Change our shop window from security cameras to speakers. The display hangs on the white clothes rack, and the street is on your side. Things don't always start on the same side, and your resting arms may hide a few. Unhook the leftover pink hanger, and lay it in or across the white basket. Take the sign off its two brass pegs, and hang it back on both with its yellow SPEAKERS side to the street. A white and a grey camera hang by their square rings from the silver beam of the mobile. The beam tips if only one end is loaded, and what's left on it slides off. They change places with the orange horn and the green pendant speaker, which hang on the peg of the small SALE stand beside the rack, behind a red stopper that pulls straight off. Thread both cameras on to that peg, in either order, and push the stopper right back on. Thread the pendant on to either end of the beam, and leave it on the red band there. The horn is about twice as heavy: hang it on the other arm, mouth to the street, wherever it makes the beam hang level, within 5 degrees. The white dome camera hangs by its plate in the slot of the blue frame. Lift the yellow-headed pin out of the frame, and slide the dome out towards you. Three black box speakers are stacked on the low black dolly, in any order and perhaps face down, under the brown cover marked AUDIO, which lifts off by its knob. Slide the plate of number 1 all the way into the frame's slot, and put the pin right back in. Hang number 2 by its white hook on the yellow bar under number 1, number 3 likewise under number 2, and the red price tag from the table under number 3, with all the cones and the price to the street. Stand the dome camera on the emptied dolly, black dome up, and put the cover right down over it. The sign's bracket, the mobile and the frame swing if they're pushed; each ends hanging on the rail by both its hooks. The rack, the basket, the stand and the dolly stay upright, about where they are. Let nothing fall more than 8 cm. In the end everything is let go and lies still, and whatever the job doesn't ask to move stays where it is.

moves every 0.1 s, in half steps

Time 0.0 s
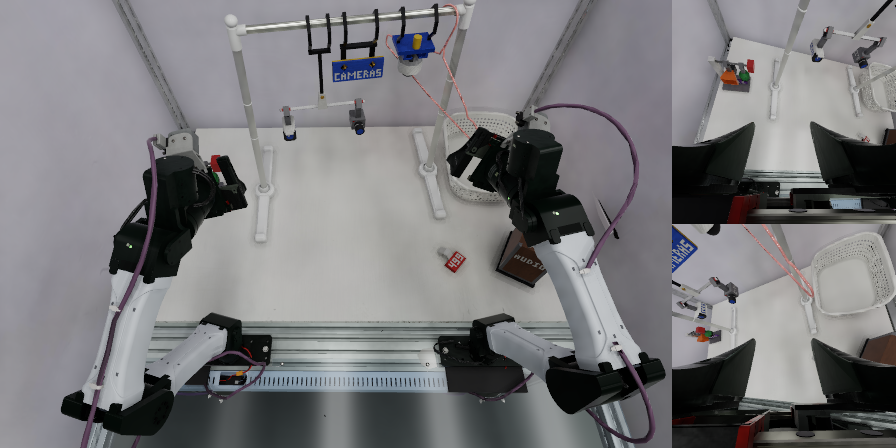C558 R570649378494537593591540490085 L443650365501541591598481507085

R497502505499500494460
R496504509498500488460
R492510520495502476462
R491510528495504464488
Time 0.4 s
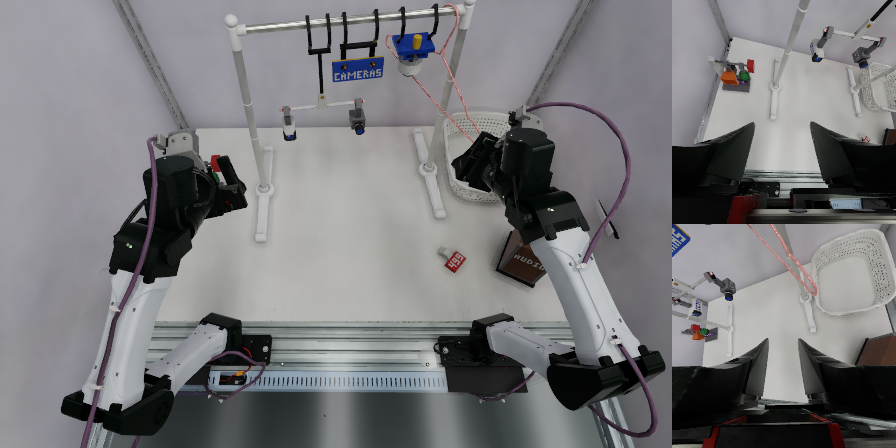C558 R568652380494541591593536490040 L443650365501541591598481507085

R493502536497506454492
R500488541502508447500
R506472542507510442500
R508468541509510439500
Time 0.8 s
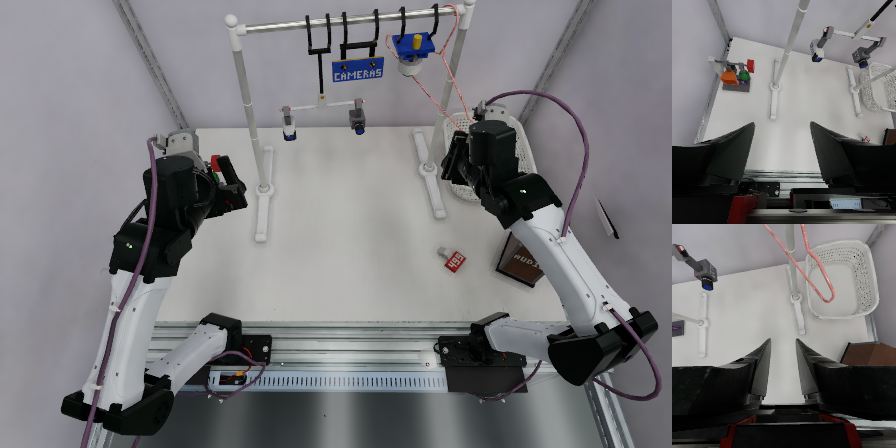C558 R564656385502546589599513491036 L443650365501541591598481507085

R508464541509510439500
R508462541511508439500
R508458543513508439500
R509456545515506438500
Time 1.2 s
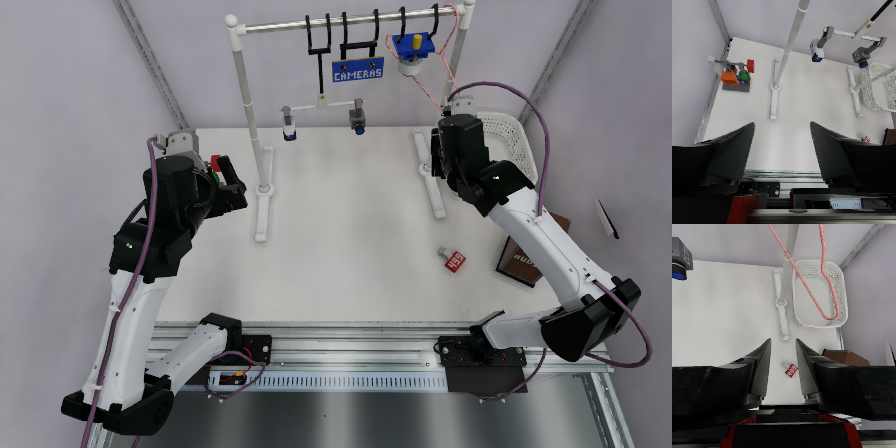C558 R562657391514544588598484492036 L443650365501541591598481507085

R505452548515504440500
R504448550517504442500
R504448550517502442500
R503448548520500443500
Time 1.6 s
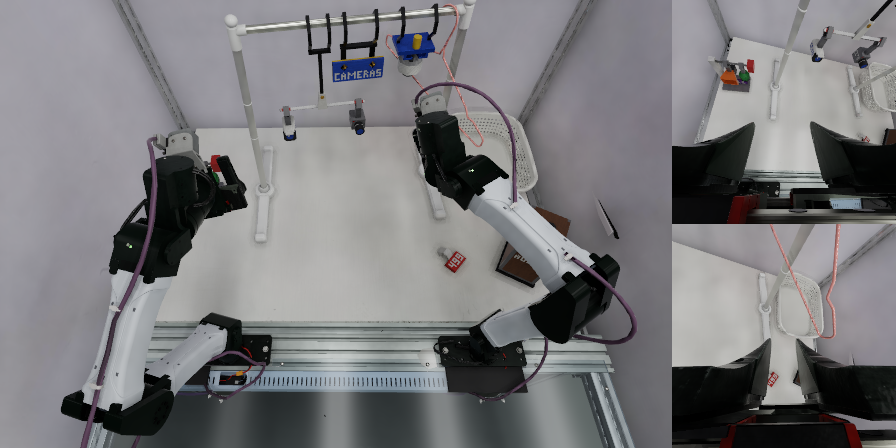C558 R561657398524538589590457495036 L443650365501541591598481507085

R503452546518498444500
R502458542518496444500
R501474538515494442500
R501490536511492441500
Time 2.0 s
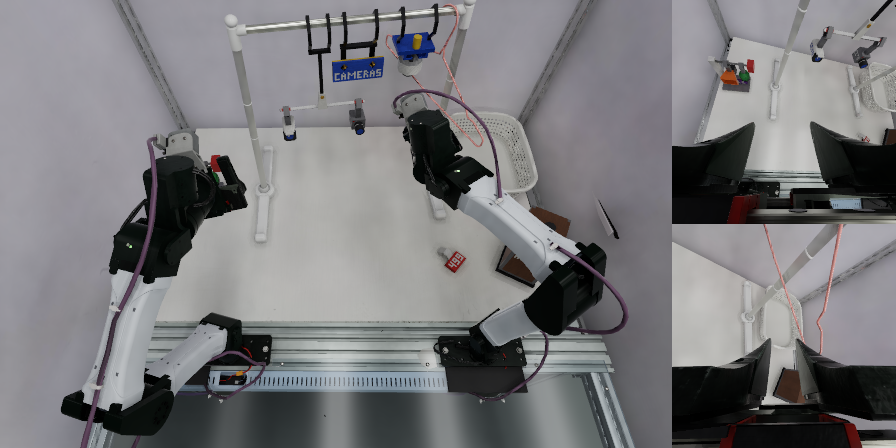C558 R561655403527527592576435497036 L443650365501541591598481507085

R502492534511492441500
R504488534511490443500
R510484531514490446500
R514484528515490448500
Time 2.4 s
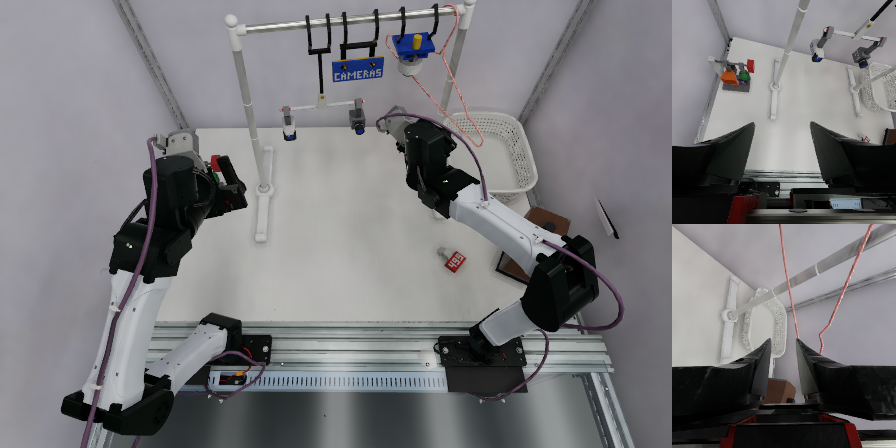C558 R560658407527520594558419501036 L443650365501541591598481507085

R514482528515490452500
R517482527516490456500
R517478525516488458500
R515478524515488462500
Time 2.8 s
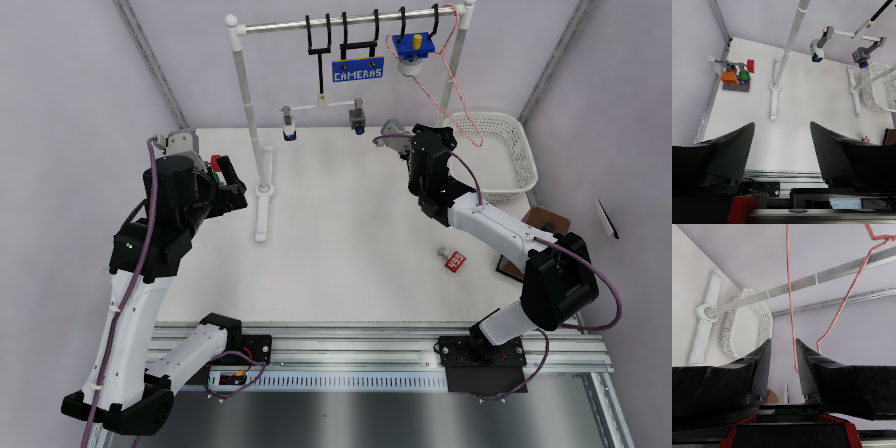C558 R563660410524511596536407502036 L443650365501541591598481507085

R512476522516488464500
R512474520516488468500
R511478516515490471500
R511480514513490473500
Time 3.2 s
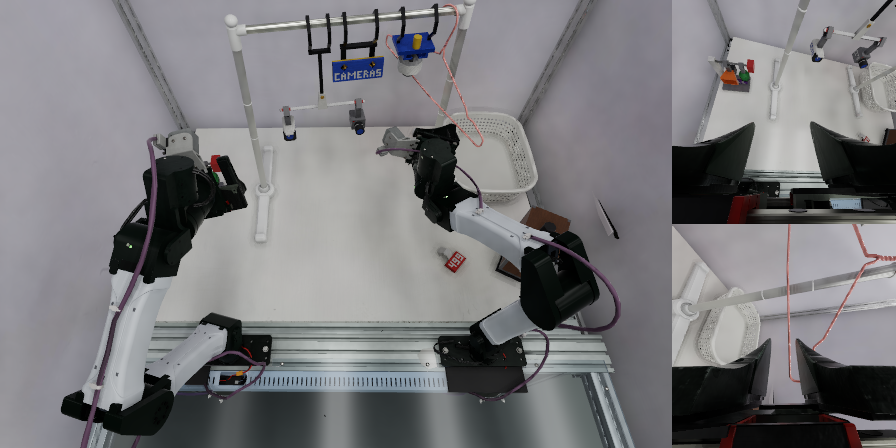C558 R565659412520505598521402500036 L443650365501541591598481507085

R509480513514492477500
R510480510512492479500
R508482511513494481500
R508482509511496484500
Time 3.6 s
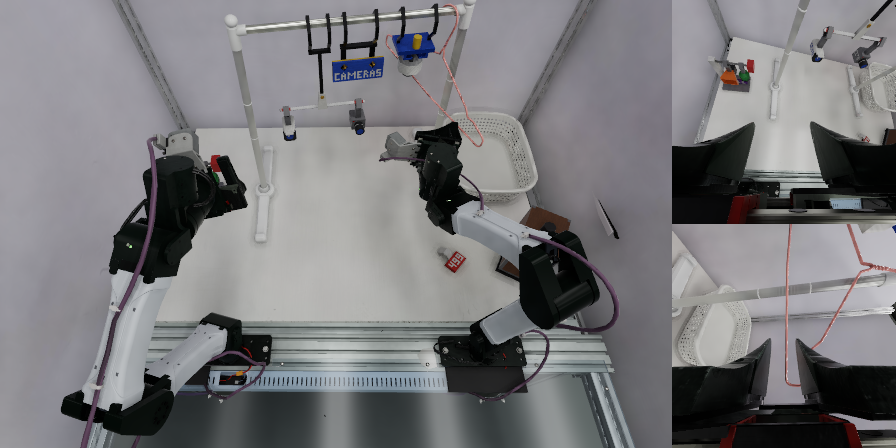C558 R567659413518500598511401498036 L443650365501541591598481507085

R505482507510496488500
R505484505510496490500
R505486505509498494500
R505488503507498497500
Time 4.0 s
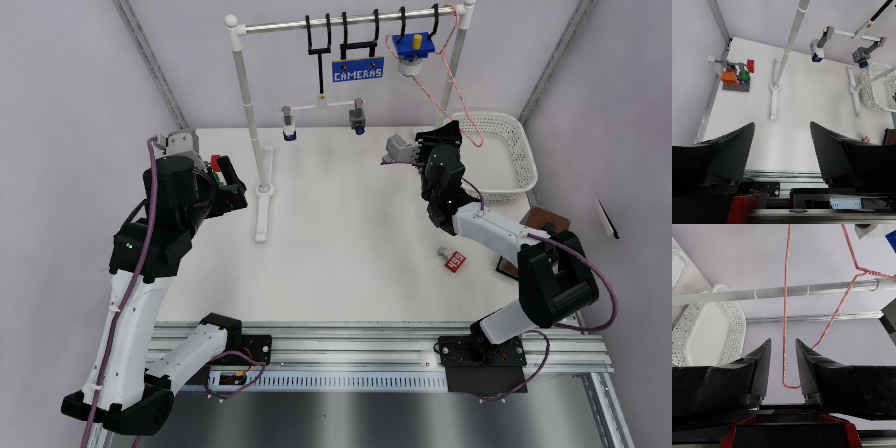C558 R567659413516498599506400497036 L443650365501541591598481507085

R503486504506500499500
R503488504506500499500
R505490503
R503490504
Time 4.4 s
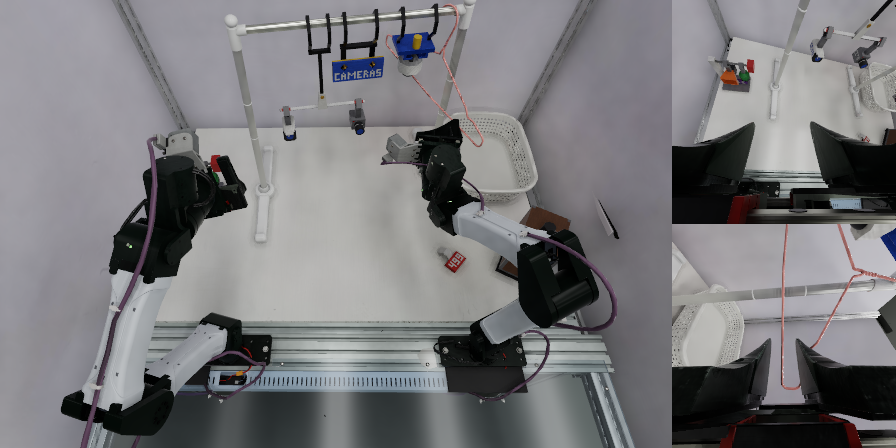C558 R567658414516496599505400495036 L443650365501541591598481507085

R502494502
hold
hold
hold
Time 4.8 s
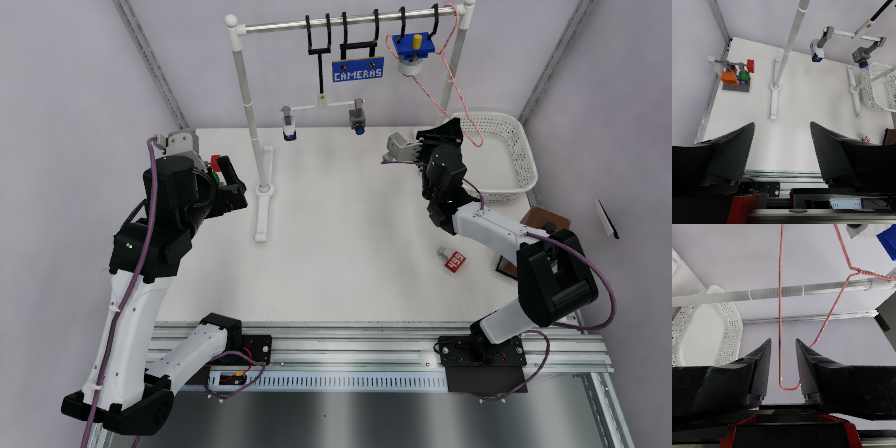C558 R567657414516495599505400494036 L443650365501541591598481507085

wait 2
R502504508
R503506516502500500500
R503506528
R504500534504500501500
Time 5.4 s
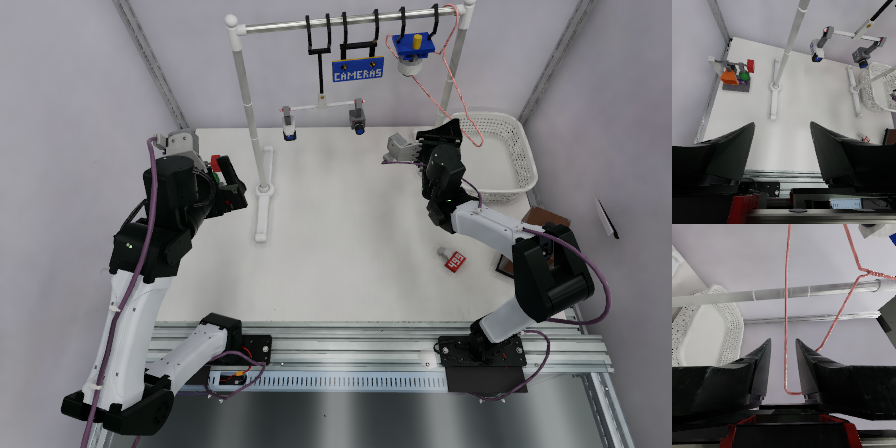C558 R568660416516496599504400495036 L443650365501541591598481507085

R502488534506498501500
R500472533509498502500
R499462527511498504500
R498460523511498504500
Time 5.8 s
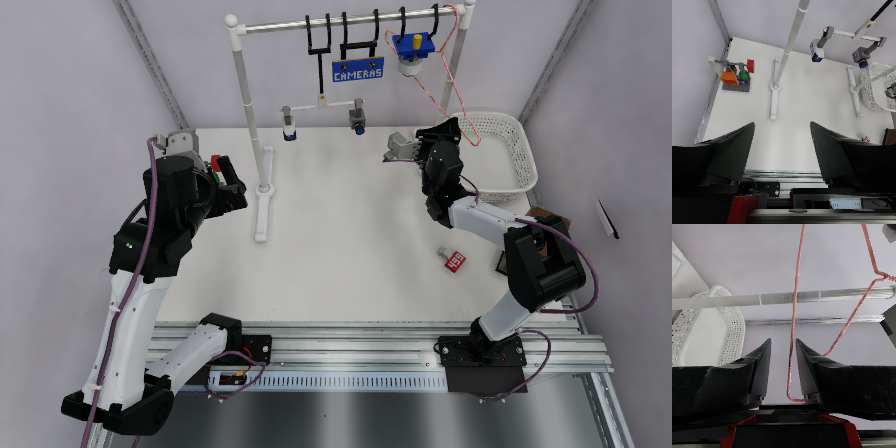C558 R569662420516497599503400496036 L443650365501541591598481507085

R498462521511498504500
R498464521509500504500
R498464523509500502500
R498466523507500503500
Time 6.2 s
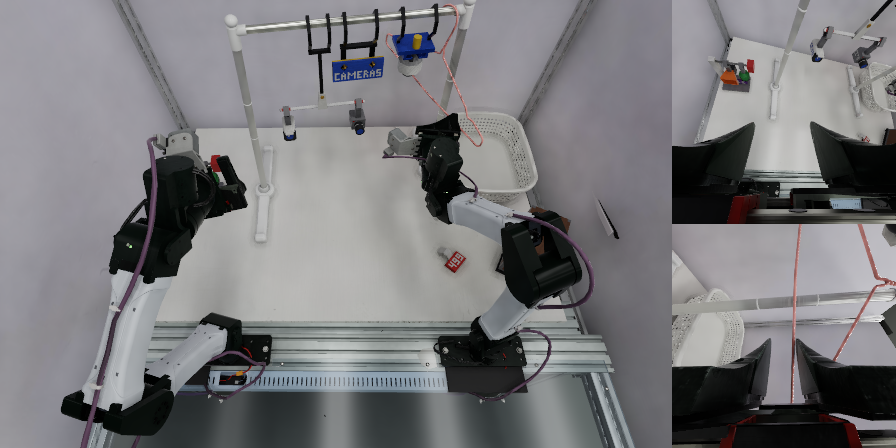C558 R569662423516496599504400495036 L443650365501541591598481507085

R499468516507500503500
R500470510507500503500
R497472507507500503500
R497472505507500503500
R497472505507500503500
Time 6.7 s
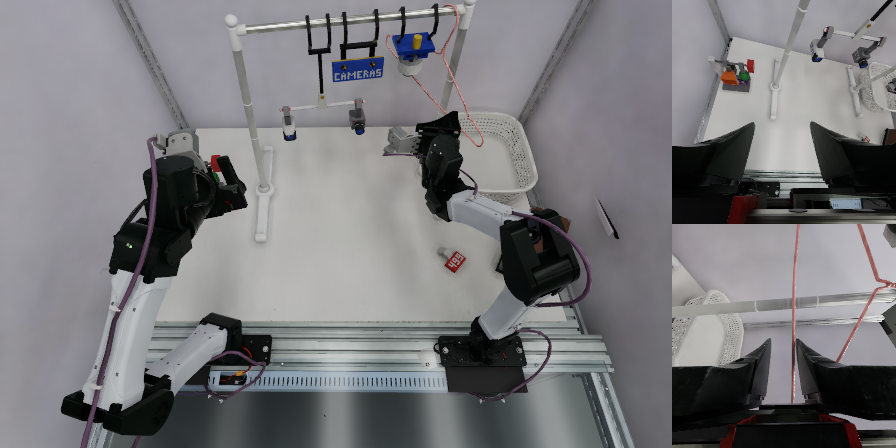C558 R569661424516495599504400495036 L443650365501541591598481507085

R499472504507500503500
R499474504
R498484502
R498494502
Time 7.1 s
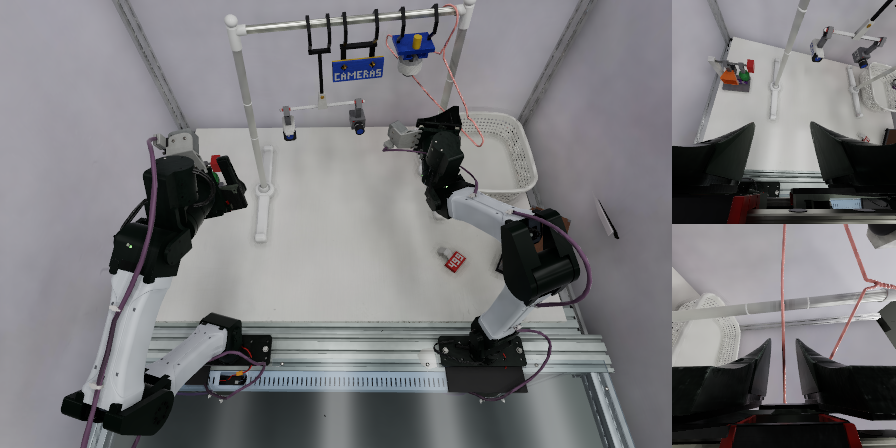C558 R569658424516493598505400492036 L443650365501541591598481507085

R500500500
hold
R500500500498500500464
R500502500498500500464
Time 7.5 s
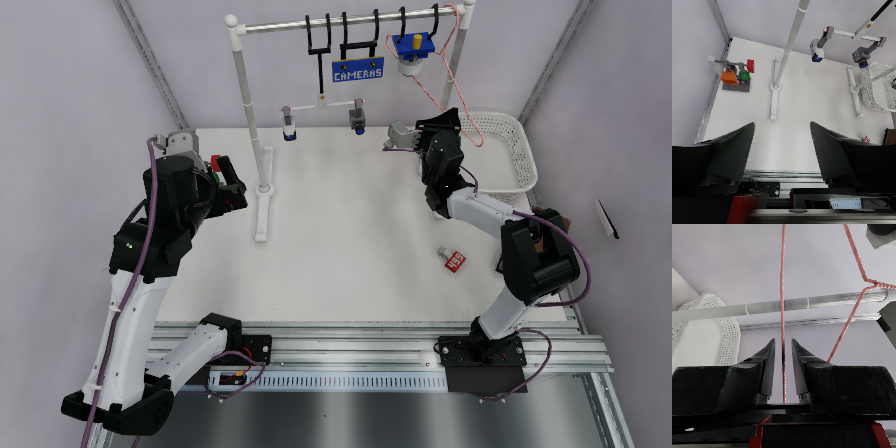C558 R569657425516492598505400492014 L443650365501541591598481507085

R500502500498500500477
hold
hold
hold
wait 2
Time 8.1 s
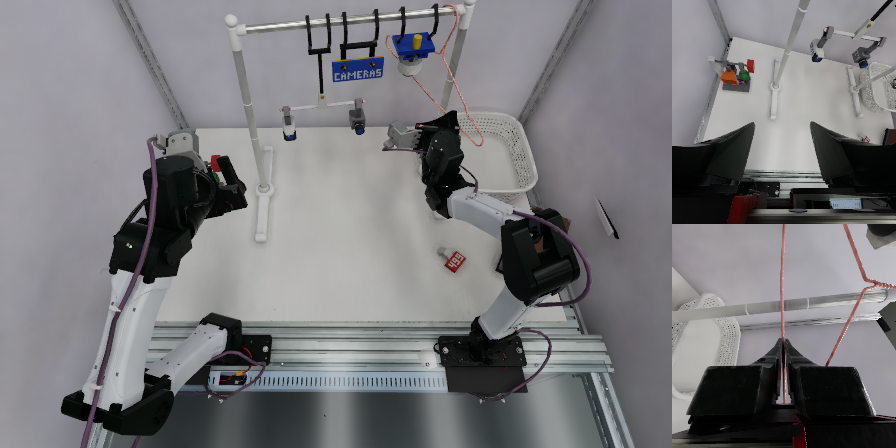C558 R569657425516493598505400492004 L443650365501541591598481507085

hold
hold
R500488498
R502474498
R504460491
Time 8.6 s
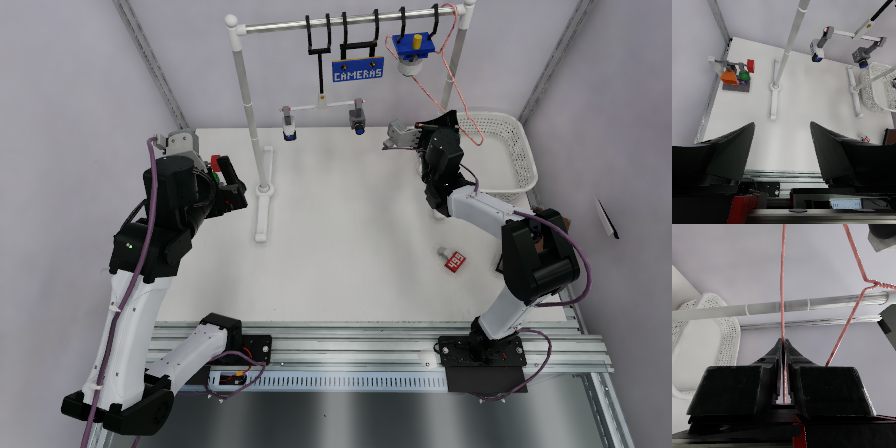C558 R569657425516494599505400494004 L443650365501541591598481507085

R507448484
R512438475
R514428469507500503497
R518420464509500502497
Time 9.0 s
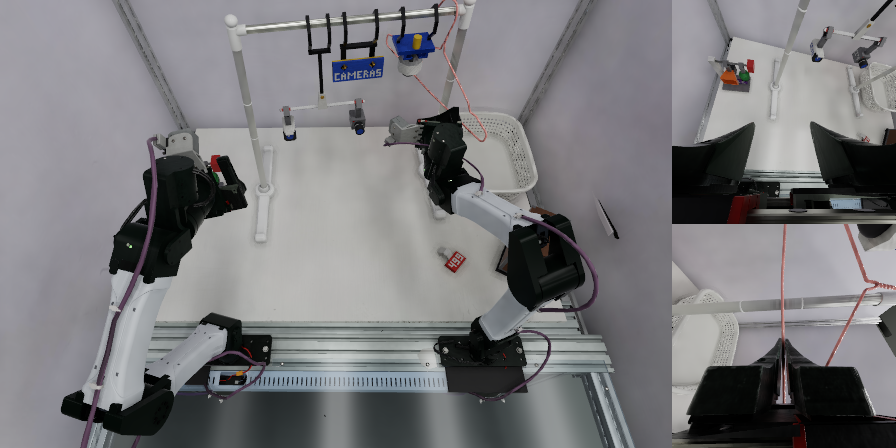C558 R570653424516497599504400497004 L443650365501541591598481507085

R519418462511500504497
R522420457509500502497
R524424453509500502497
R529440439507498503497
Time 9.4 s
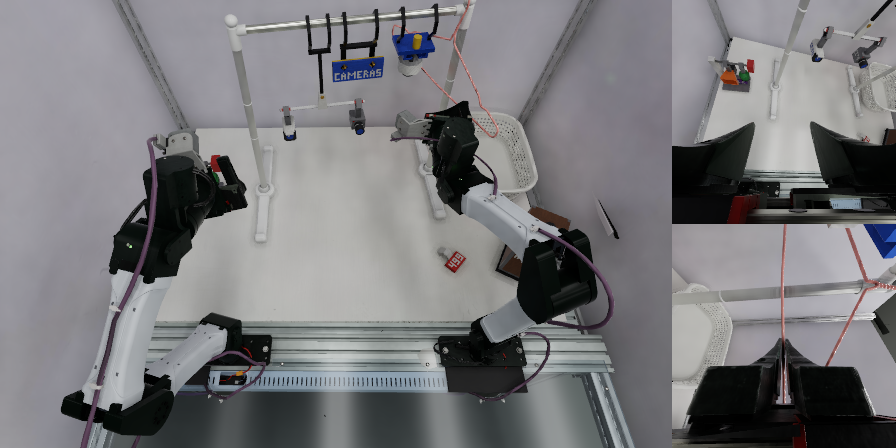C558 R572645419516496599504400495004 L443650365501541591598481507085

R535452428509498502497
R537468418506500501497
R538492413500500500497
R520516425484506493497
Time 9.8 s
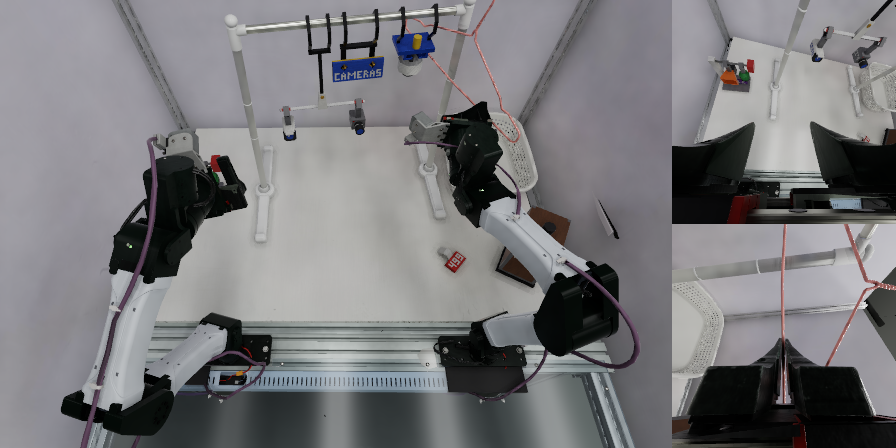C558 R578637407516492598505400492004 L443650365501541591598481507085

R506528434471510487497
R492544436458514484497
R485554432450518483497
R488550419451518489497
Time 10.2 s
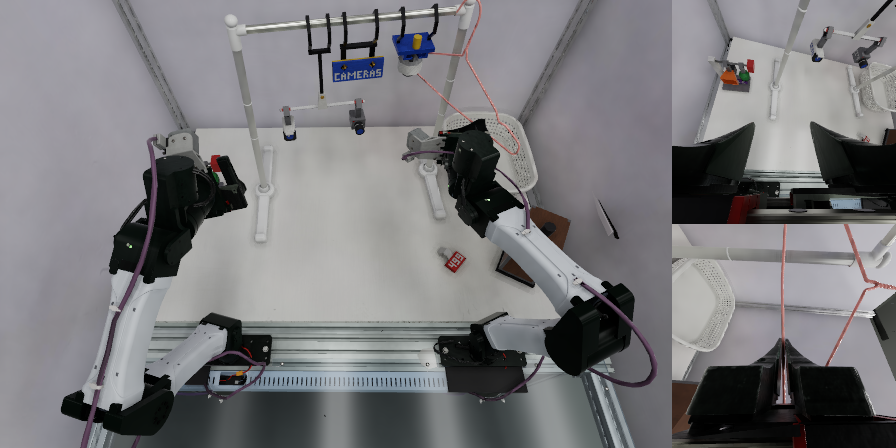C558 R575643399519510598498401511004 L443650365501541591598481507085

R498544407455522497497
R509536419467520500497
R514538416471522506497
R516546413474524511497
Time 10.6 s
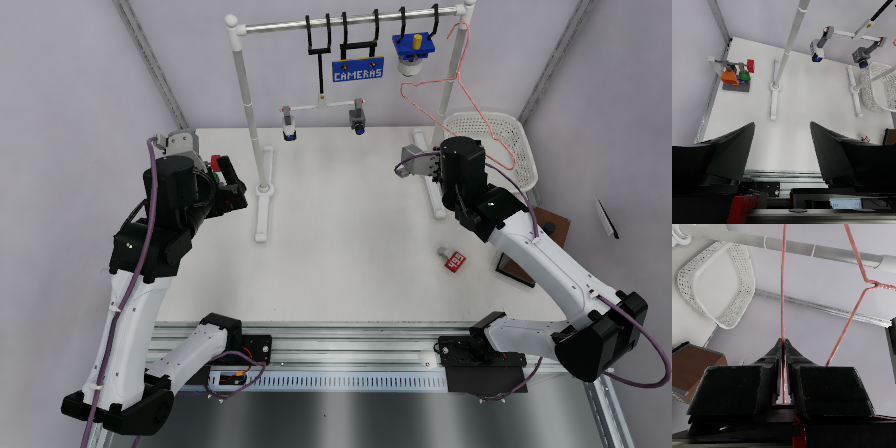C558 R573649389524528593499404529004 L443650365501541591598481507085

R512542414476522513497
R517538407481526518497
R526536403484530523497
R531532408488532523497
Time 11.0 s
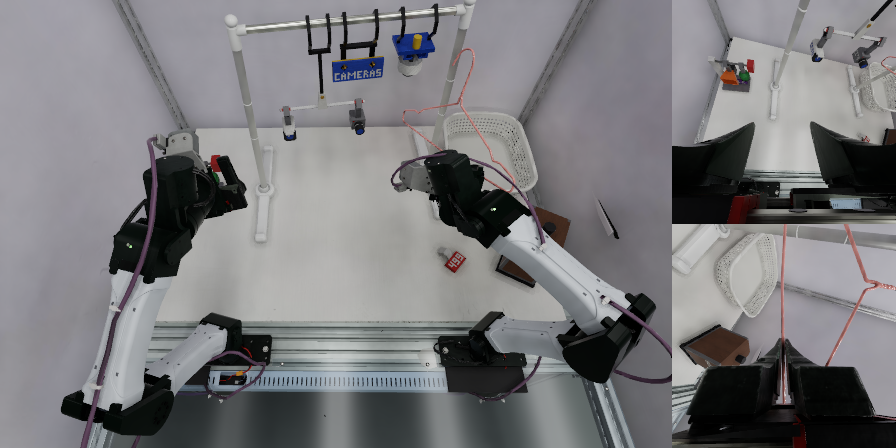C558 R572655379527540588508409540004 L443650365501541591598481507085

R539530407491536528497
R545526408496542531497
R553520416501548535497
R557512426505550538497
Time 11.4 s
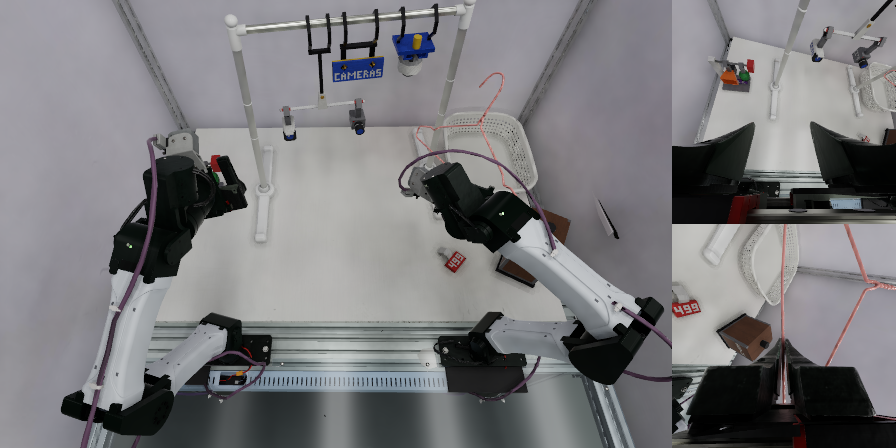C558 R575660368532551580528414543004 L443650365501541591598481507085

R556508442509550537497
R554504453511550537497
R547502469513548538497
R541504478513544538497
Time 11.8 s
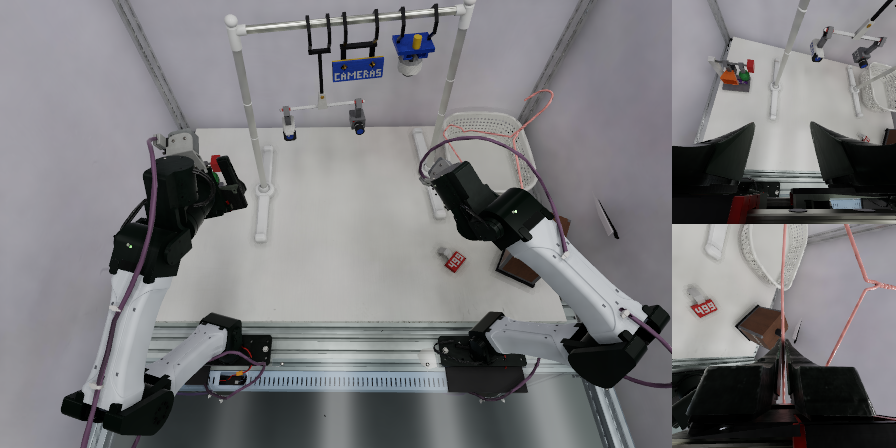C558 R582661361539555573555422529004 L443650365501541591598481507085

R529506492514540540497
R521508504514538540497
R514508520516536542497
R507510535517534544497
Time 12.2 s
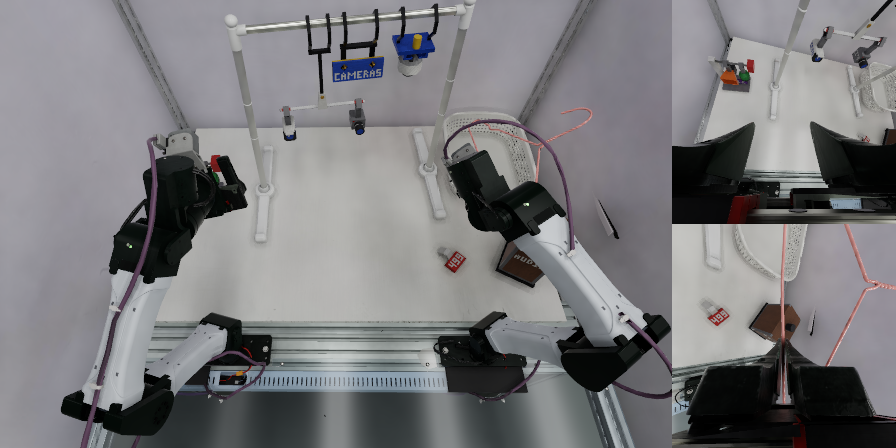C558 R587662361542559569574434512004 L443650365501541591598481507085

R496520564517530544497
R484524587518524543497
R479518583517516535497
R476520588518510531497
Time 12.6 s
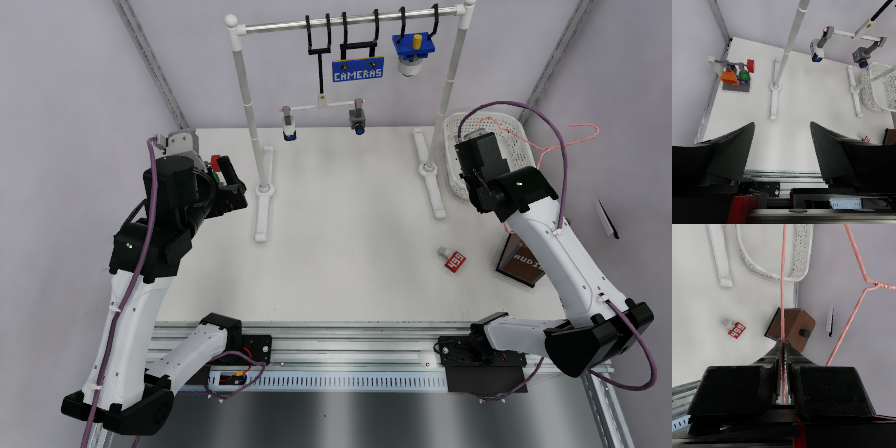C558 R587667370540565565585448499004 L443650365501541591598481507085

R477518592518506529497
R480520599518506529497
R483514583514504522497
R484518585516502519497
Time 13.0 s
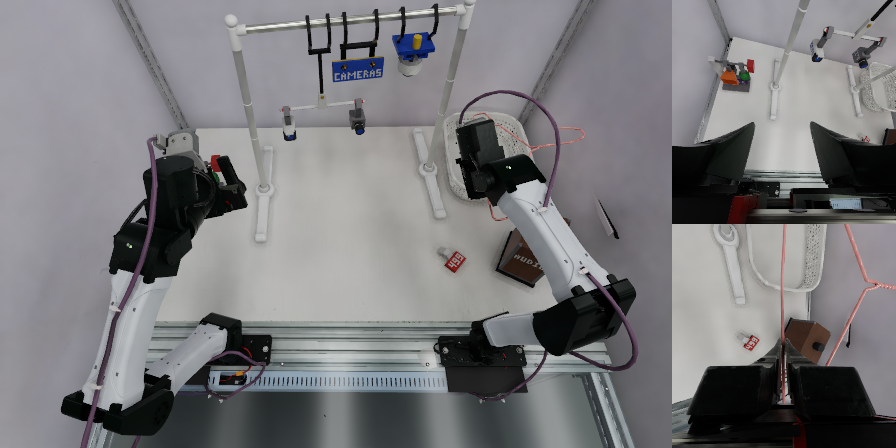C558 R585672381535568564591459494004 L443650365501541591598481507085

R484518587516500519497
R488524598516500521497
R491520581514500518497
R493522583516498517497
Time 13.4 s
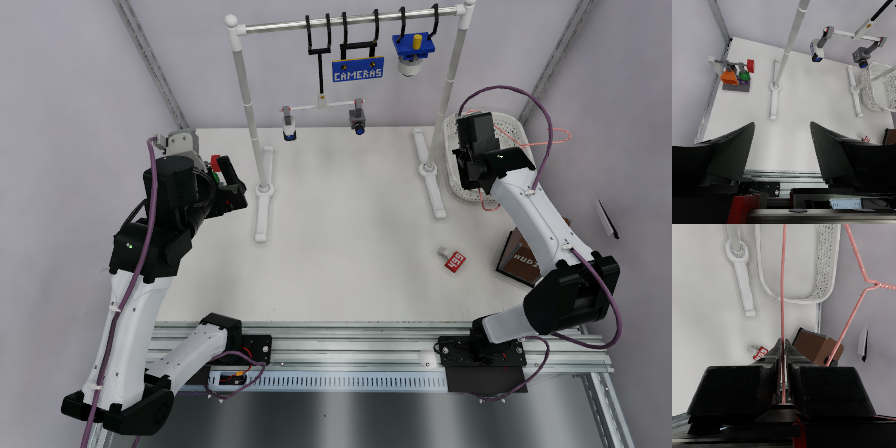C558 R585678391530570565594467492004 L443650365501541591598481507085

R494520587518496517497
R500526598520498519497
R499522580515498513497
R503526579515496515497
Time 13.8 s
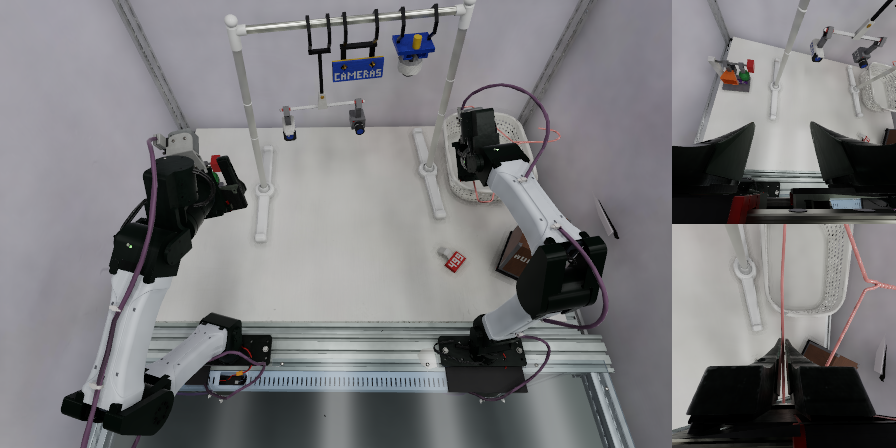C558 R585684401524570567596475491004 L443650365501541591598481507085

R507522580518494517497
R514524585519496517497
R521534590519496517497
R521538590522492518497
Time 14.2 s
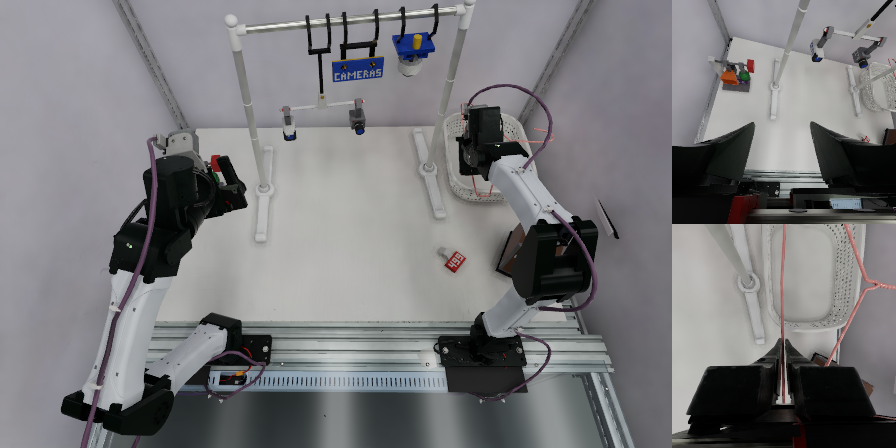C558 R589689410518570569598484490004 L443650365501541591598481507085

R517528578521492514497
R523530577523492514497
R525538577521490514497
R518532560518490511497
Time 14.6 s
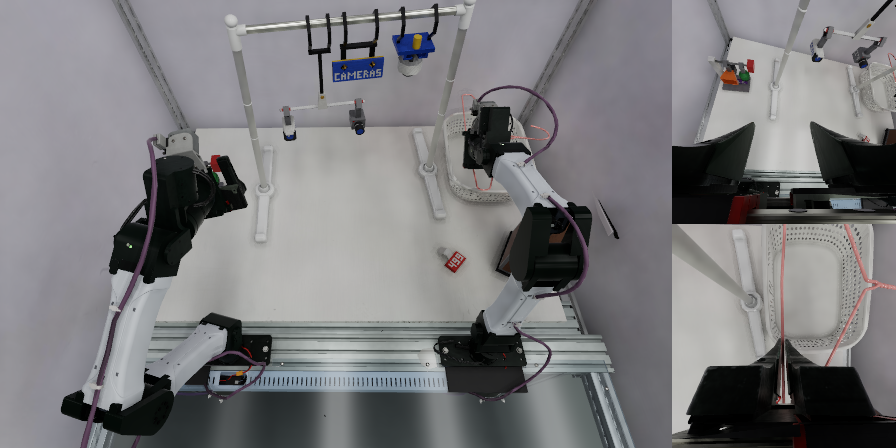C558 R592693419512566574599493490004 L443650365501541591598481507085

R521540557516490511497
R521538555518488511497
R518546552520488508497
R517556544515490505497
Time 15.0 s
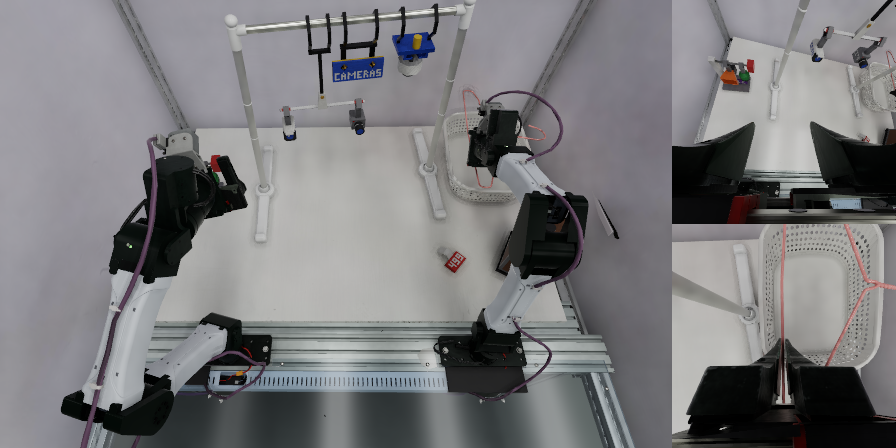C558 R597700427506562578600501491004 L443650365501541591598481507085

R507548527513492502497
R498538521510492500497
R497530517512492498496
R499526516512494498497
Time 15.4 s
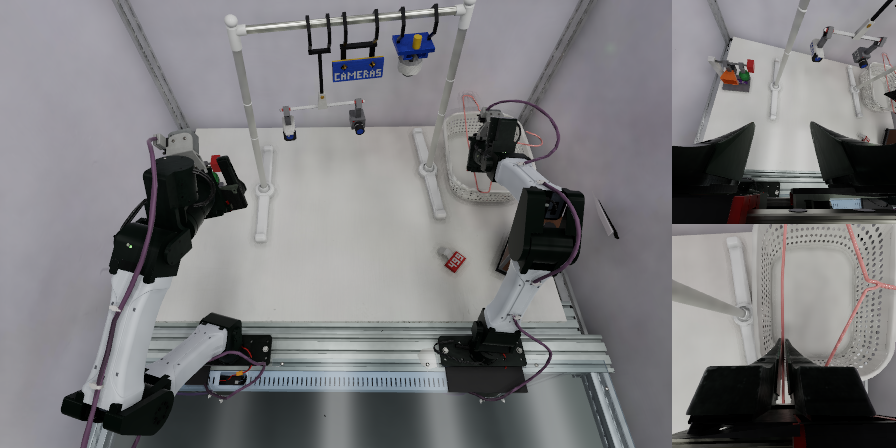C558 R598706428505562578600503492004 L443650365501541591598481507085

R497530517511494496497
R497530517509494496497
R499528516509494496497
R499524516509494496497
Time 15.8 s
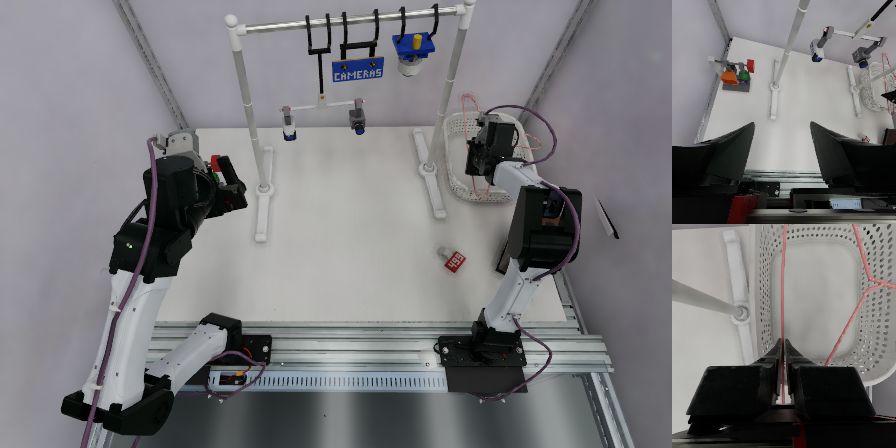C558 R598710428504562578600503492004 L443650365501541591598481507085

R497522517511494496497
R499522516511494496497
R499520516511494496497
R499514515511494496497
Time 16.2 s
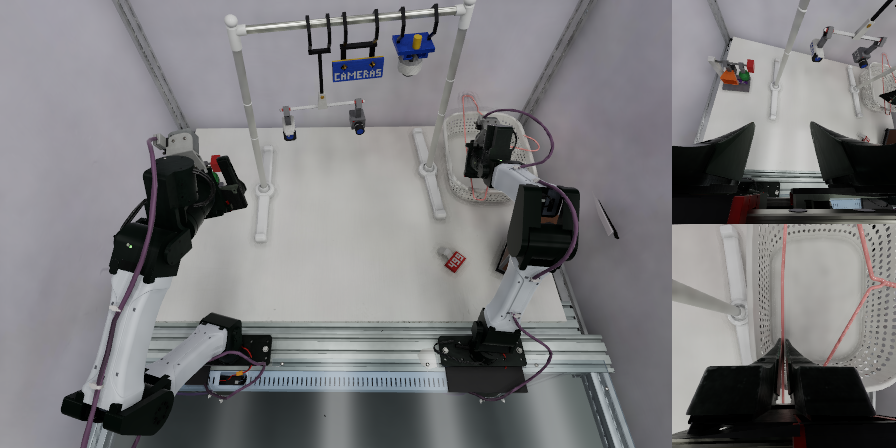C558 R598712428504562578600503492004 L443650365501541591598481507085

R499508515511494496497
R499504515511494496497
R499504515509494496497
R499504515509494496497
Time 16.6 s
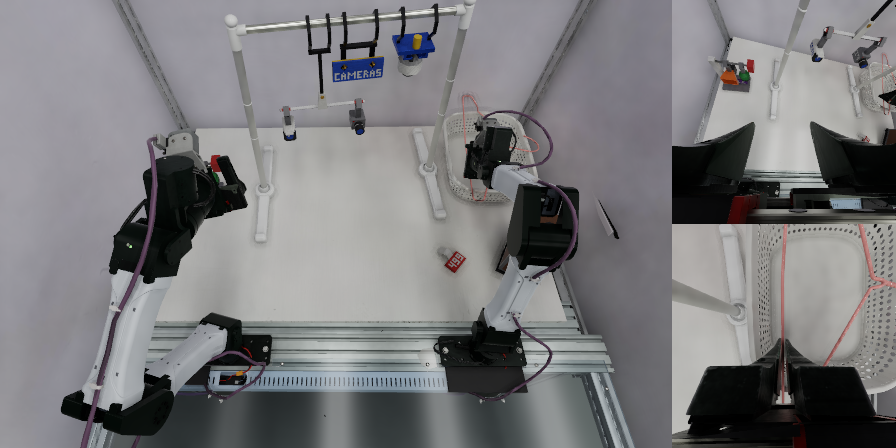C558 R598713428504562579600503492004 L443650365501541591598481507085

R499502515509496496497
R499500515509496496497
R498500513509496496497
R498498513509496496519
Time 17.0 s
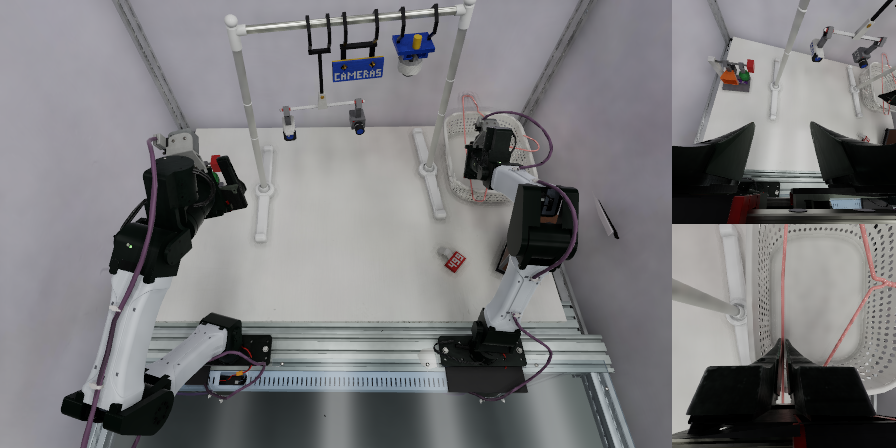C558 R598713428504561579600503493004 L443650365501541591598481507085

R498498513509496496519
R498498513507496497517
R498504502
R499510496
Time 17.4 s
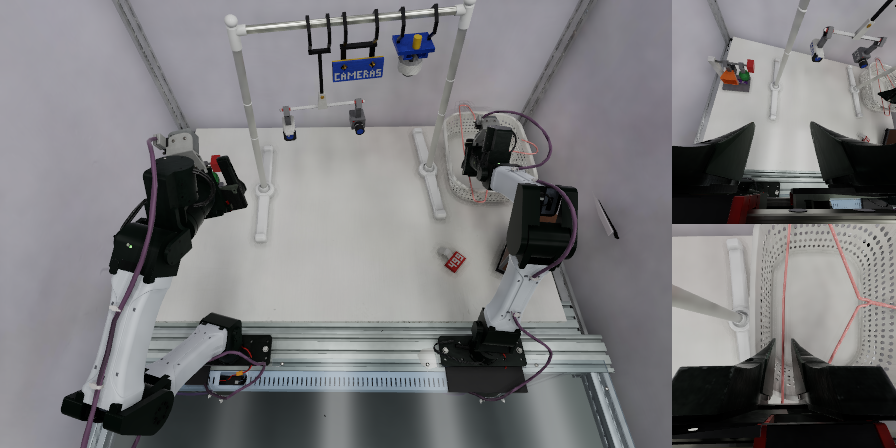C558 R598712431503557582600502495021 L443650365501541591598481507085

R499512494
R499510494
R499506496
R501504496
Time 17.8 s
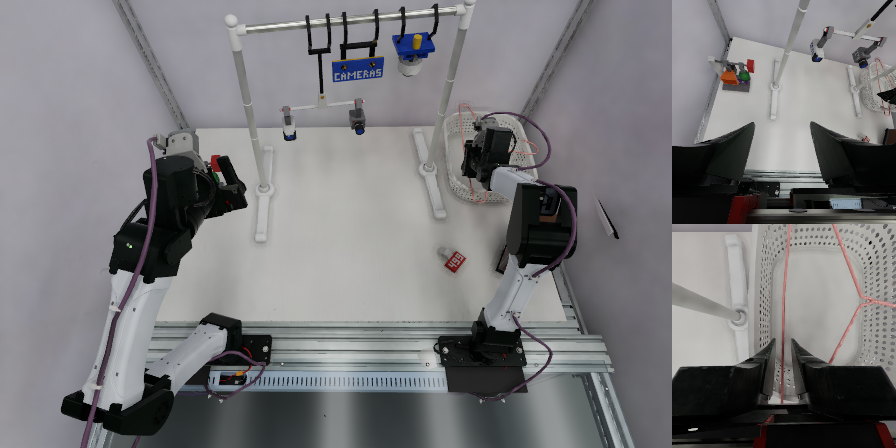C558 R598713431503557582600502495021 L443650365501541591598481507085

R501502496
R501502496
R499502496
R499502496
R499502496
R501502496
hold
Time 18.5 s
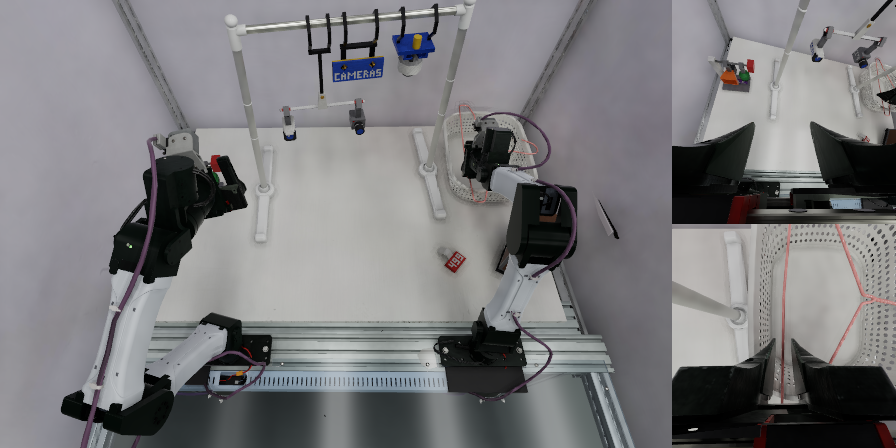C558 R598713430503558581600502495021 L443650365501541591598481507085

hold
hold
hold
R500498500502500502478
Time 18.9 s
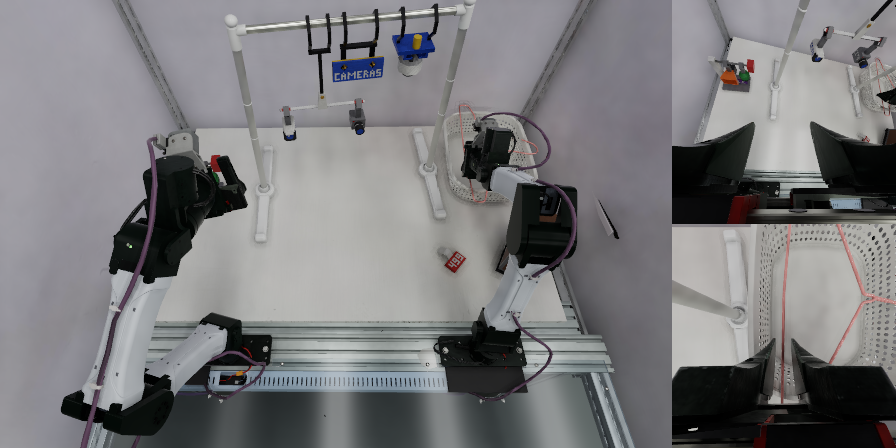C558 R598713430503559581600502495018 L443650365501541591598481507085

R500498500502500502478
R500498500502500500486
R498496502
R500496502
R500496502
R500496502
R498496502
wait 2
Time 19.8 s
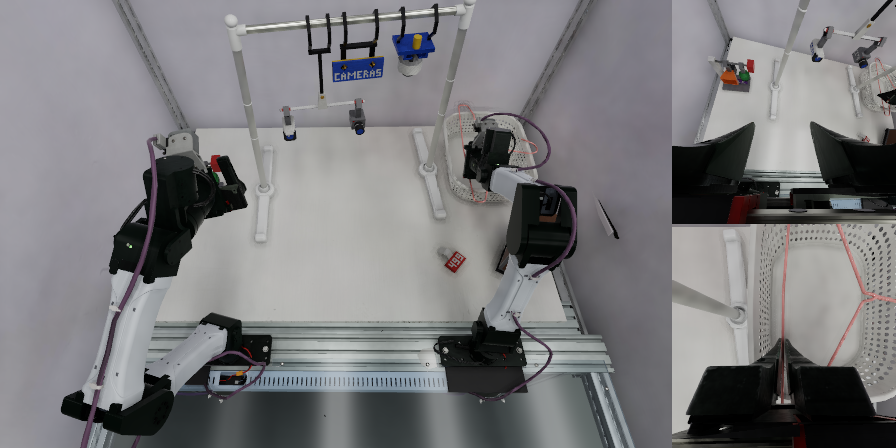C558 R598714430503558581600502495004 L443650365501541591598481507085

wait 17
R501496494
R500494490
R500494488
R499494484
R499492484
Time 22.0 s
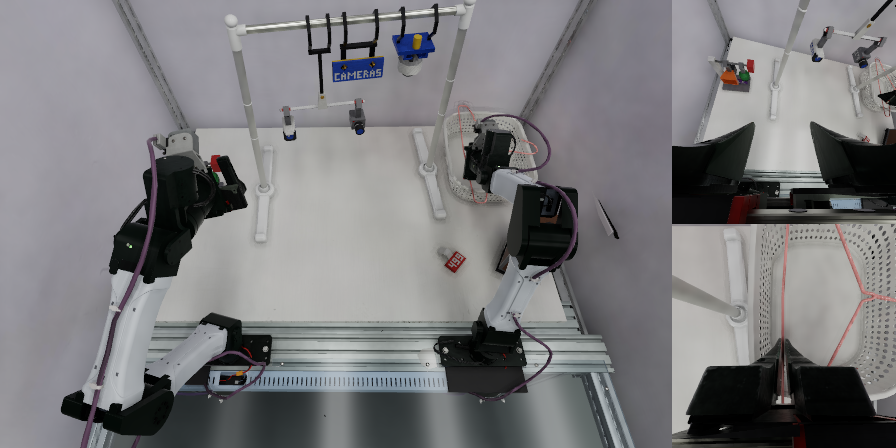C558 R598713429503558581600502495004 L443650365501541591598481507085

R499492486
R500492490
R501492494
R501492496
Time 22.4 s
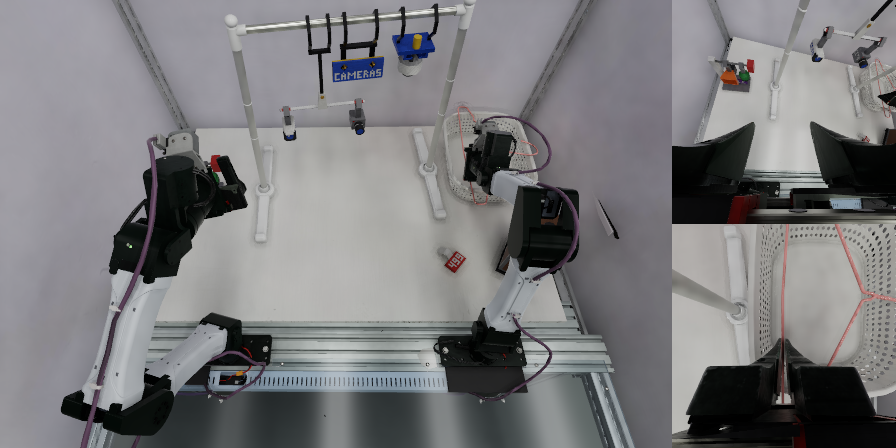C558 R598713428503558581600502495004 L443650365501541591598481507085

R501492496
R501492496
R502492498
R502494500
hold
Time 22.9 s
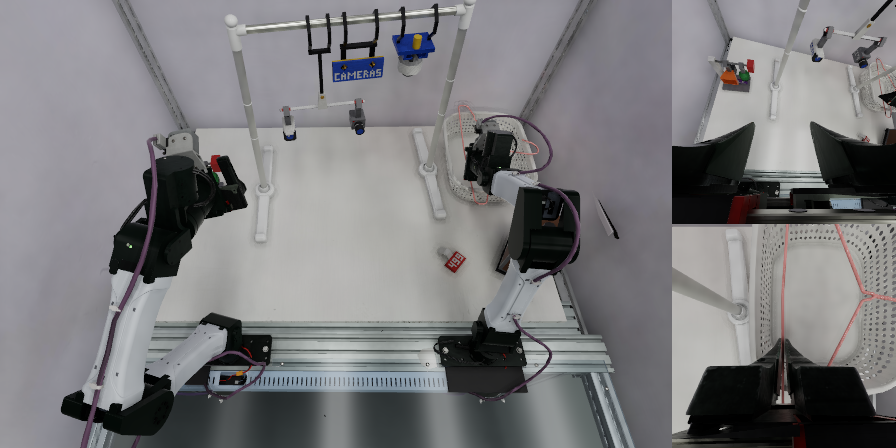C558 R598712427503558582600502495004 L443650365501541591598481507085

hold
R500502500498500500518
R500500502498500500518
R500498502500502500517
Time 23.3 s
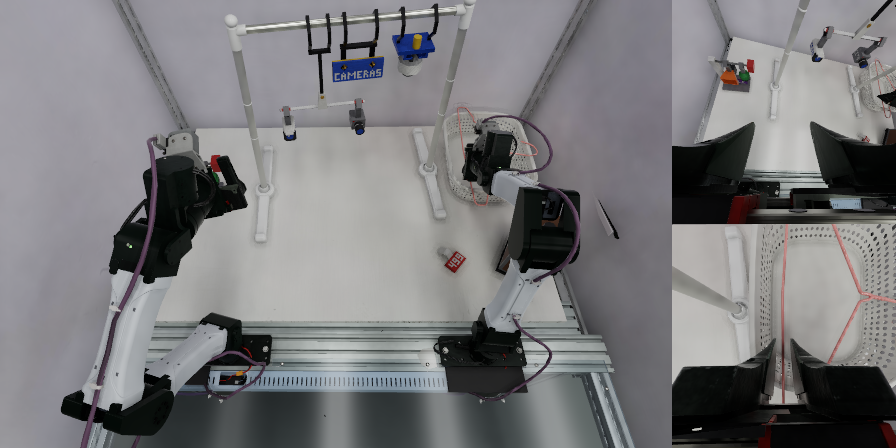C558 R598713427503558581600502495020 L443650365501541591598481507085

hold
hold
hold
hold
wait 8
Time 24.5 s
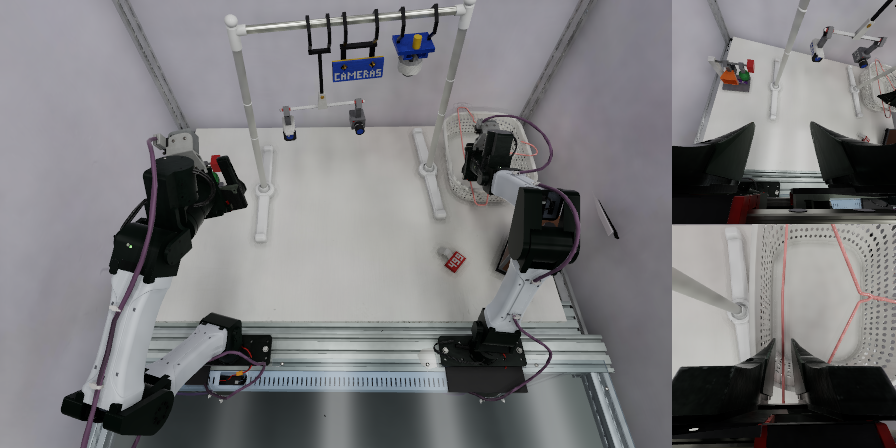C558 R598712427503558581600502495021 L443650365501541591598481507085

hold
hold
hold
R502486498 L494510513498500502461
R501468496 L489520529499498504461
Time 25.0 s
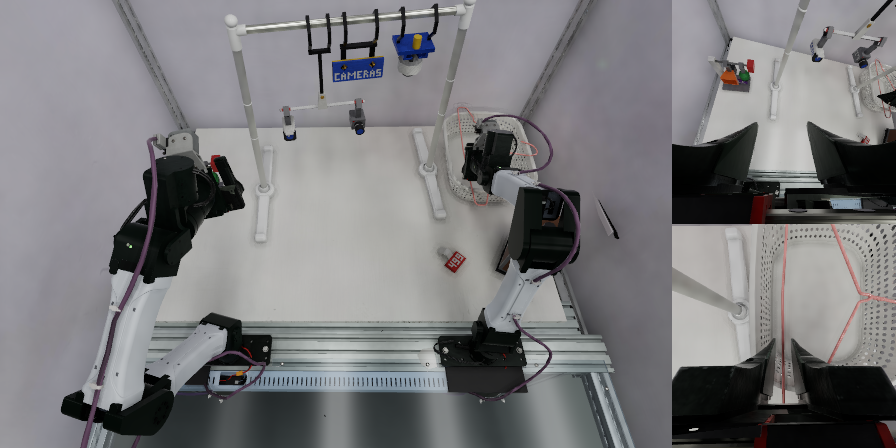C558 R598712427503559581600502495021 L442650365501541591598481508062

R501450494 L481536550498498509471
R500432490 L479550571496500513500
R500436490 L483542570498504513500
R500460490 L484538574500508510500
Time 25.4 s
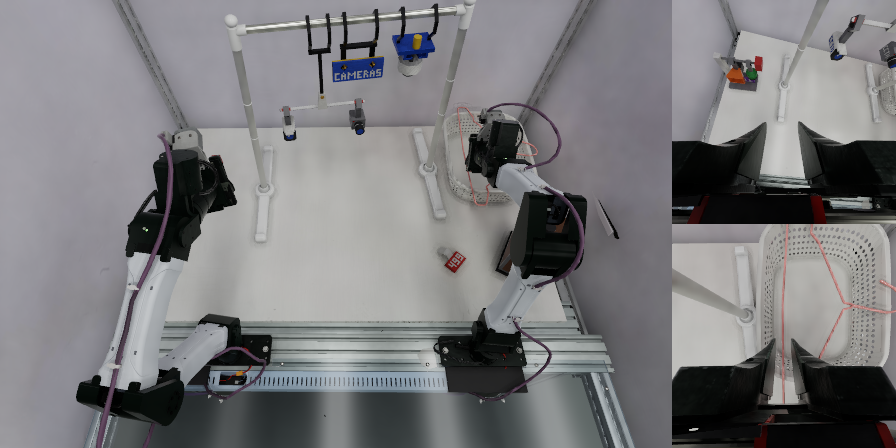C558 R598702427503556583600502495021 L438659374495546588598487512047

R500490490 L484534574504510509500
R500512488494498501500 L482534575506508509500
R498514490494498501500 L480536575506510511500
R498512492 L478536577506510511500
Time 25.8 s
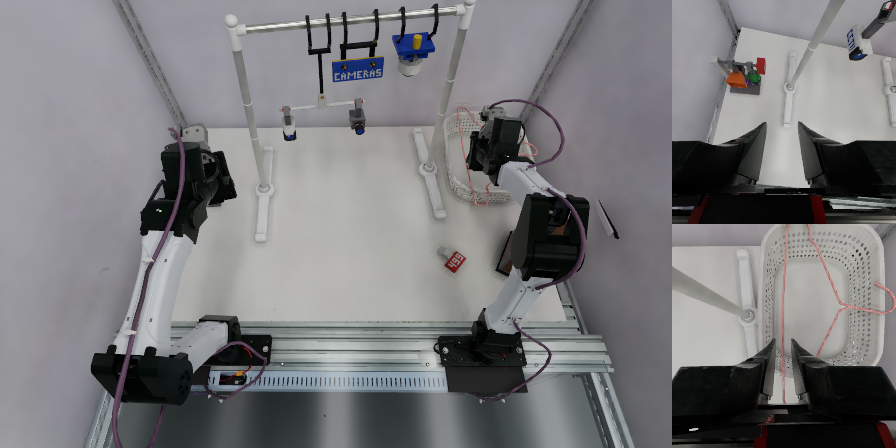C558 R598701427503557582600502495021 L434668384494549587599491512047

R499510494 L479528571508510509500
R499510494 L479532571508510509500
R499508496 L479532571508510509500
R501508496 L483522560508510509500
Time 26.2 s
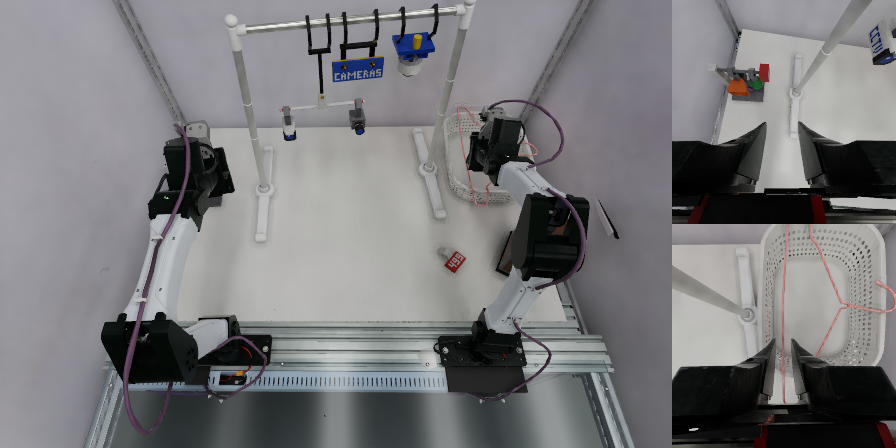C558 R598701427503557582600502495021 L430675393494550586599495510047

R501508496 L479528561507510507500
R501508496 L477530561507510507500
R499508496 L474534566507508507500
R499506496 L474540566505508507500
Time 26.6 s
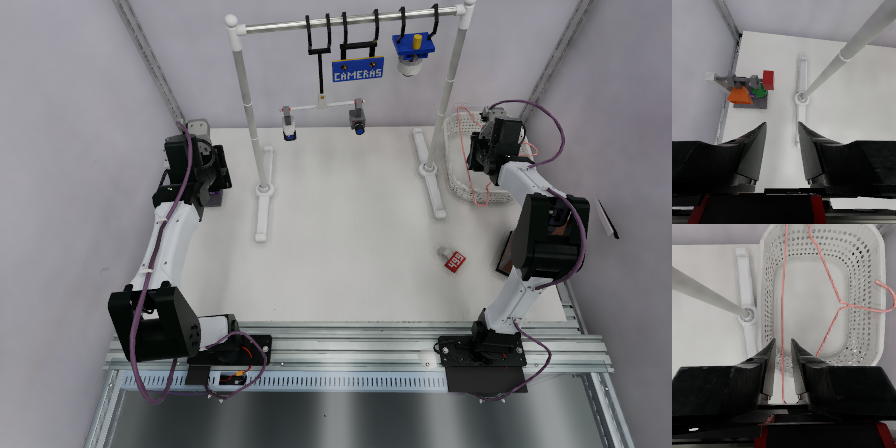C558 R598701426503557582600502495021 L426682401494551586600498509047

R499508496 L479536561507508507500
R499506496 L480526553509508506500
R500506498 L485512540509508506500
L488508535509508504500
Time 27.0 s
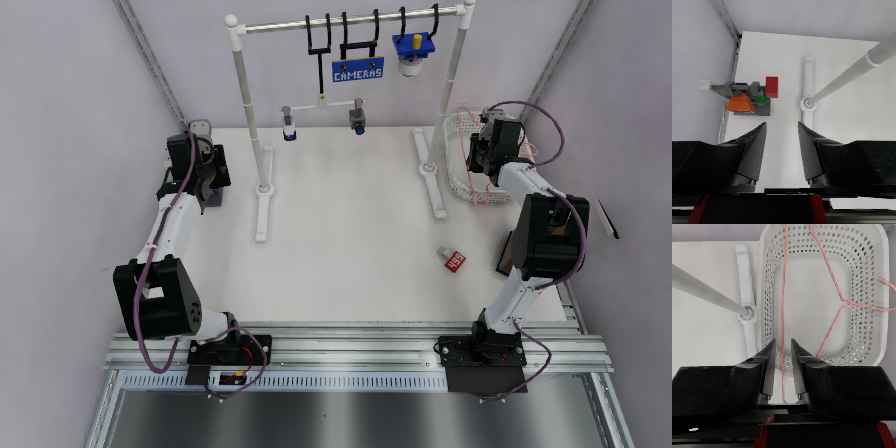C558 R598702426503558581600502495021 L423687408494550586600500507047

L489508529507506505500
L489510527507506503500
L490512524505504503500
L490508522504504501500
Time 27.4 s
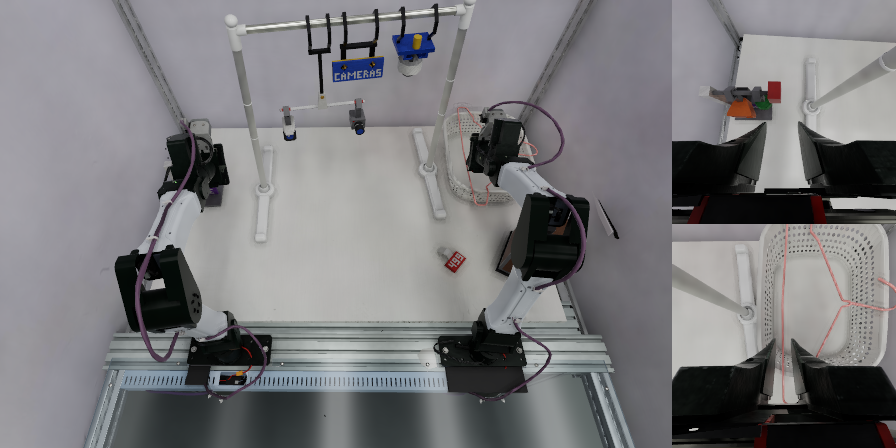C558 R598702426503558581600502495021 L421690411494550587600501506047

L492508520504504501500
L493504516504504501500
L493502518507504503500
L493500518507506503500
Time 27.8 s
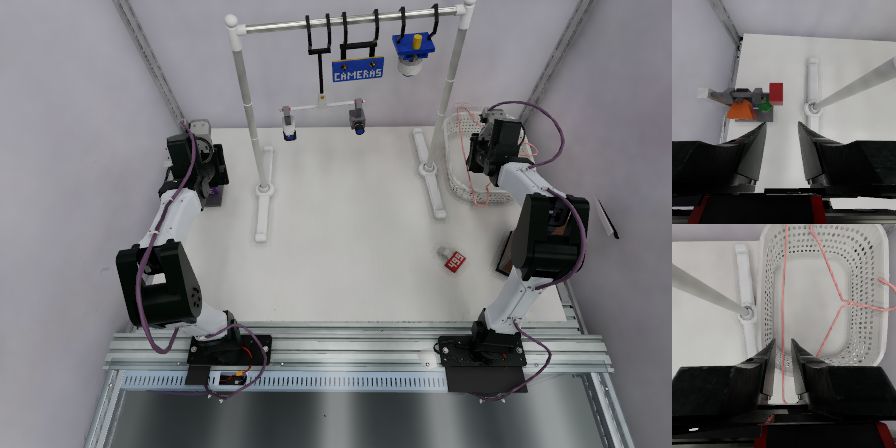C558 R598702426503558581600502495021 L420691413494550587600502506047

L495502517506504501500
L496502511
L498500509
L499496506
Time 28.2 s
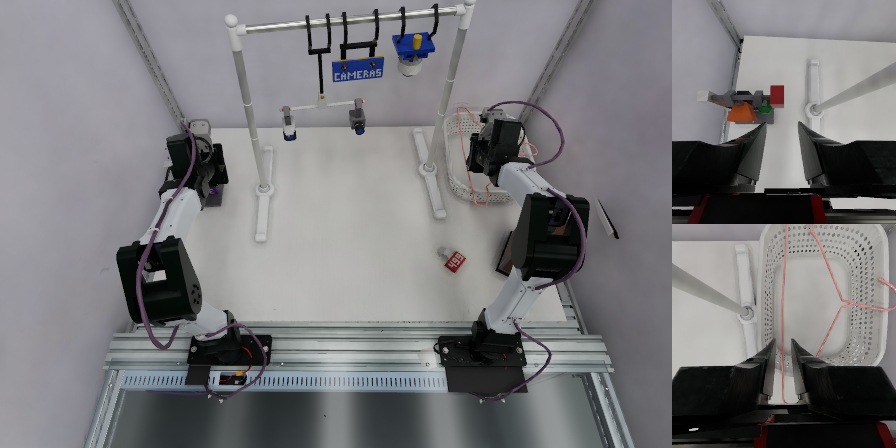C558 R598702426503558581600502495021 L419692414494549587600502506047

L499496506
L501498504
L501500504
hold
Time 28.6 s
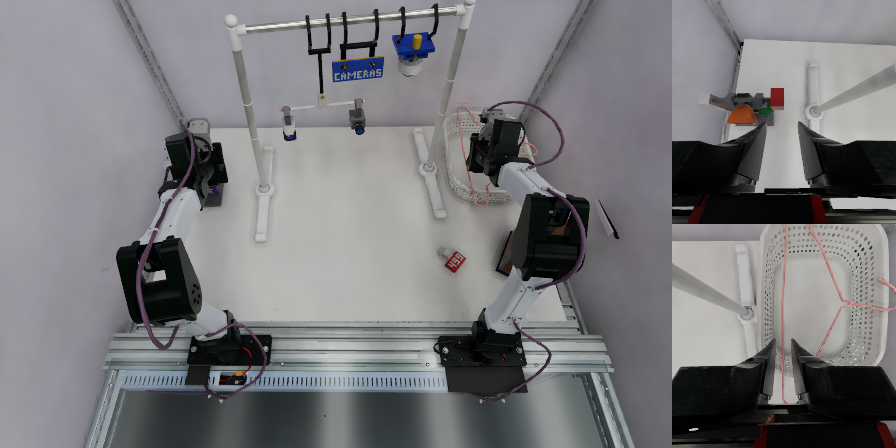C558 R598702426503558581600502495021 L419691414495547588600501505047

hold
L500504500
hold
hold
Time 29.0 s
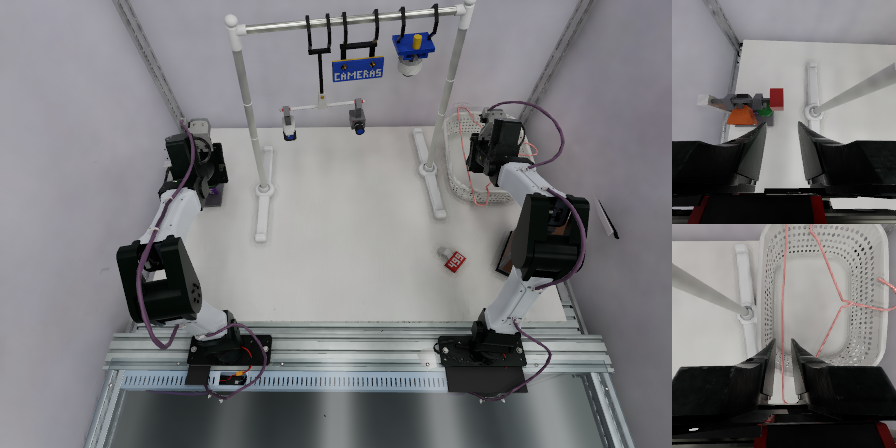C558 R598702426503558581600502495021 L419692415495547588600502505047

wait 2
L491506504498500502500
L480510510
L481514518
L489512527
L498502533
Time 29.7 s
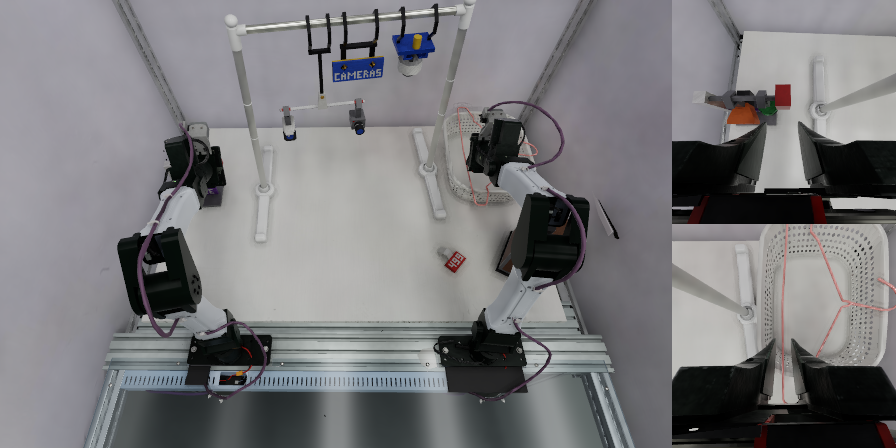C558 R598702426503558581600502495021 L416697416494551586600502505047

L503492536506504501500
L502480534508502500500
L502470534511502502500
L503466536513502502500
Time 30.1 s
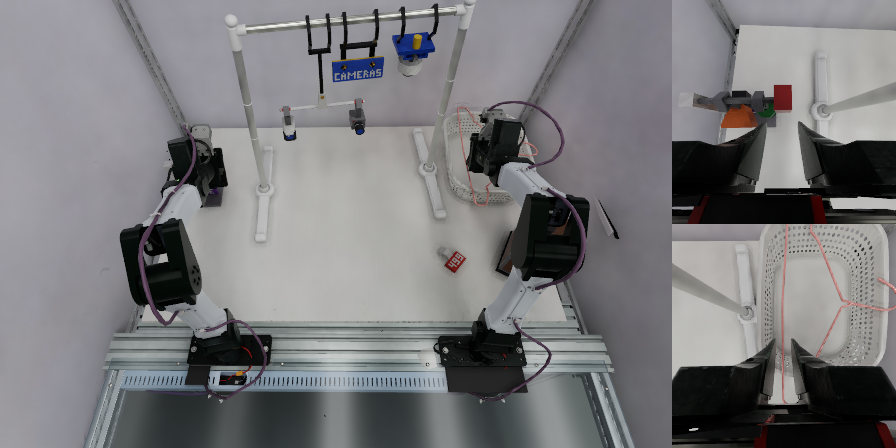C558 R598702426503558581600502495021 L416701418495552585600502505047

L503466536513502502500
L501472536511502502500
L503474536509502502500
L504470532509502502500
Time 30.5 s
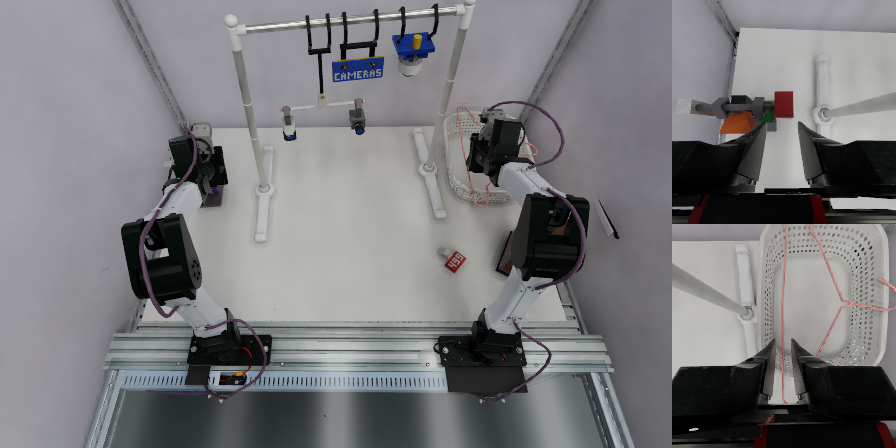C558 R598702426503558581600502495021 L416702420495552585600502505047

L505466526511502502500
L506464521511502502500
L506462519511502502500
L505464517508502500500
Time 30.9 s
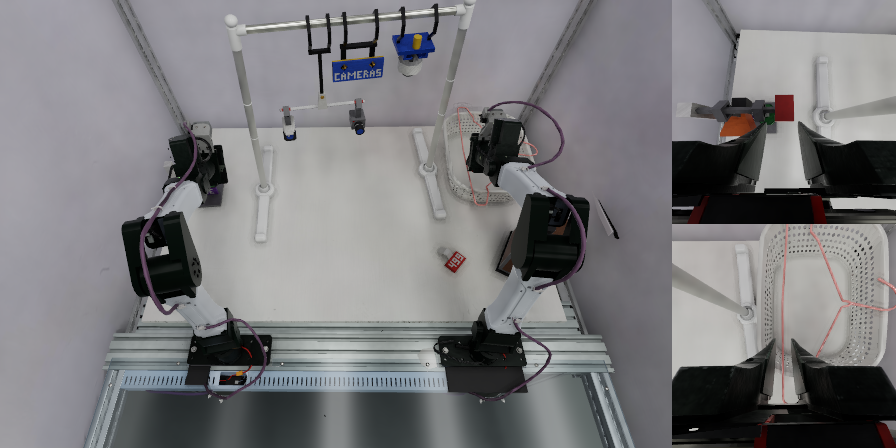C558 R598702426503558581600502495021 L416701421495551586600502505047

L507466517508502500500
L507470515508502500500
L508480509
L505490503
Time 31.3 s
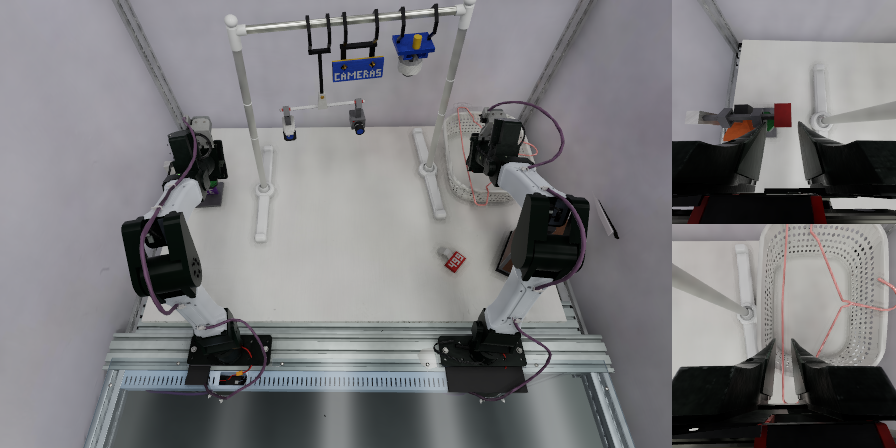C558 R598702426503558581600502495021 L416698423495548587600503504047

L502494502
L500496500
hold
L500498498500498500460
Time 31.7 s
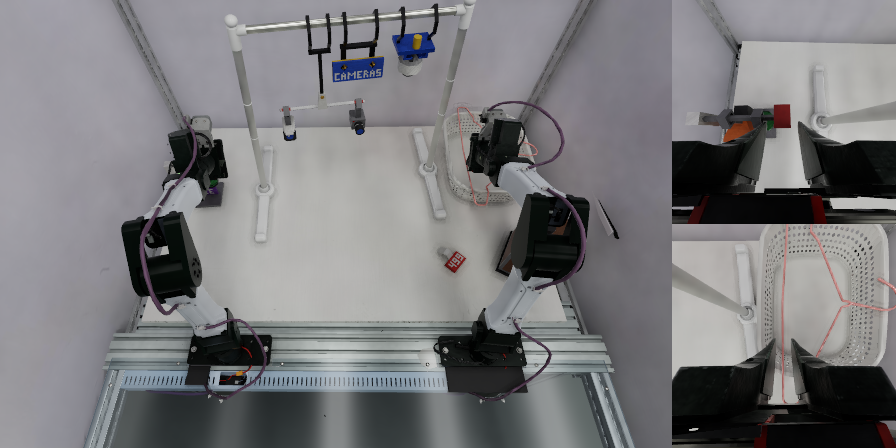C558 R598702426503558581600502495021 L416698424495548588600503504041

L500498498500498500460
L500498498500498500465
L500498498500498500477
L498498498500498500477
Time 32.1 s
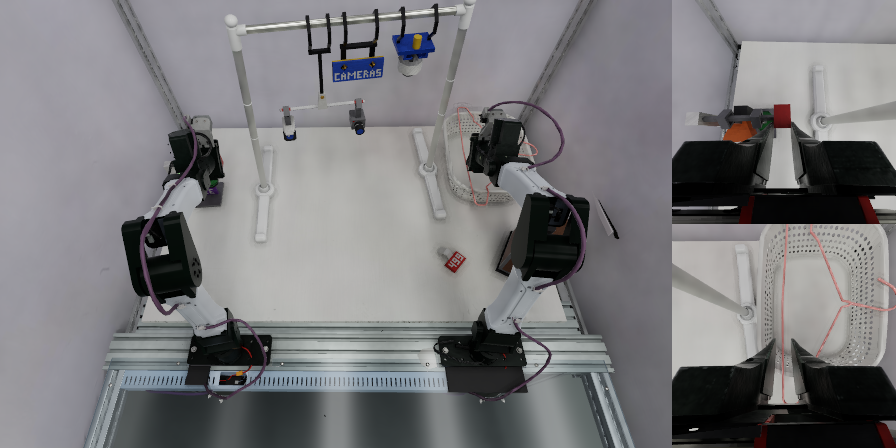C558 R598702426503558581600502495021 L417698424496548588600503504024

L498498498500498500477
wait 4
L504498499
L510498500
L516498499
L518498499
L520498498
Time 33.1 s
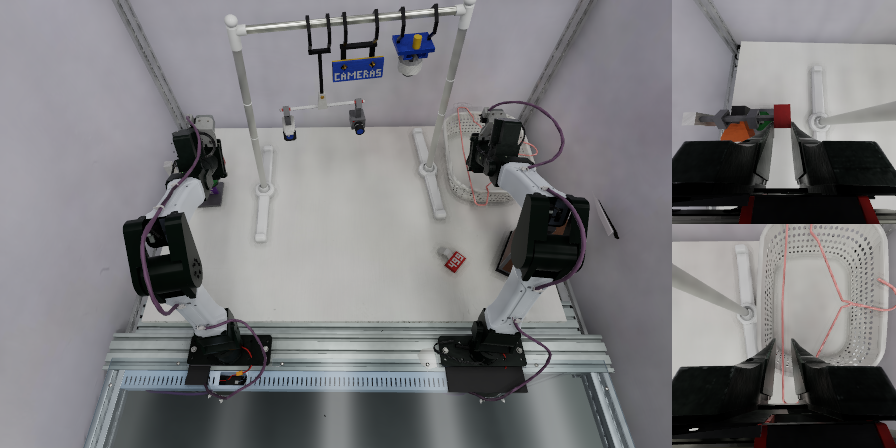C558 R598702426503558581600502495021 L419698424495548588600503504024

L516498499
L516500497
L516500497
L516500497
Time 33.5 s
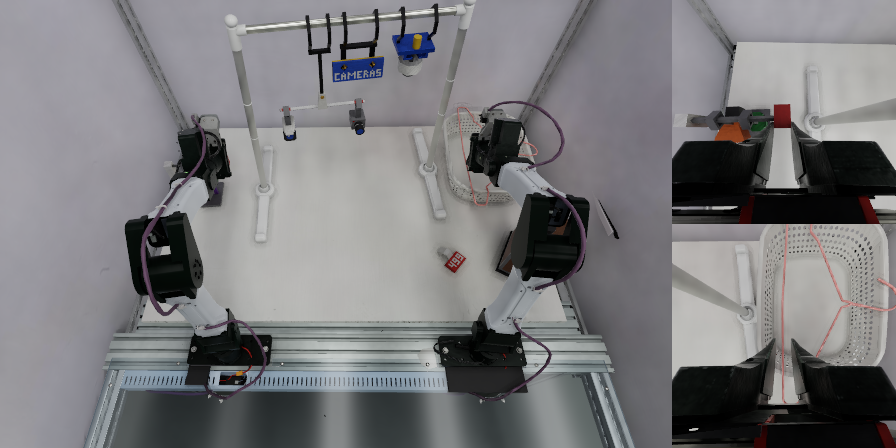C558 R598702426503558581600502495021 L422697424496548588600503503024

L516498497
L513500495
L511498496
L513498495
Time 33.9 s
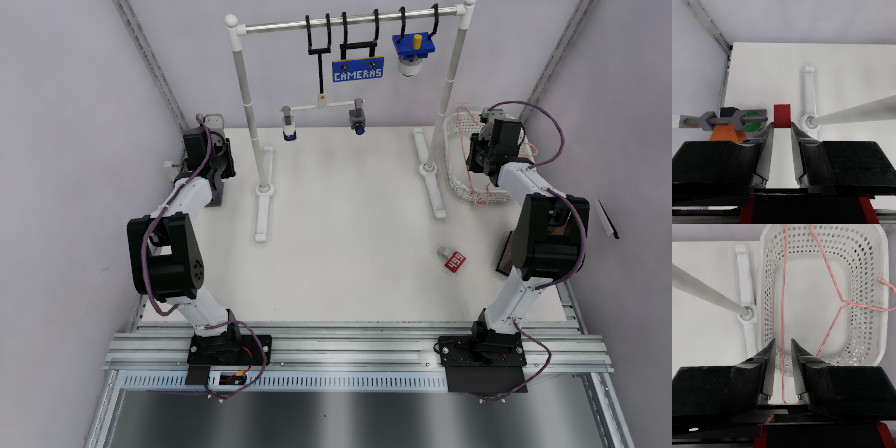C558 R598702426503558581600502495021 L424697424496548588600503503024

L513498495
L509500494
L505500495
L499500494
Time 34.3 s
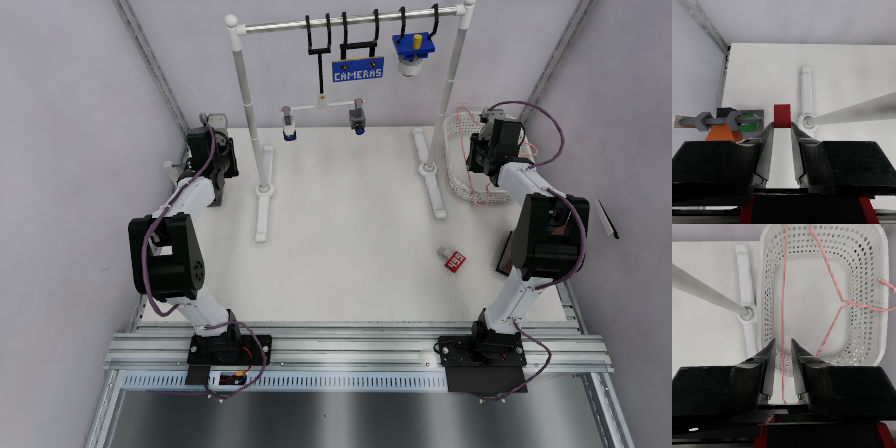C558 R598702426503558581600502495021 L426697424496548588600502503024

L497500494
L497502494
L499500494
L499502494
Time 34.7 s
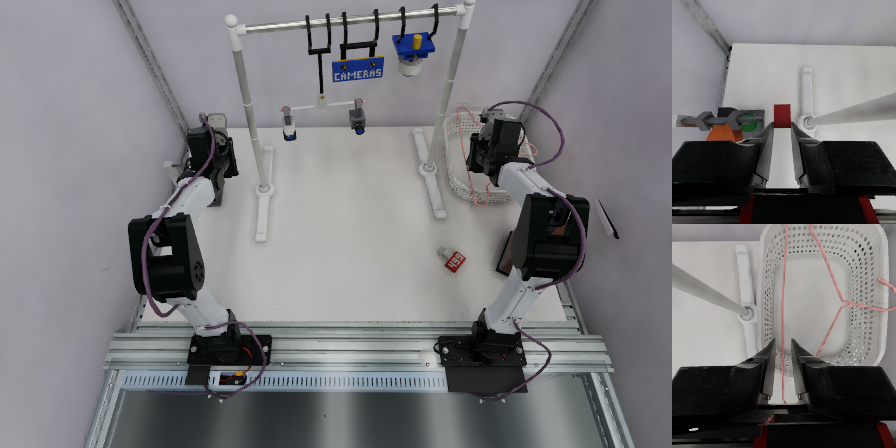C558 R598702426503558581600502495021 L426697424496548588600503504024

L499504494
L499508496
L499512496
L501512496
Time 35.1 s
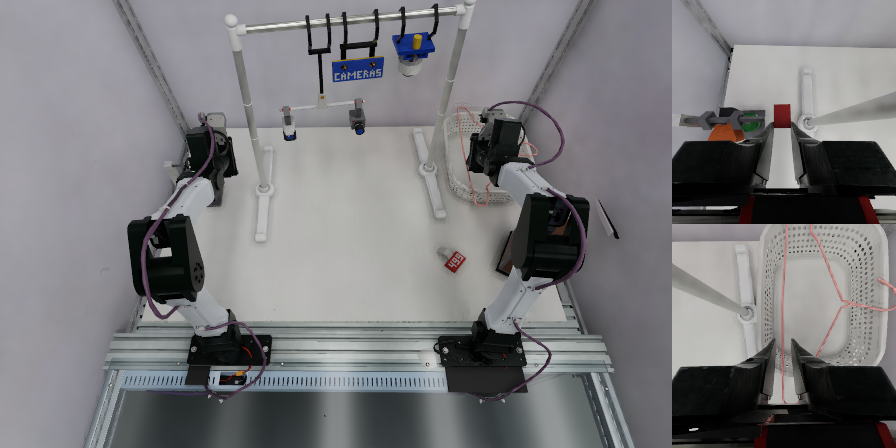C558 R598702426503558581600502495021 L426696424495547588600503504024

L501510496
L500508498
hold
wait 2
L499506486
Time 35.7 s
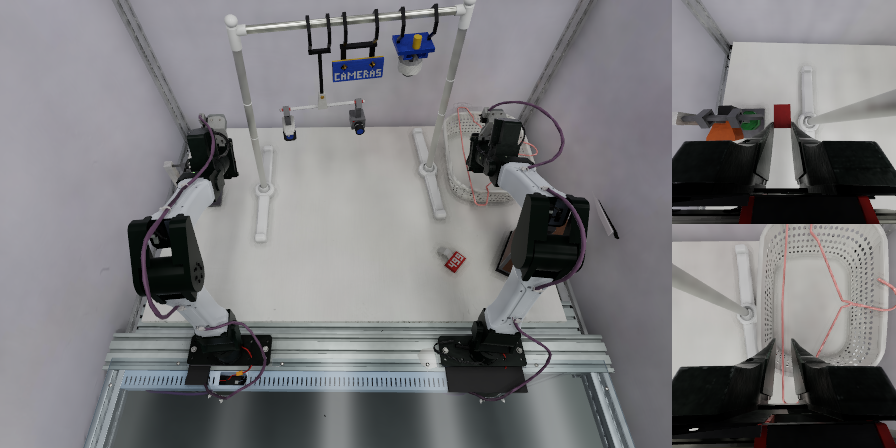C558 R598702426503558581600502495021 L426697424495548588600503504024

L498512470
L489522445
L481516432
L477506445506498501490
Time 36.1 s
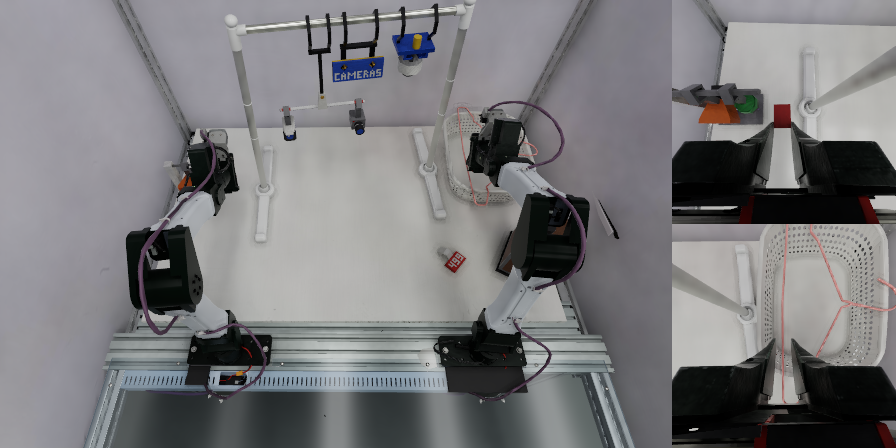C558 R598702426503558581600502495021 L425703414494552585600502505024

L461506455506498501490
L450512463506500501490
L444522462
L440530461504502501490
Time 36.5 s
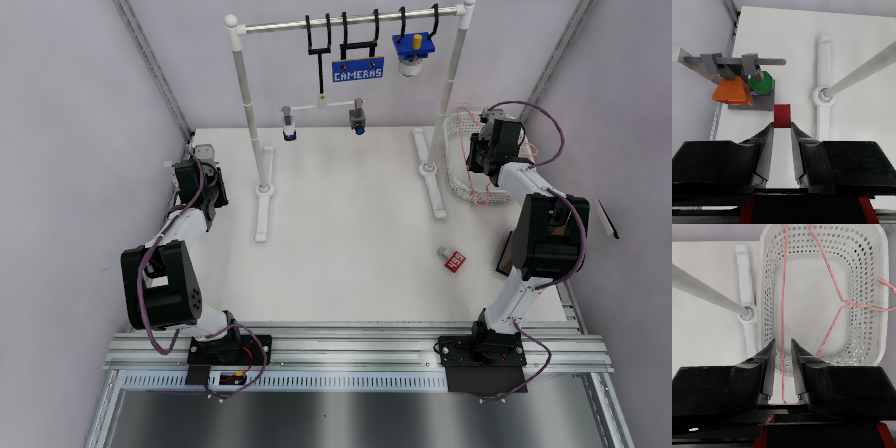C558 R598702426503558581600502495021 L417707405490552585599501510024

L441528469505506503490
L451520479507506503490
L448524484507506505490
L446530484507506505490
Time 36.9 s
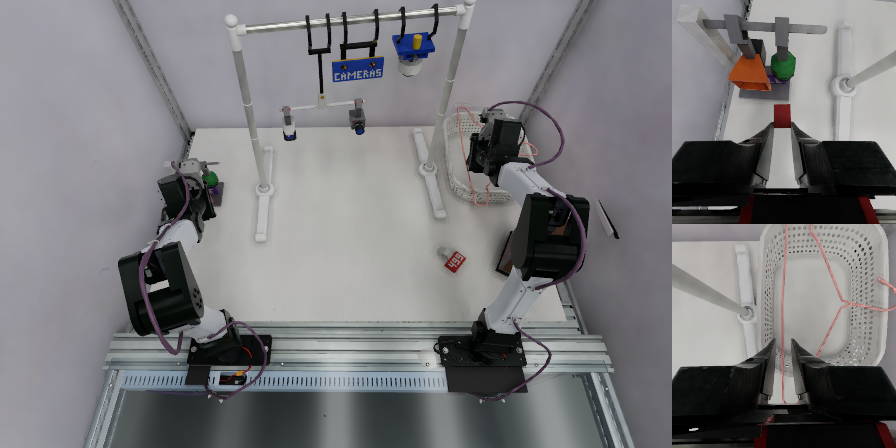C558 R598702426503558581600502495021 L408713400488552585599501513024

L460524491507506505490
L456532494505504503490
L457538498505504503490
L451544497
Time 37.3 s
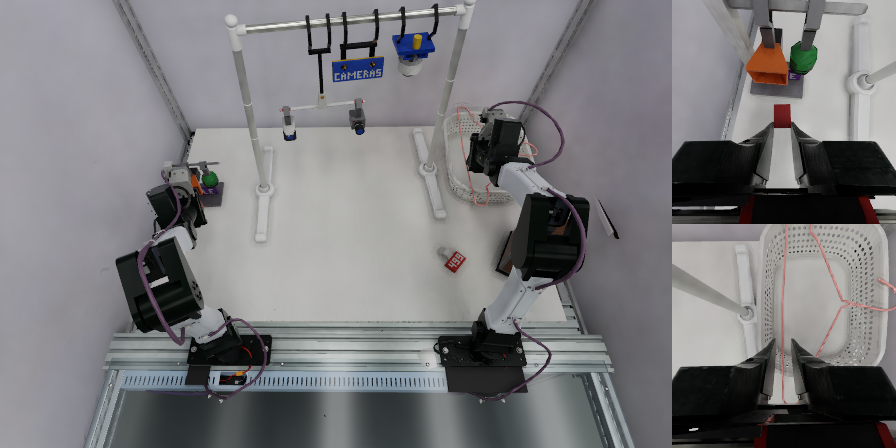C558 R598702426503558581600502495021 L402716398486550585599502515024

L446546496502502502490
L464530503505506503490
L479524508507508503490
L489526508505508503490
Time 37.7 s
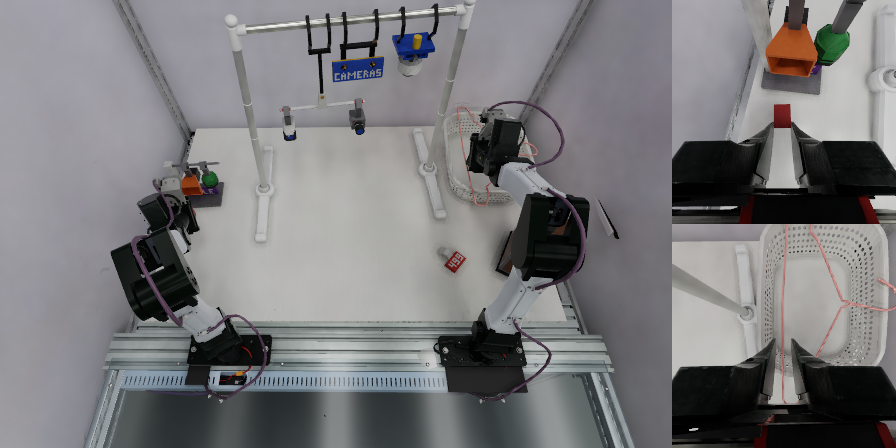C558 R598702426503558581600502495021 L394722396483550585598502519024

L491528508504508501490
L495530505502508502490
L497528505502508502490
L499524504502508502490
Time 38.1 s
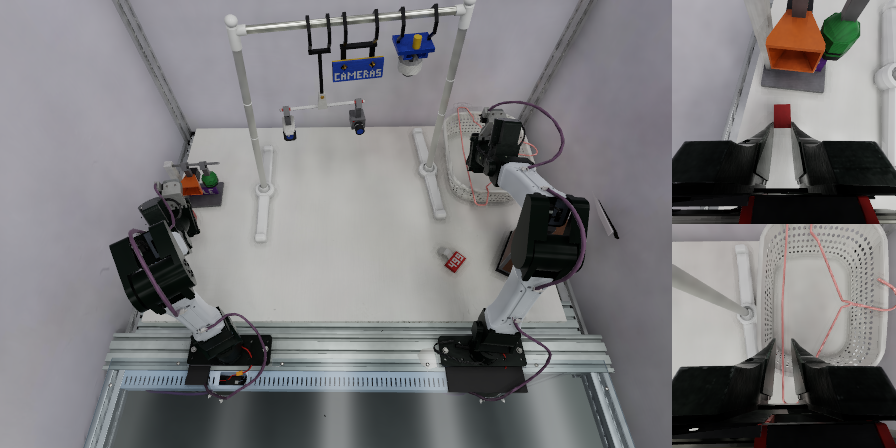C558 R598702426503558581600502495021 L393726396483549585598502518024

L499520506502506502490
L499522504500506502490
L499522504500506502490
L498522502500506502490
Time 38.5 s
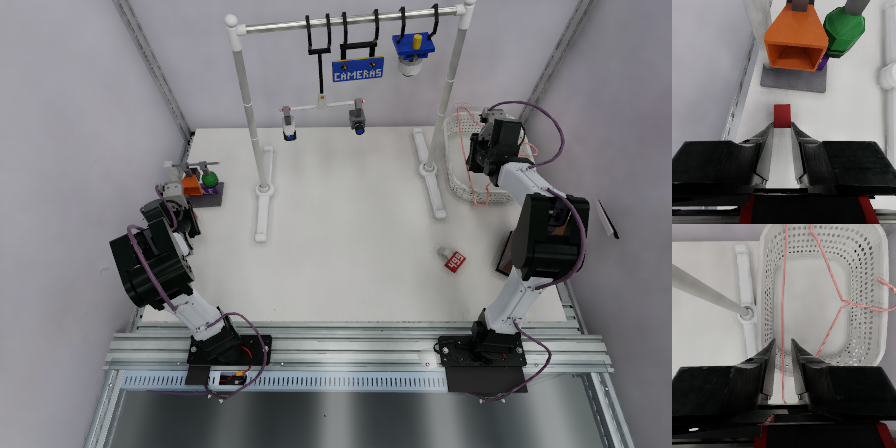C558 R598702426503558581600502495021 L393728397483549586598502518024

L500520502500506502490
L500514502500506502490
L498510502500506502490
L500510502500506500490
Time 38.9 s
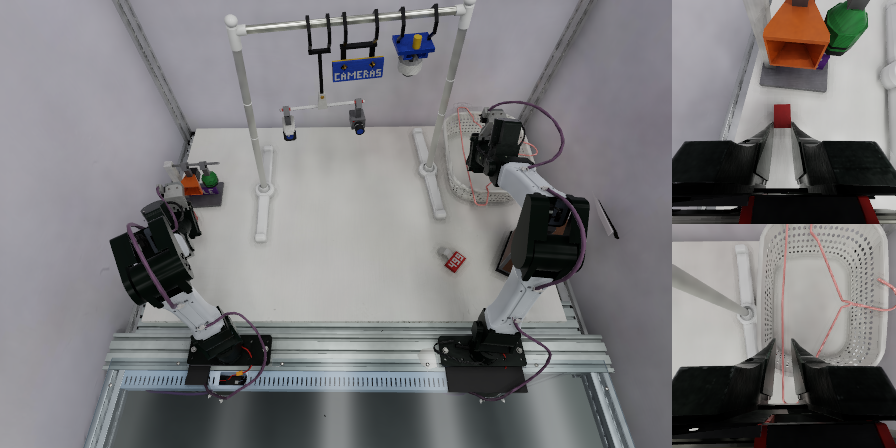C558 R598702426503558581600502495021 L393728397483548586598502518024

L500510502498506500490
L500510500
L500506500
hold
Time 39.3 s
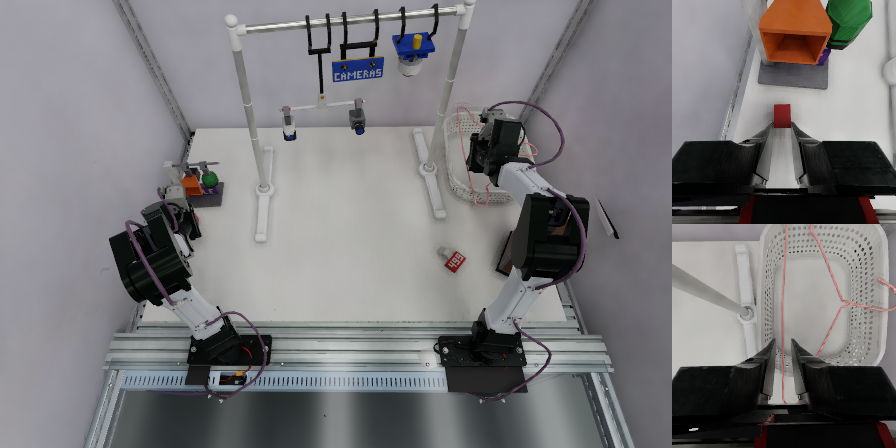C558 R598702426503558581600502495021 L393730397485549586599503516024

hold
L499498504
L498498502
L498498502
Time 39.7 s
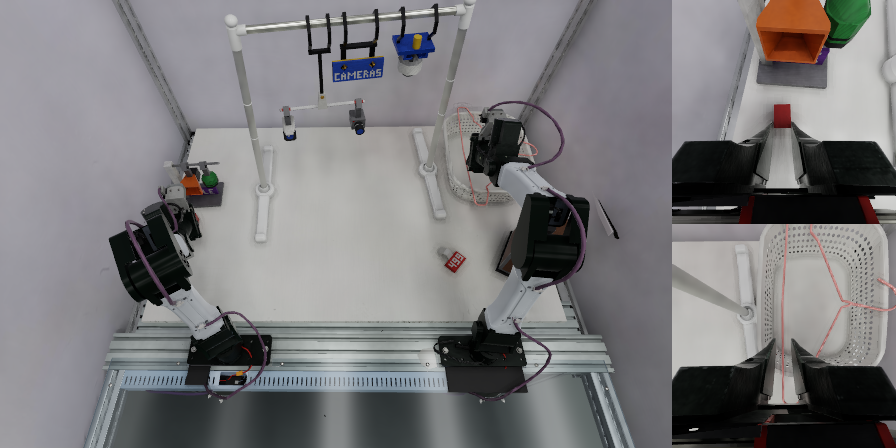C558 R598702426503558581600502495021 L394730397486549586599502515024

L496496503
L498496502
L496496503
L498496502
L498496502
L498496502
L498496502
L498496502
L498496502
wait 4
L500500500500500500533
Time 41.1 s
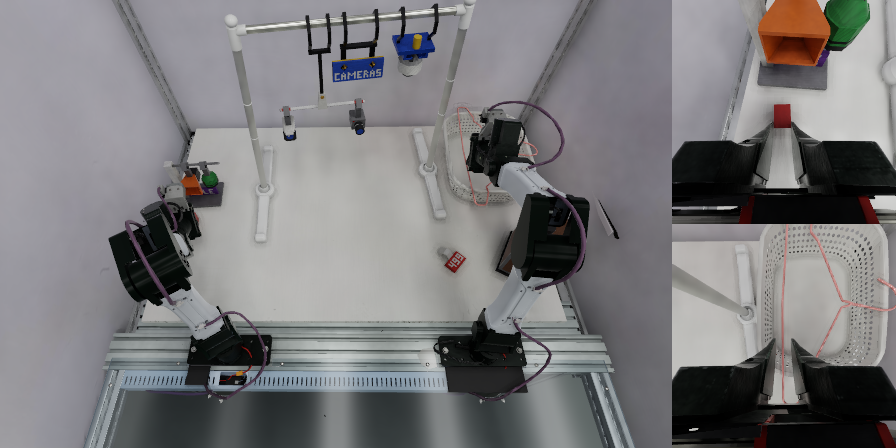C558 R598702426503558581600502495021 L393730397486549586599503515024

L500500500500500500533
L500500500500500500531
hold
hold
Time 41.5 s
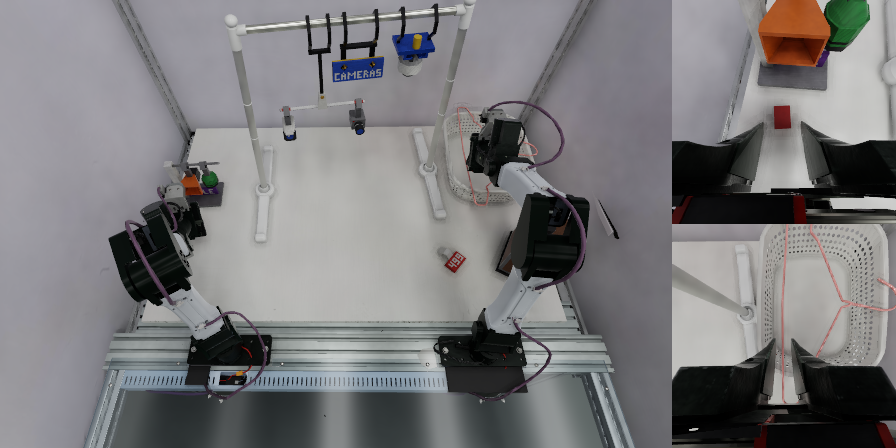C558 R598702426503558581600502495021 L393730397486549586599503515055

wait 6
L500496492
L503492485
L505480471
L508470458
L518454458506502501500
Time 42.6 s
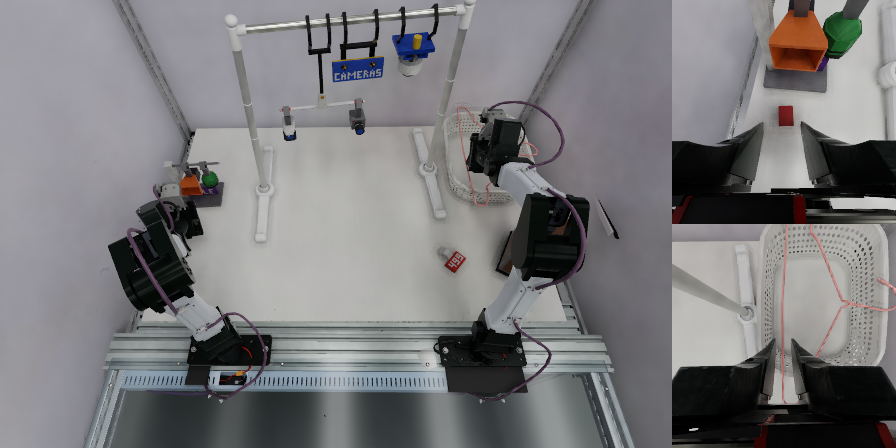C558 R598702426503558581600502495021 L392724395483546587598504517055

L534450463510506500500
L545450489514510499500
L551450511518512499500
L552460535518512497500
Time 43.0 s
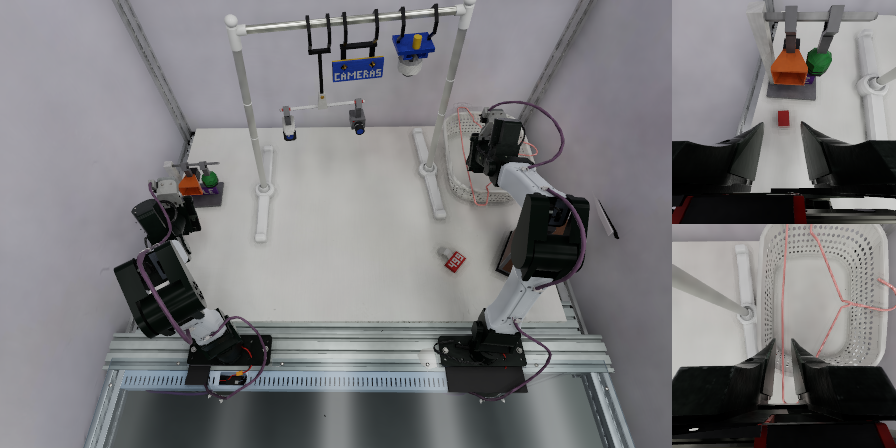C558 R598702426503558581600502495021 L395714395484537591599505515055

L553466551520514496500
L542460557522512498500
L528454562526508499500
L522452563527506501500
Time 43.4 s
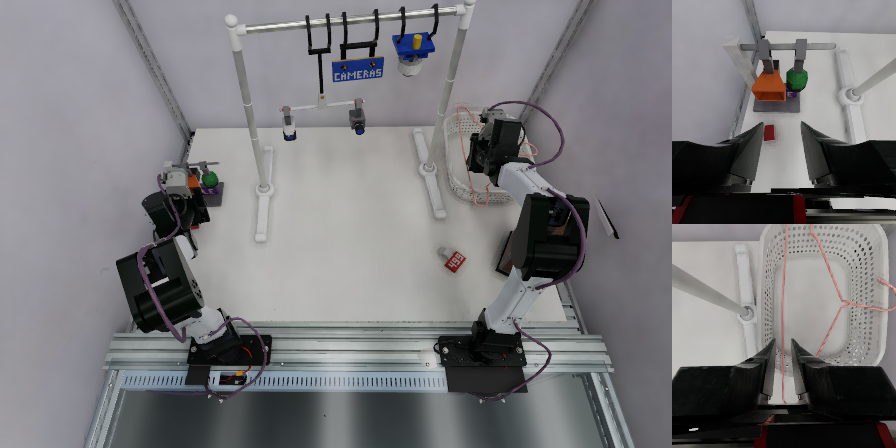C558 R598702426503558581600502495021 L402710402491530595600503509055

L520452559527504501500
L513464544521502502500
L508470539518500501500
L505478536515500501500
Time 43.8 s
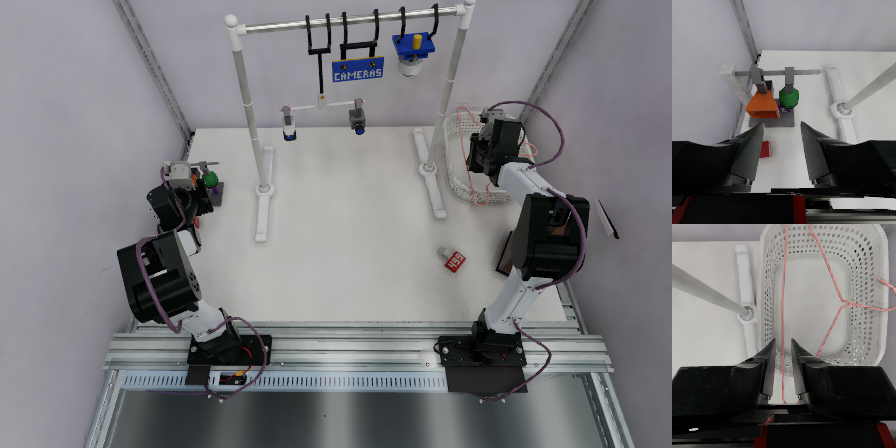C558 R598702426503558581600502495021 L404706408493522597600503506055

L507482535512500500500
L508484533510500500500
L508486529510500500500
L505486527510500500500
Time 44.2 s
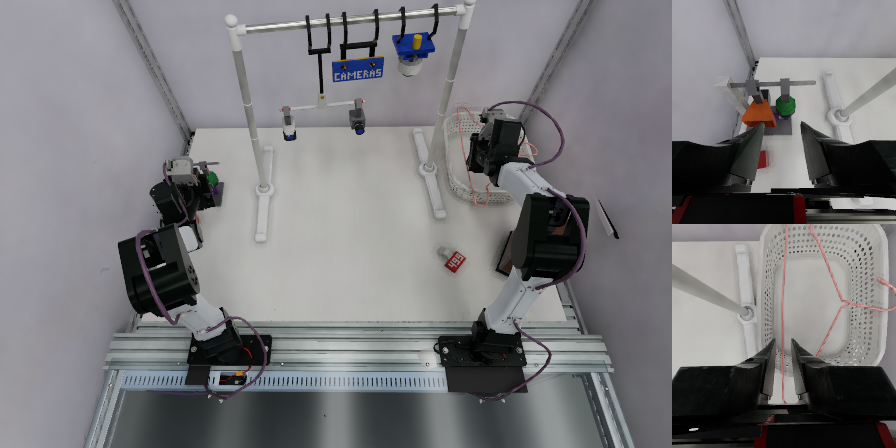C558 R598702426503558581600502495021 L406704412495519598600503504055

L504490522508500500500
L504490520508500500500
L506490521508500500500
L504490522508500500500
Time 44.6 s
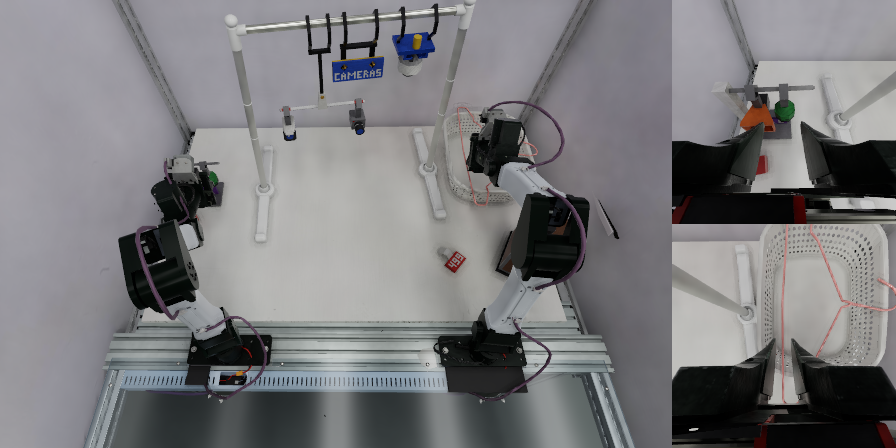C558 R598702426503558581600502495021 L406704413496518598600503504055

L503492518506498501500
L502494512506498501500
L502492508
L502494508
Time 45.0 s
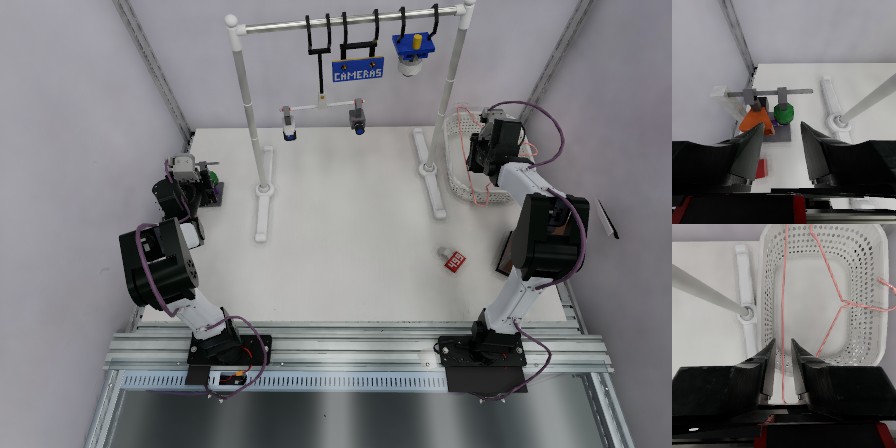C558 R598702426503558581600502495021 L406703415496516599600503503055

L501496506
L501498506
hold
hold
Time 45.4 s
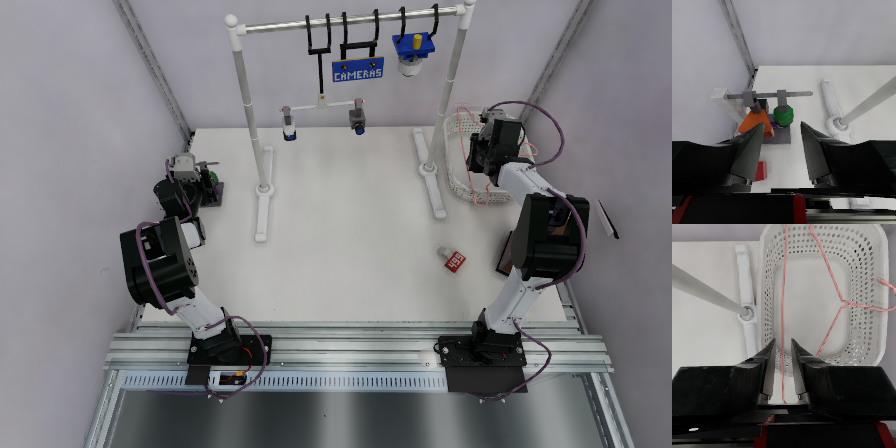C558 R598702426503558581600502495021 L406703416496515599600503504055

hold
hold
hold
hold
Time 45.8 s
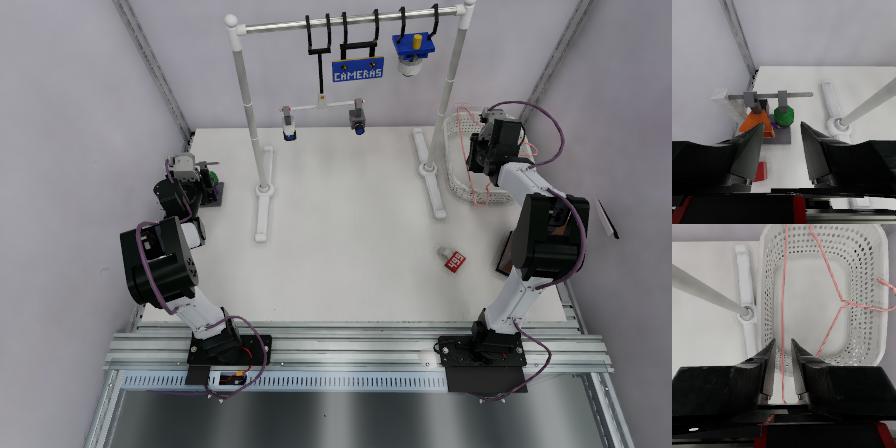C558 R598702426503558581600502495021 L406703416495514599600503504055

L500506512498498498486
L501508526495496497486
L501510536495496497489
L499512535
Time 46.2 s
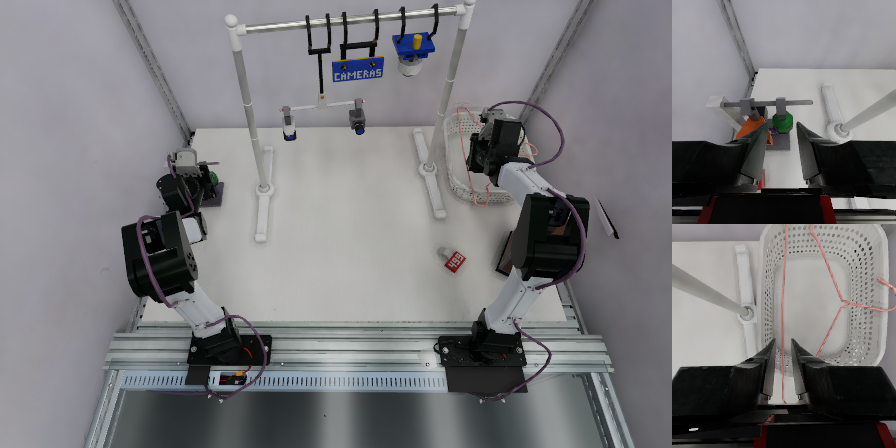C558 R598702426503558581600502495021 L407703420495514599600503505042

L496516521
L495518515
L496514513
L499510516
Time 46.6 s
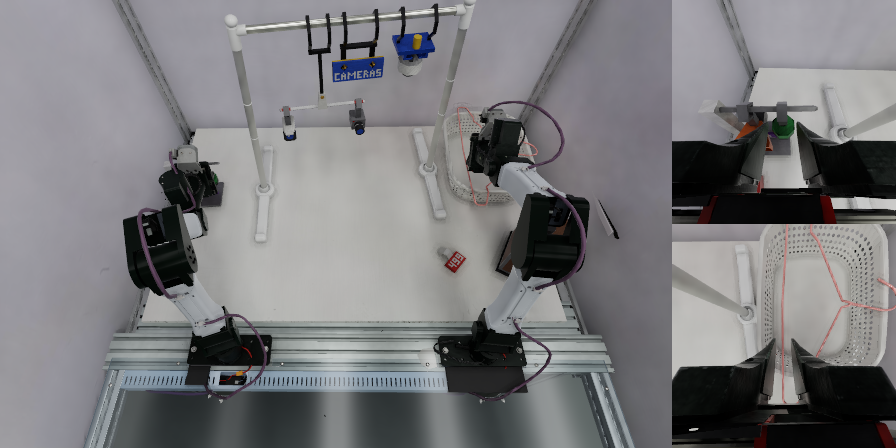C558 R598702426503558581600502495021 L406704423494515599600502506042

L500508512
L500508512
L498510513
L498508511
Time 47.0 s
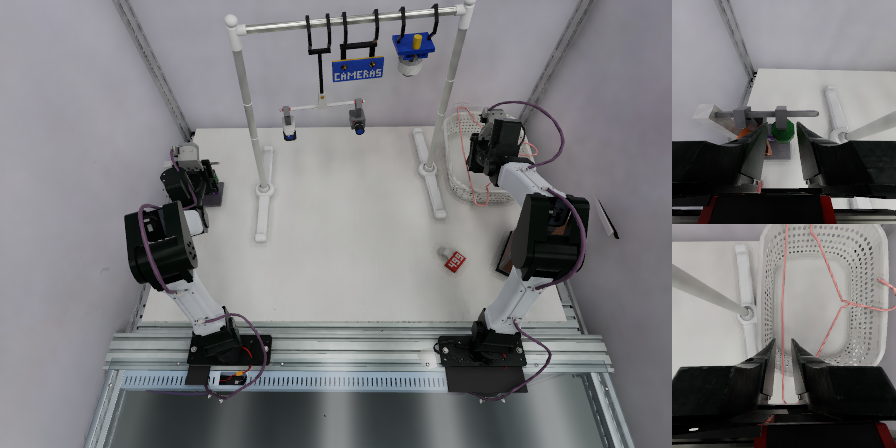C558 R598702426503558581600502495021 L406705426494515599600502506042

L499508506
L500504502
hold
hold
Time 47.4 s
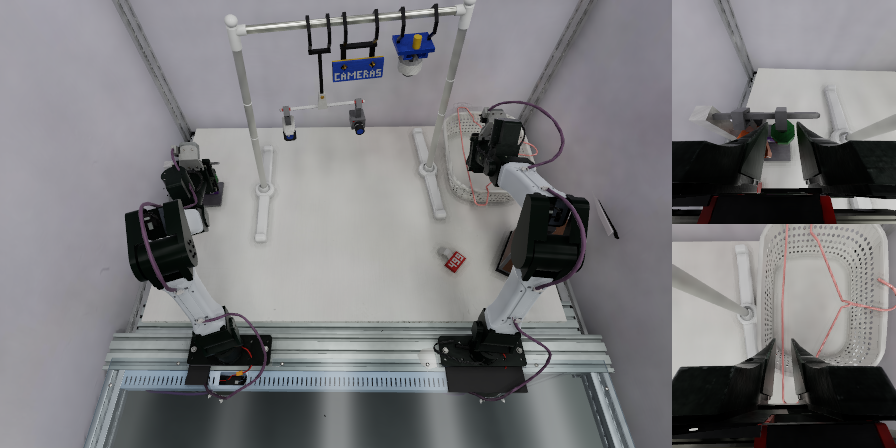C558 R598702426503558581600502495021 L406705426494515599600502506042

hold
L500504498
L500506498
L500506498
L500504498
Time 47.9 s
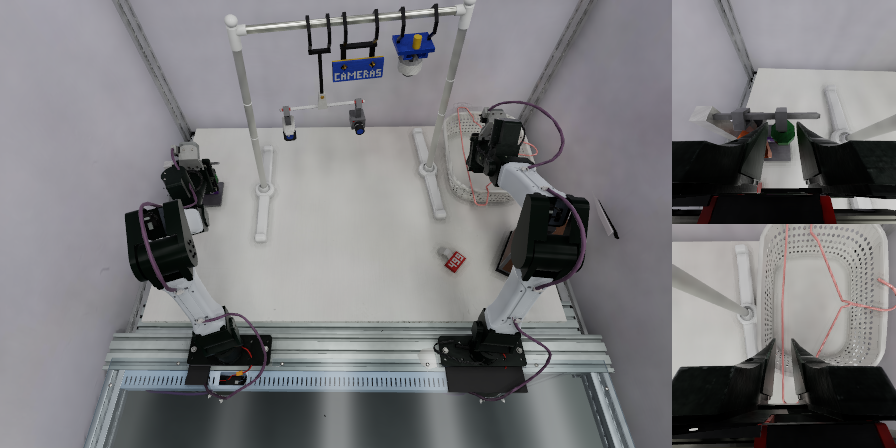C558 R598702426503558581600502495021 L406706426494516599600502506042

hold
L500502500500500500460
L500500500500500500460
L500500500500500500470
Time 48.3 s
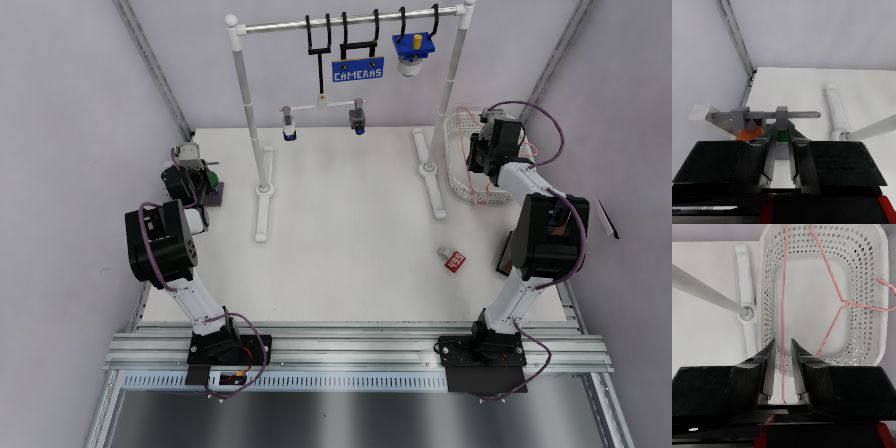C558 R598702426503558581600502495021 L406706426494516598600502506015

L500500500500500500486
L500500500500500500486
L500500500500500500486
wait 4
L502496500
L506494501
L510490500
L512486500
L512488500
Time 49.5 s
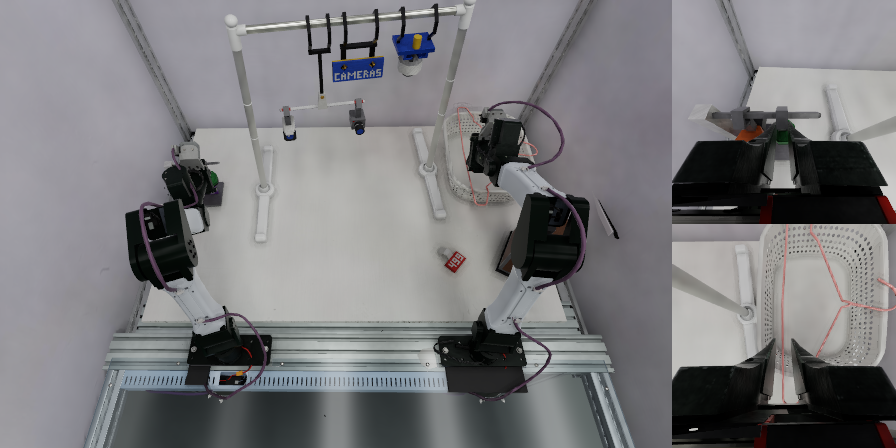C558 R598702426503558581600502495021 L406706426492517598600502508015

L510488500
L512488498
L512488498
L512488498
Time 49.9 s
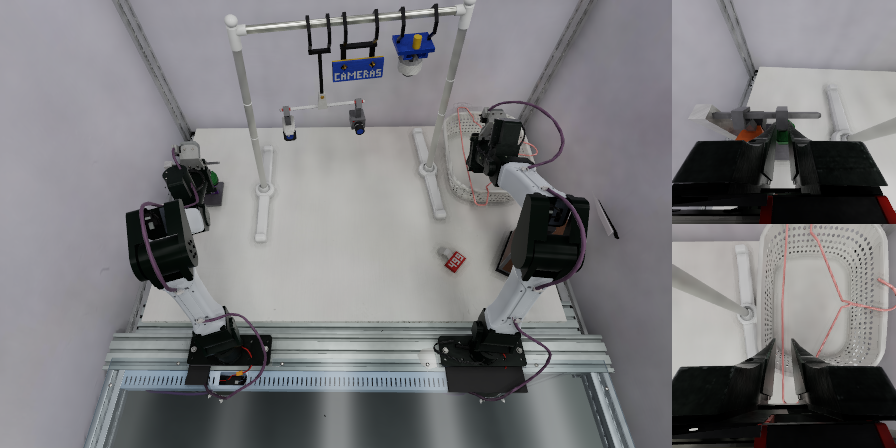C558 R598702426503558581600502495021 L406706426492517598600502508015

L512488498
L510488498
L504488499
L498488498
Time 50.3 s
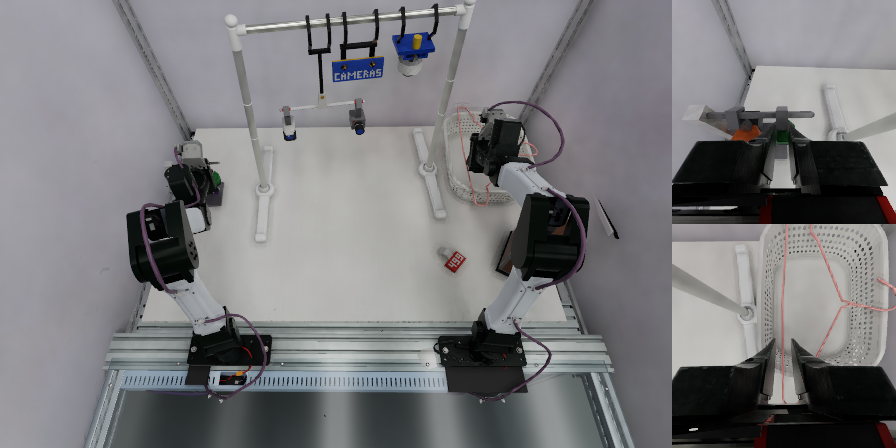C558 R598702426503558581600502495021 L408706426493518598600502507015

L496490501
L496490501
L496492501
L496492501
L496492501
L498492502
L500492502
L500492502
L500494502
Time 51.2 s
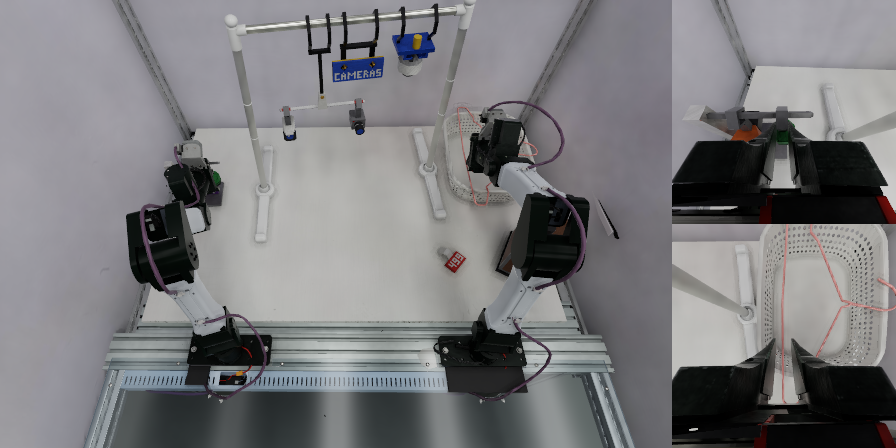C558 R598702426503558581600502495021 L408705426493518598600502506015

L498494502
L498496502
hold
hold
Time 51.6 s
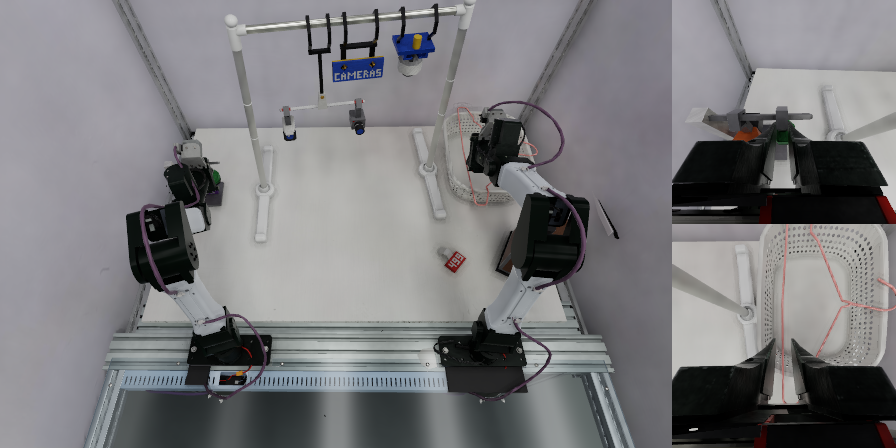C558 R598702426503558581600502495021 L408704426494517598600502506015

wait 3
L512502500
L527502501
L539502501
L547502501
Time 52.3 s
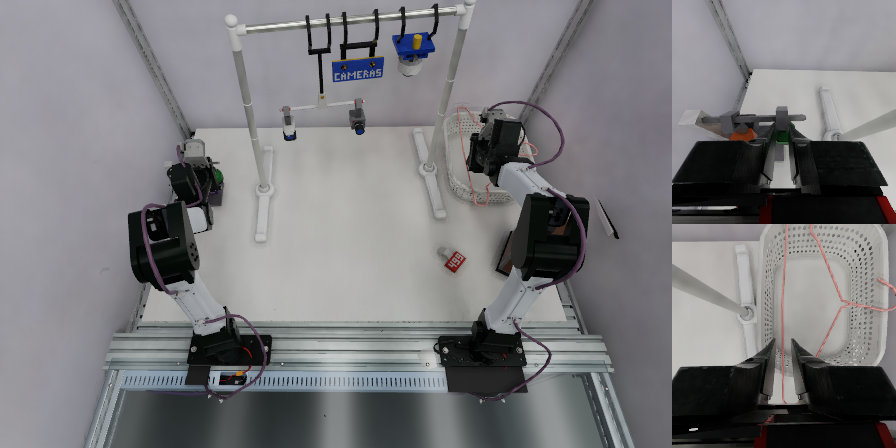C558 R598702426503558581600502495021 L412704427495516599600502504015

L546504497
L540506494
L539508492
L543508492
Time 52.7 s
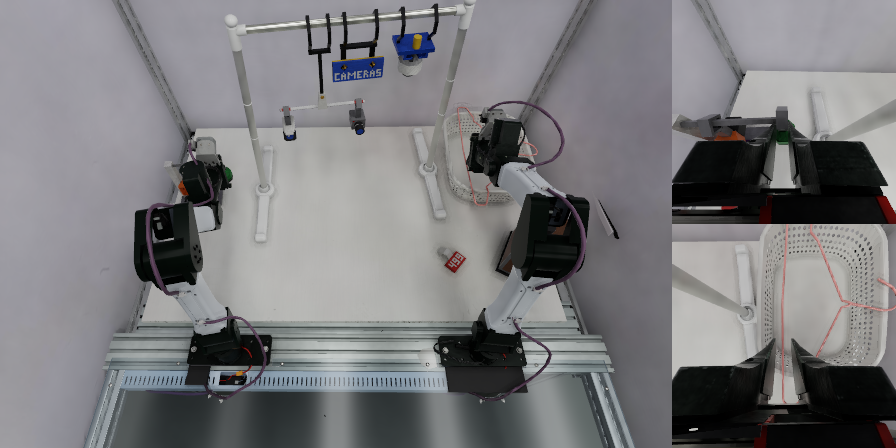C558 R598702426503558581600502495021 L418704428495516599600502504015

L547508491
L549510491
L541520470498500500490
L535532448496504503490
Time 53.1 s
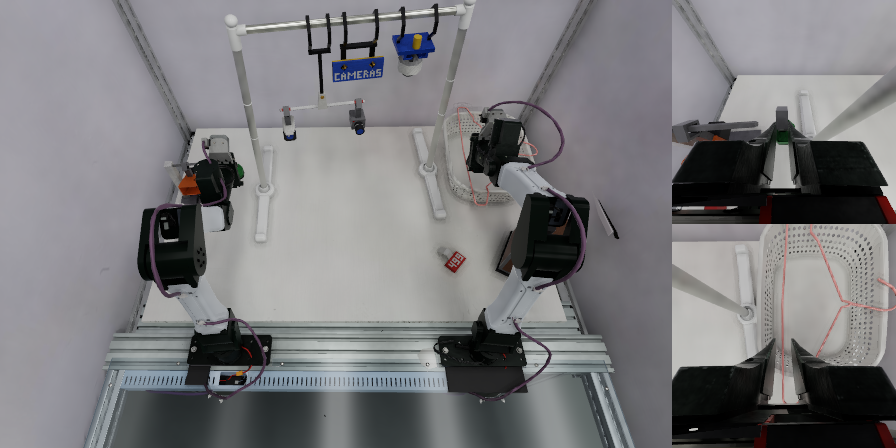C558 R598702426503558581600502495021 L426702429498514599600502502015

L510544423494510503490
L496546413496518503490
L492538424498518502490
L479538425498520502490
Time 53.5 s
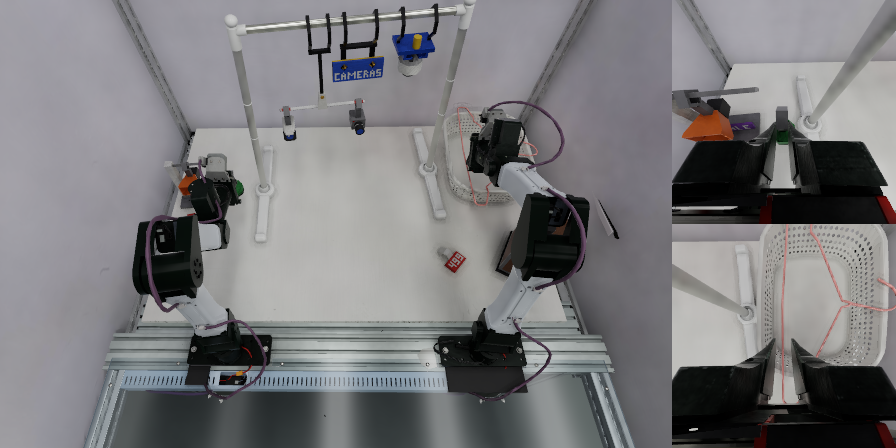C558 R598702426503558581600502495021 L426707416503515599600500497015

L481540424498524502490
L491534441499522504490
L486534439499520504490
L491530443499520504490
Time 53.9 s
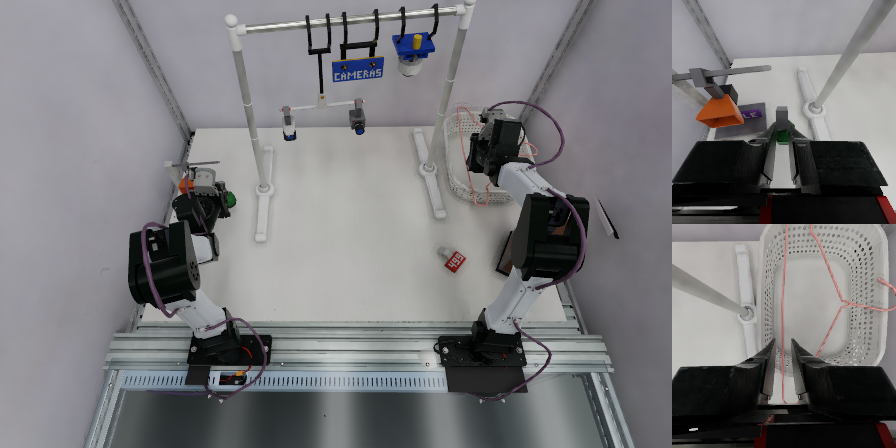C558 R598702426503558581600502495021 L421710408509514599600500491015

L496530448497518505490
L493536451497514505490
L500538457497514505490
L502542457494514503490
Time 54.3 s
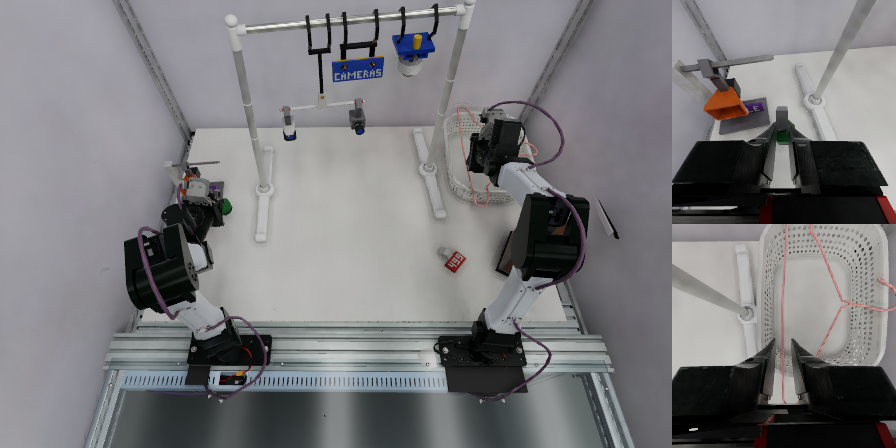C558 R598702426503558581600502495021 L418711403514513598599501486015

L501550465493510503490
L507554474492508502490
L512558479490508502490
L512562479490504500490
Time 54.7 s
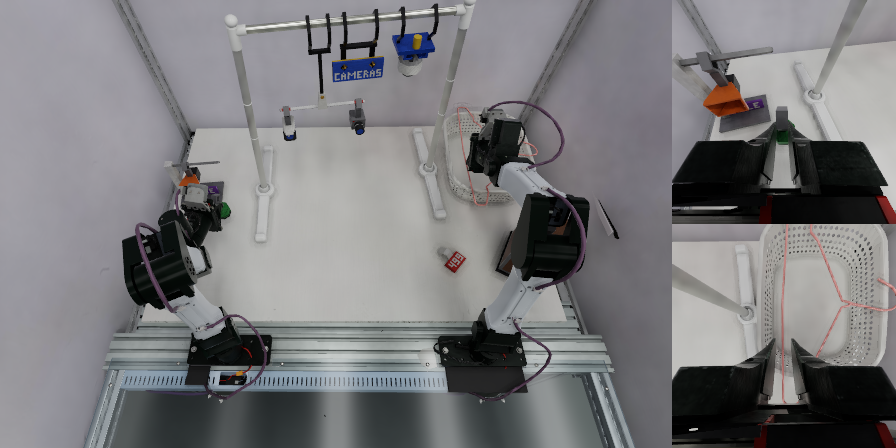C558 R598702426503558581600502495021 L417713401517512598599502483015

L508558480490502500490
L507554482490502500490
L507554482490502500490
L507552482490502500490
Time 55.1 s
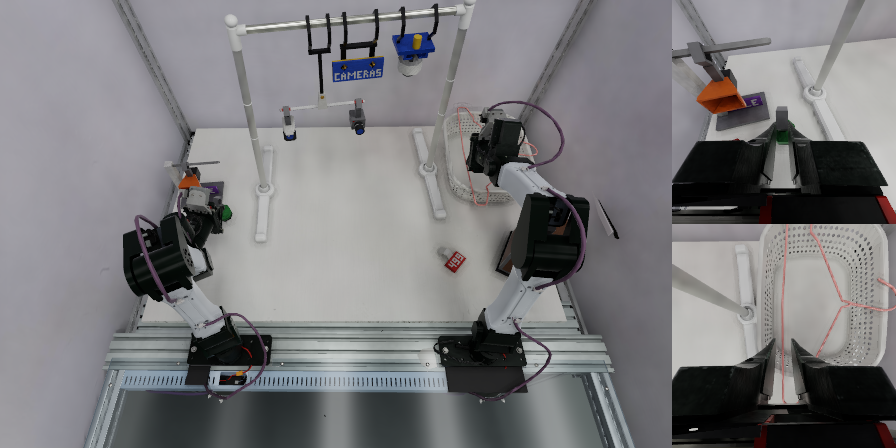C558 R598702426503558581600502495021 L417716401517512598598502483015

L507548482490502500490
L506544480490502500490
L506540480490502500490
L508540478490500500490
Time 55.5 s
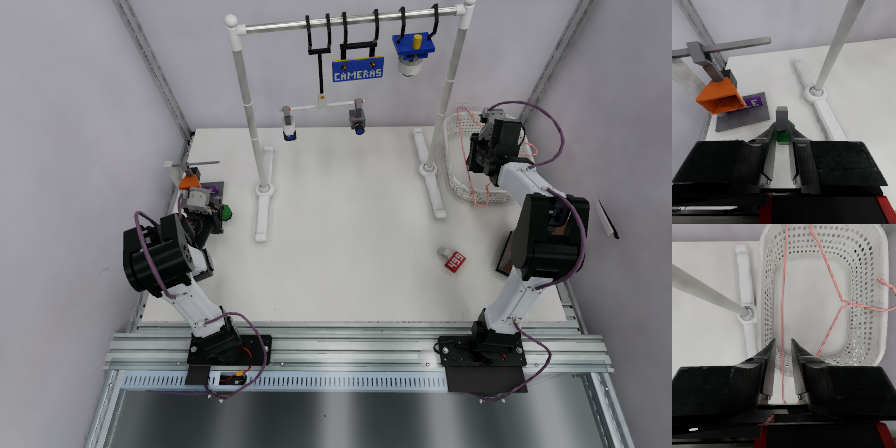C558 R598702426503558581600502495021 L417716402517510598598503482015

L508544478488500500490
L508546478487500498490
L507540482487500498490
L502524491492500500490
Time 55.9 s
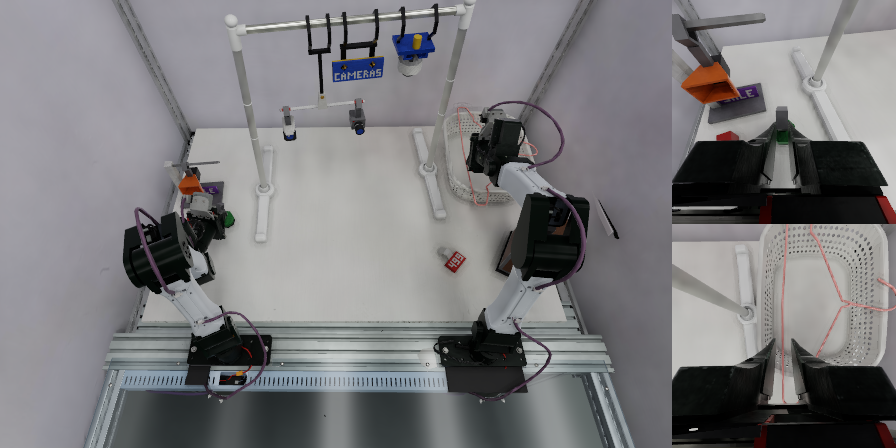C558 R598702426503558581600502495021 L418721399518515597598501482015

L499506496
L500502498
hold
hold
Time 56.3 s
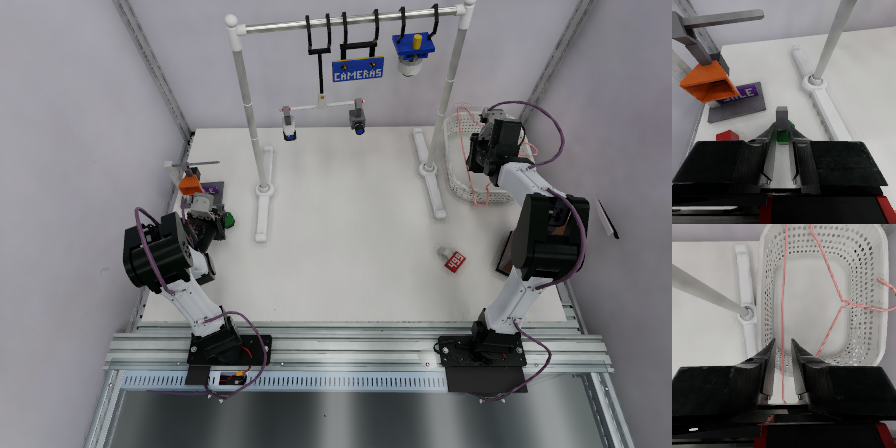C558 R598702426503558581600502495021 L418722399518515597598502482015

hold
hold
hold
L498496500
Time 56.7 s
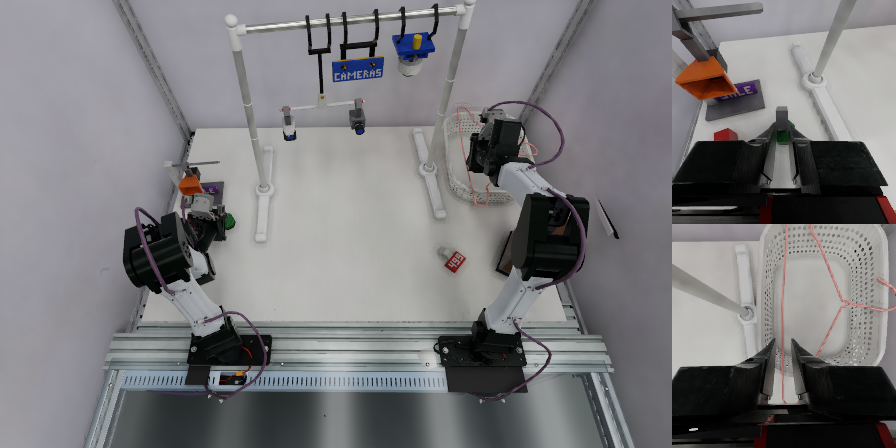C558 R598702426503558581600502495021 L418722399518517597598501482015

L498494502
L498494502502500502528
L498494502502500502528
L498496502502500500525
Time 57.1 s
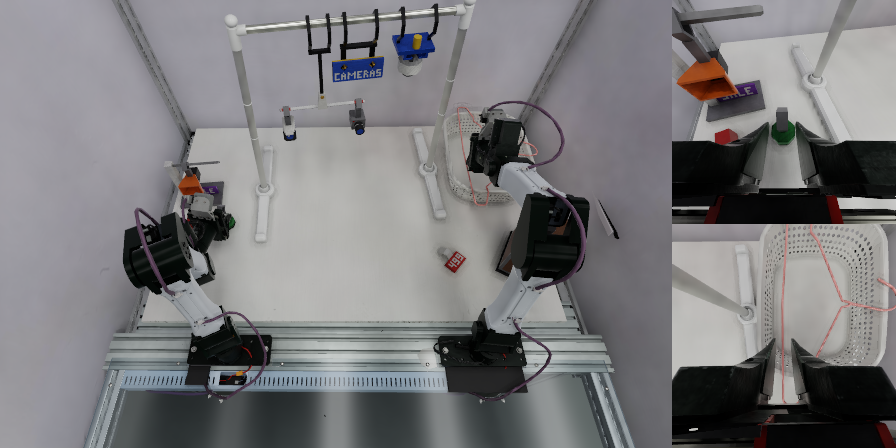C558 R598702426503558581600502495021 L418722399518516597598501482040

hold
hold
hold
hold
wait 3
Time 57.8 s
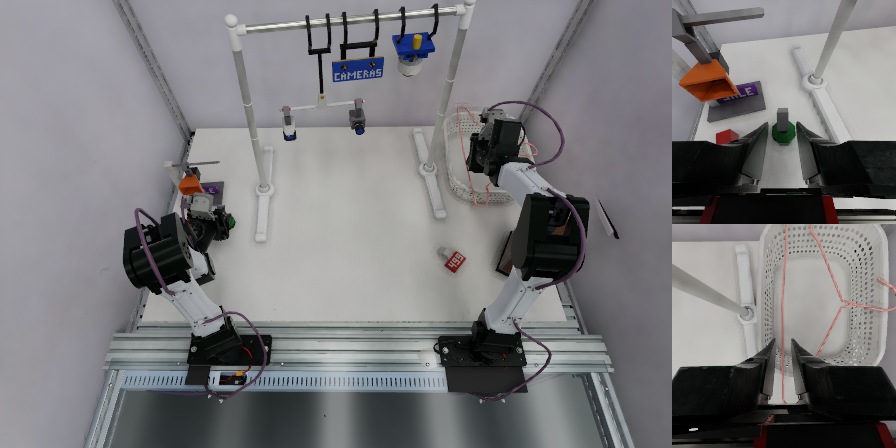C558 R598702426503558581600502495021 L418722399518516597598501482041

hold
hold
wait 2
L501500494
L500496488
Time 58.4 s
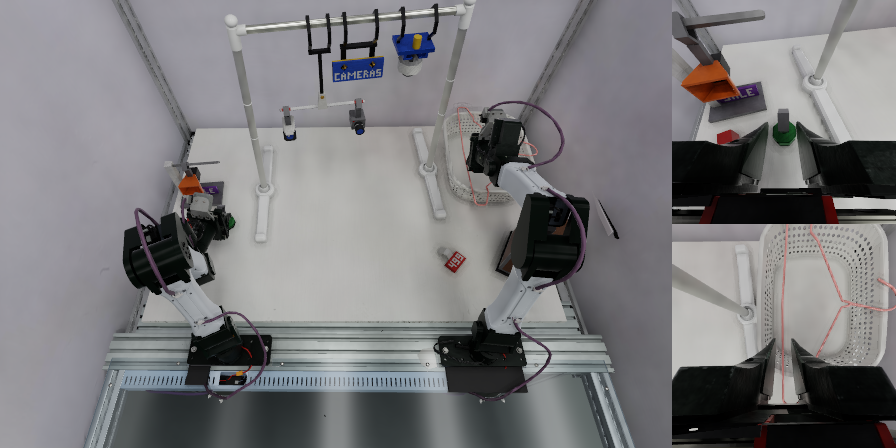C558 R598702426503558581600502495021 L418721399517515597598502482041

L497486476
L498478466
L493468451498500500500
L487468441496498499500
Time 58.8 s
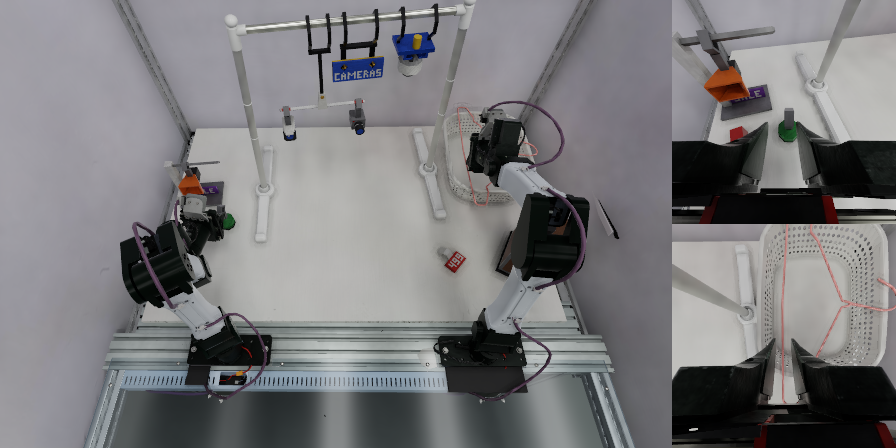C558 R598702426503558581600502495021 L415715395515512598599503485041

L470474441493490495500
L457480443489486494500
L465498458486488492500
L462500485484490491500
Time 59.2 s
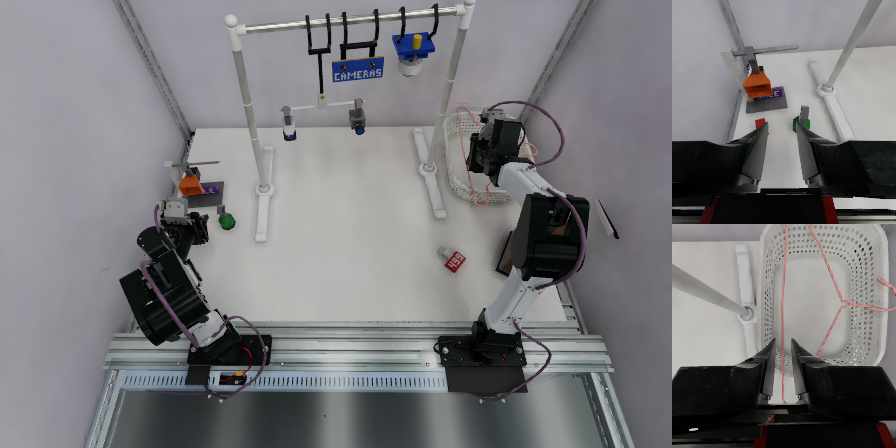C558 R598702426503558581600502495021 L406708389505511599600503494041

L460492514486492492500
L458482547489492494500
L458476567491492498500
L469494573489492498500
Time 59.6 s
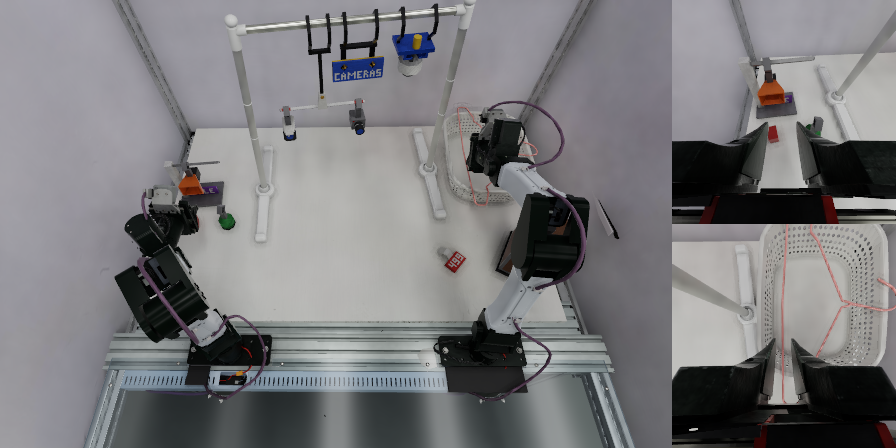C558 R598702426503558581600502495021 L400704394503512599600502497041

L477506574489490498500
L480506567493490497500
L479502561496488499500
L482496542498488498500
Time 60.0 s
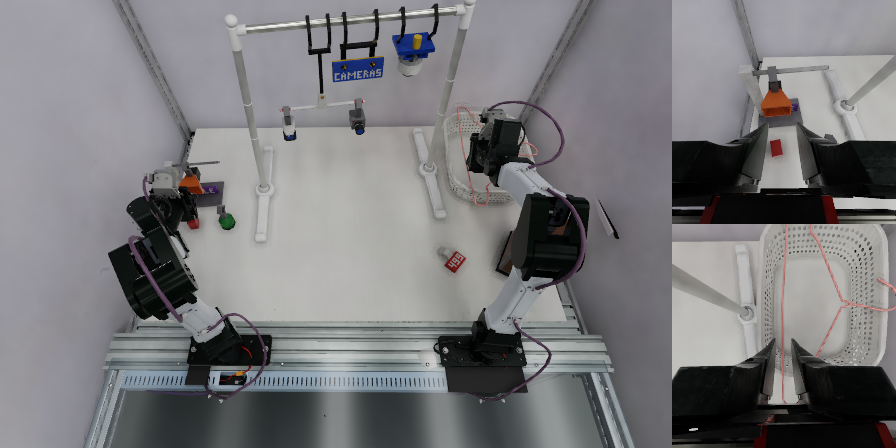C558 R598702426503558581600502495021 L397705404501516599600502499041

L485490538500490500500
L488488535500490500500
L488490535500492500500
L490492534500492500500
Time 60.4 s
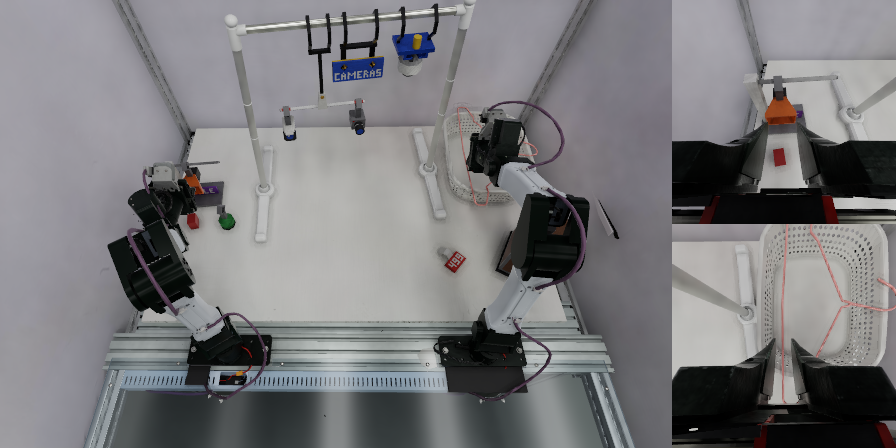C558 R598702426503558581600502495021 L395704409497515599600502503041

L491494528500494498500
L493494528500494498500
L494492523
L496492523502494500500
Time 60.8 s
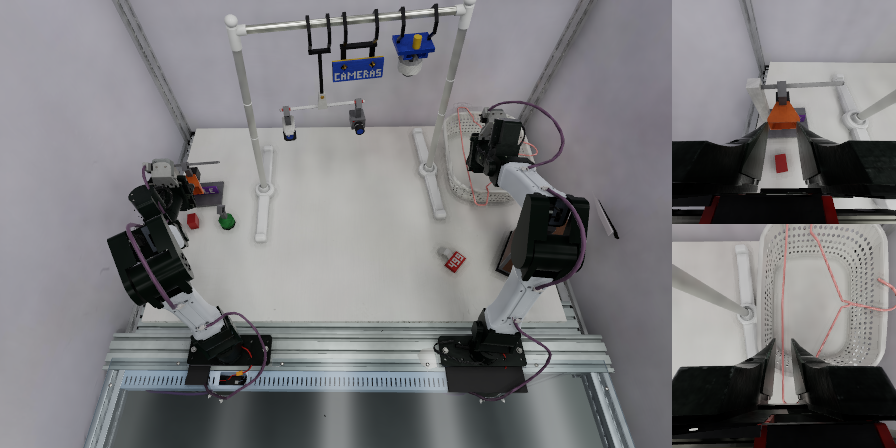C558 R598702426503558581600502495021 L394704412495515599600502505041

L496492523
L496492521
L498490519
L499486515
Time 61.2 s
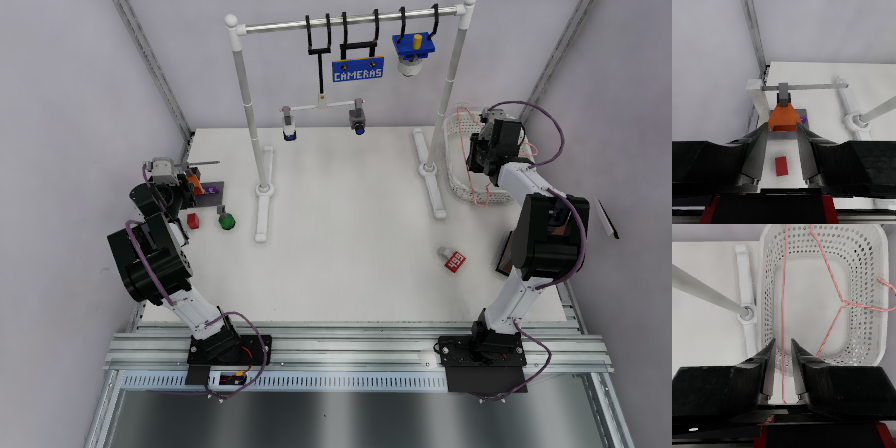C558 R598702426503558581600502495021 L394705413494516599600502506041

L500488512
L500488512
L500488512
L500490510
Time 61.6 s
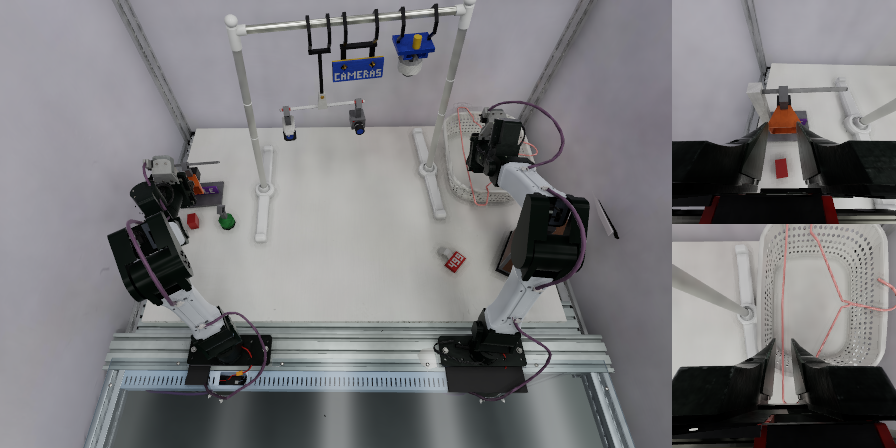C558 R598702426503558581600502495021 L394703414494515599600502506041

L499494506
hold
hold
hold
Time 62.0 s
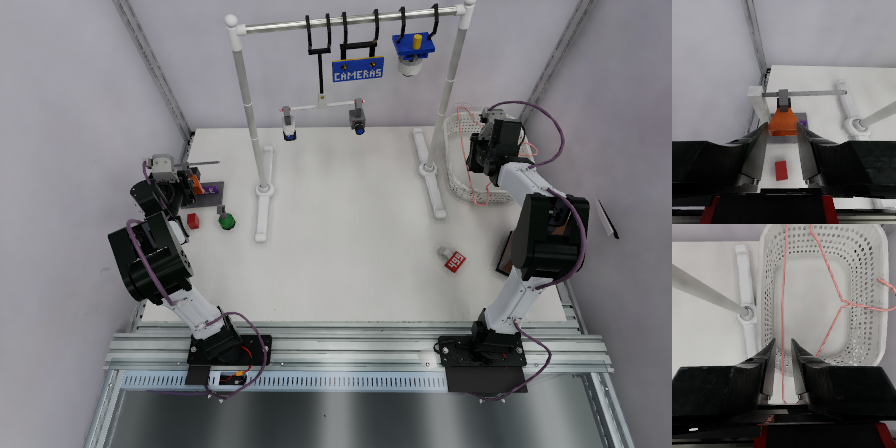C558 R598702426503558581600502495021 L394703415493515599600502506041

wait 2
L503506514498498500495
L502508530496494499495
L501508528
L499510527
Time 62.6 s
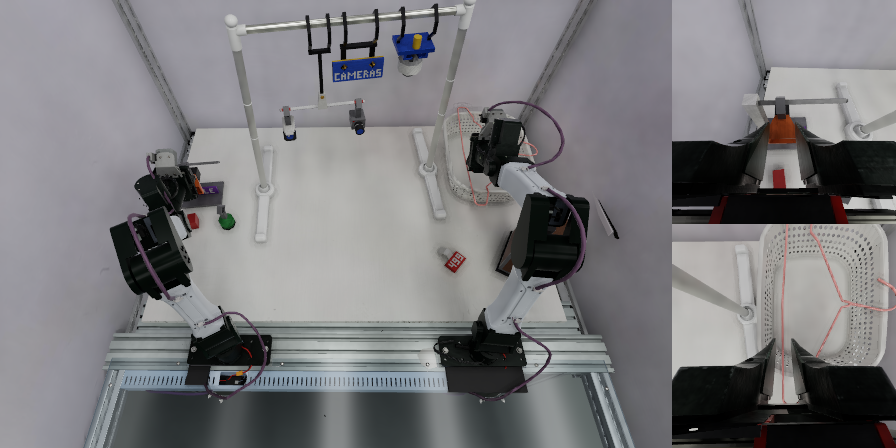C558 R598702426503558581600502495021 L394703419493515599600502507037

L494514520
L493516516
L497516517
L501512514
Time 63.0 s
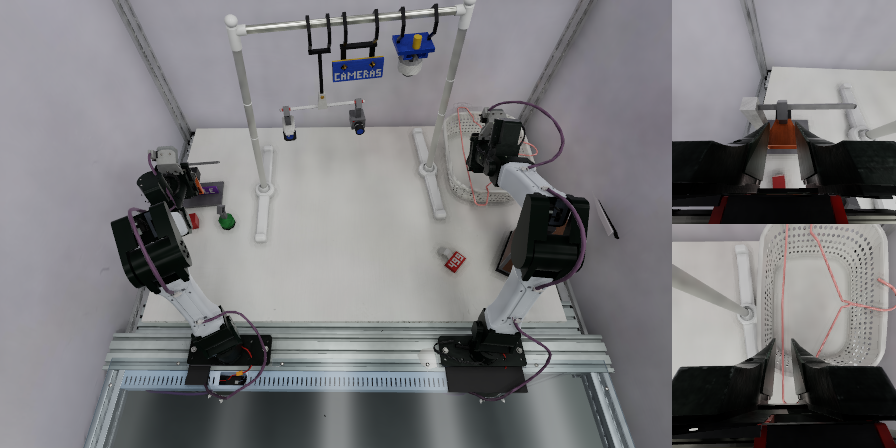C558 R598702426503558581600502495021 L394704422491516598600502509037

L499508516
L500508512
L498508511
L498510513
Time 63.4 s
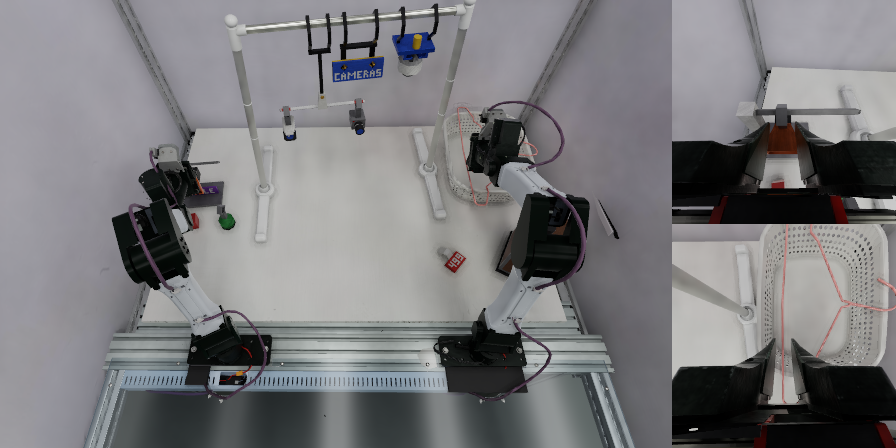C558 R598702426503558581600502495021 L394705425491516598600502509037

L500506512
L502506508
L500504502
hold
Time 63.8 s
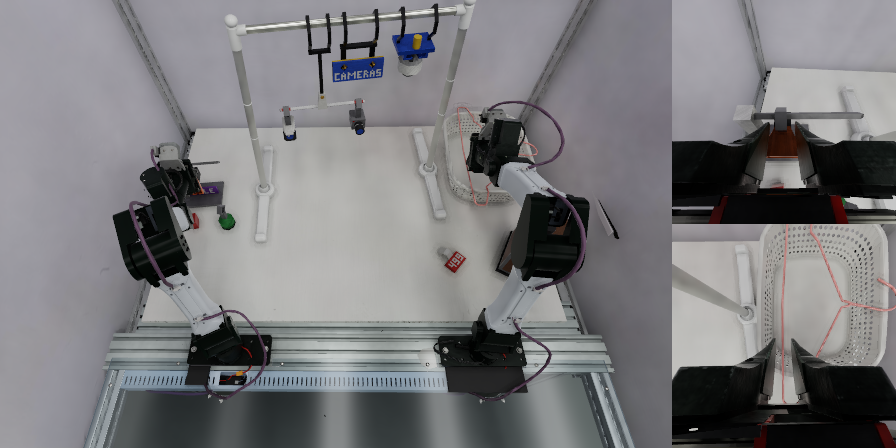C558 R598702426503558581600502495021 L394706426491516598600502509037

hold
L500504498
L500504498
L500504498
L500504498
L500504498
hold
L500502498500500500463
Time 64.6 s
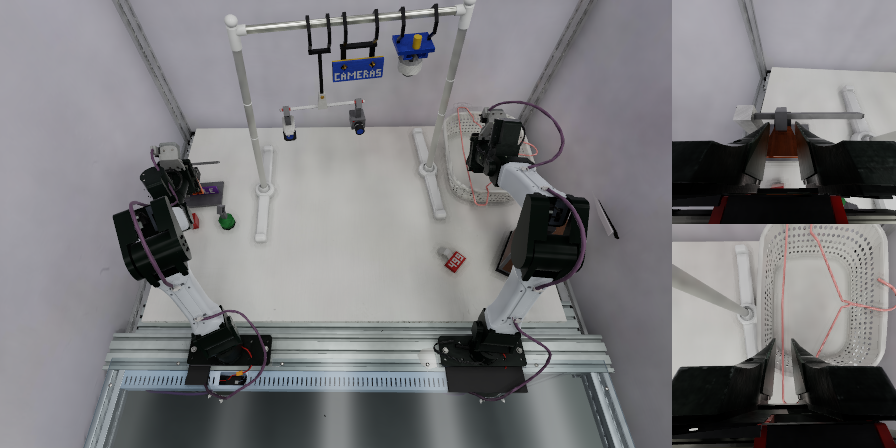C558 R598702426503558581600502495021 L394706426491516598600502509037

L500502498500500500463
L500502498500500500475
L500502498500500500486
L500502498500500500486
L500502498500500500486
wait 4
L504498499
L506494499
L510490498
L514486499
L514486499
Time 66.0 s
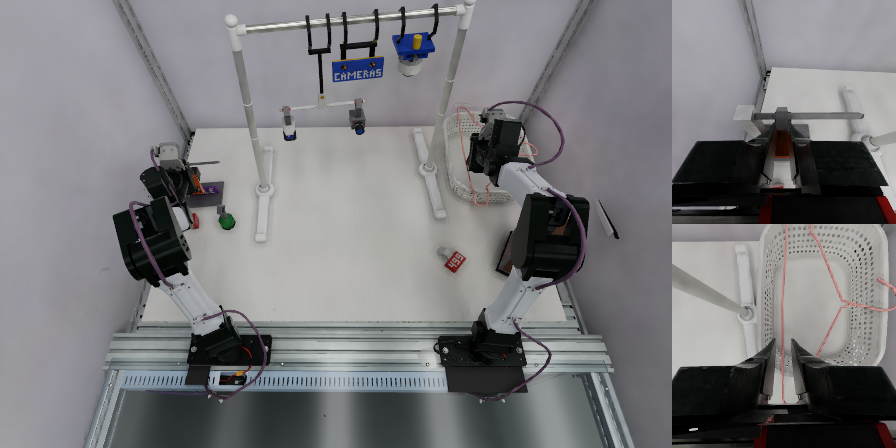C558 R598702426503558581600502495021 L394706426491516598600502509015

L512486500
L514486499
L514486497
L514486497
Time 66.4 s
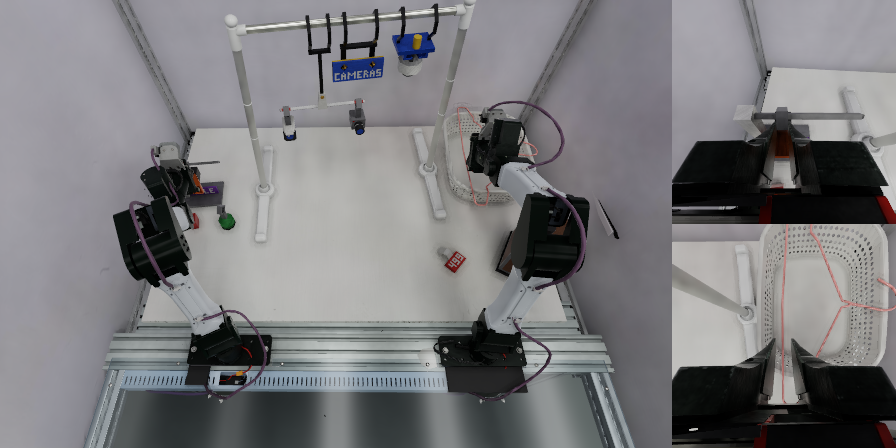C558 R598702426503558581600502495021 L394706426490516598600502510015

L514486497
L512486500
L508488500
L502486500
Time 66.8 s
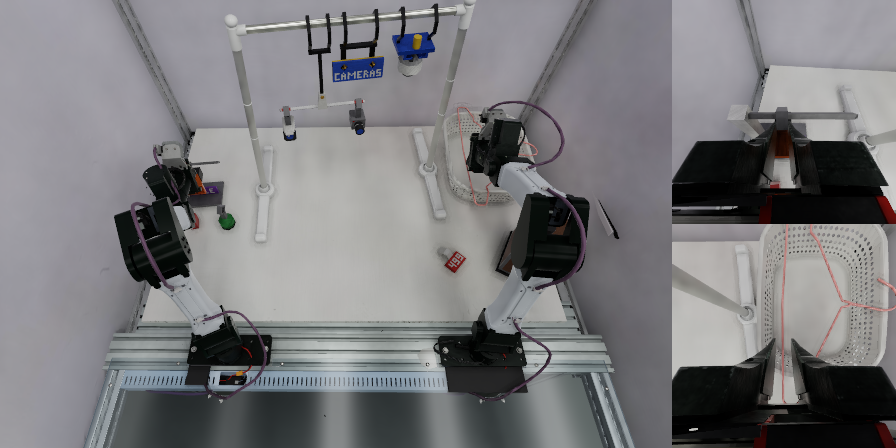C558 R598702426503558581600502495021 L395706426491518598600501509015

L498486500
L496486501
L496488501
L496492501
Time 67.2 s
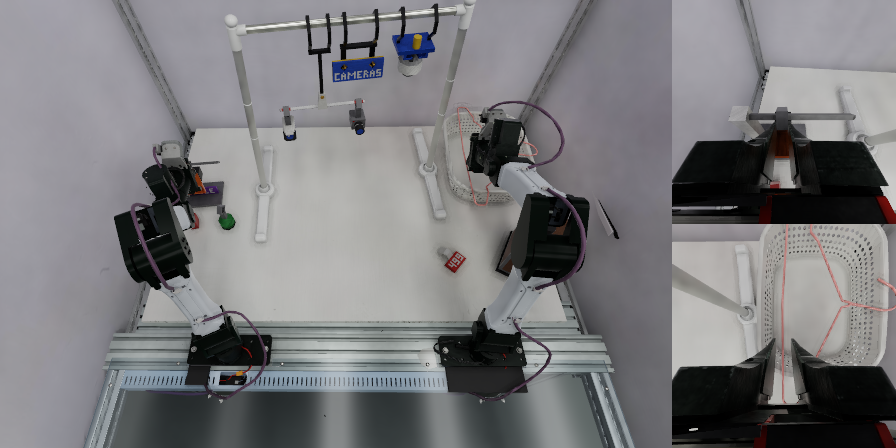C558 R598702426503558581600502495021 L396705426491518598600501509015

L496494501
L498494500
L498494500
L498494500
L498496500
hold
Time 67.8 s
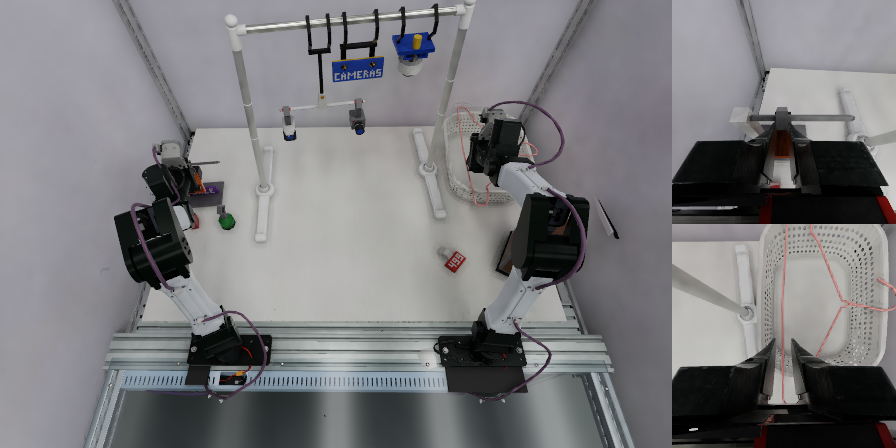C558 R598702426503558581600502495021 L395704426491517598600502509015

hold
hold
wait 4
L515502501
L527502501
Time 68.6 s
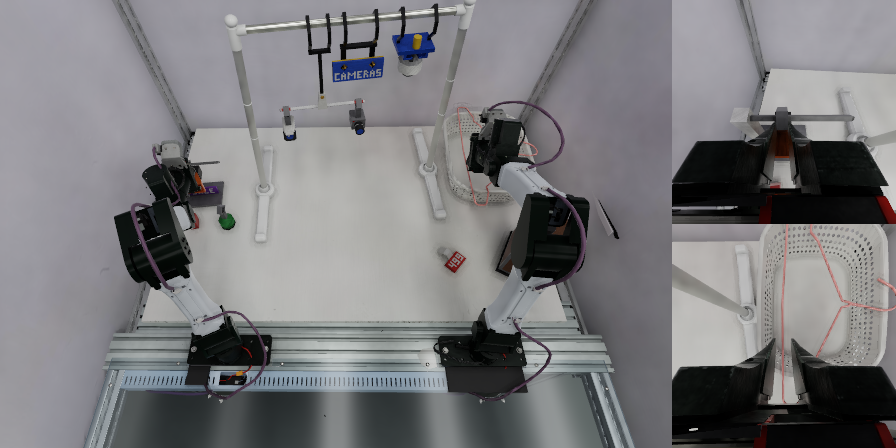C558 R598702426503558581600502495021 L396704426491517598600502509015

L537500501
L544496506
L544494506
L538494505
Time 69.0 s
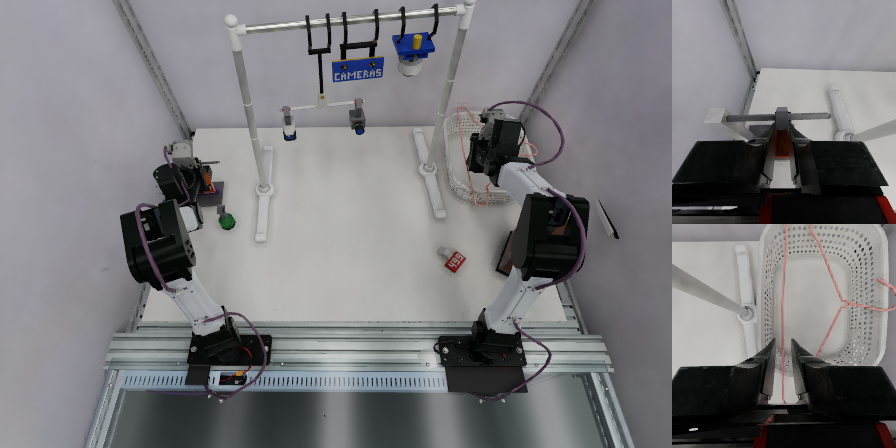C558 R598702426503558581600502495021 L404704426494517598600501506015

L535498503500494500490
L533498504500492500490
L533496504502492500490
L533498504502492502490
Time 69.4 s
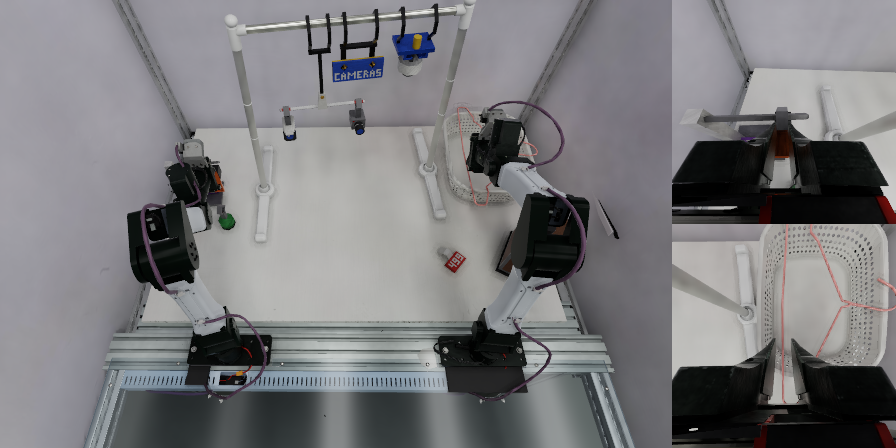C558 R598702426503558581600502495021 L411705427494517598600501506015

L533498504502494502490
L532496506500492502490
L534494506500492500490
L533494504502492500490
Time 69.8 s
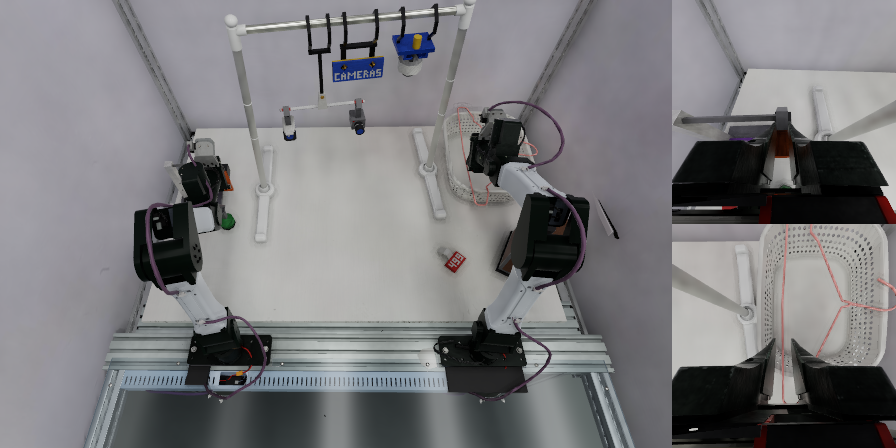C558 R598702426503558581600502495021 L417704428494517598600501505015

L533496504500492500490
L533502502500492500490
L537502503500492500490
L543502502500492500490
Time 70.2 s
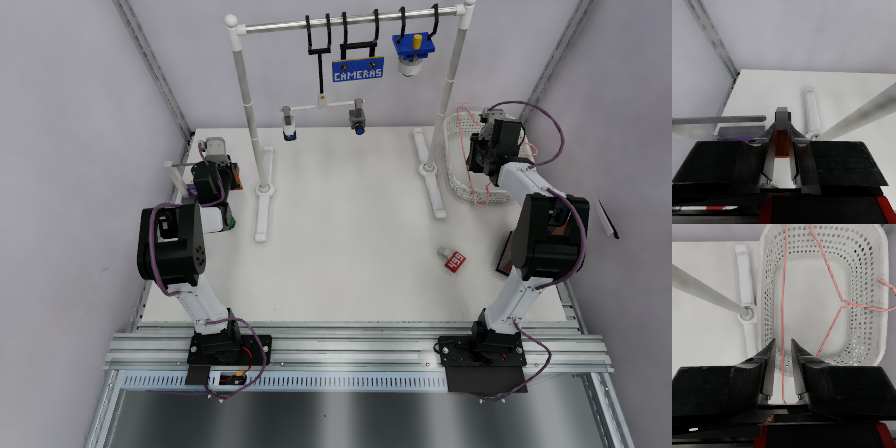C558 R598702426503558581600502495021 L423704428495516598600501505015

L537498493500482502490
L531494482500470502490
L512490467500456502490
L496486458500444502490
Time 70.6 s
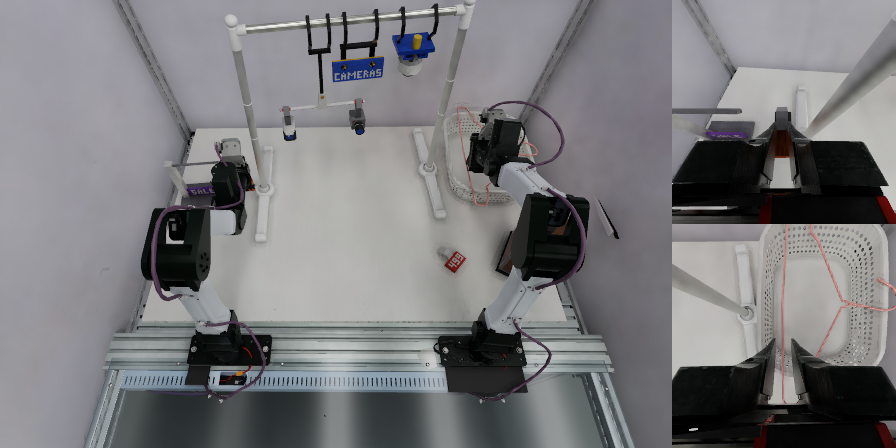C558 R598702426503558581600502495021 L432704426489516598599502510015

L482488450498434502490
L475498446494430503490
L484504430494430503490
L494504416494432503490
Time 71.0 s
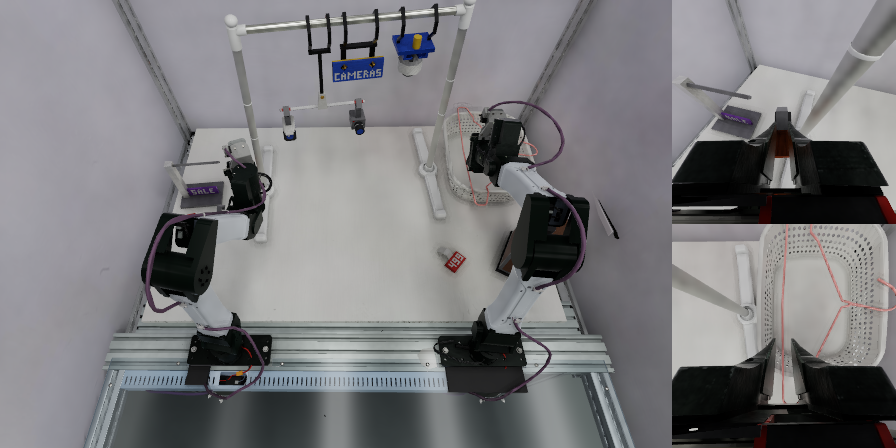C558 R598702426503558581600502495021 L435699421466513593594501534015

L490504425495446505490
L504500428499464504490
L513500430498478502490
L532504425500486502490
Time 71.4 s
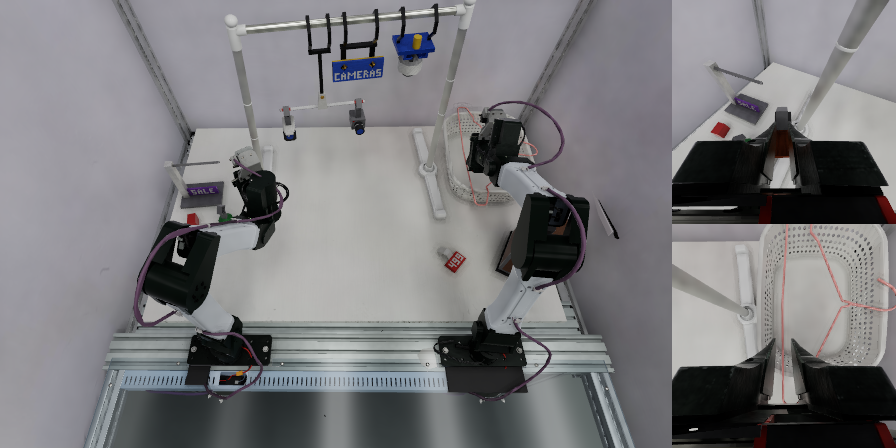C558 R598702426503558581600502495021 L440697410453511587588498548015

L532504445498492502490
L541508458498504502490
L547514471498514500490
L546520473496514501490
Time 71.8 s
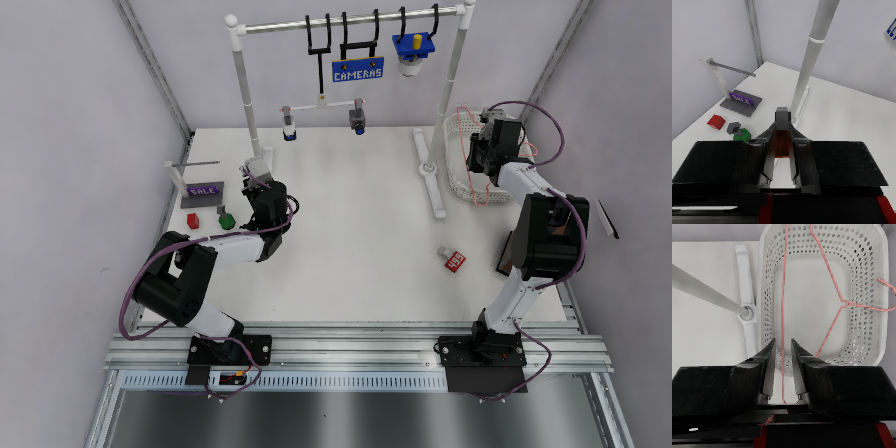C558 R598702426503558581600502495021 L448695404458509590590496543015

L565518490498522500490
L575520508498528500490
L563524512498524500490
L566542528493522505490
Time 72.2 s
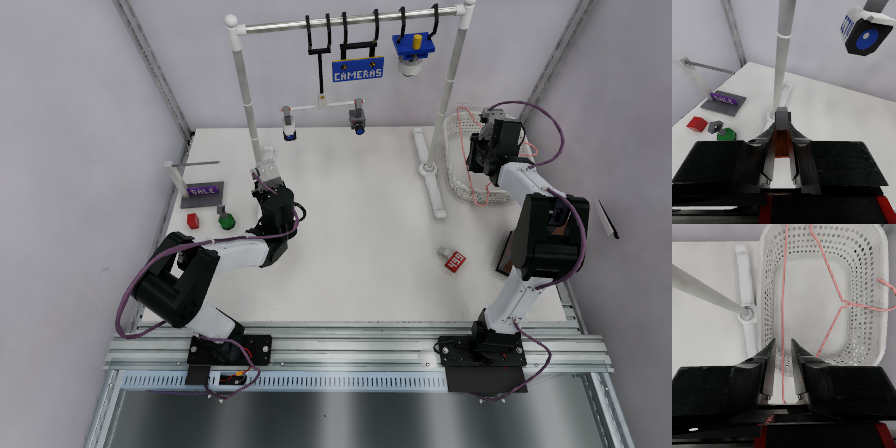C558 R598702426503558581600502495021 L457695404469507595594492532015

L567554540489518508490
L561550541490514510490
L565544551492512510490
L565538555495510507490
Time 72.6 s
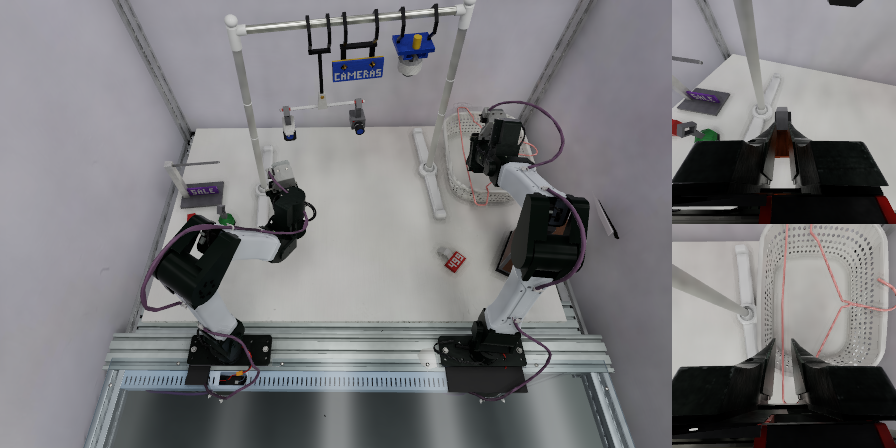C558 R598702426503558581600502495021 L465703409476511596597495525015

L549528545497506507490
L552538537494508509490
L554540528492508510490
L565538528494510509490
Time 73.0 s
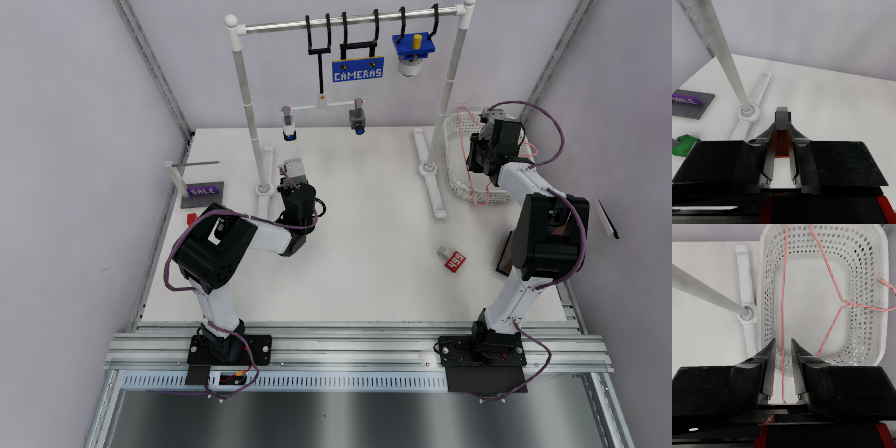C558 R598702426503558581600502495021 L472708414479513597598496521015

L566542524494510509490
L548536515494508509490
L533536512494504509490
L525534514495502507490
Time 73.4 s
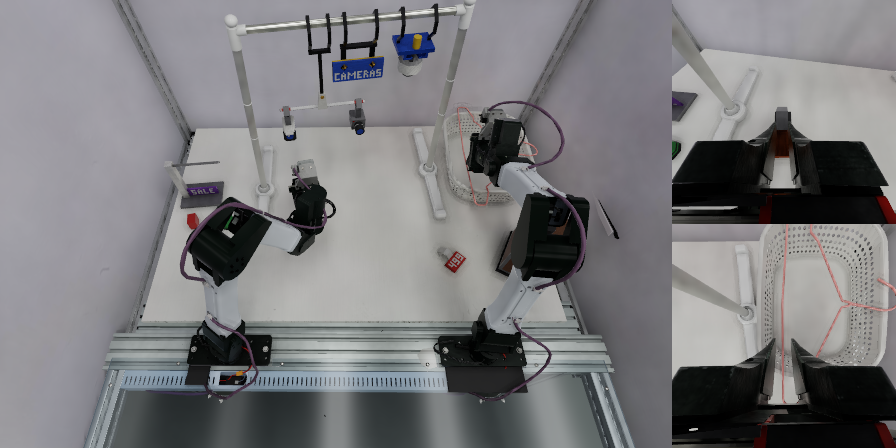C558 R598702426503558581600502495021 L478712415484515598599498517015

L523536512497502507490
L518538511497502507490
L516534507497502507490
L512532508497500507490
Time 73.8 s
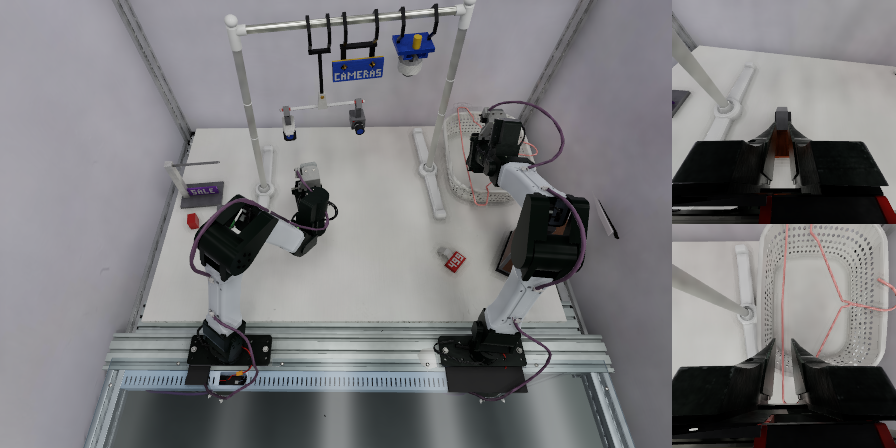C558 R598702426503558581600502495021 L480715416485515598599498516015

L509528506497500507490
L509532506497500507490
L507534505497500507490
L507532505497500507490
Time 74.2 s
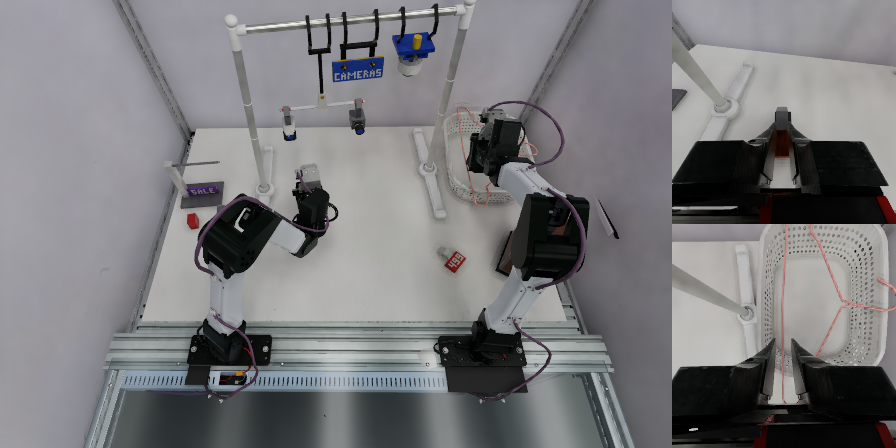C558 R598702426503558581600502495021 L480717416485514598599497516015

L507530503495500507490
L507526503495500507490
L504524501496500509490
L504524501496500509490
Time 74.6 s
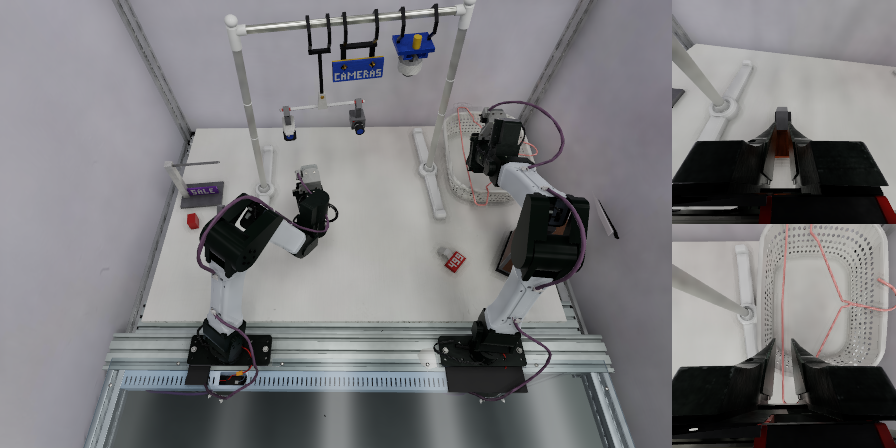C558 R598702426503558581600502495021 L481718416485514598599497515015

L504524501496500509490
L504524501494500509490
L504512501497498507490
L503498504
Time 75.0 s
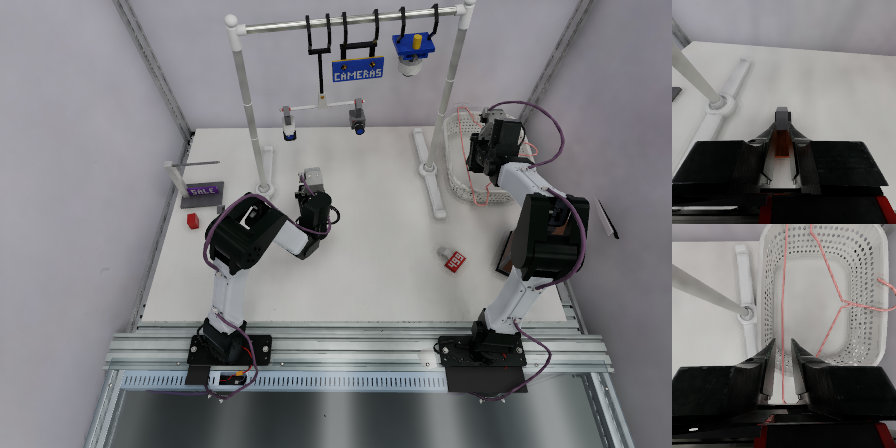C558 R598702426503558581600502495021 L482721416486515598599500514015

L498496502
L494500501
L492504500
L492504500
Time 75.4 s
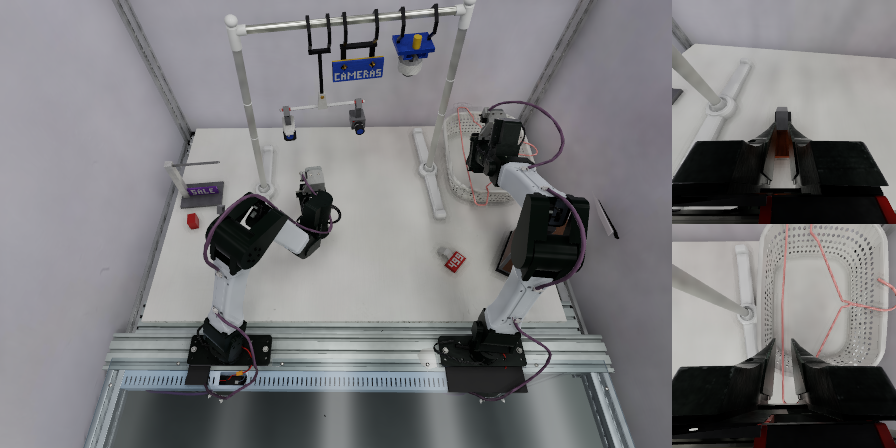C558 R598702426503558581600502495021 L482720416485515598599501515015

L494502499
hold
hold
hold
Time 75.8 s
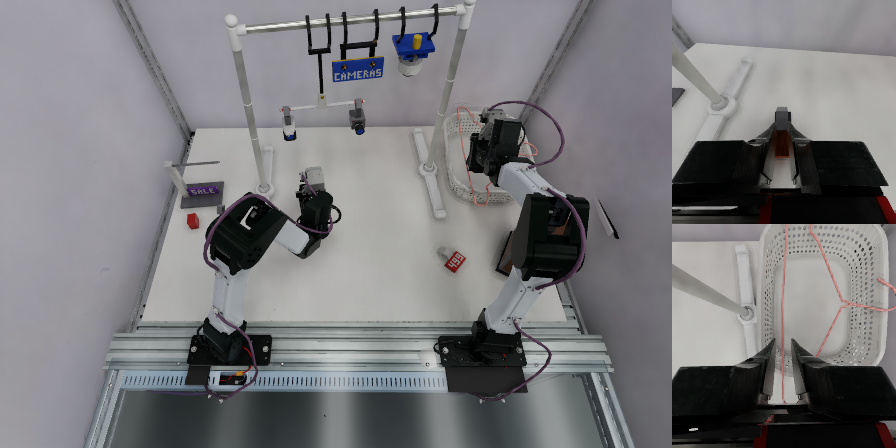C558 R598702426503558581600502495021 L481721416484515598599502516015

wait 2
L500498500500500498527
L500500500500500498527
L502498500500500498526
hold
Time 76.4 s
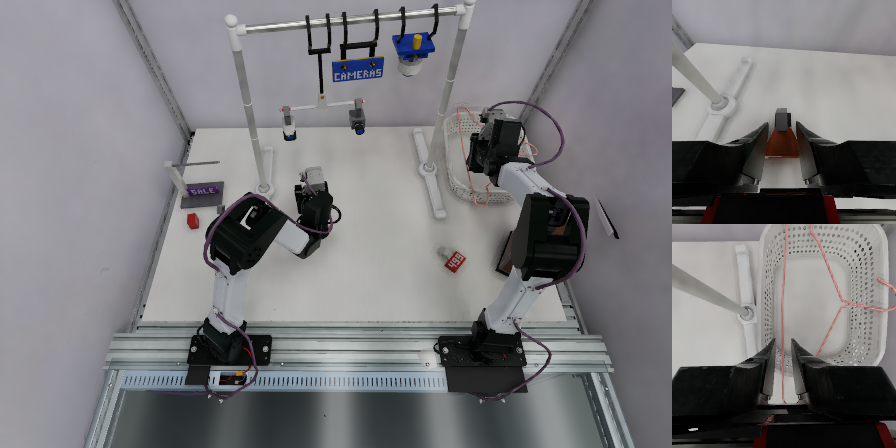C558 R598702426503558581600502495021 L481721416484515598599502516041

hold
hold
hold
hold
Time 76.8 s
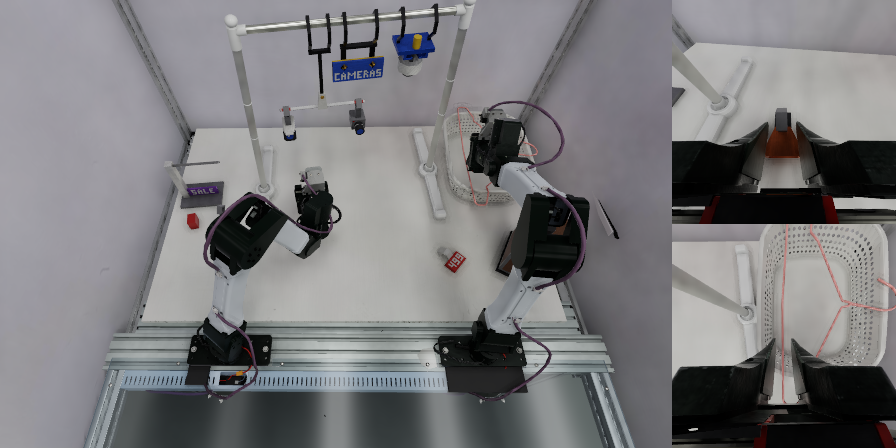C558 R598702426503558581600502495021 L481721416484516597599502516041

hold
hold
hold
L500496502
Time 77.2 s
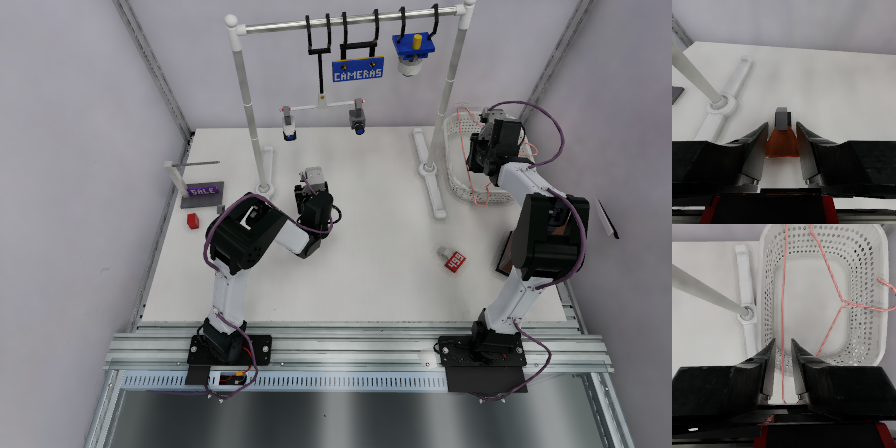C558 R598702426503558581600502495021 L481721416484516597599502516041

L500496502
L500496502
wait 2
R480488500502500500520 L502490491
R461476497504498499520 L503484483
R438462496508496500515 L505474471
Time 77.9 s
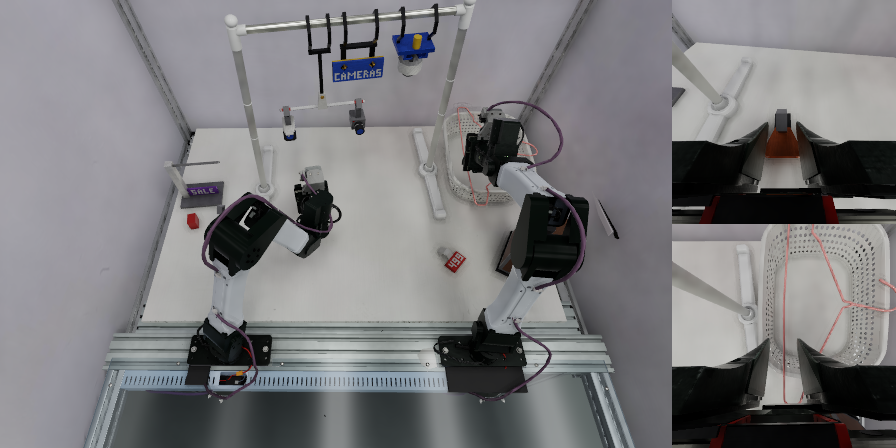C558 R596702426502558581600502496041 L481719416484515598599501516041

R421446491512496500500 L504470458
R422436488514498499500 L503480451
R425430482516502499500 L496482450495500505500
R430436477516504501500 L492478457493498507500
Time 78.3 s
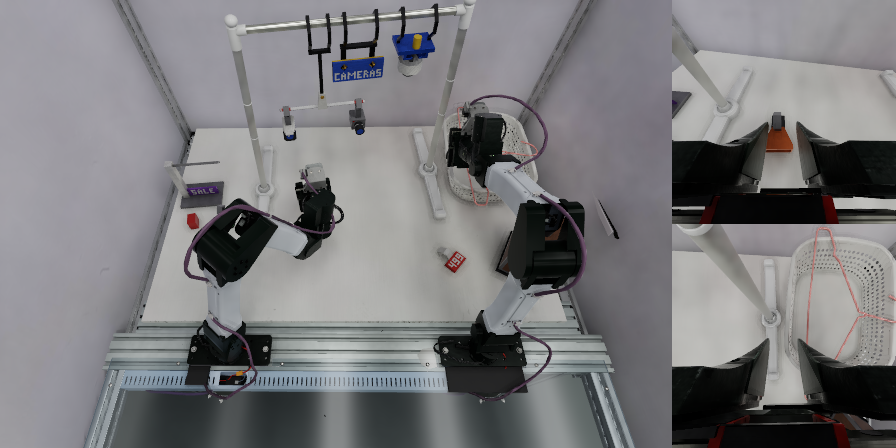C558 R584695426498553585600502501041 L484711412485512598599497515041

R428444475515506501500 L490470459491498508500
R449460479513506502500 L490482467491498508500
R437448480516508501500 L483466475491498508500
R422438474521508502500 L477450484491496508500
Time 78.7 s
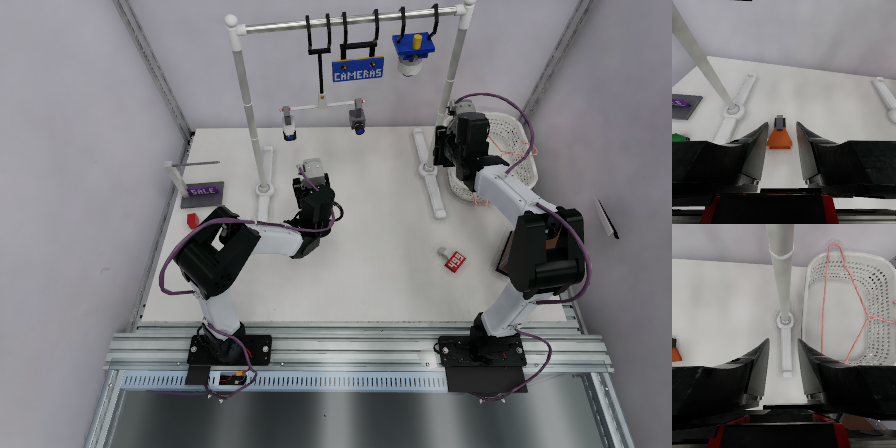C558 R572688424497548587600501502041 L483702408485513598599497516041

R399418471525506501500 L472430491491498508500
R385402471529504503500 L469406500495498505500
R400398476529504505500 L470410502495500505500
R414394486529508505500 L468428502492500510500
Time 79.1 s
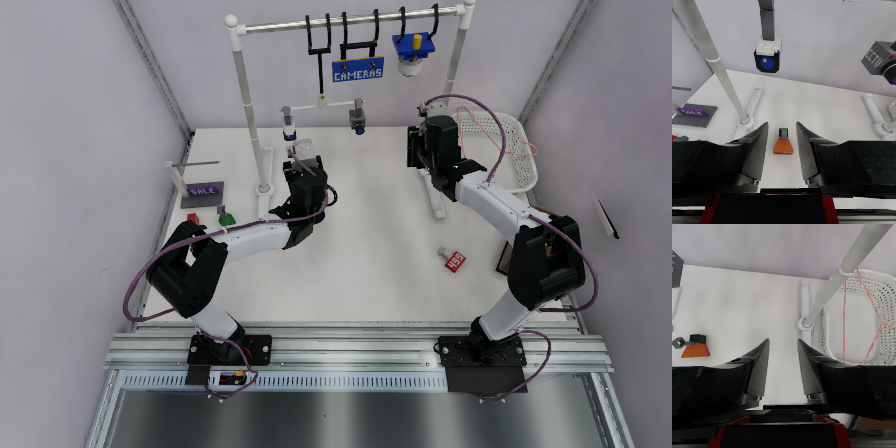C558 R552680419493541591600500507041 L479683408483510598598494518041

R422388497530508507500 L476448501488504512500
R423382501530506508500 L480454500487506515500
R425396502526504509500 L484456503487508515500
R430416505522504506500 L485454505489508514500
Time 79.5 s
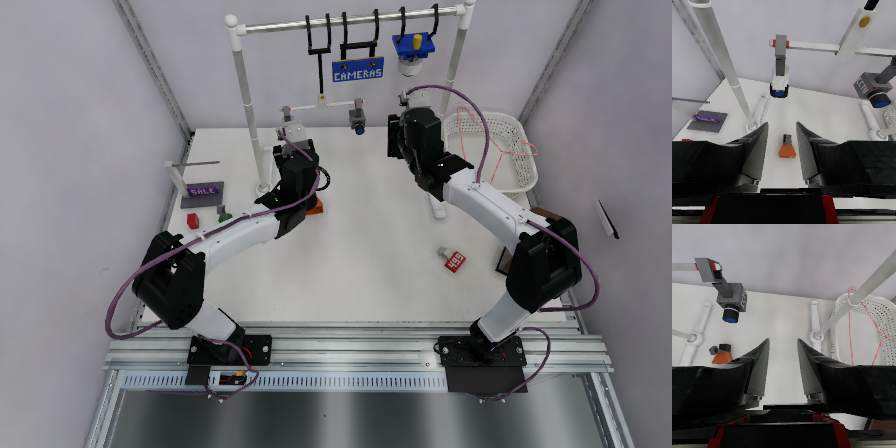C558 R538665418490529595600502510041 L476671409482511598598495519041

R431440511517504505500 L488458510490510512500
R430456518513504504500 L491466516490510512500
R435470521511504502500 L492478524490510512500
R443472523511504502500 L495484527490510512500
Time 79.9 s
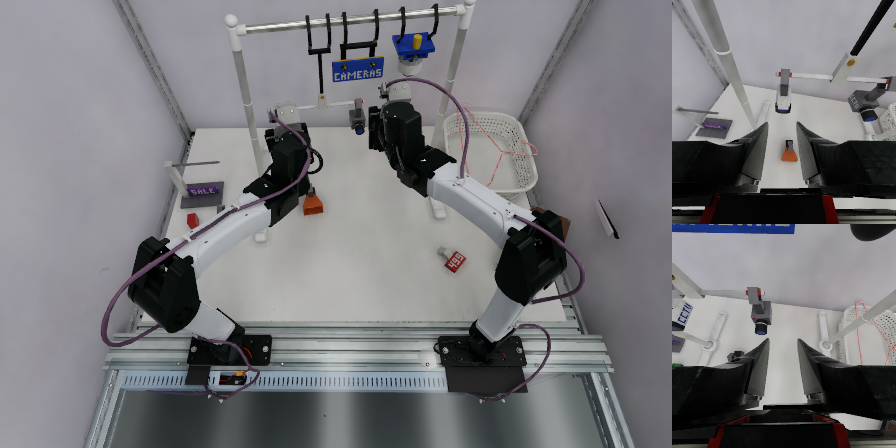C558 R527660420488524596599502512041 L473662411483511598598495518041

R463478517509506502500 L501500524490510512500
R471482518509506502500 L505512526490508512500
R473482517507506503500 L508522529488508512500
R471482518509504504500 L508526531488508512500
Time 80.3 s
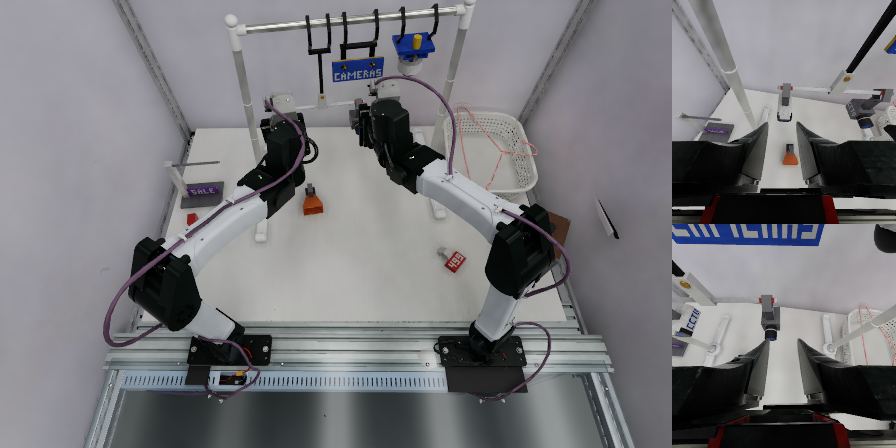C558 R522659422489522597599502511041 L472658414484511598599496516041

R470484516507504505500 L508526531490508510500
R476488511507504503500 L507526527490508510500
R478486512507504503500 L509524525492508510500
R481484510507504503500 L510524522492506510500
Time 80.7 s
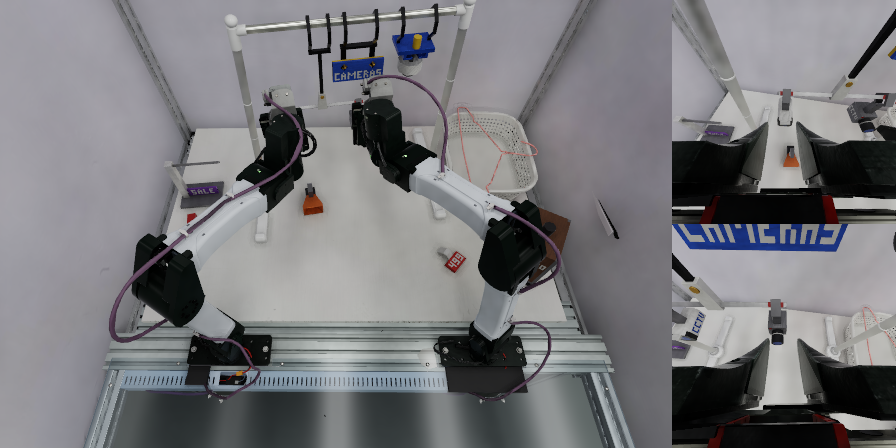C558 R519660423488521597599502512041 L471657416485512598599497516041

R482486512507504503500 L509524525492506510500
R480486512507504503500 L509524525491506508500
R481486510507502503500 L509524525491506508500
R485486507505502503500 L508526521491506508500
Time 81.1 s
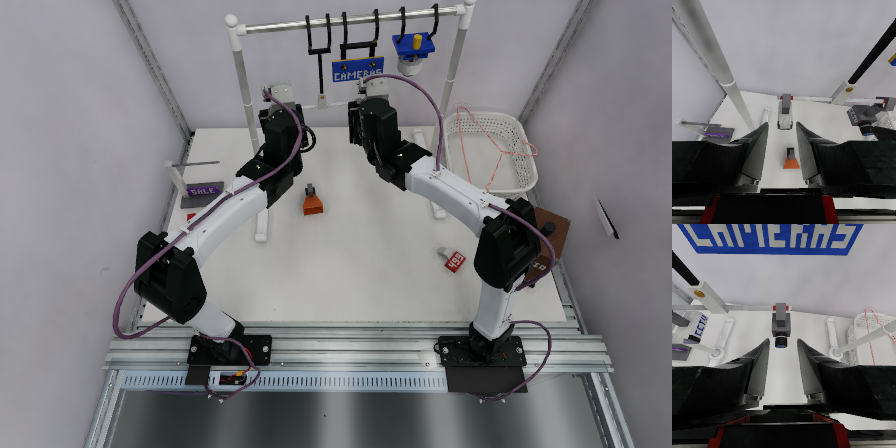C558 R517660425488521597599502512041 L471656418485512598599497515041

R489486504505502503500 L509528517491506508500
R491484504505502503500 L511530514492506510500
R493486503 L509530515494506509500
R493490503 L509530515493504507500
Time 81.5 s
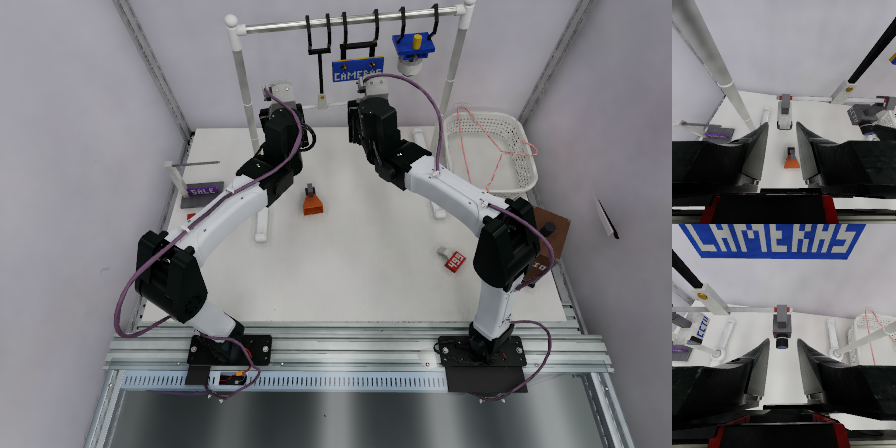C558 R517659425488520597599502512041 L471656418486513598599498515041

R493490503 L509526513493504507500
R496494503 L506518509497502505500
R498496502 L503504504
L500494500
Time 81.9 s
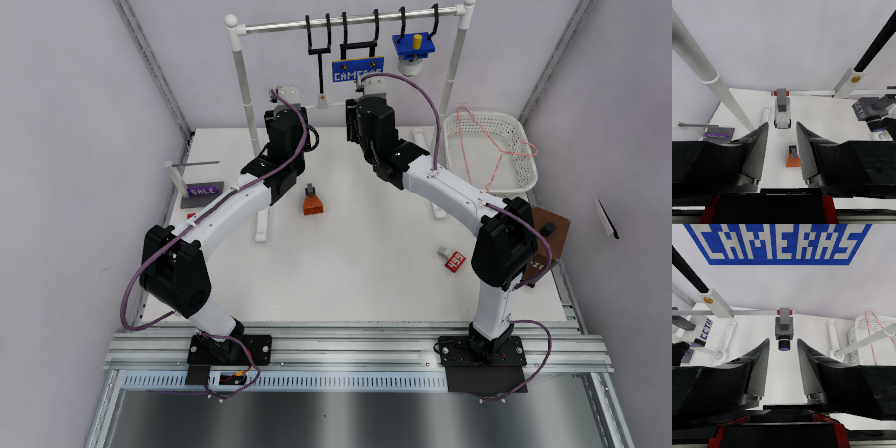C558 R516658425489519598599502511041 L472661420487516598599502513041

L500492498
L498492498
L500492498
L498494498
L500492498
L500494498
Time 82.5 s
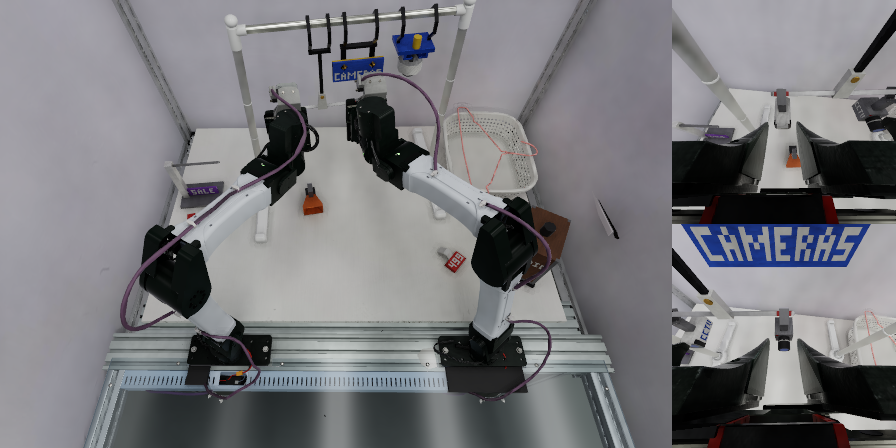C558 R516658425489519598599503511041 L472660420487515598599502513041

L500494498
L500496498
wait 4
R503504514500500502500 L498502511
R505508527502502502500 L494506523498500500500
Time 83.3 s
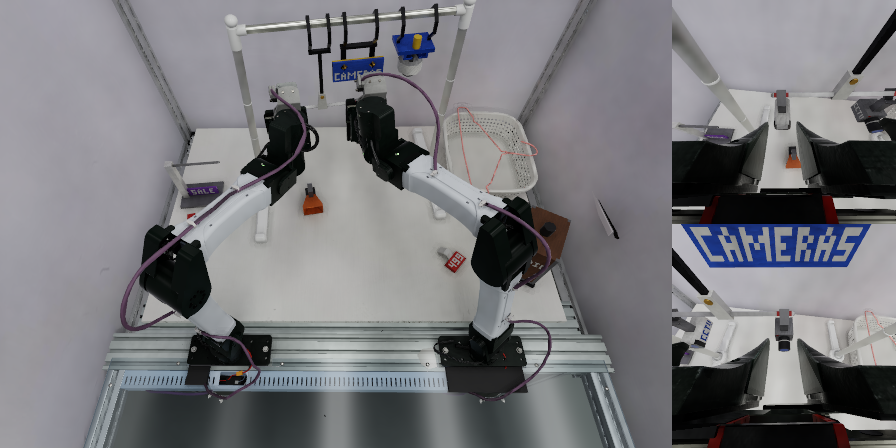C558 R516658426489518598599503511041 L472660420487515598599501513041

R503510536 L495508536
R501512535 L494512542
R506508529 L501518538
R507502525 L506526533494502503500
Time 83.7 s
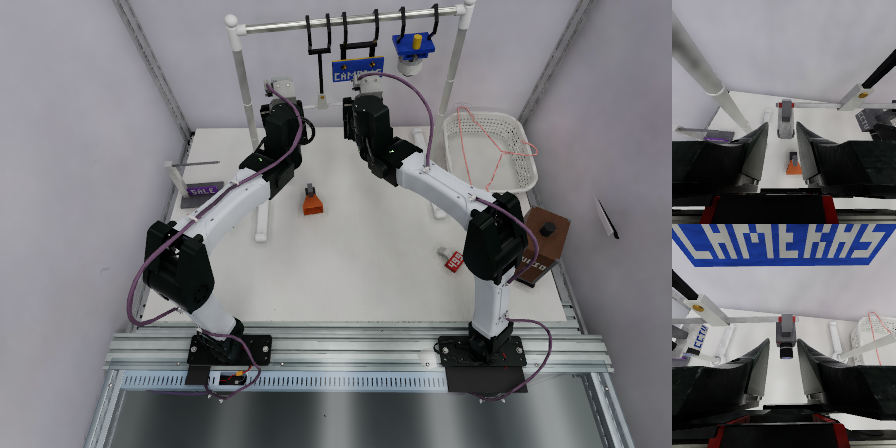C558 R515661430490518598599503510041 L470659424486514598599500515041

R506498521 L506522529
R504498522 L506518529
R503500518 L503516526
R503504518 L503518528
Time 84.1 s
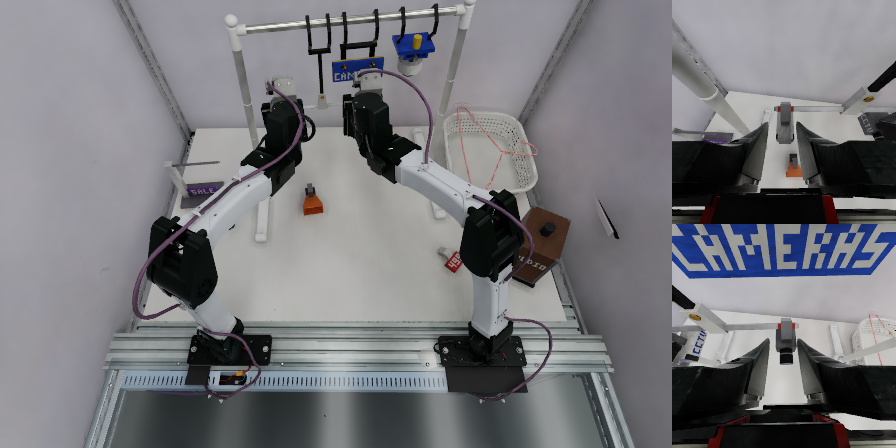C558 R514660432490517598599504510041 L470660426486515598599500514041

R504504520 L504518530
R505504517 L503516528
R507502513 L504516522
R508502509 L505516515
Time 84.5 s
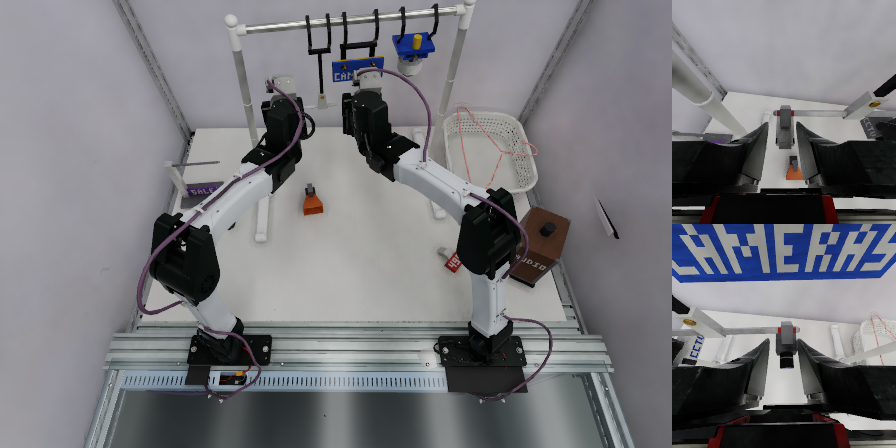C558 R514661434490517598599504510041 L470661428486515598599500514041

R507500505 L505514513
R507500505 L505514513
R507500505 L504514511
R505500505 L502512508
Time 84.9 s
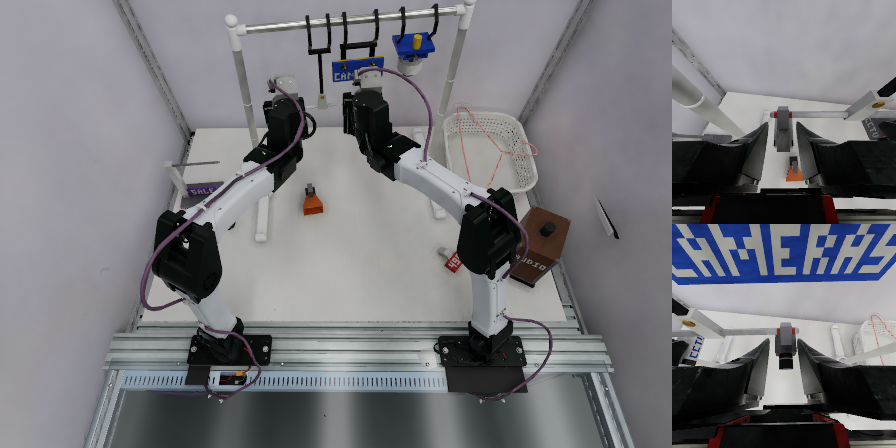C558 R515661434490517598599504510041 L471663429486516598599501514041

R505500503 L501504504
hold
L500496500
hold
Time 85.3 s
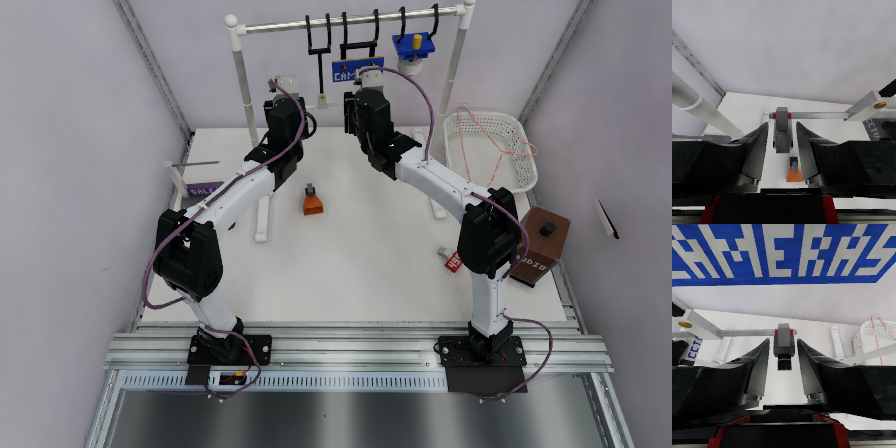C558 R515661435489518598599504511041 L471663430486516598599502513041

hold
hold
R500500500500500500460 L500500498500500500460
R500500500500500500460 L500500498500500500460
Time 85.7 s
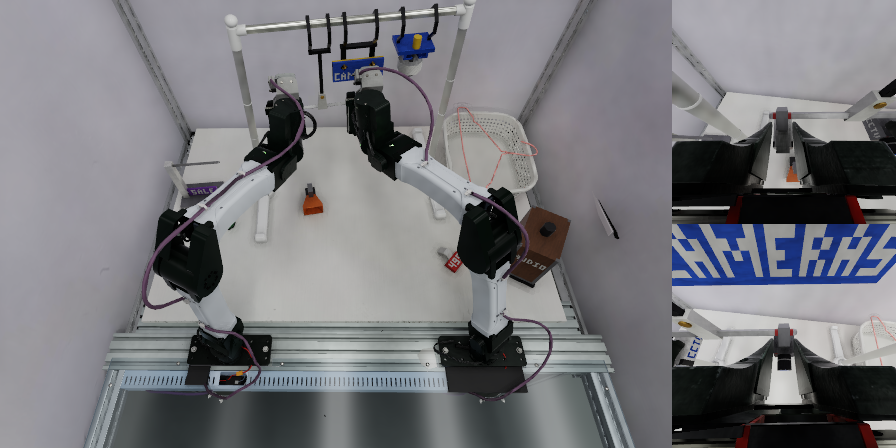C558 R515661435489518598599503511022 L471663430486516598599502513022

R500500500500500502471 L500500498500500500471
R500500500500500500486 L500500498500500500486
R500500500500500500486 L500502500500500500486
R500500500500500500486 L500500498500500500486
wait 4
R504498499 L496498499
R506494501 L494494499
R508492500 L489492498
R512488500 L487488498
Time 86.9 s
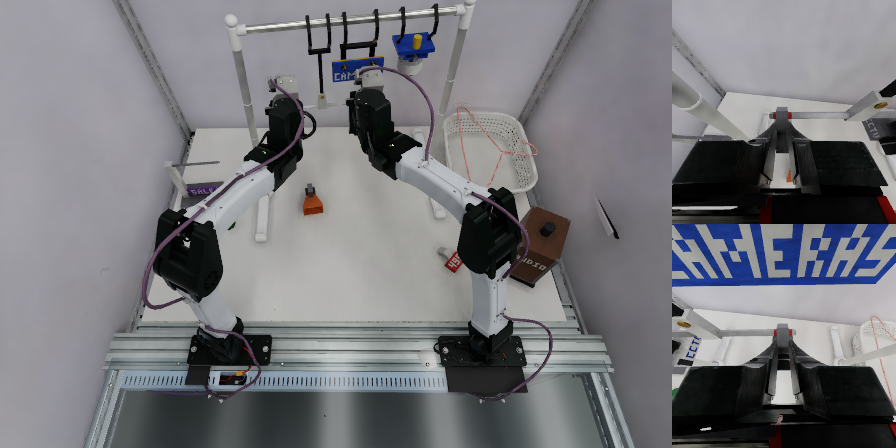C558 R515661435489518598599504511015 L471663430486516598599502514015

R510488498 L489488498
R507488497 L493488495
R506488497 L493488495
R505488495 L493488495
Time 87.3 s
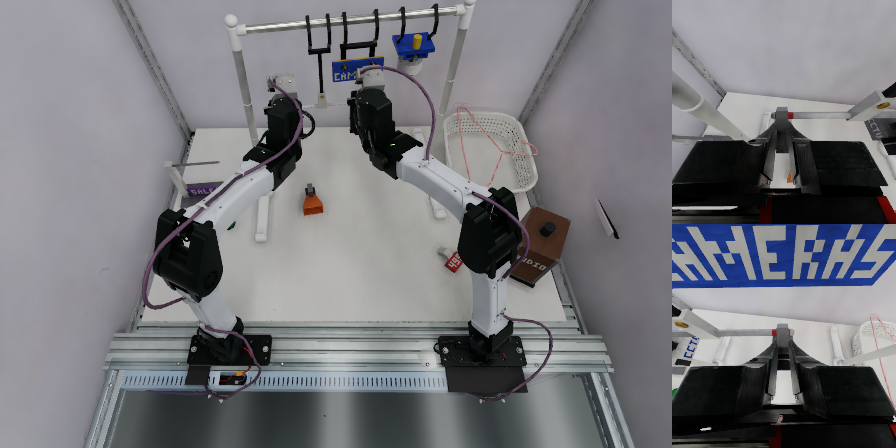C558 R516661435489518598599504511015 L470663430486516598599501513015

R505488495 L493488495
R506490497 L495488495
R503490495 L495488495
R503490495 L495488495
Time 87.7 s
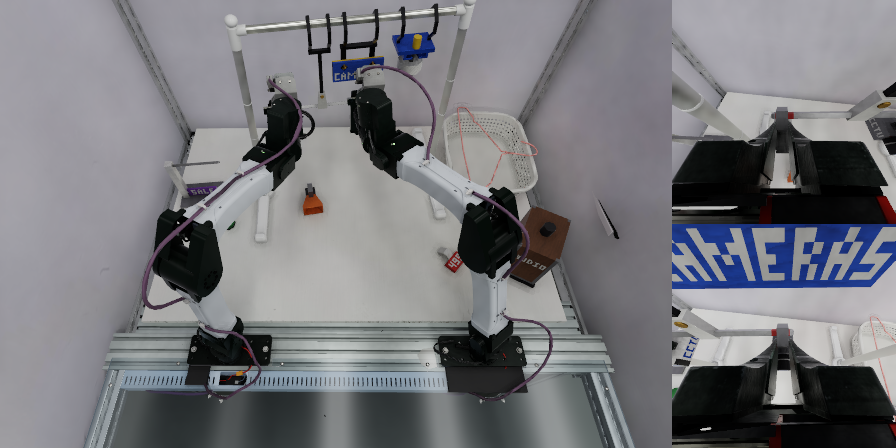C558 R516661435489518598599503511015 L470663430487516598599502513015

R503490495 L495488495
R504490497 L497490496
R504488497 L500492498
R502486498 L502496500
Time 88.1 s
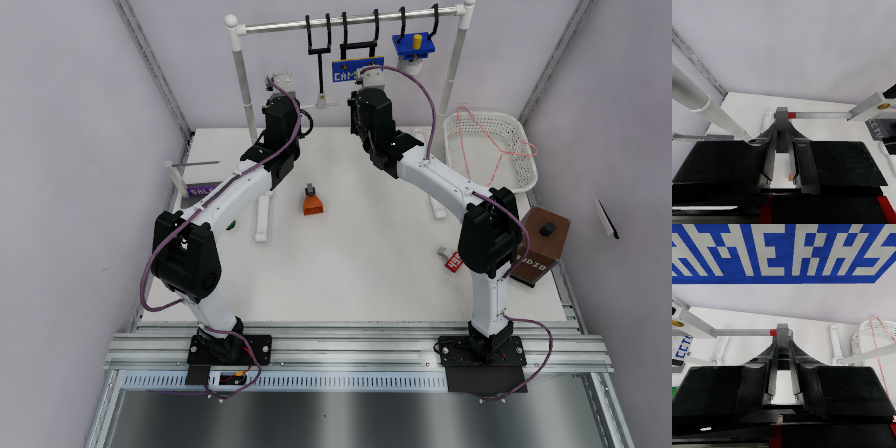C558 R516661435489519598599503511015 L469662430486517598599502513015

R502486498
R500488498 L502496502
R500490500 L502496502
R500494500 L502496502
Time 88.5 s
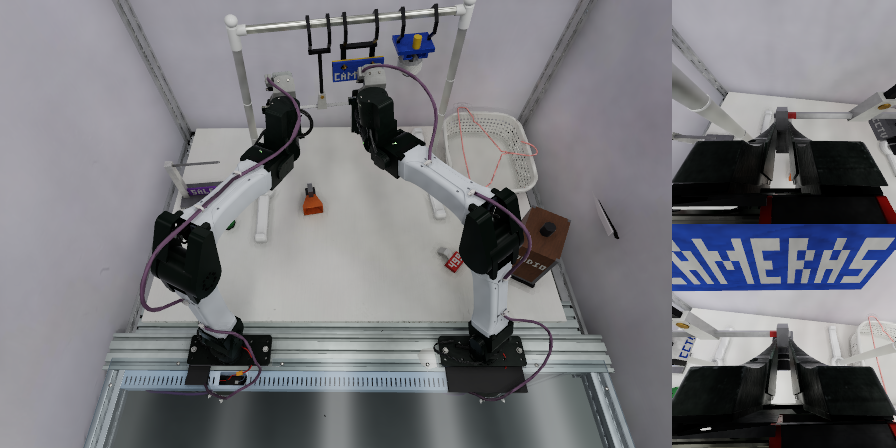C558 R516660435489518598599503511015 L469662430486517598599502513015

L502496502
L502496502
hold
R507500503 L494498501
R515500503 L487498498
R523500504 L479500498
R525500503 L475500497
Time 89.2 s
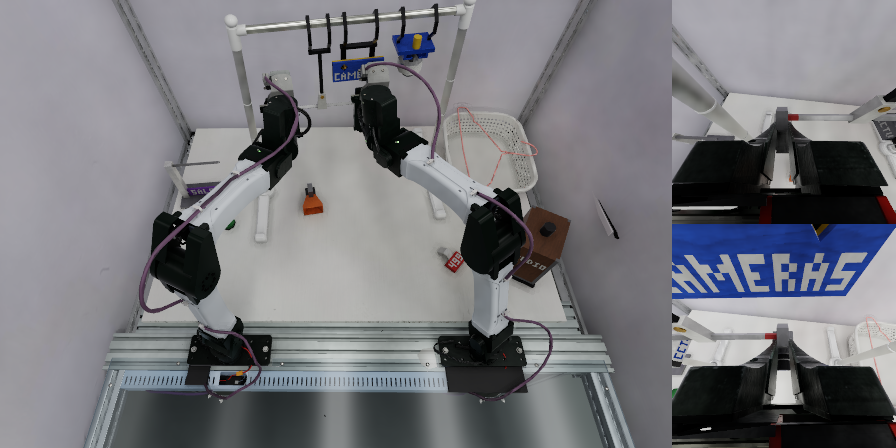C558 R519658435490517598599504510015 L468660430486516598599501514015

R518508501 L479504498
R512518500 L483514497
R510528500 L485520497
R511528502 L485524497
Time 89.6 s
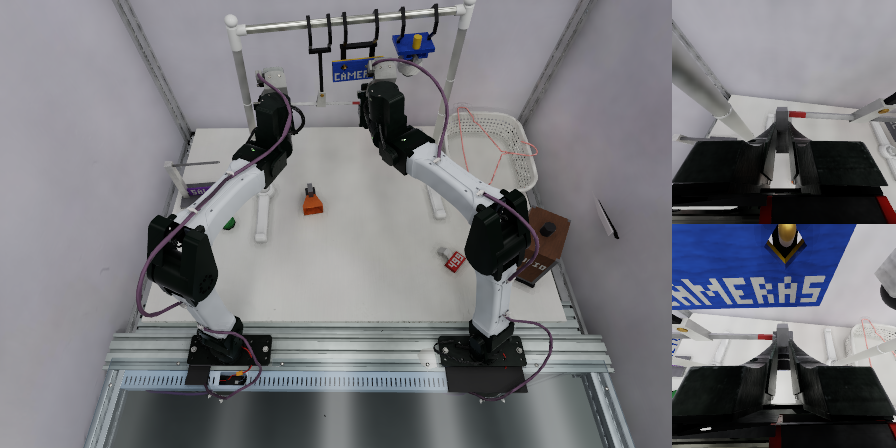C558 R522656435490516598599504510015 L465658430486514598599501514015

R515530501 L485526495
R515528501 L483528495
R508528500 L487528496
R502526500 L491528498
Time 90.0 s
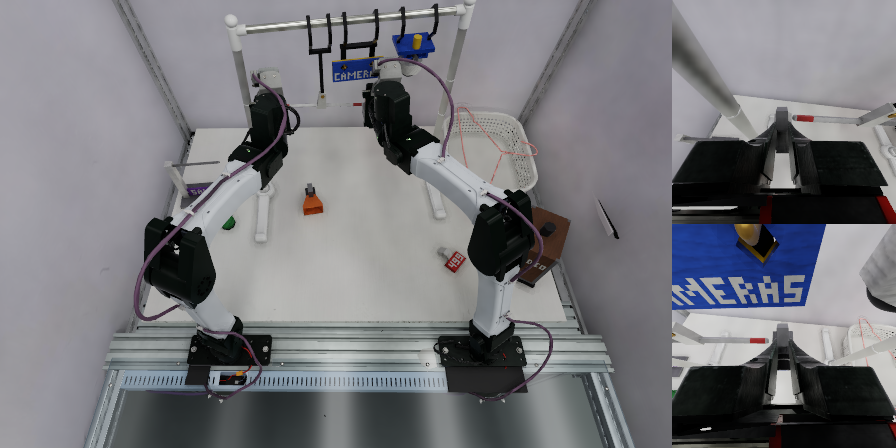C558 R524656436490516598599504510015 L463658429486514598599500514015

R498528498 L498528498
R496530499 L500530498
R496530499 L498528498
R496528499 L498526498
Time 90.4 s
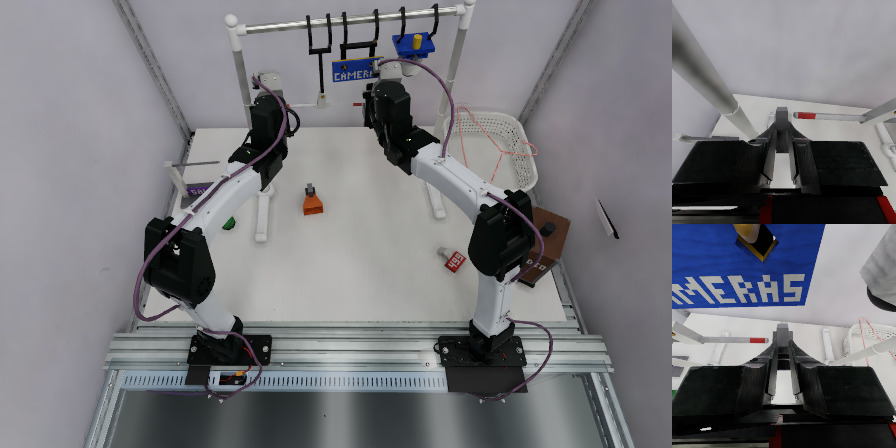C558 R524656436489516598599504510015 L463659429486515598599501514015

R498526498 L498516498
R498516500 L498506500
R498506500
hold
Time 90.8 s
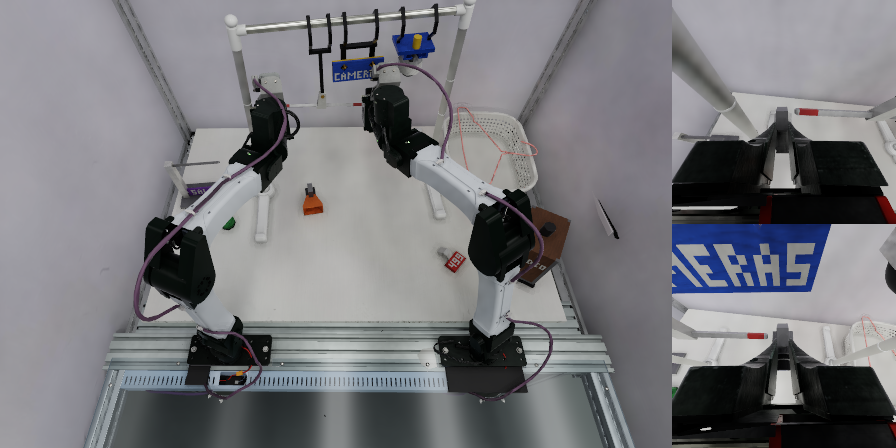C558 R524659436489518598599504511015 L463661429487516598599502513015

hold
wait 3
R500502488 L505500483
R499504474 L508500468
R501504453 L510500447
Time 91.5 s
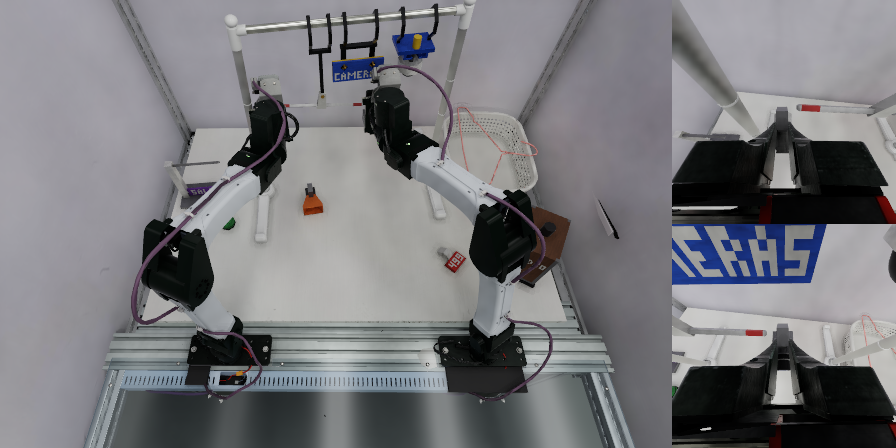C558 R525661434489519598599503511015 L463662427487516598599502513015

R504494438 L514496434
R499494429 L505508422
R492502426505500503490 L492522416
R492504449 L485526442500494500490
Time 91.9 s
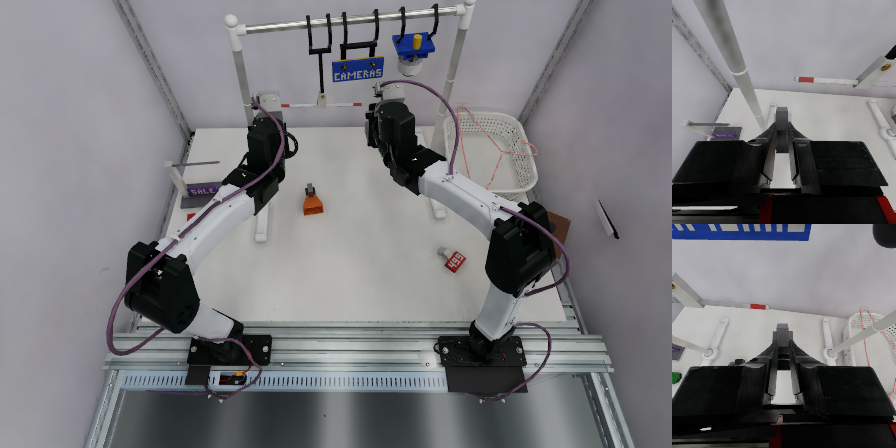C558 R525662423487519597599502513015 L463663415489516598599502511015

R486532478 L468536461500492500490
R476552505 L457544478500492500490
R470576514 L443564478498492500490
R470574514498502500490 L452548485498492500490
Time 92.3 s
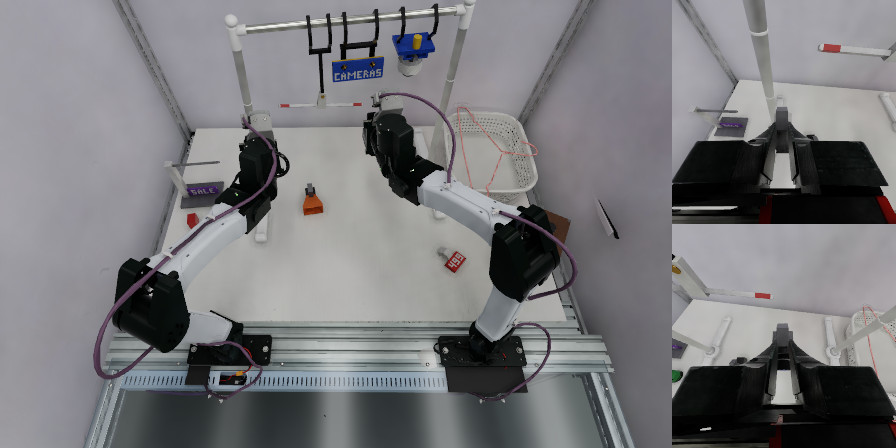C558 R523665422486516598599503513015 L455670409485517597599503515015

R465590519 L456540492500496500490
R465598519 L458540496500500500490
R461602520 L450556495
R458612516 L443566503496500501490
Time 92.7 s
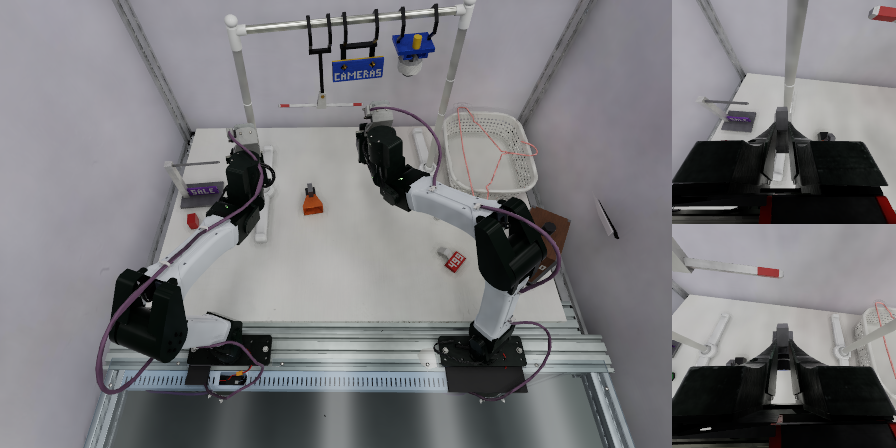C558 R519675424486517598599503514015 L446678407481518597598504518015

R458612516 L450566514498502500490
R466600515496502499490 L463556519
R466596515 L465558531500506502490
R466598515 L467566541498506502490
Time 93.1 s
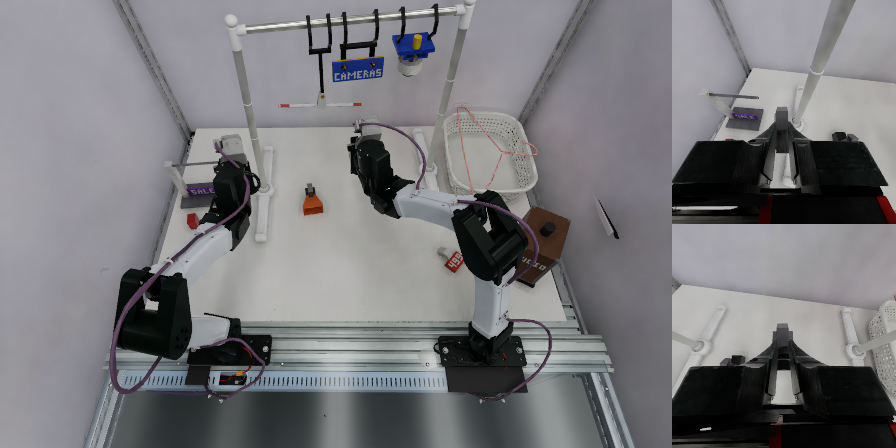C558 R515686425485518597599502515015 L438685408480518596598504520015

R470586512 L477558541498506502490
R467596508 L476560547500508500490
R467600508 L480556553502510500490
R467602508 L482554565506512497490
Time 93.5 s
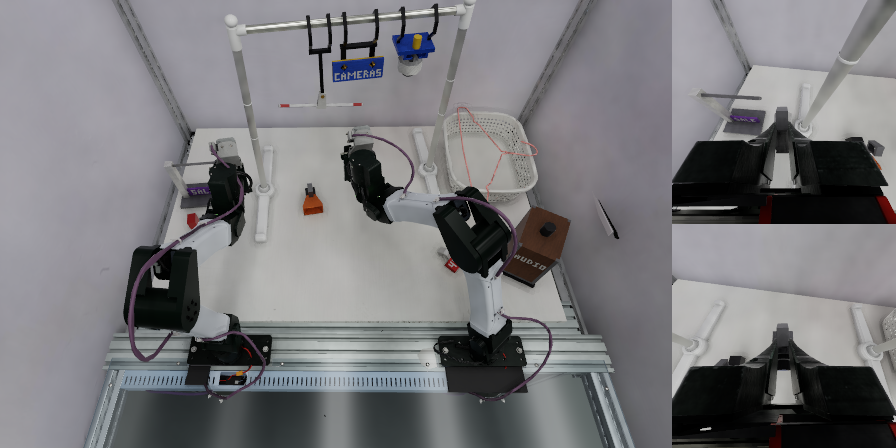C558 R511697428485517597599502515015 L431695415481519596598504519015

R467606508 L487558568504514497490
R471598508 L501546569507518497490
R475582507 L507526568510518498490
R481556506 L509500559514514497490
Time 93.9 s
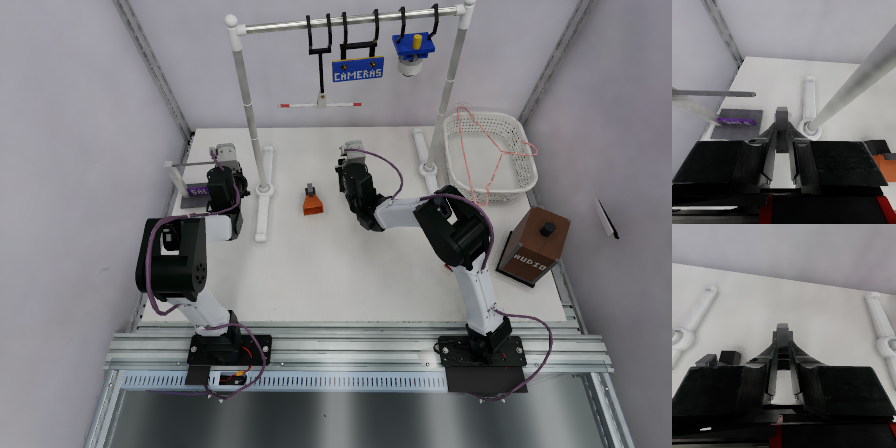C558 R508710428485520597599500515015 L428706421486522597599503514015

R483546505 L502484555516512497490
R485540505 L495480548514510497490
R484540503 L489488541510508498490
R486546503 L488496533506506499490
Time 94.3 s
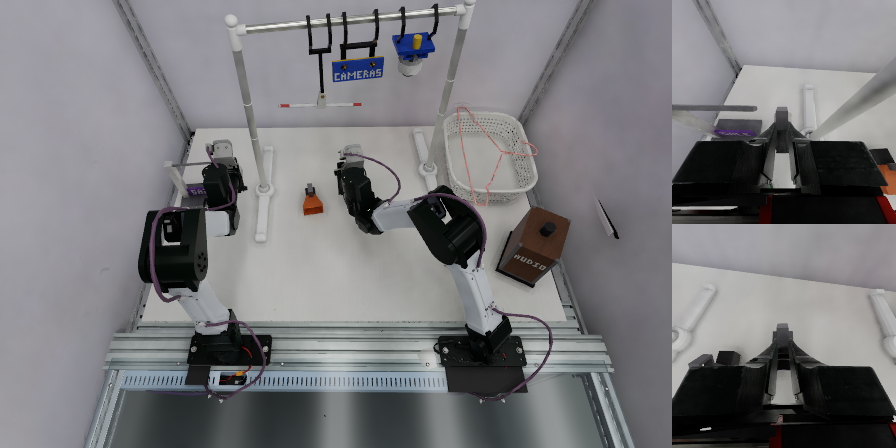C558 R507713429485518597599501515015 L427705425489517598599502511015

R488546502 L490498524504506499490
R490544500 L490496520504506499490
R490540500 L492496520504504501490
R492542500 L492496520
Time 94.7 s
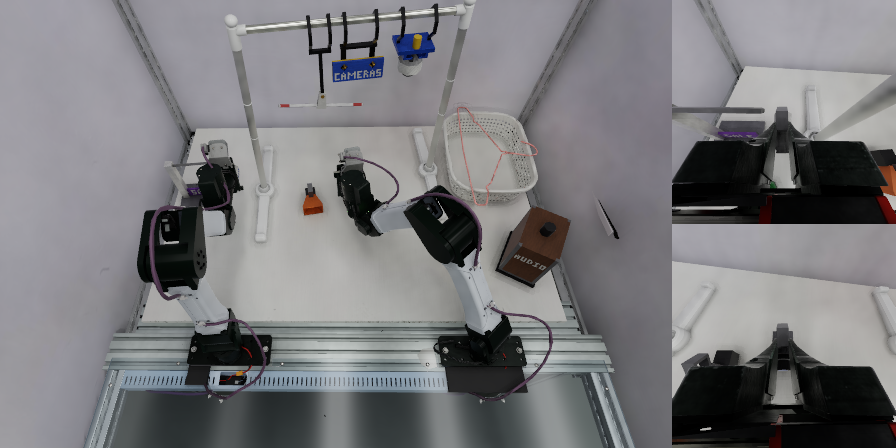C558 R506715429485517597599501515015 L424705426489516598599501511015

R492546500 L492498520
R492546500 L493500518
R491544498 L495500517
R493538497 L501500518
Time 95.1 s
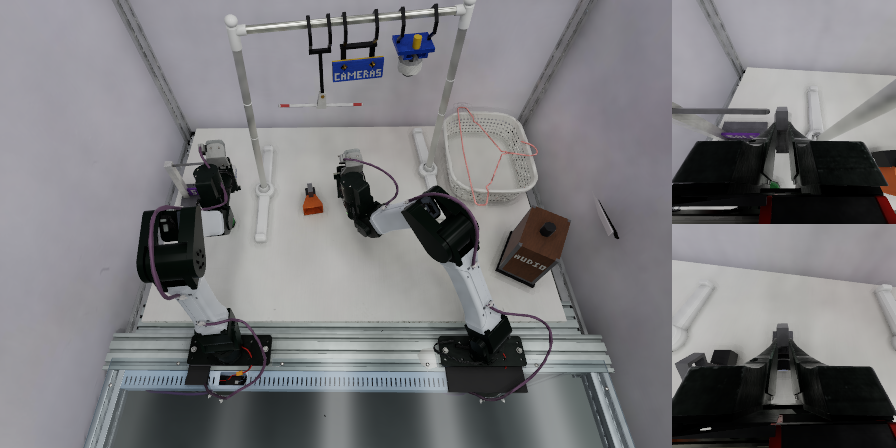C558 R506717429485517597599501515015 L423704426489516598599502510015

R493532497 L506500519
R493532497 L504500520
R493534497 L504500520
R493532497 L503500516
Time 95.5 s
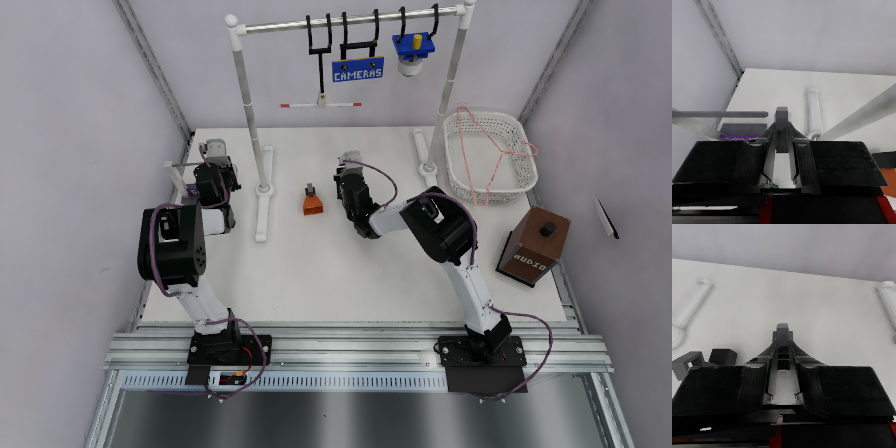C558 R506719429486518597599501514015 L423705427490516598600502510015

R494520499 L504500509
R496500503 L503498504
R497492505
R499494504
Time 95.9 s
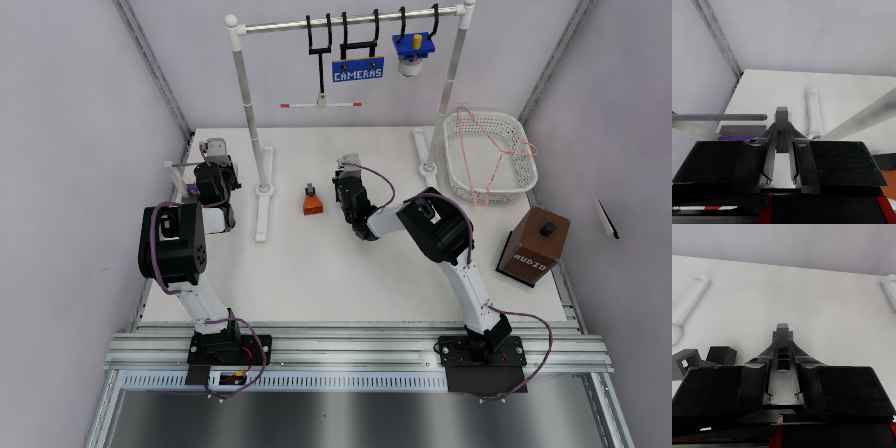C558 R505721428487518597599502513015 L423705428491515598600502509015

hold
hold
R502504500
R502504500
R502504500
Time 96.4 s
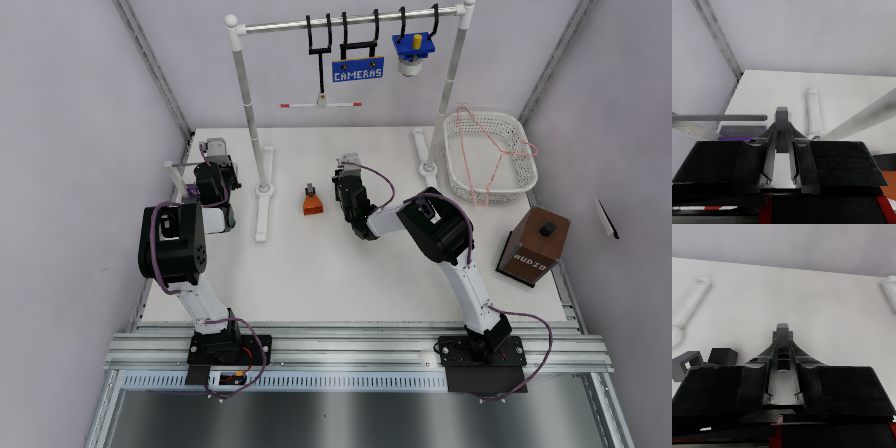C558 R505720429487518597599503513015 L423704428491515598600502509015

hold
hold
hold
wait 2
R500498500500498500528
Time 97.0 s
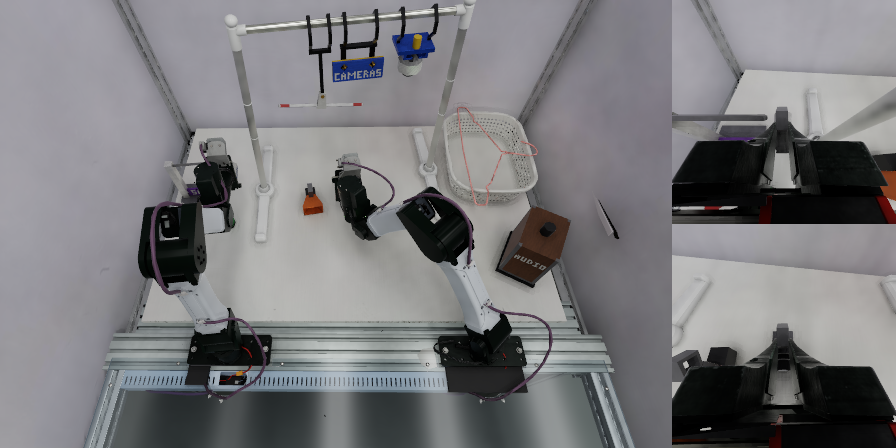C558 R505721429487519597599502513015 L423704428491515598600502509015

R500498500500498500528
R500498500500500500525
hold
hold
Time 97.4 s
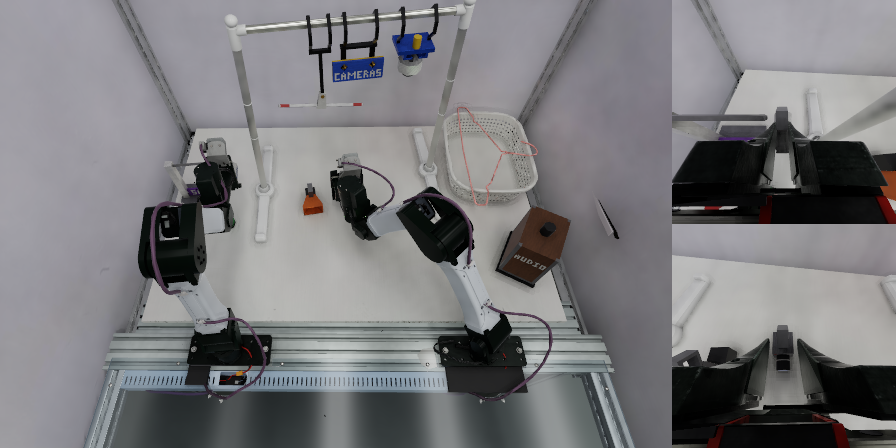C558 R505721429487519597599502513041 L423704428491515598600502509015

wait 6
L494500499
L490502500
L485502499
L484500499
L482500499
L484498499
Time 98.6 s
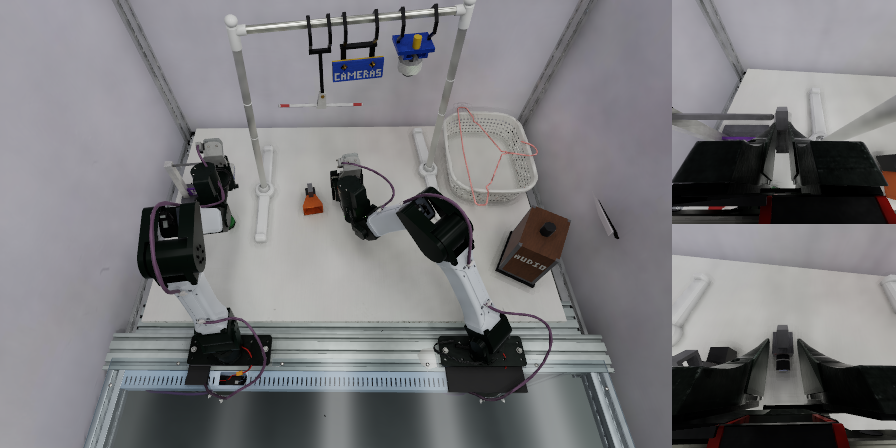C558 R505721429487519597599502513041 L420705428490515598599501510015

L485498499
L486498501
L486498501
L484498501
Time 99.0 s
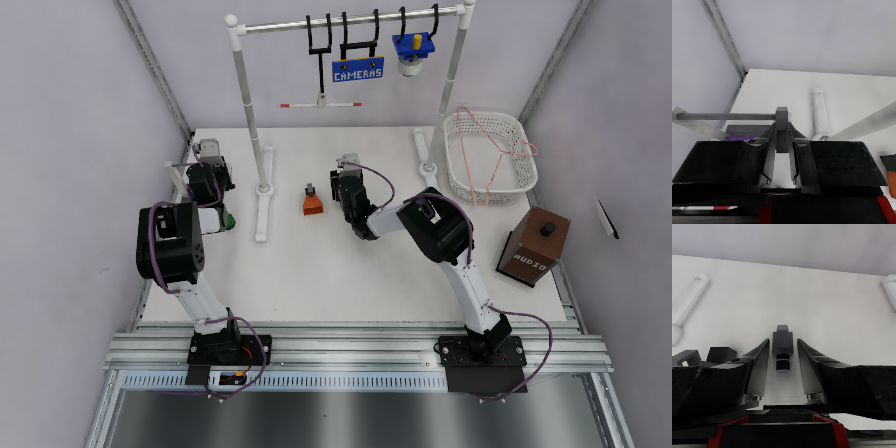C558 R505721429487519597599502513041 L418705428490515598599501510015

L488498500
L494498499
hold
hold
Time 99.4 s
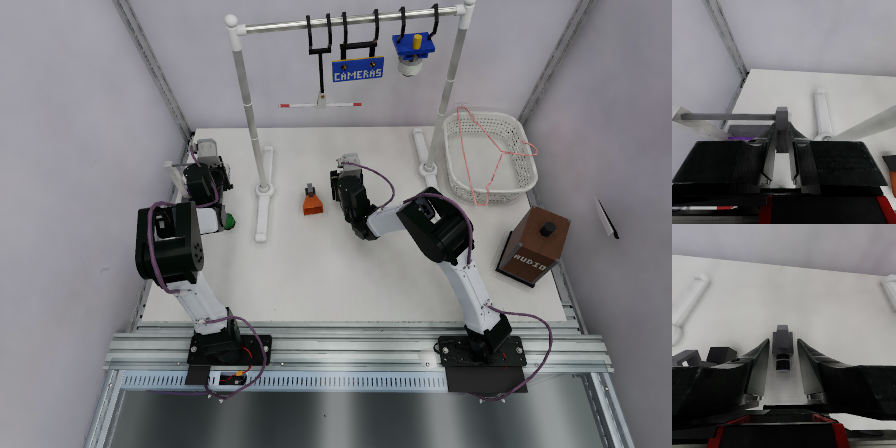C558 R505721429487519597599502513041 L417705428490515598600501510015

hold
hold
L485498499
L469498500
L455498498
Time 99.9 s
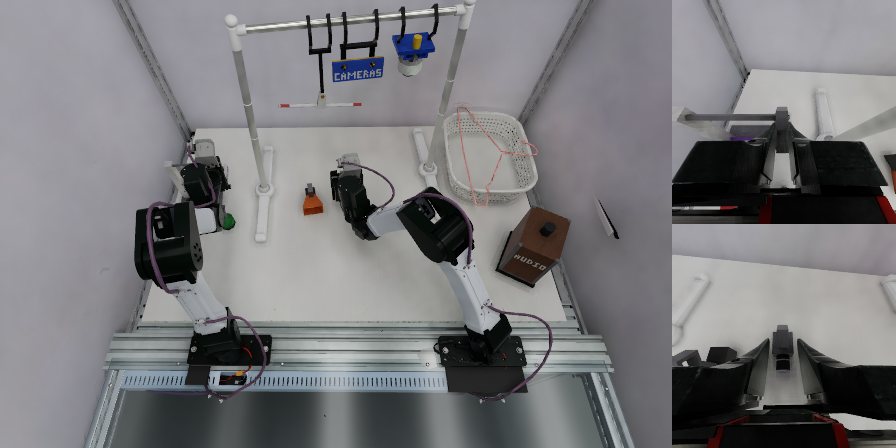C558 R505721429487519597599502513041 L414704428490515598600501510015

L451500497
L455502497
L461506497
L461506497496506501490
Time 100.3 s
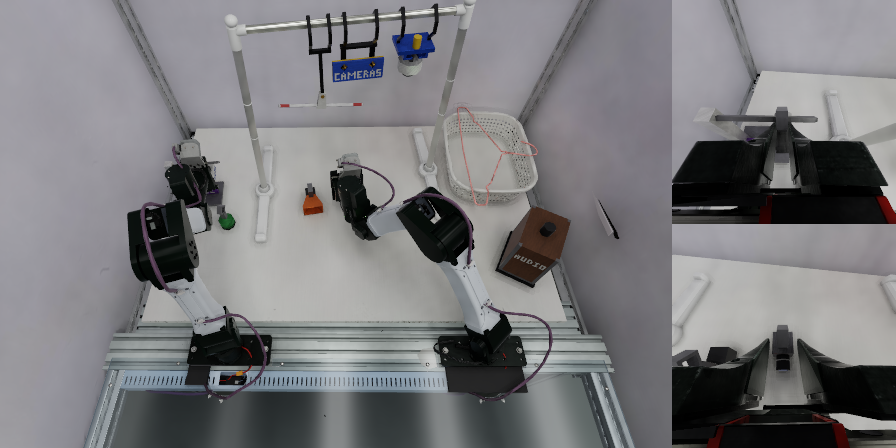C558 R505721429487519597599502513041 L406704427489514598599501511015

L461506497496506501490
L463508497496504499490
L467510496
L477510498
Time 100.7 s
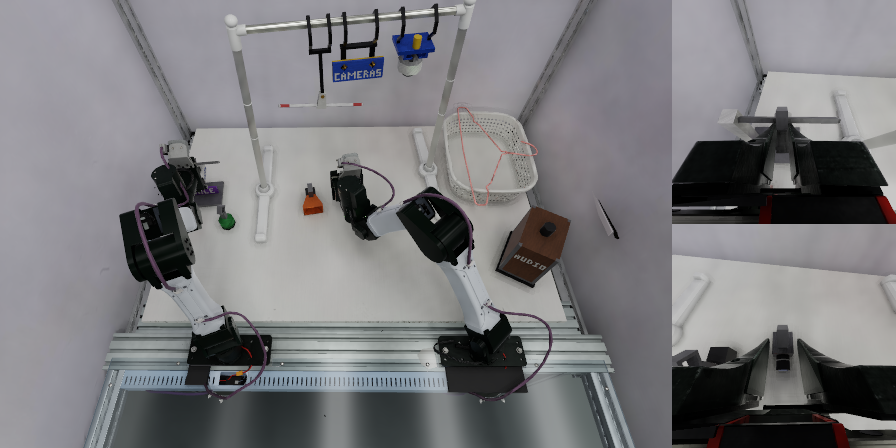C558 R505721429487519597599502513041 L400703427489514598599502511015

L481510498496504499490
L485510499
L485510497
L487510498
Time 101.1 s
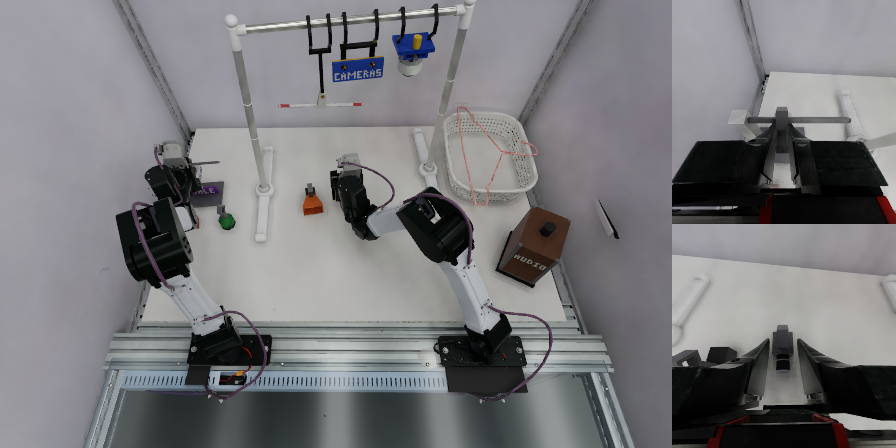C558 R505721429487519597599502513041 L396704427490514599600502510015

L489514498
L489518498
L493518497
L496516499
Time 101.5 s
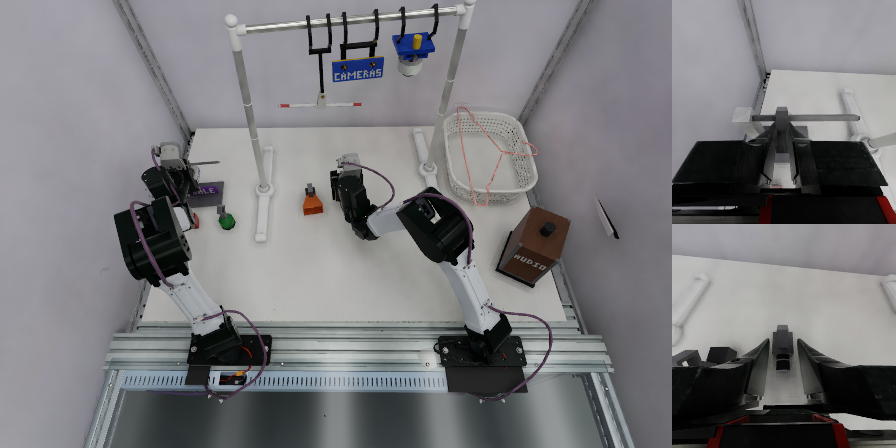C558 R505721429487519597599502513041 L394705427491515598600502509015

L500508500
L502504500
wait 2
L500502500498500500520
L500502500500500500520
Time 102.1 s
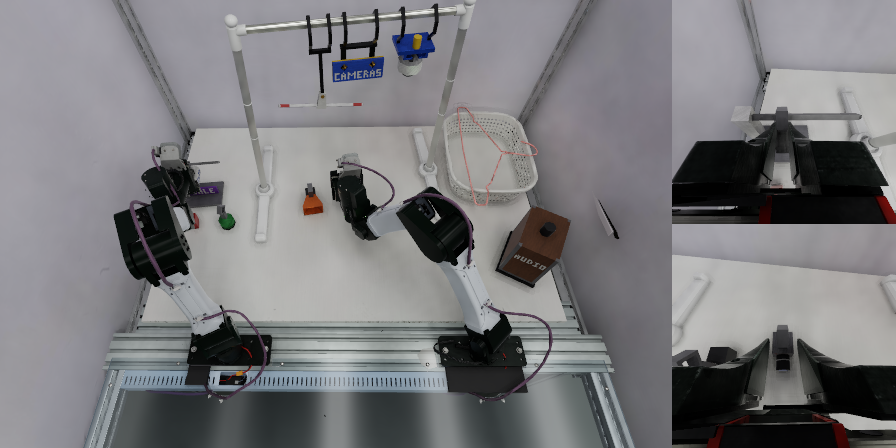C558 R505721429487519597599502513041 L394706427491515598600502509015

L500502500498500500518
L500506498
L502506498
L502506498
L502506498
L502506498
L502506498
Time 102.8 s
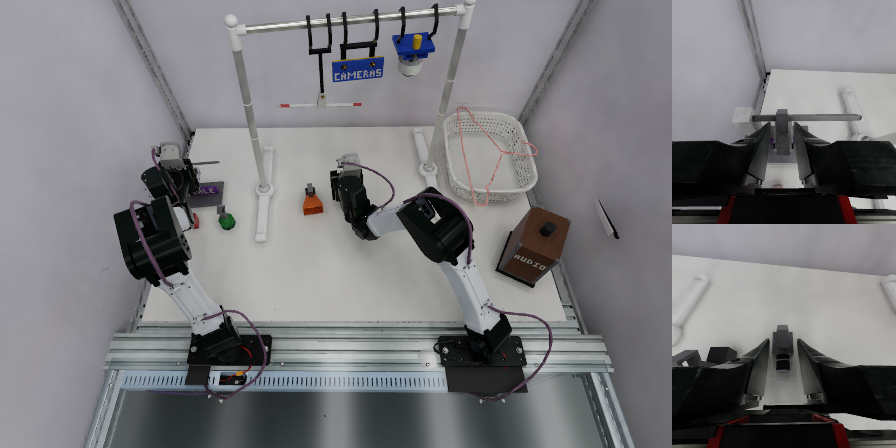C558 R505721429487519597599502513041 L394705427491515598600502509034

L502506498
hold
hold
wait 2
R502492489 L502498487500500500510
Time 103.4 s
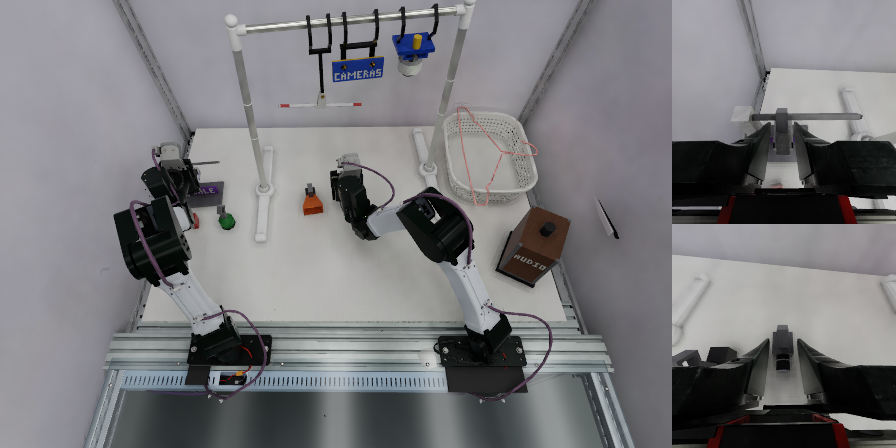C558 R505721429487519597599502513041 L394706427491516598600502509034

R504484477 L501494475500500500510
R514470455500498498500 L503490455500500500508
R525460430 L506484436
R546470422 L524472432
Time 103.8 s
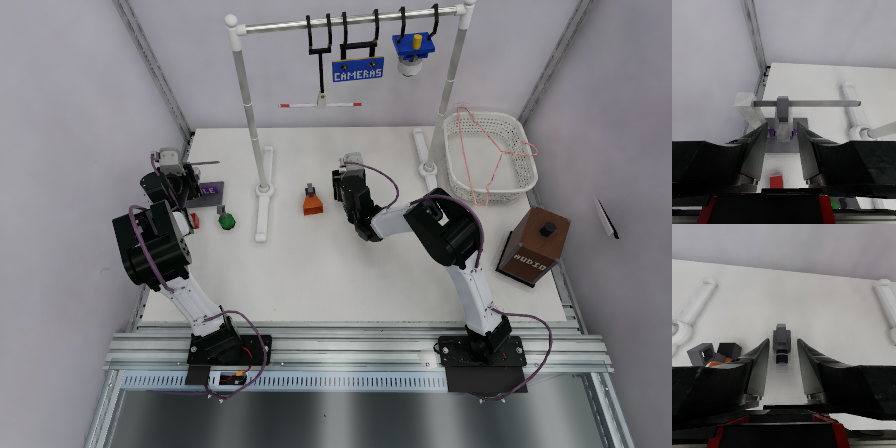C558 R507714423485518597599503515041 L394706421490517598600501510043

R563478427498498498500 L540466441504500501500
R575494437497498496500 L552472451
R577504443 L570486464500498500500
R574500449500494498500 L585494474496494499500
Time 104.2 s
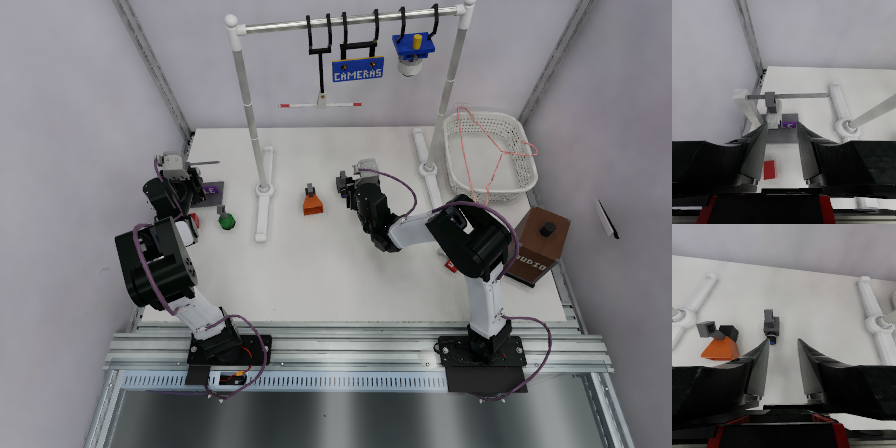C558 R515710414484519597599502516041 L400701415492515599600503508043

R573494453500494500500 L592498480495492497500
R569492454502494500500 L587498485495490497500
R563490455502492500500 L579500487497486494500
R558494454502492498500 L575502490495486493500
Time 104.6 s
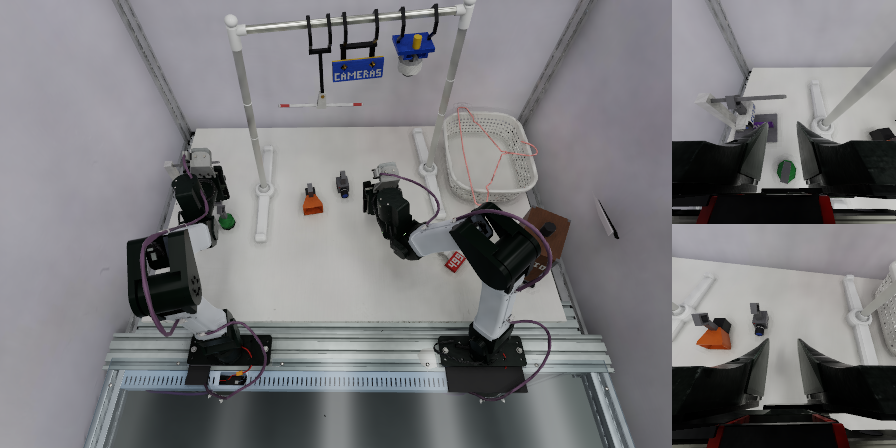C558 R526706407483518597598504517041 L419699415494516599600504505043

R542506465499492496500 L549506489495486493500
R541508468499494496500 L547504489497486494500
R541510468499494494500 L549500493499486494500
R549514458497494494500 L568496495499486494500
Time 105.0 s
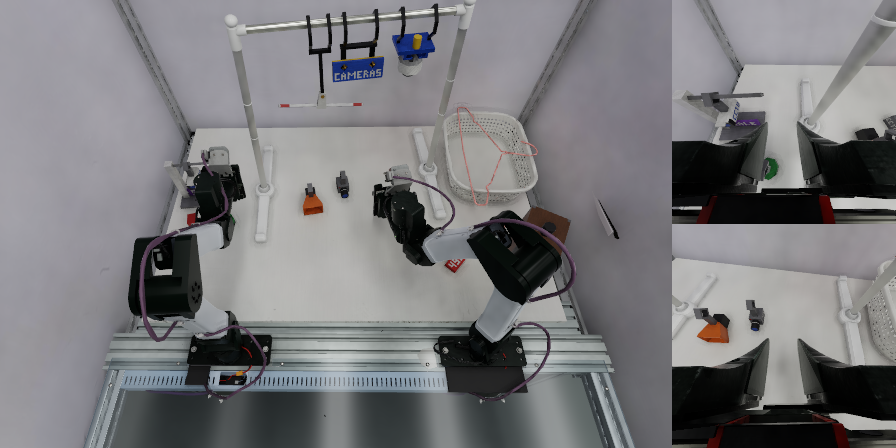C558 R531704403481517597598504519041 L427700415492518598600504507043

R541514468497494494500 L554494496499490494500
R537512470497494494500 L550490496501488494500
R537520469495494493500 L549482501503486493500
R545530461492494491500 L566476504505488493500
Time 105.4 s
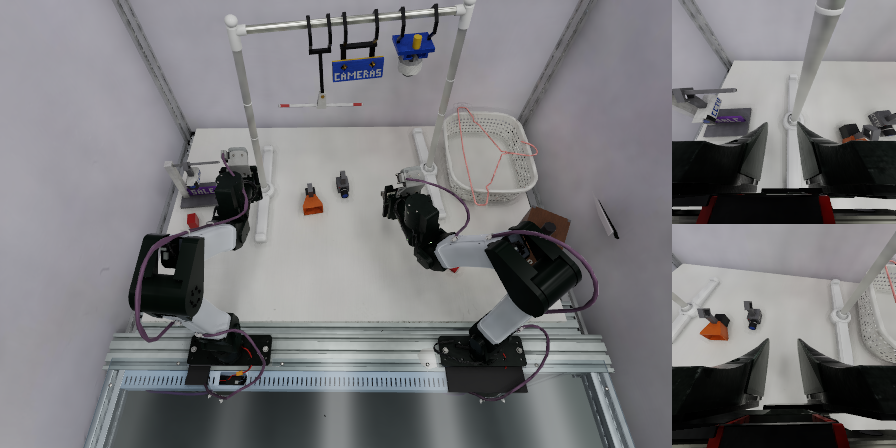C558 R537700399479515597598505520041 L441701414494520598600504506043

R536532467492496491500 L556476506505490495500
R533532469492496491500 L550484505503488495500
R531536470490494490500 L551494502501486494500
R540540466490494490500 L570496503501488494500
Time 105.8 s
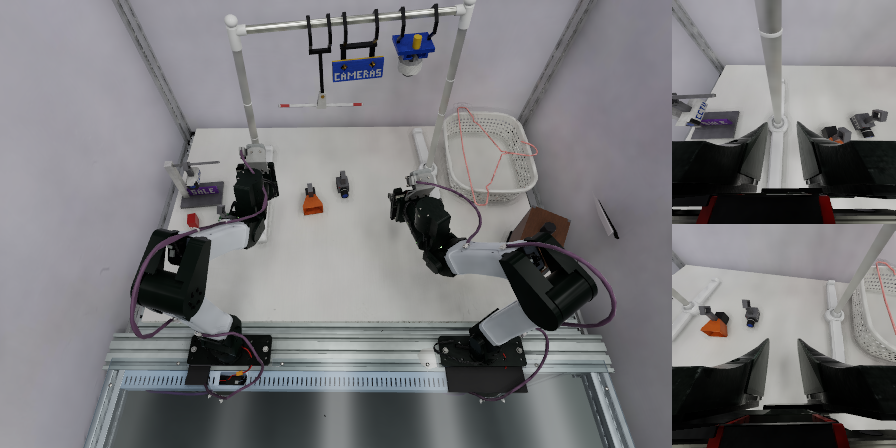C558 R542698396478514597598505521041 L452699414494519598600504505043

R533538471490496490500 L557496501501490494500
R529536472490496492500 L553494500503488495500
R525540473488496490500 L551494498503486495500
R531546470488496490500 L563492500503486495500
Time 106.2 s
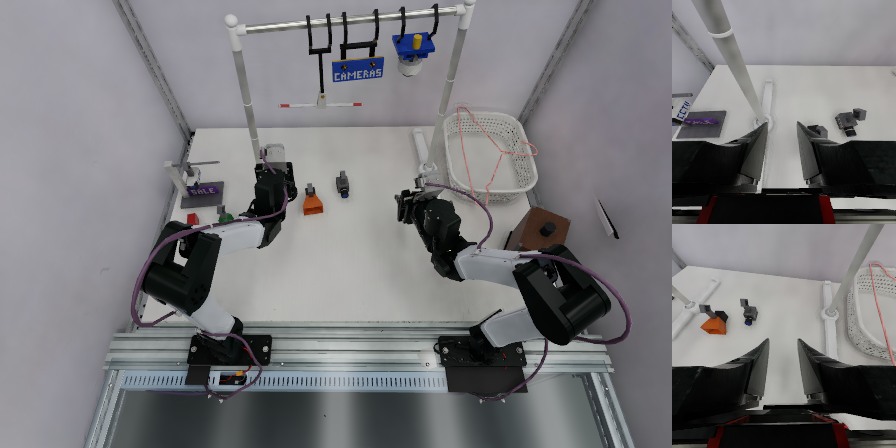C558 R545696394478513597597506522041 L463699414494519598600504505043

R533542471488496490500 L581494497503490493500
R529542472490496490500 L577496497503488493500
R524546475488496490500 L563500498503486493500
R521546473488496490500 L563504498503484495500
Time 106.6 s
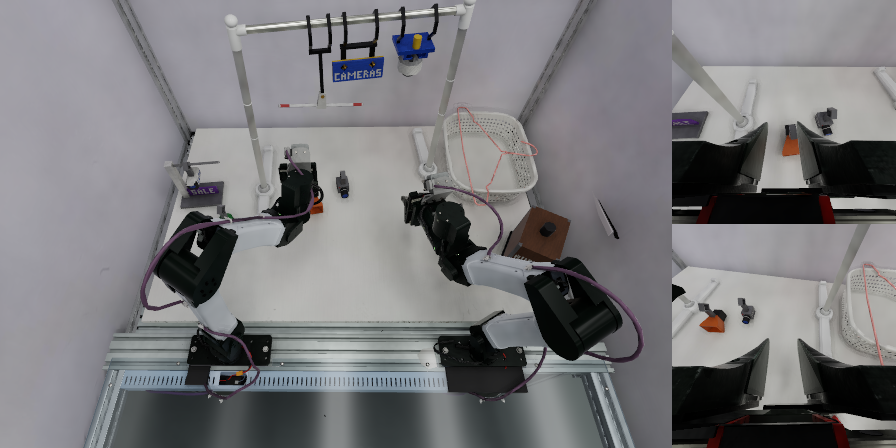C558 R549695391477512597597506522041 L478699414495518598600503504043

R522548475488496490500 L567506499503484495500
R520548478488496490500 L551504500503484495500
R515548483488496490500 L555508502503486495500
R510550486488498490500 L553510502503484495500
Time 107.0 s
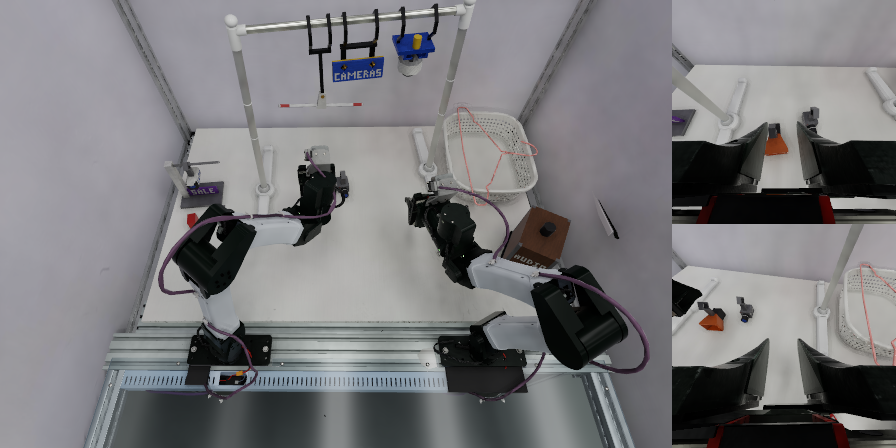C558 R551694390477512597597505522041 L488700414493517598600503506043

R508552486488498490500 L562514506503484495500
R508550486488498490500 L567522508501486496500
R506550487488498490500 L555526510502486498500
R506544489488498492500 L541526511502486498500
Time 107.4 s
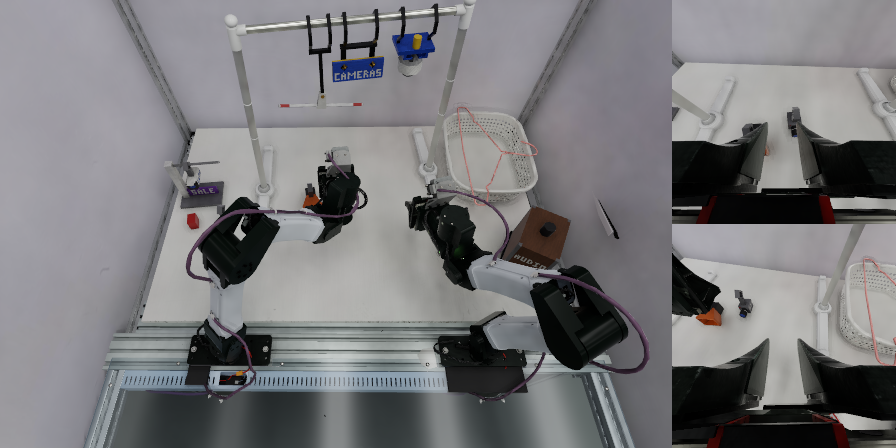C558 R551697389476515596597504523041 L499703415492516598600502508043

R503530495493498495500 L522518508502486498500
R502518500 L518516507501488496500
R500512502 L516512507503488495500
L516512507503488495500
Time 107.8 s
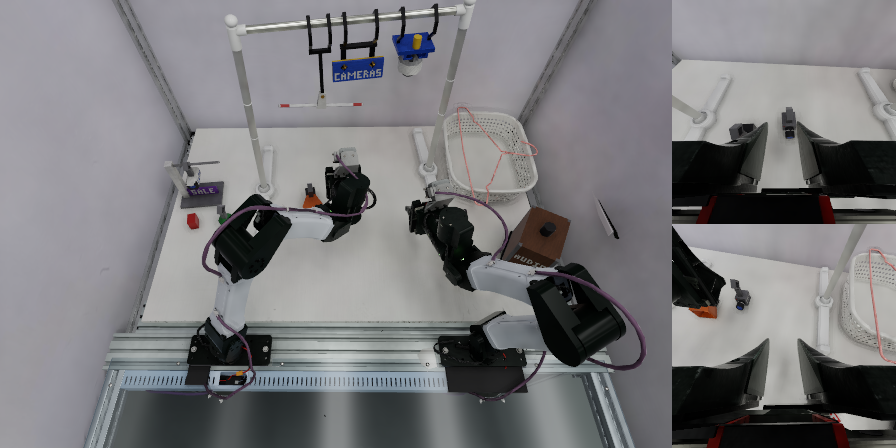C558 R552701388476519595597502524041 L504706417489516598599502510043

R500496502 L515516505502490498500
R500494502 L513512504502490498500
R500492502 L511508504503492495500
R500492502 L509506502503492495500
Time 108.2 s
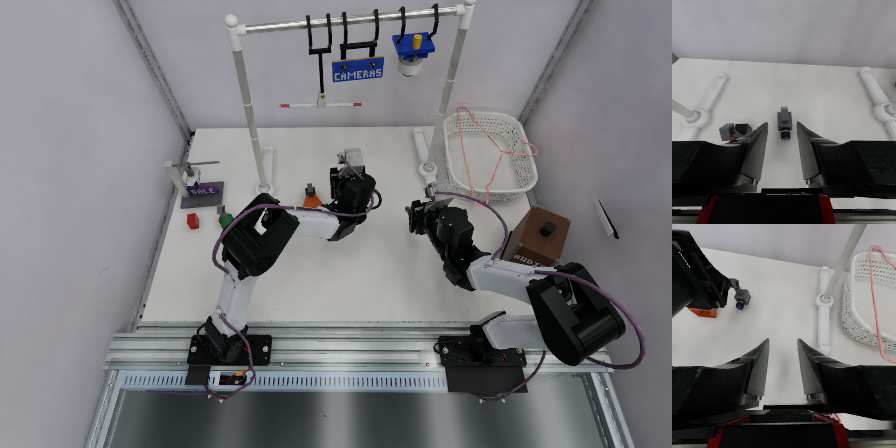C558 R552702388476520595597502524041 L506708419488516598599503512043

R498494500 L508508500502492498500
R498492500 L511508502503492495500
R500494500 L511504502503492495500
R500496500 L506504501503492495500
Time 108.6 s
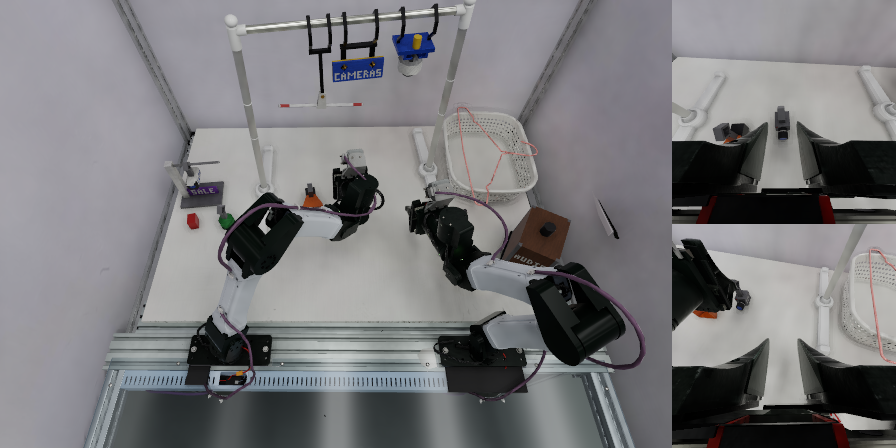C558 R552701388476519595597502524041 L508710419488516598599503512043

R500496500 L502502500501492496500
L500498498503492495500
L499498496501492496500
L497500496502492498500
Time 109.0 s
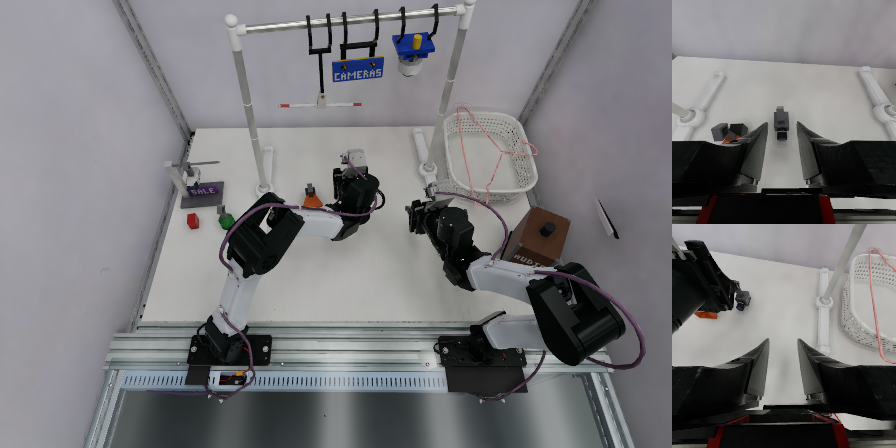C558 R551701388476519595597502524041 L508709420487516598599502513043

L499500496502494498500
L499500496502494498500
L500504498
L498504498
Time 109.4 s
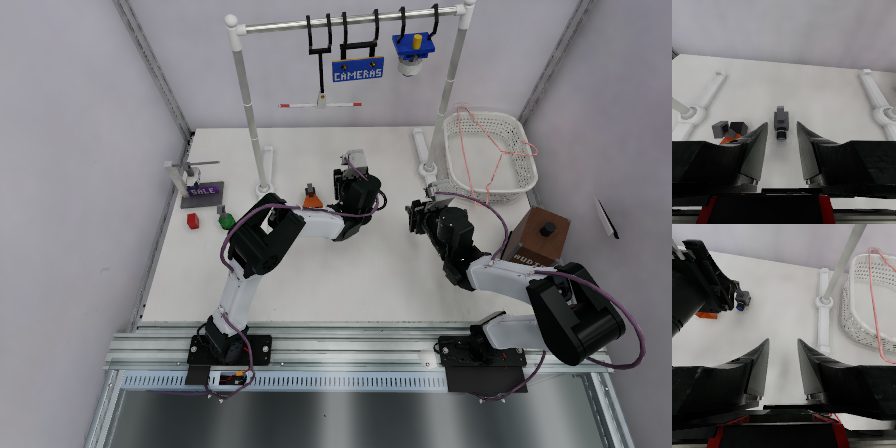C558 R551701388476519595597502524041 L508709419485515598599501515043

hold
hold
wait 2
L494514511
L486526523
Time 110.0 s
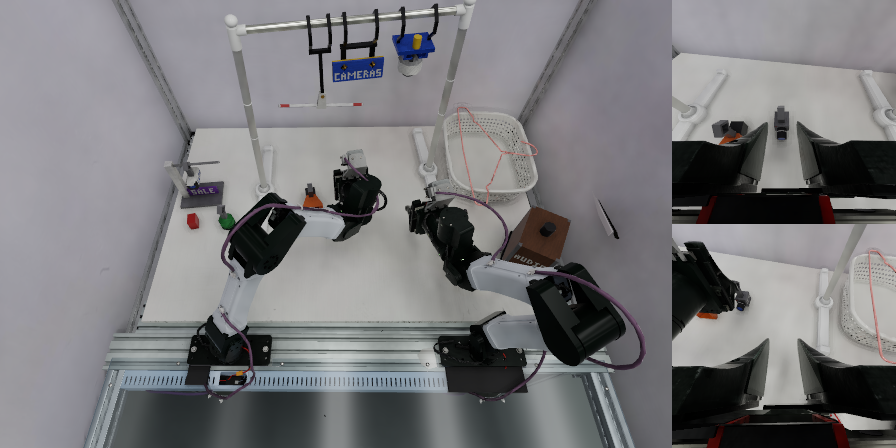C558 R552701388476519595597503524041 L508710419484515598599501516043

L486540533
L487546539
L492528534
L500516533503504495500
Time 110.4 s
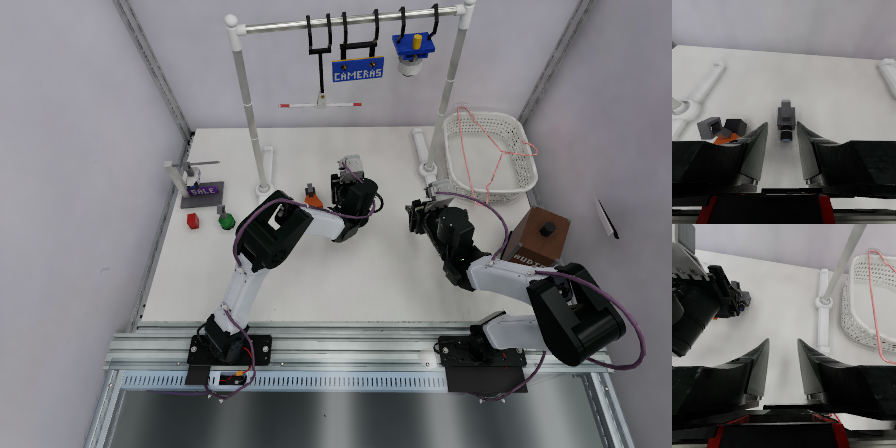C558 R552701388476518595597503524041 L505719422482517597598503518043

L506504529505504495500
L508502531507506495500
L501508528506504497500
L499512525504504499500
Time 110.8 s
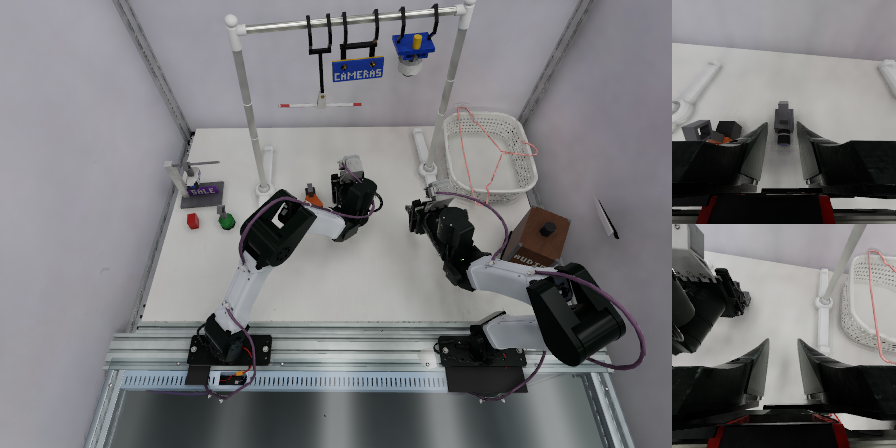C558 R552701388476518595597503524041 L506722425482517597598502518043

L499506525504504497500
L502498522504506497500
L502498522504506497500
L502500522504506497500
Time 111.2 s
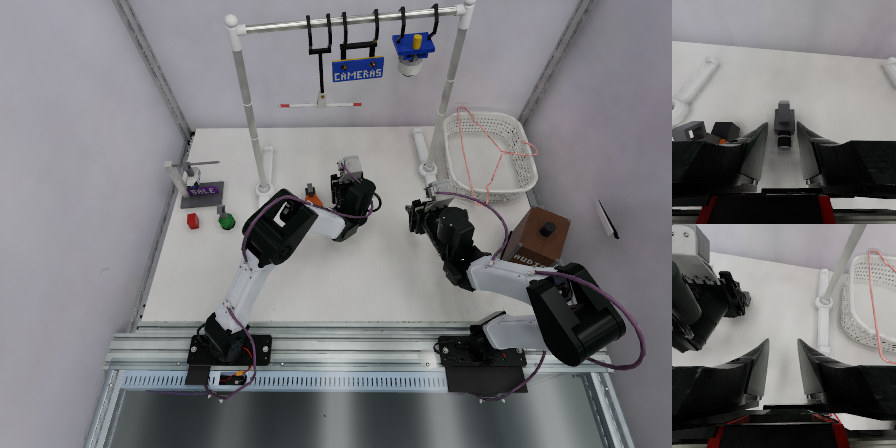C558 R552701388476518595597503524041 L505723426482517597598501518043

L502502522504504499500
L501500518
L501496516
L501490514504504499500
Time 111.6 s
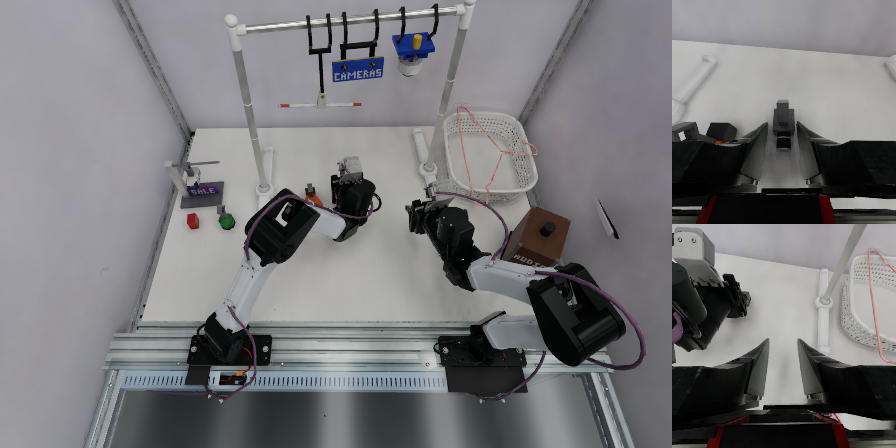C558 R552701388476518595597503524041 L506725427482517597598502518043

L501488514504504497500
L500488512504504497500
L500490512504504497500
L500490512
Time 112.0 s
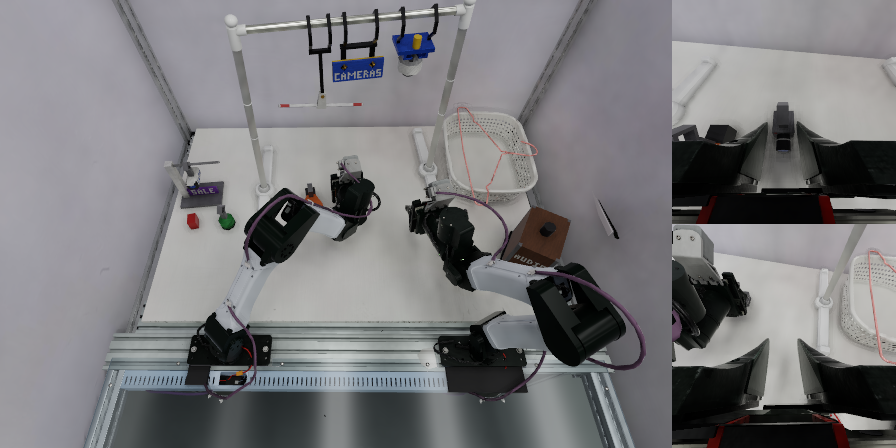C558 R552701388476518595597503524041 L505724428483516597599501517043

L502492508
L503494504
hold
hold
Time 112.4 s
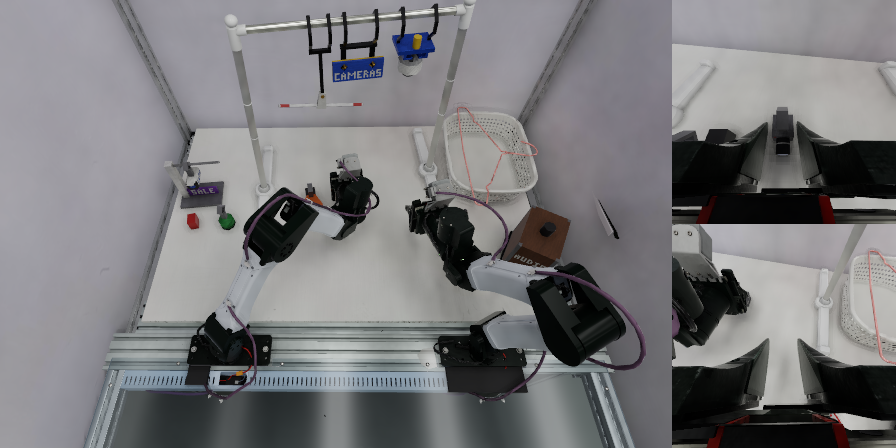C558 R552701388476518595597503524041 L506723429484515598599500516043

L500500498500500502460
L500502498500500502460
L500500498500500500469
L500502498500500500486
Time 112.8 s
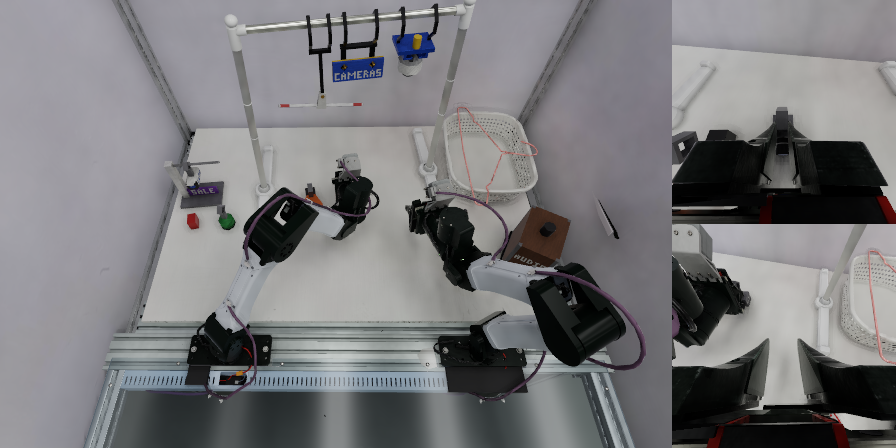C558 R552701388476518595597503524041 L506723429484515598599500516015

L500502498500500500486
L500502498500500500486
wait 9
L498504498
L498504498
hold
hold
hold
hold
hold
hold
L500482498
L500464498
L495440473498504500490
L488420447498506498490
L482406426497510496490
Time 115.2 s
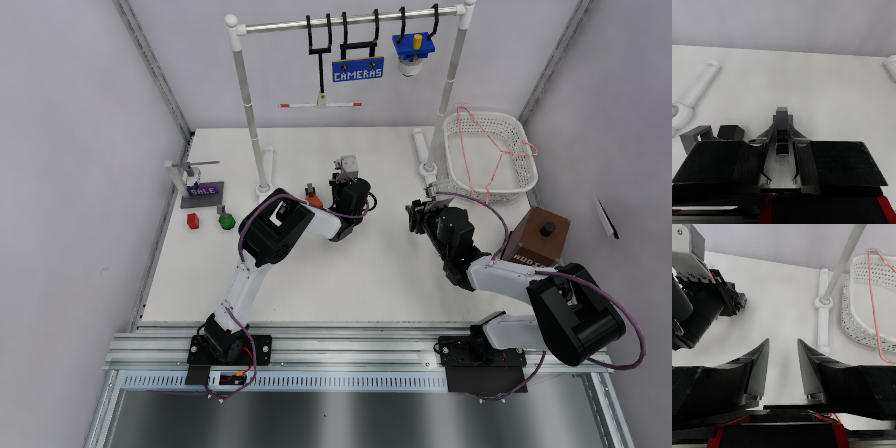C558 R552701388476518595597503524041 L503721425485517597599503515015

L489396421503512493490
L493402420504512489490
L497432443502510491490
L489444445501508494490
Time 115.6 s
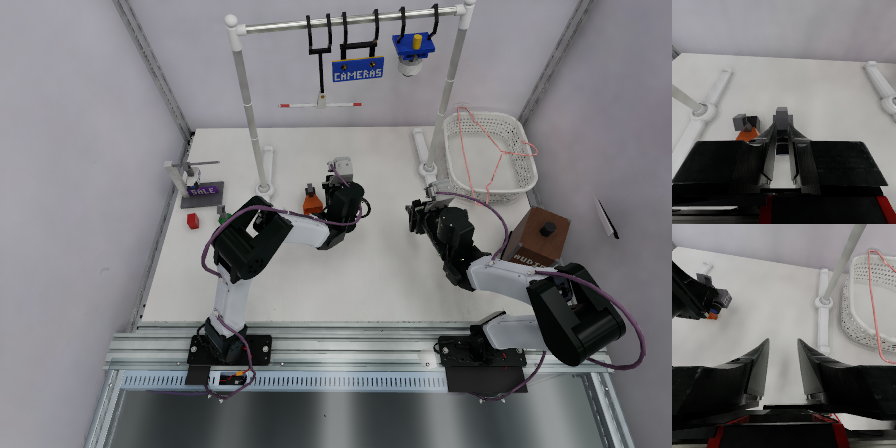C558 R552701388476518595597503524041 L500710414490516598599501510015

L483448442499508496490
L474444426499510496490
L485440442501508494490
L474436452504506491490
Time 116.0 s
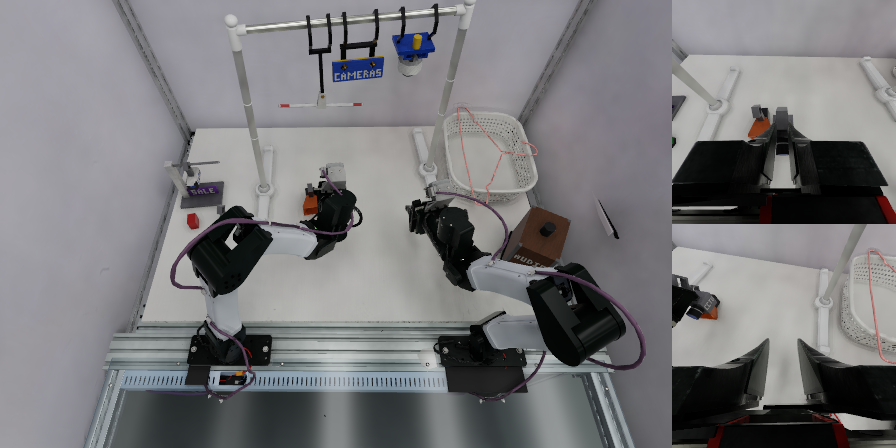C558 R552701388476518595597503524041 L496704405493517598600502507015

L459444457503504493490
L439456447500504500490
L454460462
L447460480
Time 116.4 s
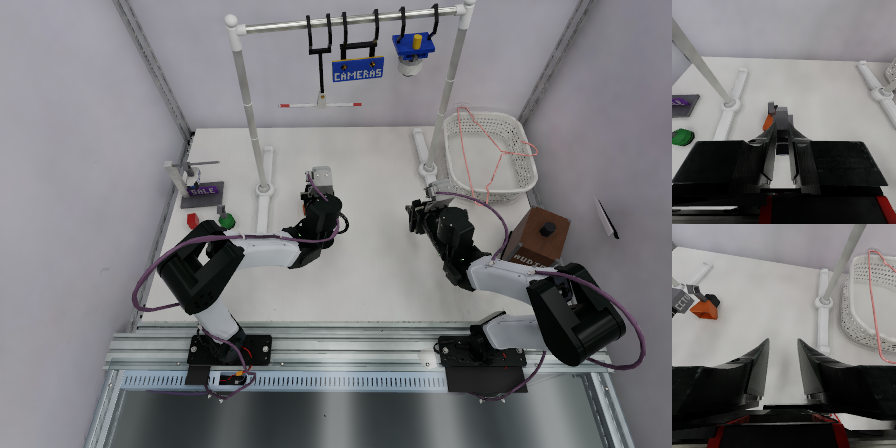C558 R552701388476518595597503524041 L489700398494516599600500506015

L434474494498500502490
L409488495495498507490
L432482497
L438482504498500502490
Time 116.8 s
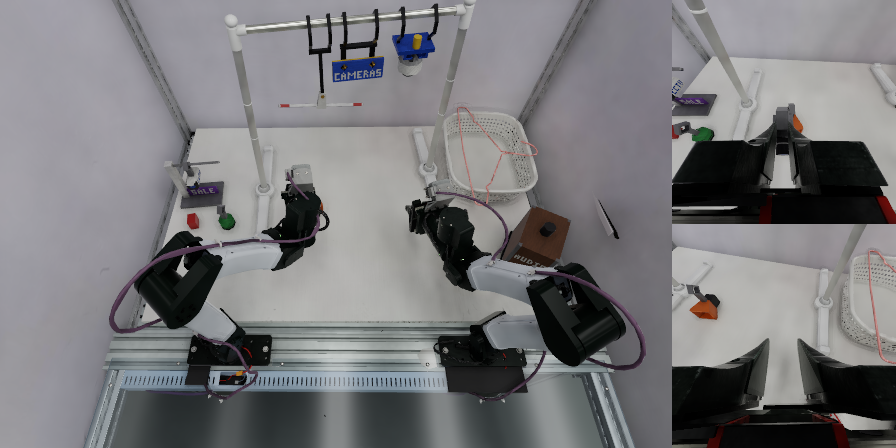C558 R552701388476518595597503524041 L477697398491516598600501509015

L437490510496500503490
L421502513495500505490
L435500510495498505490
L441496511
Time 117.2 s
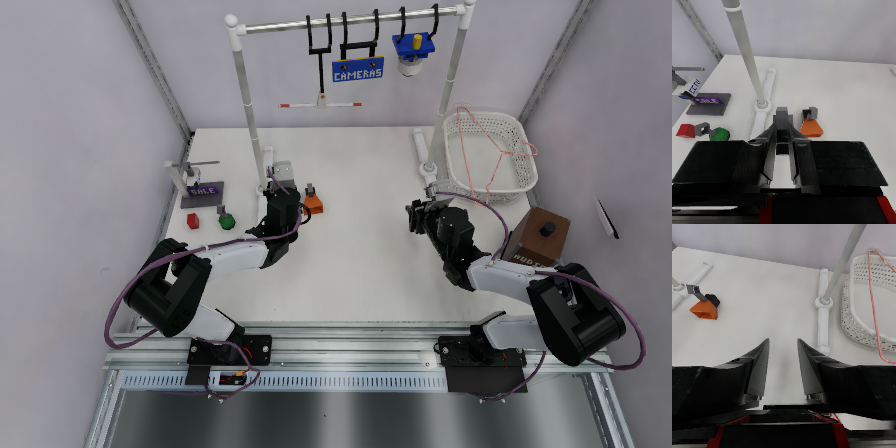C558 R552701388476518595597503524041 L465699401486519597599503514015

L444494517498502502490
L430500519498502502490
L417496526500498500490
L422492529502500500490
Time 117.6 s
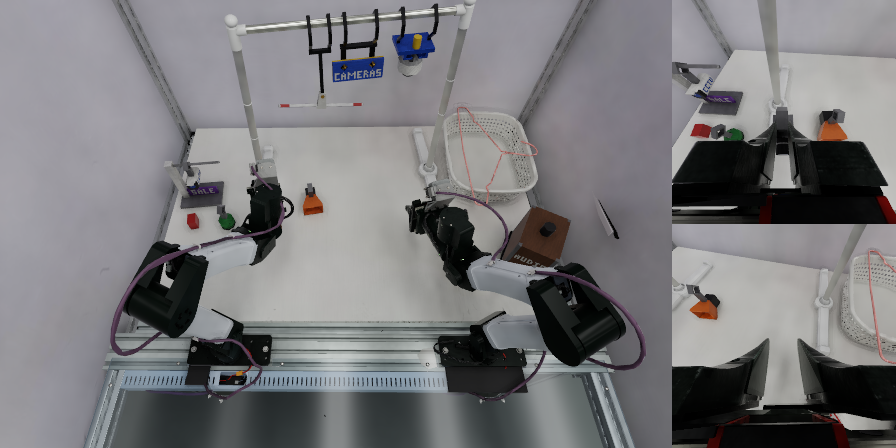C558 R552701388476518595597503524041 L452702403482523596598506517015

L436484529
L442482536508506498490
L442486540508508498490
L456490537506508499490
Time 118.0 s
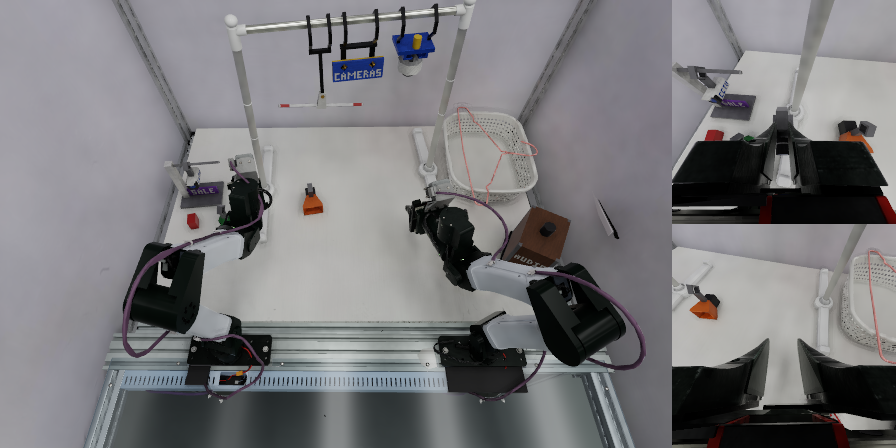C558 R552701388476518595597503524041 L441702407480523595598505520015

L458492545506510499490
L460486557510512498490
L468478575516516497490
L475468590520518496490
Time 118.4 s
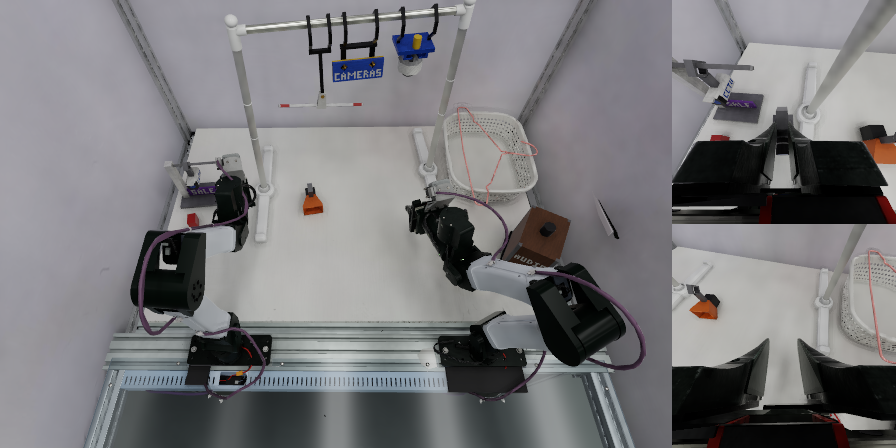C558 R552701388476518595597503524041 L430709413480527594598505519015

L494456595524522497490
L503450589526524497490
L507446570526518499490
L499446557524516499490
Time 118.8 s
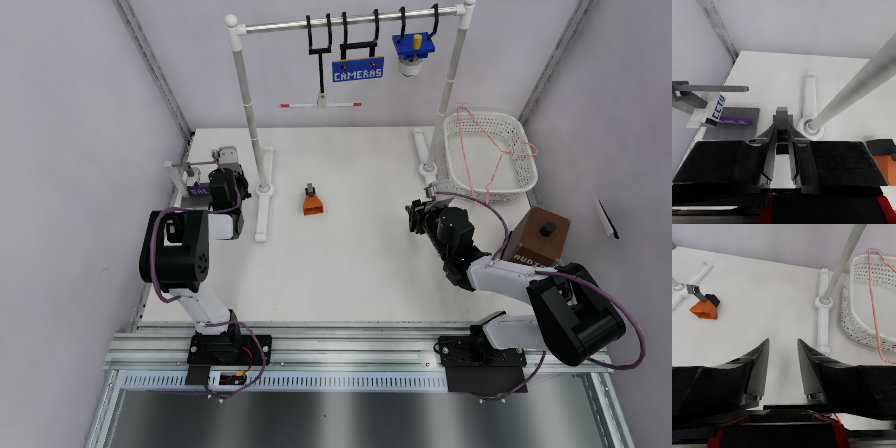C558 R552701388476518595597503524041 L429711422486524596599503513015

L493448548522512500490
L488448545520510500490
L485450538518508501490
L487452529516508501490
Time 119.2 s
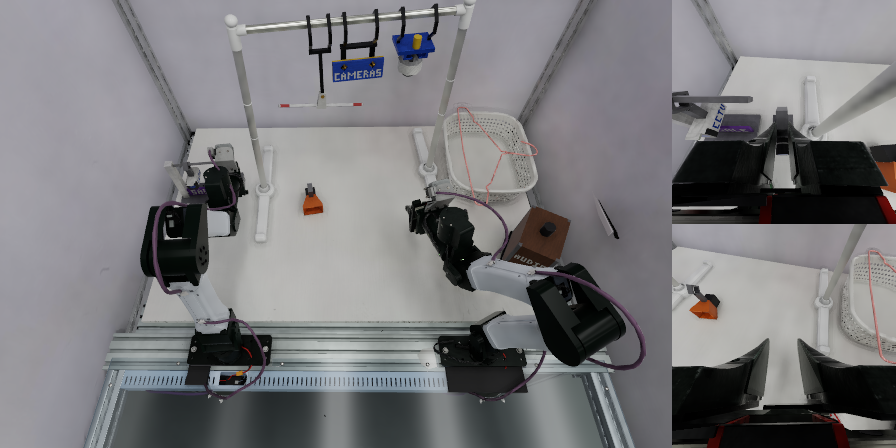C558 R552701388476518595597503524041 L426710425489521597599502510015

L486450525515508501490
L488452525515506501490
L488452523515506501490
L490454522515506501490
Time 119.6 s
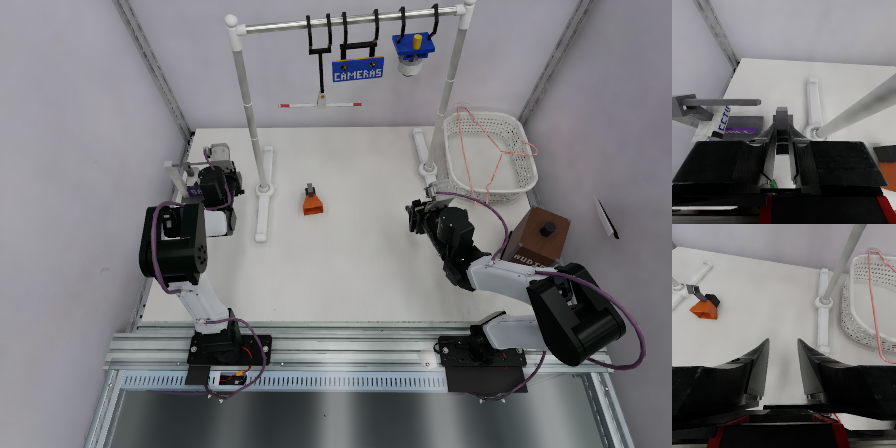C558 R552701388476518595597503524041 L424710425490521597600501510015

L490456520513506502490
L494456522513504502490
L498456521513504502490
L502456522513506502490
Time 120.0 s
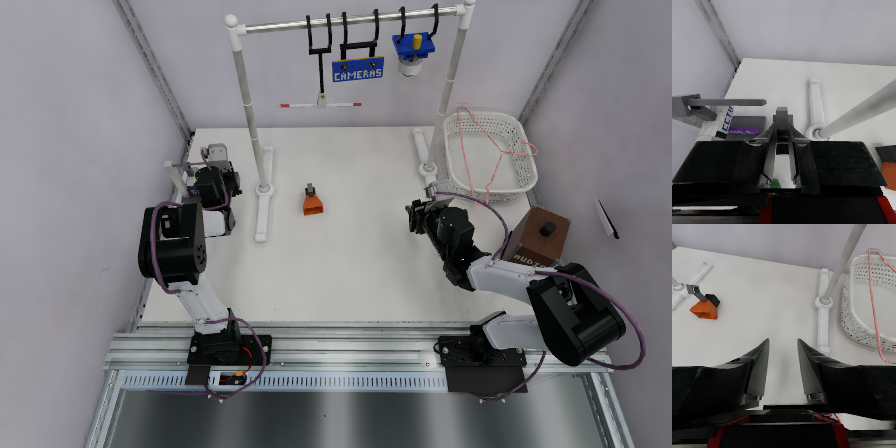C558 R552701388476518595597503524041 L423710425490521597600501510015

L502456522513504502490
L502456522513504502490
L500456522513504502490
L499460518513504502490
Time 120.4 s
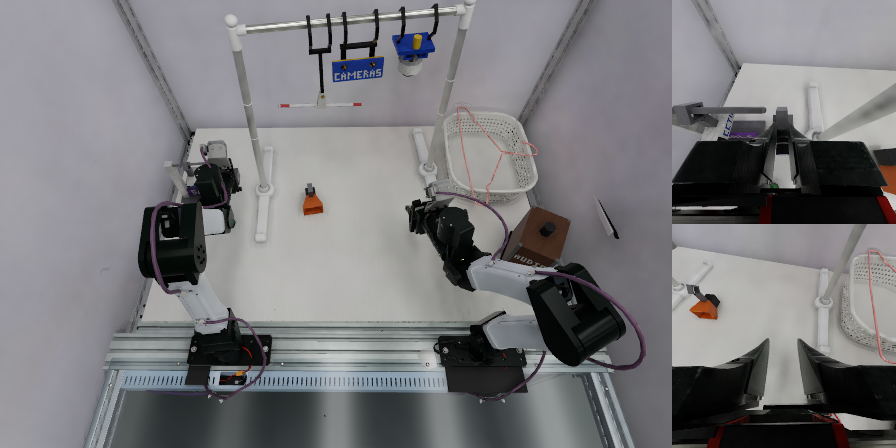C558 R552701388476518595597503524041 L423707427492518598600501508015

L500474510508504500490
L498488502
L500492500
L500494500
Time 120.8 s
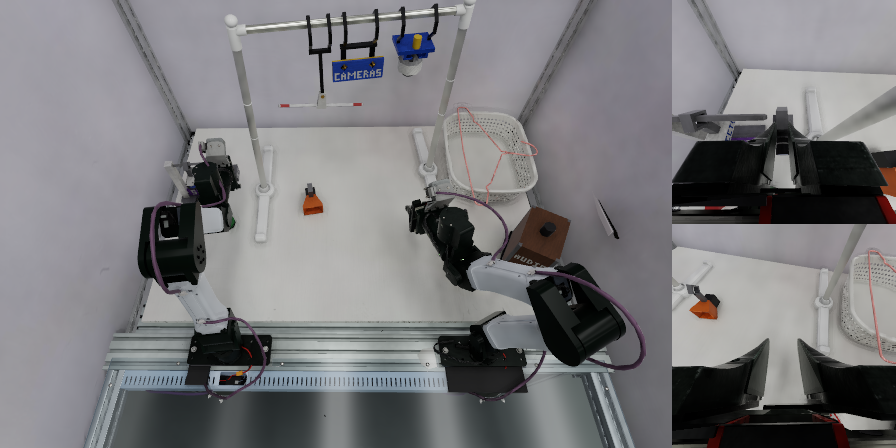C558 R552701388476518595597503524041 L423705428493516598600501507015

L500494500
L500494500
L500496500
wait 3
L494496499
L489496498
L485496499
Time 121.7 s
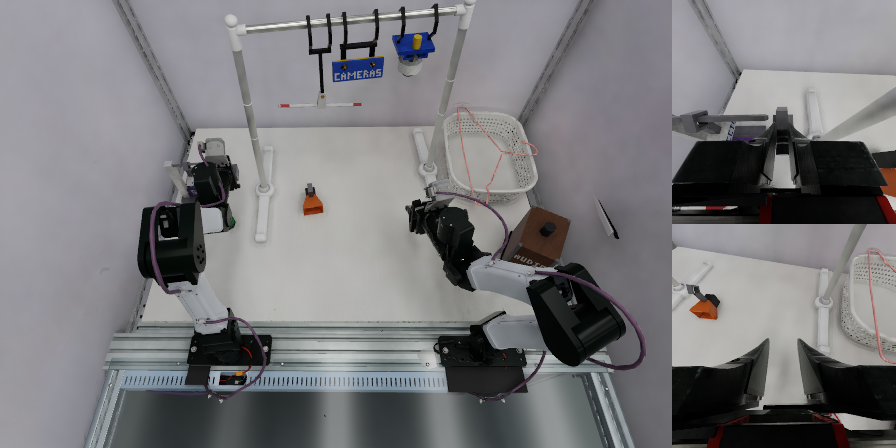C558 R552701388476518595597503524041 L422705428493515599600501507015

L484496499
L485496499
L485496499
L485496499
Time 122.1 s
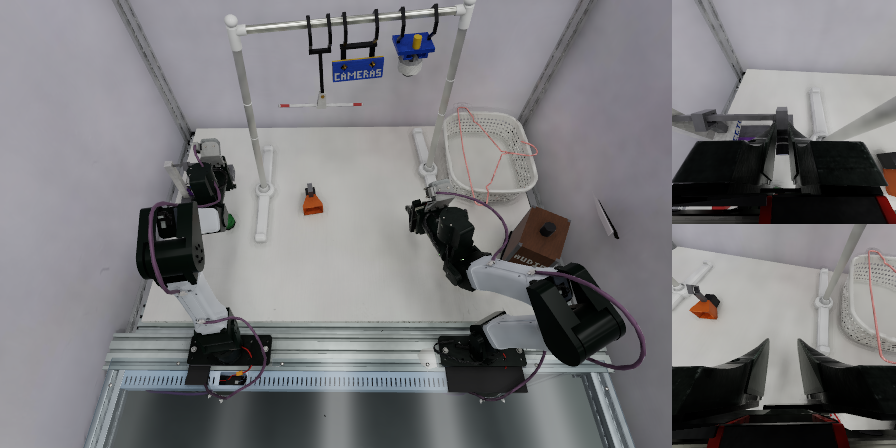C558 R552701388476518595597503524041 L420705428492515598600501508015

L485496499
L488496500
L488496500
L494498501
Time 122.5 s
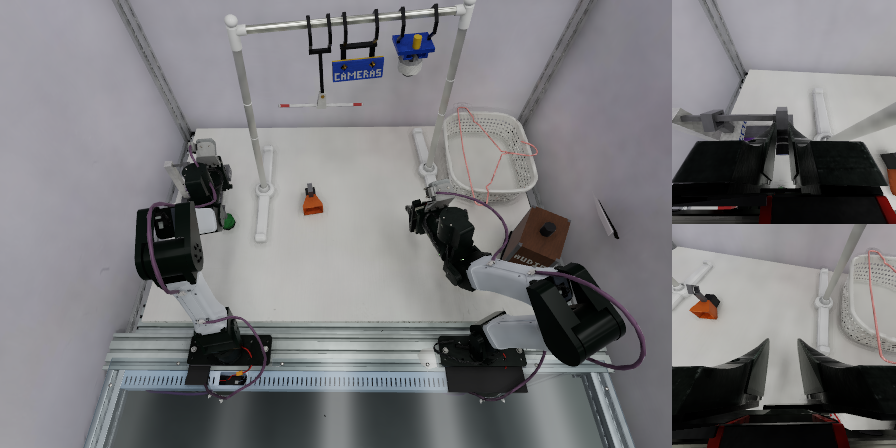C558 R552701388476518595597503524041 L417704428492515599600501508015

L498498500
hold
hold
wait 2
L485500499
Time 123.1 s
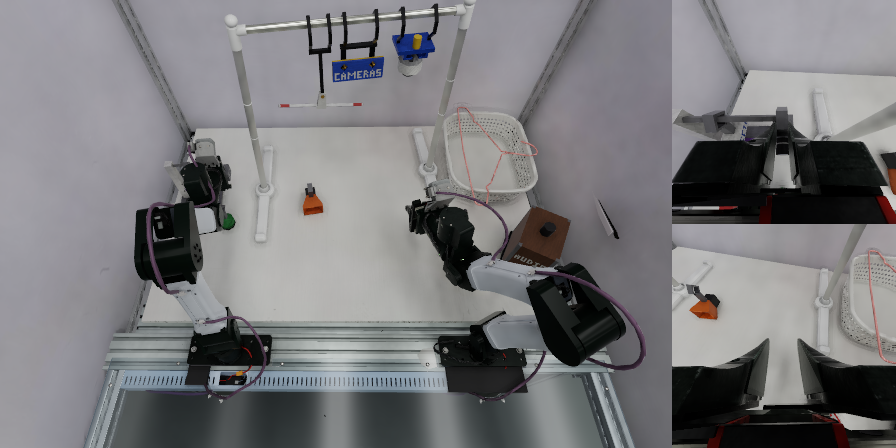C558 R552701388476518595597503524041 L417704428493515599600501507015

L471500497
L458502496
L458504496498500502490
L473508497
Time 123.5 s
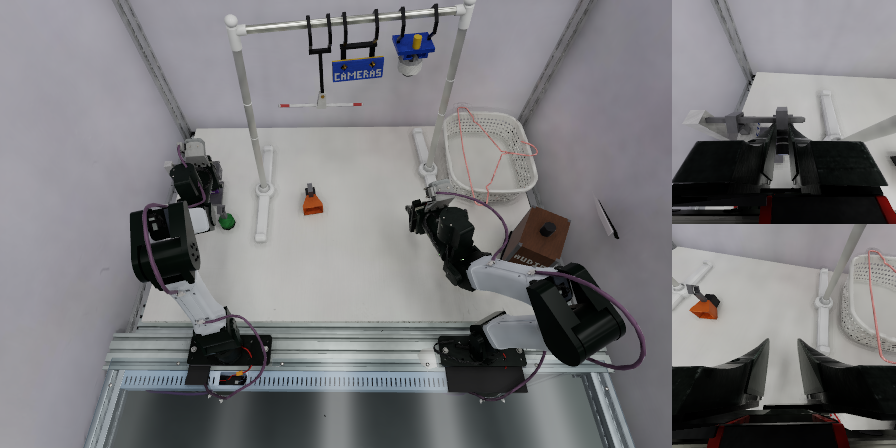C558 R552701388476518595597503524041 L411703427491514599600501509015

L481510498
L485512499
L484512499
L486514501
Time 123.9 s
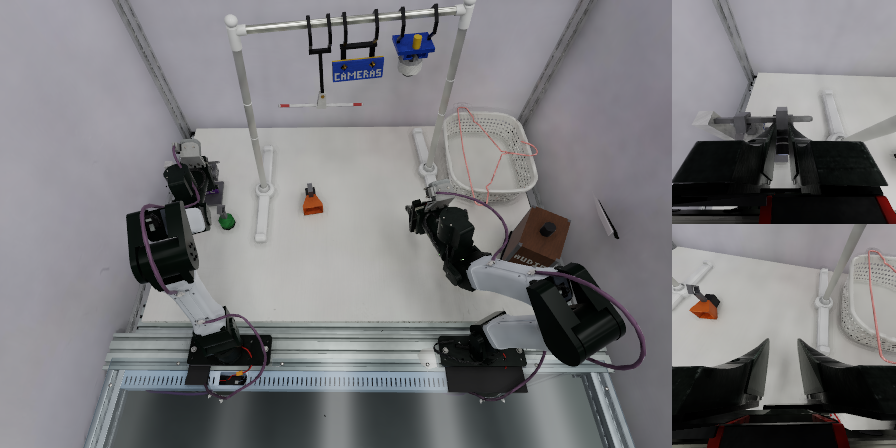C558 R552701388476518595597503524041 L408703427493513599600502507015

L484518501
L482522501
L482522501
L488522502
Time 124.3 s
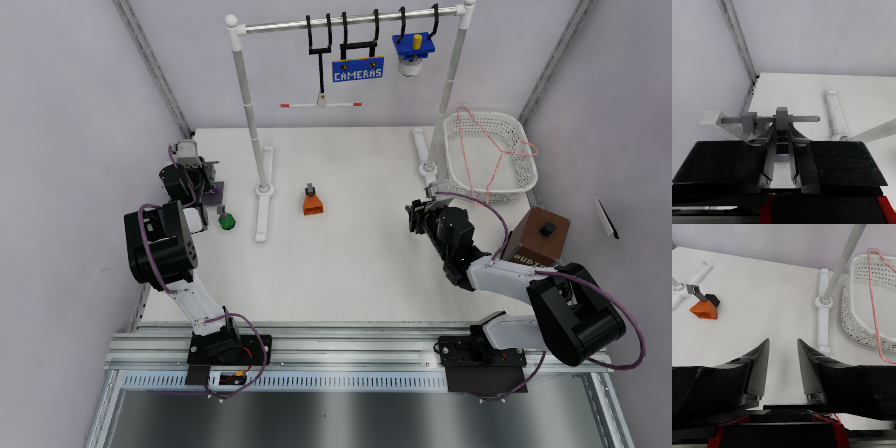C558 R552701388476518595597503524041 L406703427492513599600502507015

L498522502
L500522502
L500522502
L500520500
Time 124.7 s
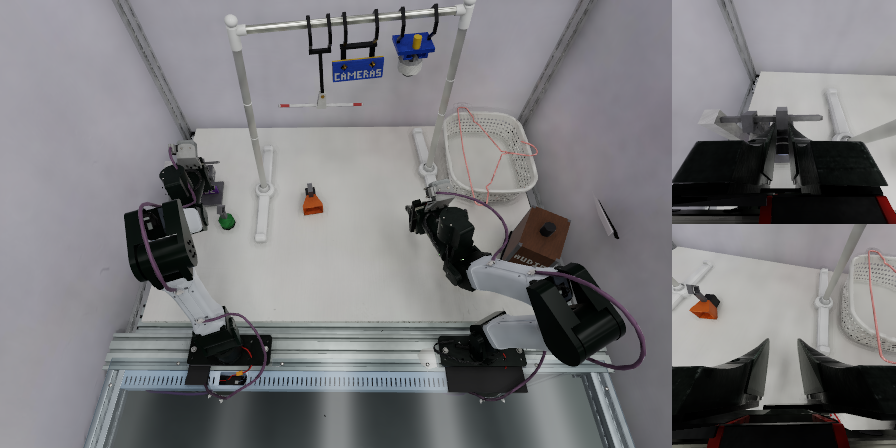C558 R552701388476518595597503524041 L405704427493514599600502507015

L500514500
hold
hold
L500502498500498498520
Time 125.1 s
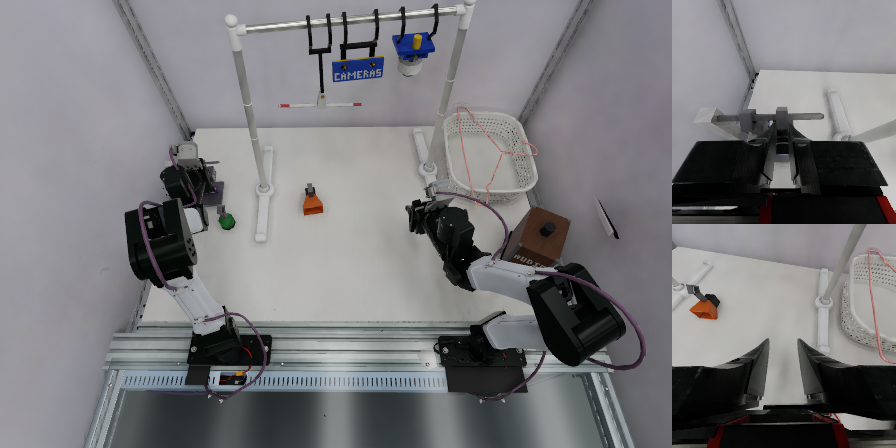C558 R552701388476518595597503524041 L405705427493515599600502507015

L500502498500498498520
L500502498500498498518
L502504498
L502506498
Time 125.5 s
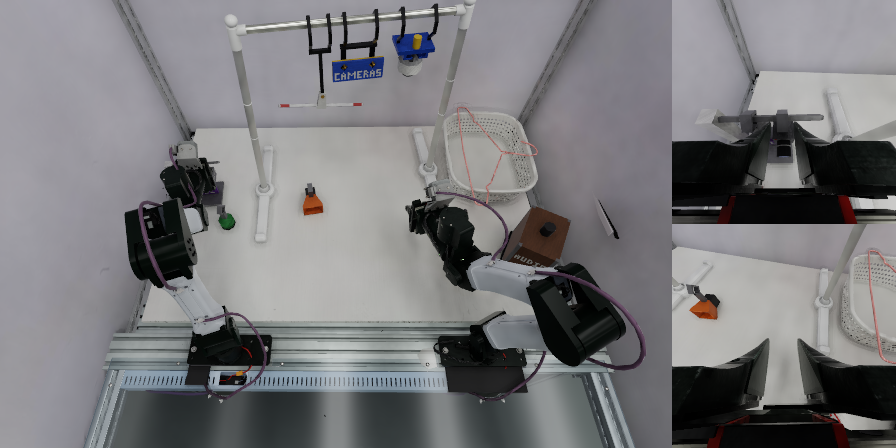C558 R552701388476518595597503524041 L405705427493514599600502507033

L502506498
L500506498
L500506498
L499506496
L500506498
L499506496
L500506498
L500506498
L502506498
L500506498
L502506498
L500506498
L502506498
L502506498
L502506498
L502504498
L500504498
L502504498
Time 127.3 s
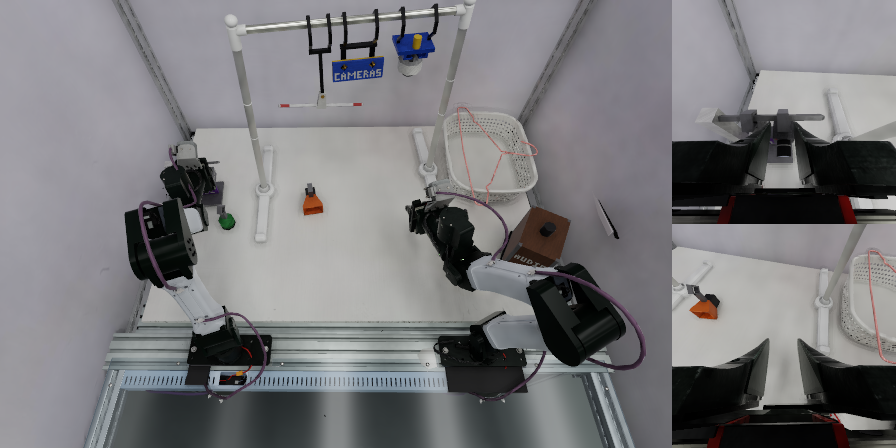C558 R552701388476518595597503524041 L405705427492514599600501508033

L500504498
hold
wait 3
L502496489500502502522
L502494477500502502522
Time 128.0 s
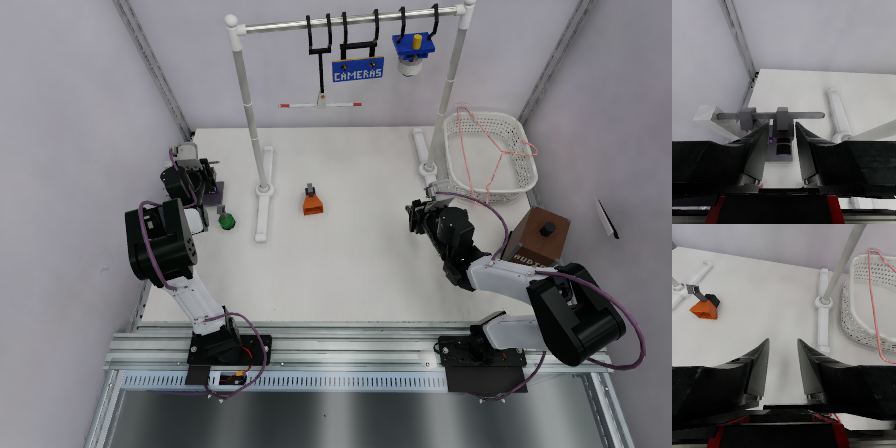C558 R552701388476518595597503524041 L405706426492516598600501508046

L503486461500502502517
L502468449
L493452434503498504500
L490446425501498504500
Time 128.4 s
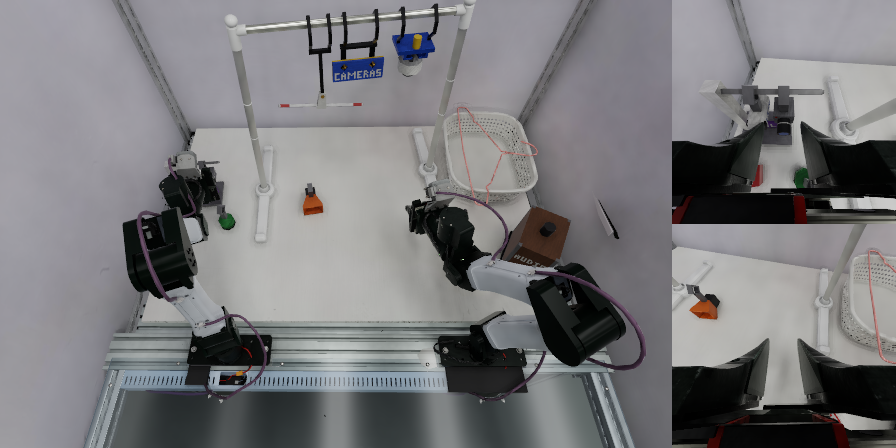C558 R552701388476518595597503524041 L405707418490519598599500510055

L479466421490496502500
L472488418482496501500
L480504441482498501500
L483528444478502502500
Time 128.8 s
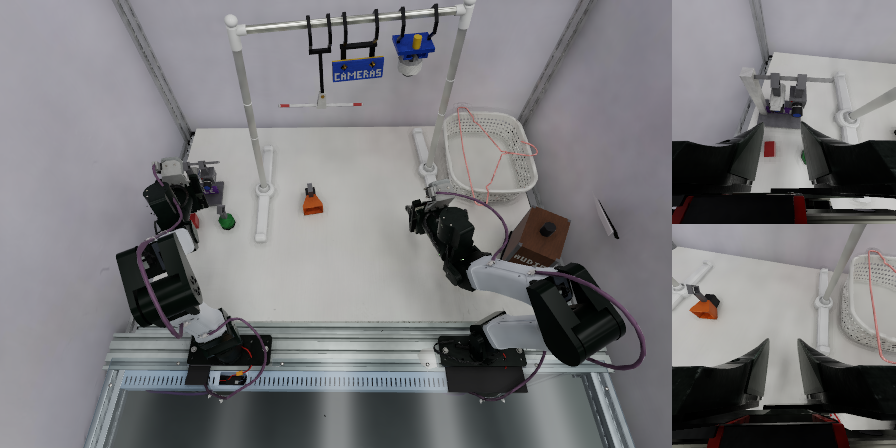C558 R552701388476518595597503524041 L400703407484524596599500516055

L486542446474504501500
L485550444474504501500
L483548442476504503500
L495542452482506501500
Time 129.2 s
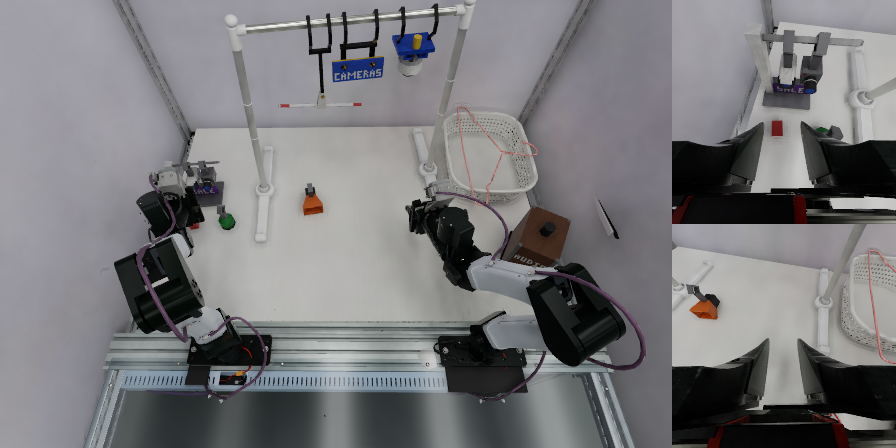C558 R552701388476518595597503524041 L396712398483537591598501518055

L500538459484508501500
L503520475490508502500
L502510479494508503500
L501506484496508503500
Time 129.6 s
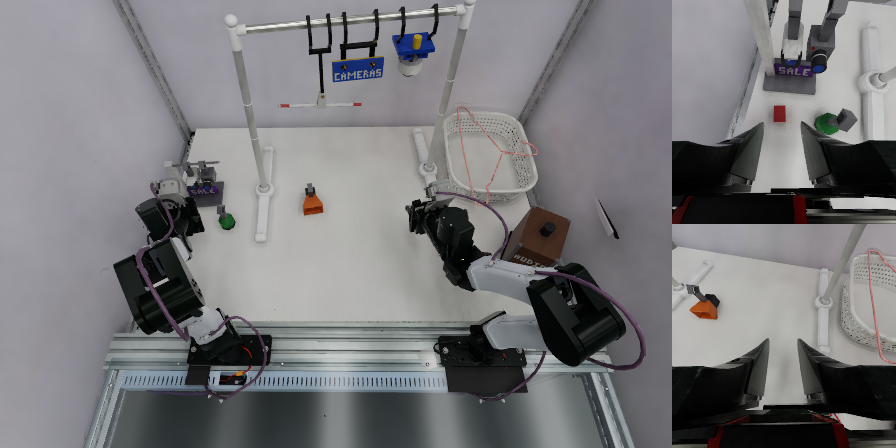C558 R552701388476518595597503524041 L395718394483544588598501518055

L501506482496506503500
L501504484498506502500
L502500487498508502500
L500498488500508502500
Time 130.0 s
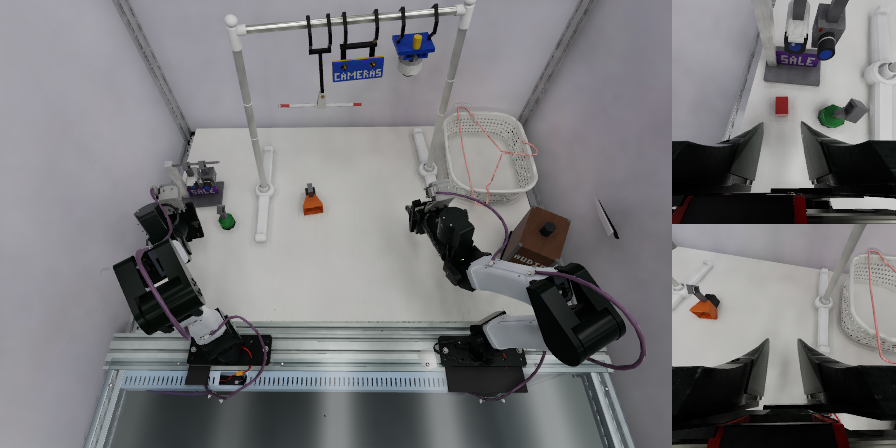C558 R552701388476518595597503524041 L395721391483547586598501519055

L500492492501508504500
L502494491500508502500
L504496491500508502500
L503494493500508502500
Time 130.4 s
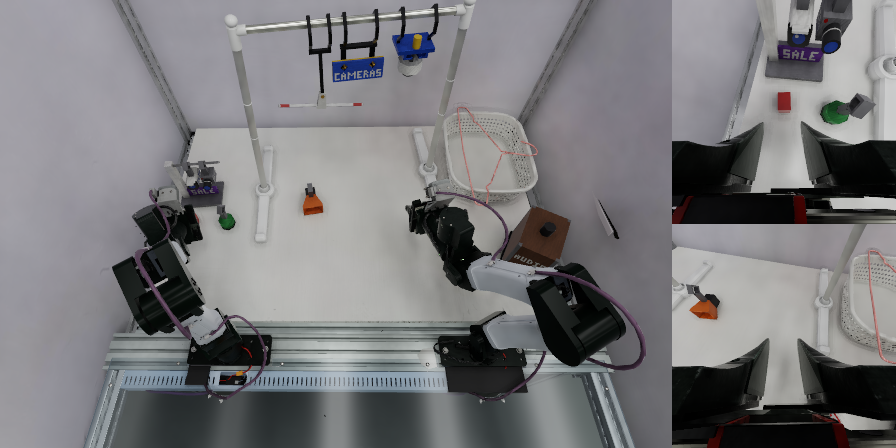C558 R552701388476518595597503524041 L394722389483549585598501519055

L504490497503506504500
L506488501505508503500
L507486503505508503500
L505484503505508503500
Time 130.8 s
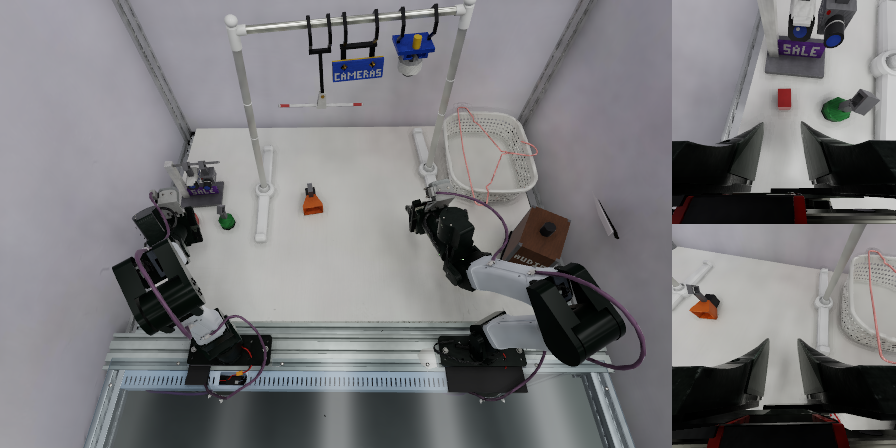C558 R552701388476518595597503524041 L394723388484550585598501519055

L503482506505508505500
L503482504505506503500
L501486504505504503500
L500492502
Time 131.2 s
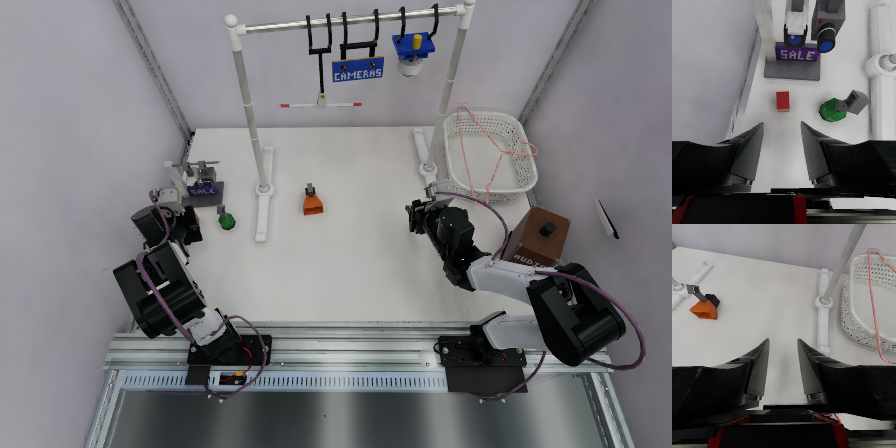C558 R552701388476518595597503524041 L395721388485548586599502516055

hold
hold
hold
L500508508
L501514514500496500500
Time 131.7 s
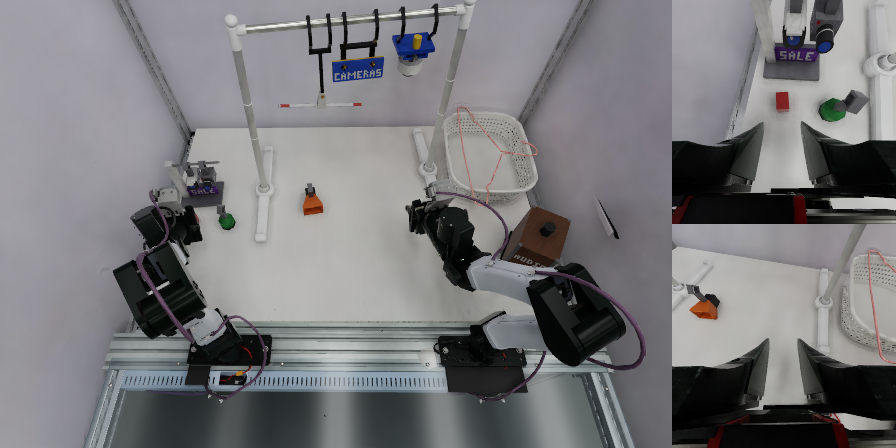C558 R552701388476518595597503524041 L395721388485548587599502515055

L500524522
L497532529500492498500
L496534531500492500500
L492526532502492500500
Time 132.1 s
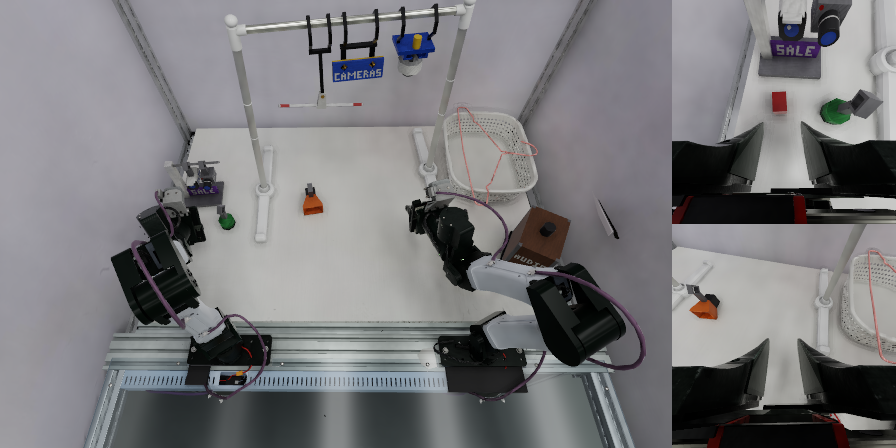C558 R552701388476518595597503524041 L395727391486550586599502515055

L488512531504492501500
L485506529507492503500
L486502531507492503500
L488500533507494503500
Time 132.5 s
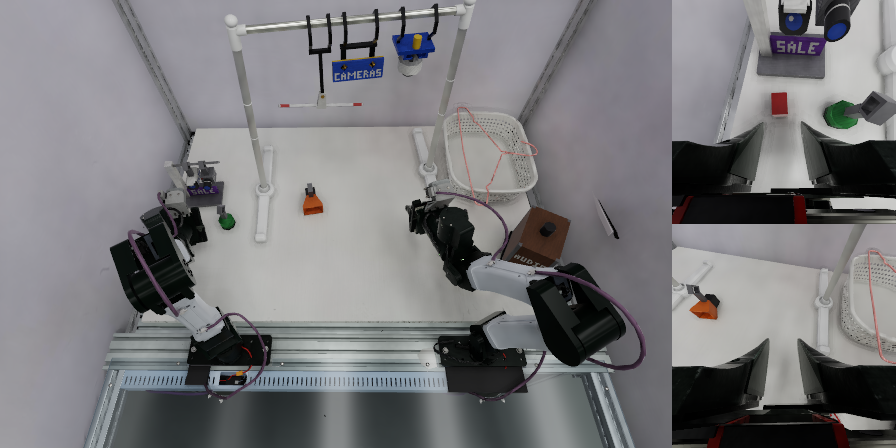C558 R552701388476518595597503524041 L395730392486550585599502516055

L489498529504494501500
L488496531505494503500
L486494533507494503500
L488494531507494503500
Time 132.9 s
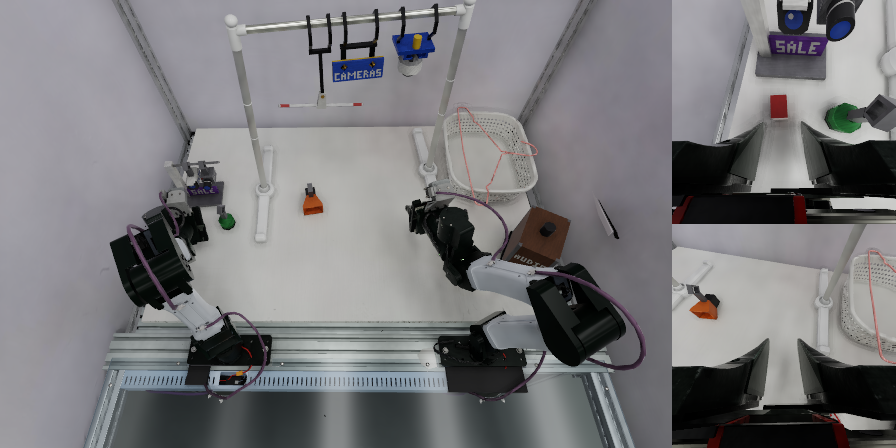C558 R552701388476518595597503524041 L395731394486550585599502515055

L489494527504494501500
L488490523504494501500
L488488523506494501500
L490490520504494501500
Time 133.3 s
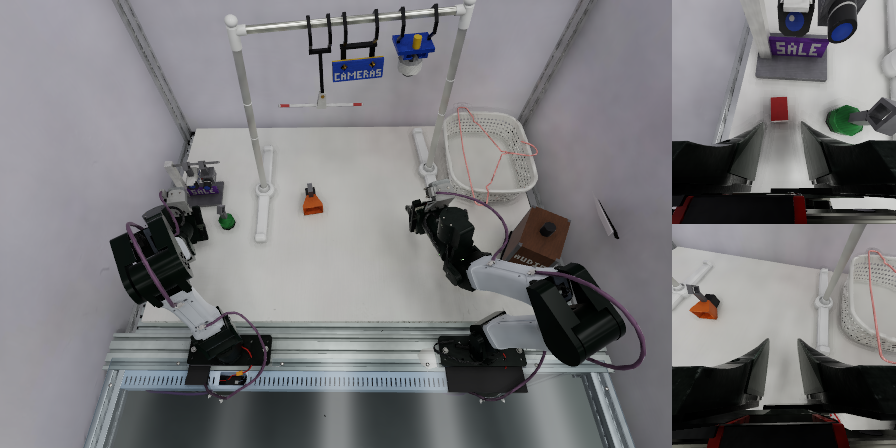C558 R552701388476518595597503524041 L394731395486550586599502515055

L492492520504494501500
L493492516504494501500
L494494511
L495496505
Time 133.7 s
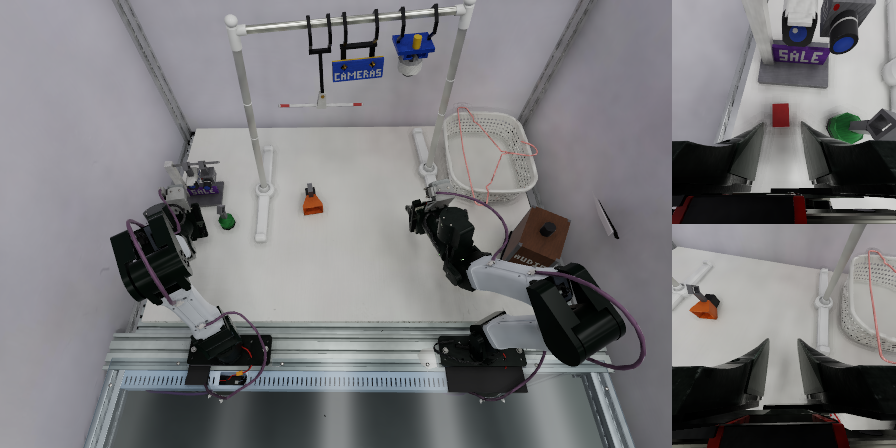C558 R552701388476518595597503524041 L394730397483548586598502518055

hold
hold
hold
L502502500498500500460
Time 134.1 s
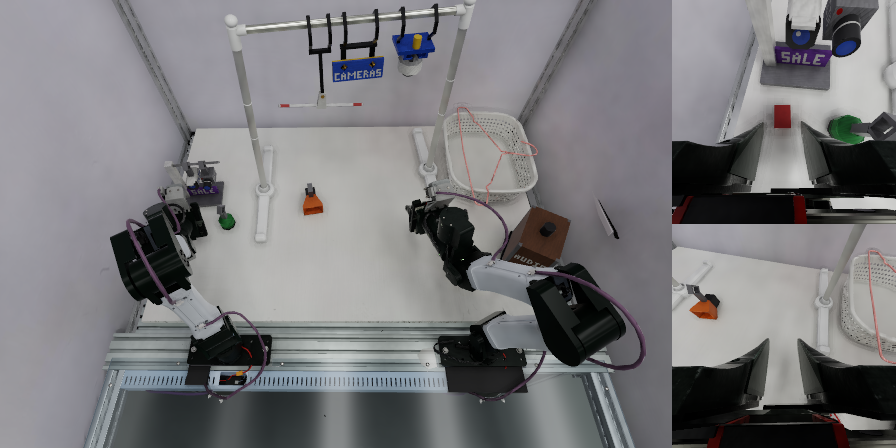C558 R552701388476518595597503524041 L393730397483548586598502519051

L502502500498500500460
L502502500498502500460
L502502498498502500477
L502502498498500500477
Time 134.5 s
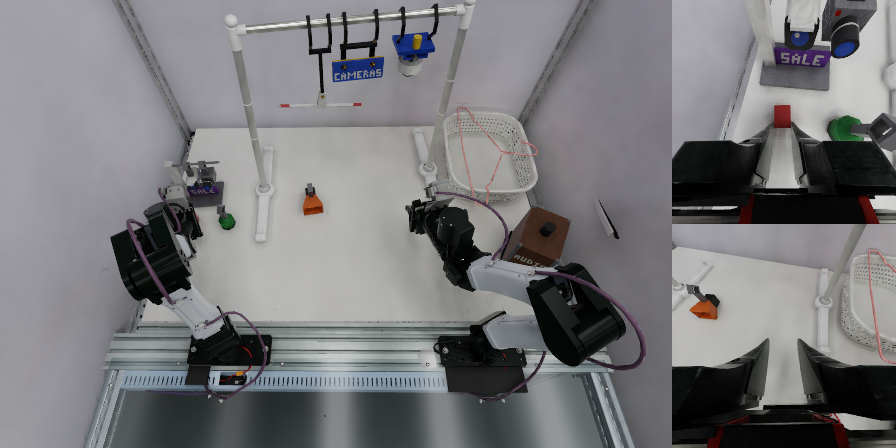C558 R552701388476518595597503524041 L393730397482548586598502519024

L502502498498500498477
L502502498
hold
hold
hold
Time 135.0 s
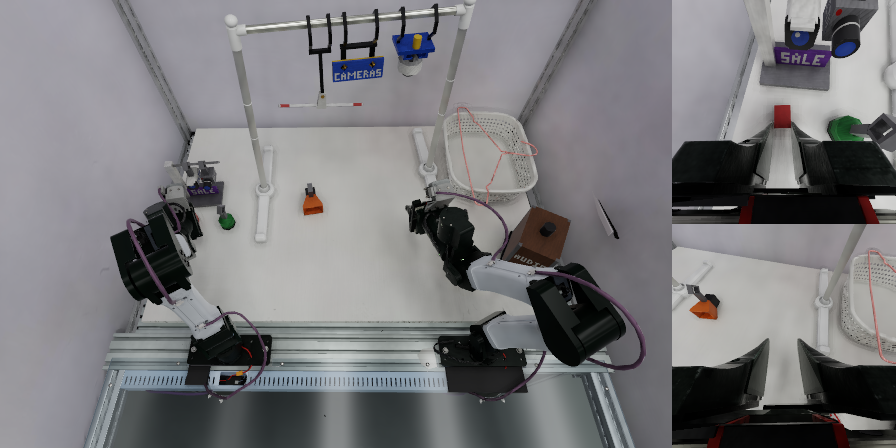C558 R552701388476518595597503524041 L393730397483548586598502519024

hold
hold
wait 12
L500490498
L500478498
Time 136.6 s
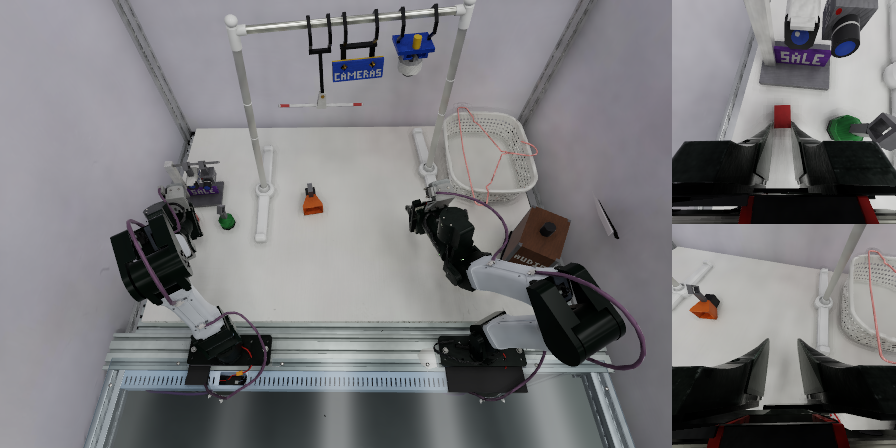C558 R552701388476518595597503524041 L394730397483549585598502519024

L504452501500502502490
L508426509
L523388526505506507490
L540368537506506509490
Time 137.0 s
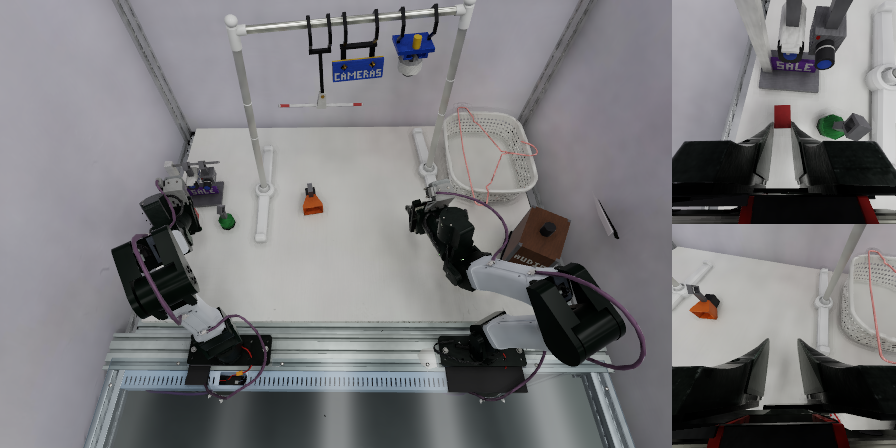C558 R552701388476518595597503524041 L396720398485549586599503516024

L560370535501506506490
L570384525494502501490
L577414518487498496490
L581432517485496495490
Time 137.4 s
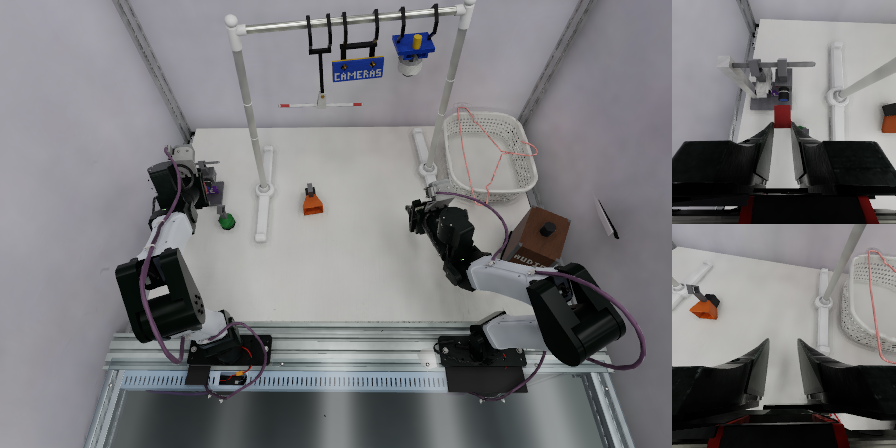C558 R552701388476518595597503524041 L409700404489548587599505509024

L578458524487496496490
L571472531491496498490
L546484528496494499490
L539494543500496498490
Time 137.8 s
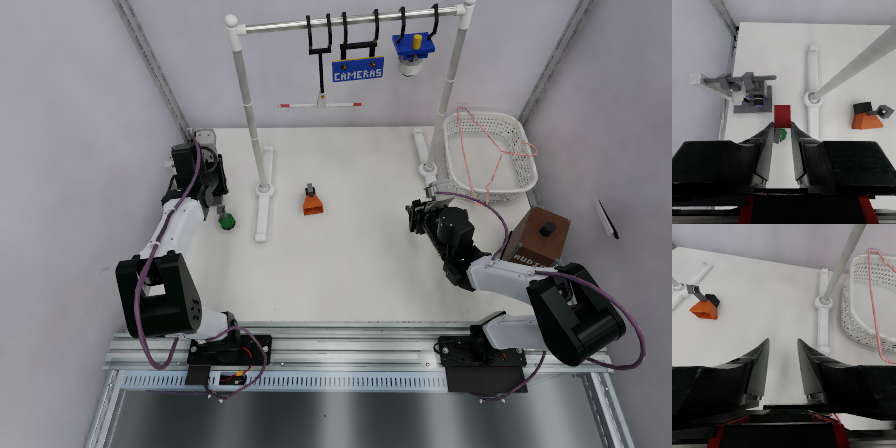C558 R552701388476518595597503524041 L423695407494553585600504505024

L541500555
L544500571506498499490
L548498578512500500490
L528494580516496499490
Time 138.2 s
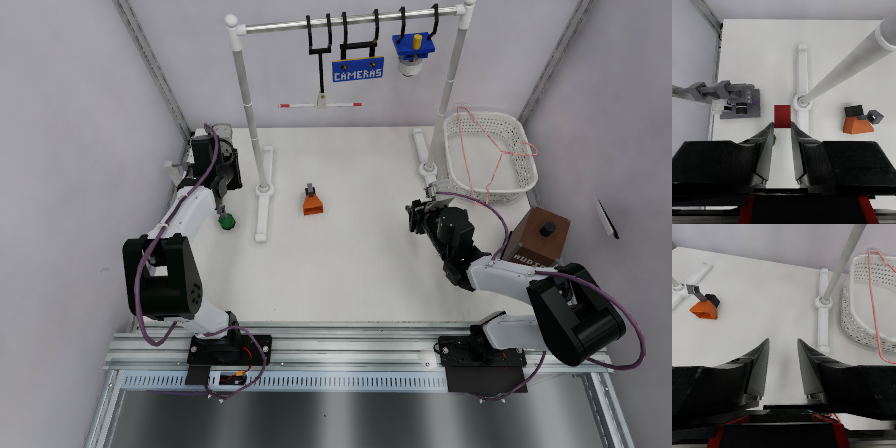C558 R552701388476518595597503524041 L431698413496556583600503502024

L512488583520492498490
L500478573522492498490
L486474566522492500490
L478472557522492500490
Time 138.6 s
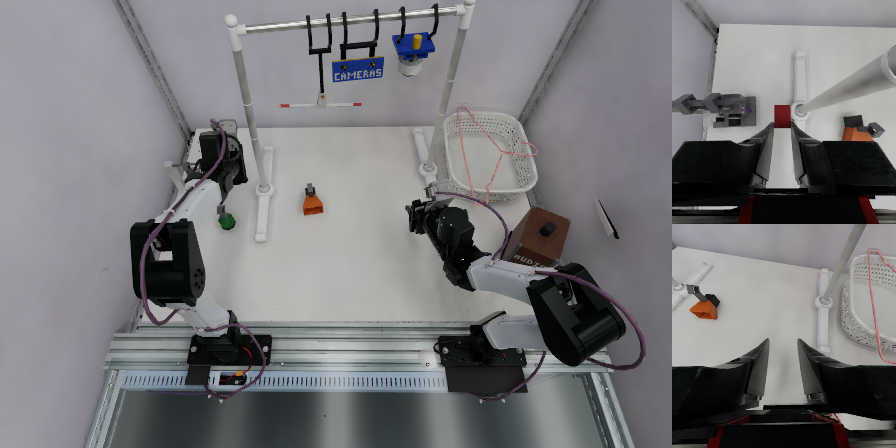C558 R552701388476518595597503524041 L432700419496555584600502504024

L474472554520492500490
L470476546518494501490
L467478539516494501490
L466478533516496501490
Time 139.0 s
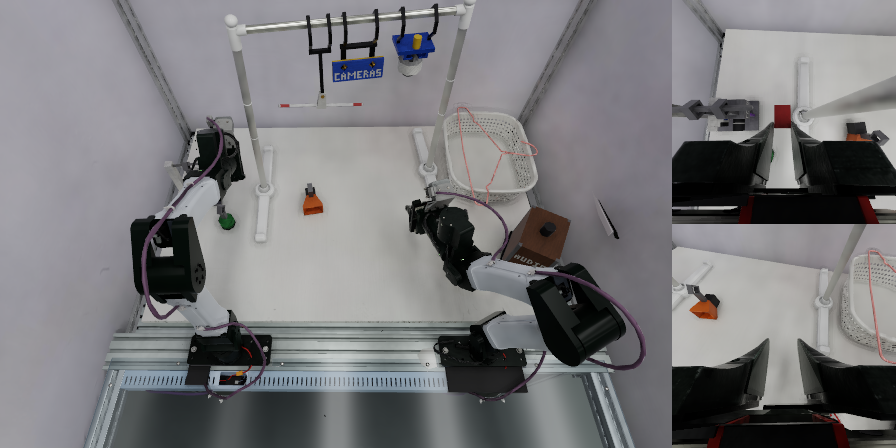C558 R552701388476518595597503524041 L429699422494553585600502506024

L473478532515496501490
L477478531515498501490
L477480529515500501490
L479480528515502501490
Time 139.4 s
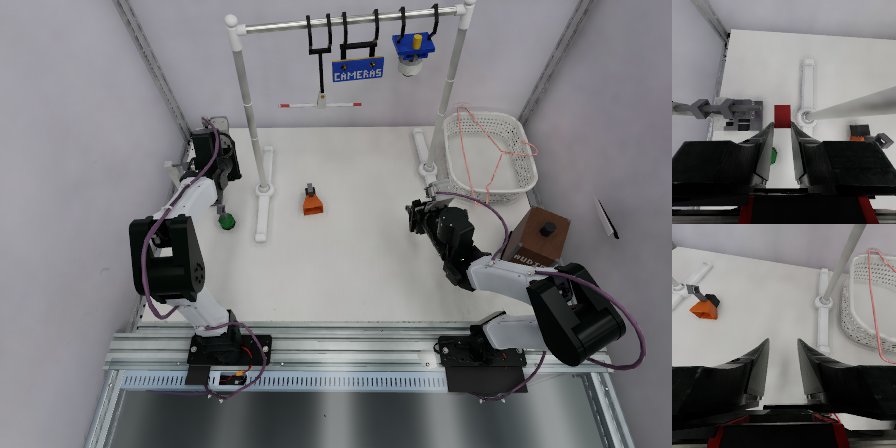C558 R552701388476518595597503524041 L427699422492553585600502508024

L481480528515502501490
L489480529513502502490
L493480530513502502490
L493482528513502504490
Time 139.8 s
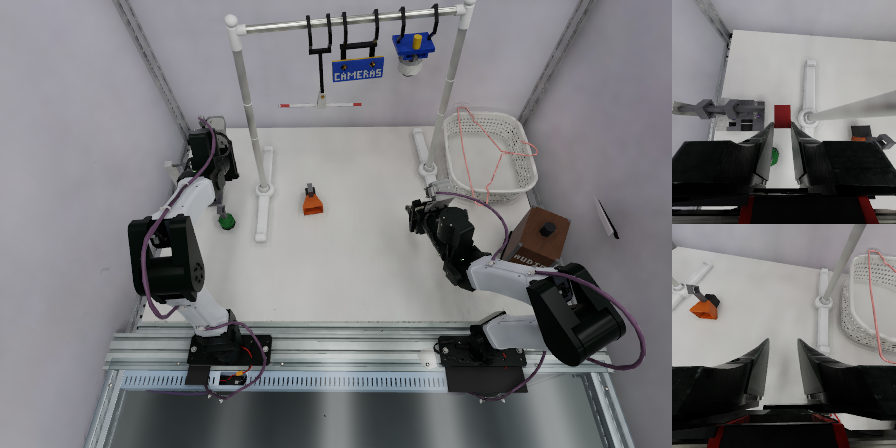C558 R552701388476518595597503524041 L426699422492552585600501508024

L493482528513502504490
L495484525513502502490
L494486520511502502490
L496484513508500500490
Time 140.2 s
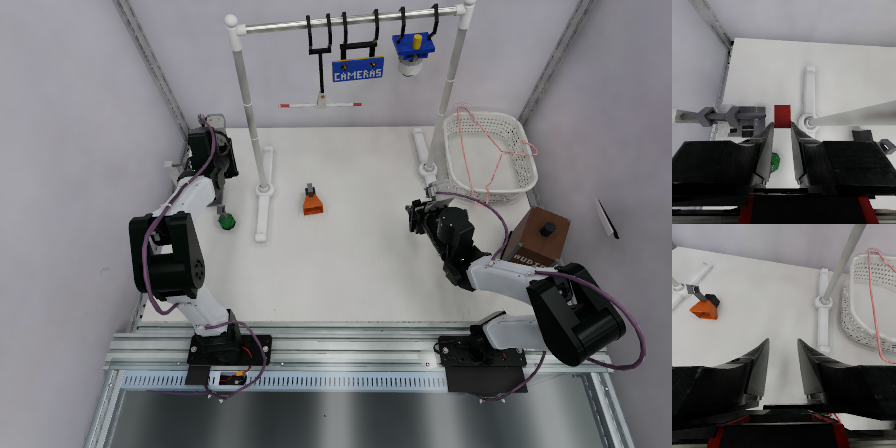C558 R552701388476518595597503524041 L425698425493549587600502507024

L498488509
L501494504
hold
L501504496
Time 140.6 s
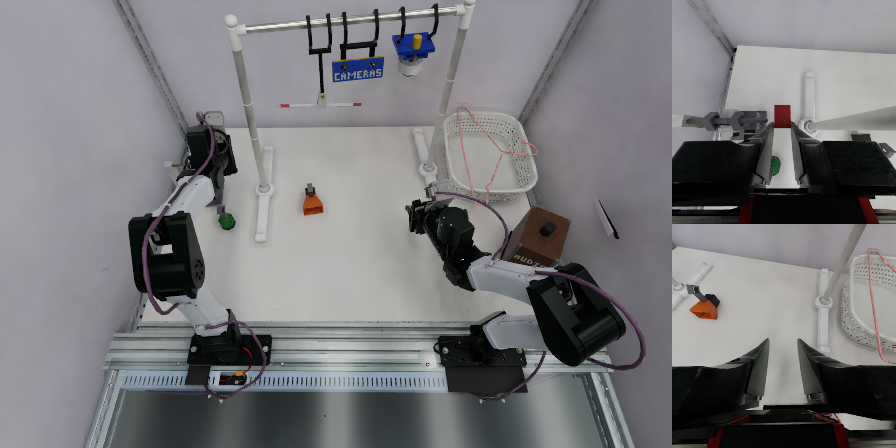C558 R552701388476518595597503524041 L425696426493546588600502507024

L501506496
L501506496
L501506496
L501506496
L501506496
L501506496
L501506496
L501506496
L499506496
L499506496
L499506496
L501504496
L500504498
hold
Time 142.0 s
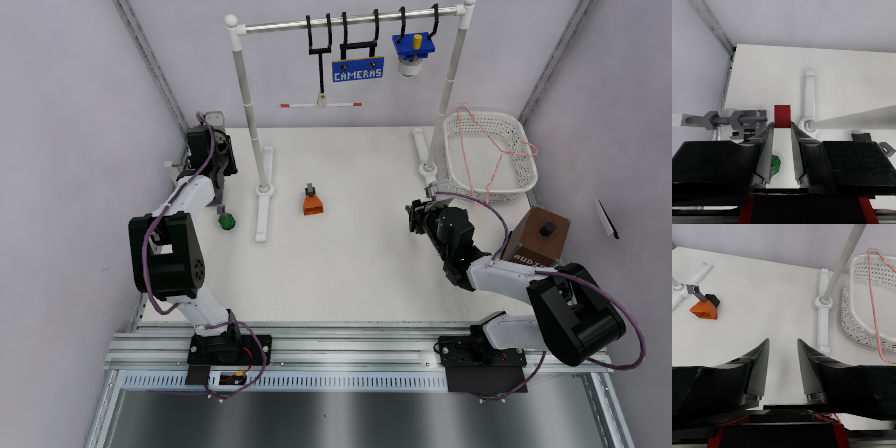C558 R552701388476518595597503524041 L425696426493547588600502507024

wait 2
L495502497
L491502496
L487502494
L485502495
L483502495
L485502495
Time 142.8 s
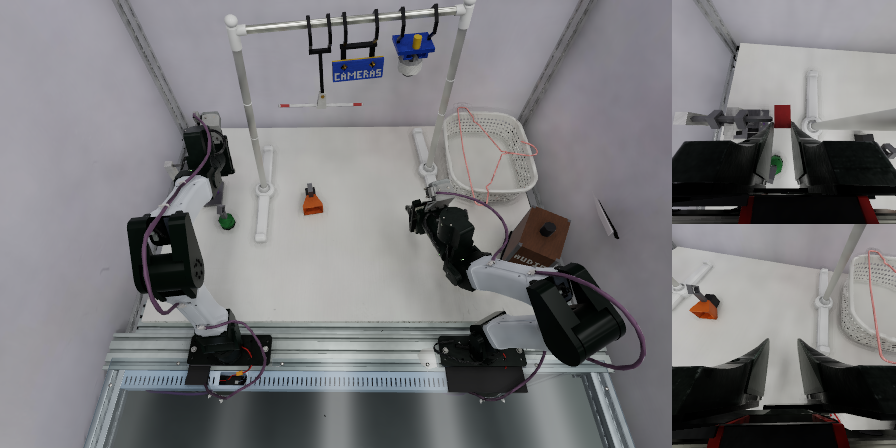C558 R552701388476518595597503524041 L423696426492547588600502509024

L487502494
L487502494
L487502494
L485502495
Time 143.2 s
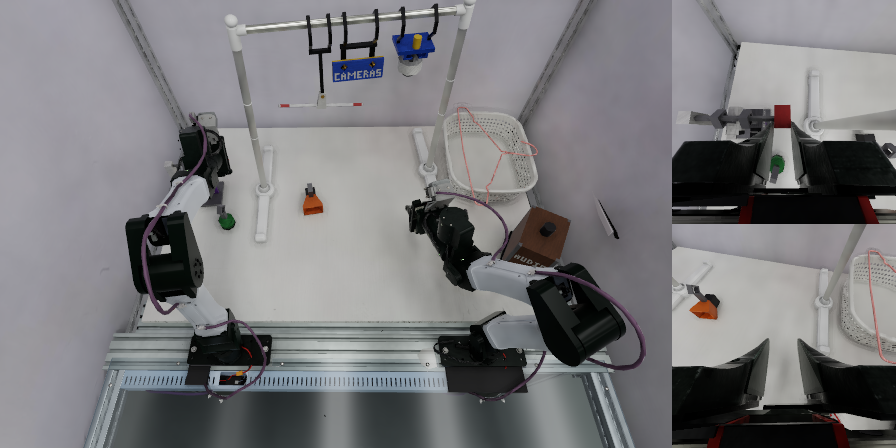C558 R552701388476518595597503524041 L420696425492548588600500509024

L487500496
L491500498
hold
hold
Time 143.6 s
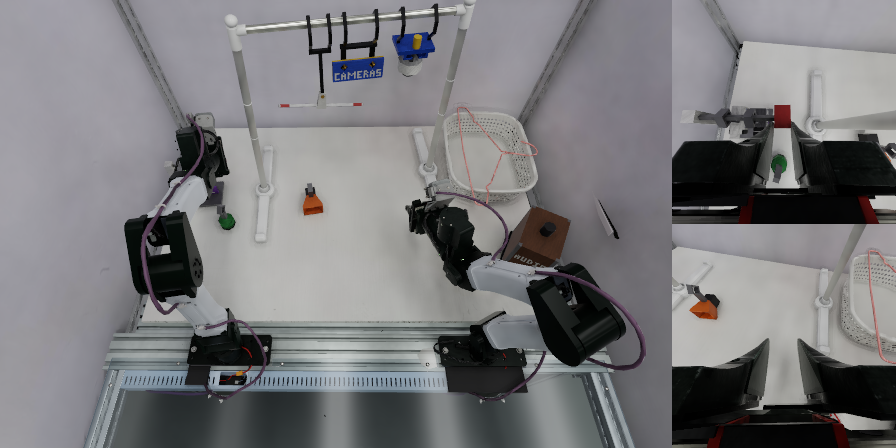C558 R552701388476518595597503524041 L419697425492548587600501509024

hold
L496498499
L494498499
L489498498
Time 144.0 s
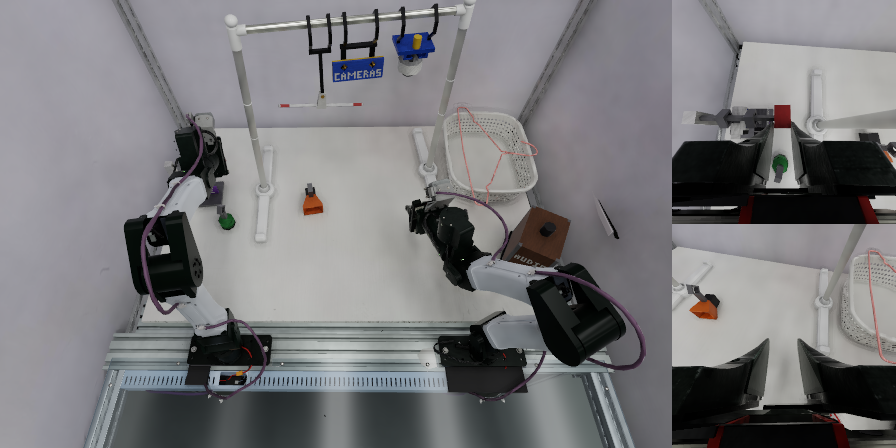C558 R552701388476518595597503524041 L419697425492548588600501508024

L489500498
L489498498
L489500498
L490498500
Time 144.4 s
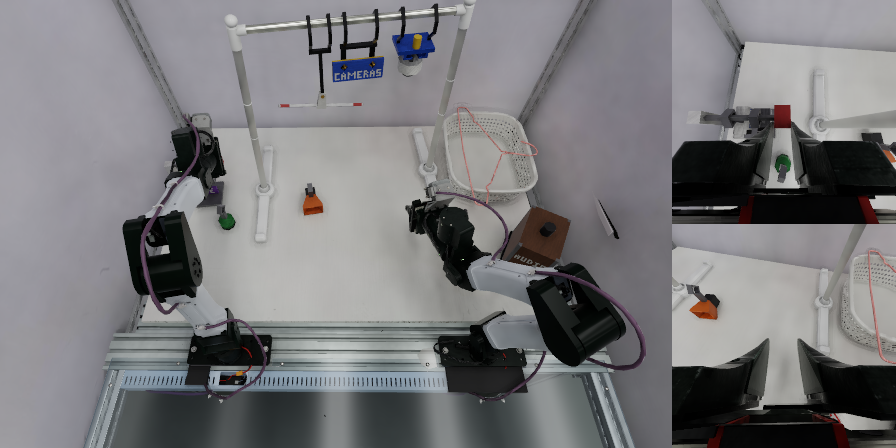C558 R552701388476518595597503524041 L417697425492548588600501508024

L490500500
L492498500
L492498500
L494500499
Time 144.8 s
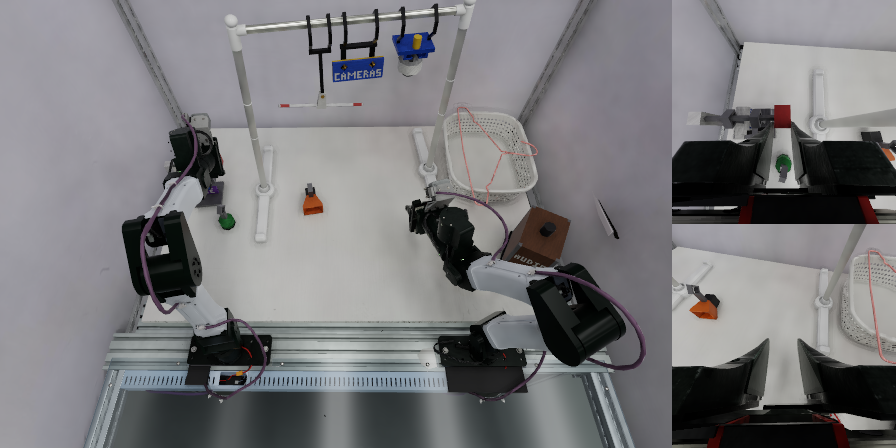C558 R552701388476518595597503524041 L417697425494548588600501507024

L494500499
L492500500
L494500499
L494500501
L494500501
L494500501
L494500501
L496500501
L496500501
L496500501
L496500501
L496500501
L496500501
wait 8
L498500500500500502518
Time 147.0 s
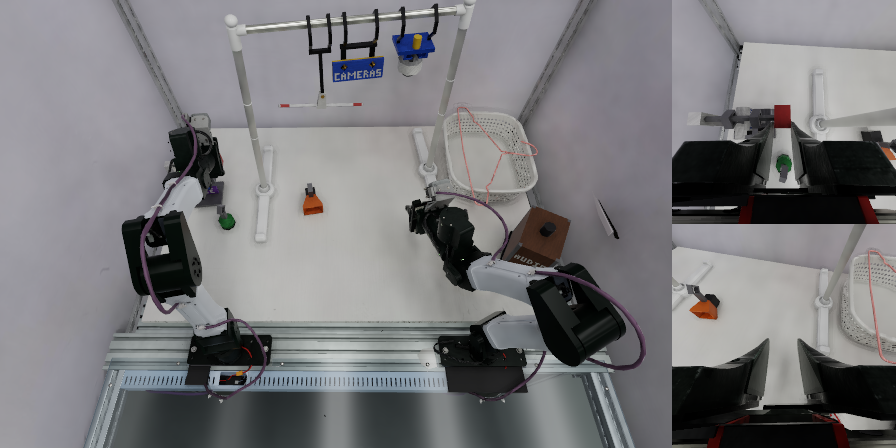C558 R552701388476518595597503524041 L417697425494547588600501506024

L496500501500500502518
L498500500500500502518
L510500500
L513502502
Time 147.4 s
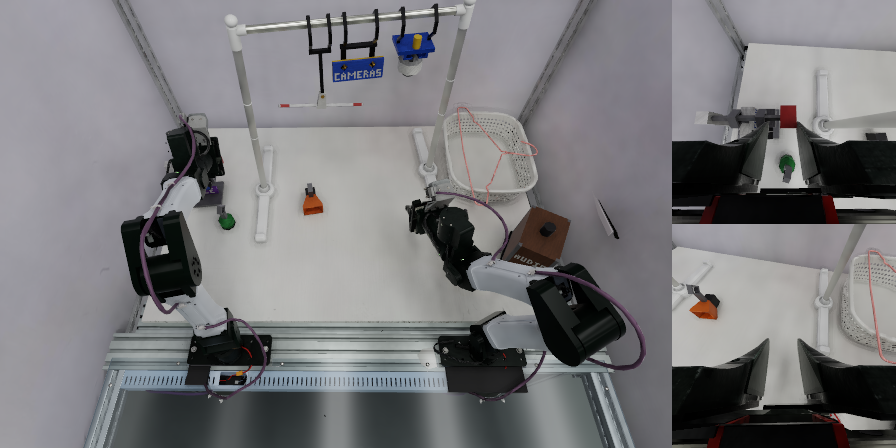C558 R552701388476518595597503524041 L415696425492547588600502508041

L512502500
L512502500
L510502500
L508500500
L508500500
L508500500
L506500501
L506502501
L506502499
L504502499
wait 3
R484500503 L500496490
R471500506 L502492481
R448500514 L503482465
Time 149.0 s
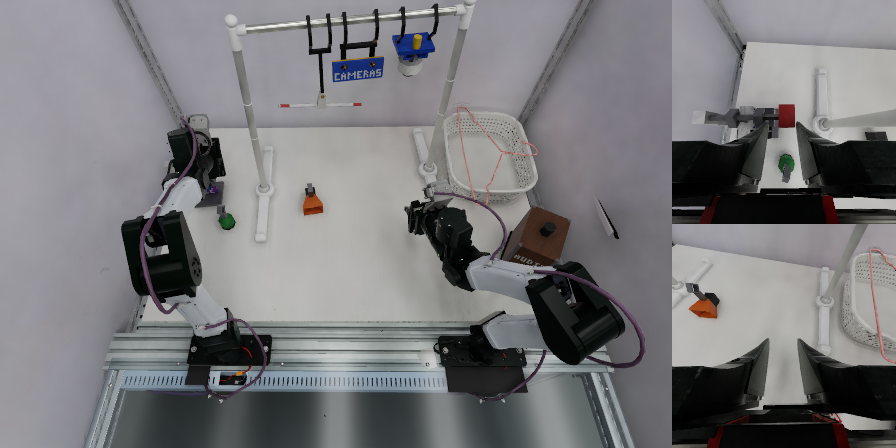C558 R550702388476520595597502524041 L415697424492548587600502507041

R427496522 L503470451
R416488530503506504500 L503462442506502499500
R413484533505508505500 L501462441510504498500
R421482534507512507500 L502474445510506498500
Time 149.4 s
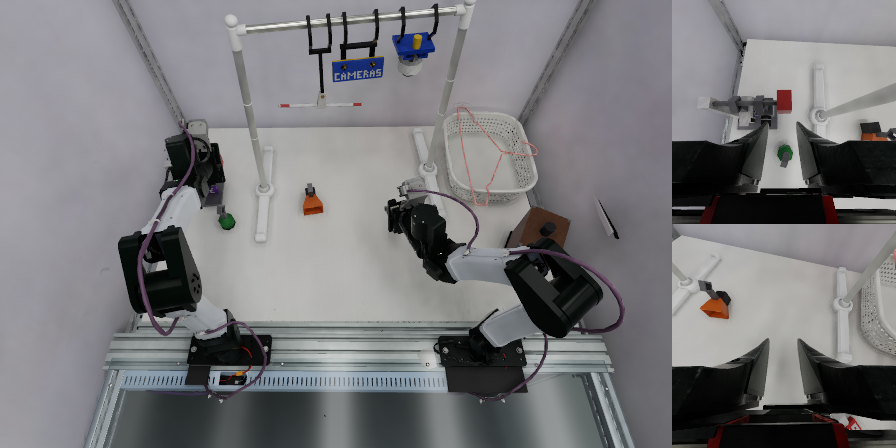C558 R536703391474522594596500527041 L416695416493547588600502507041

R423486533507512507500 L496490448512510498500
R423488533505514507500 L491494453518514499500
R424488531505512507500 L490494457522516500500
R420488530505512507500 L490486459529518501500
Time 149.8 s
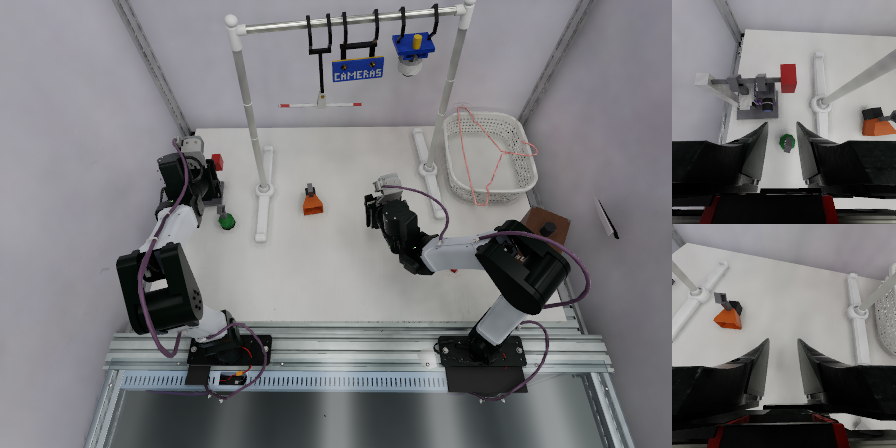C558 R523703395476520595597501524041 L415699408497545589600500504041

R419492526503510506500 L493478463533518502500
R431496521503510506500 L496472468531518504500
R428500520501510504500 L500472469531518504500
R428506518498510500500 L505474471533518504500
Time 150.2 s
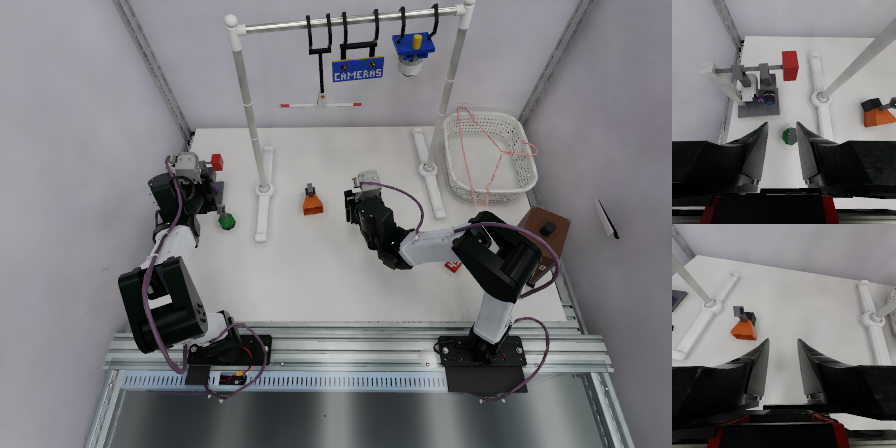C558 R512702398477517596597502523041 L413700402501537593600499500041

R442508515498510500500 L506478477527516503500
R438510514498508498500 L510486476525516503500
R439516514497508496500 L514484477527518503500
R430516519497508496500 L517494470525518503500
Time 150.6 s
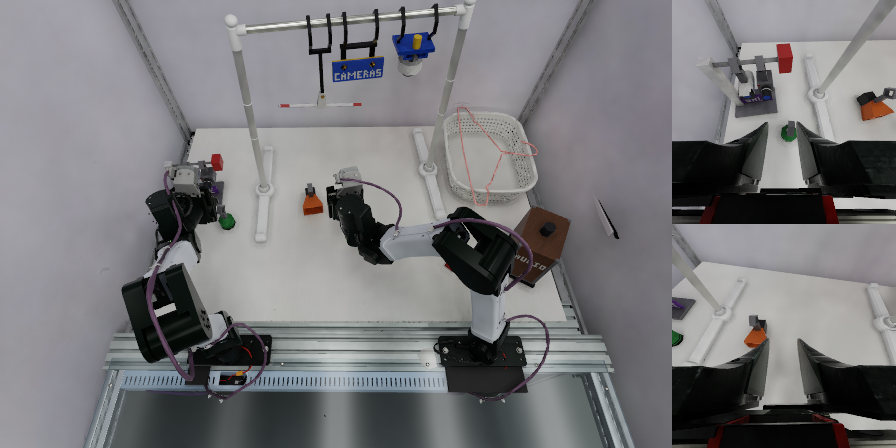C558 R500701401479516597598503520041 L414703397506528596600499494041

R428518516495508497500 L517498470523516504500
R438520514495508497500 L514492479523516504500
R448520514495508497500 L513490483521516504500
R467520510495508497500 L508486490519512504500
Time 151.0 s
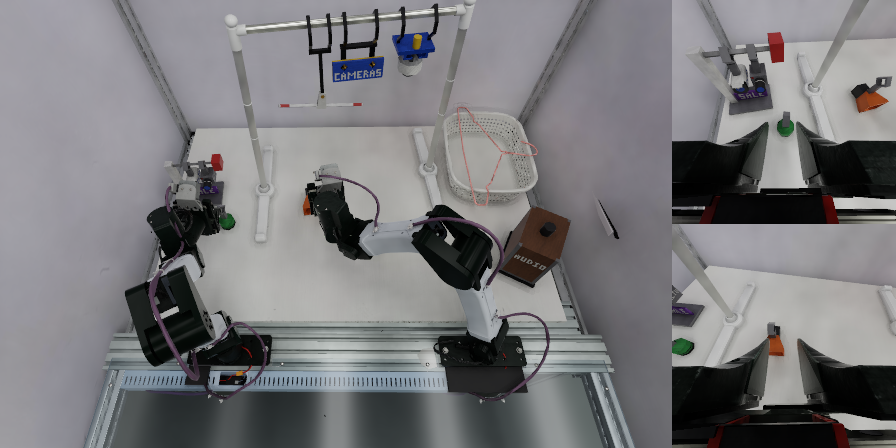C558 R489701404481516597598504519041 L416706393511522597599499489041

R473522509495508495500 L507490493515512505500
R477524508495508495500 L505496493511510504500
R475520509495506495500 L502504491509508502500
R477522506495506495500 L500506492506508501500
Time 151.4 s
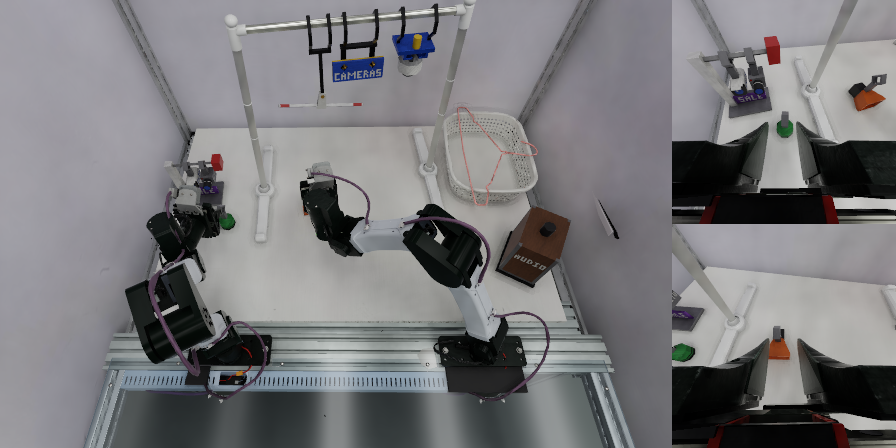C558 R486702406483516597599504517041 L416707392514518597599500486041

R480522504495504495500 L503506493504508501500
R481520506497506496500 L501502494504508501500
R486520503497504496500 L503502495505506503500
R484520503497504496500 L503504493504506501500
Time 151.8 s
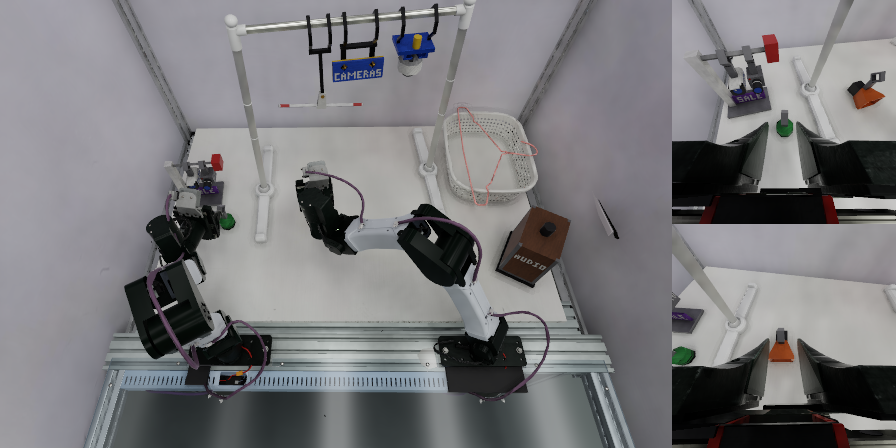C558 R483703408484517597599503516041 L416707391515516597599501484041

R484520503497504496500 L501508494502506502500
R484516503 L501506494502506502500
R489516498 L501502494
R495516495495502497500 L501500496
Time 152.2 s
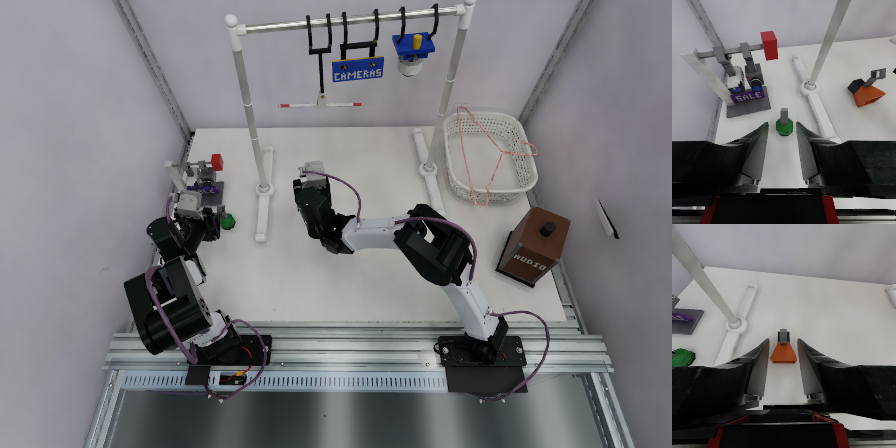C558 R482704409484517597599503515041 L416708391516516597599501483041

R495514495 L501498496
R495514497 L501498496
R495512497 L501500496
R495510497 L501500496
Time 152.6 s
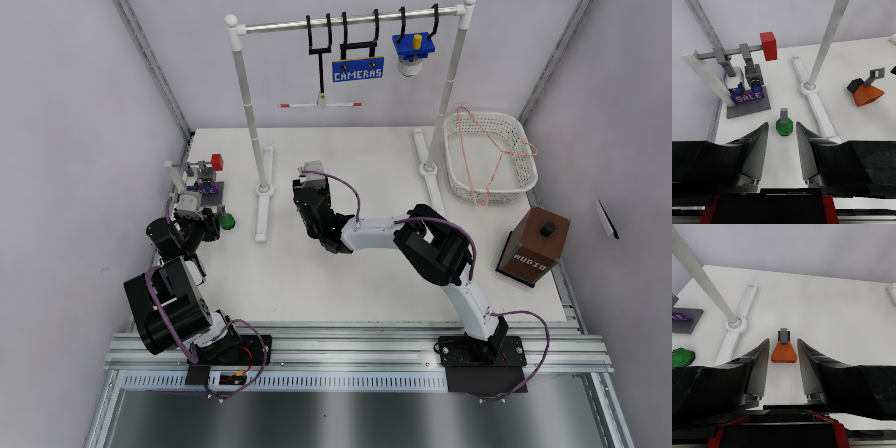C558 R481704408485518597599503515041 L416708391517515597598502483041

R497512496
R500508498
hold
hold
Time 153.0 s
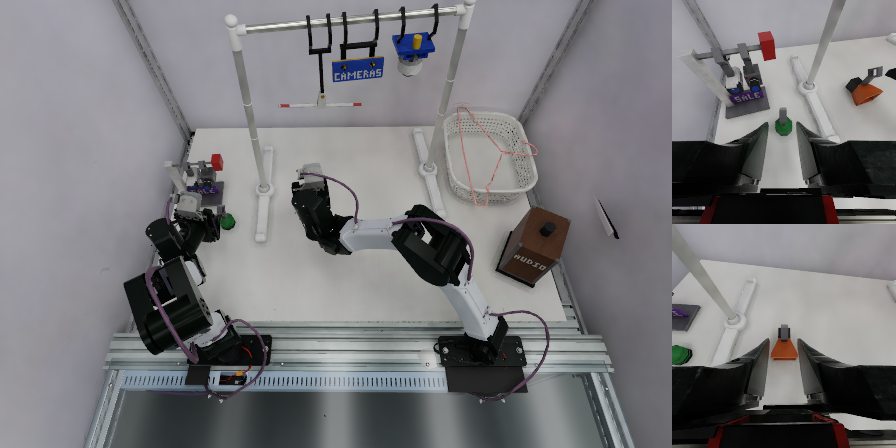C558 R481706408486519597599502514041 L417708390518515597598502481041

R500494502
R500496502
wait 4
R501508506502502500500 L501504504
R503516507 L501508506
R503528514502504502500 L504518511
R504536520504504501500 L505530515
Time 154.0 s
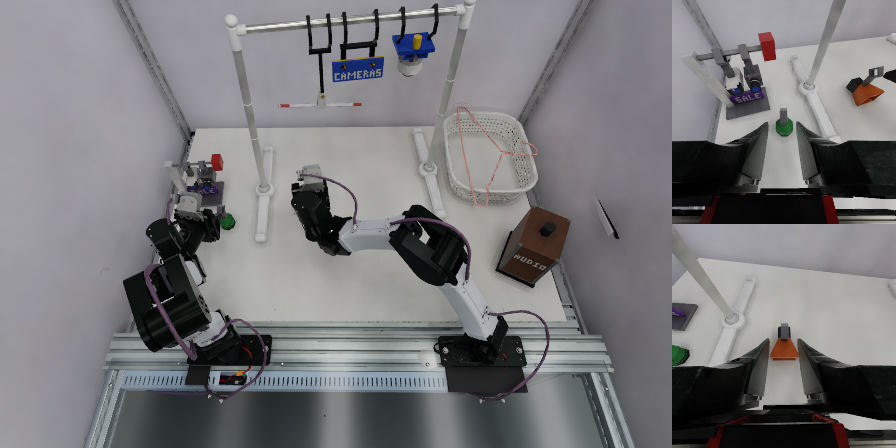C558 R481709408486519597599502514041 L417709391518515597598502481041

R503536526504504501500 L506538519
R501530528505504503500 L506536523
R502520530505504503500 L503528526
R504512532505502505500 L501524528504496499500
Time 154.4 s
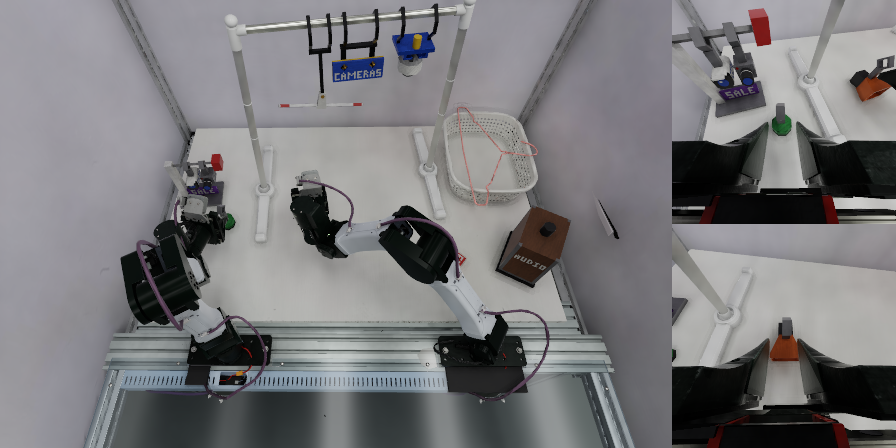C558 R480716410487520597599501513041 L418716393519517597598501480041

R505504526505502503500 L500512522506496499500
R505504524 L500510522506496499500
R502506520 L500506522506496499500
R499506518 L500508520
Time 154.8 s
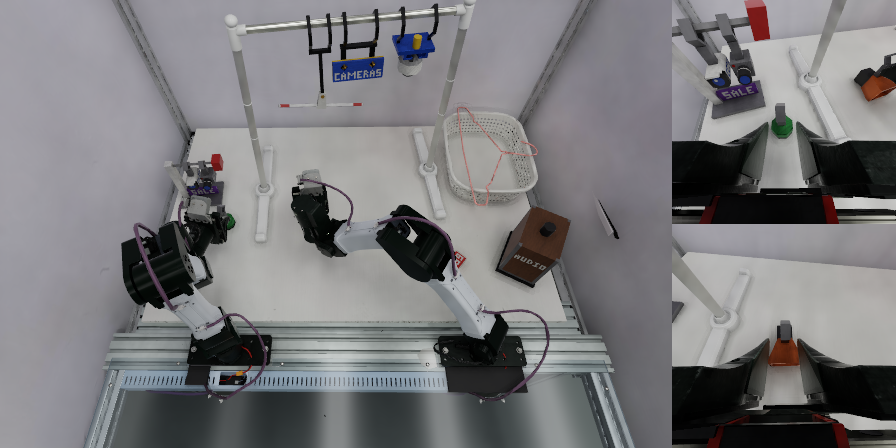C558 R480717412488519598599502512041 L418719395519516597598502480041

R501508518 L500510520
R503510518 L500508520
R503506516 L500506520
R501506518 L500506522
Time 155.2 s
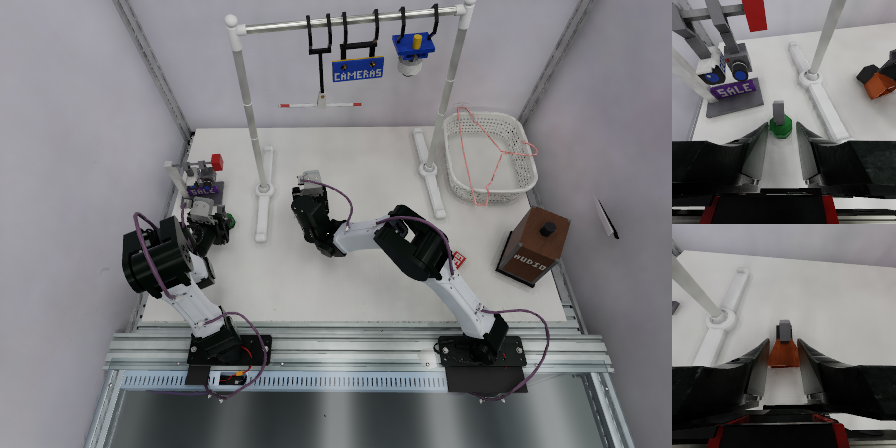C558 R480719413489519598599502511041 L419722396519516597598502480041

R501506518 L498504523
R499504516 L498500523
R500502512 L496496521
R500500510 L494490520
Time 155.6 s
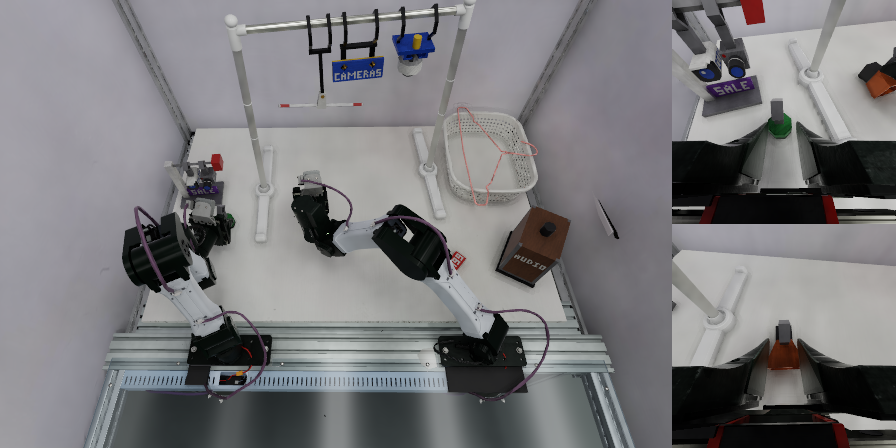C558 R480720414489519598599502511041 L419724396519517597598501480041

R500496510 L494488520
R500496510 L496490519
R500496508 L496490519
R500498508 L497492517
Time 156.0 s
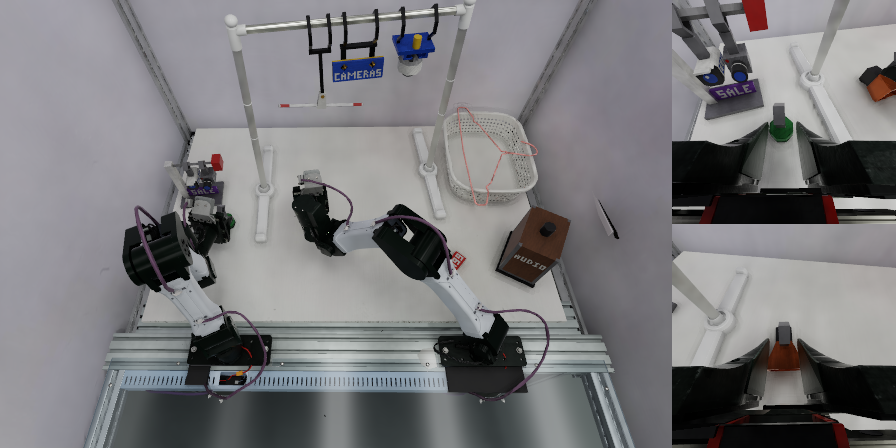C558 R481719415489518598599502511041 L419722398519515597598502481041

R499500506 L498498511
L499502504
hold
hold
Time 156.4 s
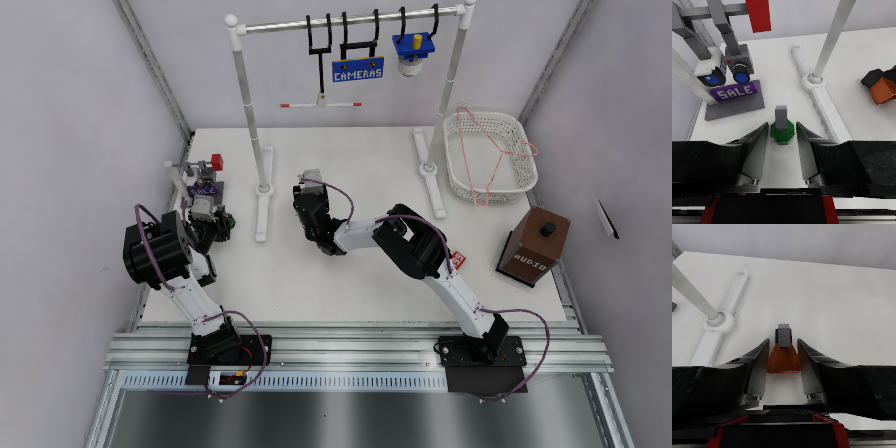C558 R480720416488518598599502512041 L418723398517515597598501482041

hold
R500500498500500502460 L500498500500500502460
R500500498500500500460 L500498500500500502460
R500500498500500500472 L500498500500500502471
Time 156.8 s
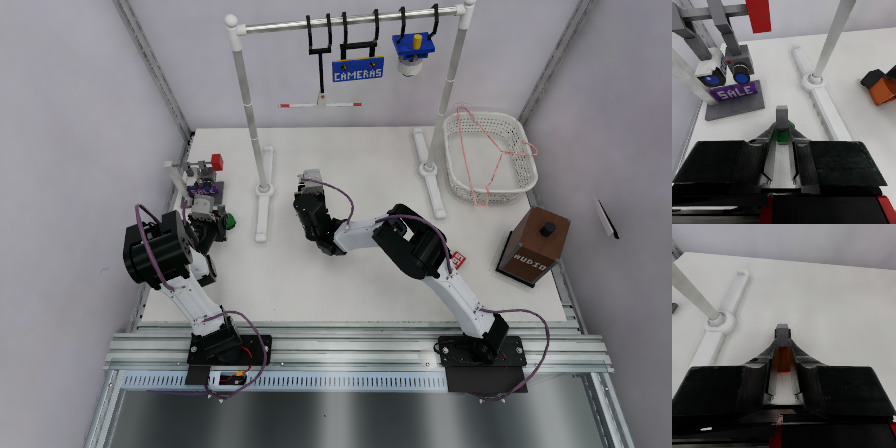C558 R480720416487517598599502512015 L418723399517515597598501482015

R502500498500500500486 L500500498500500502486
R502500498500500500486 L500498498500500502486
R502500498500500500486 L500500498500500500486
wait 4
R502484498 L500492498
R502468498 L500486498
R516442499 L502472500
R529416503 L502460500
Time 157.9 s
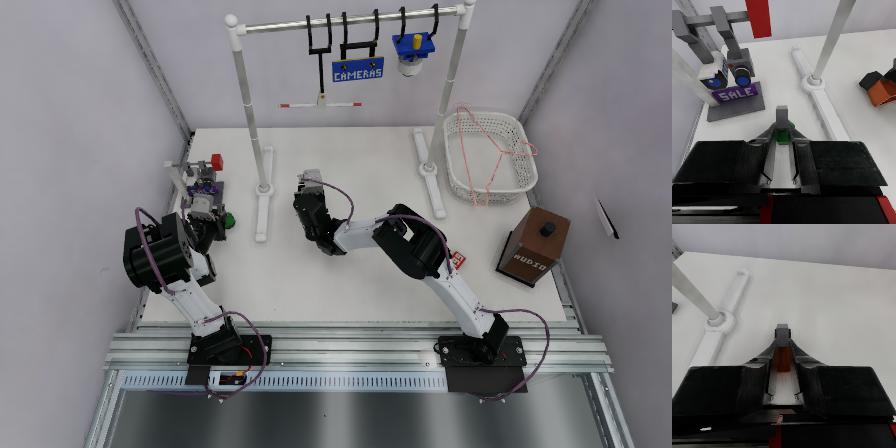C558 R481719416487518598599502513015 L419720398517514597598501482015

R529416503 L502468500
R552390508 L516458511
R571378511503502504490 L531452523496498499490
R591376507 L557426534495494497490
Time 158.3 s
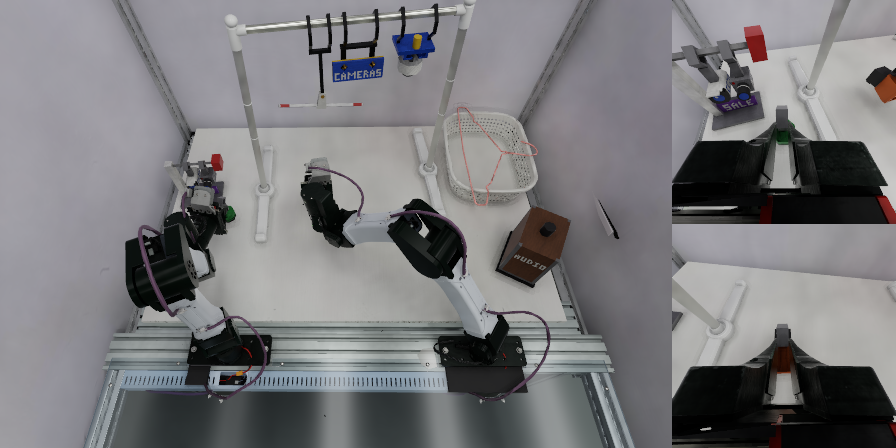C558 R487709417488518598599502512015 L422712400518513597598503481015

R598368510 L573406541497486496490
R593366509 L578402536493480493490
R590376503500498498490 L575408528488474492490
R583392498 L563416519484468493490
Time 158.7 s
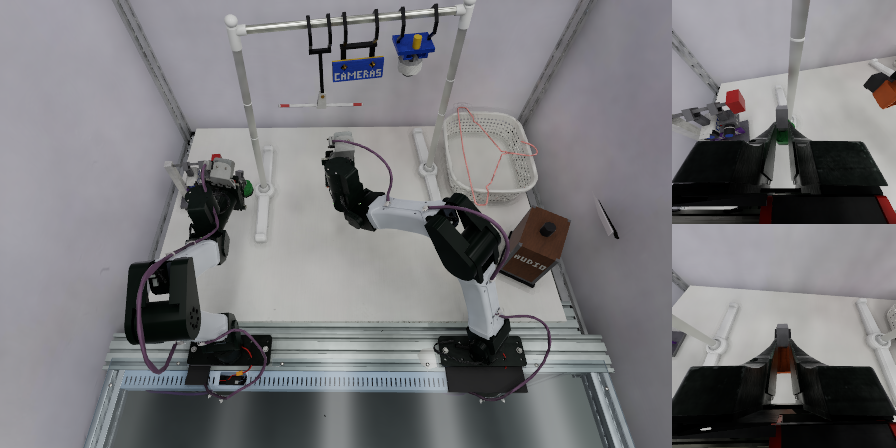C558 R501689420490516598599504510015 L439692407518508598598504481015

R583406496495498495490 L556420514482464493490
R578416495495498495490 L549424511482464493490
R576420494495498495490 L543424510483464495490
R572422492495496495490 L536428509485464497490
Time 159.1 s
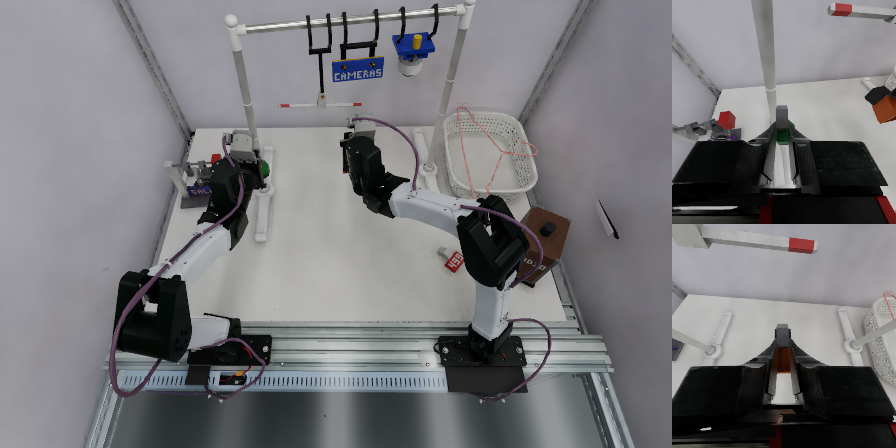C558 R513678421491517598600504509015 L452676410509510599600502490015

R568420493495496497490 L534430510487464498490
R562418494 L533438512487466498490
R557414497 L529450515488466500490
R538416515 L520462521488470500490
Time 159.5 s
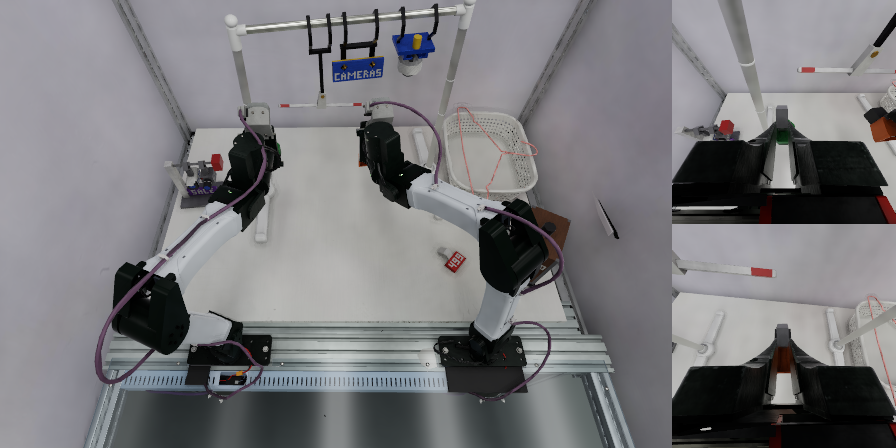C558 R522672422491521597600502509015 L462662412499510599600501501015

R524420530505496503490 L513464526490472502490
R510434539507496503490 L498480541492476502490
R500456543 L487494549492482502490
R494488534 L483510540494488499490
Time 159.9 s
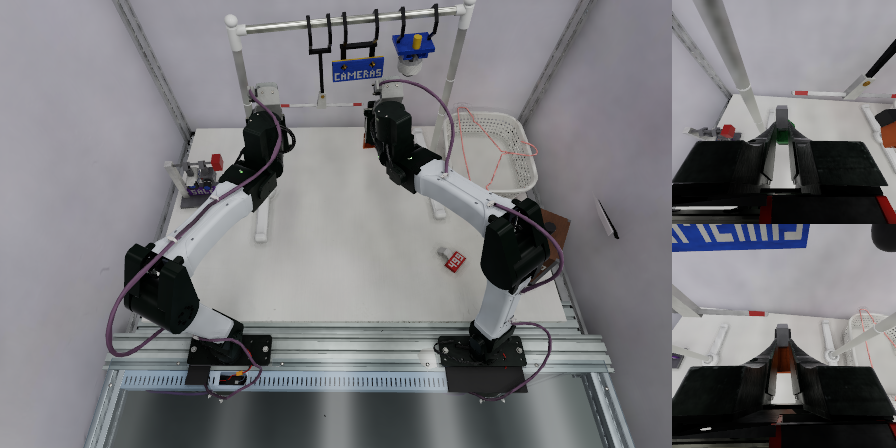C558 R525661427490517598599504509015 L464656417491511599600501509015

R492506532495498497490 L485514538494492499490
R495504527 L482506536496492499490
R497486527 L489496537
R499478525 L492496534
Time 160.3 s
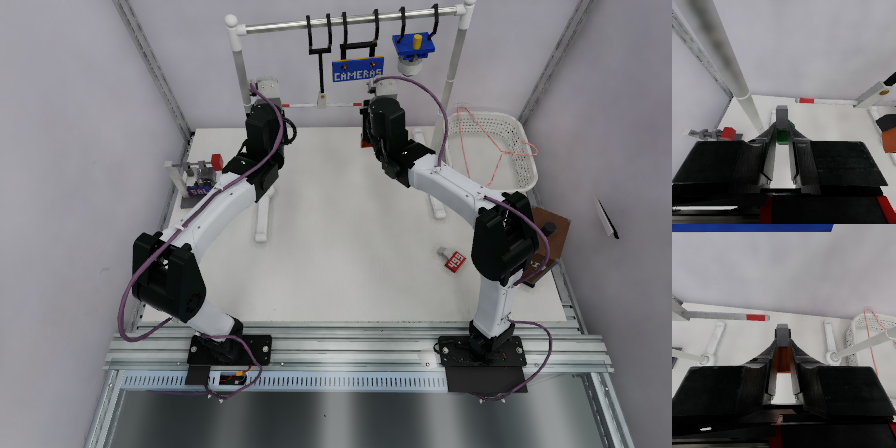C558 R523665432490520597599503510015 L463658423488514598599502512015

R500478520 L493502528
R498480519 L495504525
R497484517 L496502523
R497486517 L499502525
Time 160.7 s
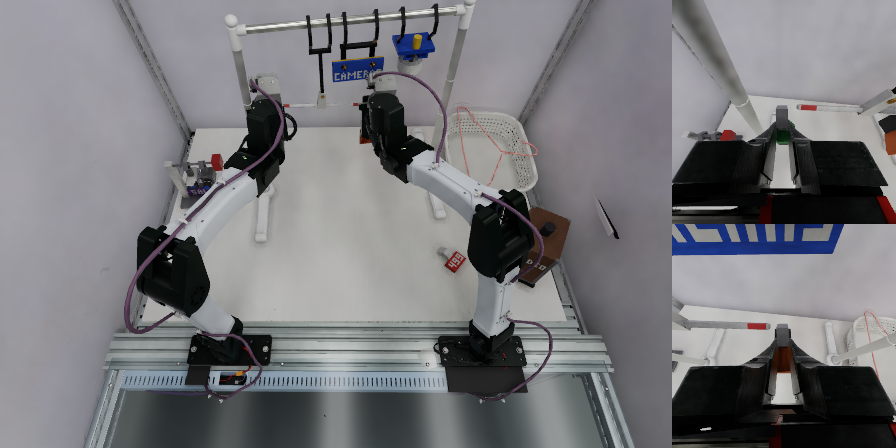C558 R522664434490519598599503510015 L462658425487514598599502513015

R497486517 L499502525
R497484515 L498502523
R500484512 L499502516
R502482508 L498502513
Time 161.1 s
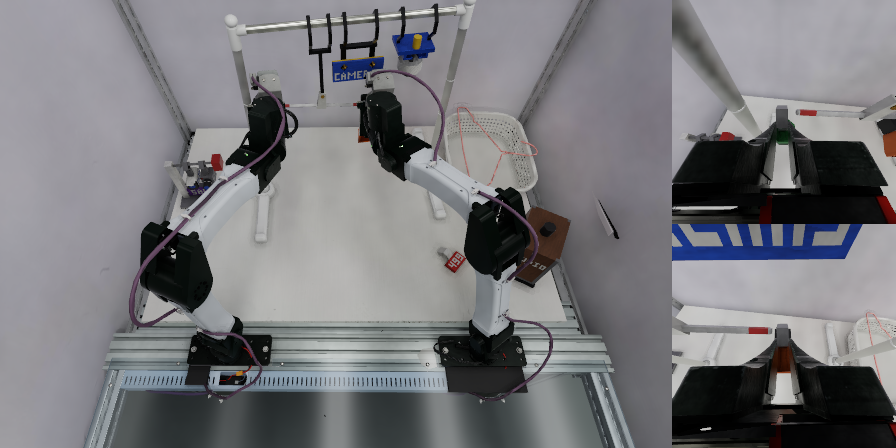C558 R522664436490520597599503510015 L462658427486514598599502513015

R503482506 L498500511
R503482506 L498500509
R503482506 L498500509
R503484506 L498502509
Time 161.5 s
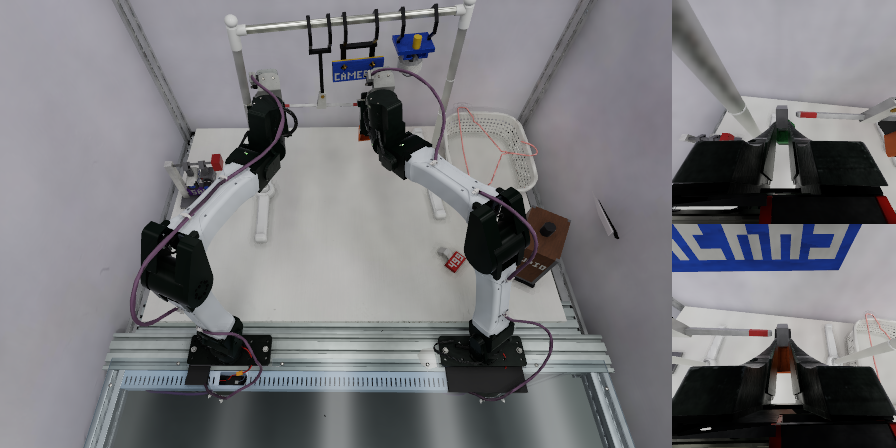C558 R522663436490519598599503510015 L462658428486514598599502513015

R503490504 L499502504
hold
hold
R498504498
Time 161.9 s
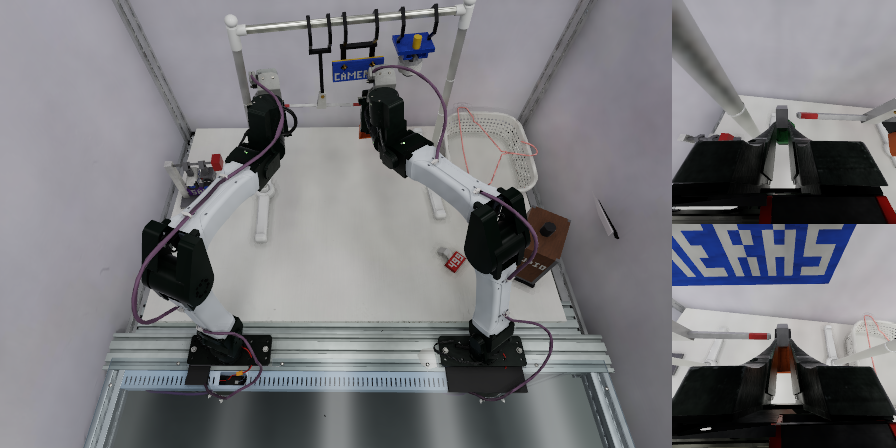C558 R522662436490519598599503510015 L462658429487515598599502513015

hold
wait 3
R493498497 L506498501
R489498496 L513498502502502500490
R489498496502498500490 L513500502
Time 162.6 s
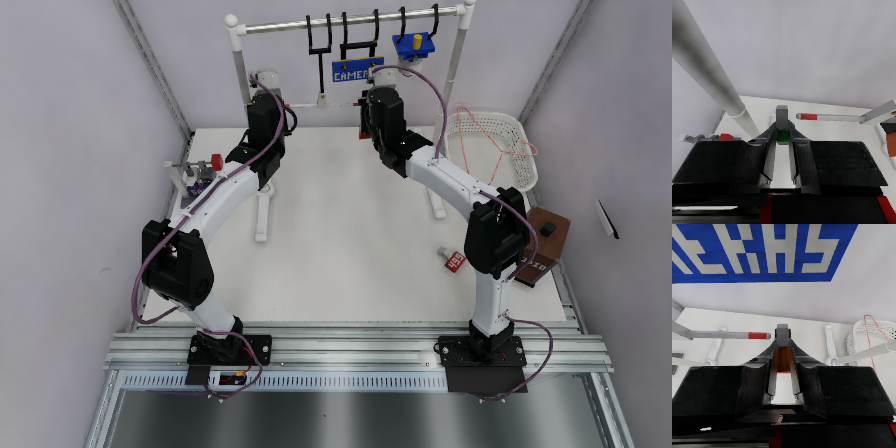C558 R522662437490519598599503510015 L462658429487514598599501513015

R487498496 L515502503
R483498495 L519504504
R481496496 L523502506
R477496494 L529502503
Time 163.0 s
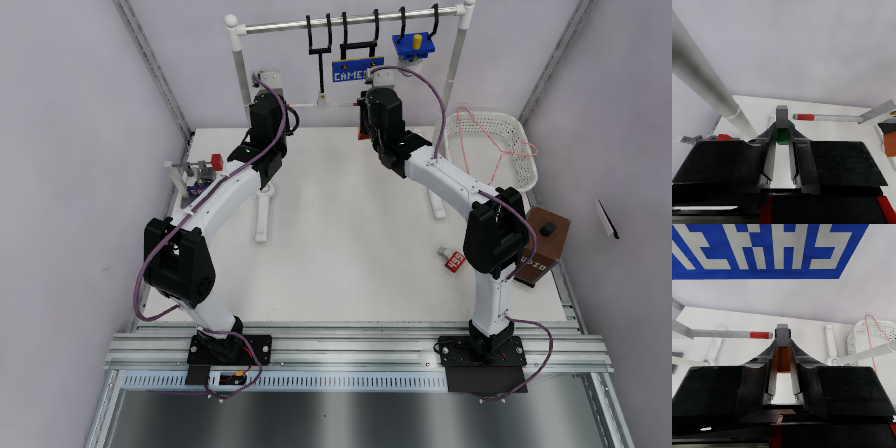C558 R521663436489519597599502511015 L464658429488515598599502512015

R477492494 L527500501
R480492494 L525500501
R483492495 L521498502
R485494495 L519498502
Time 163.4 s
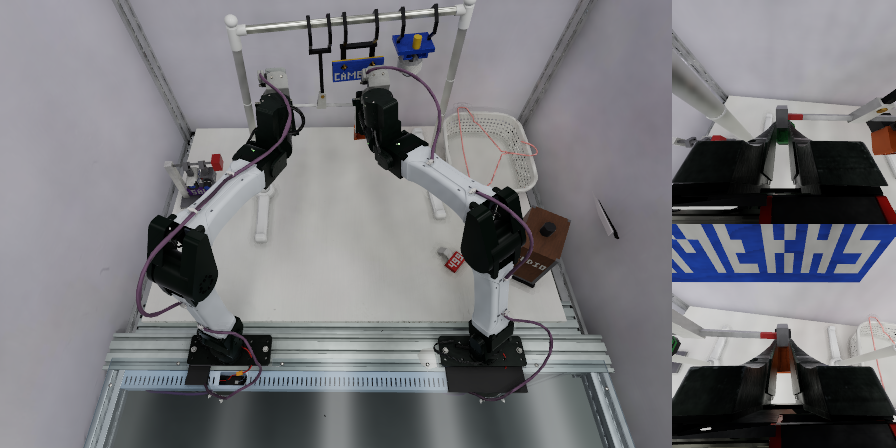C558 R519662436488519597599503512015 L467659430489515598599501511015

R489496496 L514500499
R493498495 L508500498
R495498495 L504500497
R497498496
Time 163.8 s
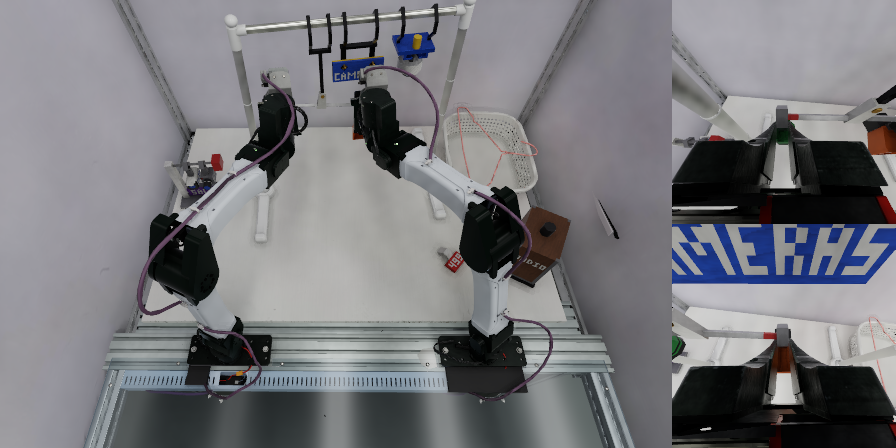C558 R518662436488519598599502511015 L468659430489515598599501511015

R497498496
R498498498
hold
hold
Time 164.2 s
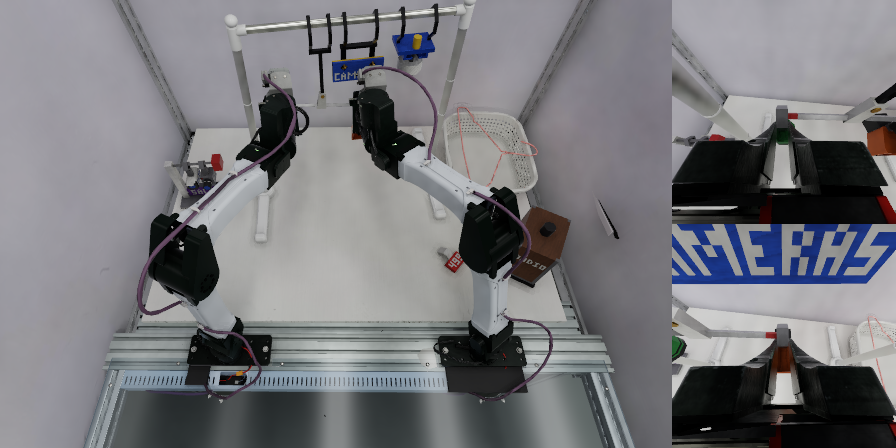C558 R517661436489518598599502510015 L469658429488515598599502512015

hold
hold
hold
hold
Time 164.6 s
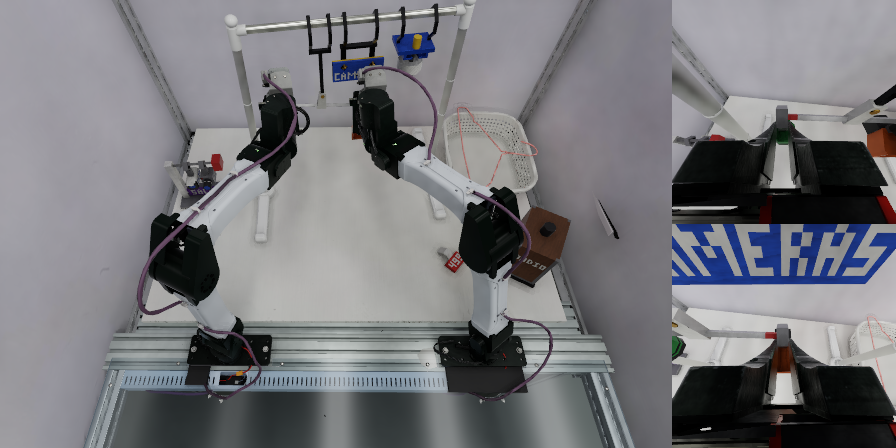C558 R517661436489518598599502510015 L468658430487514598599501513015

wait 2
L500504500
R489498498 L502508500
R479496498 L504510499
R471494495 L506512501
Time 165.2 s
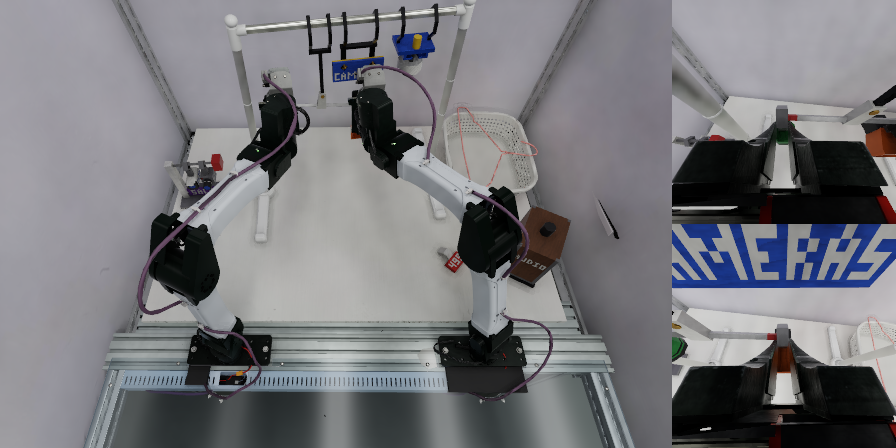C558 R516661436489518598599502510015 L469658430487513598599501513015

R466494492 L508514498
R468496492 L508516498
R472496493 L506516497
R475496495 L504518497
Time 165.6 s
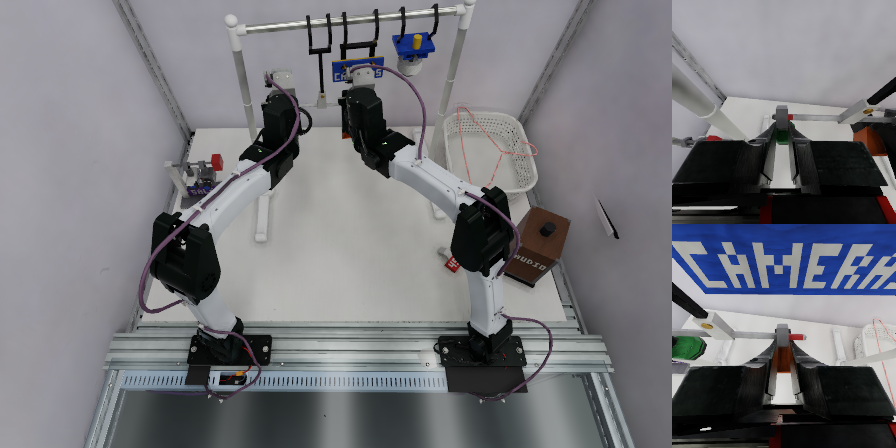C558 R511660435488518598599502512015 L470658430488513598599501512015

R477498494 L502520498
R483500495 L500520498
R485500495 L502520498
R487498496 L502520498
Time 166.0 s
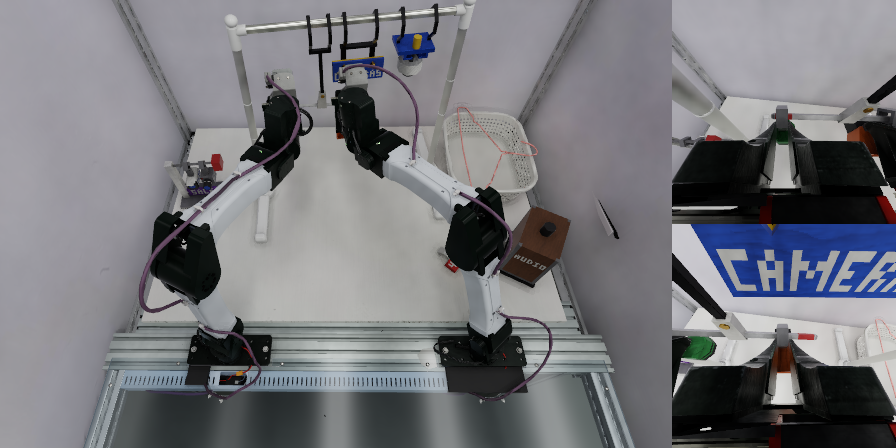C558 R507659435488518598599502512015 L470659430488513598599500512015

R487498496 L502520498
R485498497 L502520498
R483500495 L502522498
R487500496 L502520498
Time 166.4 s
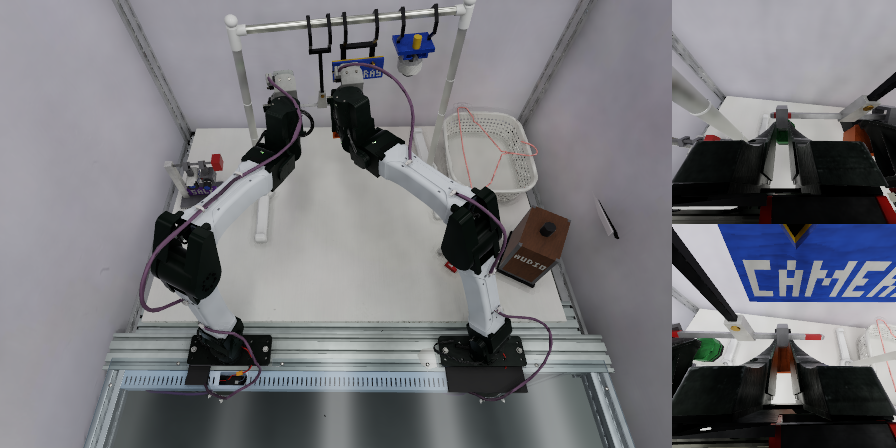C558 R505658434489518598599502511015 L471660430488513598599501512015

R493502497 L500516498
R499504496 L500512498
L498508498
L498508498
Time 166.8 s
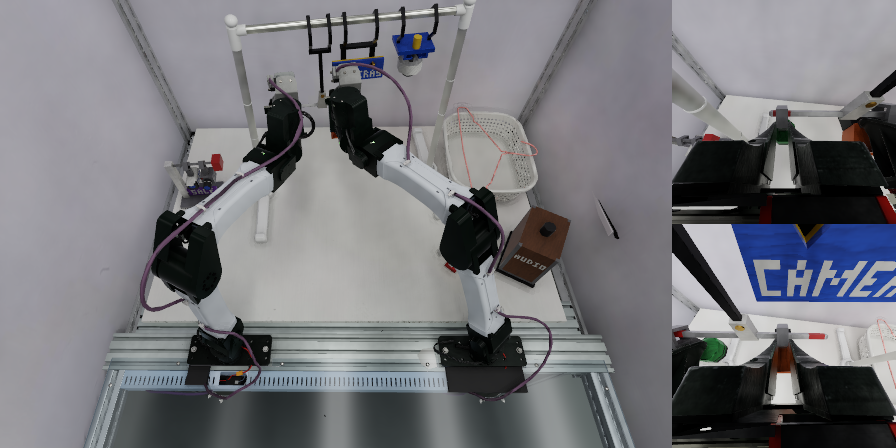C558 R504658434489518598599502511015 L471661430488513598599501512015

L498506498
L498504498
hold
hold
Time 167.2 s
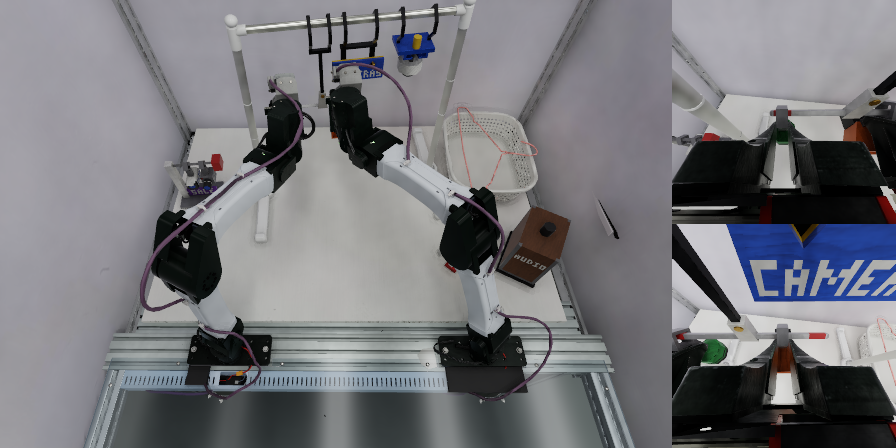C558 R504659434489518598599502510015 L471662430488514598599501512015

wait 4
R500504500 L500500500
R500508500 L500502500
R500510500 L500504502
R498512498 L502506502
R498510500 L502504502
R498506500
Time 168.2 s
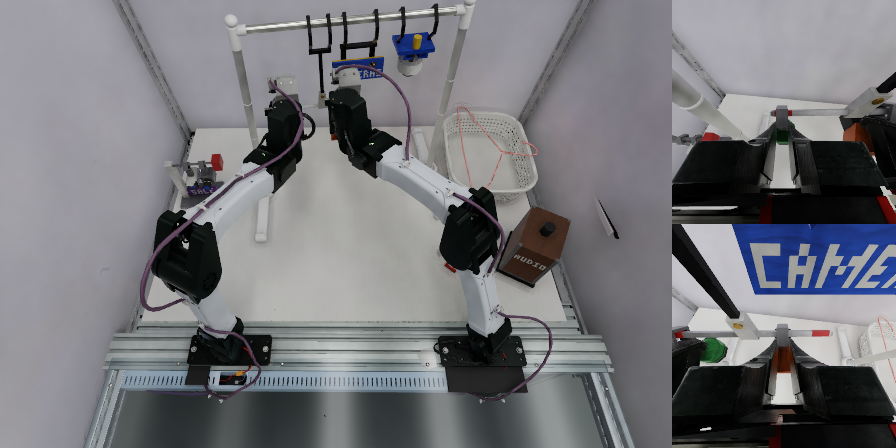C558 R504660434489519598599502511015 L471662430488514598599502512015

hold
hold
hold
hold
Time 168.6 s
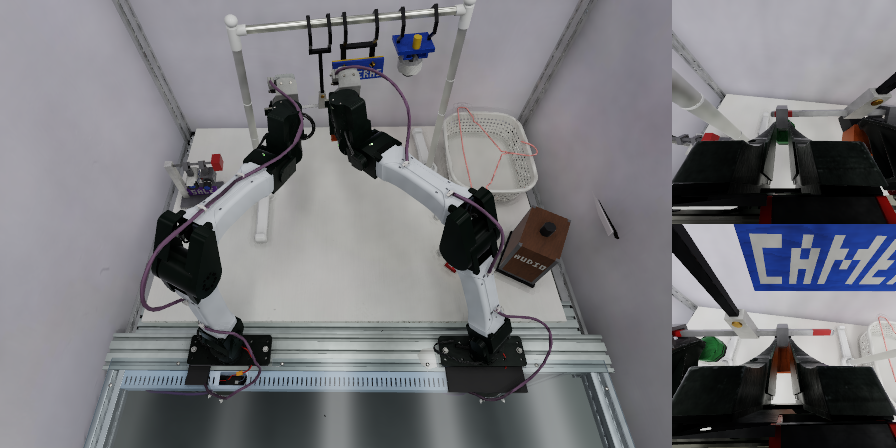C558 R504661434489519598599501511015 L471662430488514598599501512015

hold
R500494502
R500494502
R500496500
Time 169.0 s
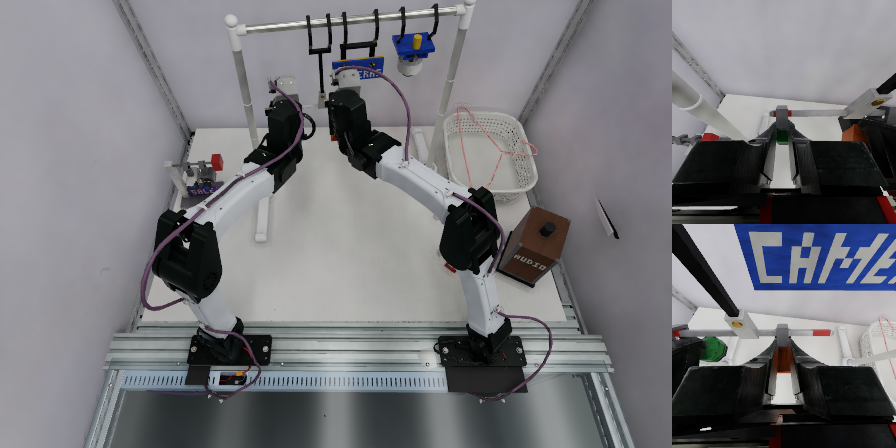C558 R504660434489519598599502511015 L471662430488514598599501512015

hold
hold
hold
R500498500498500500520 L500500500500500500520
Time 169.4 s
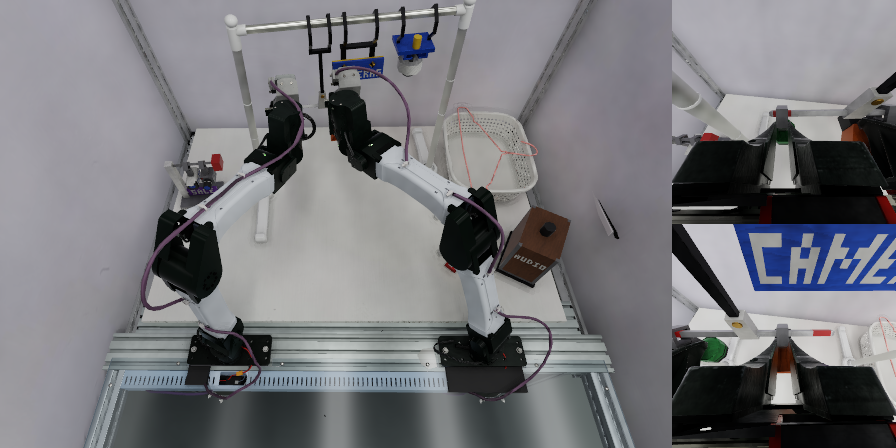C558 R504660434489518598599502510015 L471662430488514598599501512015

R500498500498500500520 L500500500500500500520
R500496500498500500518 L500500500500500500518
hold
hold
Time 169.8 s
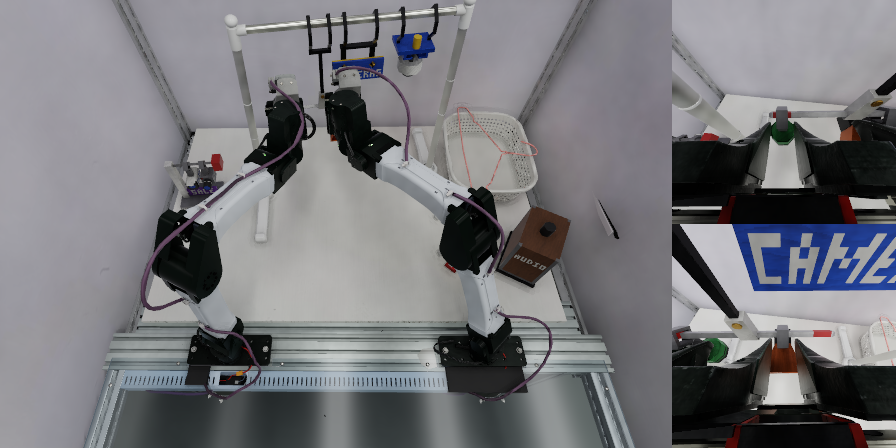C558 R504660434489518598599503510034 L471662430488514598599501512033

hold
hold
R502504500
R502510500
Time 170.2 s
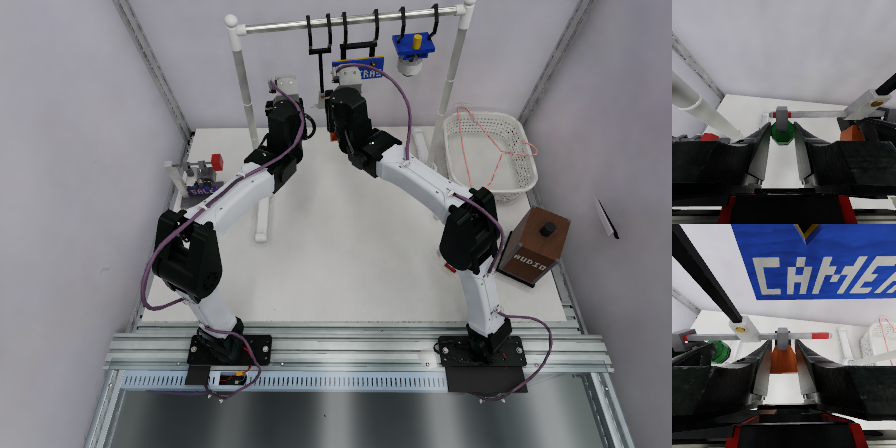C558 R504659434489518598599503510034 L471662430488514598599501512033

R500512500
R500508500
R500506500
R498504502
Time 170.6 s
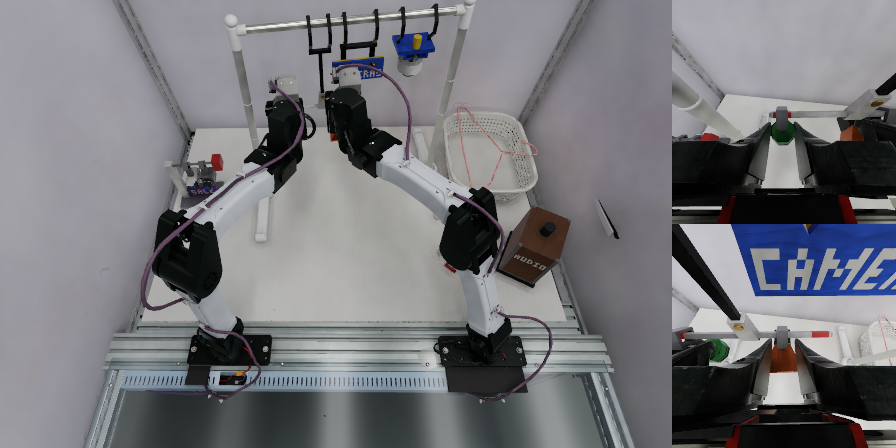C558 R504659434489519598599502510034 L471662430488514598599501512033

R498504502
R498504502
R498504500
R498504500
R498504502
R500504502
R500504500
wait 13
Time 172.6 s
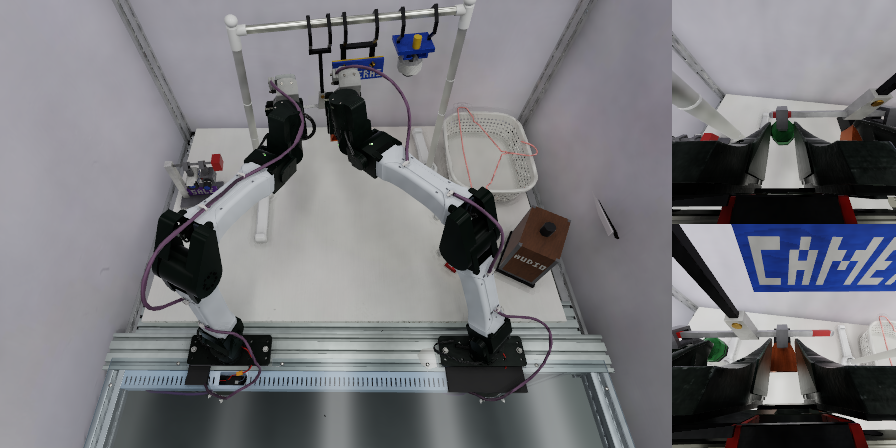C558 R504660434490519598599502510034 L471662430488514598599501512033

R500492500502500502500 L498496498
R502486498 L497490496
R503484483 L501486482
R504484469 L502482467
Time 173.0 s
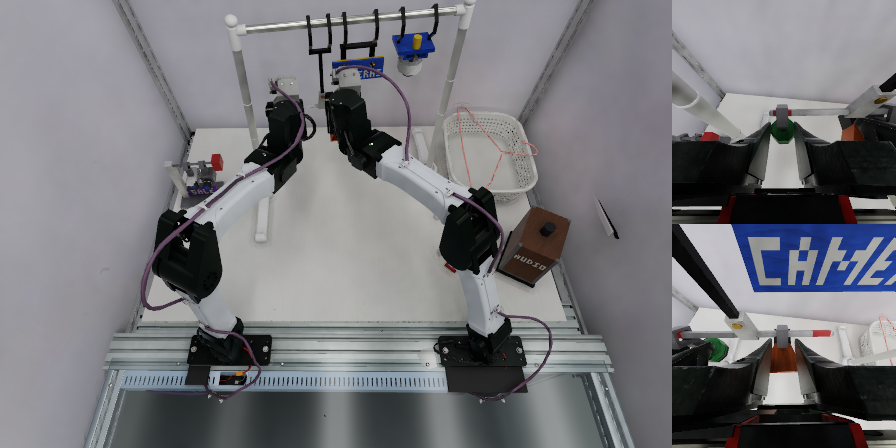C558 R504661434490520597599502510034 L471663429487515598599502512033

R507480452 L503476453
R509460439 L501470443
R510452445 L497466454506500497500
R511450453505502505500 L494466460505498495500
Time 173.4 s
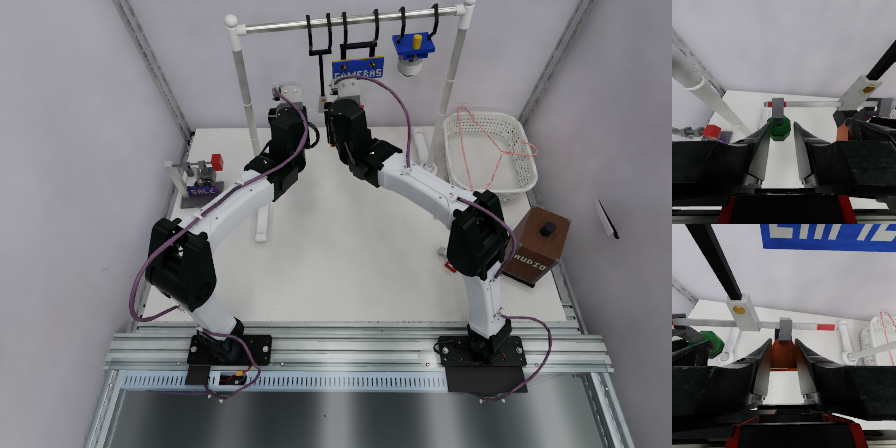C558 R503663428488521597599501512034 L473662423488515598599503511033

R513454461505504505500 L494472467506498497500
R518458464505504503500 L494478469
R516454464505504503500 L496478468
R514452465505504505500 L494472471
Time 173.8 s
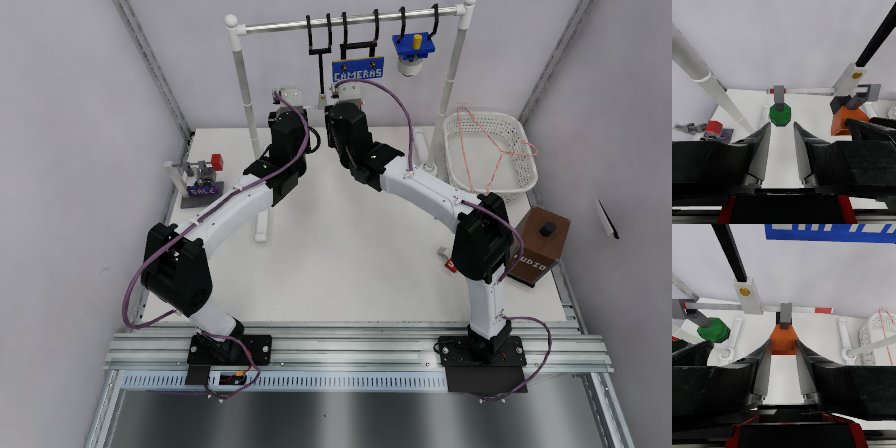C558 R504662425488521597599501512034 L474662420488516598599503511033

R514452465505504505500 L495472473
R516456464505504503500 L492472471
R516456464505504503500 L495474473
R515458471505504503500 L494476477
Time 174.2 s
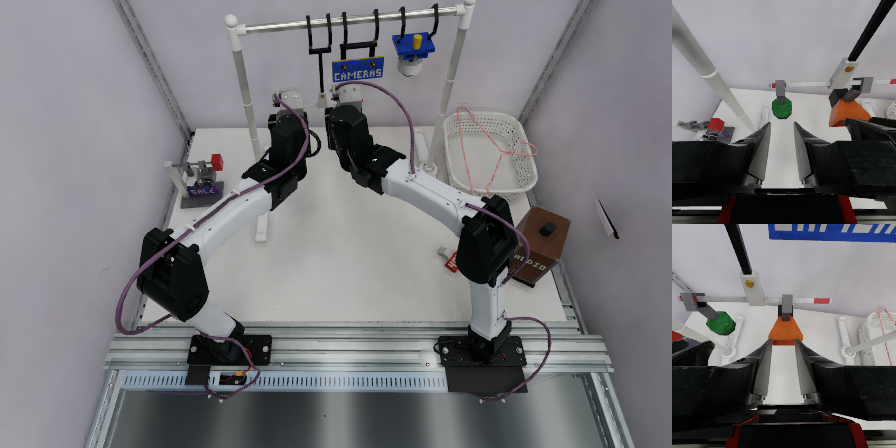C558 R504661422488521597599501512034 L474661417488515598599503512033

R514458477505504503500 L493478483
R515460481505504503500 L491480487
R515462483505504503500 L492482489
R515462483505502503500 L492480489
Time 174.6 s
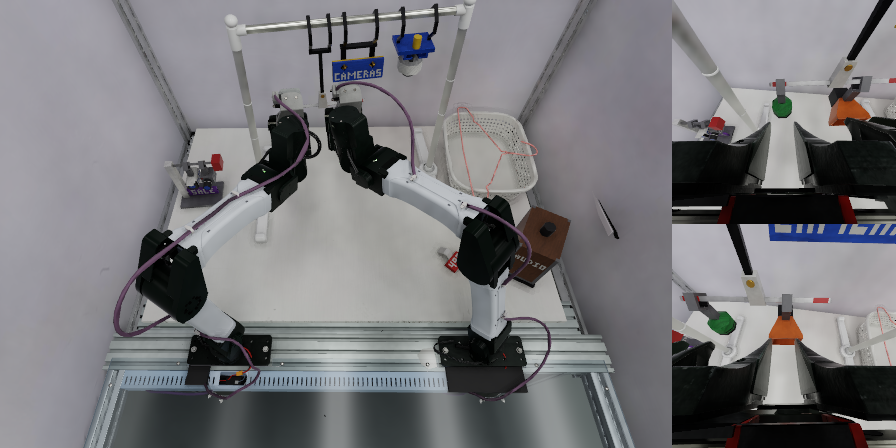C558 R504661421488521597599501512034 L474661416488515598599503512033

R513462483505502503500 L492478491
R511462484505502503500 L494480491
R508472488 L497486494
R503492495 L500496498
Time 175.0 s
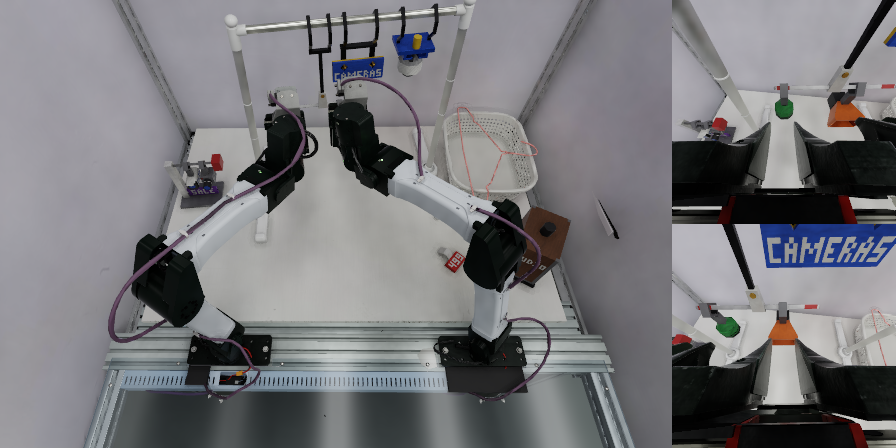C558 R505655419489517598599504511034 L473658415488513598599501512033

R500508500 L500504502
R499516504 L502506502
R497514505 L502506502
R497512505 L502504502
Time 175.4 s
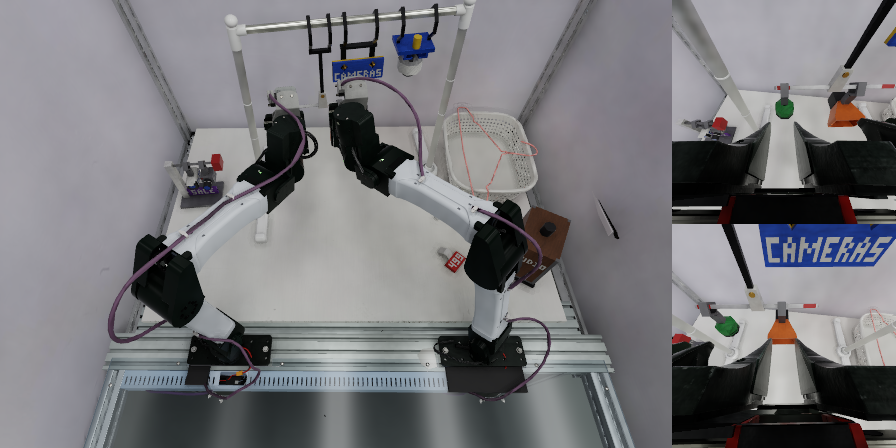C558 R506655419489518598599503511034 L473658415488513598599501512033

R497510505 L502504502
R497508505 L502502502
R497508505 L502502502
R497508505 L502502502
R497508505 L502502502
R497508505 L503502504
R497506505 L502502502
R498504502 L502502502
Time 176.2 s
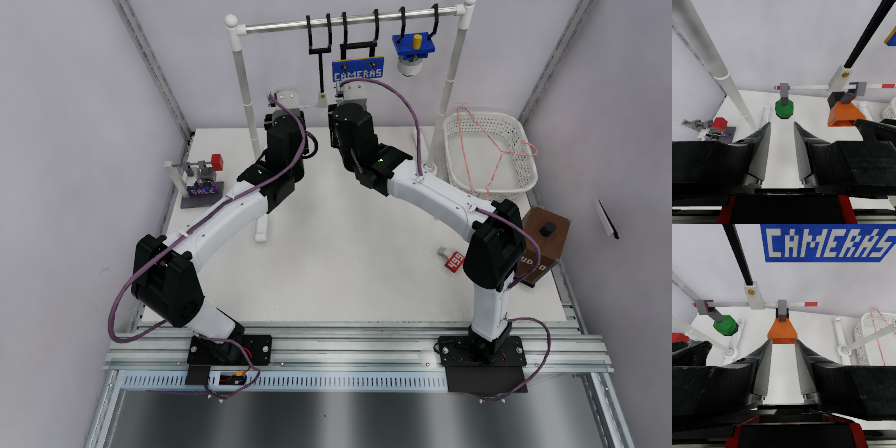C558 R505656419489519598599502510034 L473658415488513598599501512033

hold
R500494500
R500494500
R500494500
R500494500
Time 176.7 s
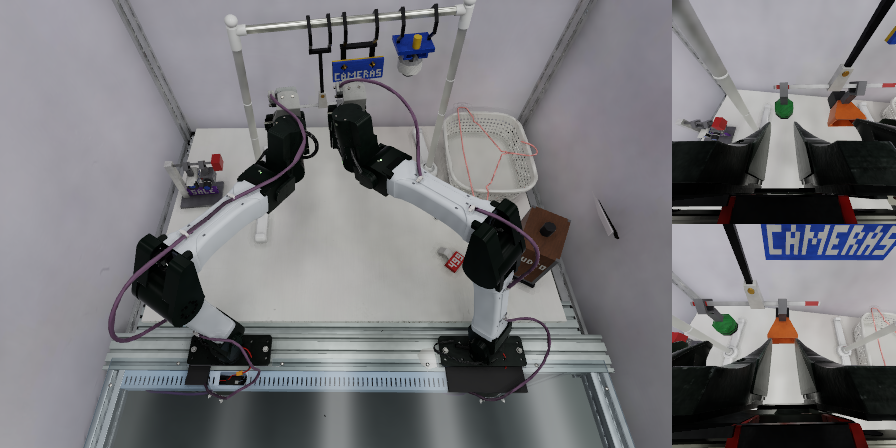C558 R505657419489519598599502510034 L473658415488513598599502512033

R500494500
R500494500
R500494500
R506502491 L504494501501500494540
R515506483 L510492500502500487540
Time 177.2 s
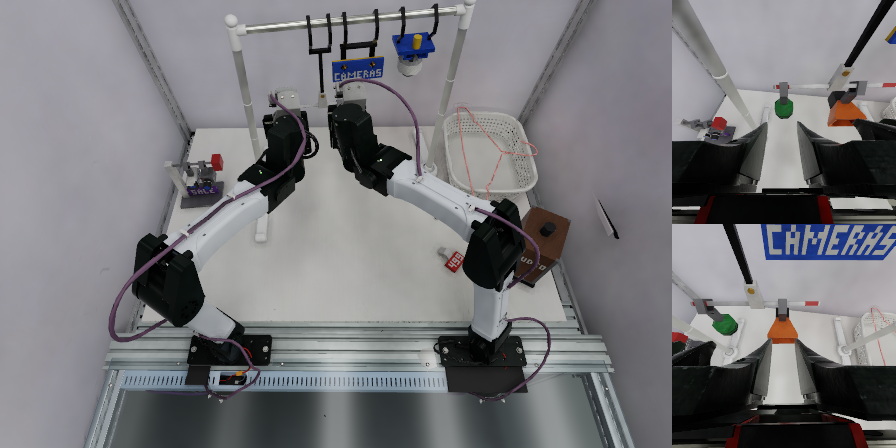C558 R505657419489519598599502510034 L473659415488514598599501512057

R534522465 L522484500503498475532
R553530449 L530476498507498464505
R565518437505500505500 L536466499508498458500
R567498436510500510500 L535460499511496453500
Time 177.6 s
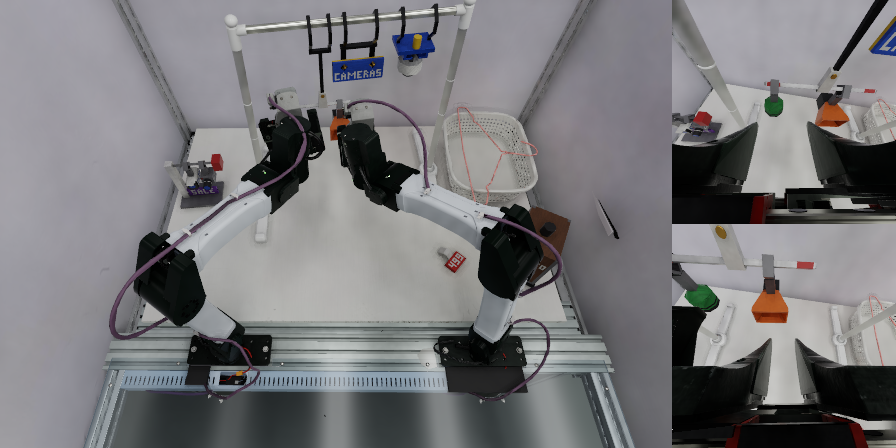C558 R512667412490524597599498511034 L478658414490514599598487512075

R555488449512500512500 L527458501510494457500
R554498451510500510500 L529460501512494455500
R556512451508500509500 L531458502511494451500
R545516461505500507500 L523462504511494459500
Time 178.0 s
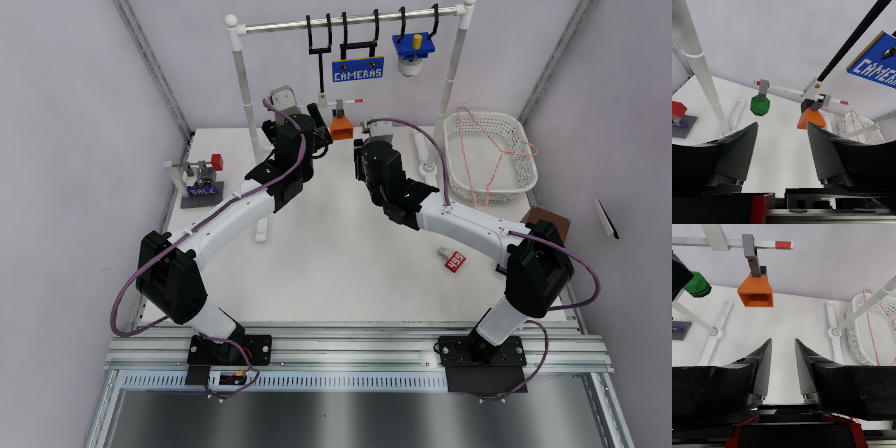C558 R520669404489522597599500511034 L483655414492513599594468512075

R549516460507500507500 L527456505512494455500
R549510460507502507500 L529454505513492451500
R556520455507502507500 L538448505513492442500
R556518455505502505500 L540444507515494438500
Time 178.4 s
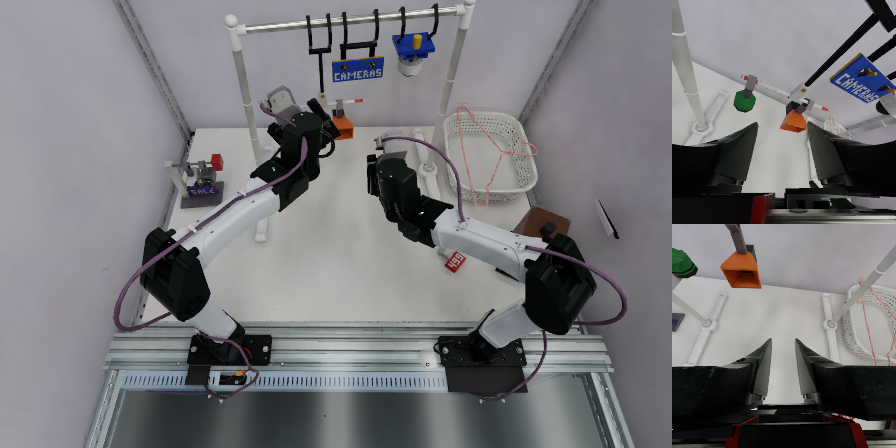C558 R527674397489522597599500511034 L489652414492512599585449513075

R551514460507502507500 L540442509514494436500
R546514465505500505500 L539440511514492436500
R539516470505500505500 L539438513514492436500
R534516475 L539440513514494436500
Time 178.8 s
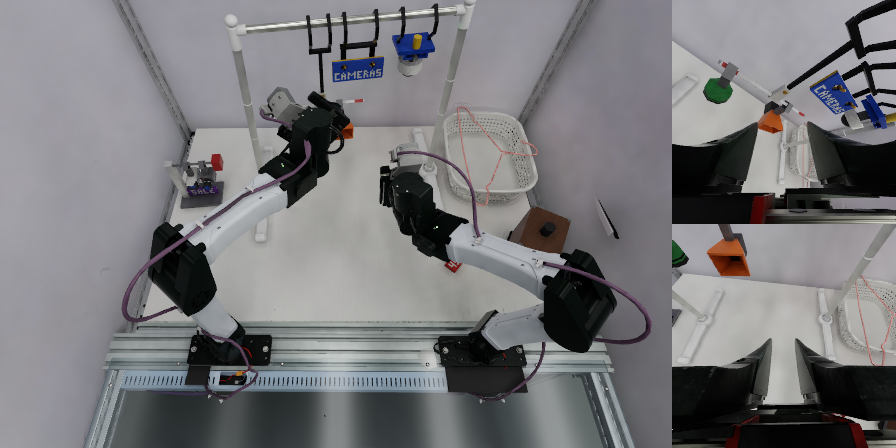C558 R533676392489520597599501511034 L496647416493510599567427512075

R528514478 L535442514515494438500
R525514481 L533442514515494440500
R520508486 L531440514515494442500
R515504491 L529442515514496444500
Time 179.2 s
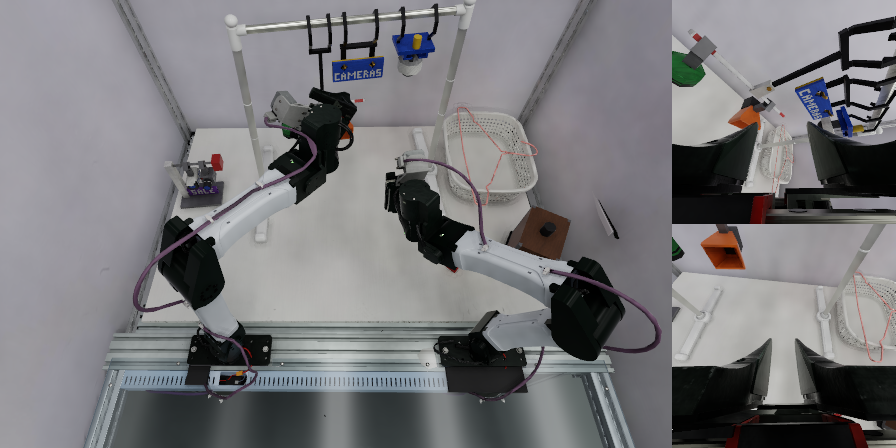C558 R535678389489520597599502511034 L502642418494508599547412510075

R511502496 L525444515513496449500
R509504496 L521444514513496451500
R509504496 L521448514512496455500
R509504496 L519452513511496459500
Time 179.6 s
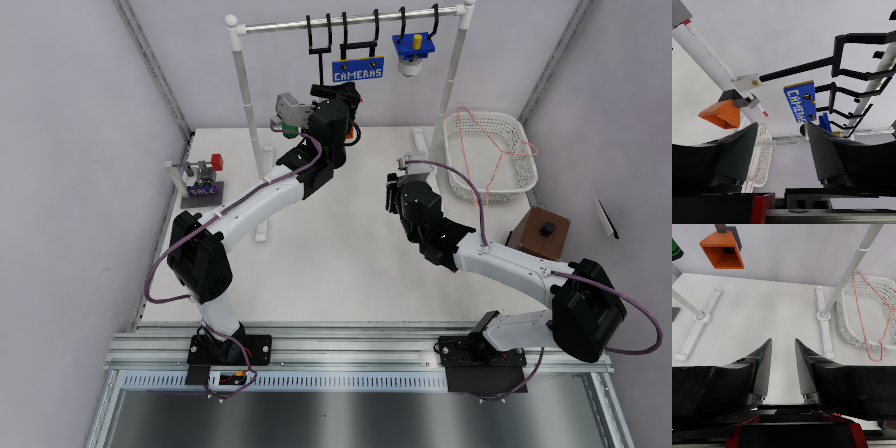C558 R536678389489519598599502511034 L506638420494506600528404507075

R506498497 L515454513511498463500
L512458512510498466500
L505462507509498474500
L505462507510498476500
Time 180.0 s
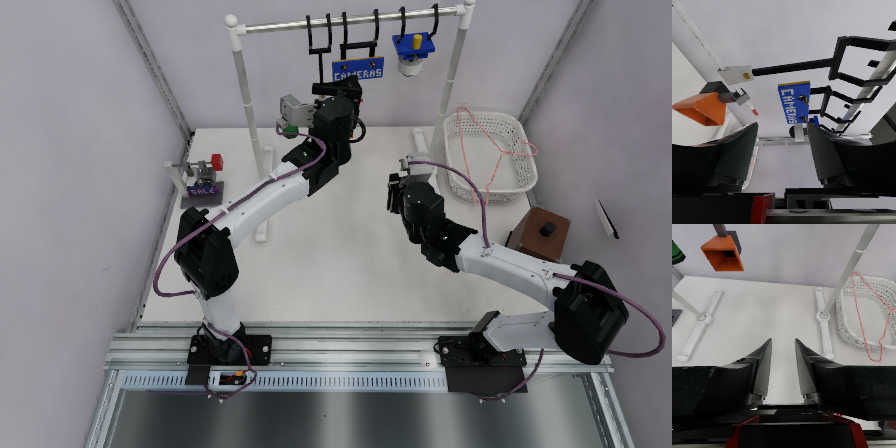C558 R537678389489518598599503511034 L508636422494505600515401506075

R500504500 L505462507510498478500
L505462507508498478500
R500504500 L505462507508498478500
L503466506507498482500
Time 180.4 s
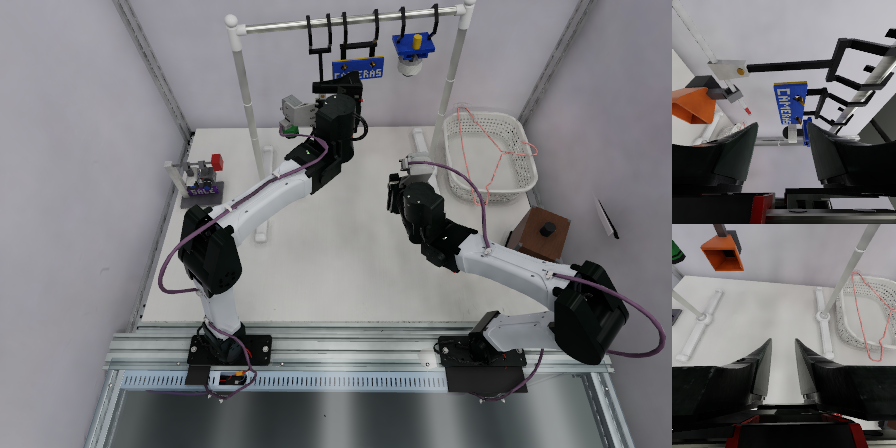C558 R537678389489518598599503511034 L510634423494504600507400504075

L503468504507498484500
L501472504506498489500
L500474502506498491500
L498474500505498493500
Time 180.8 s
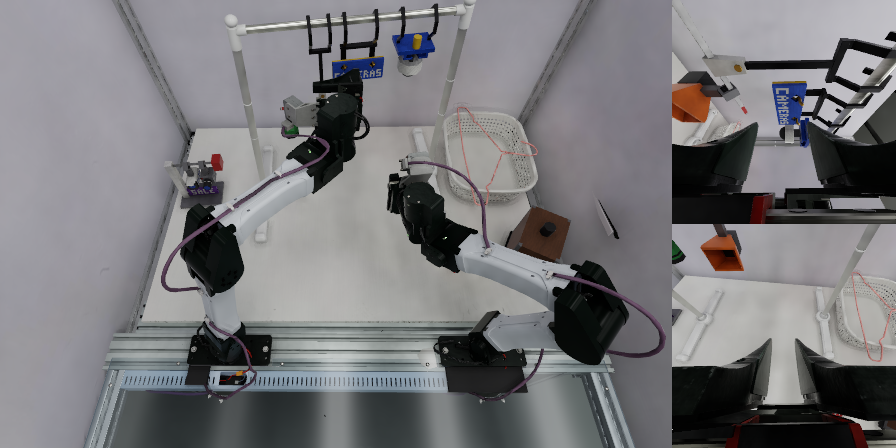C558 R537678389489518598599503511034 L510634424494503600503400504075

L496474499505498495500
L496474499505498495500
L496476501506498497500
L496478501506498497500
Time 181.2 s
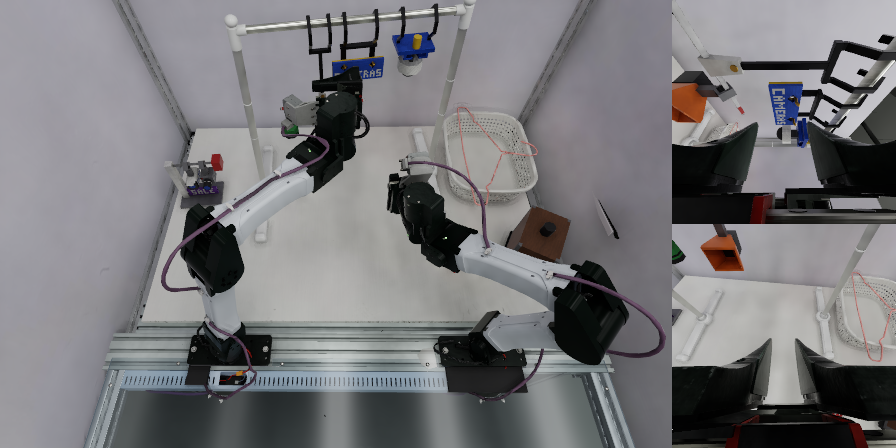C558 R537678389489518598599503511034 L510631424494502600501400502075

L498486500
L498494500
L500500500
hold
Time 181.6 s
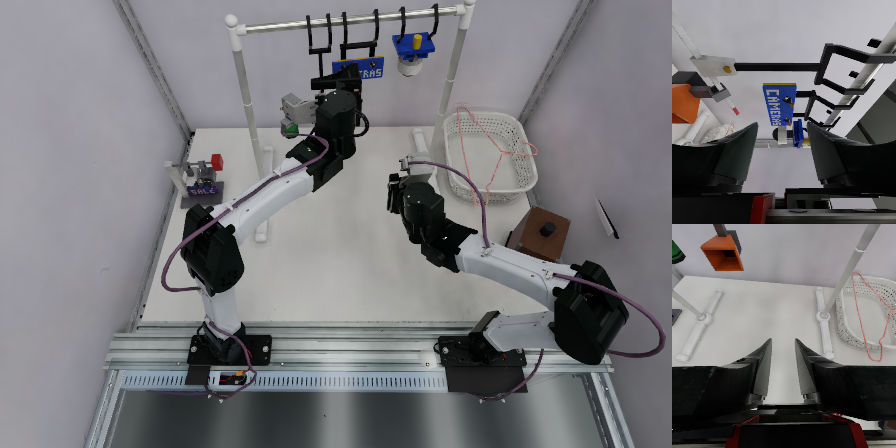C558 R537678389489518598599503511034 L510630424493501600500400501075

hold
L495504517
L492506532501500504500
L490506534
L489506537
L488500535
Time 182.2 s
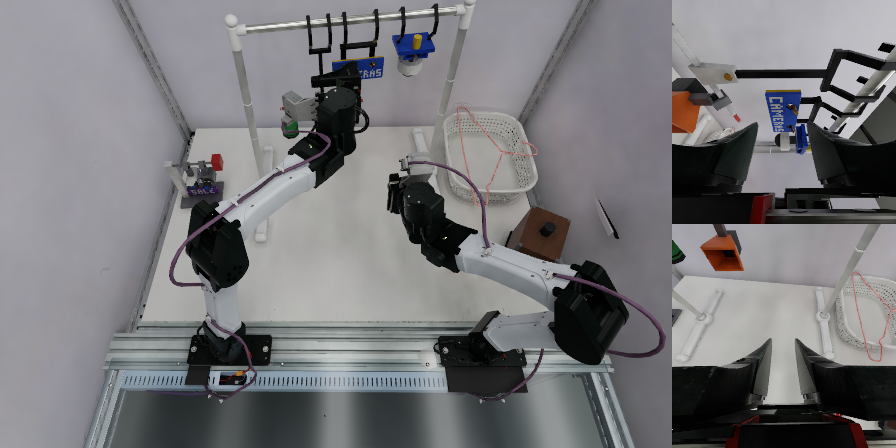C558 R537678389489518598599503511034 L509631428491501600501400501075

L493494528
L497496525
L496502523
L499504525
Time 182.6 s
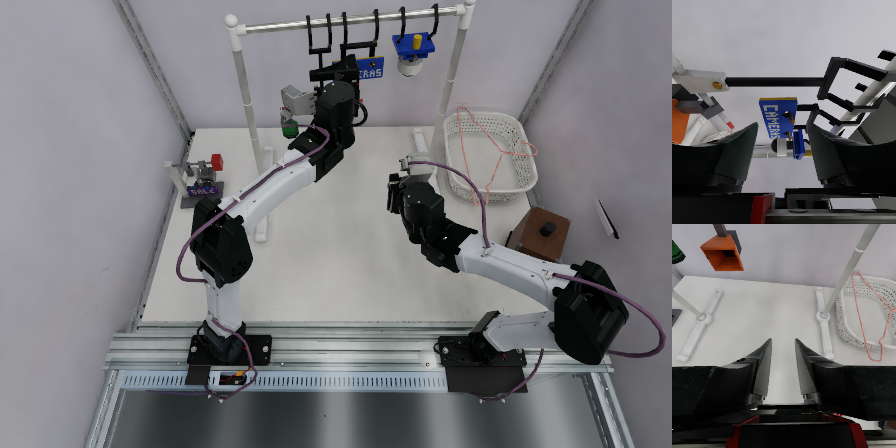C558 R537678389489518598599503511034 L508630431491499600500400499075

L498506521
L496508521
L496510521497504505500
L496510519497504505500
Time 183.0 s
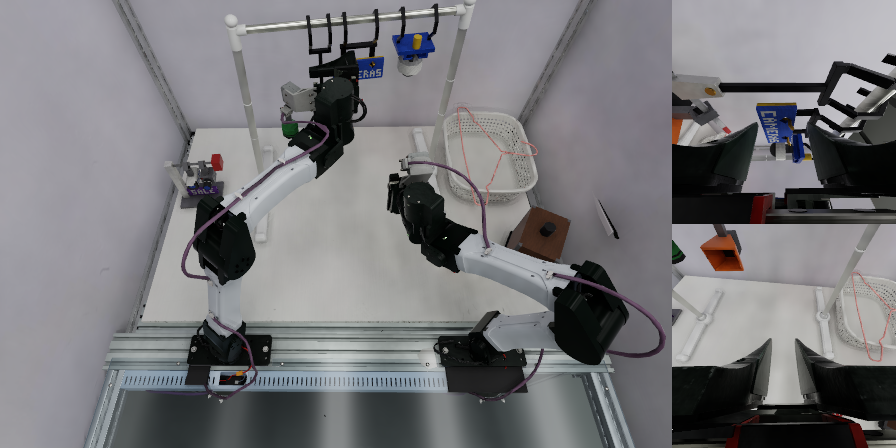C558 R537678389489518598599503511034 L508629434491498600499400498075

L497512517497504505500
L498512511497504505500
L497508507497504505500
L497506507497504505500
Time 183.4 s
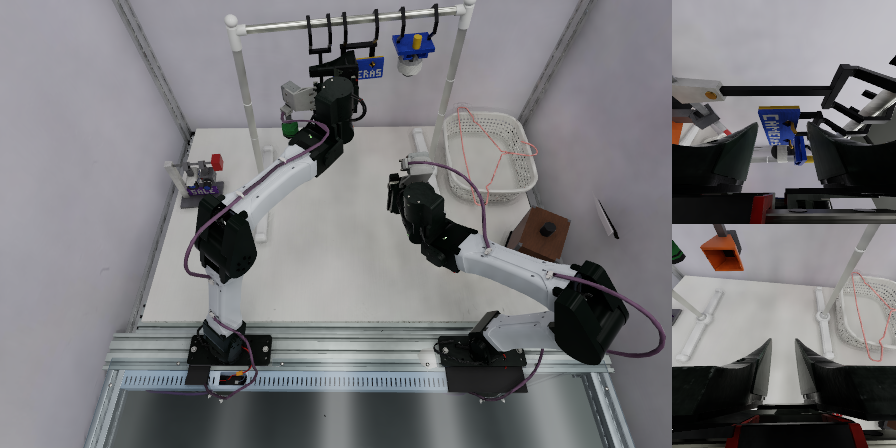C558 R537678389489518598599503511034 L508630435491499600500400499075

L497506505497504505500
L497506505
L498506502
L500504500
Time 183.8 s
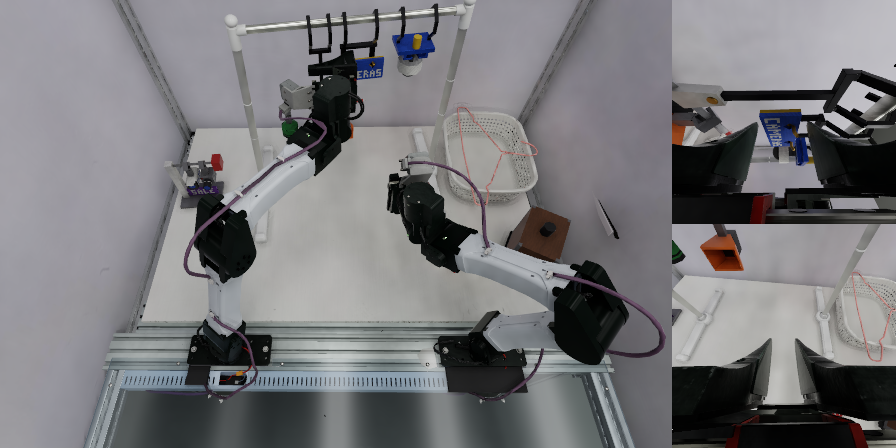C558 R537678389489518598599503511034 L508631435493500600501400500075

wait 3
L498496498
L498496498
L498496498
L498496500
L498496498
hold
L498496498
L498496500
hold
L498496500
hold
L498496498
hold
hold
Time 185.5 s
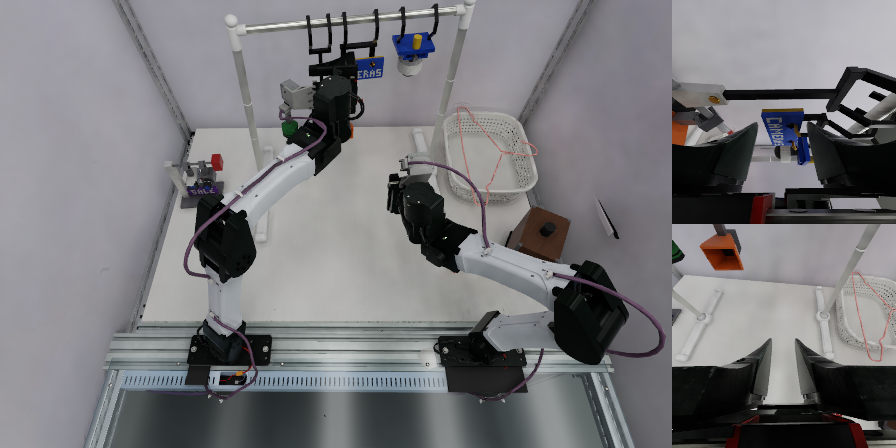C558 R537678389489518598599503511034 L508631435493500600502400500075

L498496500502498500460
L500496500502500500460
L500498500502500500460
L500506500498500500460
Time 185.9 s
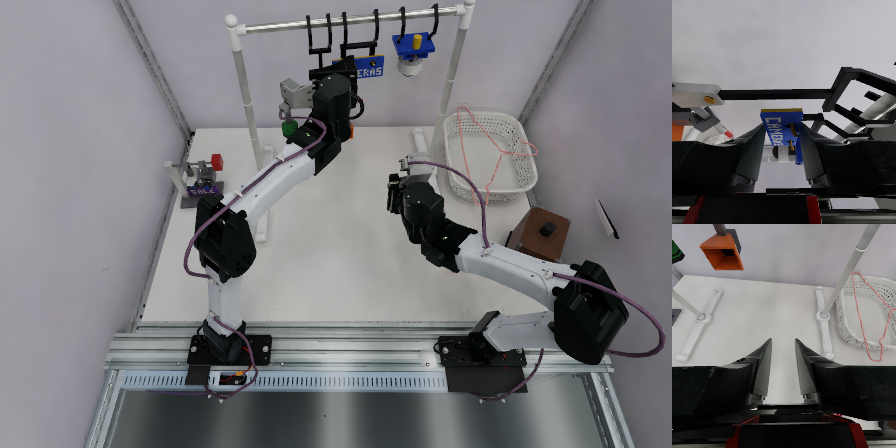C558 R537678389489518598599503511034 L508630435493499600501400499049

L500506500498500500460
L500506500498500500460
L500506500
L500506500
L500504500
hold
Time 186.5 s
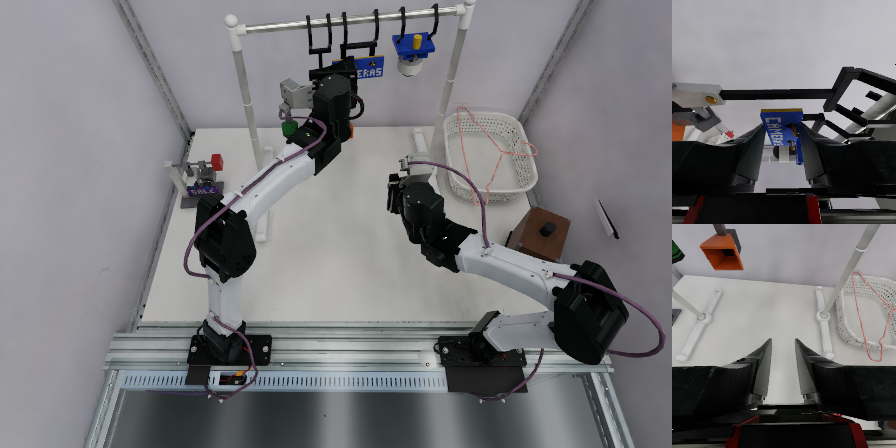C558 R537678389489518598599503511034 L508630435493500600502400500049

hold
hold
L501498496
L503496493498500498490
L504496491495500497490
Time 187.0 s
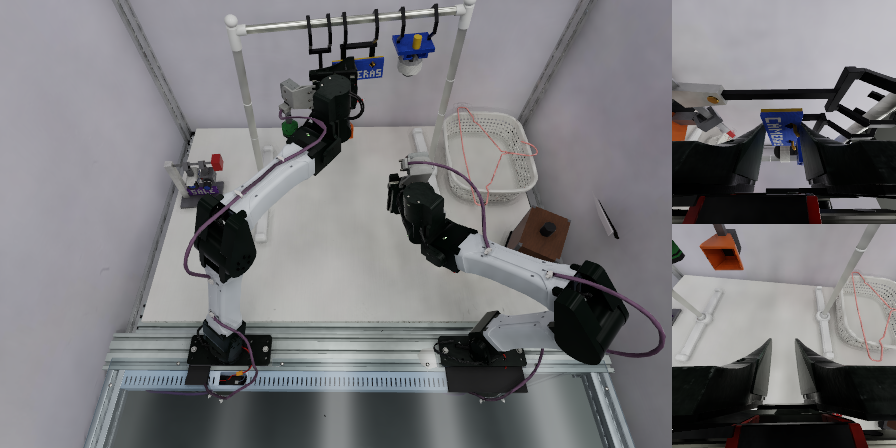C558 R537678389489518598599503511034 L508631435493500600502400500049

L504494487493500497490
L504494487491500498490
L503492485491500498490
L503492483491500498490
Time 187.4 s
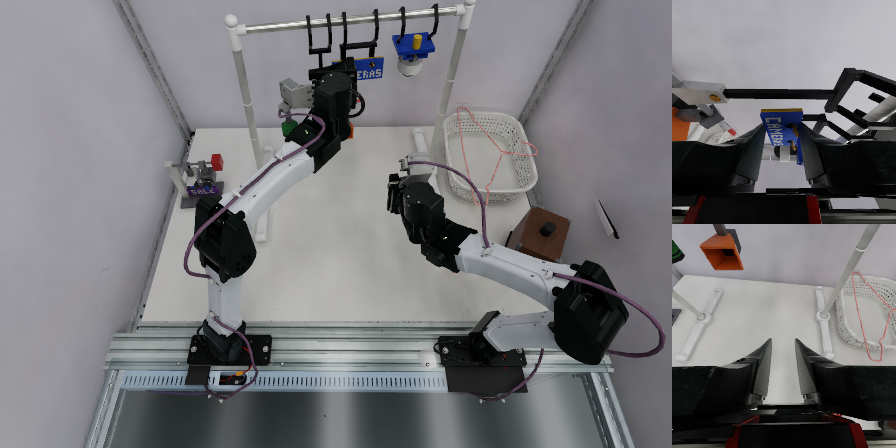C558 R537678389489518598599503511034 L508631435493504600502400504049

L505490483491500498490
L504490481491500498490
L504488481493500497490
L504488481493500495490
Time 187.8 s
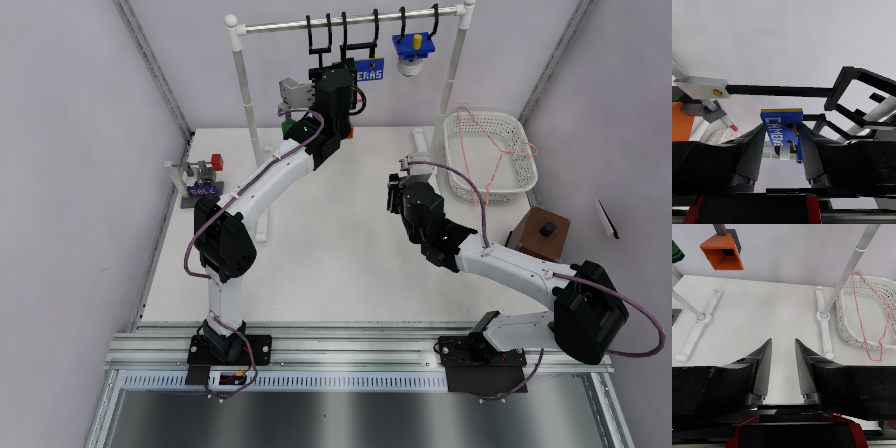C558 R537678389489518598599503511034 L508631434494508599502400508049

L504486481493500495490
L504486479493500495490
L504486481493498495490
L506488480493498495490
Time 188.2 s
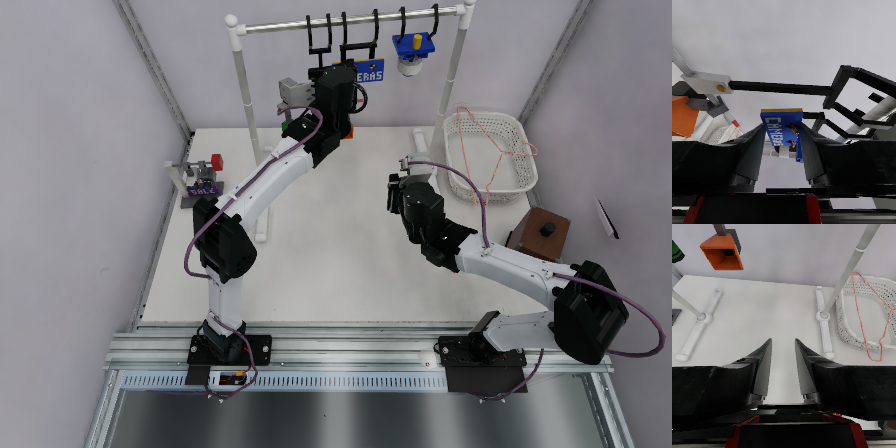C558 R537678389489518598599503511034 L508631433494512599501401512049

L506486480495498495490
L507490482495500497490
L507498484493500497490
L507496484493500497490
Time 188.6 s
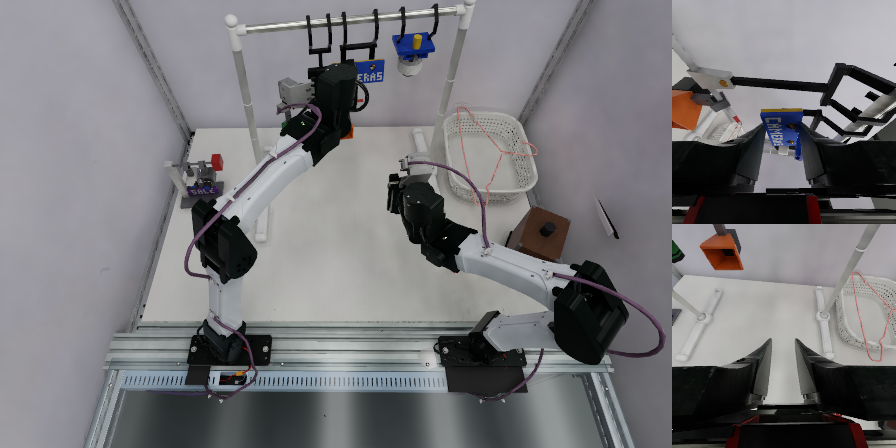C558 R537678389489518598599503511034 L508630431494515599501401515049

L509490482493500495490
L509492482493500497490
L511496484493500497490
L512500488493498497490
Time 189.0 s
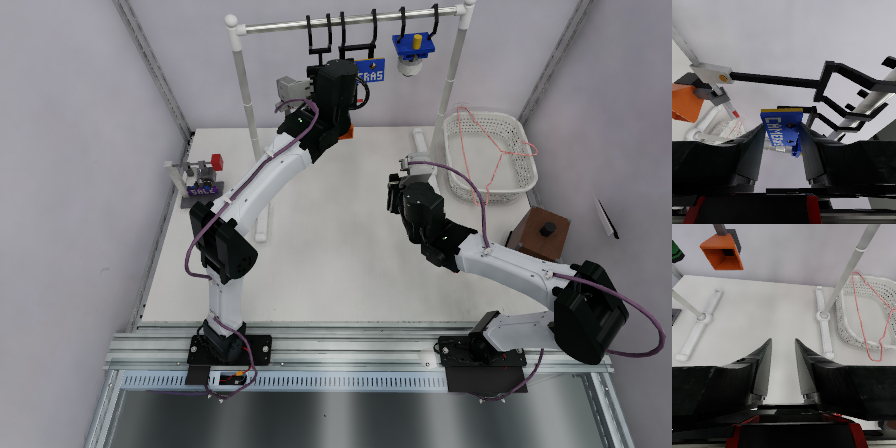C558 R537678389489518598599503511034 L508628428494519598500402519049

L510502490493498497490
L511502492493498497490
L511506492493498497490
L511504492493498497490
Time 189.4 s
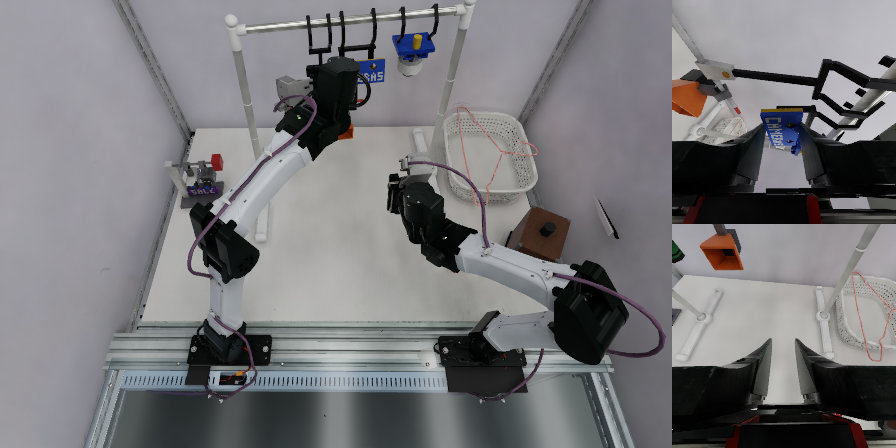C558 R537678389489518598599503511034 L508627427494522597500402522049

L513504491493498497490
L513502491493498497490
L513504493493498497490
L511506494495498497490
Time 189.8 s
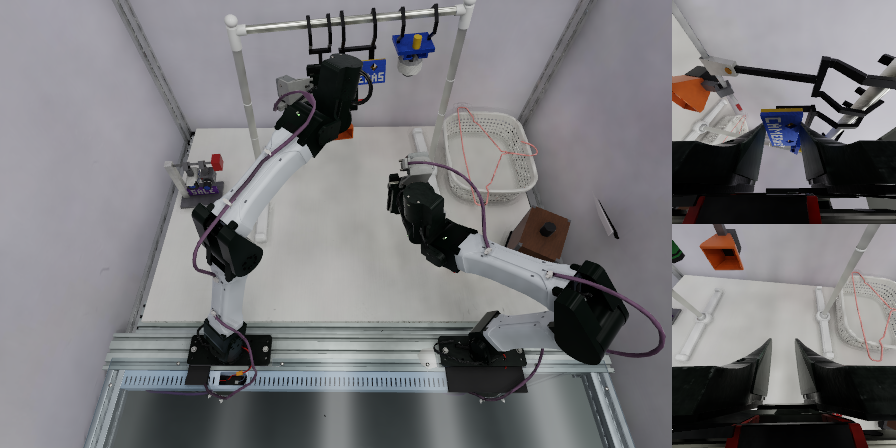C558 R537678389489518598599503511034 L508627426494525597499403525049

L511506494495498497490
L511506496
L511502496
L512506498
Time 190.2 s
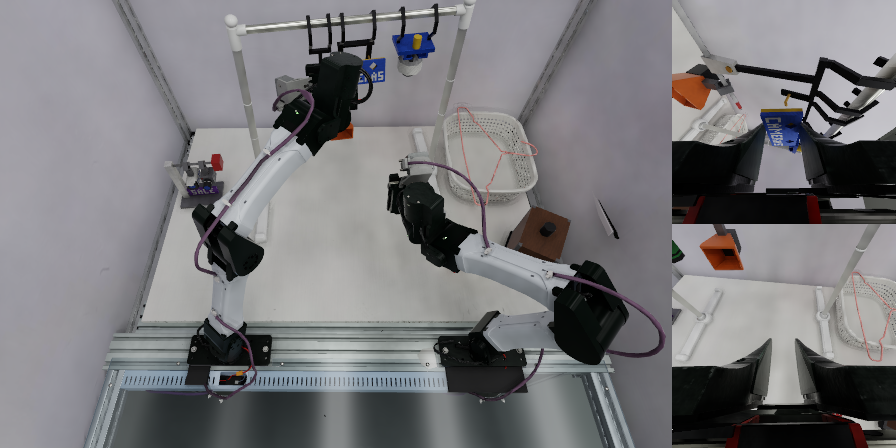C558 R537678389489518598599503511034 L508626425494526596498403526049

L512510500
L514510499
L515510501
L513508502
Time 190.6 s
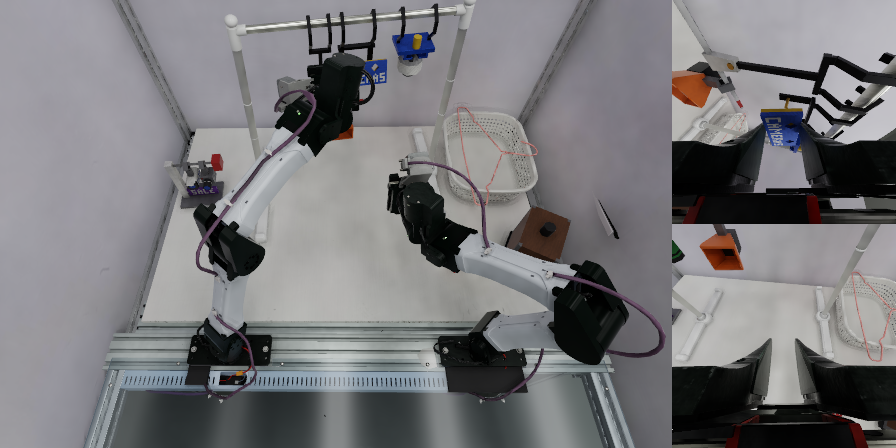C558 R537678389489518598599503511034 L509627425495527596498404527049

L506506501
hold
L494496501
L496494499
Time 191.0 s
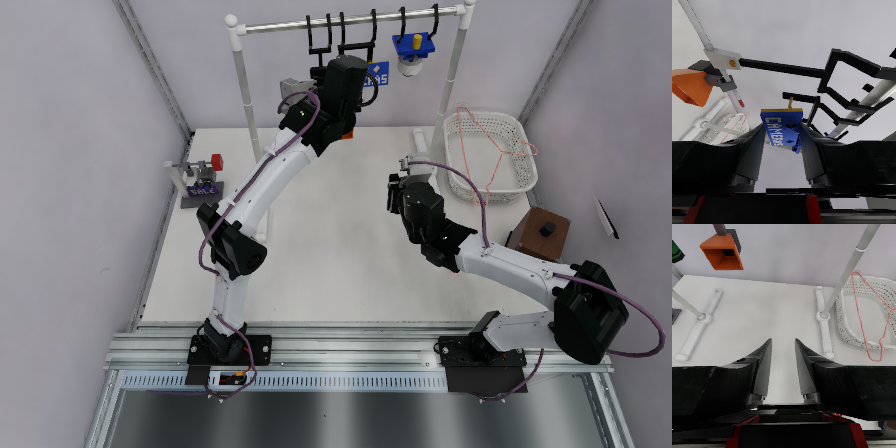C558 R537678389489518598599503511034 L510628425494527596498404527049

L498496498
L498496498
L498496498
L498496498
L500496498
L498496498
hold
L500496498
L498496500
hold
L500496498
L500496498
L498496500
hold
R500500500498498502540 L497498496500506502490
R498500500499494504540 L497498493499512504490
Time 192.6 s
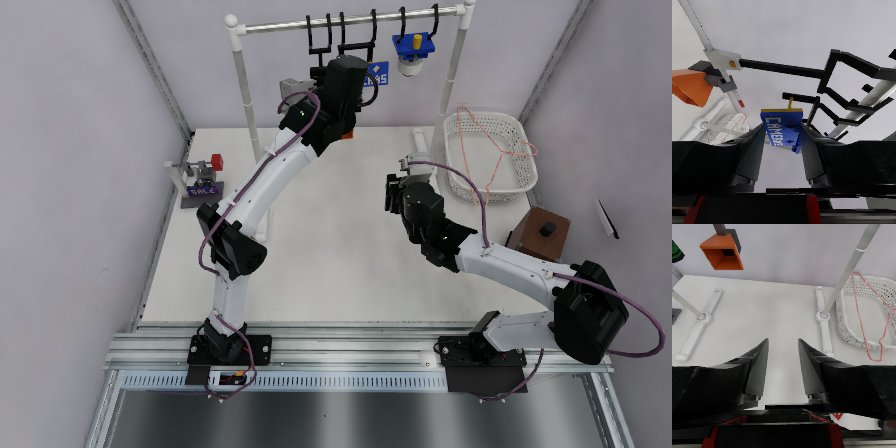C558 R537678389489519598599503511058 L510628425494527596498404527049

R498500498498490509531 L499500482498524511490
R496498499499484515500 L501498473499534515490
R495494493498478521500 L501496463501544518490
R492486489499474529500 L507490454506552519490
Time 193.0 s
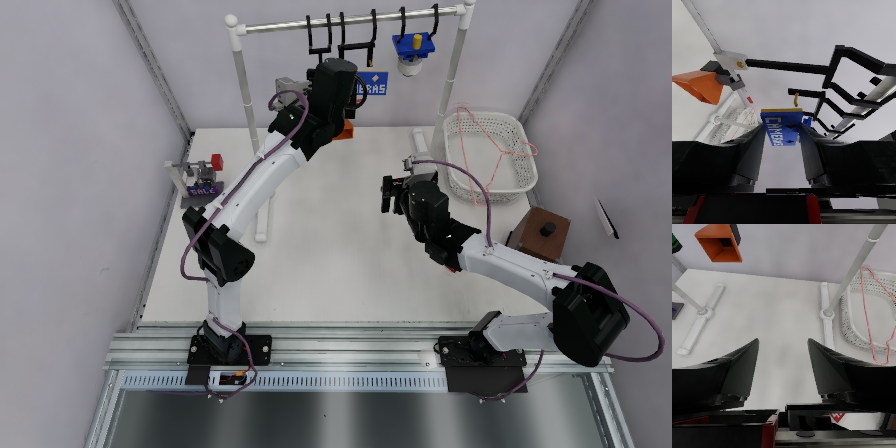C558 R538681390483521596598506516074 L509630421504530595508405529049

R485474487502468534500 L516490446508558521490
R479470484503466536500 L524488443510560520490
R474468481503464536500 L529492441512560522490
R472464479503462538500 L531496441515560524490
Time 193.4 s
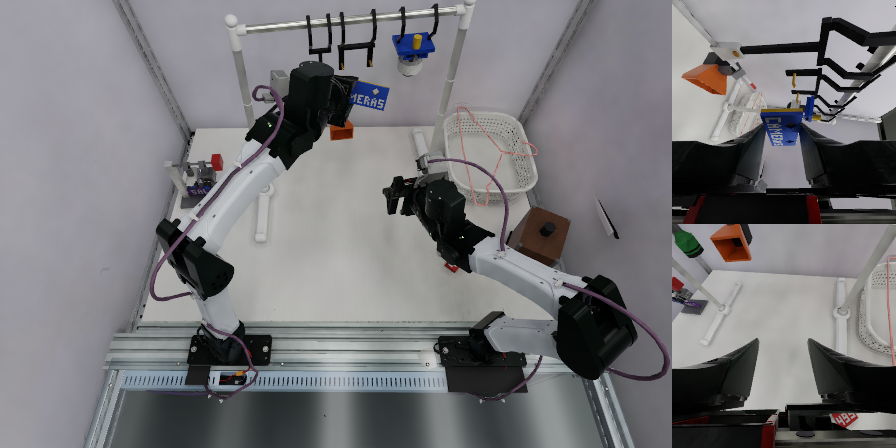C558 R538681388469522592594519528074 L509628413524528593522405523049

R471456475504462540500 L531500439517560523490
R472452473506460540500 L531500439517562523490
R470448469506460540500 L529498437519562523490
R471446465506460540500 L529496437521560523490
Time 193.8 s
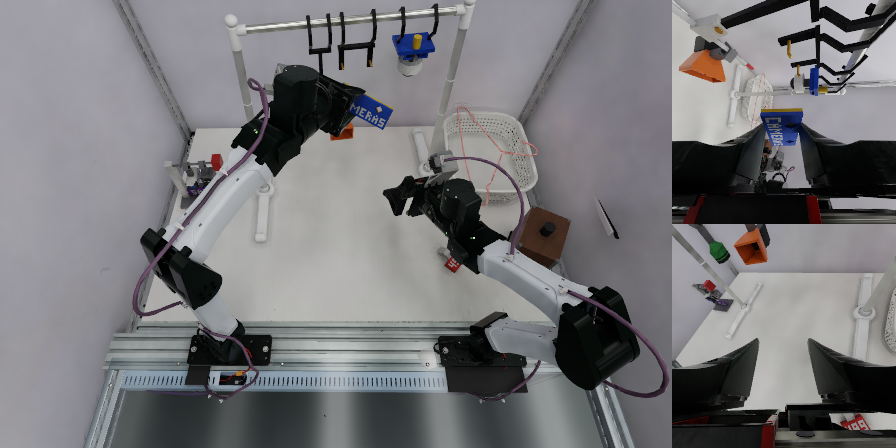C558 R538680386453518587586533539074 L512629404544527585536407511049

R470444461505460538500 L528500435523560524490
R474444458507460537500 L528502435525560522490
R475442456507460535500 L527504438525562522490
R477440454507458535500 L525506440525560522490
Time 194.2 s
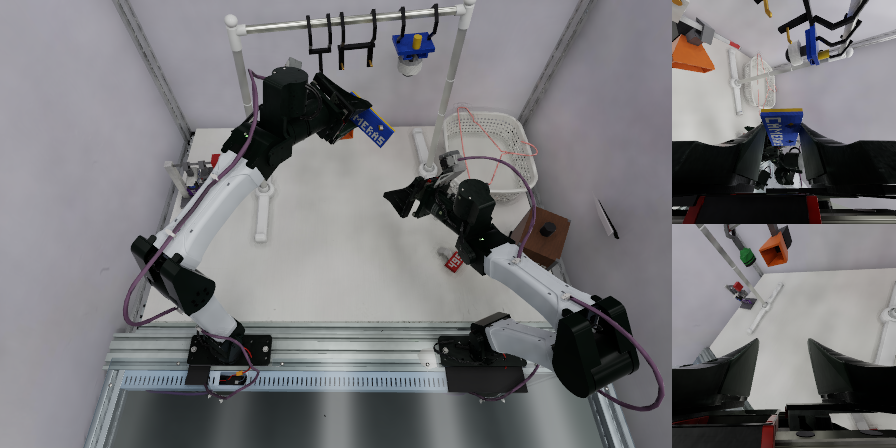C558 R536677383439512578573546550074 L514629395562526574546411493049

R478438451507458535500 L525506440526562519490
R480436447507458535500 L525508438524562520490
R483438444504460534500 L522512437524562520490
R483436442504460532500 L520514437524562520490
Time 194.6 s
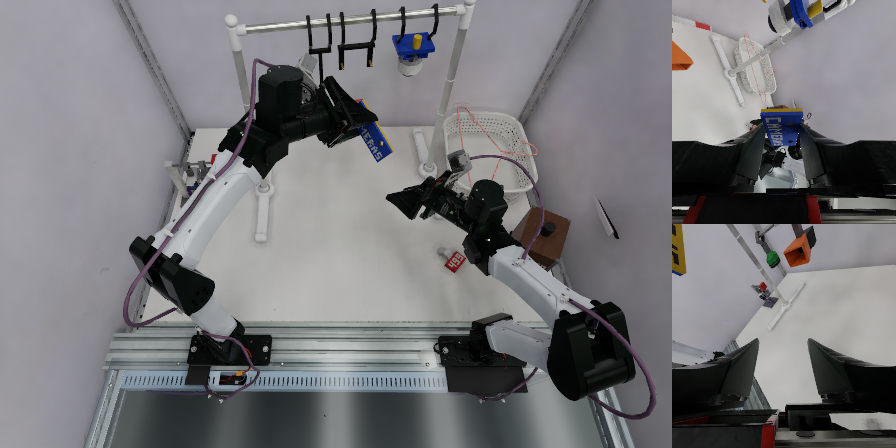C558 R535673378427503568557556559074 L517630388576525560549417473049

R487436441505462527500 L519514437524562518490
R487440441505462526500 L519512439523564516490
R489444441505464524500 L520512443521564514490
R491446443503466524500 L523520449519564513490
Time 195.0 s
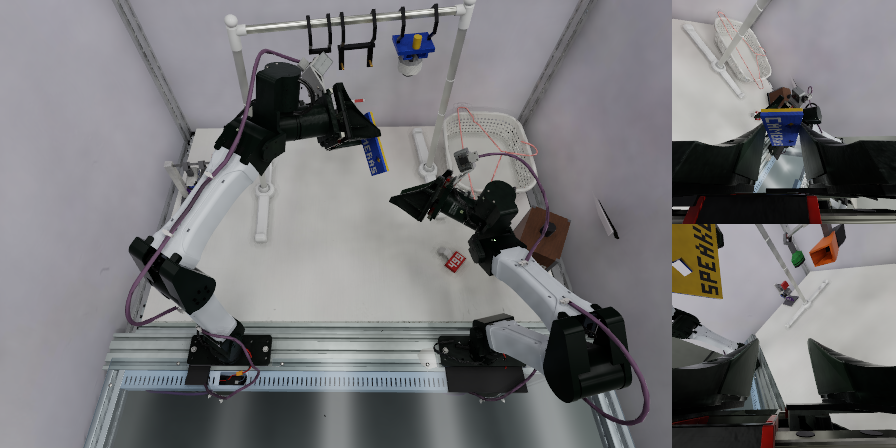C558 R534667372417495556541563566074 L519630379588525541544425452049

R491448445502468520500 L524534453514562511490
R494448446502470520500 L522542453512562512490
R493448451503470516500 L520540453510558508490
R493450452503472516500 L518532454511558506490
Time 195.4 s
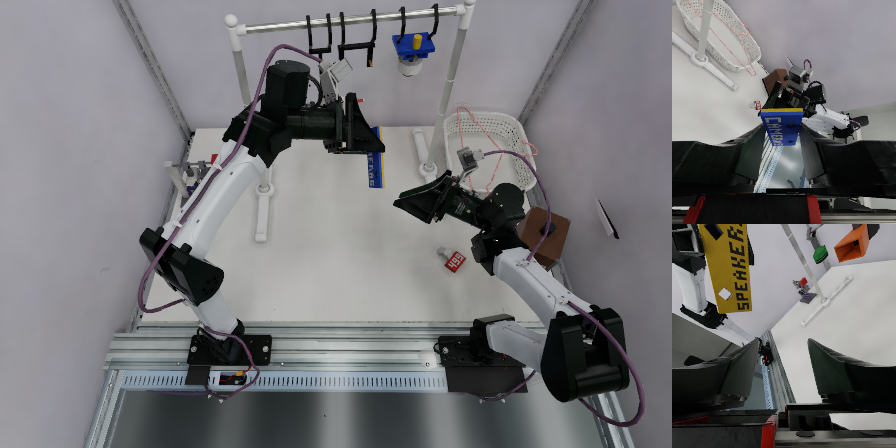C558 R534663368412489547529567569074 L521633374593528523536430439049

R493454454503474514500 L516528454509554502490
R494456458500474512500 L518528454506554501490
R493460465500476510500 L518528456504550499490
R494462469500478508500 L516530458502548500490
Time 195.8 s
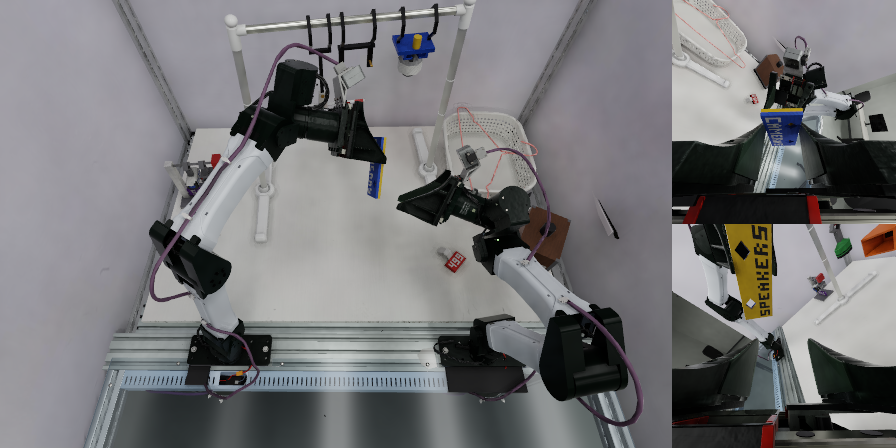C558 R533658362408485536516569570074 L522636370596529505523434429049

R493462473500480508500 L516528458500544498490
R493458475502484508500 L516524458497542496490
R495460483503488507500 L514518465495534497490
R495460485505490505500 L512516467495532495490
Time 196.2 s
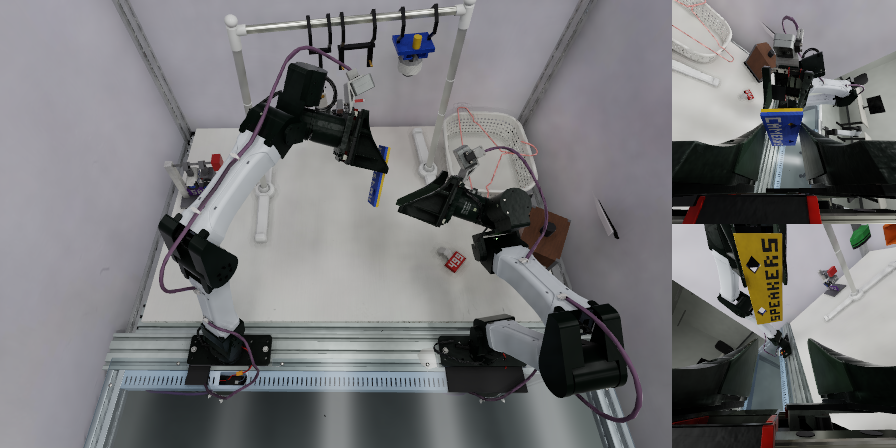C558 R532657359406483530509572569074 L524639366596529493514435425049

R493458487505488505500 L510514469495530495490
R496460489505490505500 L509514472495526495490
R494460489507490505500 L511516473493526497490
R493462487507492505500 L512516475493526497490
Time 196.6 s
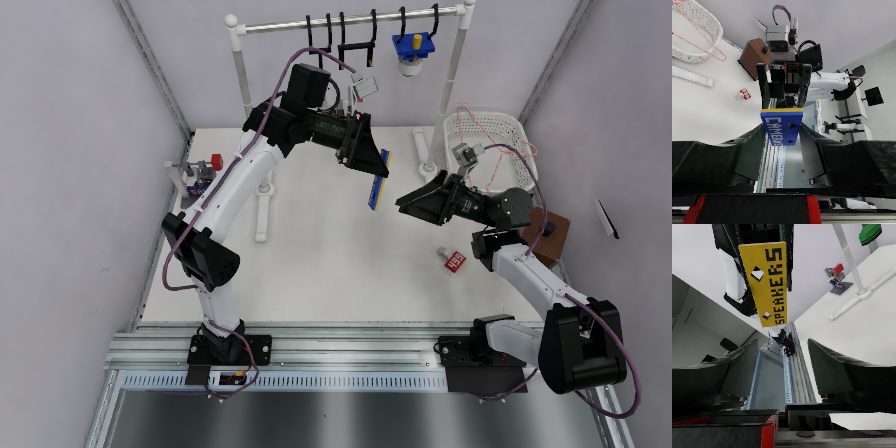C558 R532655358405482527506573568074 L524639365595528487508436424049

R493460487507492505500 L512516475493526497490
R494460489507492505500 L510516476493524497490
R495464493507494505500 L508514478491520498490
R495468495507496503500 L506508480491518498490
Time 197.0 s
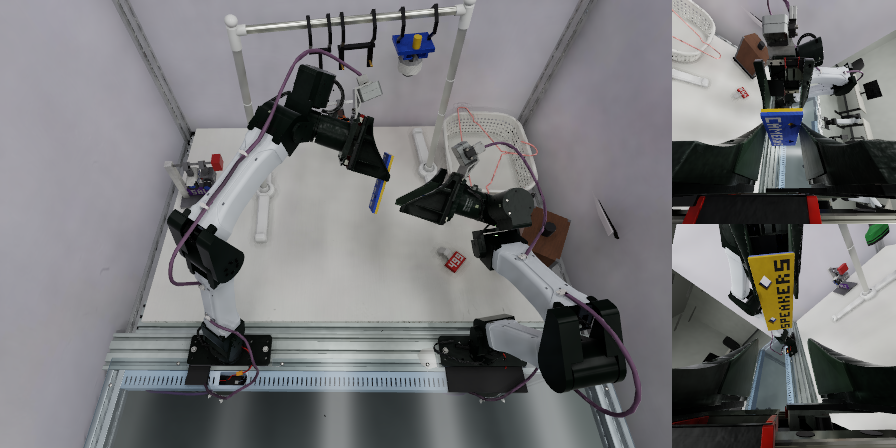C558 R532653358405481525504573569074 L525641364594528483505436423049

R497472494507496503500 L505506483491516498490
R497472494507496503500 L505506485491514498490
R497472494507496503500 L505510485491514498490
R497476496507498503500 L506510487491512498490
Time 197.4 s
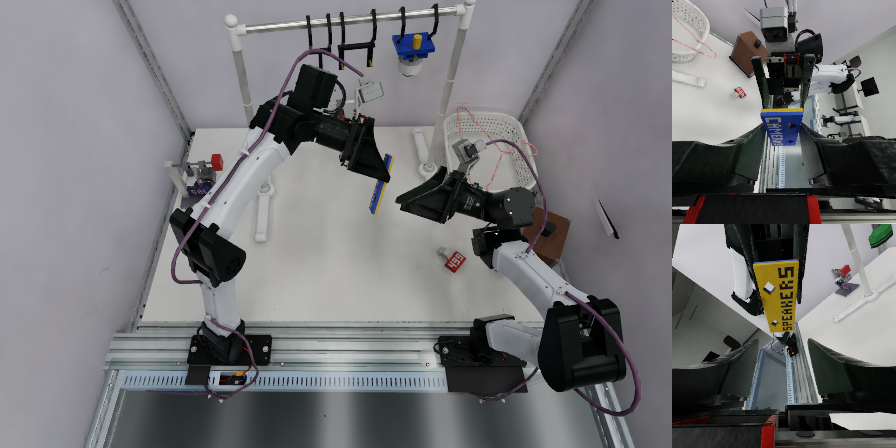C558 R532651357405480524502572570074 L525641363594527479502435424049

R498486498 L504506489493510497490
R498494498 L500500492496506499490
L499498496
hold
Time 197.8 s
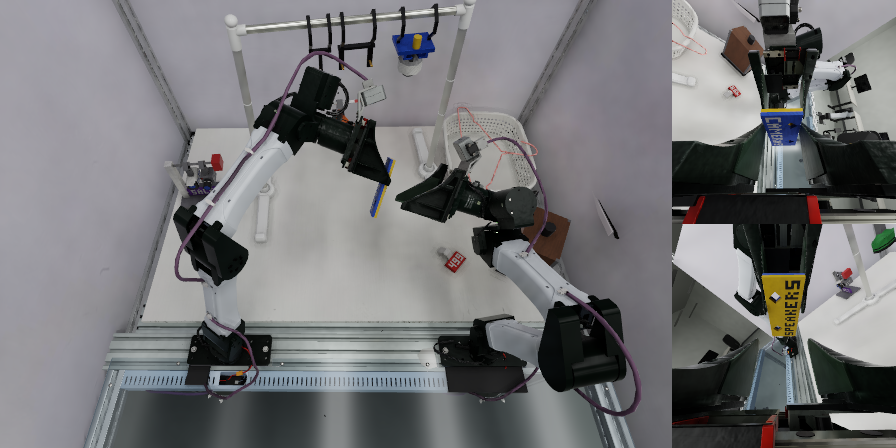C558 R531650357405479523502570571074 L525642361593526475498433426049

hold
hold
hold
R488500502
R478498502
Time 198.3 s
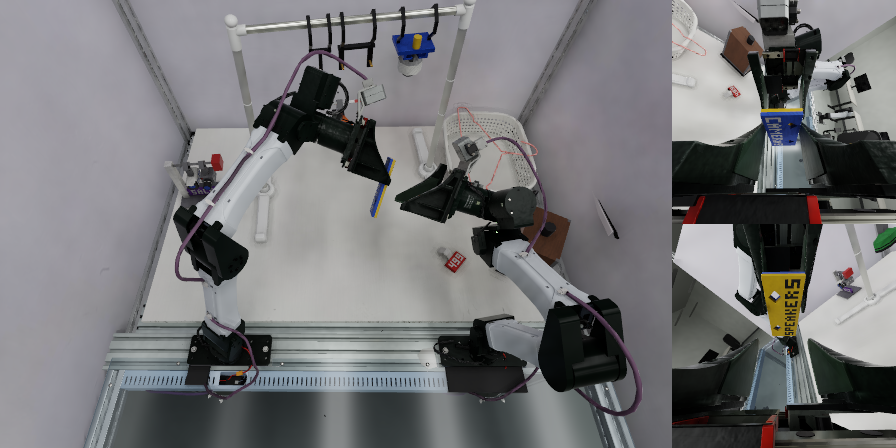C558 R530650356404479521501570571074 L525641361593526475498433426049

R471496506498500498500
R470496516
R474496521498508500500
R476500525498508500500
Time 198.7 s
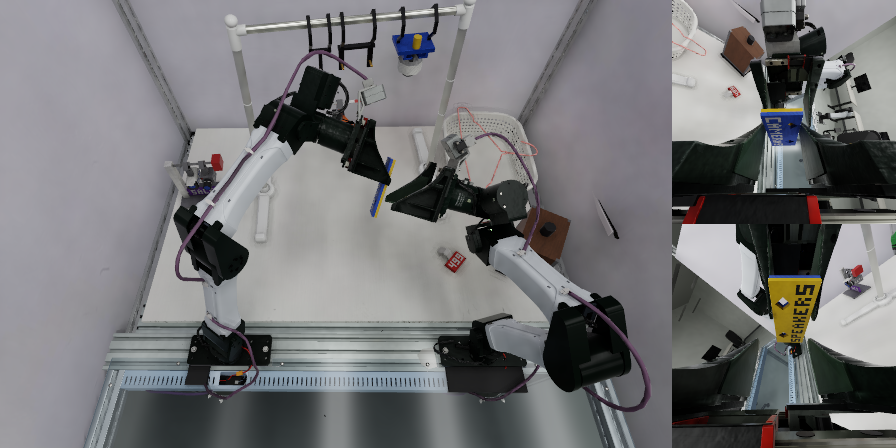C558 R525648355404479518498570571074 L525641361593526475498433426049

R482504524498510500500
R486504523498510500500
R488500521500510500500
R485500519500508500500
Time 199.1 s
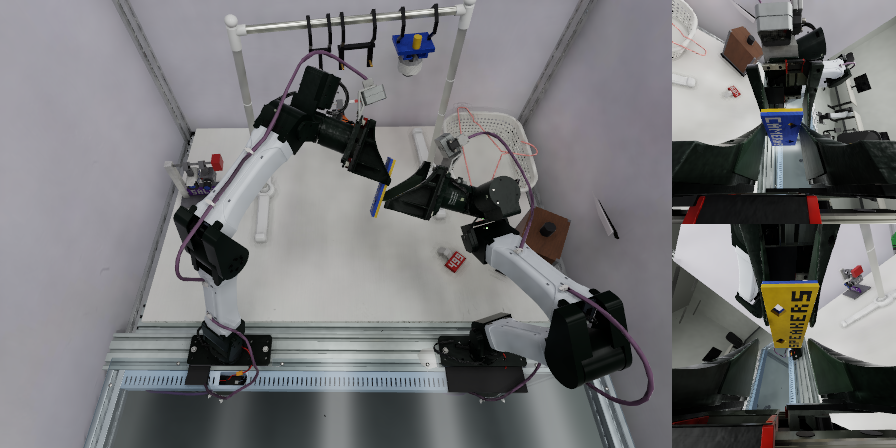C558 R523648357404480519499571571074 L525641361593526475498433426049

R483498519500508500500
R483500519500508500500
R489502516500508500500
R495502515500508500500
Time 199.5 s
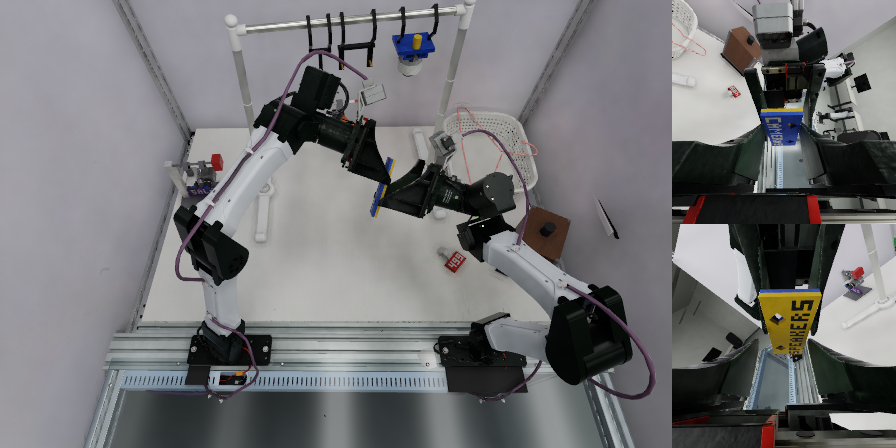C558 R520647358404479519499571570074 L525641361593526475498433426049

R501504514500508498500
R500502512500506498500
R500502512502506498500
R502502510502506500500
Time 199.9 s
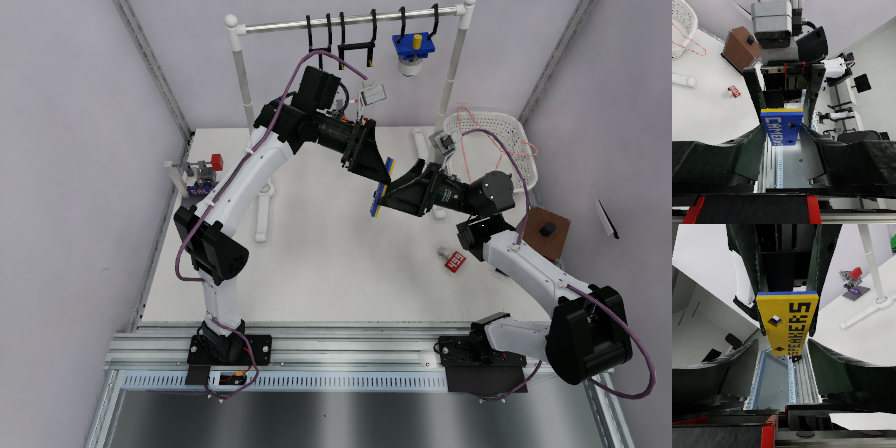C558 R520647358404480520500571570074 L525641361593526475498433426049

R502504508
R501504506
R501504504
R500504502
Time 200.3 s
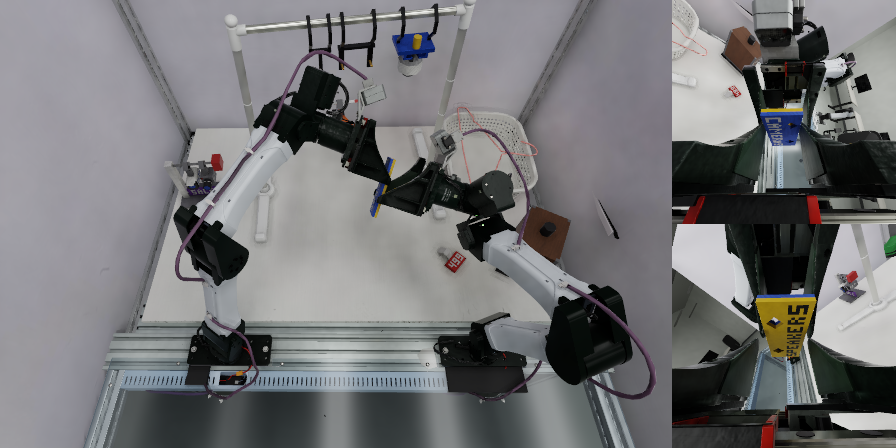C558 R520647359405480522501570571074 L525642361593526475499433426049

hold
hold
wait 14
R500502498498500500460
R500502498500500500460
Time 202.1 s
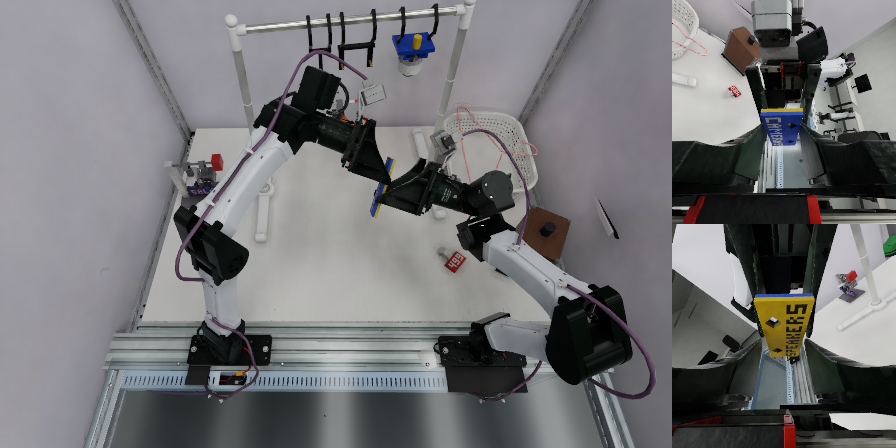C558 R520648359405480522502571571056 L525641361593526475498433426049

R500500500500500500460
R502498498500498500460
R500498498500498500460
R500498498500500500460
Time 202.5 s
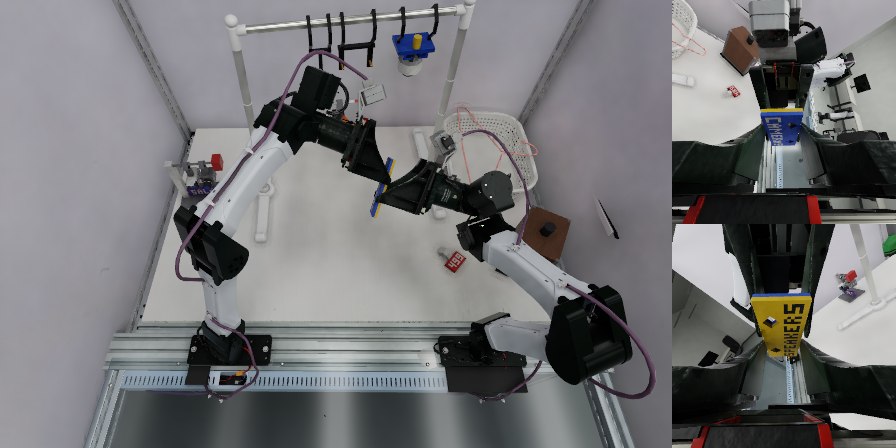C558 R520648359405480523502571571048 L525641361593526475498433426049

hold
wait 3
L500500502502498500528
L500500502502498500528
L500500500502498500526
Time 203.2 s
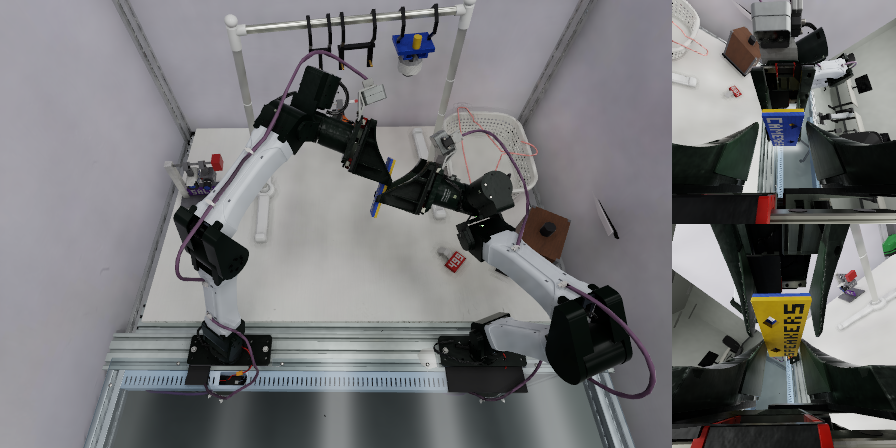C558 R520648359405480523502571570048 L525642362593526476499433425074

hold
L497500496
L497500494
L497500493
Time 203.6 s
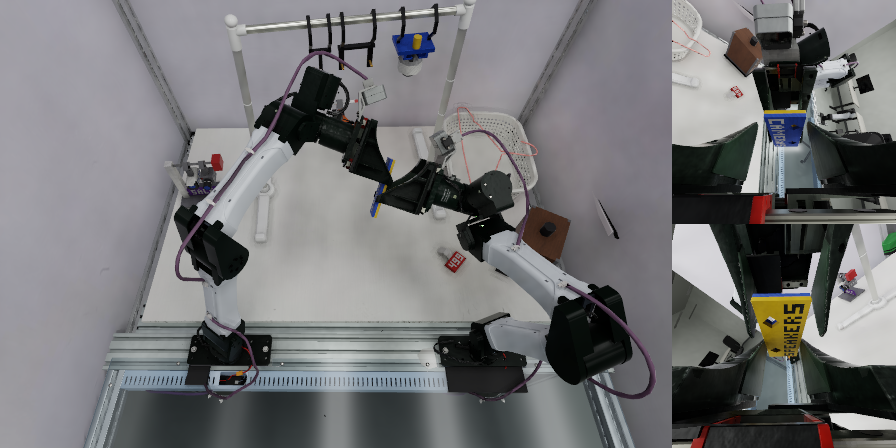C558 R520648359405480523502571570048 L526642362593526476500434425075

L497496493
R502496498 L497492493
R502496498 L497490493
L497490494
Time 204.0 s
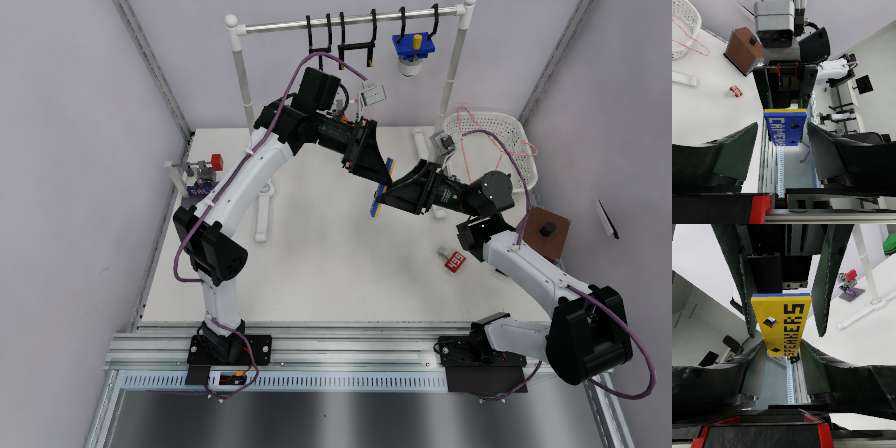C558 R520648359405480523502571570048 L525642362594526476500434425075

L499494496
hold
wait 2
L485498507
L468494512
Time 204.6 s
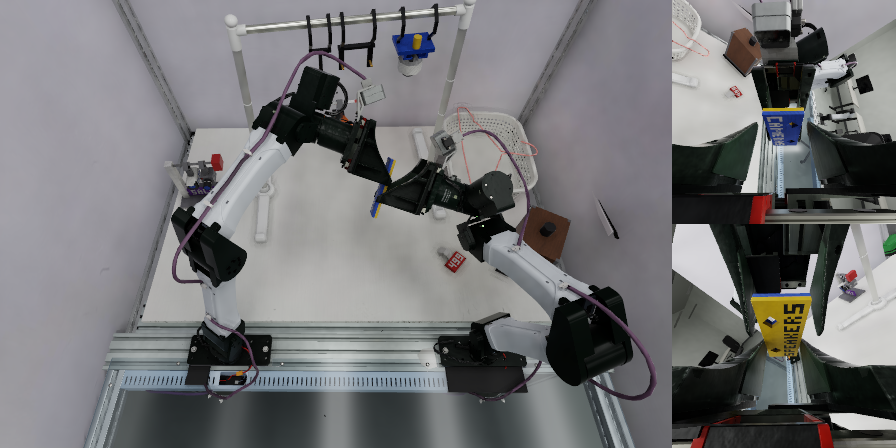C558 R520648359405480523502571570048 L525641361594526476499434425075

R513502504498502500490 L447490518500498500500
R526502507496504503490 L431488523502498502500
R517494525491512506490 L425504521506490509500
R504484542486520511490 L423516513511482514500
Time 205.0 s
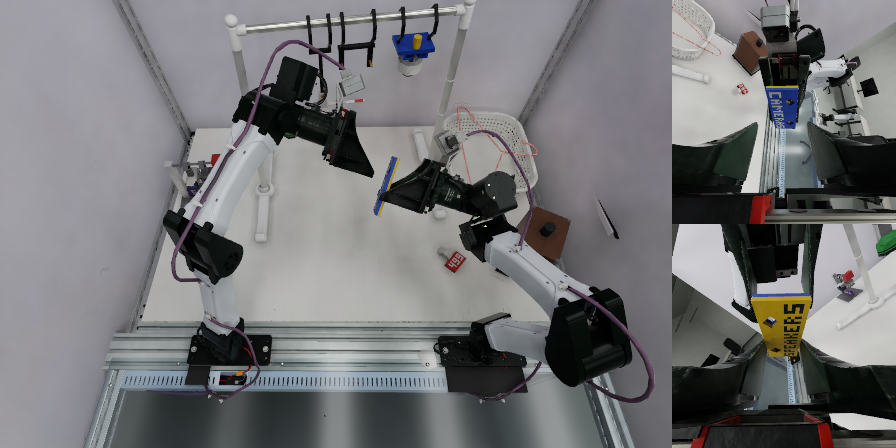C558 R522648361406480526503573568048 L516639365594527481504436424075

R489472561480528514490 L426534508512476520500
R484466585473538517490 L424538506517470523500
R478458600469542520490 L427532512521468523500
R480456608467548521490 L430536518523468522500
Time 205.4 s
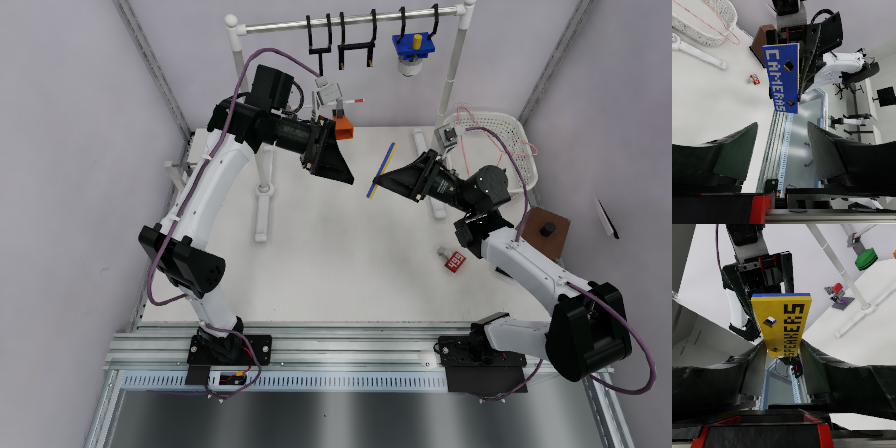C558 R520645367410478538506579561048 L506642364593535493516439422075

R484458609467550521490 L435542525521470523500
R488460608467550521490 L441544532519470523500
R490460608467550521490 L445540533518472521500
R490462608467550521490 L449538532518474521500
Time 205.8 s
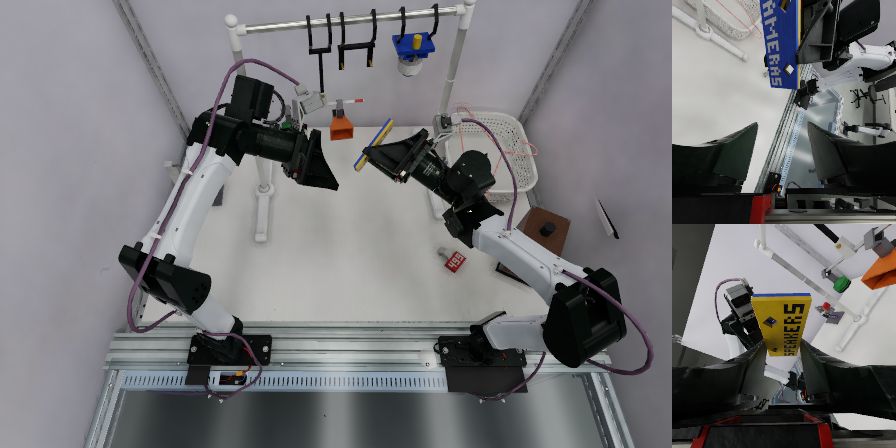C558 R516640382424479562511589544048 L497646365590544509533447422075

R491464603467550521490 L451532530518476519500
R495466601467550521490 L454528527518478517500
R498468596469550520490 L458528526517480515500
R500470594469550520490 L460526526515482515500
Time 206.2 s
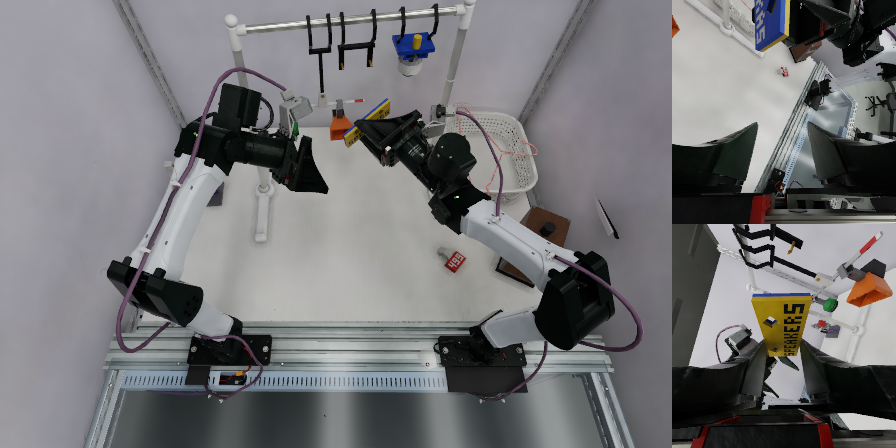C558 R514636394441484579511595528048 L491649366586548520544454423075

R500474586471546520490 L466524527515484513500
R501478579473544519490 L468520526513486514500
R501482571477542519490 L472522526510488512500
R502484565477540517490 L476520523510488510500
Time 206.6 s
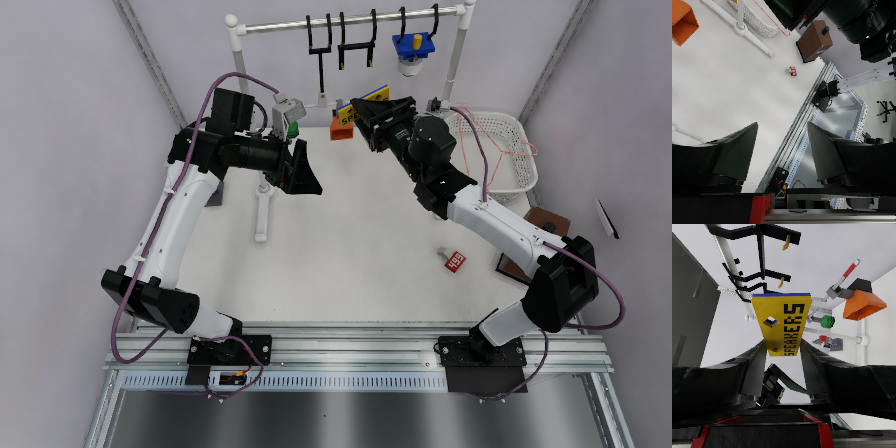C558 R512634404459491591508599514048 L488651367583550526549459423075

R501486557481538516490 L479518520508490509500
R502486551483536516490 L485514519507494507500
R502488544485534515490 L490510520507494507500
R502492542487530515490 L492510520505496505500
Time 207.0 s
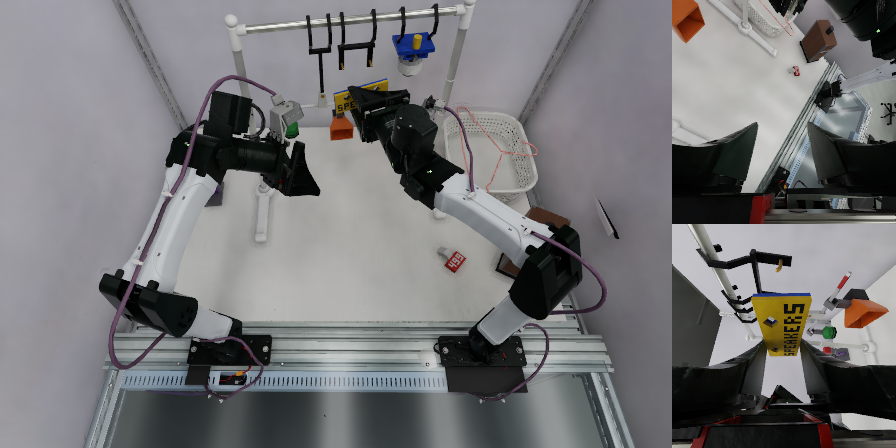C558 R511632410474497597504600504048 L487651367581551528551460424075

R502492540488528512490 L492510520505496505500
R500494541490526512490 L491510518503496506500
R500494543492520510490 L493510518503496506500
R500494541495514507490 L496510513
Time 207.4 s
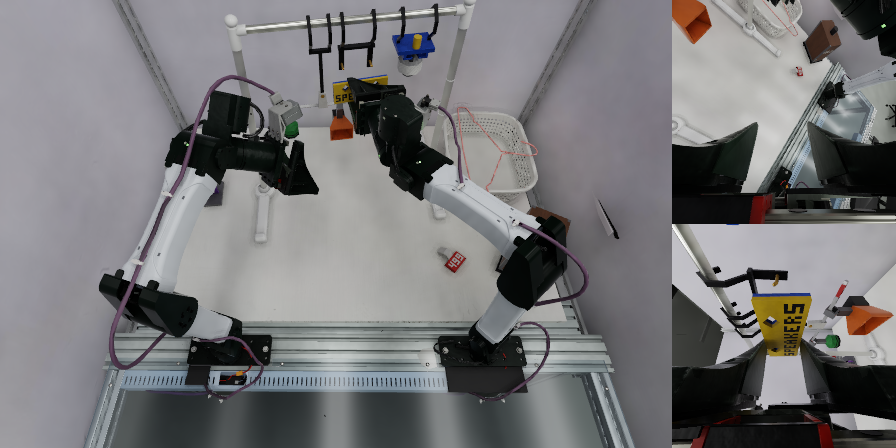C558 R511632415485501599500600499048 L486652368580551530553462424075

R501496538497510505490 L498508511
R501494535499506504490 L499508506
R500492533 L501506504
R502490530 L502506502
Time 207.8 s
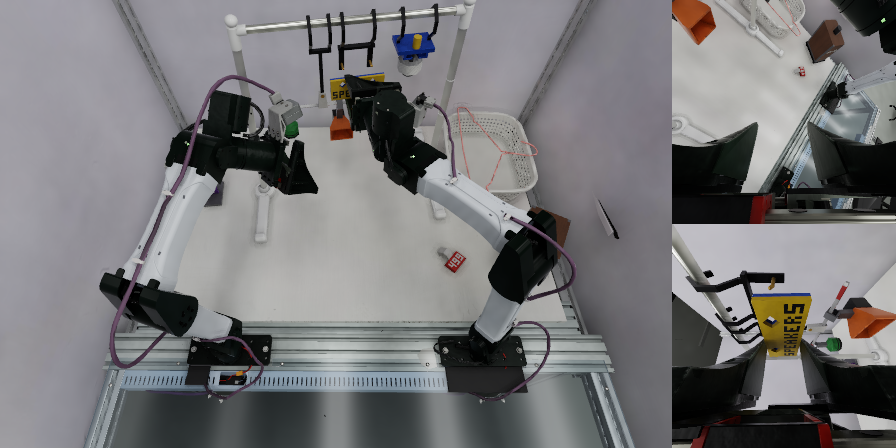C558 R510633418487503599499600497048 L486652369579552531554464424075

R503490528 L502504500
R503490528
R501488528
R501488526
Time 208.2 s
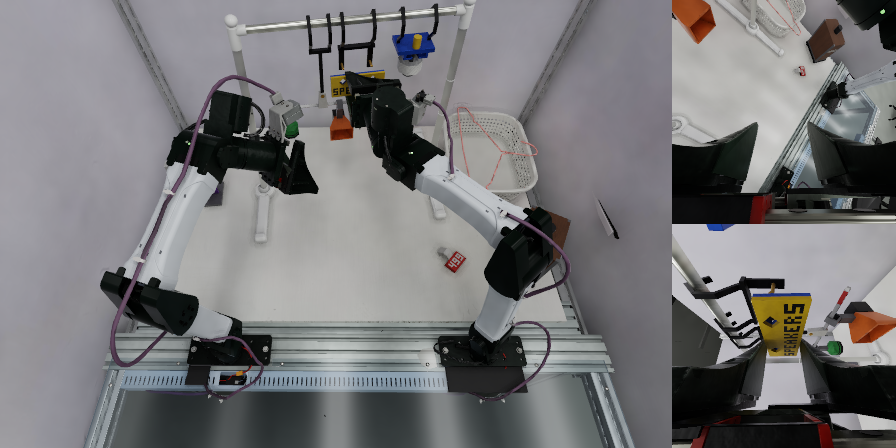C558 R510632421488503599499600497048 L486653369579552531554463424075

R500490520
R499492516
R498490513
R498490513
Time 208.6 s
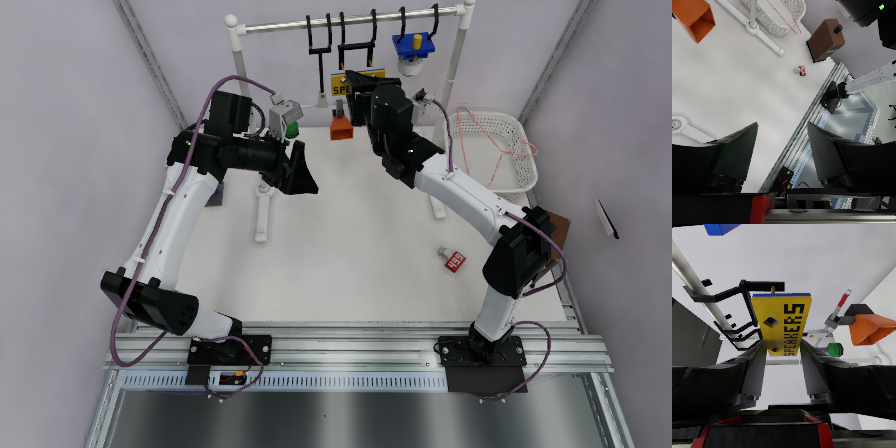C558 R510632422489503599499600497048 L486653369579552531554463424075

R498490513
R498490511
R499494506
R498496502
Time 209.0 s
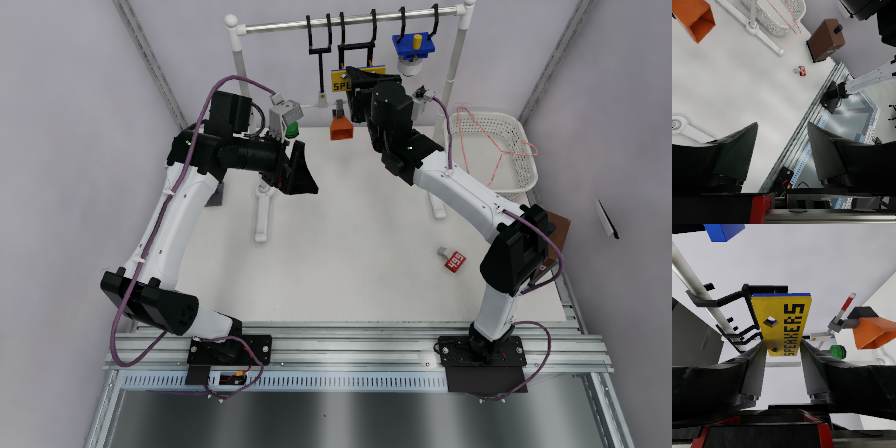C558 R511632423489502599498600498048 L486653369579552531554463424075

hold
hold
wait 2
R503500506
R504502509
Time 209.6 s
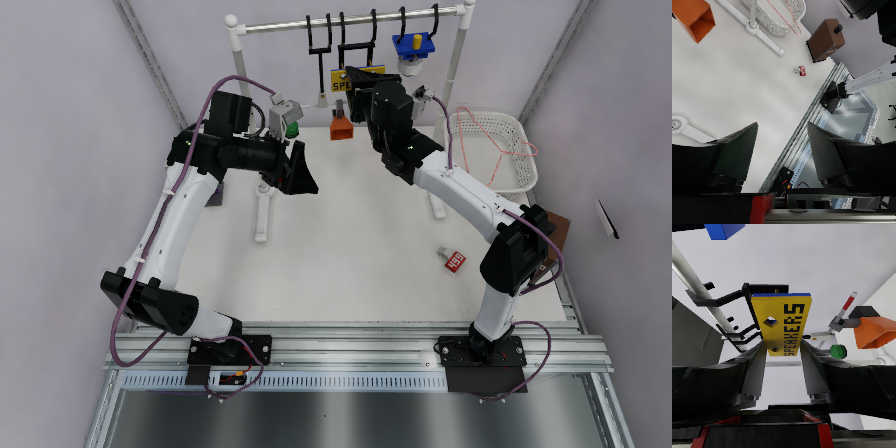C558 R511631423488502599497600498048 L486653369579552531554463424075

R505504513
R505506515
R501504516
R501500514
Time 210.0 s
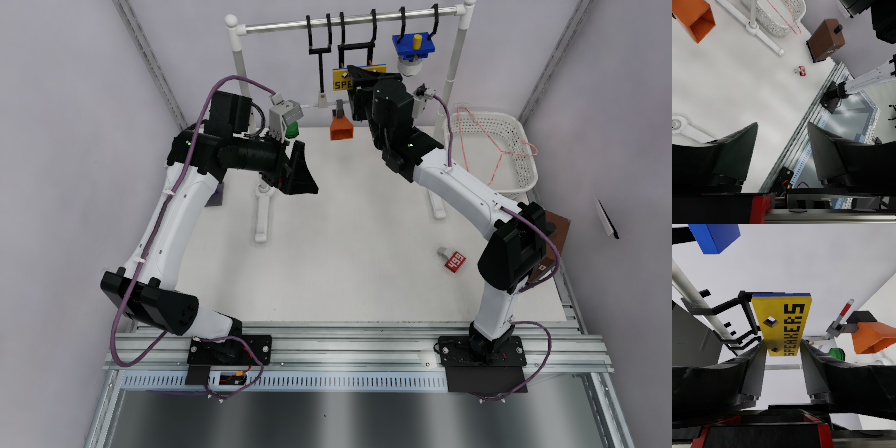C558 R511633426489502599498600497048 L486653369579552531554463424075

R499496515
R498496513
R498496513
R496500513
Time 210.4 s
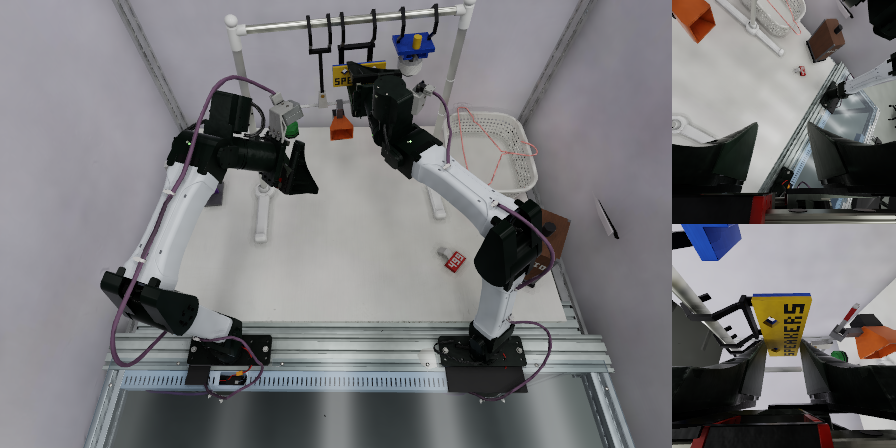C558 R511632428489502599497600498048 L486653369579552531554463424075

R496502513
R496502513
R498504513
R498504513
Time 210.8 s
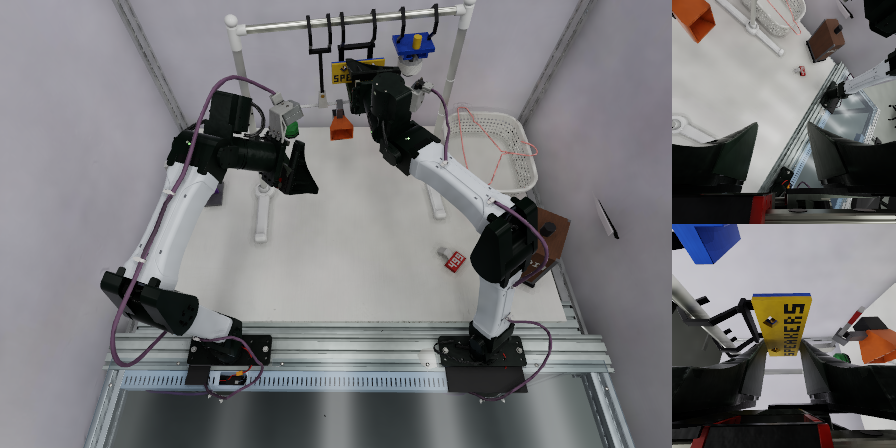C558 R511631430488501599497600499048 L486653369579552531554463424075

R499504515
R499504515
R500504510
R501504504
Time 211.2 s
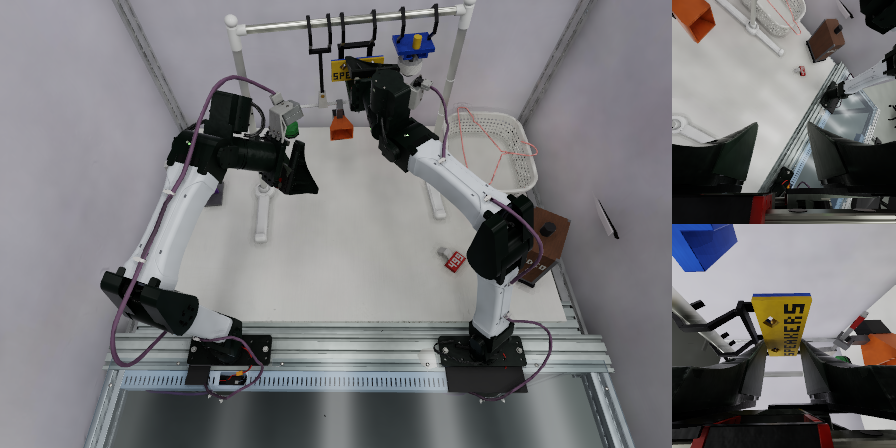C558 R511632432488501599497600498048 L486653369579552531554463424075

hold
hold
hold
hold
hold
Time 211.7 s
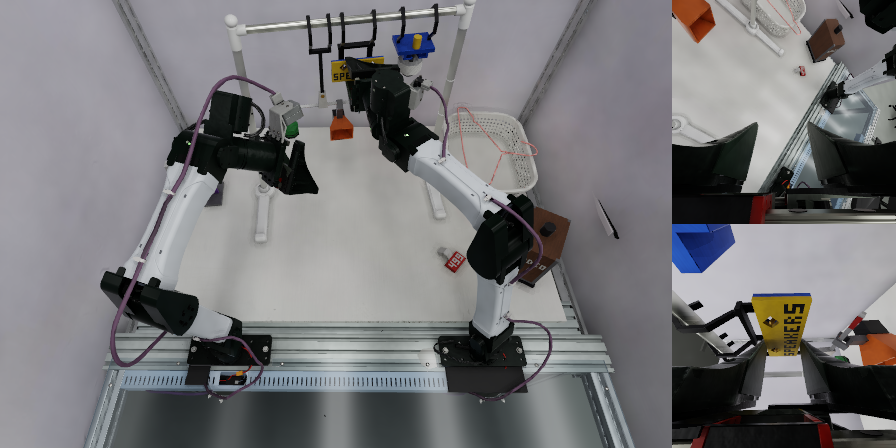C558 R511632432488502599497600498048 L486653369579552531554463424075

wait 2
R499500504
R498500509
R498500513
R497502515
R499504516
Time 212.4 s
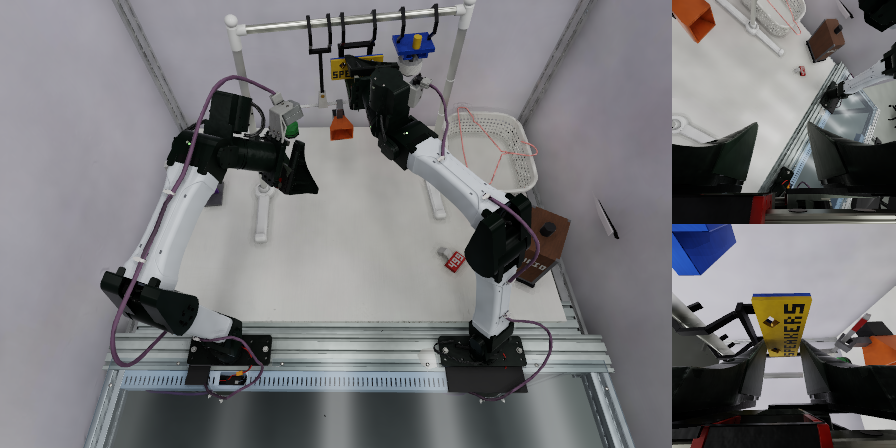C558 R510631433488501599497600498048 L486653369579552531554463424075

R497504517
R498508513
R498510511
R499510506
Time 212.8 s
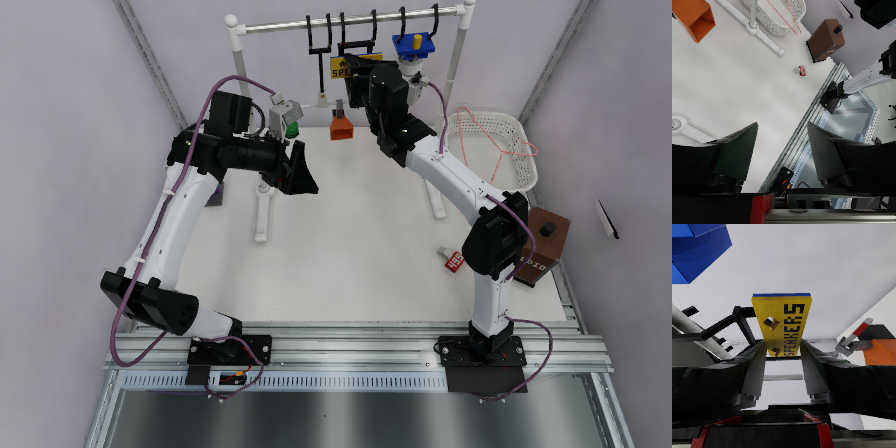C558 R510632435488502599497600498048 L486653369579552531554463424075

R499508504
R499508504
R499508504
R499508504
R499508504
R500506502
hold
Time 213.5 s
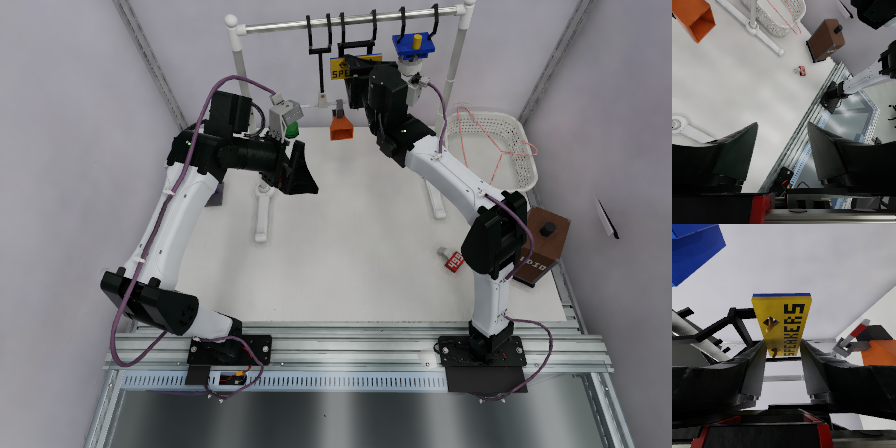C558 R510633435488502599497600498048 L486653369579552531554463424075

hold
hold
R500502500502500500536
R500502500502500500536
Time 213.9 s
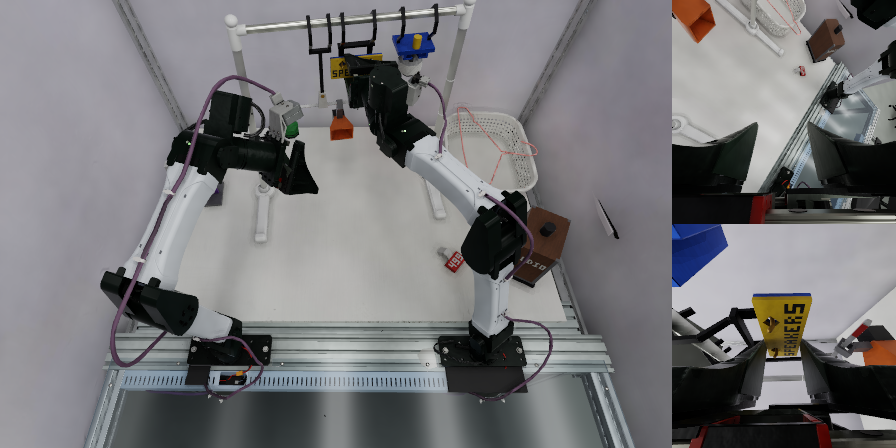C558 R510632435488501599497600498065 L486653369579552531554463424075

R500504500500500498534
R500506500
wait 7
R501498496
R501494494500500500500
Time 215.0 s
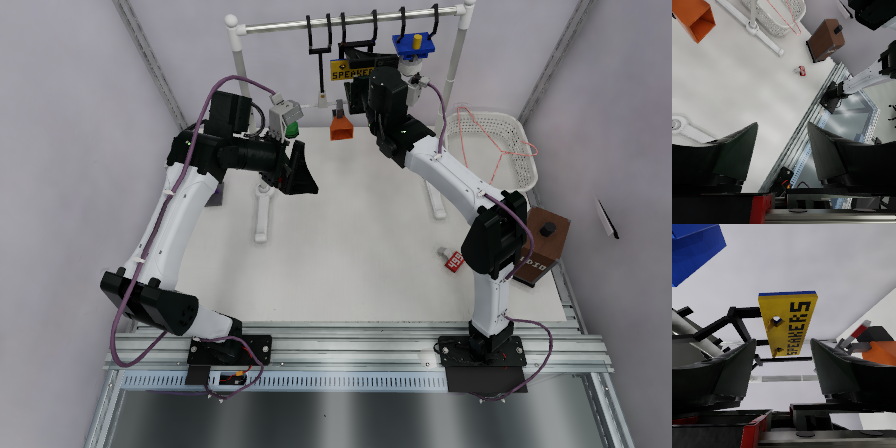C558 R510633436488501599498600498083 L486653369579552531554463424075

R501494485
R500492478
R500492467
R502486459
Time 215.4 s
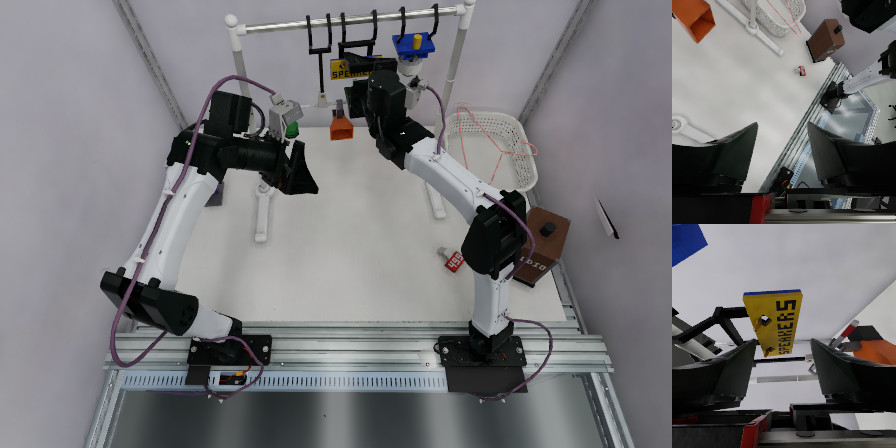C558 R510637436488505599500600495083 L486653369579552531554463424075

R509470439507498503500
R509456421509500506500
R515450420513500495500
R521446427516502487500
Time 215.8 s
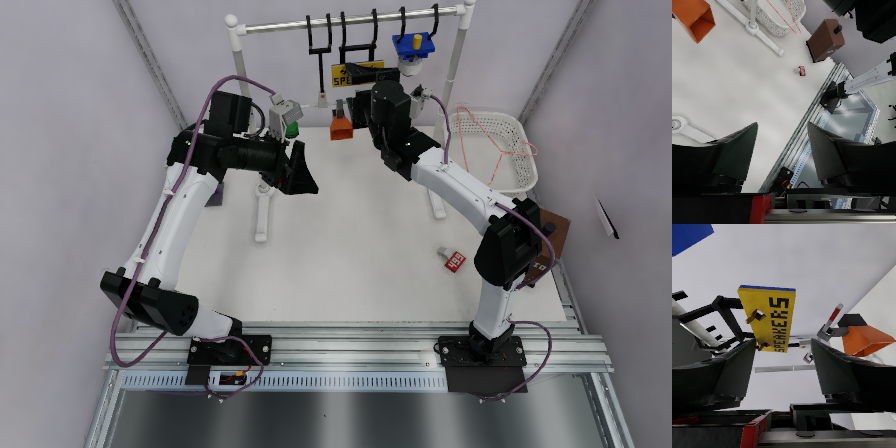C558 R511637427487505599502600495083 L486653369579552531554463424075

R529444450521506472500
R538448464521510463500
R542450474522510455500
R544456475521512451500
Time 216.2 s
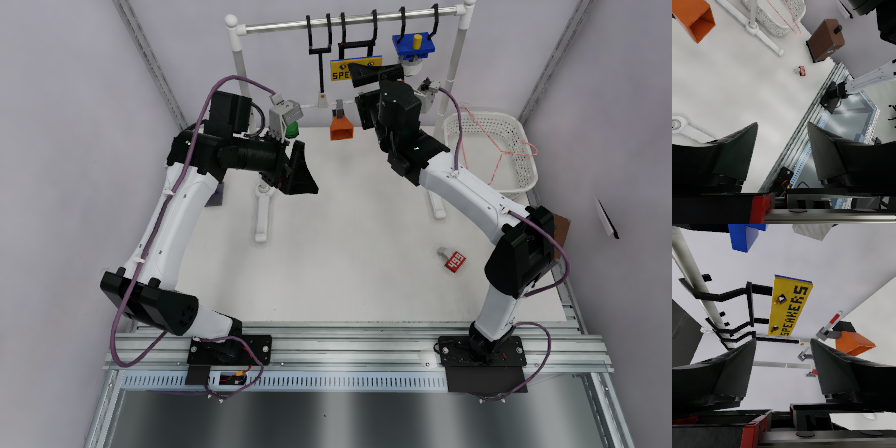C558 R514633423488501599521598502083 L486653369579552531554463424075

R550458476521512449500
R552456476521512449500
R557454477521514449500
R561454478519514450500
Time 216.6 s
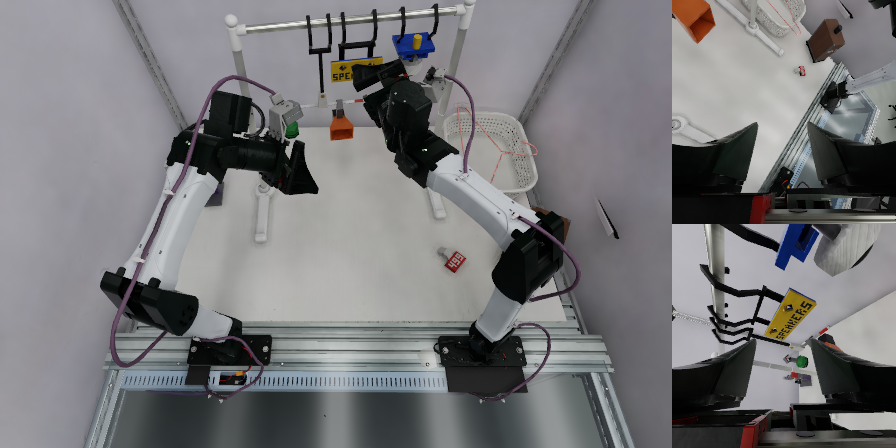C558 R519630421490497599545589507083 L486653369579552531554463424075

R561454480518514448500
R561456480518514448500
R562456482516512446500
R558456483516510446500
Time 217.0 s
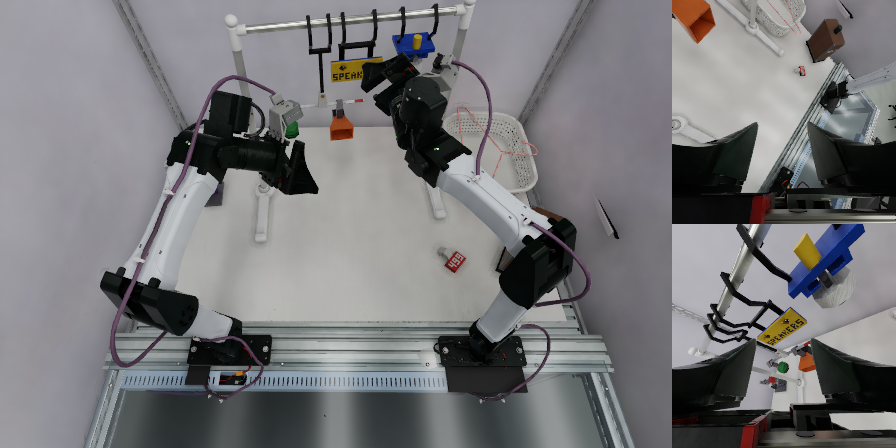C558 R527626420494493600567574510083 L486653369579552531554463424075

R556454483516508446500
R554452484516506448500
R548450483515504450500
R544448483515504452500
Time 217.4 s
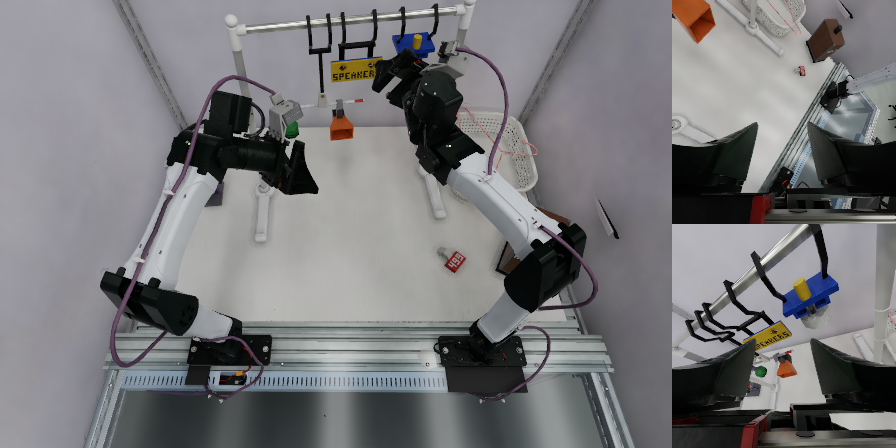C558 R534623420495490599584554510083 L486653369579552531554463424075

R540446484514502455500
R536442487514502457500
R534438487515500460500
R532434488518500464500
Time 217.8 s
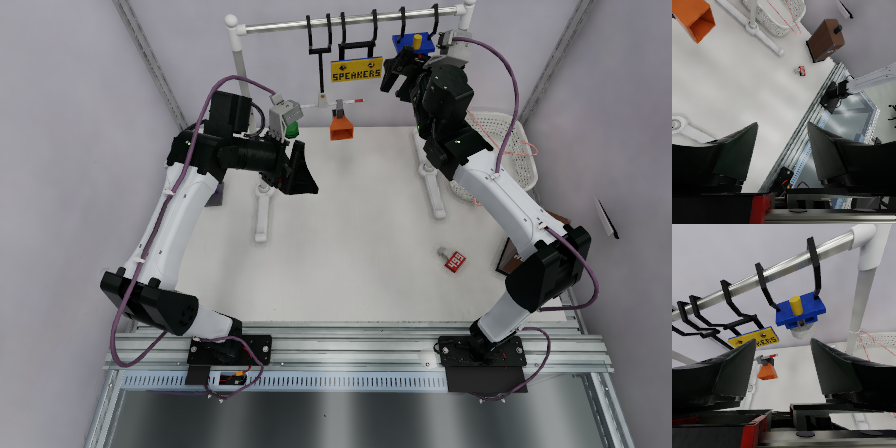C558 R539620421494488599594534510083 L486653369579552531554463424075

R528440488516500466500
R526444489514500469500
R522444490513500473500
R521446492514500475500
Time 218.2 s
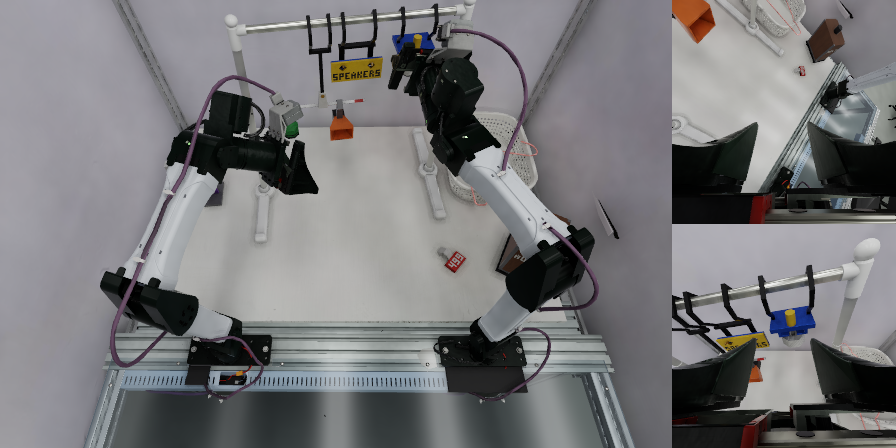C558 R543616422492485599598518511083 L486653369579552531554463424075

R517454493512500479500
R514462497510500480500
R510466498509500484500
R508466498510500486500
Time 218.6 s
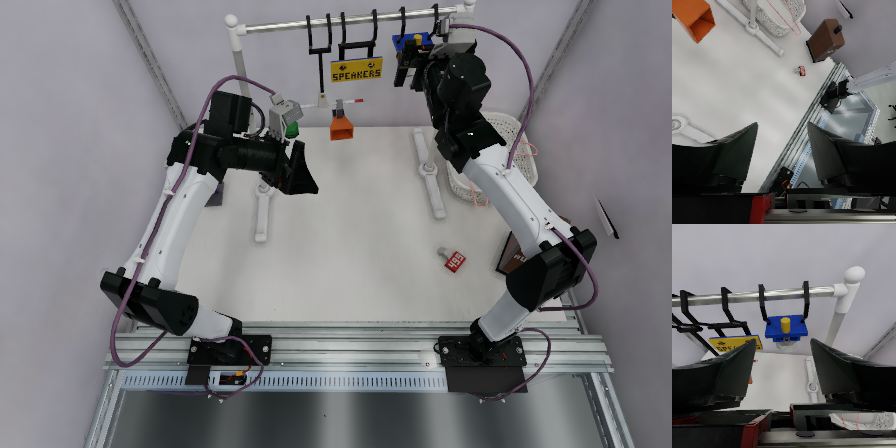C558 R545613422491483598599508510083 L486653369579552531554463424075

R506470501508500490500
R505478503506500491500
R503480504505500495500
R500482502
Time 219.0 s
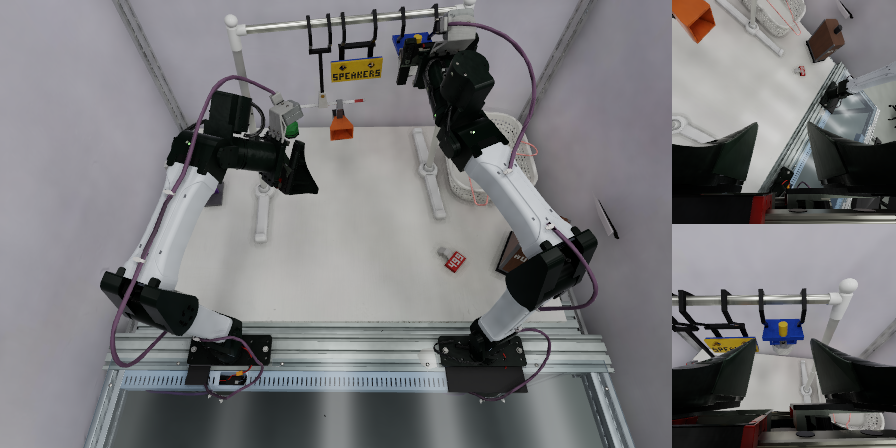C558 R546612422491482598599503510083 L486653369579552531554463424075

R498484500
R498486500
R498486500
R500488500
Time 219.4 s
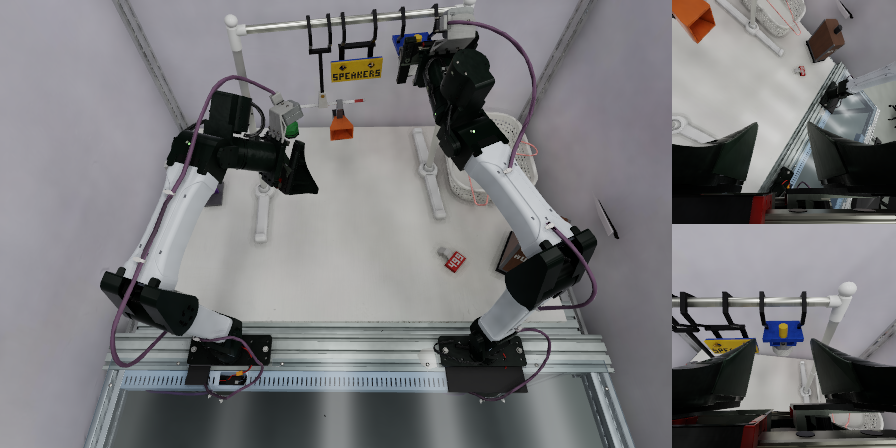C558 R545611422490481598599502510083 L486653369579552531554463424075

R500492500
R500496500
hold
hold
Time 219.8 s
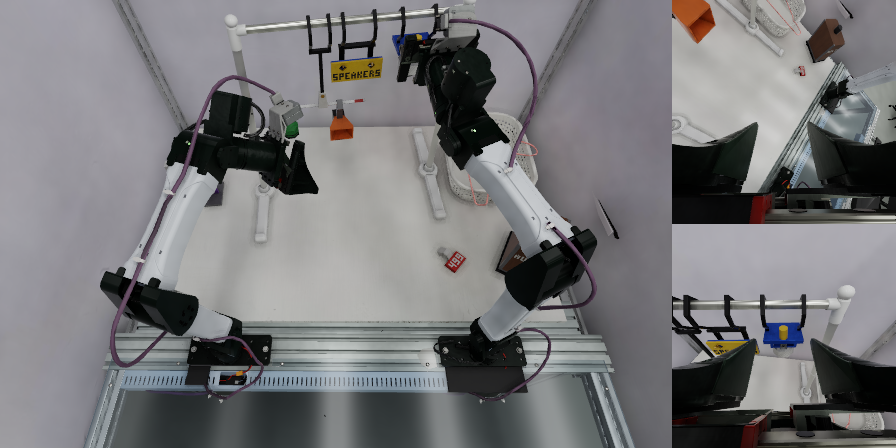C558 R545610422490480598599502511083 L486653369579552531554463424075

hold
R498508511500498502460
R498514523500496502460
R498514521500498502465
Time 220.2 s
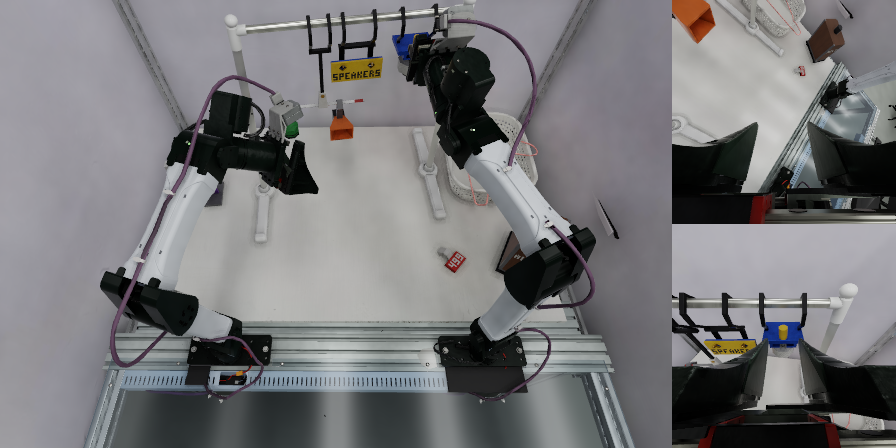C558 R545611423490481598599502511045 L486653369579552531554463424075

R495510525503498504492
R492500522505498505495
R493490518507498505500
R497486517507498507500
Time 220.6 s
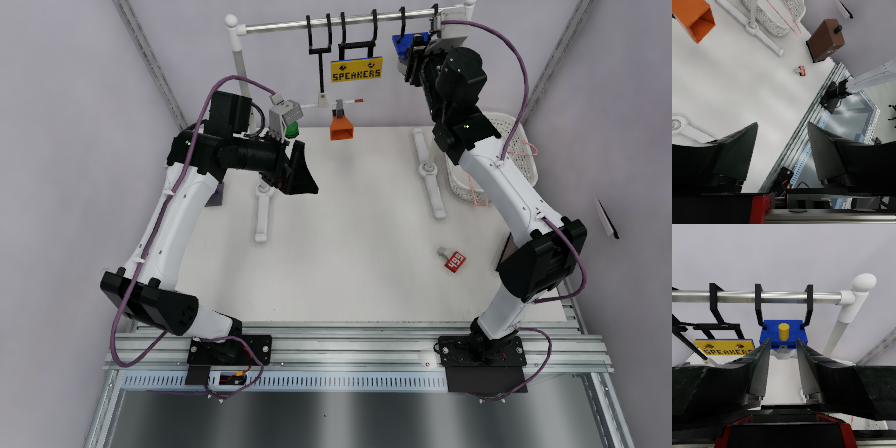C558 R545615428489483598599501511038 L486653369579552531554463424075

R499484515507498507500
R499482515507498507500
R498484509507500505500
R498488511505500505500
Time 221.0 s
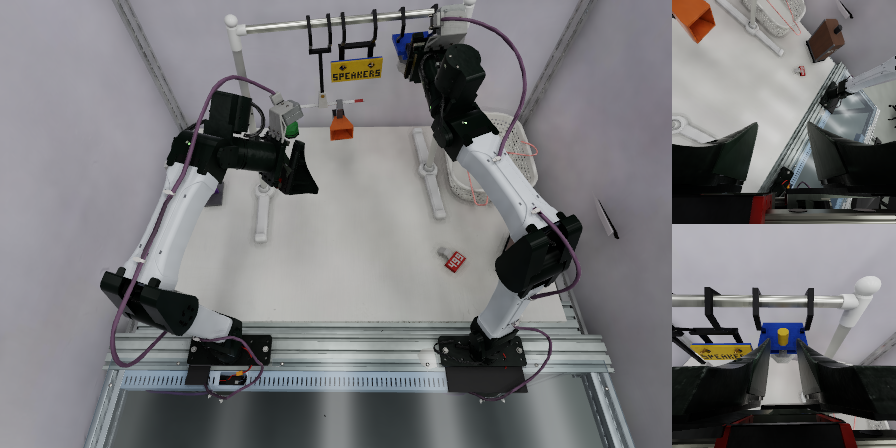C558 R545615431489482598599501512038 L486653369579552531554463424075

R498490511505500505500
R498488511505500505500
R499490506505500505500
R500490502505500505500
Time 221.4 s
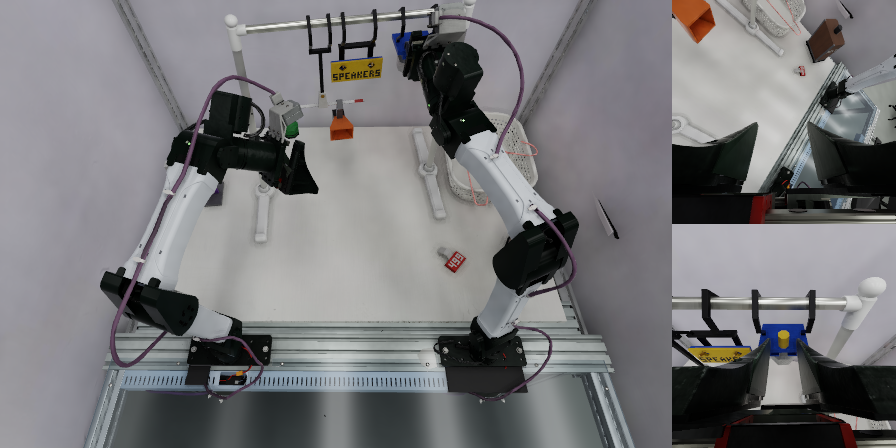C558 R544615432489482598599502511038 L486653369579552531554463424075

R500490498505498505500
R500488498505498503500
R500490500505500503500
R500492498
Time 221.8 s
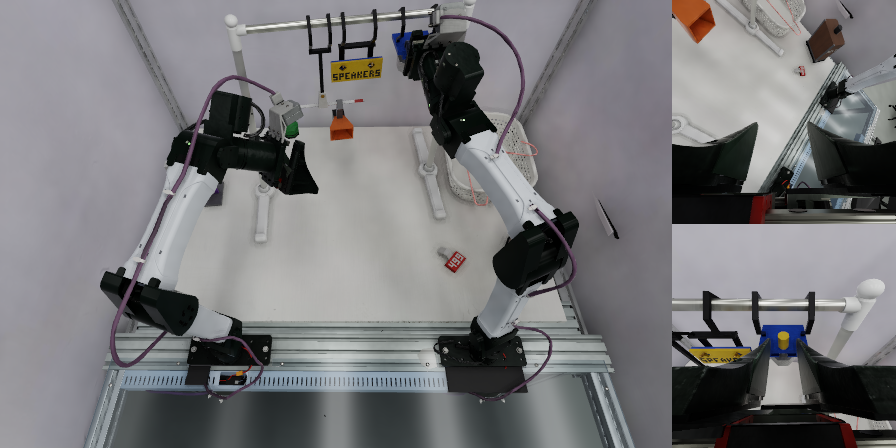C558 R544614432489481597599502512038 L486653369579552531554463424075

R500494498
hold
hold
hold
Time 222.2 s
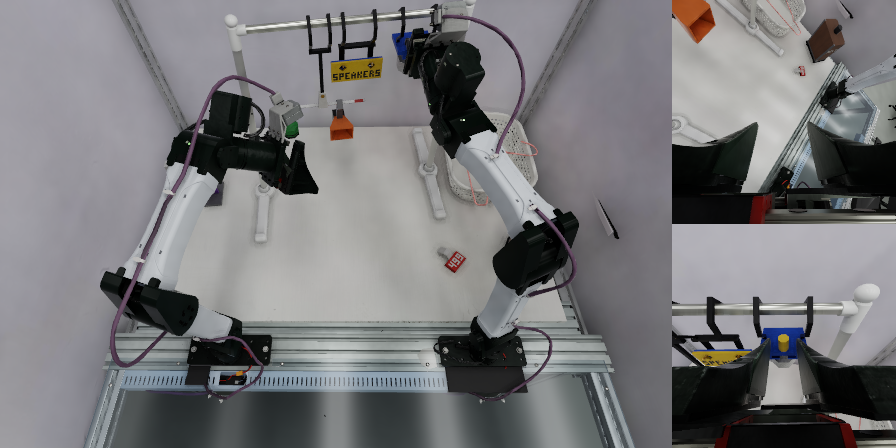C558 R544613432489479597599503512038 L486653369579552531554463424075

R498504500
R498506500
R498506500
R498504500
R500504500
R500504500
R500504500
R500504500
R500504500
R500504500
R500504500
R500504500
R500504502
R500504502
R500504500
R500504500498500500462
R500504500498500500462
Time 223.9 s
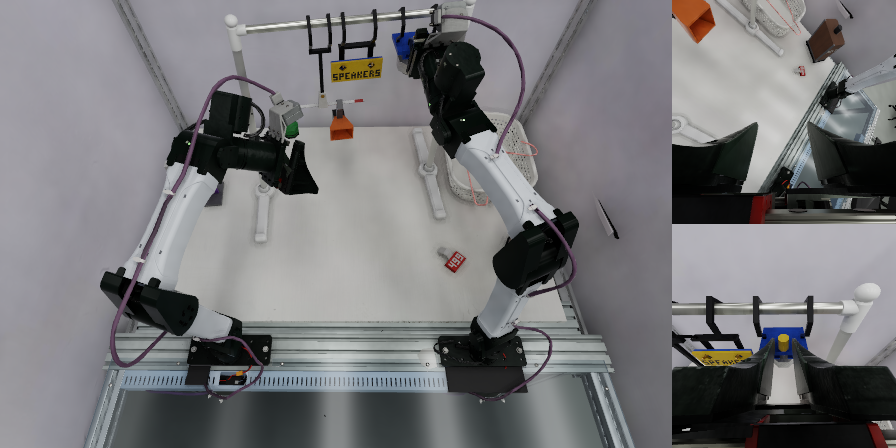C558 R544613432489479597599503512020 L486653369579552531554463424075

R500502500498500500475
R500502500500498500485
R500502500500498500485
R500502500500498500485
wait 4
R500496500
R500490500
R500486500
R500480500
R500474500
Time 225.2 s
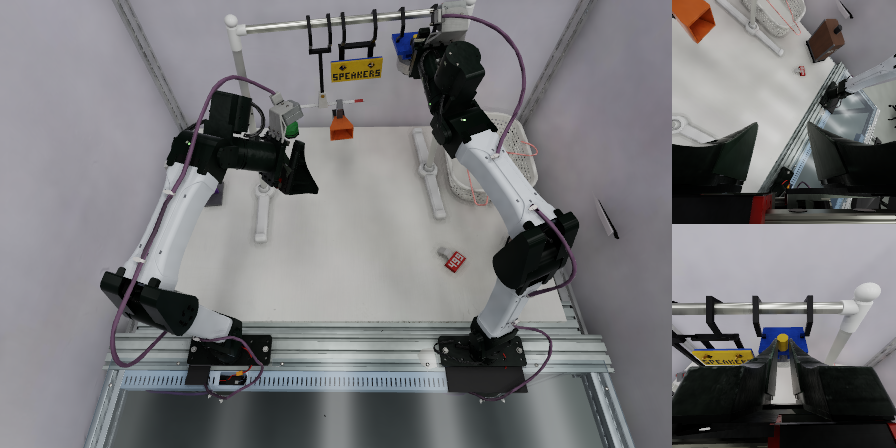C558 R544613432489480597599503512015 L486653369579552531554463424075

R500470500
R500466500
R500462500
R500460500
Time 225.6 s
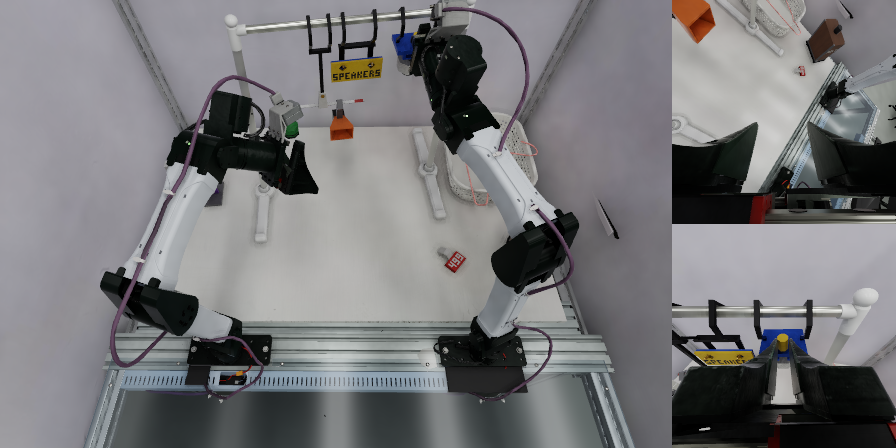C558 R544611432488482598599502512015 L486653369579552531554463424075

R500458500
R502460500
R502462500
R500468500
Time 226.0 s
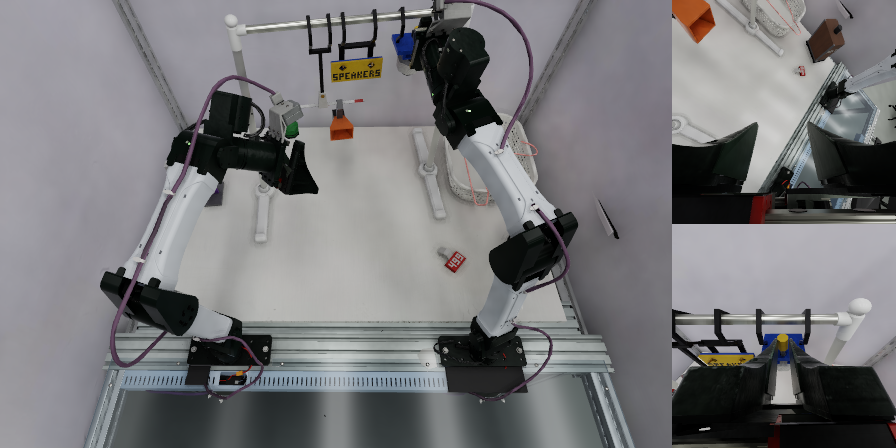C558 R544608432488482598599503512015 L486653369579552531554463424075

R500472500
R502478502
R502478502
R502476500
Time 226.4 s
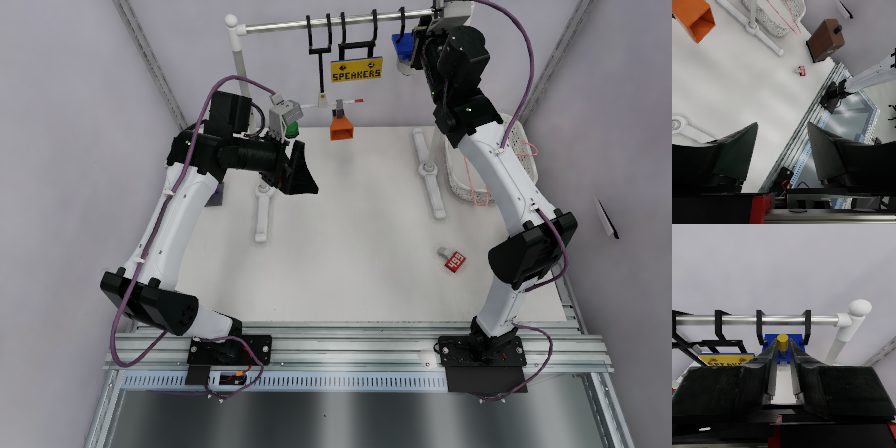C558 R544608432488482598599502512015 L486653369579552531554463424075

R502476500505502503490
R502478500505502503490
R502484500
R502496500
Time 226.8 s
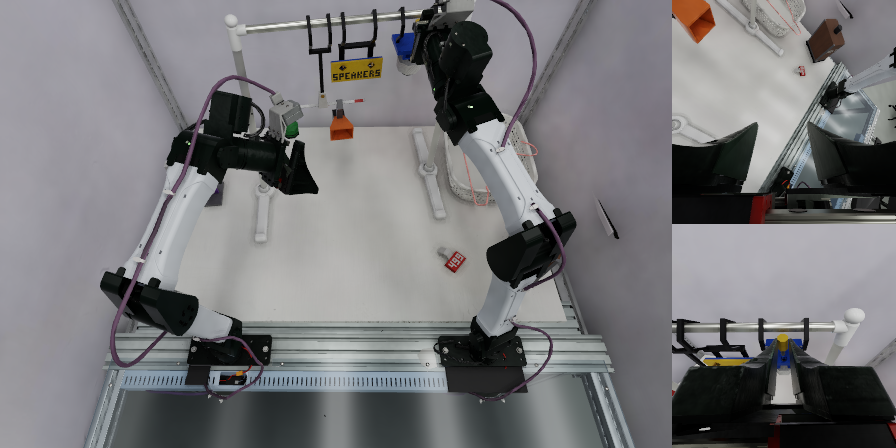C558 R544605432488480597599503513015 L486653369579552531554463424075

hold
R500504500
R500504502
R500504502
R500504502
hold
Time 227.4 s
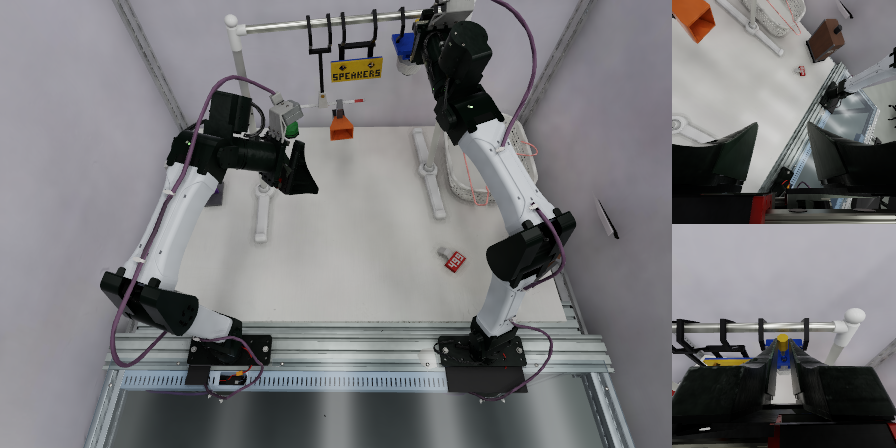C558 R544605432488480597599503513015 L486653369579552531554463424075

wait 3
R503492493502500500490
R506484487504500501490
R508476480
R509468474507500503490
R512460469509500502490
R515452462511500504490
R516444456513500504490
R519436450513500506490
R519438437513500506490
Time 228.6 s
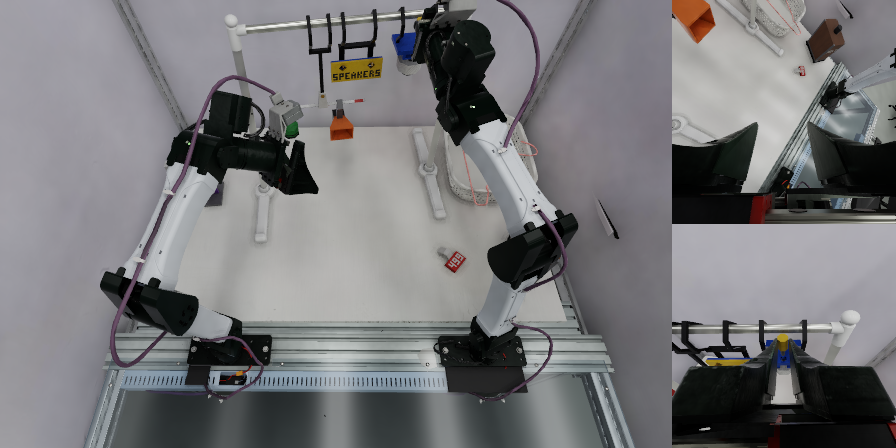C558 R545603430488478597599504513015 L486653369579552531554463424075

R519444427513500504490
R517456419511500504490
R517468417509500502490
R509498429500498500490
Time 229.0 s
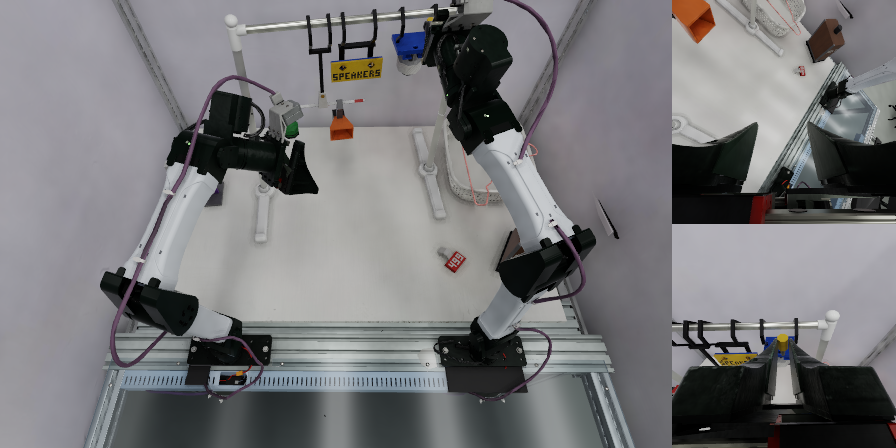C558 R548599422489477597599504512015 L486653369579552531554463424075

R505526440491498498490
R505558462481498496490
R504582479475498495490
R502598489468496494490
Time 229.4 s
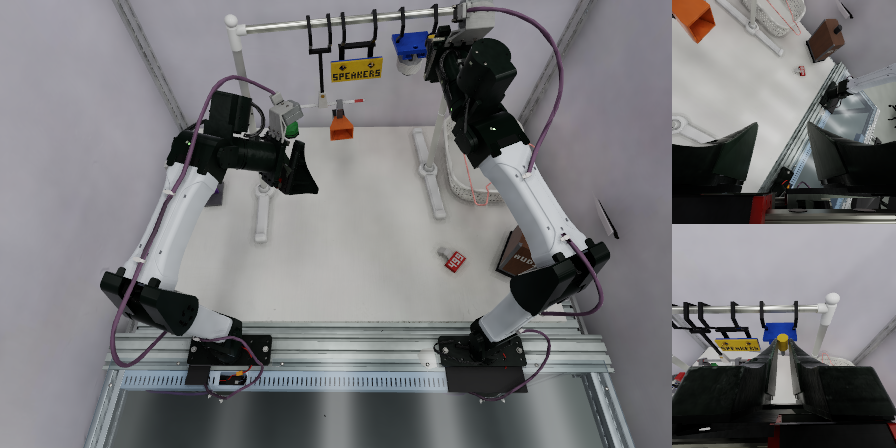C558 R548607417488484598599504513015 L486653369579552531554463424075

R500578492475498495490
R502576489475496495490
R501572484477496494490
R503588485473494495490
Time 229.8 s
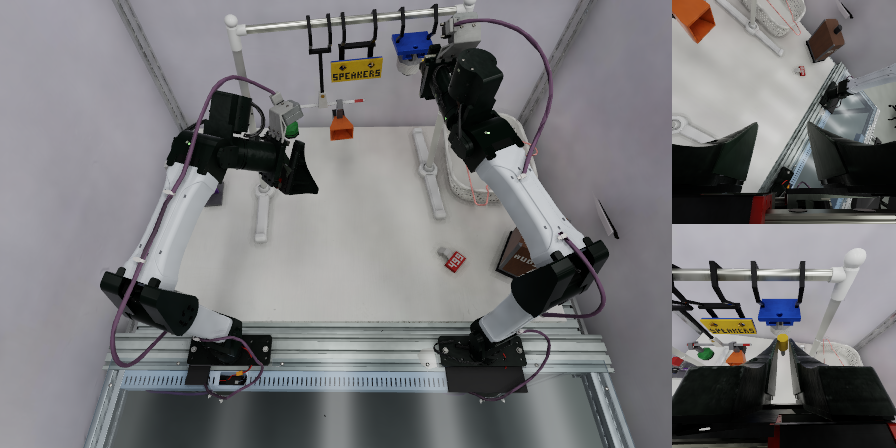C558 R548619418488499599599502512015 L486653369579552531554463424075

R503570483479496496490
R505570483477496496490
R506568480477496496490
R506580478475494495490
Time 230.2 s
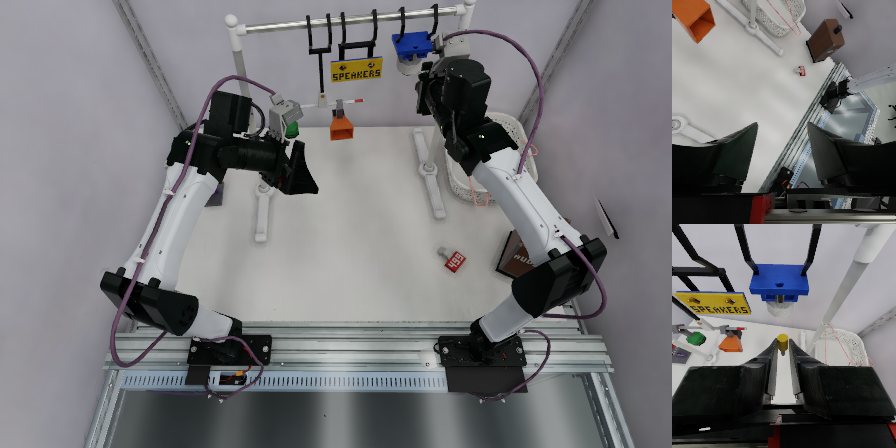C558 R547631418487512598599501513015 L486653369579552531554463424075

R506566480479494496490
R506570480477494496490
R504570479477496496490
R504584479473496495490
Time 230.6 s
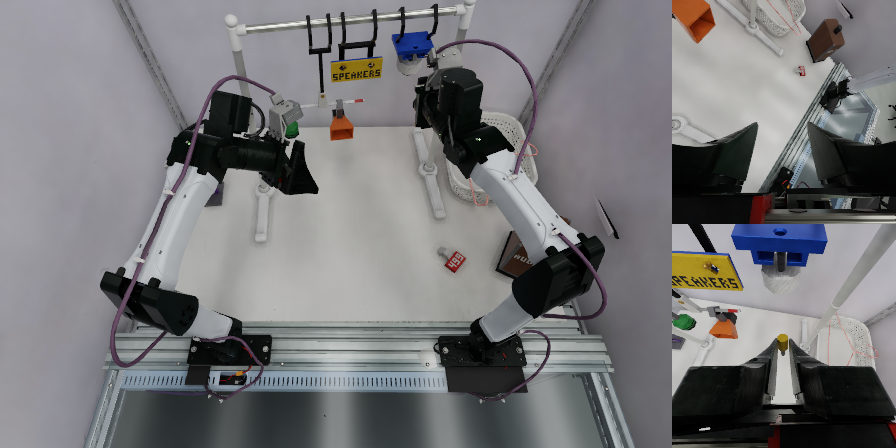C558 R548642417486524596599500515015 L486653369579552531554463424075

R504572481477496496490
R503578483475496497490
R503584485473496497490
R504602487468496494490
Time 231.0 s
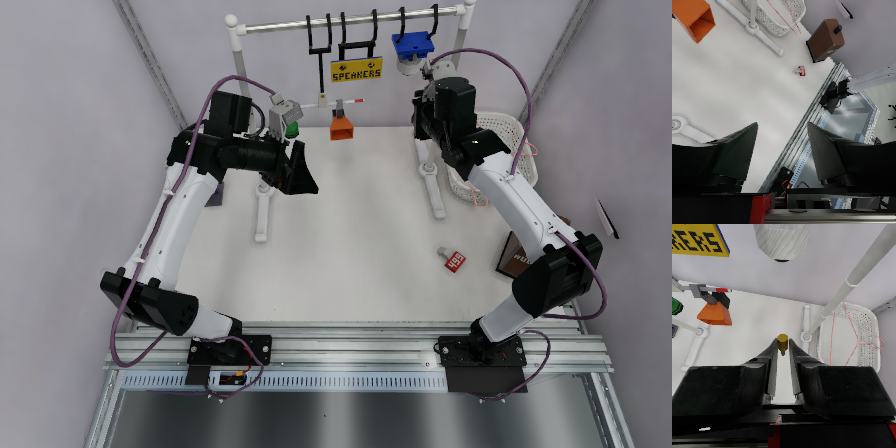C558 R548651415485535593599500516015 L486653369579552531554463424075

R502592489473496495490
R502602491468496494490
R500606492466496494490
R502614491464496493490
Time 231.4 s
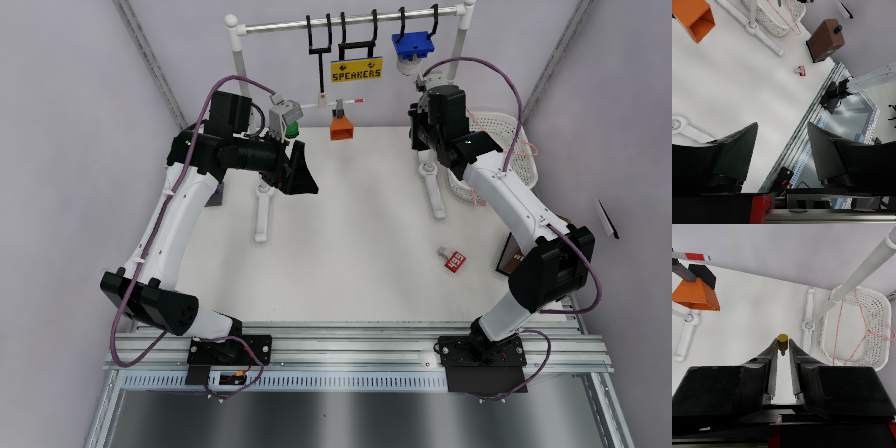C558 R548661415486545588599499517015 L486653369579552531554463424075

R502596489471496495490
R502600489468496494490
R502600489466496494490
R502606491464498495490
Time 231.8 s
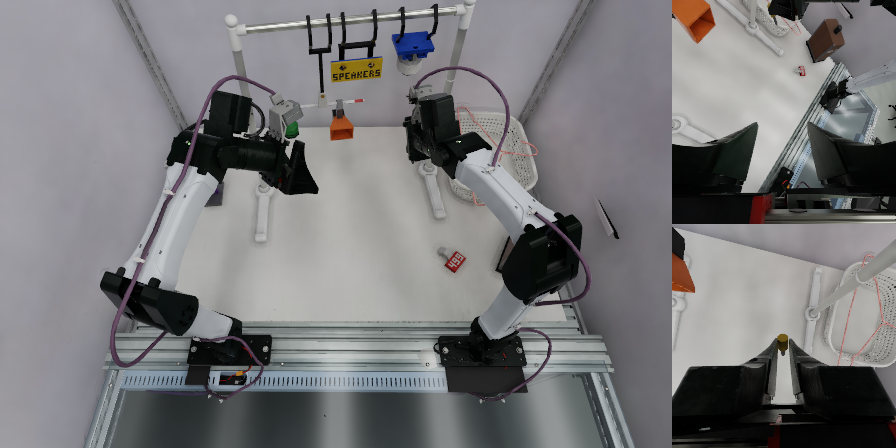C558 R548676414487559579598498518015 L486653369579552531554463424075

R501614494460498495490
R501610496462498495490
R501592496467496496490
R500582502469496498490
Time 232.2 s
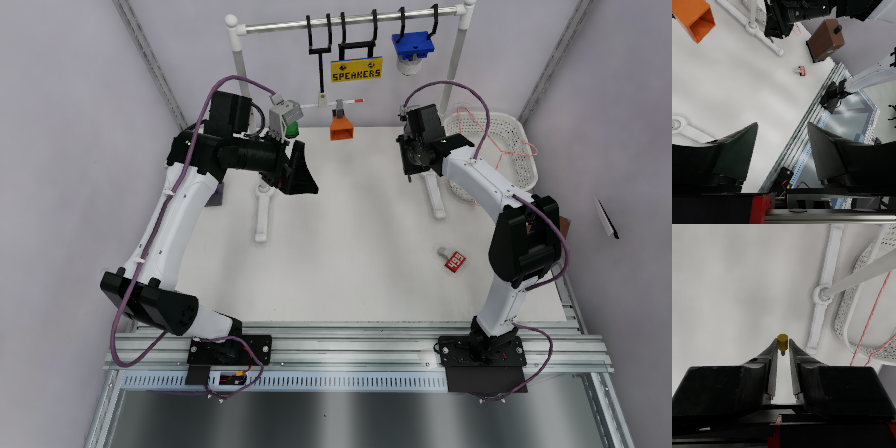C558 R548695414489575566598498519015 L486653369579552531554463424075

R499574506471496497490
R497558507477498498490
R499566504475498499490
R500574502471496499490
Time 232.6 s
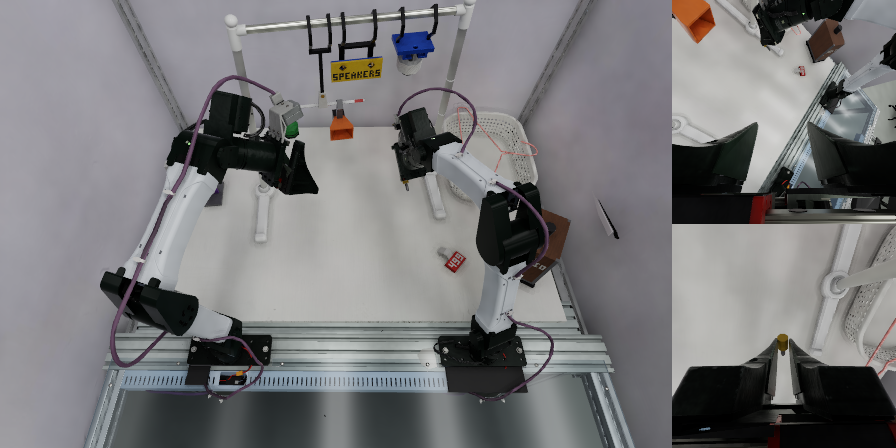C558 R548706416491583556598498519015 L486653369579552531554463424075

R500552502480498500490
R502556502478498500490
R502558498477498498490
R498558502477496498490
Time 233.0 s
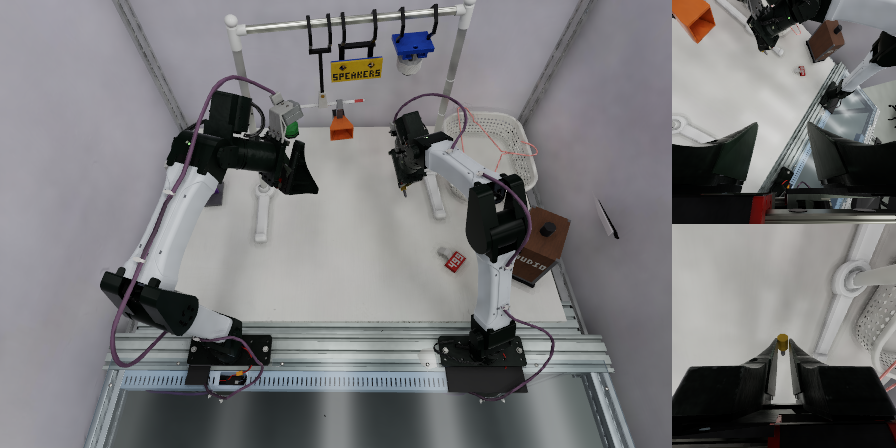C558 R548715417492588547598499520015 L486653369579552531554463424075

R502562502477496498490
R505548493480498500490
R505536493486498501490
R503524495490498502490
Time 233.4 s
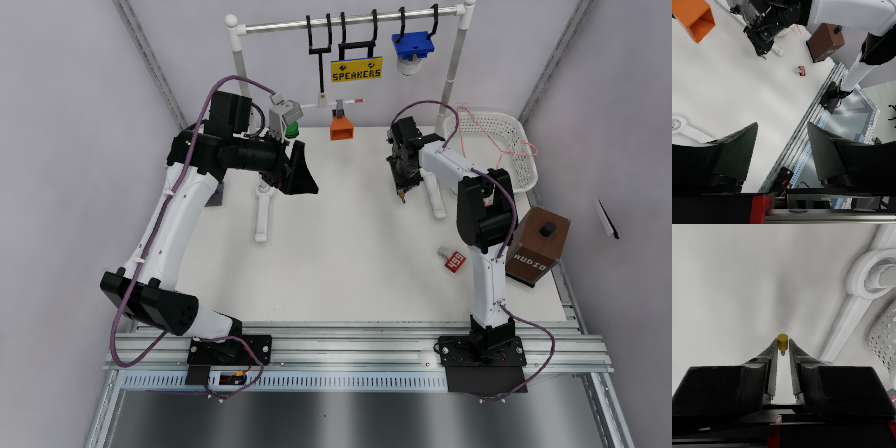C558 R548724418493592539598499520015 L486653369579552531554463424075

R502520498494498501490
R502522498
R502522498
R502522500
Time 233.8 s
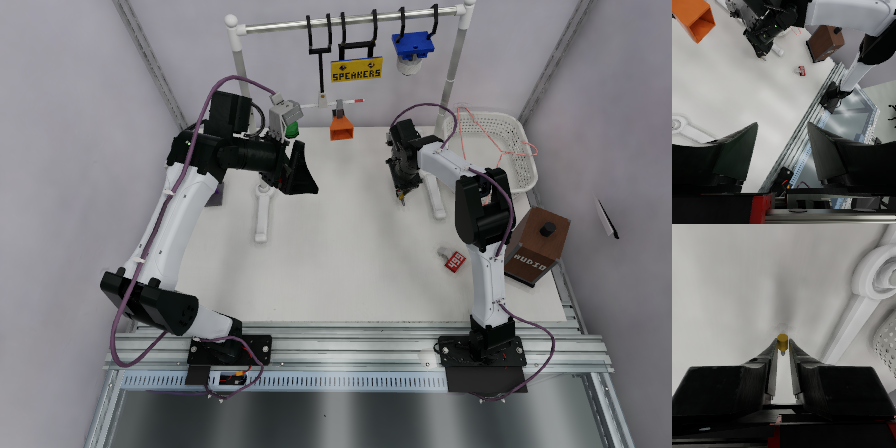C558 R548727417493593537598499520015 L486653369579552531554463424075

R502520500
R502524498
R503530495
R503530493
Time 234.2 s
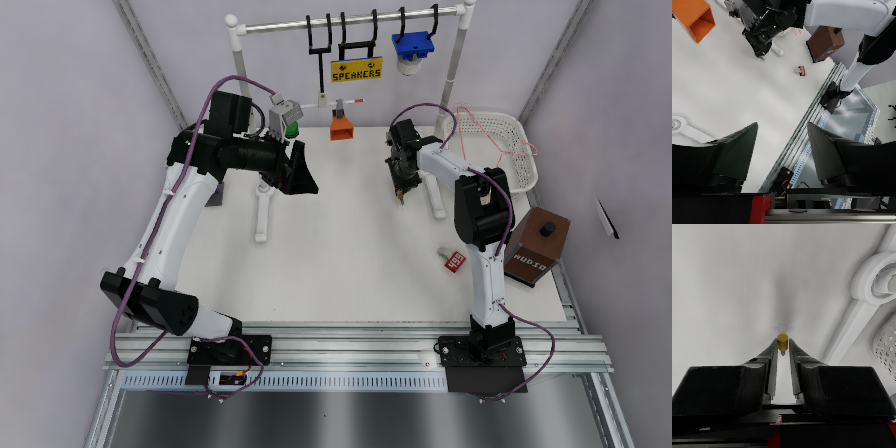C558 R548727419493592539598500520015 L486653369579552531554463424075

R504530489
R504526489
R504522489
R504518489
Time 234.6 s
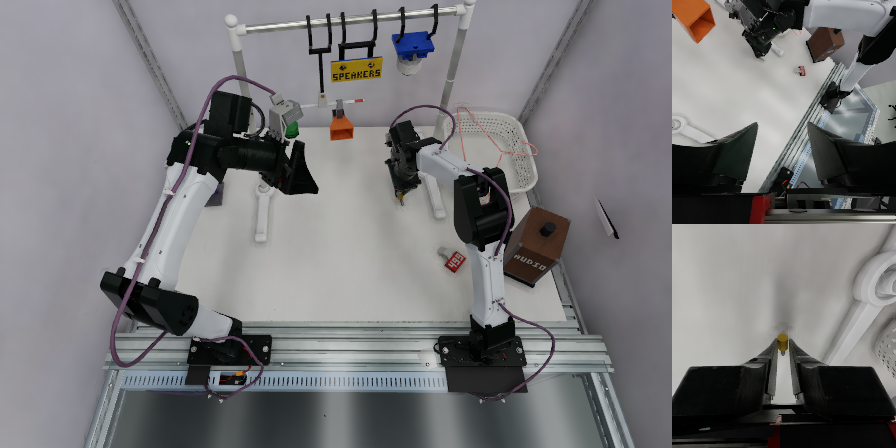C558 R548728419493592538598500520015 L486653369579552531554463424075

R504518489
R506516489
R505512493
R504506497
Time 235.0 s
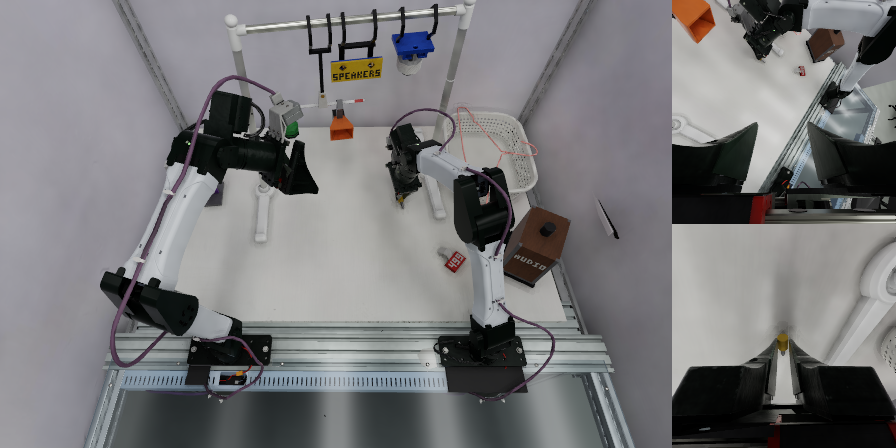C558 R548731417492593536598500520015 L486653369579552531554463424075

hold
hold
hold
hold
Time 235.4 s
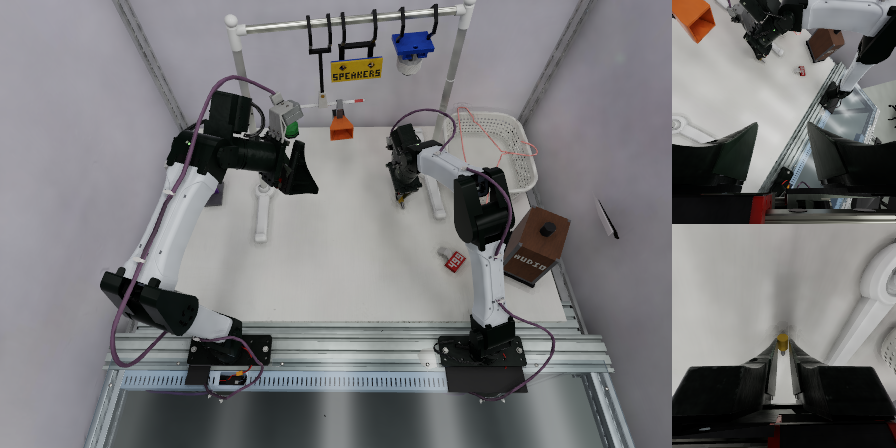C558 R548731417492593536598501520015 L486653369579552531554463424075

R500500498500498500523
R500498498500498500523
R498498500500498500521
hold
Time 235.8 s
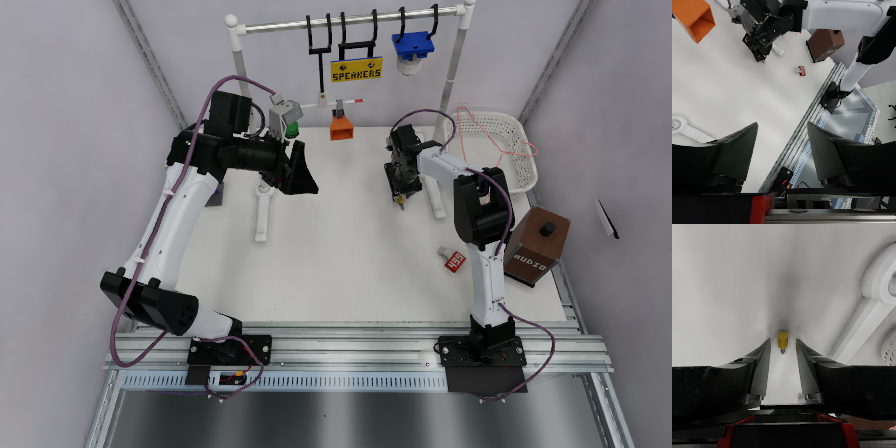C558 R548731417492593536598501521037 L486653369579552531554463424075

R498496500
R498496502
R498496502
hold
R498496502
R498496502
R498496502
hold
R498496502
R498496502
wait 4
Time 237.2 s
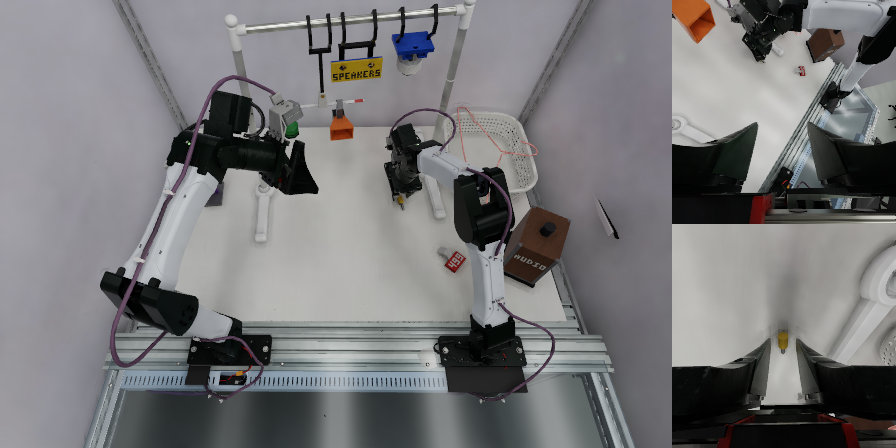C558 R548731418492593537598501521037 L486653369579552531554463424075

hold
hold
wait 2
R502482498500500500536
R502462498500500500536
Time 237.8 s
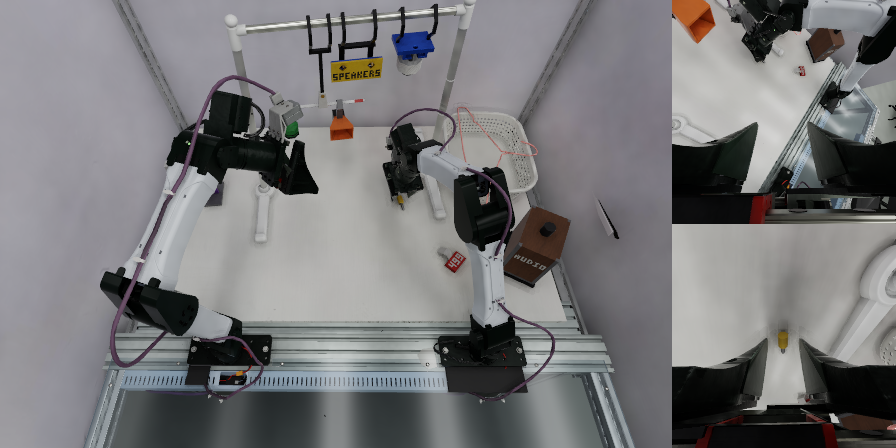C558 R548730417492593536598501521059 L486653369579552531554463424075

R498428502511500502527
R497400505523502504500
R495376505538502507500
R495352507551504509500
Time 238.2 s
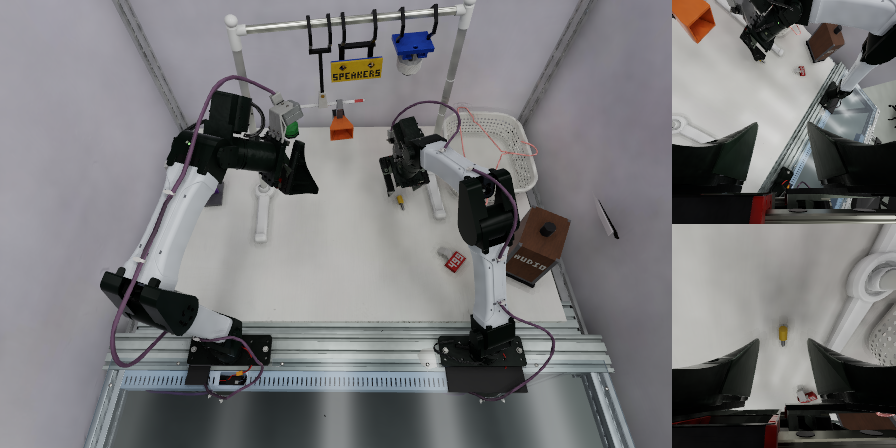C558 R548721418490590542598501521073 L486653369579552531554463424075

R498346509559504509500
R493352516563506510500
R493364516563506510500
R495370515563506510500
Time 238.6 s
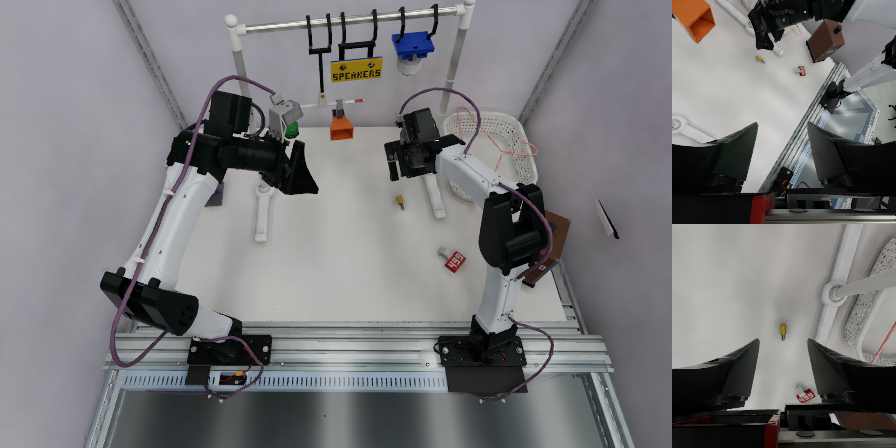C558 R548702417486577563598500521073 L486653369579552531554463424075

R495368515565508510500
R495360517567508511500
R495354517568508513500
R497350517568506513500
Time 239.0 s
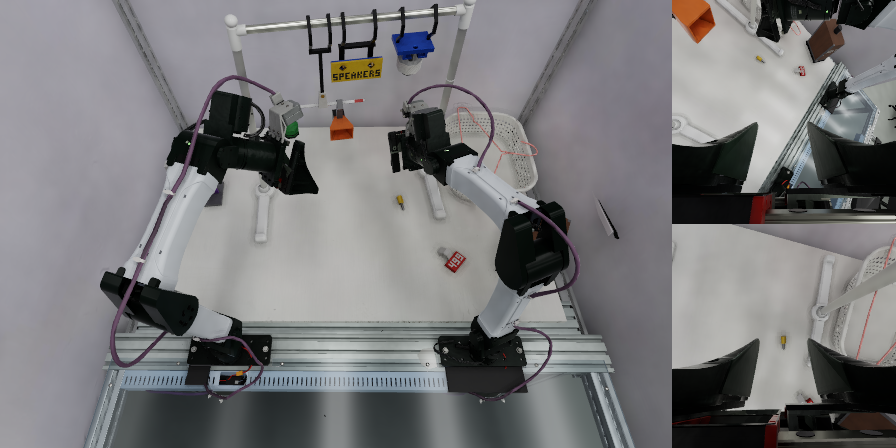C558 R547686418484558580598500519073 L486653369579552531554463424075

R499352516568506513500
R499352515567506511500
R498358511565506512500
R500360508563506512500
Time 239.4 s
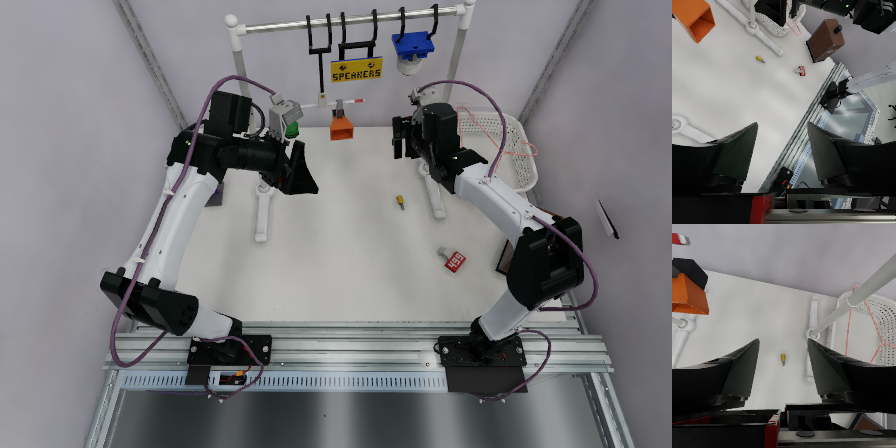C558 R546669420483535592598500519073 L486653369579552531554463424075

R501364506560508513500
R503368504558508513500
R502374502555508512500
R504382497551506513500
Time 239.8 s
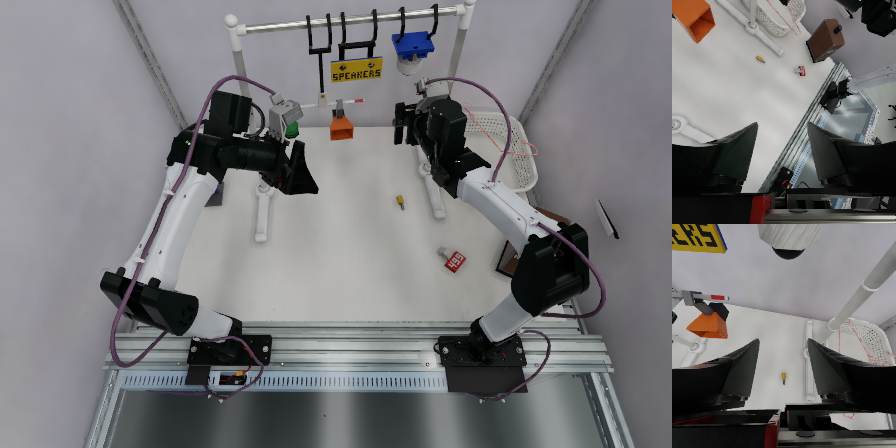C558 R545655422483514598598500517073 L486653369579552531554463424075

R506390497549506511500
R505396495547506511500
R505404493543508510500
R505410493541508511500
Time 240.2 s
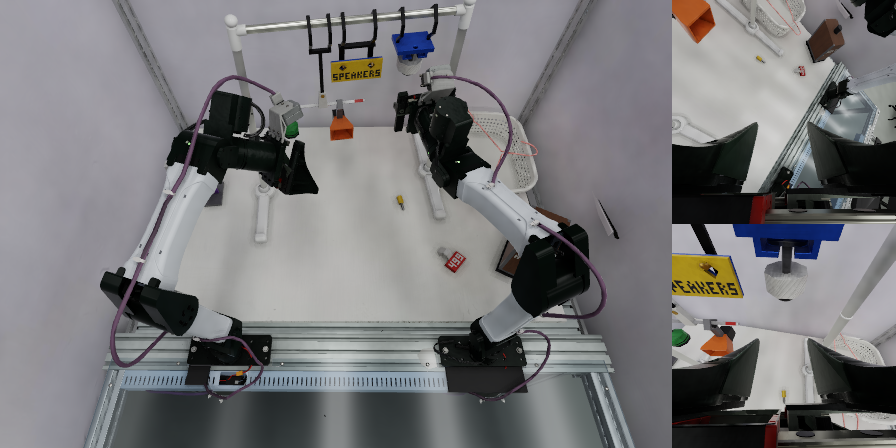C558 R545645424484497599599500516073 L486653369579552531554463424075

R503422493536506509500
R503428495534506510500
R504438497530506508500
R502448498526506507500
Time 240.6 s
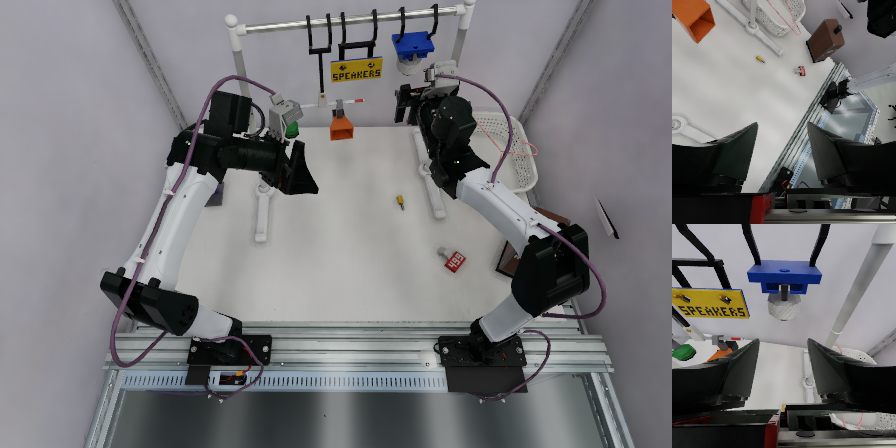C558 R545637424486485598599501515073 L486653369579552531554463424075

R500458500522506506500
R500464500520504506500
R500468500516504507500
R501470496515504505500
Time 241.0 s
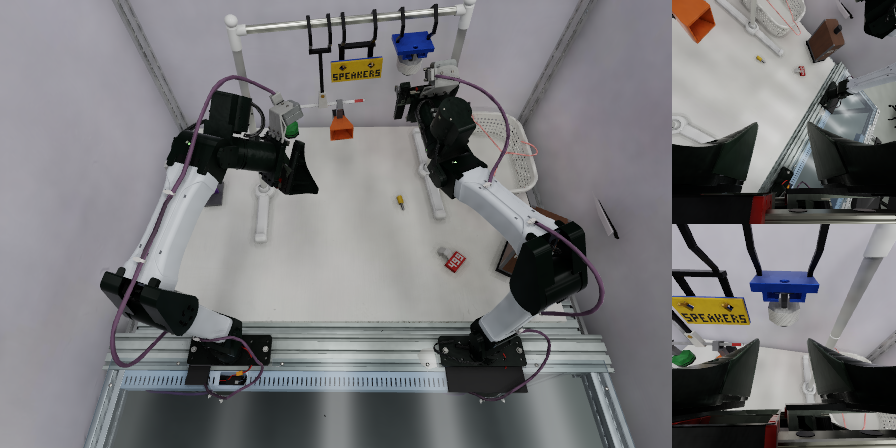C558 R545635425486481597599501514073 L486653369579552531554463424075

R501472496513504506500
R501474494511502506500
R501476494511502506500
R499478494509502504500
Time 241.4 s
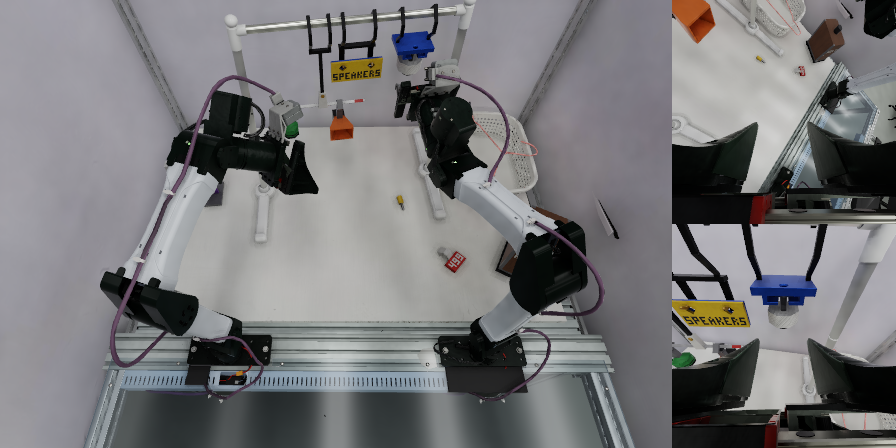C558 R545634425487479597599501513073 L486653369579552531554463424075

R499480496509502504500
R499488496507502503500
R502492498
hold
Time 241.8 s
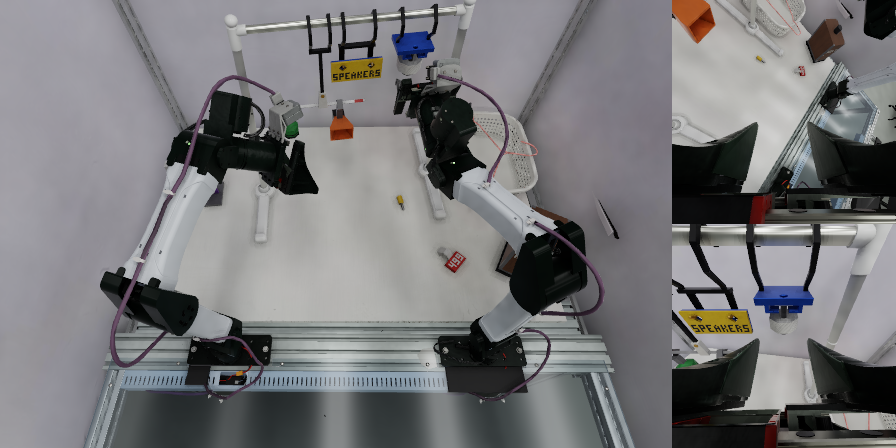C558 R545631424488475596599503513073 L486653369579552531554463424075

R502506500
R500508500
R500510500
R500510500
R500510500
R500510500
R500508500
R500508500
R500508500
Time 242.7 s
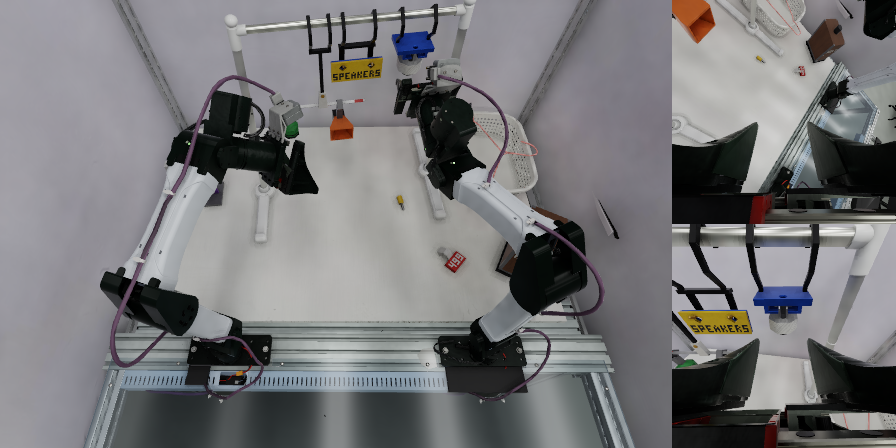C558 R545631424489474596599503512073 L486653369579552531554463424075

R500506500
R500504500
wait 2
R500500512502500500500
R498500523504500501500
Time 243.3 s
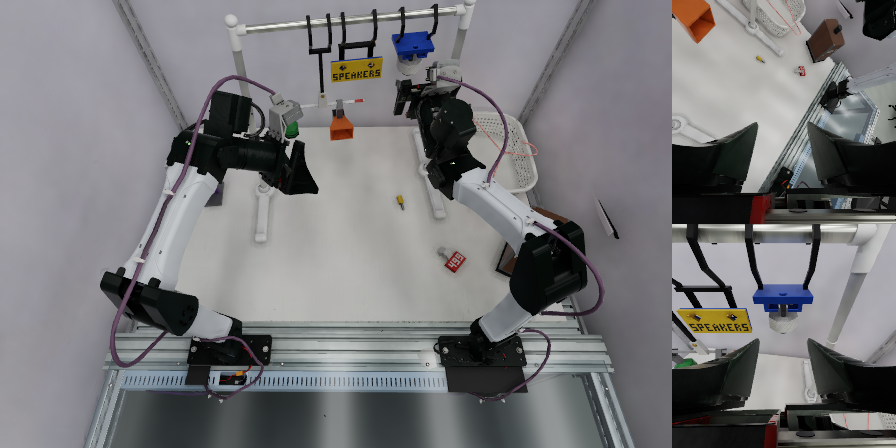C558 R545632424489475596599502512073 L486653369579552531554463424075

R499500539507500503500
R497494549509500502500
R499480539511500504500
R504458534513500506500
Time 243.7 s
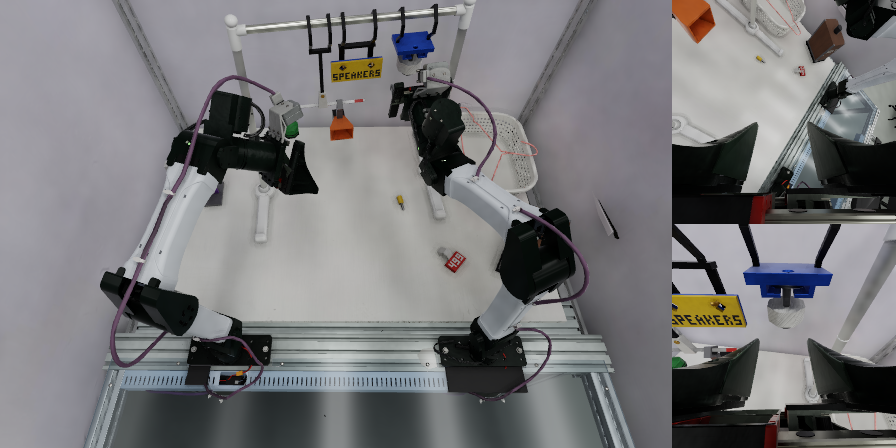C558 R544639430489479597599501512073 L486653369579552531554463424075

R505444527516500507500
R503440526518500507500
R503454526513500506500
R503466524511500504500
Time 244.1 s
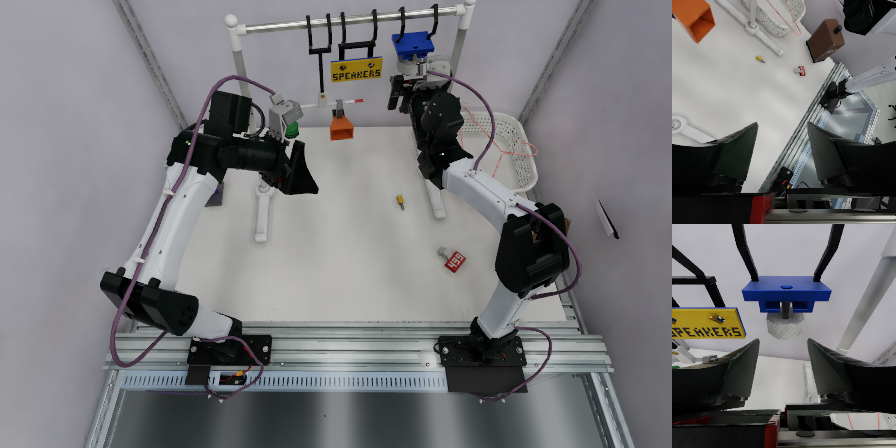C558 R543636433489476596599502511073 L486653369579552531554463424075

R503466524509500504500
R506464519511498504500
R506462519511498504500
R506466519509498504500
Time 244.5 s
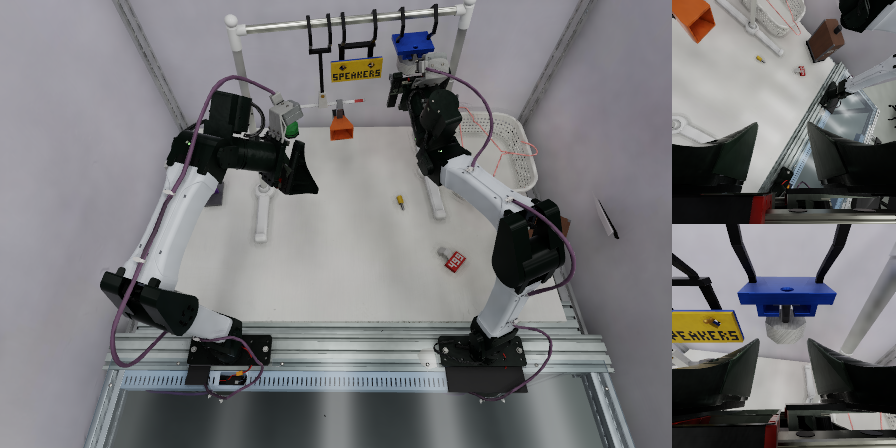C558 R543636436489475596599502512073 L486653369579552531554463424075

R504464520509500504500
R503466514509498504500
R504470509507500505500
R505472507507500505500
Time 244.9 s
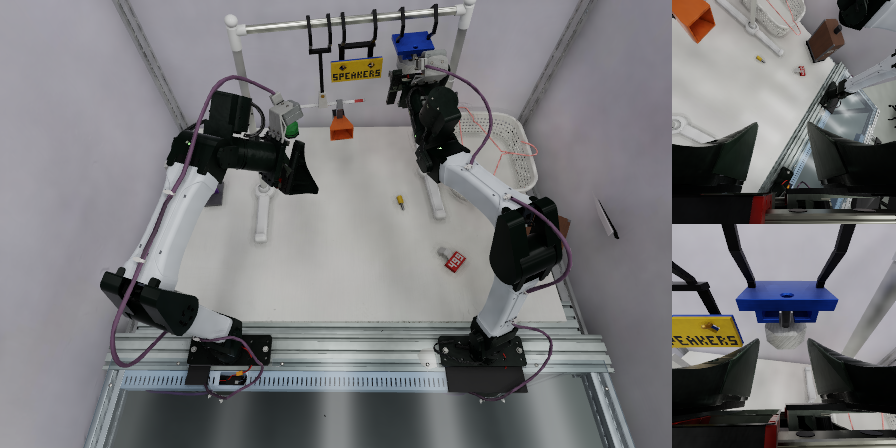C558 R543635437489475596599502512073 L486653369579552531554463424075

R505470507507500505500
R505472507507500505500
R505474505507500503500
R505486503
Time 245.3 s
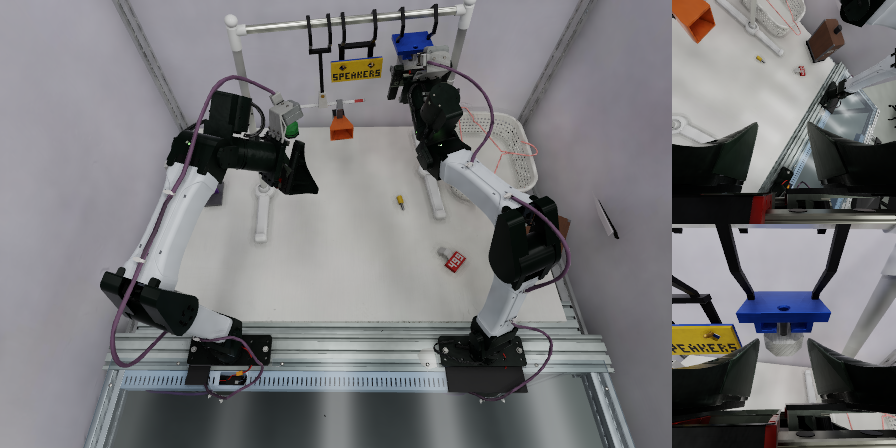C558 R544632438490472596599503511073 L486653369579552531554463424075

R500494502
hold
hold
R498496498
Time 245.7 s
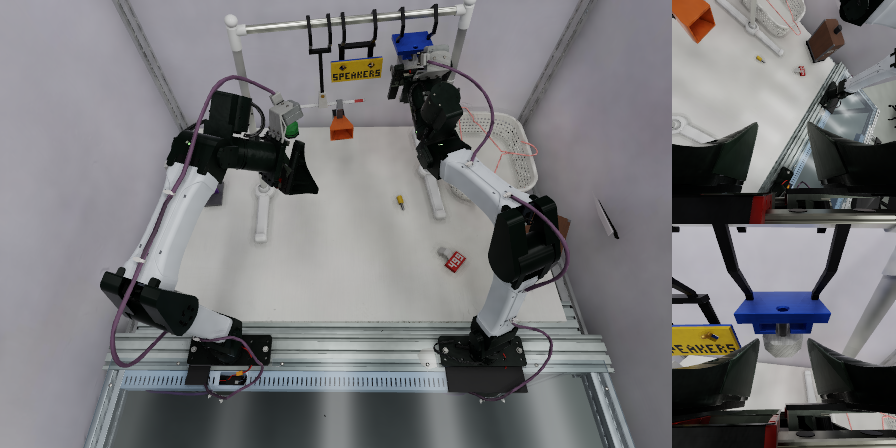C558 R544633438490472596599502511073 L486653369579552531554463424075

R500494498
R500494498
R500496498
hold
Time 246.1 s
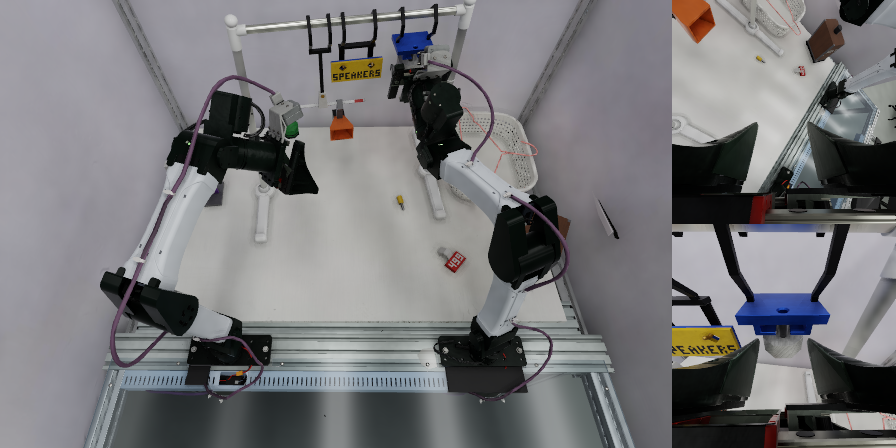C558 R544632438490471595599503511073 L486653369579552531554463424075

hold
R500498498500500500460
R500500498500500500460
R500498498500500500460
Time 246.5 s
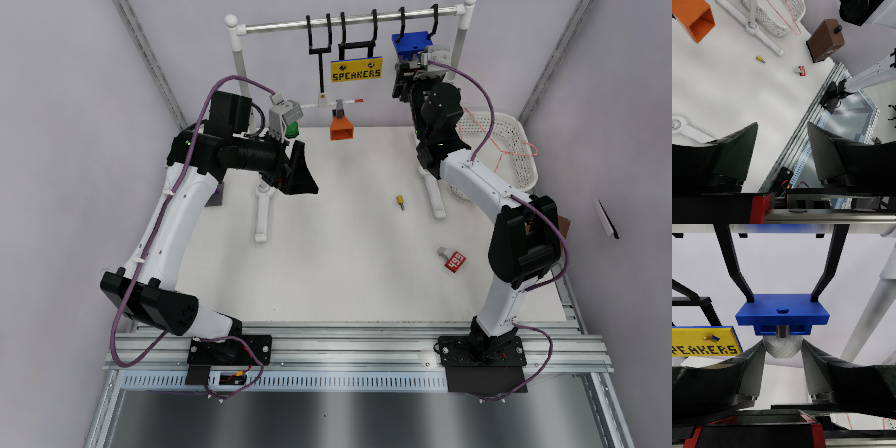C558 R544632438490471595599503511052 L486653369579552531554463424075

R500500498500500500460
R500500498500500500460
R500500498500500500460
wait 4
R501498496496500501490
R500498492494500499490
R502498487489500498490
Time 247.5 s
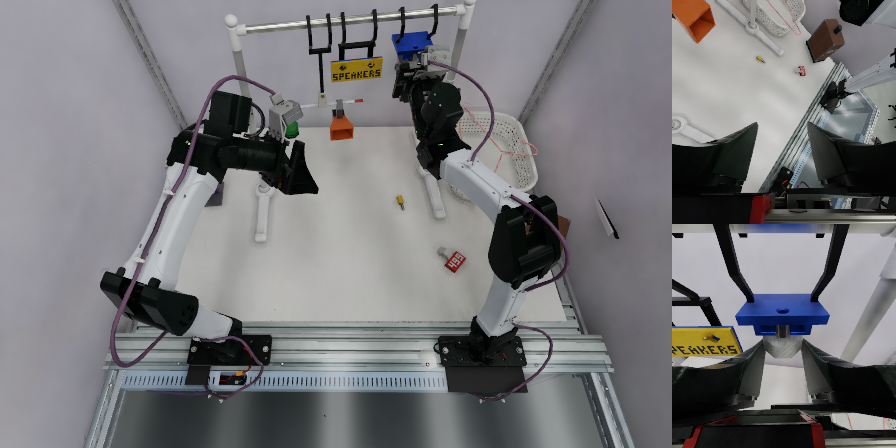C558 R544632438490471595599503512052 L486653369579552531554463424075

R501498485485500499490
R504496481481500498490
R504496479481500498490
R504496477481500498490
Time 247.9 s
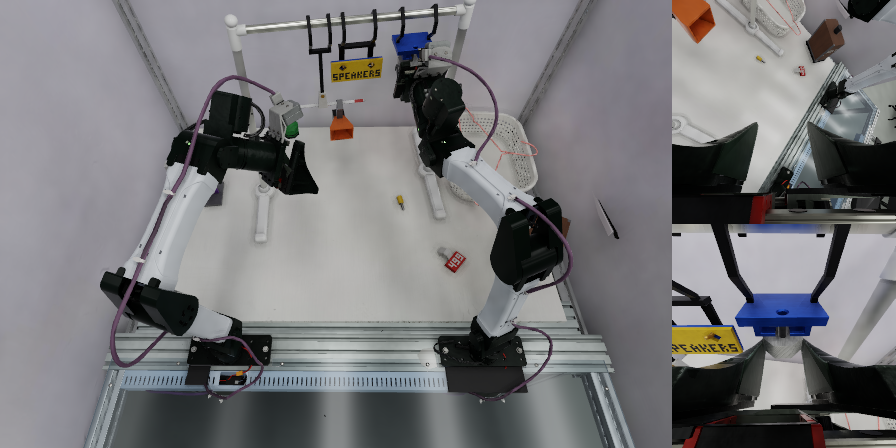C558 R544632437489477597599502512052 L486653369579552531554463424075

R504496477481500498490
R501494475481500498490
R501494475481500498490
R501494475483500497490
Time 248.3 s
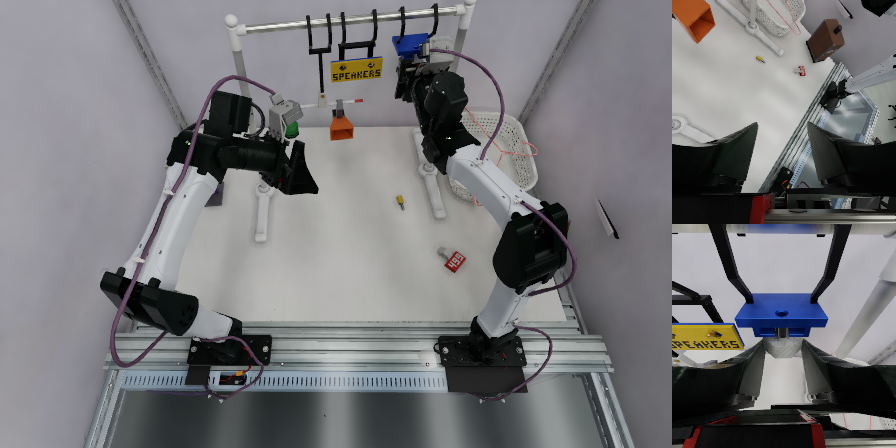C558 R544632436489484598599502512052 L486653369579552531554463424075

R501494475485500497490
R499494476487500498490
R500494478489500498490
R500494480491500498490
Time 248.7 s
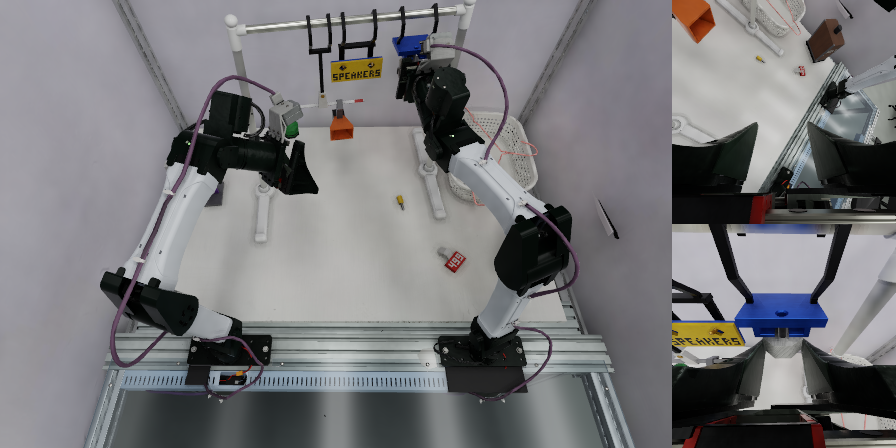C558 R544632435488488599599502512052 L486653369579552531554463424075

R499494482494500499490
R499494482494500499490
R499494484
R499494484
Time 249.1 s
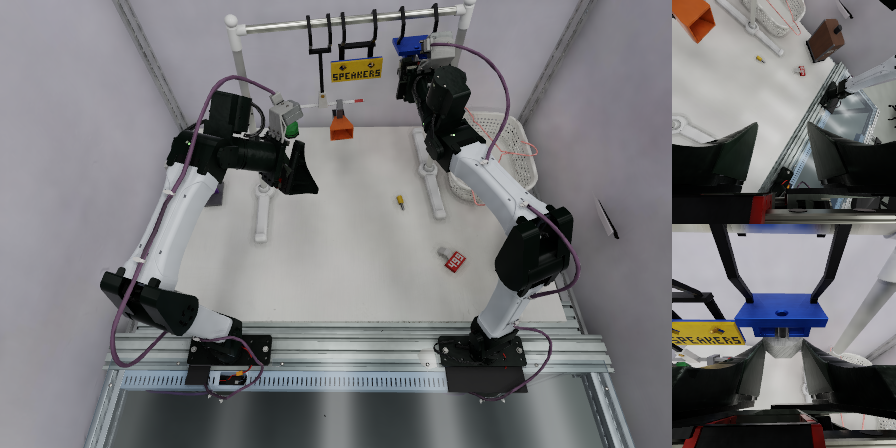C558 R544632434488490599599502512052 L486653369579552531554463424075

R499494486
R498494490
R501494496
R500494500
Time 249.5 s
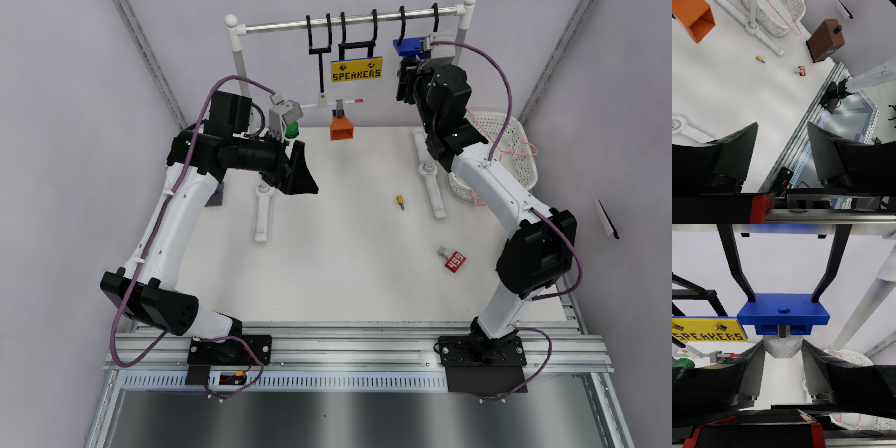C558 R544632433488492599599501512052 L486653369579552531554463424075

R500494500
R500494500
R500494500
R500494500
R500494500
R500496500
R500496500
R500496500
R500496500
R500496500
R500496500
R500496500
R500496500
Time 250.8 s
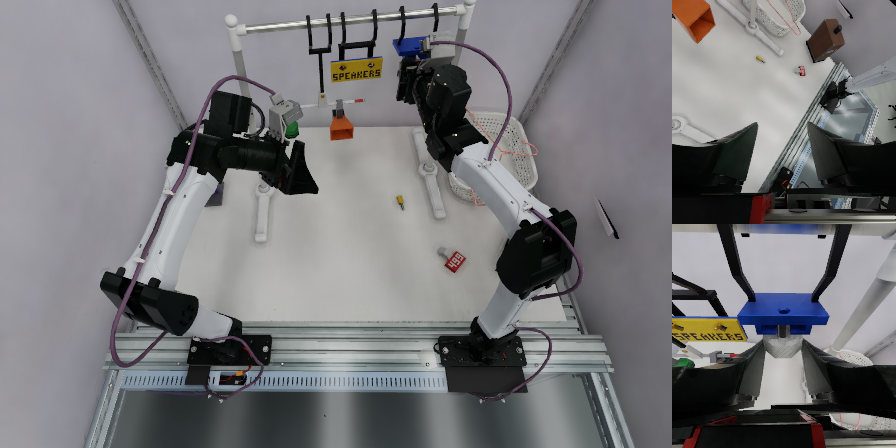C558 R544631433488492599599502512052 L486653369579552531554463424075

R500496500
R501496494
R502496489
R504498487
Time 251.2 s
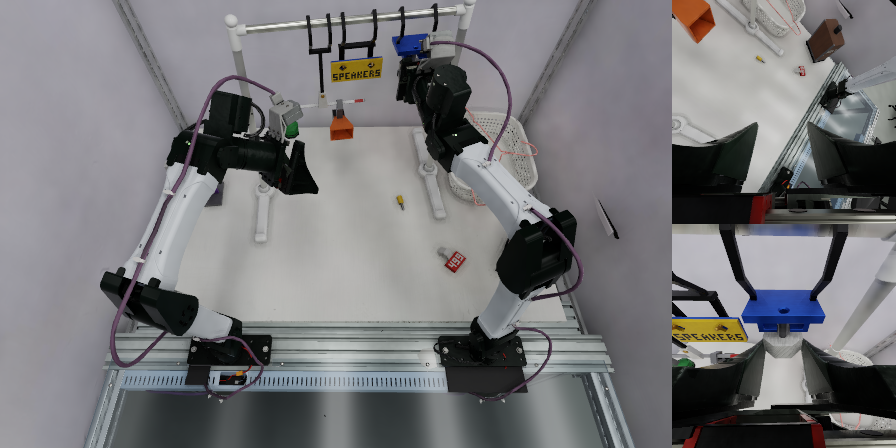C558 R544631432488492599599502512052 L486653369579552531554463424075

R502498481
R504498477
R506500478
R506502480
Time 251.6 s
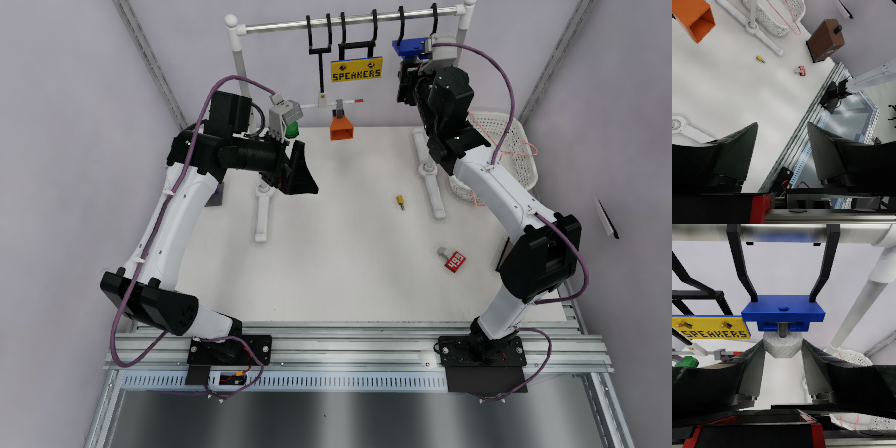C558 R544630430488491599599502512052 L486653369579552531554463424075

R506504480
R505504483
R507506482
R507506482
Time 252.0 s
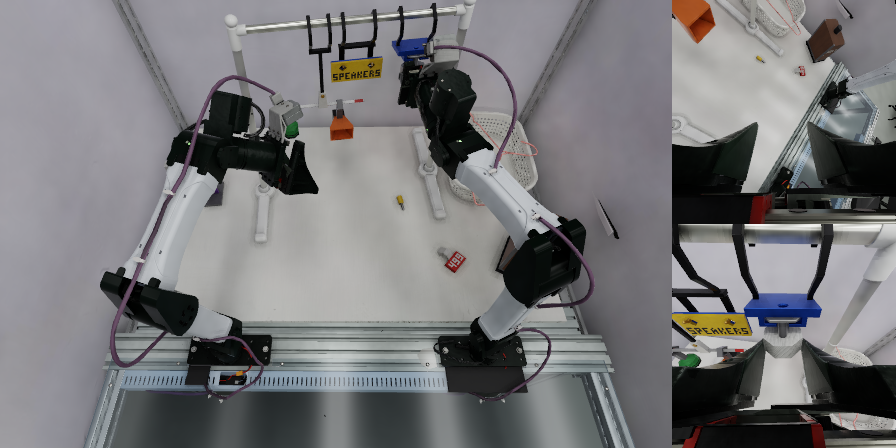C558 R544630427488491599599502513052 L486653369579552531554463424075

R507506482
R507508482
R507508482
R507510484
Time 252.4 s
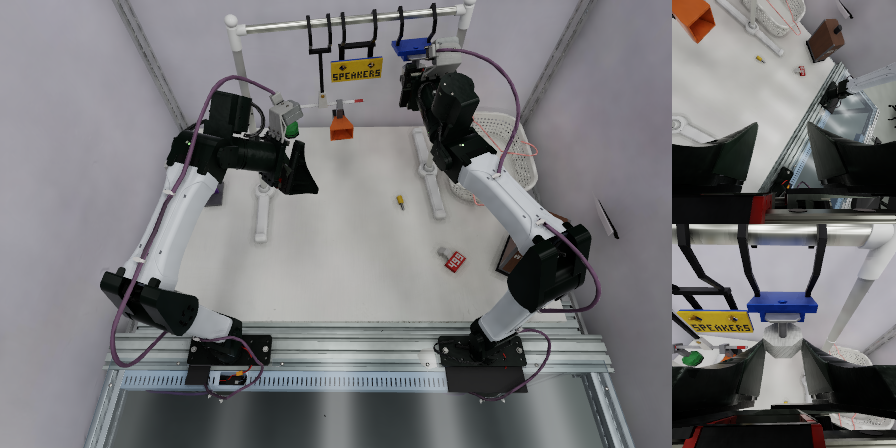C558 R545629425487491599599502513052 L486653369579552531554463424075

R507510484
R507510484
R506512487
R505512485
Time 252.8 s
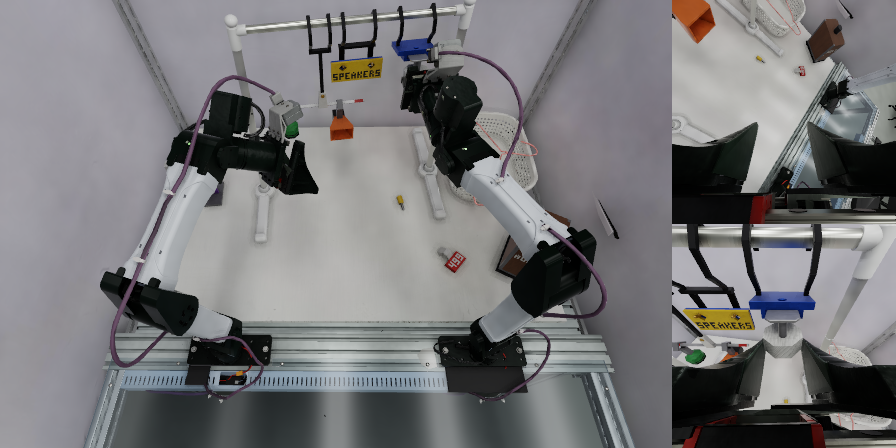C558 R545628423487490599599502513052 L486653369579552531554463424075

R507514484
R506516487
R507516493
R506520499
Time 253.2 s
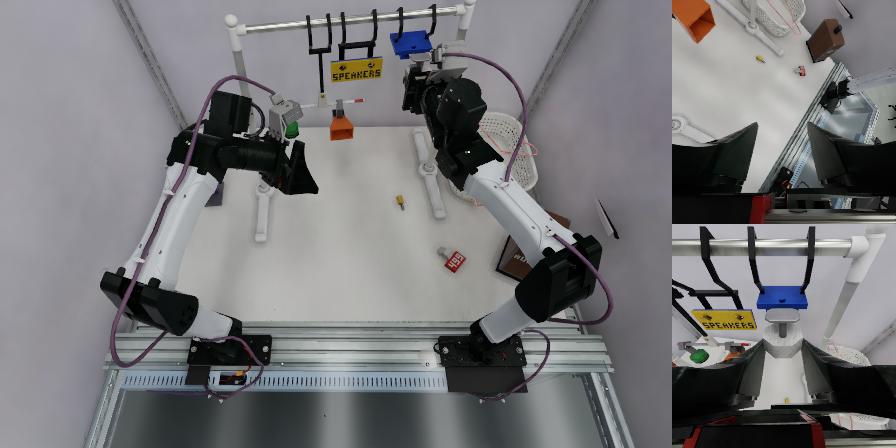C558 R545626420487488598599503513052 L486653369579552531554463424075

R503528504495502497490
R501534506493502495490
R501534506493502495490
R501528506493502495490
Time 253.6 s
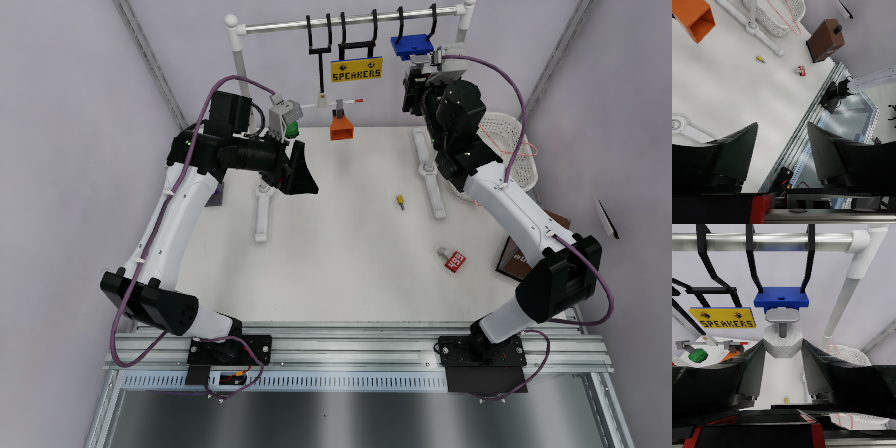C558 R546628420488489599599503512052 L486653369579552531554463424075

R501520504
R501512504
R501510504
R501510504
R501510504
R500508502
R500510502
R500508502
R500508502
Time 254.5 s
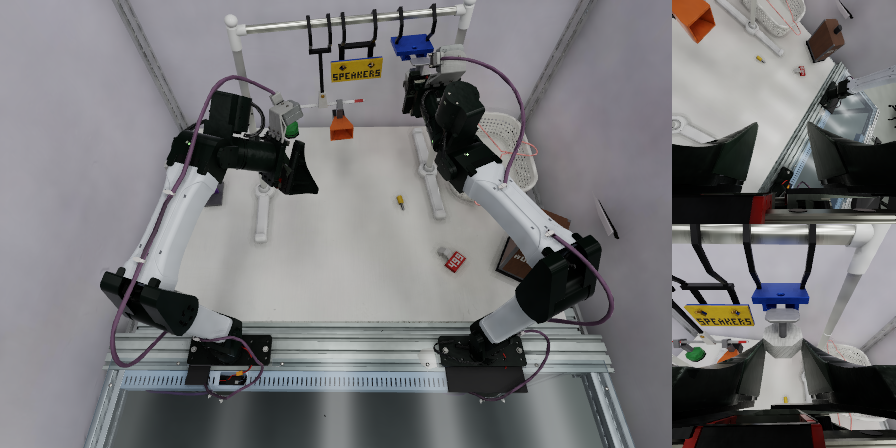C558 R546629420488490599599502512052 L486653369579552531554463424075

R500506502
R498506502
R498504502
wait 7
R502502489
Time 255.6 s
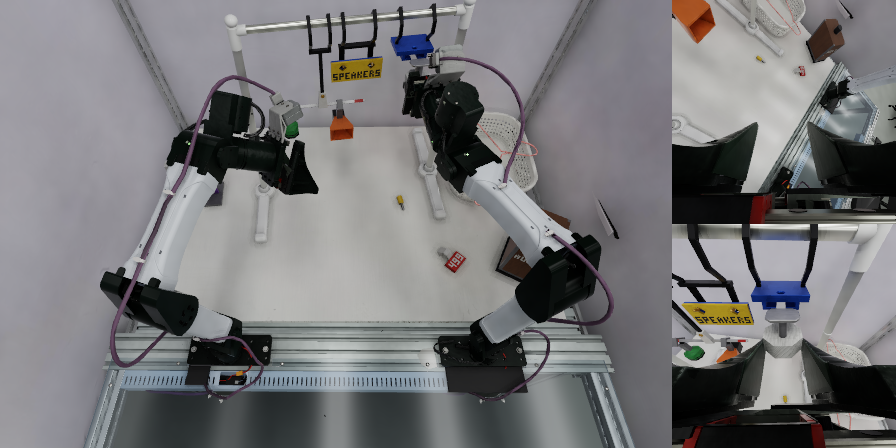C558 R546630420488491599599502512052 L486653369579552531554463424075

R503502475
R503510453497496496490
R503508428497492493490
R500508416495484483490
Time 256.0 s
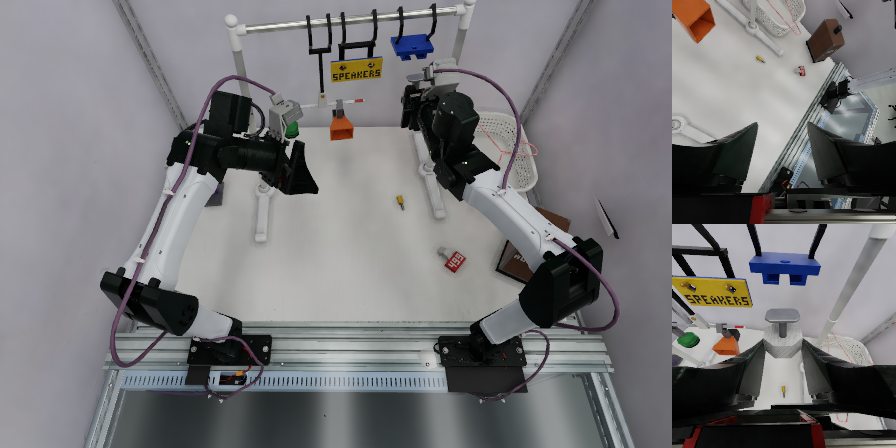C558 R545637416487498599599498513052 L486653369579552531554463424075

R499510419492478477490
R492528426486472470490
R485556432479466463490
R483576432474464460490
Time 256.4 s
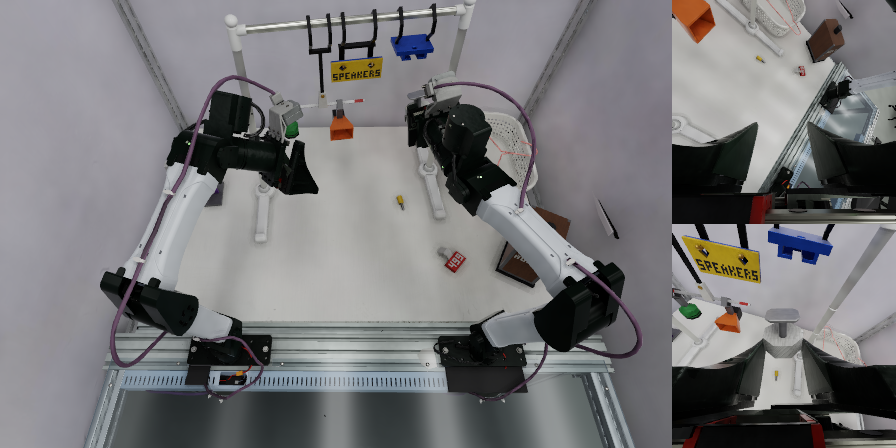C558 R546642406477507597596486524052 L486653369579552531554463424075

R482582428474462460490
R487554441483470473490
R491548441485470474490
R490546439485470474490
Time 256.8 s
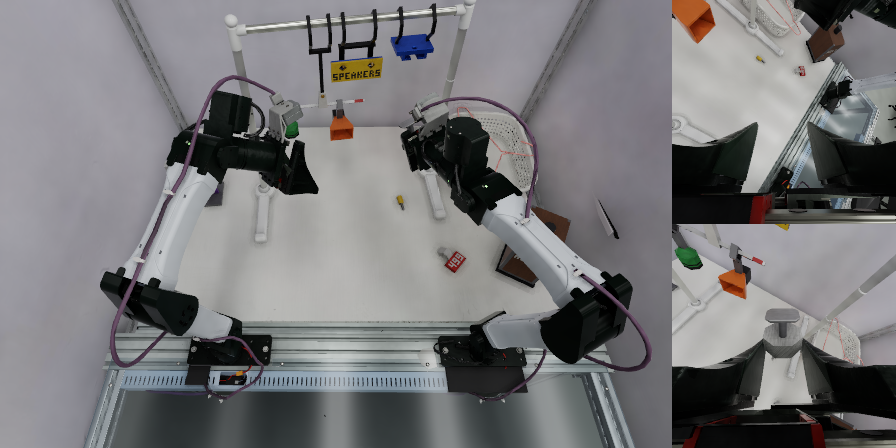C558 R544653399467524591589476539052 L486653369579552531554463424075

R492536447488474480490
R493544440486472478490
R492550436485468476490
R491544443488472480490
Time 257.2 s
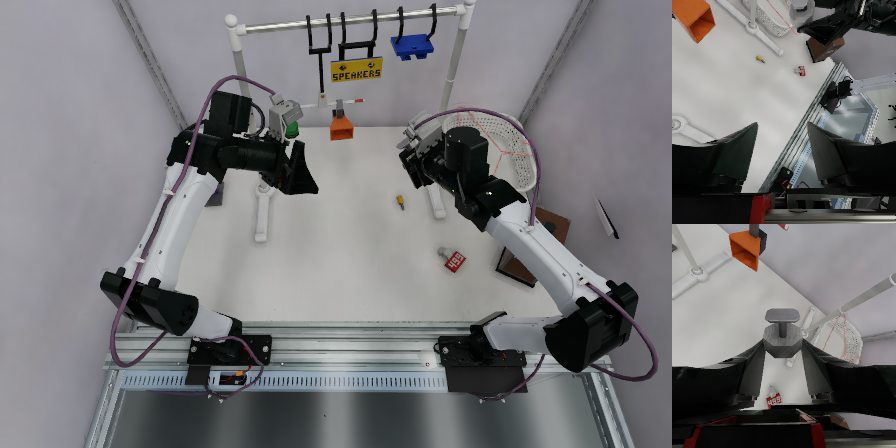C558 R544661392460536585581469551052 L486653369579552531554463424075

R492550438486470478490
R492552436485468476490
R491544443486472480490
R492552438484468479490
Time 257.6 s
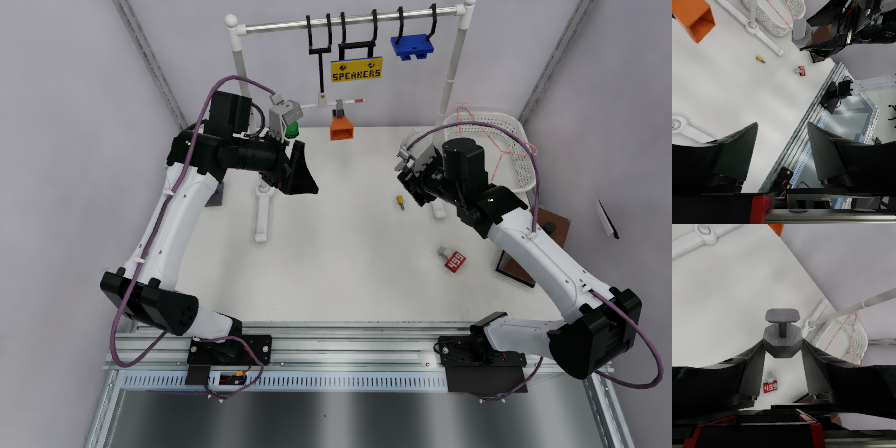C558 R544669386456546577571466561052 L486653369579552531554463424075

R494556436484466479490
R495548442486470482490
R496554438484470481490
R495554434484468479490
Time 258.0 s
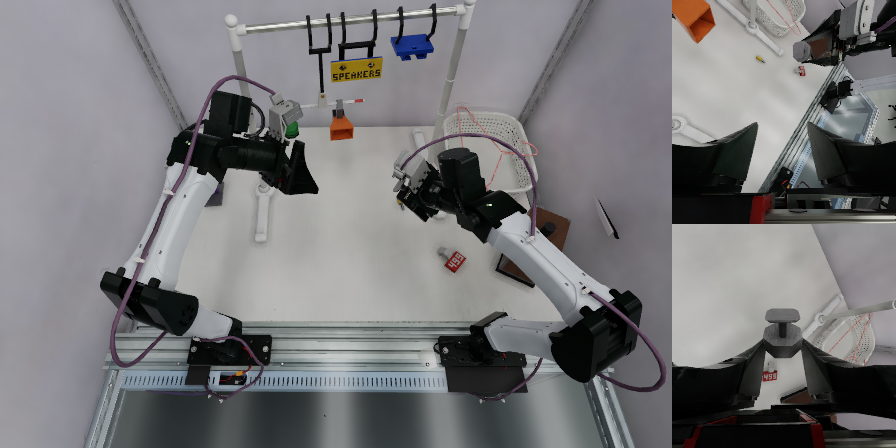C558 R544678380454558567560464572052 L486653369579552531554463424075

R495546442486470482490
R498554437482468479490
R500558435482468479490
R499548443484472483490
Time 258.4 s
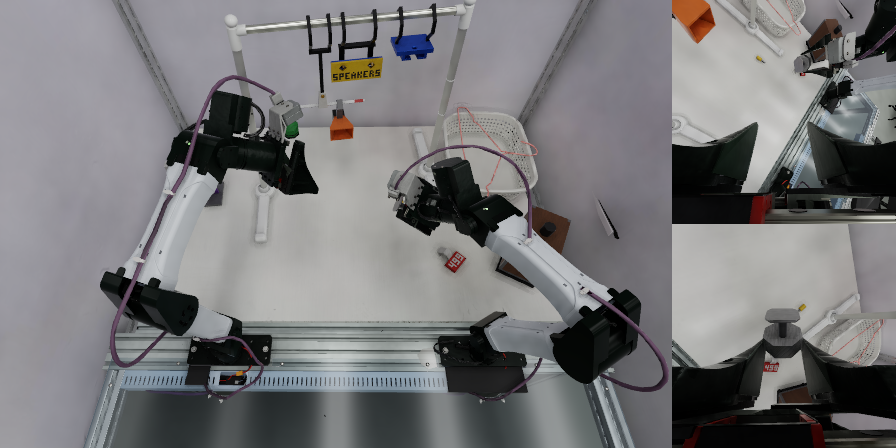C558 R544687372453569555544465582052 L486653369579552531554463424075

R500558437480468481490
R504560434480466479490
R502550445482472483490
R504560436478468480490
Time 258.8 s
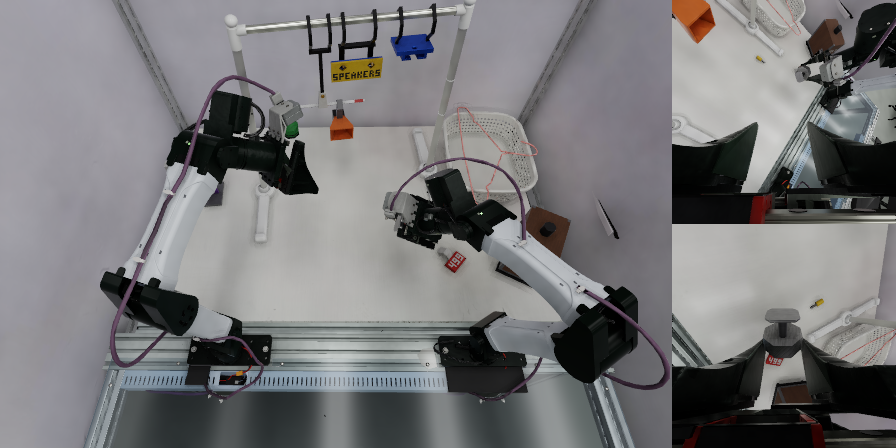C558 R544695366454577545531467589052 L486653369579552531554463424075

R505566432475466478490
R506554444479472484490
R508560437474472481490
R510558437474470481490
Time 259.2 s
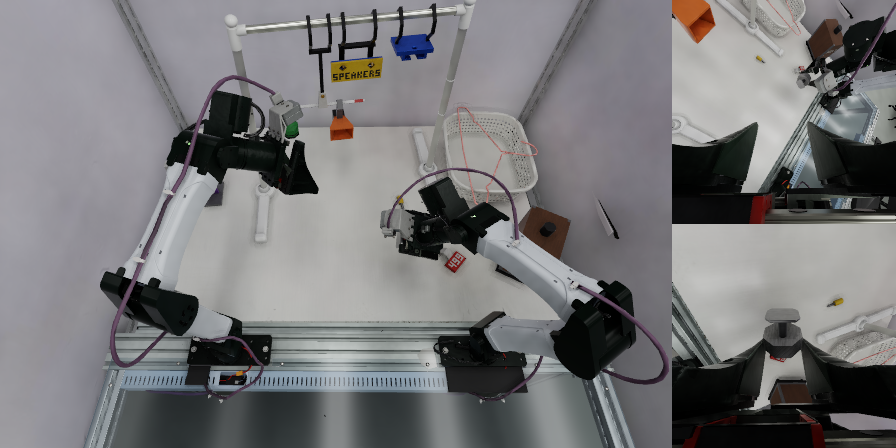C558 R546703360459585532516472595052 L486653369579552531554463424075

R511564431473468479490
R516568426471466477490
R518562425471468477490
R519554431472470479490
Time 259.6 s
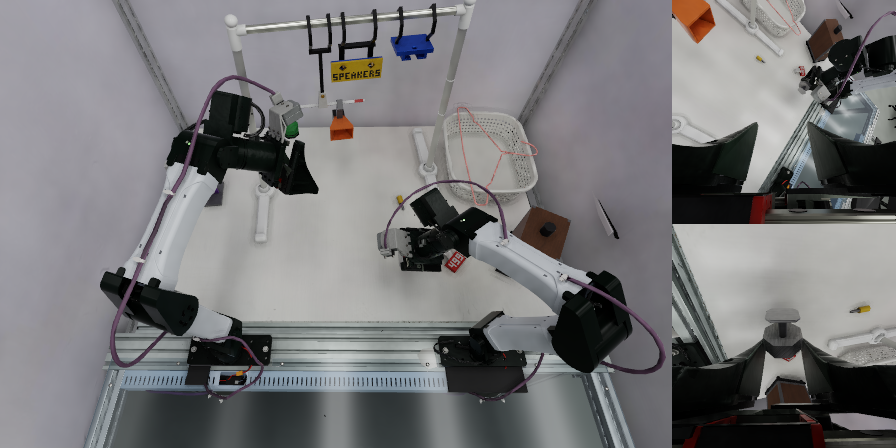C558 R547711353464591520501479598052 L486653369579552531554463424075

R520548433472472481490
R522546435472474483490
R523540439475476485490
R521538439475478485490
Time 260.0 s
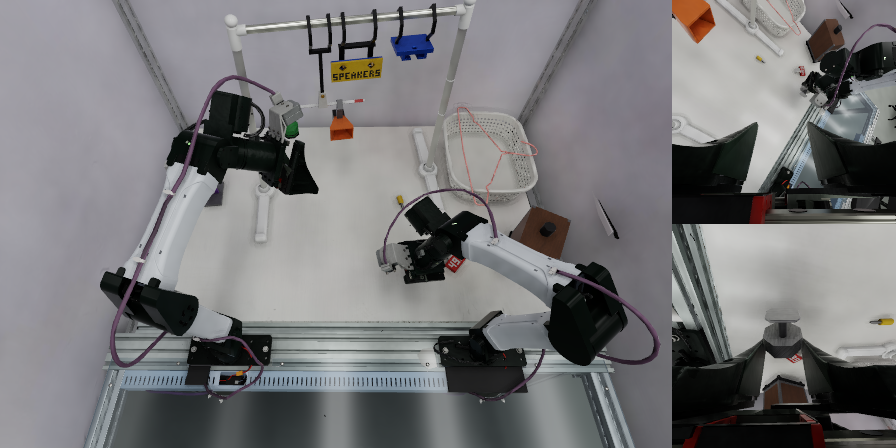C558 R549717347471595508488488599052 L486653369579552531554463424075

R518538446477482488490
R515540452480486490490
R514534459482490493490
R508530468487494494490
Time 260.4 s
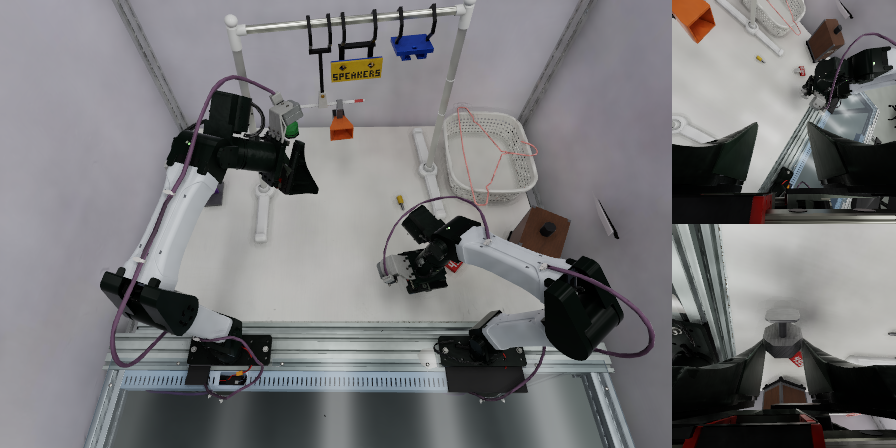C558 R551722343477597500480495598052 L486653369579552531554463424075

R504524477489496498490
R501524482492496500490
R501520484492498502490
R501518485492498502490
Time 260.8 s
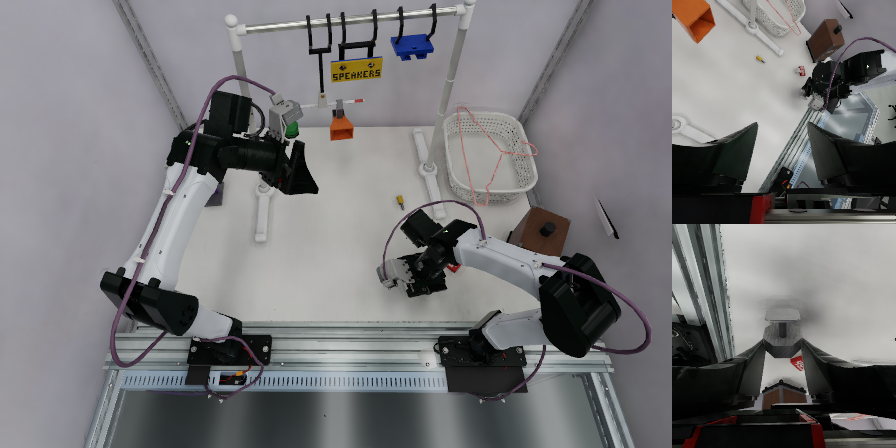C558 R552726342477597498479497598052 L486653369579552531554463424075

R501518485492500502490
R501518485492500502490
R503514483492500500490
R503508483492500500490
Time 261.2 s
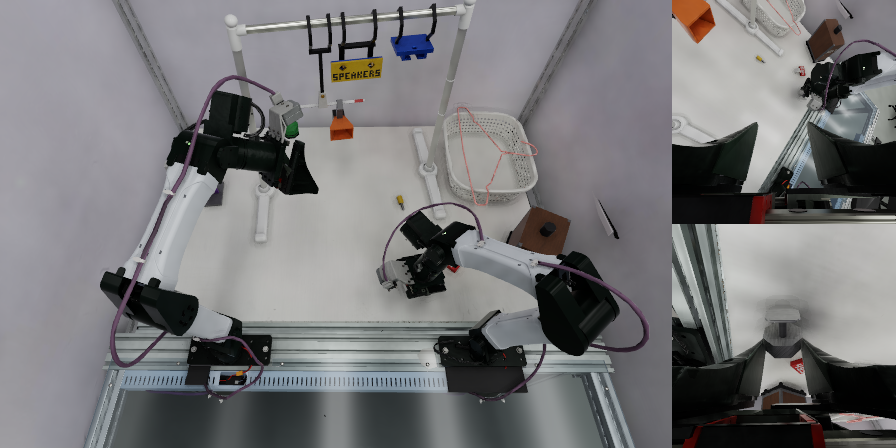C558 R551728342477597499478496598052 L486653369579552531554463424075

R501504484492500502490
R503504483492500500490
R502504481492500500490
R502504481492500500490
R503504483492500500490
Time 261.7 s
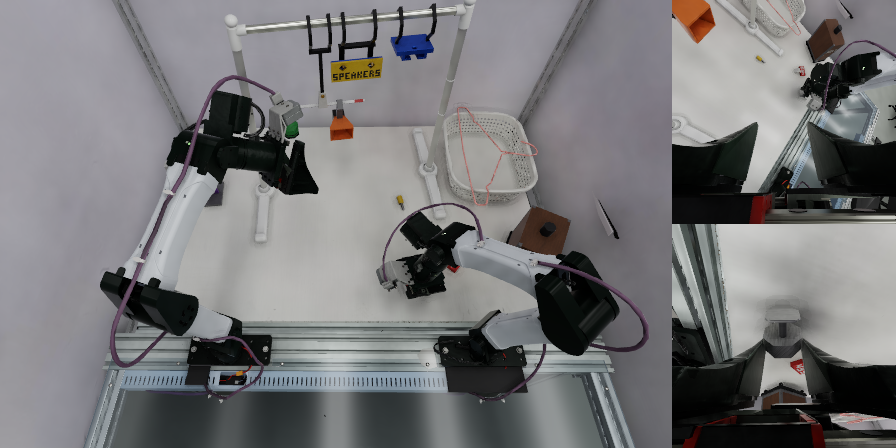C558 R551728342477597498478497598052 L486653369579552531554463424075

R503502485492500500490
R502502487494500499490
R502500491
R501500496
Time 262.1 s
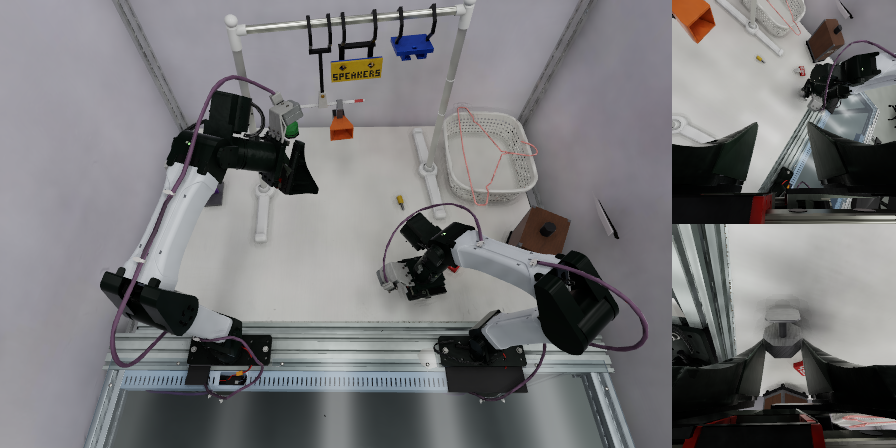C558 R552728340477597495478500598052 L486653369579552531554463424075

hold
hold
hold
hold
R500500502500500500523
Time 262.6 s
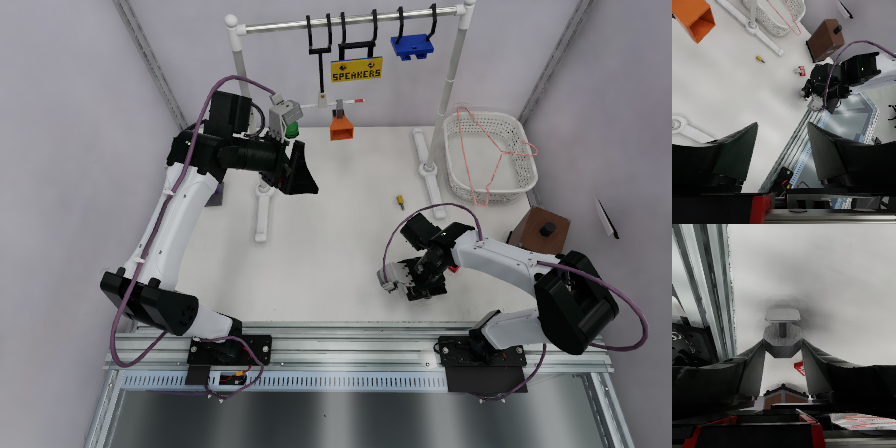C558 R552728340477597495478500598052 L486653369579552531554463424075

R500500502500500500523
R500500502500500500522
hold
hold
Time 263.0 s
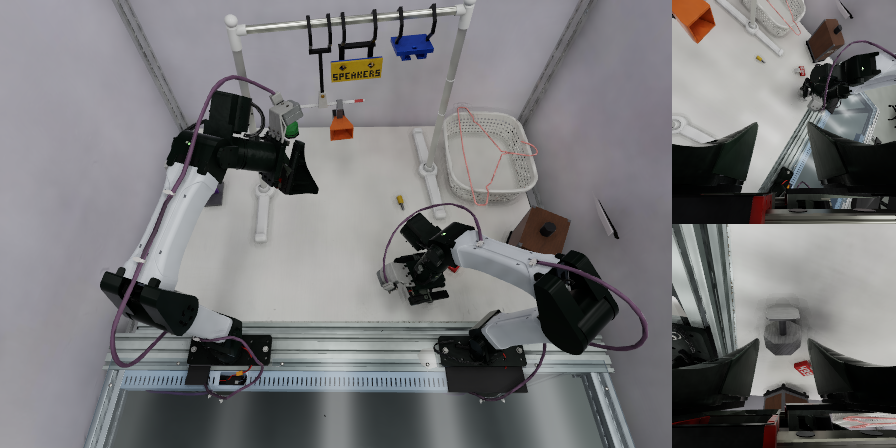C558 R552728340478597495478500598074 L486653369579552531554463424075

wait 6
R498478500
R498458500
R505432507502508502500
R512410518507516505500
R529410525509530506500
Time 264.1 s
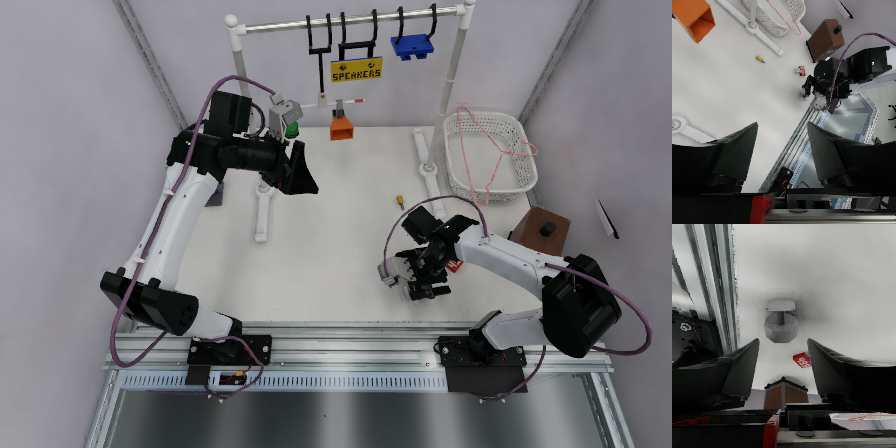C558 R552721341477597496481499598074 L486653369579552531554463424075

R546422528507544507500
R556436524505552505500
R556440524505554505500
R552438525509552506500
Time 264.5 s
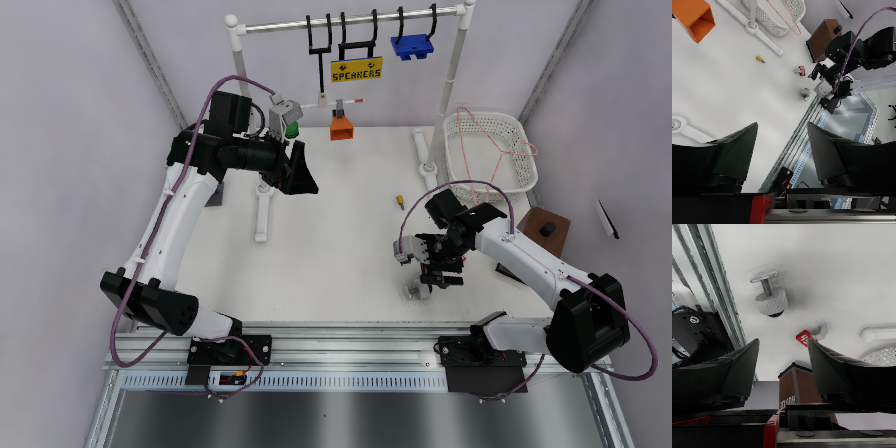C558 R561713345475597503505498600074 L486653369579552531554463424075

R552434527512554508500
R554434524512554508500
R555436522512554508500
R552438518513554506500
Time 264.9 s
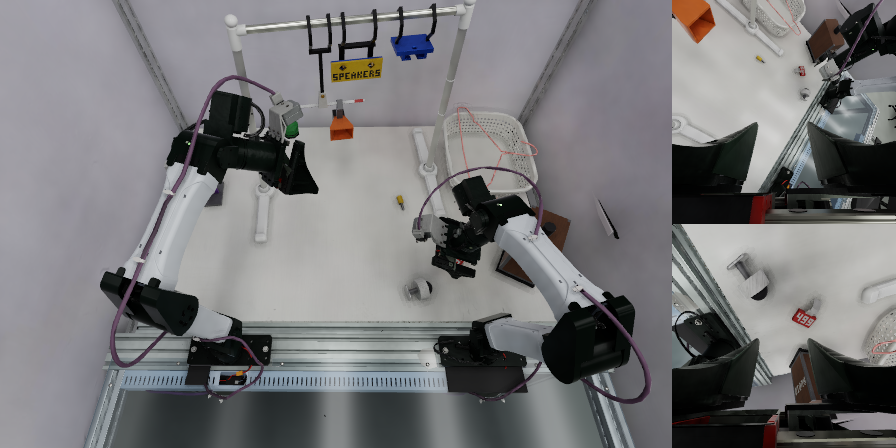C558 R569706348474596513528495596074 L486653369579552531554463424075

R552440516513554506500
R552440515515554505500
R556440516515556505500
R556442514517556505500
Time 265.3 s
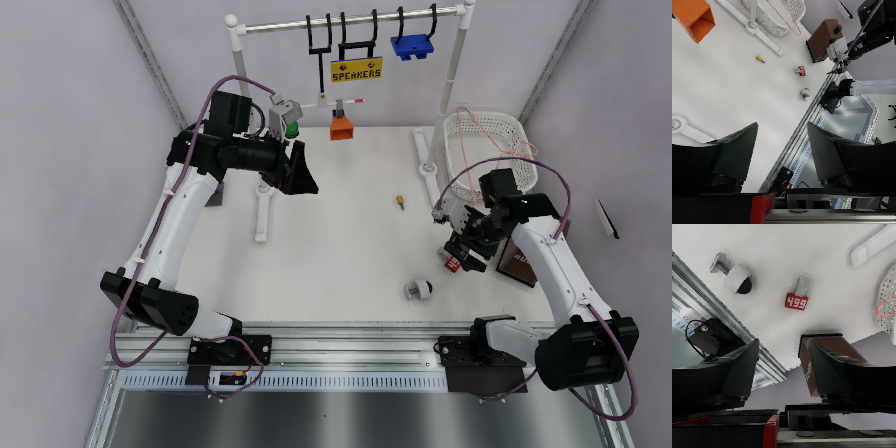C558 R578698350477594525555492583074 L486653369579552531554463424075

R558444513517556505500
R555446512519556502500
R557448511519556502500
R555450512521556502500
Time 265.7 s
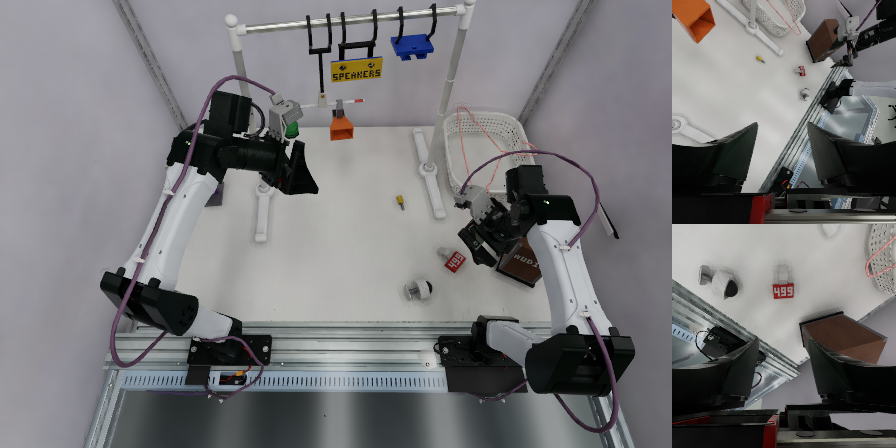C558 R585693351482592535575490565074 L486653369579552531554463424075

R559452511520558500500
R559454511522558500500
R560454515524558499500
R560454517526558497500
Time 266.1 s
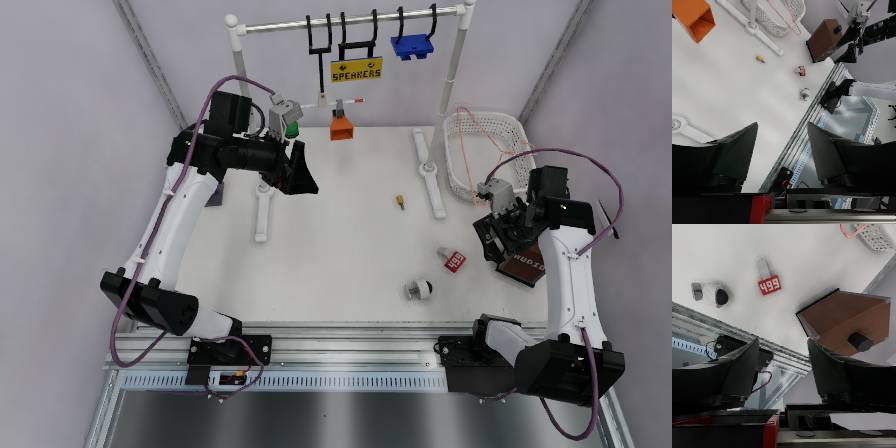C558 R593690349490590542590490543074 L486653369579552531554463424075

R563454520528558497500
R564454524530558496500
R568454526532558496500
R566454528533558494500
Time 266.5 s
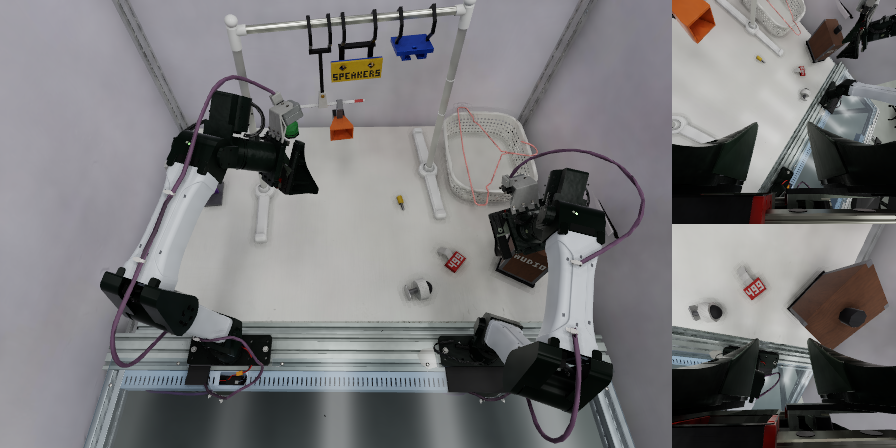C558 R600688349500587549598490518074 L486653369579552531554463424075

R566456528533558494500
R565460528531556494500
R566464526532554496500
R564472524528552497500
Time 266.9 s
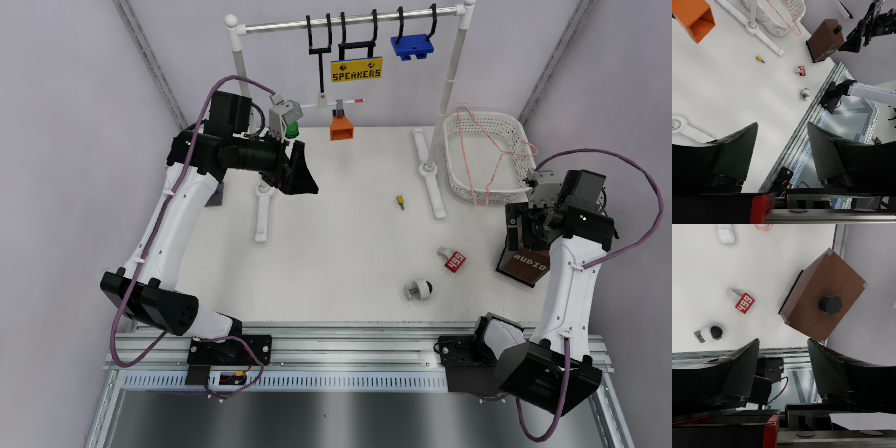C558 R606685351511583555599491493074 L486653369579552531554463424075

R561474523527550495500
R557480522526546495500
R557484520524544495500
R554486518524542495500
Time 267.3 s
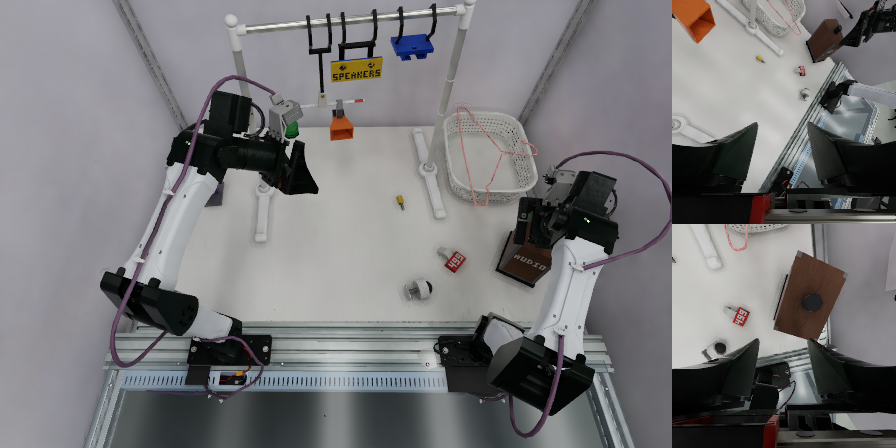C558 R612684352520579557596495474074 L486653369579552531554463424075

R552486518524540495500
R550486519522536496500
R548486519521534494500
R542482518519528492500
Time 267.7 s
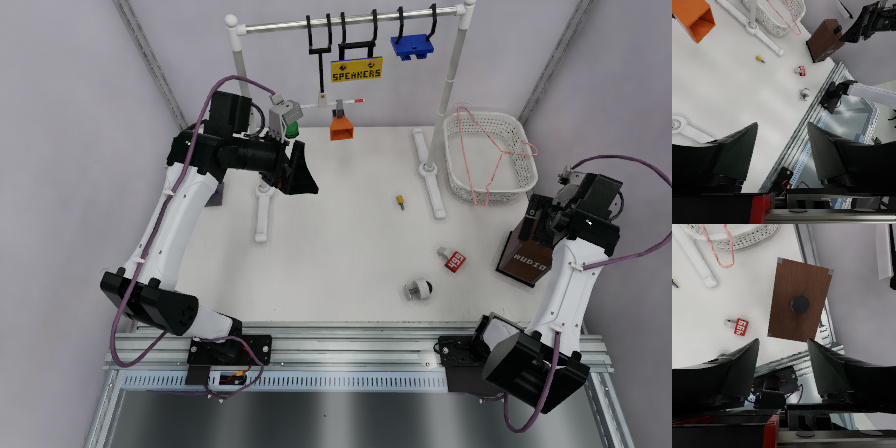C558 R616685352526577558592499461074 L486653369579552531554463424075

R538488519517524493500
R540488517515524493500
R540490517515524493500
R540492515513524493500
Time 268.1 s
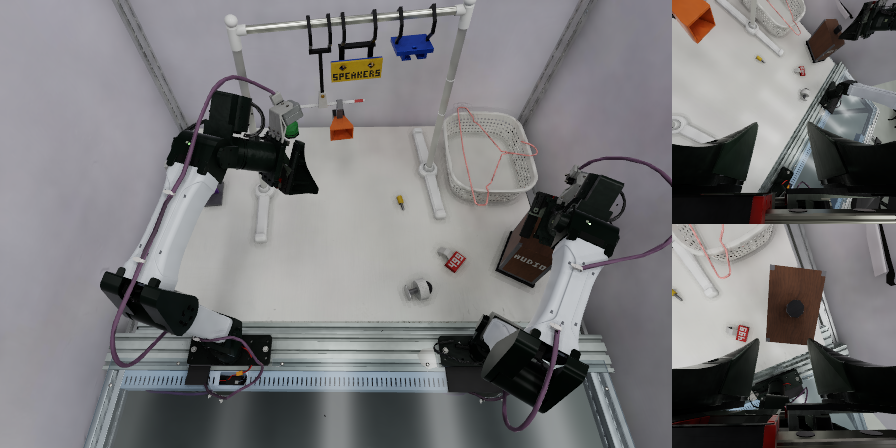C558 R617685353529576559589501455074 L486653369579552531554463424075

R538492515513522493500
R537492513511520494500
R533490512511518492500
R531488512510514490500
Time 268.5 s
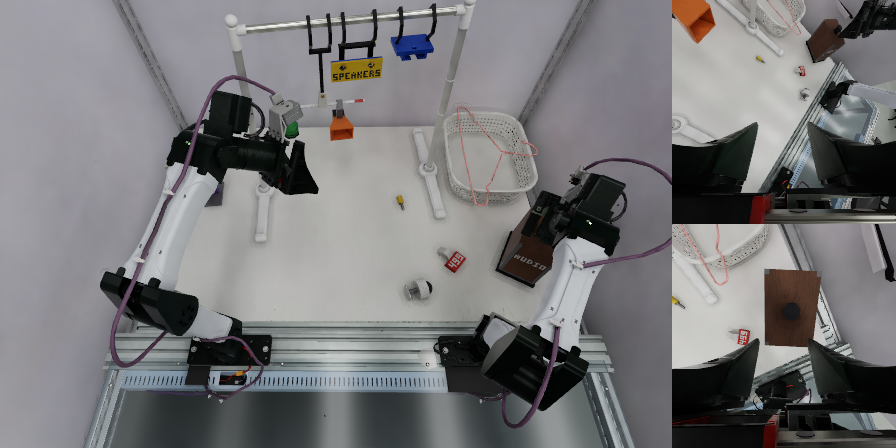C558 R619685354531575558587503450074 L486653369579552531554463424075

R529488511510512490500
R527488511508510490500
R526488509508510490500
R522488508506508491500
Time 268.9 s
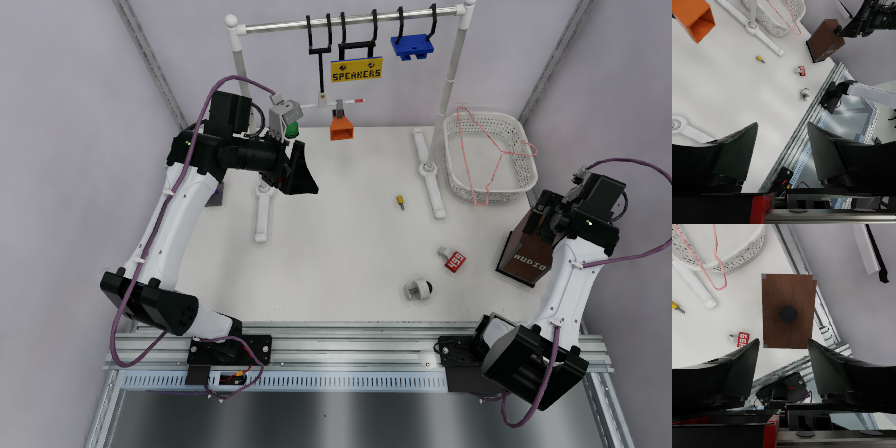C558 R620685354533574559586503449074 L486653369579552531554463424075

R518490507507506493500
R511492504505504495500
R504496501
hold
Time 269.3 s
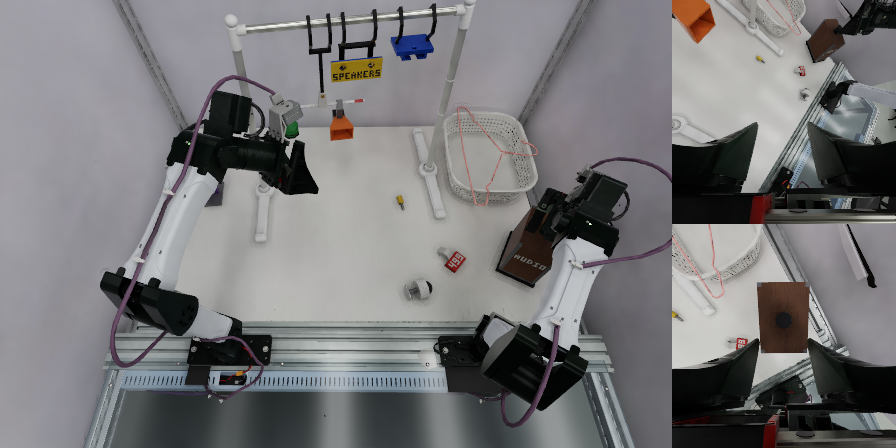C558 R623684355537572559584502446074 L486653369579552531554463424075

R498498498
R496498499
R496498499
hold
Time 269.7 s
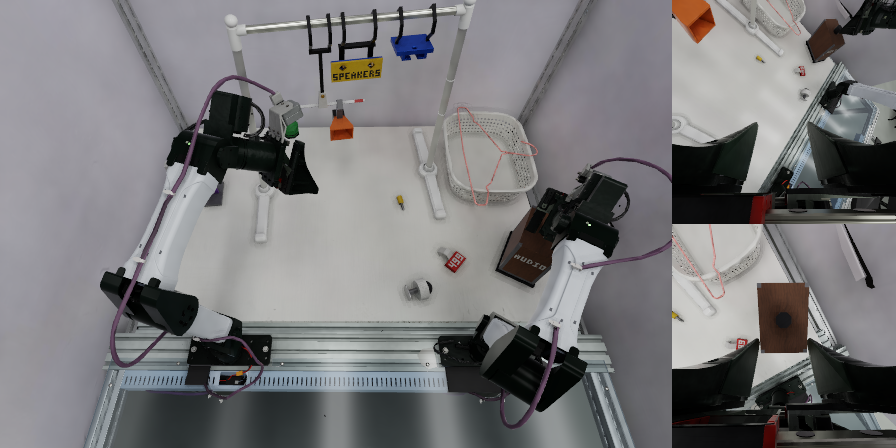C558 R623684355537571560584501446074 L486653369579552531554463424075

hold
hold
hold
R504512509498500500484
R511524516498500500484
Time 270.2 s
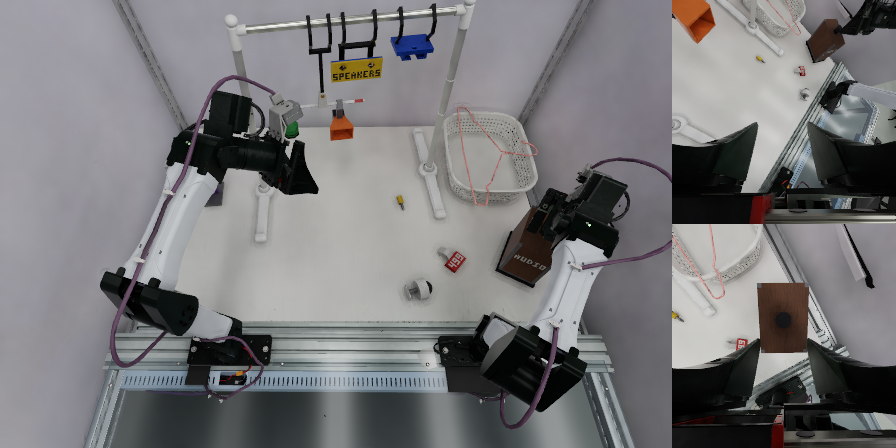C558 R623684355537571560584501446064 L486653369579552531554463424075

R513524516498500500488
R516526521
R517520525
R515516524
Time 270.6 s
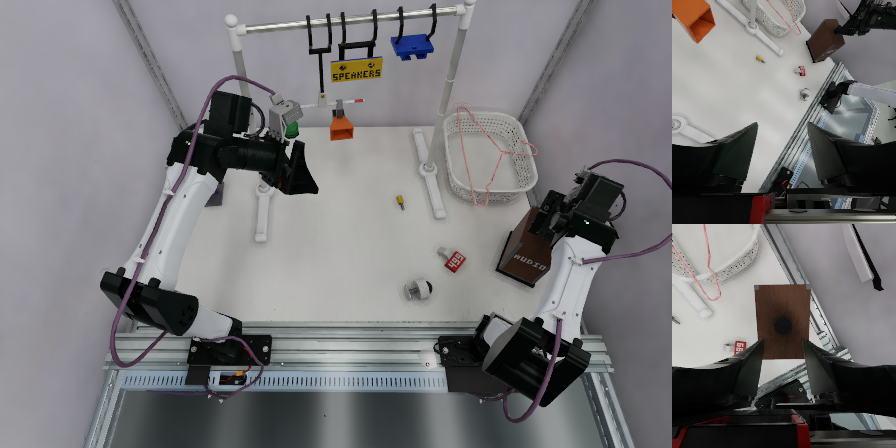C558 R624688357537572559584501446058 L486653369579552531554463424075

R514516522
R512516520
R512514520
R510514519
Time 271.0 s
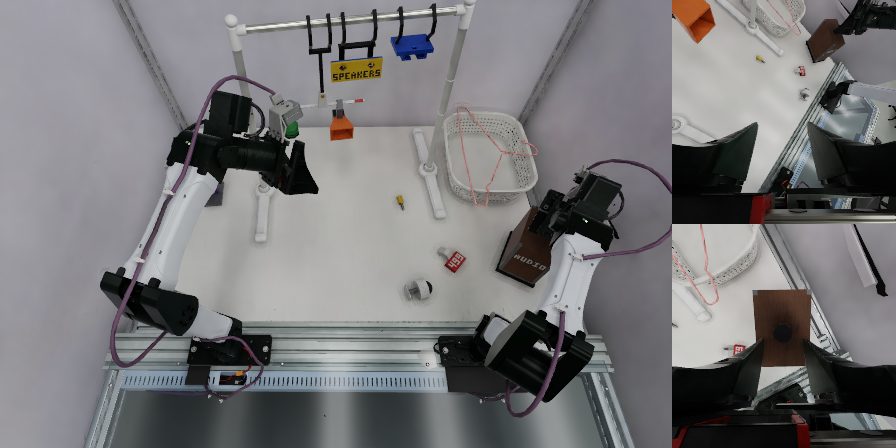C558 R625689359537572559584501445058 L486653369579552531554463424075

R510514519
R510514519
R507514517
R505512513
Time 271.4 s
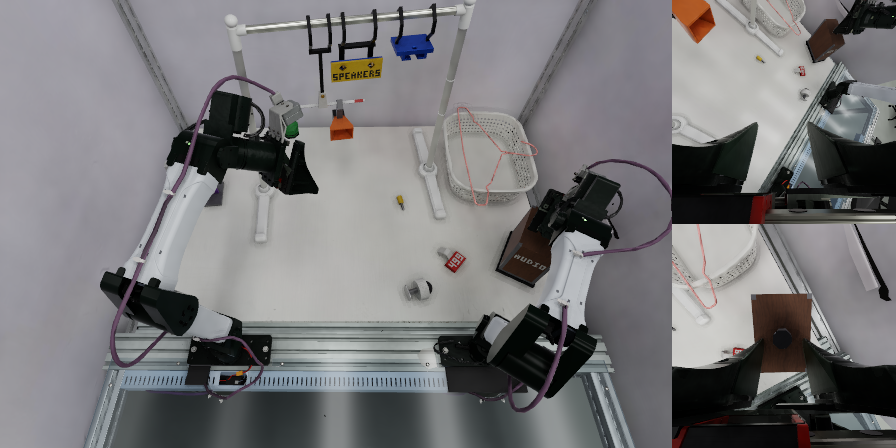C558 R627691360537572559584501445058 L486653369579552531554463424075

R504508509
R502504510
R502506508
R501506506
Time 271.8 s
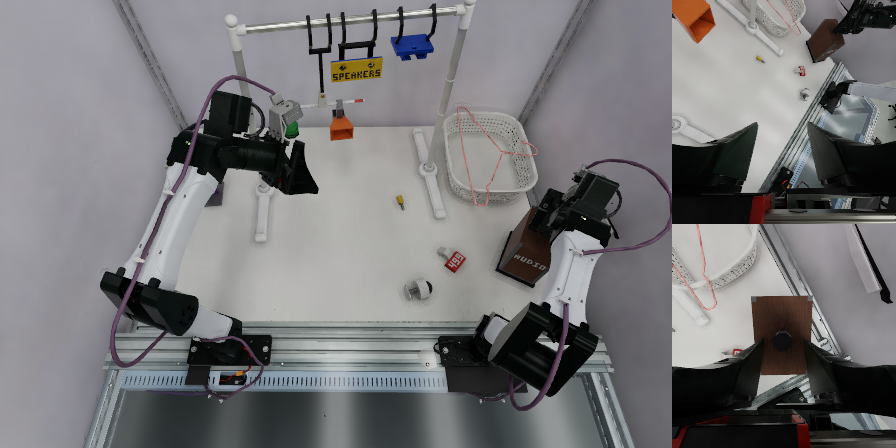C558 R627692361537571559584501445058 L486653369579552531554463424075

R501504504
hold
hold
R500500500500500500460
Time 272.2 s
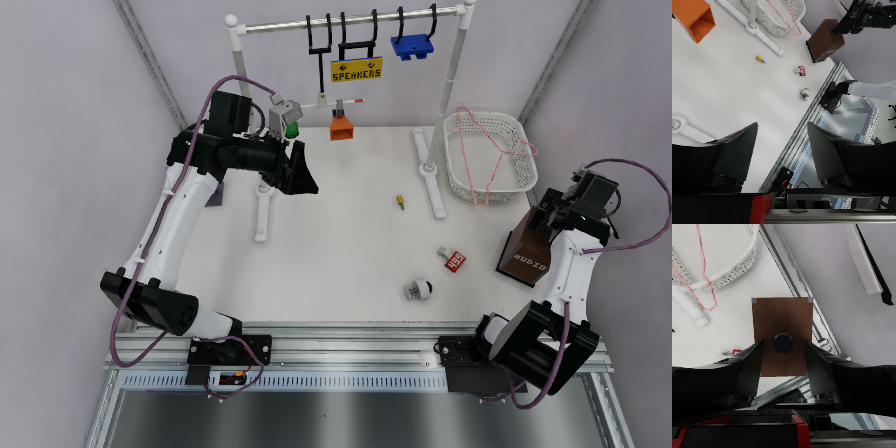C558 R627692362537571559584501446053 L486653369579552531554463424075

R500500500500500502460
R500500500500500502460
R500500500500500502474
R500500500500500502474
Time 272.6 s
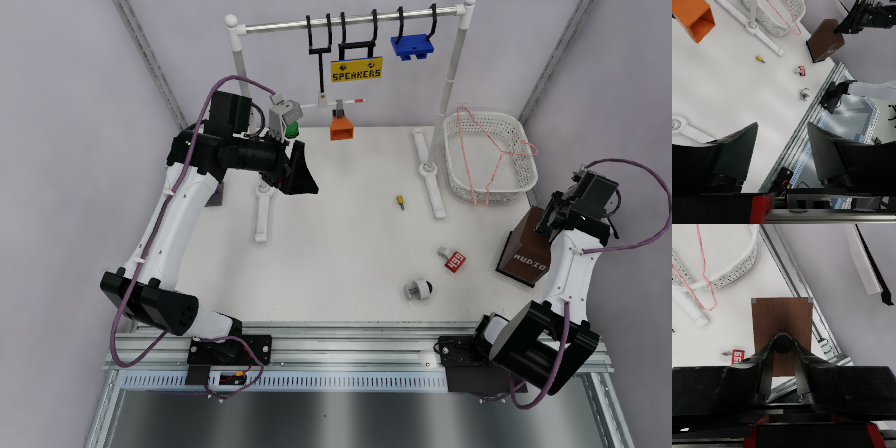C558 R627692362538571559584501445026 L486653369579552531554463424075

R500500500500500500474
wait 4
R500488500 L493500495502498502500
R498474500 L488500488503494504500
R498456498 L474500472505490507500
R498438498 L464502460508484511500
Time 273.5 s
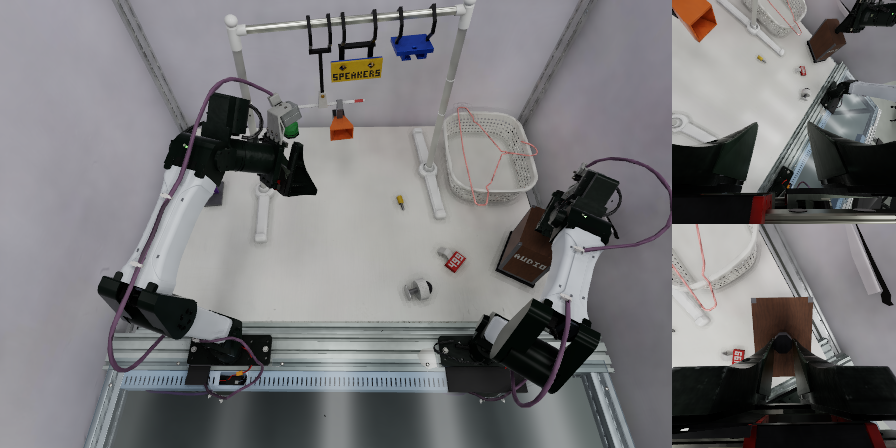C558 R627692362537572559584501445026 L485652368579552532555464424075

R498416498 L454504452511478514500
R497402496 L450508451511476514500
R498396498 L453512456507476515500
R497396496 L456518462505476515500
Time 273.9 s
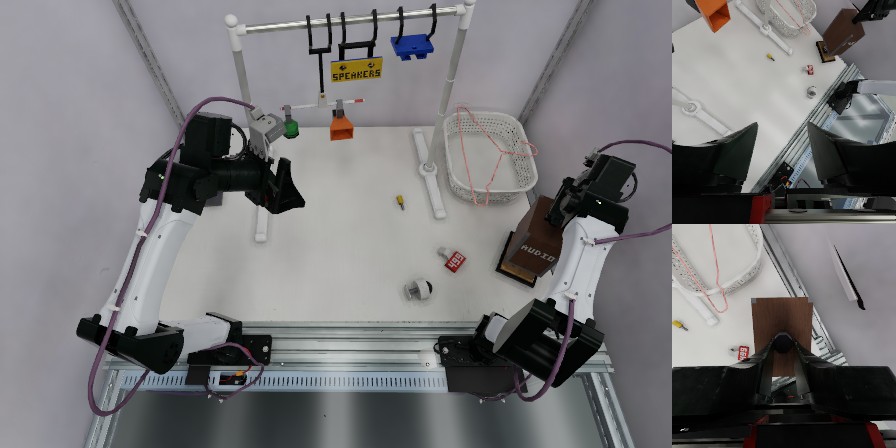C558 R627679362537572559584501445026 L478650359573552545563474427075

R495400493 L460520471501478516500
R494402491 L463524475499480516500
R492404489 L466520480499480515500
R492404489 L470522483498482513500
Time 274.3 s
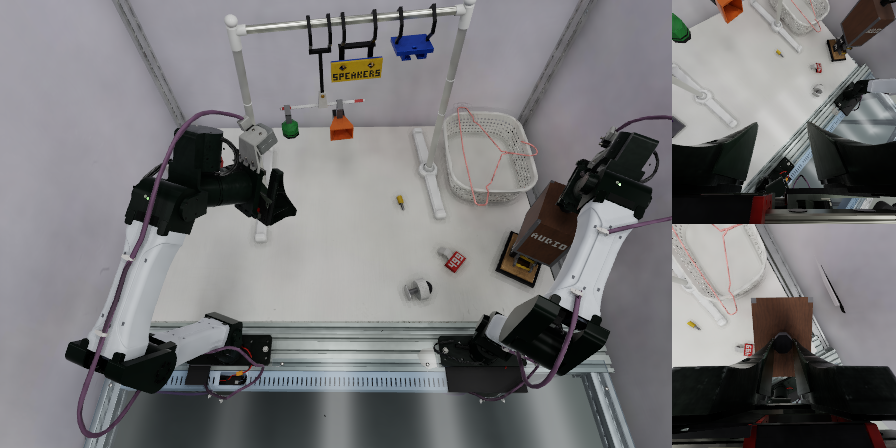C558 R628668363537572559584501445026 L474650355567553551569479431075

R490402490 L475520485498486511500
R488402490 L477520488498486511500
R462420501500494500490 L485518495498490509500
R435440512500488502490 L489518498497492507500
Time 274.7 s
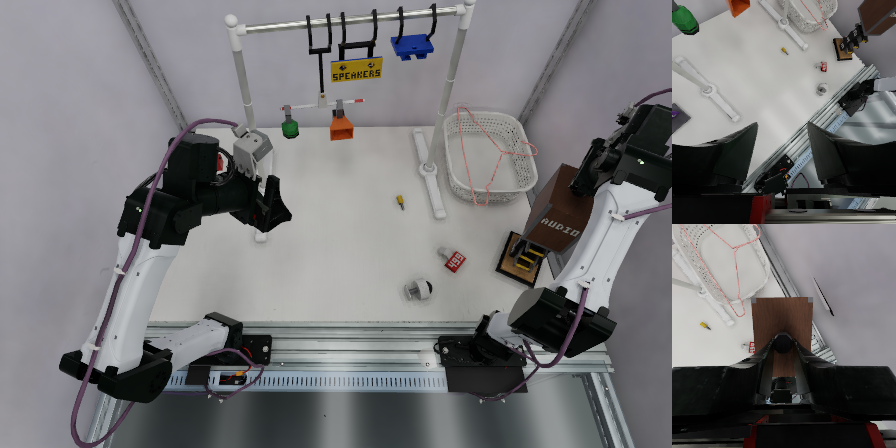C558 R626654365536571560585502447026 L471651353563554555573482434075

R423462515498486502490 L492518502497494507500
R420476517498488502490 L494518503495496505500
R424480519500490500490 L494514503497496505500
R421482523502490500490 L496514503497496505500
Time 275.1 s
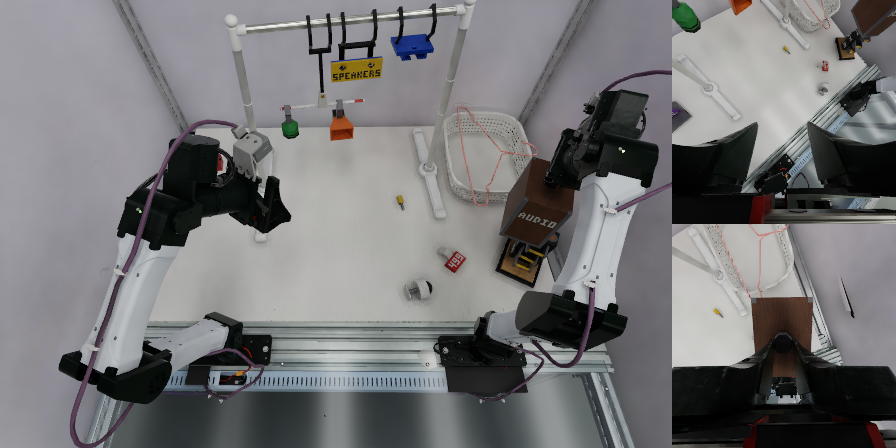C558 R614653369528574561589503455026 L471651353562555556574482435075

R444478515506496497490 L496514503497496505500
R448478516506498497490 L498510502
R447480518506498497490 L498504502
R429484524506494497490
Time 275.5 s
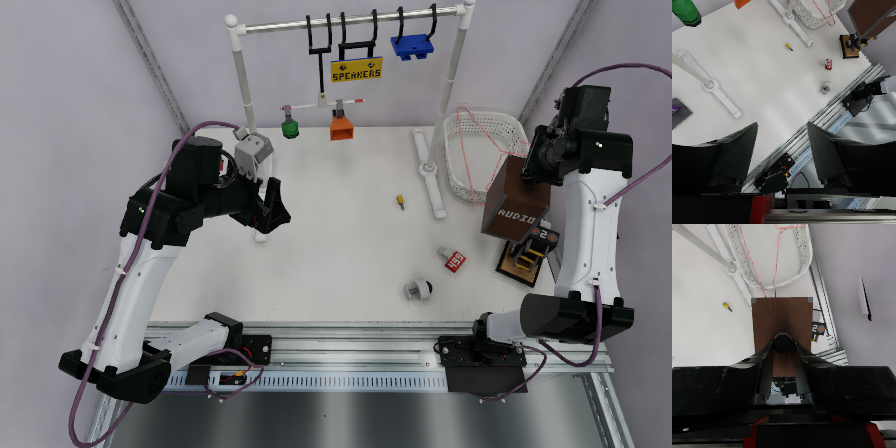C558 R602655374522576562593503463026 L470653353560557556576483437075

R445482519506496497490
R448482516506498497490
R448482518506500497490
R435484523506498497490
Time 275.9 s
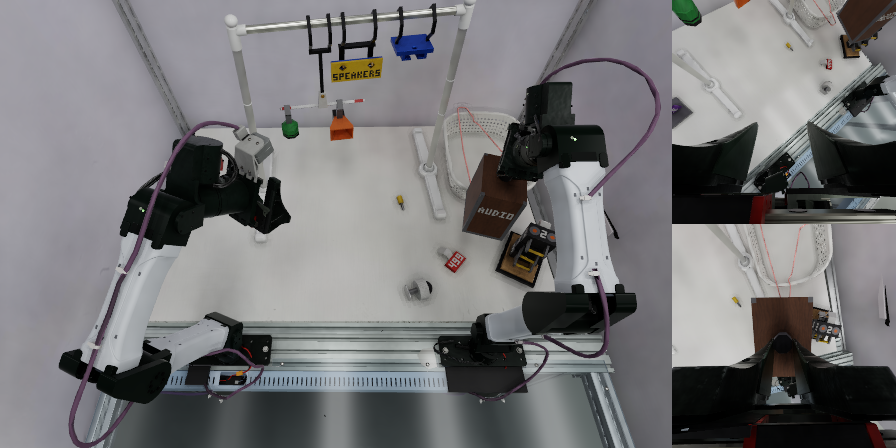C558 R591657378518577561595503468026 L470653353560557556576483437075

R447482518507498497490
R450486516507500497490
R450484518509500496490
R435488523509498496490
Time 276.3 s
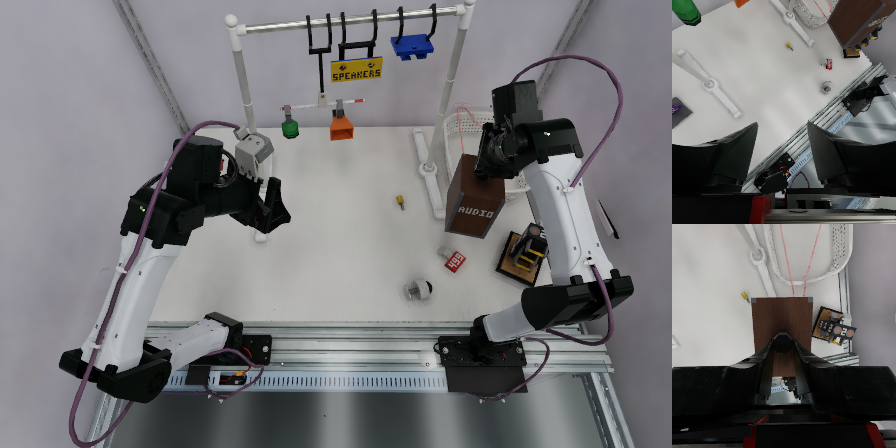C558 R582659380516578561596502472026 L470653353560557556576483437075

R445486521508498498490
R448486526510500498490
R448482528514502497490
R435482531516500497490
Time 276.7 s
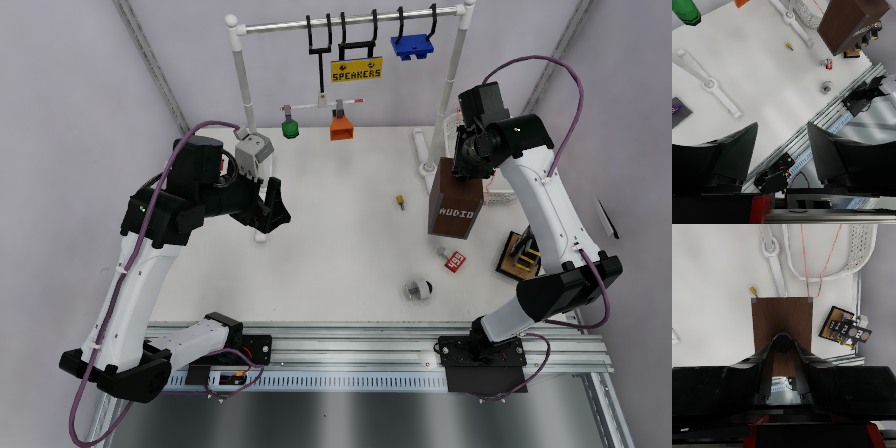C558 R570663383513580558597501477026 L470653353560557556576483437075

R444478527516500499490
R444480529516500499490
R447480531516502499490
R433484533516500499490
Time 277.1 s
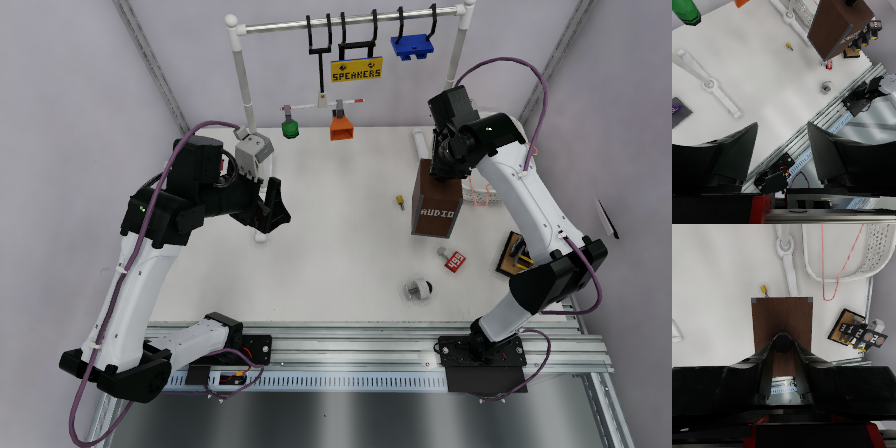C558 R559666386511580559598500481026 L470653353560557556576483437075

R444480529516500499490
R444484529516502501490
R444484529516502501490
R431484534518502501490
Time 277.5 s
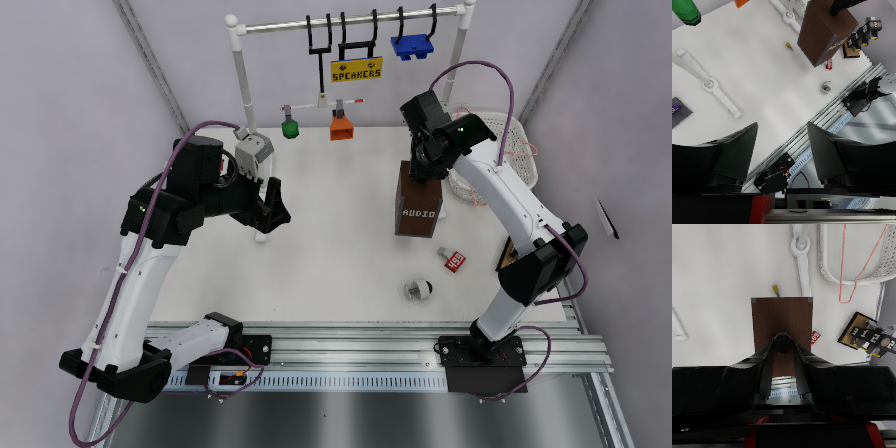C558 R549670389510580559599500484026 L470653353560557556576483437075

R443482529516500501490
R443486529516502501490
R444486527516502501490
R433486531518502501490
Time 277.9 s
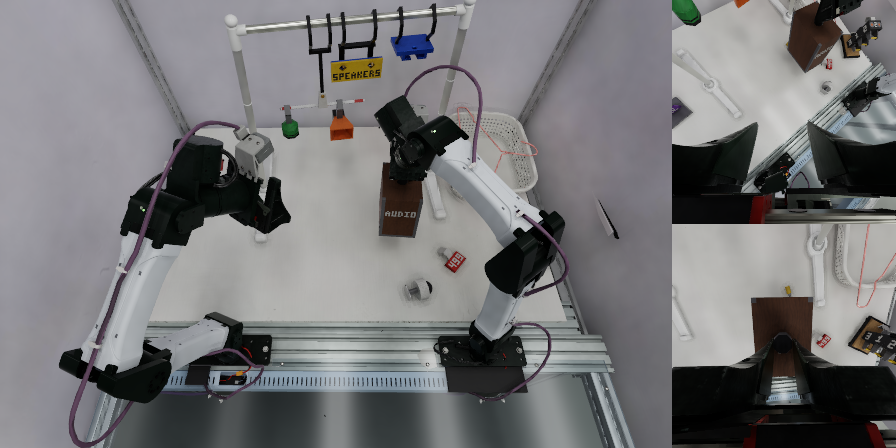C558 R539675391509580559599499487026 L470653353560557556576483437075

R418494530518498501490
R416498530518500501490
R430494528518502501490
R432490527519502502490
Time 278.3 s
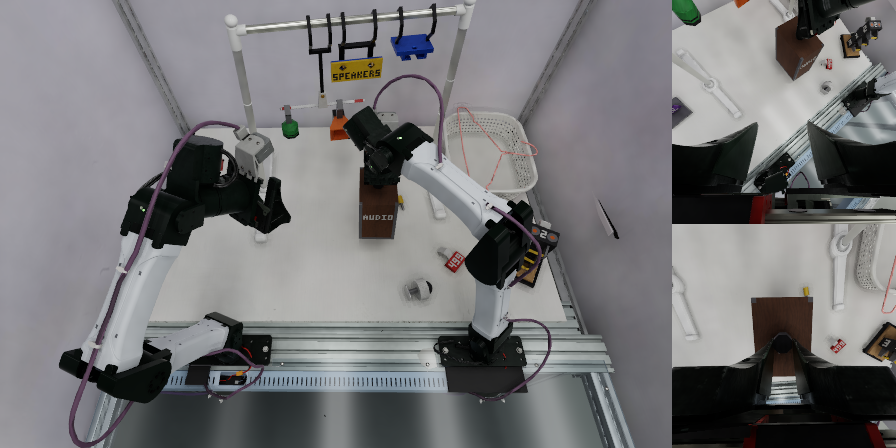C558 R525681394507580560600499491026 L470653353560557556576483437075

R430488528521502504490
R444482525519502504490
R437488524519500502490
R433490523519500502490
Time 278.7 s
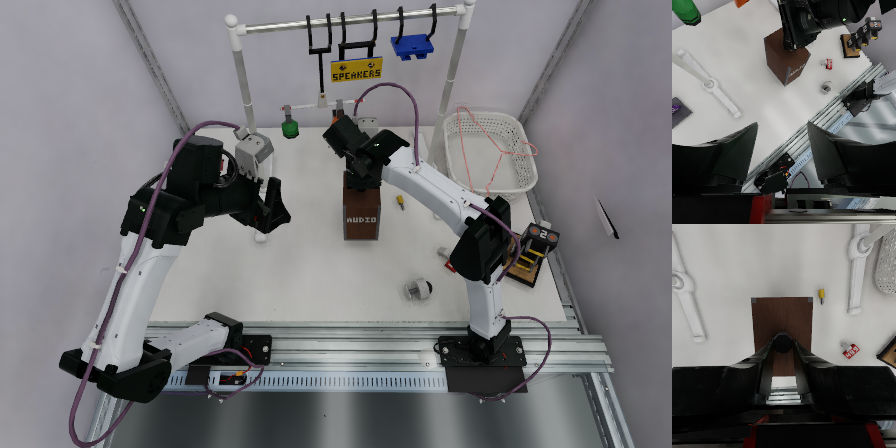C558 R515686395505579561600499493026 L470653353560557556576483437075

R429490524521500502490
R425494521521500504490
R432492517521500504490
R443484519521500504490
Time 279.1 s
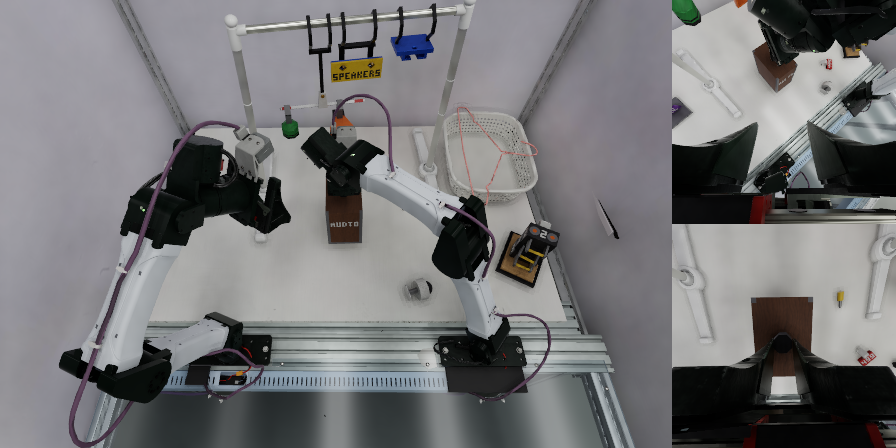C558 R504692396503577563600499496026 L470653353560557556576483437075

R463472519519502504490
R474472521519504504490
R483474518519506504490
R487476517517506503490
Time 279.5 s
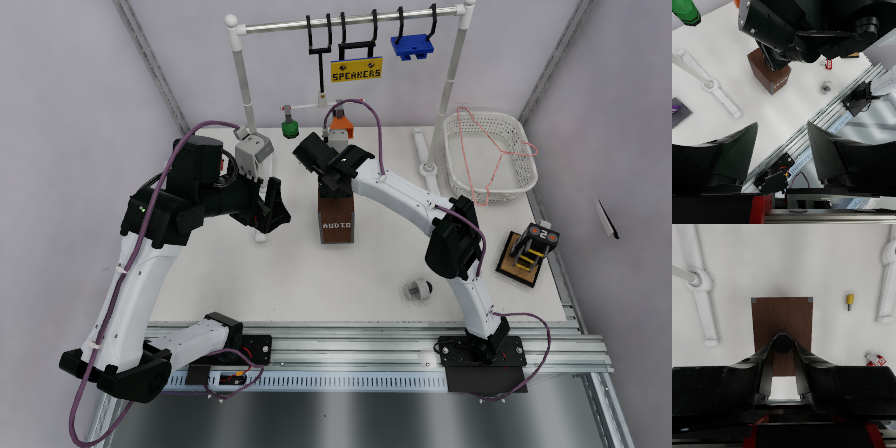C558 R500694397502576565600500497026 L470653353560557556576483437075

R490484514516504501490
R496494511512504500490
R502498510512504498490
R505494507512504498490
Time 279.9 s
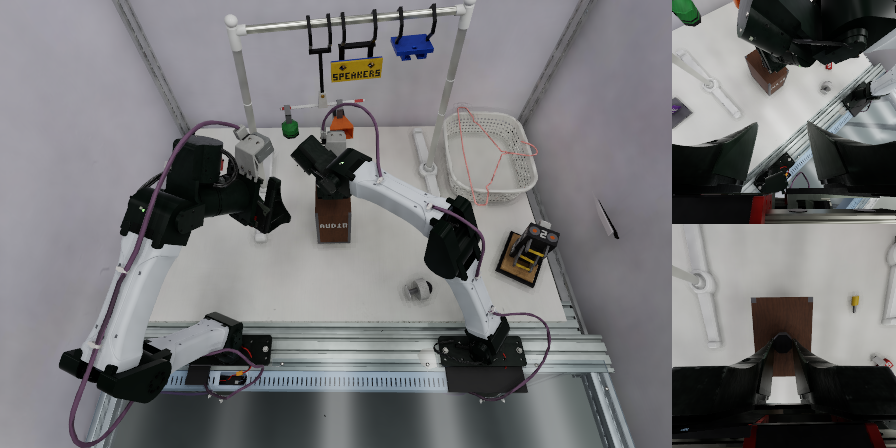C558 R498696397501575566600502497026 L470653353560557556576483437075

R505492507512504498490
R503490507512504498490
R506490509510504500490
R507488507508504500490
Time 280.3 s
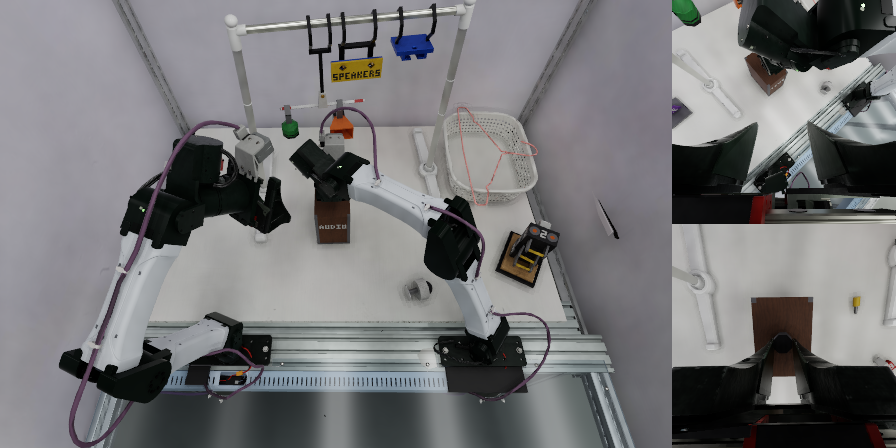C558 R497697398501574568600501497026 L470653353560557556576483437075

R509488506508504498490
R507486505506502499490
R507486505506502499490
R509486504506504499490
R507486503506502499490
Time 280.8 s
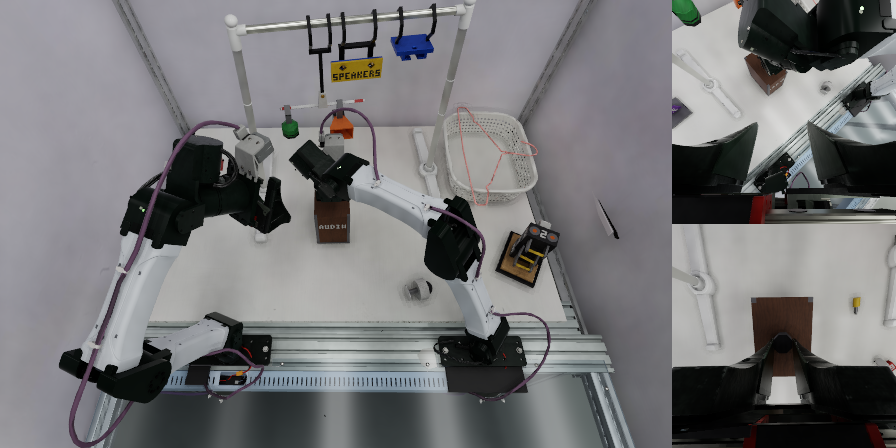C558 R497698398501573568600501497026 L470653353560557556576483437075

R507488503
R509486502
R508486500
R506486501
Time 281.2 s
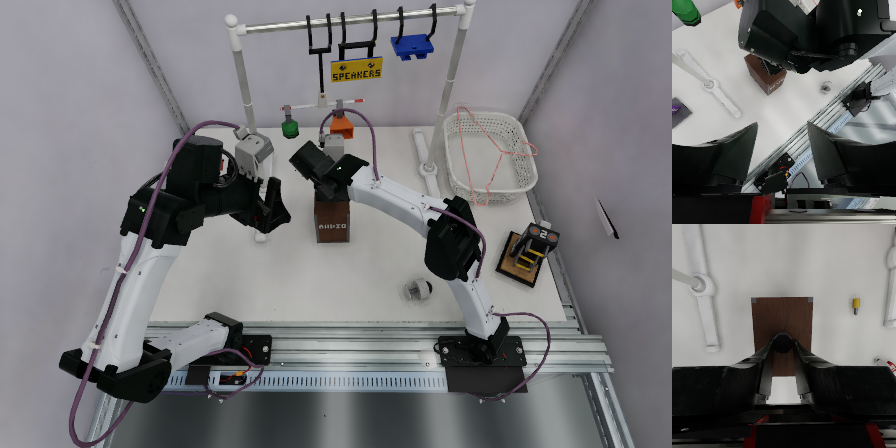C558 R497698398501572569600501496026 L470653353560557556576483437075

R506486499
R506486499
R506488499502502500532
R506488499502502500532
R504488499502500502531
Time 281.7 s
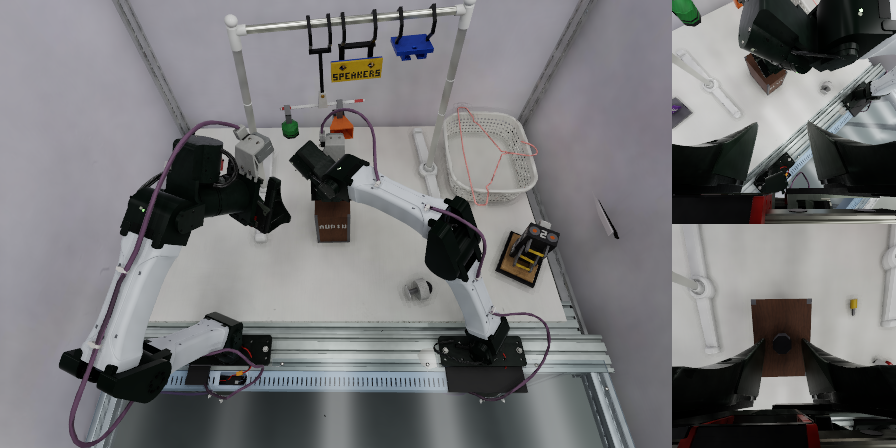C558 R498697398503571570600501495055 L470653353560557556576483437075

R502492498
hold
R496506499
R496510499
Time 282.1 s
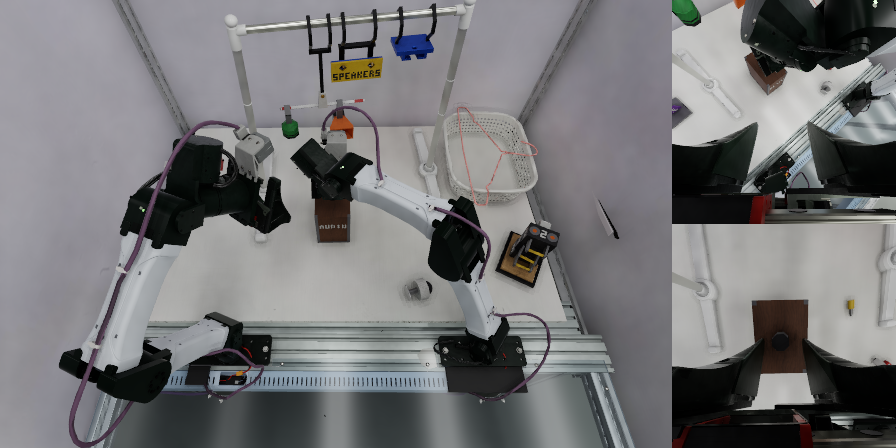C558 R498695398502571571600502495057 L470653353560557556576483437075

R496512499
R496512499
R496510499
R494508499
R494506499
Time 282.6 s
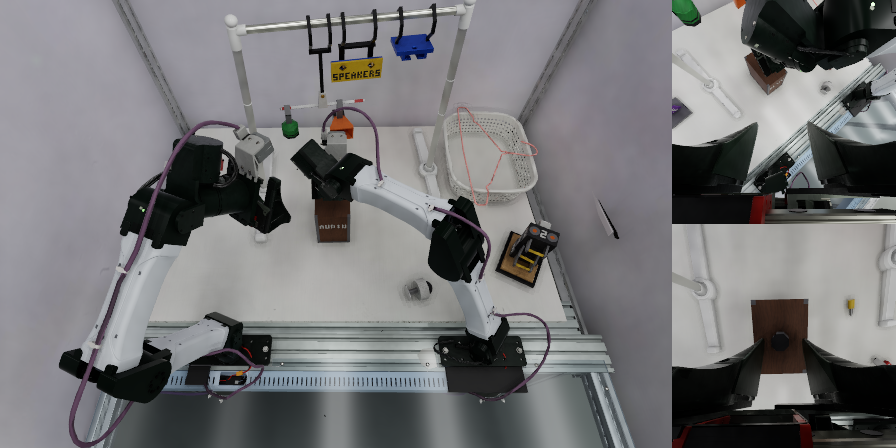C558 R498695398502571571600502495057 L470653353560557556576483437075

R496506499
R496506501
R498506500
R498506498
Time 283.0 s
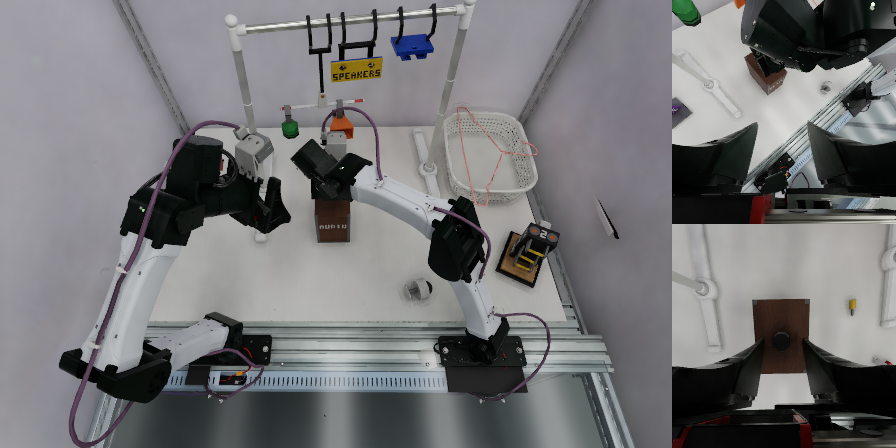C558 R498695398501571571600502496057 L470653353560557556576483437075

R498506500
R500504500
R500504500
R500504500
R500504500
R500504500
R500504500
R500504500
R500504500
hold
R500504500
R500504502
hold
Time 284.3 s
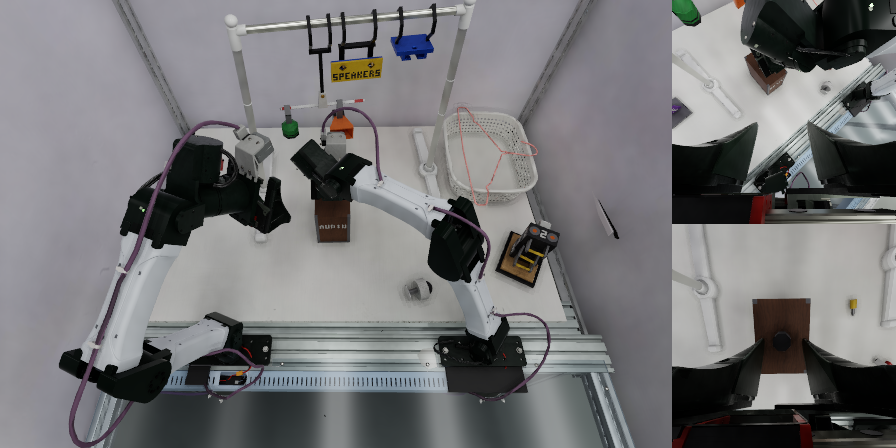C558 R498696398501571570600502496057 L470653353560557556576483437075

hold
hold
hold
hold
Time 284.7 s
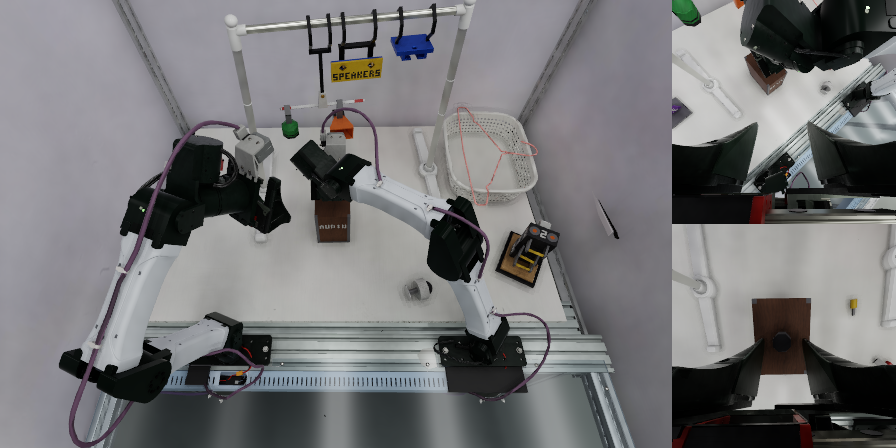C558 R498696398501571570600502496057 L470653353560557556576483437075

R499482486500500500527
R501468471500500500527
R520448453494502503520
R539424440491502506500
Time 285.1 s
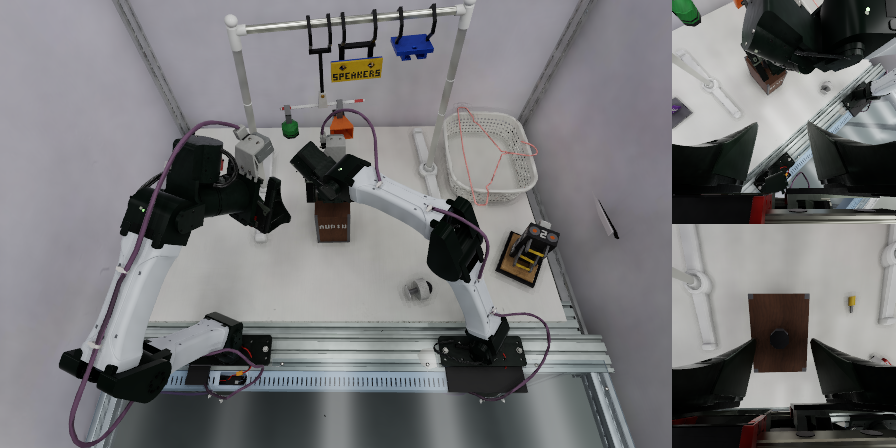C558 R499697396503573568600499496084 L470653353560557556576483437075

R564414441490504510500
R584408447489506514500
R599420454487508515500
R585452467486508511500
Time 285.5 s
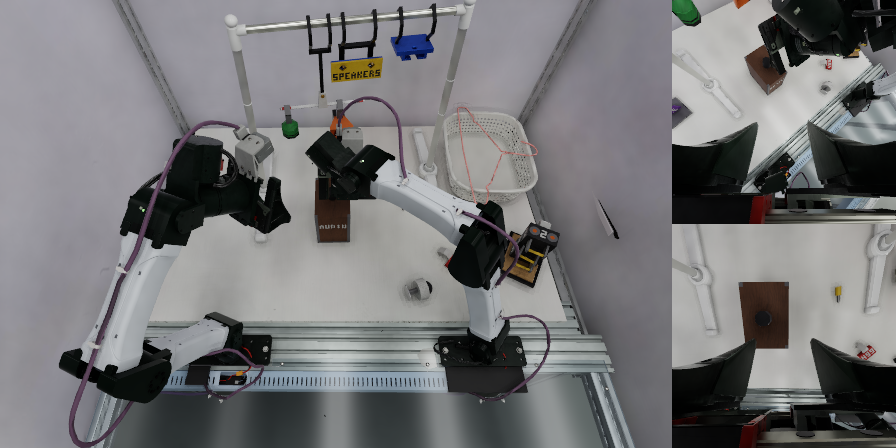C558 R506687390500576565600503496084 L470653353560557556576483437075

R586478473483508505500
R586494469480506502500
R595494465478506502500
R580484470484506503500
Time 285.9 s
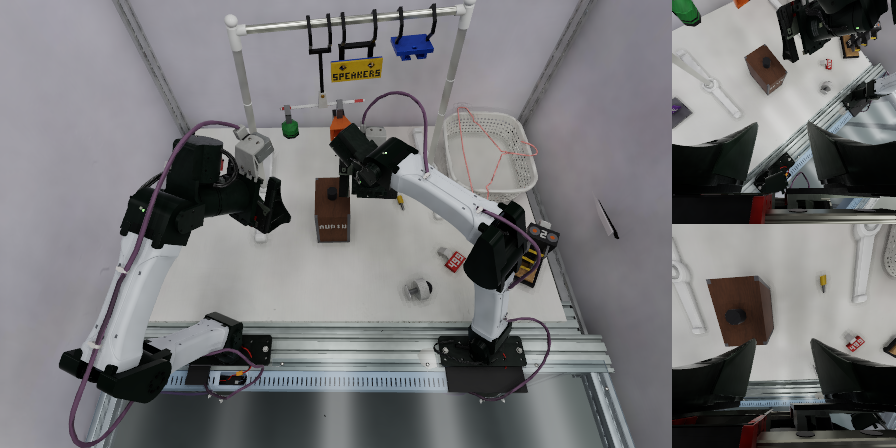C558 R520687388503582558599503490084 L470653353560557556576483437075

R582476472487506505500
R584480470487506505500
R597490465482506501500
R582490470486506501500
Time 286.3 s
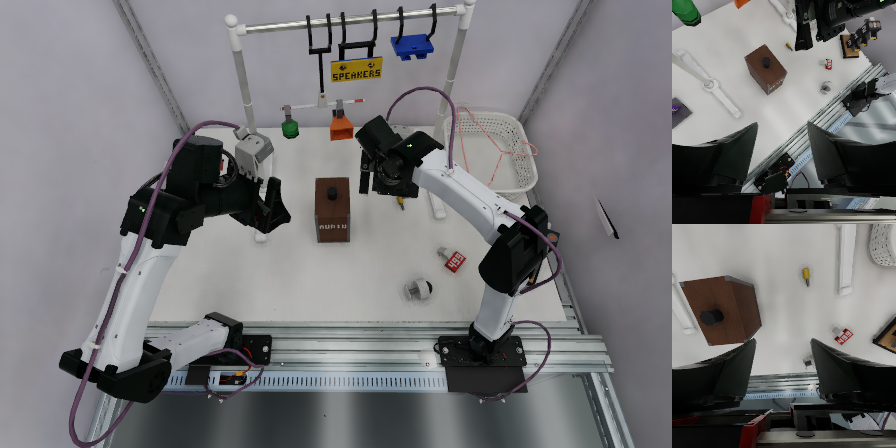C558 R532685387505585552599504485084 L470653353560557556576483437075

R580490470486506501500
R579492466486506501500
R592498462484506501500
R579494466486506501500
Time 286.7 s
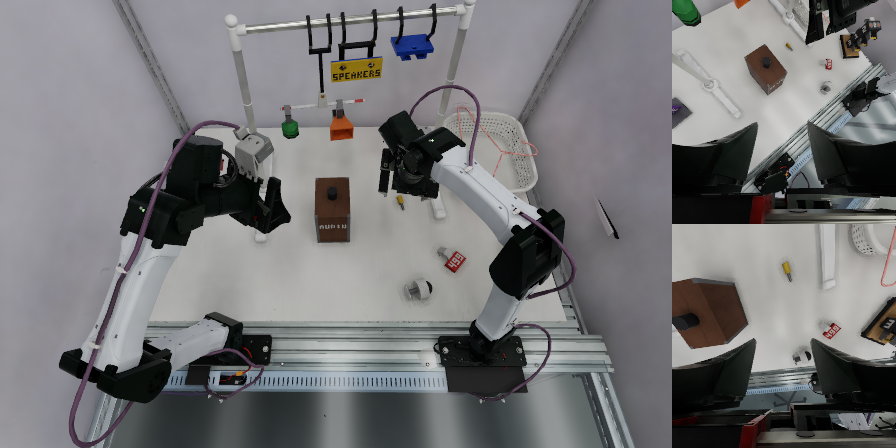C558 R544686386508588547598502479084 L470653353560557556576483437075

R579492465488506502500
R576492463486506503500
R588498459484508503500
R574496463486506503500
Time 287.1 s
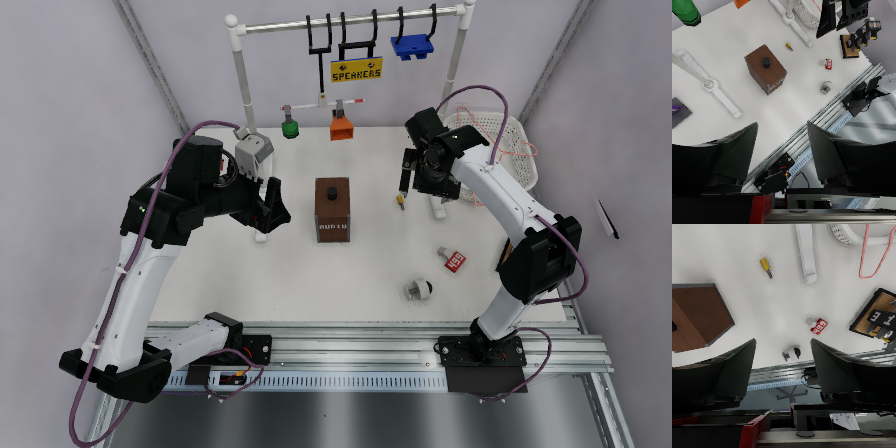C558 R556686384510591541596501474084 L470653353560557556576483437075

R574496461488506502500
R571496458486506503500
R585498453486508503500
R571494458488506502500
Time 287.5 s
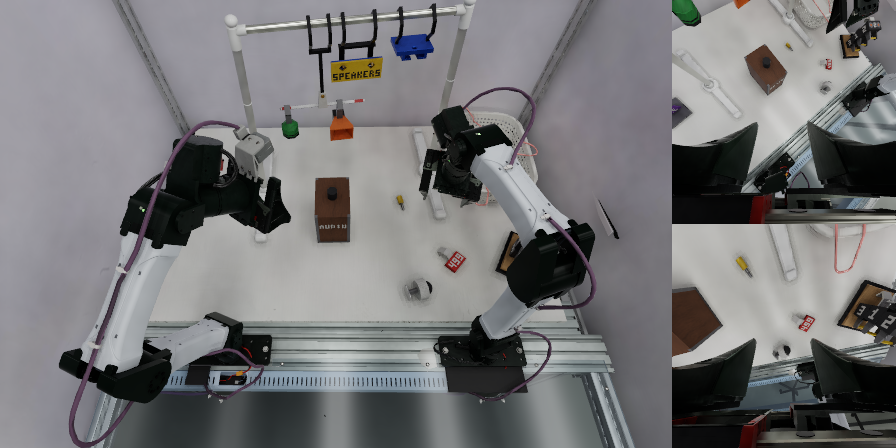C558 R568687382512593536595500468084 L470653353560557556576483437075

R571494456488506502500
R569494454489504504500
R580496452487506505500
R565496457489506504500
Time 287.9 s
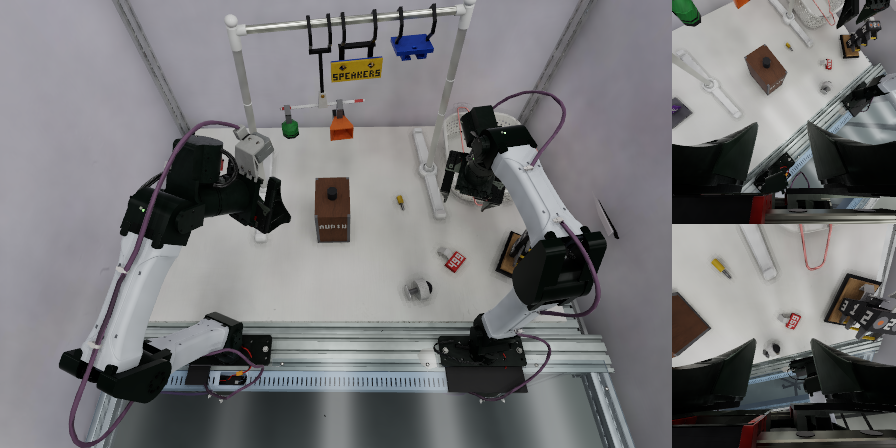C558 R581687379513594531593499462084 L470653353560557556576483437075

R561494456491506504500
R558496454491504504500
R564496453491504504500
R580496450489508504500
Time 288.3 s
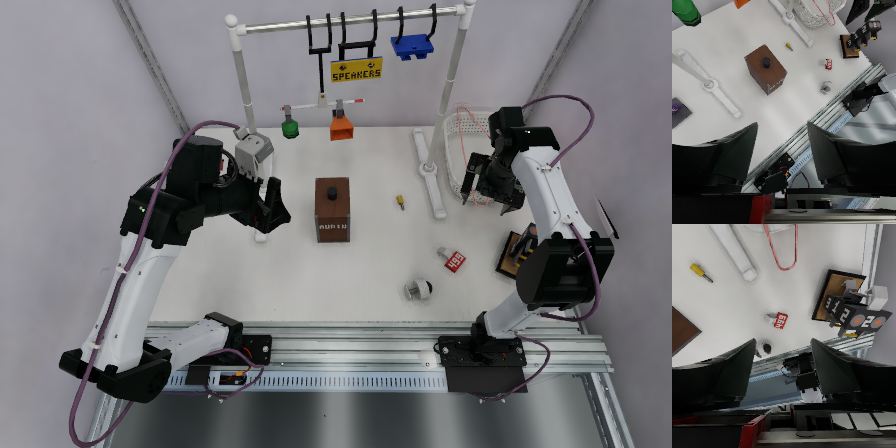C558 R591687376514595527590499457084 L470653353560557556576483437075

R578496450489508506500
R560498454491504506500
R560498454491504506500
R560500454491502506500
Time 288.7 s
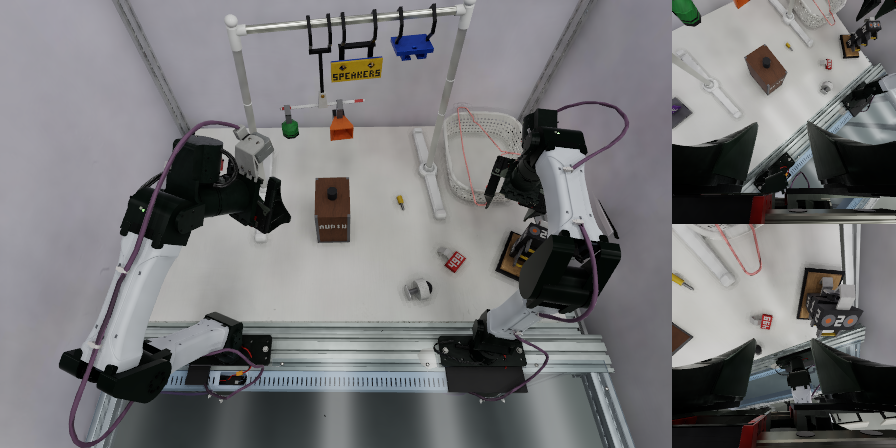C558 R603687372515596523588498452084 L470653353560557556576483437075

R543500459493502507500
R547504460491502508500
R546508463491502508500
R550512462489502508500
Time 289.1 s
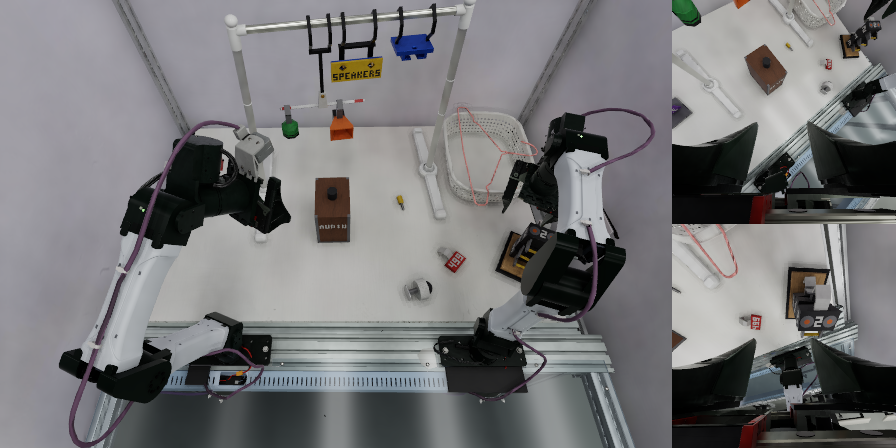C558 R612688369515597521586498449084 L470653353560557556576483437075

R552514464490504510500
R531514472492500510500
R520510478494498509500
R515506481495498507500
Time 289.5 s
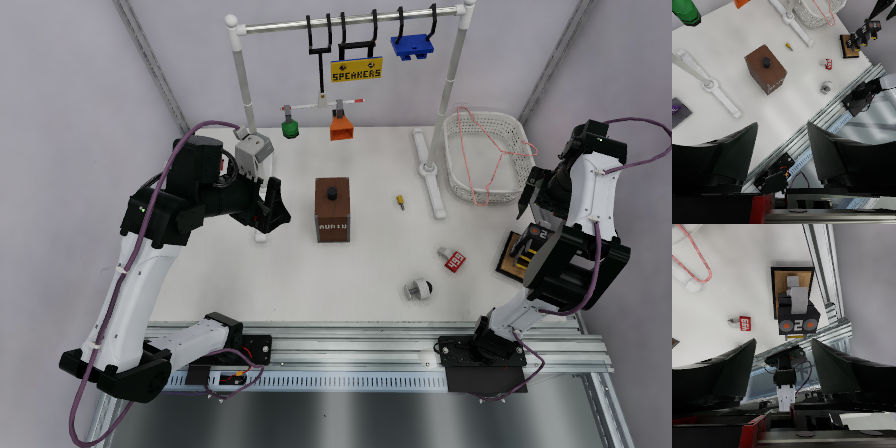C558 R621690365513598517584498447084 L470653353560557556576483437075

R515508483495500507500
R515508483495500507500
R511508486496500509500
R508506488498500509500
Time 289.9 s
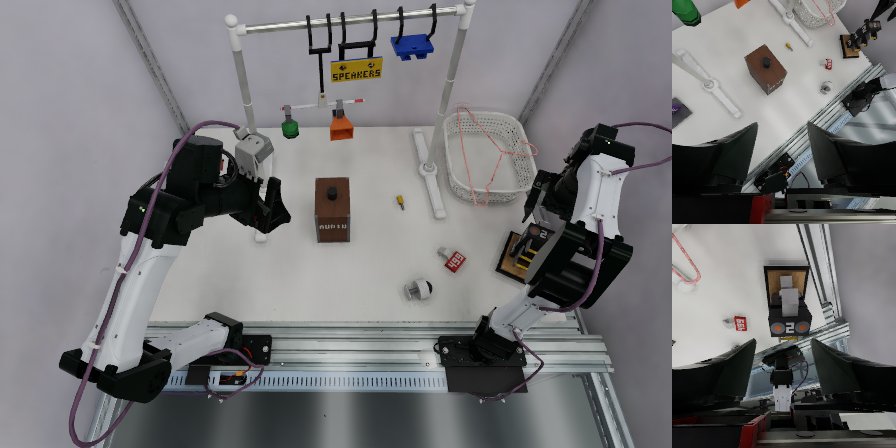C558 R624691363512598515584498446084 L470653353560557556576483437075

R506504489497500507500
R504502491497500507500
R506500491499500506500
R506500491499502506500
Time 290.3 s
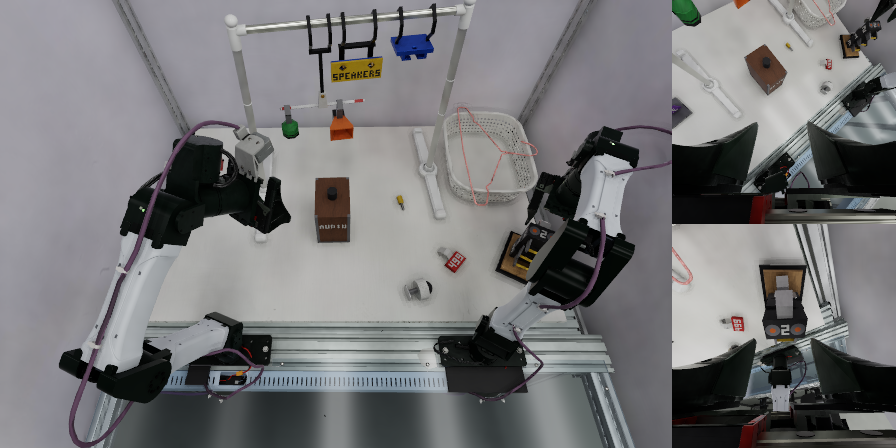C558 R626693362511598514584498446084 L470653353560557556576483437075

R503498493
R497496494
R493494497
R493494497
R493494497
R493494497
R493494497
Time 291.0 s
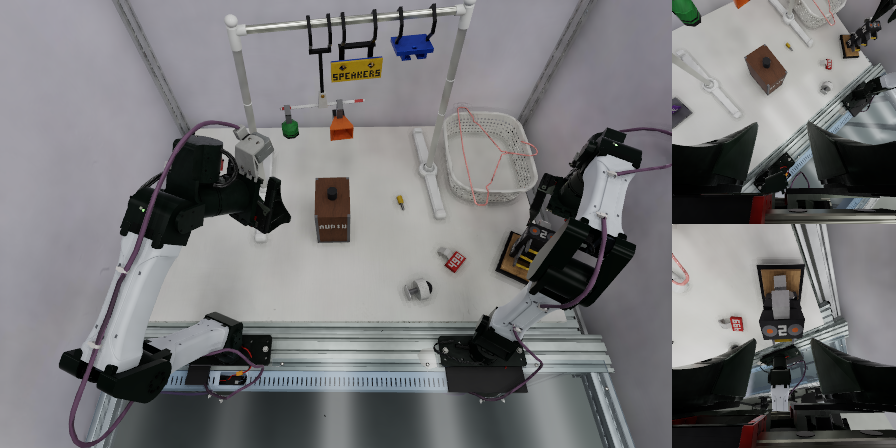C558 R627693361510599513584498445084 L470653353560557556576483437075

R495494497
R498494498
R500496498
hold
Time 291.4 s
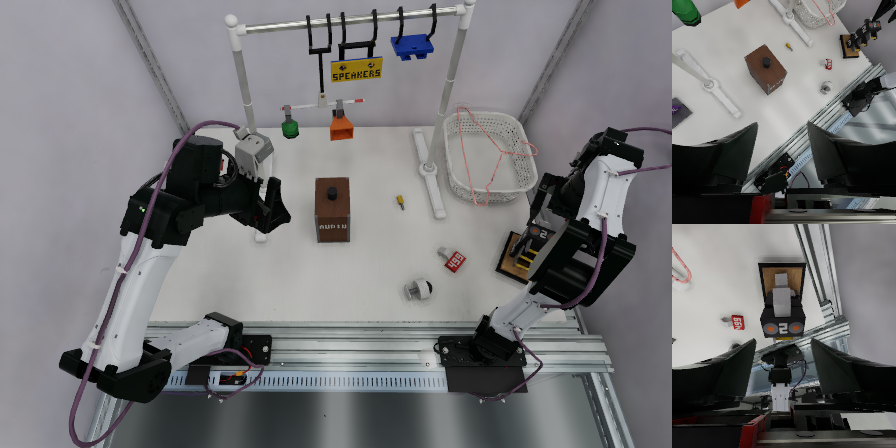C558 R626692361509599513584500445084 L470653353560557556576483437075

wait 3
R500516502500496500500
R500532502502492500500
R500532502502492500500
R500542502
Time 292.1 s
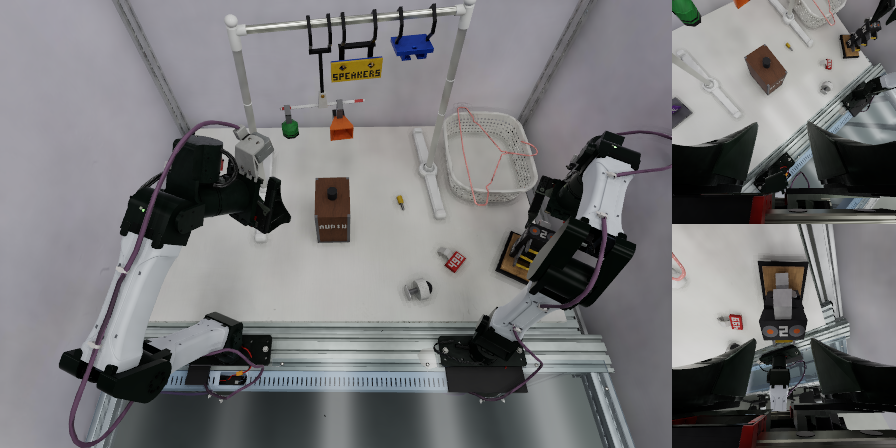C558 R626695361508599513585500447084 L470653353560557556576483437075

R501538504
R503536506
R501532504
R503526506
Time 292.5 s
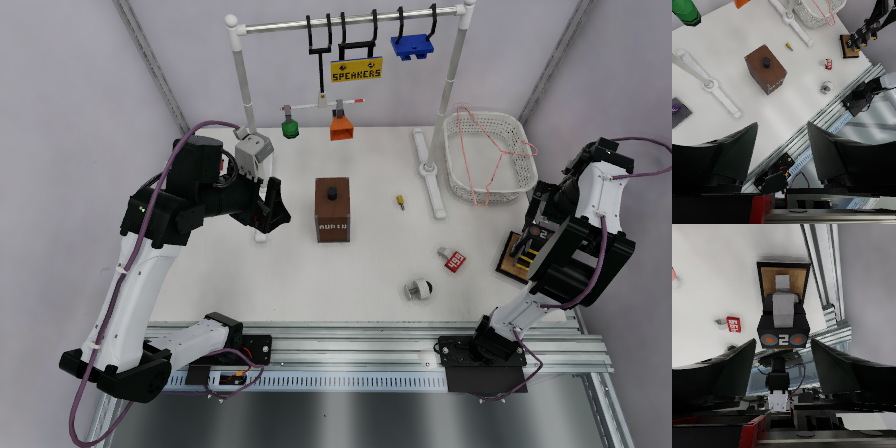C558 R626699361508599512585500448084 L470653353560557556576483437075

R503526504
R500524502
R500524502
R500522502
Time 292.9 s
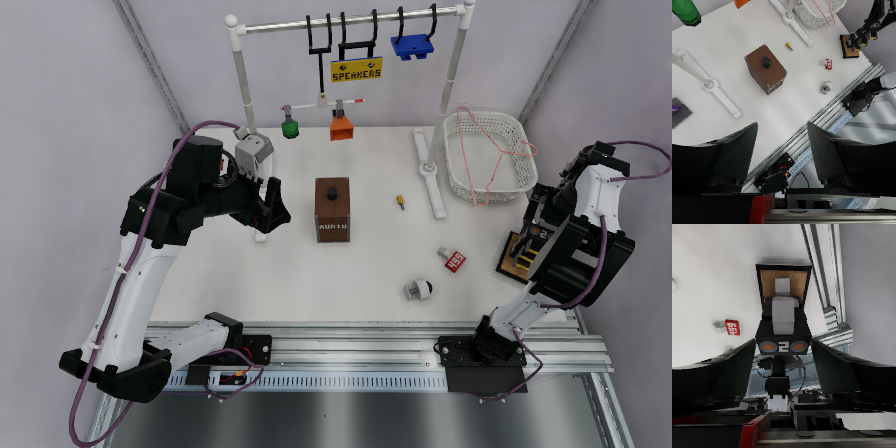C558 R626702361508599513585500448084 L470653353560557556575483437075

R500520502
R500516500
R500512500
R498510498
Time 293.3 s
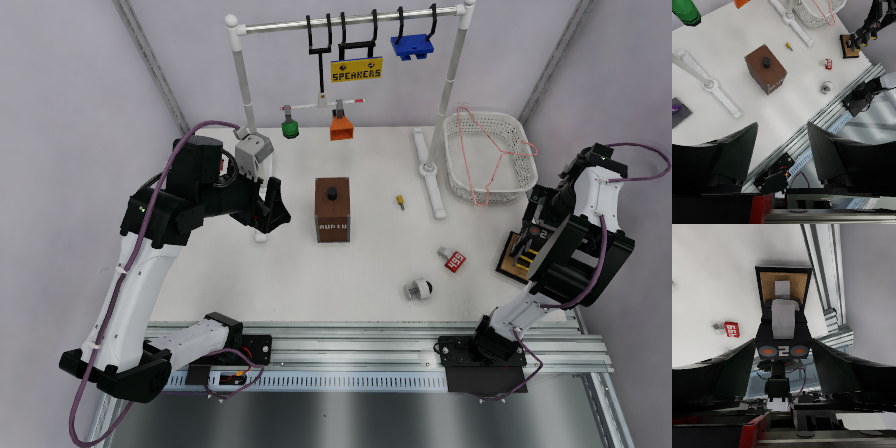C558 R627703362508599513585500448084 L470653353560557556575483437075

R498508498
R498508498
R498508498
R498504498
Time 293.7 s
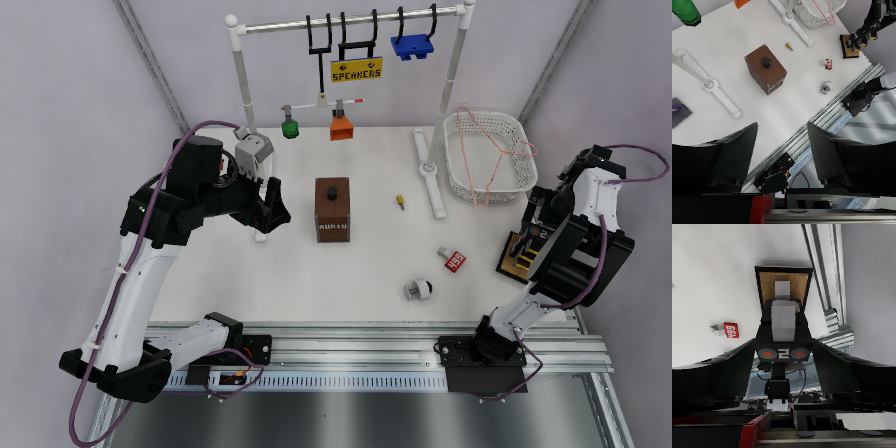C558 R626705361508599513585500448084 L470653353560557556575483437075

hold
R500494502
R500496502
hold
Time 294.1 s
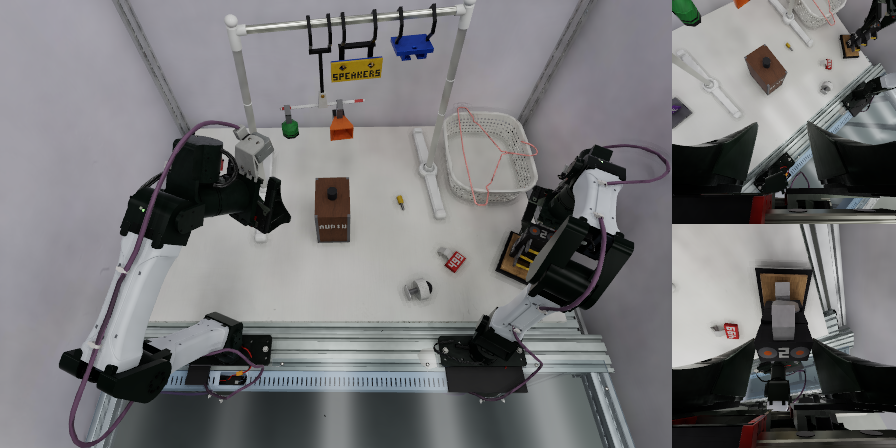C558 R627704362509598515585500448084 L470653353560557556575483437075

hold
hold
R500502498498500502460
R500502498498500502460
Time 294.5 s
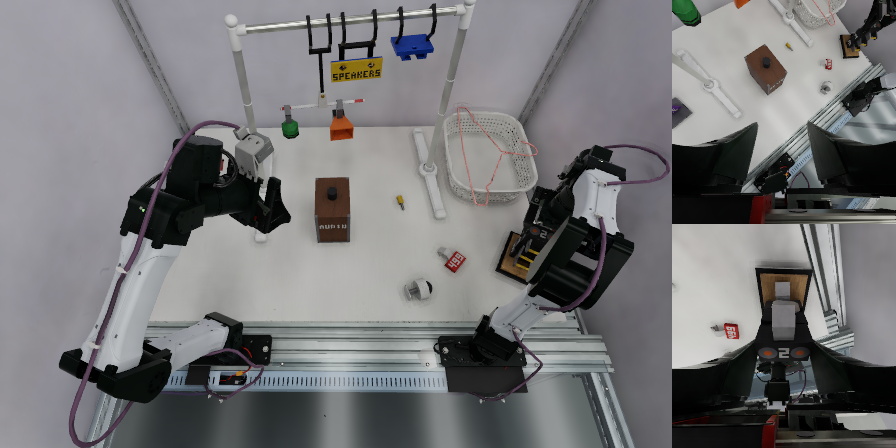C558 R627704361509598515585500448072 L470653353560557556575483437075

R500502498498500500460
R500502498498500500460
R500502498498500500460
R500502498498500500460
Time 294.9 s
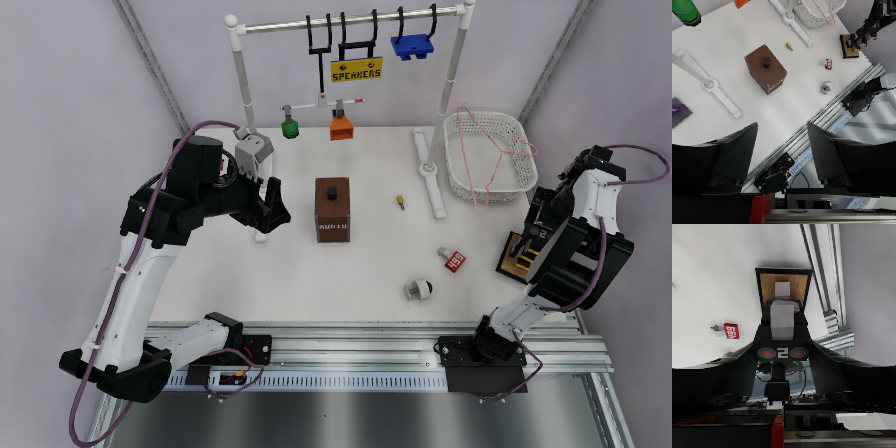C558 R627704361509598515585500448070 L470653353560557556575483437075

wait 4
R498482498
R498462498
R470448502500490500490
R447438510502478498490
R443448509504476497490
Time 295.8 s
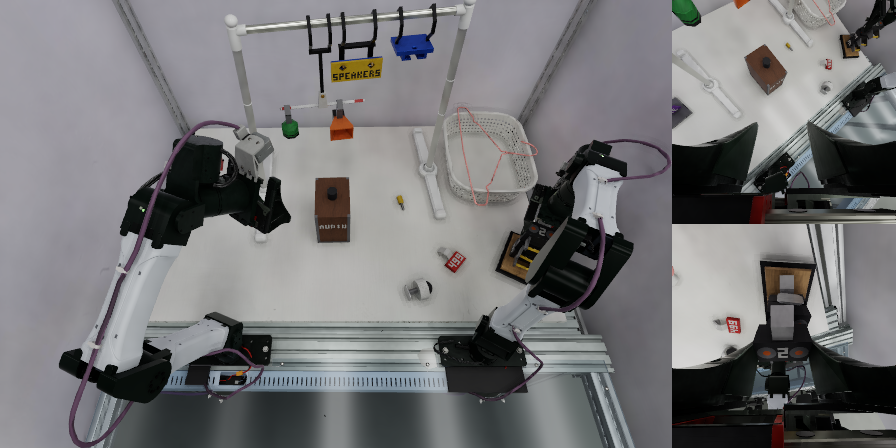C558 R623701361507599513588500452070 L470653353560557556575483437075

R425456510503468495490
R423462513505466495490
R425468514505468495490
R419484515503464495490
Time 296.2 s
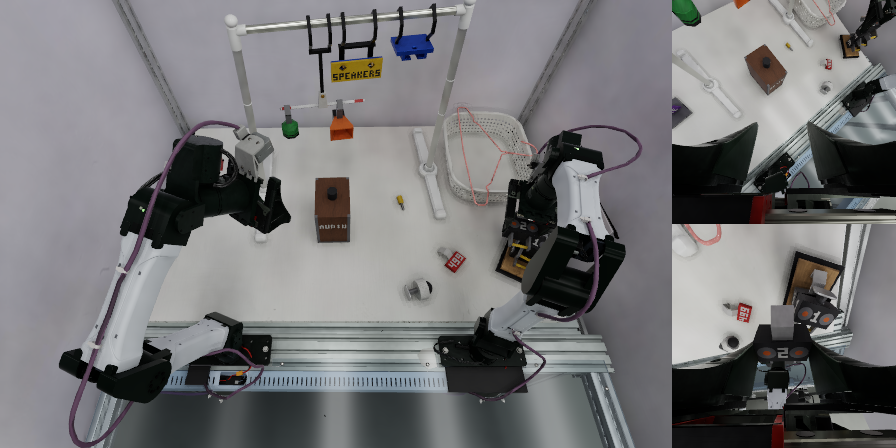C558 R612697364505599515594500466070 L470653353560557556575483437075

R421496513502464498490
R431502511502468498490
R428508516502466498490
R427512522504464497490
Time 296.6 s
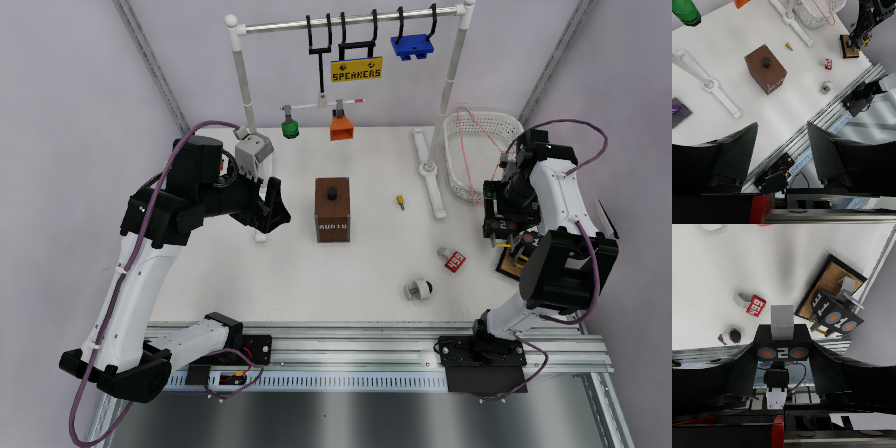C558 R599699366502599513599500485070 L470653353560557556575483437075

R434510525504466499490
R431518532506464499490
R432524538506464499490
R436528537504466499490
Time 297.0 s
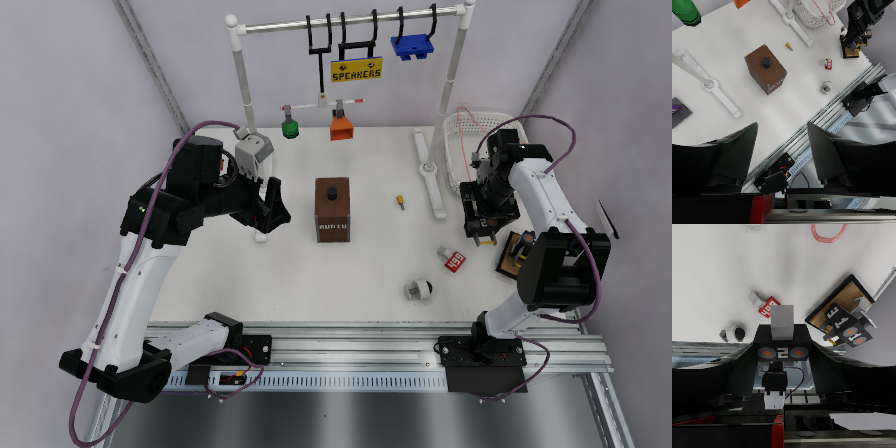C558 R588700369500599515600500504070 L470653353560557556575483437075

R428534540502464500490
R429536542504464501490
R434532539504466501490
R428534540506464501490
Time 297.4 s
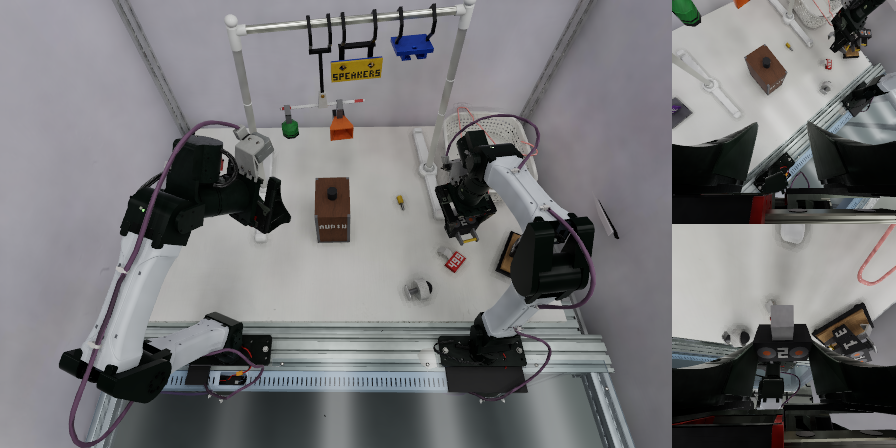C558 R578705374498599514598499522070 L470653353560557556575483437075

R426536541507464503490
R438530536507470503490
R432534538507468503490
R428536538507466503490
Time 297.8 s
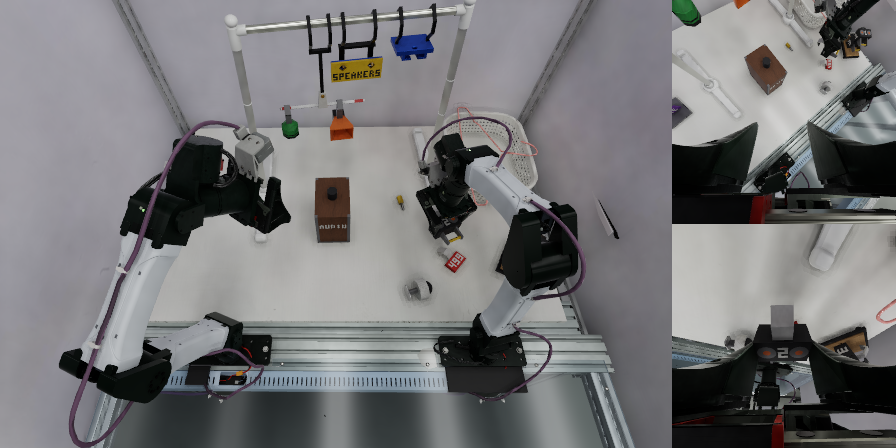C558 R569711377495599513593500537070 L470653353560557556575483437075

R441528534507472503490
R437530534507470503490
R436528537509470504490
R430530538511468504490
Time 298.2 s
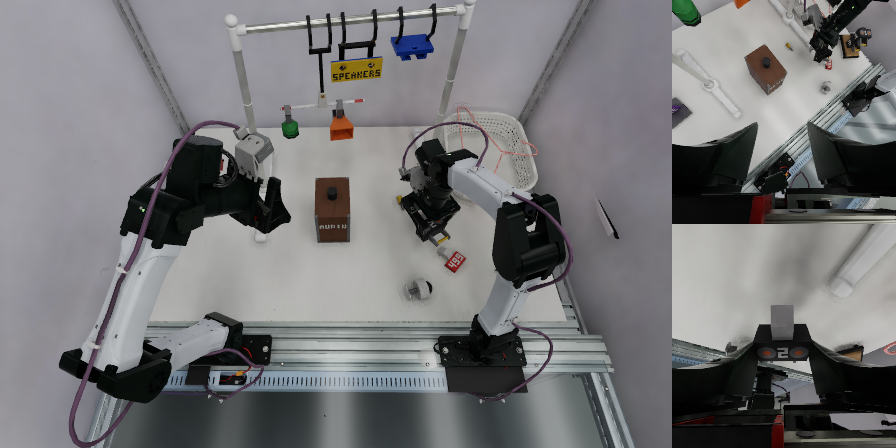C558 R561717379494599511587500550070 L470653353560557556575483437075

R422534537509466504490
R428532536509468504490
R436528537509472504490
R450512536511480504490
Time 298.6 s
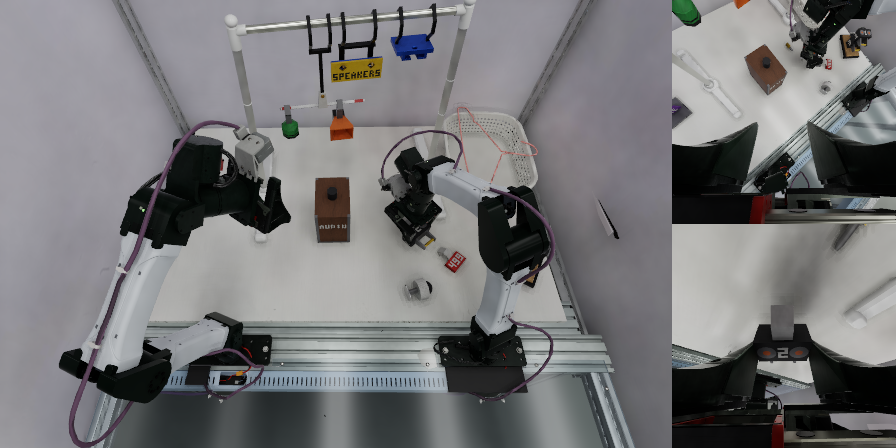C558 R553724380493599508579501562070 L470653353560557556575483437075

R458510535511486506490
R466510533511488506490
R469512530511490506490
R472516526509492504490
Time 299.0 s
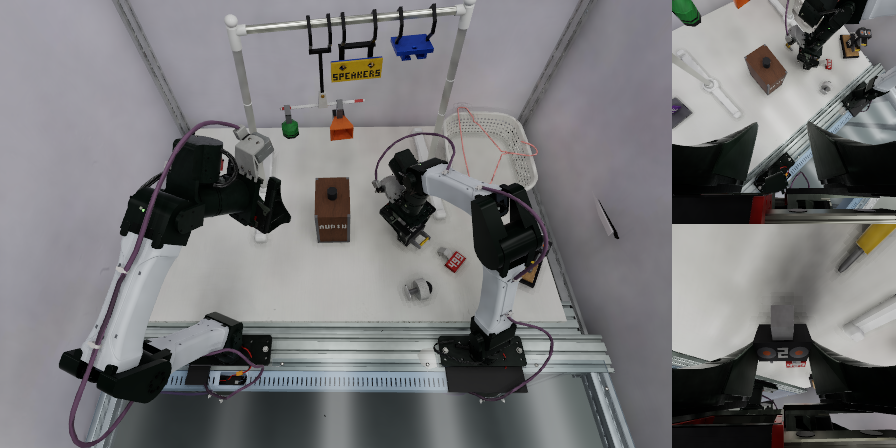C558 R550727382491599510576500565070 L470653353560557556575483437075

R476518521507494505490
R481520516507496505490
R484518511505496503490
R485520507
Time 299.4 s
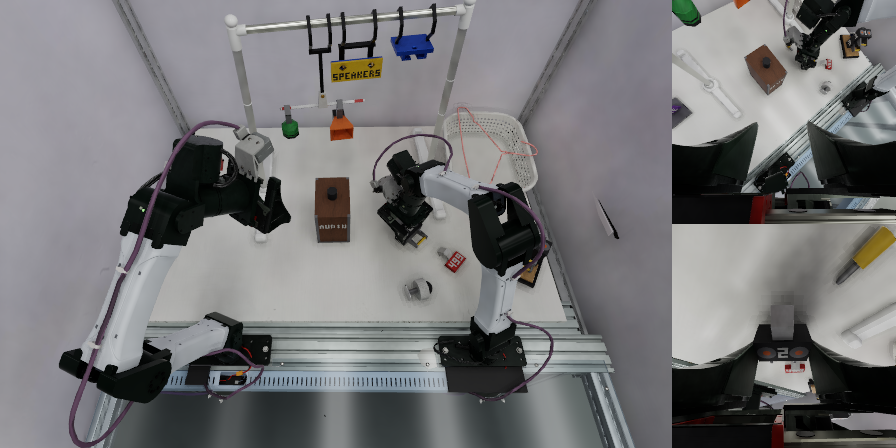C558 R549728384490599512575499566070 L470653353560557556575483437075

R487522507
R487522505
R488518502
R488512502
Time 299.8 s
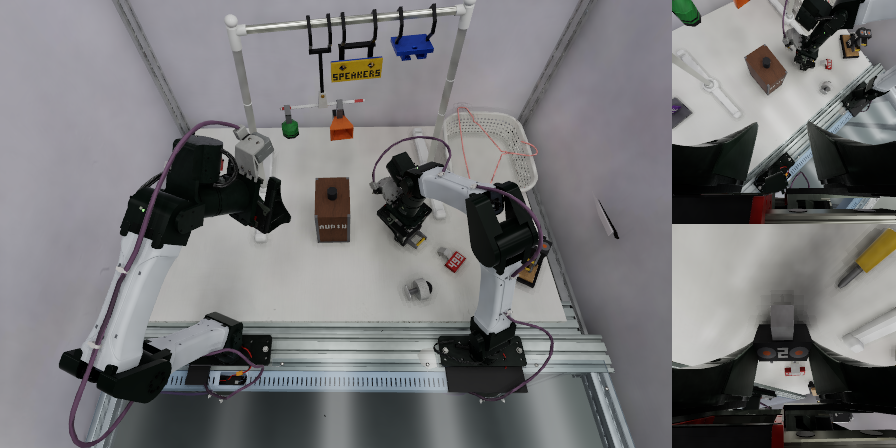C558 R549730384490599512575499566070 L470653353560557556575483437075

R488508502
R488508502
R488508502
R488508502
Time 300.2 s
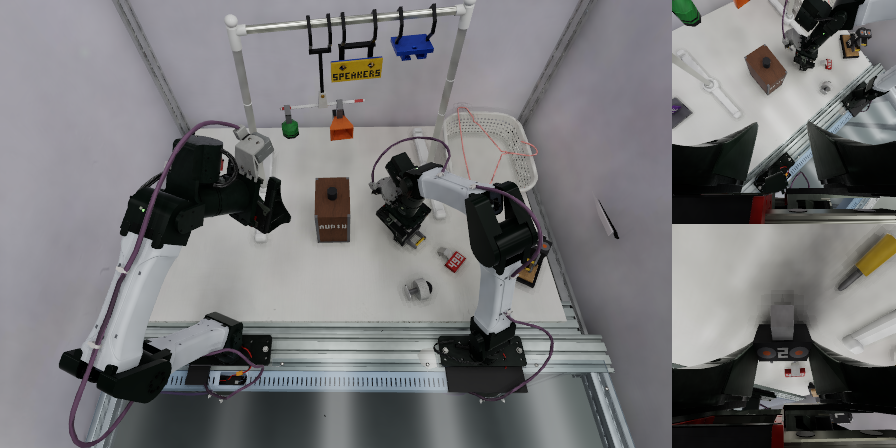C558 R548730384490599513575499566070 L470653353560557556575483437075

R492506502
R496502501
hold
hold
hold
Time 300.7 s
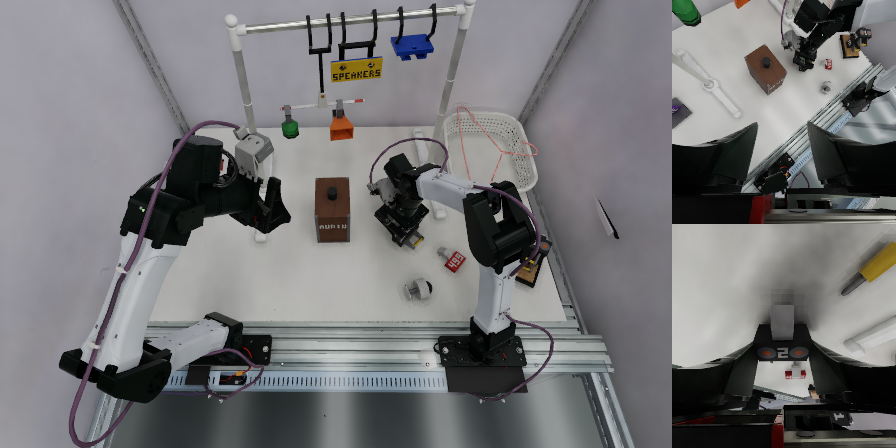C558 R547731385489599513574499567070 L470653353560557556575483437075

R500498500500500500515
R500498500500500500515
R500498500500500500515
hold
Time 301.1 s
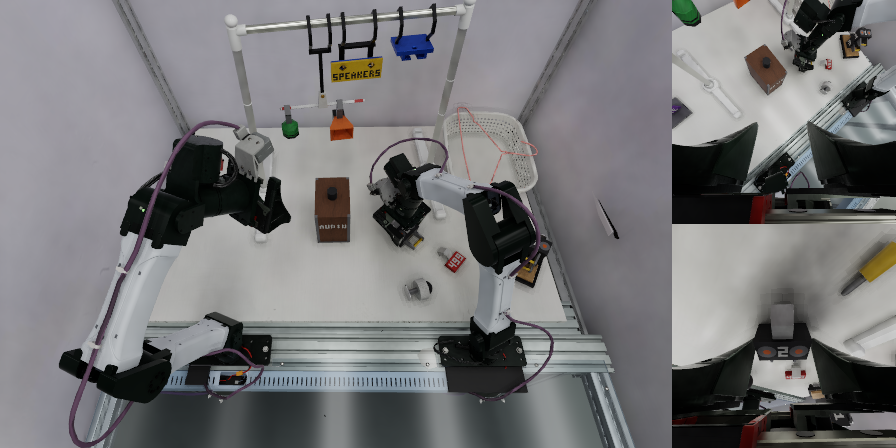C558 R547731385489599513574499567084 L470653353560557556575483437075

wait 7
R500478500
R502458500
R520432498498510500500
R538408499498518500500
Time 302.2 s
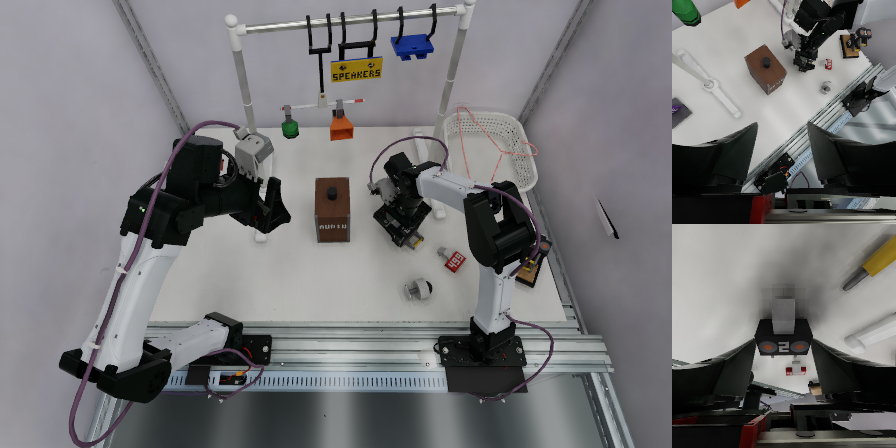C558 R548729384490599510574500567084 L470653353560557556575483437075

R562406496498530500500
R584410490498538500500
R583428488496540499500
R582438484493542497500
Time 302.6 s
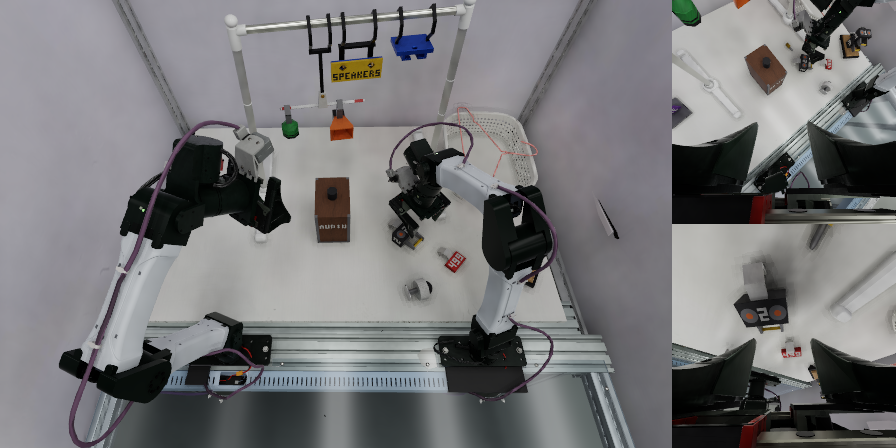C558 R558719383492599510583501556084 L470653353560557556575483437075

R580442483493544497500
R573444486495540497500
R579438485498544498500
R581434486500546498500
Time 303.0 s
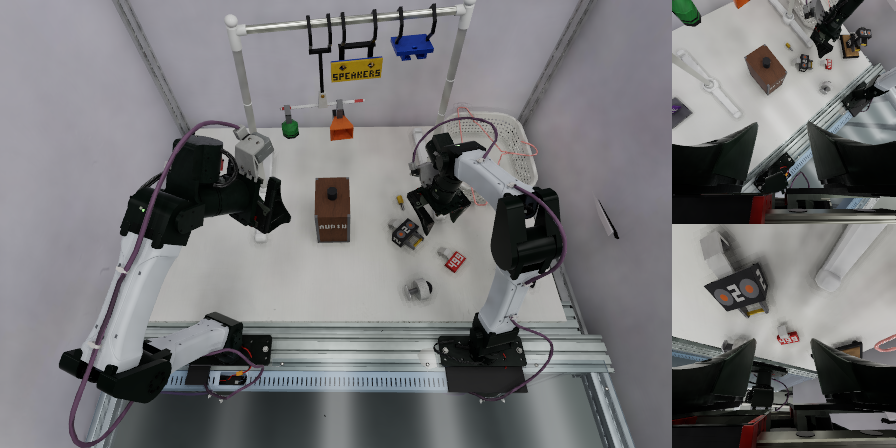C558 R569715381494600506592503540084 L470653353560557556575483437075

R573440486500542498500
R576440483501544496500
R580440481501544496500
R574446482501540496500
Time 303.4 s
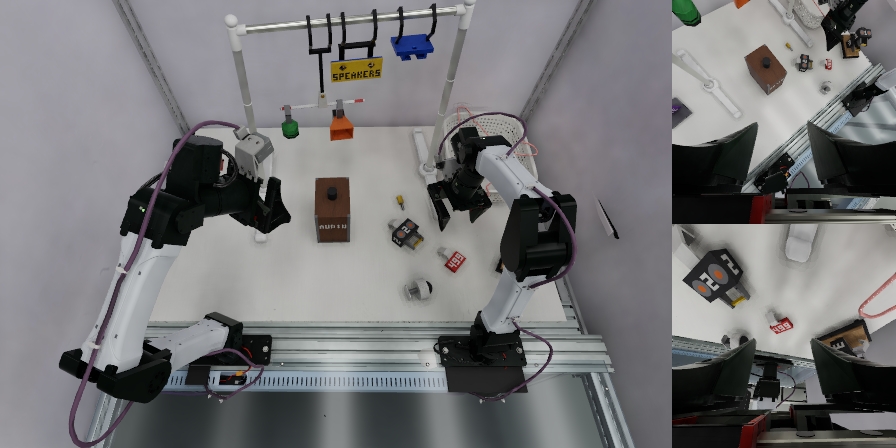C558 R578710379495600505597504524084 L470653353560557556575483437075

R584444480503544493500
R585446476505544493500
R575450475505540493500
R580452472507542493500
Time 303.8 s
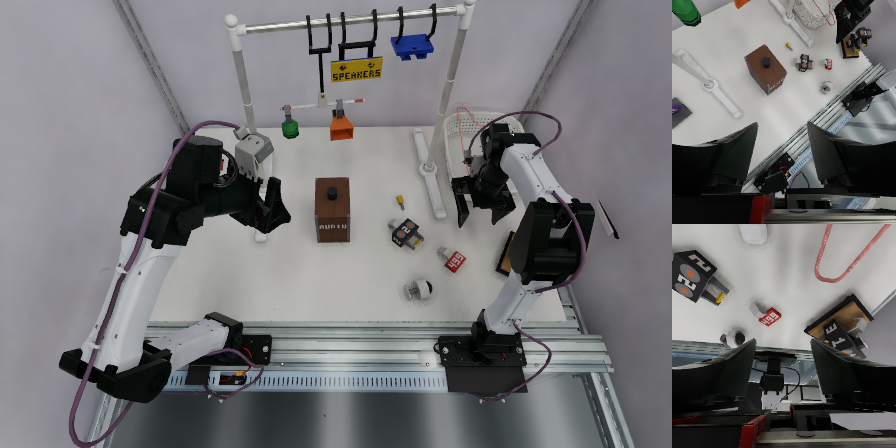C558 R591705376497600506600503503084 L470653353560557556575483437075

R584454470507544493500
R567460477507536493500
R572464472506538491500
R572468470506538491500
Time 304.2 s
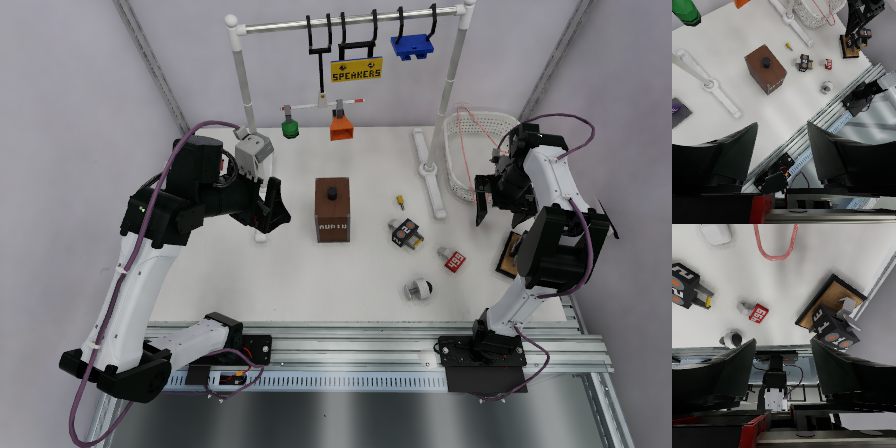C558 R601702373499600509599502487084 L470653353560557556575483437075

R577472465508540490500
R584476459508544490500
R578486459506540491500
R568494462507538493500
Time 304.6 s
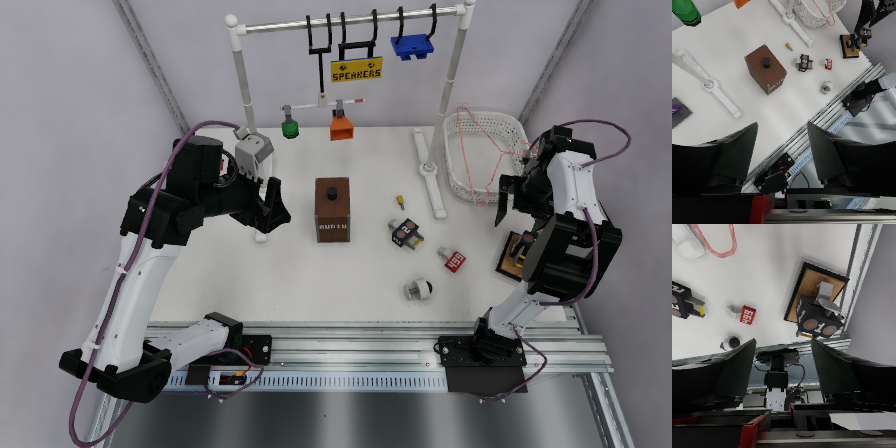C558 R612699368503599512595501469084 L470653353560557556575483437075

R561502470505534493500
R558504475505532493500
R544500483505524493500
R538500485505522493500
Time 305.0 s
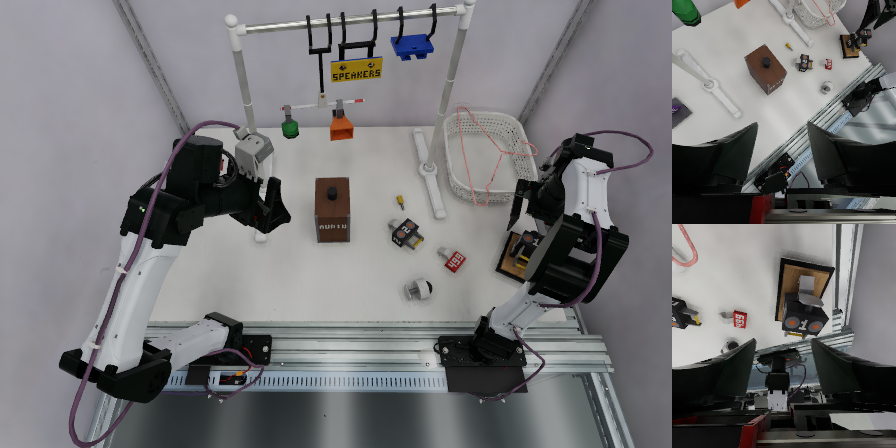C558 R619701365504599512591501458084 L470653353560557556575483437075

R534502485505520493500
R532502486505520493500
R532502486505518493500
R530500488505516493500
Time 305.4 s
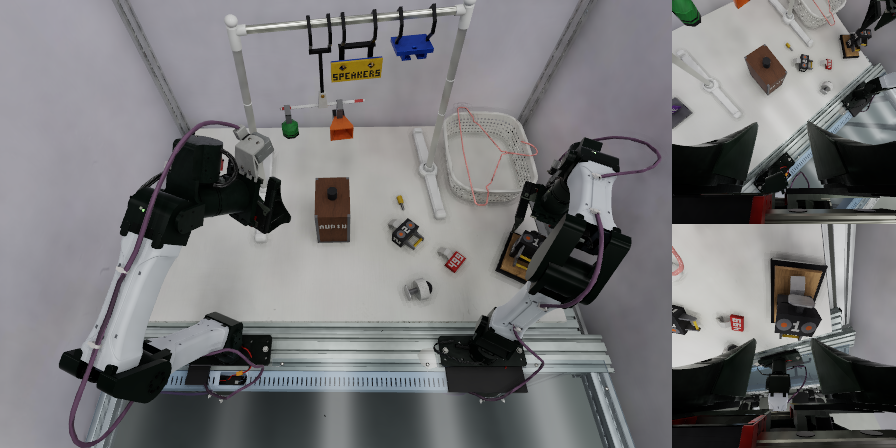C558 R622702363505599512588501453084 L470653353560557556575483437075

R528500488505516493500
R528498488503516493500
R528500488503516493500
R522498490503514495500
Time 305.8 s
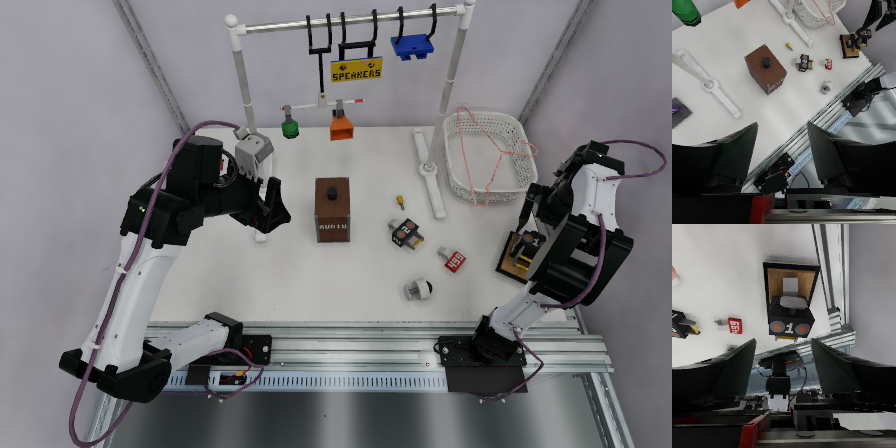C558 R624703362506599513586501450084 L470653353560557556575483437075

R519498492503512495500
R513498493501510496500
R511498494501510496500
R509498494501510496500
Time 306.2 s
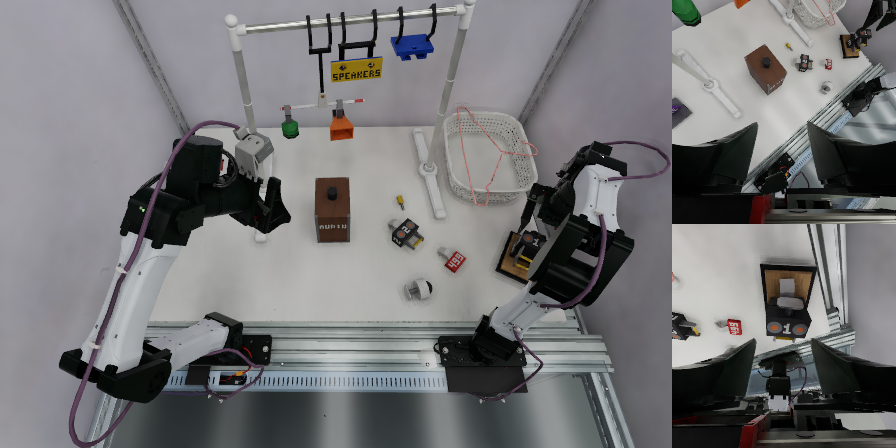C558 R625703362506599513586502449084 L470653353560557556575483437075

R509498494501508496500
R509498494501508496500
R509496494501506496500
R506494497
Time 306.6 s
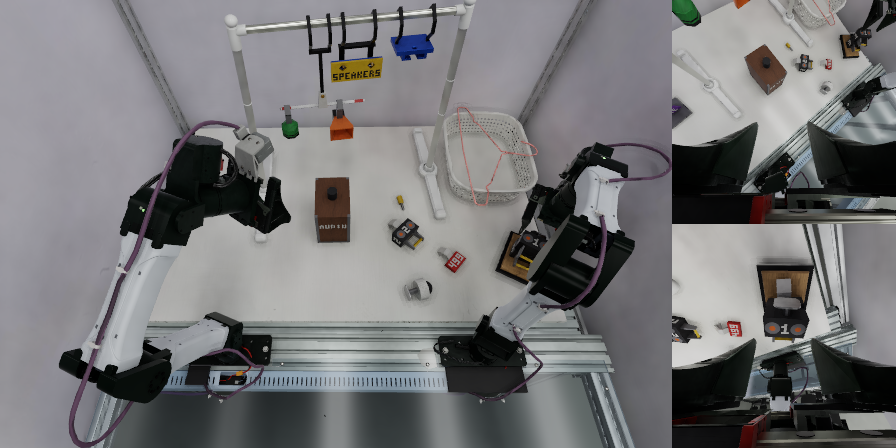C558 R626703361508599513584501446084 L470653353560557556575483437075

R504496497
hold
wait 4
R500508502500504500500
R500516502500508500500
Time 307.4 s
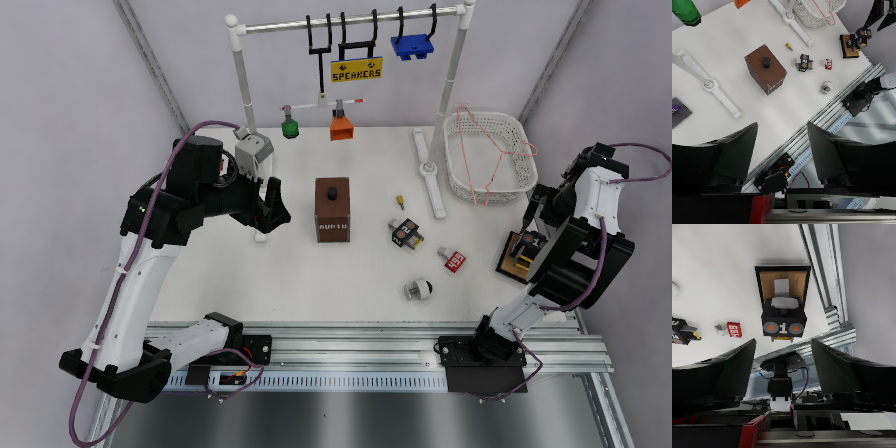C558 R626702361509599514584500445084 L470653353560557556575483437075

R502528502500512500500
R502534502502514500500
R503536504502512500500
R505534507504508499500
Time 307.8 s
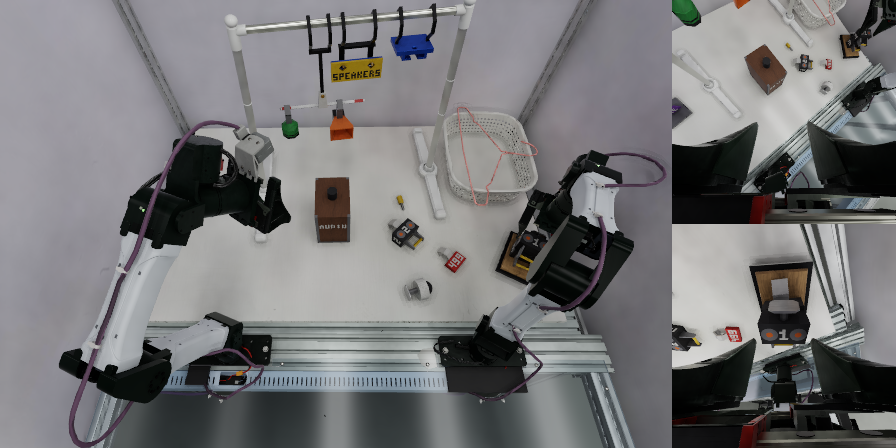C558 R626707360509599512581500441084 L470653353560557556575483437075

R508524509504504497500
R508520509
R505518507
R503520506
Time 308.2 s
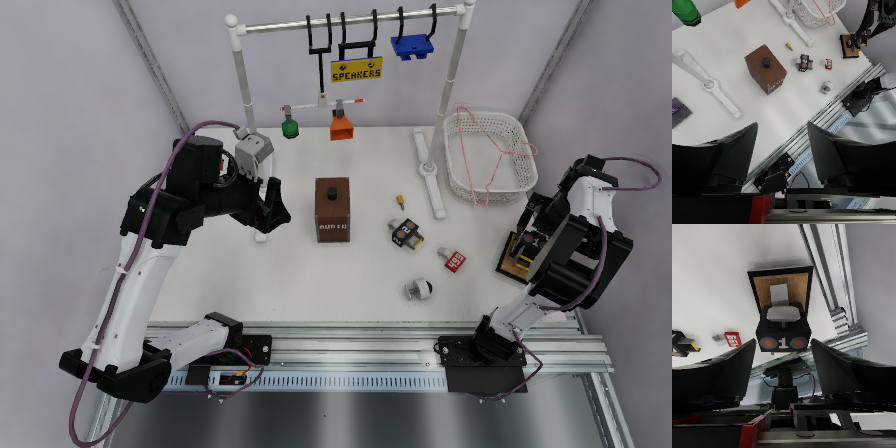C558 R626711361510599513580500440084 L470653353560557556575483437075

R503516506
R503516506
R503518506
R503518504
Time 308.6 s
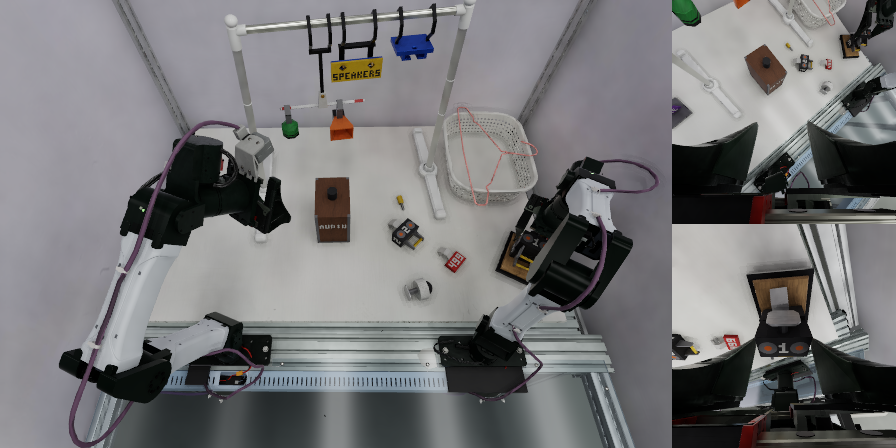C558 R626713361510598514580500440084 L470653353560557556575483437075

R502514502
R503508504
R503506504
R500506502
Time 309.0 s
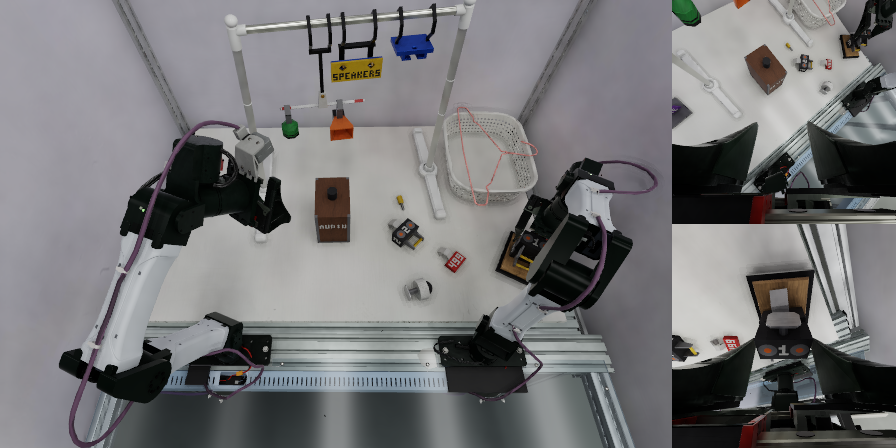C558 R627713361511598514580500440084 L470653353560557556575483437075

R500508502
R500506502
R500506500
R500506500
R500506500
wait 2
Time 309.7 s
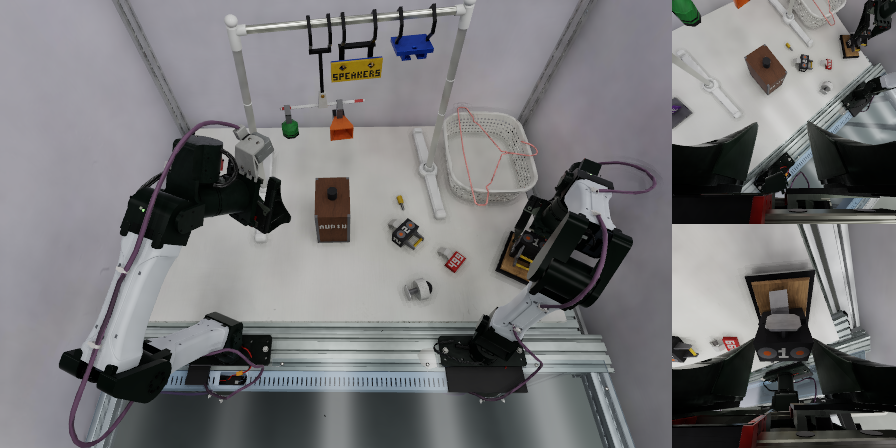C558 R627714361510599513580500439084 L470653353560557556575483437075

hold
hold
R500498500500500500460
R500498500500500500460
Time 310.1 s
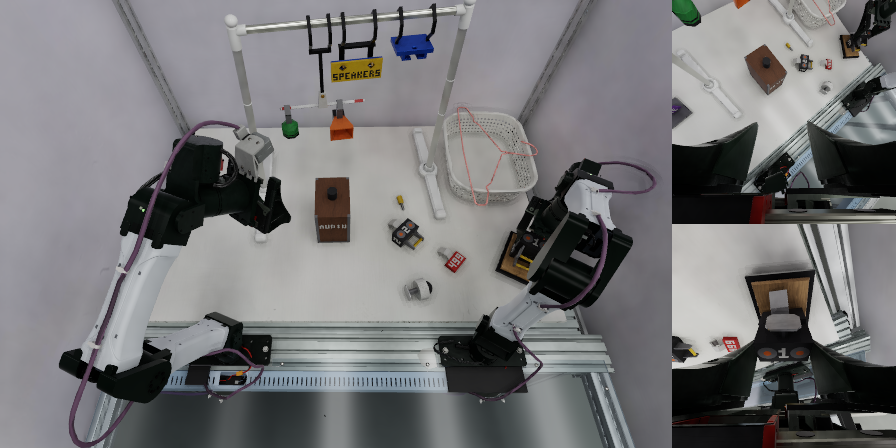C558 R627714361510599513580500439072 L470653353560557556575483437075

R500498500500500500460
R500498500500500500460
R500498500500500500460
R500498500500500500460
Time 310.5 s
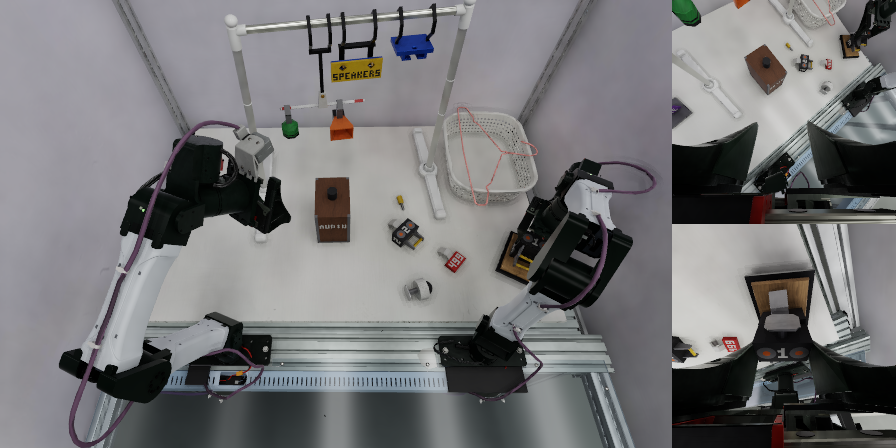C558 R627714361510599513579500439070 L470653353560557556575483437075

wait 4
R498480502
R498460502
R480436522511496496490
R463418542525490491490
R442414558536486485490
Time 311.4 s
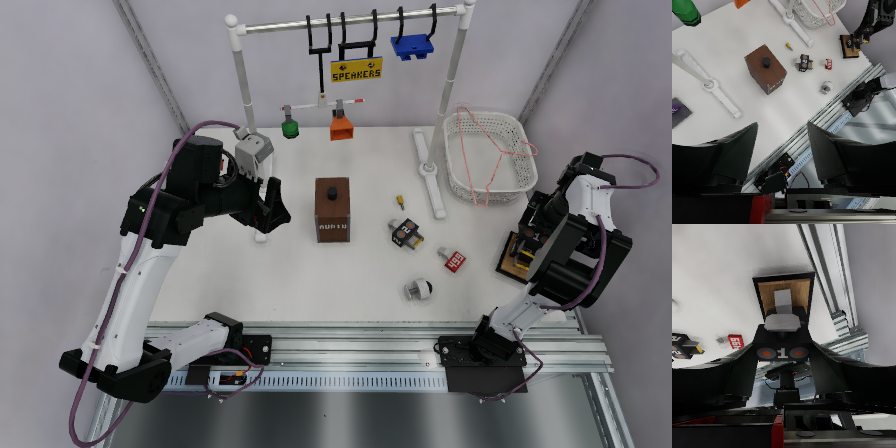C558 R625709364511598516580501440070 L470653353560557556575483437075

R426404571546482483490
R423400578553482482490
R428406581558482483490
R430412579558482483490
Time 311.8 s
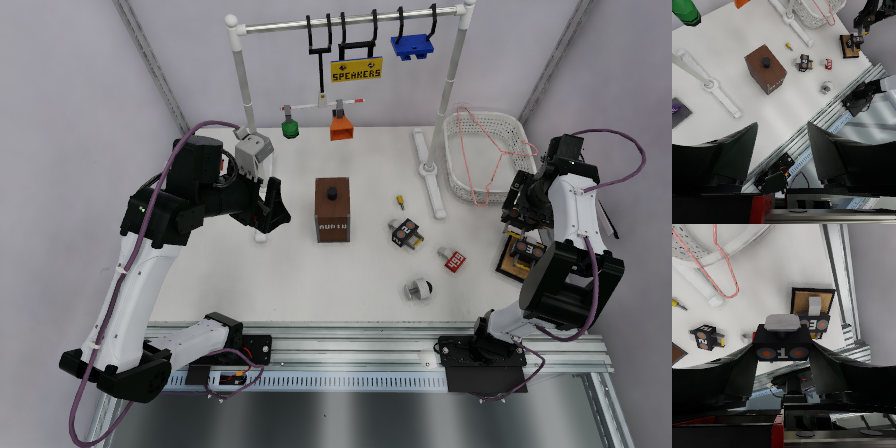C558 R613696373516591539587506451070 L470653353560557556575483437075

R429416577558482485490
R431416574558484485490
R433410576561484486490
R434404578562484486490
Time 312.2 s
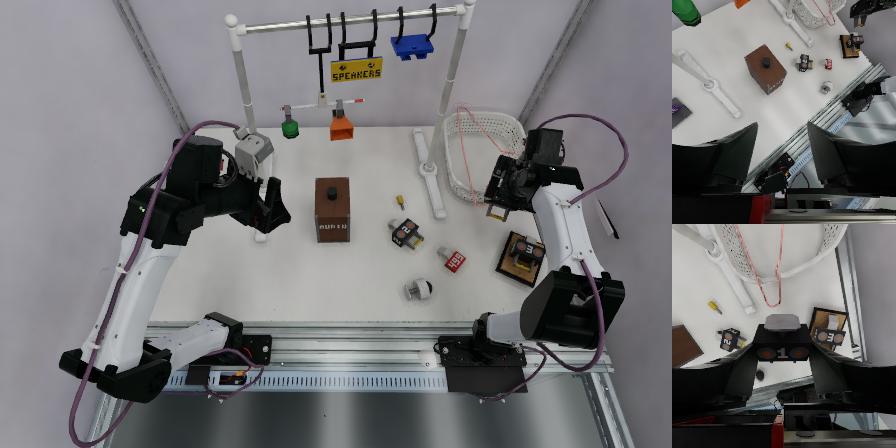C558 R601687382516579559592510462070 L470653353560557556575483437075

R434396578565484488490
R431392576567484487490
R431386574569484489490
R431382574569484489490
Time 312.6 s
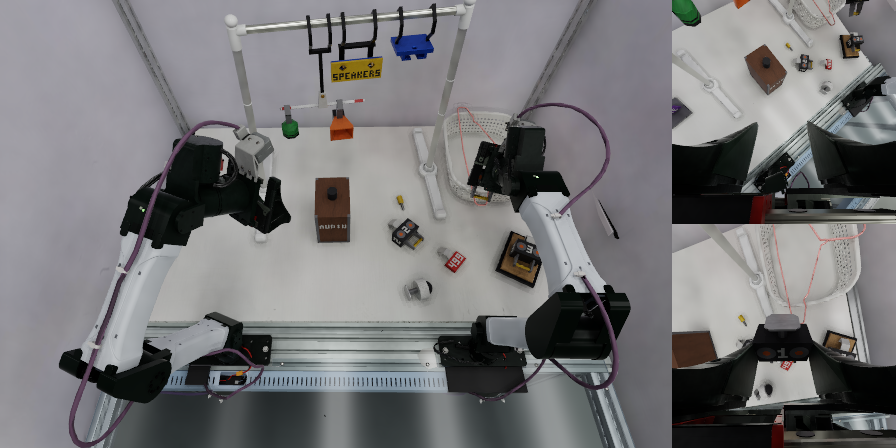C558 R590677391512562578596513475070 L470653353560557556575483437075

R429376575571484488490
R426370573571484490490
R424366570573484490490
R425362563573484490490
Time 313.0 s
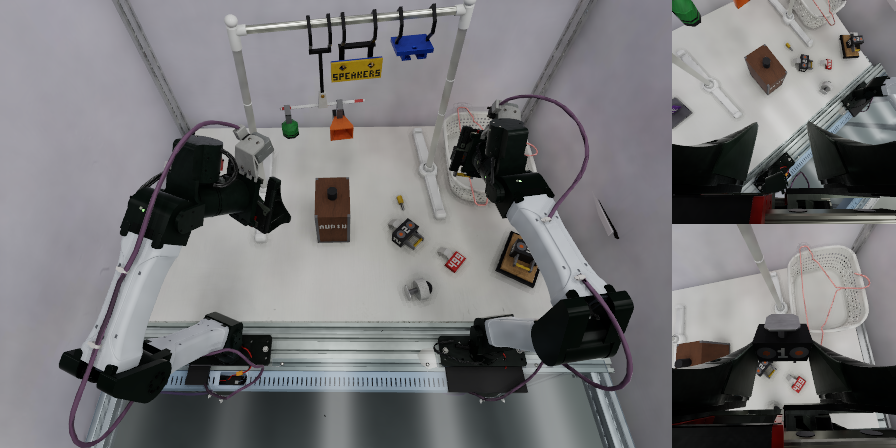C558 R578665400506541591598514487070 L470653353560557556575483437075

R424360561573484488490
R425364555571486488490
R424370551569488489490
R427380545566490491490
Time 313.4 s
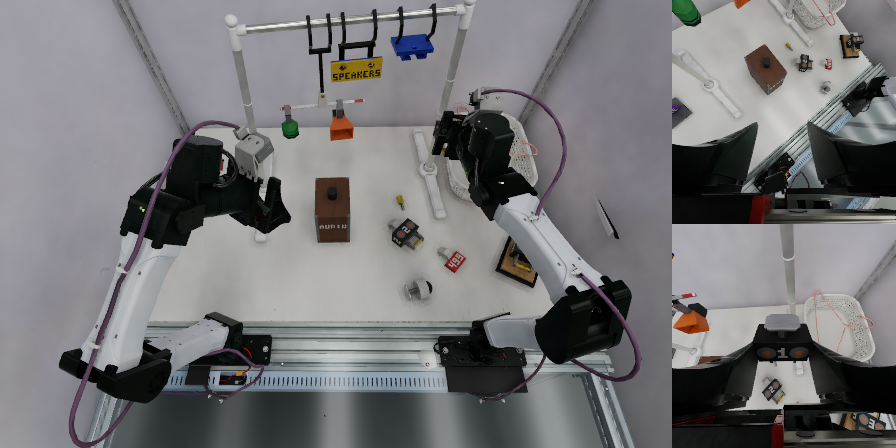C558 R566652407499517599599511500070 L470653353560557556575483437075

R430382538564490492490
R436386529562492494490
R439388522560492495490
R441394513556494495490
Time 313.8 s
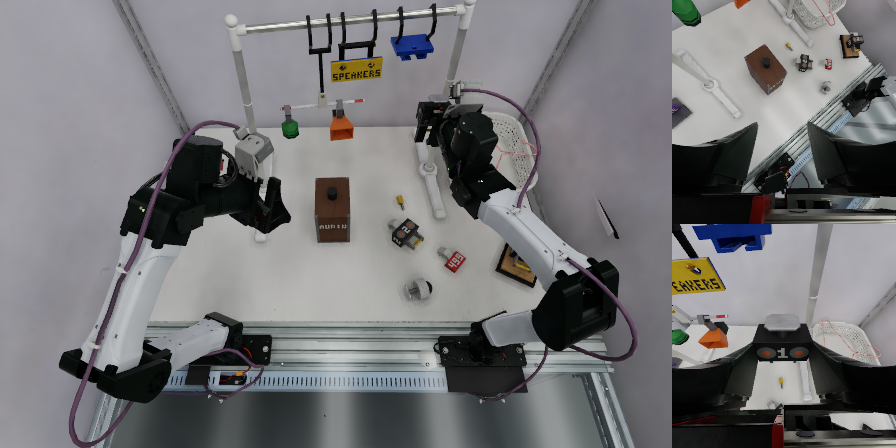C558 R555643412493497600599507507070 L470653353560557556575483437075

R444398507555494498490
R451402507551496498490
R455404511547496499490
R469416518539498501490
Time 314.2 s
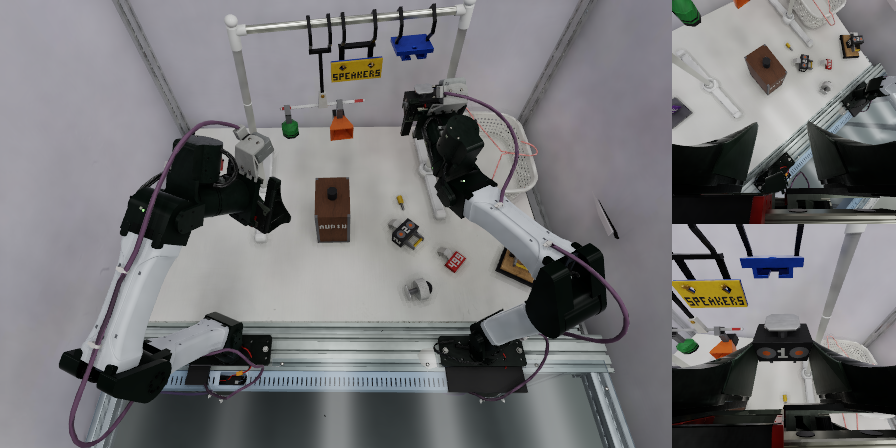C558 R548639416490484598599503511070 L470653353560557556575483437075

R480418522533500502490
R490414514531500504490
R496414509530500507490
R499420506527500505490
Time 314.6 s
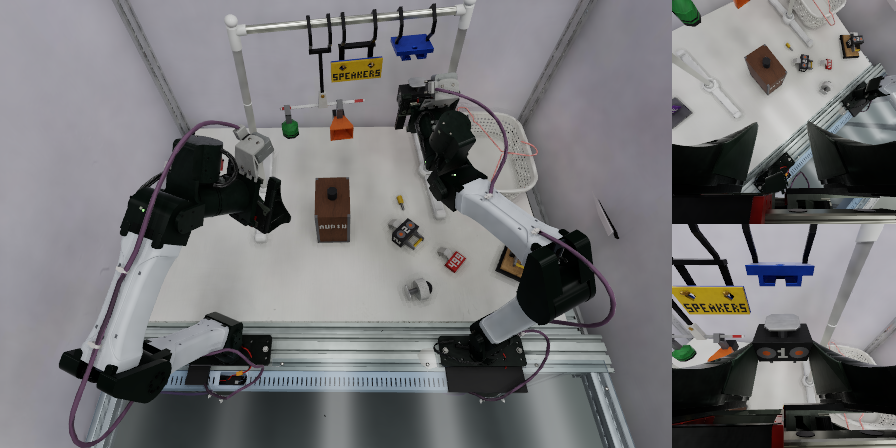C558 R546638420490481598599502511070 L470653353560557556575483437075

R500426508525498505490
R497430505523498504490
R499434506523498504490
R499432506523498504490
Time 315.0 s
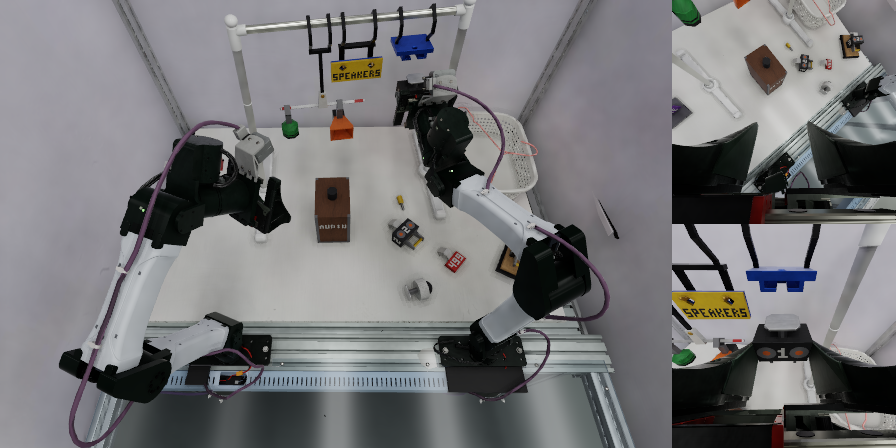C558 R545637422490480597599502511070 L470653353560557556575483437075

R499432506523498504490
R500434500521498504490
R501434496521498504490
R500432492521498504490
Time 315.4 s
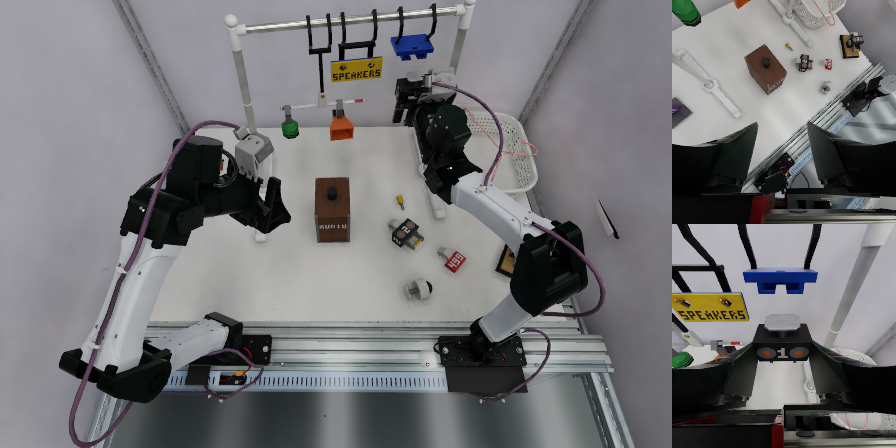C558 R545637424490480597599502510070 L470653353560557556575483437075

R500432492521498504490
R500434492521498504490
R500436492521498504490
R500442492519498502490
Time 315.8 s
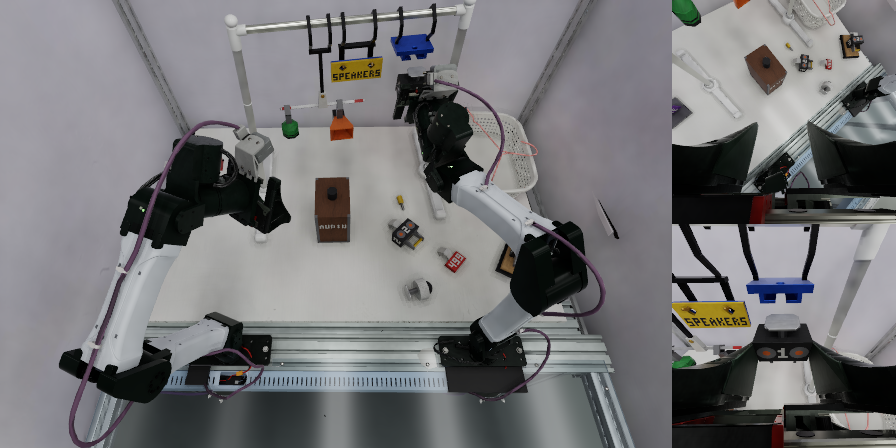C558 R545633423491476597599503510070 L470653353560557556575483437075

R500456492517498503490
R501474494510498500490
R499490496
hold
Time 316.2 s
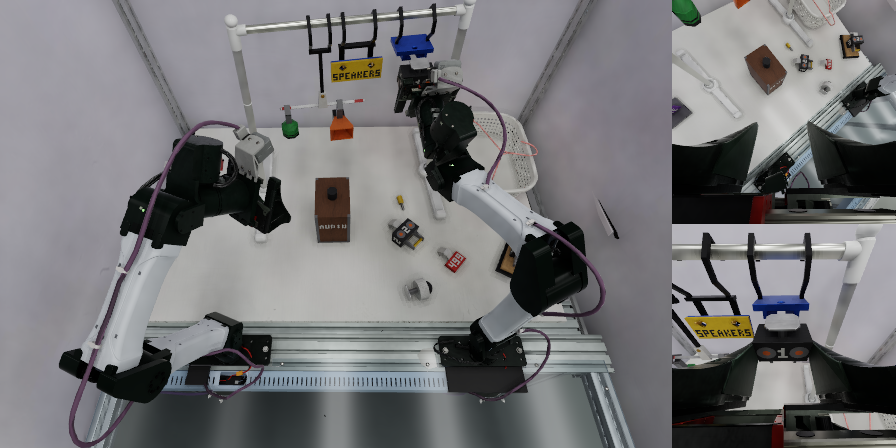C558 R545629423490470595599503511070 L470653353560557556575483437075

R500504498
R500506498
R500506500
R500506500
R500506500
R500506500
R500506500
R500506500
R500506500
R500506500
R500506500
R500506500
R500504500
R500504500
R499504504
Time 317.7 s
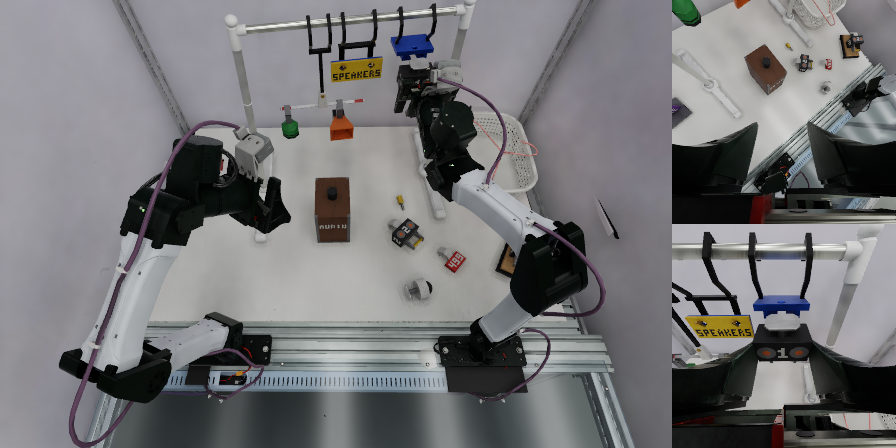C558 R545629423490470595599503511070 L470653353560557556575483437075

R498502509
R496500513
R497498517
R496498521
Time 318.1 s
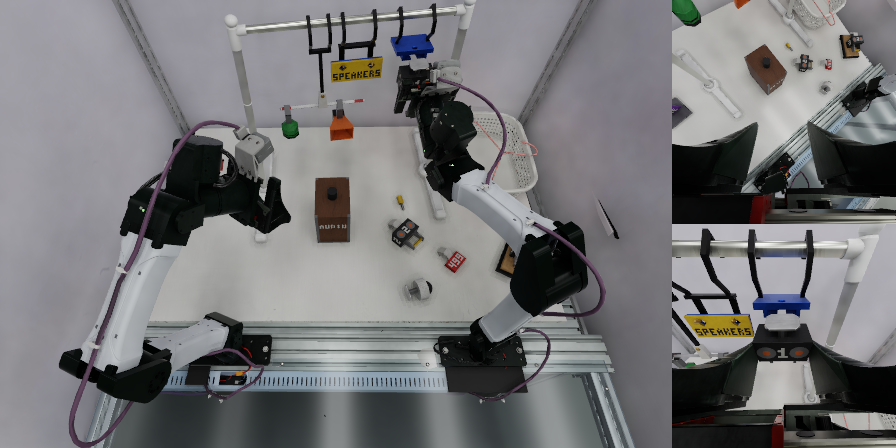C558 R545629423490470595599502511070 L470653353560557556575483437075

R495498525
R493498526
R493498526
R493496526
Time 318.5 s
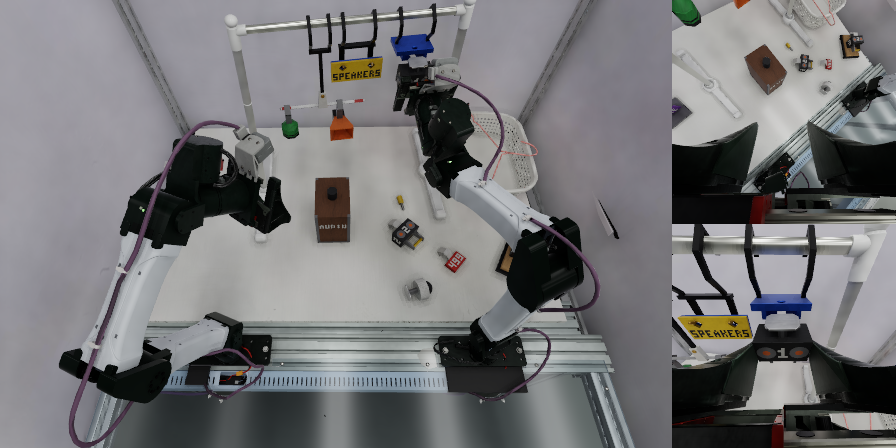C558 R545630425490471595599502511070 L470653353560557556575483437075

R495496525
R494496523
R494500523
R494498520
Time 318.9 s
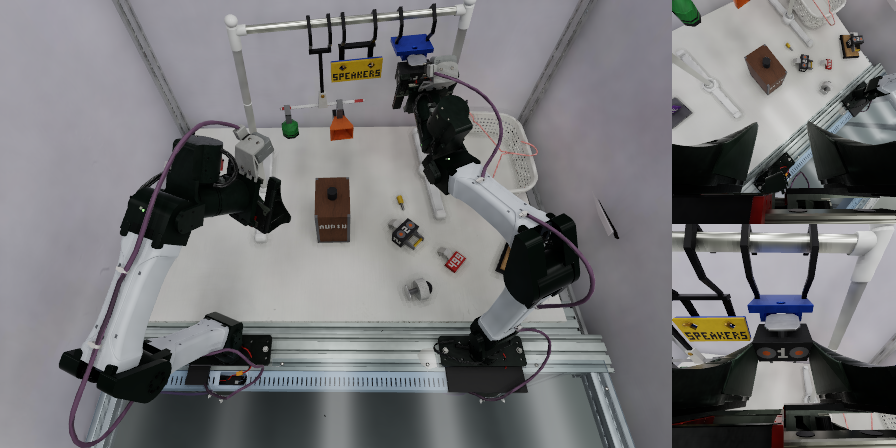C558 R545630427490471595599502511070 L470653353560557556575483437075

R495496515
R494494511
R496492511
R496492511
R496492511
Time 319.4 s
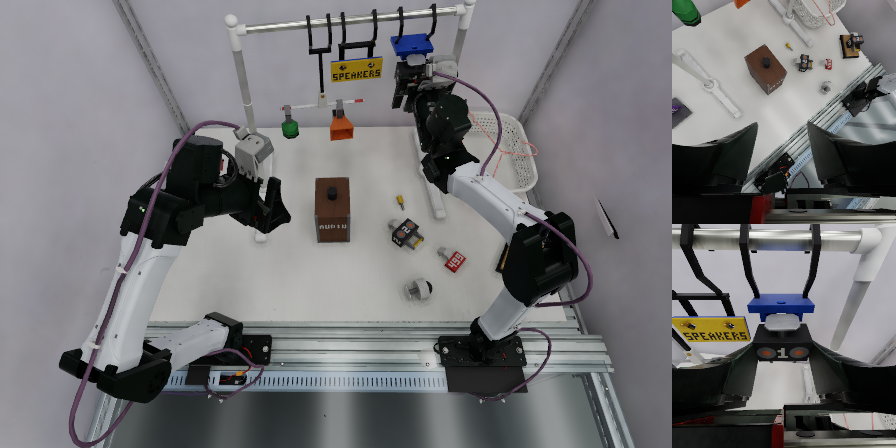C558 R544630428490471595599502511070 L470653353560557556575483437075

R496494509
R497496505
R498496502
R500494500
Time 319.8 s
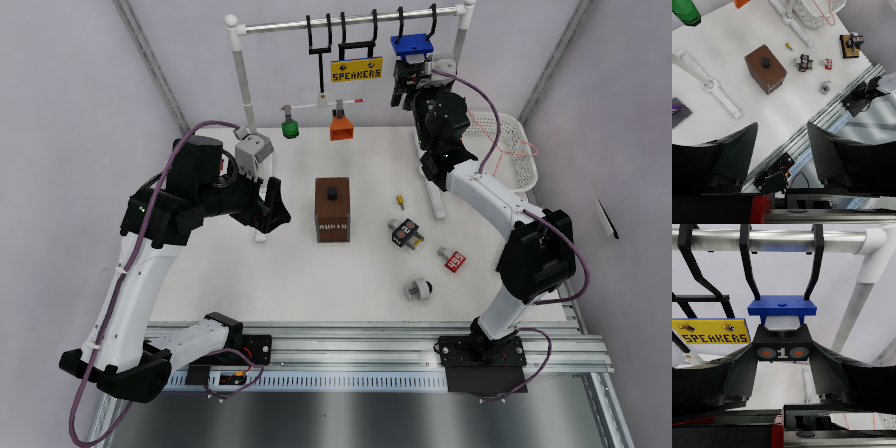C558 R544630429490471595599502511070 L470653353560557556575483437075

R500496498
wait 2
R500494500
R500492502
R499490506
R500490508
R500490510
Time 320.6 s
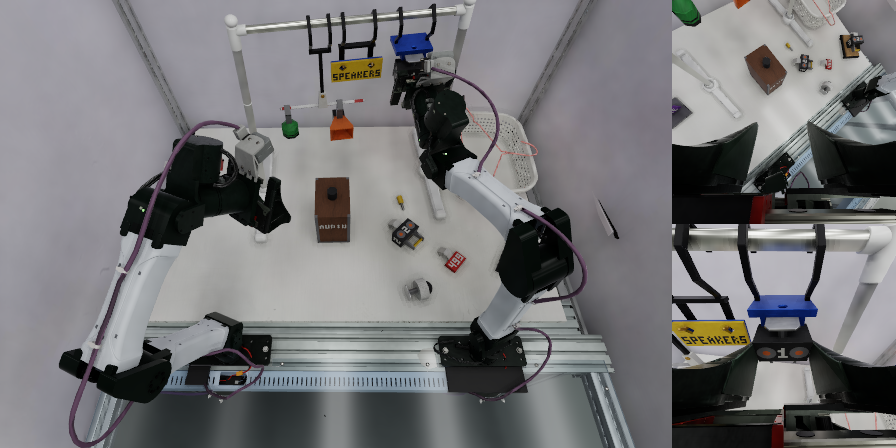C558 R544630431490471595599502511070 L470653353560557556575483437075

R500490510
R500490512
R498492513
R498492513
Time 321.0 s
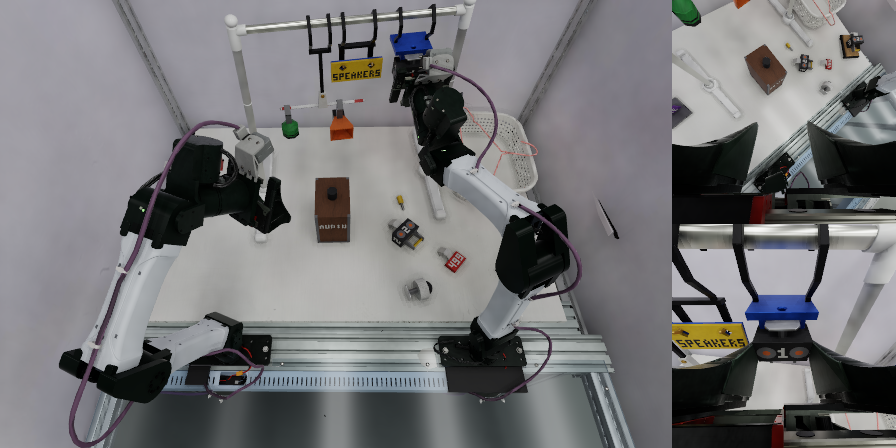C558 R543630433490471595599502511070 L470653353560557556575483437075

R498492513
R498494513
R498494513
R500496512
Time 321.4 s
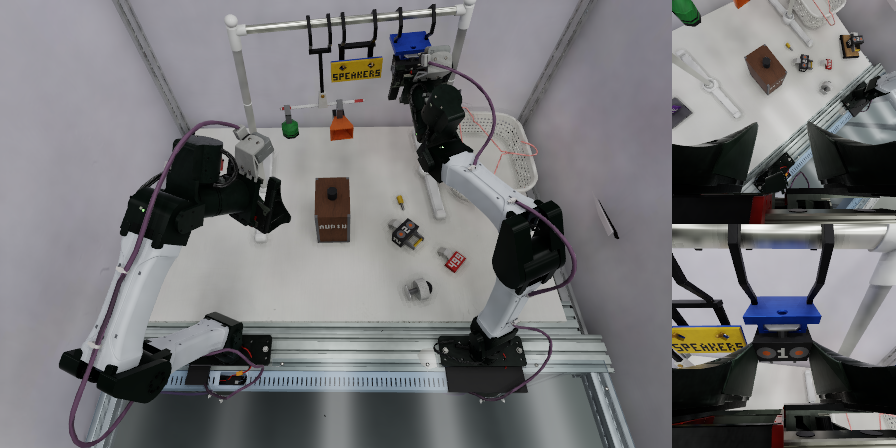C558 R543630435490471595599502511070 L470653353560557556575483437075

R499496515
R499496515
R499496516
R499496516
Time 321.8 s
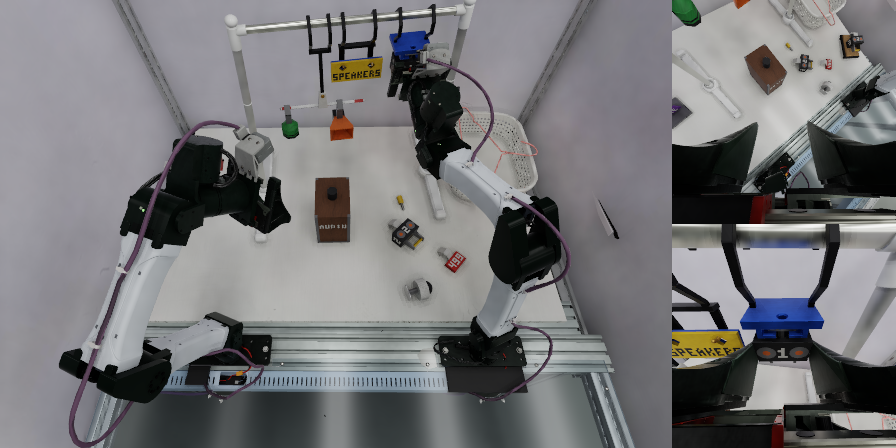C558 R543630438490471595599503511070 L470653353560557556575483437075

R499496516
R499496516
R497496515
R499496515
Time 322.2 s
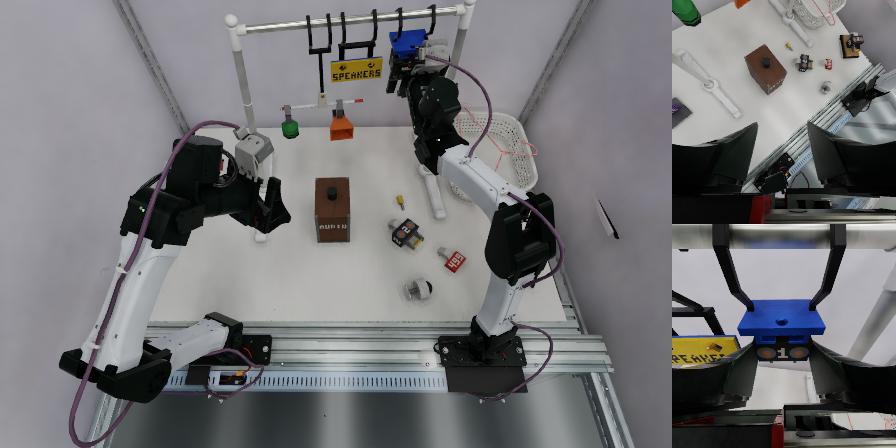C558 R542630440490470595599503511070 L470653353560557556575483437075

R499496515
R500498510
R499498506
hold
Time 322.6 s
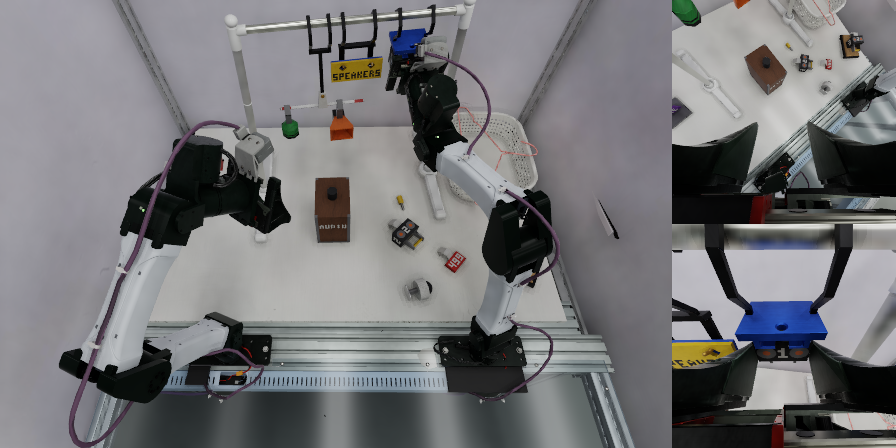C558 R542629442490470595599503511070 L470653353560557556575483437075

hold
hold
R500500500500500500515
R500500500500500500515
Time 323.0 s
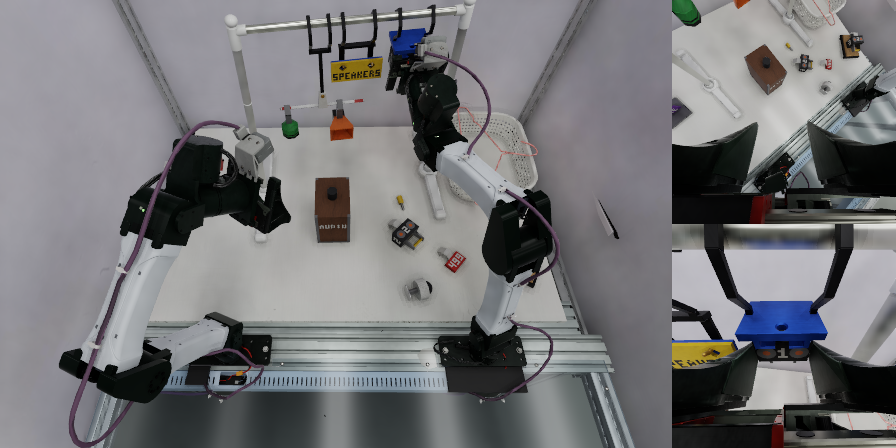C558 R542629442490470595599503511076 L470653353560557556575483437075

R500500500500500500515
hold
R500512502
R500512502
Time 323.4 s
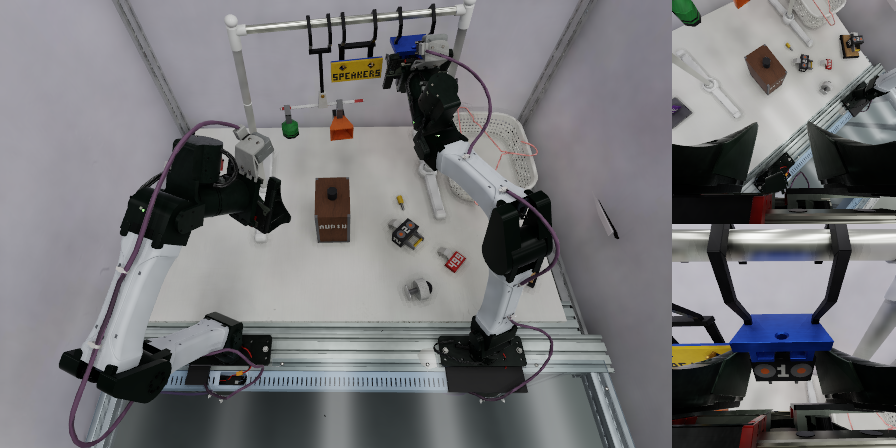C558 R542628442490469595599503512084 L470653353560557556575483437075

R500512502
R500512502
R500512502
R500510502
R500510502
R500510502
R500510502
R500510500
R500510500
R500510500
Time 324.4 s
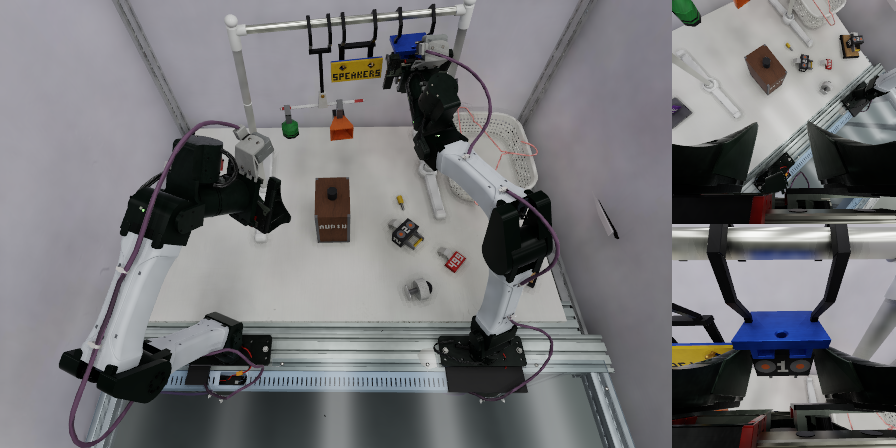C558 R542628442490469595599503511084 L470653353560557556575483437075

R500508500
R500504500
hold
hold
R499502486
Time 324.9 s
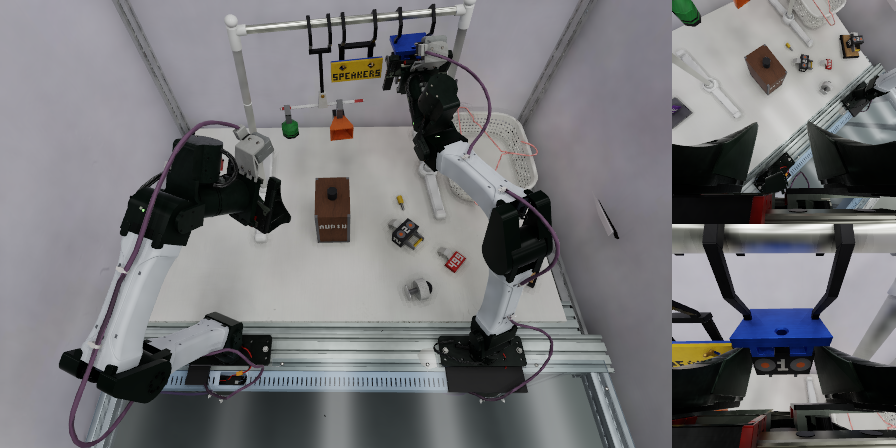C558 R542629442490470595599503511084 L470653353560557556575483437075

R501502473
R501500453
R503472432507498503500
R508444415513498506500
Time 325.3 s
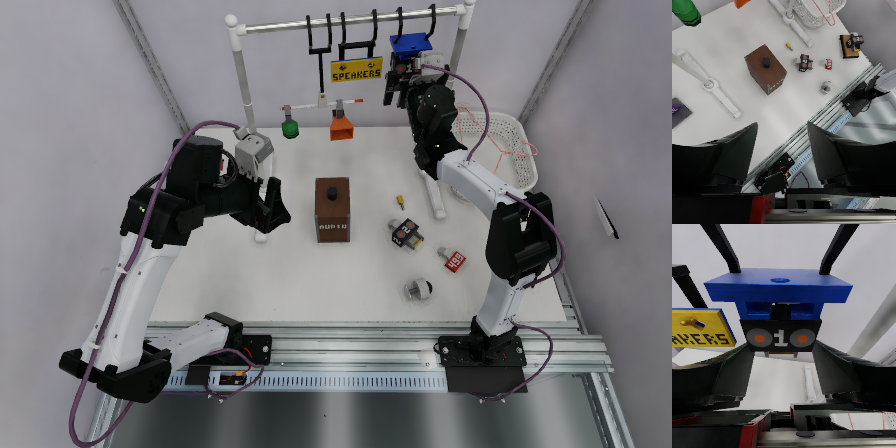C558 R543639439489478597599501511084 L470653353560557556575483437075

R507426409518498507500
R505442409511498506500
R506468415503500504500
R506510434485500499500
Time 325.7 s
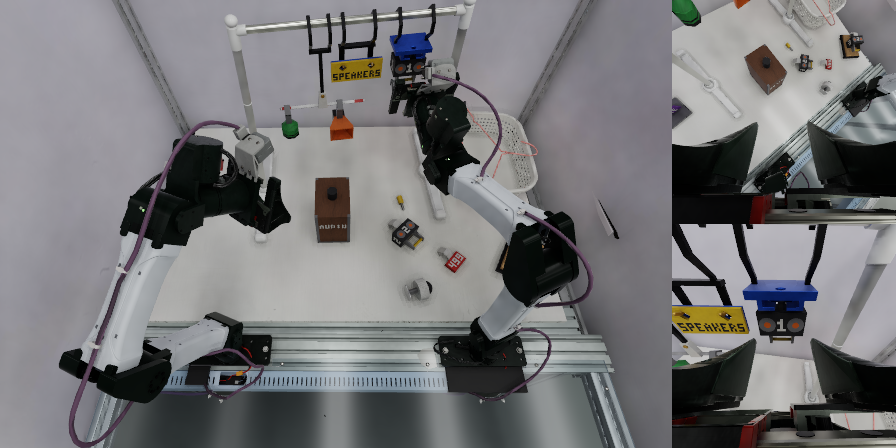C558 R544634429488475596599502513084 L470653353560557556575483437075

R503544451473500495500
R498548468472500493500
R497570476466500492500
R496582478462500493500
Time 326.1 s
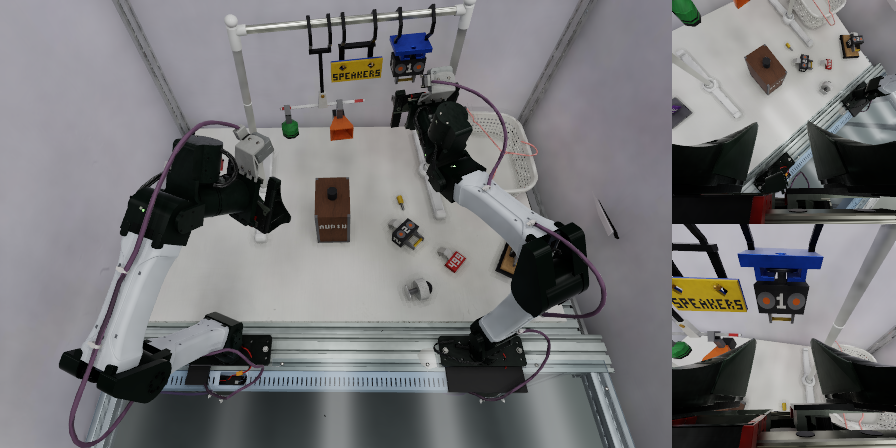C558 R545643424487490599599500513084 L470653353560557556575483437075

R498572478464500495500
R499572476462500495500
R499572476462500495500
R500564478466498494500
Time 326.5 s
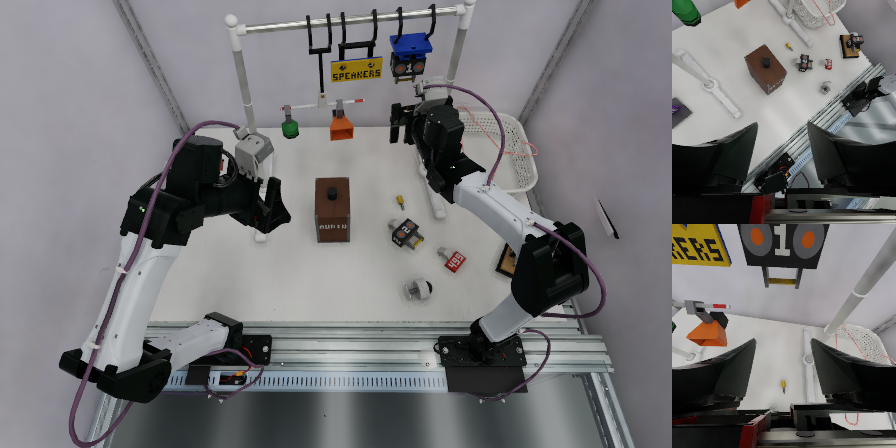C558 R545655423487507599599499513084 L470653353560557556575483437075

R500570480464498495500
R501576482462498495500
R497568486466498494500
R496578489462498495500
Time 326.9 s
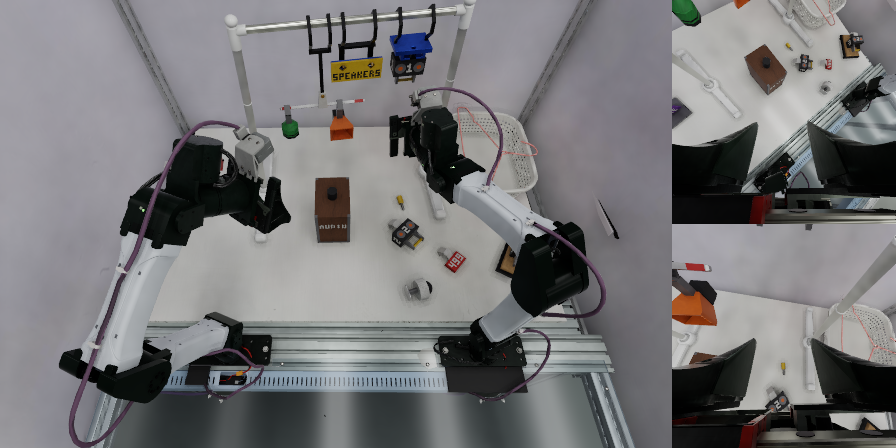C558 R546668419487527595599498514084 L470653353560557556575483437075

R495584493460498493500
R495570497464498495500
R498566498464498495500
R500564498462496495500
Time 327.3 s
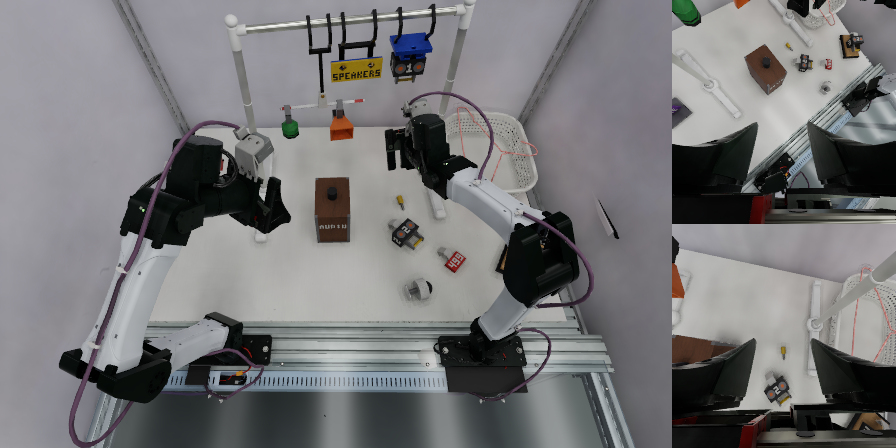C558 R546682418488547588599497516084 L470653353560557556575483437075

R498548500469498498500
R498556498467496496500
R497566496463496497500
R496542499473496497500
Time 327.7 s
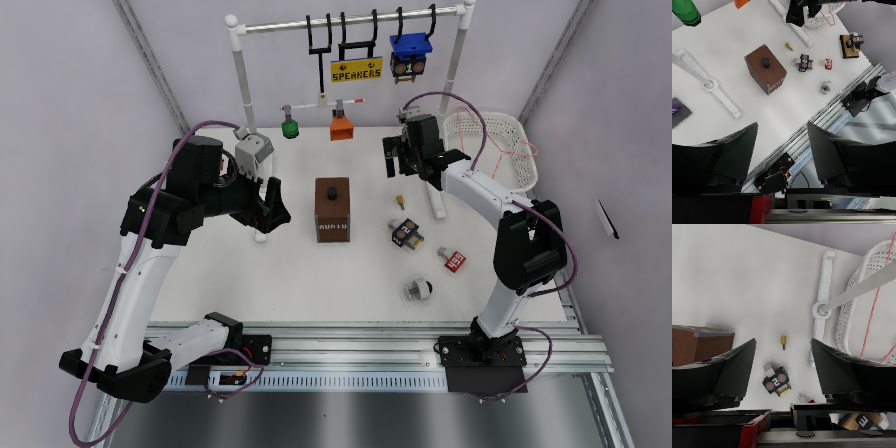C558 R546692417488560579598497517084 L470653353560557556575483437075

R498548500471498497500
R499550496469498496500
R498552500467496496500
R500560500465496497500
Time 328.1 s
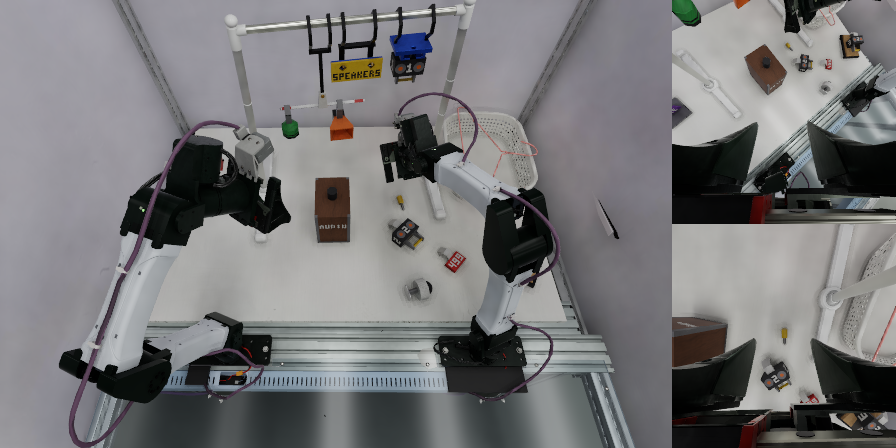C558 R546703417489574566598498519084 L470653353560557556575483437075

R503562495465496497500
R503556495467496496500
R502546498471496497500
R502536498473496497500
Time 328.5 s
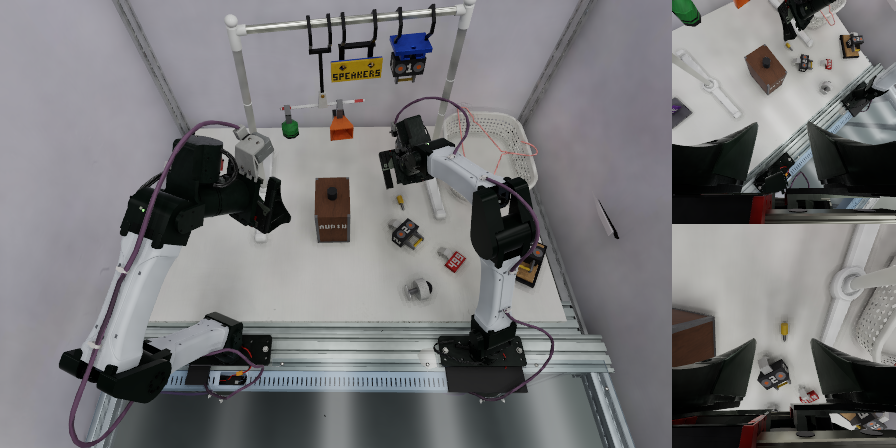C558 R547714417490584553598500519084 L470653353560557556575483437075

R500520498481498498500
R502516498485498497500
R500512498487498498500
R500510502489496498500
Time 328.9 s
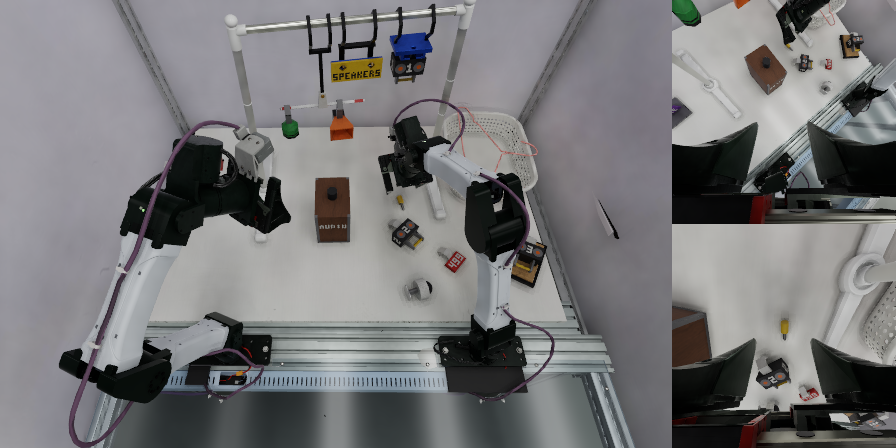C558 R547719416491589545598500520084 L470653353560557556575483437075

R501512504489498498500
R503510504489498498500
R501508504491498498500
R501506504492496500500
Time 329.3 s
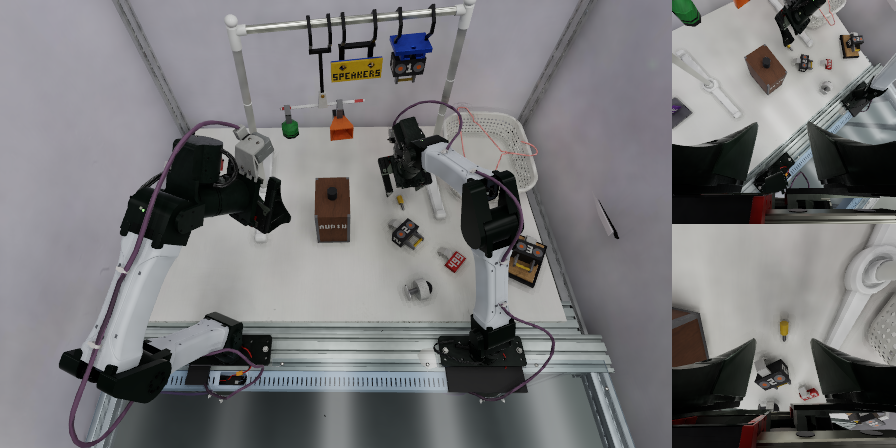C558 R548722416491591541598501519084 L470653353560557556575483437075

R501506504492496500500
R501500504494496499500
R501496506
R499492504
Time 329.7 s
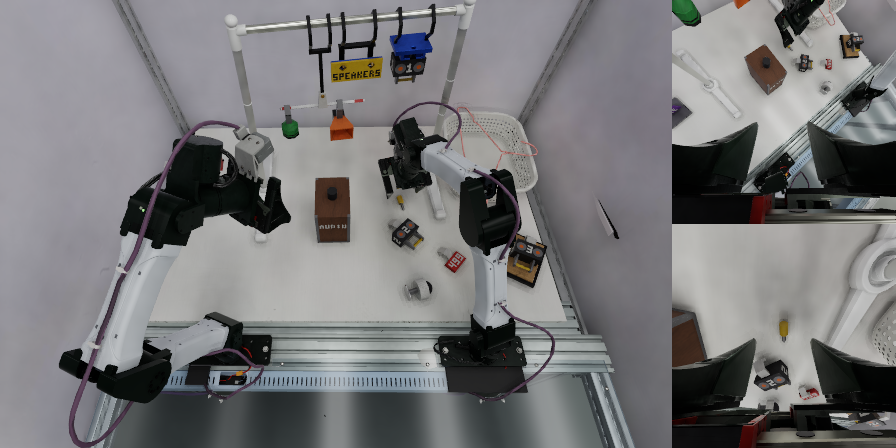C558 R548724416491592538598501519084 L470653353560557556575483437075

R497490507
R497490507
R497490507
R499492504
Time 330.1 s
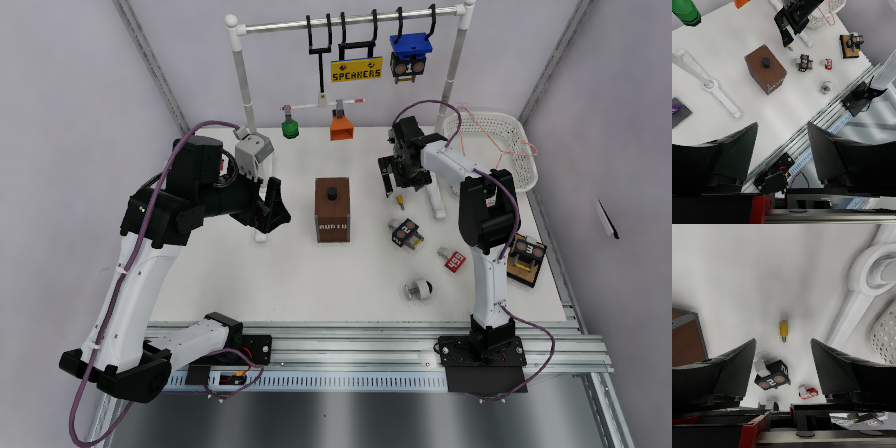C558 R548723416491592538598501520084 L470653353560557556575483437075

R500496502
hold
hold
hold
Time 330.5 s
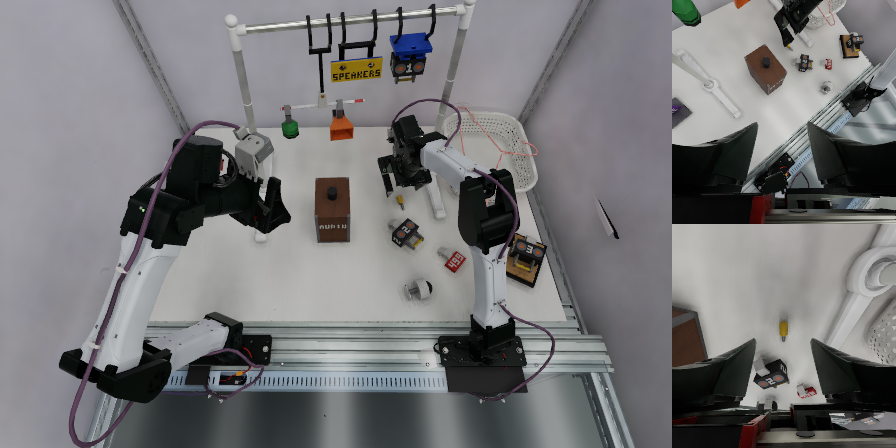C558 R548722416491592537598501521084 L470653353560557556575483437075

hold
hold
hold
R500512502500502500460
R500526500500504500460
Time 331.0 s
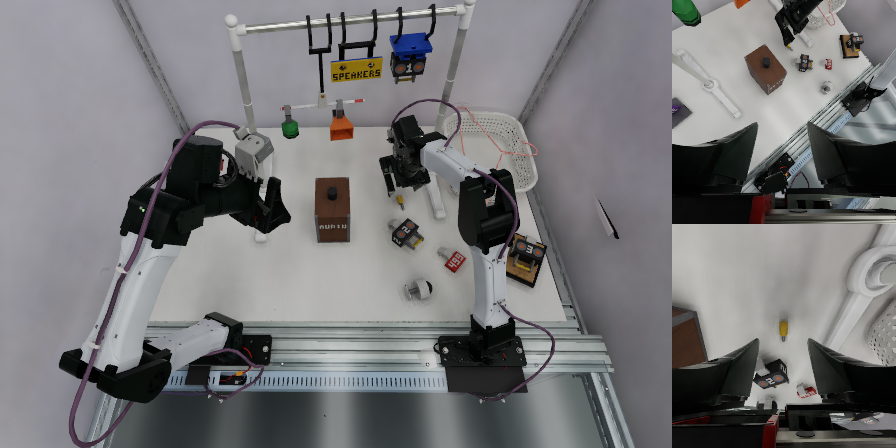C558 R548723416491592537598501521060 L470653353560557556575483437075

R500526502500504500466
R500534502502504500494
R502538500
R502538498
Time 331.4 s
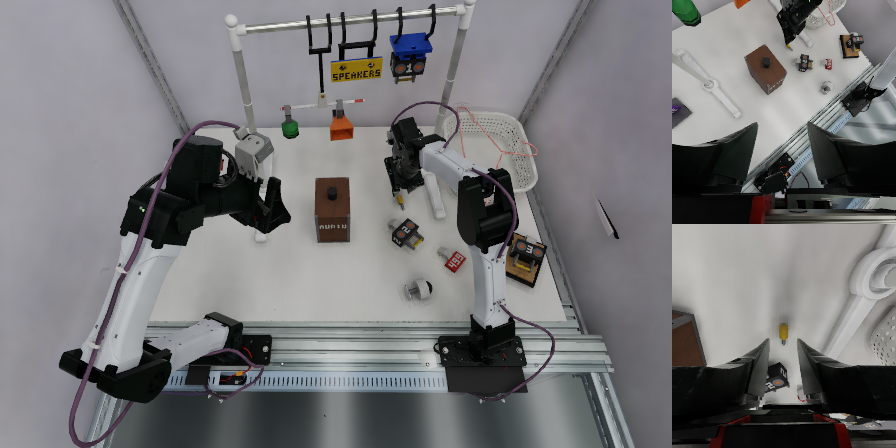C558 R548725417491592538598501521041 L470653353560557556575483437075

R501538496
R502536498
R501536496
R501532496
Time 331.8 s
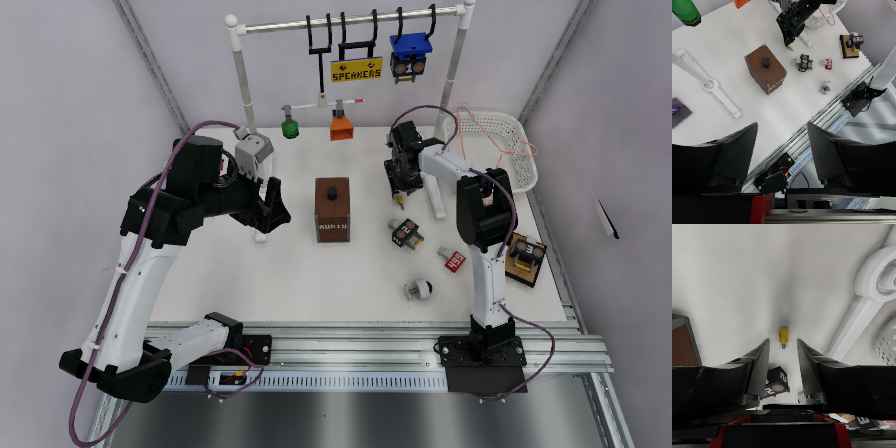C558 R548727417491592538598501521041 L470653353560557556575483437075

R503532495
R503532495
R503530495
R503528495
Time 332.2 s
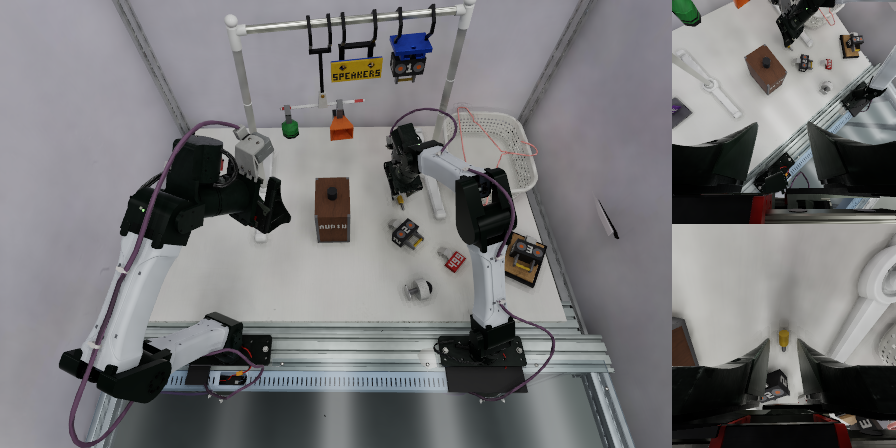C558 R548729417491592538598501521041 L470653353560557556575483437075

R503524493
R503520493
R503520493
R503518493
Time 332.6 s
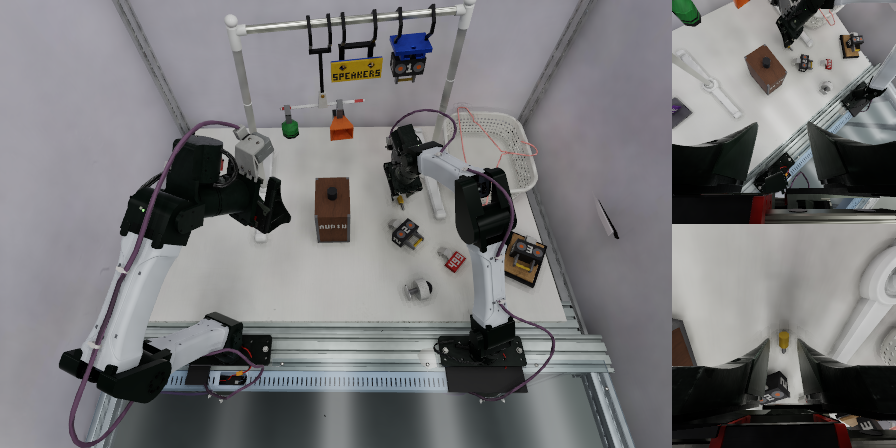C558 R548731417491592538598501521041 L470653353560557556575483437075

R503516493
R502510498
R502504500
hold
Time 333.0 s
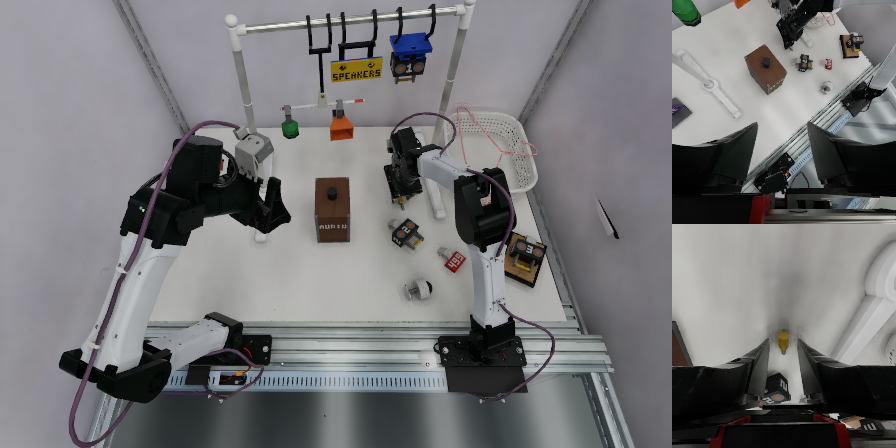C558 R548732417492592538598501520041 L470653353560557556575483437075

hold
hold
R500498500500500500460
R500498500498500500460
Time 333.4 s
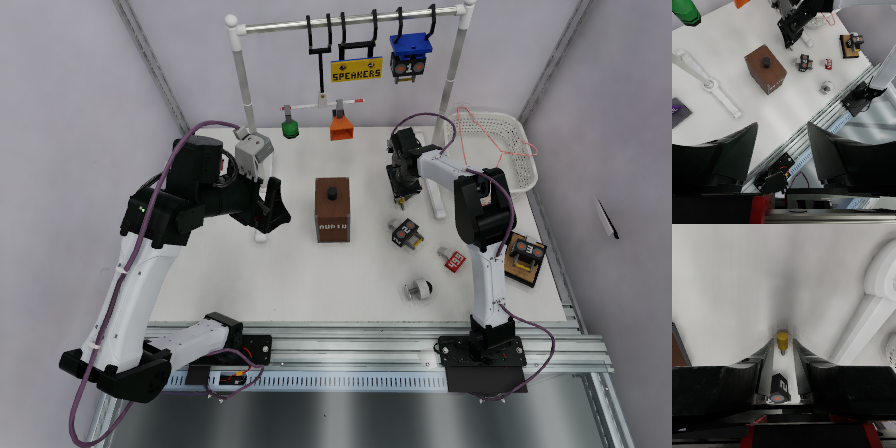C558 R548733417492592538598500519021 L470653353560557556575483437075

R500498500498500500473
R500498500498498500485
R498498498500498500485
R498498498500498500485
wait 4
R500478500
R500460500
R506422497506502501490
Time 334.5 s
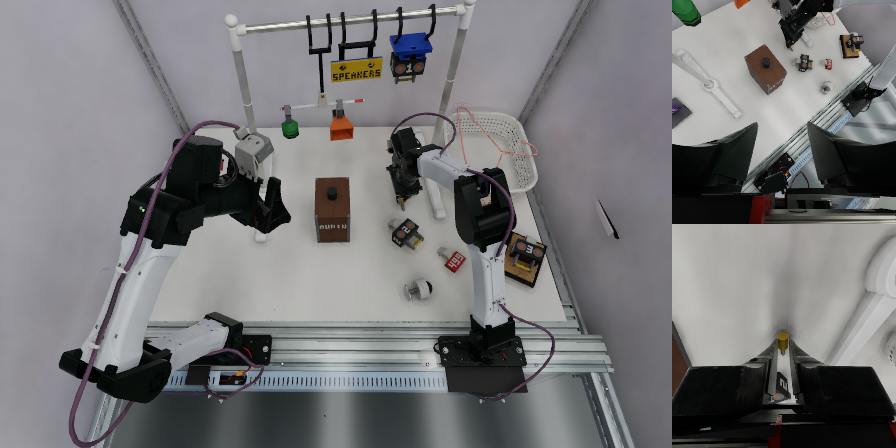C558 R549732416493593537598500519015 L470653353560557556575483437075

R510384500515506503490
R515346495529510505490
R513354502530510507490
R518338499538512507490
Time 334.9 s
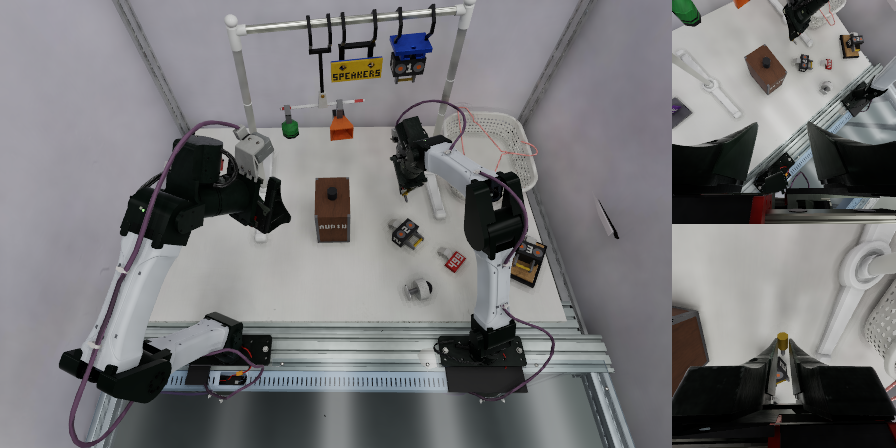C558 R549720415492590542598500518015 L470653353560557556575483437075

R517346484538512505490
R518352468537514503490
R510338468545512502490
R503324473551510502490
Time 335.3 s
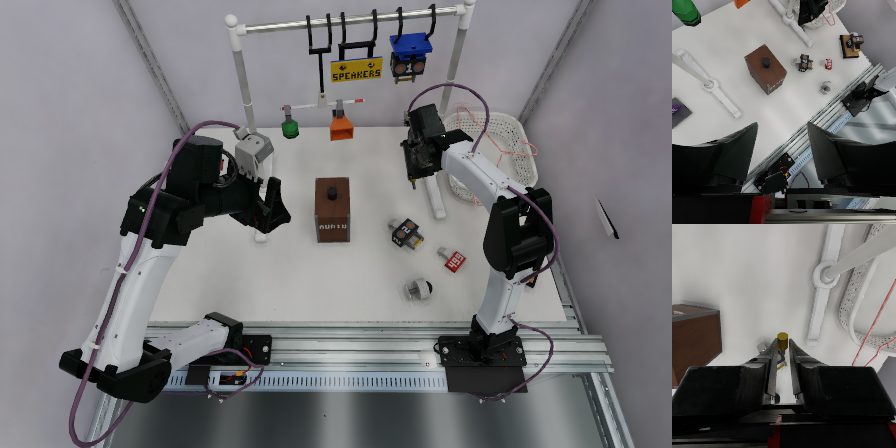C558 R552697412493581559599499513015 L470653353560557556575483437075

R487322486558504503490
R481328498560502505490
R482334512560500507490
R486334521562500506490
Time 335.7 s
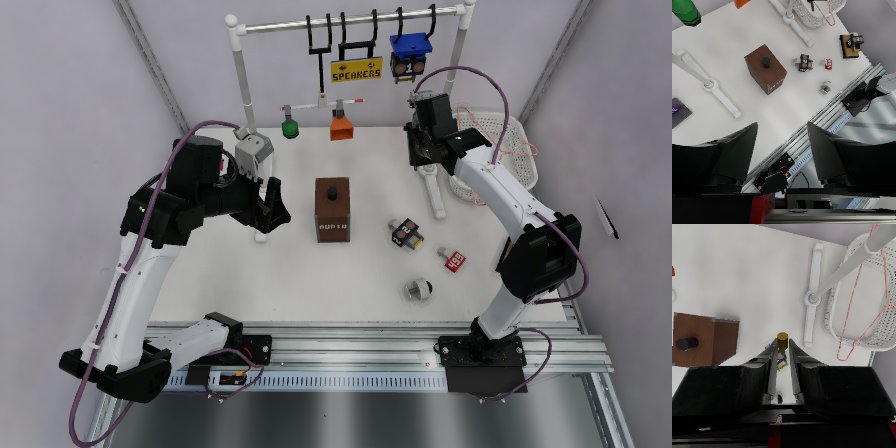C558 R549675410491564576599498513015 L470653353560557556575483437075

R489326527565498508490
R492354524554498506490
R490334524559498509490
R492314522565498510490
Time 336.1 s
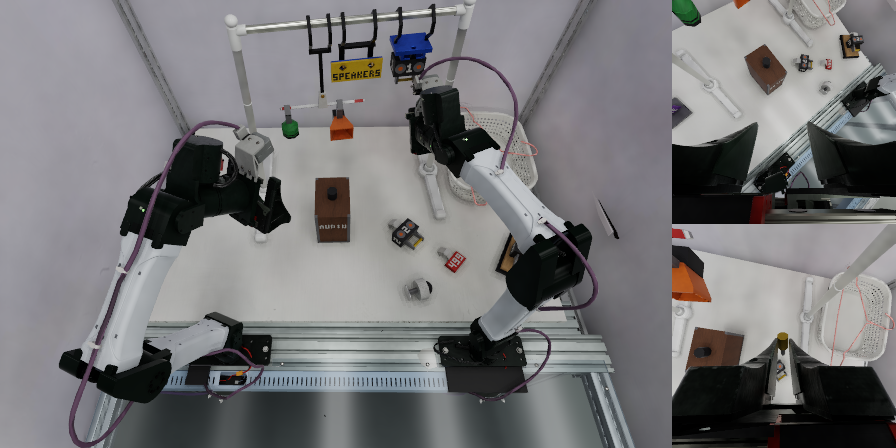C558 R548663413490550586599497514015 L470653353560557556575483437075

R491336516557498509490
R494318513561500511490
R497350507549500509490
R497336507553500510490
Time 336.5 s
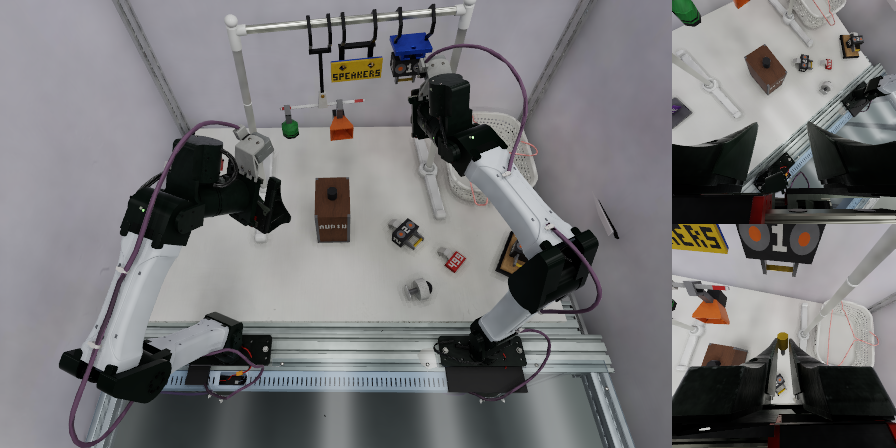C558 R547649416488535593599496514015 L470653353560557556575483437075

R497324505557500511490
R498344500551500511490
R500334498555500512490
R501330496556502514490
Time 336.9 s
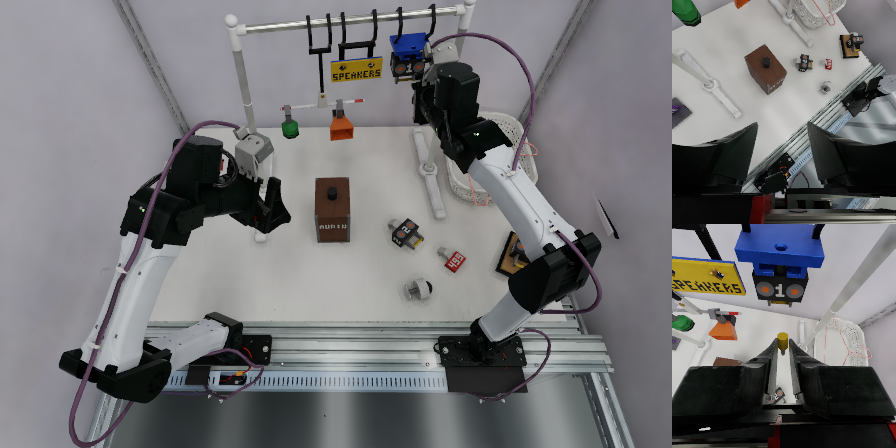C558 R547637418487521597599497514015 L470653353560557556575483437075

R500352492549502511490
R500342492551502513490
R499346494551502513490
R497346496552502515490
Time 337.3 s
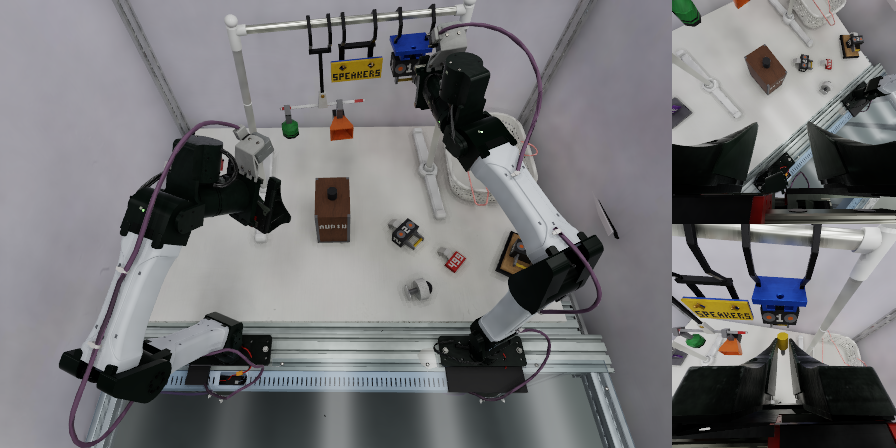C558 R546624419487506599599498513015 L470653353560557556575483437075

R494346501552502516490
R491372516545502514490
R490400531537502511490
R491428538526502509490
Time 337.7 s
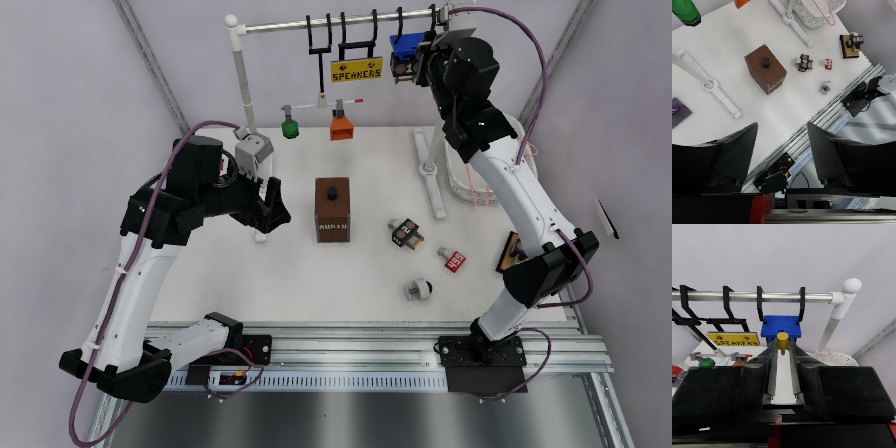C558 R545611422488490599599501512015 L470653353560557556575483437075

R497444535520502506490
R503450524517502505490
R505450513517500505490
R508450509517500505490
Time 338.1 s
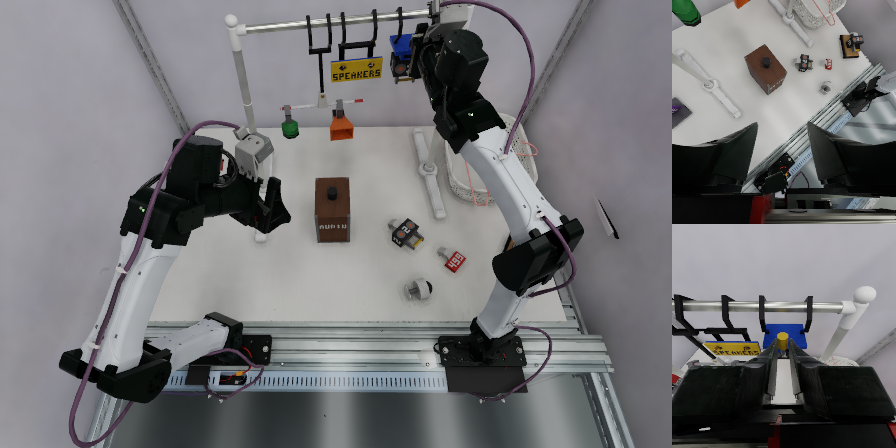C558 R543611427488489599599501512015 L470653353560557556575483437075

R508450511517500505490
R505452507517500505490
R504456509515500505490
R504458509515498503490
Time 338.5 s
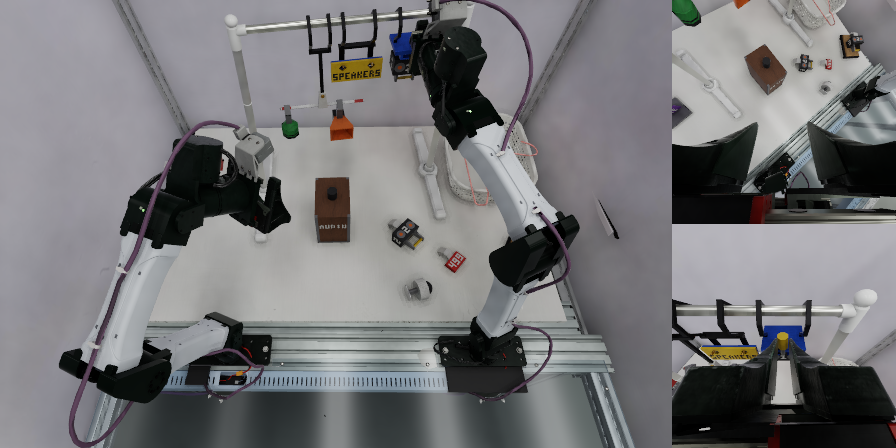C558 R543610430489488599599502511015 L470653353560557556575483437075

R503456507515498505490
R505458503515498503490
R506460497515500503490
R505458495515498503490
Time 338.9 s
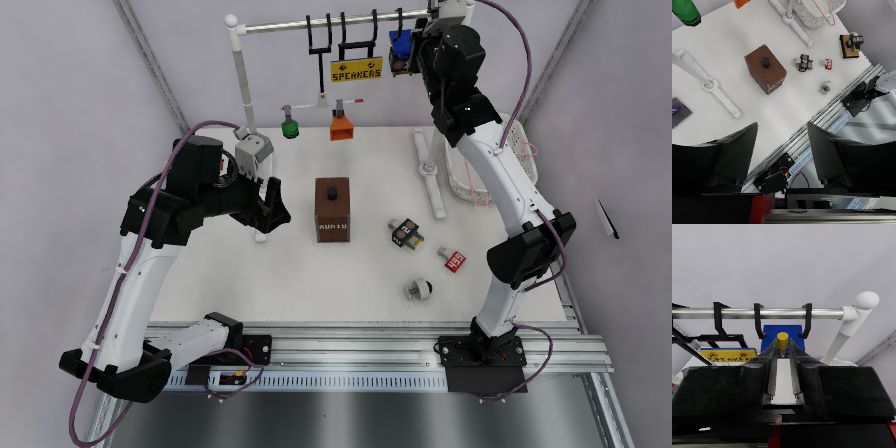C558 R543610431489488599599502511015 L470653353560557556575483437075

R505458495515498503490
R505458495515498503490
R505460495515500503490
R503466495511500504490
R501478496507500503490
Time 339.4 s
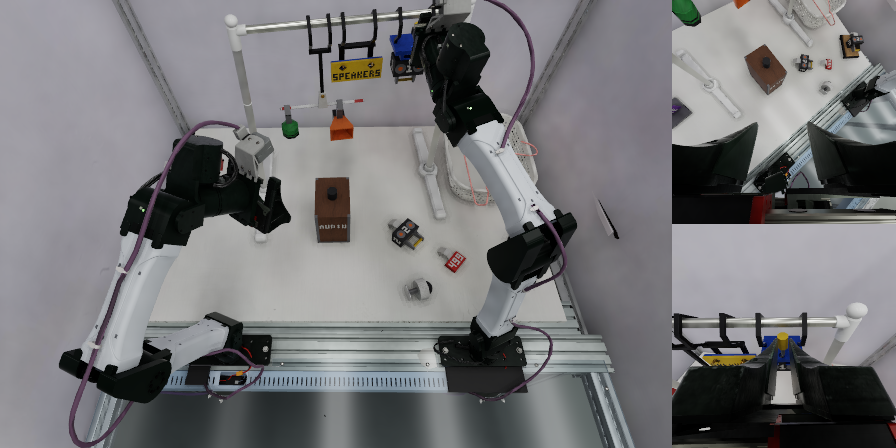C558 R544606431489482598599503511015 L470653353560557556575483437075

R499490496
hold
R498510500
R498510500
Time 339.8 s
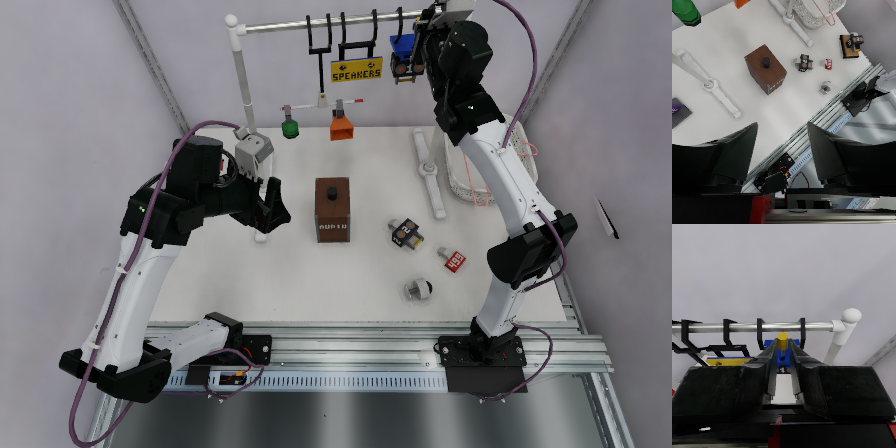C558 R544604430489480597599503512015 L470653353560557556575483437075

R498510500
R498510500
R498510500
R498510502
R498510502
R498510500
R498508500
R500506502
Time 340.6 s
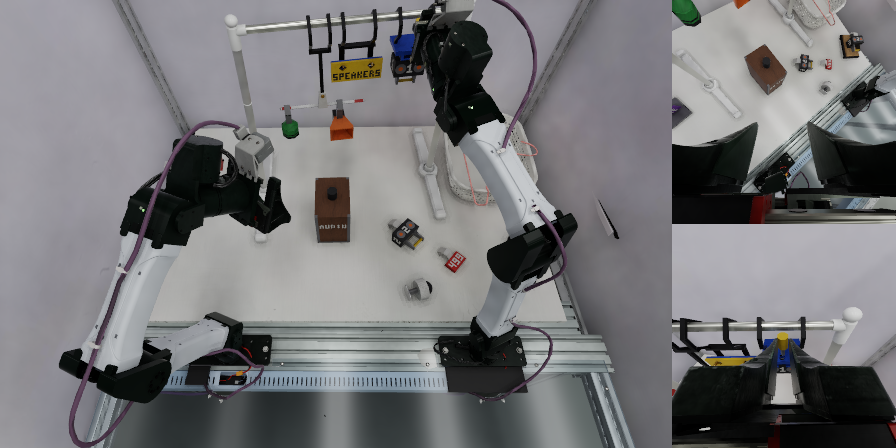C558 R544604430489481598599503511015 L470653353560557556575483437075

R500506502
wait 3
R496506503
R493510505
R495508505
R497510507
R497510507
R497510507
R497508507
R497508507
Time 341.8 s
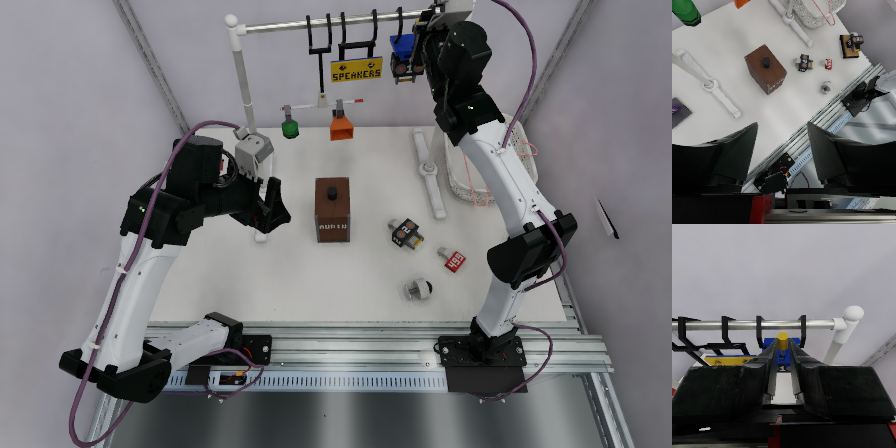C558 R544605431489481598599503511015 L470653353560557556575483437075

R497506505
R497504505
hold
R500494500
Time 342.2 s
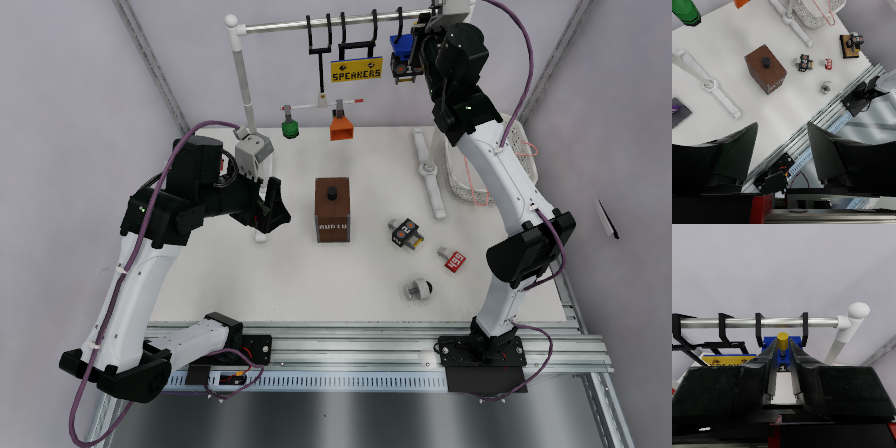C558 R544607432489482598599503511015 L470653353560557556575483437075

R500494498
R500494498
R502496498
hold
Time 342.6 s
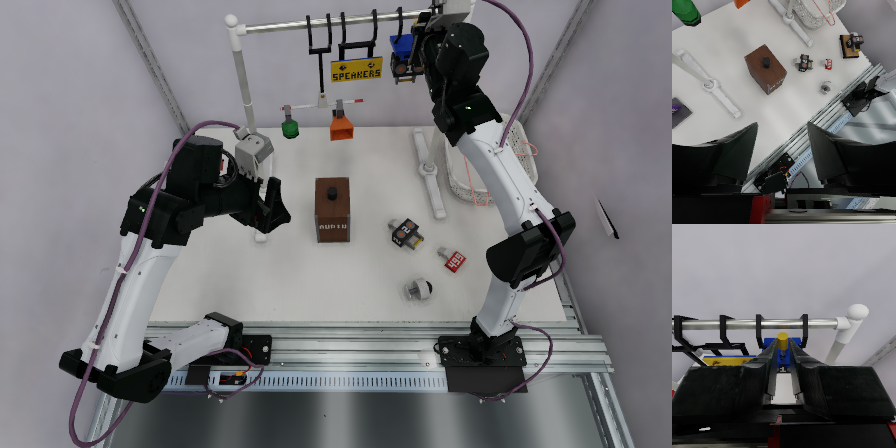C558 R544606432489481598599503511015 L470653353560557556575483437075

hold
R500502498
R497508496
R497512496
R497510494
R500502490
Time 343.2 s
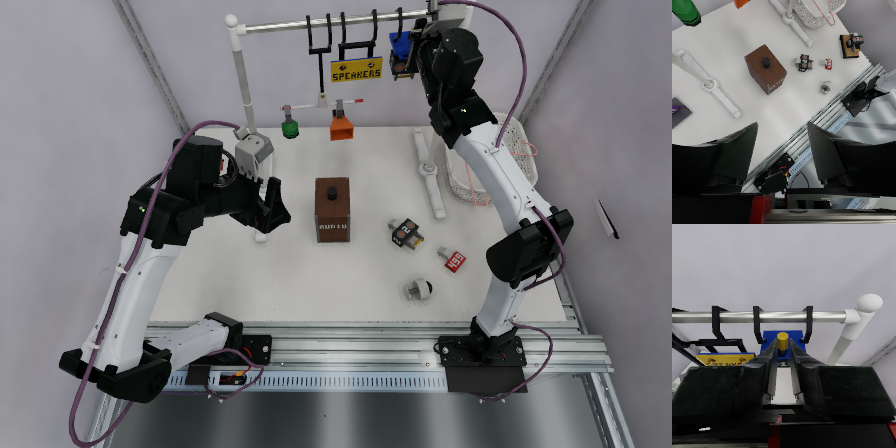C558 R543611433489484598599502511015 L470653353560557556575483437075

R501494485
R503490483506498501490
R502492481
R502496481
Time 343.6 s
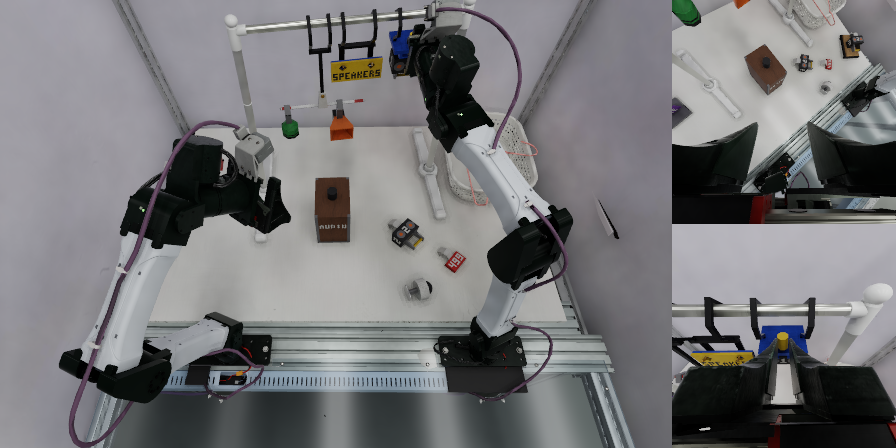C558 R543613434490483598599502511015 L470653353560557556575483437075

R504490481
R504494481
R504496481
R503496483
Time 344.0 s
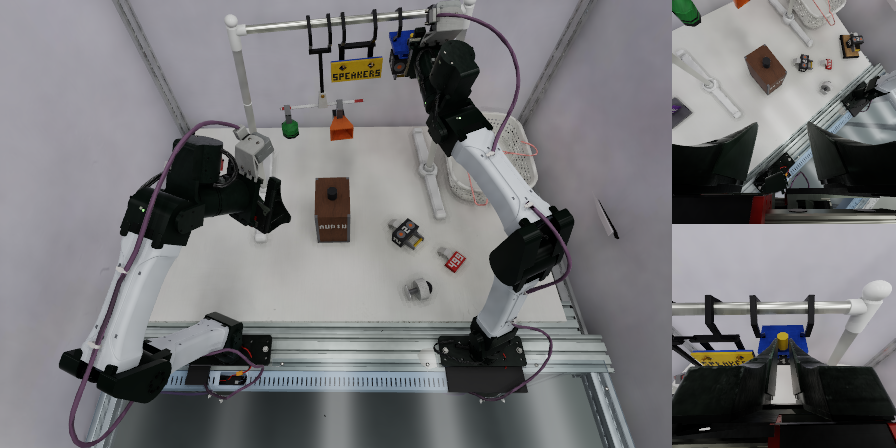C558 R543614433490480598599503511015 L470653353560557556575483437075

R503496483
R503496485
R503496485
R503496485
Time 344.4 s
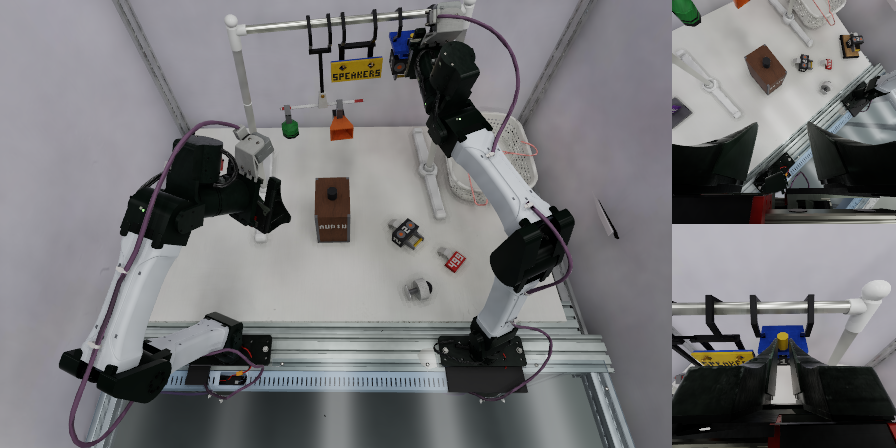C558 R543614433490480597599503511015 L470653353560557556575483437075

R503496485
R504496487
R502496489
R500498492
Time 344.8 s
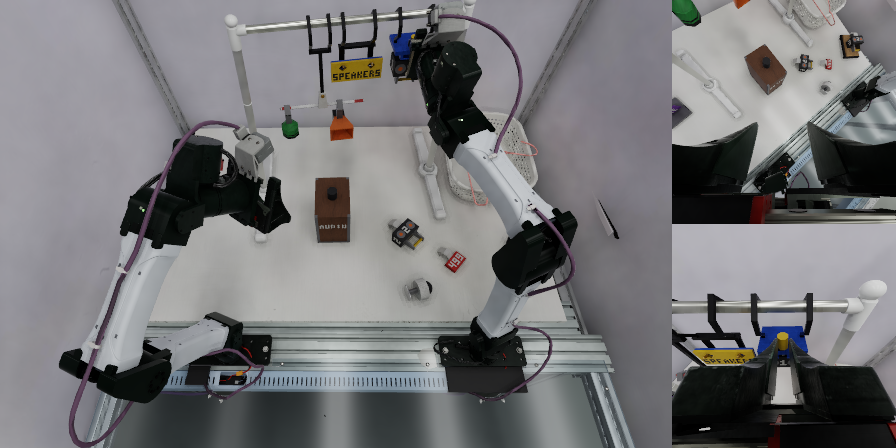C558 R543614432489481598599503512015 L470653353560557556575483437075

R501498496
hold
hold
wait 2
R500498500500500500523
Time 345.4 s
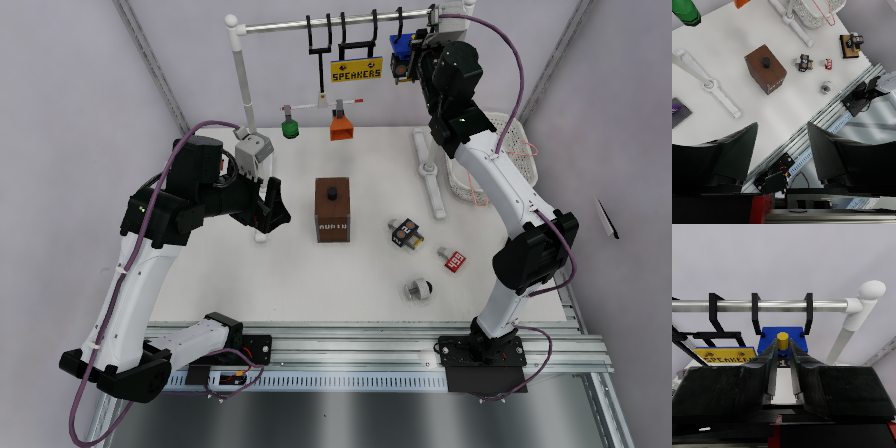C558 R543614431489481598599502512016 L470653353560557556575483437075

R498498500500500500523
R500498500500500500521
R498496498
R498494498
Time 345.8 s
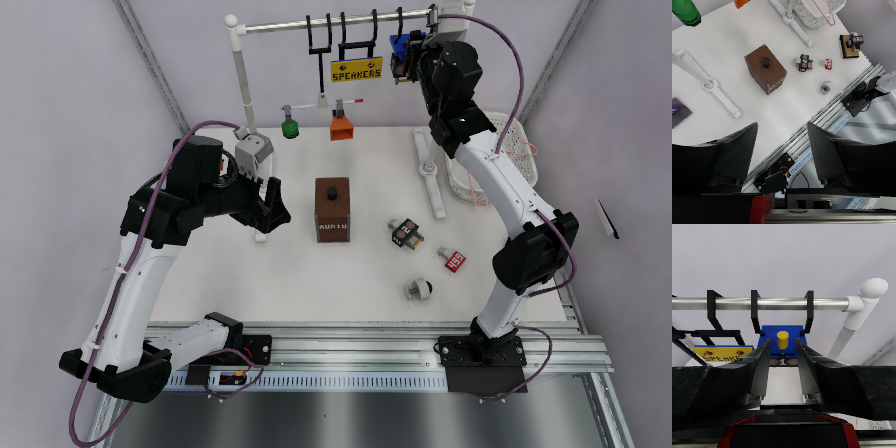C558 R543614431488482598599502512037 L470653353560557556575483437075

R500494498
R500494500
R500494500
R500494500
R500494500
R500494500
R500494500
R500494500
R500494500
R500494500
R500494500
R500494500
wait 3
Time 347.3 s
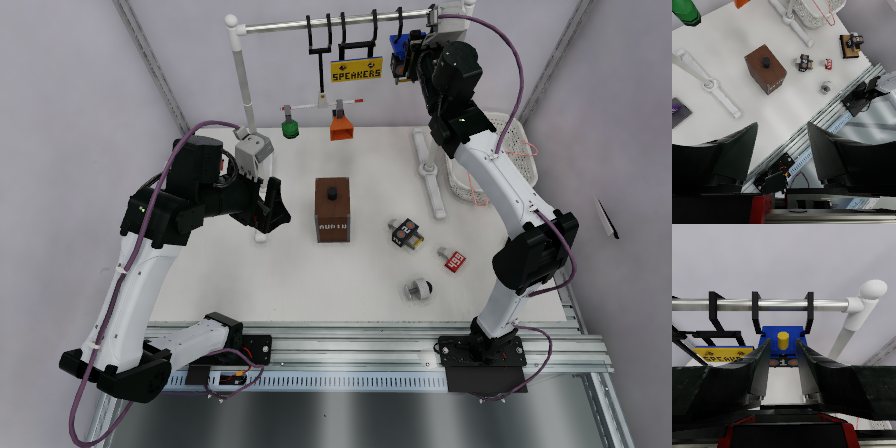C558 R543614431488482598599502512037 L470653353560557556575483437075

R501490494502500502540
R504480489505500503540
R507474482507500503537
R508468478507500503510
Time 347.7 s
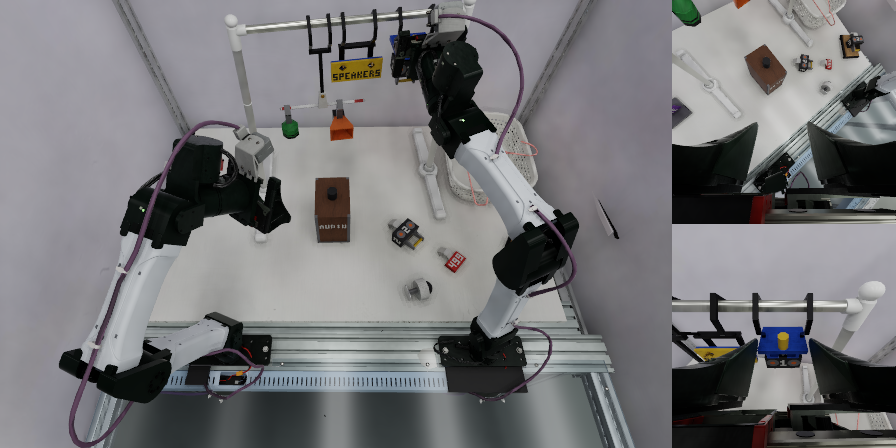C558 R543613431489481597599502512081 L470653353560557556575483437075

R509466462507500503506
R509472449507500503500
R508488437502500502500
R510512433496500499500
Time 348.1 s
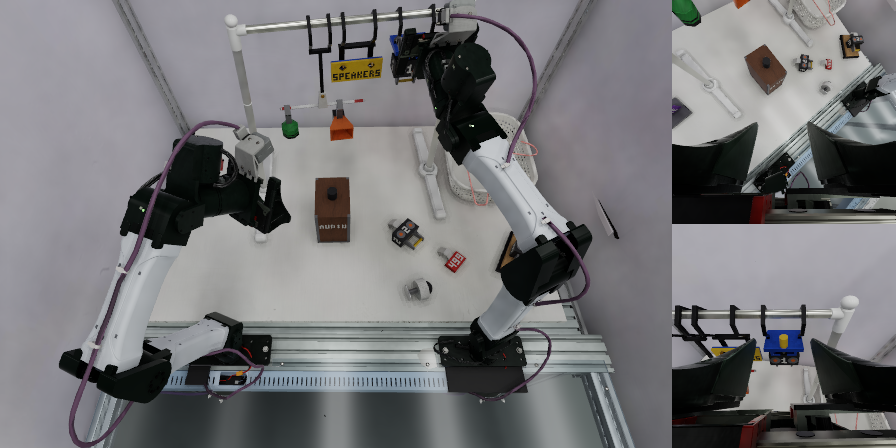C558 R544607423487476596599504514084 L470653353560557556575483437075

R509554449482498491500
R507590470468496484500
R502596491466498482500
R496624501457494478500
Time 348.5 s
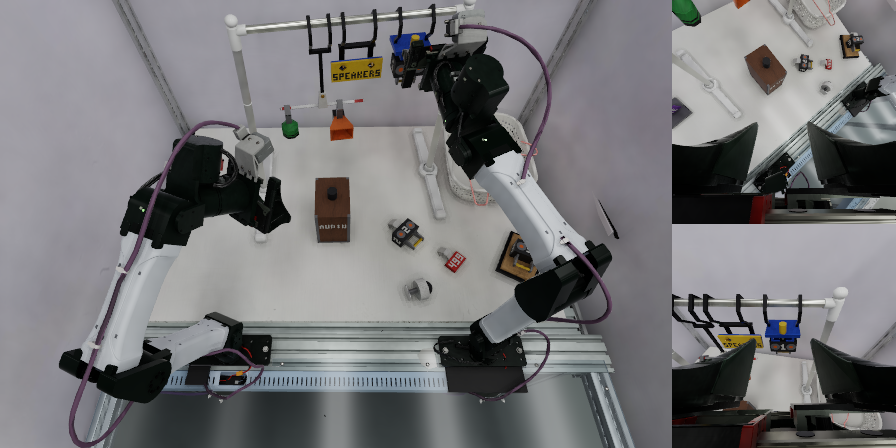C558 R546609416486480597599502515084 L470653353560557556575483437075

R496640501452492475500
R497638496454492474500
R500638490452490475500
R502634481454490474500
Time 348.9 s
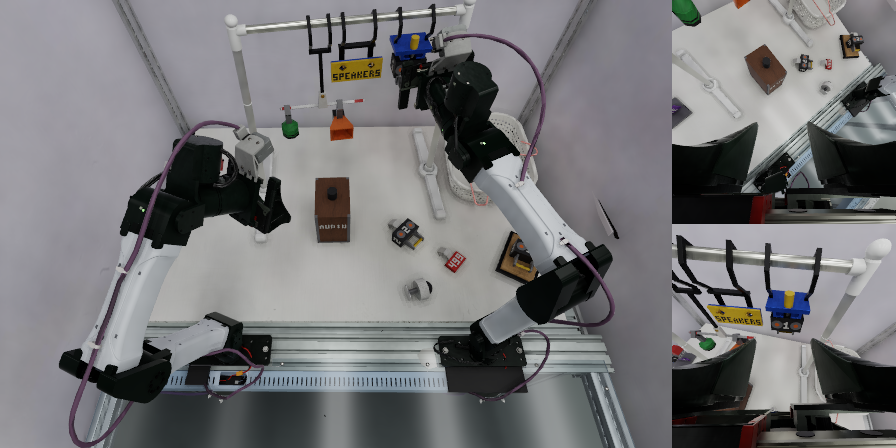C558 R544622415480498598598497520084 L470653353560557556575483437075

R504626481457490476500
R508632478454490474500
R510636476452490475500
R512632475455490476500
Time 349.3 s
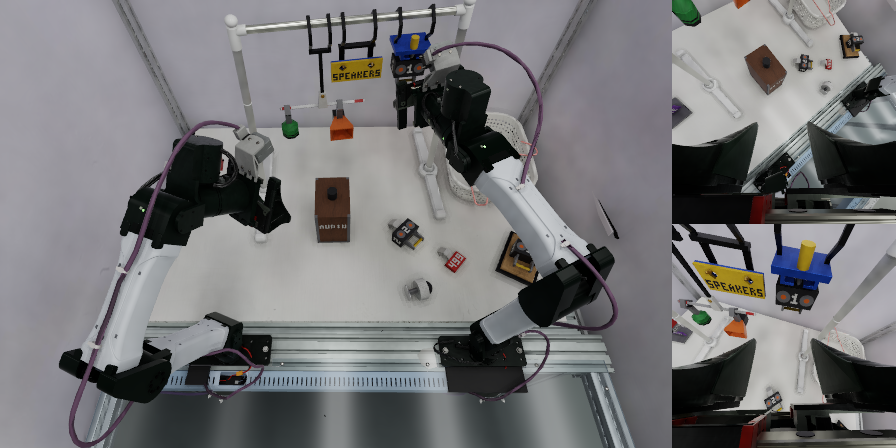C558 R543635412475516596596492526084 L470653353560557556575483437075

R513636471452490475500
R514636469452490475500
R514626469457490476500
R516634466455490476500
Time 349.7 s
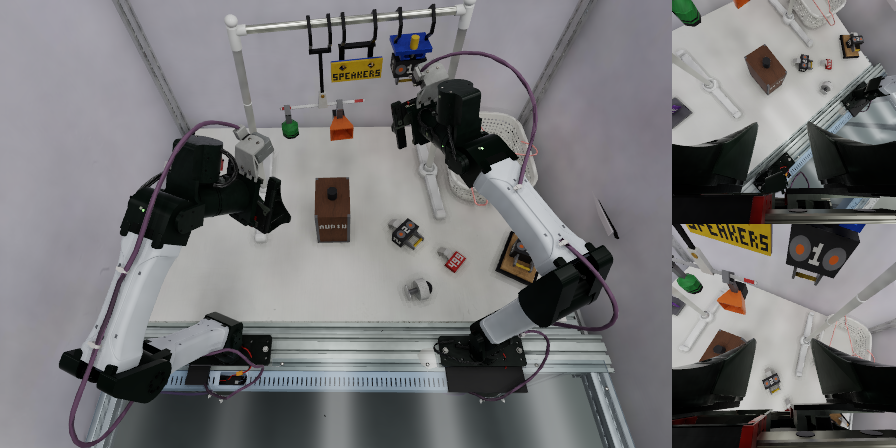C558 R542648409472533590594490533084 L470653353560557556575483437075

R518638464452490475500
R518630466455490476500
R516634466453490476500
R516642466450490475500
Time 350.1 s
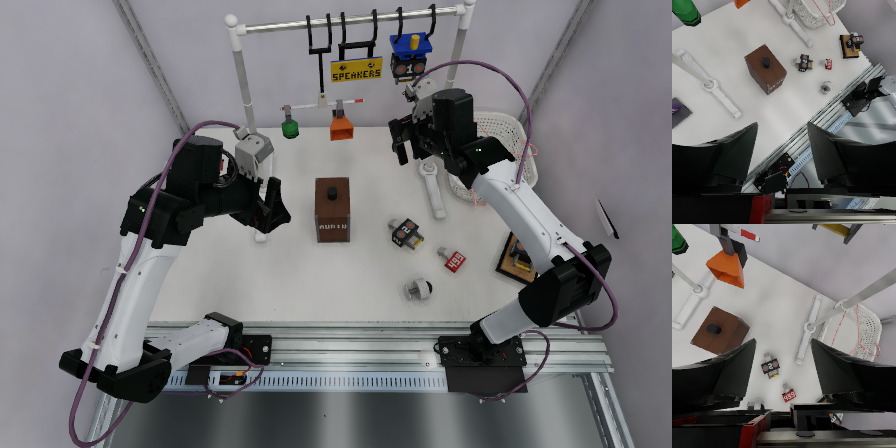C558 R543658404471547583591488539084 L470653353560557556575483437075

R516644468450490475500
R516654466446490474500
R517656462446488474500
R517644462448490475500
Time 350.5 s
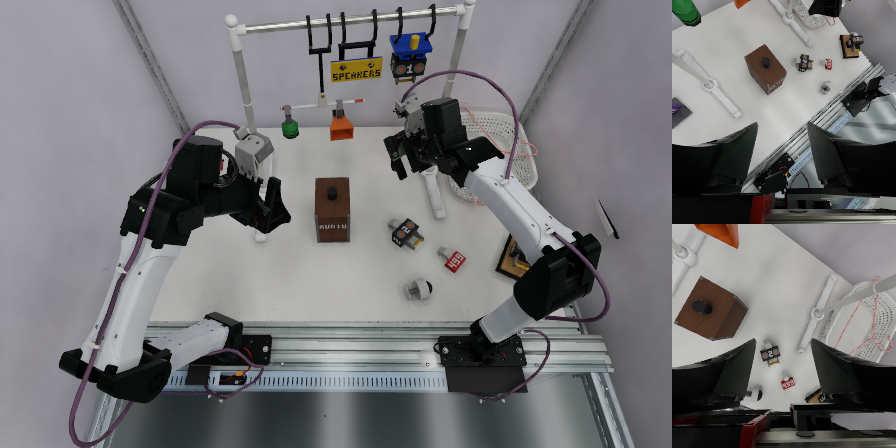C558 R543671402471563572588487546084 L470653353560557556575483437075

R518644458448490473500
R518644456448488473500
R518626458453490476500
R517630452451488477500
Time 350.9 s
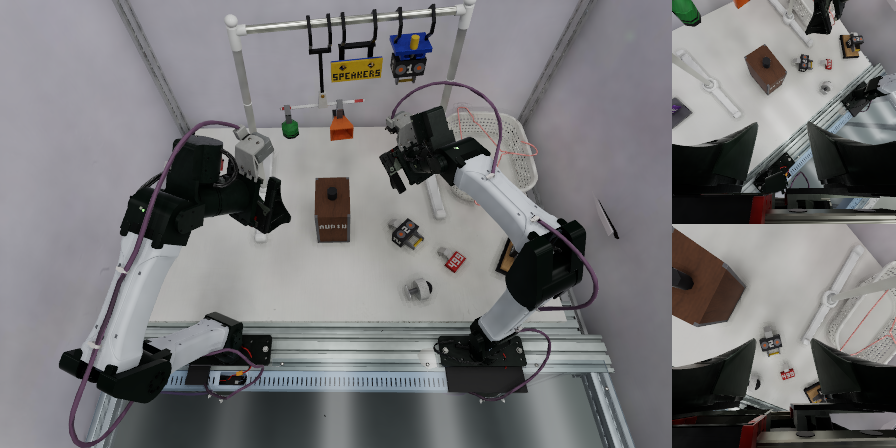C558 R543683399474574562585488551084 L470653353560557556575483437075

R518632448450488475500
R518634446448486475500
R519638441446486474500
R521630439446488476500
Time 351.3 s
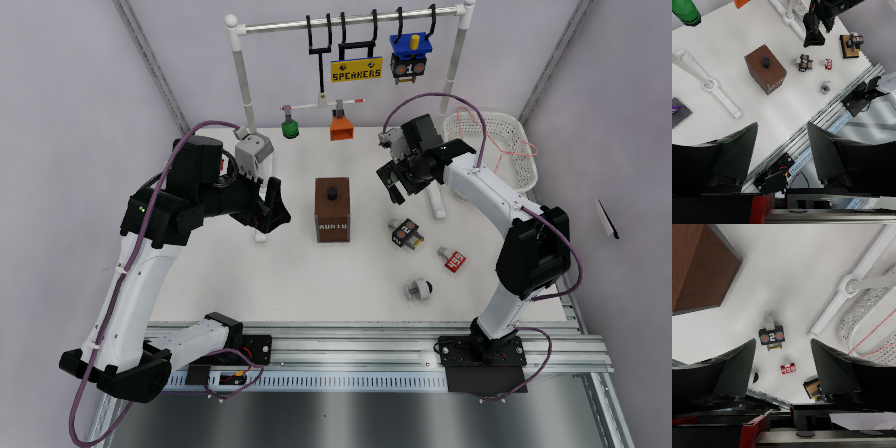C558 R544697396478586547582490557084 L470653353560557556575483437075

R520620437449488477500
R520610437453488478500
R519600437455488480500
R518582444462490483500
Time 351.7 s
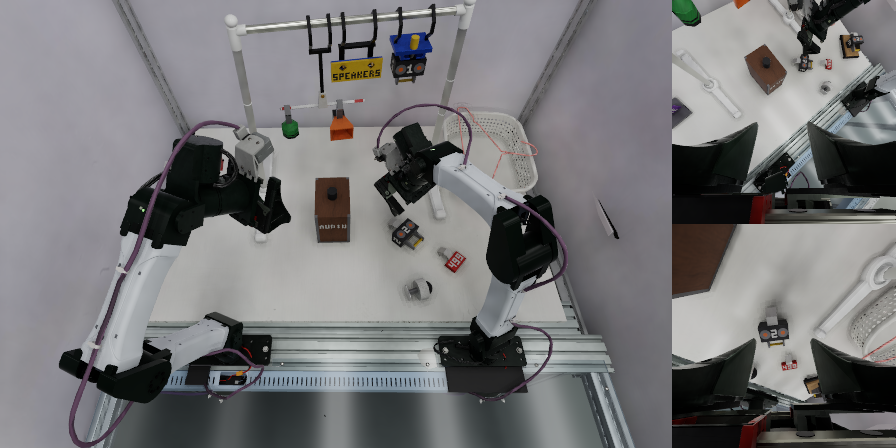C558 R545707393482592534579493561084 L470653353560557556575483437075

R518574444464490484500
R518568446467492486500
R518566448467492486500
R518568446467494486500
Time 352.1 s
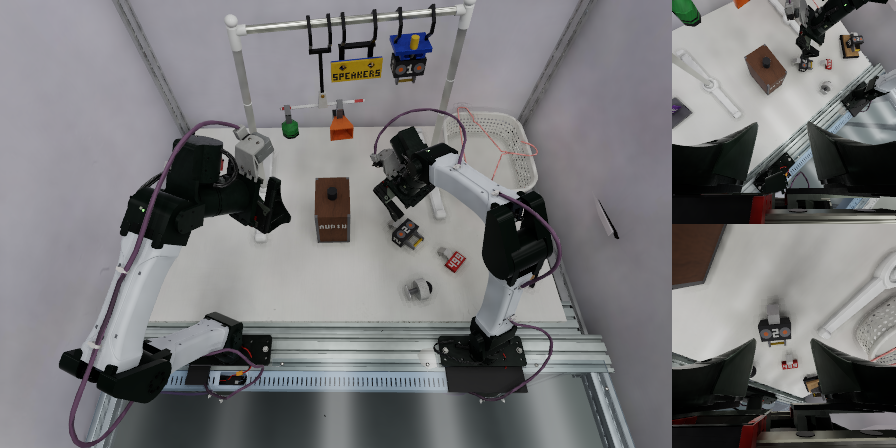C558 R545710392484594529577494563084 L470653353560557556575483437075

R518566446467494486500
R518562446467494486500
R518560446467494486500
R520560445467494486500
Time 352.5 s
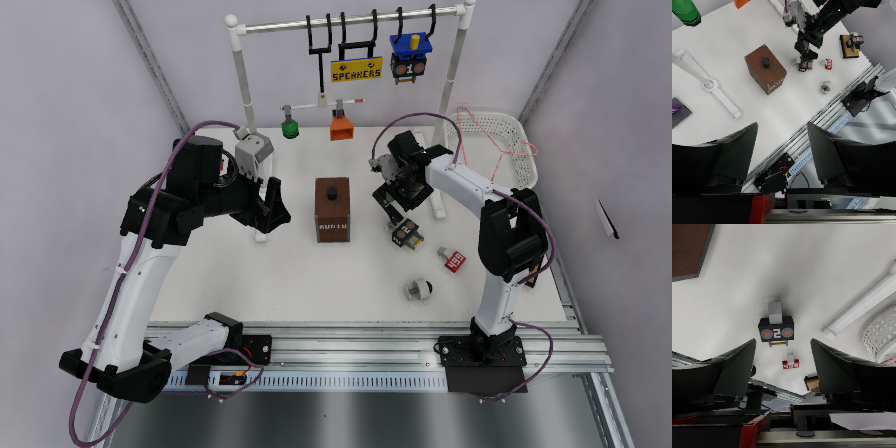C558 R545714390485596525576495564084 L470653353560557556575483437075

R519552450471494487500
R518544454473494489500
R516538456476496490500
R516538456476496490500
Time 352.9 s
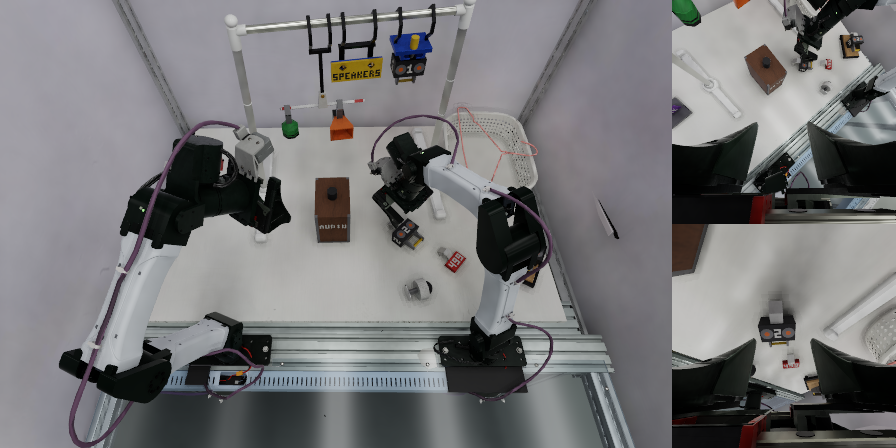C558 R545715390486596523576496565084 L470653353560557556575483437075

R516538456476496490500
R516536456476496490500
R514534459478496492500
R512524467484498493500
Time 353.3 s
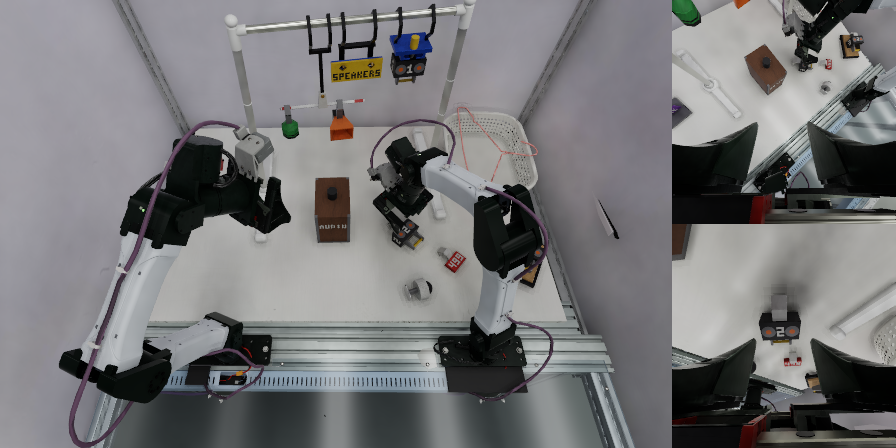C558 R547719386489598515575498566084 L470653353560557556575483437075

R508512478491498496500
R505500493
hold
hold
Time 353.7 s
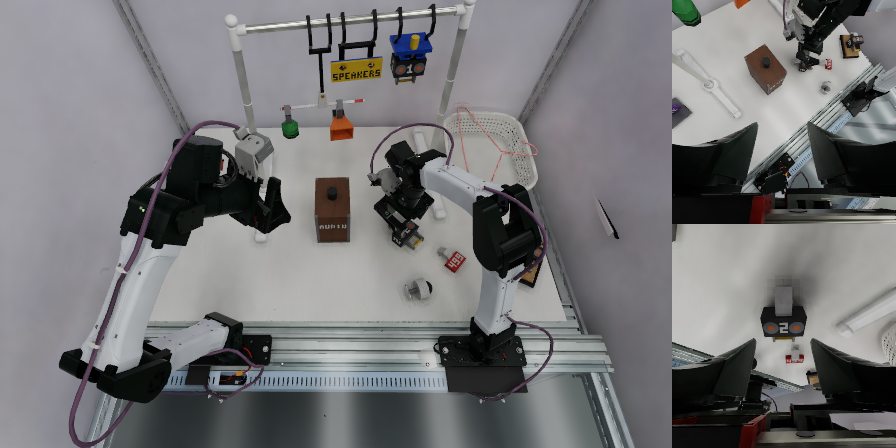C558 R547720384490599511574500567084 L470653353560557556575483437075

R501498504
R499498504
R499498504
R499498504
R499498504
R499498504
R499498504
R501498504
R499498504
R499498504
R499498504
R499498504
hold
R499514504
R499530504
R498530502
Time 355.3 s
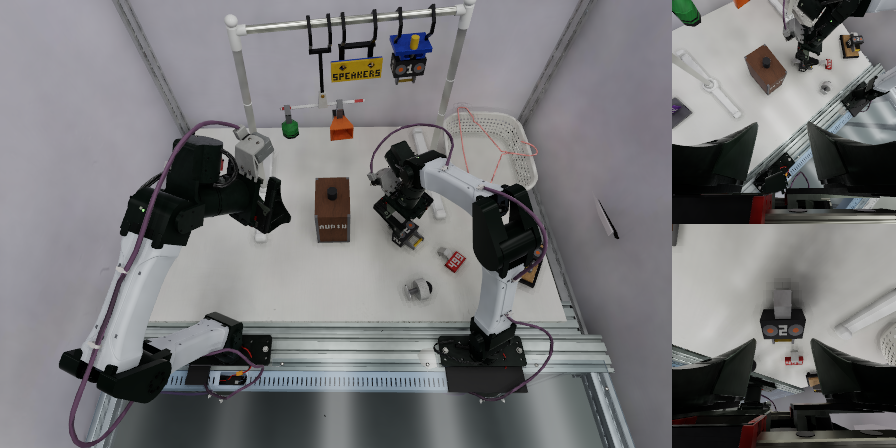C558 R547721384490599513574499567084 L470653353560557556575483437075

R500540498
R500540500
R500538500
R502536498
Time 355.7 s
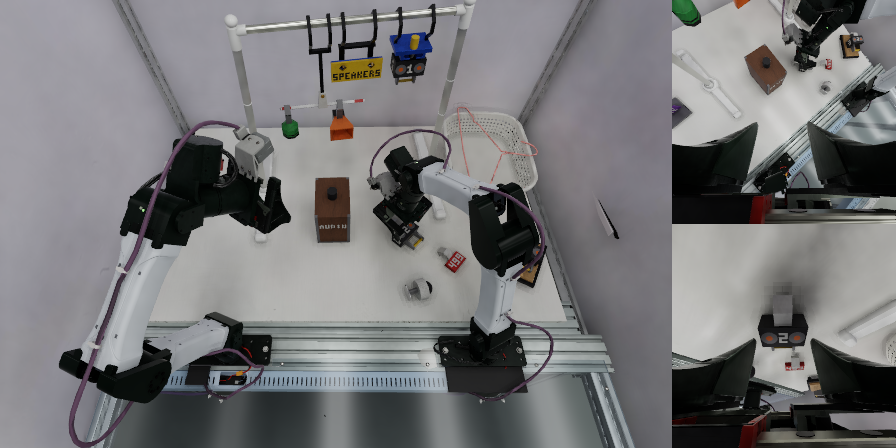C558 R547726385490599513574499567084 L470653353560557556575483437075

R500532498
R502530498
R502528498
R501528496
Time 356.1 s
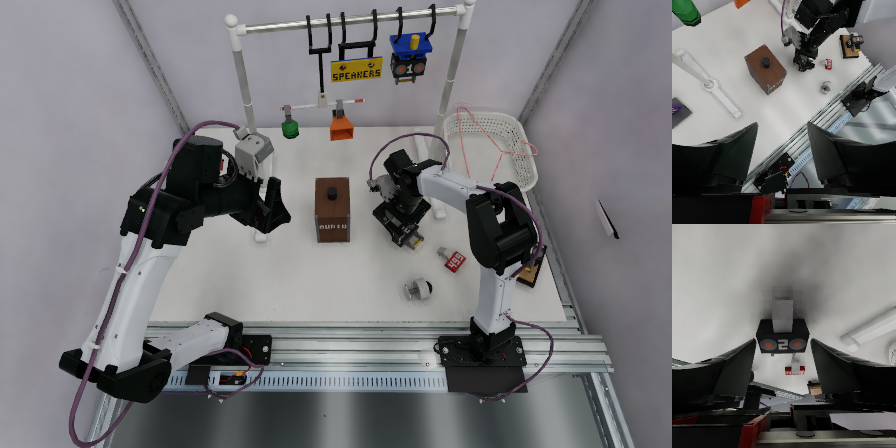C558 R547728385489599513574499567084 L470653353560557556575483437075

R501530496
R501528496
R501522496
R503518495
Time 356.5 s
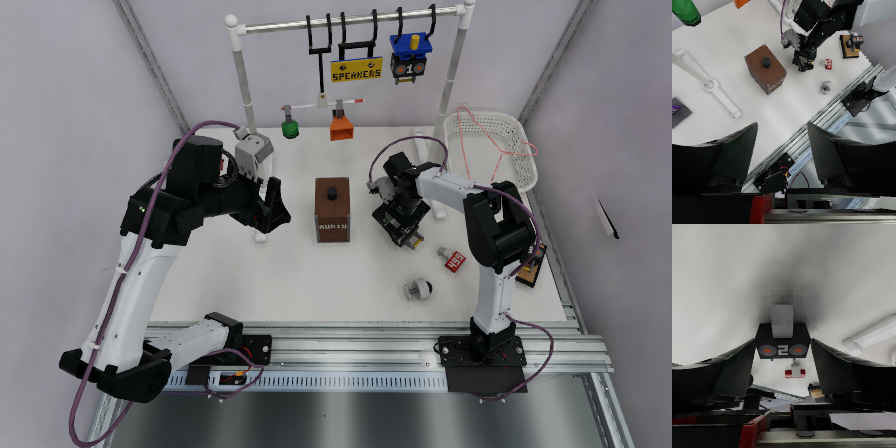C558 R547730385489599513574499567084 L470653353560557556575483437075

R503512493
R503512493
R502512491
R502512491
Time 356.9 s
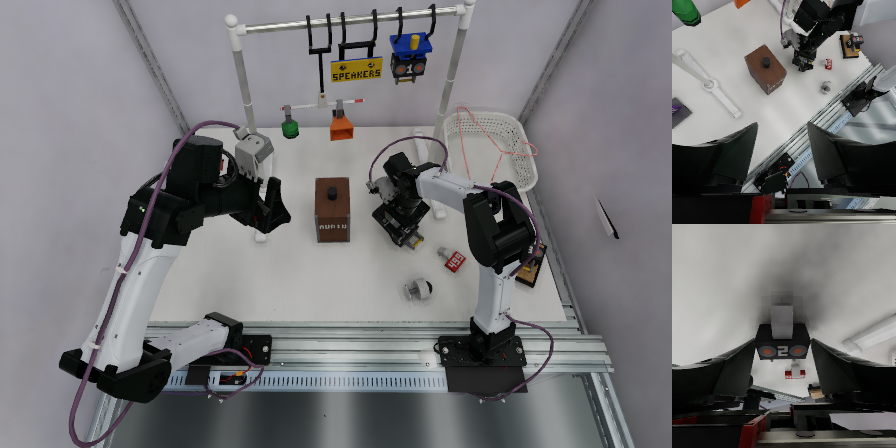C558 R547731385489598514574499567084 L470653353560557556575483437075

R503510493
R501508496
R500504498
hold
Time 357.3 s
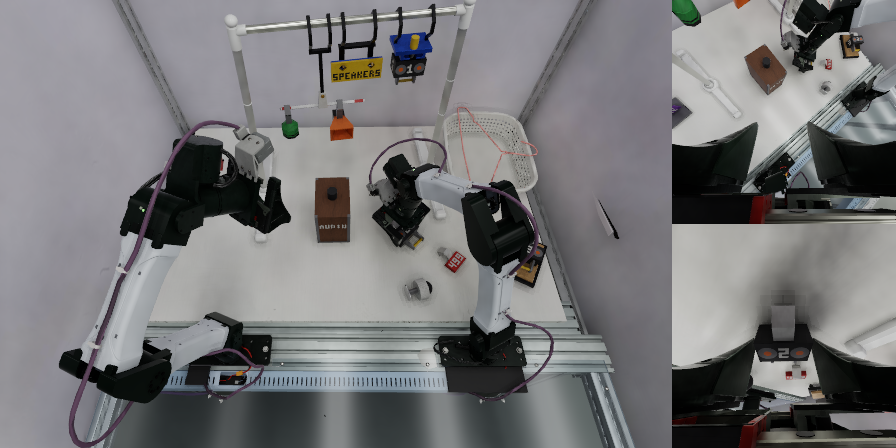C558 R547732384490599512574499567084 L470653353560557556575483437075

hold
R500500500500500502460
R500500498500500502460
R500500500500500502460
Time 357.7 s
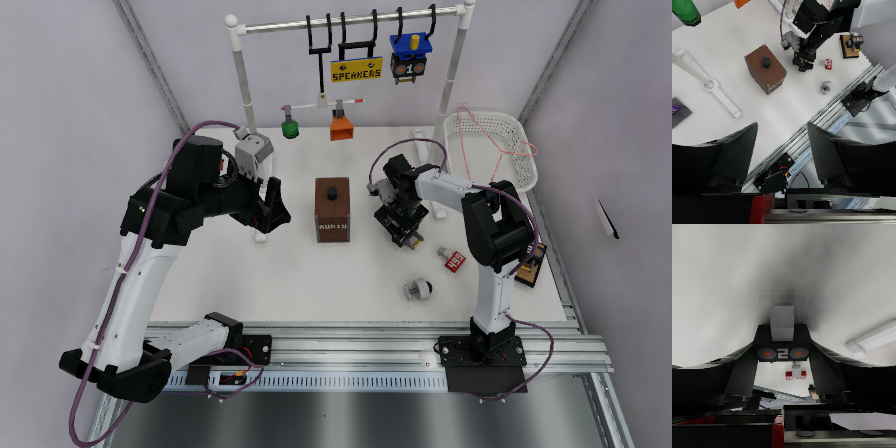C558 R547732384490599512574499567070 L470653353560557556575483437075

R500498500500500502460
R500498500500500502460
R500498500500500502460
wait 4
R500480500
R500462500
R500438510511504506490
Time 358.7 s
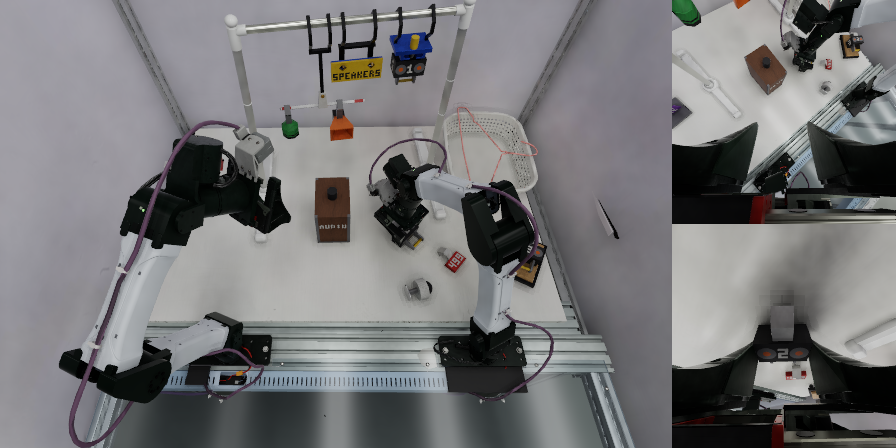C558 R547732384490599512574499567070 L470653353560557556575483437075

R498414521520508510490
R497394535536512518490
R495382550549514523490
R496382556556516526490
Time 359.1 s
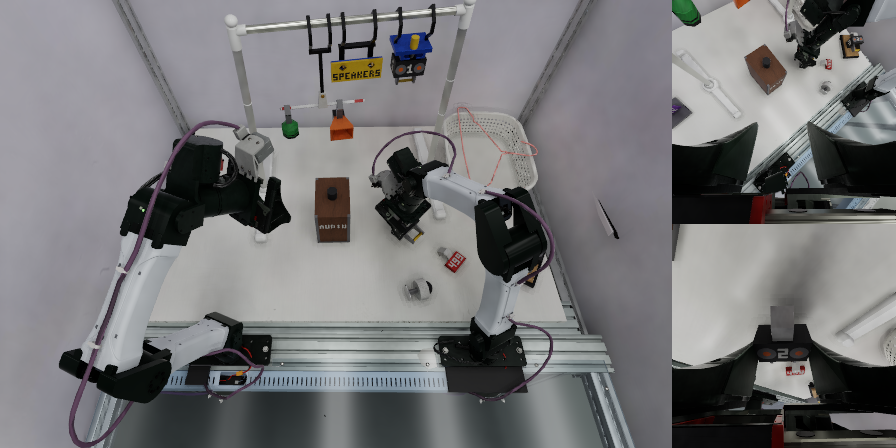C558 R546724386486597521576497565070 L470653353560557556575483437075

R497392560556518528490
R498398564556520528490
R499398567558520528490
R497390570560520527490
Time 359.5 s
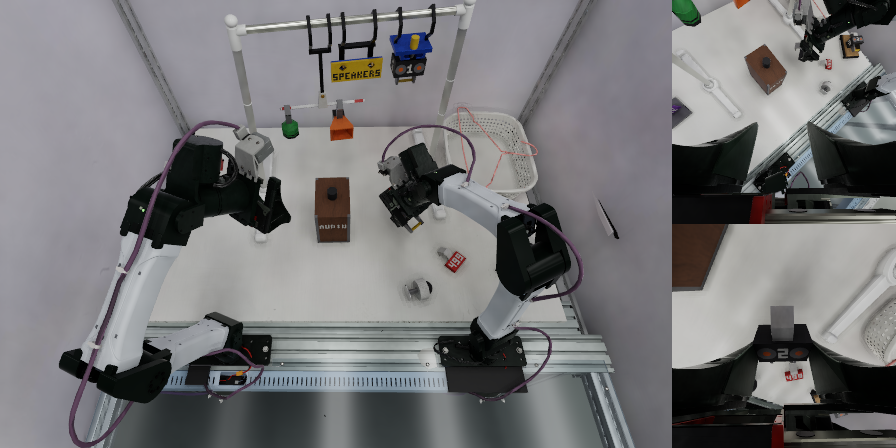C558 R546714390478588541580493559070 L470653353560557556575483437075

R499382571565520528490
R500374575566520528490
R502372575567520530490
R503366577569522530490
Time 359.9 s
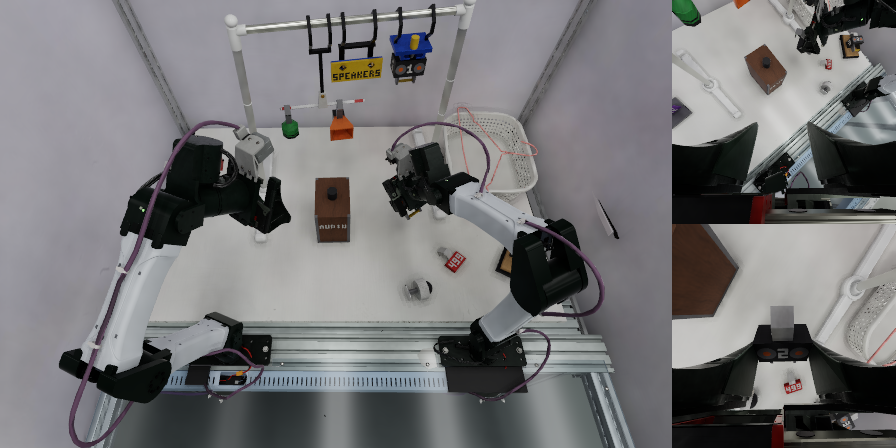C558 R545704396473575561585489552070 L470653353560557556575483437075

R505364577569522530490
R504358575569522530490
R506352574571522531490
R508346572573522531490
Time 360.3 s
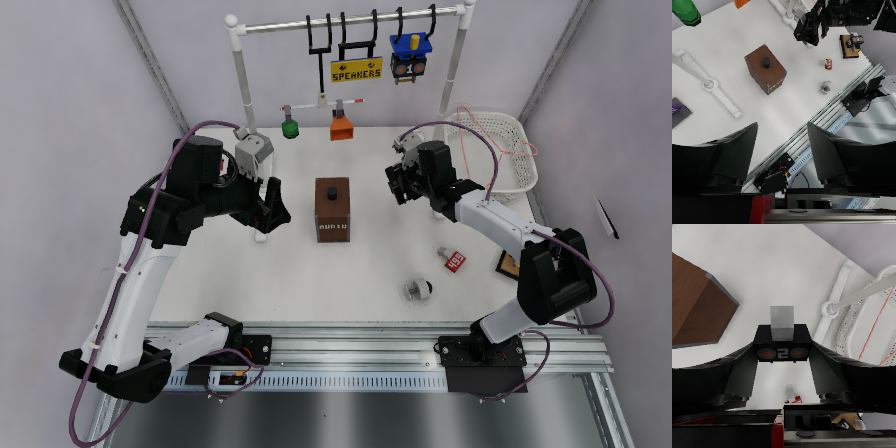C558 R544695403471557577589487543070 L470653353560557556575483437075

R509342569573522531490
R511362555560518525490
R510358551560518527490
R511356547563518529490
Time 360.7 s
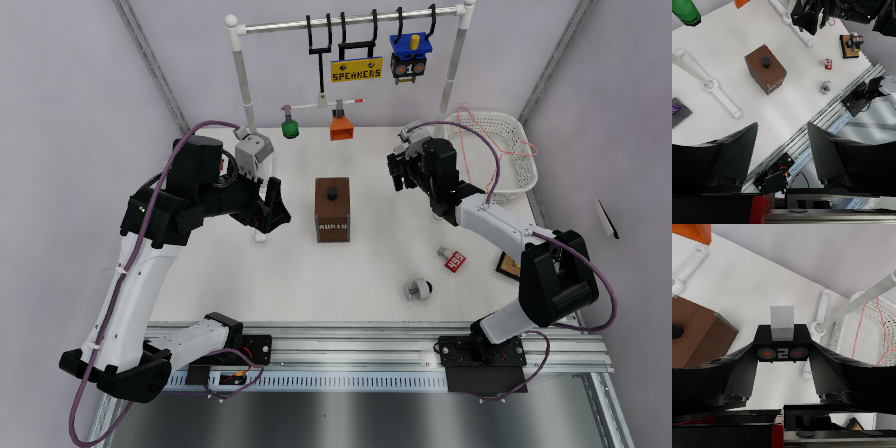C558 R544684410472535589593487534070 L470653353560557556575483437075

R513352544565520530490
R513348544567520530490
R512350540565518530490
R513358538563518531490
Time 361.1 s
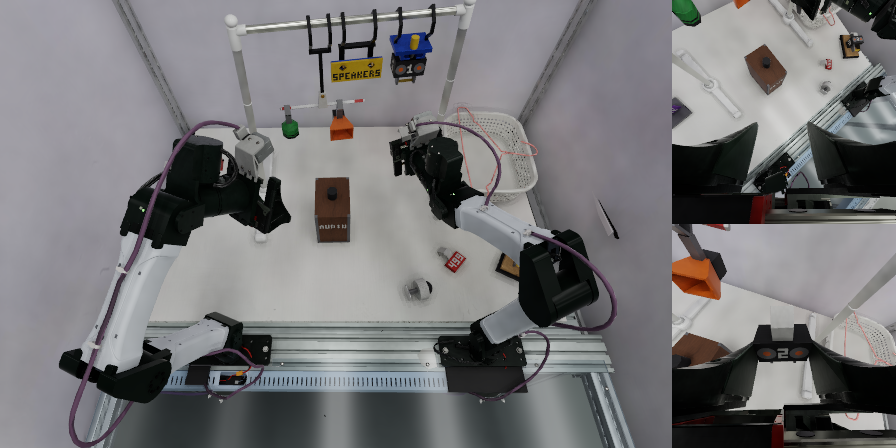C558 R544672415476512596596490526070 L470653353560557556575483437075

R513374534556516528490
R514388530552516527490
R513396524550514525490
R514394520548514525490
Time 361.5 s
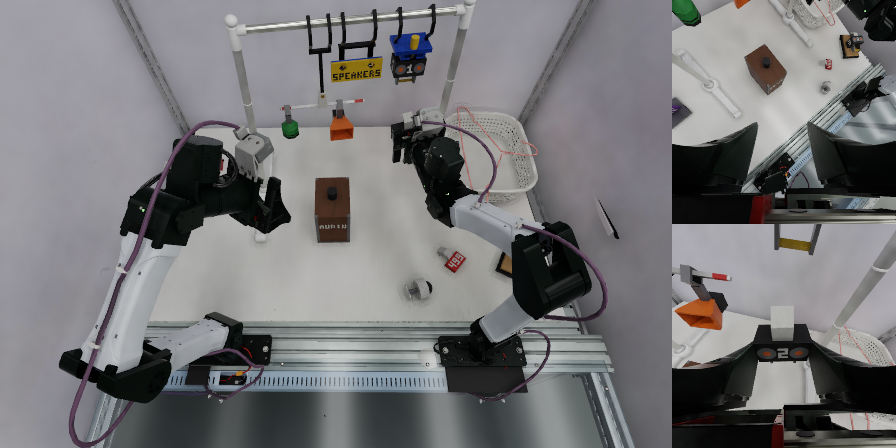C558 R545664420481494598598494519070 L470653353560557556575483437075

R511398516546512526490
R511400514543512524490
R506406521539510521490
R503412524536508518490
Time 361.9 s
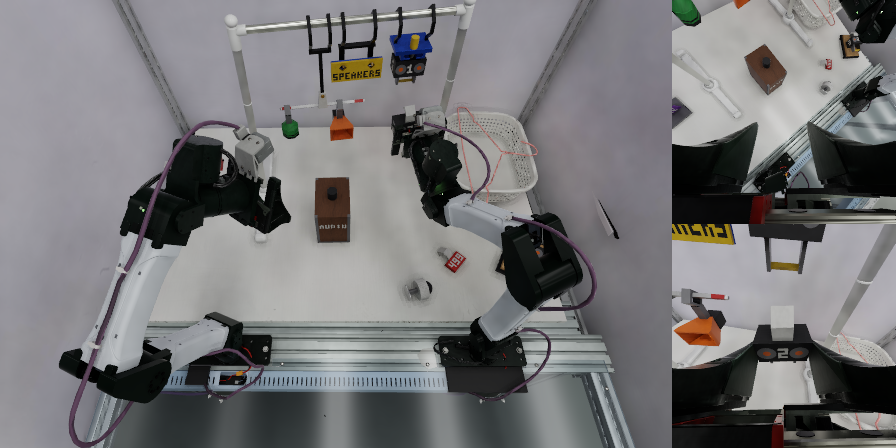C558 R545662423485484598599497515070 L470653353560557556575483437075

R503410524532506516490
R502406522529506515490
R503404518529504515490
R503406518527504513490
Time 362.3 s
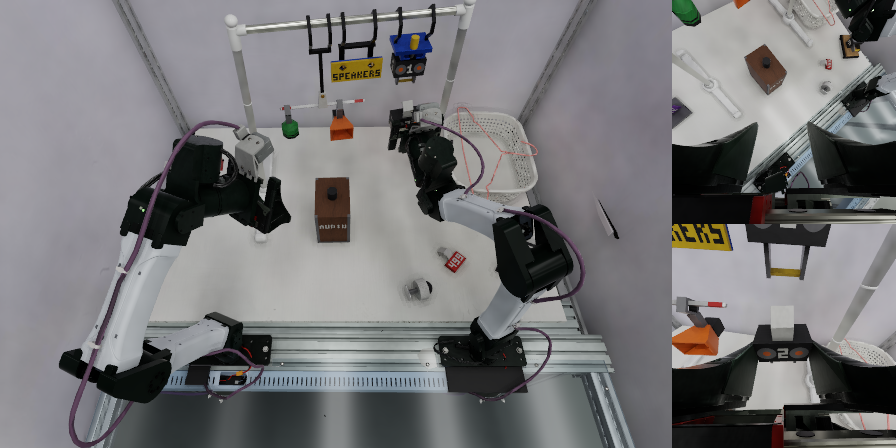C558 R544661427486481597599498514070 L470653353560557556575483437075

R505416513525504514490
R507422513523504512490
R507422515523504512490
R507420513523504512490
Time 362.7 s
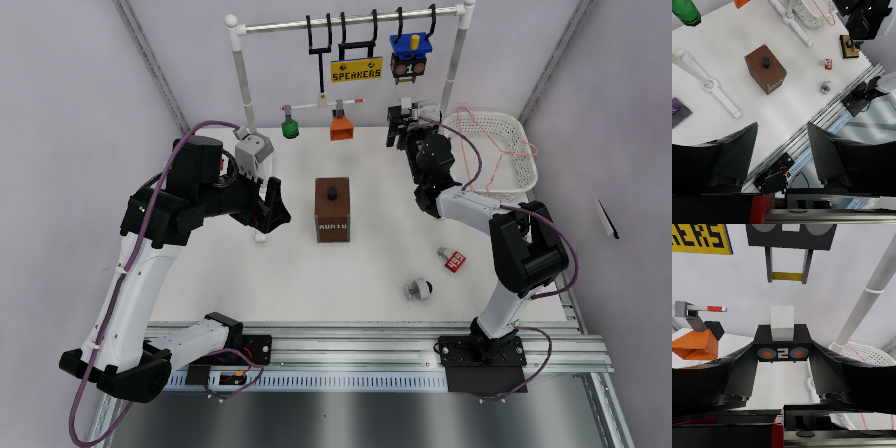C558 R543660429486480597599498514070 L470653353560557556575483437075

R508420511523504512490
R511422504523504512490
R513422502523504512490
R513422502523504512490
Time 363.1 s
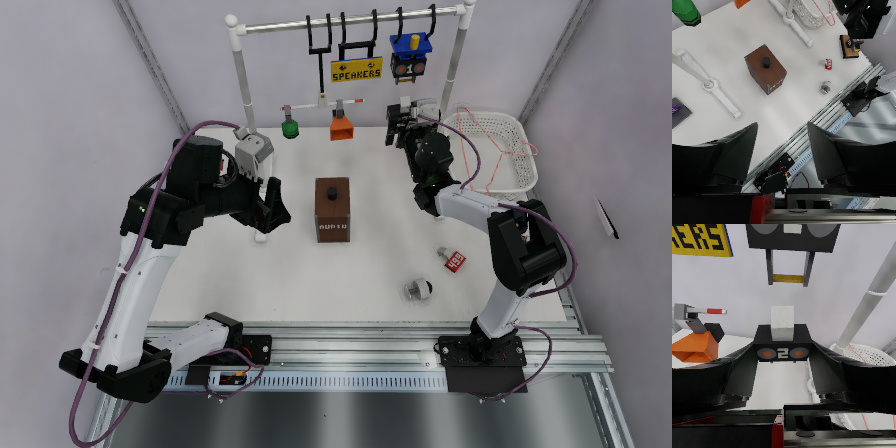C558 R543660429486480597599499514070 L470653353560557556575483437075

R513422502522504510490
R510428500520504510490
R507450497516502507490
R506476497507502505490
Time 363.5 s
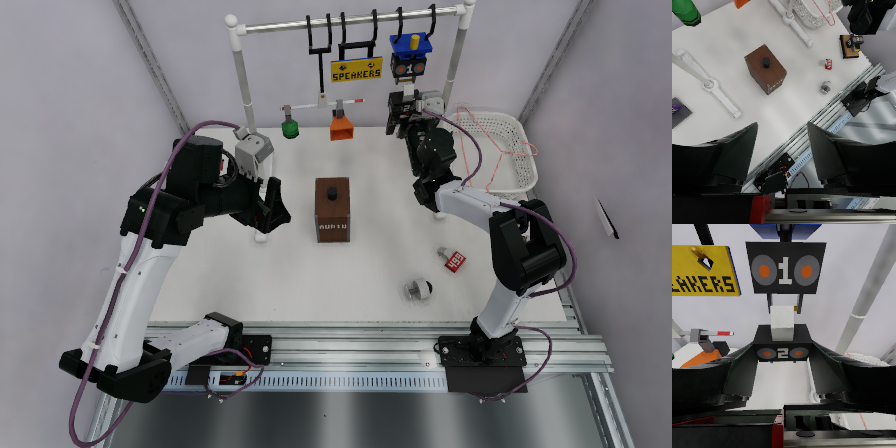C558 R543651430488470595599502513070 L470653353560557556575483437075

R504494497
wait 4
R503502506
R506502511498502498490
R505500517
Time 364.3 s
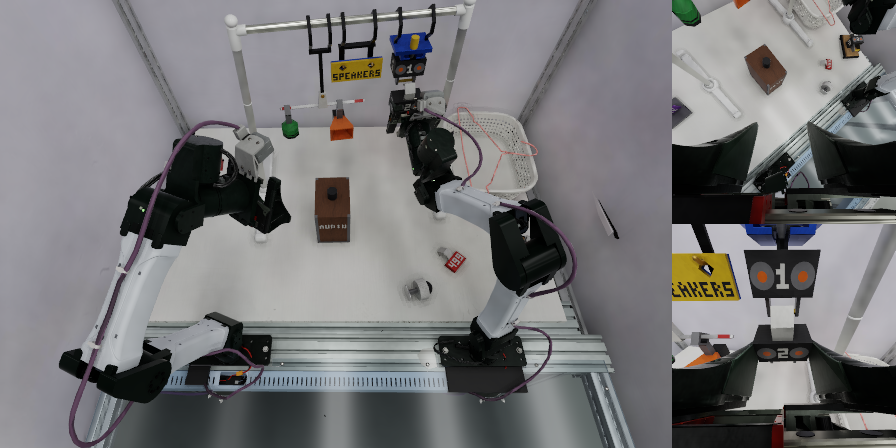C558 R544650430489469594599503512070 L470653353560557556575483437075

R505502524
R499510529
R496524531493502497490
R492532534491502496490
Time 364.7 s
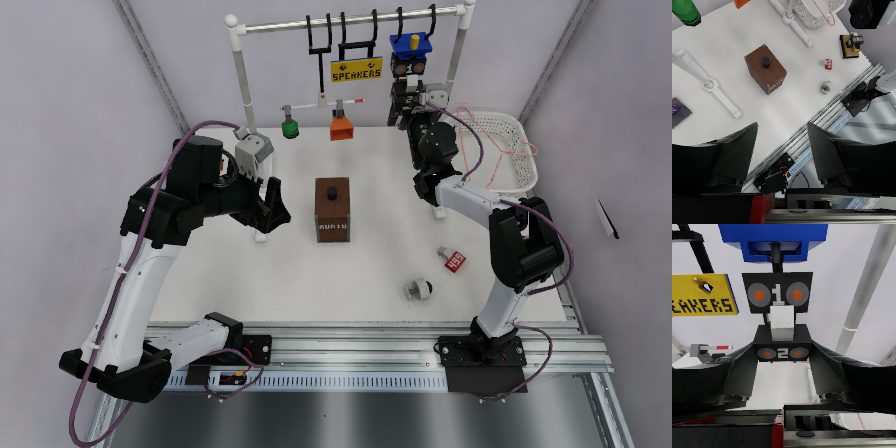C558 R544646432491466594599504511070 L470653353560557556576483437075

R492534532491500496490
R495528525493500495490
R497526525493500495490
R497526527493500495490
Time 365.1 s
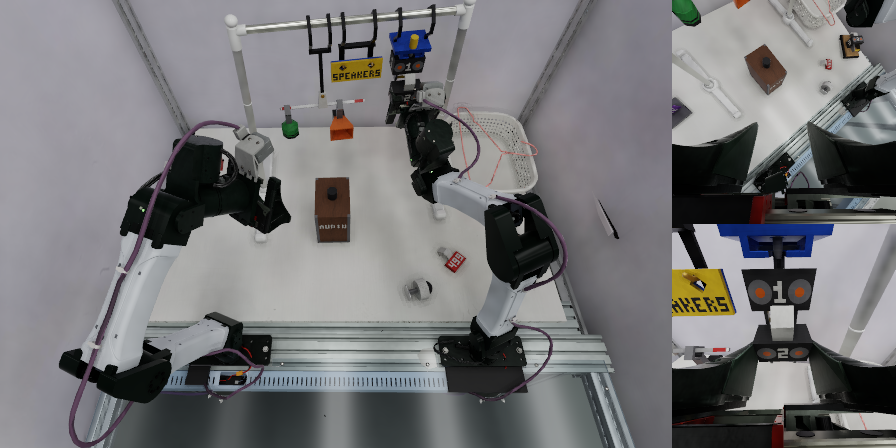C558 R544647435491467594599504511070 L470653353560557556576483437075

R497526525493500495490
R497528525493500495490
R495528527493500495490
R497528525493500495490
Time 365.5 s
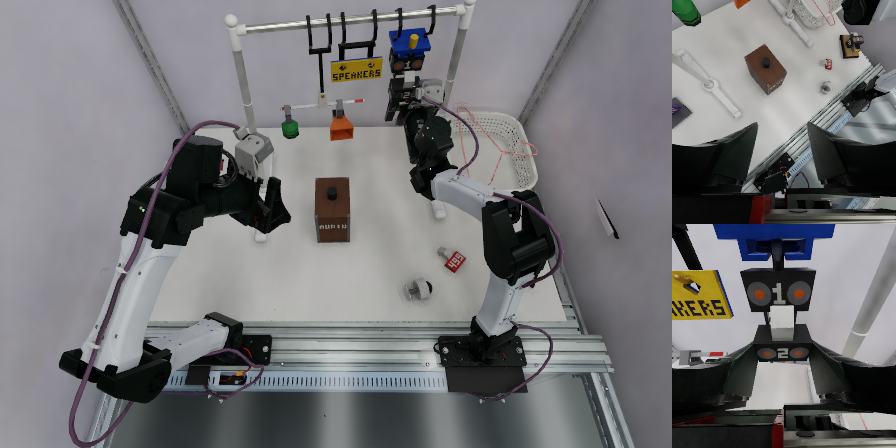C558 R543647437492466594599504510070 L470653353560557556576483437075

R496528521493498495490
R497528515491498496490
R496526513491498496490
R496526513491498496490
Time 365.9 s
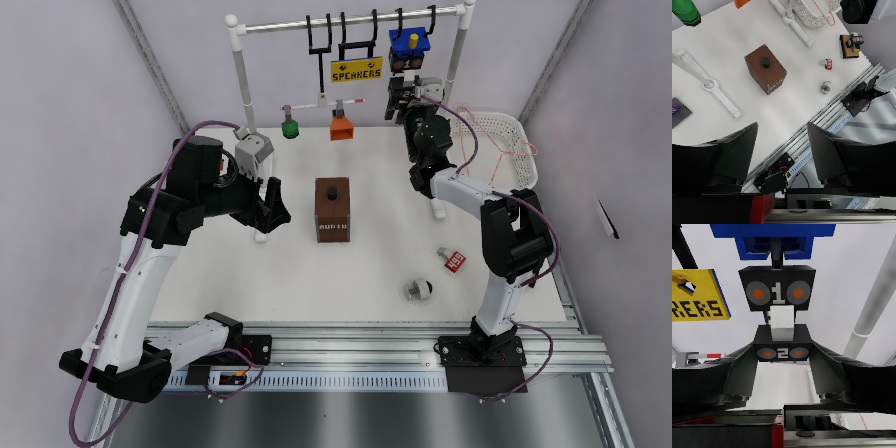C558 R543647438492467594599504510070 L470653353560557556576483437075

R498526513493500495490
R498526511493500495490
R498522509495500497490
R496512503
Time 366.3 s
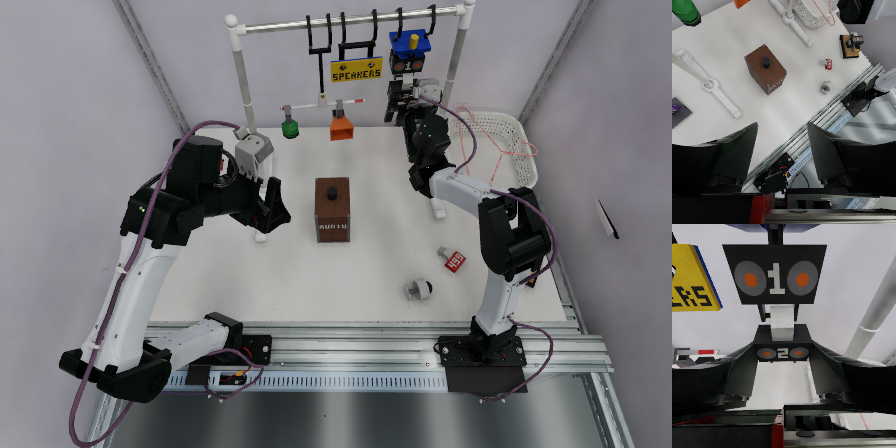C558 R544651439492471595600503510070 L470653353560557556576483437075

hold
R499492496
R499492496
R499492496
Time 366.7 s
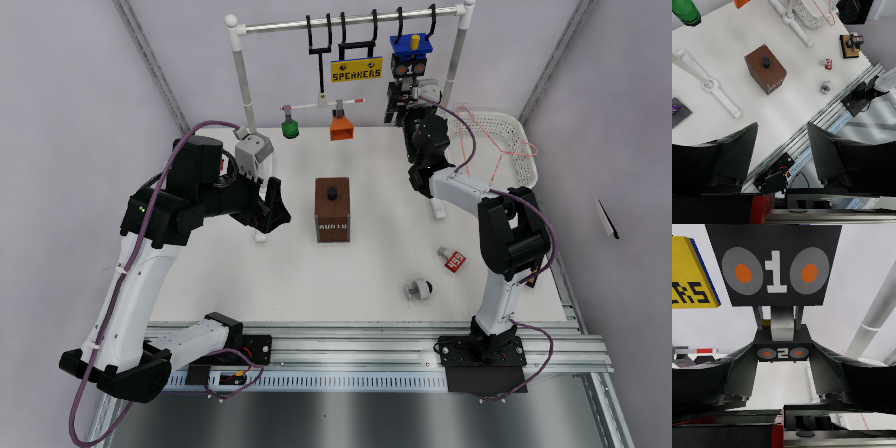C558 R543651440492471595599503510070 L470653353560557556576483437075

R499492496
R499492496
R499492496
R499492496
R500492498
R500494498
R500496498
hold
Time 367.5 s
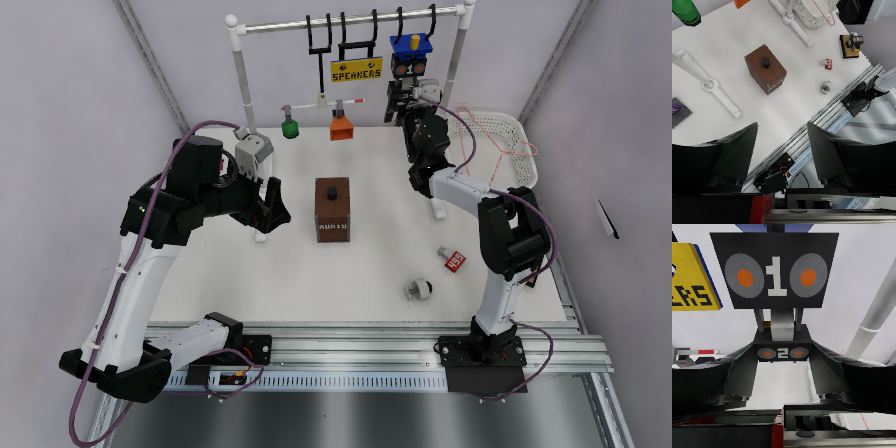C558 R543651439492470595599503510070 L470653353560557556576483437075

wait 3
R497502496
R495504495498498498490
R493510497
R496514499
R496518499495500497490
R496522501493500497490
R496522501493500497490
R496522501493500497490
R496522501493500497490
R496522501493500497490
R496522501
R498522500
R498520500
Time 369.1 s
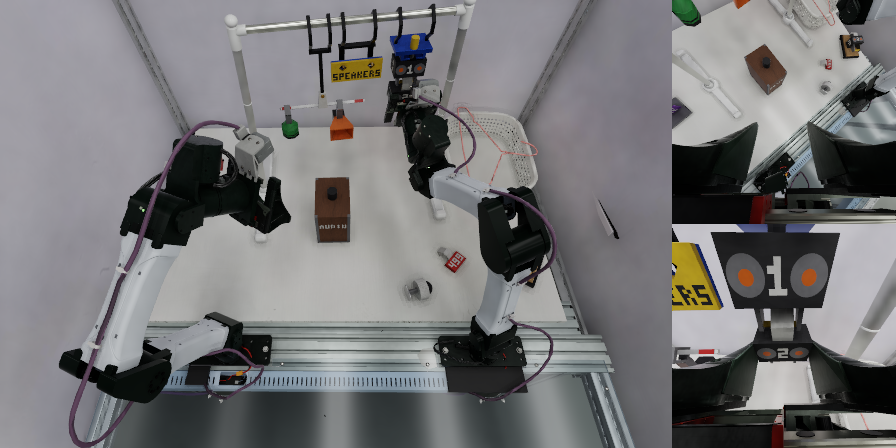C558 R543651439491470595599503510070 L470653353560557556576483437075

R498518500
R498512500
R498506500
hold
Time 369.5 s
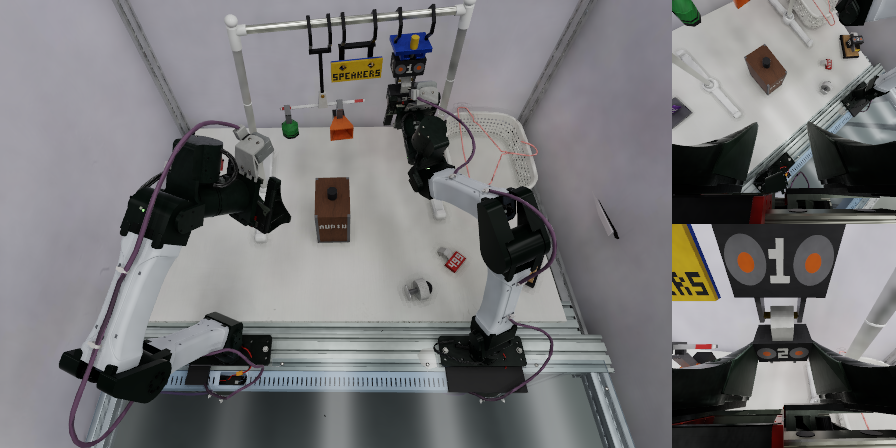C558 R543653439491472596599502510070 L470653353560557556576483437075

hold
hold
hold
R500500500502500502515
R500498500502500502515
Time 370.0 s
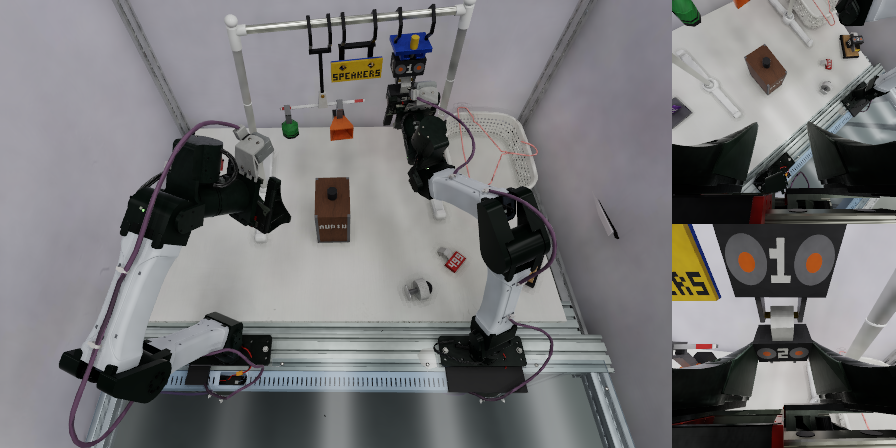C558 R543653439491472596599502510070 L470653353560557556576483437075

R500500500502500502515
hold
hold
R500504502
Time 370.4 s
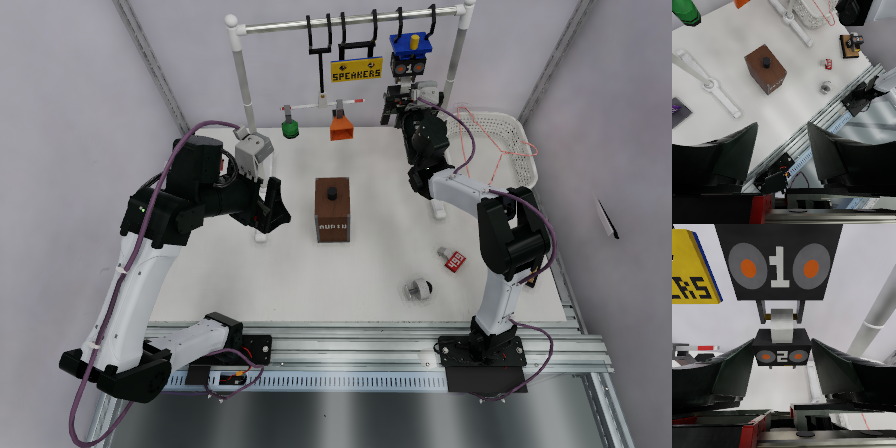C558 R543652439491471595599502510084 L470653353560557556576483437075

R498506502
R498506502
R498506502
R498508502
R498506502
R500506502
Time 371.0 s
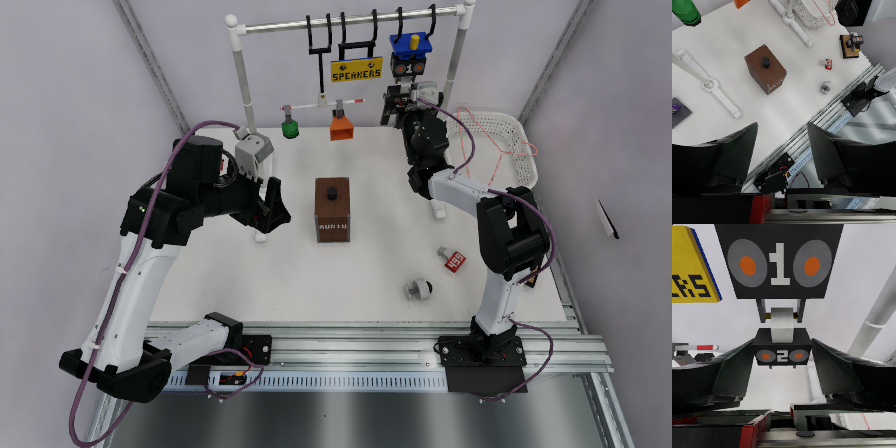C558 R543653439491471595599502510084 L470653353560557556576483437075

hold
hold
hold
R501500485
R501500471
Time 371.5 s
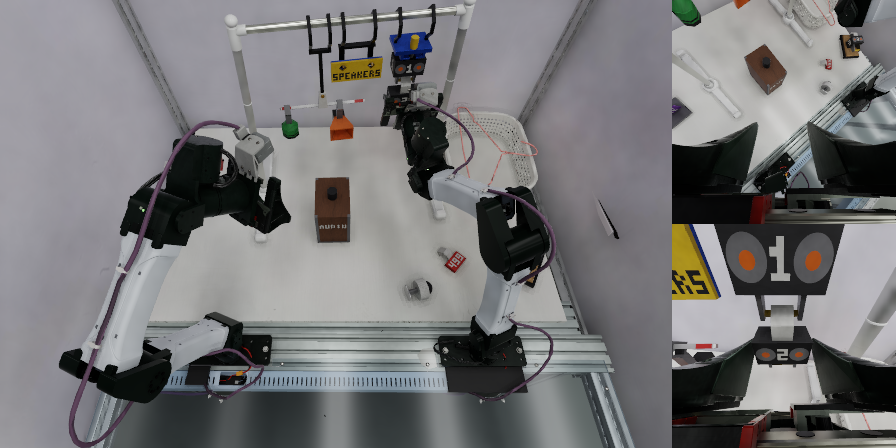C558 R543653439491471595599502510084 L470653353560557556576483437075

R504498456
R505476442
R519452429505502505500
R532436423507504507500
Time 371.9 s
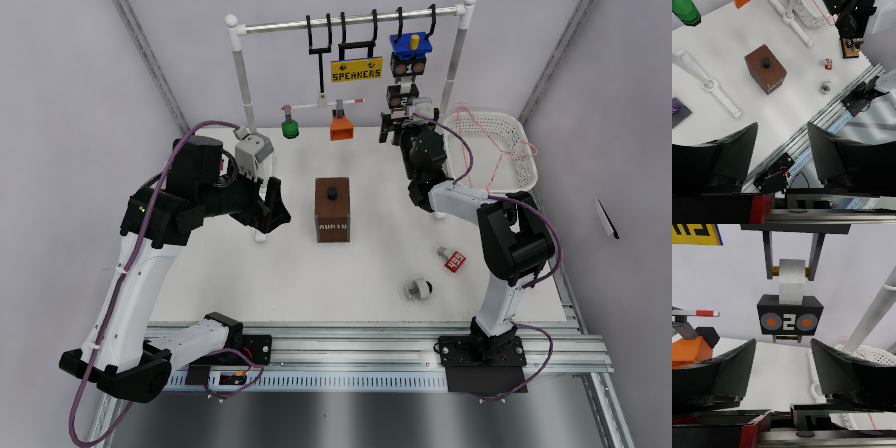C558 R542662433488478597599500512084 L470653353560557556576483437075

R556448432493506507500
R575478445479508508500
R565496467477508506500
R572526470467510506500
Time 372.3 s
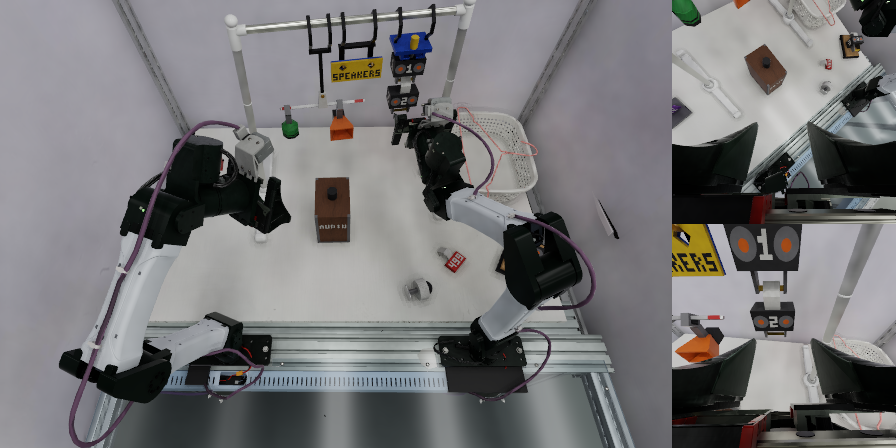C558 R548656425490481598599503510084 L470653353560557556576483437075

R572546470460510506500
R565550469460508506500
R574544461460508506500
R575542457461510508500
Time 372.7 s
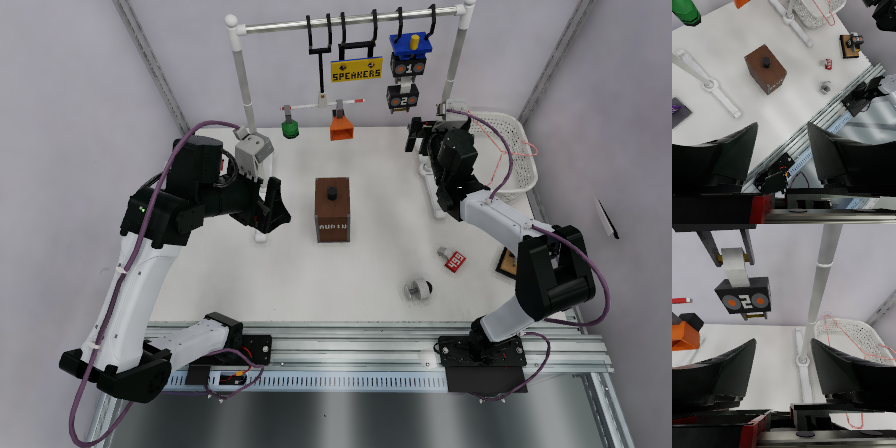C558 R559663421496499600600506504084 L470653353560557556576483437075

R567544457463508507500
R568548452461510508500
R567552448459510508500
R564552449461510508500
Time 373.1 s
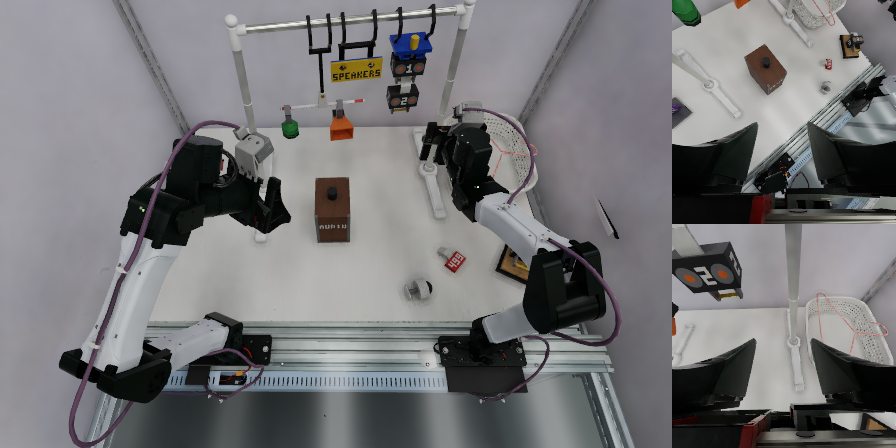C558 R568670416501517599600508498084 L470653353560557556576483437075

R569552444461512510500
R568552442461512510500
R562548443463512509500
R564548439463514509500
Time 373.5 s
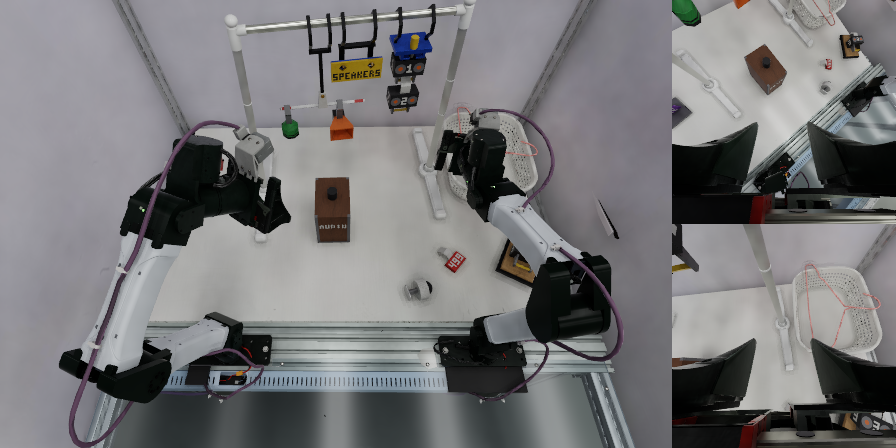C558 R578677410506534594599510490084 L470653353560557556576483437075

R563548437461514510500
R560538440465514509500
R563536437465514509500
R561530435465514509500
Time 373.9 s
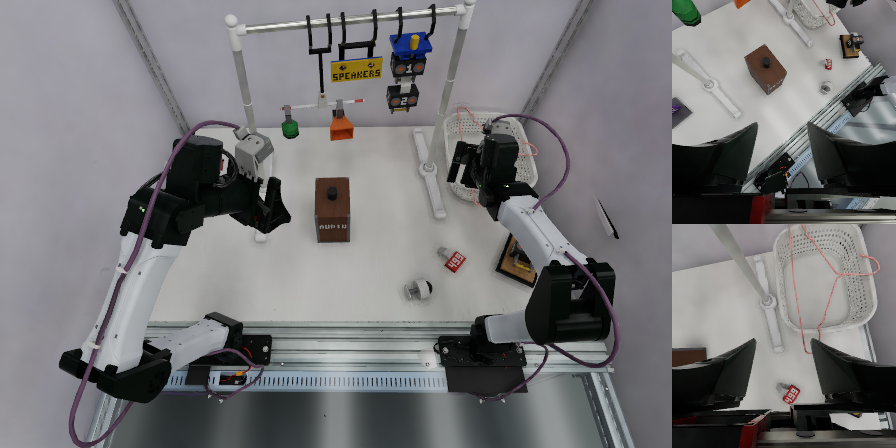C558 R587687403511551585598510481084 L470653353560557556576483437075

R554518441469514510500
R555514438469514510500
R555508438469514510500
R553502447475514509500
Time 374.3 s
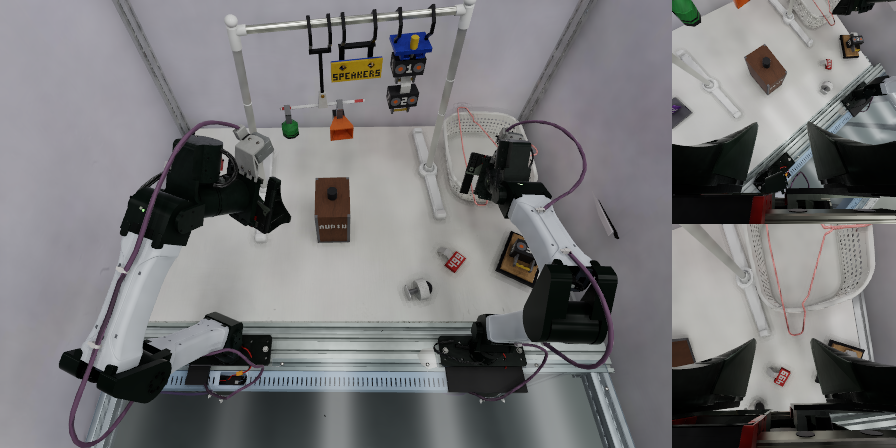C558 R596694394515566574596509472084 L470653353560557556576483437075

R554506443471514508500
R554514441469514508500
R547510448471510508500
R551518445467512508500
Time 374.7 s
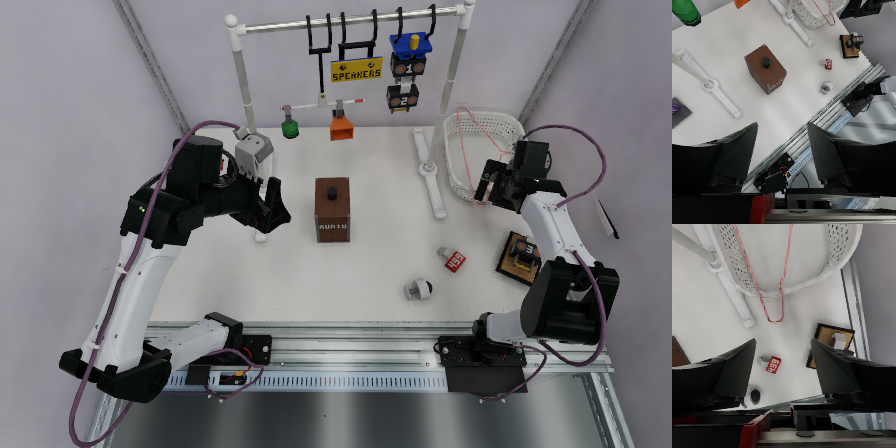C558 R604698387518576562593509463084 L470653353560557556576483437075

R552522441465510509500
R540512452473508507500
R543514449471508508500
R541512447471506508500
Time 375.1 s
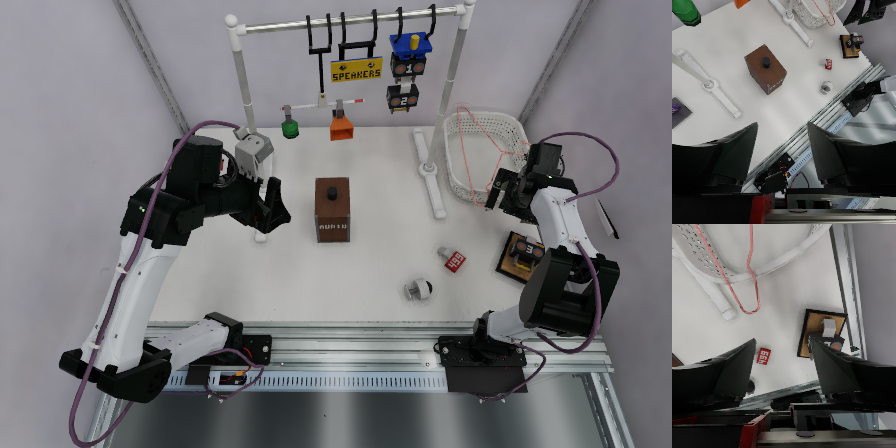C558 R610703380518585549590507457084 L470653353560557556576483437075

R548514444467508508500
R553518439465510511500
R545516438467508510500
R540514441469506510500
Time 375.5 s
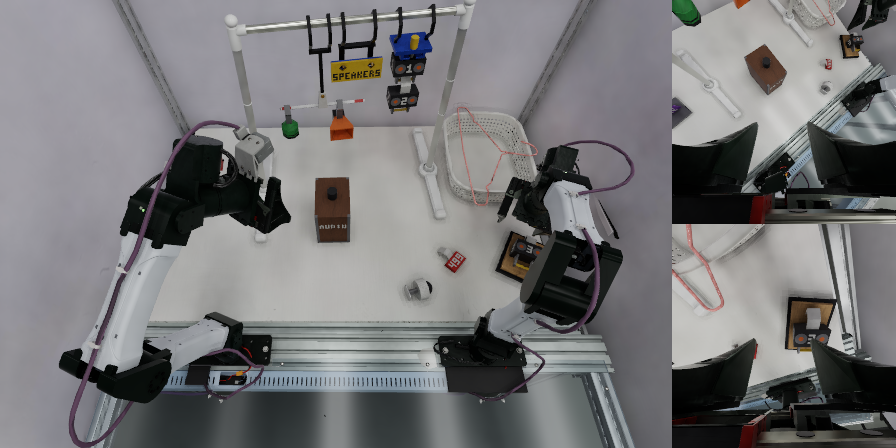C558 R618708373517592534587503450084 L470653353560557556576483437075

R534510445473504509500
R529506452475504509500
R521498463483502507500
R516494468485502507500
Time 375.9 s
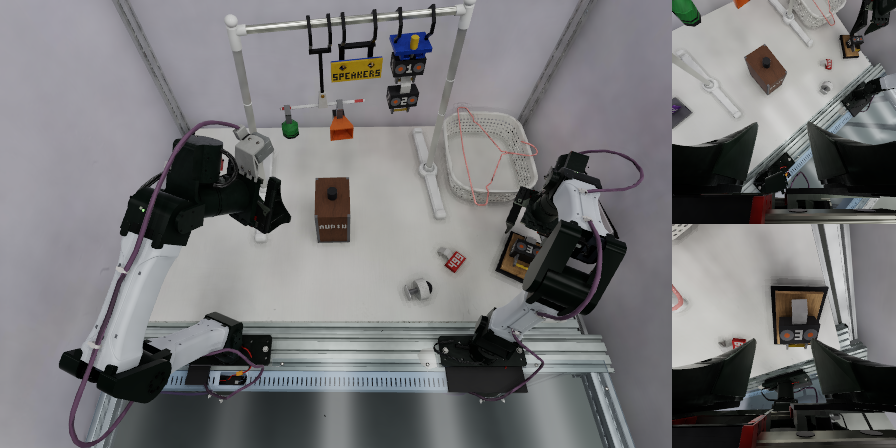C558 R623712367514596524585501447084 L470653353560557556576483437075

R515492471487502507500
R515492473487502507500
R515492475489502506500
R514492475489502506500
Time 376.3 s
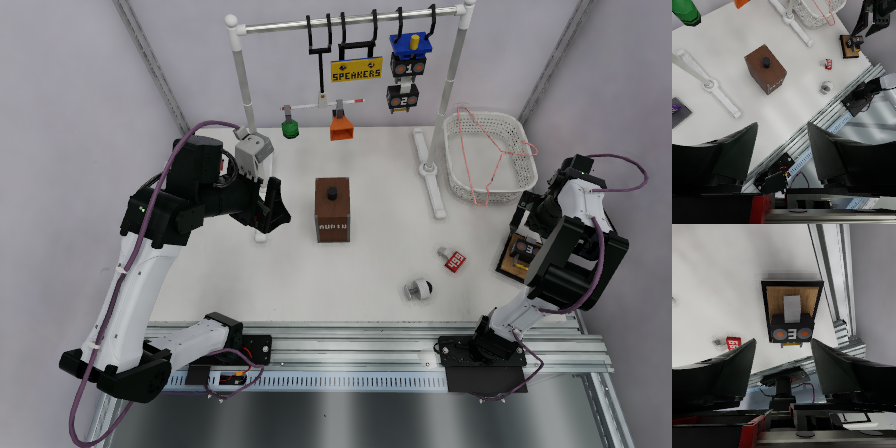C558 R624713365512597519584500446084 L470653353560557556576483437075

R512490477489502506500
R512488477491502506500
R512490477489502506500
R508488480493500503500
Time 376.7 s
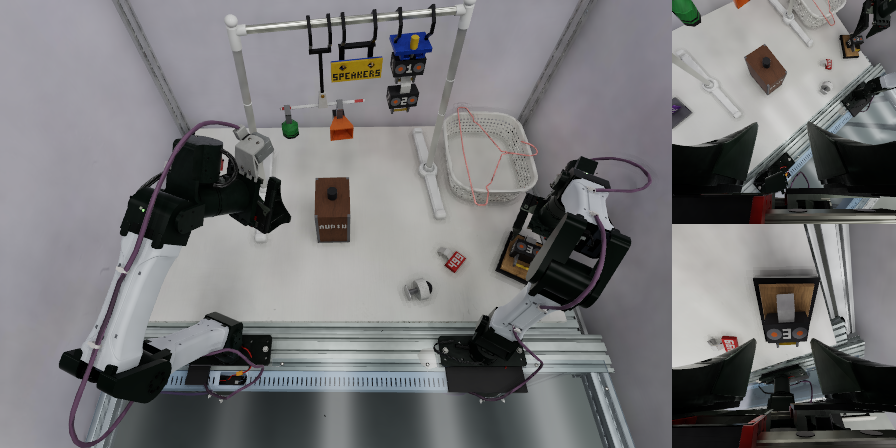C558 R626714363511598516584500445084 L470653353560557556576483437075

R505484485493500503500
R502482487
R502482487
R502482489
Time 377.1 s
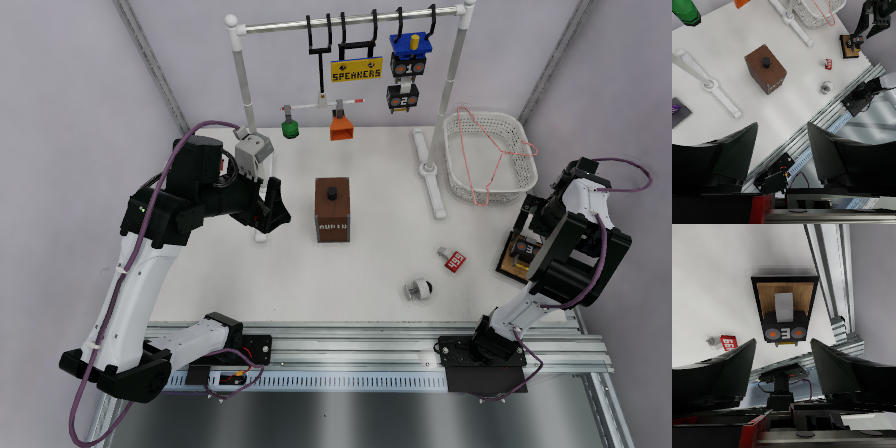C558 R626714362510598515584500445084 L470653353560557556576483437075

R502484489
R500486492
R500492490
R497498493
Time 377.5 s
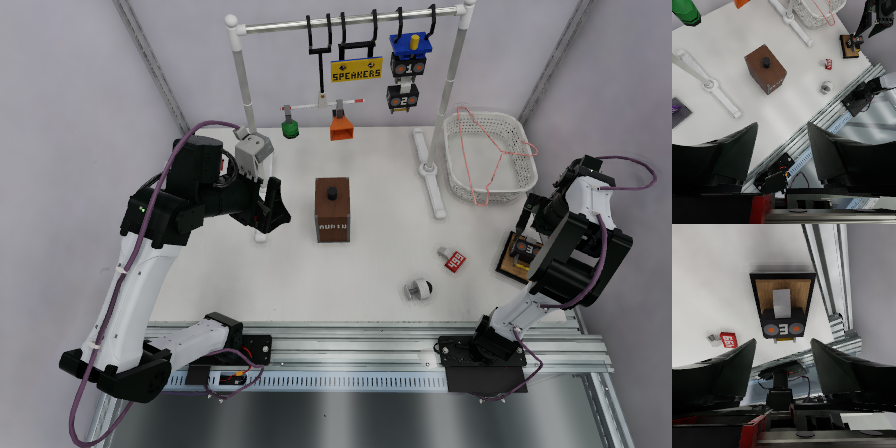C558 R627712361509599513584499445084 L470653353560557556576483437075

R497500496
hold
hold
R503498504
hold
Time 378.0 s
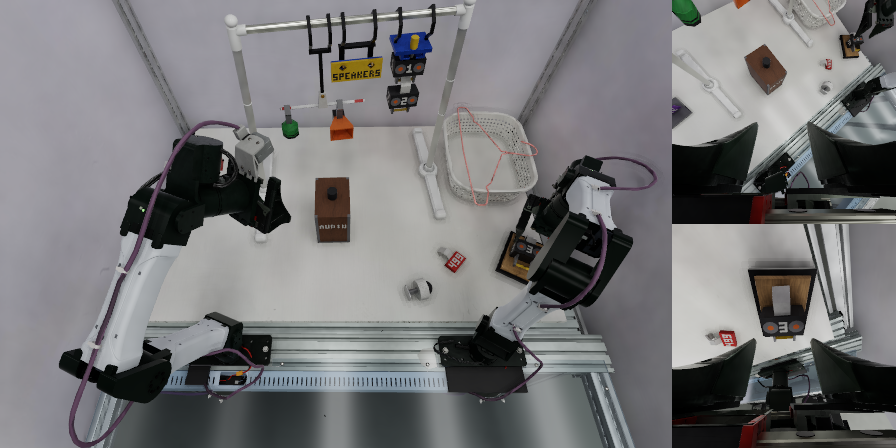C558 R626712361509599512584499445084 L470653353560557556576483437075

hold
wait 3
R500514502502496500500
R501524504504492499500
R501536504504490499500
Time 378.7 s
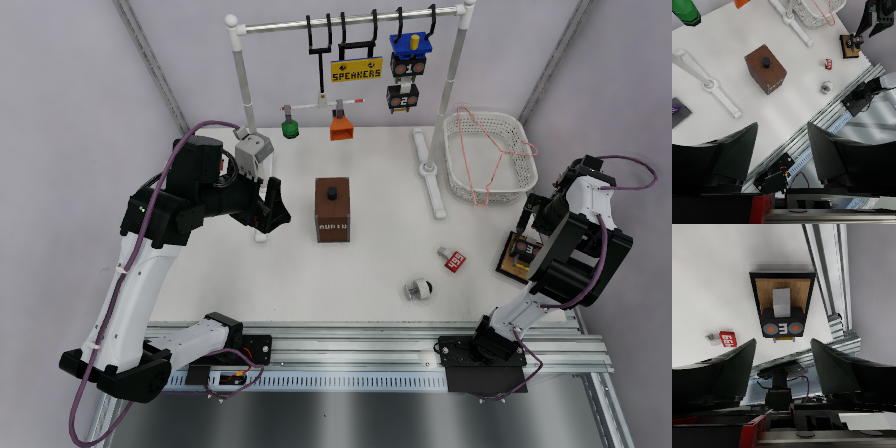C558 R627712362509599514585500447084 L470653353560557556576483437075

R500548500502492500500
R497552496
R497550496
R500542498
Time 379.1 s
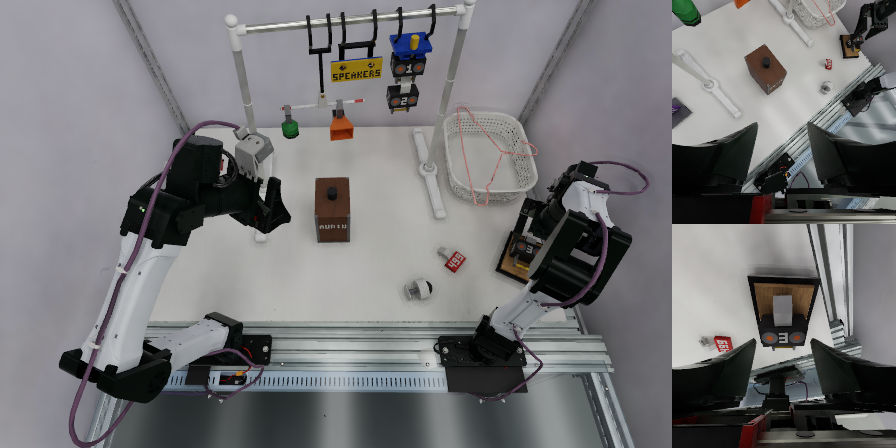C558 R627718362509599515586500449084 L470653353560557556576483437075

R498536498
R497534496
R497534494
R495534493
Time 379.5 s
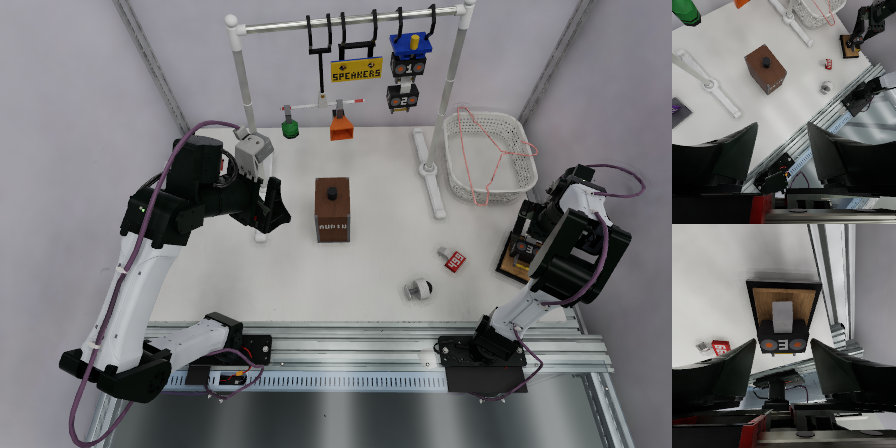C558 R627720362510598515586500449084 L470653353560557556576483437075

R495536493
R495530493
R494524491
R495518493
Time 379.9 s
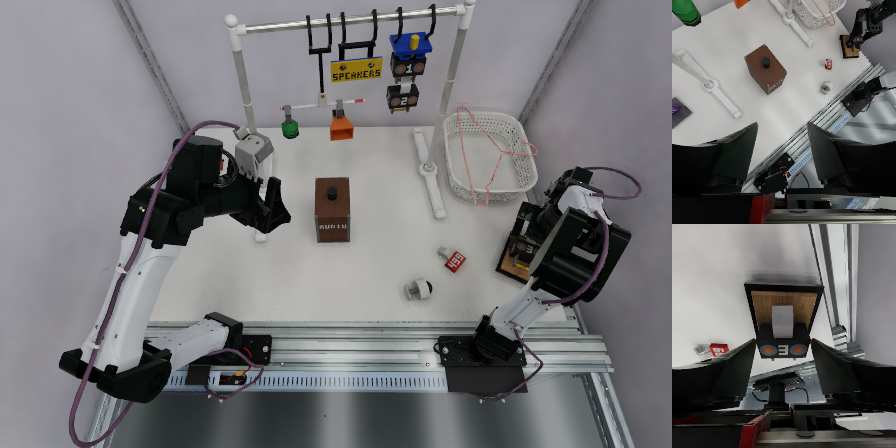C558 R627722363510598515586500449084 L470653353560557556576483437075

R494518491
R494518491
R494518489
R494514491
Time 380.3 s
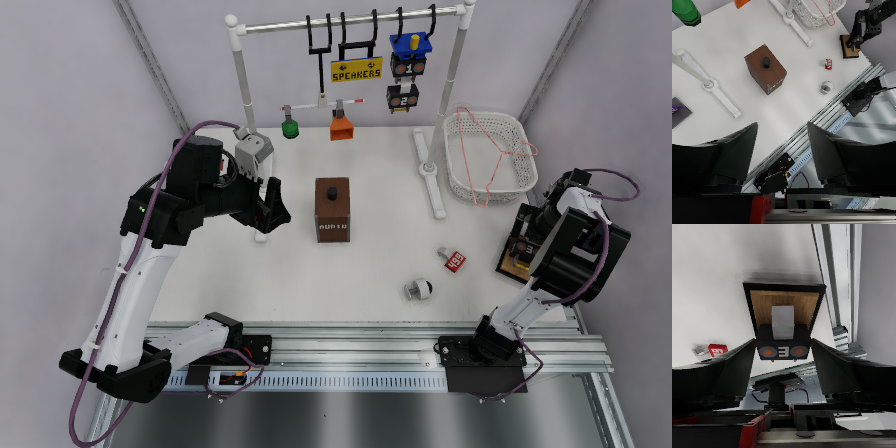C558 R627724362509598515586500449084 L470653353560557556576483437075

R497508494
hold
hold
R500500500500500500460
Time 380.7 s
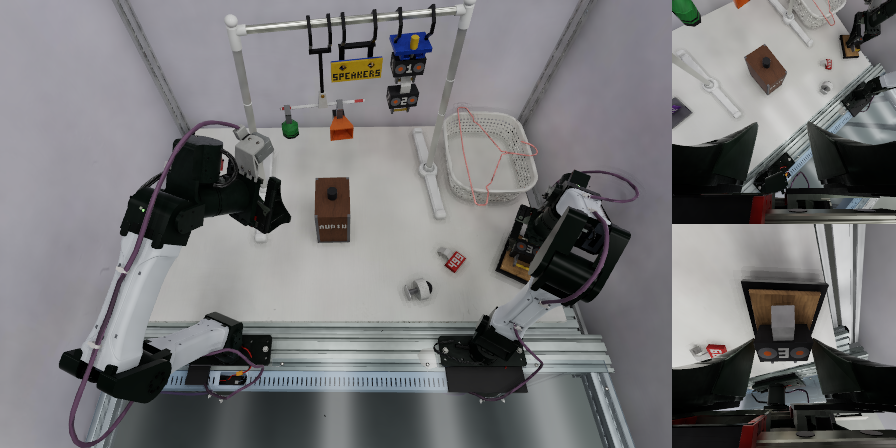C558 R627724362509598515586500449079 L470653353560557556576483437075

R500500498500500500460
R500500498498500500460
R498500498500500500460
R498500498500500500460
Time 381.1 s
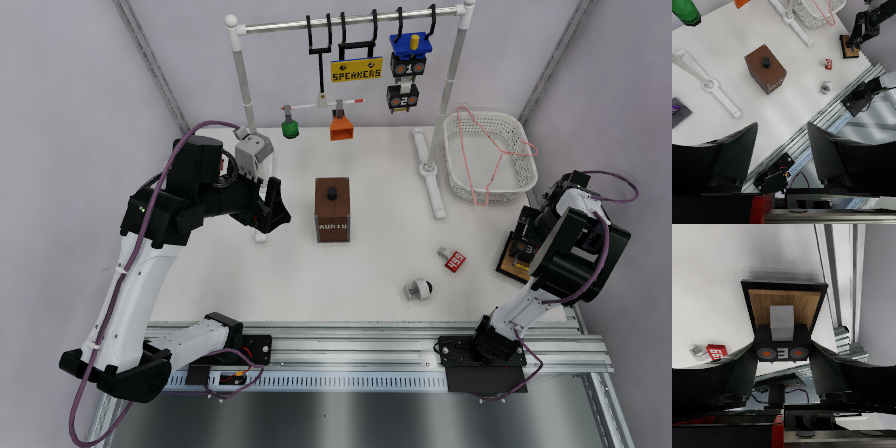C558 R627724361509598515586500449070 L470653353560557556576483437075

R500500498500500500460
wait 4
R498480498
R498462498
R479438516509496496490
R461414532520492490490
R447402555533490483490
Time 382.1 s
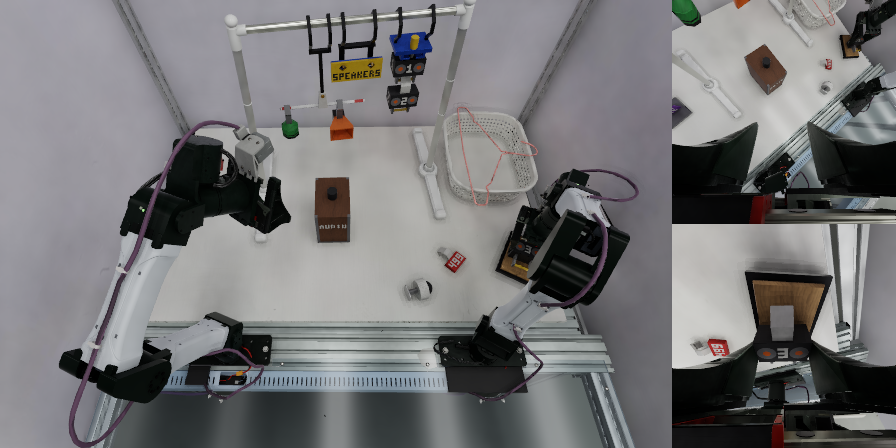C558 R624721362509598516587500451070 L470653353560557556576483437075

R436400569544490477490
R446422559539494482490
R445442555540498484490
R448450557540500484490
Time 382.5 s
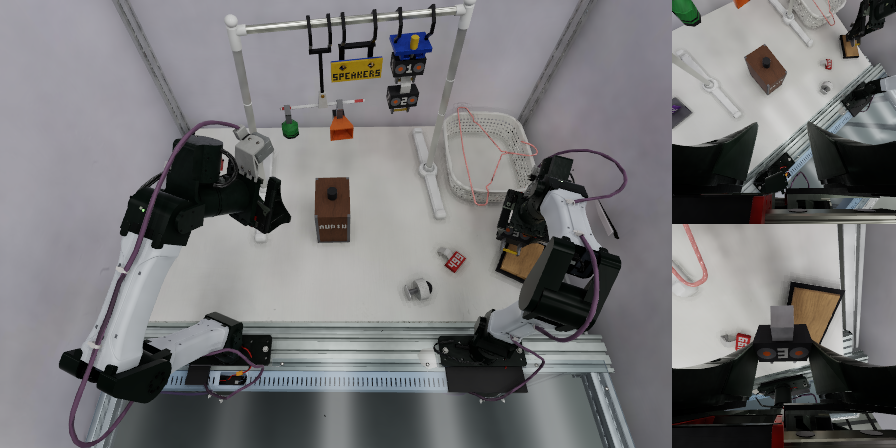C558 R614711369514593534591501459070 L470653353560557556576483437075

R456454555538500485490
R451444564544498483490
R455438572550500482490
R462446566546502483490
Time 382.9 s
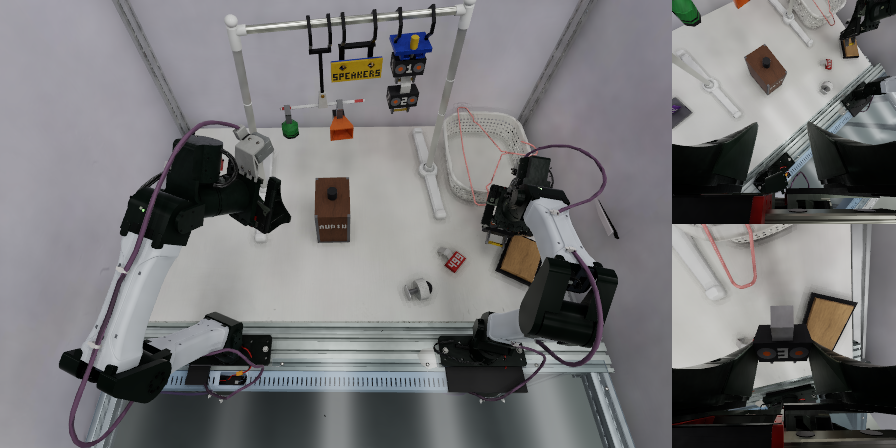C558 R604708374516586548593502465070 L470653353560557556576483437075

R455442572548500485490
R456438578552502486490
R463440572549504489490
R455436576553502490490
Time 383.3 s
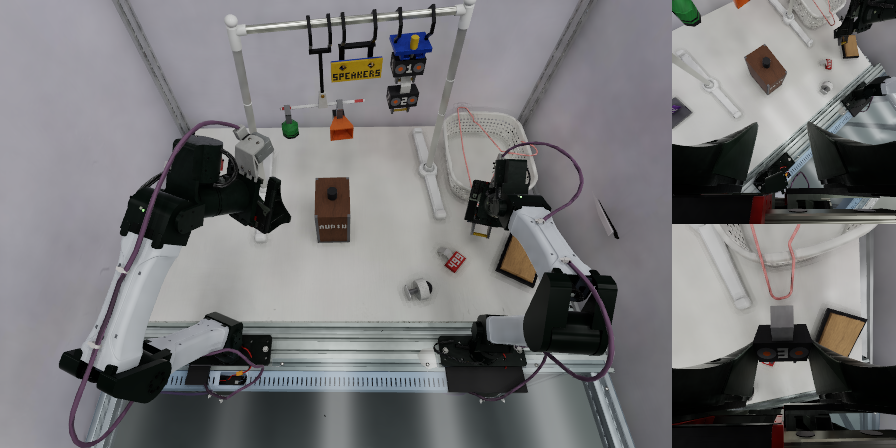C558 R596706381518578560595502470070 L470653353560557556576483437075

R455430582558500493490
R457432575554500494490
R450426581558498495490
R449418585562498496490
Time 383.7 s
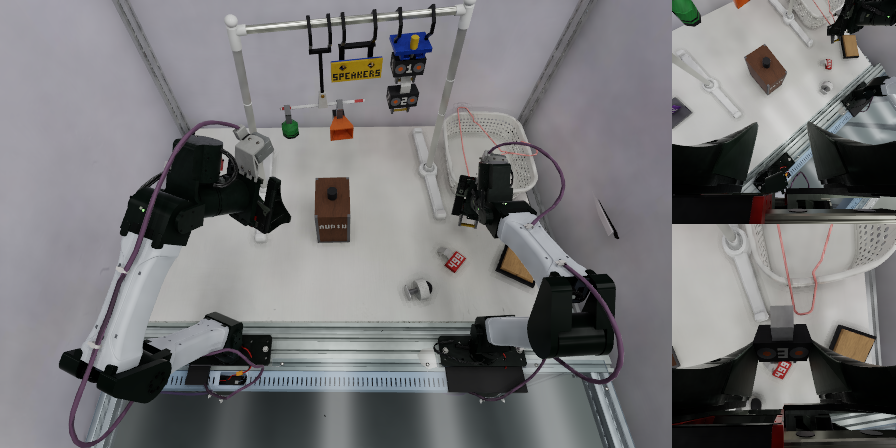C558 R588704388516567573597503475070 L470653353560557556576483437075

R456420578557498497490
R450416581559496501490
R447412585561494500490
R454422576555496502490
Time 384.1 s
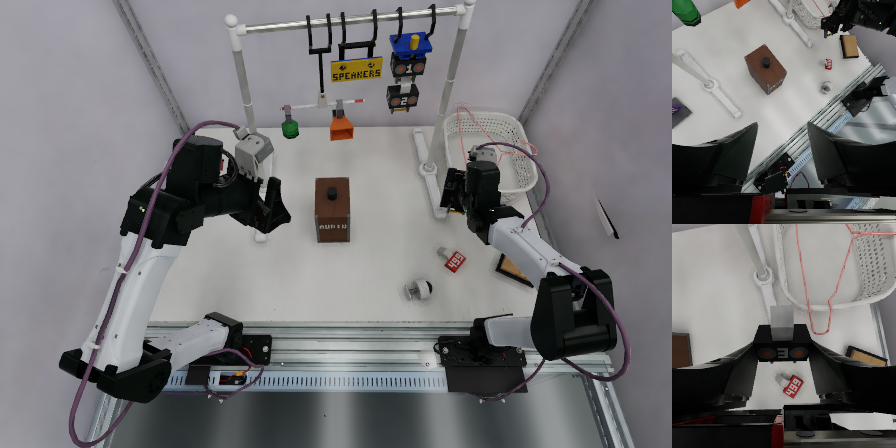C558 R580699395512552585598506482070 L470653353560557556576483437075

R445424576557492501490
R444418578559492501490
R454420568555494500490
R446410569557490499490
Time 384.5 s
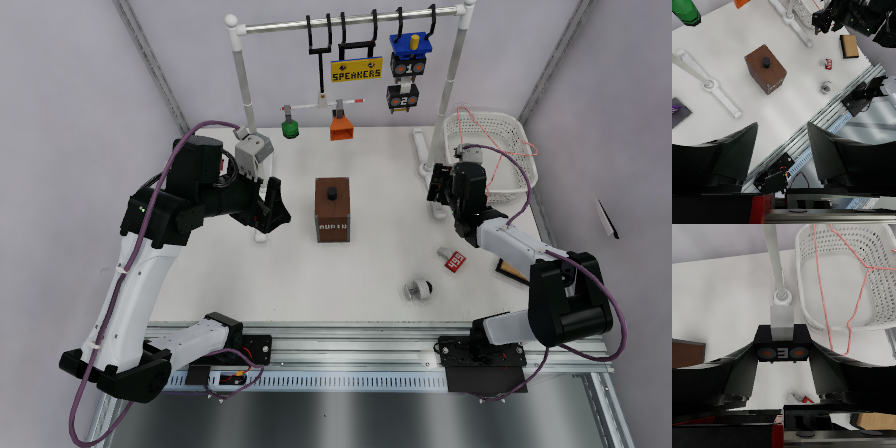C558 R573697403506538592599508490070 L470653353560557556576483437075

R442402568563490498490
R436396569567488499490
R431396566569486499490
R438392559567488499490
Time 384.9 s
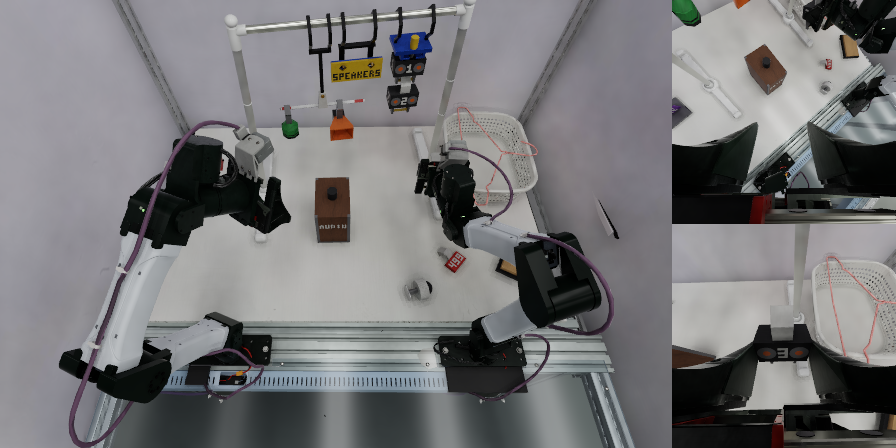C558 R565694410500522598600507499070 L470653353560557556576483437075

R441386552567490501490
R441384544566490504490
R442384540566492504490
R448384535562494506490
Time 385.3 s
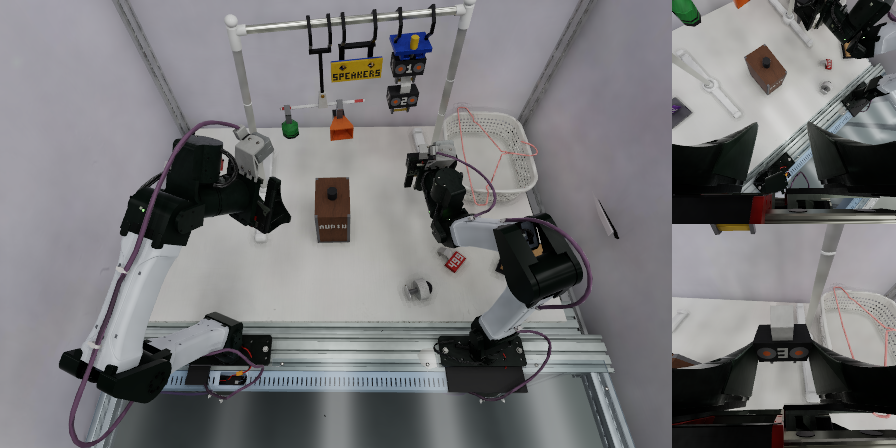C558 R558690416494504600600503506070 L470653353560557556576483437075

R449384530562494506490
R452380527559494509490
R454376527559496511490
R459380532553496510490
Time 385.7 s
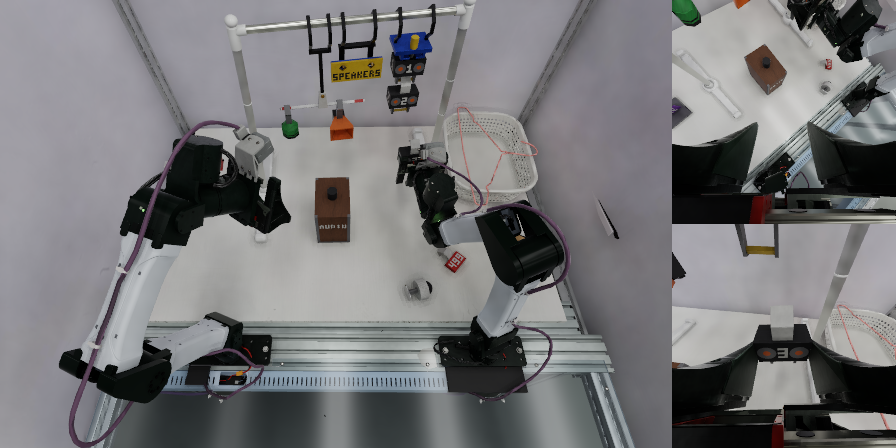C558 R551687420490488599599500510070 L470653353560557556576483437075

R464390533547496511490
R469402530539498511490
R474412525532498510490
R478420523528498509490
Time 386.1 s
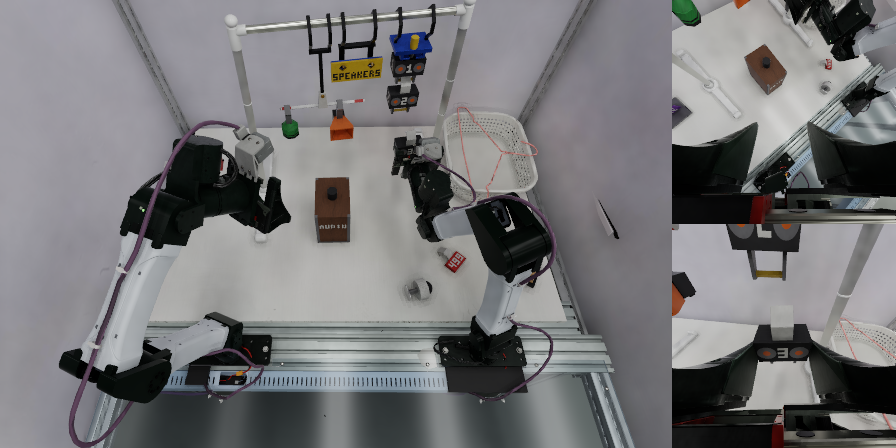C558 R549683424490480597599500510070 L470653353560557556576483437075

R478424523524498510490
R479428518524498510490
R481430518522498510490
R481434518520498508490
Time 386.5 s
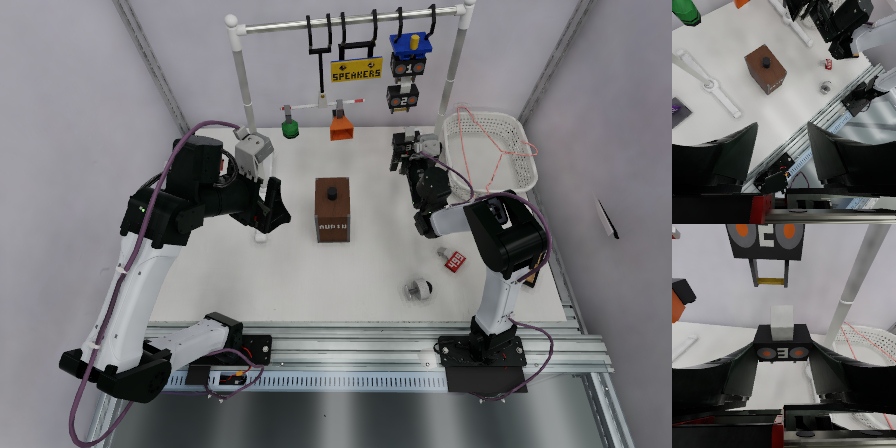C558 R548682427490478597599500510070 L470653353560557556576483437075

R481436518520498508490
R483436516520498508490
R486442511518498509490
R485444507518498507490
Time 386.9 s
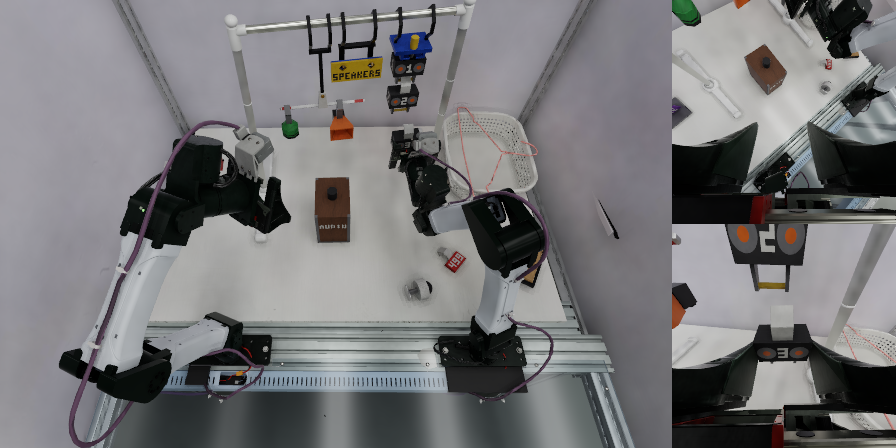C558 R548681428490477597599500510070 L470653353560557556576483437075

R487442507518498509490
R487442507518498509490
R487442507518498509490
R489446504516498507490
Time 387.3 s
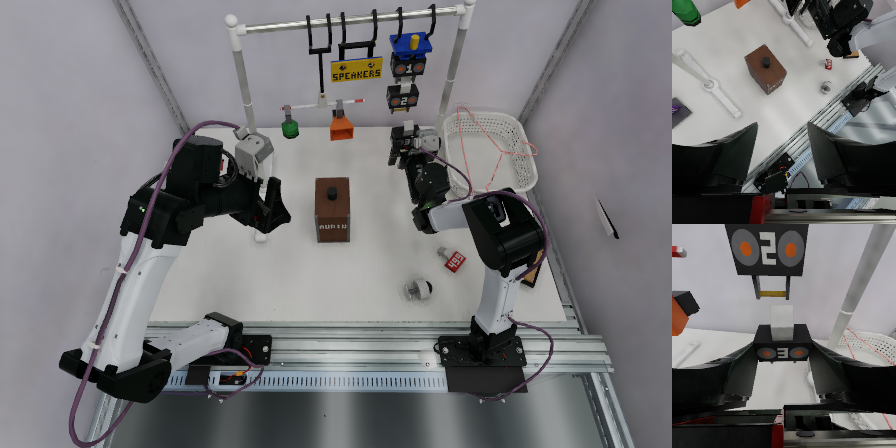C558 R547677429490474596599501510070 L470653353560557556576483437075

R490460500513498506490
R493480497507498505490
R495492497
hold
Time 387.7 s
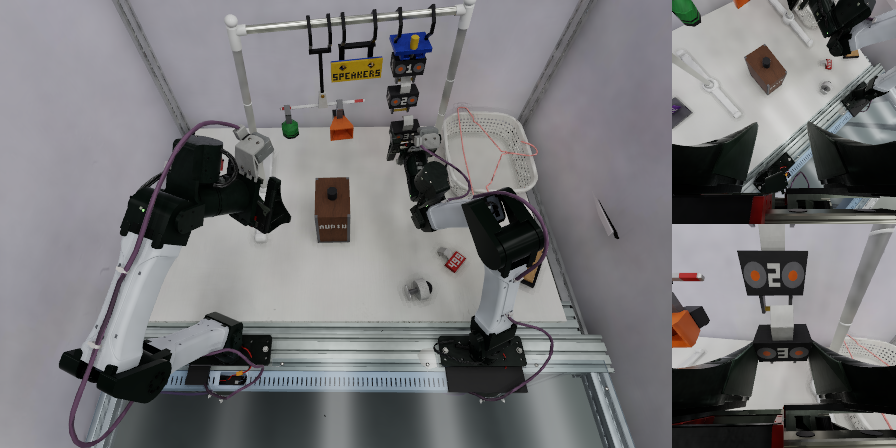C558 R546674429490469595599502511070 L470653353560557556576483437075

hold
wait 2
R495502507
R492502512
R489504518
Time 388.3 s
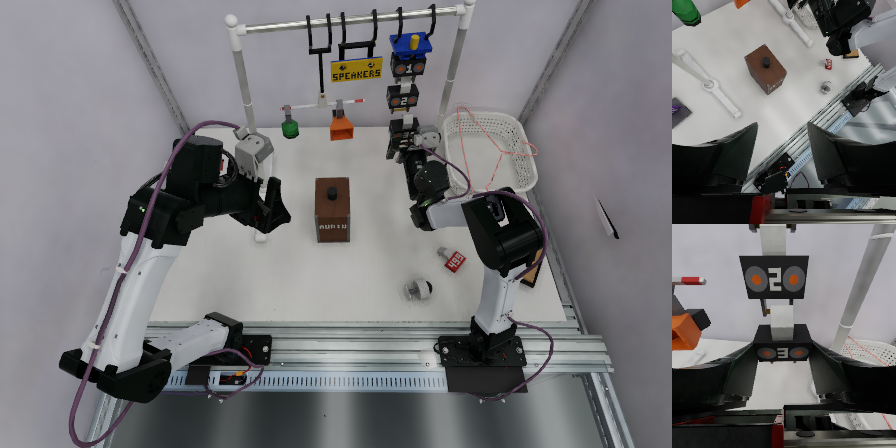C558 R545672430490468594599503511070 L470653353560557556576483437075

R488508521
R488512521498500498490
R490512520
R490514522
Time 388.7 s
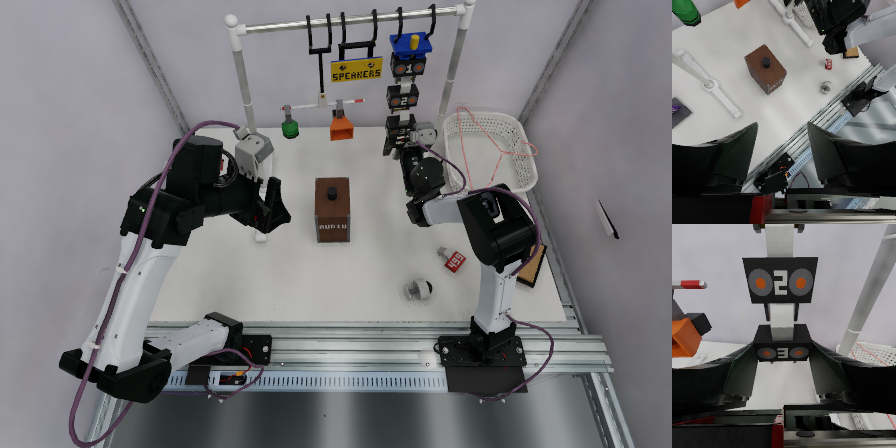C558 R544672432490467594599503512070 L470653353560557556576483437075

R492512524
R495512525
R497514525493502497490
R501518524493502497490
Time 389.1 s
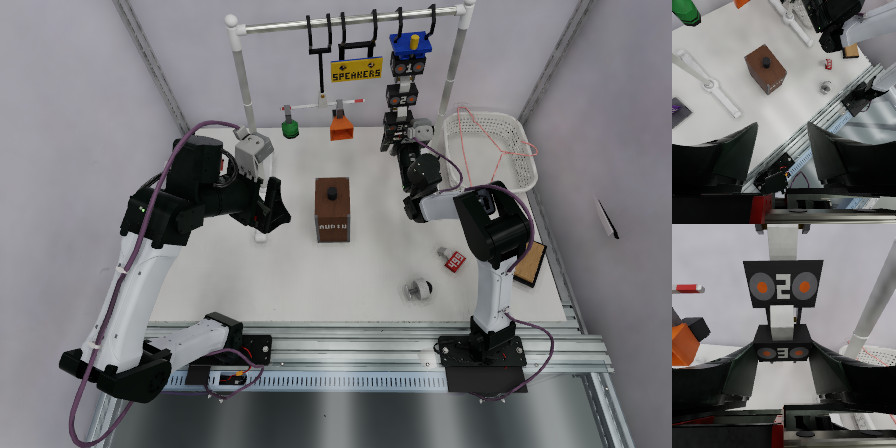C558 R542672436490465593599504512070 L470653353560557556576483437075

R503518526493502497490
R504516522493502497490
R506516521493502497490
R508516523493502497490
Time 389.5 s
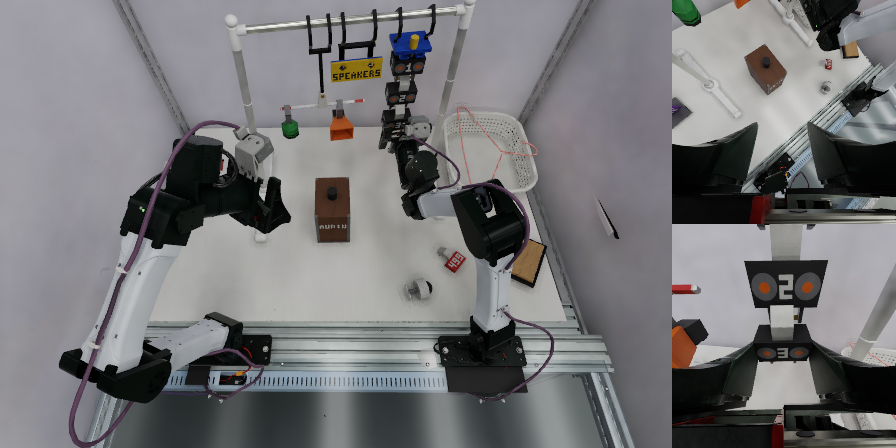C558 R541672438490465593599504512070 L470653353560557556576483437075

R508516521493502497490
R507516517493502497490
R508516511493502497490
R510514508493502497490
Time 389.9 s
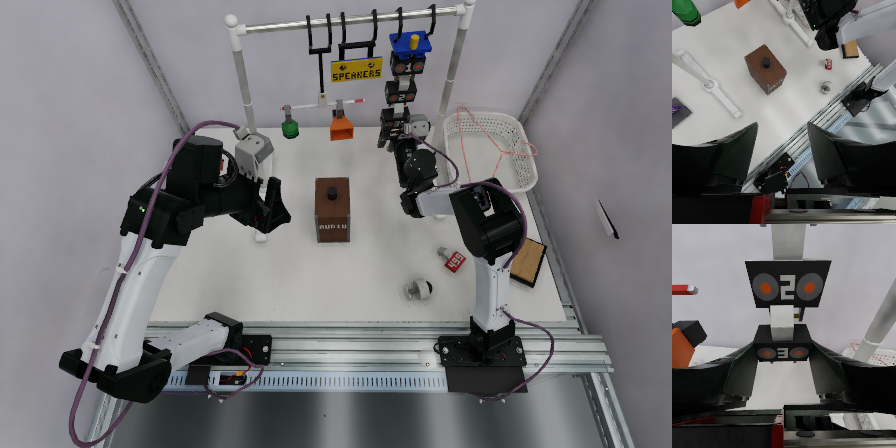C558 R541672439490465593599504512070 L470653353560557556576483437075

R510514508493502497490
R510514508493502497490
R510514508493502497490
R509510506
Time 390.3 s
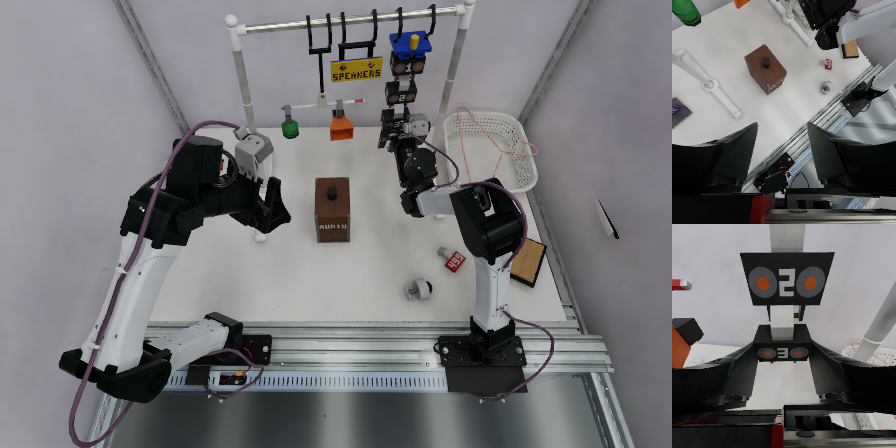C558 R541673440490468594599503511070 L470653353560557556576483437075

R507506505
hold
hold
hold
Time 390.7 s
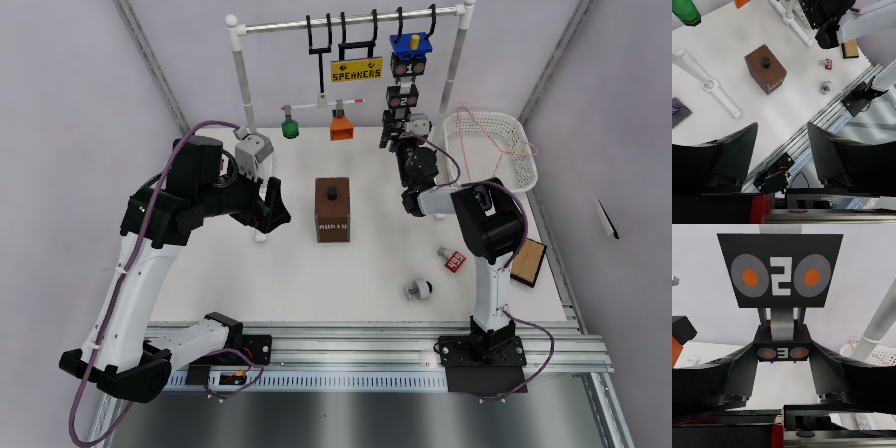C558 R542674440491469595599503511070 L470653353560557556576483437075

R498498498
R498498498
R498496498
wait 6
R500502500
R500508502
R500512502498500500490
R501516504
R500512502
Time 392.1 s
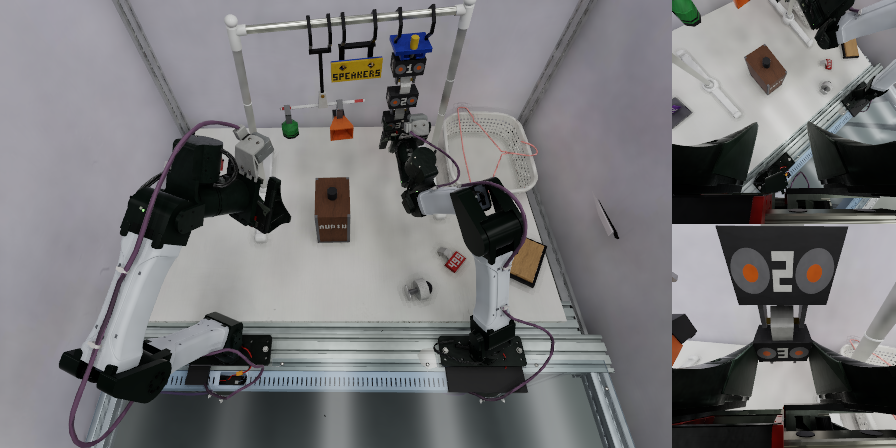C558 R542675440490470595599502511070 L470653353560557556576483437075

R500510502
R500506502
R500504502
R500504502
R500506502
R502504500
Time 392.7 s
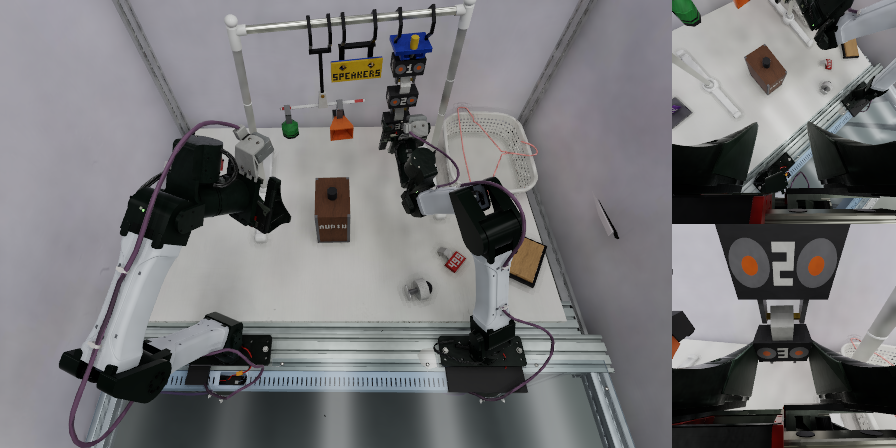C558 R542676441490470595599502511070 L470653353560557556576483437075

hold
hold
hold
hold
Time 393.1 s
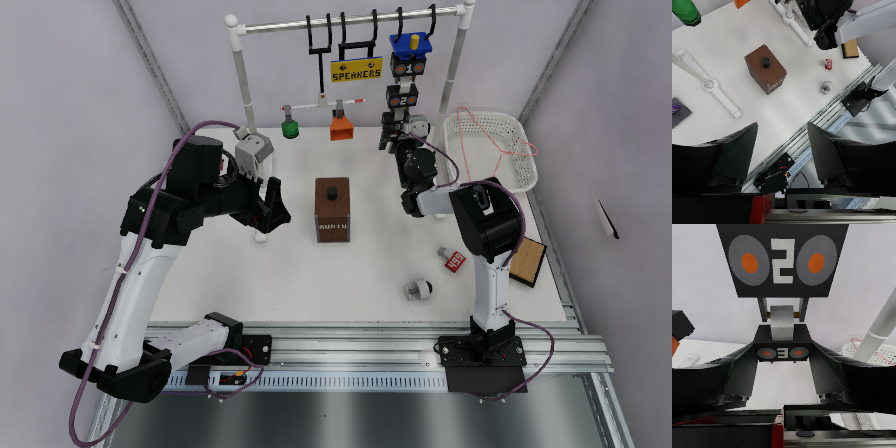C558 R542676441490470595599503511070 L470653353560557556576483437075

hold
hold
hold
hold
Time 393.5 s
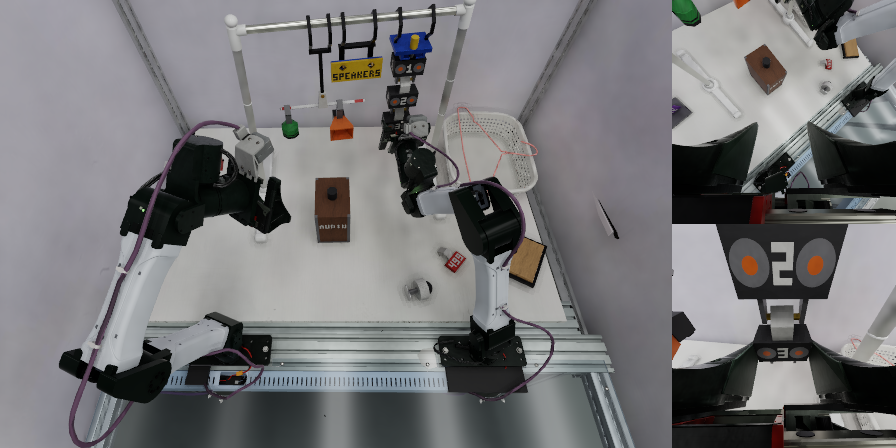C558 R542676441490470595599503511070 L470653353560557556576483437075

R502502500500500498515
R502502500500500498515
R502502500500500498515
R500506500
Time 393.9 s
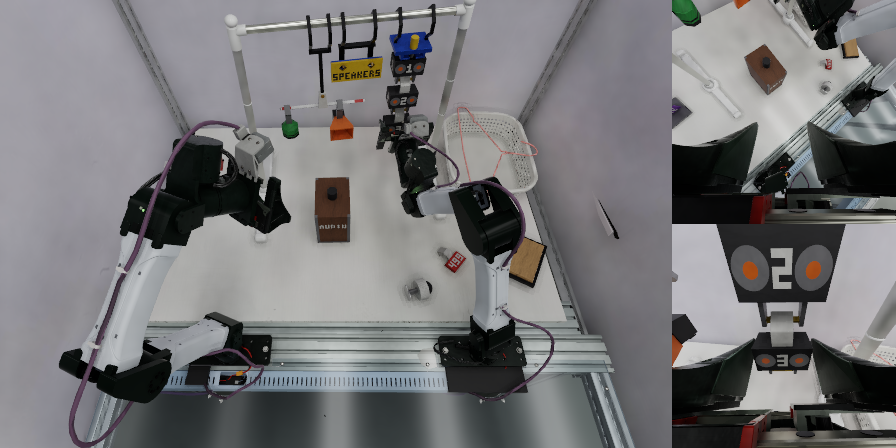C558 R542675440490468594599503511084 L470653353560557556576483437075

R500508502
R500510502
R500510502
R500510502
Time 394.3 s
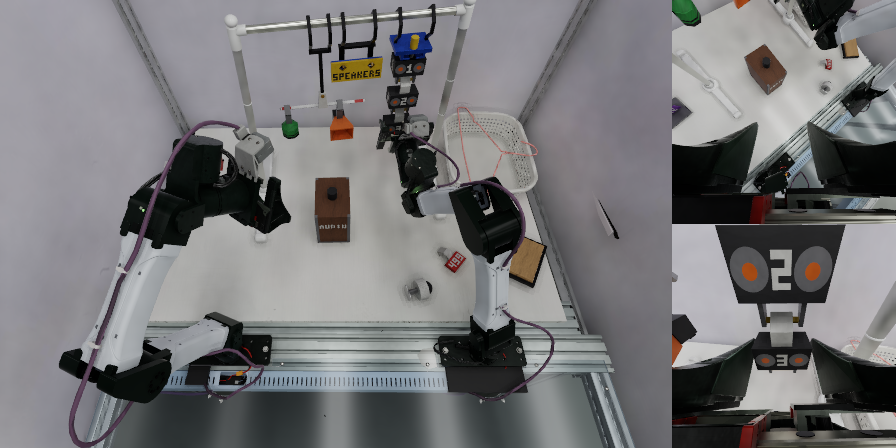C558 R542675441490468594599503511084 L470653353560557556576483437075

R500510500
R498510500
R500508500
R500508500
R500508500
R500506500
hold
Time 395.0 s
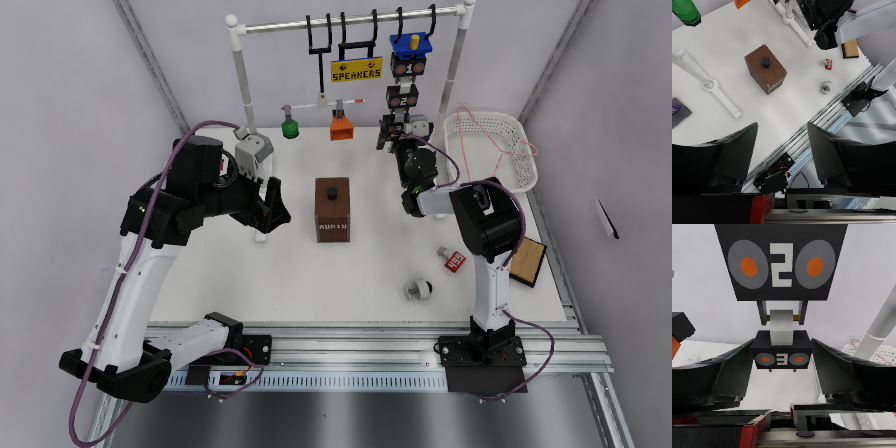C558 R542676441490469595599503511084 L470653353560557556576483437075

hold
hold
hold
R501502484
R500502467
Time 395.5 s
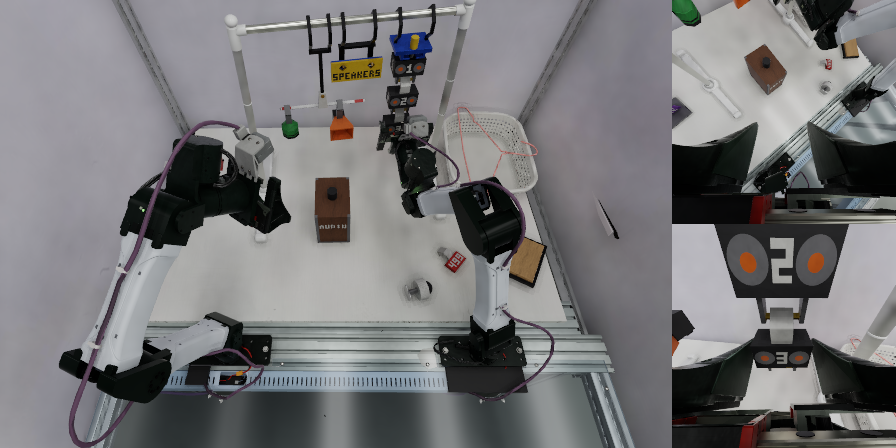C558 R542678440490471595599502511084 L470653353560557556576483437075

R501500451
R501478441505500503500
R504452434507498503500
R503442430507496503500
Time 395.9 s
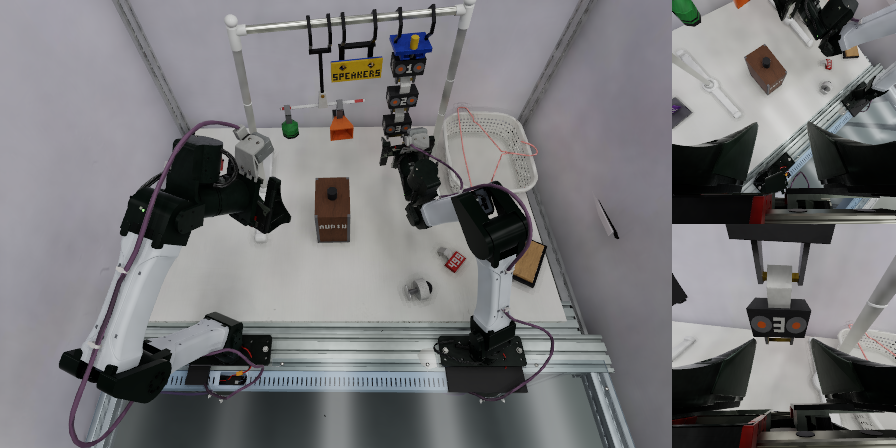C558 R544684433488478597599499512084 L470653353560557556576483437075

R509454439495494495500
R511476453481492487500
R512506457468490480500
R512530457459488475500
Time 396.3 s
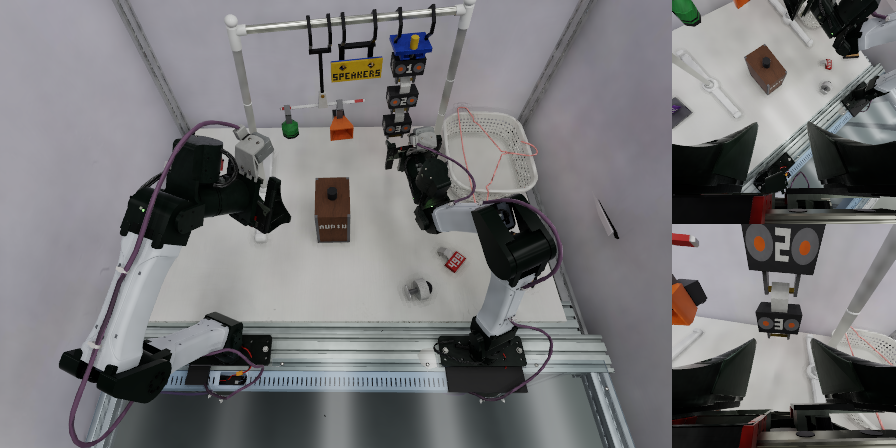C558 R546679426484486598599495515084 L470653353560557556576483437075

R519552450452488473500
R524564444448488471500
R526570434445486470500
R527572428446486472500
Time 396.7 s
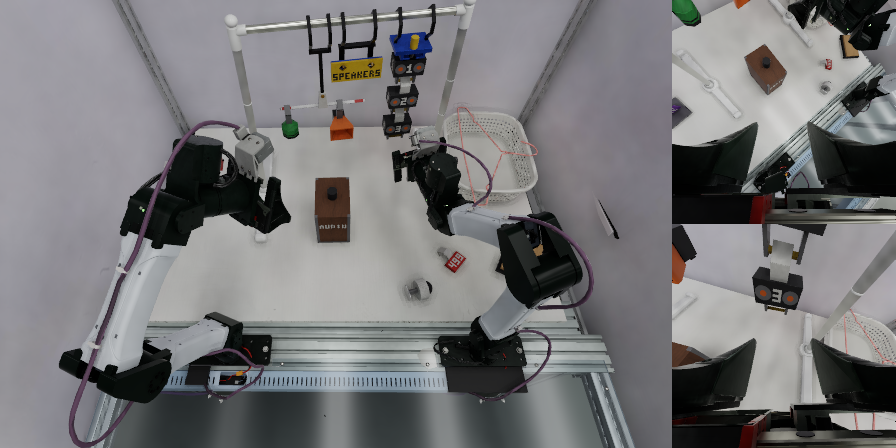C558 R549685418479510597597487523084 L470653353560557556576483437075

R528574421446486472500
R529576415444486472500
R520560435457488480500
R524558432460488481500
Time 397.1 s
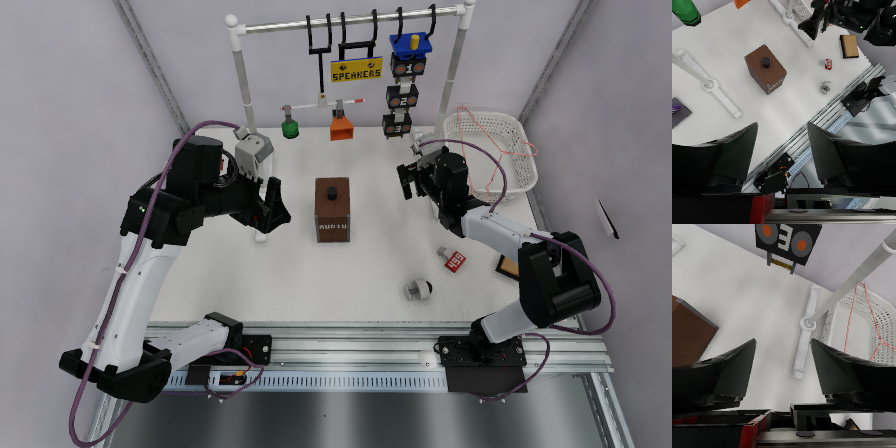C558 R553693409476535591593482532084 L470653353560557556576483437075

R525556430460488481500
R521544441466490484500
R524542432464490482500
R525542428462490483500
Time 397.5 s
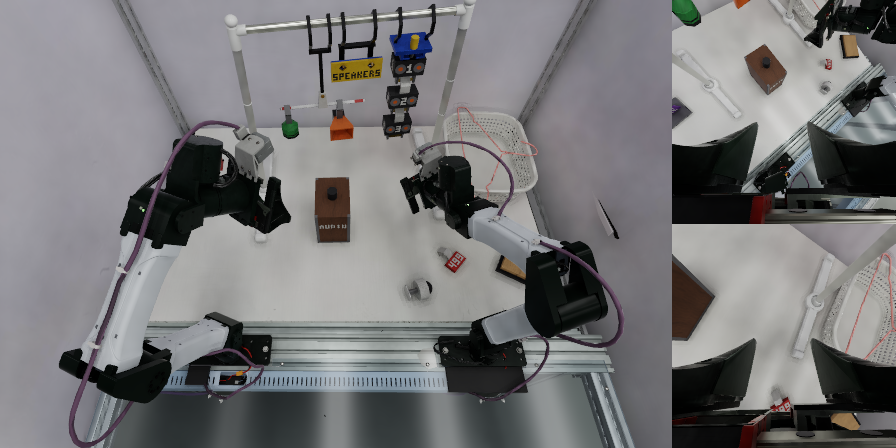C558 R557701400475553581590481540084 L470653353560557556576483437075

R523532441471492485500
R526528436469490486500
R528528434466488484500
R522520445471490487500
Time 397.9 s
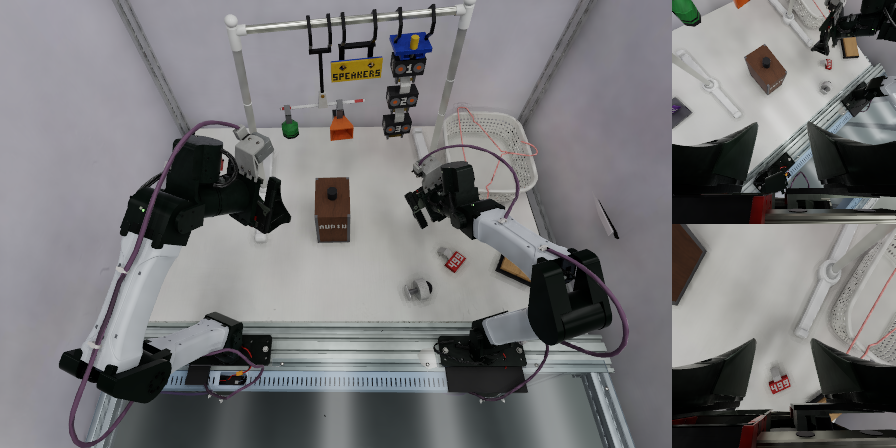C558 R561708390477568569586482547084 L470653353560557556576483437075

R524520443469490486500
R525516440466488484500
R531514437464486482500
R535516436462486483500
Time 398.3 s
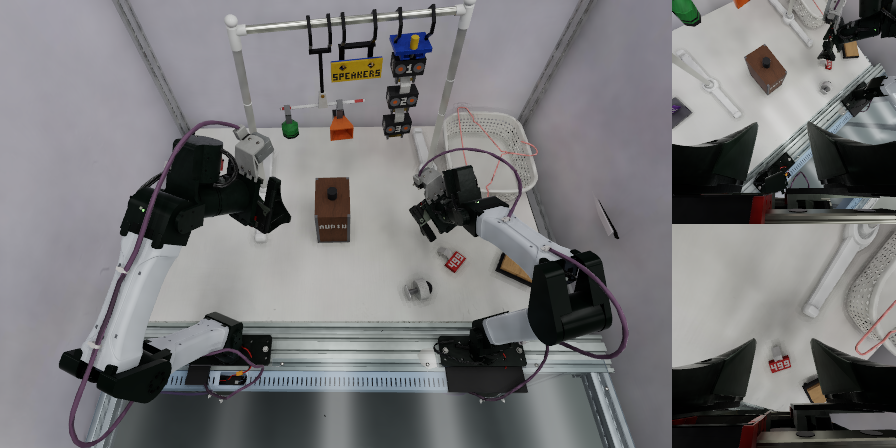C558 R565713381480581554582484555084 L470653353560557556576483437075

R533518439462486483500
R533522441462486483500
R531524447462486483500
R531524451462486485500
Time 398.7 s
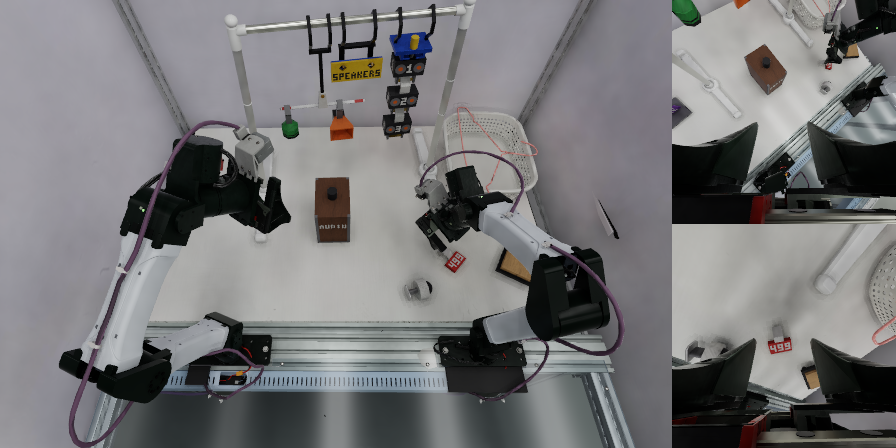C558 R570717373484591538578488562084 L470653353560557556576483437075

R531522457465488486500
R529518462469488488500
R527514468471490489500
R523512473476490490500
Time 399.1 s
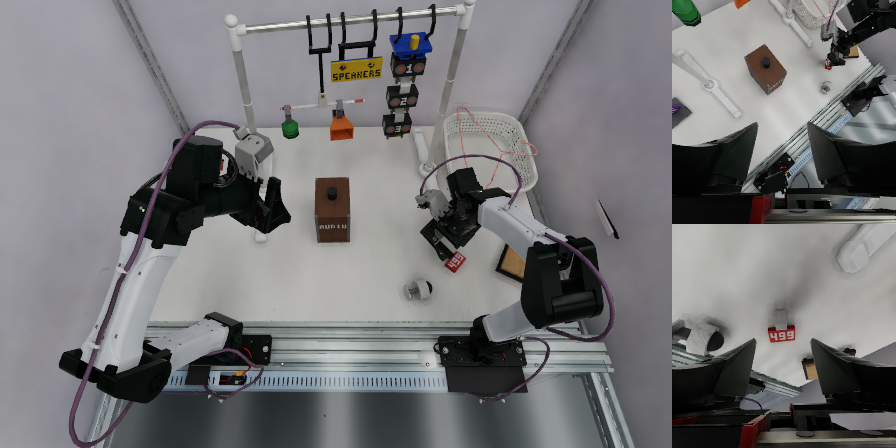C558 R575721367488597522574494567084 L470653353560557556576483437075

R517506482482492491500
R516504487484494493500
R514502489486494492500
R517502493486496492500
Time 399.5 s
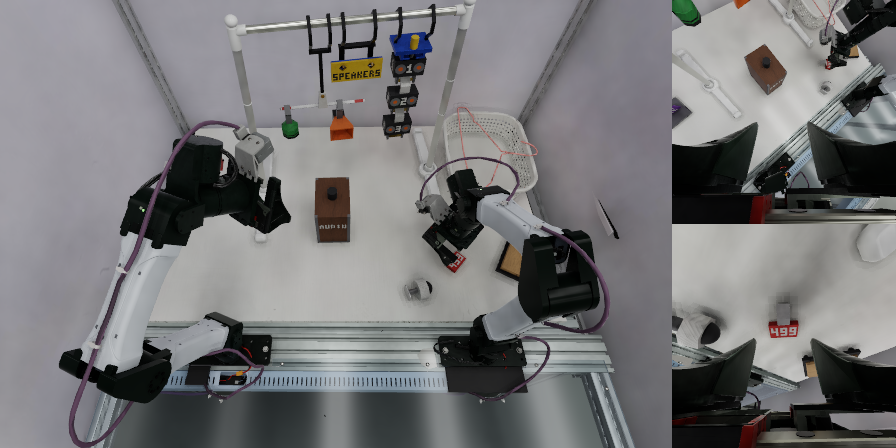C558 R576723364490598515572497570084 L470653353560557556576483437075

R517502493488496492500
R517502493488498492500
R513498495491498494500
R513498495491498494500
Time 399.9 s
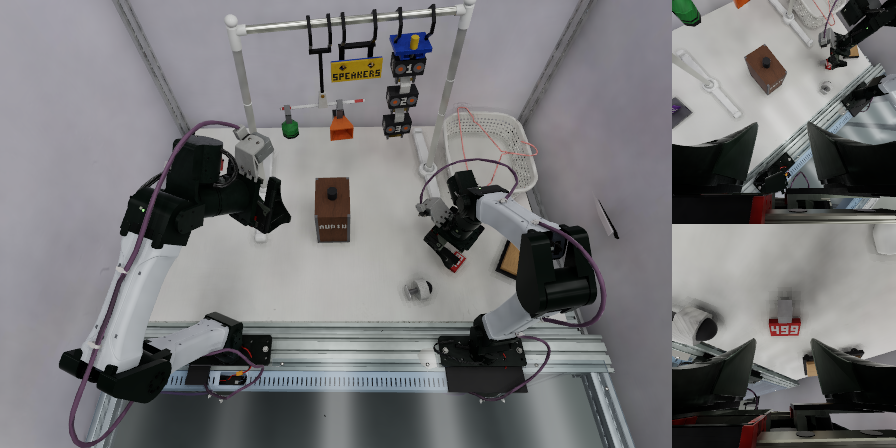C558 R578725363490599510571499571084 L470653353560557556576483437075

R516498497491498494500
R514496497493498493500
R510496500493500493500
R508492500495500495500
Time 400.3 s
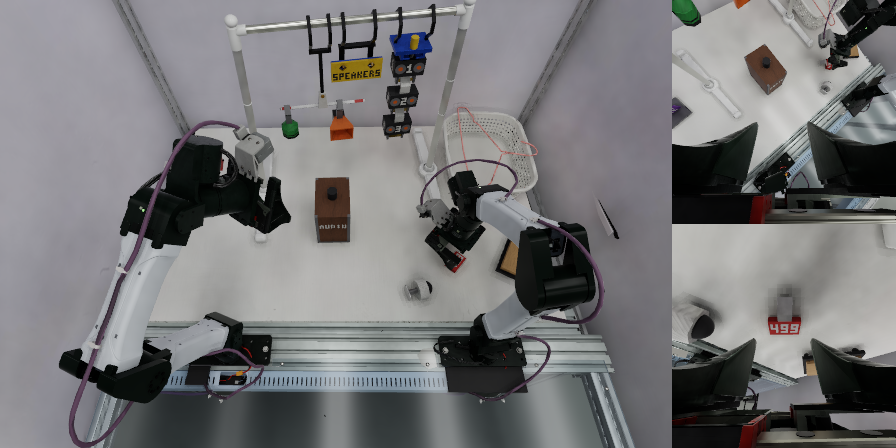C558 R579725362491599508570501571084 L470653353560557556576483437075

R506492501
R506492501
R506492501
R504494501
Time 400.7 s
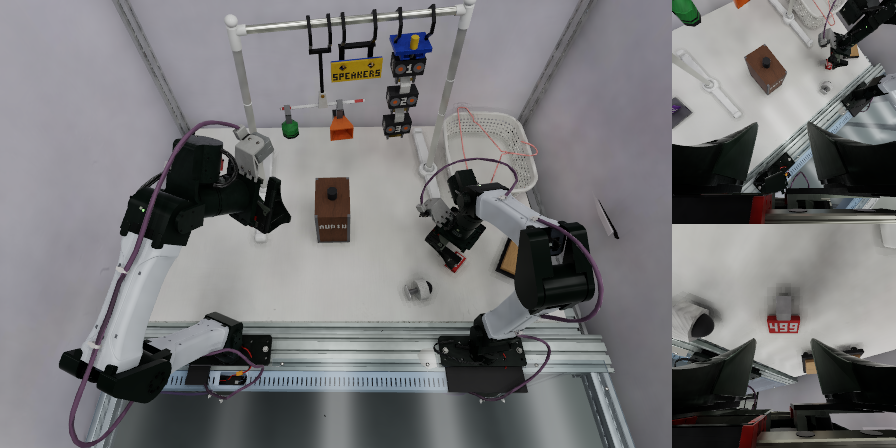C558 R579725363492599507570500571084 L470653353560557556576483437075

R504498499
hold
hold
hold
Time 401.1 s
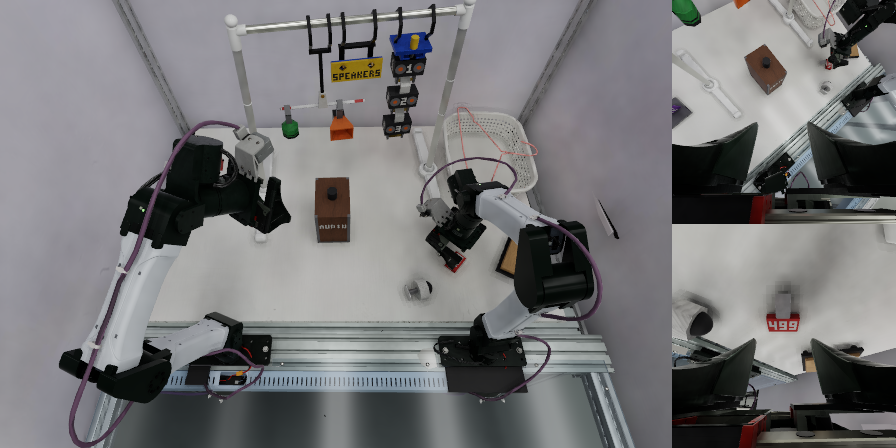C558 R579724362493600506570500571084 L470653353560557556576483437075

hold
hold
R500512500500502500496
R500526498
R500526498
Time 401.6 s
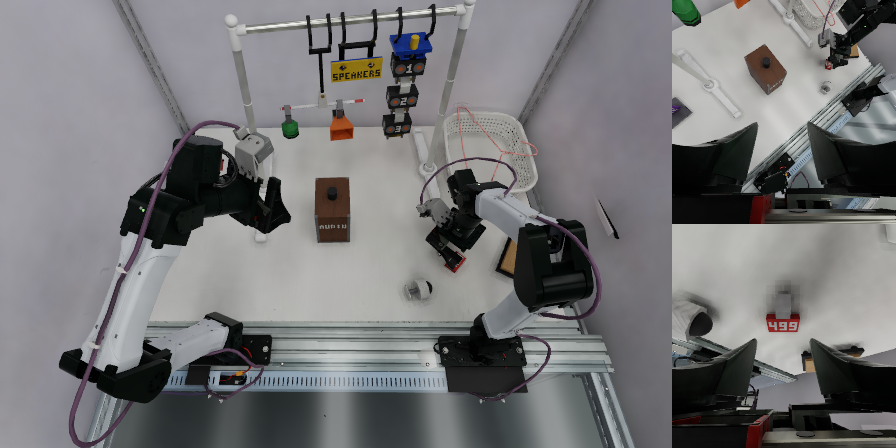C558 R579725363493600506570501571081 L470653353560557556576483437075

R500532498
R501536494
R500536492
R500536492
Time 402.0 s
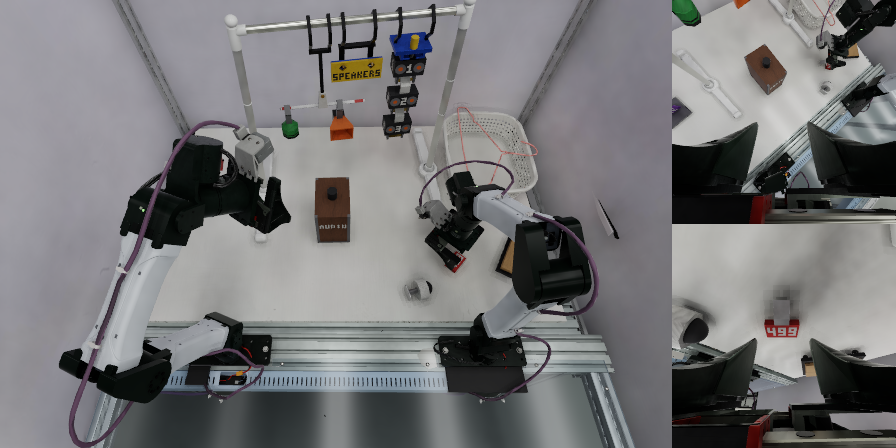C558 R579728363493600506570500571081 L470653353560557556576483437075

R501534494
R501534494
R500528492
R500528492
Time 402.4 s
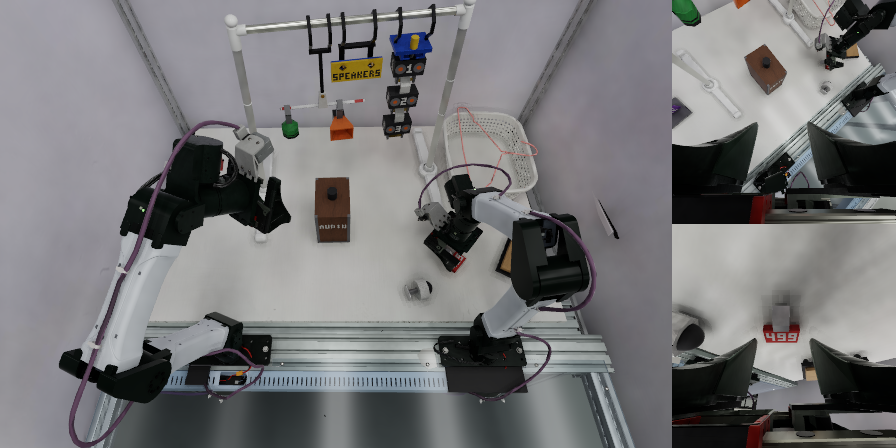C558 R579731363493600506570500571081 L470653353560557556576483437075

R500530492
R500528490
R502524487
R502518489
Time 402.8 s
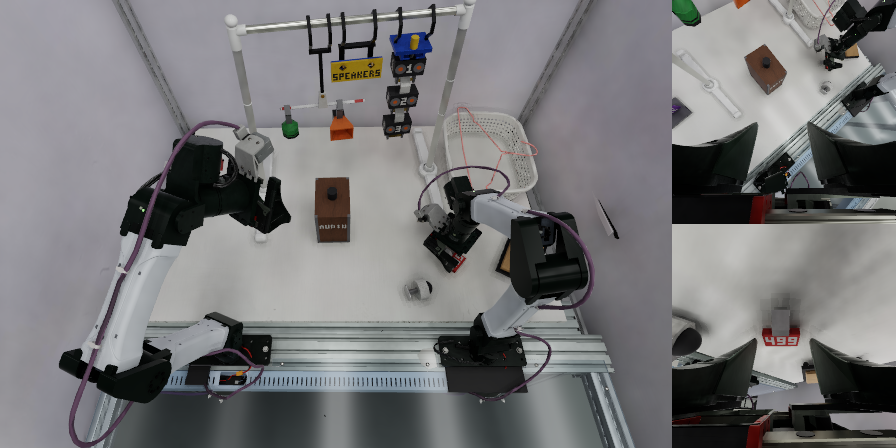C558 R579732363493600506570500571081 L470653353560557556576483437075

R500516490
R502516487
R502516487
R502512487
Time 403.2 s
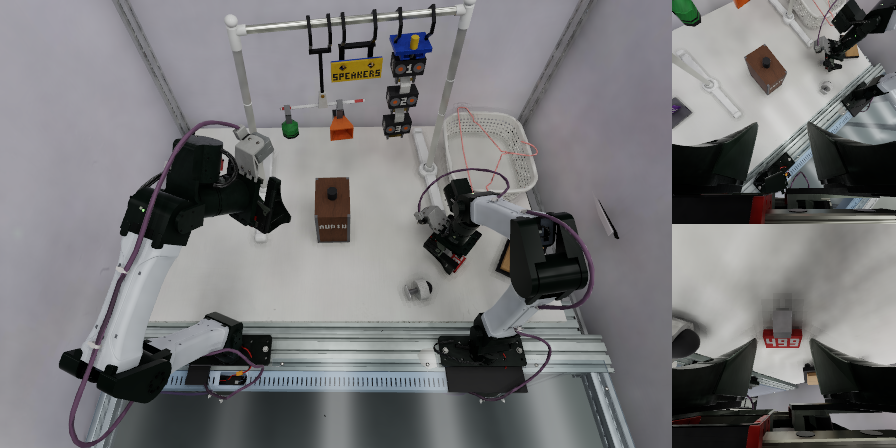C558 R580734362493600506570501571081 L470653353560557556576483437075

R499506496
hold
hold
hold
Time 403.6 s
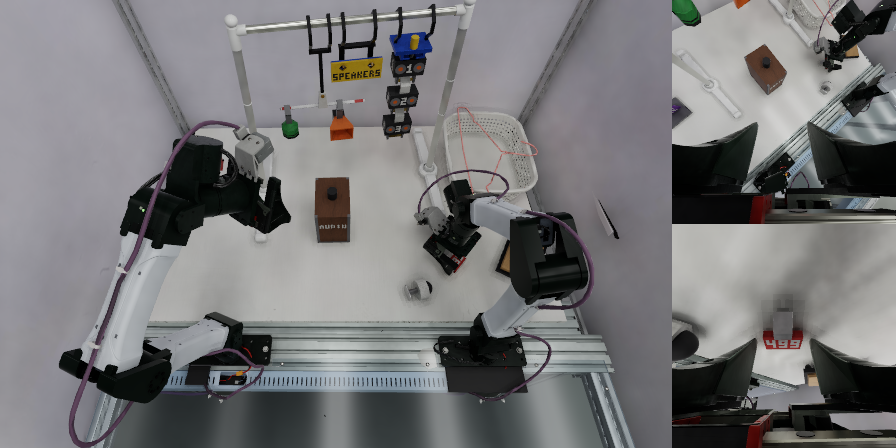C558 R579734362493600506570500571081 L470653353560557556576483437075

hold
R500500498500502498460
R500500498500502498460
R500500498500500500460
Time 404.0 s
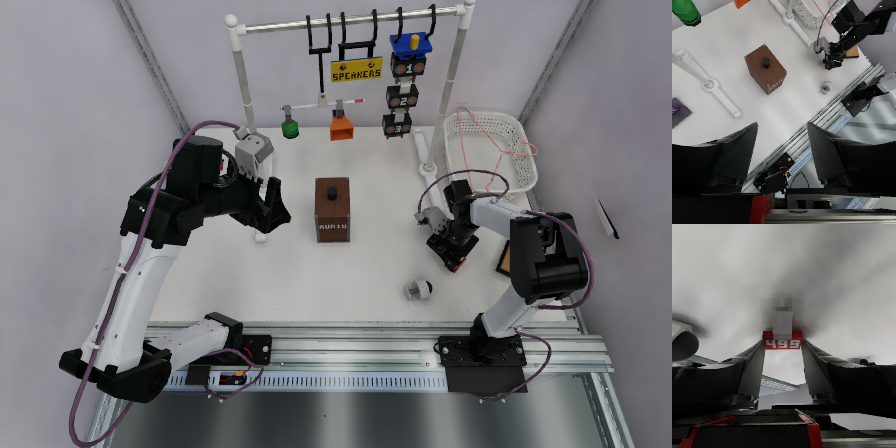C558 R580734362494600506571500570053 L470653353560557556576483437075

R500500498500500500460
R500498498500500500460
R500498498500500500460
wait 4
R500480498
R500460500
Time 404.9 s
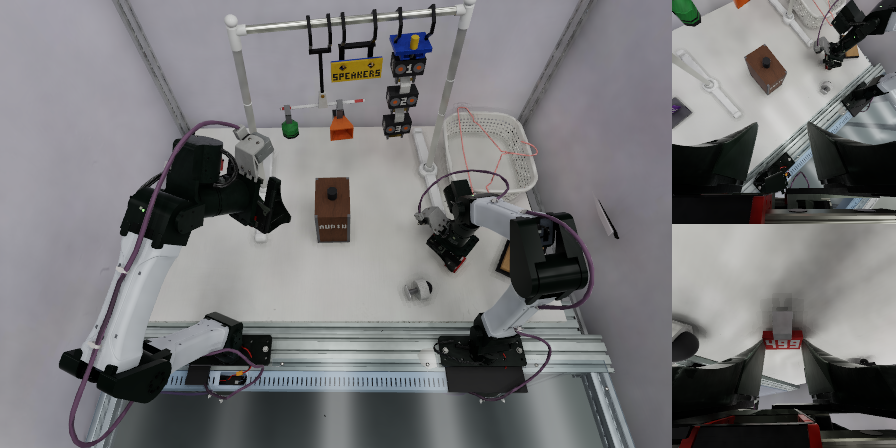C558 R580734362494600506571500570053 L470653353560557556576483437075

R490444514511502504490
R480430534526506507490
R469428561541510514490
R460432577550512519490
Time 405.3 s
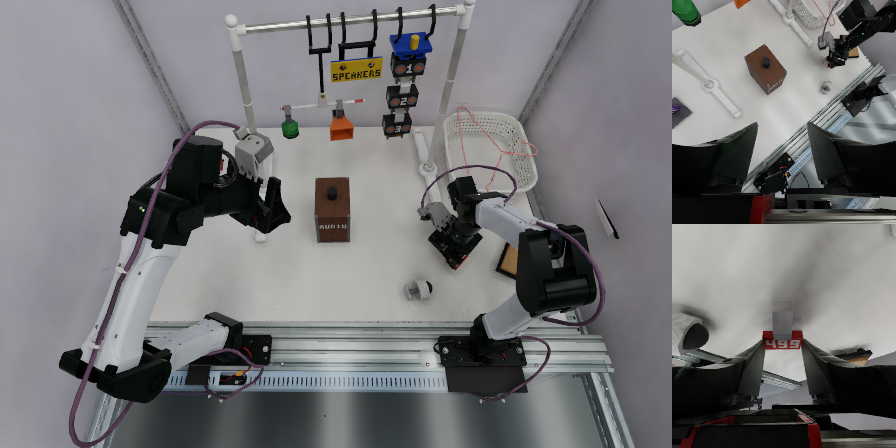C558 R579728363493599514574496567053 L470653353560557556576483437075

R452442589555512522490
R447450594558514526490
R442456593556514528490
R442456593557514530490
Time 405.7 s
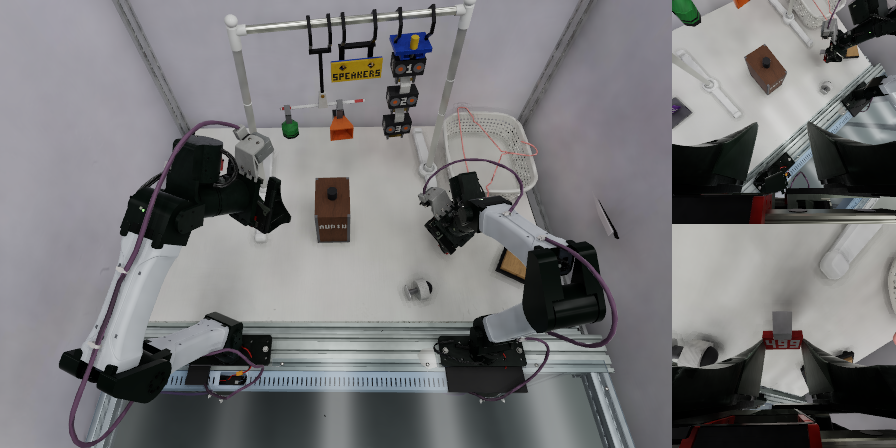C558 R575723371488593535579487561053 L470653353560557556576483437075

R438452602559514531490
R437446608561514533490
R436440614563514533490
R435434618566512534490
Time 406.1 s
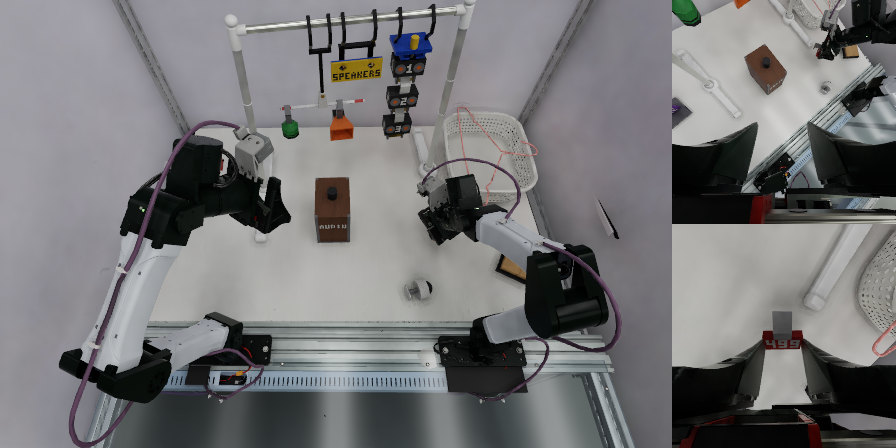C558 R569721381482582554584484551053 L470653353560557556576483437075

R438430624567514532490
R441428625567514532490
R454440600552510525490
R458440598551512523490
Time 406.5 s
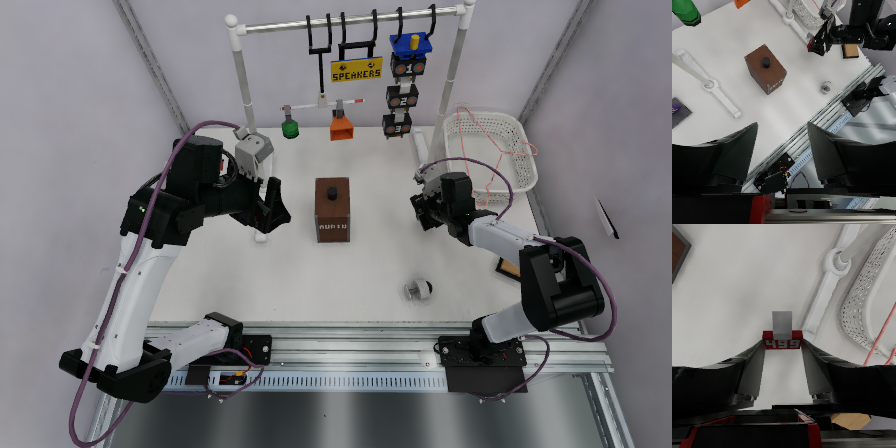C558 R561715394476563574589484542053 L470653353560557556576483437075

R458434598556514524490
R453430603562516527490
R451426603565516528490
R456418598565518528490
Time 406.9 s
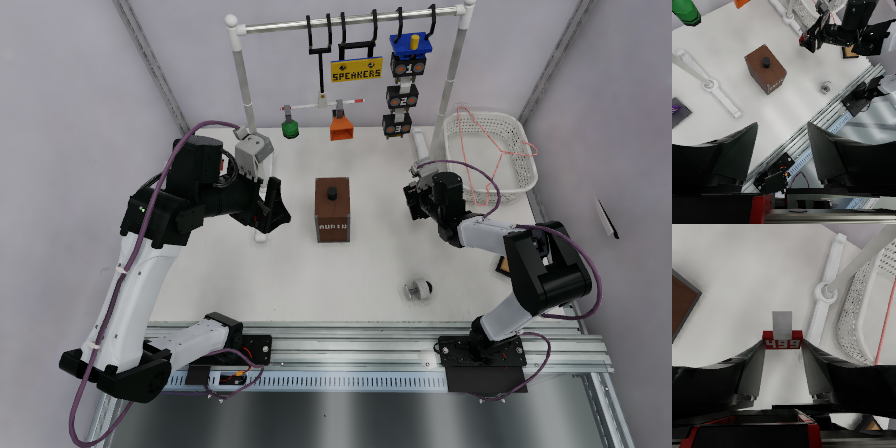C558 R556714403476548584593485535053 L470653353560557556576483437075

R459408593565518530490
R465406582565518530490
R467406573563516531490
R472408565559516529490
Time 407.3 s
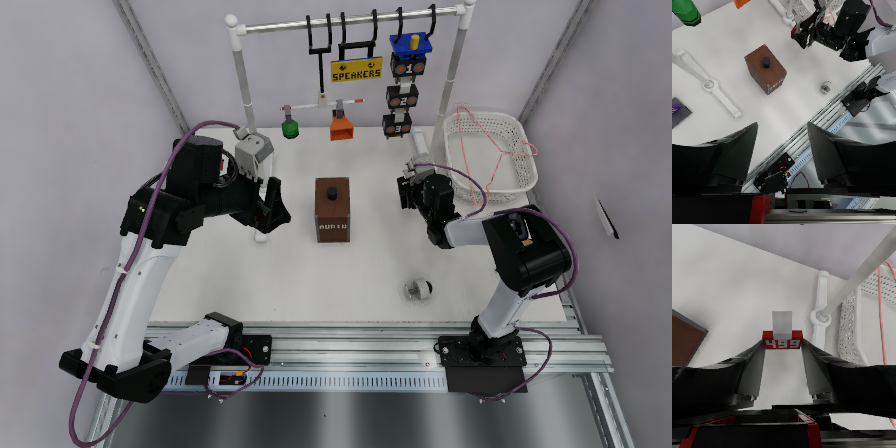C558 R551709413480526594596489524053 L470653353560557556576483437075

R474410556557514530490
R476412547554514528490
R478412543552514527490
R481416538550512527490
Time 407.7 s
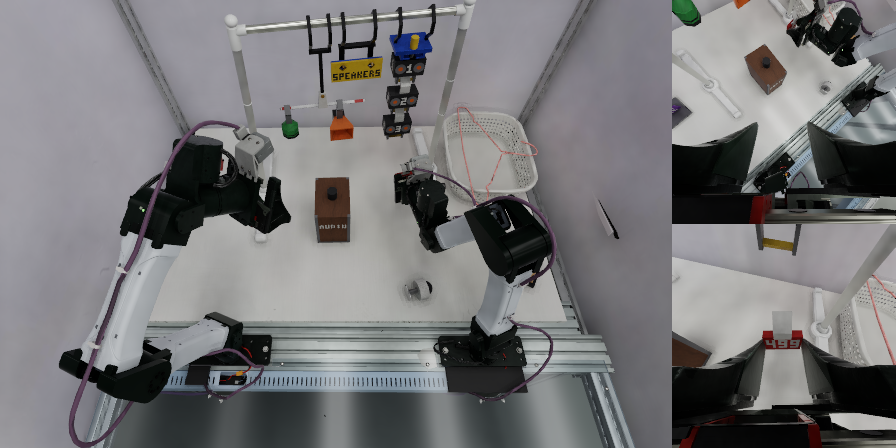C558 R549707417484510598598493517053 L470653353560557556576483437075

R482416536548510525490
R482416542543508524490
R479418549539508521490
R478420545534506518490
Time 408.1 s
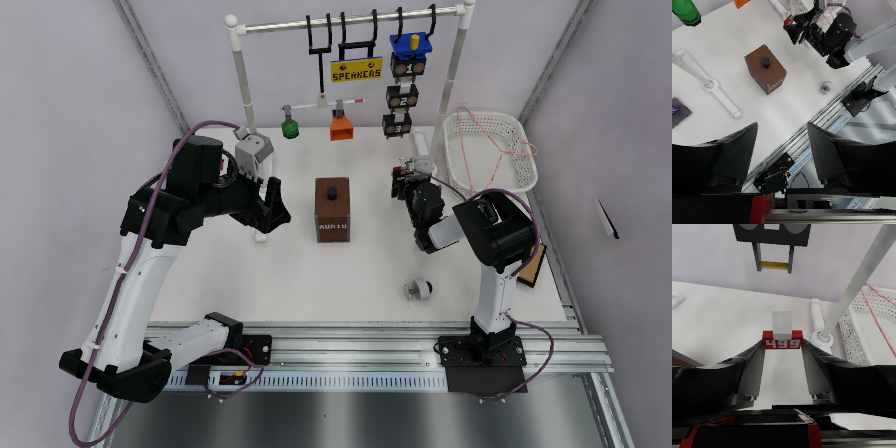C558 R547705421487499599599498513053 L470653353560557556576483437075

R479430541529504513490
R484442534522502510490
R484450534520500508490
R486452531518500509490
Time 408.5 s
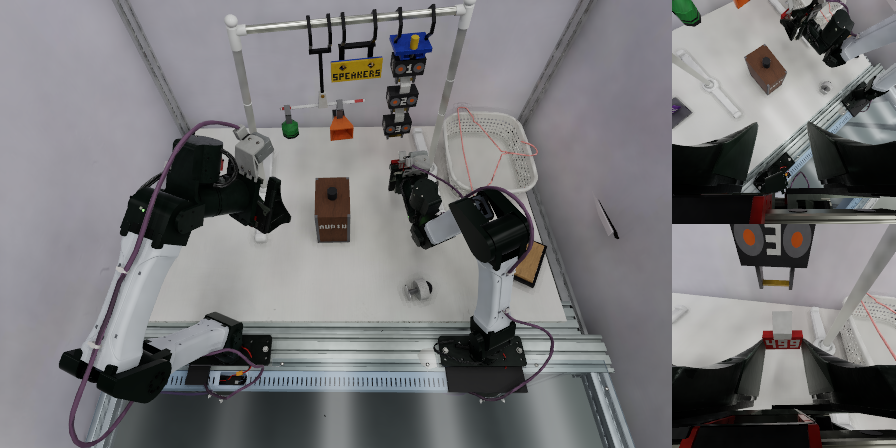C558 R546702424488495599599500512053 L470653353560557556576483437075

R486456531518500507490
R486458531516500507490
R488460531516500507490
R489462527515500505490
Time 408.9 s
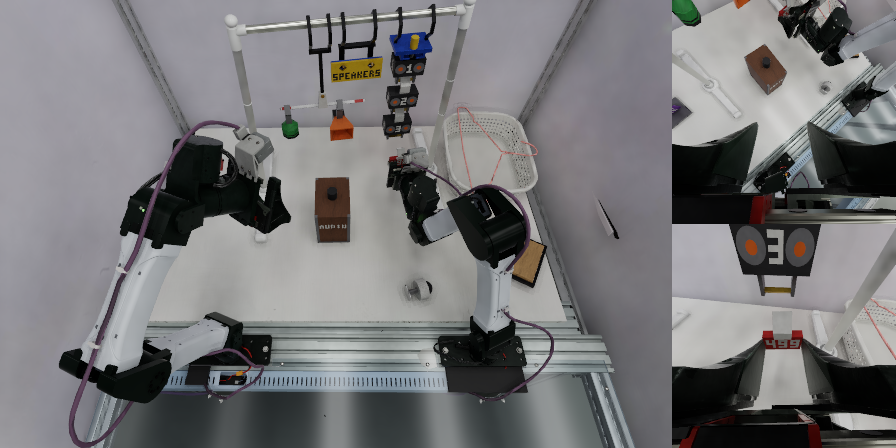C558 R545701427488493599599500512053 L470653353560557556576483437075

R492466520513500506490
R493466518513500506490
R493464518513500506490
R493464518513500506490
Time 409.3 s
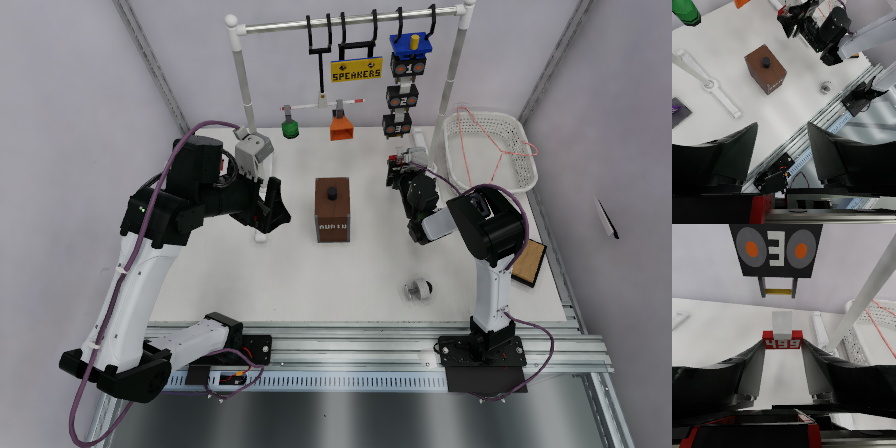C558 R545700428489492599599501512053 L470653353560557556576483437075

R492468514513500506490
R495476507509500504490
R498484502507500503490
R500490500
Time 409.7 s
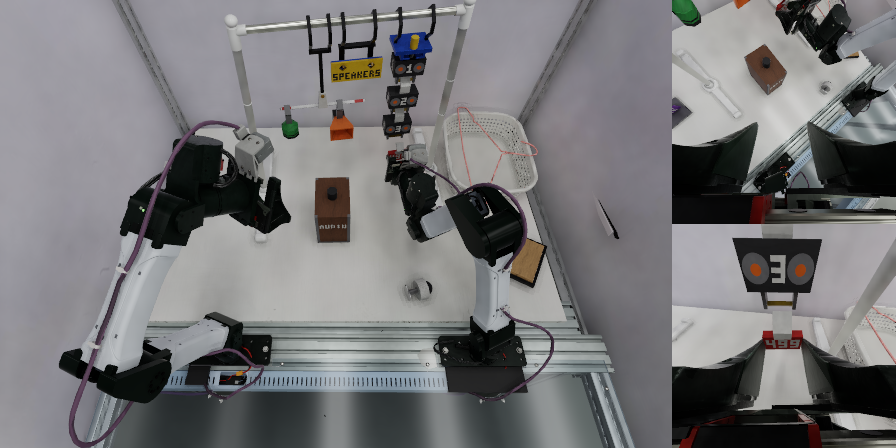C558 R544697429489488599599502512053 L470653353560557556576483437075

R500494500
hold
hold
hold
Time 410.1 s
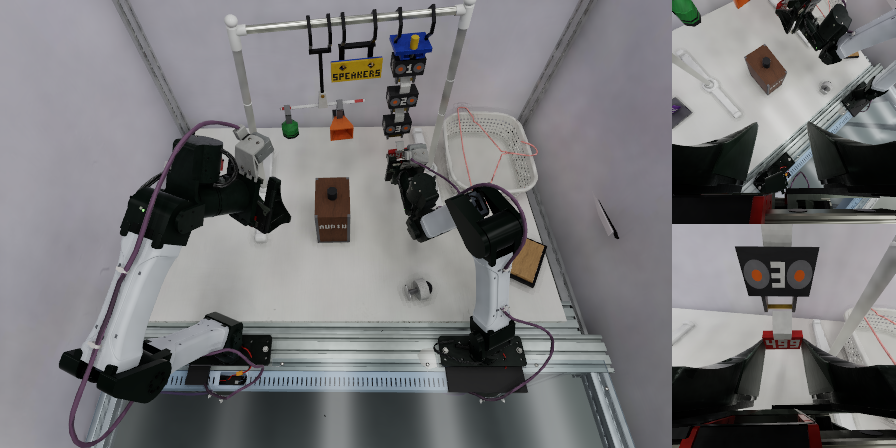C558 R544697429489487598599502512053 L470653353560557556576483437075

hold
R499502506
R496500513
R496502519498502498490
R496506519
R496512519493502497490
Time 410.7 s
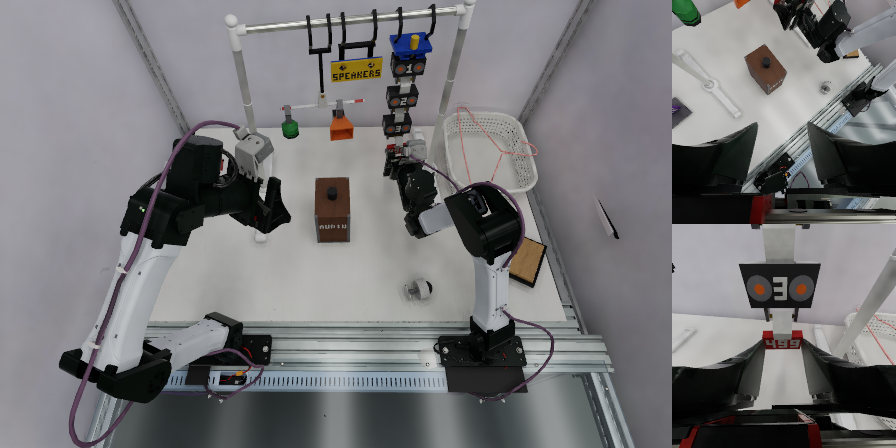C558 R543694432489484598599503512053 L470653353560557556576483437075

R498518519491502496490
R498522521491502496490
R498524521491502496490
R498522521491502496490
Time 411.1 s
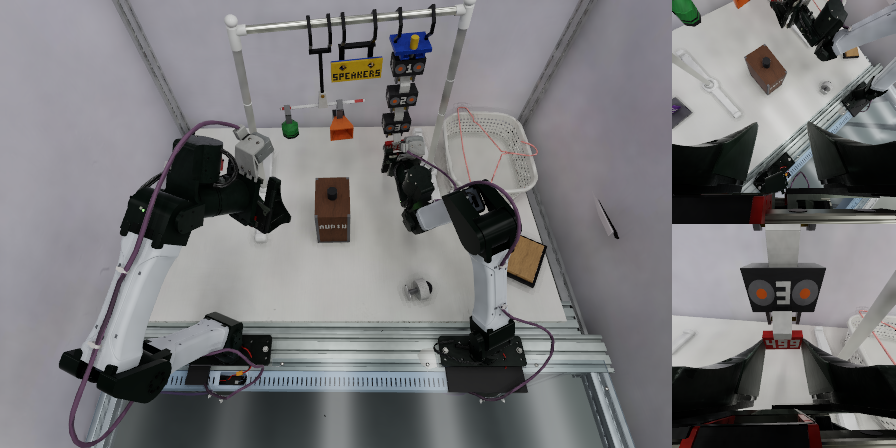C558 R542694434489484598599503511053 L470653353560557556576483437075

R500522520491502496490
R501520514491502496490
R503518514493502497490
R503518516493502497490
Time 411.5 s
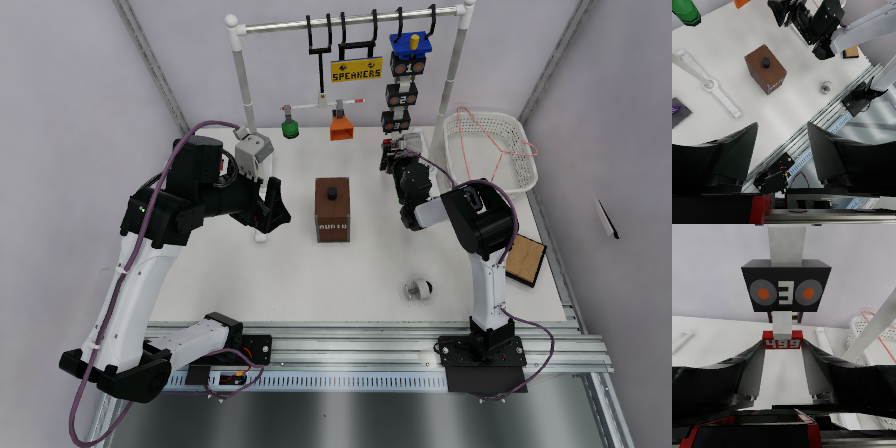C558 R541694437489484598599503511053 L470653353560557556576483437075

R505518513493500497490
R505518515493500497490
R505518517493500497490
R505516515493500497490
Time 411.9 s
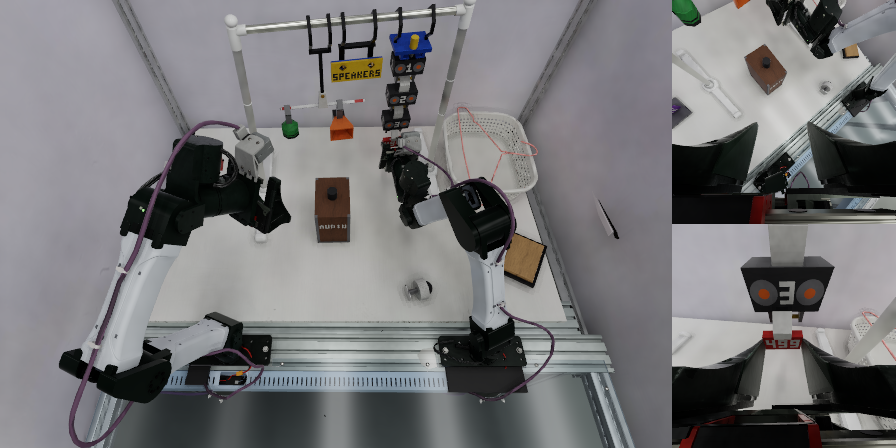C558 R541694439490484598599503511053 L470653353560557556576483437075

R504516511493500497490
R505516505493500495490
R505516503493500497490
R505516503493500497490
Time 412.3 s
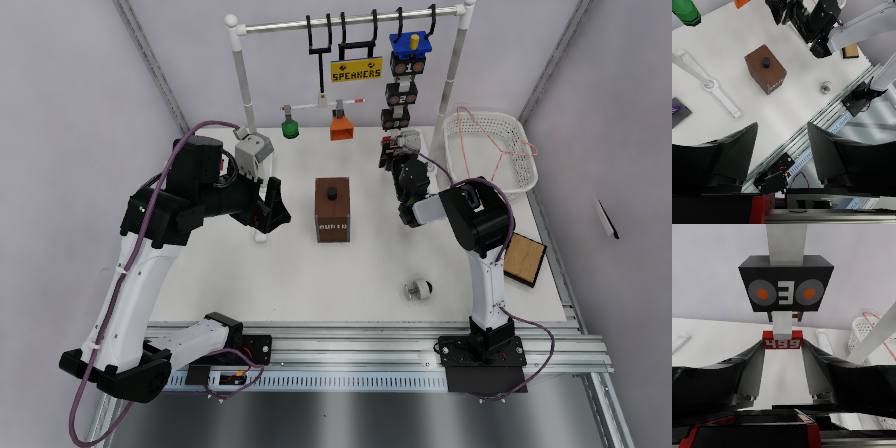C558 R541695440490484598599503510053 L470653353560557556576483437075

R505516503493500497490
R505514503493500497490
R503510504
R500506502
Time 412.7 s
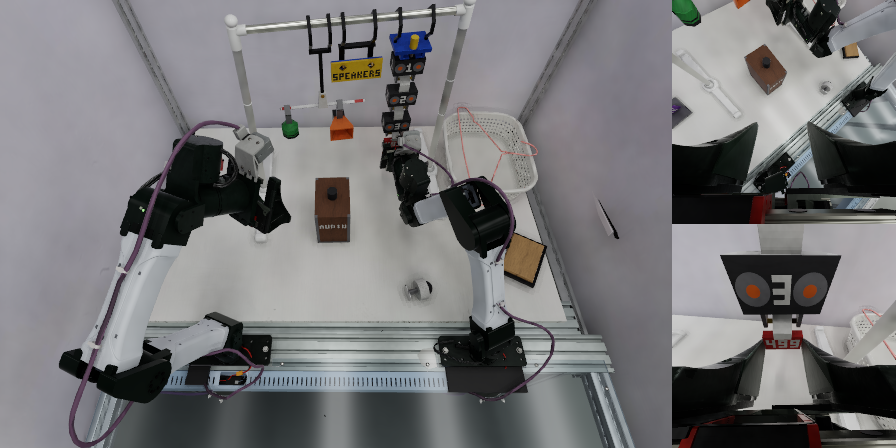C558 R542696440491487599600502510053 L470653353560557556576483437075

hold
hold
hold
hold
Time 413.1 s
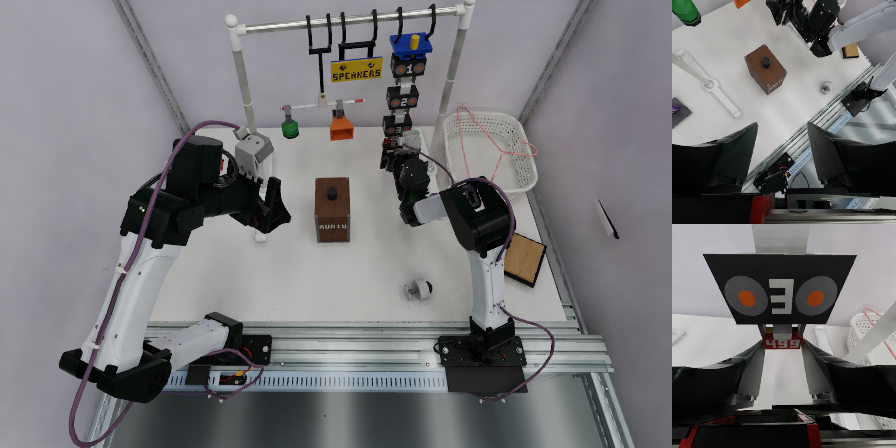C558 R542697440491488599600502510053 L470653353560557556576483437075

hold
R497500494
R497502493
R497508493500498498490
R496512491
R496516491498498498490
R496522491
R496520491
R496520491
R498514490
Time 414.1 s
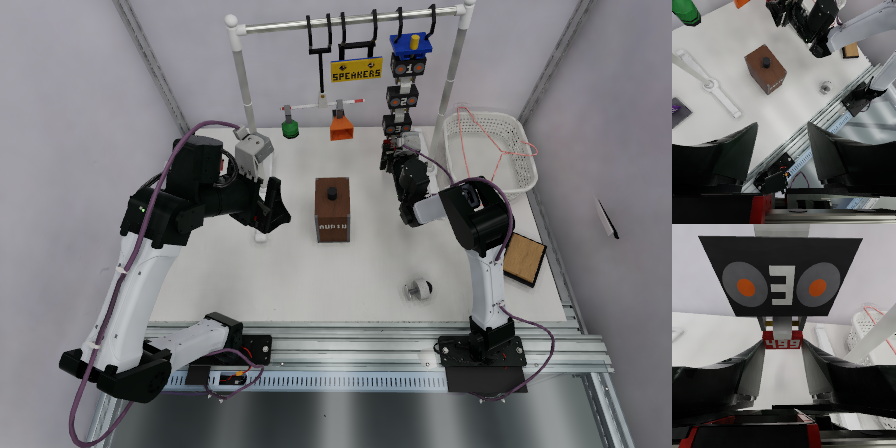C558 R542698440491489599600502510054 L470653353560557556576483437075

R498510490
R498508490
R498510490
R498510490
R498508492
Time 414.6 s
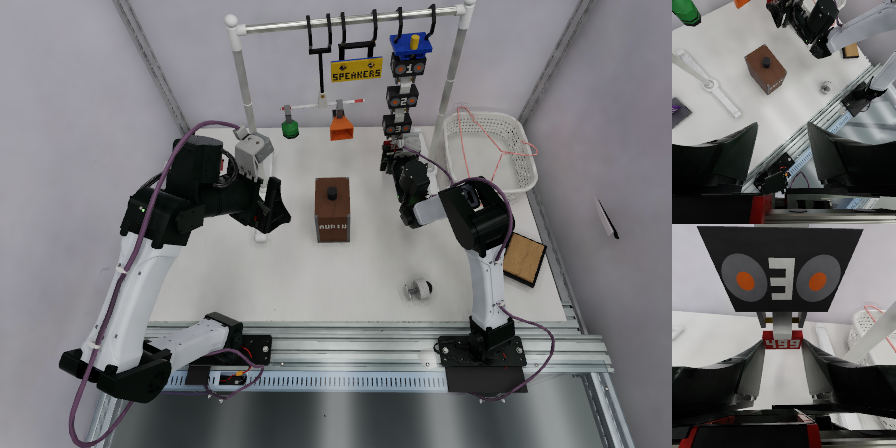C558 R542699440490489599599502510054 L470653353560557556576483437075

R499504494
hold
hold
hold
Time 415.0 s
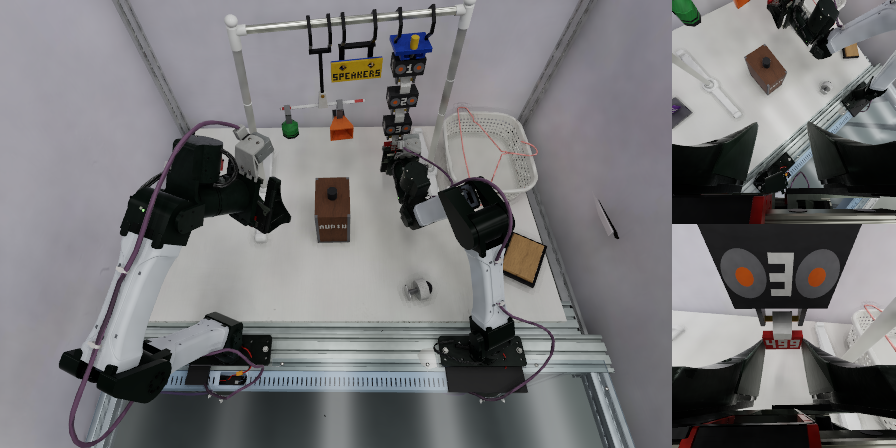C558 R542699439490489599599502510054 L470653353560557556576483437075

hold
R500500500498500498532
R500502500498500498532
R500502500498500498530
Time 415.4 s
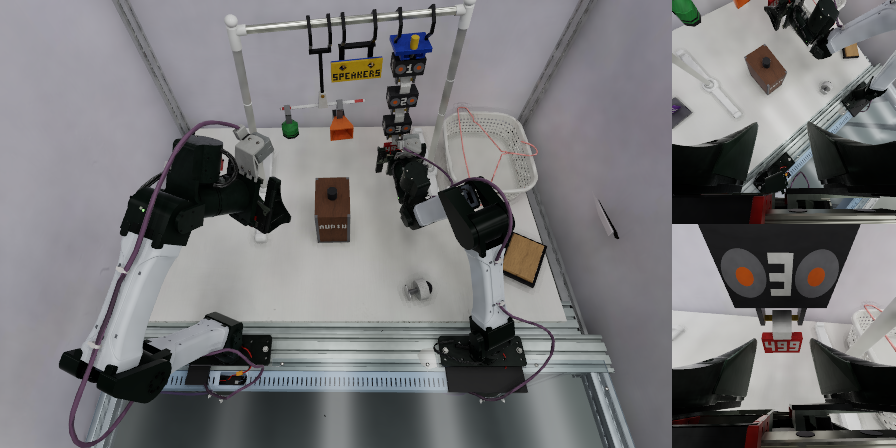C558 R542699439490489599599502510083 L470653353560557556576483437075

hold
hold
hold
hold
hold
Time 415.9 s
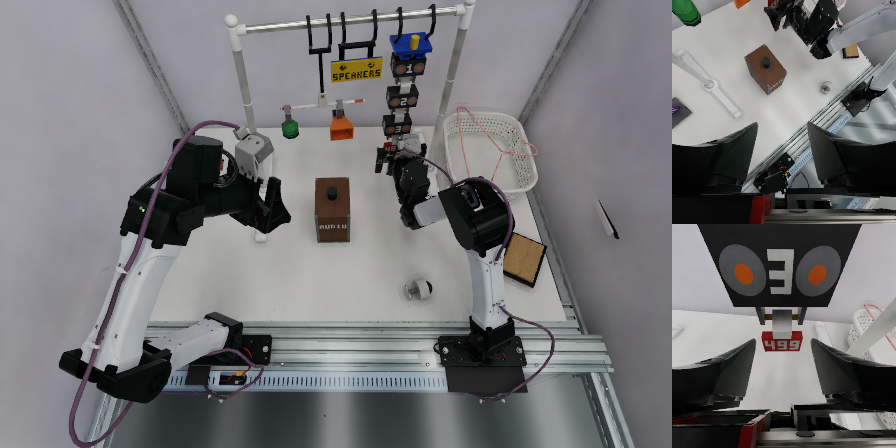C558 R542700439490489599599502510084 L470653353560557556576483437075

hold
R500496500
R500494500
R500492500
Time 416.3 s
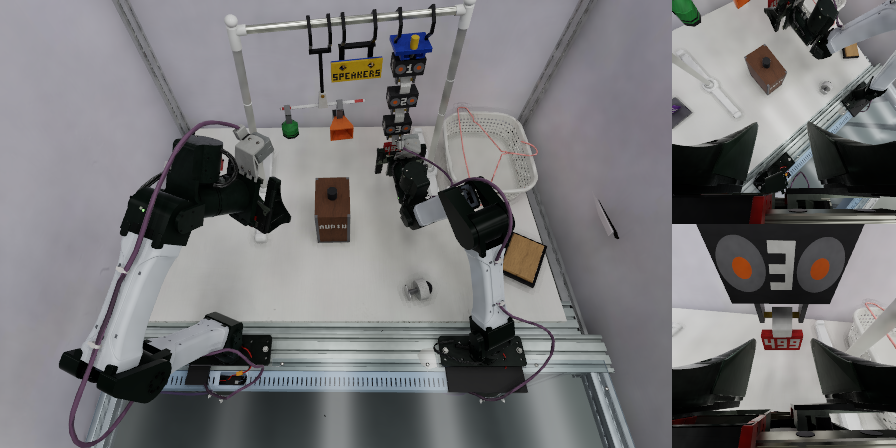C558 R542701439490491599599501510084 L470653353560557556576483437075

R500492500
R500492500
R500492500
R500492500
R500492500
R500492500
R500492500
R500492500
R500492500
R500492500
R500492500
R500492500
R500492500
R500494500
R500496500
hold
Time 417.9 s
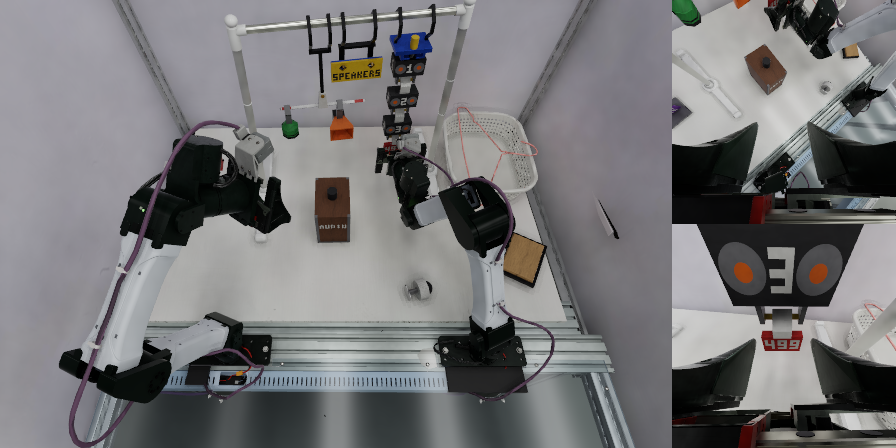C558 R542700439490490599599501510084 L470653353560557556576483437075

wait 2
R501500484 L493504503504496499500
R500500467 L483508509506490499500
R503500451 L469516518514482499500
R499494443 L456520527520474500500
R499496441497500507500 L446524537528466499500
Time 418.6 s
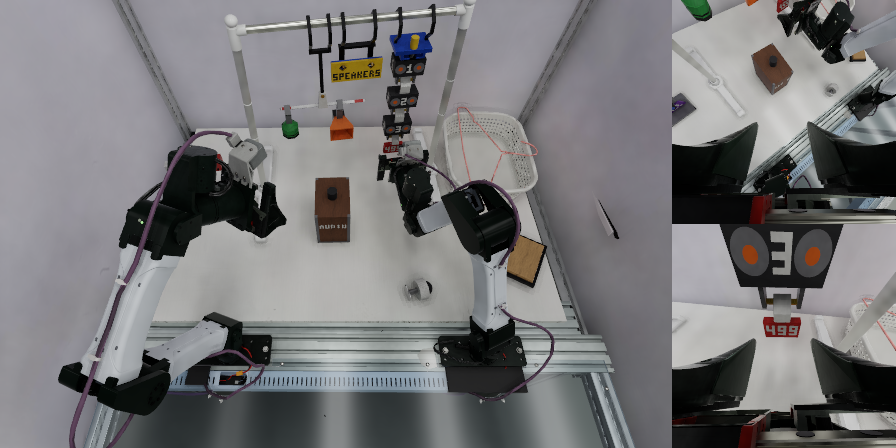C558 R543701433489492599599501511084 L467656353557555561579484440075

R503502442490502510500 L440522546535462499500
R511512453477504519500 L436520551536458499500
R515526462464506523500 L437514555538458499500
R516544466452508527500 L439508554538458499500
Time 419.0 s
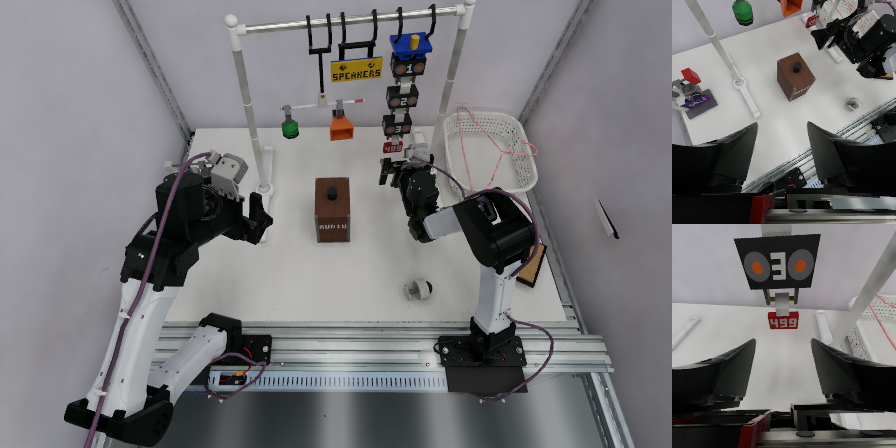C558 R544697425488497599599509512084 L457662357544544579589493455075

R518564464443510529500 L441508554536460499500
R522578457436514529500 L442506550534462498500
R523586451434516529500 L444502545534462498500
R524582444434518529500 L445498543534464498500
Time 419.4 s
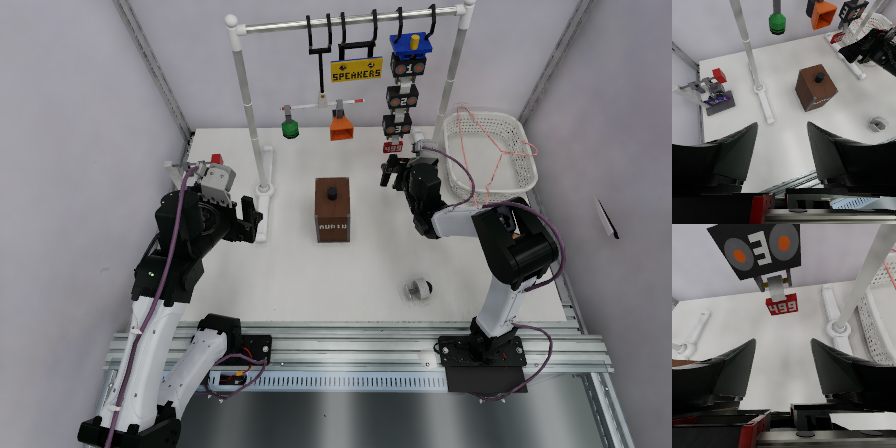C558 R544700420489518598597525506084 L450666363530532590595499469075

R526576442437520531500 L448496538532466498500
R527568438439522530500 L450496536530468496500
R527558438441524532500 L451494532528470497500
R526548434443524531500 L456494527526472497500
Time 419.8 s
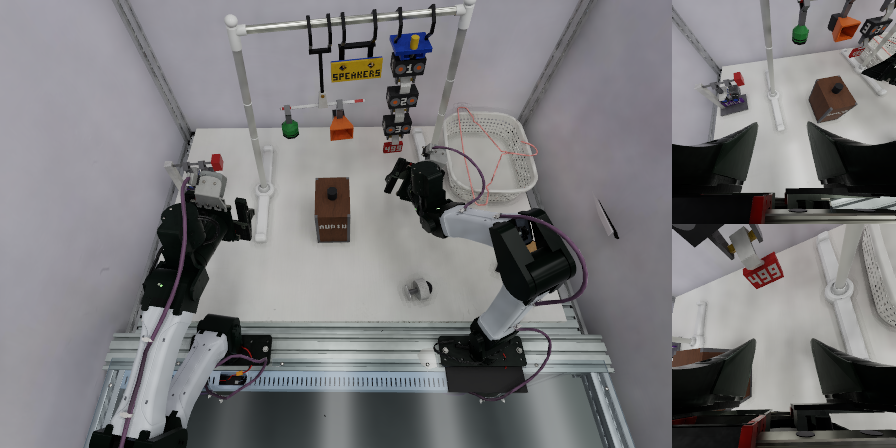C558 R547706411493541591592538490084 L444669367518522596598502481075

R522540433443524531500 L460494524526474497500
R517530430445524533500 L463494521524476495500
R517526428445526533500 L463494519522478496500
R516526422445528531500 L467492517518480497500
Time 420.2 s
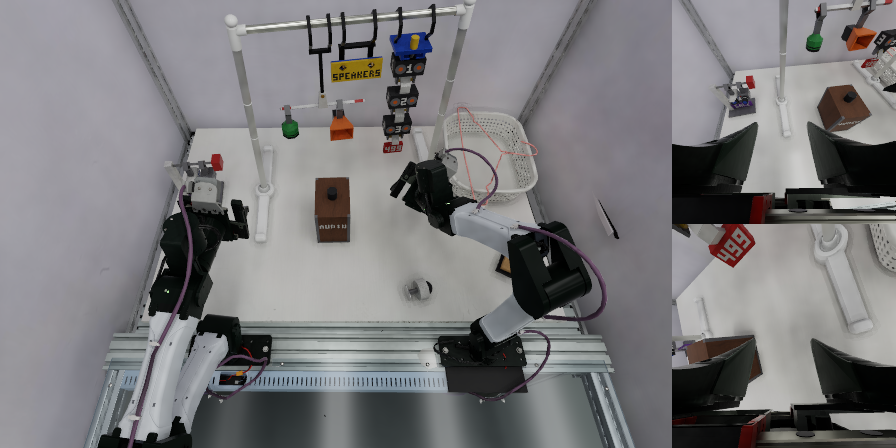C558 R550708401494559581584547472084 L440670369510514599599502490075

R517526417444528529500 L470492514518482497500
R516524411444528529500 L476492511514484497500
R517522407444528529500 L477496508514486497500
R516520401442530527500 L481494508510488498500
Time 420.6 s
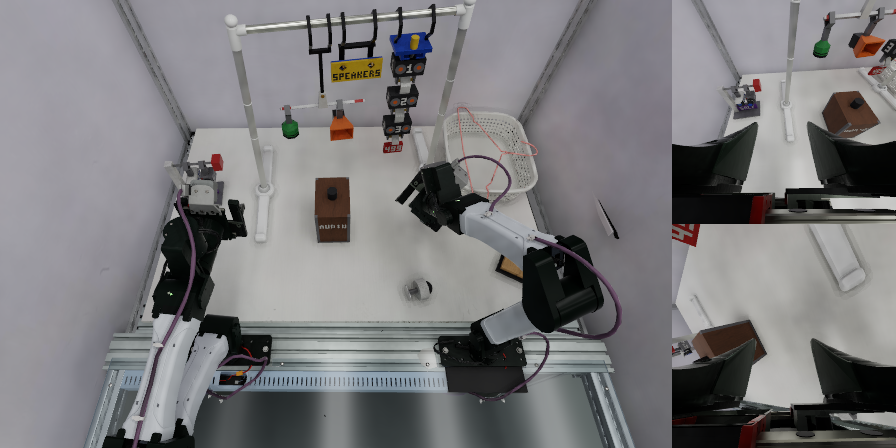C558 R551709389493574567573550453084 L438670370505509599600503494075

R513518400442530527500 L485496505507490497500
R511516396442528525500 L487494505506492497500
R510518392442528525500 L489496504506492497500
R509516390441528523500 L489496504504494497500
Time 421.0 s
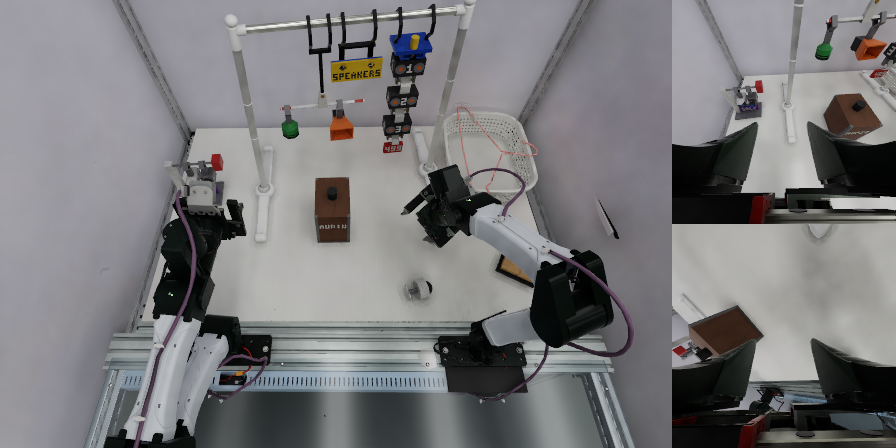C558 R553709375489586550560546434084 L437670371504508600600503496075

R508516391439528524500 L491498504504494497500
R506518391439526522500 L493498503
R504520393439526522500 L496500503
R503520398443524519500
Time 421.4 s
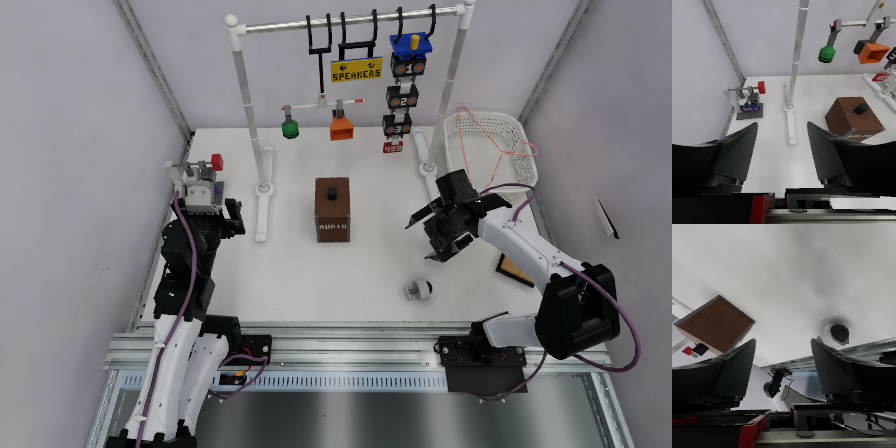C558 R553709363482593532547537420084 L436669371502506600600502498075

R501522400444524517500
R502528404446522514500
R504534404444520515500
R505536411445520513500
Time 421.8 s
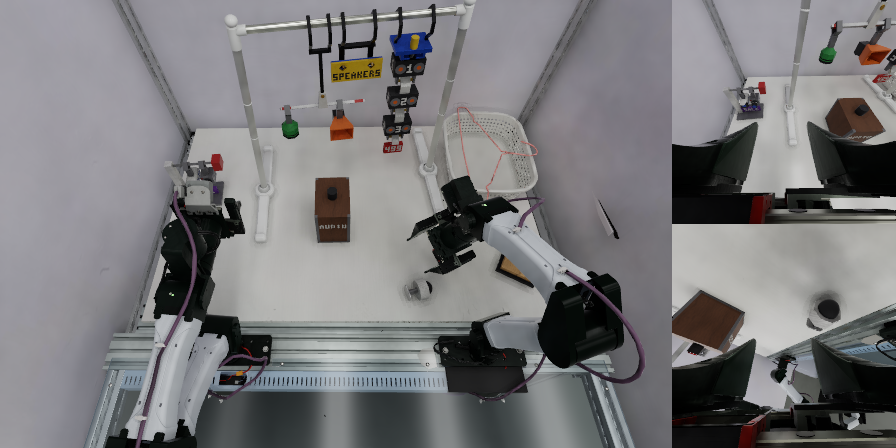C558 R552710353475595519537527411084 L436669371501506600600501499075

R505534418449518512500
R502532424453518509500
R501532431455516509500
R504526444462514505500
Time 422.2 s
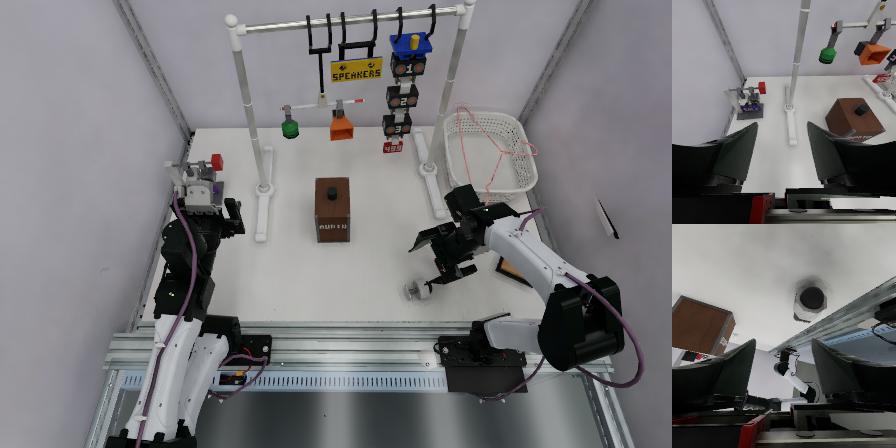C558 R552712346470595508530517406084 L436669371501506600600501499075

R505528450464512505500
R505528454466512502500
R506528456468510502500
R506530458469510500500
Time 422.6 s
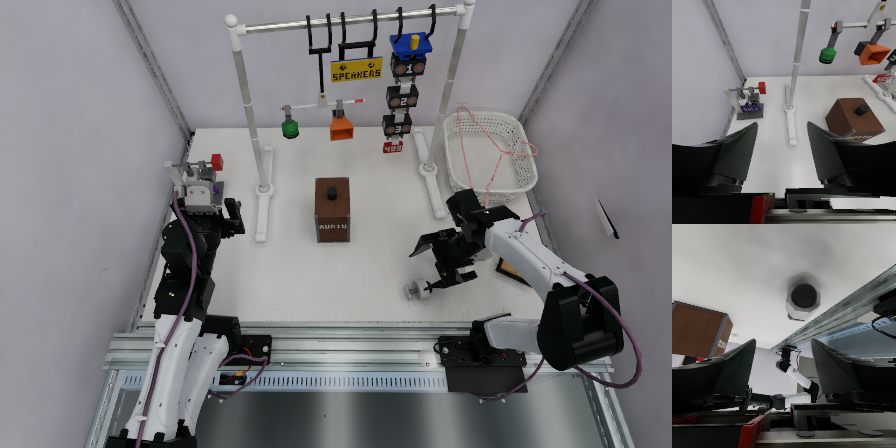C558 R552714344468595504527513404084 L436669371501506600600501499075

R506530458469510500500
R507530460469510500500
R507528464471510499500
R506528466471510499500
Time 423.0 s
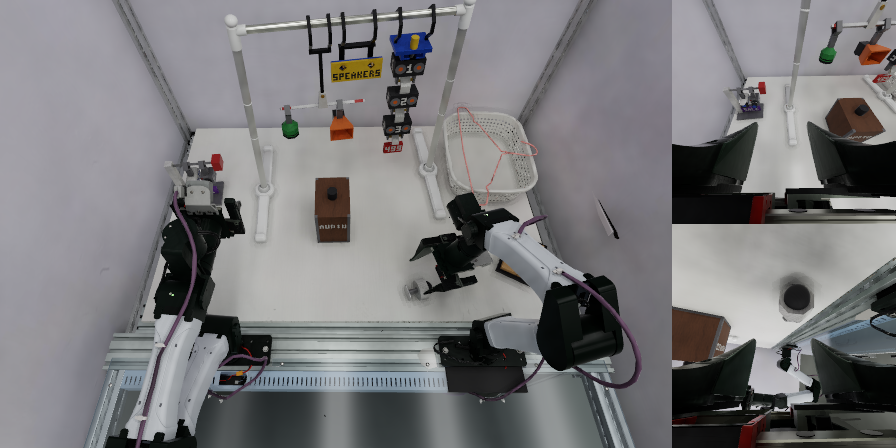C558 R552715342467594500524509403084 L436669371501506600600501499075

R506526468473508499500
R505524471475506499500
R505522475477506498500
R505520475477504498500
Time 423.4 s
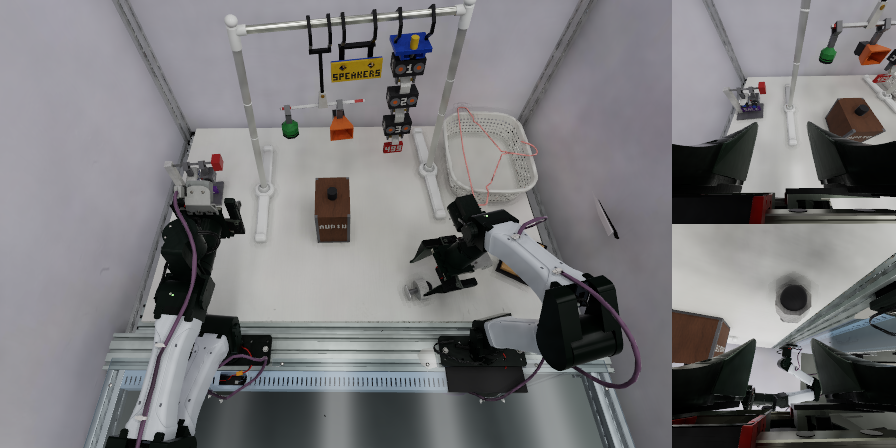C558 R552716341466594499523508403084 L436669371501506600600501499075

R505520475479504498500
R506520477479504498500
R506518477479504498500
R503512483485504497500
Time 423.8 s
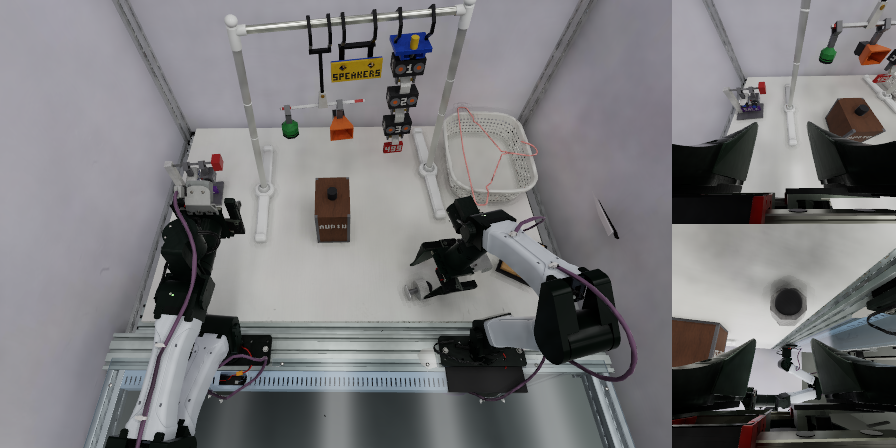C558 R552718340466594494522502402084 L436669371501506600600501499075

R502504487491502498500
R502500489
R500500492
R501500496
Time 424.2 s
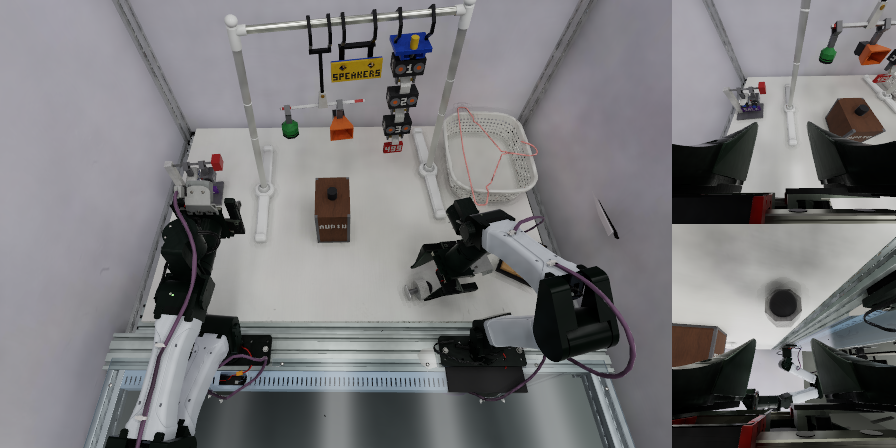C558 R553719338467594492521499402084 L436669371501506600600501499075

hold
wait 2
R502514502
R505530503
R505530505
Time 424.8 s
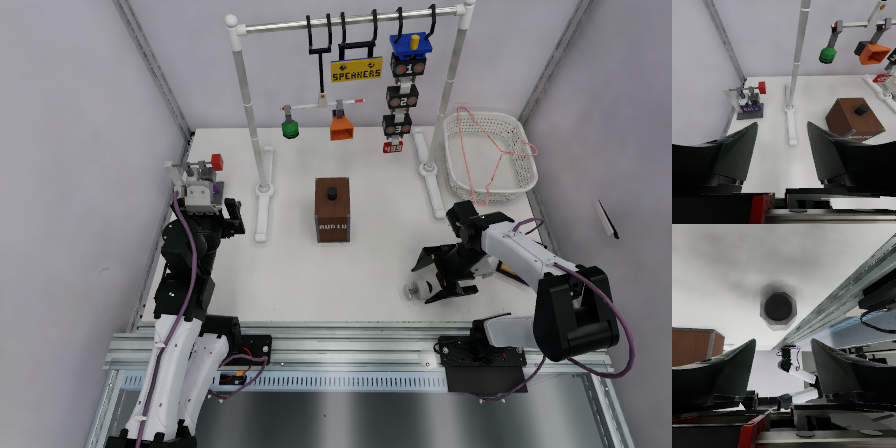C558 R553721336467594489521496402084 L436669371501506600600501499075

R502532512
R499530518506498501500
R499530518506498501500
R501528516506498501500
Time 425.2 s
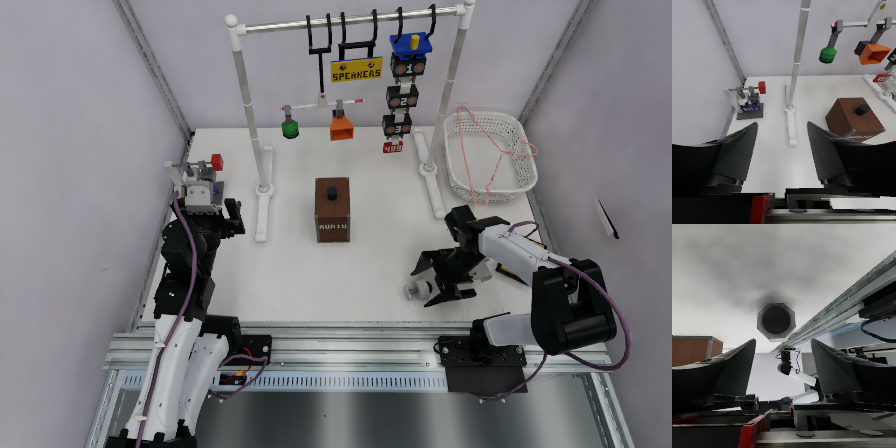C558 R553725336467594489520495402084 L436669371501506600600501499075

R499524518508498500500
R499522516509498502500
R499520516508498500500
R501520516506498501500
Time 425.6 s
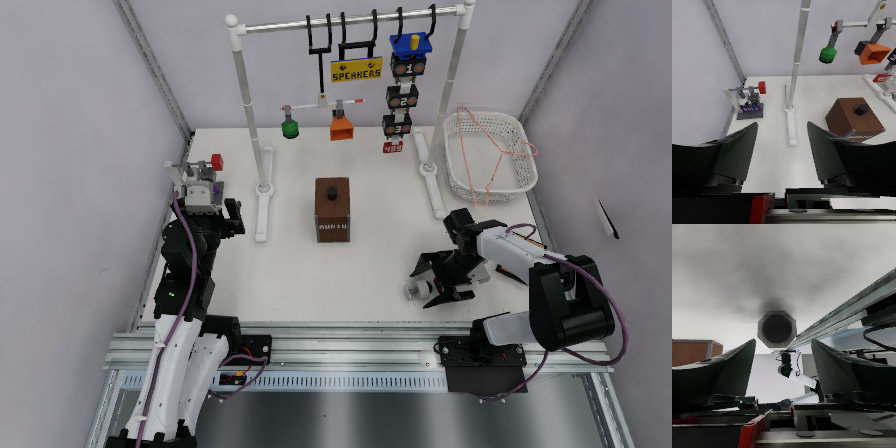C558 R553728337467594489520496402084 L436669371501506600600501499075

R501520516506498501500
R501520514506498501500
R501514514506498501500
R501508514506498501500
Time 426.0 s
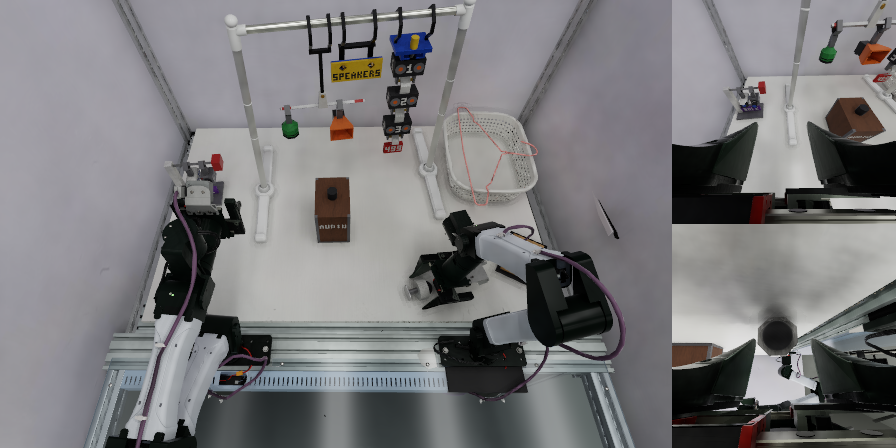C558 R553730337467594489520496402084 L436669371501506600600501499075

R501504514506498501500
R500504512506498501500
R500504512506498501500
R500504510
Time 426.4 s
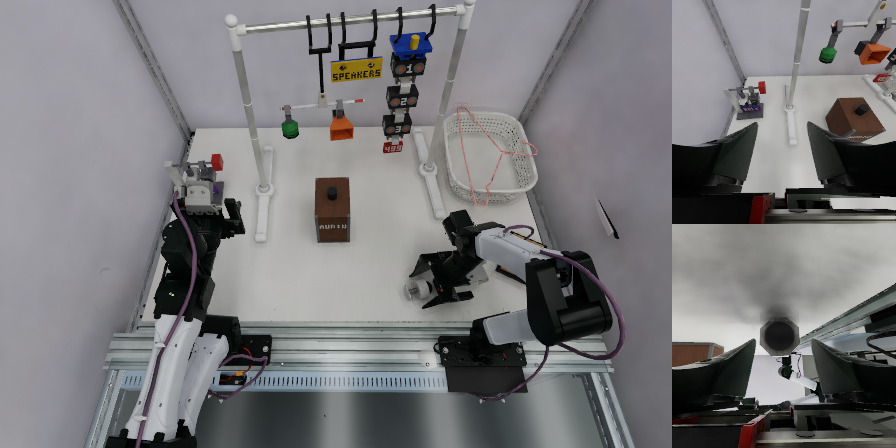C558 R553730338467594491520497402084 L436669371501506600600501499075

R501504506
hold
hold
hold
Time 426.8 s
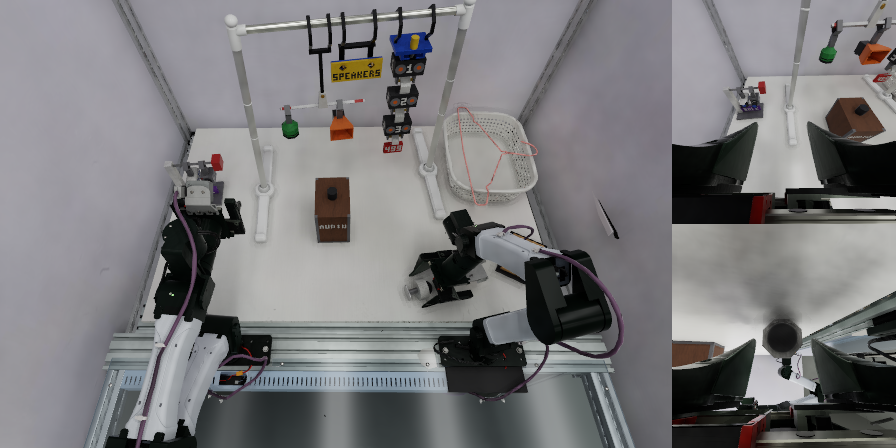C558 R553730338467594492521499402084 L436669371501506600600501499075

hold
R500500498498500500460
R500500500498500500460
R500500500498500500460
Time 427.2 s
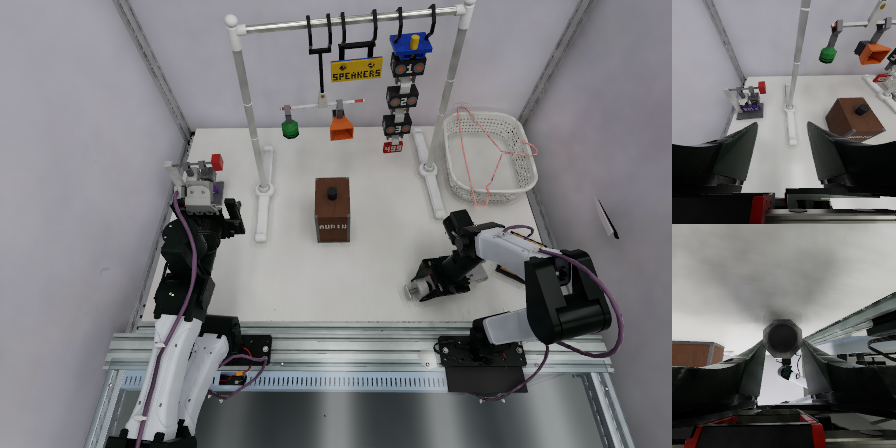C558 R553731338467594491521499402052 L436669371501506600600501499075

R500498500500500500460
R500498500500500500460
R500498502500500500460
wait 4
R500480502
R500460502
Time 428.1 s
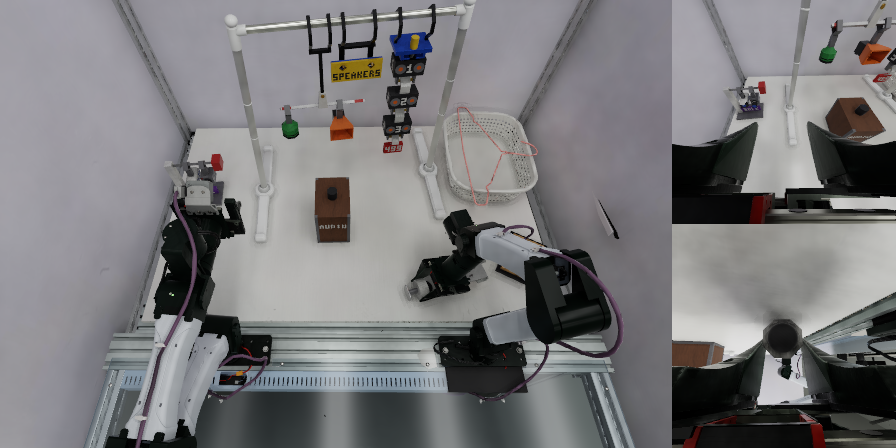C558 R553730338467594491521498402052 L436669371501506600600501499075

R518444511511494496490
R537430525523486494490
R561436533536478487490
R576446534539472482490
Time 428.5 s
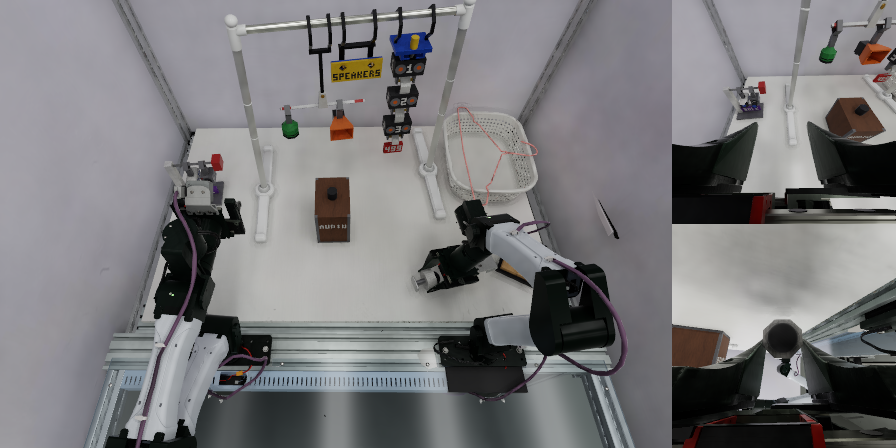C558 R559722342469595500525508403052 L436669371501506600600501499075

R585458529540466476490
R589462528541464472490
R591462529543462469490
R592462533545460467490
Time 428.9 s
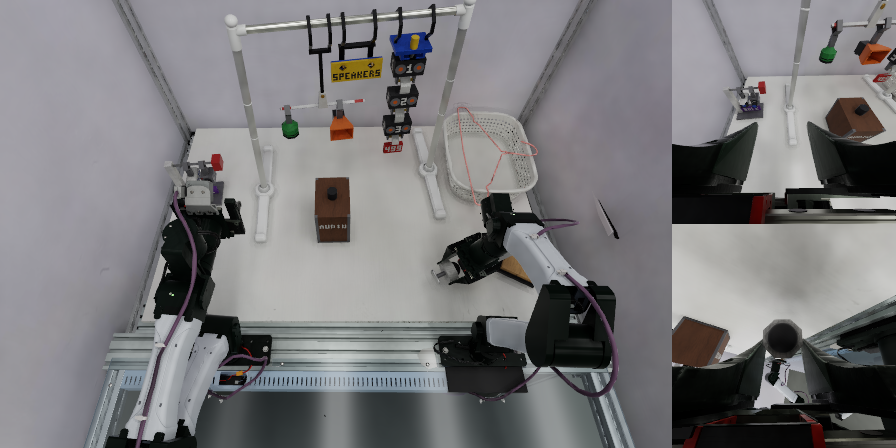C558 R572719346478597513538520410052 L436669371501506600600501499075

R592462535545460467490
R593462537546460465490
R592462543549460466490
R591462552552460464490
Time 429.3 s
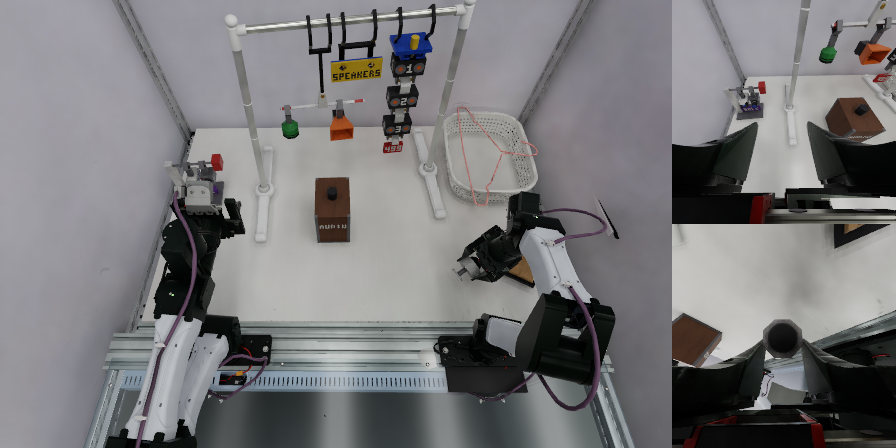C558 R585716348487596525553528420052 L436669371501506600600501499075

R589460558556460465490
R585460561558460464490
R581460562560460464490
R575462561558460464490
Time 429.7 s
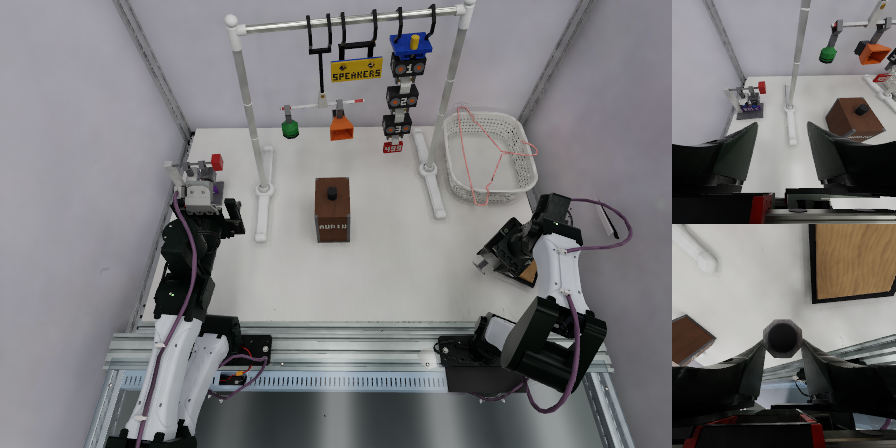C558 R596713352495591540565534432052 L436669371501506600600501499075

R568468558556458465490
R565472555556460465490
R563472553556460463490
R563468551558460460490
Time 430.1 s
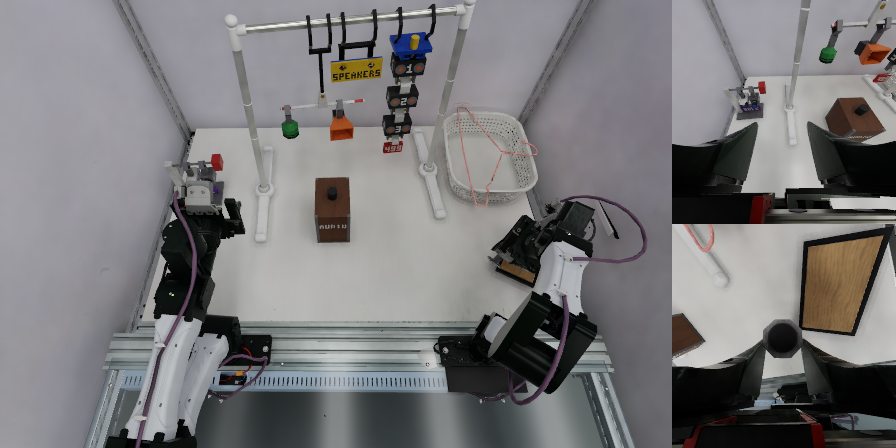C558 R608713357499581558579536450052 L436669371501506600600501499075

R561464551557460457490
R560464549559460456490
R555464544556460455490
R553464541554462455490
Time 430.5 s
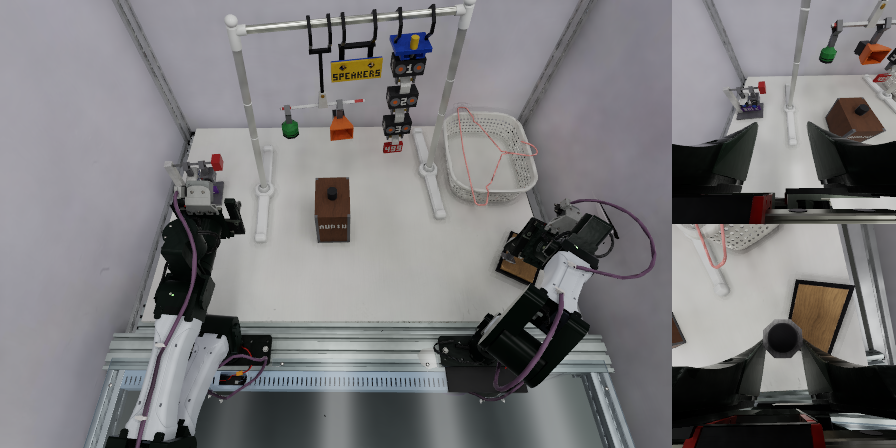C558 R616712359502569573589532468052 L436669371501506600600501499075

R546466536551462456490
R539470535549464458490
R534474530545466461490
R529476525541468461490
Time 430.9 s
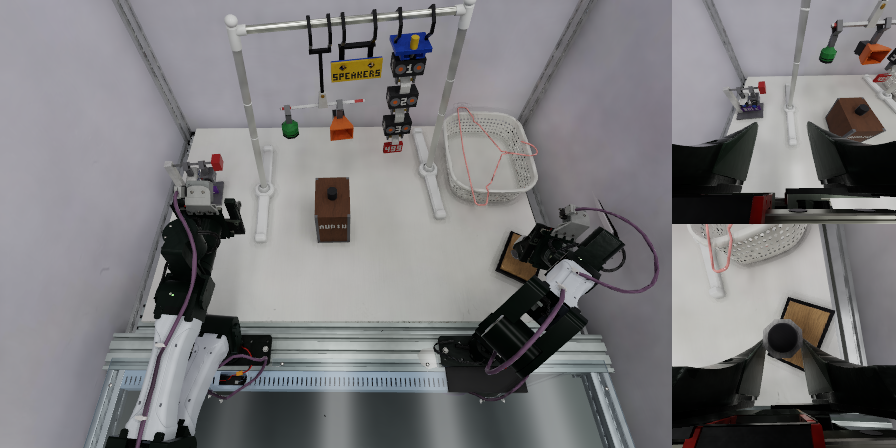C558 R622713360502556583596523482052 L436669371501506600600501499075

R525476522540468462490
R520476519538470464490
R514480518536472467490
R509482515535474469490
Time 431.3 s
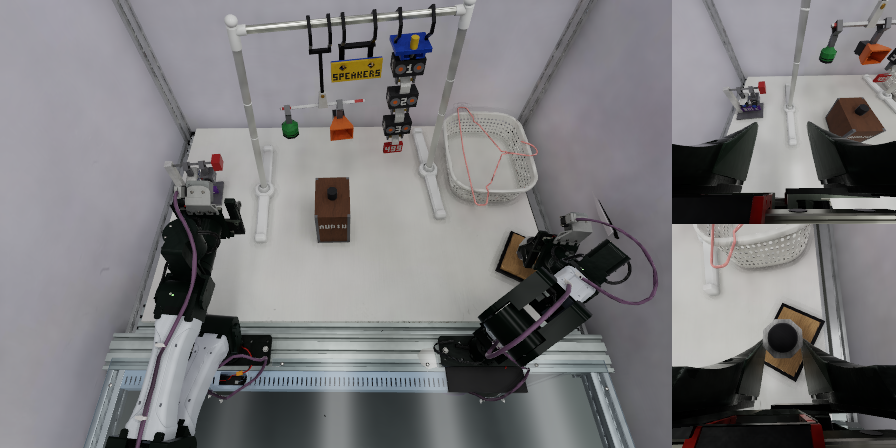C558 R625714360500547588599514492052 L436669371501506600600501499075

R507490515531476472490
R507494513528478474490
R503492514524482479490
R501492514521486482490
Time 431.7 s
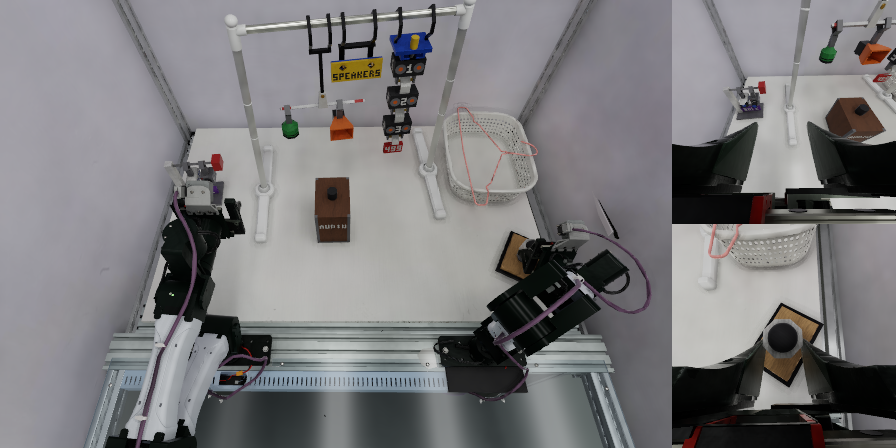C558 R626717360498541591600509499052 L436669371501506600600501499075

R499488516517488484490
R501492514516490487490
R501490514514490487490
R498494513512490490490
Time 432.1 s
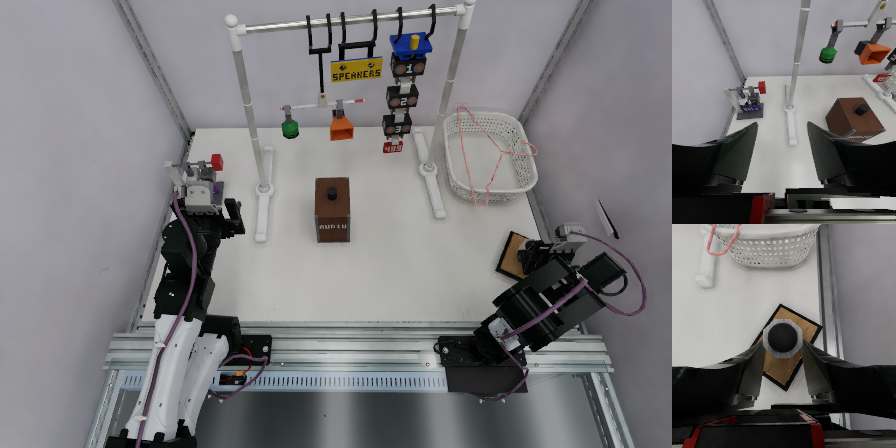C558 R627718361497538592600506500052 L436669371501506600600501499075

R496498511511492492490
R496500509511492492490
R493500505509494494490
R493498503507496497490
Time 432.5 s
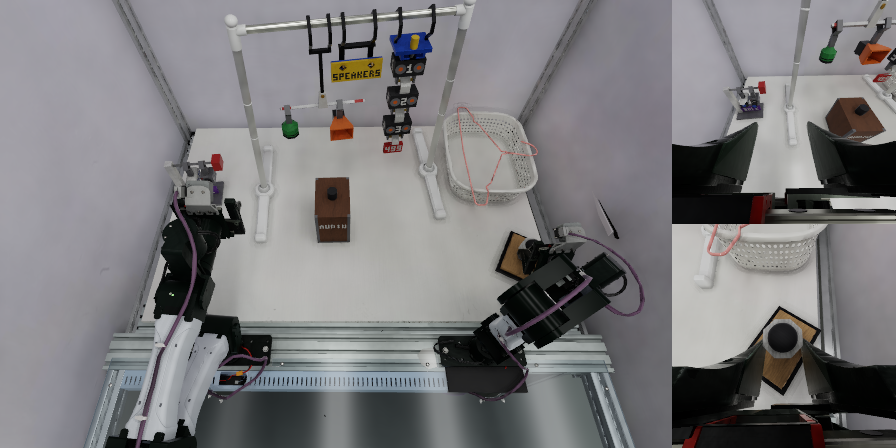C558 R627718362497536593600504502052 L436669371501506600600501499075

R493498503506496497490
R493498503
R493498503
R493498503
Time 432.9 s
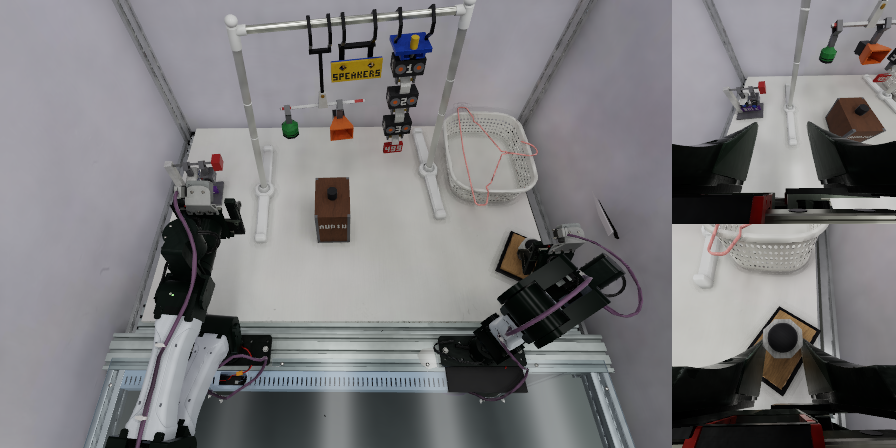C558 R627718362497535594600502503052 L436669371501506600600501499075

R493498503
R494498501
R496498501
hold
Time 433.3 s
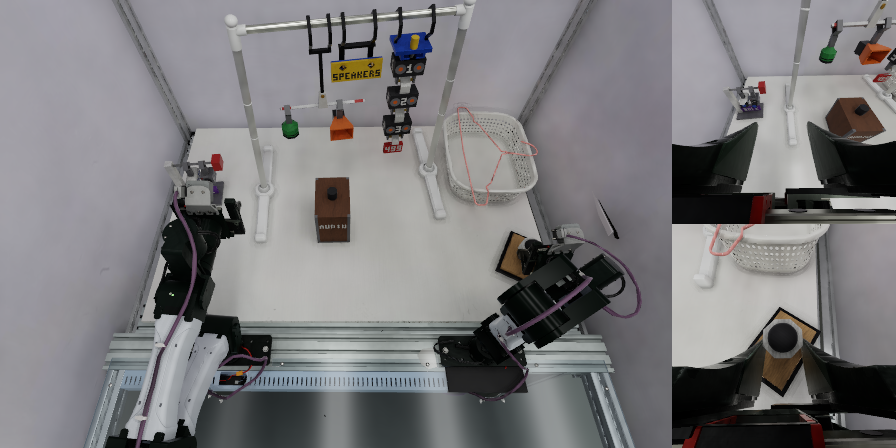C558 R627718362496534594600501503052 L436669371501506600600501499075

R496498501
hold
hold
hold
hold
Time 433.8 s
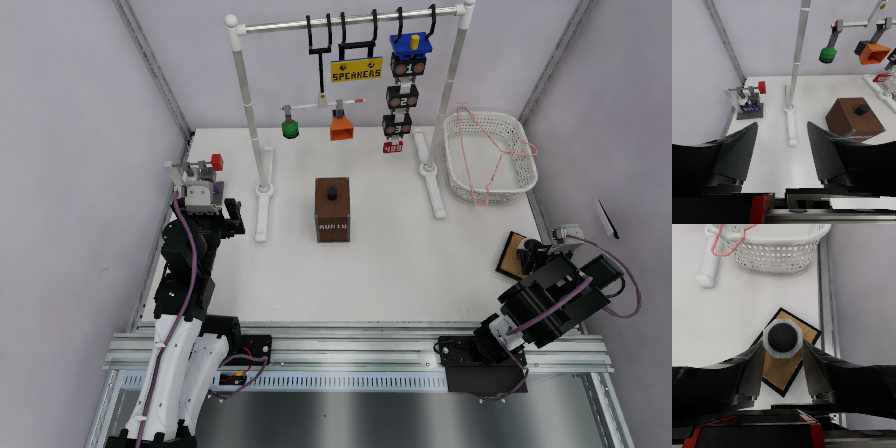C558 R627718362496534594600502504052 L436669371501506600600501499075

R500498500500500500524
R500498500500500500524
R500498500500500500524
hold
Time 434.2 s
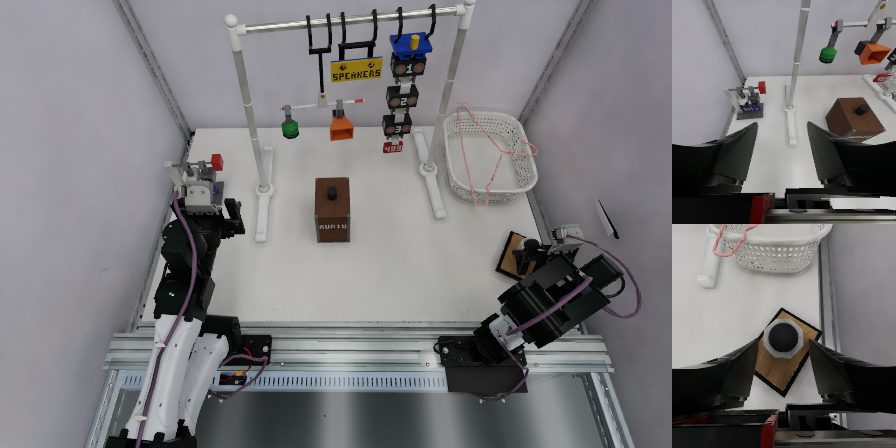C558 R626718362495534594600502504075 L436669371501506600600501499075

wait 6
R504498501
R504498501
R504498501
R504498501
R504498501
hold
R502498502
hold
hold
R504498499
R504498499
R504498501
hold
hold
R504498499
R504498501
hold
hold
hold
hold
R502486500
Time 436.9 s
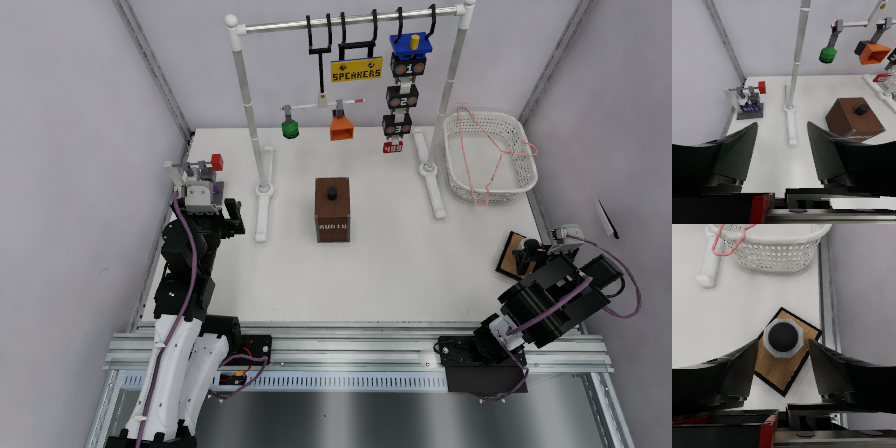C558 R626718362496534594600502504075 L436669371501506600600501499075

R500476500
R500452500
R496438499
R478430512491498508500
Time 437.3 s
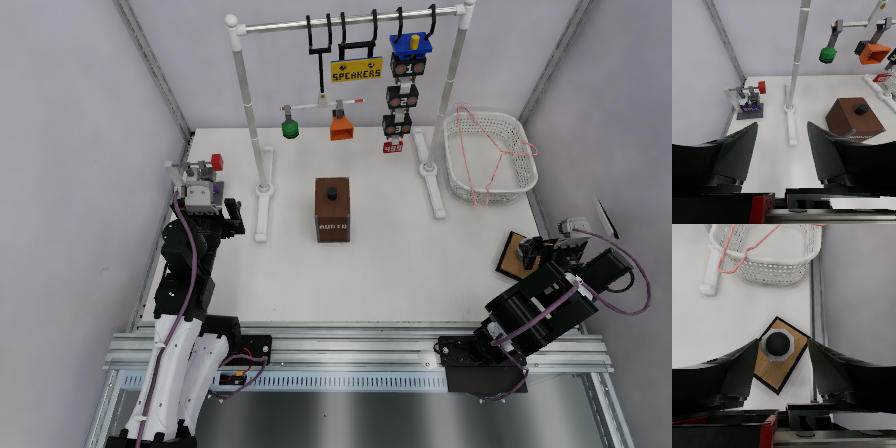C558 R629709363498531595600496504075 L436670371501506600600501499075

R458432524484496511500
R434454537477496517500
R422476541471498520500
R424494539468504523500
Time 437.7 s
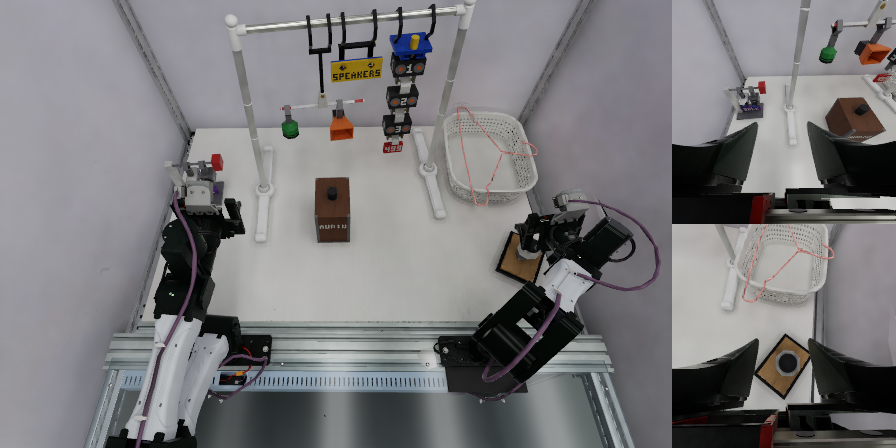C558 R622697370493534594599495510075 L436670371501506600600501499075

R449510522471508520500
R453508519472510515500
R447506518472510514500
R430498528472506514500
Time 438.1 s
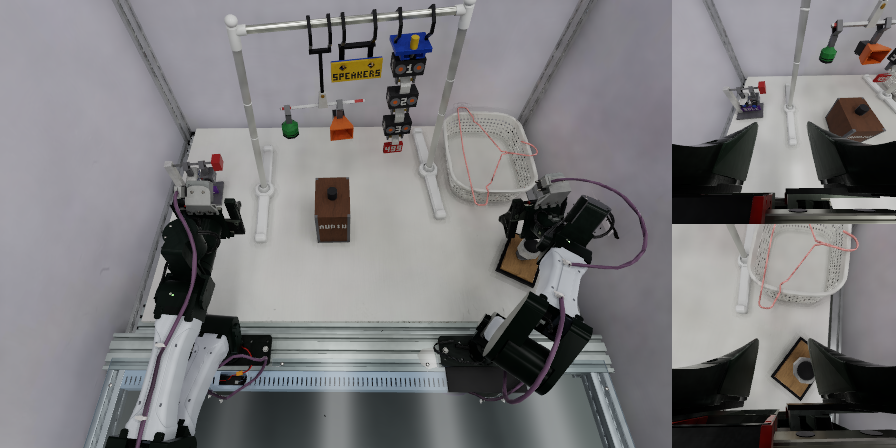C558 R610696376489545589599503511075 L436670371501506600600501499075

R445496523478504510500
R450500516477510508500
R446508514473510509500
R426510520469508510500
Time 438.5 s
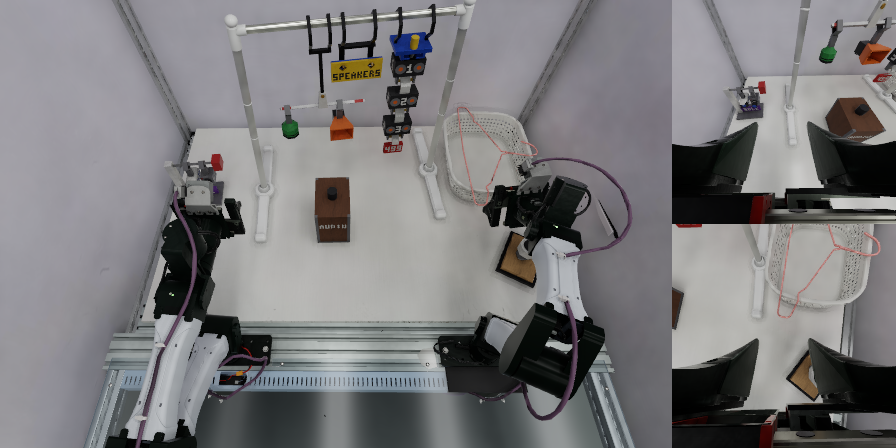C558 R600692381487551585599506512075 L436670371501506600600501499075

R444510515475506507500
R449514510474510505500
R447516508474512503500
R429512514472510503500
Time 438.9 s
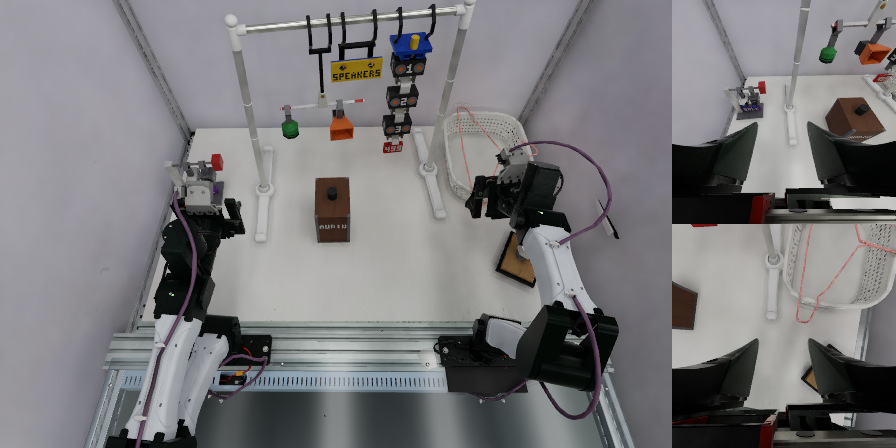C558 R589691384485558580599509512075 L436670371501506600600501499075

R443510511478506502500
R449510508480510502500
R448510504480512500500
R430506507479510498500
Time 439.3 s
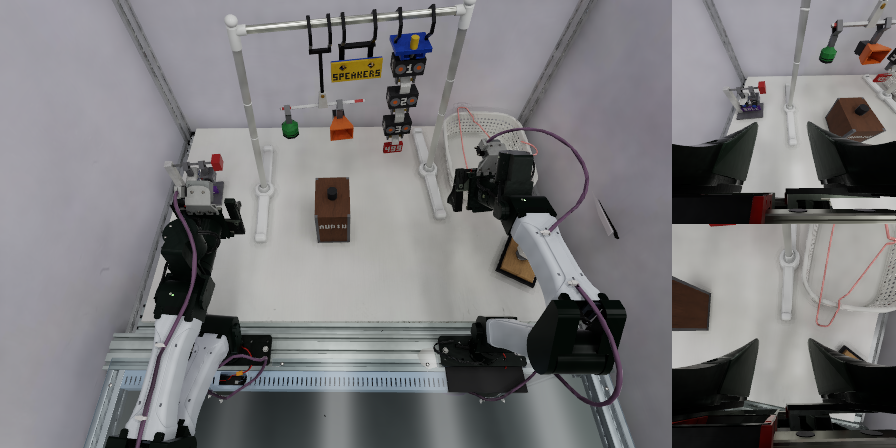C558 R578690386484563576599511511075 L436670371501506600600501499075

R442506507483506497500
R448506504483510497500
R450506504483512495500
R432502507483510495500
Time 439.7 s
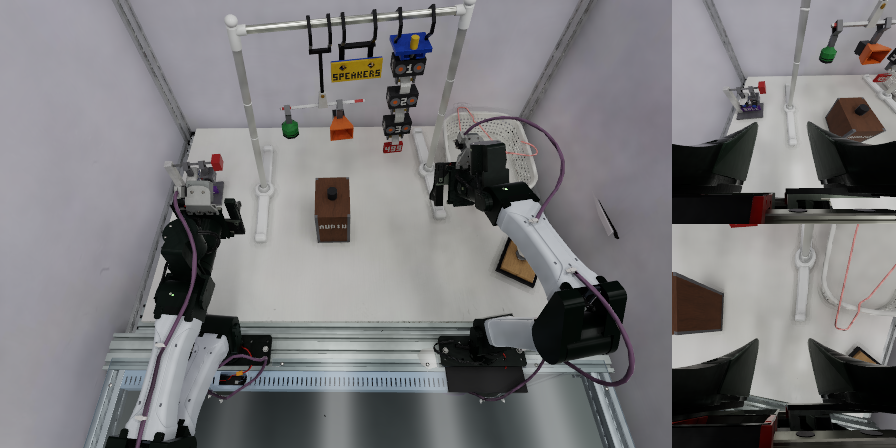C558 R567688388484567572599511511075 L436670371501506600600501499075

R443504503487506494500
R449506500489508494500
R451504497489510494500
R431498503489510494500
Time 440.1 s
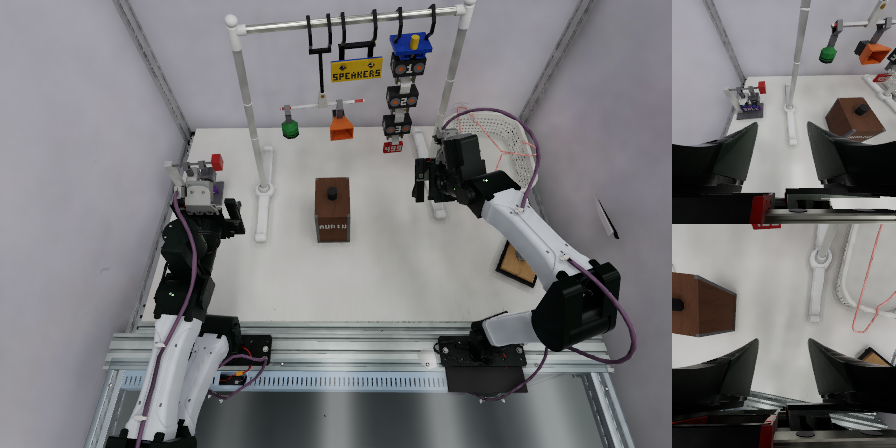C558 R555686389484569570599511511075 L436670371501506600600501499075

R443500503491506494500
R447504500491510494500
R451506497491510494500
R436500498493510493500
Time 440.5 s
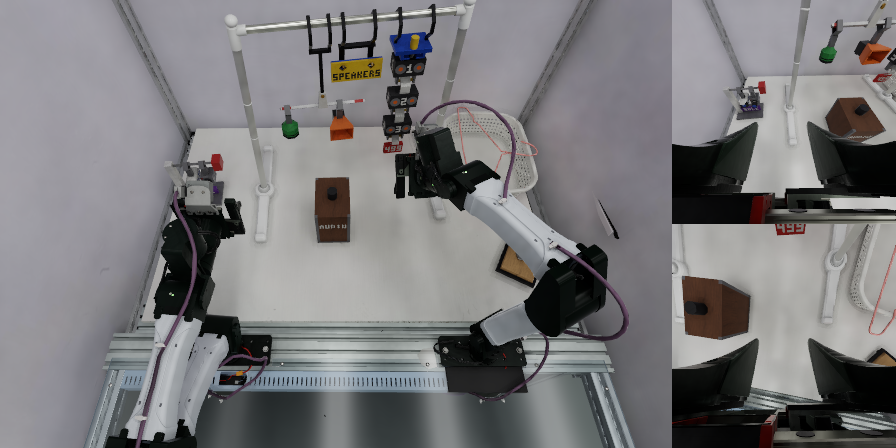C558 R544684390484571569599512511075 L436670371501506600600501499075

R420500497495508493500
R422502495494510491500
R436506496494512491500
R438508498494512491500
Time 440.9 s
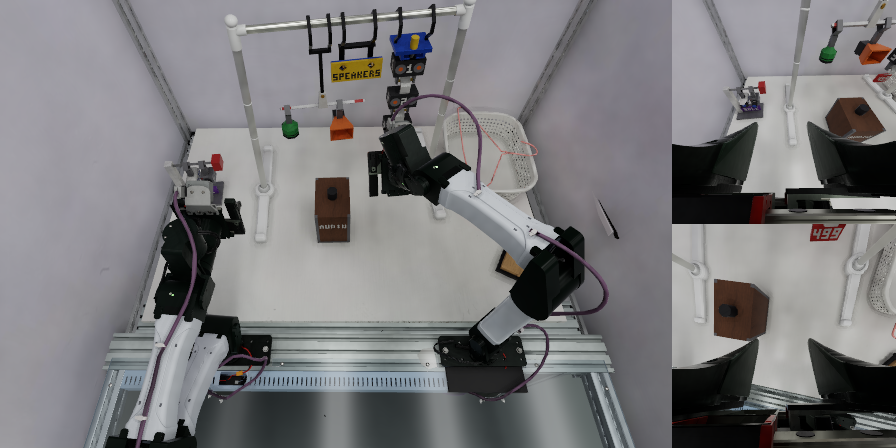C558 R529681390483571569599512512075 L436670371501506600600501499075

R438512496496514491500
R453512497496512491500
R446516496496512491500
R446520496496514489500
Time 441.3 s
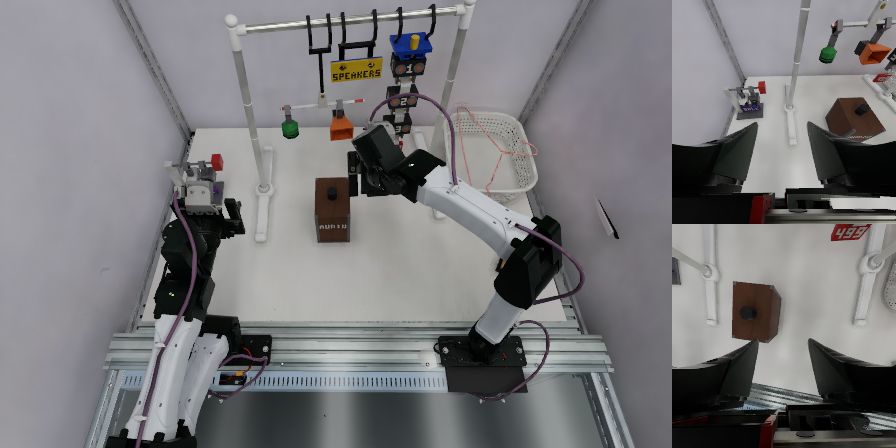C558 R518680389485571569599512509075 L436670371501506600600501499075

R439522500498516488500
R434528496497514486500
R447538498497516484500
R462536501499518484500
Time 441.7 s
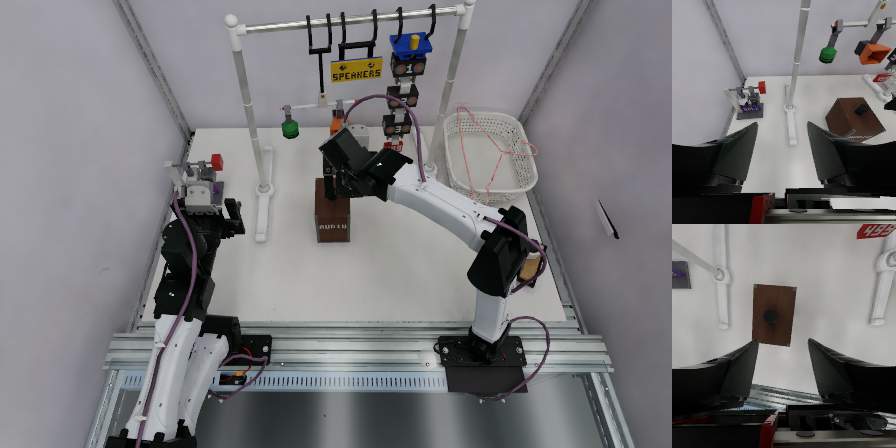C558 R505682389487571569599512506075 L436670371501506600600501499075

R484532503499516484500
R492532502501514484500
R496530503501514484500
R495528505501512485500
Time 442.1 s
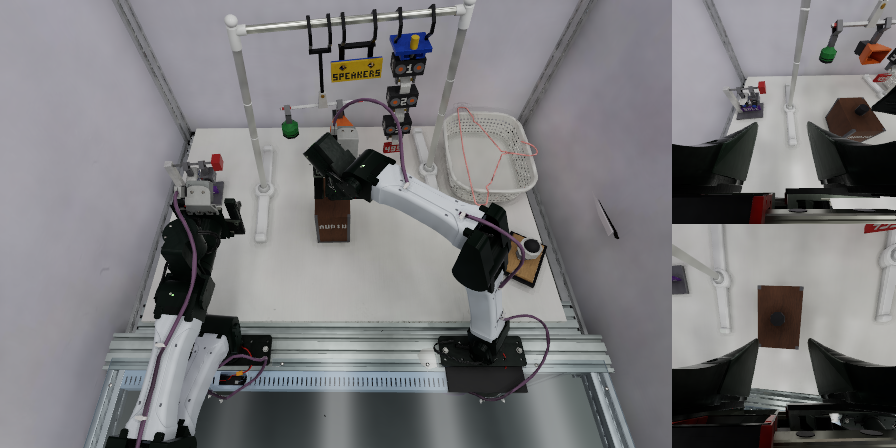C558 R501684390492572569600510502075 L436670371501506600600501499075

R493530503501510485500
R498532502499510484500
R500530502499510484500
R502526502501508485500
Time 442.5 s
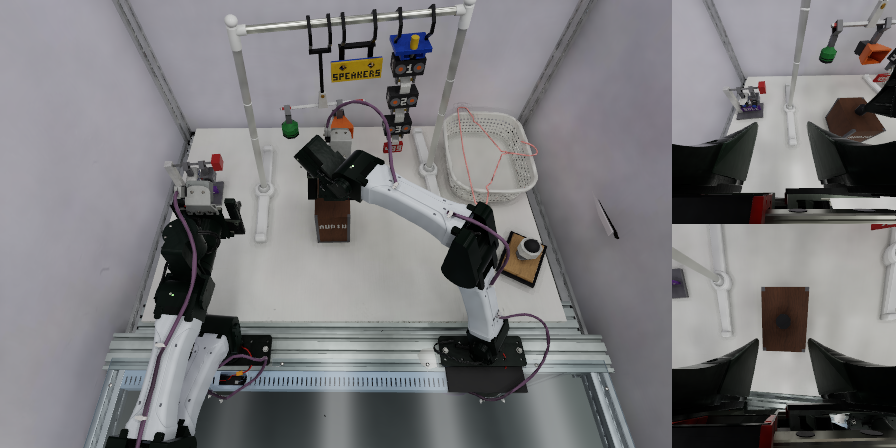C558 R498686391495572570600509499075 L436670371501506600600501499075

R504528501501508485500
R504528499501508484500
R504528501499506484500
R506526501499506484500
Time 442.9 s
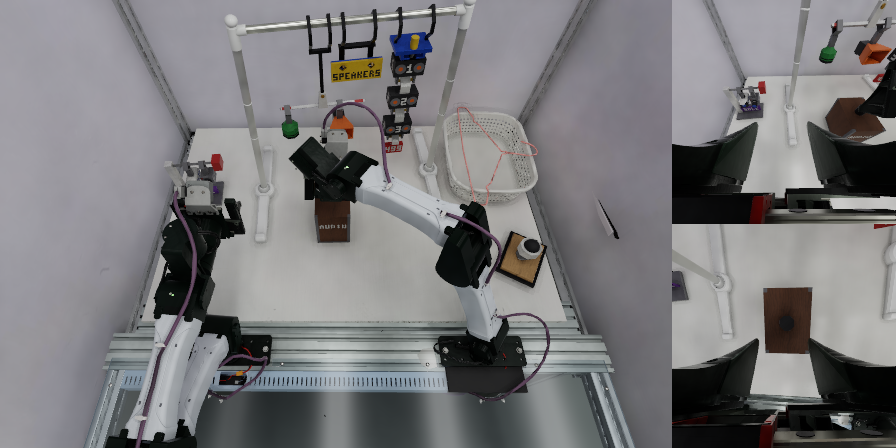C558 R496688391496571570600508497075 L436670371501506600600501499075

R512524498499504486500
R516518497499504486500
R514516497502504487500
R514516497502504487500
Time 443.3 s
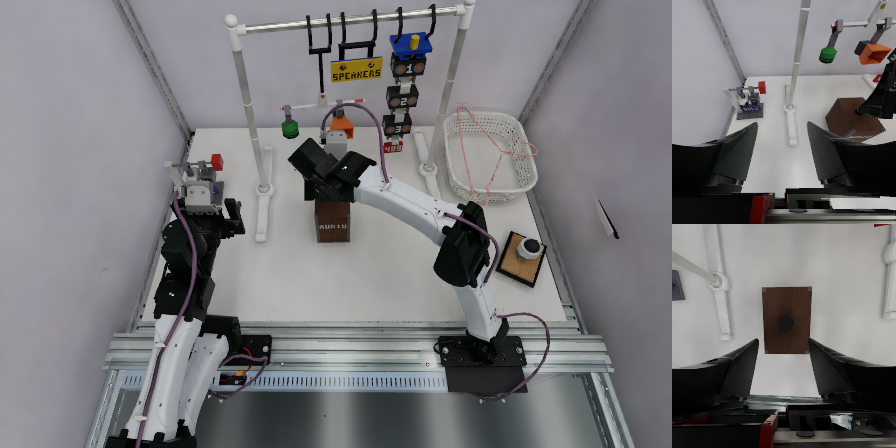C558 R496688391498571570600506497075 L436670371501506600600501499075

R512516498500504488500
R509518496498502490500
R508516498498502492500
R504506499
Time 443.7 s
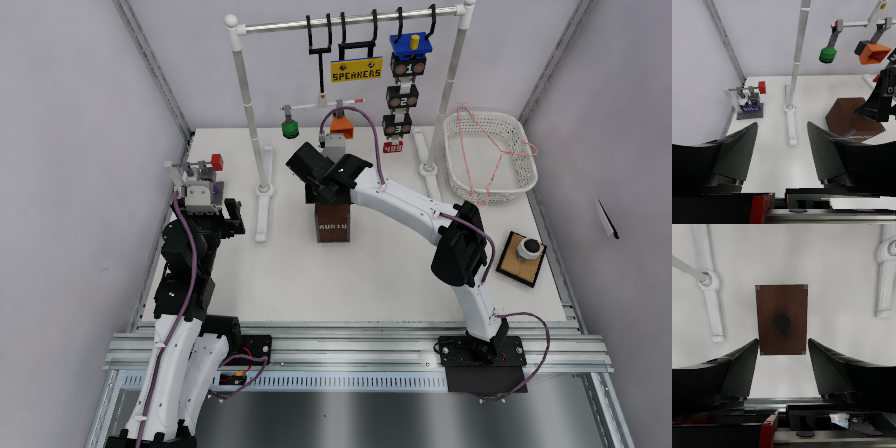C558 R497690391502572570600502495075 L436670371501506600600501499075

hold
hold
hold
R498510509500498502482
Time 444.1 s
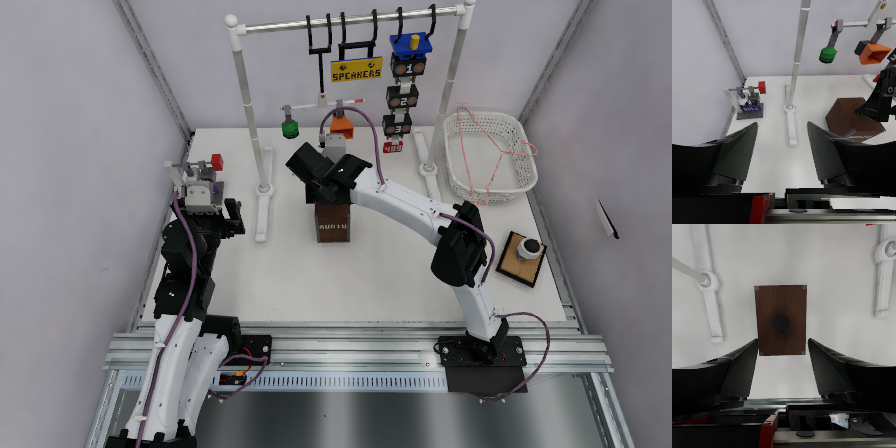C558 R498690391503571570600501495075 L436670371501506600600501499075

R497520517500498502482
R497522517500498502487
R496526523
R495528525
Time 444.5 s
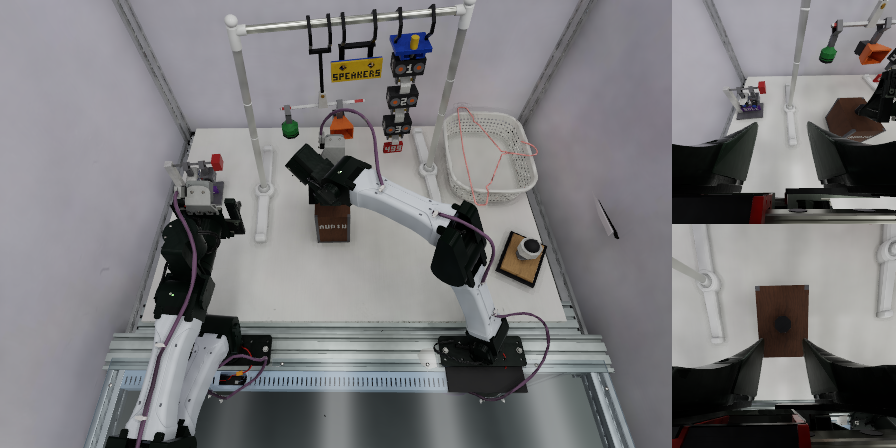C558 R497691392502571571600502495058 L436670371501506600600501499075

R497528527
R501530528
R503530526
R501530526
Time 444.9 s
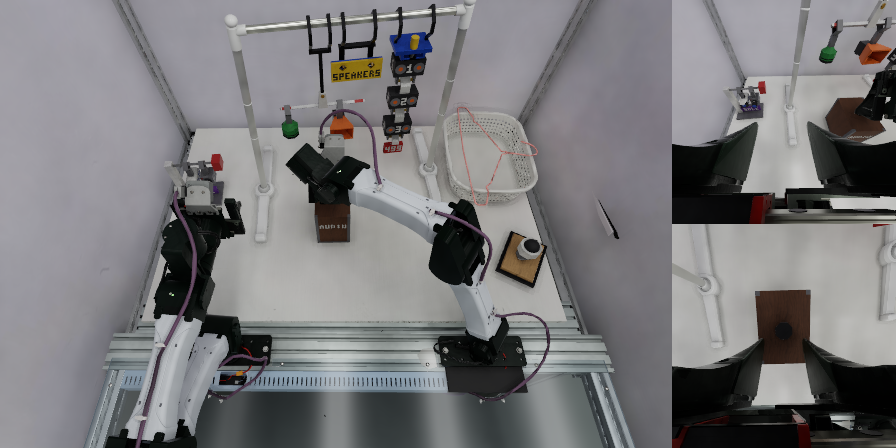C558 R497693394502570571600502495058 L436670371501506600600501499075

R500526520
R500528520
R500528520
R499526518
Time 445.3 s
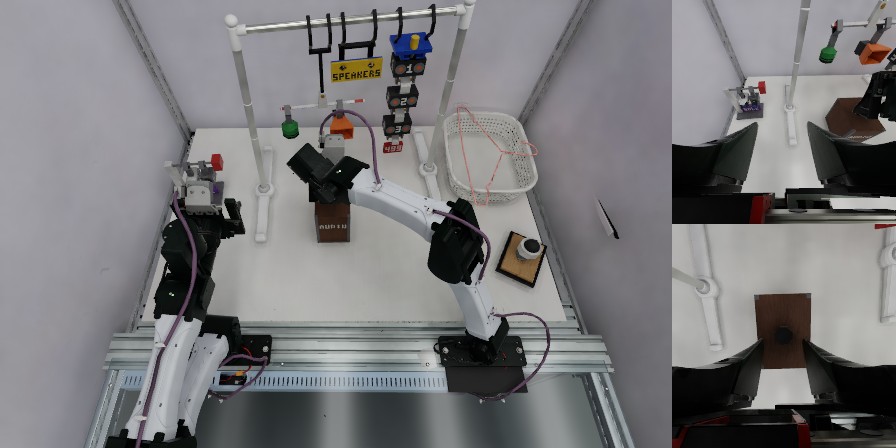C558 R497695396503570571600502494058 L436670371501506600600501499075

R499524516
R498522513496496501500
R498518511496496501500
R498518511496496501500
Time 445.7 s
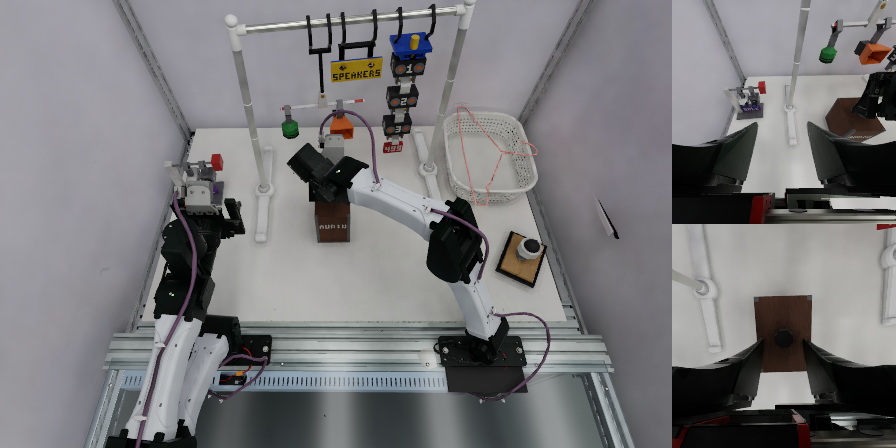C558 R497696397503570571600502495058 L436670371501506600600501499075

R500516508
R499512504
R498506500
hold
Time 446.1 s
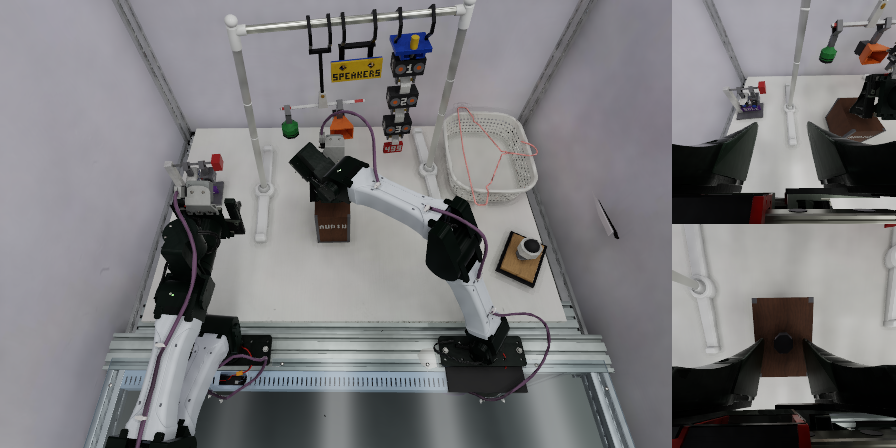C558 R497698398502571570600502496058 L436670371501506600600501499075

hold
hold
R502500498500500500460
R500500498500500500460
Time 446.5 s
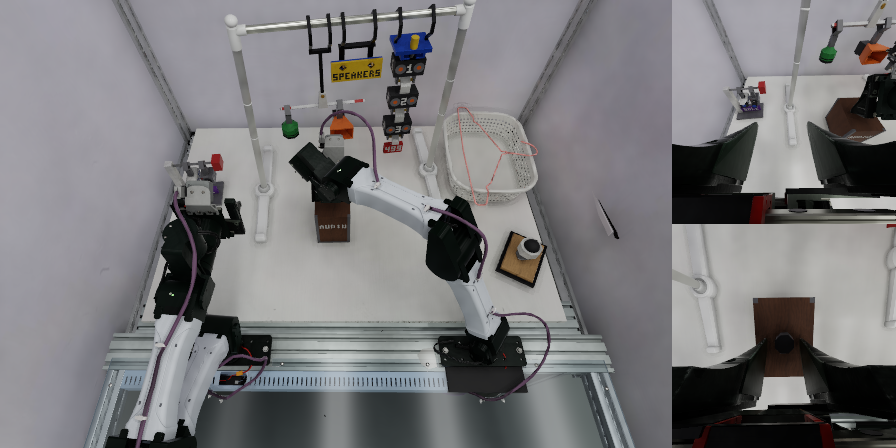C558 R497698398501571570600502496037 L436670371501506600600501499075

R502500498500500500460
R500496498500500502474
R500496500500500502474
R500496498500500502474
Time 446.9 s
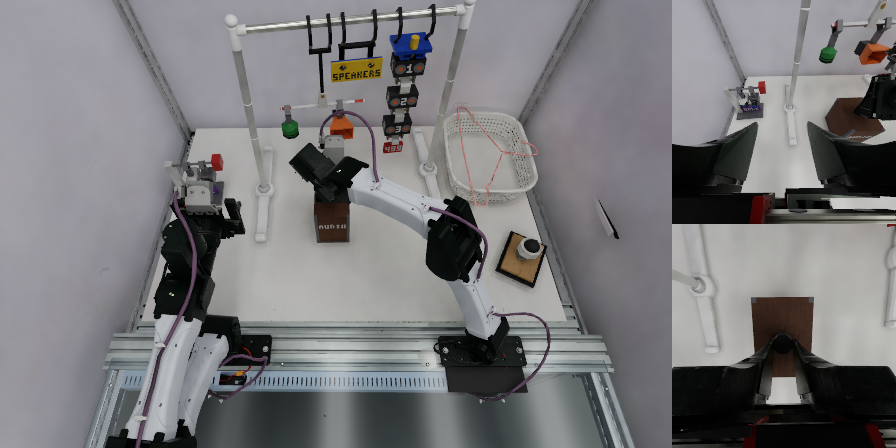C558 R497698398502571570600502496026 L436670371501506600600501499075

R500496500
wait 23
R500480498
R500460498
R529442494498502498490
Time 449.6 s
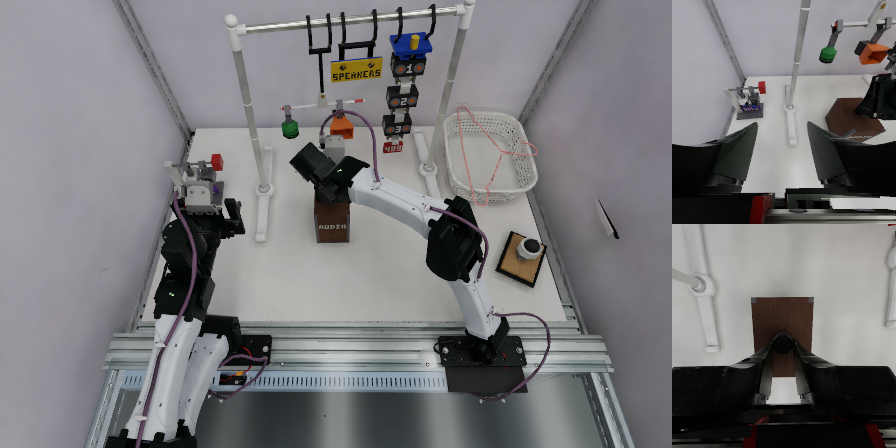C558 R497698397501572569600502497026 L436670371501506600600501499075

R560422493498506498490
R588422493497510496490
R606418492499512496490
R611422487502510498490
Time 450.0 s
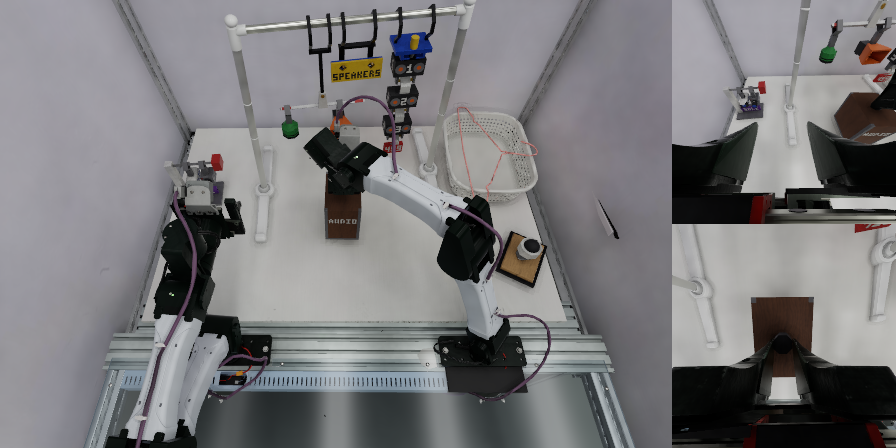C558 R507689397502575567600504493026 L436670371501506600600501499075

R580450483501506494490
R576464481500504492490
R574470482498504490490
R590472481498504490490
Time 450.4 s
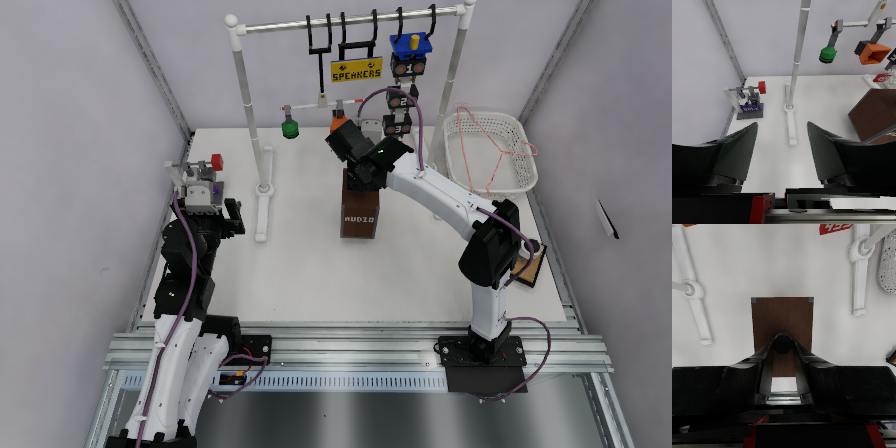C558 R517685394503576565599504490026 L436670371501506600600501499075

R575466488500504492490
R579458487503506493490
R578458483503504493490
R591466476500504492490
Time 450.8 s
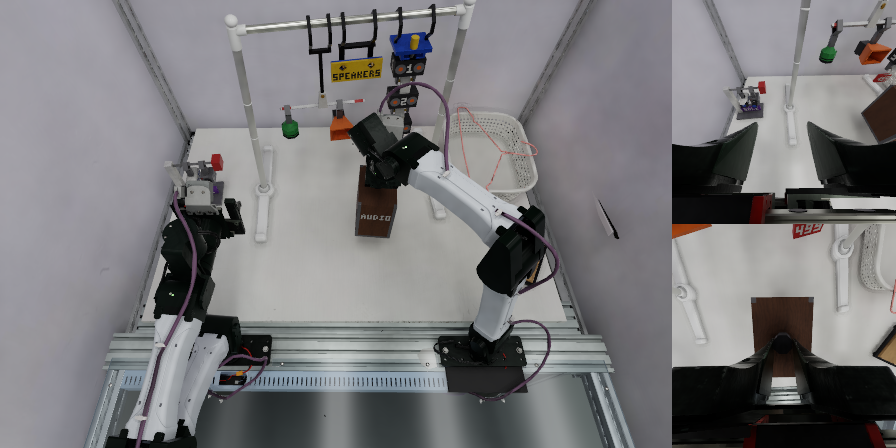C558 R528680392505576565599505487026 L436670371501506600600501499075

R574474484500504492490
R578470483500506492490
R576472481501504494490
R589476477498504492490
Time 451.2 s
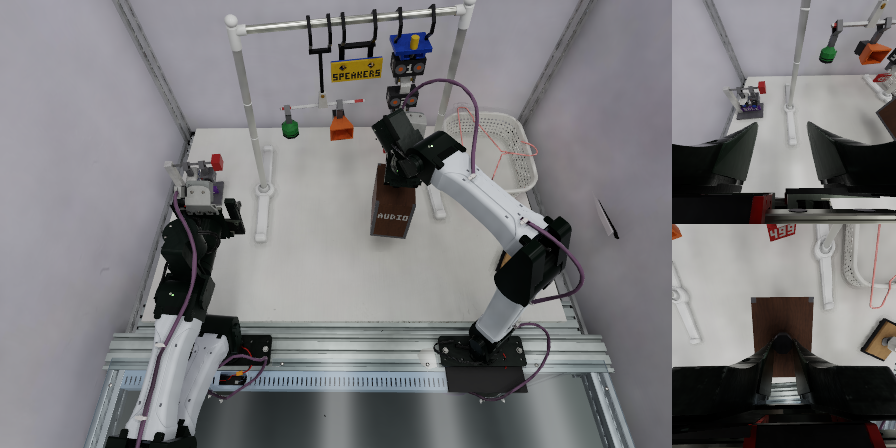C558 R539677390506576564599505484026 L436670371501506600600501499075

R574480482500504492490
R576474481502506491490
R573476478500504492490
R587480475498506492490
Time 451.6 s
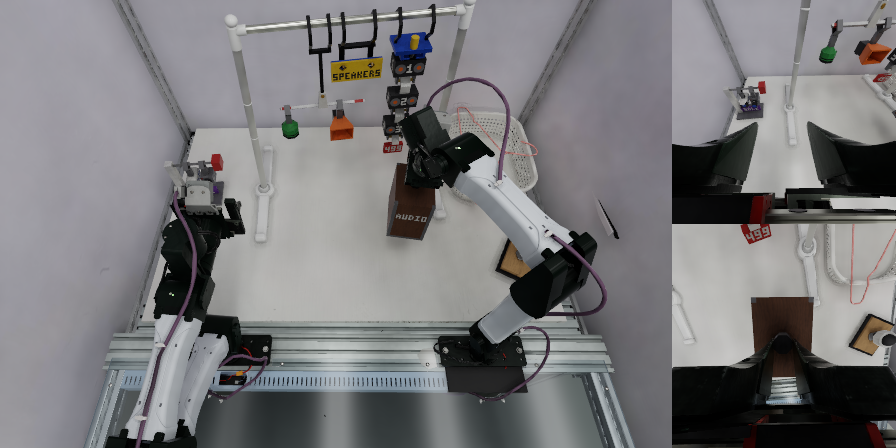C558 R550674387508576564598506481026 L436670371501506600600501499075

R572482482498506492490
R575482479500506492490
R573484478498504492490
R586488473498506492490
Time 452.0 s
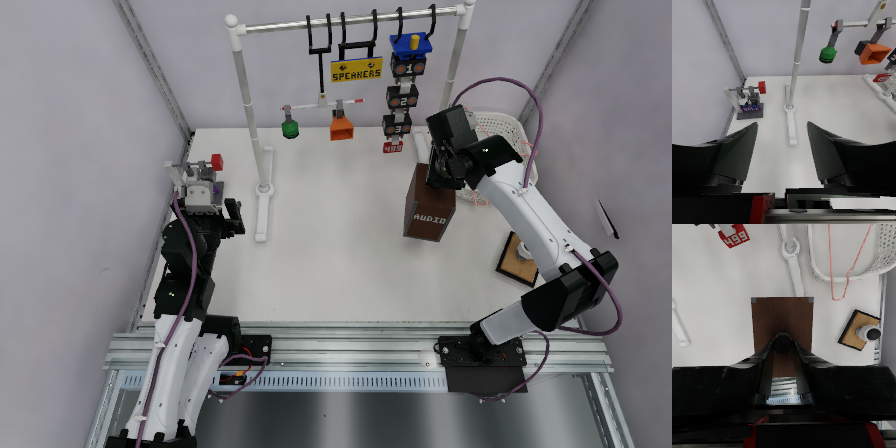C558 R561671384510576564597507477026 L436670371501506600600501499075

R572486482498506492490
R572484480500506492490
R570486481498504492490
R583488476497506493490
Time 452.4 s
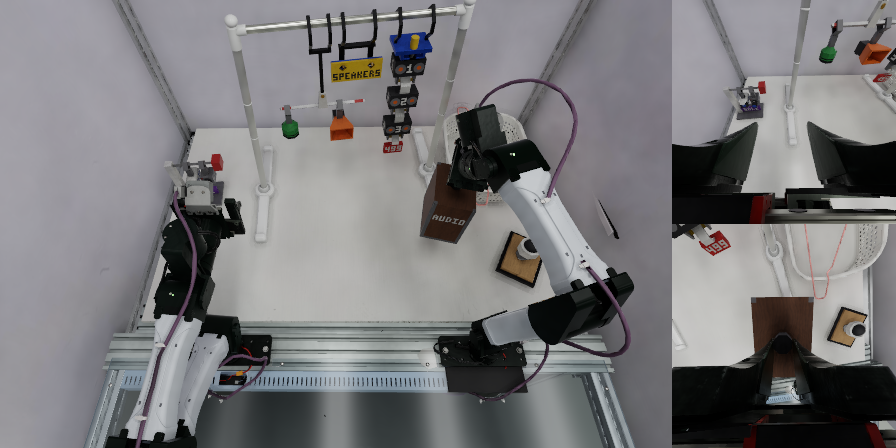C558 R572668381513576564596507472026 L436670371501506600600501499075

R570490481496506491490
R567488479498504490490
R567490479498504490490
R579492477497506493490
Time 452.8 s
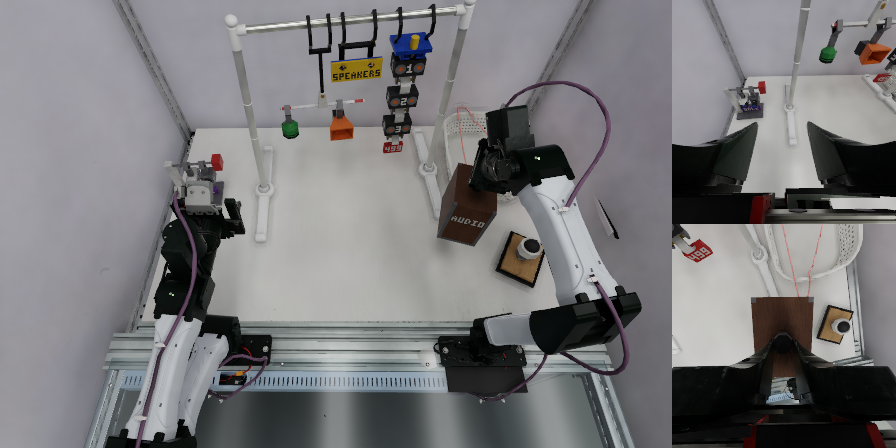C558 R583667378517575564594507468026 L436670371501506600600501499075

R595488474498510492490
R590486472498510492490
R575488475498506492490
R572488474497506493490
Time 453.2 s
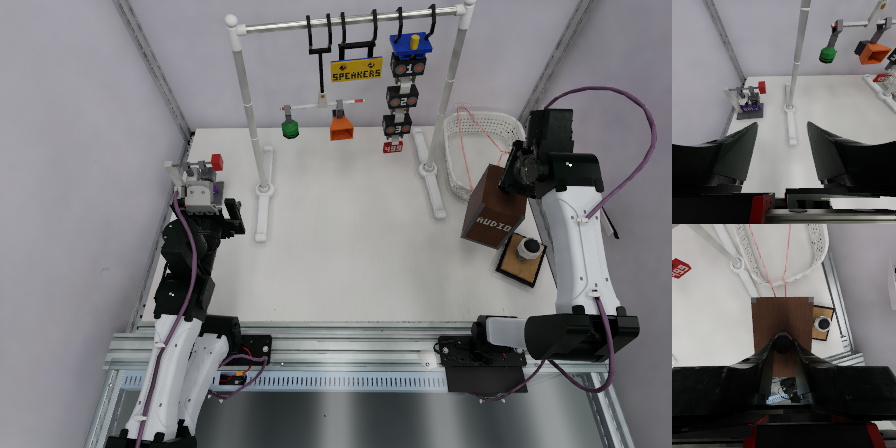C558 R597664373523574563591507460026 L436670371501506600600501499075

R577490475497506493490
R563492480497504493490
R567488477498504490490
R567486477500504490490
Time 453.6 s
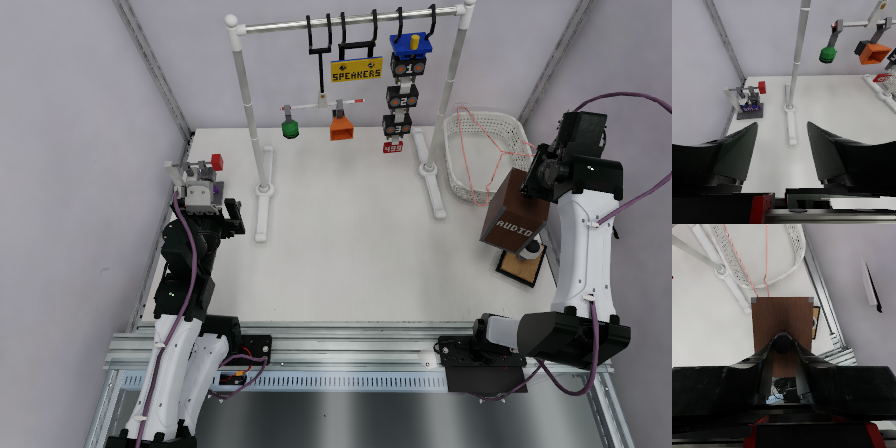C558 R607663370527574561589505454026 L436670371501506600600501499075

R572484474500506492490
R578484473500508490490
R569486477500506492490
R558484483500502492490
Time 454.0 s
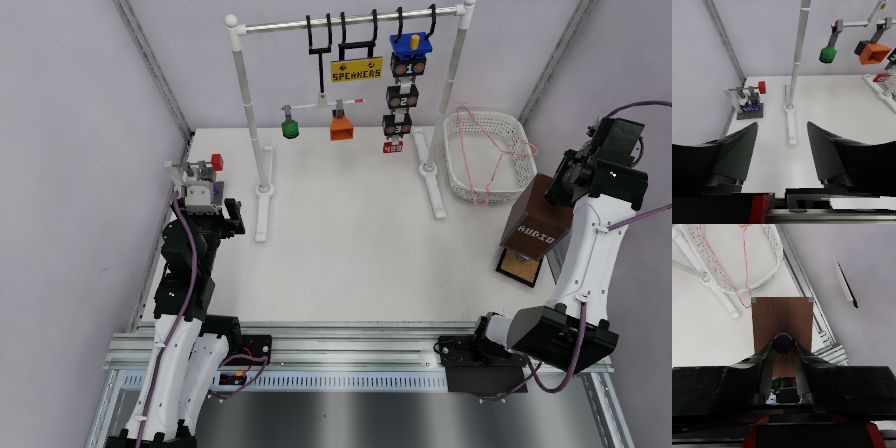C558 R619663364533574559585504447026 L436670371501506600600501499075

R541484490500500492490
R534488496500498492490
R530490498502498491490
R532492498502500491490
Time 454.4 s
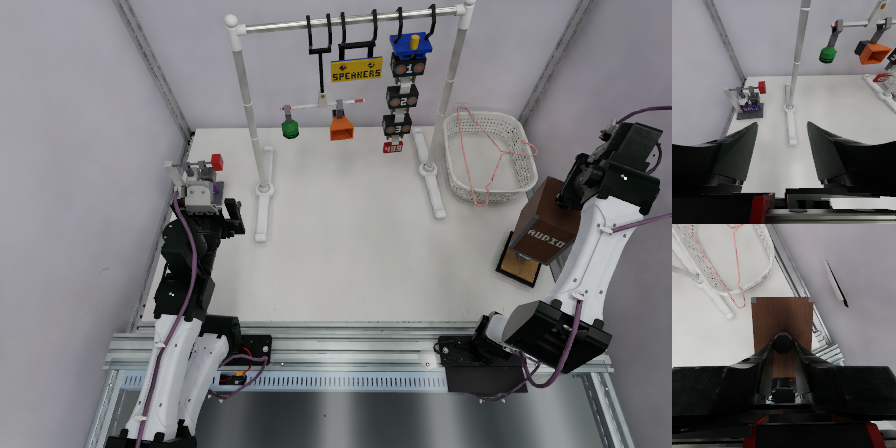C558 R624663361534574559584504446026 L436670371501506600600501499075

R527498501502500491490
R520504506503498493490
R514508511503498493490
R514502511503498493490
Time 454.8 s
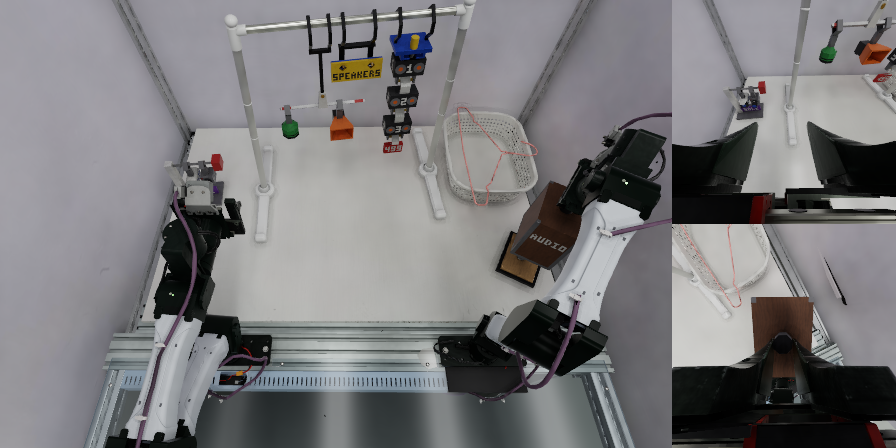C558 R625665360534574558584504446026 L436670371501506600600501499075

R517500513504500491490
R517500513504500491490
R517500513504500491490
R515496513502500491490
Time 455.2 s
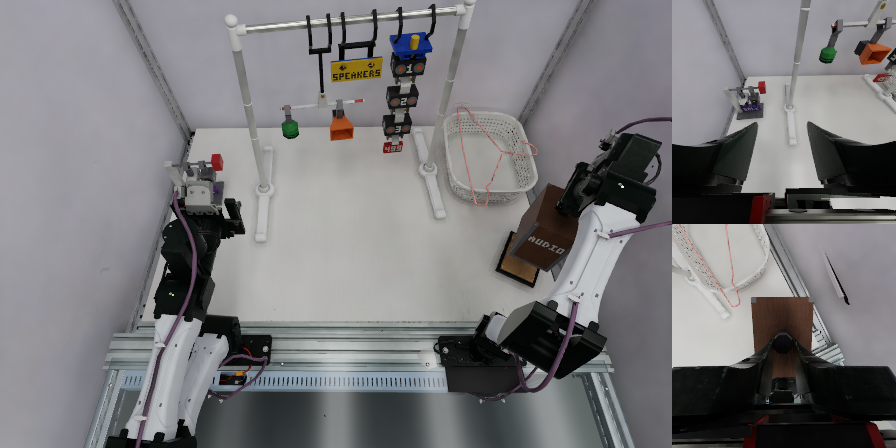C558 R625667360534574558584504446026 L436670371501506600600501499075

R517490513502500491490
R517488513504500491490
R515488513502500491490
R515488513502500491490
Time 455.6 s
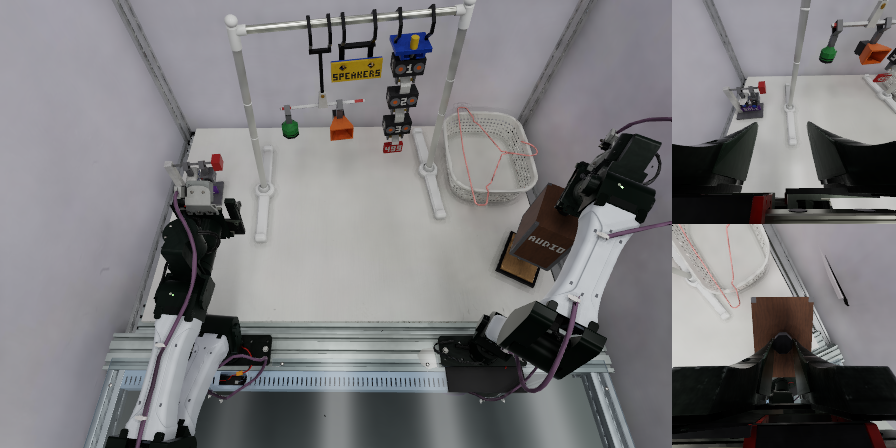C558 R625667360534573559584503446026 L436670371501506600600501499075

R514490511503500493490
R512492508
R509494506
R507498505
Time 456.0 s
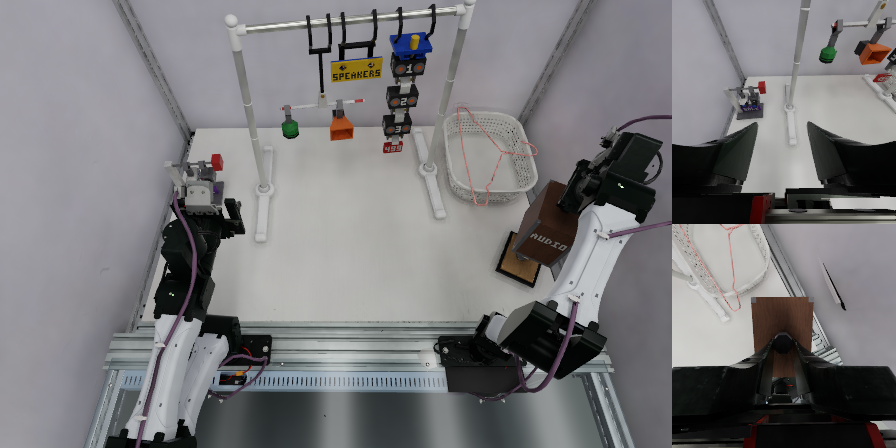C558 R626666361536572560585502447026 L436670371501506600600501499075

R505498503
R504498501
R502496500
R500494500
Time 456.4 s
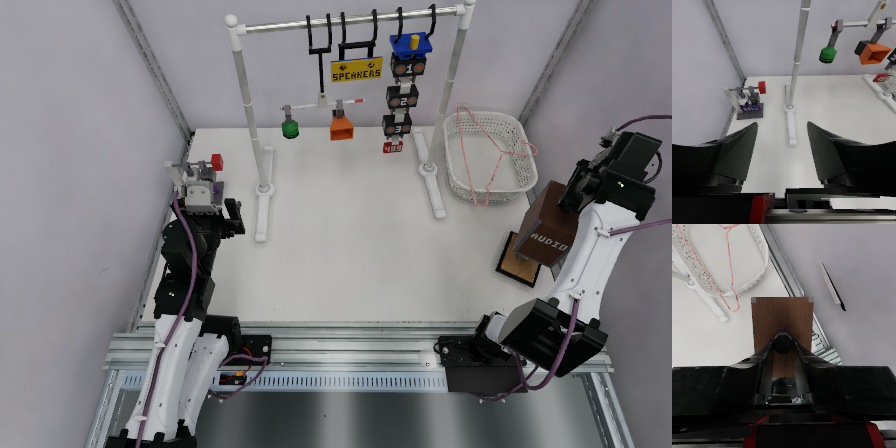C558 R626667362536572559585502447026 L436670371501506600600501499075

R500494500
R500494500
R500494500
hold
hold
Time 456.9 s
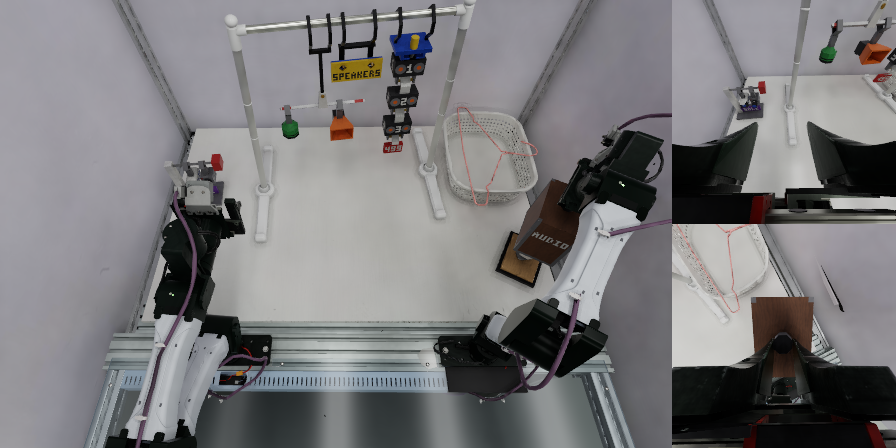C558 R627666362536571560585502447026 L436670371501506600600501499075

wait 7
R500520498
R500538498
R500560498
R498578498
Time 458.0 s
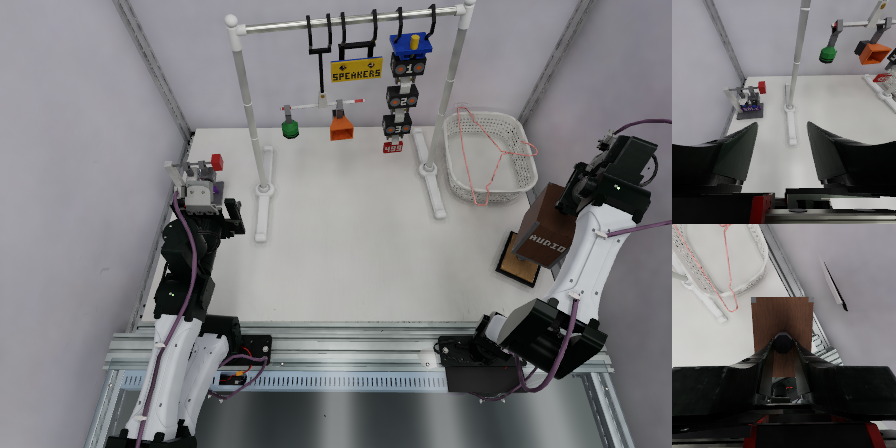C558 R627669362536572559585502447026 L436670371501506600600501499075

R500578498
R503570504
R505562505506498497490
R505556507506498497490
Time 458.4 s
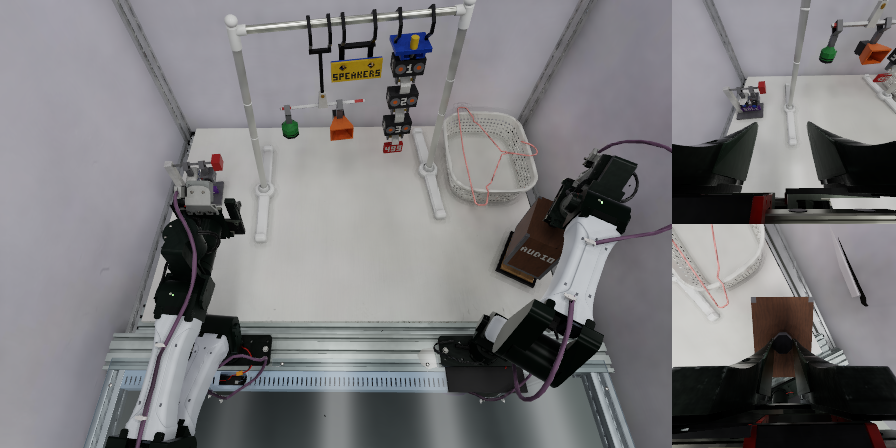C558 R626682361535574558584502447026 L436670371501506600600501499075

R505540505506498497490
R503534504506498497490
R502530502506498497490
R500526500
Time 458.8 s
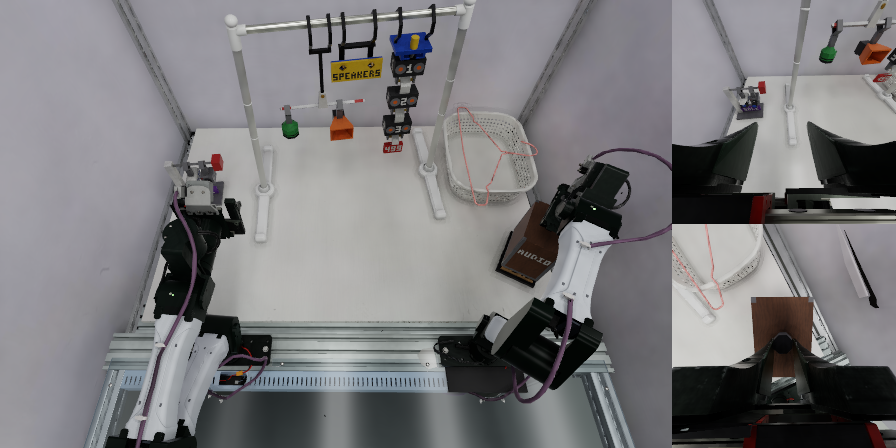C558 R627687362535573558584502446026 L436670371501506600600501499075

R500526498
R500524498
R498526498
R497528496
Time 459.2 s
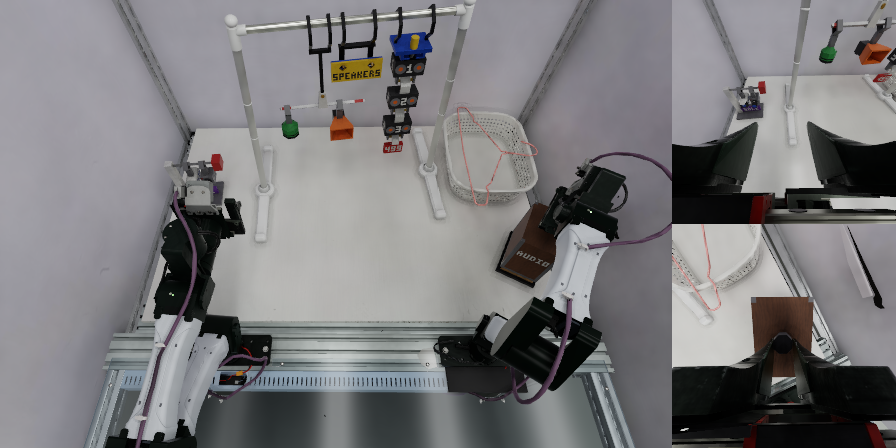C558 R627689362536572559584502446026 L436670371501506600600501499075

R495530497
R495530497
R495524497
R497516496
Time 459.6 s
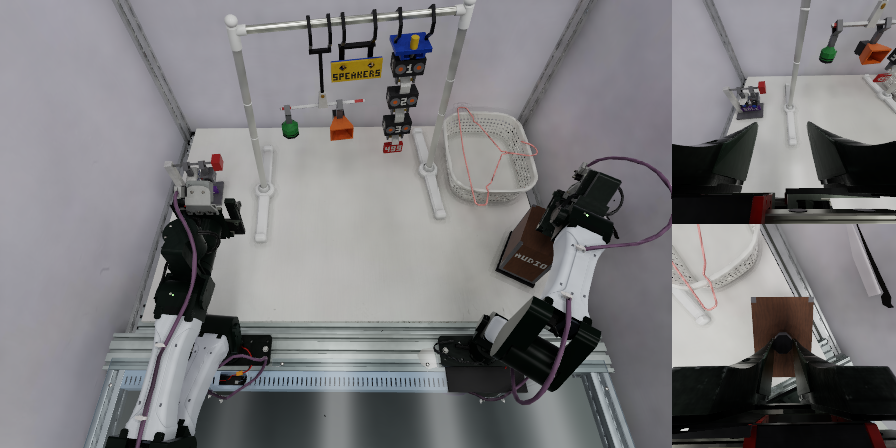C558 R627692362536572559584502446026 L436670371501506600600501499075

R495512497
R495512497
R495512495
R495514495
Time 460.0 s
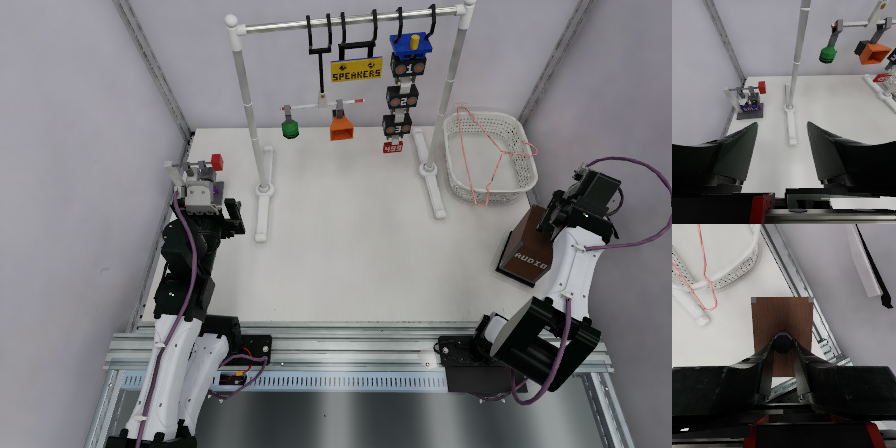C558 R627692362536572559584502446026 L436670371501506600600501499075

R495512495
R497506496
R498506498
R498506500
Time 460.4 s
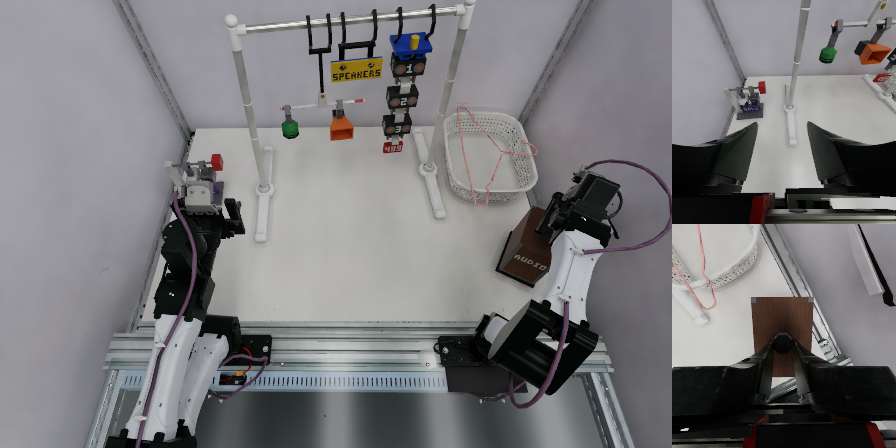C558 R627692362536571560585502447026 L436670371501506600600501499075

R498506500
R498506500
R498506500
R498506500
R498506498
R498504498
R498504498
R498504498
R500504498
R500504498
R498504498
R498504498
R500504498
R500504498
R498504498
R498504498498500502532
R500504498498500502532
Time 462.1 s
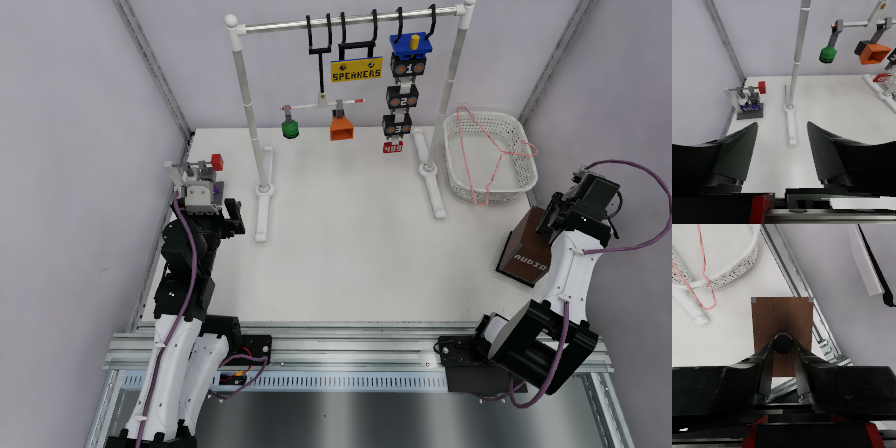C558 R627693362536571560585502447040 L436670371501506600600501499075

R500504498498500502531
hold
hold
R504502497
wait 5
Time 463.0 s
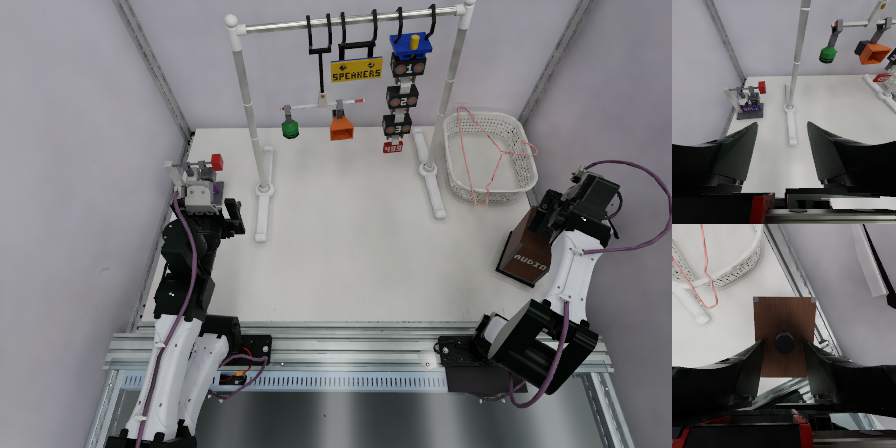C558 R627693362535571561585502448057 L436670371501506600600501499075

R499492496502502498527
R499482494505502495527
R493464485505502495520
R487446474507502495500
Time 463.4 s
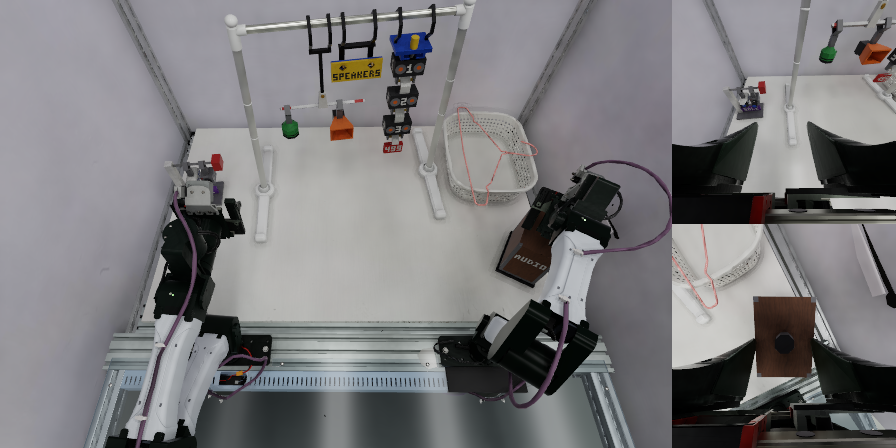C558 R626693361535571561585502448084 L436670371501506600600501499075

R468422470507498495500
R452400473511492492500
R433396489513482491500
R416412498511476494500
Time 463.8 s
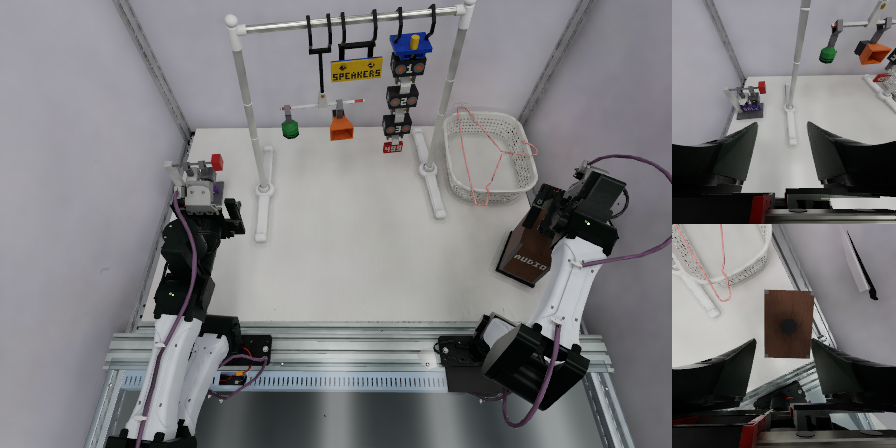C558 R620682358534568565588502452084 L436670371501506600600501499075

R433444499507480497500
R437452500506482499500
R441450501508484498500
R434440507511482496500
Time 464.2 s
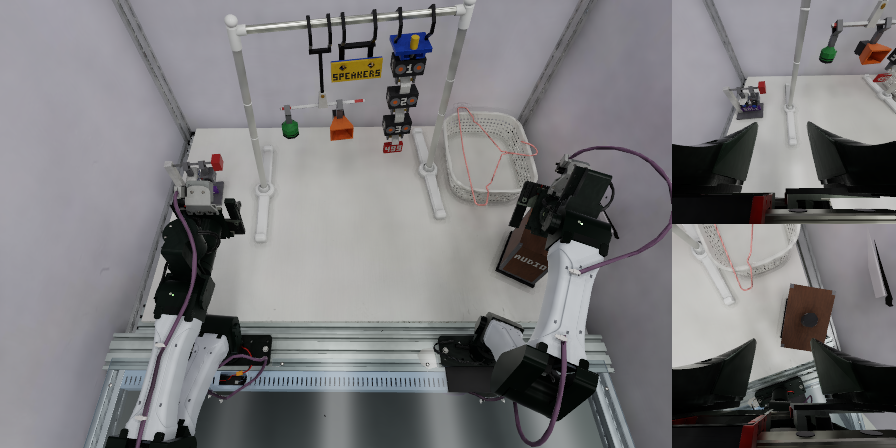C558 R611679360525569568593502463084 L436670371501506600600501499075

R432436509513482495500
R456444502513490495500
R467450498512494498500
R473454499512496498500
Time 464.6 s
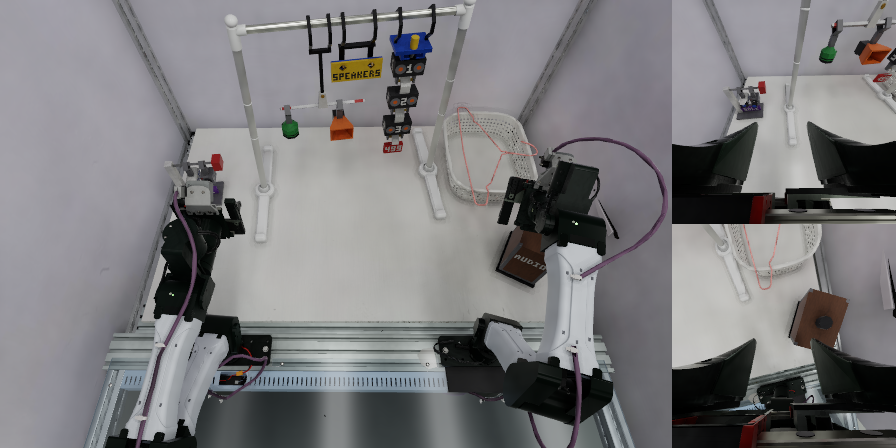C558 R603675361520568571596502472084 L436670371501506600600501499075

R469454500512496498500
R470452502512494498500
R476454501512496498500
R482454499512498498500
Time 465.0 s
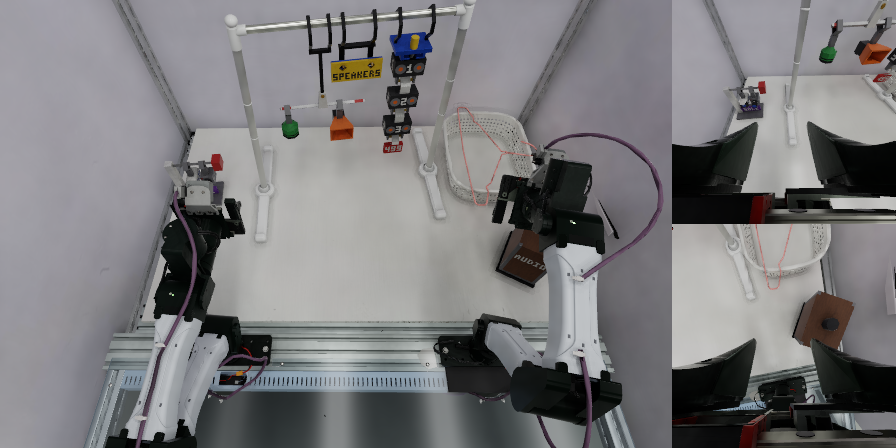C558 R599673362517567572597501476084 L436670371501506600600501499075

R484458499512500498500
R484460499512500498500
R484460499512498498500
R485460499512498500500
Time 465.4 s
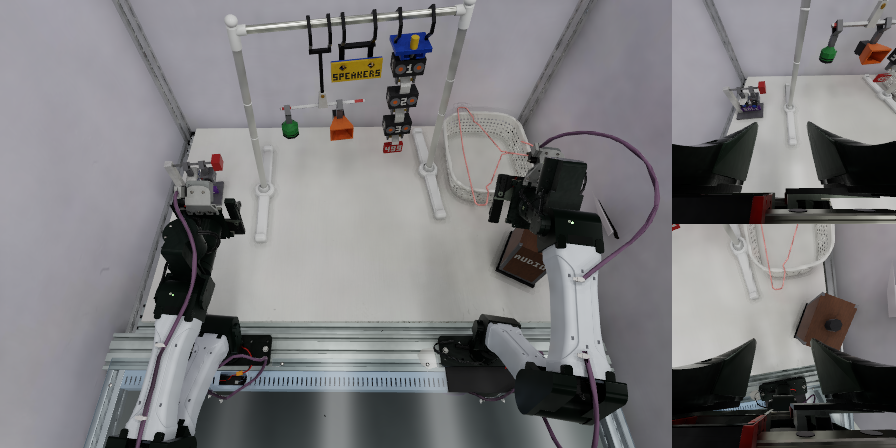C558 R597672362515567573598501479084 L436670371501506600600501499075

R489460498512500500500
R493462497512502500500
R493464497512502500500
R493464497512502500500
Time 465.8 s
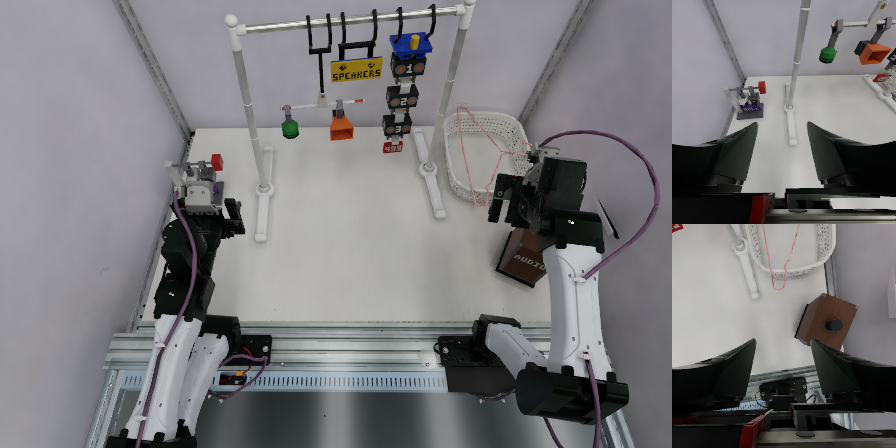C558 R597672362515566573598501479084 L436670371501506600600501499075

R493464497512502500500
R496468499510502498500
R500478498508502498500
R502492500
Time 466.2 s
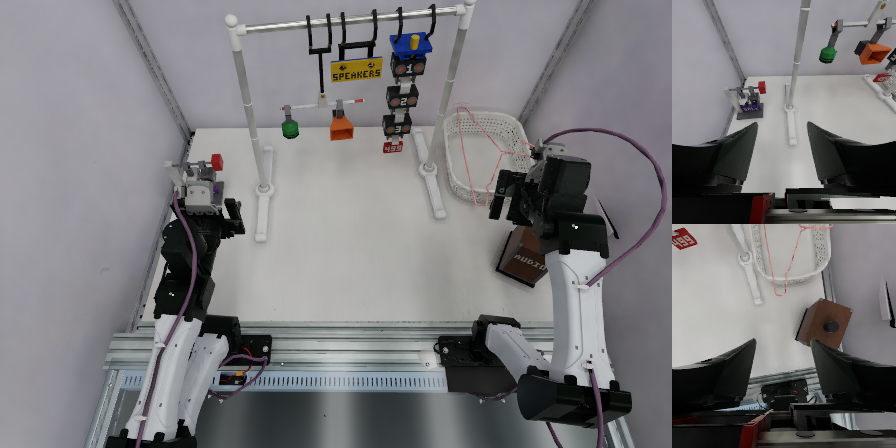C558 R596667362516562577598502478084 L436670371501506600600501499075

hold
R500504500
R500504500
R500504500
R500504500
R500504500
R500504500
R500504500
R500504500
R500504500
R500504500
hold
R500504500
R498504500
R498504500
R498504500
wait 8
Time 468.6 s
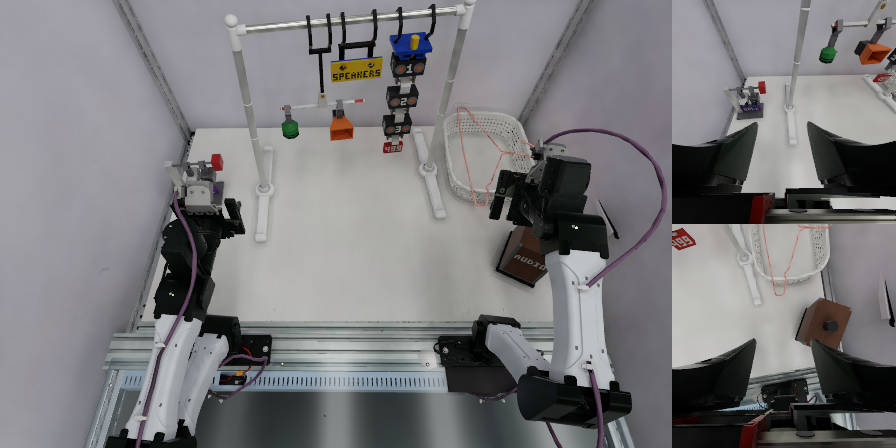C558 R596667362516562576598502478084 L436670371501506600600501499075

hold
hold
hold
hold
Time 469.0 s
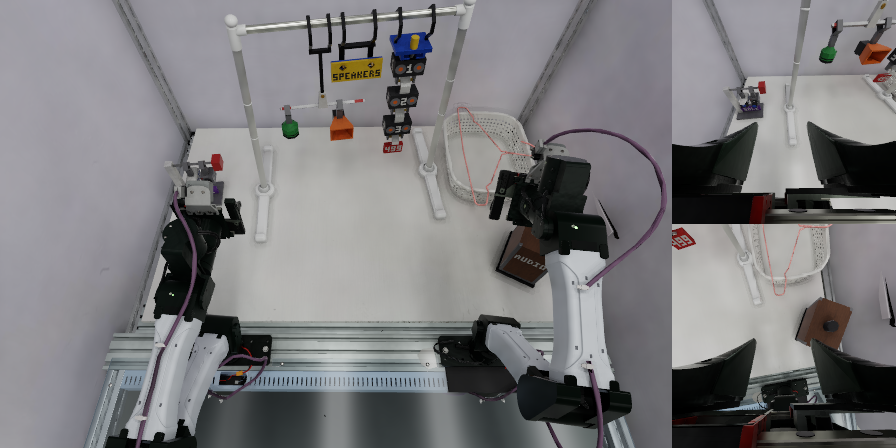C558 R596667362516562576598502478084 L436670371501506600600501499075

done
